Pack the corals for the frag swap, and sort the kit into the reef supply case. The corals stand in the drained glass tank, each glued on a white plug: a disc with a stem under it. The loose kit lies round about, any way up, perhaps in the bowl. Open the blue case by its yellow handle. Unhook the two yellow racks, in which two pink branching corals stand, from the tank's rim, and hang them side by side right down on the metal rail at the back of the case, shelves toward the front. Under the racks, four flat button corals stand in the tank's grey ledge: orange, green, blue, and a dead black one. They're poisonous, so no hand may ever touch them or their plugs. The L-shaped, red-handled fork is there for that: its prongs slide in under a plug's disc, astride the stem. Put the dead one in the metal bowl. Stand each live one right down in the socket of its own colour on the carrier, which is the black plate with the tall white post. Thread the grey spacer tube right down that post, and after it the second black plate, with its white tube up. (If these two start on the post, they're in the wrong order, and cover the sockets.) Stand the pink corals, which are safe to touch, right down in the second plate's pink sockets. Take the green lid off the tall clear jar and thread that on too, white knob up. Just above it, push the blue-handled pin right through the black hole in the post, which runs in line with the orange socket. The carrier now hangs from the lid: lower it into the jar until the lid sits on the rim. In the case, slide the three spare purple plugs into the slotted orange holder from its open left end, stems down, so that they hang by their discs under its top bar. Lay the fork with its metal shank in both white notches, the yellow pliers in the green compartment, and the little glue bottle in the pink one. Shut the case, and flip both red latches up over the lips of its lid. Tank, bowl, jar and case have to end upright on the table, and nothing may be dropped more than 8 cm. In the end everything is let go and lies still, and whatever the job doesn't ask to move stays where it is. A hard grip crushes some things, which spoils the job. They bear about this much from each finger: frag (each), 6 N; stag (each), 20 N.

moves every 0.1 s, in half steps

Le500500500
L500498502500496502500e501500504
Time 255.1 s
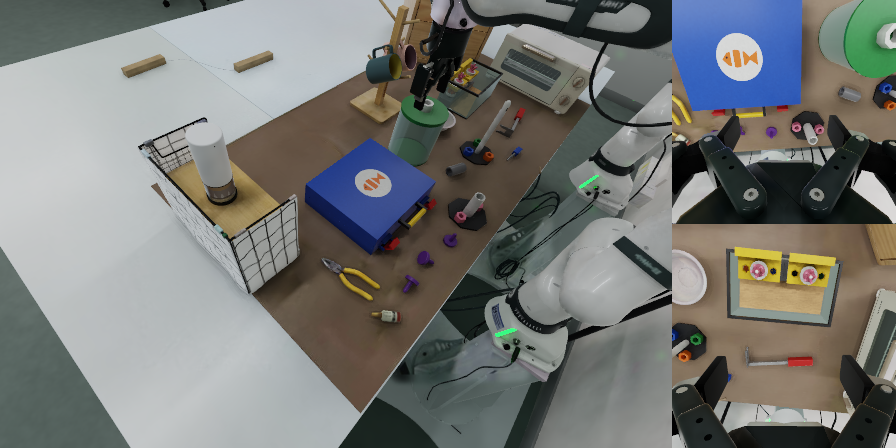C554 R657591543502600500556499583087e754545479 L564604411509600502569492572087e644545327

L497496505498490502500e502500509
L496494509497484504500e503500515
L493492515495476505500e504502521
L490490520495472505500e501502527
L487488526495466507500e498502532
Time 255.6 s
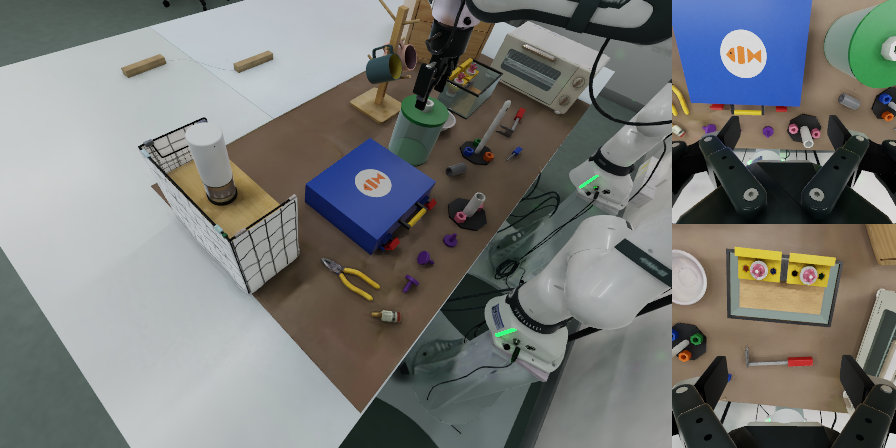C554 R657591543502600500556499583087e754545479 L564604412506600500561496580087e645545329

L484488531495462507500e493504535
L481488535497460505500e488504538
L479490537497456505500e484506540
L478490538497454504500e478506538
L478492538500452502500e475506536
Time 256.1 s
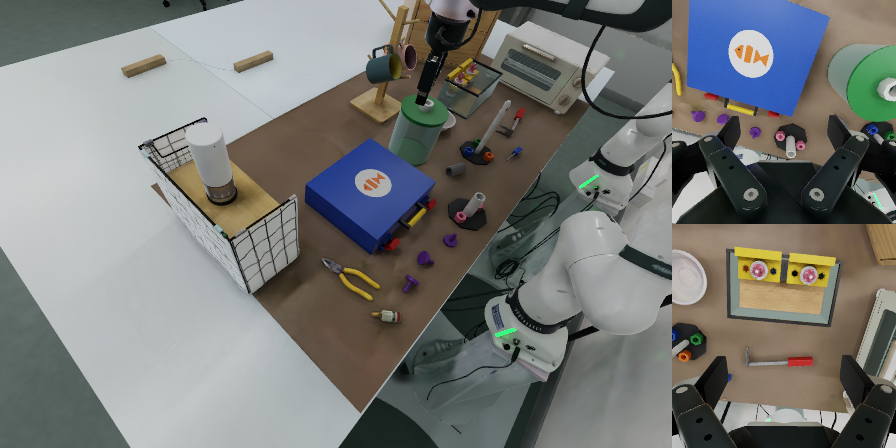C554 R657591543502600500556499583087e754545479 L562605416502600496538503592087e645546335

L478490540502452500500e471506533
L478488538502452498500e468506528
L480486539504452499500e467506524
L485482536507452497500e466506518
L487478534507452497500e467506512
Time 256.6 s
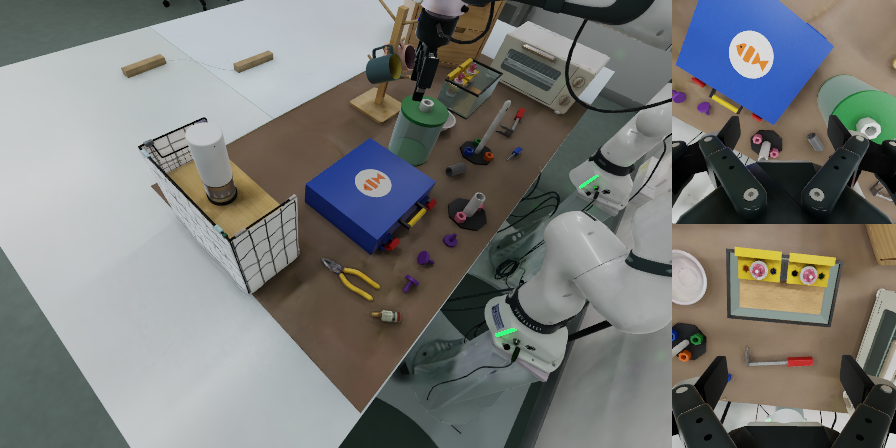C554 R657591543502600500556499583087e754545479 L558606421501600495512504599087e642547340

L488474530509454496500e467504510
L488472528509458496500e470504506
L491468523509460496500e473504503
L494466521509464496500e475504501
L497466518507468495500e480502500
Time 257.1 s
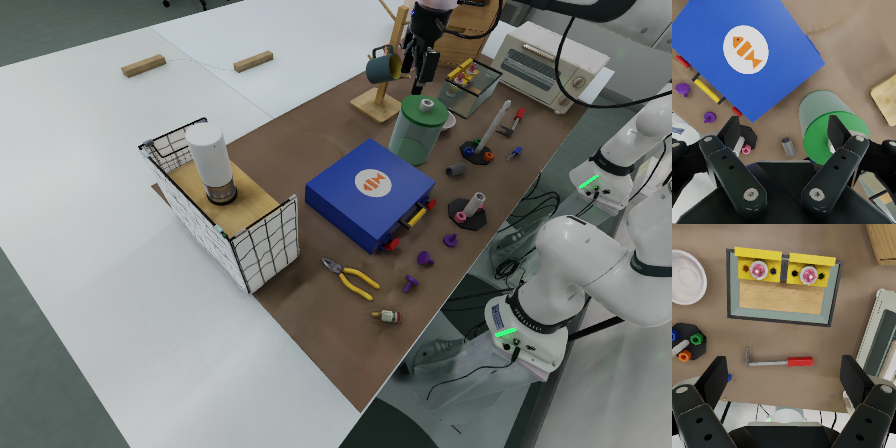C554 R657591543502600500556499583087e754545479 L554604426501600500485501599087e637548342

L499466514507474495500e484502499
L502470511505478495500e490502500
L503472507505484497500e494500501
L505476505503490496500e498500502
L507478504502494498500
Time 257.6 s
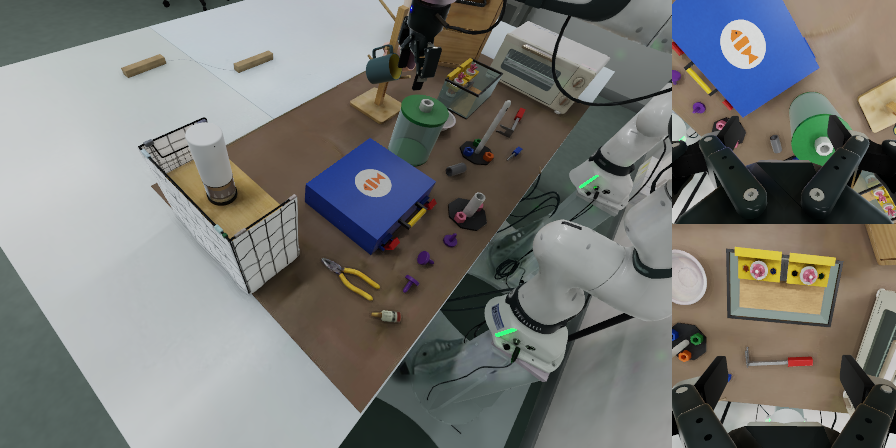C554 R657591543502600500556499583087e754545479 L553602427502600502475499597087e635548341

L507480504
L504480501e503500505
L501482496e505500507
L501484496
L504488501
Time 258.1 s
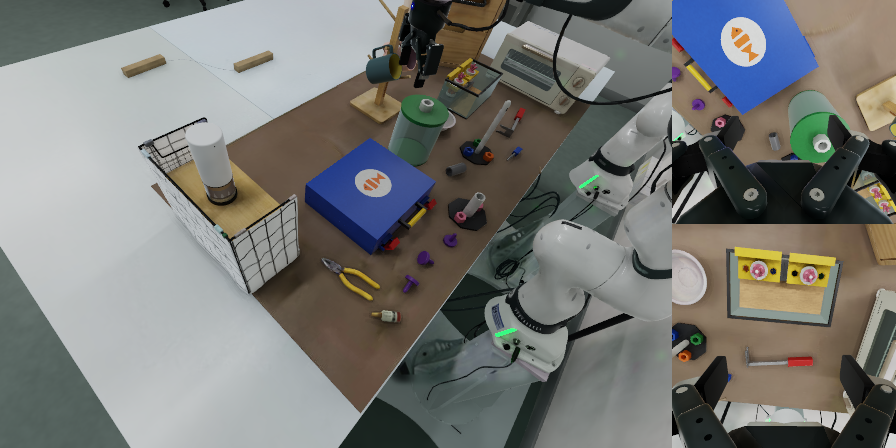C554 R657591543502600500556499583087e754545479 L554600427503600503474498596087e634548340

L505494505
L503498505
hold
hold
L498502498
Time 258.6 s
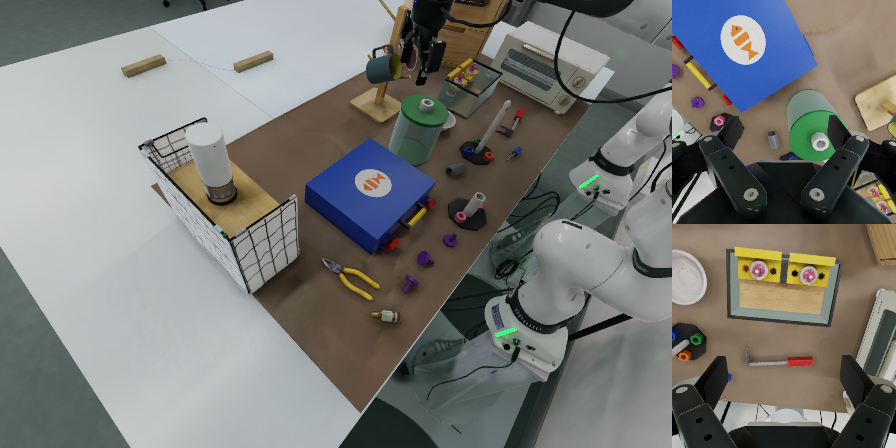C554 R657591543502600500556499583087e754545479 L555599428503600503473498596087e635548342

hold
hold
hold
L498508491501500496500e496500497
L495526475498494491500e485498485
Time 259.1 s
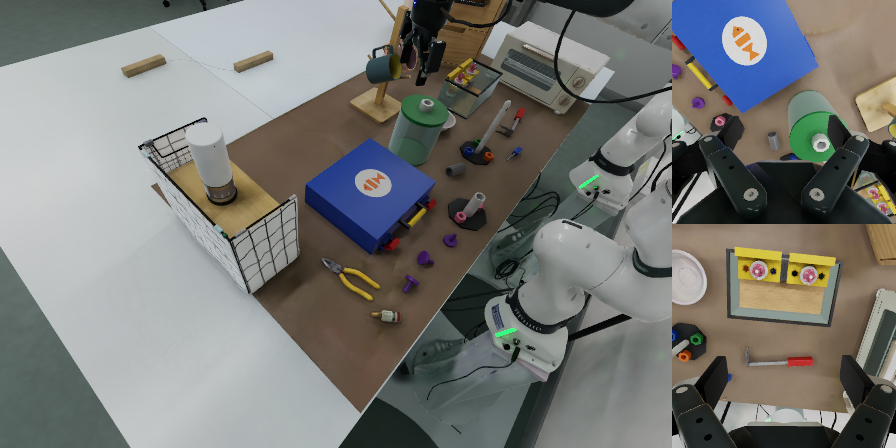C554 R657591543502600500556499583087e754545479 L554599427503600502472498596087e636548342

L490552449494486487500e469498461
L489584422492478480500e448496431
L496606397491470476500e431498395
L512618386491466476500e418504357
L531620384492466476500e410514325
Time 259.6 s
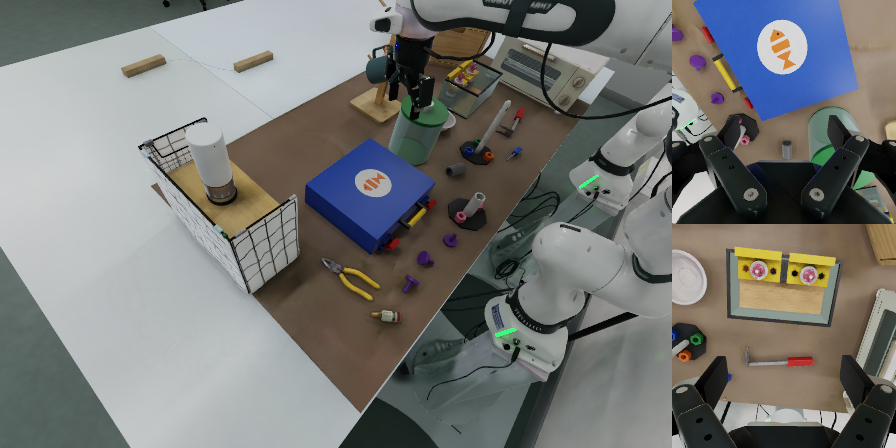C554 R657591543502600500556499583087e754545479 L552615409515599493457513589087e629548331

L550612390497468483500e411528299
L566596403502472492500e421546279
L575576417508474502500e438564268
L577554432516476513500e457582263
L574534443522476525500e477598267
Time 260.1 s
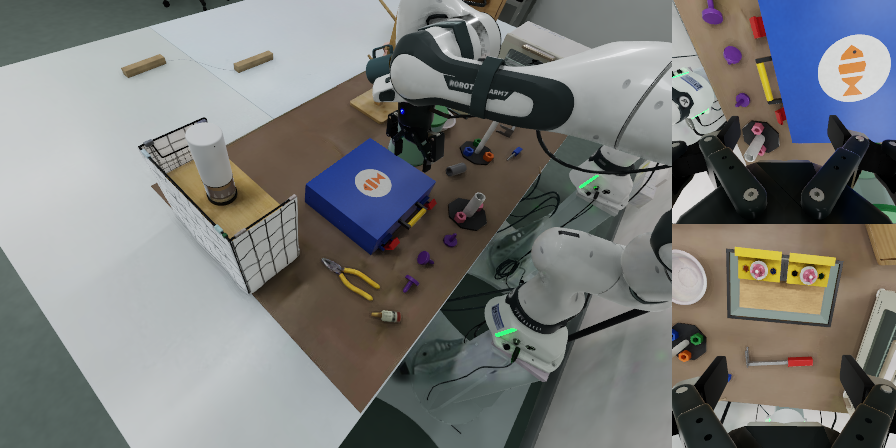C554 R657591543502600500556499583087e754545479 L561632387521597488442522578087e618554300

L566516454526476536500e497610277
L556500464530476543500e514618297
L546490472532476545500e525618321
L536484483532476543500e534612350
L526482491529480538500e533596382
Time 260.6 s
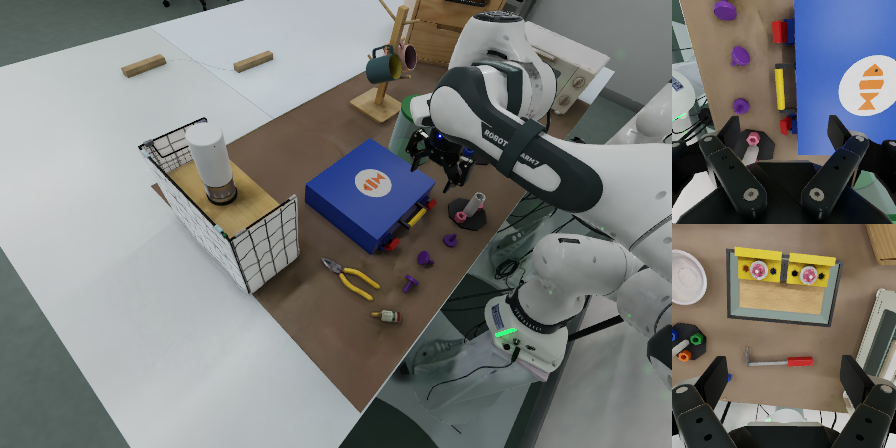C554 R657591543502600500556499583087e754545479 L569634377505600497430505571087e620568272

L516484501524486531500e526574418
L508486510520492524500e520548449
L501486515515494519500
L497486518511496516500
L493486517507496516500
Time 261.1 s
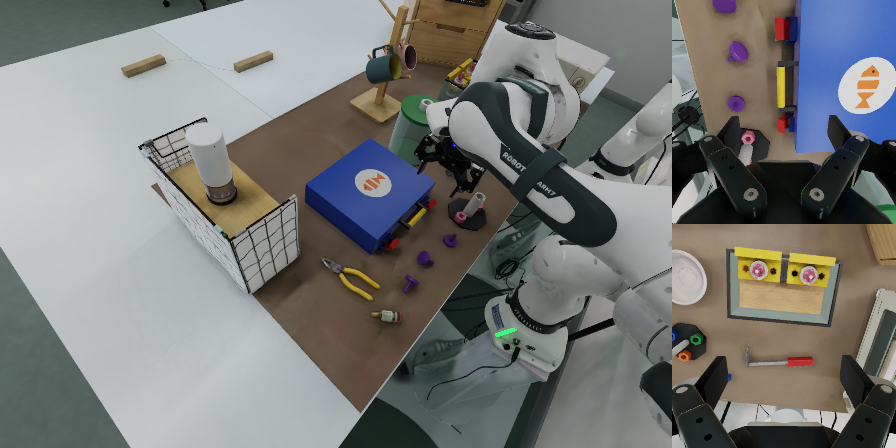C554 R657591543502600500556499583087e754545479 L572634375498600505426495567087e622577263

L491486516507498516500
L491484516507498516500
L493488513506498513500
L496492507502498509500
L498498502
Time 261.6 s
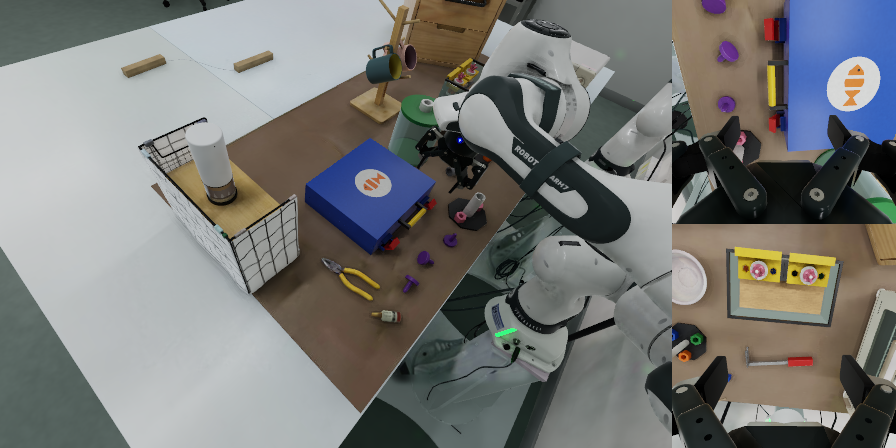C554 R657591543502600500556499583087e754545479 L571632377491599508426488566087e623577262

hold
hold
hold
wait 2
L500530500500500500460
L502560498500500500460
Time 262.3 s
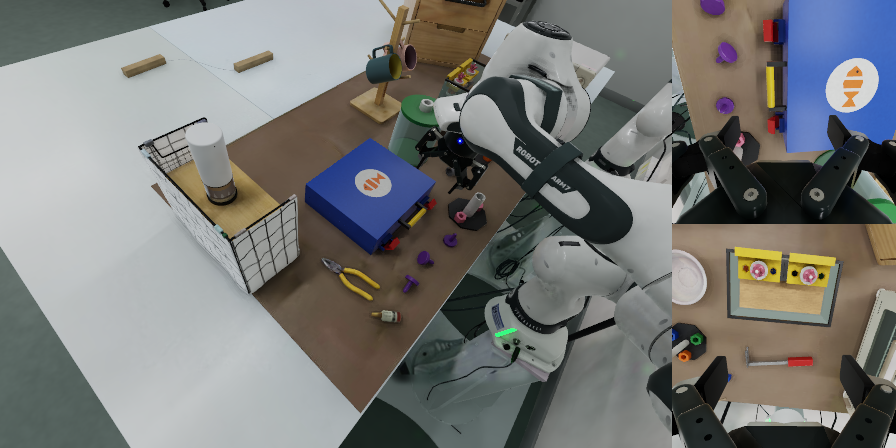C554 R657591543502600500556499583087e754545479 L571633377490599508426488566080e623577262

L502568498500500498460
L507580497501500496460
L507578497502500498472
L504574499502500498483
L506552499502500498492
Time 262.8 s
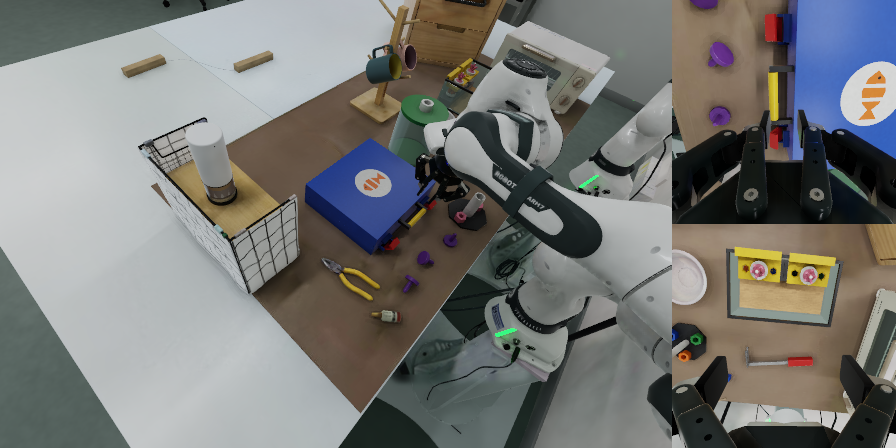C554 R657591543502600500556499583087e754545479 L571647376491599507426488566030e624579261

L504544499
L502538500
L502538500
L502534500
L502530500
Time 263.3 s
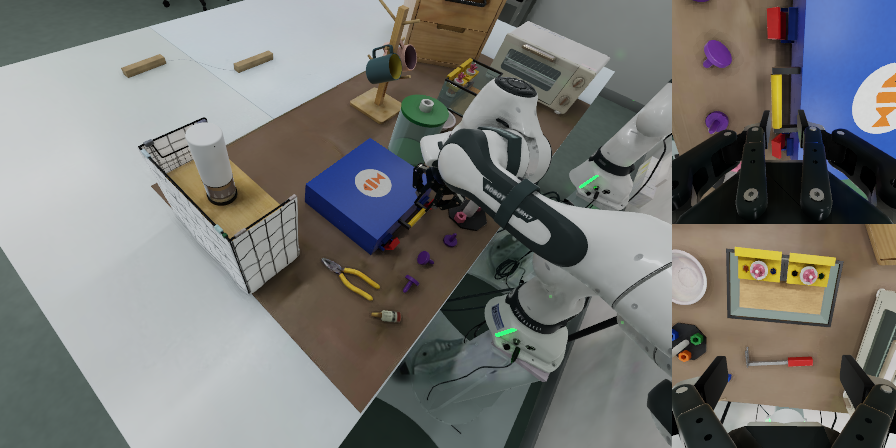C554 R657591543502600500556499583087e754545479 L572653376491599508426488566030e624580260

L500526500
L500526500
L500526500
L500526500
L500520502
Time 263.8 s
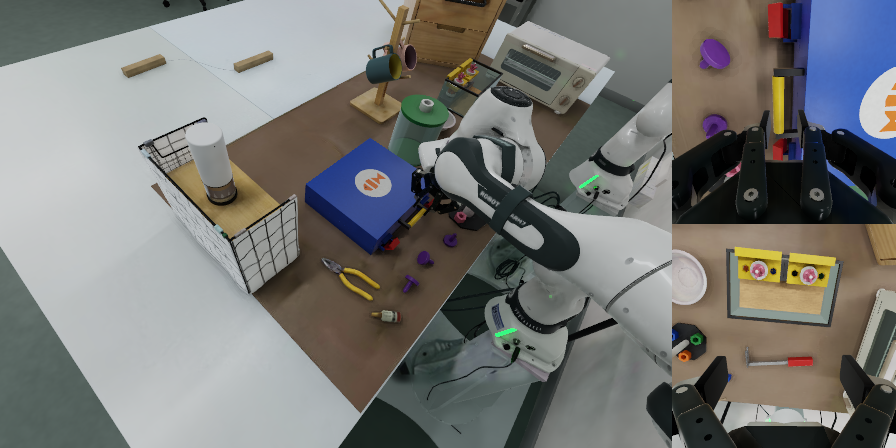C554 R657591543502600500556499583087e754545479 L572657376491599509426488566030e623580260

L500514502
L498508502
L498506502
L498506502
L498506500
L498506500
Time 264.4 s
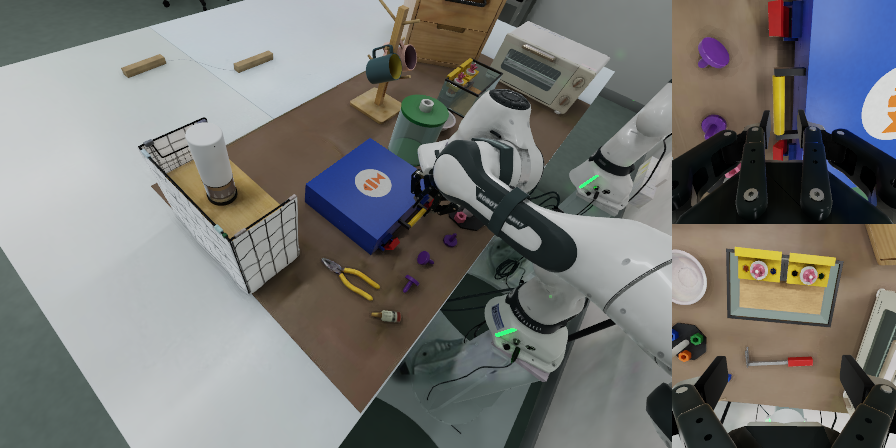C554 R657591543502600500556499583087e754545479 L572658376491599509426488566030e623580260

L498504500
hold
hold
hold
hold
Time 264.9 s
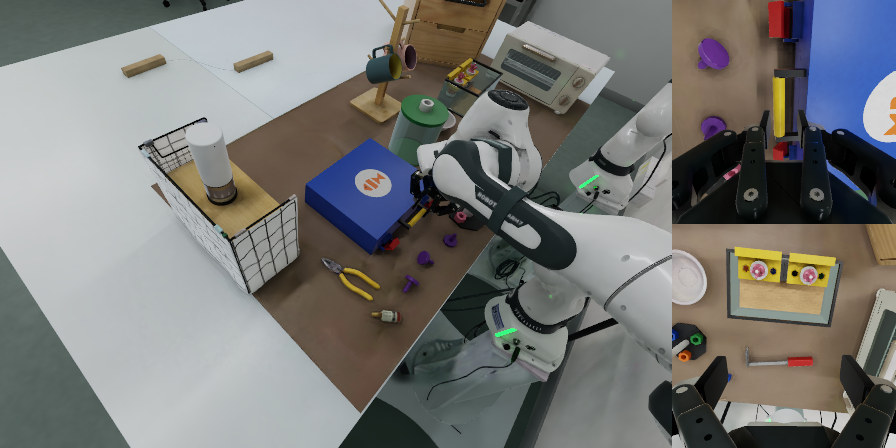C554 R657591543502600500556499583087e754545479 L572659376491599508426488566030e623579261

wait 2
L498512502
L497528504
L498528502
L502532502
L501530504
L503524507
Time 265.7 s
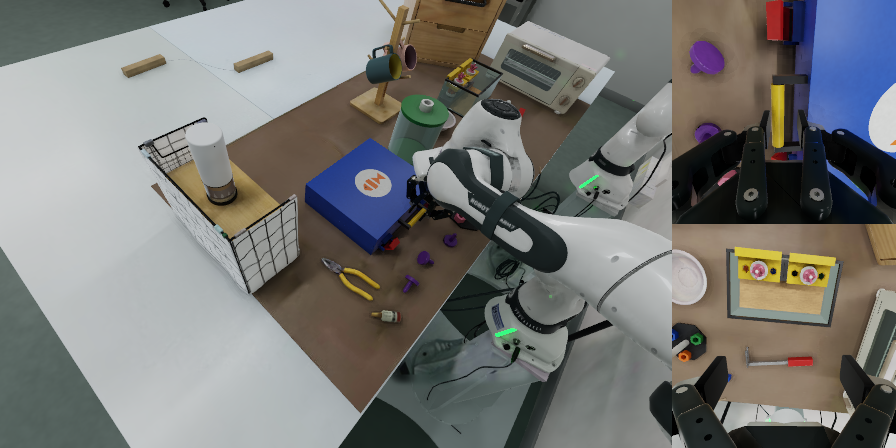C554 R657591543502600500556499583087e754545479 L571663376491599508425488565030e623579261

L503522507
L503522507
L502522509
L500526508
L500526510
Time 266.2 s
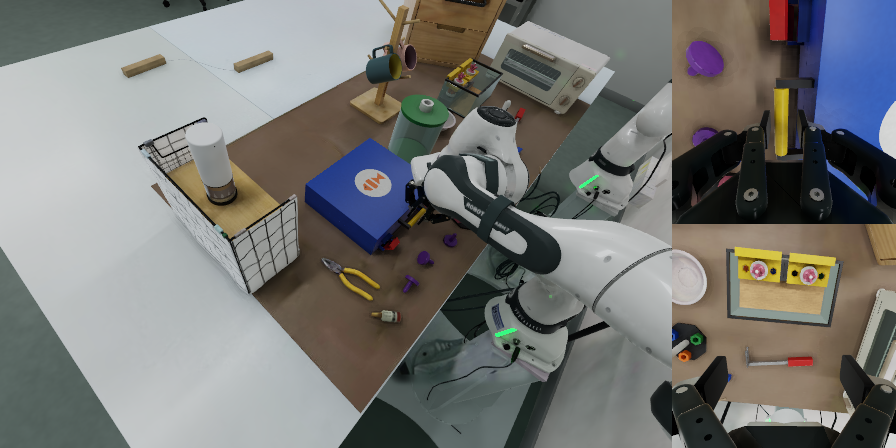C554 R657591543502600500556499583087e754545479 L571666376491599508425488565030e622578262

L498524512
L500516512e478504506
L499510514e479506504
L501504515
L499500514
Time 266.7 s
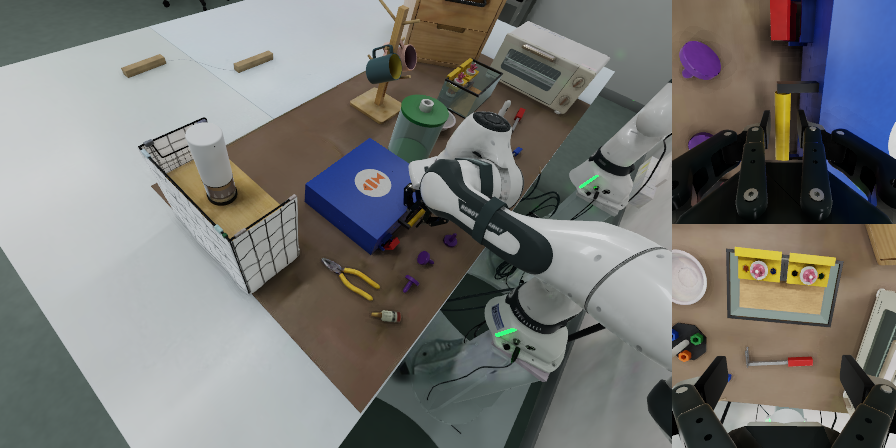C554 R657591543502600500556499583087e754545479 L571670376491599508425489565030e621578262

L500500512
L500498512
L500498512
L498496510
L498496510
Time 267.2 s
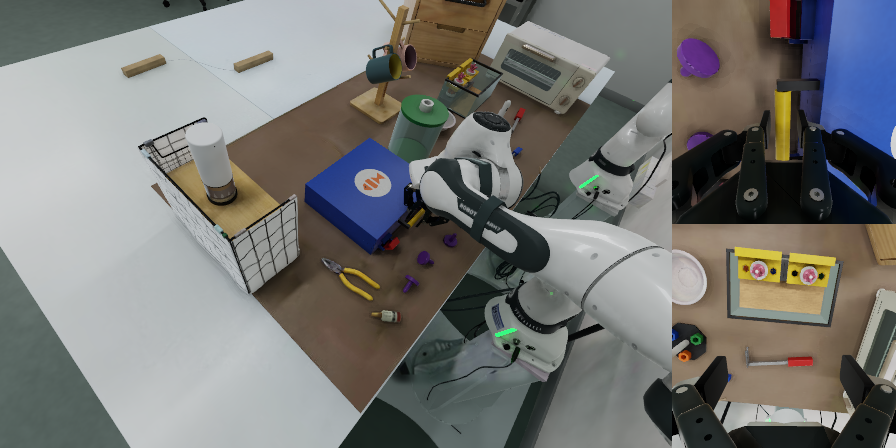C554 R657591543502600500556499583087e754545479 L571670376491599507425489566030e620578263

L496496507
L496496507502500500470
L496494507502500500470
L496494507502500500471
L497494505502500500485
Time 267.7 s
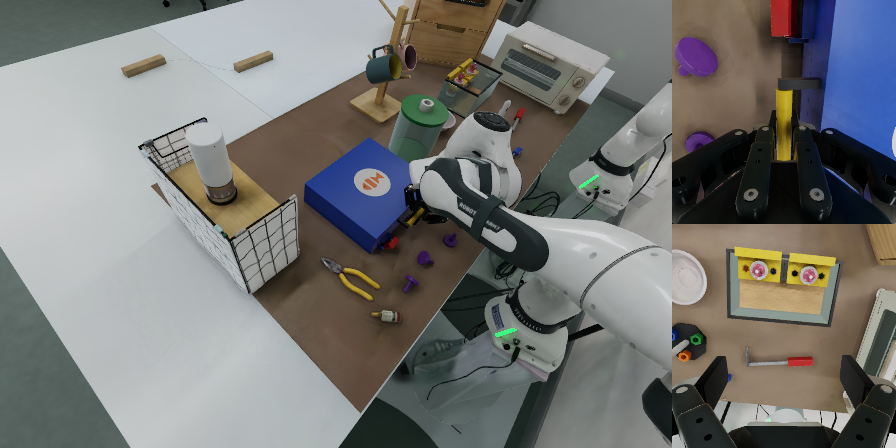C554 R657591543502600500556499583087e754545479 L571670377491599508425488566015e620578263

L497494505502500500486
L497494505502500500486
L497494505
L497494505
L497494505
L497494505
L497494505
L497494505
L497494505
L497494505
L497494505
L497494505
L497494505
L497494505
L495472507
L492450509504500503490
L487426514505500505490
L485408515507500505490
L483398515507500507490
L481396515507500505490
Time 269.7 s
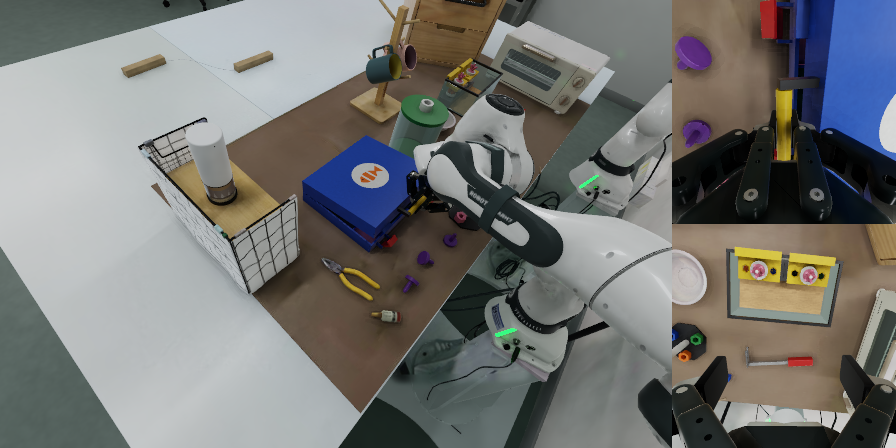C554 R657591543502600500556499583087e754545479 L569659380487599511426483565015e620580261

L476394518507502505490
L474396519505502505490
L469394522505502505490
L464394528505502505490
L457396532505502505490
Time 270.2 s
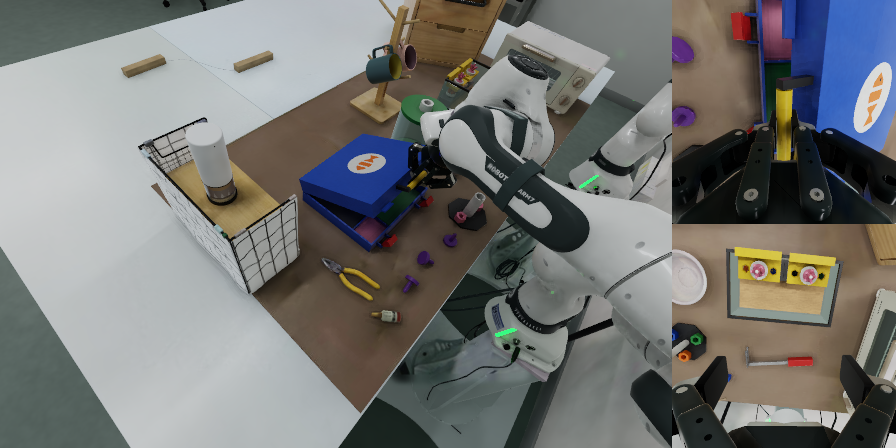C554 R657591543502600500556499583087e754545479 L564643384481597516427475563015e620580262

L454398536503502505490
L448404539503504505490
L445406542501504504490
L438412547499502504490
L435414552499502504490
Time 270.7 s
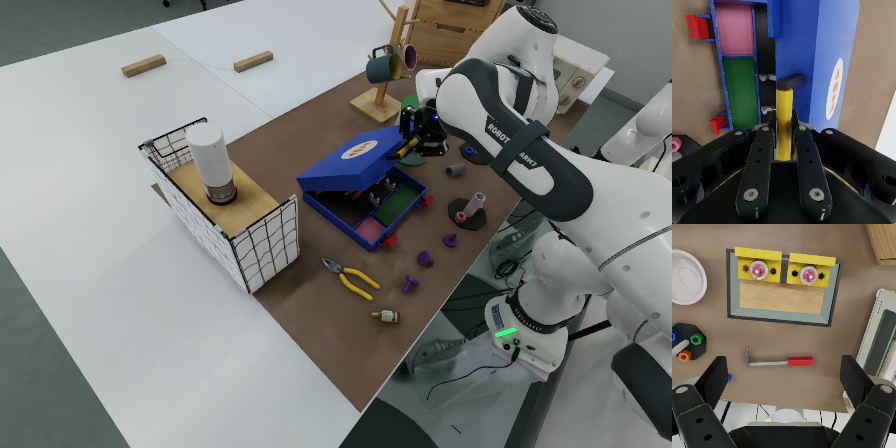C554 R657591543502600500556499583087e754545479 L552624394475594524428466561015e613576268

L428420557499502506490
L423424562501502506490
L423434562501502506490
L425444561501502506490
L437456549
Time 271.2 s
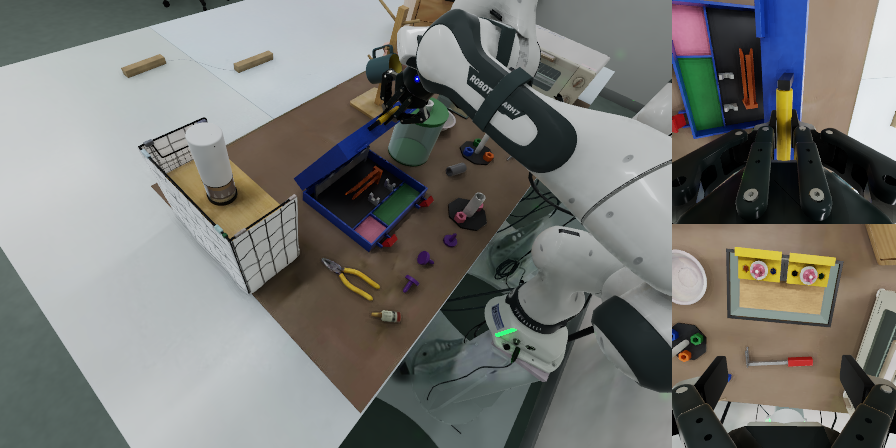C554 R657591543502600500556499583087e754545479 L539612406470592527430460559015e607569280

L437464549501502504490
L435468552501504504490
L442474546501504504490
L439478549501504504490
L435480552501504504490
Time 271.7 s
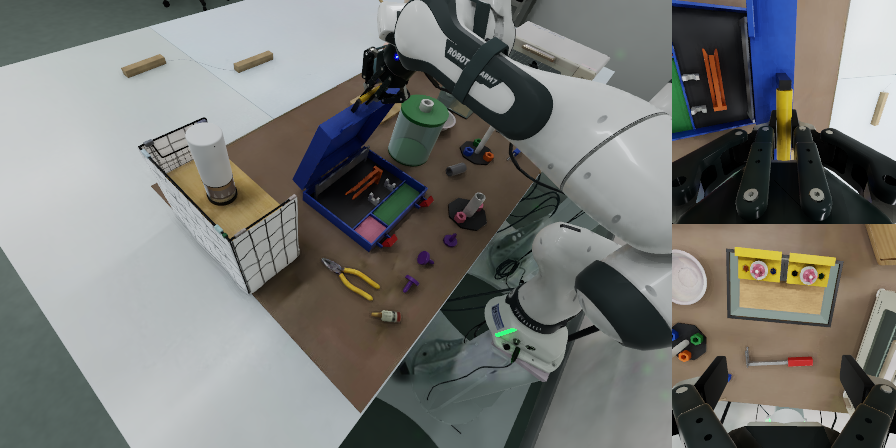C554 R657591543502600500556499583087e754545479 L527607416466589530432455558015e603566290

L444486544
L442490548501502504490
L437494551501502504490
L450496539
L444500544501502504490
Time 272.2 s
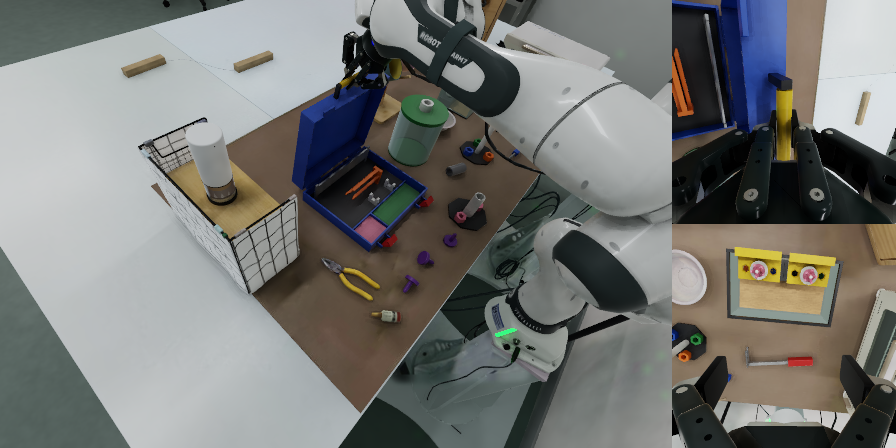C554 R657591543502600500556499583087e754545479 L517606425464587533433451556015e599564300

L442504548501502504490
L454504536
L452510537501502504490
L450512539501502504490
L458512528
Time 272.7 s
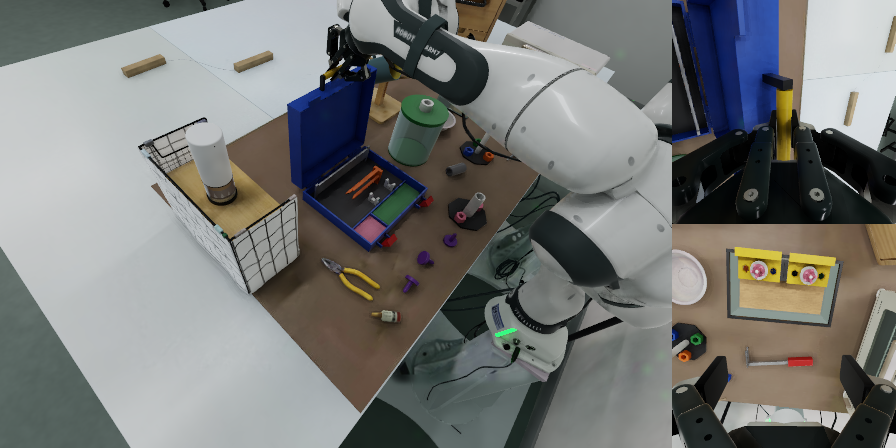C554 R657591543502600500556499583087e754545479 L507607434461585535435447555015e594566309

L460514527499502504490
L463516523
L463516521502502502490
L471514515
L473514511
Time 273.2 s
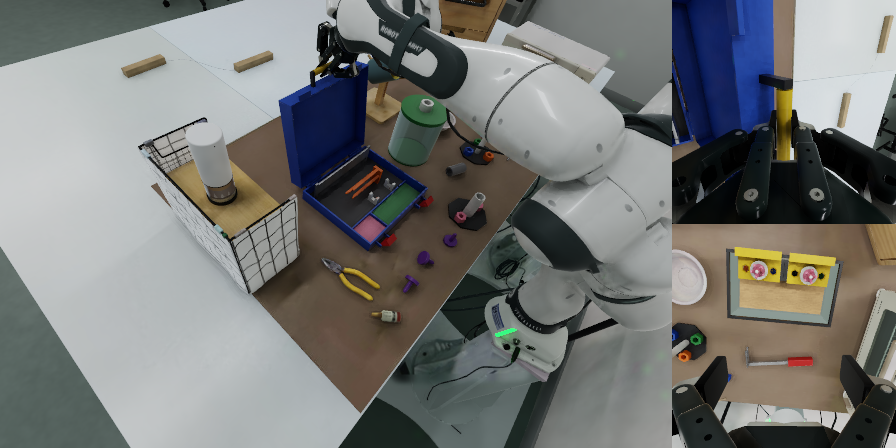C554 R657591543502600500556499583087e754545479 L502608440458583536437445555015e591567315

L476514508
L476514508500502500490
L476516508
L476516508
L476516506502502500490
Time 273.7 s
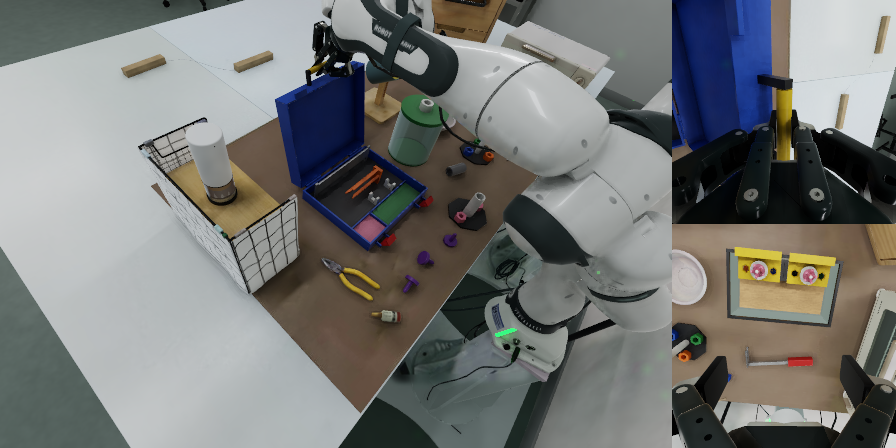C554 R657591543502600500556499583087e754545479 L499609442457583536438444555015e590568318

L476516506
L480514500
L484512497
L487510493
L489510492
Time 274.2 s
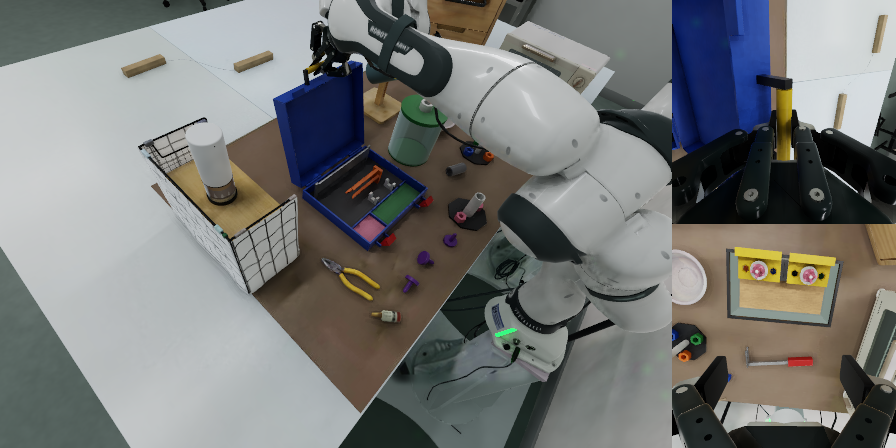C554 R657591543502600500556499583087e754545479 L498610444456582537438443554015e588569319

L489510492
L489510492
L489510492
L489510492
L490508490
L492508488
L494508487
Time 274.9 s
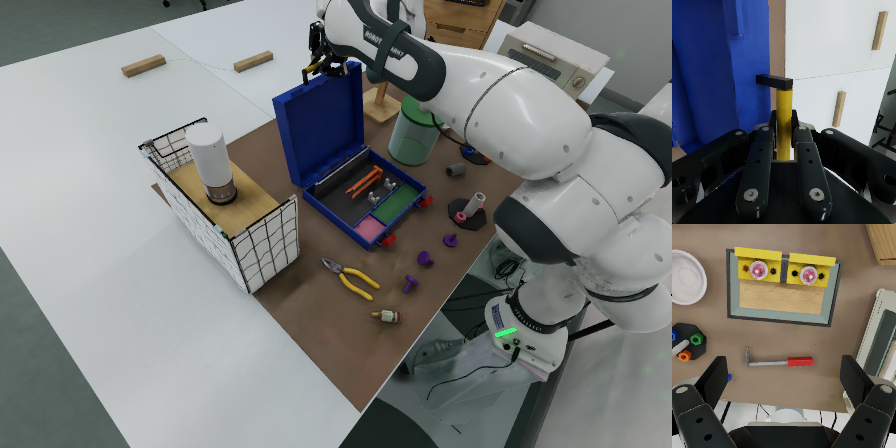C554 R657591543502600500556499583087e754545479 L497610445458582539438443554015e587570319

L494506487
L495506485
L497506485
L496506487
L498506487
L498506487
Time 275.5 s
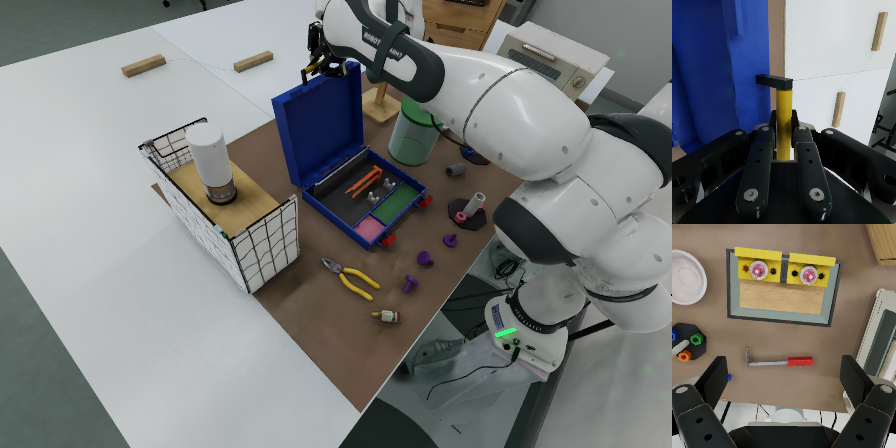C554 R657591543502600500556499583087e754545479 L496610444458582539438443554015e587571319

L500506488496500499514
L500506488496500499514
L500506488496500499514
L502506490496500499507
L510500500
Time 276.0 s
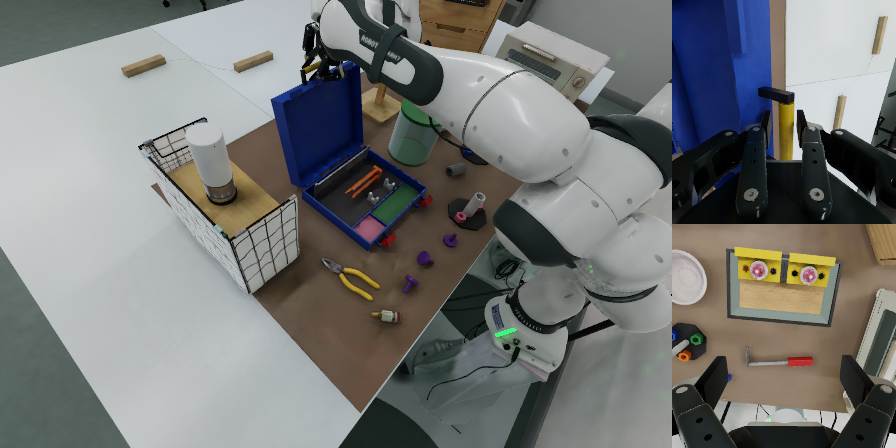C554 R657591543502600500556499583087e754545479 L494611442457582538438443554029e587571318

L515500505
L515500505
L515500505
L513502505
L509502504
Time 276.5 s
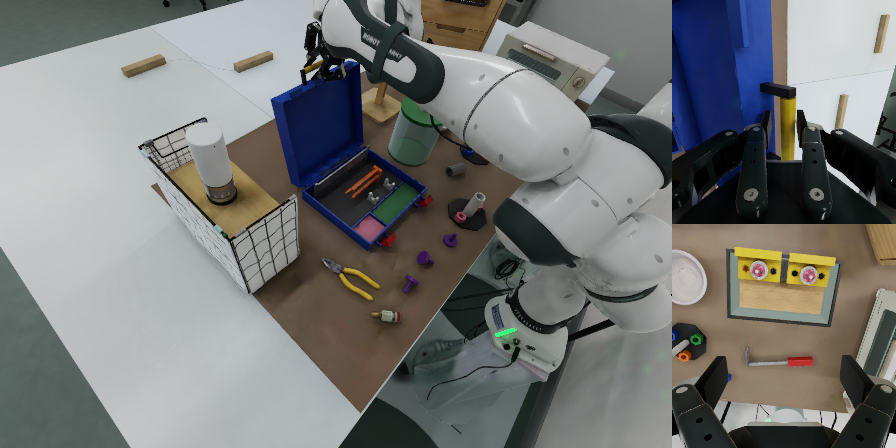C554 R657591543502600500556499583087e754545479 L496611443458583537438444555028e587571318

L507502504
L504502501
L504502501
L514478489
L527452477
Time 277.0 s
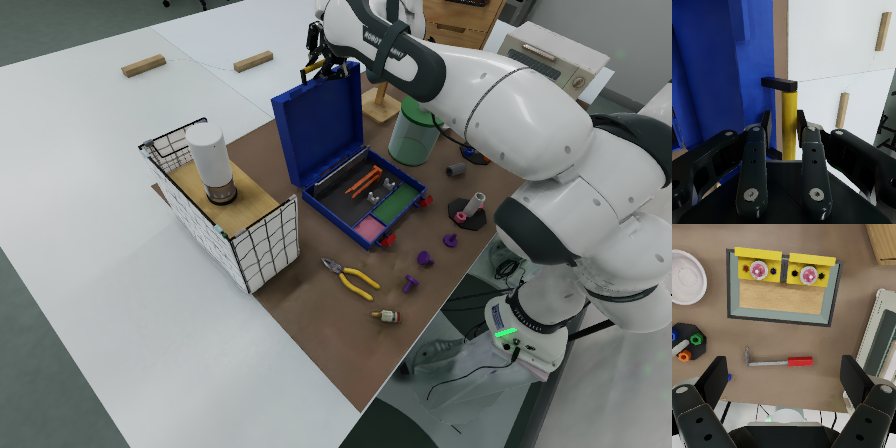C554 R657591543502600500556499583087e754545479 L497610443459583537438444555028e588570318

L538448450498502498500
L541452425496506499500
L528470432496506501500
L523500427494510499500
L521524425493514496500
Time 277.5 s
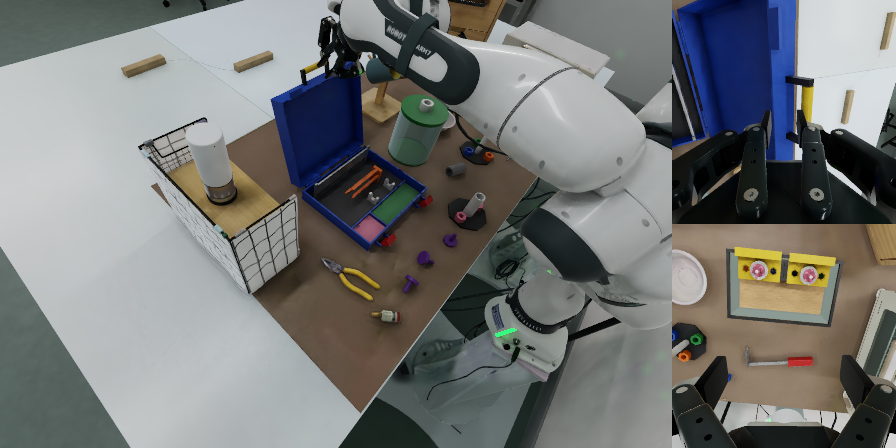C554 R657591543502600500556499583087e754545479 L504605433461585536438447558028e593566309

L526536420493518496500
L519524436496516497500
L521522435499518496500
L525520434499520496500
L529524426497524493500
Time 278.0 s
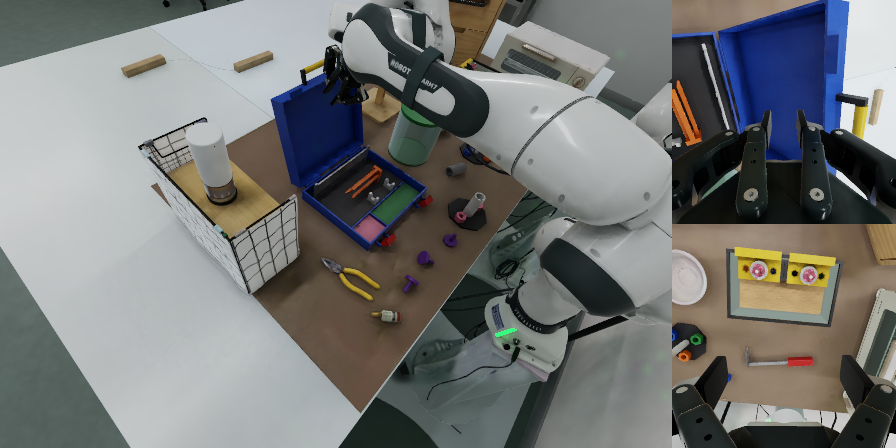C554 R657591543502600500556499583087e754545479 L508613421467589533440454566028e596567300

L522512441501520496500
L520512439501520496500
L523514435501520496500
L528518428499522496500
L521506443503518496500
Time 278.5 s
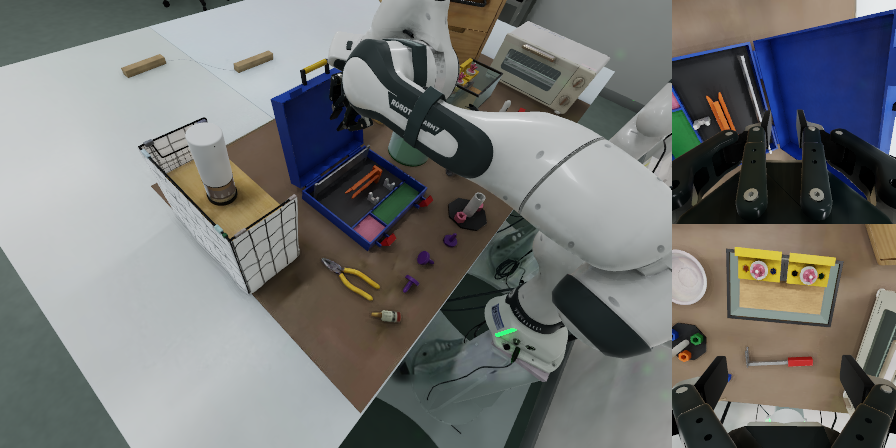C554 R657591543502600500556499583087e754545479 L514622407475592530445461574028e598570289

L522506441503520496500
L523508437501520496500
L525514427501522496500
L517504442502518498500
L518504440504520499500
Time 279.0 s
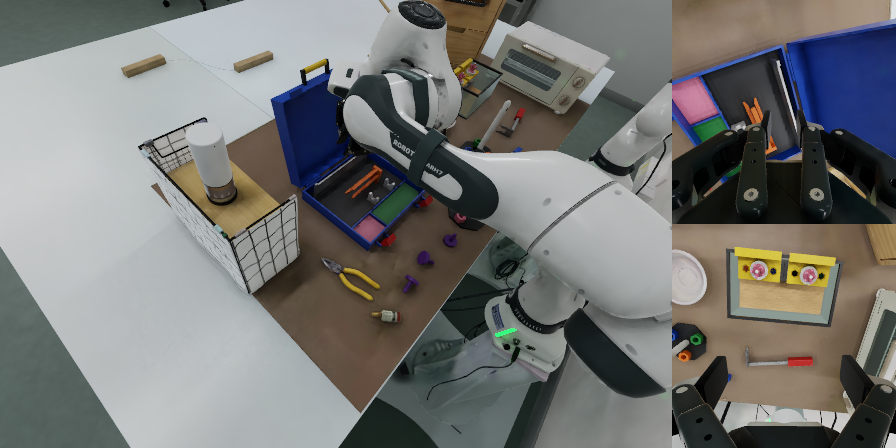C554 R657591543502600500556499583087e754545479 L518628395482595527450467580028e601574280

L521506437502520498500
L524510429500522498500
L517502444502518498500
L517502442502518498500
L518506438502520498500
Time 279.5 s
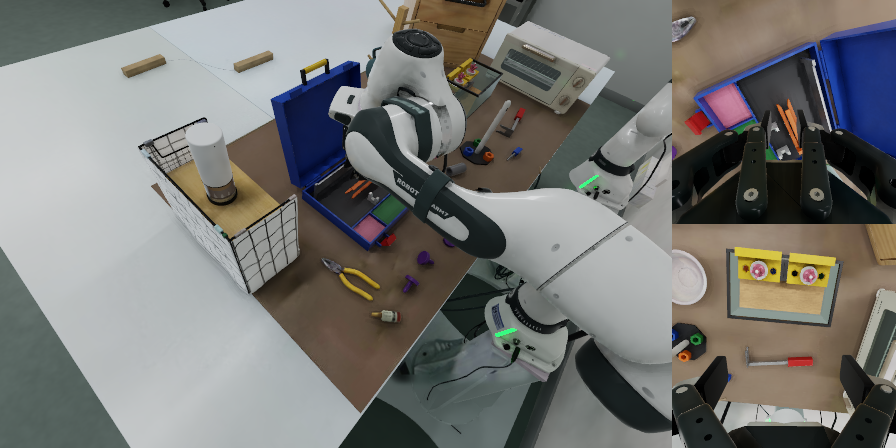C554 R657591543502600500556499583087e754545479 L523635383489596525457473586028e604578273

L522510429500522498500
L515502444504518501500
L516502442504518501500
L516504438502518500500
L520510429500520500500
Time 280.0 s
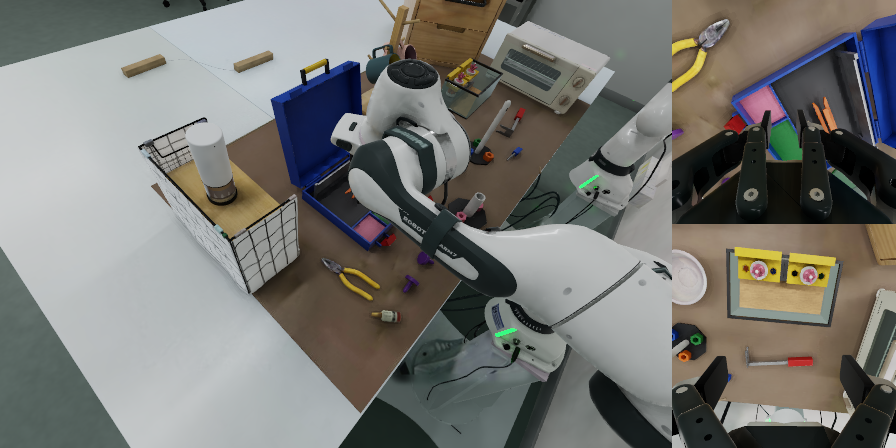C554 R657591543502600500556499583087e754545479 L529642369497598520465480591028e609583265

L511502443504518503500
L512502441504518503500
L512506437502520502500
L514512427500520502500
L507504442501516504500
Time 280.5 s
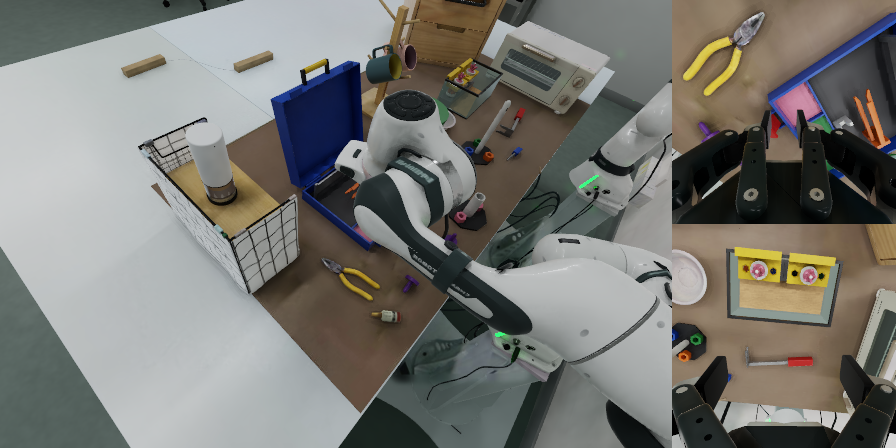C554 R657591543502600500556499583087e754545479 L535649357505599516473485595028e615586260

L504508440501518504500
L505512436499520504500
L506520426497520504500
L497514440501516506500
L498518436501518506500
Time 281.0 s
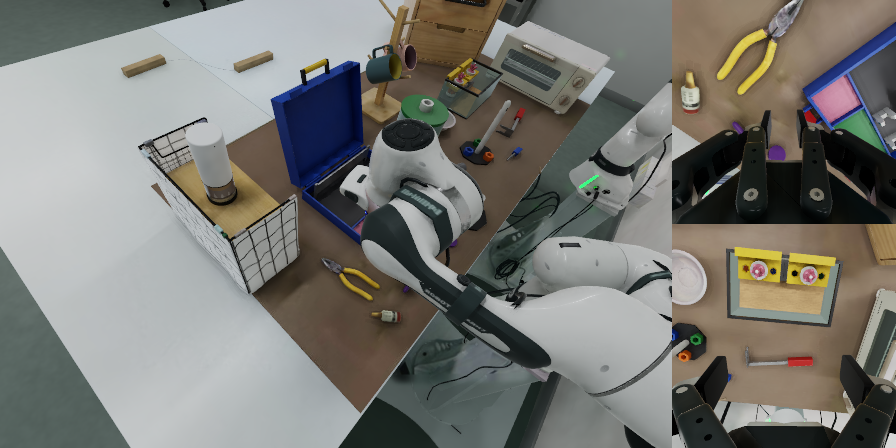C554 R657591543502600500556499583087e754545479 L540654346510599512480490598028e620589256

L499520433499520506500
L503526423497520504500
L496518440499516506500
L496518438499518506500
L499522433499520506500
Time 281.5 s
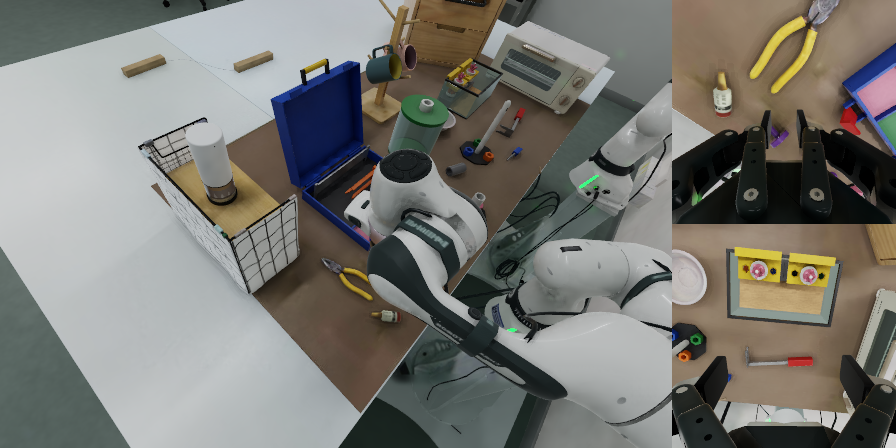C554 R657591543502600500556499583087e754545479 L544660334515599507489494599028e626592252

L500526427497520505500
L496520438499518506500
L493516444501516506500
L491512451500514508500
L488510457500514508500
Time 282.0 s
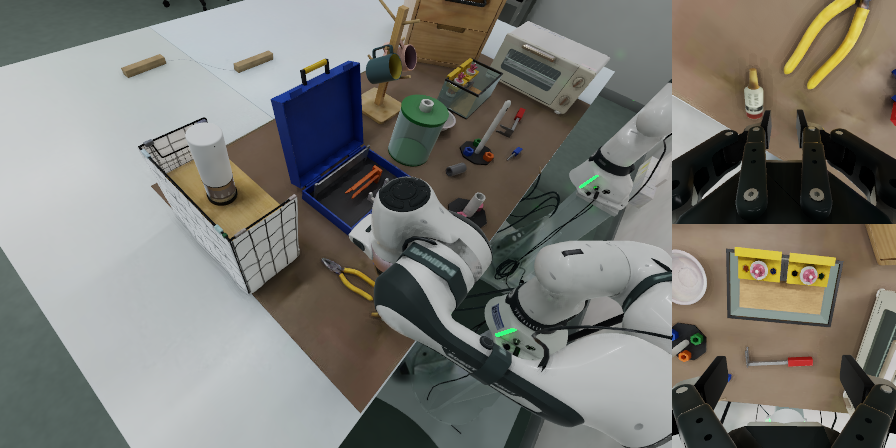C554 R657591543502600500556499583087e754545479 L549666322520598502497498600028e631594250

L487508463500512508500
L484504468500512508500
L481502472500510508500
L478500475502510511500
L478500477502510511500
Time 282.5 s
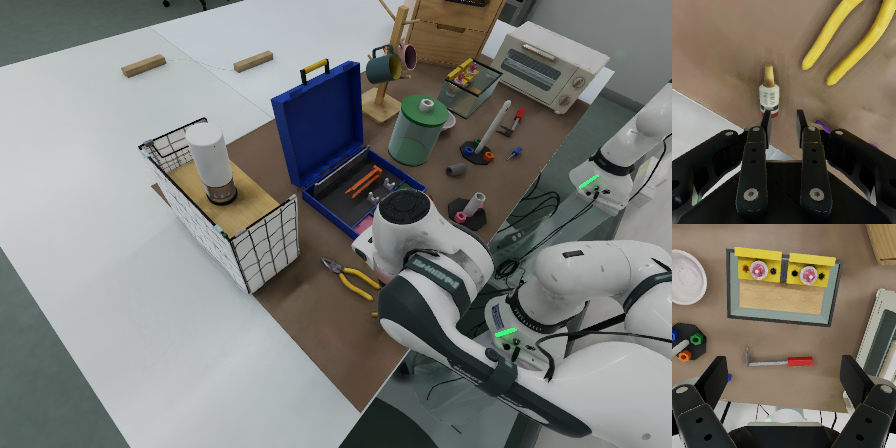C554 R657591543502600500556499583087e754545479 L551669317521598500502500600028e634595249

L480500478502510511500
L480500478502508511500
L477498481502508511500
L476496485502506511500
L473494491504506511500
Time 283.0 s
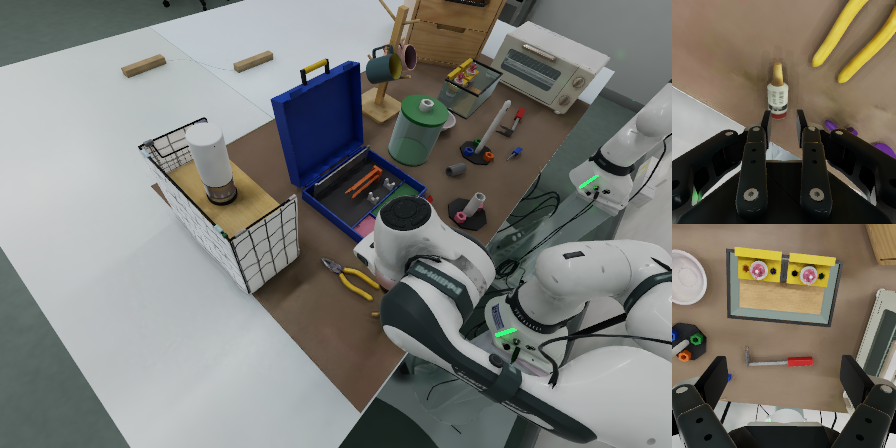C554 R657591543502600500556499583087e754545479 L552670314522598498504501600028e635595249

L473492493504506511500
L473492493504504511500
L473490493504504511500
L476490495504504509500
L480490498505502507500
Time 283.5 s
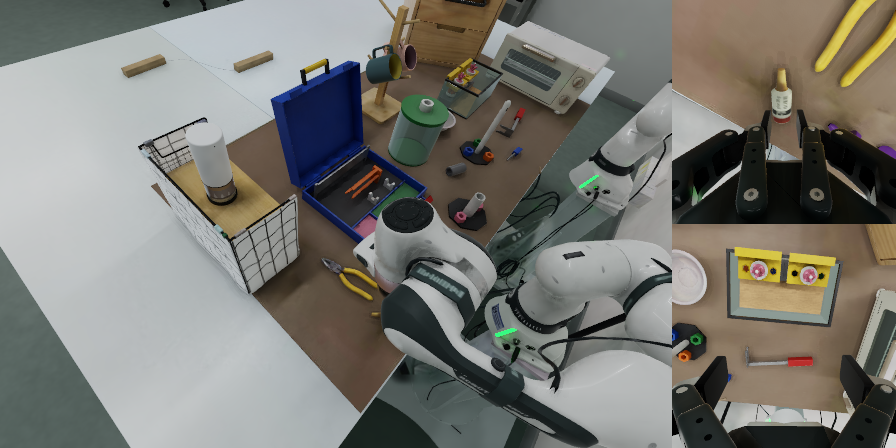C554 R657591543502600500556499583087e754545479 L550670313519598498506500600028e636596248

L484490501503500505500
L487492502
L491496502
L496498501
hold
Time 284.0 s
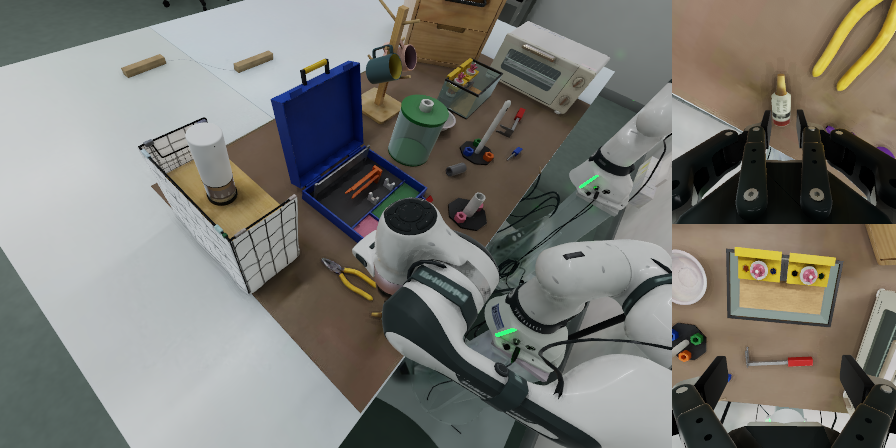C554 R657591543502600500556499583087e754545479 L549669313517598500506499600028e636598247

hold
hold
L502518500498500500520
L504536499498500500520
L507554497498500500520
L512562500498500500509
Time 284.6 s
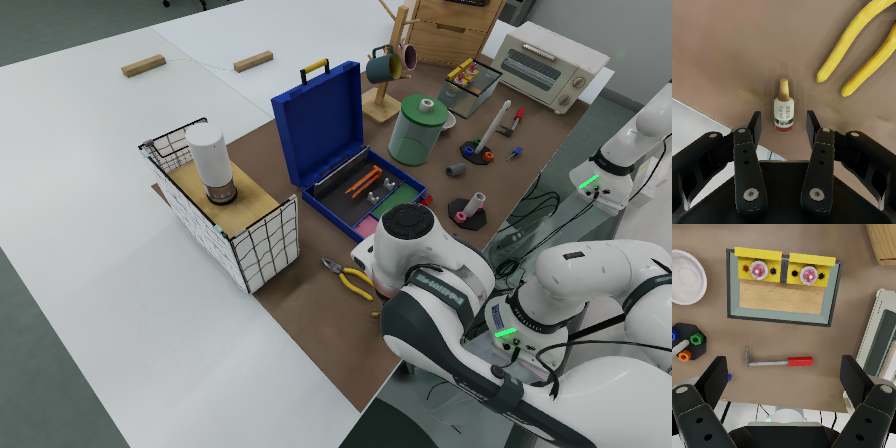C554 R657591543502600500556499583087e754545479 L548673312517599500506499600049e636598247

L514552503
L513540507
L511532506
L509528506
L509528506
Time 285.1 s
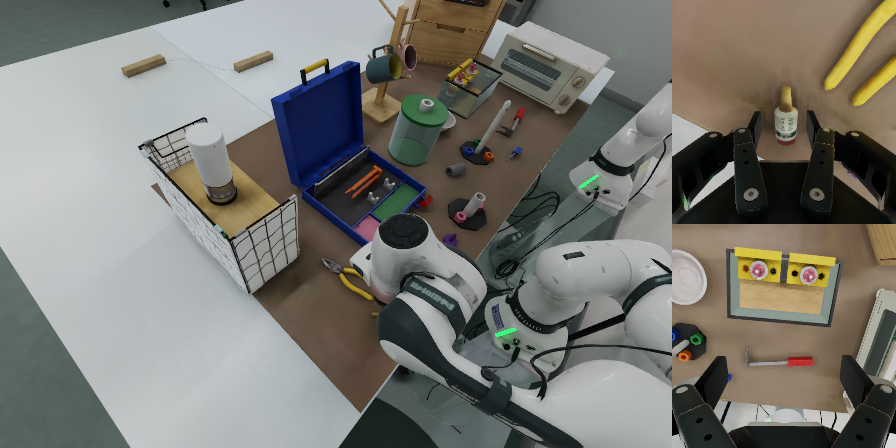C554 R657591543502600500556499583087e754545479 L549678312517599499506500600049e636599247

L511526508
L511526508
L510524510
L510524510
L510524510
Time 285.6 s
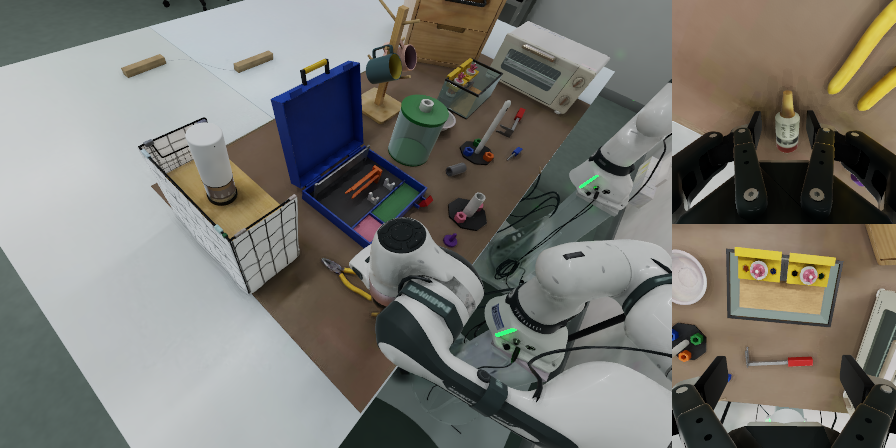C554 R657591543502600500556499583087e754545479 L549681312517599499506500600049e636600247

L508526510
L508526510
L510526510
L510524512
L510524512
L510524512
L510524512
L510524512
L510524512
L510524512
L510524512
L510516510
L512506511
L514498511
L515488509
L515488509
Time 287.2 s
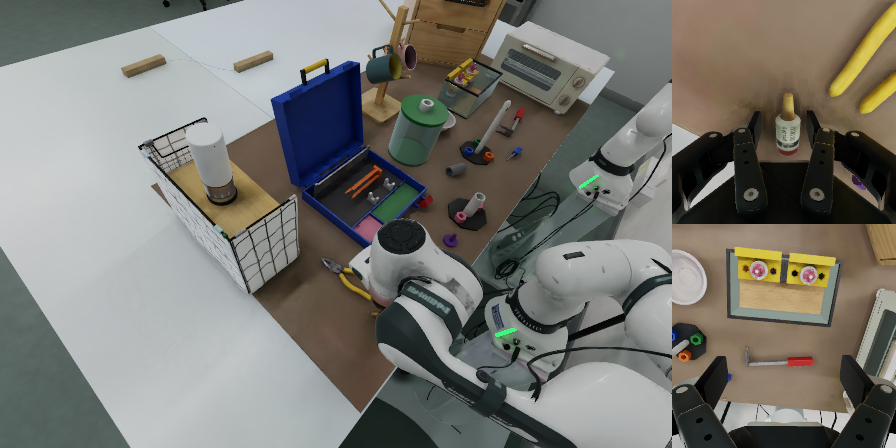C554 R657591543502600500556499583087e754545479 L548681312516599499506500600049e636600247

L516492509
L519496508
L521500506
L521500506
L521500506
L521500506
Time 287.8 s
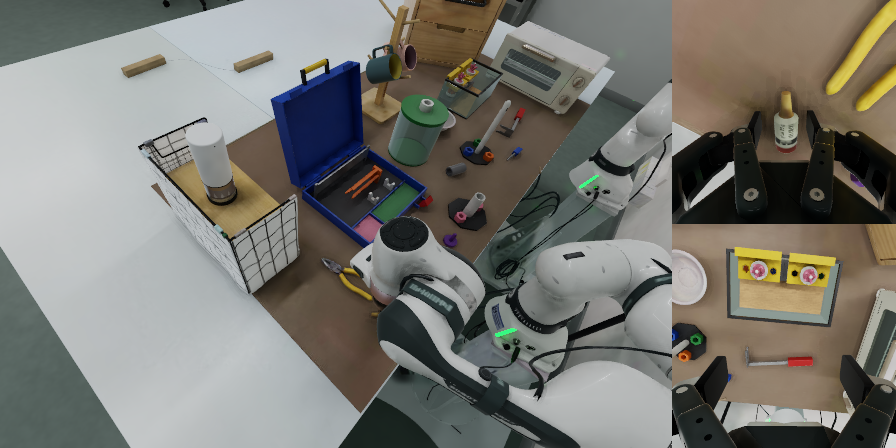C554 R657591543502600500556499583087e754545479 L549680312516599499507500600049e636600247

L517498505
L511498504
L505498503
hold
hold
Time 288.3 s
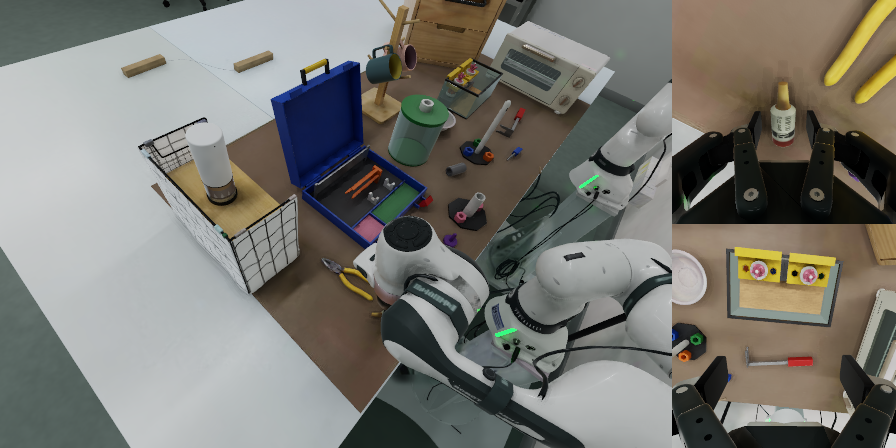C554 R657591543502600500556499583087e754545479 L551680313517599499506500600049e638600246

hold
L498500502500500500460
L498500502500500500460
L498500502500500500460
L498500502500500500466
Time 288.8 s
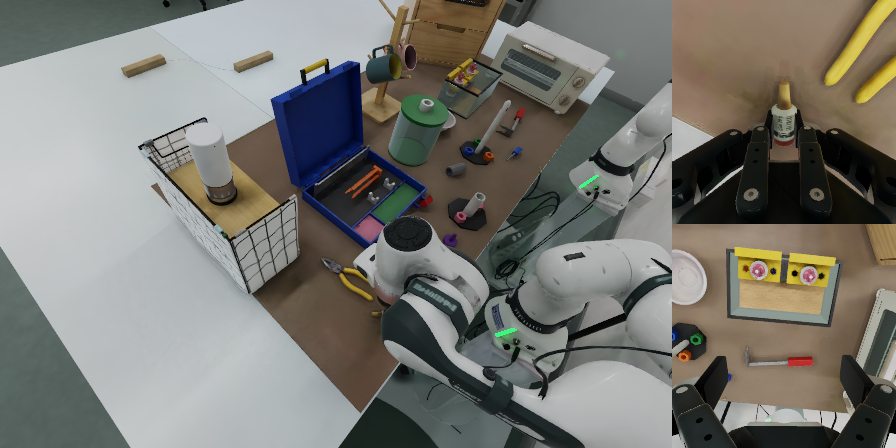C554 R657591543502600500556499583087e754545479 L551680313517599499505500600022e637600246

L498500502500500500478
L498500502500500500478
L498500502500500500478
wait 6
L496500497
L496500497
L496500497
L496500497
hold
hold
hold
hold
hold
L500492500
L500484498
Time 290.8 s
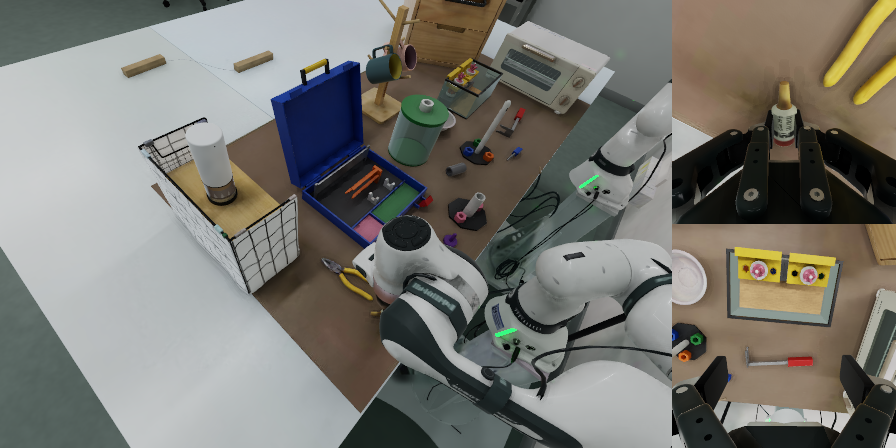C554 R657591543502600500556499583087e754545479 L550680313517599499505500600022e637600247

L500456500
L502430502
L499404528500490498490
L496390550500478500490
L492394580498466500490
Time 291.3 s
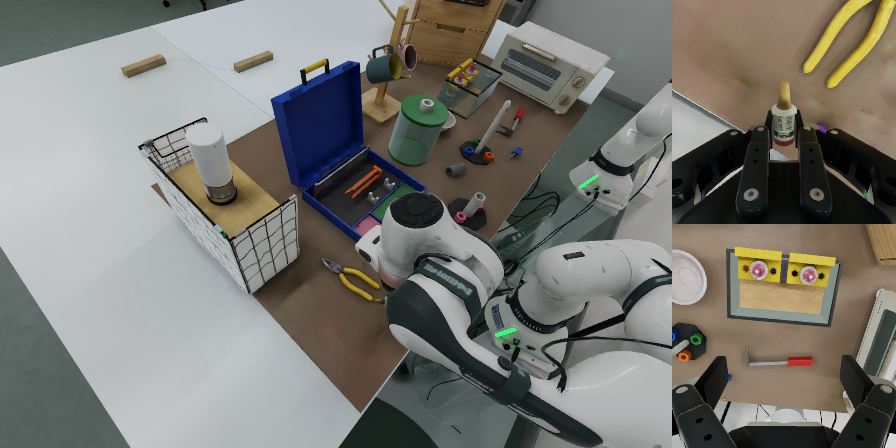C554 R657591543502600500556499583087e754545479 L550666318516599502499498600022e636597248

L489402600496458497490
L486430601495458497490
L485452597493462496490
L482470590492464498490
L484482562496472499490
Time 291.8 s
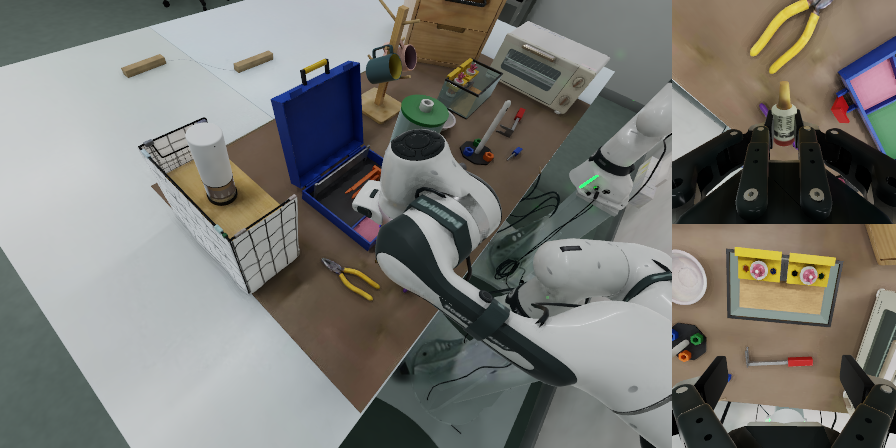C554 R657591543502600500556499583087e754545479 L549654338517598505477499597022e625590253

L482488560496472499490
L479492565498470500490
L479494577498468502490
L480500561498474502490
L479506565496474501490
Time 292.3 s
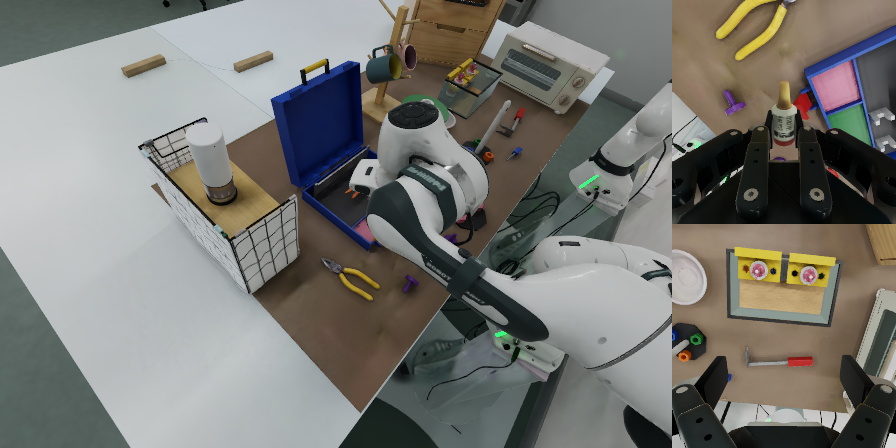C554 R657591543502600500556499583087e754545479 L547652352516598508462499592022e618585259

L478508571496470499490
L476510581498466500490
L477510563498474500490
L475520562496470501490
L475528564496466501490
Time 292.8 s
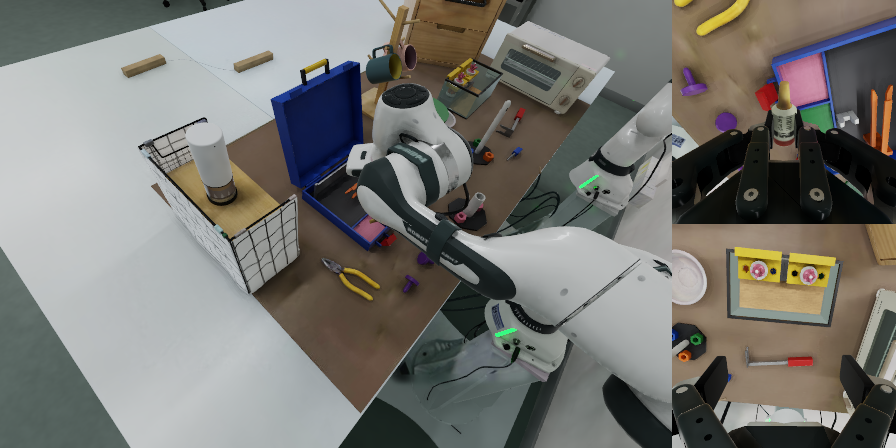C554 R657591543502600500556499583087e754545479 L546653366515598510447499585022e610581266

L474536568498462502490
L477558553498462502490
L479576533496462501490
L483586513496464501490
L486586499498472502490
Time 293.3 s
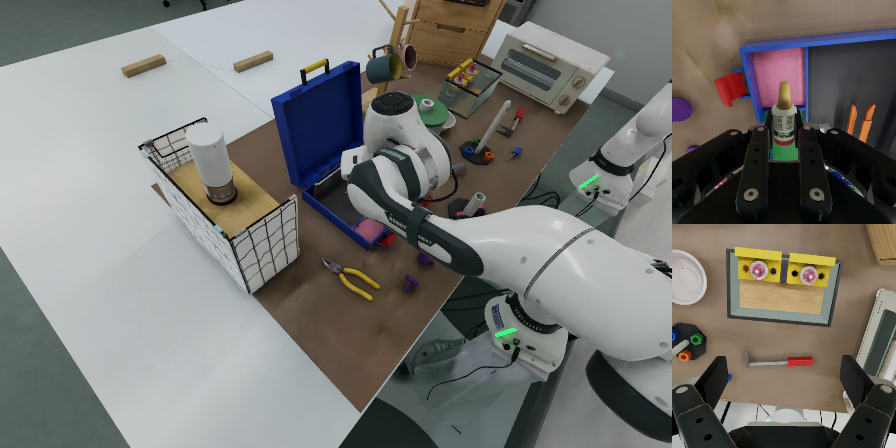C554 R657591543502600500556499583087e754545479 L544663376515598513430501572022e605578272

L489576492497480504490
L492564490497486505490
L492554490496490507490
L493548493496494507490
L493542493496496507490
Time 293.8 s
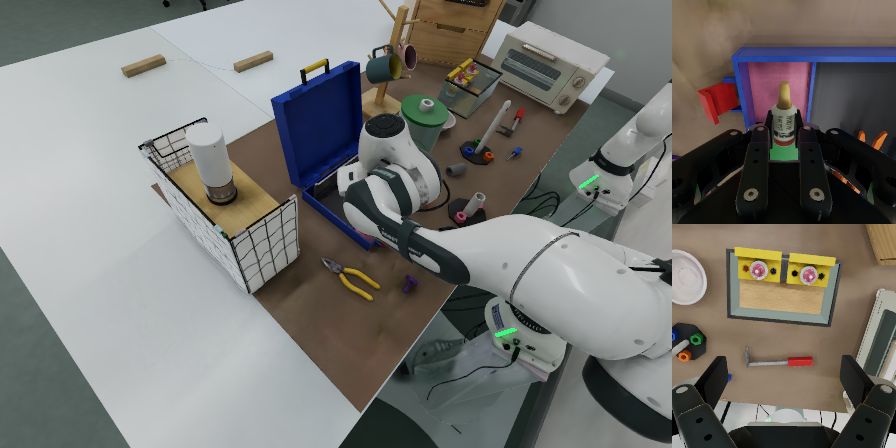C554 R657591543502600500556499583087e754545479 L543672376515598514425502567022e603579273

L495538493496498507490
L495534493496498507490
L495534493496498507490
L495534493496498507490
L496532491496500507490
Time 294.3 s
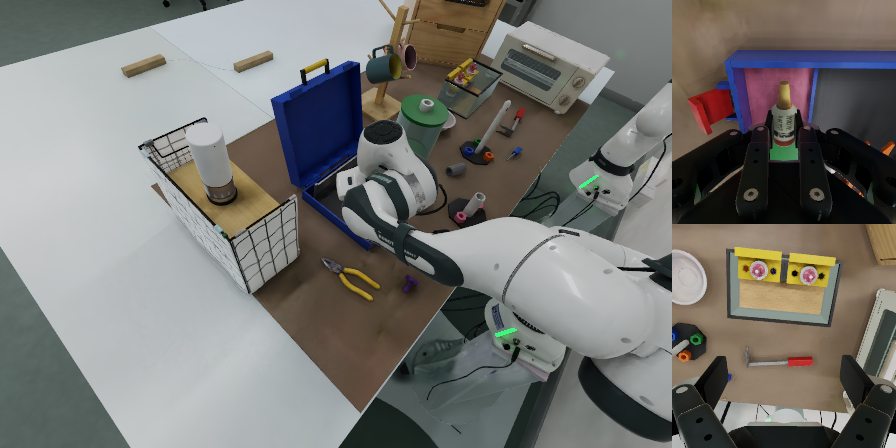C554 R657591543502600500556499583087e754545479 L543675376514598514425502566022e602579273

L496526491496500507490
L496520491496498507490
L495516493496498507490
L495516493498498508490
L498514491
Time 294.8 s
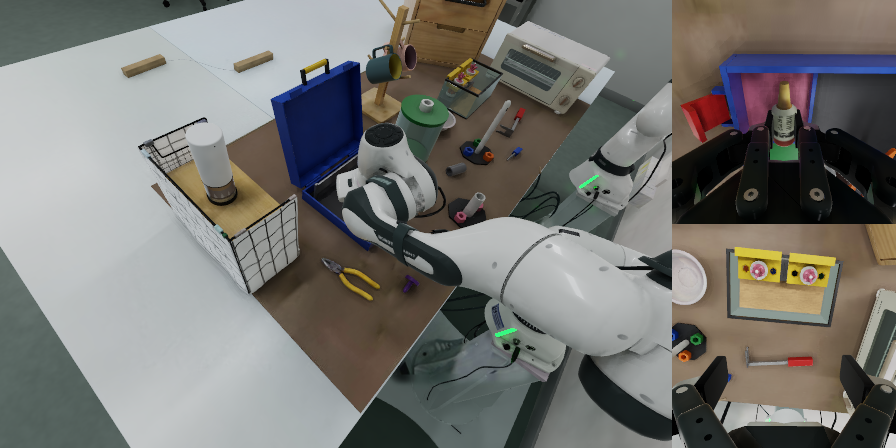C554 R657591543502600500556499583087e754545479 L543677376513598514425501566022e602579274

L500510492
L500504492
L499500494
L501498496
hold
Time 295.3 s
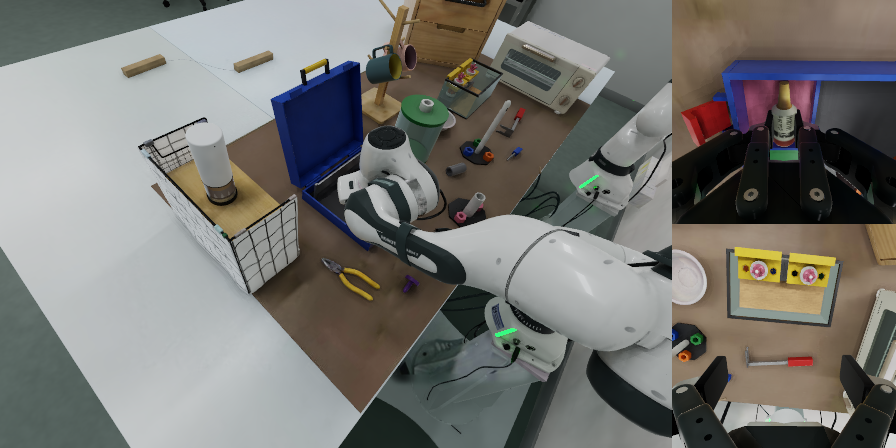C554 R657591543502600500556499583087e754545479 L542679375511599512425500566022e603577275

hold
hold
hold
hold
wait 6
L500500500500500498514
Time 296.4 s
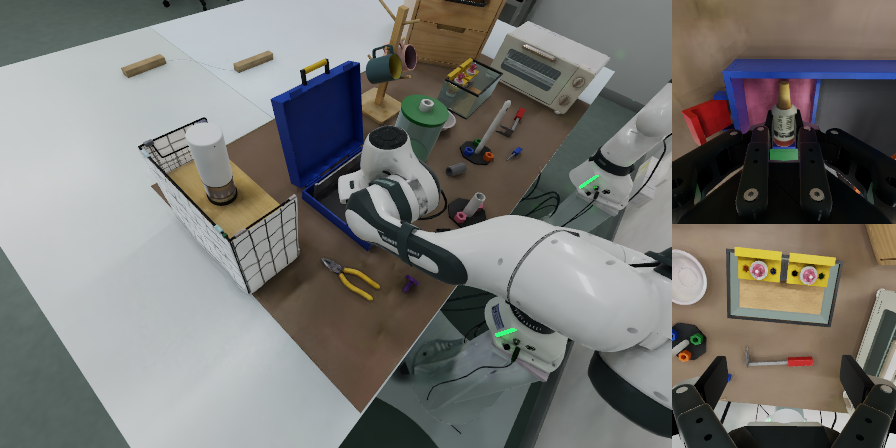C554 R657591543502600500556499583087e754545479 L543679375510599513425499566022e603577275

L500500500500500498512
L500500500500500498512
L500500498498500498506
hold
hold
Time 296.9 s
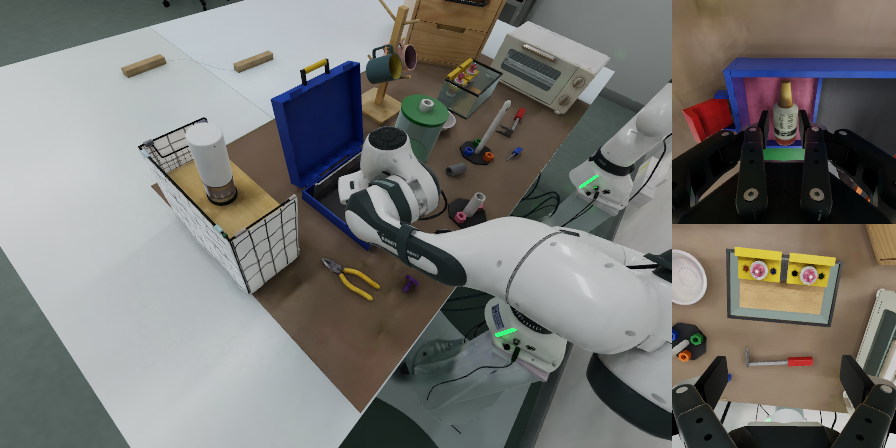C554 R657591543502600500556499583087e754545479 L543679375511599513425500566033e603578274

hold
hold
L496498501
L498498502
L497500504
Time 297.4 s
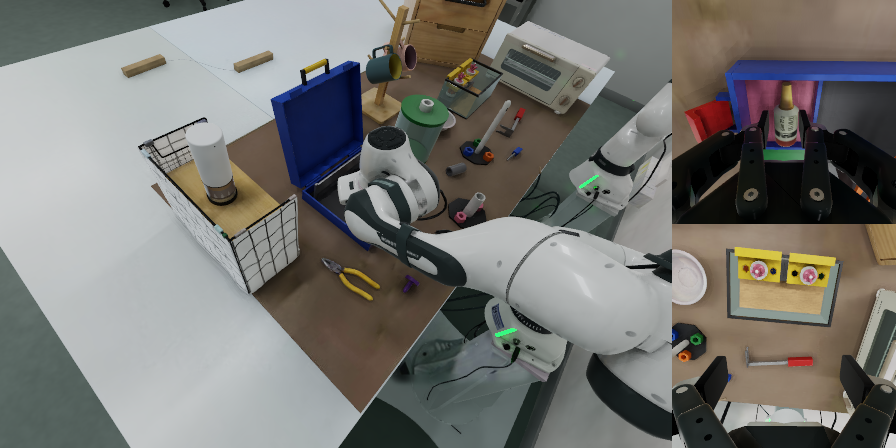C554 R657591543502600500556499583087e754545479 L543679374511599512425500566033e603578274

hold
L499500504
L499488504
L500478502
L500456500
L500440498
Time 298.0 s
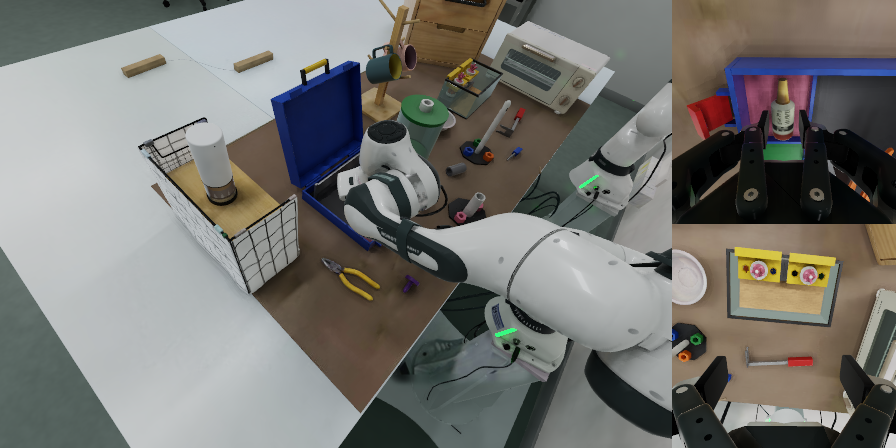C554 R657591543502600500556499583087e754545479 L542675375511599512425501566033e603577274

L509426487503510495500
L519420475506520489500
L533430466510534482500
L542444461513542476500
L549462461515548474500
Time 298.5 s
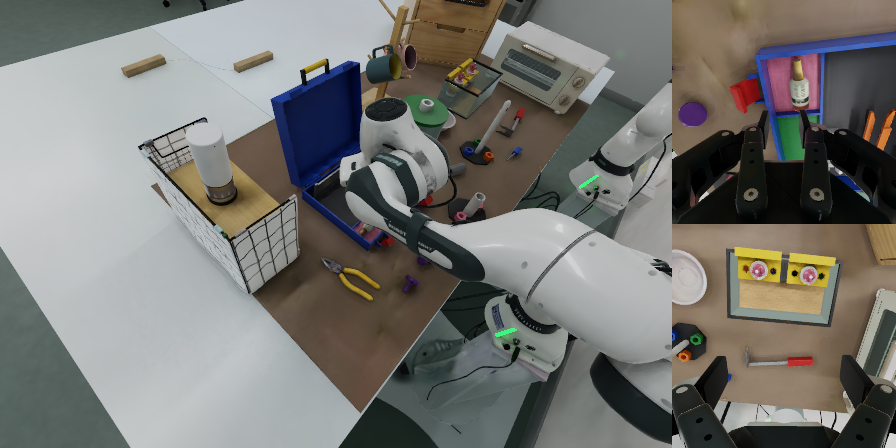C554 R657591543502600500556499583087e754545479 L546663372519598510434505575033e606578272

L554472462516550473500
L559480461518550471500
L561482461518550471500
L559488461518550473500
L559492461518552473500
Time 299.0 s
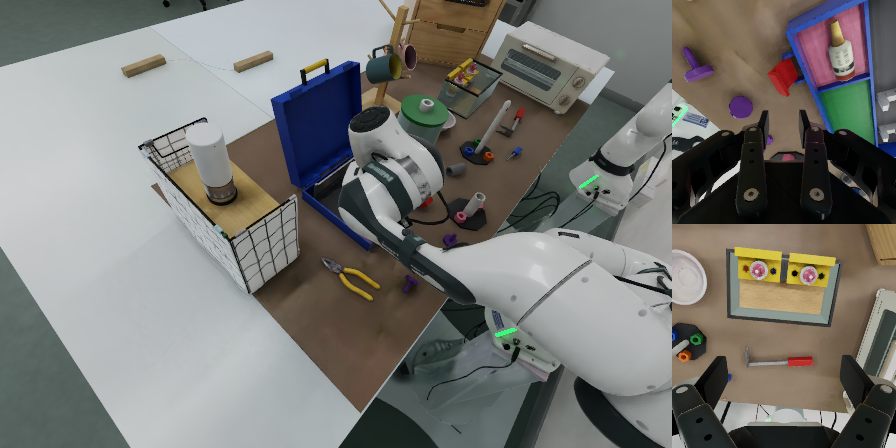C554 R657591543502600500556499583087e754545479 L557660363541591506465510593033e604585267

L558498463516552473500
L556504462516552471500
L551512469516548473500
L542518476515544474500
L534520482513536476500
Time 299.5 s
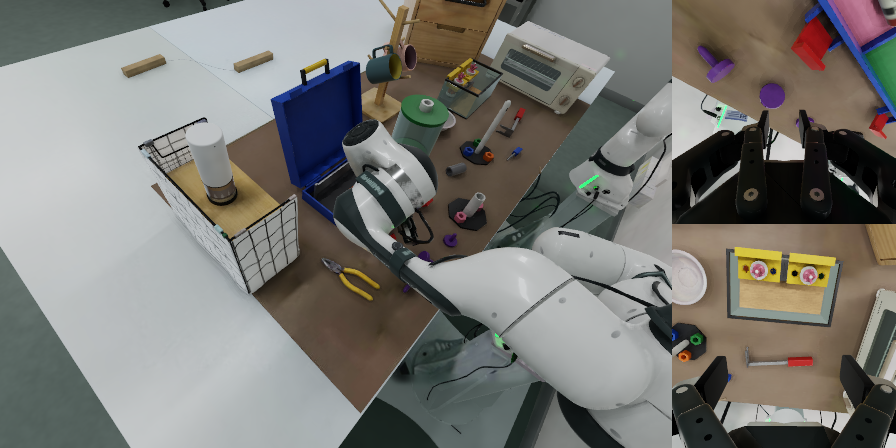C554 R657591543502600500556499583087e754545479 L568662356555584497495507600033e602590265

L522514490511524484500
L516512491509520485500
L512510490509518487500
L511512488508518489500
L510514490508518489500
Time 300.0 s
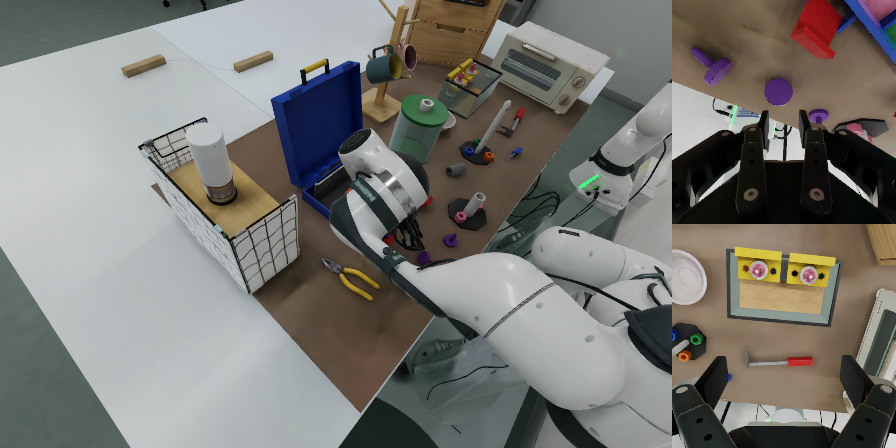C554 R657591543502600500556499583087e754545479 L571664354560580493507504600033e599593265

L510514490508518489500
L510516490506518491500
L508516491506516491500
L501512494505512495500
L497510495505508497500
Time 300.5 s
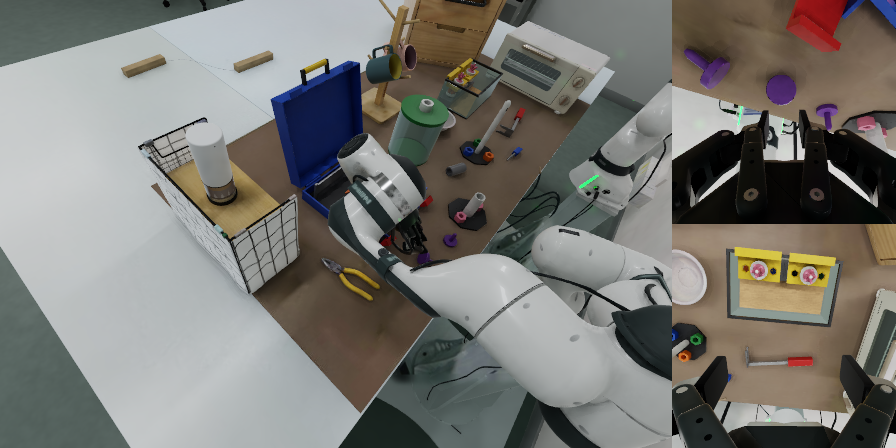C554 R657591543502600500556499583087e754545479 L574666353563577489514502599033e598595266

L495506495504506499500
L493506495504504499500
L493506495
L493506495
L495506495
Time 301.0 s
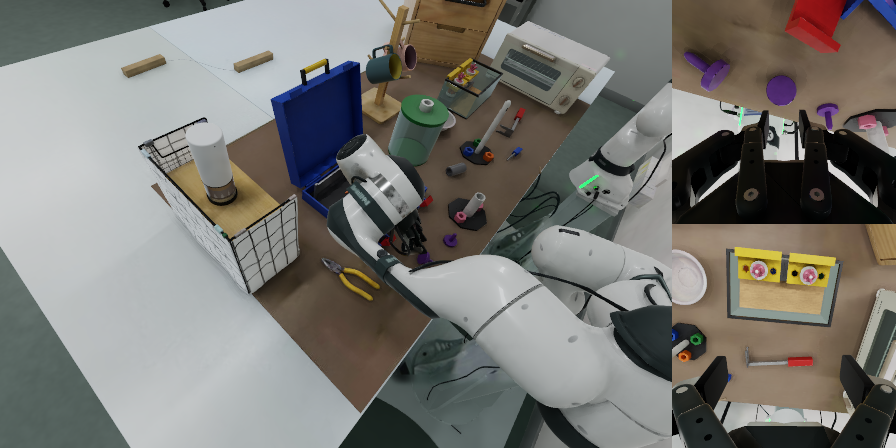C554 R657591543502600500556499583087e754545479 L574666353563577490515501599033e597595266

L496506497
L498504498
hold
hold
hold
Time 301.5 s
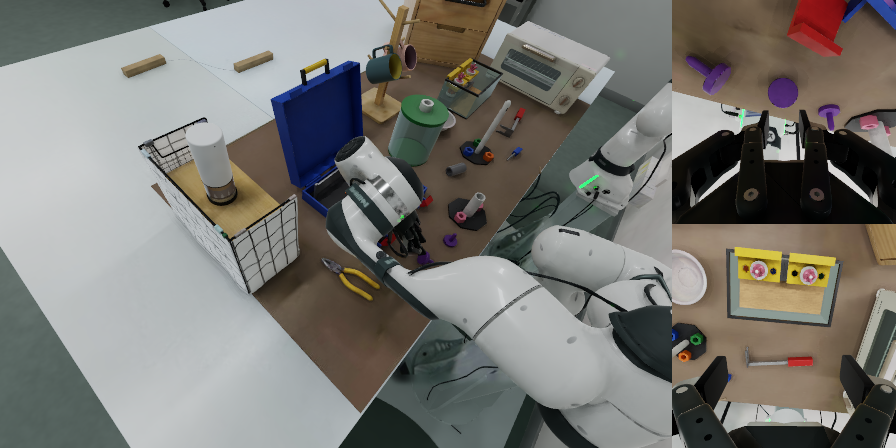C554 R657591543502600500556499583087e754545479 L573666353564576490516500599033e597595266

L506520499500502500526
L513534498500502500526
L516542499500502500526
L522544504500502500514
L520540510
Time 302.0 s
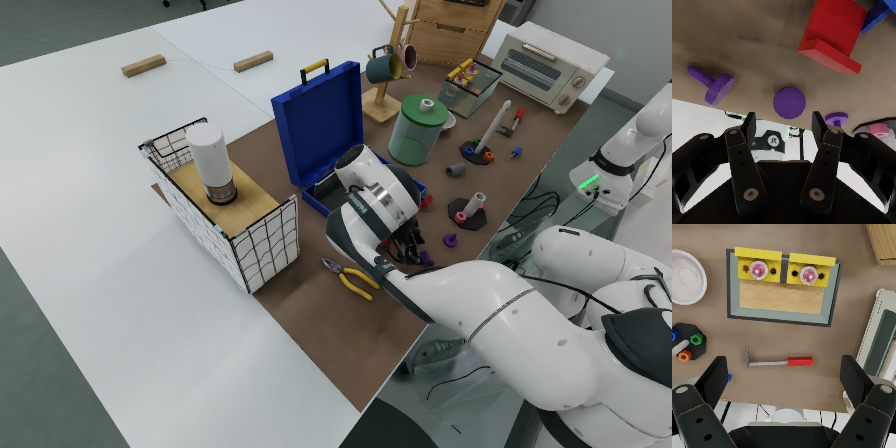C554 R657591543502600500556499583087e754545479 L574671351564576487518501598059e597597265

L520534512
L516528513
L514526511
L514524511
L514524511
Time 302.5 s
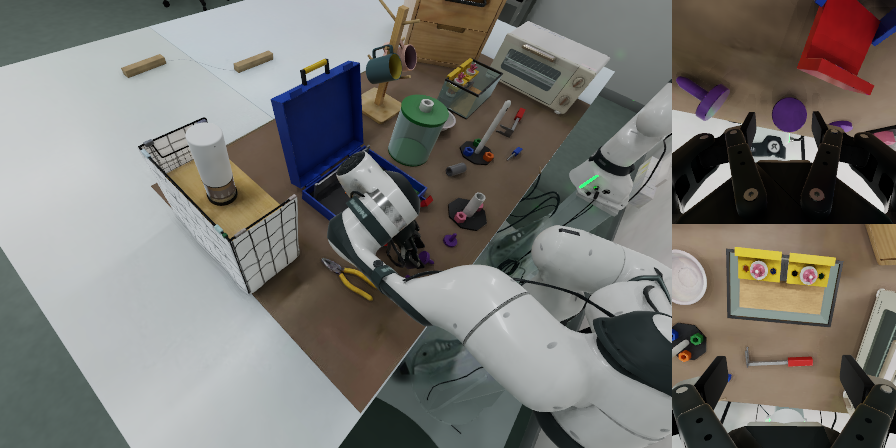C554 R657591543502600500556499583087e754545479 L575675351564576487519501598059e597598265

L516524511
L514520513
L512514513
L510510512
L510508512
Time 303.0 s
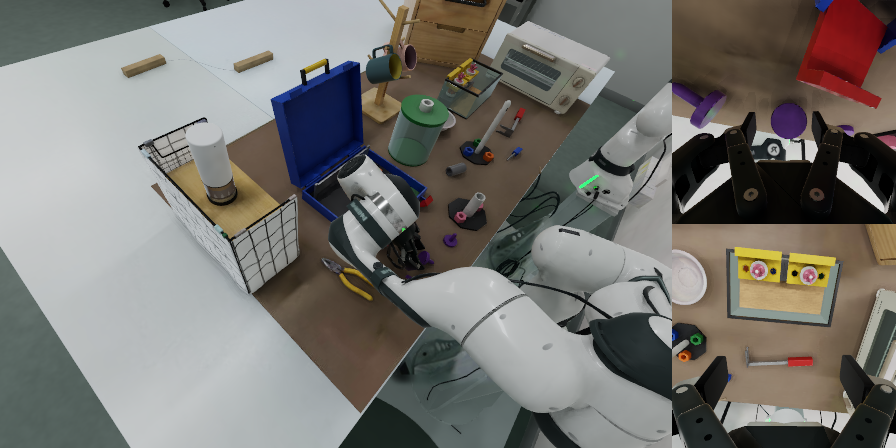C554 R657591543502600500556499583087e754545479 L576677351564576487519501598059e596599265

L510508512
L509506508
L507504504
L504502501
hold
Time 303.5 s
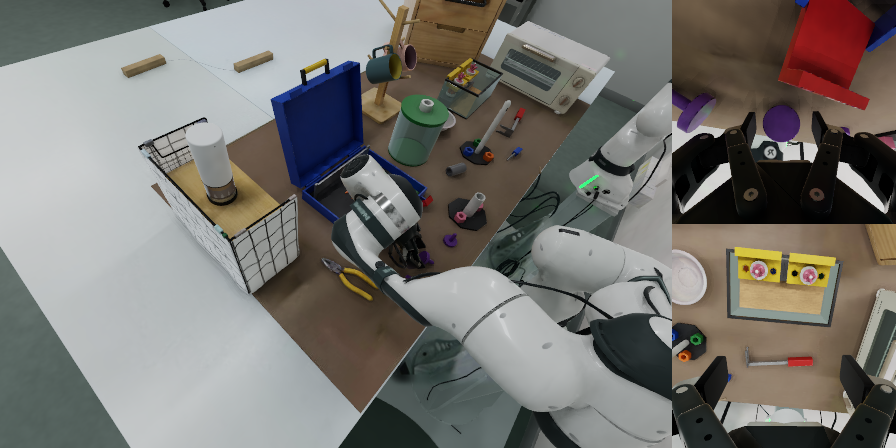C554 R657591543502600500556499583087e754545479 L577678352563576488519500598059e597599265

hold
hold
L500498500500498502460
L500498500500500500460
L500498500500500500460
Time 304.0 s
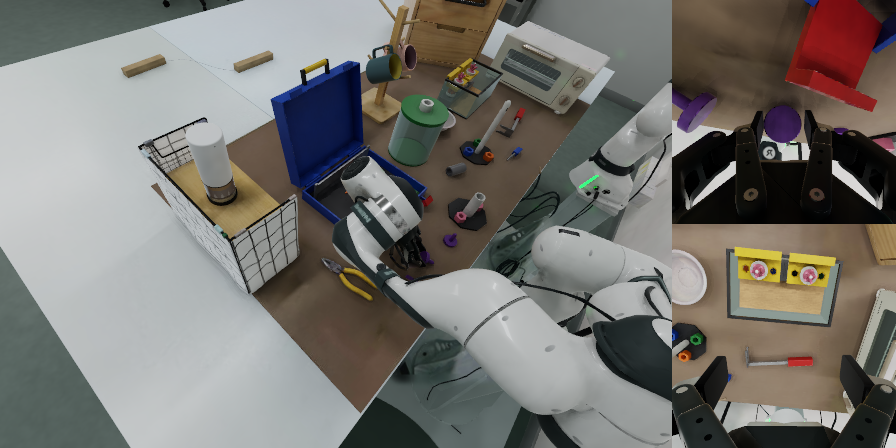C554 R657591543502600500556499583087e754545479 L577679352563576489517500598041e597599264

L500496500500500500460
L500498500500500500464
L500498500500500500464
L500498500500500500464
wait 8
L500490500
L500482500
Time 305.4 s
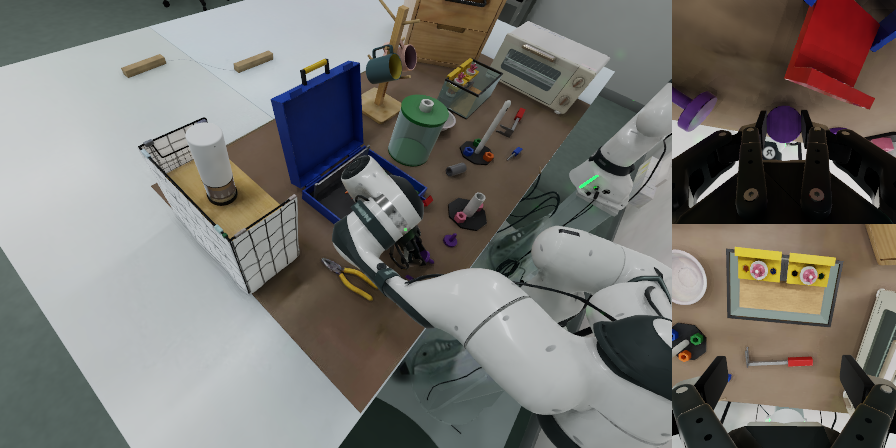C554 R657591543502600500556499583087e754545479 L577678352563577489517500598037e598599264

L500456500
L502432498
L491414506500490508490
L475406515498482518490
L461410521499474526490
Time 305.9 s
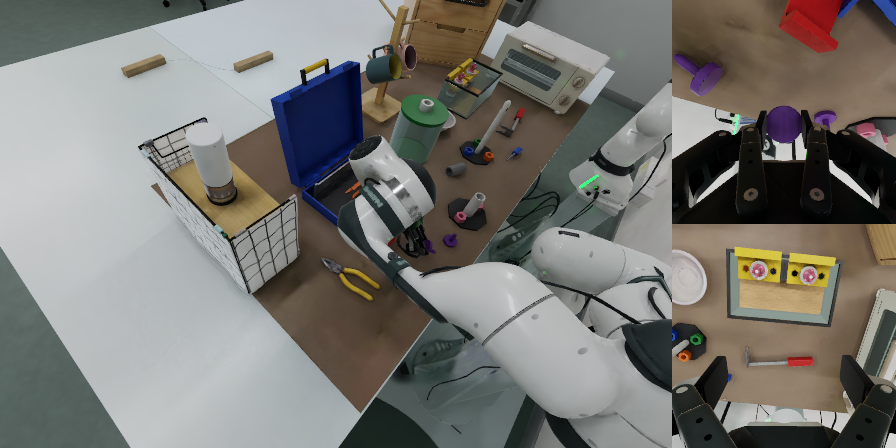C554 R657591543502600500556499583087e754545479 L575668354559581492514500599037e600597263

L454418526498468530490
L448432535498464532490
L446442538497462534490
L443454540493464535490
L439464541491464537490
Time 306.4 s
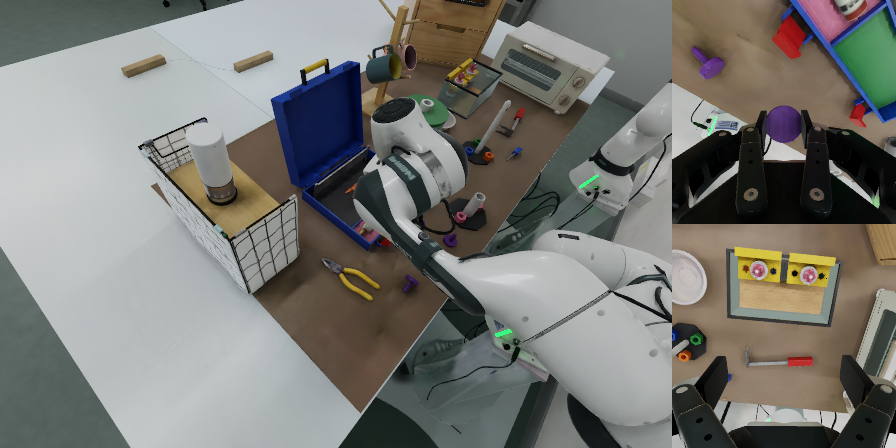C554 R657591543502600500556499583087e754545479 L566654361541591504492499600037e606591261

L431476541486464540490
L424484542484464540490
L420492541482464541490
L416496545480464541490
L413498548478462540490
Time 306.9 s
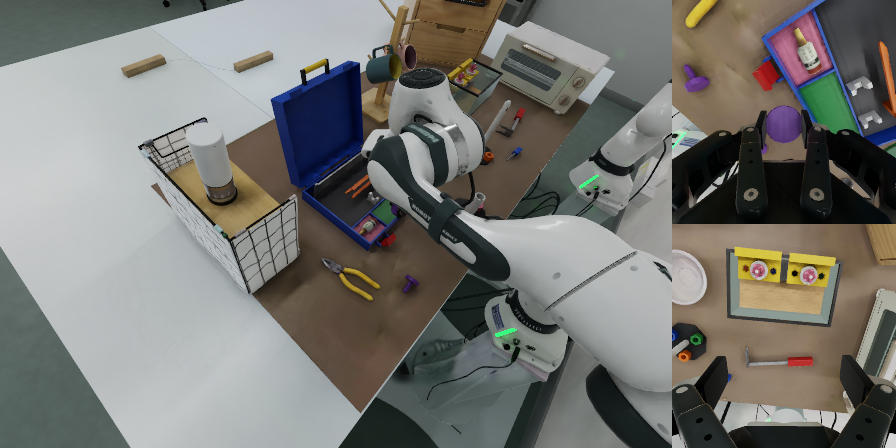C554 R657591543502600500556499583087e754545479 L553650370514599505467500594037e608582267

L410500552478462540490
L406502553476462540490
L402504552476462538490
L396506551474462538490
L392504550472460539490
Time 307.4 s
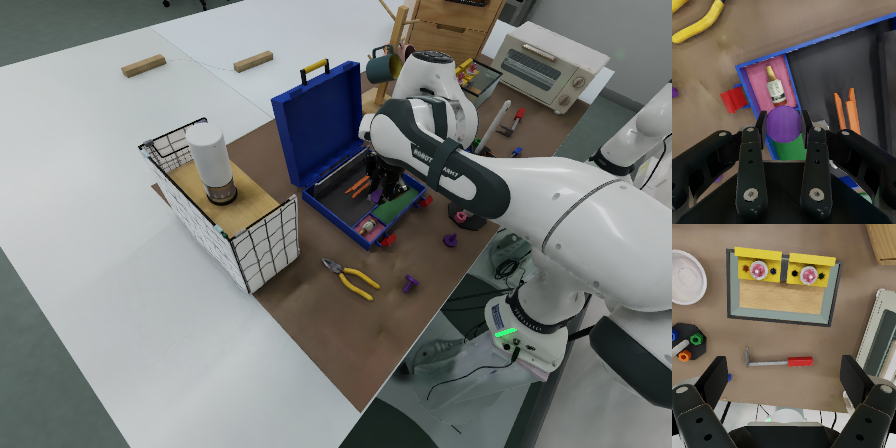C554 R657591543502600500556499583087e754545479 L541652380493600494446501584037e605571281

L390506550470460539490
L391508548468460539490
L397518545470462539490
L402524542470464537490
L424510526478474528490
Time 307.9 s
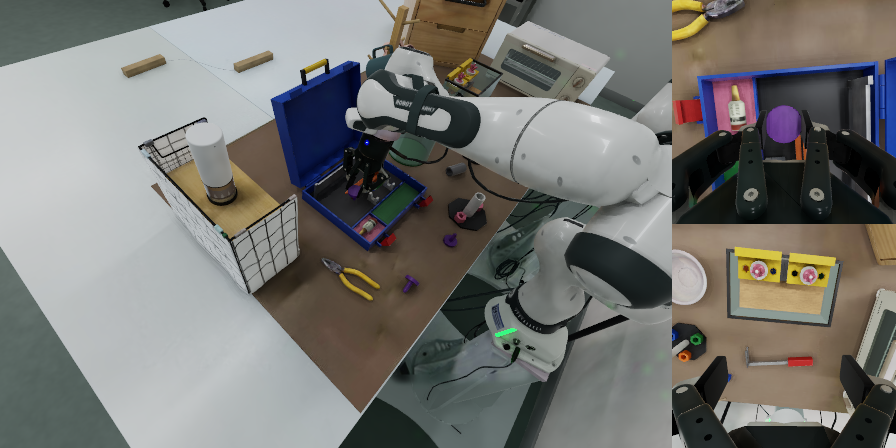C554 R657591543502600500556499583087e754545479 L528660388479595475429503571037e600562304

L442514515486482522490
L454520505493488515490
L464520497496492509490
L472528499499494506490
L479528502499496506490
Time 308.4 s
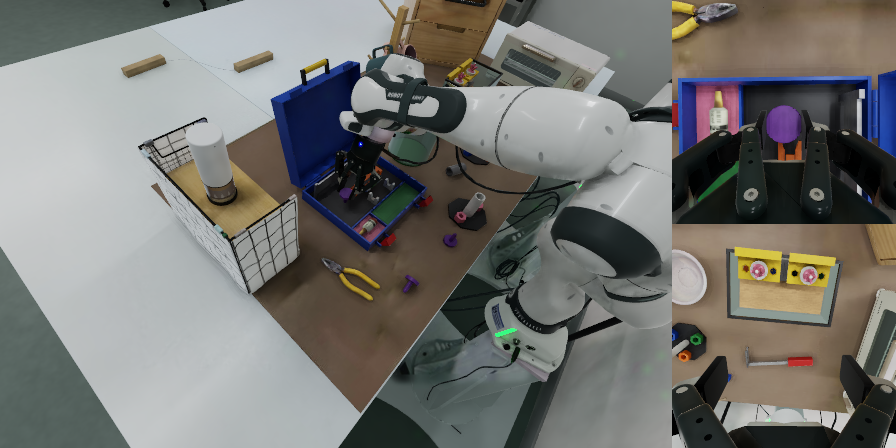C554 R657591543502600500556499583087e754545479 L524664389475592470426502567037e598562312

L482530507499496506490
L491528513
L495526515
L497524516
L497522516
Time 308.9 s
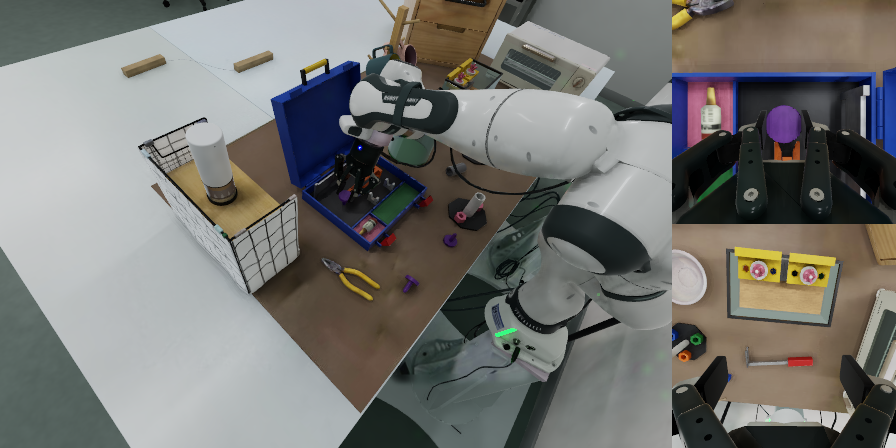C554 R657591543502600500556499583087e754545479 L524668390474591469425501566037e596563314

L499522516
L499522516
L498518512
L494516509
L493512505
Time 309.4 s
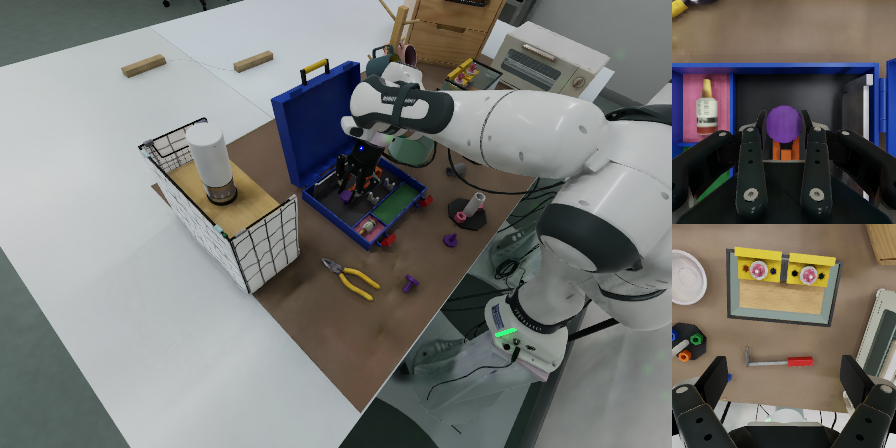C554 R657591543502600500556499583087e754545479 L525670392474591469425501566037e595564315

L491510504
L491510504
L491510504
L493508505
L495504503
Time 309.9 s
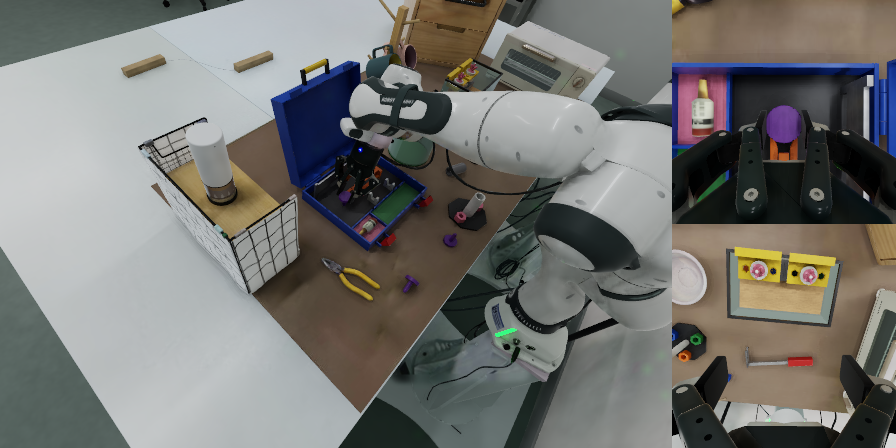C554 R657591543502600500556499583087e754545479 L524671392473591469425500566037e594564315

L497502504
L497500504
L497498504
L497496504
L497496504
L497496504
L499498504
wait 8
L506500509
L511500514
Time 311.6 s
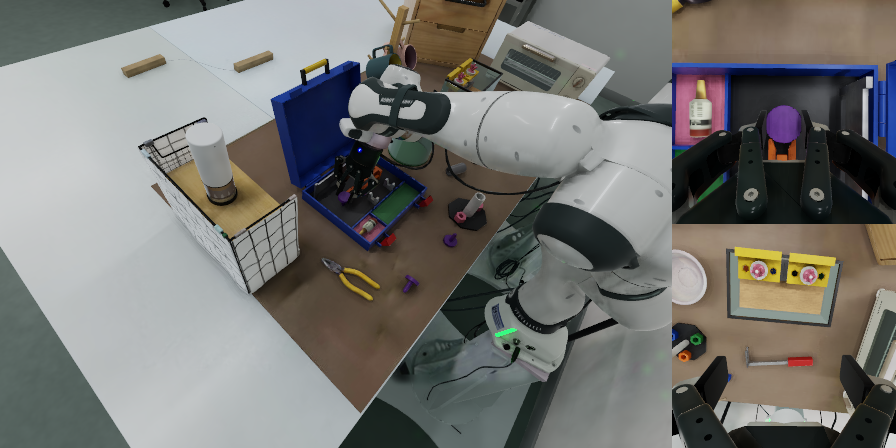C554 R657591543502600500556499583087e754545479 L524671392473591469424500566037e594564316

L517500520
L522502525
L531502537
L540502545
L549502552
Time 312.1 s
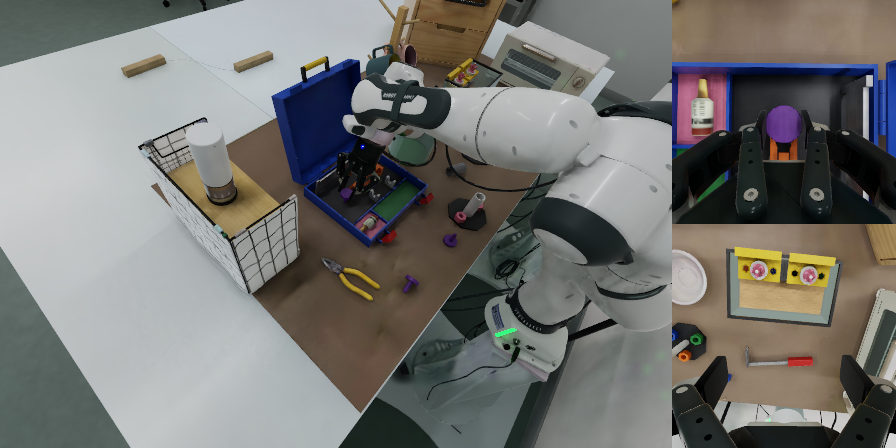C554 R657591543502600500556499583087e754545479 L526670396472591469425499566037e594564318

L555504554
L558506548
L553504541
L551504543503498495490
L549504540501496494490
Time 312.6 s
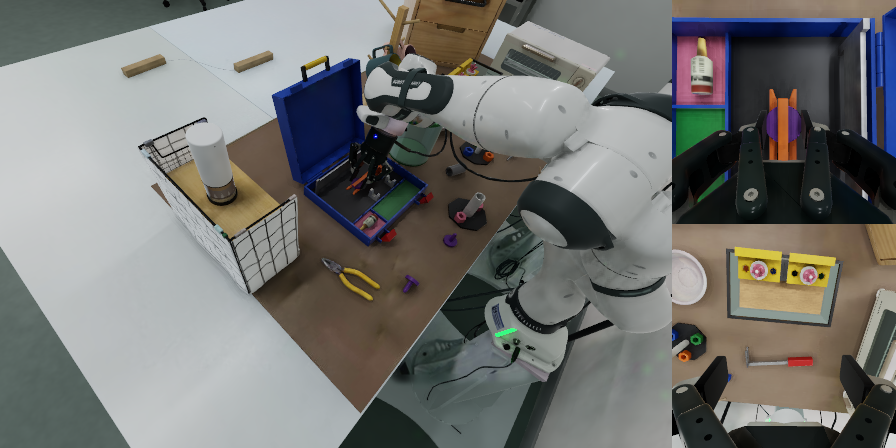C554 R657591543502600500556499583087e754545479 L535670407471591470426499567037e593565323

L544502535501496496490
L539502528501496496490
L533502521499496496490
L522502511499494496490
L519502506499494496490
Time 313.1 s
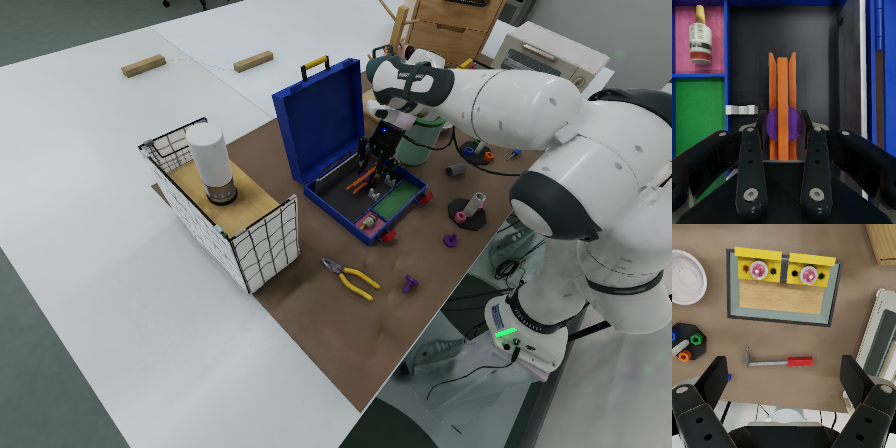C554 R657591543502600500556499583087e754545479 L540671413471591471427499568037e592566326

L516502503499494496490
L516502503498494498490
L516502503498494498490
L518500503498496498490
L516500503496496497490
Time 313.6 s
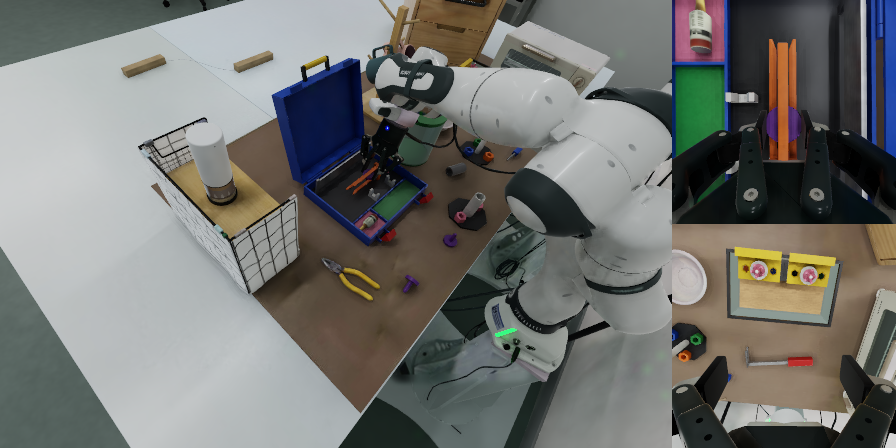C554 R657591543502600500556499583087e754545479 L543671416471591471426498568037e592566328

L513500498496496497490
L507500493496494497490
L502500488496494497490
L501500486498494498490
L501500486498494498490
L501500486498494498490
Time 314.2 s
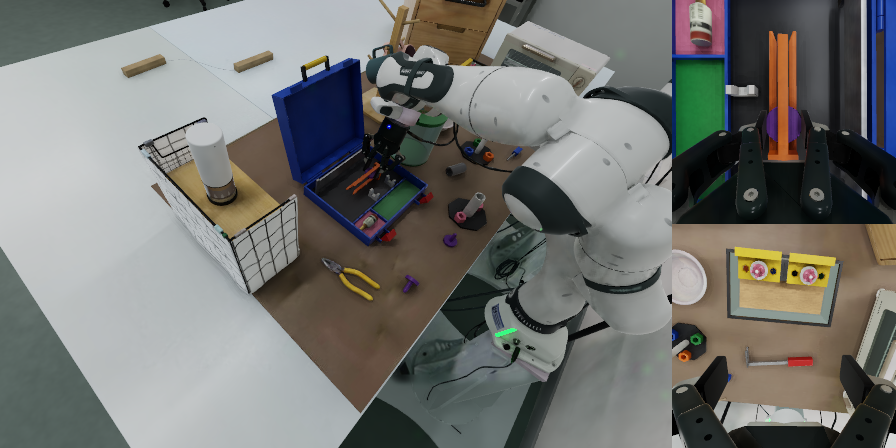C554 R657591543502600500556499583087e754545479 L544671417472591471426499567037e592566328

L501500486
L501500486
L501500486
L502500488
L502500490
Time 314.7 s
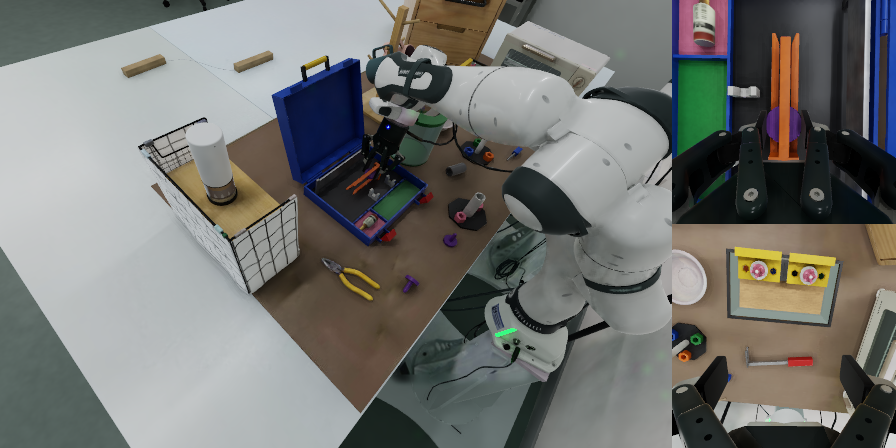C554 R657591543502600500556499583087e754545479 L544671416473592470425500566037e591567328

L502500492
L502500492
L501500494
L501500494
L503500495
L503500495
L503500495
L503500495498502500514
L503500495498502500512
L503500496498502500512
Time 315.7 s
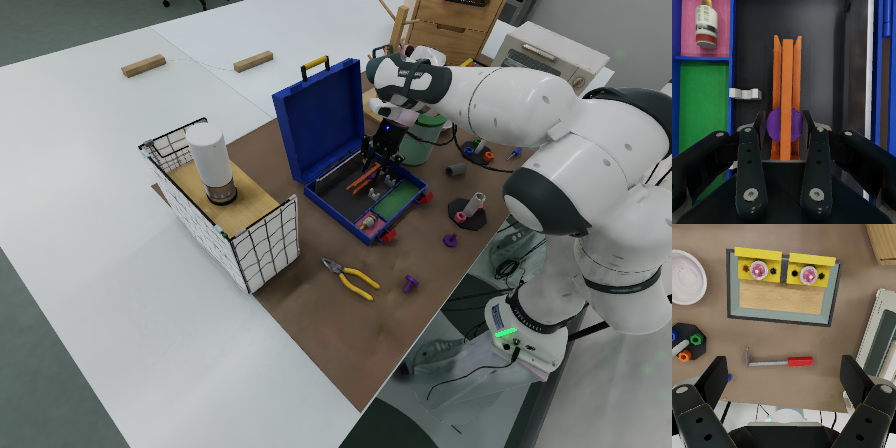C554 R657591543502600500556499583087e754545479 L544671415474591469424500565045e591566328

L502500498498502500508
L499496506
L498494508
L499496506
L497496505
L497498504
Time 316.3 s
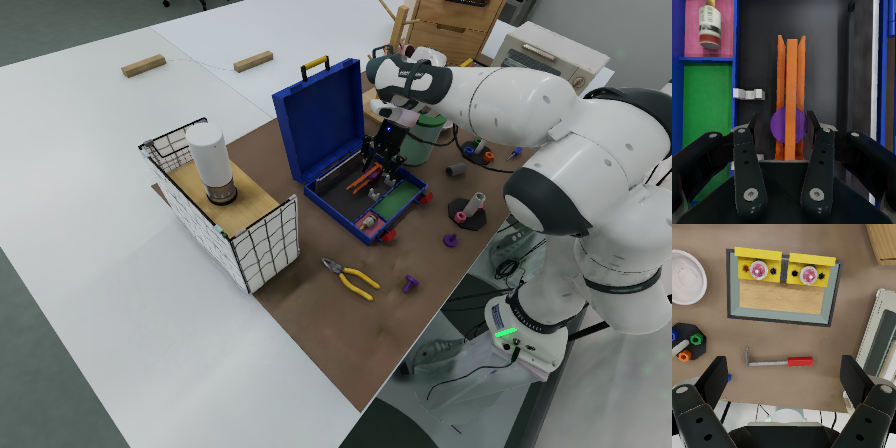C554 R657591543502600500556499583087e754545479 L544671415474591469425501566049e592566328

L497498504
L497498504
L497500504
L497500504
L497488504
L497478504
L497460504
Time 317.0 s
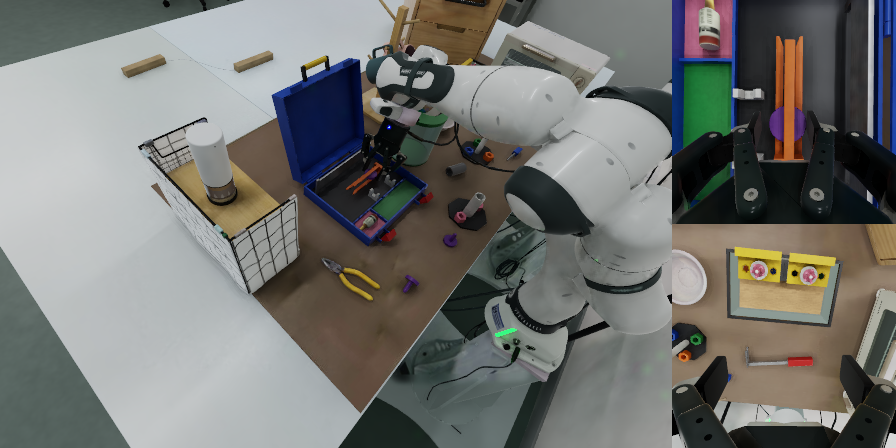C554 R657591543502600500556499583087e754545479 L545670416473591469425501567049e592566328

L498444502
L490430480500508498500
L483422460501516494500
L474430434502526490500
L472446415501534486500
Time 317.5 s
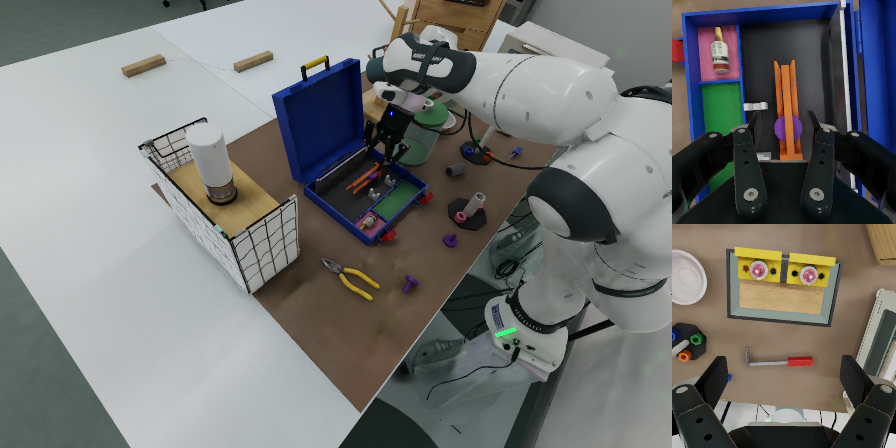C554 R657591543502600500556499583087e754545479 L542657412472592472433502574049e597562321

L480470427500528488500
L482482427503532486500
L483486429507538485500
L488490449509530487500
L478490445513534488500
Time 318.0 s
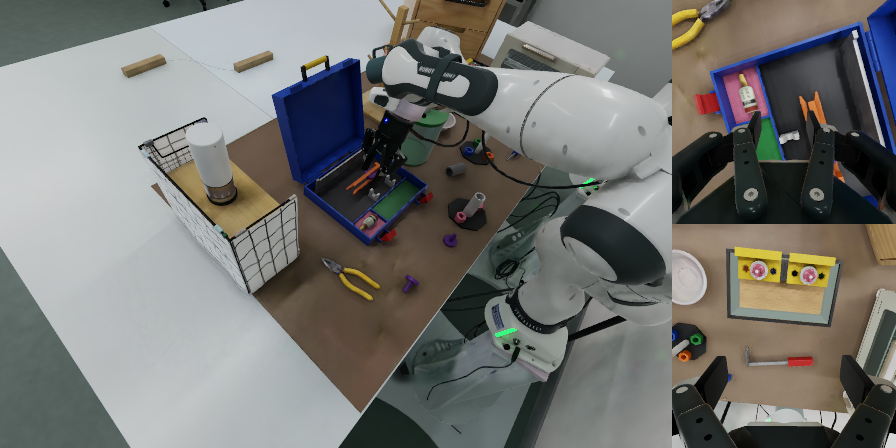C554 R657591543502600500556499583087e754545479 L539652396475593474449510586049e601561307

L471492439513538486500
L474492454512532490500
L470492447514534491500
L467490440514538489500
L473490452514532493500
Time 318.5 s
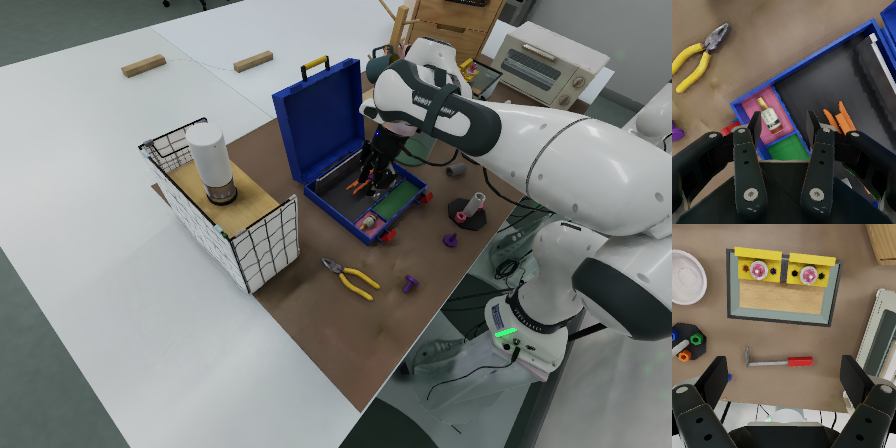C554 R657591543502600500556499583087e754545479 L535652386478595480468513594049e602565294

L470490443514534491500
L468490435514536491500
L472490448511530494500
L470492437512532492500
L469496431512538492500
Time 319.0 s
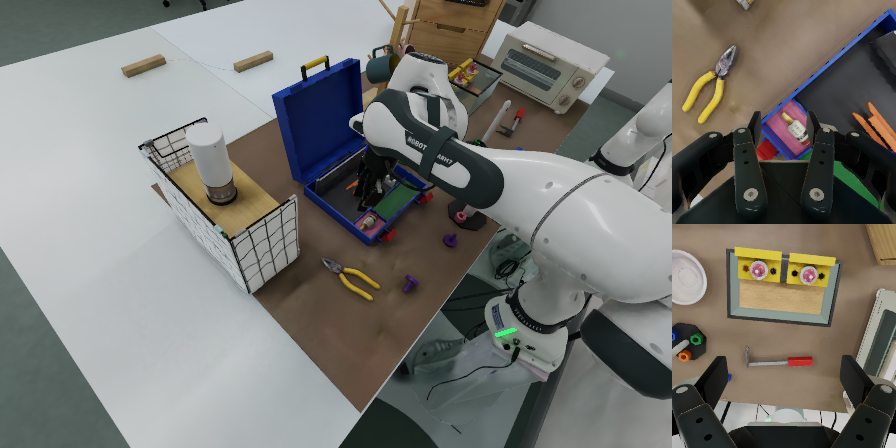C554 R657591543502600500556499583087e754545479 L530653373484598487492512599049e604572280

L474494446509530494500
L472500437512532492500
L468506433510538492500
L474504446509530494500
L471516441509532494500
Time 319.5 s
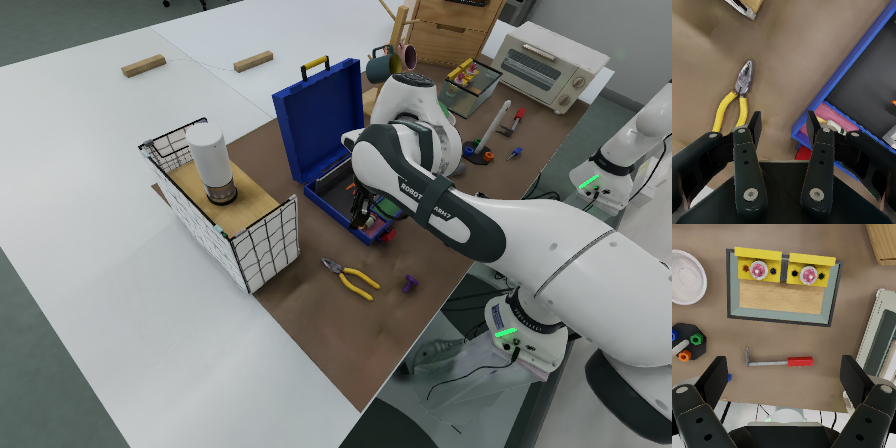C554 R657591543502600500556499583087e754545479 L527654362488599492514510599049e606579271

L468526437510536492500
L471522449507528493500
L469528449510528492500
L468530453509528494500
L467530453507528493500
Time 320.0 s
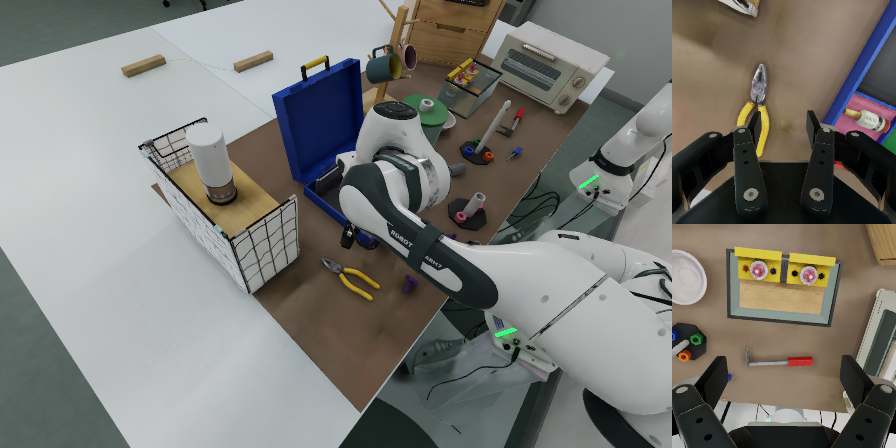C554 R657591543502600500556499583087e754545479 L525661351495600496536506593049e607586264

L470520466507518495500
L469516469507514497500
L471514474506514499500
L471514472504512499500
L473512472504510499500
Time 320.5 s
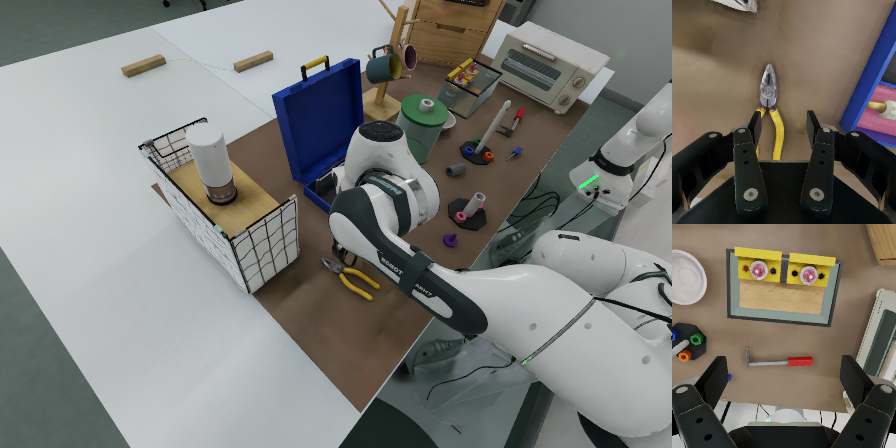C554 R657591543502600500556499583087e754545479 L523665347498600498546503589049e607590262

L472510474504508499500
L472508476504508499500
L474508478504508501500
L474508478504506501500
L475508481504504501500
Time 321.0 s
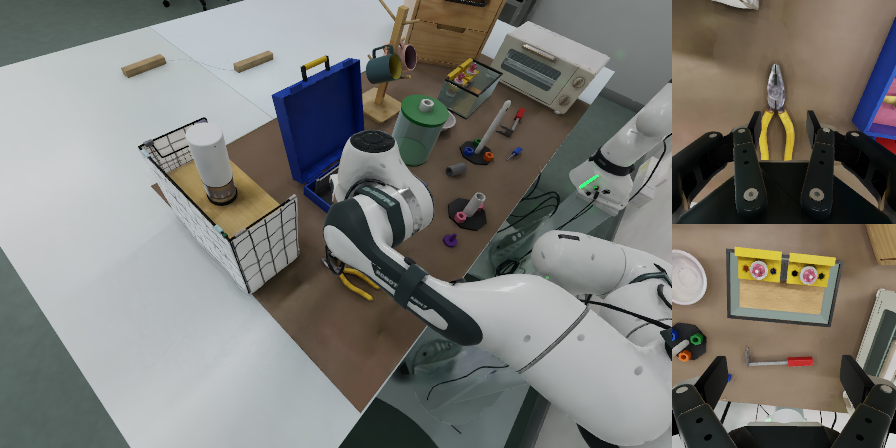C554 R657591543502600500556499583087e754545479 L522668344500600498553501585049e607592261

L477504483
L478500488
L480498490
L480498490
L483498493
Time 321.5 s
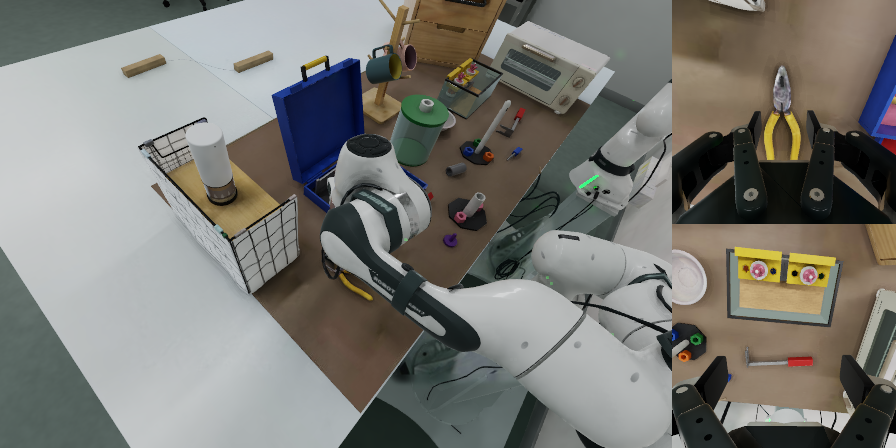C554 R657591543502600500556499583087e754545479 L521669343500600498554501584049e606593260

L489498496
L494500499
hold
hold
hold
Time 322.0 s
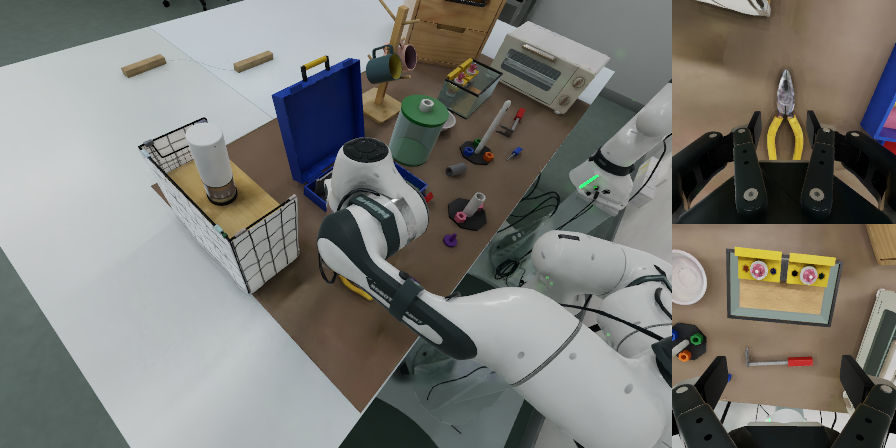C554 R657591543502600500556499583087e754545479 L519669342500600501553500585049e606596259

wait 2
L502518500
L502534500
L504544503
L505548507
L504542513
L503536517
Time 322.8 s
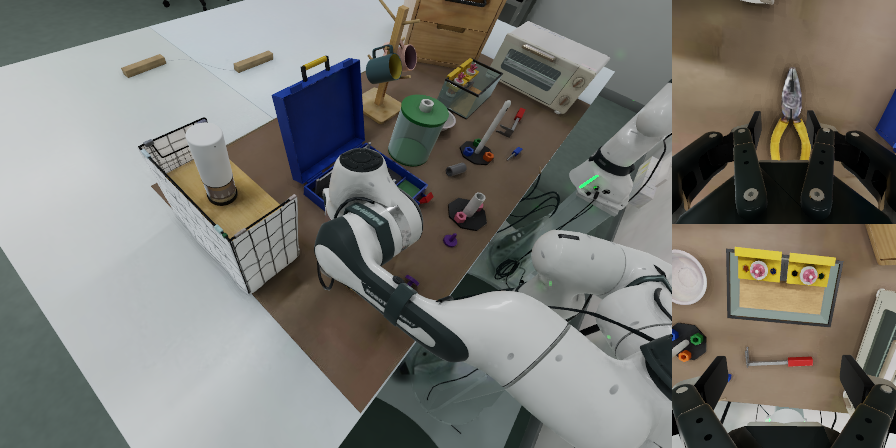C554 R657591543502600500556499583087e754545479 L519675340501600498553501584049e605597259

L501530516
L501526516
L501526516
L501526516
L502526519
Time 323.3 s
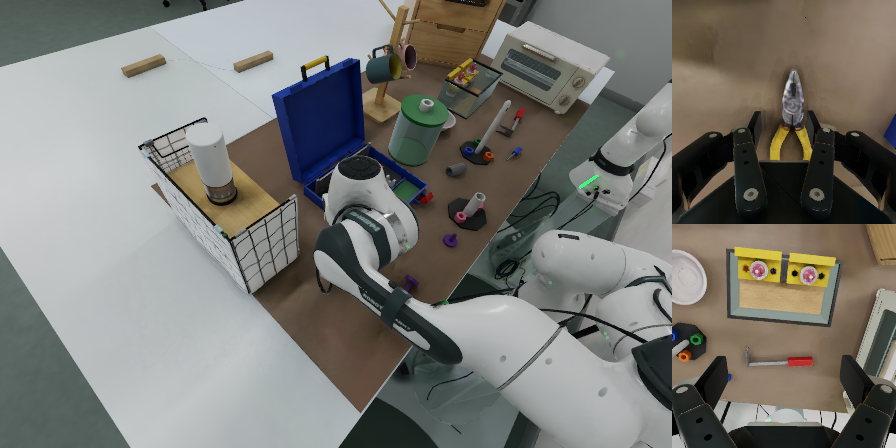C554 R657591543502600500556499583087e754545479 L519679340501600498554501584049e605598259

L502520519505498503500
L502514519505498503500
L500510518505498503500
L501508516
L501506516
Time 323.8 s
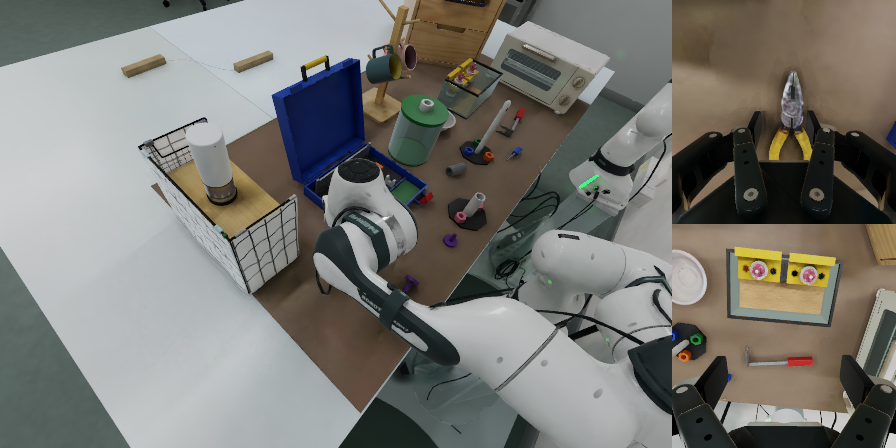C554 R657591543502600500556499583087e754545479 L519680340501600498554501584049e605599259

L503506517
L504506513
L502506509
L501502504
hold
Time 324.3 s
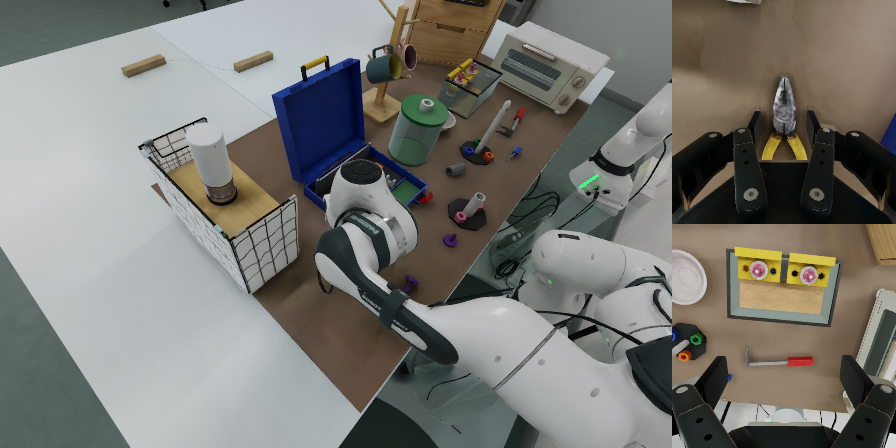C554 R657591543502600500556499583087e754545479 L520681342500600500554500584049e605599259

hold
hold
L500498498500500500460
L500498498500500500460
L500498498500500500460
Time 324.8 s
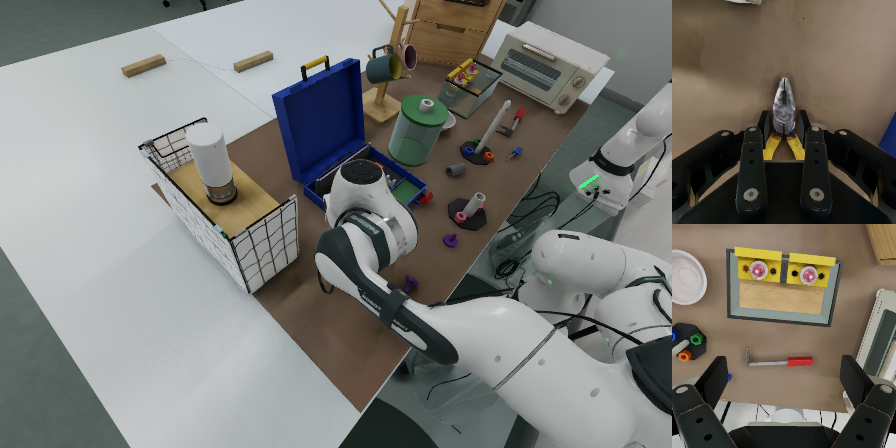C554 R657591543502600500556499583087e754545479 L520681342500600500553500585028e605599259

L500498498500500500467
L500498498500500500477
L500498498500500500477
L500498498500500500477
hold
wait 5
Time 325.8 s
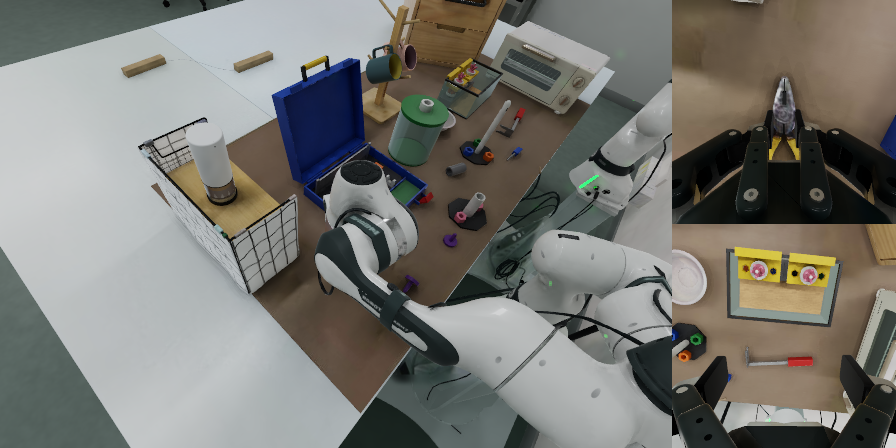C554 R657591543502600500556499583087e754545479 L519681342500600500553500585023e605599258

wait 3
L502490502
L502482502
L502454502
L504432501
L521414516499516496490
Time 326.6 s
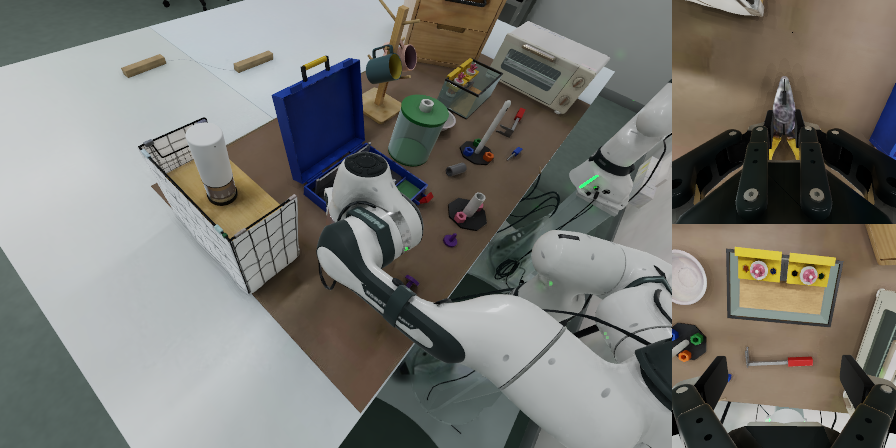C554 R657591543502600500556499583087e754545479 L519675344498600502554500584023e605598258

L537408530497528495490
L550414547495542495490
L560422557495550495490
L563438563493554495490
L563450565493554495490
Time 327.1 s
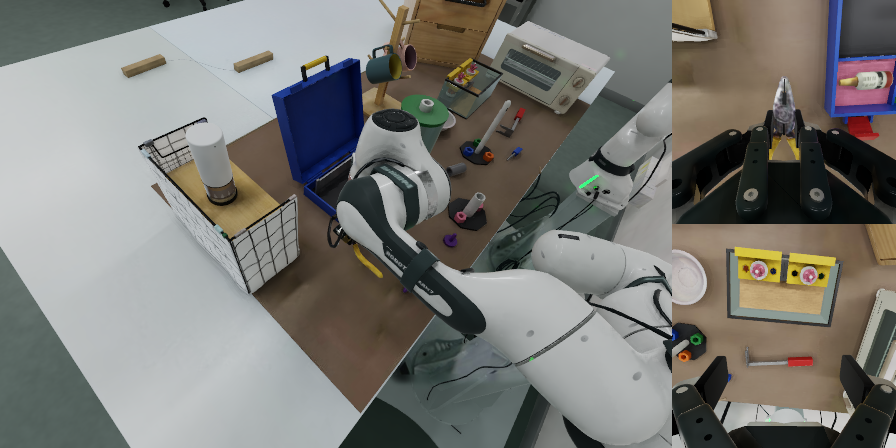C554 R657591543502600500556499583087e754545479 L528660354497600503574500568023e606595260

L548468548493542495490
L548474548493540495490
L549478550495544495490
L543480541495536495490
L548482548495540495490
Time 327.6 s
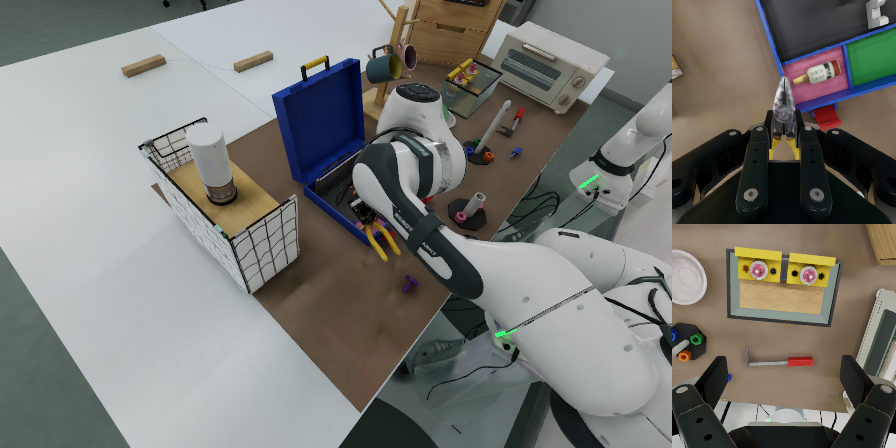C554 R657591543502600500556499583087e754545479 L536656365497600502588501547023e602594263

L552482555495542495490
L546484548495536493490
L548486554495538495490
L552488557495542495490
L545490550495538495490
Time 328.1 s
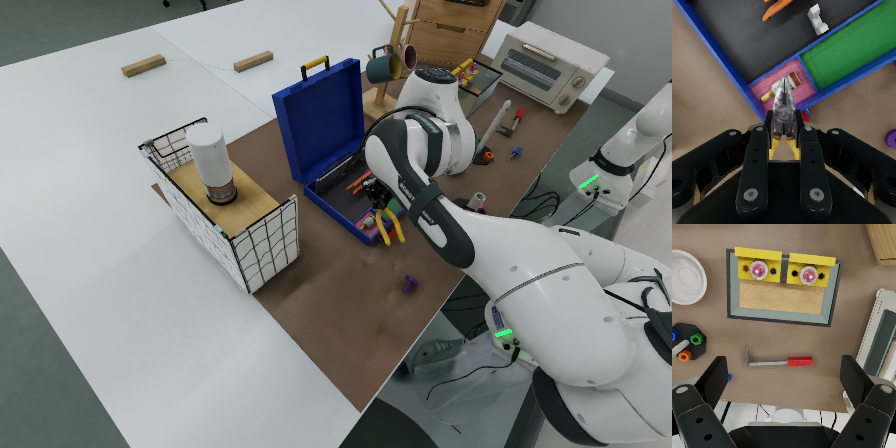C554 R657591543502600500556499583087e754545479 L545654377497600502597502525023e598593267

L548490554495540495490
L552490557495542495490
L545490550495538495490
L548492554495540495490
L552494559495542495490
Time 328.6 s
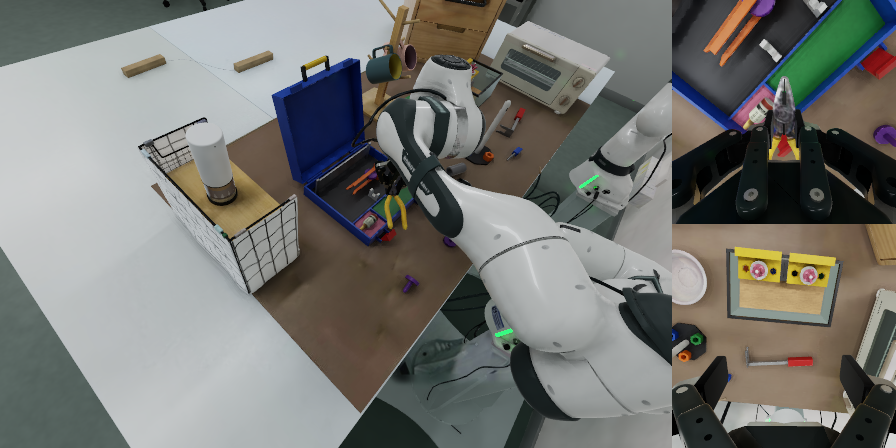C554 R657591543502600500556499583087e754545479 L554654388498600502600502501023e592593272

L544494547495536495490
L546496554495540495490
L550498559495544495490
L540498547495538495490
L543506551495540495490
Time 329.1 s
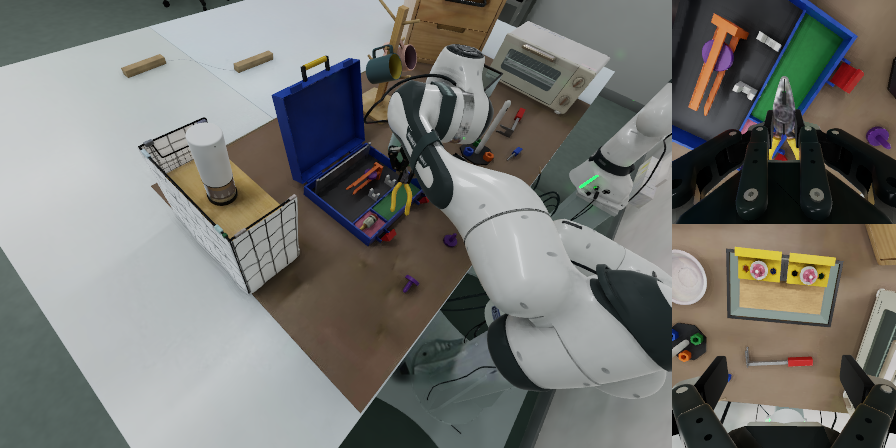C554 R657591543502600500556499583087e754545479 L563654398498600503598503479023e586593279

L544514556495546495490
L542528555495552495490
L539540559496556497490
L522562545498554498490
L506576530498550498490
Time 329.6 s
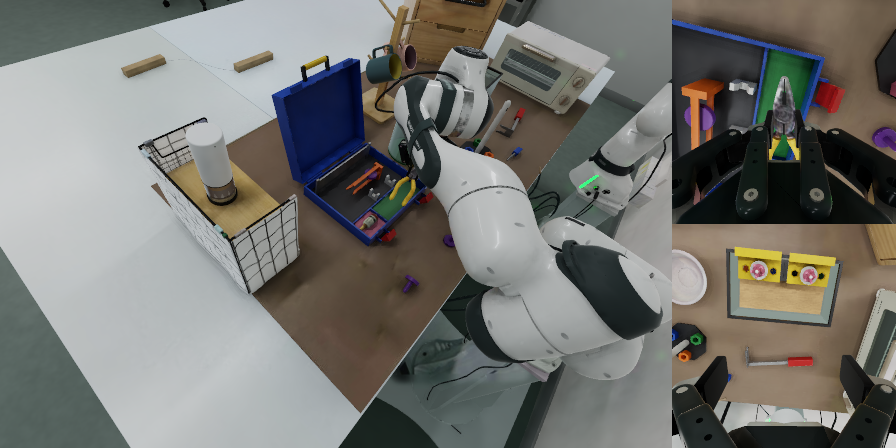C554 R657591543502600500556499583087e754545479 L572661408499600500586501448023e580594287

L498570518500540498490
L496564511501530496490
L496554509503524496490
L496546509502518498490
L496540511502514498490
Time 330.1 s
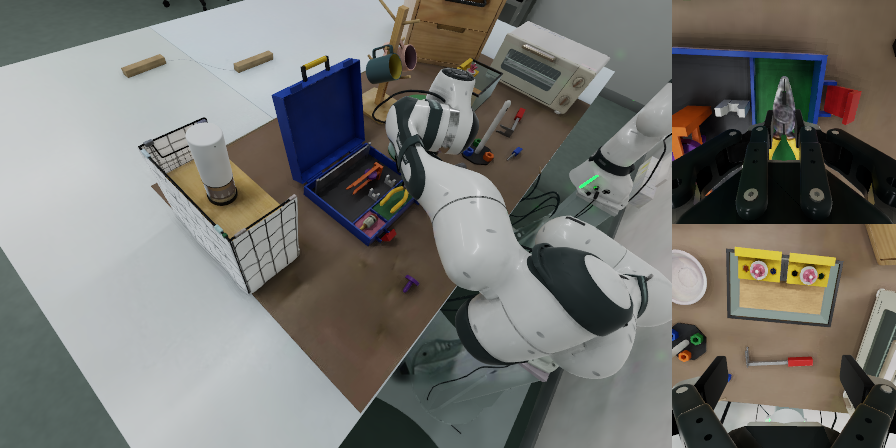C554 R657591543502600500556499583087e754545479 L572672408501600500577500436023e578599288

L496534511502510500490
L496528511502506500490
L496524511
L498524510
L496524509
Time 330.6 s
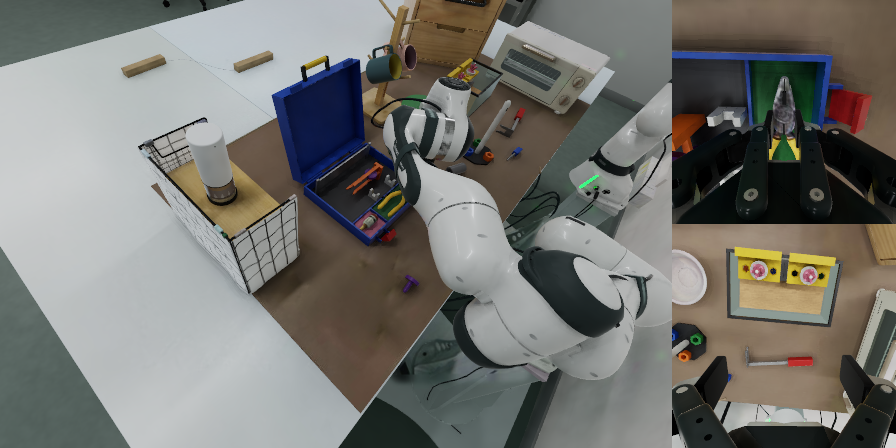C554 R657591543502600500556499583087e754545479 L572677408500600501576500434023e577601288

L498524510
L496520511
L498514512
L498510512
L498506512
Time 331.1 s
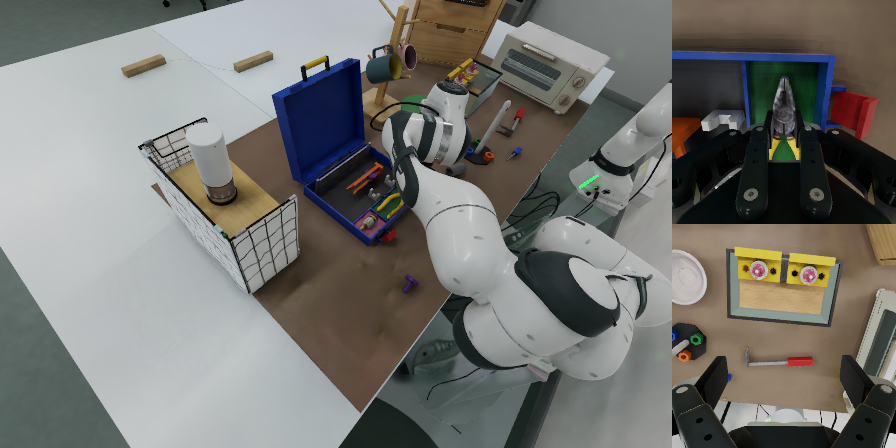C554 R657591543502600500556499583087e754545479 L572679408501600501575500434023e577602288

L498506512
L498506512
L498506510
L496504507
L495500505
L493498503
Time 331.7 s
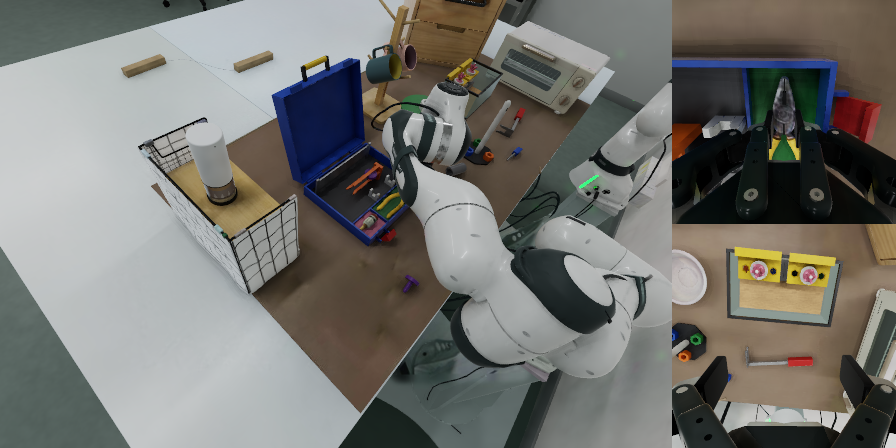C554 R657591543502600500556499583087e754545479 L572680409500600501575501433023e576602289

L493498503
L496500501
hold
hold
hold
hold
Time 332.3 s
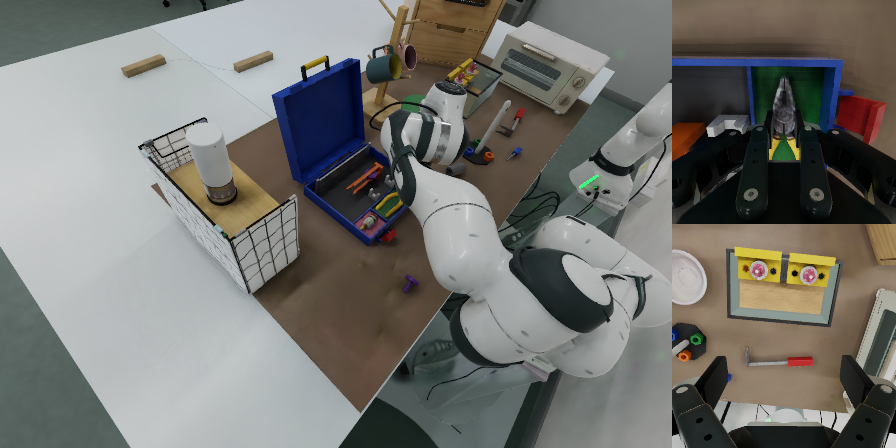C554 R657591543502600500556499583087e754545479 L571680410500600501575501433023e576602289

L500500498498502500514
L500500498498502500512
L500500498498500500512
L500500498498500500507
hold
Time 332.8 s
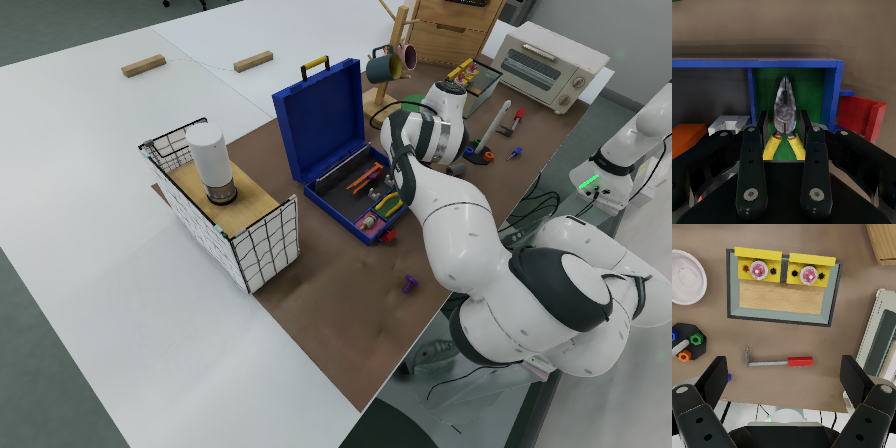C554 R657591543502600500556499583087e754545479 L571680410500600501574501433035e576602289

hold
hold
L501500496
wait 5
L502488498
L502476498
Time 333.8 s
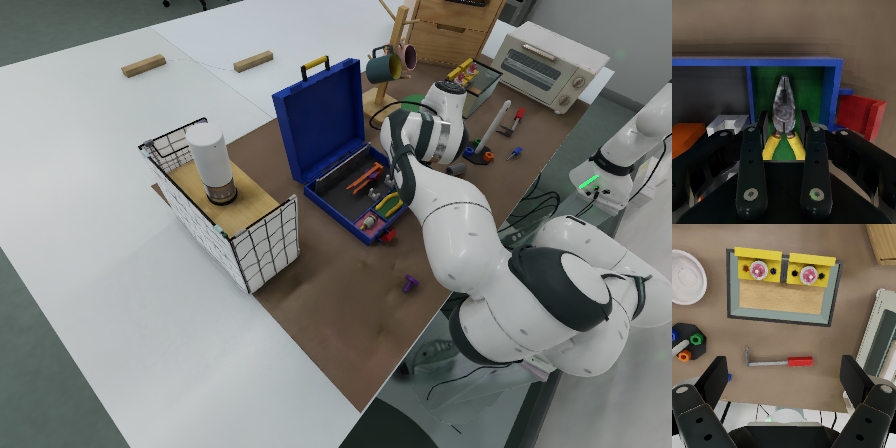C554 R657591543502600500556499583087e754545479 L571680410500600501574500433035e576602290

L502458498
L500442500
L498426481497500504500
L496414460495498507500
L493426433490498510500
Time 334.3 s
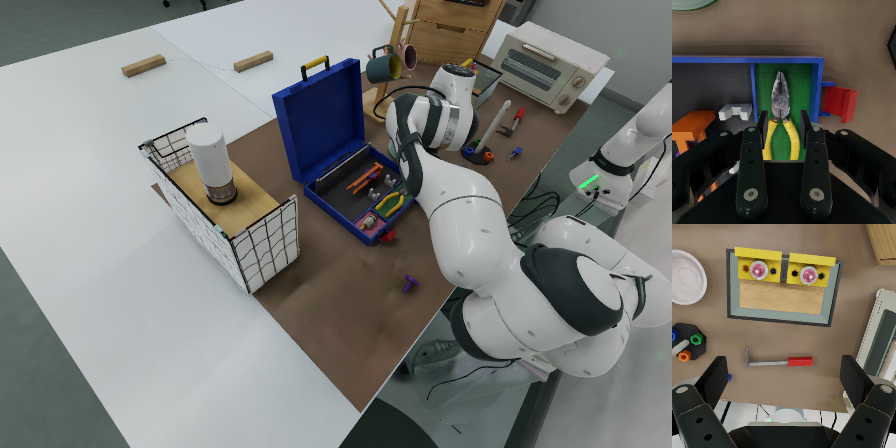C554 R657591543502600500556499583087e754545479 L572670409501600500574499433035e577600289

L489440410487496514500
L490456394484496517500
L494476415487498514500
L497486412487498514500
L498492406485498513500
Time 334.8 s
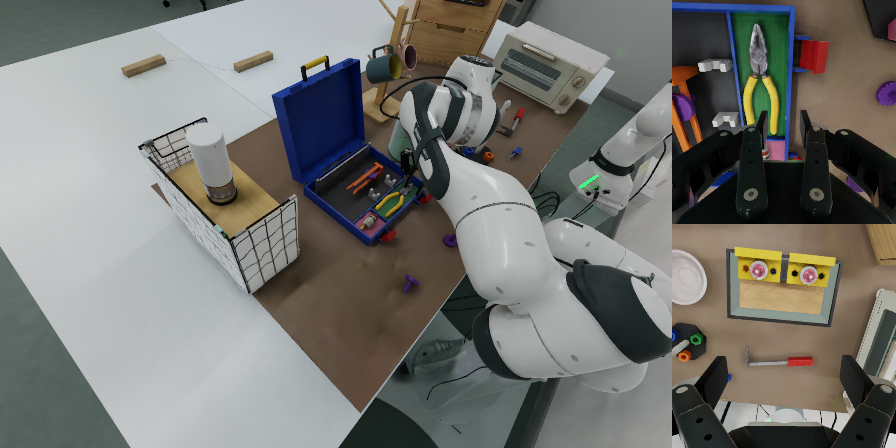C554 R657591543502600500556499583087e754545479 L571661396495600493576499435035e583596282

L499490394483496515500
L500492416487498514500
L499494412487498514500
L499496404487498516500
L497496393484496517500
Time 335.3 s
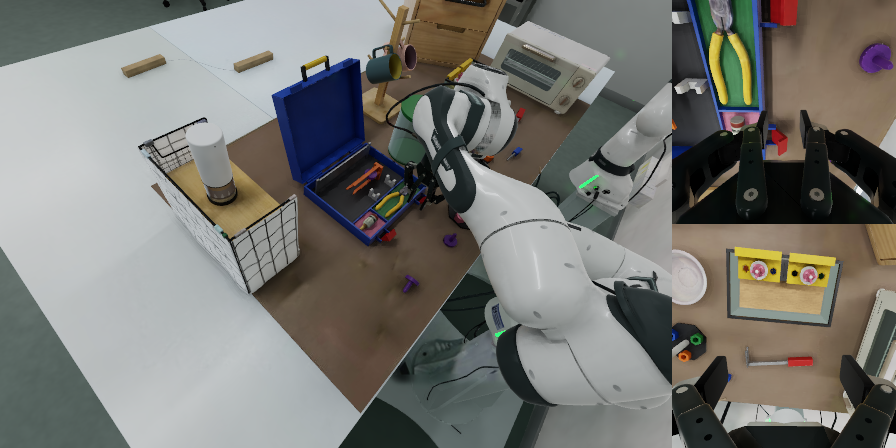C554 R657591543502600500556499583087e754545479 L570660380489598483577498436035e590594274

L498498416489498514500
L497500414489498516500
L496504407487498516500
L494504397484498519500
L492504419491498516500
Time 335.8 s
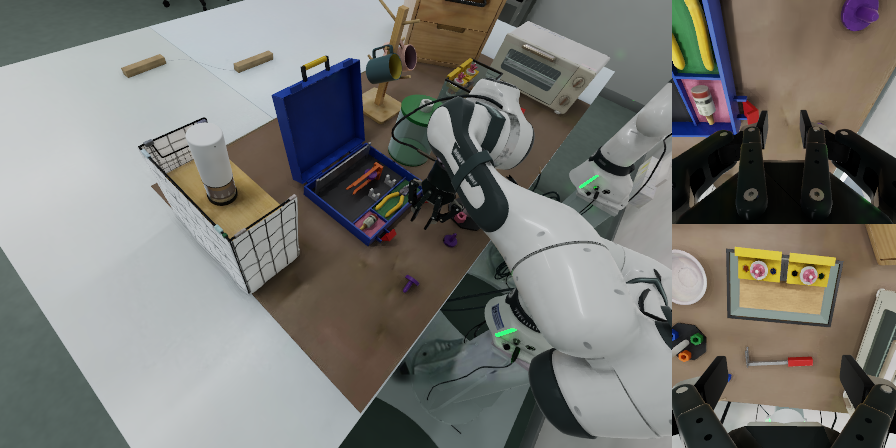C554 R657591543502600500556499583087e754545479 L570660367484595474578496438035e598593266

L490508418490498518500
L491512413490498518500
L490514408488498520500
L492510425492500519500
L493512433495500517500
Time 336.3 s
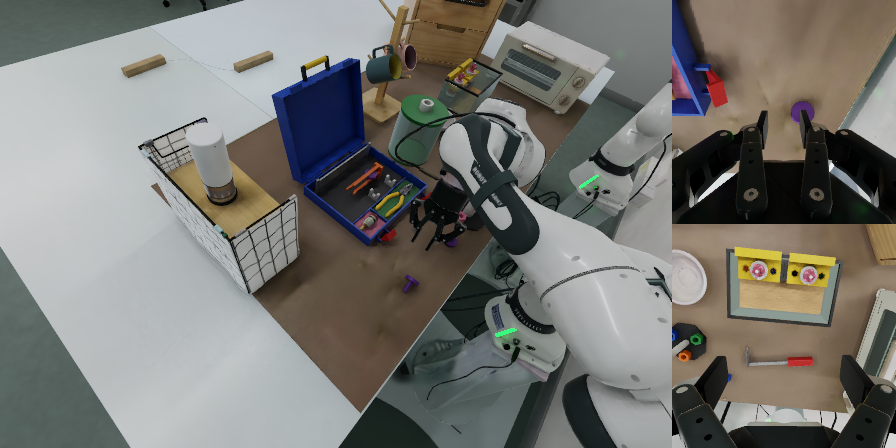C554 R657591543502600500556499583087e754545479 L570662352479592466580496440035e607593259

L493512442495502515500
L494514446495502515500
L495512454497500516500e542534463
L494510460497500514500e537534469
L494508468500500512500
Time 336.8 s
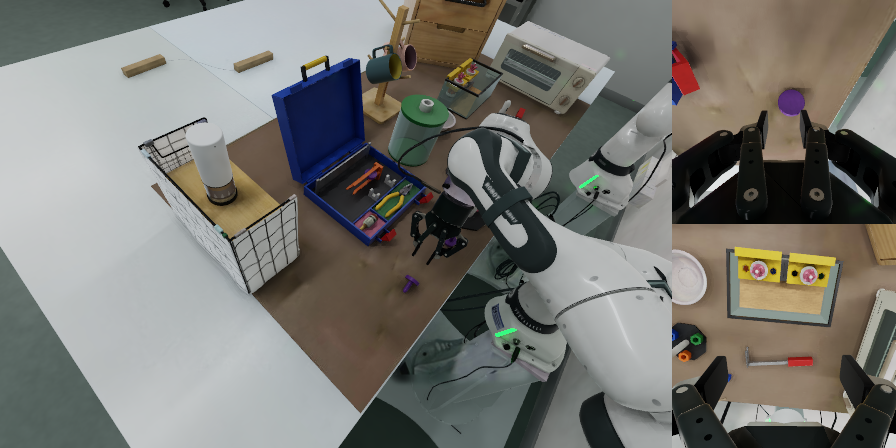C554 R657591543502600500556499583087e754545479 L569664343475589461580496440035e614596255

L493508472500502512500
L493508472500502510500
L493508472500500510500
L495510473500500510500
L494508478500500510500
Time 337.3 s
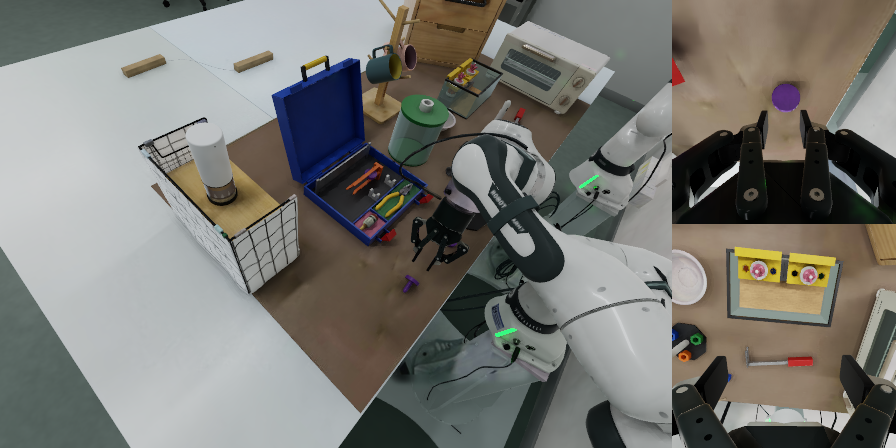C554 R657591543502600500556499583087e754545479 L569665340474588460580497440035e616598253

L495506485500502508500
L494504489500502508500
L494504491502502509500
L493504493502500509500
L493504493502500509500
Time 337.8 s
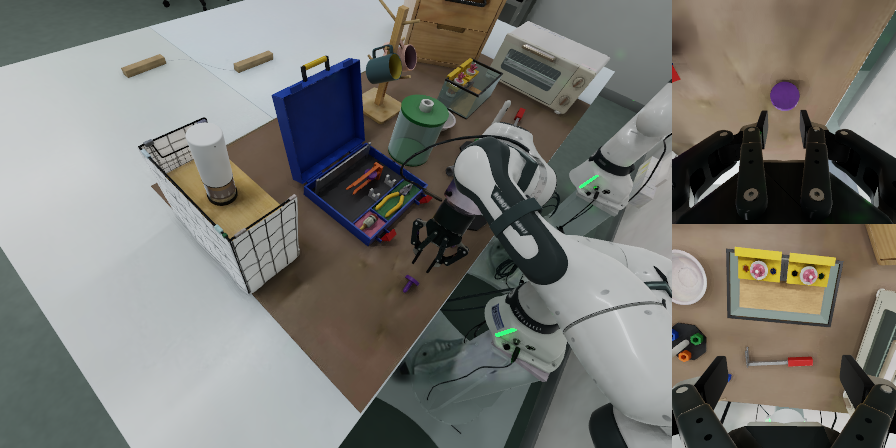C554 R657591543502600500556499583087e754545479 L569666339472587459580498440035e618599252

L497504493503500507500
L499502496
hold
hold
L499498504
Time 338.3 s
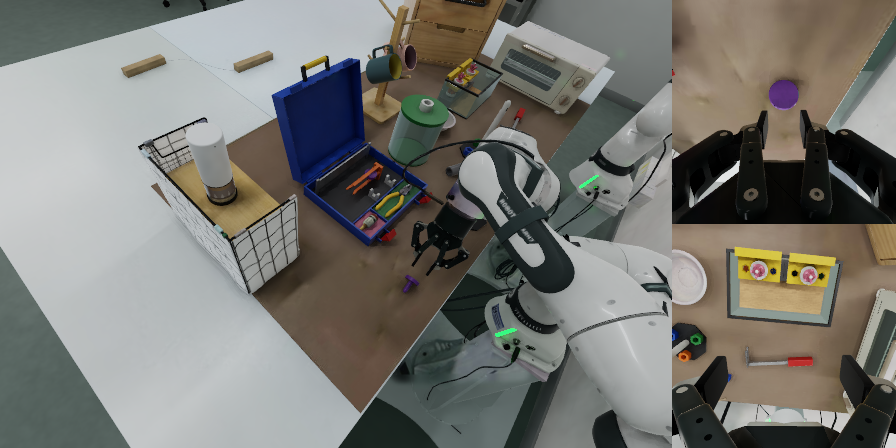C554 R657591543502600500556499583087e754545479 L569666337470587460580500440035e620601250

L497498504
L497498504
L497498504
L497498504
L497498504
L497498504
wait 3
L495518495498500500524
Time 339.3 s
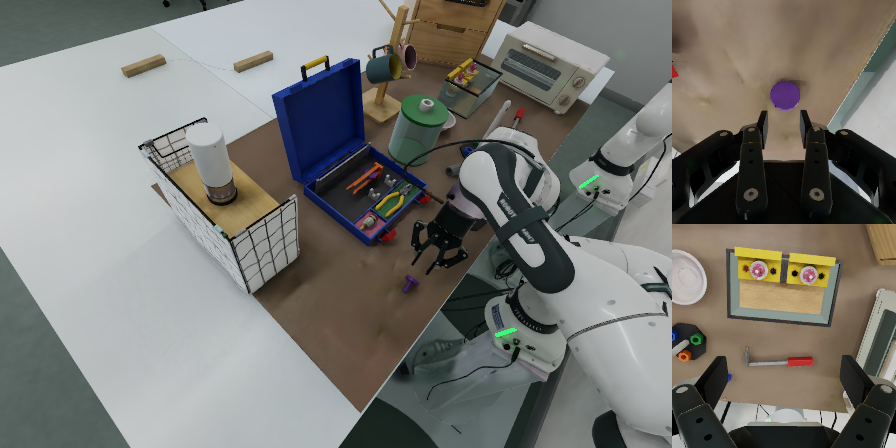C554 R657591543502600500556499583087e754545479 L569666338470587461580501440035e620601250

L493532493498500500524
L494544489498500498524
L498548487498500498512
L500546488
L502540488
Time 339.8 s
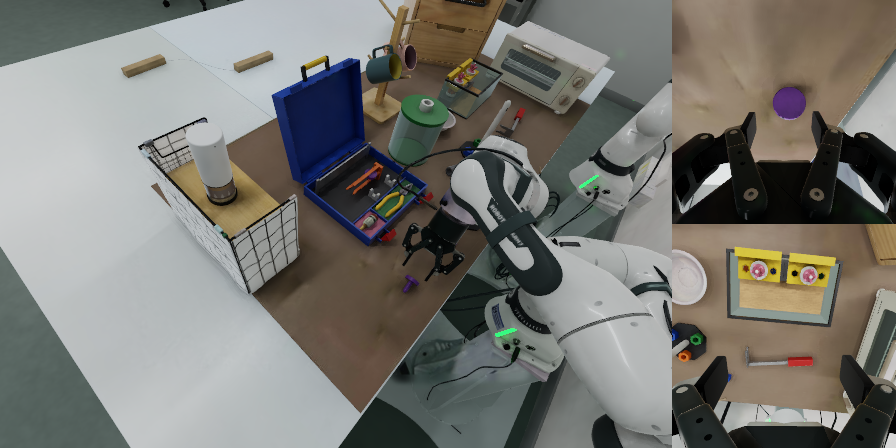C554 R657591543502600500556499583087e754545479 L567672337469586460579500439059e619601250

L502534488
L504530489
L504530491
L504530491
L506530491
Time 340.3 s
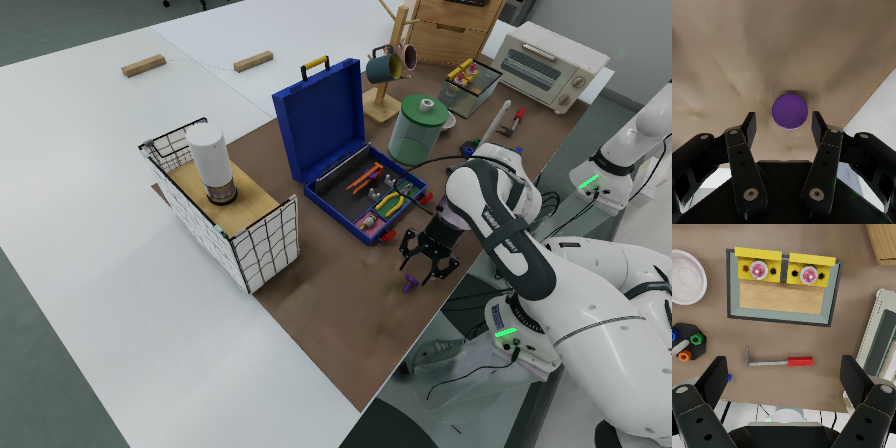C554 R657591543502600500556499583087e754545479 L566675336469586460580500439059e620601250

L507524493
L507518493
L507514495
L507512495
L509514496
L509514496
L507512495
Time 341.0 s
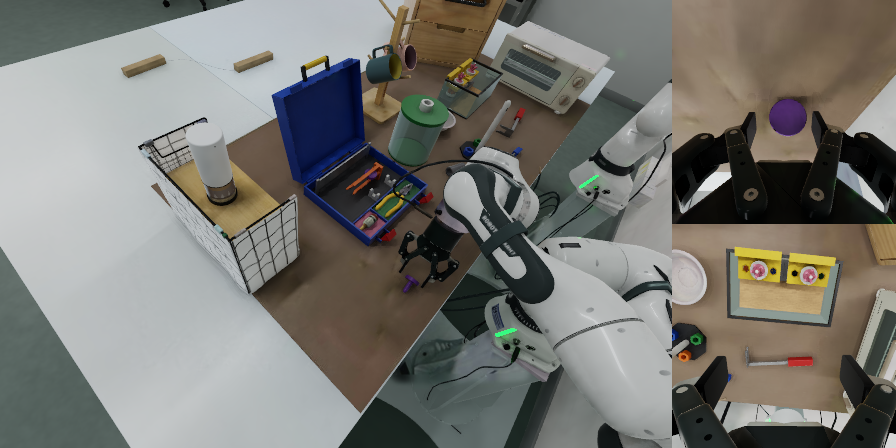C554 R657591543502600500556499583087e754545479 L566677335470586460580500440059e621601250

L505506497
hold
hold
hold
hold
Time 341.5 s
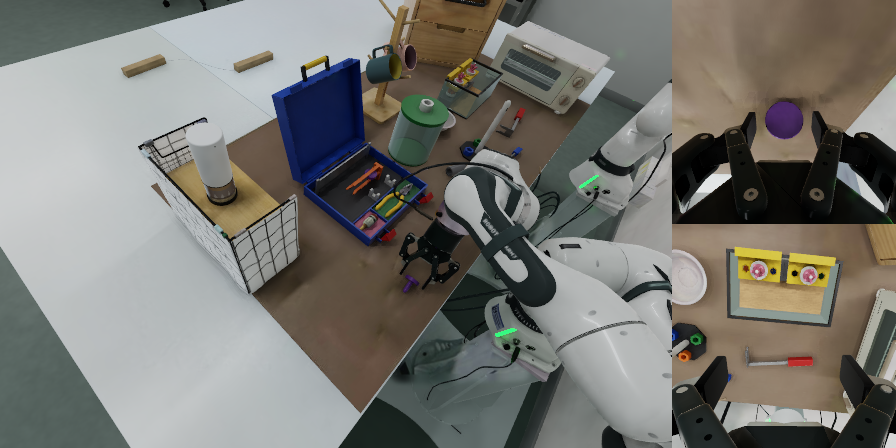C554 R657591543502600500556499583087e754545479 L567678335470587460580500440059e622602249

L500500502500500500460
L500500502500500500460
L500500502500500500460
L500500502500500500460
L500500502500500500464
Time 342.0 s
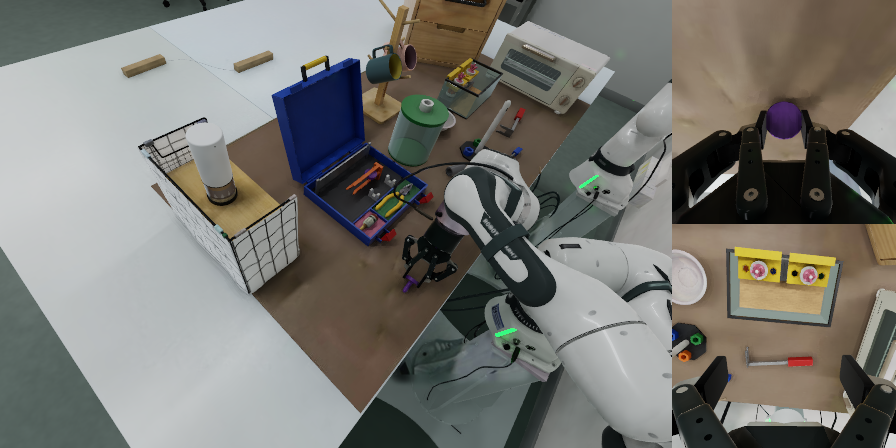C554 R657591543502600500556499583087e754545479 L567678335470587460580500440037e622602249

L500500502500500500464
L500500502500500500464
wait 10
L500490500
L500482500
L500454500
L500426500500498498490
L496416507507482497490
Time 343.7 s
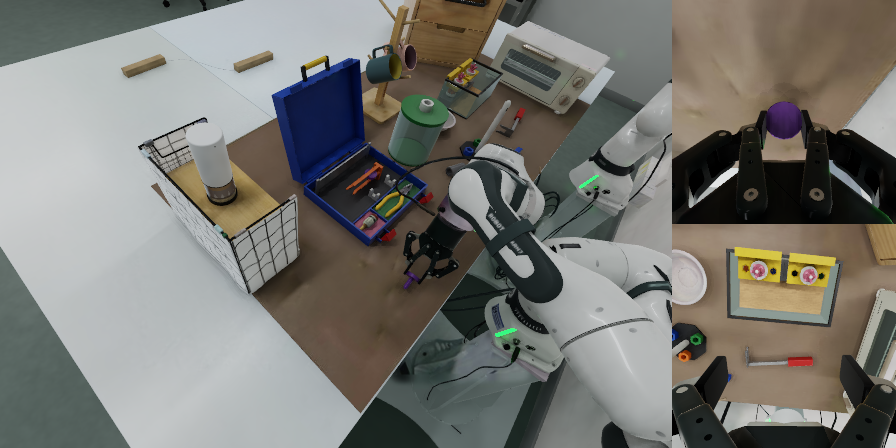C554 R657591543502600500556499583087e754545479 L566673336469586461580502440037e621601250

L491418513511468494490
L488434520516456493490
L487444524518450491490
L487452524516446491490
L488452522516444491490
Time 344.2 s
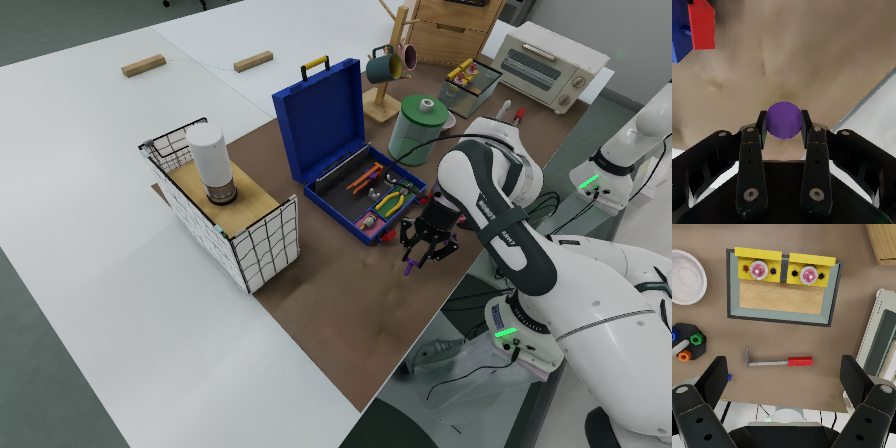C554 R657591543502600500556499583087e754545479 L563664341480592466593506463037e616599252

L486454520514444491490
L486454518514444491490
L486456520514444491490
L486458522516444491490
L485460526516444491490
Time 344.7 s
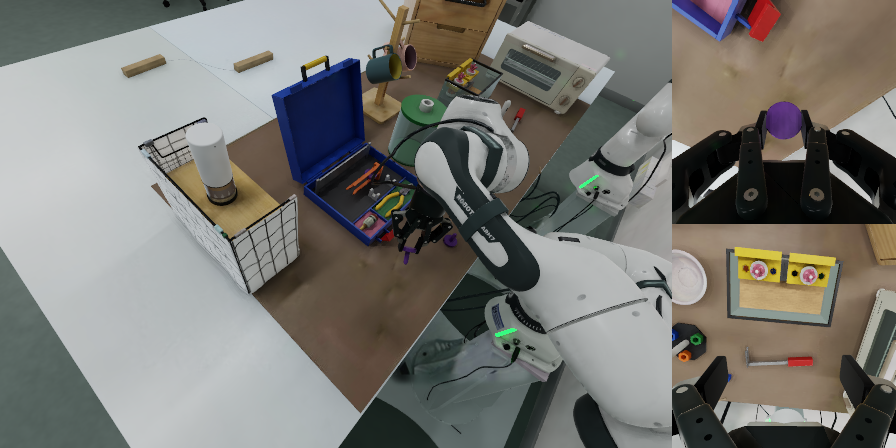C554 R657591543502600500556499583087e754545479 L559657346492596472600507496037e611596256

L484464527518444493490
L484466529520444494490
L484468531520444494490
L481472533519444496490
L481474533519444496490
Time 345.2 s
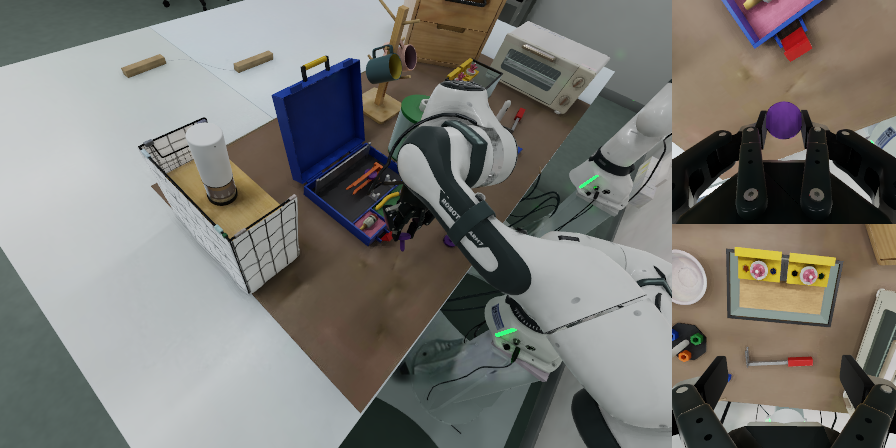C554 R657591543502600500556499583087e754545479 L555653351499598482596506527037e610594258

L479478535519444498490
L479482537518444500490
L479486537518444502490
L479488537516444503490
L479490537515444505490
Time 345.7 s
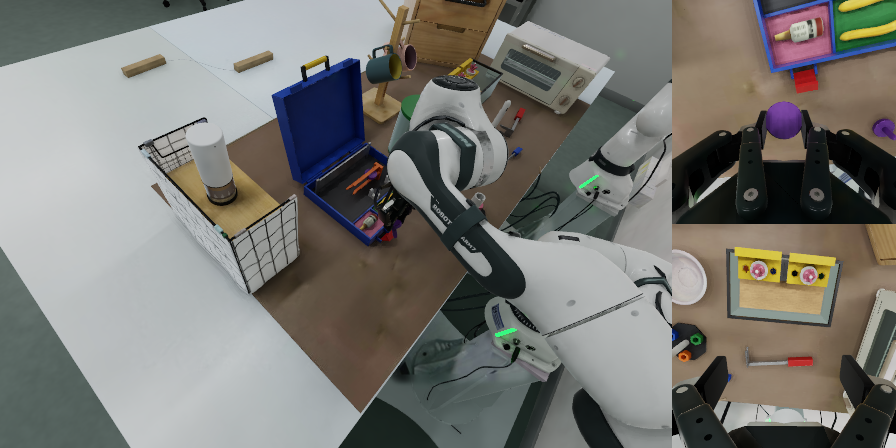C554 R657591543502600500556499583087e754545479 L550651358499600494581504558037e610593258

L476490538515446507490
L472490537513446509490
L469492535510446510490
L467492534509444514490
L463494533507444516490
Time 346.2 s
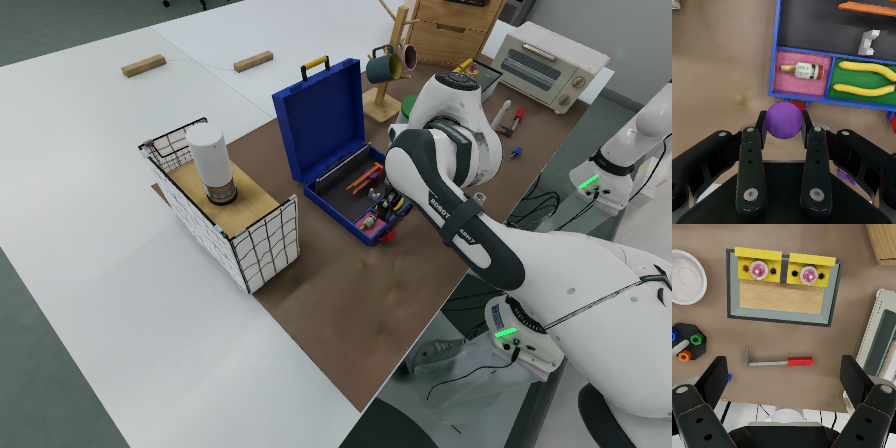C554 R657591543502600500556499583087e754545479 L545650367492600503555502584037e609589261

L465494534507444518490
L465496532505446517490
L465498532504446519490
L465498532504446519490
L467500532502444519490
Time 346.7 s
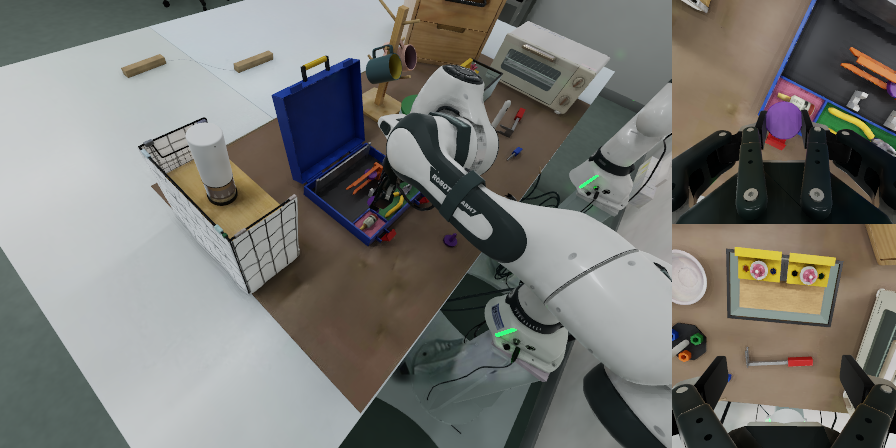C554 R657591543502600500556499583087e754545479 L540650373481598503527502596037e608584265

L467500532502444521490
L465502532500444520490
L461502531498444520490
L457500530496444520490
L453498530496444522490
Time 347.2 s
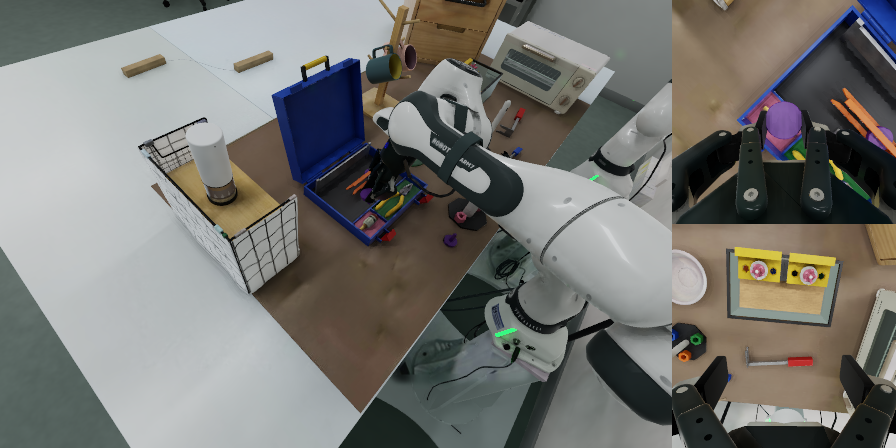C554 R657591543502600500556499583087e754545479 L536652380471596496494502600037e606575274

L453498532493444523490
L453498530493442523490
L453500530491442523490
L451500529489442522490
L452502527489442522490
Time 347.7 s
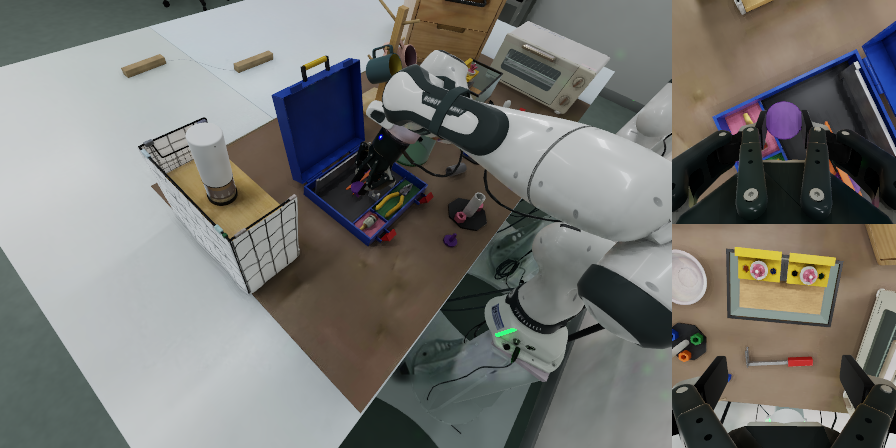C554 R657591543502600500556499583087e754545479 L530654388462591481458502591037e602564295

L456500526488442520490
L460504525488440518490
L465506522488440518490
L475522513489450514490
L485536505492460509490
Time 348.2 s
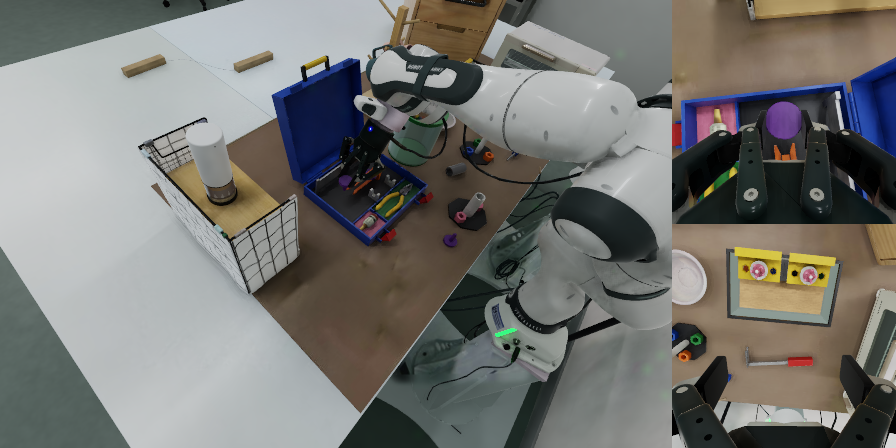C554 R657591543502600500556499583087e754545479 L523657395459584466435499576037e599560316

L495536493494472501490
L501544484496482497490
L503546482497488495490
L507548483497490493490
L507542487499494494490
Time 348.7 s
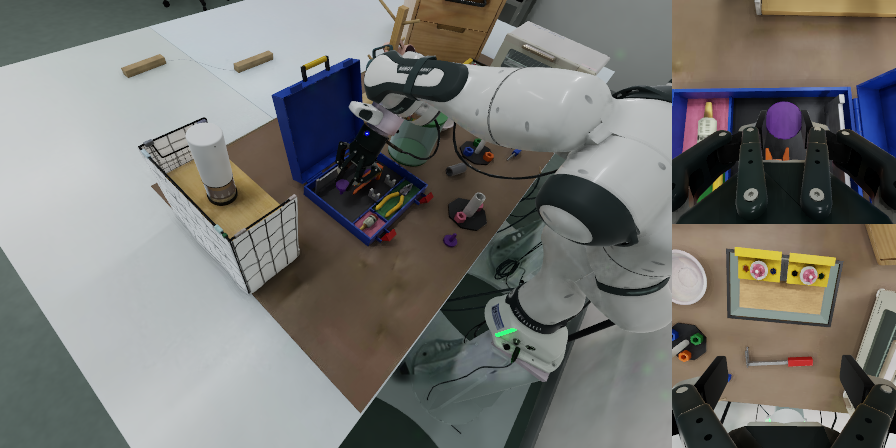C554 R657591543502600500556499583087e754545479 L522662395459582460427498569037e597562322

L510540492499496494490
L511538496499496494490
L515540497499496494490
L515536497499496494490
L515536497499496494490
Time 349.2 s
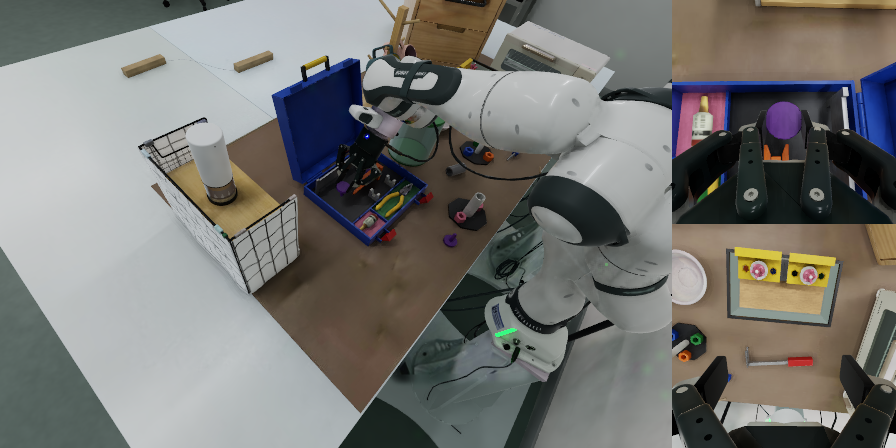C554 R657591543502600500556499583087e754545479 L523665396460582460427498568037e595563323

L515536497499496494490
L517536497499496494490
L515534495497496493490
L512530492497496493490
L510526490497496493490
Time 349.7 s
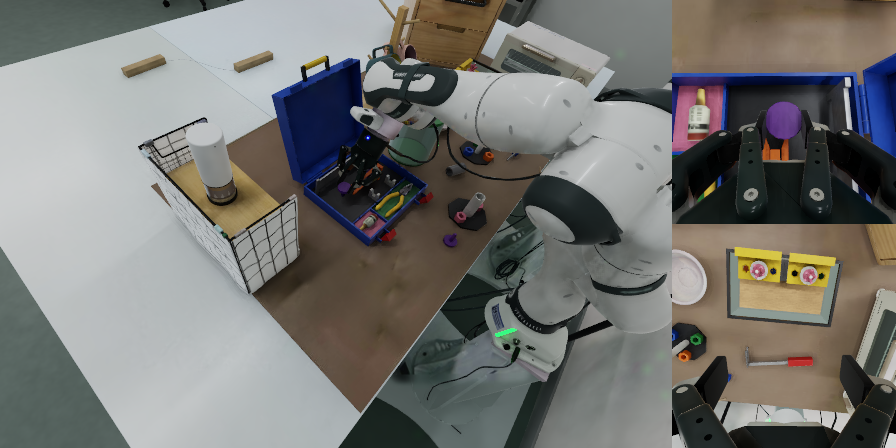C554 R657591543502600500556499583087e754545479 L524667398460582460427498568037e594564324

L509524487497496493490
L509522487497496493490
L509522487497496493490
L508520489499496494490
L505514493
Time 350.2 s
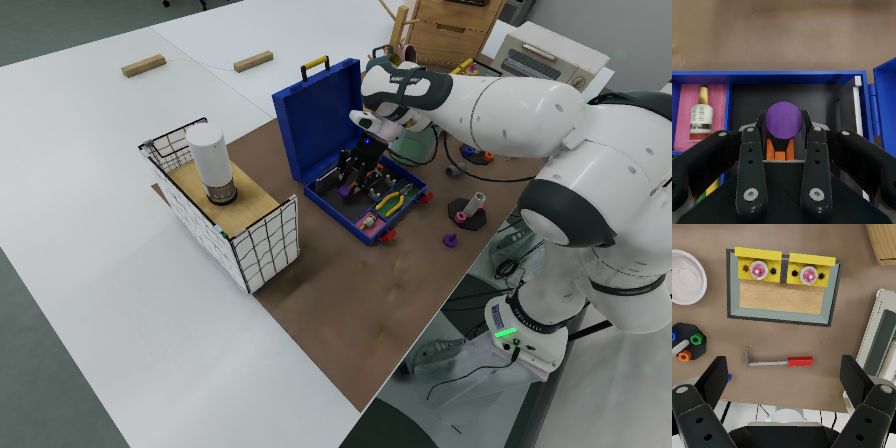C554 R657591543502600500556499583087e754545479 L524670396462583459426500567037e593565324

L503506496
hold
L498496500
L498494500
L500494500
L500496500
L502496498
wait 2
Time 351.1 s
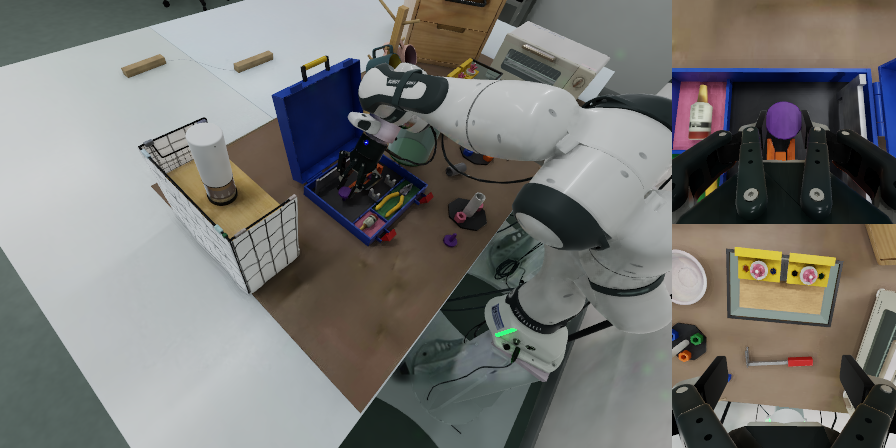C554 R657591543502600500556499583087e754545479 L525670396463583459426500567037e592566323

hold
hold
hold
hold
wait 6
L505502503
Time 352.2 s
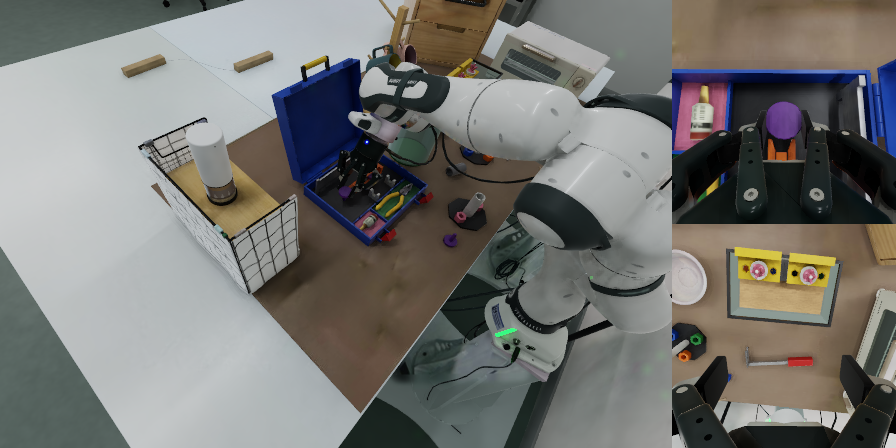C554 R657591543502600500556499583087e754545479 L525670396463583459426500567037e592566323

L511502508
L512502513
L515500515
L517500518
L519502518
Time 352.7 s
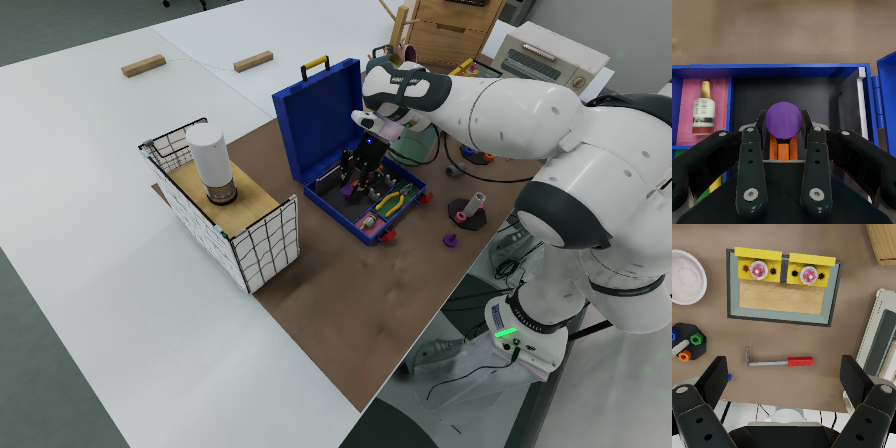C554 R657591543502600500556499583087e754545479 L526670398462583459427500568037e592565323

L519502518
L521502518
L515502515
L513502515
L510502510
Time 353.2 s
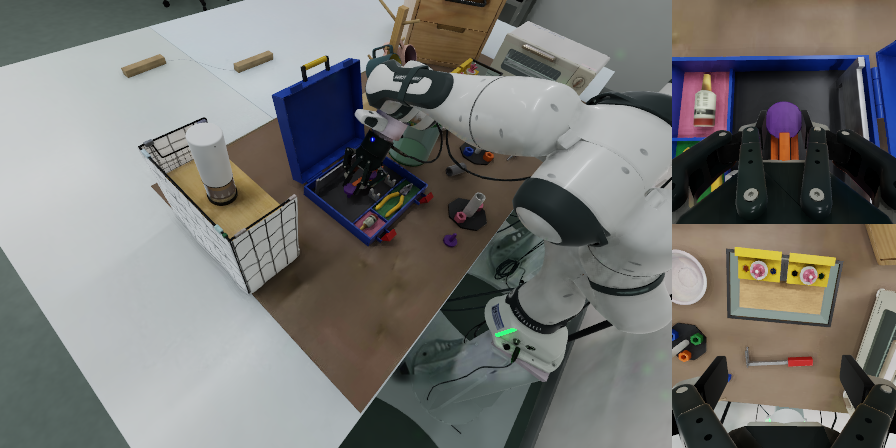C554 R657591543502600500556499583087e754545479 L528670399462583459427500568037e592565324

L509502508
L507502507
L507502507
L507502507
L505502507
L499502504
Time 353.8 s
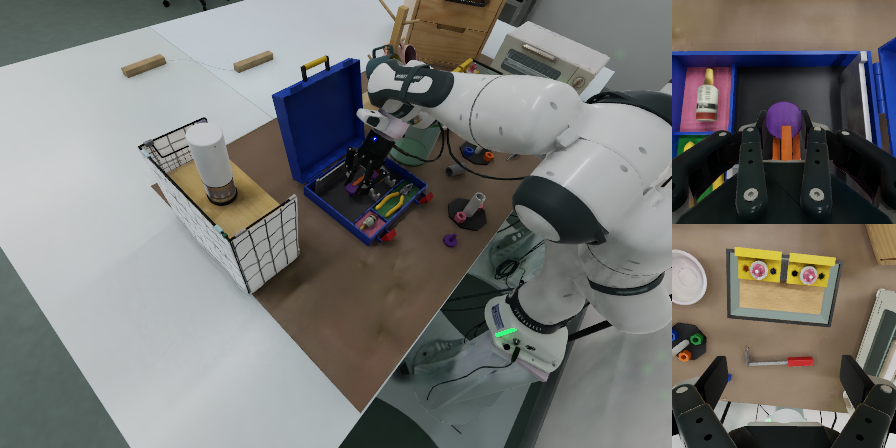C554 R657591543502600500556499583087e754545479 L530670400462583459426500568037e592565325

L496502501
L494502501
L496502501
hold
hold
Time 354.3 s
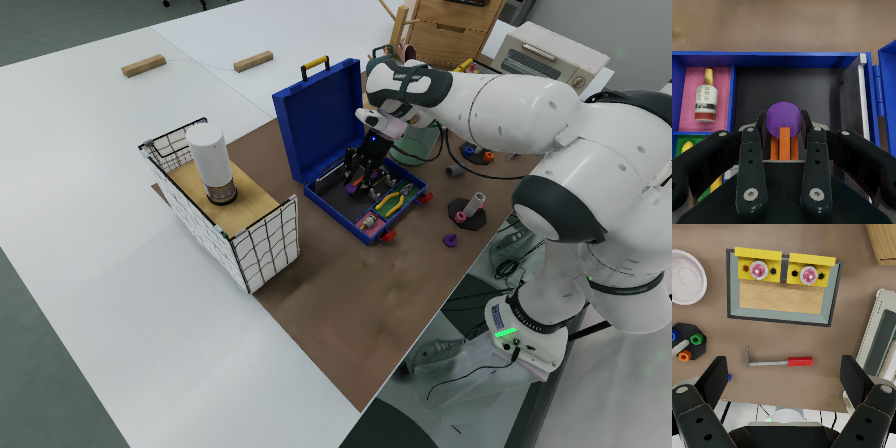C554 R657591543502600500556499583087e754545479 L529670400463583459425500567037e592565325

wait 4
L507502507
L513502515
L520500522
L524500525
L523500527
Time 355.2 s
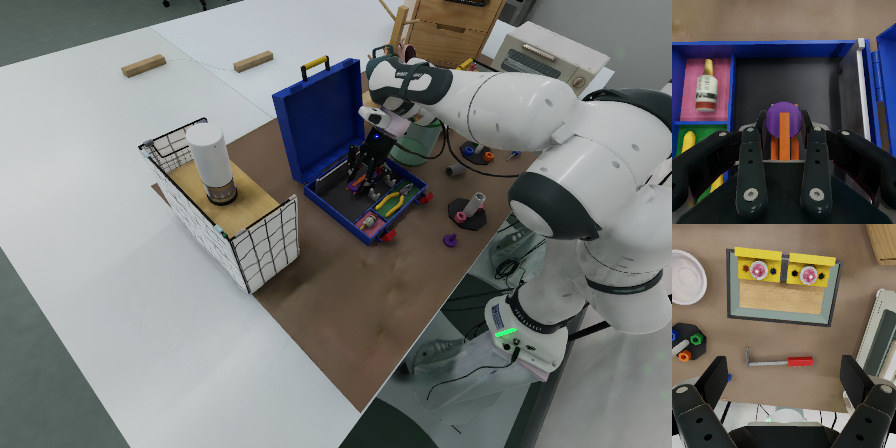C554 R657591543502600500556499583087e754545479 L532670403463583459426501568037e592566327

L523500527
L522500525
L522502525
L520502522
L517502520
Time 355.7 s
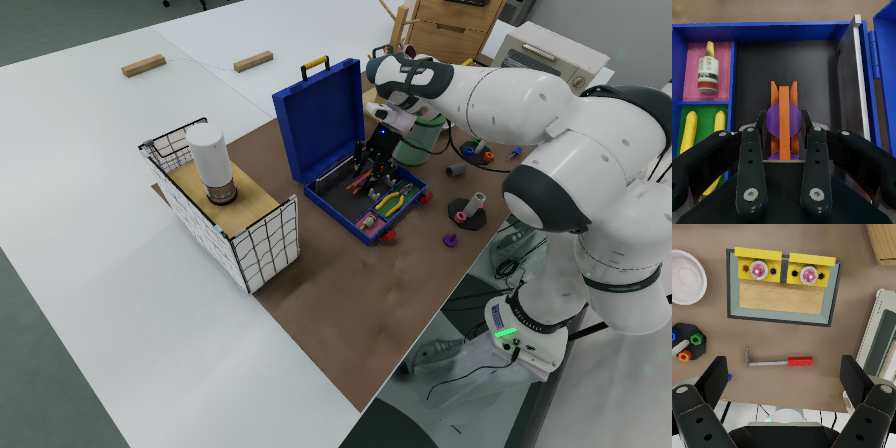C554 R657591543502600500556499583087e754545479 L536670408463583459427501568037e591567330

L515502517
L513502515
L511502514
L511502514
L510500512
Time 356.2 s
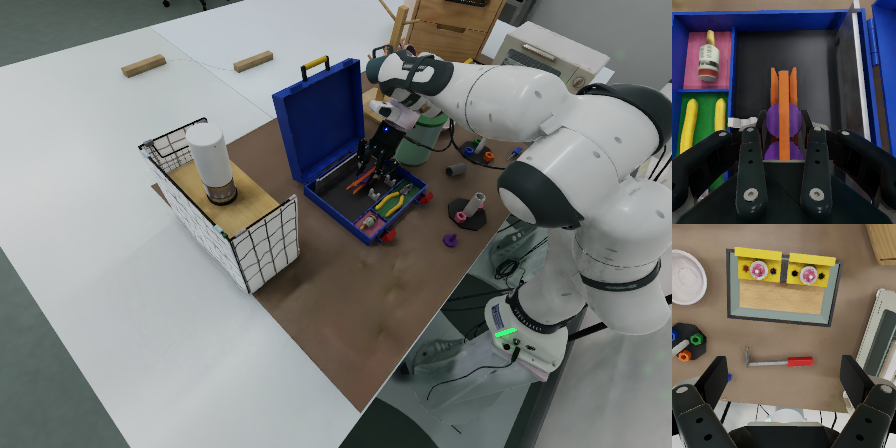C554 R657591543502600500556499583087e754545479 L539670411463583459427501568037e591567332

L507500507
L503500505
hold
hold
hold
R491510472498504500460 L500502500500498502514
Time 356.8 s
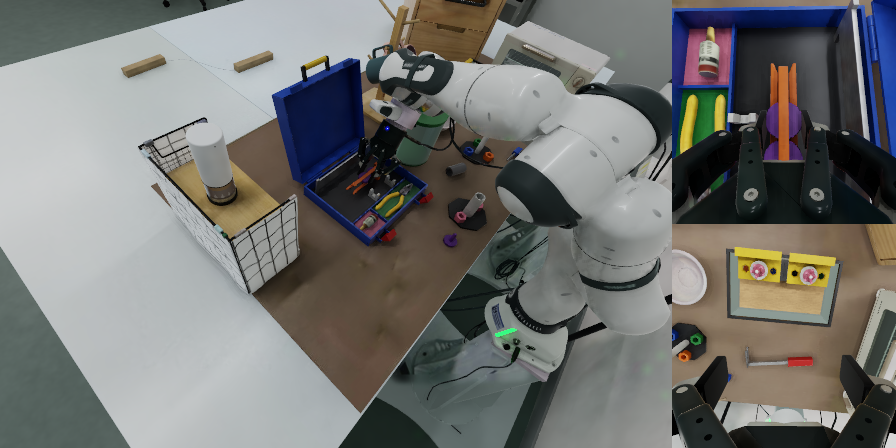C554 R657591543502600500556499583087e753545479 L539670412463583459426501568037e591568332

R482518446496510499460 L500500500500498502512
R475526420493514496460 L500500500500498502512
R479522431494512499461 L500500500500500502508
R482524427494514499477
R483526423492516498485
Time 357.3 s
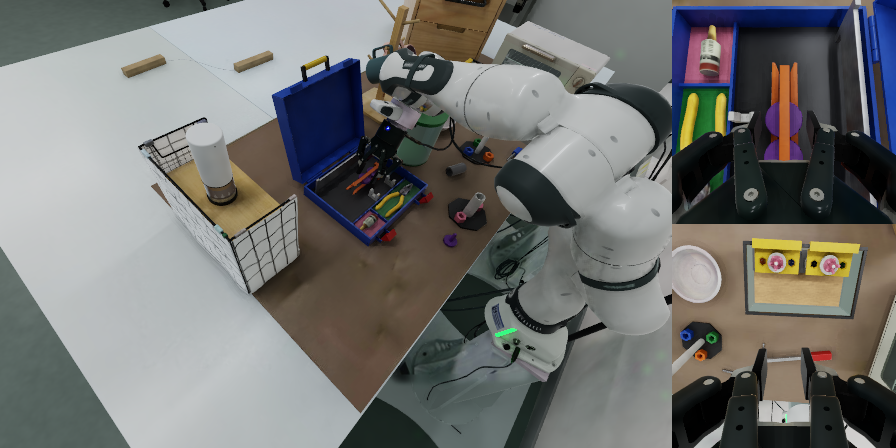C554 R653595532504600497561500579030e753545477 L540670412463583458426500567049e591568333

R479530412492518498500
R483522429494514499500
R482524427496514499500 L498492500
R480524425494516501500 L498486500
R476530414494520501500 L498478500
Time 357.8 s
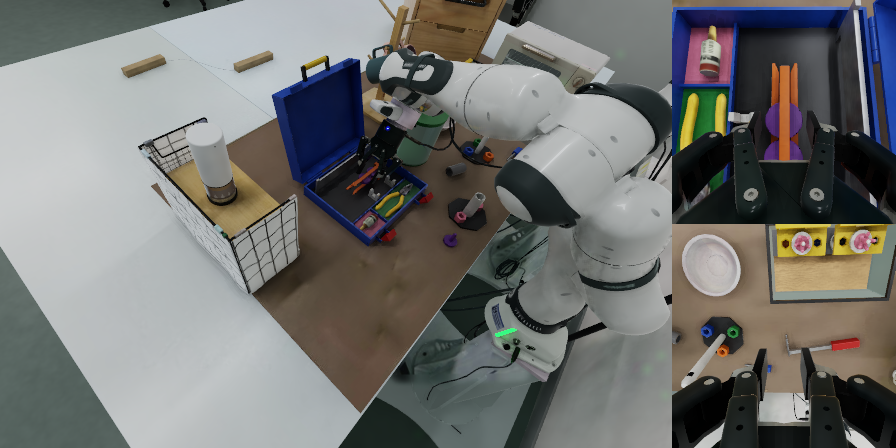C554 R649599519506600493567501574030e752545475 L539670412463583458426500567049e591568333

R483524431496516501500 L500478500
R483524429496516501500 L500468500
R480524425494516501500 L500460498
R476528414492518500500 L501452496
R483522433494514501500 L501458494
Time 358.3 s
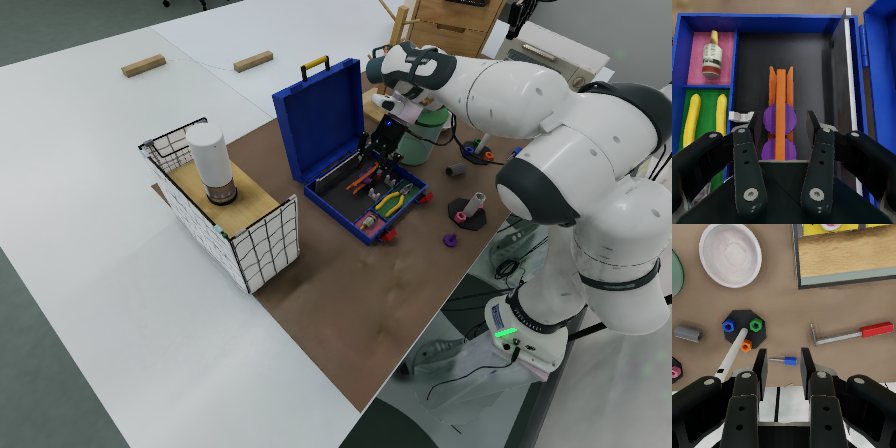C554 R645604506506599489573503568030e752545474 L539666413462583458425499566049e591567332

R481524429494516501500 L504448478503506495500
R478526424494518501500 L509440465504508491500
R474530413494520501500 L509430453506512489500
R481524433494514501500 L509446455504510493500
R479526431494514499500 L513452443506514489500
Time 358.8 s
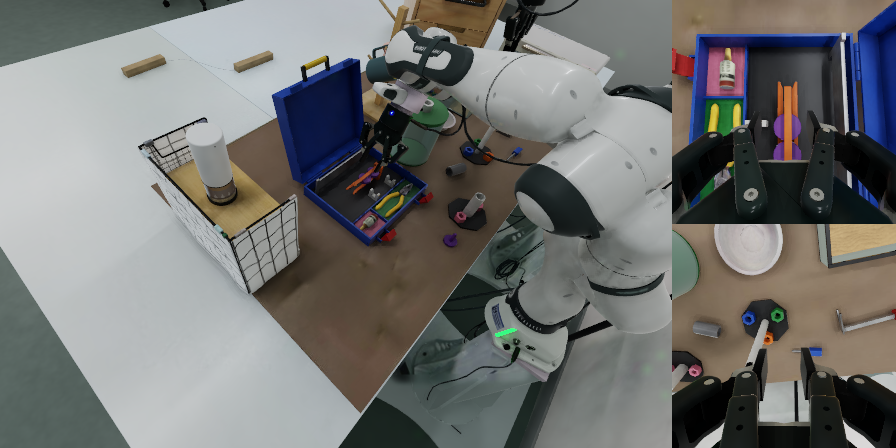C554 R641608493506599486578504562030e751545472 L540656409466586462426500568049e595563324

R476526426492516498500 L521456435509520485500
R470530415492520498500 L525450425512524482500
R475526432494516501500 L518464438511518486500
R475528430492516500500 L520466441513520484500
R474528426492516498500 L525466444516522483500
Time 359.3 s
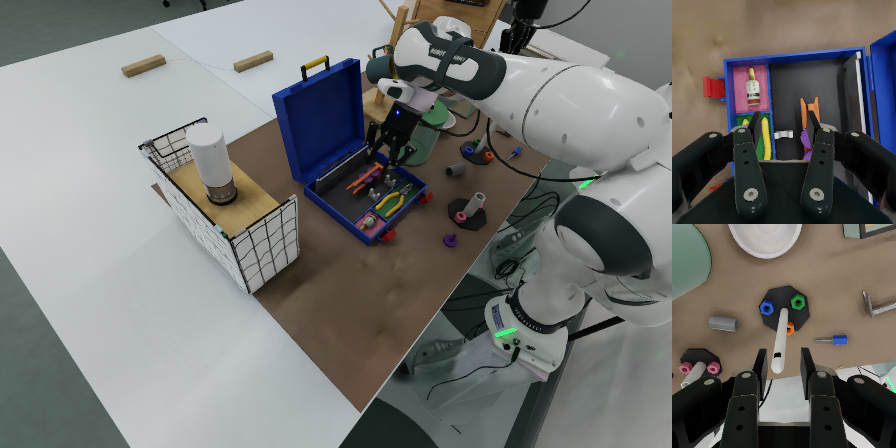C554 R637613480506598482583505555030e750545471 L542647398471591469432503574049e601561308

R470532415490518498500 L530458439518524479500
R475526432492514498500 L524466452516518483500
R473526429492516498500 L525462446516518481500
R472528425490518498500 L530458441516520479500
R468530412490520498500 L534446433518522479500
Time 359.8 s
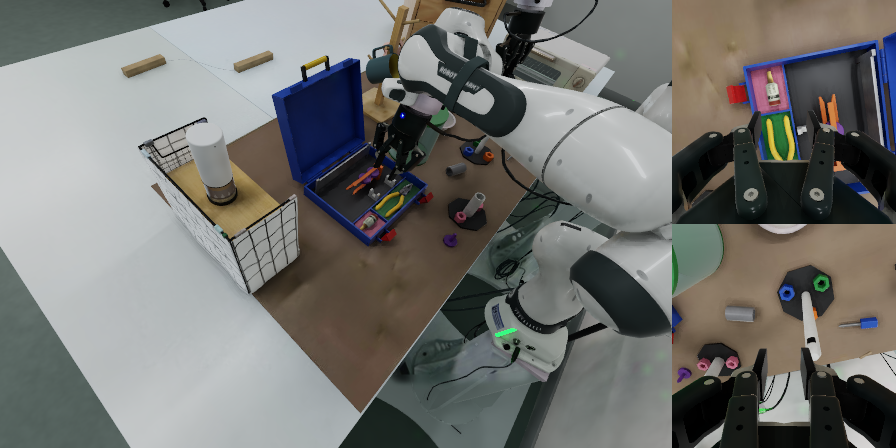C554 R633617467506597478588505548030e747546471 L545639388479596479440504580049e602566291

R475524430492516498500 L527456448515518485500
R474526428492516498500 L525454444515518485500
R472526423490516498500 L528452440516520483500
R468530412490518498500 L530442432518524481500
R475524432492514498500 L523452447515518487500
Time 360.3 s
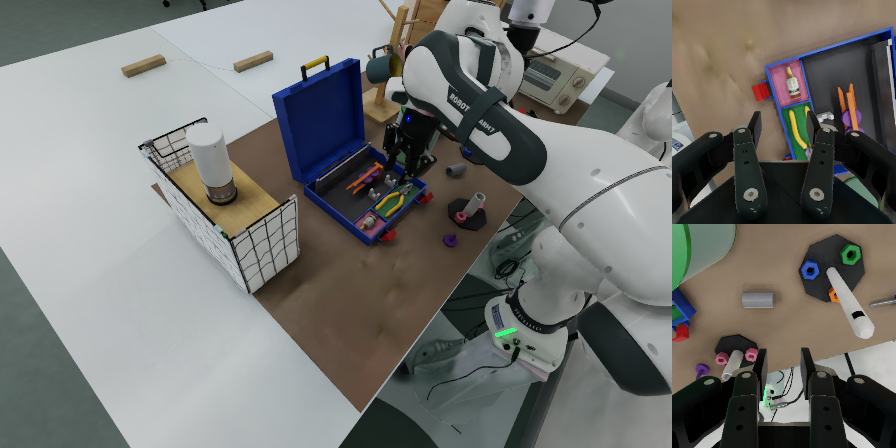C554 R629622454505597474591506541030e744548471 L549631377490599489448504585049e605573277

R475526428490516498500 L521450443517518485500
R472526423490518498500 L524446440517520485500
R468530412490520498500 L526436432518522483500
R475524430492516498500 L519444447514516489500
R475526428490516498500 L509458465509512494500
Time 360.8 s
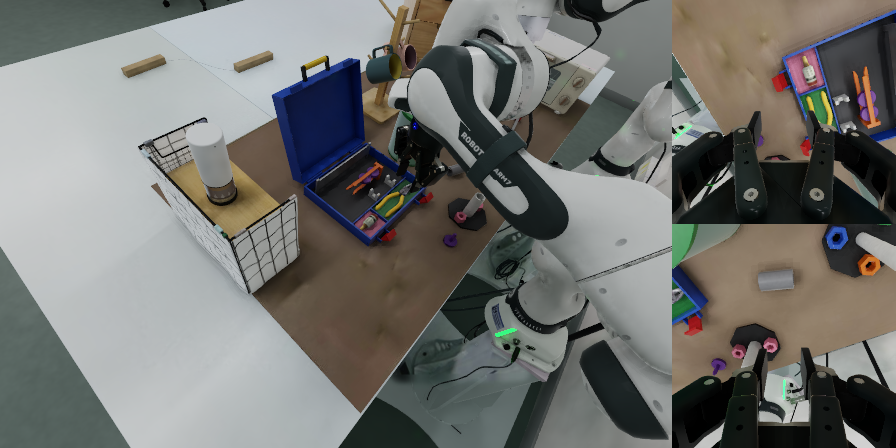C554 R624627441504596471594506533030e740549470 L552624367500600498456501590049e608581267

R474526426491516496500 L505472483506508499500
R470530415489518496500 L504480493502506500500
R475524430491516496500 L503480496
R472526425490516498500 L501480496
R468526422490518498500 L499482494
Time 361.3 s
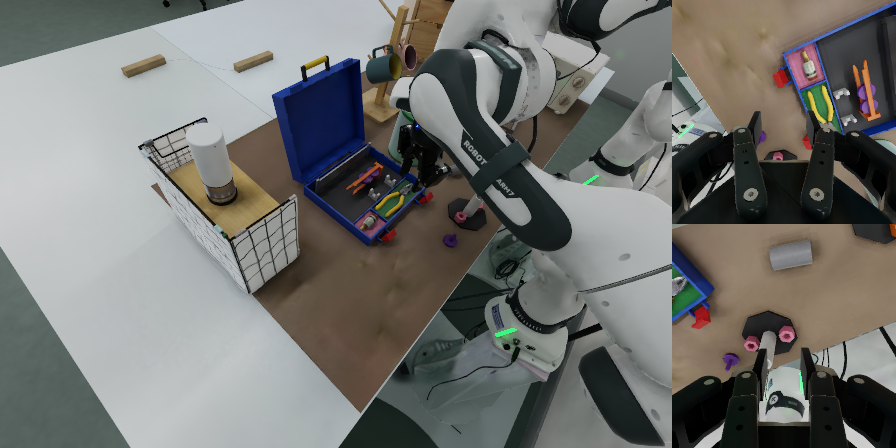C554 R621632429503594467597506525030e736551470 L553623367501600501459500591049e608583266

R464530411488518498500 L497488493
R473522429491514496500 L496494491
R472524427491516496500 L495498493
R468526426489518496500 L496500497
R464532415489520496500
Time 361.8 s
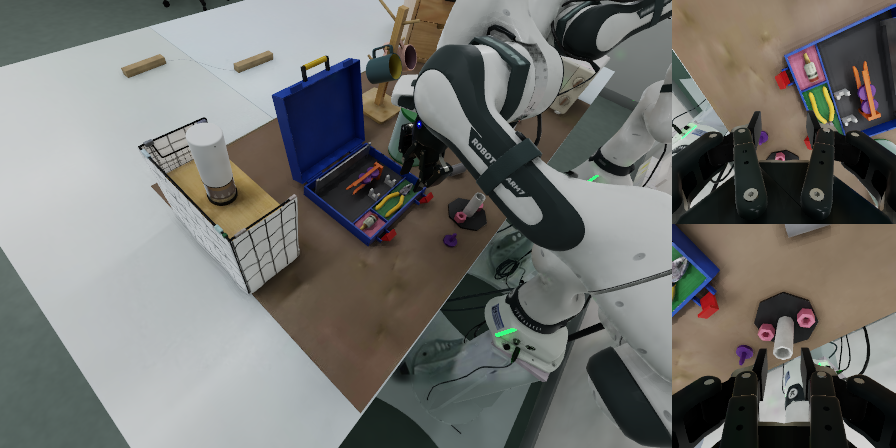C554 R617638417501593463599506516030e731554469 L553621365500600500459500591049e610581266

R471526431491514496500
R469528429491514496500
R466532426491516496500
R461538417491518496500
R468530435493514496500
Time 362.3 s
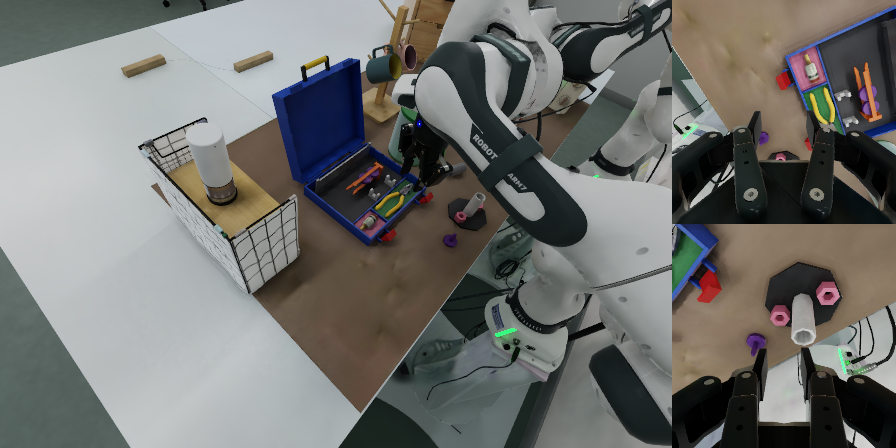C554 R613643405499591459599505509030e725558468 L553621365500600499459501591049e610580266

R468534435493516496500
R466538434495518497500
R461544427495518497500
R468536443496514497500
R467540440496514497500
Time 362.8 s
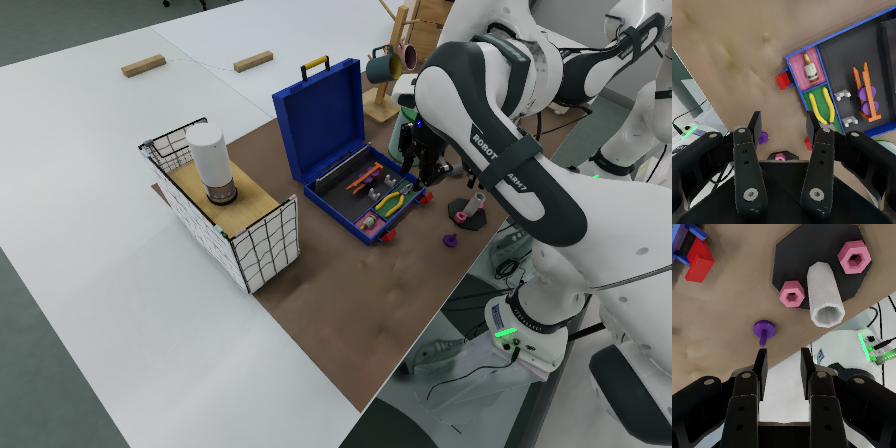C554 R610650392497589455600503501030e719563465 L553621366500600499459501591049e610580266

R463544438496516497500
R462546433496518497500
R468540445496516497500
R469536449496514497500
R469532459498512498500
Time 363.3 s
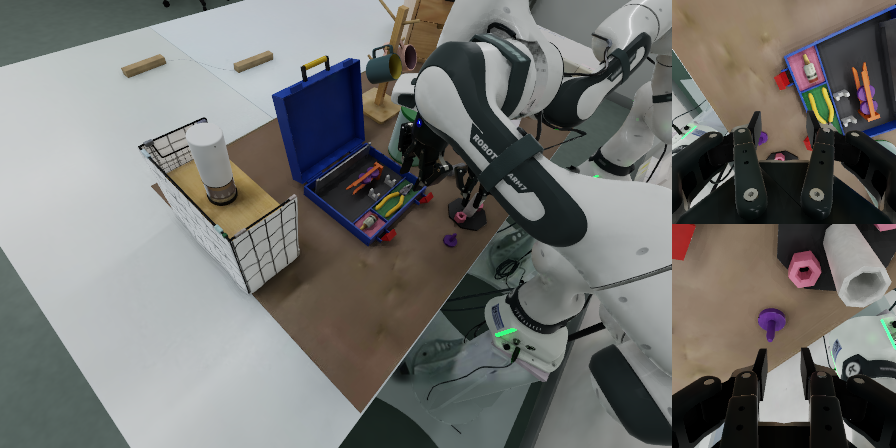C554 R606658380495587452600501493030e713569462 L553621366500600500459500591049e610580266

R470528464498512498500
R474524466498510498500
R477522471500510498500
R478520475500508498500
R480518480500508498500
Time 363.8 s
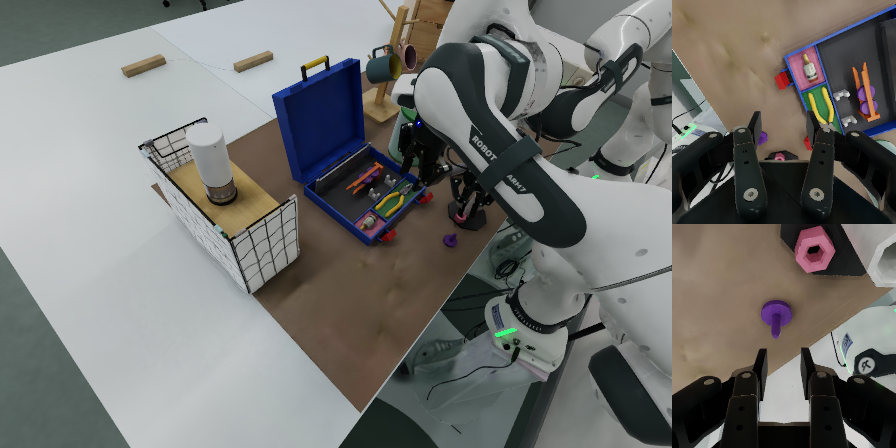C554 R603661375494586450599500489030e710573459 L553621366500600500459500591049e610581266

R481516482500508500500
R481516482502508500500
R483518482502508500500
R487514485502506498500
R487512491502506498500
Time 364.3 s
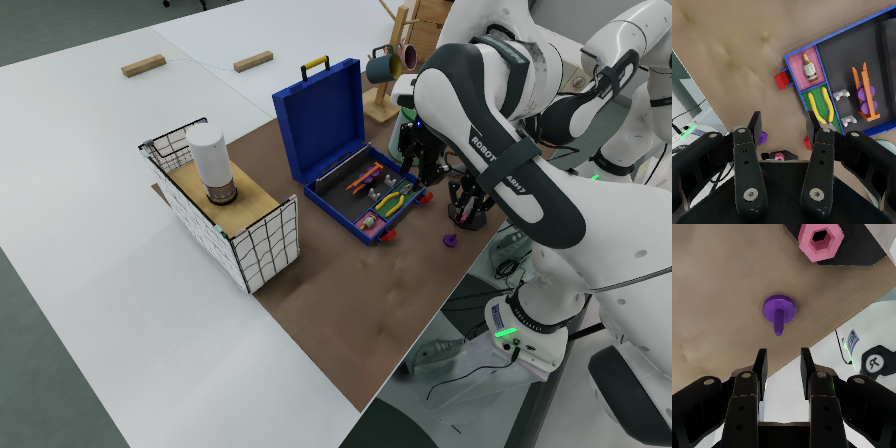C554 R602663372494586449599500487030e709575458 L553621366500600500459500591049e610581266

R489508496
R488508498
R490506498
R490506498
R495506497
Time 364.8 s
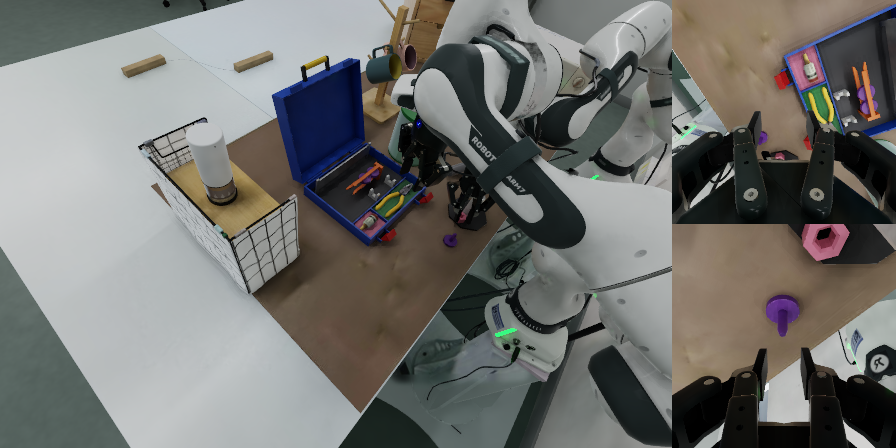C554 R601663372493586450599499485030e708576457 L553621366500600500459500591049e610581266

R496504497
hold
hold
hold
hold
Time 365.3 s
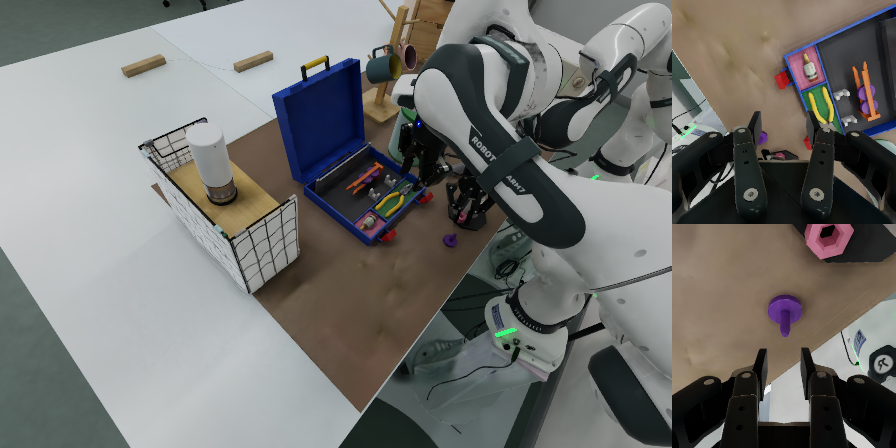C554 R601664372493587451599499484030e708576457 L553621366500600500459500591049e610581266

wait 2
R501520496
R502536490
R500544488
R497544485
R494538487
R494530489
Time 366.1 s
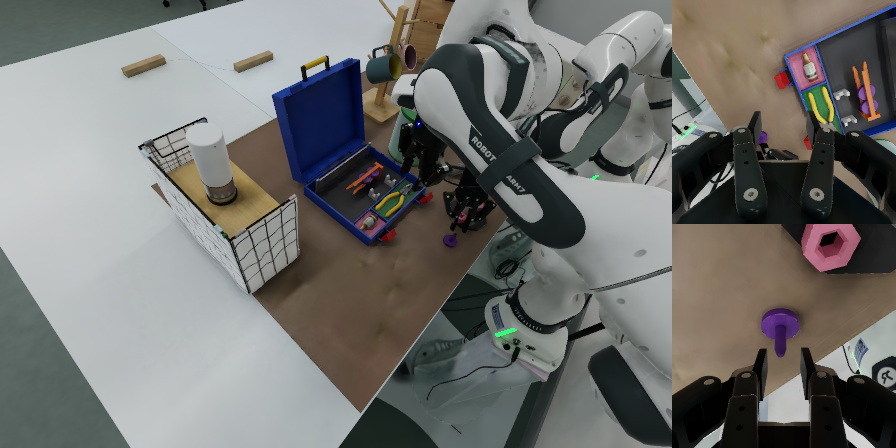C554 R601671370494587451599498484030e706579455 L553621366500600500459500591049e610581266

R493522493
R493518493
R493516495
R493516493
R493516493
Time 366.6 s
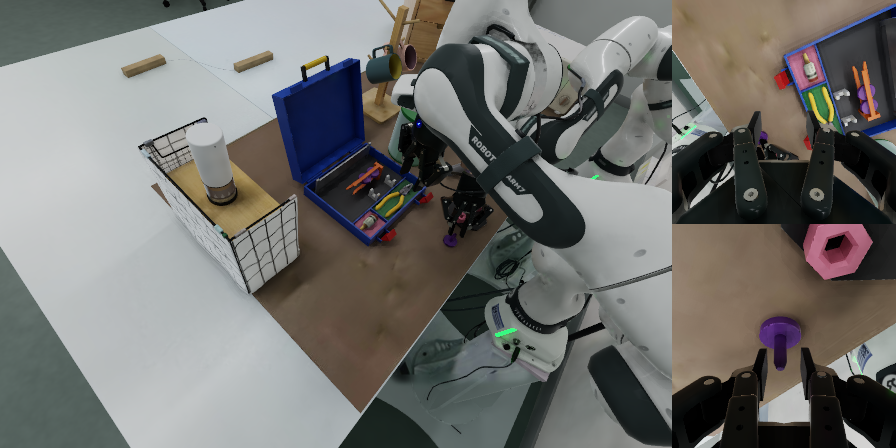C554 R601675369494587451599498484030e705581455 L553621366500600500459500591049e610581266

R493512495
R493508496
R495504497
R494500499
R496500499
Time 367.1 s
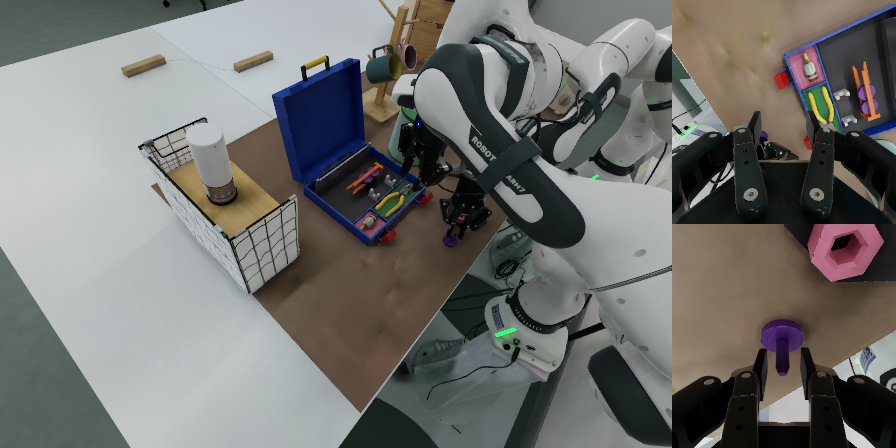C554 R601676368493587451599498484030e704582454 L553621366500600500459500591049e610581266

hold
hold
hold
R500500500500498502470
R500500500500500502470
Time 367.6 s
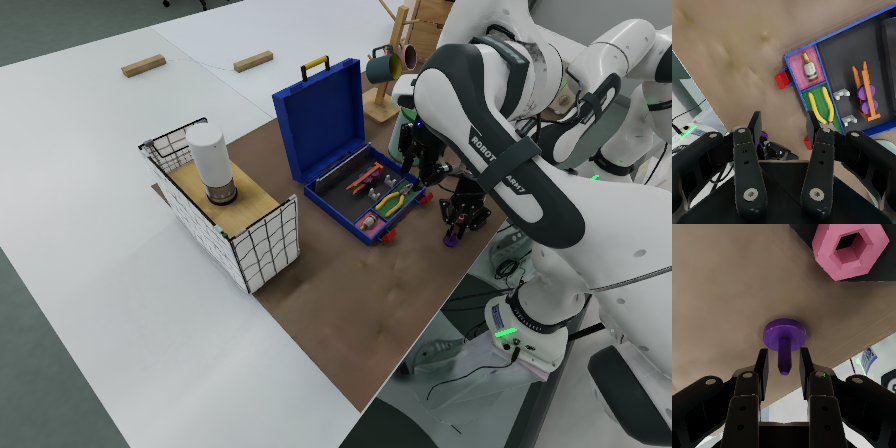C554 R600676368493587451599499484028e704582454 L553621366500600500459500591049e610581266

R502500500500500500472
R502502500500500500488
R504500501500500500489
R504500501500500500489
R504500501500500500489
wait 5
R504500501
R504500501
R504500501
R504500501
R504500501
R504500501
R504500501
hold
hold
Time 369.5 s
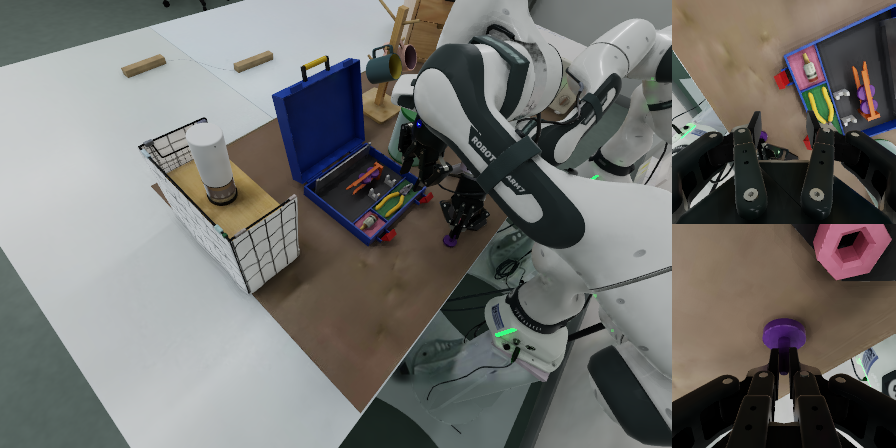C554 R600676368492587451599500484011e705582454 L553621366500600500459500591049e609581266

R502494500 L514488523504500493511
R502488500 L527476548507500483511
R502482500 L541466571511500476510
R500482502 L531470559508500479500
R500464502 L531468559507500477500
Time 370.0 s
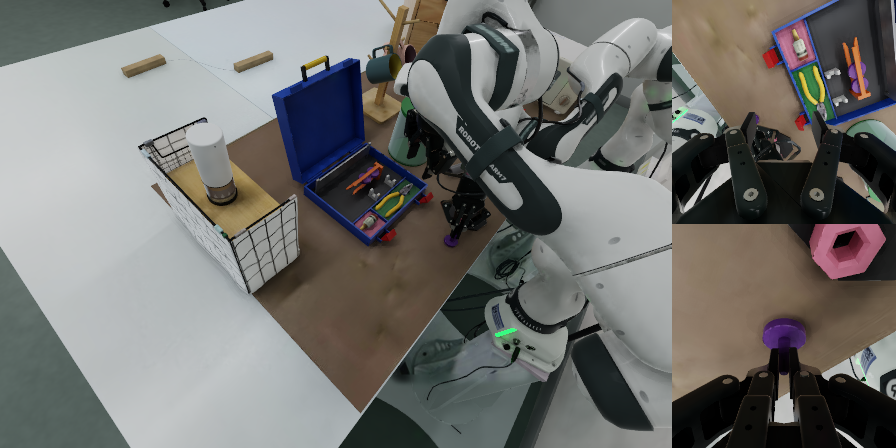C554 R601675368492587451599500485011e705581454 L558618375508600506460498592059e605581269

R499446504 L535466562507500473500
R499430504 L539460571508500469500
R501440504 L528466554505500476500
R504440519504494503490 L527464558505498476500
R506442532509486508490 L532462563505498474500
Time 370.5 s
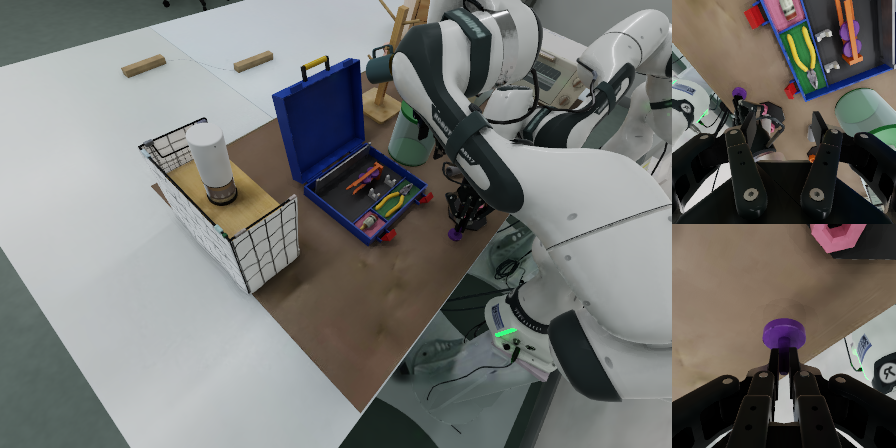C554 R601667369491587451599503487011e707577455 L565613386523597512460498592059e599580276

R510442545512480511490 L537456572508498471500
R508454540511482508490 L526466556504500478500
R509456547512480511490 L525464560504500478500
R511458549516478513490 L528460565507500477500
R512456555517474518490 L534456574509498473500e475484554
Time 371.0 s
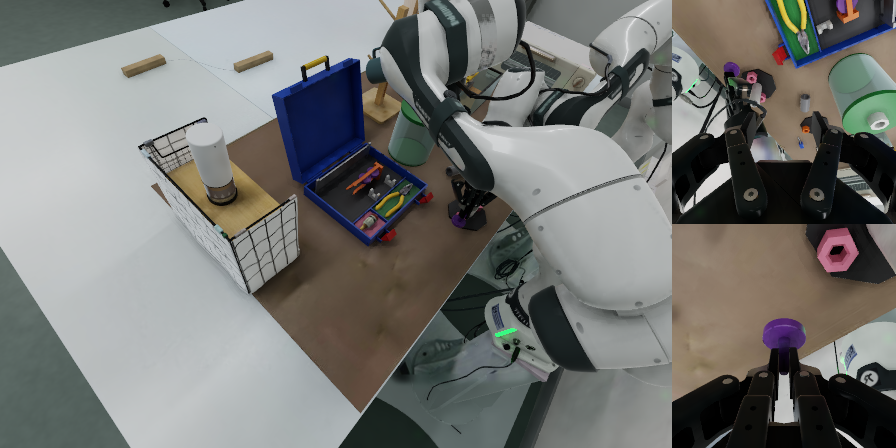C554 R602660374490589455599510497011e711572456 L571608396536592516461499592059e595578282

R510462543514480513490 L523464558506498479500e481486543
R513460545514478513490 L527464560507500477500
R513456547515476515490 L530460565507500475500
R514452552517472518490 L536454574510500471500
R512460541514480513490 L526464556506500479500
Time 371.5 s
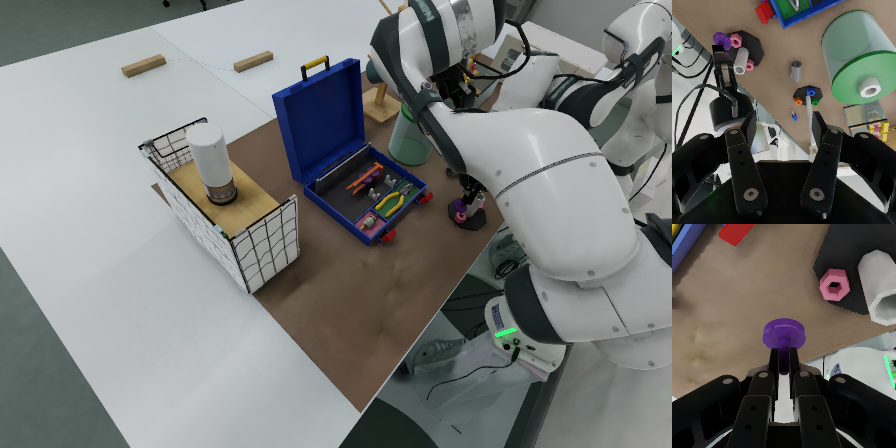C554 R603655382487591460597520512011e716567458 L578603408549585521461499592059e589579290

R514458542514478513490 L525462558507500477500
R514456543515476515490 L528458563509500475500
R513452549517472518490 L534454574512498472500
R511460539514480513490 L523464558508498479500
R512456541514478513490 L527462558509500477500
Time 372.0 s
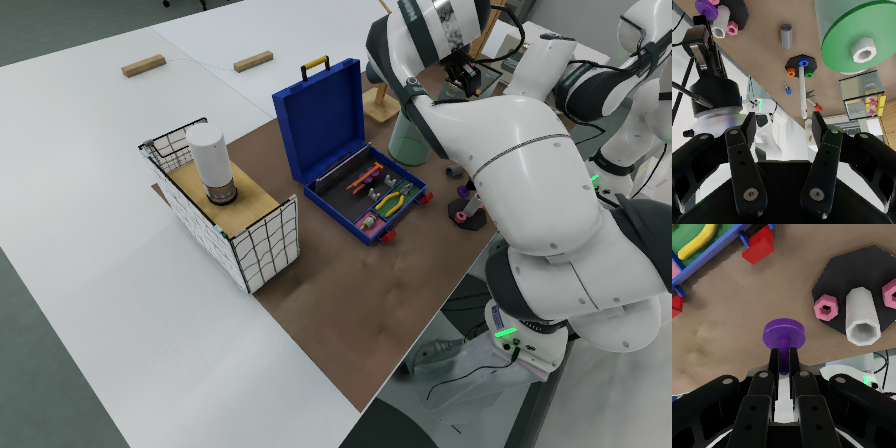C554 R605648390483592466592528528011e722561460 L585597421561575526461500592059e584580297

R512456543515476515490 L528458563509500475500
R513450549517472518490 L535452572512500472500
R511458539514480513490 L526462556509500477500
R510456541513480515490 L527462558509500475500
R510454541515476517490 L528458563511500474500
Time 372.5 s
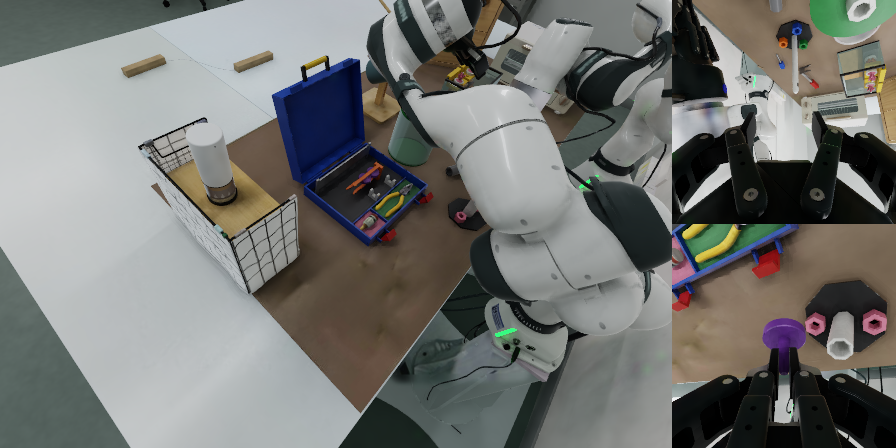C554 R607642397479593470585532542011e728556462 L592592433570565530461500592059e581581305

R509448547517472520490 L533452572512500470500
R505456536513480517490 L524462554509502475500
R505454538513478517490 L526460556509502473500
R505452538515476519490 L528456563512500472500
R504448544516472522490 L533450572514500468500
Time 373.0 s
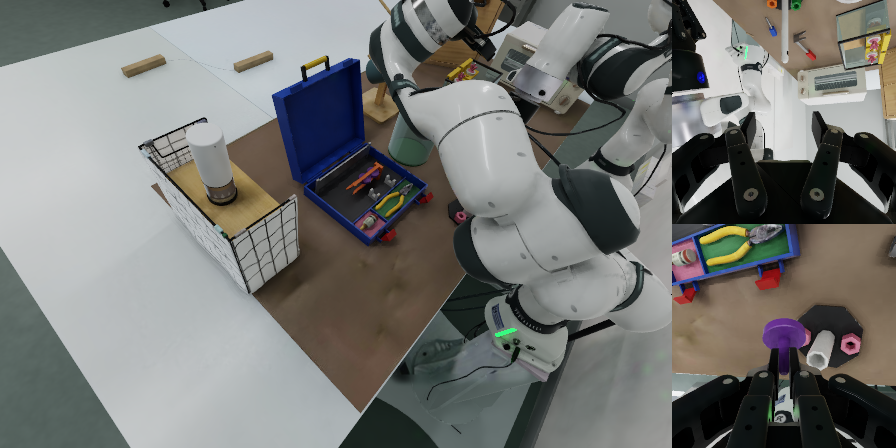C554 R609637405475593474574536556011e735552462 L599586445579552533461500592059e578584312

R500456533513480519490 L524460554511500476500
R502446541514474521490 L510472533505502483500
R504438550517468526490 L498480512504500491500
R508426561520462531490 L489482502503500495500
R514418566522458533490 L488484500
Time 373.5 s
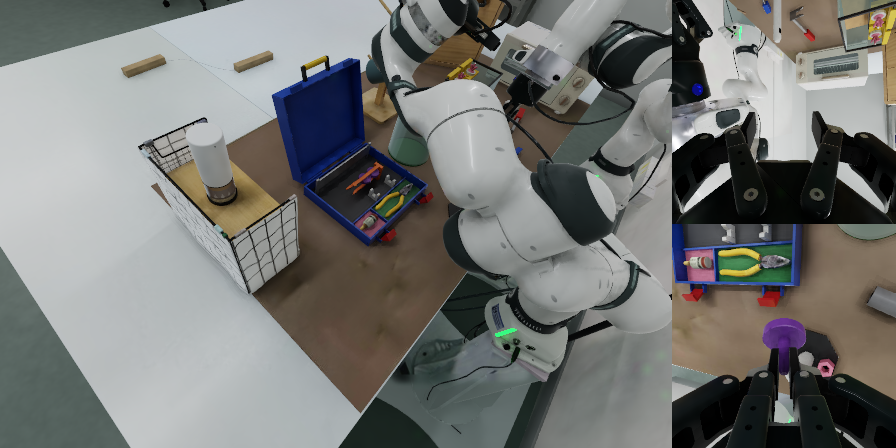C554 R610629415467592479557537573011e744548462 L602583450582545534462500592059e576587316

R517416567522458533490 L492486498
R519416567524456533490 L494490499
R517418567524456533490 L496496497
R517418569524456535490
R515418570524456535490 L500504498
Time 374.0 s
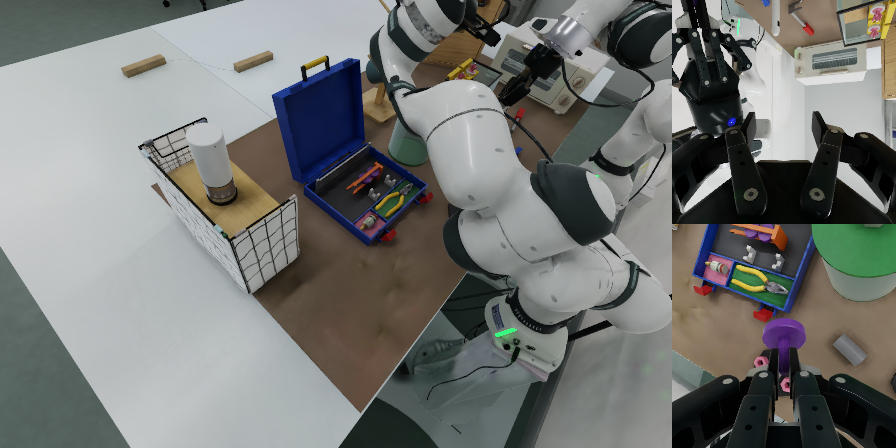C554 R613618427457588481531535588011e757544459 L601581451583543535461500592059e575587316

R515418570524456535490 L500506498
R515418568526456534490 L500506498
R514418564526456534490 L500504498
R513416560526456534490
R512416553524454533490
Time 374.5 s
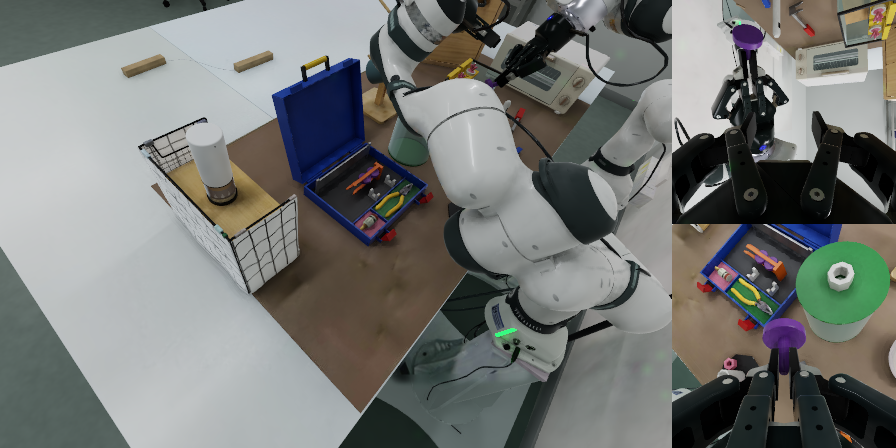C554 R617605445444581480498522597011e771542457 L601582450583543535462500592059e576586317

R511422547522456533490
R507428538520460531490
R505438527517466526490
R498454508513474519490
R496458501511478516490
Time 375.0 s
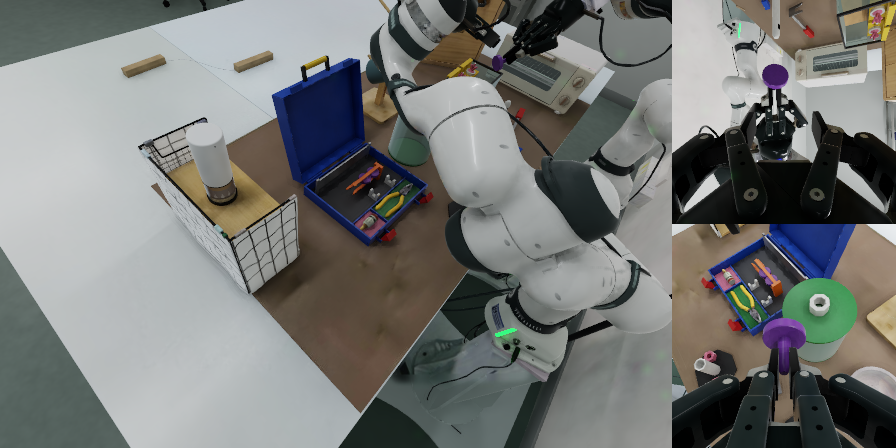C554 R620596455438575477476510597011e779542457 L601582450583544535462500592059e576586317

R494462499509480514490
R492462500509482514490
R492462500508482512490
R491464496508484512490
R491466494506484511490
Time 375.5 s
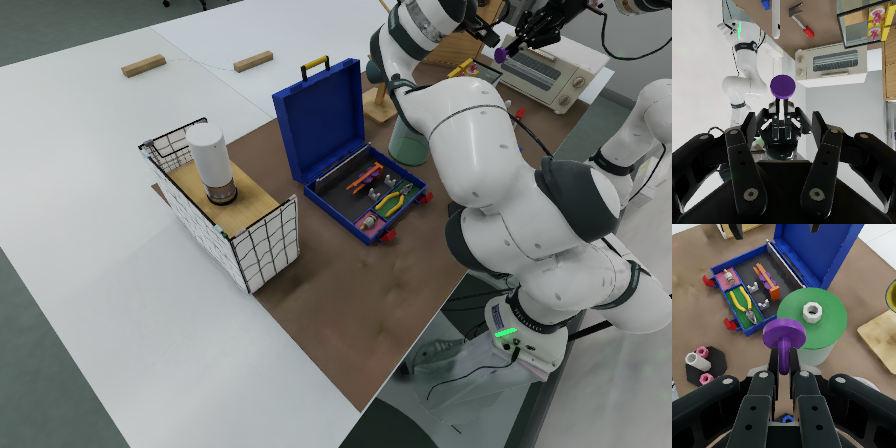C554 R620593458435572475469504595011e781542458 L601582450583544535462500592059e576586317

R491466492506484509490
R491466494506486509490
R492470490505488507490
R491474484503490507490
R492476480501492504490
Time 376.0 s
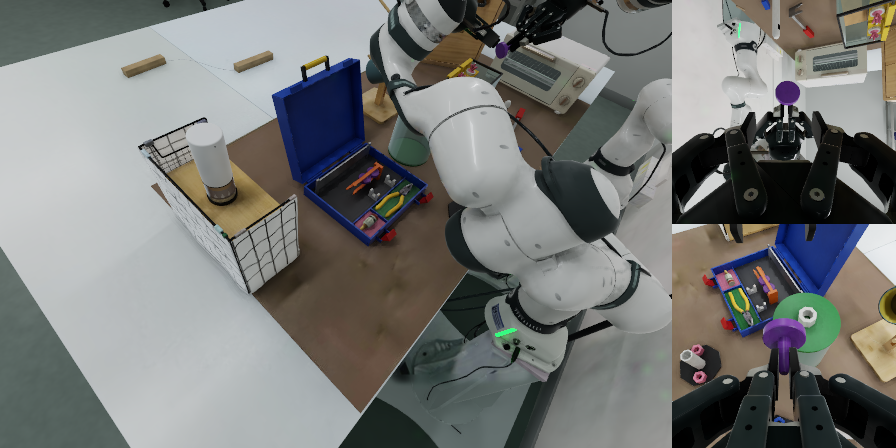C554 R621591460434571475465501594011e781542459 L601582450583544535462500592059e576586317

R490478480501492504490
R490478480501492504490
R489478482501492504490
R489480484500494502490
R488484489
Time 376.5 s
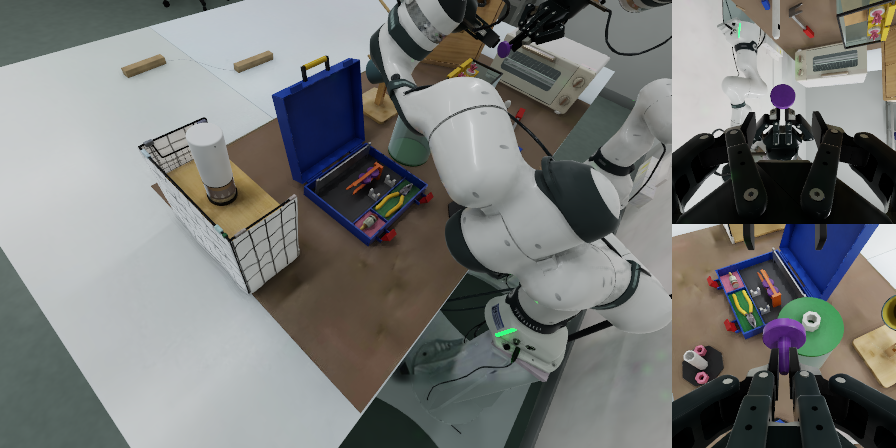C554 R621589458434570474463499593011e782542459 L601582450583544535462500592059e576586317

R491490494
R492496498
R492502498
R494504501
R496504501
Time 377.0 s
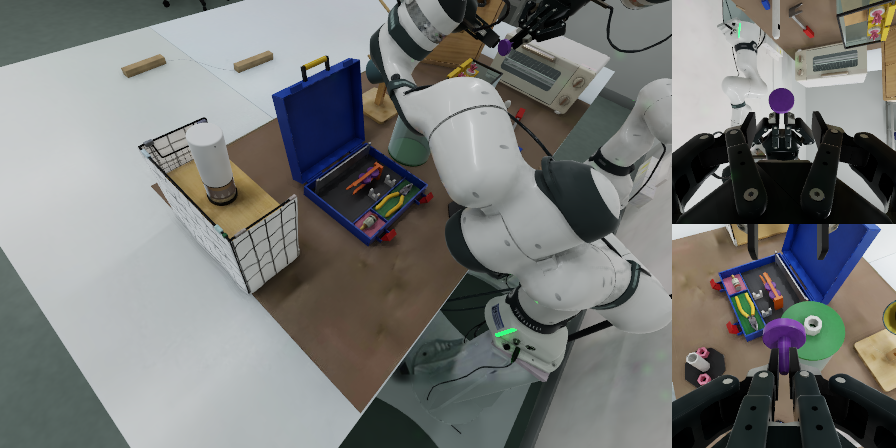C554 R620588458434570473462500592011e781542459 L601582450583544535462500592059e576586317

hold
hold
hold
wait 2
L523512509
L541520518498500500500
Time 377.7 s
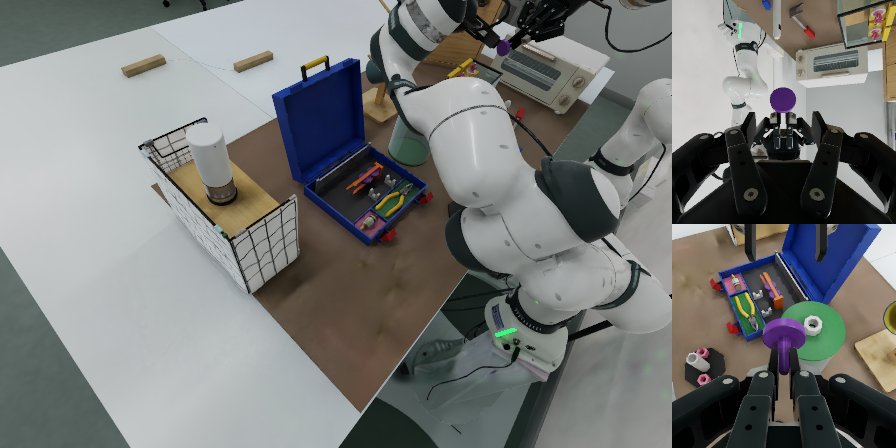C554 R619588458434570472462500592011e780542459 L602582450583544534462500593059e576586317

L541520520
L544520527
L539518528
L535516527
L531514527
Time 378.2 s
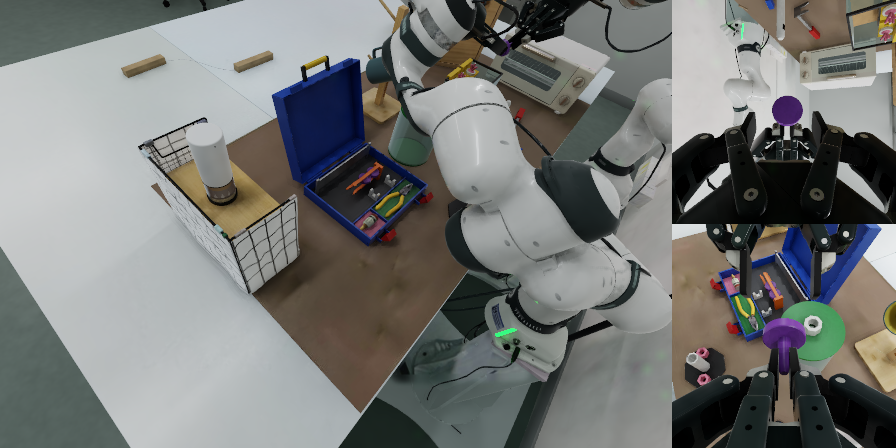C554 R619588458434570472462500592011e780542459 L609586452583545532464501593059e576586317

L528510526
L524508525
L518506522
L516504522
L516504523
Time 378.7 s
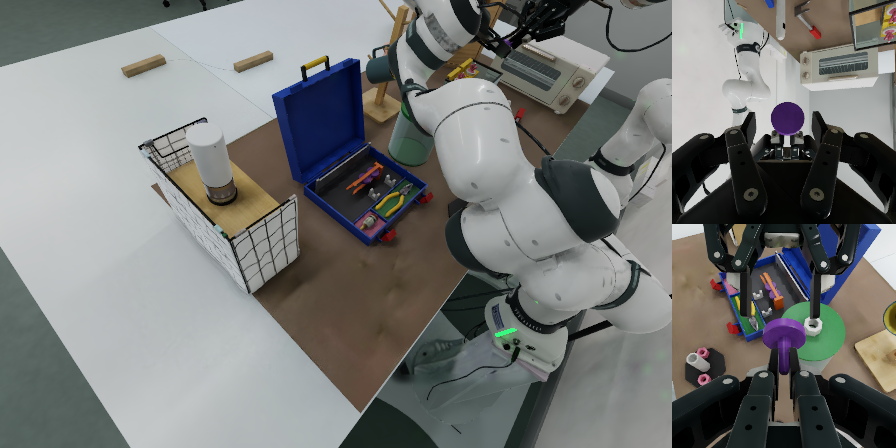C554 R619588458434570472461500592011e781542459 L613588454583545532464501593059e576586317

L518506524
L520506524
L516504523
L512502521
L506500520
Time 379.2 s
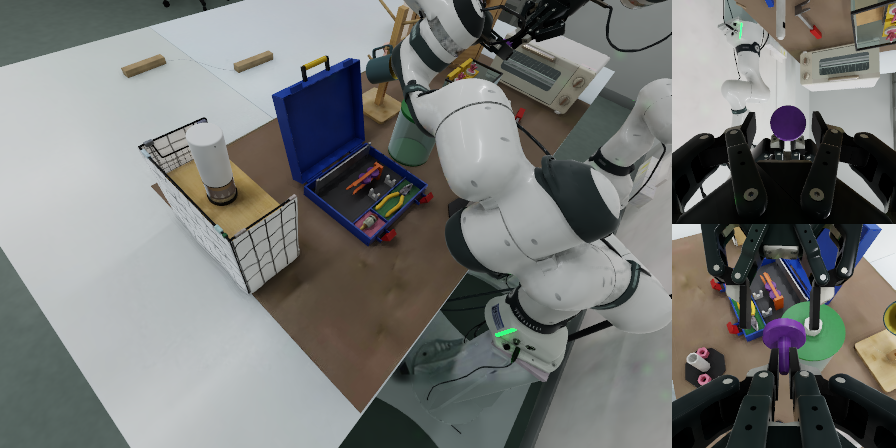C554 R619588458434570472461500592011e781542459 L615589454583545532463501593059e576586317

L504498519
L504498519
L504498519
L505498517
L504500511
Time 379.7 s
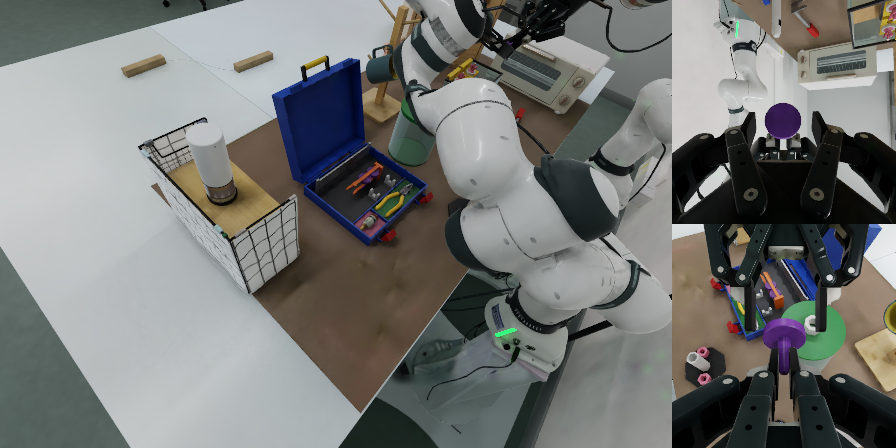C554 R620588458434570472461500592011e781542459 L615589456583544534462500593059e576586317

L501500506
hold
hold
L498500500498498500460
L498500500498498500460
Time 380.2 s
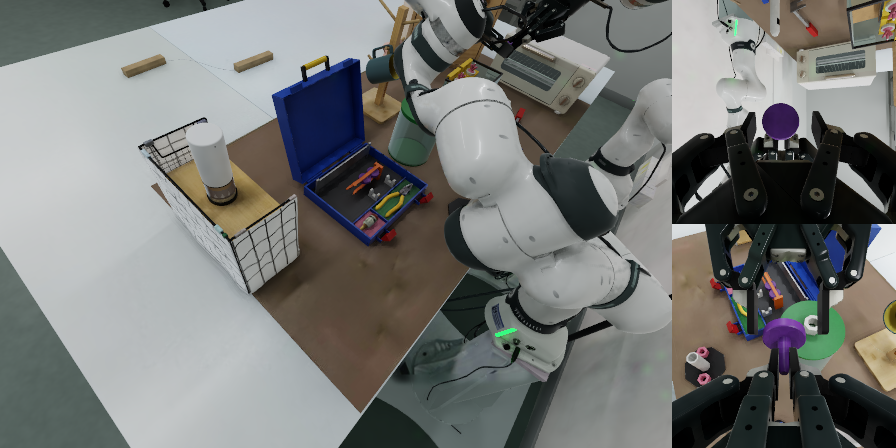C554 R620588458434570472462500592011e781542459 L616589457583544534462500592052e576586318

L498500500500498500460
L498500500500500500460
R500500492 L496500499500500500464
R500500492 L496500499500500500464
R500500492 L496500499500500500464
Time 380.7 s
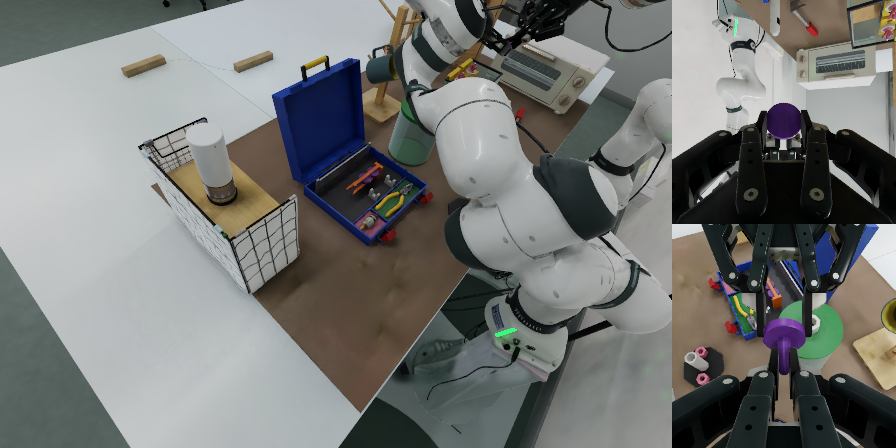C554 R620588459434570473462500592011e781542459 L616589457583544534462501592037e576586318

R500500492
R500500492
R500500492
R500500492
R499500494
R499500494
R499500494
R499500494
R499500494
R499500496
R499500496
R499500496
R499500496500500500524
R499500496500500500524
R499500496500500500524
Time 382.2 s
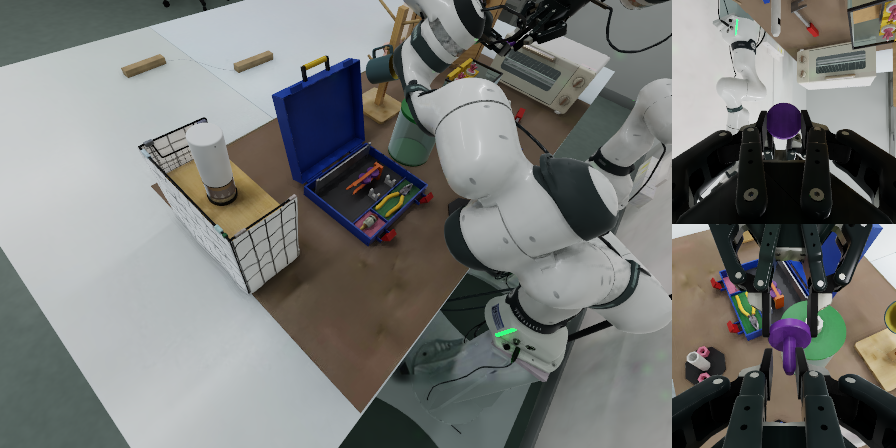C554 R620588457434570472461500592027e781542459 L615589457583543534462501592037e576586318

R497500504500502500513
R497498514
R497498516 L504498501
R497498516 L504498501
R497498514 L504498501
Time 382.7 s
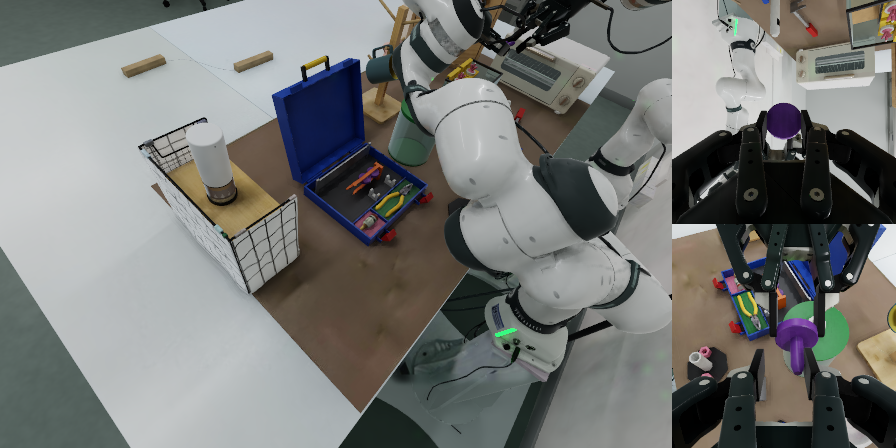C554 R620588456434570472461500592034e781542459 L615589457583543534461501592037e576586317

R497498514 L504498501
R498500510 L504498501
R499500506 L504498501
L504498501
L504498501
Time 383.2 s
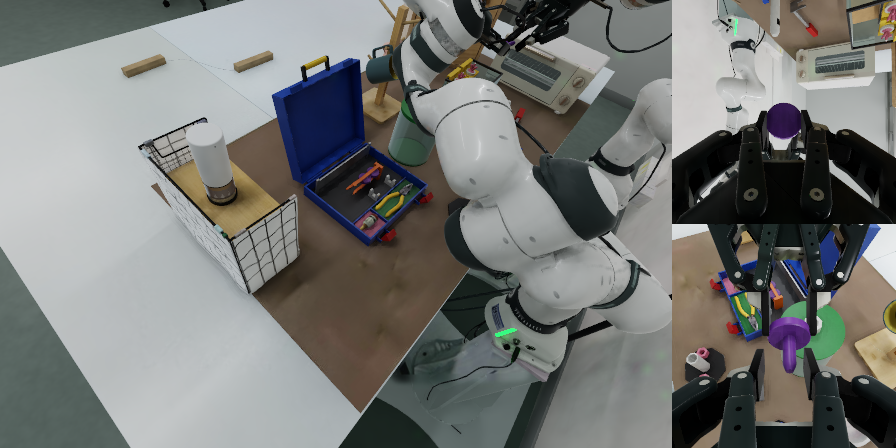C554 R620588458434570473462500593034e781542459 L615589457583543534461501592037e576586318

R518480510
R540458516
R551446520
R568438519
R573434521
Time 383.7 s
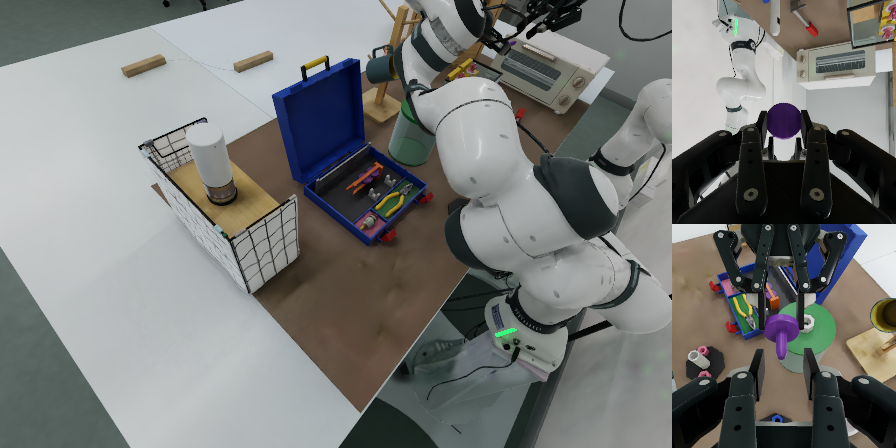C554 R624582461433569474463499593034e786543458 L615589457583544534462501592037e576586318

R570442518
R551462510 L478518486494498511490
R530482502 L457534471486496522490
R515500497 L443544460482494527490
R507508495 L428552449475492532490
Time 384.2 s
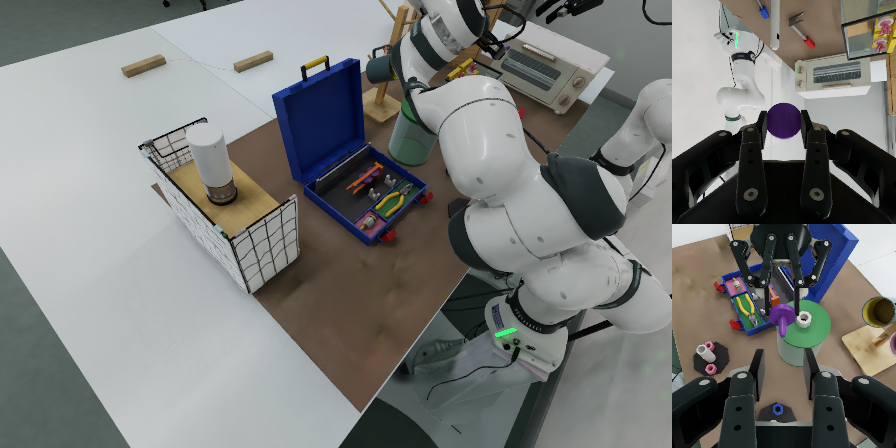C554 R632573464432569474463499593034e793545457 L611592455579550534460501592037e577584316

R505510495 L422556442471492535490
R505510497 L427554445471492533490
R505506497 L427556447471492535490
R502504498 L425558446471492535490
L429556447471492533490
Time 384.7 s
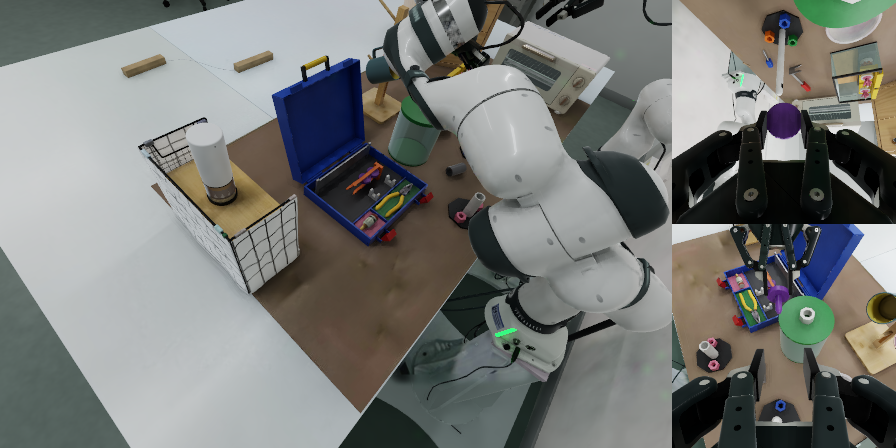C554 R633574463434570473462500593034e793545457 L601600447568567530457504590037e582578313

L423556444471490533490
L420558441469490535490
L425554445471490533490
L424556442471490533490
L420556439469490535490
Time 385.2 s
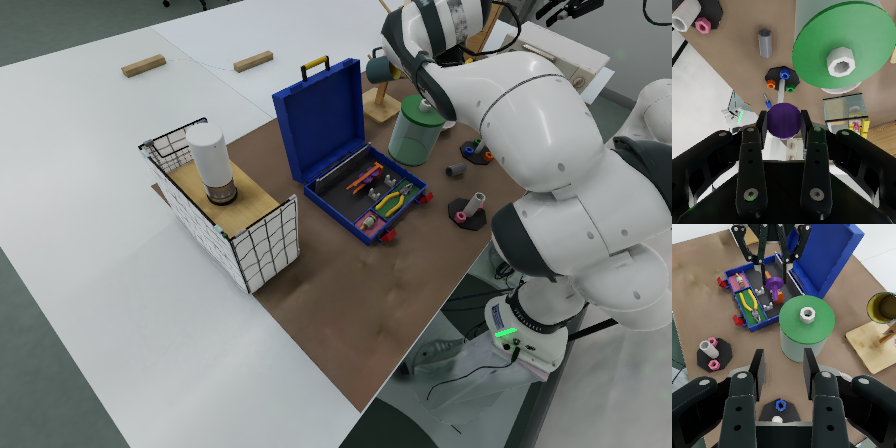C554 R633574463434570473462500593034e793545457 L588610439550584522451507587037e587571311

L426554443471492533490
L424554440471490533490
L421554437469490533490
L426552439471490531490
L427556437471490533490
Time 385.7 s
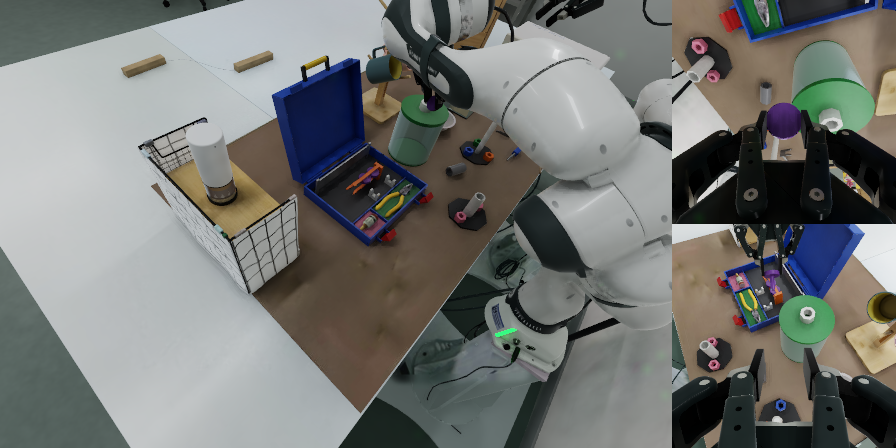C554 R633574463434570473462500593034e793545457 L576617432534593513446508584037e592567311

L425558434471490533490
L433558436471490531490
L432560434469490531490
L430562431469490533490
L434558434471490531490
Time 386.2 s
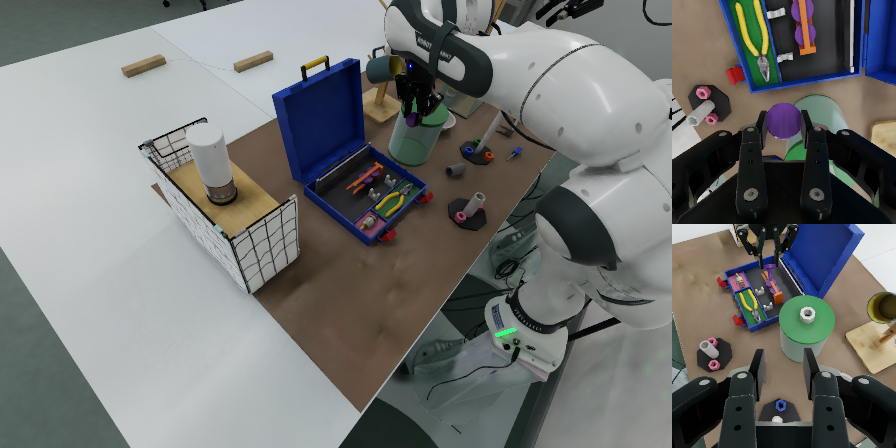C554 R633574463434570473462500593034e793545457 L562626423513599499441509580037e597562313

L432560434471490531490
L430560433471488533490
L434558440475488532490
L432560442475490534490e524482511
L430562439475490534490
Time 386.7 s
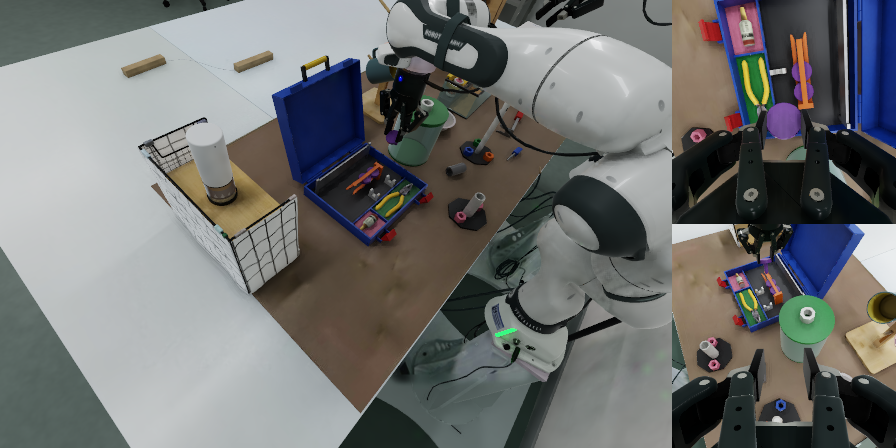C554 R633574463434570473462500593034e793545457 L550634414494599484436509576037e602559316

L436560444477490532490
L436562444477490532490
L434562444477490534490
L441560450477490532490
L441560450477490532490
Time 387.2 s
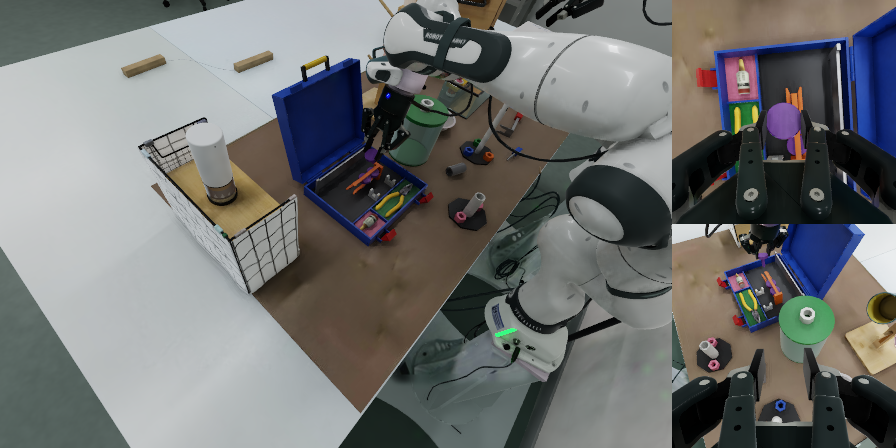C554 R633574463434570473462500593034e793545457 L537642405477593471431506572037e604557319

L439562449475490534490
L444558452477492532490
L446564453478492530490
L448572453478492530490
L459568459483494525490
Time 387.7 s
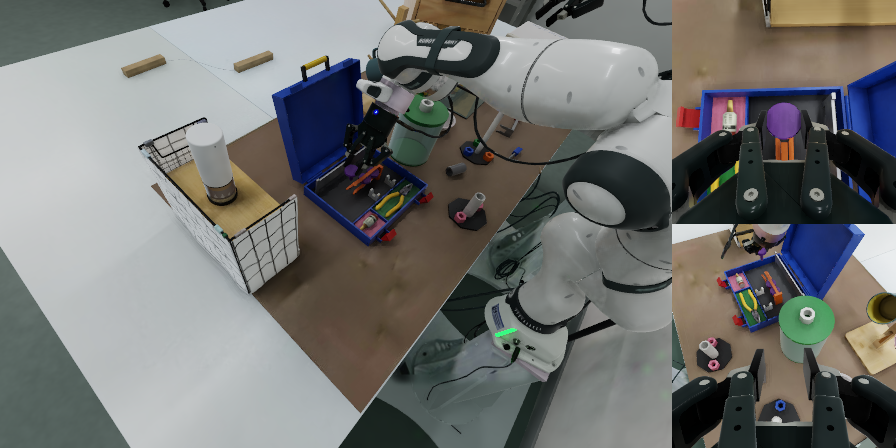C554 R633574463434570473462500593034e793545457 L525650397461582457427502568037e604557325

L477578471488496518490
L491582482492498511490
L502574490495498505490
L509578498
L512580500
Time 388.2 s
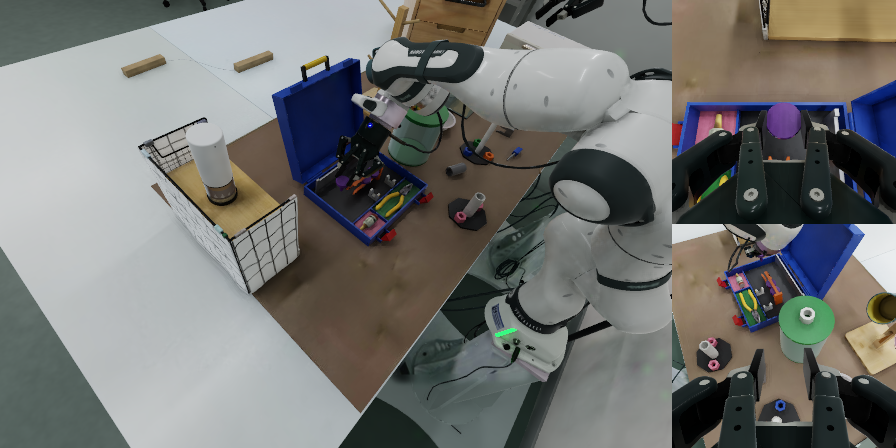C554 R633574463434570473462500593034e793545457 L521656394456576452426499567037e602559328

L514580501
L516570501
L520566504
L521562506
L523562507
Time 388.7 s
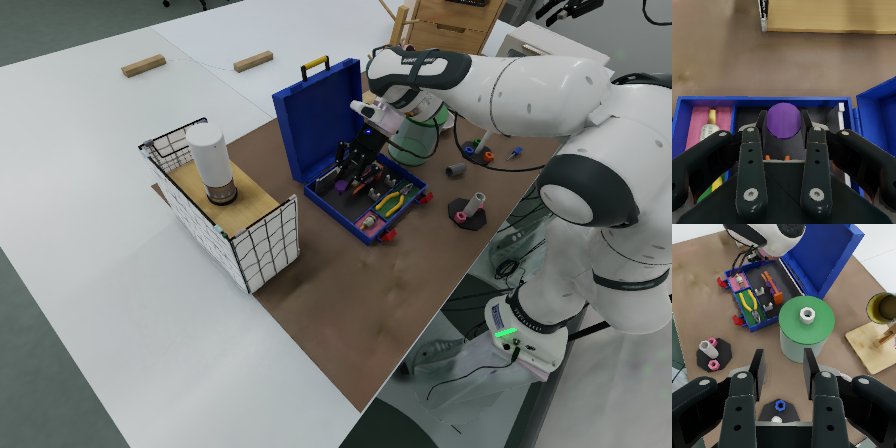C554 R633574463434570473462500593034e793545457 L521661394456576452426499567037e599560329

L524558505
L524558505
L526558505
L525558507
L524554505
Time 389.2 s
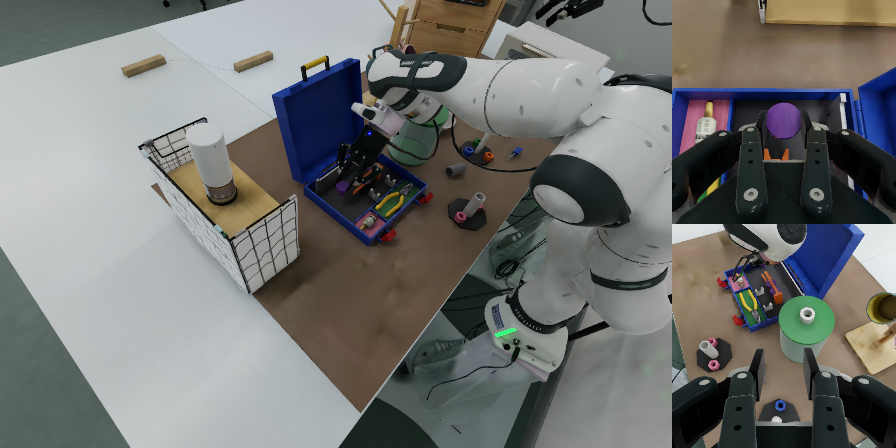C554 R633574463434570473462500593034e793545457 L522663396456576452426499567037e597562329

L522550502
L519546498
L519544496
L517540497
L513528498
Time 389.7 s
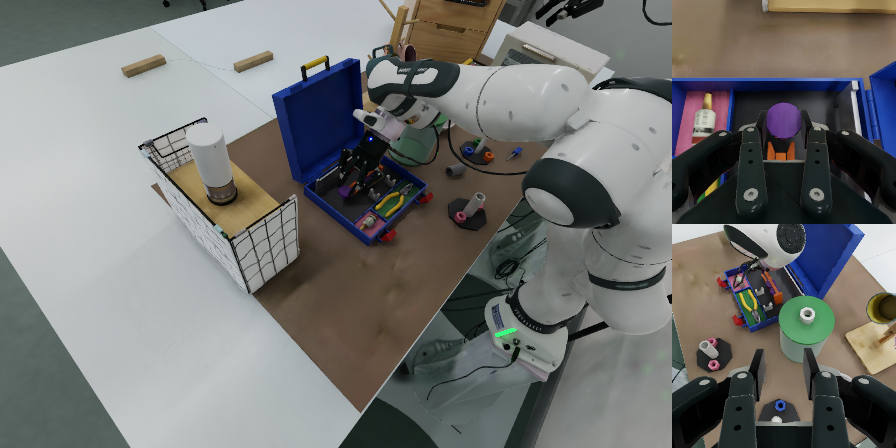C554 R633574463434570473462500593034e793545457 L525669396457577452426500567037e596563330

L506514499
hold
L498494500
L498492500
L498492500
L498492500
L498492500
L498492500
L498492500
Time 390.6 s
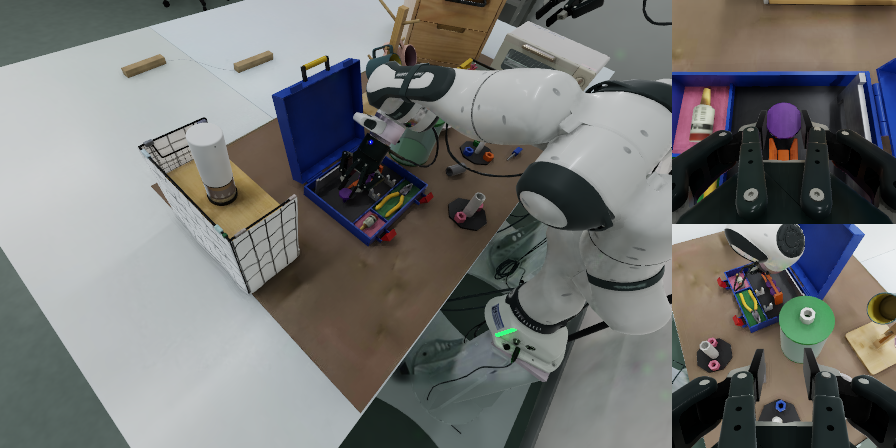C554 R633574463434570473462500593034e793545457 L525670396457577452426500567037e594564330

L498494500
L500496500
hold
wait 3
L505500503
L509500508
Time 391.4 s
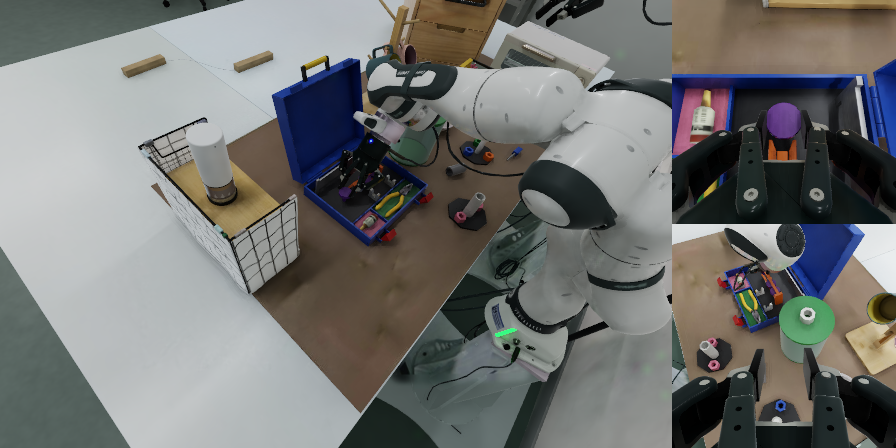C554 R633574463434570473462500593034e793545457 L525669396456576452426500567037e595564330

L512500511
L516500513
L518502514
L518502512
L518502512
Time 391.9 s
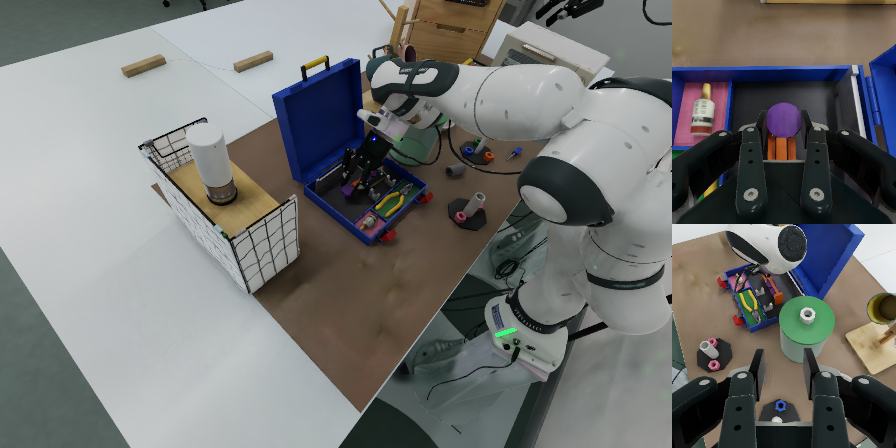C554 R633574463434570473462500593034e793545457 L527669399455576453427500568037e595564331

L518502510
L515502507
L511504504503496496490
L510504502503496496490
L508504500503496496490
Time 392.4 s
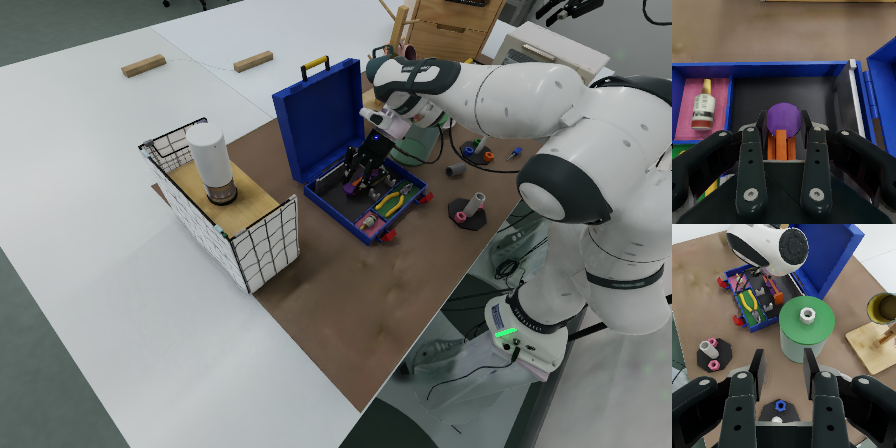C554 R633574463434570473462500593034e793545457 L528669400455576453427499569037e595564332

L508504500501496496490
L509504498501496496490
L508504500501496496490
L506504499
L502504500
L502504500
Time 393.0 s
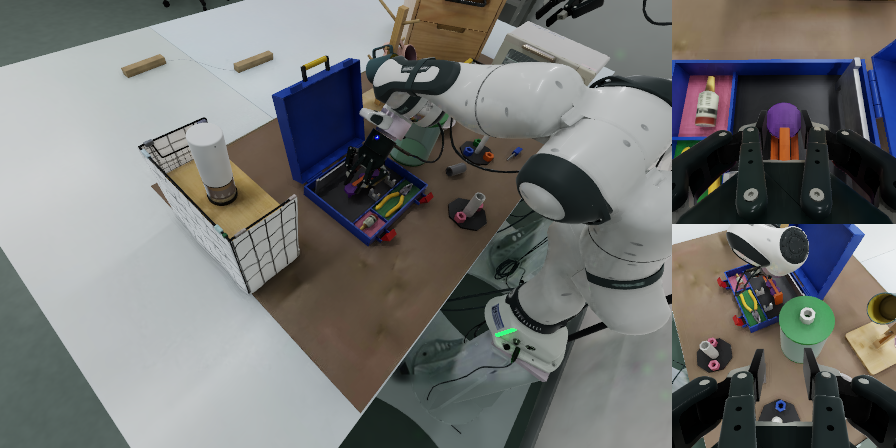C554 R633574463434570473462500593034e793545457 L529669400456576452426500567037e595564332

hold
hold
hold
hold
hold
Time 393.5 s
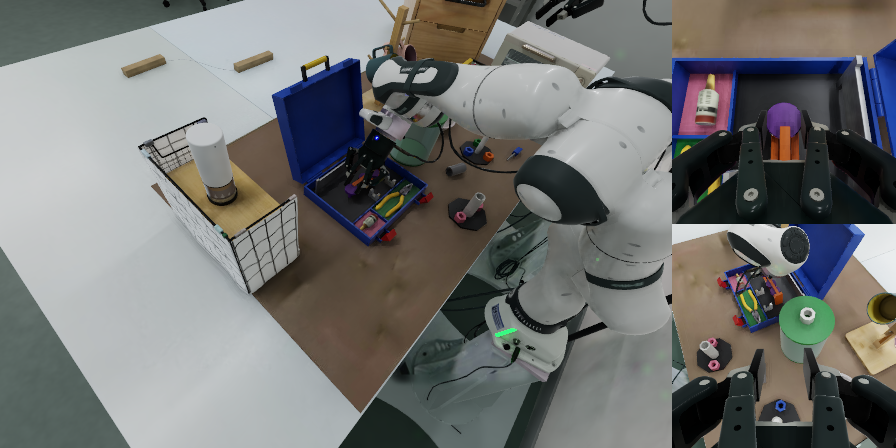C554 R633574463434570473462500593034e793545457 L529670400457577452426500567037e595564332

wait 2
L503500505
L508500510
L513500515
L515500517
L517500520
L517500520
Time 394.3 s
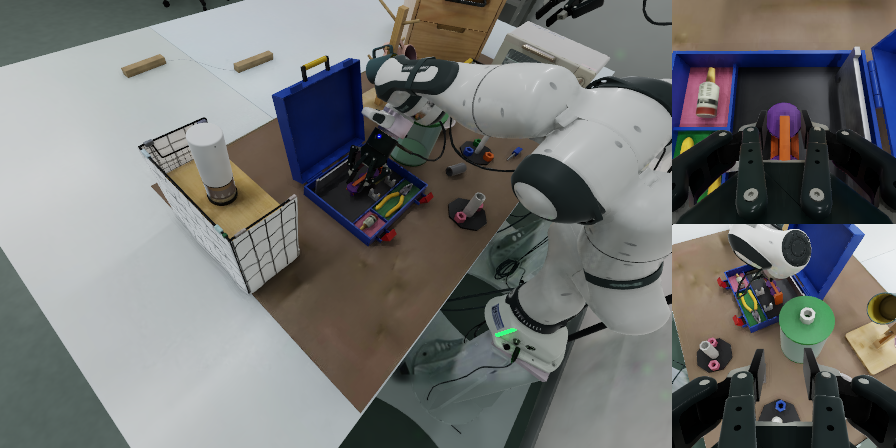C554 R633574463434570473462500593034e793545457 L531670402457577453426500567037e594564332

L513500515
L511500514
L511500514
L510500512
L508500510
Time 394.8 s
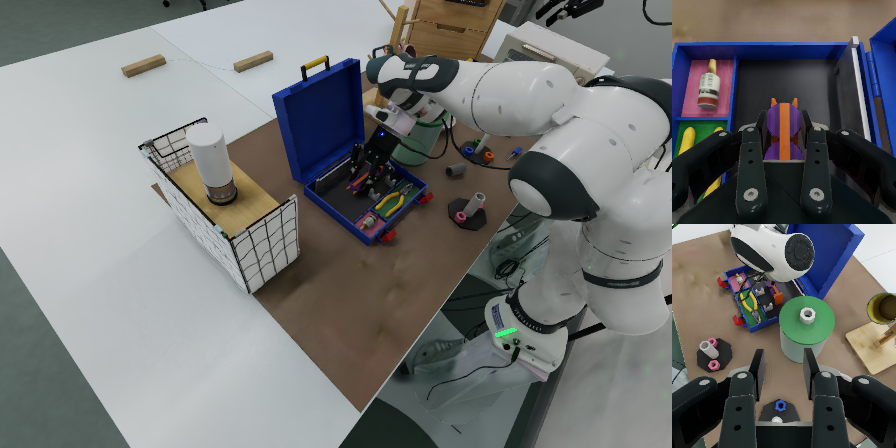C554 R633574463434570473462500593034e793545457 L533670404457577453426500567037e594565334

L505500505
L503500505
hold
hold
hold
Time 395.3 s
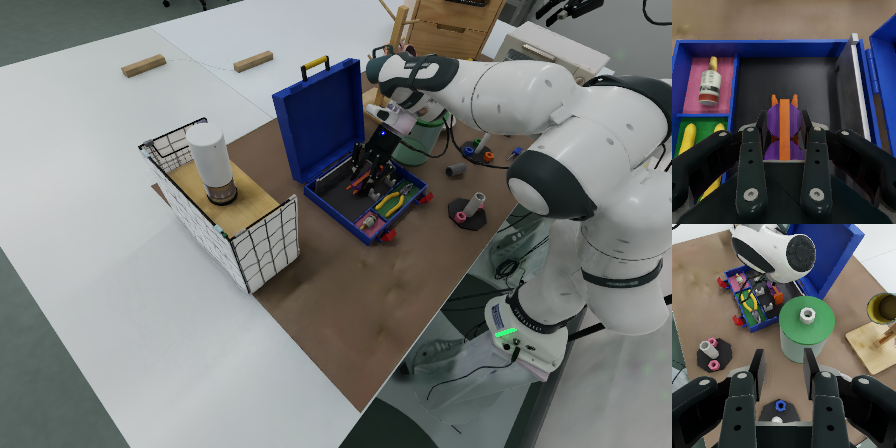C554 R633574463434570473462500593034e793545457 L534670405457577453426500567037e594565334

hold
hold
hold
hold
hold
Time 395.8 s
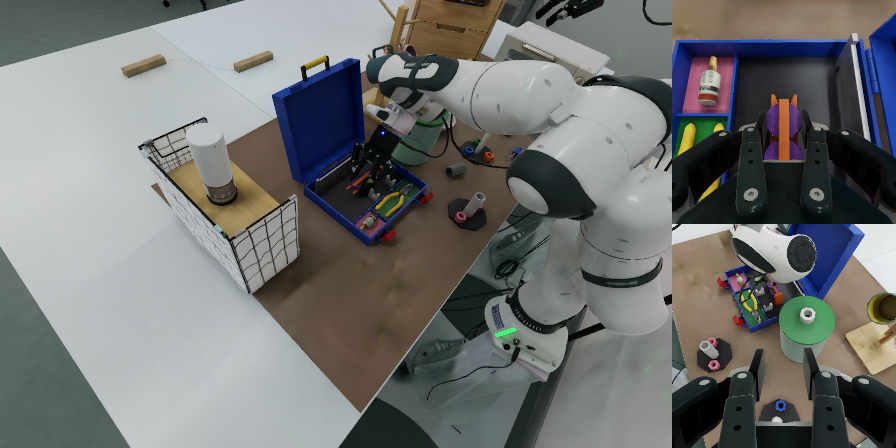C554 R633574463434570473462500593034e793544457 L534670405457577452426500567037e594565335

R505516525503496496506 L500500500502500500514
R508532551505494493506 L500500498502500500512
R512546574508492489506 L500500498500500500512
R508544565508494491500 L500500500500500500508
R507548567510494490500
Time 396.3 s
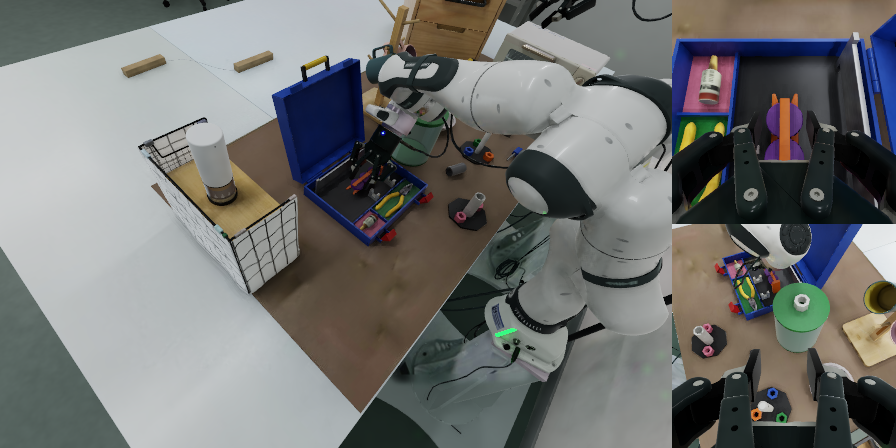C554 R634578471437572471458500591040e792544458 L534670405457577452426500567049e594565335

R510552571513492488500
R512558582515492487500
R510546571513494488500
R510546575513494488500 L498492500
R511548578515494487500 L498486500
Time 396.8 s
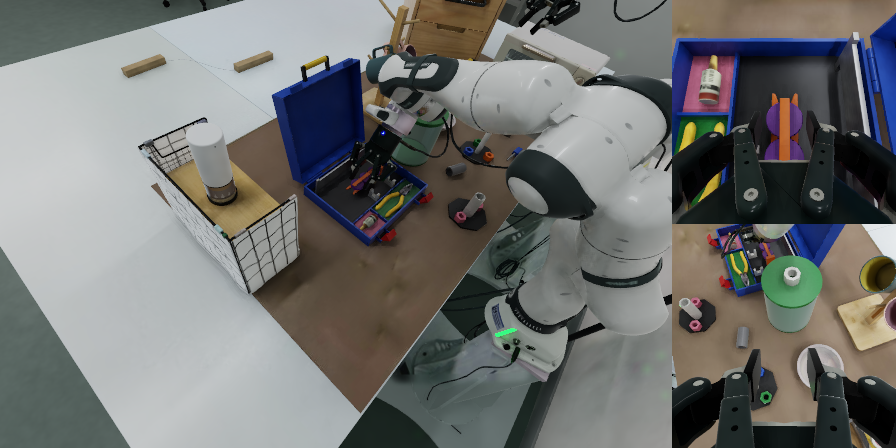C554 R637588483444577471453499588040e788543461 L534670405457577452426500567048e594565335

R511552588515492485500 L498480498
R506540573513494486500 L498480498
R505540576513494486500 L500476498
R506544581515494487500 L501472496
R509550589515492485500 L501468496
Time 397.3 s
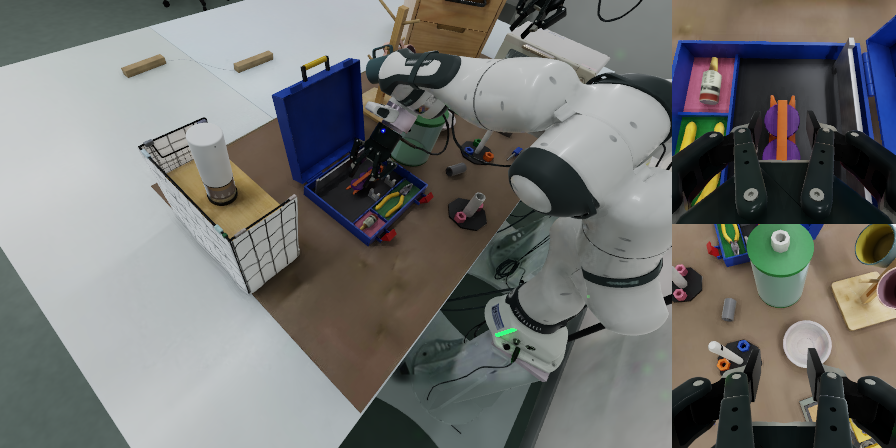C554 R639595494450582472449498586040e784542463 L533668406457577452425499566048e595565335

R508540575513494488500 L501470494
R507542577513494486500 L500460492
R508544581515492487500 L500452490
R511548590515492485500 L498444487
R507540577513494486500 L498450487
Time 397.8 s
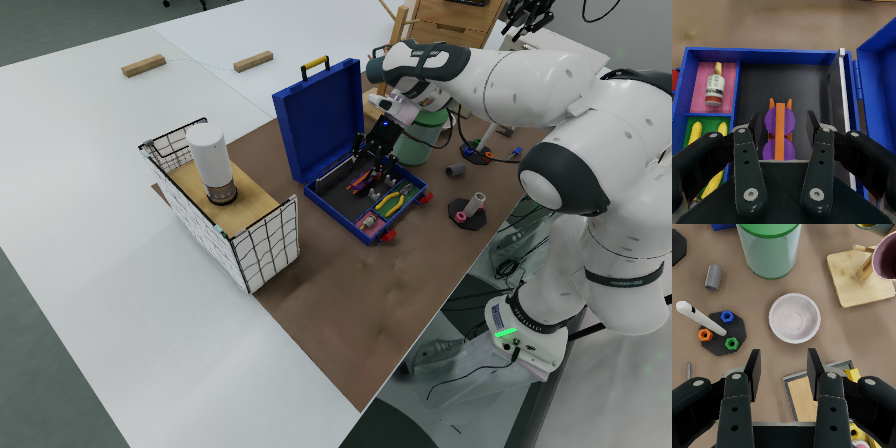C554 R642604508457587475444496583040e777542466 L534662407457577453425498566048e597562334

R507542579513494486500 L499464485496504497500
R508544583513492486500 L501476486496504497500
R511550590513492484500 L501486486496504497500
R507540577513494486500 L501490486496504497500
R507542579513492486500 L503492486496504497500
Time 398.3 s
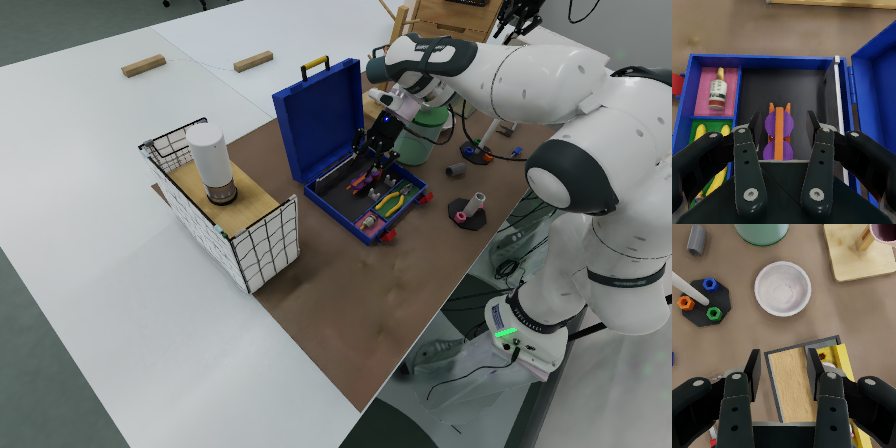C554 R644612519463590477440496580040e771542470 L533659407457577454425498566048e599561334

R508542581513492484500 L503492486496504497500
R512548592513490484500 L503494486
R509538577513494486500 L502496488
R508542581513494486500 L504498491
R510544584513492484500 L503498495
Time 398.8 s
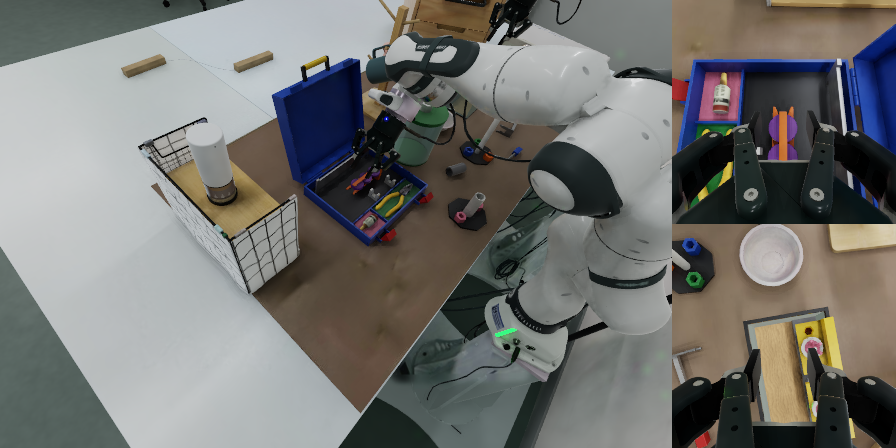C554 R646620532471594480435496576040e763543474 L533659405457578453426500567048e599561332

R513548590513490484500 L502498498
R509538577511492486500
R509542579511492486500
R510544584513492484500
R512548592513492484500
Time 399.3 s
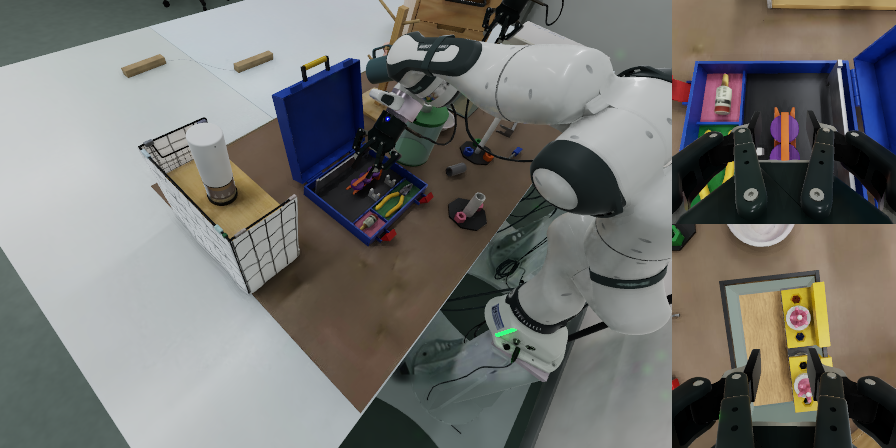C554 R649629544479596484431497572040e755545479 L534658405457577453426500568048e600560333

R509538577513494486500
R509540579511492486500
R510542584513492484500
R511546590513490484500
R509540577511492486500
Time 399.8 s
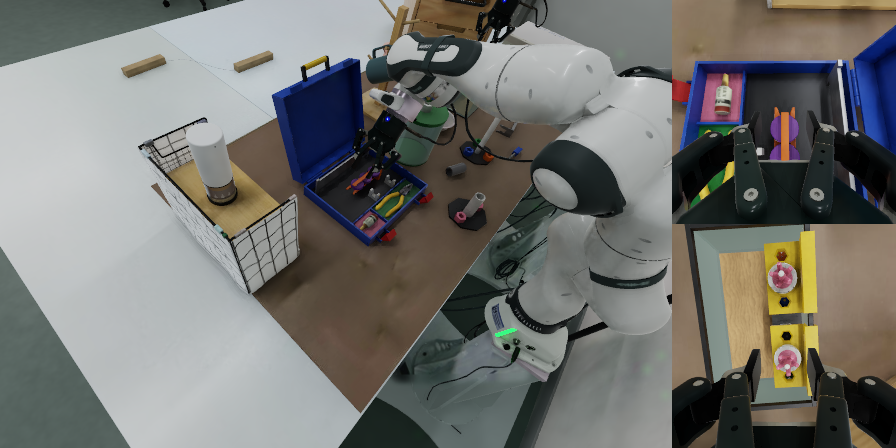C554 R651636556485598488428498569040e749547483 L534658405457577453426500568048e600560333

R508536573511494488500
R508530565510494490500
R507524558510494490500
R506520554508496491500
R505518548508496491500
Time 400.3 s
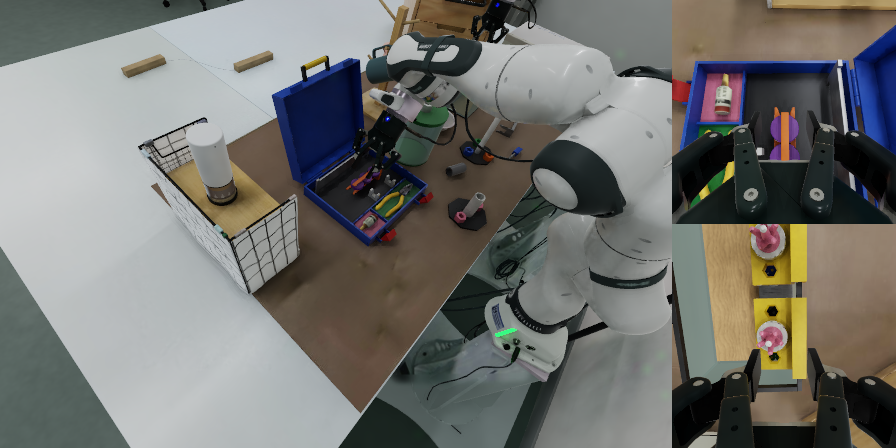C554 R652642565491599491425499566040e743551488 L534658405457577453426500568048e600560333

R504514542508498491500
R505514538508498491500
R506512534505498493500
R506510534505498493500
R508510534505498493500
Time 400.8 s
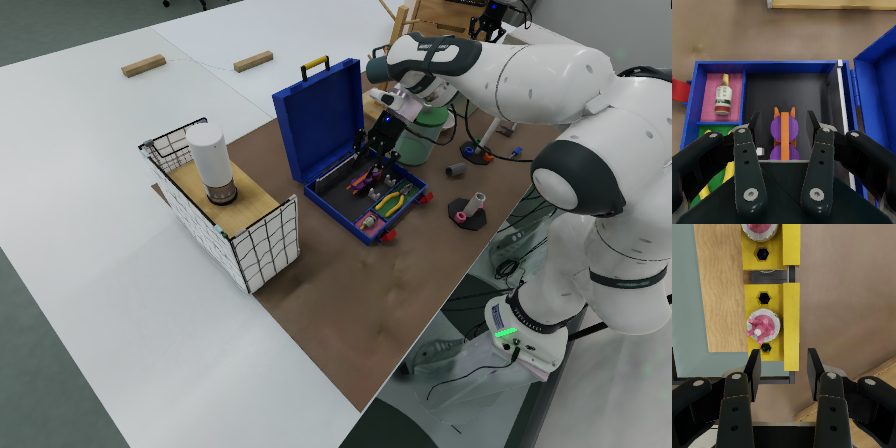C554 R652644569493599492424500565040e741552490 L534658405457577453426500568048e600560333

R506508530505498495500
R504506523505498495500
R504504519505498495500
R503500517505500495500
R503500517505500497500
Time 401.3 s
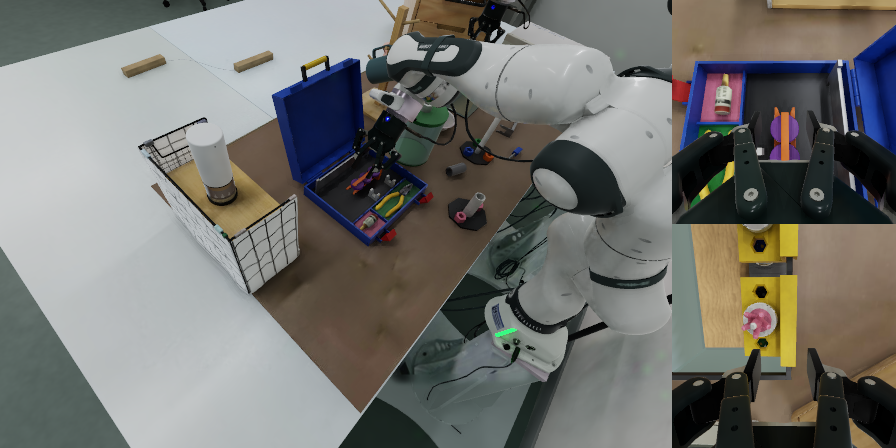C554 R653645571494600493423500564040e740553491 L534658405457577453426500568048e600560333

R503500515
R502502513
R500502508
R497502504
hold
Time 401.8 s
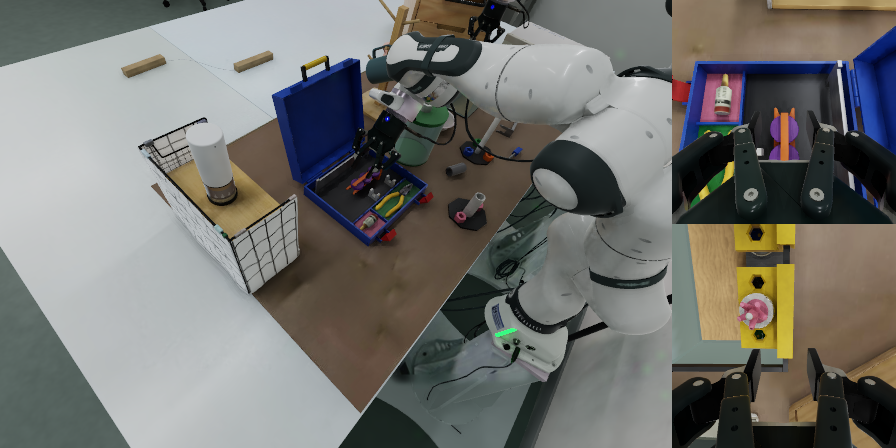C554 R653645573495600494423500564040e739554491 L533658405457577453426500567048e600560332

hold
hold
hold
hold
hold
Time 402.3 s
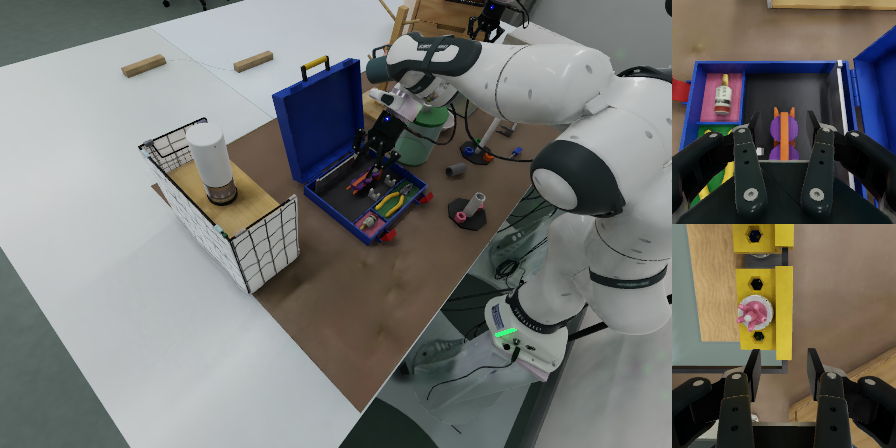C554 R653645573495600494423500564040e739554492 L534658405457577453426500567048e600560333

hold
R502520500
R502536500
R502546500
R500550500
R500544498
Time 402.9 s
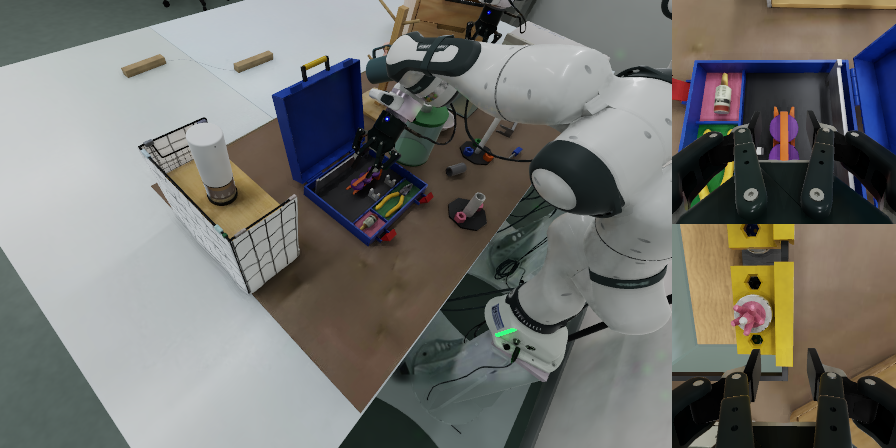C554 R653651573496600494423501564040e738555492 L534658405457577453426500567048e599561333

R500536498
R501528496
R501524496
R501522496
R501524496
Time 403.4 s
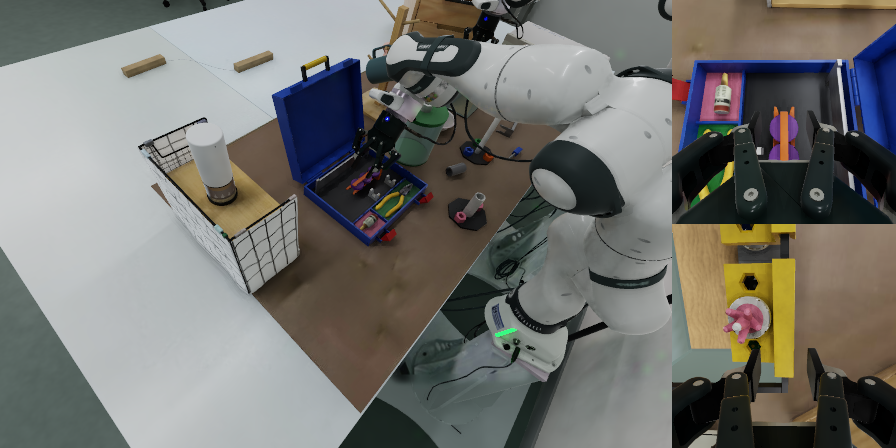C554 R653655573497600494424501564040e737555493 L534658405457577453426500567048e599561333

R501524496
R498518498
R498512498
R498508498
R500506498
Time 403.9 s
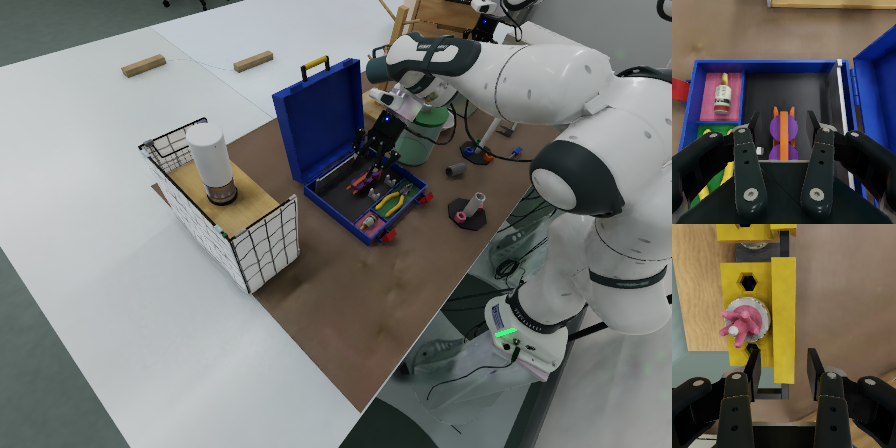C554 R653657573497600494424501564040e737556493 L534658405457577453426500567048e599561333

R500506498
R501504496
R501502494
R499498494
R499496494
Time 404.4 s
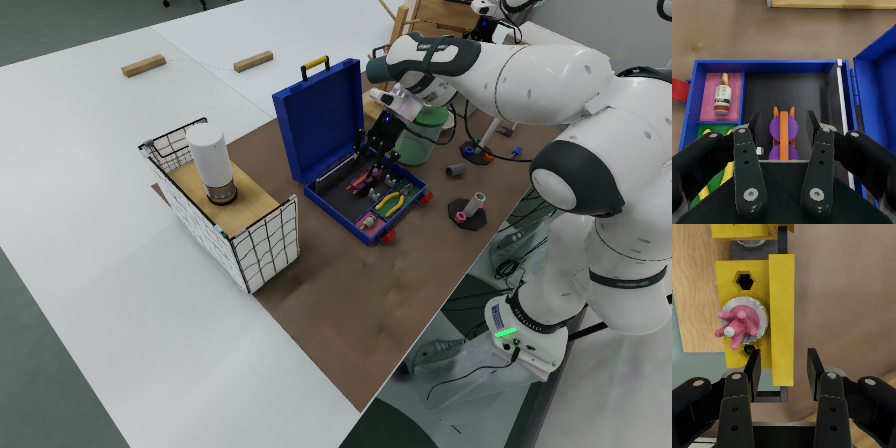C554 R653659573496600495424500565040e737556493 L534658405457577453426500567048e599561333

R499494494
R501494496
R503496496
hold
hold
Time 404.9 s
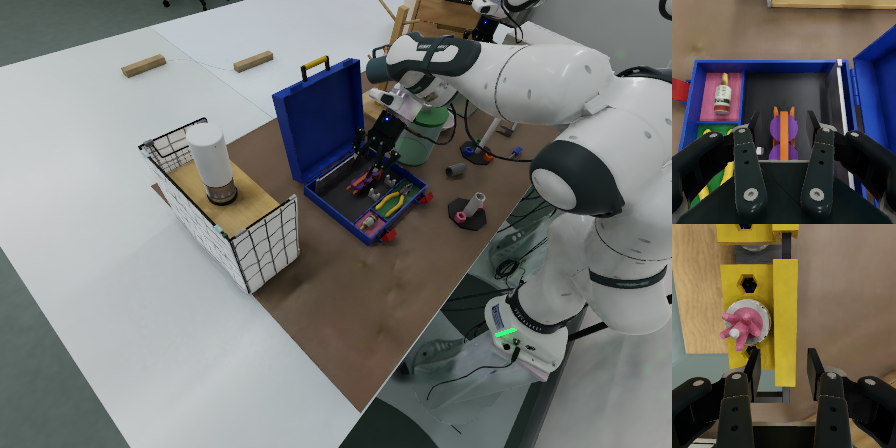C554 R653658572495600495423500564040e737555493 L534658405457577453426500567048e599561333

hold
hold
R500502502500500498460
R498500502500500498460
R498500502500500498461
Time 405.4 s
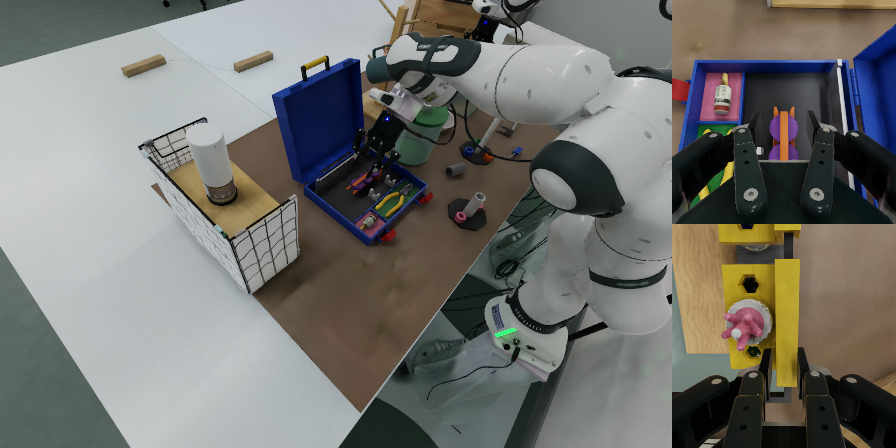C554 R653658572495600494423500564022e737555493 L534658405457577453426500567048e599561333

R498500502500500498478
R500502500500500498483
R500502500500500498483
R500502500500500498483
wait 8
R500496500 L518480510508502491492
R500490500 L537458518516504483492
R500486500 L547444521519506477492
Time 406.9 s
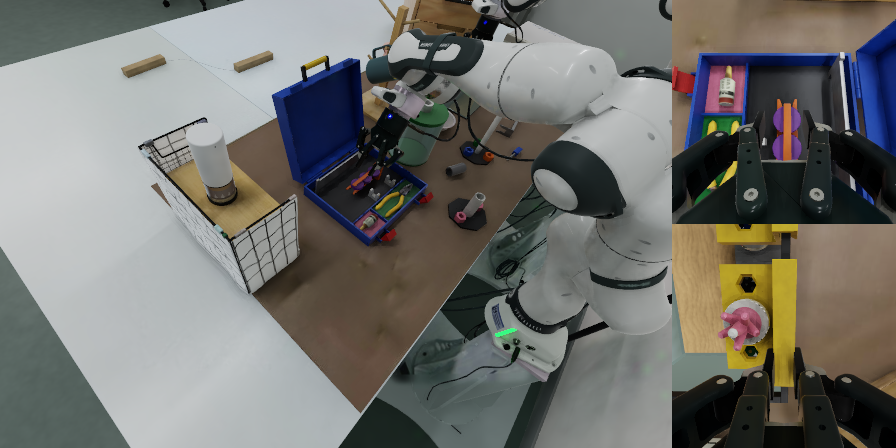C554 R653658572495600495423500564017e737555493 L537656407461581456426501567041e600560331

R500480500 L549430522523510474500
R500474500 L549426522526512472500
R500474500 L545432521525512474500
R502472500 L547434521525512474500
R502470502 L550434524526512472500
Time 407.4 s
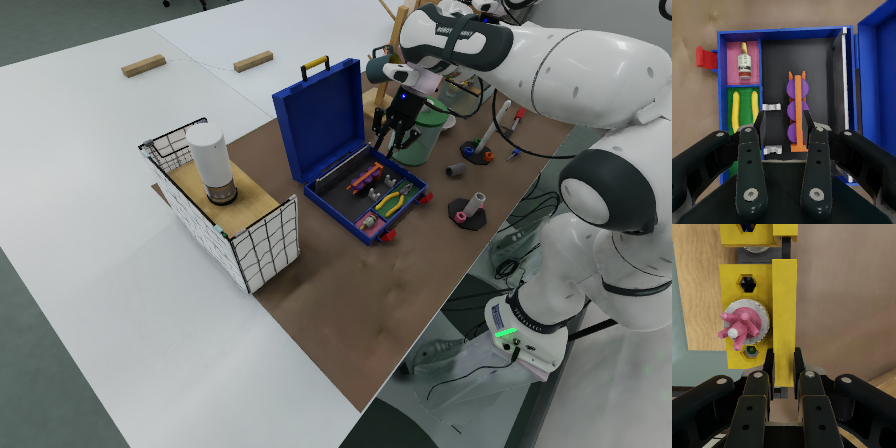C554 R653656572496600494423501563017e737555493 L546645411472591468428503569040e604557323

R502470502 L546438525526512472500
R502460502 L548434528528512471500
R502452502 L552430527529510469500
R502448502 L549432522528510471500
R504430503 L557420523531512467500
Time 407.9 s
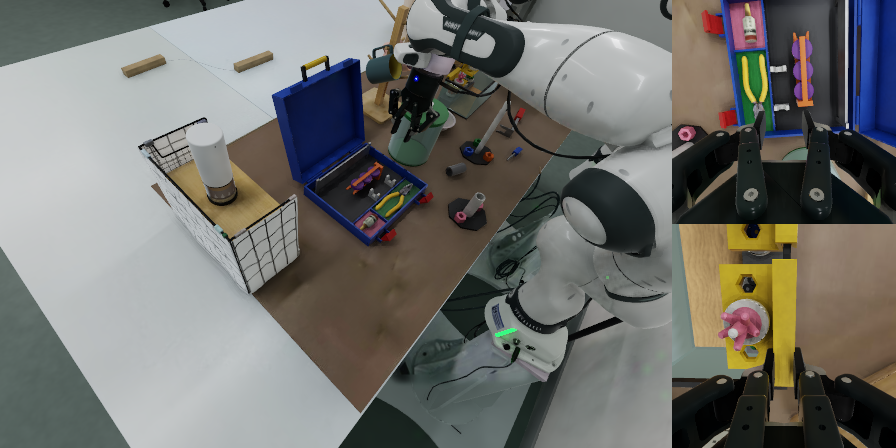C554 R653652572497600494422502563017e738555493 L556634417487598483432503573040e604558315

R504414503 L566410527534512464500
R498402489501504504490 L573398531536514460500
R494398476501506504490 L575392531539514459500
R485420450502506502490 L566398527536512462500
R475442430502508502490 L557408521533512468500
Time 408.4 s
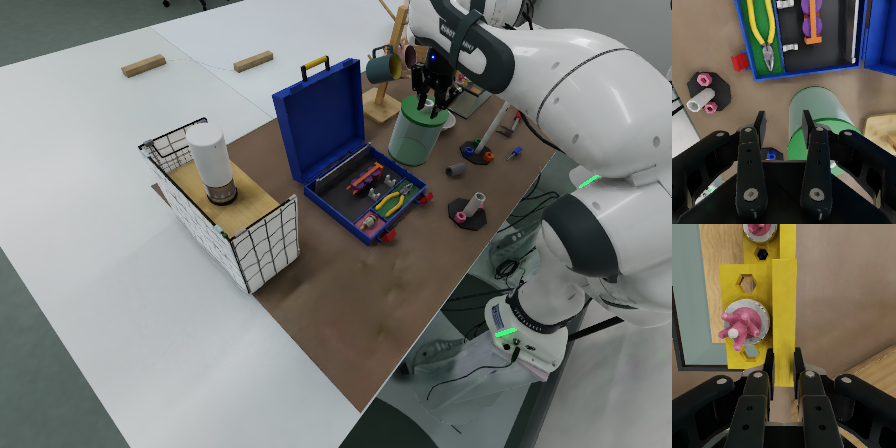C554 R652638570496600494423501564017e741553490 L571619424510599504436503577040e598563307

R470464415502508502490 L549416518530510471500
R479478433502506502490 L533436511522510480500
R485484432500506502490 L530436512522508482500
R488484428500506502490 L536432515522510480500
R484480417502508502490 L543422521525510478500
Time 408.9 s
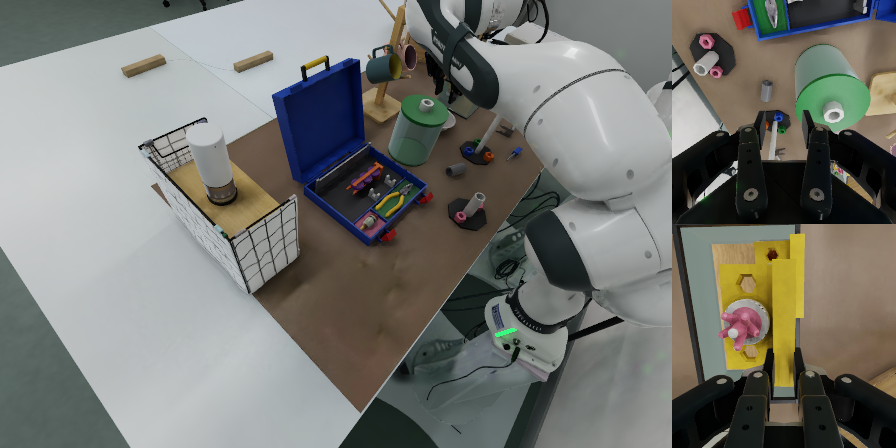C554 R644634555496600494425501566017e742551486 L580608427528594517440503580040e594567303

R491480433502506502490 L529436516522508484500
R490478429502506502490 L514452511516506491500
R488478426501508504490 L503468507511504498500
R484478417501508504490 L497474505508504500500
R490482435502506502490 L497476505508502502500
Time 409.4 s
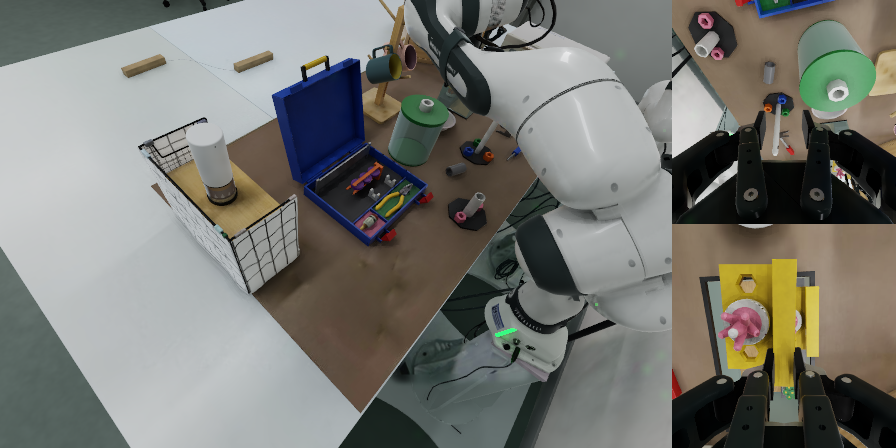C554 R639632541496600494427501568017e744549482 L584603429534592521442503581040e592569302

R489482433502506502490 L495476505508502502500
R485482430502508502490 L493480505505502503500
R481480421501508504490 L493486503
R490482437501506504490 L494494501
R488480435502506502490 L496500499
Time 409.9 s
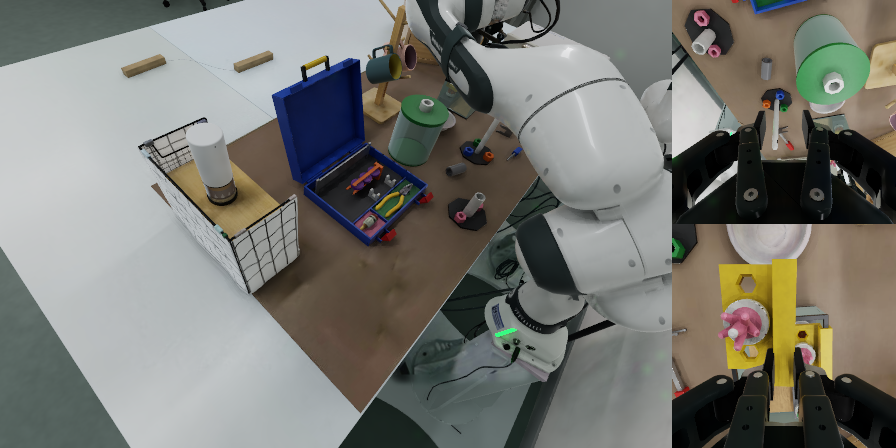C554 R634630527496600494428501570017e744548478 L584600429534591524443500582040e592569302

R487480432504508503490 L496502499
R481478421502508502490 L498504500
R488482438502506502490 L498504500
R488482436502506502490 L498504500
R486480434502508502490 L498504500
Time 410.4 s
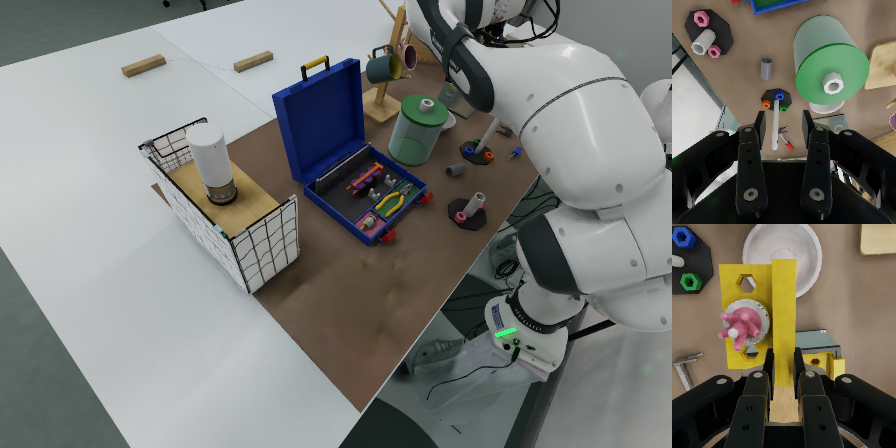C554 R629629514496600495430501572017e744548476 L583600429533591524443500582040e592569302

R481478423501508504490
R487478440501506504490
R483478440502506502490
R480476437502508502490
R474476426502508502490
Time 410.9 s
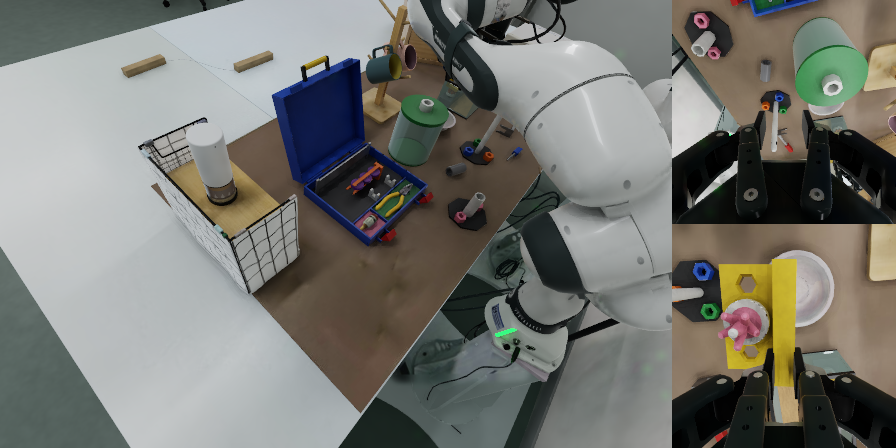C554 R625627501496600495432501574017e744547473 L583600429532592523442500582040e593568303

R479478443502506502490
R475478440502506502490
R471478439502508502490
R465478428502508502490
R470482445500506502490
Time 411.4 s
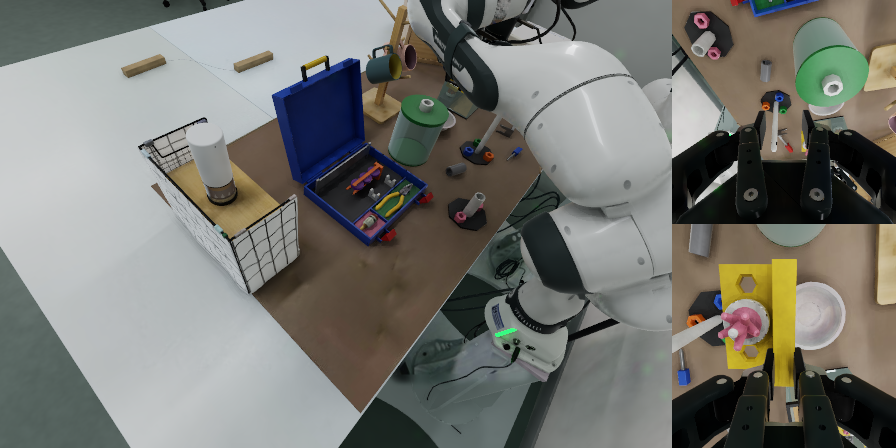C554 R620624487495600496434500575017e743548471 L583600429532592523442500582040e593568302

R468484443500506502490
R465482440500508502490
R459482429500508502490
R466484444502506500490
R465484442502506500490
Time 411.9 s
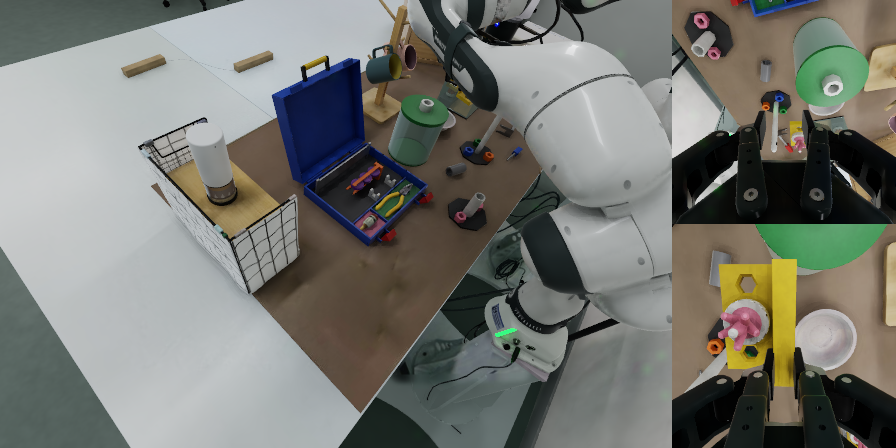C554 R616622474495600496436500577017e740549469 L583601429533592523442500582040e593568302

R461482437500506502490
R457480426500508502490
R464484444500506502490
R463484442500506502490
R461482437500506502490
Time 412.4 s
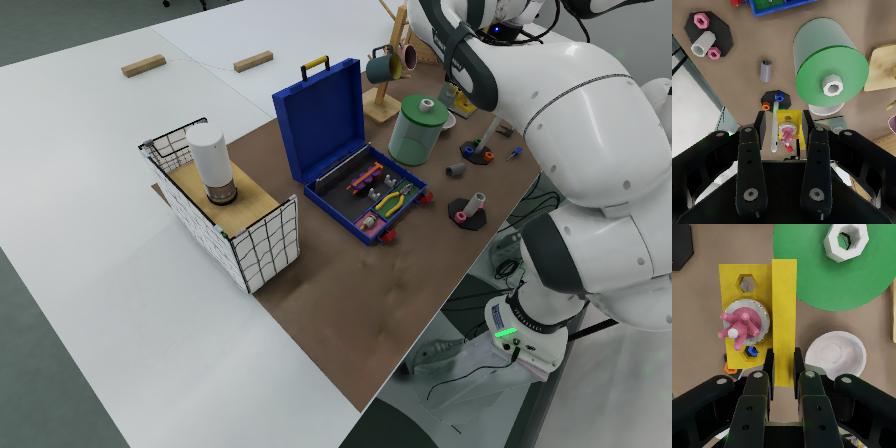C554 R611620461494600496438500579017e735551467 L583601429533592523442500582040e593568302

R459482431500508500490
R465484442500506500490
R465484448
R467486459500506502490
R469486463500506502490
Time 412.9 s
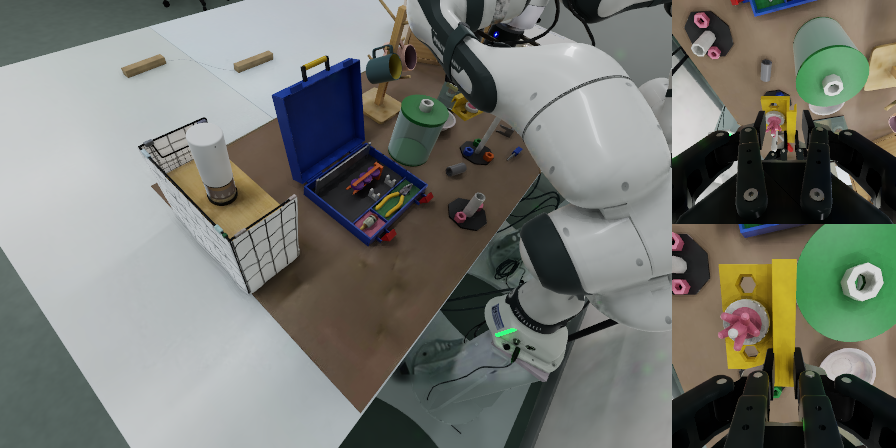C554 R606619450495600496440500580017e730554465 L583601429533591524442500582040e593569302

R472486468
R475488471
R478490477
R482490480
R483490482
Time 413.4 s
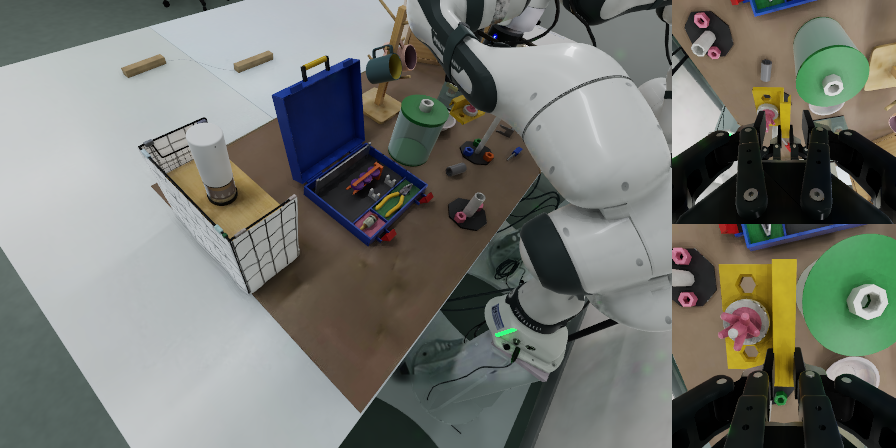C554 R604618445495600496441500581017e727557464 L583601429533591524442500582040e593569302

R483490482500504502490
R483490480
R486490487
R489492492
R491492496
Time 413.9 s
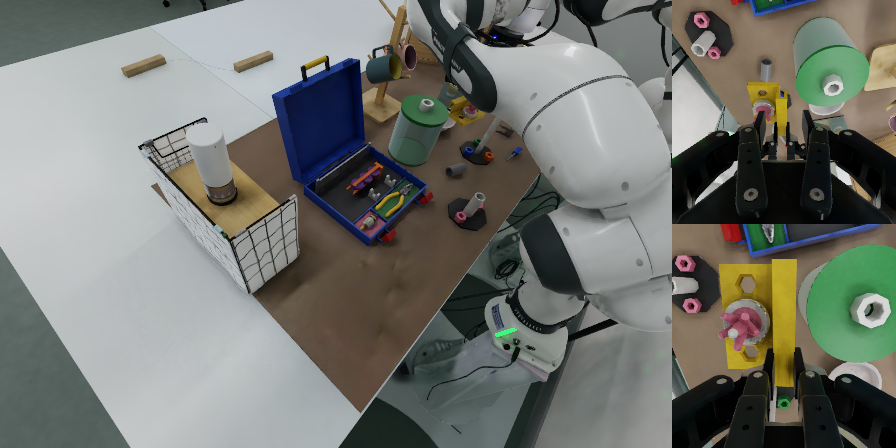C554 R602617442494600496442500581017e725558463 L583601429533591524442500582040e593569302

R492492498
R492492498
R494494499
R494494499
R496498499
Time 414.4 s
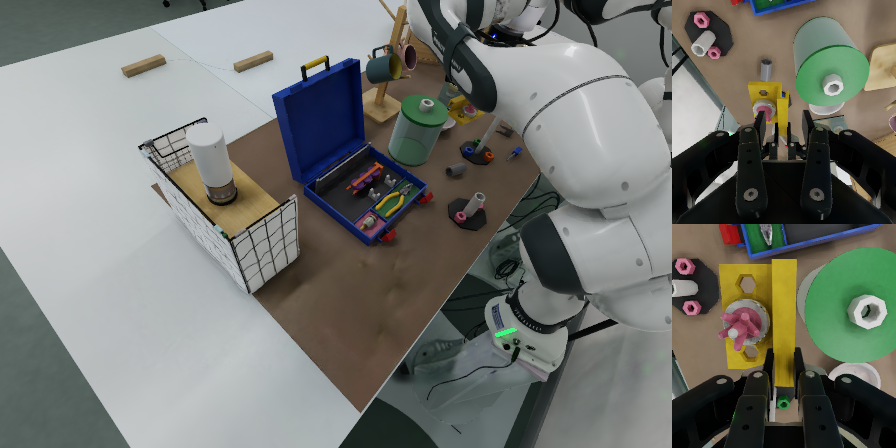C554 R602617442494600496442500582017e725558463 L583601429533591524442500582040e593569302

hold
hold
hold
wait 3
L509522508500500498500
L517542516499498496500
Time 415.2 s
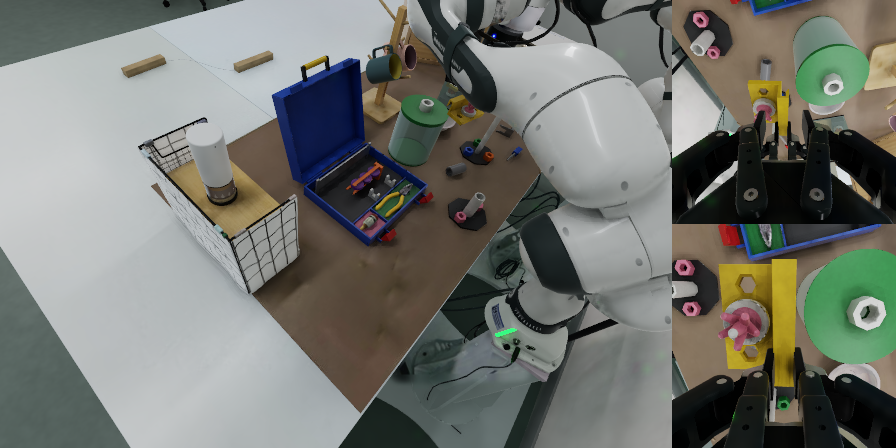C554 R601617442494600496442500582017e724558463 L584601430533591524443499582040e593569302

L517544516
L519552516497498493500
L518548514497498493500
L516542511497498495500
L516538511
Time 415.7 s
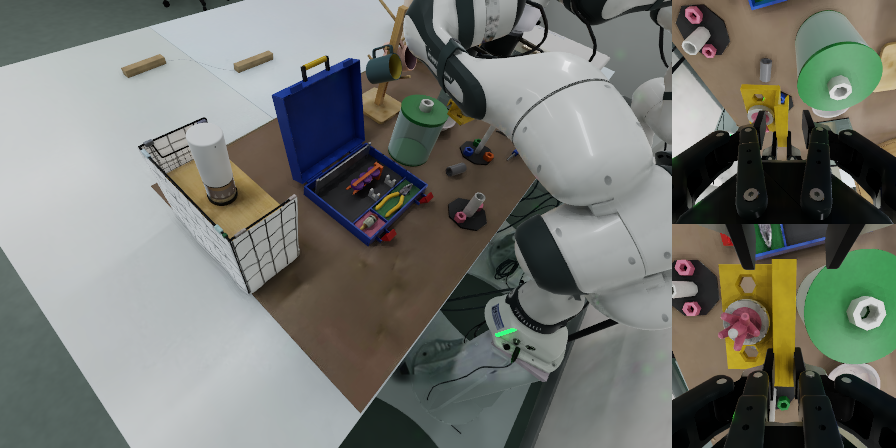C554 R601617442494600496442500582017e724558463 L587609432535591523443501582040e592569303

L515532509
L513528509
L507522505
L505520505
L505522505
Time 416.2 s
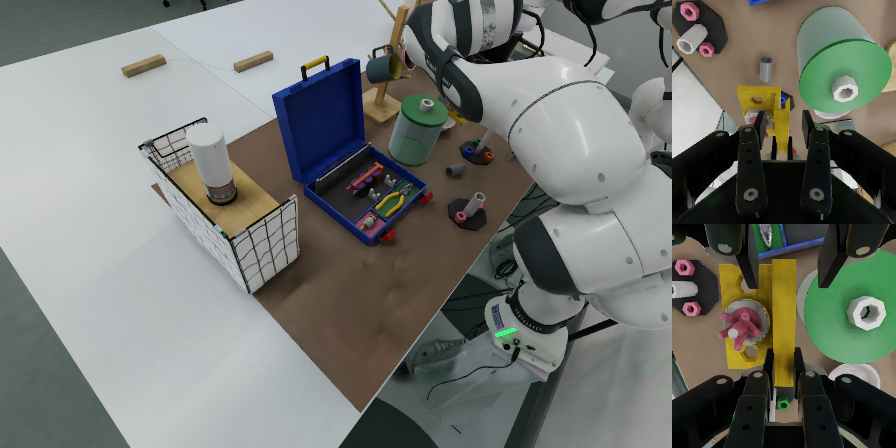C554 R601617442494600496442500582017e724558463 L589613433536591522444502583040e591570303

L505524505
L507526505
L505522503
L502516502
L500512502
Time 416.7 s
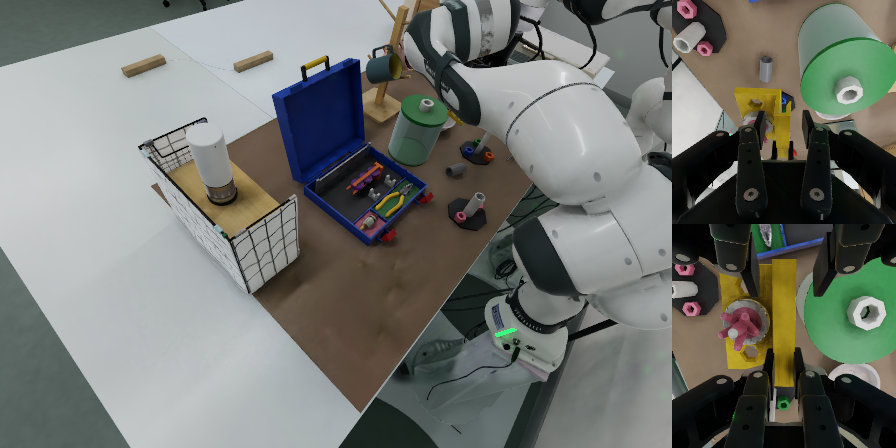C554 R601617442494600496442500582017e724558463 L590615434536590522444502583040e591570303

L498508502
L498508502
L498508502
L498508502
L498506502
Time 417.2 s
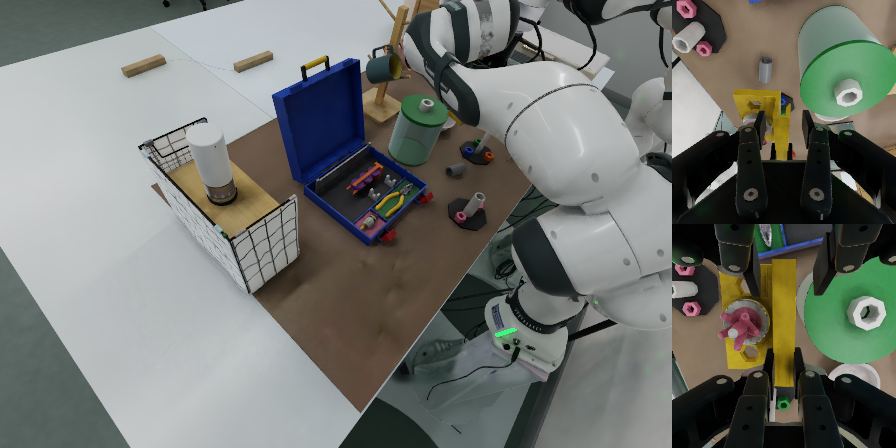C554 R601617442494600496442500582017e724558463 L590616434536591522442503582040e591570303

hold
hold
hold
hold
L500500500500500500460
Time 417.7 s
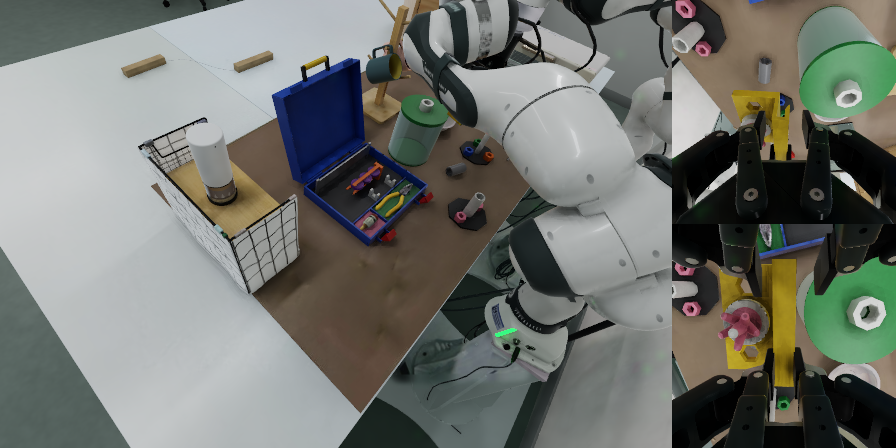C554 R601617442494600496442500582017e724558463 L590617434536591522442503582040e590571303

L500500500500500500460
L500500500500500500461
L500500500500500500475
R503498495 L498498500500500500483
R503498495 L498498500500500500483
R503498495 L498498500500500500483
R503498495
R503498495
R503498495
R503498495
R503498496
R503498495
R503498496
R503498496
R503498496
R503498496
R503498496
R503498496
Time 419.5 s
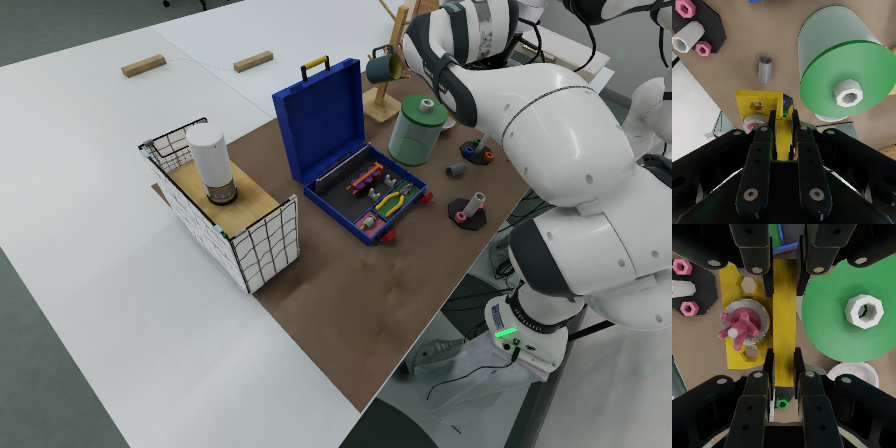C554 R601617443494600497443499582017e724558463 L590617434536591522442503582017e590571303

R503500496500500500524
R503500496500500500524
R503500496500500500524
R502502502500500500514
R497508514
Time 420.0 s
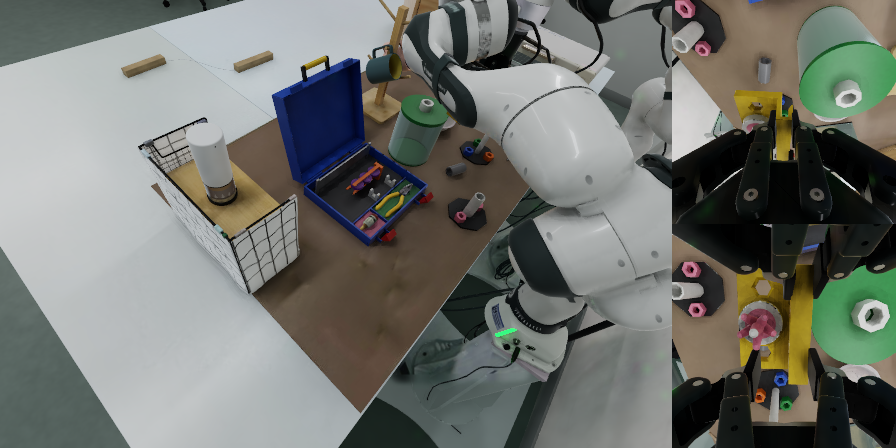C554 R602615440493600496442500581040e725558462 L590617434536591523442503582017e590571303

R495512517
R495512517
R493508513
R492504509
R491502502
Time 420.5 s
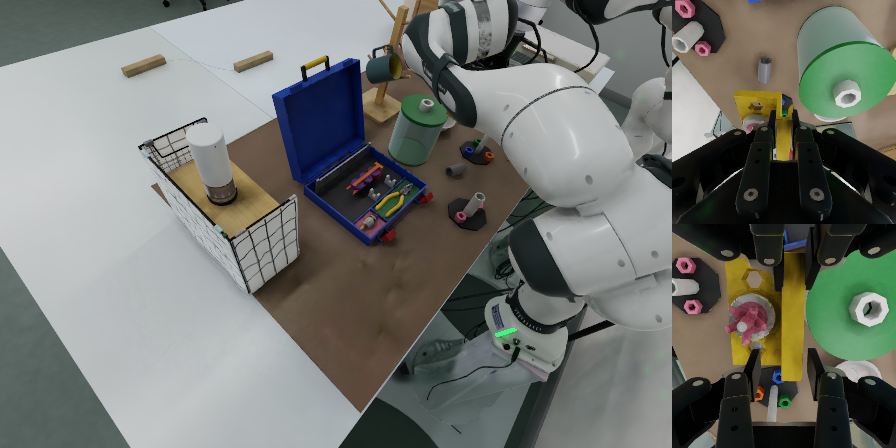C554 R603616442494600496443500582040e725558463 L589617434536591523442503581017e590571303

R492500500
R492500498
R492500498
R492500498
R494470499
R498438502
R502422502
R508408502
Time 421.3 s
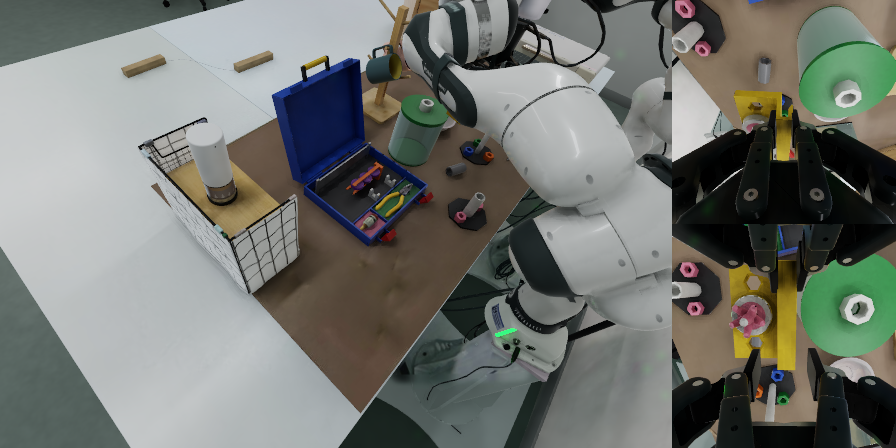C554 R602609443492600496443499582040e725558463 L590617434536591523442503581017e590571303

R508406502
R506414499
R501444496 L471500494500498500490
R497474495 L440500492500494500490
R497494495 L415500487500492500490
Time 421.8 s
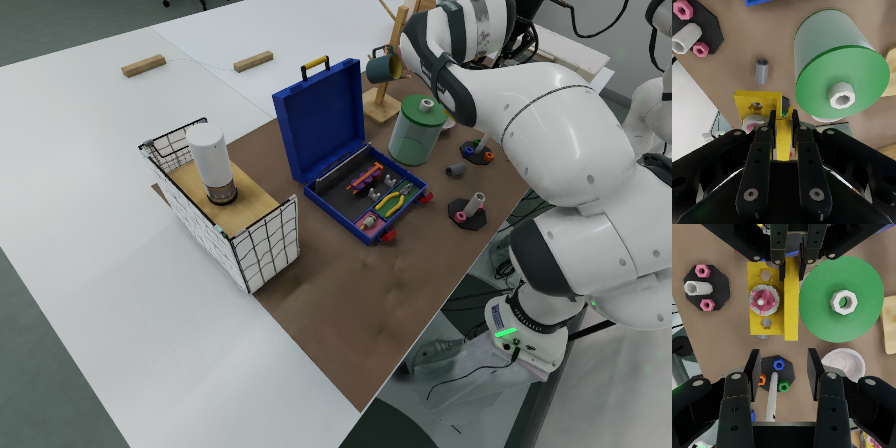C554 R603596443492600495443500582040e722560463 L586616435535591524441502581017e590571303

R499502496 L399506484500492500490
L394510481500492502490
R504498499 L394514481498494502490
R504498501 L395516483497494504490
L397518486497494504490
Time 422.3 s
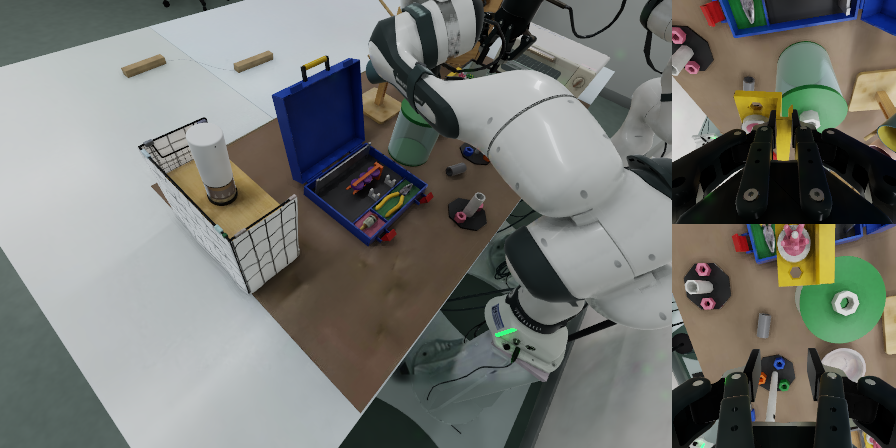C554 R603597443493600495442500582040e720562462 L567616431534590527436501577017e589572303

L400520490495494503490
L402530491495494503490
L404540491495494503490
L406546492496494501490
L414560491496494501490
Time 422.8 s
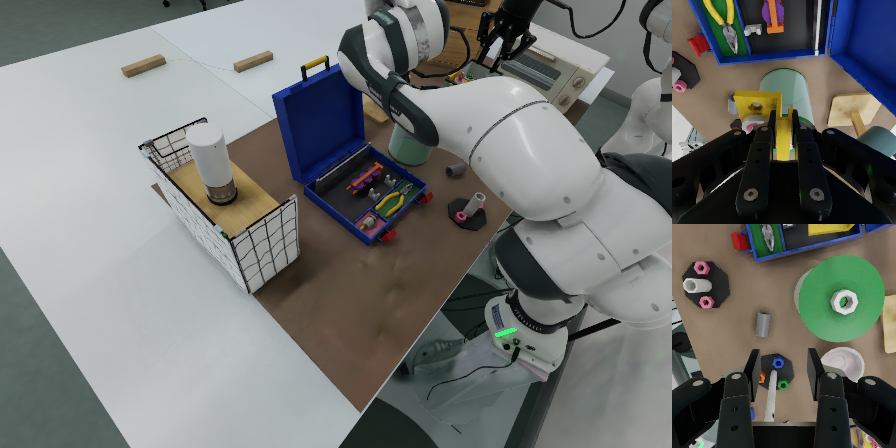C554 R603597443494600496442499582040e720562462 L550620429531591529432499574017e586574306

L420572492496492501490
L427582496496492499490
L436592502498494500490
L444600507500494498490
L451604511502494498490
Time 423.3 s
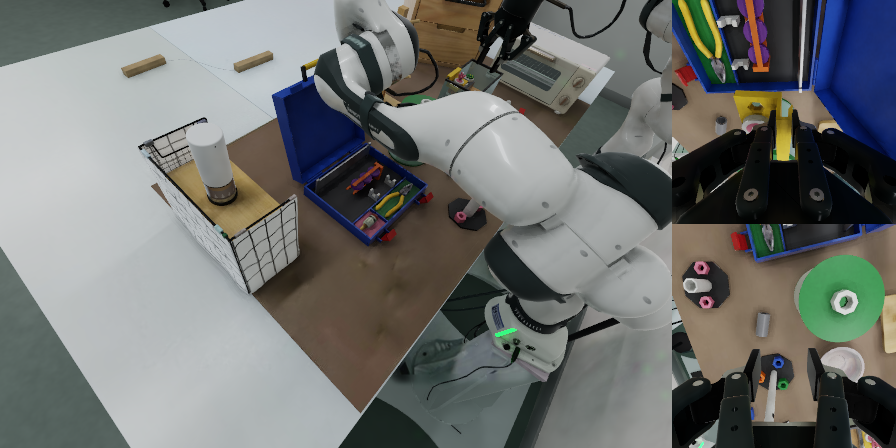C554 R603597443494600496442499582040e720562462 L537630426528592528429500570017e584576307

L457610512503494496490
L463608513503494496490
L473600513
L487592516
L497582518
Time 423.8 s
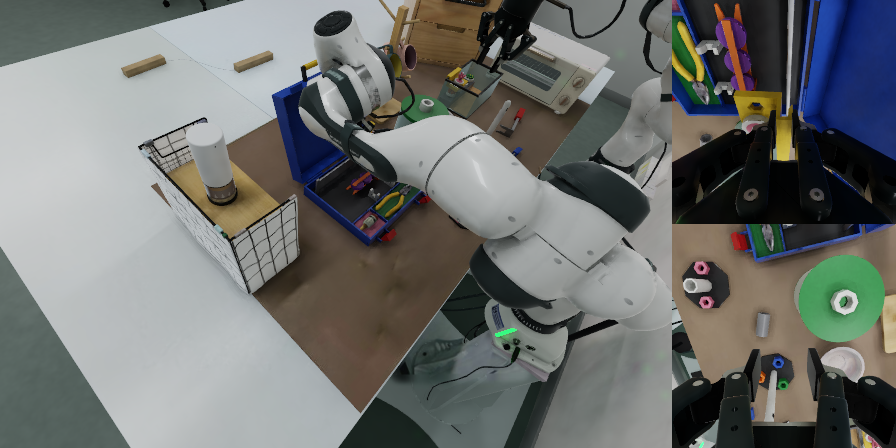C554 R603597443494600496442499582040e720562462 L529645425527592530426500567017e580582308

L502574519
L507564518
L509560518
L511558516
L513558517
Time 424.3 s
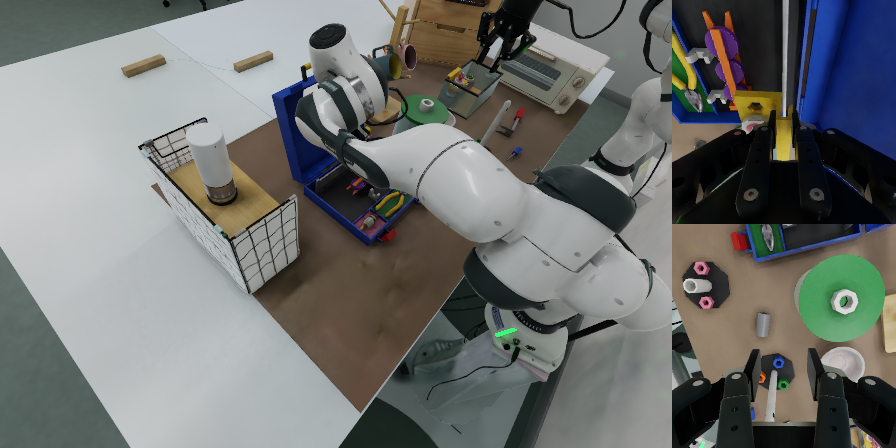C554 R603597443494600496443500582040e720562462 L527649426527592530425500567017e578584308

L515560517
L515560517
L517560516
L517554516
L517550516
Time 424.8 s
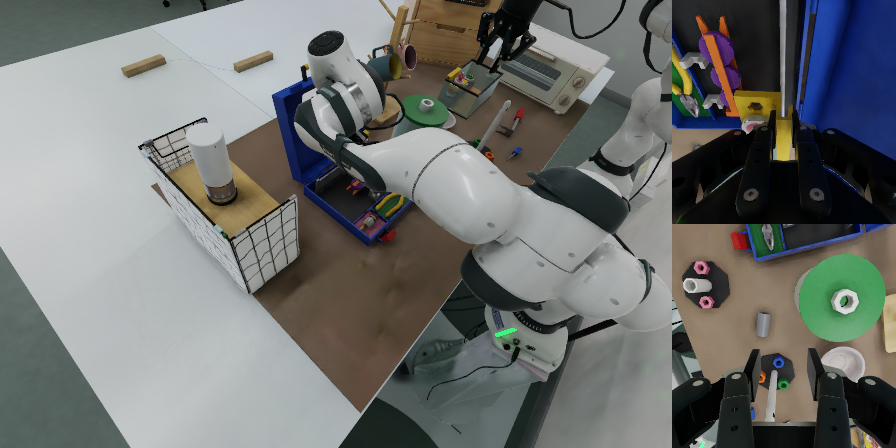C554 R603597443494600496443500582040e720562462 L526653426527592530425500567017e578585308

L517544516
L520542514
L520542514
L520542514
L518536514
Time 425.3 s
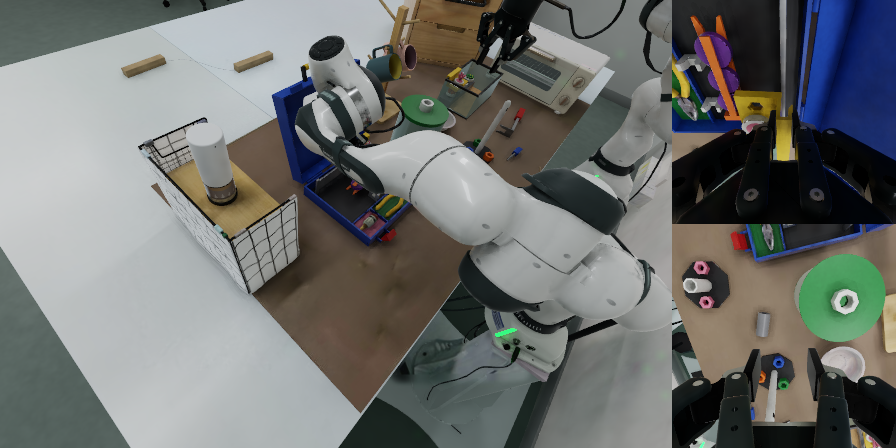C554 R603597443494600496443500582040e720562462 L527655427527592530426500567017e577586308

L512524511
L505510505
L500500502
L498496498
L498494498
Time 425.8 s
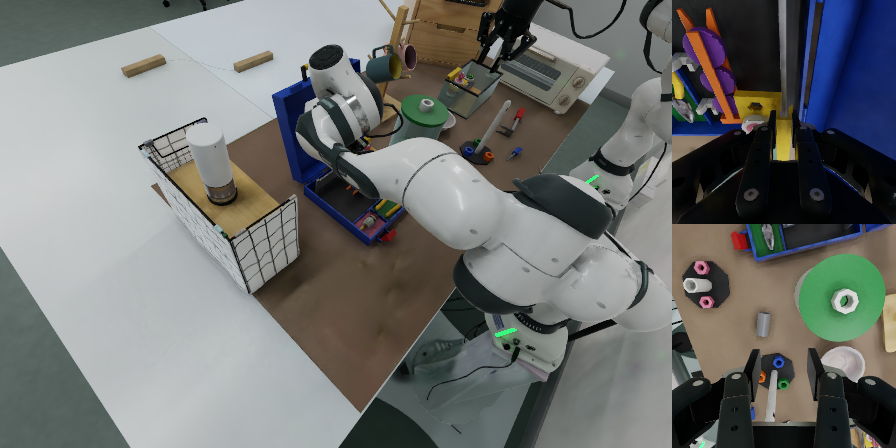C554 R603597443494600496442500582040e720562462 L529659428529591531427500568017e576589308

L498494498
L498494498
L498494498
L498494498
L499496496
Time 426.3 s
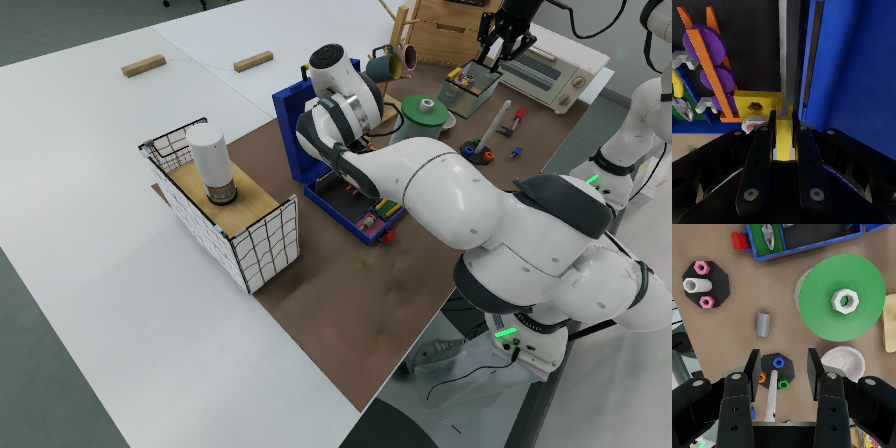C554 R603597443494600496442499582040e720562462 L529658429528591531426500567017e576589308

L499496496
L499498496
L499498496
L499500496
hold
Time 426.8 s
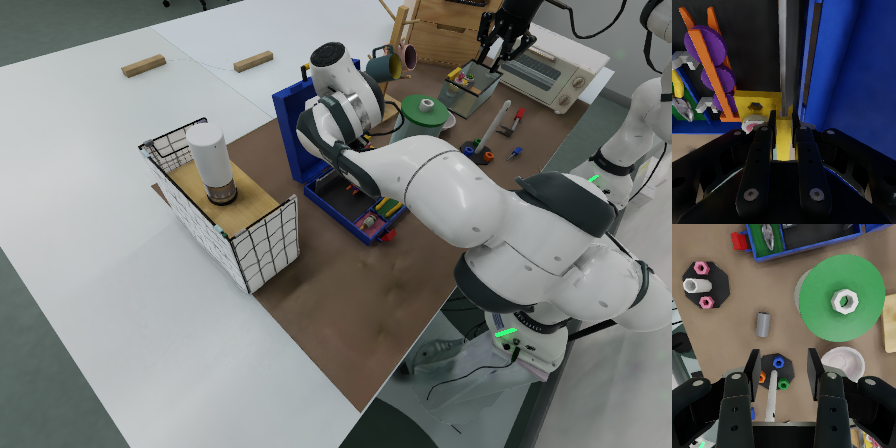C554 R603597443494600496442499582040e720562462 L529658428528591530426500567017e576588308

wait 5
L502508498
L502514498502500498490
L502520498
L502526498503498496490
L501522504
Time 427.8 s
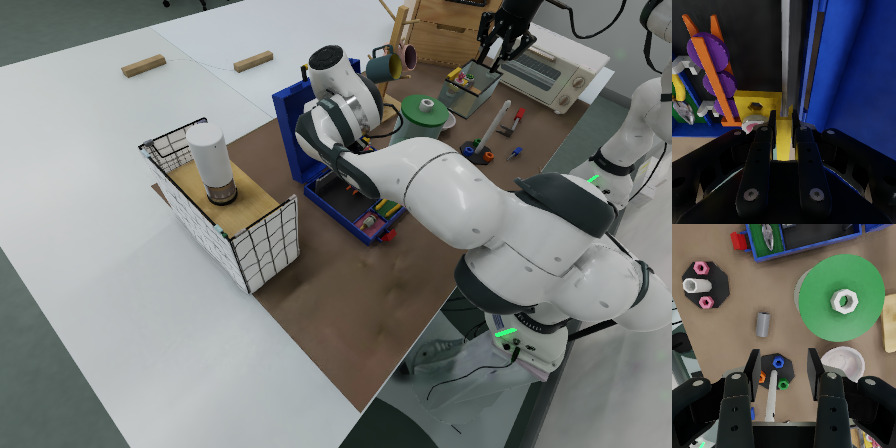C554 R603597443494600496443499582040e720562462 L528660427528591530426501567017e576588308

L498518512
L497516516
L496518520506500499490
L496524520506500499490
L498530522506500499490
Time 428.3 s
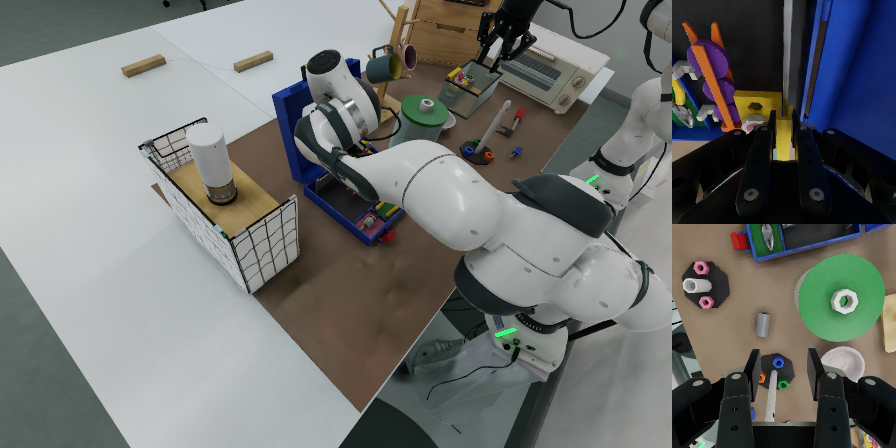C554 R603597443494600496443499582040e720562462 L528661426528591529425502566017e576589308

L500536520506502499490
L502536521506502499490
L504532519506502501490
L504530519506502501490
L505528517506502501490
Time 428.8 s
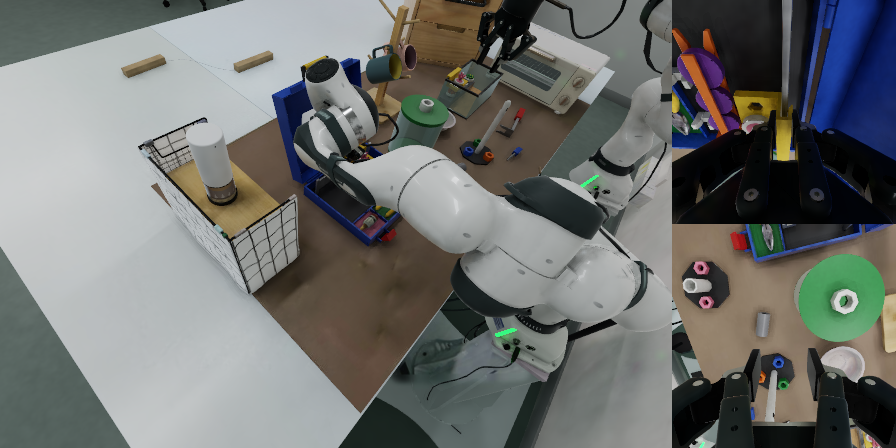C554 R603597443494600496443499582040e720562462 L528666427528591529425502566017e575590308

L507528516506502501490
L507530514506502501490
L507526514506502499490
L507520514506502499490
L507516514506502499490
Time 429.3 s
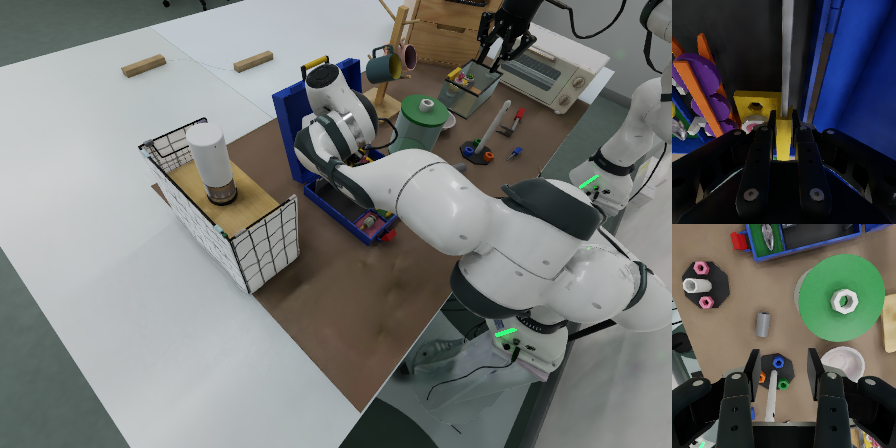C554 R603597443494600496443499582040e720562462 L528668427528591530425502566017e575591308

L507512514
L507512514
L506512513
L506510511
L503508507
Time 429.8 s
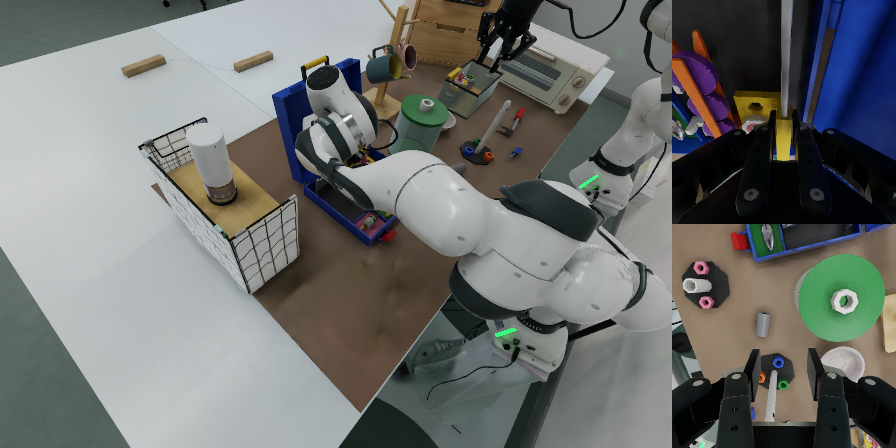C554 R603597443494600496443499582040e720562462 L528669427528591531425501566017e574592308

L503508507
L503508507
R509512524500498502500 L503508507504502501520
R516522552497496504500 L503508507504502501520
R526532574495494503500 L503508507504502501520
R530526563496494501500 L503508505502502500513
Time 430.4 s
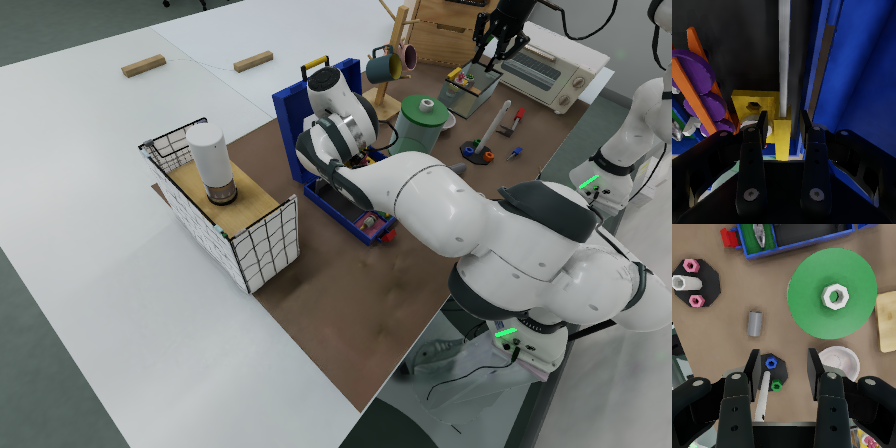C554 R603600450492600495443499582040e725558465 L529669428528591531425500566036e574592307

R536526564496492501500 L500504502
R539530563497492504500
R539534571495490505500 L496496497
R534526556497492504500 L496496497
R535526562495492503500 L495490497
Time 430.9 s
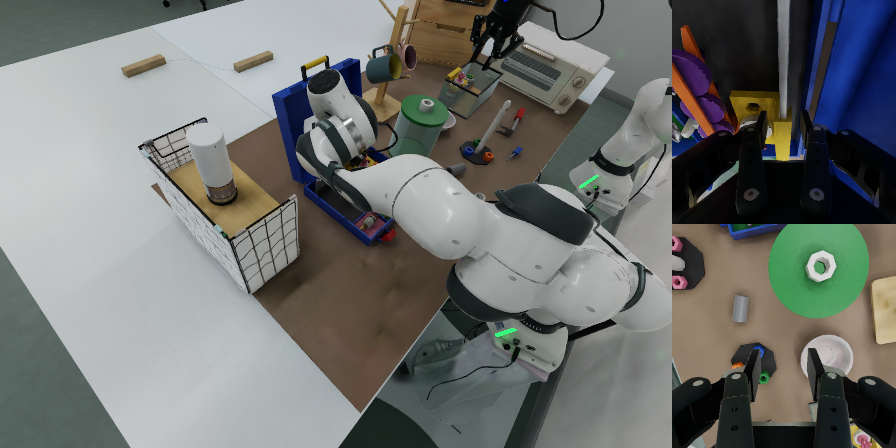C554 R607606462491599493441500581040e734552469 L529670429529590532426500567037e574593307

R532526565495490505500 L495484495
R532530576495490507500 L493476495
R527522560497492505500 L495476495
R526524562497492505500 L495470493
R526524562495490505500 L496466491
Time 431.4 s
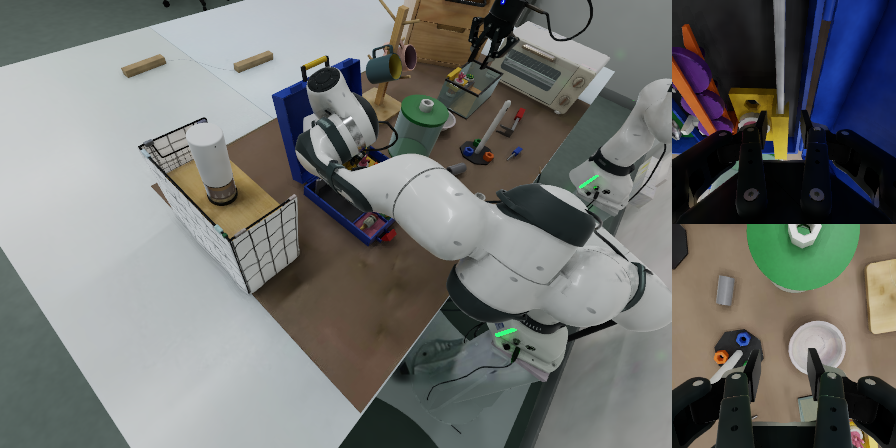C554 R612612475489599491438500579040e740549470 L528668429528590533425499567037e574593307

R528528573495490507500 L496462489
R521518557495490507500 L498466487
R521518559495490507500 L499458484
R523520562495490507500 L500448482
R525524572495490507500 L498438481495500497500
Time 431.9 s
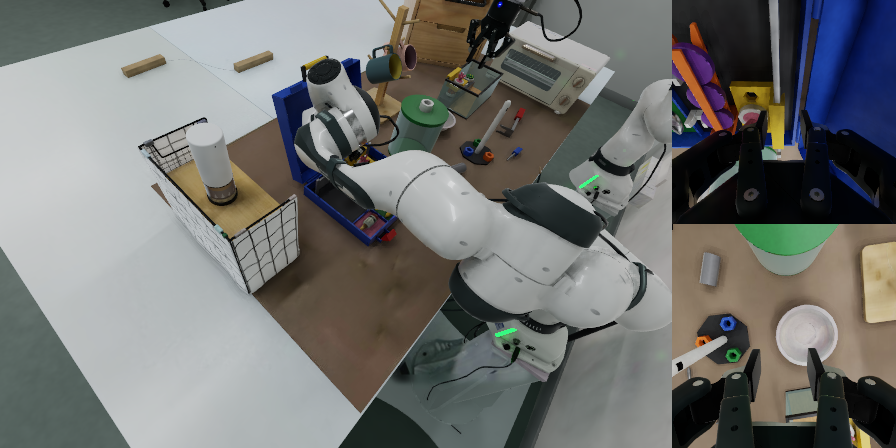C554 R617618488487598487436501577040e744547472 L527663428526590534425497566037e575592306

R517516556496492507500 L500448482495500495500
R517518558496492507500 L503462484495500495500
R517518560495490507500 L507476487495500495500
R521522569494488509500 L510484490495502495500
R513514556495490507500 L510484490497502493500
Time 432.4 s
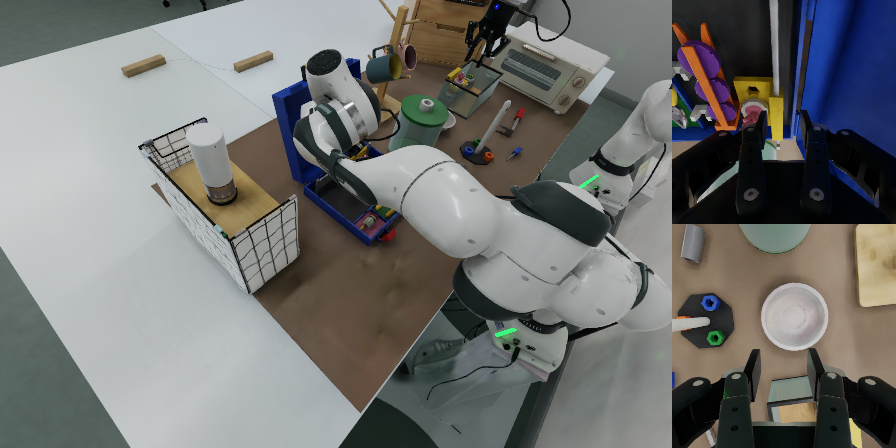C554 R621623499485598485434502575040e747547474 L526659427526591533425497566037e575590306

R515516560496490507500 L510484492497502493500
R512518562496490509500 L505486493
R515522570494490509500 L501490494
R512514555495490507500 L501494496
R511516559496490507500
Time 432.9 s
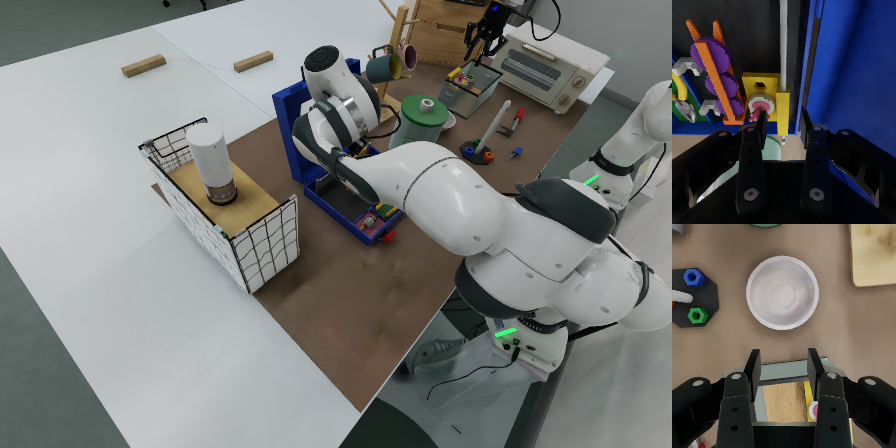C554 R626629512483597482432502573040e748547476 L527657426528590532426500567037e576589306

R508518565496490509500
R508526573494490509500
R503520560495490507500
R502522564496490507500
R499524567496490507500
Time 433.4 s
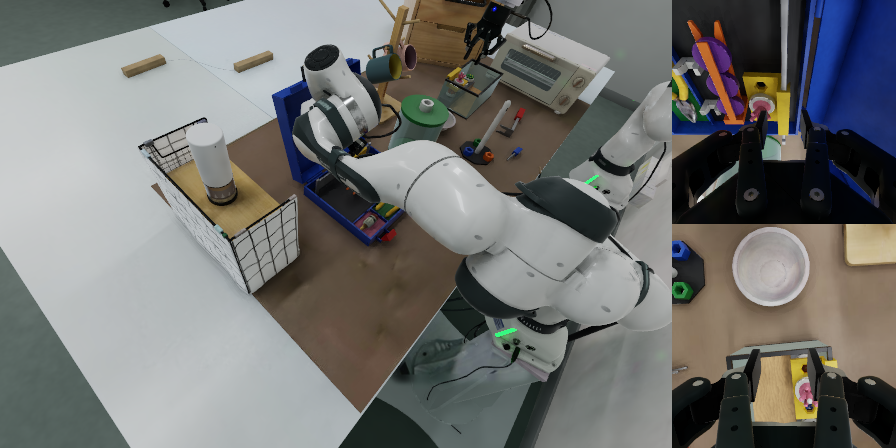C554 R631634525481596479430502571040e747547480 L527657426528590532426500567037e576588306

R501528576496488509500
R496522560496490507500
R497524567495490507500
R498524571494490509500
R497524577496488509500
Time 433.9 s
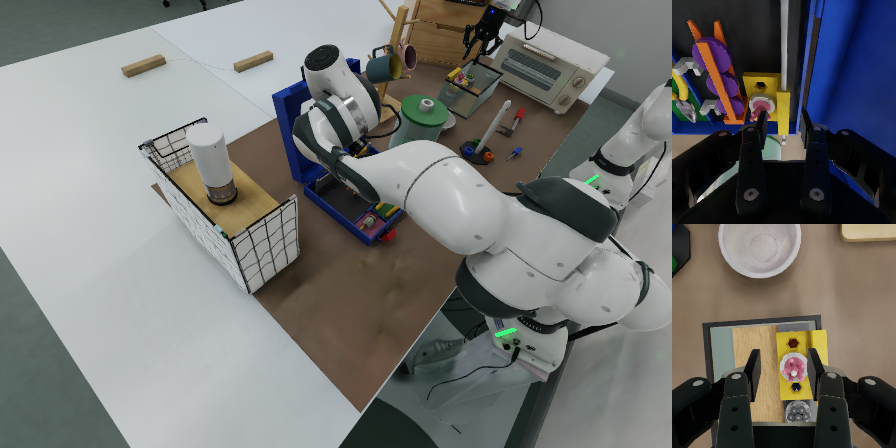C554 R636640536479595476428502569040e746549484 L527657426528590532426500567037e576588306

R493518568496490507500
R488514561496490507500
R484512552496490507500
R482508548496490507500
R483506544497490505500
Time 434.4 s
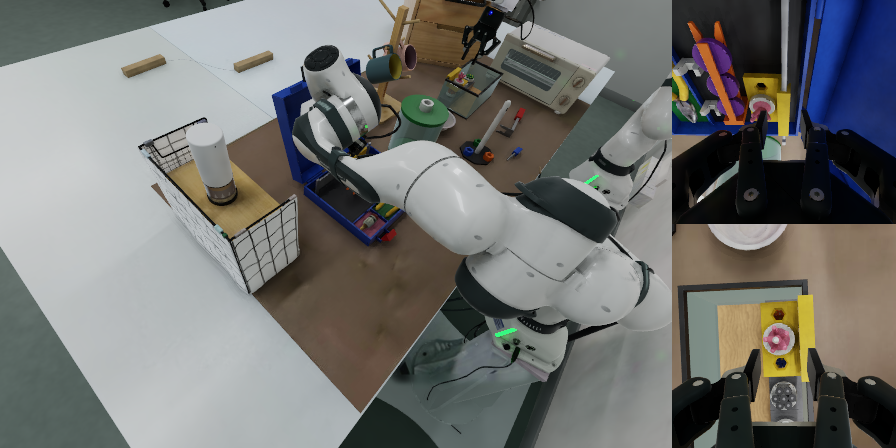C554 R638644546477594474427501568040e744551488 L527657426529590532426500567037e576589306

R482504539497492505500
R481502533497492505500
R482500529497492504500
R482498527497490504500
R483498525497490504500
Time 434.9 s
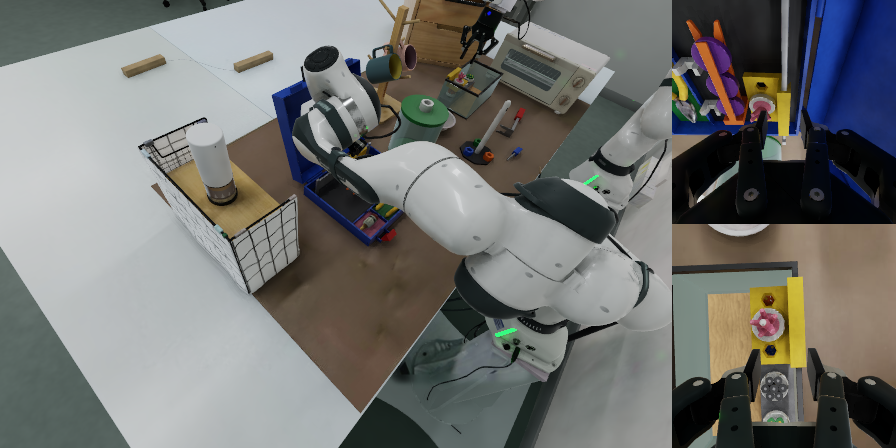C554 R639646551476594474426500567040e743552491 L527658426529590532426500567037e576589306

R485498526497490504500
R484496519497492504500
R483494513497492504500
R482492509497492504500
R480492506497492504500
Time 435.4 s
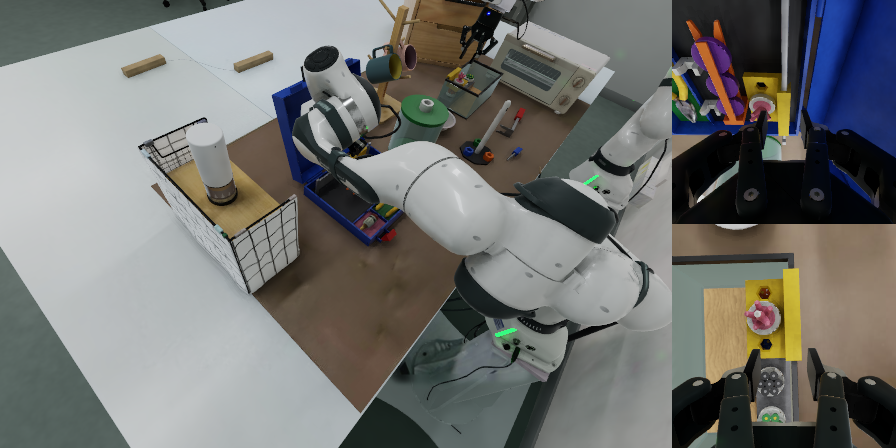C554 R639647553476593473426500567040e742552492 L527658426529590532426500567037e576589307

R480492506498492502500
R482492509498494502500
R484492509498494502500
R486494507
R491496504
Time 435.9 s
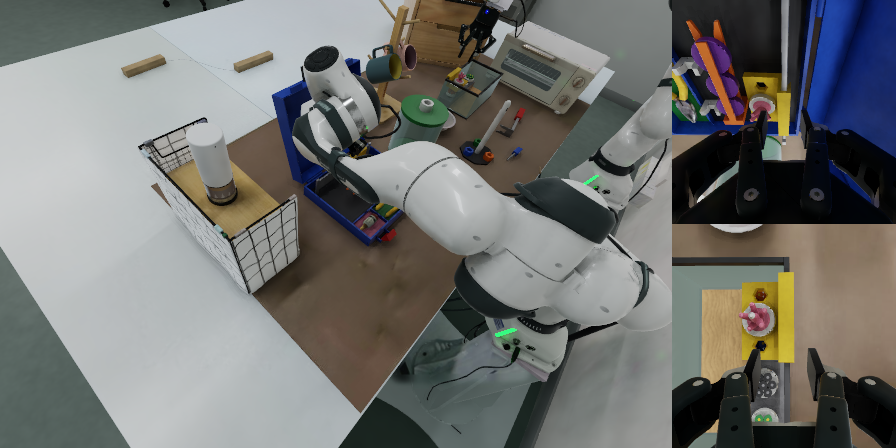C554 R638646554476593472424500565040e741554493 L527658426529590532426500567037e576589307

R494496501
R496498497
R501498496
R503500496
R503500496
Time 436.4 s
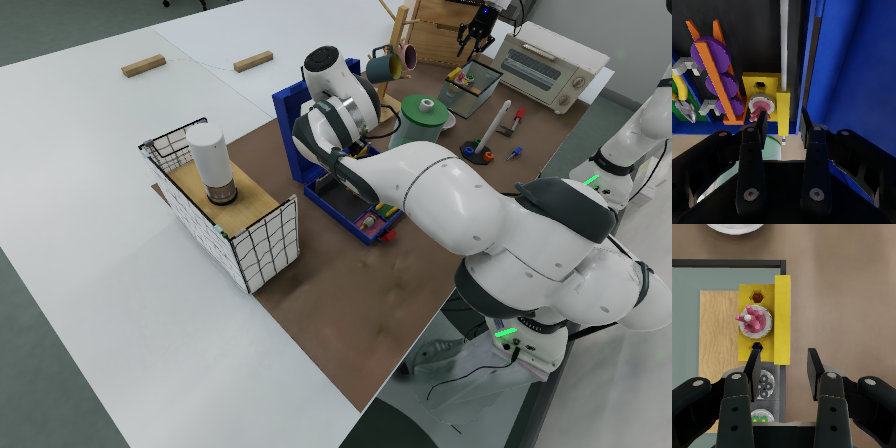C554 R637646554476593471423500564040e740554494 L527658426529590532426500567037e576589307

R504500499
R504500499
R504500499
R503500496
R503500496
R503500496
R503500496
R503500496
R503500496
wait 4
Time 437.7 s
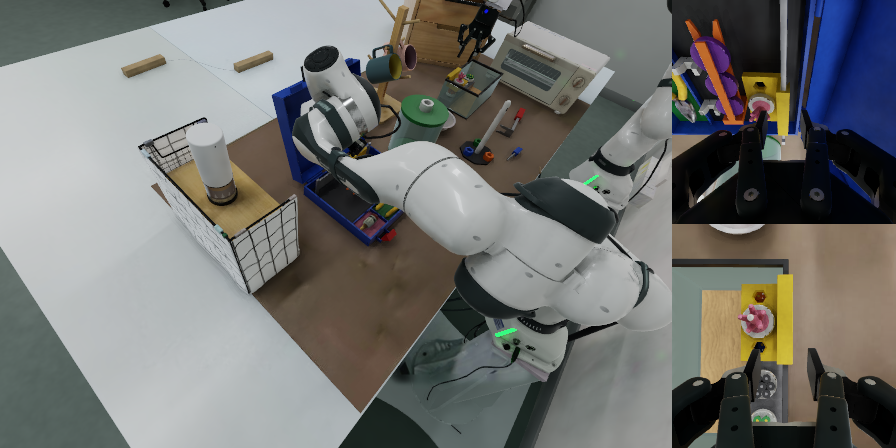C554 R637646553476593471423500564040e740554493 L527657426529590532426500567037e576589307

hold
hold
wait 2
R496520499
R495534497
R493544496
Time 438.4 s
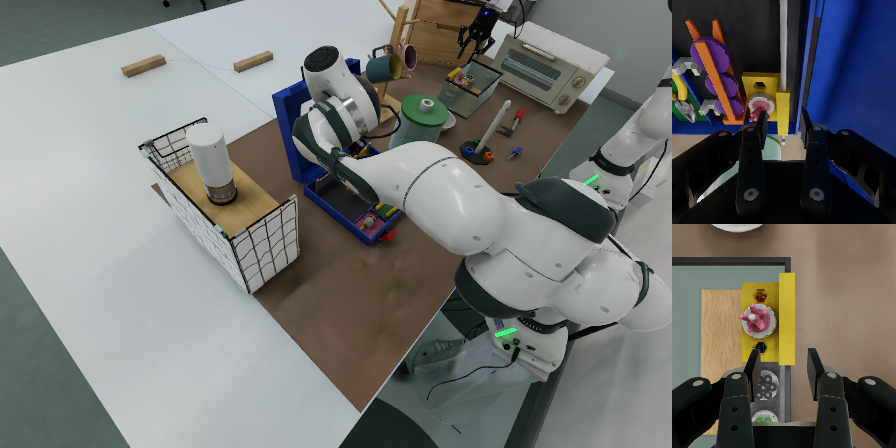C554 R638648553476593472424500564040e740554493 L527657426529590532426500567037e576589307

R491546496
R488542498
R488536500
R487530502
R487526504
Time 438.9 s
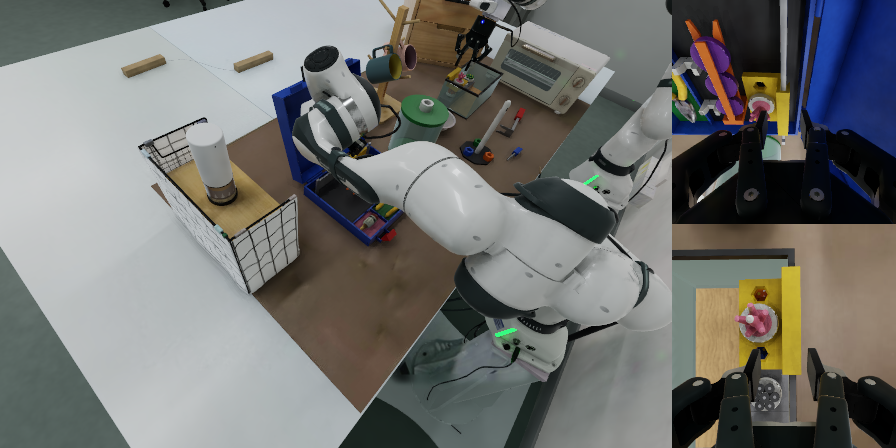C554 R638654552477593472424501565040e739554494 L527657426529590532426500567037e576589307

R487524504
R487526504
R487526502
R487520504
R489516504
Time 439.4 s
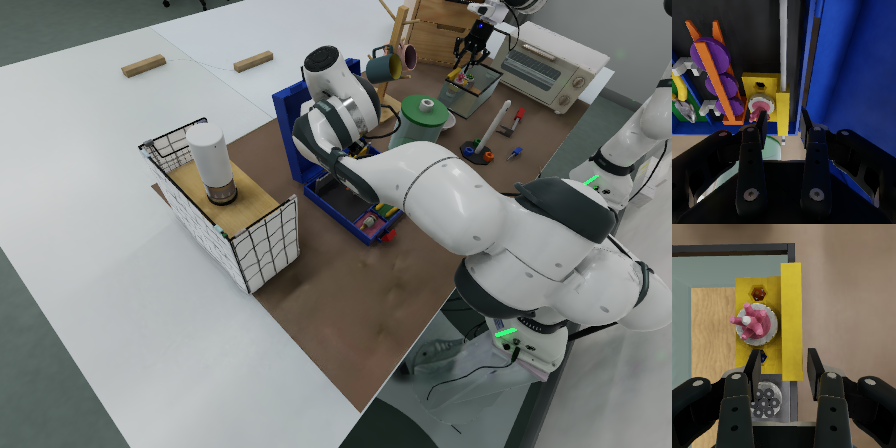C554 R637657551477593472425501566040e739555494 L527657426529590532426500567037e576589307

R489510504
R489508504
R489508504
R489508506
R491508506
R493506505
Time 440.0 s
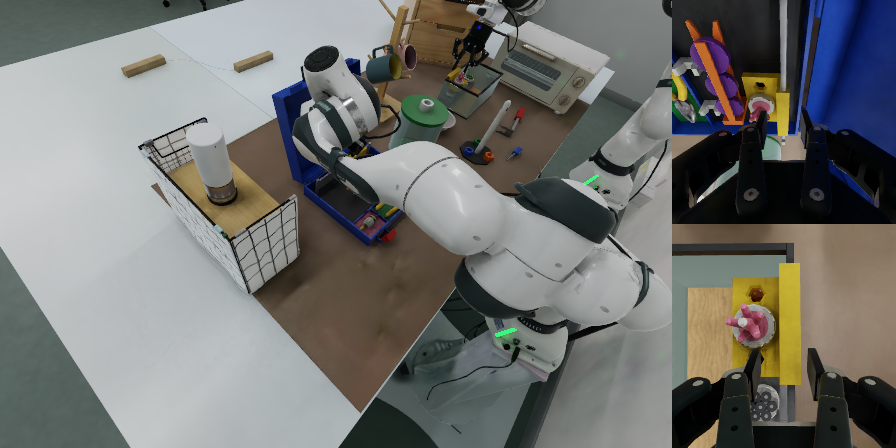C554 R637658551476593472424500565040e738555494 L527657426529590532426500567037e576589307

R495502505
R495498505
R497496505
R497496504
hold
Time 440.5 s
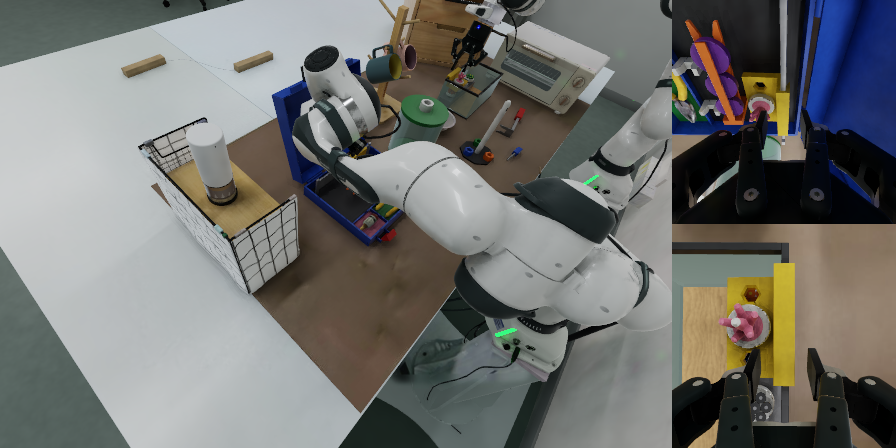C554 R636658552476593472423499564040e738556495 L527657426529590532426500567037e576589307

hold
hold
hold
hold
hold
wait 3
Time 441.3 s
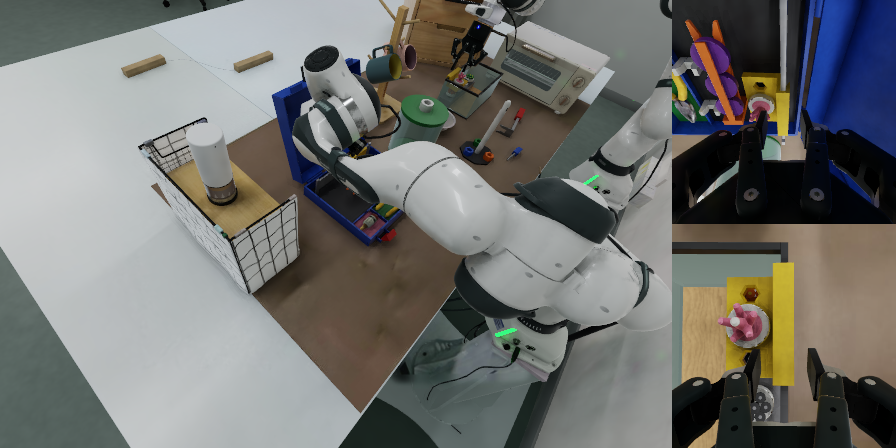C554 R636658552476593472423500564040e738556495 L527657426529590532426500567037e576589307

R502498498498502500460
R502498500500502500460
R502498500500502500462
R500500500500502500478
R500500498500502500483
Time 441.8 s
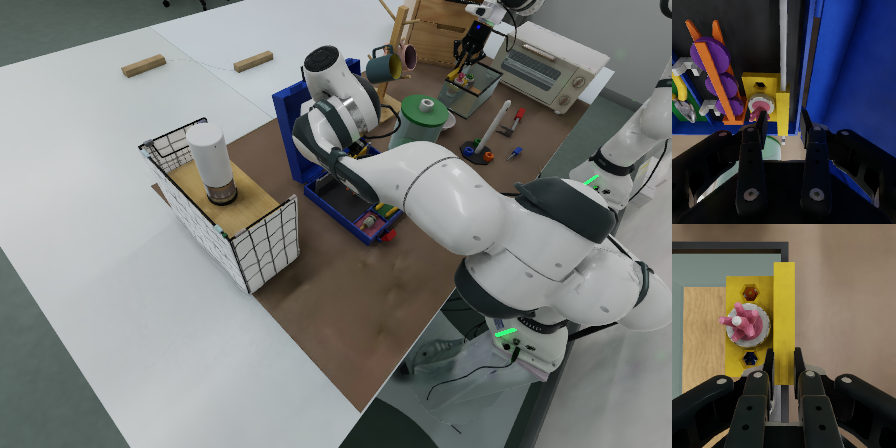C554 R636658552476593471424500565017e738556495 L527657426529590532426500567037e576589307

R500500498500502500483
R500500498500502500483
hold
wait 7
R502494498 L522478504497504504500
R502490498 L541458508495510505500
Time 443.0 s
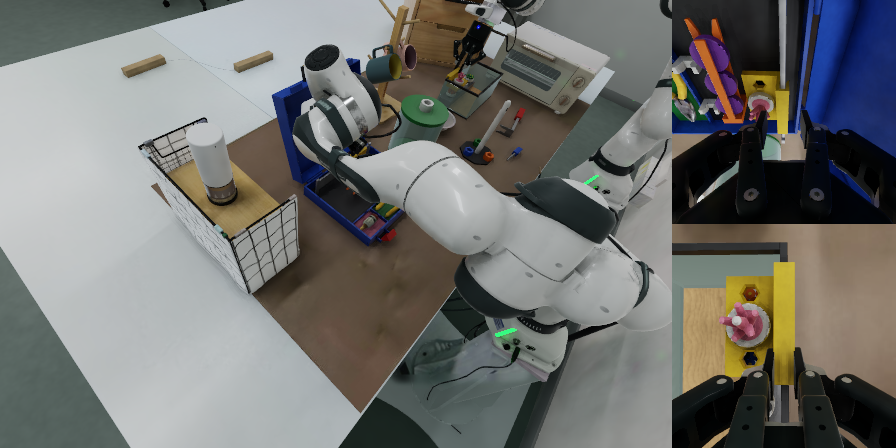C554 R636658552476593471424500565017e738556495 L528656427529590532426499567037e576588307

R502486498 L562442508493514507500
R502484498 L555454501491512506500
R502480498 L556454493490512508500
R502478498 L561452490488514510500
R502476500 L569444489488514510500
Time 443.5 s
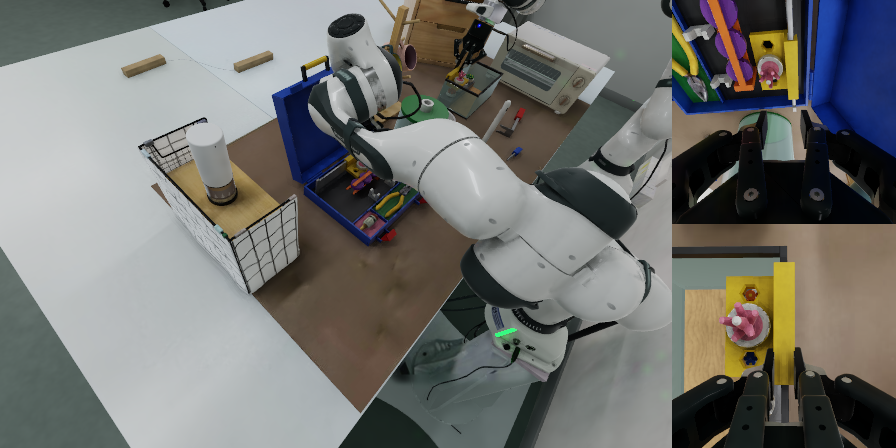C554 R636657552475593472424500565017e738556495 L537645431528592529433497574037e578584308

R502478500 L556456485490512508500
R502476500 L556456483488512508500
R502476500 L561452481489512506500
R502474500 L568444485489514506500
R502478500 L558456485491510504500
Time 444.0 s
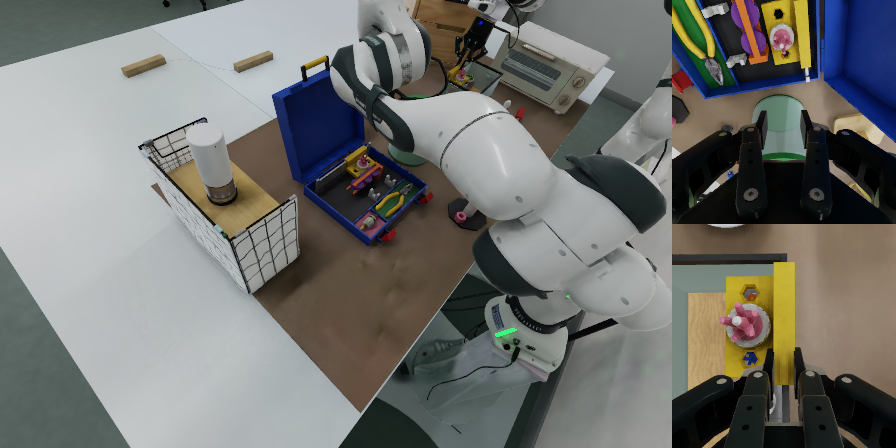C554 R635654551475593472424499566017e739555494 L548634433525594523440496580037e582578309

R502472502 L560454485491510506500
R504468503 L564452486491512506500
R504462503 L570444485491514506500
R503466505 L556456485491510504500
R503448505 L568442487489514506500
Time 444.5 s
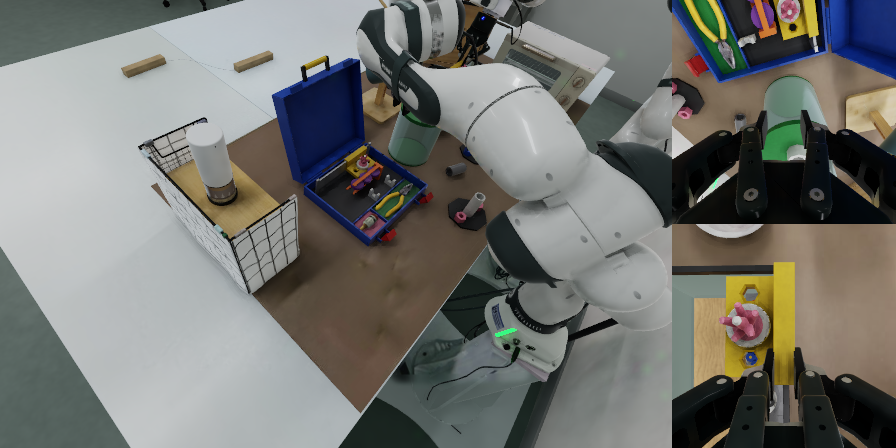C554 R635651551474592472425499566017e740554493 L557625434522596519446496584037e585574311

R505430507 L584428490488518508500
R503414496 L601408495486522509500
R501406486501500496490 L606396500486524511500
R493426462503504495490 L593402504486522511500
R487450440503508495490 L580412506487520512500
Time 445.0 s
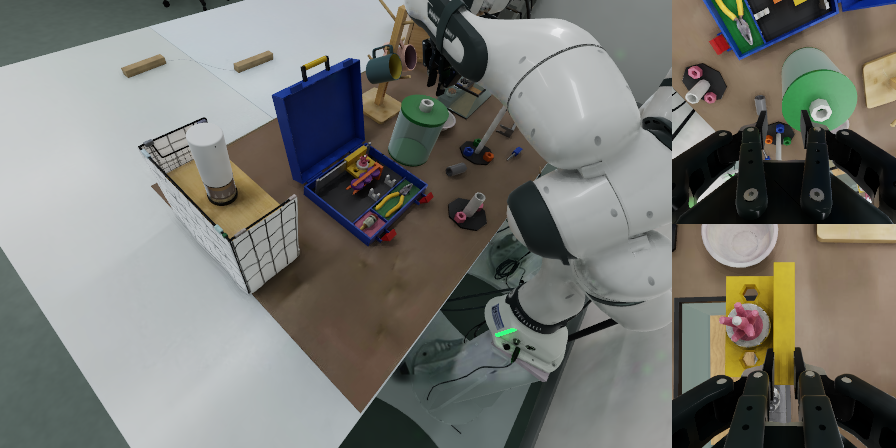C554 R633636547472592471426499567017e743552490 L577608436517598511459497591037e592566315

R484470426503508495490 L569420503490518510500
R492488439503506495490 L545442499491514504500
R492492439505508495490 L522462494494510501500
R490492437507510495490 L505480493496506499500
R486488428509512498490 L498488489497504495500
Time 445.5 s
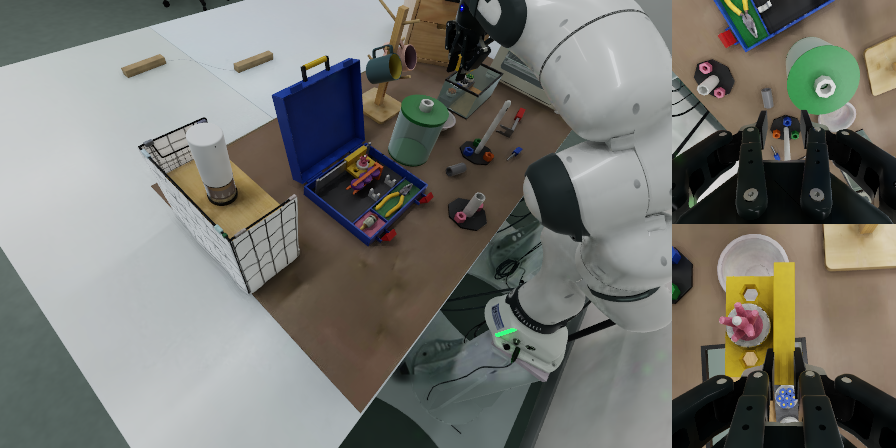C554 R628633533472591470430502571017e745549485 L584600437513599507465498593037e597562320

R492490446509508498490 L498492489497504495500
R493488444509510498490 L498494489497504495500
R491486441509510498490 L498494491497504495500
R485486432509512498490 L497496493
R490488449509510498490 L497498495
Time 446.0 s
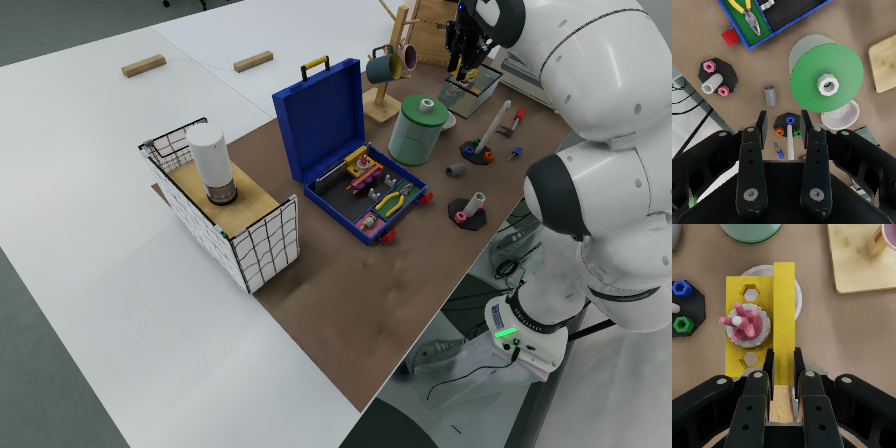C554 R624630518471592472434502575017e748547479 L584599436515599506466500594037e597562320

R488488445509510498490
R487486442508510500490
R483486433508512500490
R487488451508508500490
R488486449508510500490
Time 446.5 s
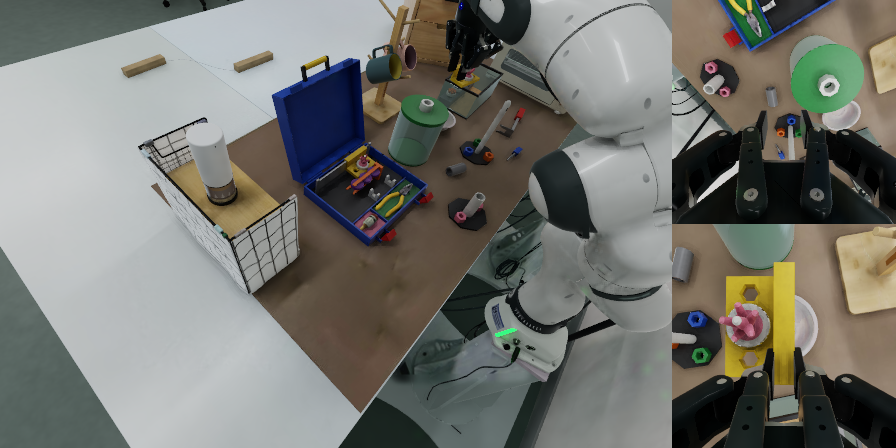C554 R621628505470592474439502579017e750546475 L584599436514599505466500594037e598561321

R485486444506510499490
R480484435506512499490
R485488452508510500490
R484486448508510500490
R482484446508510500490
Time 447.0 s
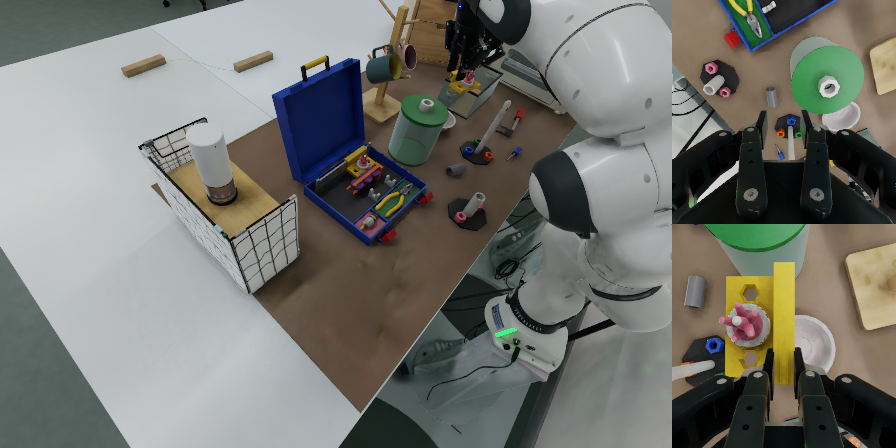C554 R617626492469592476444503583017e751545472 L584599436514599505466501594037e598561321

R476482434508512500490
R481486451508510502490
R480484447508510502490
R478484445508510502490
R474482436508512502490
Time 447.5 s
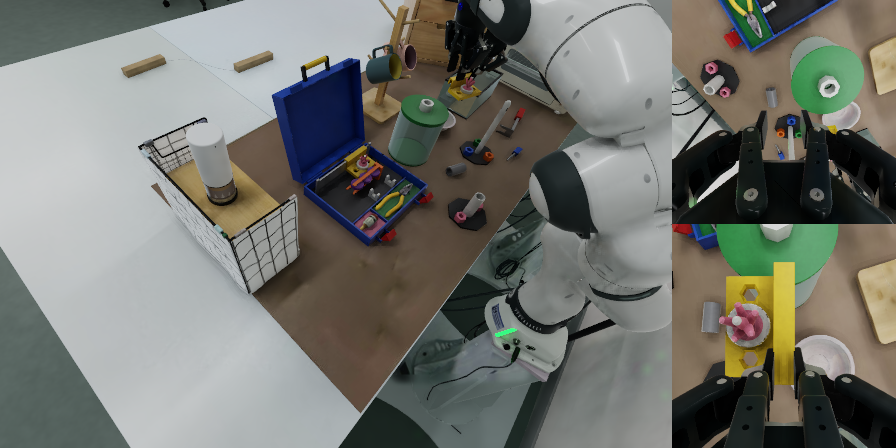C554 R613624480468592478449503586017e752545469 L584599436515599505466501594037e598561321

R479484453508510502490
R476482448506510501490
R472478446506510501490
R466476434506512501490
R469478451506508501490
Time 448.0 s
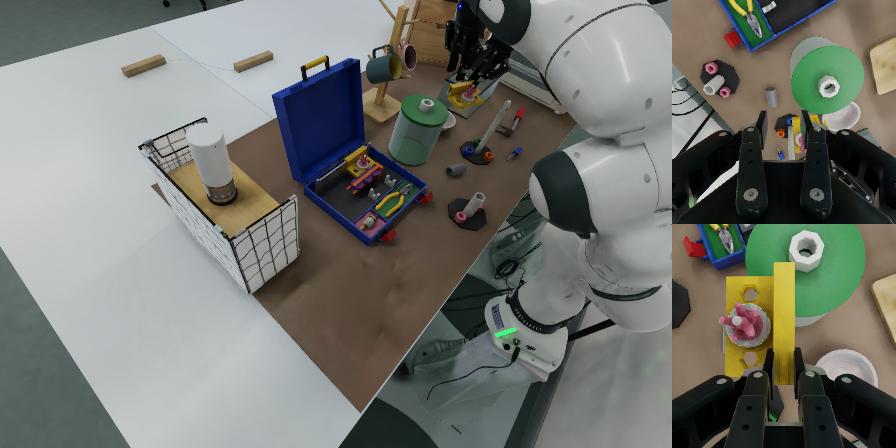C554 R611622465467593481456503590017e751545467 L584599436515599505466501594037e598561321

R463478448506508501490
R458480445505510503490
R453480440505512503490
R457486449504510503490
R458486455504508503490
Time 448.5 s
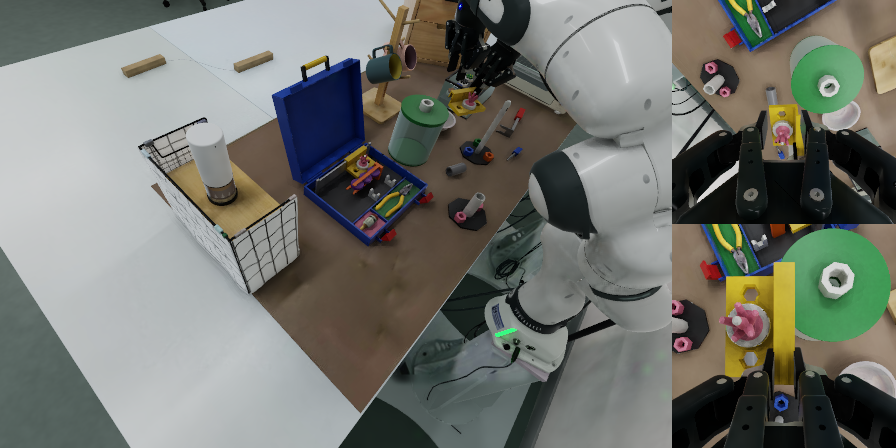C554 R608619452466593484462502592017e750545465 L584599436515599505466500594037e598561321

R460488466504506501490
R461488472504506501490
R462488474504506501490
R465490479504504501490
R469490484
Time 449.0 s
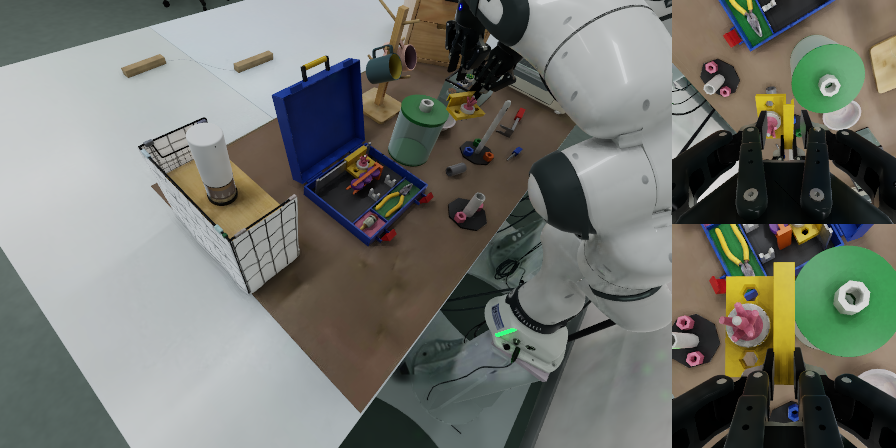C554 R605618445465593485465502594017e747546465 L584599436515599505466501594037e598561320

R472492488504502501490
R473492491
R475492491506504501490
R475492491506504501490
R477492493
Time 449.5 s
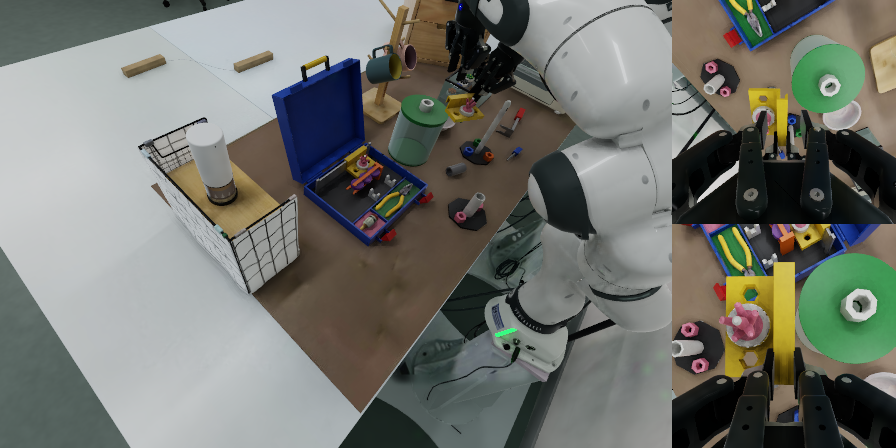C554 R603617442465593486467502594017e746547465 L584599436515599505466501594037e598561320

R478494500
R480494506
R480496508
R482496509
R485496505
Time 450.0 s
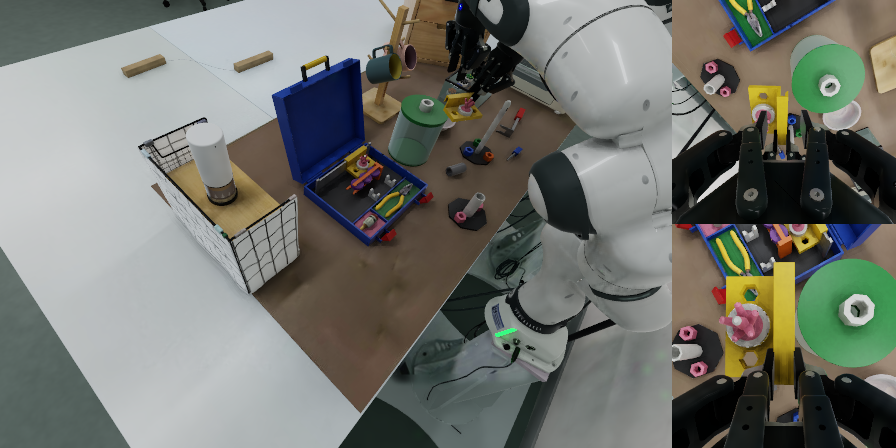C554 R602617441464592487468500595017e745547465 L584599436515599505466501594037e598561320

R489498504
R496500501
hold
hold
R504498503
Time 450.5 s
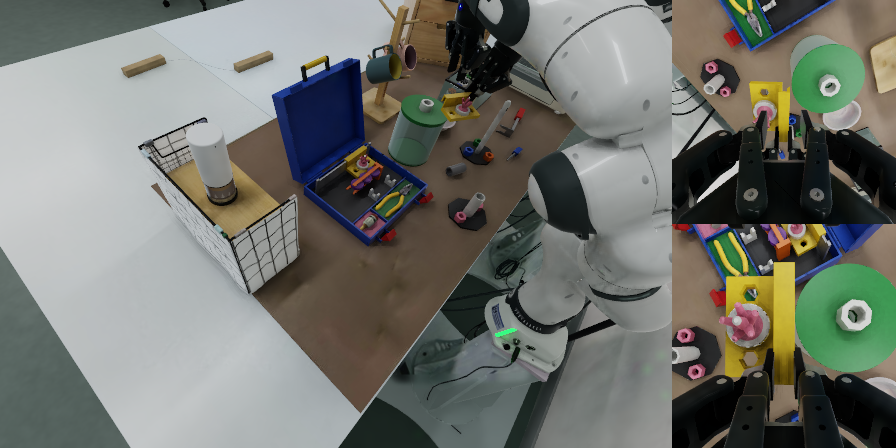C554 R600617442464593488467500595017e743548465 L584599436515599505466501594037e598561320

R504498503
R504498503
hold
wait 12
R502504500 L503524505
L507546507
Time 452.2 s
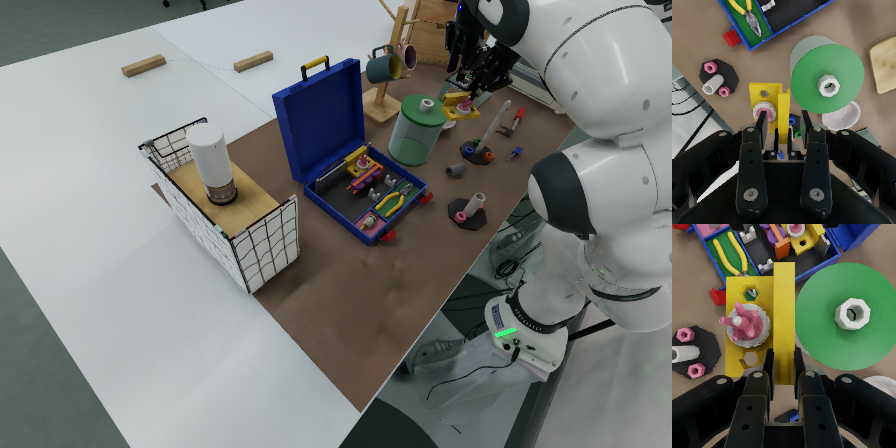C554 R600617442465593488467500595017e743548465 L584600436515599505466500594037e598561320

L507548505498500502500
L507552505
L505550505
L503542505
L504540503
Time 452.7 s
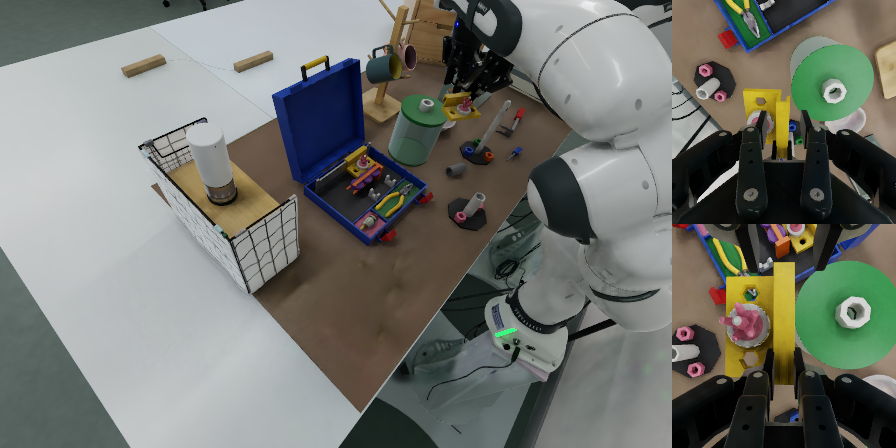C554 R601617442465593488467499595017e743548465 L586608437513599504466501594037e597561319

L504534503
L502530502
L501522504
L501520504
L501520504
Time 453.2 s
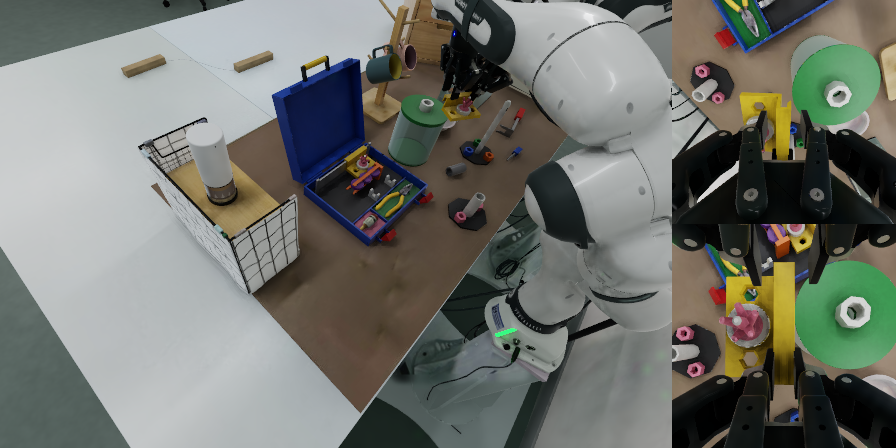C554 R601617442465593488468499595017e743548465 L586613437513599504466501594037e596562318

L501522504
L501524504
L501520504
L500514502
L500508502
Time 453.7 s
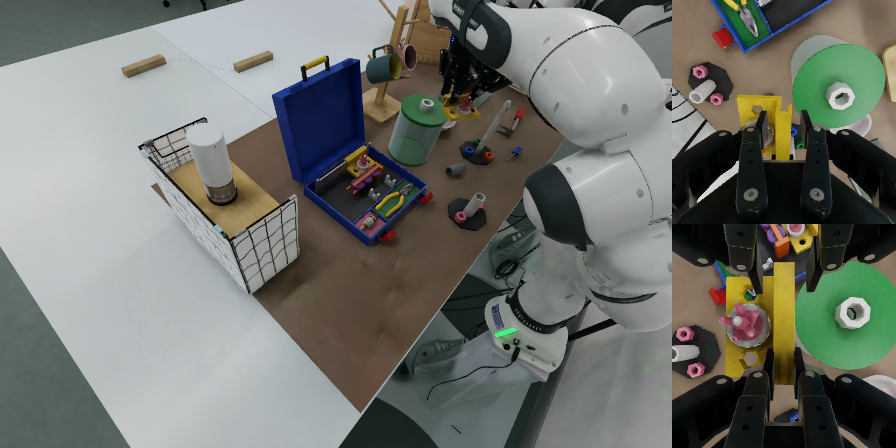C554 R601617442464593488468499595017e743548465 L587615437513599504466501594037e596563318

L497504504
L499504504
L499504504
L499504504
L499502504
hold
L501500504
L503500505
L504500503
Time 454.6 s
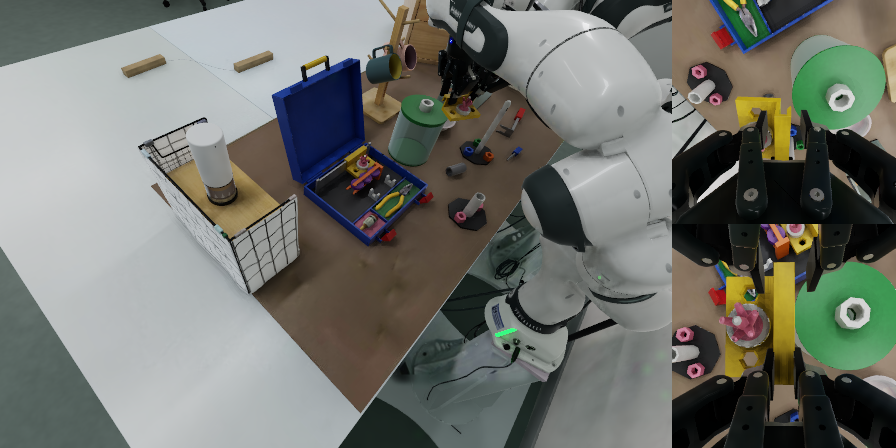C554 R601617442464593488468499595017e743548465 L586616437514599504466501594037e596563318

hold
hold
hold
L498498500500500500464
L498498500500500500464
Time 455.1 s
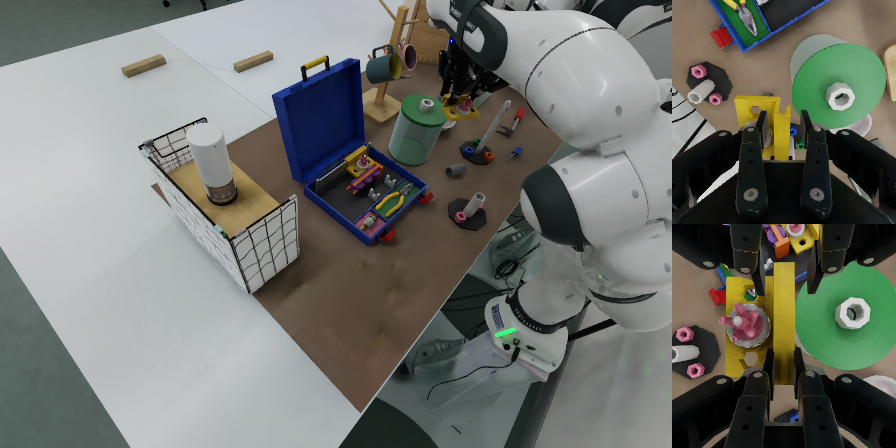C554 R601617442464593488468499595017e743548465 L587616438514599504466501594036e595563318

L498498500500500500464
L500498500500500500478
L500498500500500500484
L500498500500500500484
L500498500500500500484
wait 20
R501500496500498500524
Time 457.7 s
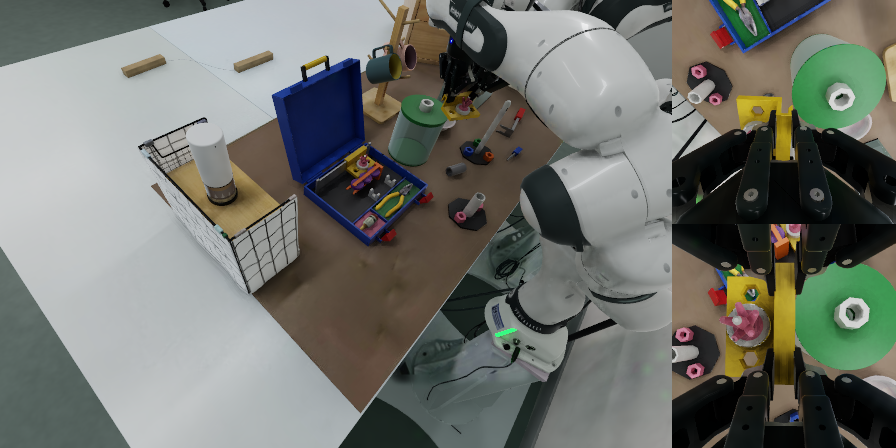C554 R600617442464593488468499595017e743548465 L587616437514599504466501594016e595563318

R500500498500498500524
R500500498500498500524
R499500504500500500514
R499500514 L502504498
R499500516 L503504496
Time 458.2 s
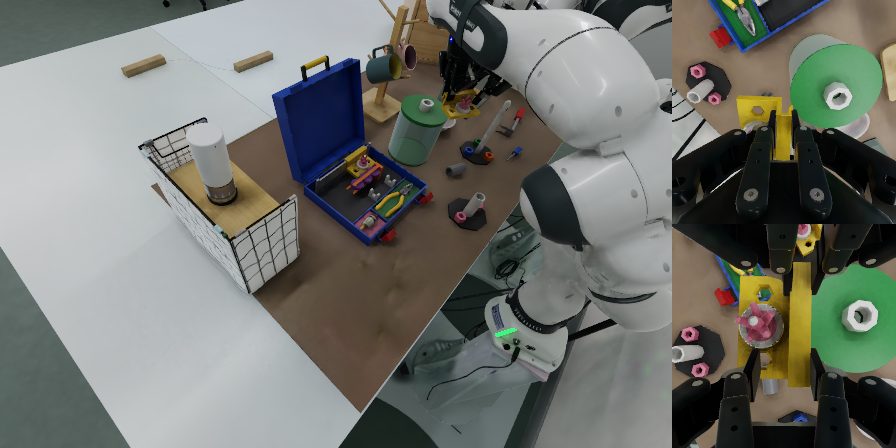C554 R601617440464593487466500594041e743548465 L586615438514599505466500594016e595563318

R499500516 L503504496
R498500512 L501504496
R498500508 L501504496
L501504496
L501504496
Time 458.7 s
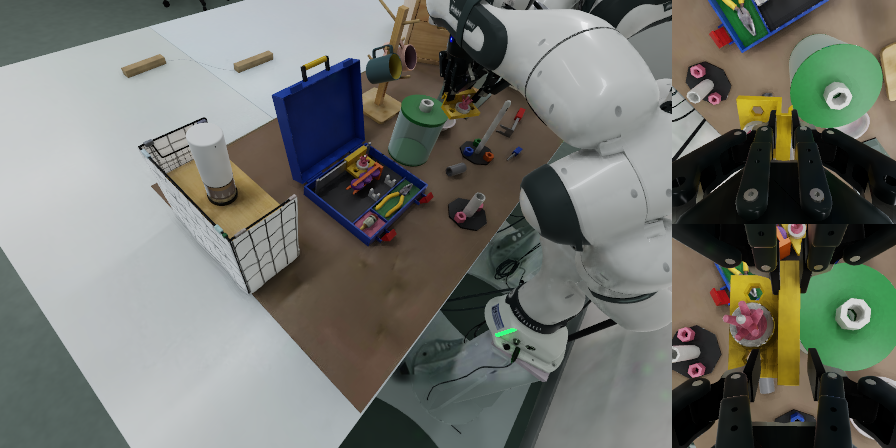C554 R601617442464593488467500594041e743548465 L586615438514599505466500594016e595563318

L501504496
L501504496
L500504498
R512472502
R521444506
R529428508
R537412511
R542406512
R540414512
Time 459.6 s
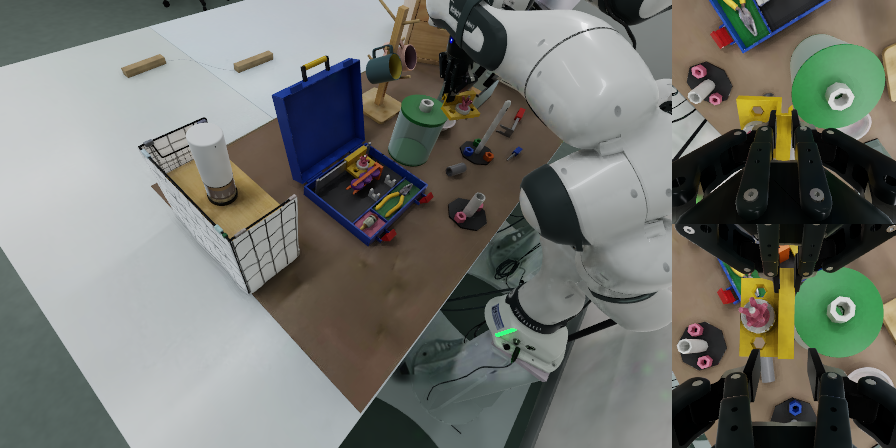C554 R604606443464592488467499594041e748546464 L586616438514599504466501594016e595563318

R529440510 L472500488500496500490
R517468505 L445500477500492500490
R509490504 L421498468500486500490
R504500503 L405500463502484500490
L399504462502486500490
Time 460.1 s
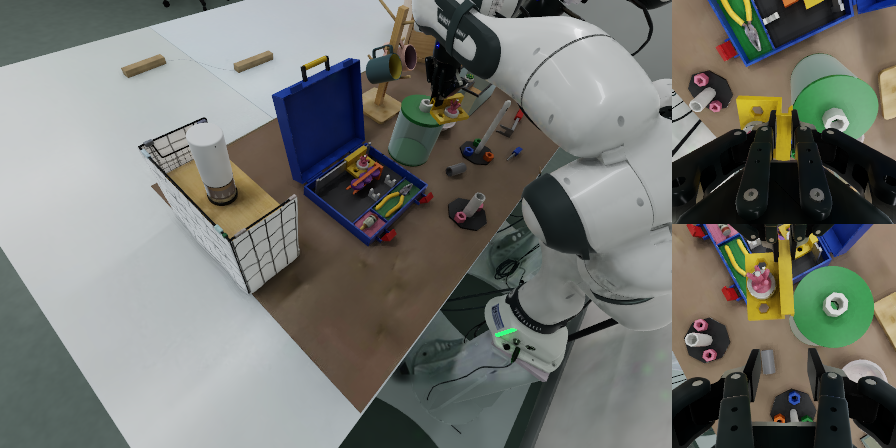C554 R608598444464592488467499594041e752545463 L576618433514599504459502591016e595564315

L403508465502488500490
L407518467502488500490
L410524470502488500490
R498498498 L414530471504488501490
L413534475504488501490
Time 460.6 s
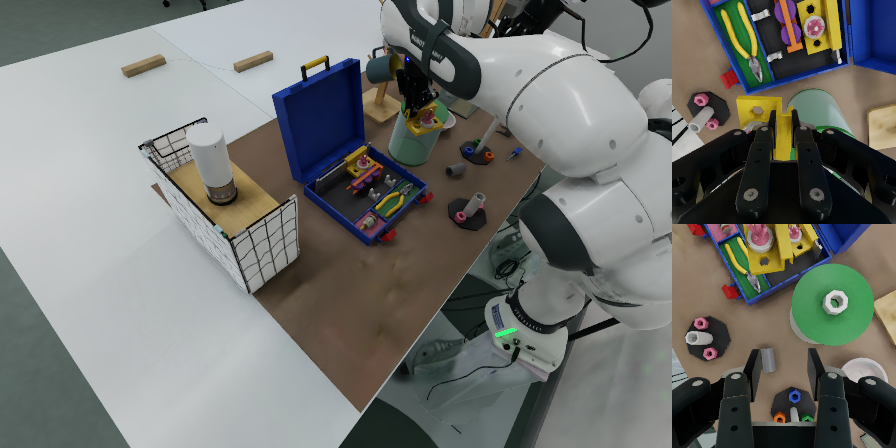C554 R608598445464593488467500594041e752545463 L560623425514599504449503586016e593566311

L415538477506488501490
L414540479507488504490
L414540481507488504490
L414542481507488504490
L416544481506488501490
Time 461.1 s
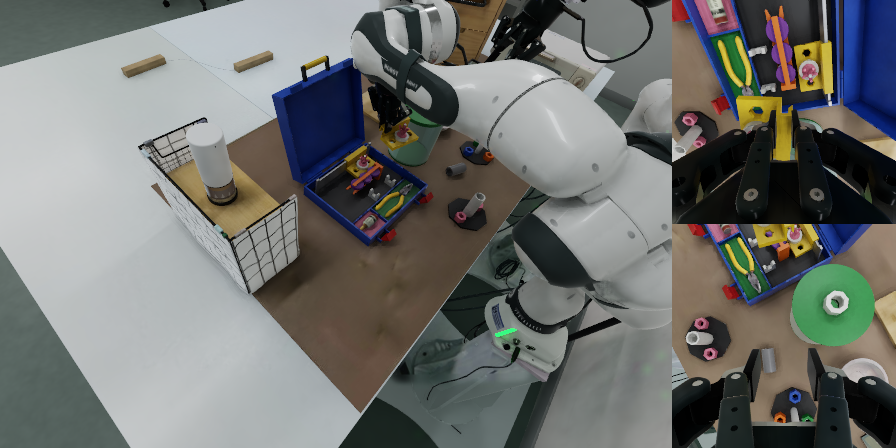C554 R608598444464593488467500594041e752545463 L546631419513599506441503581016e591569309

L416542481506488501490
L414542481506490501490
L414540483508490502490
L413540485508490502490
L413540487506488501490
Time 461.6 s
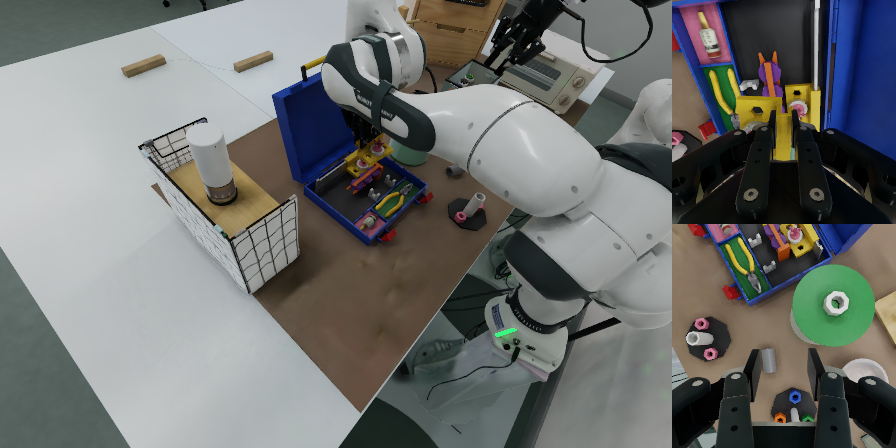C554 R608598444464593488467500594041e752545463 L531639412512599508433502575016e588572307

L413538489506488501490
L412540491506490501490
L415540496506490501490
L425538499506492501490
L447528508506496501490
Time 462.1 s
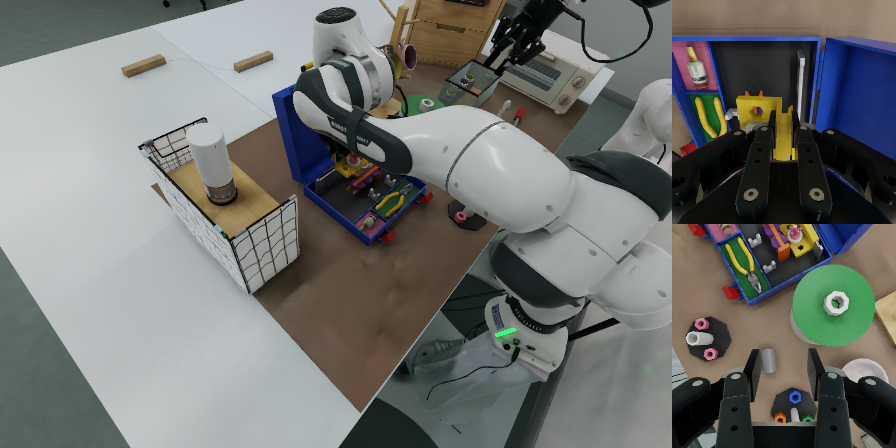C554 R608598444464593488467500594041e752545463 L515647406511599510426502567016e584576307

L464532515
L474536519
L478540520
L482534521
L486532522
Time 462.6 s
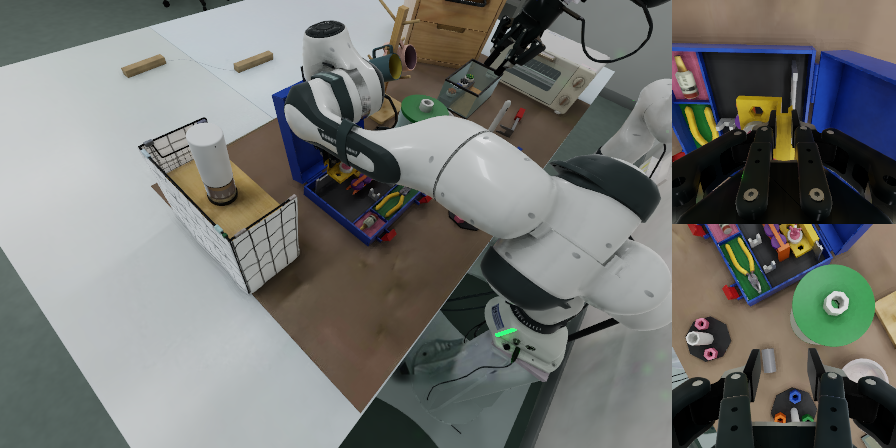C554 R608598444464593488467500594041e752545463 L512651405511599510425502566016e582579307

L488528520
L490528520
L490530520
L492530521
L494532521
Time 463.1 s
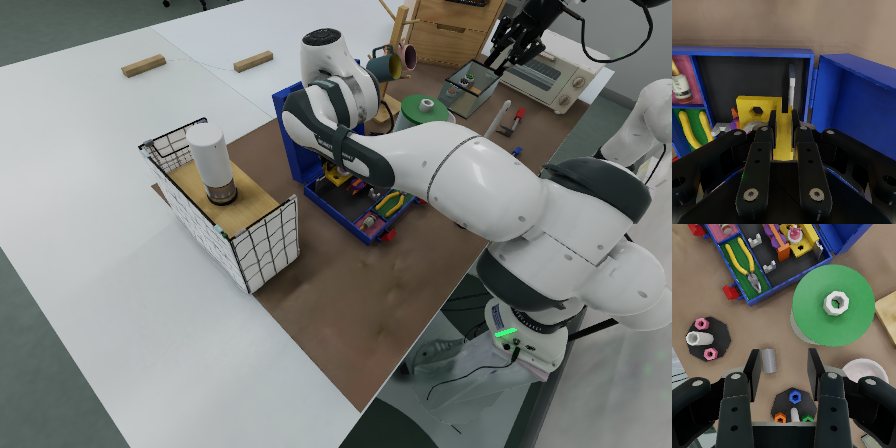C554 R608598444464593488467500594041e752545463 L511655405511599511425502566016e581580307

L494526521
L496522520
L496516520
L497514518
L497512518
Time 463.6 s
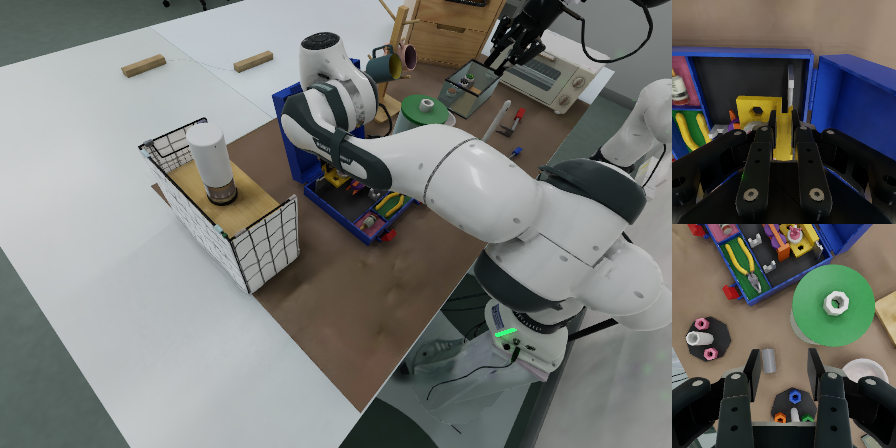C554 R608598444464593488467500594041e752545463 L511656406512599511425502566016e580581307

L497512518
L499512516
L500510512
L499506506
hold
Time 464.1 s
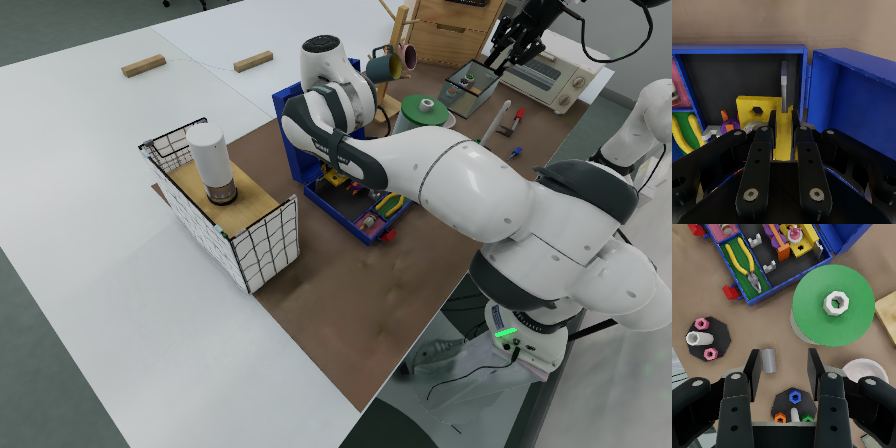C554 R608598444464593488467500594041e752545463 L511658408511599512426500568016e579583308

hold
L498496498
L498496498
L498496498
L498496498
L498496498
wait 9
L503506496498498502490
L503512496
L503518496
L500522498
L498522502
L495520507
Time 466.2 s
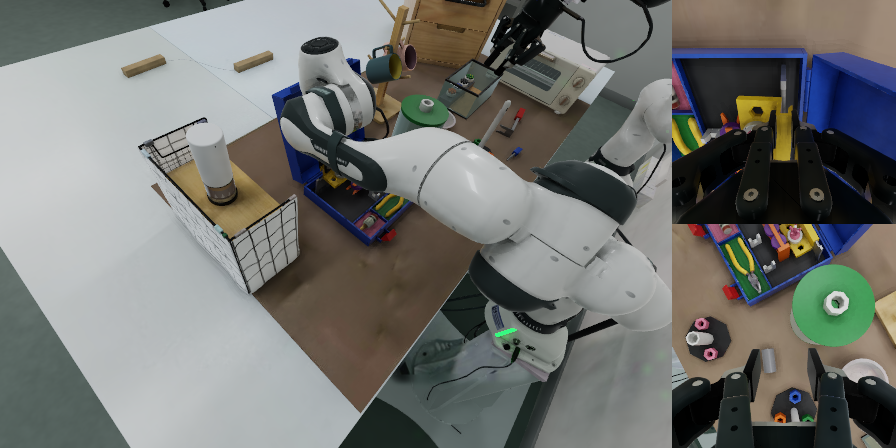C554 R608598444464593488467500594041e752545463 L510659407511599511426500567016e579583308

L496522509
L493524513
L493530513
L493536513
L496544511
L496550511
L496554509
L498558510
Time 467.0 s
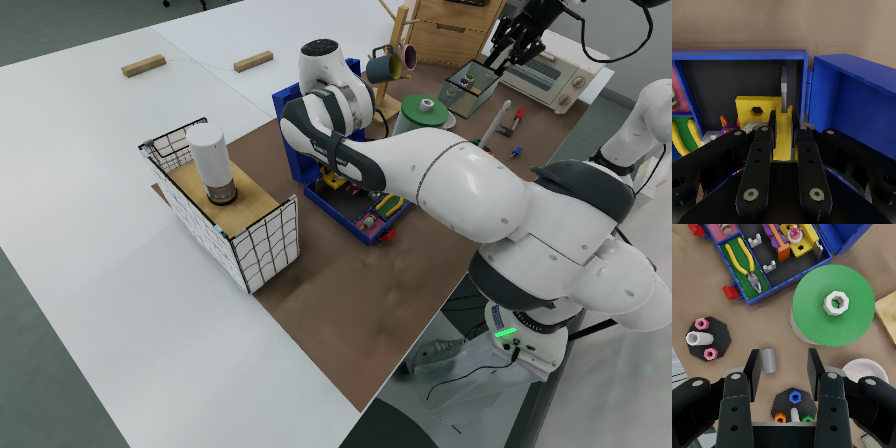C554 R608598444464593488467500594041e752545463 L510661407511599510426501567016e579583308

L498562508
L504552511
L506540511
L506528511
L506524511
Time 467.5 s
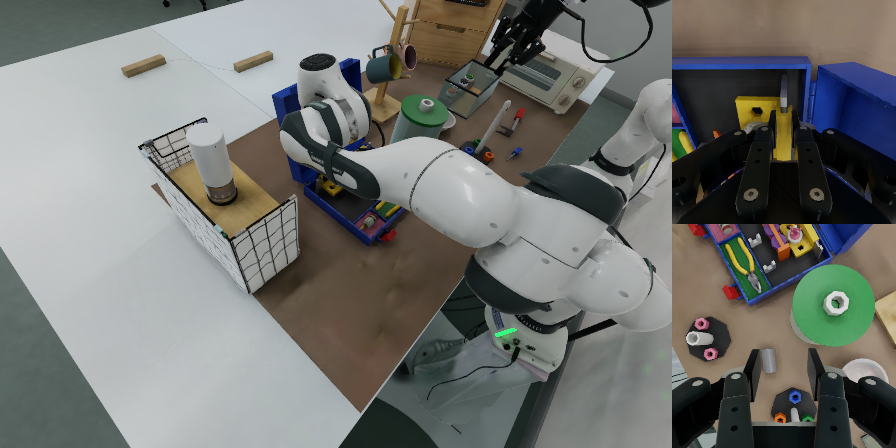C554 R608598444464593488467500594041e752545463 L509667407511599510426501568016e578585308

L506520509
L506520509
L504516509
L502510509
L503508507
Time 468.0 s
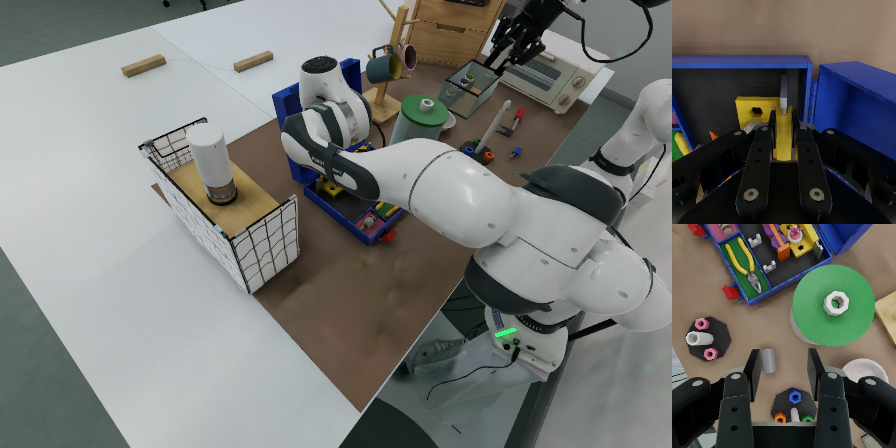C554 R608598444464593488467500594041e752545463 L510668407510599510426500567016e578585308

L503508507
R522498521500500498500 L503508507504498501520
R545496539501500494500 L503508507504498501520
R566494558504500493500 L503508507504498501520
R562494547501498494500 L504506503502500500512
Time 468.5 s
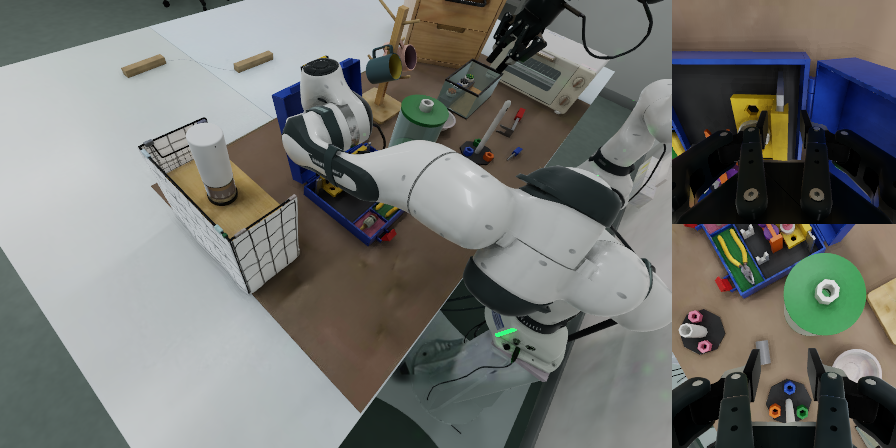C554 R611598450466593490468499595041e754544463 L510670409509599512426499567036e577586308

R570494548499498494500 L501502496
R578496550499496494500 L498496491
R584498557500496492500 L498492491
R569498544499496494500 L499492494
R571498545499496494500 L501484496
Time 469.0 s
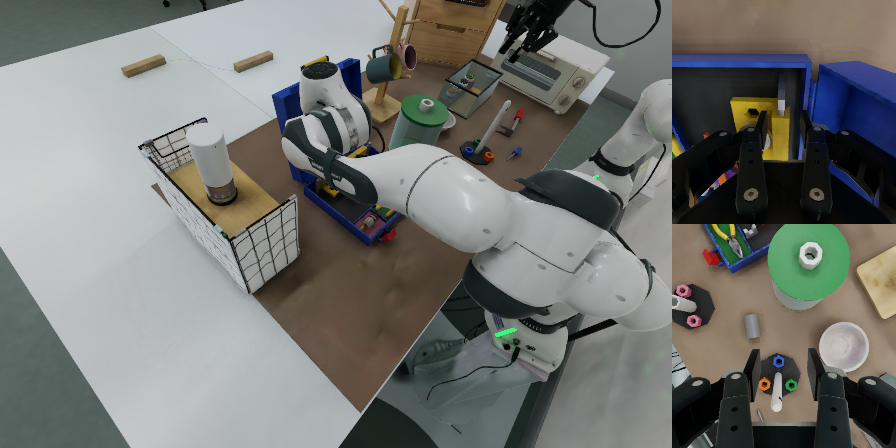C554 R622597460469595492468498595041e763543462 L510670408509599513425499566036e577586307

R575498545499496494500 L502478498
R583498555497496493500 L503472496
R567496542497496495500 L501478494
R569494542497496495500 L502470492
R573496543497496495500 L502462490
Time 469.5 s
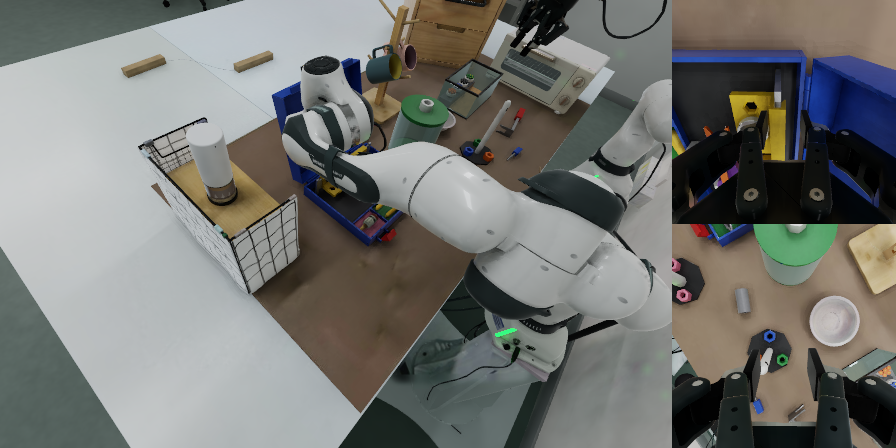C554 R633596470473596493469498595041e771542460 L509667409508599514425497567036e578586307

R580496550497496493500 L502452488
R564496539497496495500 L503456486495500497500
R566494539497496495500 L512446492495506497500
R569494542497496495500 L524438501495510497500
R575494552497496495500 L533426507495516497500
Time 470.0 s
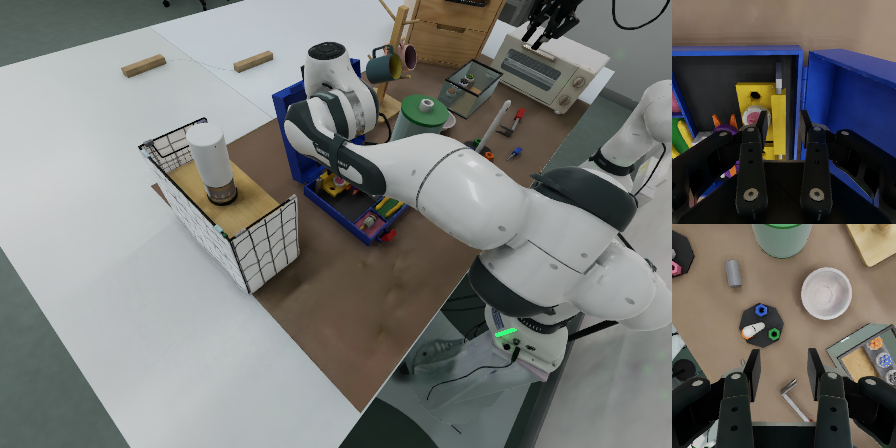C554 R645595480477597494469498595041e778542458 L511660410507599513427496568036e579583306

R562496539496496497500 L528438503495514497500
R563496541496496497500 L539438510495522497500
R567496542497496495500 L550438516495528497500
R575494552499494494500 L563434523495536497500
R559494540499494496500 L552448516495528497500
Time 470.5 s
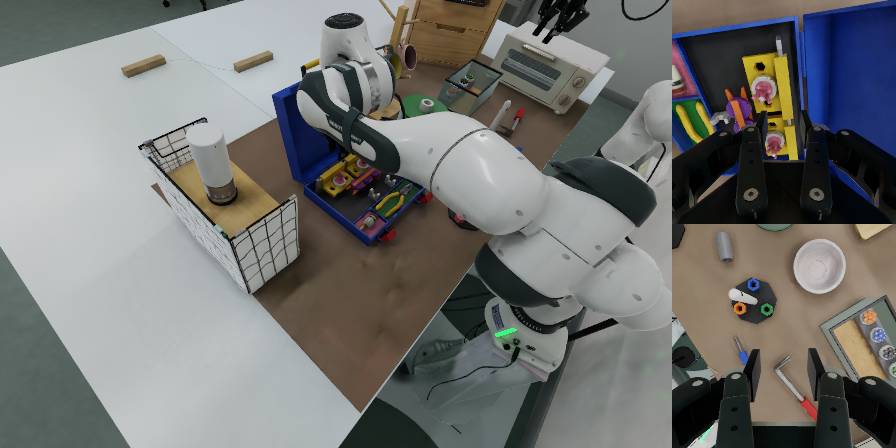C554 R656594489480598494469499595041e784543457 L518649414507599512436496577036e581580308

R562494545501496496500 L557448519494530499500
R566496550501496494500 L563446523494534499500
R576496560501496494500 L570440526494538499500
R560496547501496496500 L557450519494530499500
R564496549501496496500 L557448519492530498500
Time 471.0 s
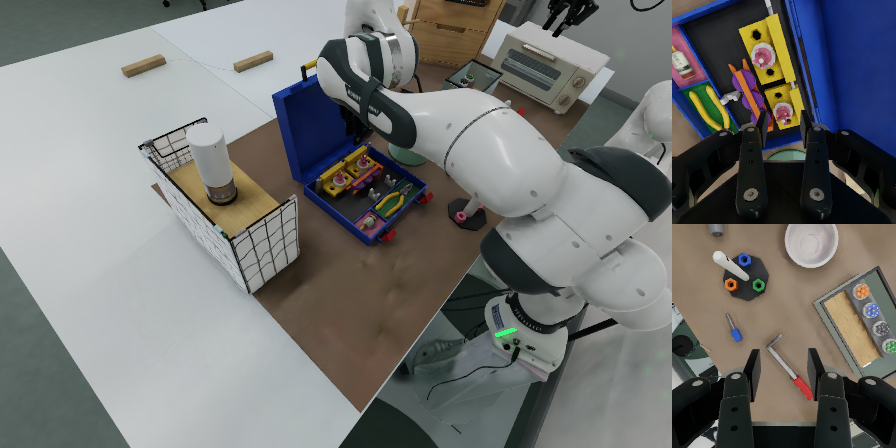C554 R665593498482598494469500595041e788544456 L527641419507599510450495586036e583577310

R567496552503494495500 L561446520492534498500
R576496560504494493500 L568438526494538499500
R560496547501494494500 L553448519494530499500
R562494547501496494500 L555448521494530499500
R565496552501496494500 L559448522494532499500
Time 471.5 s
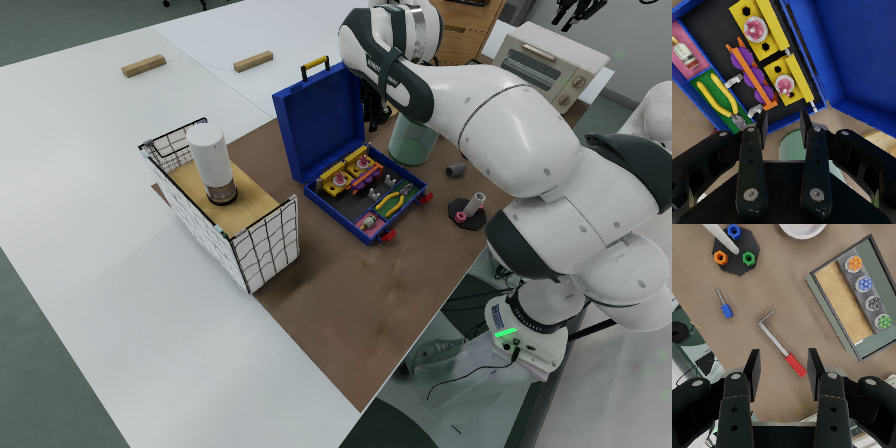C554 R676593507486599496469500595041e791544455 L537633425506600507466496594036e585574313

R574494559502496492500 L568444528494536499500
R558496546501494496500 L553452521494530499500
R560496547501494496500 L557454523494530499500e508486530
R563496551501494494500 L560454526494534499500e508488532
R574496559502496492500 L567450532496538499500
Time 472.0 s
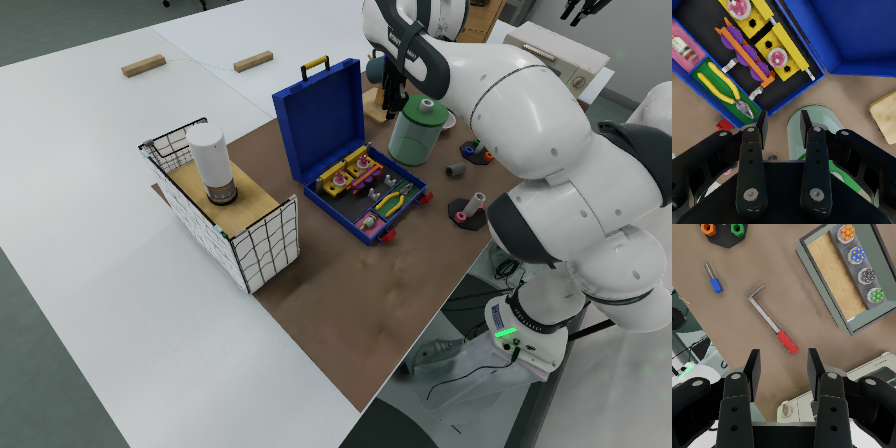C554 R687592517489599497469499595041e793545454 L548627431505600504483497599036e587571317

R558496546501496494500 L550458524496530497500
R558494546501496496500 L552460525496530499500
R561494551501494494500 L554462527496532499500
R572492559501494494500 L563458533496536499500
R556492546501494494500 L550464524496530499500
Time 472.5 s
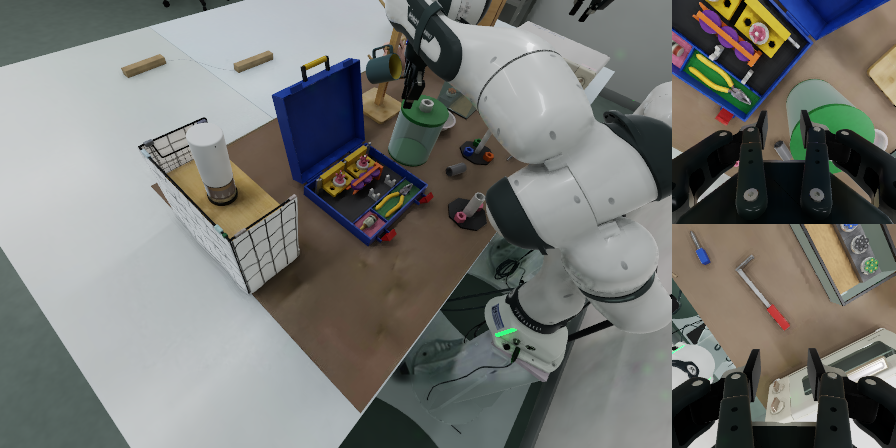C554 R699591528493600499469499595041e795546453 L561622438504600504504496600036e587570322

R558492548501496494500 L554466527494530501500
R561490553501496494500 L557468530496532501500
R570488561501496494500 L566468536496536501500
R553488549499494496500 L550470526496530501500
R555486550499494494500 L552474527495530503500
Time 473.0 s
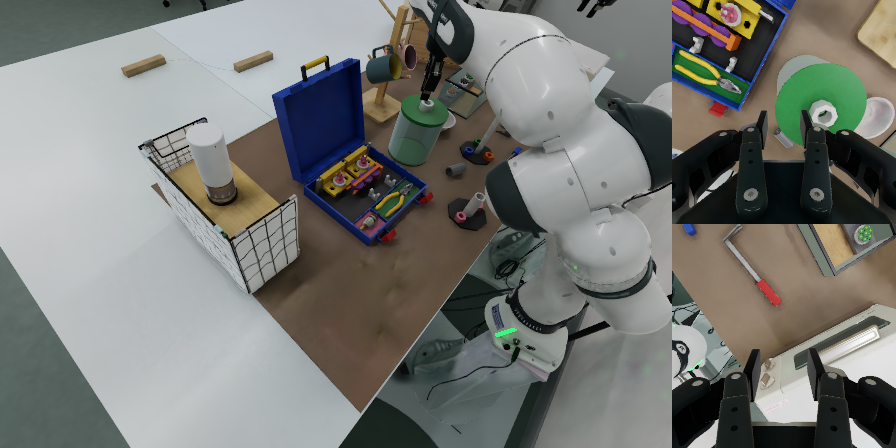C554 R710591537496600500469499595041e796546453 L574620445503600503521497598036e588570327

R559486554499494494500 L555476529495532503500
R567486564502496492500 L564478537495536503500
R551488553499496494500 L549480528495530503500
R530490534499496496500 L551482530495530503500
R511492518499496496500 L551482532497532504500
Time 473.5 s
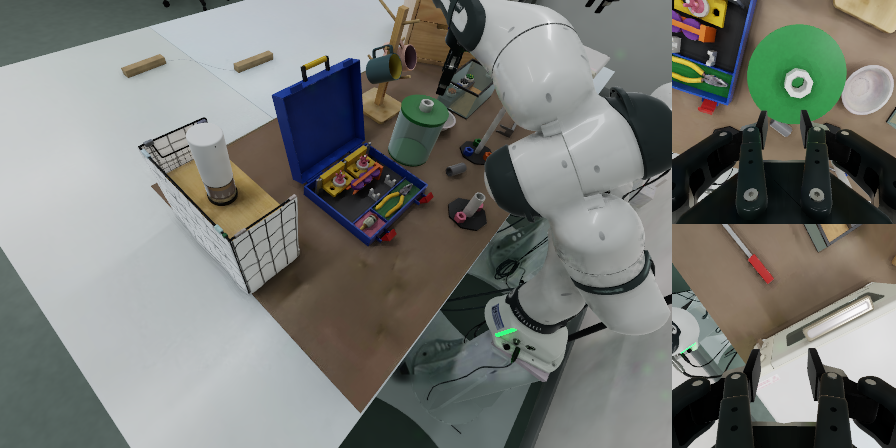C554 R720590544499600501469498595041e796546454 L587619452502600502538497592036e590569333

R502494513499496496500 L560482538497536505500
R502494511499496496500 L543482531497530504500
R500494510498496498500 L548484536497530504500
R500494508 L549484540497532504500
R501496506 L558484546499536504500
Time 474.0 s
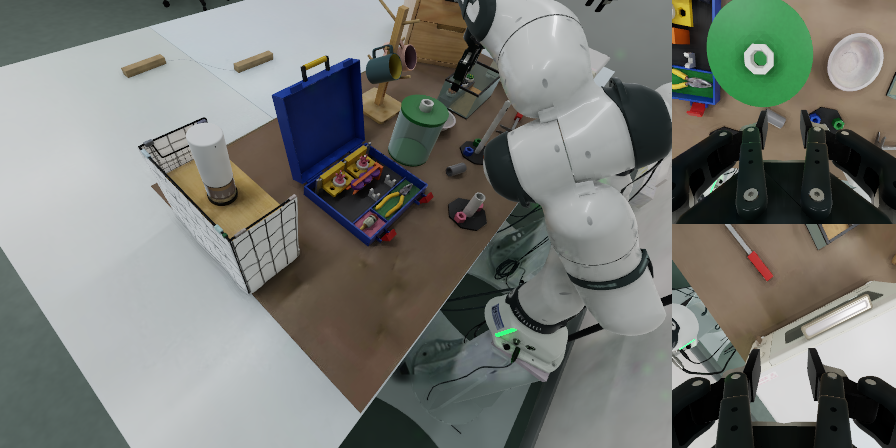C554 R720589545500600501468499595041e795545455 L599619458501600503555497584036e591569339

R501498504 L543484539499528504500
L547484542499530504500
L548484546499532504500
L557484552499536504500
L542484543499528504500
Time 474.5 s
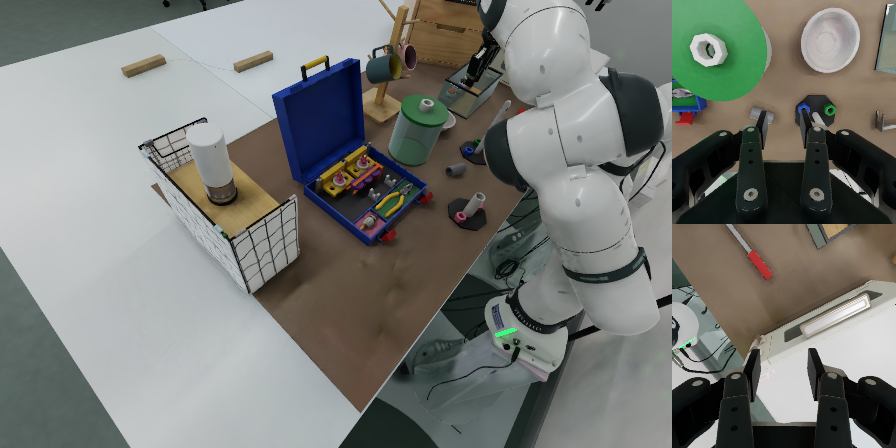C554 R720589546500600501467500595041e795545455 L611619465500600503568498573036e593569346

L546486546499530504500
L550486549501532504500
L559486554502536502500
L544486545500528502500
L550490549502530502500
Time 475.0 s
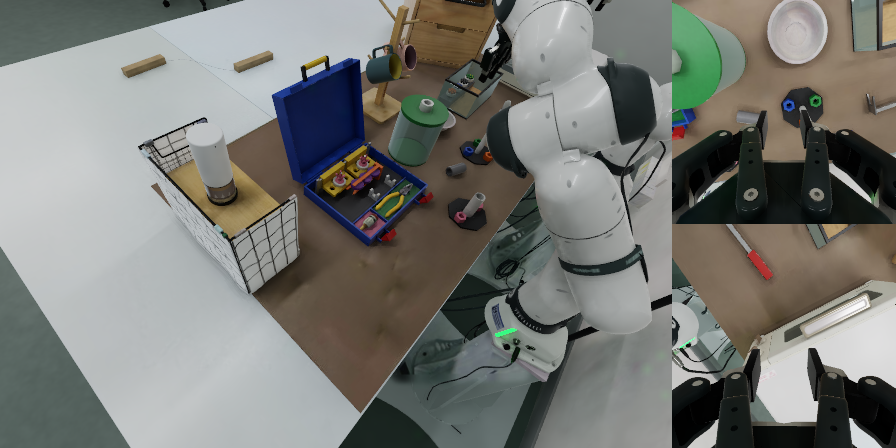C554 R720589546500600501467500595041e795545455 L624619472498600505581499559036e597570355

L553492551502532500500
L562496557502536500500
L546496548500528500500
L550504549500530500500
L553512551500534498500
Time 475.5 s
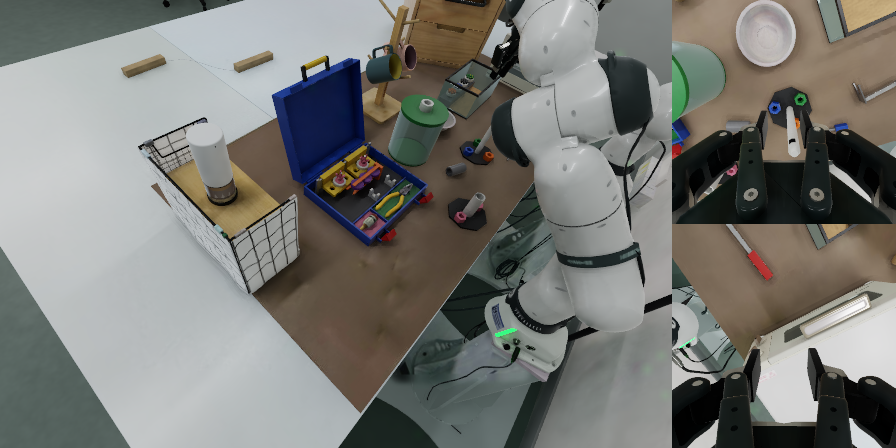C554 R720589546500600501467499594041e795545455 L635620479496600507590501543036e602571363

L560518557503538496500
L568528558503540496500
L570536559501540496500
L570538559501540496500
L568544558501540496500
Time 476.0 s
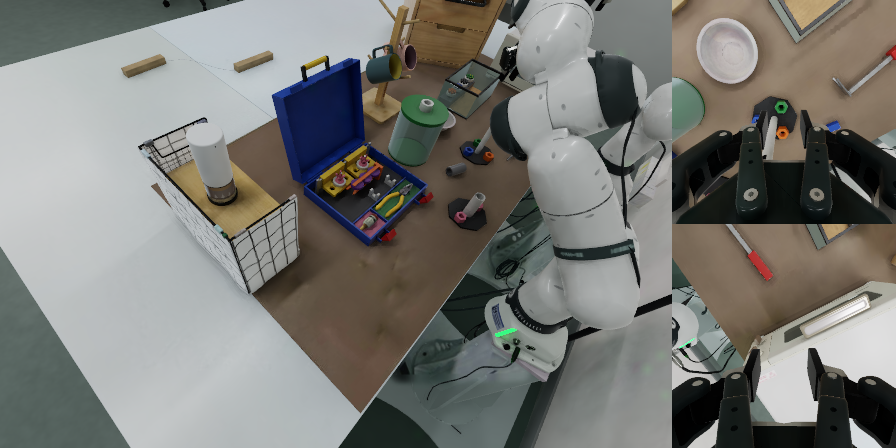C554 R720589546500600501467499594041e795545455 L649626487497599510598501521036e605575371

L568548558501540496500
L566554558501540496500
L564558556501540496500
L564562556501540496500
L563564553499540496500
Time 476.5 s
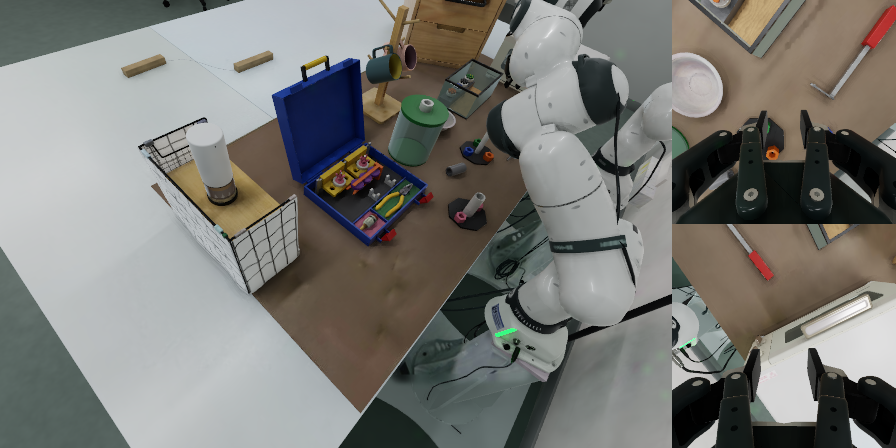C554 R720589546500600500467500594041e795545455 L661636495499599513600501498036e609581379

L546548544499530496500
L546550544499530496500e521550549
L548552546501532496500
L555562550501536496500
L545554539499528496500
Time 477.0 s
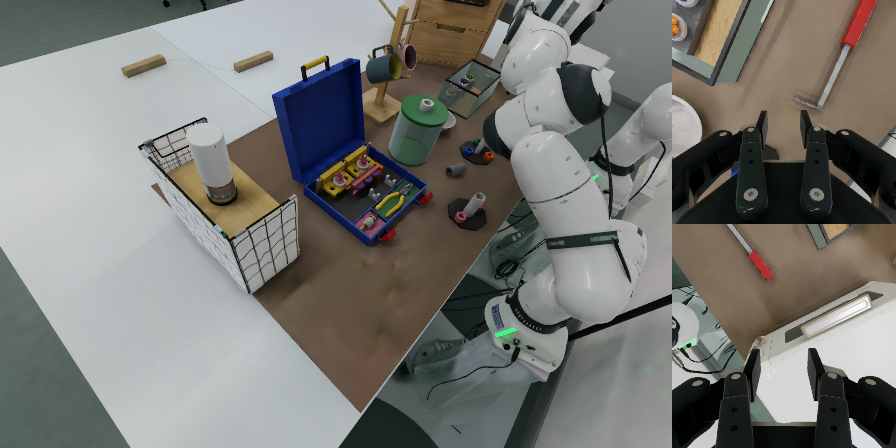C554 R720589546500600500467500594041e795545455 L670644500502599515598501481036e611587385

L549558540499530496500
L552560545499532496500
L554562547500534498500
L547554542498528498500
L543550539498524498500
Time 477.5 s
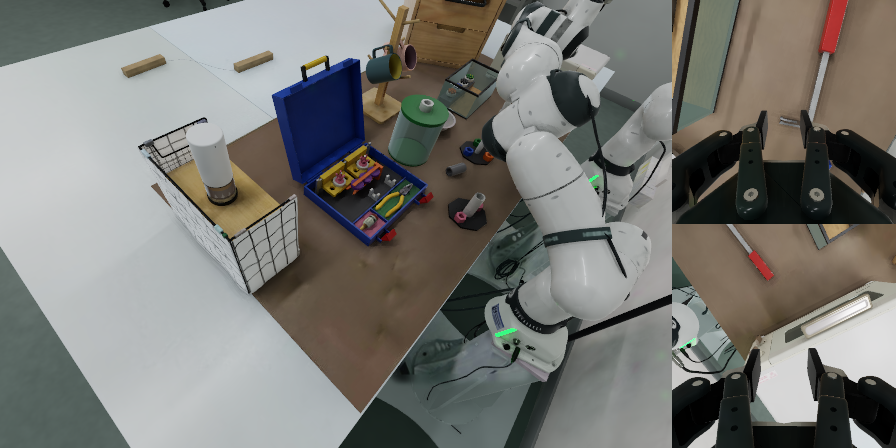C554 R720589546500600500467500594041e795545455 L680655506506599516592500462036e616594391

L536544536498522498500
L530540534498520500500
L527536530498518500500
L523532527498516500500
L520530524498514500500
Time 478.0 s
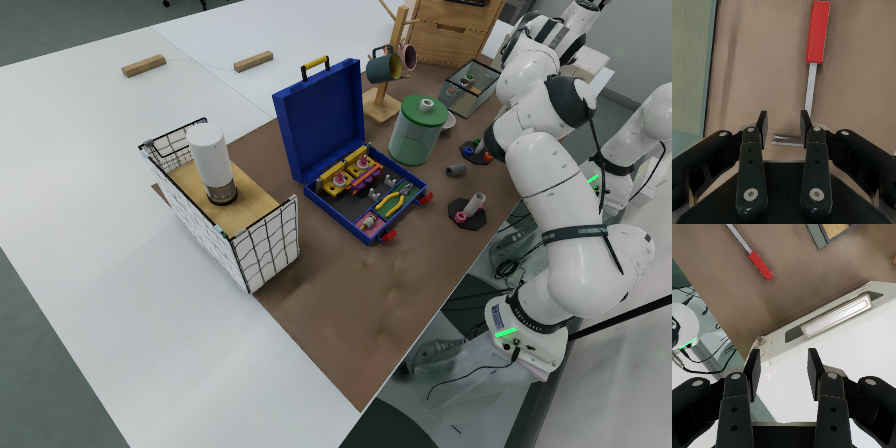C554 R720589546500600500467500594041e795545455 L685660509508598516588500453036e619598395

L516528523498512500500
L514526523498510500500
L514526521498510500500
L514526521498510500500
L511524518498508500500
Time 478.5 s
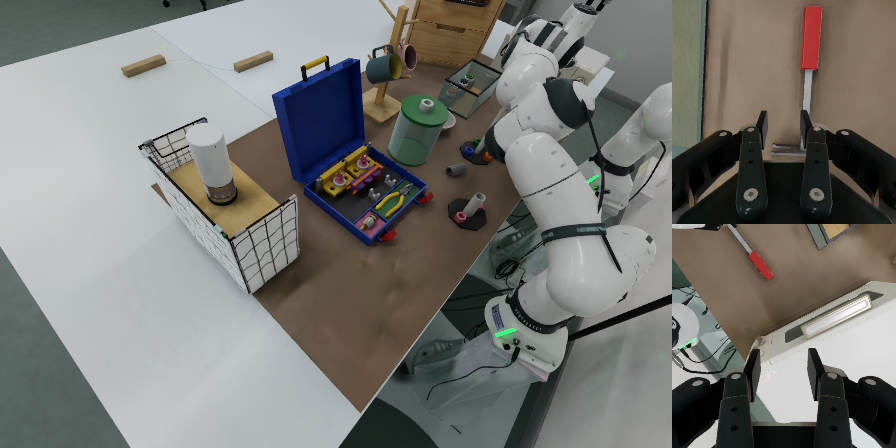C554 R720589546500600500467500594041e795545455 L687662511509598516586500449036e621600396

L507520516496506499500
L506518513
L504516513
L502514511
L502514511
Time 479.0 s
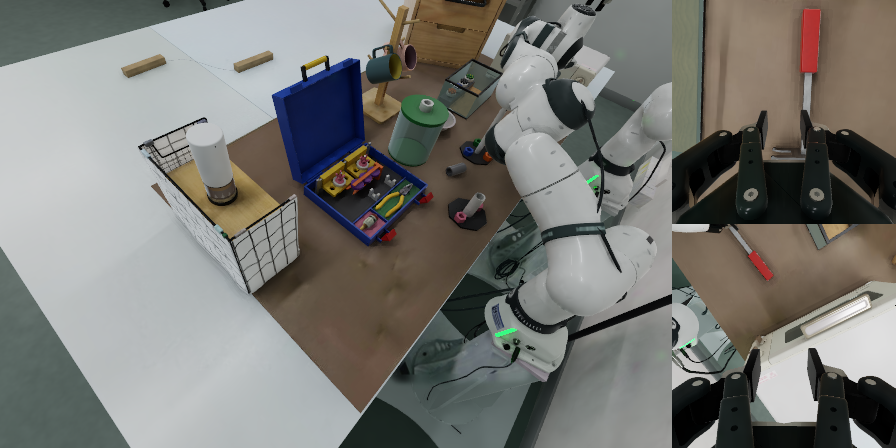C554 R720589546500600501467499594041e795545455 L688663512510598516585500447036e622601397

L503512507
L503508505
L500504500
L497500495
L497498493
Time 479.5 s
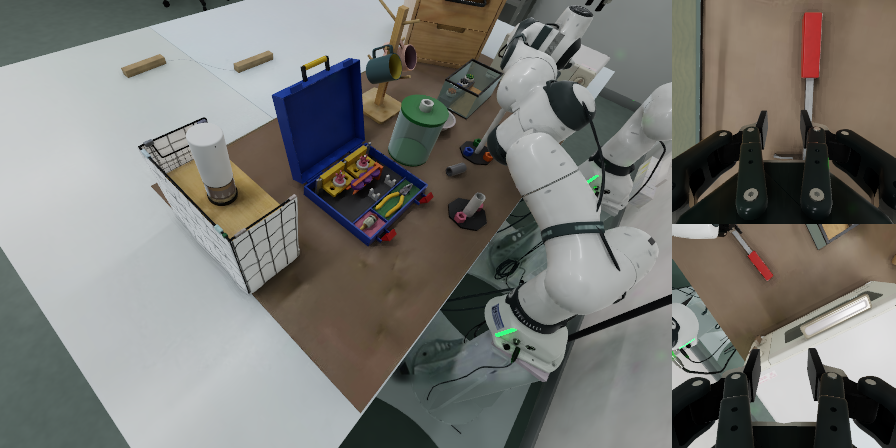C554 R720589546500600501467499594041e795545455 L689665514510598515584500446036e625603398

L497498493
L499498494
L501496494
L501496494
L501496496
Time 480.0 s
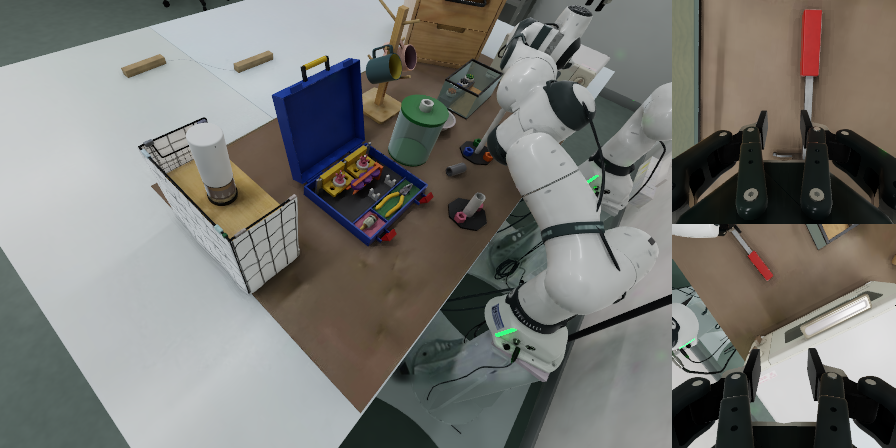C554 R720589546500600501467499594041e795545455 L689665513510598514584499446036e625603398

L498496498
L498496498
L498496498
L498496498
L498498498
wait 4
L525514497
L550524496
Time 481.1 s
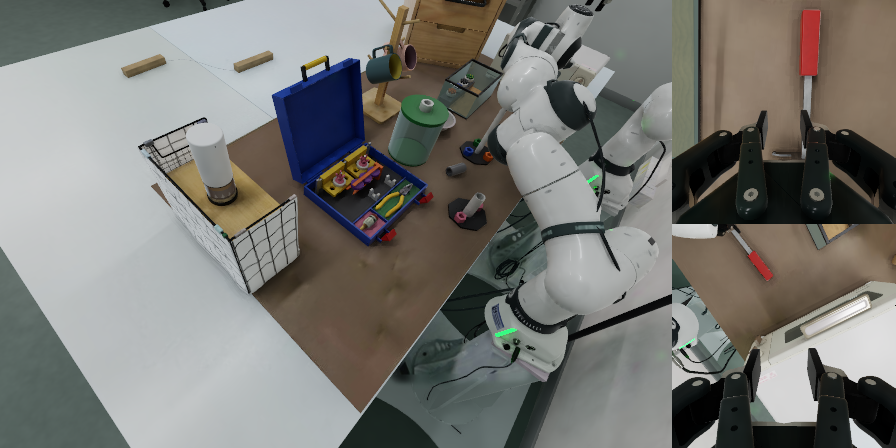C554 R720589546500600501467499594041e795545455 L689665513510599514584499446036e625603398

L552524496
L549542501
L540552506
L530556512502494498500
L523554517504494499500
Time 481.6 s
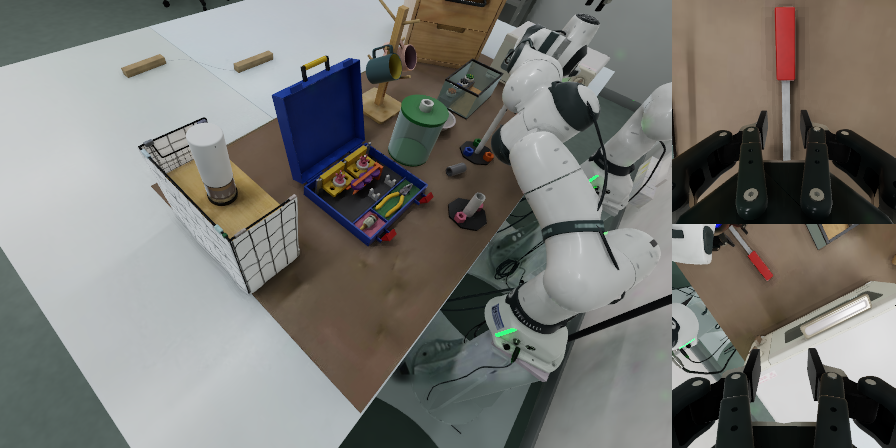C554 R720589546500600501467499594041e795545455 L696670510509599512583499444036e628604399

L518550520507494497500
L514544521507494497500
L512538523507494497500
L512534521506496499500
L512534521508496500500
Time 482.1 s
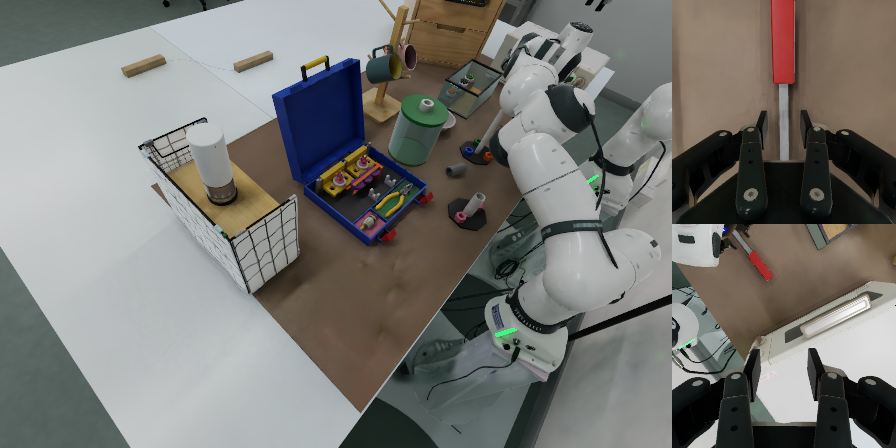C554 R720589546500600501467499594041e795545455 L697675510509599511583498444036e629606400

L512534523508496500500
L512534521508496500500
L512528521506494499500
L513522519506494499500
L513518519508494500500
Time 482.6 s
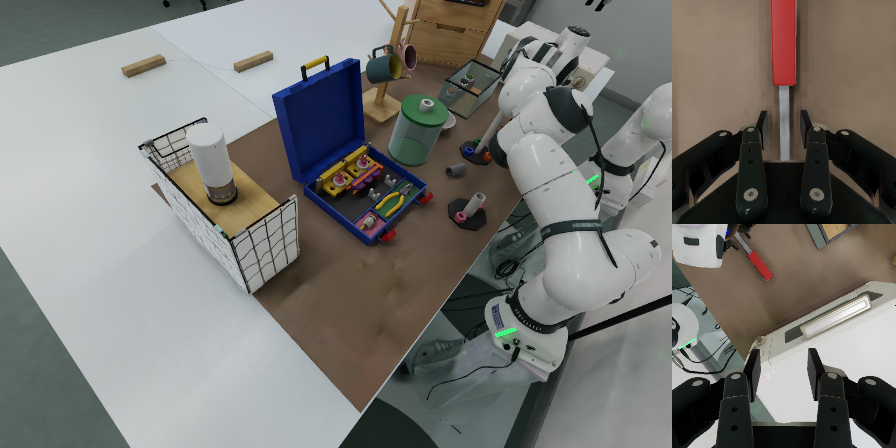C554 R720589546500600501467499594041e795545455 L697678511509599511583499445036e629608400

L512516521508496500500
L512516521508496500500
L513516519506496499500
L511514514504496499500
L508510510
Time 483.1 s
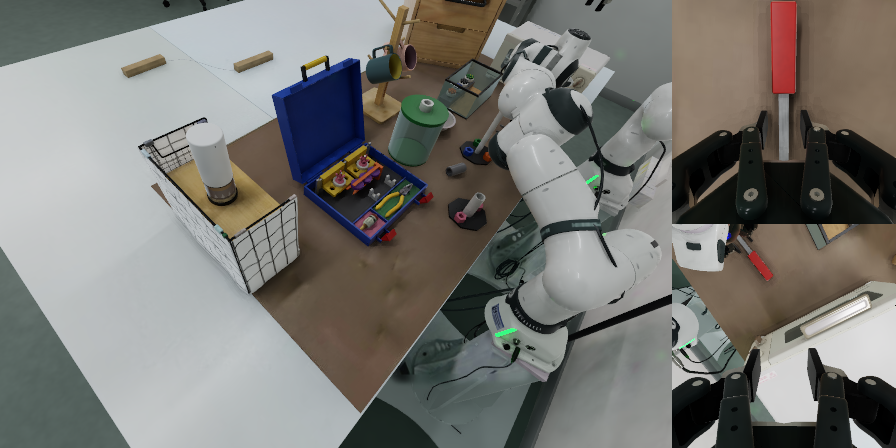C554 R720589546500600501467499594041e795545455 L698680512509599514584500446036e629609401

L504504509
L498500508
L497496505
L497496504
hold
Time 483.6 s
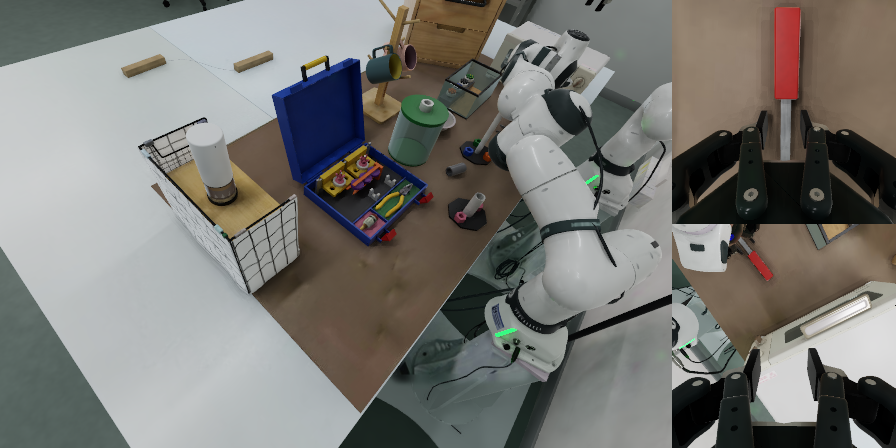C554 R720589546500600501467499594041e795545455 L698680513509599515585500447036e630609401

hold
hold
hold
hold
L498500498500500500464
L498500498500500500464
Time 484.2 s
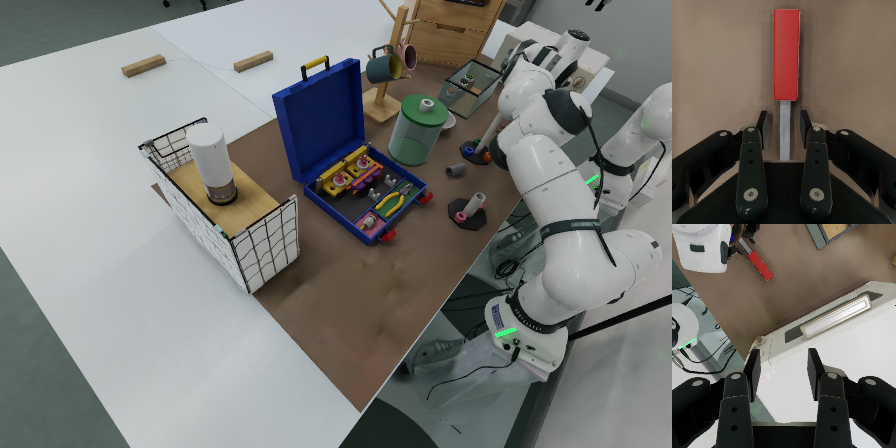C554 R720589546500600501467499594041e795545455 L698680513509598515585500447028e630609401

L498500498500500500465
L498500498500500500479
L498500498500500500490
L498500498500500500490
L498500498500500500490
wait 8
R488500487487510502507 L498492498
R474500477477520504507 L498484498
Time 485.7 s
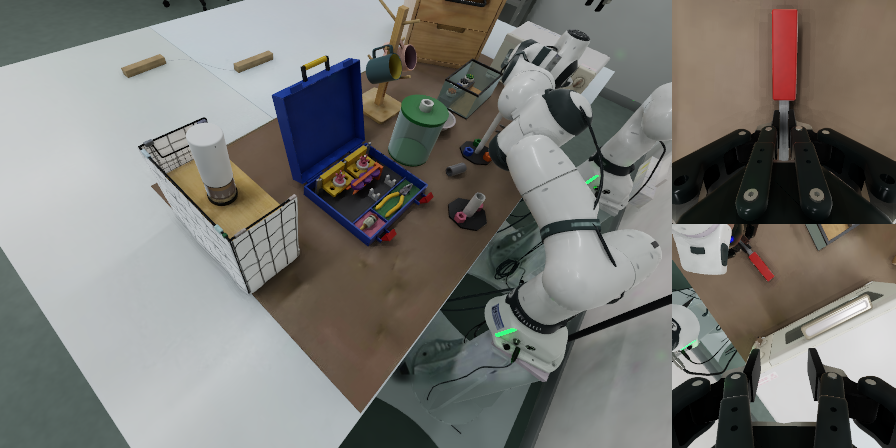C554 R719589545499600499469501595044e794545456 L698680513509598515585500447010e630609401

R464500466467530504507 L497460493
R462494466460534504500 L496436489
R461490468458536504500 L493414484
R463488468456536506500 L490402480
R467486471458534504500 L481396474504502499491
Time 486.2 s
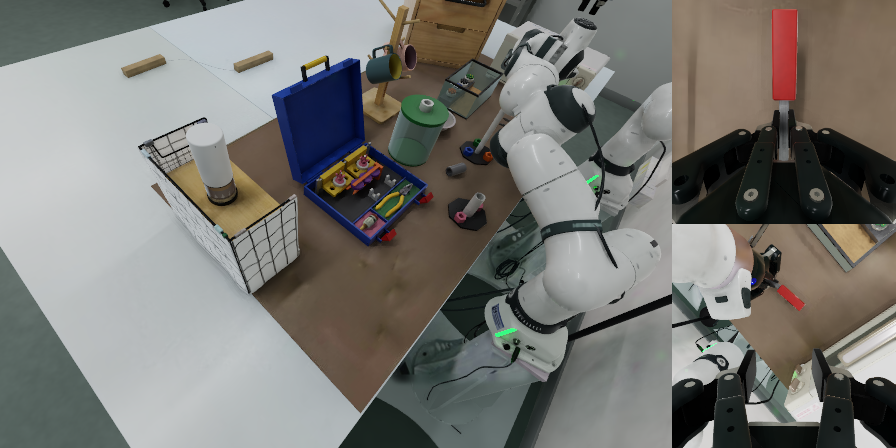C554 R711591538492597478489521597048e789543460 L697670514510598517585500447010e628606400

R471486474462532505500 L474396468509504494491
R476486479469526502500 L470410466510504492490
R478486477471524502500 L465414462513504488491
R478484475471524502500 L466414465517504485491
R478484475469524504500 L469414463520506483491
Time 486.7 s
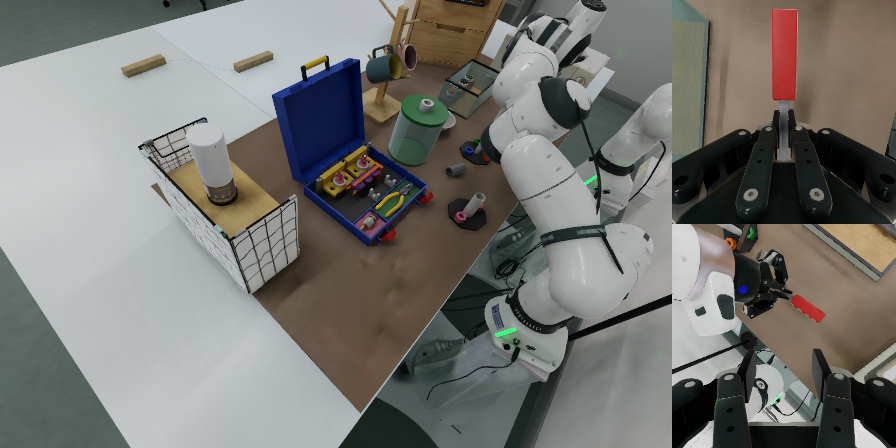C554 R705591533485592463504538592048e785542464 L691653510516596525583500445010e616599393

R478484475469526504500 L469410461522506482491
R478484477469526504500 L469406461522504482491
R480486476471524504500 L469406463522504484491
R481488474469524504500 L468404465523504484491
R479490471469524504500 L470404468523506484491
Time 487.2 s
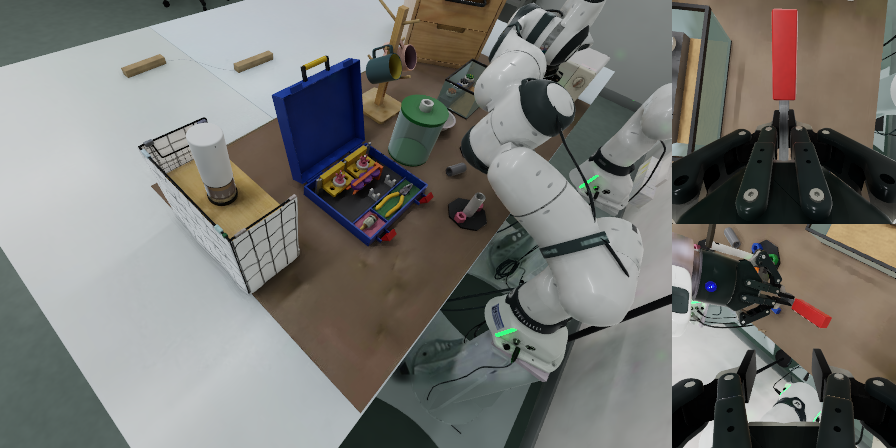C554 R700590529476585453516552584048e783542465 L684639506527590535582498443010e601596383

R481492472469524504500 L469404469525506485491
R481492470469524504500 L469402471525506485491
R481492470468524506500 L467400473525506485491
R481492470470524506500 L469400473526508483491
R481492474472522507500 L472404476526508483491e448520451
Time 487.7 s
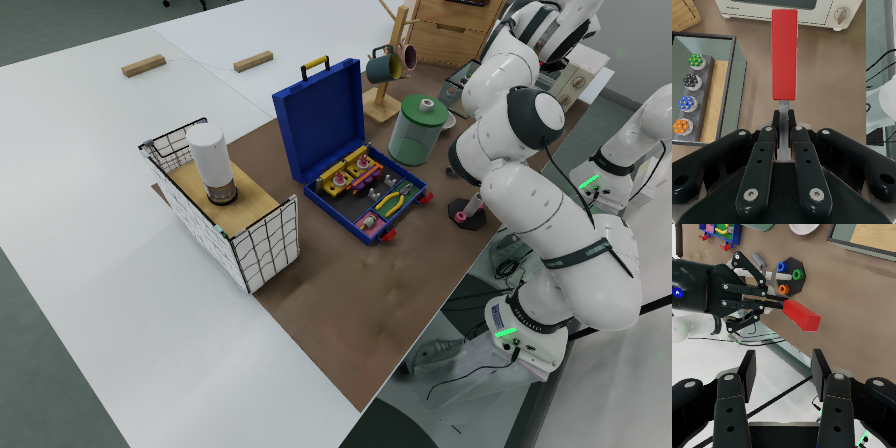C554 R694589524465574442527567569048e783542465 L677622500536580548581499441010e589594371

R482492476475522505500 L476414479523508484491
R486492479478520506500 L481424484520508483491
R489490482483516505500 L485432491519506485491
R493490484487514506500 L489440496517506487491
R494488487489512506500 L490446498514504491491
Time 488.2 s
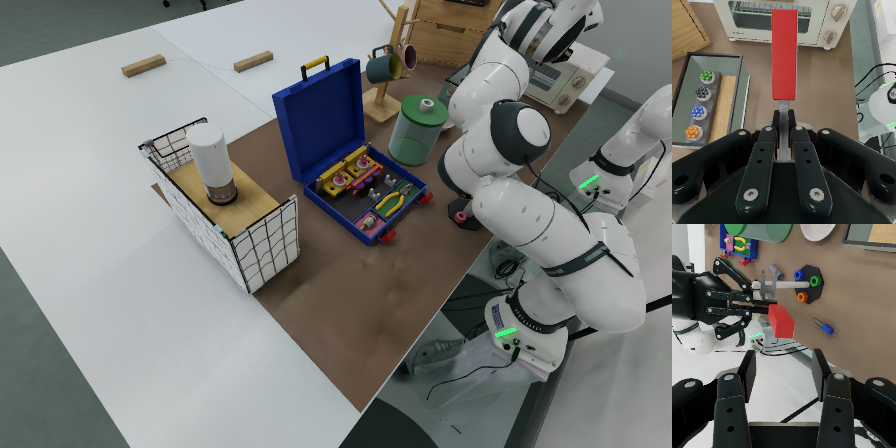C554 R691590522460567438532574559048e783542465 L673614497542574553579499439010e583597365

R495488485487514506500 L494456501511502494491
R493488482485514505500 L495464503511502496491
R491490482485516505500 L497468505509502498491
R489490482484516507500 L497470505509502498491
R489490482484516507500 L496470507509500498491
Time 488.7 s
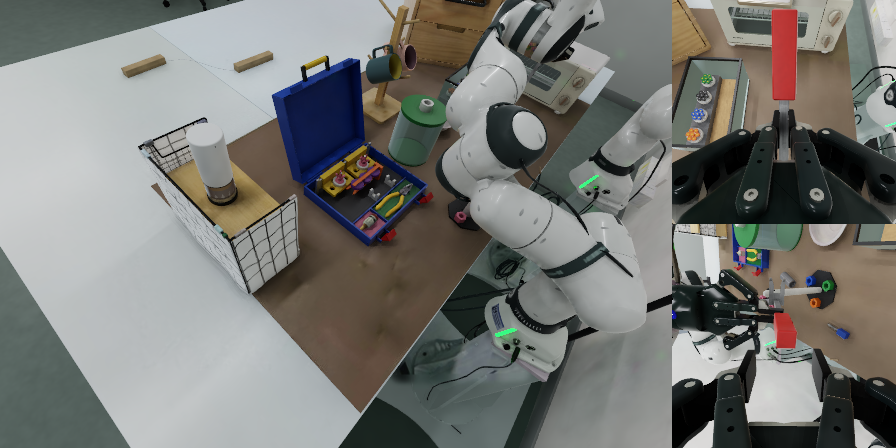C554 R688590520454561436535579550048e784542464 L673611496544572554578499438010e582598364

R493490482487514506500 L496470507509500498491
R498490487491510504500 L495476505507500497491
R502488490495508505500 L495484505
R504488493497506504500 L495492503
R504488493497504504500
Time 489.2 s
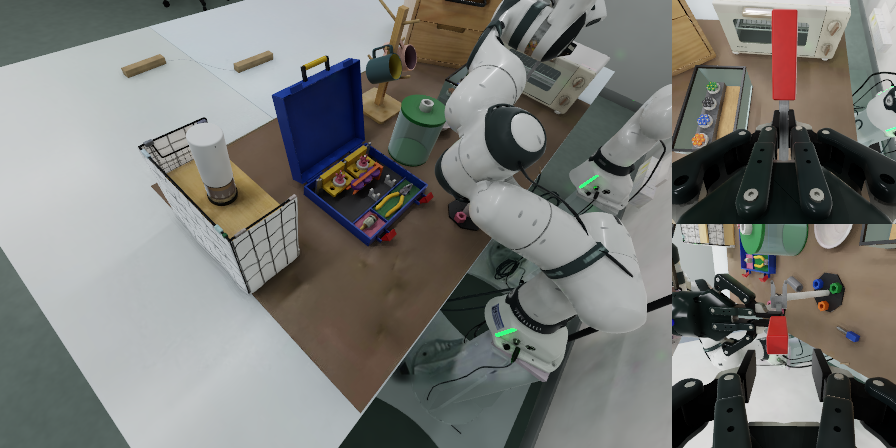C554 R687590518450559436536581546048e786543463 L672608497545569556578500438010e582598364

R503488495
R503490495
R503494496
R503496496
hold
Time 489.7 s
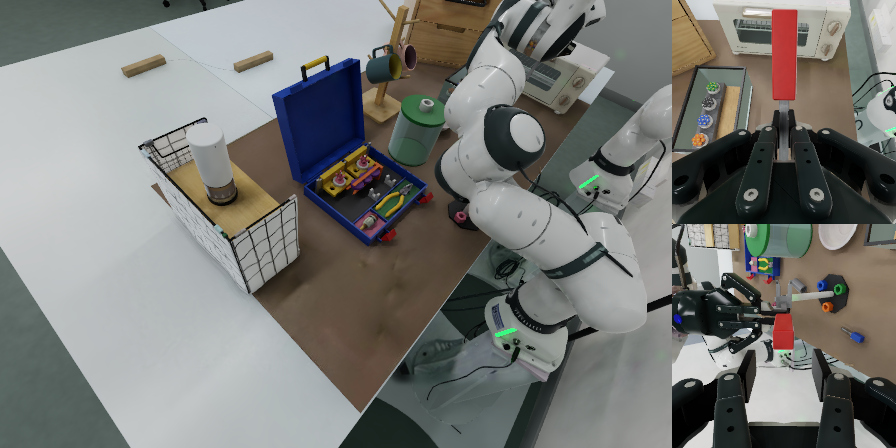C554 R688588518449557436536582545048e787543462 L672608497545569556578500438010e582598364

hold
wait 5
R484518487498498502500
R471532474496496501500
R472532476
R468536475496498501500
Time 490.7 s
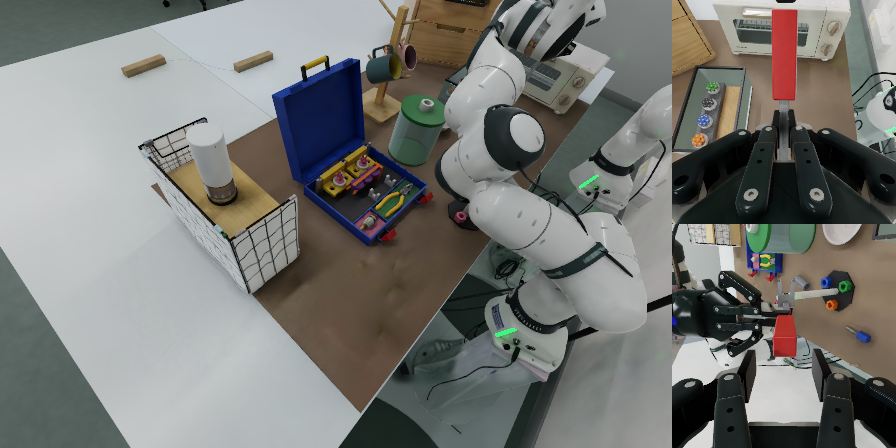C554 R686591515449556434536583543048e786543461 L672608497545569556578500438010e582598364

R470534478
R473530480499498504500
R475526481
R477522481
R481518484503496505500
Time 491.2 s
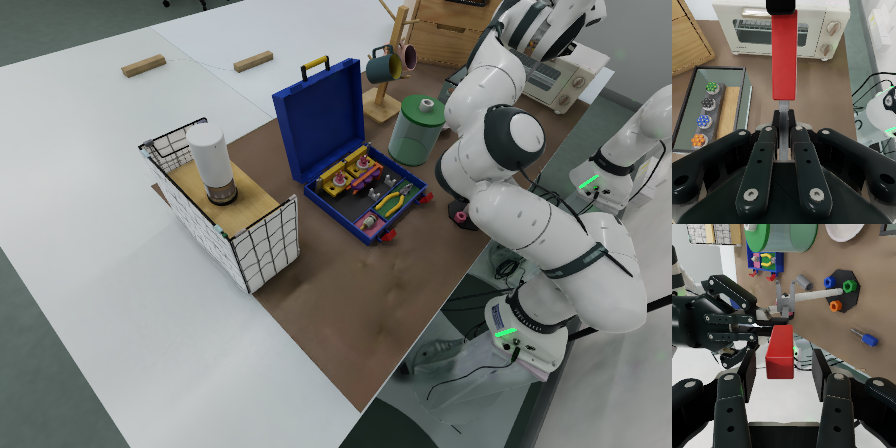C554 R681596510450554433536584541048e785543461 L672608497545569556578500438010e582598364

R484512487503496505500
R486510487503496505500
R486510487503498505500
R484512487503498505500
R485512485503498505500
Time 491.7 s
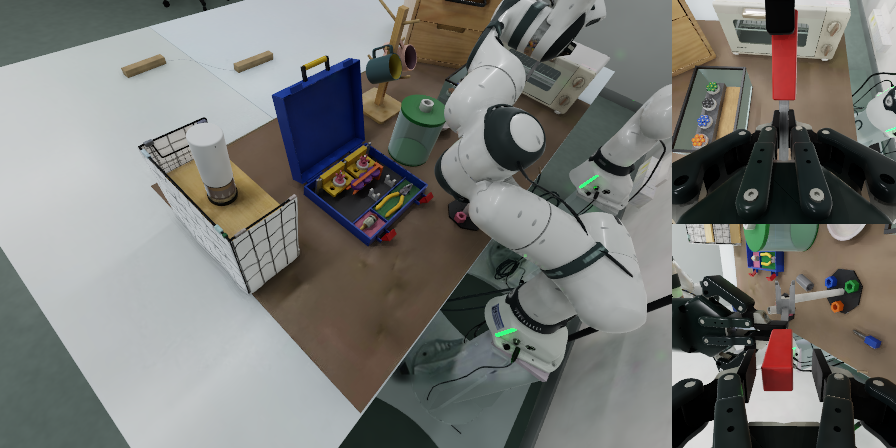C554 R679598509450554432536584540048e785543461 L672608497545569556578500438010e582598364

R489510486505498505500
R492506490505498505500
R493502493505496505500
R495500495505496507500
R495500495503496507500
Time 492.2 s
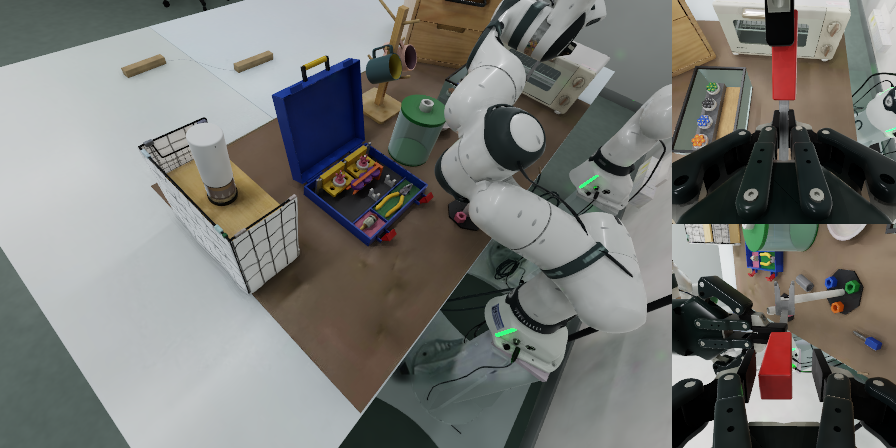C554 R679599508450554433536584541048e785543461 L672608497545569556578500438010e582598364

R495500495503498505500
R497500495
hold
hold
R504498503
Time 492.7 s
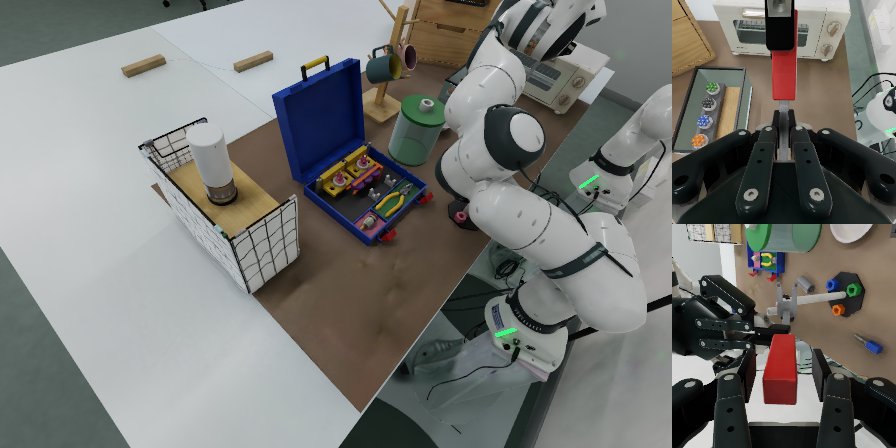C554 R678599507450554433534584542048e786543460 L672608497545569556578500438010e582598364

R504500503
hold
hold
hold
R500500500500498500460
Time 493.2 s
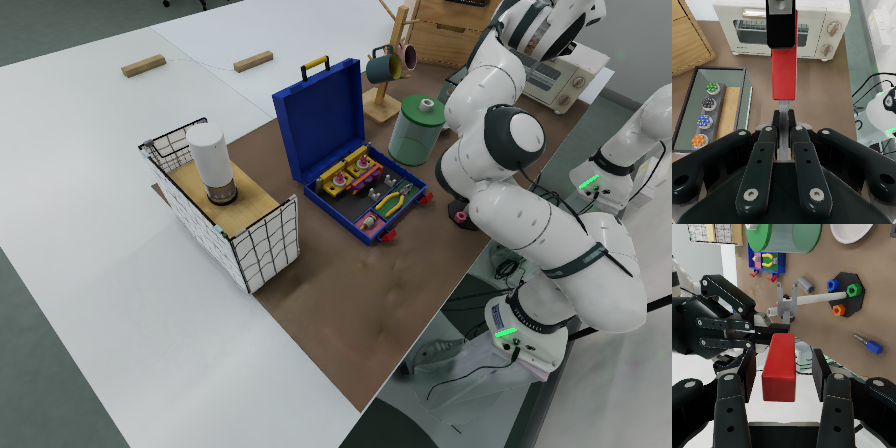C554 R678599507449554433534584542047e786543460 L672608497545569556578500438010e582598364

R500500500500498500460
R500500502500500500460
R500500502500500500470
R500502502500500500477
R500502502500500500477
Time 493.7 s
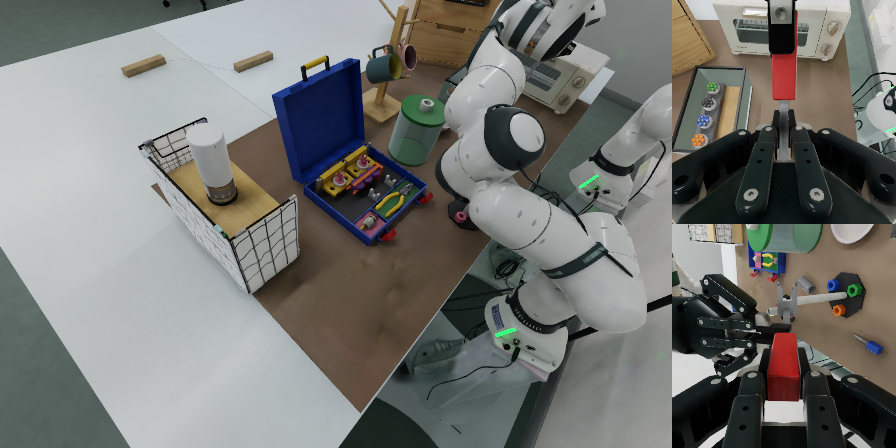C554 R678599507449554433534584542023e786543461 L672608497545569556578499438010e582598364

R500502502500500500477
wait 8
L500500500500500500524
L500500500500500500524
L500500500500500500524
L502500500500500500515
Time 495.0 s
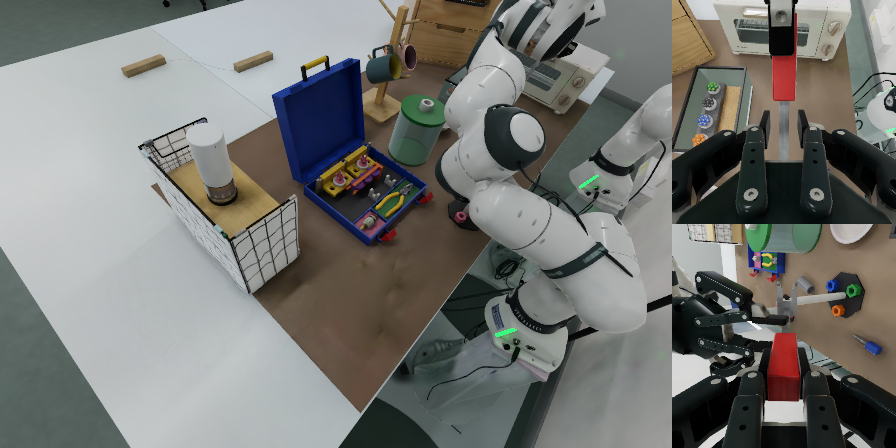C554 R678599507449554433534584542023e786543461 L672608497545569556578500438031e582598364

R502496500
R502494498
R502492498
R502492498
R502492498
R502494498
R502494498
R500496500
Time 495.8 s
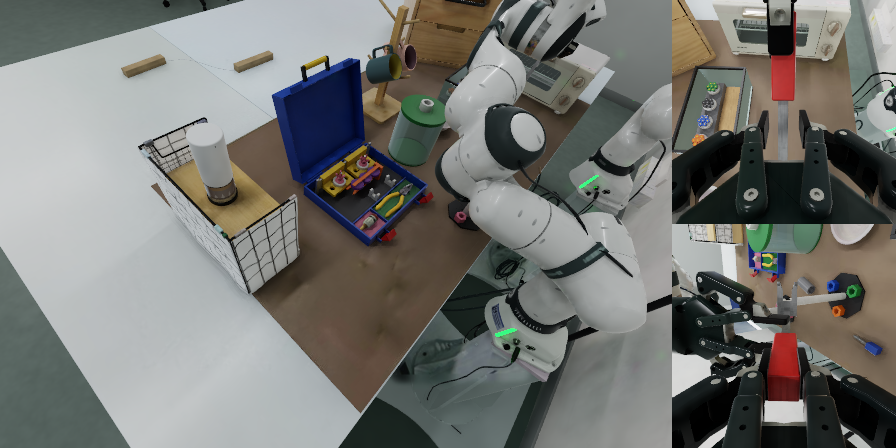C554 R678599507449554433533584542023e786543461 L672608497545569556578500438034e582598364

R500498500
hold
L485480483
L472460466
L464448456
L451448439496496501500
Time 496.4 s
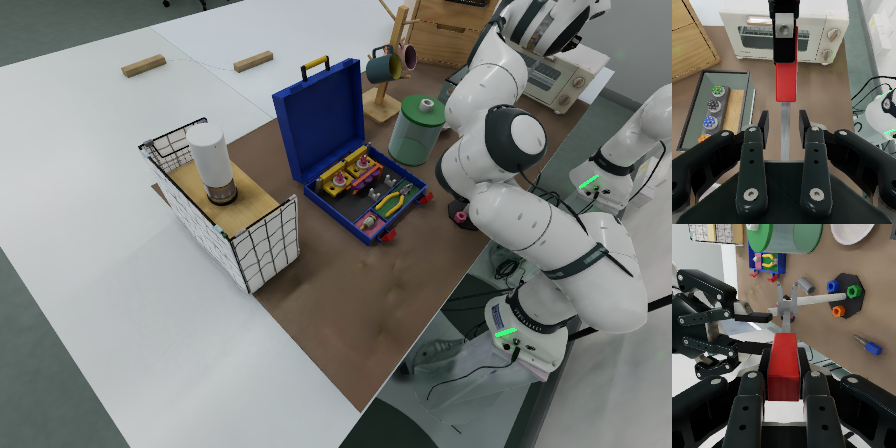C554 R678599507449554433533584542023e787543460 L670602496545568558579500438034e581597362

L443454426492494500500
L444464422490494500500
R493502517510500490490 L437480418487486495500
R485504534520500483490 L429494417481476492500
R479504543525500478490 L434506420481474492500
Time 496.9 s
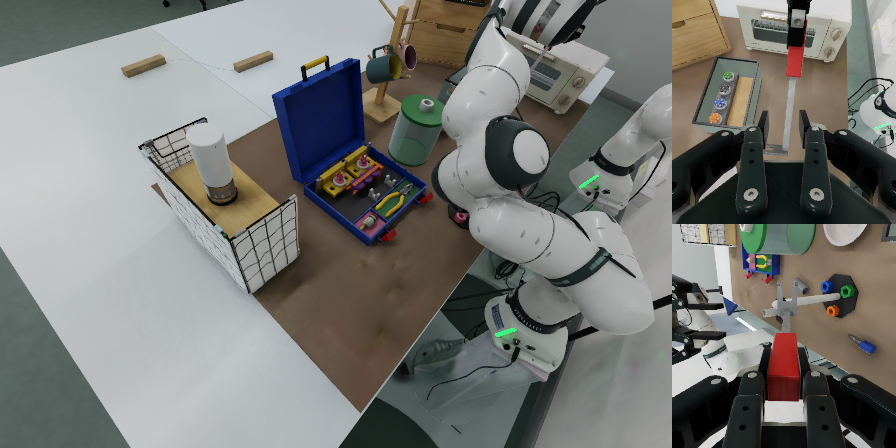C554 R678598509451558436537581545023e786543461 L659594486542570558584494446034e577596352

R471506555531500476490 L430512419477470491500
R467510565536500472490 L429518417476466489500
R470510559531500476490 L441516427479472492500
R467510563532500474490 L437518426479470492500
R468510567534500472490 L434518424478466489500
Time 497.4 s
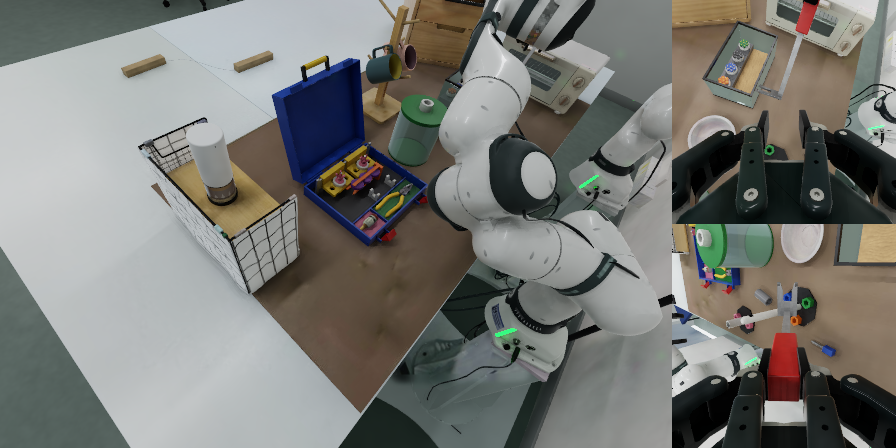C554 R674599518460576449548565559023e780542463 L646596476536574557592483464034e573595340

R472510560529500477490 L444514432479472492500
R467508563531500476490 L439514427480470490500
R466508569534500474490 L436514422478466489500
R470508561529500477490 L446514430481470492500
R467506563531500476490 L441512427479468492500
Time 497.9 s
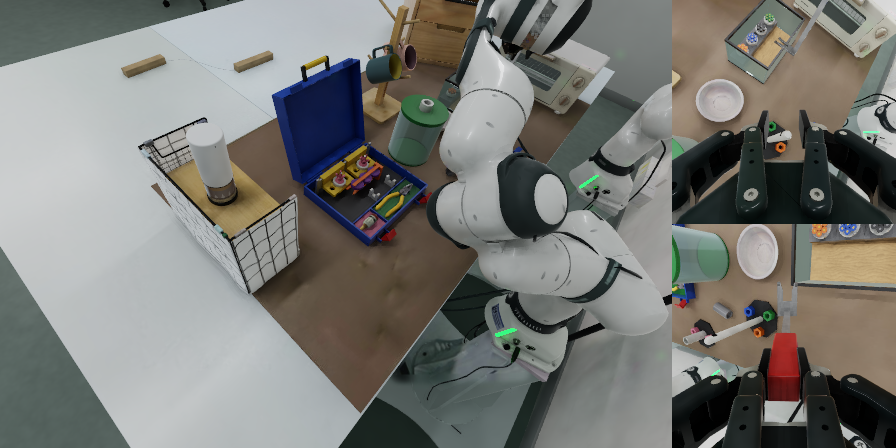C554 R670600527473589464557545569023e773542467 L635598467530578555595473486034e572594329

R466506567534500474490 L437514424478466489500
R468506559529498477490 L446512432481472492500
R463504562531498476490 L441512427481470492500
R462506568534498474490 L438512423480466490500
R466506559529498477490 L446510430481472492500
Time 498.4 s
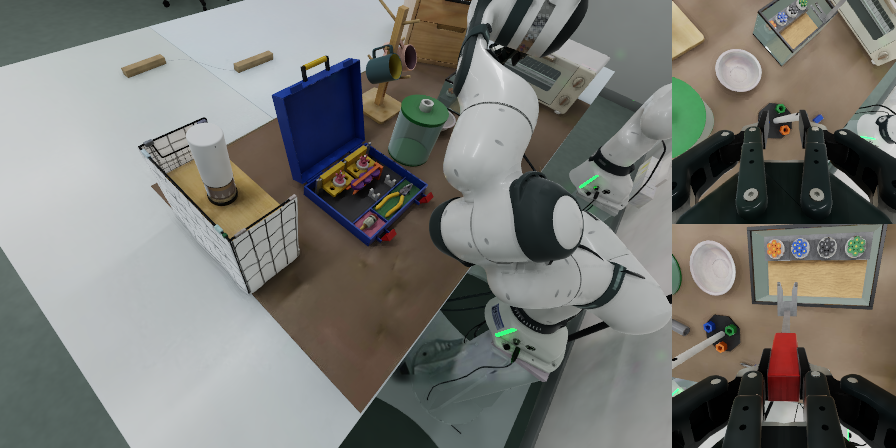C554 R667600537486597480563524574023e766542471 L624600459526581552594467506034e572593320

R462516558531498478490 L443510428480470490500
R462528558531498476490 L439512425478468489500
R466528548527498479490 L450510433481472492500
R471544533519498485490 L443508430481470492500
R478556520514498493490 L439510425480466490500
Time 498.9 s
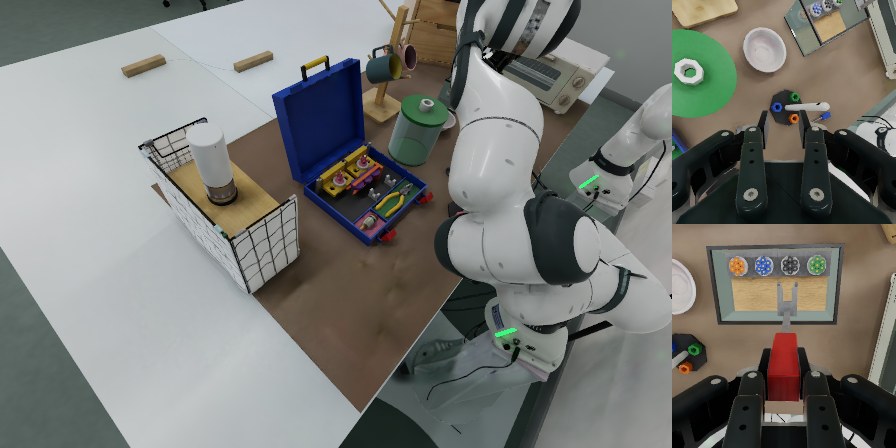C554 R663605546499600496566503575023e759544476 L612602449522586547587461530034e573593311

R485552513509496496490 L448508431481472492500
R493558505507496497490 L445508428479470492500
R498564500506496499490 L439508425478466489500
R499558496506496499490 L450506435481472492500
R506558491506496499490 L442502433482470490500
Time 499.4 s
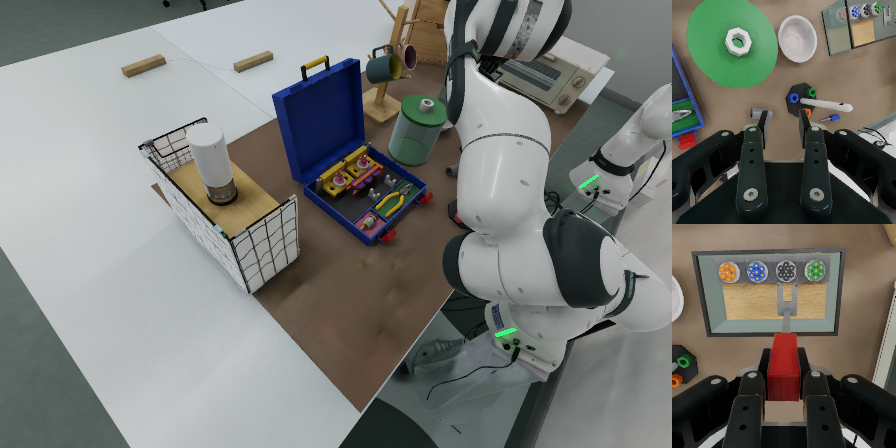C554 R662614547500600497566502575023e758544477 L601605440519589541576460551034e575592303

R511554486506496499490 L437502428480468490500
R511542484506494499490 L445500436481472492500e527476458
R516542481506494499490 L442500433480470490500e530472459
R518542479506494499490 L436500430478468489500
R518536481506494499490 L445500438479472492500
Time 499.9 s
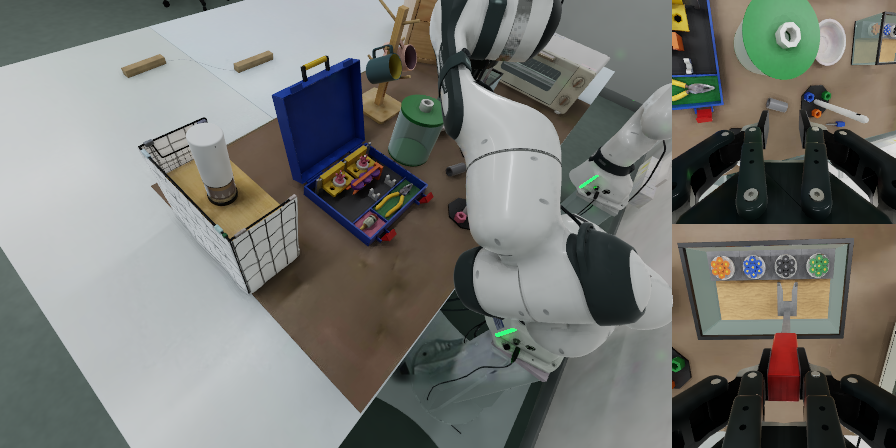C554 R663622546500600497566502575023e758544476 L590607430518592535561462569034e578590296

R516542483506494499490 L439502437480470490500
R513546484506494501490 L435506434476468489500
R509542487506494501490 L446506441480472490500
R509544487506494499490 L445504440480472490500
R506542489506494499490 L450504443482474490500
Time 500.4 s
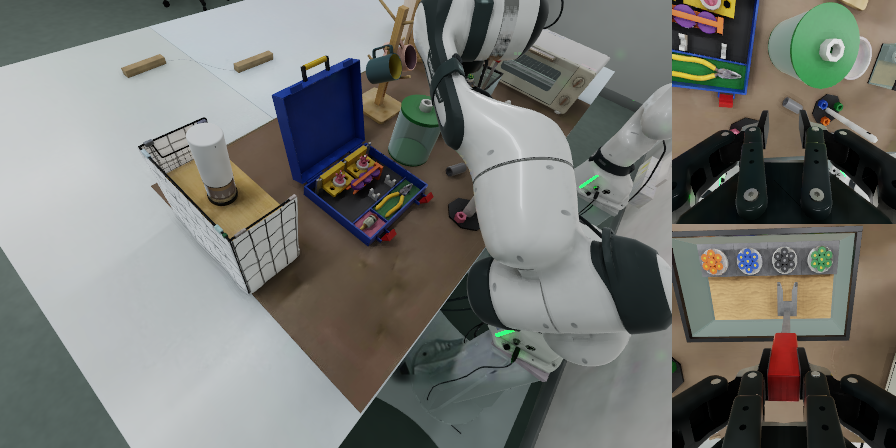C554 R665630545501600497566502575023e759543475 L579608422517594529544467583034e581588292

R506538489506494501490 L452504444482476490500
R504532491506494501490 L461502451484482491500
R504532491506494501490 L477498463487488493500
R504532491506494499490 L489496473491496496500
R504528491506494499490 L498496479495500497500
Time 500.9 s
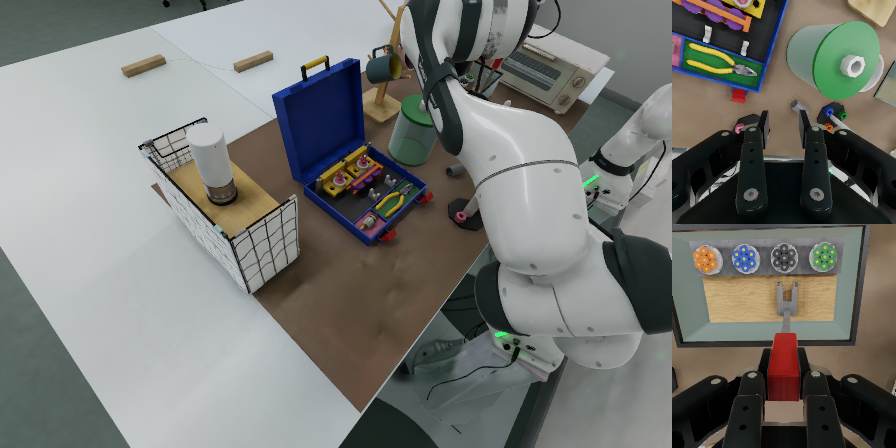C554 R665635544500600497566502575023e759543475 L573609417518595525534470589034e583586291

R502526492506494499490 L500496480
R501524494506494499490 L500498480
R501522496506494499490 L500498480
R501524496506494499490 L497498483
R499526496504494499490 L498498487
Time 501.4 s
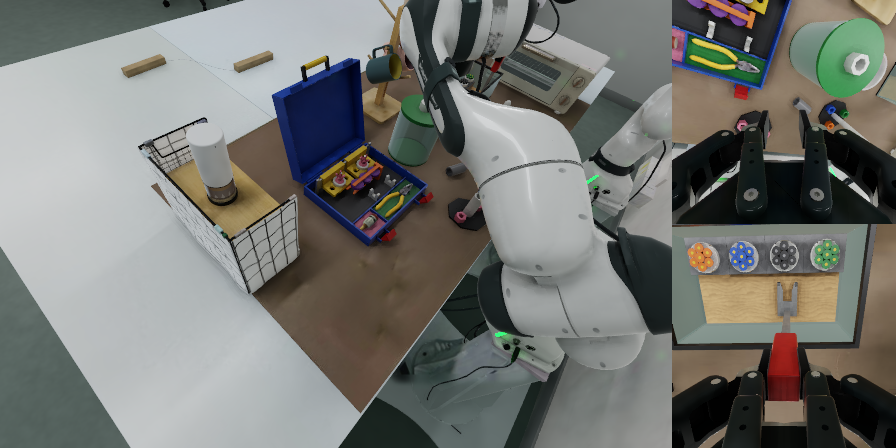C554 R666638544500600498566502575023e759543475 L573609415519595524533471590034e584586291

R499524496504494499490 L499498494
R497520495504494499490
R496516497506494501490
R496514497506494501490
R496514497506494501490
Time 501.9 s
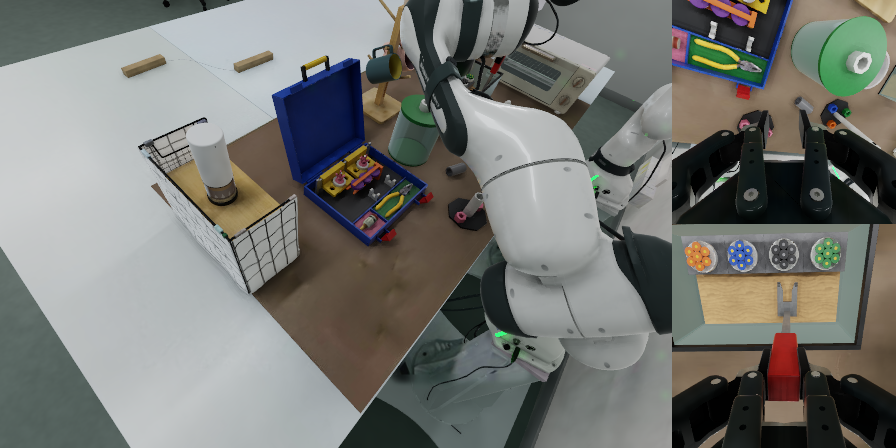C554 R666639544500600498566501575023e759543475 L573609415519595523534472590034e584585290

R497514495504494499490
R497514495504494499490
R499514496504496499490
R499514496
R500514498
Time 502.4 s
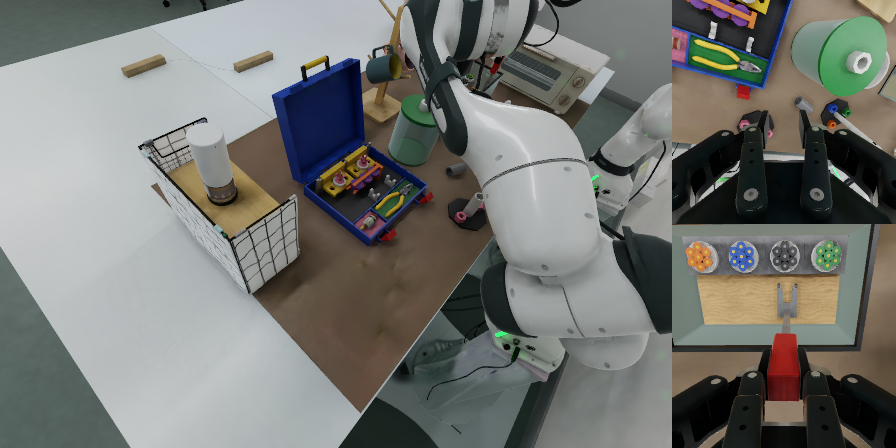C554 R666639544500600499565500576023e759543475 L573609415519595523534472590034e584585290

R500514498
R500502498
R498490498
R498480500
R498468500
R496456499
R498448500
R503458496
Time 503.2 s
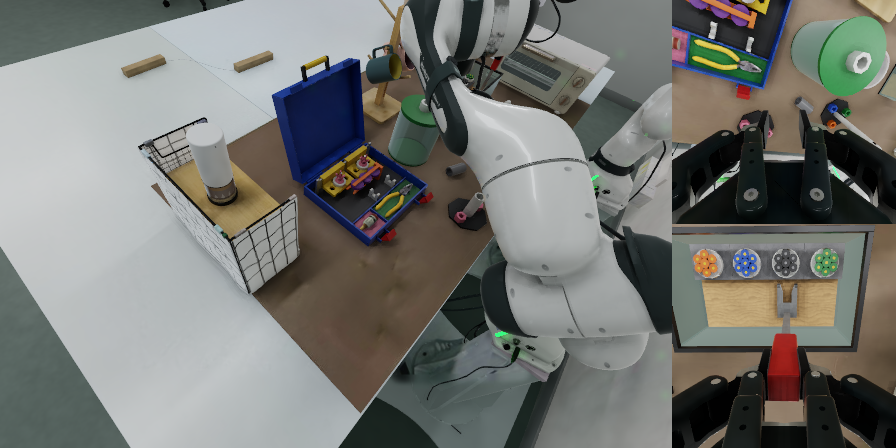C554 R664635544499600500565501576023e760543474 L573609415519595523534472590034e584585290

R505470495
R507480495
R507486495
R507486495
R503488496
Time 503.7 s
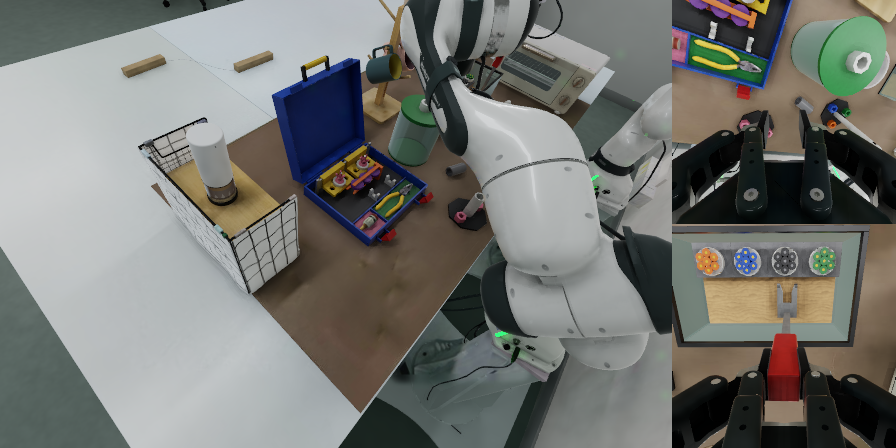C554 R665633544500600500565500576023e760543474 L573609415519595523534472590034e584585290

R500490498
R500496498
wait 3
R493502505
R486504511500500502490
R481504515
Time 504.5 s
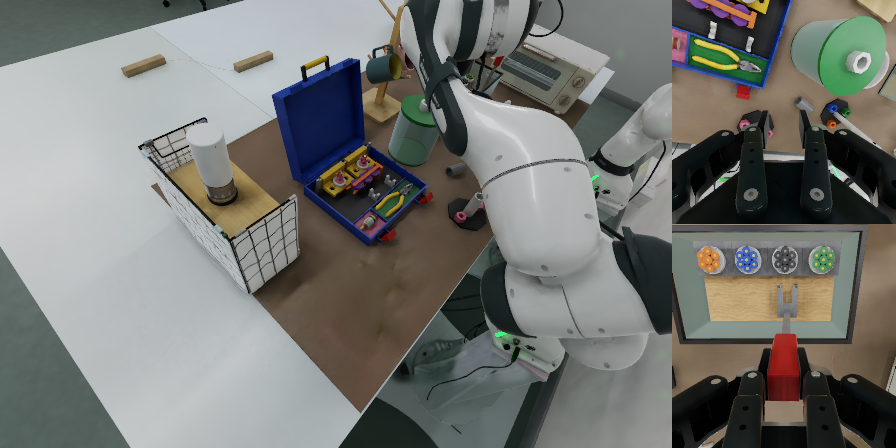C554 R665632544501600500565500576023e760543474 L573609415519595523534472590034e584585290

R476504518
R476506518499500504490
R474506519
R474508519
R474506519
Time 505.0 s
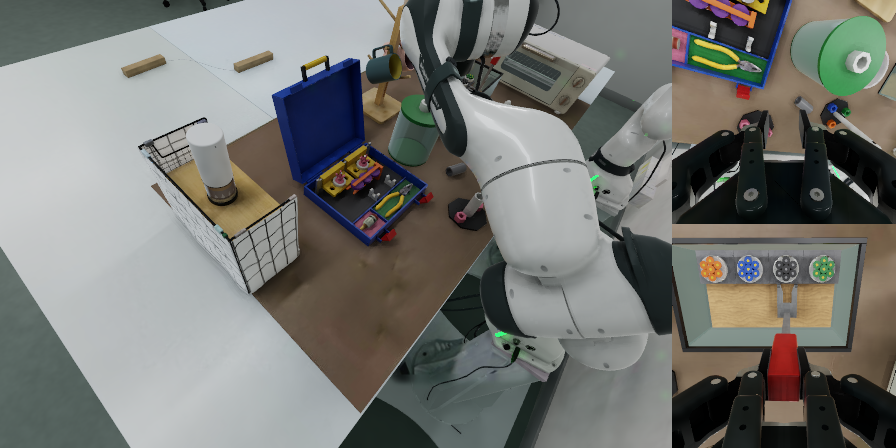C554 R662632546500600500565500576023e758544476 L573609415519595523534471589034e584585290

R478506516
R483506513
R486506511
R488506510
R490504508
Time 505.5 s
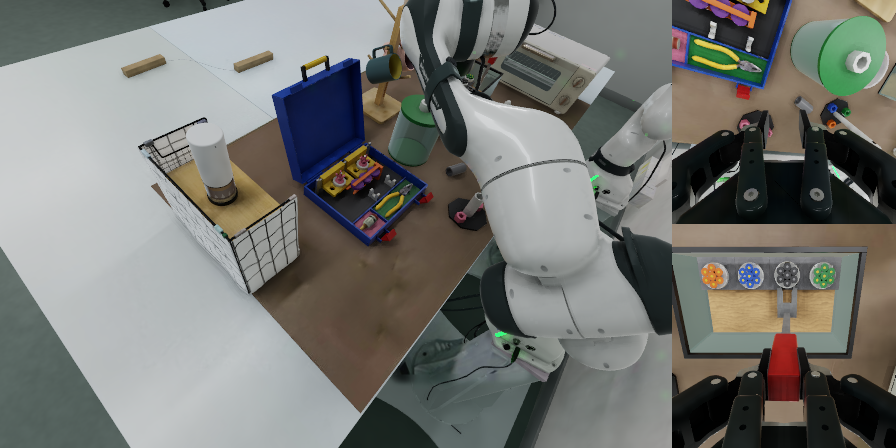C554 R660632547500600500565500576023e756544477 L573609415519595523534471589034e584585290

R493504507
R495502505
hold
hold
hold
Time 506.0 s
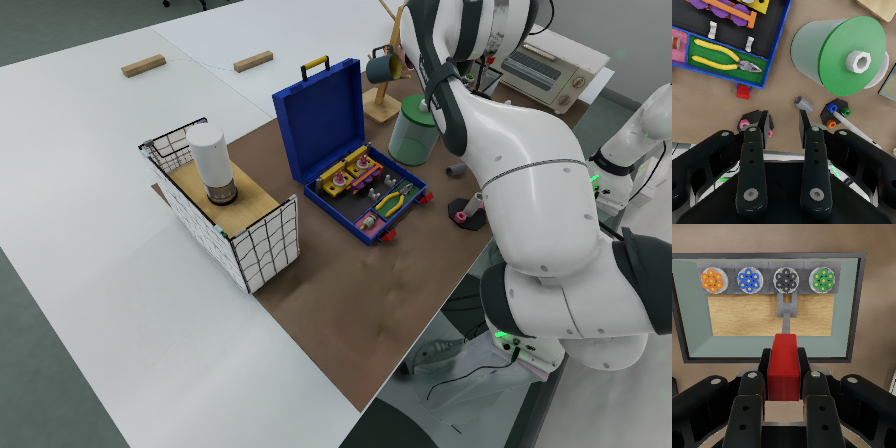C554 R660633548500600500565500576023e756545478 L573609415519595523534471589034e584585290

hold
hold
hold
hold
hold
hold
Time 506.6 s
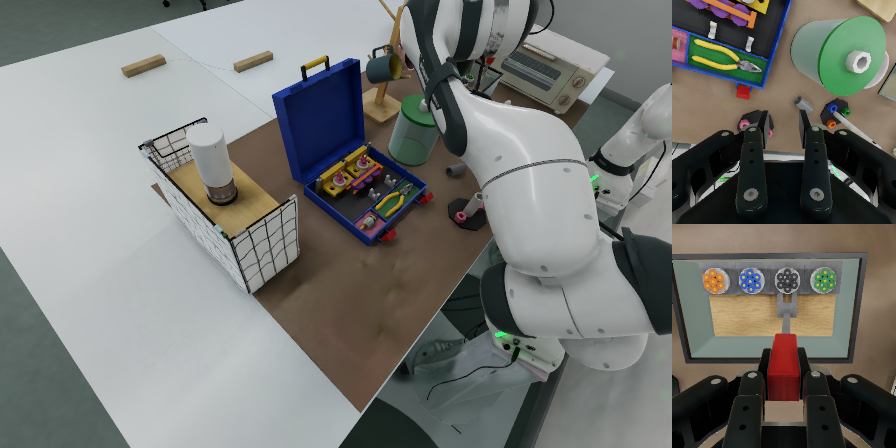C554 R659633548499600500565501576023e756545478 L573609415519595523534471589034e584585290

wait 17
R497500504
R491500506
R486500511
R480500517
R476500520500500502490
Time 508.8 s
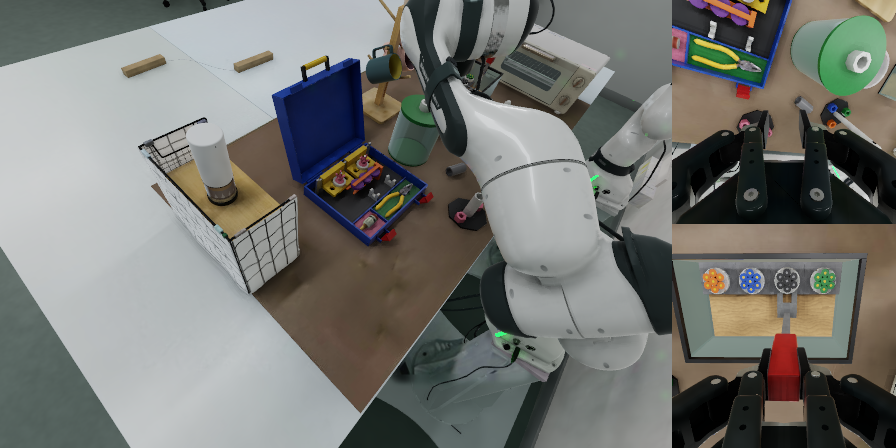C554 R659632548499600500565501576023e756545478 L573609415519595523534472590034e584585290

R471502523
R469502524
R466502526
R469502522
R469502522
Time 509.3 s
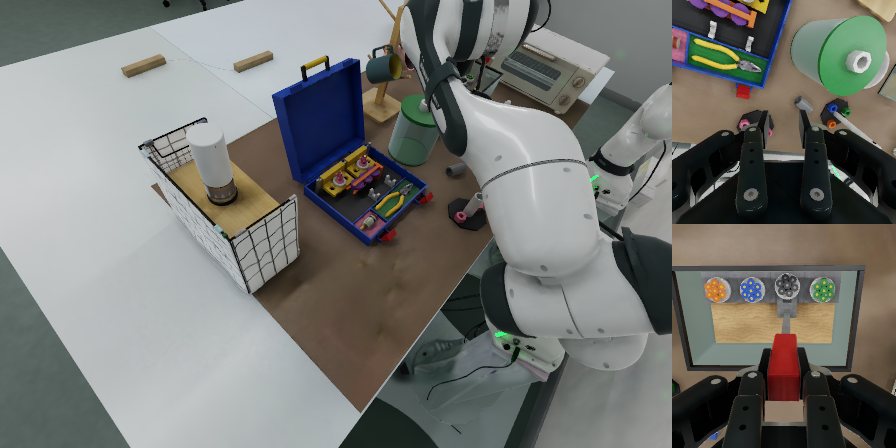C554 R657632550498600500565501576023e754545479 L573609415519595523534472590034e584585290

R469502522
R473502521
R476502518
R481502515
R484502511
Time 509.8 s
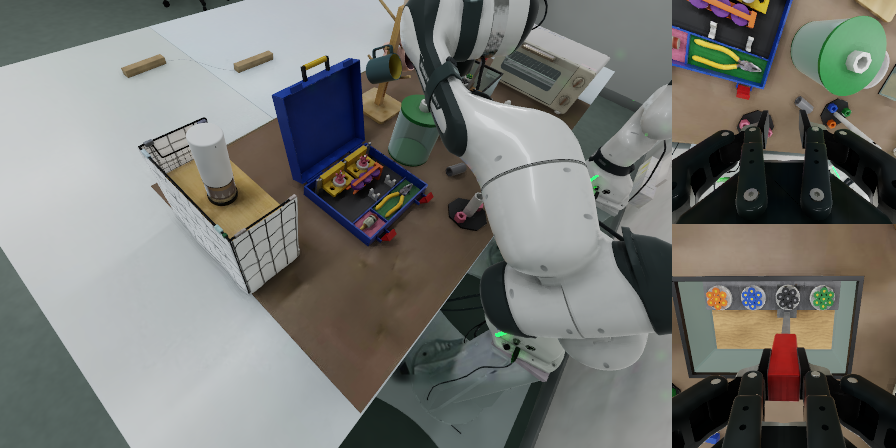C554 R655633552497600500565502576023e752546481 L573609415519595523534472590034e584585290

R486502509
R488502508
R491502506
R493502505
R495500503
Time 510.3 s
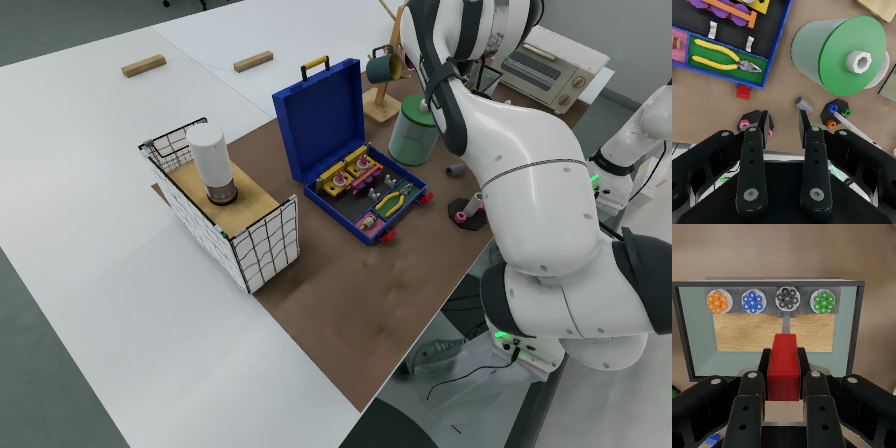C554 R654633553498600499565502576023e751547482 L573609415519595523534472590034e584585290

hold
hold
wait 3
R500490498
R502484498
R503474496
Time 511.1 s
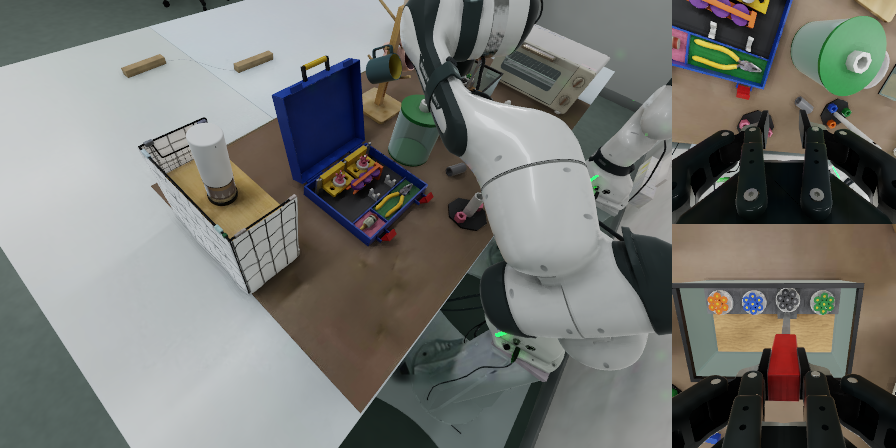C554 R653633553498600499565502576023e750547483 L573609415519595523534472590034e584585290

R505466497
R505458495
R507454493
R512438490
R519424487
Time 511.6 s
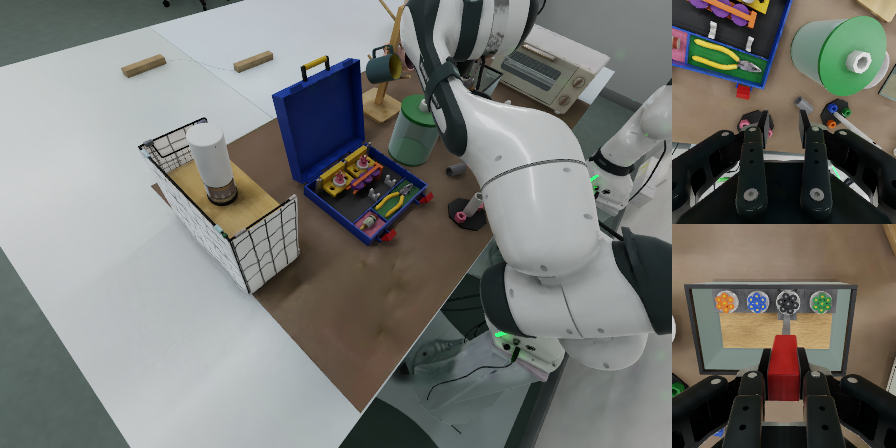C554 R652625553498600499564502577023e750547482 L573609415519595523534472590034e584585290

R524408482
R527400479
R517398467
R505400454
R485418440
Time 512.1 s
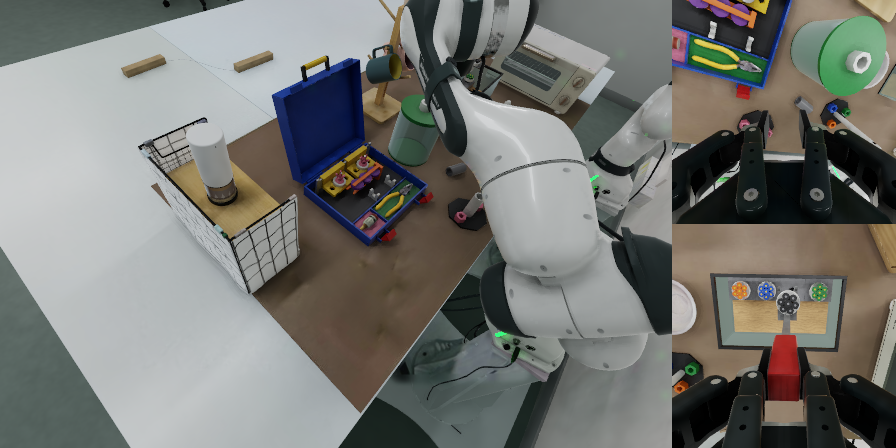C554 R654606549497600500563502578023e753546480 L573609415519595523534471590034e584585290

R469436431
R466458436498506498490
R458474433498506498490
R452484431498506498490
R453490438499506496490
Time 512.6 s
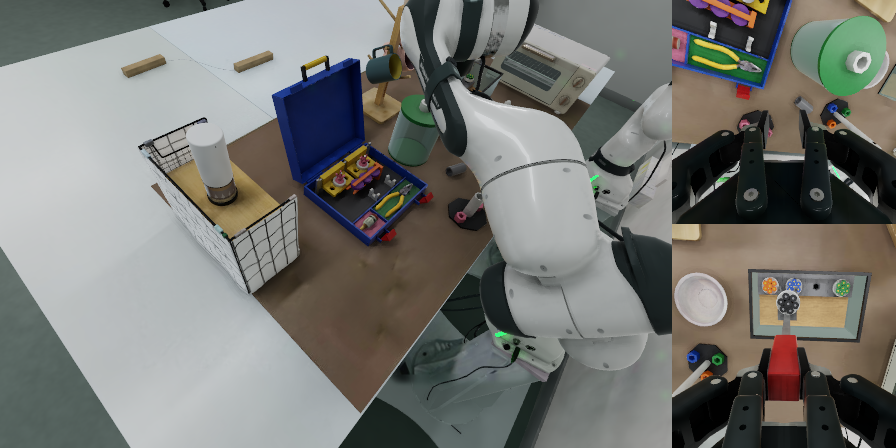C554 R646598536496600500562503578023e751546478 L573609415519595523534471590034e584585290

R450494435499506496490
R448496433501506496490
R453498440501506496490
R451500437503506496490
R449502437503506496490
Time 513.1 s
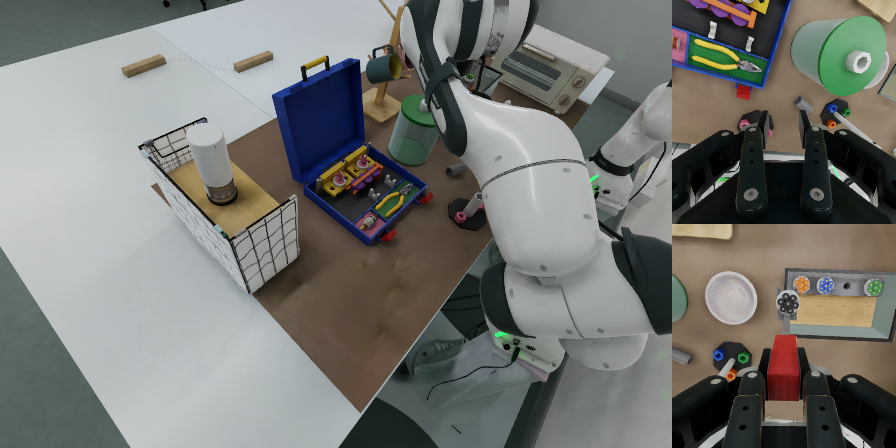C554 R635597523496600498562504579023e746547478 L573609415519595523534471590034e584585290

R454504444503506495490
R454512442503506495490
R452520442505506495490
R455522448505506495490
R455532448505506495490
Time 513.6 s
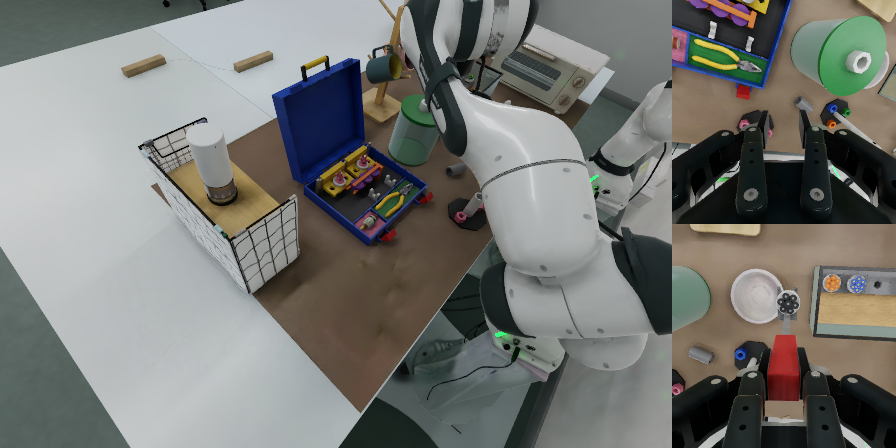C554 R626600511497600497561505579023e741550478 L573609415519595523534471590034e584585290

R453540448507506495490
R456542457507506497490
R456552457506506499490
R455560459506506499490
R462558466508506500490
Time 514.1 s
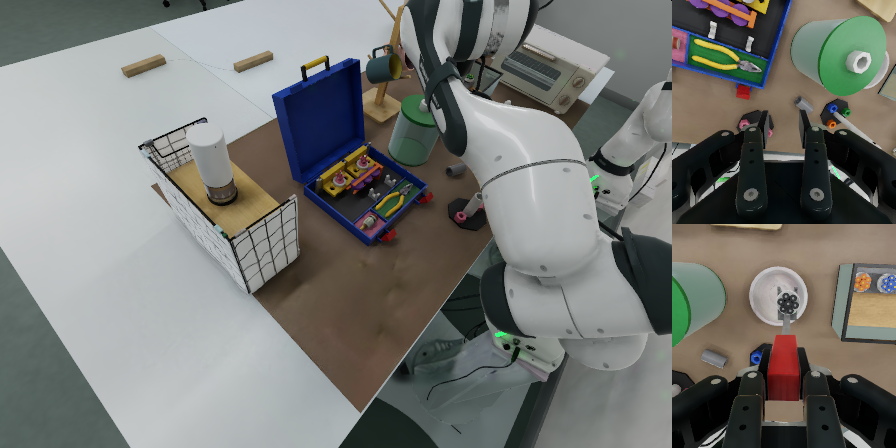C554 R618608501498600496561505579023e735552478 L573609415519595523534471590034e584585290

R469564471508506500490
R476568477508506500490
R488552487508506500490
R497550493508506500490
R502550498508506500490
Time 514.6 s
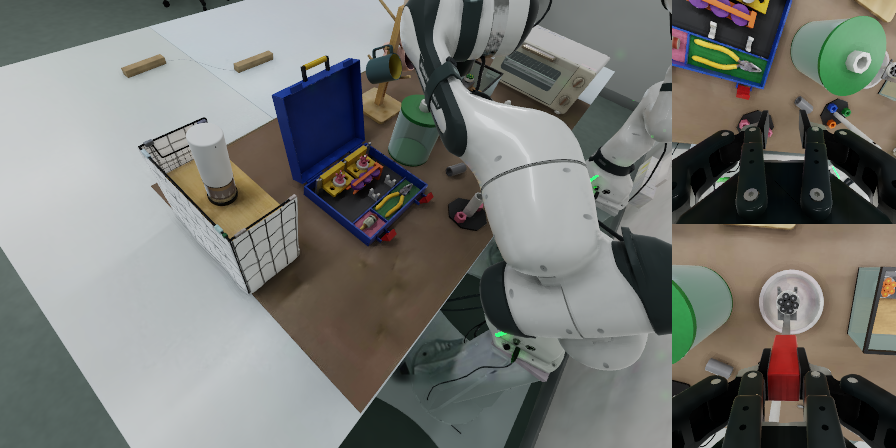C554 R613617497498600496561505579023e732554478 L573609415519595523534471590034e584585290

R506538499508506500490
R508540500508506500490
R508538500508506500490
R510538502508506500490
R510530502508504500490
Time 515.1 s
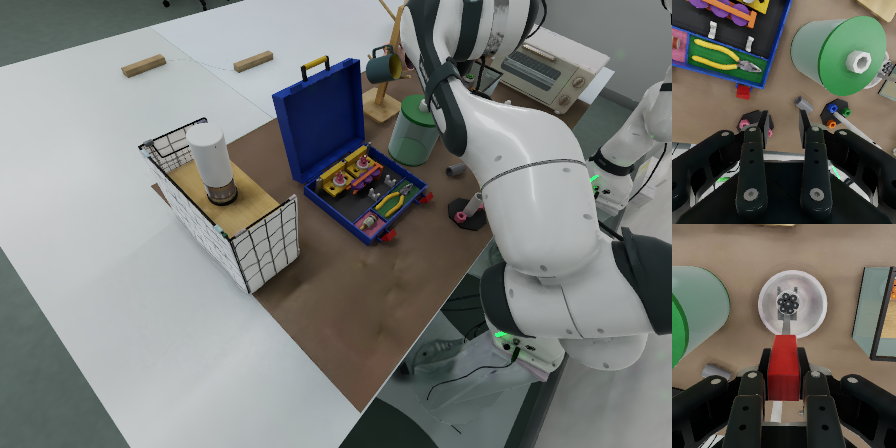C554 R613623496498600496562505579023e732554478 L573609415519595523534471590034e584585290

R510528502508504500490
R510526502508504500490
R509526504508504500490
R511528504508504500490
R511528504508504500490
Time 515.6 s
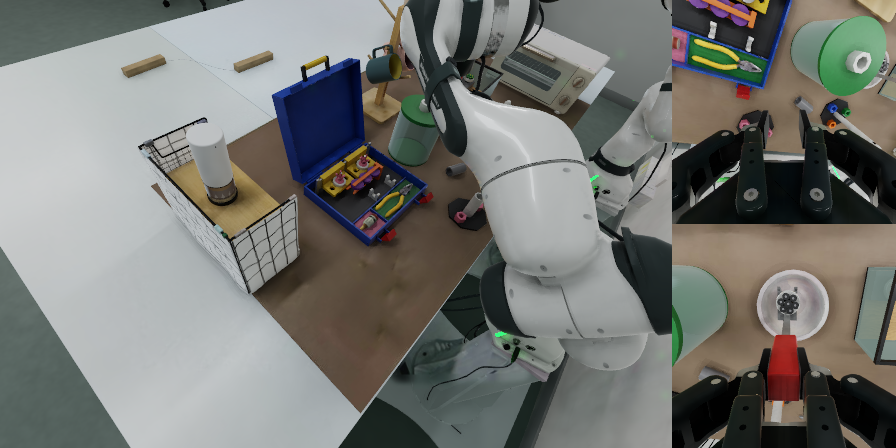C554 R613627496498600496562504579023e732554478 L573609415519595523534471590034e584585290

R511524504508504500490
R511518504508506500490
R509512504508506500490
R509510504508506500490
R509508506508504500490
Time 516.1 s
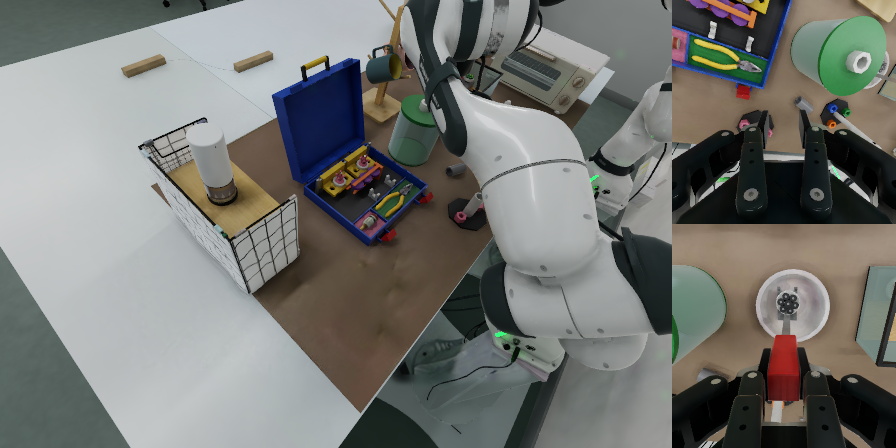C554 R613628496498600496562504579023e732554478 L573609415519595523534471590034e584585290

R509508504508504500490
R510508502506504499490
R510504500
R508498500
R508494502
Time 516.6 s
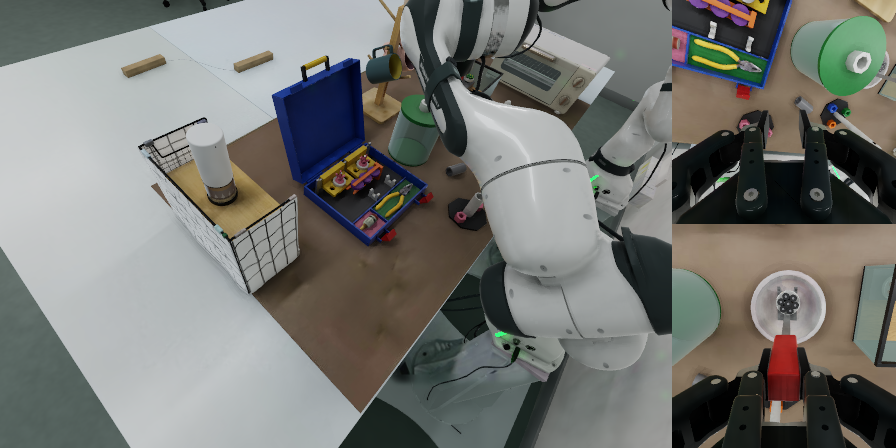C554 R614630496498600499563502577023e733554478 L573609415519595523534471590034e584585290

R506494501
R502498502
hold
hold
hold
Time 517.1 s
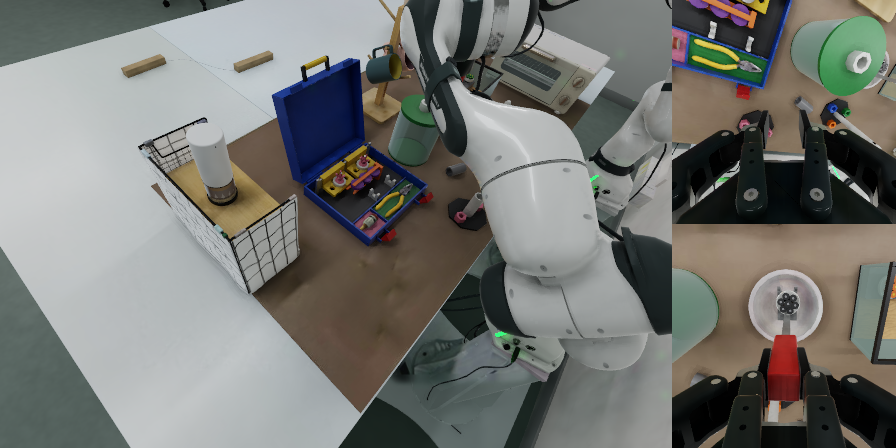C554 R614629497498600500563501577023e733553477 L573609415519595523534471590034e584585290

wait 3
R491506502496500497490
R487510506495498495490
R482514509491498492490
R480514510490498490490
R478512510486498487490
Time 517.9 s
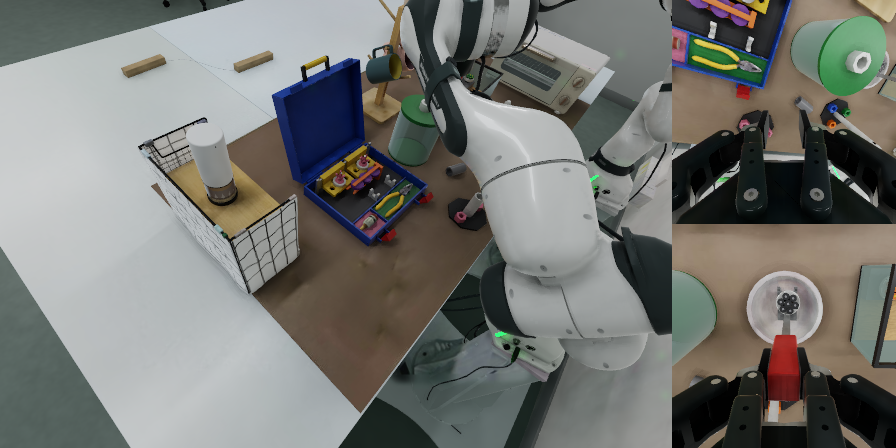C554 R613631498501600498564501577023e731555479 L573609415519595523534471590034e584585290

R478510508486496487490
R481506504488496489490
R481506502487496491490
R483504503487496491490
R484504501487496491490
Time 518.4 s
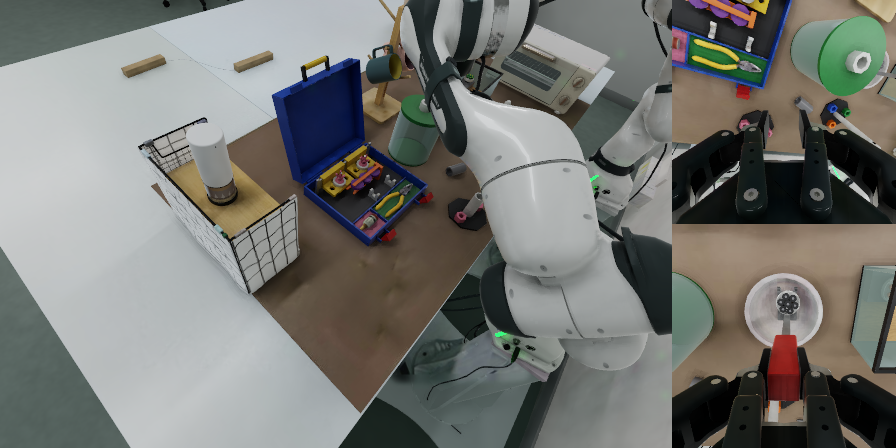C554 R611634500505600495564500577023e725560481 L573609415519595523534471590034e584585290

R484506501487496491490
R486504499487496491490
R491502496489496494490
R493498495491496496490
R495496493491496496490
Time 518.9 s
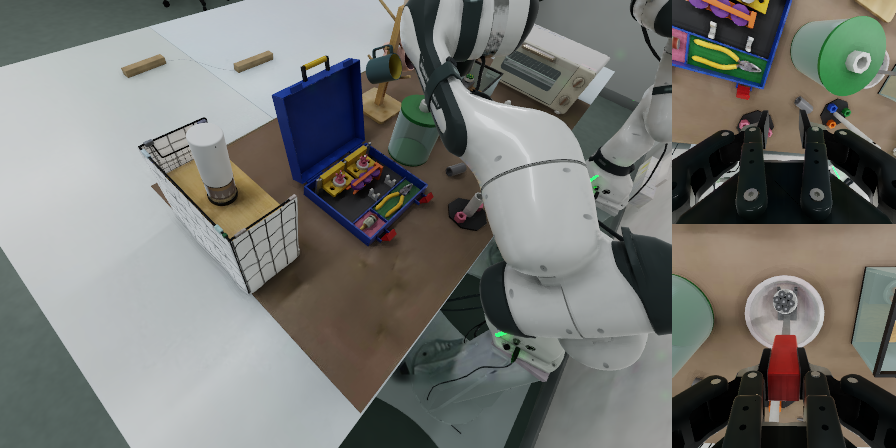C554 R609635501508599493565500576023e721563483 L573609415519595523534471590034e584585290

R497494493493496496490
R499496494493496496490
R497498493492496498490
R499500496
hold
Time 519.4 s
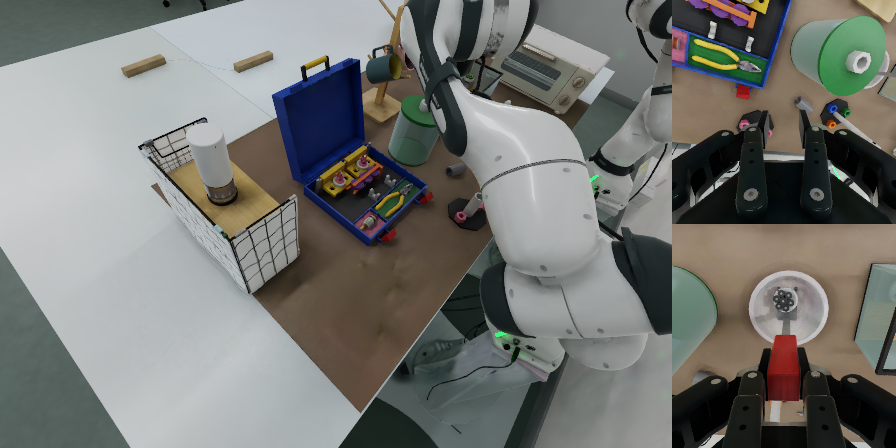C554 R609635500510599490563502578023e719565484 L573609415519595523534471590034e584585290

hold
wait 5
R509498498
R514498491
R519498485
R526498483
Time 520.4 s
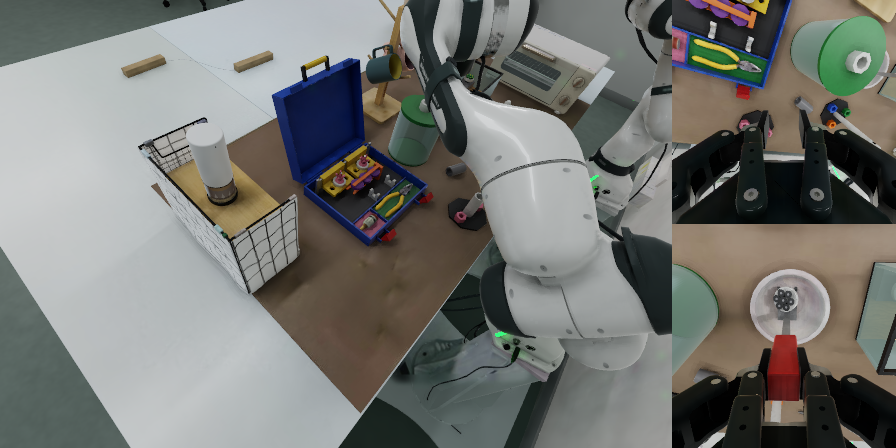C554 R609635500510599489563503578023e720565484 L573609415519595523534471590034e584585290

R531498480
R533498478
R531496478
R529494479
R524490482
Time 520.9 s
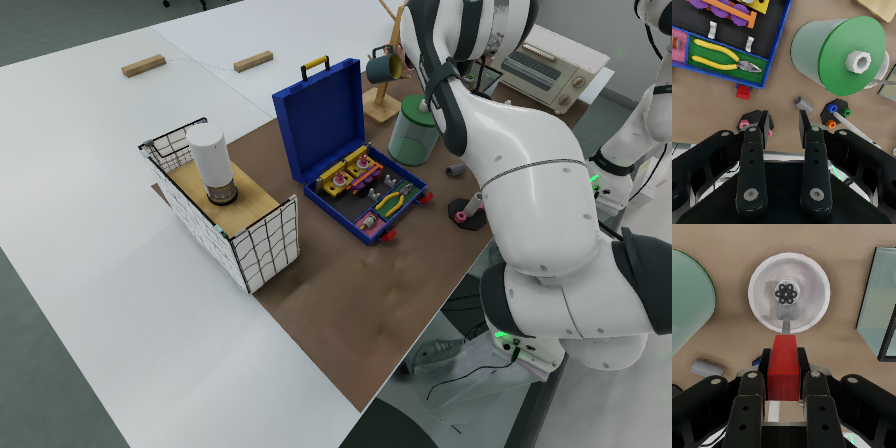C554 R613634497511599488562502578023e723562482 L573609415519595523534471590034e584585290

R522486484
R519482485
R517478487
R517460487505502505490
R519442485505502505490
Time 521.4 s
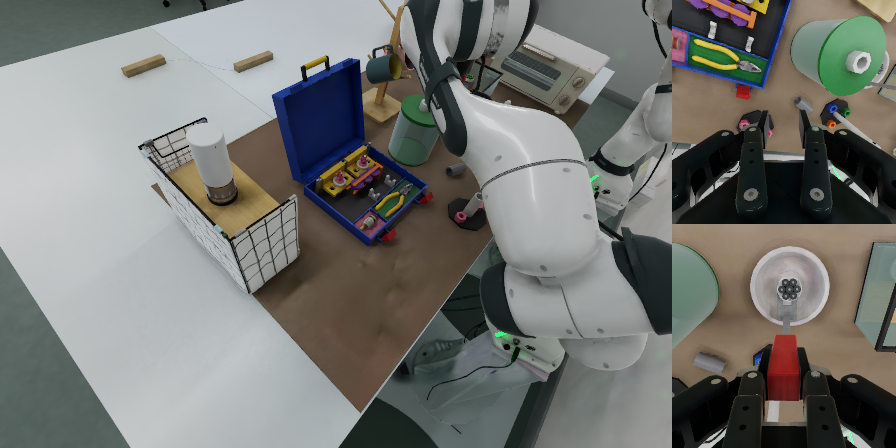C554 R615630495510599489562503578023e725559481 L573609415519595523534471590034e584585290

R526422491507502505490
R533406496507504505490
R550406526507504507490
R565412554507504507490
R574434570507504505490
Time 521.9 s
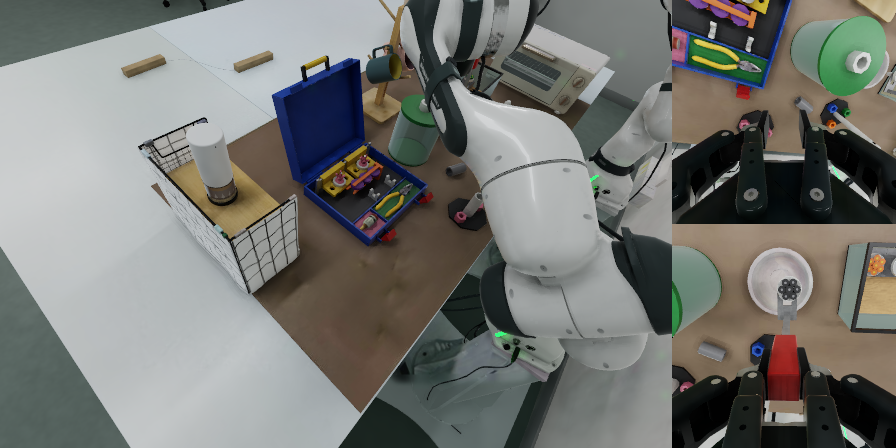C554 R621612499505600493563503578023e733554479 L573609415519595523534471590034e584585290

R577458574505502503490
R578474570
R558490546
R558492546504502501490
R560492548
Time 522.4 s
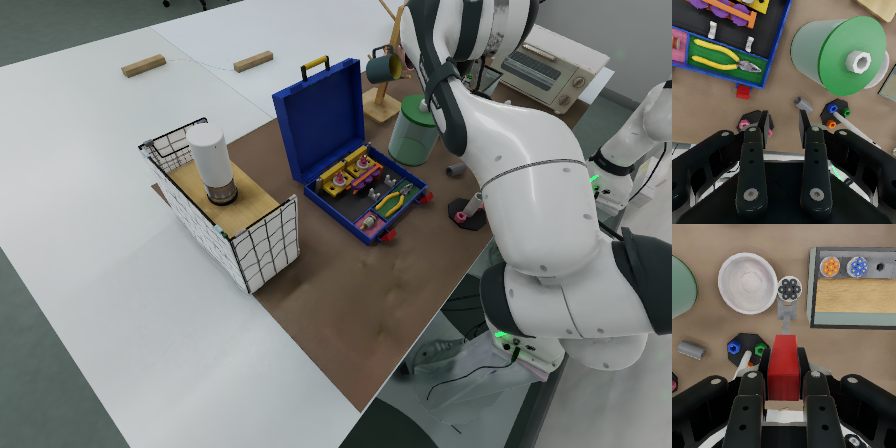C554 R631606512504600494564502577023e741550479 L573609415519595523534471590034e584585290

R568490560
R556492548
R557490550503500505490
R559492550
R564490559505500505490
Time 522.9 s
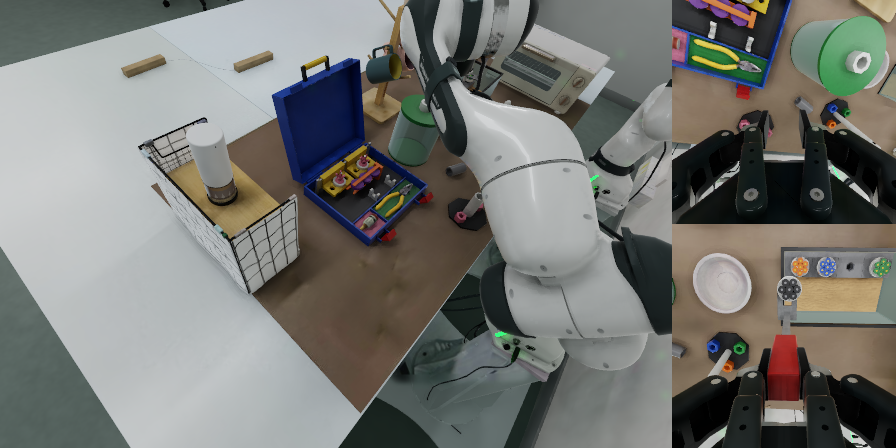C554 R639604522503600495564502577023e746548479 L573609415519595523534471590034e584585290

R550494547505500505490
R552494549505502505490
R551496553505500505490
R557496564505500507490
R543498551505500507490
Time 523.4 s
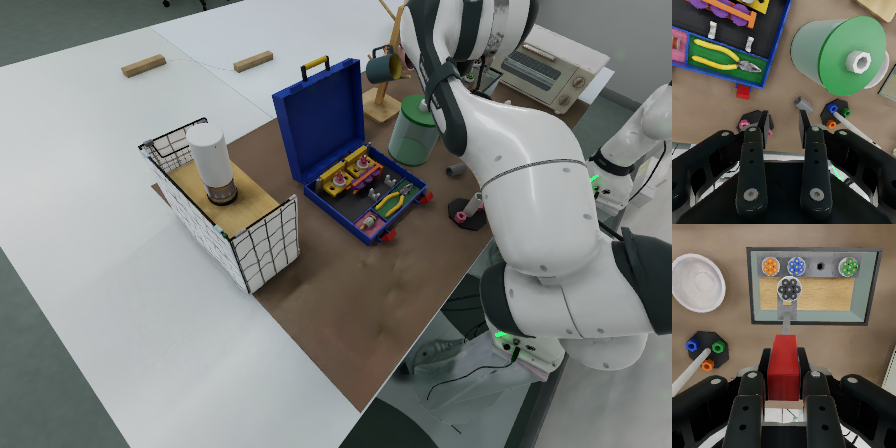C554 R651602534503600496564502577023e751546478 L573609415519595523534471590034e584585290

R546498554505502507490
R548498556505502505490
R554498566507500505490
R543500551507500505490
R544504554507500505490
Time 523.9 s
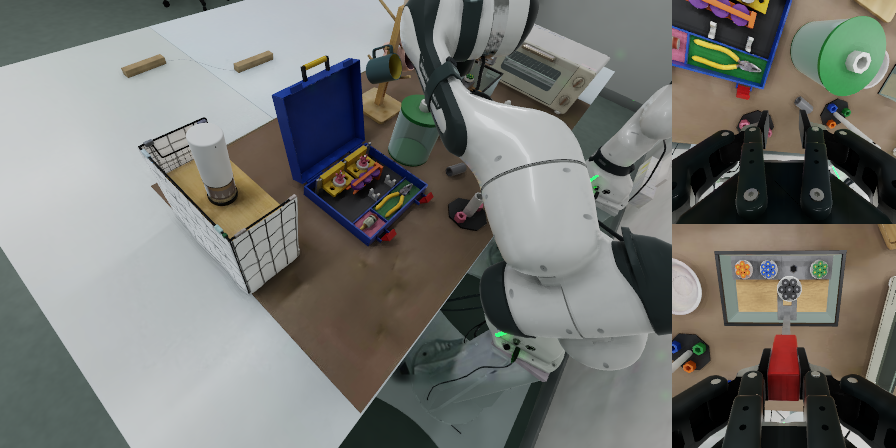C554 R660600546501600496565502576023e755545478 L573609415519595523534471590034e584585290

R548506556507500505490
R554508566507500505490
R550532559507500505490
R542556547507500505490
R526576523505500505490
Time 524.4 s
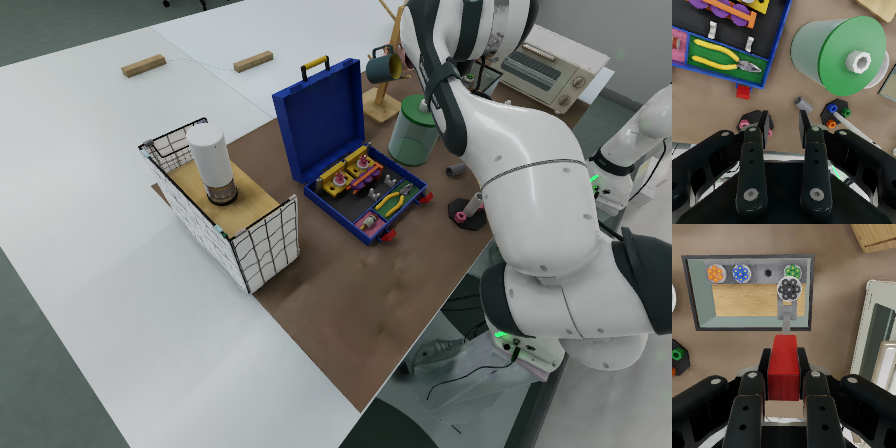C554 R668604556499600497565502576023e758544479 L573609415519595523534471590034e584585290

R515586507
R511584494
R513578488505500503490
R520566483505500503490
R523556478505500503490
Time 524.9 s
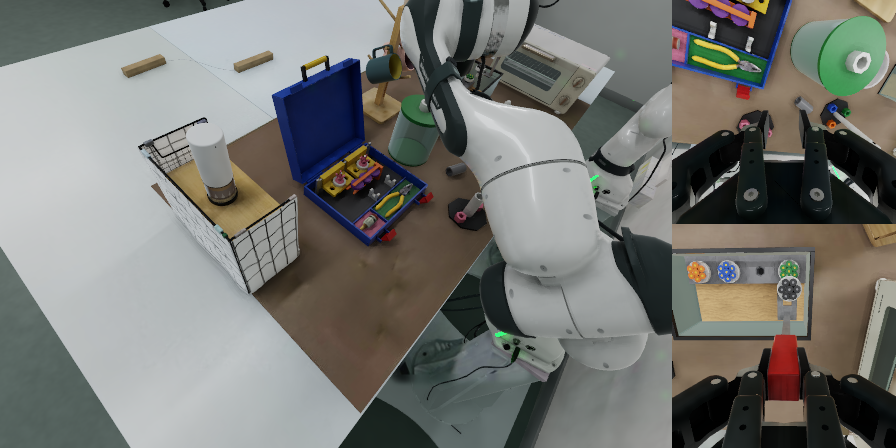C554 R670620556500600497565502576023e759544478 L573609415519595523534471590034e584585290

R522550480505498503490
R518544481507498505490
R513540486507498505490
R508534489505500505490
R506528491505500503490
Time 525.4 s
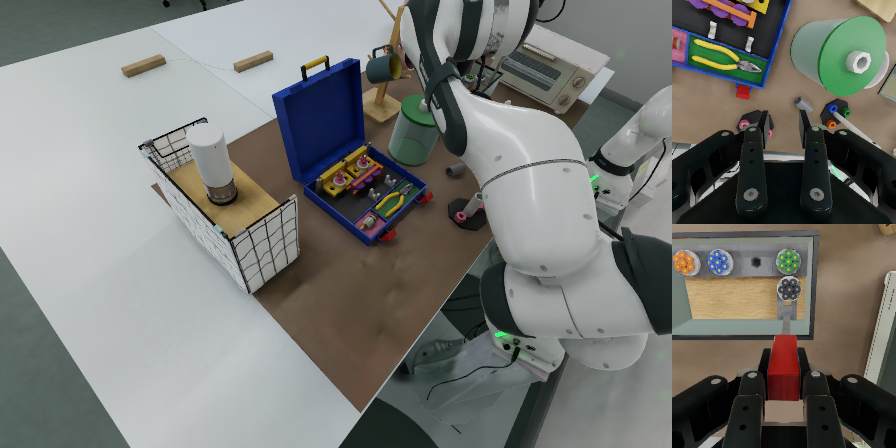C554 R673627554500600497565502576023e761543476 L573609415519595523534471590034e584585290

R501522494505500503490
R501520496505498503490
R498520498505498503490
R498520498505498503490
R496516497505498503490
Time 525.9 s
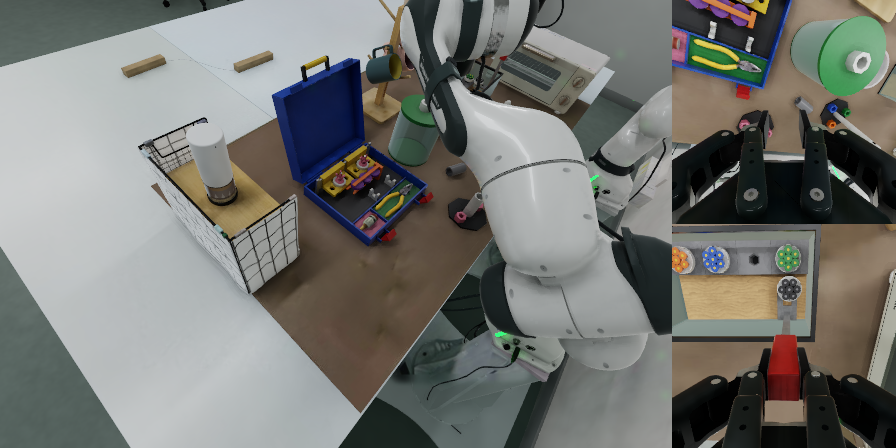C554 R673631554500600497565502576023e761543475 L573609415519595523534471590034e584585290

R496510497505498503490
R496506499505498503490
R496504499505498503490
R496502499505498503490
R496502499505498503490
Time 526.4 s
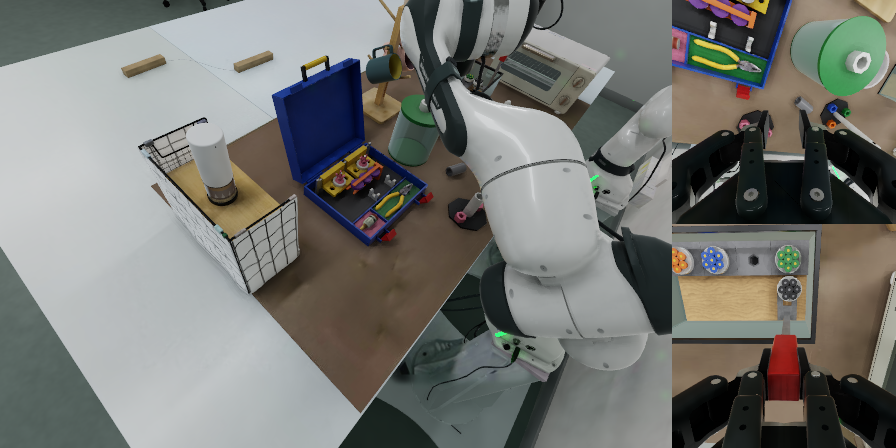C554 R673632554499600498565502576023e761543475 L573609415519595523534471590034e584585290

R496502497505500503490
hold
hold
R504498501
R505498503
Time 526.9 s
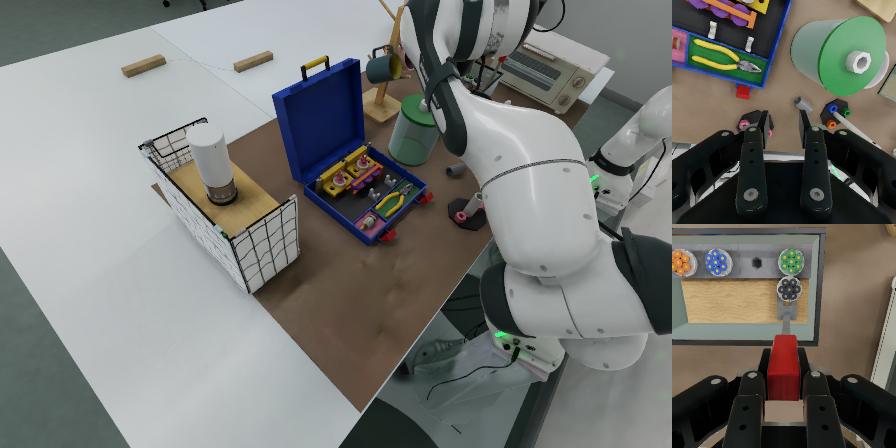C554 R673632553498600499565502576023e762543474 L573609415519595523534471590034e584585290

R503500505
R501500504
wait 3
R498490502
R498478502
R496462501
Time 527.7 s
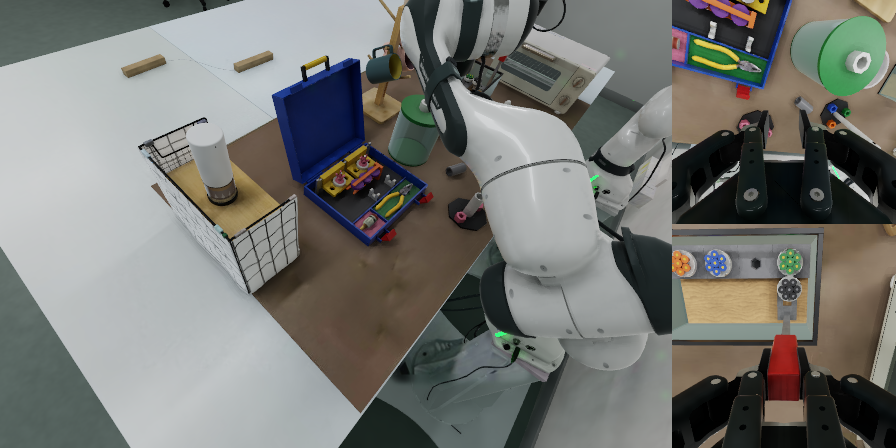C554 R673632553498600500565502576023e762543474 L573609415519595523534471590034e584585290

R495448503
R495434503
R495426505
R497418504502500500490
R500412502505500503490
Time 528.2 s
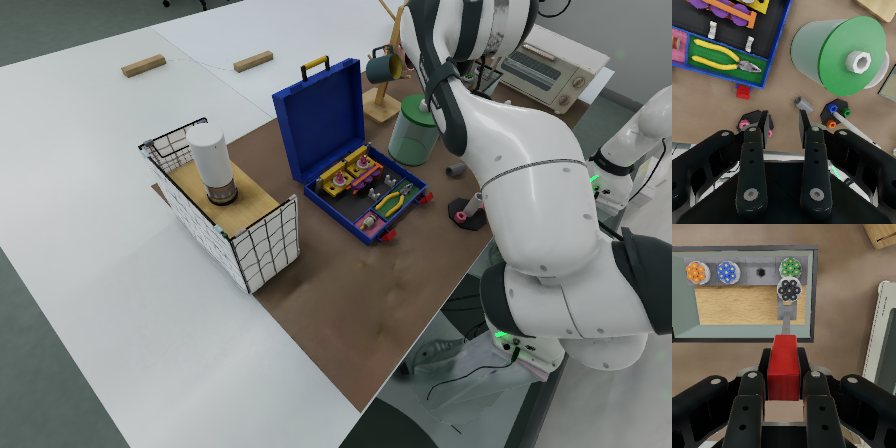C554 R671620555495600502565502576023e763543473 L573609415519595523534471590034e584585290

R499408494507500505490
R497404485507500507490
R483410464505500505490
R467418449
R454438434
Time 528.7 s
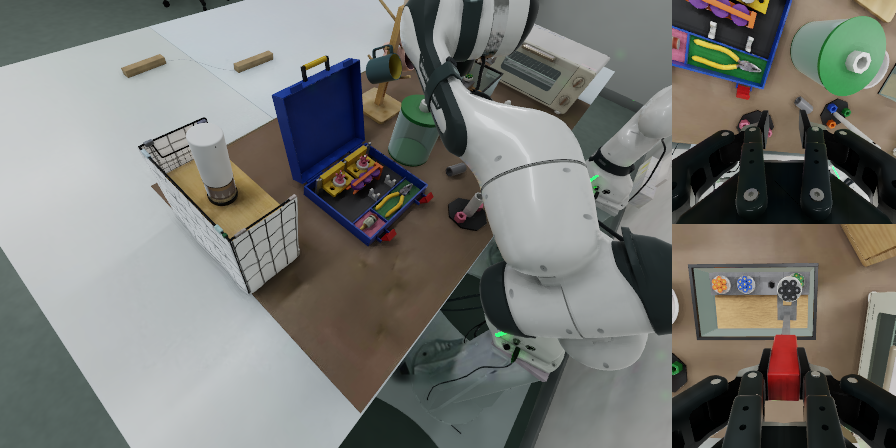C554 R668604550490599507565501576023e767542468 L573609415519595523534471590034e584585290

R445452428
R452470442
R450478441
R446482441
R453486450
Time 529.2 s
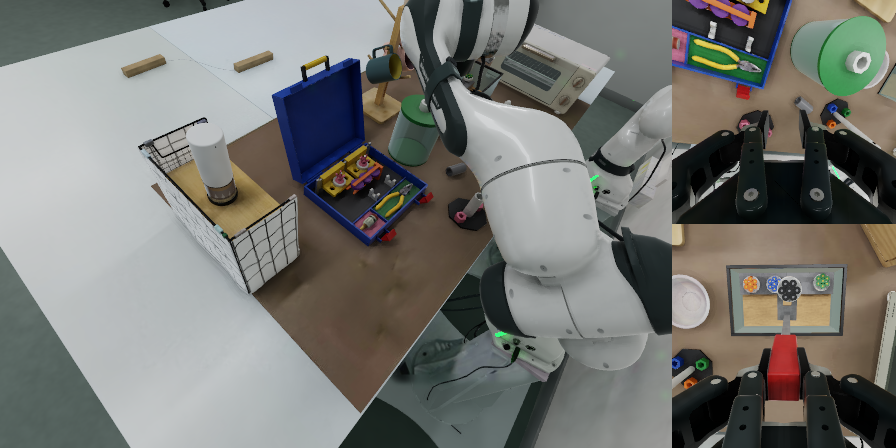C554 R659598538489599508565501576023e766542467 L573609415519595523534471590034e584585290

R448488445
R443490440
R451492450
R446494444
R442496442
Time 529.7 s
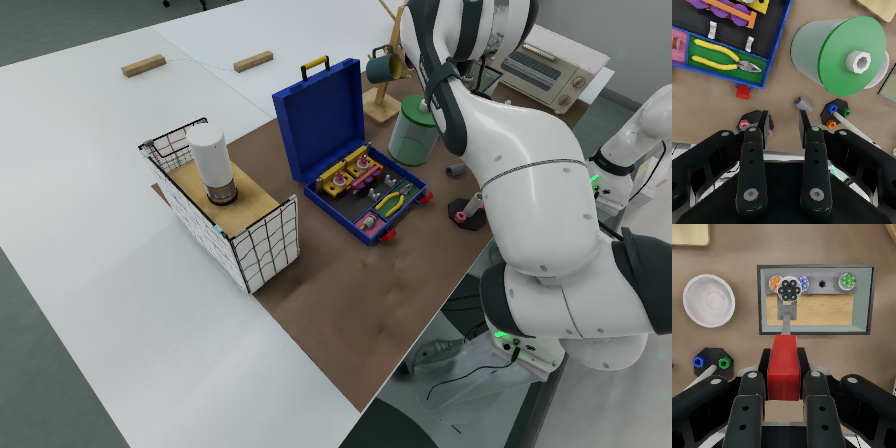C554 R651597528489599507565502576023e763542467 L573609415519595523534471590034e584585290

R451496450
R448498445
R444500442
R451502450
R446508444
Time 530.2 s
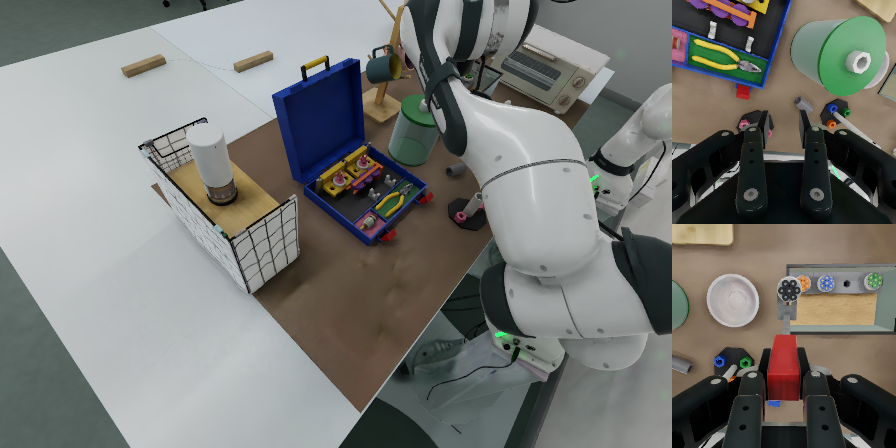C554 R640598516489599507565502576023e759543468 L573609415519595523534471590034e584585290

R442512442
R450512451
R447520449
R443526446
R450524455
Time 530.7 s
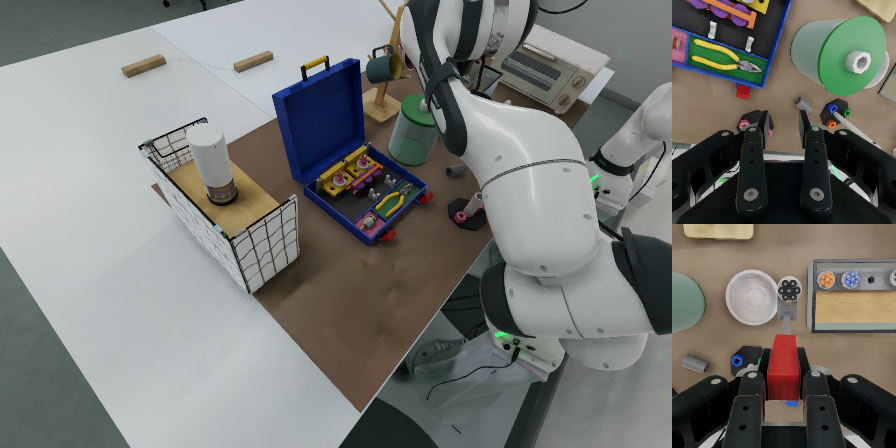C554 R632601505490599507565501576023e754544470 L573609415519595523534471590034e584585290

R446534453
R442544452
R449540461
R447550459
R447556459
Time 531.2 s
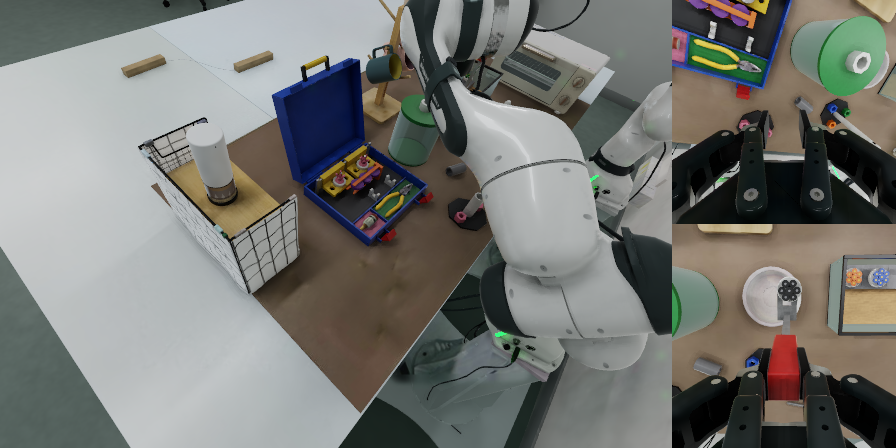C554 R625609496491599506565501576023e749546471 L573609415519595523534471590034e584585290

R457544471
R463548479496500497490
R468550488497500495490
R470552496495500493490
R473556501493500493490
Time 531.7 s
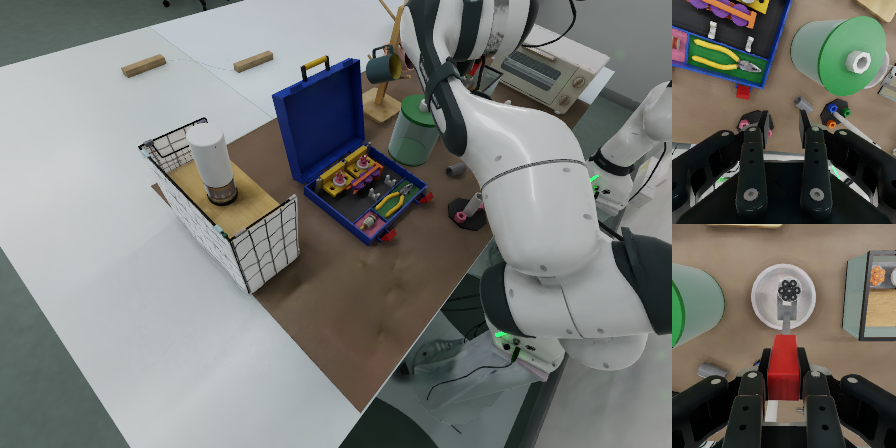C554 R621617493492600505565501576023e745547473 L573609415519595523534471590034e584585290

R475540501495500495490
R477534502495500495490
R479528502495500495490
R481528502497500495490
R483522503
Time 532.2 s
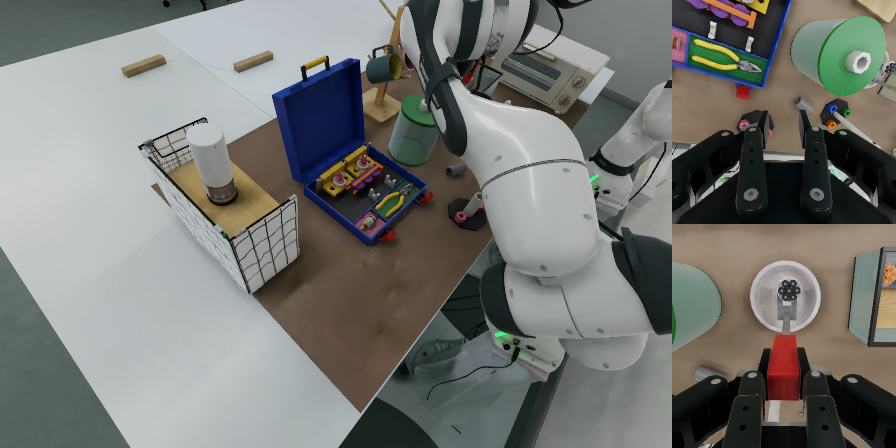C554 R619624493495600502565502576023e741549475 L573609415519595523534471590034e584585290

R483520503497500495490
R483518503
R483520503
R485522503497500495490
R485522505497500495490
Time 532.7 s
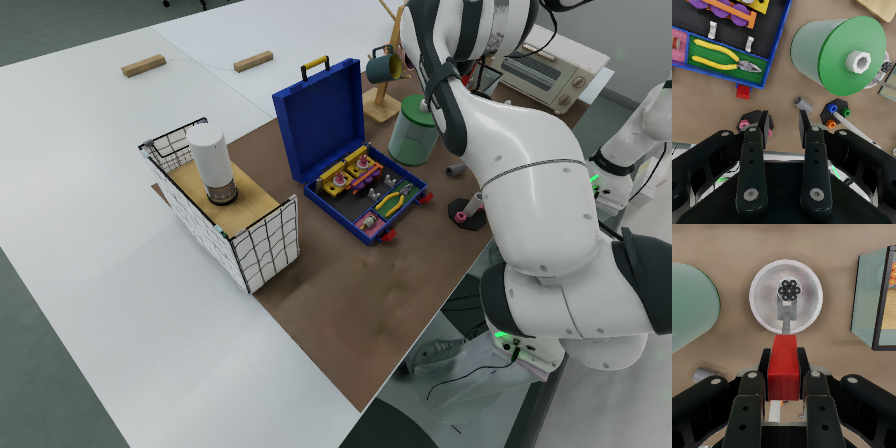C554 R618627494497600501565502576023e739550477 L573609415519595523534471590034e584585290

R485518503
R487512504
R489508504
R489504502
R491502502
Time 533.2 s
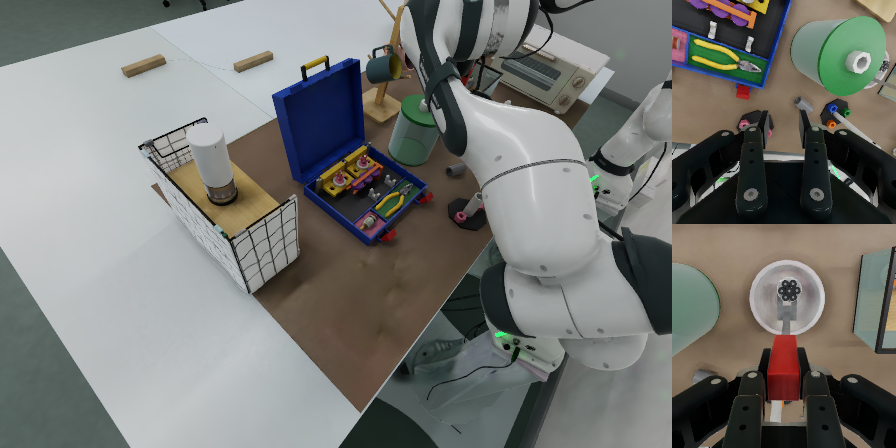C554 R617629494497600500565502576023e737551477 L573609415519595523534471590034e584585290

R493504503
R496504501
hold
hold
R504498499
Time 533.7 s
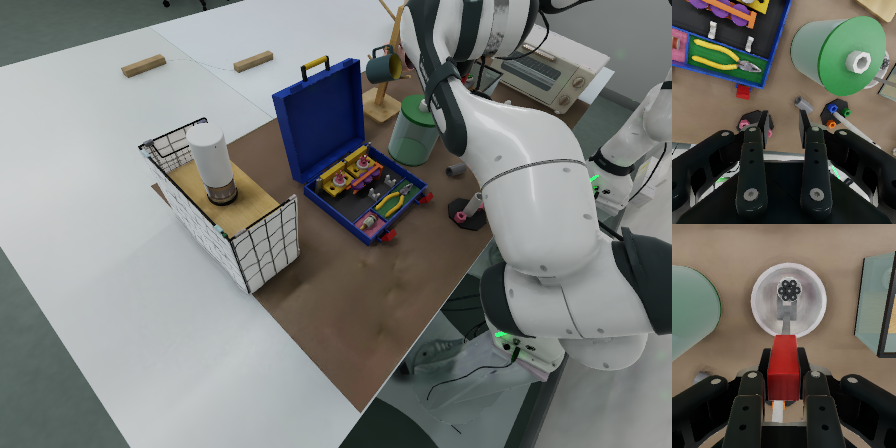C554 R616630494498600500565502576023e736552478 L573609415519595523534471590034e584585290

R504496499
R504498501
hold
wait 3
R497504504497500495490
R492506509493500493490
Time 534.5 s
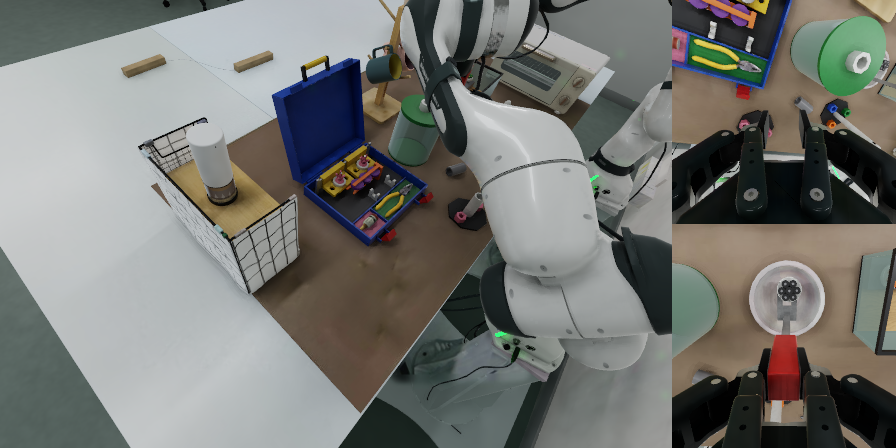C554 R616629495499600499565501576023e735553478 L573609415519595523534471590034e584585290

R486510511492500490490
R477512514488498489490
R471516515488498489490
R469516514486498489490
R467514512488496489490
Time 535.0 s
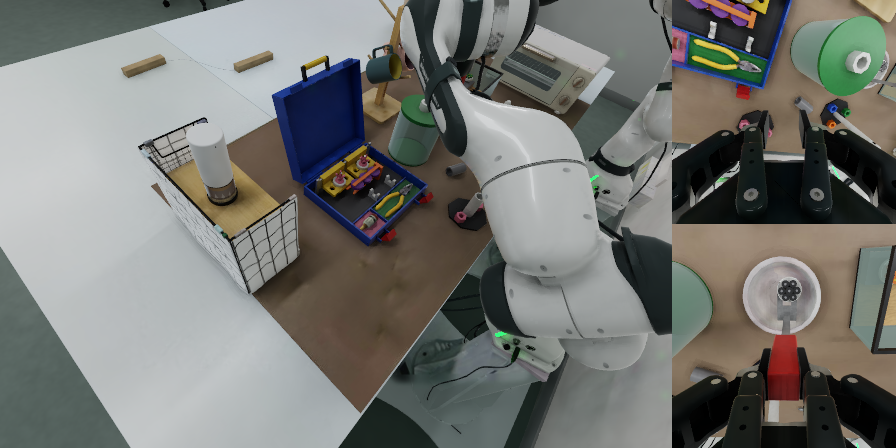C554 R615631497506600495566500575023e729557482 L573609415519595523534471590034e584585290

R469514510487496491490
R472512509491494494490
R474512507491494496490
R478510508493494496490
R480510506493496496490
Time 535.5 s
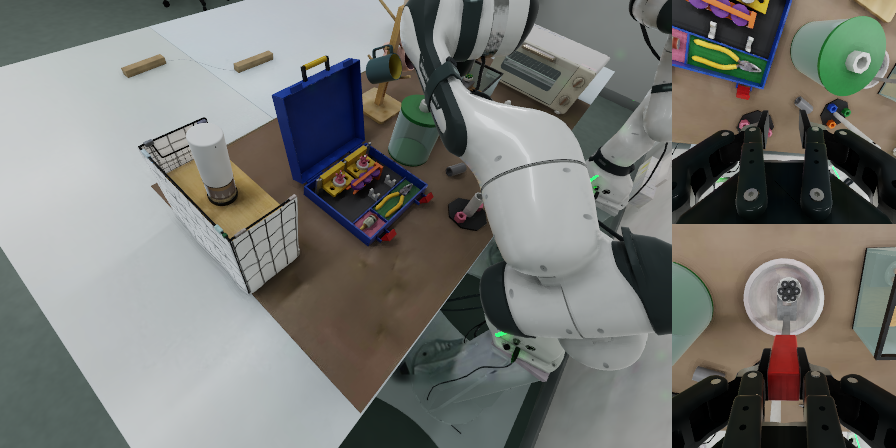C554 R612634499512599490566500575023e722563485 L573609415519595523534471590034e584585290

R482512507495496497490
R483514505495496497490
R485516505496496499490
R487518504496496499490
R489512504496494499490
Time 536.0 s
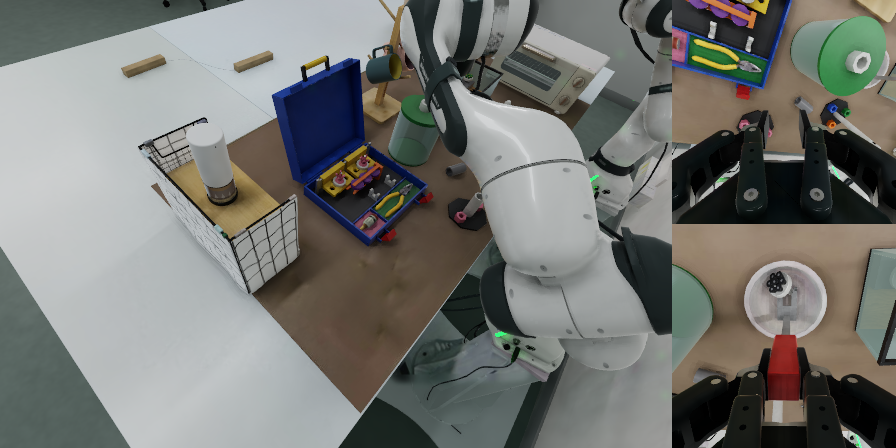C554 R611636499513598488567500575023e719567487 L573609415519595523534471590034e584585290

R491508502
R493504503
R493502503
R493500503
R495500503
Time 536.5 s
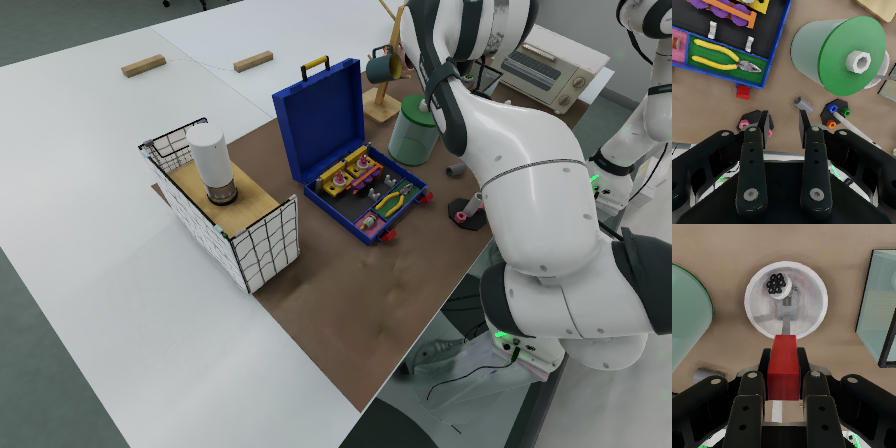C554 R610636500514598487566500575023e718568487 L573609415519595523534471590034e584585290

R495502503
R496502501
hold
hold
hold
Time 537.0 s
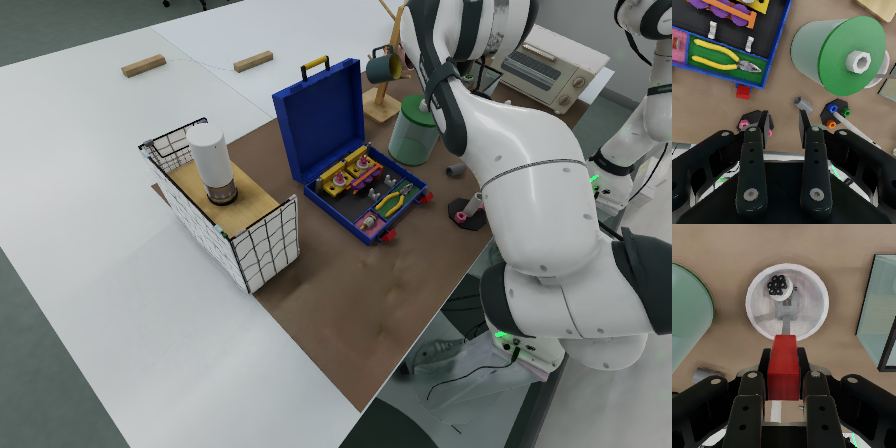C554 R610637500514598487564501576023e717568487 L573609415519595523534471590034e584585290

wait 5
R507500497
R512500492
R514500489
R519500485
R524498482
R526496481
R526494481
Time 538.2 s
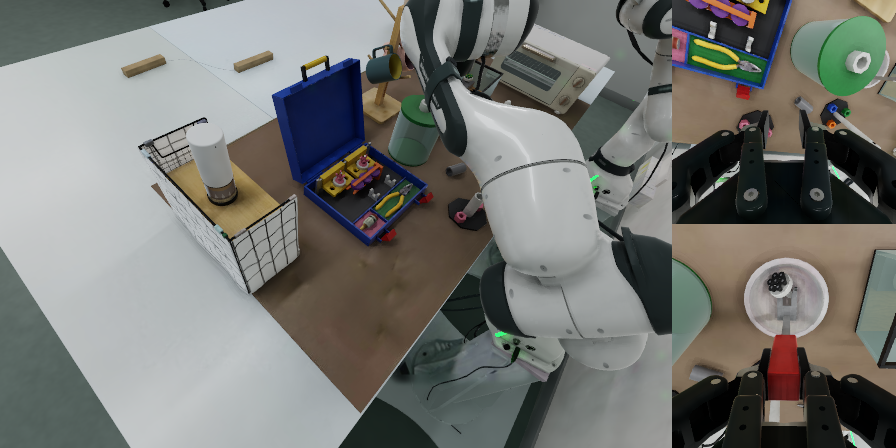C554 R611637499515598487564500577023e718568487 L573609415519595523534471590034e584585290

R524492480
R522490480
R520488480
R518486479497504504490
R518486479497504504490
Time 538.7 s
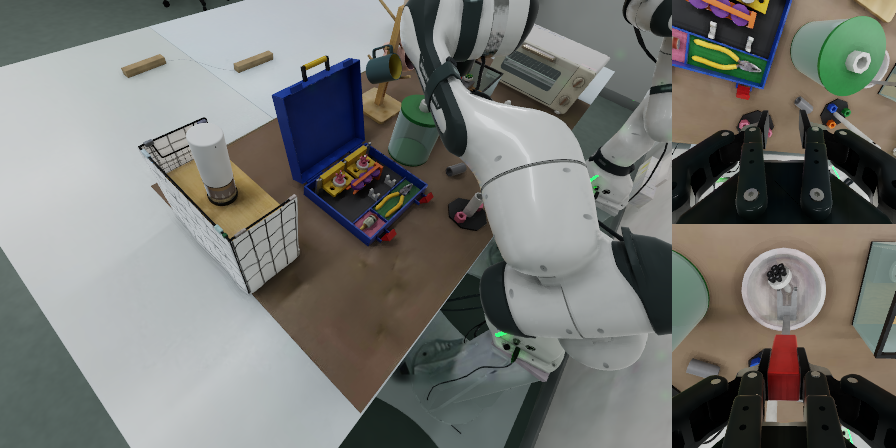C554 R613635497516598488563499577023e720565485 L573609415519595523534471590034e584585290

R518482479499504506490
R521480478500504508490
R523478478502506511490
R525476476502506511490
R524482480500506508490
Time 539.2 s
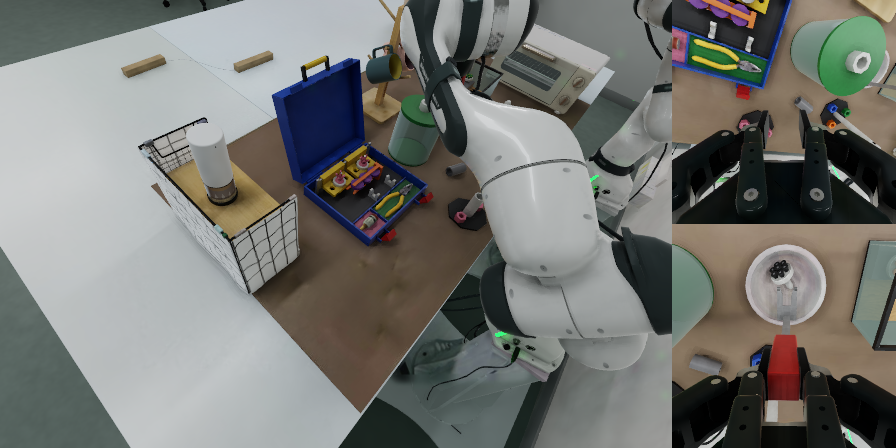C554 R615630495513599491563499578023e724561483 L573609415519595523534471590034e584585290

R521492486499506506490
R514500489499506504490
R510506490497508504490
R508506491497508504490
R508506491497508505490
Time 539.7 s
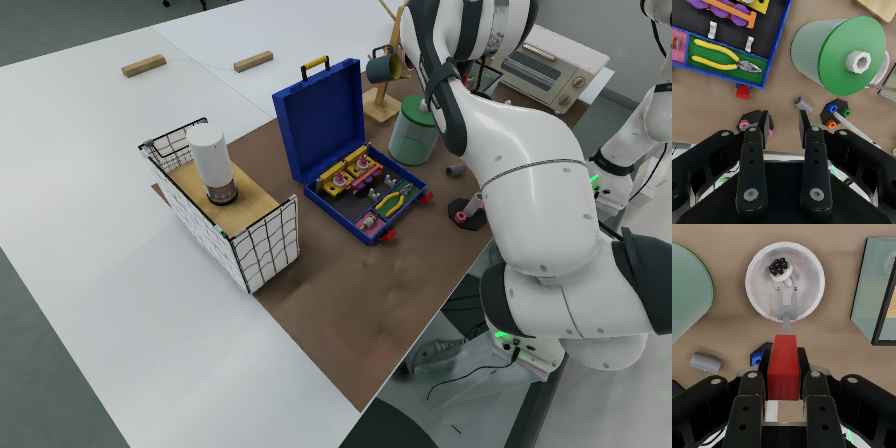C554 R616629495511599491564500577023e726559482 L573609415519595523534471590034e584585290

R510504492497506504490
R512502492
R510502492
R503502495
R499504496
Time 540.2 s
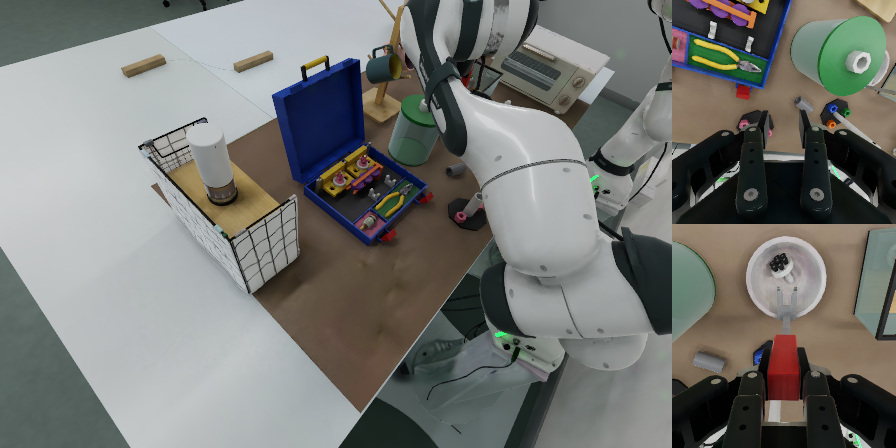C554 R618630494510599490565501576023e729557482 L573609415519595523534471590034e584585290

R496502499
R496502501
R495500503
R496500501
R496500501
R496500501
R496500501
R496500501
R496500501
R496500501
R496500501
R496500501
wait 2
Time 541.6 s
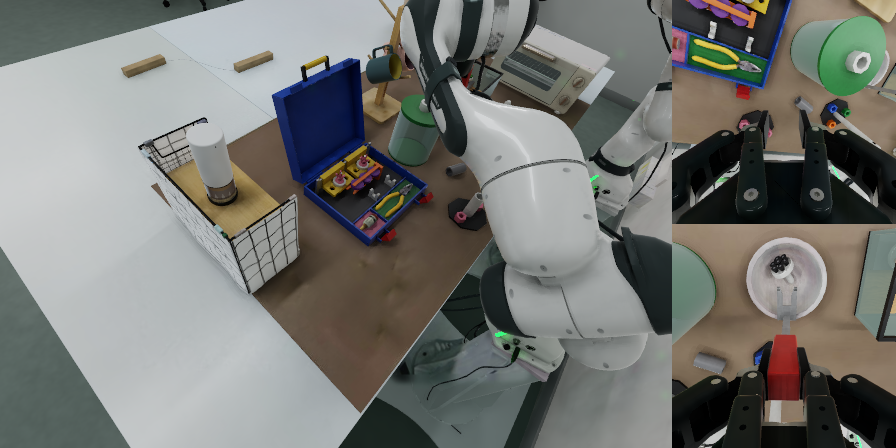C554 R617630494509599490565501576023e728557482 L573609415519595523534471590034e584585290

hold
hold
hold
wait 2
R511468496504498503490
R517438495507498507490
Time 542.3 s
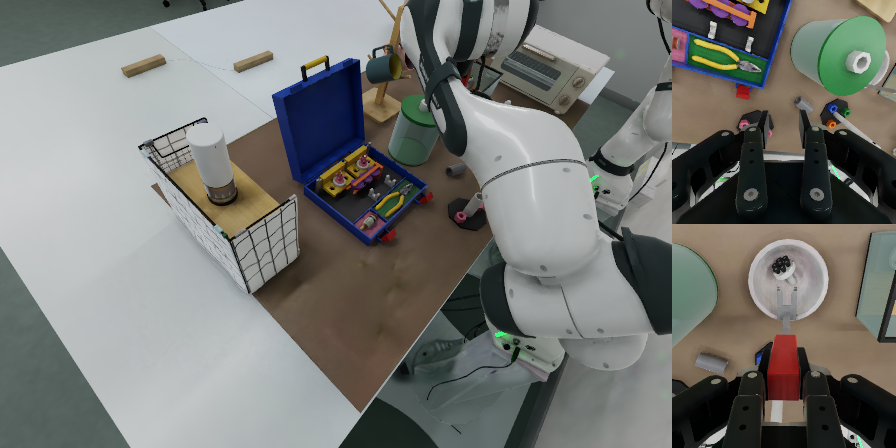C554 R617630494509599490565502576023e728557482 L573609415519595523534471590034e584585290

R541410520509498508490
R564390547509500508490
R585390578507500505490
R597398597505500503490
R596428594
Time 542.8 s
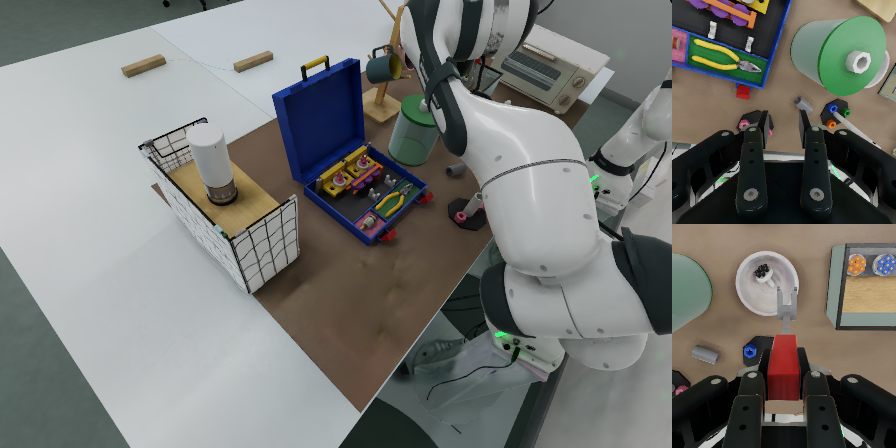C554 R625609504503600494565502576023e737552480 L573609415519595523534471590034e584585290

R591454585504500501490
R583472574
R568488550
R568492550
R571492555502500500490
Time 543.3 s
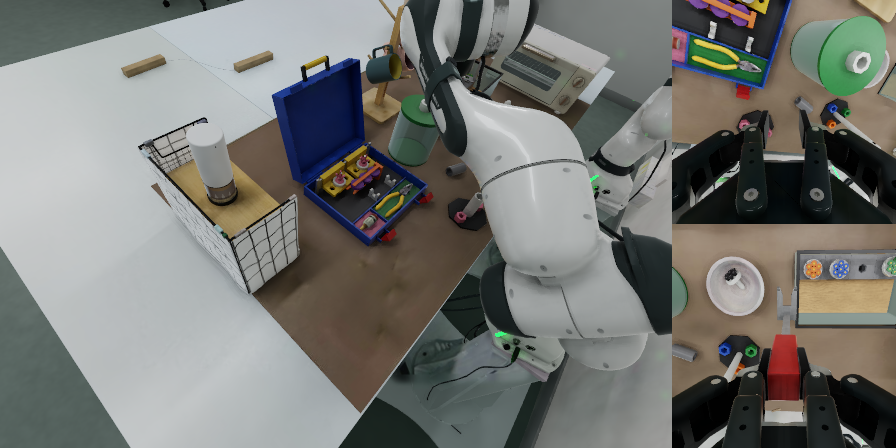C554 R634604517503600496565502576023e744549480 L573609415519595523534471590034e584585290

R579490565
R569492552
R569492554502500502490
R570496557
R575496564504500503490
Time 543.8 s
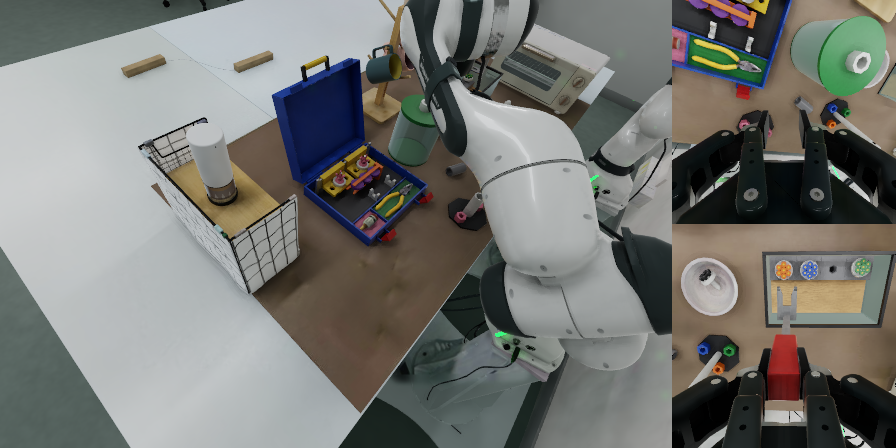C554 R645602530502600496565501576023e749547479 L573609415519595523534471590034e584585290

R563498551
R563498553
R562498557503500505490
R568500568505500507490
R556500556503500507490
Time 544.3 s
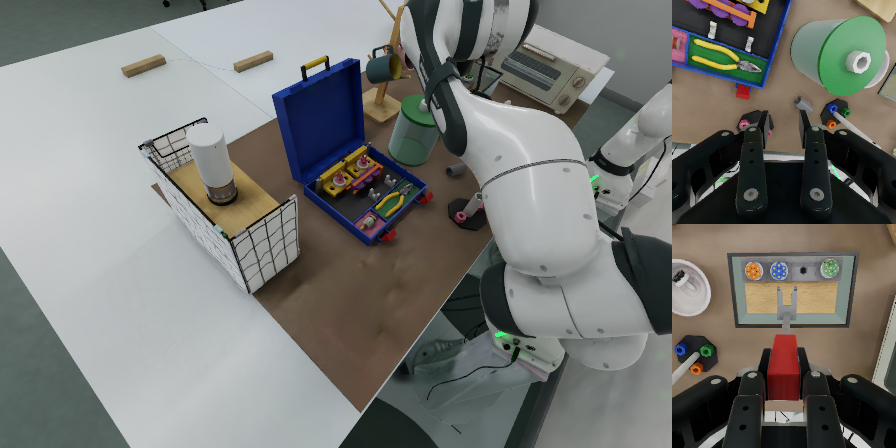C554 R655601542502600497565501576023e753545479 L573609415519595523534471590034e584585290

R558502556503500507490
R560504557503500505490
R566504566505500505490
R555504552505500505490
R550526545505500505490
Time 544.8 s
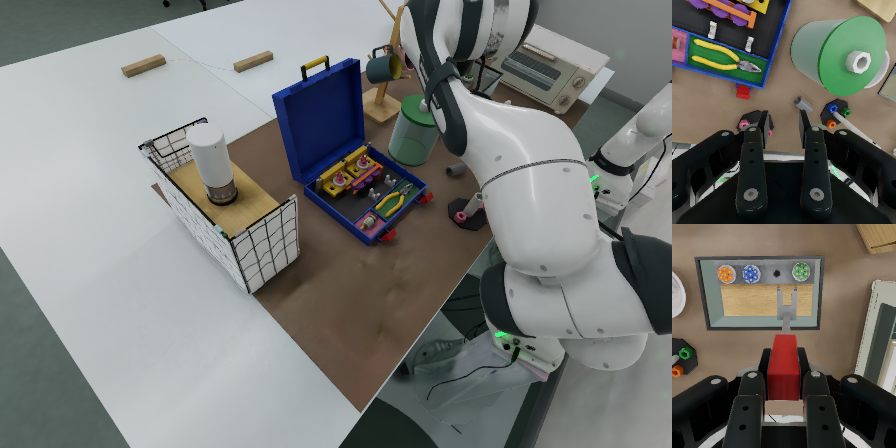C554 R664601553500600498565501576023e756545479 L573609415519595523534471590034e584585290

R546548538503500505490
R538572524
R531584510
R527584497
R525580489
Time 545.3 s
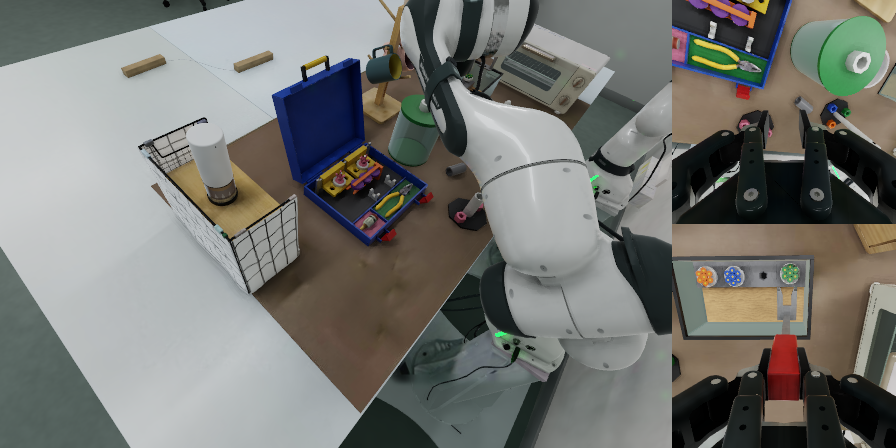C554 R668614557500600498565501576023e757544479 L573609415519595523534471590034e584585290

R532568484
R537558479505500505490
R536550481505500505490
R534544482505500505490
R529538485
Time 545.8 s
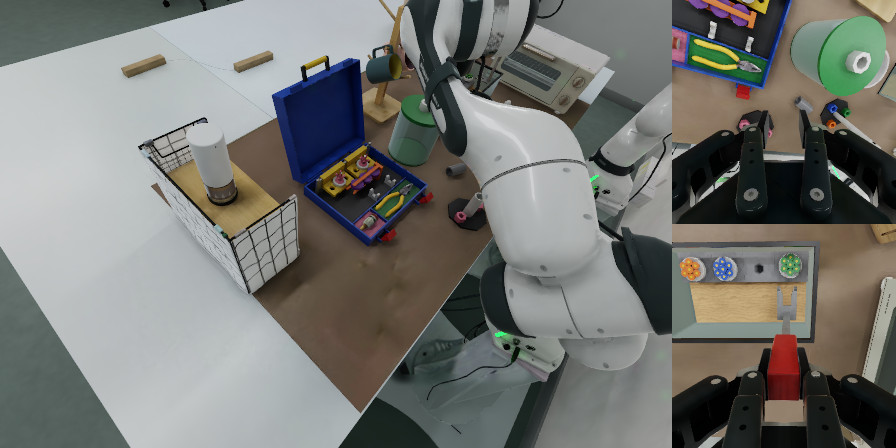C554 R670625555500600499565501576023e760544476 L573609415519595523534471590034e584585290

R524532491
R520526494
R515522495
R515520497
R513520496
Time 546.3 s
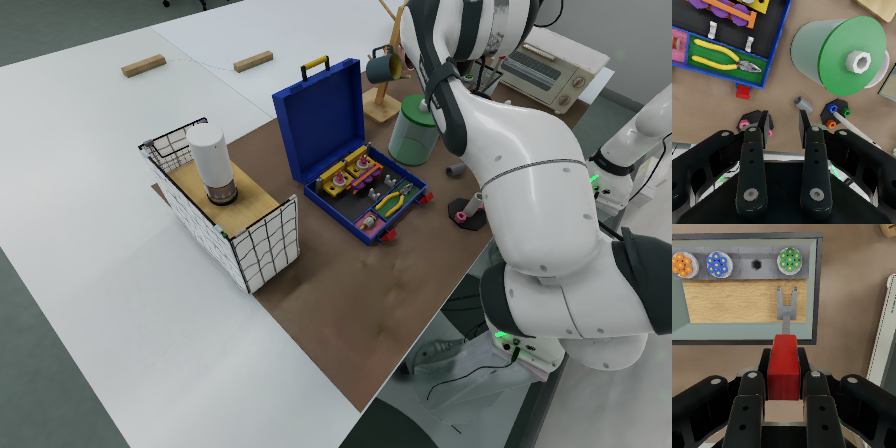C554 R672630554500600499565501576023e760543475 L573609415519595523534471590034e584585290

R513520498
R513514498
R511508498
R511504498
R511500498
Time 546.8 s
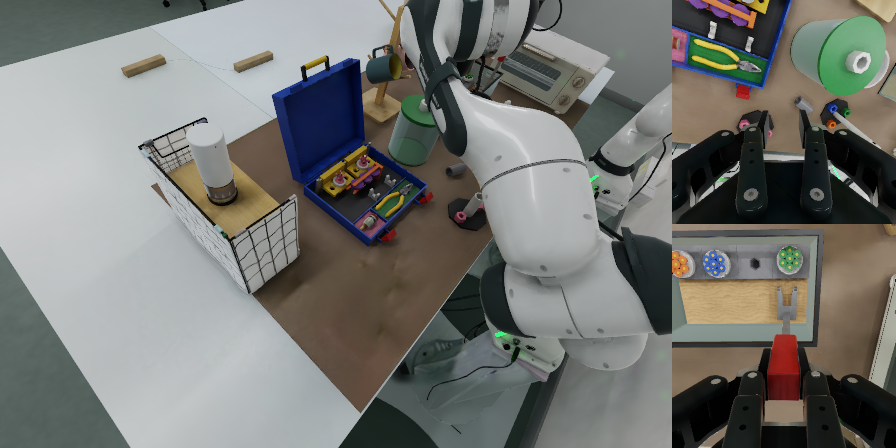C554 R672632554500600499565501576023e760543475 L573609415519595523534471590034e584585290

R511500498
R511500498
R511500498
R510498500
R506498499
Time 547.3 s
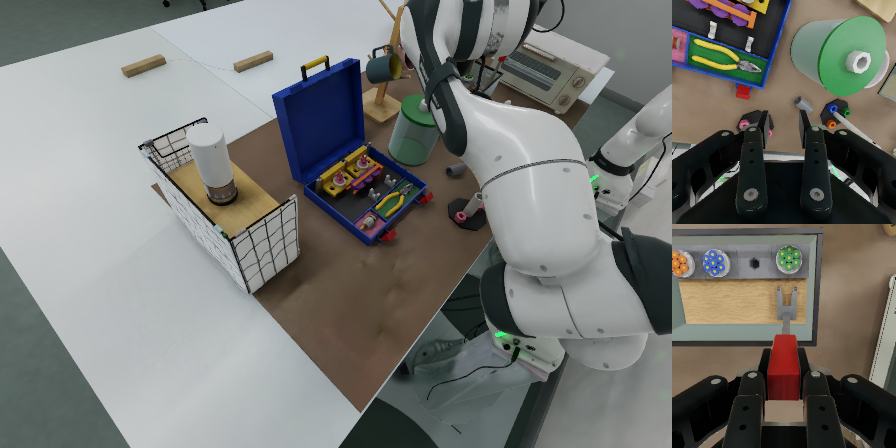C554 R673632554498600500565501576023e762543474 L573609415519595523534471590034e584585290

hold
hold
hold
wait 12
R498498502
hold
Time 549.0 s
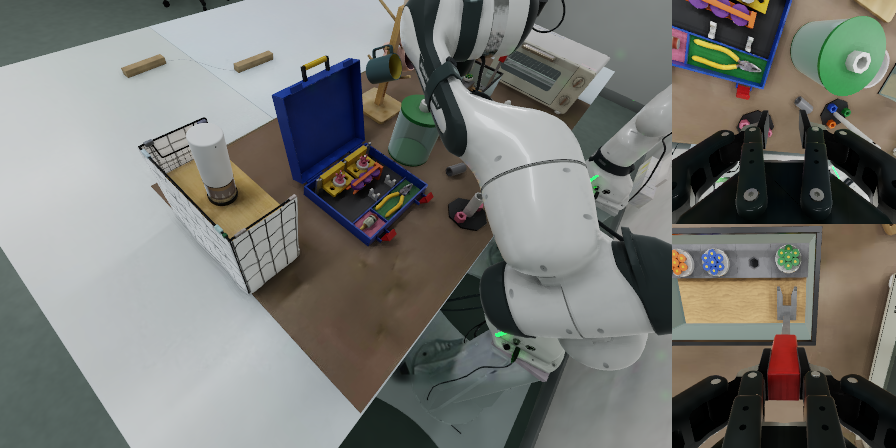C554 R673632554498600500565501576023e762543473 L573609415519595523534471590034e584585290

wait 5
R495500505
R487502512
R483502515
R482502517
R485502515
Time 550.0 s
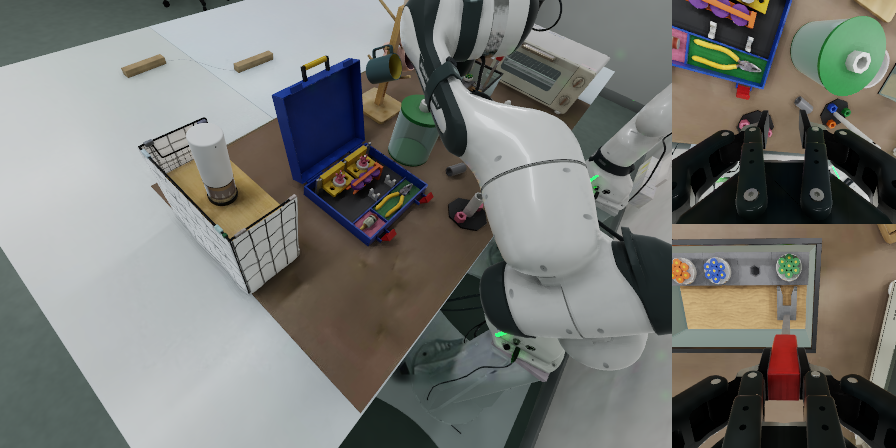C554 R671632555497600500565502576023e760543475 L573609415519595523534471590034e584585290

R485502513
R485502513
R487502512
R492500509
R495500505
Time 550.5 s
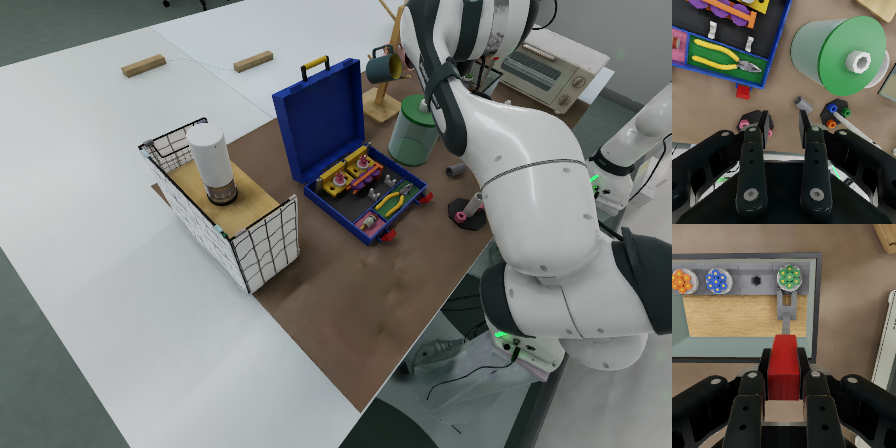C554 R668633558497600500565502576023e758544478 L573609415519595523534471590034e584585290

hold
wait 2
R504500499
R504500499
R504500499
R506500499
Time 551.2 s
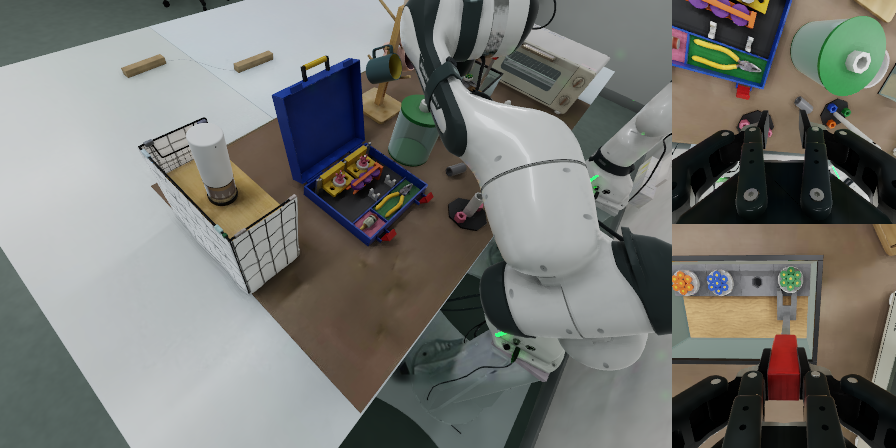C554 R668633558497600500565502576023e758544478 L573609415519595523534471590034e584585290

R504500501
hold
hold
hold
hold
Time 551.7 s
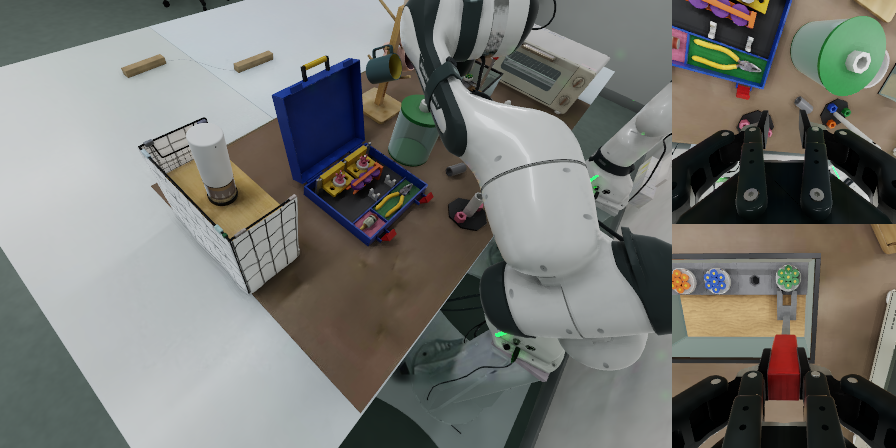C554 R668633558498600500565501576023e758544478 L573609415519595523534471590034e584585290

R495500505
R490500508
R485500513
R481500515
R480500517
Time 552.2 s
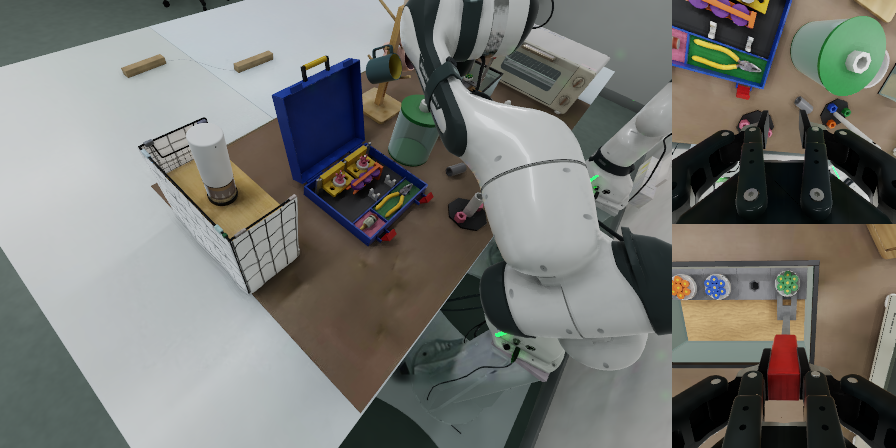C554 R667632559498600500565501576023e756545480 L573609415519595523534471590034e584585290

R478500516
R481500515
R481502515
R484500511
R484500511
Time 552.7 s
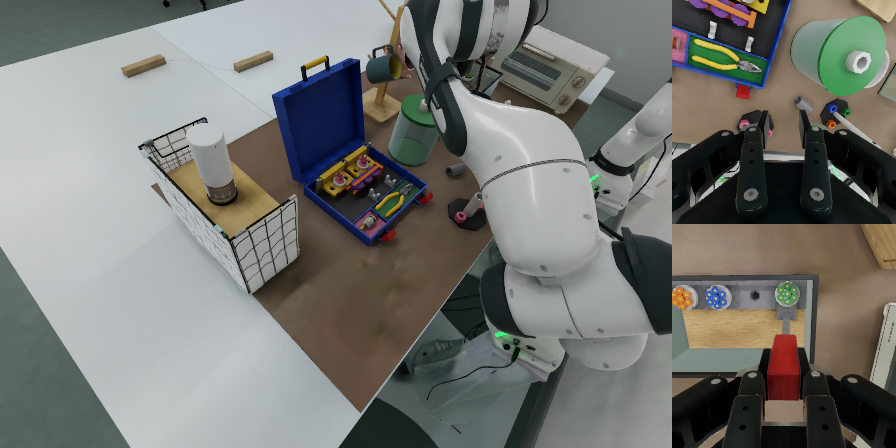C554 R664633562498600500565501576023e754546483 L573609415519595523534471590034e584585290

R484500511
R486500509
R489500506
R493500503
R496500501
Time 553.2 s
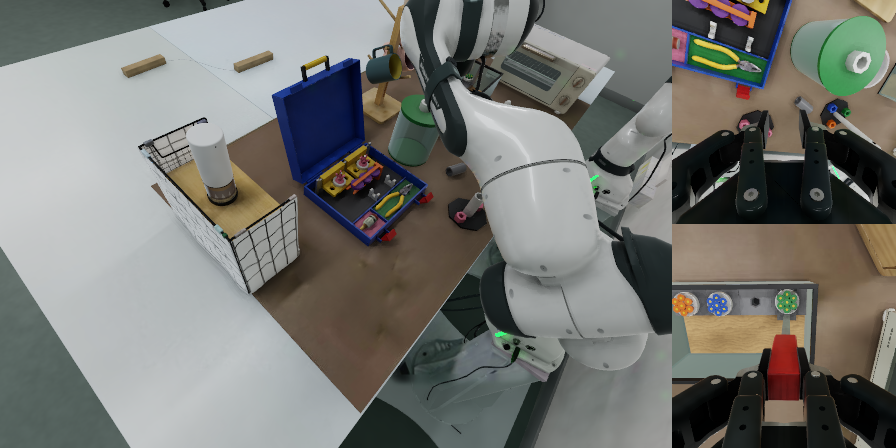C554 R662633564498600500565501576023e752547485 L573609415519595523534471590034e584585290

hold
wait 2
R501492496
R503484496
R503476495
R505468495
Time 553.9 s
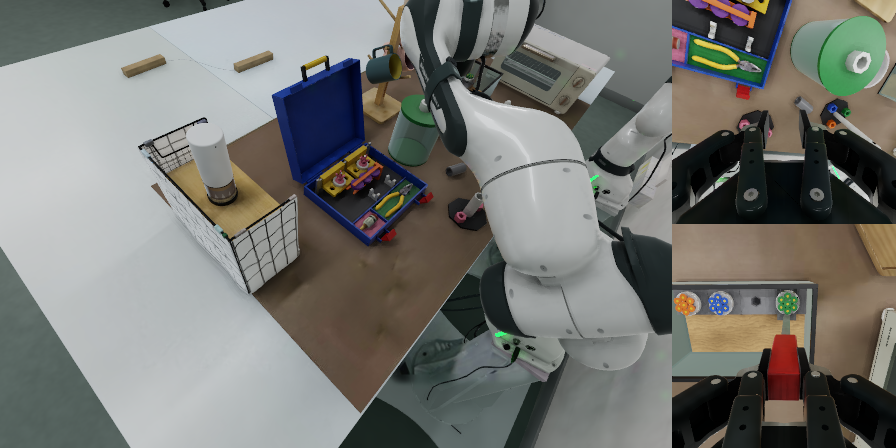C554 R662631564498600500565501576023e752547485 L573609415519595523534471590034e584585290

R505462495
R505458495
R510440492
R513426488
R518410483
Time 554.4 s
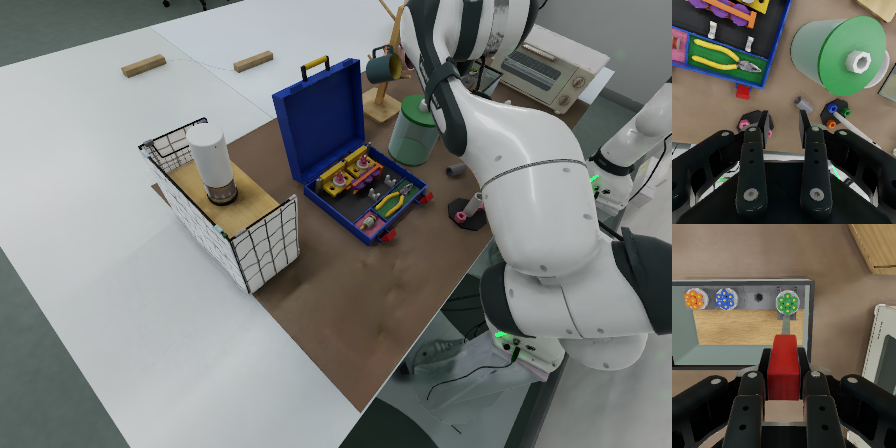C554 R662624563499600500565501576023e753546484 L573609415519595523534471590034e584585290

R520398480500498500490
R519398465500490502490
R518400451501482504490
R512420431501468506490
R507438414501458506490
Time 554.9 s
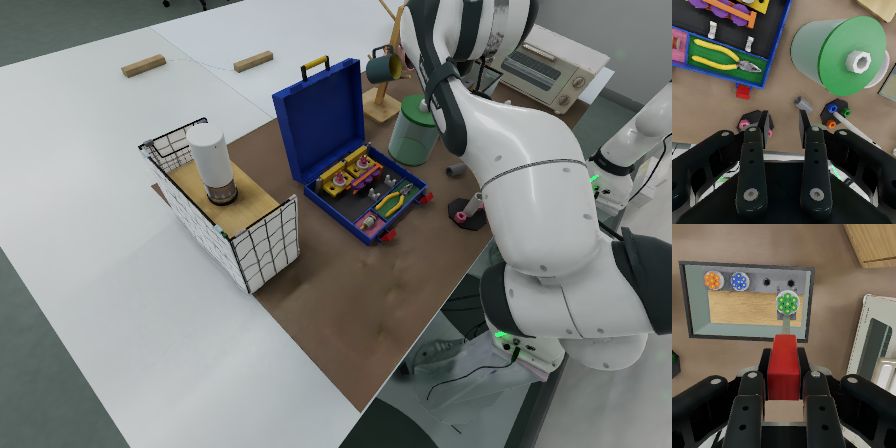C554 R665606558499600501561500579023e756545479 L573609415519595523534471590034e584585290

R503460421499462506490
R501478413498458508490
R502488407498454510490
R505496422496462509490
R507498414498460510490
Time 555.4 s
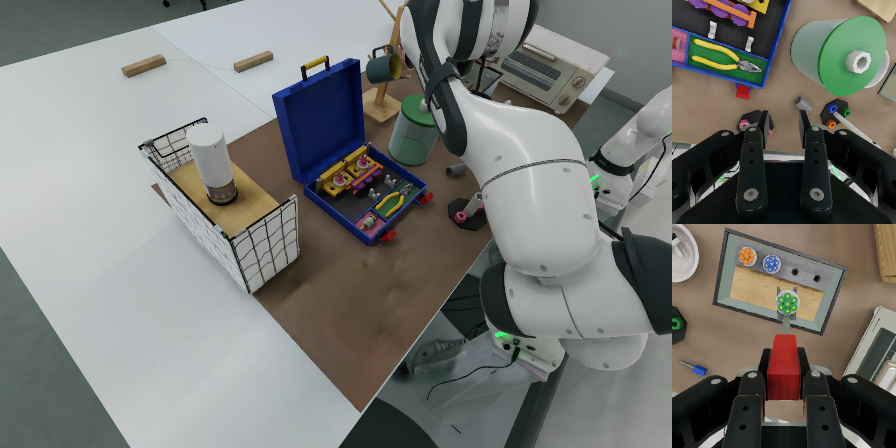C554 R664599543498600501538500592023e762543471 L573609415519595523534471590034e584585290

R506498407498454510490
R505502422498462510490
R504502415498458512490
R504504409497454514490
R503506425497462514490
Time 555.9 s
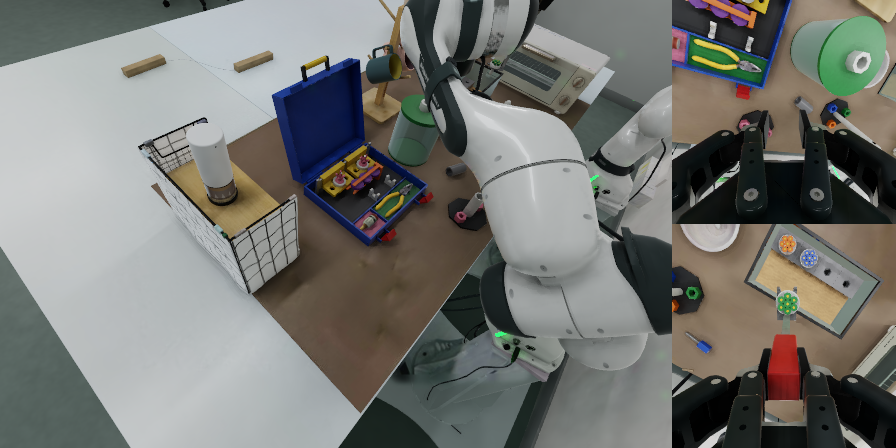C554 R664598530496600500517501599023e767542465 L573609415519595523534471590034e584585290

R500506418499460514490
R499506412499456514490
R498508426499462514490
R497510420497460514490
R499512414497456516490
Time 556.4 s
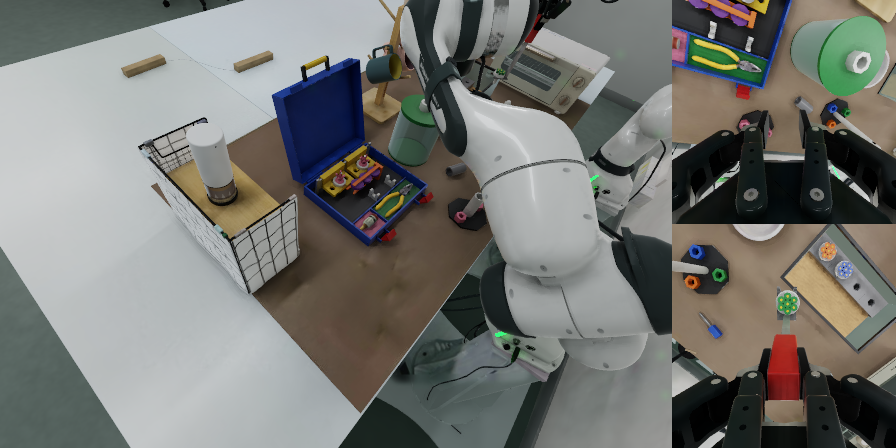C554 R664598514494600498492502600023e773542459 L573609415519595523534471590034e584585290

R498512428497462516490
R497514422497460516490
R496516416497454516490
R495516430497462516490
R496522426497460516490
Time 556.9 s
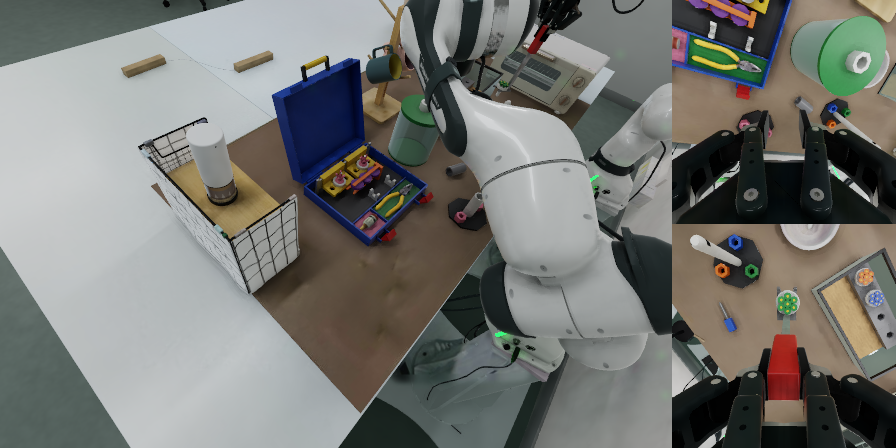C554 R664600501493600495468502595023e778543455 L573609415519595523534471590034e584585290

R497528420495456515490
R497526432495462515490
R493538431495464515490
R491548431495464515490
R493542444495472513490
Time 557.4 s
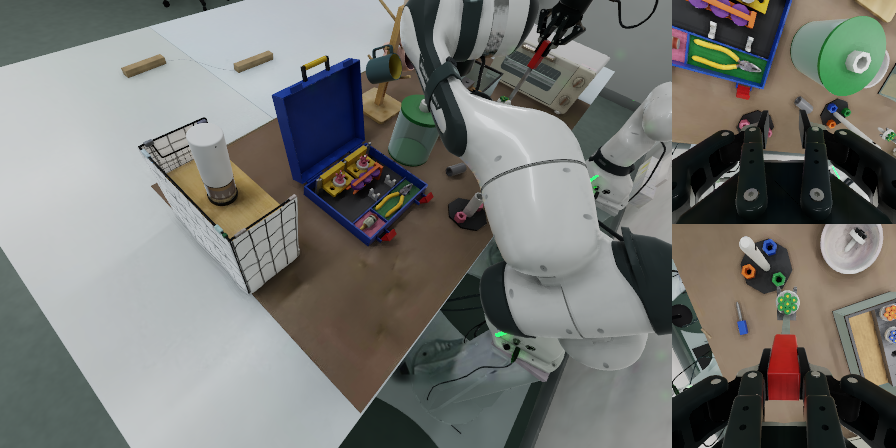C554 R663606488492599491448503585023e782543453 L573609415519595523534471590034e584585290

R489554455496480511490
R482562466498486512490
R484552477496490511490
R483554480496494511490
R483552484496496511490
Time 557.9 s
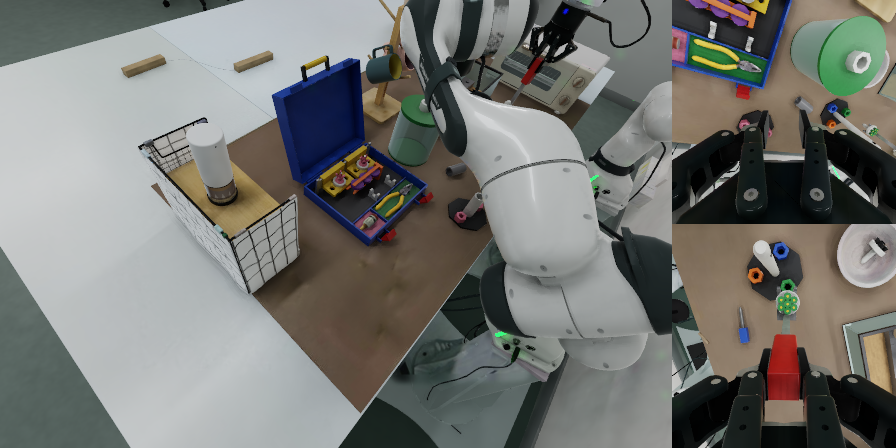C554 R661615484491599491443502582023e782543453 L573609415519595523534471590034e584585290

R482546486496496511490
R484544487496496509490
R486538489496496509490
R485534491494496509490
R487524491494496509490
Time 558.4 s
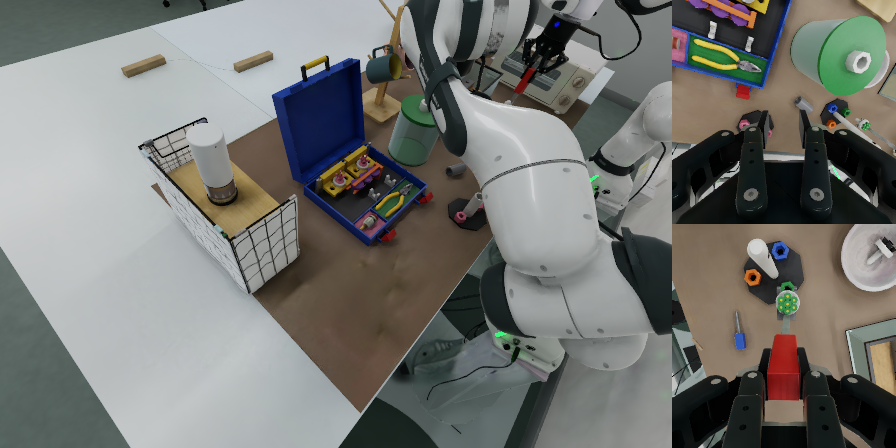C554 R660622483492599491443502582023e781543453 L573609415519595523534471590034e584585290

R489522492494496511490
R489520492496498511490
R489522492496498511490
R489524492496498509490
R492520490496498509490
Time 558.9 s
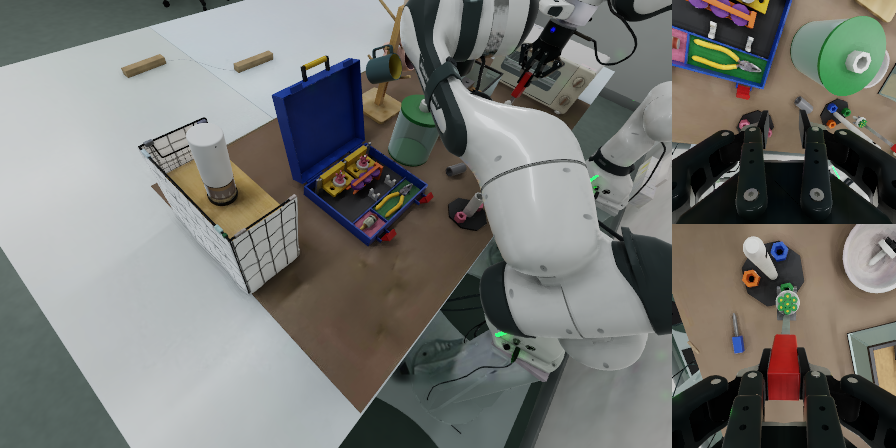C554 R660626483491599491443502582023e781543453 L573609415519595523534471590034e584585290

R491514492496498509490
R491510492496498509490
R491506492496498509490
R491504492496498509490
R495504495496498507490
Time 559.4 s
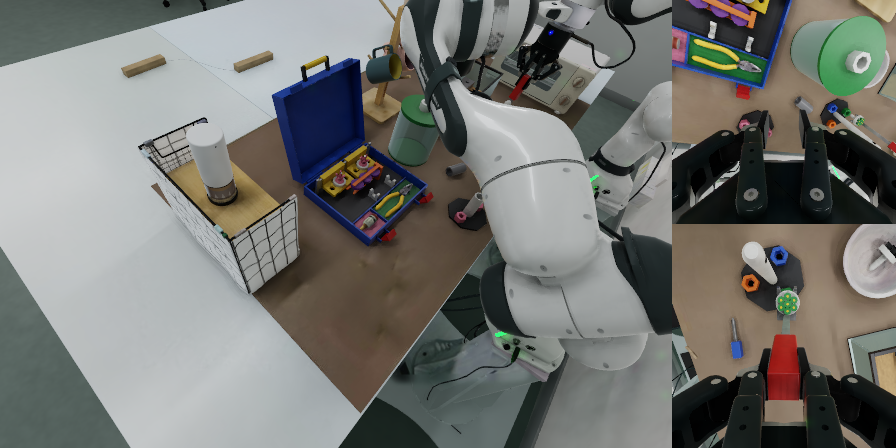C554 R658627482489599490442502582023e781543453 L573609415519595523534471590034e584585290

R498502498497498505490
hold
R504496501
R504494503
R504496503
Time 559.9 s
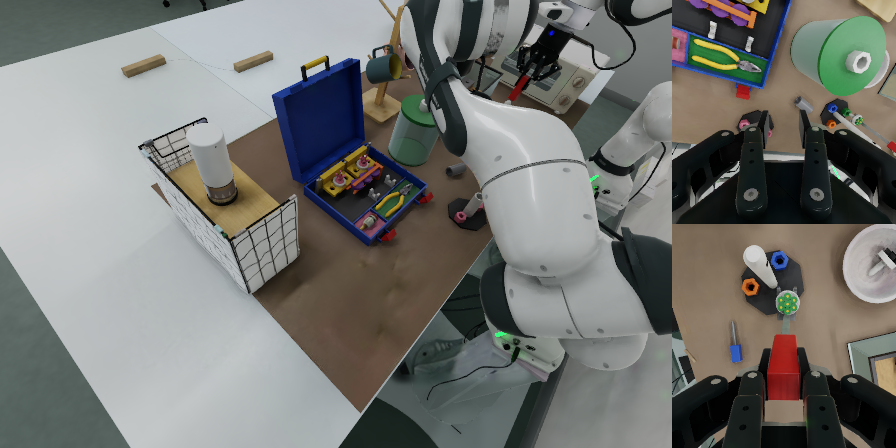C554 R658627481487599489442501581023e781543453 L573609415519595523534471590034e584585290

hold
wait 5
R498504500
R498508502
R498512502
R498514502
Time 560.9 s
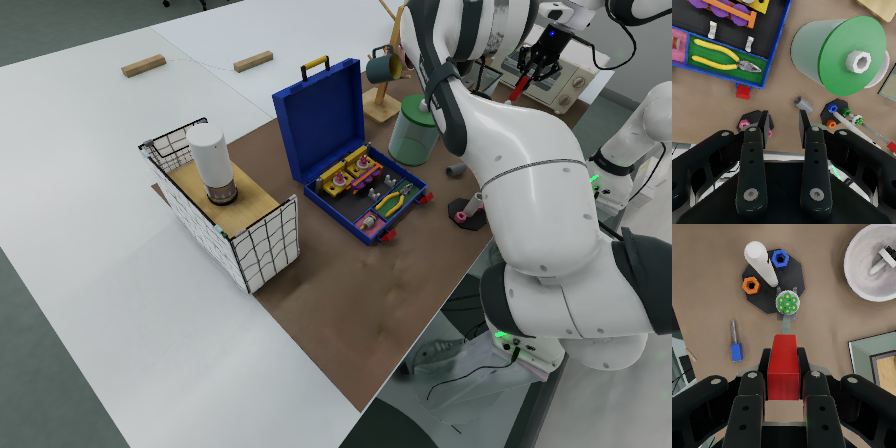C554 R659628482487599489442502581023e782543453 L573609415519595523534471590034e584585290

R495516503
R493516503
R494512501
R494508501
R492506500
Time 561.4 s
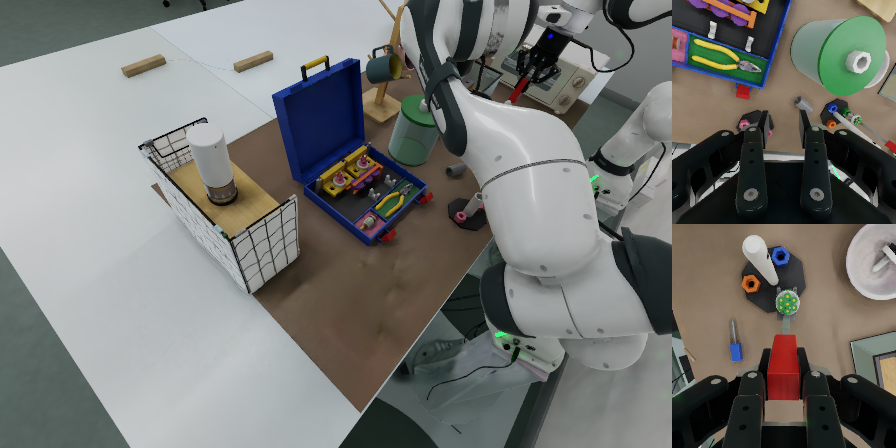C554 R659629482487599489442502581023e782543453 L573609415519595523534471590034e584585290

R492504500
R492504500
R494504501
R496502501
hold
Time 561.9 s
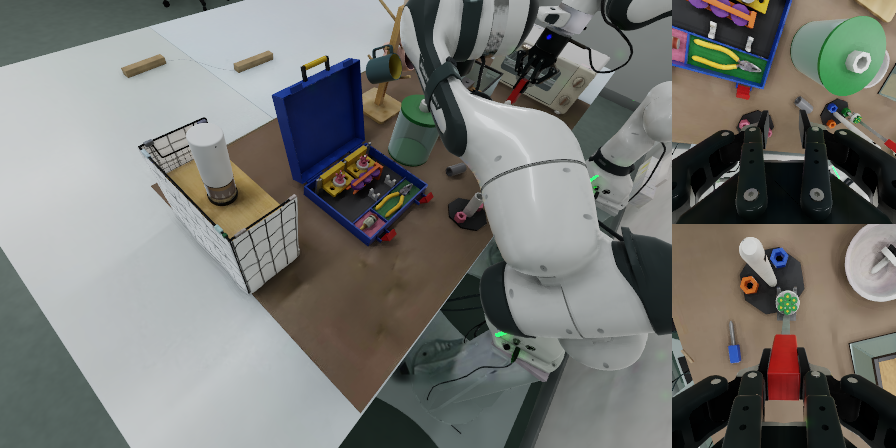C554 R659630482487599489442502581023e781543453 L573609415519595523534471590034e584585290

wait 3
R498504500
R498510500
R498516500
R500522498
R502520498
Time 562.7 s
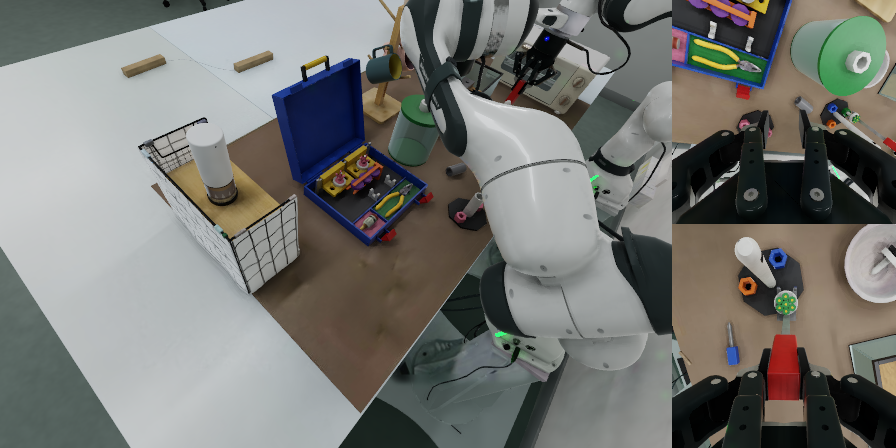C554 R658631482487598489442502581023e781543454 L573609415519595523534471590034e584585290

R502520498
R504520499
R504516499
R504512499
R502508498
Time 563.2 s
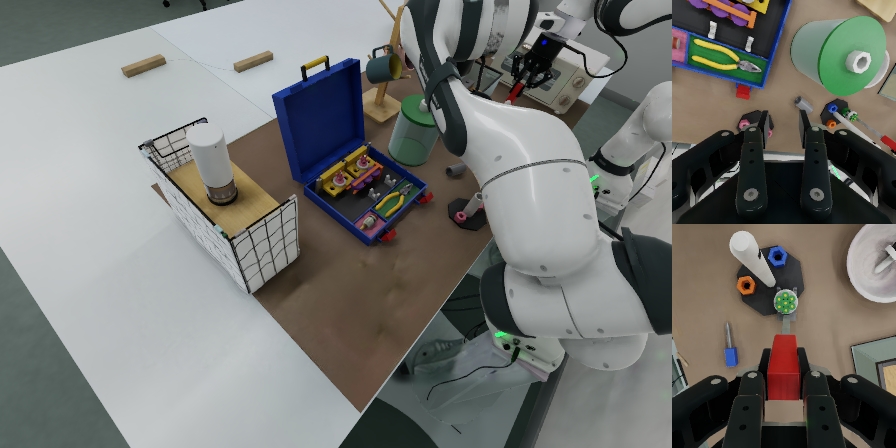C554 R658634482487598488442502581023e780543454 L573609415519595523534471590034e584585290

R503506496
R503504496
R502502498
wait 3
R496498497505500497490
R491498492508500491490
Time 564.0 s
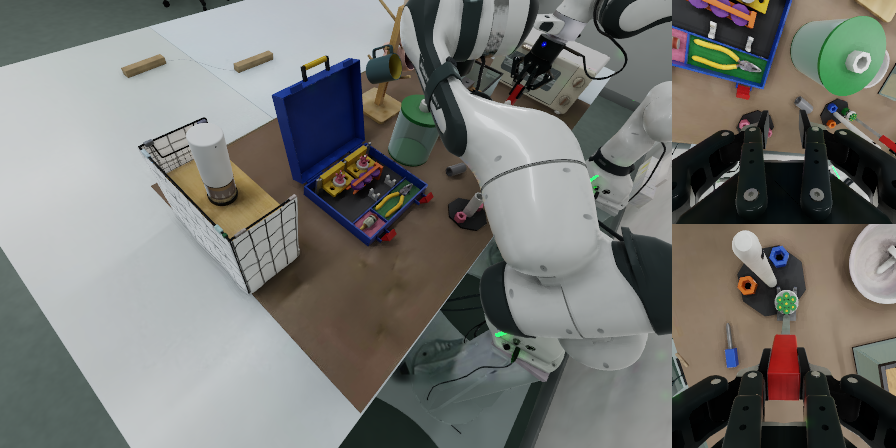C554 R658635481487599489441502581023e779543454 L573609415519595523534471590034e584585290

R484498489511500488490
R479496492513502484490
R478496496512504480490
R478496500512504478490
R490496510510504482490
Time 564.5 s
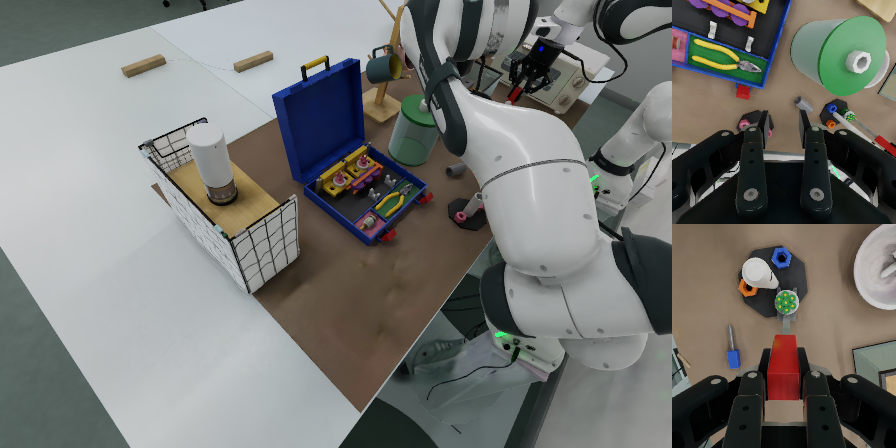C554 R655635477493600495440500580023e776543454 L573609415519595523534471590034e584585290

R500496520507504485490
R513496527504504489490
R520494531504504491490
R524492533504504493490
R528492534504502493490
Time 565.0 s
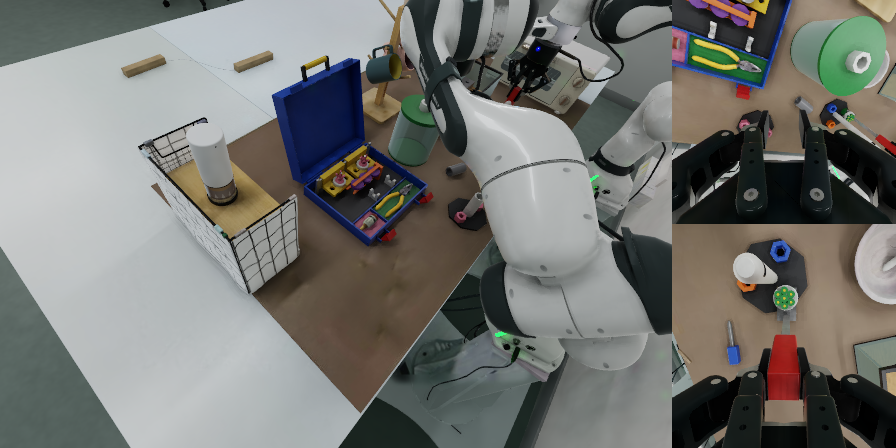C554 R656635479496600495441501581023e774542455 L573609415519595523534471590034e584585290

R536492536505502493490
R541492539505500495490
R549490540505500495490
R553488541505500495490
R550462538505500495490
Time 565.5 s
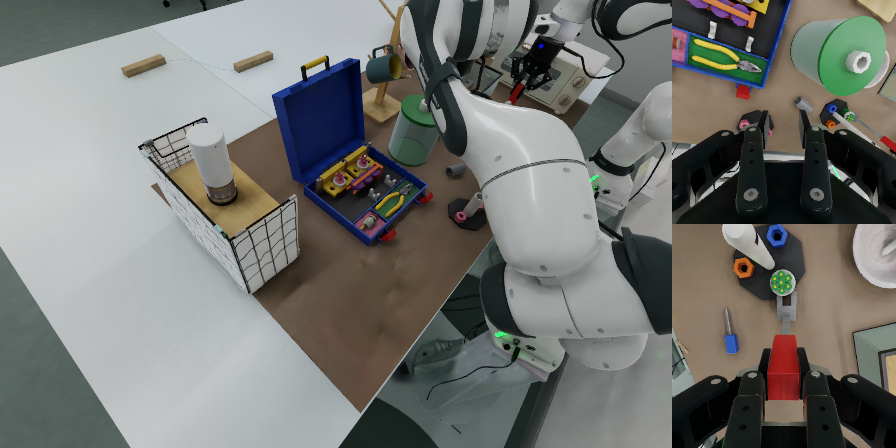C554 R660634483496600495442502581023e777543454 L573609415519595523534471590034e584585290

R544436533505500495490
R532410535503508495490
R521392541503516495490
R504400554503532495490
R492416564503546495490
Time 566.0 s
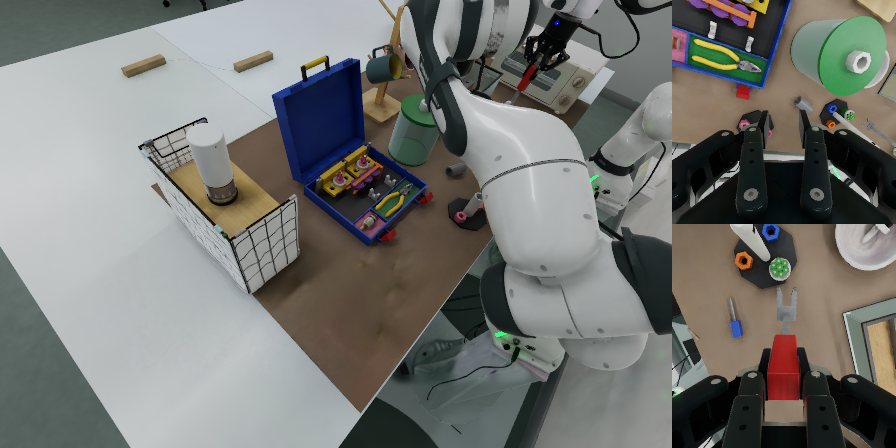C554 R663620487495600496449501586023e781543452 L573609415519595523534471590034e584585290

R484436570504554493490
R478450571502558490490
R474458572500560488490
R469462573500560488490
R467462575500560488490
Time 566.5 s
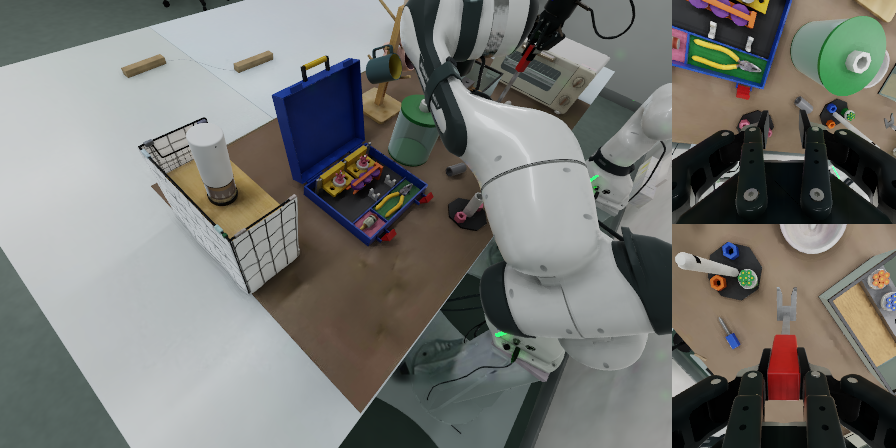C554 R658611497494600497481502598023e775543455 L573609415519595523534471590034e584585290

R467462575502560488490
R467462573502560488490
R467462573502560490490
R469464573502562490490
R469466575500562490490
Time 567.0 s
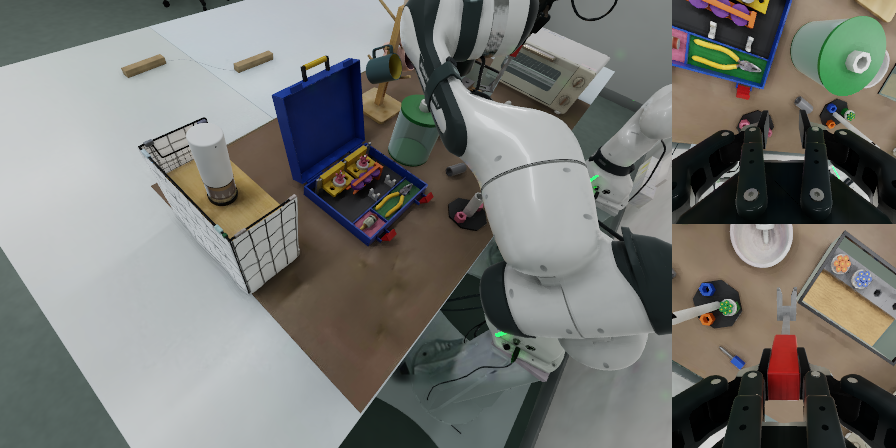C554 R652605508494600498517503599023e767542462 L573609415519595523534471590034e584585290

R468470577500562488490
R468474577500562488490
R466484579500562490490
R466492581500562490490
R473520574500554490490
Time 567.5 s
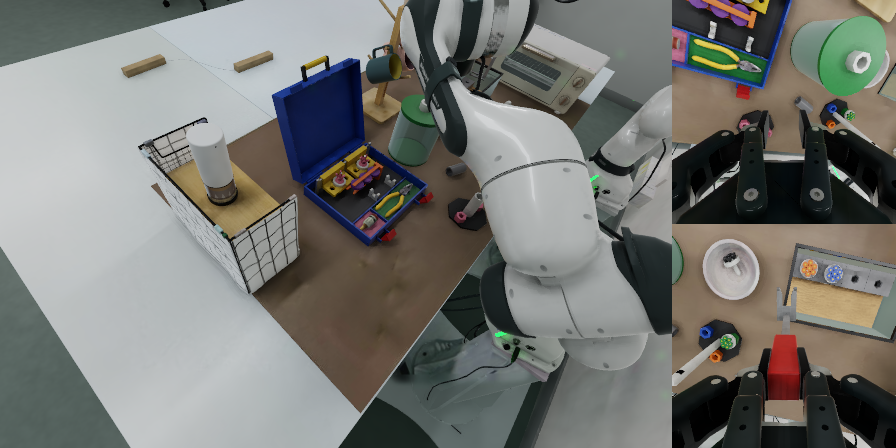C554 R645601519494600498550504586023e758543470 L573609415519595523534471590034e584585290

R479544565500548490490
R491566547502532490490
R495578534504520493490
R506580522505512493490
R516582513505510493490
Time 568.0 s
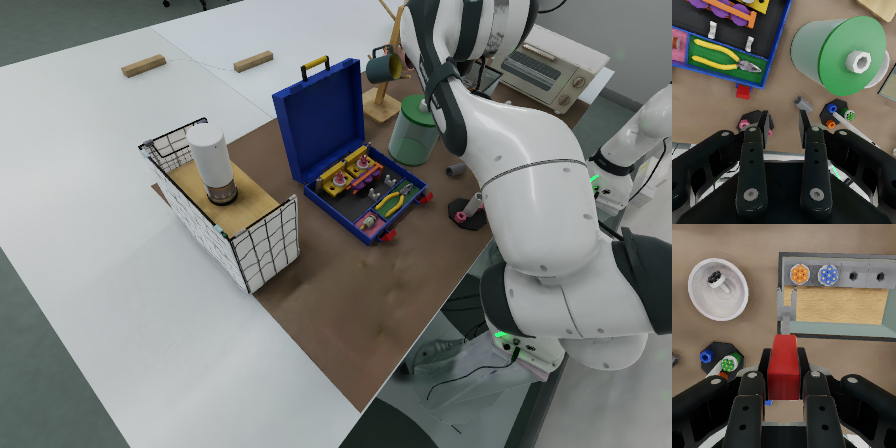C554 R642613523496600497562505578023e754545474 L573609415519595523534471590034e584585290

R525572507505508493490
R532564502507506495490
R500500500500500500490
R500500500
hold
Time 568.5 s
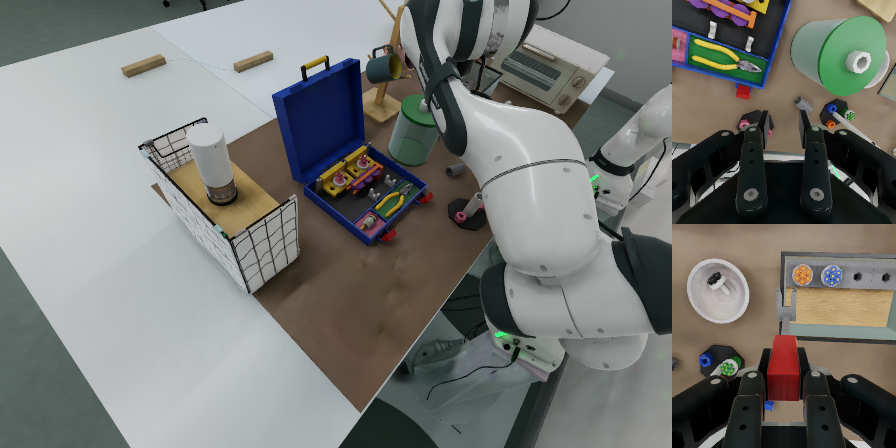C554 R642615522495600497562505578023e754544473 L573609415519595523534471590034e584585290

R501502504
R501502506
R501502506
R504494509
R506486513
R510486520501504494490
R517490528502506490490
R520504531502508488490
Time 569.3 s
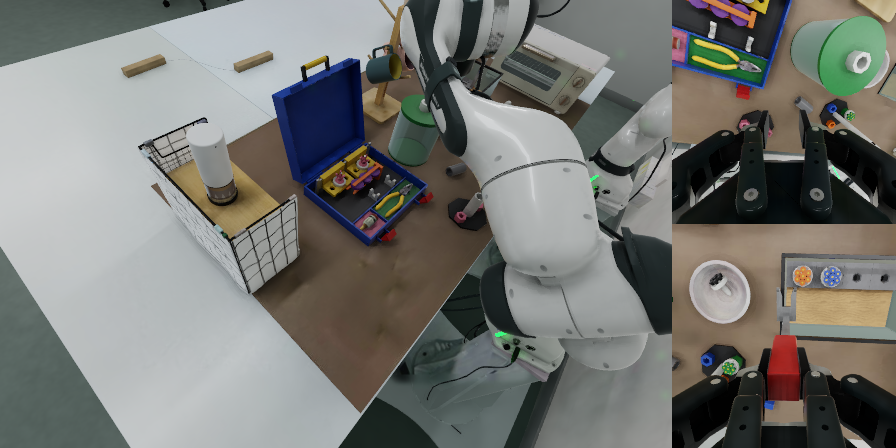C554 R641613522494600497562506578023e754544474 L573609415519595523534471590034e584585290

R520518531504508489490
R519532526504508489490
R521540518504506491490
R524546513504506493490
R529554508505506493490
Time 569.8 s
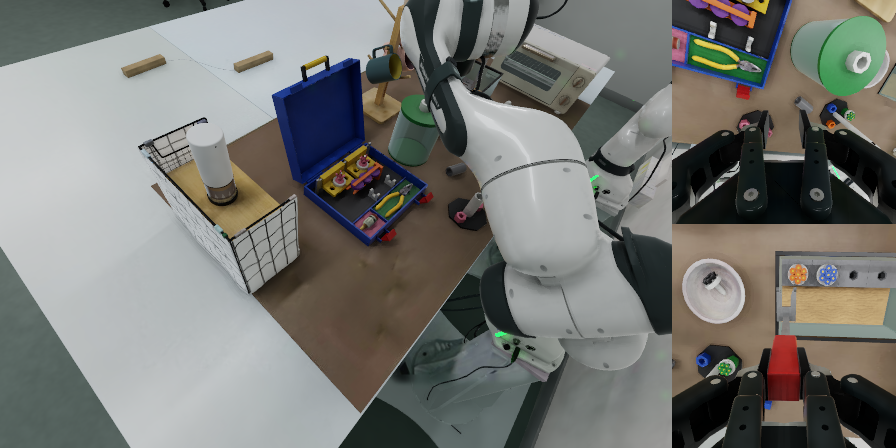C554 R642615524496600497563505578023e754545474 L573609415519595523534471590034e584585290

R534568505505506493490
R536580501504506493490
R535590501502506492490
R534598503500506490490
R535606501498506487490
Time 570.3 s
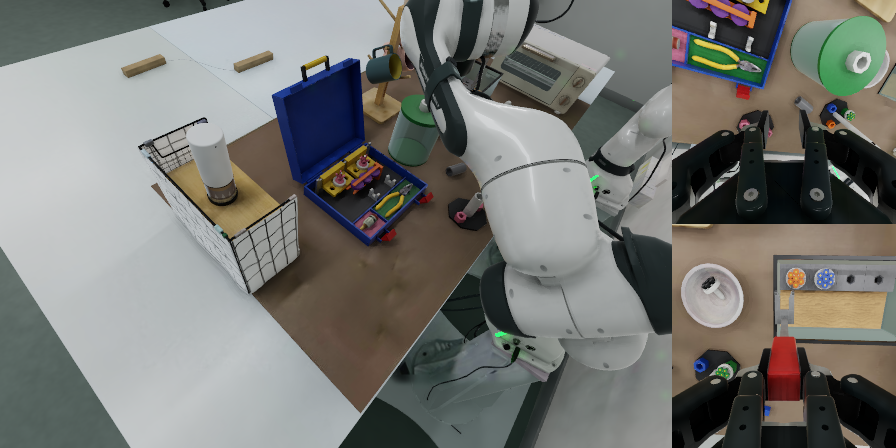C554 R643615524493600501563504577023e756544472 L573609415519595523534471590034e584585290

R533606498497504485490
R533612498497504485490
R531618496495504485490
R531624496495504485490
R531630496493504482490
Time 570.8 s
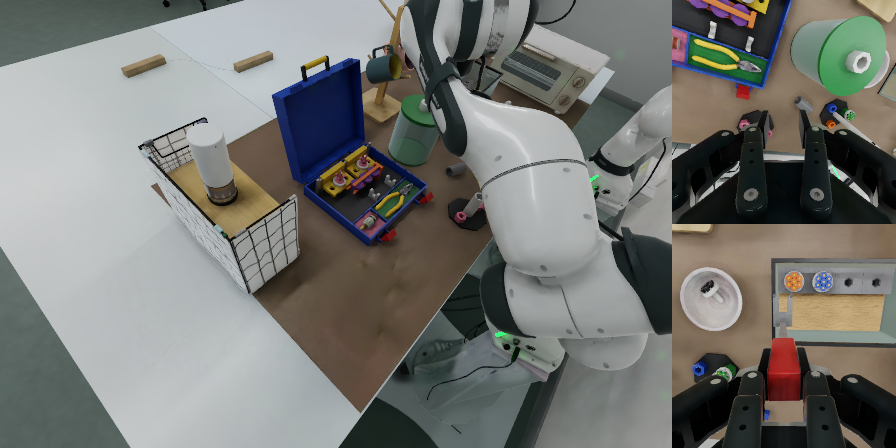C554 R643615524491600502564504577023e758543471 L573609415519595523534471590034e584585290

R532634494493504482490
R530632494493504482490
R530632492493504482490
R528632491491502482490
R528632491492502480490
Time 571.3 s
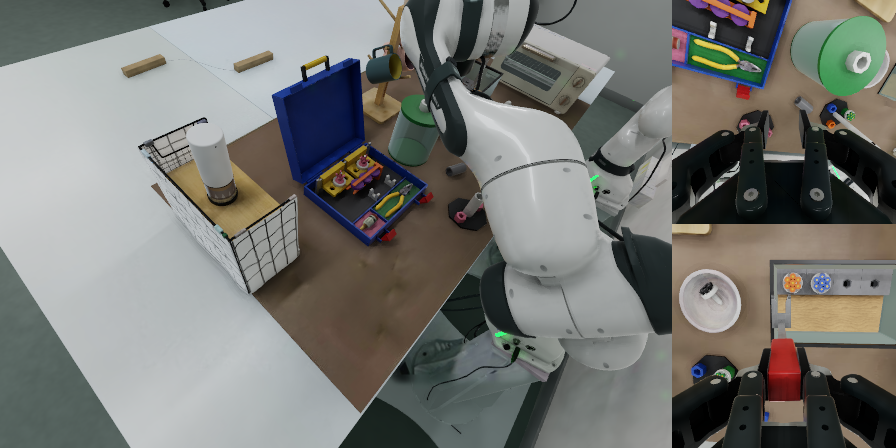C554 R644616525491600503564504577023e758543470 L573609415519595523534471590034e584585290

R528632491492502480490
R528632491492502480490
R528632491492502480490
R528632491492502480490
R528632491492502480490
R528632491492502480490
R528632491492502480490
R528632491492502480490
R528632491492502480490
R524610494492502480490
R519586498492502480490
R514564503492502480490
R509540506492502480490
R504518511491502482490
R499494514493502482490
R504488521497502485490
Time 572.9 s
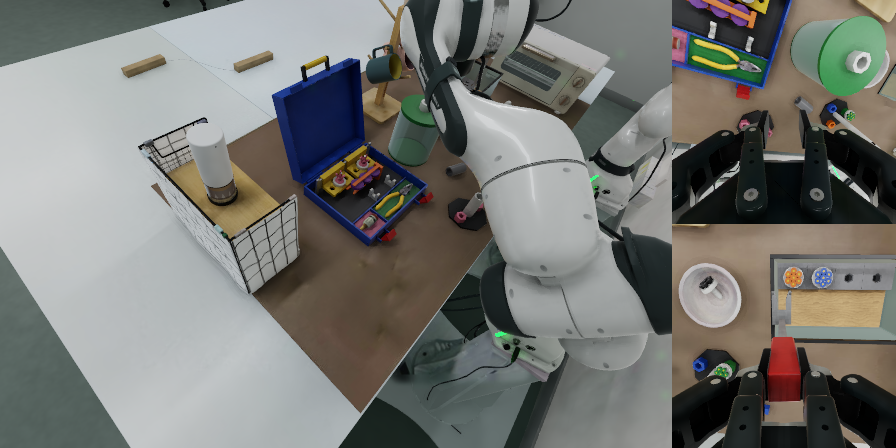C554 R643615525495600499564504577023e755544473 L573609415519595523534471590034e584585290

R511480527498504487490
R519478530502504490490
R526478534504504493490
R526486532504504493490
R523492527504502493490
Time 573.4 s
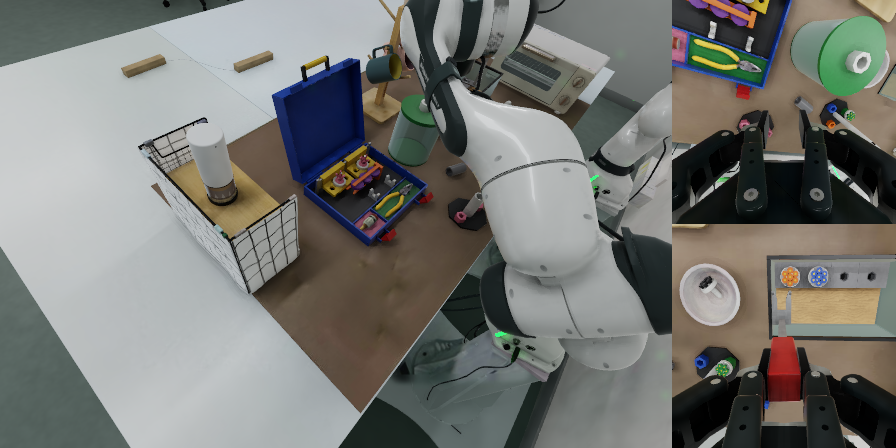C554 R644612527496600498565504576023e754545475 L573609415519595523534471590034e584585290

R522496523504500493490
R521496518504500493490
R521496518504500493490
R521496518504500493490
R515496515503500495490
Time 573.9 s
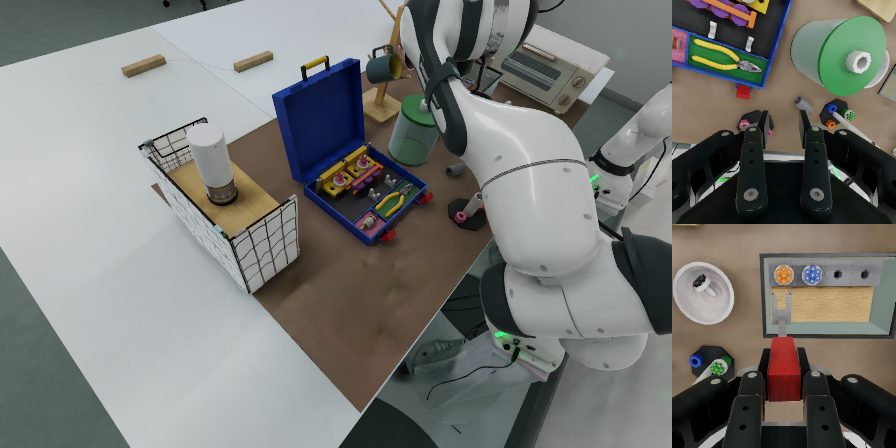C554 R646612528498600499565502576023e754545475 L573609415519595523534471590034e584585290

R510498512
R503500505
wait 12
R498506498
R500512498
R501514496
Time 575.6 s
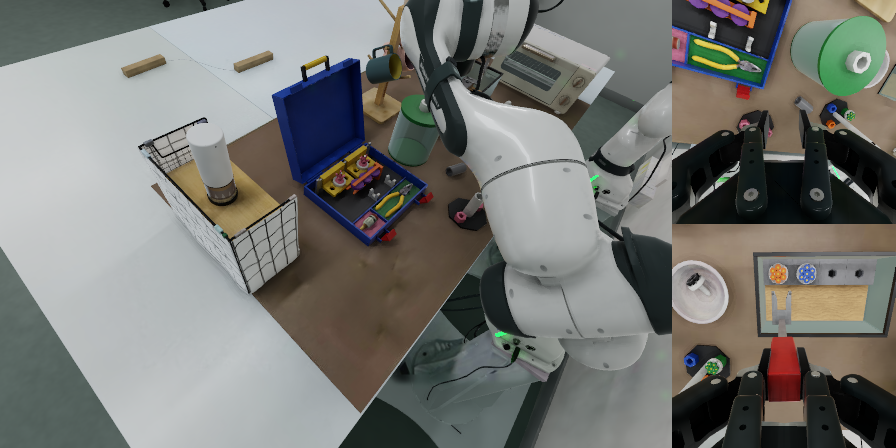C554 R646612529499600499565501576023e754545475 L573609415519595523534471590034e584585290

R501520496
R501522494
R503524495
R503524495
R503526495
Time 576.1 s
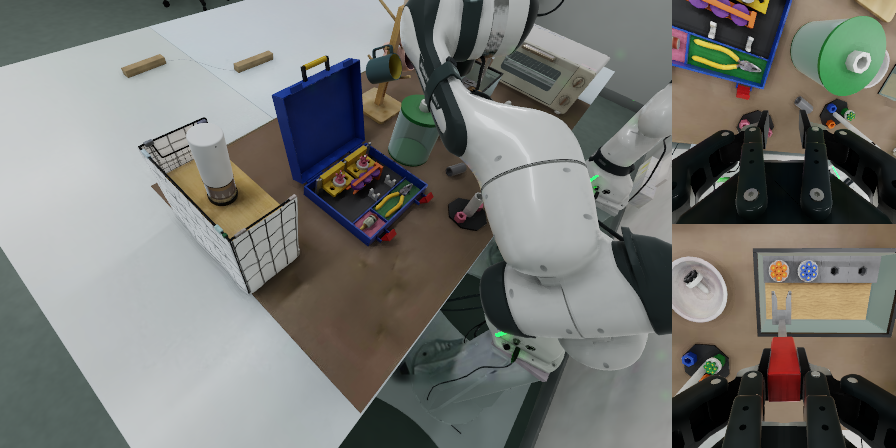C554 R647615529500600498564501577023e753545475 L573609415519595523534471590034e584585290

R503524495
R504524493
R504522491
R504520491
R506520489
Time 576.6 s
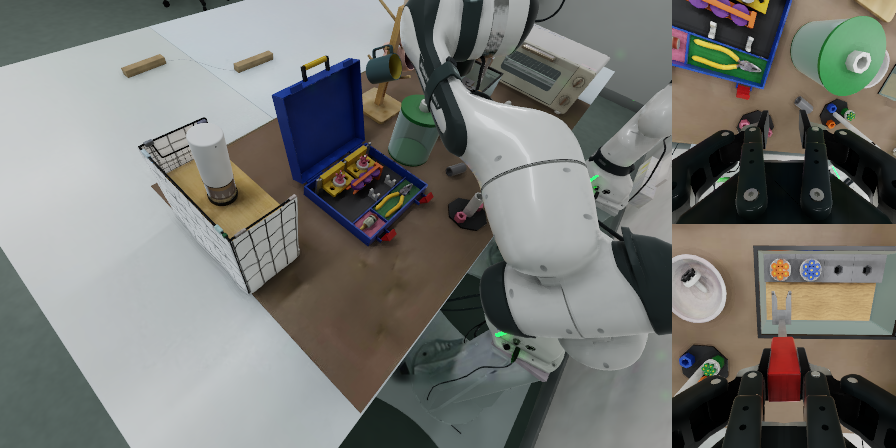C554 R646618528500600498564501577023e753545475 L573609415519595523534471590034e584585290

R507520487
R509520487503504505490
R509520485503504505490
R511518486503504505490
R511516486503504505490
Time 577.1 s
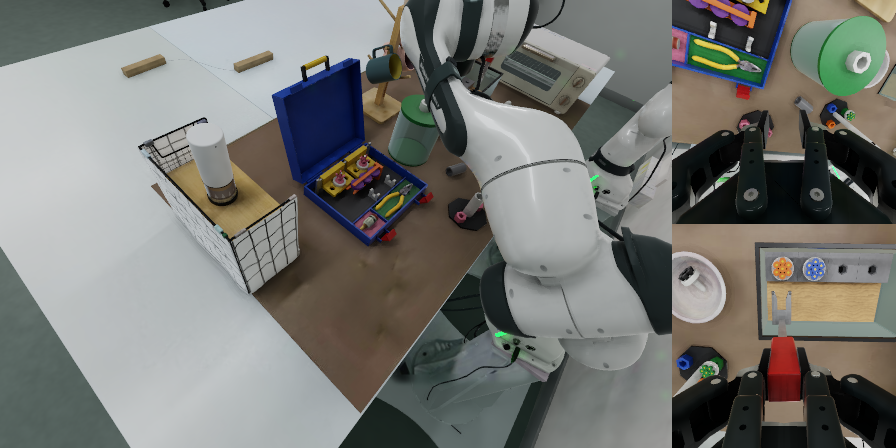C554 R646621527500600499563501577023e754545475 L573609415519595523534471590034e584585290

R511516484501504504490
R511518484501506504490
R511518486501506504490
R509518485501506504490
R507518485501506504490
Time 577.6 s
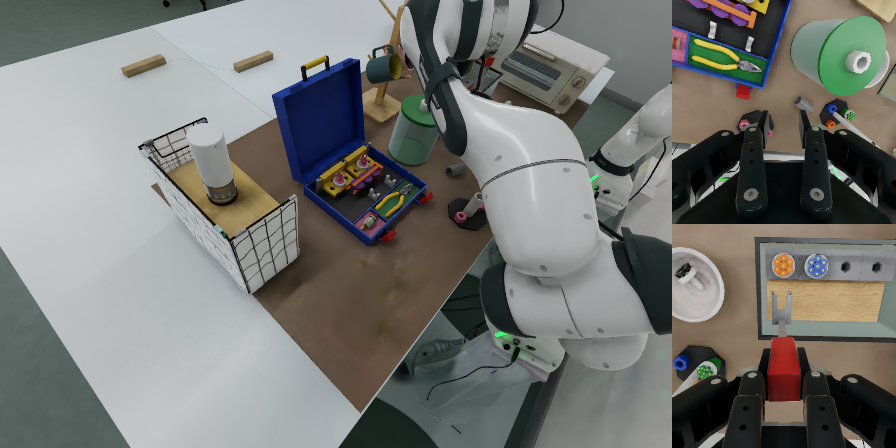C554 R647624526501600499563501578023e754545474 L573609415519595523534471590034e584585290

R507518485501506504490
R505518487501506504490
R505520487501506504490
R504518489503508505490
R504520489501508504490
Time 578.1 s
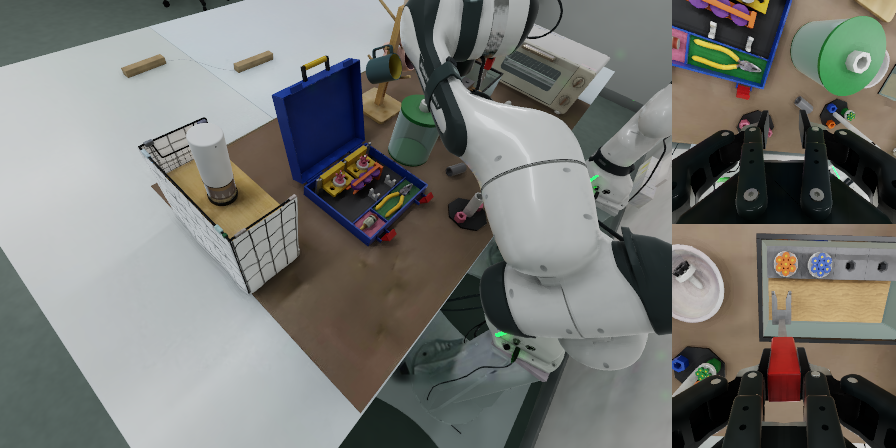C554 R647627525501600499563501578023e754545474 L573609415519595523534471590034e584585290

R504522489501508504490
R504520491501506504490
R502522490501506504490
R502522490501506504490
R502522490501508504490
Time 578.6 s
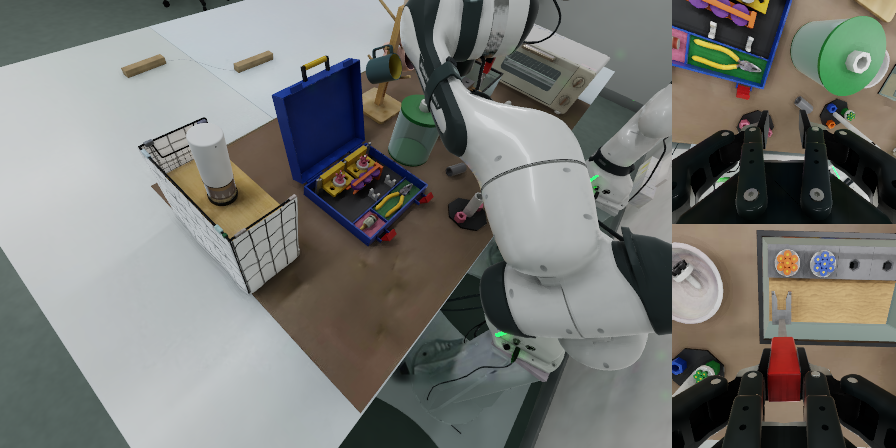C554 R647630524501600499563501578023e754545474 L573609415519595523534471590034e584585290

R502516490501508504490
R502512492501508504490
R501508494501506504490
R501506494501506504490
R501506494501506504490
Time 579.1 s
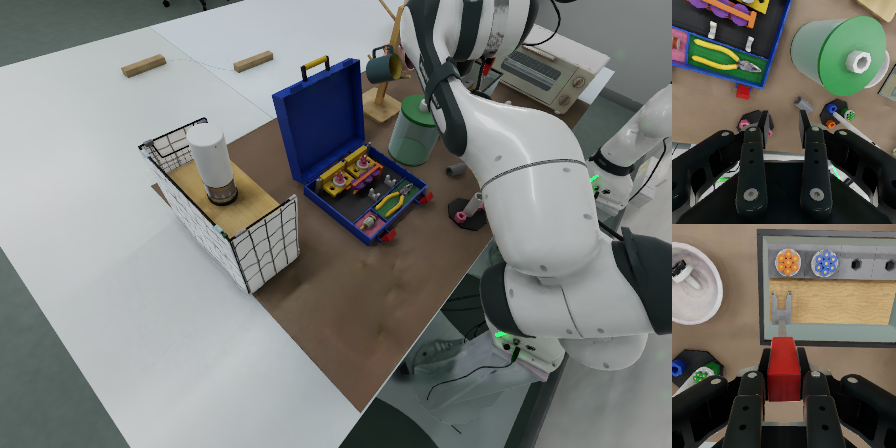C554 R646631524500600499563501578023e754545474 L573609415519595523534471590034e584585290

R501506494501506504490
R504506493501506504490
R505502493
R507498493
R505494495
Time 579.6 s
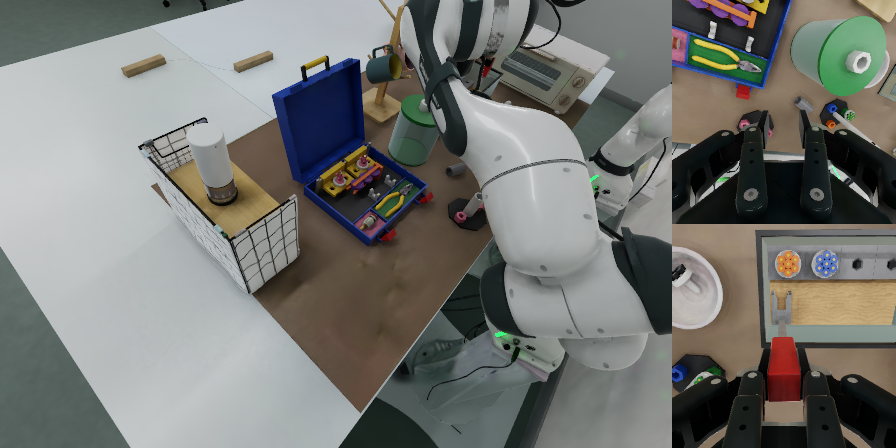C554 R647633523499600500565501576023e755544473 L573609415519595523534471590034e584585290

R503494496
hold
hold
R499504504
R499504504
R499502504
R497502504
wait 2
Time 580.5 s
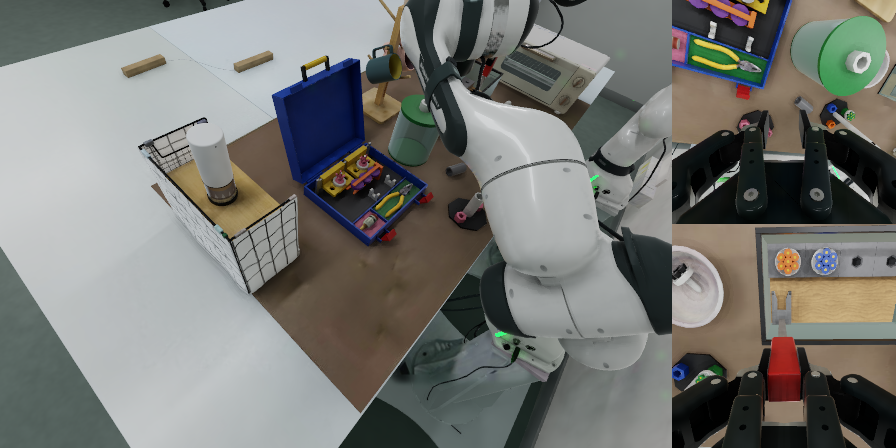C554 R647632523498600500565501576023e756544472 L573609415519595523534471590034e584585290

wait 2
R491502506
R486502511
R481502515
R478500518
R478498518
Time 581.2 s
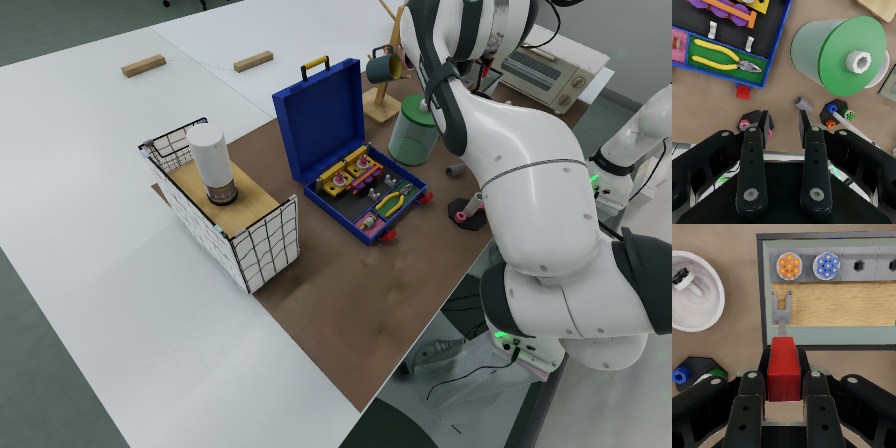C554 R645633524498600499565502576023e754544474 L573609415519595523534471590034e584585290

R478498518
R480498520
R482498521
R487496516
R489496512
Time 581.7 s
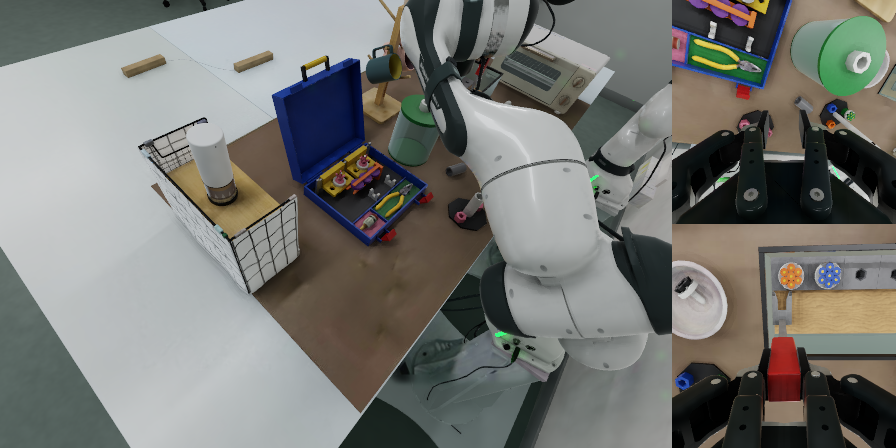C554 R643634526497600498566503575023e752545476 L573609415519595523534471590034e584585290

R492494509
R494494509
R495494507
R496494507
R497496505
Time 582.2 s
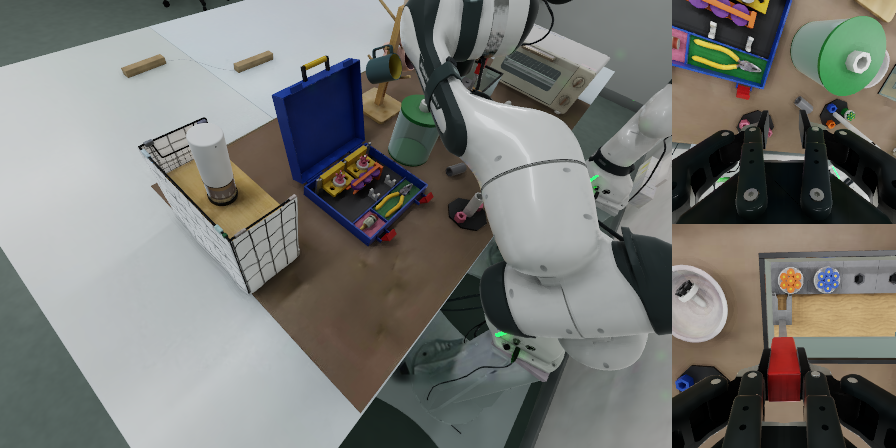C554 R642633527497600499565503576023e751545477 L573609415519595523534471590034e584585290

R500498502
hold
R505500497
R505498497
R504498499
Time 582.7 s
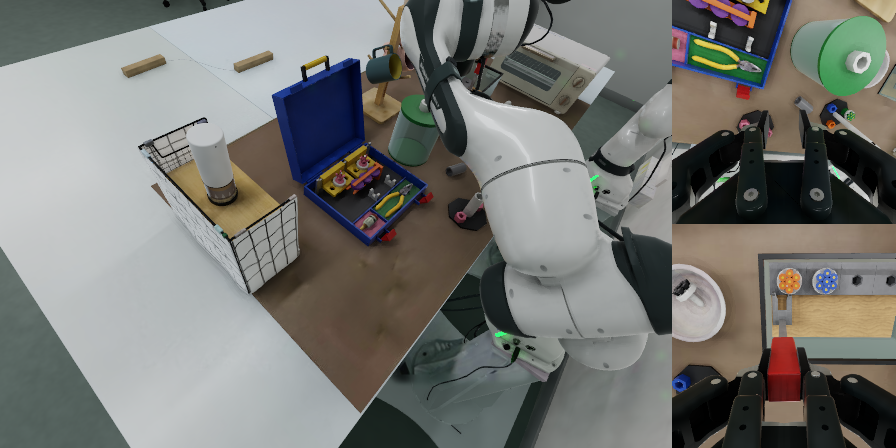C554 R642633527498600500565502576023e751546477 L573609415519595523534471590034e584585290

hold
hold
R497500504
R490500508
R486500511
R481502515
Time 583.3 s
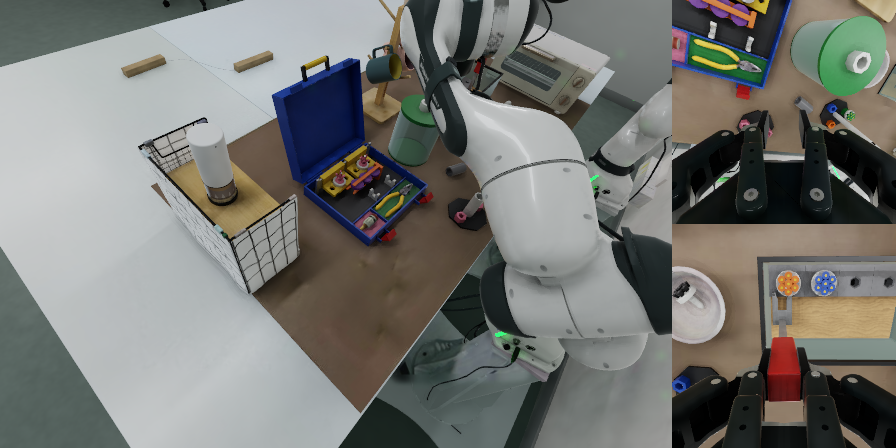C554 R641632528498600500565501576023e750546478 L573609415519595523534471590034e584585290

R480502517
R478502516
R478502516
R478502516
R481502513
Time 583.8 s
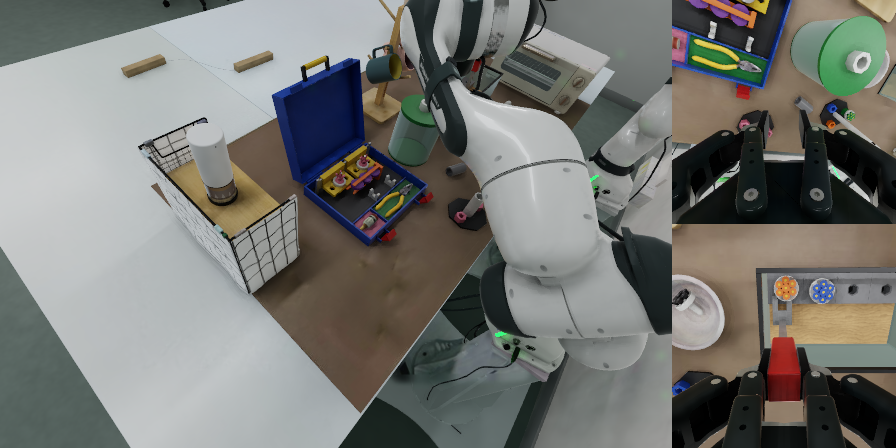C554 R639633530499600500565501576023e748547480 L573609415519595523534471590034e584585290

R477500514
R475500513
R480500510
R482500507
R485500503
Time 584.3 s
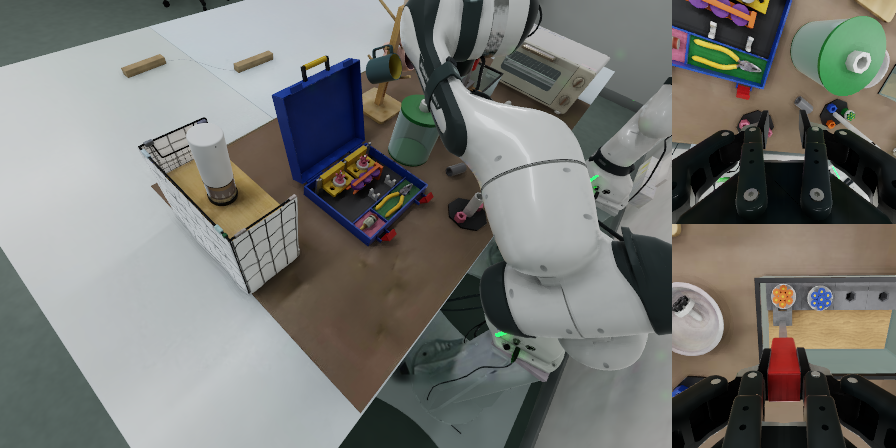C554 R637633532500600500565500576023e746548482 L573609415519595523534471590034e584585290

R485500501
R488500500
R490500500
R492500498
R495500497
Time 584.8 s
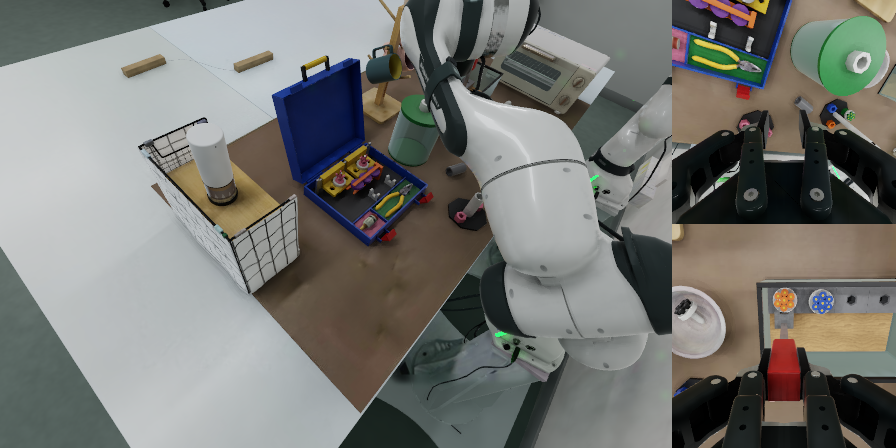C554 R636633533499600500565501576023e745549483 L573609415519595523534471590034e584585290

R496500497
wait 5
R502502502
R505502505
R505502505
R505502505502500502490
R505502503503500505490
R507502504505500507490
R510502502505500507490
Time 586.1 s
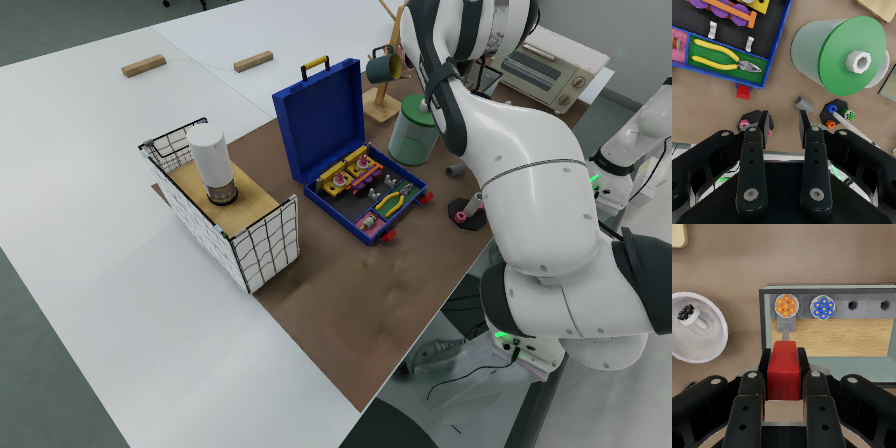C554 R635633533497600501565501576023e745549483 L573609415519595523534471590034e584585290

R515500499507500507490
R517500497505500505490
R519498496
R519500496
R519500496
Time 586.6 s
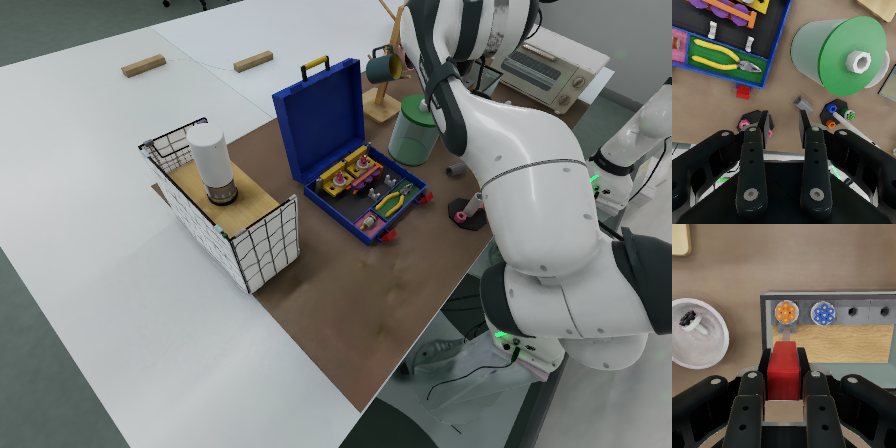C554 R634633534494600503565502576023e746548482 L573609415519595523534471590034e584585290

R519500496
R517500497
R514500501
R507500504
R503500505
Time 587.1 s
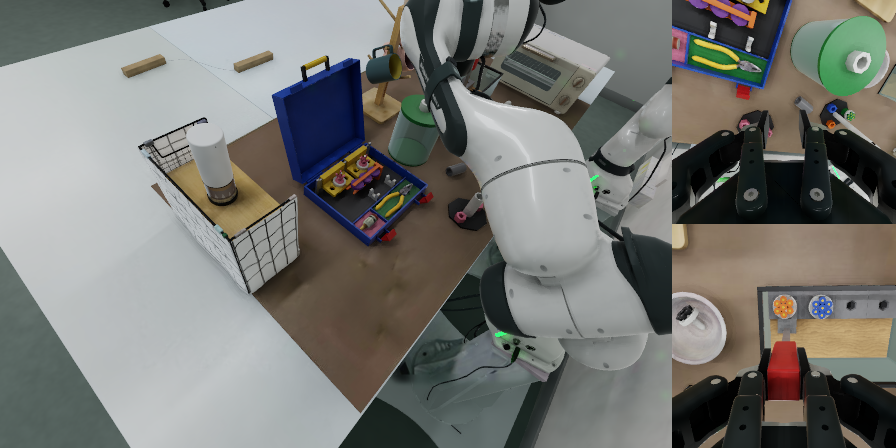C554 R636633532494600504565501576023e748547480 L573609415519595523534471590034e584585290

R501500506
R499500504
hold
hold
hold
hold
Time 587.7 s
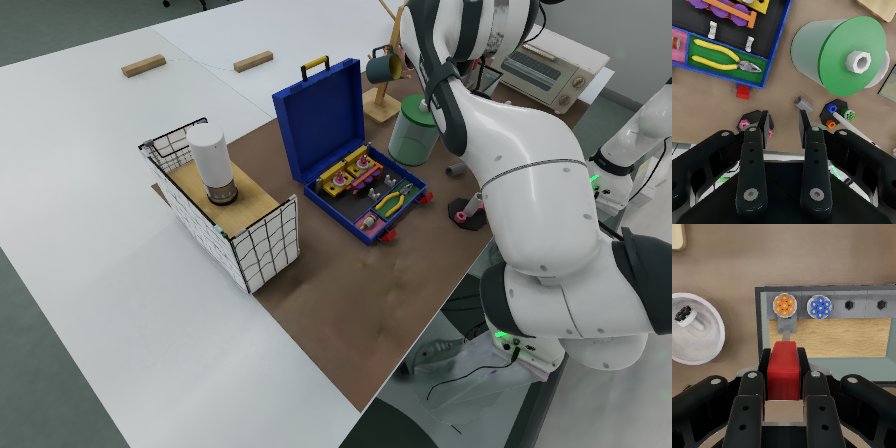C554 R637633533494600504566501576023e748547480 L573609415519595523534471590034e584585290

hold
hold
hold
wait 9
R495500503
R493500507
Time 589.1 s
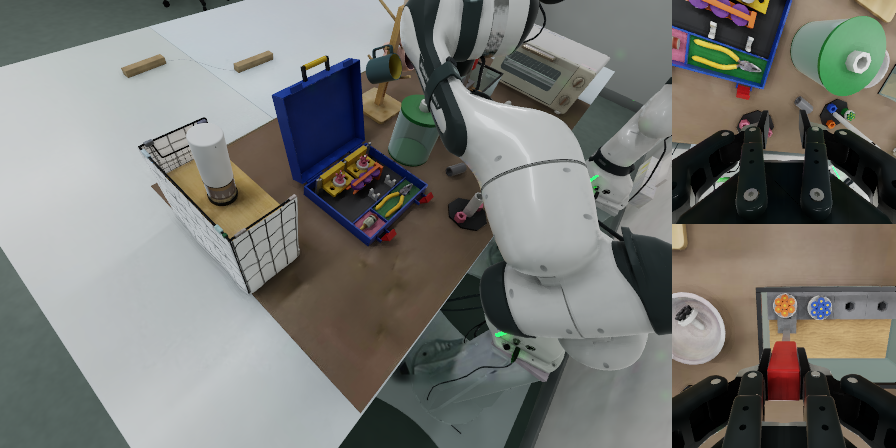C554 R636633533494600503565501576023e748547480 L573609415519595523534471590034e584585290

R493500505
R495500503
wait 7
R504500501502500500490
R504500499504500503490
R504500499505500505490
R505500497507500505490
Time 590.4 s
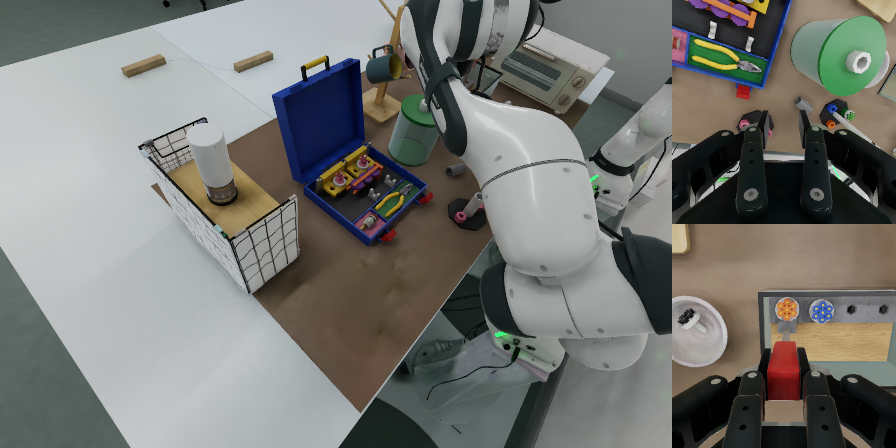C554 R635633533493600503565502576023e747547481 L573609415519595523534471590034e584585290

R504502499507500505490
R509500498507500505490
R508500500507500505490
R508500500507500504490
R510500500
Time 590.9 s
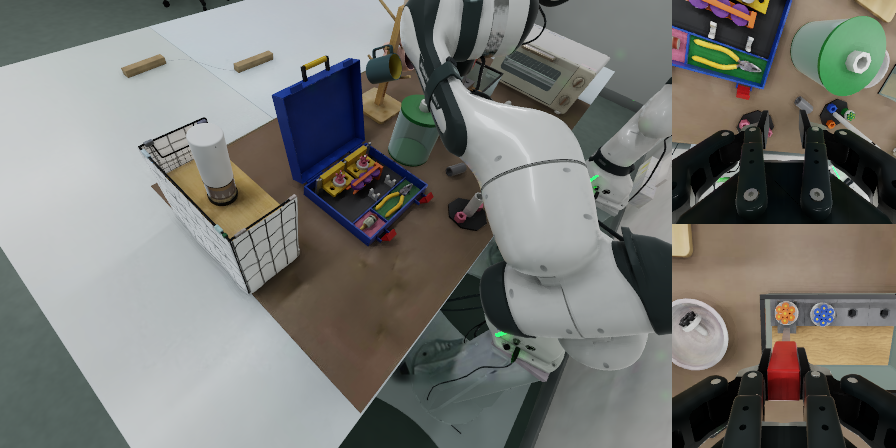C554 R635633533491599505565502576023e749547479 L573609415519595523534471590034e584585290

R508498500
R504500501
hold
hold
hold
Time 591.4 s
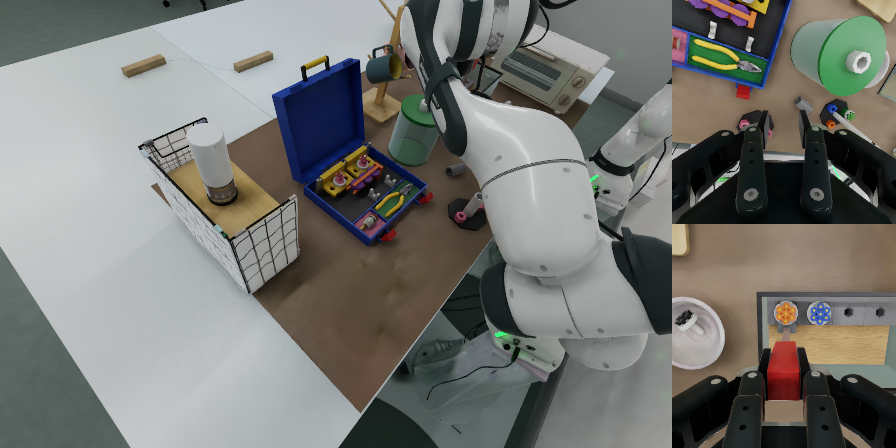C554 R636633533490599507564501577023e750546478 L573609415519595523534471590034e584585290

hold
hold
hold
hold
hold
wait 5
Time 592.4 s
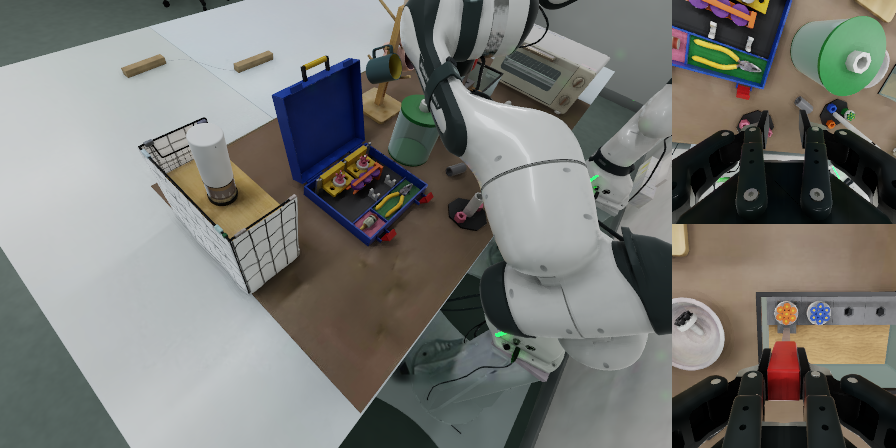C554 R636633533491599507565501576023e750546478 L573609415519595523534471590034e584585290

hold
hold
hold
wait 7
R502492498
R502486498
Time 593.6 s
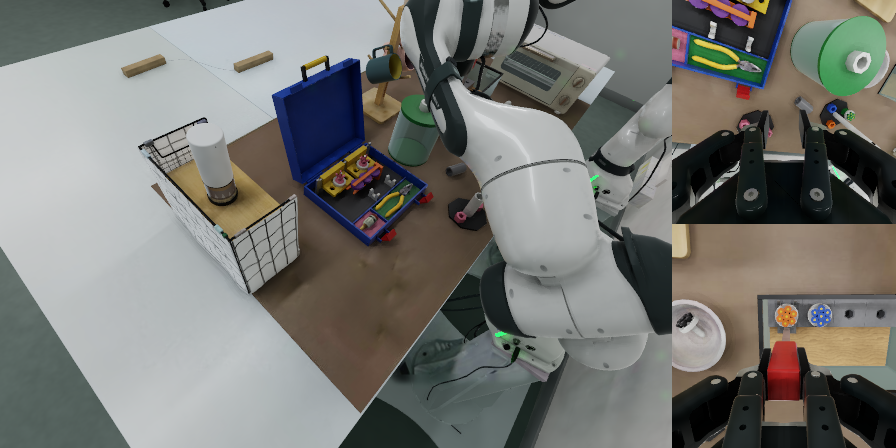C554 R635633533490599507565501576023e749546478 L573609415519595523534471590034e584585290

R504478499
R507472497
R509466496
R511462496
R513456494
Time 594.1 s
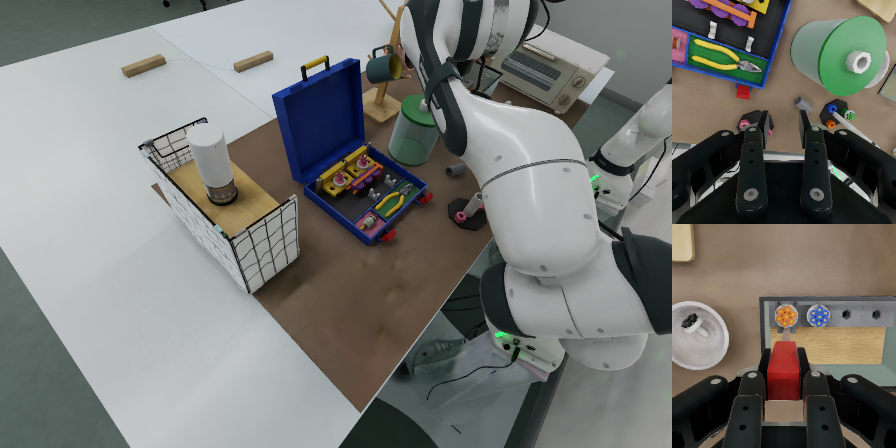C554 R635628534490599507565501576023e750546478 L573609415519595523534471590034e584585290

R517450495
R523444496
R529438498
R533430496
R534422492
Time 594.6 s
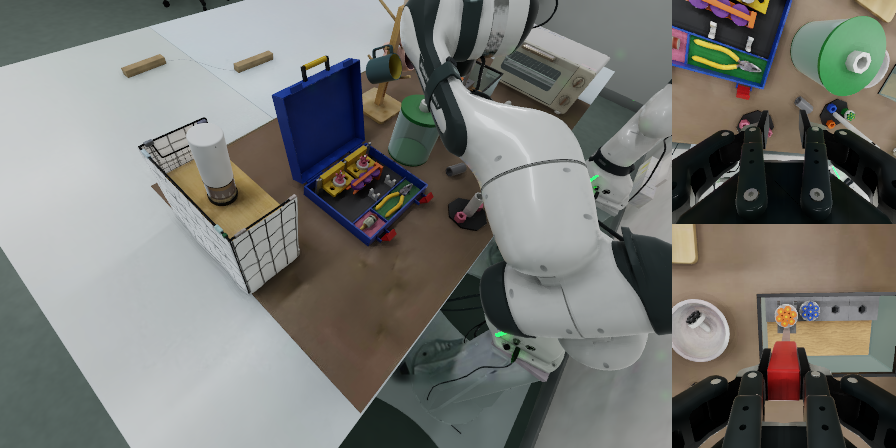C554 R637618534491599509566499575023e752545476 L573609415519595523534471590034e584585290

R533412488
R530406481496498501490
R534408472495496503490
R536414462495496503490
R552438445495496505490
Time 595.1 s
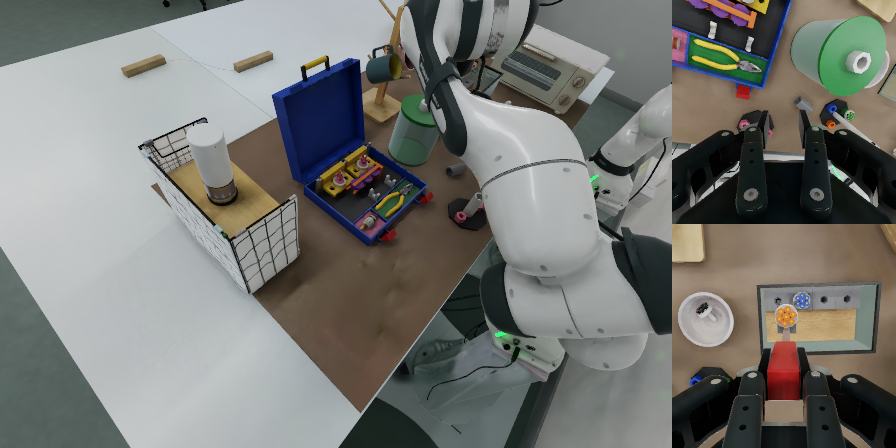C554 R642602531491599510567499574023e756544472 L573609415519595523534471590034e584585290

R563462431495496505490
R557484440495496503490
R568498434498496502490
R574504427500496502490
R564508435
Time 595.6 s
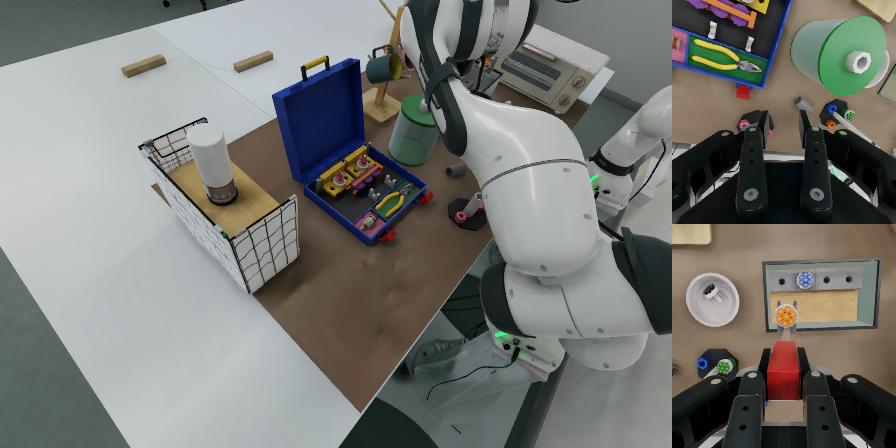C554 R650598522490599510567499574023e765542464 L573609415519595523534471590034e584585290

R569506430499498504490
R572506426499498506490
R561508439499498506490
R564508433501498506490
R567510430501500506490
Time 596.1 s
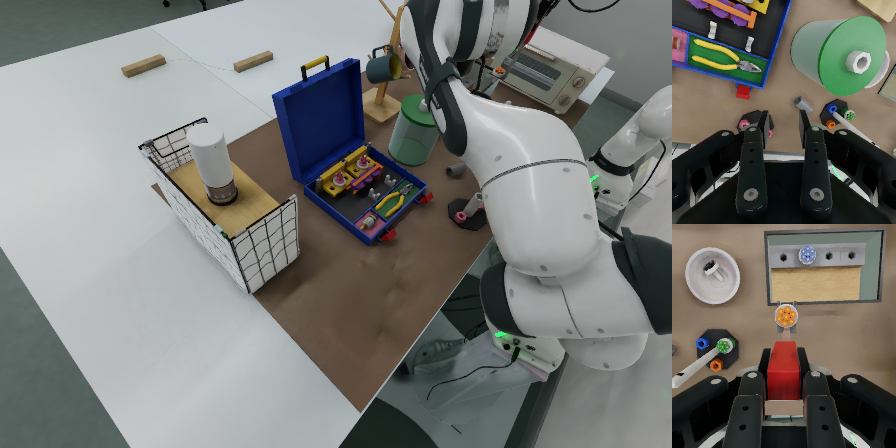C554 R659597512490599511567499574023e774543455 L573609415519595523534471590034e584585290

R557510440499500506490
R560510434498500508490
R565510429498502508490
R555512439499502506490
R558510432501502506490
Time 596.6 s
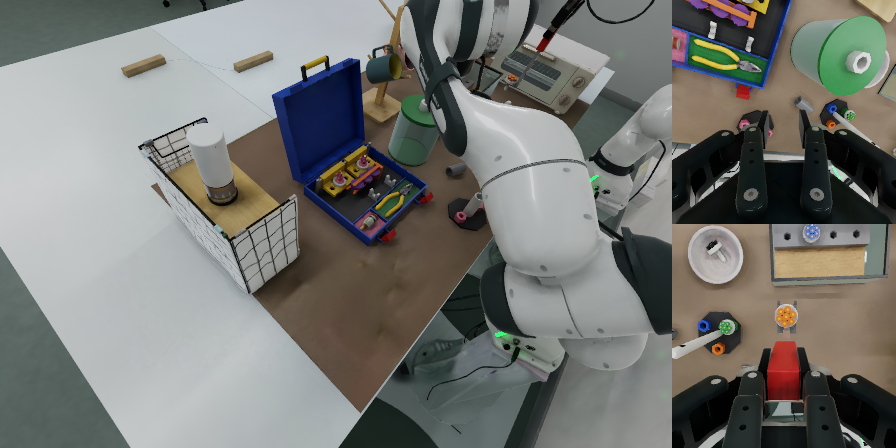C554 R669597501488598512567499574023e786546445 L573609415519595523534471590034e584585290

R558510422501502506490
R550512432
R548512424
R547512418499502506490
R536512430
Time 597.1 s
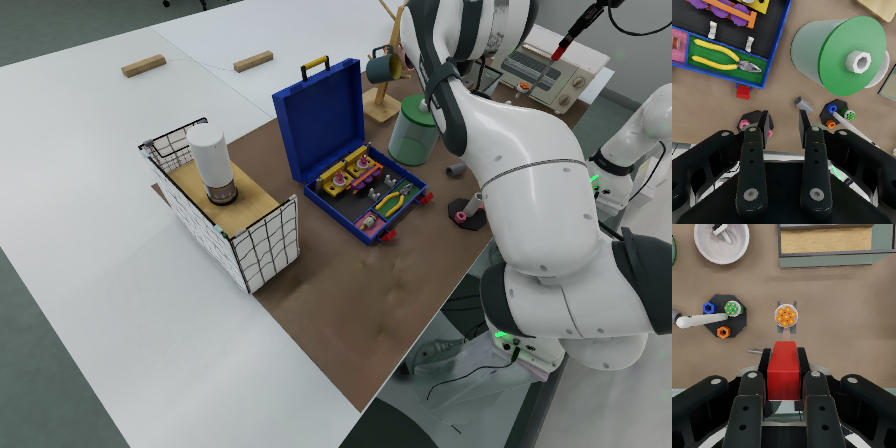C554 R676597489486598513567500574023e796550438 L573609415519595523534471590034e584585290

R532512421499502504490
R527512414501502504490
R521514427
R512514421501502504490
R506514416
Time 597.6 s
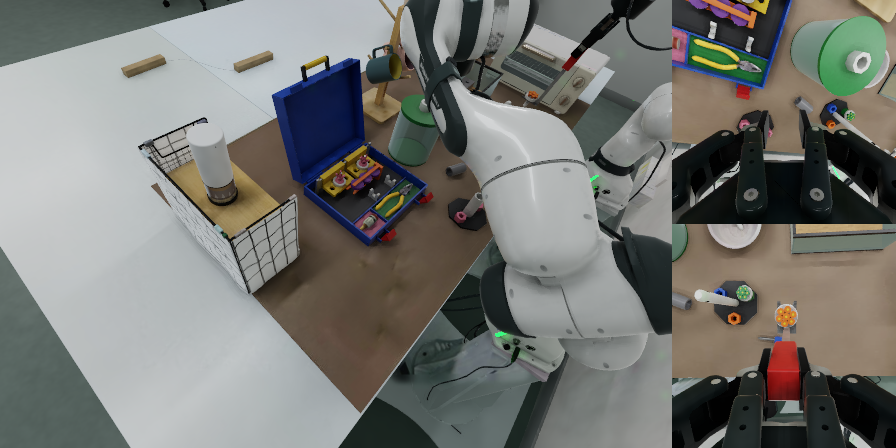C554 R679597475484597515568500573023e803554434 L573609415519595523534471590034e584585290

R502514429
R493512423499504504490
R483510419
R483510431
R474506428
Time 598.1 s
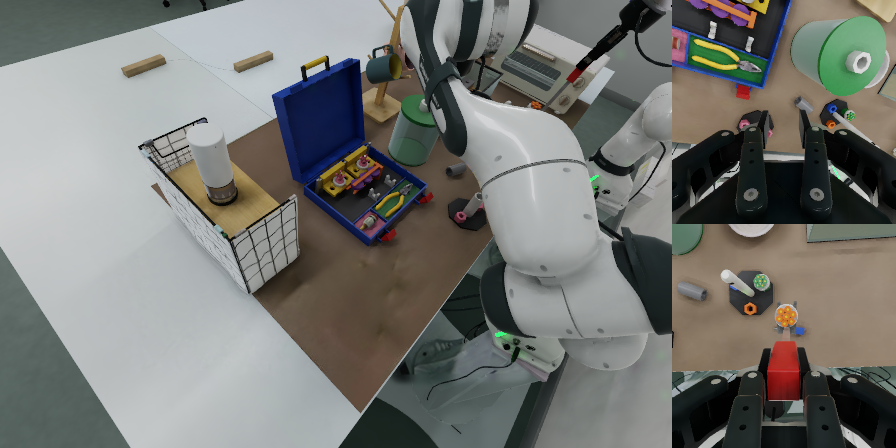C554 R677598462483597517569500572023e804556431 L573609415519595523534471590034e584585290

R464504422499502504490
R466504434
R459508429
R454512424497502504490
R457510437
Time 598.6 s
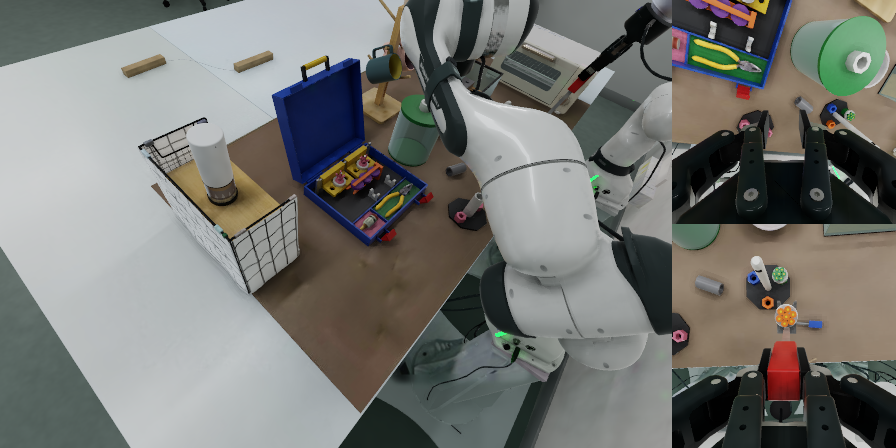C554 R673598449482596519570499572023e802556430 L573609415519595523534471590034e584585290

R456528442497502504490
R457544449
R459562470497502504490
R463574491
R467576512
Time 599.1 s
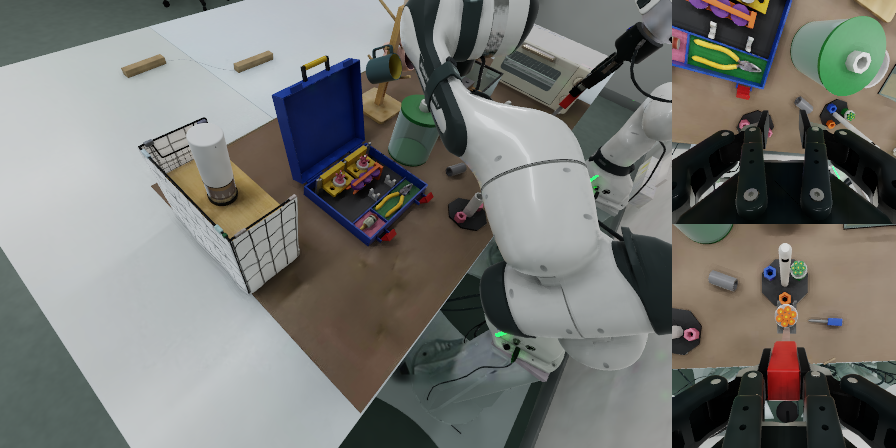C554 R667606442481596519570500571023e799555430 L573609415519595523534471590034e584585290

R471576521
R473570523
R473566521
R476562518
R478556516
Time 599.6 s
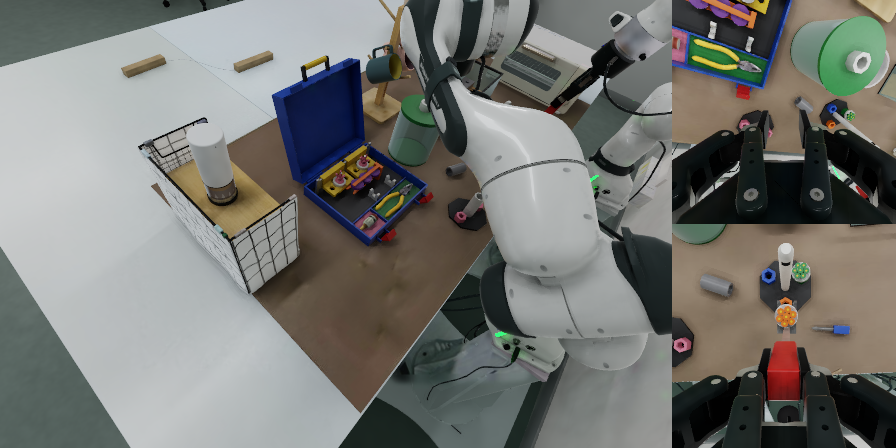C554 R664617445481596519570500571023e796553431 L573609415519595523534471590034e584585290

R486542511
R488536510
R488534510
R488532510
R488528510
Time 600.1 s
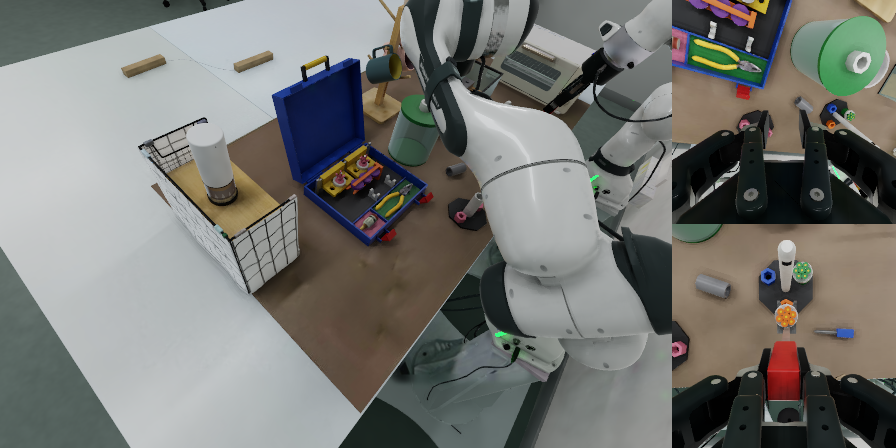C554 R663621446481596519570500571023e795553431 L573609415519595523534471590034e584585290

R488526510
R488528510
R488530510
R490530510
R490524508
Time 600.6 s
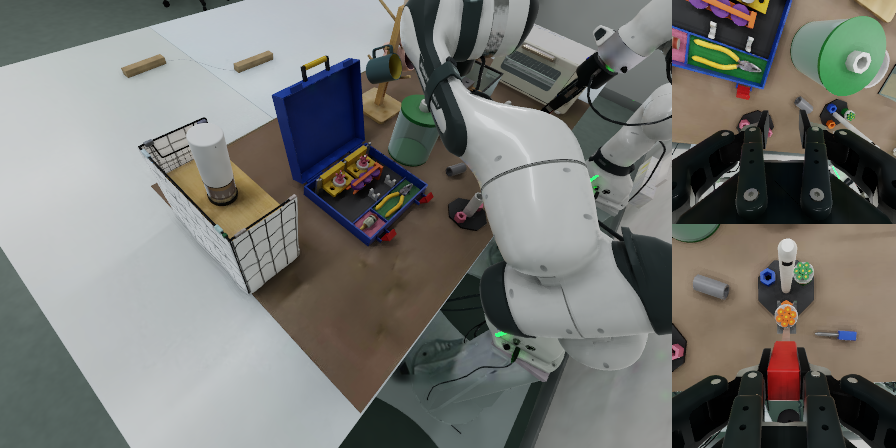C554 R662625446481596519570500571023e794553431 L573609415519595523534471590034e584585290

R493518507
R493514507
R493512507
R493512507
R493512507
R495510507
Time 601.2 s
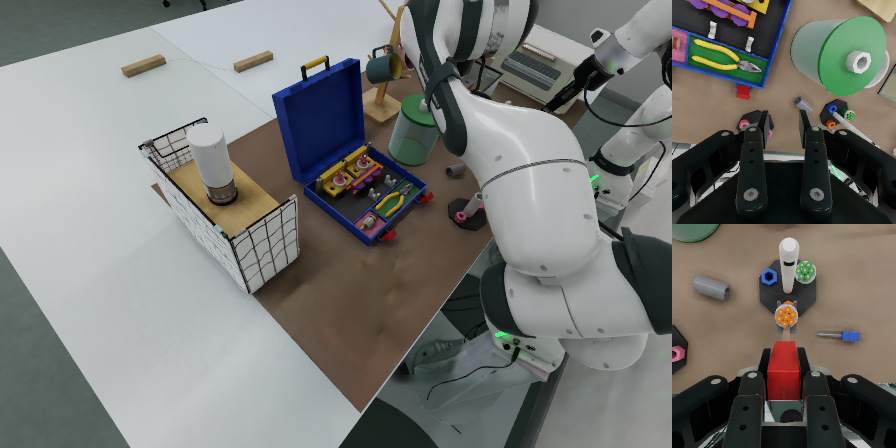C554 R661626446481596518571501570023e794553430 L573609415519595523534471590034e584585290

R496506507
R501502504
R502498502
R502496500
hold
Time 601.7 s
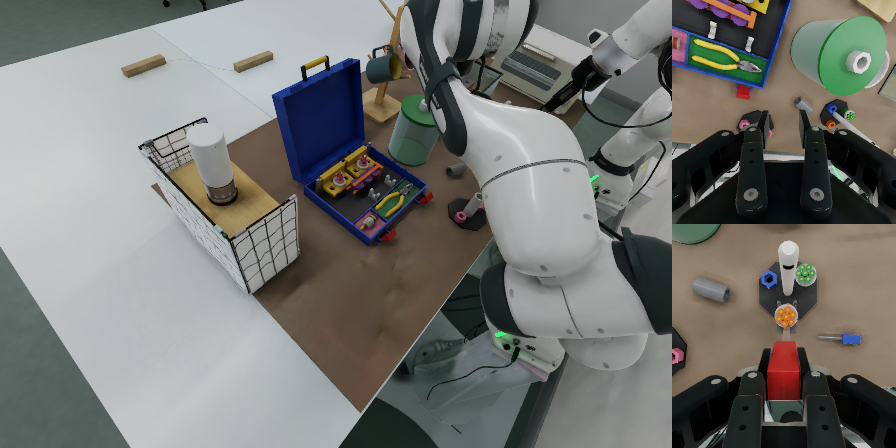C554 R661627447480596518571501571023e793553429 L573609415519595523534471590034e584585290

hold
hold
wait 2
R500504500502500500490
R500506500504500503490
R500510500
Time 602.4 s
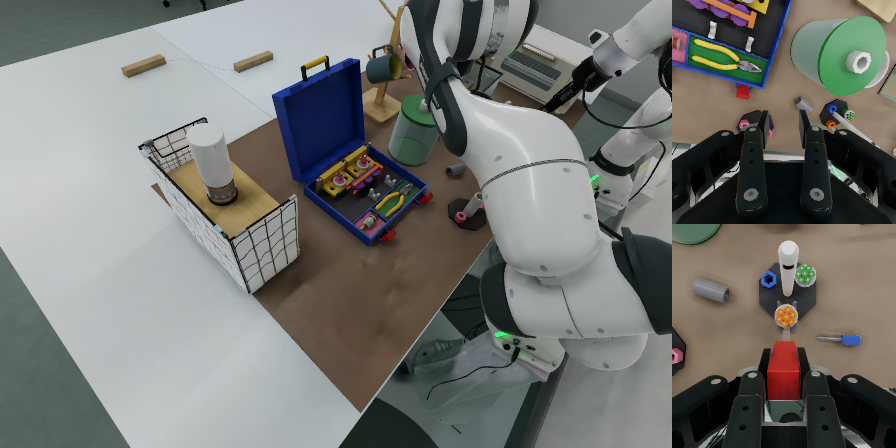C554 R661627447479596519570501571023e794554429 L573609415519595523534471590034e584585290

R502510500
R502510500
R500510500
R500510500
R500510498
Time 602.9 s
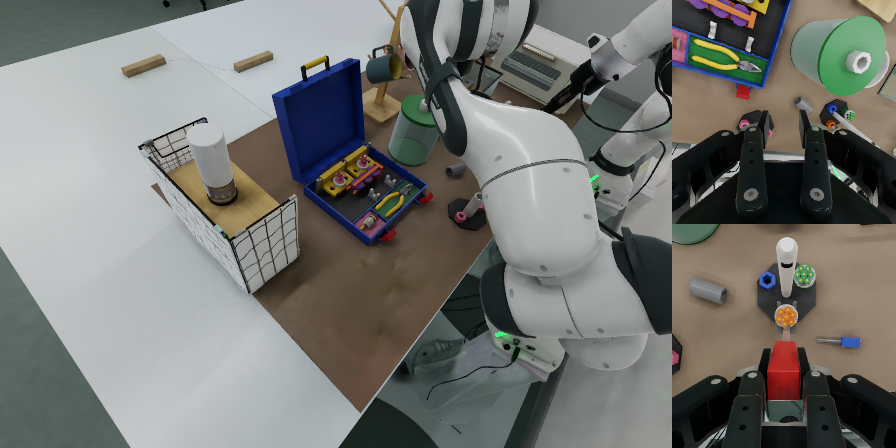C554 R661629448479596520570501571023e794554428 L573609415519595523534471590034e584585290

R498508498
R498504498
hold
hold
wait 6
R500506498
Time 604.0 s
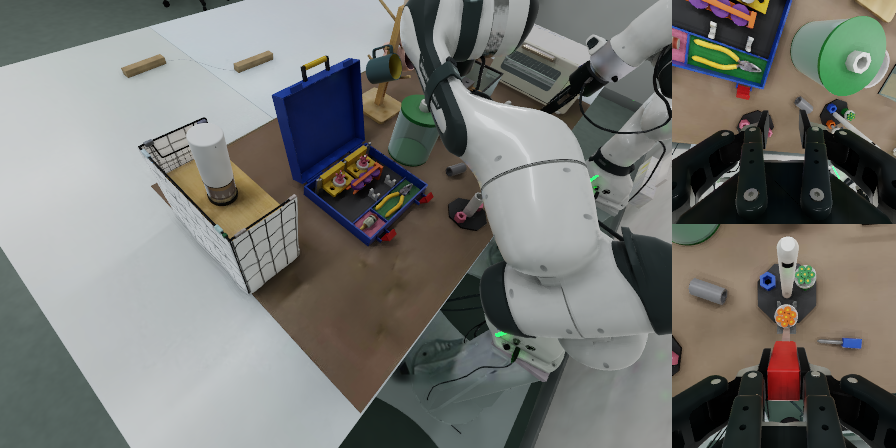C554 R661630448478596520570501571023e794554428 L573609415519595523534471590034e584585290

R500514498
R500518498
R500522498
R500516498
R500516498
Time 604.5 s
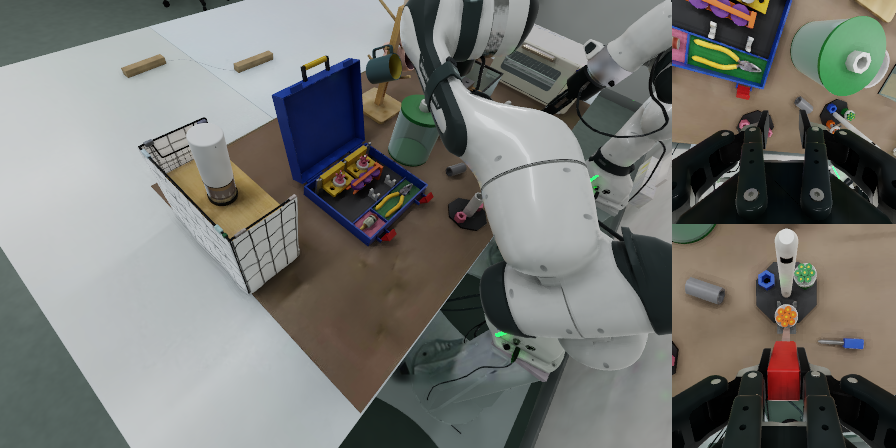C554 R661633448478595521570501571023e794554428 L573609415519595523534471590034e584585290

R498516498
R498514498
R498510498
R498506498
R499504496
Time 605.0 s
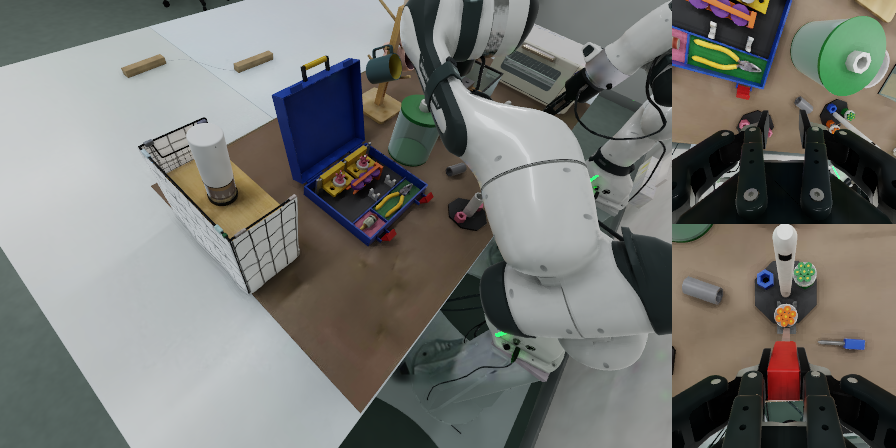C554 R661634448478595521571501571023e794554428 L573609415519595523534471590034e584585290

R499504496
R499504496
R499502496
hold
hold
hold
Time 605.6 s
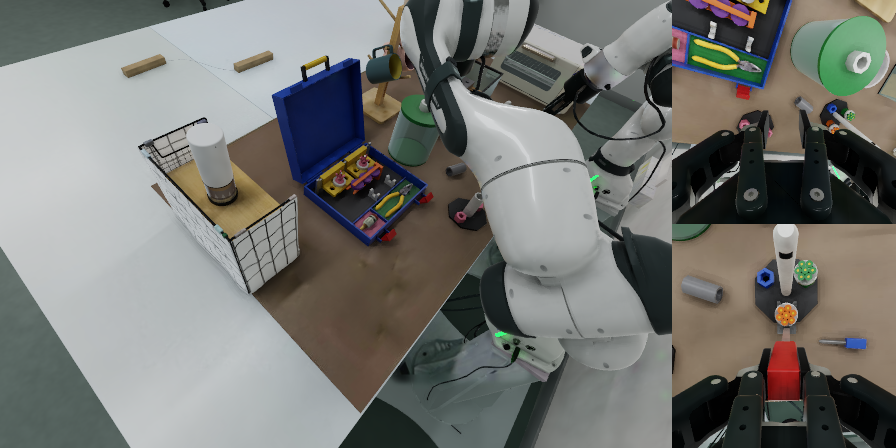C554 R661635447478596520571501571023e793554428 L573609415519595523534471590034e584585290

R498498498
R498498498
R498498498
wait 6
R500498502498500498490
R497500504497500495490
R497498505493500493490
R496498509492500490490
R498496512490500488490
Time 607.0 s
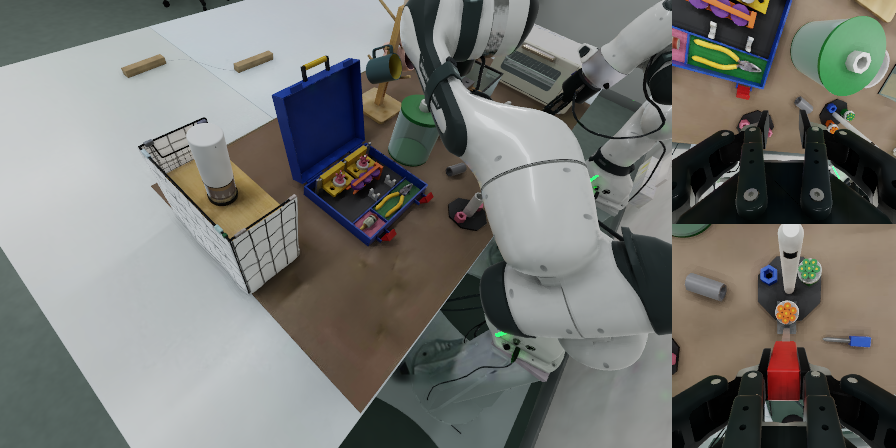C554 R660635447480596517571502571023e792553430 L573609415519595523534471590034e584585290

R498496512490500488490
R502494511492498488490
R505494507492498488490
R509494504494496489490
R512494500496496491490
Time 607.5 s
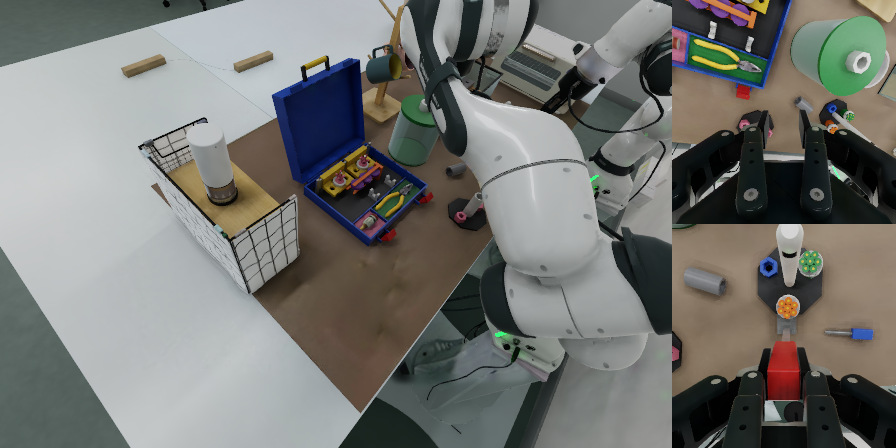C554 R660635446484598513572503570023e788550433 L573609415519595523534471590034e584585290

R519494498496496491490
R524494492497496493490
R529494487497496493490
R534494480497496495490
R539472479
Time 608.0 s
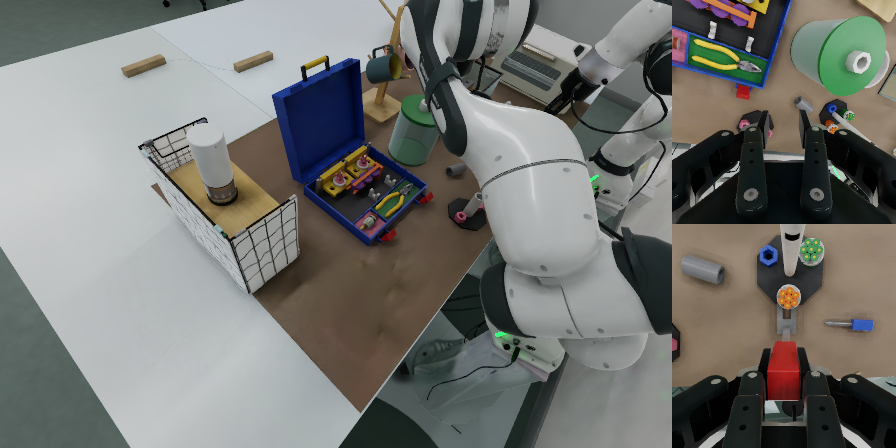C554 R662635444487599511571502570023e789550433 L573609415519595523534471590034e584585290

R538452481
R536424491
R533406498
R532400525
R533400547
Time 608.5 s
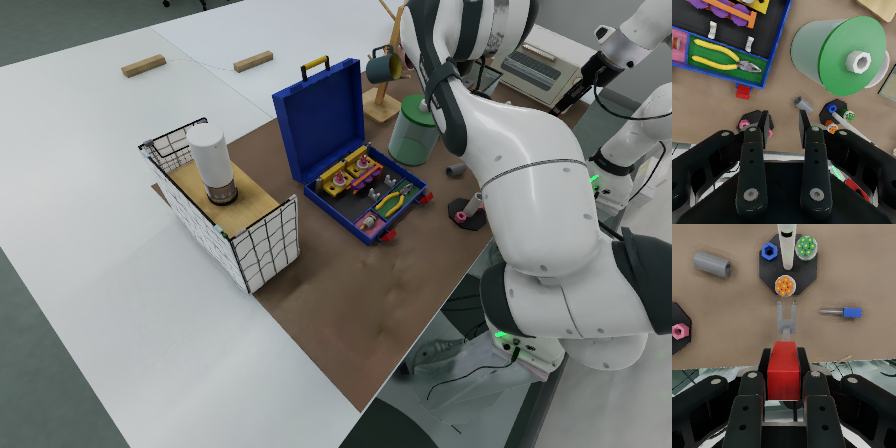C554 R665623442487599510572502570023e794552432 L573609415519595523534471590034e584585290

R533416572499496496490
R530430585501496494490
R527450581501496494490
R517462587501494494490
R510470594503494495490
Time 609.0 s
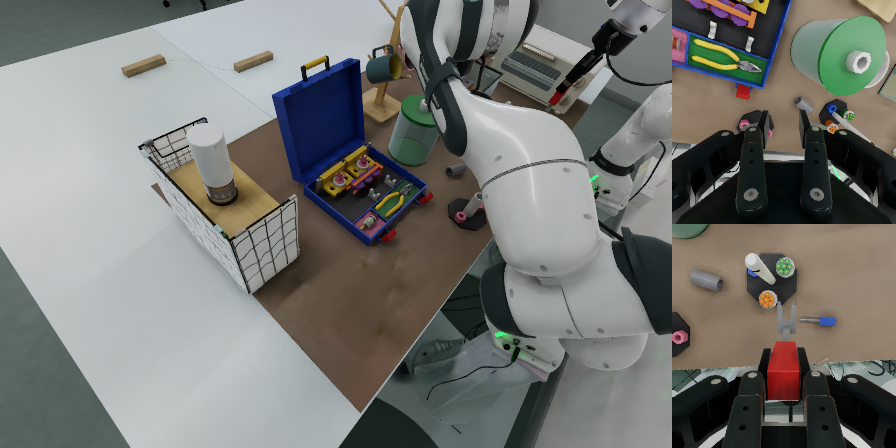C554 R668610455486599508572504570023e796552434 L573609415519595523534471590034e584585290

R507476589504494493490
R500482594504494493490
R493486597502492492490
R492490590501492494490
R490490594501492494490
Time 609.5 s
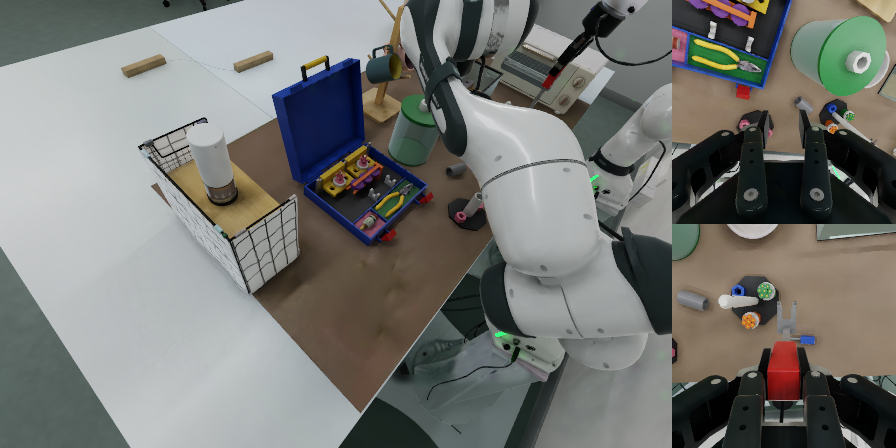C554 R667607471487599508571503571023e791549437 L573609415519595523534471590034e584585290

R485490599503492496490
R484490591503494496490
R481490596502494498490
R481490598502492498490
R482490592502492498490
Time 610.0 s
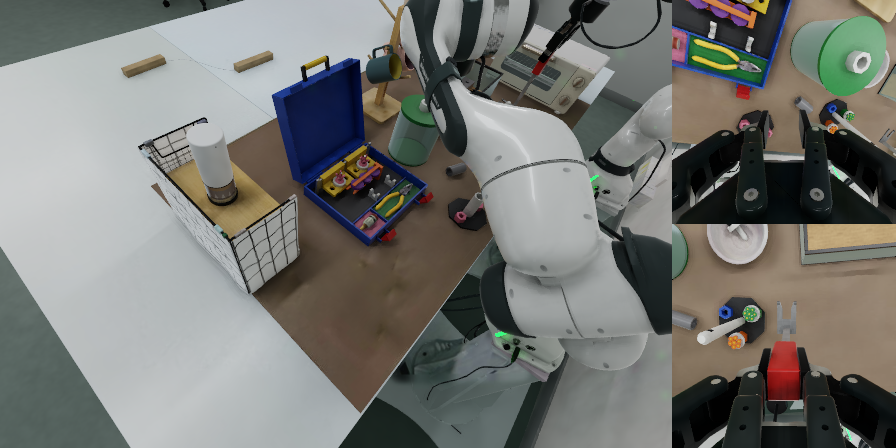C554 R664606486488599508570503571023e785546441 L573609415519595523534471590034e584585290

R481490596503492496490
R480490600503492496490
R482490592502492498490
R481490596502492498490
R480490600502492498490
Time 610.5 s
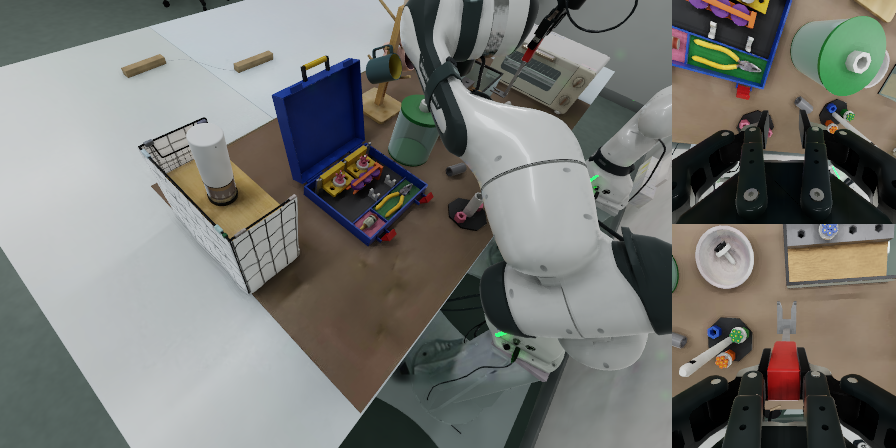C554 R660605502488599508569503572023e778544448 L573609415519595523534471590034e584585290

R482490592504492499490
R481490596502492498490
R480490600503492496490
R482490592503492496490
R481490596503492496490
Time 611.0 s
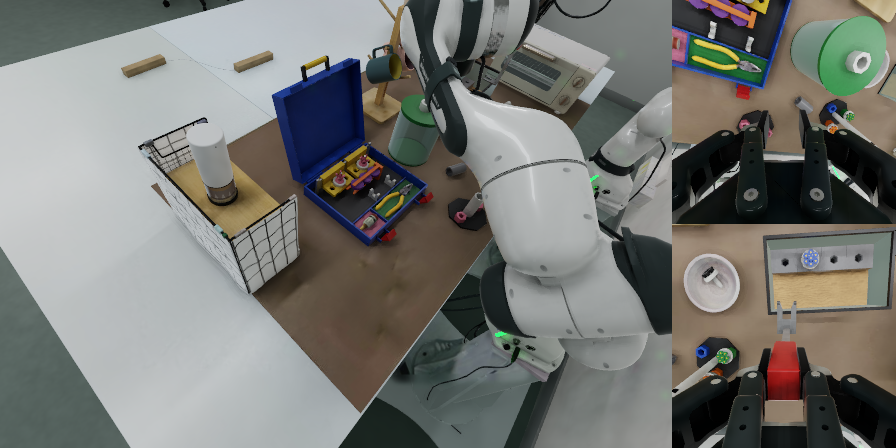C554 R656604518488599508568503573023e771542456 L573609415519595523534471590034e584585290

R480490600502492498490
R484490593502492498490
R485504589502492498490
R487518587503492496490
R492534564503492496490
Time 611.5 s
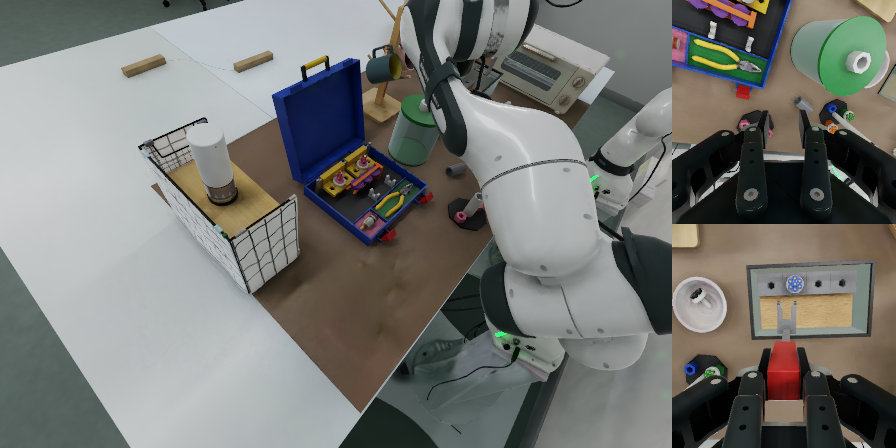C554 R653605532488599507567503574023e764542464 L573609415519595523534471590034e584585290

R497546544503494496490
R503552525502494498490
R509554514504494499490
R517556507504494499490
R522556502506494499490
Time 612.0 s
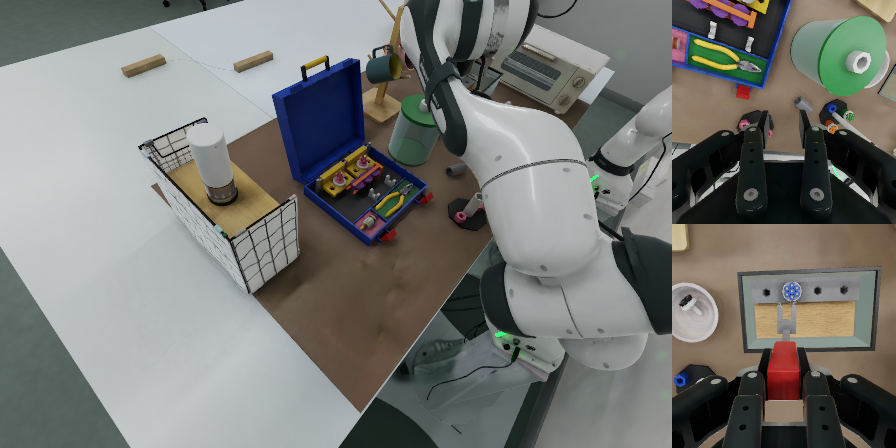C554 R651613536488599506567503574023e762543468 L573609415519595523534471590034e584585290

R525552497504494499490
R528548493504494499490
R531544490504494499490
R531542486506494499490
R527540487506494499490
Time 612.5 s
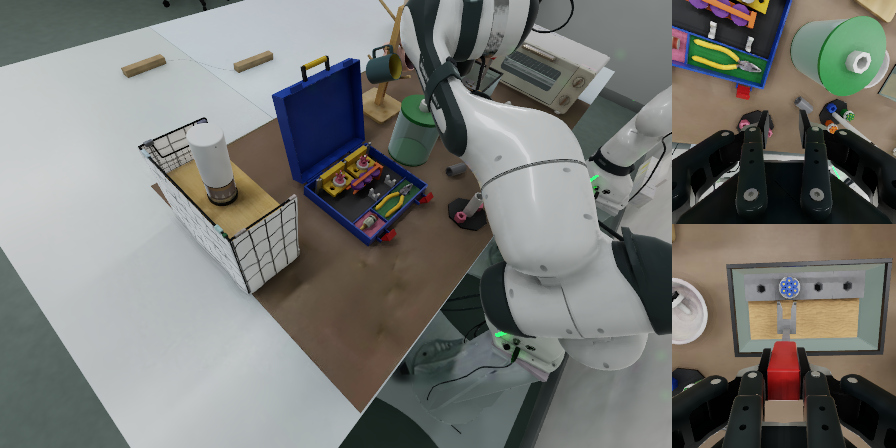C554 R653623535488599507567503575023e762543468 L573609415519595523534471590034e584585290

R525538489504494499490
R522532492504494499490
R519522496504496501490
R517518497504496501490
R517516497504496501490
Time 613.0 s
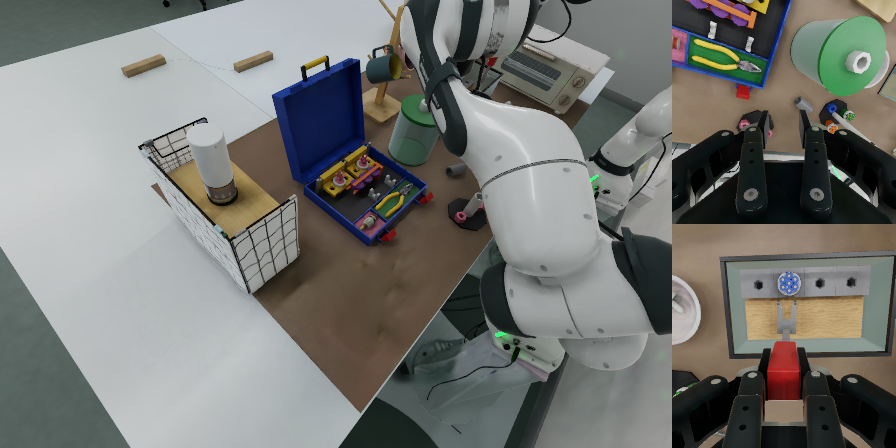C554 R654628535488599507567503575023e762543467 L573609415519595523534471590034e584585290

R517518495504494501490
R515520495504494501490
R515520495504494499490
R515514495504494499490
R513510496504494499490
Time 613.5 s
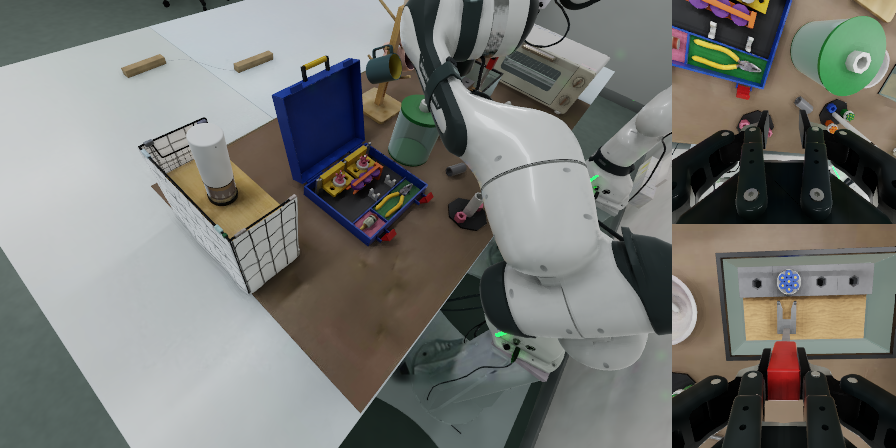C554 R654631534488599507566502575023e762543467 L573609415519595523534471590034e584585290

R513504498
R513504498
R512502500
R512502500
R513502498
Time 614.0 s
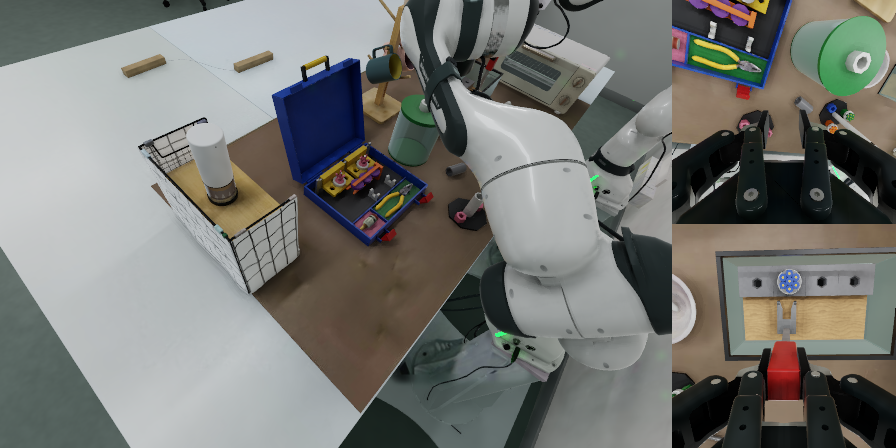C554 R654632534488599507565502576023e762542467 L573609415519595523534471590034e584585290

R512500500
R510498500
R506496501
hold
hold
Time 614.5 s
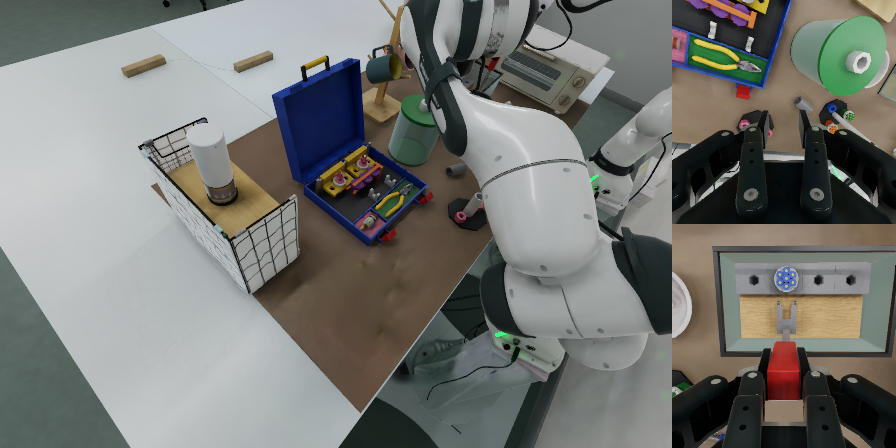C554 R656632534488599509564501576023e763542465 L573609415519595523534471590034e584585290

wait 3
R493504507
R486504511
R481504515
R476506518498502502490
R474504517
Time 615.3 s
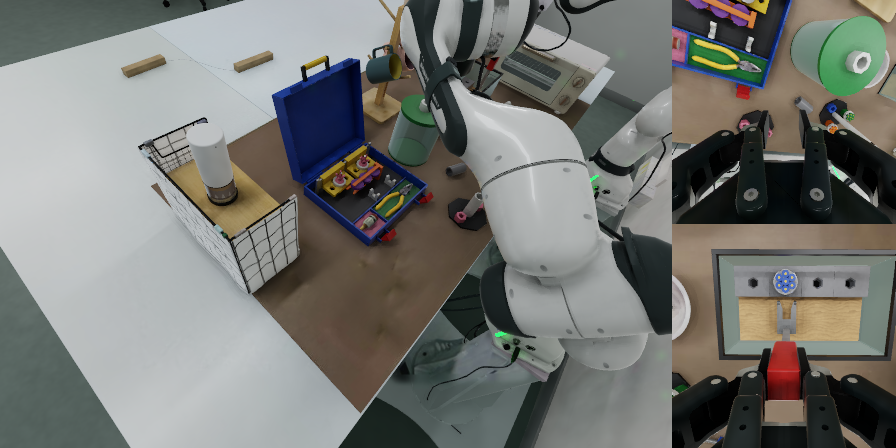C554 R655632535488599509564500577023e763542466 L573609415519595523534471590034e584585290

R474502519
R473502521
R473500521
R478500518
R483500515
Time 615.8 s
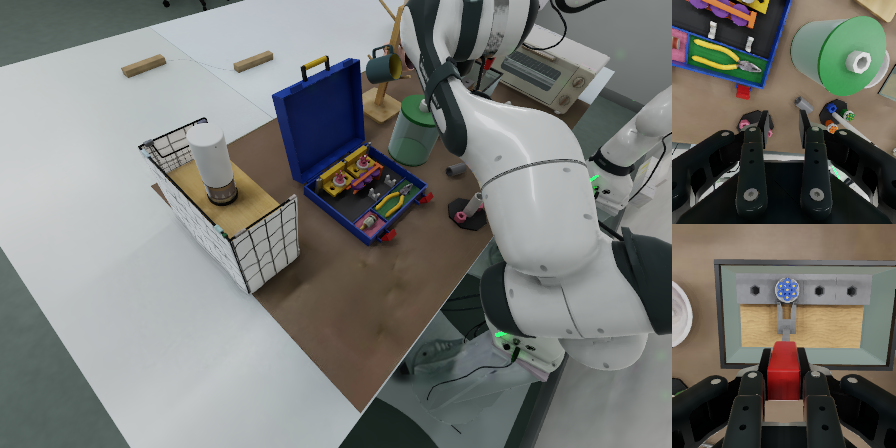C554 R652633536488599509564501577023e761543468 L573609415519595523534471590034e584585290

R486498511
R488498510
R490498510
R492500509
R495500505
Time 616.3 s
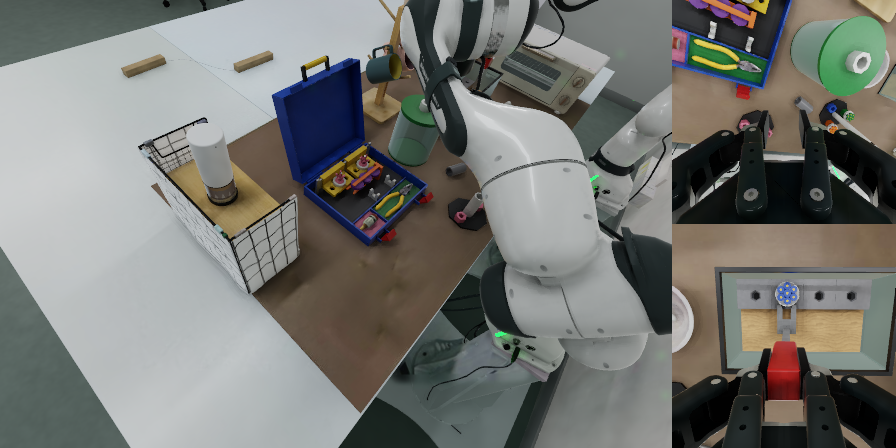C554 R651633538487599509564501577023e760543470 L573609415519595523534471590034e584585290

hold
hold
R503500496
R505498495
R505498495
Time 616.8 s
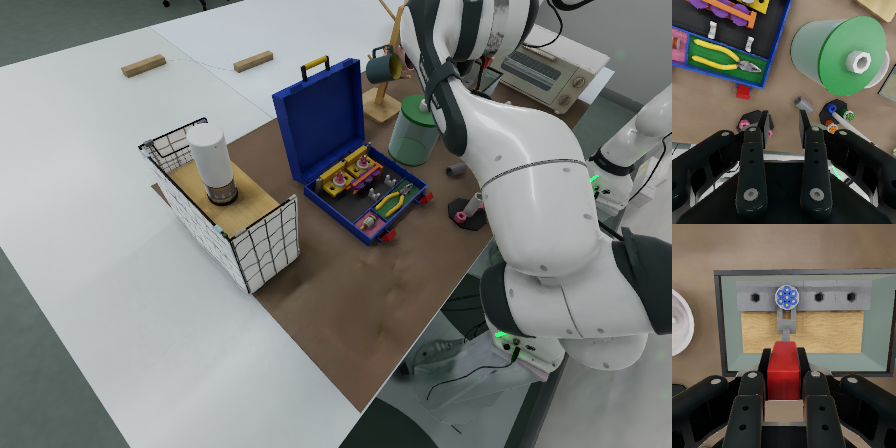C554 R650633538488599508565502576023e759543471 L573609415519595523534471590034e584585290

R503500496
R503500496
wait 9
R497500504
R493500507
R487500512
R481500515
R476500518
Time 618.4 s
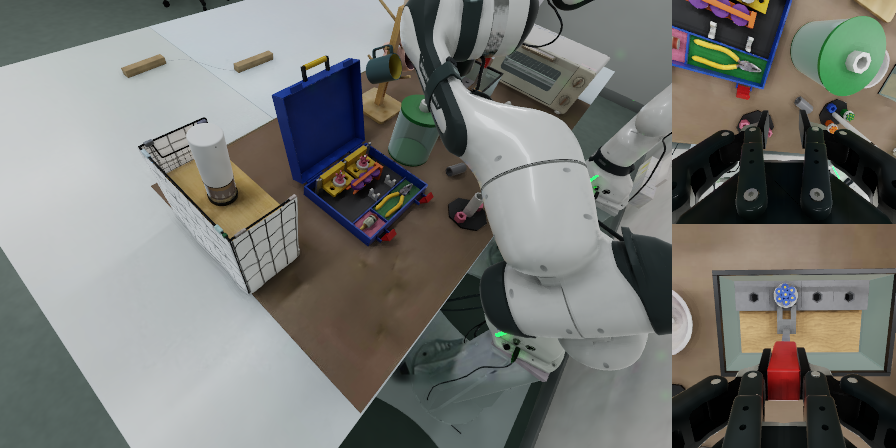C554 R651632539488599509565501576023e759543471 L573609415519595523534471590034e584585290

R470502519
R468502520
R466502520
R470502519
R470502517
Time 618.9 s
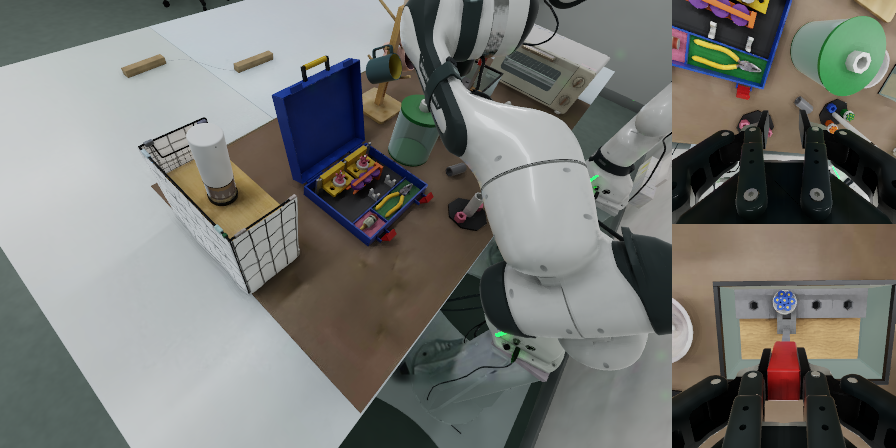C554 R648632541488599509565501576023e757544473 L573609415519595523534471590034e584585290

R470502519
R473502515
R477504512
R480504510
R484504509
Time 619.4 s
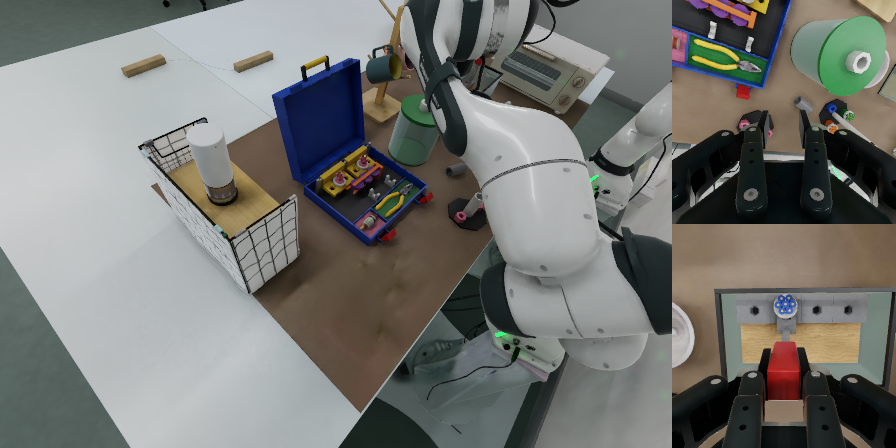C554 R646632542488599509565501576023e756544475 L573609415519595523534471590034e584585290

R484502507
R484502507
R487504506
R491504504
R493504503
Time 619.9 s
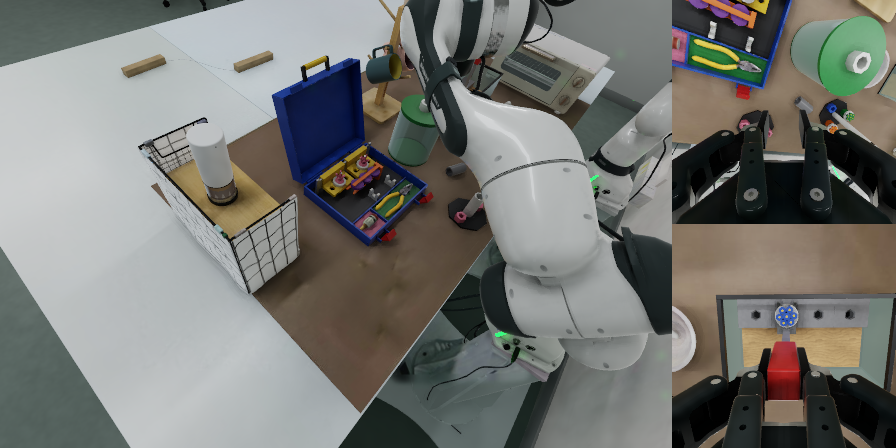C554 R645633543488599509565501576023e754545477 L573609415519595523534471590034e584585290

R498500500
hold
R503498496
hold
hold
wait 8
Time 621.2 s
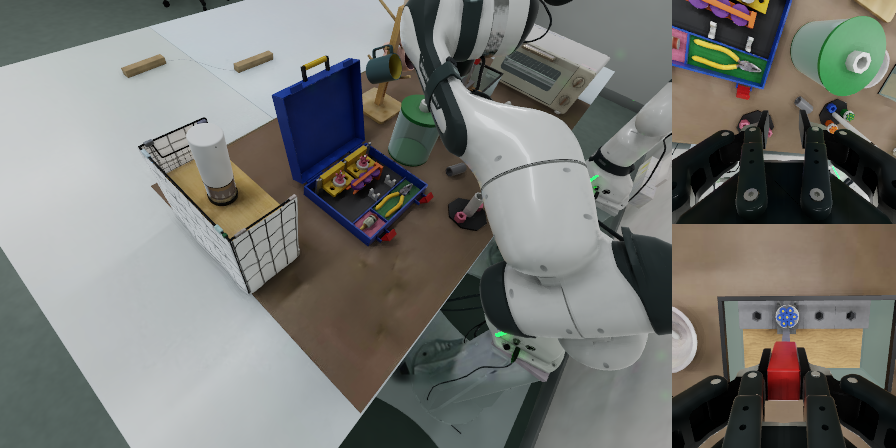C554 R644633543488599508565502576023e754545477 L573609415519595523534471590034e584585290

hold
R502502498
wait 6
R500494502
R498486502
R500478502
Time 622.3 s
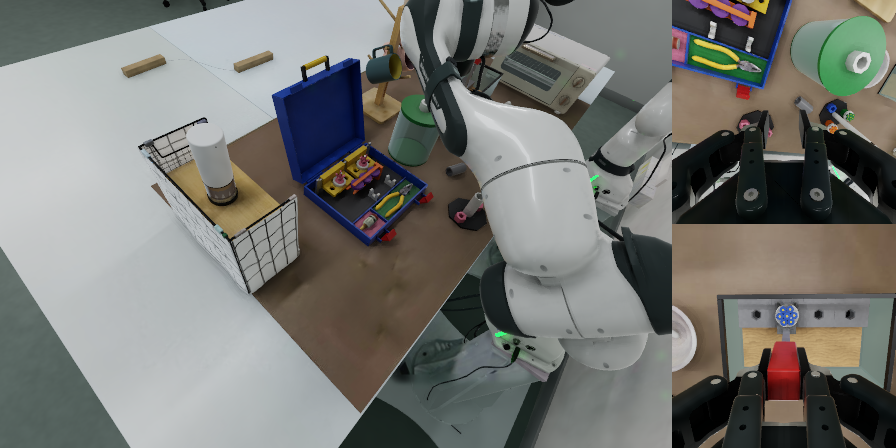C554 R645632543488599509565501576023e754545476 L573609415519595523534471590034e584585290

R500470500
R500464500
R500460500
R500454500
R500450500
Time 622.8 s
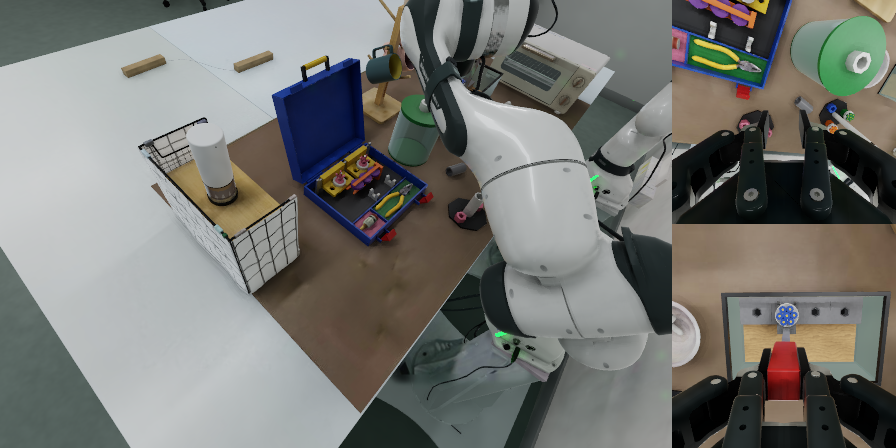C554 R645627542488599510565500576023e756544475 L573609415519595523534471590034e584585290

R502442498
R503436495
R507424493
R508416491
R504410478495504503490
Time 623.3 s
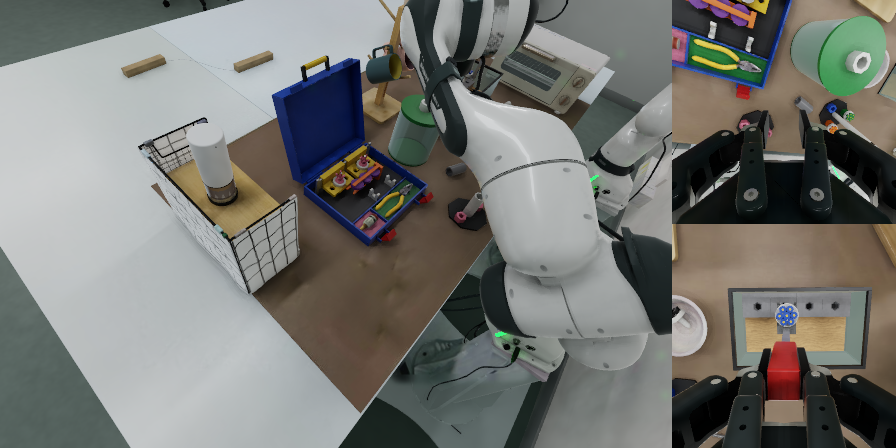C554 R648614541489599511565499576023e758543472 L573609415519595523534471590034e584585290

R500408467495508503490
R485426444495516503490
R470446425497522505490
R464468426497520504490
R461482421497522504490
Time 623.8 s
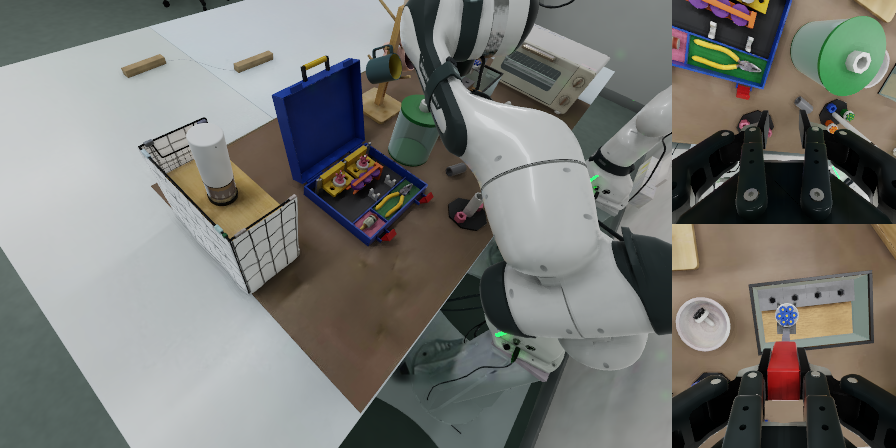C554 R646603530488598513573500568023e760543467 L573609415519595523534471590034e584585290

R462486423498526502490
R466488436500524502490
R464486434502526500490
R461484429502528500490
R464484436502524500490
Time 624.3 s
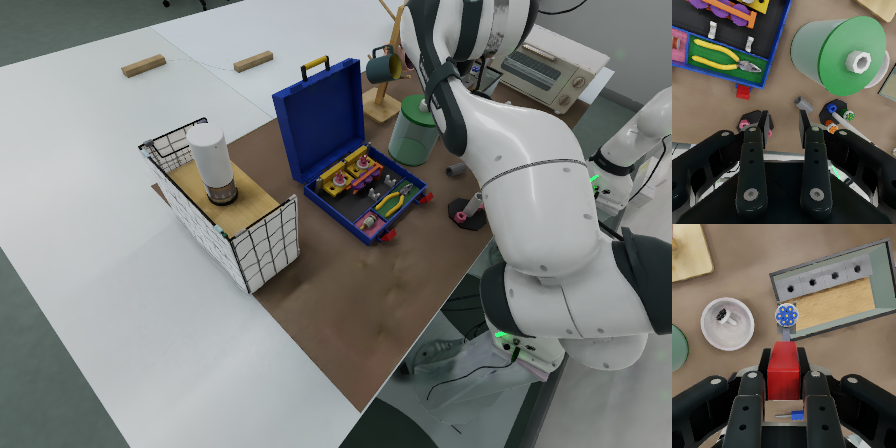C554 R640601516490598516584500554023e760543465 L573609415519595523534471590034e584585290

R461484431502526502490
R457484430500528502490
R459486439500524500490
R454488434500524500490
R449488429500526502490
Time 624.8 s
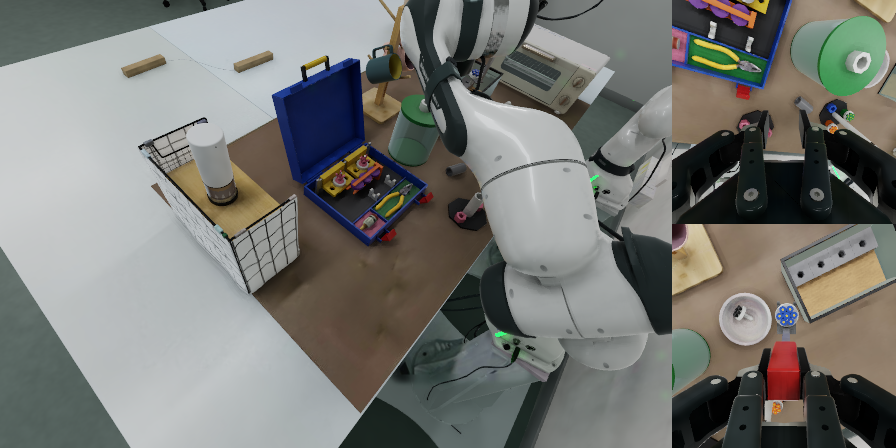C554 R636599502491597521592500539023e758543464 L573609415519595523534471590034e584585290

R451490437498524502490
R450490431498526502490
R449488429498528500490
R451490437498524500490
R448490431496526499490
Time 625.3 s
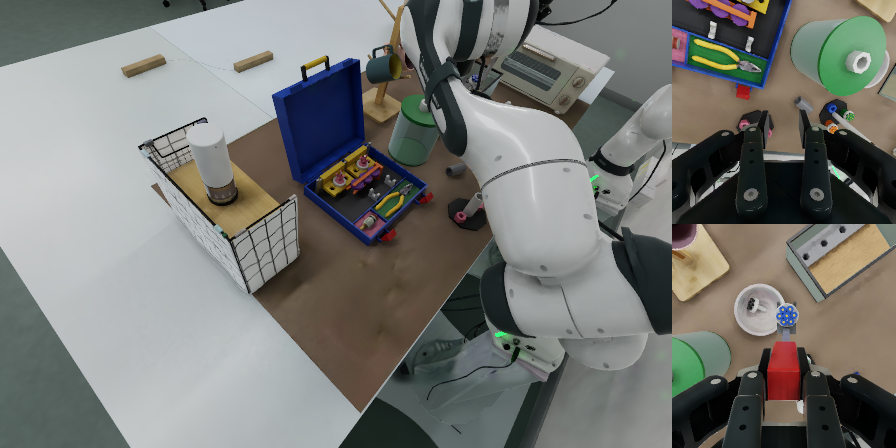C554 R631597489493597525597500524023e753544465 L573609415519595523534471590034e584585290

R449492429496530501490
R453494440496526501490
R452494433496528499490
R451496427496532499490
R455498438496526499490
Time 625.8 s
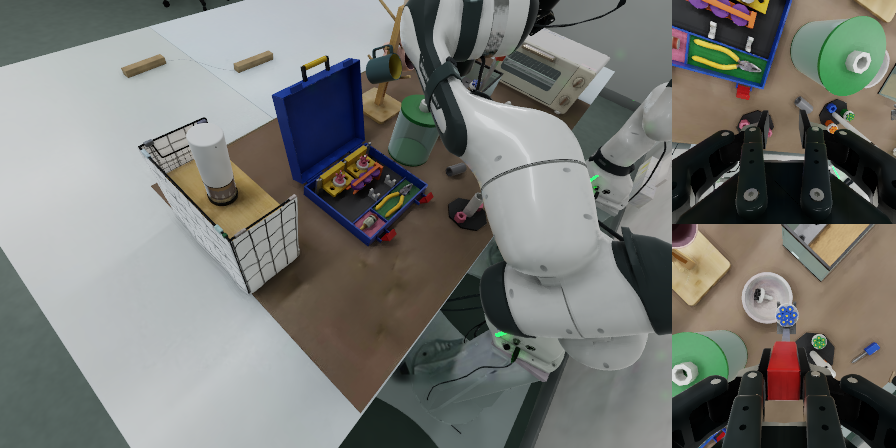C554 R626595476497596528600502505023e745547468 L573609415519595523534471590034e584585290

R455502430496530499490
R455504426496534497490
R459504439495528497490
R459508431495532497490
R459512427496538497490
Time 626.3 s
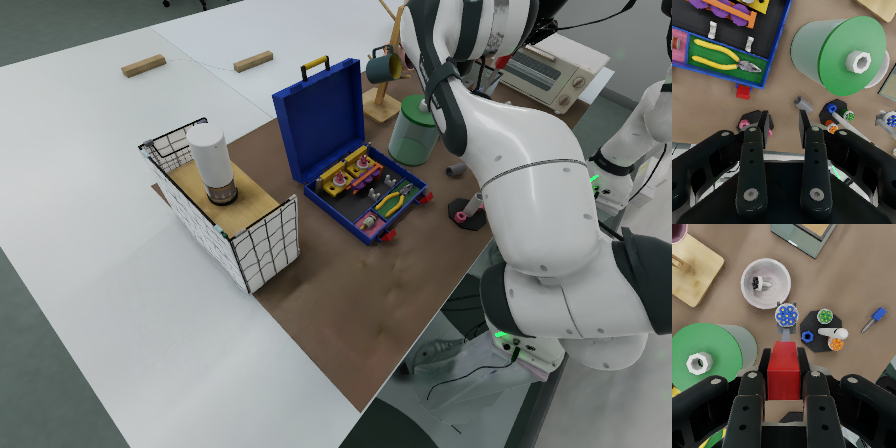C554 R622594463501595530599503486023e733553468 L573609415519595523534471590034e584585290

R465512442496532497490
R470526435496536497490
R477536430495542495490
R495556434497548495490
R506572438497550495490
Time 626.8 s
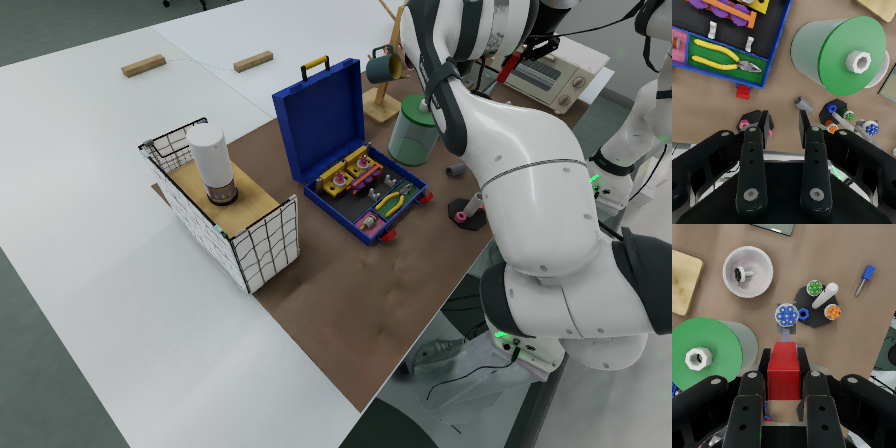C554 R620598449510595530591504459023e721561463 L573609415519595523534471590034e584585290

R514584462497540495490
R522584480495530495490
R522582500495518497490
R524578515495510497490
R526570523496506497490
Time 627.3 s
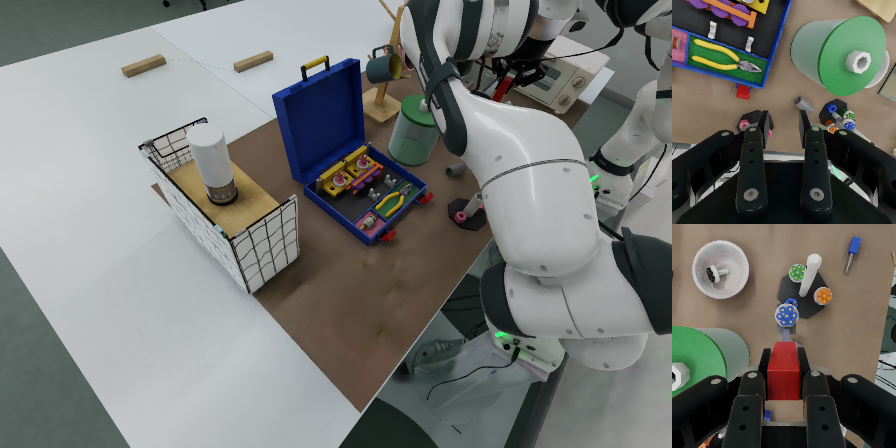C554 R622611446515595528583503445023e721561464 L573609415519595523534471590034e584585290

R528566526
R525560519
R521556516
R518542510
R515538507
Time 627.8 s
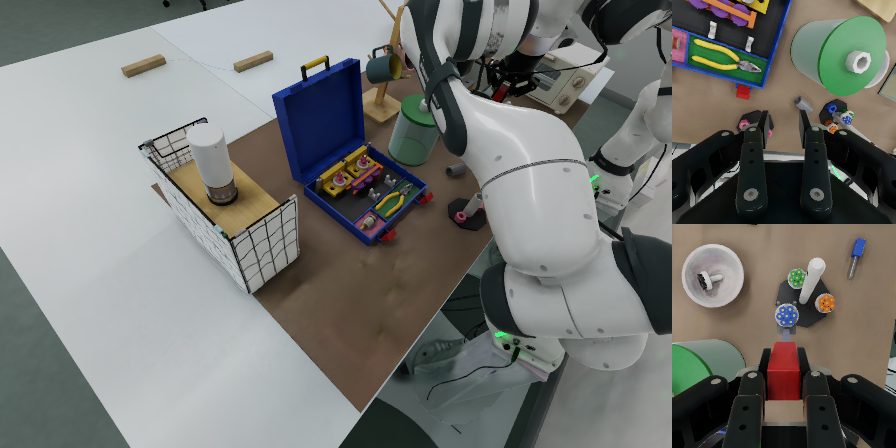C554 R625620449516594529583503444023e726557466 L573609415519595523534471590034e584585290

R511534506494500501490
R509532504494500501490
R507526504494500499490
R508524502492502498490
R506524501492502500490
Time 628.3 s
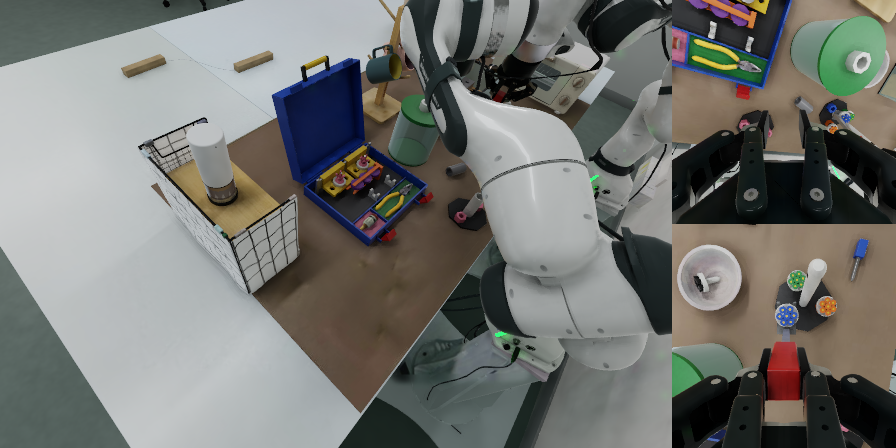C554 R626623450516594530583503444023e727556467 L573609415519595523534471590034e584585290

R506526501492500500490
R505528503492500500490
R506522501492500498490
R504516499492500498490
R502512498492500498490
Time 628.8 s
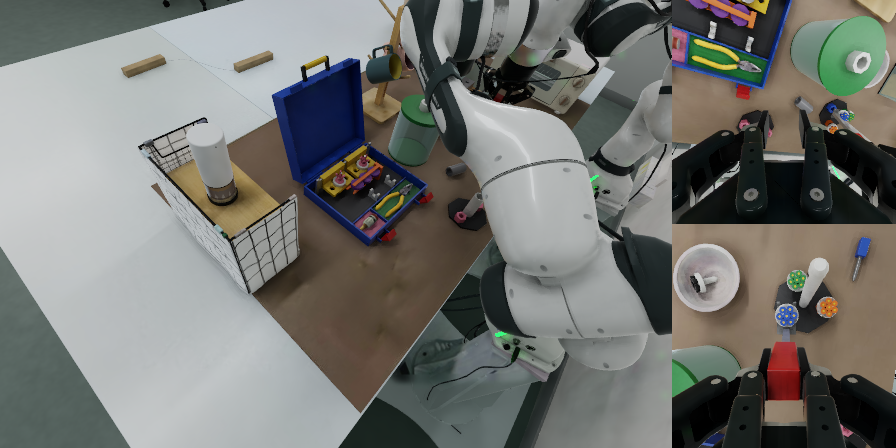C554 R627626451516594529583503444023e728556467 L573609415519595523534471590034e584585290

R503510496492500500490
R501510496492500500490
R502508498
R502504500
hold
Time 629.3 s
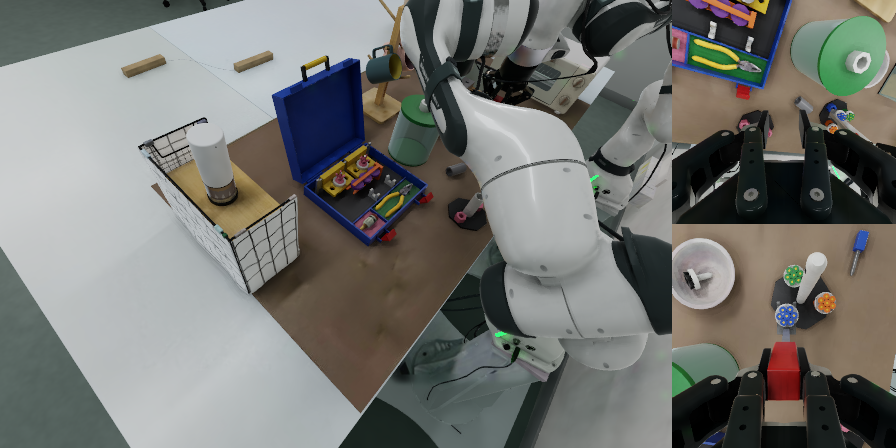C554 R627627451516595526582502443023e729555467 L573609415519595523534471590034e584585290

hold
hold
hold
hold
hold
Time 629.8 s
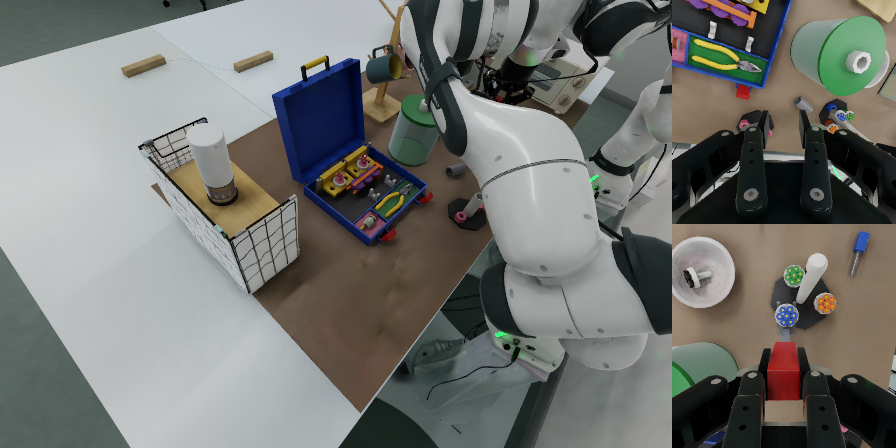C554 R627627451516595526583501444023e729555467 L573609415519595523534471590034e584585290

R498502498502500498490
R496506497
R497508495
R495510495505500497490
R495514495
R493516495
R493516496
R492516498
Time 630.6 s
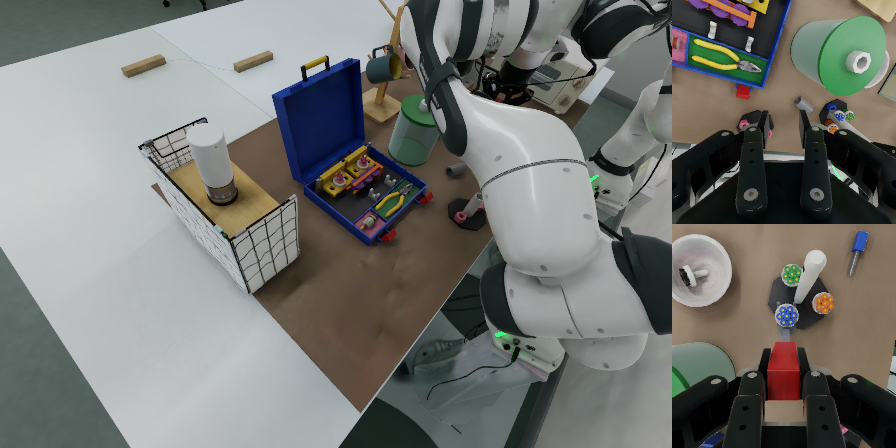C554 R628629450517595526583500444023e729555467 L573609415519595523534471590034e584585290

R492514500
R492510500
R490508500
R490506500
R490506500
R490506500
R490506500
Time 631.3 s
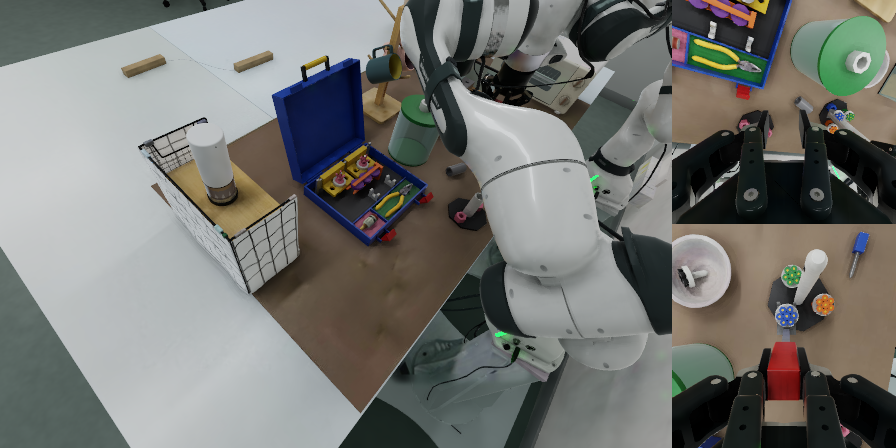C554 R628630450518595527583500445023e728555467 L573609415519595523534471590034e584585290

R490504498
R492500498
R492498498
R494496499
R498496500
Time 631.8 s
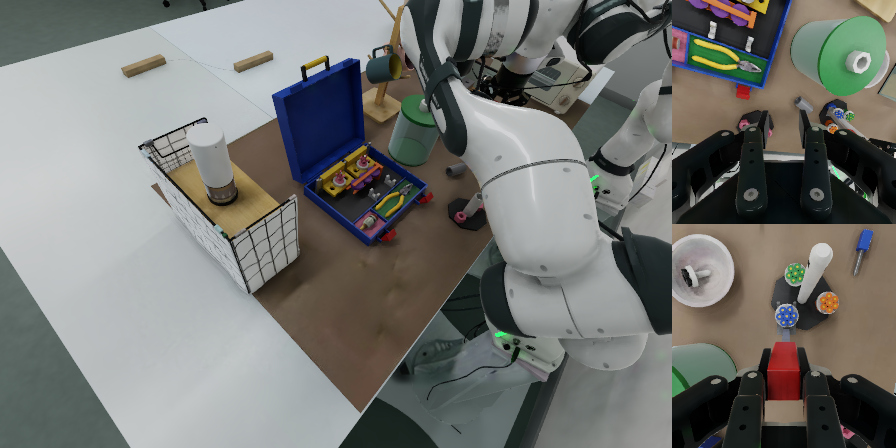C554 R626630450517595528583502444023e727556467 L573609415519595523534471590034e584585290

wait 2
R504500501
R504500501
R504500501
R504498501
R504498501
hold
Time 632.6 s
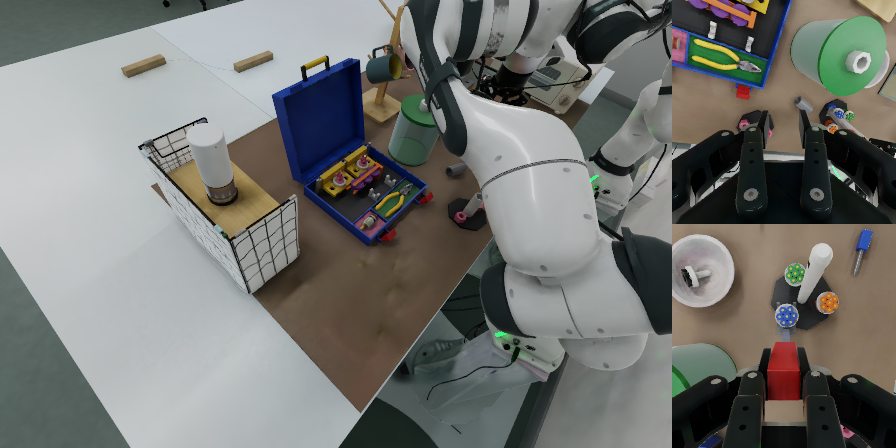C554 R626630450517594528583501444023e727556467 L573609415519595523534471590034e584585290

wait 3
R500506500
R500512500
R500518498
R500524500
R500522500
R500522500
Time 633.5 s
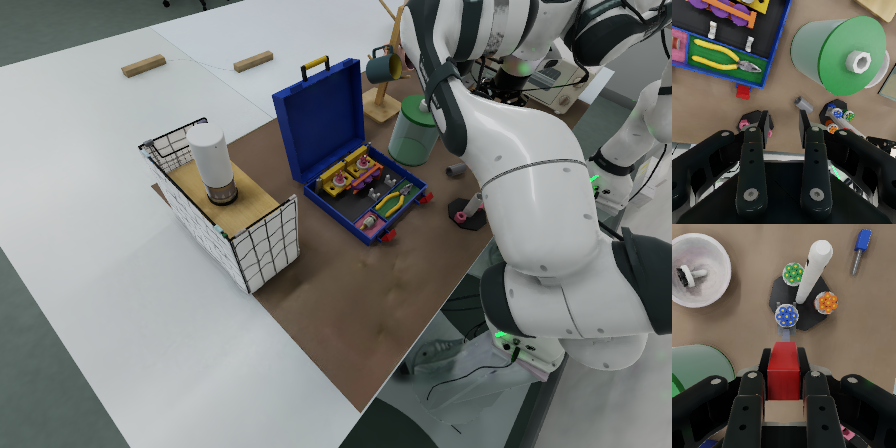C554 R627632450519594528583500444023e726557467 L573609415519595523534471590034e584585290

R500524500
R498520500
R498518502
R498514502
R498512502
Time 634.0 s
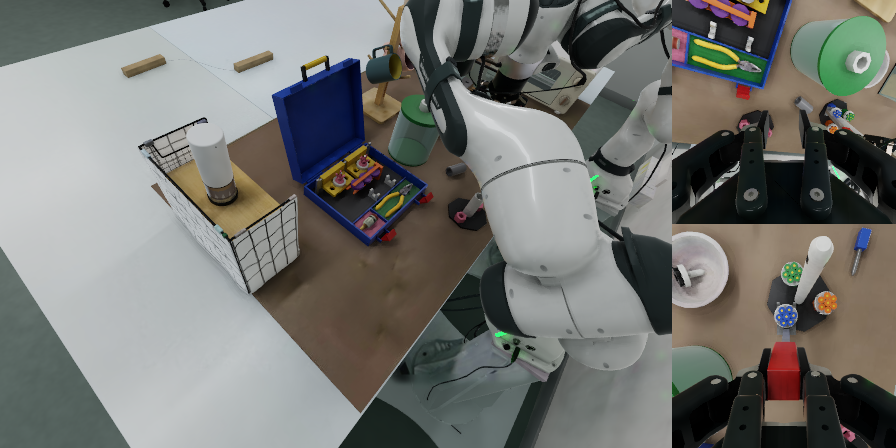C554 R627634450519594528583500444023e726557467 L573609415519595523534471590034e584585290

R498510502
R498510502
R500508502
R502504502
R502498502
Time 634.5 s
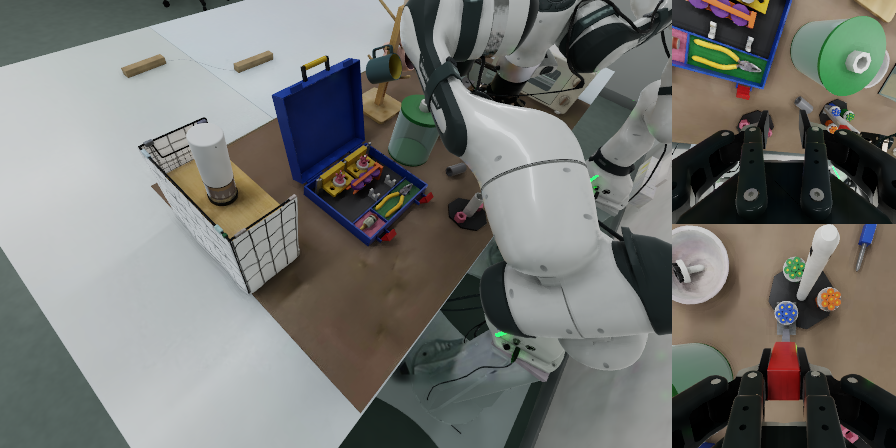C554 R626636449518594527583501444023e726557467 L573609415519595523534471590034e584585290

R503494505
R503494505
R504494503
hold
hold
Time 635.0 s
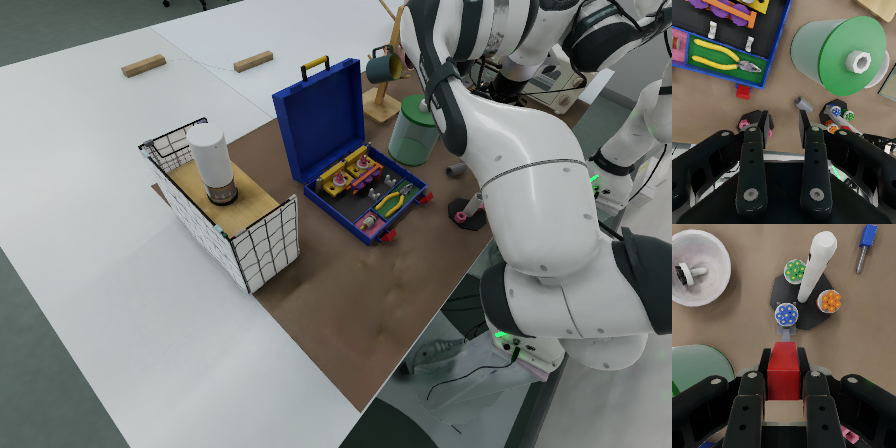C554 R627635450517594528583502444023e727556467 L573609415519595523534471590034e584585290

hold
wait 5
R500502500496500501490
R502502500493500503490
R504502503491500504490
R508500502489498504490
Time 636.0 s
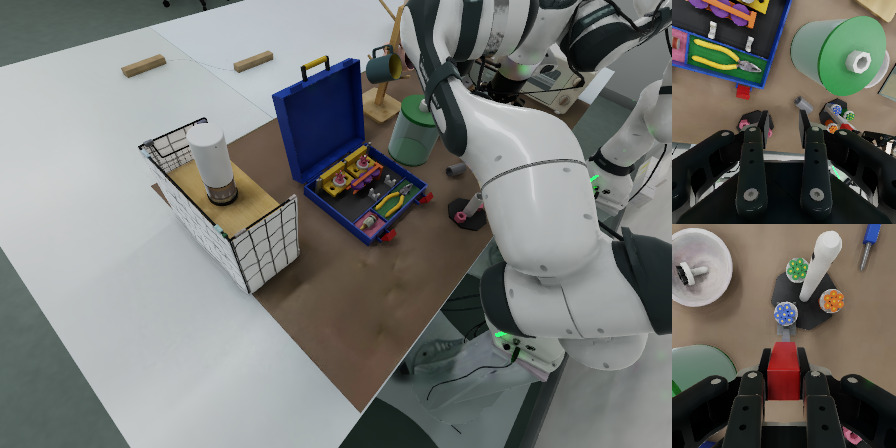C554 R626635451516595527582502443023e728556468 L573609415519595523534471590034e584585290

R510498500489498504490
R512496500489498504490
R513496498489498506490
R513494498487496506490
R509494494489496504490
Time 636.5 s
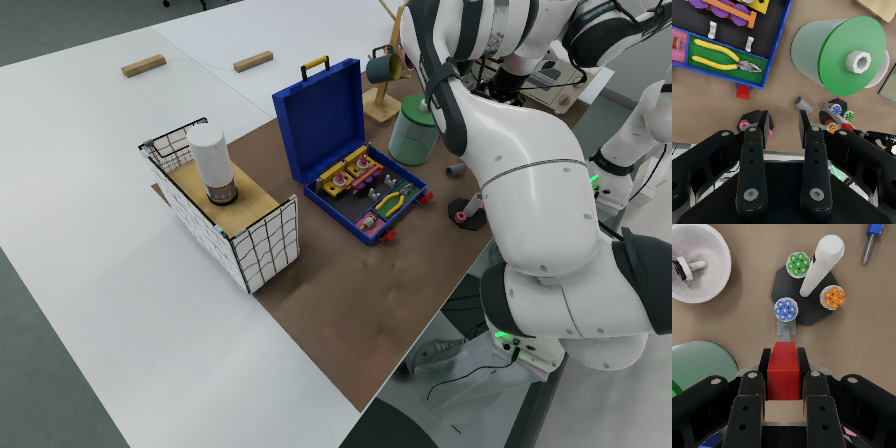C554 R626635452512597521582502443023e732553468 L573609415519595523534471590034e584585290

R508494491489496504490
R505496485491496502490
R502496482491496502490
R498496477492498500490
R493496472494498501490
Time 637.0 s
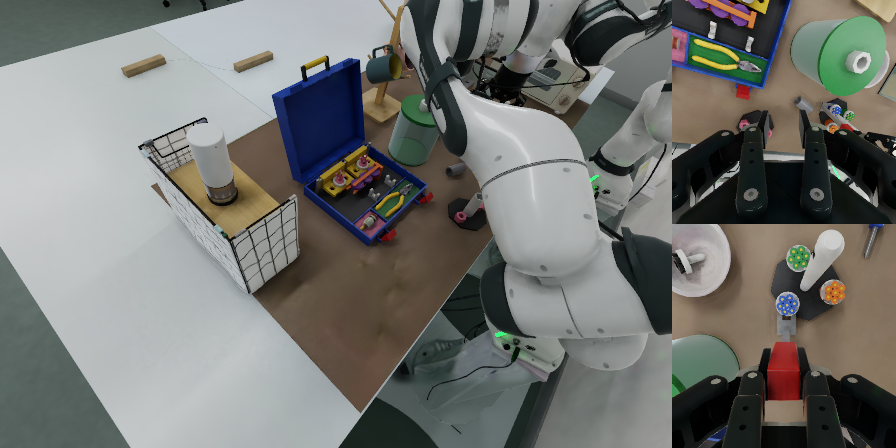C554 R626635451510598519582503443023e734552468 L573609415519595523534471590034e584585290

R487494465494498499490
R482494458494498499490
R478476457
R476458458
R478436465
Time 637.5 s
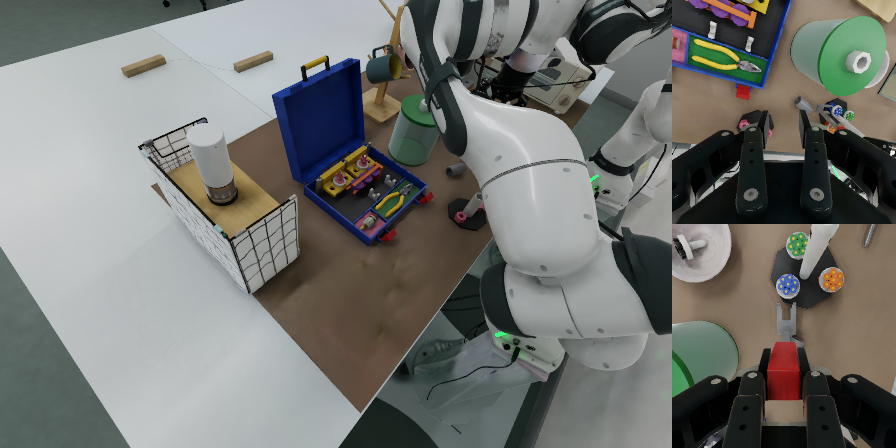C554 R624633447508598518583503445023e733553468 L573609415519595523534471590034e584585290

R483420472497500495490
R488438479
R491464484
R493488486497500495490
R494500489497500493490
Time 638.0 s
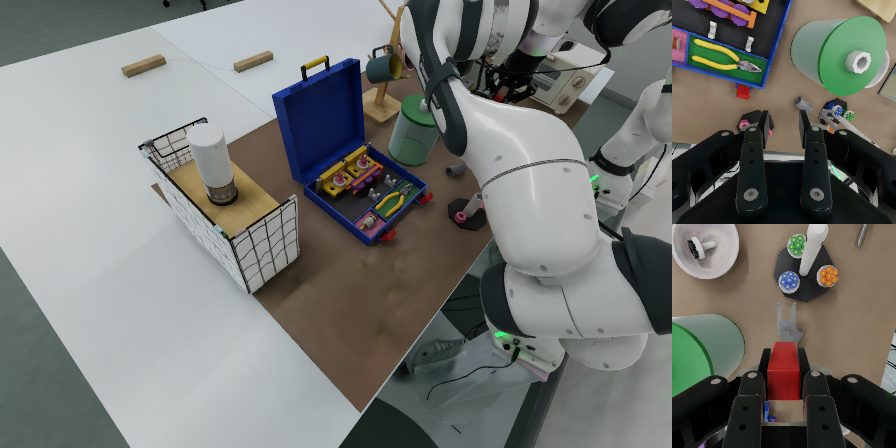C554 R623623445507598517583504445023e732553467 L573609415519595523534471590034e584585290

R494502489497500493490
R496500489497500493490
R494498491
R495496493
R496496497
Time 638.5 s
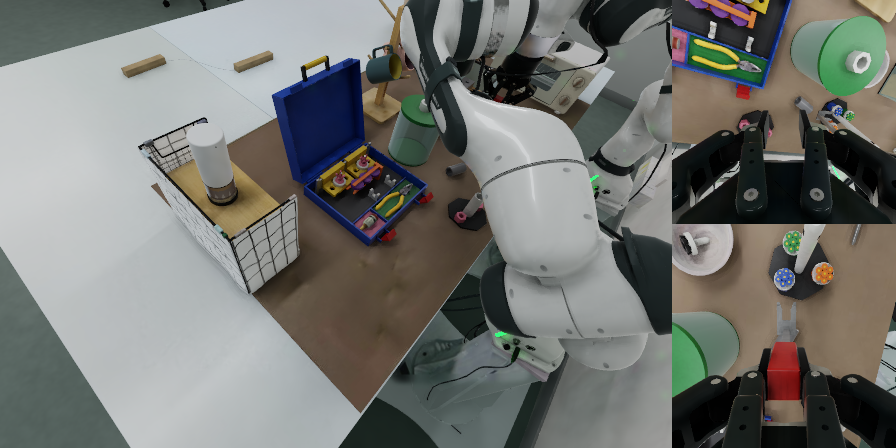C554 R623623443510598516583501445023e729555467 L573609415519595523534471590034e584585290

hold
hold
hold
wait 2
R500470502502486502490
R500440500500472502490
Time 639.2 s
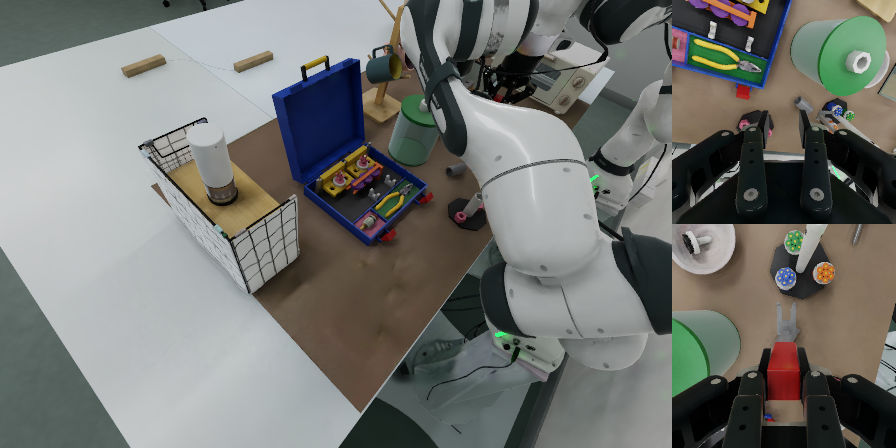C554 R622623443510598516584501445023e729555467 L573609415519595523534471590034e584585290

R500442500500474502490
R502432502500464502490
R501428506500454500490
R500426508500446500490
R500426508498442500490
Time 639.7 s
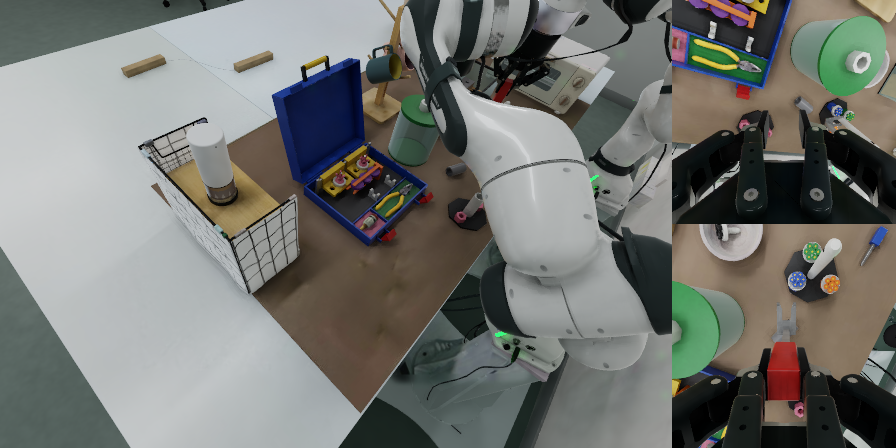C554 R621609443504598517595501469023e730554466 L573609415519595523534471590034e584585290

R502438509498442500490
R504450509498440500490
R506464511500440500490
R508476512500440500490
R508482512500440500490
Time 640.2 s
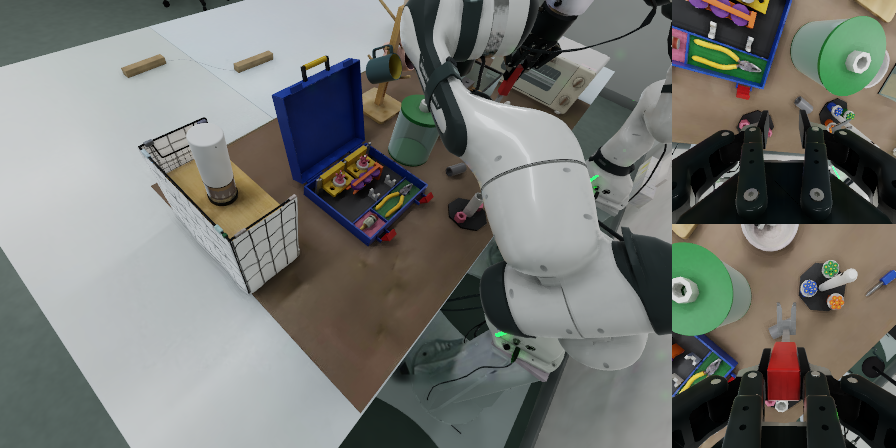C554 R621601443499599517600500504023e733553466 L573609415519595523534471590034e584585290

R508490512500440502490
R508494510500438502490
R511496508498440502490
R513496507498440502490
R515494507498440502490
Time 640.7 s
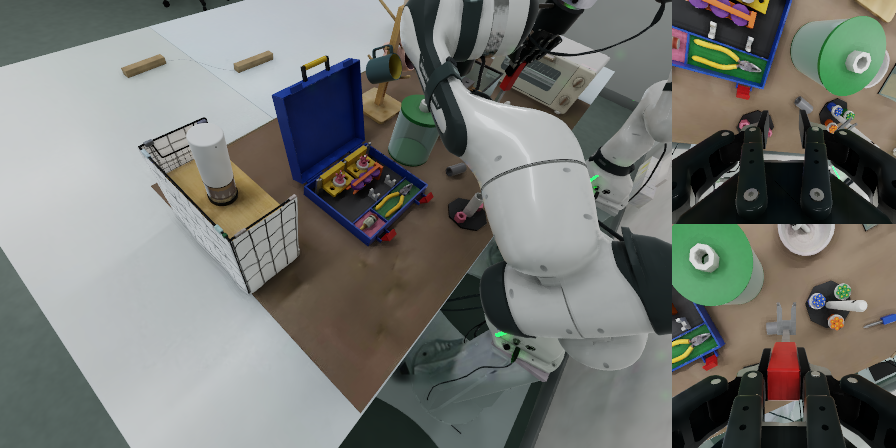C554 R621598444494599516593500536023e737550466 L573609415519595523534471590034e584585290

R515494507498440502490
R515494507500440502490
R513496507499440504490
R513496507499440504490
R513496509499442504490
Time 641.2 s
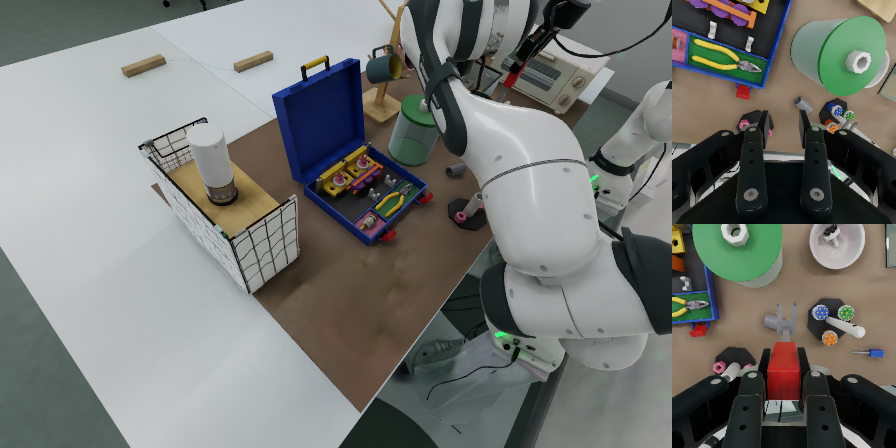C554 R622596443488599512571500571023e743548465 L573609415519595523534471590034e584585290

R512496511500442502490
R512494511502442502490
R510494512501442504490
R510494512503442505490 L506496509501514504500
R509494514507442505490 L515490519504530509500
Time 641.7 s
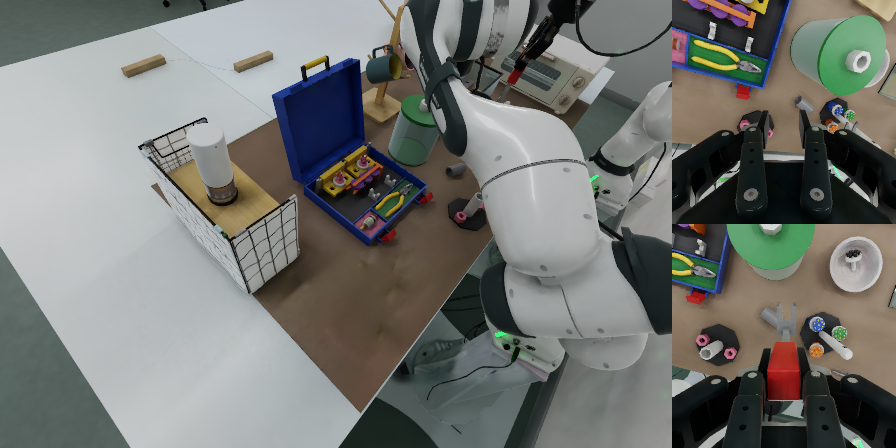C554 R623594444485599508541499591023e748546464 L574609415519595523537471588034e584585291

R511494516511442506490 L523486529507542514500
R509492518511444506490 L525482538509550516500
R510492520513444509490 L524480542509552516500
R509492524513444509490 L521478541509554516500
R509492526515444509490 L517476540509554516500
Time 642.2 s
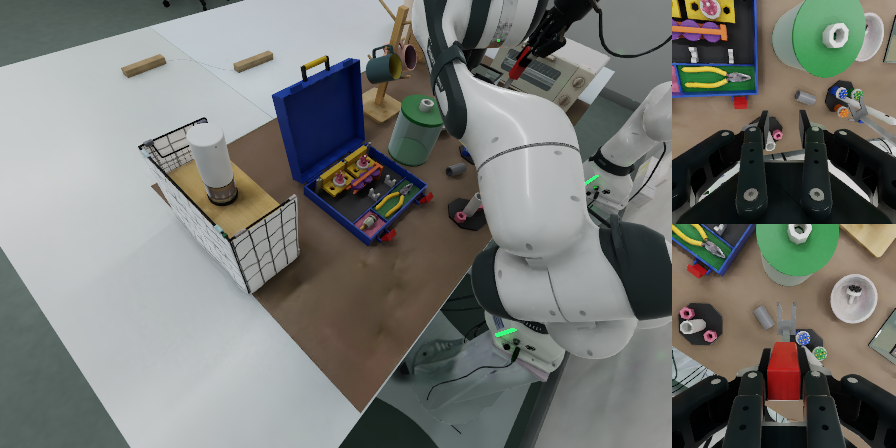C554 R624591445481598509506492599023e753545461 L579607421518596523564471572034e582585296

R509490526515446509490 L515476538509554516500
R509490526515446509490 L515476538511554516500
R509490526515446509490 L515476538511554514500
R509490526515444509490 L517476538512554513500
R509490524515444509490 L517476538512554513500
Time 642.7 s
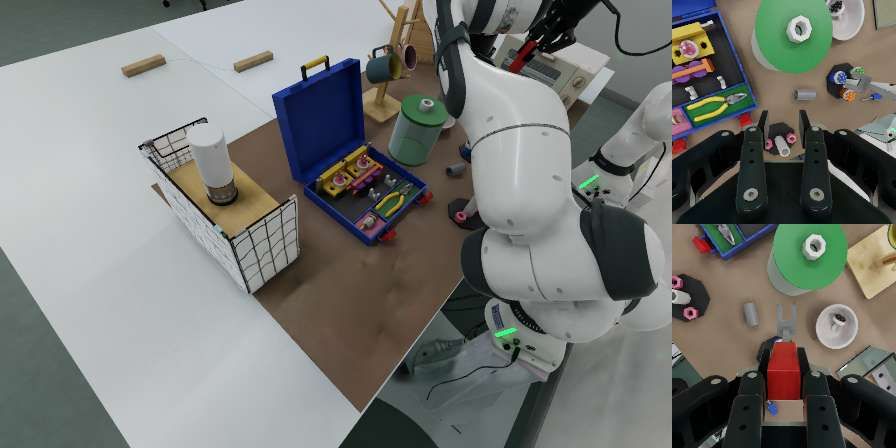C554 R624589447475596511472482594023e759544458 L584604427516596523586475545034e579585303

R509490524515444509490 L517476538512554511500
R510490522515444509490 L519476538512554511500
R510490522515444509490 L519476538513554509500
R508488520514444511490 L519476540515554509500
R508490520514444513490 L519476540515554507500
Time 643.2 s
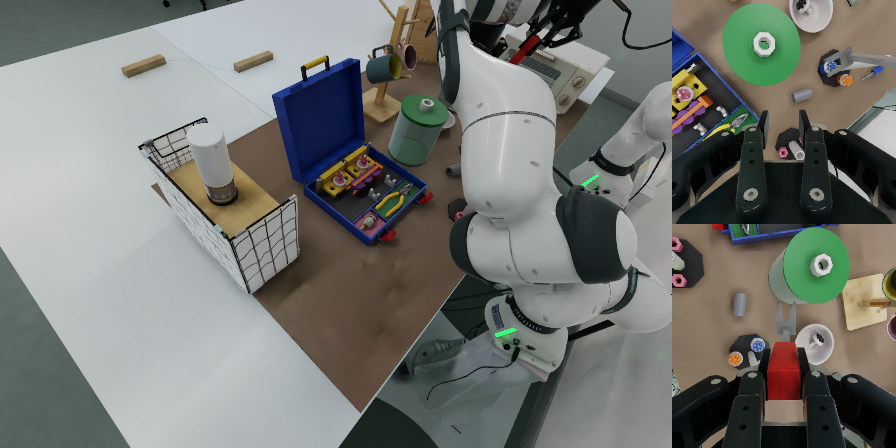C554 R625587450470595510444474579023e764543456 L588601433517595525597479515034e577586309

R510490522513446515490 L519478540515554507500
R511494525511446518490 L519478540515554505500
R513496527510446520490 L519478540516554503500
R514498531508446524490 L521478539516554501500
R516500534507448528490 L521480539516554501500
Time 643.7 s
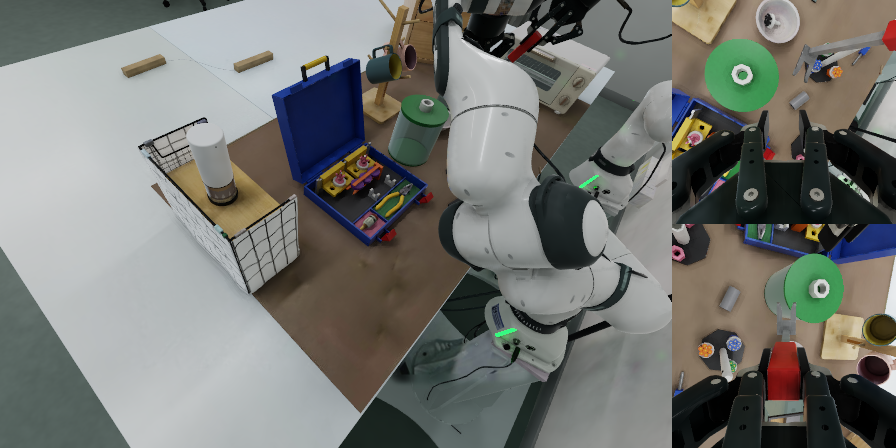C554 R625586453459591503422463550023e772543454 L593597441522593528596484477034e574590317

R517502536504448529490 L521480541516554499500
R519502536504450531490 L521480541516554499500
R521502537504450533490 L521480541517554497500
R521502537504450533490 L521480541517554497500
R521502537504450533490 L521482541517554495500
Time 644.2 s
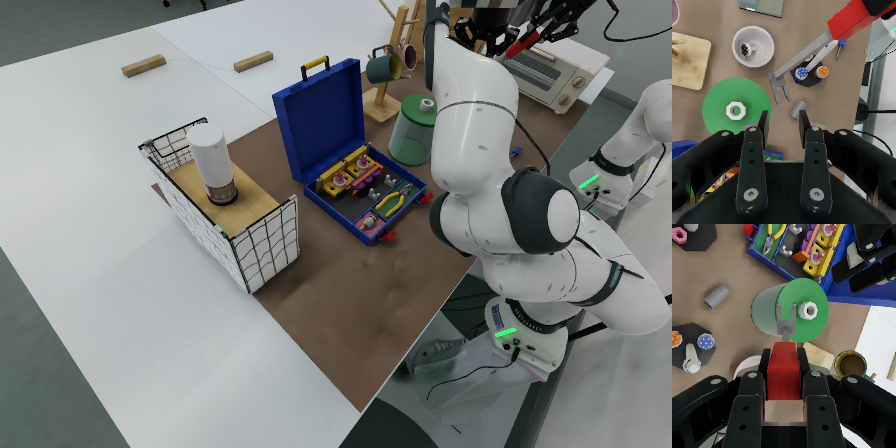C554 R626587458447584489416450522023e781543455 L599594447532590529583489446034e572593325

R519502536504452533490 L521482541515554495500
R517500536502452533490 L521482541515554495500
R517500536502452533490 L522482541516554493500
R516498534502454533490 L521484539514552493500
R514498531502460531490 L520486534512546492500
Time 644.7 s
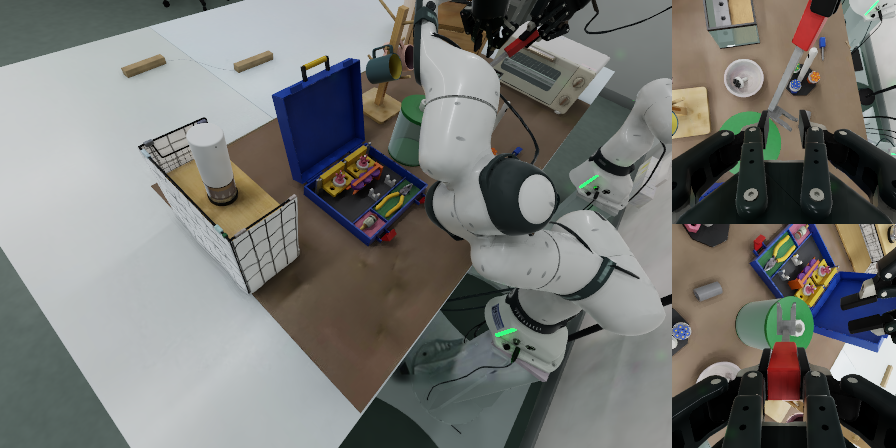C554 R629588463441576472422438494023e786543461 L603591453542587527561495421034e572596335

R511496527501468527490 L517488528509540494500
R509496518500480520490 L511492518505528495500
R509494516498484518490 L509492516503524495500
R509494514498484518490 L509492514503524495500
R511496518498480518490 L511492514503526495500
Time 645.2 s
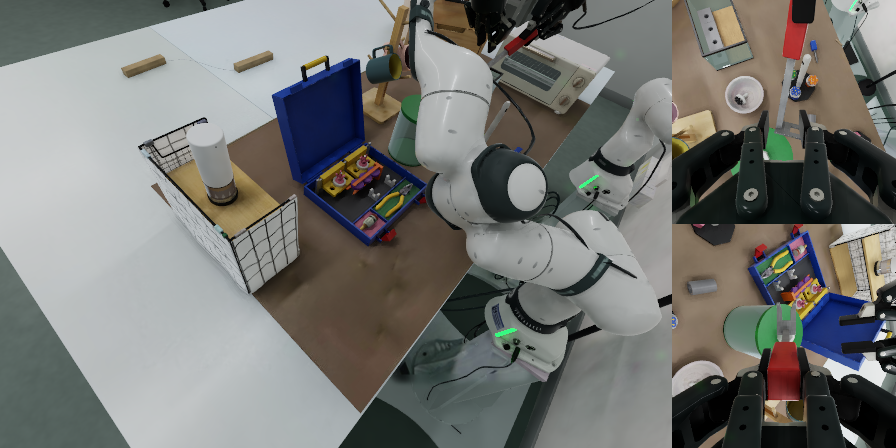C554 R629588465440572464429432483023e786543464 L605590457546585525549499413034e572597341

R512496521498480518490 L513492517504526493500
R511498518497482516490 L513492515502524492500
R509498514498488512490 L510494510499518494500
R506498509496494509490 L507498507497512493500
R505496507496498507490 L503500505497508495500
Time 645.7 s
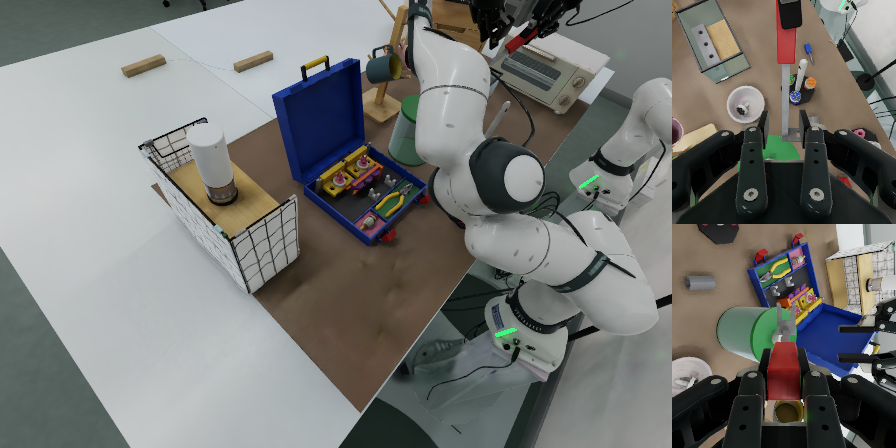C554 R630588467440568459435428475023e787543466 L607588459549584522539502408034e574597345

R505496507495500507490 L502500502497506495500
R505498507495500505490 L502502500497504495500
R504498509497502505490 L502502500497504495500
R505498507 L502502502497504495500
R504496503
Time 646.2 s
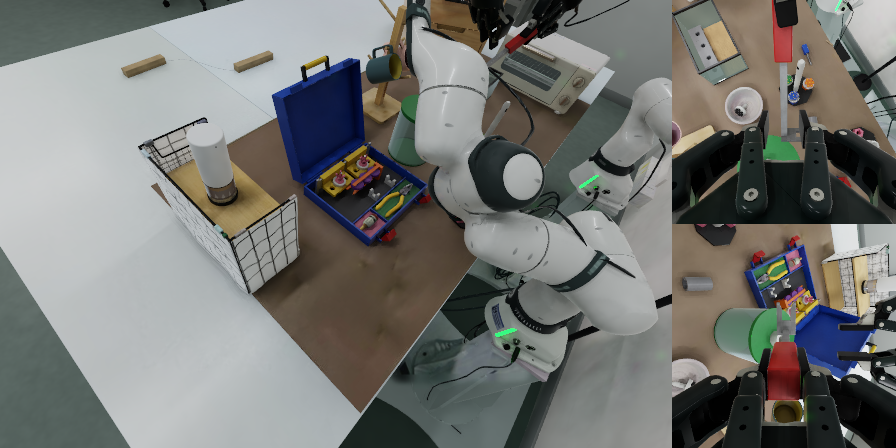C554 R630588467439566457437426476023e787543467 L606588459551584521537501407034e574597347

R502496500
hold
hold
hold
hold
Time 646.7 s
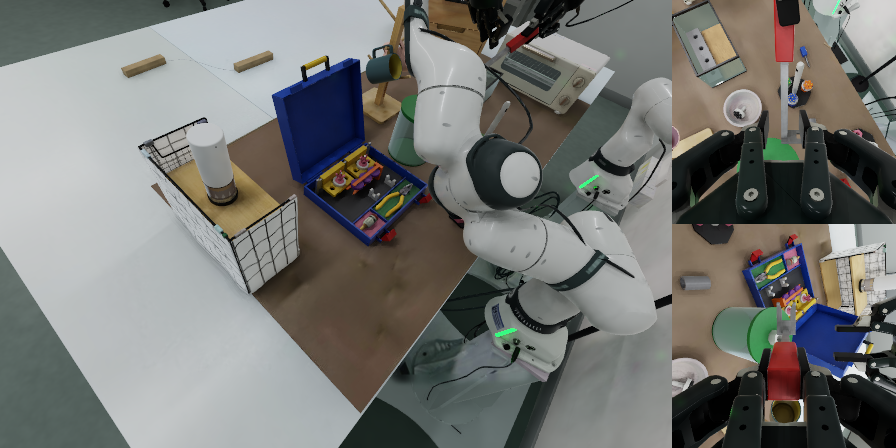C554 R631587467438566458438426476023e788543467 L607588459552583520536500407034e574598348

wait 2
L511518504
L524536511498498502500
L524536511
L532542514
L531540518500496500500
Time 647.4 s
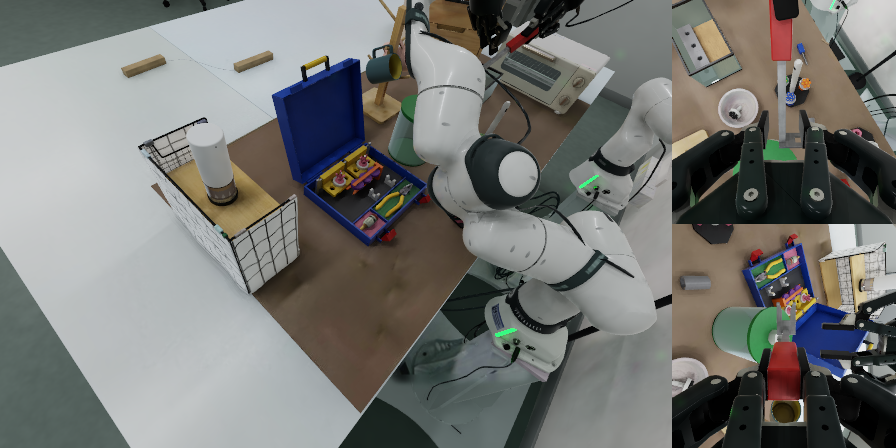C554 R631587467438566458438425476023e788543467 L609593460552584517534498406034e574599348

L529534518
L527532518502494500500
L523528517502494500500
L521526516504492501500
L515520515504492501500
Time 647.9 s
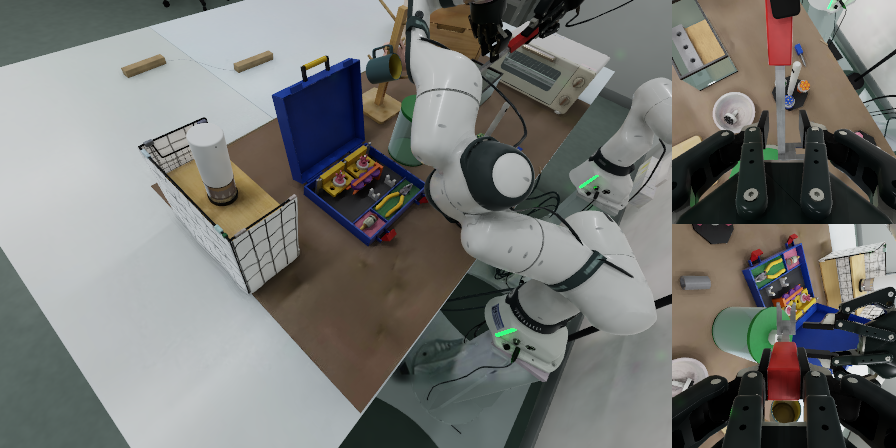C554 R631587467438566458438425476023e788543467 L612597461552584515533496406034e573601349

L515520515504492503500e493506484
L513522515504492503500e493504484
L514524513504492503500
L512524511504492503500
L509518506504492503500
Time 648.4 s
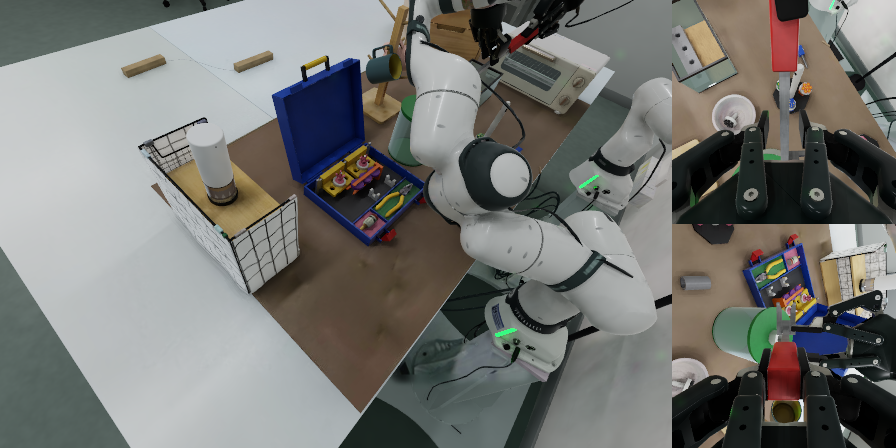C554 R631587467438566458438426476023e788543467 L615600462553584515533497406034e573602349

L507512505504492503500
L505510505504492503500
L505508505504492503500
L505508505504492503500
L505508505504492503500
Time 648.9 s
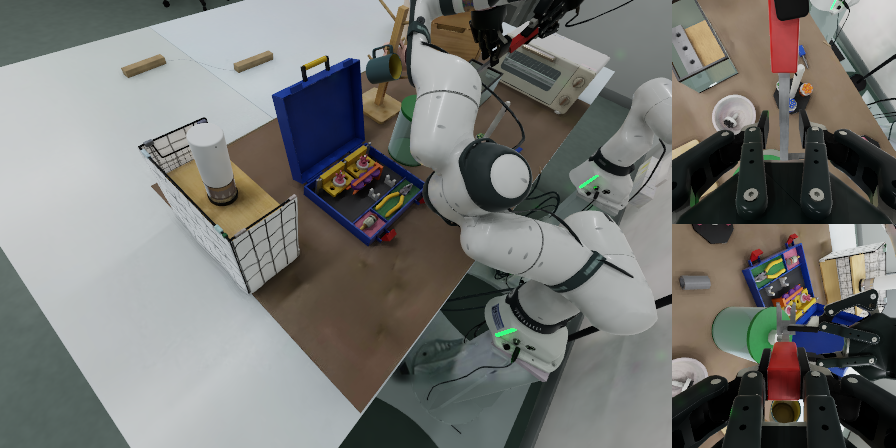C554 R631587467438566458438426476023e788543467 L615601462552584516534497406034e573602348

L504508503504494503500
L502506502
L500504502
hold
hold
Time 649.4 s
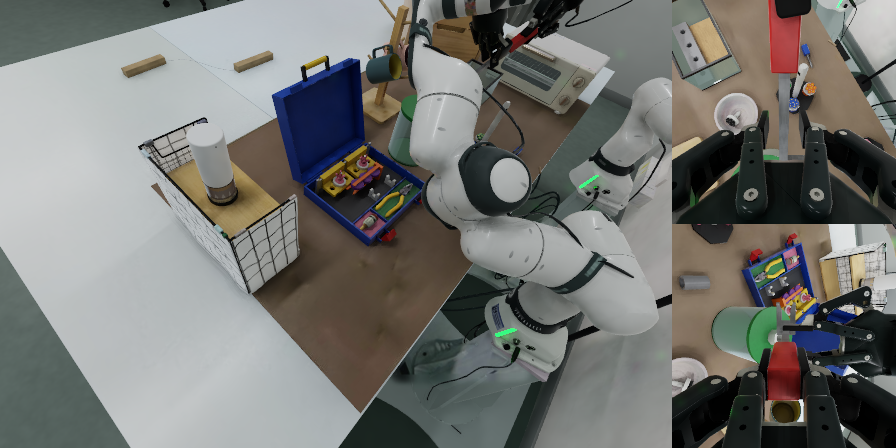C554 R631587467438566458438426476023e788543467 L615602463551584519536499407034e572602346

hold
hold
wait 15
L498498502498500500467
L498500500498500500467
L498500500498500500467
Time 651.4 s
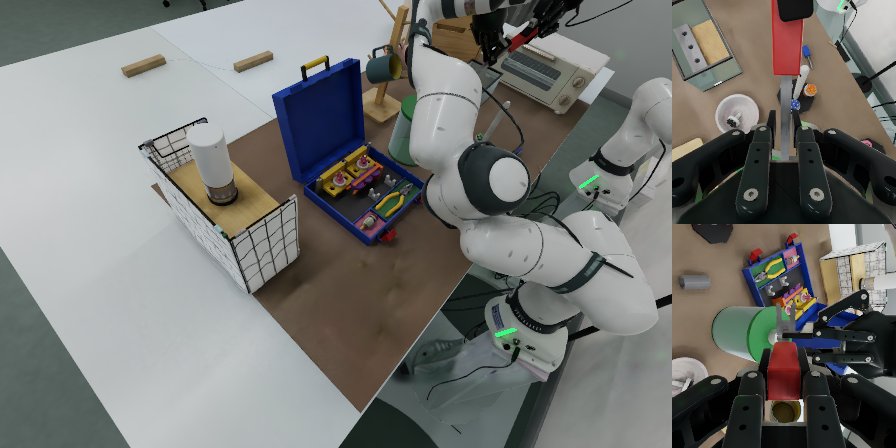C554 R630587468437566458438426476023e788543467 L616602463551584519537499407014e572603347

L498502498498500500482
L499502496498500500490
L499502496498500500490
L499502496498500500490
L499502496
L499502496
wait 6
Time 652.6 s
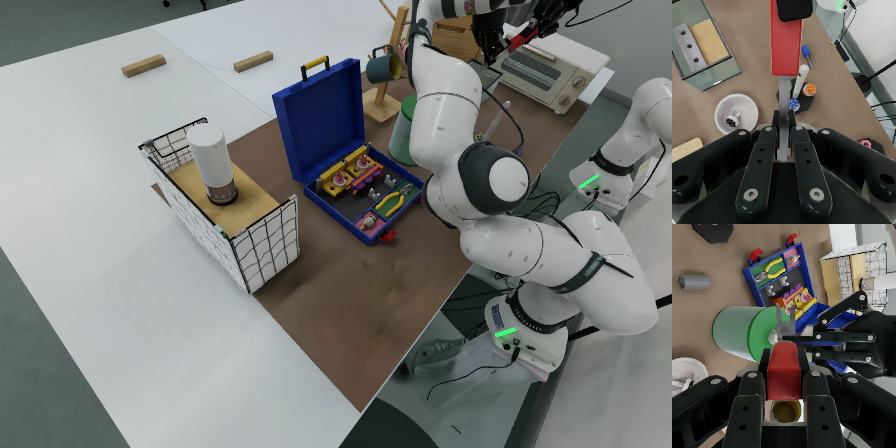C554 R630587467438566458437426476023e788543467 L616602463551584519536498407010e572603347

R502500500500498500524
R502500500500498500524
R502498500500498500524
R502500502500500500515
R502502502 L505496503
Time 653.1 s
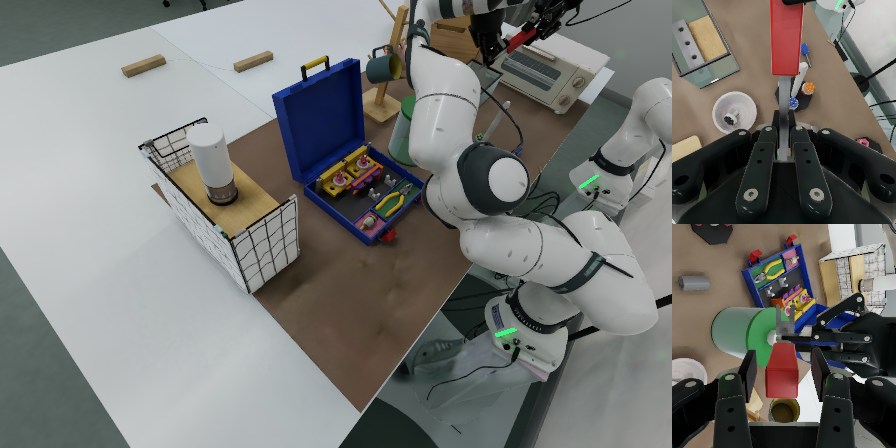C554 R630587467438566458438426476047e788543467 L615602462551584518537497407010e572603347

R502504502 L507496504
R502504502 L507496504
R502504502 L507496504
R502504502 L507496504
R502504502 L505496503
R502504502 L504496503
R502504502
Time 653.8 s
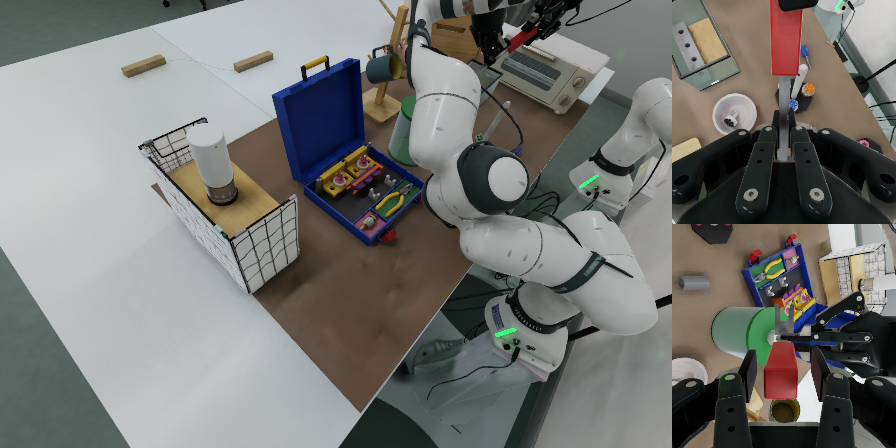C554 R630587467438566458438426476047e788543467 L615602463552584518537497407010e572603347

R502504500
hold
R520482512
R538462526
R542454527
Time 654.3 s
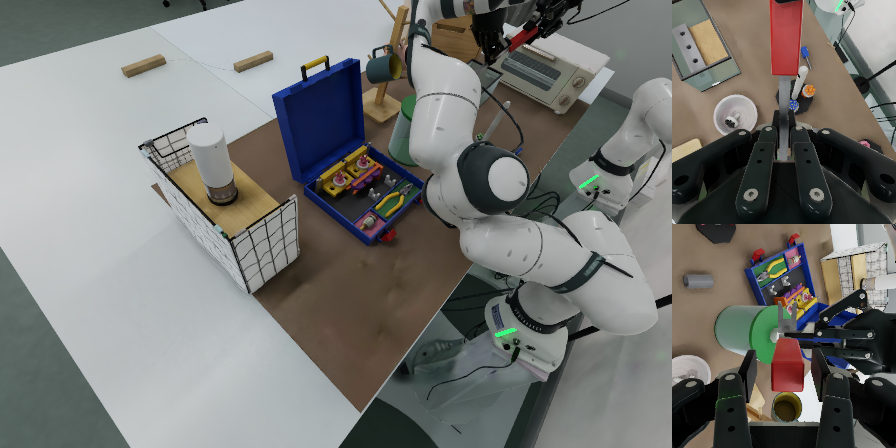C554 R632586469438566458437426476047e789543467 L616602463552584518537498407010e572603347

R551440530 L490504488497486504491
R555434531 L482508478495472505491
R546442527 L479510473495468505491
R529460518 L472512466493460507491e486486426
R513478507 L469514463492452509491e488484416
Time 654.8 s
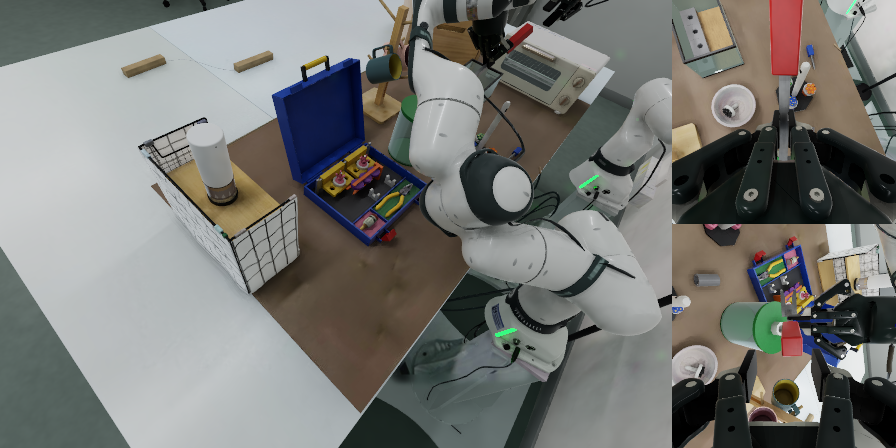C554 R642576475437566458438425476047e797545466 L613602460548584523550495413010e571602340

R500490500 L467518459490446510491
R496496499e497500514 L466520457489442512491
R494496499e497498514 L466520457489442512491
R495494497 L463518458489440512491
R493492495 L465516460489440512491
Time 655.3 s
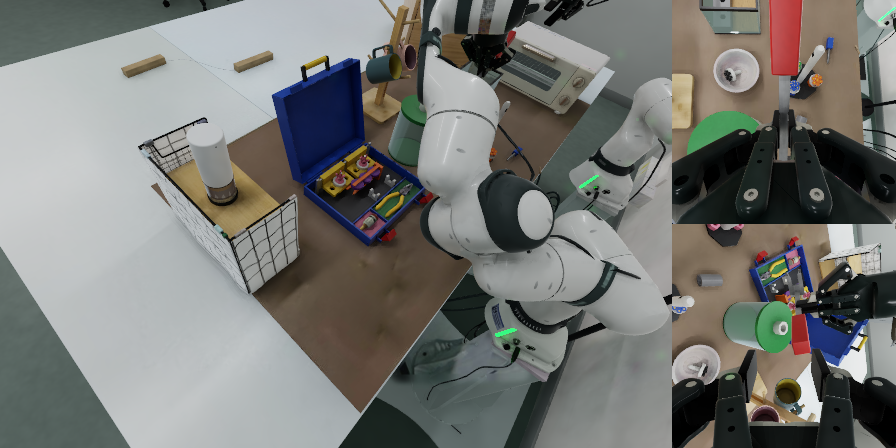C554 R642576475438566458437426476047e798545467 L608605452537588530575491435010e570599326

R493492496 L465514460491440513491
R494494499 L465512460491440513491
R494498501 L463512460491440513491
R496500501 L461510460493440513491
R496502501 L461510462493440515491
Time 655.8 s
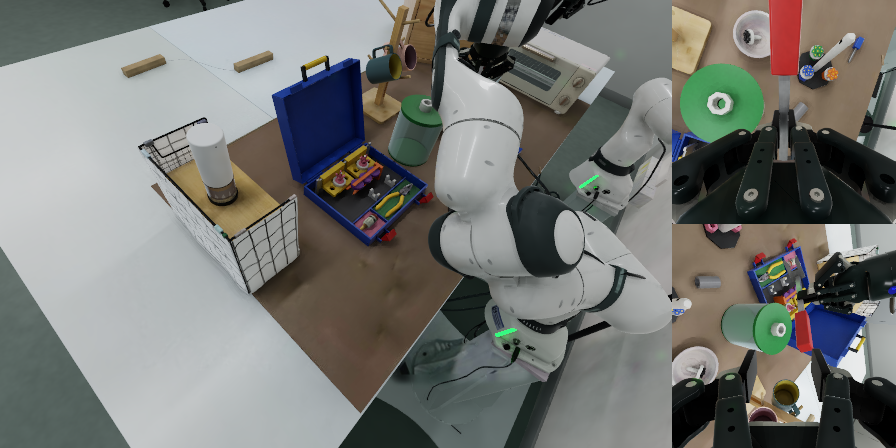C554 R642575475438566457437426476047e798545467 L602608444522592532593490465010e572595314

R496502501 L461508462493440513491
R496500501 L461508462493440513491
L460508464493440513491
L460508466494440511491
L458508467494440511491
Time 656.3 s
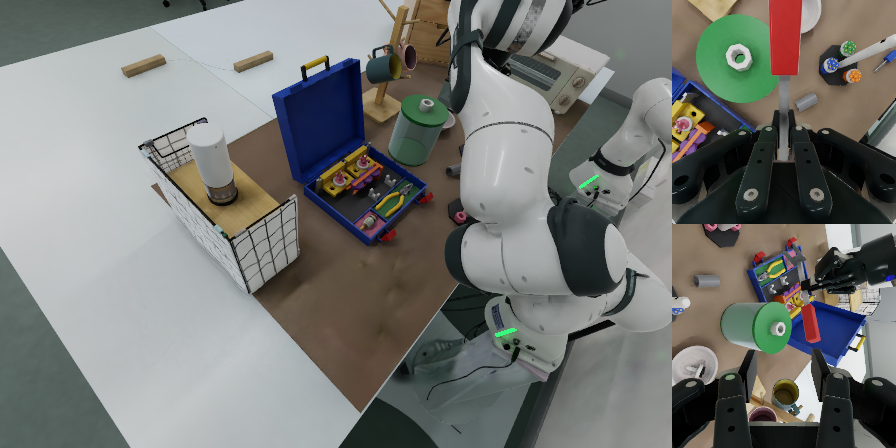C554 R641576475438566458437426476047e797545467 L597611437509595530600491496010e576590306

Re502502511 L458508467494440509491
Re504502511 L456508467494440509491
L456508467495440507491
L453510468493440507491
L453510468493440505491
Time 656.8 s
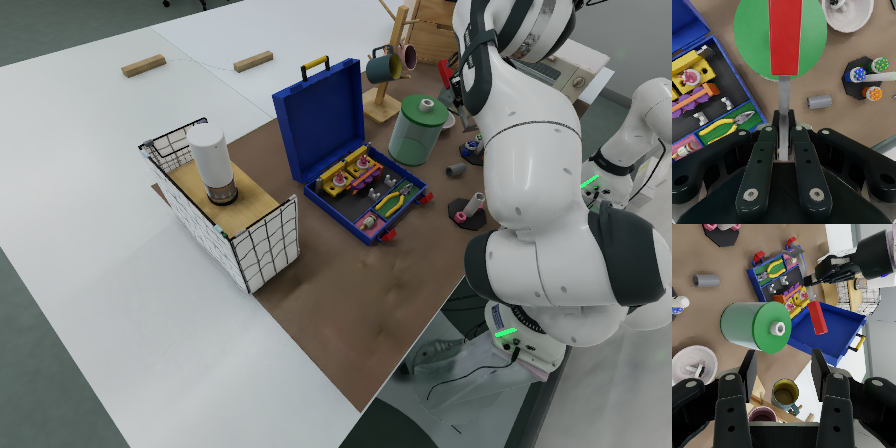C554 R641576475438566458437426476047e797545469 L590615430498597525593492535010e581584300

L453512470493440503491
L453516468492440500491
L453520468492442498491
L455520469491442496491
L457520469491442494491
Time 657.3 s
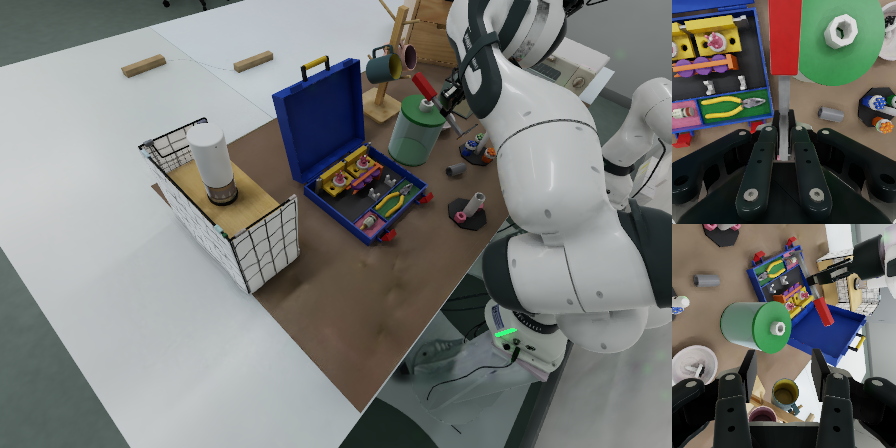C554 R641575475438566458437426476047e797545469 L582620425493598518575493566010e585580297

L459520470491442494491
L459518471491442494491
L458516473493442493491
L458514475493442493491
L456512477493442493491
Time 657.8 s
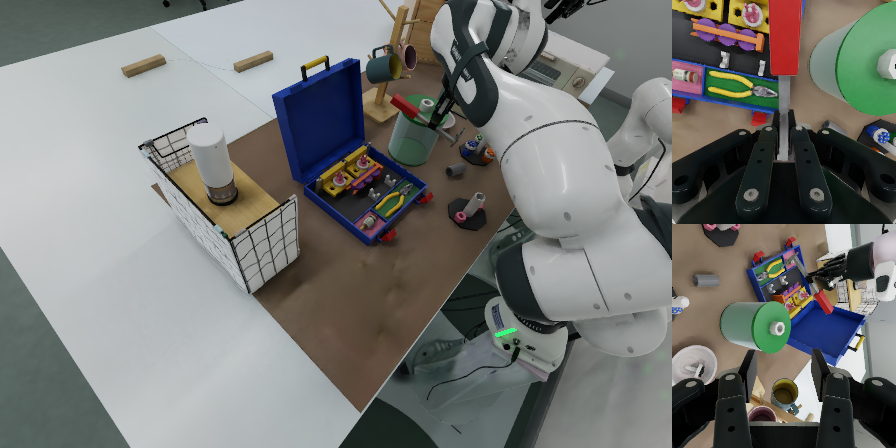C554 R641575475438566458438426476047e798545469 L575626419494599511547493588010e588578295

L455512479493442493491
L455510481493442493491
L457510481493444493491
L456512483493444495491
L458514484493444495491
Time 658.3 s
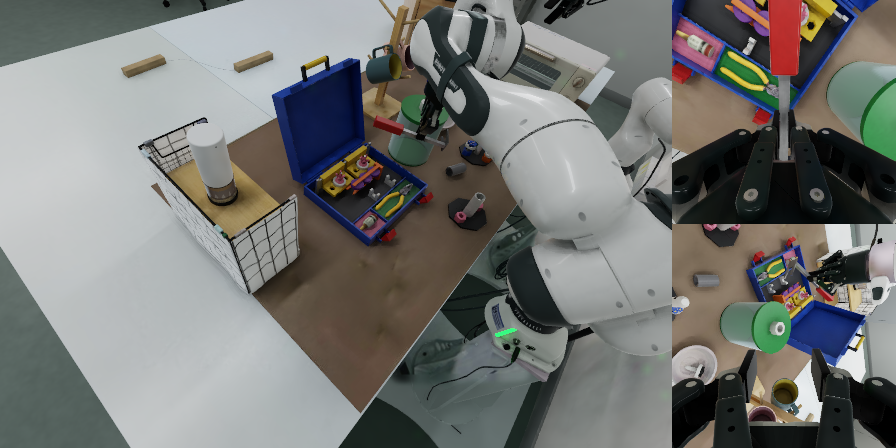C554 R641575475438566458437426476047e798545469 L568631415498600505517496599010e590575294

L458518486495444493491
L460522488497442493491
Re502502511 L461528490497442493491
Re504502511 L463534493499444494491
L466540495501444494491
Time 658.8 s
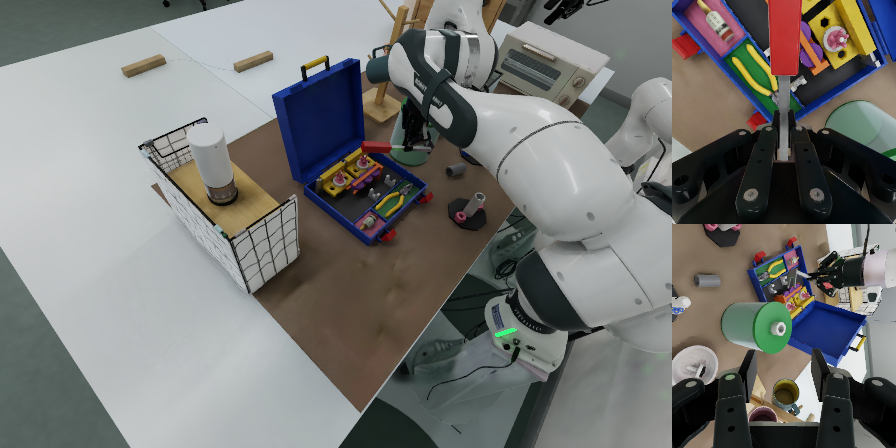C554 R641576475438566458437426476047e798545470 L561638410504600502477499597010e591574294

L468546498502444492491
L472552497504444493491
L476558497504446493491
L482562498505446493491
L486568499505446493491
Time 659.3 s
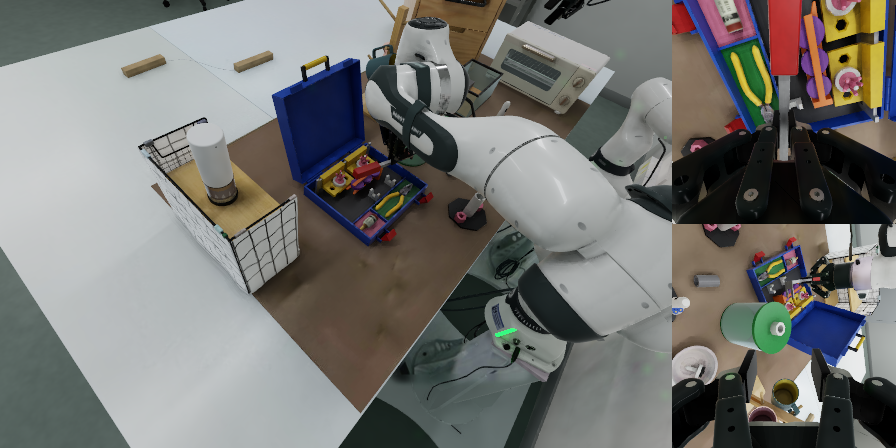C554 R641576475438566458437426476047e798545470 L554649409509599506444500583010e591574293

L488572500505446493491
L496552501503462496491
L503548505502474498491
L507544507502484500491
L508544510500488502491
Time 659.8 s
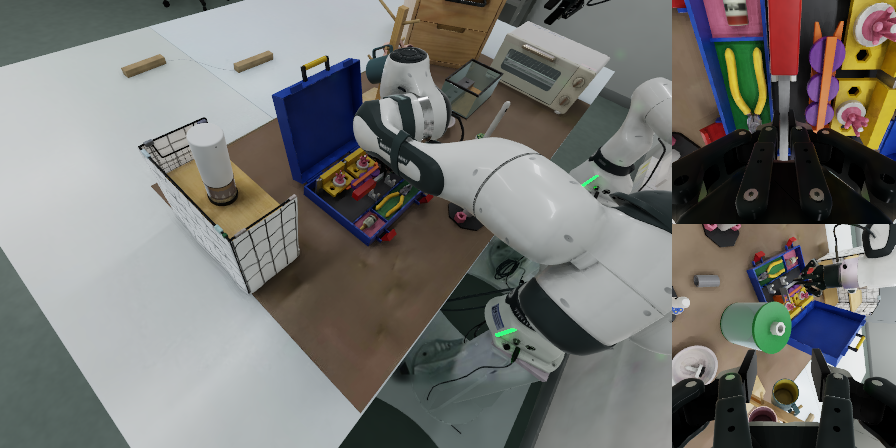C554 R641576475438566458437426476047e798545470 L552660407512599510427502568010e591576292

L507538507500492502491
L506532509
L507528514
L509526514499502506491
L509526516498502508491
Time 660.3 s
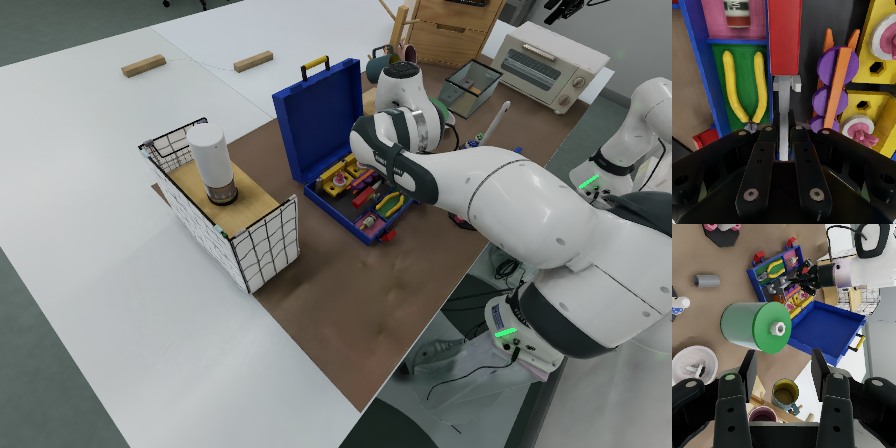C554 R641576475438566458437426476047e798545470 L552665406513598511425503566010e590576291

L509526518498502508491
L509526518498504508491
L509524518498504508491
L507518518498504508491
L507512518498504508491
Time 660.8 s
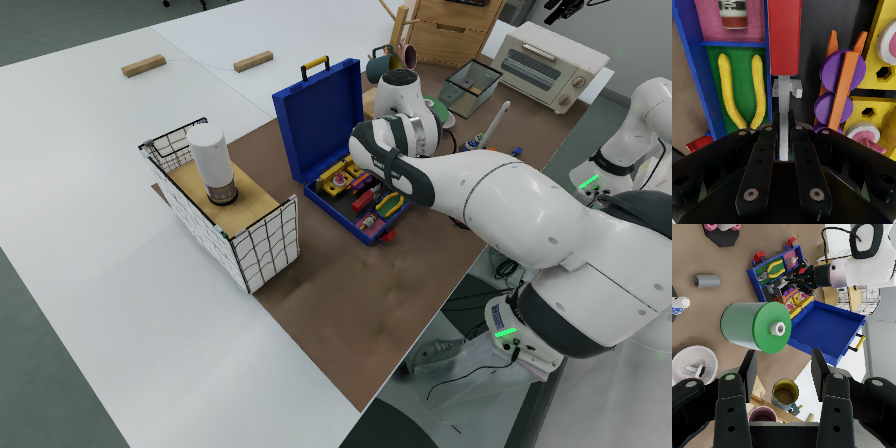C554 R641576475438566458437426476047e798545470 L552669406513599511424503565010e590577292

L509508518498504508491
L509506518498504508491
L509506518498504508491
L509506516499504506491
L506504509
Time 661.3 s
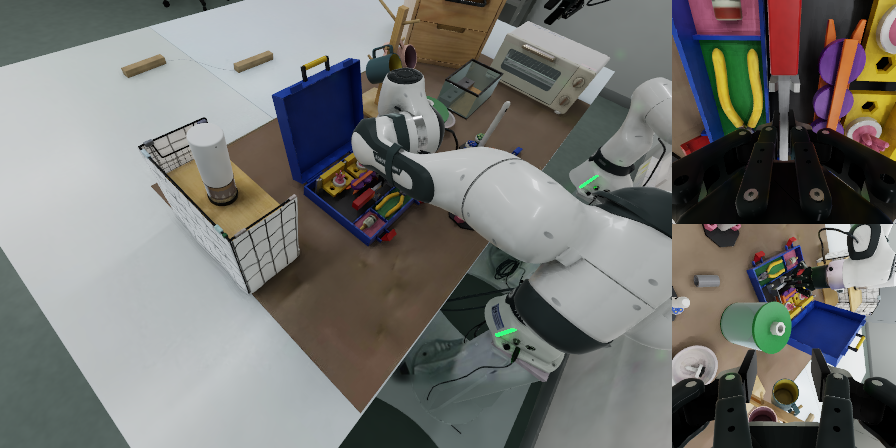C554 R641576475438566458437426476047e798545470 L553670408511599510425501567010e589577293

hold
hold
L496500497
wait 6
L500502498
L500508498
L502514498
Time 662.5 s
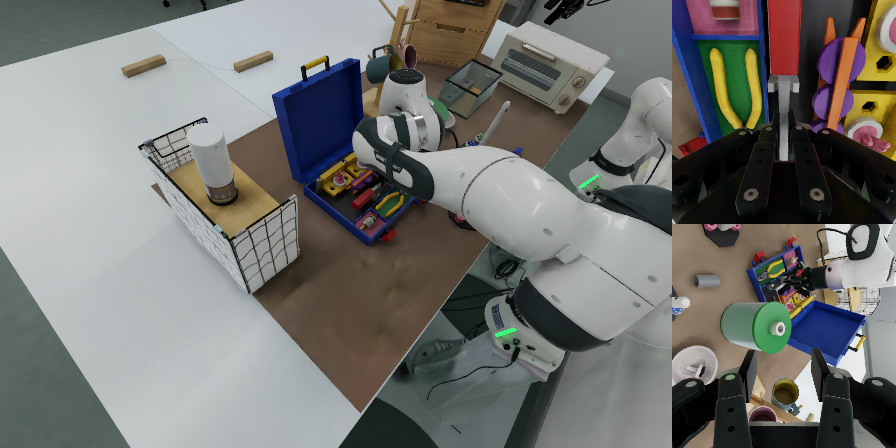C554 R641576475438566458437426476047e798545470 L552670408510599510425501567010e589577294

L502520498
L504524501
L506524501
L507520504
L509520506
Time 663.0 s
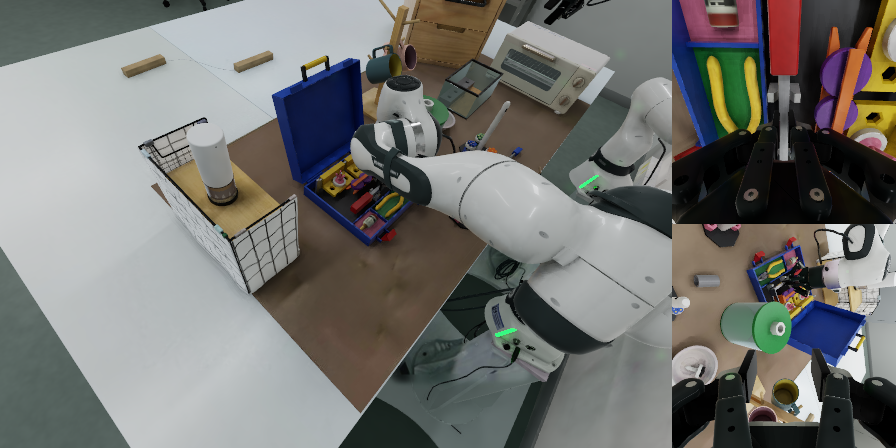C554 R641576475438566458437426476047e798545470 L552673407509599510425500566010e589577293

L509522508
L509520508
L510516510
L510510510
L510508510
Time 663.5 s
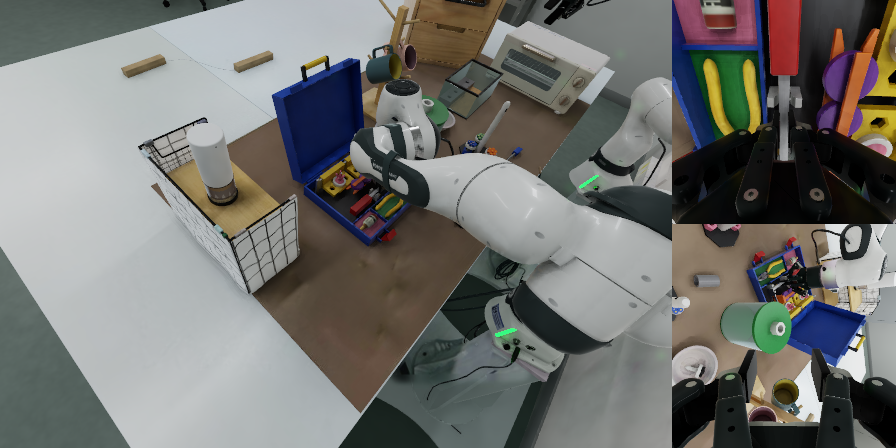C554 R641576475438566458437426476047e798545470 L552675407509599510425500566010e588577294

L508506510
L508506510
L509506508
L507504507
L503502505
hold
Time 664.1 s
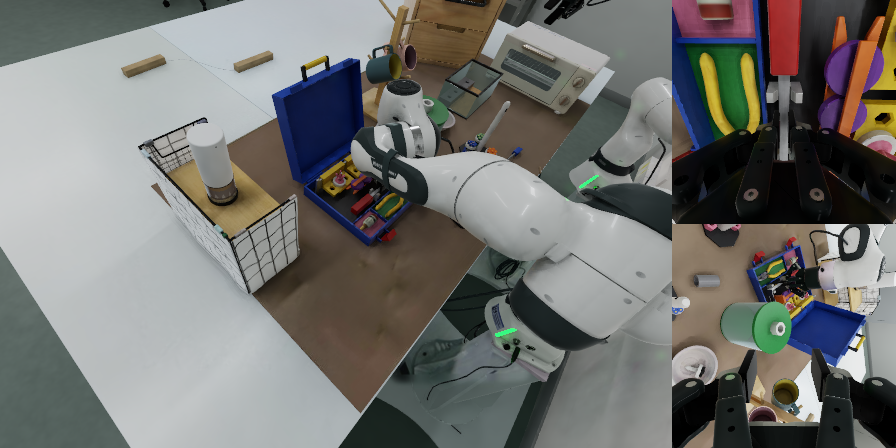C554 R641576475438566458437426476047e798545470 L553676408510599510426501567010e588578295

hold
hold
hold
hold
hold
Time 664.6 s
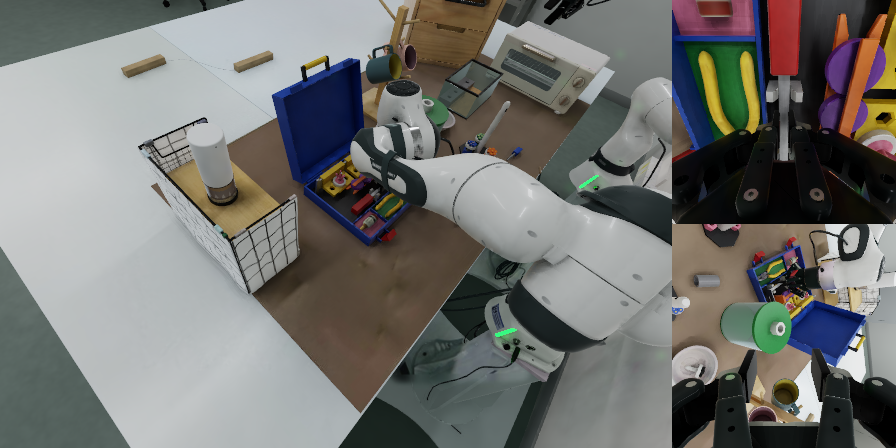C554 R641576475438566458437426476047e798545470 L553676409510599510426501567010e587578294

hold
hold
hold
R489516484496512491511 L498498498500498500514
R476534465493526482511 L498498498500498500512
R465548448492536476511 L498498498500500500512
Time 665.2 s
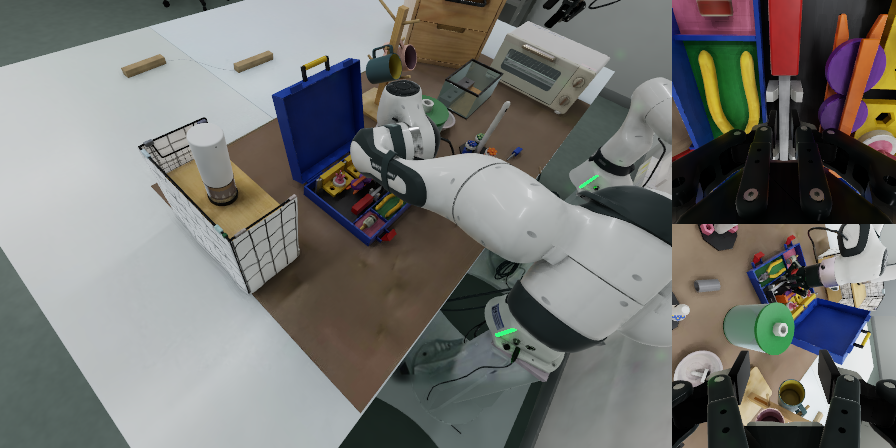C554 R640577472438568460433428483057e797545469 L553676409510599510425501567020e587578294

R461558441493542474500
R460564445493546472500 L498488498
R460564453491548472500 L499478496
R461564458491548472500 L499464496
R459562459491548472500 L501454494
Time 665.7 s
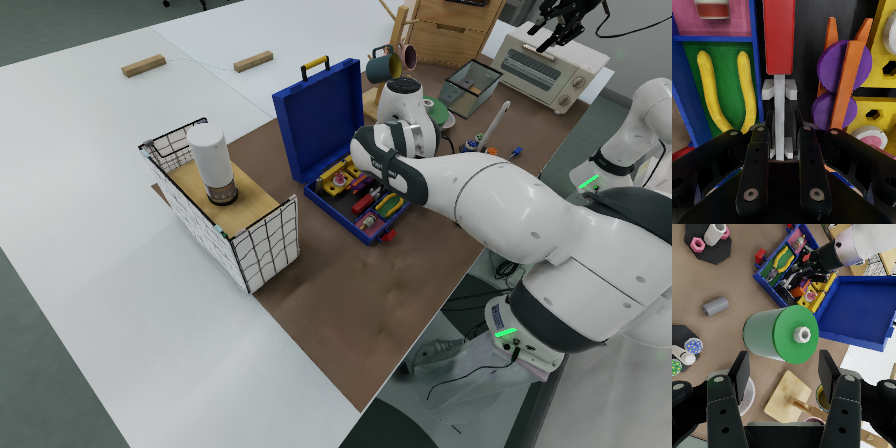C554 R633588458442576472420441507058e791544463 L552674409509599512425499566022e588578293

R459560459491548472500 L504434489
R455556459491548472500 L509420485
R453550460491546472500 L516408481497502495500
R450548462491544474500 L523402476497502495500
R458536475492534478500 L523422476495504495500
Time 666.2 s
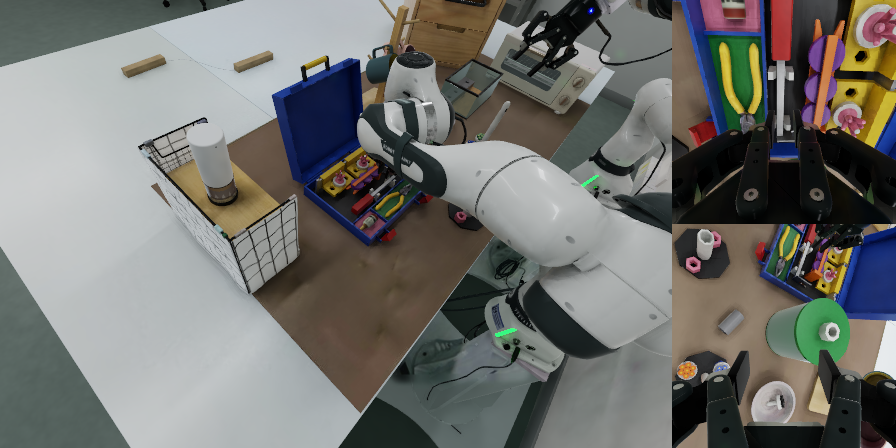C554 R628597449448584482416455531058e782542459 L552661409508599513424498565022e591576291

R462540476492534478500 L526422472495504495500
R466542477491536476500 L528420473495504495500
R471538480492530478500 L523430476495506495500
R472548476492534476500 L518452479495506495500
R472560476491538474500 L512476482495506495500
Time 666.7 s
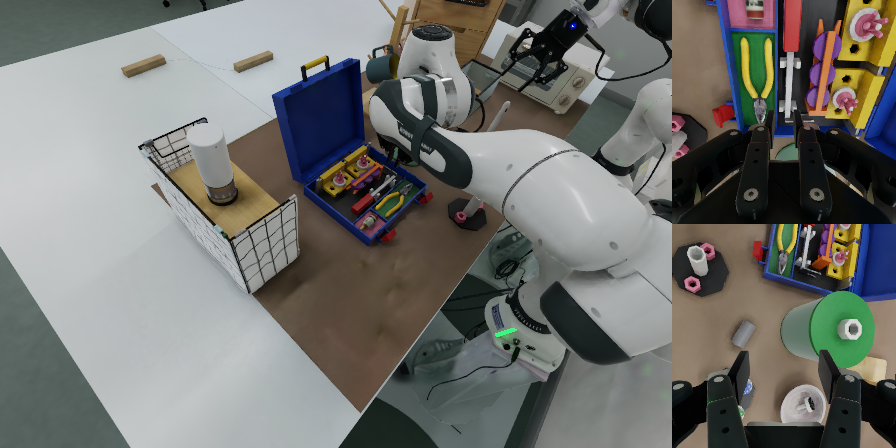C554 R623605442455588488420466550058e773542458 L555647406508599512424498565022e596573288

R476576477490542469500 L511490486495506495500
R478588479490542469500 L511494488497506495500
R482568490491532476500 L509494487497504495500
R488570500492530478500 L509494487497504495500
R495576505492530478500 L507494487496504497500
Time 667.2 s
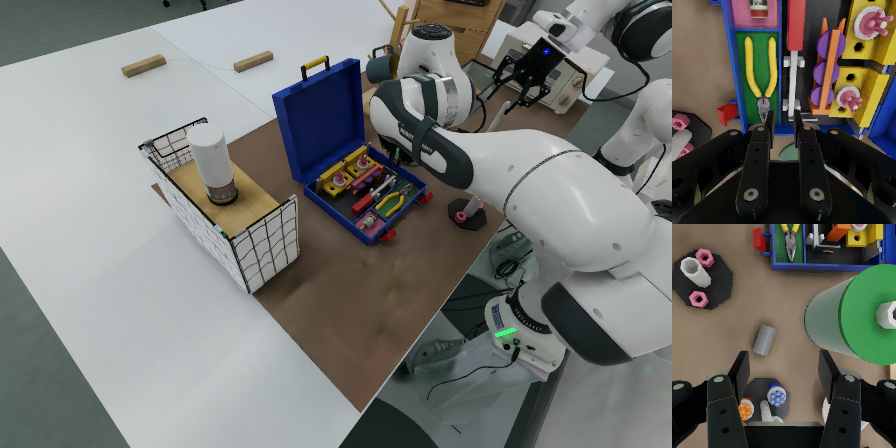C554 R620619437466594491430480568058e761543460 L556647406509599512425499566022e596573287

R500564508494526480500 L504494491
R505574507494526480500 L499496496
R506580509494528478500 L498498498
R506568509496524481500
R508576510494524480500
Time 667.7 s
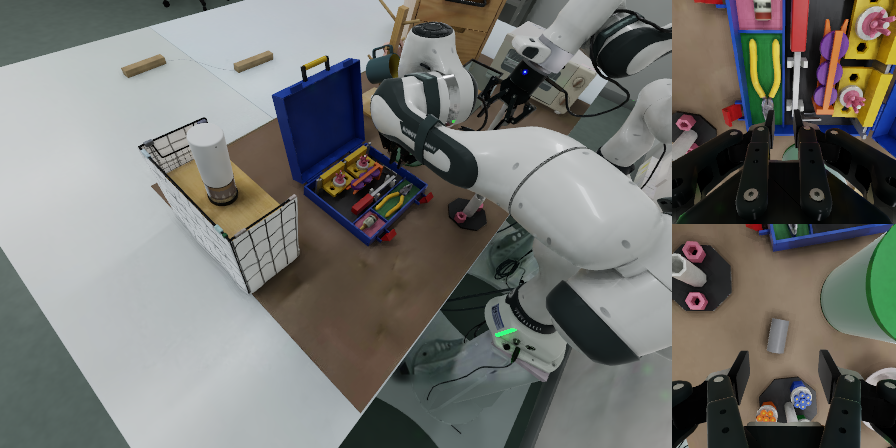C554 R620634437475597493442491581058e753545461 L556646405510599511426500567022e597572288

R510582510494526480500
R508568510495522485500
R510574510497518485500
R510578510496516487500
R510582510498512491500
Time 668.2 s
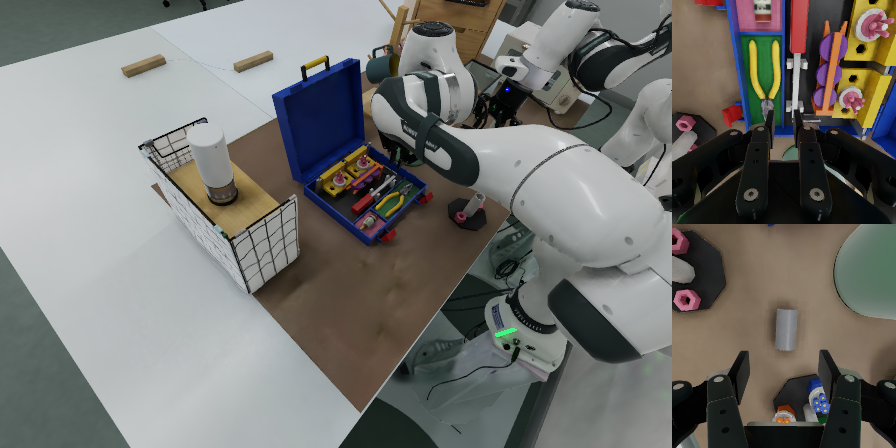C554 R622647438483598492451498587058e746547463 L556646404509599510425500567022e597572288

R508584510497510495500
R506560509498506498500
R508554510
R508546512
R507546514
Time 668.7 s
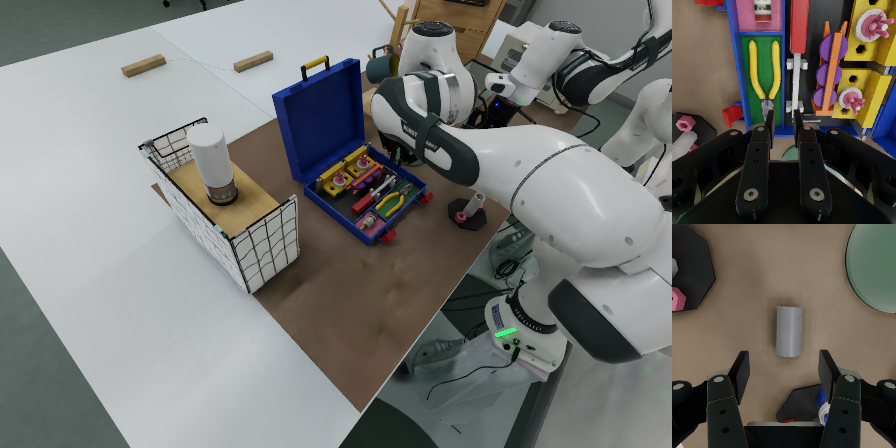C554 R622658438484598492453500588058e742548465 L556646404509599510425500567022e597572288

R508536512
R506532513
R506528513
R506526513
R506526511
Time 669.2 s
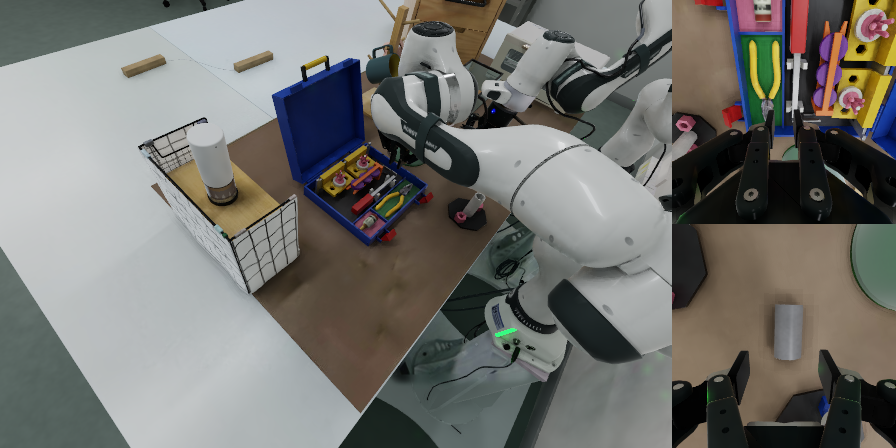C554 R623663439484598492453500588058e740549465 L556646404509599510425500567022e597572288

R506526511
R506526511
R506526511
R506520511
R504514511
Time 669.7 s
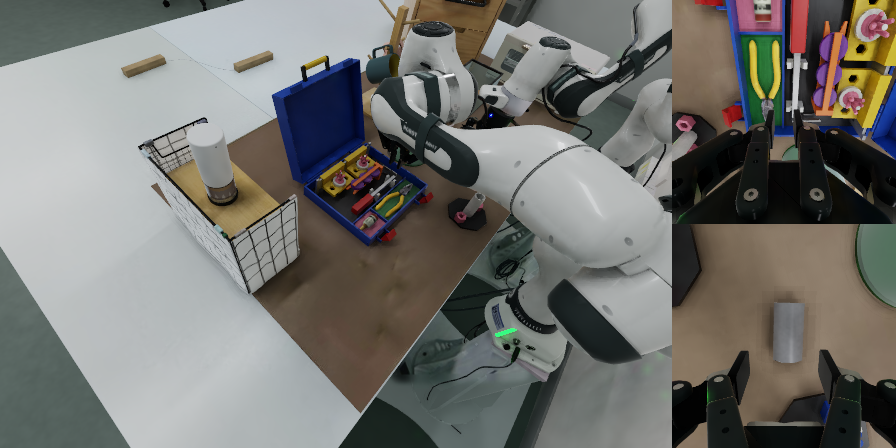C554 R623666439484598491453500588058e739550465 L556646404509599510425500567022e597572288

R504508509
R504506509
R504506509
R504506511
R504504509
R503504507
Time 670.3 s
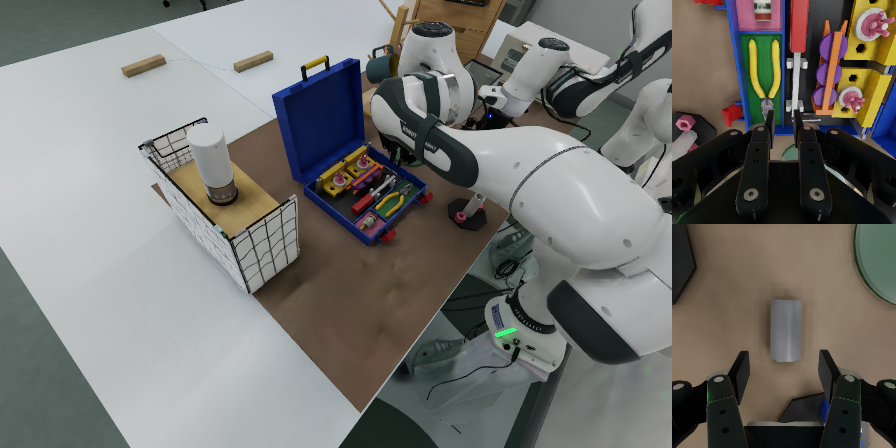C554 R623667440484598492454500589058e739550466 L556646405510599511425500567022e597572288

R502500502
R502500500
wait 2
R502514500
R502530500
R500542500
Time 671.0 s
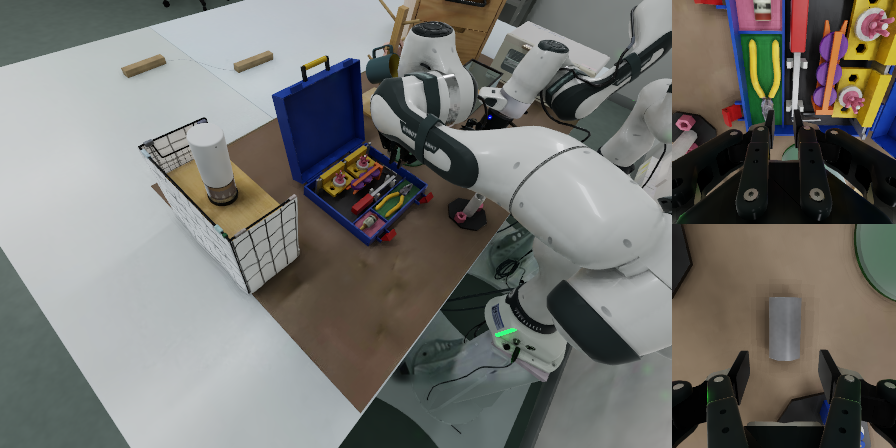C554 R624669440484598492454500589058e738550466 L556646405510599511425500567022e597572288

R498546500
R496538499
R496532497
R496526497
R496524497
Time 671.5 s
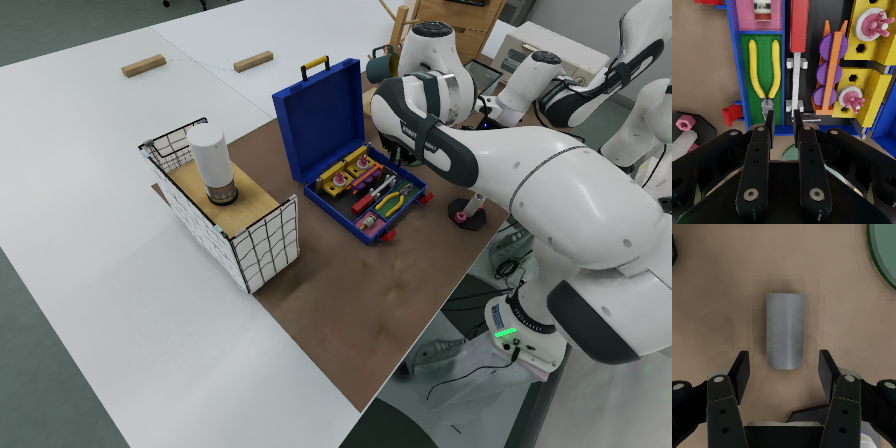C554 R624675440484598492454500589058e735551466 L556646405510599511425500567022e597572288

R496518499
R496518499
R496518499
R496520499
R496518499
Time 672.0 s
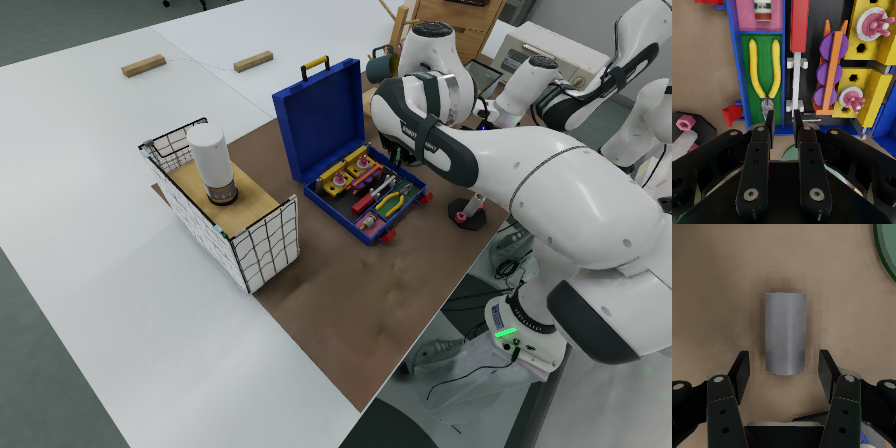C554 R624678440484598492454500589058e733552467 L556646404510599511425500567022e597572288

R496514499
R496508499
R496504499
R496502499
R496502497
R496502499
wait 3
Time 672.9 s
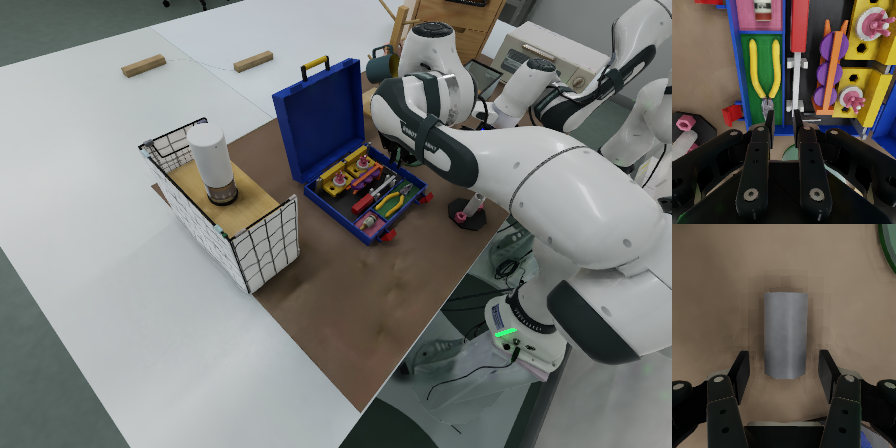C554 R624680440484598492454500589058e733553467 L556646404510599511425500567022e597572288

hold
hold
hold
hold
hold
R502500498500500498460
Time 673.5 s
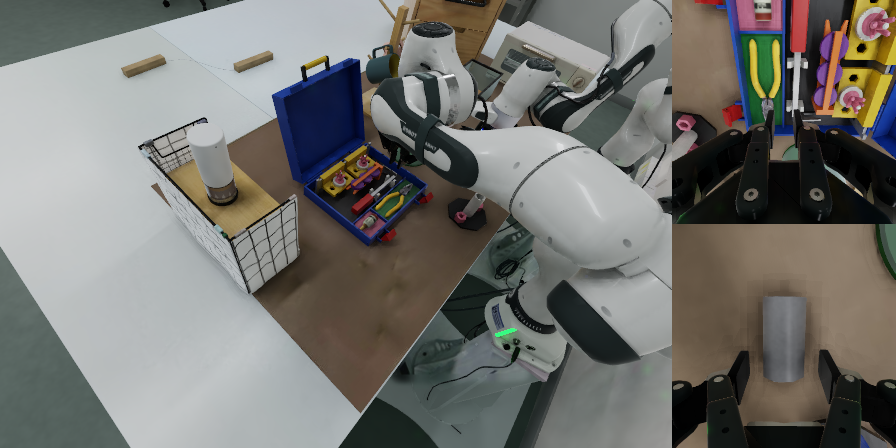C554 R623680440484598492454500589057e732553467 L556646404510599511425500567022e597572288

R502500498500500498460
R502500500500500498460
R504500501500502498460
R504500501500502498468
R504500501500500498468
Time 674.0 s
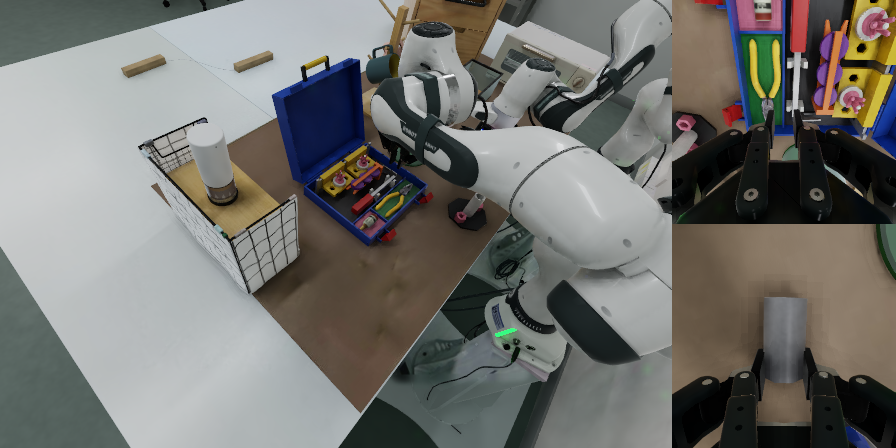C554 R623680440484598492455500589032e732553467 L556646404510599511425500567022e597572288

R504500501500500498468
hold
hold
hold
hold
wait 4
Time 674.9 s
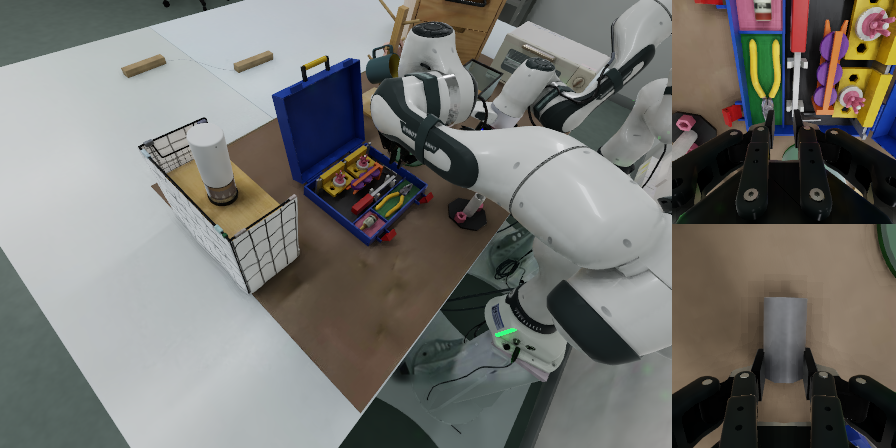C554 R623680440485599492455500589031e732553467 L556646404510599511425500567022e597572288

R502486500 L498500502500500500534
R502474500 L498500502500500500534
R498444498506496501490 L498500502500500500534
R495416495510492502490 L498500502500500500522
R495406495512490502490 L498500502500500500510
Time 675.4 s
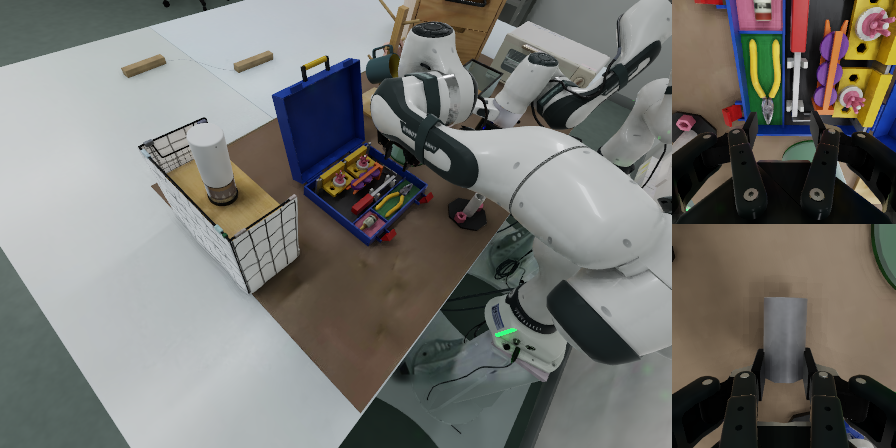C554 R623674439486599494453499588031e734552466 L556646404510599511425500567056e597572288

R495396495514488503490
R495394497516486503490
R495406497514486503490
R496404499516482503490
R496402499520480502490
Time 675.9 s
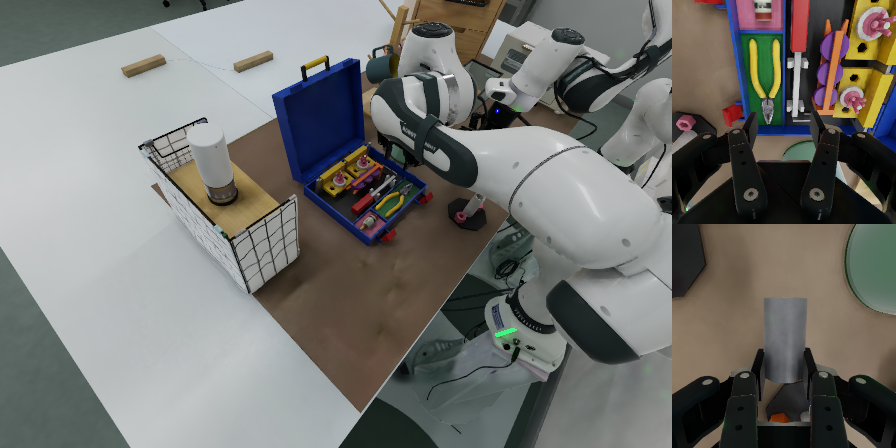C554 R623657438486599503447490584031e741549463 L556646405510599510426500567056e597572288

R498406502522478502490
R500400500526472501490
R502398500529468500490
R502418500524472501490
R502416500526470501490
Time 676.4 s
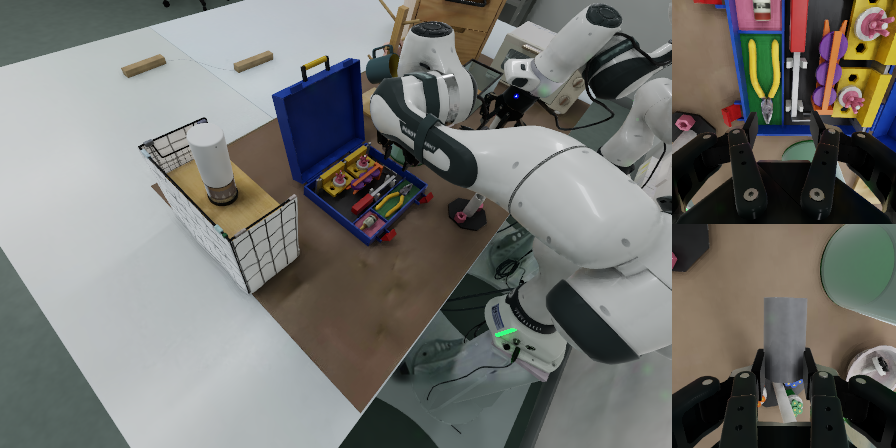C554 R623640439485597518436477573031e746547461 L556646405510599511425500567056e597572288

R505414503531466500490
R504434501525472499490
R504426499527470499490
R506418499529466498490
R505434497523472498490
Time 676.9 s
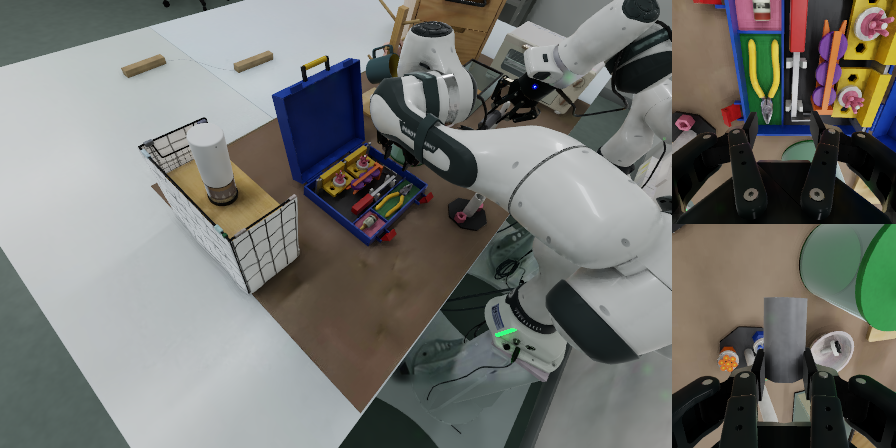C554 R624627440482593533425465557031e749546459 L556646405510599511425500567056e597572288

R507432497525468499490
R508430500531464498490
R513430507535460497490
R517432507539458498490
R520442512539458498490
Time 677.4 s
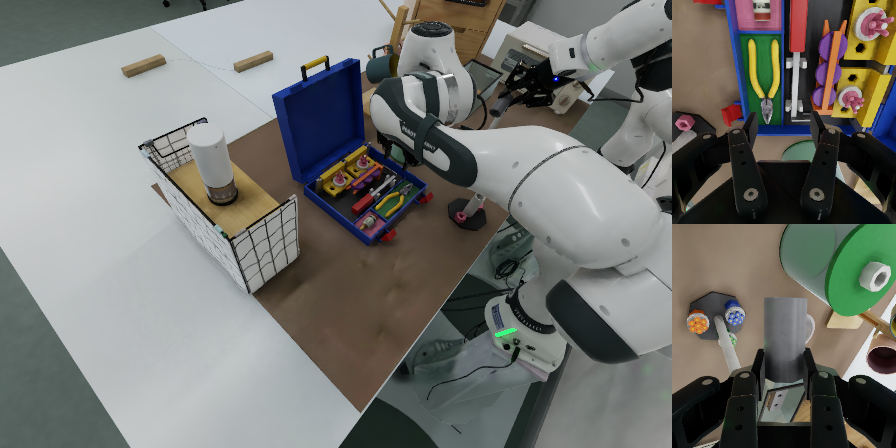C554 R626616442476585546417457536031e753545457 L556646405510599511425500567056e597572288

R525452519540458496490
R528466522538460495490 L530496494503502495500
R528476522535464497490 L560494487508506491500
R527482518531466496490 L583490482511508488500
R526484515529466498490 L607490476513508484500
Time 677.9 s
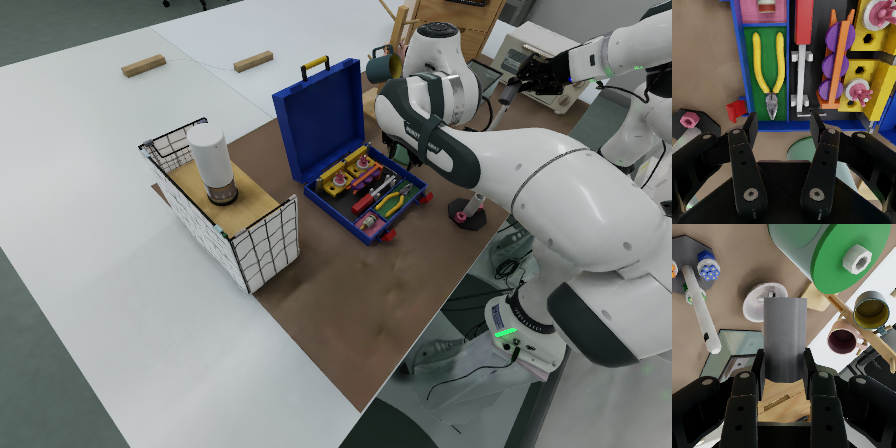C554 R629608447467573560412454509031e760543457 L559646405511599511427500568056e597573287

R524484513529464498490 L618490470516508481500
R522486511527466497490 L616490468518508481500
R522488511527466497490 L620490469518508479500
R522488511529464498490e574498488 L622490471520508480500
R520492510527466497490e574500486 L620488473520508480500
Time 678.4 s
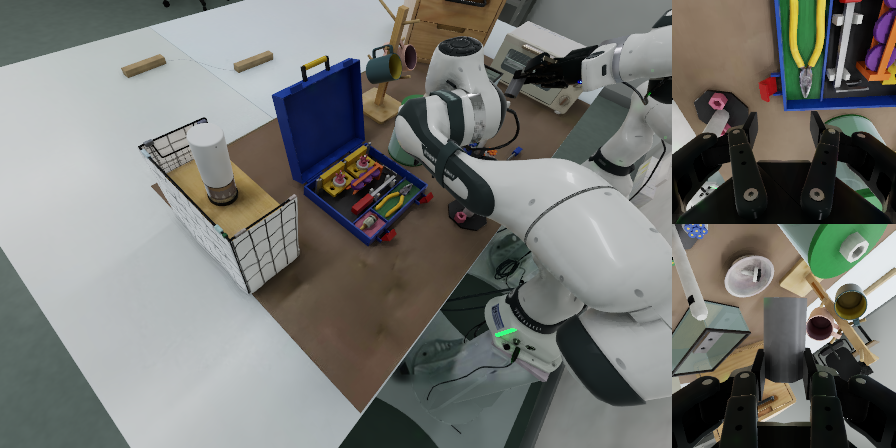C554 R632604451457562566412455485031e769542457 L578646401521596516431502573056e601578276

R522494512529466498490 L619490475520508480500
R521496516529466498490 L621490475520506482500
R521498516529466498490 L617490476520506482500
R521502516529466498490 L619496477522506482500
R521504516531466496490 L618500478522506482500
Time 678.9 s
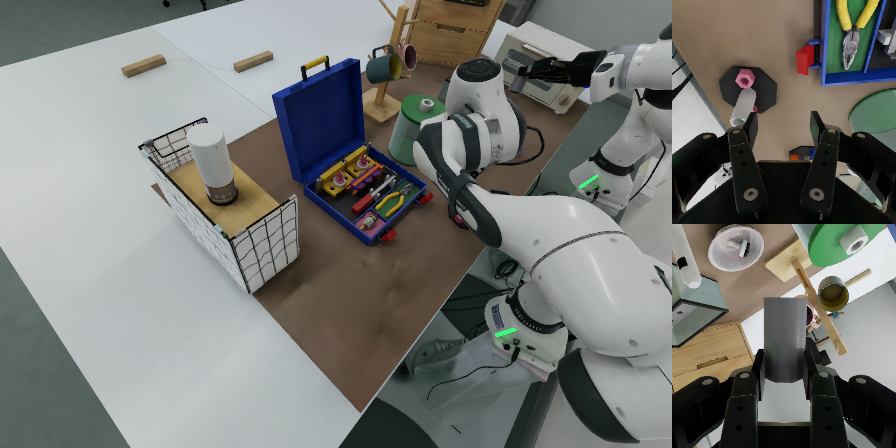C554 R634602454448551568415460465031e777542456 L593647397530593521435504576056e603586267

R521506516529468496490 L614502480522506484500
R521508516529468496490 L614508480522506484500
R521510518529468496490 L614514480523506484500
R521510518527468495490 L610518481522506484500e541586437
R522512521532464494490 L582510486519504487500e534572450
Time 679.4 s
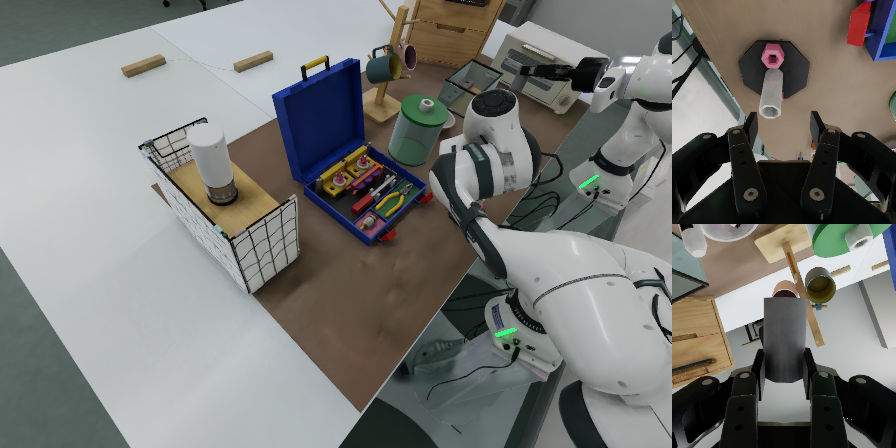C554 R636602457437539567422468446031e786543455 L610652393539588526439504579056e607596258

R526512522536462493490 L556498495516502491500
R530514524540460494490 L533490500513502494500
R534514525542460494490 L520488502511500498500
R536518525542458492490 L516490501510500500500
R538520526542460492490 L516490501508500500500
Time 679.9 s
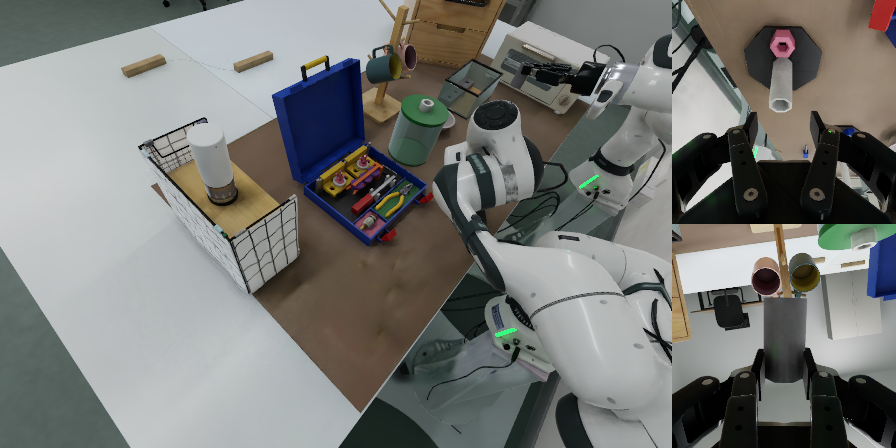C554 R639602462422522558439488422031e796546455 L615653393543585529440503580056e609601255

R533536519532468494490 L515492499508500502500
R530546512519478496490 L511492498
R524552505511486496490 L504494499
R516544501505492495490 L502496498
R511540498501494494490
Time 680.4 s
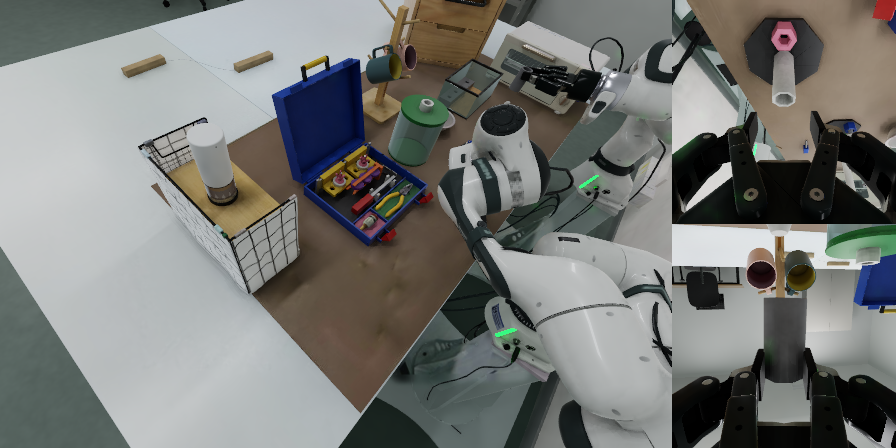C554 R642607465416516552447499415031e801547454 L617652393543584533440500580056e611604253

R507536497499496496490
R505538495499496496490
R505540495
R503542495
R503542496
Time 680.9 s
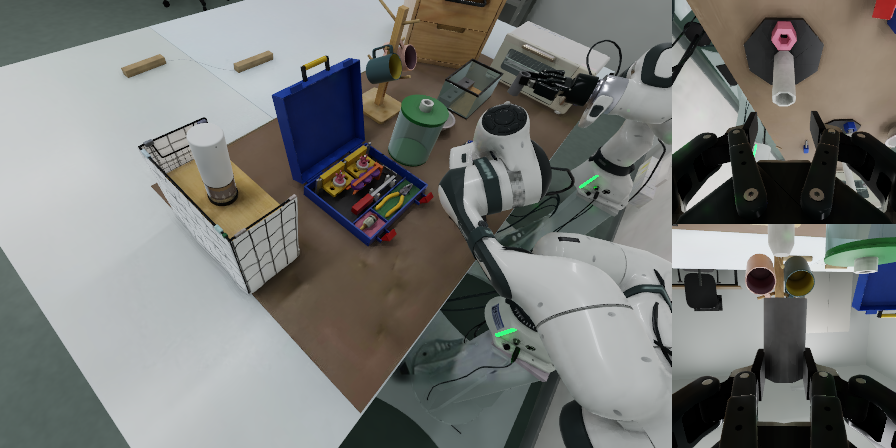C554 R642610464416516551448499414031e800547454 L617651392542585533440499580056e611604253

R503536496
R502528498
R502522498
R502520500
R502518500
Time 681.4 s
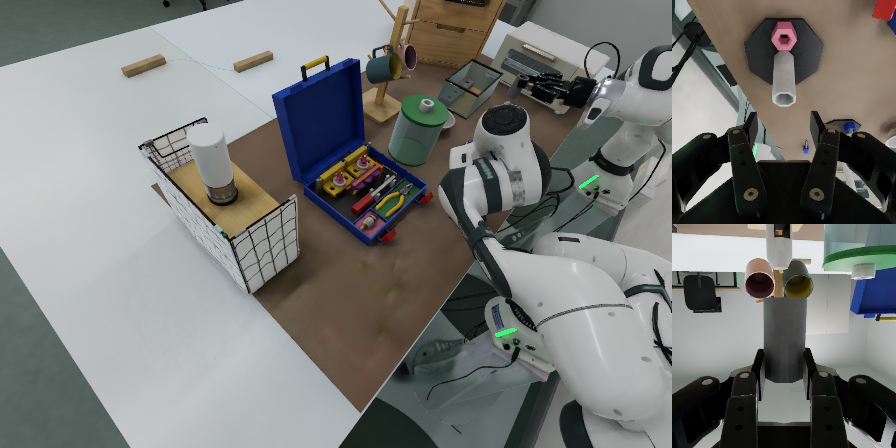C554 R642612464415517551448499414031e799547454 L617651392542585532440500580056e611604253

R504518501
R502516500
R502512498
R500508498
R501504496
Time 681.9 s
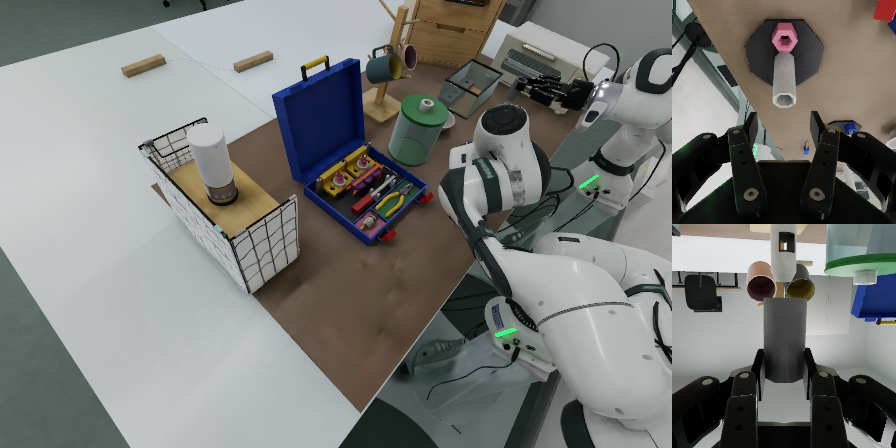C554 R643614464416517551448500414031e798547453 L617652392542585532440500580056e611603253

hold
hold
hold
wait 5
R500502502 L502514500
R500508500 L505526503
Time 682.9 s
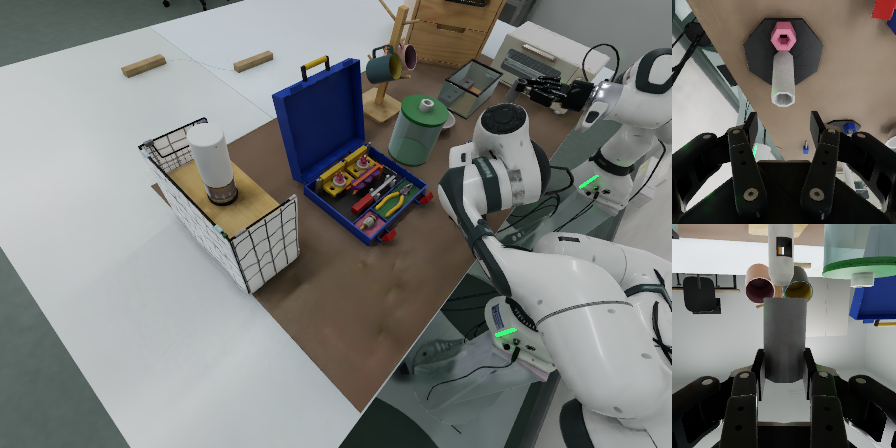C554 R643615464415518550449500414031e798547453 L617652393542585532440500580056e611603254

R502514500 L507536505
R502520500502500500490 L511546508
R502526500 L513550509
R500528500 L513552509
R500526502 L513550507e487512502
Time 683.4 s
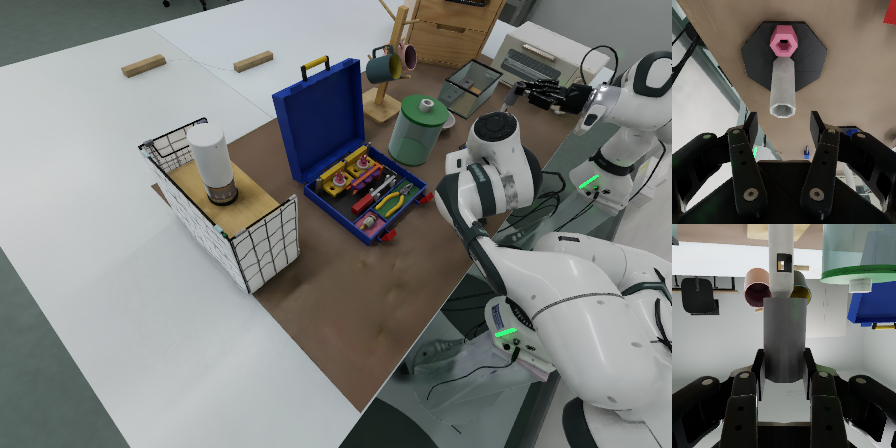C554 R643618464415518550450500414031e797546453 L618658394543585531440502580056e610601255

R497526504504502503490 L511546506e487516502
R497528504 L513540507
R498532502 L513536507
R498536500 L515534507
R498538500 L515534507
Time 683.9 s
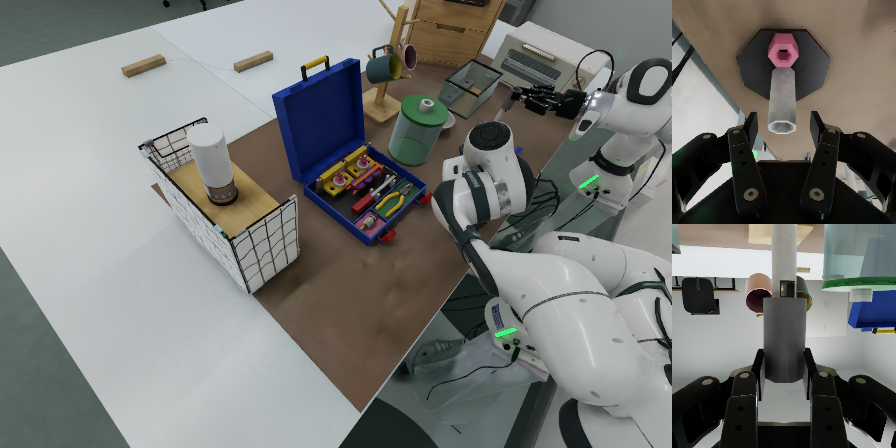C554 R643622464415517550449500414031e794546452 L619663394543585531440501580056e608601255

R498542500 L513528507e488518500
R496546499 L511520506e488522500
R496550499 L511514506
R496552499 L511508506
R496552499 L511506506
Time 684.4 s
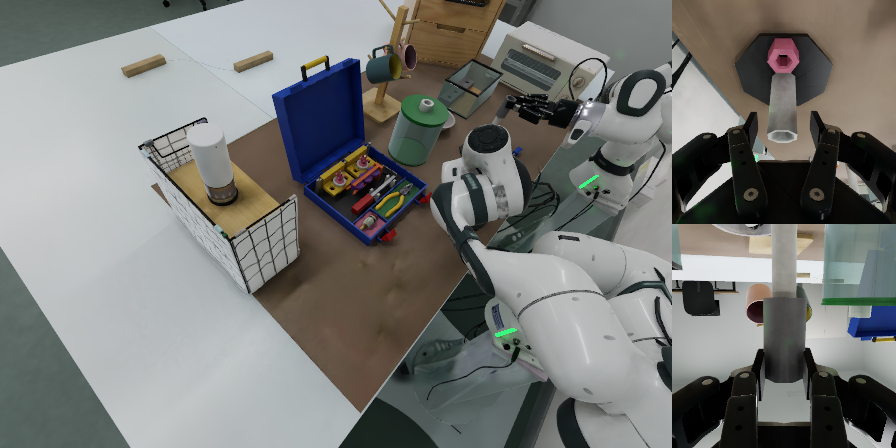C554 R643630464415517550449500414031e788544453 L619665394543585530441501581056e608601256

R496552499 L511506506
R496552499 L511504506e489534494
R496552499 L511500504e489536494
R498552500 L509496504
R498552500 L506494501
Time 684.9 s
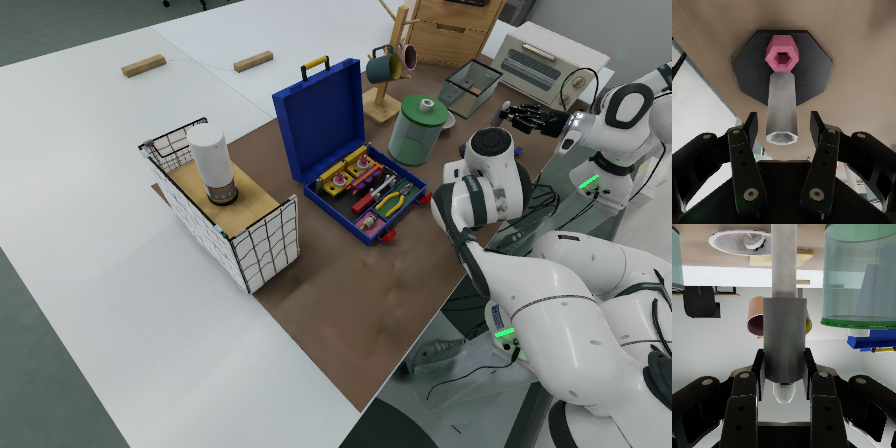C554 R643639464415518550449500414031e780543453 L620666396542585532440500580056e606604255

R498552500 L502496498
R496552499 L499500496
R496552499 L497504493
R496550499 L497504493
R496538499 L497504493
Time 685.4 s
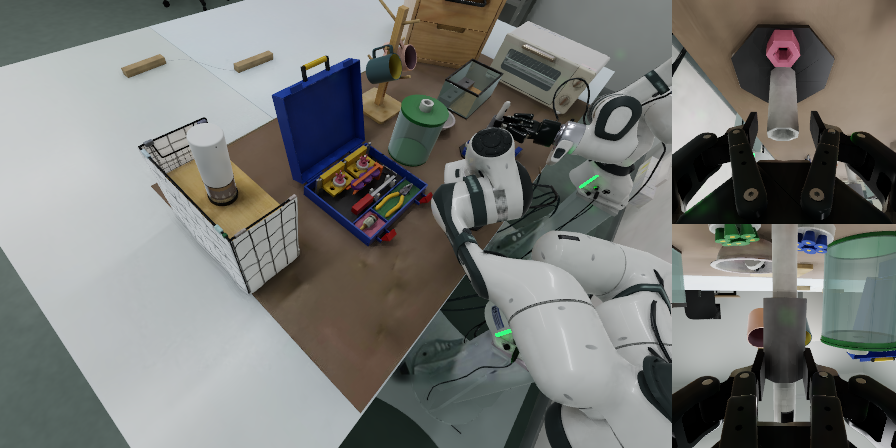C554 R643646464415517550449500414031e772543454 L621666396543584533440500580056e606606255

R496534499 L497502495
R496528497 L496502497e494506501
R496526497 L496500499e494506501
R496522497 L496500499
R494522499
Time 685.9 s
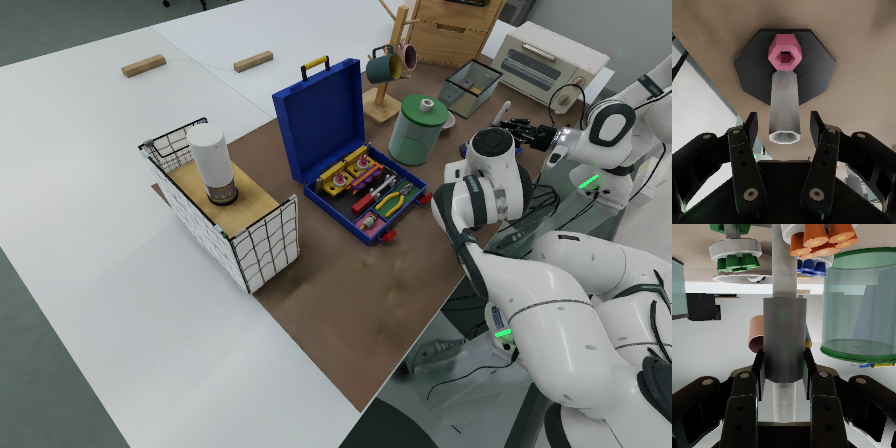C554 R644651464415518550449500414031e766543455 L621666395542585532440500580056e606607255

R494522499
R494524499
R495520497
R495514497
R495508497
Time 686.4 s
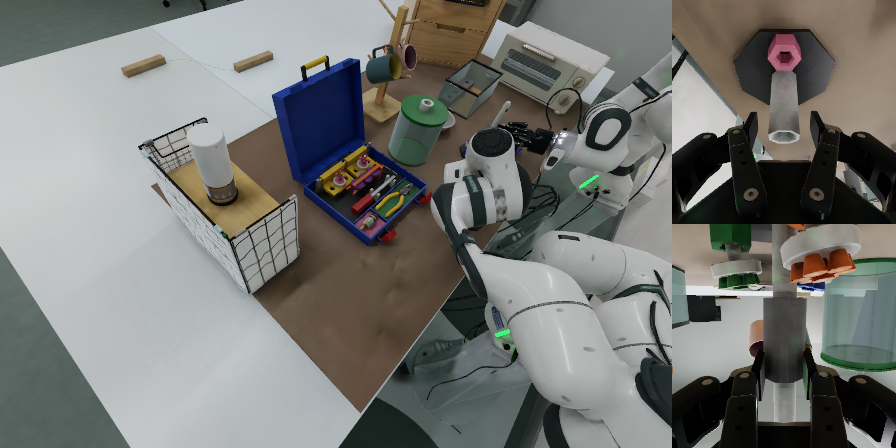C554 R644655464415518550449500414031e762543456 L620666395542585532440500580056e606607255

R495504497
R495500497
R495502497
R496502497
R496502499
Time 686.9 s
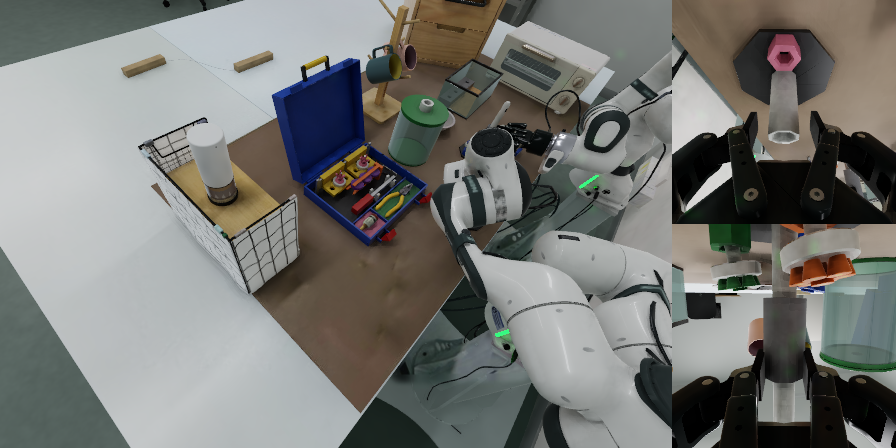C554 R643655464415516551449501414031e760544456 L620666395542585532440500580056e606607255

hold
hold
hold
hold
hold
R500502498 L500500502500502500460
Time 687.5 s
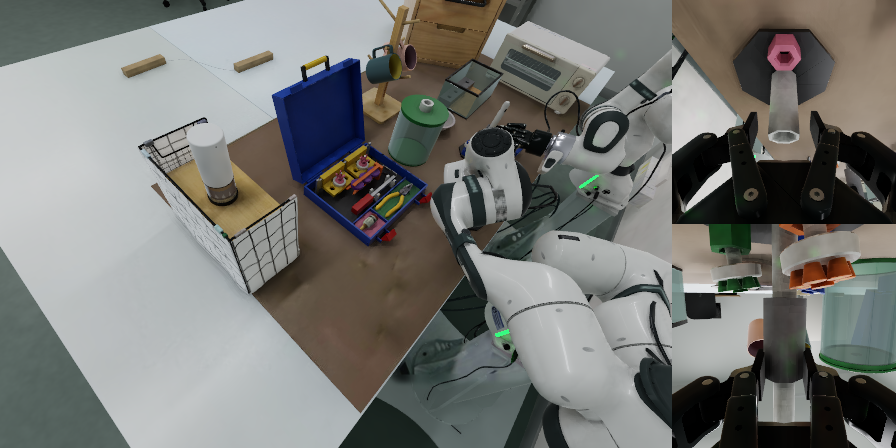C554 R643655464415516551449501414031e759544456 L620666395542585532440500580056e606607255

R500508498 L500500502500502500460
R499512496 L500500500500502500460
R499516496 L500500500500500500460
R499520496 L498500500500500500471
R499522496 L498500500500500500471
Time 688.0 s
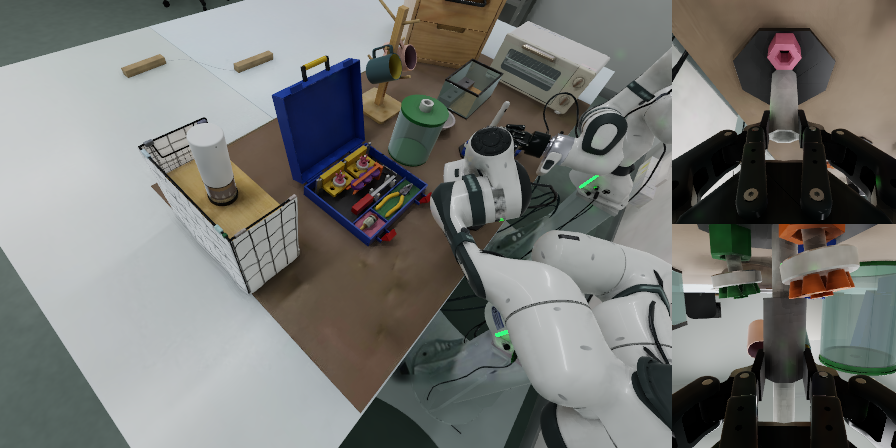C554 R643657464415516551449501414031e757544457 L620666395543585532440500580030e605607255

R499522496 L498500500500500500471
R501524496
R501526496
R503530496
R503528496
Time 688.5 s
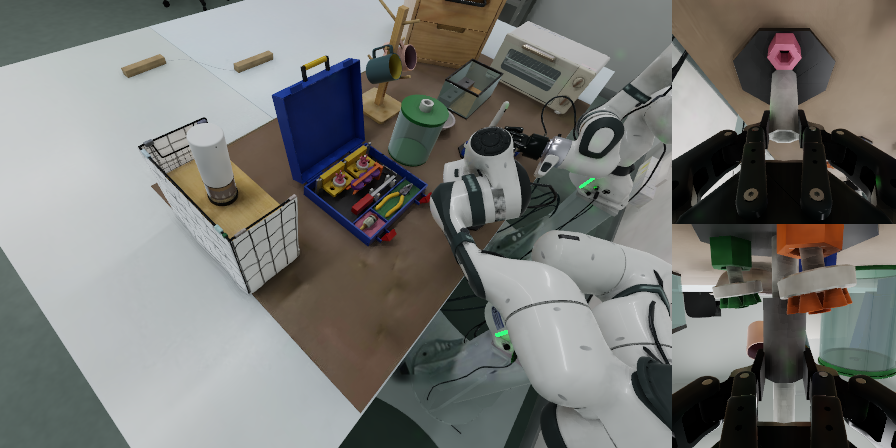C554 R642659464415515551449500414031e753545457 L620666395543585532440500580030e605607255

R502524498
R502514498
R502508500
hold
hold
hold
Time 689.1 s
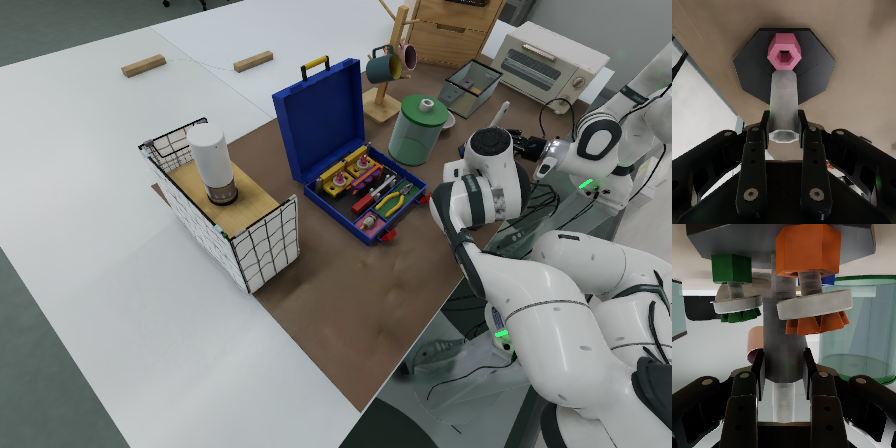C554 R642661463415516551449500414031e751545458 L620666395543585532440500580030e605607255

R502502500500500498522
R502502500500500498522
R502502500500500498522
R502502500500500498515
hold
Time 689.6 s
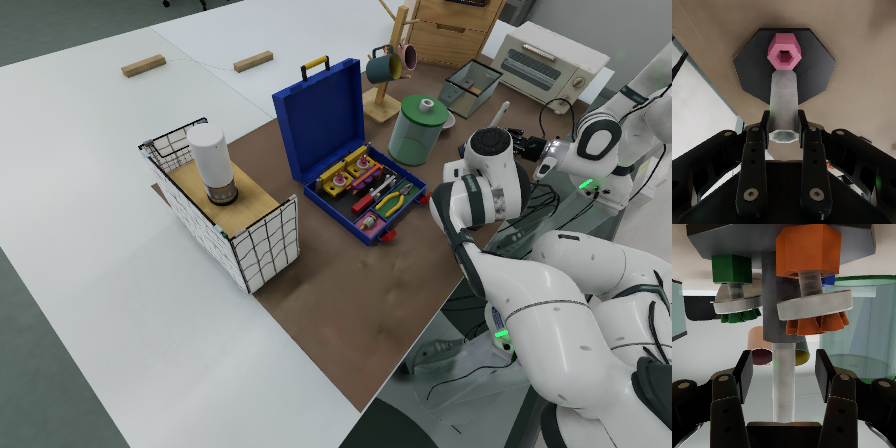C554 R642661463415516551449500414053e751545458 L620666395543585532440500580030e605607255

hold
hold
hold
hold
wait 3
L502492500
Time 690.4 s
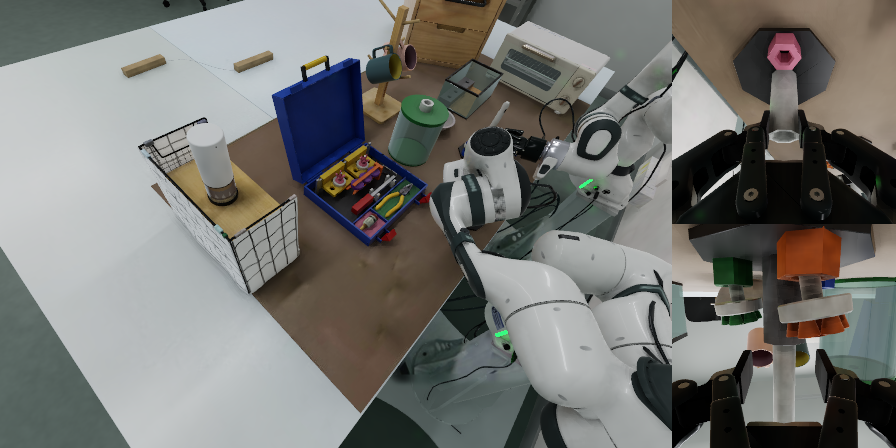C554 R643662463415517550449501414053e751545458 L620666395543585532440500580030e605607255

L502484500
R507488495 L499460504500504500490
R516480489 L498438508500508498490
R528466483 L494418511498512498490
R541452478 L493406517498514498490
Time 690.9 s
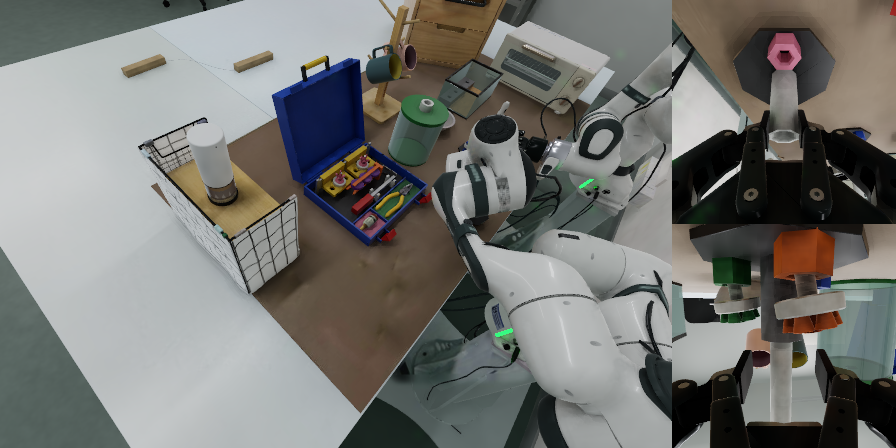C554 R643661462415518550449501414053e752545457 L620661396543585531442500582030e605606256

R558434473 L492400519500514498490
R571420471499502504500 L494398519501516496490e453484540
R575404492489512504500 L494398519499516496490e455478544
R576394519479524504500 L492400519499518496490
R571388541471532502500 L493402525496520497490
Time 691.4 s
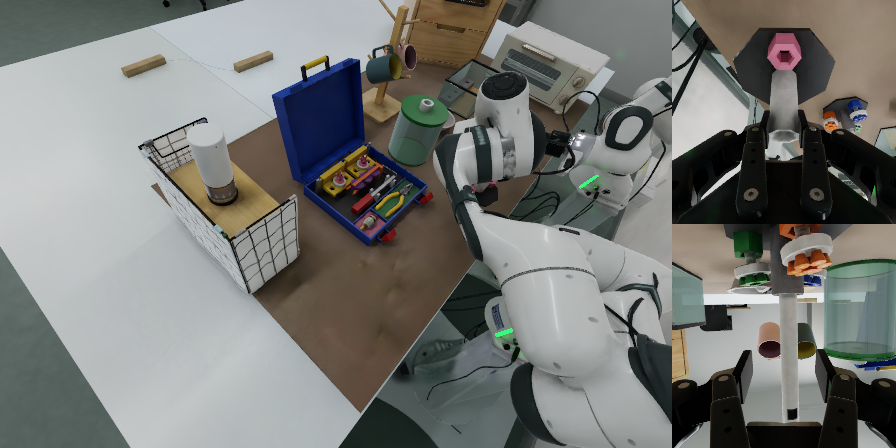C554 R653650459420524555443496418053e777543454 L619642400546585527452498588030e595603264

R567390554467536504500 L494402531496522497490
R565400562463536503500 L500404541496524499490
R565412566463536501500 L502404549494526499490
R565432572464536499500 L506408554494526501490
R565448576464534499500 L505412556492526500490
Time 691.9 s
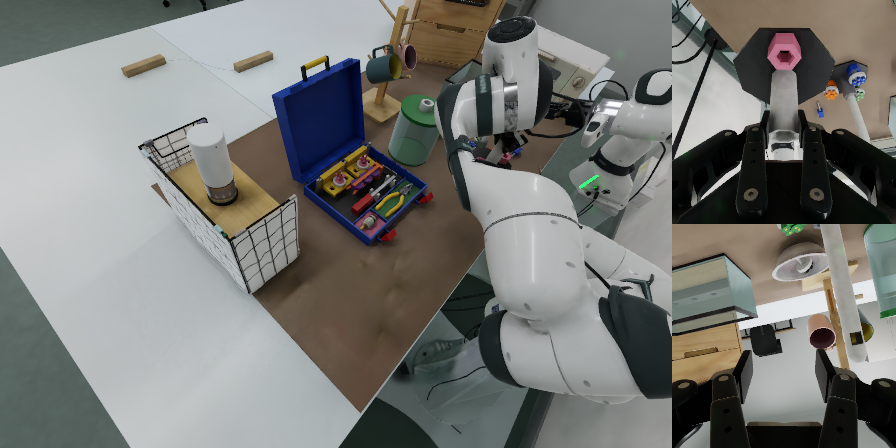C554 R663633470435538565425479437053e804548457 L622625409551584520466497594030e585597278

R552468559472526499500 L500434543492520500490
R553480563472526499500 L498434540494518501490
R554486570470528496500 L496432540494520501490
R547492560474524495500 L492442531494516501490
R550488565473526495500 L495440538494516501490
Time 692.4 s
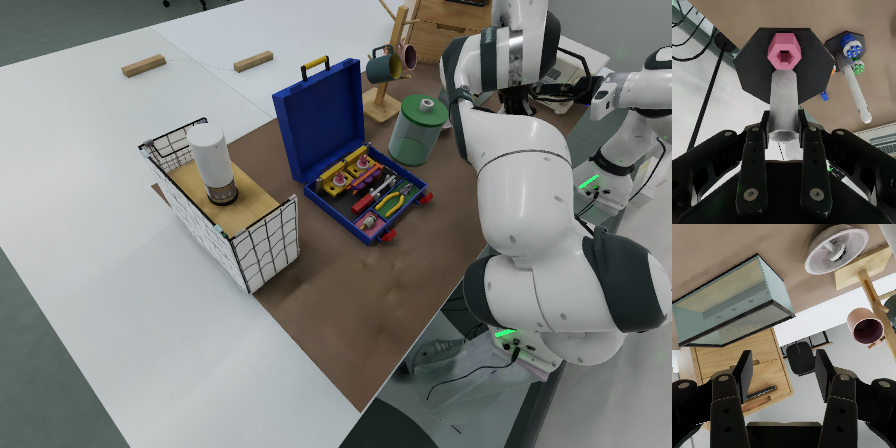C554 R670628482446551567416469455053e815553461 L625614418552584513480497598030e580588295

R555486570471530494500 L499438545494518501490
R549490561476526495500 L495448536492516498490
R552486565474528495500 L497452546492516498490
R555484570473530493500 L498458553492518498490
R549488561477526493500 L493468544492514498490
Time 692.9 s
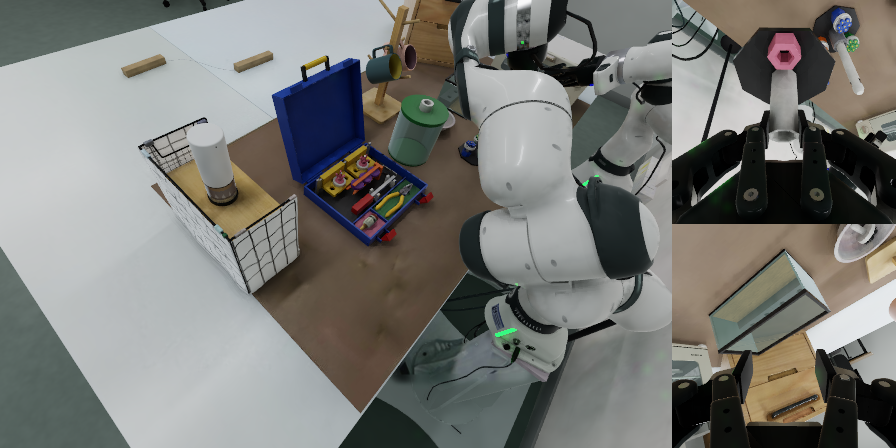C554 R677625494457564564410464475053e822557465 L630605427553585507492497600030e579582309

R548482565475528493500e522516523 L496472550492514498490
R551482571471532492500e517512520 L499474557492514500490
R545486560475528491500 L493480546492512498490
R544486558471530490500 L498486553490512500490
R546488558467534489500 L501490559490514500490
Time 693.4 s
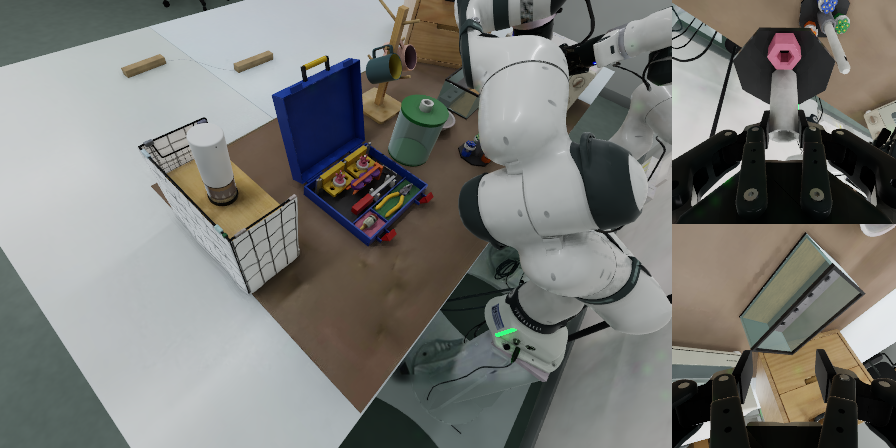C554 R683622505468575558407463497053e825560468 L635601437553585501503497600030e581578324

R548490556463538489500 L505494568492514500490
R546490556459540490500 L508496575492516498490
R543492551459540490500 L507496577492516500490
R538496546460542488500 L505496578492516500490
R536498544460542486500 L503498578492514500490
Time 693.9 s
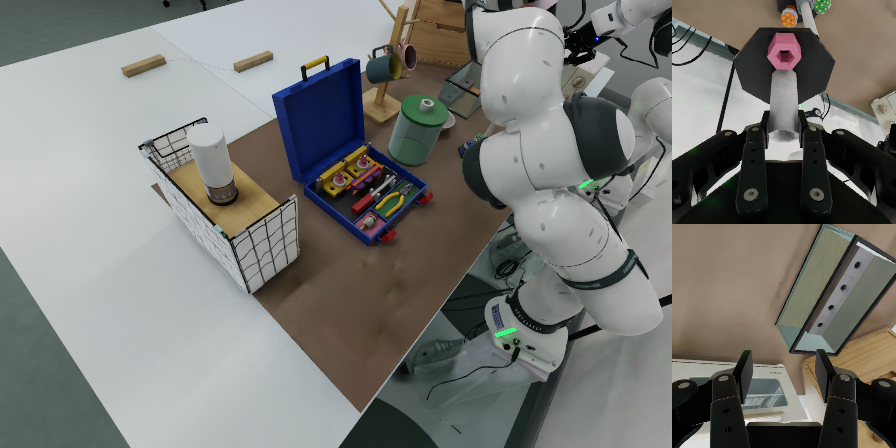C554 R691620513481588543410467527053e824559470 L643601451553585494516497599030e586576343

R533500541460540486500 L499500575492514500490
R524500531470530486500 L487502555491508502490
R525500529470530488500 L479516543491506502490
R527500528468532488500 L471528533491504504490
R524500523474526489500 L463532523491502504490
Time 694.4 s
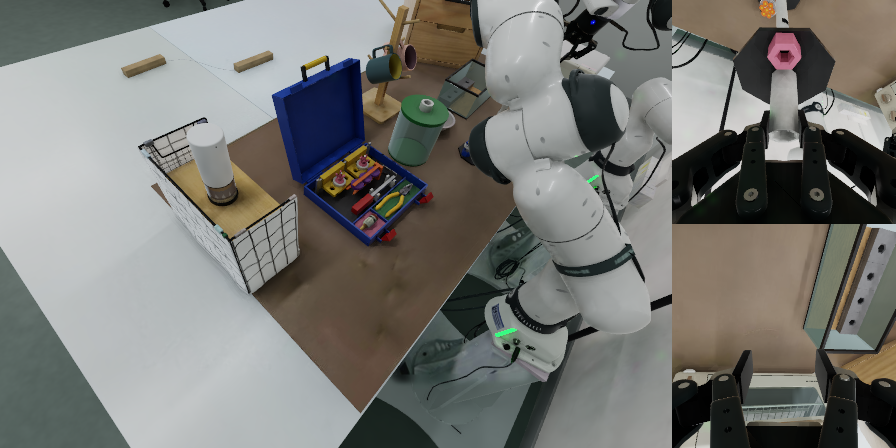C554 R695620519490596526416478550053e819555471 L649600461553584489525497597030e592576356

R524498525474528489500 L460542517491498504490
R524498521474526489500 L457546510493496505490
R525498519472526488500 L458548506493496505490
R520498514480520488500 L460544504493496505490
R518498512482518488500 L463546503493496503490
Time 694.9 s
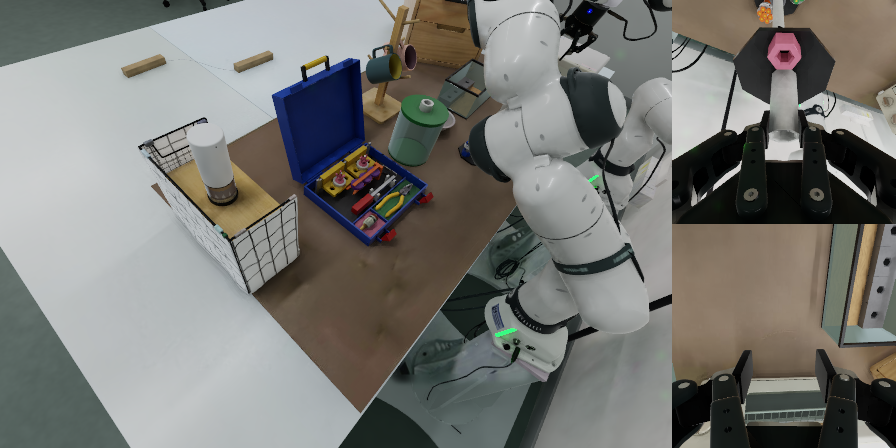C554 R697619523494599514423486562053e815553472 L649603462553584488526497597030e592576358

R516500509482518488500 L465548501493496503490
R518500510480520490500 L467552502493496503490
R520498512480520490500 L469554500493494503490
R518498510482520490500 L469554502494494501490
R515498505485514491500 L471548502494494501490
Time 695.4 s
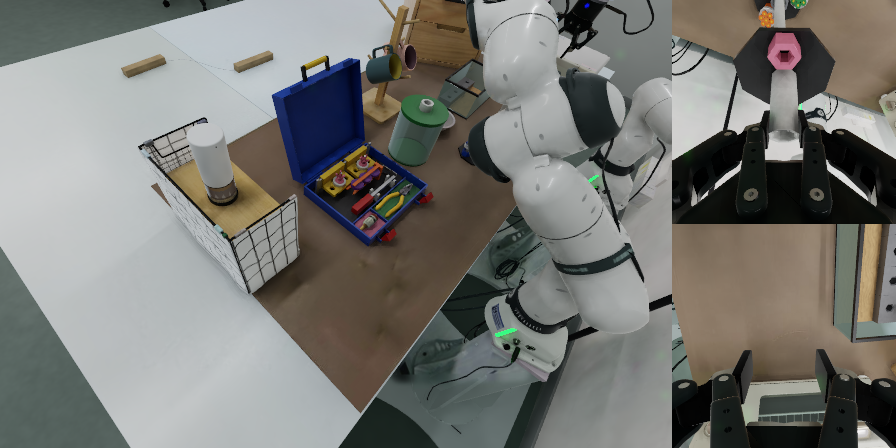C554 R699619526496600504428494569053e812552473 L648605462551585488526498596030e592577358

R510498500489510492500 L469542502494494501490
R509500496493508493500 L469538502496494501490
R509500494496506491500 L469536502496494501490
R510500492496506491500 L469536502496494501490
R510500492496506491500 L469536502496494501490
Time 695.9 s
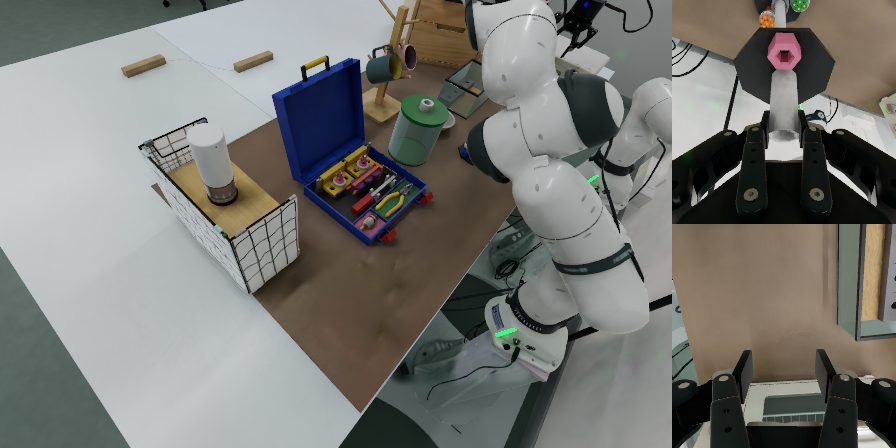C554 R700619526498600501430497571053e811551473 L647607463551585487526499597030e592577358

R505498495497504493500 L473530501496494499490
R503498496 L482520498
L492510498
hold
L504498499
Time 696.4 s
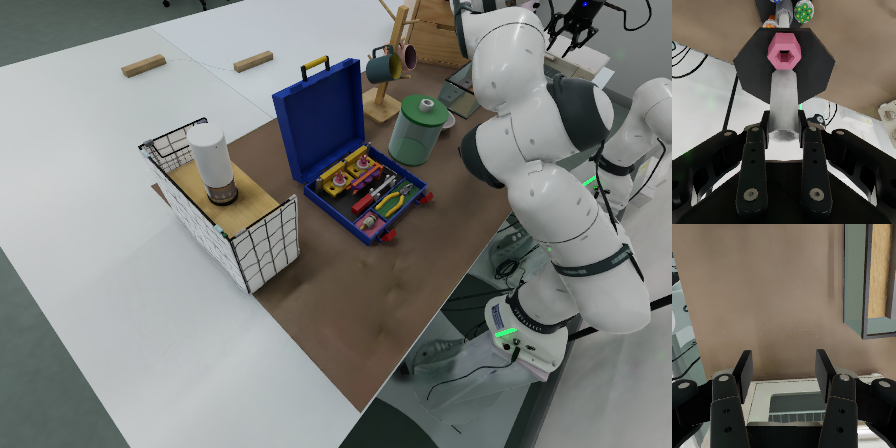C554 R700619526500600500431500573053e809550472 L644611463552584487524500597030e590579357

L506496499
L504494499
L502494500
L500494500
hold
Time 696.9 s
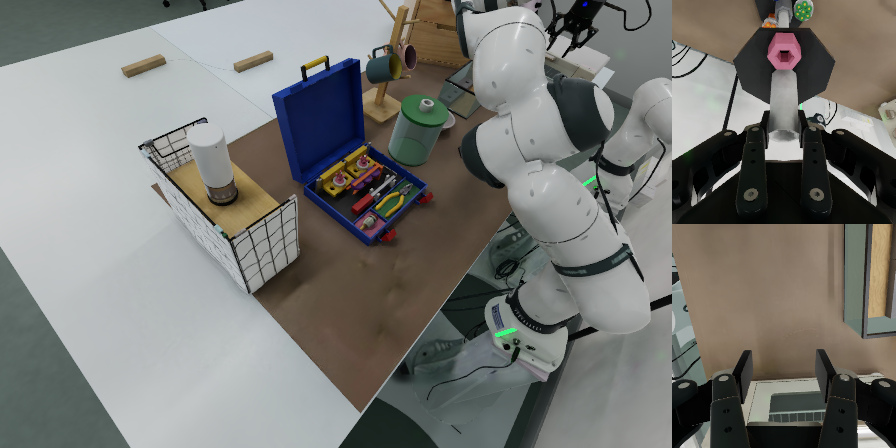C554 R701619526501600500431500573053e809550472 L645611462552584487524500597030e590579357

hold
hold
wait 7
L498506500
L498510498
L500514498498502500490
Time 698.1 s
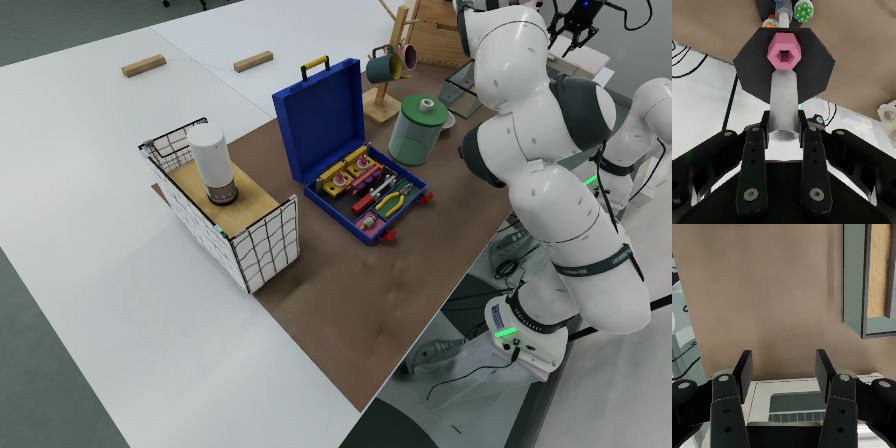C554 R701619526500600500431500573053e809550472 L644611463551585488523500597030e590579357

L501520496
L503524496
L505526495
L507528495
L507530497
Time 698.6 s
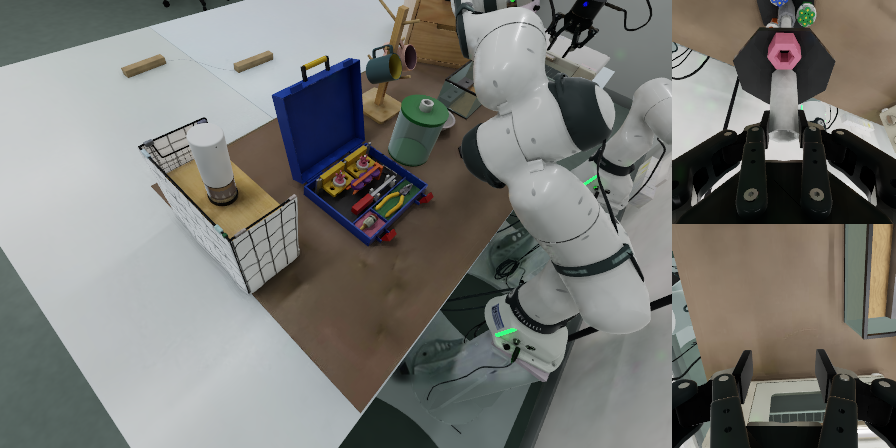C554 R701619526500600500431500573053e809550472 L644613462551585486523502597030e590579357

L507532497
L506534499
L505540497
L503544496
L503546496
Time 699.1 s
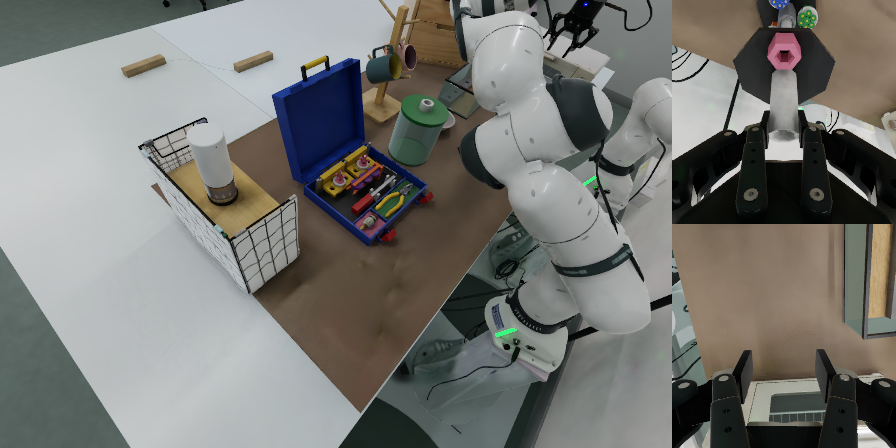C554 R701619526500600500431500573053e809550472 L644617462550586486523503597030e589580357

L505544497501502494490
L507548497503502495490
L507552497503502495490
L507556497503504495490
L507556495503504495490
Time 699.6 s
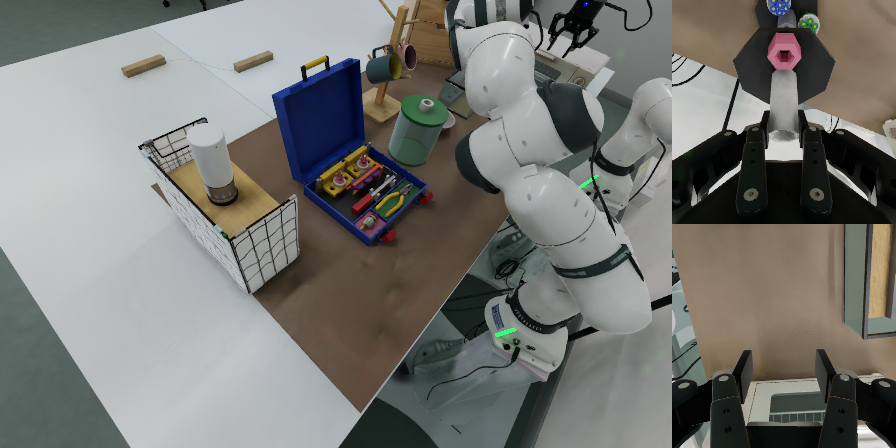C554 R701619526500600500431500573053e809550472 L644624463550585486522503597030e587582356

L507556495503504495490
L507558495503504495490
L511556496505504493490
L511558496505506495490
L513558494505506495490
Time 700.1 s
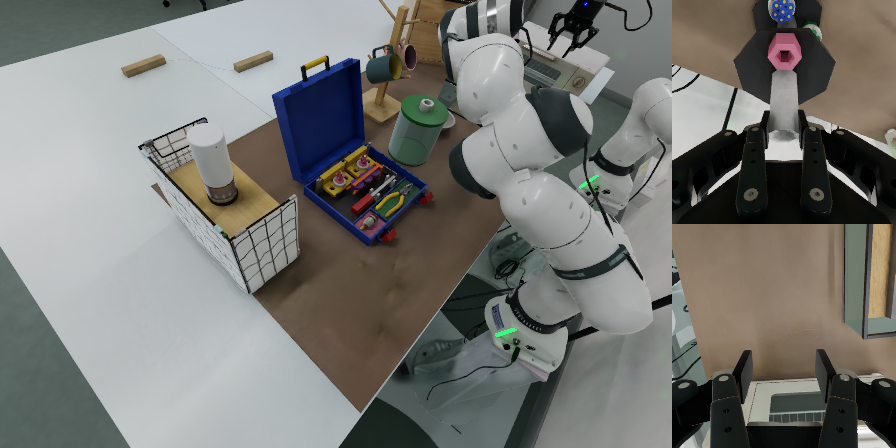C554 R701619526500600500431500573053e809550472 L643633463550585486522504598030e585584356

L515556495505506493490
L515556495505506493490
L517554495504506493490
L517552495504506493490
L517548495505504493490
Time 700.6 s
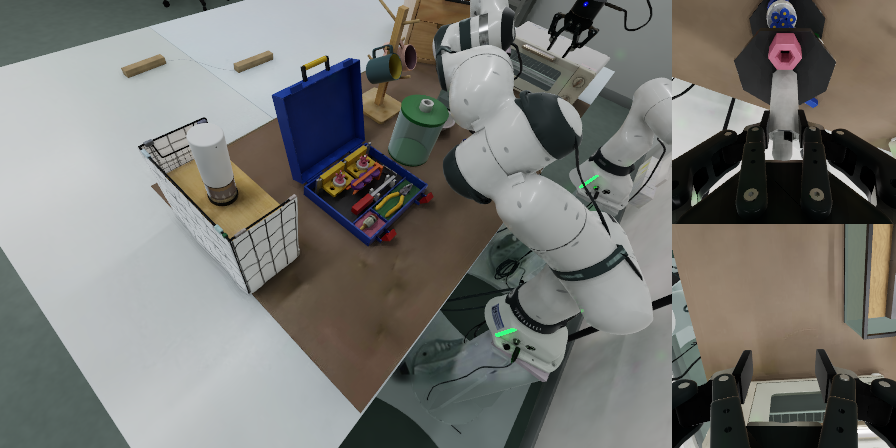C554 R701619526500600500431500573053e809550472 L642642463550585486522504598030e583587356

L519542496505504495490
L520536494505506495490
L520530494505506493490
L519528496505506493490
L519522496505506493490
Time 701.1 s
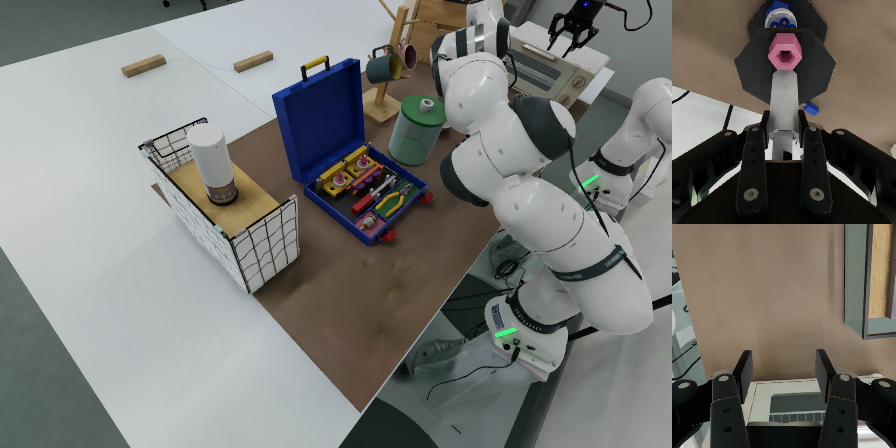C554 R701619526500600500431500572053e809550472 L642646463550585486522504598030e582588356

L519522496505506493490
L519524496505506495490
L519524496505504495490
L520518494505504493490
L520514494504506493490
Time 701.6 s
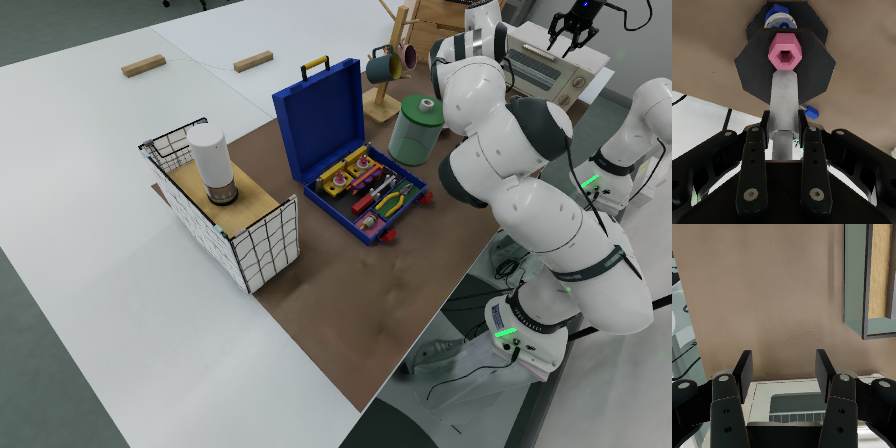C554 R701619526500600500431500572053e809550472 L642649463550585486522503598030e582589356

L520510494504506493490
L522508494503506495490
L522508494505506495490
L522508494505506495490
L519506496503504495490
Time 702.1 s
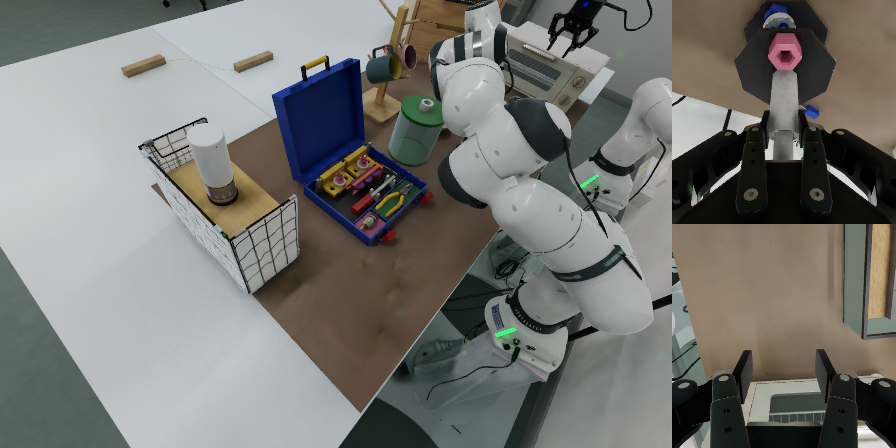C554 R701619526500600500431500572053e809550472 L643650463550585486523502597030e581590355

L515506495503504495490
L511506494
L511506494
L511506494
L509506494
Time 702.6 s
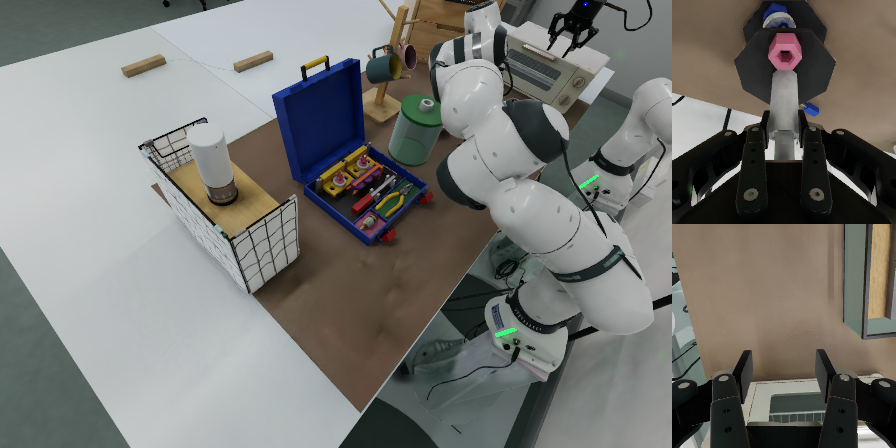C554 R701619526500600500431500572053e809550472 L644650463552585487524501597030e581590355

L507506495
L507506495
L505506495
L505506495
L505506495
L505506495498500500522
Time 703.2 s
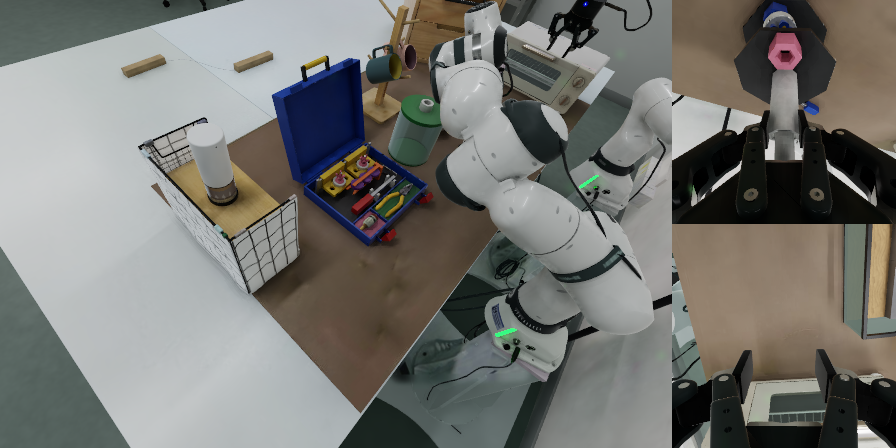C554 R701619526500600500431500572053e809550472 L644650463552584487524500597030e581591355

L503506495498500500522
L503506496498500500522
L503504496498500500516
L496500501
L493498505
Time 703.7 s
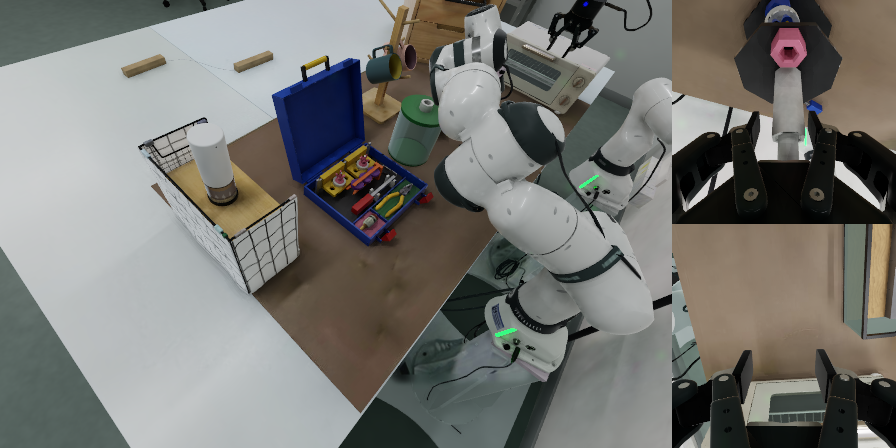C554 R701619526500600500431500572053e809550472 L646651461553584486525501597052e580592355

L493496505
L493496505
L495496505
L497496505
L497496504
L497496504
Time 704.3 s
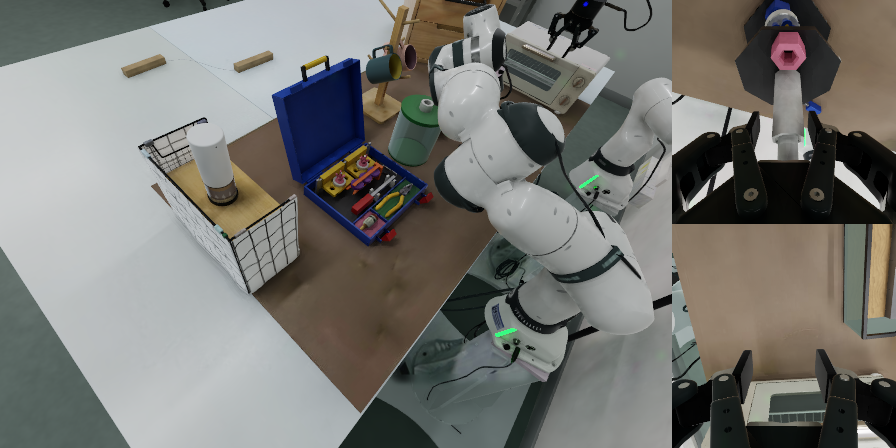C554 R701619526500600500431500572053e809550472 L645651462553584486524501597052e580592355

L500498502
L500498502
L498486502
L495476503
L489456502
L485442501
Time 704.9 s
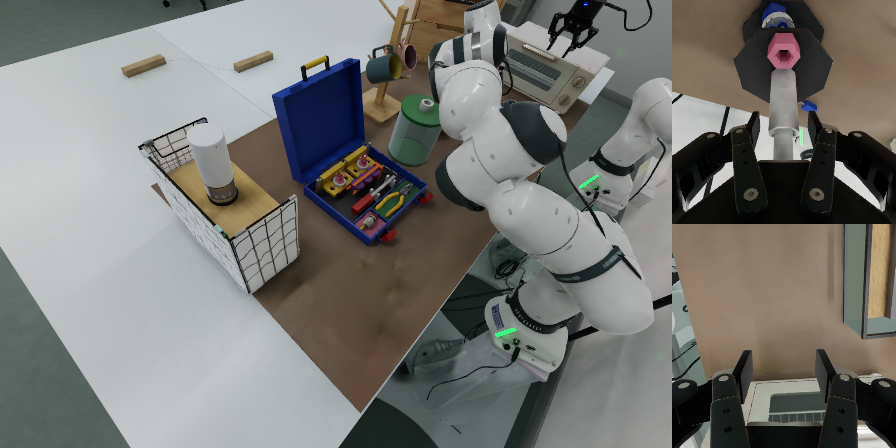C554 R701619526500600500431500572053e809550472 L643648463552584488523499597052e581591355

L482424498
L480410498
L474400499
L467394500494502499500
L445398497496504499500
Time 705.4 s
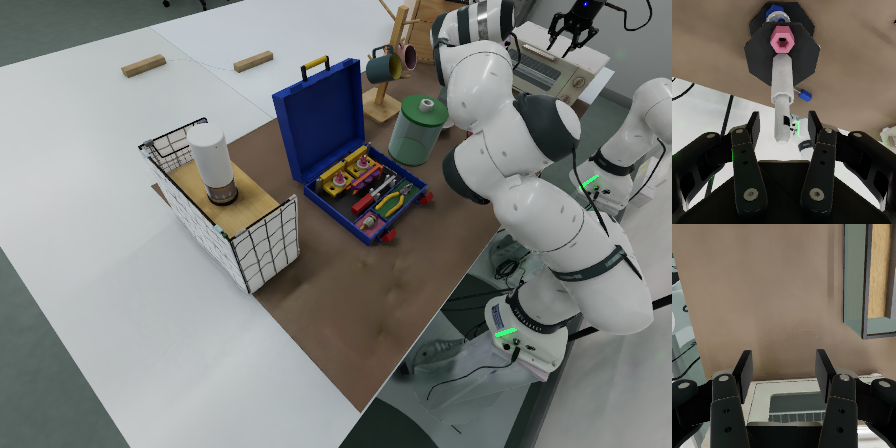C554 R701619526500600500431500572053e809550472 L638632465551585489523499597052e583587355

L426400494496506499500
L414428479498512502500
L409456466500516502500
L409478456502518502500
L430492460502516502500
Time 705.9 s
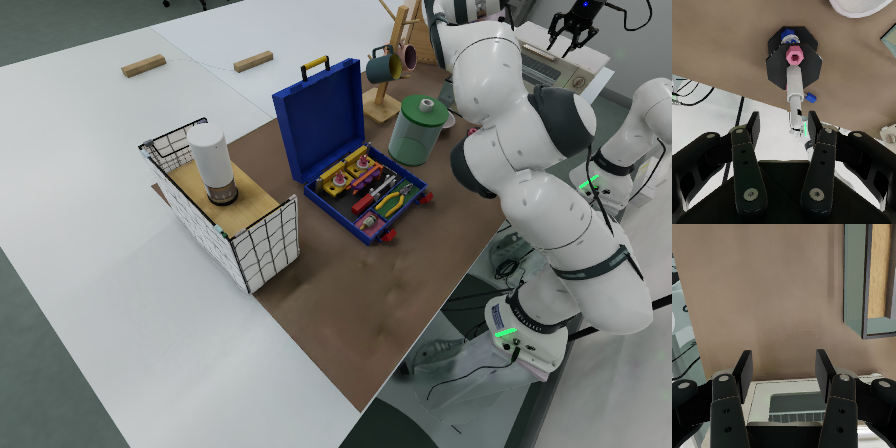C554 R701619526500600500431500572053e809550472 L623621462547587487526500597052e585583355

L425498457503516505500
L418502453503518507500
L408502447504518509500
L423500454503516505500
L422500452503516507500
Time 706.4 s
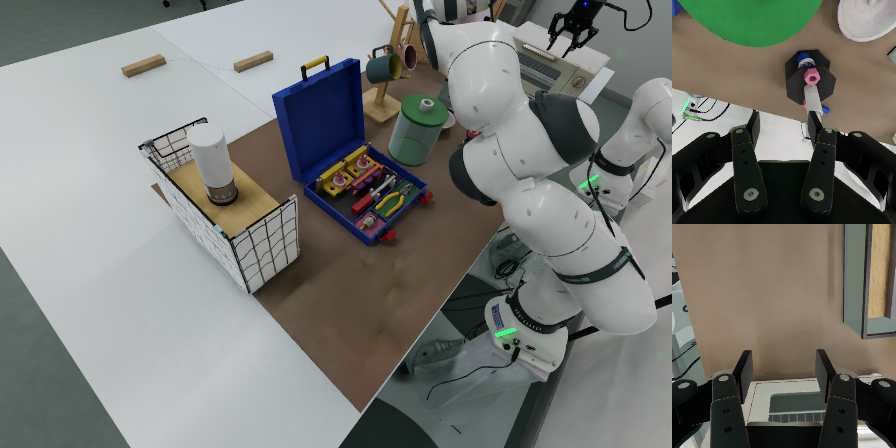C554 R701619526500600500431500572053e809550472 L612620457543589487532499595052e583582350

L418502451503518507500
L408502447504520509500
L425500455503516507500
L422500452503516507500
L418502449503518507500
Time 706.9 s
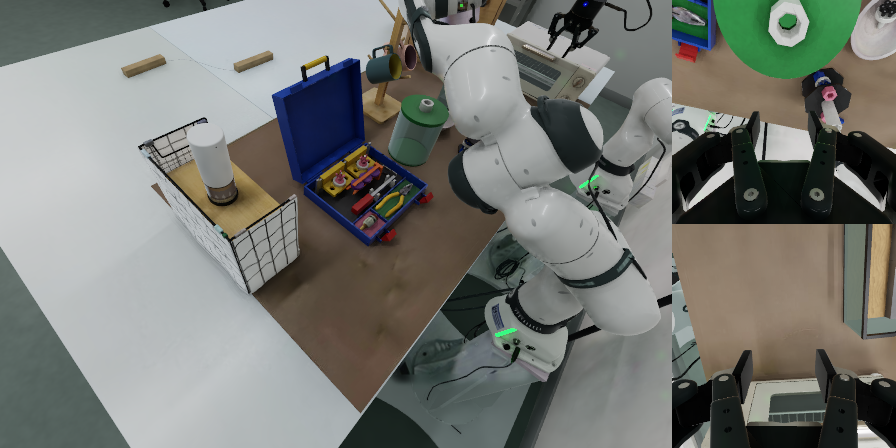C554 R701619526500600500431500572053e809550472 L597620450536592487539498592052e582582345

L409502445504520509500
L426502453503516507500
L422502452503516505500
L418506449503518507500
L409508445504520509500
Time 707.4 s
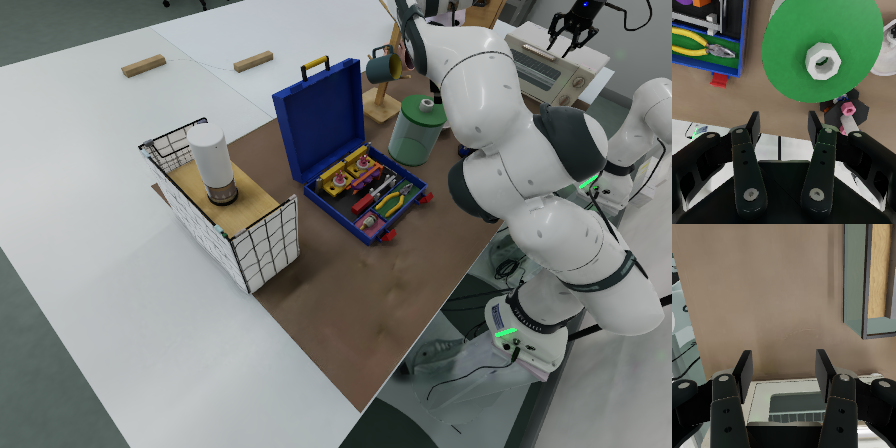C554 R701619526500600500431500572053e809550472 L585621444530594487545498589052e581581340

L428506453503516505500
L428510451503516505500
L425516448503518507500
L416524443503520507500
L436522451501518504500
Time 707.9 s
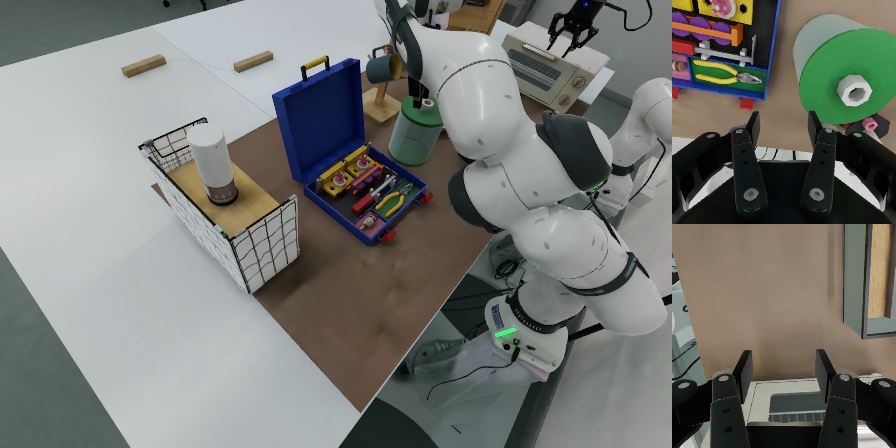C554 R701619526500600500431500572053e809550472 L569622437522597488552499586052e579581335

L437530449503518505500
L437540449503520505500
L429550447505522505500
L447544459506518501500
L448554463508516502500
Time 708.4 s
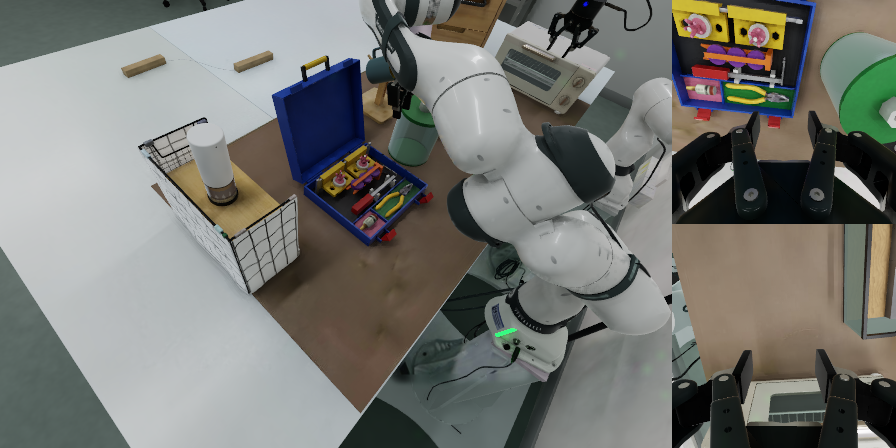C554 R701619526500600500431500572053e809550472 L556626430515598487558502582052e578582329

L445562467508518502500
L440570464509520504500
L457558471508516502500
L462568478508514500500
L460578484508514500500
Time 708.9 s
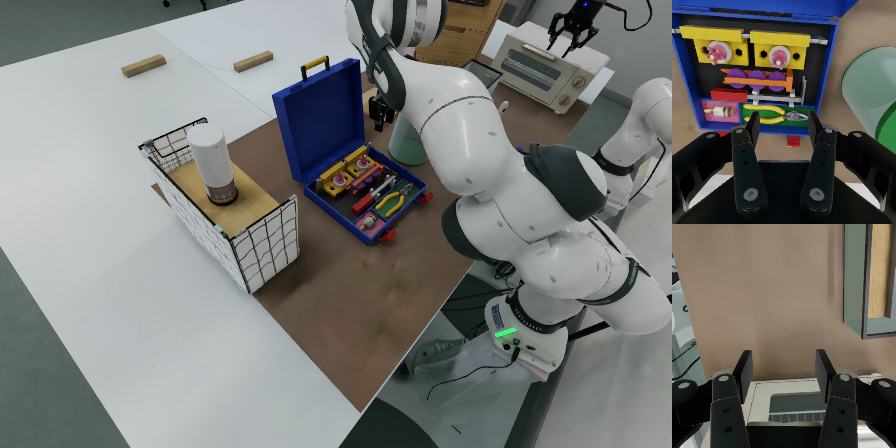C554 R701619526500600500431500572053e809550472 L546635425510599489563503578052e575586323

L467588493506512499500
L475592501505510497500
L489570502505508495500
L495562505505508495500
L495556507505508495500
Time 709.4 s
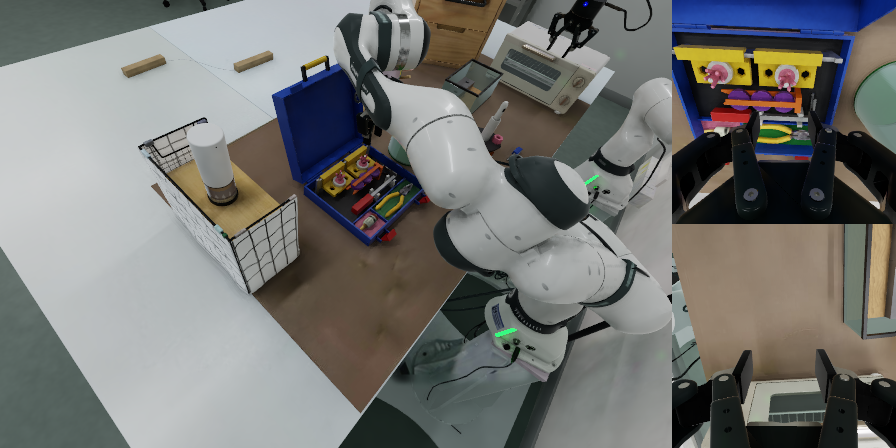C554 R701619526500600500431500572053e809550472 L541646425508599489564503577052e573591321

L495554507503508495500
L497546505503506495500
L498544508503506495500
L500540508503506495500
L500540508503506496500
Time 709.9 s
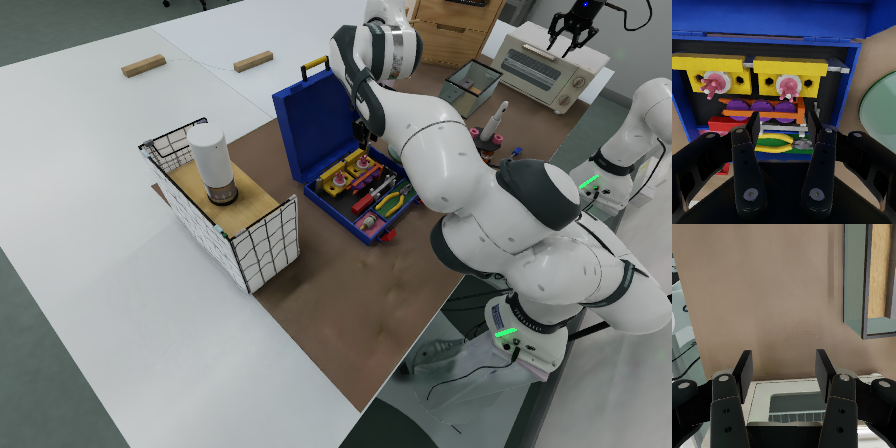C554 R701619526500600500431500572053e809550472 L539651426509599489564503577052e572593322

L502540509503508495500
L502538509503508495500
L502538509503506495500
L502536509503506495500
L503532507503506495500
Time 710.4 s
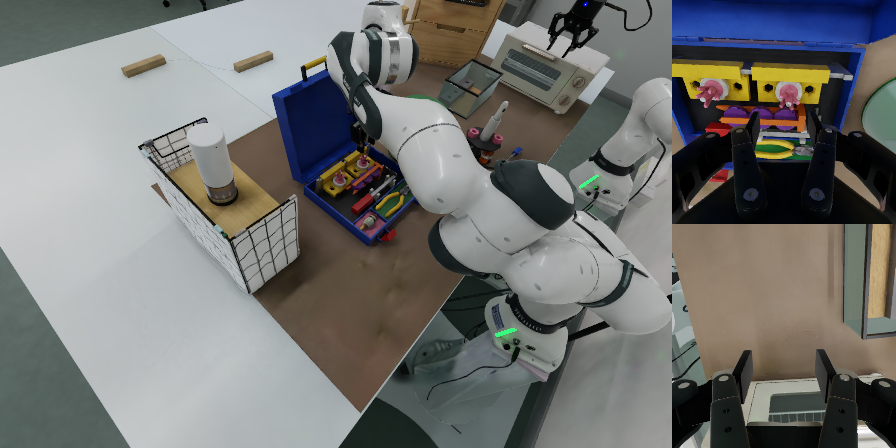C554 R701619526500600500431500572053e809550472 L538654427508599489565503576052e572594322

L505526507503506495500
L505522505503506495500
L505520505503506495500
L505520505503506495500
L505520505503506495500
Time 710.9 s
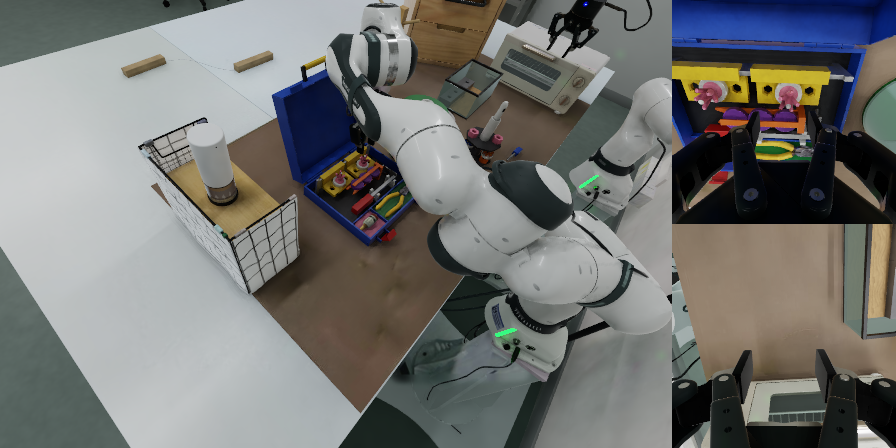C554 R701619526500600500431500572053e809550472 L538655427509599489565503576052e571594322

L505520505503506496500
L505514503
L504508501
hold
hold
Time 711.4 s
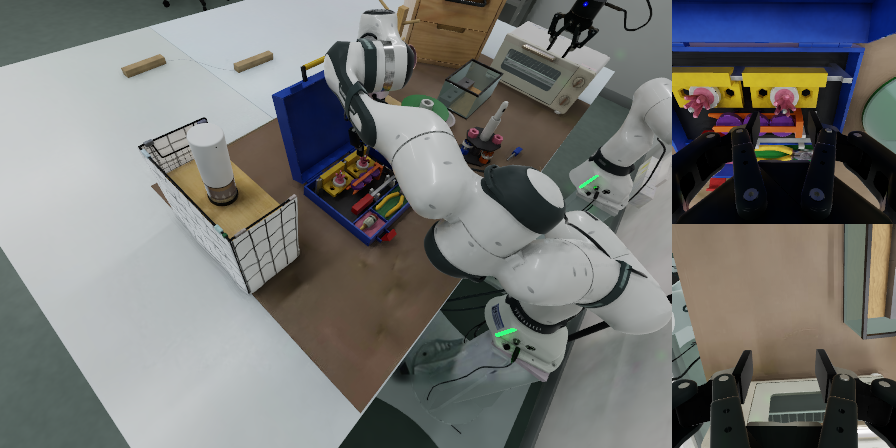C554 R701619526500600500431500572053e809550472 L539658428511599490567500574052e570597322

L500496498
L500494498
L500494498
L498494498
L498496498
L499496496
L499498496
L499498496
L499498496
L499498496
L499498496
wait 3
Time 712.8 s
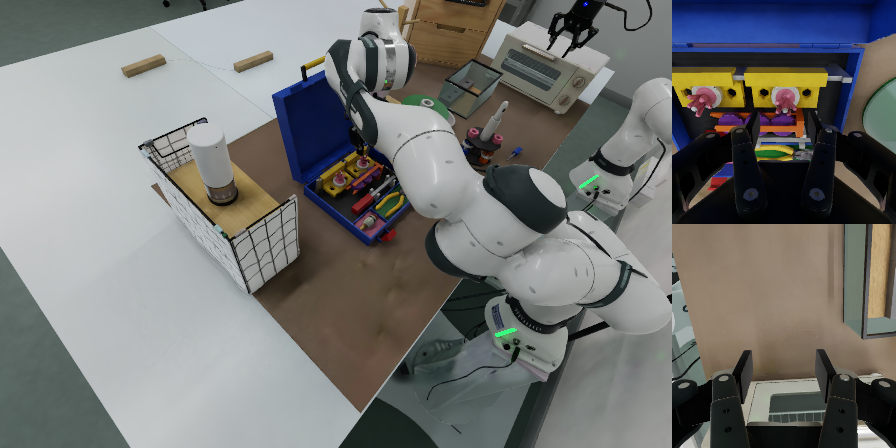C554 R701619526500600500431500572053e809550472 L539657427510599490567501574052e571596322

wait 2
L502516500
L500530500
L500542502
L497552505
L498554510
L500550510
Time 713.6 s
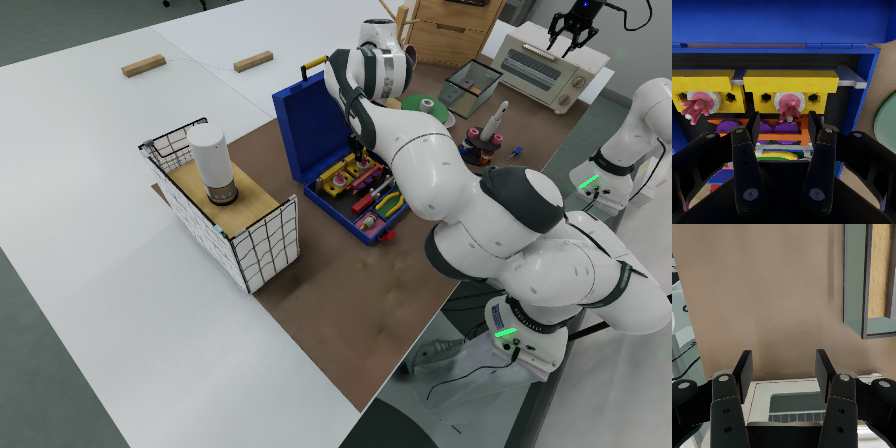C554 R701619526500600500431500572053e809550472 L538663426509599488567503574052e570597322

L502540513505498497500
L504534513505498497500
L504532513505498497500
L504532513505498497500
L504532513505498497500
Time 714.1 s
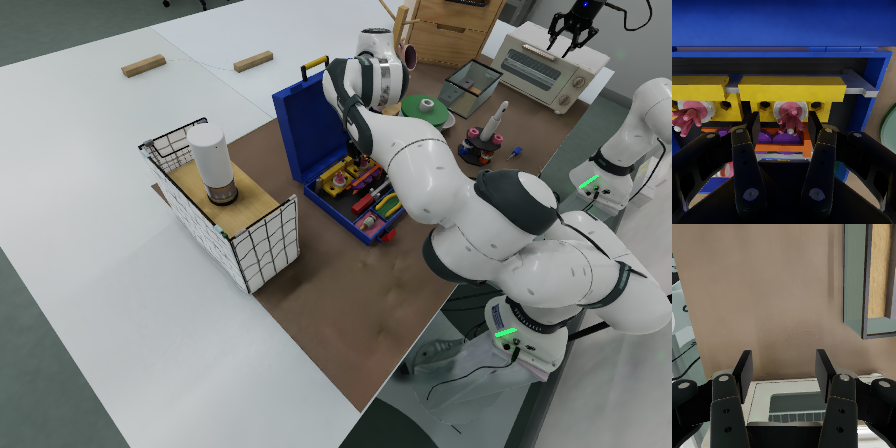C554 R701619526500600500431500572053e809550472 L538668426509599488567503574052e570599321

L504532513505498497500
L506532511505498497500
L506526511505498497500
L506520513505496497500
L506516513507496497500
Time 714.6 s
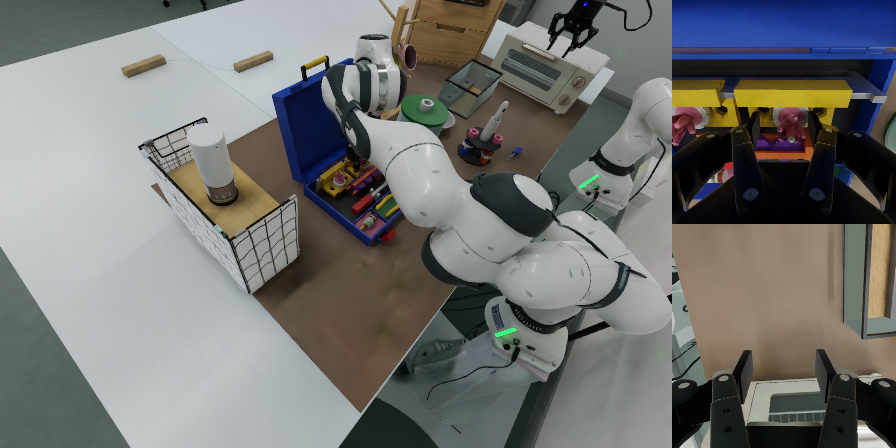C554 R701619526500600500431500572053e809550472 L538671426510599488568502574052e569600321

L504514513504496499500
L504514513
L506512513
L506512513
L504508511
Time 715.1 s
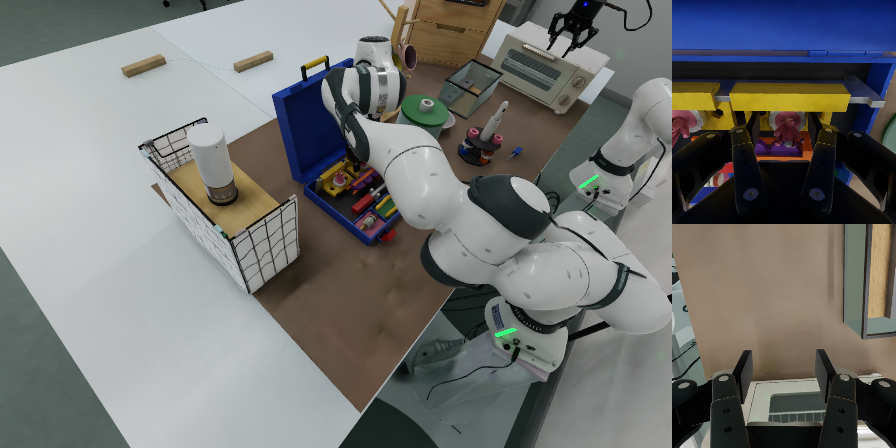C554 R701619526500600500431500572053e809550472 L539672427510599490567501575052e569601321

L503504507
L501500504
L499498504
L499496504
L499496504
L500496502
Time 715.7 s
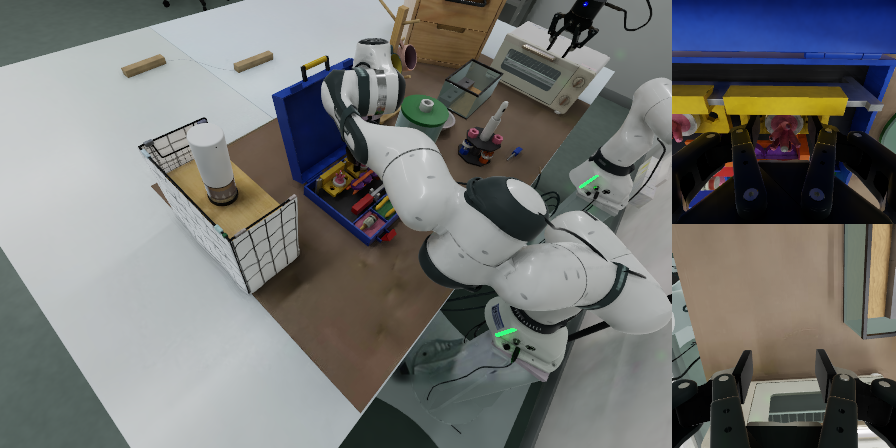C554 R701619526500600500431500572053e809550472 L539673428511599490566500575052e569602321

L498496502
L498496500
L496496499
L496496499
L496498497
L498498498
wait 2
L500498498500502500486
L500498498500502500486
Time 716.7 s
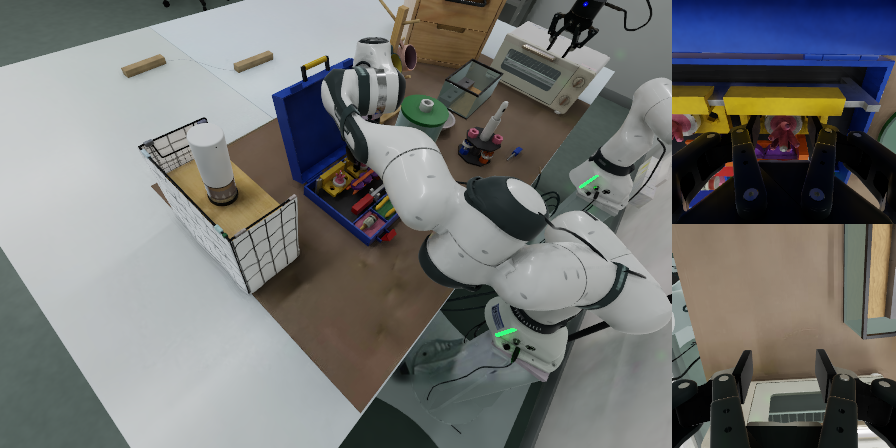C554 R701619526500600500431500572053e809550472 L539672428510599491566500575051e569602321

L500498498500502500486
hold
hold
hold
hold
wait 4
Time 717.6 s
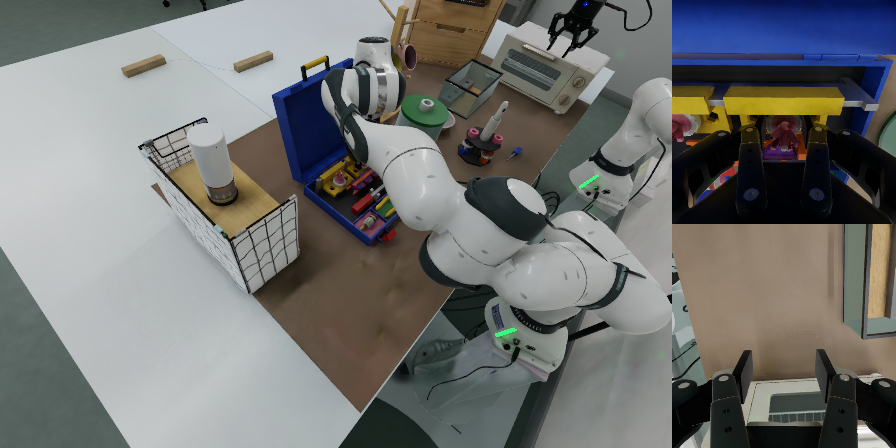C554 R701619526500600500431500572053e809550472 L539672428510599491567500575038e569602321

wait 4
L500494498
L500486498
L500480498
L498474498
L498472498
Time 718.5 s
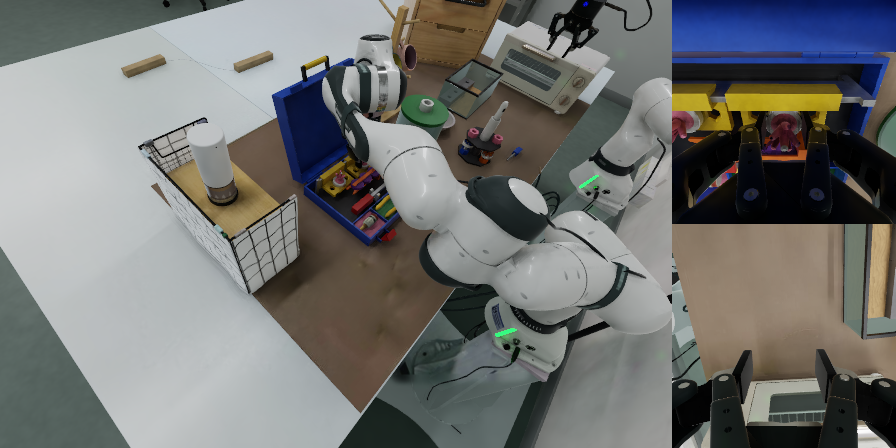C554 R701619526500600500431500572053e809550472 L539671428510599491567500574038e569602321

L498472498
L498474498
L500474498
L500476498
L500476498
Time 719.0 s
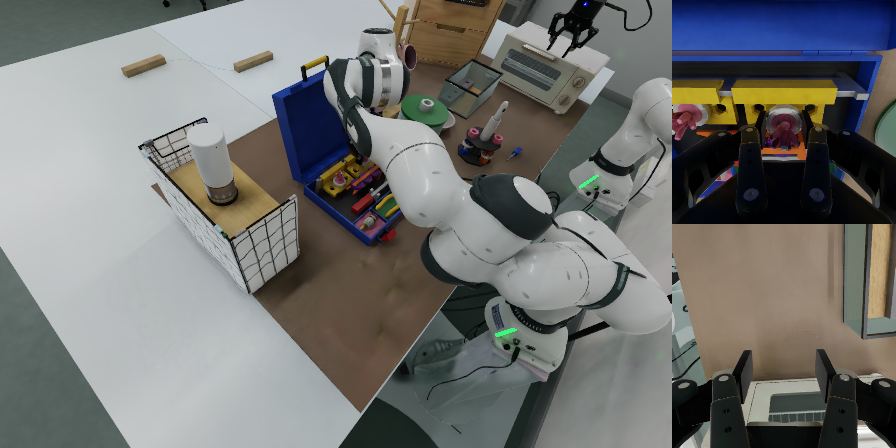C554 R701619526500600500431500572053e809550472 L539667428508599490567501574038e569600321

L502476498
L502476498
L502476498
L502476498
L502472498
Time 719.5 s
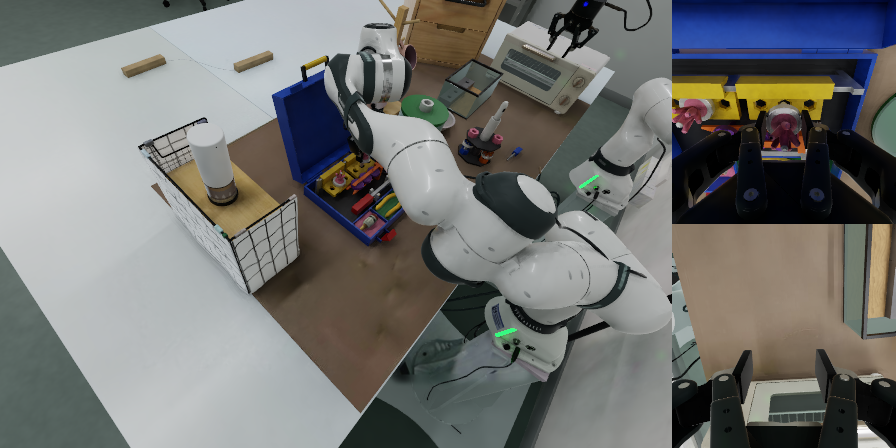C554 R701619526500600500431500572053e809550472 L538665428508599490567502574038e570599321

L502470500
L505458497
L507448495
L514426491
L519408485
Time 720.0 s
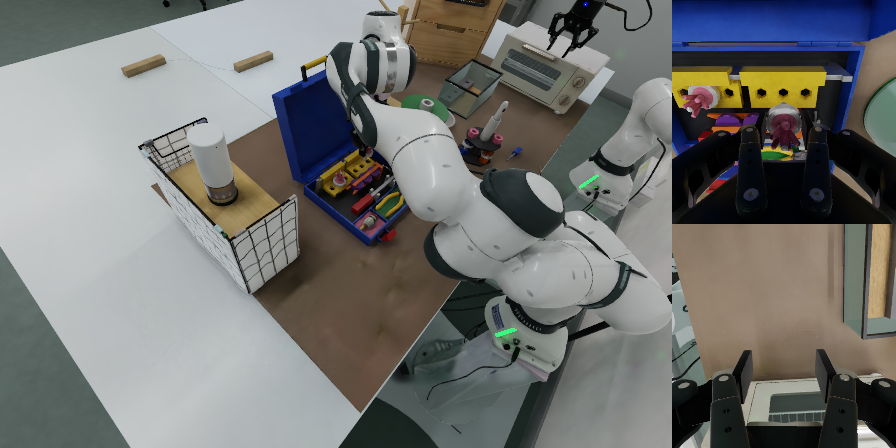C554 R701619526500600500431500572053e809550472 L540657427509599491567501574038e571597321

L522394480
L525388476
L536384491498492498500
L550384506498486498500
L563384523498480498500
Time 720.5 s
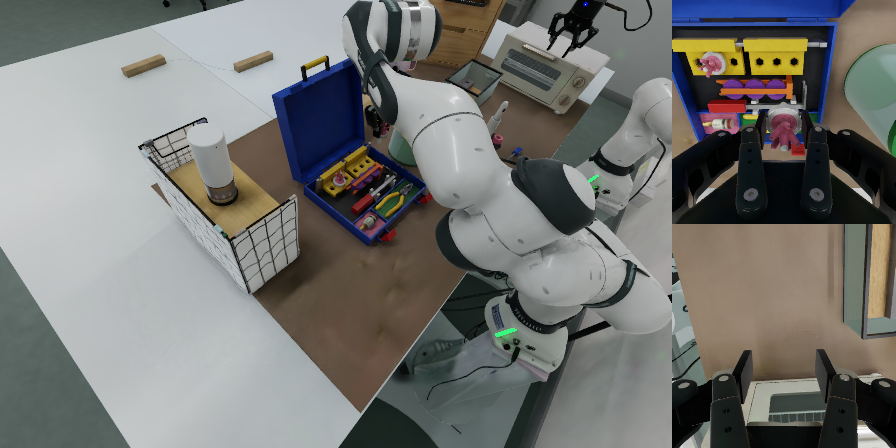C554 R701619526500600500431500572053e809550472 L547637426510599491567500574038e574589321

L573384535498478498500
L582388547498476498500
L587394554498474498500
L585414554498474498500
L580434548498476498500
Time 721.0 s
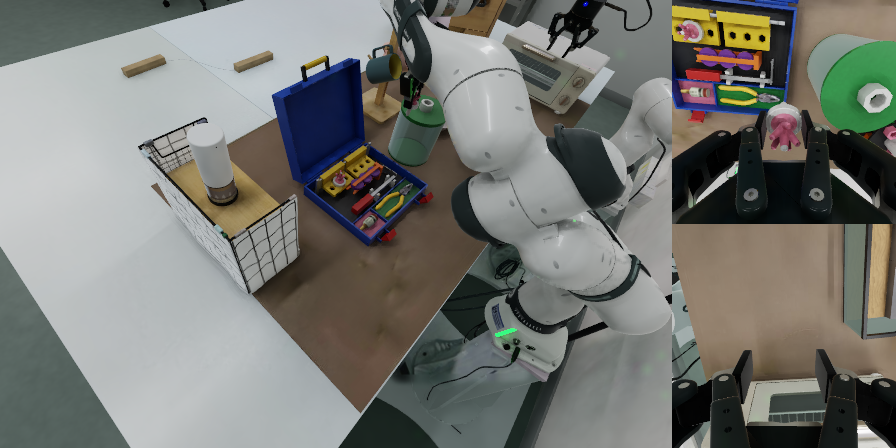C554 R701619526500600500431500572053e809550472 L564619435510599493559500581038e580580328

L573448543498476498500
L571462543499478496500
L571470543499478496500
L573476545499478496500
L576482550501478496500
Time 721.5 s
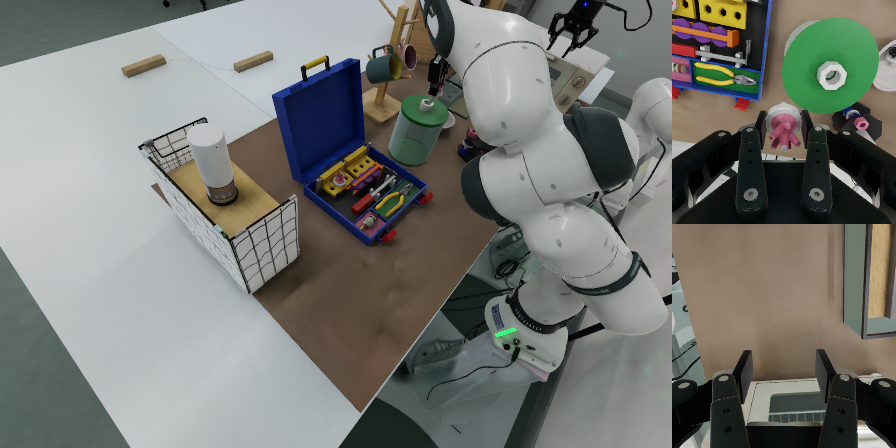C554 R701619526500600500431500572053e809550472 L579614442510599492552501586038e583576335

L575488552501478496500
L575492555503478496500
L572500557503478496500
L574508557503478496500
L573514555503478496500
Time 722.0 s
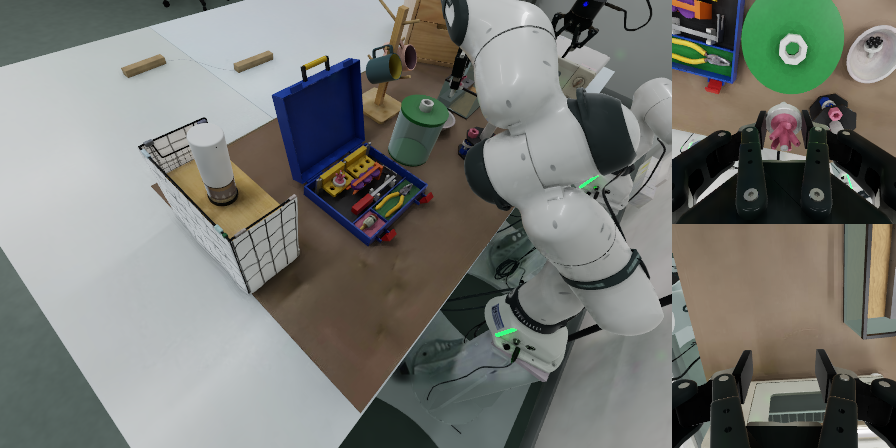C554 R701619526500600500431500572053e809550472 L595614451511599493544501590038e586575342

L573524553501478496500
L571532553500478498500
L570538550500478498500
L568548548502478498500
L564556545502478498500
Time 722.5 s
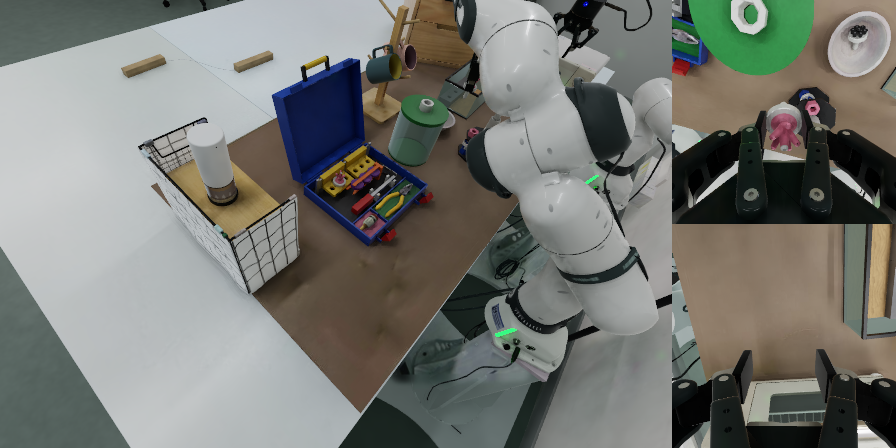C554 R701619526500600500431500572053e809550472 L609620459512599494537501593038e588575348

L561560543502478498500
L559566540502478498500
L560568538502478498500
L552560535502480498500
L550556526502484498500
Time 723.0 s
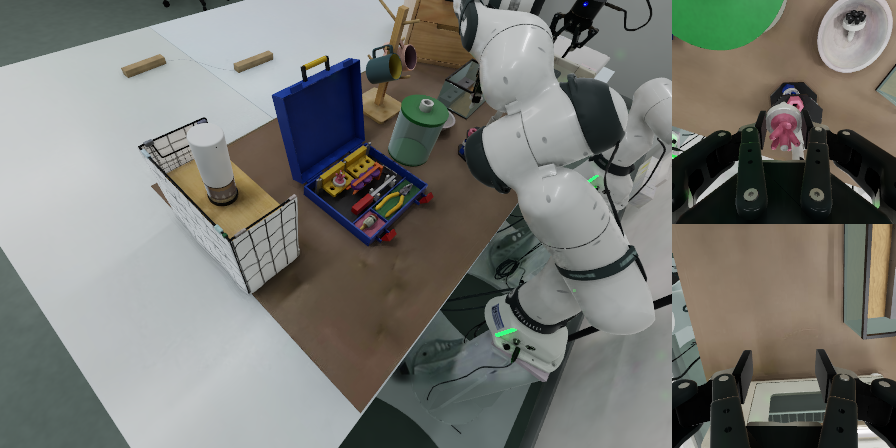C554 R701619526500600500431500572053e809550472 L620631465512599495529502596038e589576352

L547552519502486498500
L544548513502488498500
L541546508502490498500
L538544505504492499500
L534542505505492497500
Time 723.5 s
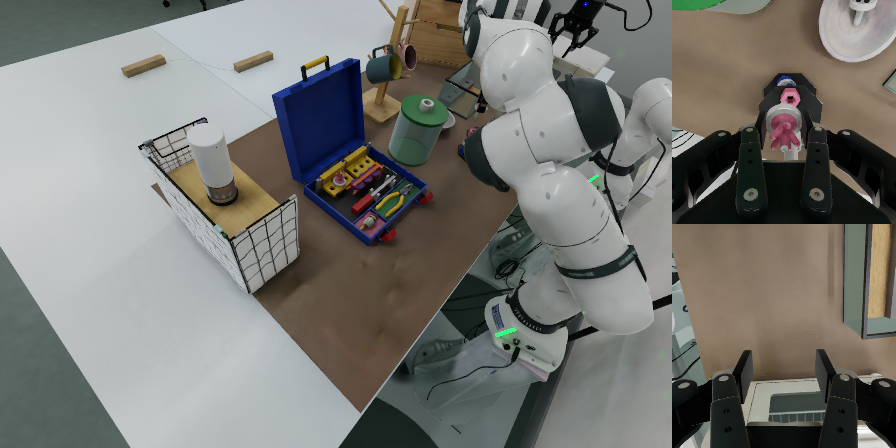C554 R701619526500600500431500572053e809550472 L628639465512599494526502596038e589577354

L525532507505494497500
L519530508505494497500
L515528509505492497500
L512528511505492497500
L510524510505492497500
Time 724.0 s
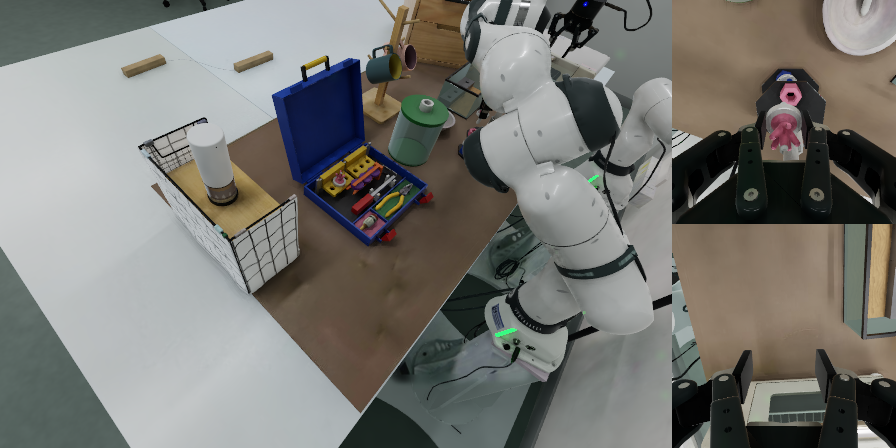C554 R701619526500600500431500572053e809550472 L631643464512599494526503596038e589577354

L510522510507494497500
L512522511507494497500
L512524511506494499500
L513526509505492497500
L510520510505492497500
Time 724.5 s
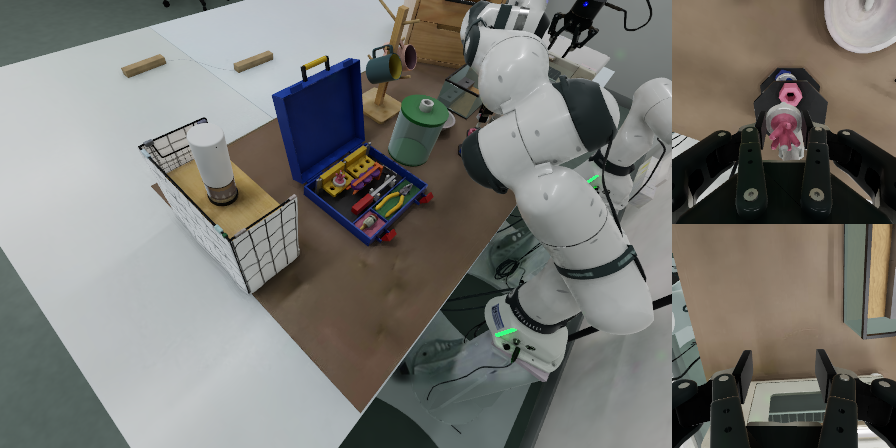C554 R701619526500600500431500572053e809550472 L632646464512599494527503596038e589578354

L508514512505492497500
L506510511505494497500
L506508513505494497500
L506508513507494497500
L506508513507494497500
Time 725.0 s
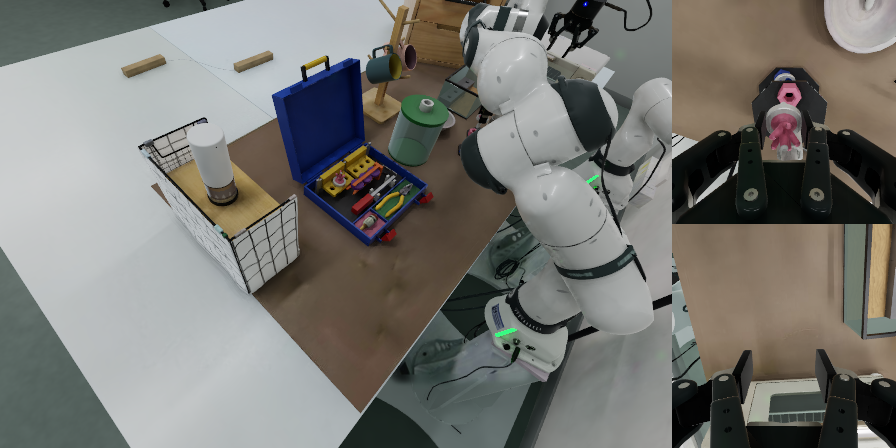C554 R701619526500600500431500572053e809550472 L633647464512599495526502597038e588578354

L504506509505494497500
L503504505
hold
hold
hold
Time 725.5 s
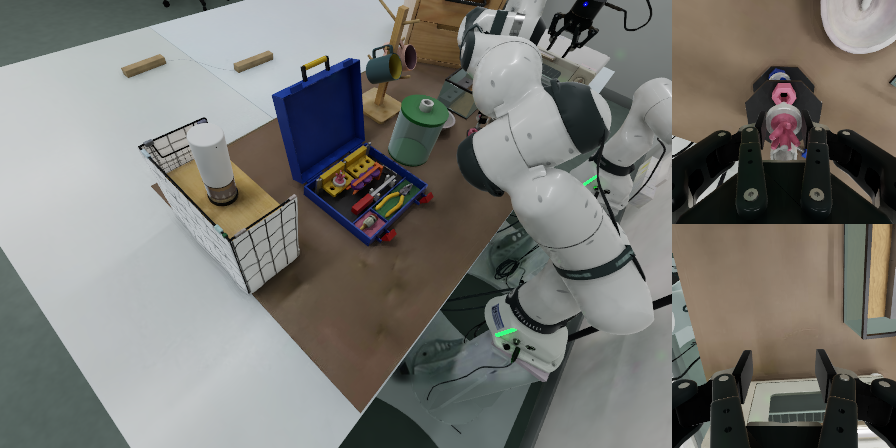C554 R701619526500600500431500572053e809550472 L633648465514599497523500597038e587580354

hold
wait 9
L498506498
L498510498
L500514498
L500518498
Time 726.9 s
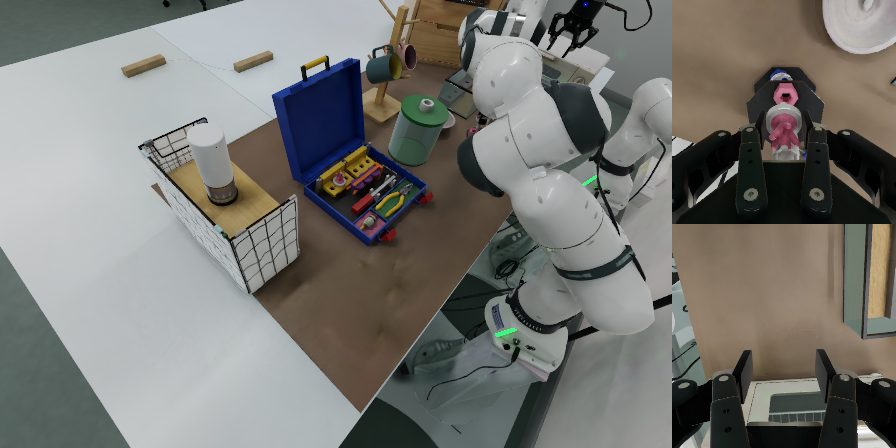C554 R701619526500600500431500572053e809550472 L633648465513599497524500597038e587580353

L502514500
L502512502
L501510504
L501508506
L499506506
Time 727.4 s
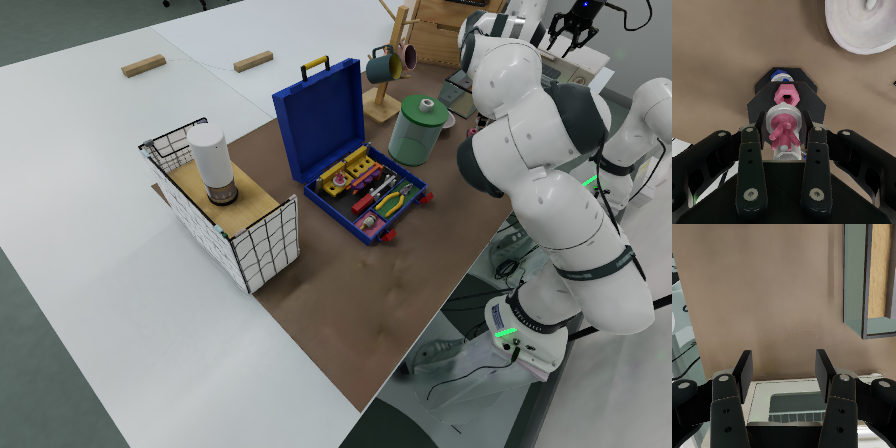C554 R701619526500600500431500572053e809550472 L634650464513599497523500597038e587580353

L501504504
L501502504
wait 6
L502504502
L500508502
L500512502500502502500
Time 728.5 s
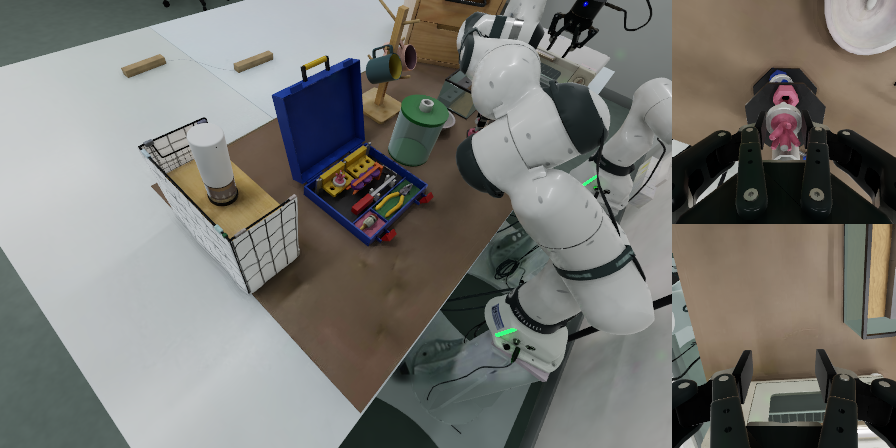C554 R701619526500600500431500572053e809550472 L634651465514599497523500597038e587580353

L500514502
L500516502
L500516500
L500512500
L500506498
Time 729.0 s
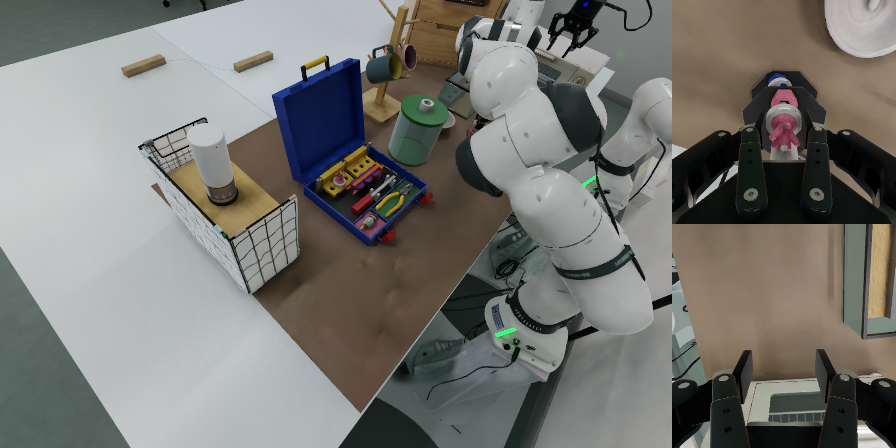C554 R701619526500600500431500572053e809550472 L633653465513599496524500597038e587581354

L500504498
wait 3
L500506498
L500508498
L498512498
L498514498
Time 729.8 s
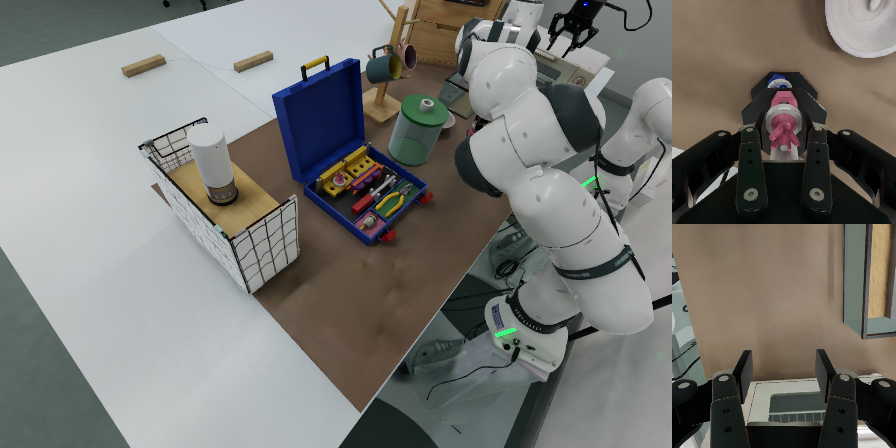C554 R701619526500600500431500572053e809550472 L633655465512599497524500597038e587581355

L500510498
L500506498
hold
hold
hold
L500500498500500498514
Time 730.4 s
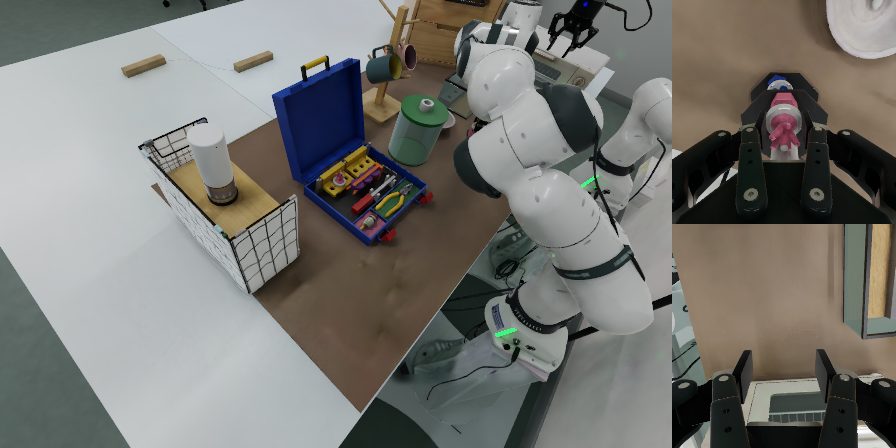C554 R701619526500600500431500572053e809550472 L633656465513599497524500597038e586581355

L500500498500500498514
L500500498500500498514
hold
hold
hold
L498498498
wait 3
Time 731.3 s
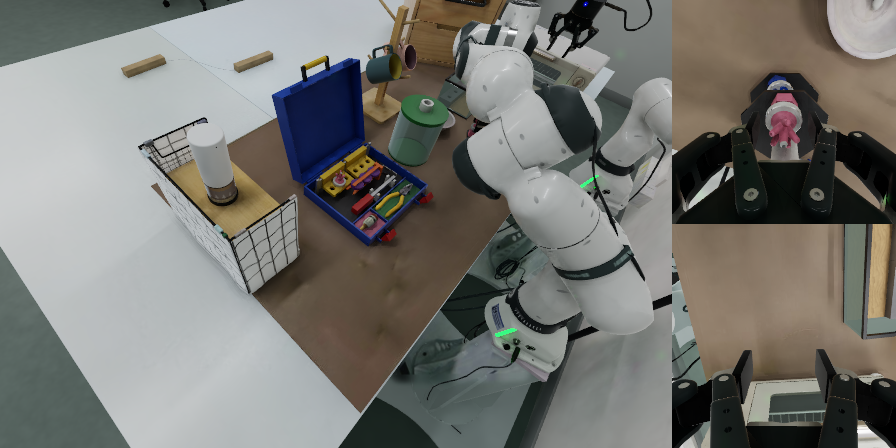C554 R701619526500600500431500572053e809550472 L633656465513599497524500597052e586582354

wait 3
L498486500
L496476499
L496464499
L494458499
L493452496
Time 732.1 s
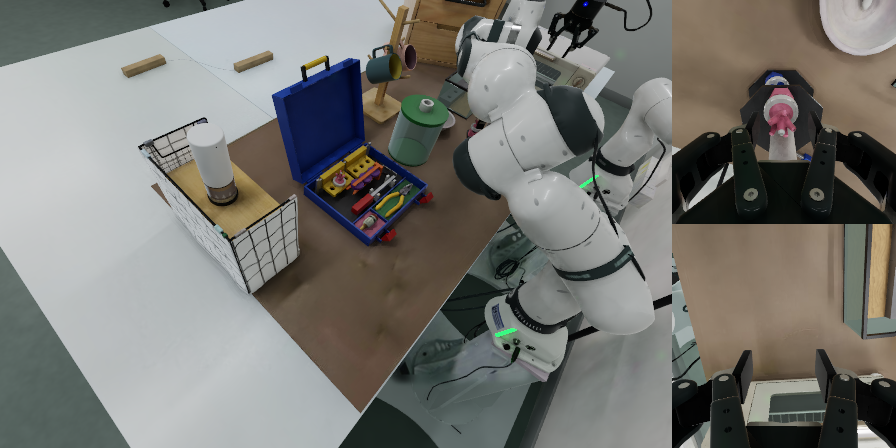C554 R701619526500600500431500572053e809550472 L634652466514599499524497597052e586581353

L491448496494500501500
L493440495493500503500
L497434493493500503500
L514424491493500503500
L527416487493500505500
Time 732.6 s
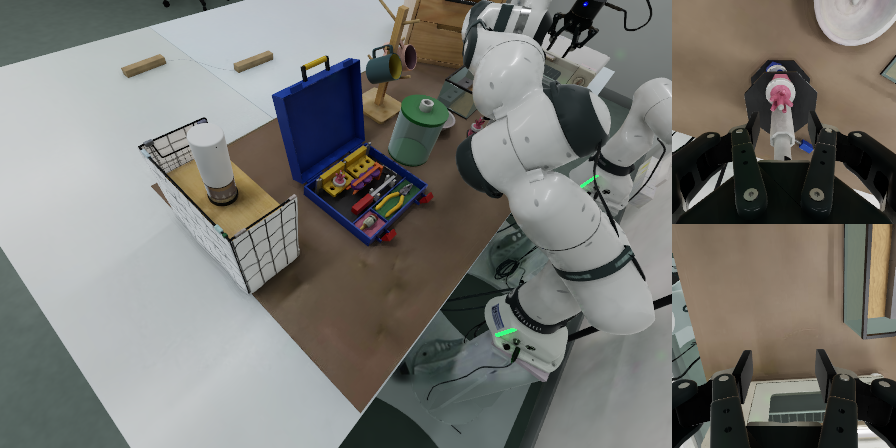C554 R701619526500600500431500572053e809550472 L635643466515599499524497597052e587580353

L533400486493502507500
L533388486494502509500
L498400481496504511500
L461416472496506511500
L433436466496508511500
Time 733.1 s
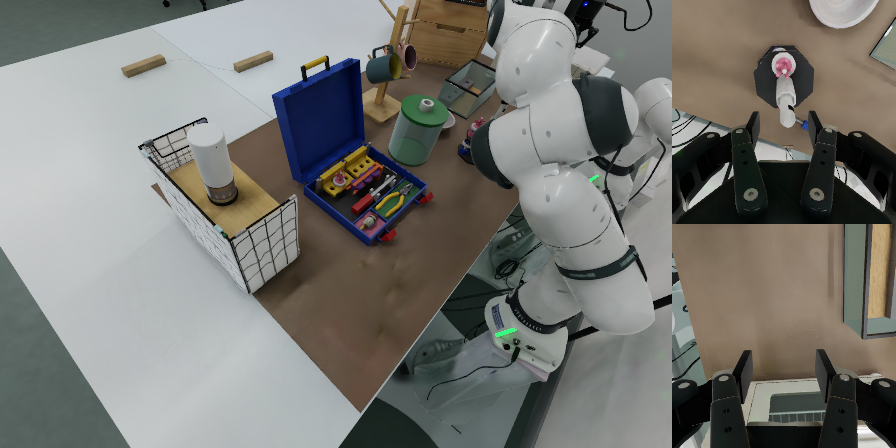C554 R701619526500600500431500572053e809550472 L639626462512599500528497596052e591574351

L412456458496508507500
L401470452498510508500
L400480448498510508500
L425490457498508508500
L429496457498510508500
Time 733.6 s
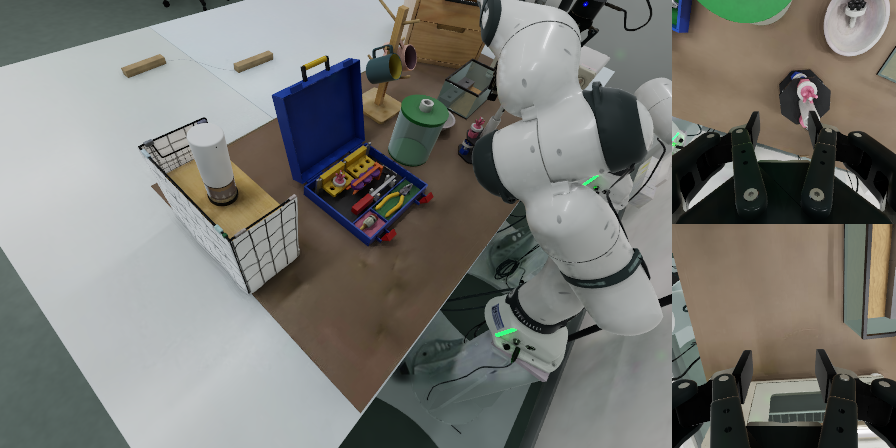C554 R701619526500600500431500572053e809550472 L624621456509600500532497595052e588572342

L427500457498512508500
L418500453498512508500
L430498460499510506500
L427498459501508506500
L423498456501510506500
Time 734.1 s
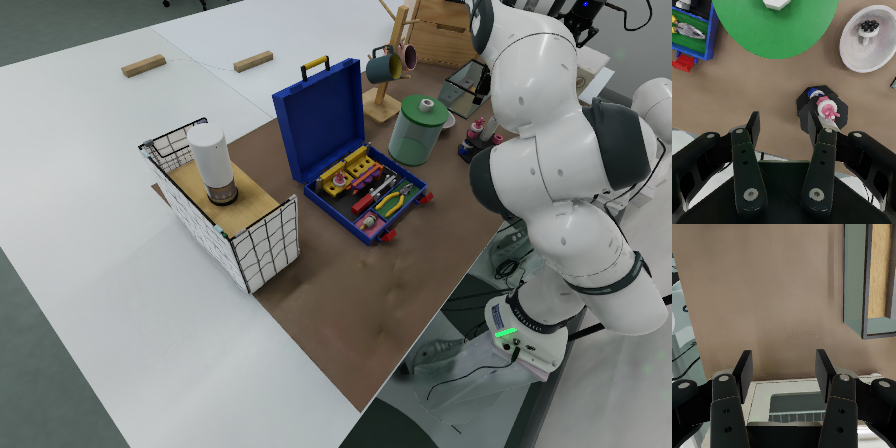C554 R701619526500600500431500572053e809550472 L610621448505600501537498593052e585574333

L414498452501512506500
L430498460501510506500
L429498459501510506500
L425500457501510506500
L416500451501510506500
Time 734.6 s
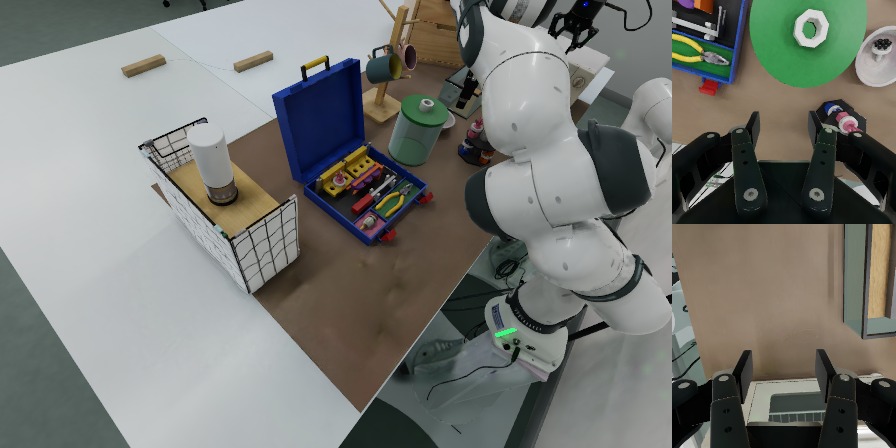C554 R701619526500600500431500572053e809550472 L597621441502600502543497590052e582576324

L430498460499508506500
L429498457499508504500
L425498457499510506500
L416498453500512508500
L430498460501510506500
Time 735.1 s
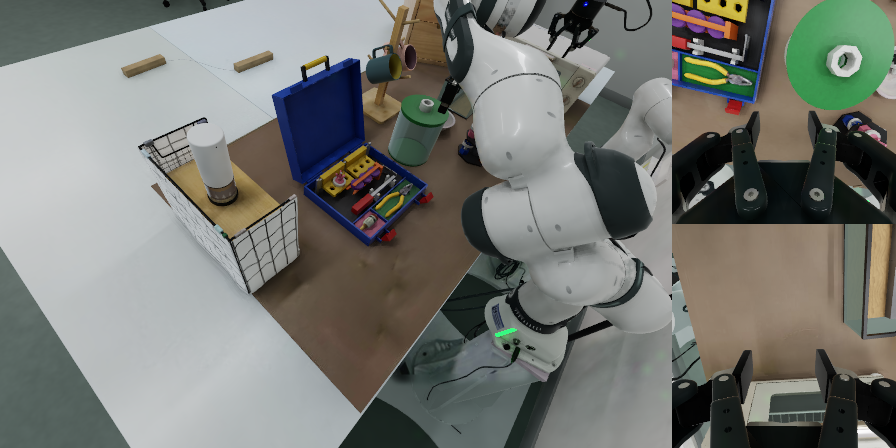C554 R701619526500600500431500572053e809550472 L584621434499600504547497588052e580579317

L429498457501508504500
L425500457499510506500
L416502453499510506500
L432500460499508506500
L429504457501508504500
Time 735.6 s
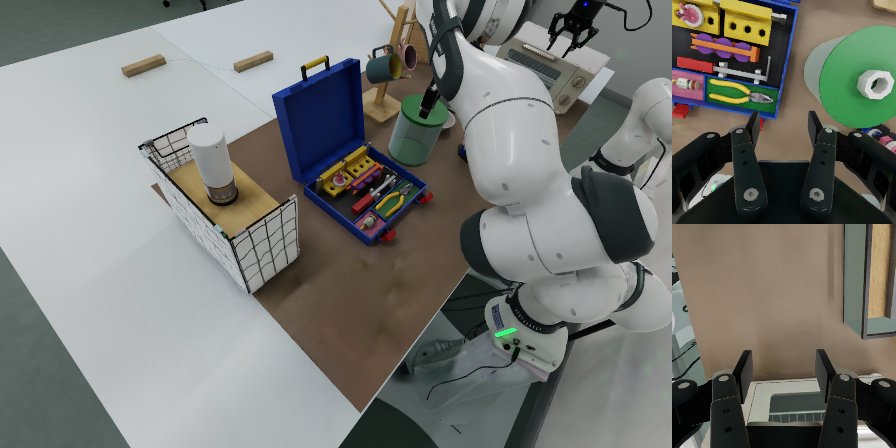C554 R701619526500600500431500572053e809550472 L572621428496600505551497586052e579582310

L425506455501510506500
L416508451501512506500
L432508460499508504500
L433512458499508504500
L429516457499510506500
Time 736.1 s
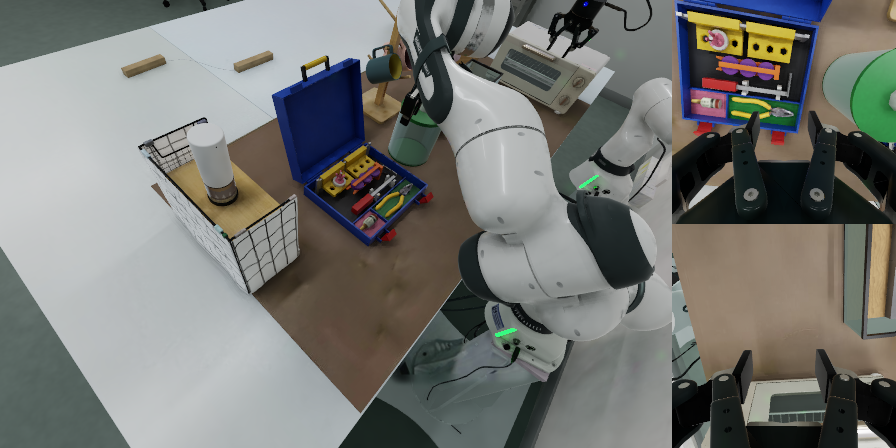C554 R701619526500600500431500572053e809550472 L559623421494600507555497583052e579585303

L419522454499510506500
L434520463499508504500
L432528462499508504500
L428536463501510504500
L420542462501510504500
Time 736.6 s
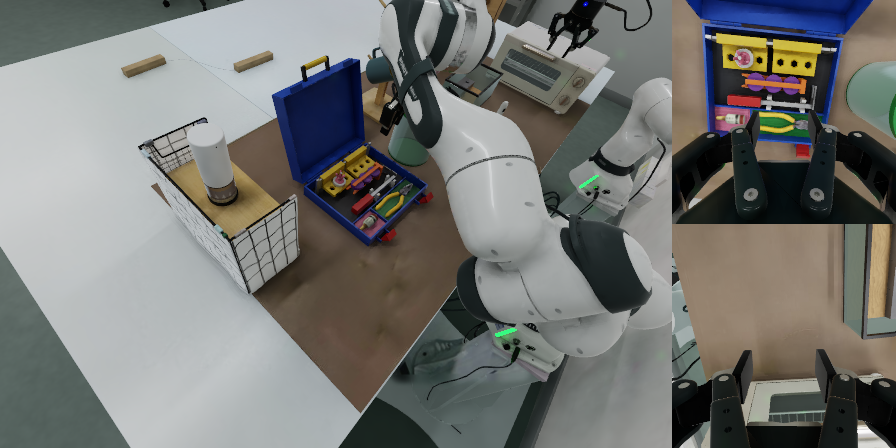C554 R701619526500600500431500572053e809550472 L545627413490599508560499580052e578590296

L436536471502508502500
L436540471504508503500
L432544472503508505500
L423550468503510507500
L440540476501508504500
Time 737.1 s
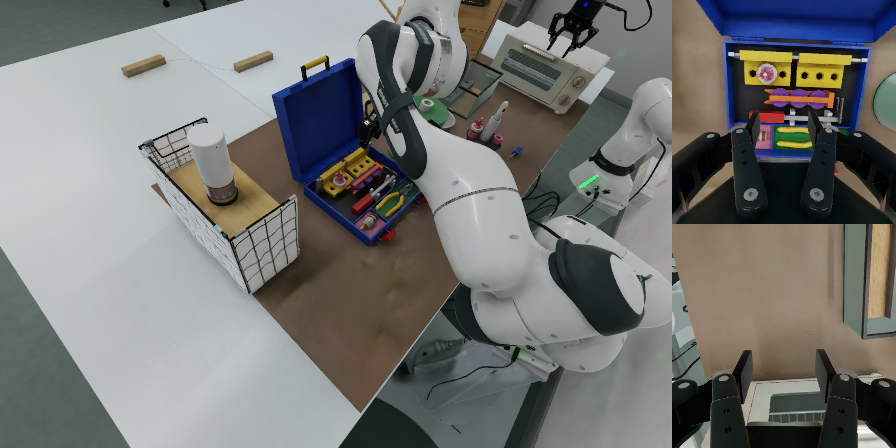C554 R701619526500600500431500572053e809550472 L534633407488599510564500577052e578596291

L444550483502506502500
L445562489502506502500
L456552495
L467558502
L472560509
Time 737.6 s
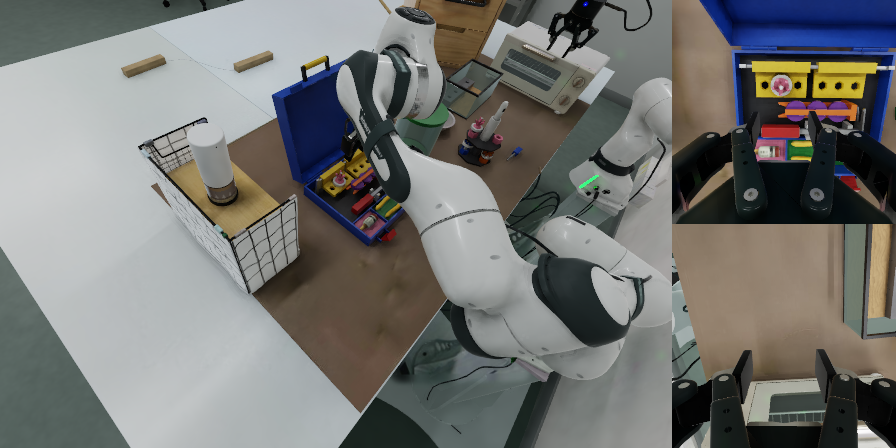C554 R701619526500600500431500572053e809550472 L526642405487599511566500575052e577600289

L478546508
L480548510
L481546513
L481546513
L484538511
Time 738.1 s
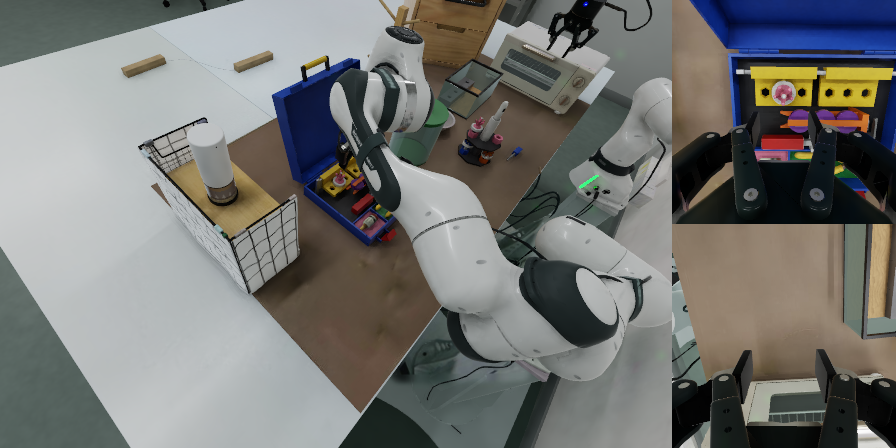C554 R701619526500600500431500572053e809550472 L524650406487598512566500575052e576603288

L485534513
L485530513
L485528513
L485530515
L485530515
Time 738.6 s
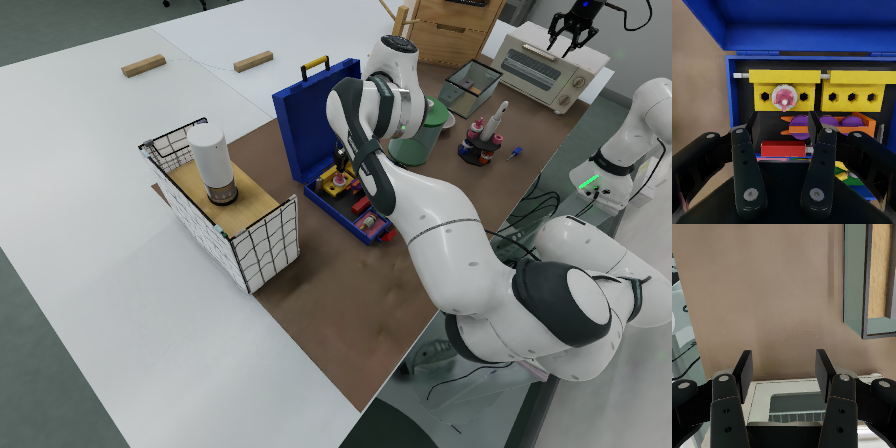C554 R701619526500600500431500572053e809550472 L523654406487598512566500575052e576605288

L485530515
L487526514
L487520512
L489516512
L490512510
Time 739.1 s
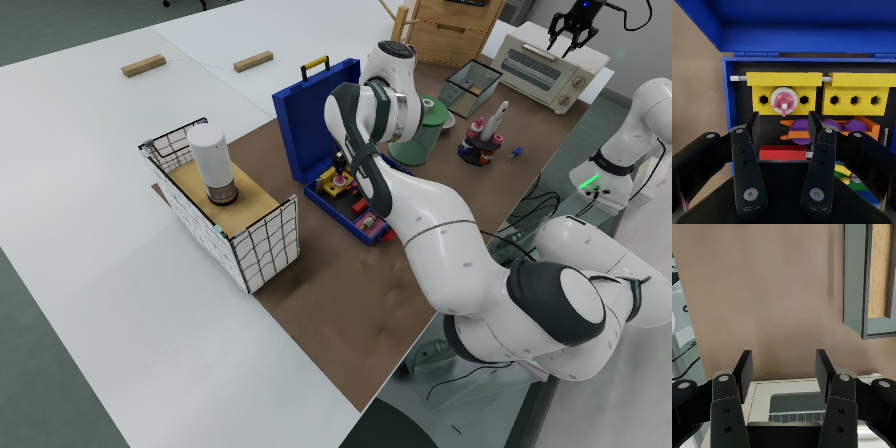C554 R701619526500600500431500572053e809550472 L523656407487598512567500575052e575606289

L490512510
L490512510
L490512510
L490510510
L490506508
L491500504
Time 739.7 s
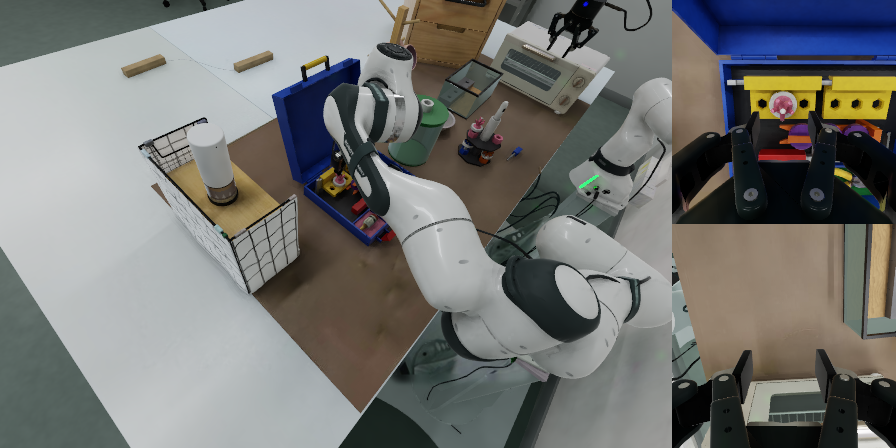C554 R701619526500600500431500572053e809550472 L522658408487598511567500574052e575606290

L494498501
L496498499
hold
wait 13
L502514498
L502528498
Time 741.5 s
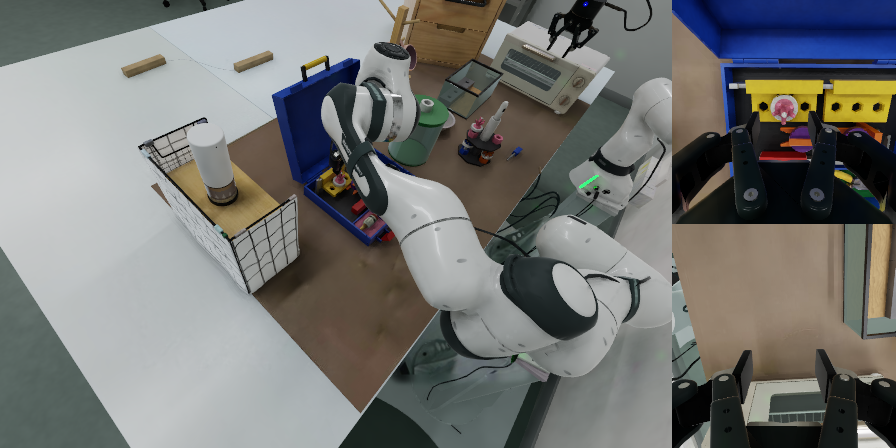C554 R701619526500600500431500572053e809550472 L521658408487599511567500575052e574606291

L502540498
L502546500
L499546504
L498542508
L500530508505500503500
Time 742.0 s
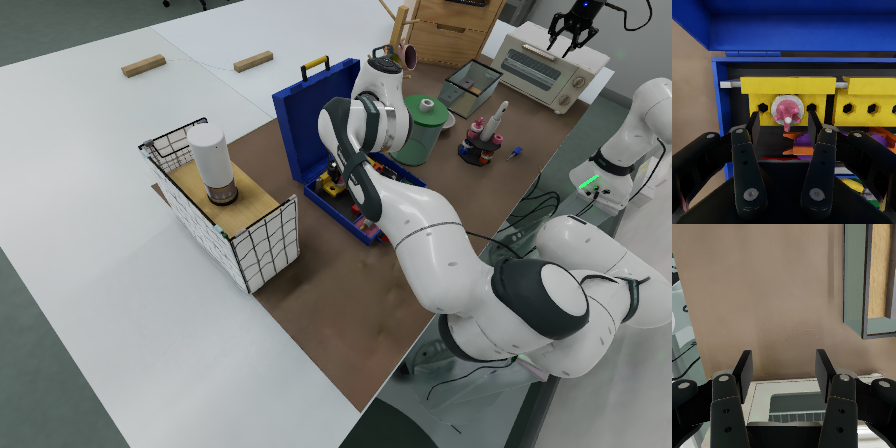C554 R701619526500600500431500572053e809550472 L521666407489599509567501574052e574608290

L500522510505500503500
L500518510505500505500
L498516508505500505500
L498518508505500505500
L500520508505500503500e504496493
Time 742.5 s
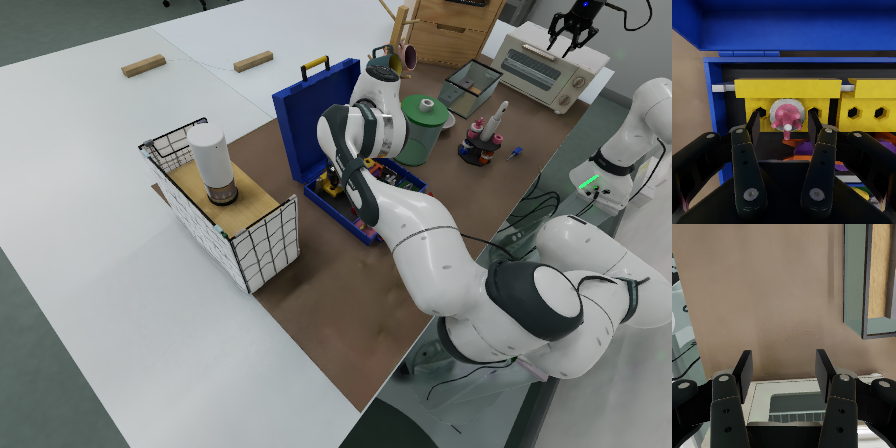C554 R701619526500600500431500572053e809550472 L521670407489599509567501574052e574610290

L500520508505500503500e504496493
L501514506
L499506504
L500500502503500505500
L500498502503500505500
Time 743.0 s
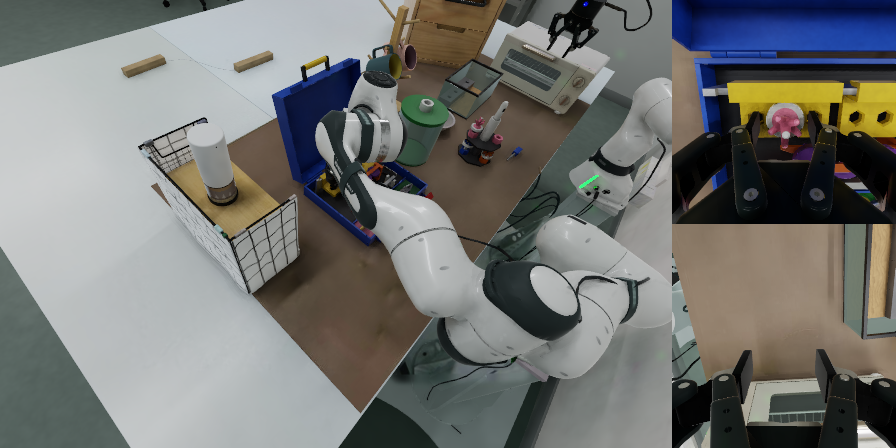C554 R701619526500600500431500572053e809550472 L521673408489599510567499574052e573611290

L500498502503500505500
L500498502503500505500
hold
L499498496
L499498494
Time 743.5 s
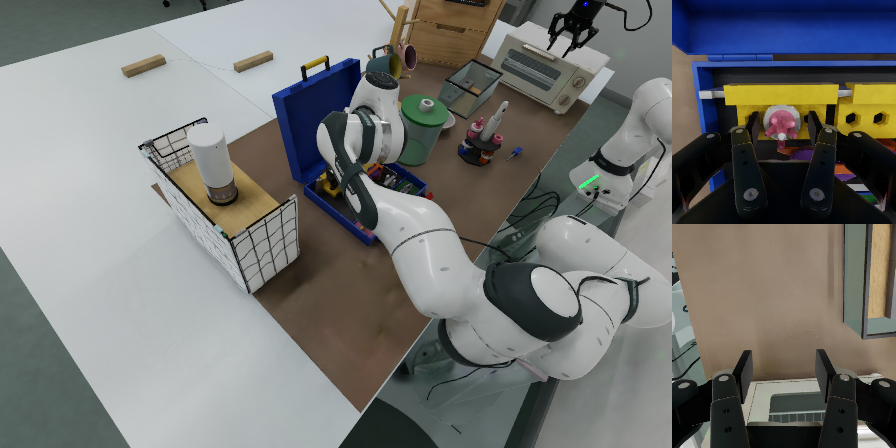C554 R701619526500600500431500572053e809550472 L521672409488599512568499574052e574611290

L499498494
L499498496
hold
hold
hold
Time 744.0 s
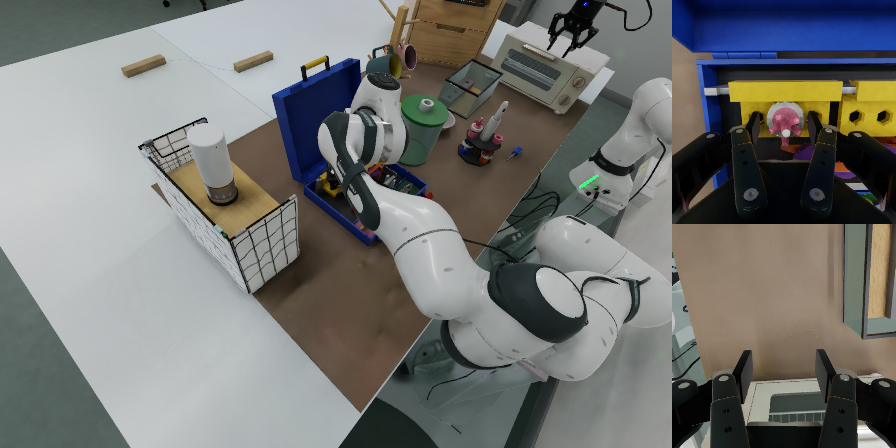C554 R701619526500600500431500572053e809550472 L521672408487598512568500574052e574610289

L500500502500498500486
L501500504500498500486
L501500504500498500486
hold
hold
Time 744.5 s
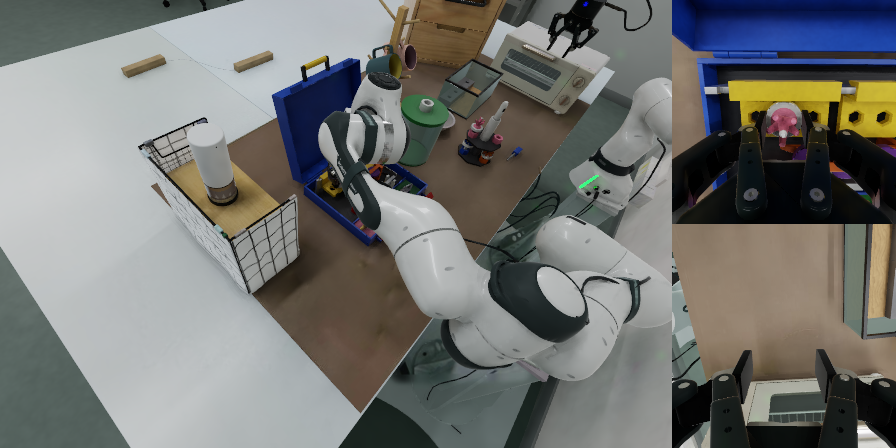C554 R701619526500600500431500572053e809550472 L521672408487598512567500574038e574609289

hold
hold
hold
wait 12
L498500500500500500505
L498500500500500500505
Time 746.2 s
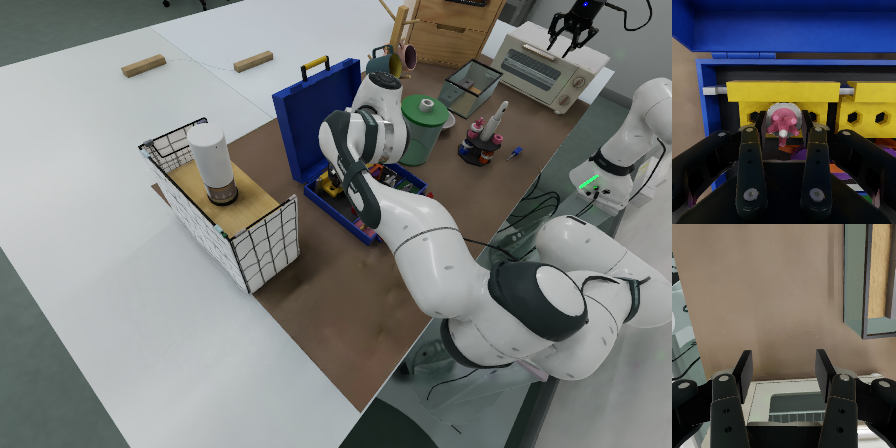C554 R701619526500600500431500572053e809550472 L521672408487598512567500574038e574609289

L498500500500500500505
hold
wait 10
L500502498500500500494
L500502498500500500494
L502500498500500500494
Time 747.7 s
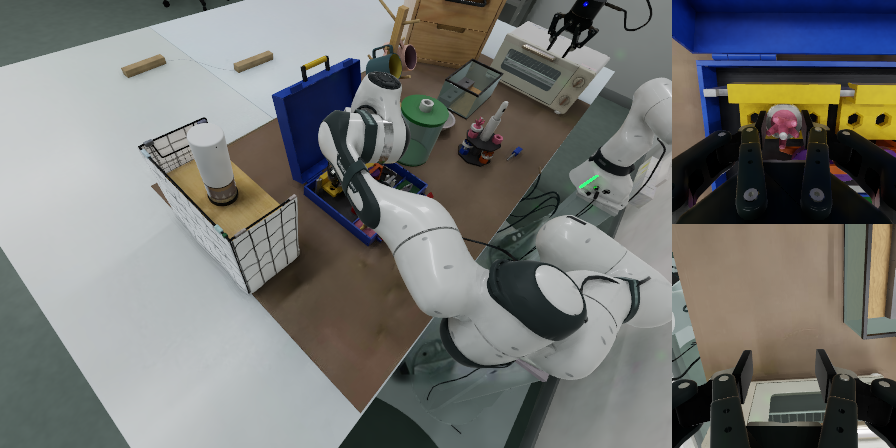C554 R701619526500600500431500572053e809550472 L521672409487598512567500575038e574609289

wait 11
L502494498
L502486498
L502480498
L502474500
L502472500
L502472500
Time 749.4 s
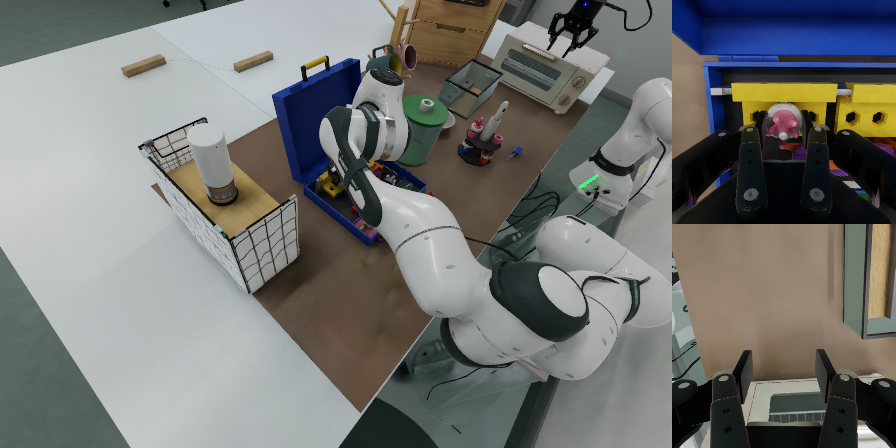C554 R701619526500600500431500572053e809550472 L520670408486598511567501575037e574609289

L504474501
L504474501
L504474501
L504474501
L504474501
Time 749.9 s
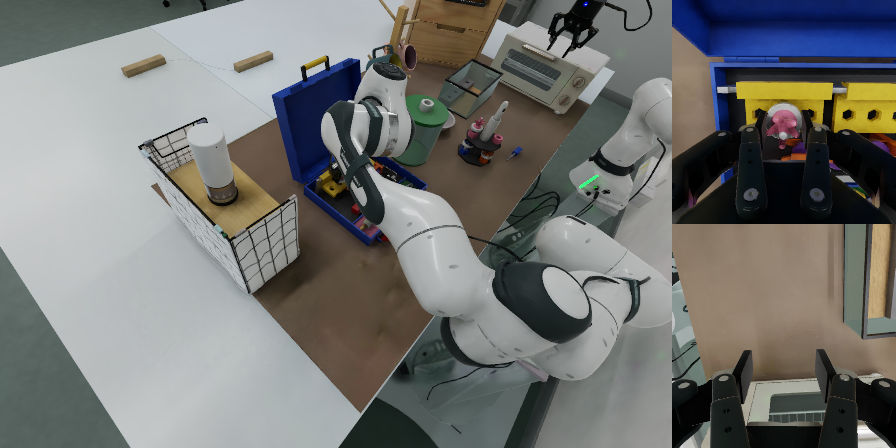C554 R701619526500600500431500572053e809550472 L520667408485598512567501575037e574608289

L504474501
L502474500
L502474500
L502470500
L500464498
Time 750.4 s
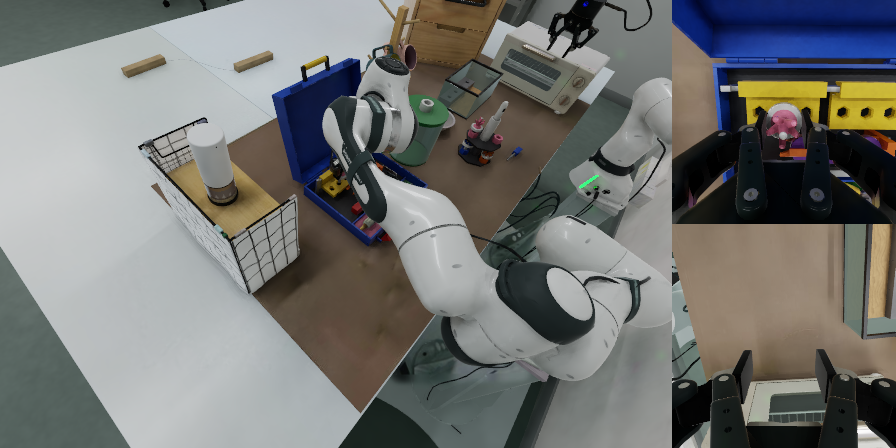C554 R701619526500600500431500572053e809550472 L521663408485598512567501575037e575607289

L505446493
L511430488
L518412481
L523400476
L540394481
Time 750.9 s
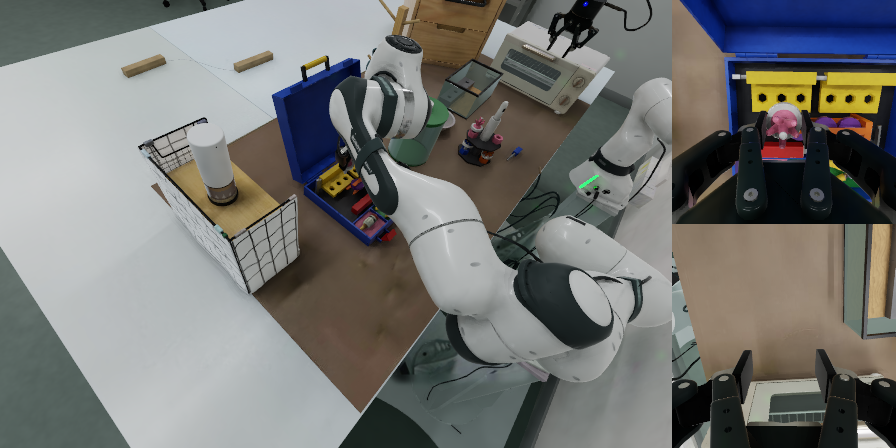C554 R701619526500600500431500572053e809550472 L524651407485598513566500575037e576604288

L555394488
L571412504
L580432518496498497500
L585448525496496497500
L563466521496496497500
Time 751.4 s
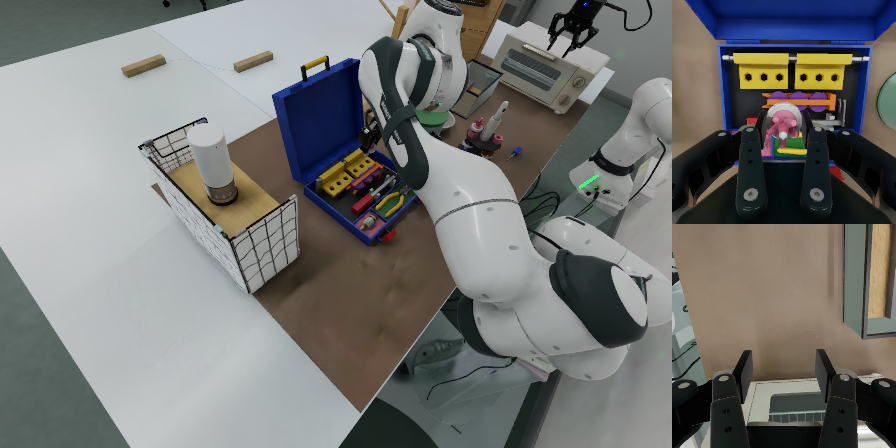C554 R701619526500600500431500572053e809550472 L537636408485598513566500575037e579596288

L562466525496494497500
L568462530497494495500
L577454535499494496500
L562460528
L564458529
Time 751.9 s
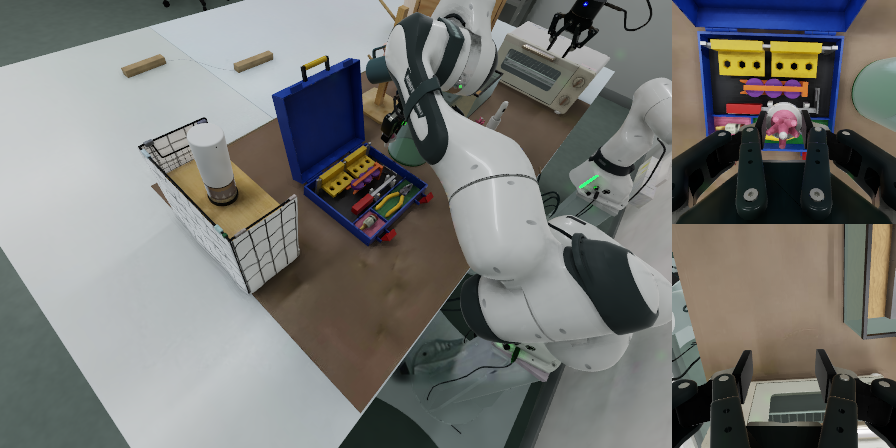C554 R701619526500600500431500572053e809550472 L549631414485598512565501576037e580592292

L568458530499496496500
L577452534499496496500
L560460528499496496500e513458529
L564460529496496497500
L568458530496494497500
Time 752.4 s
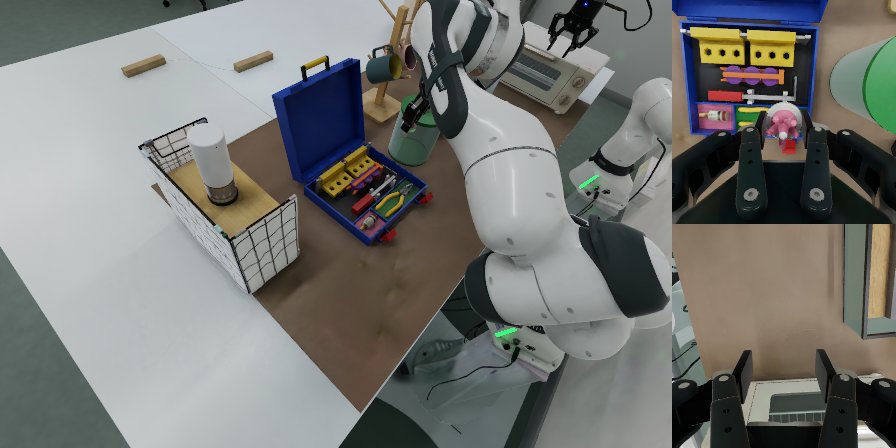C554 R701619526500600500431500572053e809550472 L561626419485598512564500577037e581587296

L577454534498494498500
L562460528
L566462527
L572464528498494498500
L582464530499494496500
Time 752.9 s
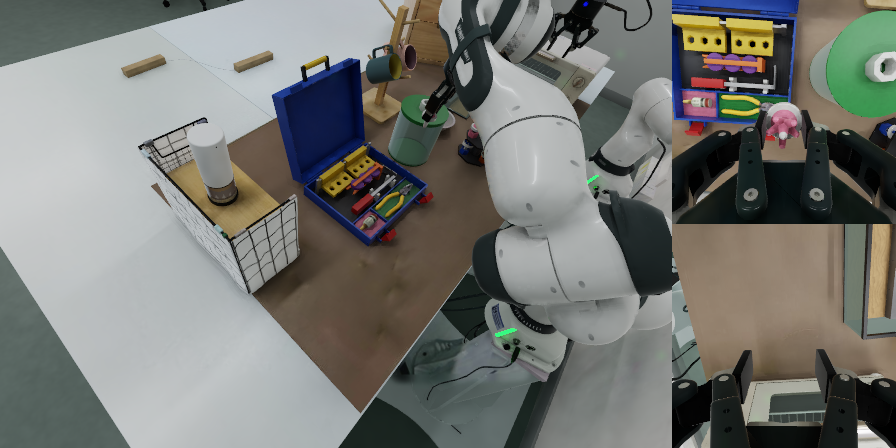C554 R701619526500600500431500572053e809550472 L573621424484598511562501578037e582582300

L566468525499496496500
L568472526
L575472525499496496500
L586472529499494496500
L569474524498494498500
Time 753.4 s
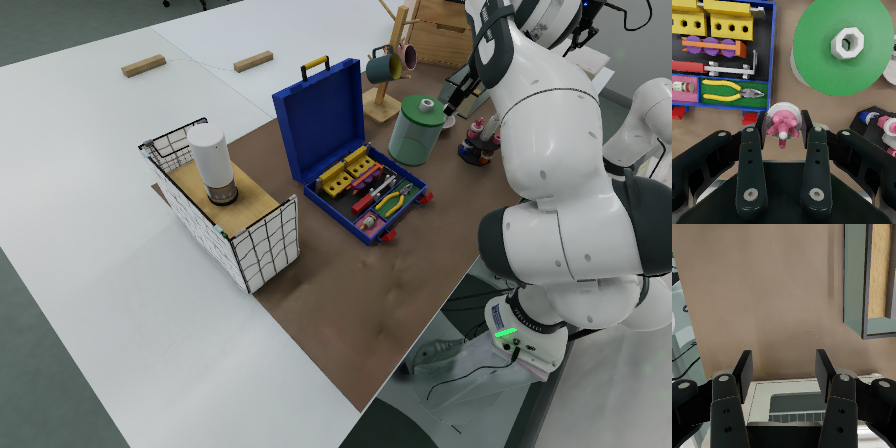C554 R701619526500600500431500572053e809550472 L588618429485598511560501580037e584577307

L573478525
L577480525500494498500
L588482528501494496500
L572482526501496496500
L576482529
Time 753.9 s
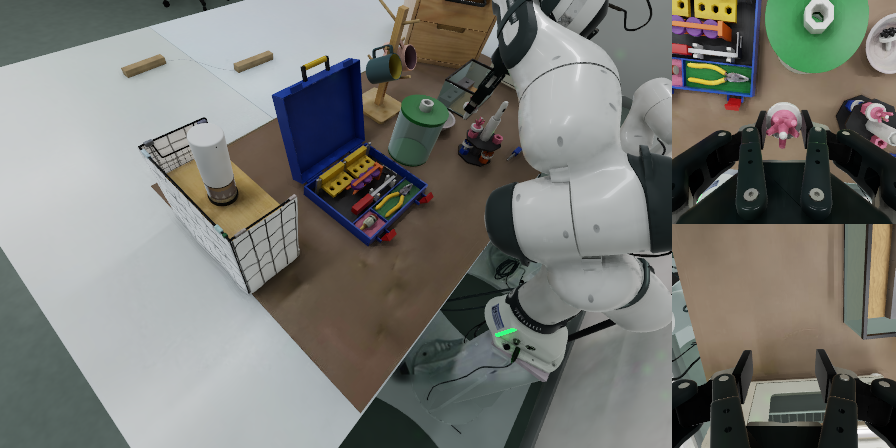C554 R701619526500600500431500572053e809550472 L602617432483598509558503581037e586572313

L579482532503496495500
L591480536503496495500
L573480533503496495500
L577480534503496496500
L582478537503496495500
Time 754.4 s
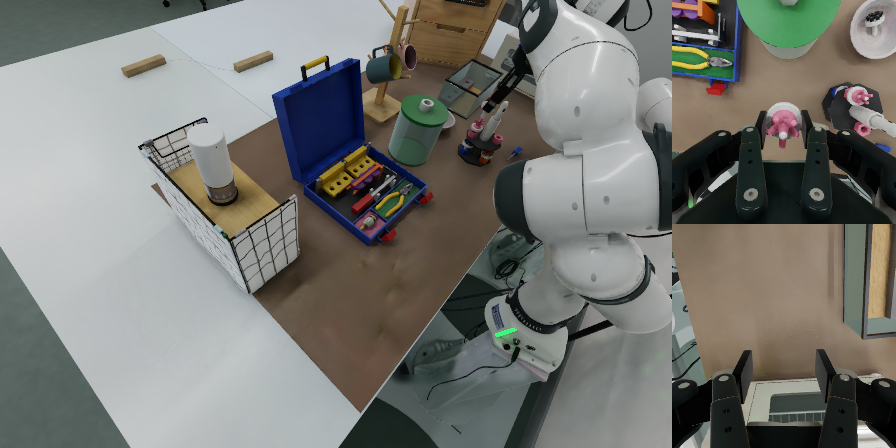C554 R701619526500600500431500572053e809550472 L614618435483598508557503582037e589569318

L592478541505494495500
L575476535505496495500
L576476537503496496500
L580478540503494495500
L591478546503494495500
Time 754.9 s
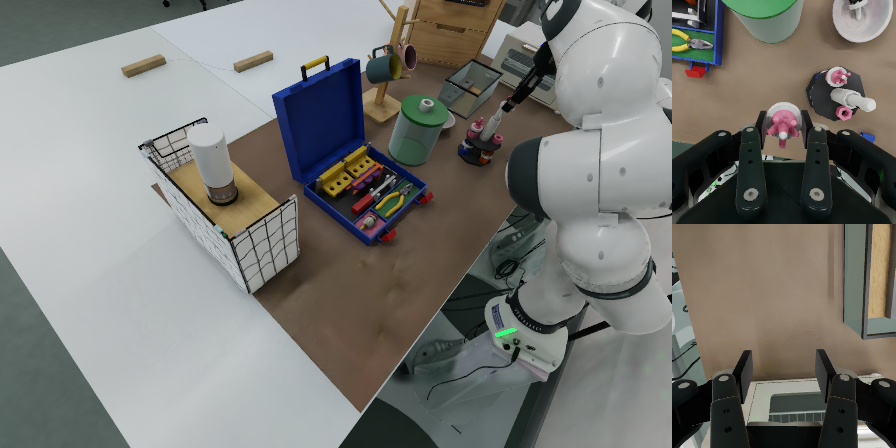C554 R701619526500600500431500572053e809550472 L630618439483598509555502583037e594564325

L568478540503496495500
L569484544501496494500
L572490547501494494500
L578494550502494492500
L583504553503494495500
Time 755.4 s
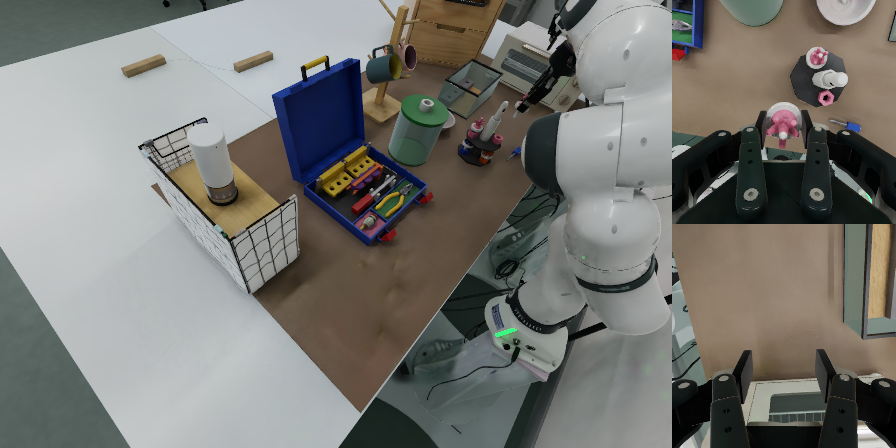C554 R701619526500600500431500572053e809550472 L643620444483598508554502584037e600560332

L585512555503496495500
L573512553503496495500
L569520554503496495500e569470542
L568524556503496495500e573470543
L557520552503496496500
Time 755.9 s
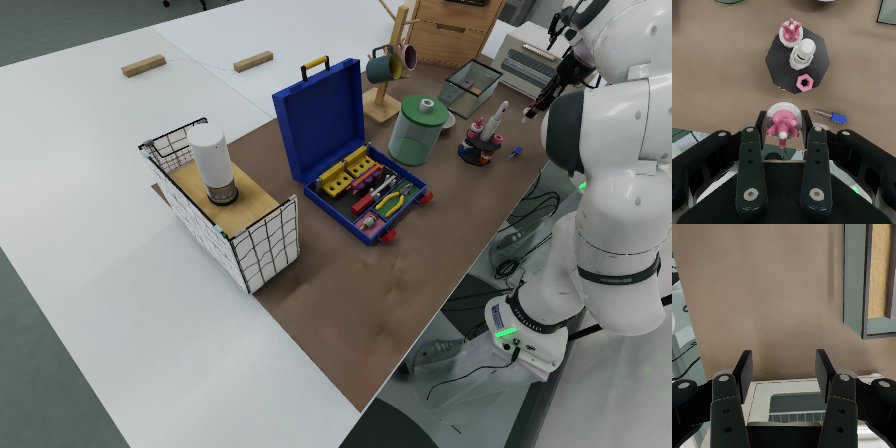C554 R701619526500600500431500572053e809550472 L656629449483598508553502585037e609556339

L555526554
L556532556503496496500
L543520549503496496500
L520516545503496496500
L498512540505496497500
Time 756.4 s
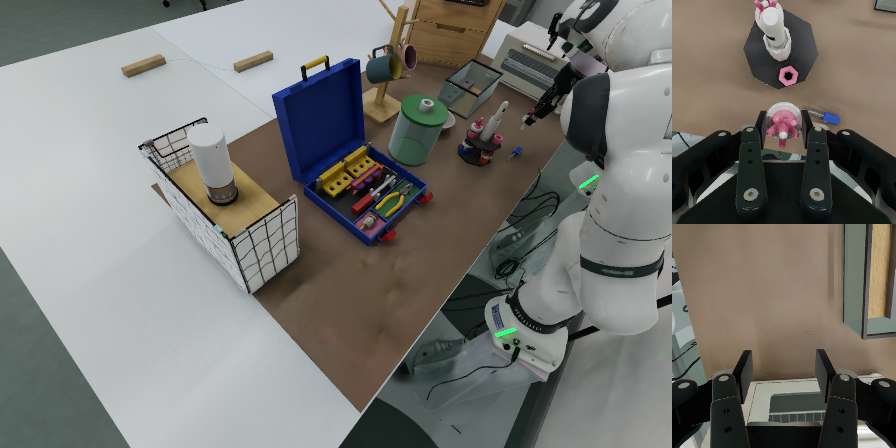C554 R701619526500600500431500572053e809550472 L662638454482598508552503585037e617554345

L482512539503498495500
L473514535504498493500
L473516531504502493500
L476518528503504495500
L488512522503506495500
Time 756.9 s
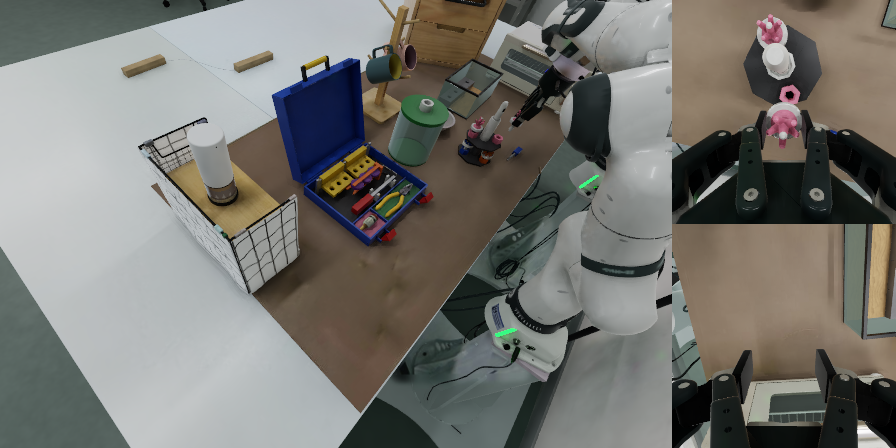C554 R701619526500600500431500572053e809550472 L655642457483598507548503587037e617554346

L494514521505506497500
L498512522505508497500
L498512520505508497500
L500508520505508497500
L502508521505508497500
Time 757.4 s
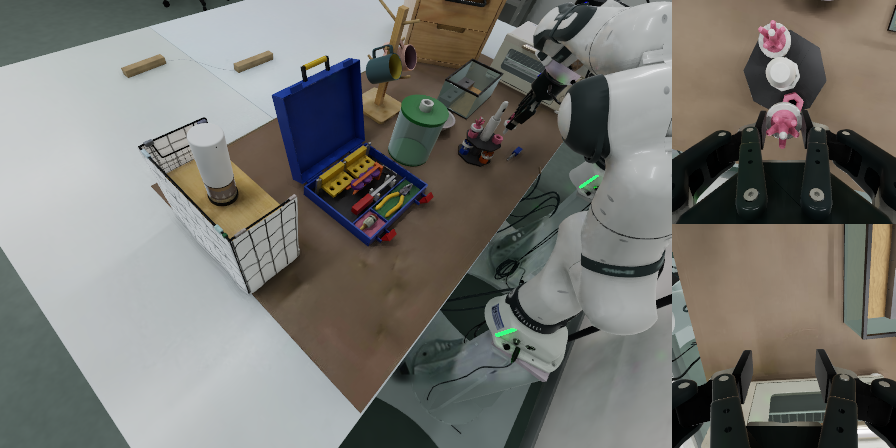C554 R701619526500600500431500572053e809550472 L653645458483598507548502587037e616554346

L502508521505508497500
L502510521503508496500
L502512521503508496500
L504506519505508497500
L506502520505508497500
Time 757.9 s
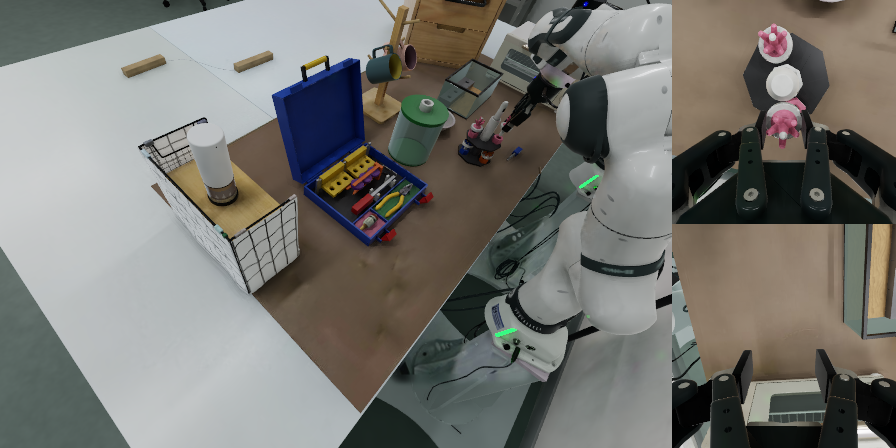C554 R701619526500600500431500572053e809550472 L651648458482598507549503587037e616555347

L509498518505508497500
L509496518505506497500
L511496518505506495500
L511496518505506495500
L507496516503506496500
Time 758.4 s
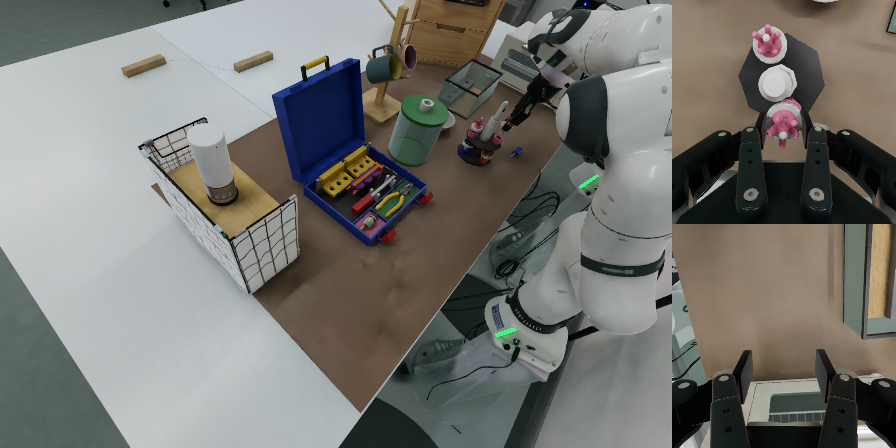C554 R701619526500600500431500572053e809550472 L652648459483598508550501587037e616555347

L506498509
L505496507
L503494505
L501494504
L499494504
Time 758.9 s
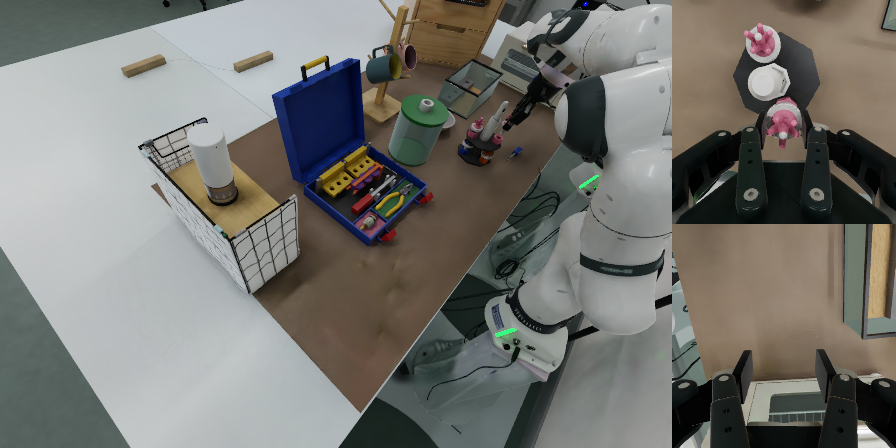C554 R701619526500600500431500572053e809550472 L653648460484598509551500586037e616555347

L498496502
hold
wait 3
L501504496
L501510496
L501514494
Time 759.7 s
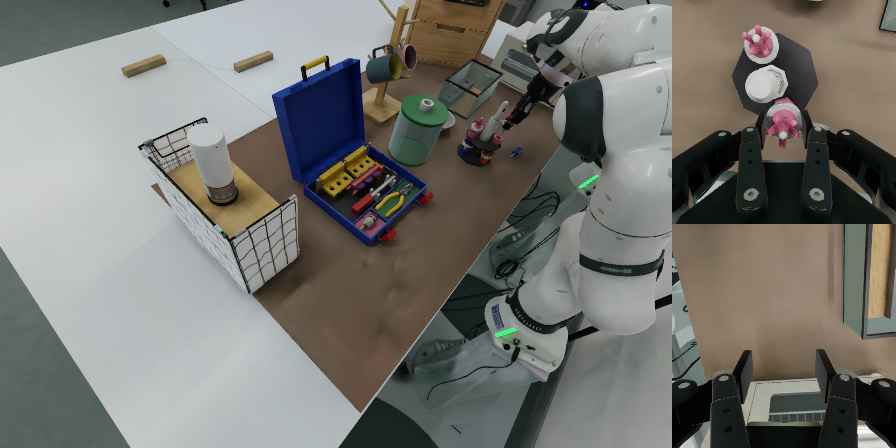C554 R701619526500600500431500572053e809550472 L653648461485598509551500586037e615555348

L503518495
L503516495
L503514495
L503510495
L501510494
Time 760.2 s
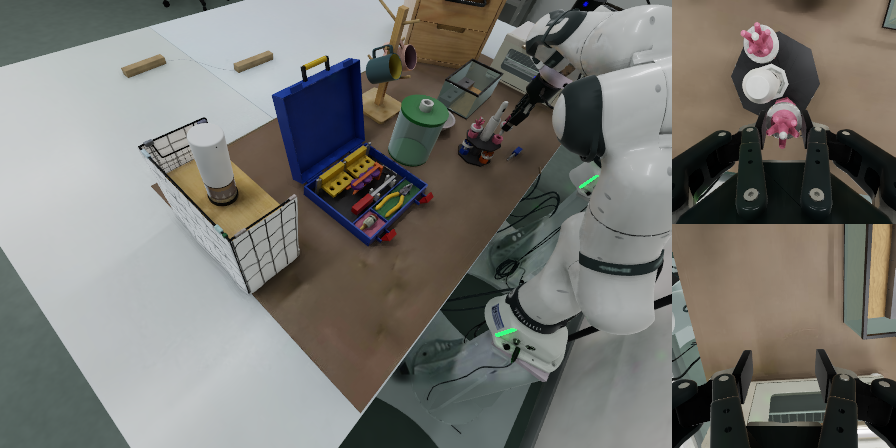C554 R701619526500600500431500572053e809550472 L653649461485598509552501586037e616555348

L501508496
L503506496
L502504500
hold
hold
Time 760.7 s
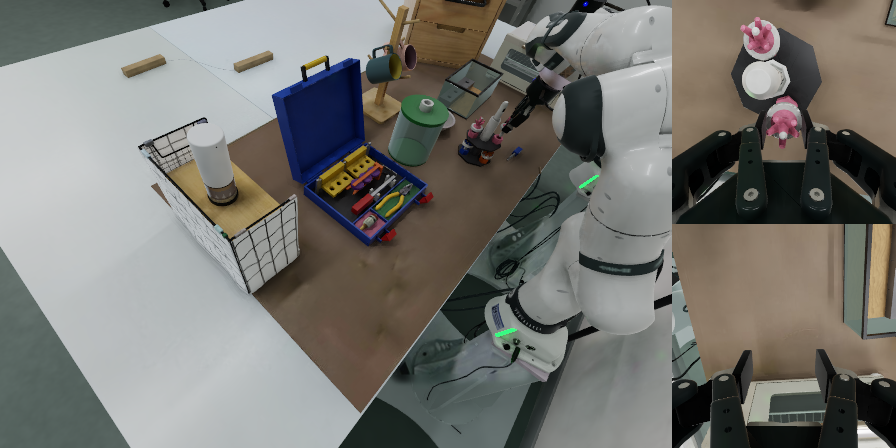C554 R701619526500600500431500572053e809550472 L653650460485598509552501586037e615555348

L498504502
L498508502
L498512500
L498516500
L500516500
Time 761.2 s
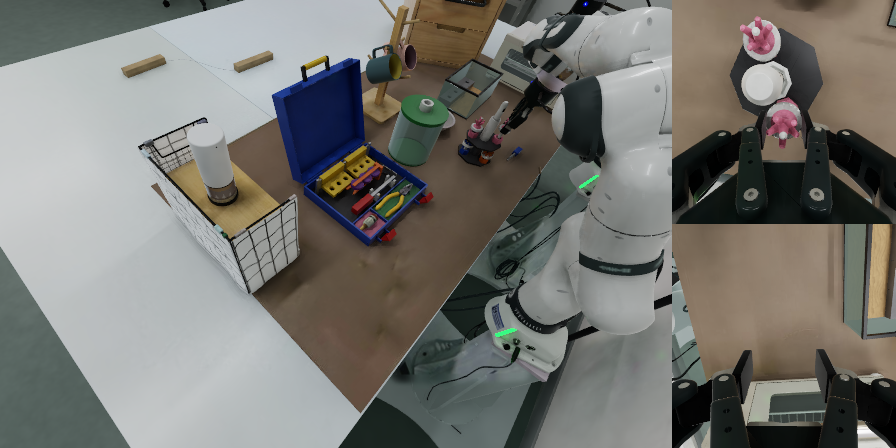C554 R701619526500600500431500572053e809550472 L653652460485598509551500586037e615556348

L500516502
L502510502
L504506501
hold
hold
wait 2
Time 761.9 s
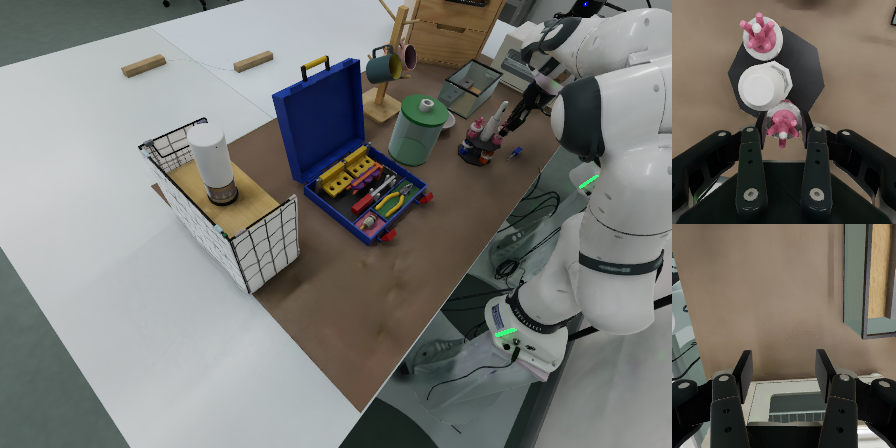C554 R701619526500600500431500572053e809550472 L652654460485598509551500586037e615556349

hold
hold
hold
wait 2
L500502502
L499506504
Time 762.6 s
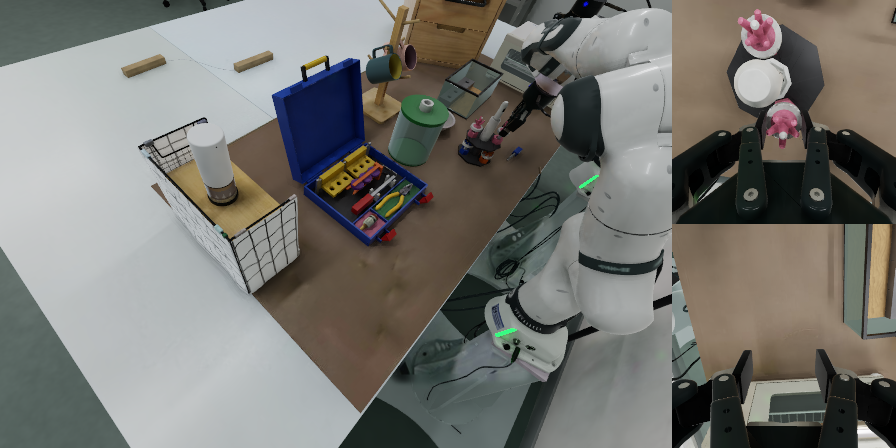C554 R701619526500600500431500572053e809550472 L653654460485598509551500586037e615556349

L499508504
L499510504
L500506502
hold
hold
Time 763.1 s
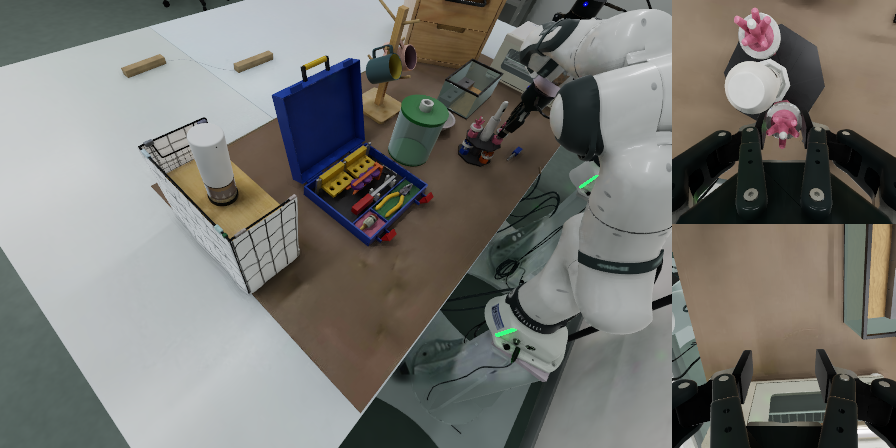C554 R701619526500600500431500572053e809550472 L653655460485598509551500586037e616556350

hold
R500500500500500500491 L500500500500500500523
R500500500500500500491 L500500500500500500523
R500500500500500500491 L500500500500500500523
L500500500500500500511
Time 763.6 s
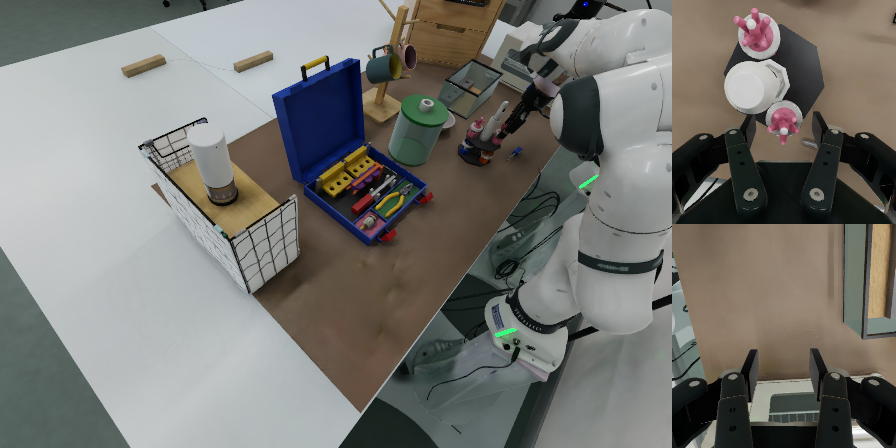C554 R701619526500600500431500572044e809550472 L653655460485598509551500586060e616556350

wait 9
L500490498
L502478498
L505466497
L505454497
L502448492
L498444487
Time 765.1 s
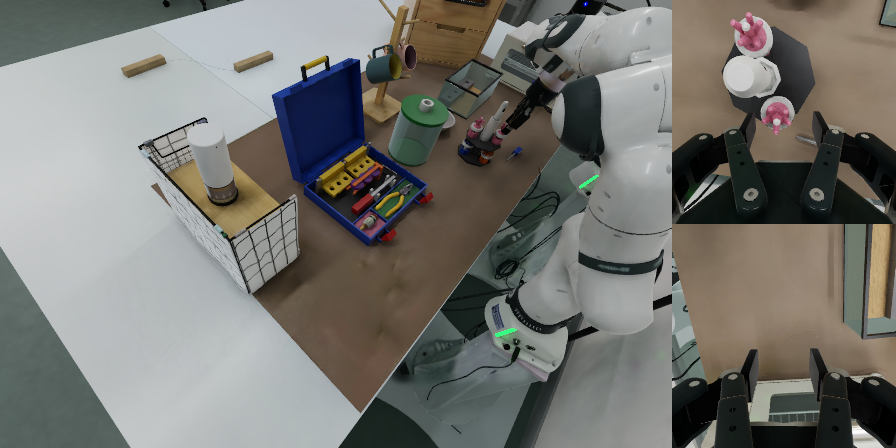C554 R701619526500600500431500572044e809550472 L654652462485598511552499585060e616556349

L501440484
L506434481
L521426478494498499500
L533418476494498499500
L534412462495500497500
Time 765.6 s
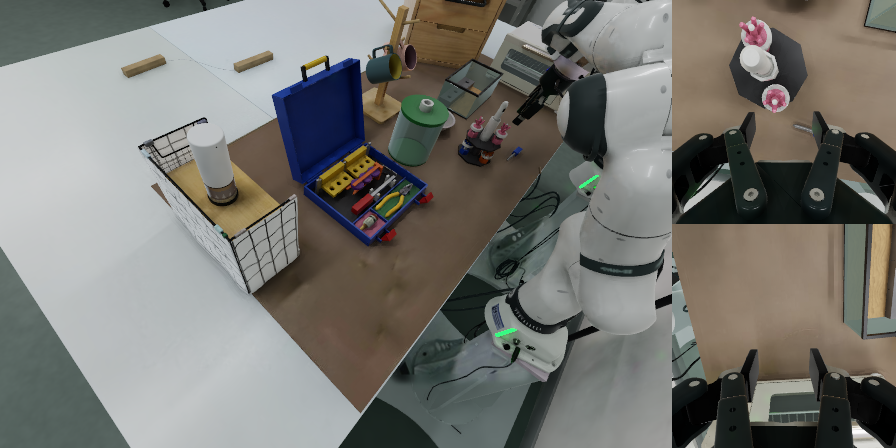C554 R701619526500600500431500572044e809550472 L657641461484598512552498586060e616555347

L528408451495500497500
L515428454495498497500
L489444441493500495500
L470458425491502492500
L457462408492504490500
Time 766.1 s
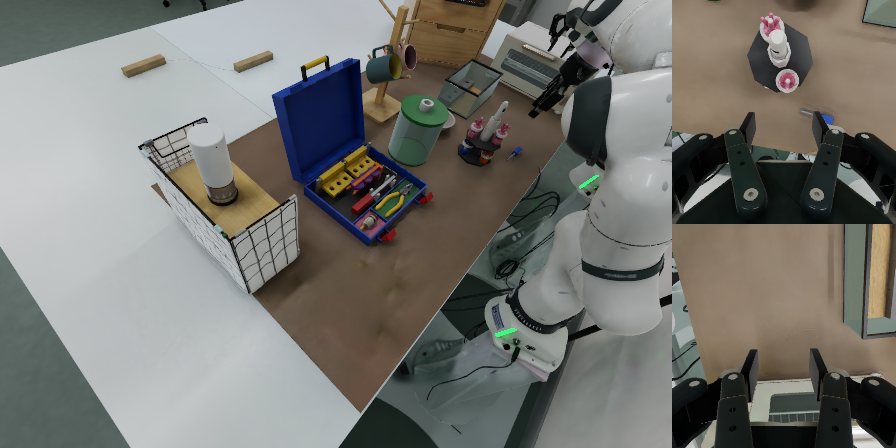C554 R701619526500600500431500572044e809550472 L660629453483598510552500585060e614554341

L466474424494506491500
L461474421496508491500
L455472418495510493500
L449466408495512493500
L457470428497512493500
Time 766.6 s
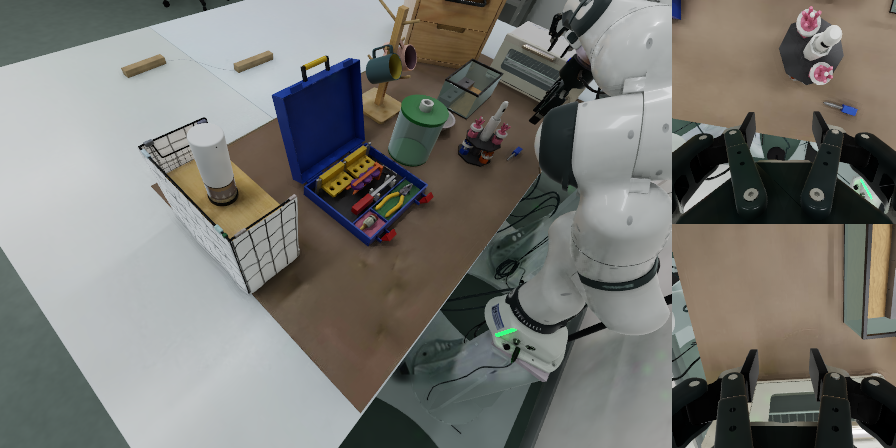C554 R701619526500600500431500572044e809550472 L653626440487599507554501584060e603558332

R492510476 L445468436499512494500
R485520454 L430468441499514496500
R479530431 L416466441499514496500
R480528437 L434470452499512496500
R477530432 L427470465499512496500
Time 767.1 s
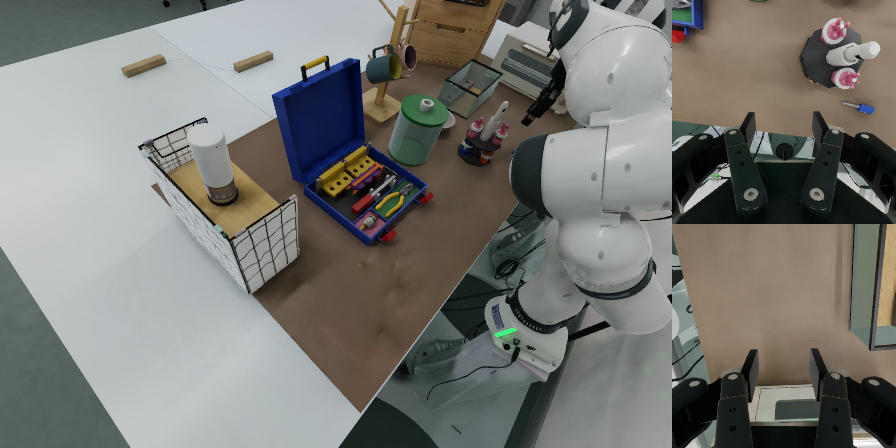C554 R699621520502600502430500572044e809550471 L644623433490599506557500582060e594564324

R474532428497504505500 L419472478498514498500
R472534417497504505500 L405470483498514498500
R477528430497504505500 L425472487498512498500
R477530428497504505500 L420470494498510498500
R476532426496504507500 L413468499496512497500
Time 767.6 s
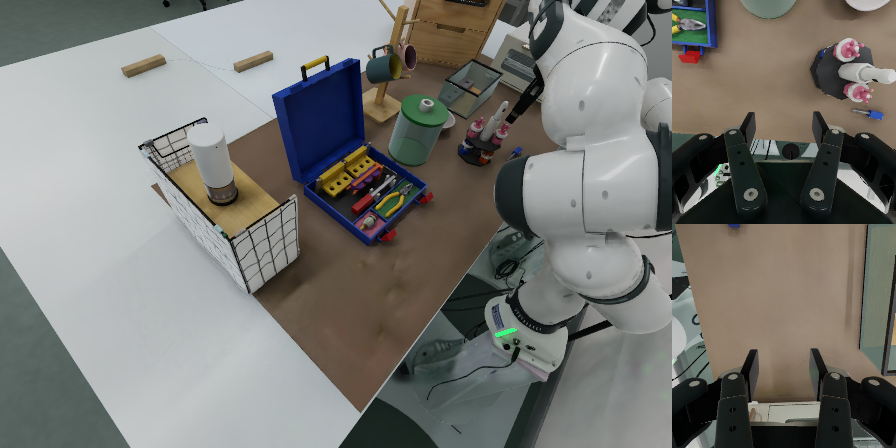C554 R695626509503600502430500572044e809550471 L630621432492600507561499579060e589569319

R473534417496504507500 L399466505496512497500
R479528431497504505500 L418468502496510497500
R479530429497504505500 L414468503496510497500
R478532424497504505500 L409468505496512497500
R474536415495504505500 L400466509496512499500
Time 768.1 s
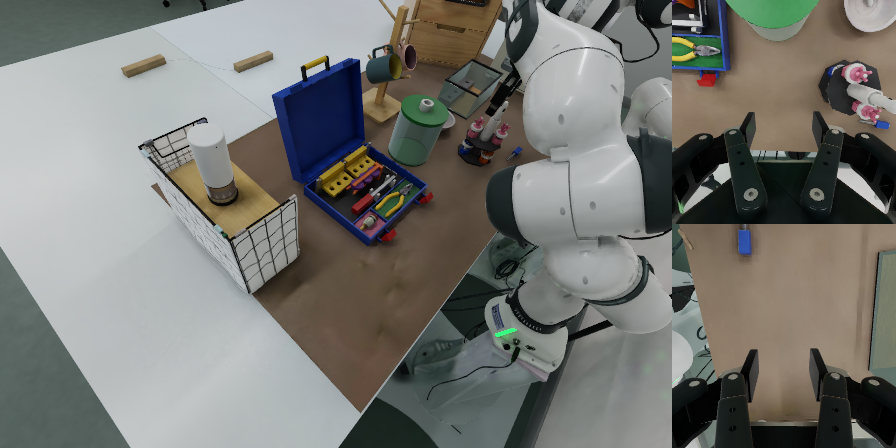C554 R692630498502600502430500572044e808549471 L616619434494600506564499577060e587571318

R475544411495504503500 L396468520495512497500
R474550413497504504500 L397470529495514497500
R475550422 L406472532495514497500
R476558424 L416476545493514496500
R478562426496504501500 L422478554493514496500
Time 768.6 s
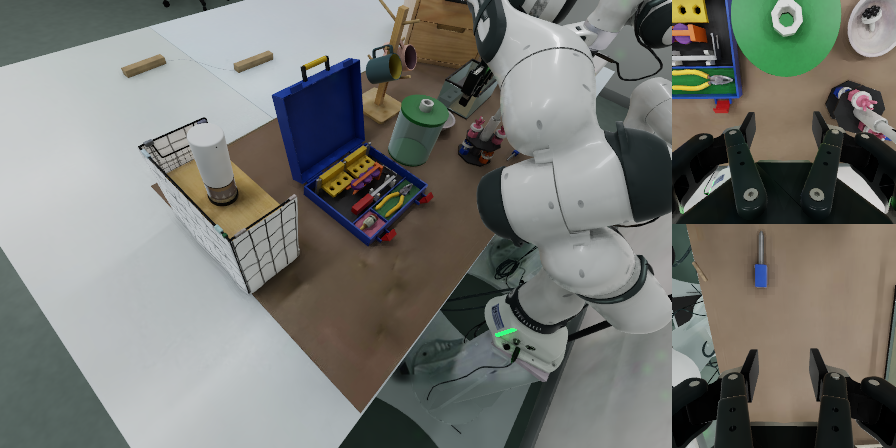C554 R688637484501600502430499572044e806548472 L600618441498600505568498573060e585573322

R482560435496504501500 L430478554492514498500
R483566440496504501500e471488492 L432478558492514500500
R483570440498504502500e467488489 L429478561492512500500
R486564446498504502500 L434476554492512500500
R487572451498506502500 L438494547492510500500
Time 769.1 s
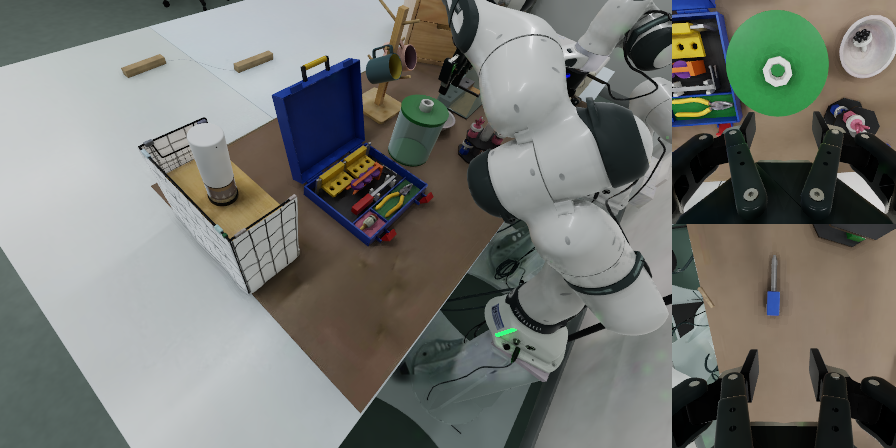C554 R685647476501600502430499571044e801547471 L591619453500600503572498569060e585574334

R489576453496506501500 L444506538492510500500
R491562462496506501500 L453508521494508501500
R496560471 L464516509494506501500
R496554477 L469518502496506501500
R498552481 L474522499498506500500
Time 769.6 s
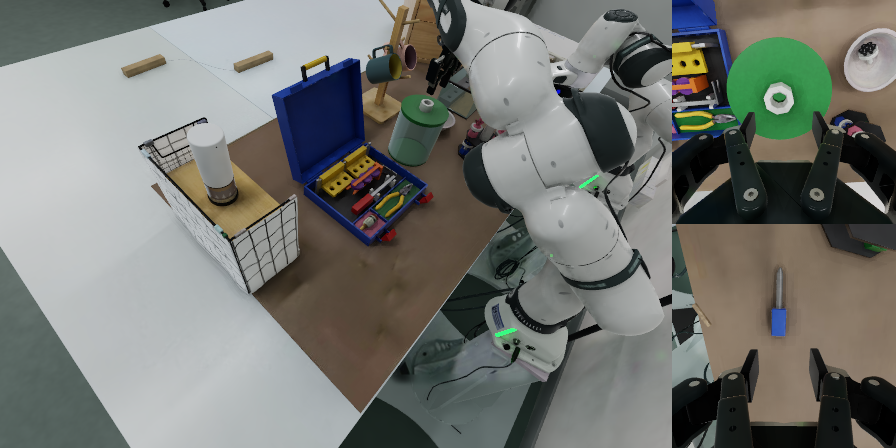C554 R684658471501600501430500572044e795545470 L584624458499600500573501568060e585575341

R500542482 L480516500498506498500
R499536484 L485508501500506498500
R499532484 L490502500500506498500
R499530484 L492498500500506498500
R499530484 L492498498500506498500
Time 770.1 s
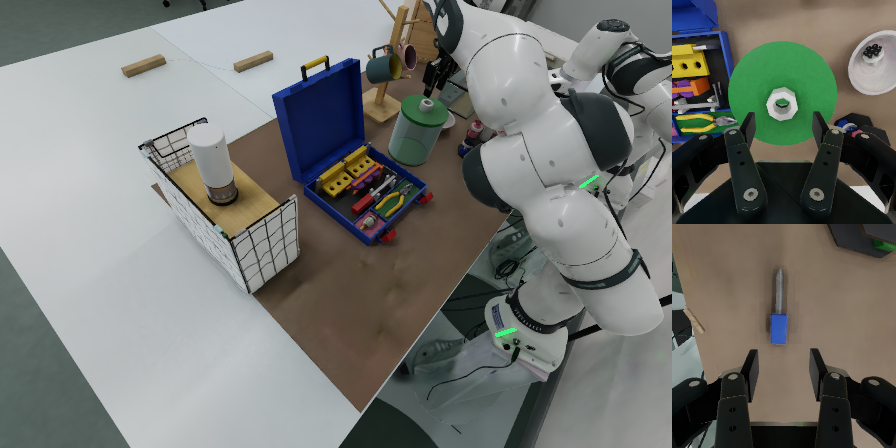C554 R684663471501600501430500572044e792544470 L583626459499600500573501568060e585576341

R501530484 L490498498500506498500
R501530486 L490498498500506498500
R501528486 L492496498
R501522486 L494496499
R501516486 L496496497
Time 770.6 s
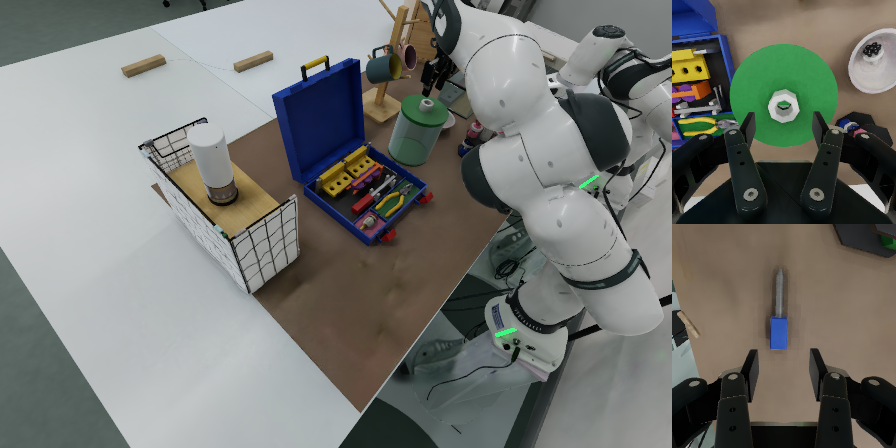C554 R684666471501600501430500572044e790543470 L582626459499600500575501566060e585576341

R501512486497504504500 L498498498
R501510486497504504500
R500508488
R502506492
R501502496
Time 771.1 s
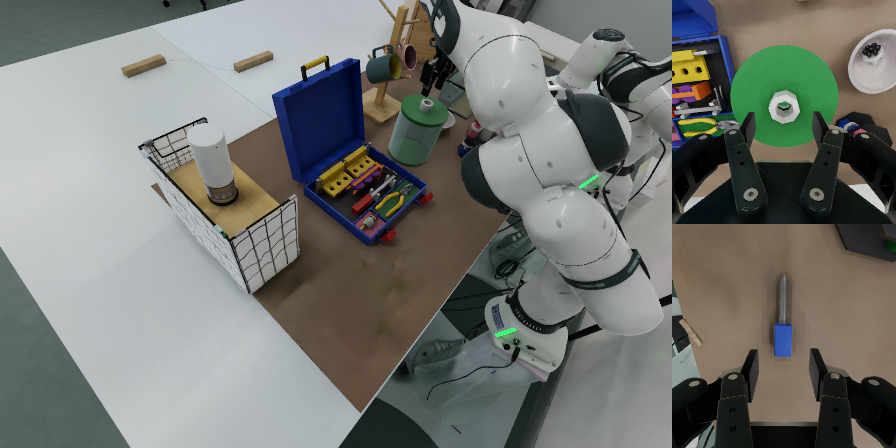C554 R684668469500600500431500573044e789543470 L582626459500600500575500566060e585576341

hold
hold
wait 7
R500514500 L500518498
R500530500 L502536498
R500530500 L502536498
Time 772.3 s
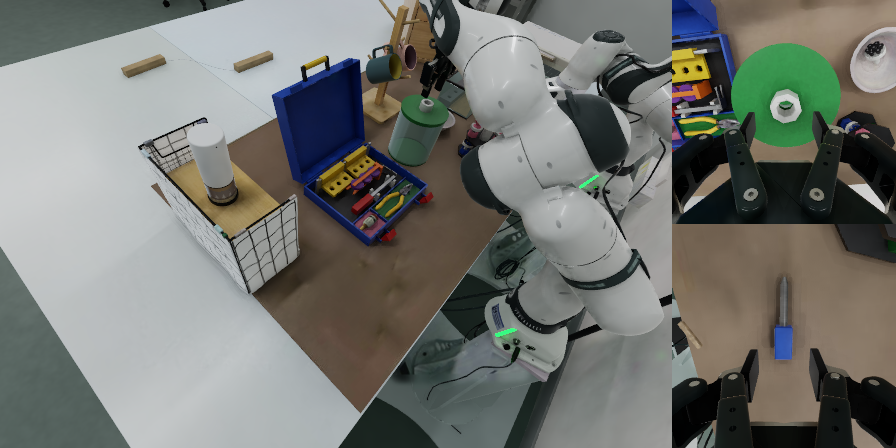C554 R684669469499600500432499573044e789543470 L582627458500600499575501566060e585577341

R500538500 L502546500
R500540502 L501548506
R498534502 L500542508
R500534502 L500540510506498501500
R498530502 L502536513506496501500
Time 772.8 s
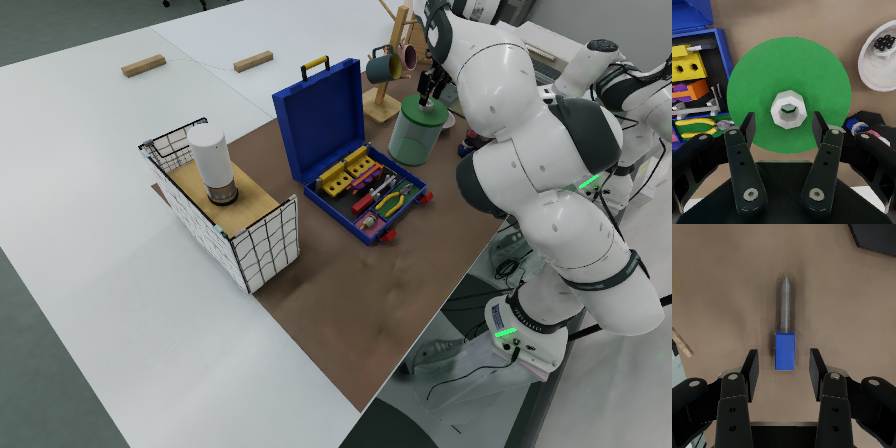C554 R684674469499600500431499573044e785542469 L582632457501600498576501565060e583578340

R498528502 L500536512506496501500
R498522502 L502532513506496501500
R498522502 L502524513506496501500
R500522502 L502518513505496503500
R500524502 L502514513505496503500
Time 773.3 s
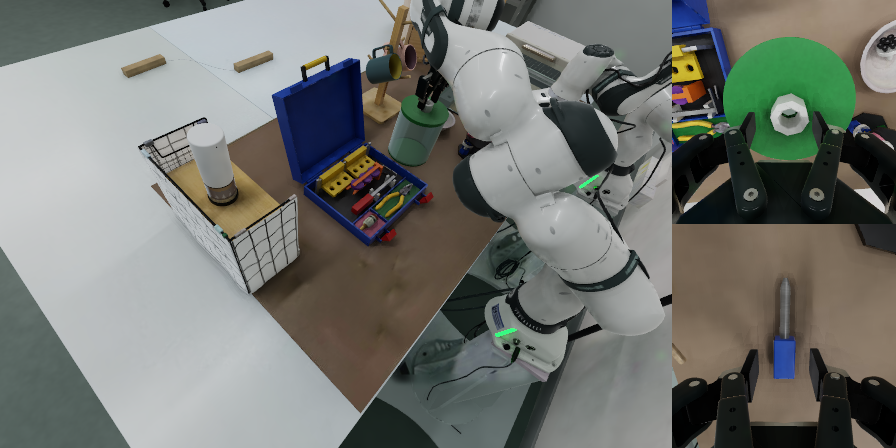C554 R684677469499600500431499573044e782542469 L582635457501600498576500565060e582579340

R500522502 L502514513505496503500
R500516502 L502514513505496503500
R500512502 L502512509
R500508502 L501508504
R498506500 L500504502
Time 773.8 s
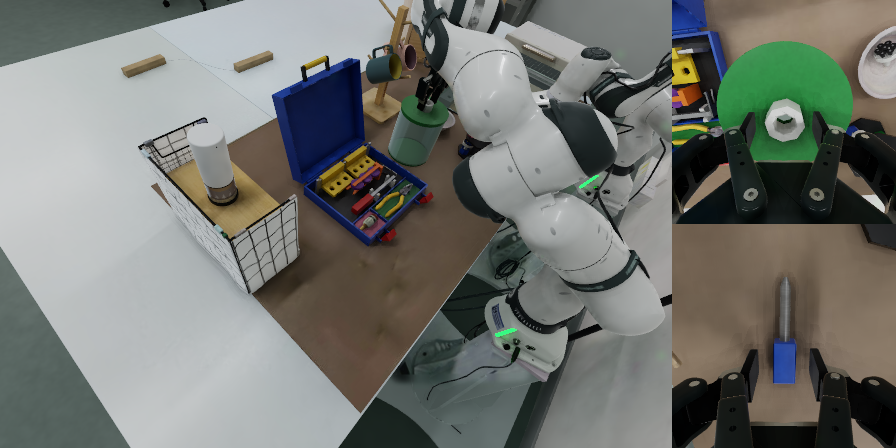C554 R684679469499600500432499573044e780542469 L582637458500600500575500566060e582579340

R498506500
R500506500
R500504502
hold
hold
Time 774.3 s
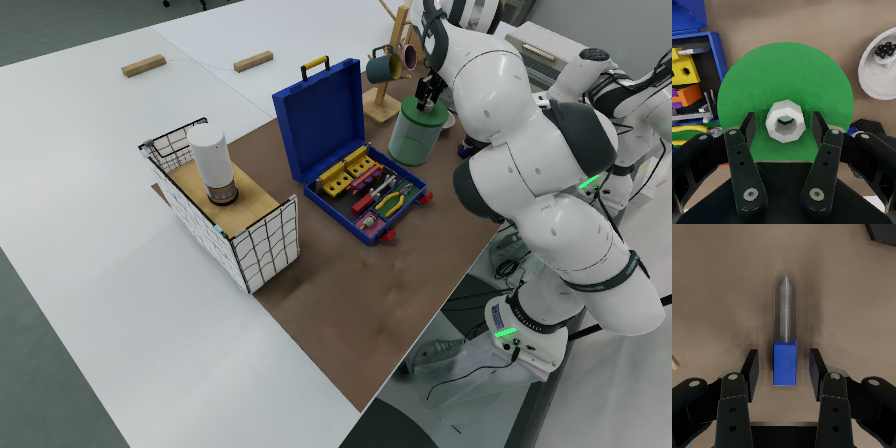C554 R684680469500600500432500573044e779542469 L582637458500600500575500566060e582579339

hold
hold
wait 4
R498498500500498500460 L502500500500500500460
R500500500500498500460 L502500500500500500460
R500500500500498498460 L500500500500500500460
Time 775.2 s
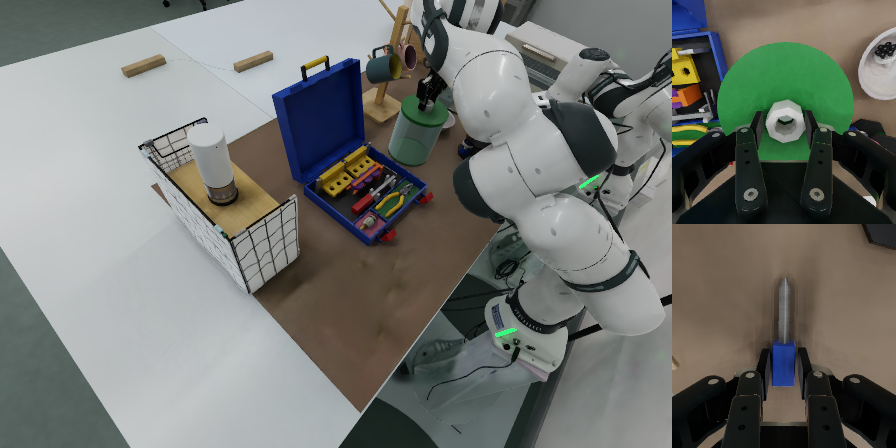C554 R684680469499600500431499573025e779542469 L582637458500600500575500566045e582579339

R500500500500500498475 L502500500500500500460
R500500500500500498482 L500500500500500500461
R502500500500500498482 L500500500498500500461
R502500500500500498482 L500500500498500500461
hold
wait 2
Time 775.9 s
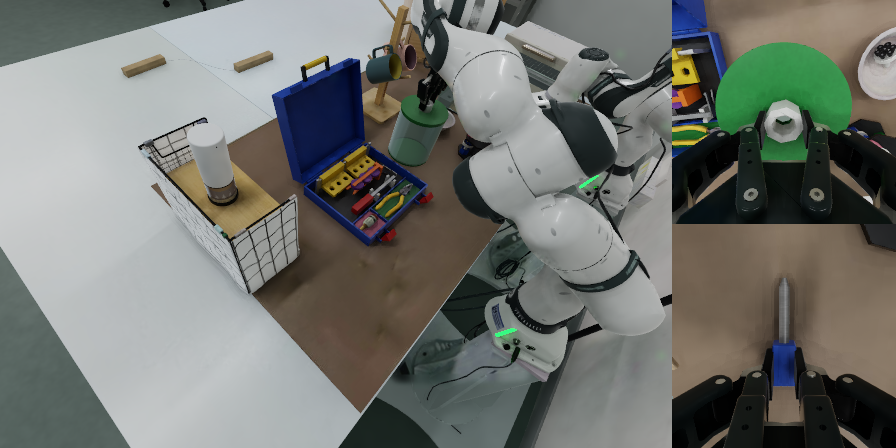C554 R684680469500600500431500573018e778542469 L582637458500600500575500566039e582579339

hold
hold
hold
hold
hold
hold
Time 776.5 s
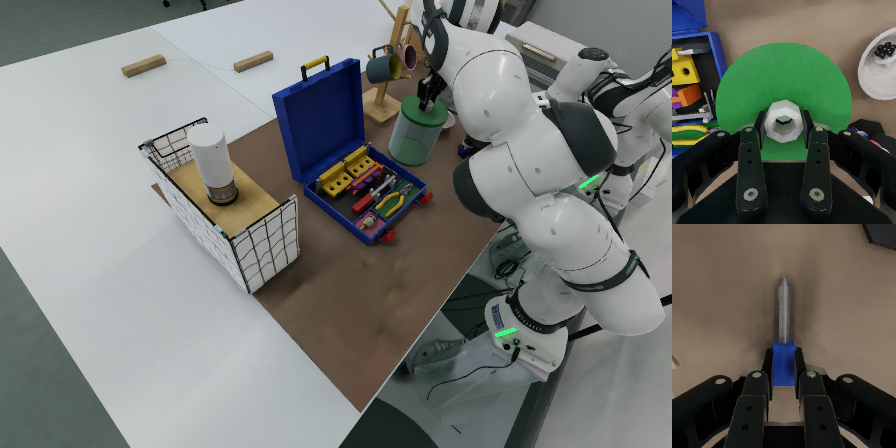C554 R684680469500600500431500573018e778542469 L582637459500600500575500566039e582579340

hold
hold
hold
hold
R502486500 L500494498
R502472502500498500490 L500486498
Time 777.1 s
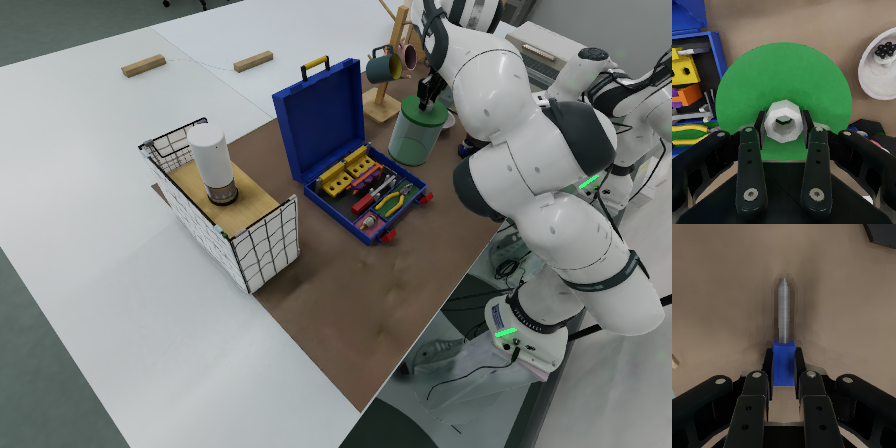C554 R684680469501600500431500573018e779542469 L582637459500600500575500567039e582579340

R506444513498490502490 L502474498
R507420526497482504490 L504464499
R510412533497478505490 L506458501
R516394544498472508490 L512434500502502498490
R520384555498468508490 L518412500
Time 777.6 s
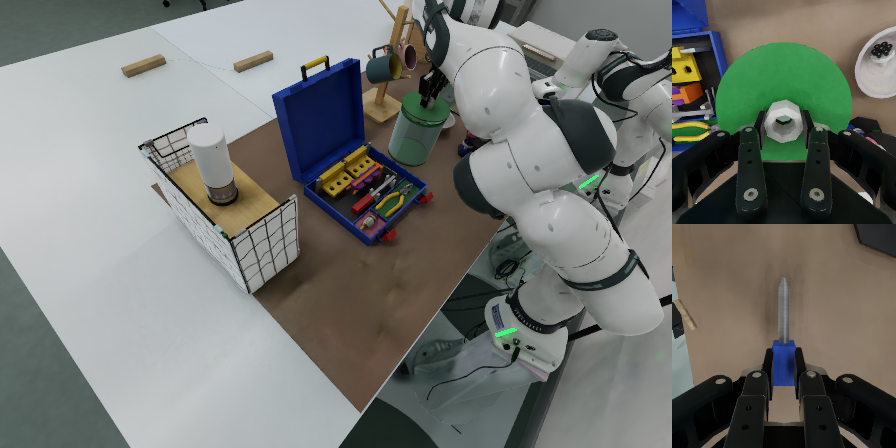C554 R685668472502600498423503563018e789543471 L583634459501600499574500567039e583579341

R519376571500462508490 L533398498502506500490
R516372583500458510490 L545392499502506502490
R511386590500458508490 L557410499502508502490
R505404591500460508490 L565428499501508504490
R501420586501464506490 L566446497499508504490
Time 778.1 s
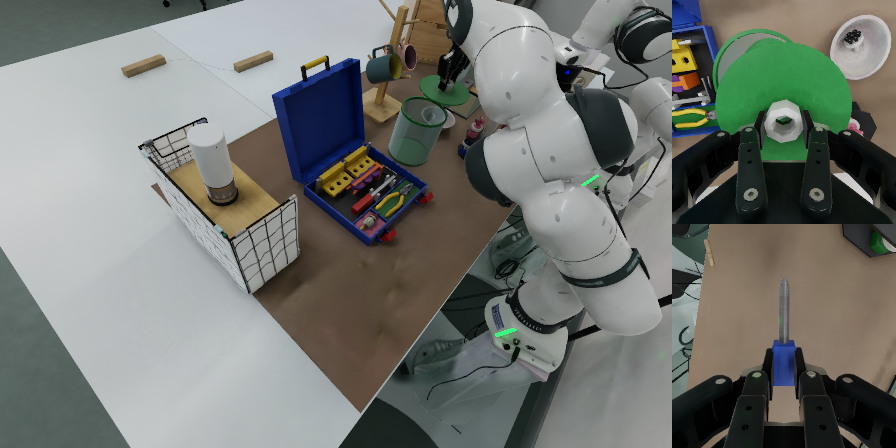C554 R687649483500600495410502544018e803548474 L591621460501600500577499564039e587575343

R495432589501464504490 L568458497500506502490
R492436590504462503490 L570464495500506502490
R490438592504462503490 L572466496
R483438595504462503490 L576468495502504500490
R476440593502460502490 L581468494502504502490
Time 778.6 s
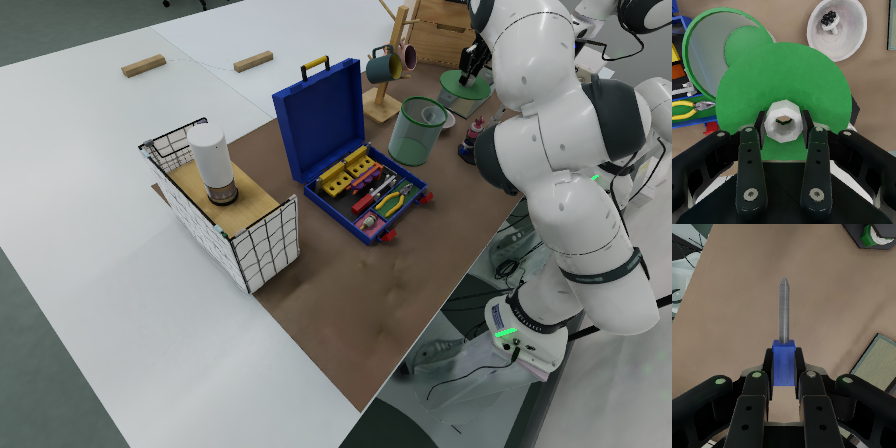C554 R687636499499600492402500518018e804548477 L606616462501600500580499560039e591572347

R473448586502462500490 L575472492
R463452584502460500490 L579474491502504502490
R455456585504458499490 L583476492502504502490
R457464573504464499490 L569478491
R449466573504462499490 L571484494502502502490
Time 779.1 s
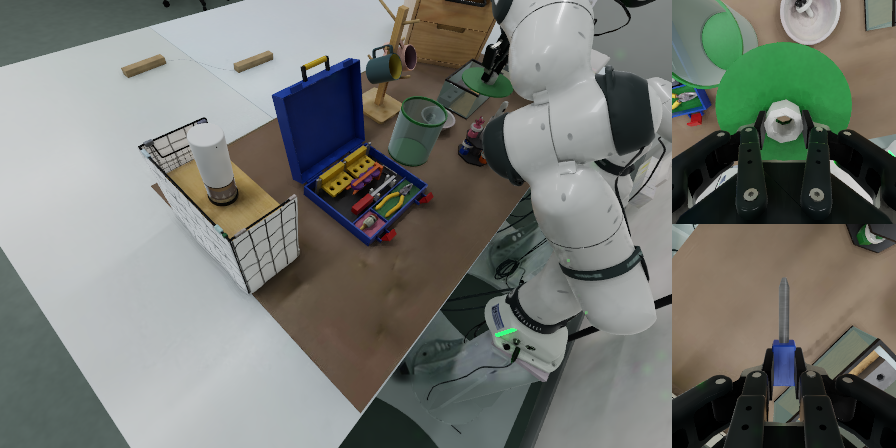C554 R682628510499599490400499495018e798547481 L620613462501600500583499556039e594570349

R440466576504458499490 L575488494
R447472563502464498490e413482497 L560490496
R441472564500464498490e400482492 L564494496
R434470565500460498490 L565498499
R442474558500466498490 L555500501
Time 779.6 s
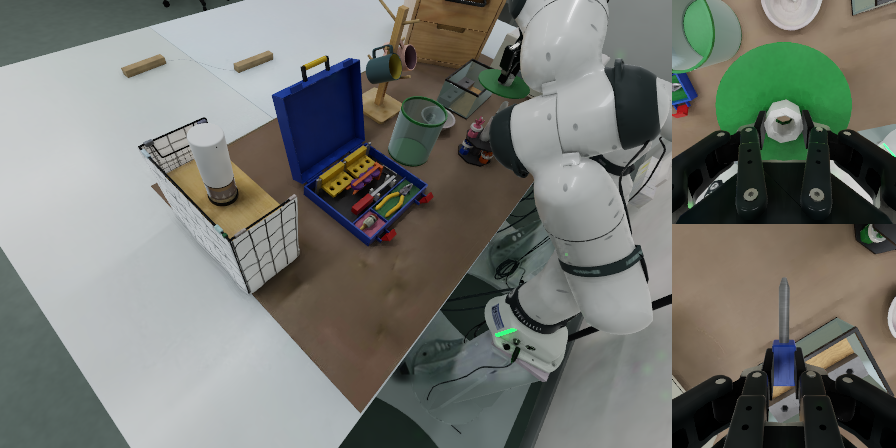C554 R673623522502599490405499468018e784544482 L634613462501600499583500555039e597569353

R457482542500480498490 L556506503
R473488525502490498490 L554512505
R485492515 L544512505
R490492508 L530522504
R495492507 L516526503
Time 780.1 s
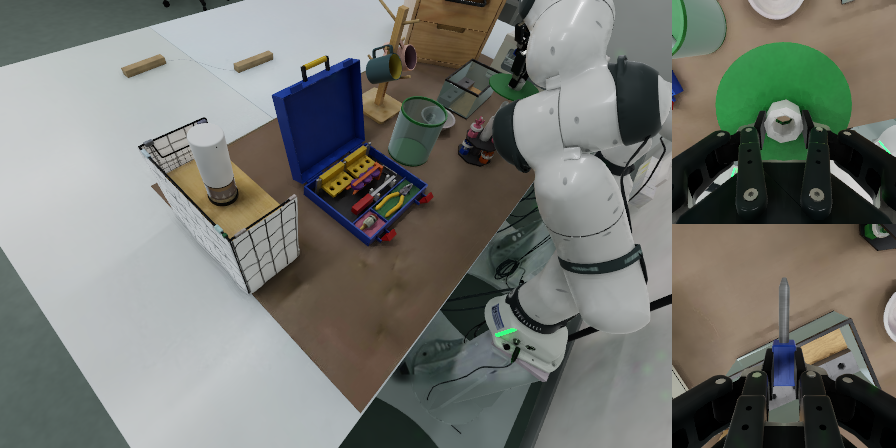C554 R670622525505600491408501461018e776543480 L642615463500600499584501555039e599568355

R495494507 L507528504
R495494505 L504520503
R495498503 L502516502
L502514500
L502516500
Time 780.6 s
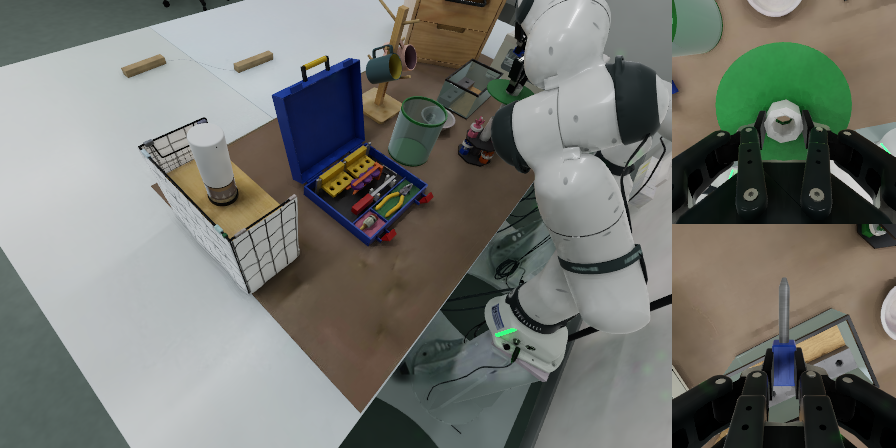C554 R669621526503600491408500462018e776543481 L643620463500600498583501555039e599569355

L502518500
L500518502
L498514502506498501490
L498508502506500501490
L498504502506500501490e490502488
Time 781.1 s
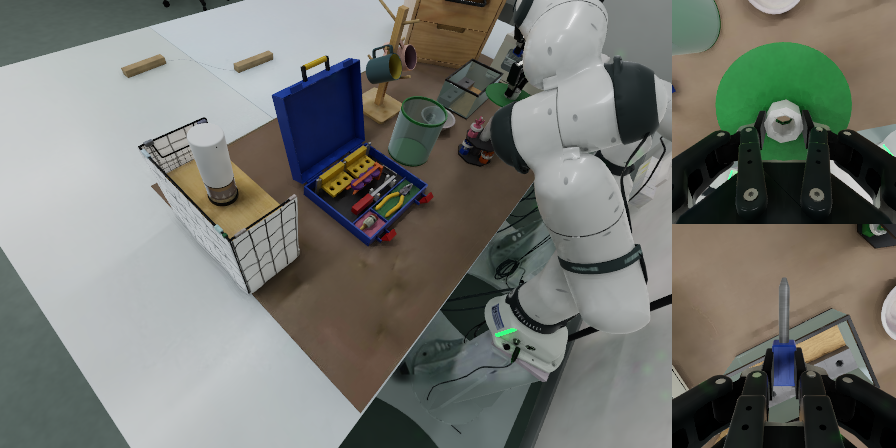C554 R669622526504600491408500462018e775543481 L643623463500600497583502555039e598569355

L498500502508500502490
L497500504508498500490
L497500504508498500490
L498498502506498499490
hold
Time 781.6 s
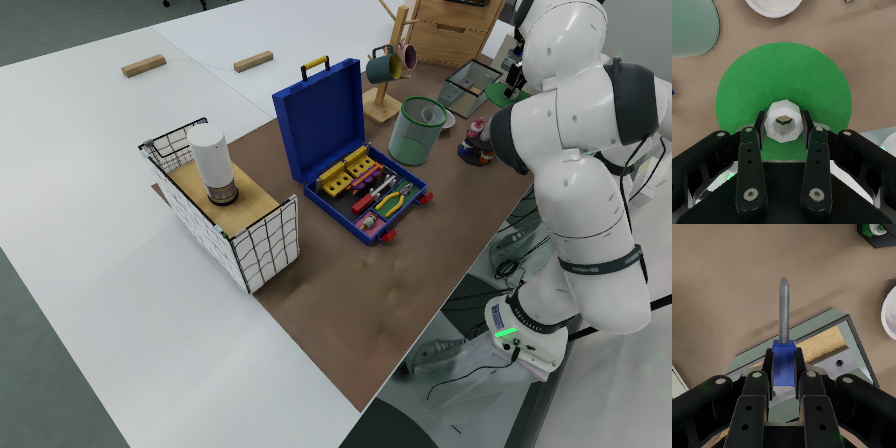C554 R669621526504600491408500462018e775543481 L643623463500600499583501556039e598569355

hold
hold
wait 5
L500504500
L502508500500502502490
L502514500
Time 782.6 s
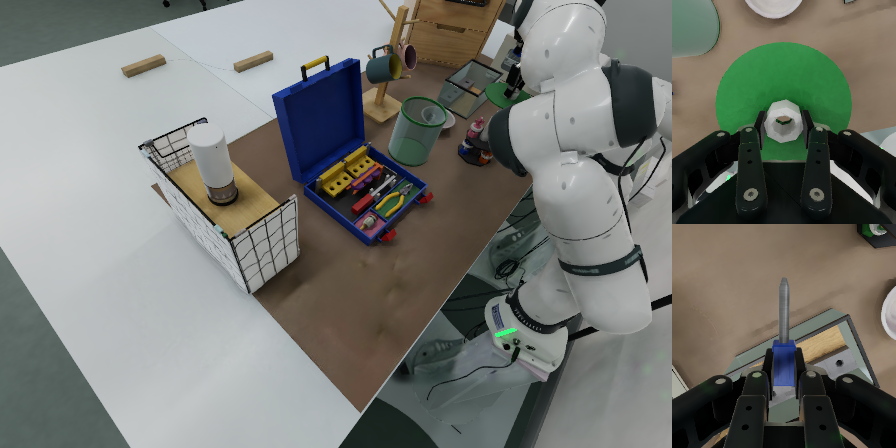C554 R669621526504600491408500462018e775543481 L643623463500600500583500556039e597569354

L502518500
L500520502
L500522502
L497524504
L497524504
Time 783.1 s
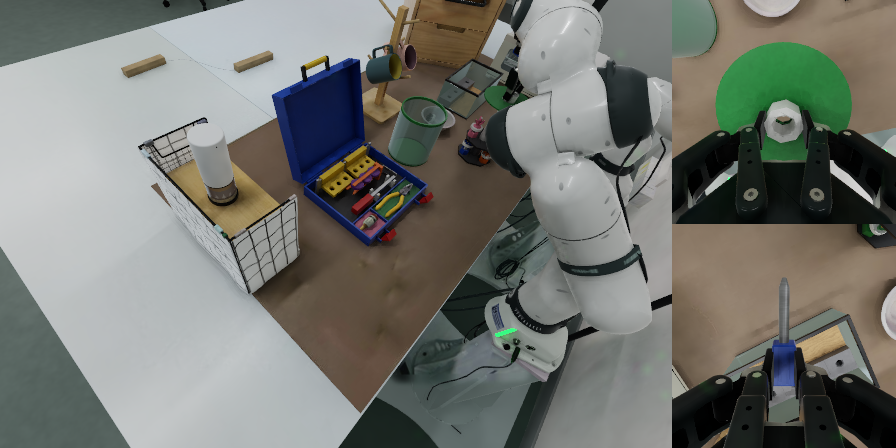C554 R669621526504600491408500462018e775543481 L643626463499600501583500555039e596570354

L496528501
L496530501
L496534501
L498536502
L498538502
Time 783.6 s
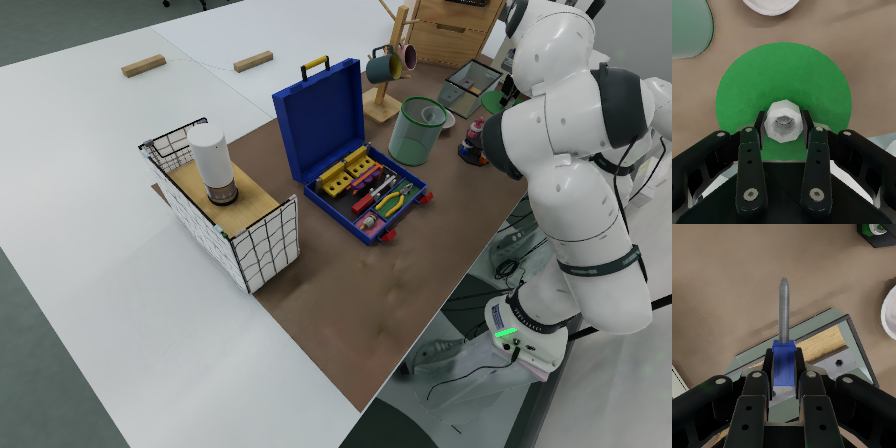C554 R669621526504600491408500462018e775543481 L643630463499600501583500555039e595571354

L498536502
L498536502
L498534502
L498528500
L498524500
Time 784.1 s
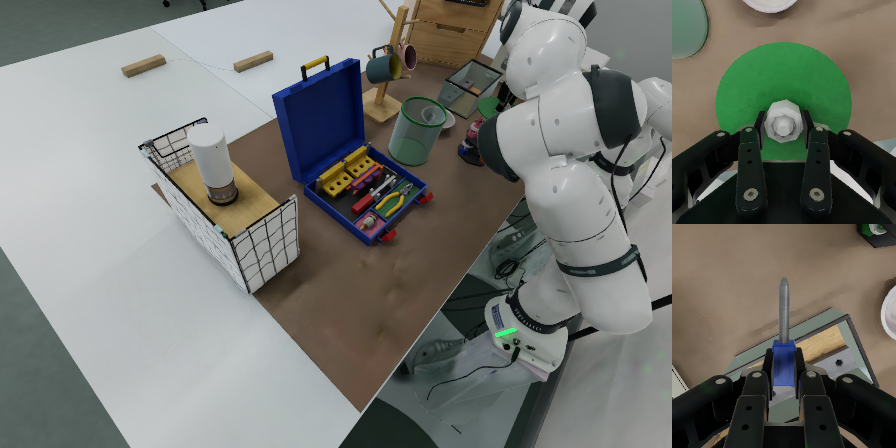C554 R669621526504600491408500462018e775543481 L643635463499600501583500555039e594572354

L498524500
L498520502
L498522502
L498524502
L498520502
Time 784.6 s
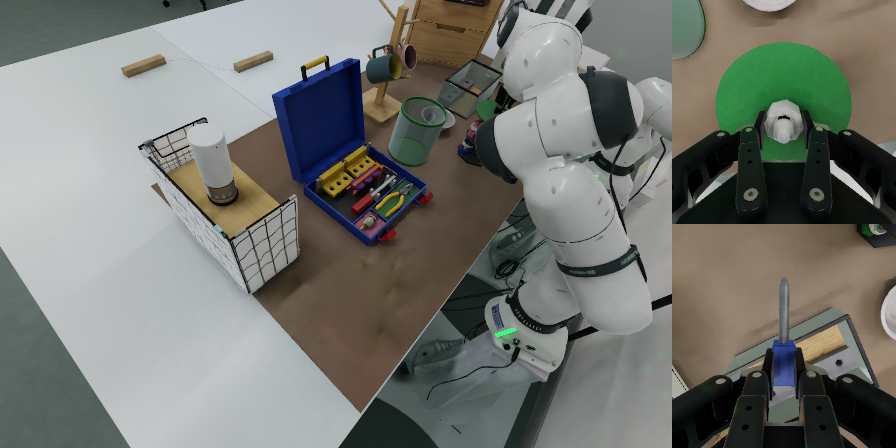C554 R669621526504600491408500462018e775543481 L643639463499600501583500555039e593573354

L498516502
L498510502
L498508502
L498506502
hold
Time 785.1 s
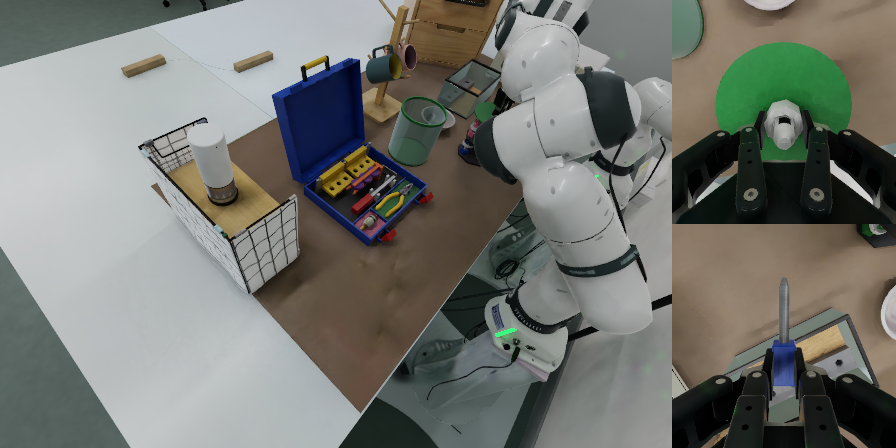C554 R669621526504600491408500462018e775543481 L643640463500600500583500555039e593574354

hold
hold
hold
L500500500502500502520
L500500500502500502520
L500500500502500502520
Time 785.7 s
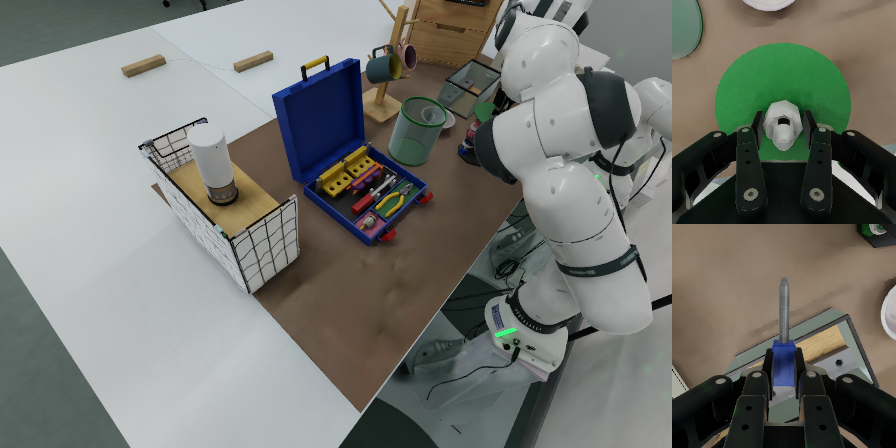C554 R669621526504600491408500462018e775543481 L643640463500600501583500555050e593574354

L498500498500500502515
hold
hold
hold
hold
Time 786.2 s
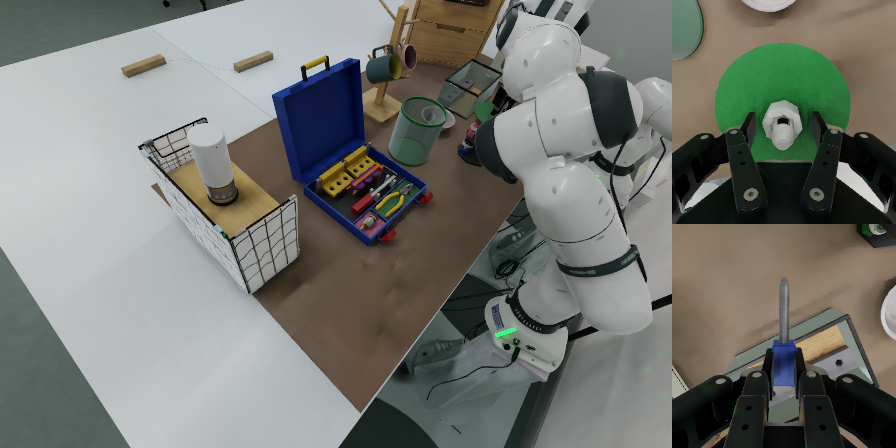C554 R669621526504600491408500462018e775543481 L643640463499600501583500555059e593573354

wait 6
L500488498
L500476498
L500454498
L500434498
L501410496
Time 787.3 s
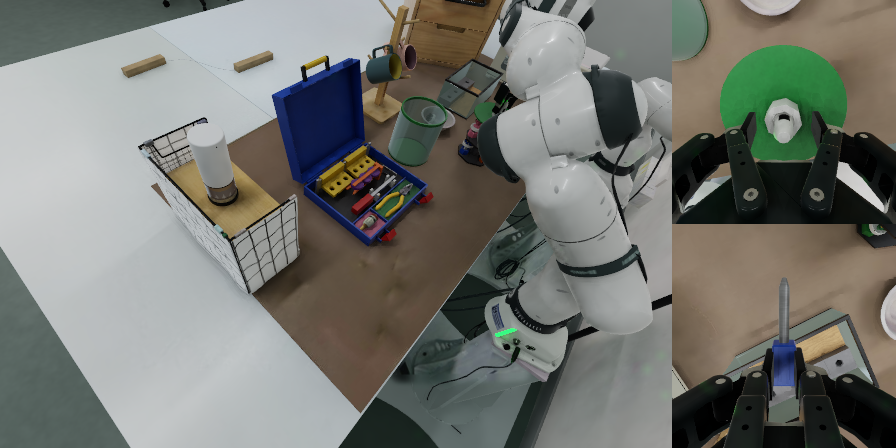C554 R669621526504600491408500462018e775543481 L643636464498600502583500556059e594572354

L501396496
L495388493498498498500
L488386489500496498500
L488412489
L464434477503490496500
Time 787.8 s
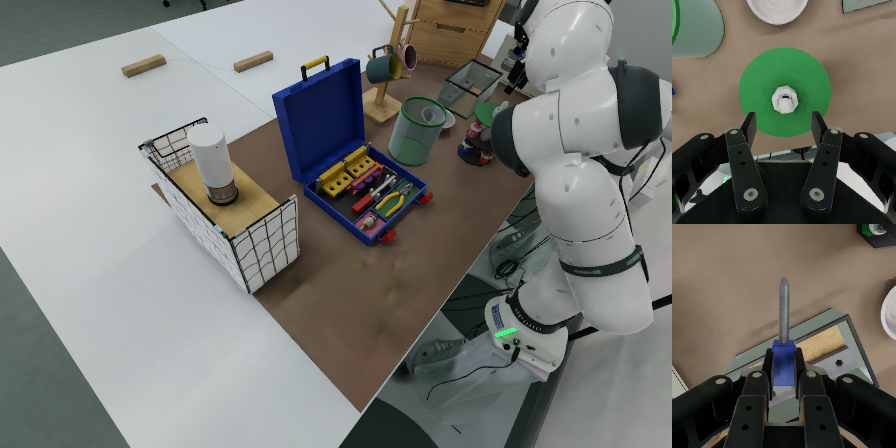C554 R669621526504600491408500462018e775543481 L642619463497600504581500559059e597568351

L442452464507482495500
L427460455509474494500
L419466445512470492500
L423472444514468493500
L433474448516468491500
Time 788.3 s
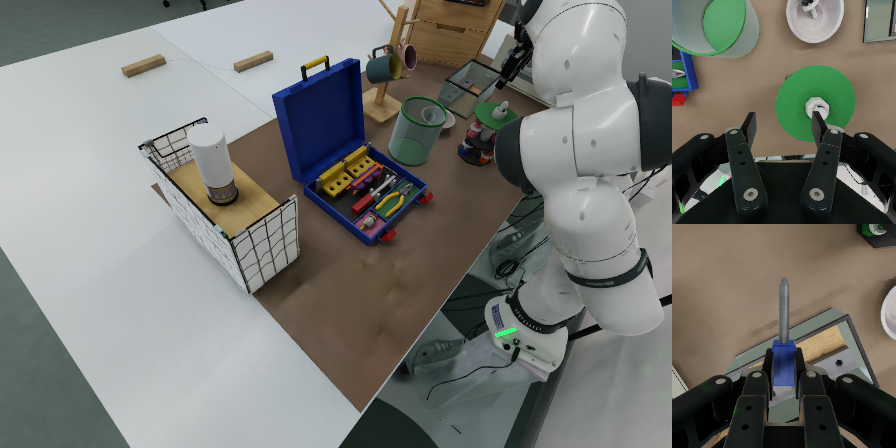C554 R669622526504600491408500462018e775543481 L627613455495599509570497572059e594566338

L434476452518468489500
L434474454522466490500
L431472456522468490500
L427468457524468492500
L425466459526466493500
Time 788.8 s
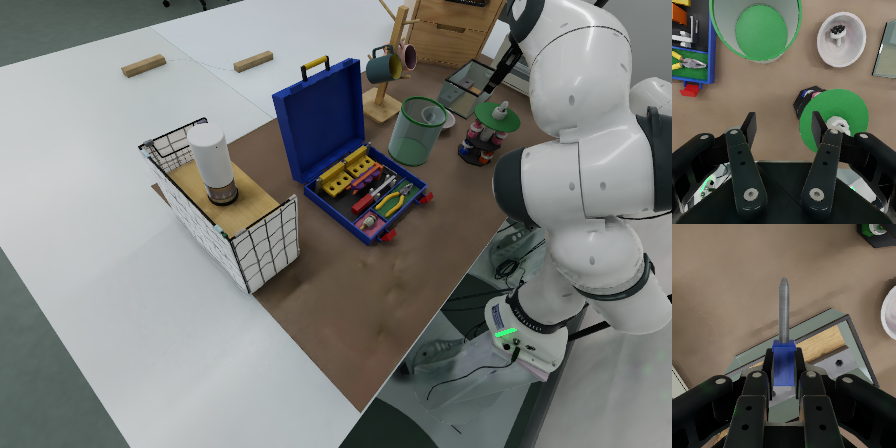C554 R669622526504600491408500462018e775543481 L613609446494599516552490585059e590568323

L426466461526468493500
R483502484 L424464463526468493500
R465506471500496500490 L419464466527466495500
R453508460 L420464470527468495500
R442512452500494498490 L418464474527466495500
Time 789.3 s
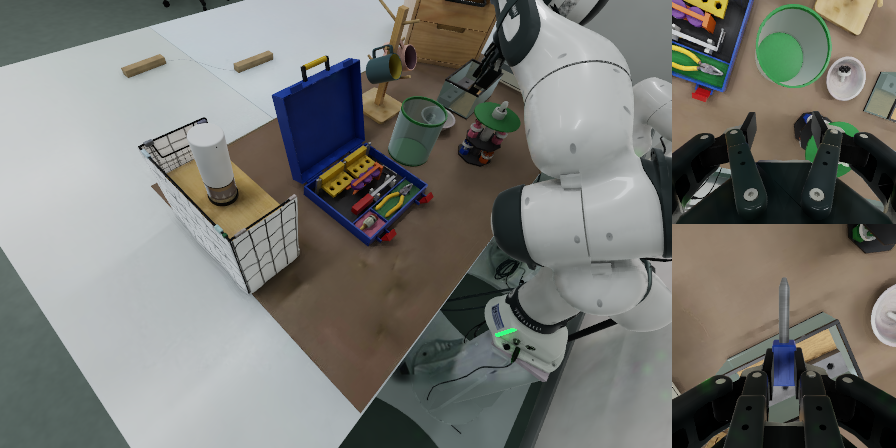C554 R666622522502599490408498460018e774543480 L598606439490597524533480592059e587572309

R436512451503494496490 L413464477527466495500
R436510455503494496490 L414464479527466497500
R433508458503494496490 L411462485527466497500
R431506458503496496490 L409462488527466497500
R432506460503496496490 L408462490525466497500
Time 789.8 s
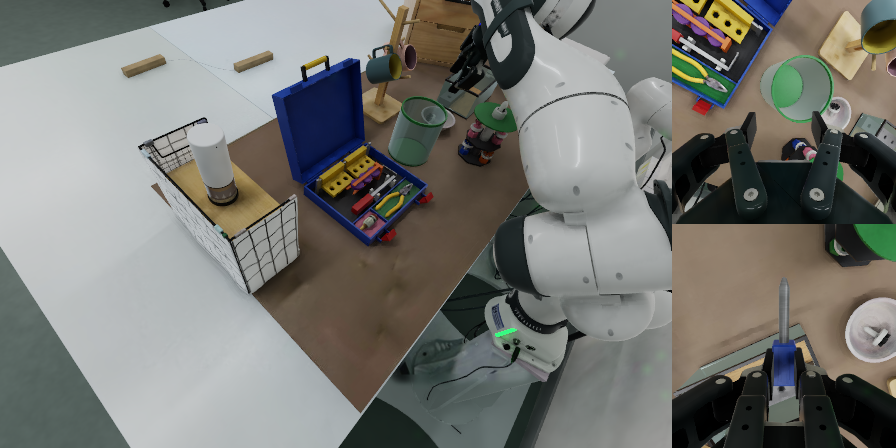C554 R656625513503599489410498456018e767543477 L581603435484594532512470595059e587575300

R431506458503494496490 L405464496525466497500
R431506458505494497490 L400466501525466497500
R431506458505494497490 L399468507525466497500
R431506458505492497490 L394466510525466497500e499508485
R429506455503492496490 L391464513525466497500e500504492
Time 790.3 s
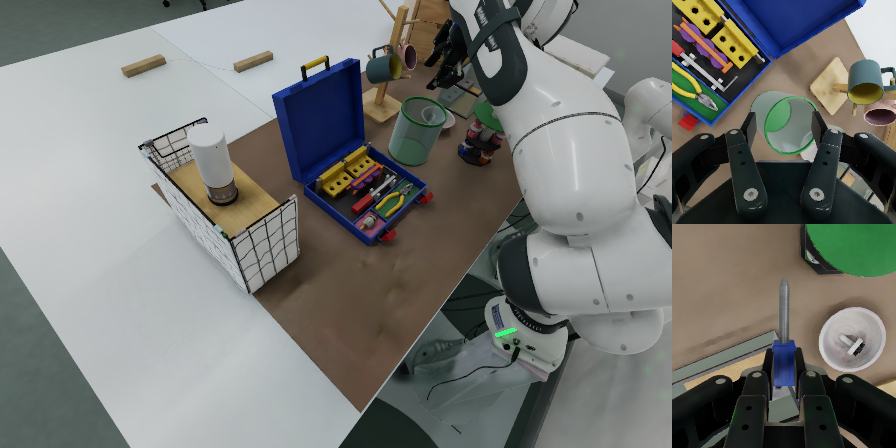C554 R647626505503599490411498454018e759543474 L567602435479590537495461592059e588577295

R431506458503492496490 L389464513525466499500
R433508458503492496490 L386462512523464498500
R437510457505492497490 L385462514522462500500
R441510458505494495490 L385462514520462500500
R449510459503494496490 L383462514520462502500
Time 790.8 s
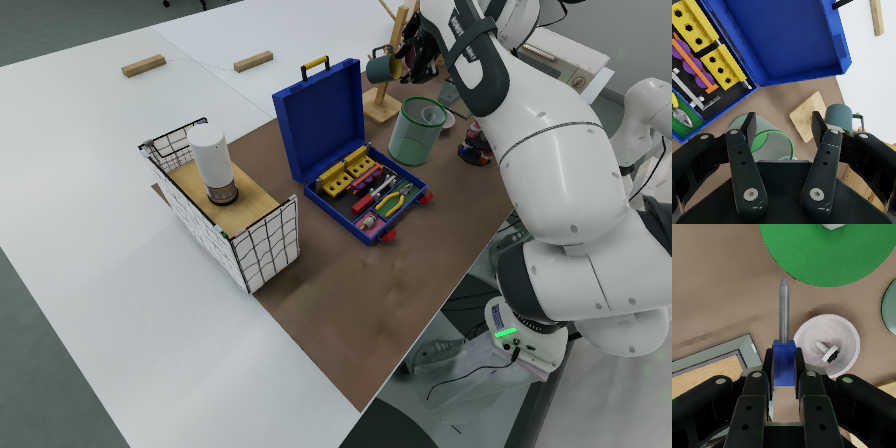C554 R637628497503599490413498450018e750545470 L549600436472586543476451584059e588578295

R457510461503496496490 L383462514520462502500
R464512464503496496490 L385462514520462502500
R472512466 L385462516520462502500
R476512465 L382462518520462500500
R478514465 L384462518518464500500
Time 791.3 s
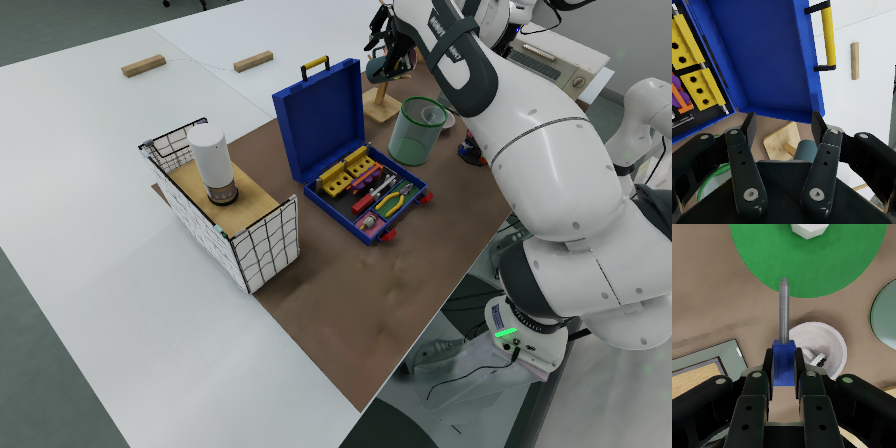C554 R632631491504599491414499448018e745547467 L529598437462582544457443570059e588576297

R480514466 L384464520518464500500
R482516466 L384466522518464500500
R484516466 L390470521518464502500
R489518465 L404484524514472501500
R494518466 L422494525512480502500
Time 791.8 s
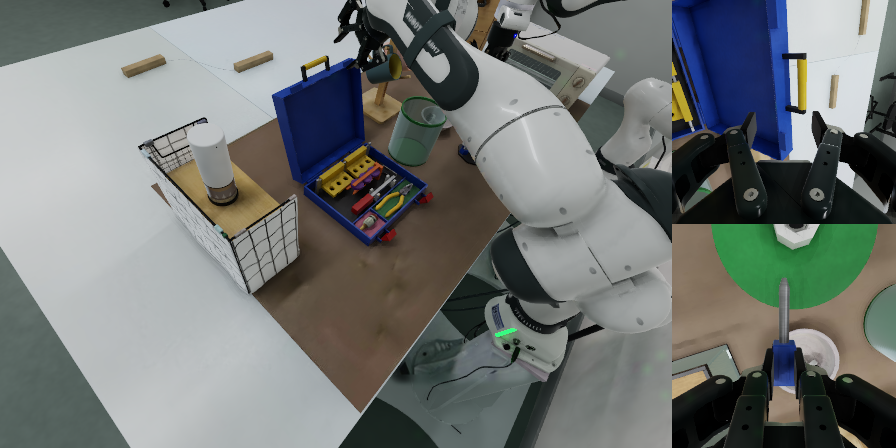C554 R630633487504600491415499447018e744547466 L512596439455578543446438556059e586575303

R498516469 L436502526510486502500
R499514473 L449502522508488502500
R501512476 L457504520506492501500
R502510478 L464502519504492501500
R504508478 L466502518504494501500
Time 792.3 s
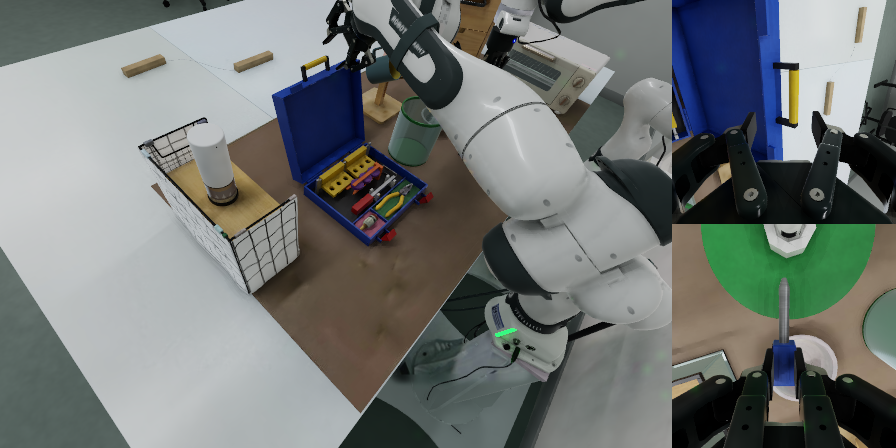C554 R630634485505600491415499447018e744547466 L507599441453578543444437554059e584576307

R504506478 L468504518504494501500
R506506479 L468504516504494501500
R506504479 L468506516504494501500
R506504479 L470506517506496501500
R506502481 L473502515506496501500
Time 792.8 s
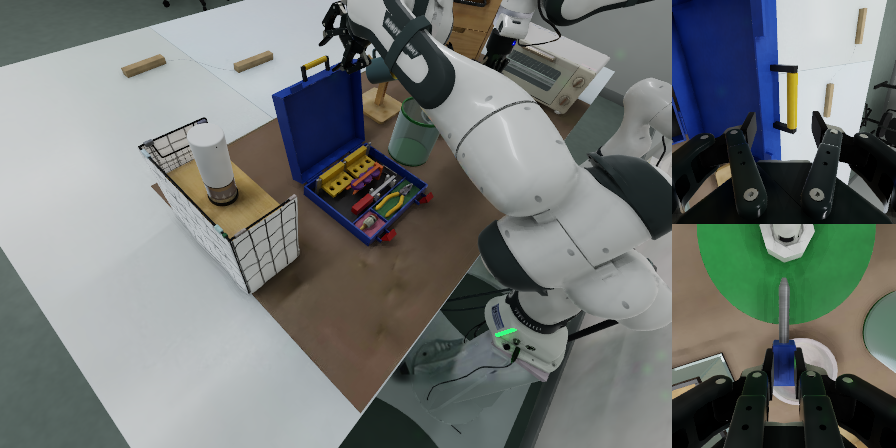C554 R630636484505599491415499448018e744547465 L505601443453577542444437553059e583577309

R505500483 L477498512504496499500
R505500483 L480496510504496499500
R505498485 L480496510504496499500
R505498487 L482498509504496499500
R505500493 L482498509
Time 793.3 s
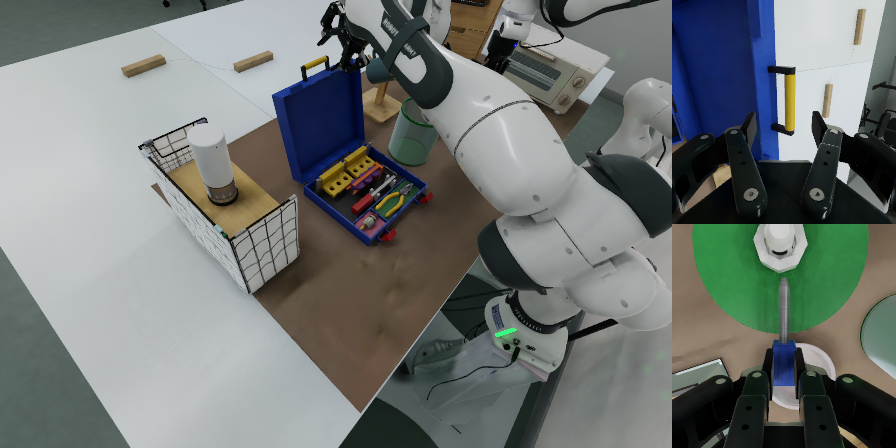C554 R631636481505599491414499448018e745547465 L504601443452577542444436553059e583577309

R504500501 L484498509
R503500505 L490498508
R501500506 L495500505
R499500504
hold
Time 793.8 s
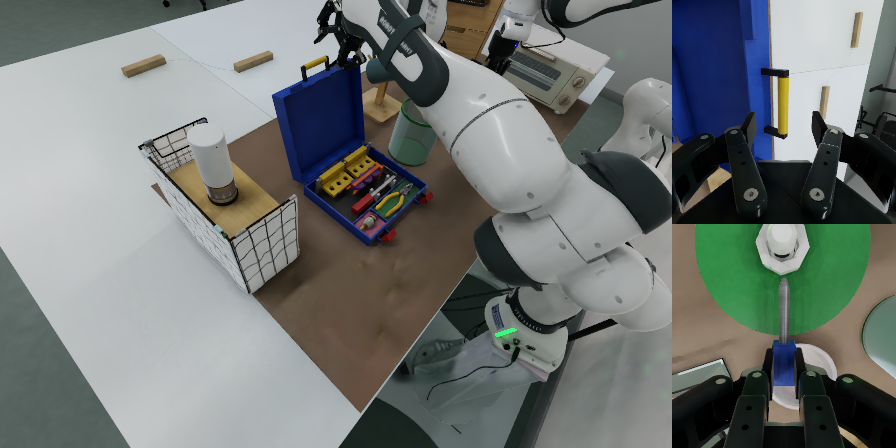C554 R631636482505600491414500449018e745547465 L502600444452577542443436551059e582577311

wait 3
L504498501
L504498501
L504498501
hold
hold
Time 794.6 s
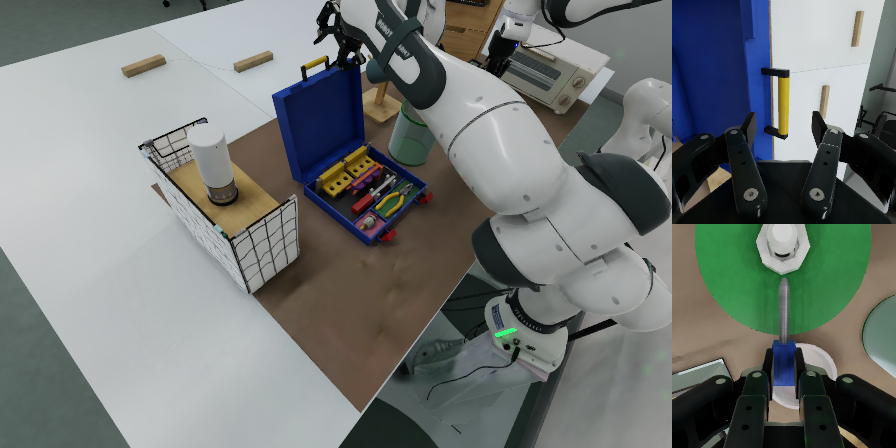C554 R631636482505600492414500449018e745547465 L502601445452577543443436551059e582578311

hold
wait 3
R500500498 L500502498500500500472
R503500495 L500502498500500500472
R506500491 L493514505500500500472
R509500487 L483524513500500500486
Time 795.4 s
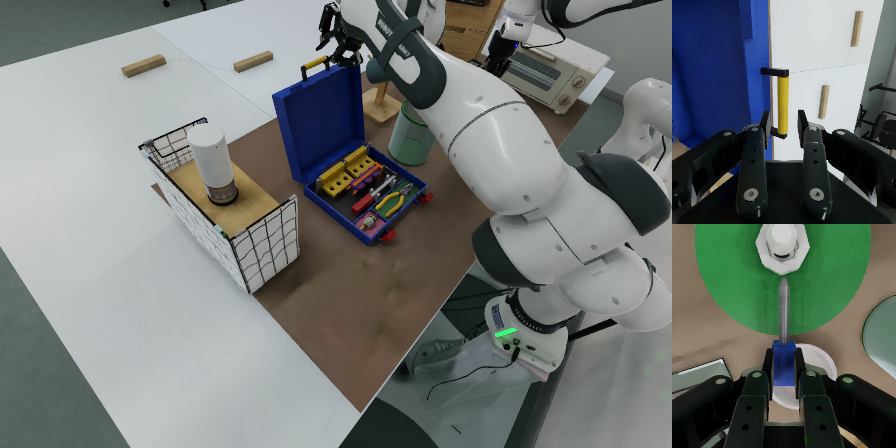C554 R631636481505600492414500448018e745547465 L502601445452576543443436551030e582578311

R508500489 L485524513
R511500488 L482528519
R513500488498502500490 L480526520
R512498490 L480518518
R512498490 L480516518
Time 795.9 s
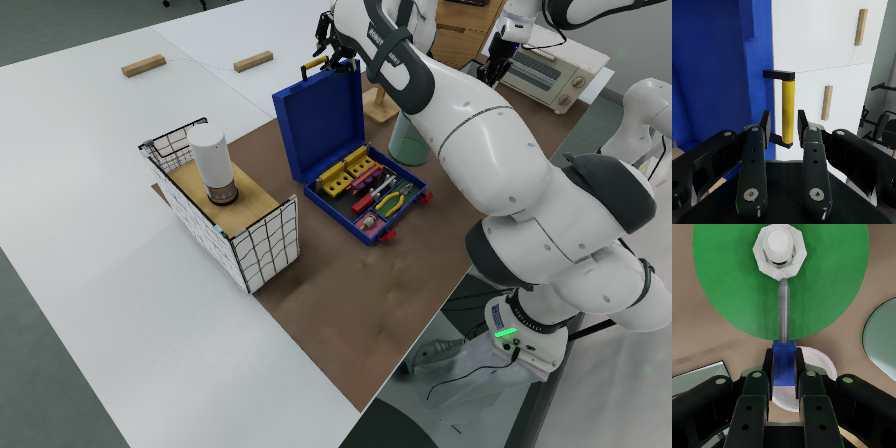C554 R632636480505600492414501449018e745547465 L500606446453577543443436552030e580580312

R510498492 L480514517
R509498494 L478514516
R509498494 L478514516
R509498494 L478514516
R507498493 L478514516
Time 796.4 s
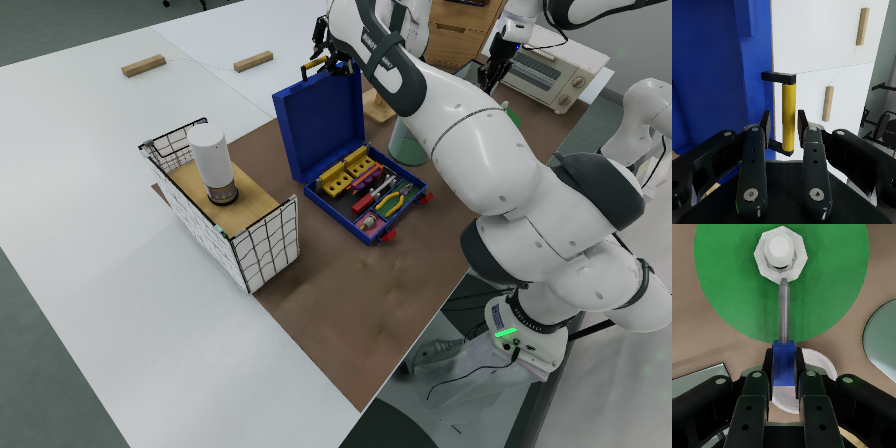C554 R632636480506599492414501449018e746547465 L499608448453577543443436552030e579581313

R505498497 L481510515
L483506513
L486502511
L488500510
L488500508
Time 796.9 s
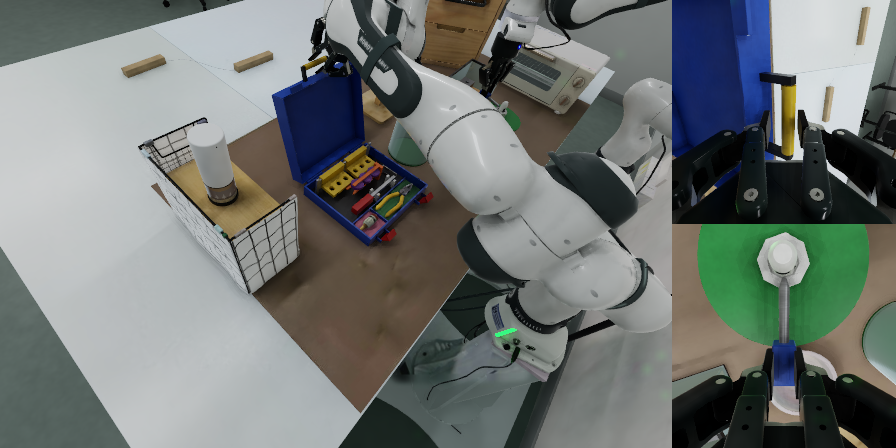C554 R633636479505599491414500449018e747546466 L498610449453577543443436551030e578582314

L488500508
L491500506
L493500505
L498498502
hold
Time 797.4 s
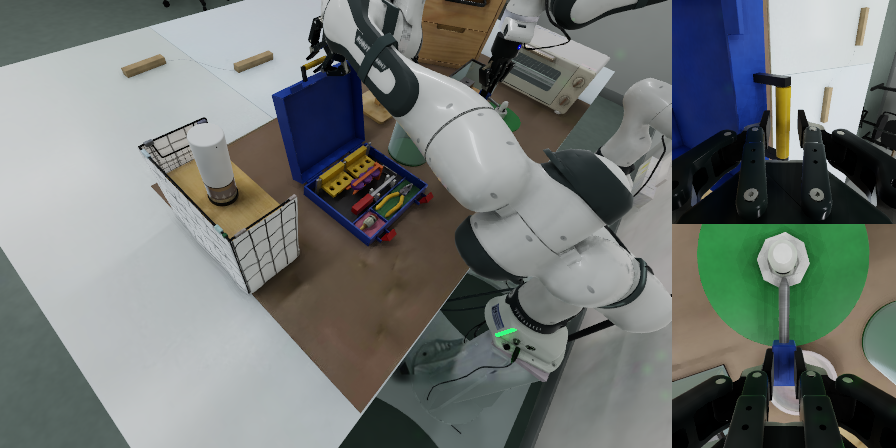C554 R633636479505599491414500449018e747546466 L497610450453577543443436551030e578583316

hold
hold
hold
R501500496 L500500498498500502470
R504500493 L500500498498500502470
R506500491 L500500498498500502471
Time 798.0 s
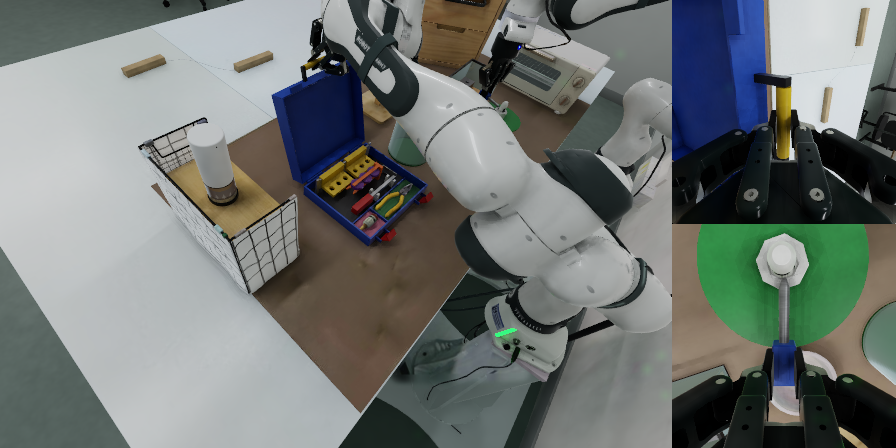C554 R633636479505599491414500449018e747546466 L496610450453577543443436551015e578583316

R506500489 L500498498500500502485
R509500487 L500498498500500502486
R511500488 L500498498500500502486
R513500486 L500498498500500502486
R516500483
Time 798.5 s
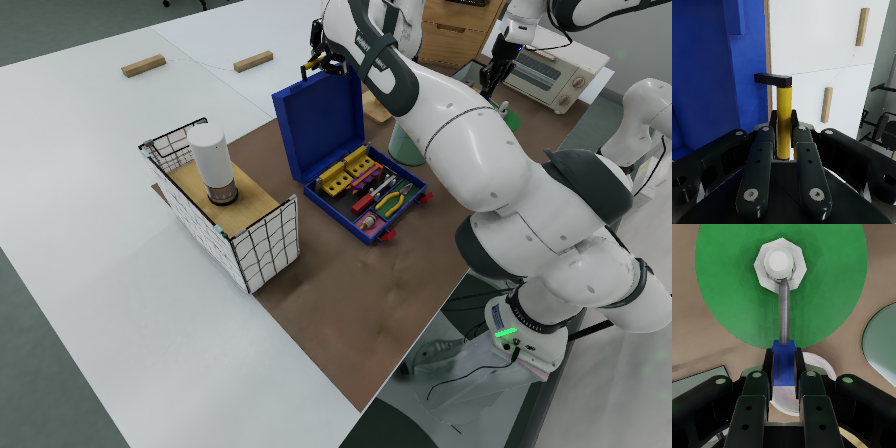C554 R633636478505600492414501449018e747546466 L496610450452577543443436551014e578582316

R514500482
R513502484
R511502488
R510500490
R508500489
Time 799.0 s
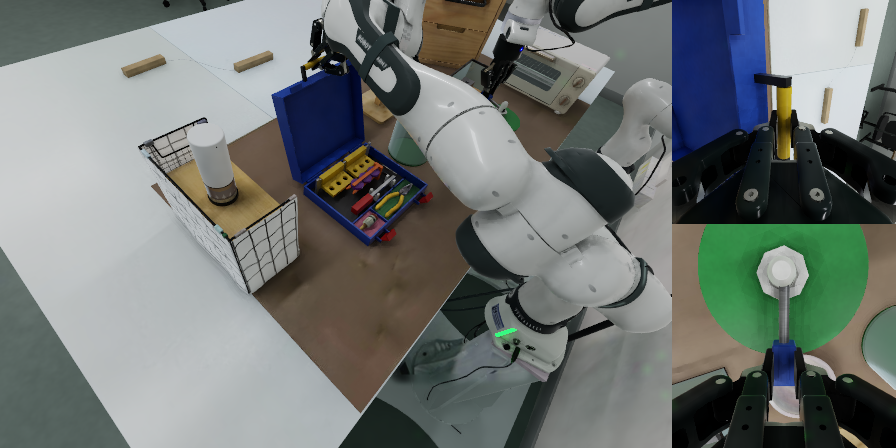C554 R634636477505600492414501449018e748546466 L496610450452577543443436551014e578582316

R508502489
R508502491
R505502493
R505502497
hold
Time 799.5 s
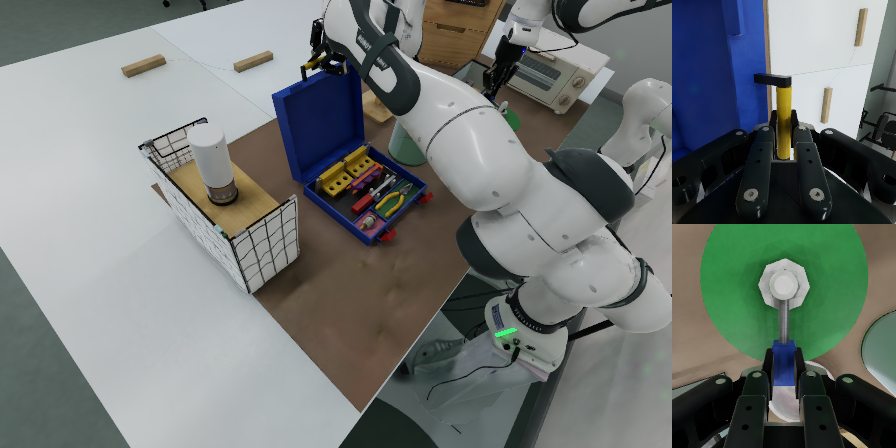C554 R635636475505599491414500449018e749545466 L496610450452576543443435551014e578582316

R499500504
R497500505
R497500505
R497500505
R497500505
R497500505
R497500505
R497500504
R497500504
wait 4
R501500496
R502500492
R504500489
R507500485
R510500482
R511500478
R513500476
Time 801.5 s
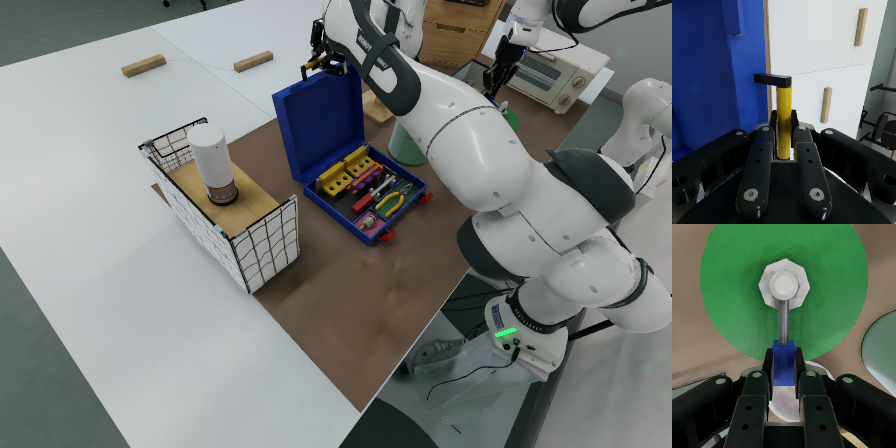C554 R635636475505599491414500449018e750545466 L497610450452576543443435551014e578582316

R515500474
R518500473
R520500471
R518500473
R515500476
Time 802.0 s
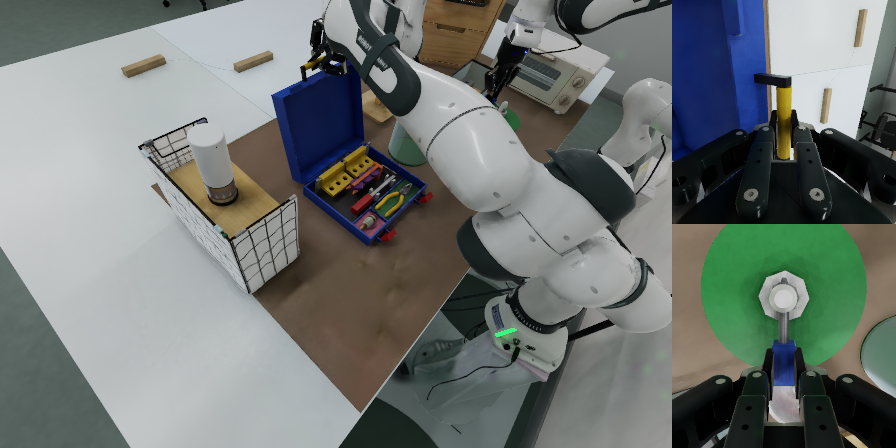C554 R636636473506599491414500449018e750545466 L496610449452576543443435551014e578582315

R514500480
R511500484
R511500486
R506500491
R503500496
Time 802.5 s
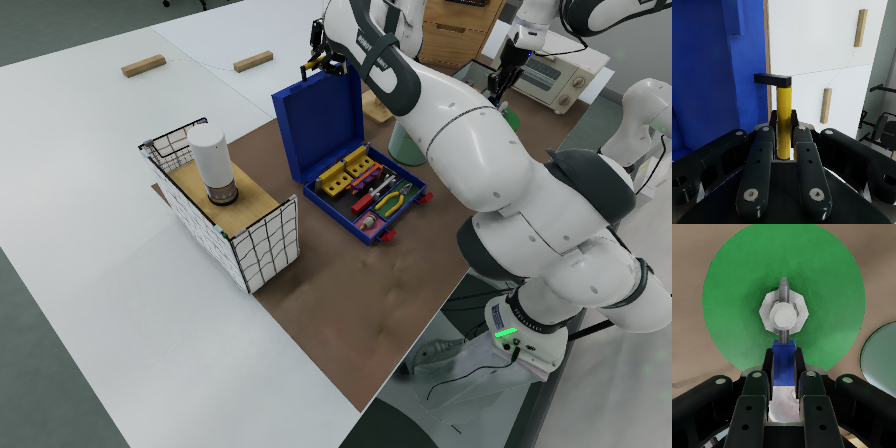C554 R638636471505599491414500449018e752545467 L496610449452576543443435551014e578582315

hold
hold
hold
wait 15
R499500504502500500516 L514494489498500498490
R499500504502500500516 L529486475497500495490
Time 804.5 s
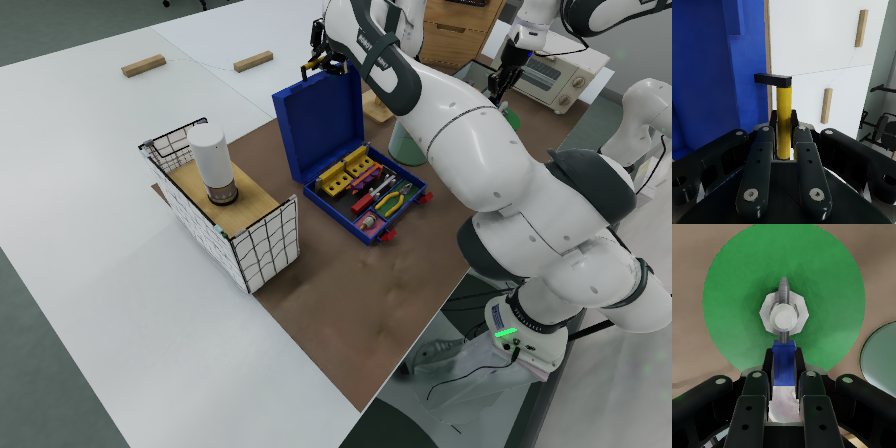C554 R638636471505599491414500449018e753544467 L497610449452576543443436551014e579582315

R500500502500500500516 L544482462495500493490
R498500500500500500508 L554478454495502495490
R495490503 L559478446495502495490
R494480509 L564480443493502496490
R491468515 L567484442493502496490
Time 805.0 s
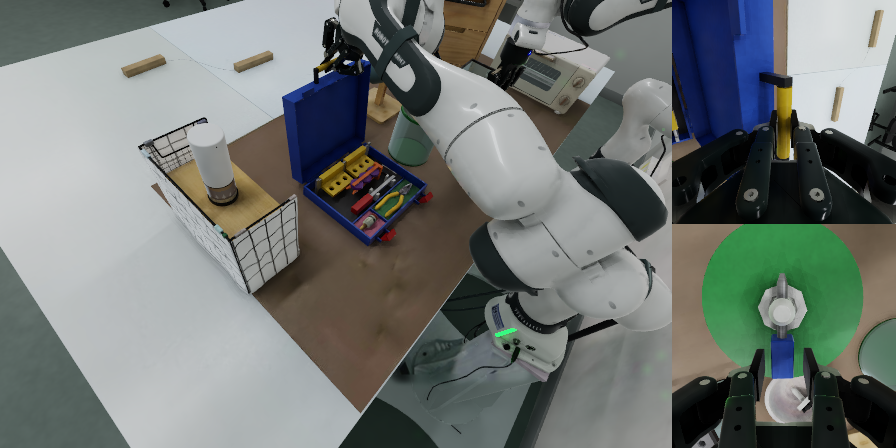C554 R637635472504600492414499449034e753544467 L506606441457581539439442553014e582579309

R492460519 L567486440493502496490
R493450523 L569490438493502496490
R493444527 L569492438493502496490
R512446541501502496500 L565496441495502497490
R532450555500506498500 L562500445495500497490
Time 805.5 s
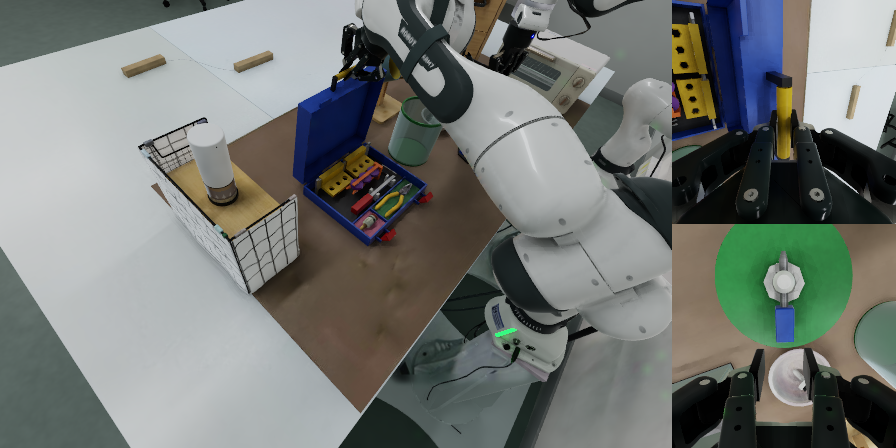C554 R635626478503600493413500452034e753544468 L517604431461585536436447556014e587576300

R545458560500508498500 L554502452
R561458561500510498500 L552504453494500499490
R570458559500510500500 L552506453495500497490
R576460558500512500500 L554508452
R565474533498508500500 L542506463
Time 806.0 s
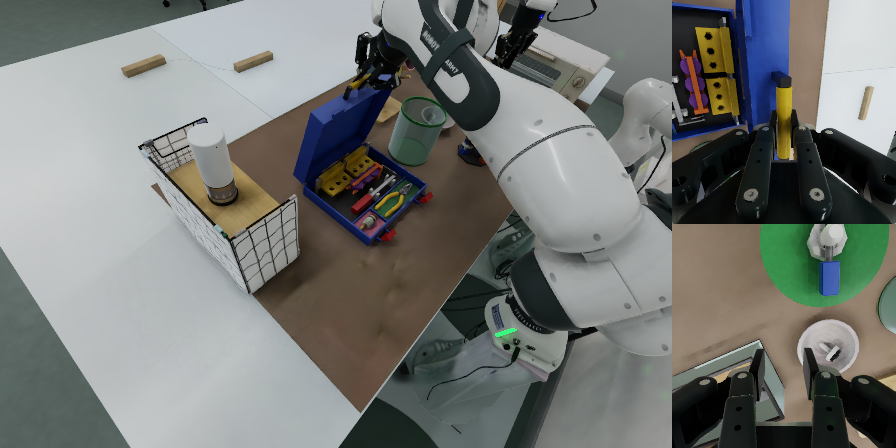C554 R642618492503600496410501457034e759543472 L525605424463587532435451558014e591575293

R567476534496510499500 L542508461498502498490
R568476536498510500500 L545510460499502496490
R574474547498512500500 L552514453497502495490
R561480532498510500500 L542510463
R563478533498510502500 L544514462499502496490
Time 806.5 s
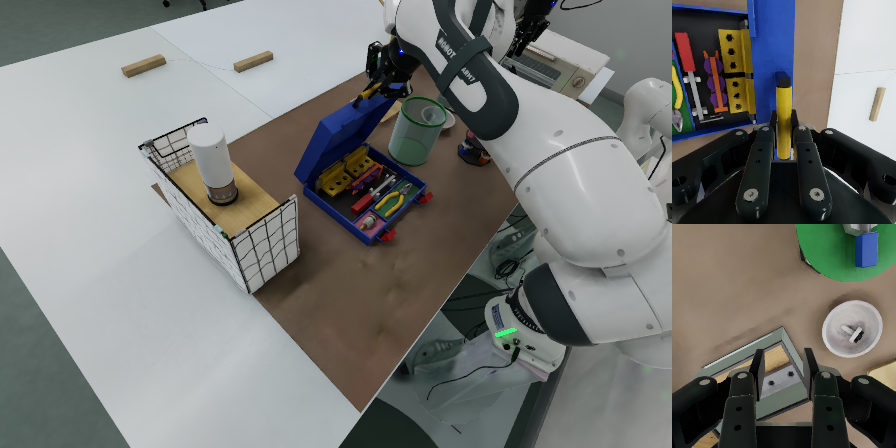C554 R651613502502600497407501464034e767543476 L531607418465589530434454559014e593575289

R566476537498510502500 L547516458
R572474547500512500500 L552520453499502496490
R561480532498510500500e553500510 L542518461
R561480532498510502500e555502509 L545520460499502496490
R564478537500510502500 L547524458499502496490
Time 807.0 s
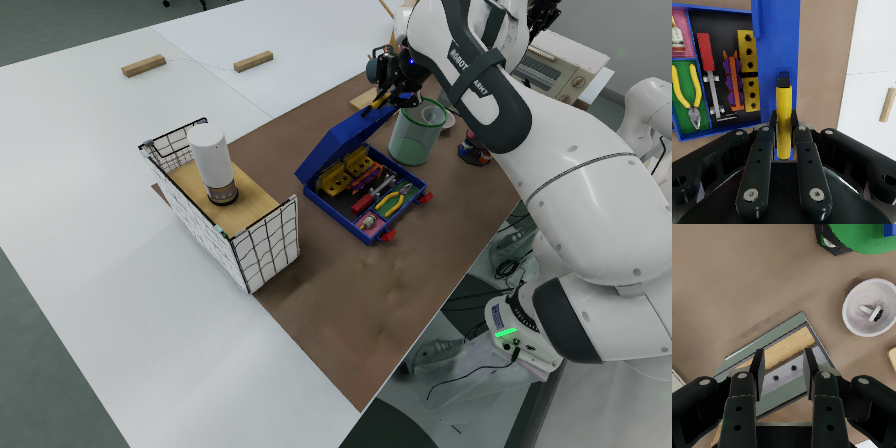C554 R660608512501600499404500471034e775543479 L537609413467590528433457560014e596576284

R570474546500512500500 L552528453497502493490
R558480528500508500500 L542522461
R557478530500508500500 L542526461499502496490
R560478534500510500500 L545530460499502496490
R567474544500512500500 L550534455497502495490
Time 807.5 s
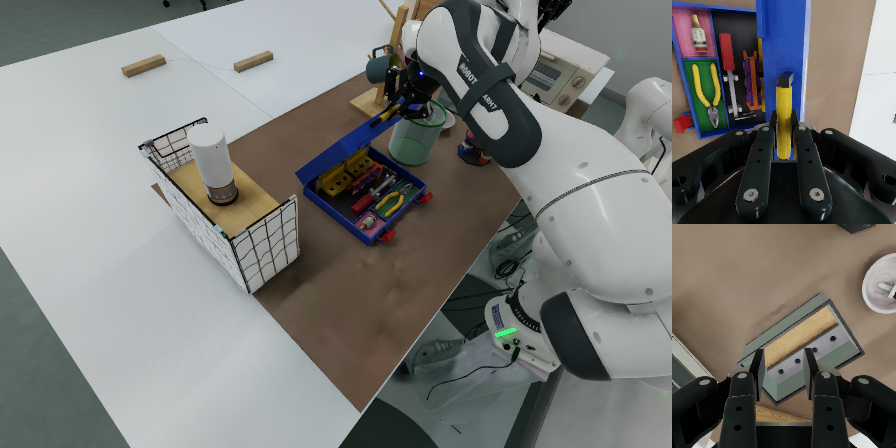C554 R667604521500600500403501476034e780543480 L542612408470592526432460561014e597578280

R555480529500510502500 L542530461
R538488512 L547538456499502496490
R524498494 L555548450497502493490
R515506487 L562560443496502491490
R513508486 L565568439496502491490
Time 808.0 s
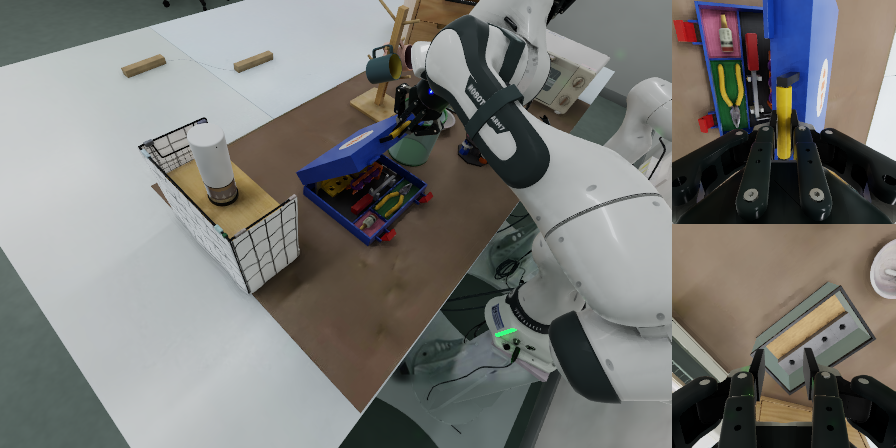C554 R673600527499600501402499481034e785544480 L549618402474594522430465563014e600580274

R511508486 L565574441496500491490
R511504488 L562578445495500493490
R508500489 L557580448495500493490
R505498493 L552582451497500493490
R503498495 L547584456497500493490
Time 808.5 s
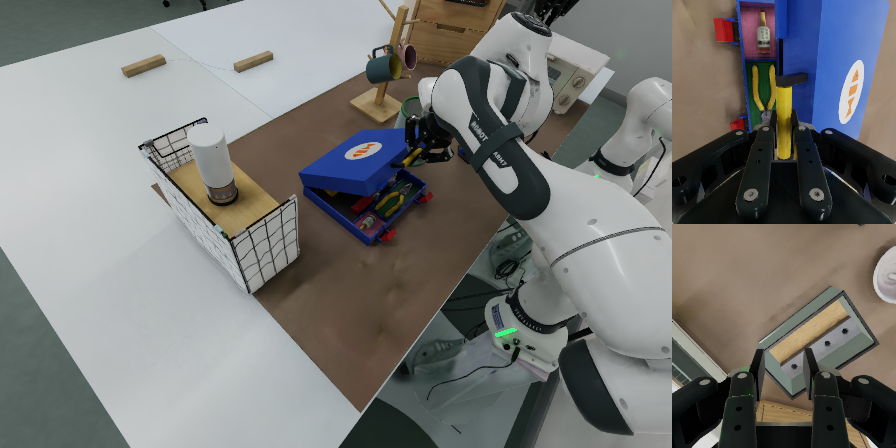C554 R674601525500600500402500481034e786544481 L560632392480597517428474564014e604585267

L545584460497500493490
L540582465497500493490
L535580468499500496490
L530578473498500498490e522526470
L525578474500500498490e522524470
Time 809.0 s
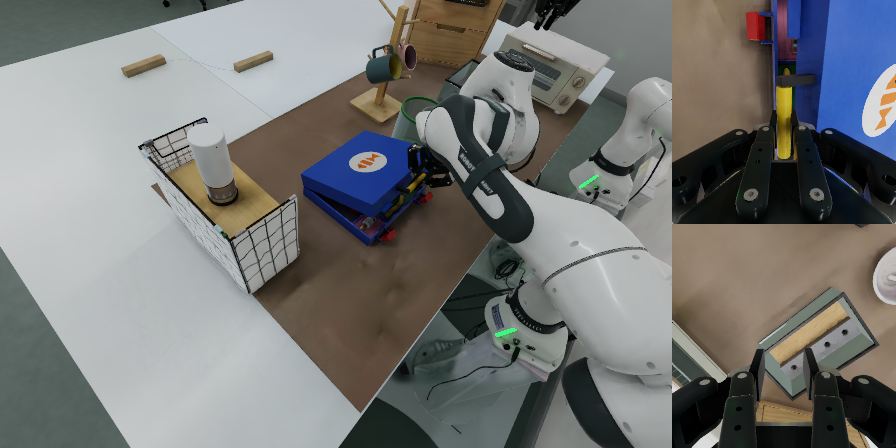C554 R675601525499600500402499480034e787544481 L566646387487598511427483566014e605588264

L523576478500500498490
L520576482
L513554486502500502490
L510550490502500502490
L508544491
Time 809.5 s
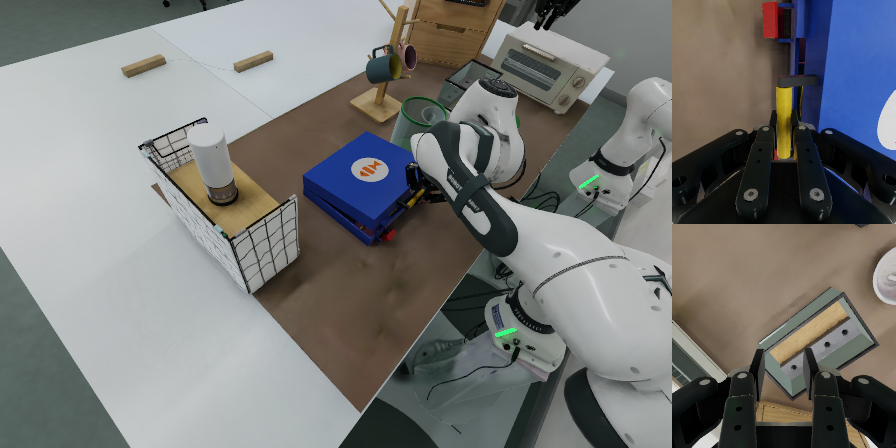C554 R675601525499600500402499480034e787544481 L569658384491599509426488566014e606590262

L508546491502500502490
L505536493
L505532495
L505528495
L503528495501502506490
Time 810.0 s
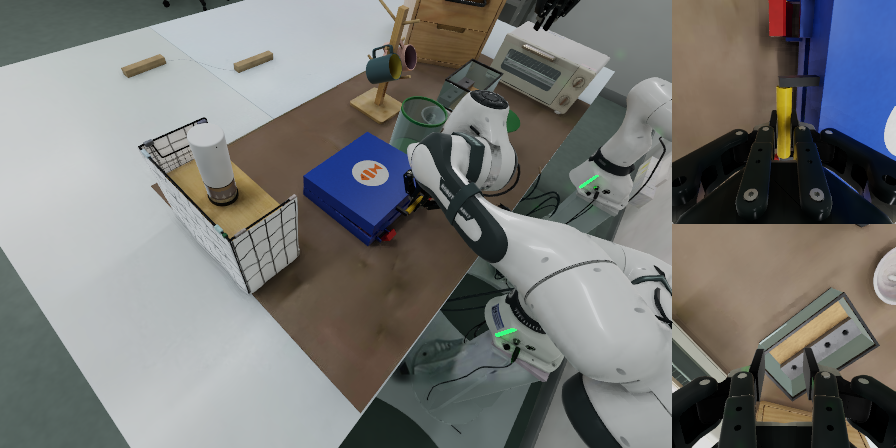C554 R674602525500600500402500480034e786544481 L570664383493599508426490566014e605591262

L503528495
R498498502 L503528495501502504490
R498498502 L503528495
R498498502 L503524495
R498498502 L503520496501502506490
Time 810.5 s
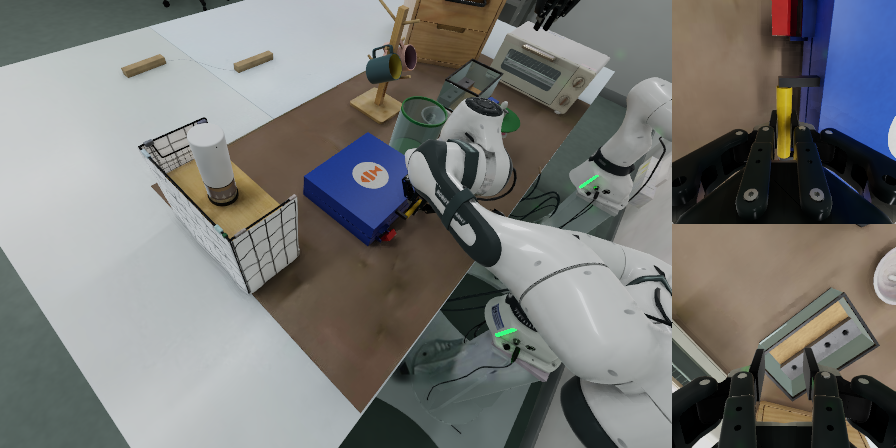C554 R674602525500600500402500480034e786544481 L571667383494600508425491566014e605592262

L503514496501502506490
L503512496500502508490
L503510496500502508490
L503510496500502508490
L503510496500502508490
L503510496500502508490
L503510496500502508490
L503508496501502506490
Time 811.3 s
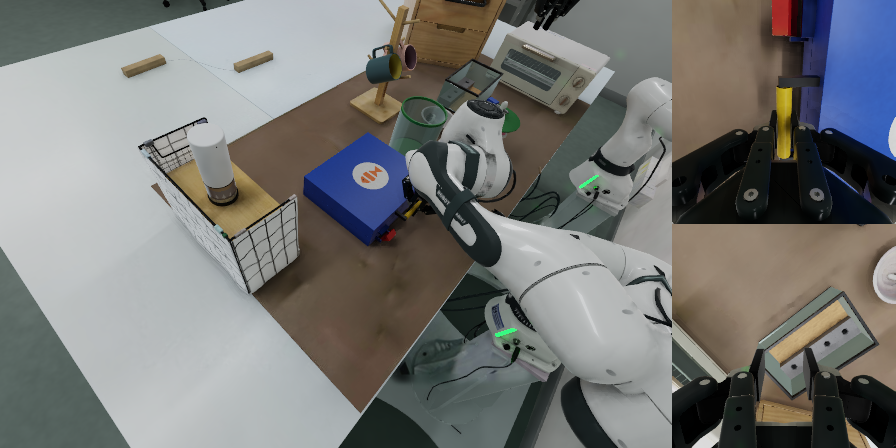C554 R674601525500600500402500481034e786544481 L571668382493599508426489566014e605592262

L502506498
L502504498
L503504496
L503504496
L503504496
L503504496
L503504496
L503504496
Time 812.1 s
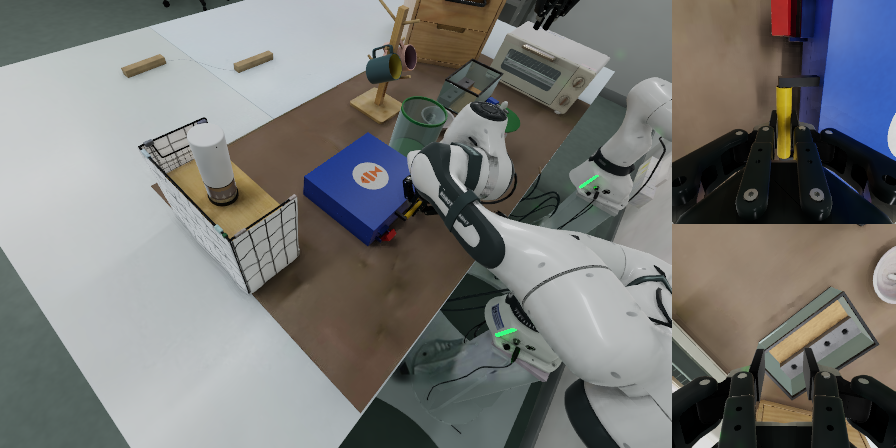C554 R674601525500600500402500481034e786544481 L571669382491599509426488566014e606592261

L503504496498500500514
L503504496498500500514
L503504496498500500514
L502502498498500500508
L503500505
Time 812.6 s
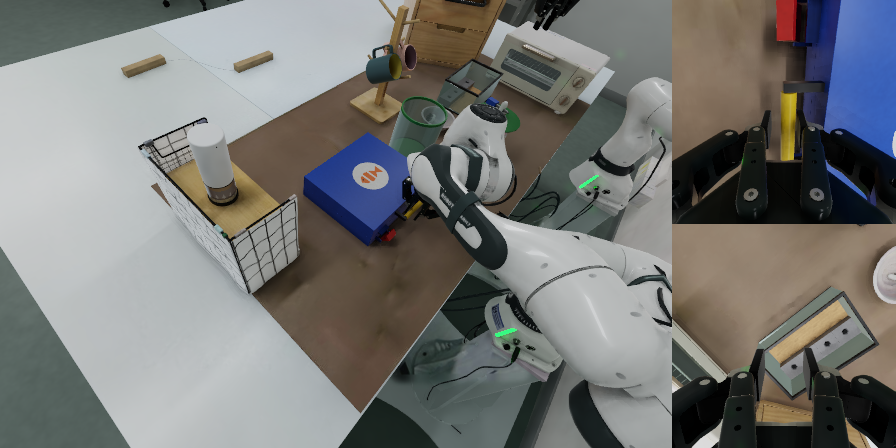C554 R674601525500600500402500481034e786544481 L571669381491599507426489566028e607591261

L502496509
L502496509
L502496509
L502496509
L502496509
L500496508
L499496506
L497496504
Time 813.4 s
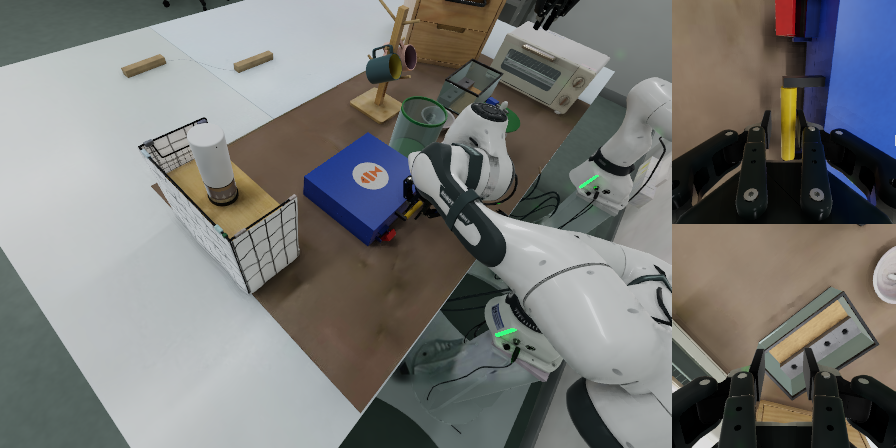C554 R674601525500600500402500481034e786544481 L571669382491599507426489567028e606591261

L498468500
L501438496
L499420475
L495414452499500496500
L484442426497502493500
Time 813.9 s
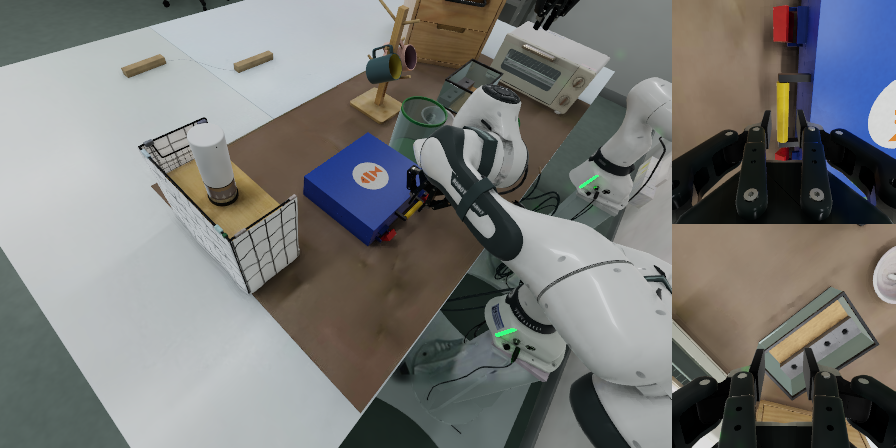C554 R674601525500600500402500481034e786544481 L570659380490599506425488565028e609591260

L476468406498504491500
L472490395498504489500
L484496417500504490500
L488516426500504490500
L491538431498506489500
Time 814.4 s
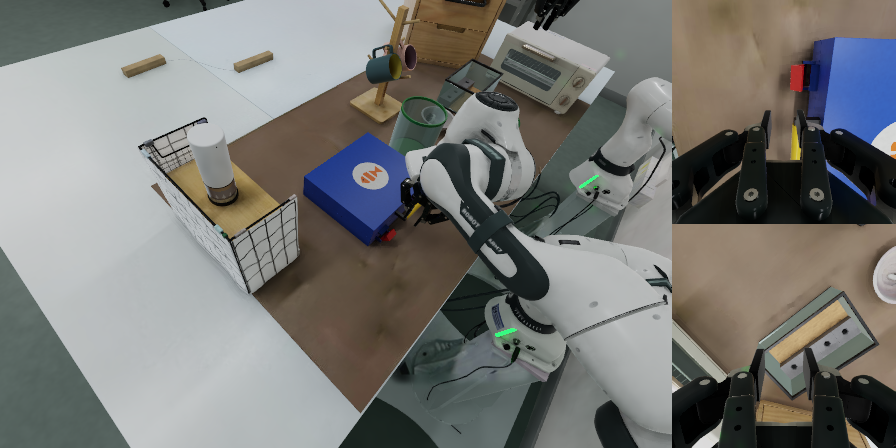C554 R674601525500600500402500481034e786544481 L565657367492600504424491565028e617594254

L491552433498506489500
L490564447499506494500
L495564462501506496500
L500558478500506498500
L504544489502506500500
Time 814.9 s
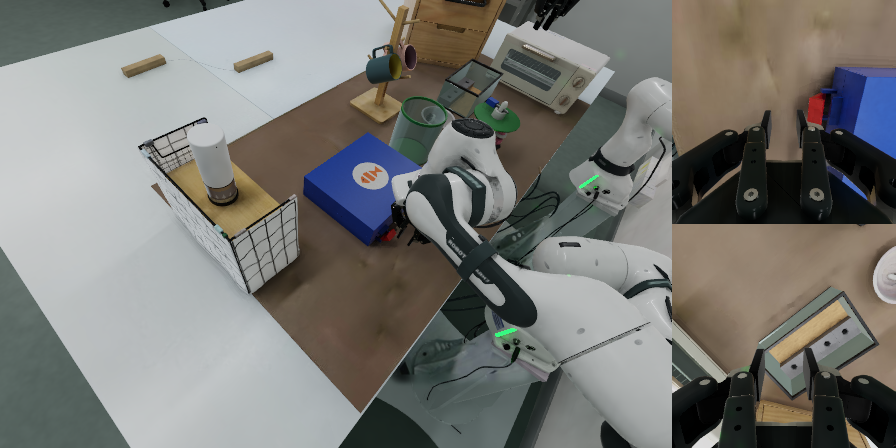C554 R674601525500600500402500481034e786544481 L562667358497600501424497565028e619598252

L505538497504506501500
L504532499506506501500
L504532501506506501500
L504530501506506501500
L504528501506506501500
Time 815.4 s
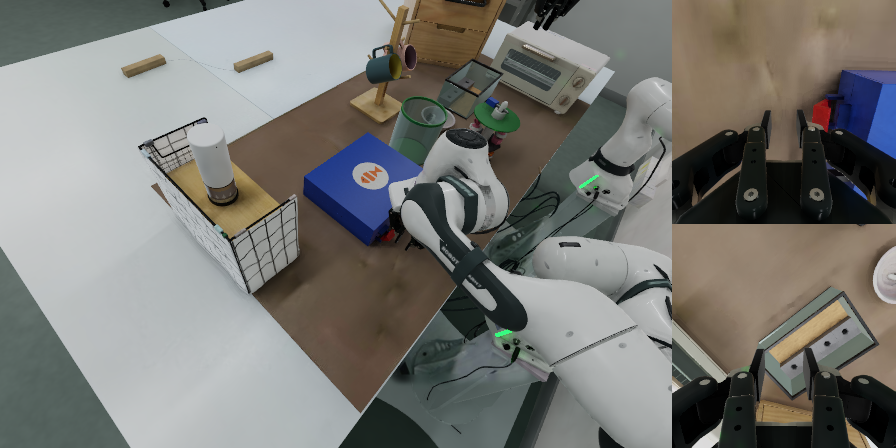C554 R674601525500600500402500481034e786544481 L562672358497600501424498565028e619599251

L504528501506506501500
L506528501505506503500
L506522501504506503500
L508514502504504501500
L506510501504504501500
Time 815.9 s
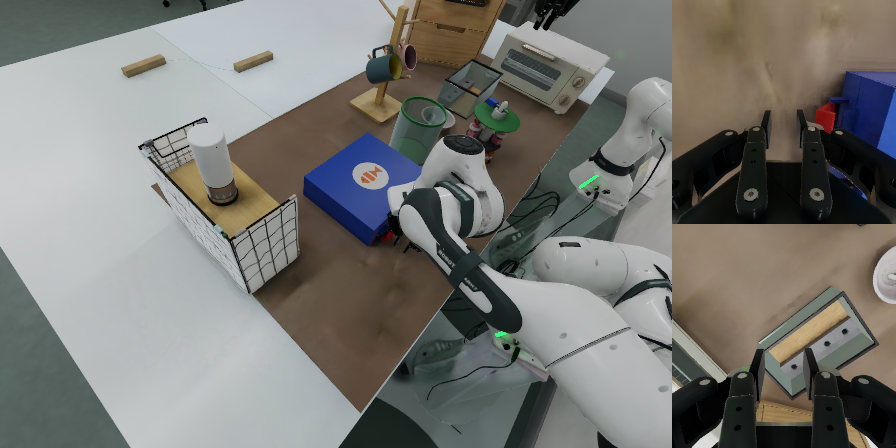C554 R674601525500600500402500481034e786544481 L562675358497600501425497566028e619600251

L506508501506504501500
L506508501506504501500
L506508501506504501500
L504508499
L504504499
hold
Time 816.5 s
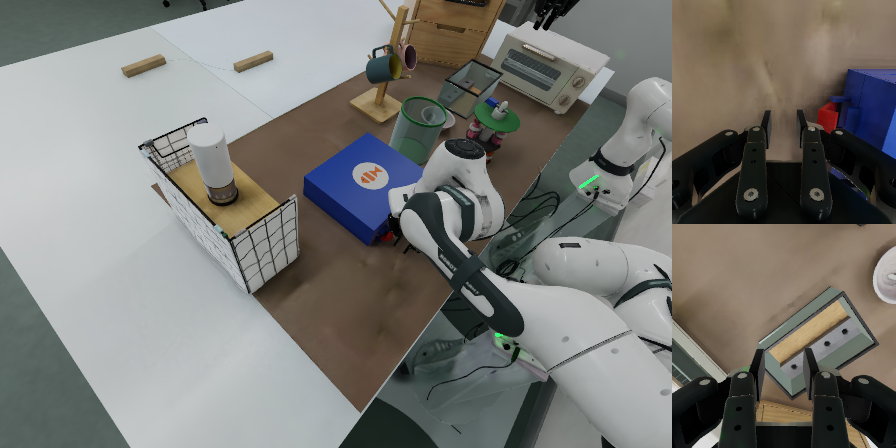C554 R674601525500600500402500481034e786544481 L562676358497600502426496567028e620600250

hold
hold
hold
hold
L498500500498500500472
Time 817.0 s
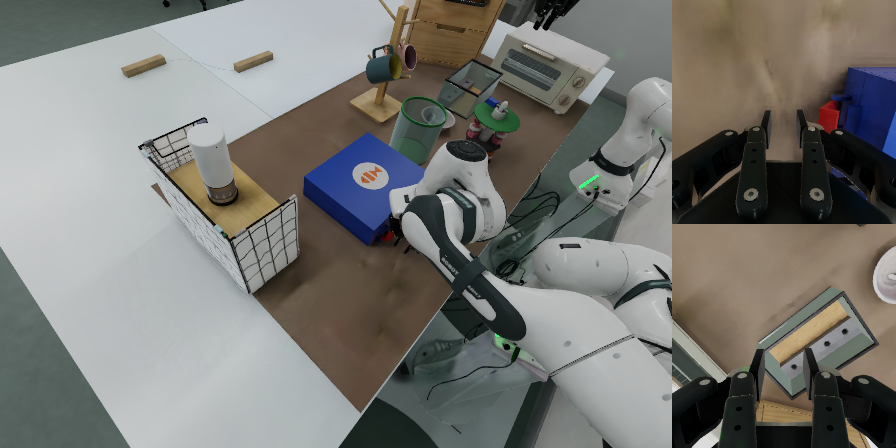C554 R674601525500600500402500481034e786544481 L563676358497600504426495567028e621601250

L498500500498500500472
L498500500498500500472
L498500500498500500486
hold
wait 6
L489500504
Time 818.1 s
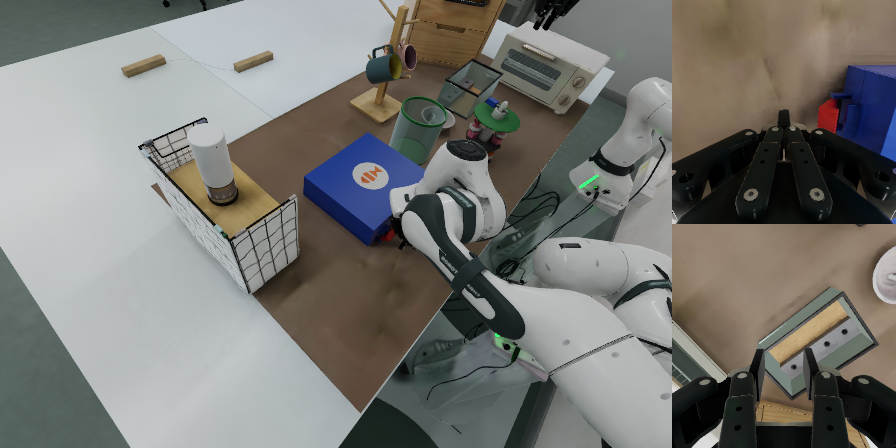C554 R674601525500600500402500481034e786544481 L563676358496600504426495567001e620601250

L482500511
L477500516
L473502521
L473500521
L474498519
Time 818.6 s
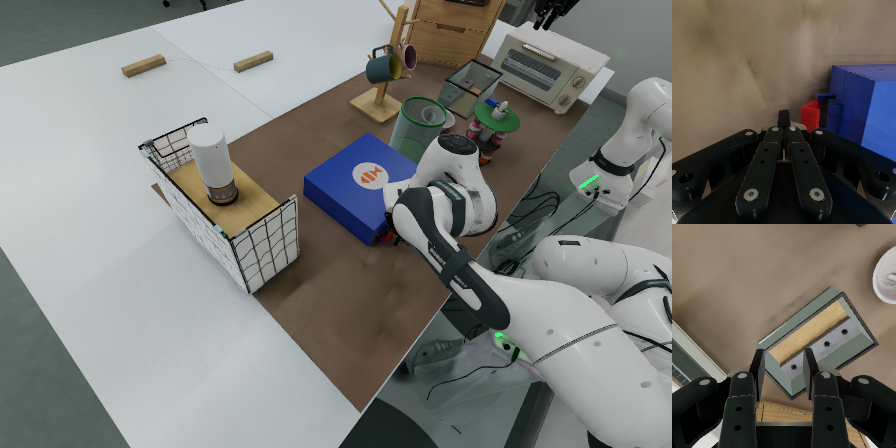C554 R674601525500600500402500481034e786544481 L559675361497600503427496568001e615600252

L476496518
L479496514
L484498511
L486498509
L486498511
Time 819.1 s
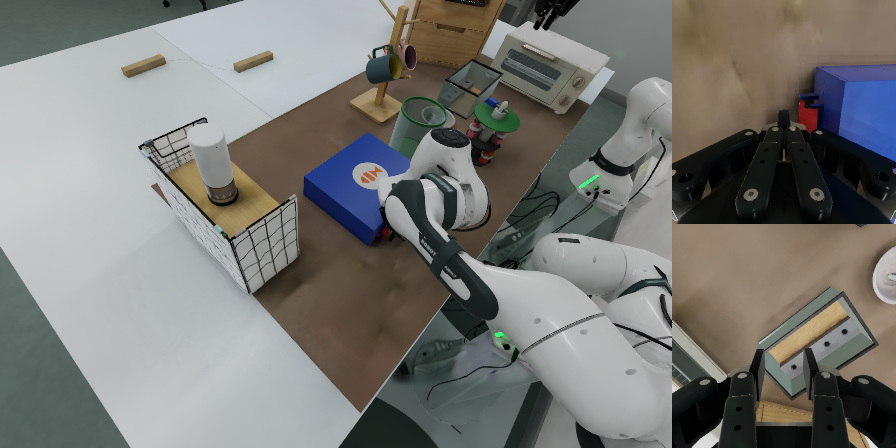C554 R674601525500600500402500481034e786544481 L556675364496600503428496569001e611599255

L486498511
L485498513
L490500510
L490500508
L490498508
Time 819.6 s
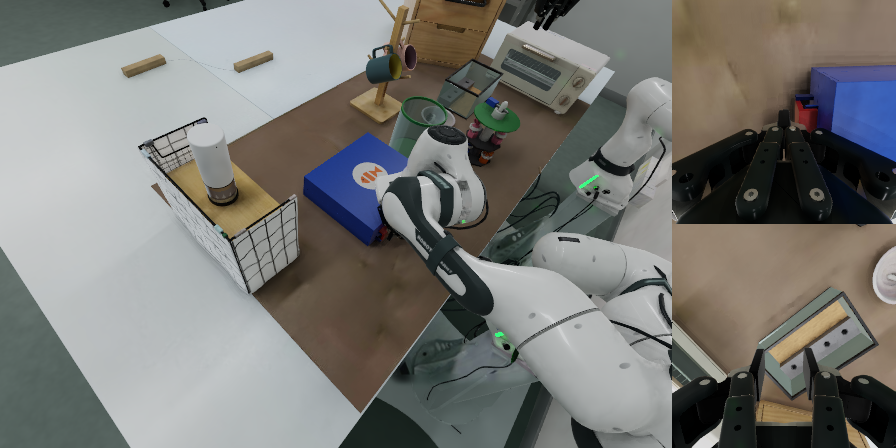C554 R674601525500600500402500481034e786544481 L555675364497600502427496569001e611598255

L490498508
L490498508
L490498508
L490498508
L490498508
L506496499
L522496490
L539494479
L553492470
L573492472502494500500
L587490481504494499500
L596492511505494497500
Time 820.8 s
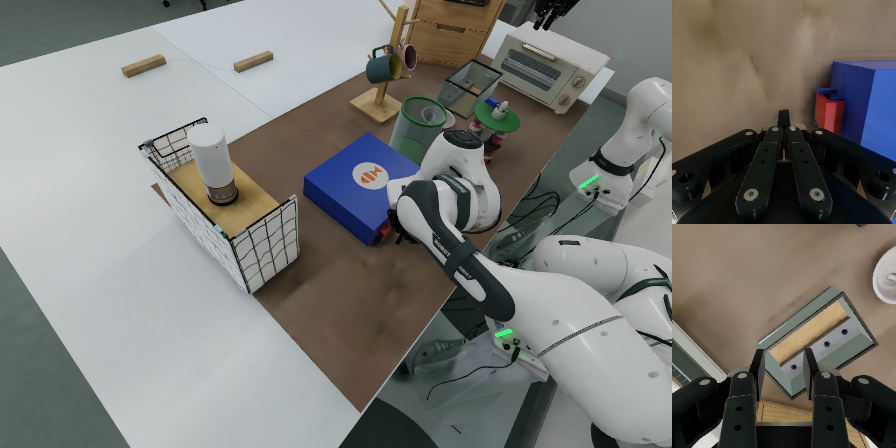C554 R674601525500600500402500481034e786544481 L562674361495600501427496569001e615598253

L596494539505494497500
L587496556505496497500
L585496568504496499500
L583496575505496497500
L577496572503496496500
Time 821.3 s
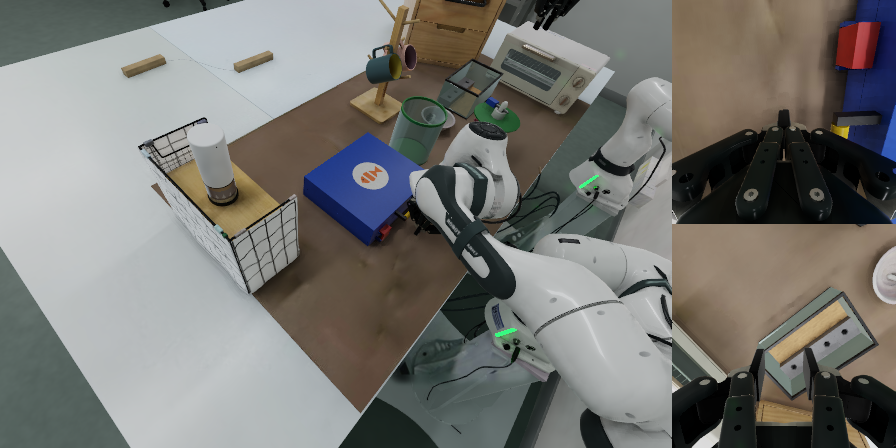C554 R674601525500600500402500481034e786544481 L576674371496600502428495569001e612597255

L576498572502494498500
L576498572500494498500
L571498565500494498500
L570500567
L568500568
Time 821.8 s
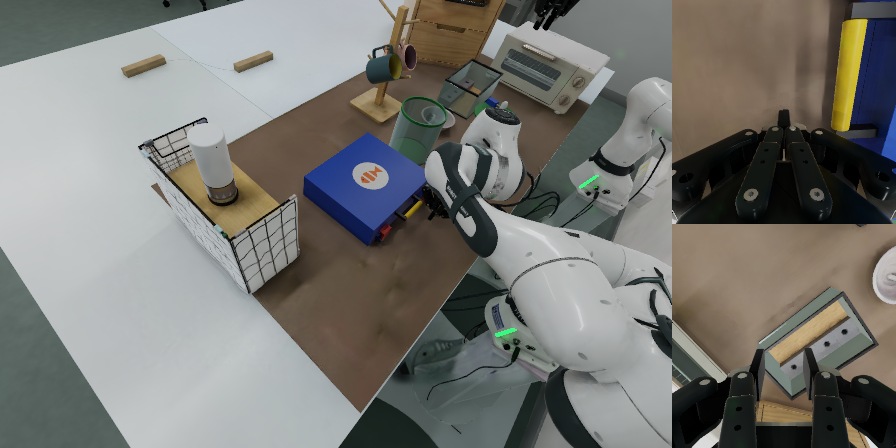C554 R674601525500600500402500481034e786544481 L587675383496600503428495569001e602594263

L556500556
L533502547498494500500
L514502543498494500500
L495502538500492498500
L485502536501492496500
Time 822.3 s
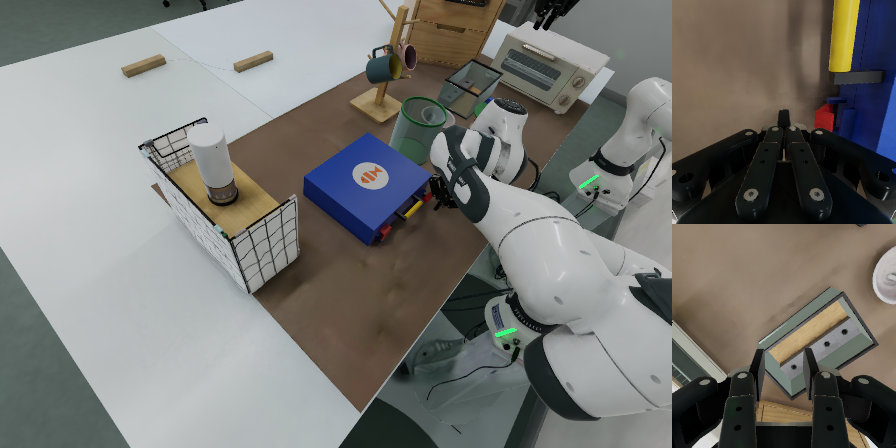C554 R674601525500600500402500481034e786544481 L593675393495600503428494569001e594588273

L480502531501492496500
L478500528501494496500e495466536
L486500522501494496500e500468529
L488498518
L491496516
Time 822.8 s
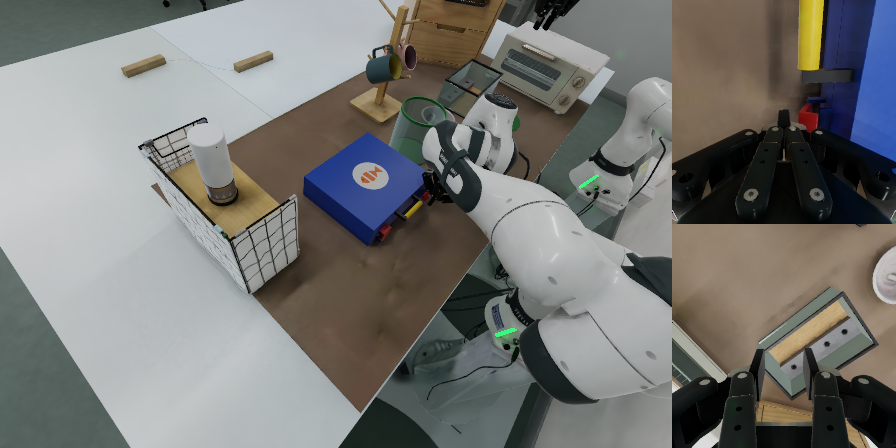C554 R674601525500600500402500480034e786544481 L589675397495600503427494568001e593585277

L493496513
L493496513
L491496515
L493498513e507474518
L493498513e508472520
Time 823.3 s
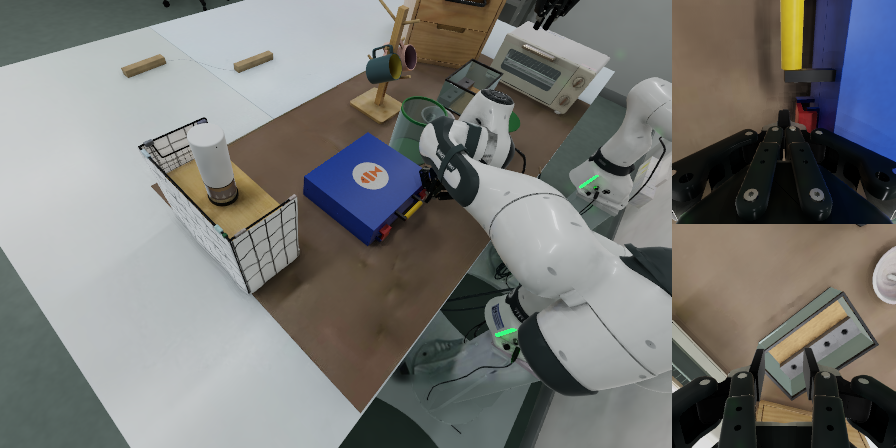C554 R674601525500600500402500480034e786544481 L587674399494600503426494567001e592584280

L493498513
L494498511
L494498511
L494498511
L494498511
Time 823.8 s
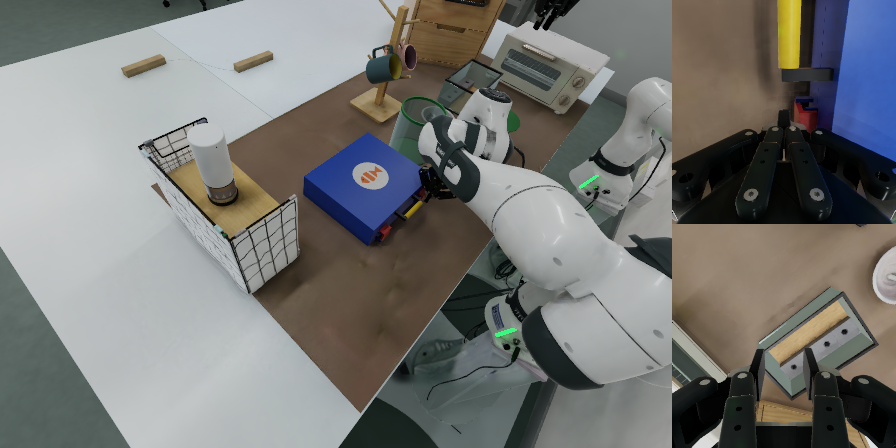C554 R674601525500600500402500480034e786544481 L587675399495600502426495567001e593582281

L494498511
L494496509
L494496509
L493498507
L493498507
L493498507
L493498507
L493498507
L493498507
L493498507
L490494510
L487492516
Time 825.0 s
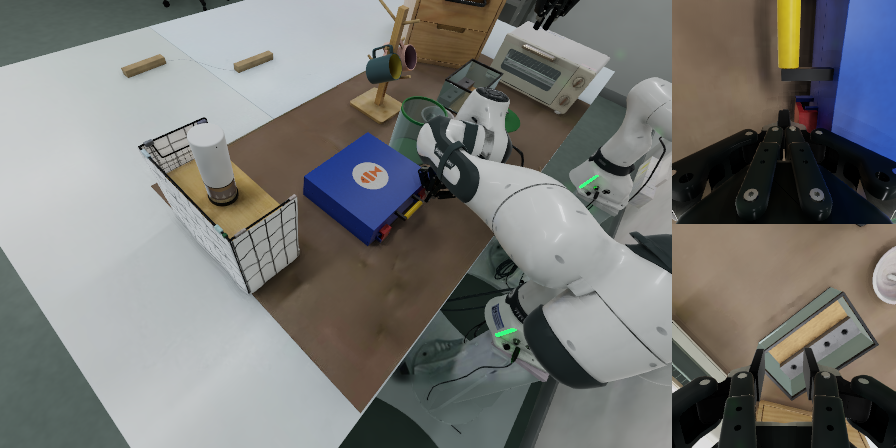C554 R674601525500600500402500480034e786544481 L587675400496600502426496567001e593581282

L482490519
L479488522504500501500
L480490518
L483490515
L483492513
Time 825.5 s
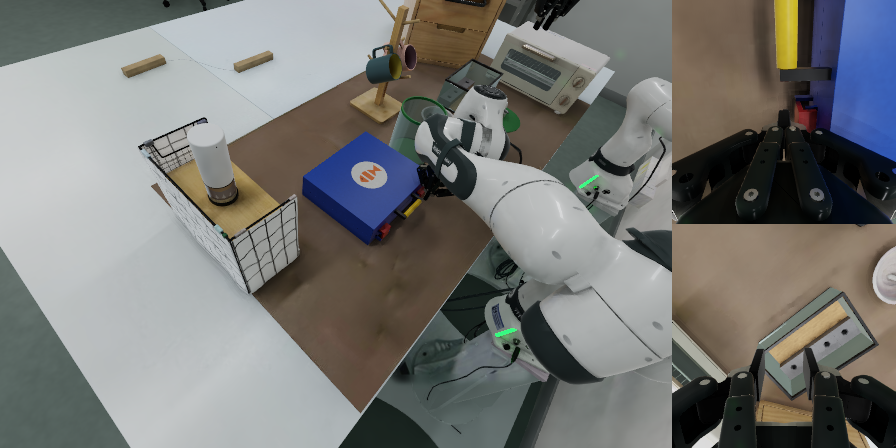C554 R674601525500600500402500480034e786544481 L586674401497600502426496567001e592581283

L484492511
L486492511
L486492509
L486492509
L486492509
L498490502504498501500
L509486494504496501500
L521466486504494501500
L531444480504494501500
L531412476504494501500e546492454
L532392470500496500500e544496454
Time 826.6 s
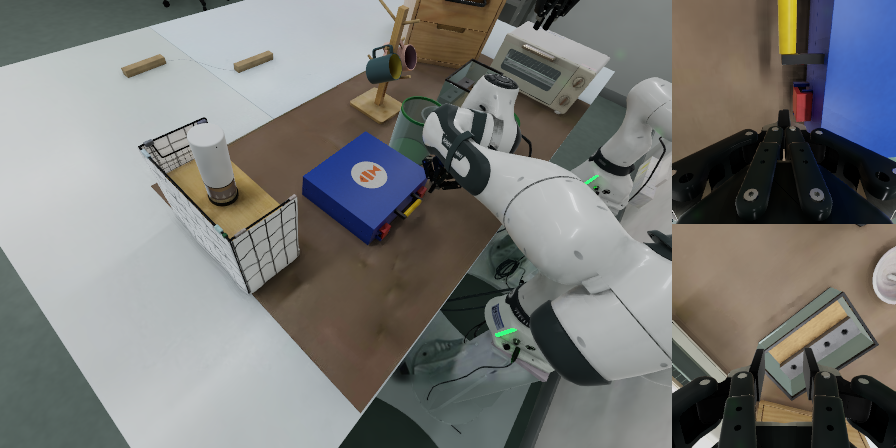C554 R674601525500600500402500480034e786544481 L588667402497600505425494566001e595579281

L540386483498512500500
L544388503496528499500
L549402522494540499500
L552416535493548496500
L555426543491552496500
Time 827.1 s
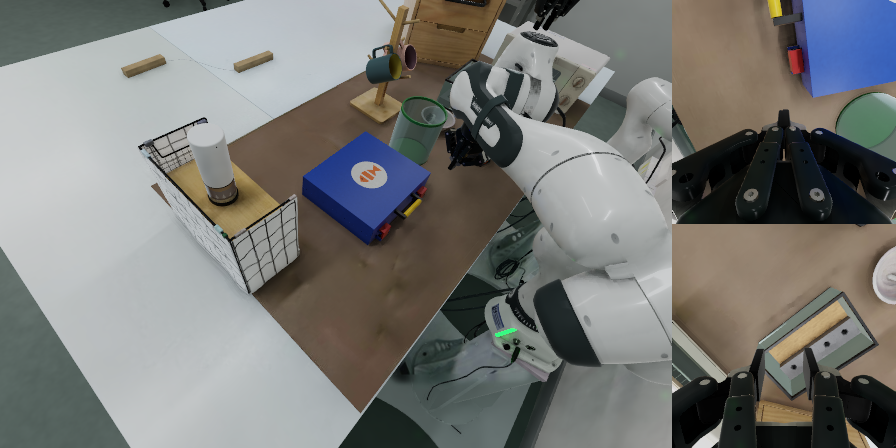C554 R674601525500600500402500480034e786544481 L596648407496600507438493578001e596577283

L552430545490554498500
L546430544490554498500
L543430541488552500500
L539430540487552502500
L537432540487552502500
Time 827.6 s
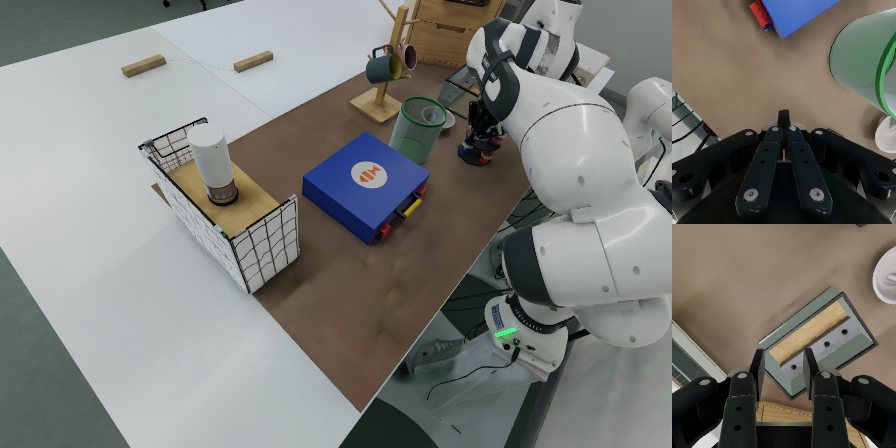C554 R674601525500600500402500480034e786544481 L607636420500600506469494595001e589574298

L537436540487552502500
L535440540487552502500
L533450541487552502500
L531456541488552500500
L529464540488550500500
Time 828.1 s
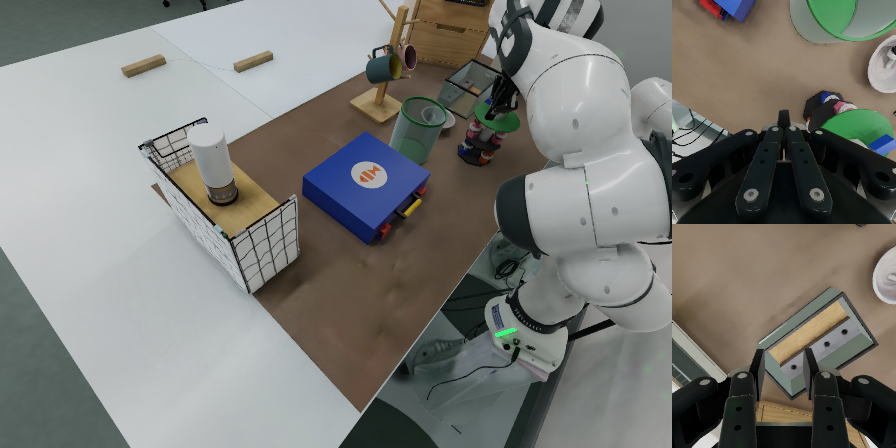C554 R674601525500600500402500480034e786544481 L618625433500600506505494600001e589570314

L527468538488550500500
L527472538488550500500
L527474538488552500500
L527480540488552500500
L525484540487552502500e523488572
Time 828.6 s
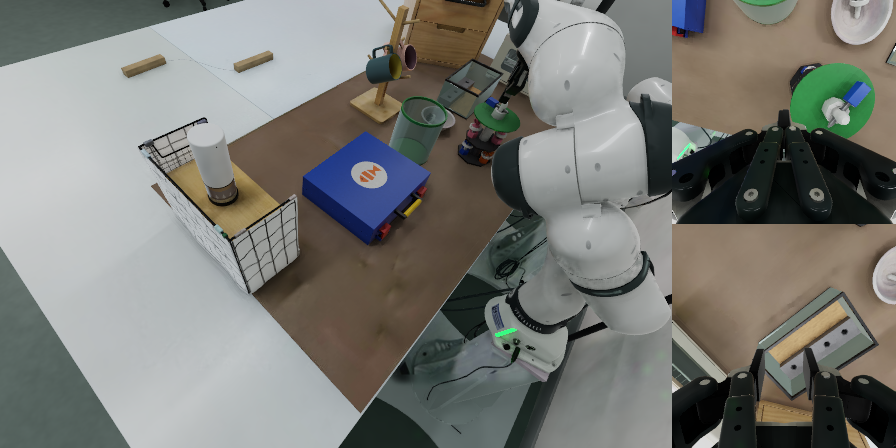C554 R674601525500600500402500480034e786544481 L629618446501600505543495590001e591567331

L523488539487550502500e525490572
L521490539487550502500
L521490539487550502500
L519490540487552502500
L515496538487548502500
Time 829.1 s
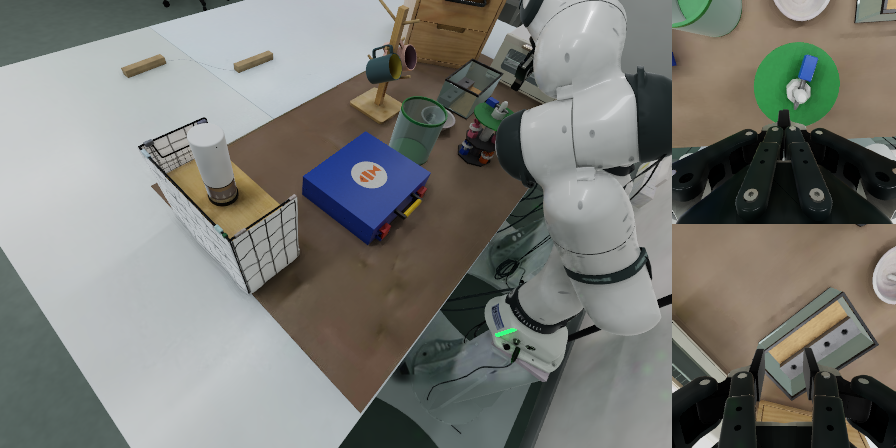C554 R674601525500600500402500480034e786544481 L640615458502600505572495569001e596566345

L508502532489542502500
L497506524489536504500
L482522511489524504500
L471532500489514504500
L465540493489508504500
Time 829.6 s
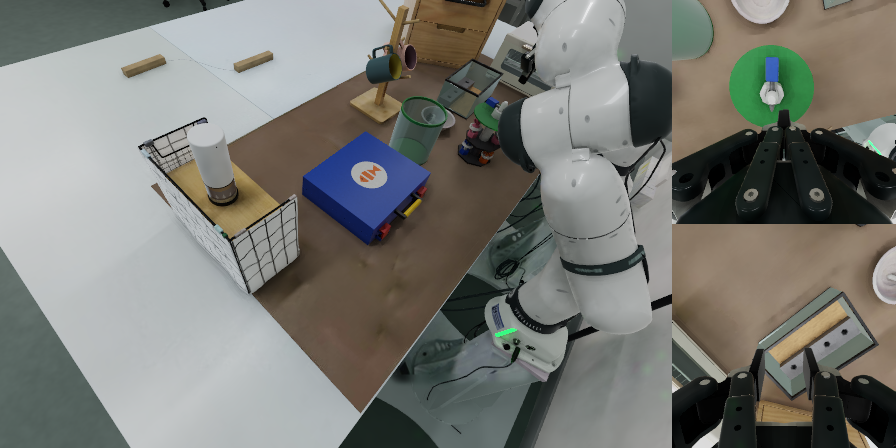C554 R674601525500600500402500480034e786544481 L646614465502600505584496553001e600567353

L463542489489504504500
L465544489489502504500
L469546490489502502500
L471546490489502502500
L471546490492502500500
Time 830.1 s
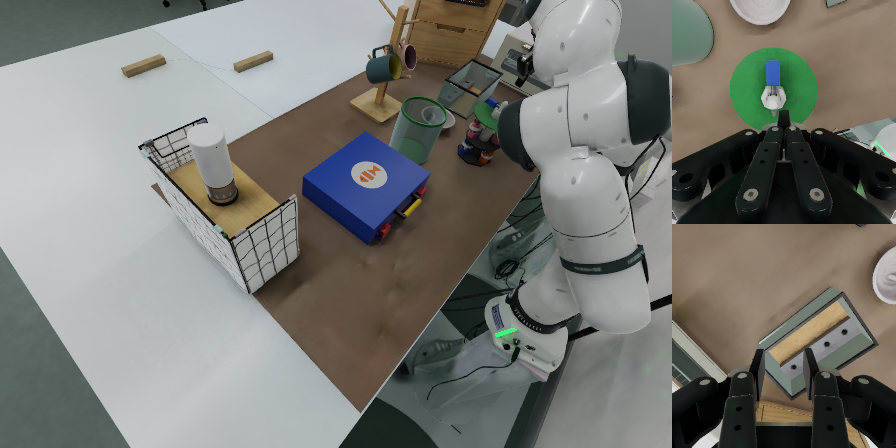C554 R674601525500600500402500480034e786544481 L645617465501600503586498551001e600567354

L472540488492502500500
L474536489492500500500
L474536487492500498500
L474536487492500498500
L474534487492500498500
L474534487492500498500
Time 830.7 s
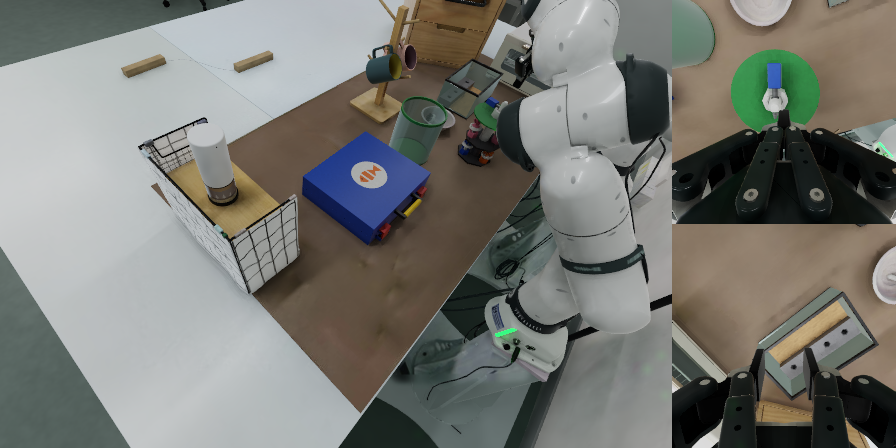C554 R674601525500600500402500480034e786544481 L644618466500600503586499551001e600568355

L478530486492500498500
L485522485494500499500
L490512488
L496502491
L497496493
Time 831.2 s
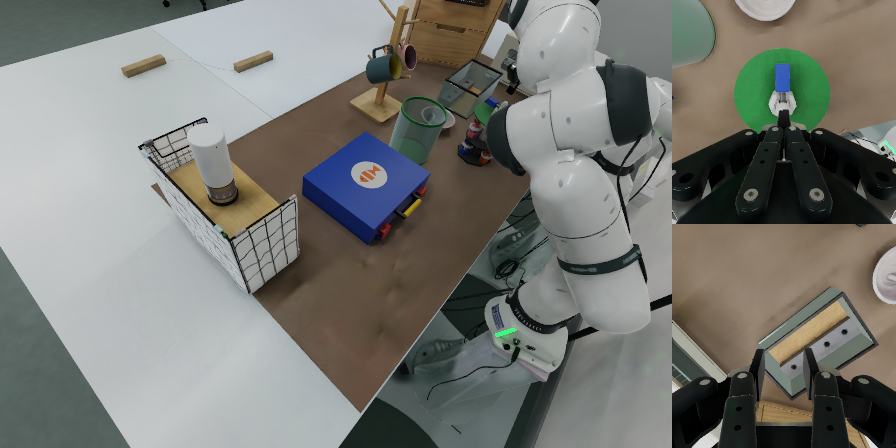C554 R674601525500600500402500480034e786544481 L642623464502600499586499550001e597570355

L499492494
L499492496
L498494498
hold
hold
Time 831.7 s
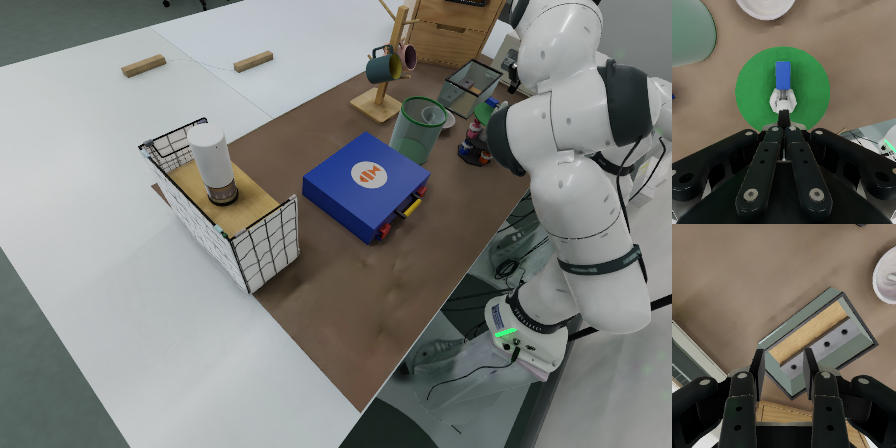C554 R674601525500600500402500480034e786544481 L642622464502600500587499550001e597570355

hold
hold
hold
hold
hold
hold
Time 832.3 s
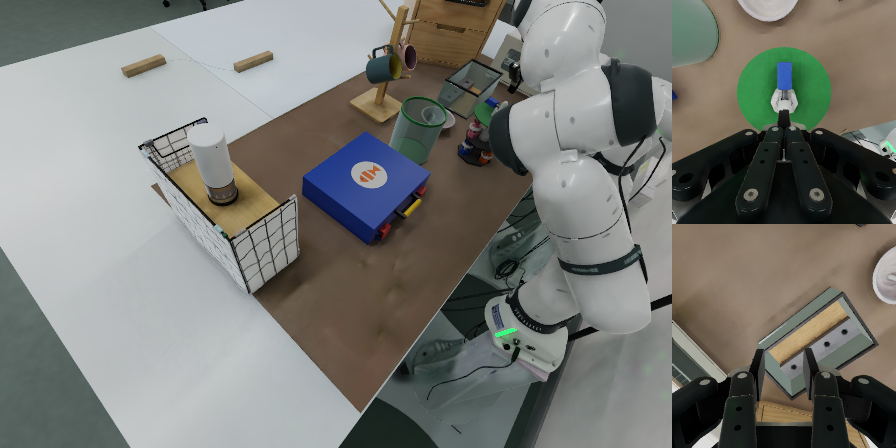C554 R674601525500600500402500480034e786544481 L642621464500600500586500550001e597569355

hold
hold
L502518500500498500540
L502534498500498500540
L504546499500498500540
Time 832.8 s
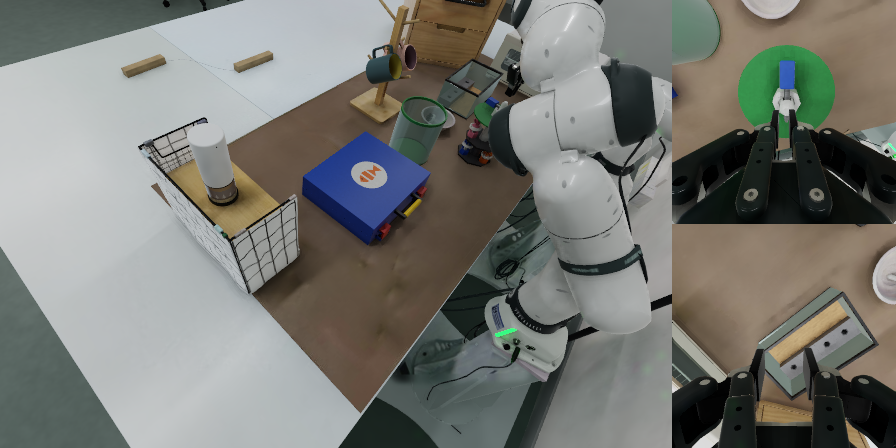C554 R674601525500600500402500480034e786544481 L642624463499600499586501551018e597569354

L506548501502498498530
L507540505503498496518
L507532507505498497506
L508528510505500497500
L508526510505500495500
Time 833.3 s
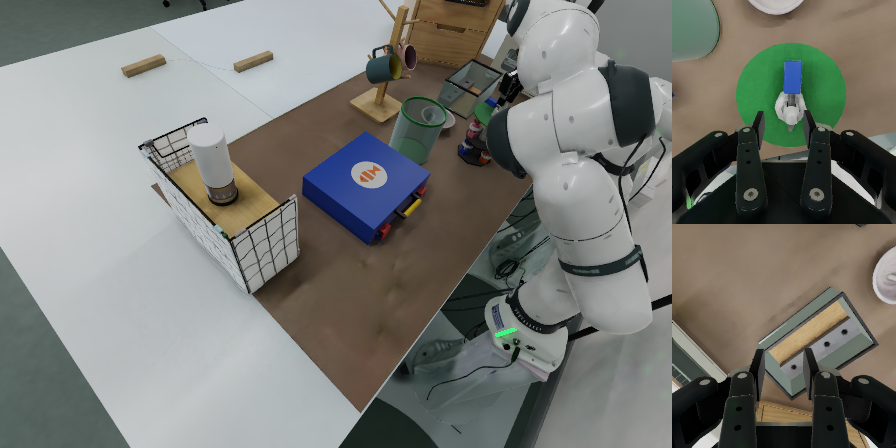C554 R674601525500600500402500480034e786544481 L641630462498600498585503553042e596570354

L510520510505502495500
L510518510505502495500
L512520511505502495500
L512522511504502493500
L512520511504500493500
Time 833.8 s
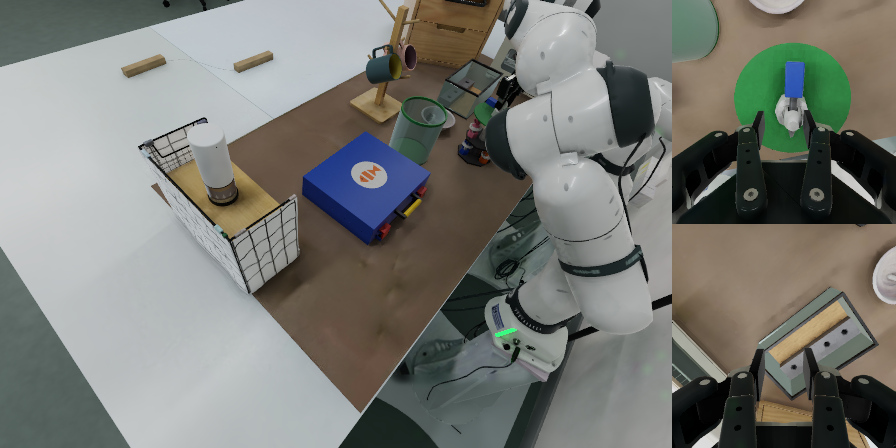C554 R674601525500600500402500480034e786544481 L641633462497600498585503553042e596570353

L512514511504500493500
L514508513505502493500
L514506513505502493500
L514504511505502495500
L514504511505502495500
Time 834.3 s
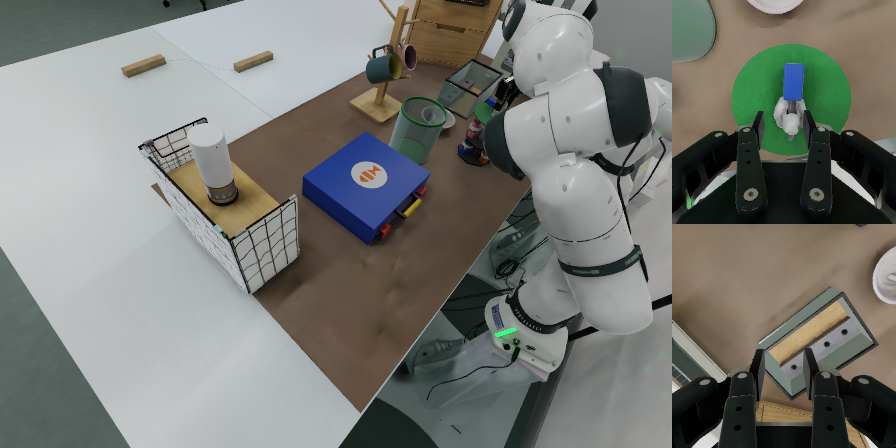C554 R674601525500600500402500480034e786544481 L641634462498600499585502553042e595571353

L513504509503502495500
L509502506
L507500504
L506498501
L506496501
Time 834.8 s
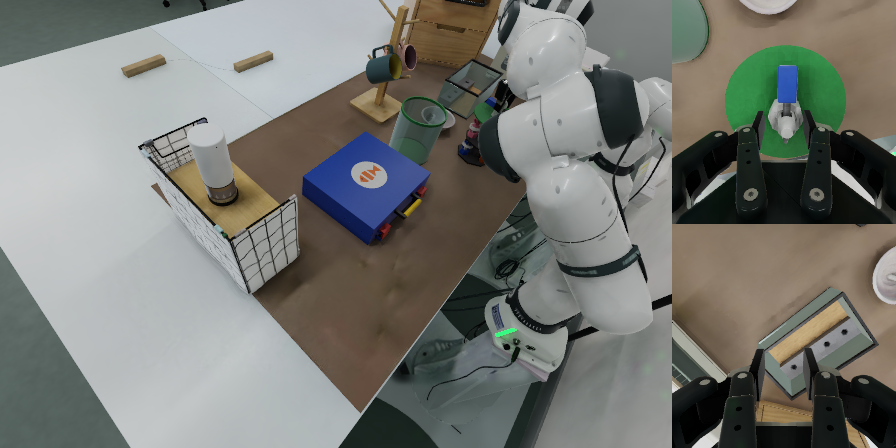C554 R674601525500600500402500480034e786544481 L642635463501600500585499552042e594572354

L504496501
hold
hold
hold
hold
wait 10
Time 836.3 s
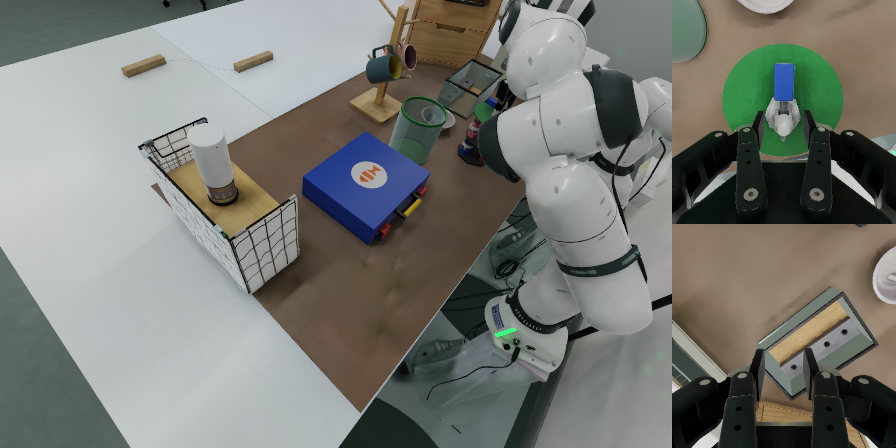C554 R674601525500600500402500480034e786544481 L643635463501600500585499552042e594572354

hold
L498500500500500500460
L500500500500500500460
L500500500500500500460
L500500500500500500473
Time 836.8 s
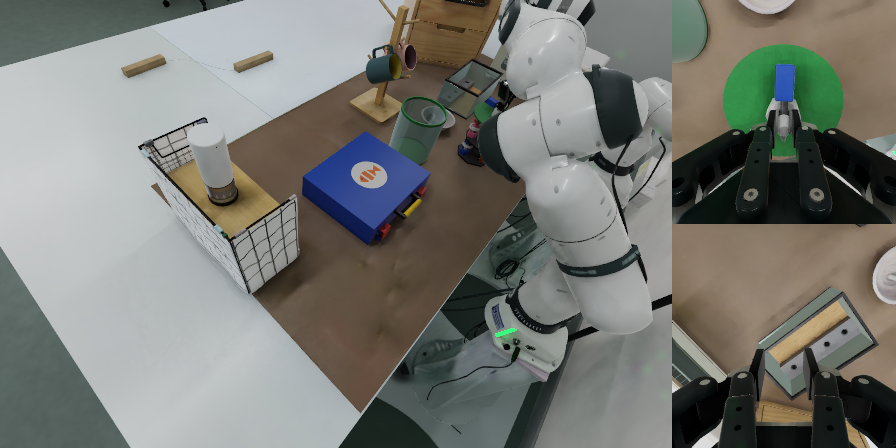C554 R674601525500600500402500480034e786544481 L642635463501600500585499552019e594572354

L500500500500500500482
L500500500500500500482
L500500500500500500482
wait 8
L500484500
L500470500
L498450500
L498428502
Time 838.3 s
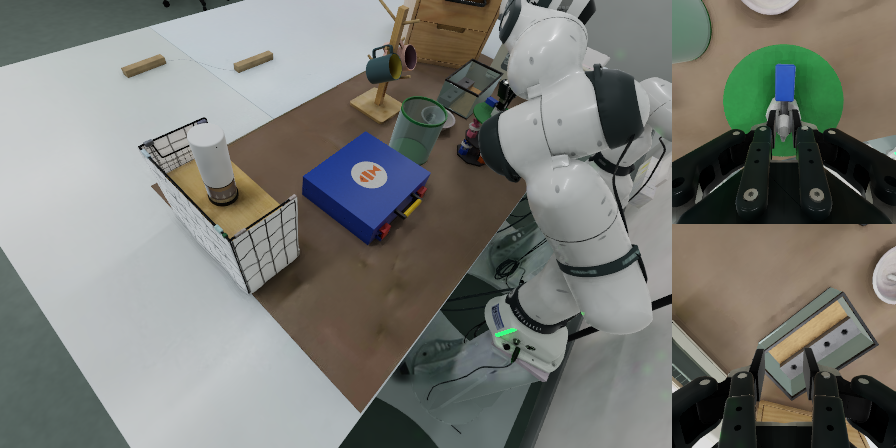C554 R674601525500600500402500480034e786544481 L641634463500600499585501553018e595572354

L494398501
L490376500500506498490
L484362499500508498490
L480358498500510498490
L478358498501510496490
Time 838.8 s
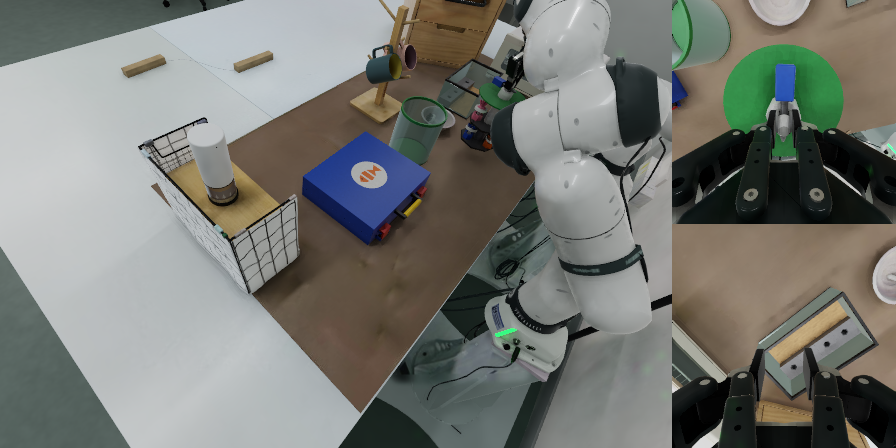C554 R674601525500600500402500480034e786544481 L638616463498600499585502552018e599568354

L476360497501510496490
L472364497501510496490
L468364498501512494490
L456372495501512494490
L444378495499512494490
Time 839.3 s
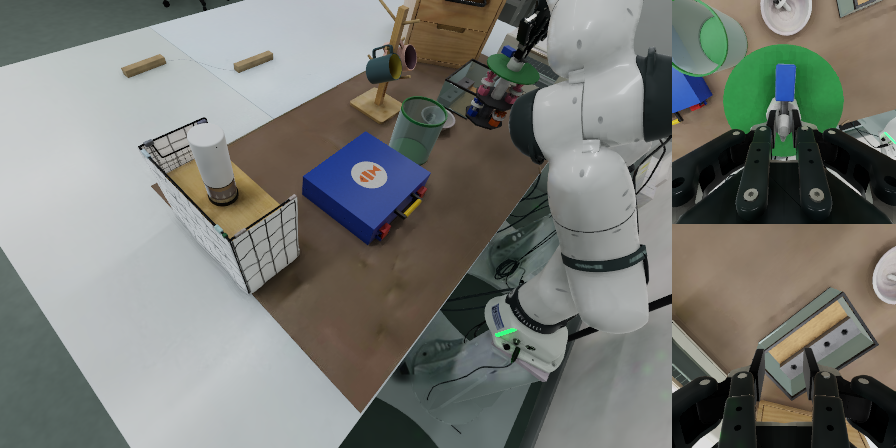C554 R674601525500600500402500480034e786544481 L632594463498600500588502548018e605564355

L428400494499512494490
L415420496499512494490
L425444497499510494490
L417462498499508494490
L409476498499510496490
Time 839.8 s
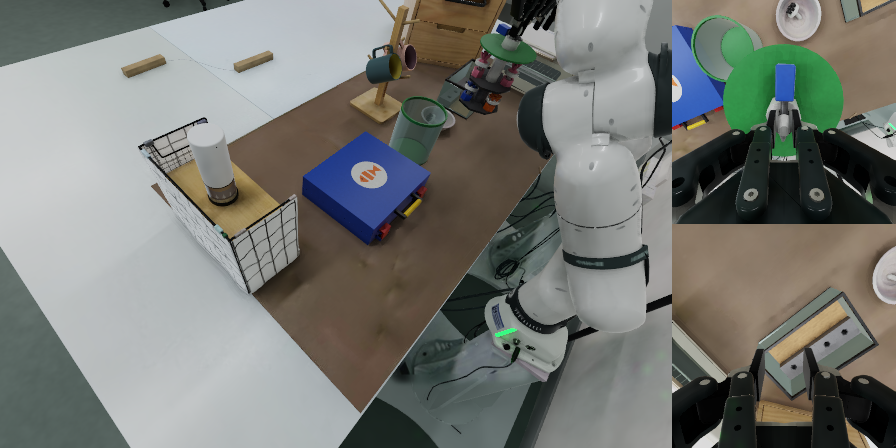C554 R674601525500600500402500480034e786544481 L620583461499600499590501543018e608563357

L416484500501508496490
L409490498500508498490
L403494497501510496490
L413496497501510496490
L405500498501510496490
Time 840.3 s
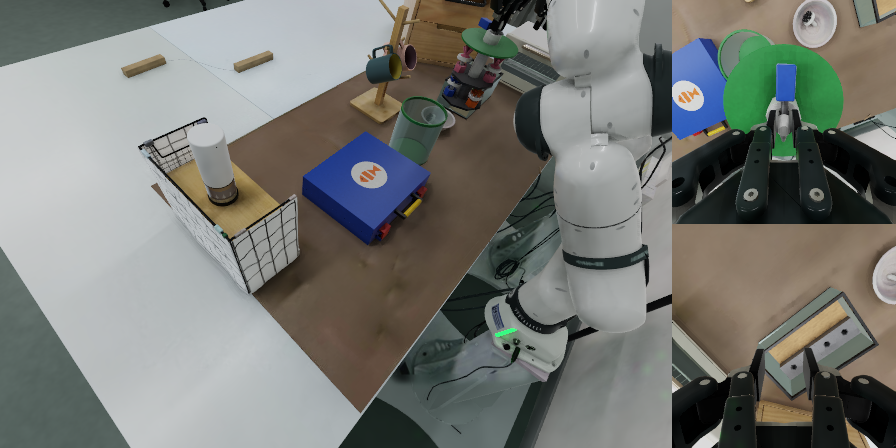C554 R674601525500600500402500480034e786544481 L606581460498600499592502540018e607564357

L399502496501510494490
L409504496501508494490
L407506496501508494490
L411508497499508494490
L415510497499508494490
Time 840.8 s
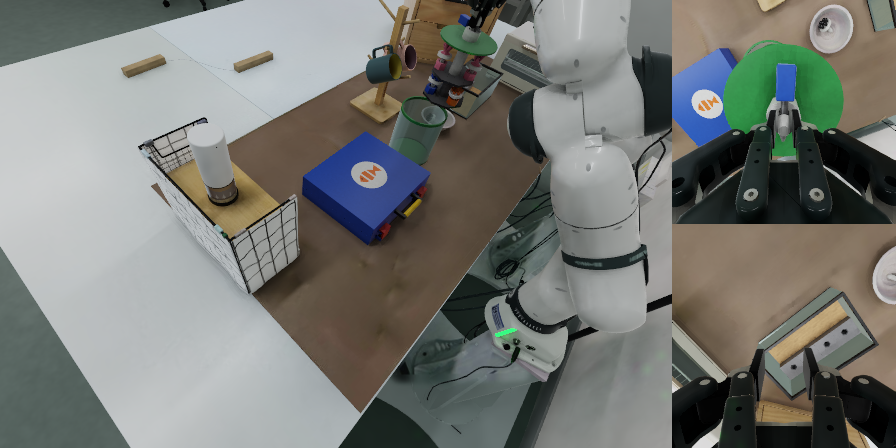C554 R674601525500600500402500480034e786544481 L593580459498600500593502537018e605565358

L437510500499508494490
L453520503501506494490
L464530505501506494490
L466536506499506496490
L468536506501506496490
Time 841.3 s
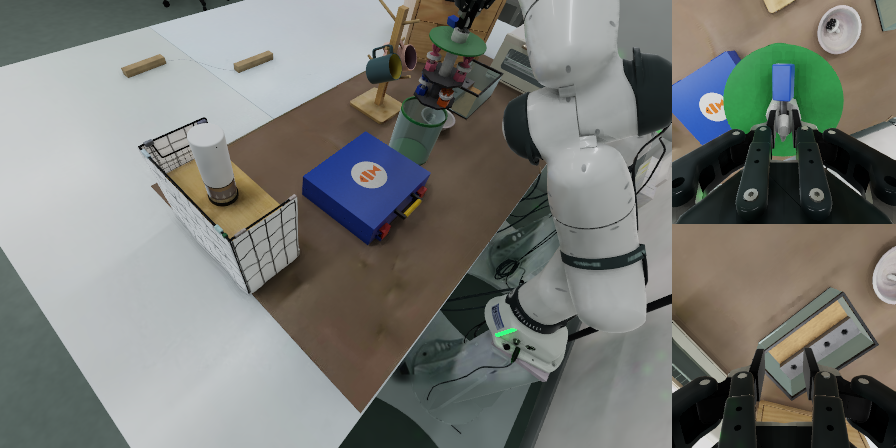C554 R674601525500600500402500480034e786544481 L586581459499600499593501536018e604567358

L471536504501506496490
L475536503
L478536506
L482536507505504497490
L484536507505504497490
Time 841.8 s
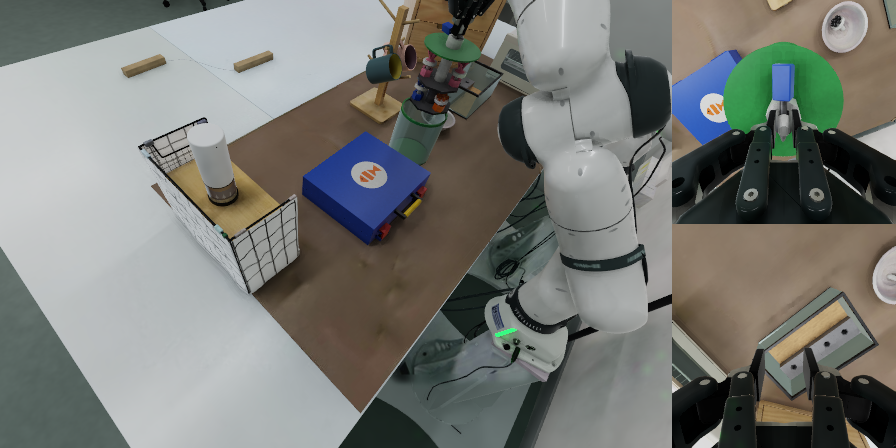C554 R674601525500600500402500480034e786544481 L584585458499600498594502535018e602567357

L486530507505504497490
L489524506505504497490
L490518508505502497490
L490516508505502495490
L488514508505502495490
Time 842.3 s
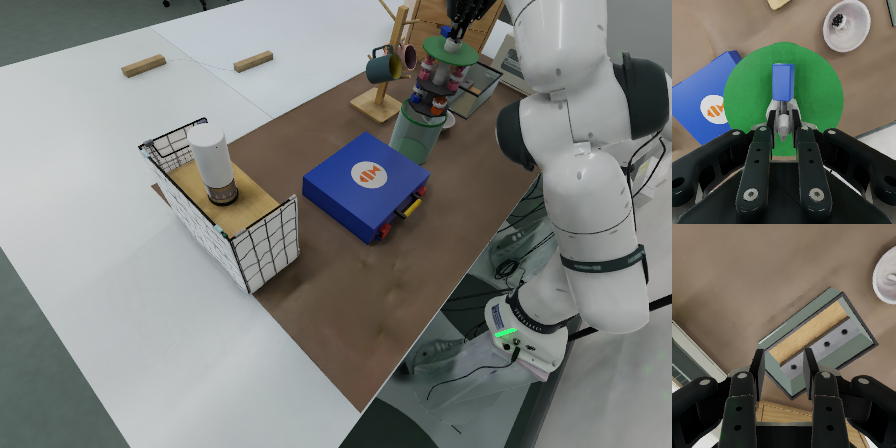C554 R674601525500600500402500480034e786544481 L584587458499600498594502534018e600568356

L488514508505502495490
L489512506
L491510504
L495506503
hold
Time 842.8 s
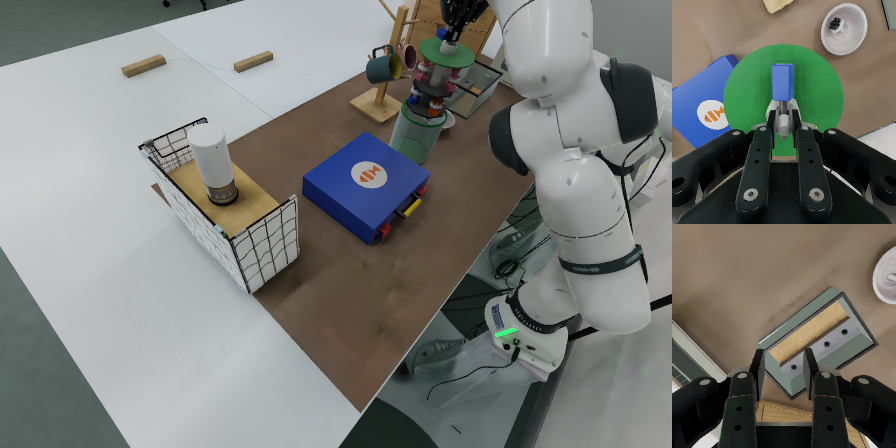C554 R674601525500600500402500480034e786544481 L582589459501600500594499533018e598569355

L504498501
L504496499
L502496498
hold
L496498497
L496498497
L498498498
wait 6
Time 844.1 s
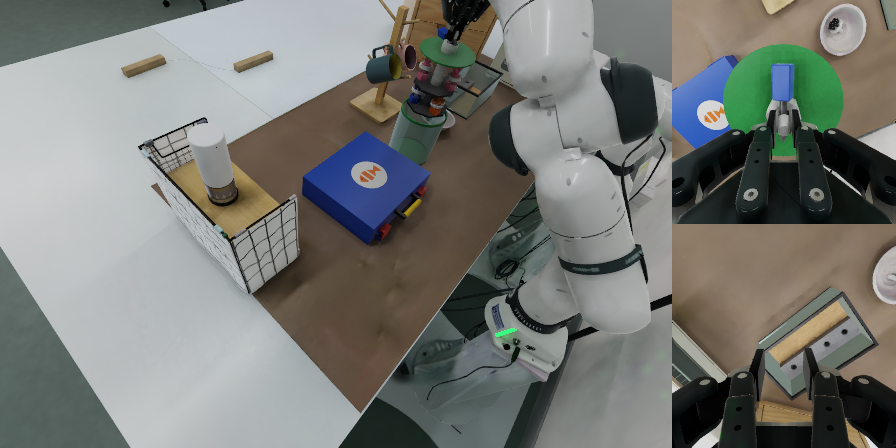C554 R674601525500600500402500480034e786544481 L582589459501600500594499533018e598569355

hold
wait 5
L502506500
L504510499500498500490
L504516499
L506522499
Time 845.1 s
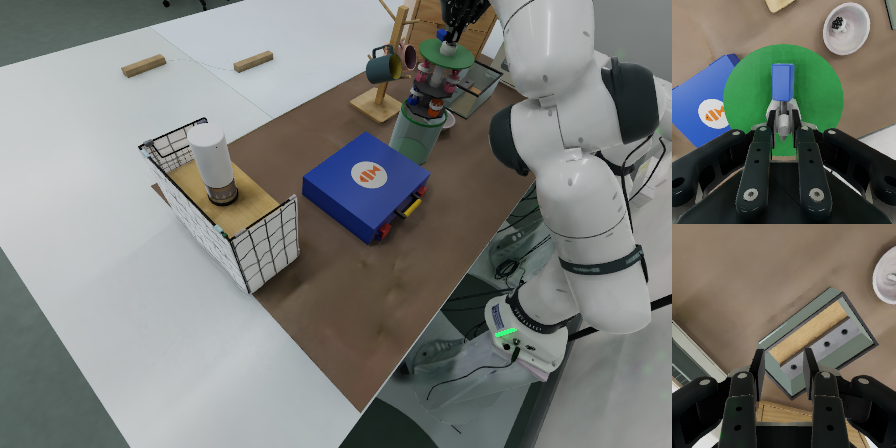C554 R674601525500600500402500480034e786544481 L582590459500600499594501534018e598569355

L506518501
L508512502
L508506502
L509502504
L509502504
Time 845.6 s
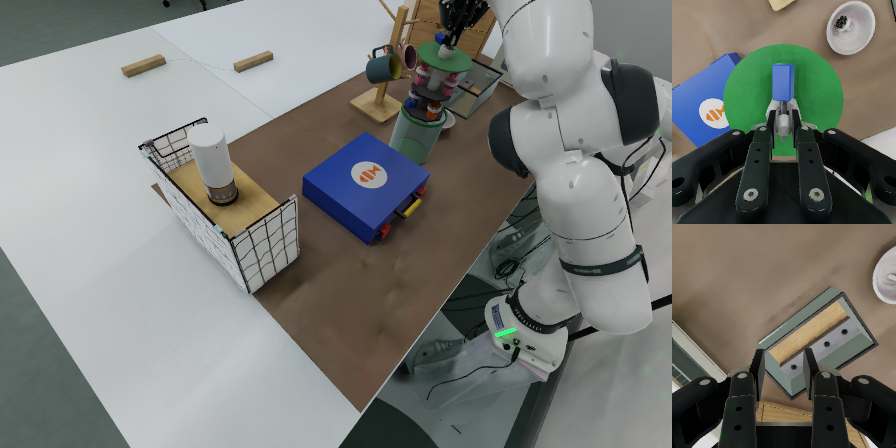C554 R674601525500600500402500480034e786544481 L582592458499600498594502534018e597569354

L509500504
L510500502
L508500502
L506502501
L502502500
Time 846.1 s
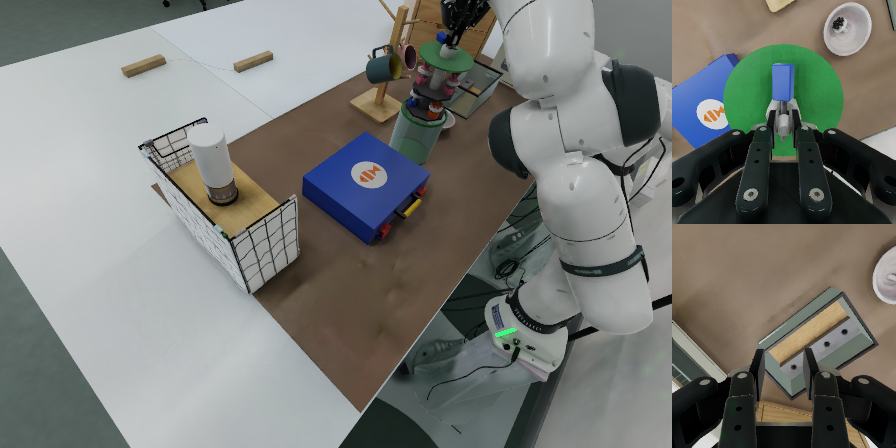C554 R674601525500600500402500480034e786544481 L583591459499600499594501535018e597569353

L502504502
hold
hold
hold
hold
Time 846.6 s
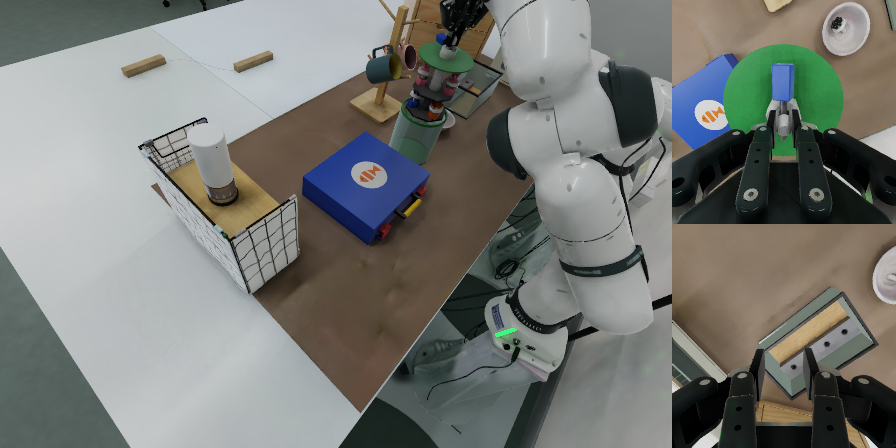C554 R674601525500600500402500480034e786544481 L583592459500600500594500534018e596570353

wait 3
L502502502
L501506504
L501512504
L502516502
L500518502
L498520500
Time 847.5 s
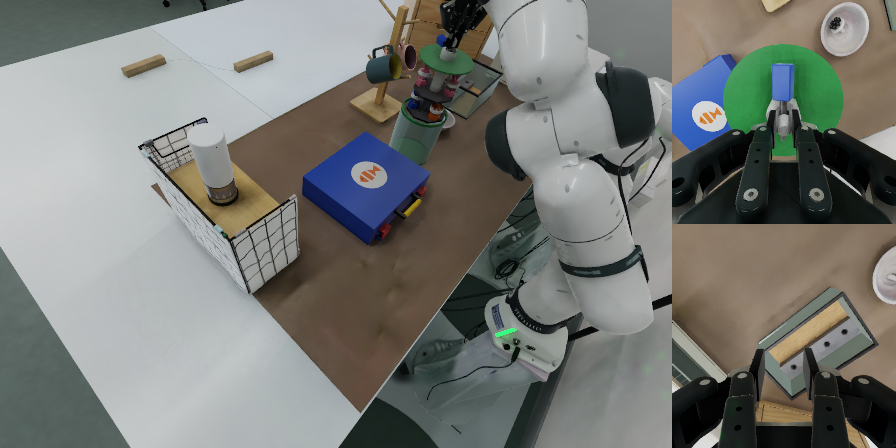C554 R674601525500600500402500480034e786544481 L584594460501600500594499534018e595570353

L496520499
L496522497
L496518497
L496518497
L496518497
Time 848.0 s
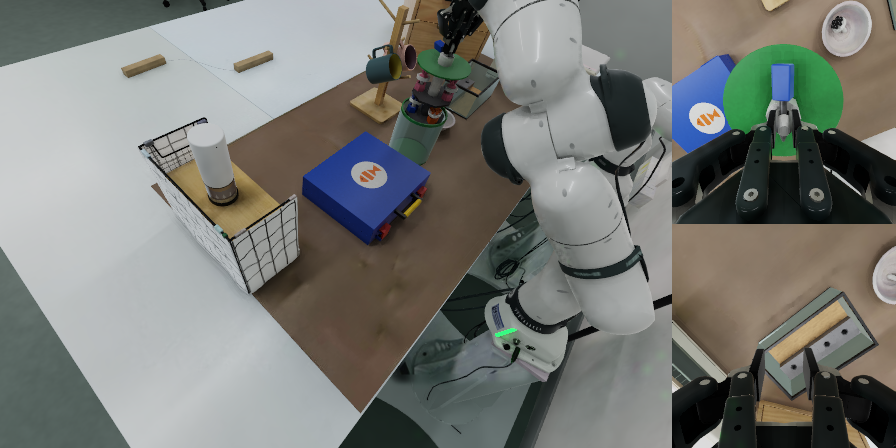C554 R674601525500600500402500480034e786544481 L583597460501600500594499534018e594571351

L496516497
L498518498
L498518498
L498516498
L496518497
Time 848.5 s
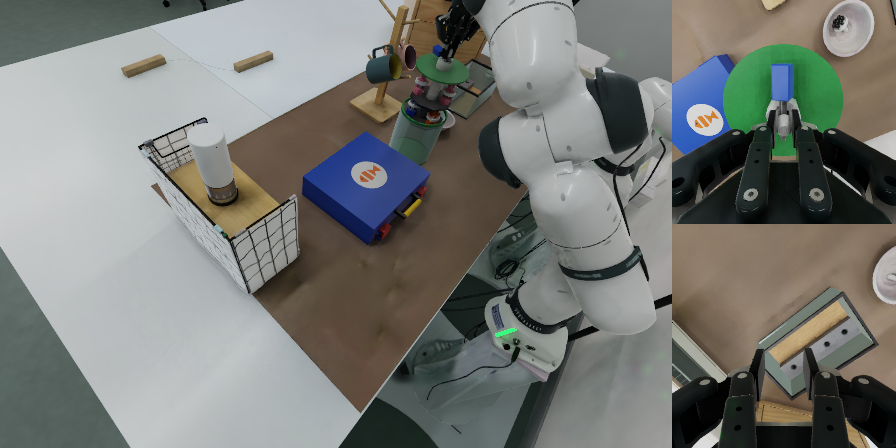C554 R674601525500600500402500480034e786544481 L583600460501600500594499535018e593572350

L496520497
L496518497
L496518497
L496518499
L498516500
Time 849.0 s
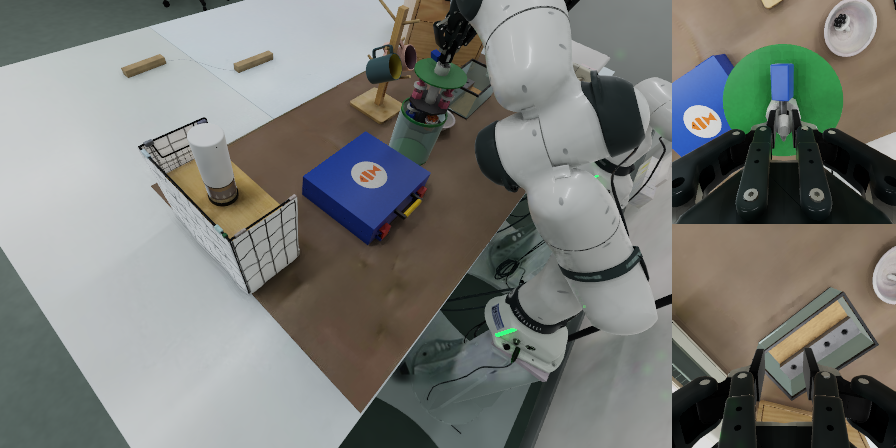C554 R674601525500600500402500480034e786544481 L583603459501600499594499535018e591572349

L498518500
L498518500
L496518499
L496518499
L496520499
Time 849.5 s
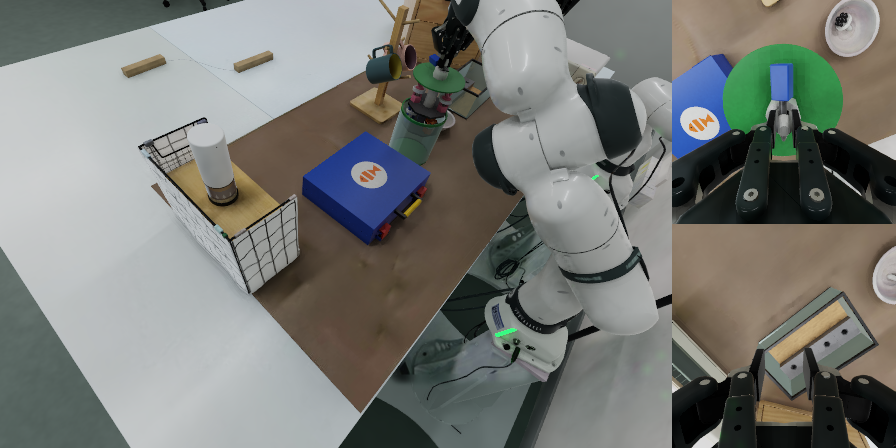C554 R674601525500600500402500480034e786544481 L584606459502600499594499535018e590573348

L496518499
L496512499
L496506499
hold
hold
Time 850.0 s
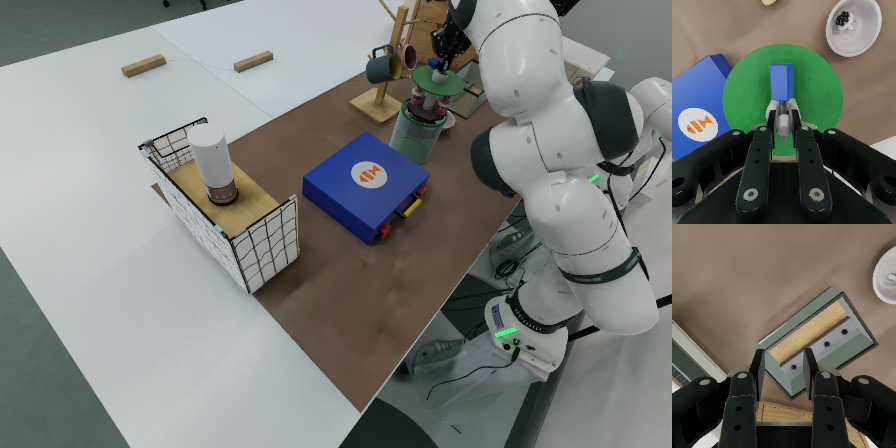C554 R674601525500600500402500481034e786544481 L584608459502600499594499535018e589574347

hold
L496500501
L494500501
L496500499
hold
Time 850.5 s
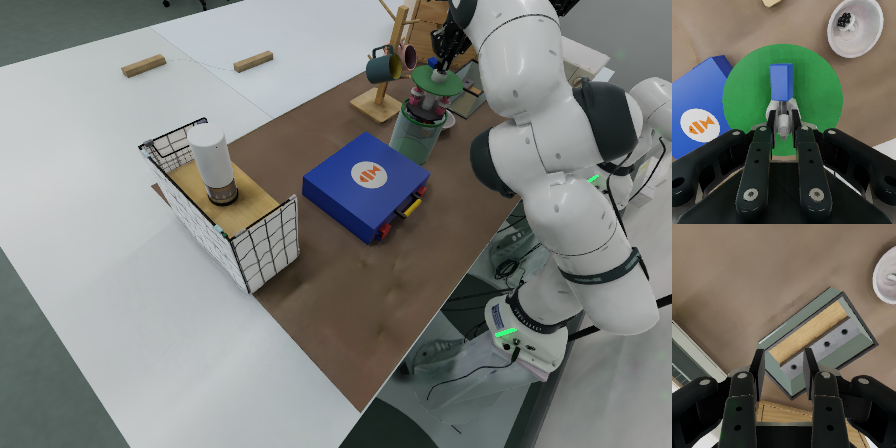C554 R674601525500600500402500481034e786544481 L583608459500600500594500534018e589574347

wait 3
L500504498
L499508496
L499512496
L499516496
L500518498
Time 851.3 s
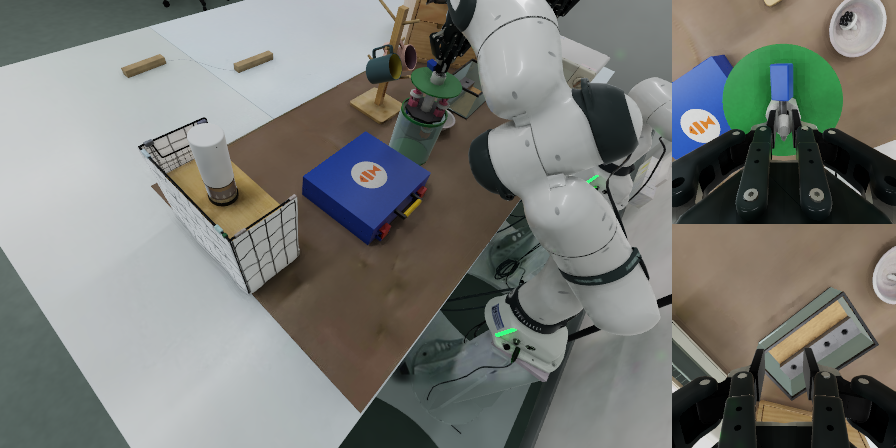C554 R674601525500600500402500481034e786544481 L583610459500600500594500534018e588574346

L500518500
L502518500
L502520500
L502518500
L500518500
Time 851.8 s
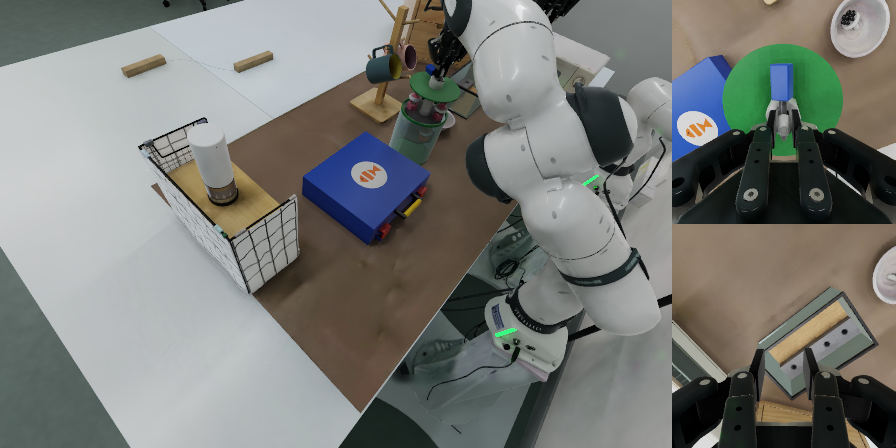C554 R674601525500600500402500481034e786544481 L583613459500600500594500534018e587575345

L500518500
L500516500
L500518498
L500520500
L500518500
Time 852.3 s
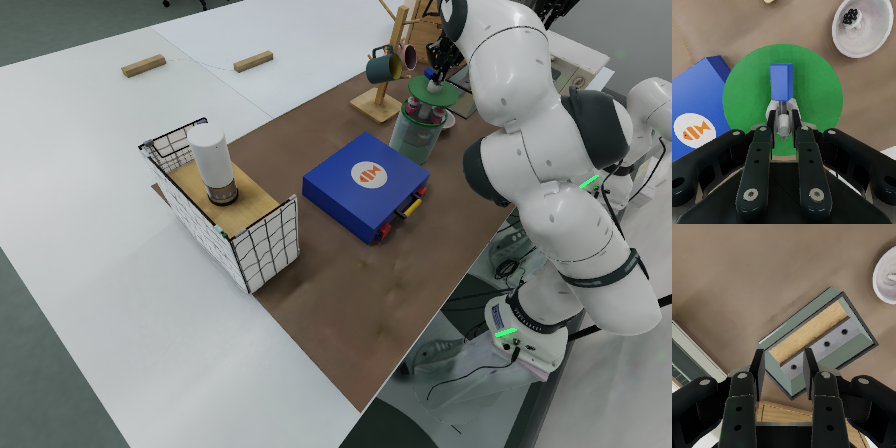C554 R674601525500600500402500481034e786544481 L583616459500600500594500534018e586576344

L500520500
L500520500
L500518500
L500520500
L500522500
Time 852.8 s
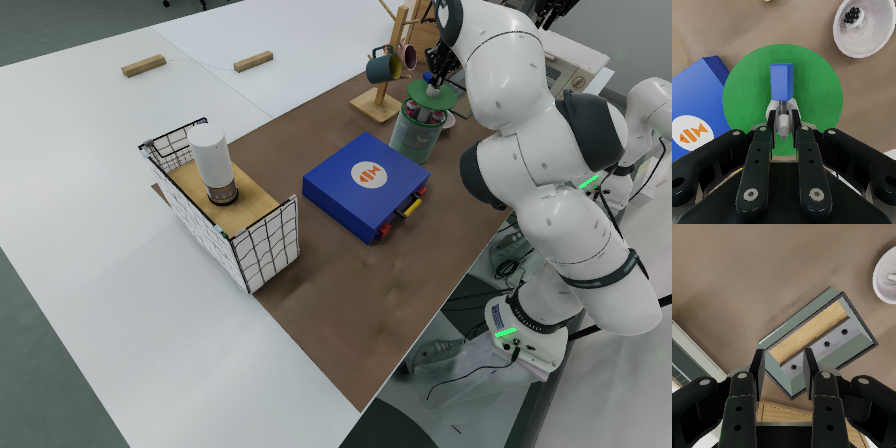C554 R674601525500600500402500481034e786544481 L583619459500600500594500534018e585577343

L500520500
L500522500
L498522502
L498520502
L498522502
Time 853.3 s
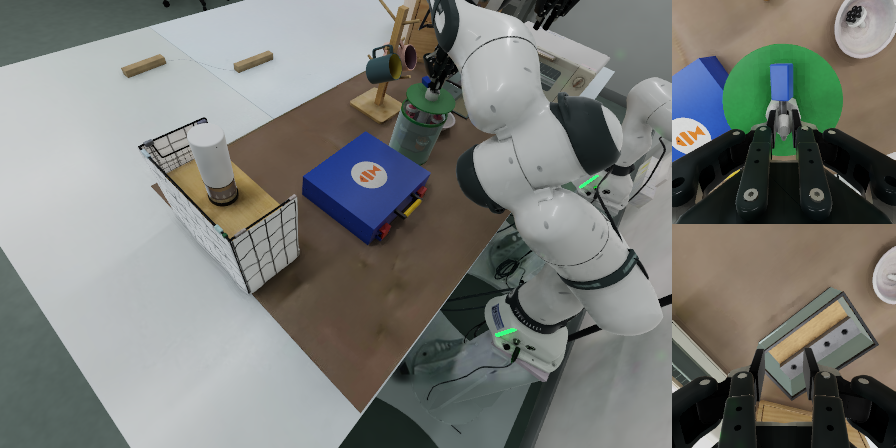C554 R674601525500600500402500481034e786544481 L583622459501600500594499534018e584578342

L498522502
L498522500
L498522500
L498524500
L498522502
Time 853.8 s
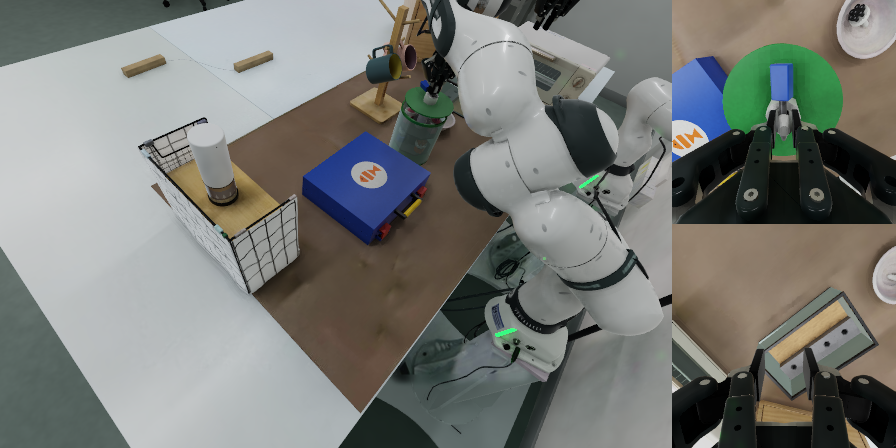C554 R674601525500600500402500481034e786544481 L583625458501600500594499534018e583579342

L500522502
L500522502
L500520502
L498522500
L498524500
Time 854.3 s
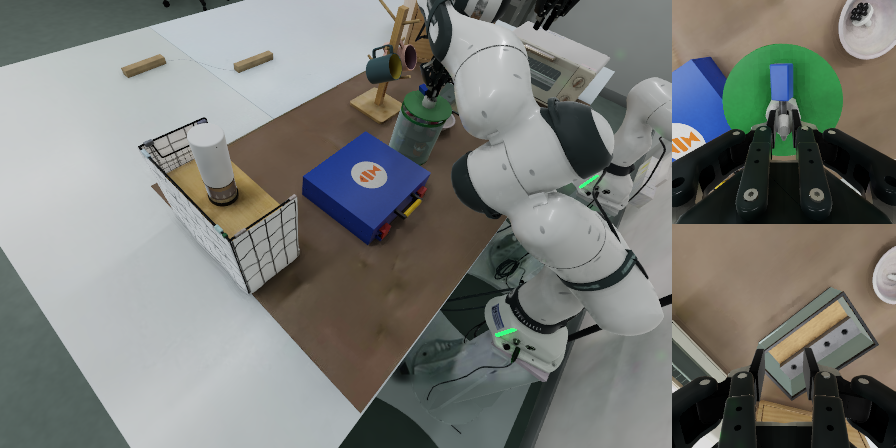C554 R674601525500600500402500481034e786544481 L583628459501600500594499534018e582580341

L498522500
L500522500
L500524502
L500522502
L500516502
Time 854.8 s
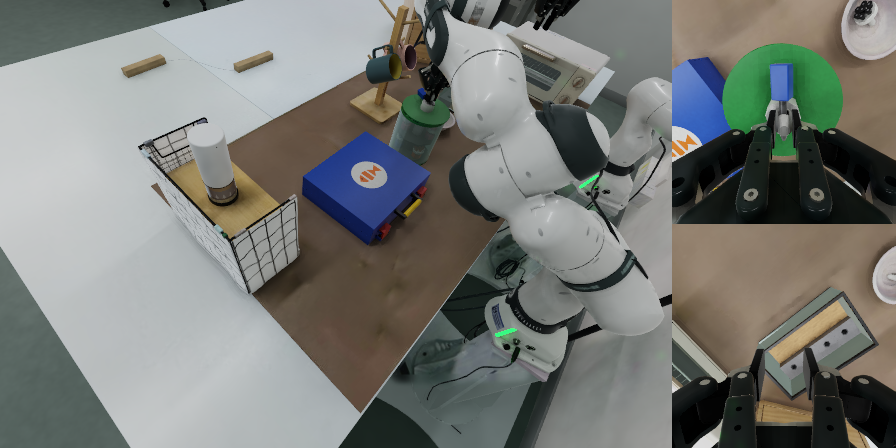C554 R674601525500600500402500481034e786544481 L583631459501600500594499534018e581581341

L500510500
L500508500
L500506500
L500506500
L500506500
L500506500
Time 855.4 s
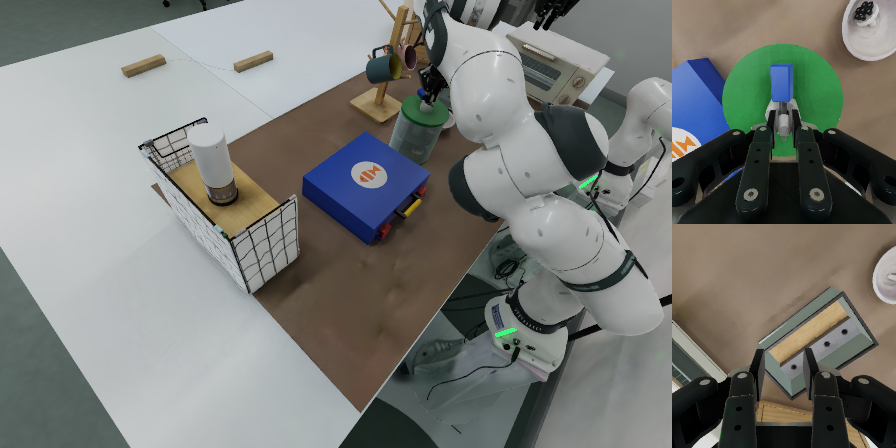C554 R674601525500600500402500481034e786544481 L583632459501600500594499534018e581581341

L500506498
hold
hold
L500502498498500500524
L500502498498500500524
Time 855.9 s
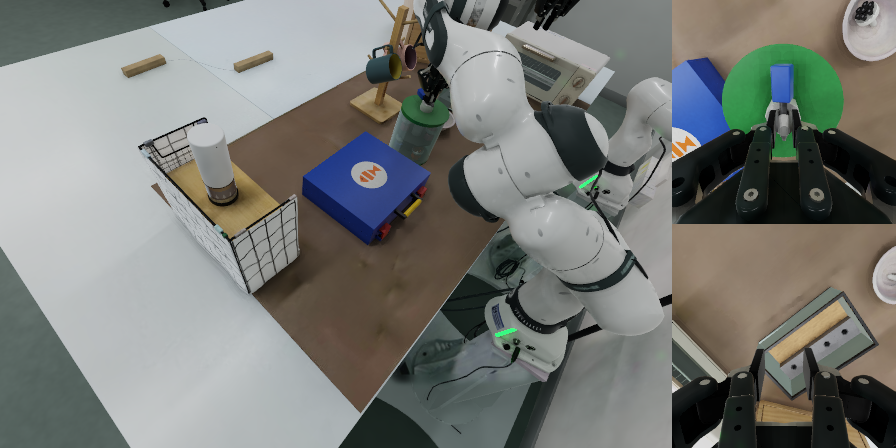C554 R674601525500600500402500481034e786544481 L583632459501600500594499534022e581581341

L500502498498500500524
L500502498498500500515
hold
hold
L504502501
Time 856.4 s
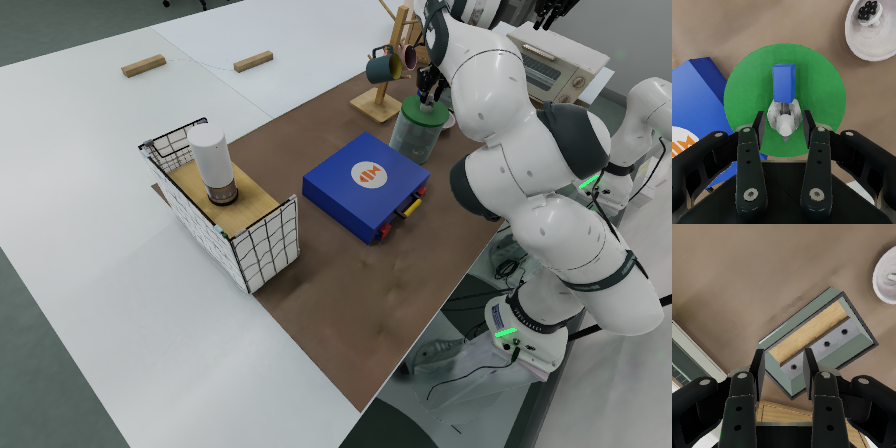C554 R674601525500600500402500481034e786544481 L583632459500600500594500535042e581581341

L504502501
hold
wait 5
L500488502
L500478502
L500466502
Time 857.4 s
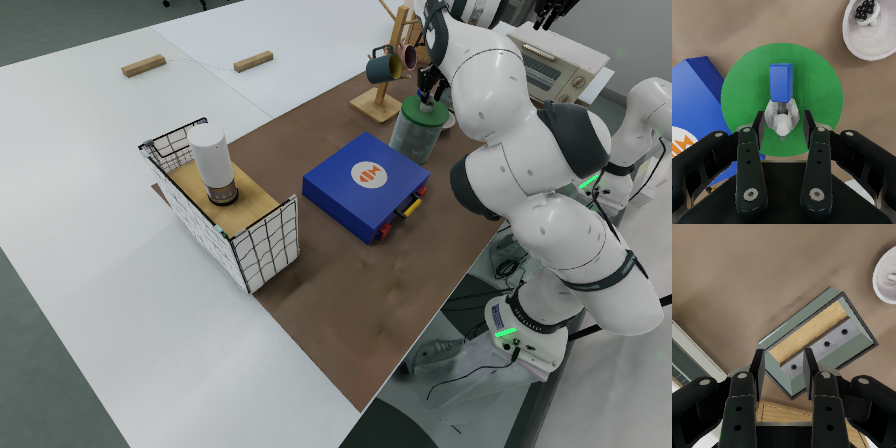C554 R674601525500600500402500481034e786544481 L583632459501600500594499535042e582580341

L498458500
L499446496
L497440493
L499426485
L500418482
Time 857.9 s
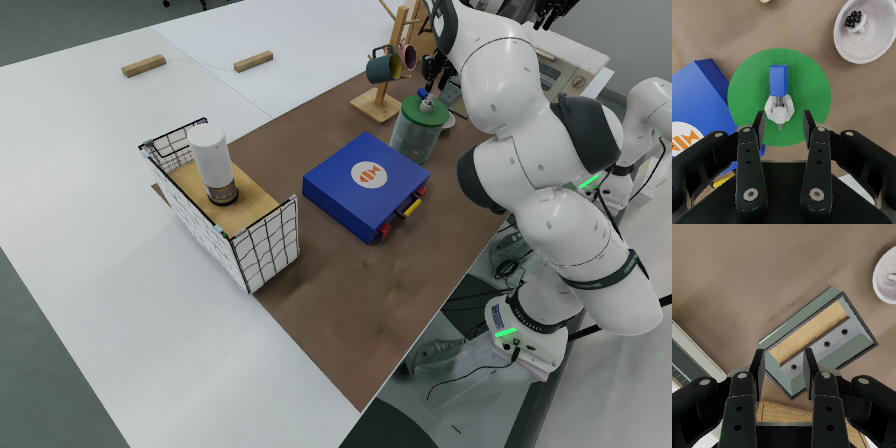C554 R674601525500600500402500481034e786544481 L584624460501600502593499536042e584578342

L503404472
L505394466
L503388462
L504386460
L498418467
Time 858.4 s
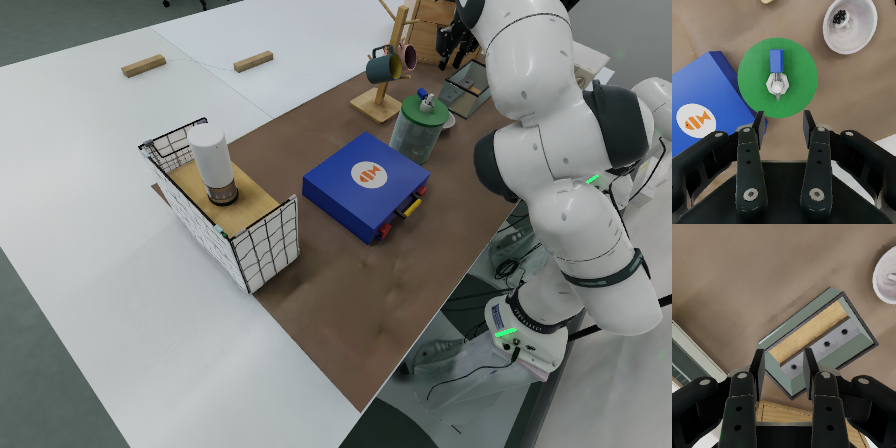C554 R674601525500600500402500481034e786544481 L586604456500600502594499535042e589572343

L495452475
L491482482
L489498484495502497500
L489502486495502495500
L489502486495502495500
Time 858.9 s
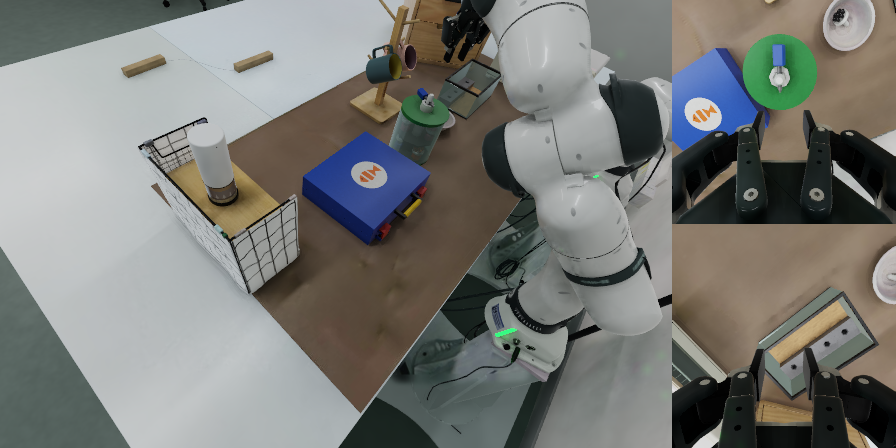C554 R674601525500600500402500481034e786544481 L586599455499600501594501535042e591570343

L490502490
L495504495
L500504500
L502504502
hold
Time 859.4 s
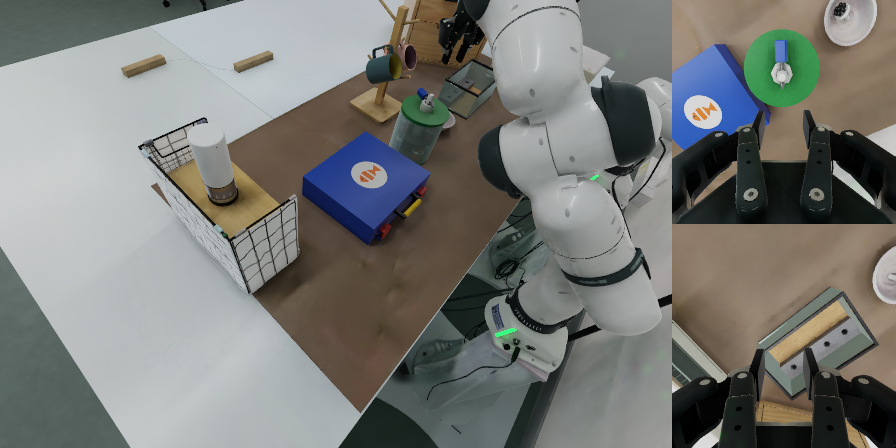C554 R674601525500600500402500481034e786544481 L585600453502600499594499534042e590571343

hold
hold
hold
hold
hold
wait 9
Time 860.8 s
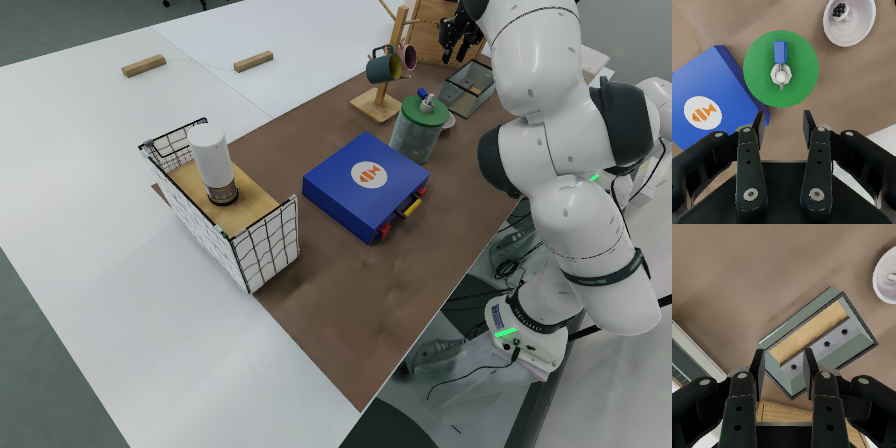C554 R674601525500600500402500481034e786544481 L585600454502600500594499534042e590571344

hold
hold
hold
hold
hold
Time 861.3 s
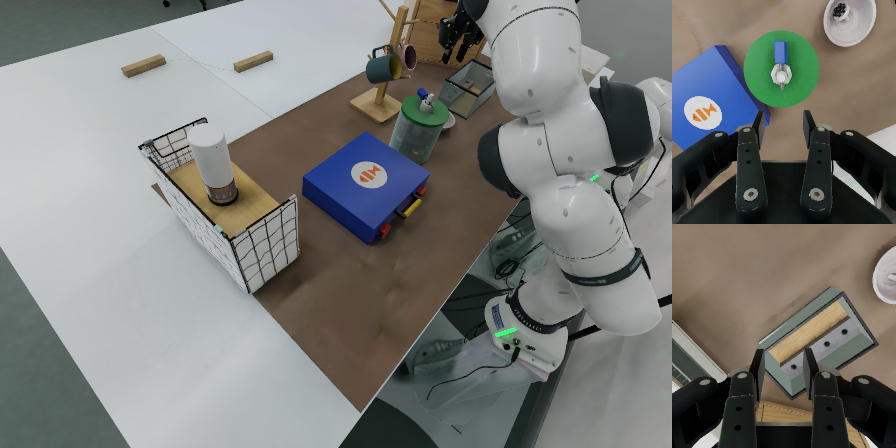C554 R674601525500600500402500481034e786544481 L585600454501600500594499534042e590571344

done
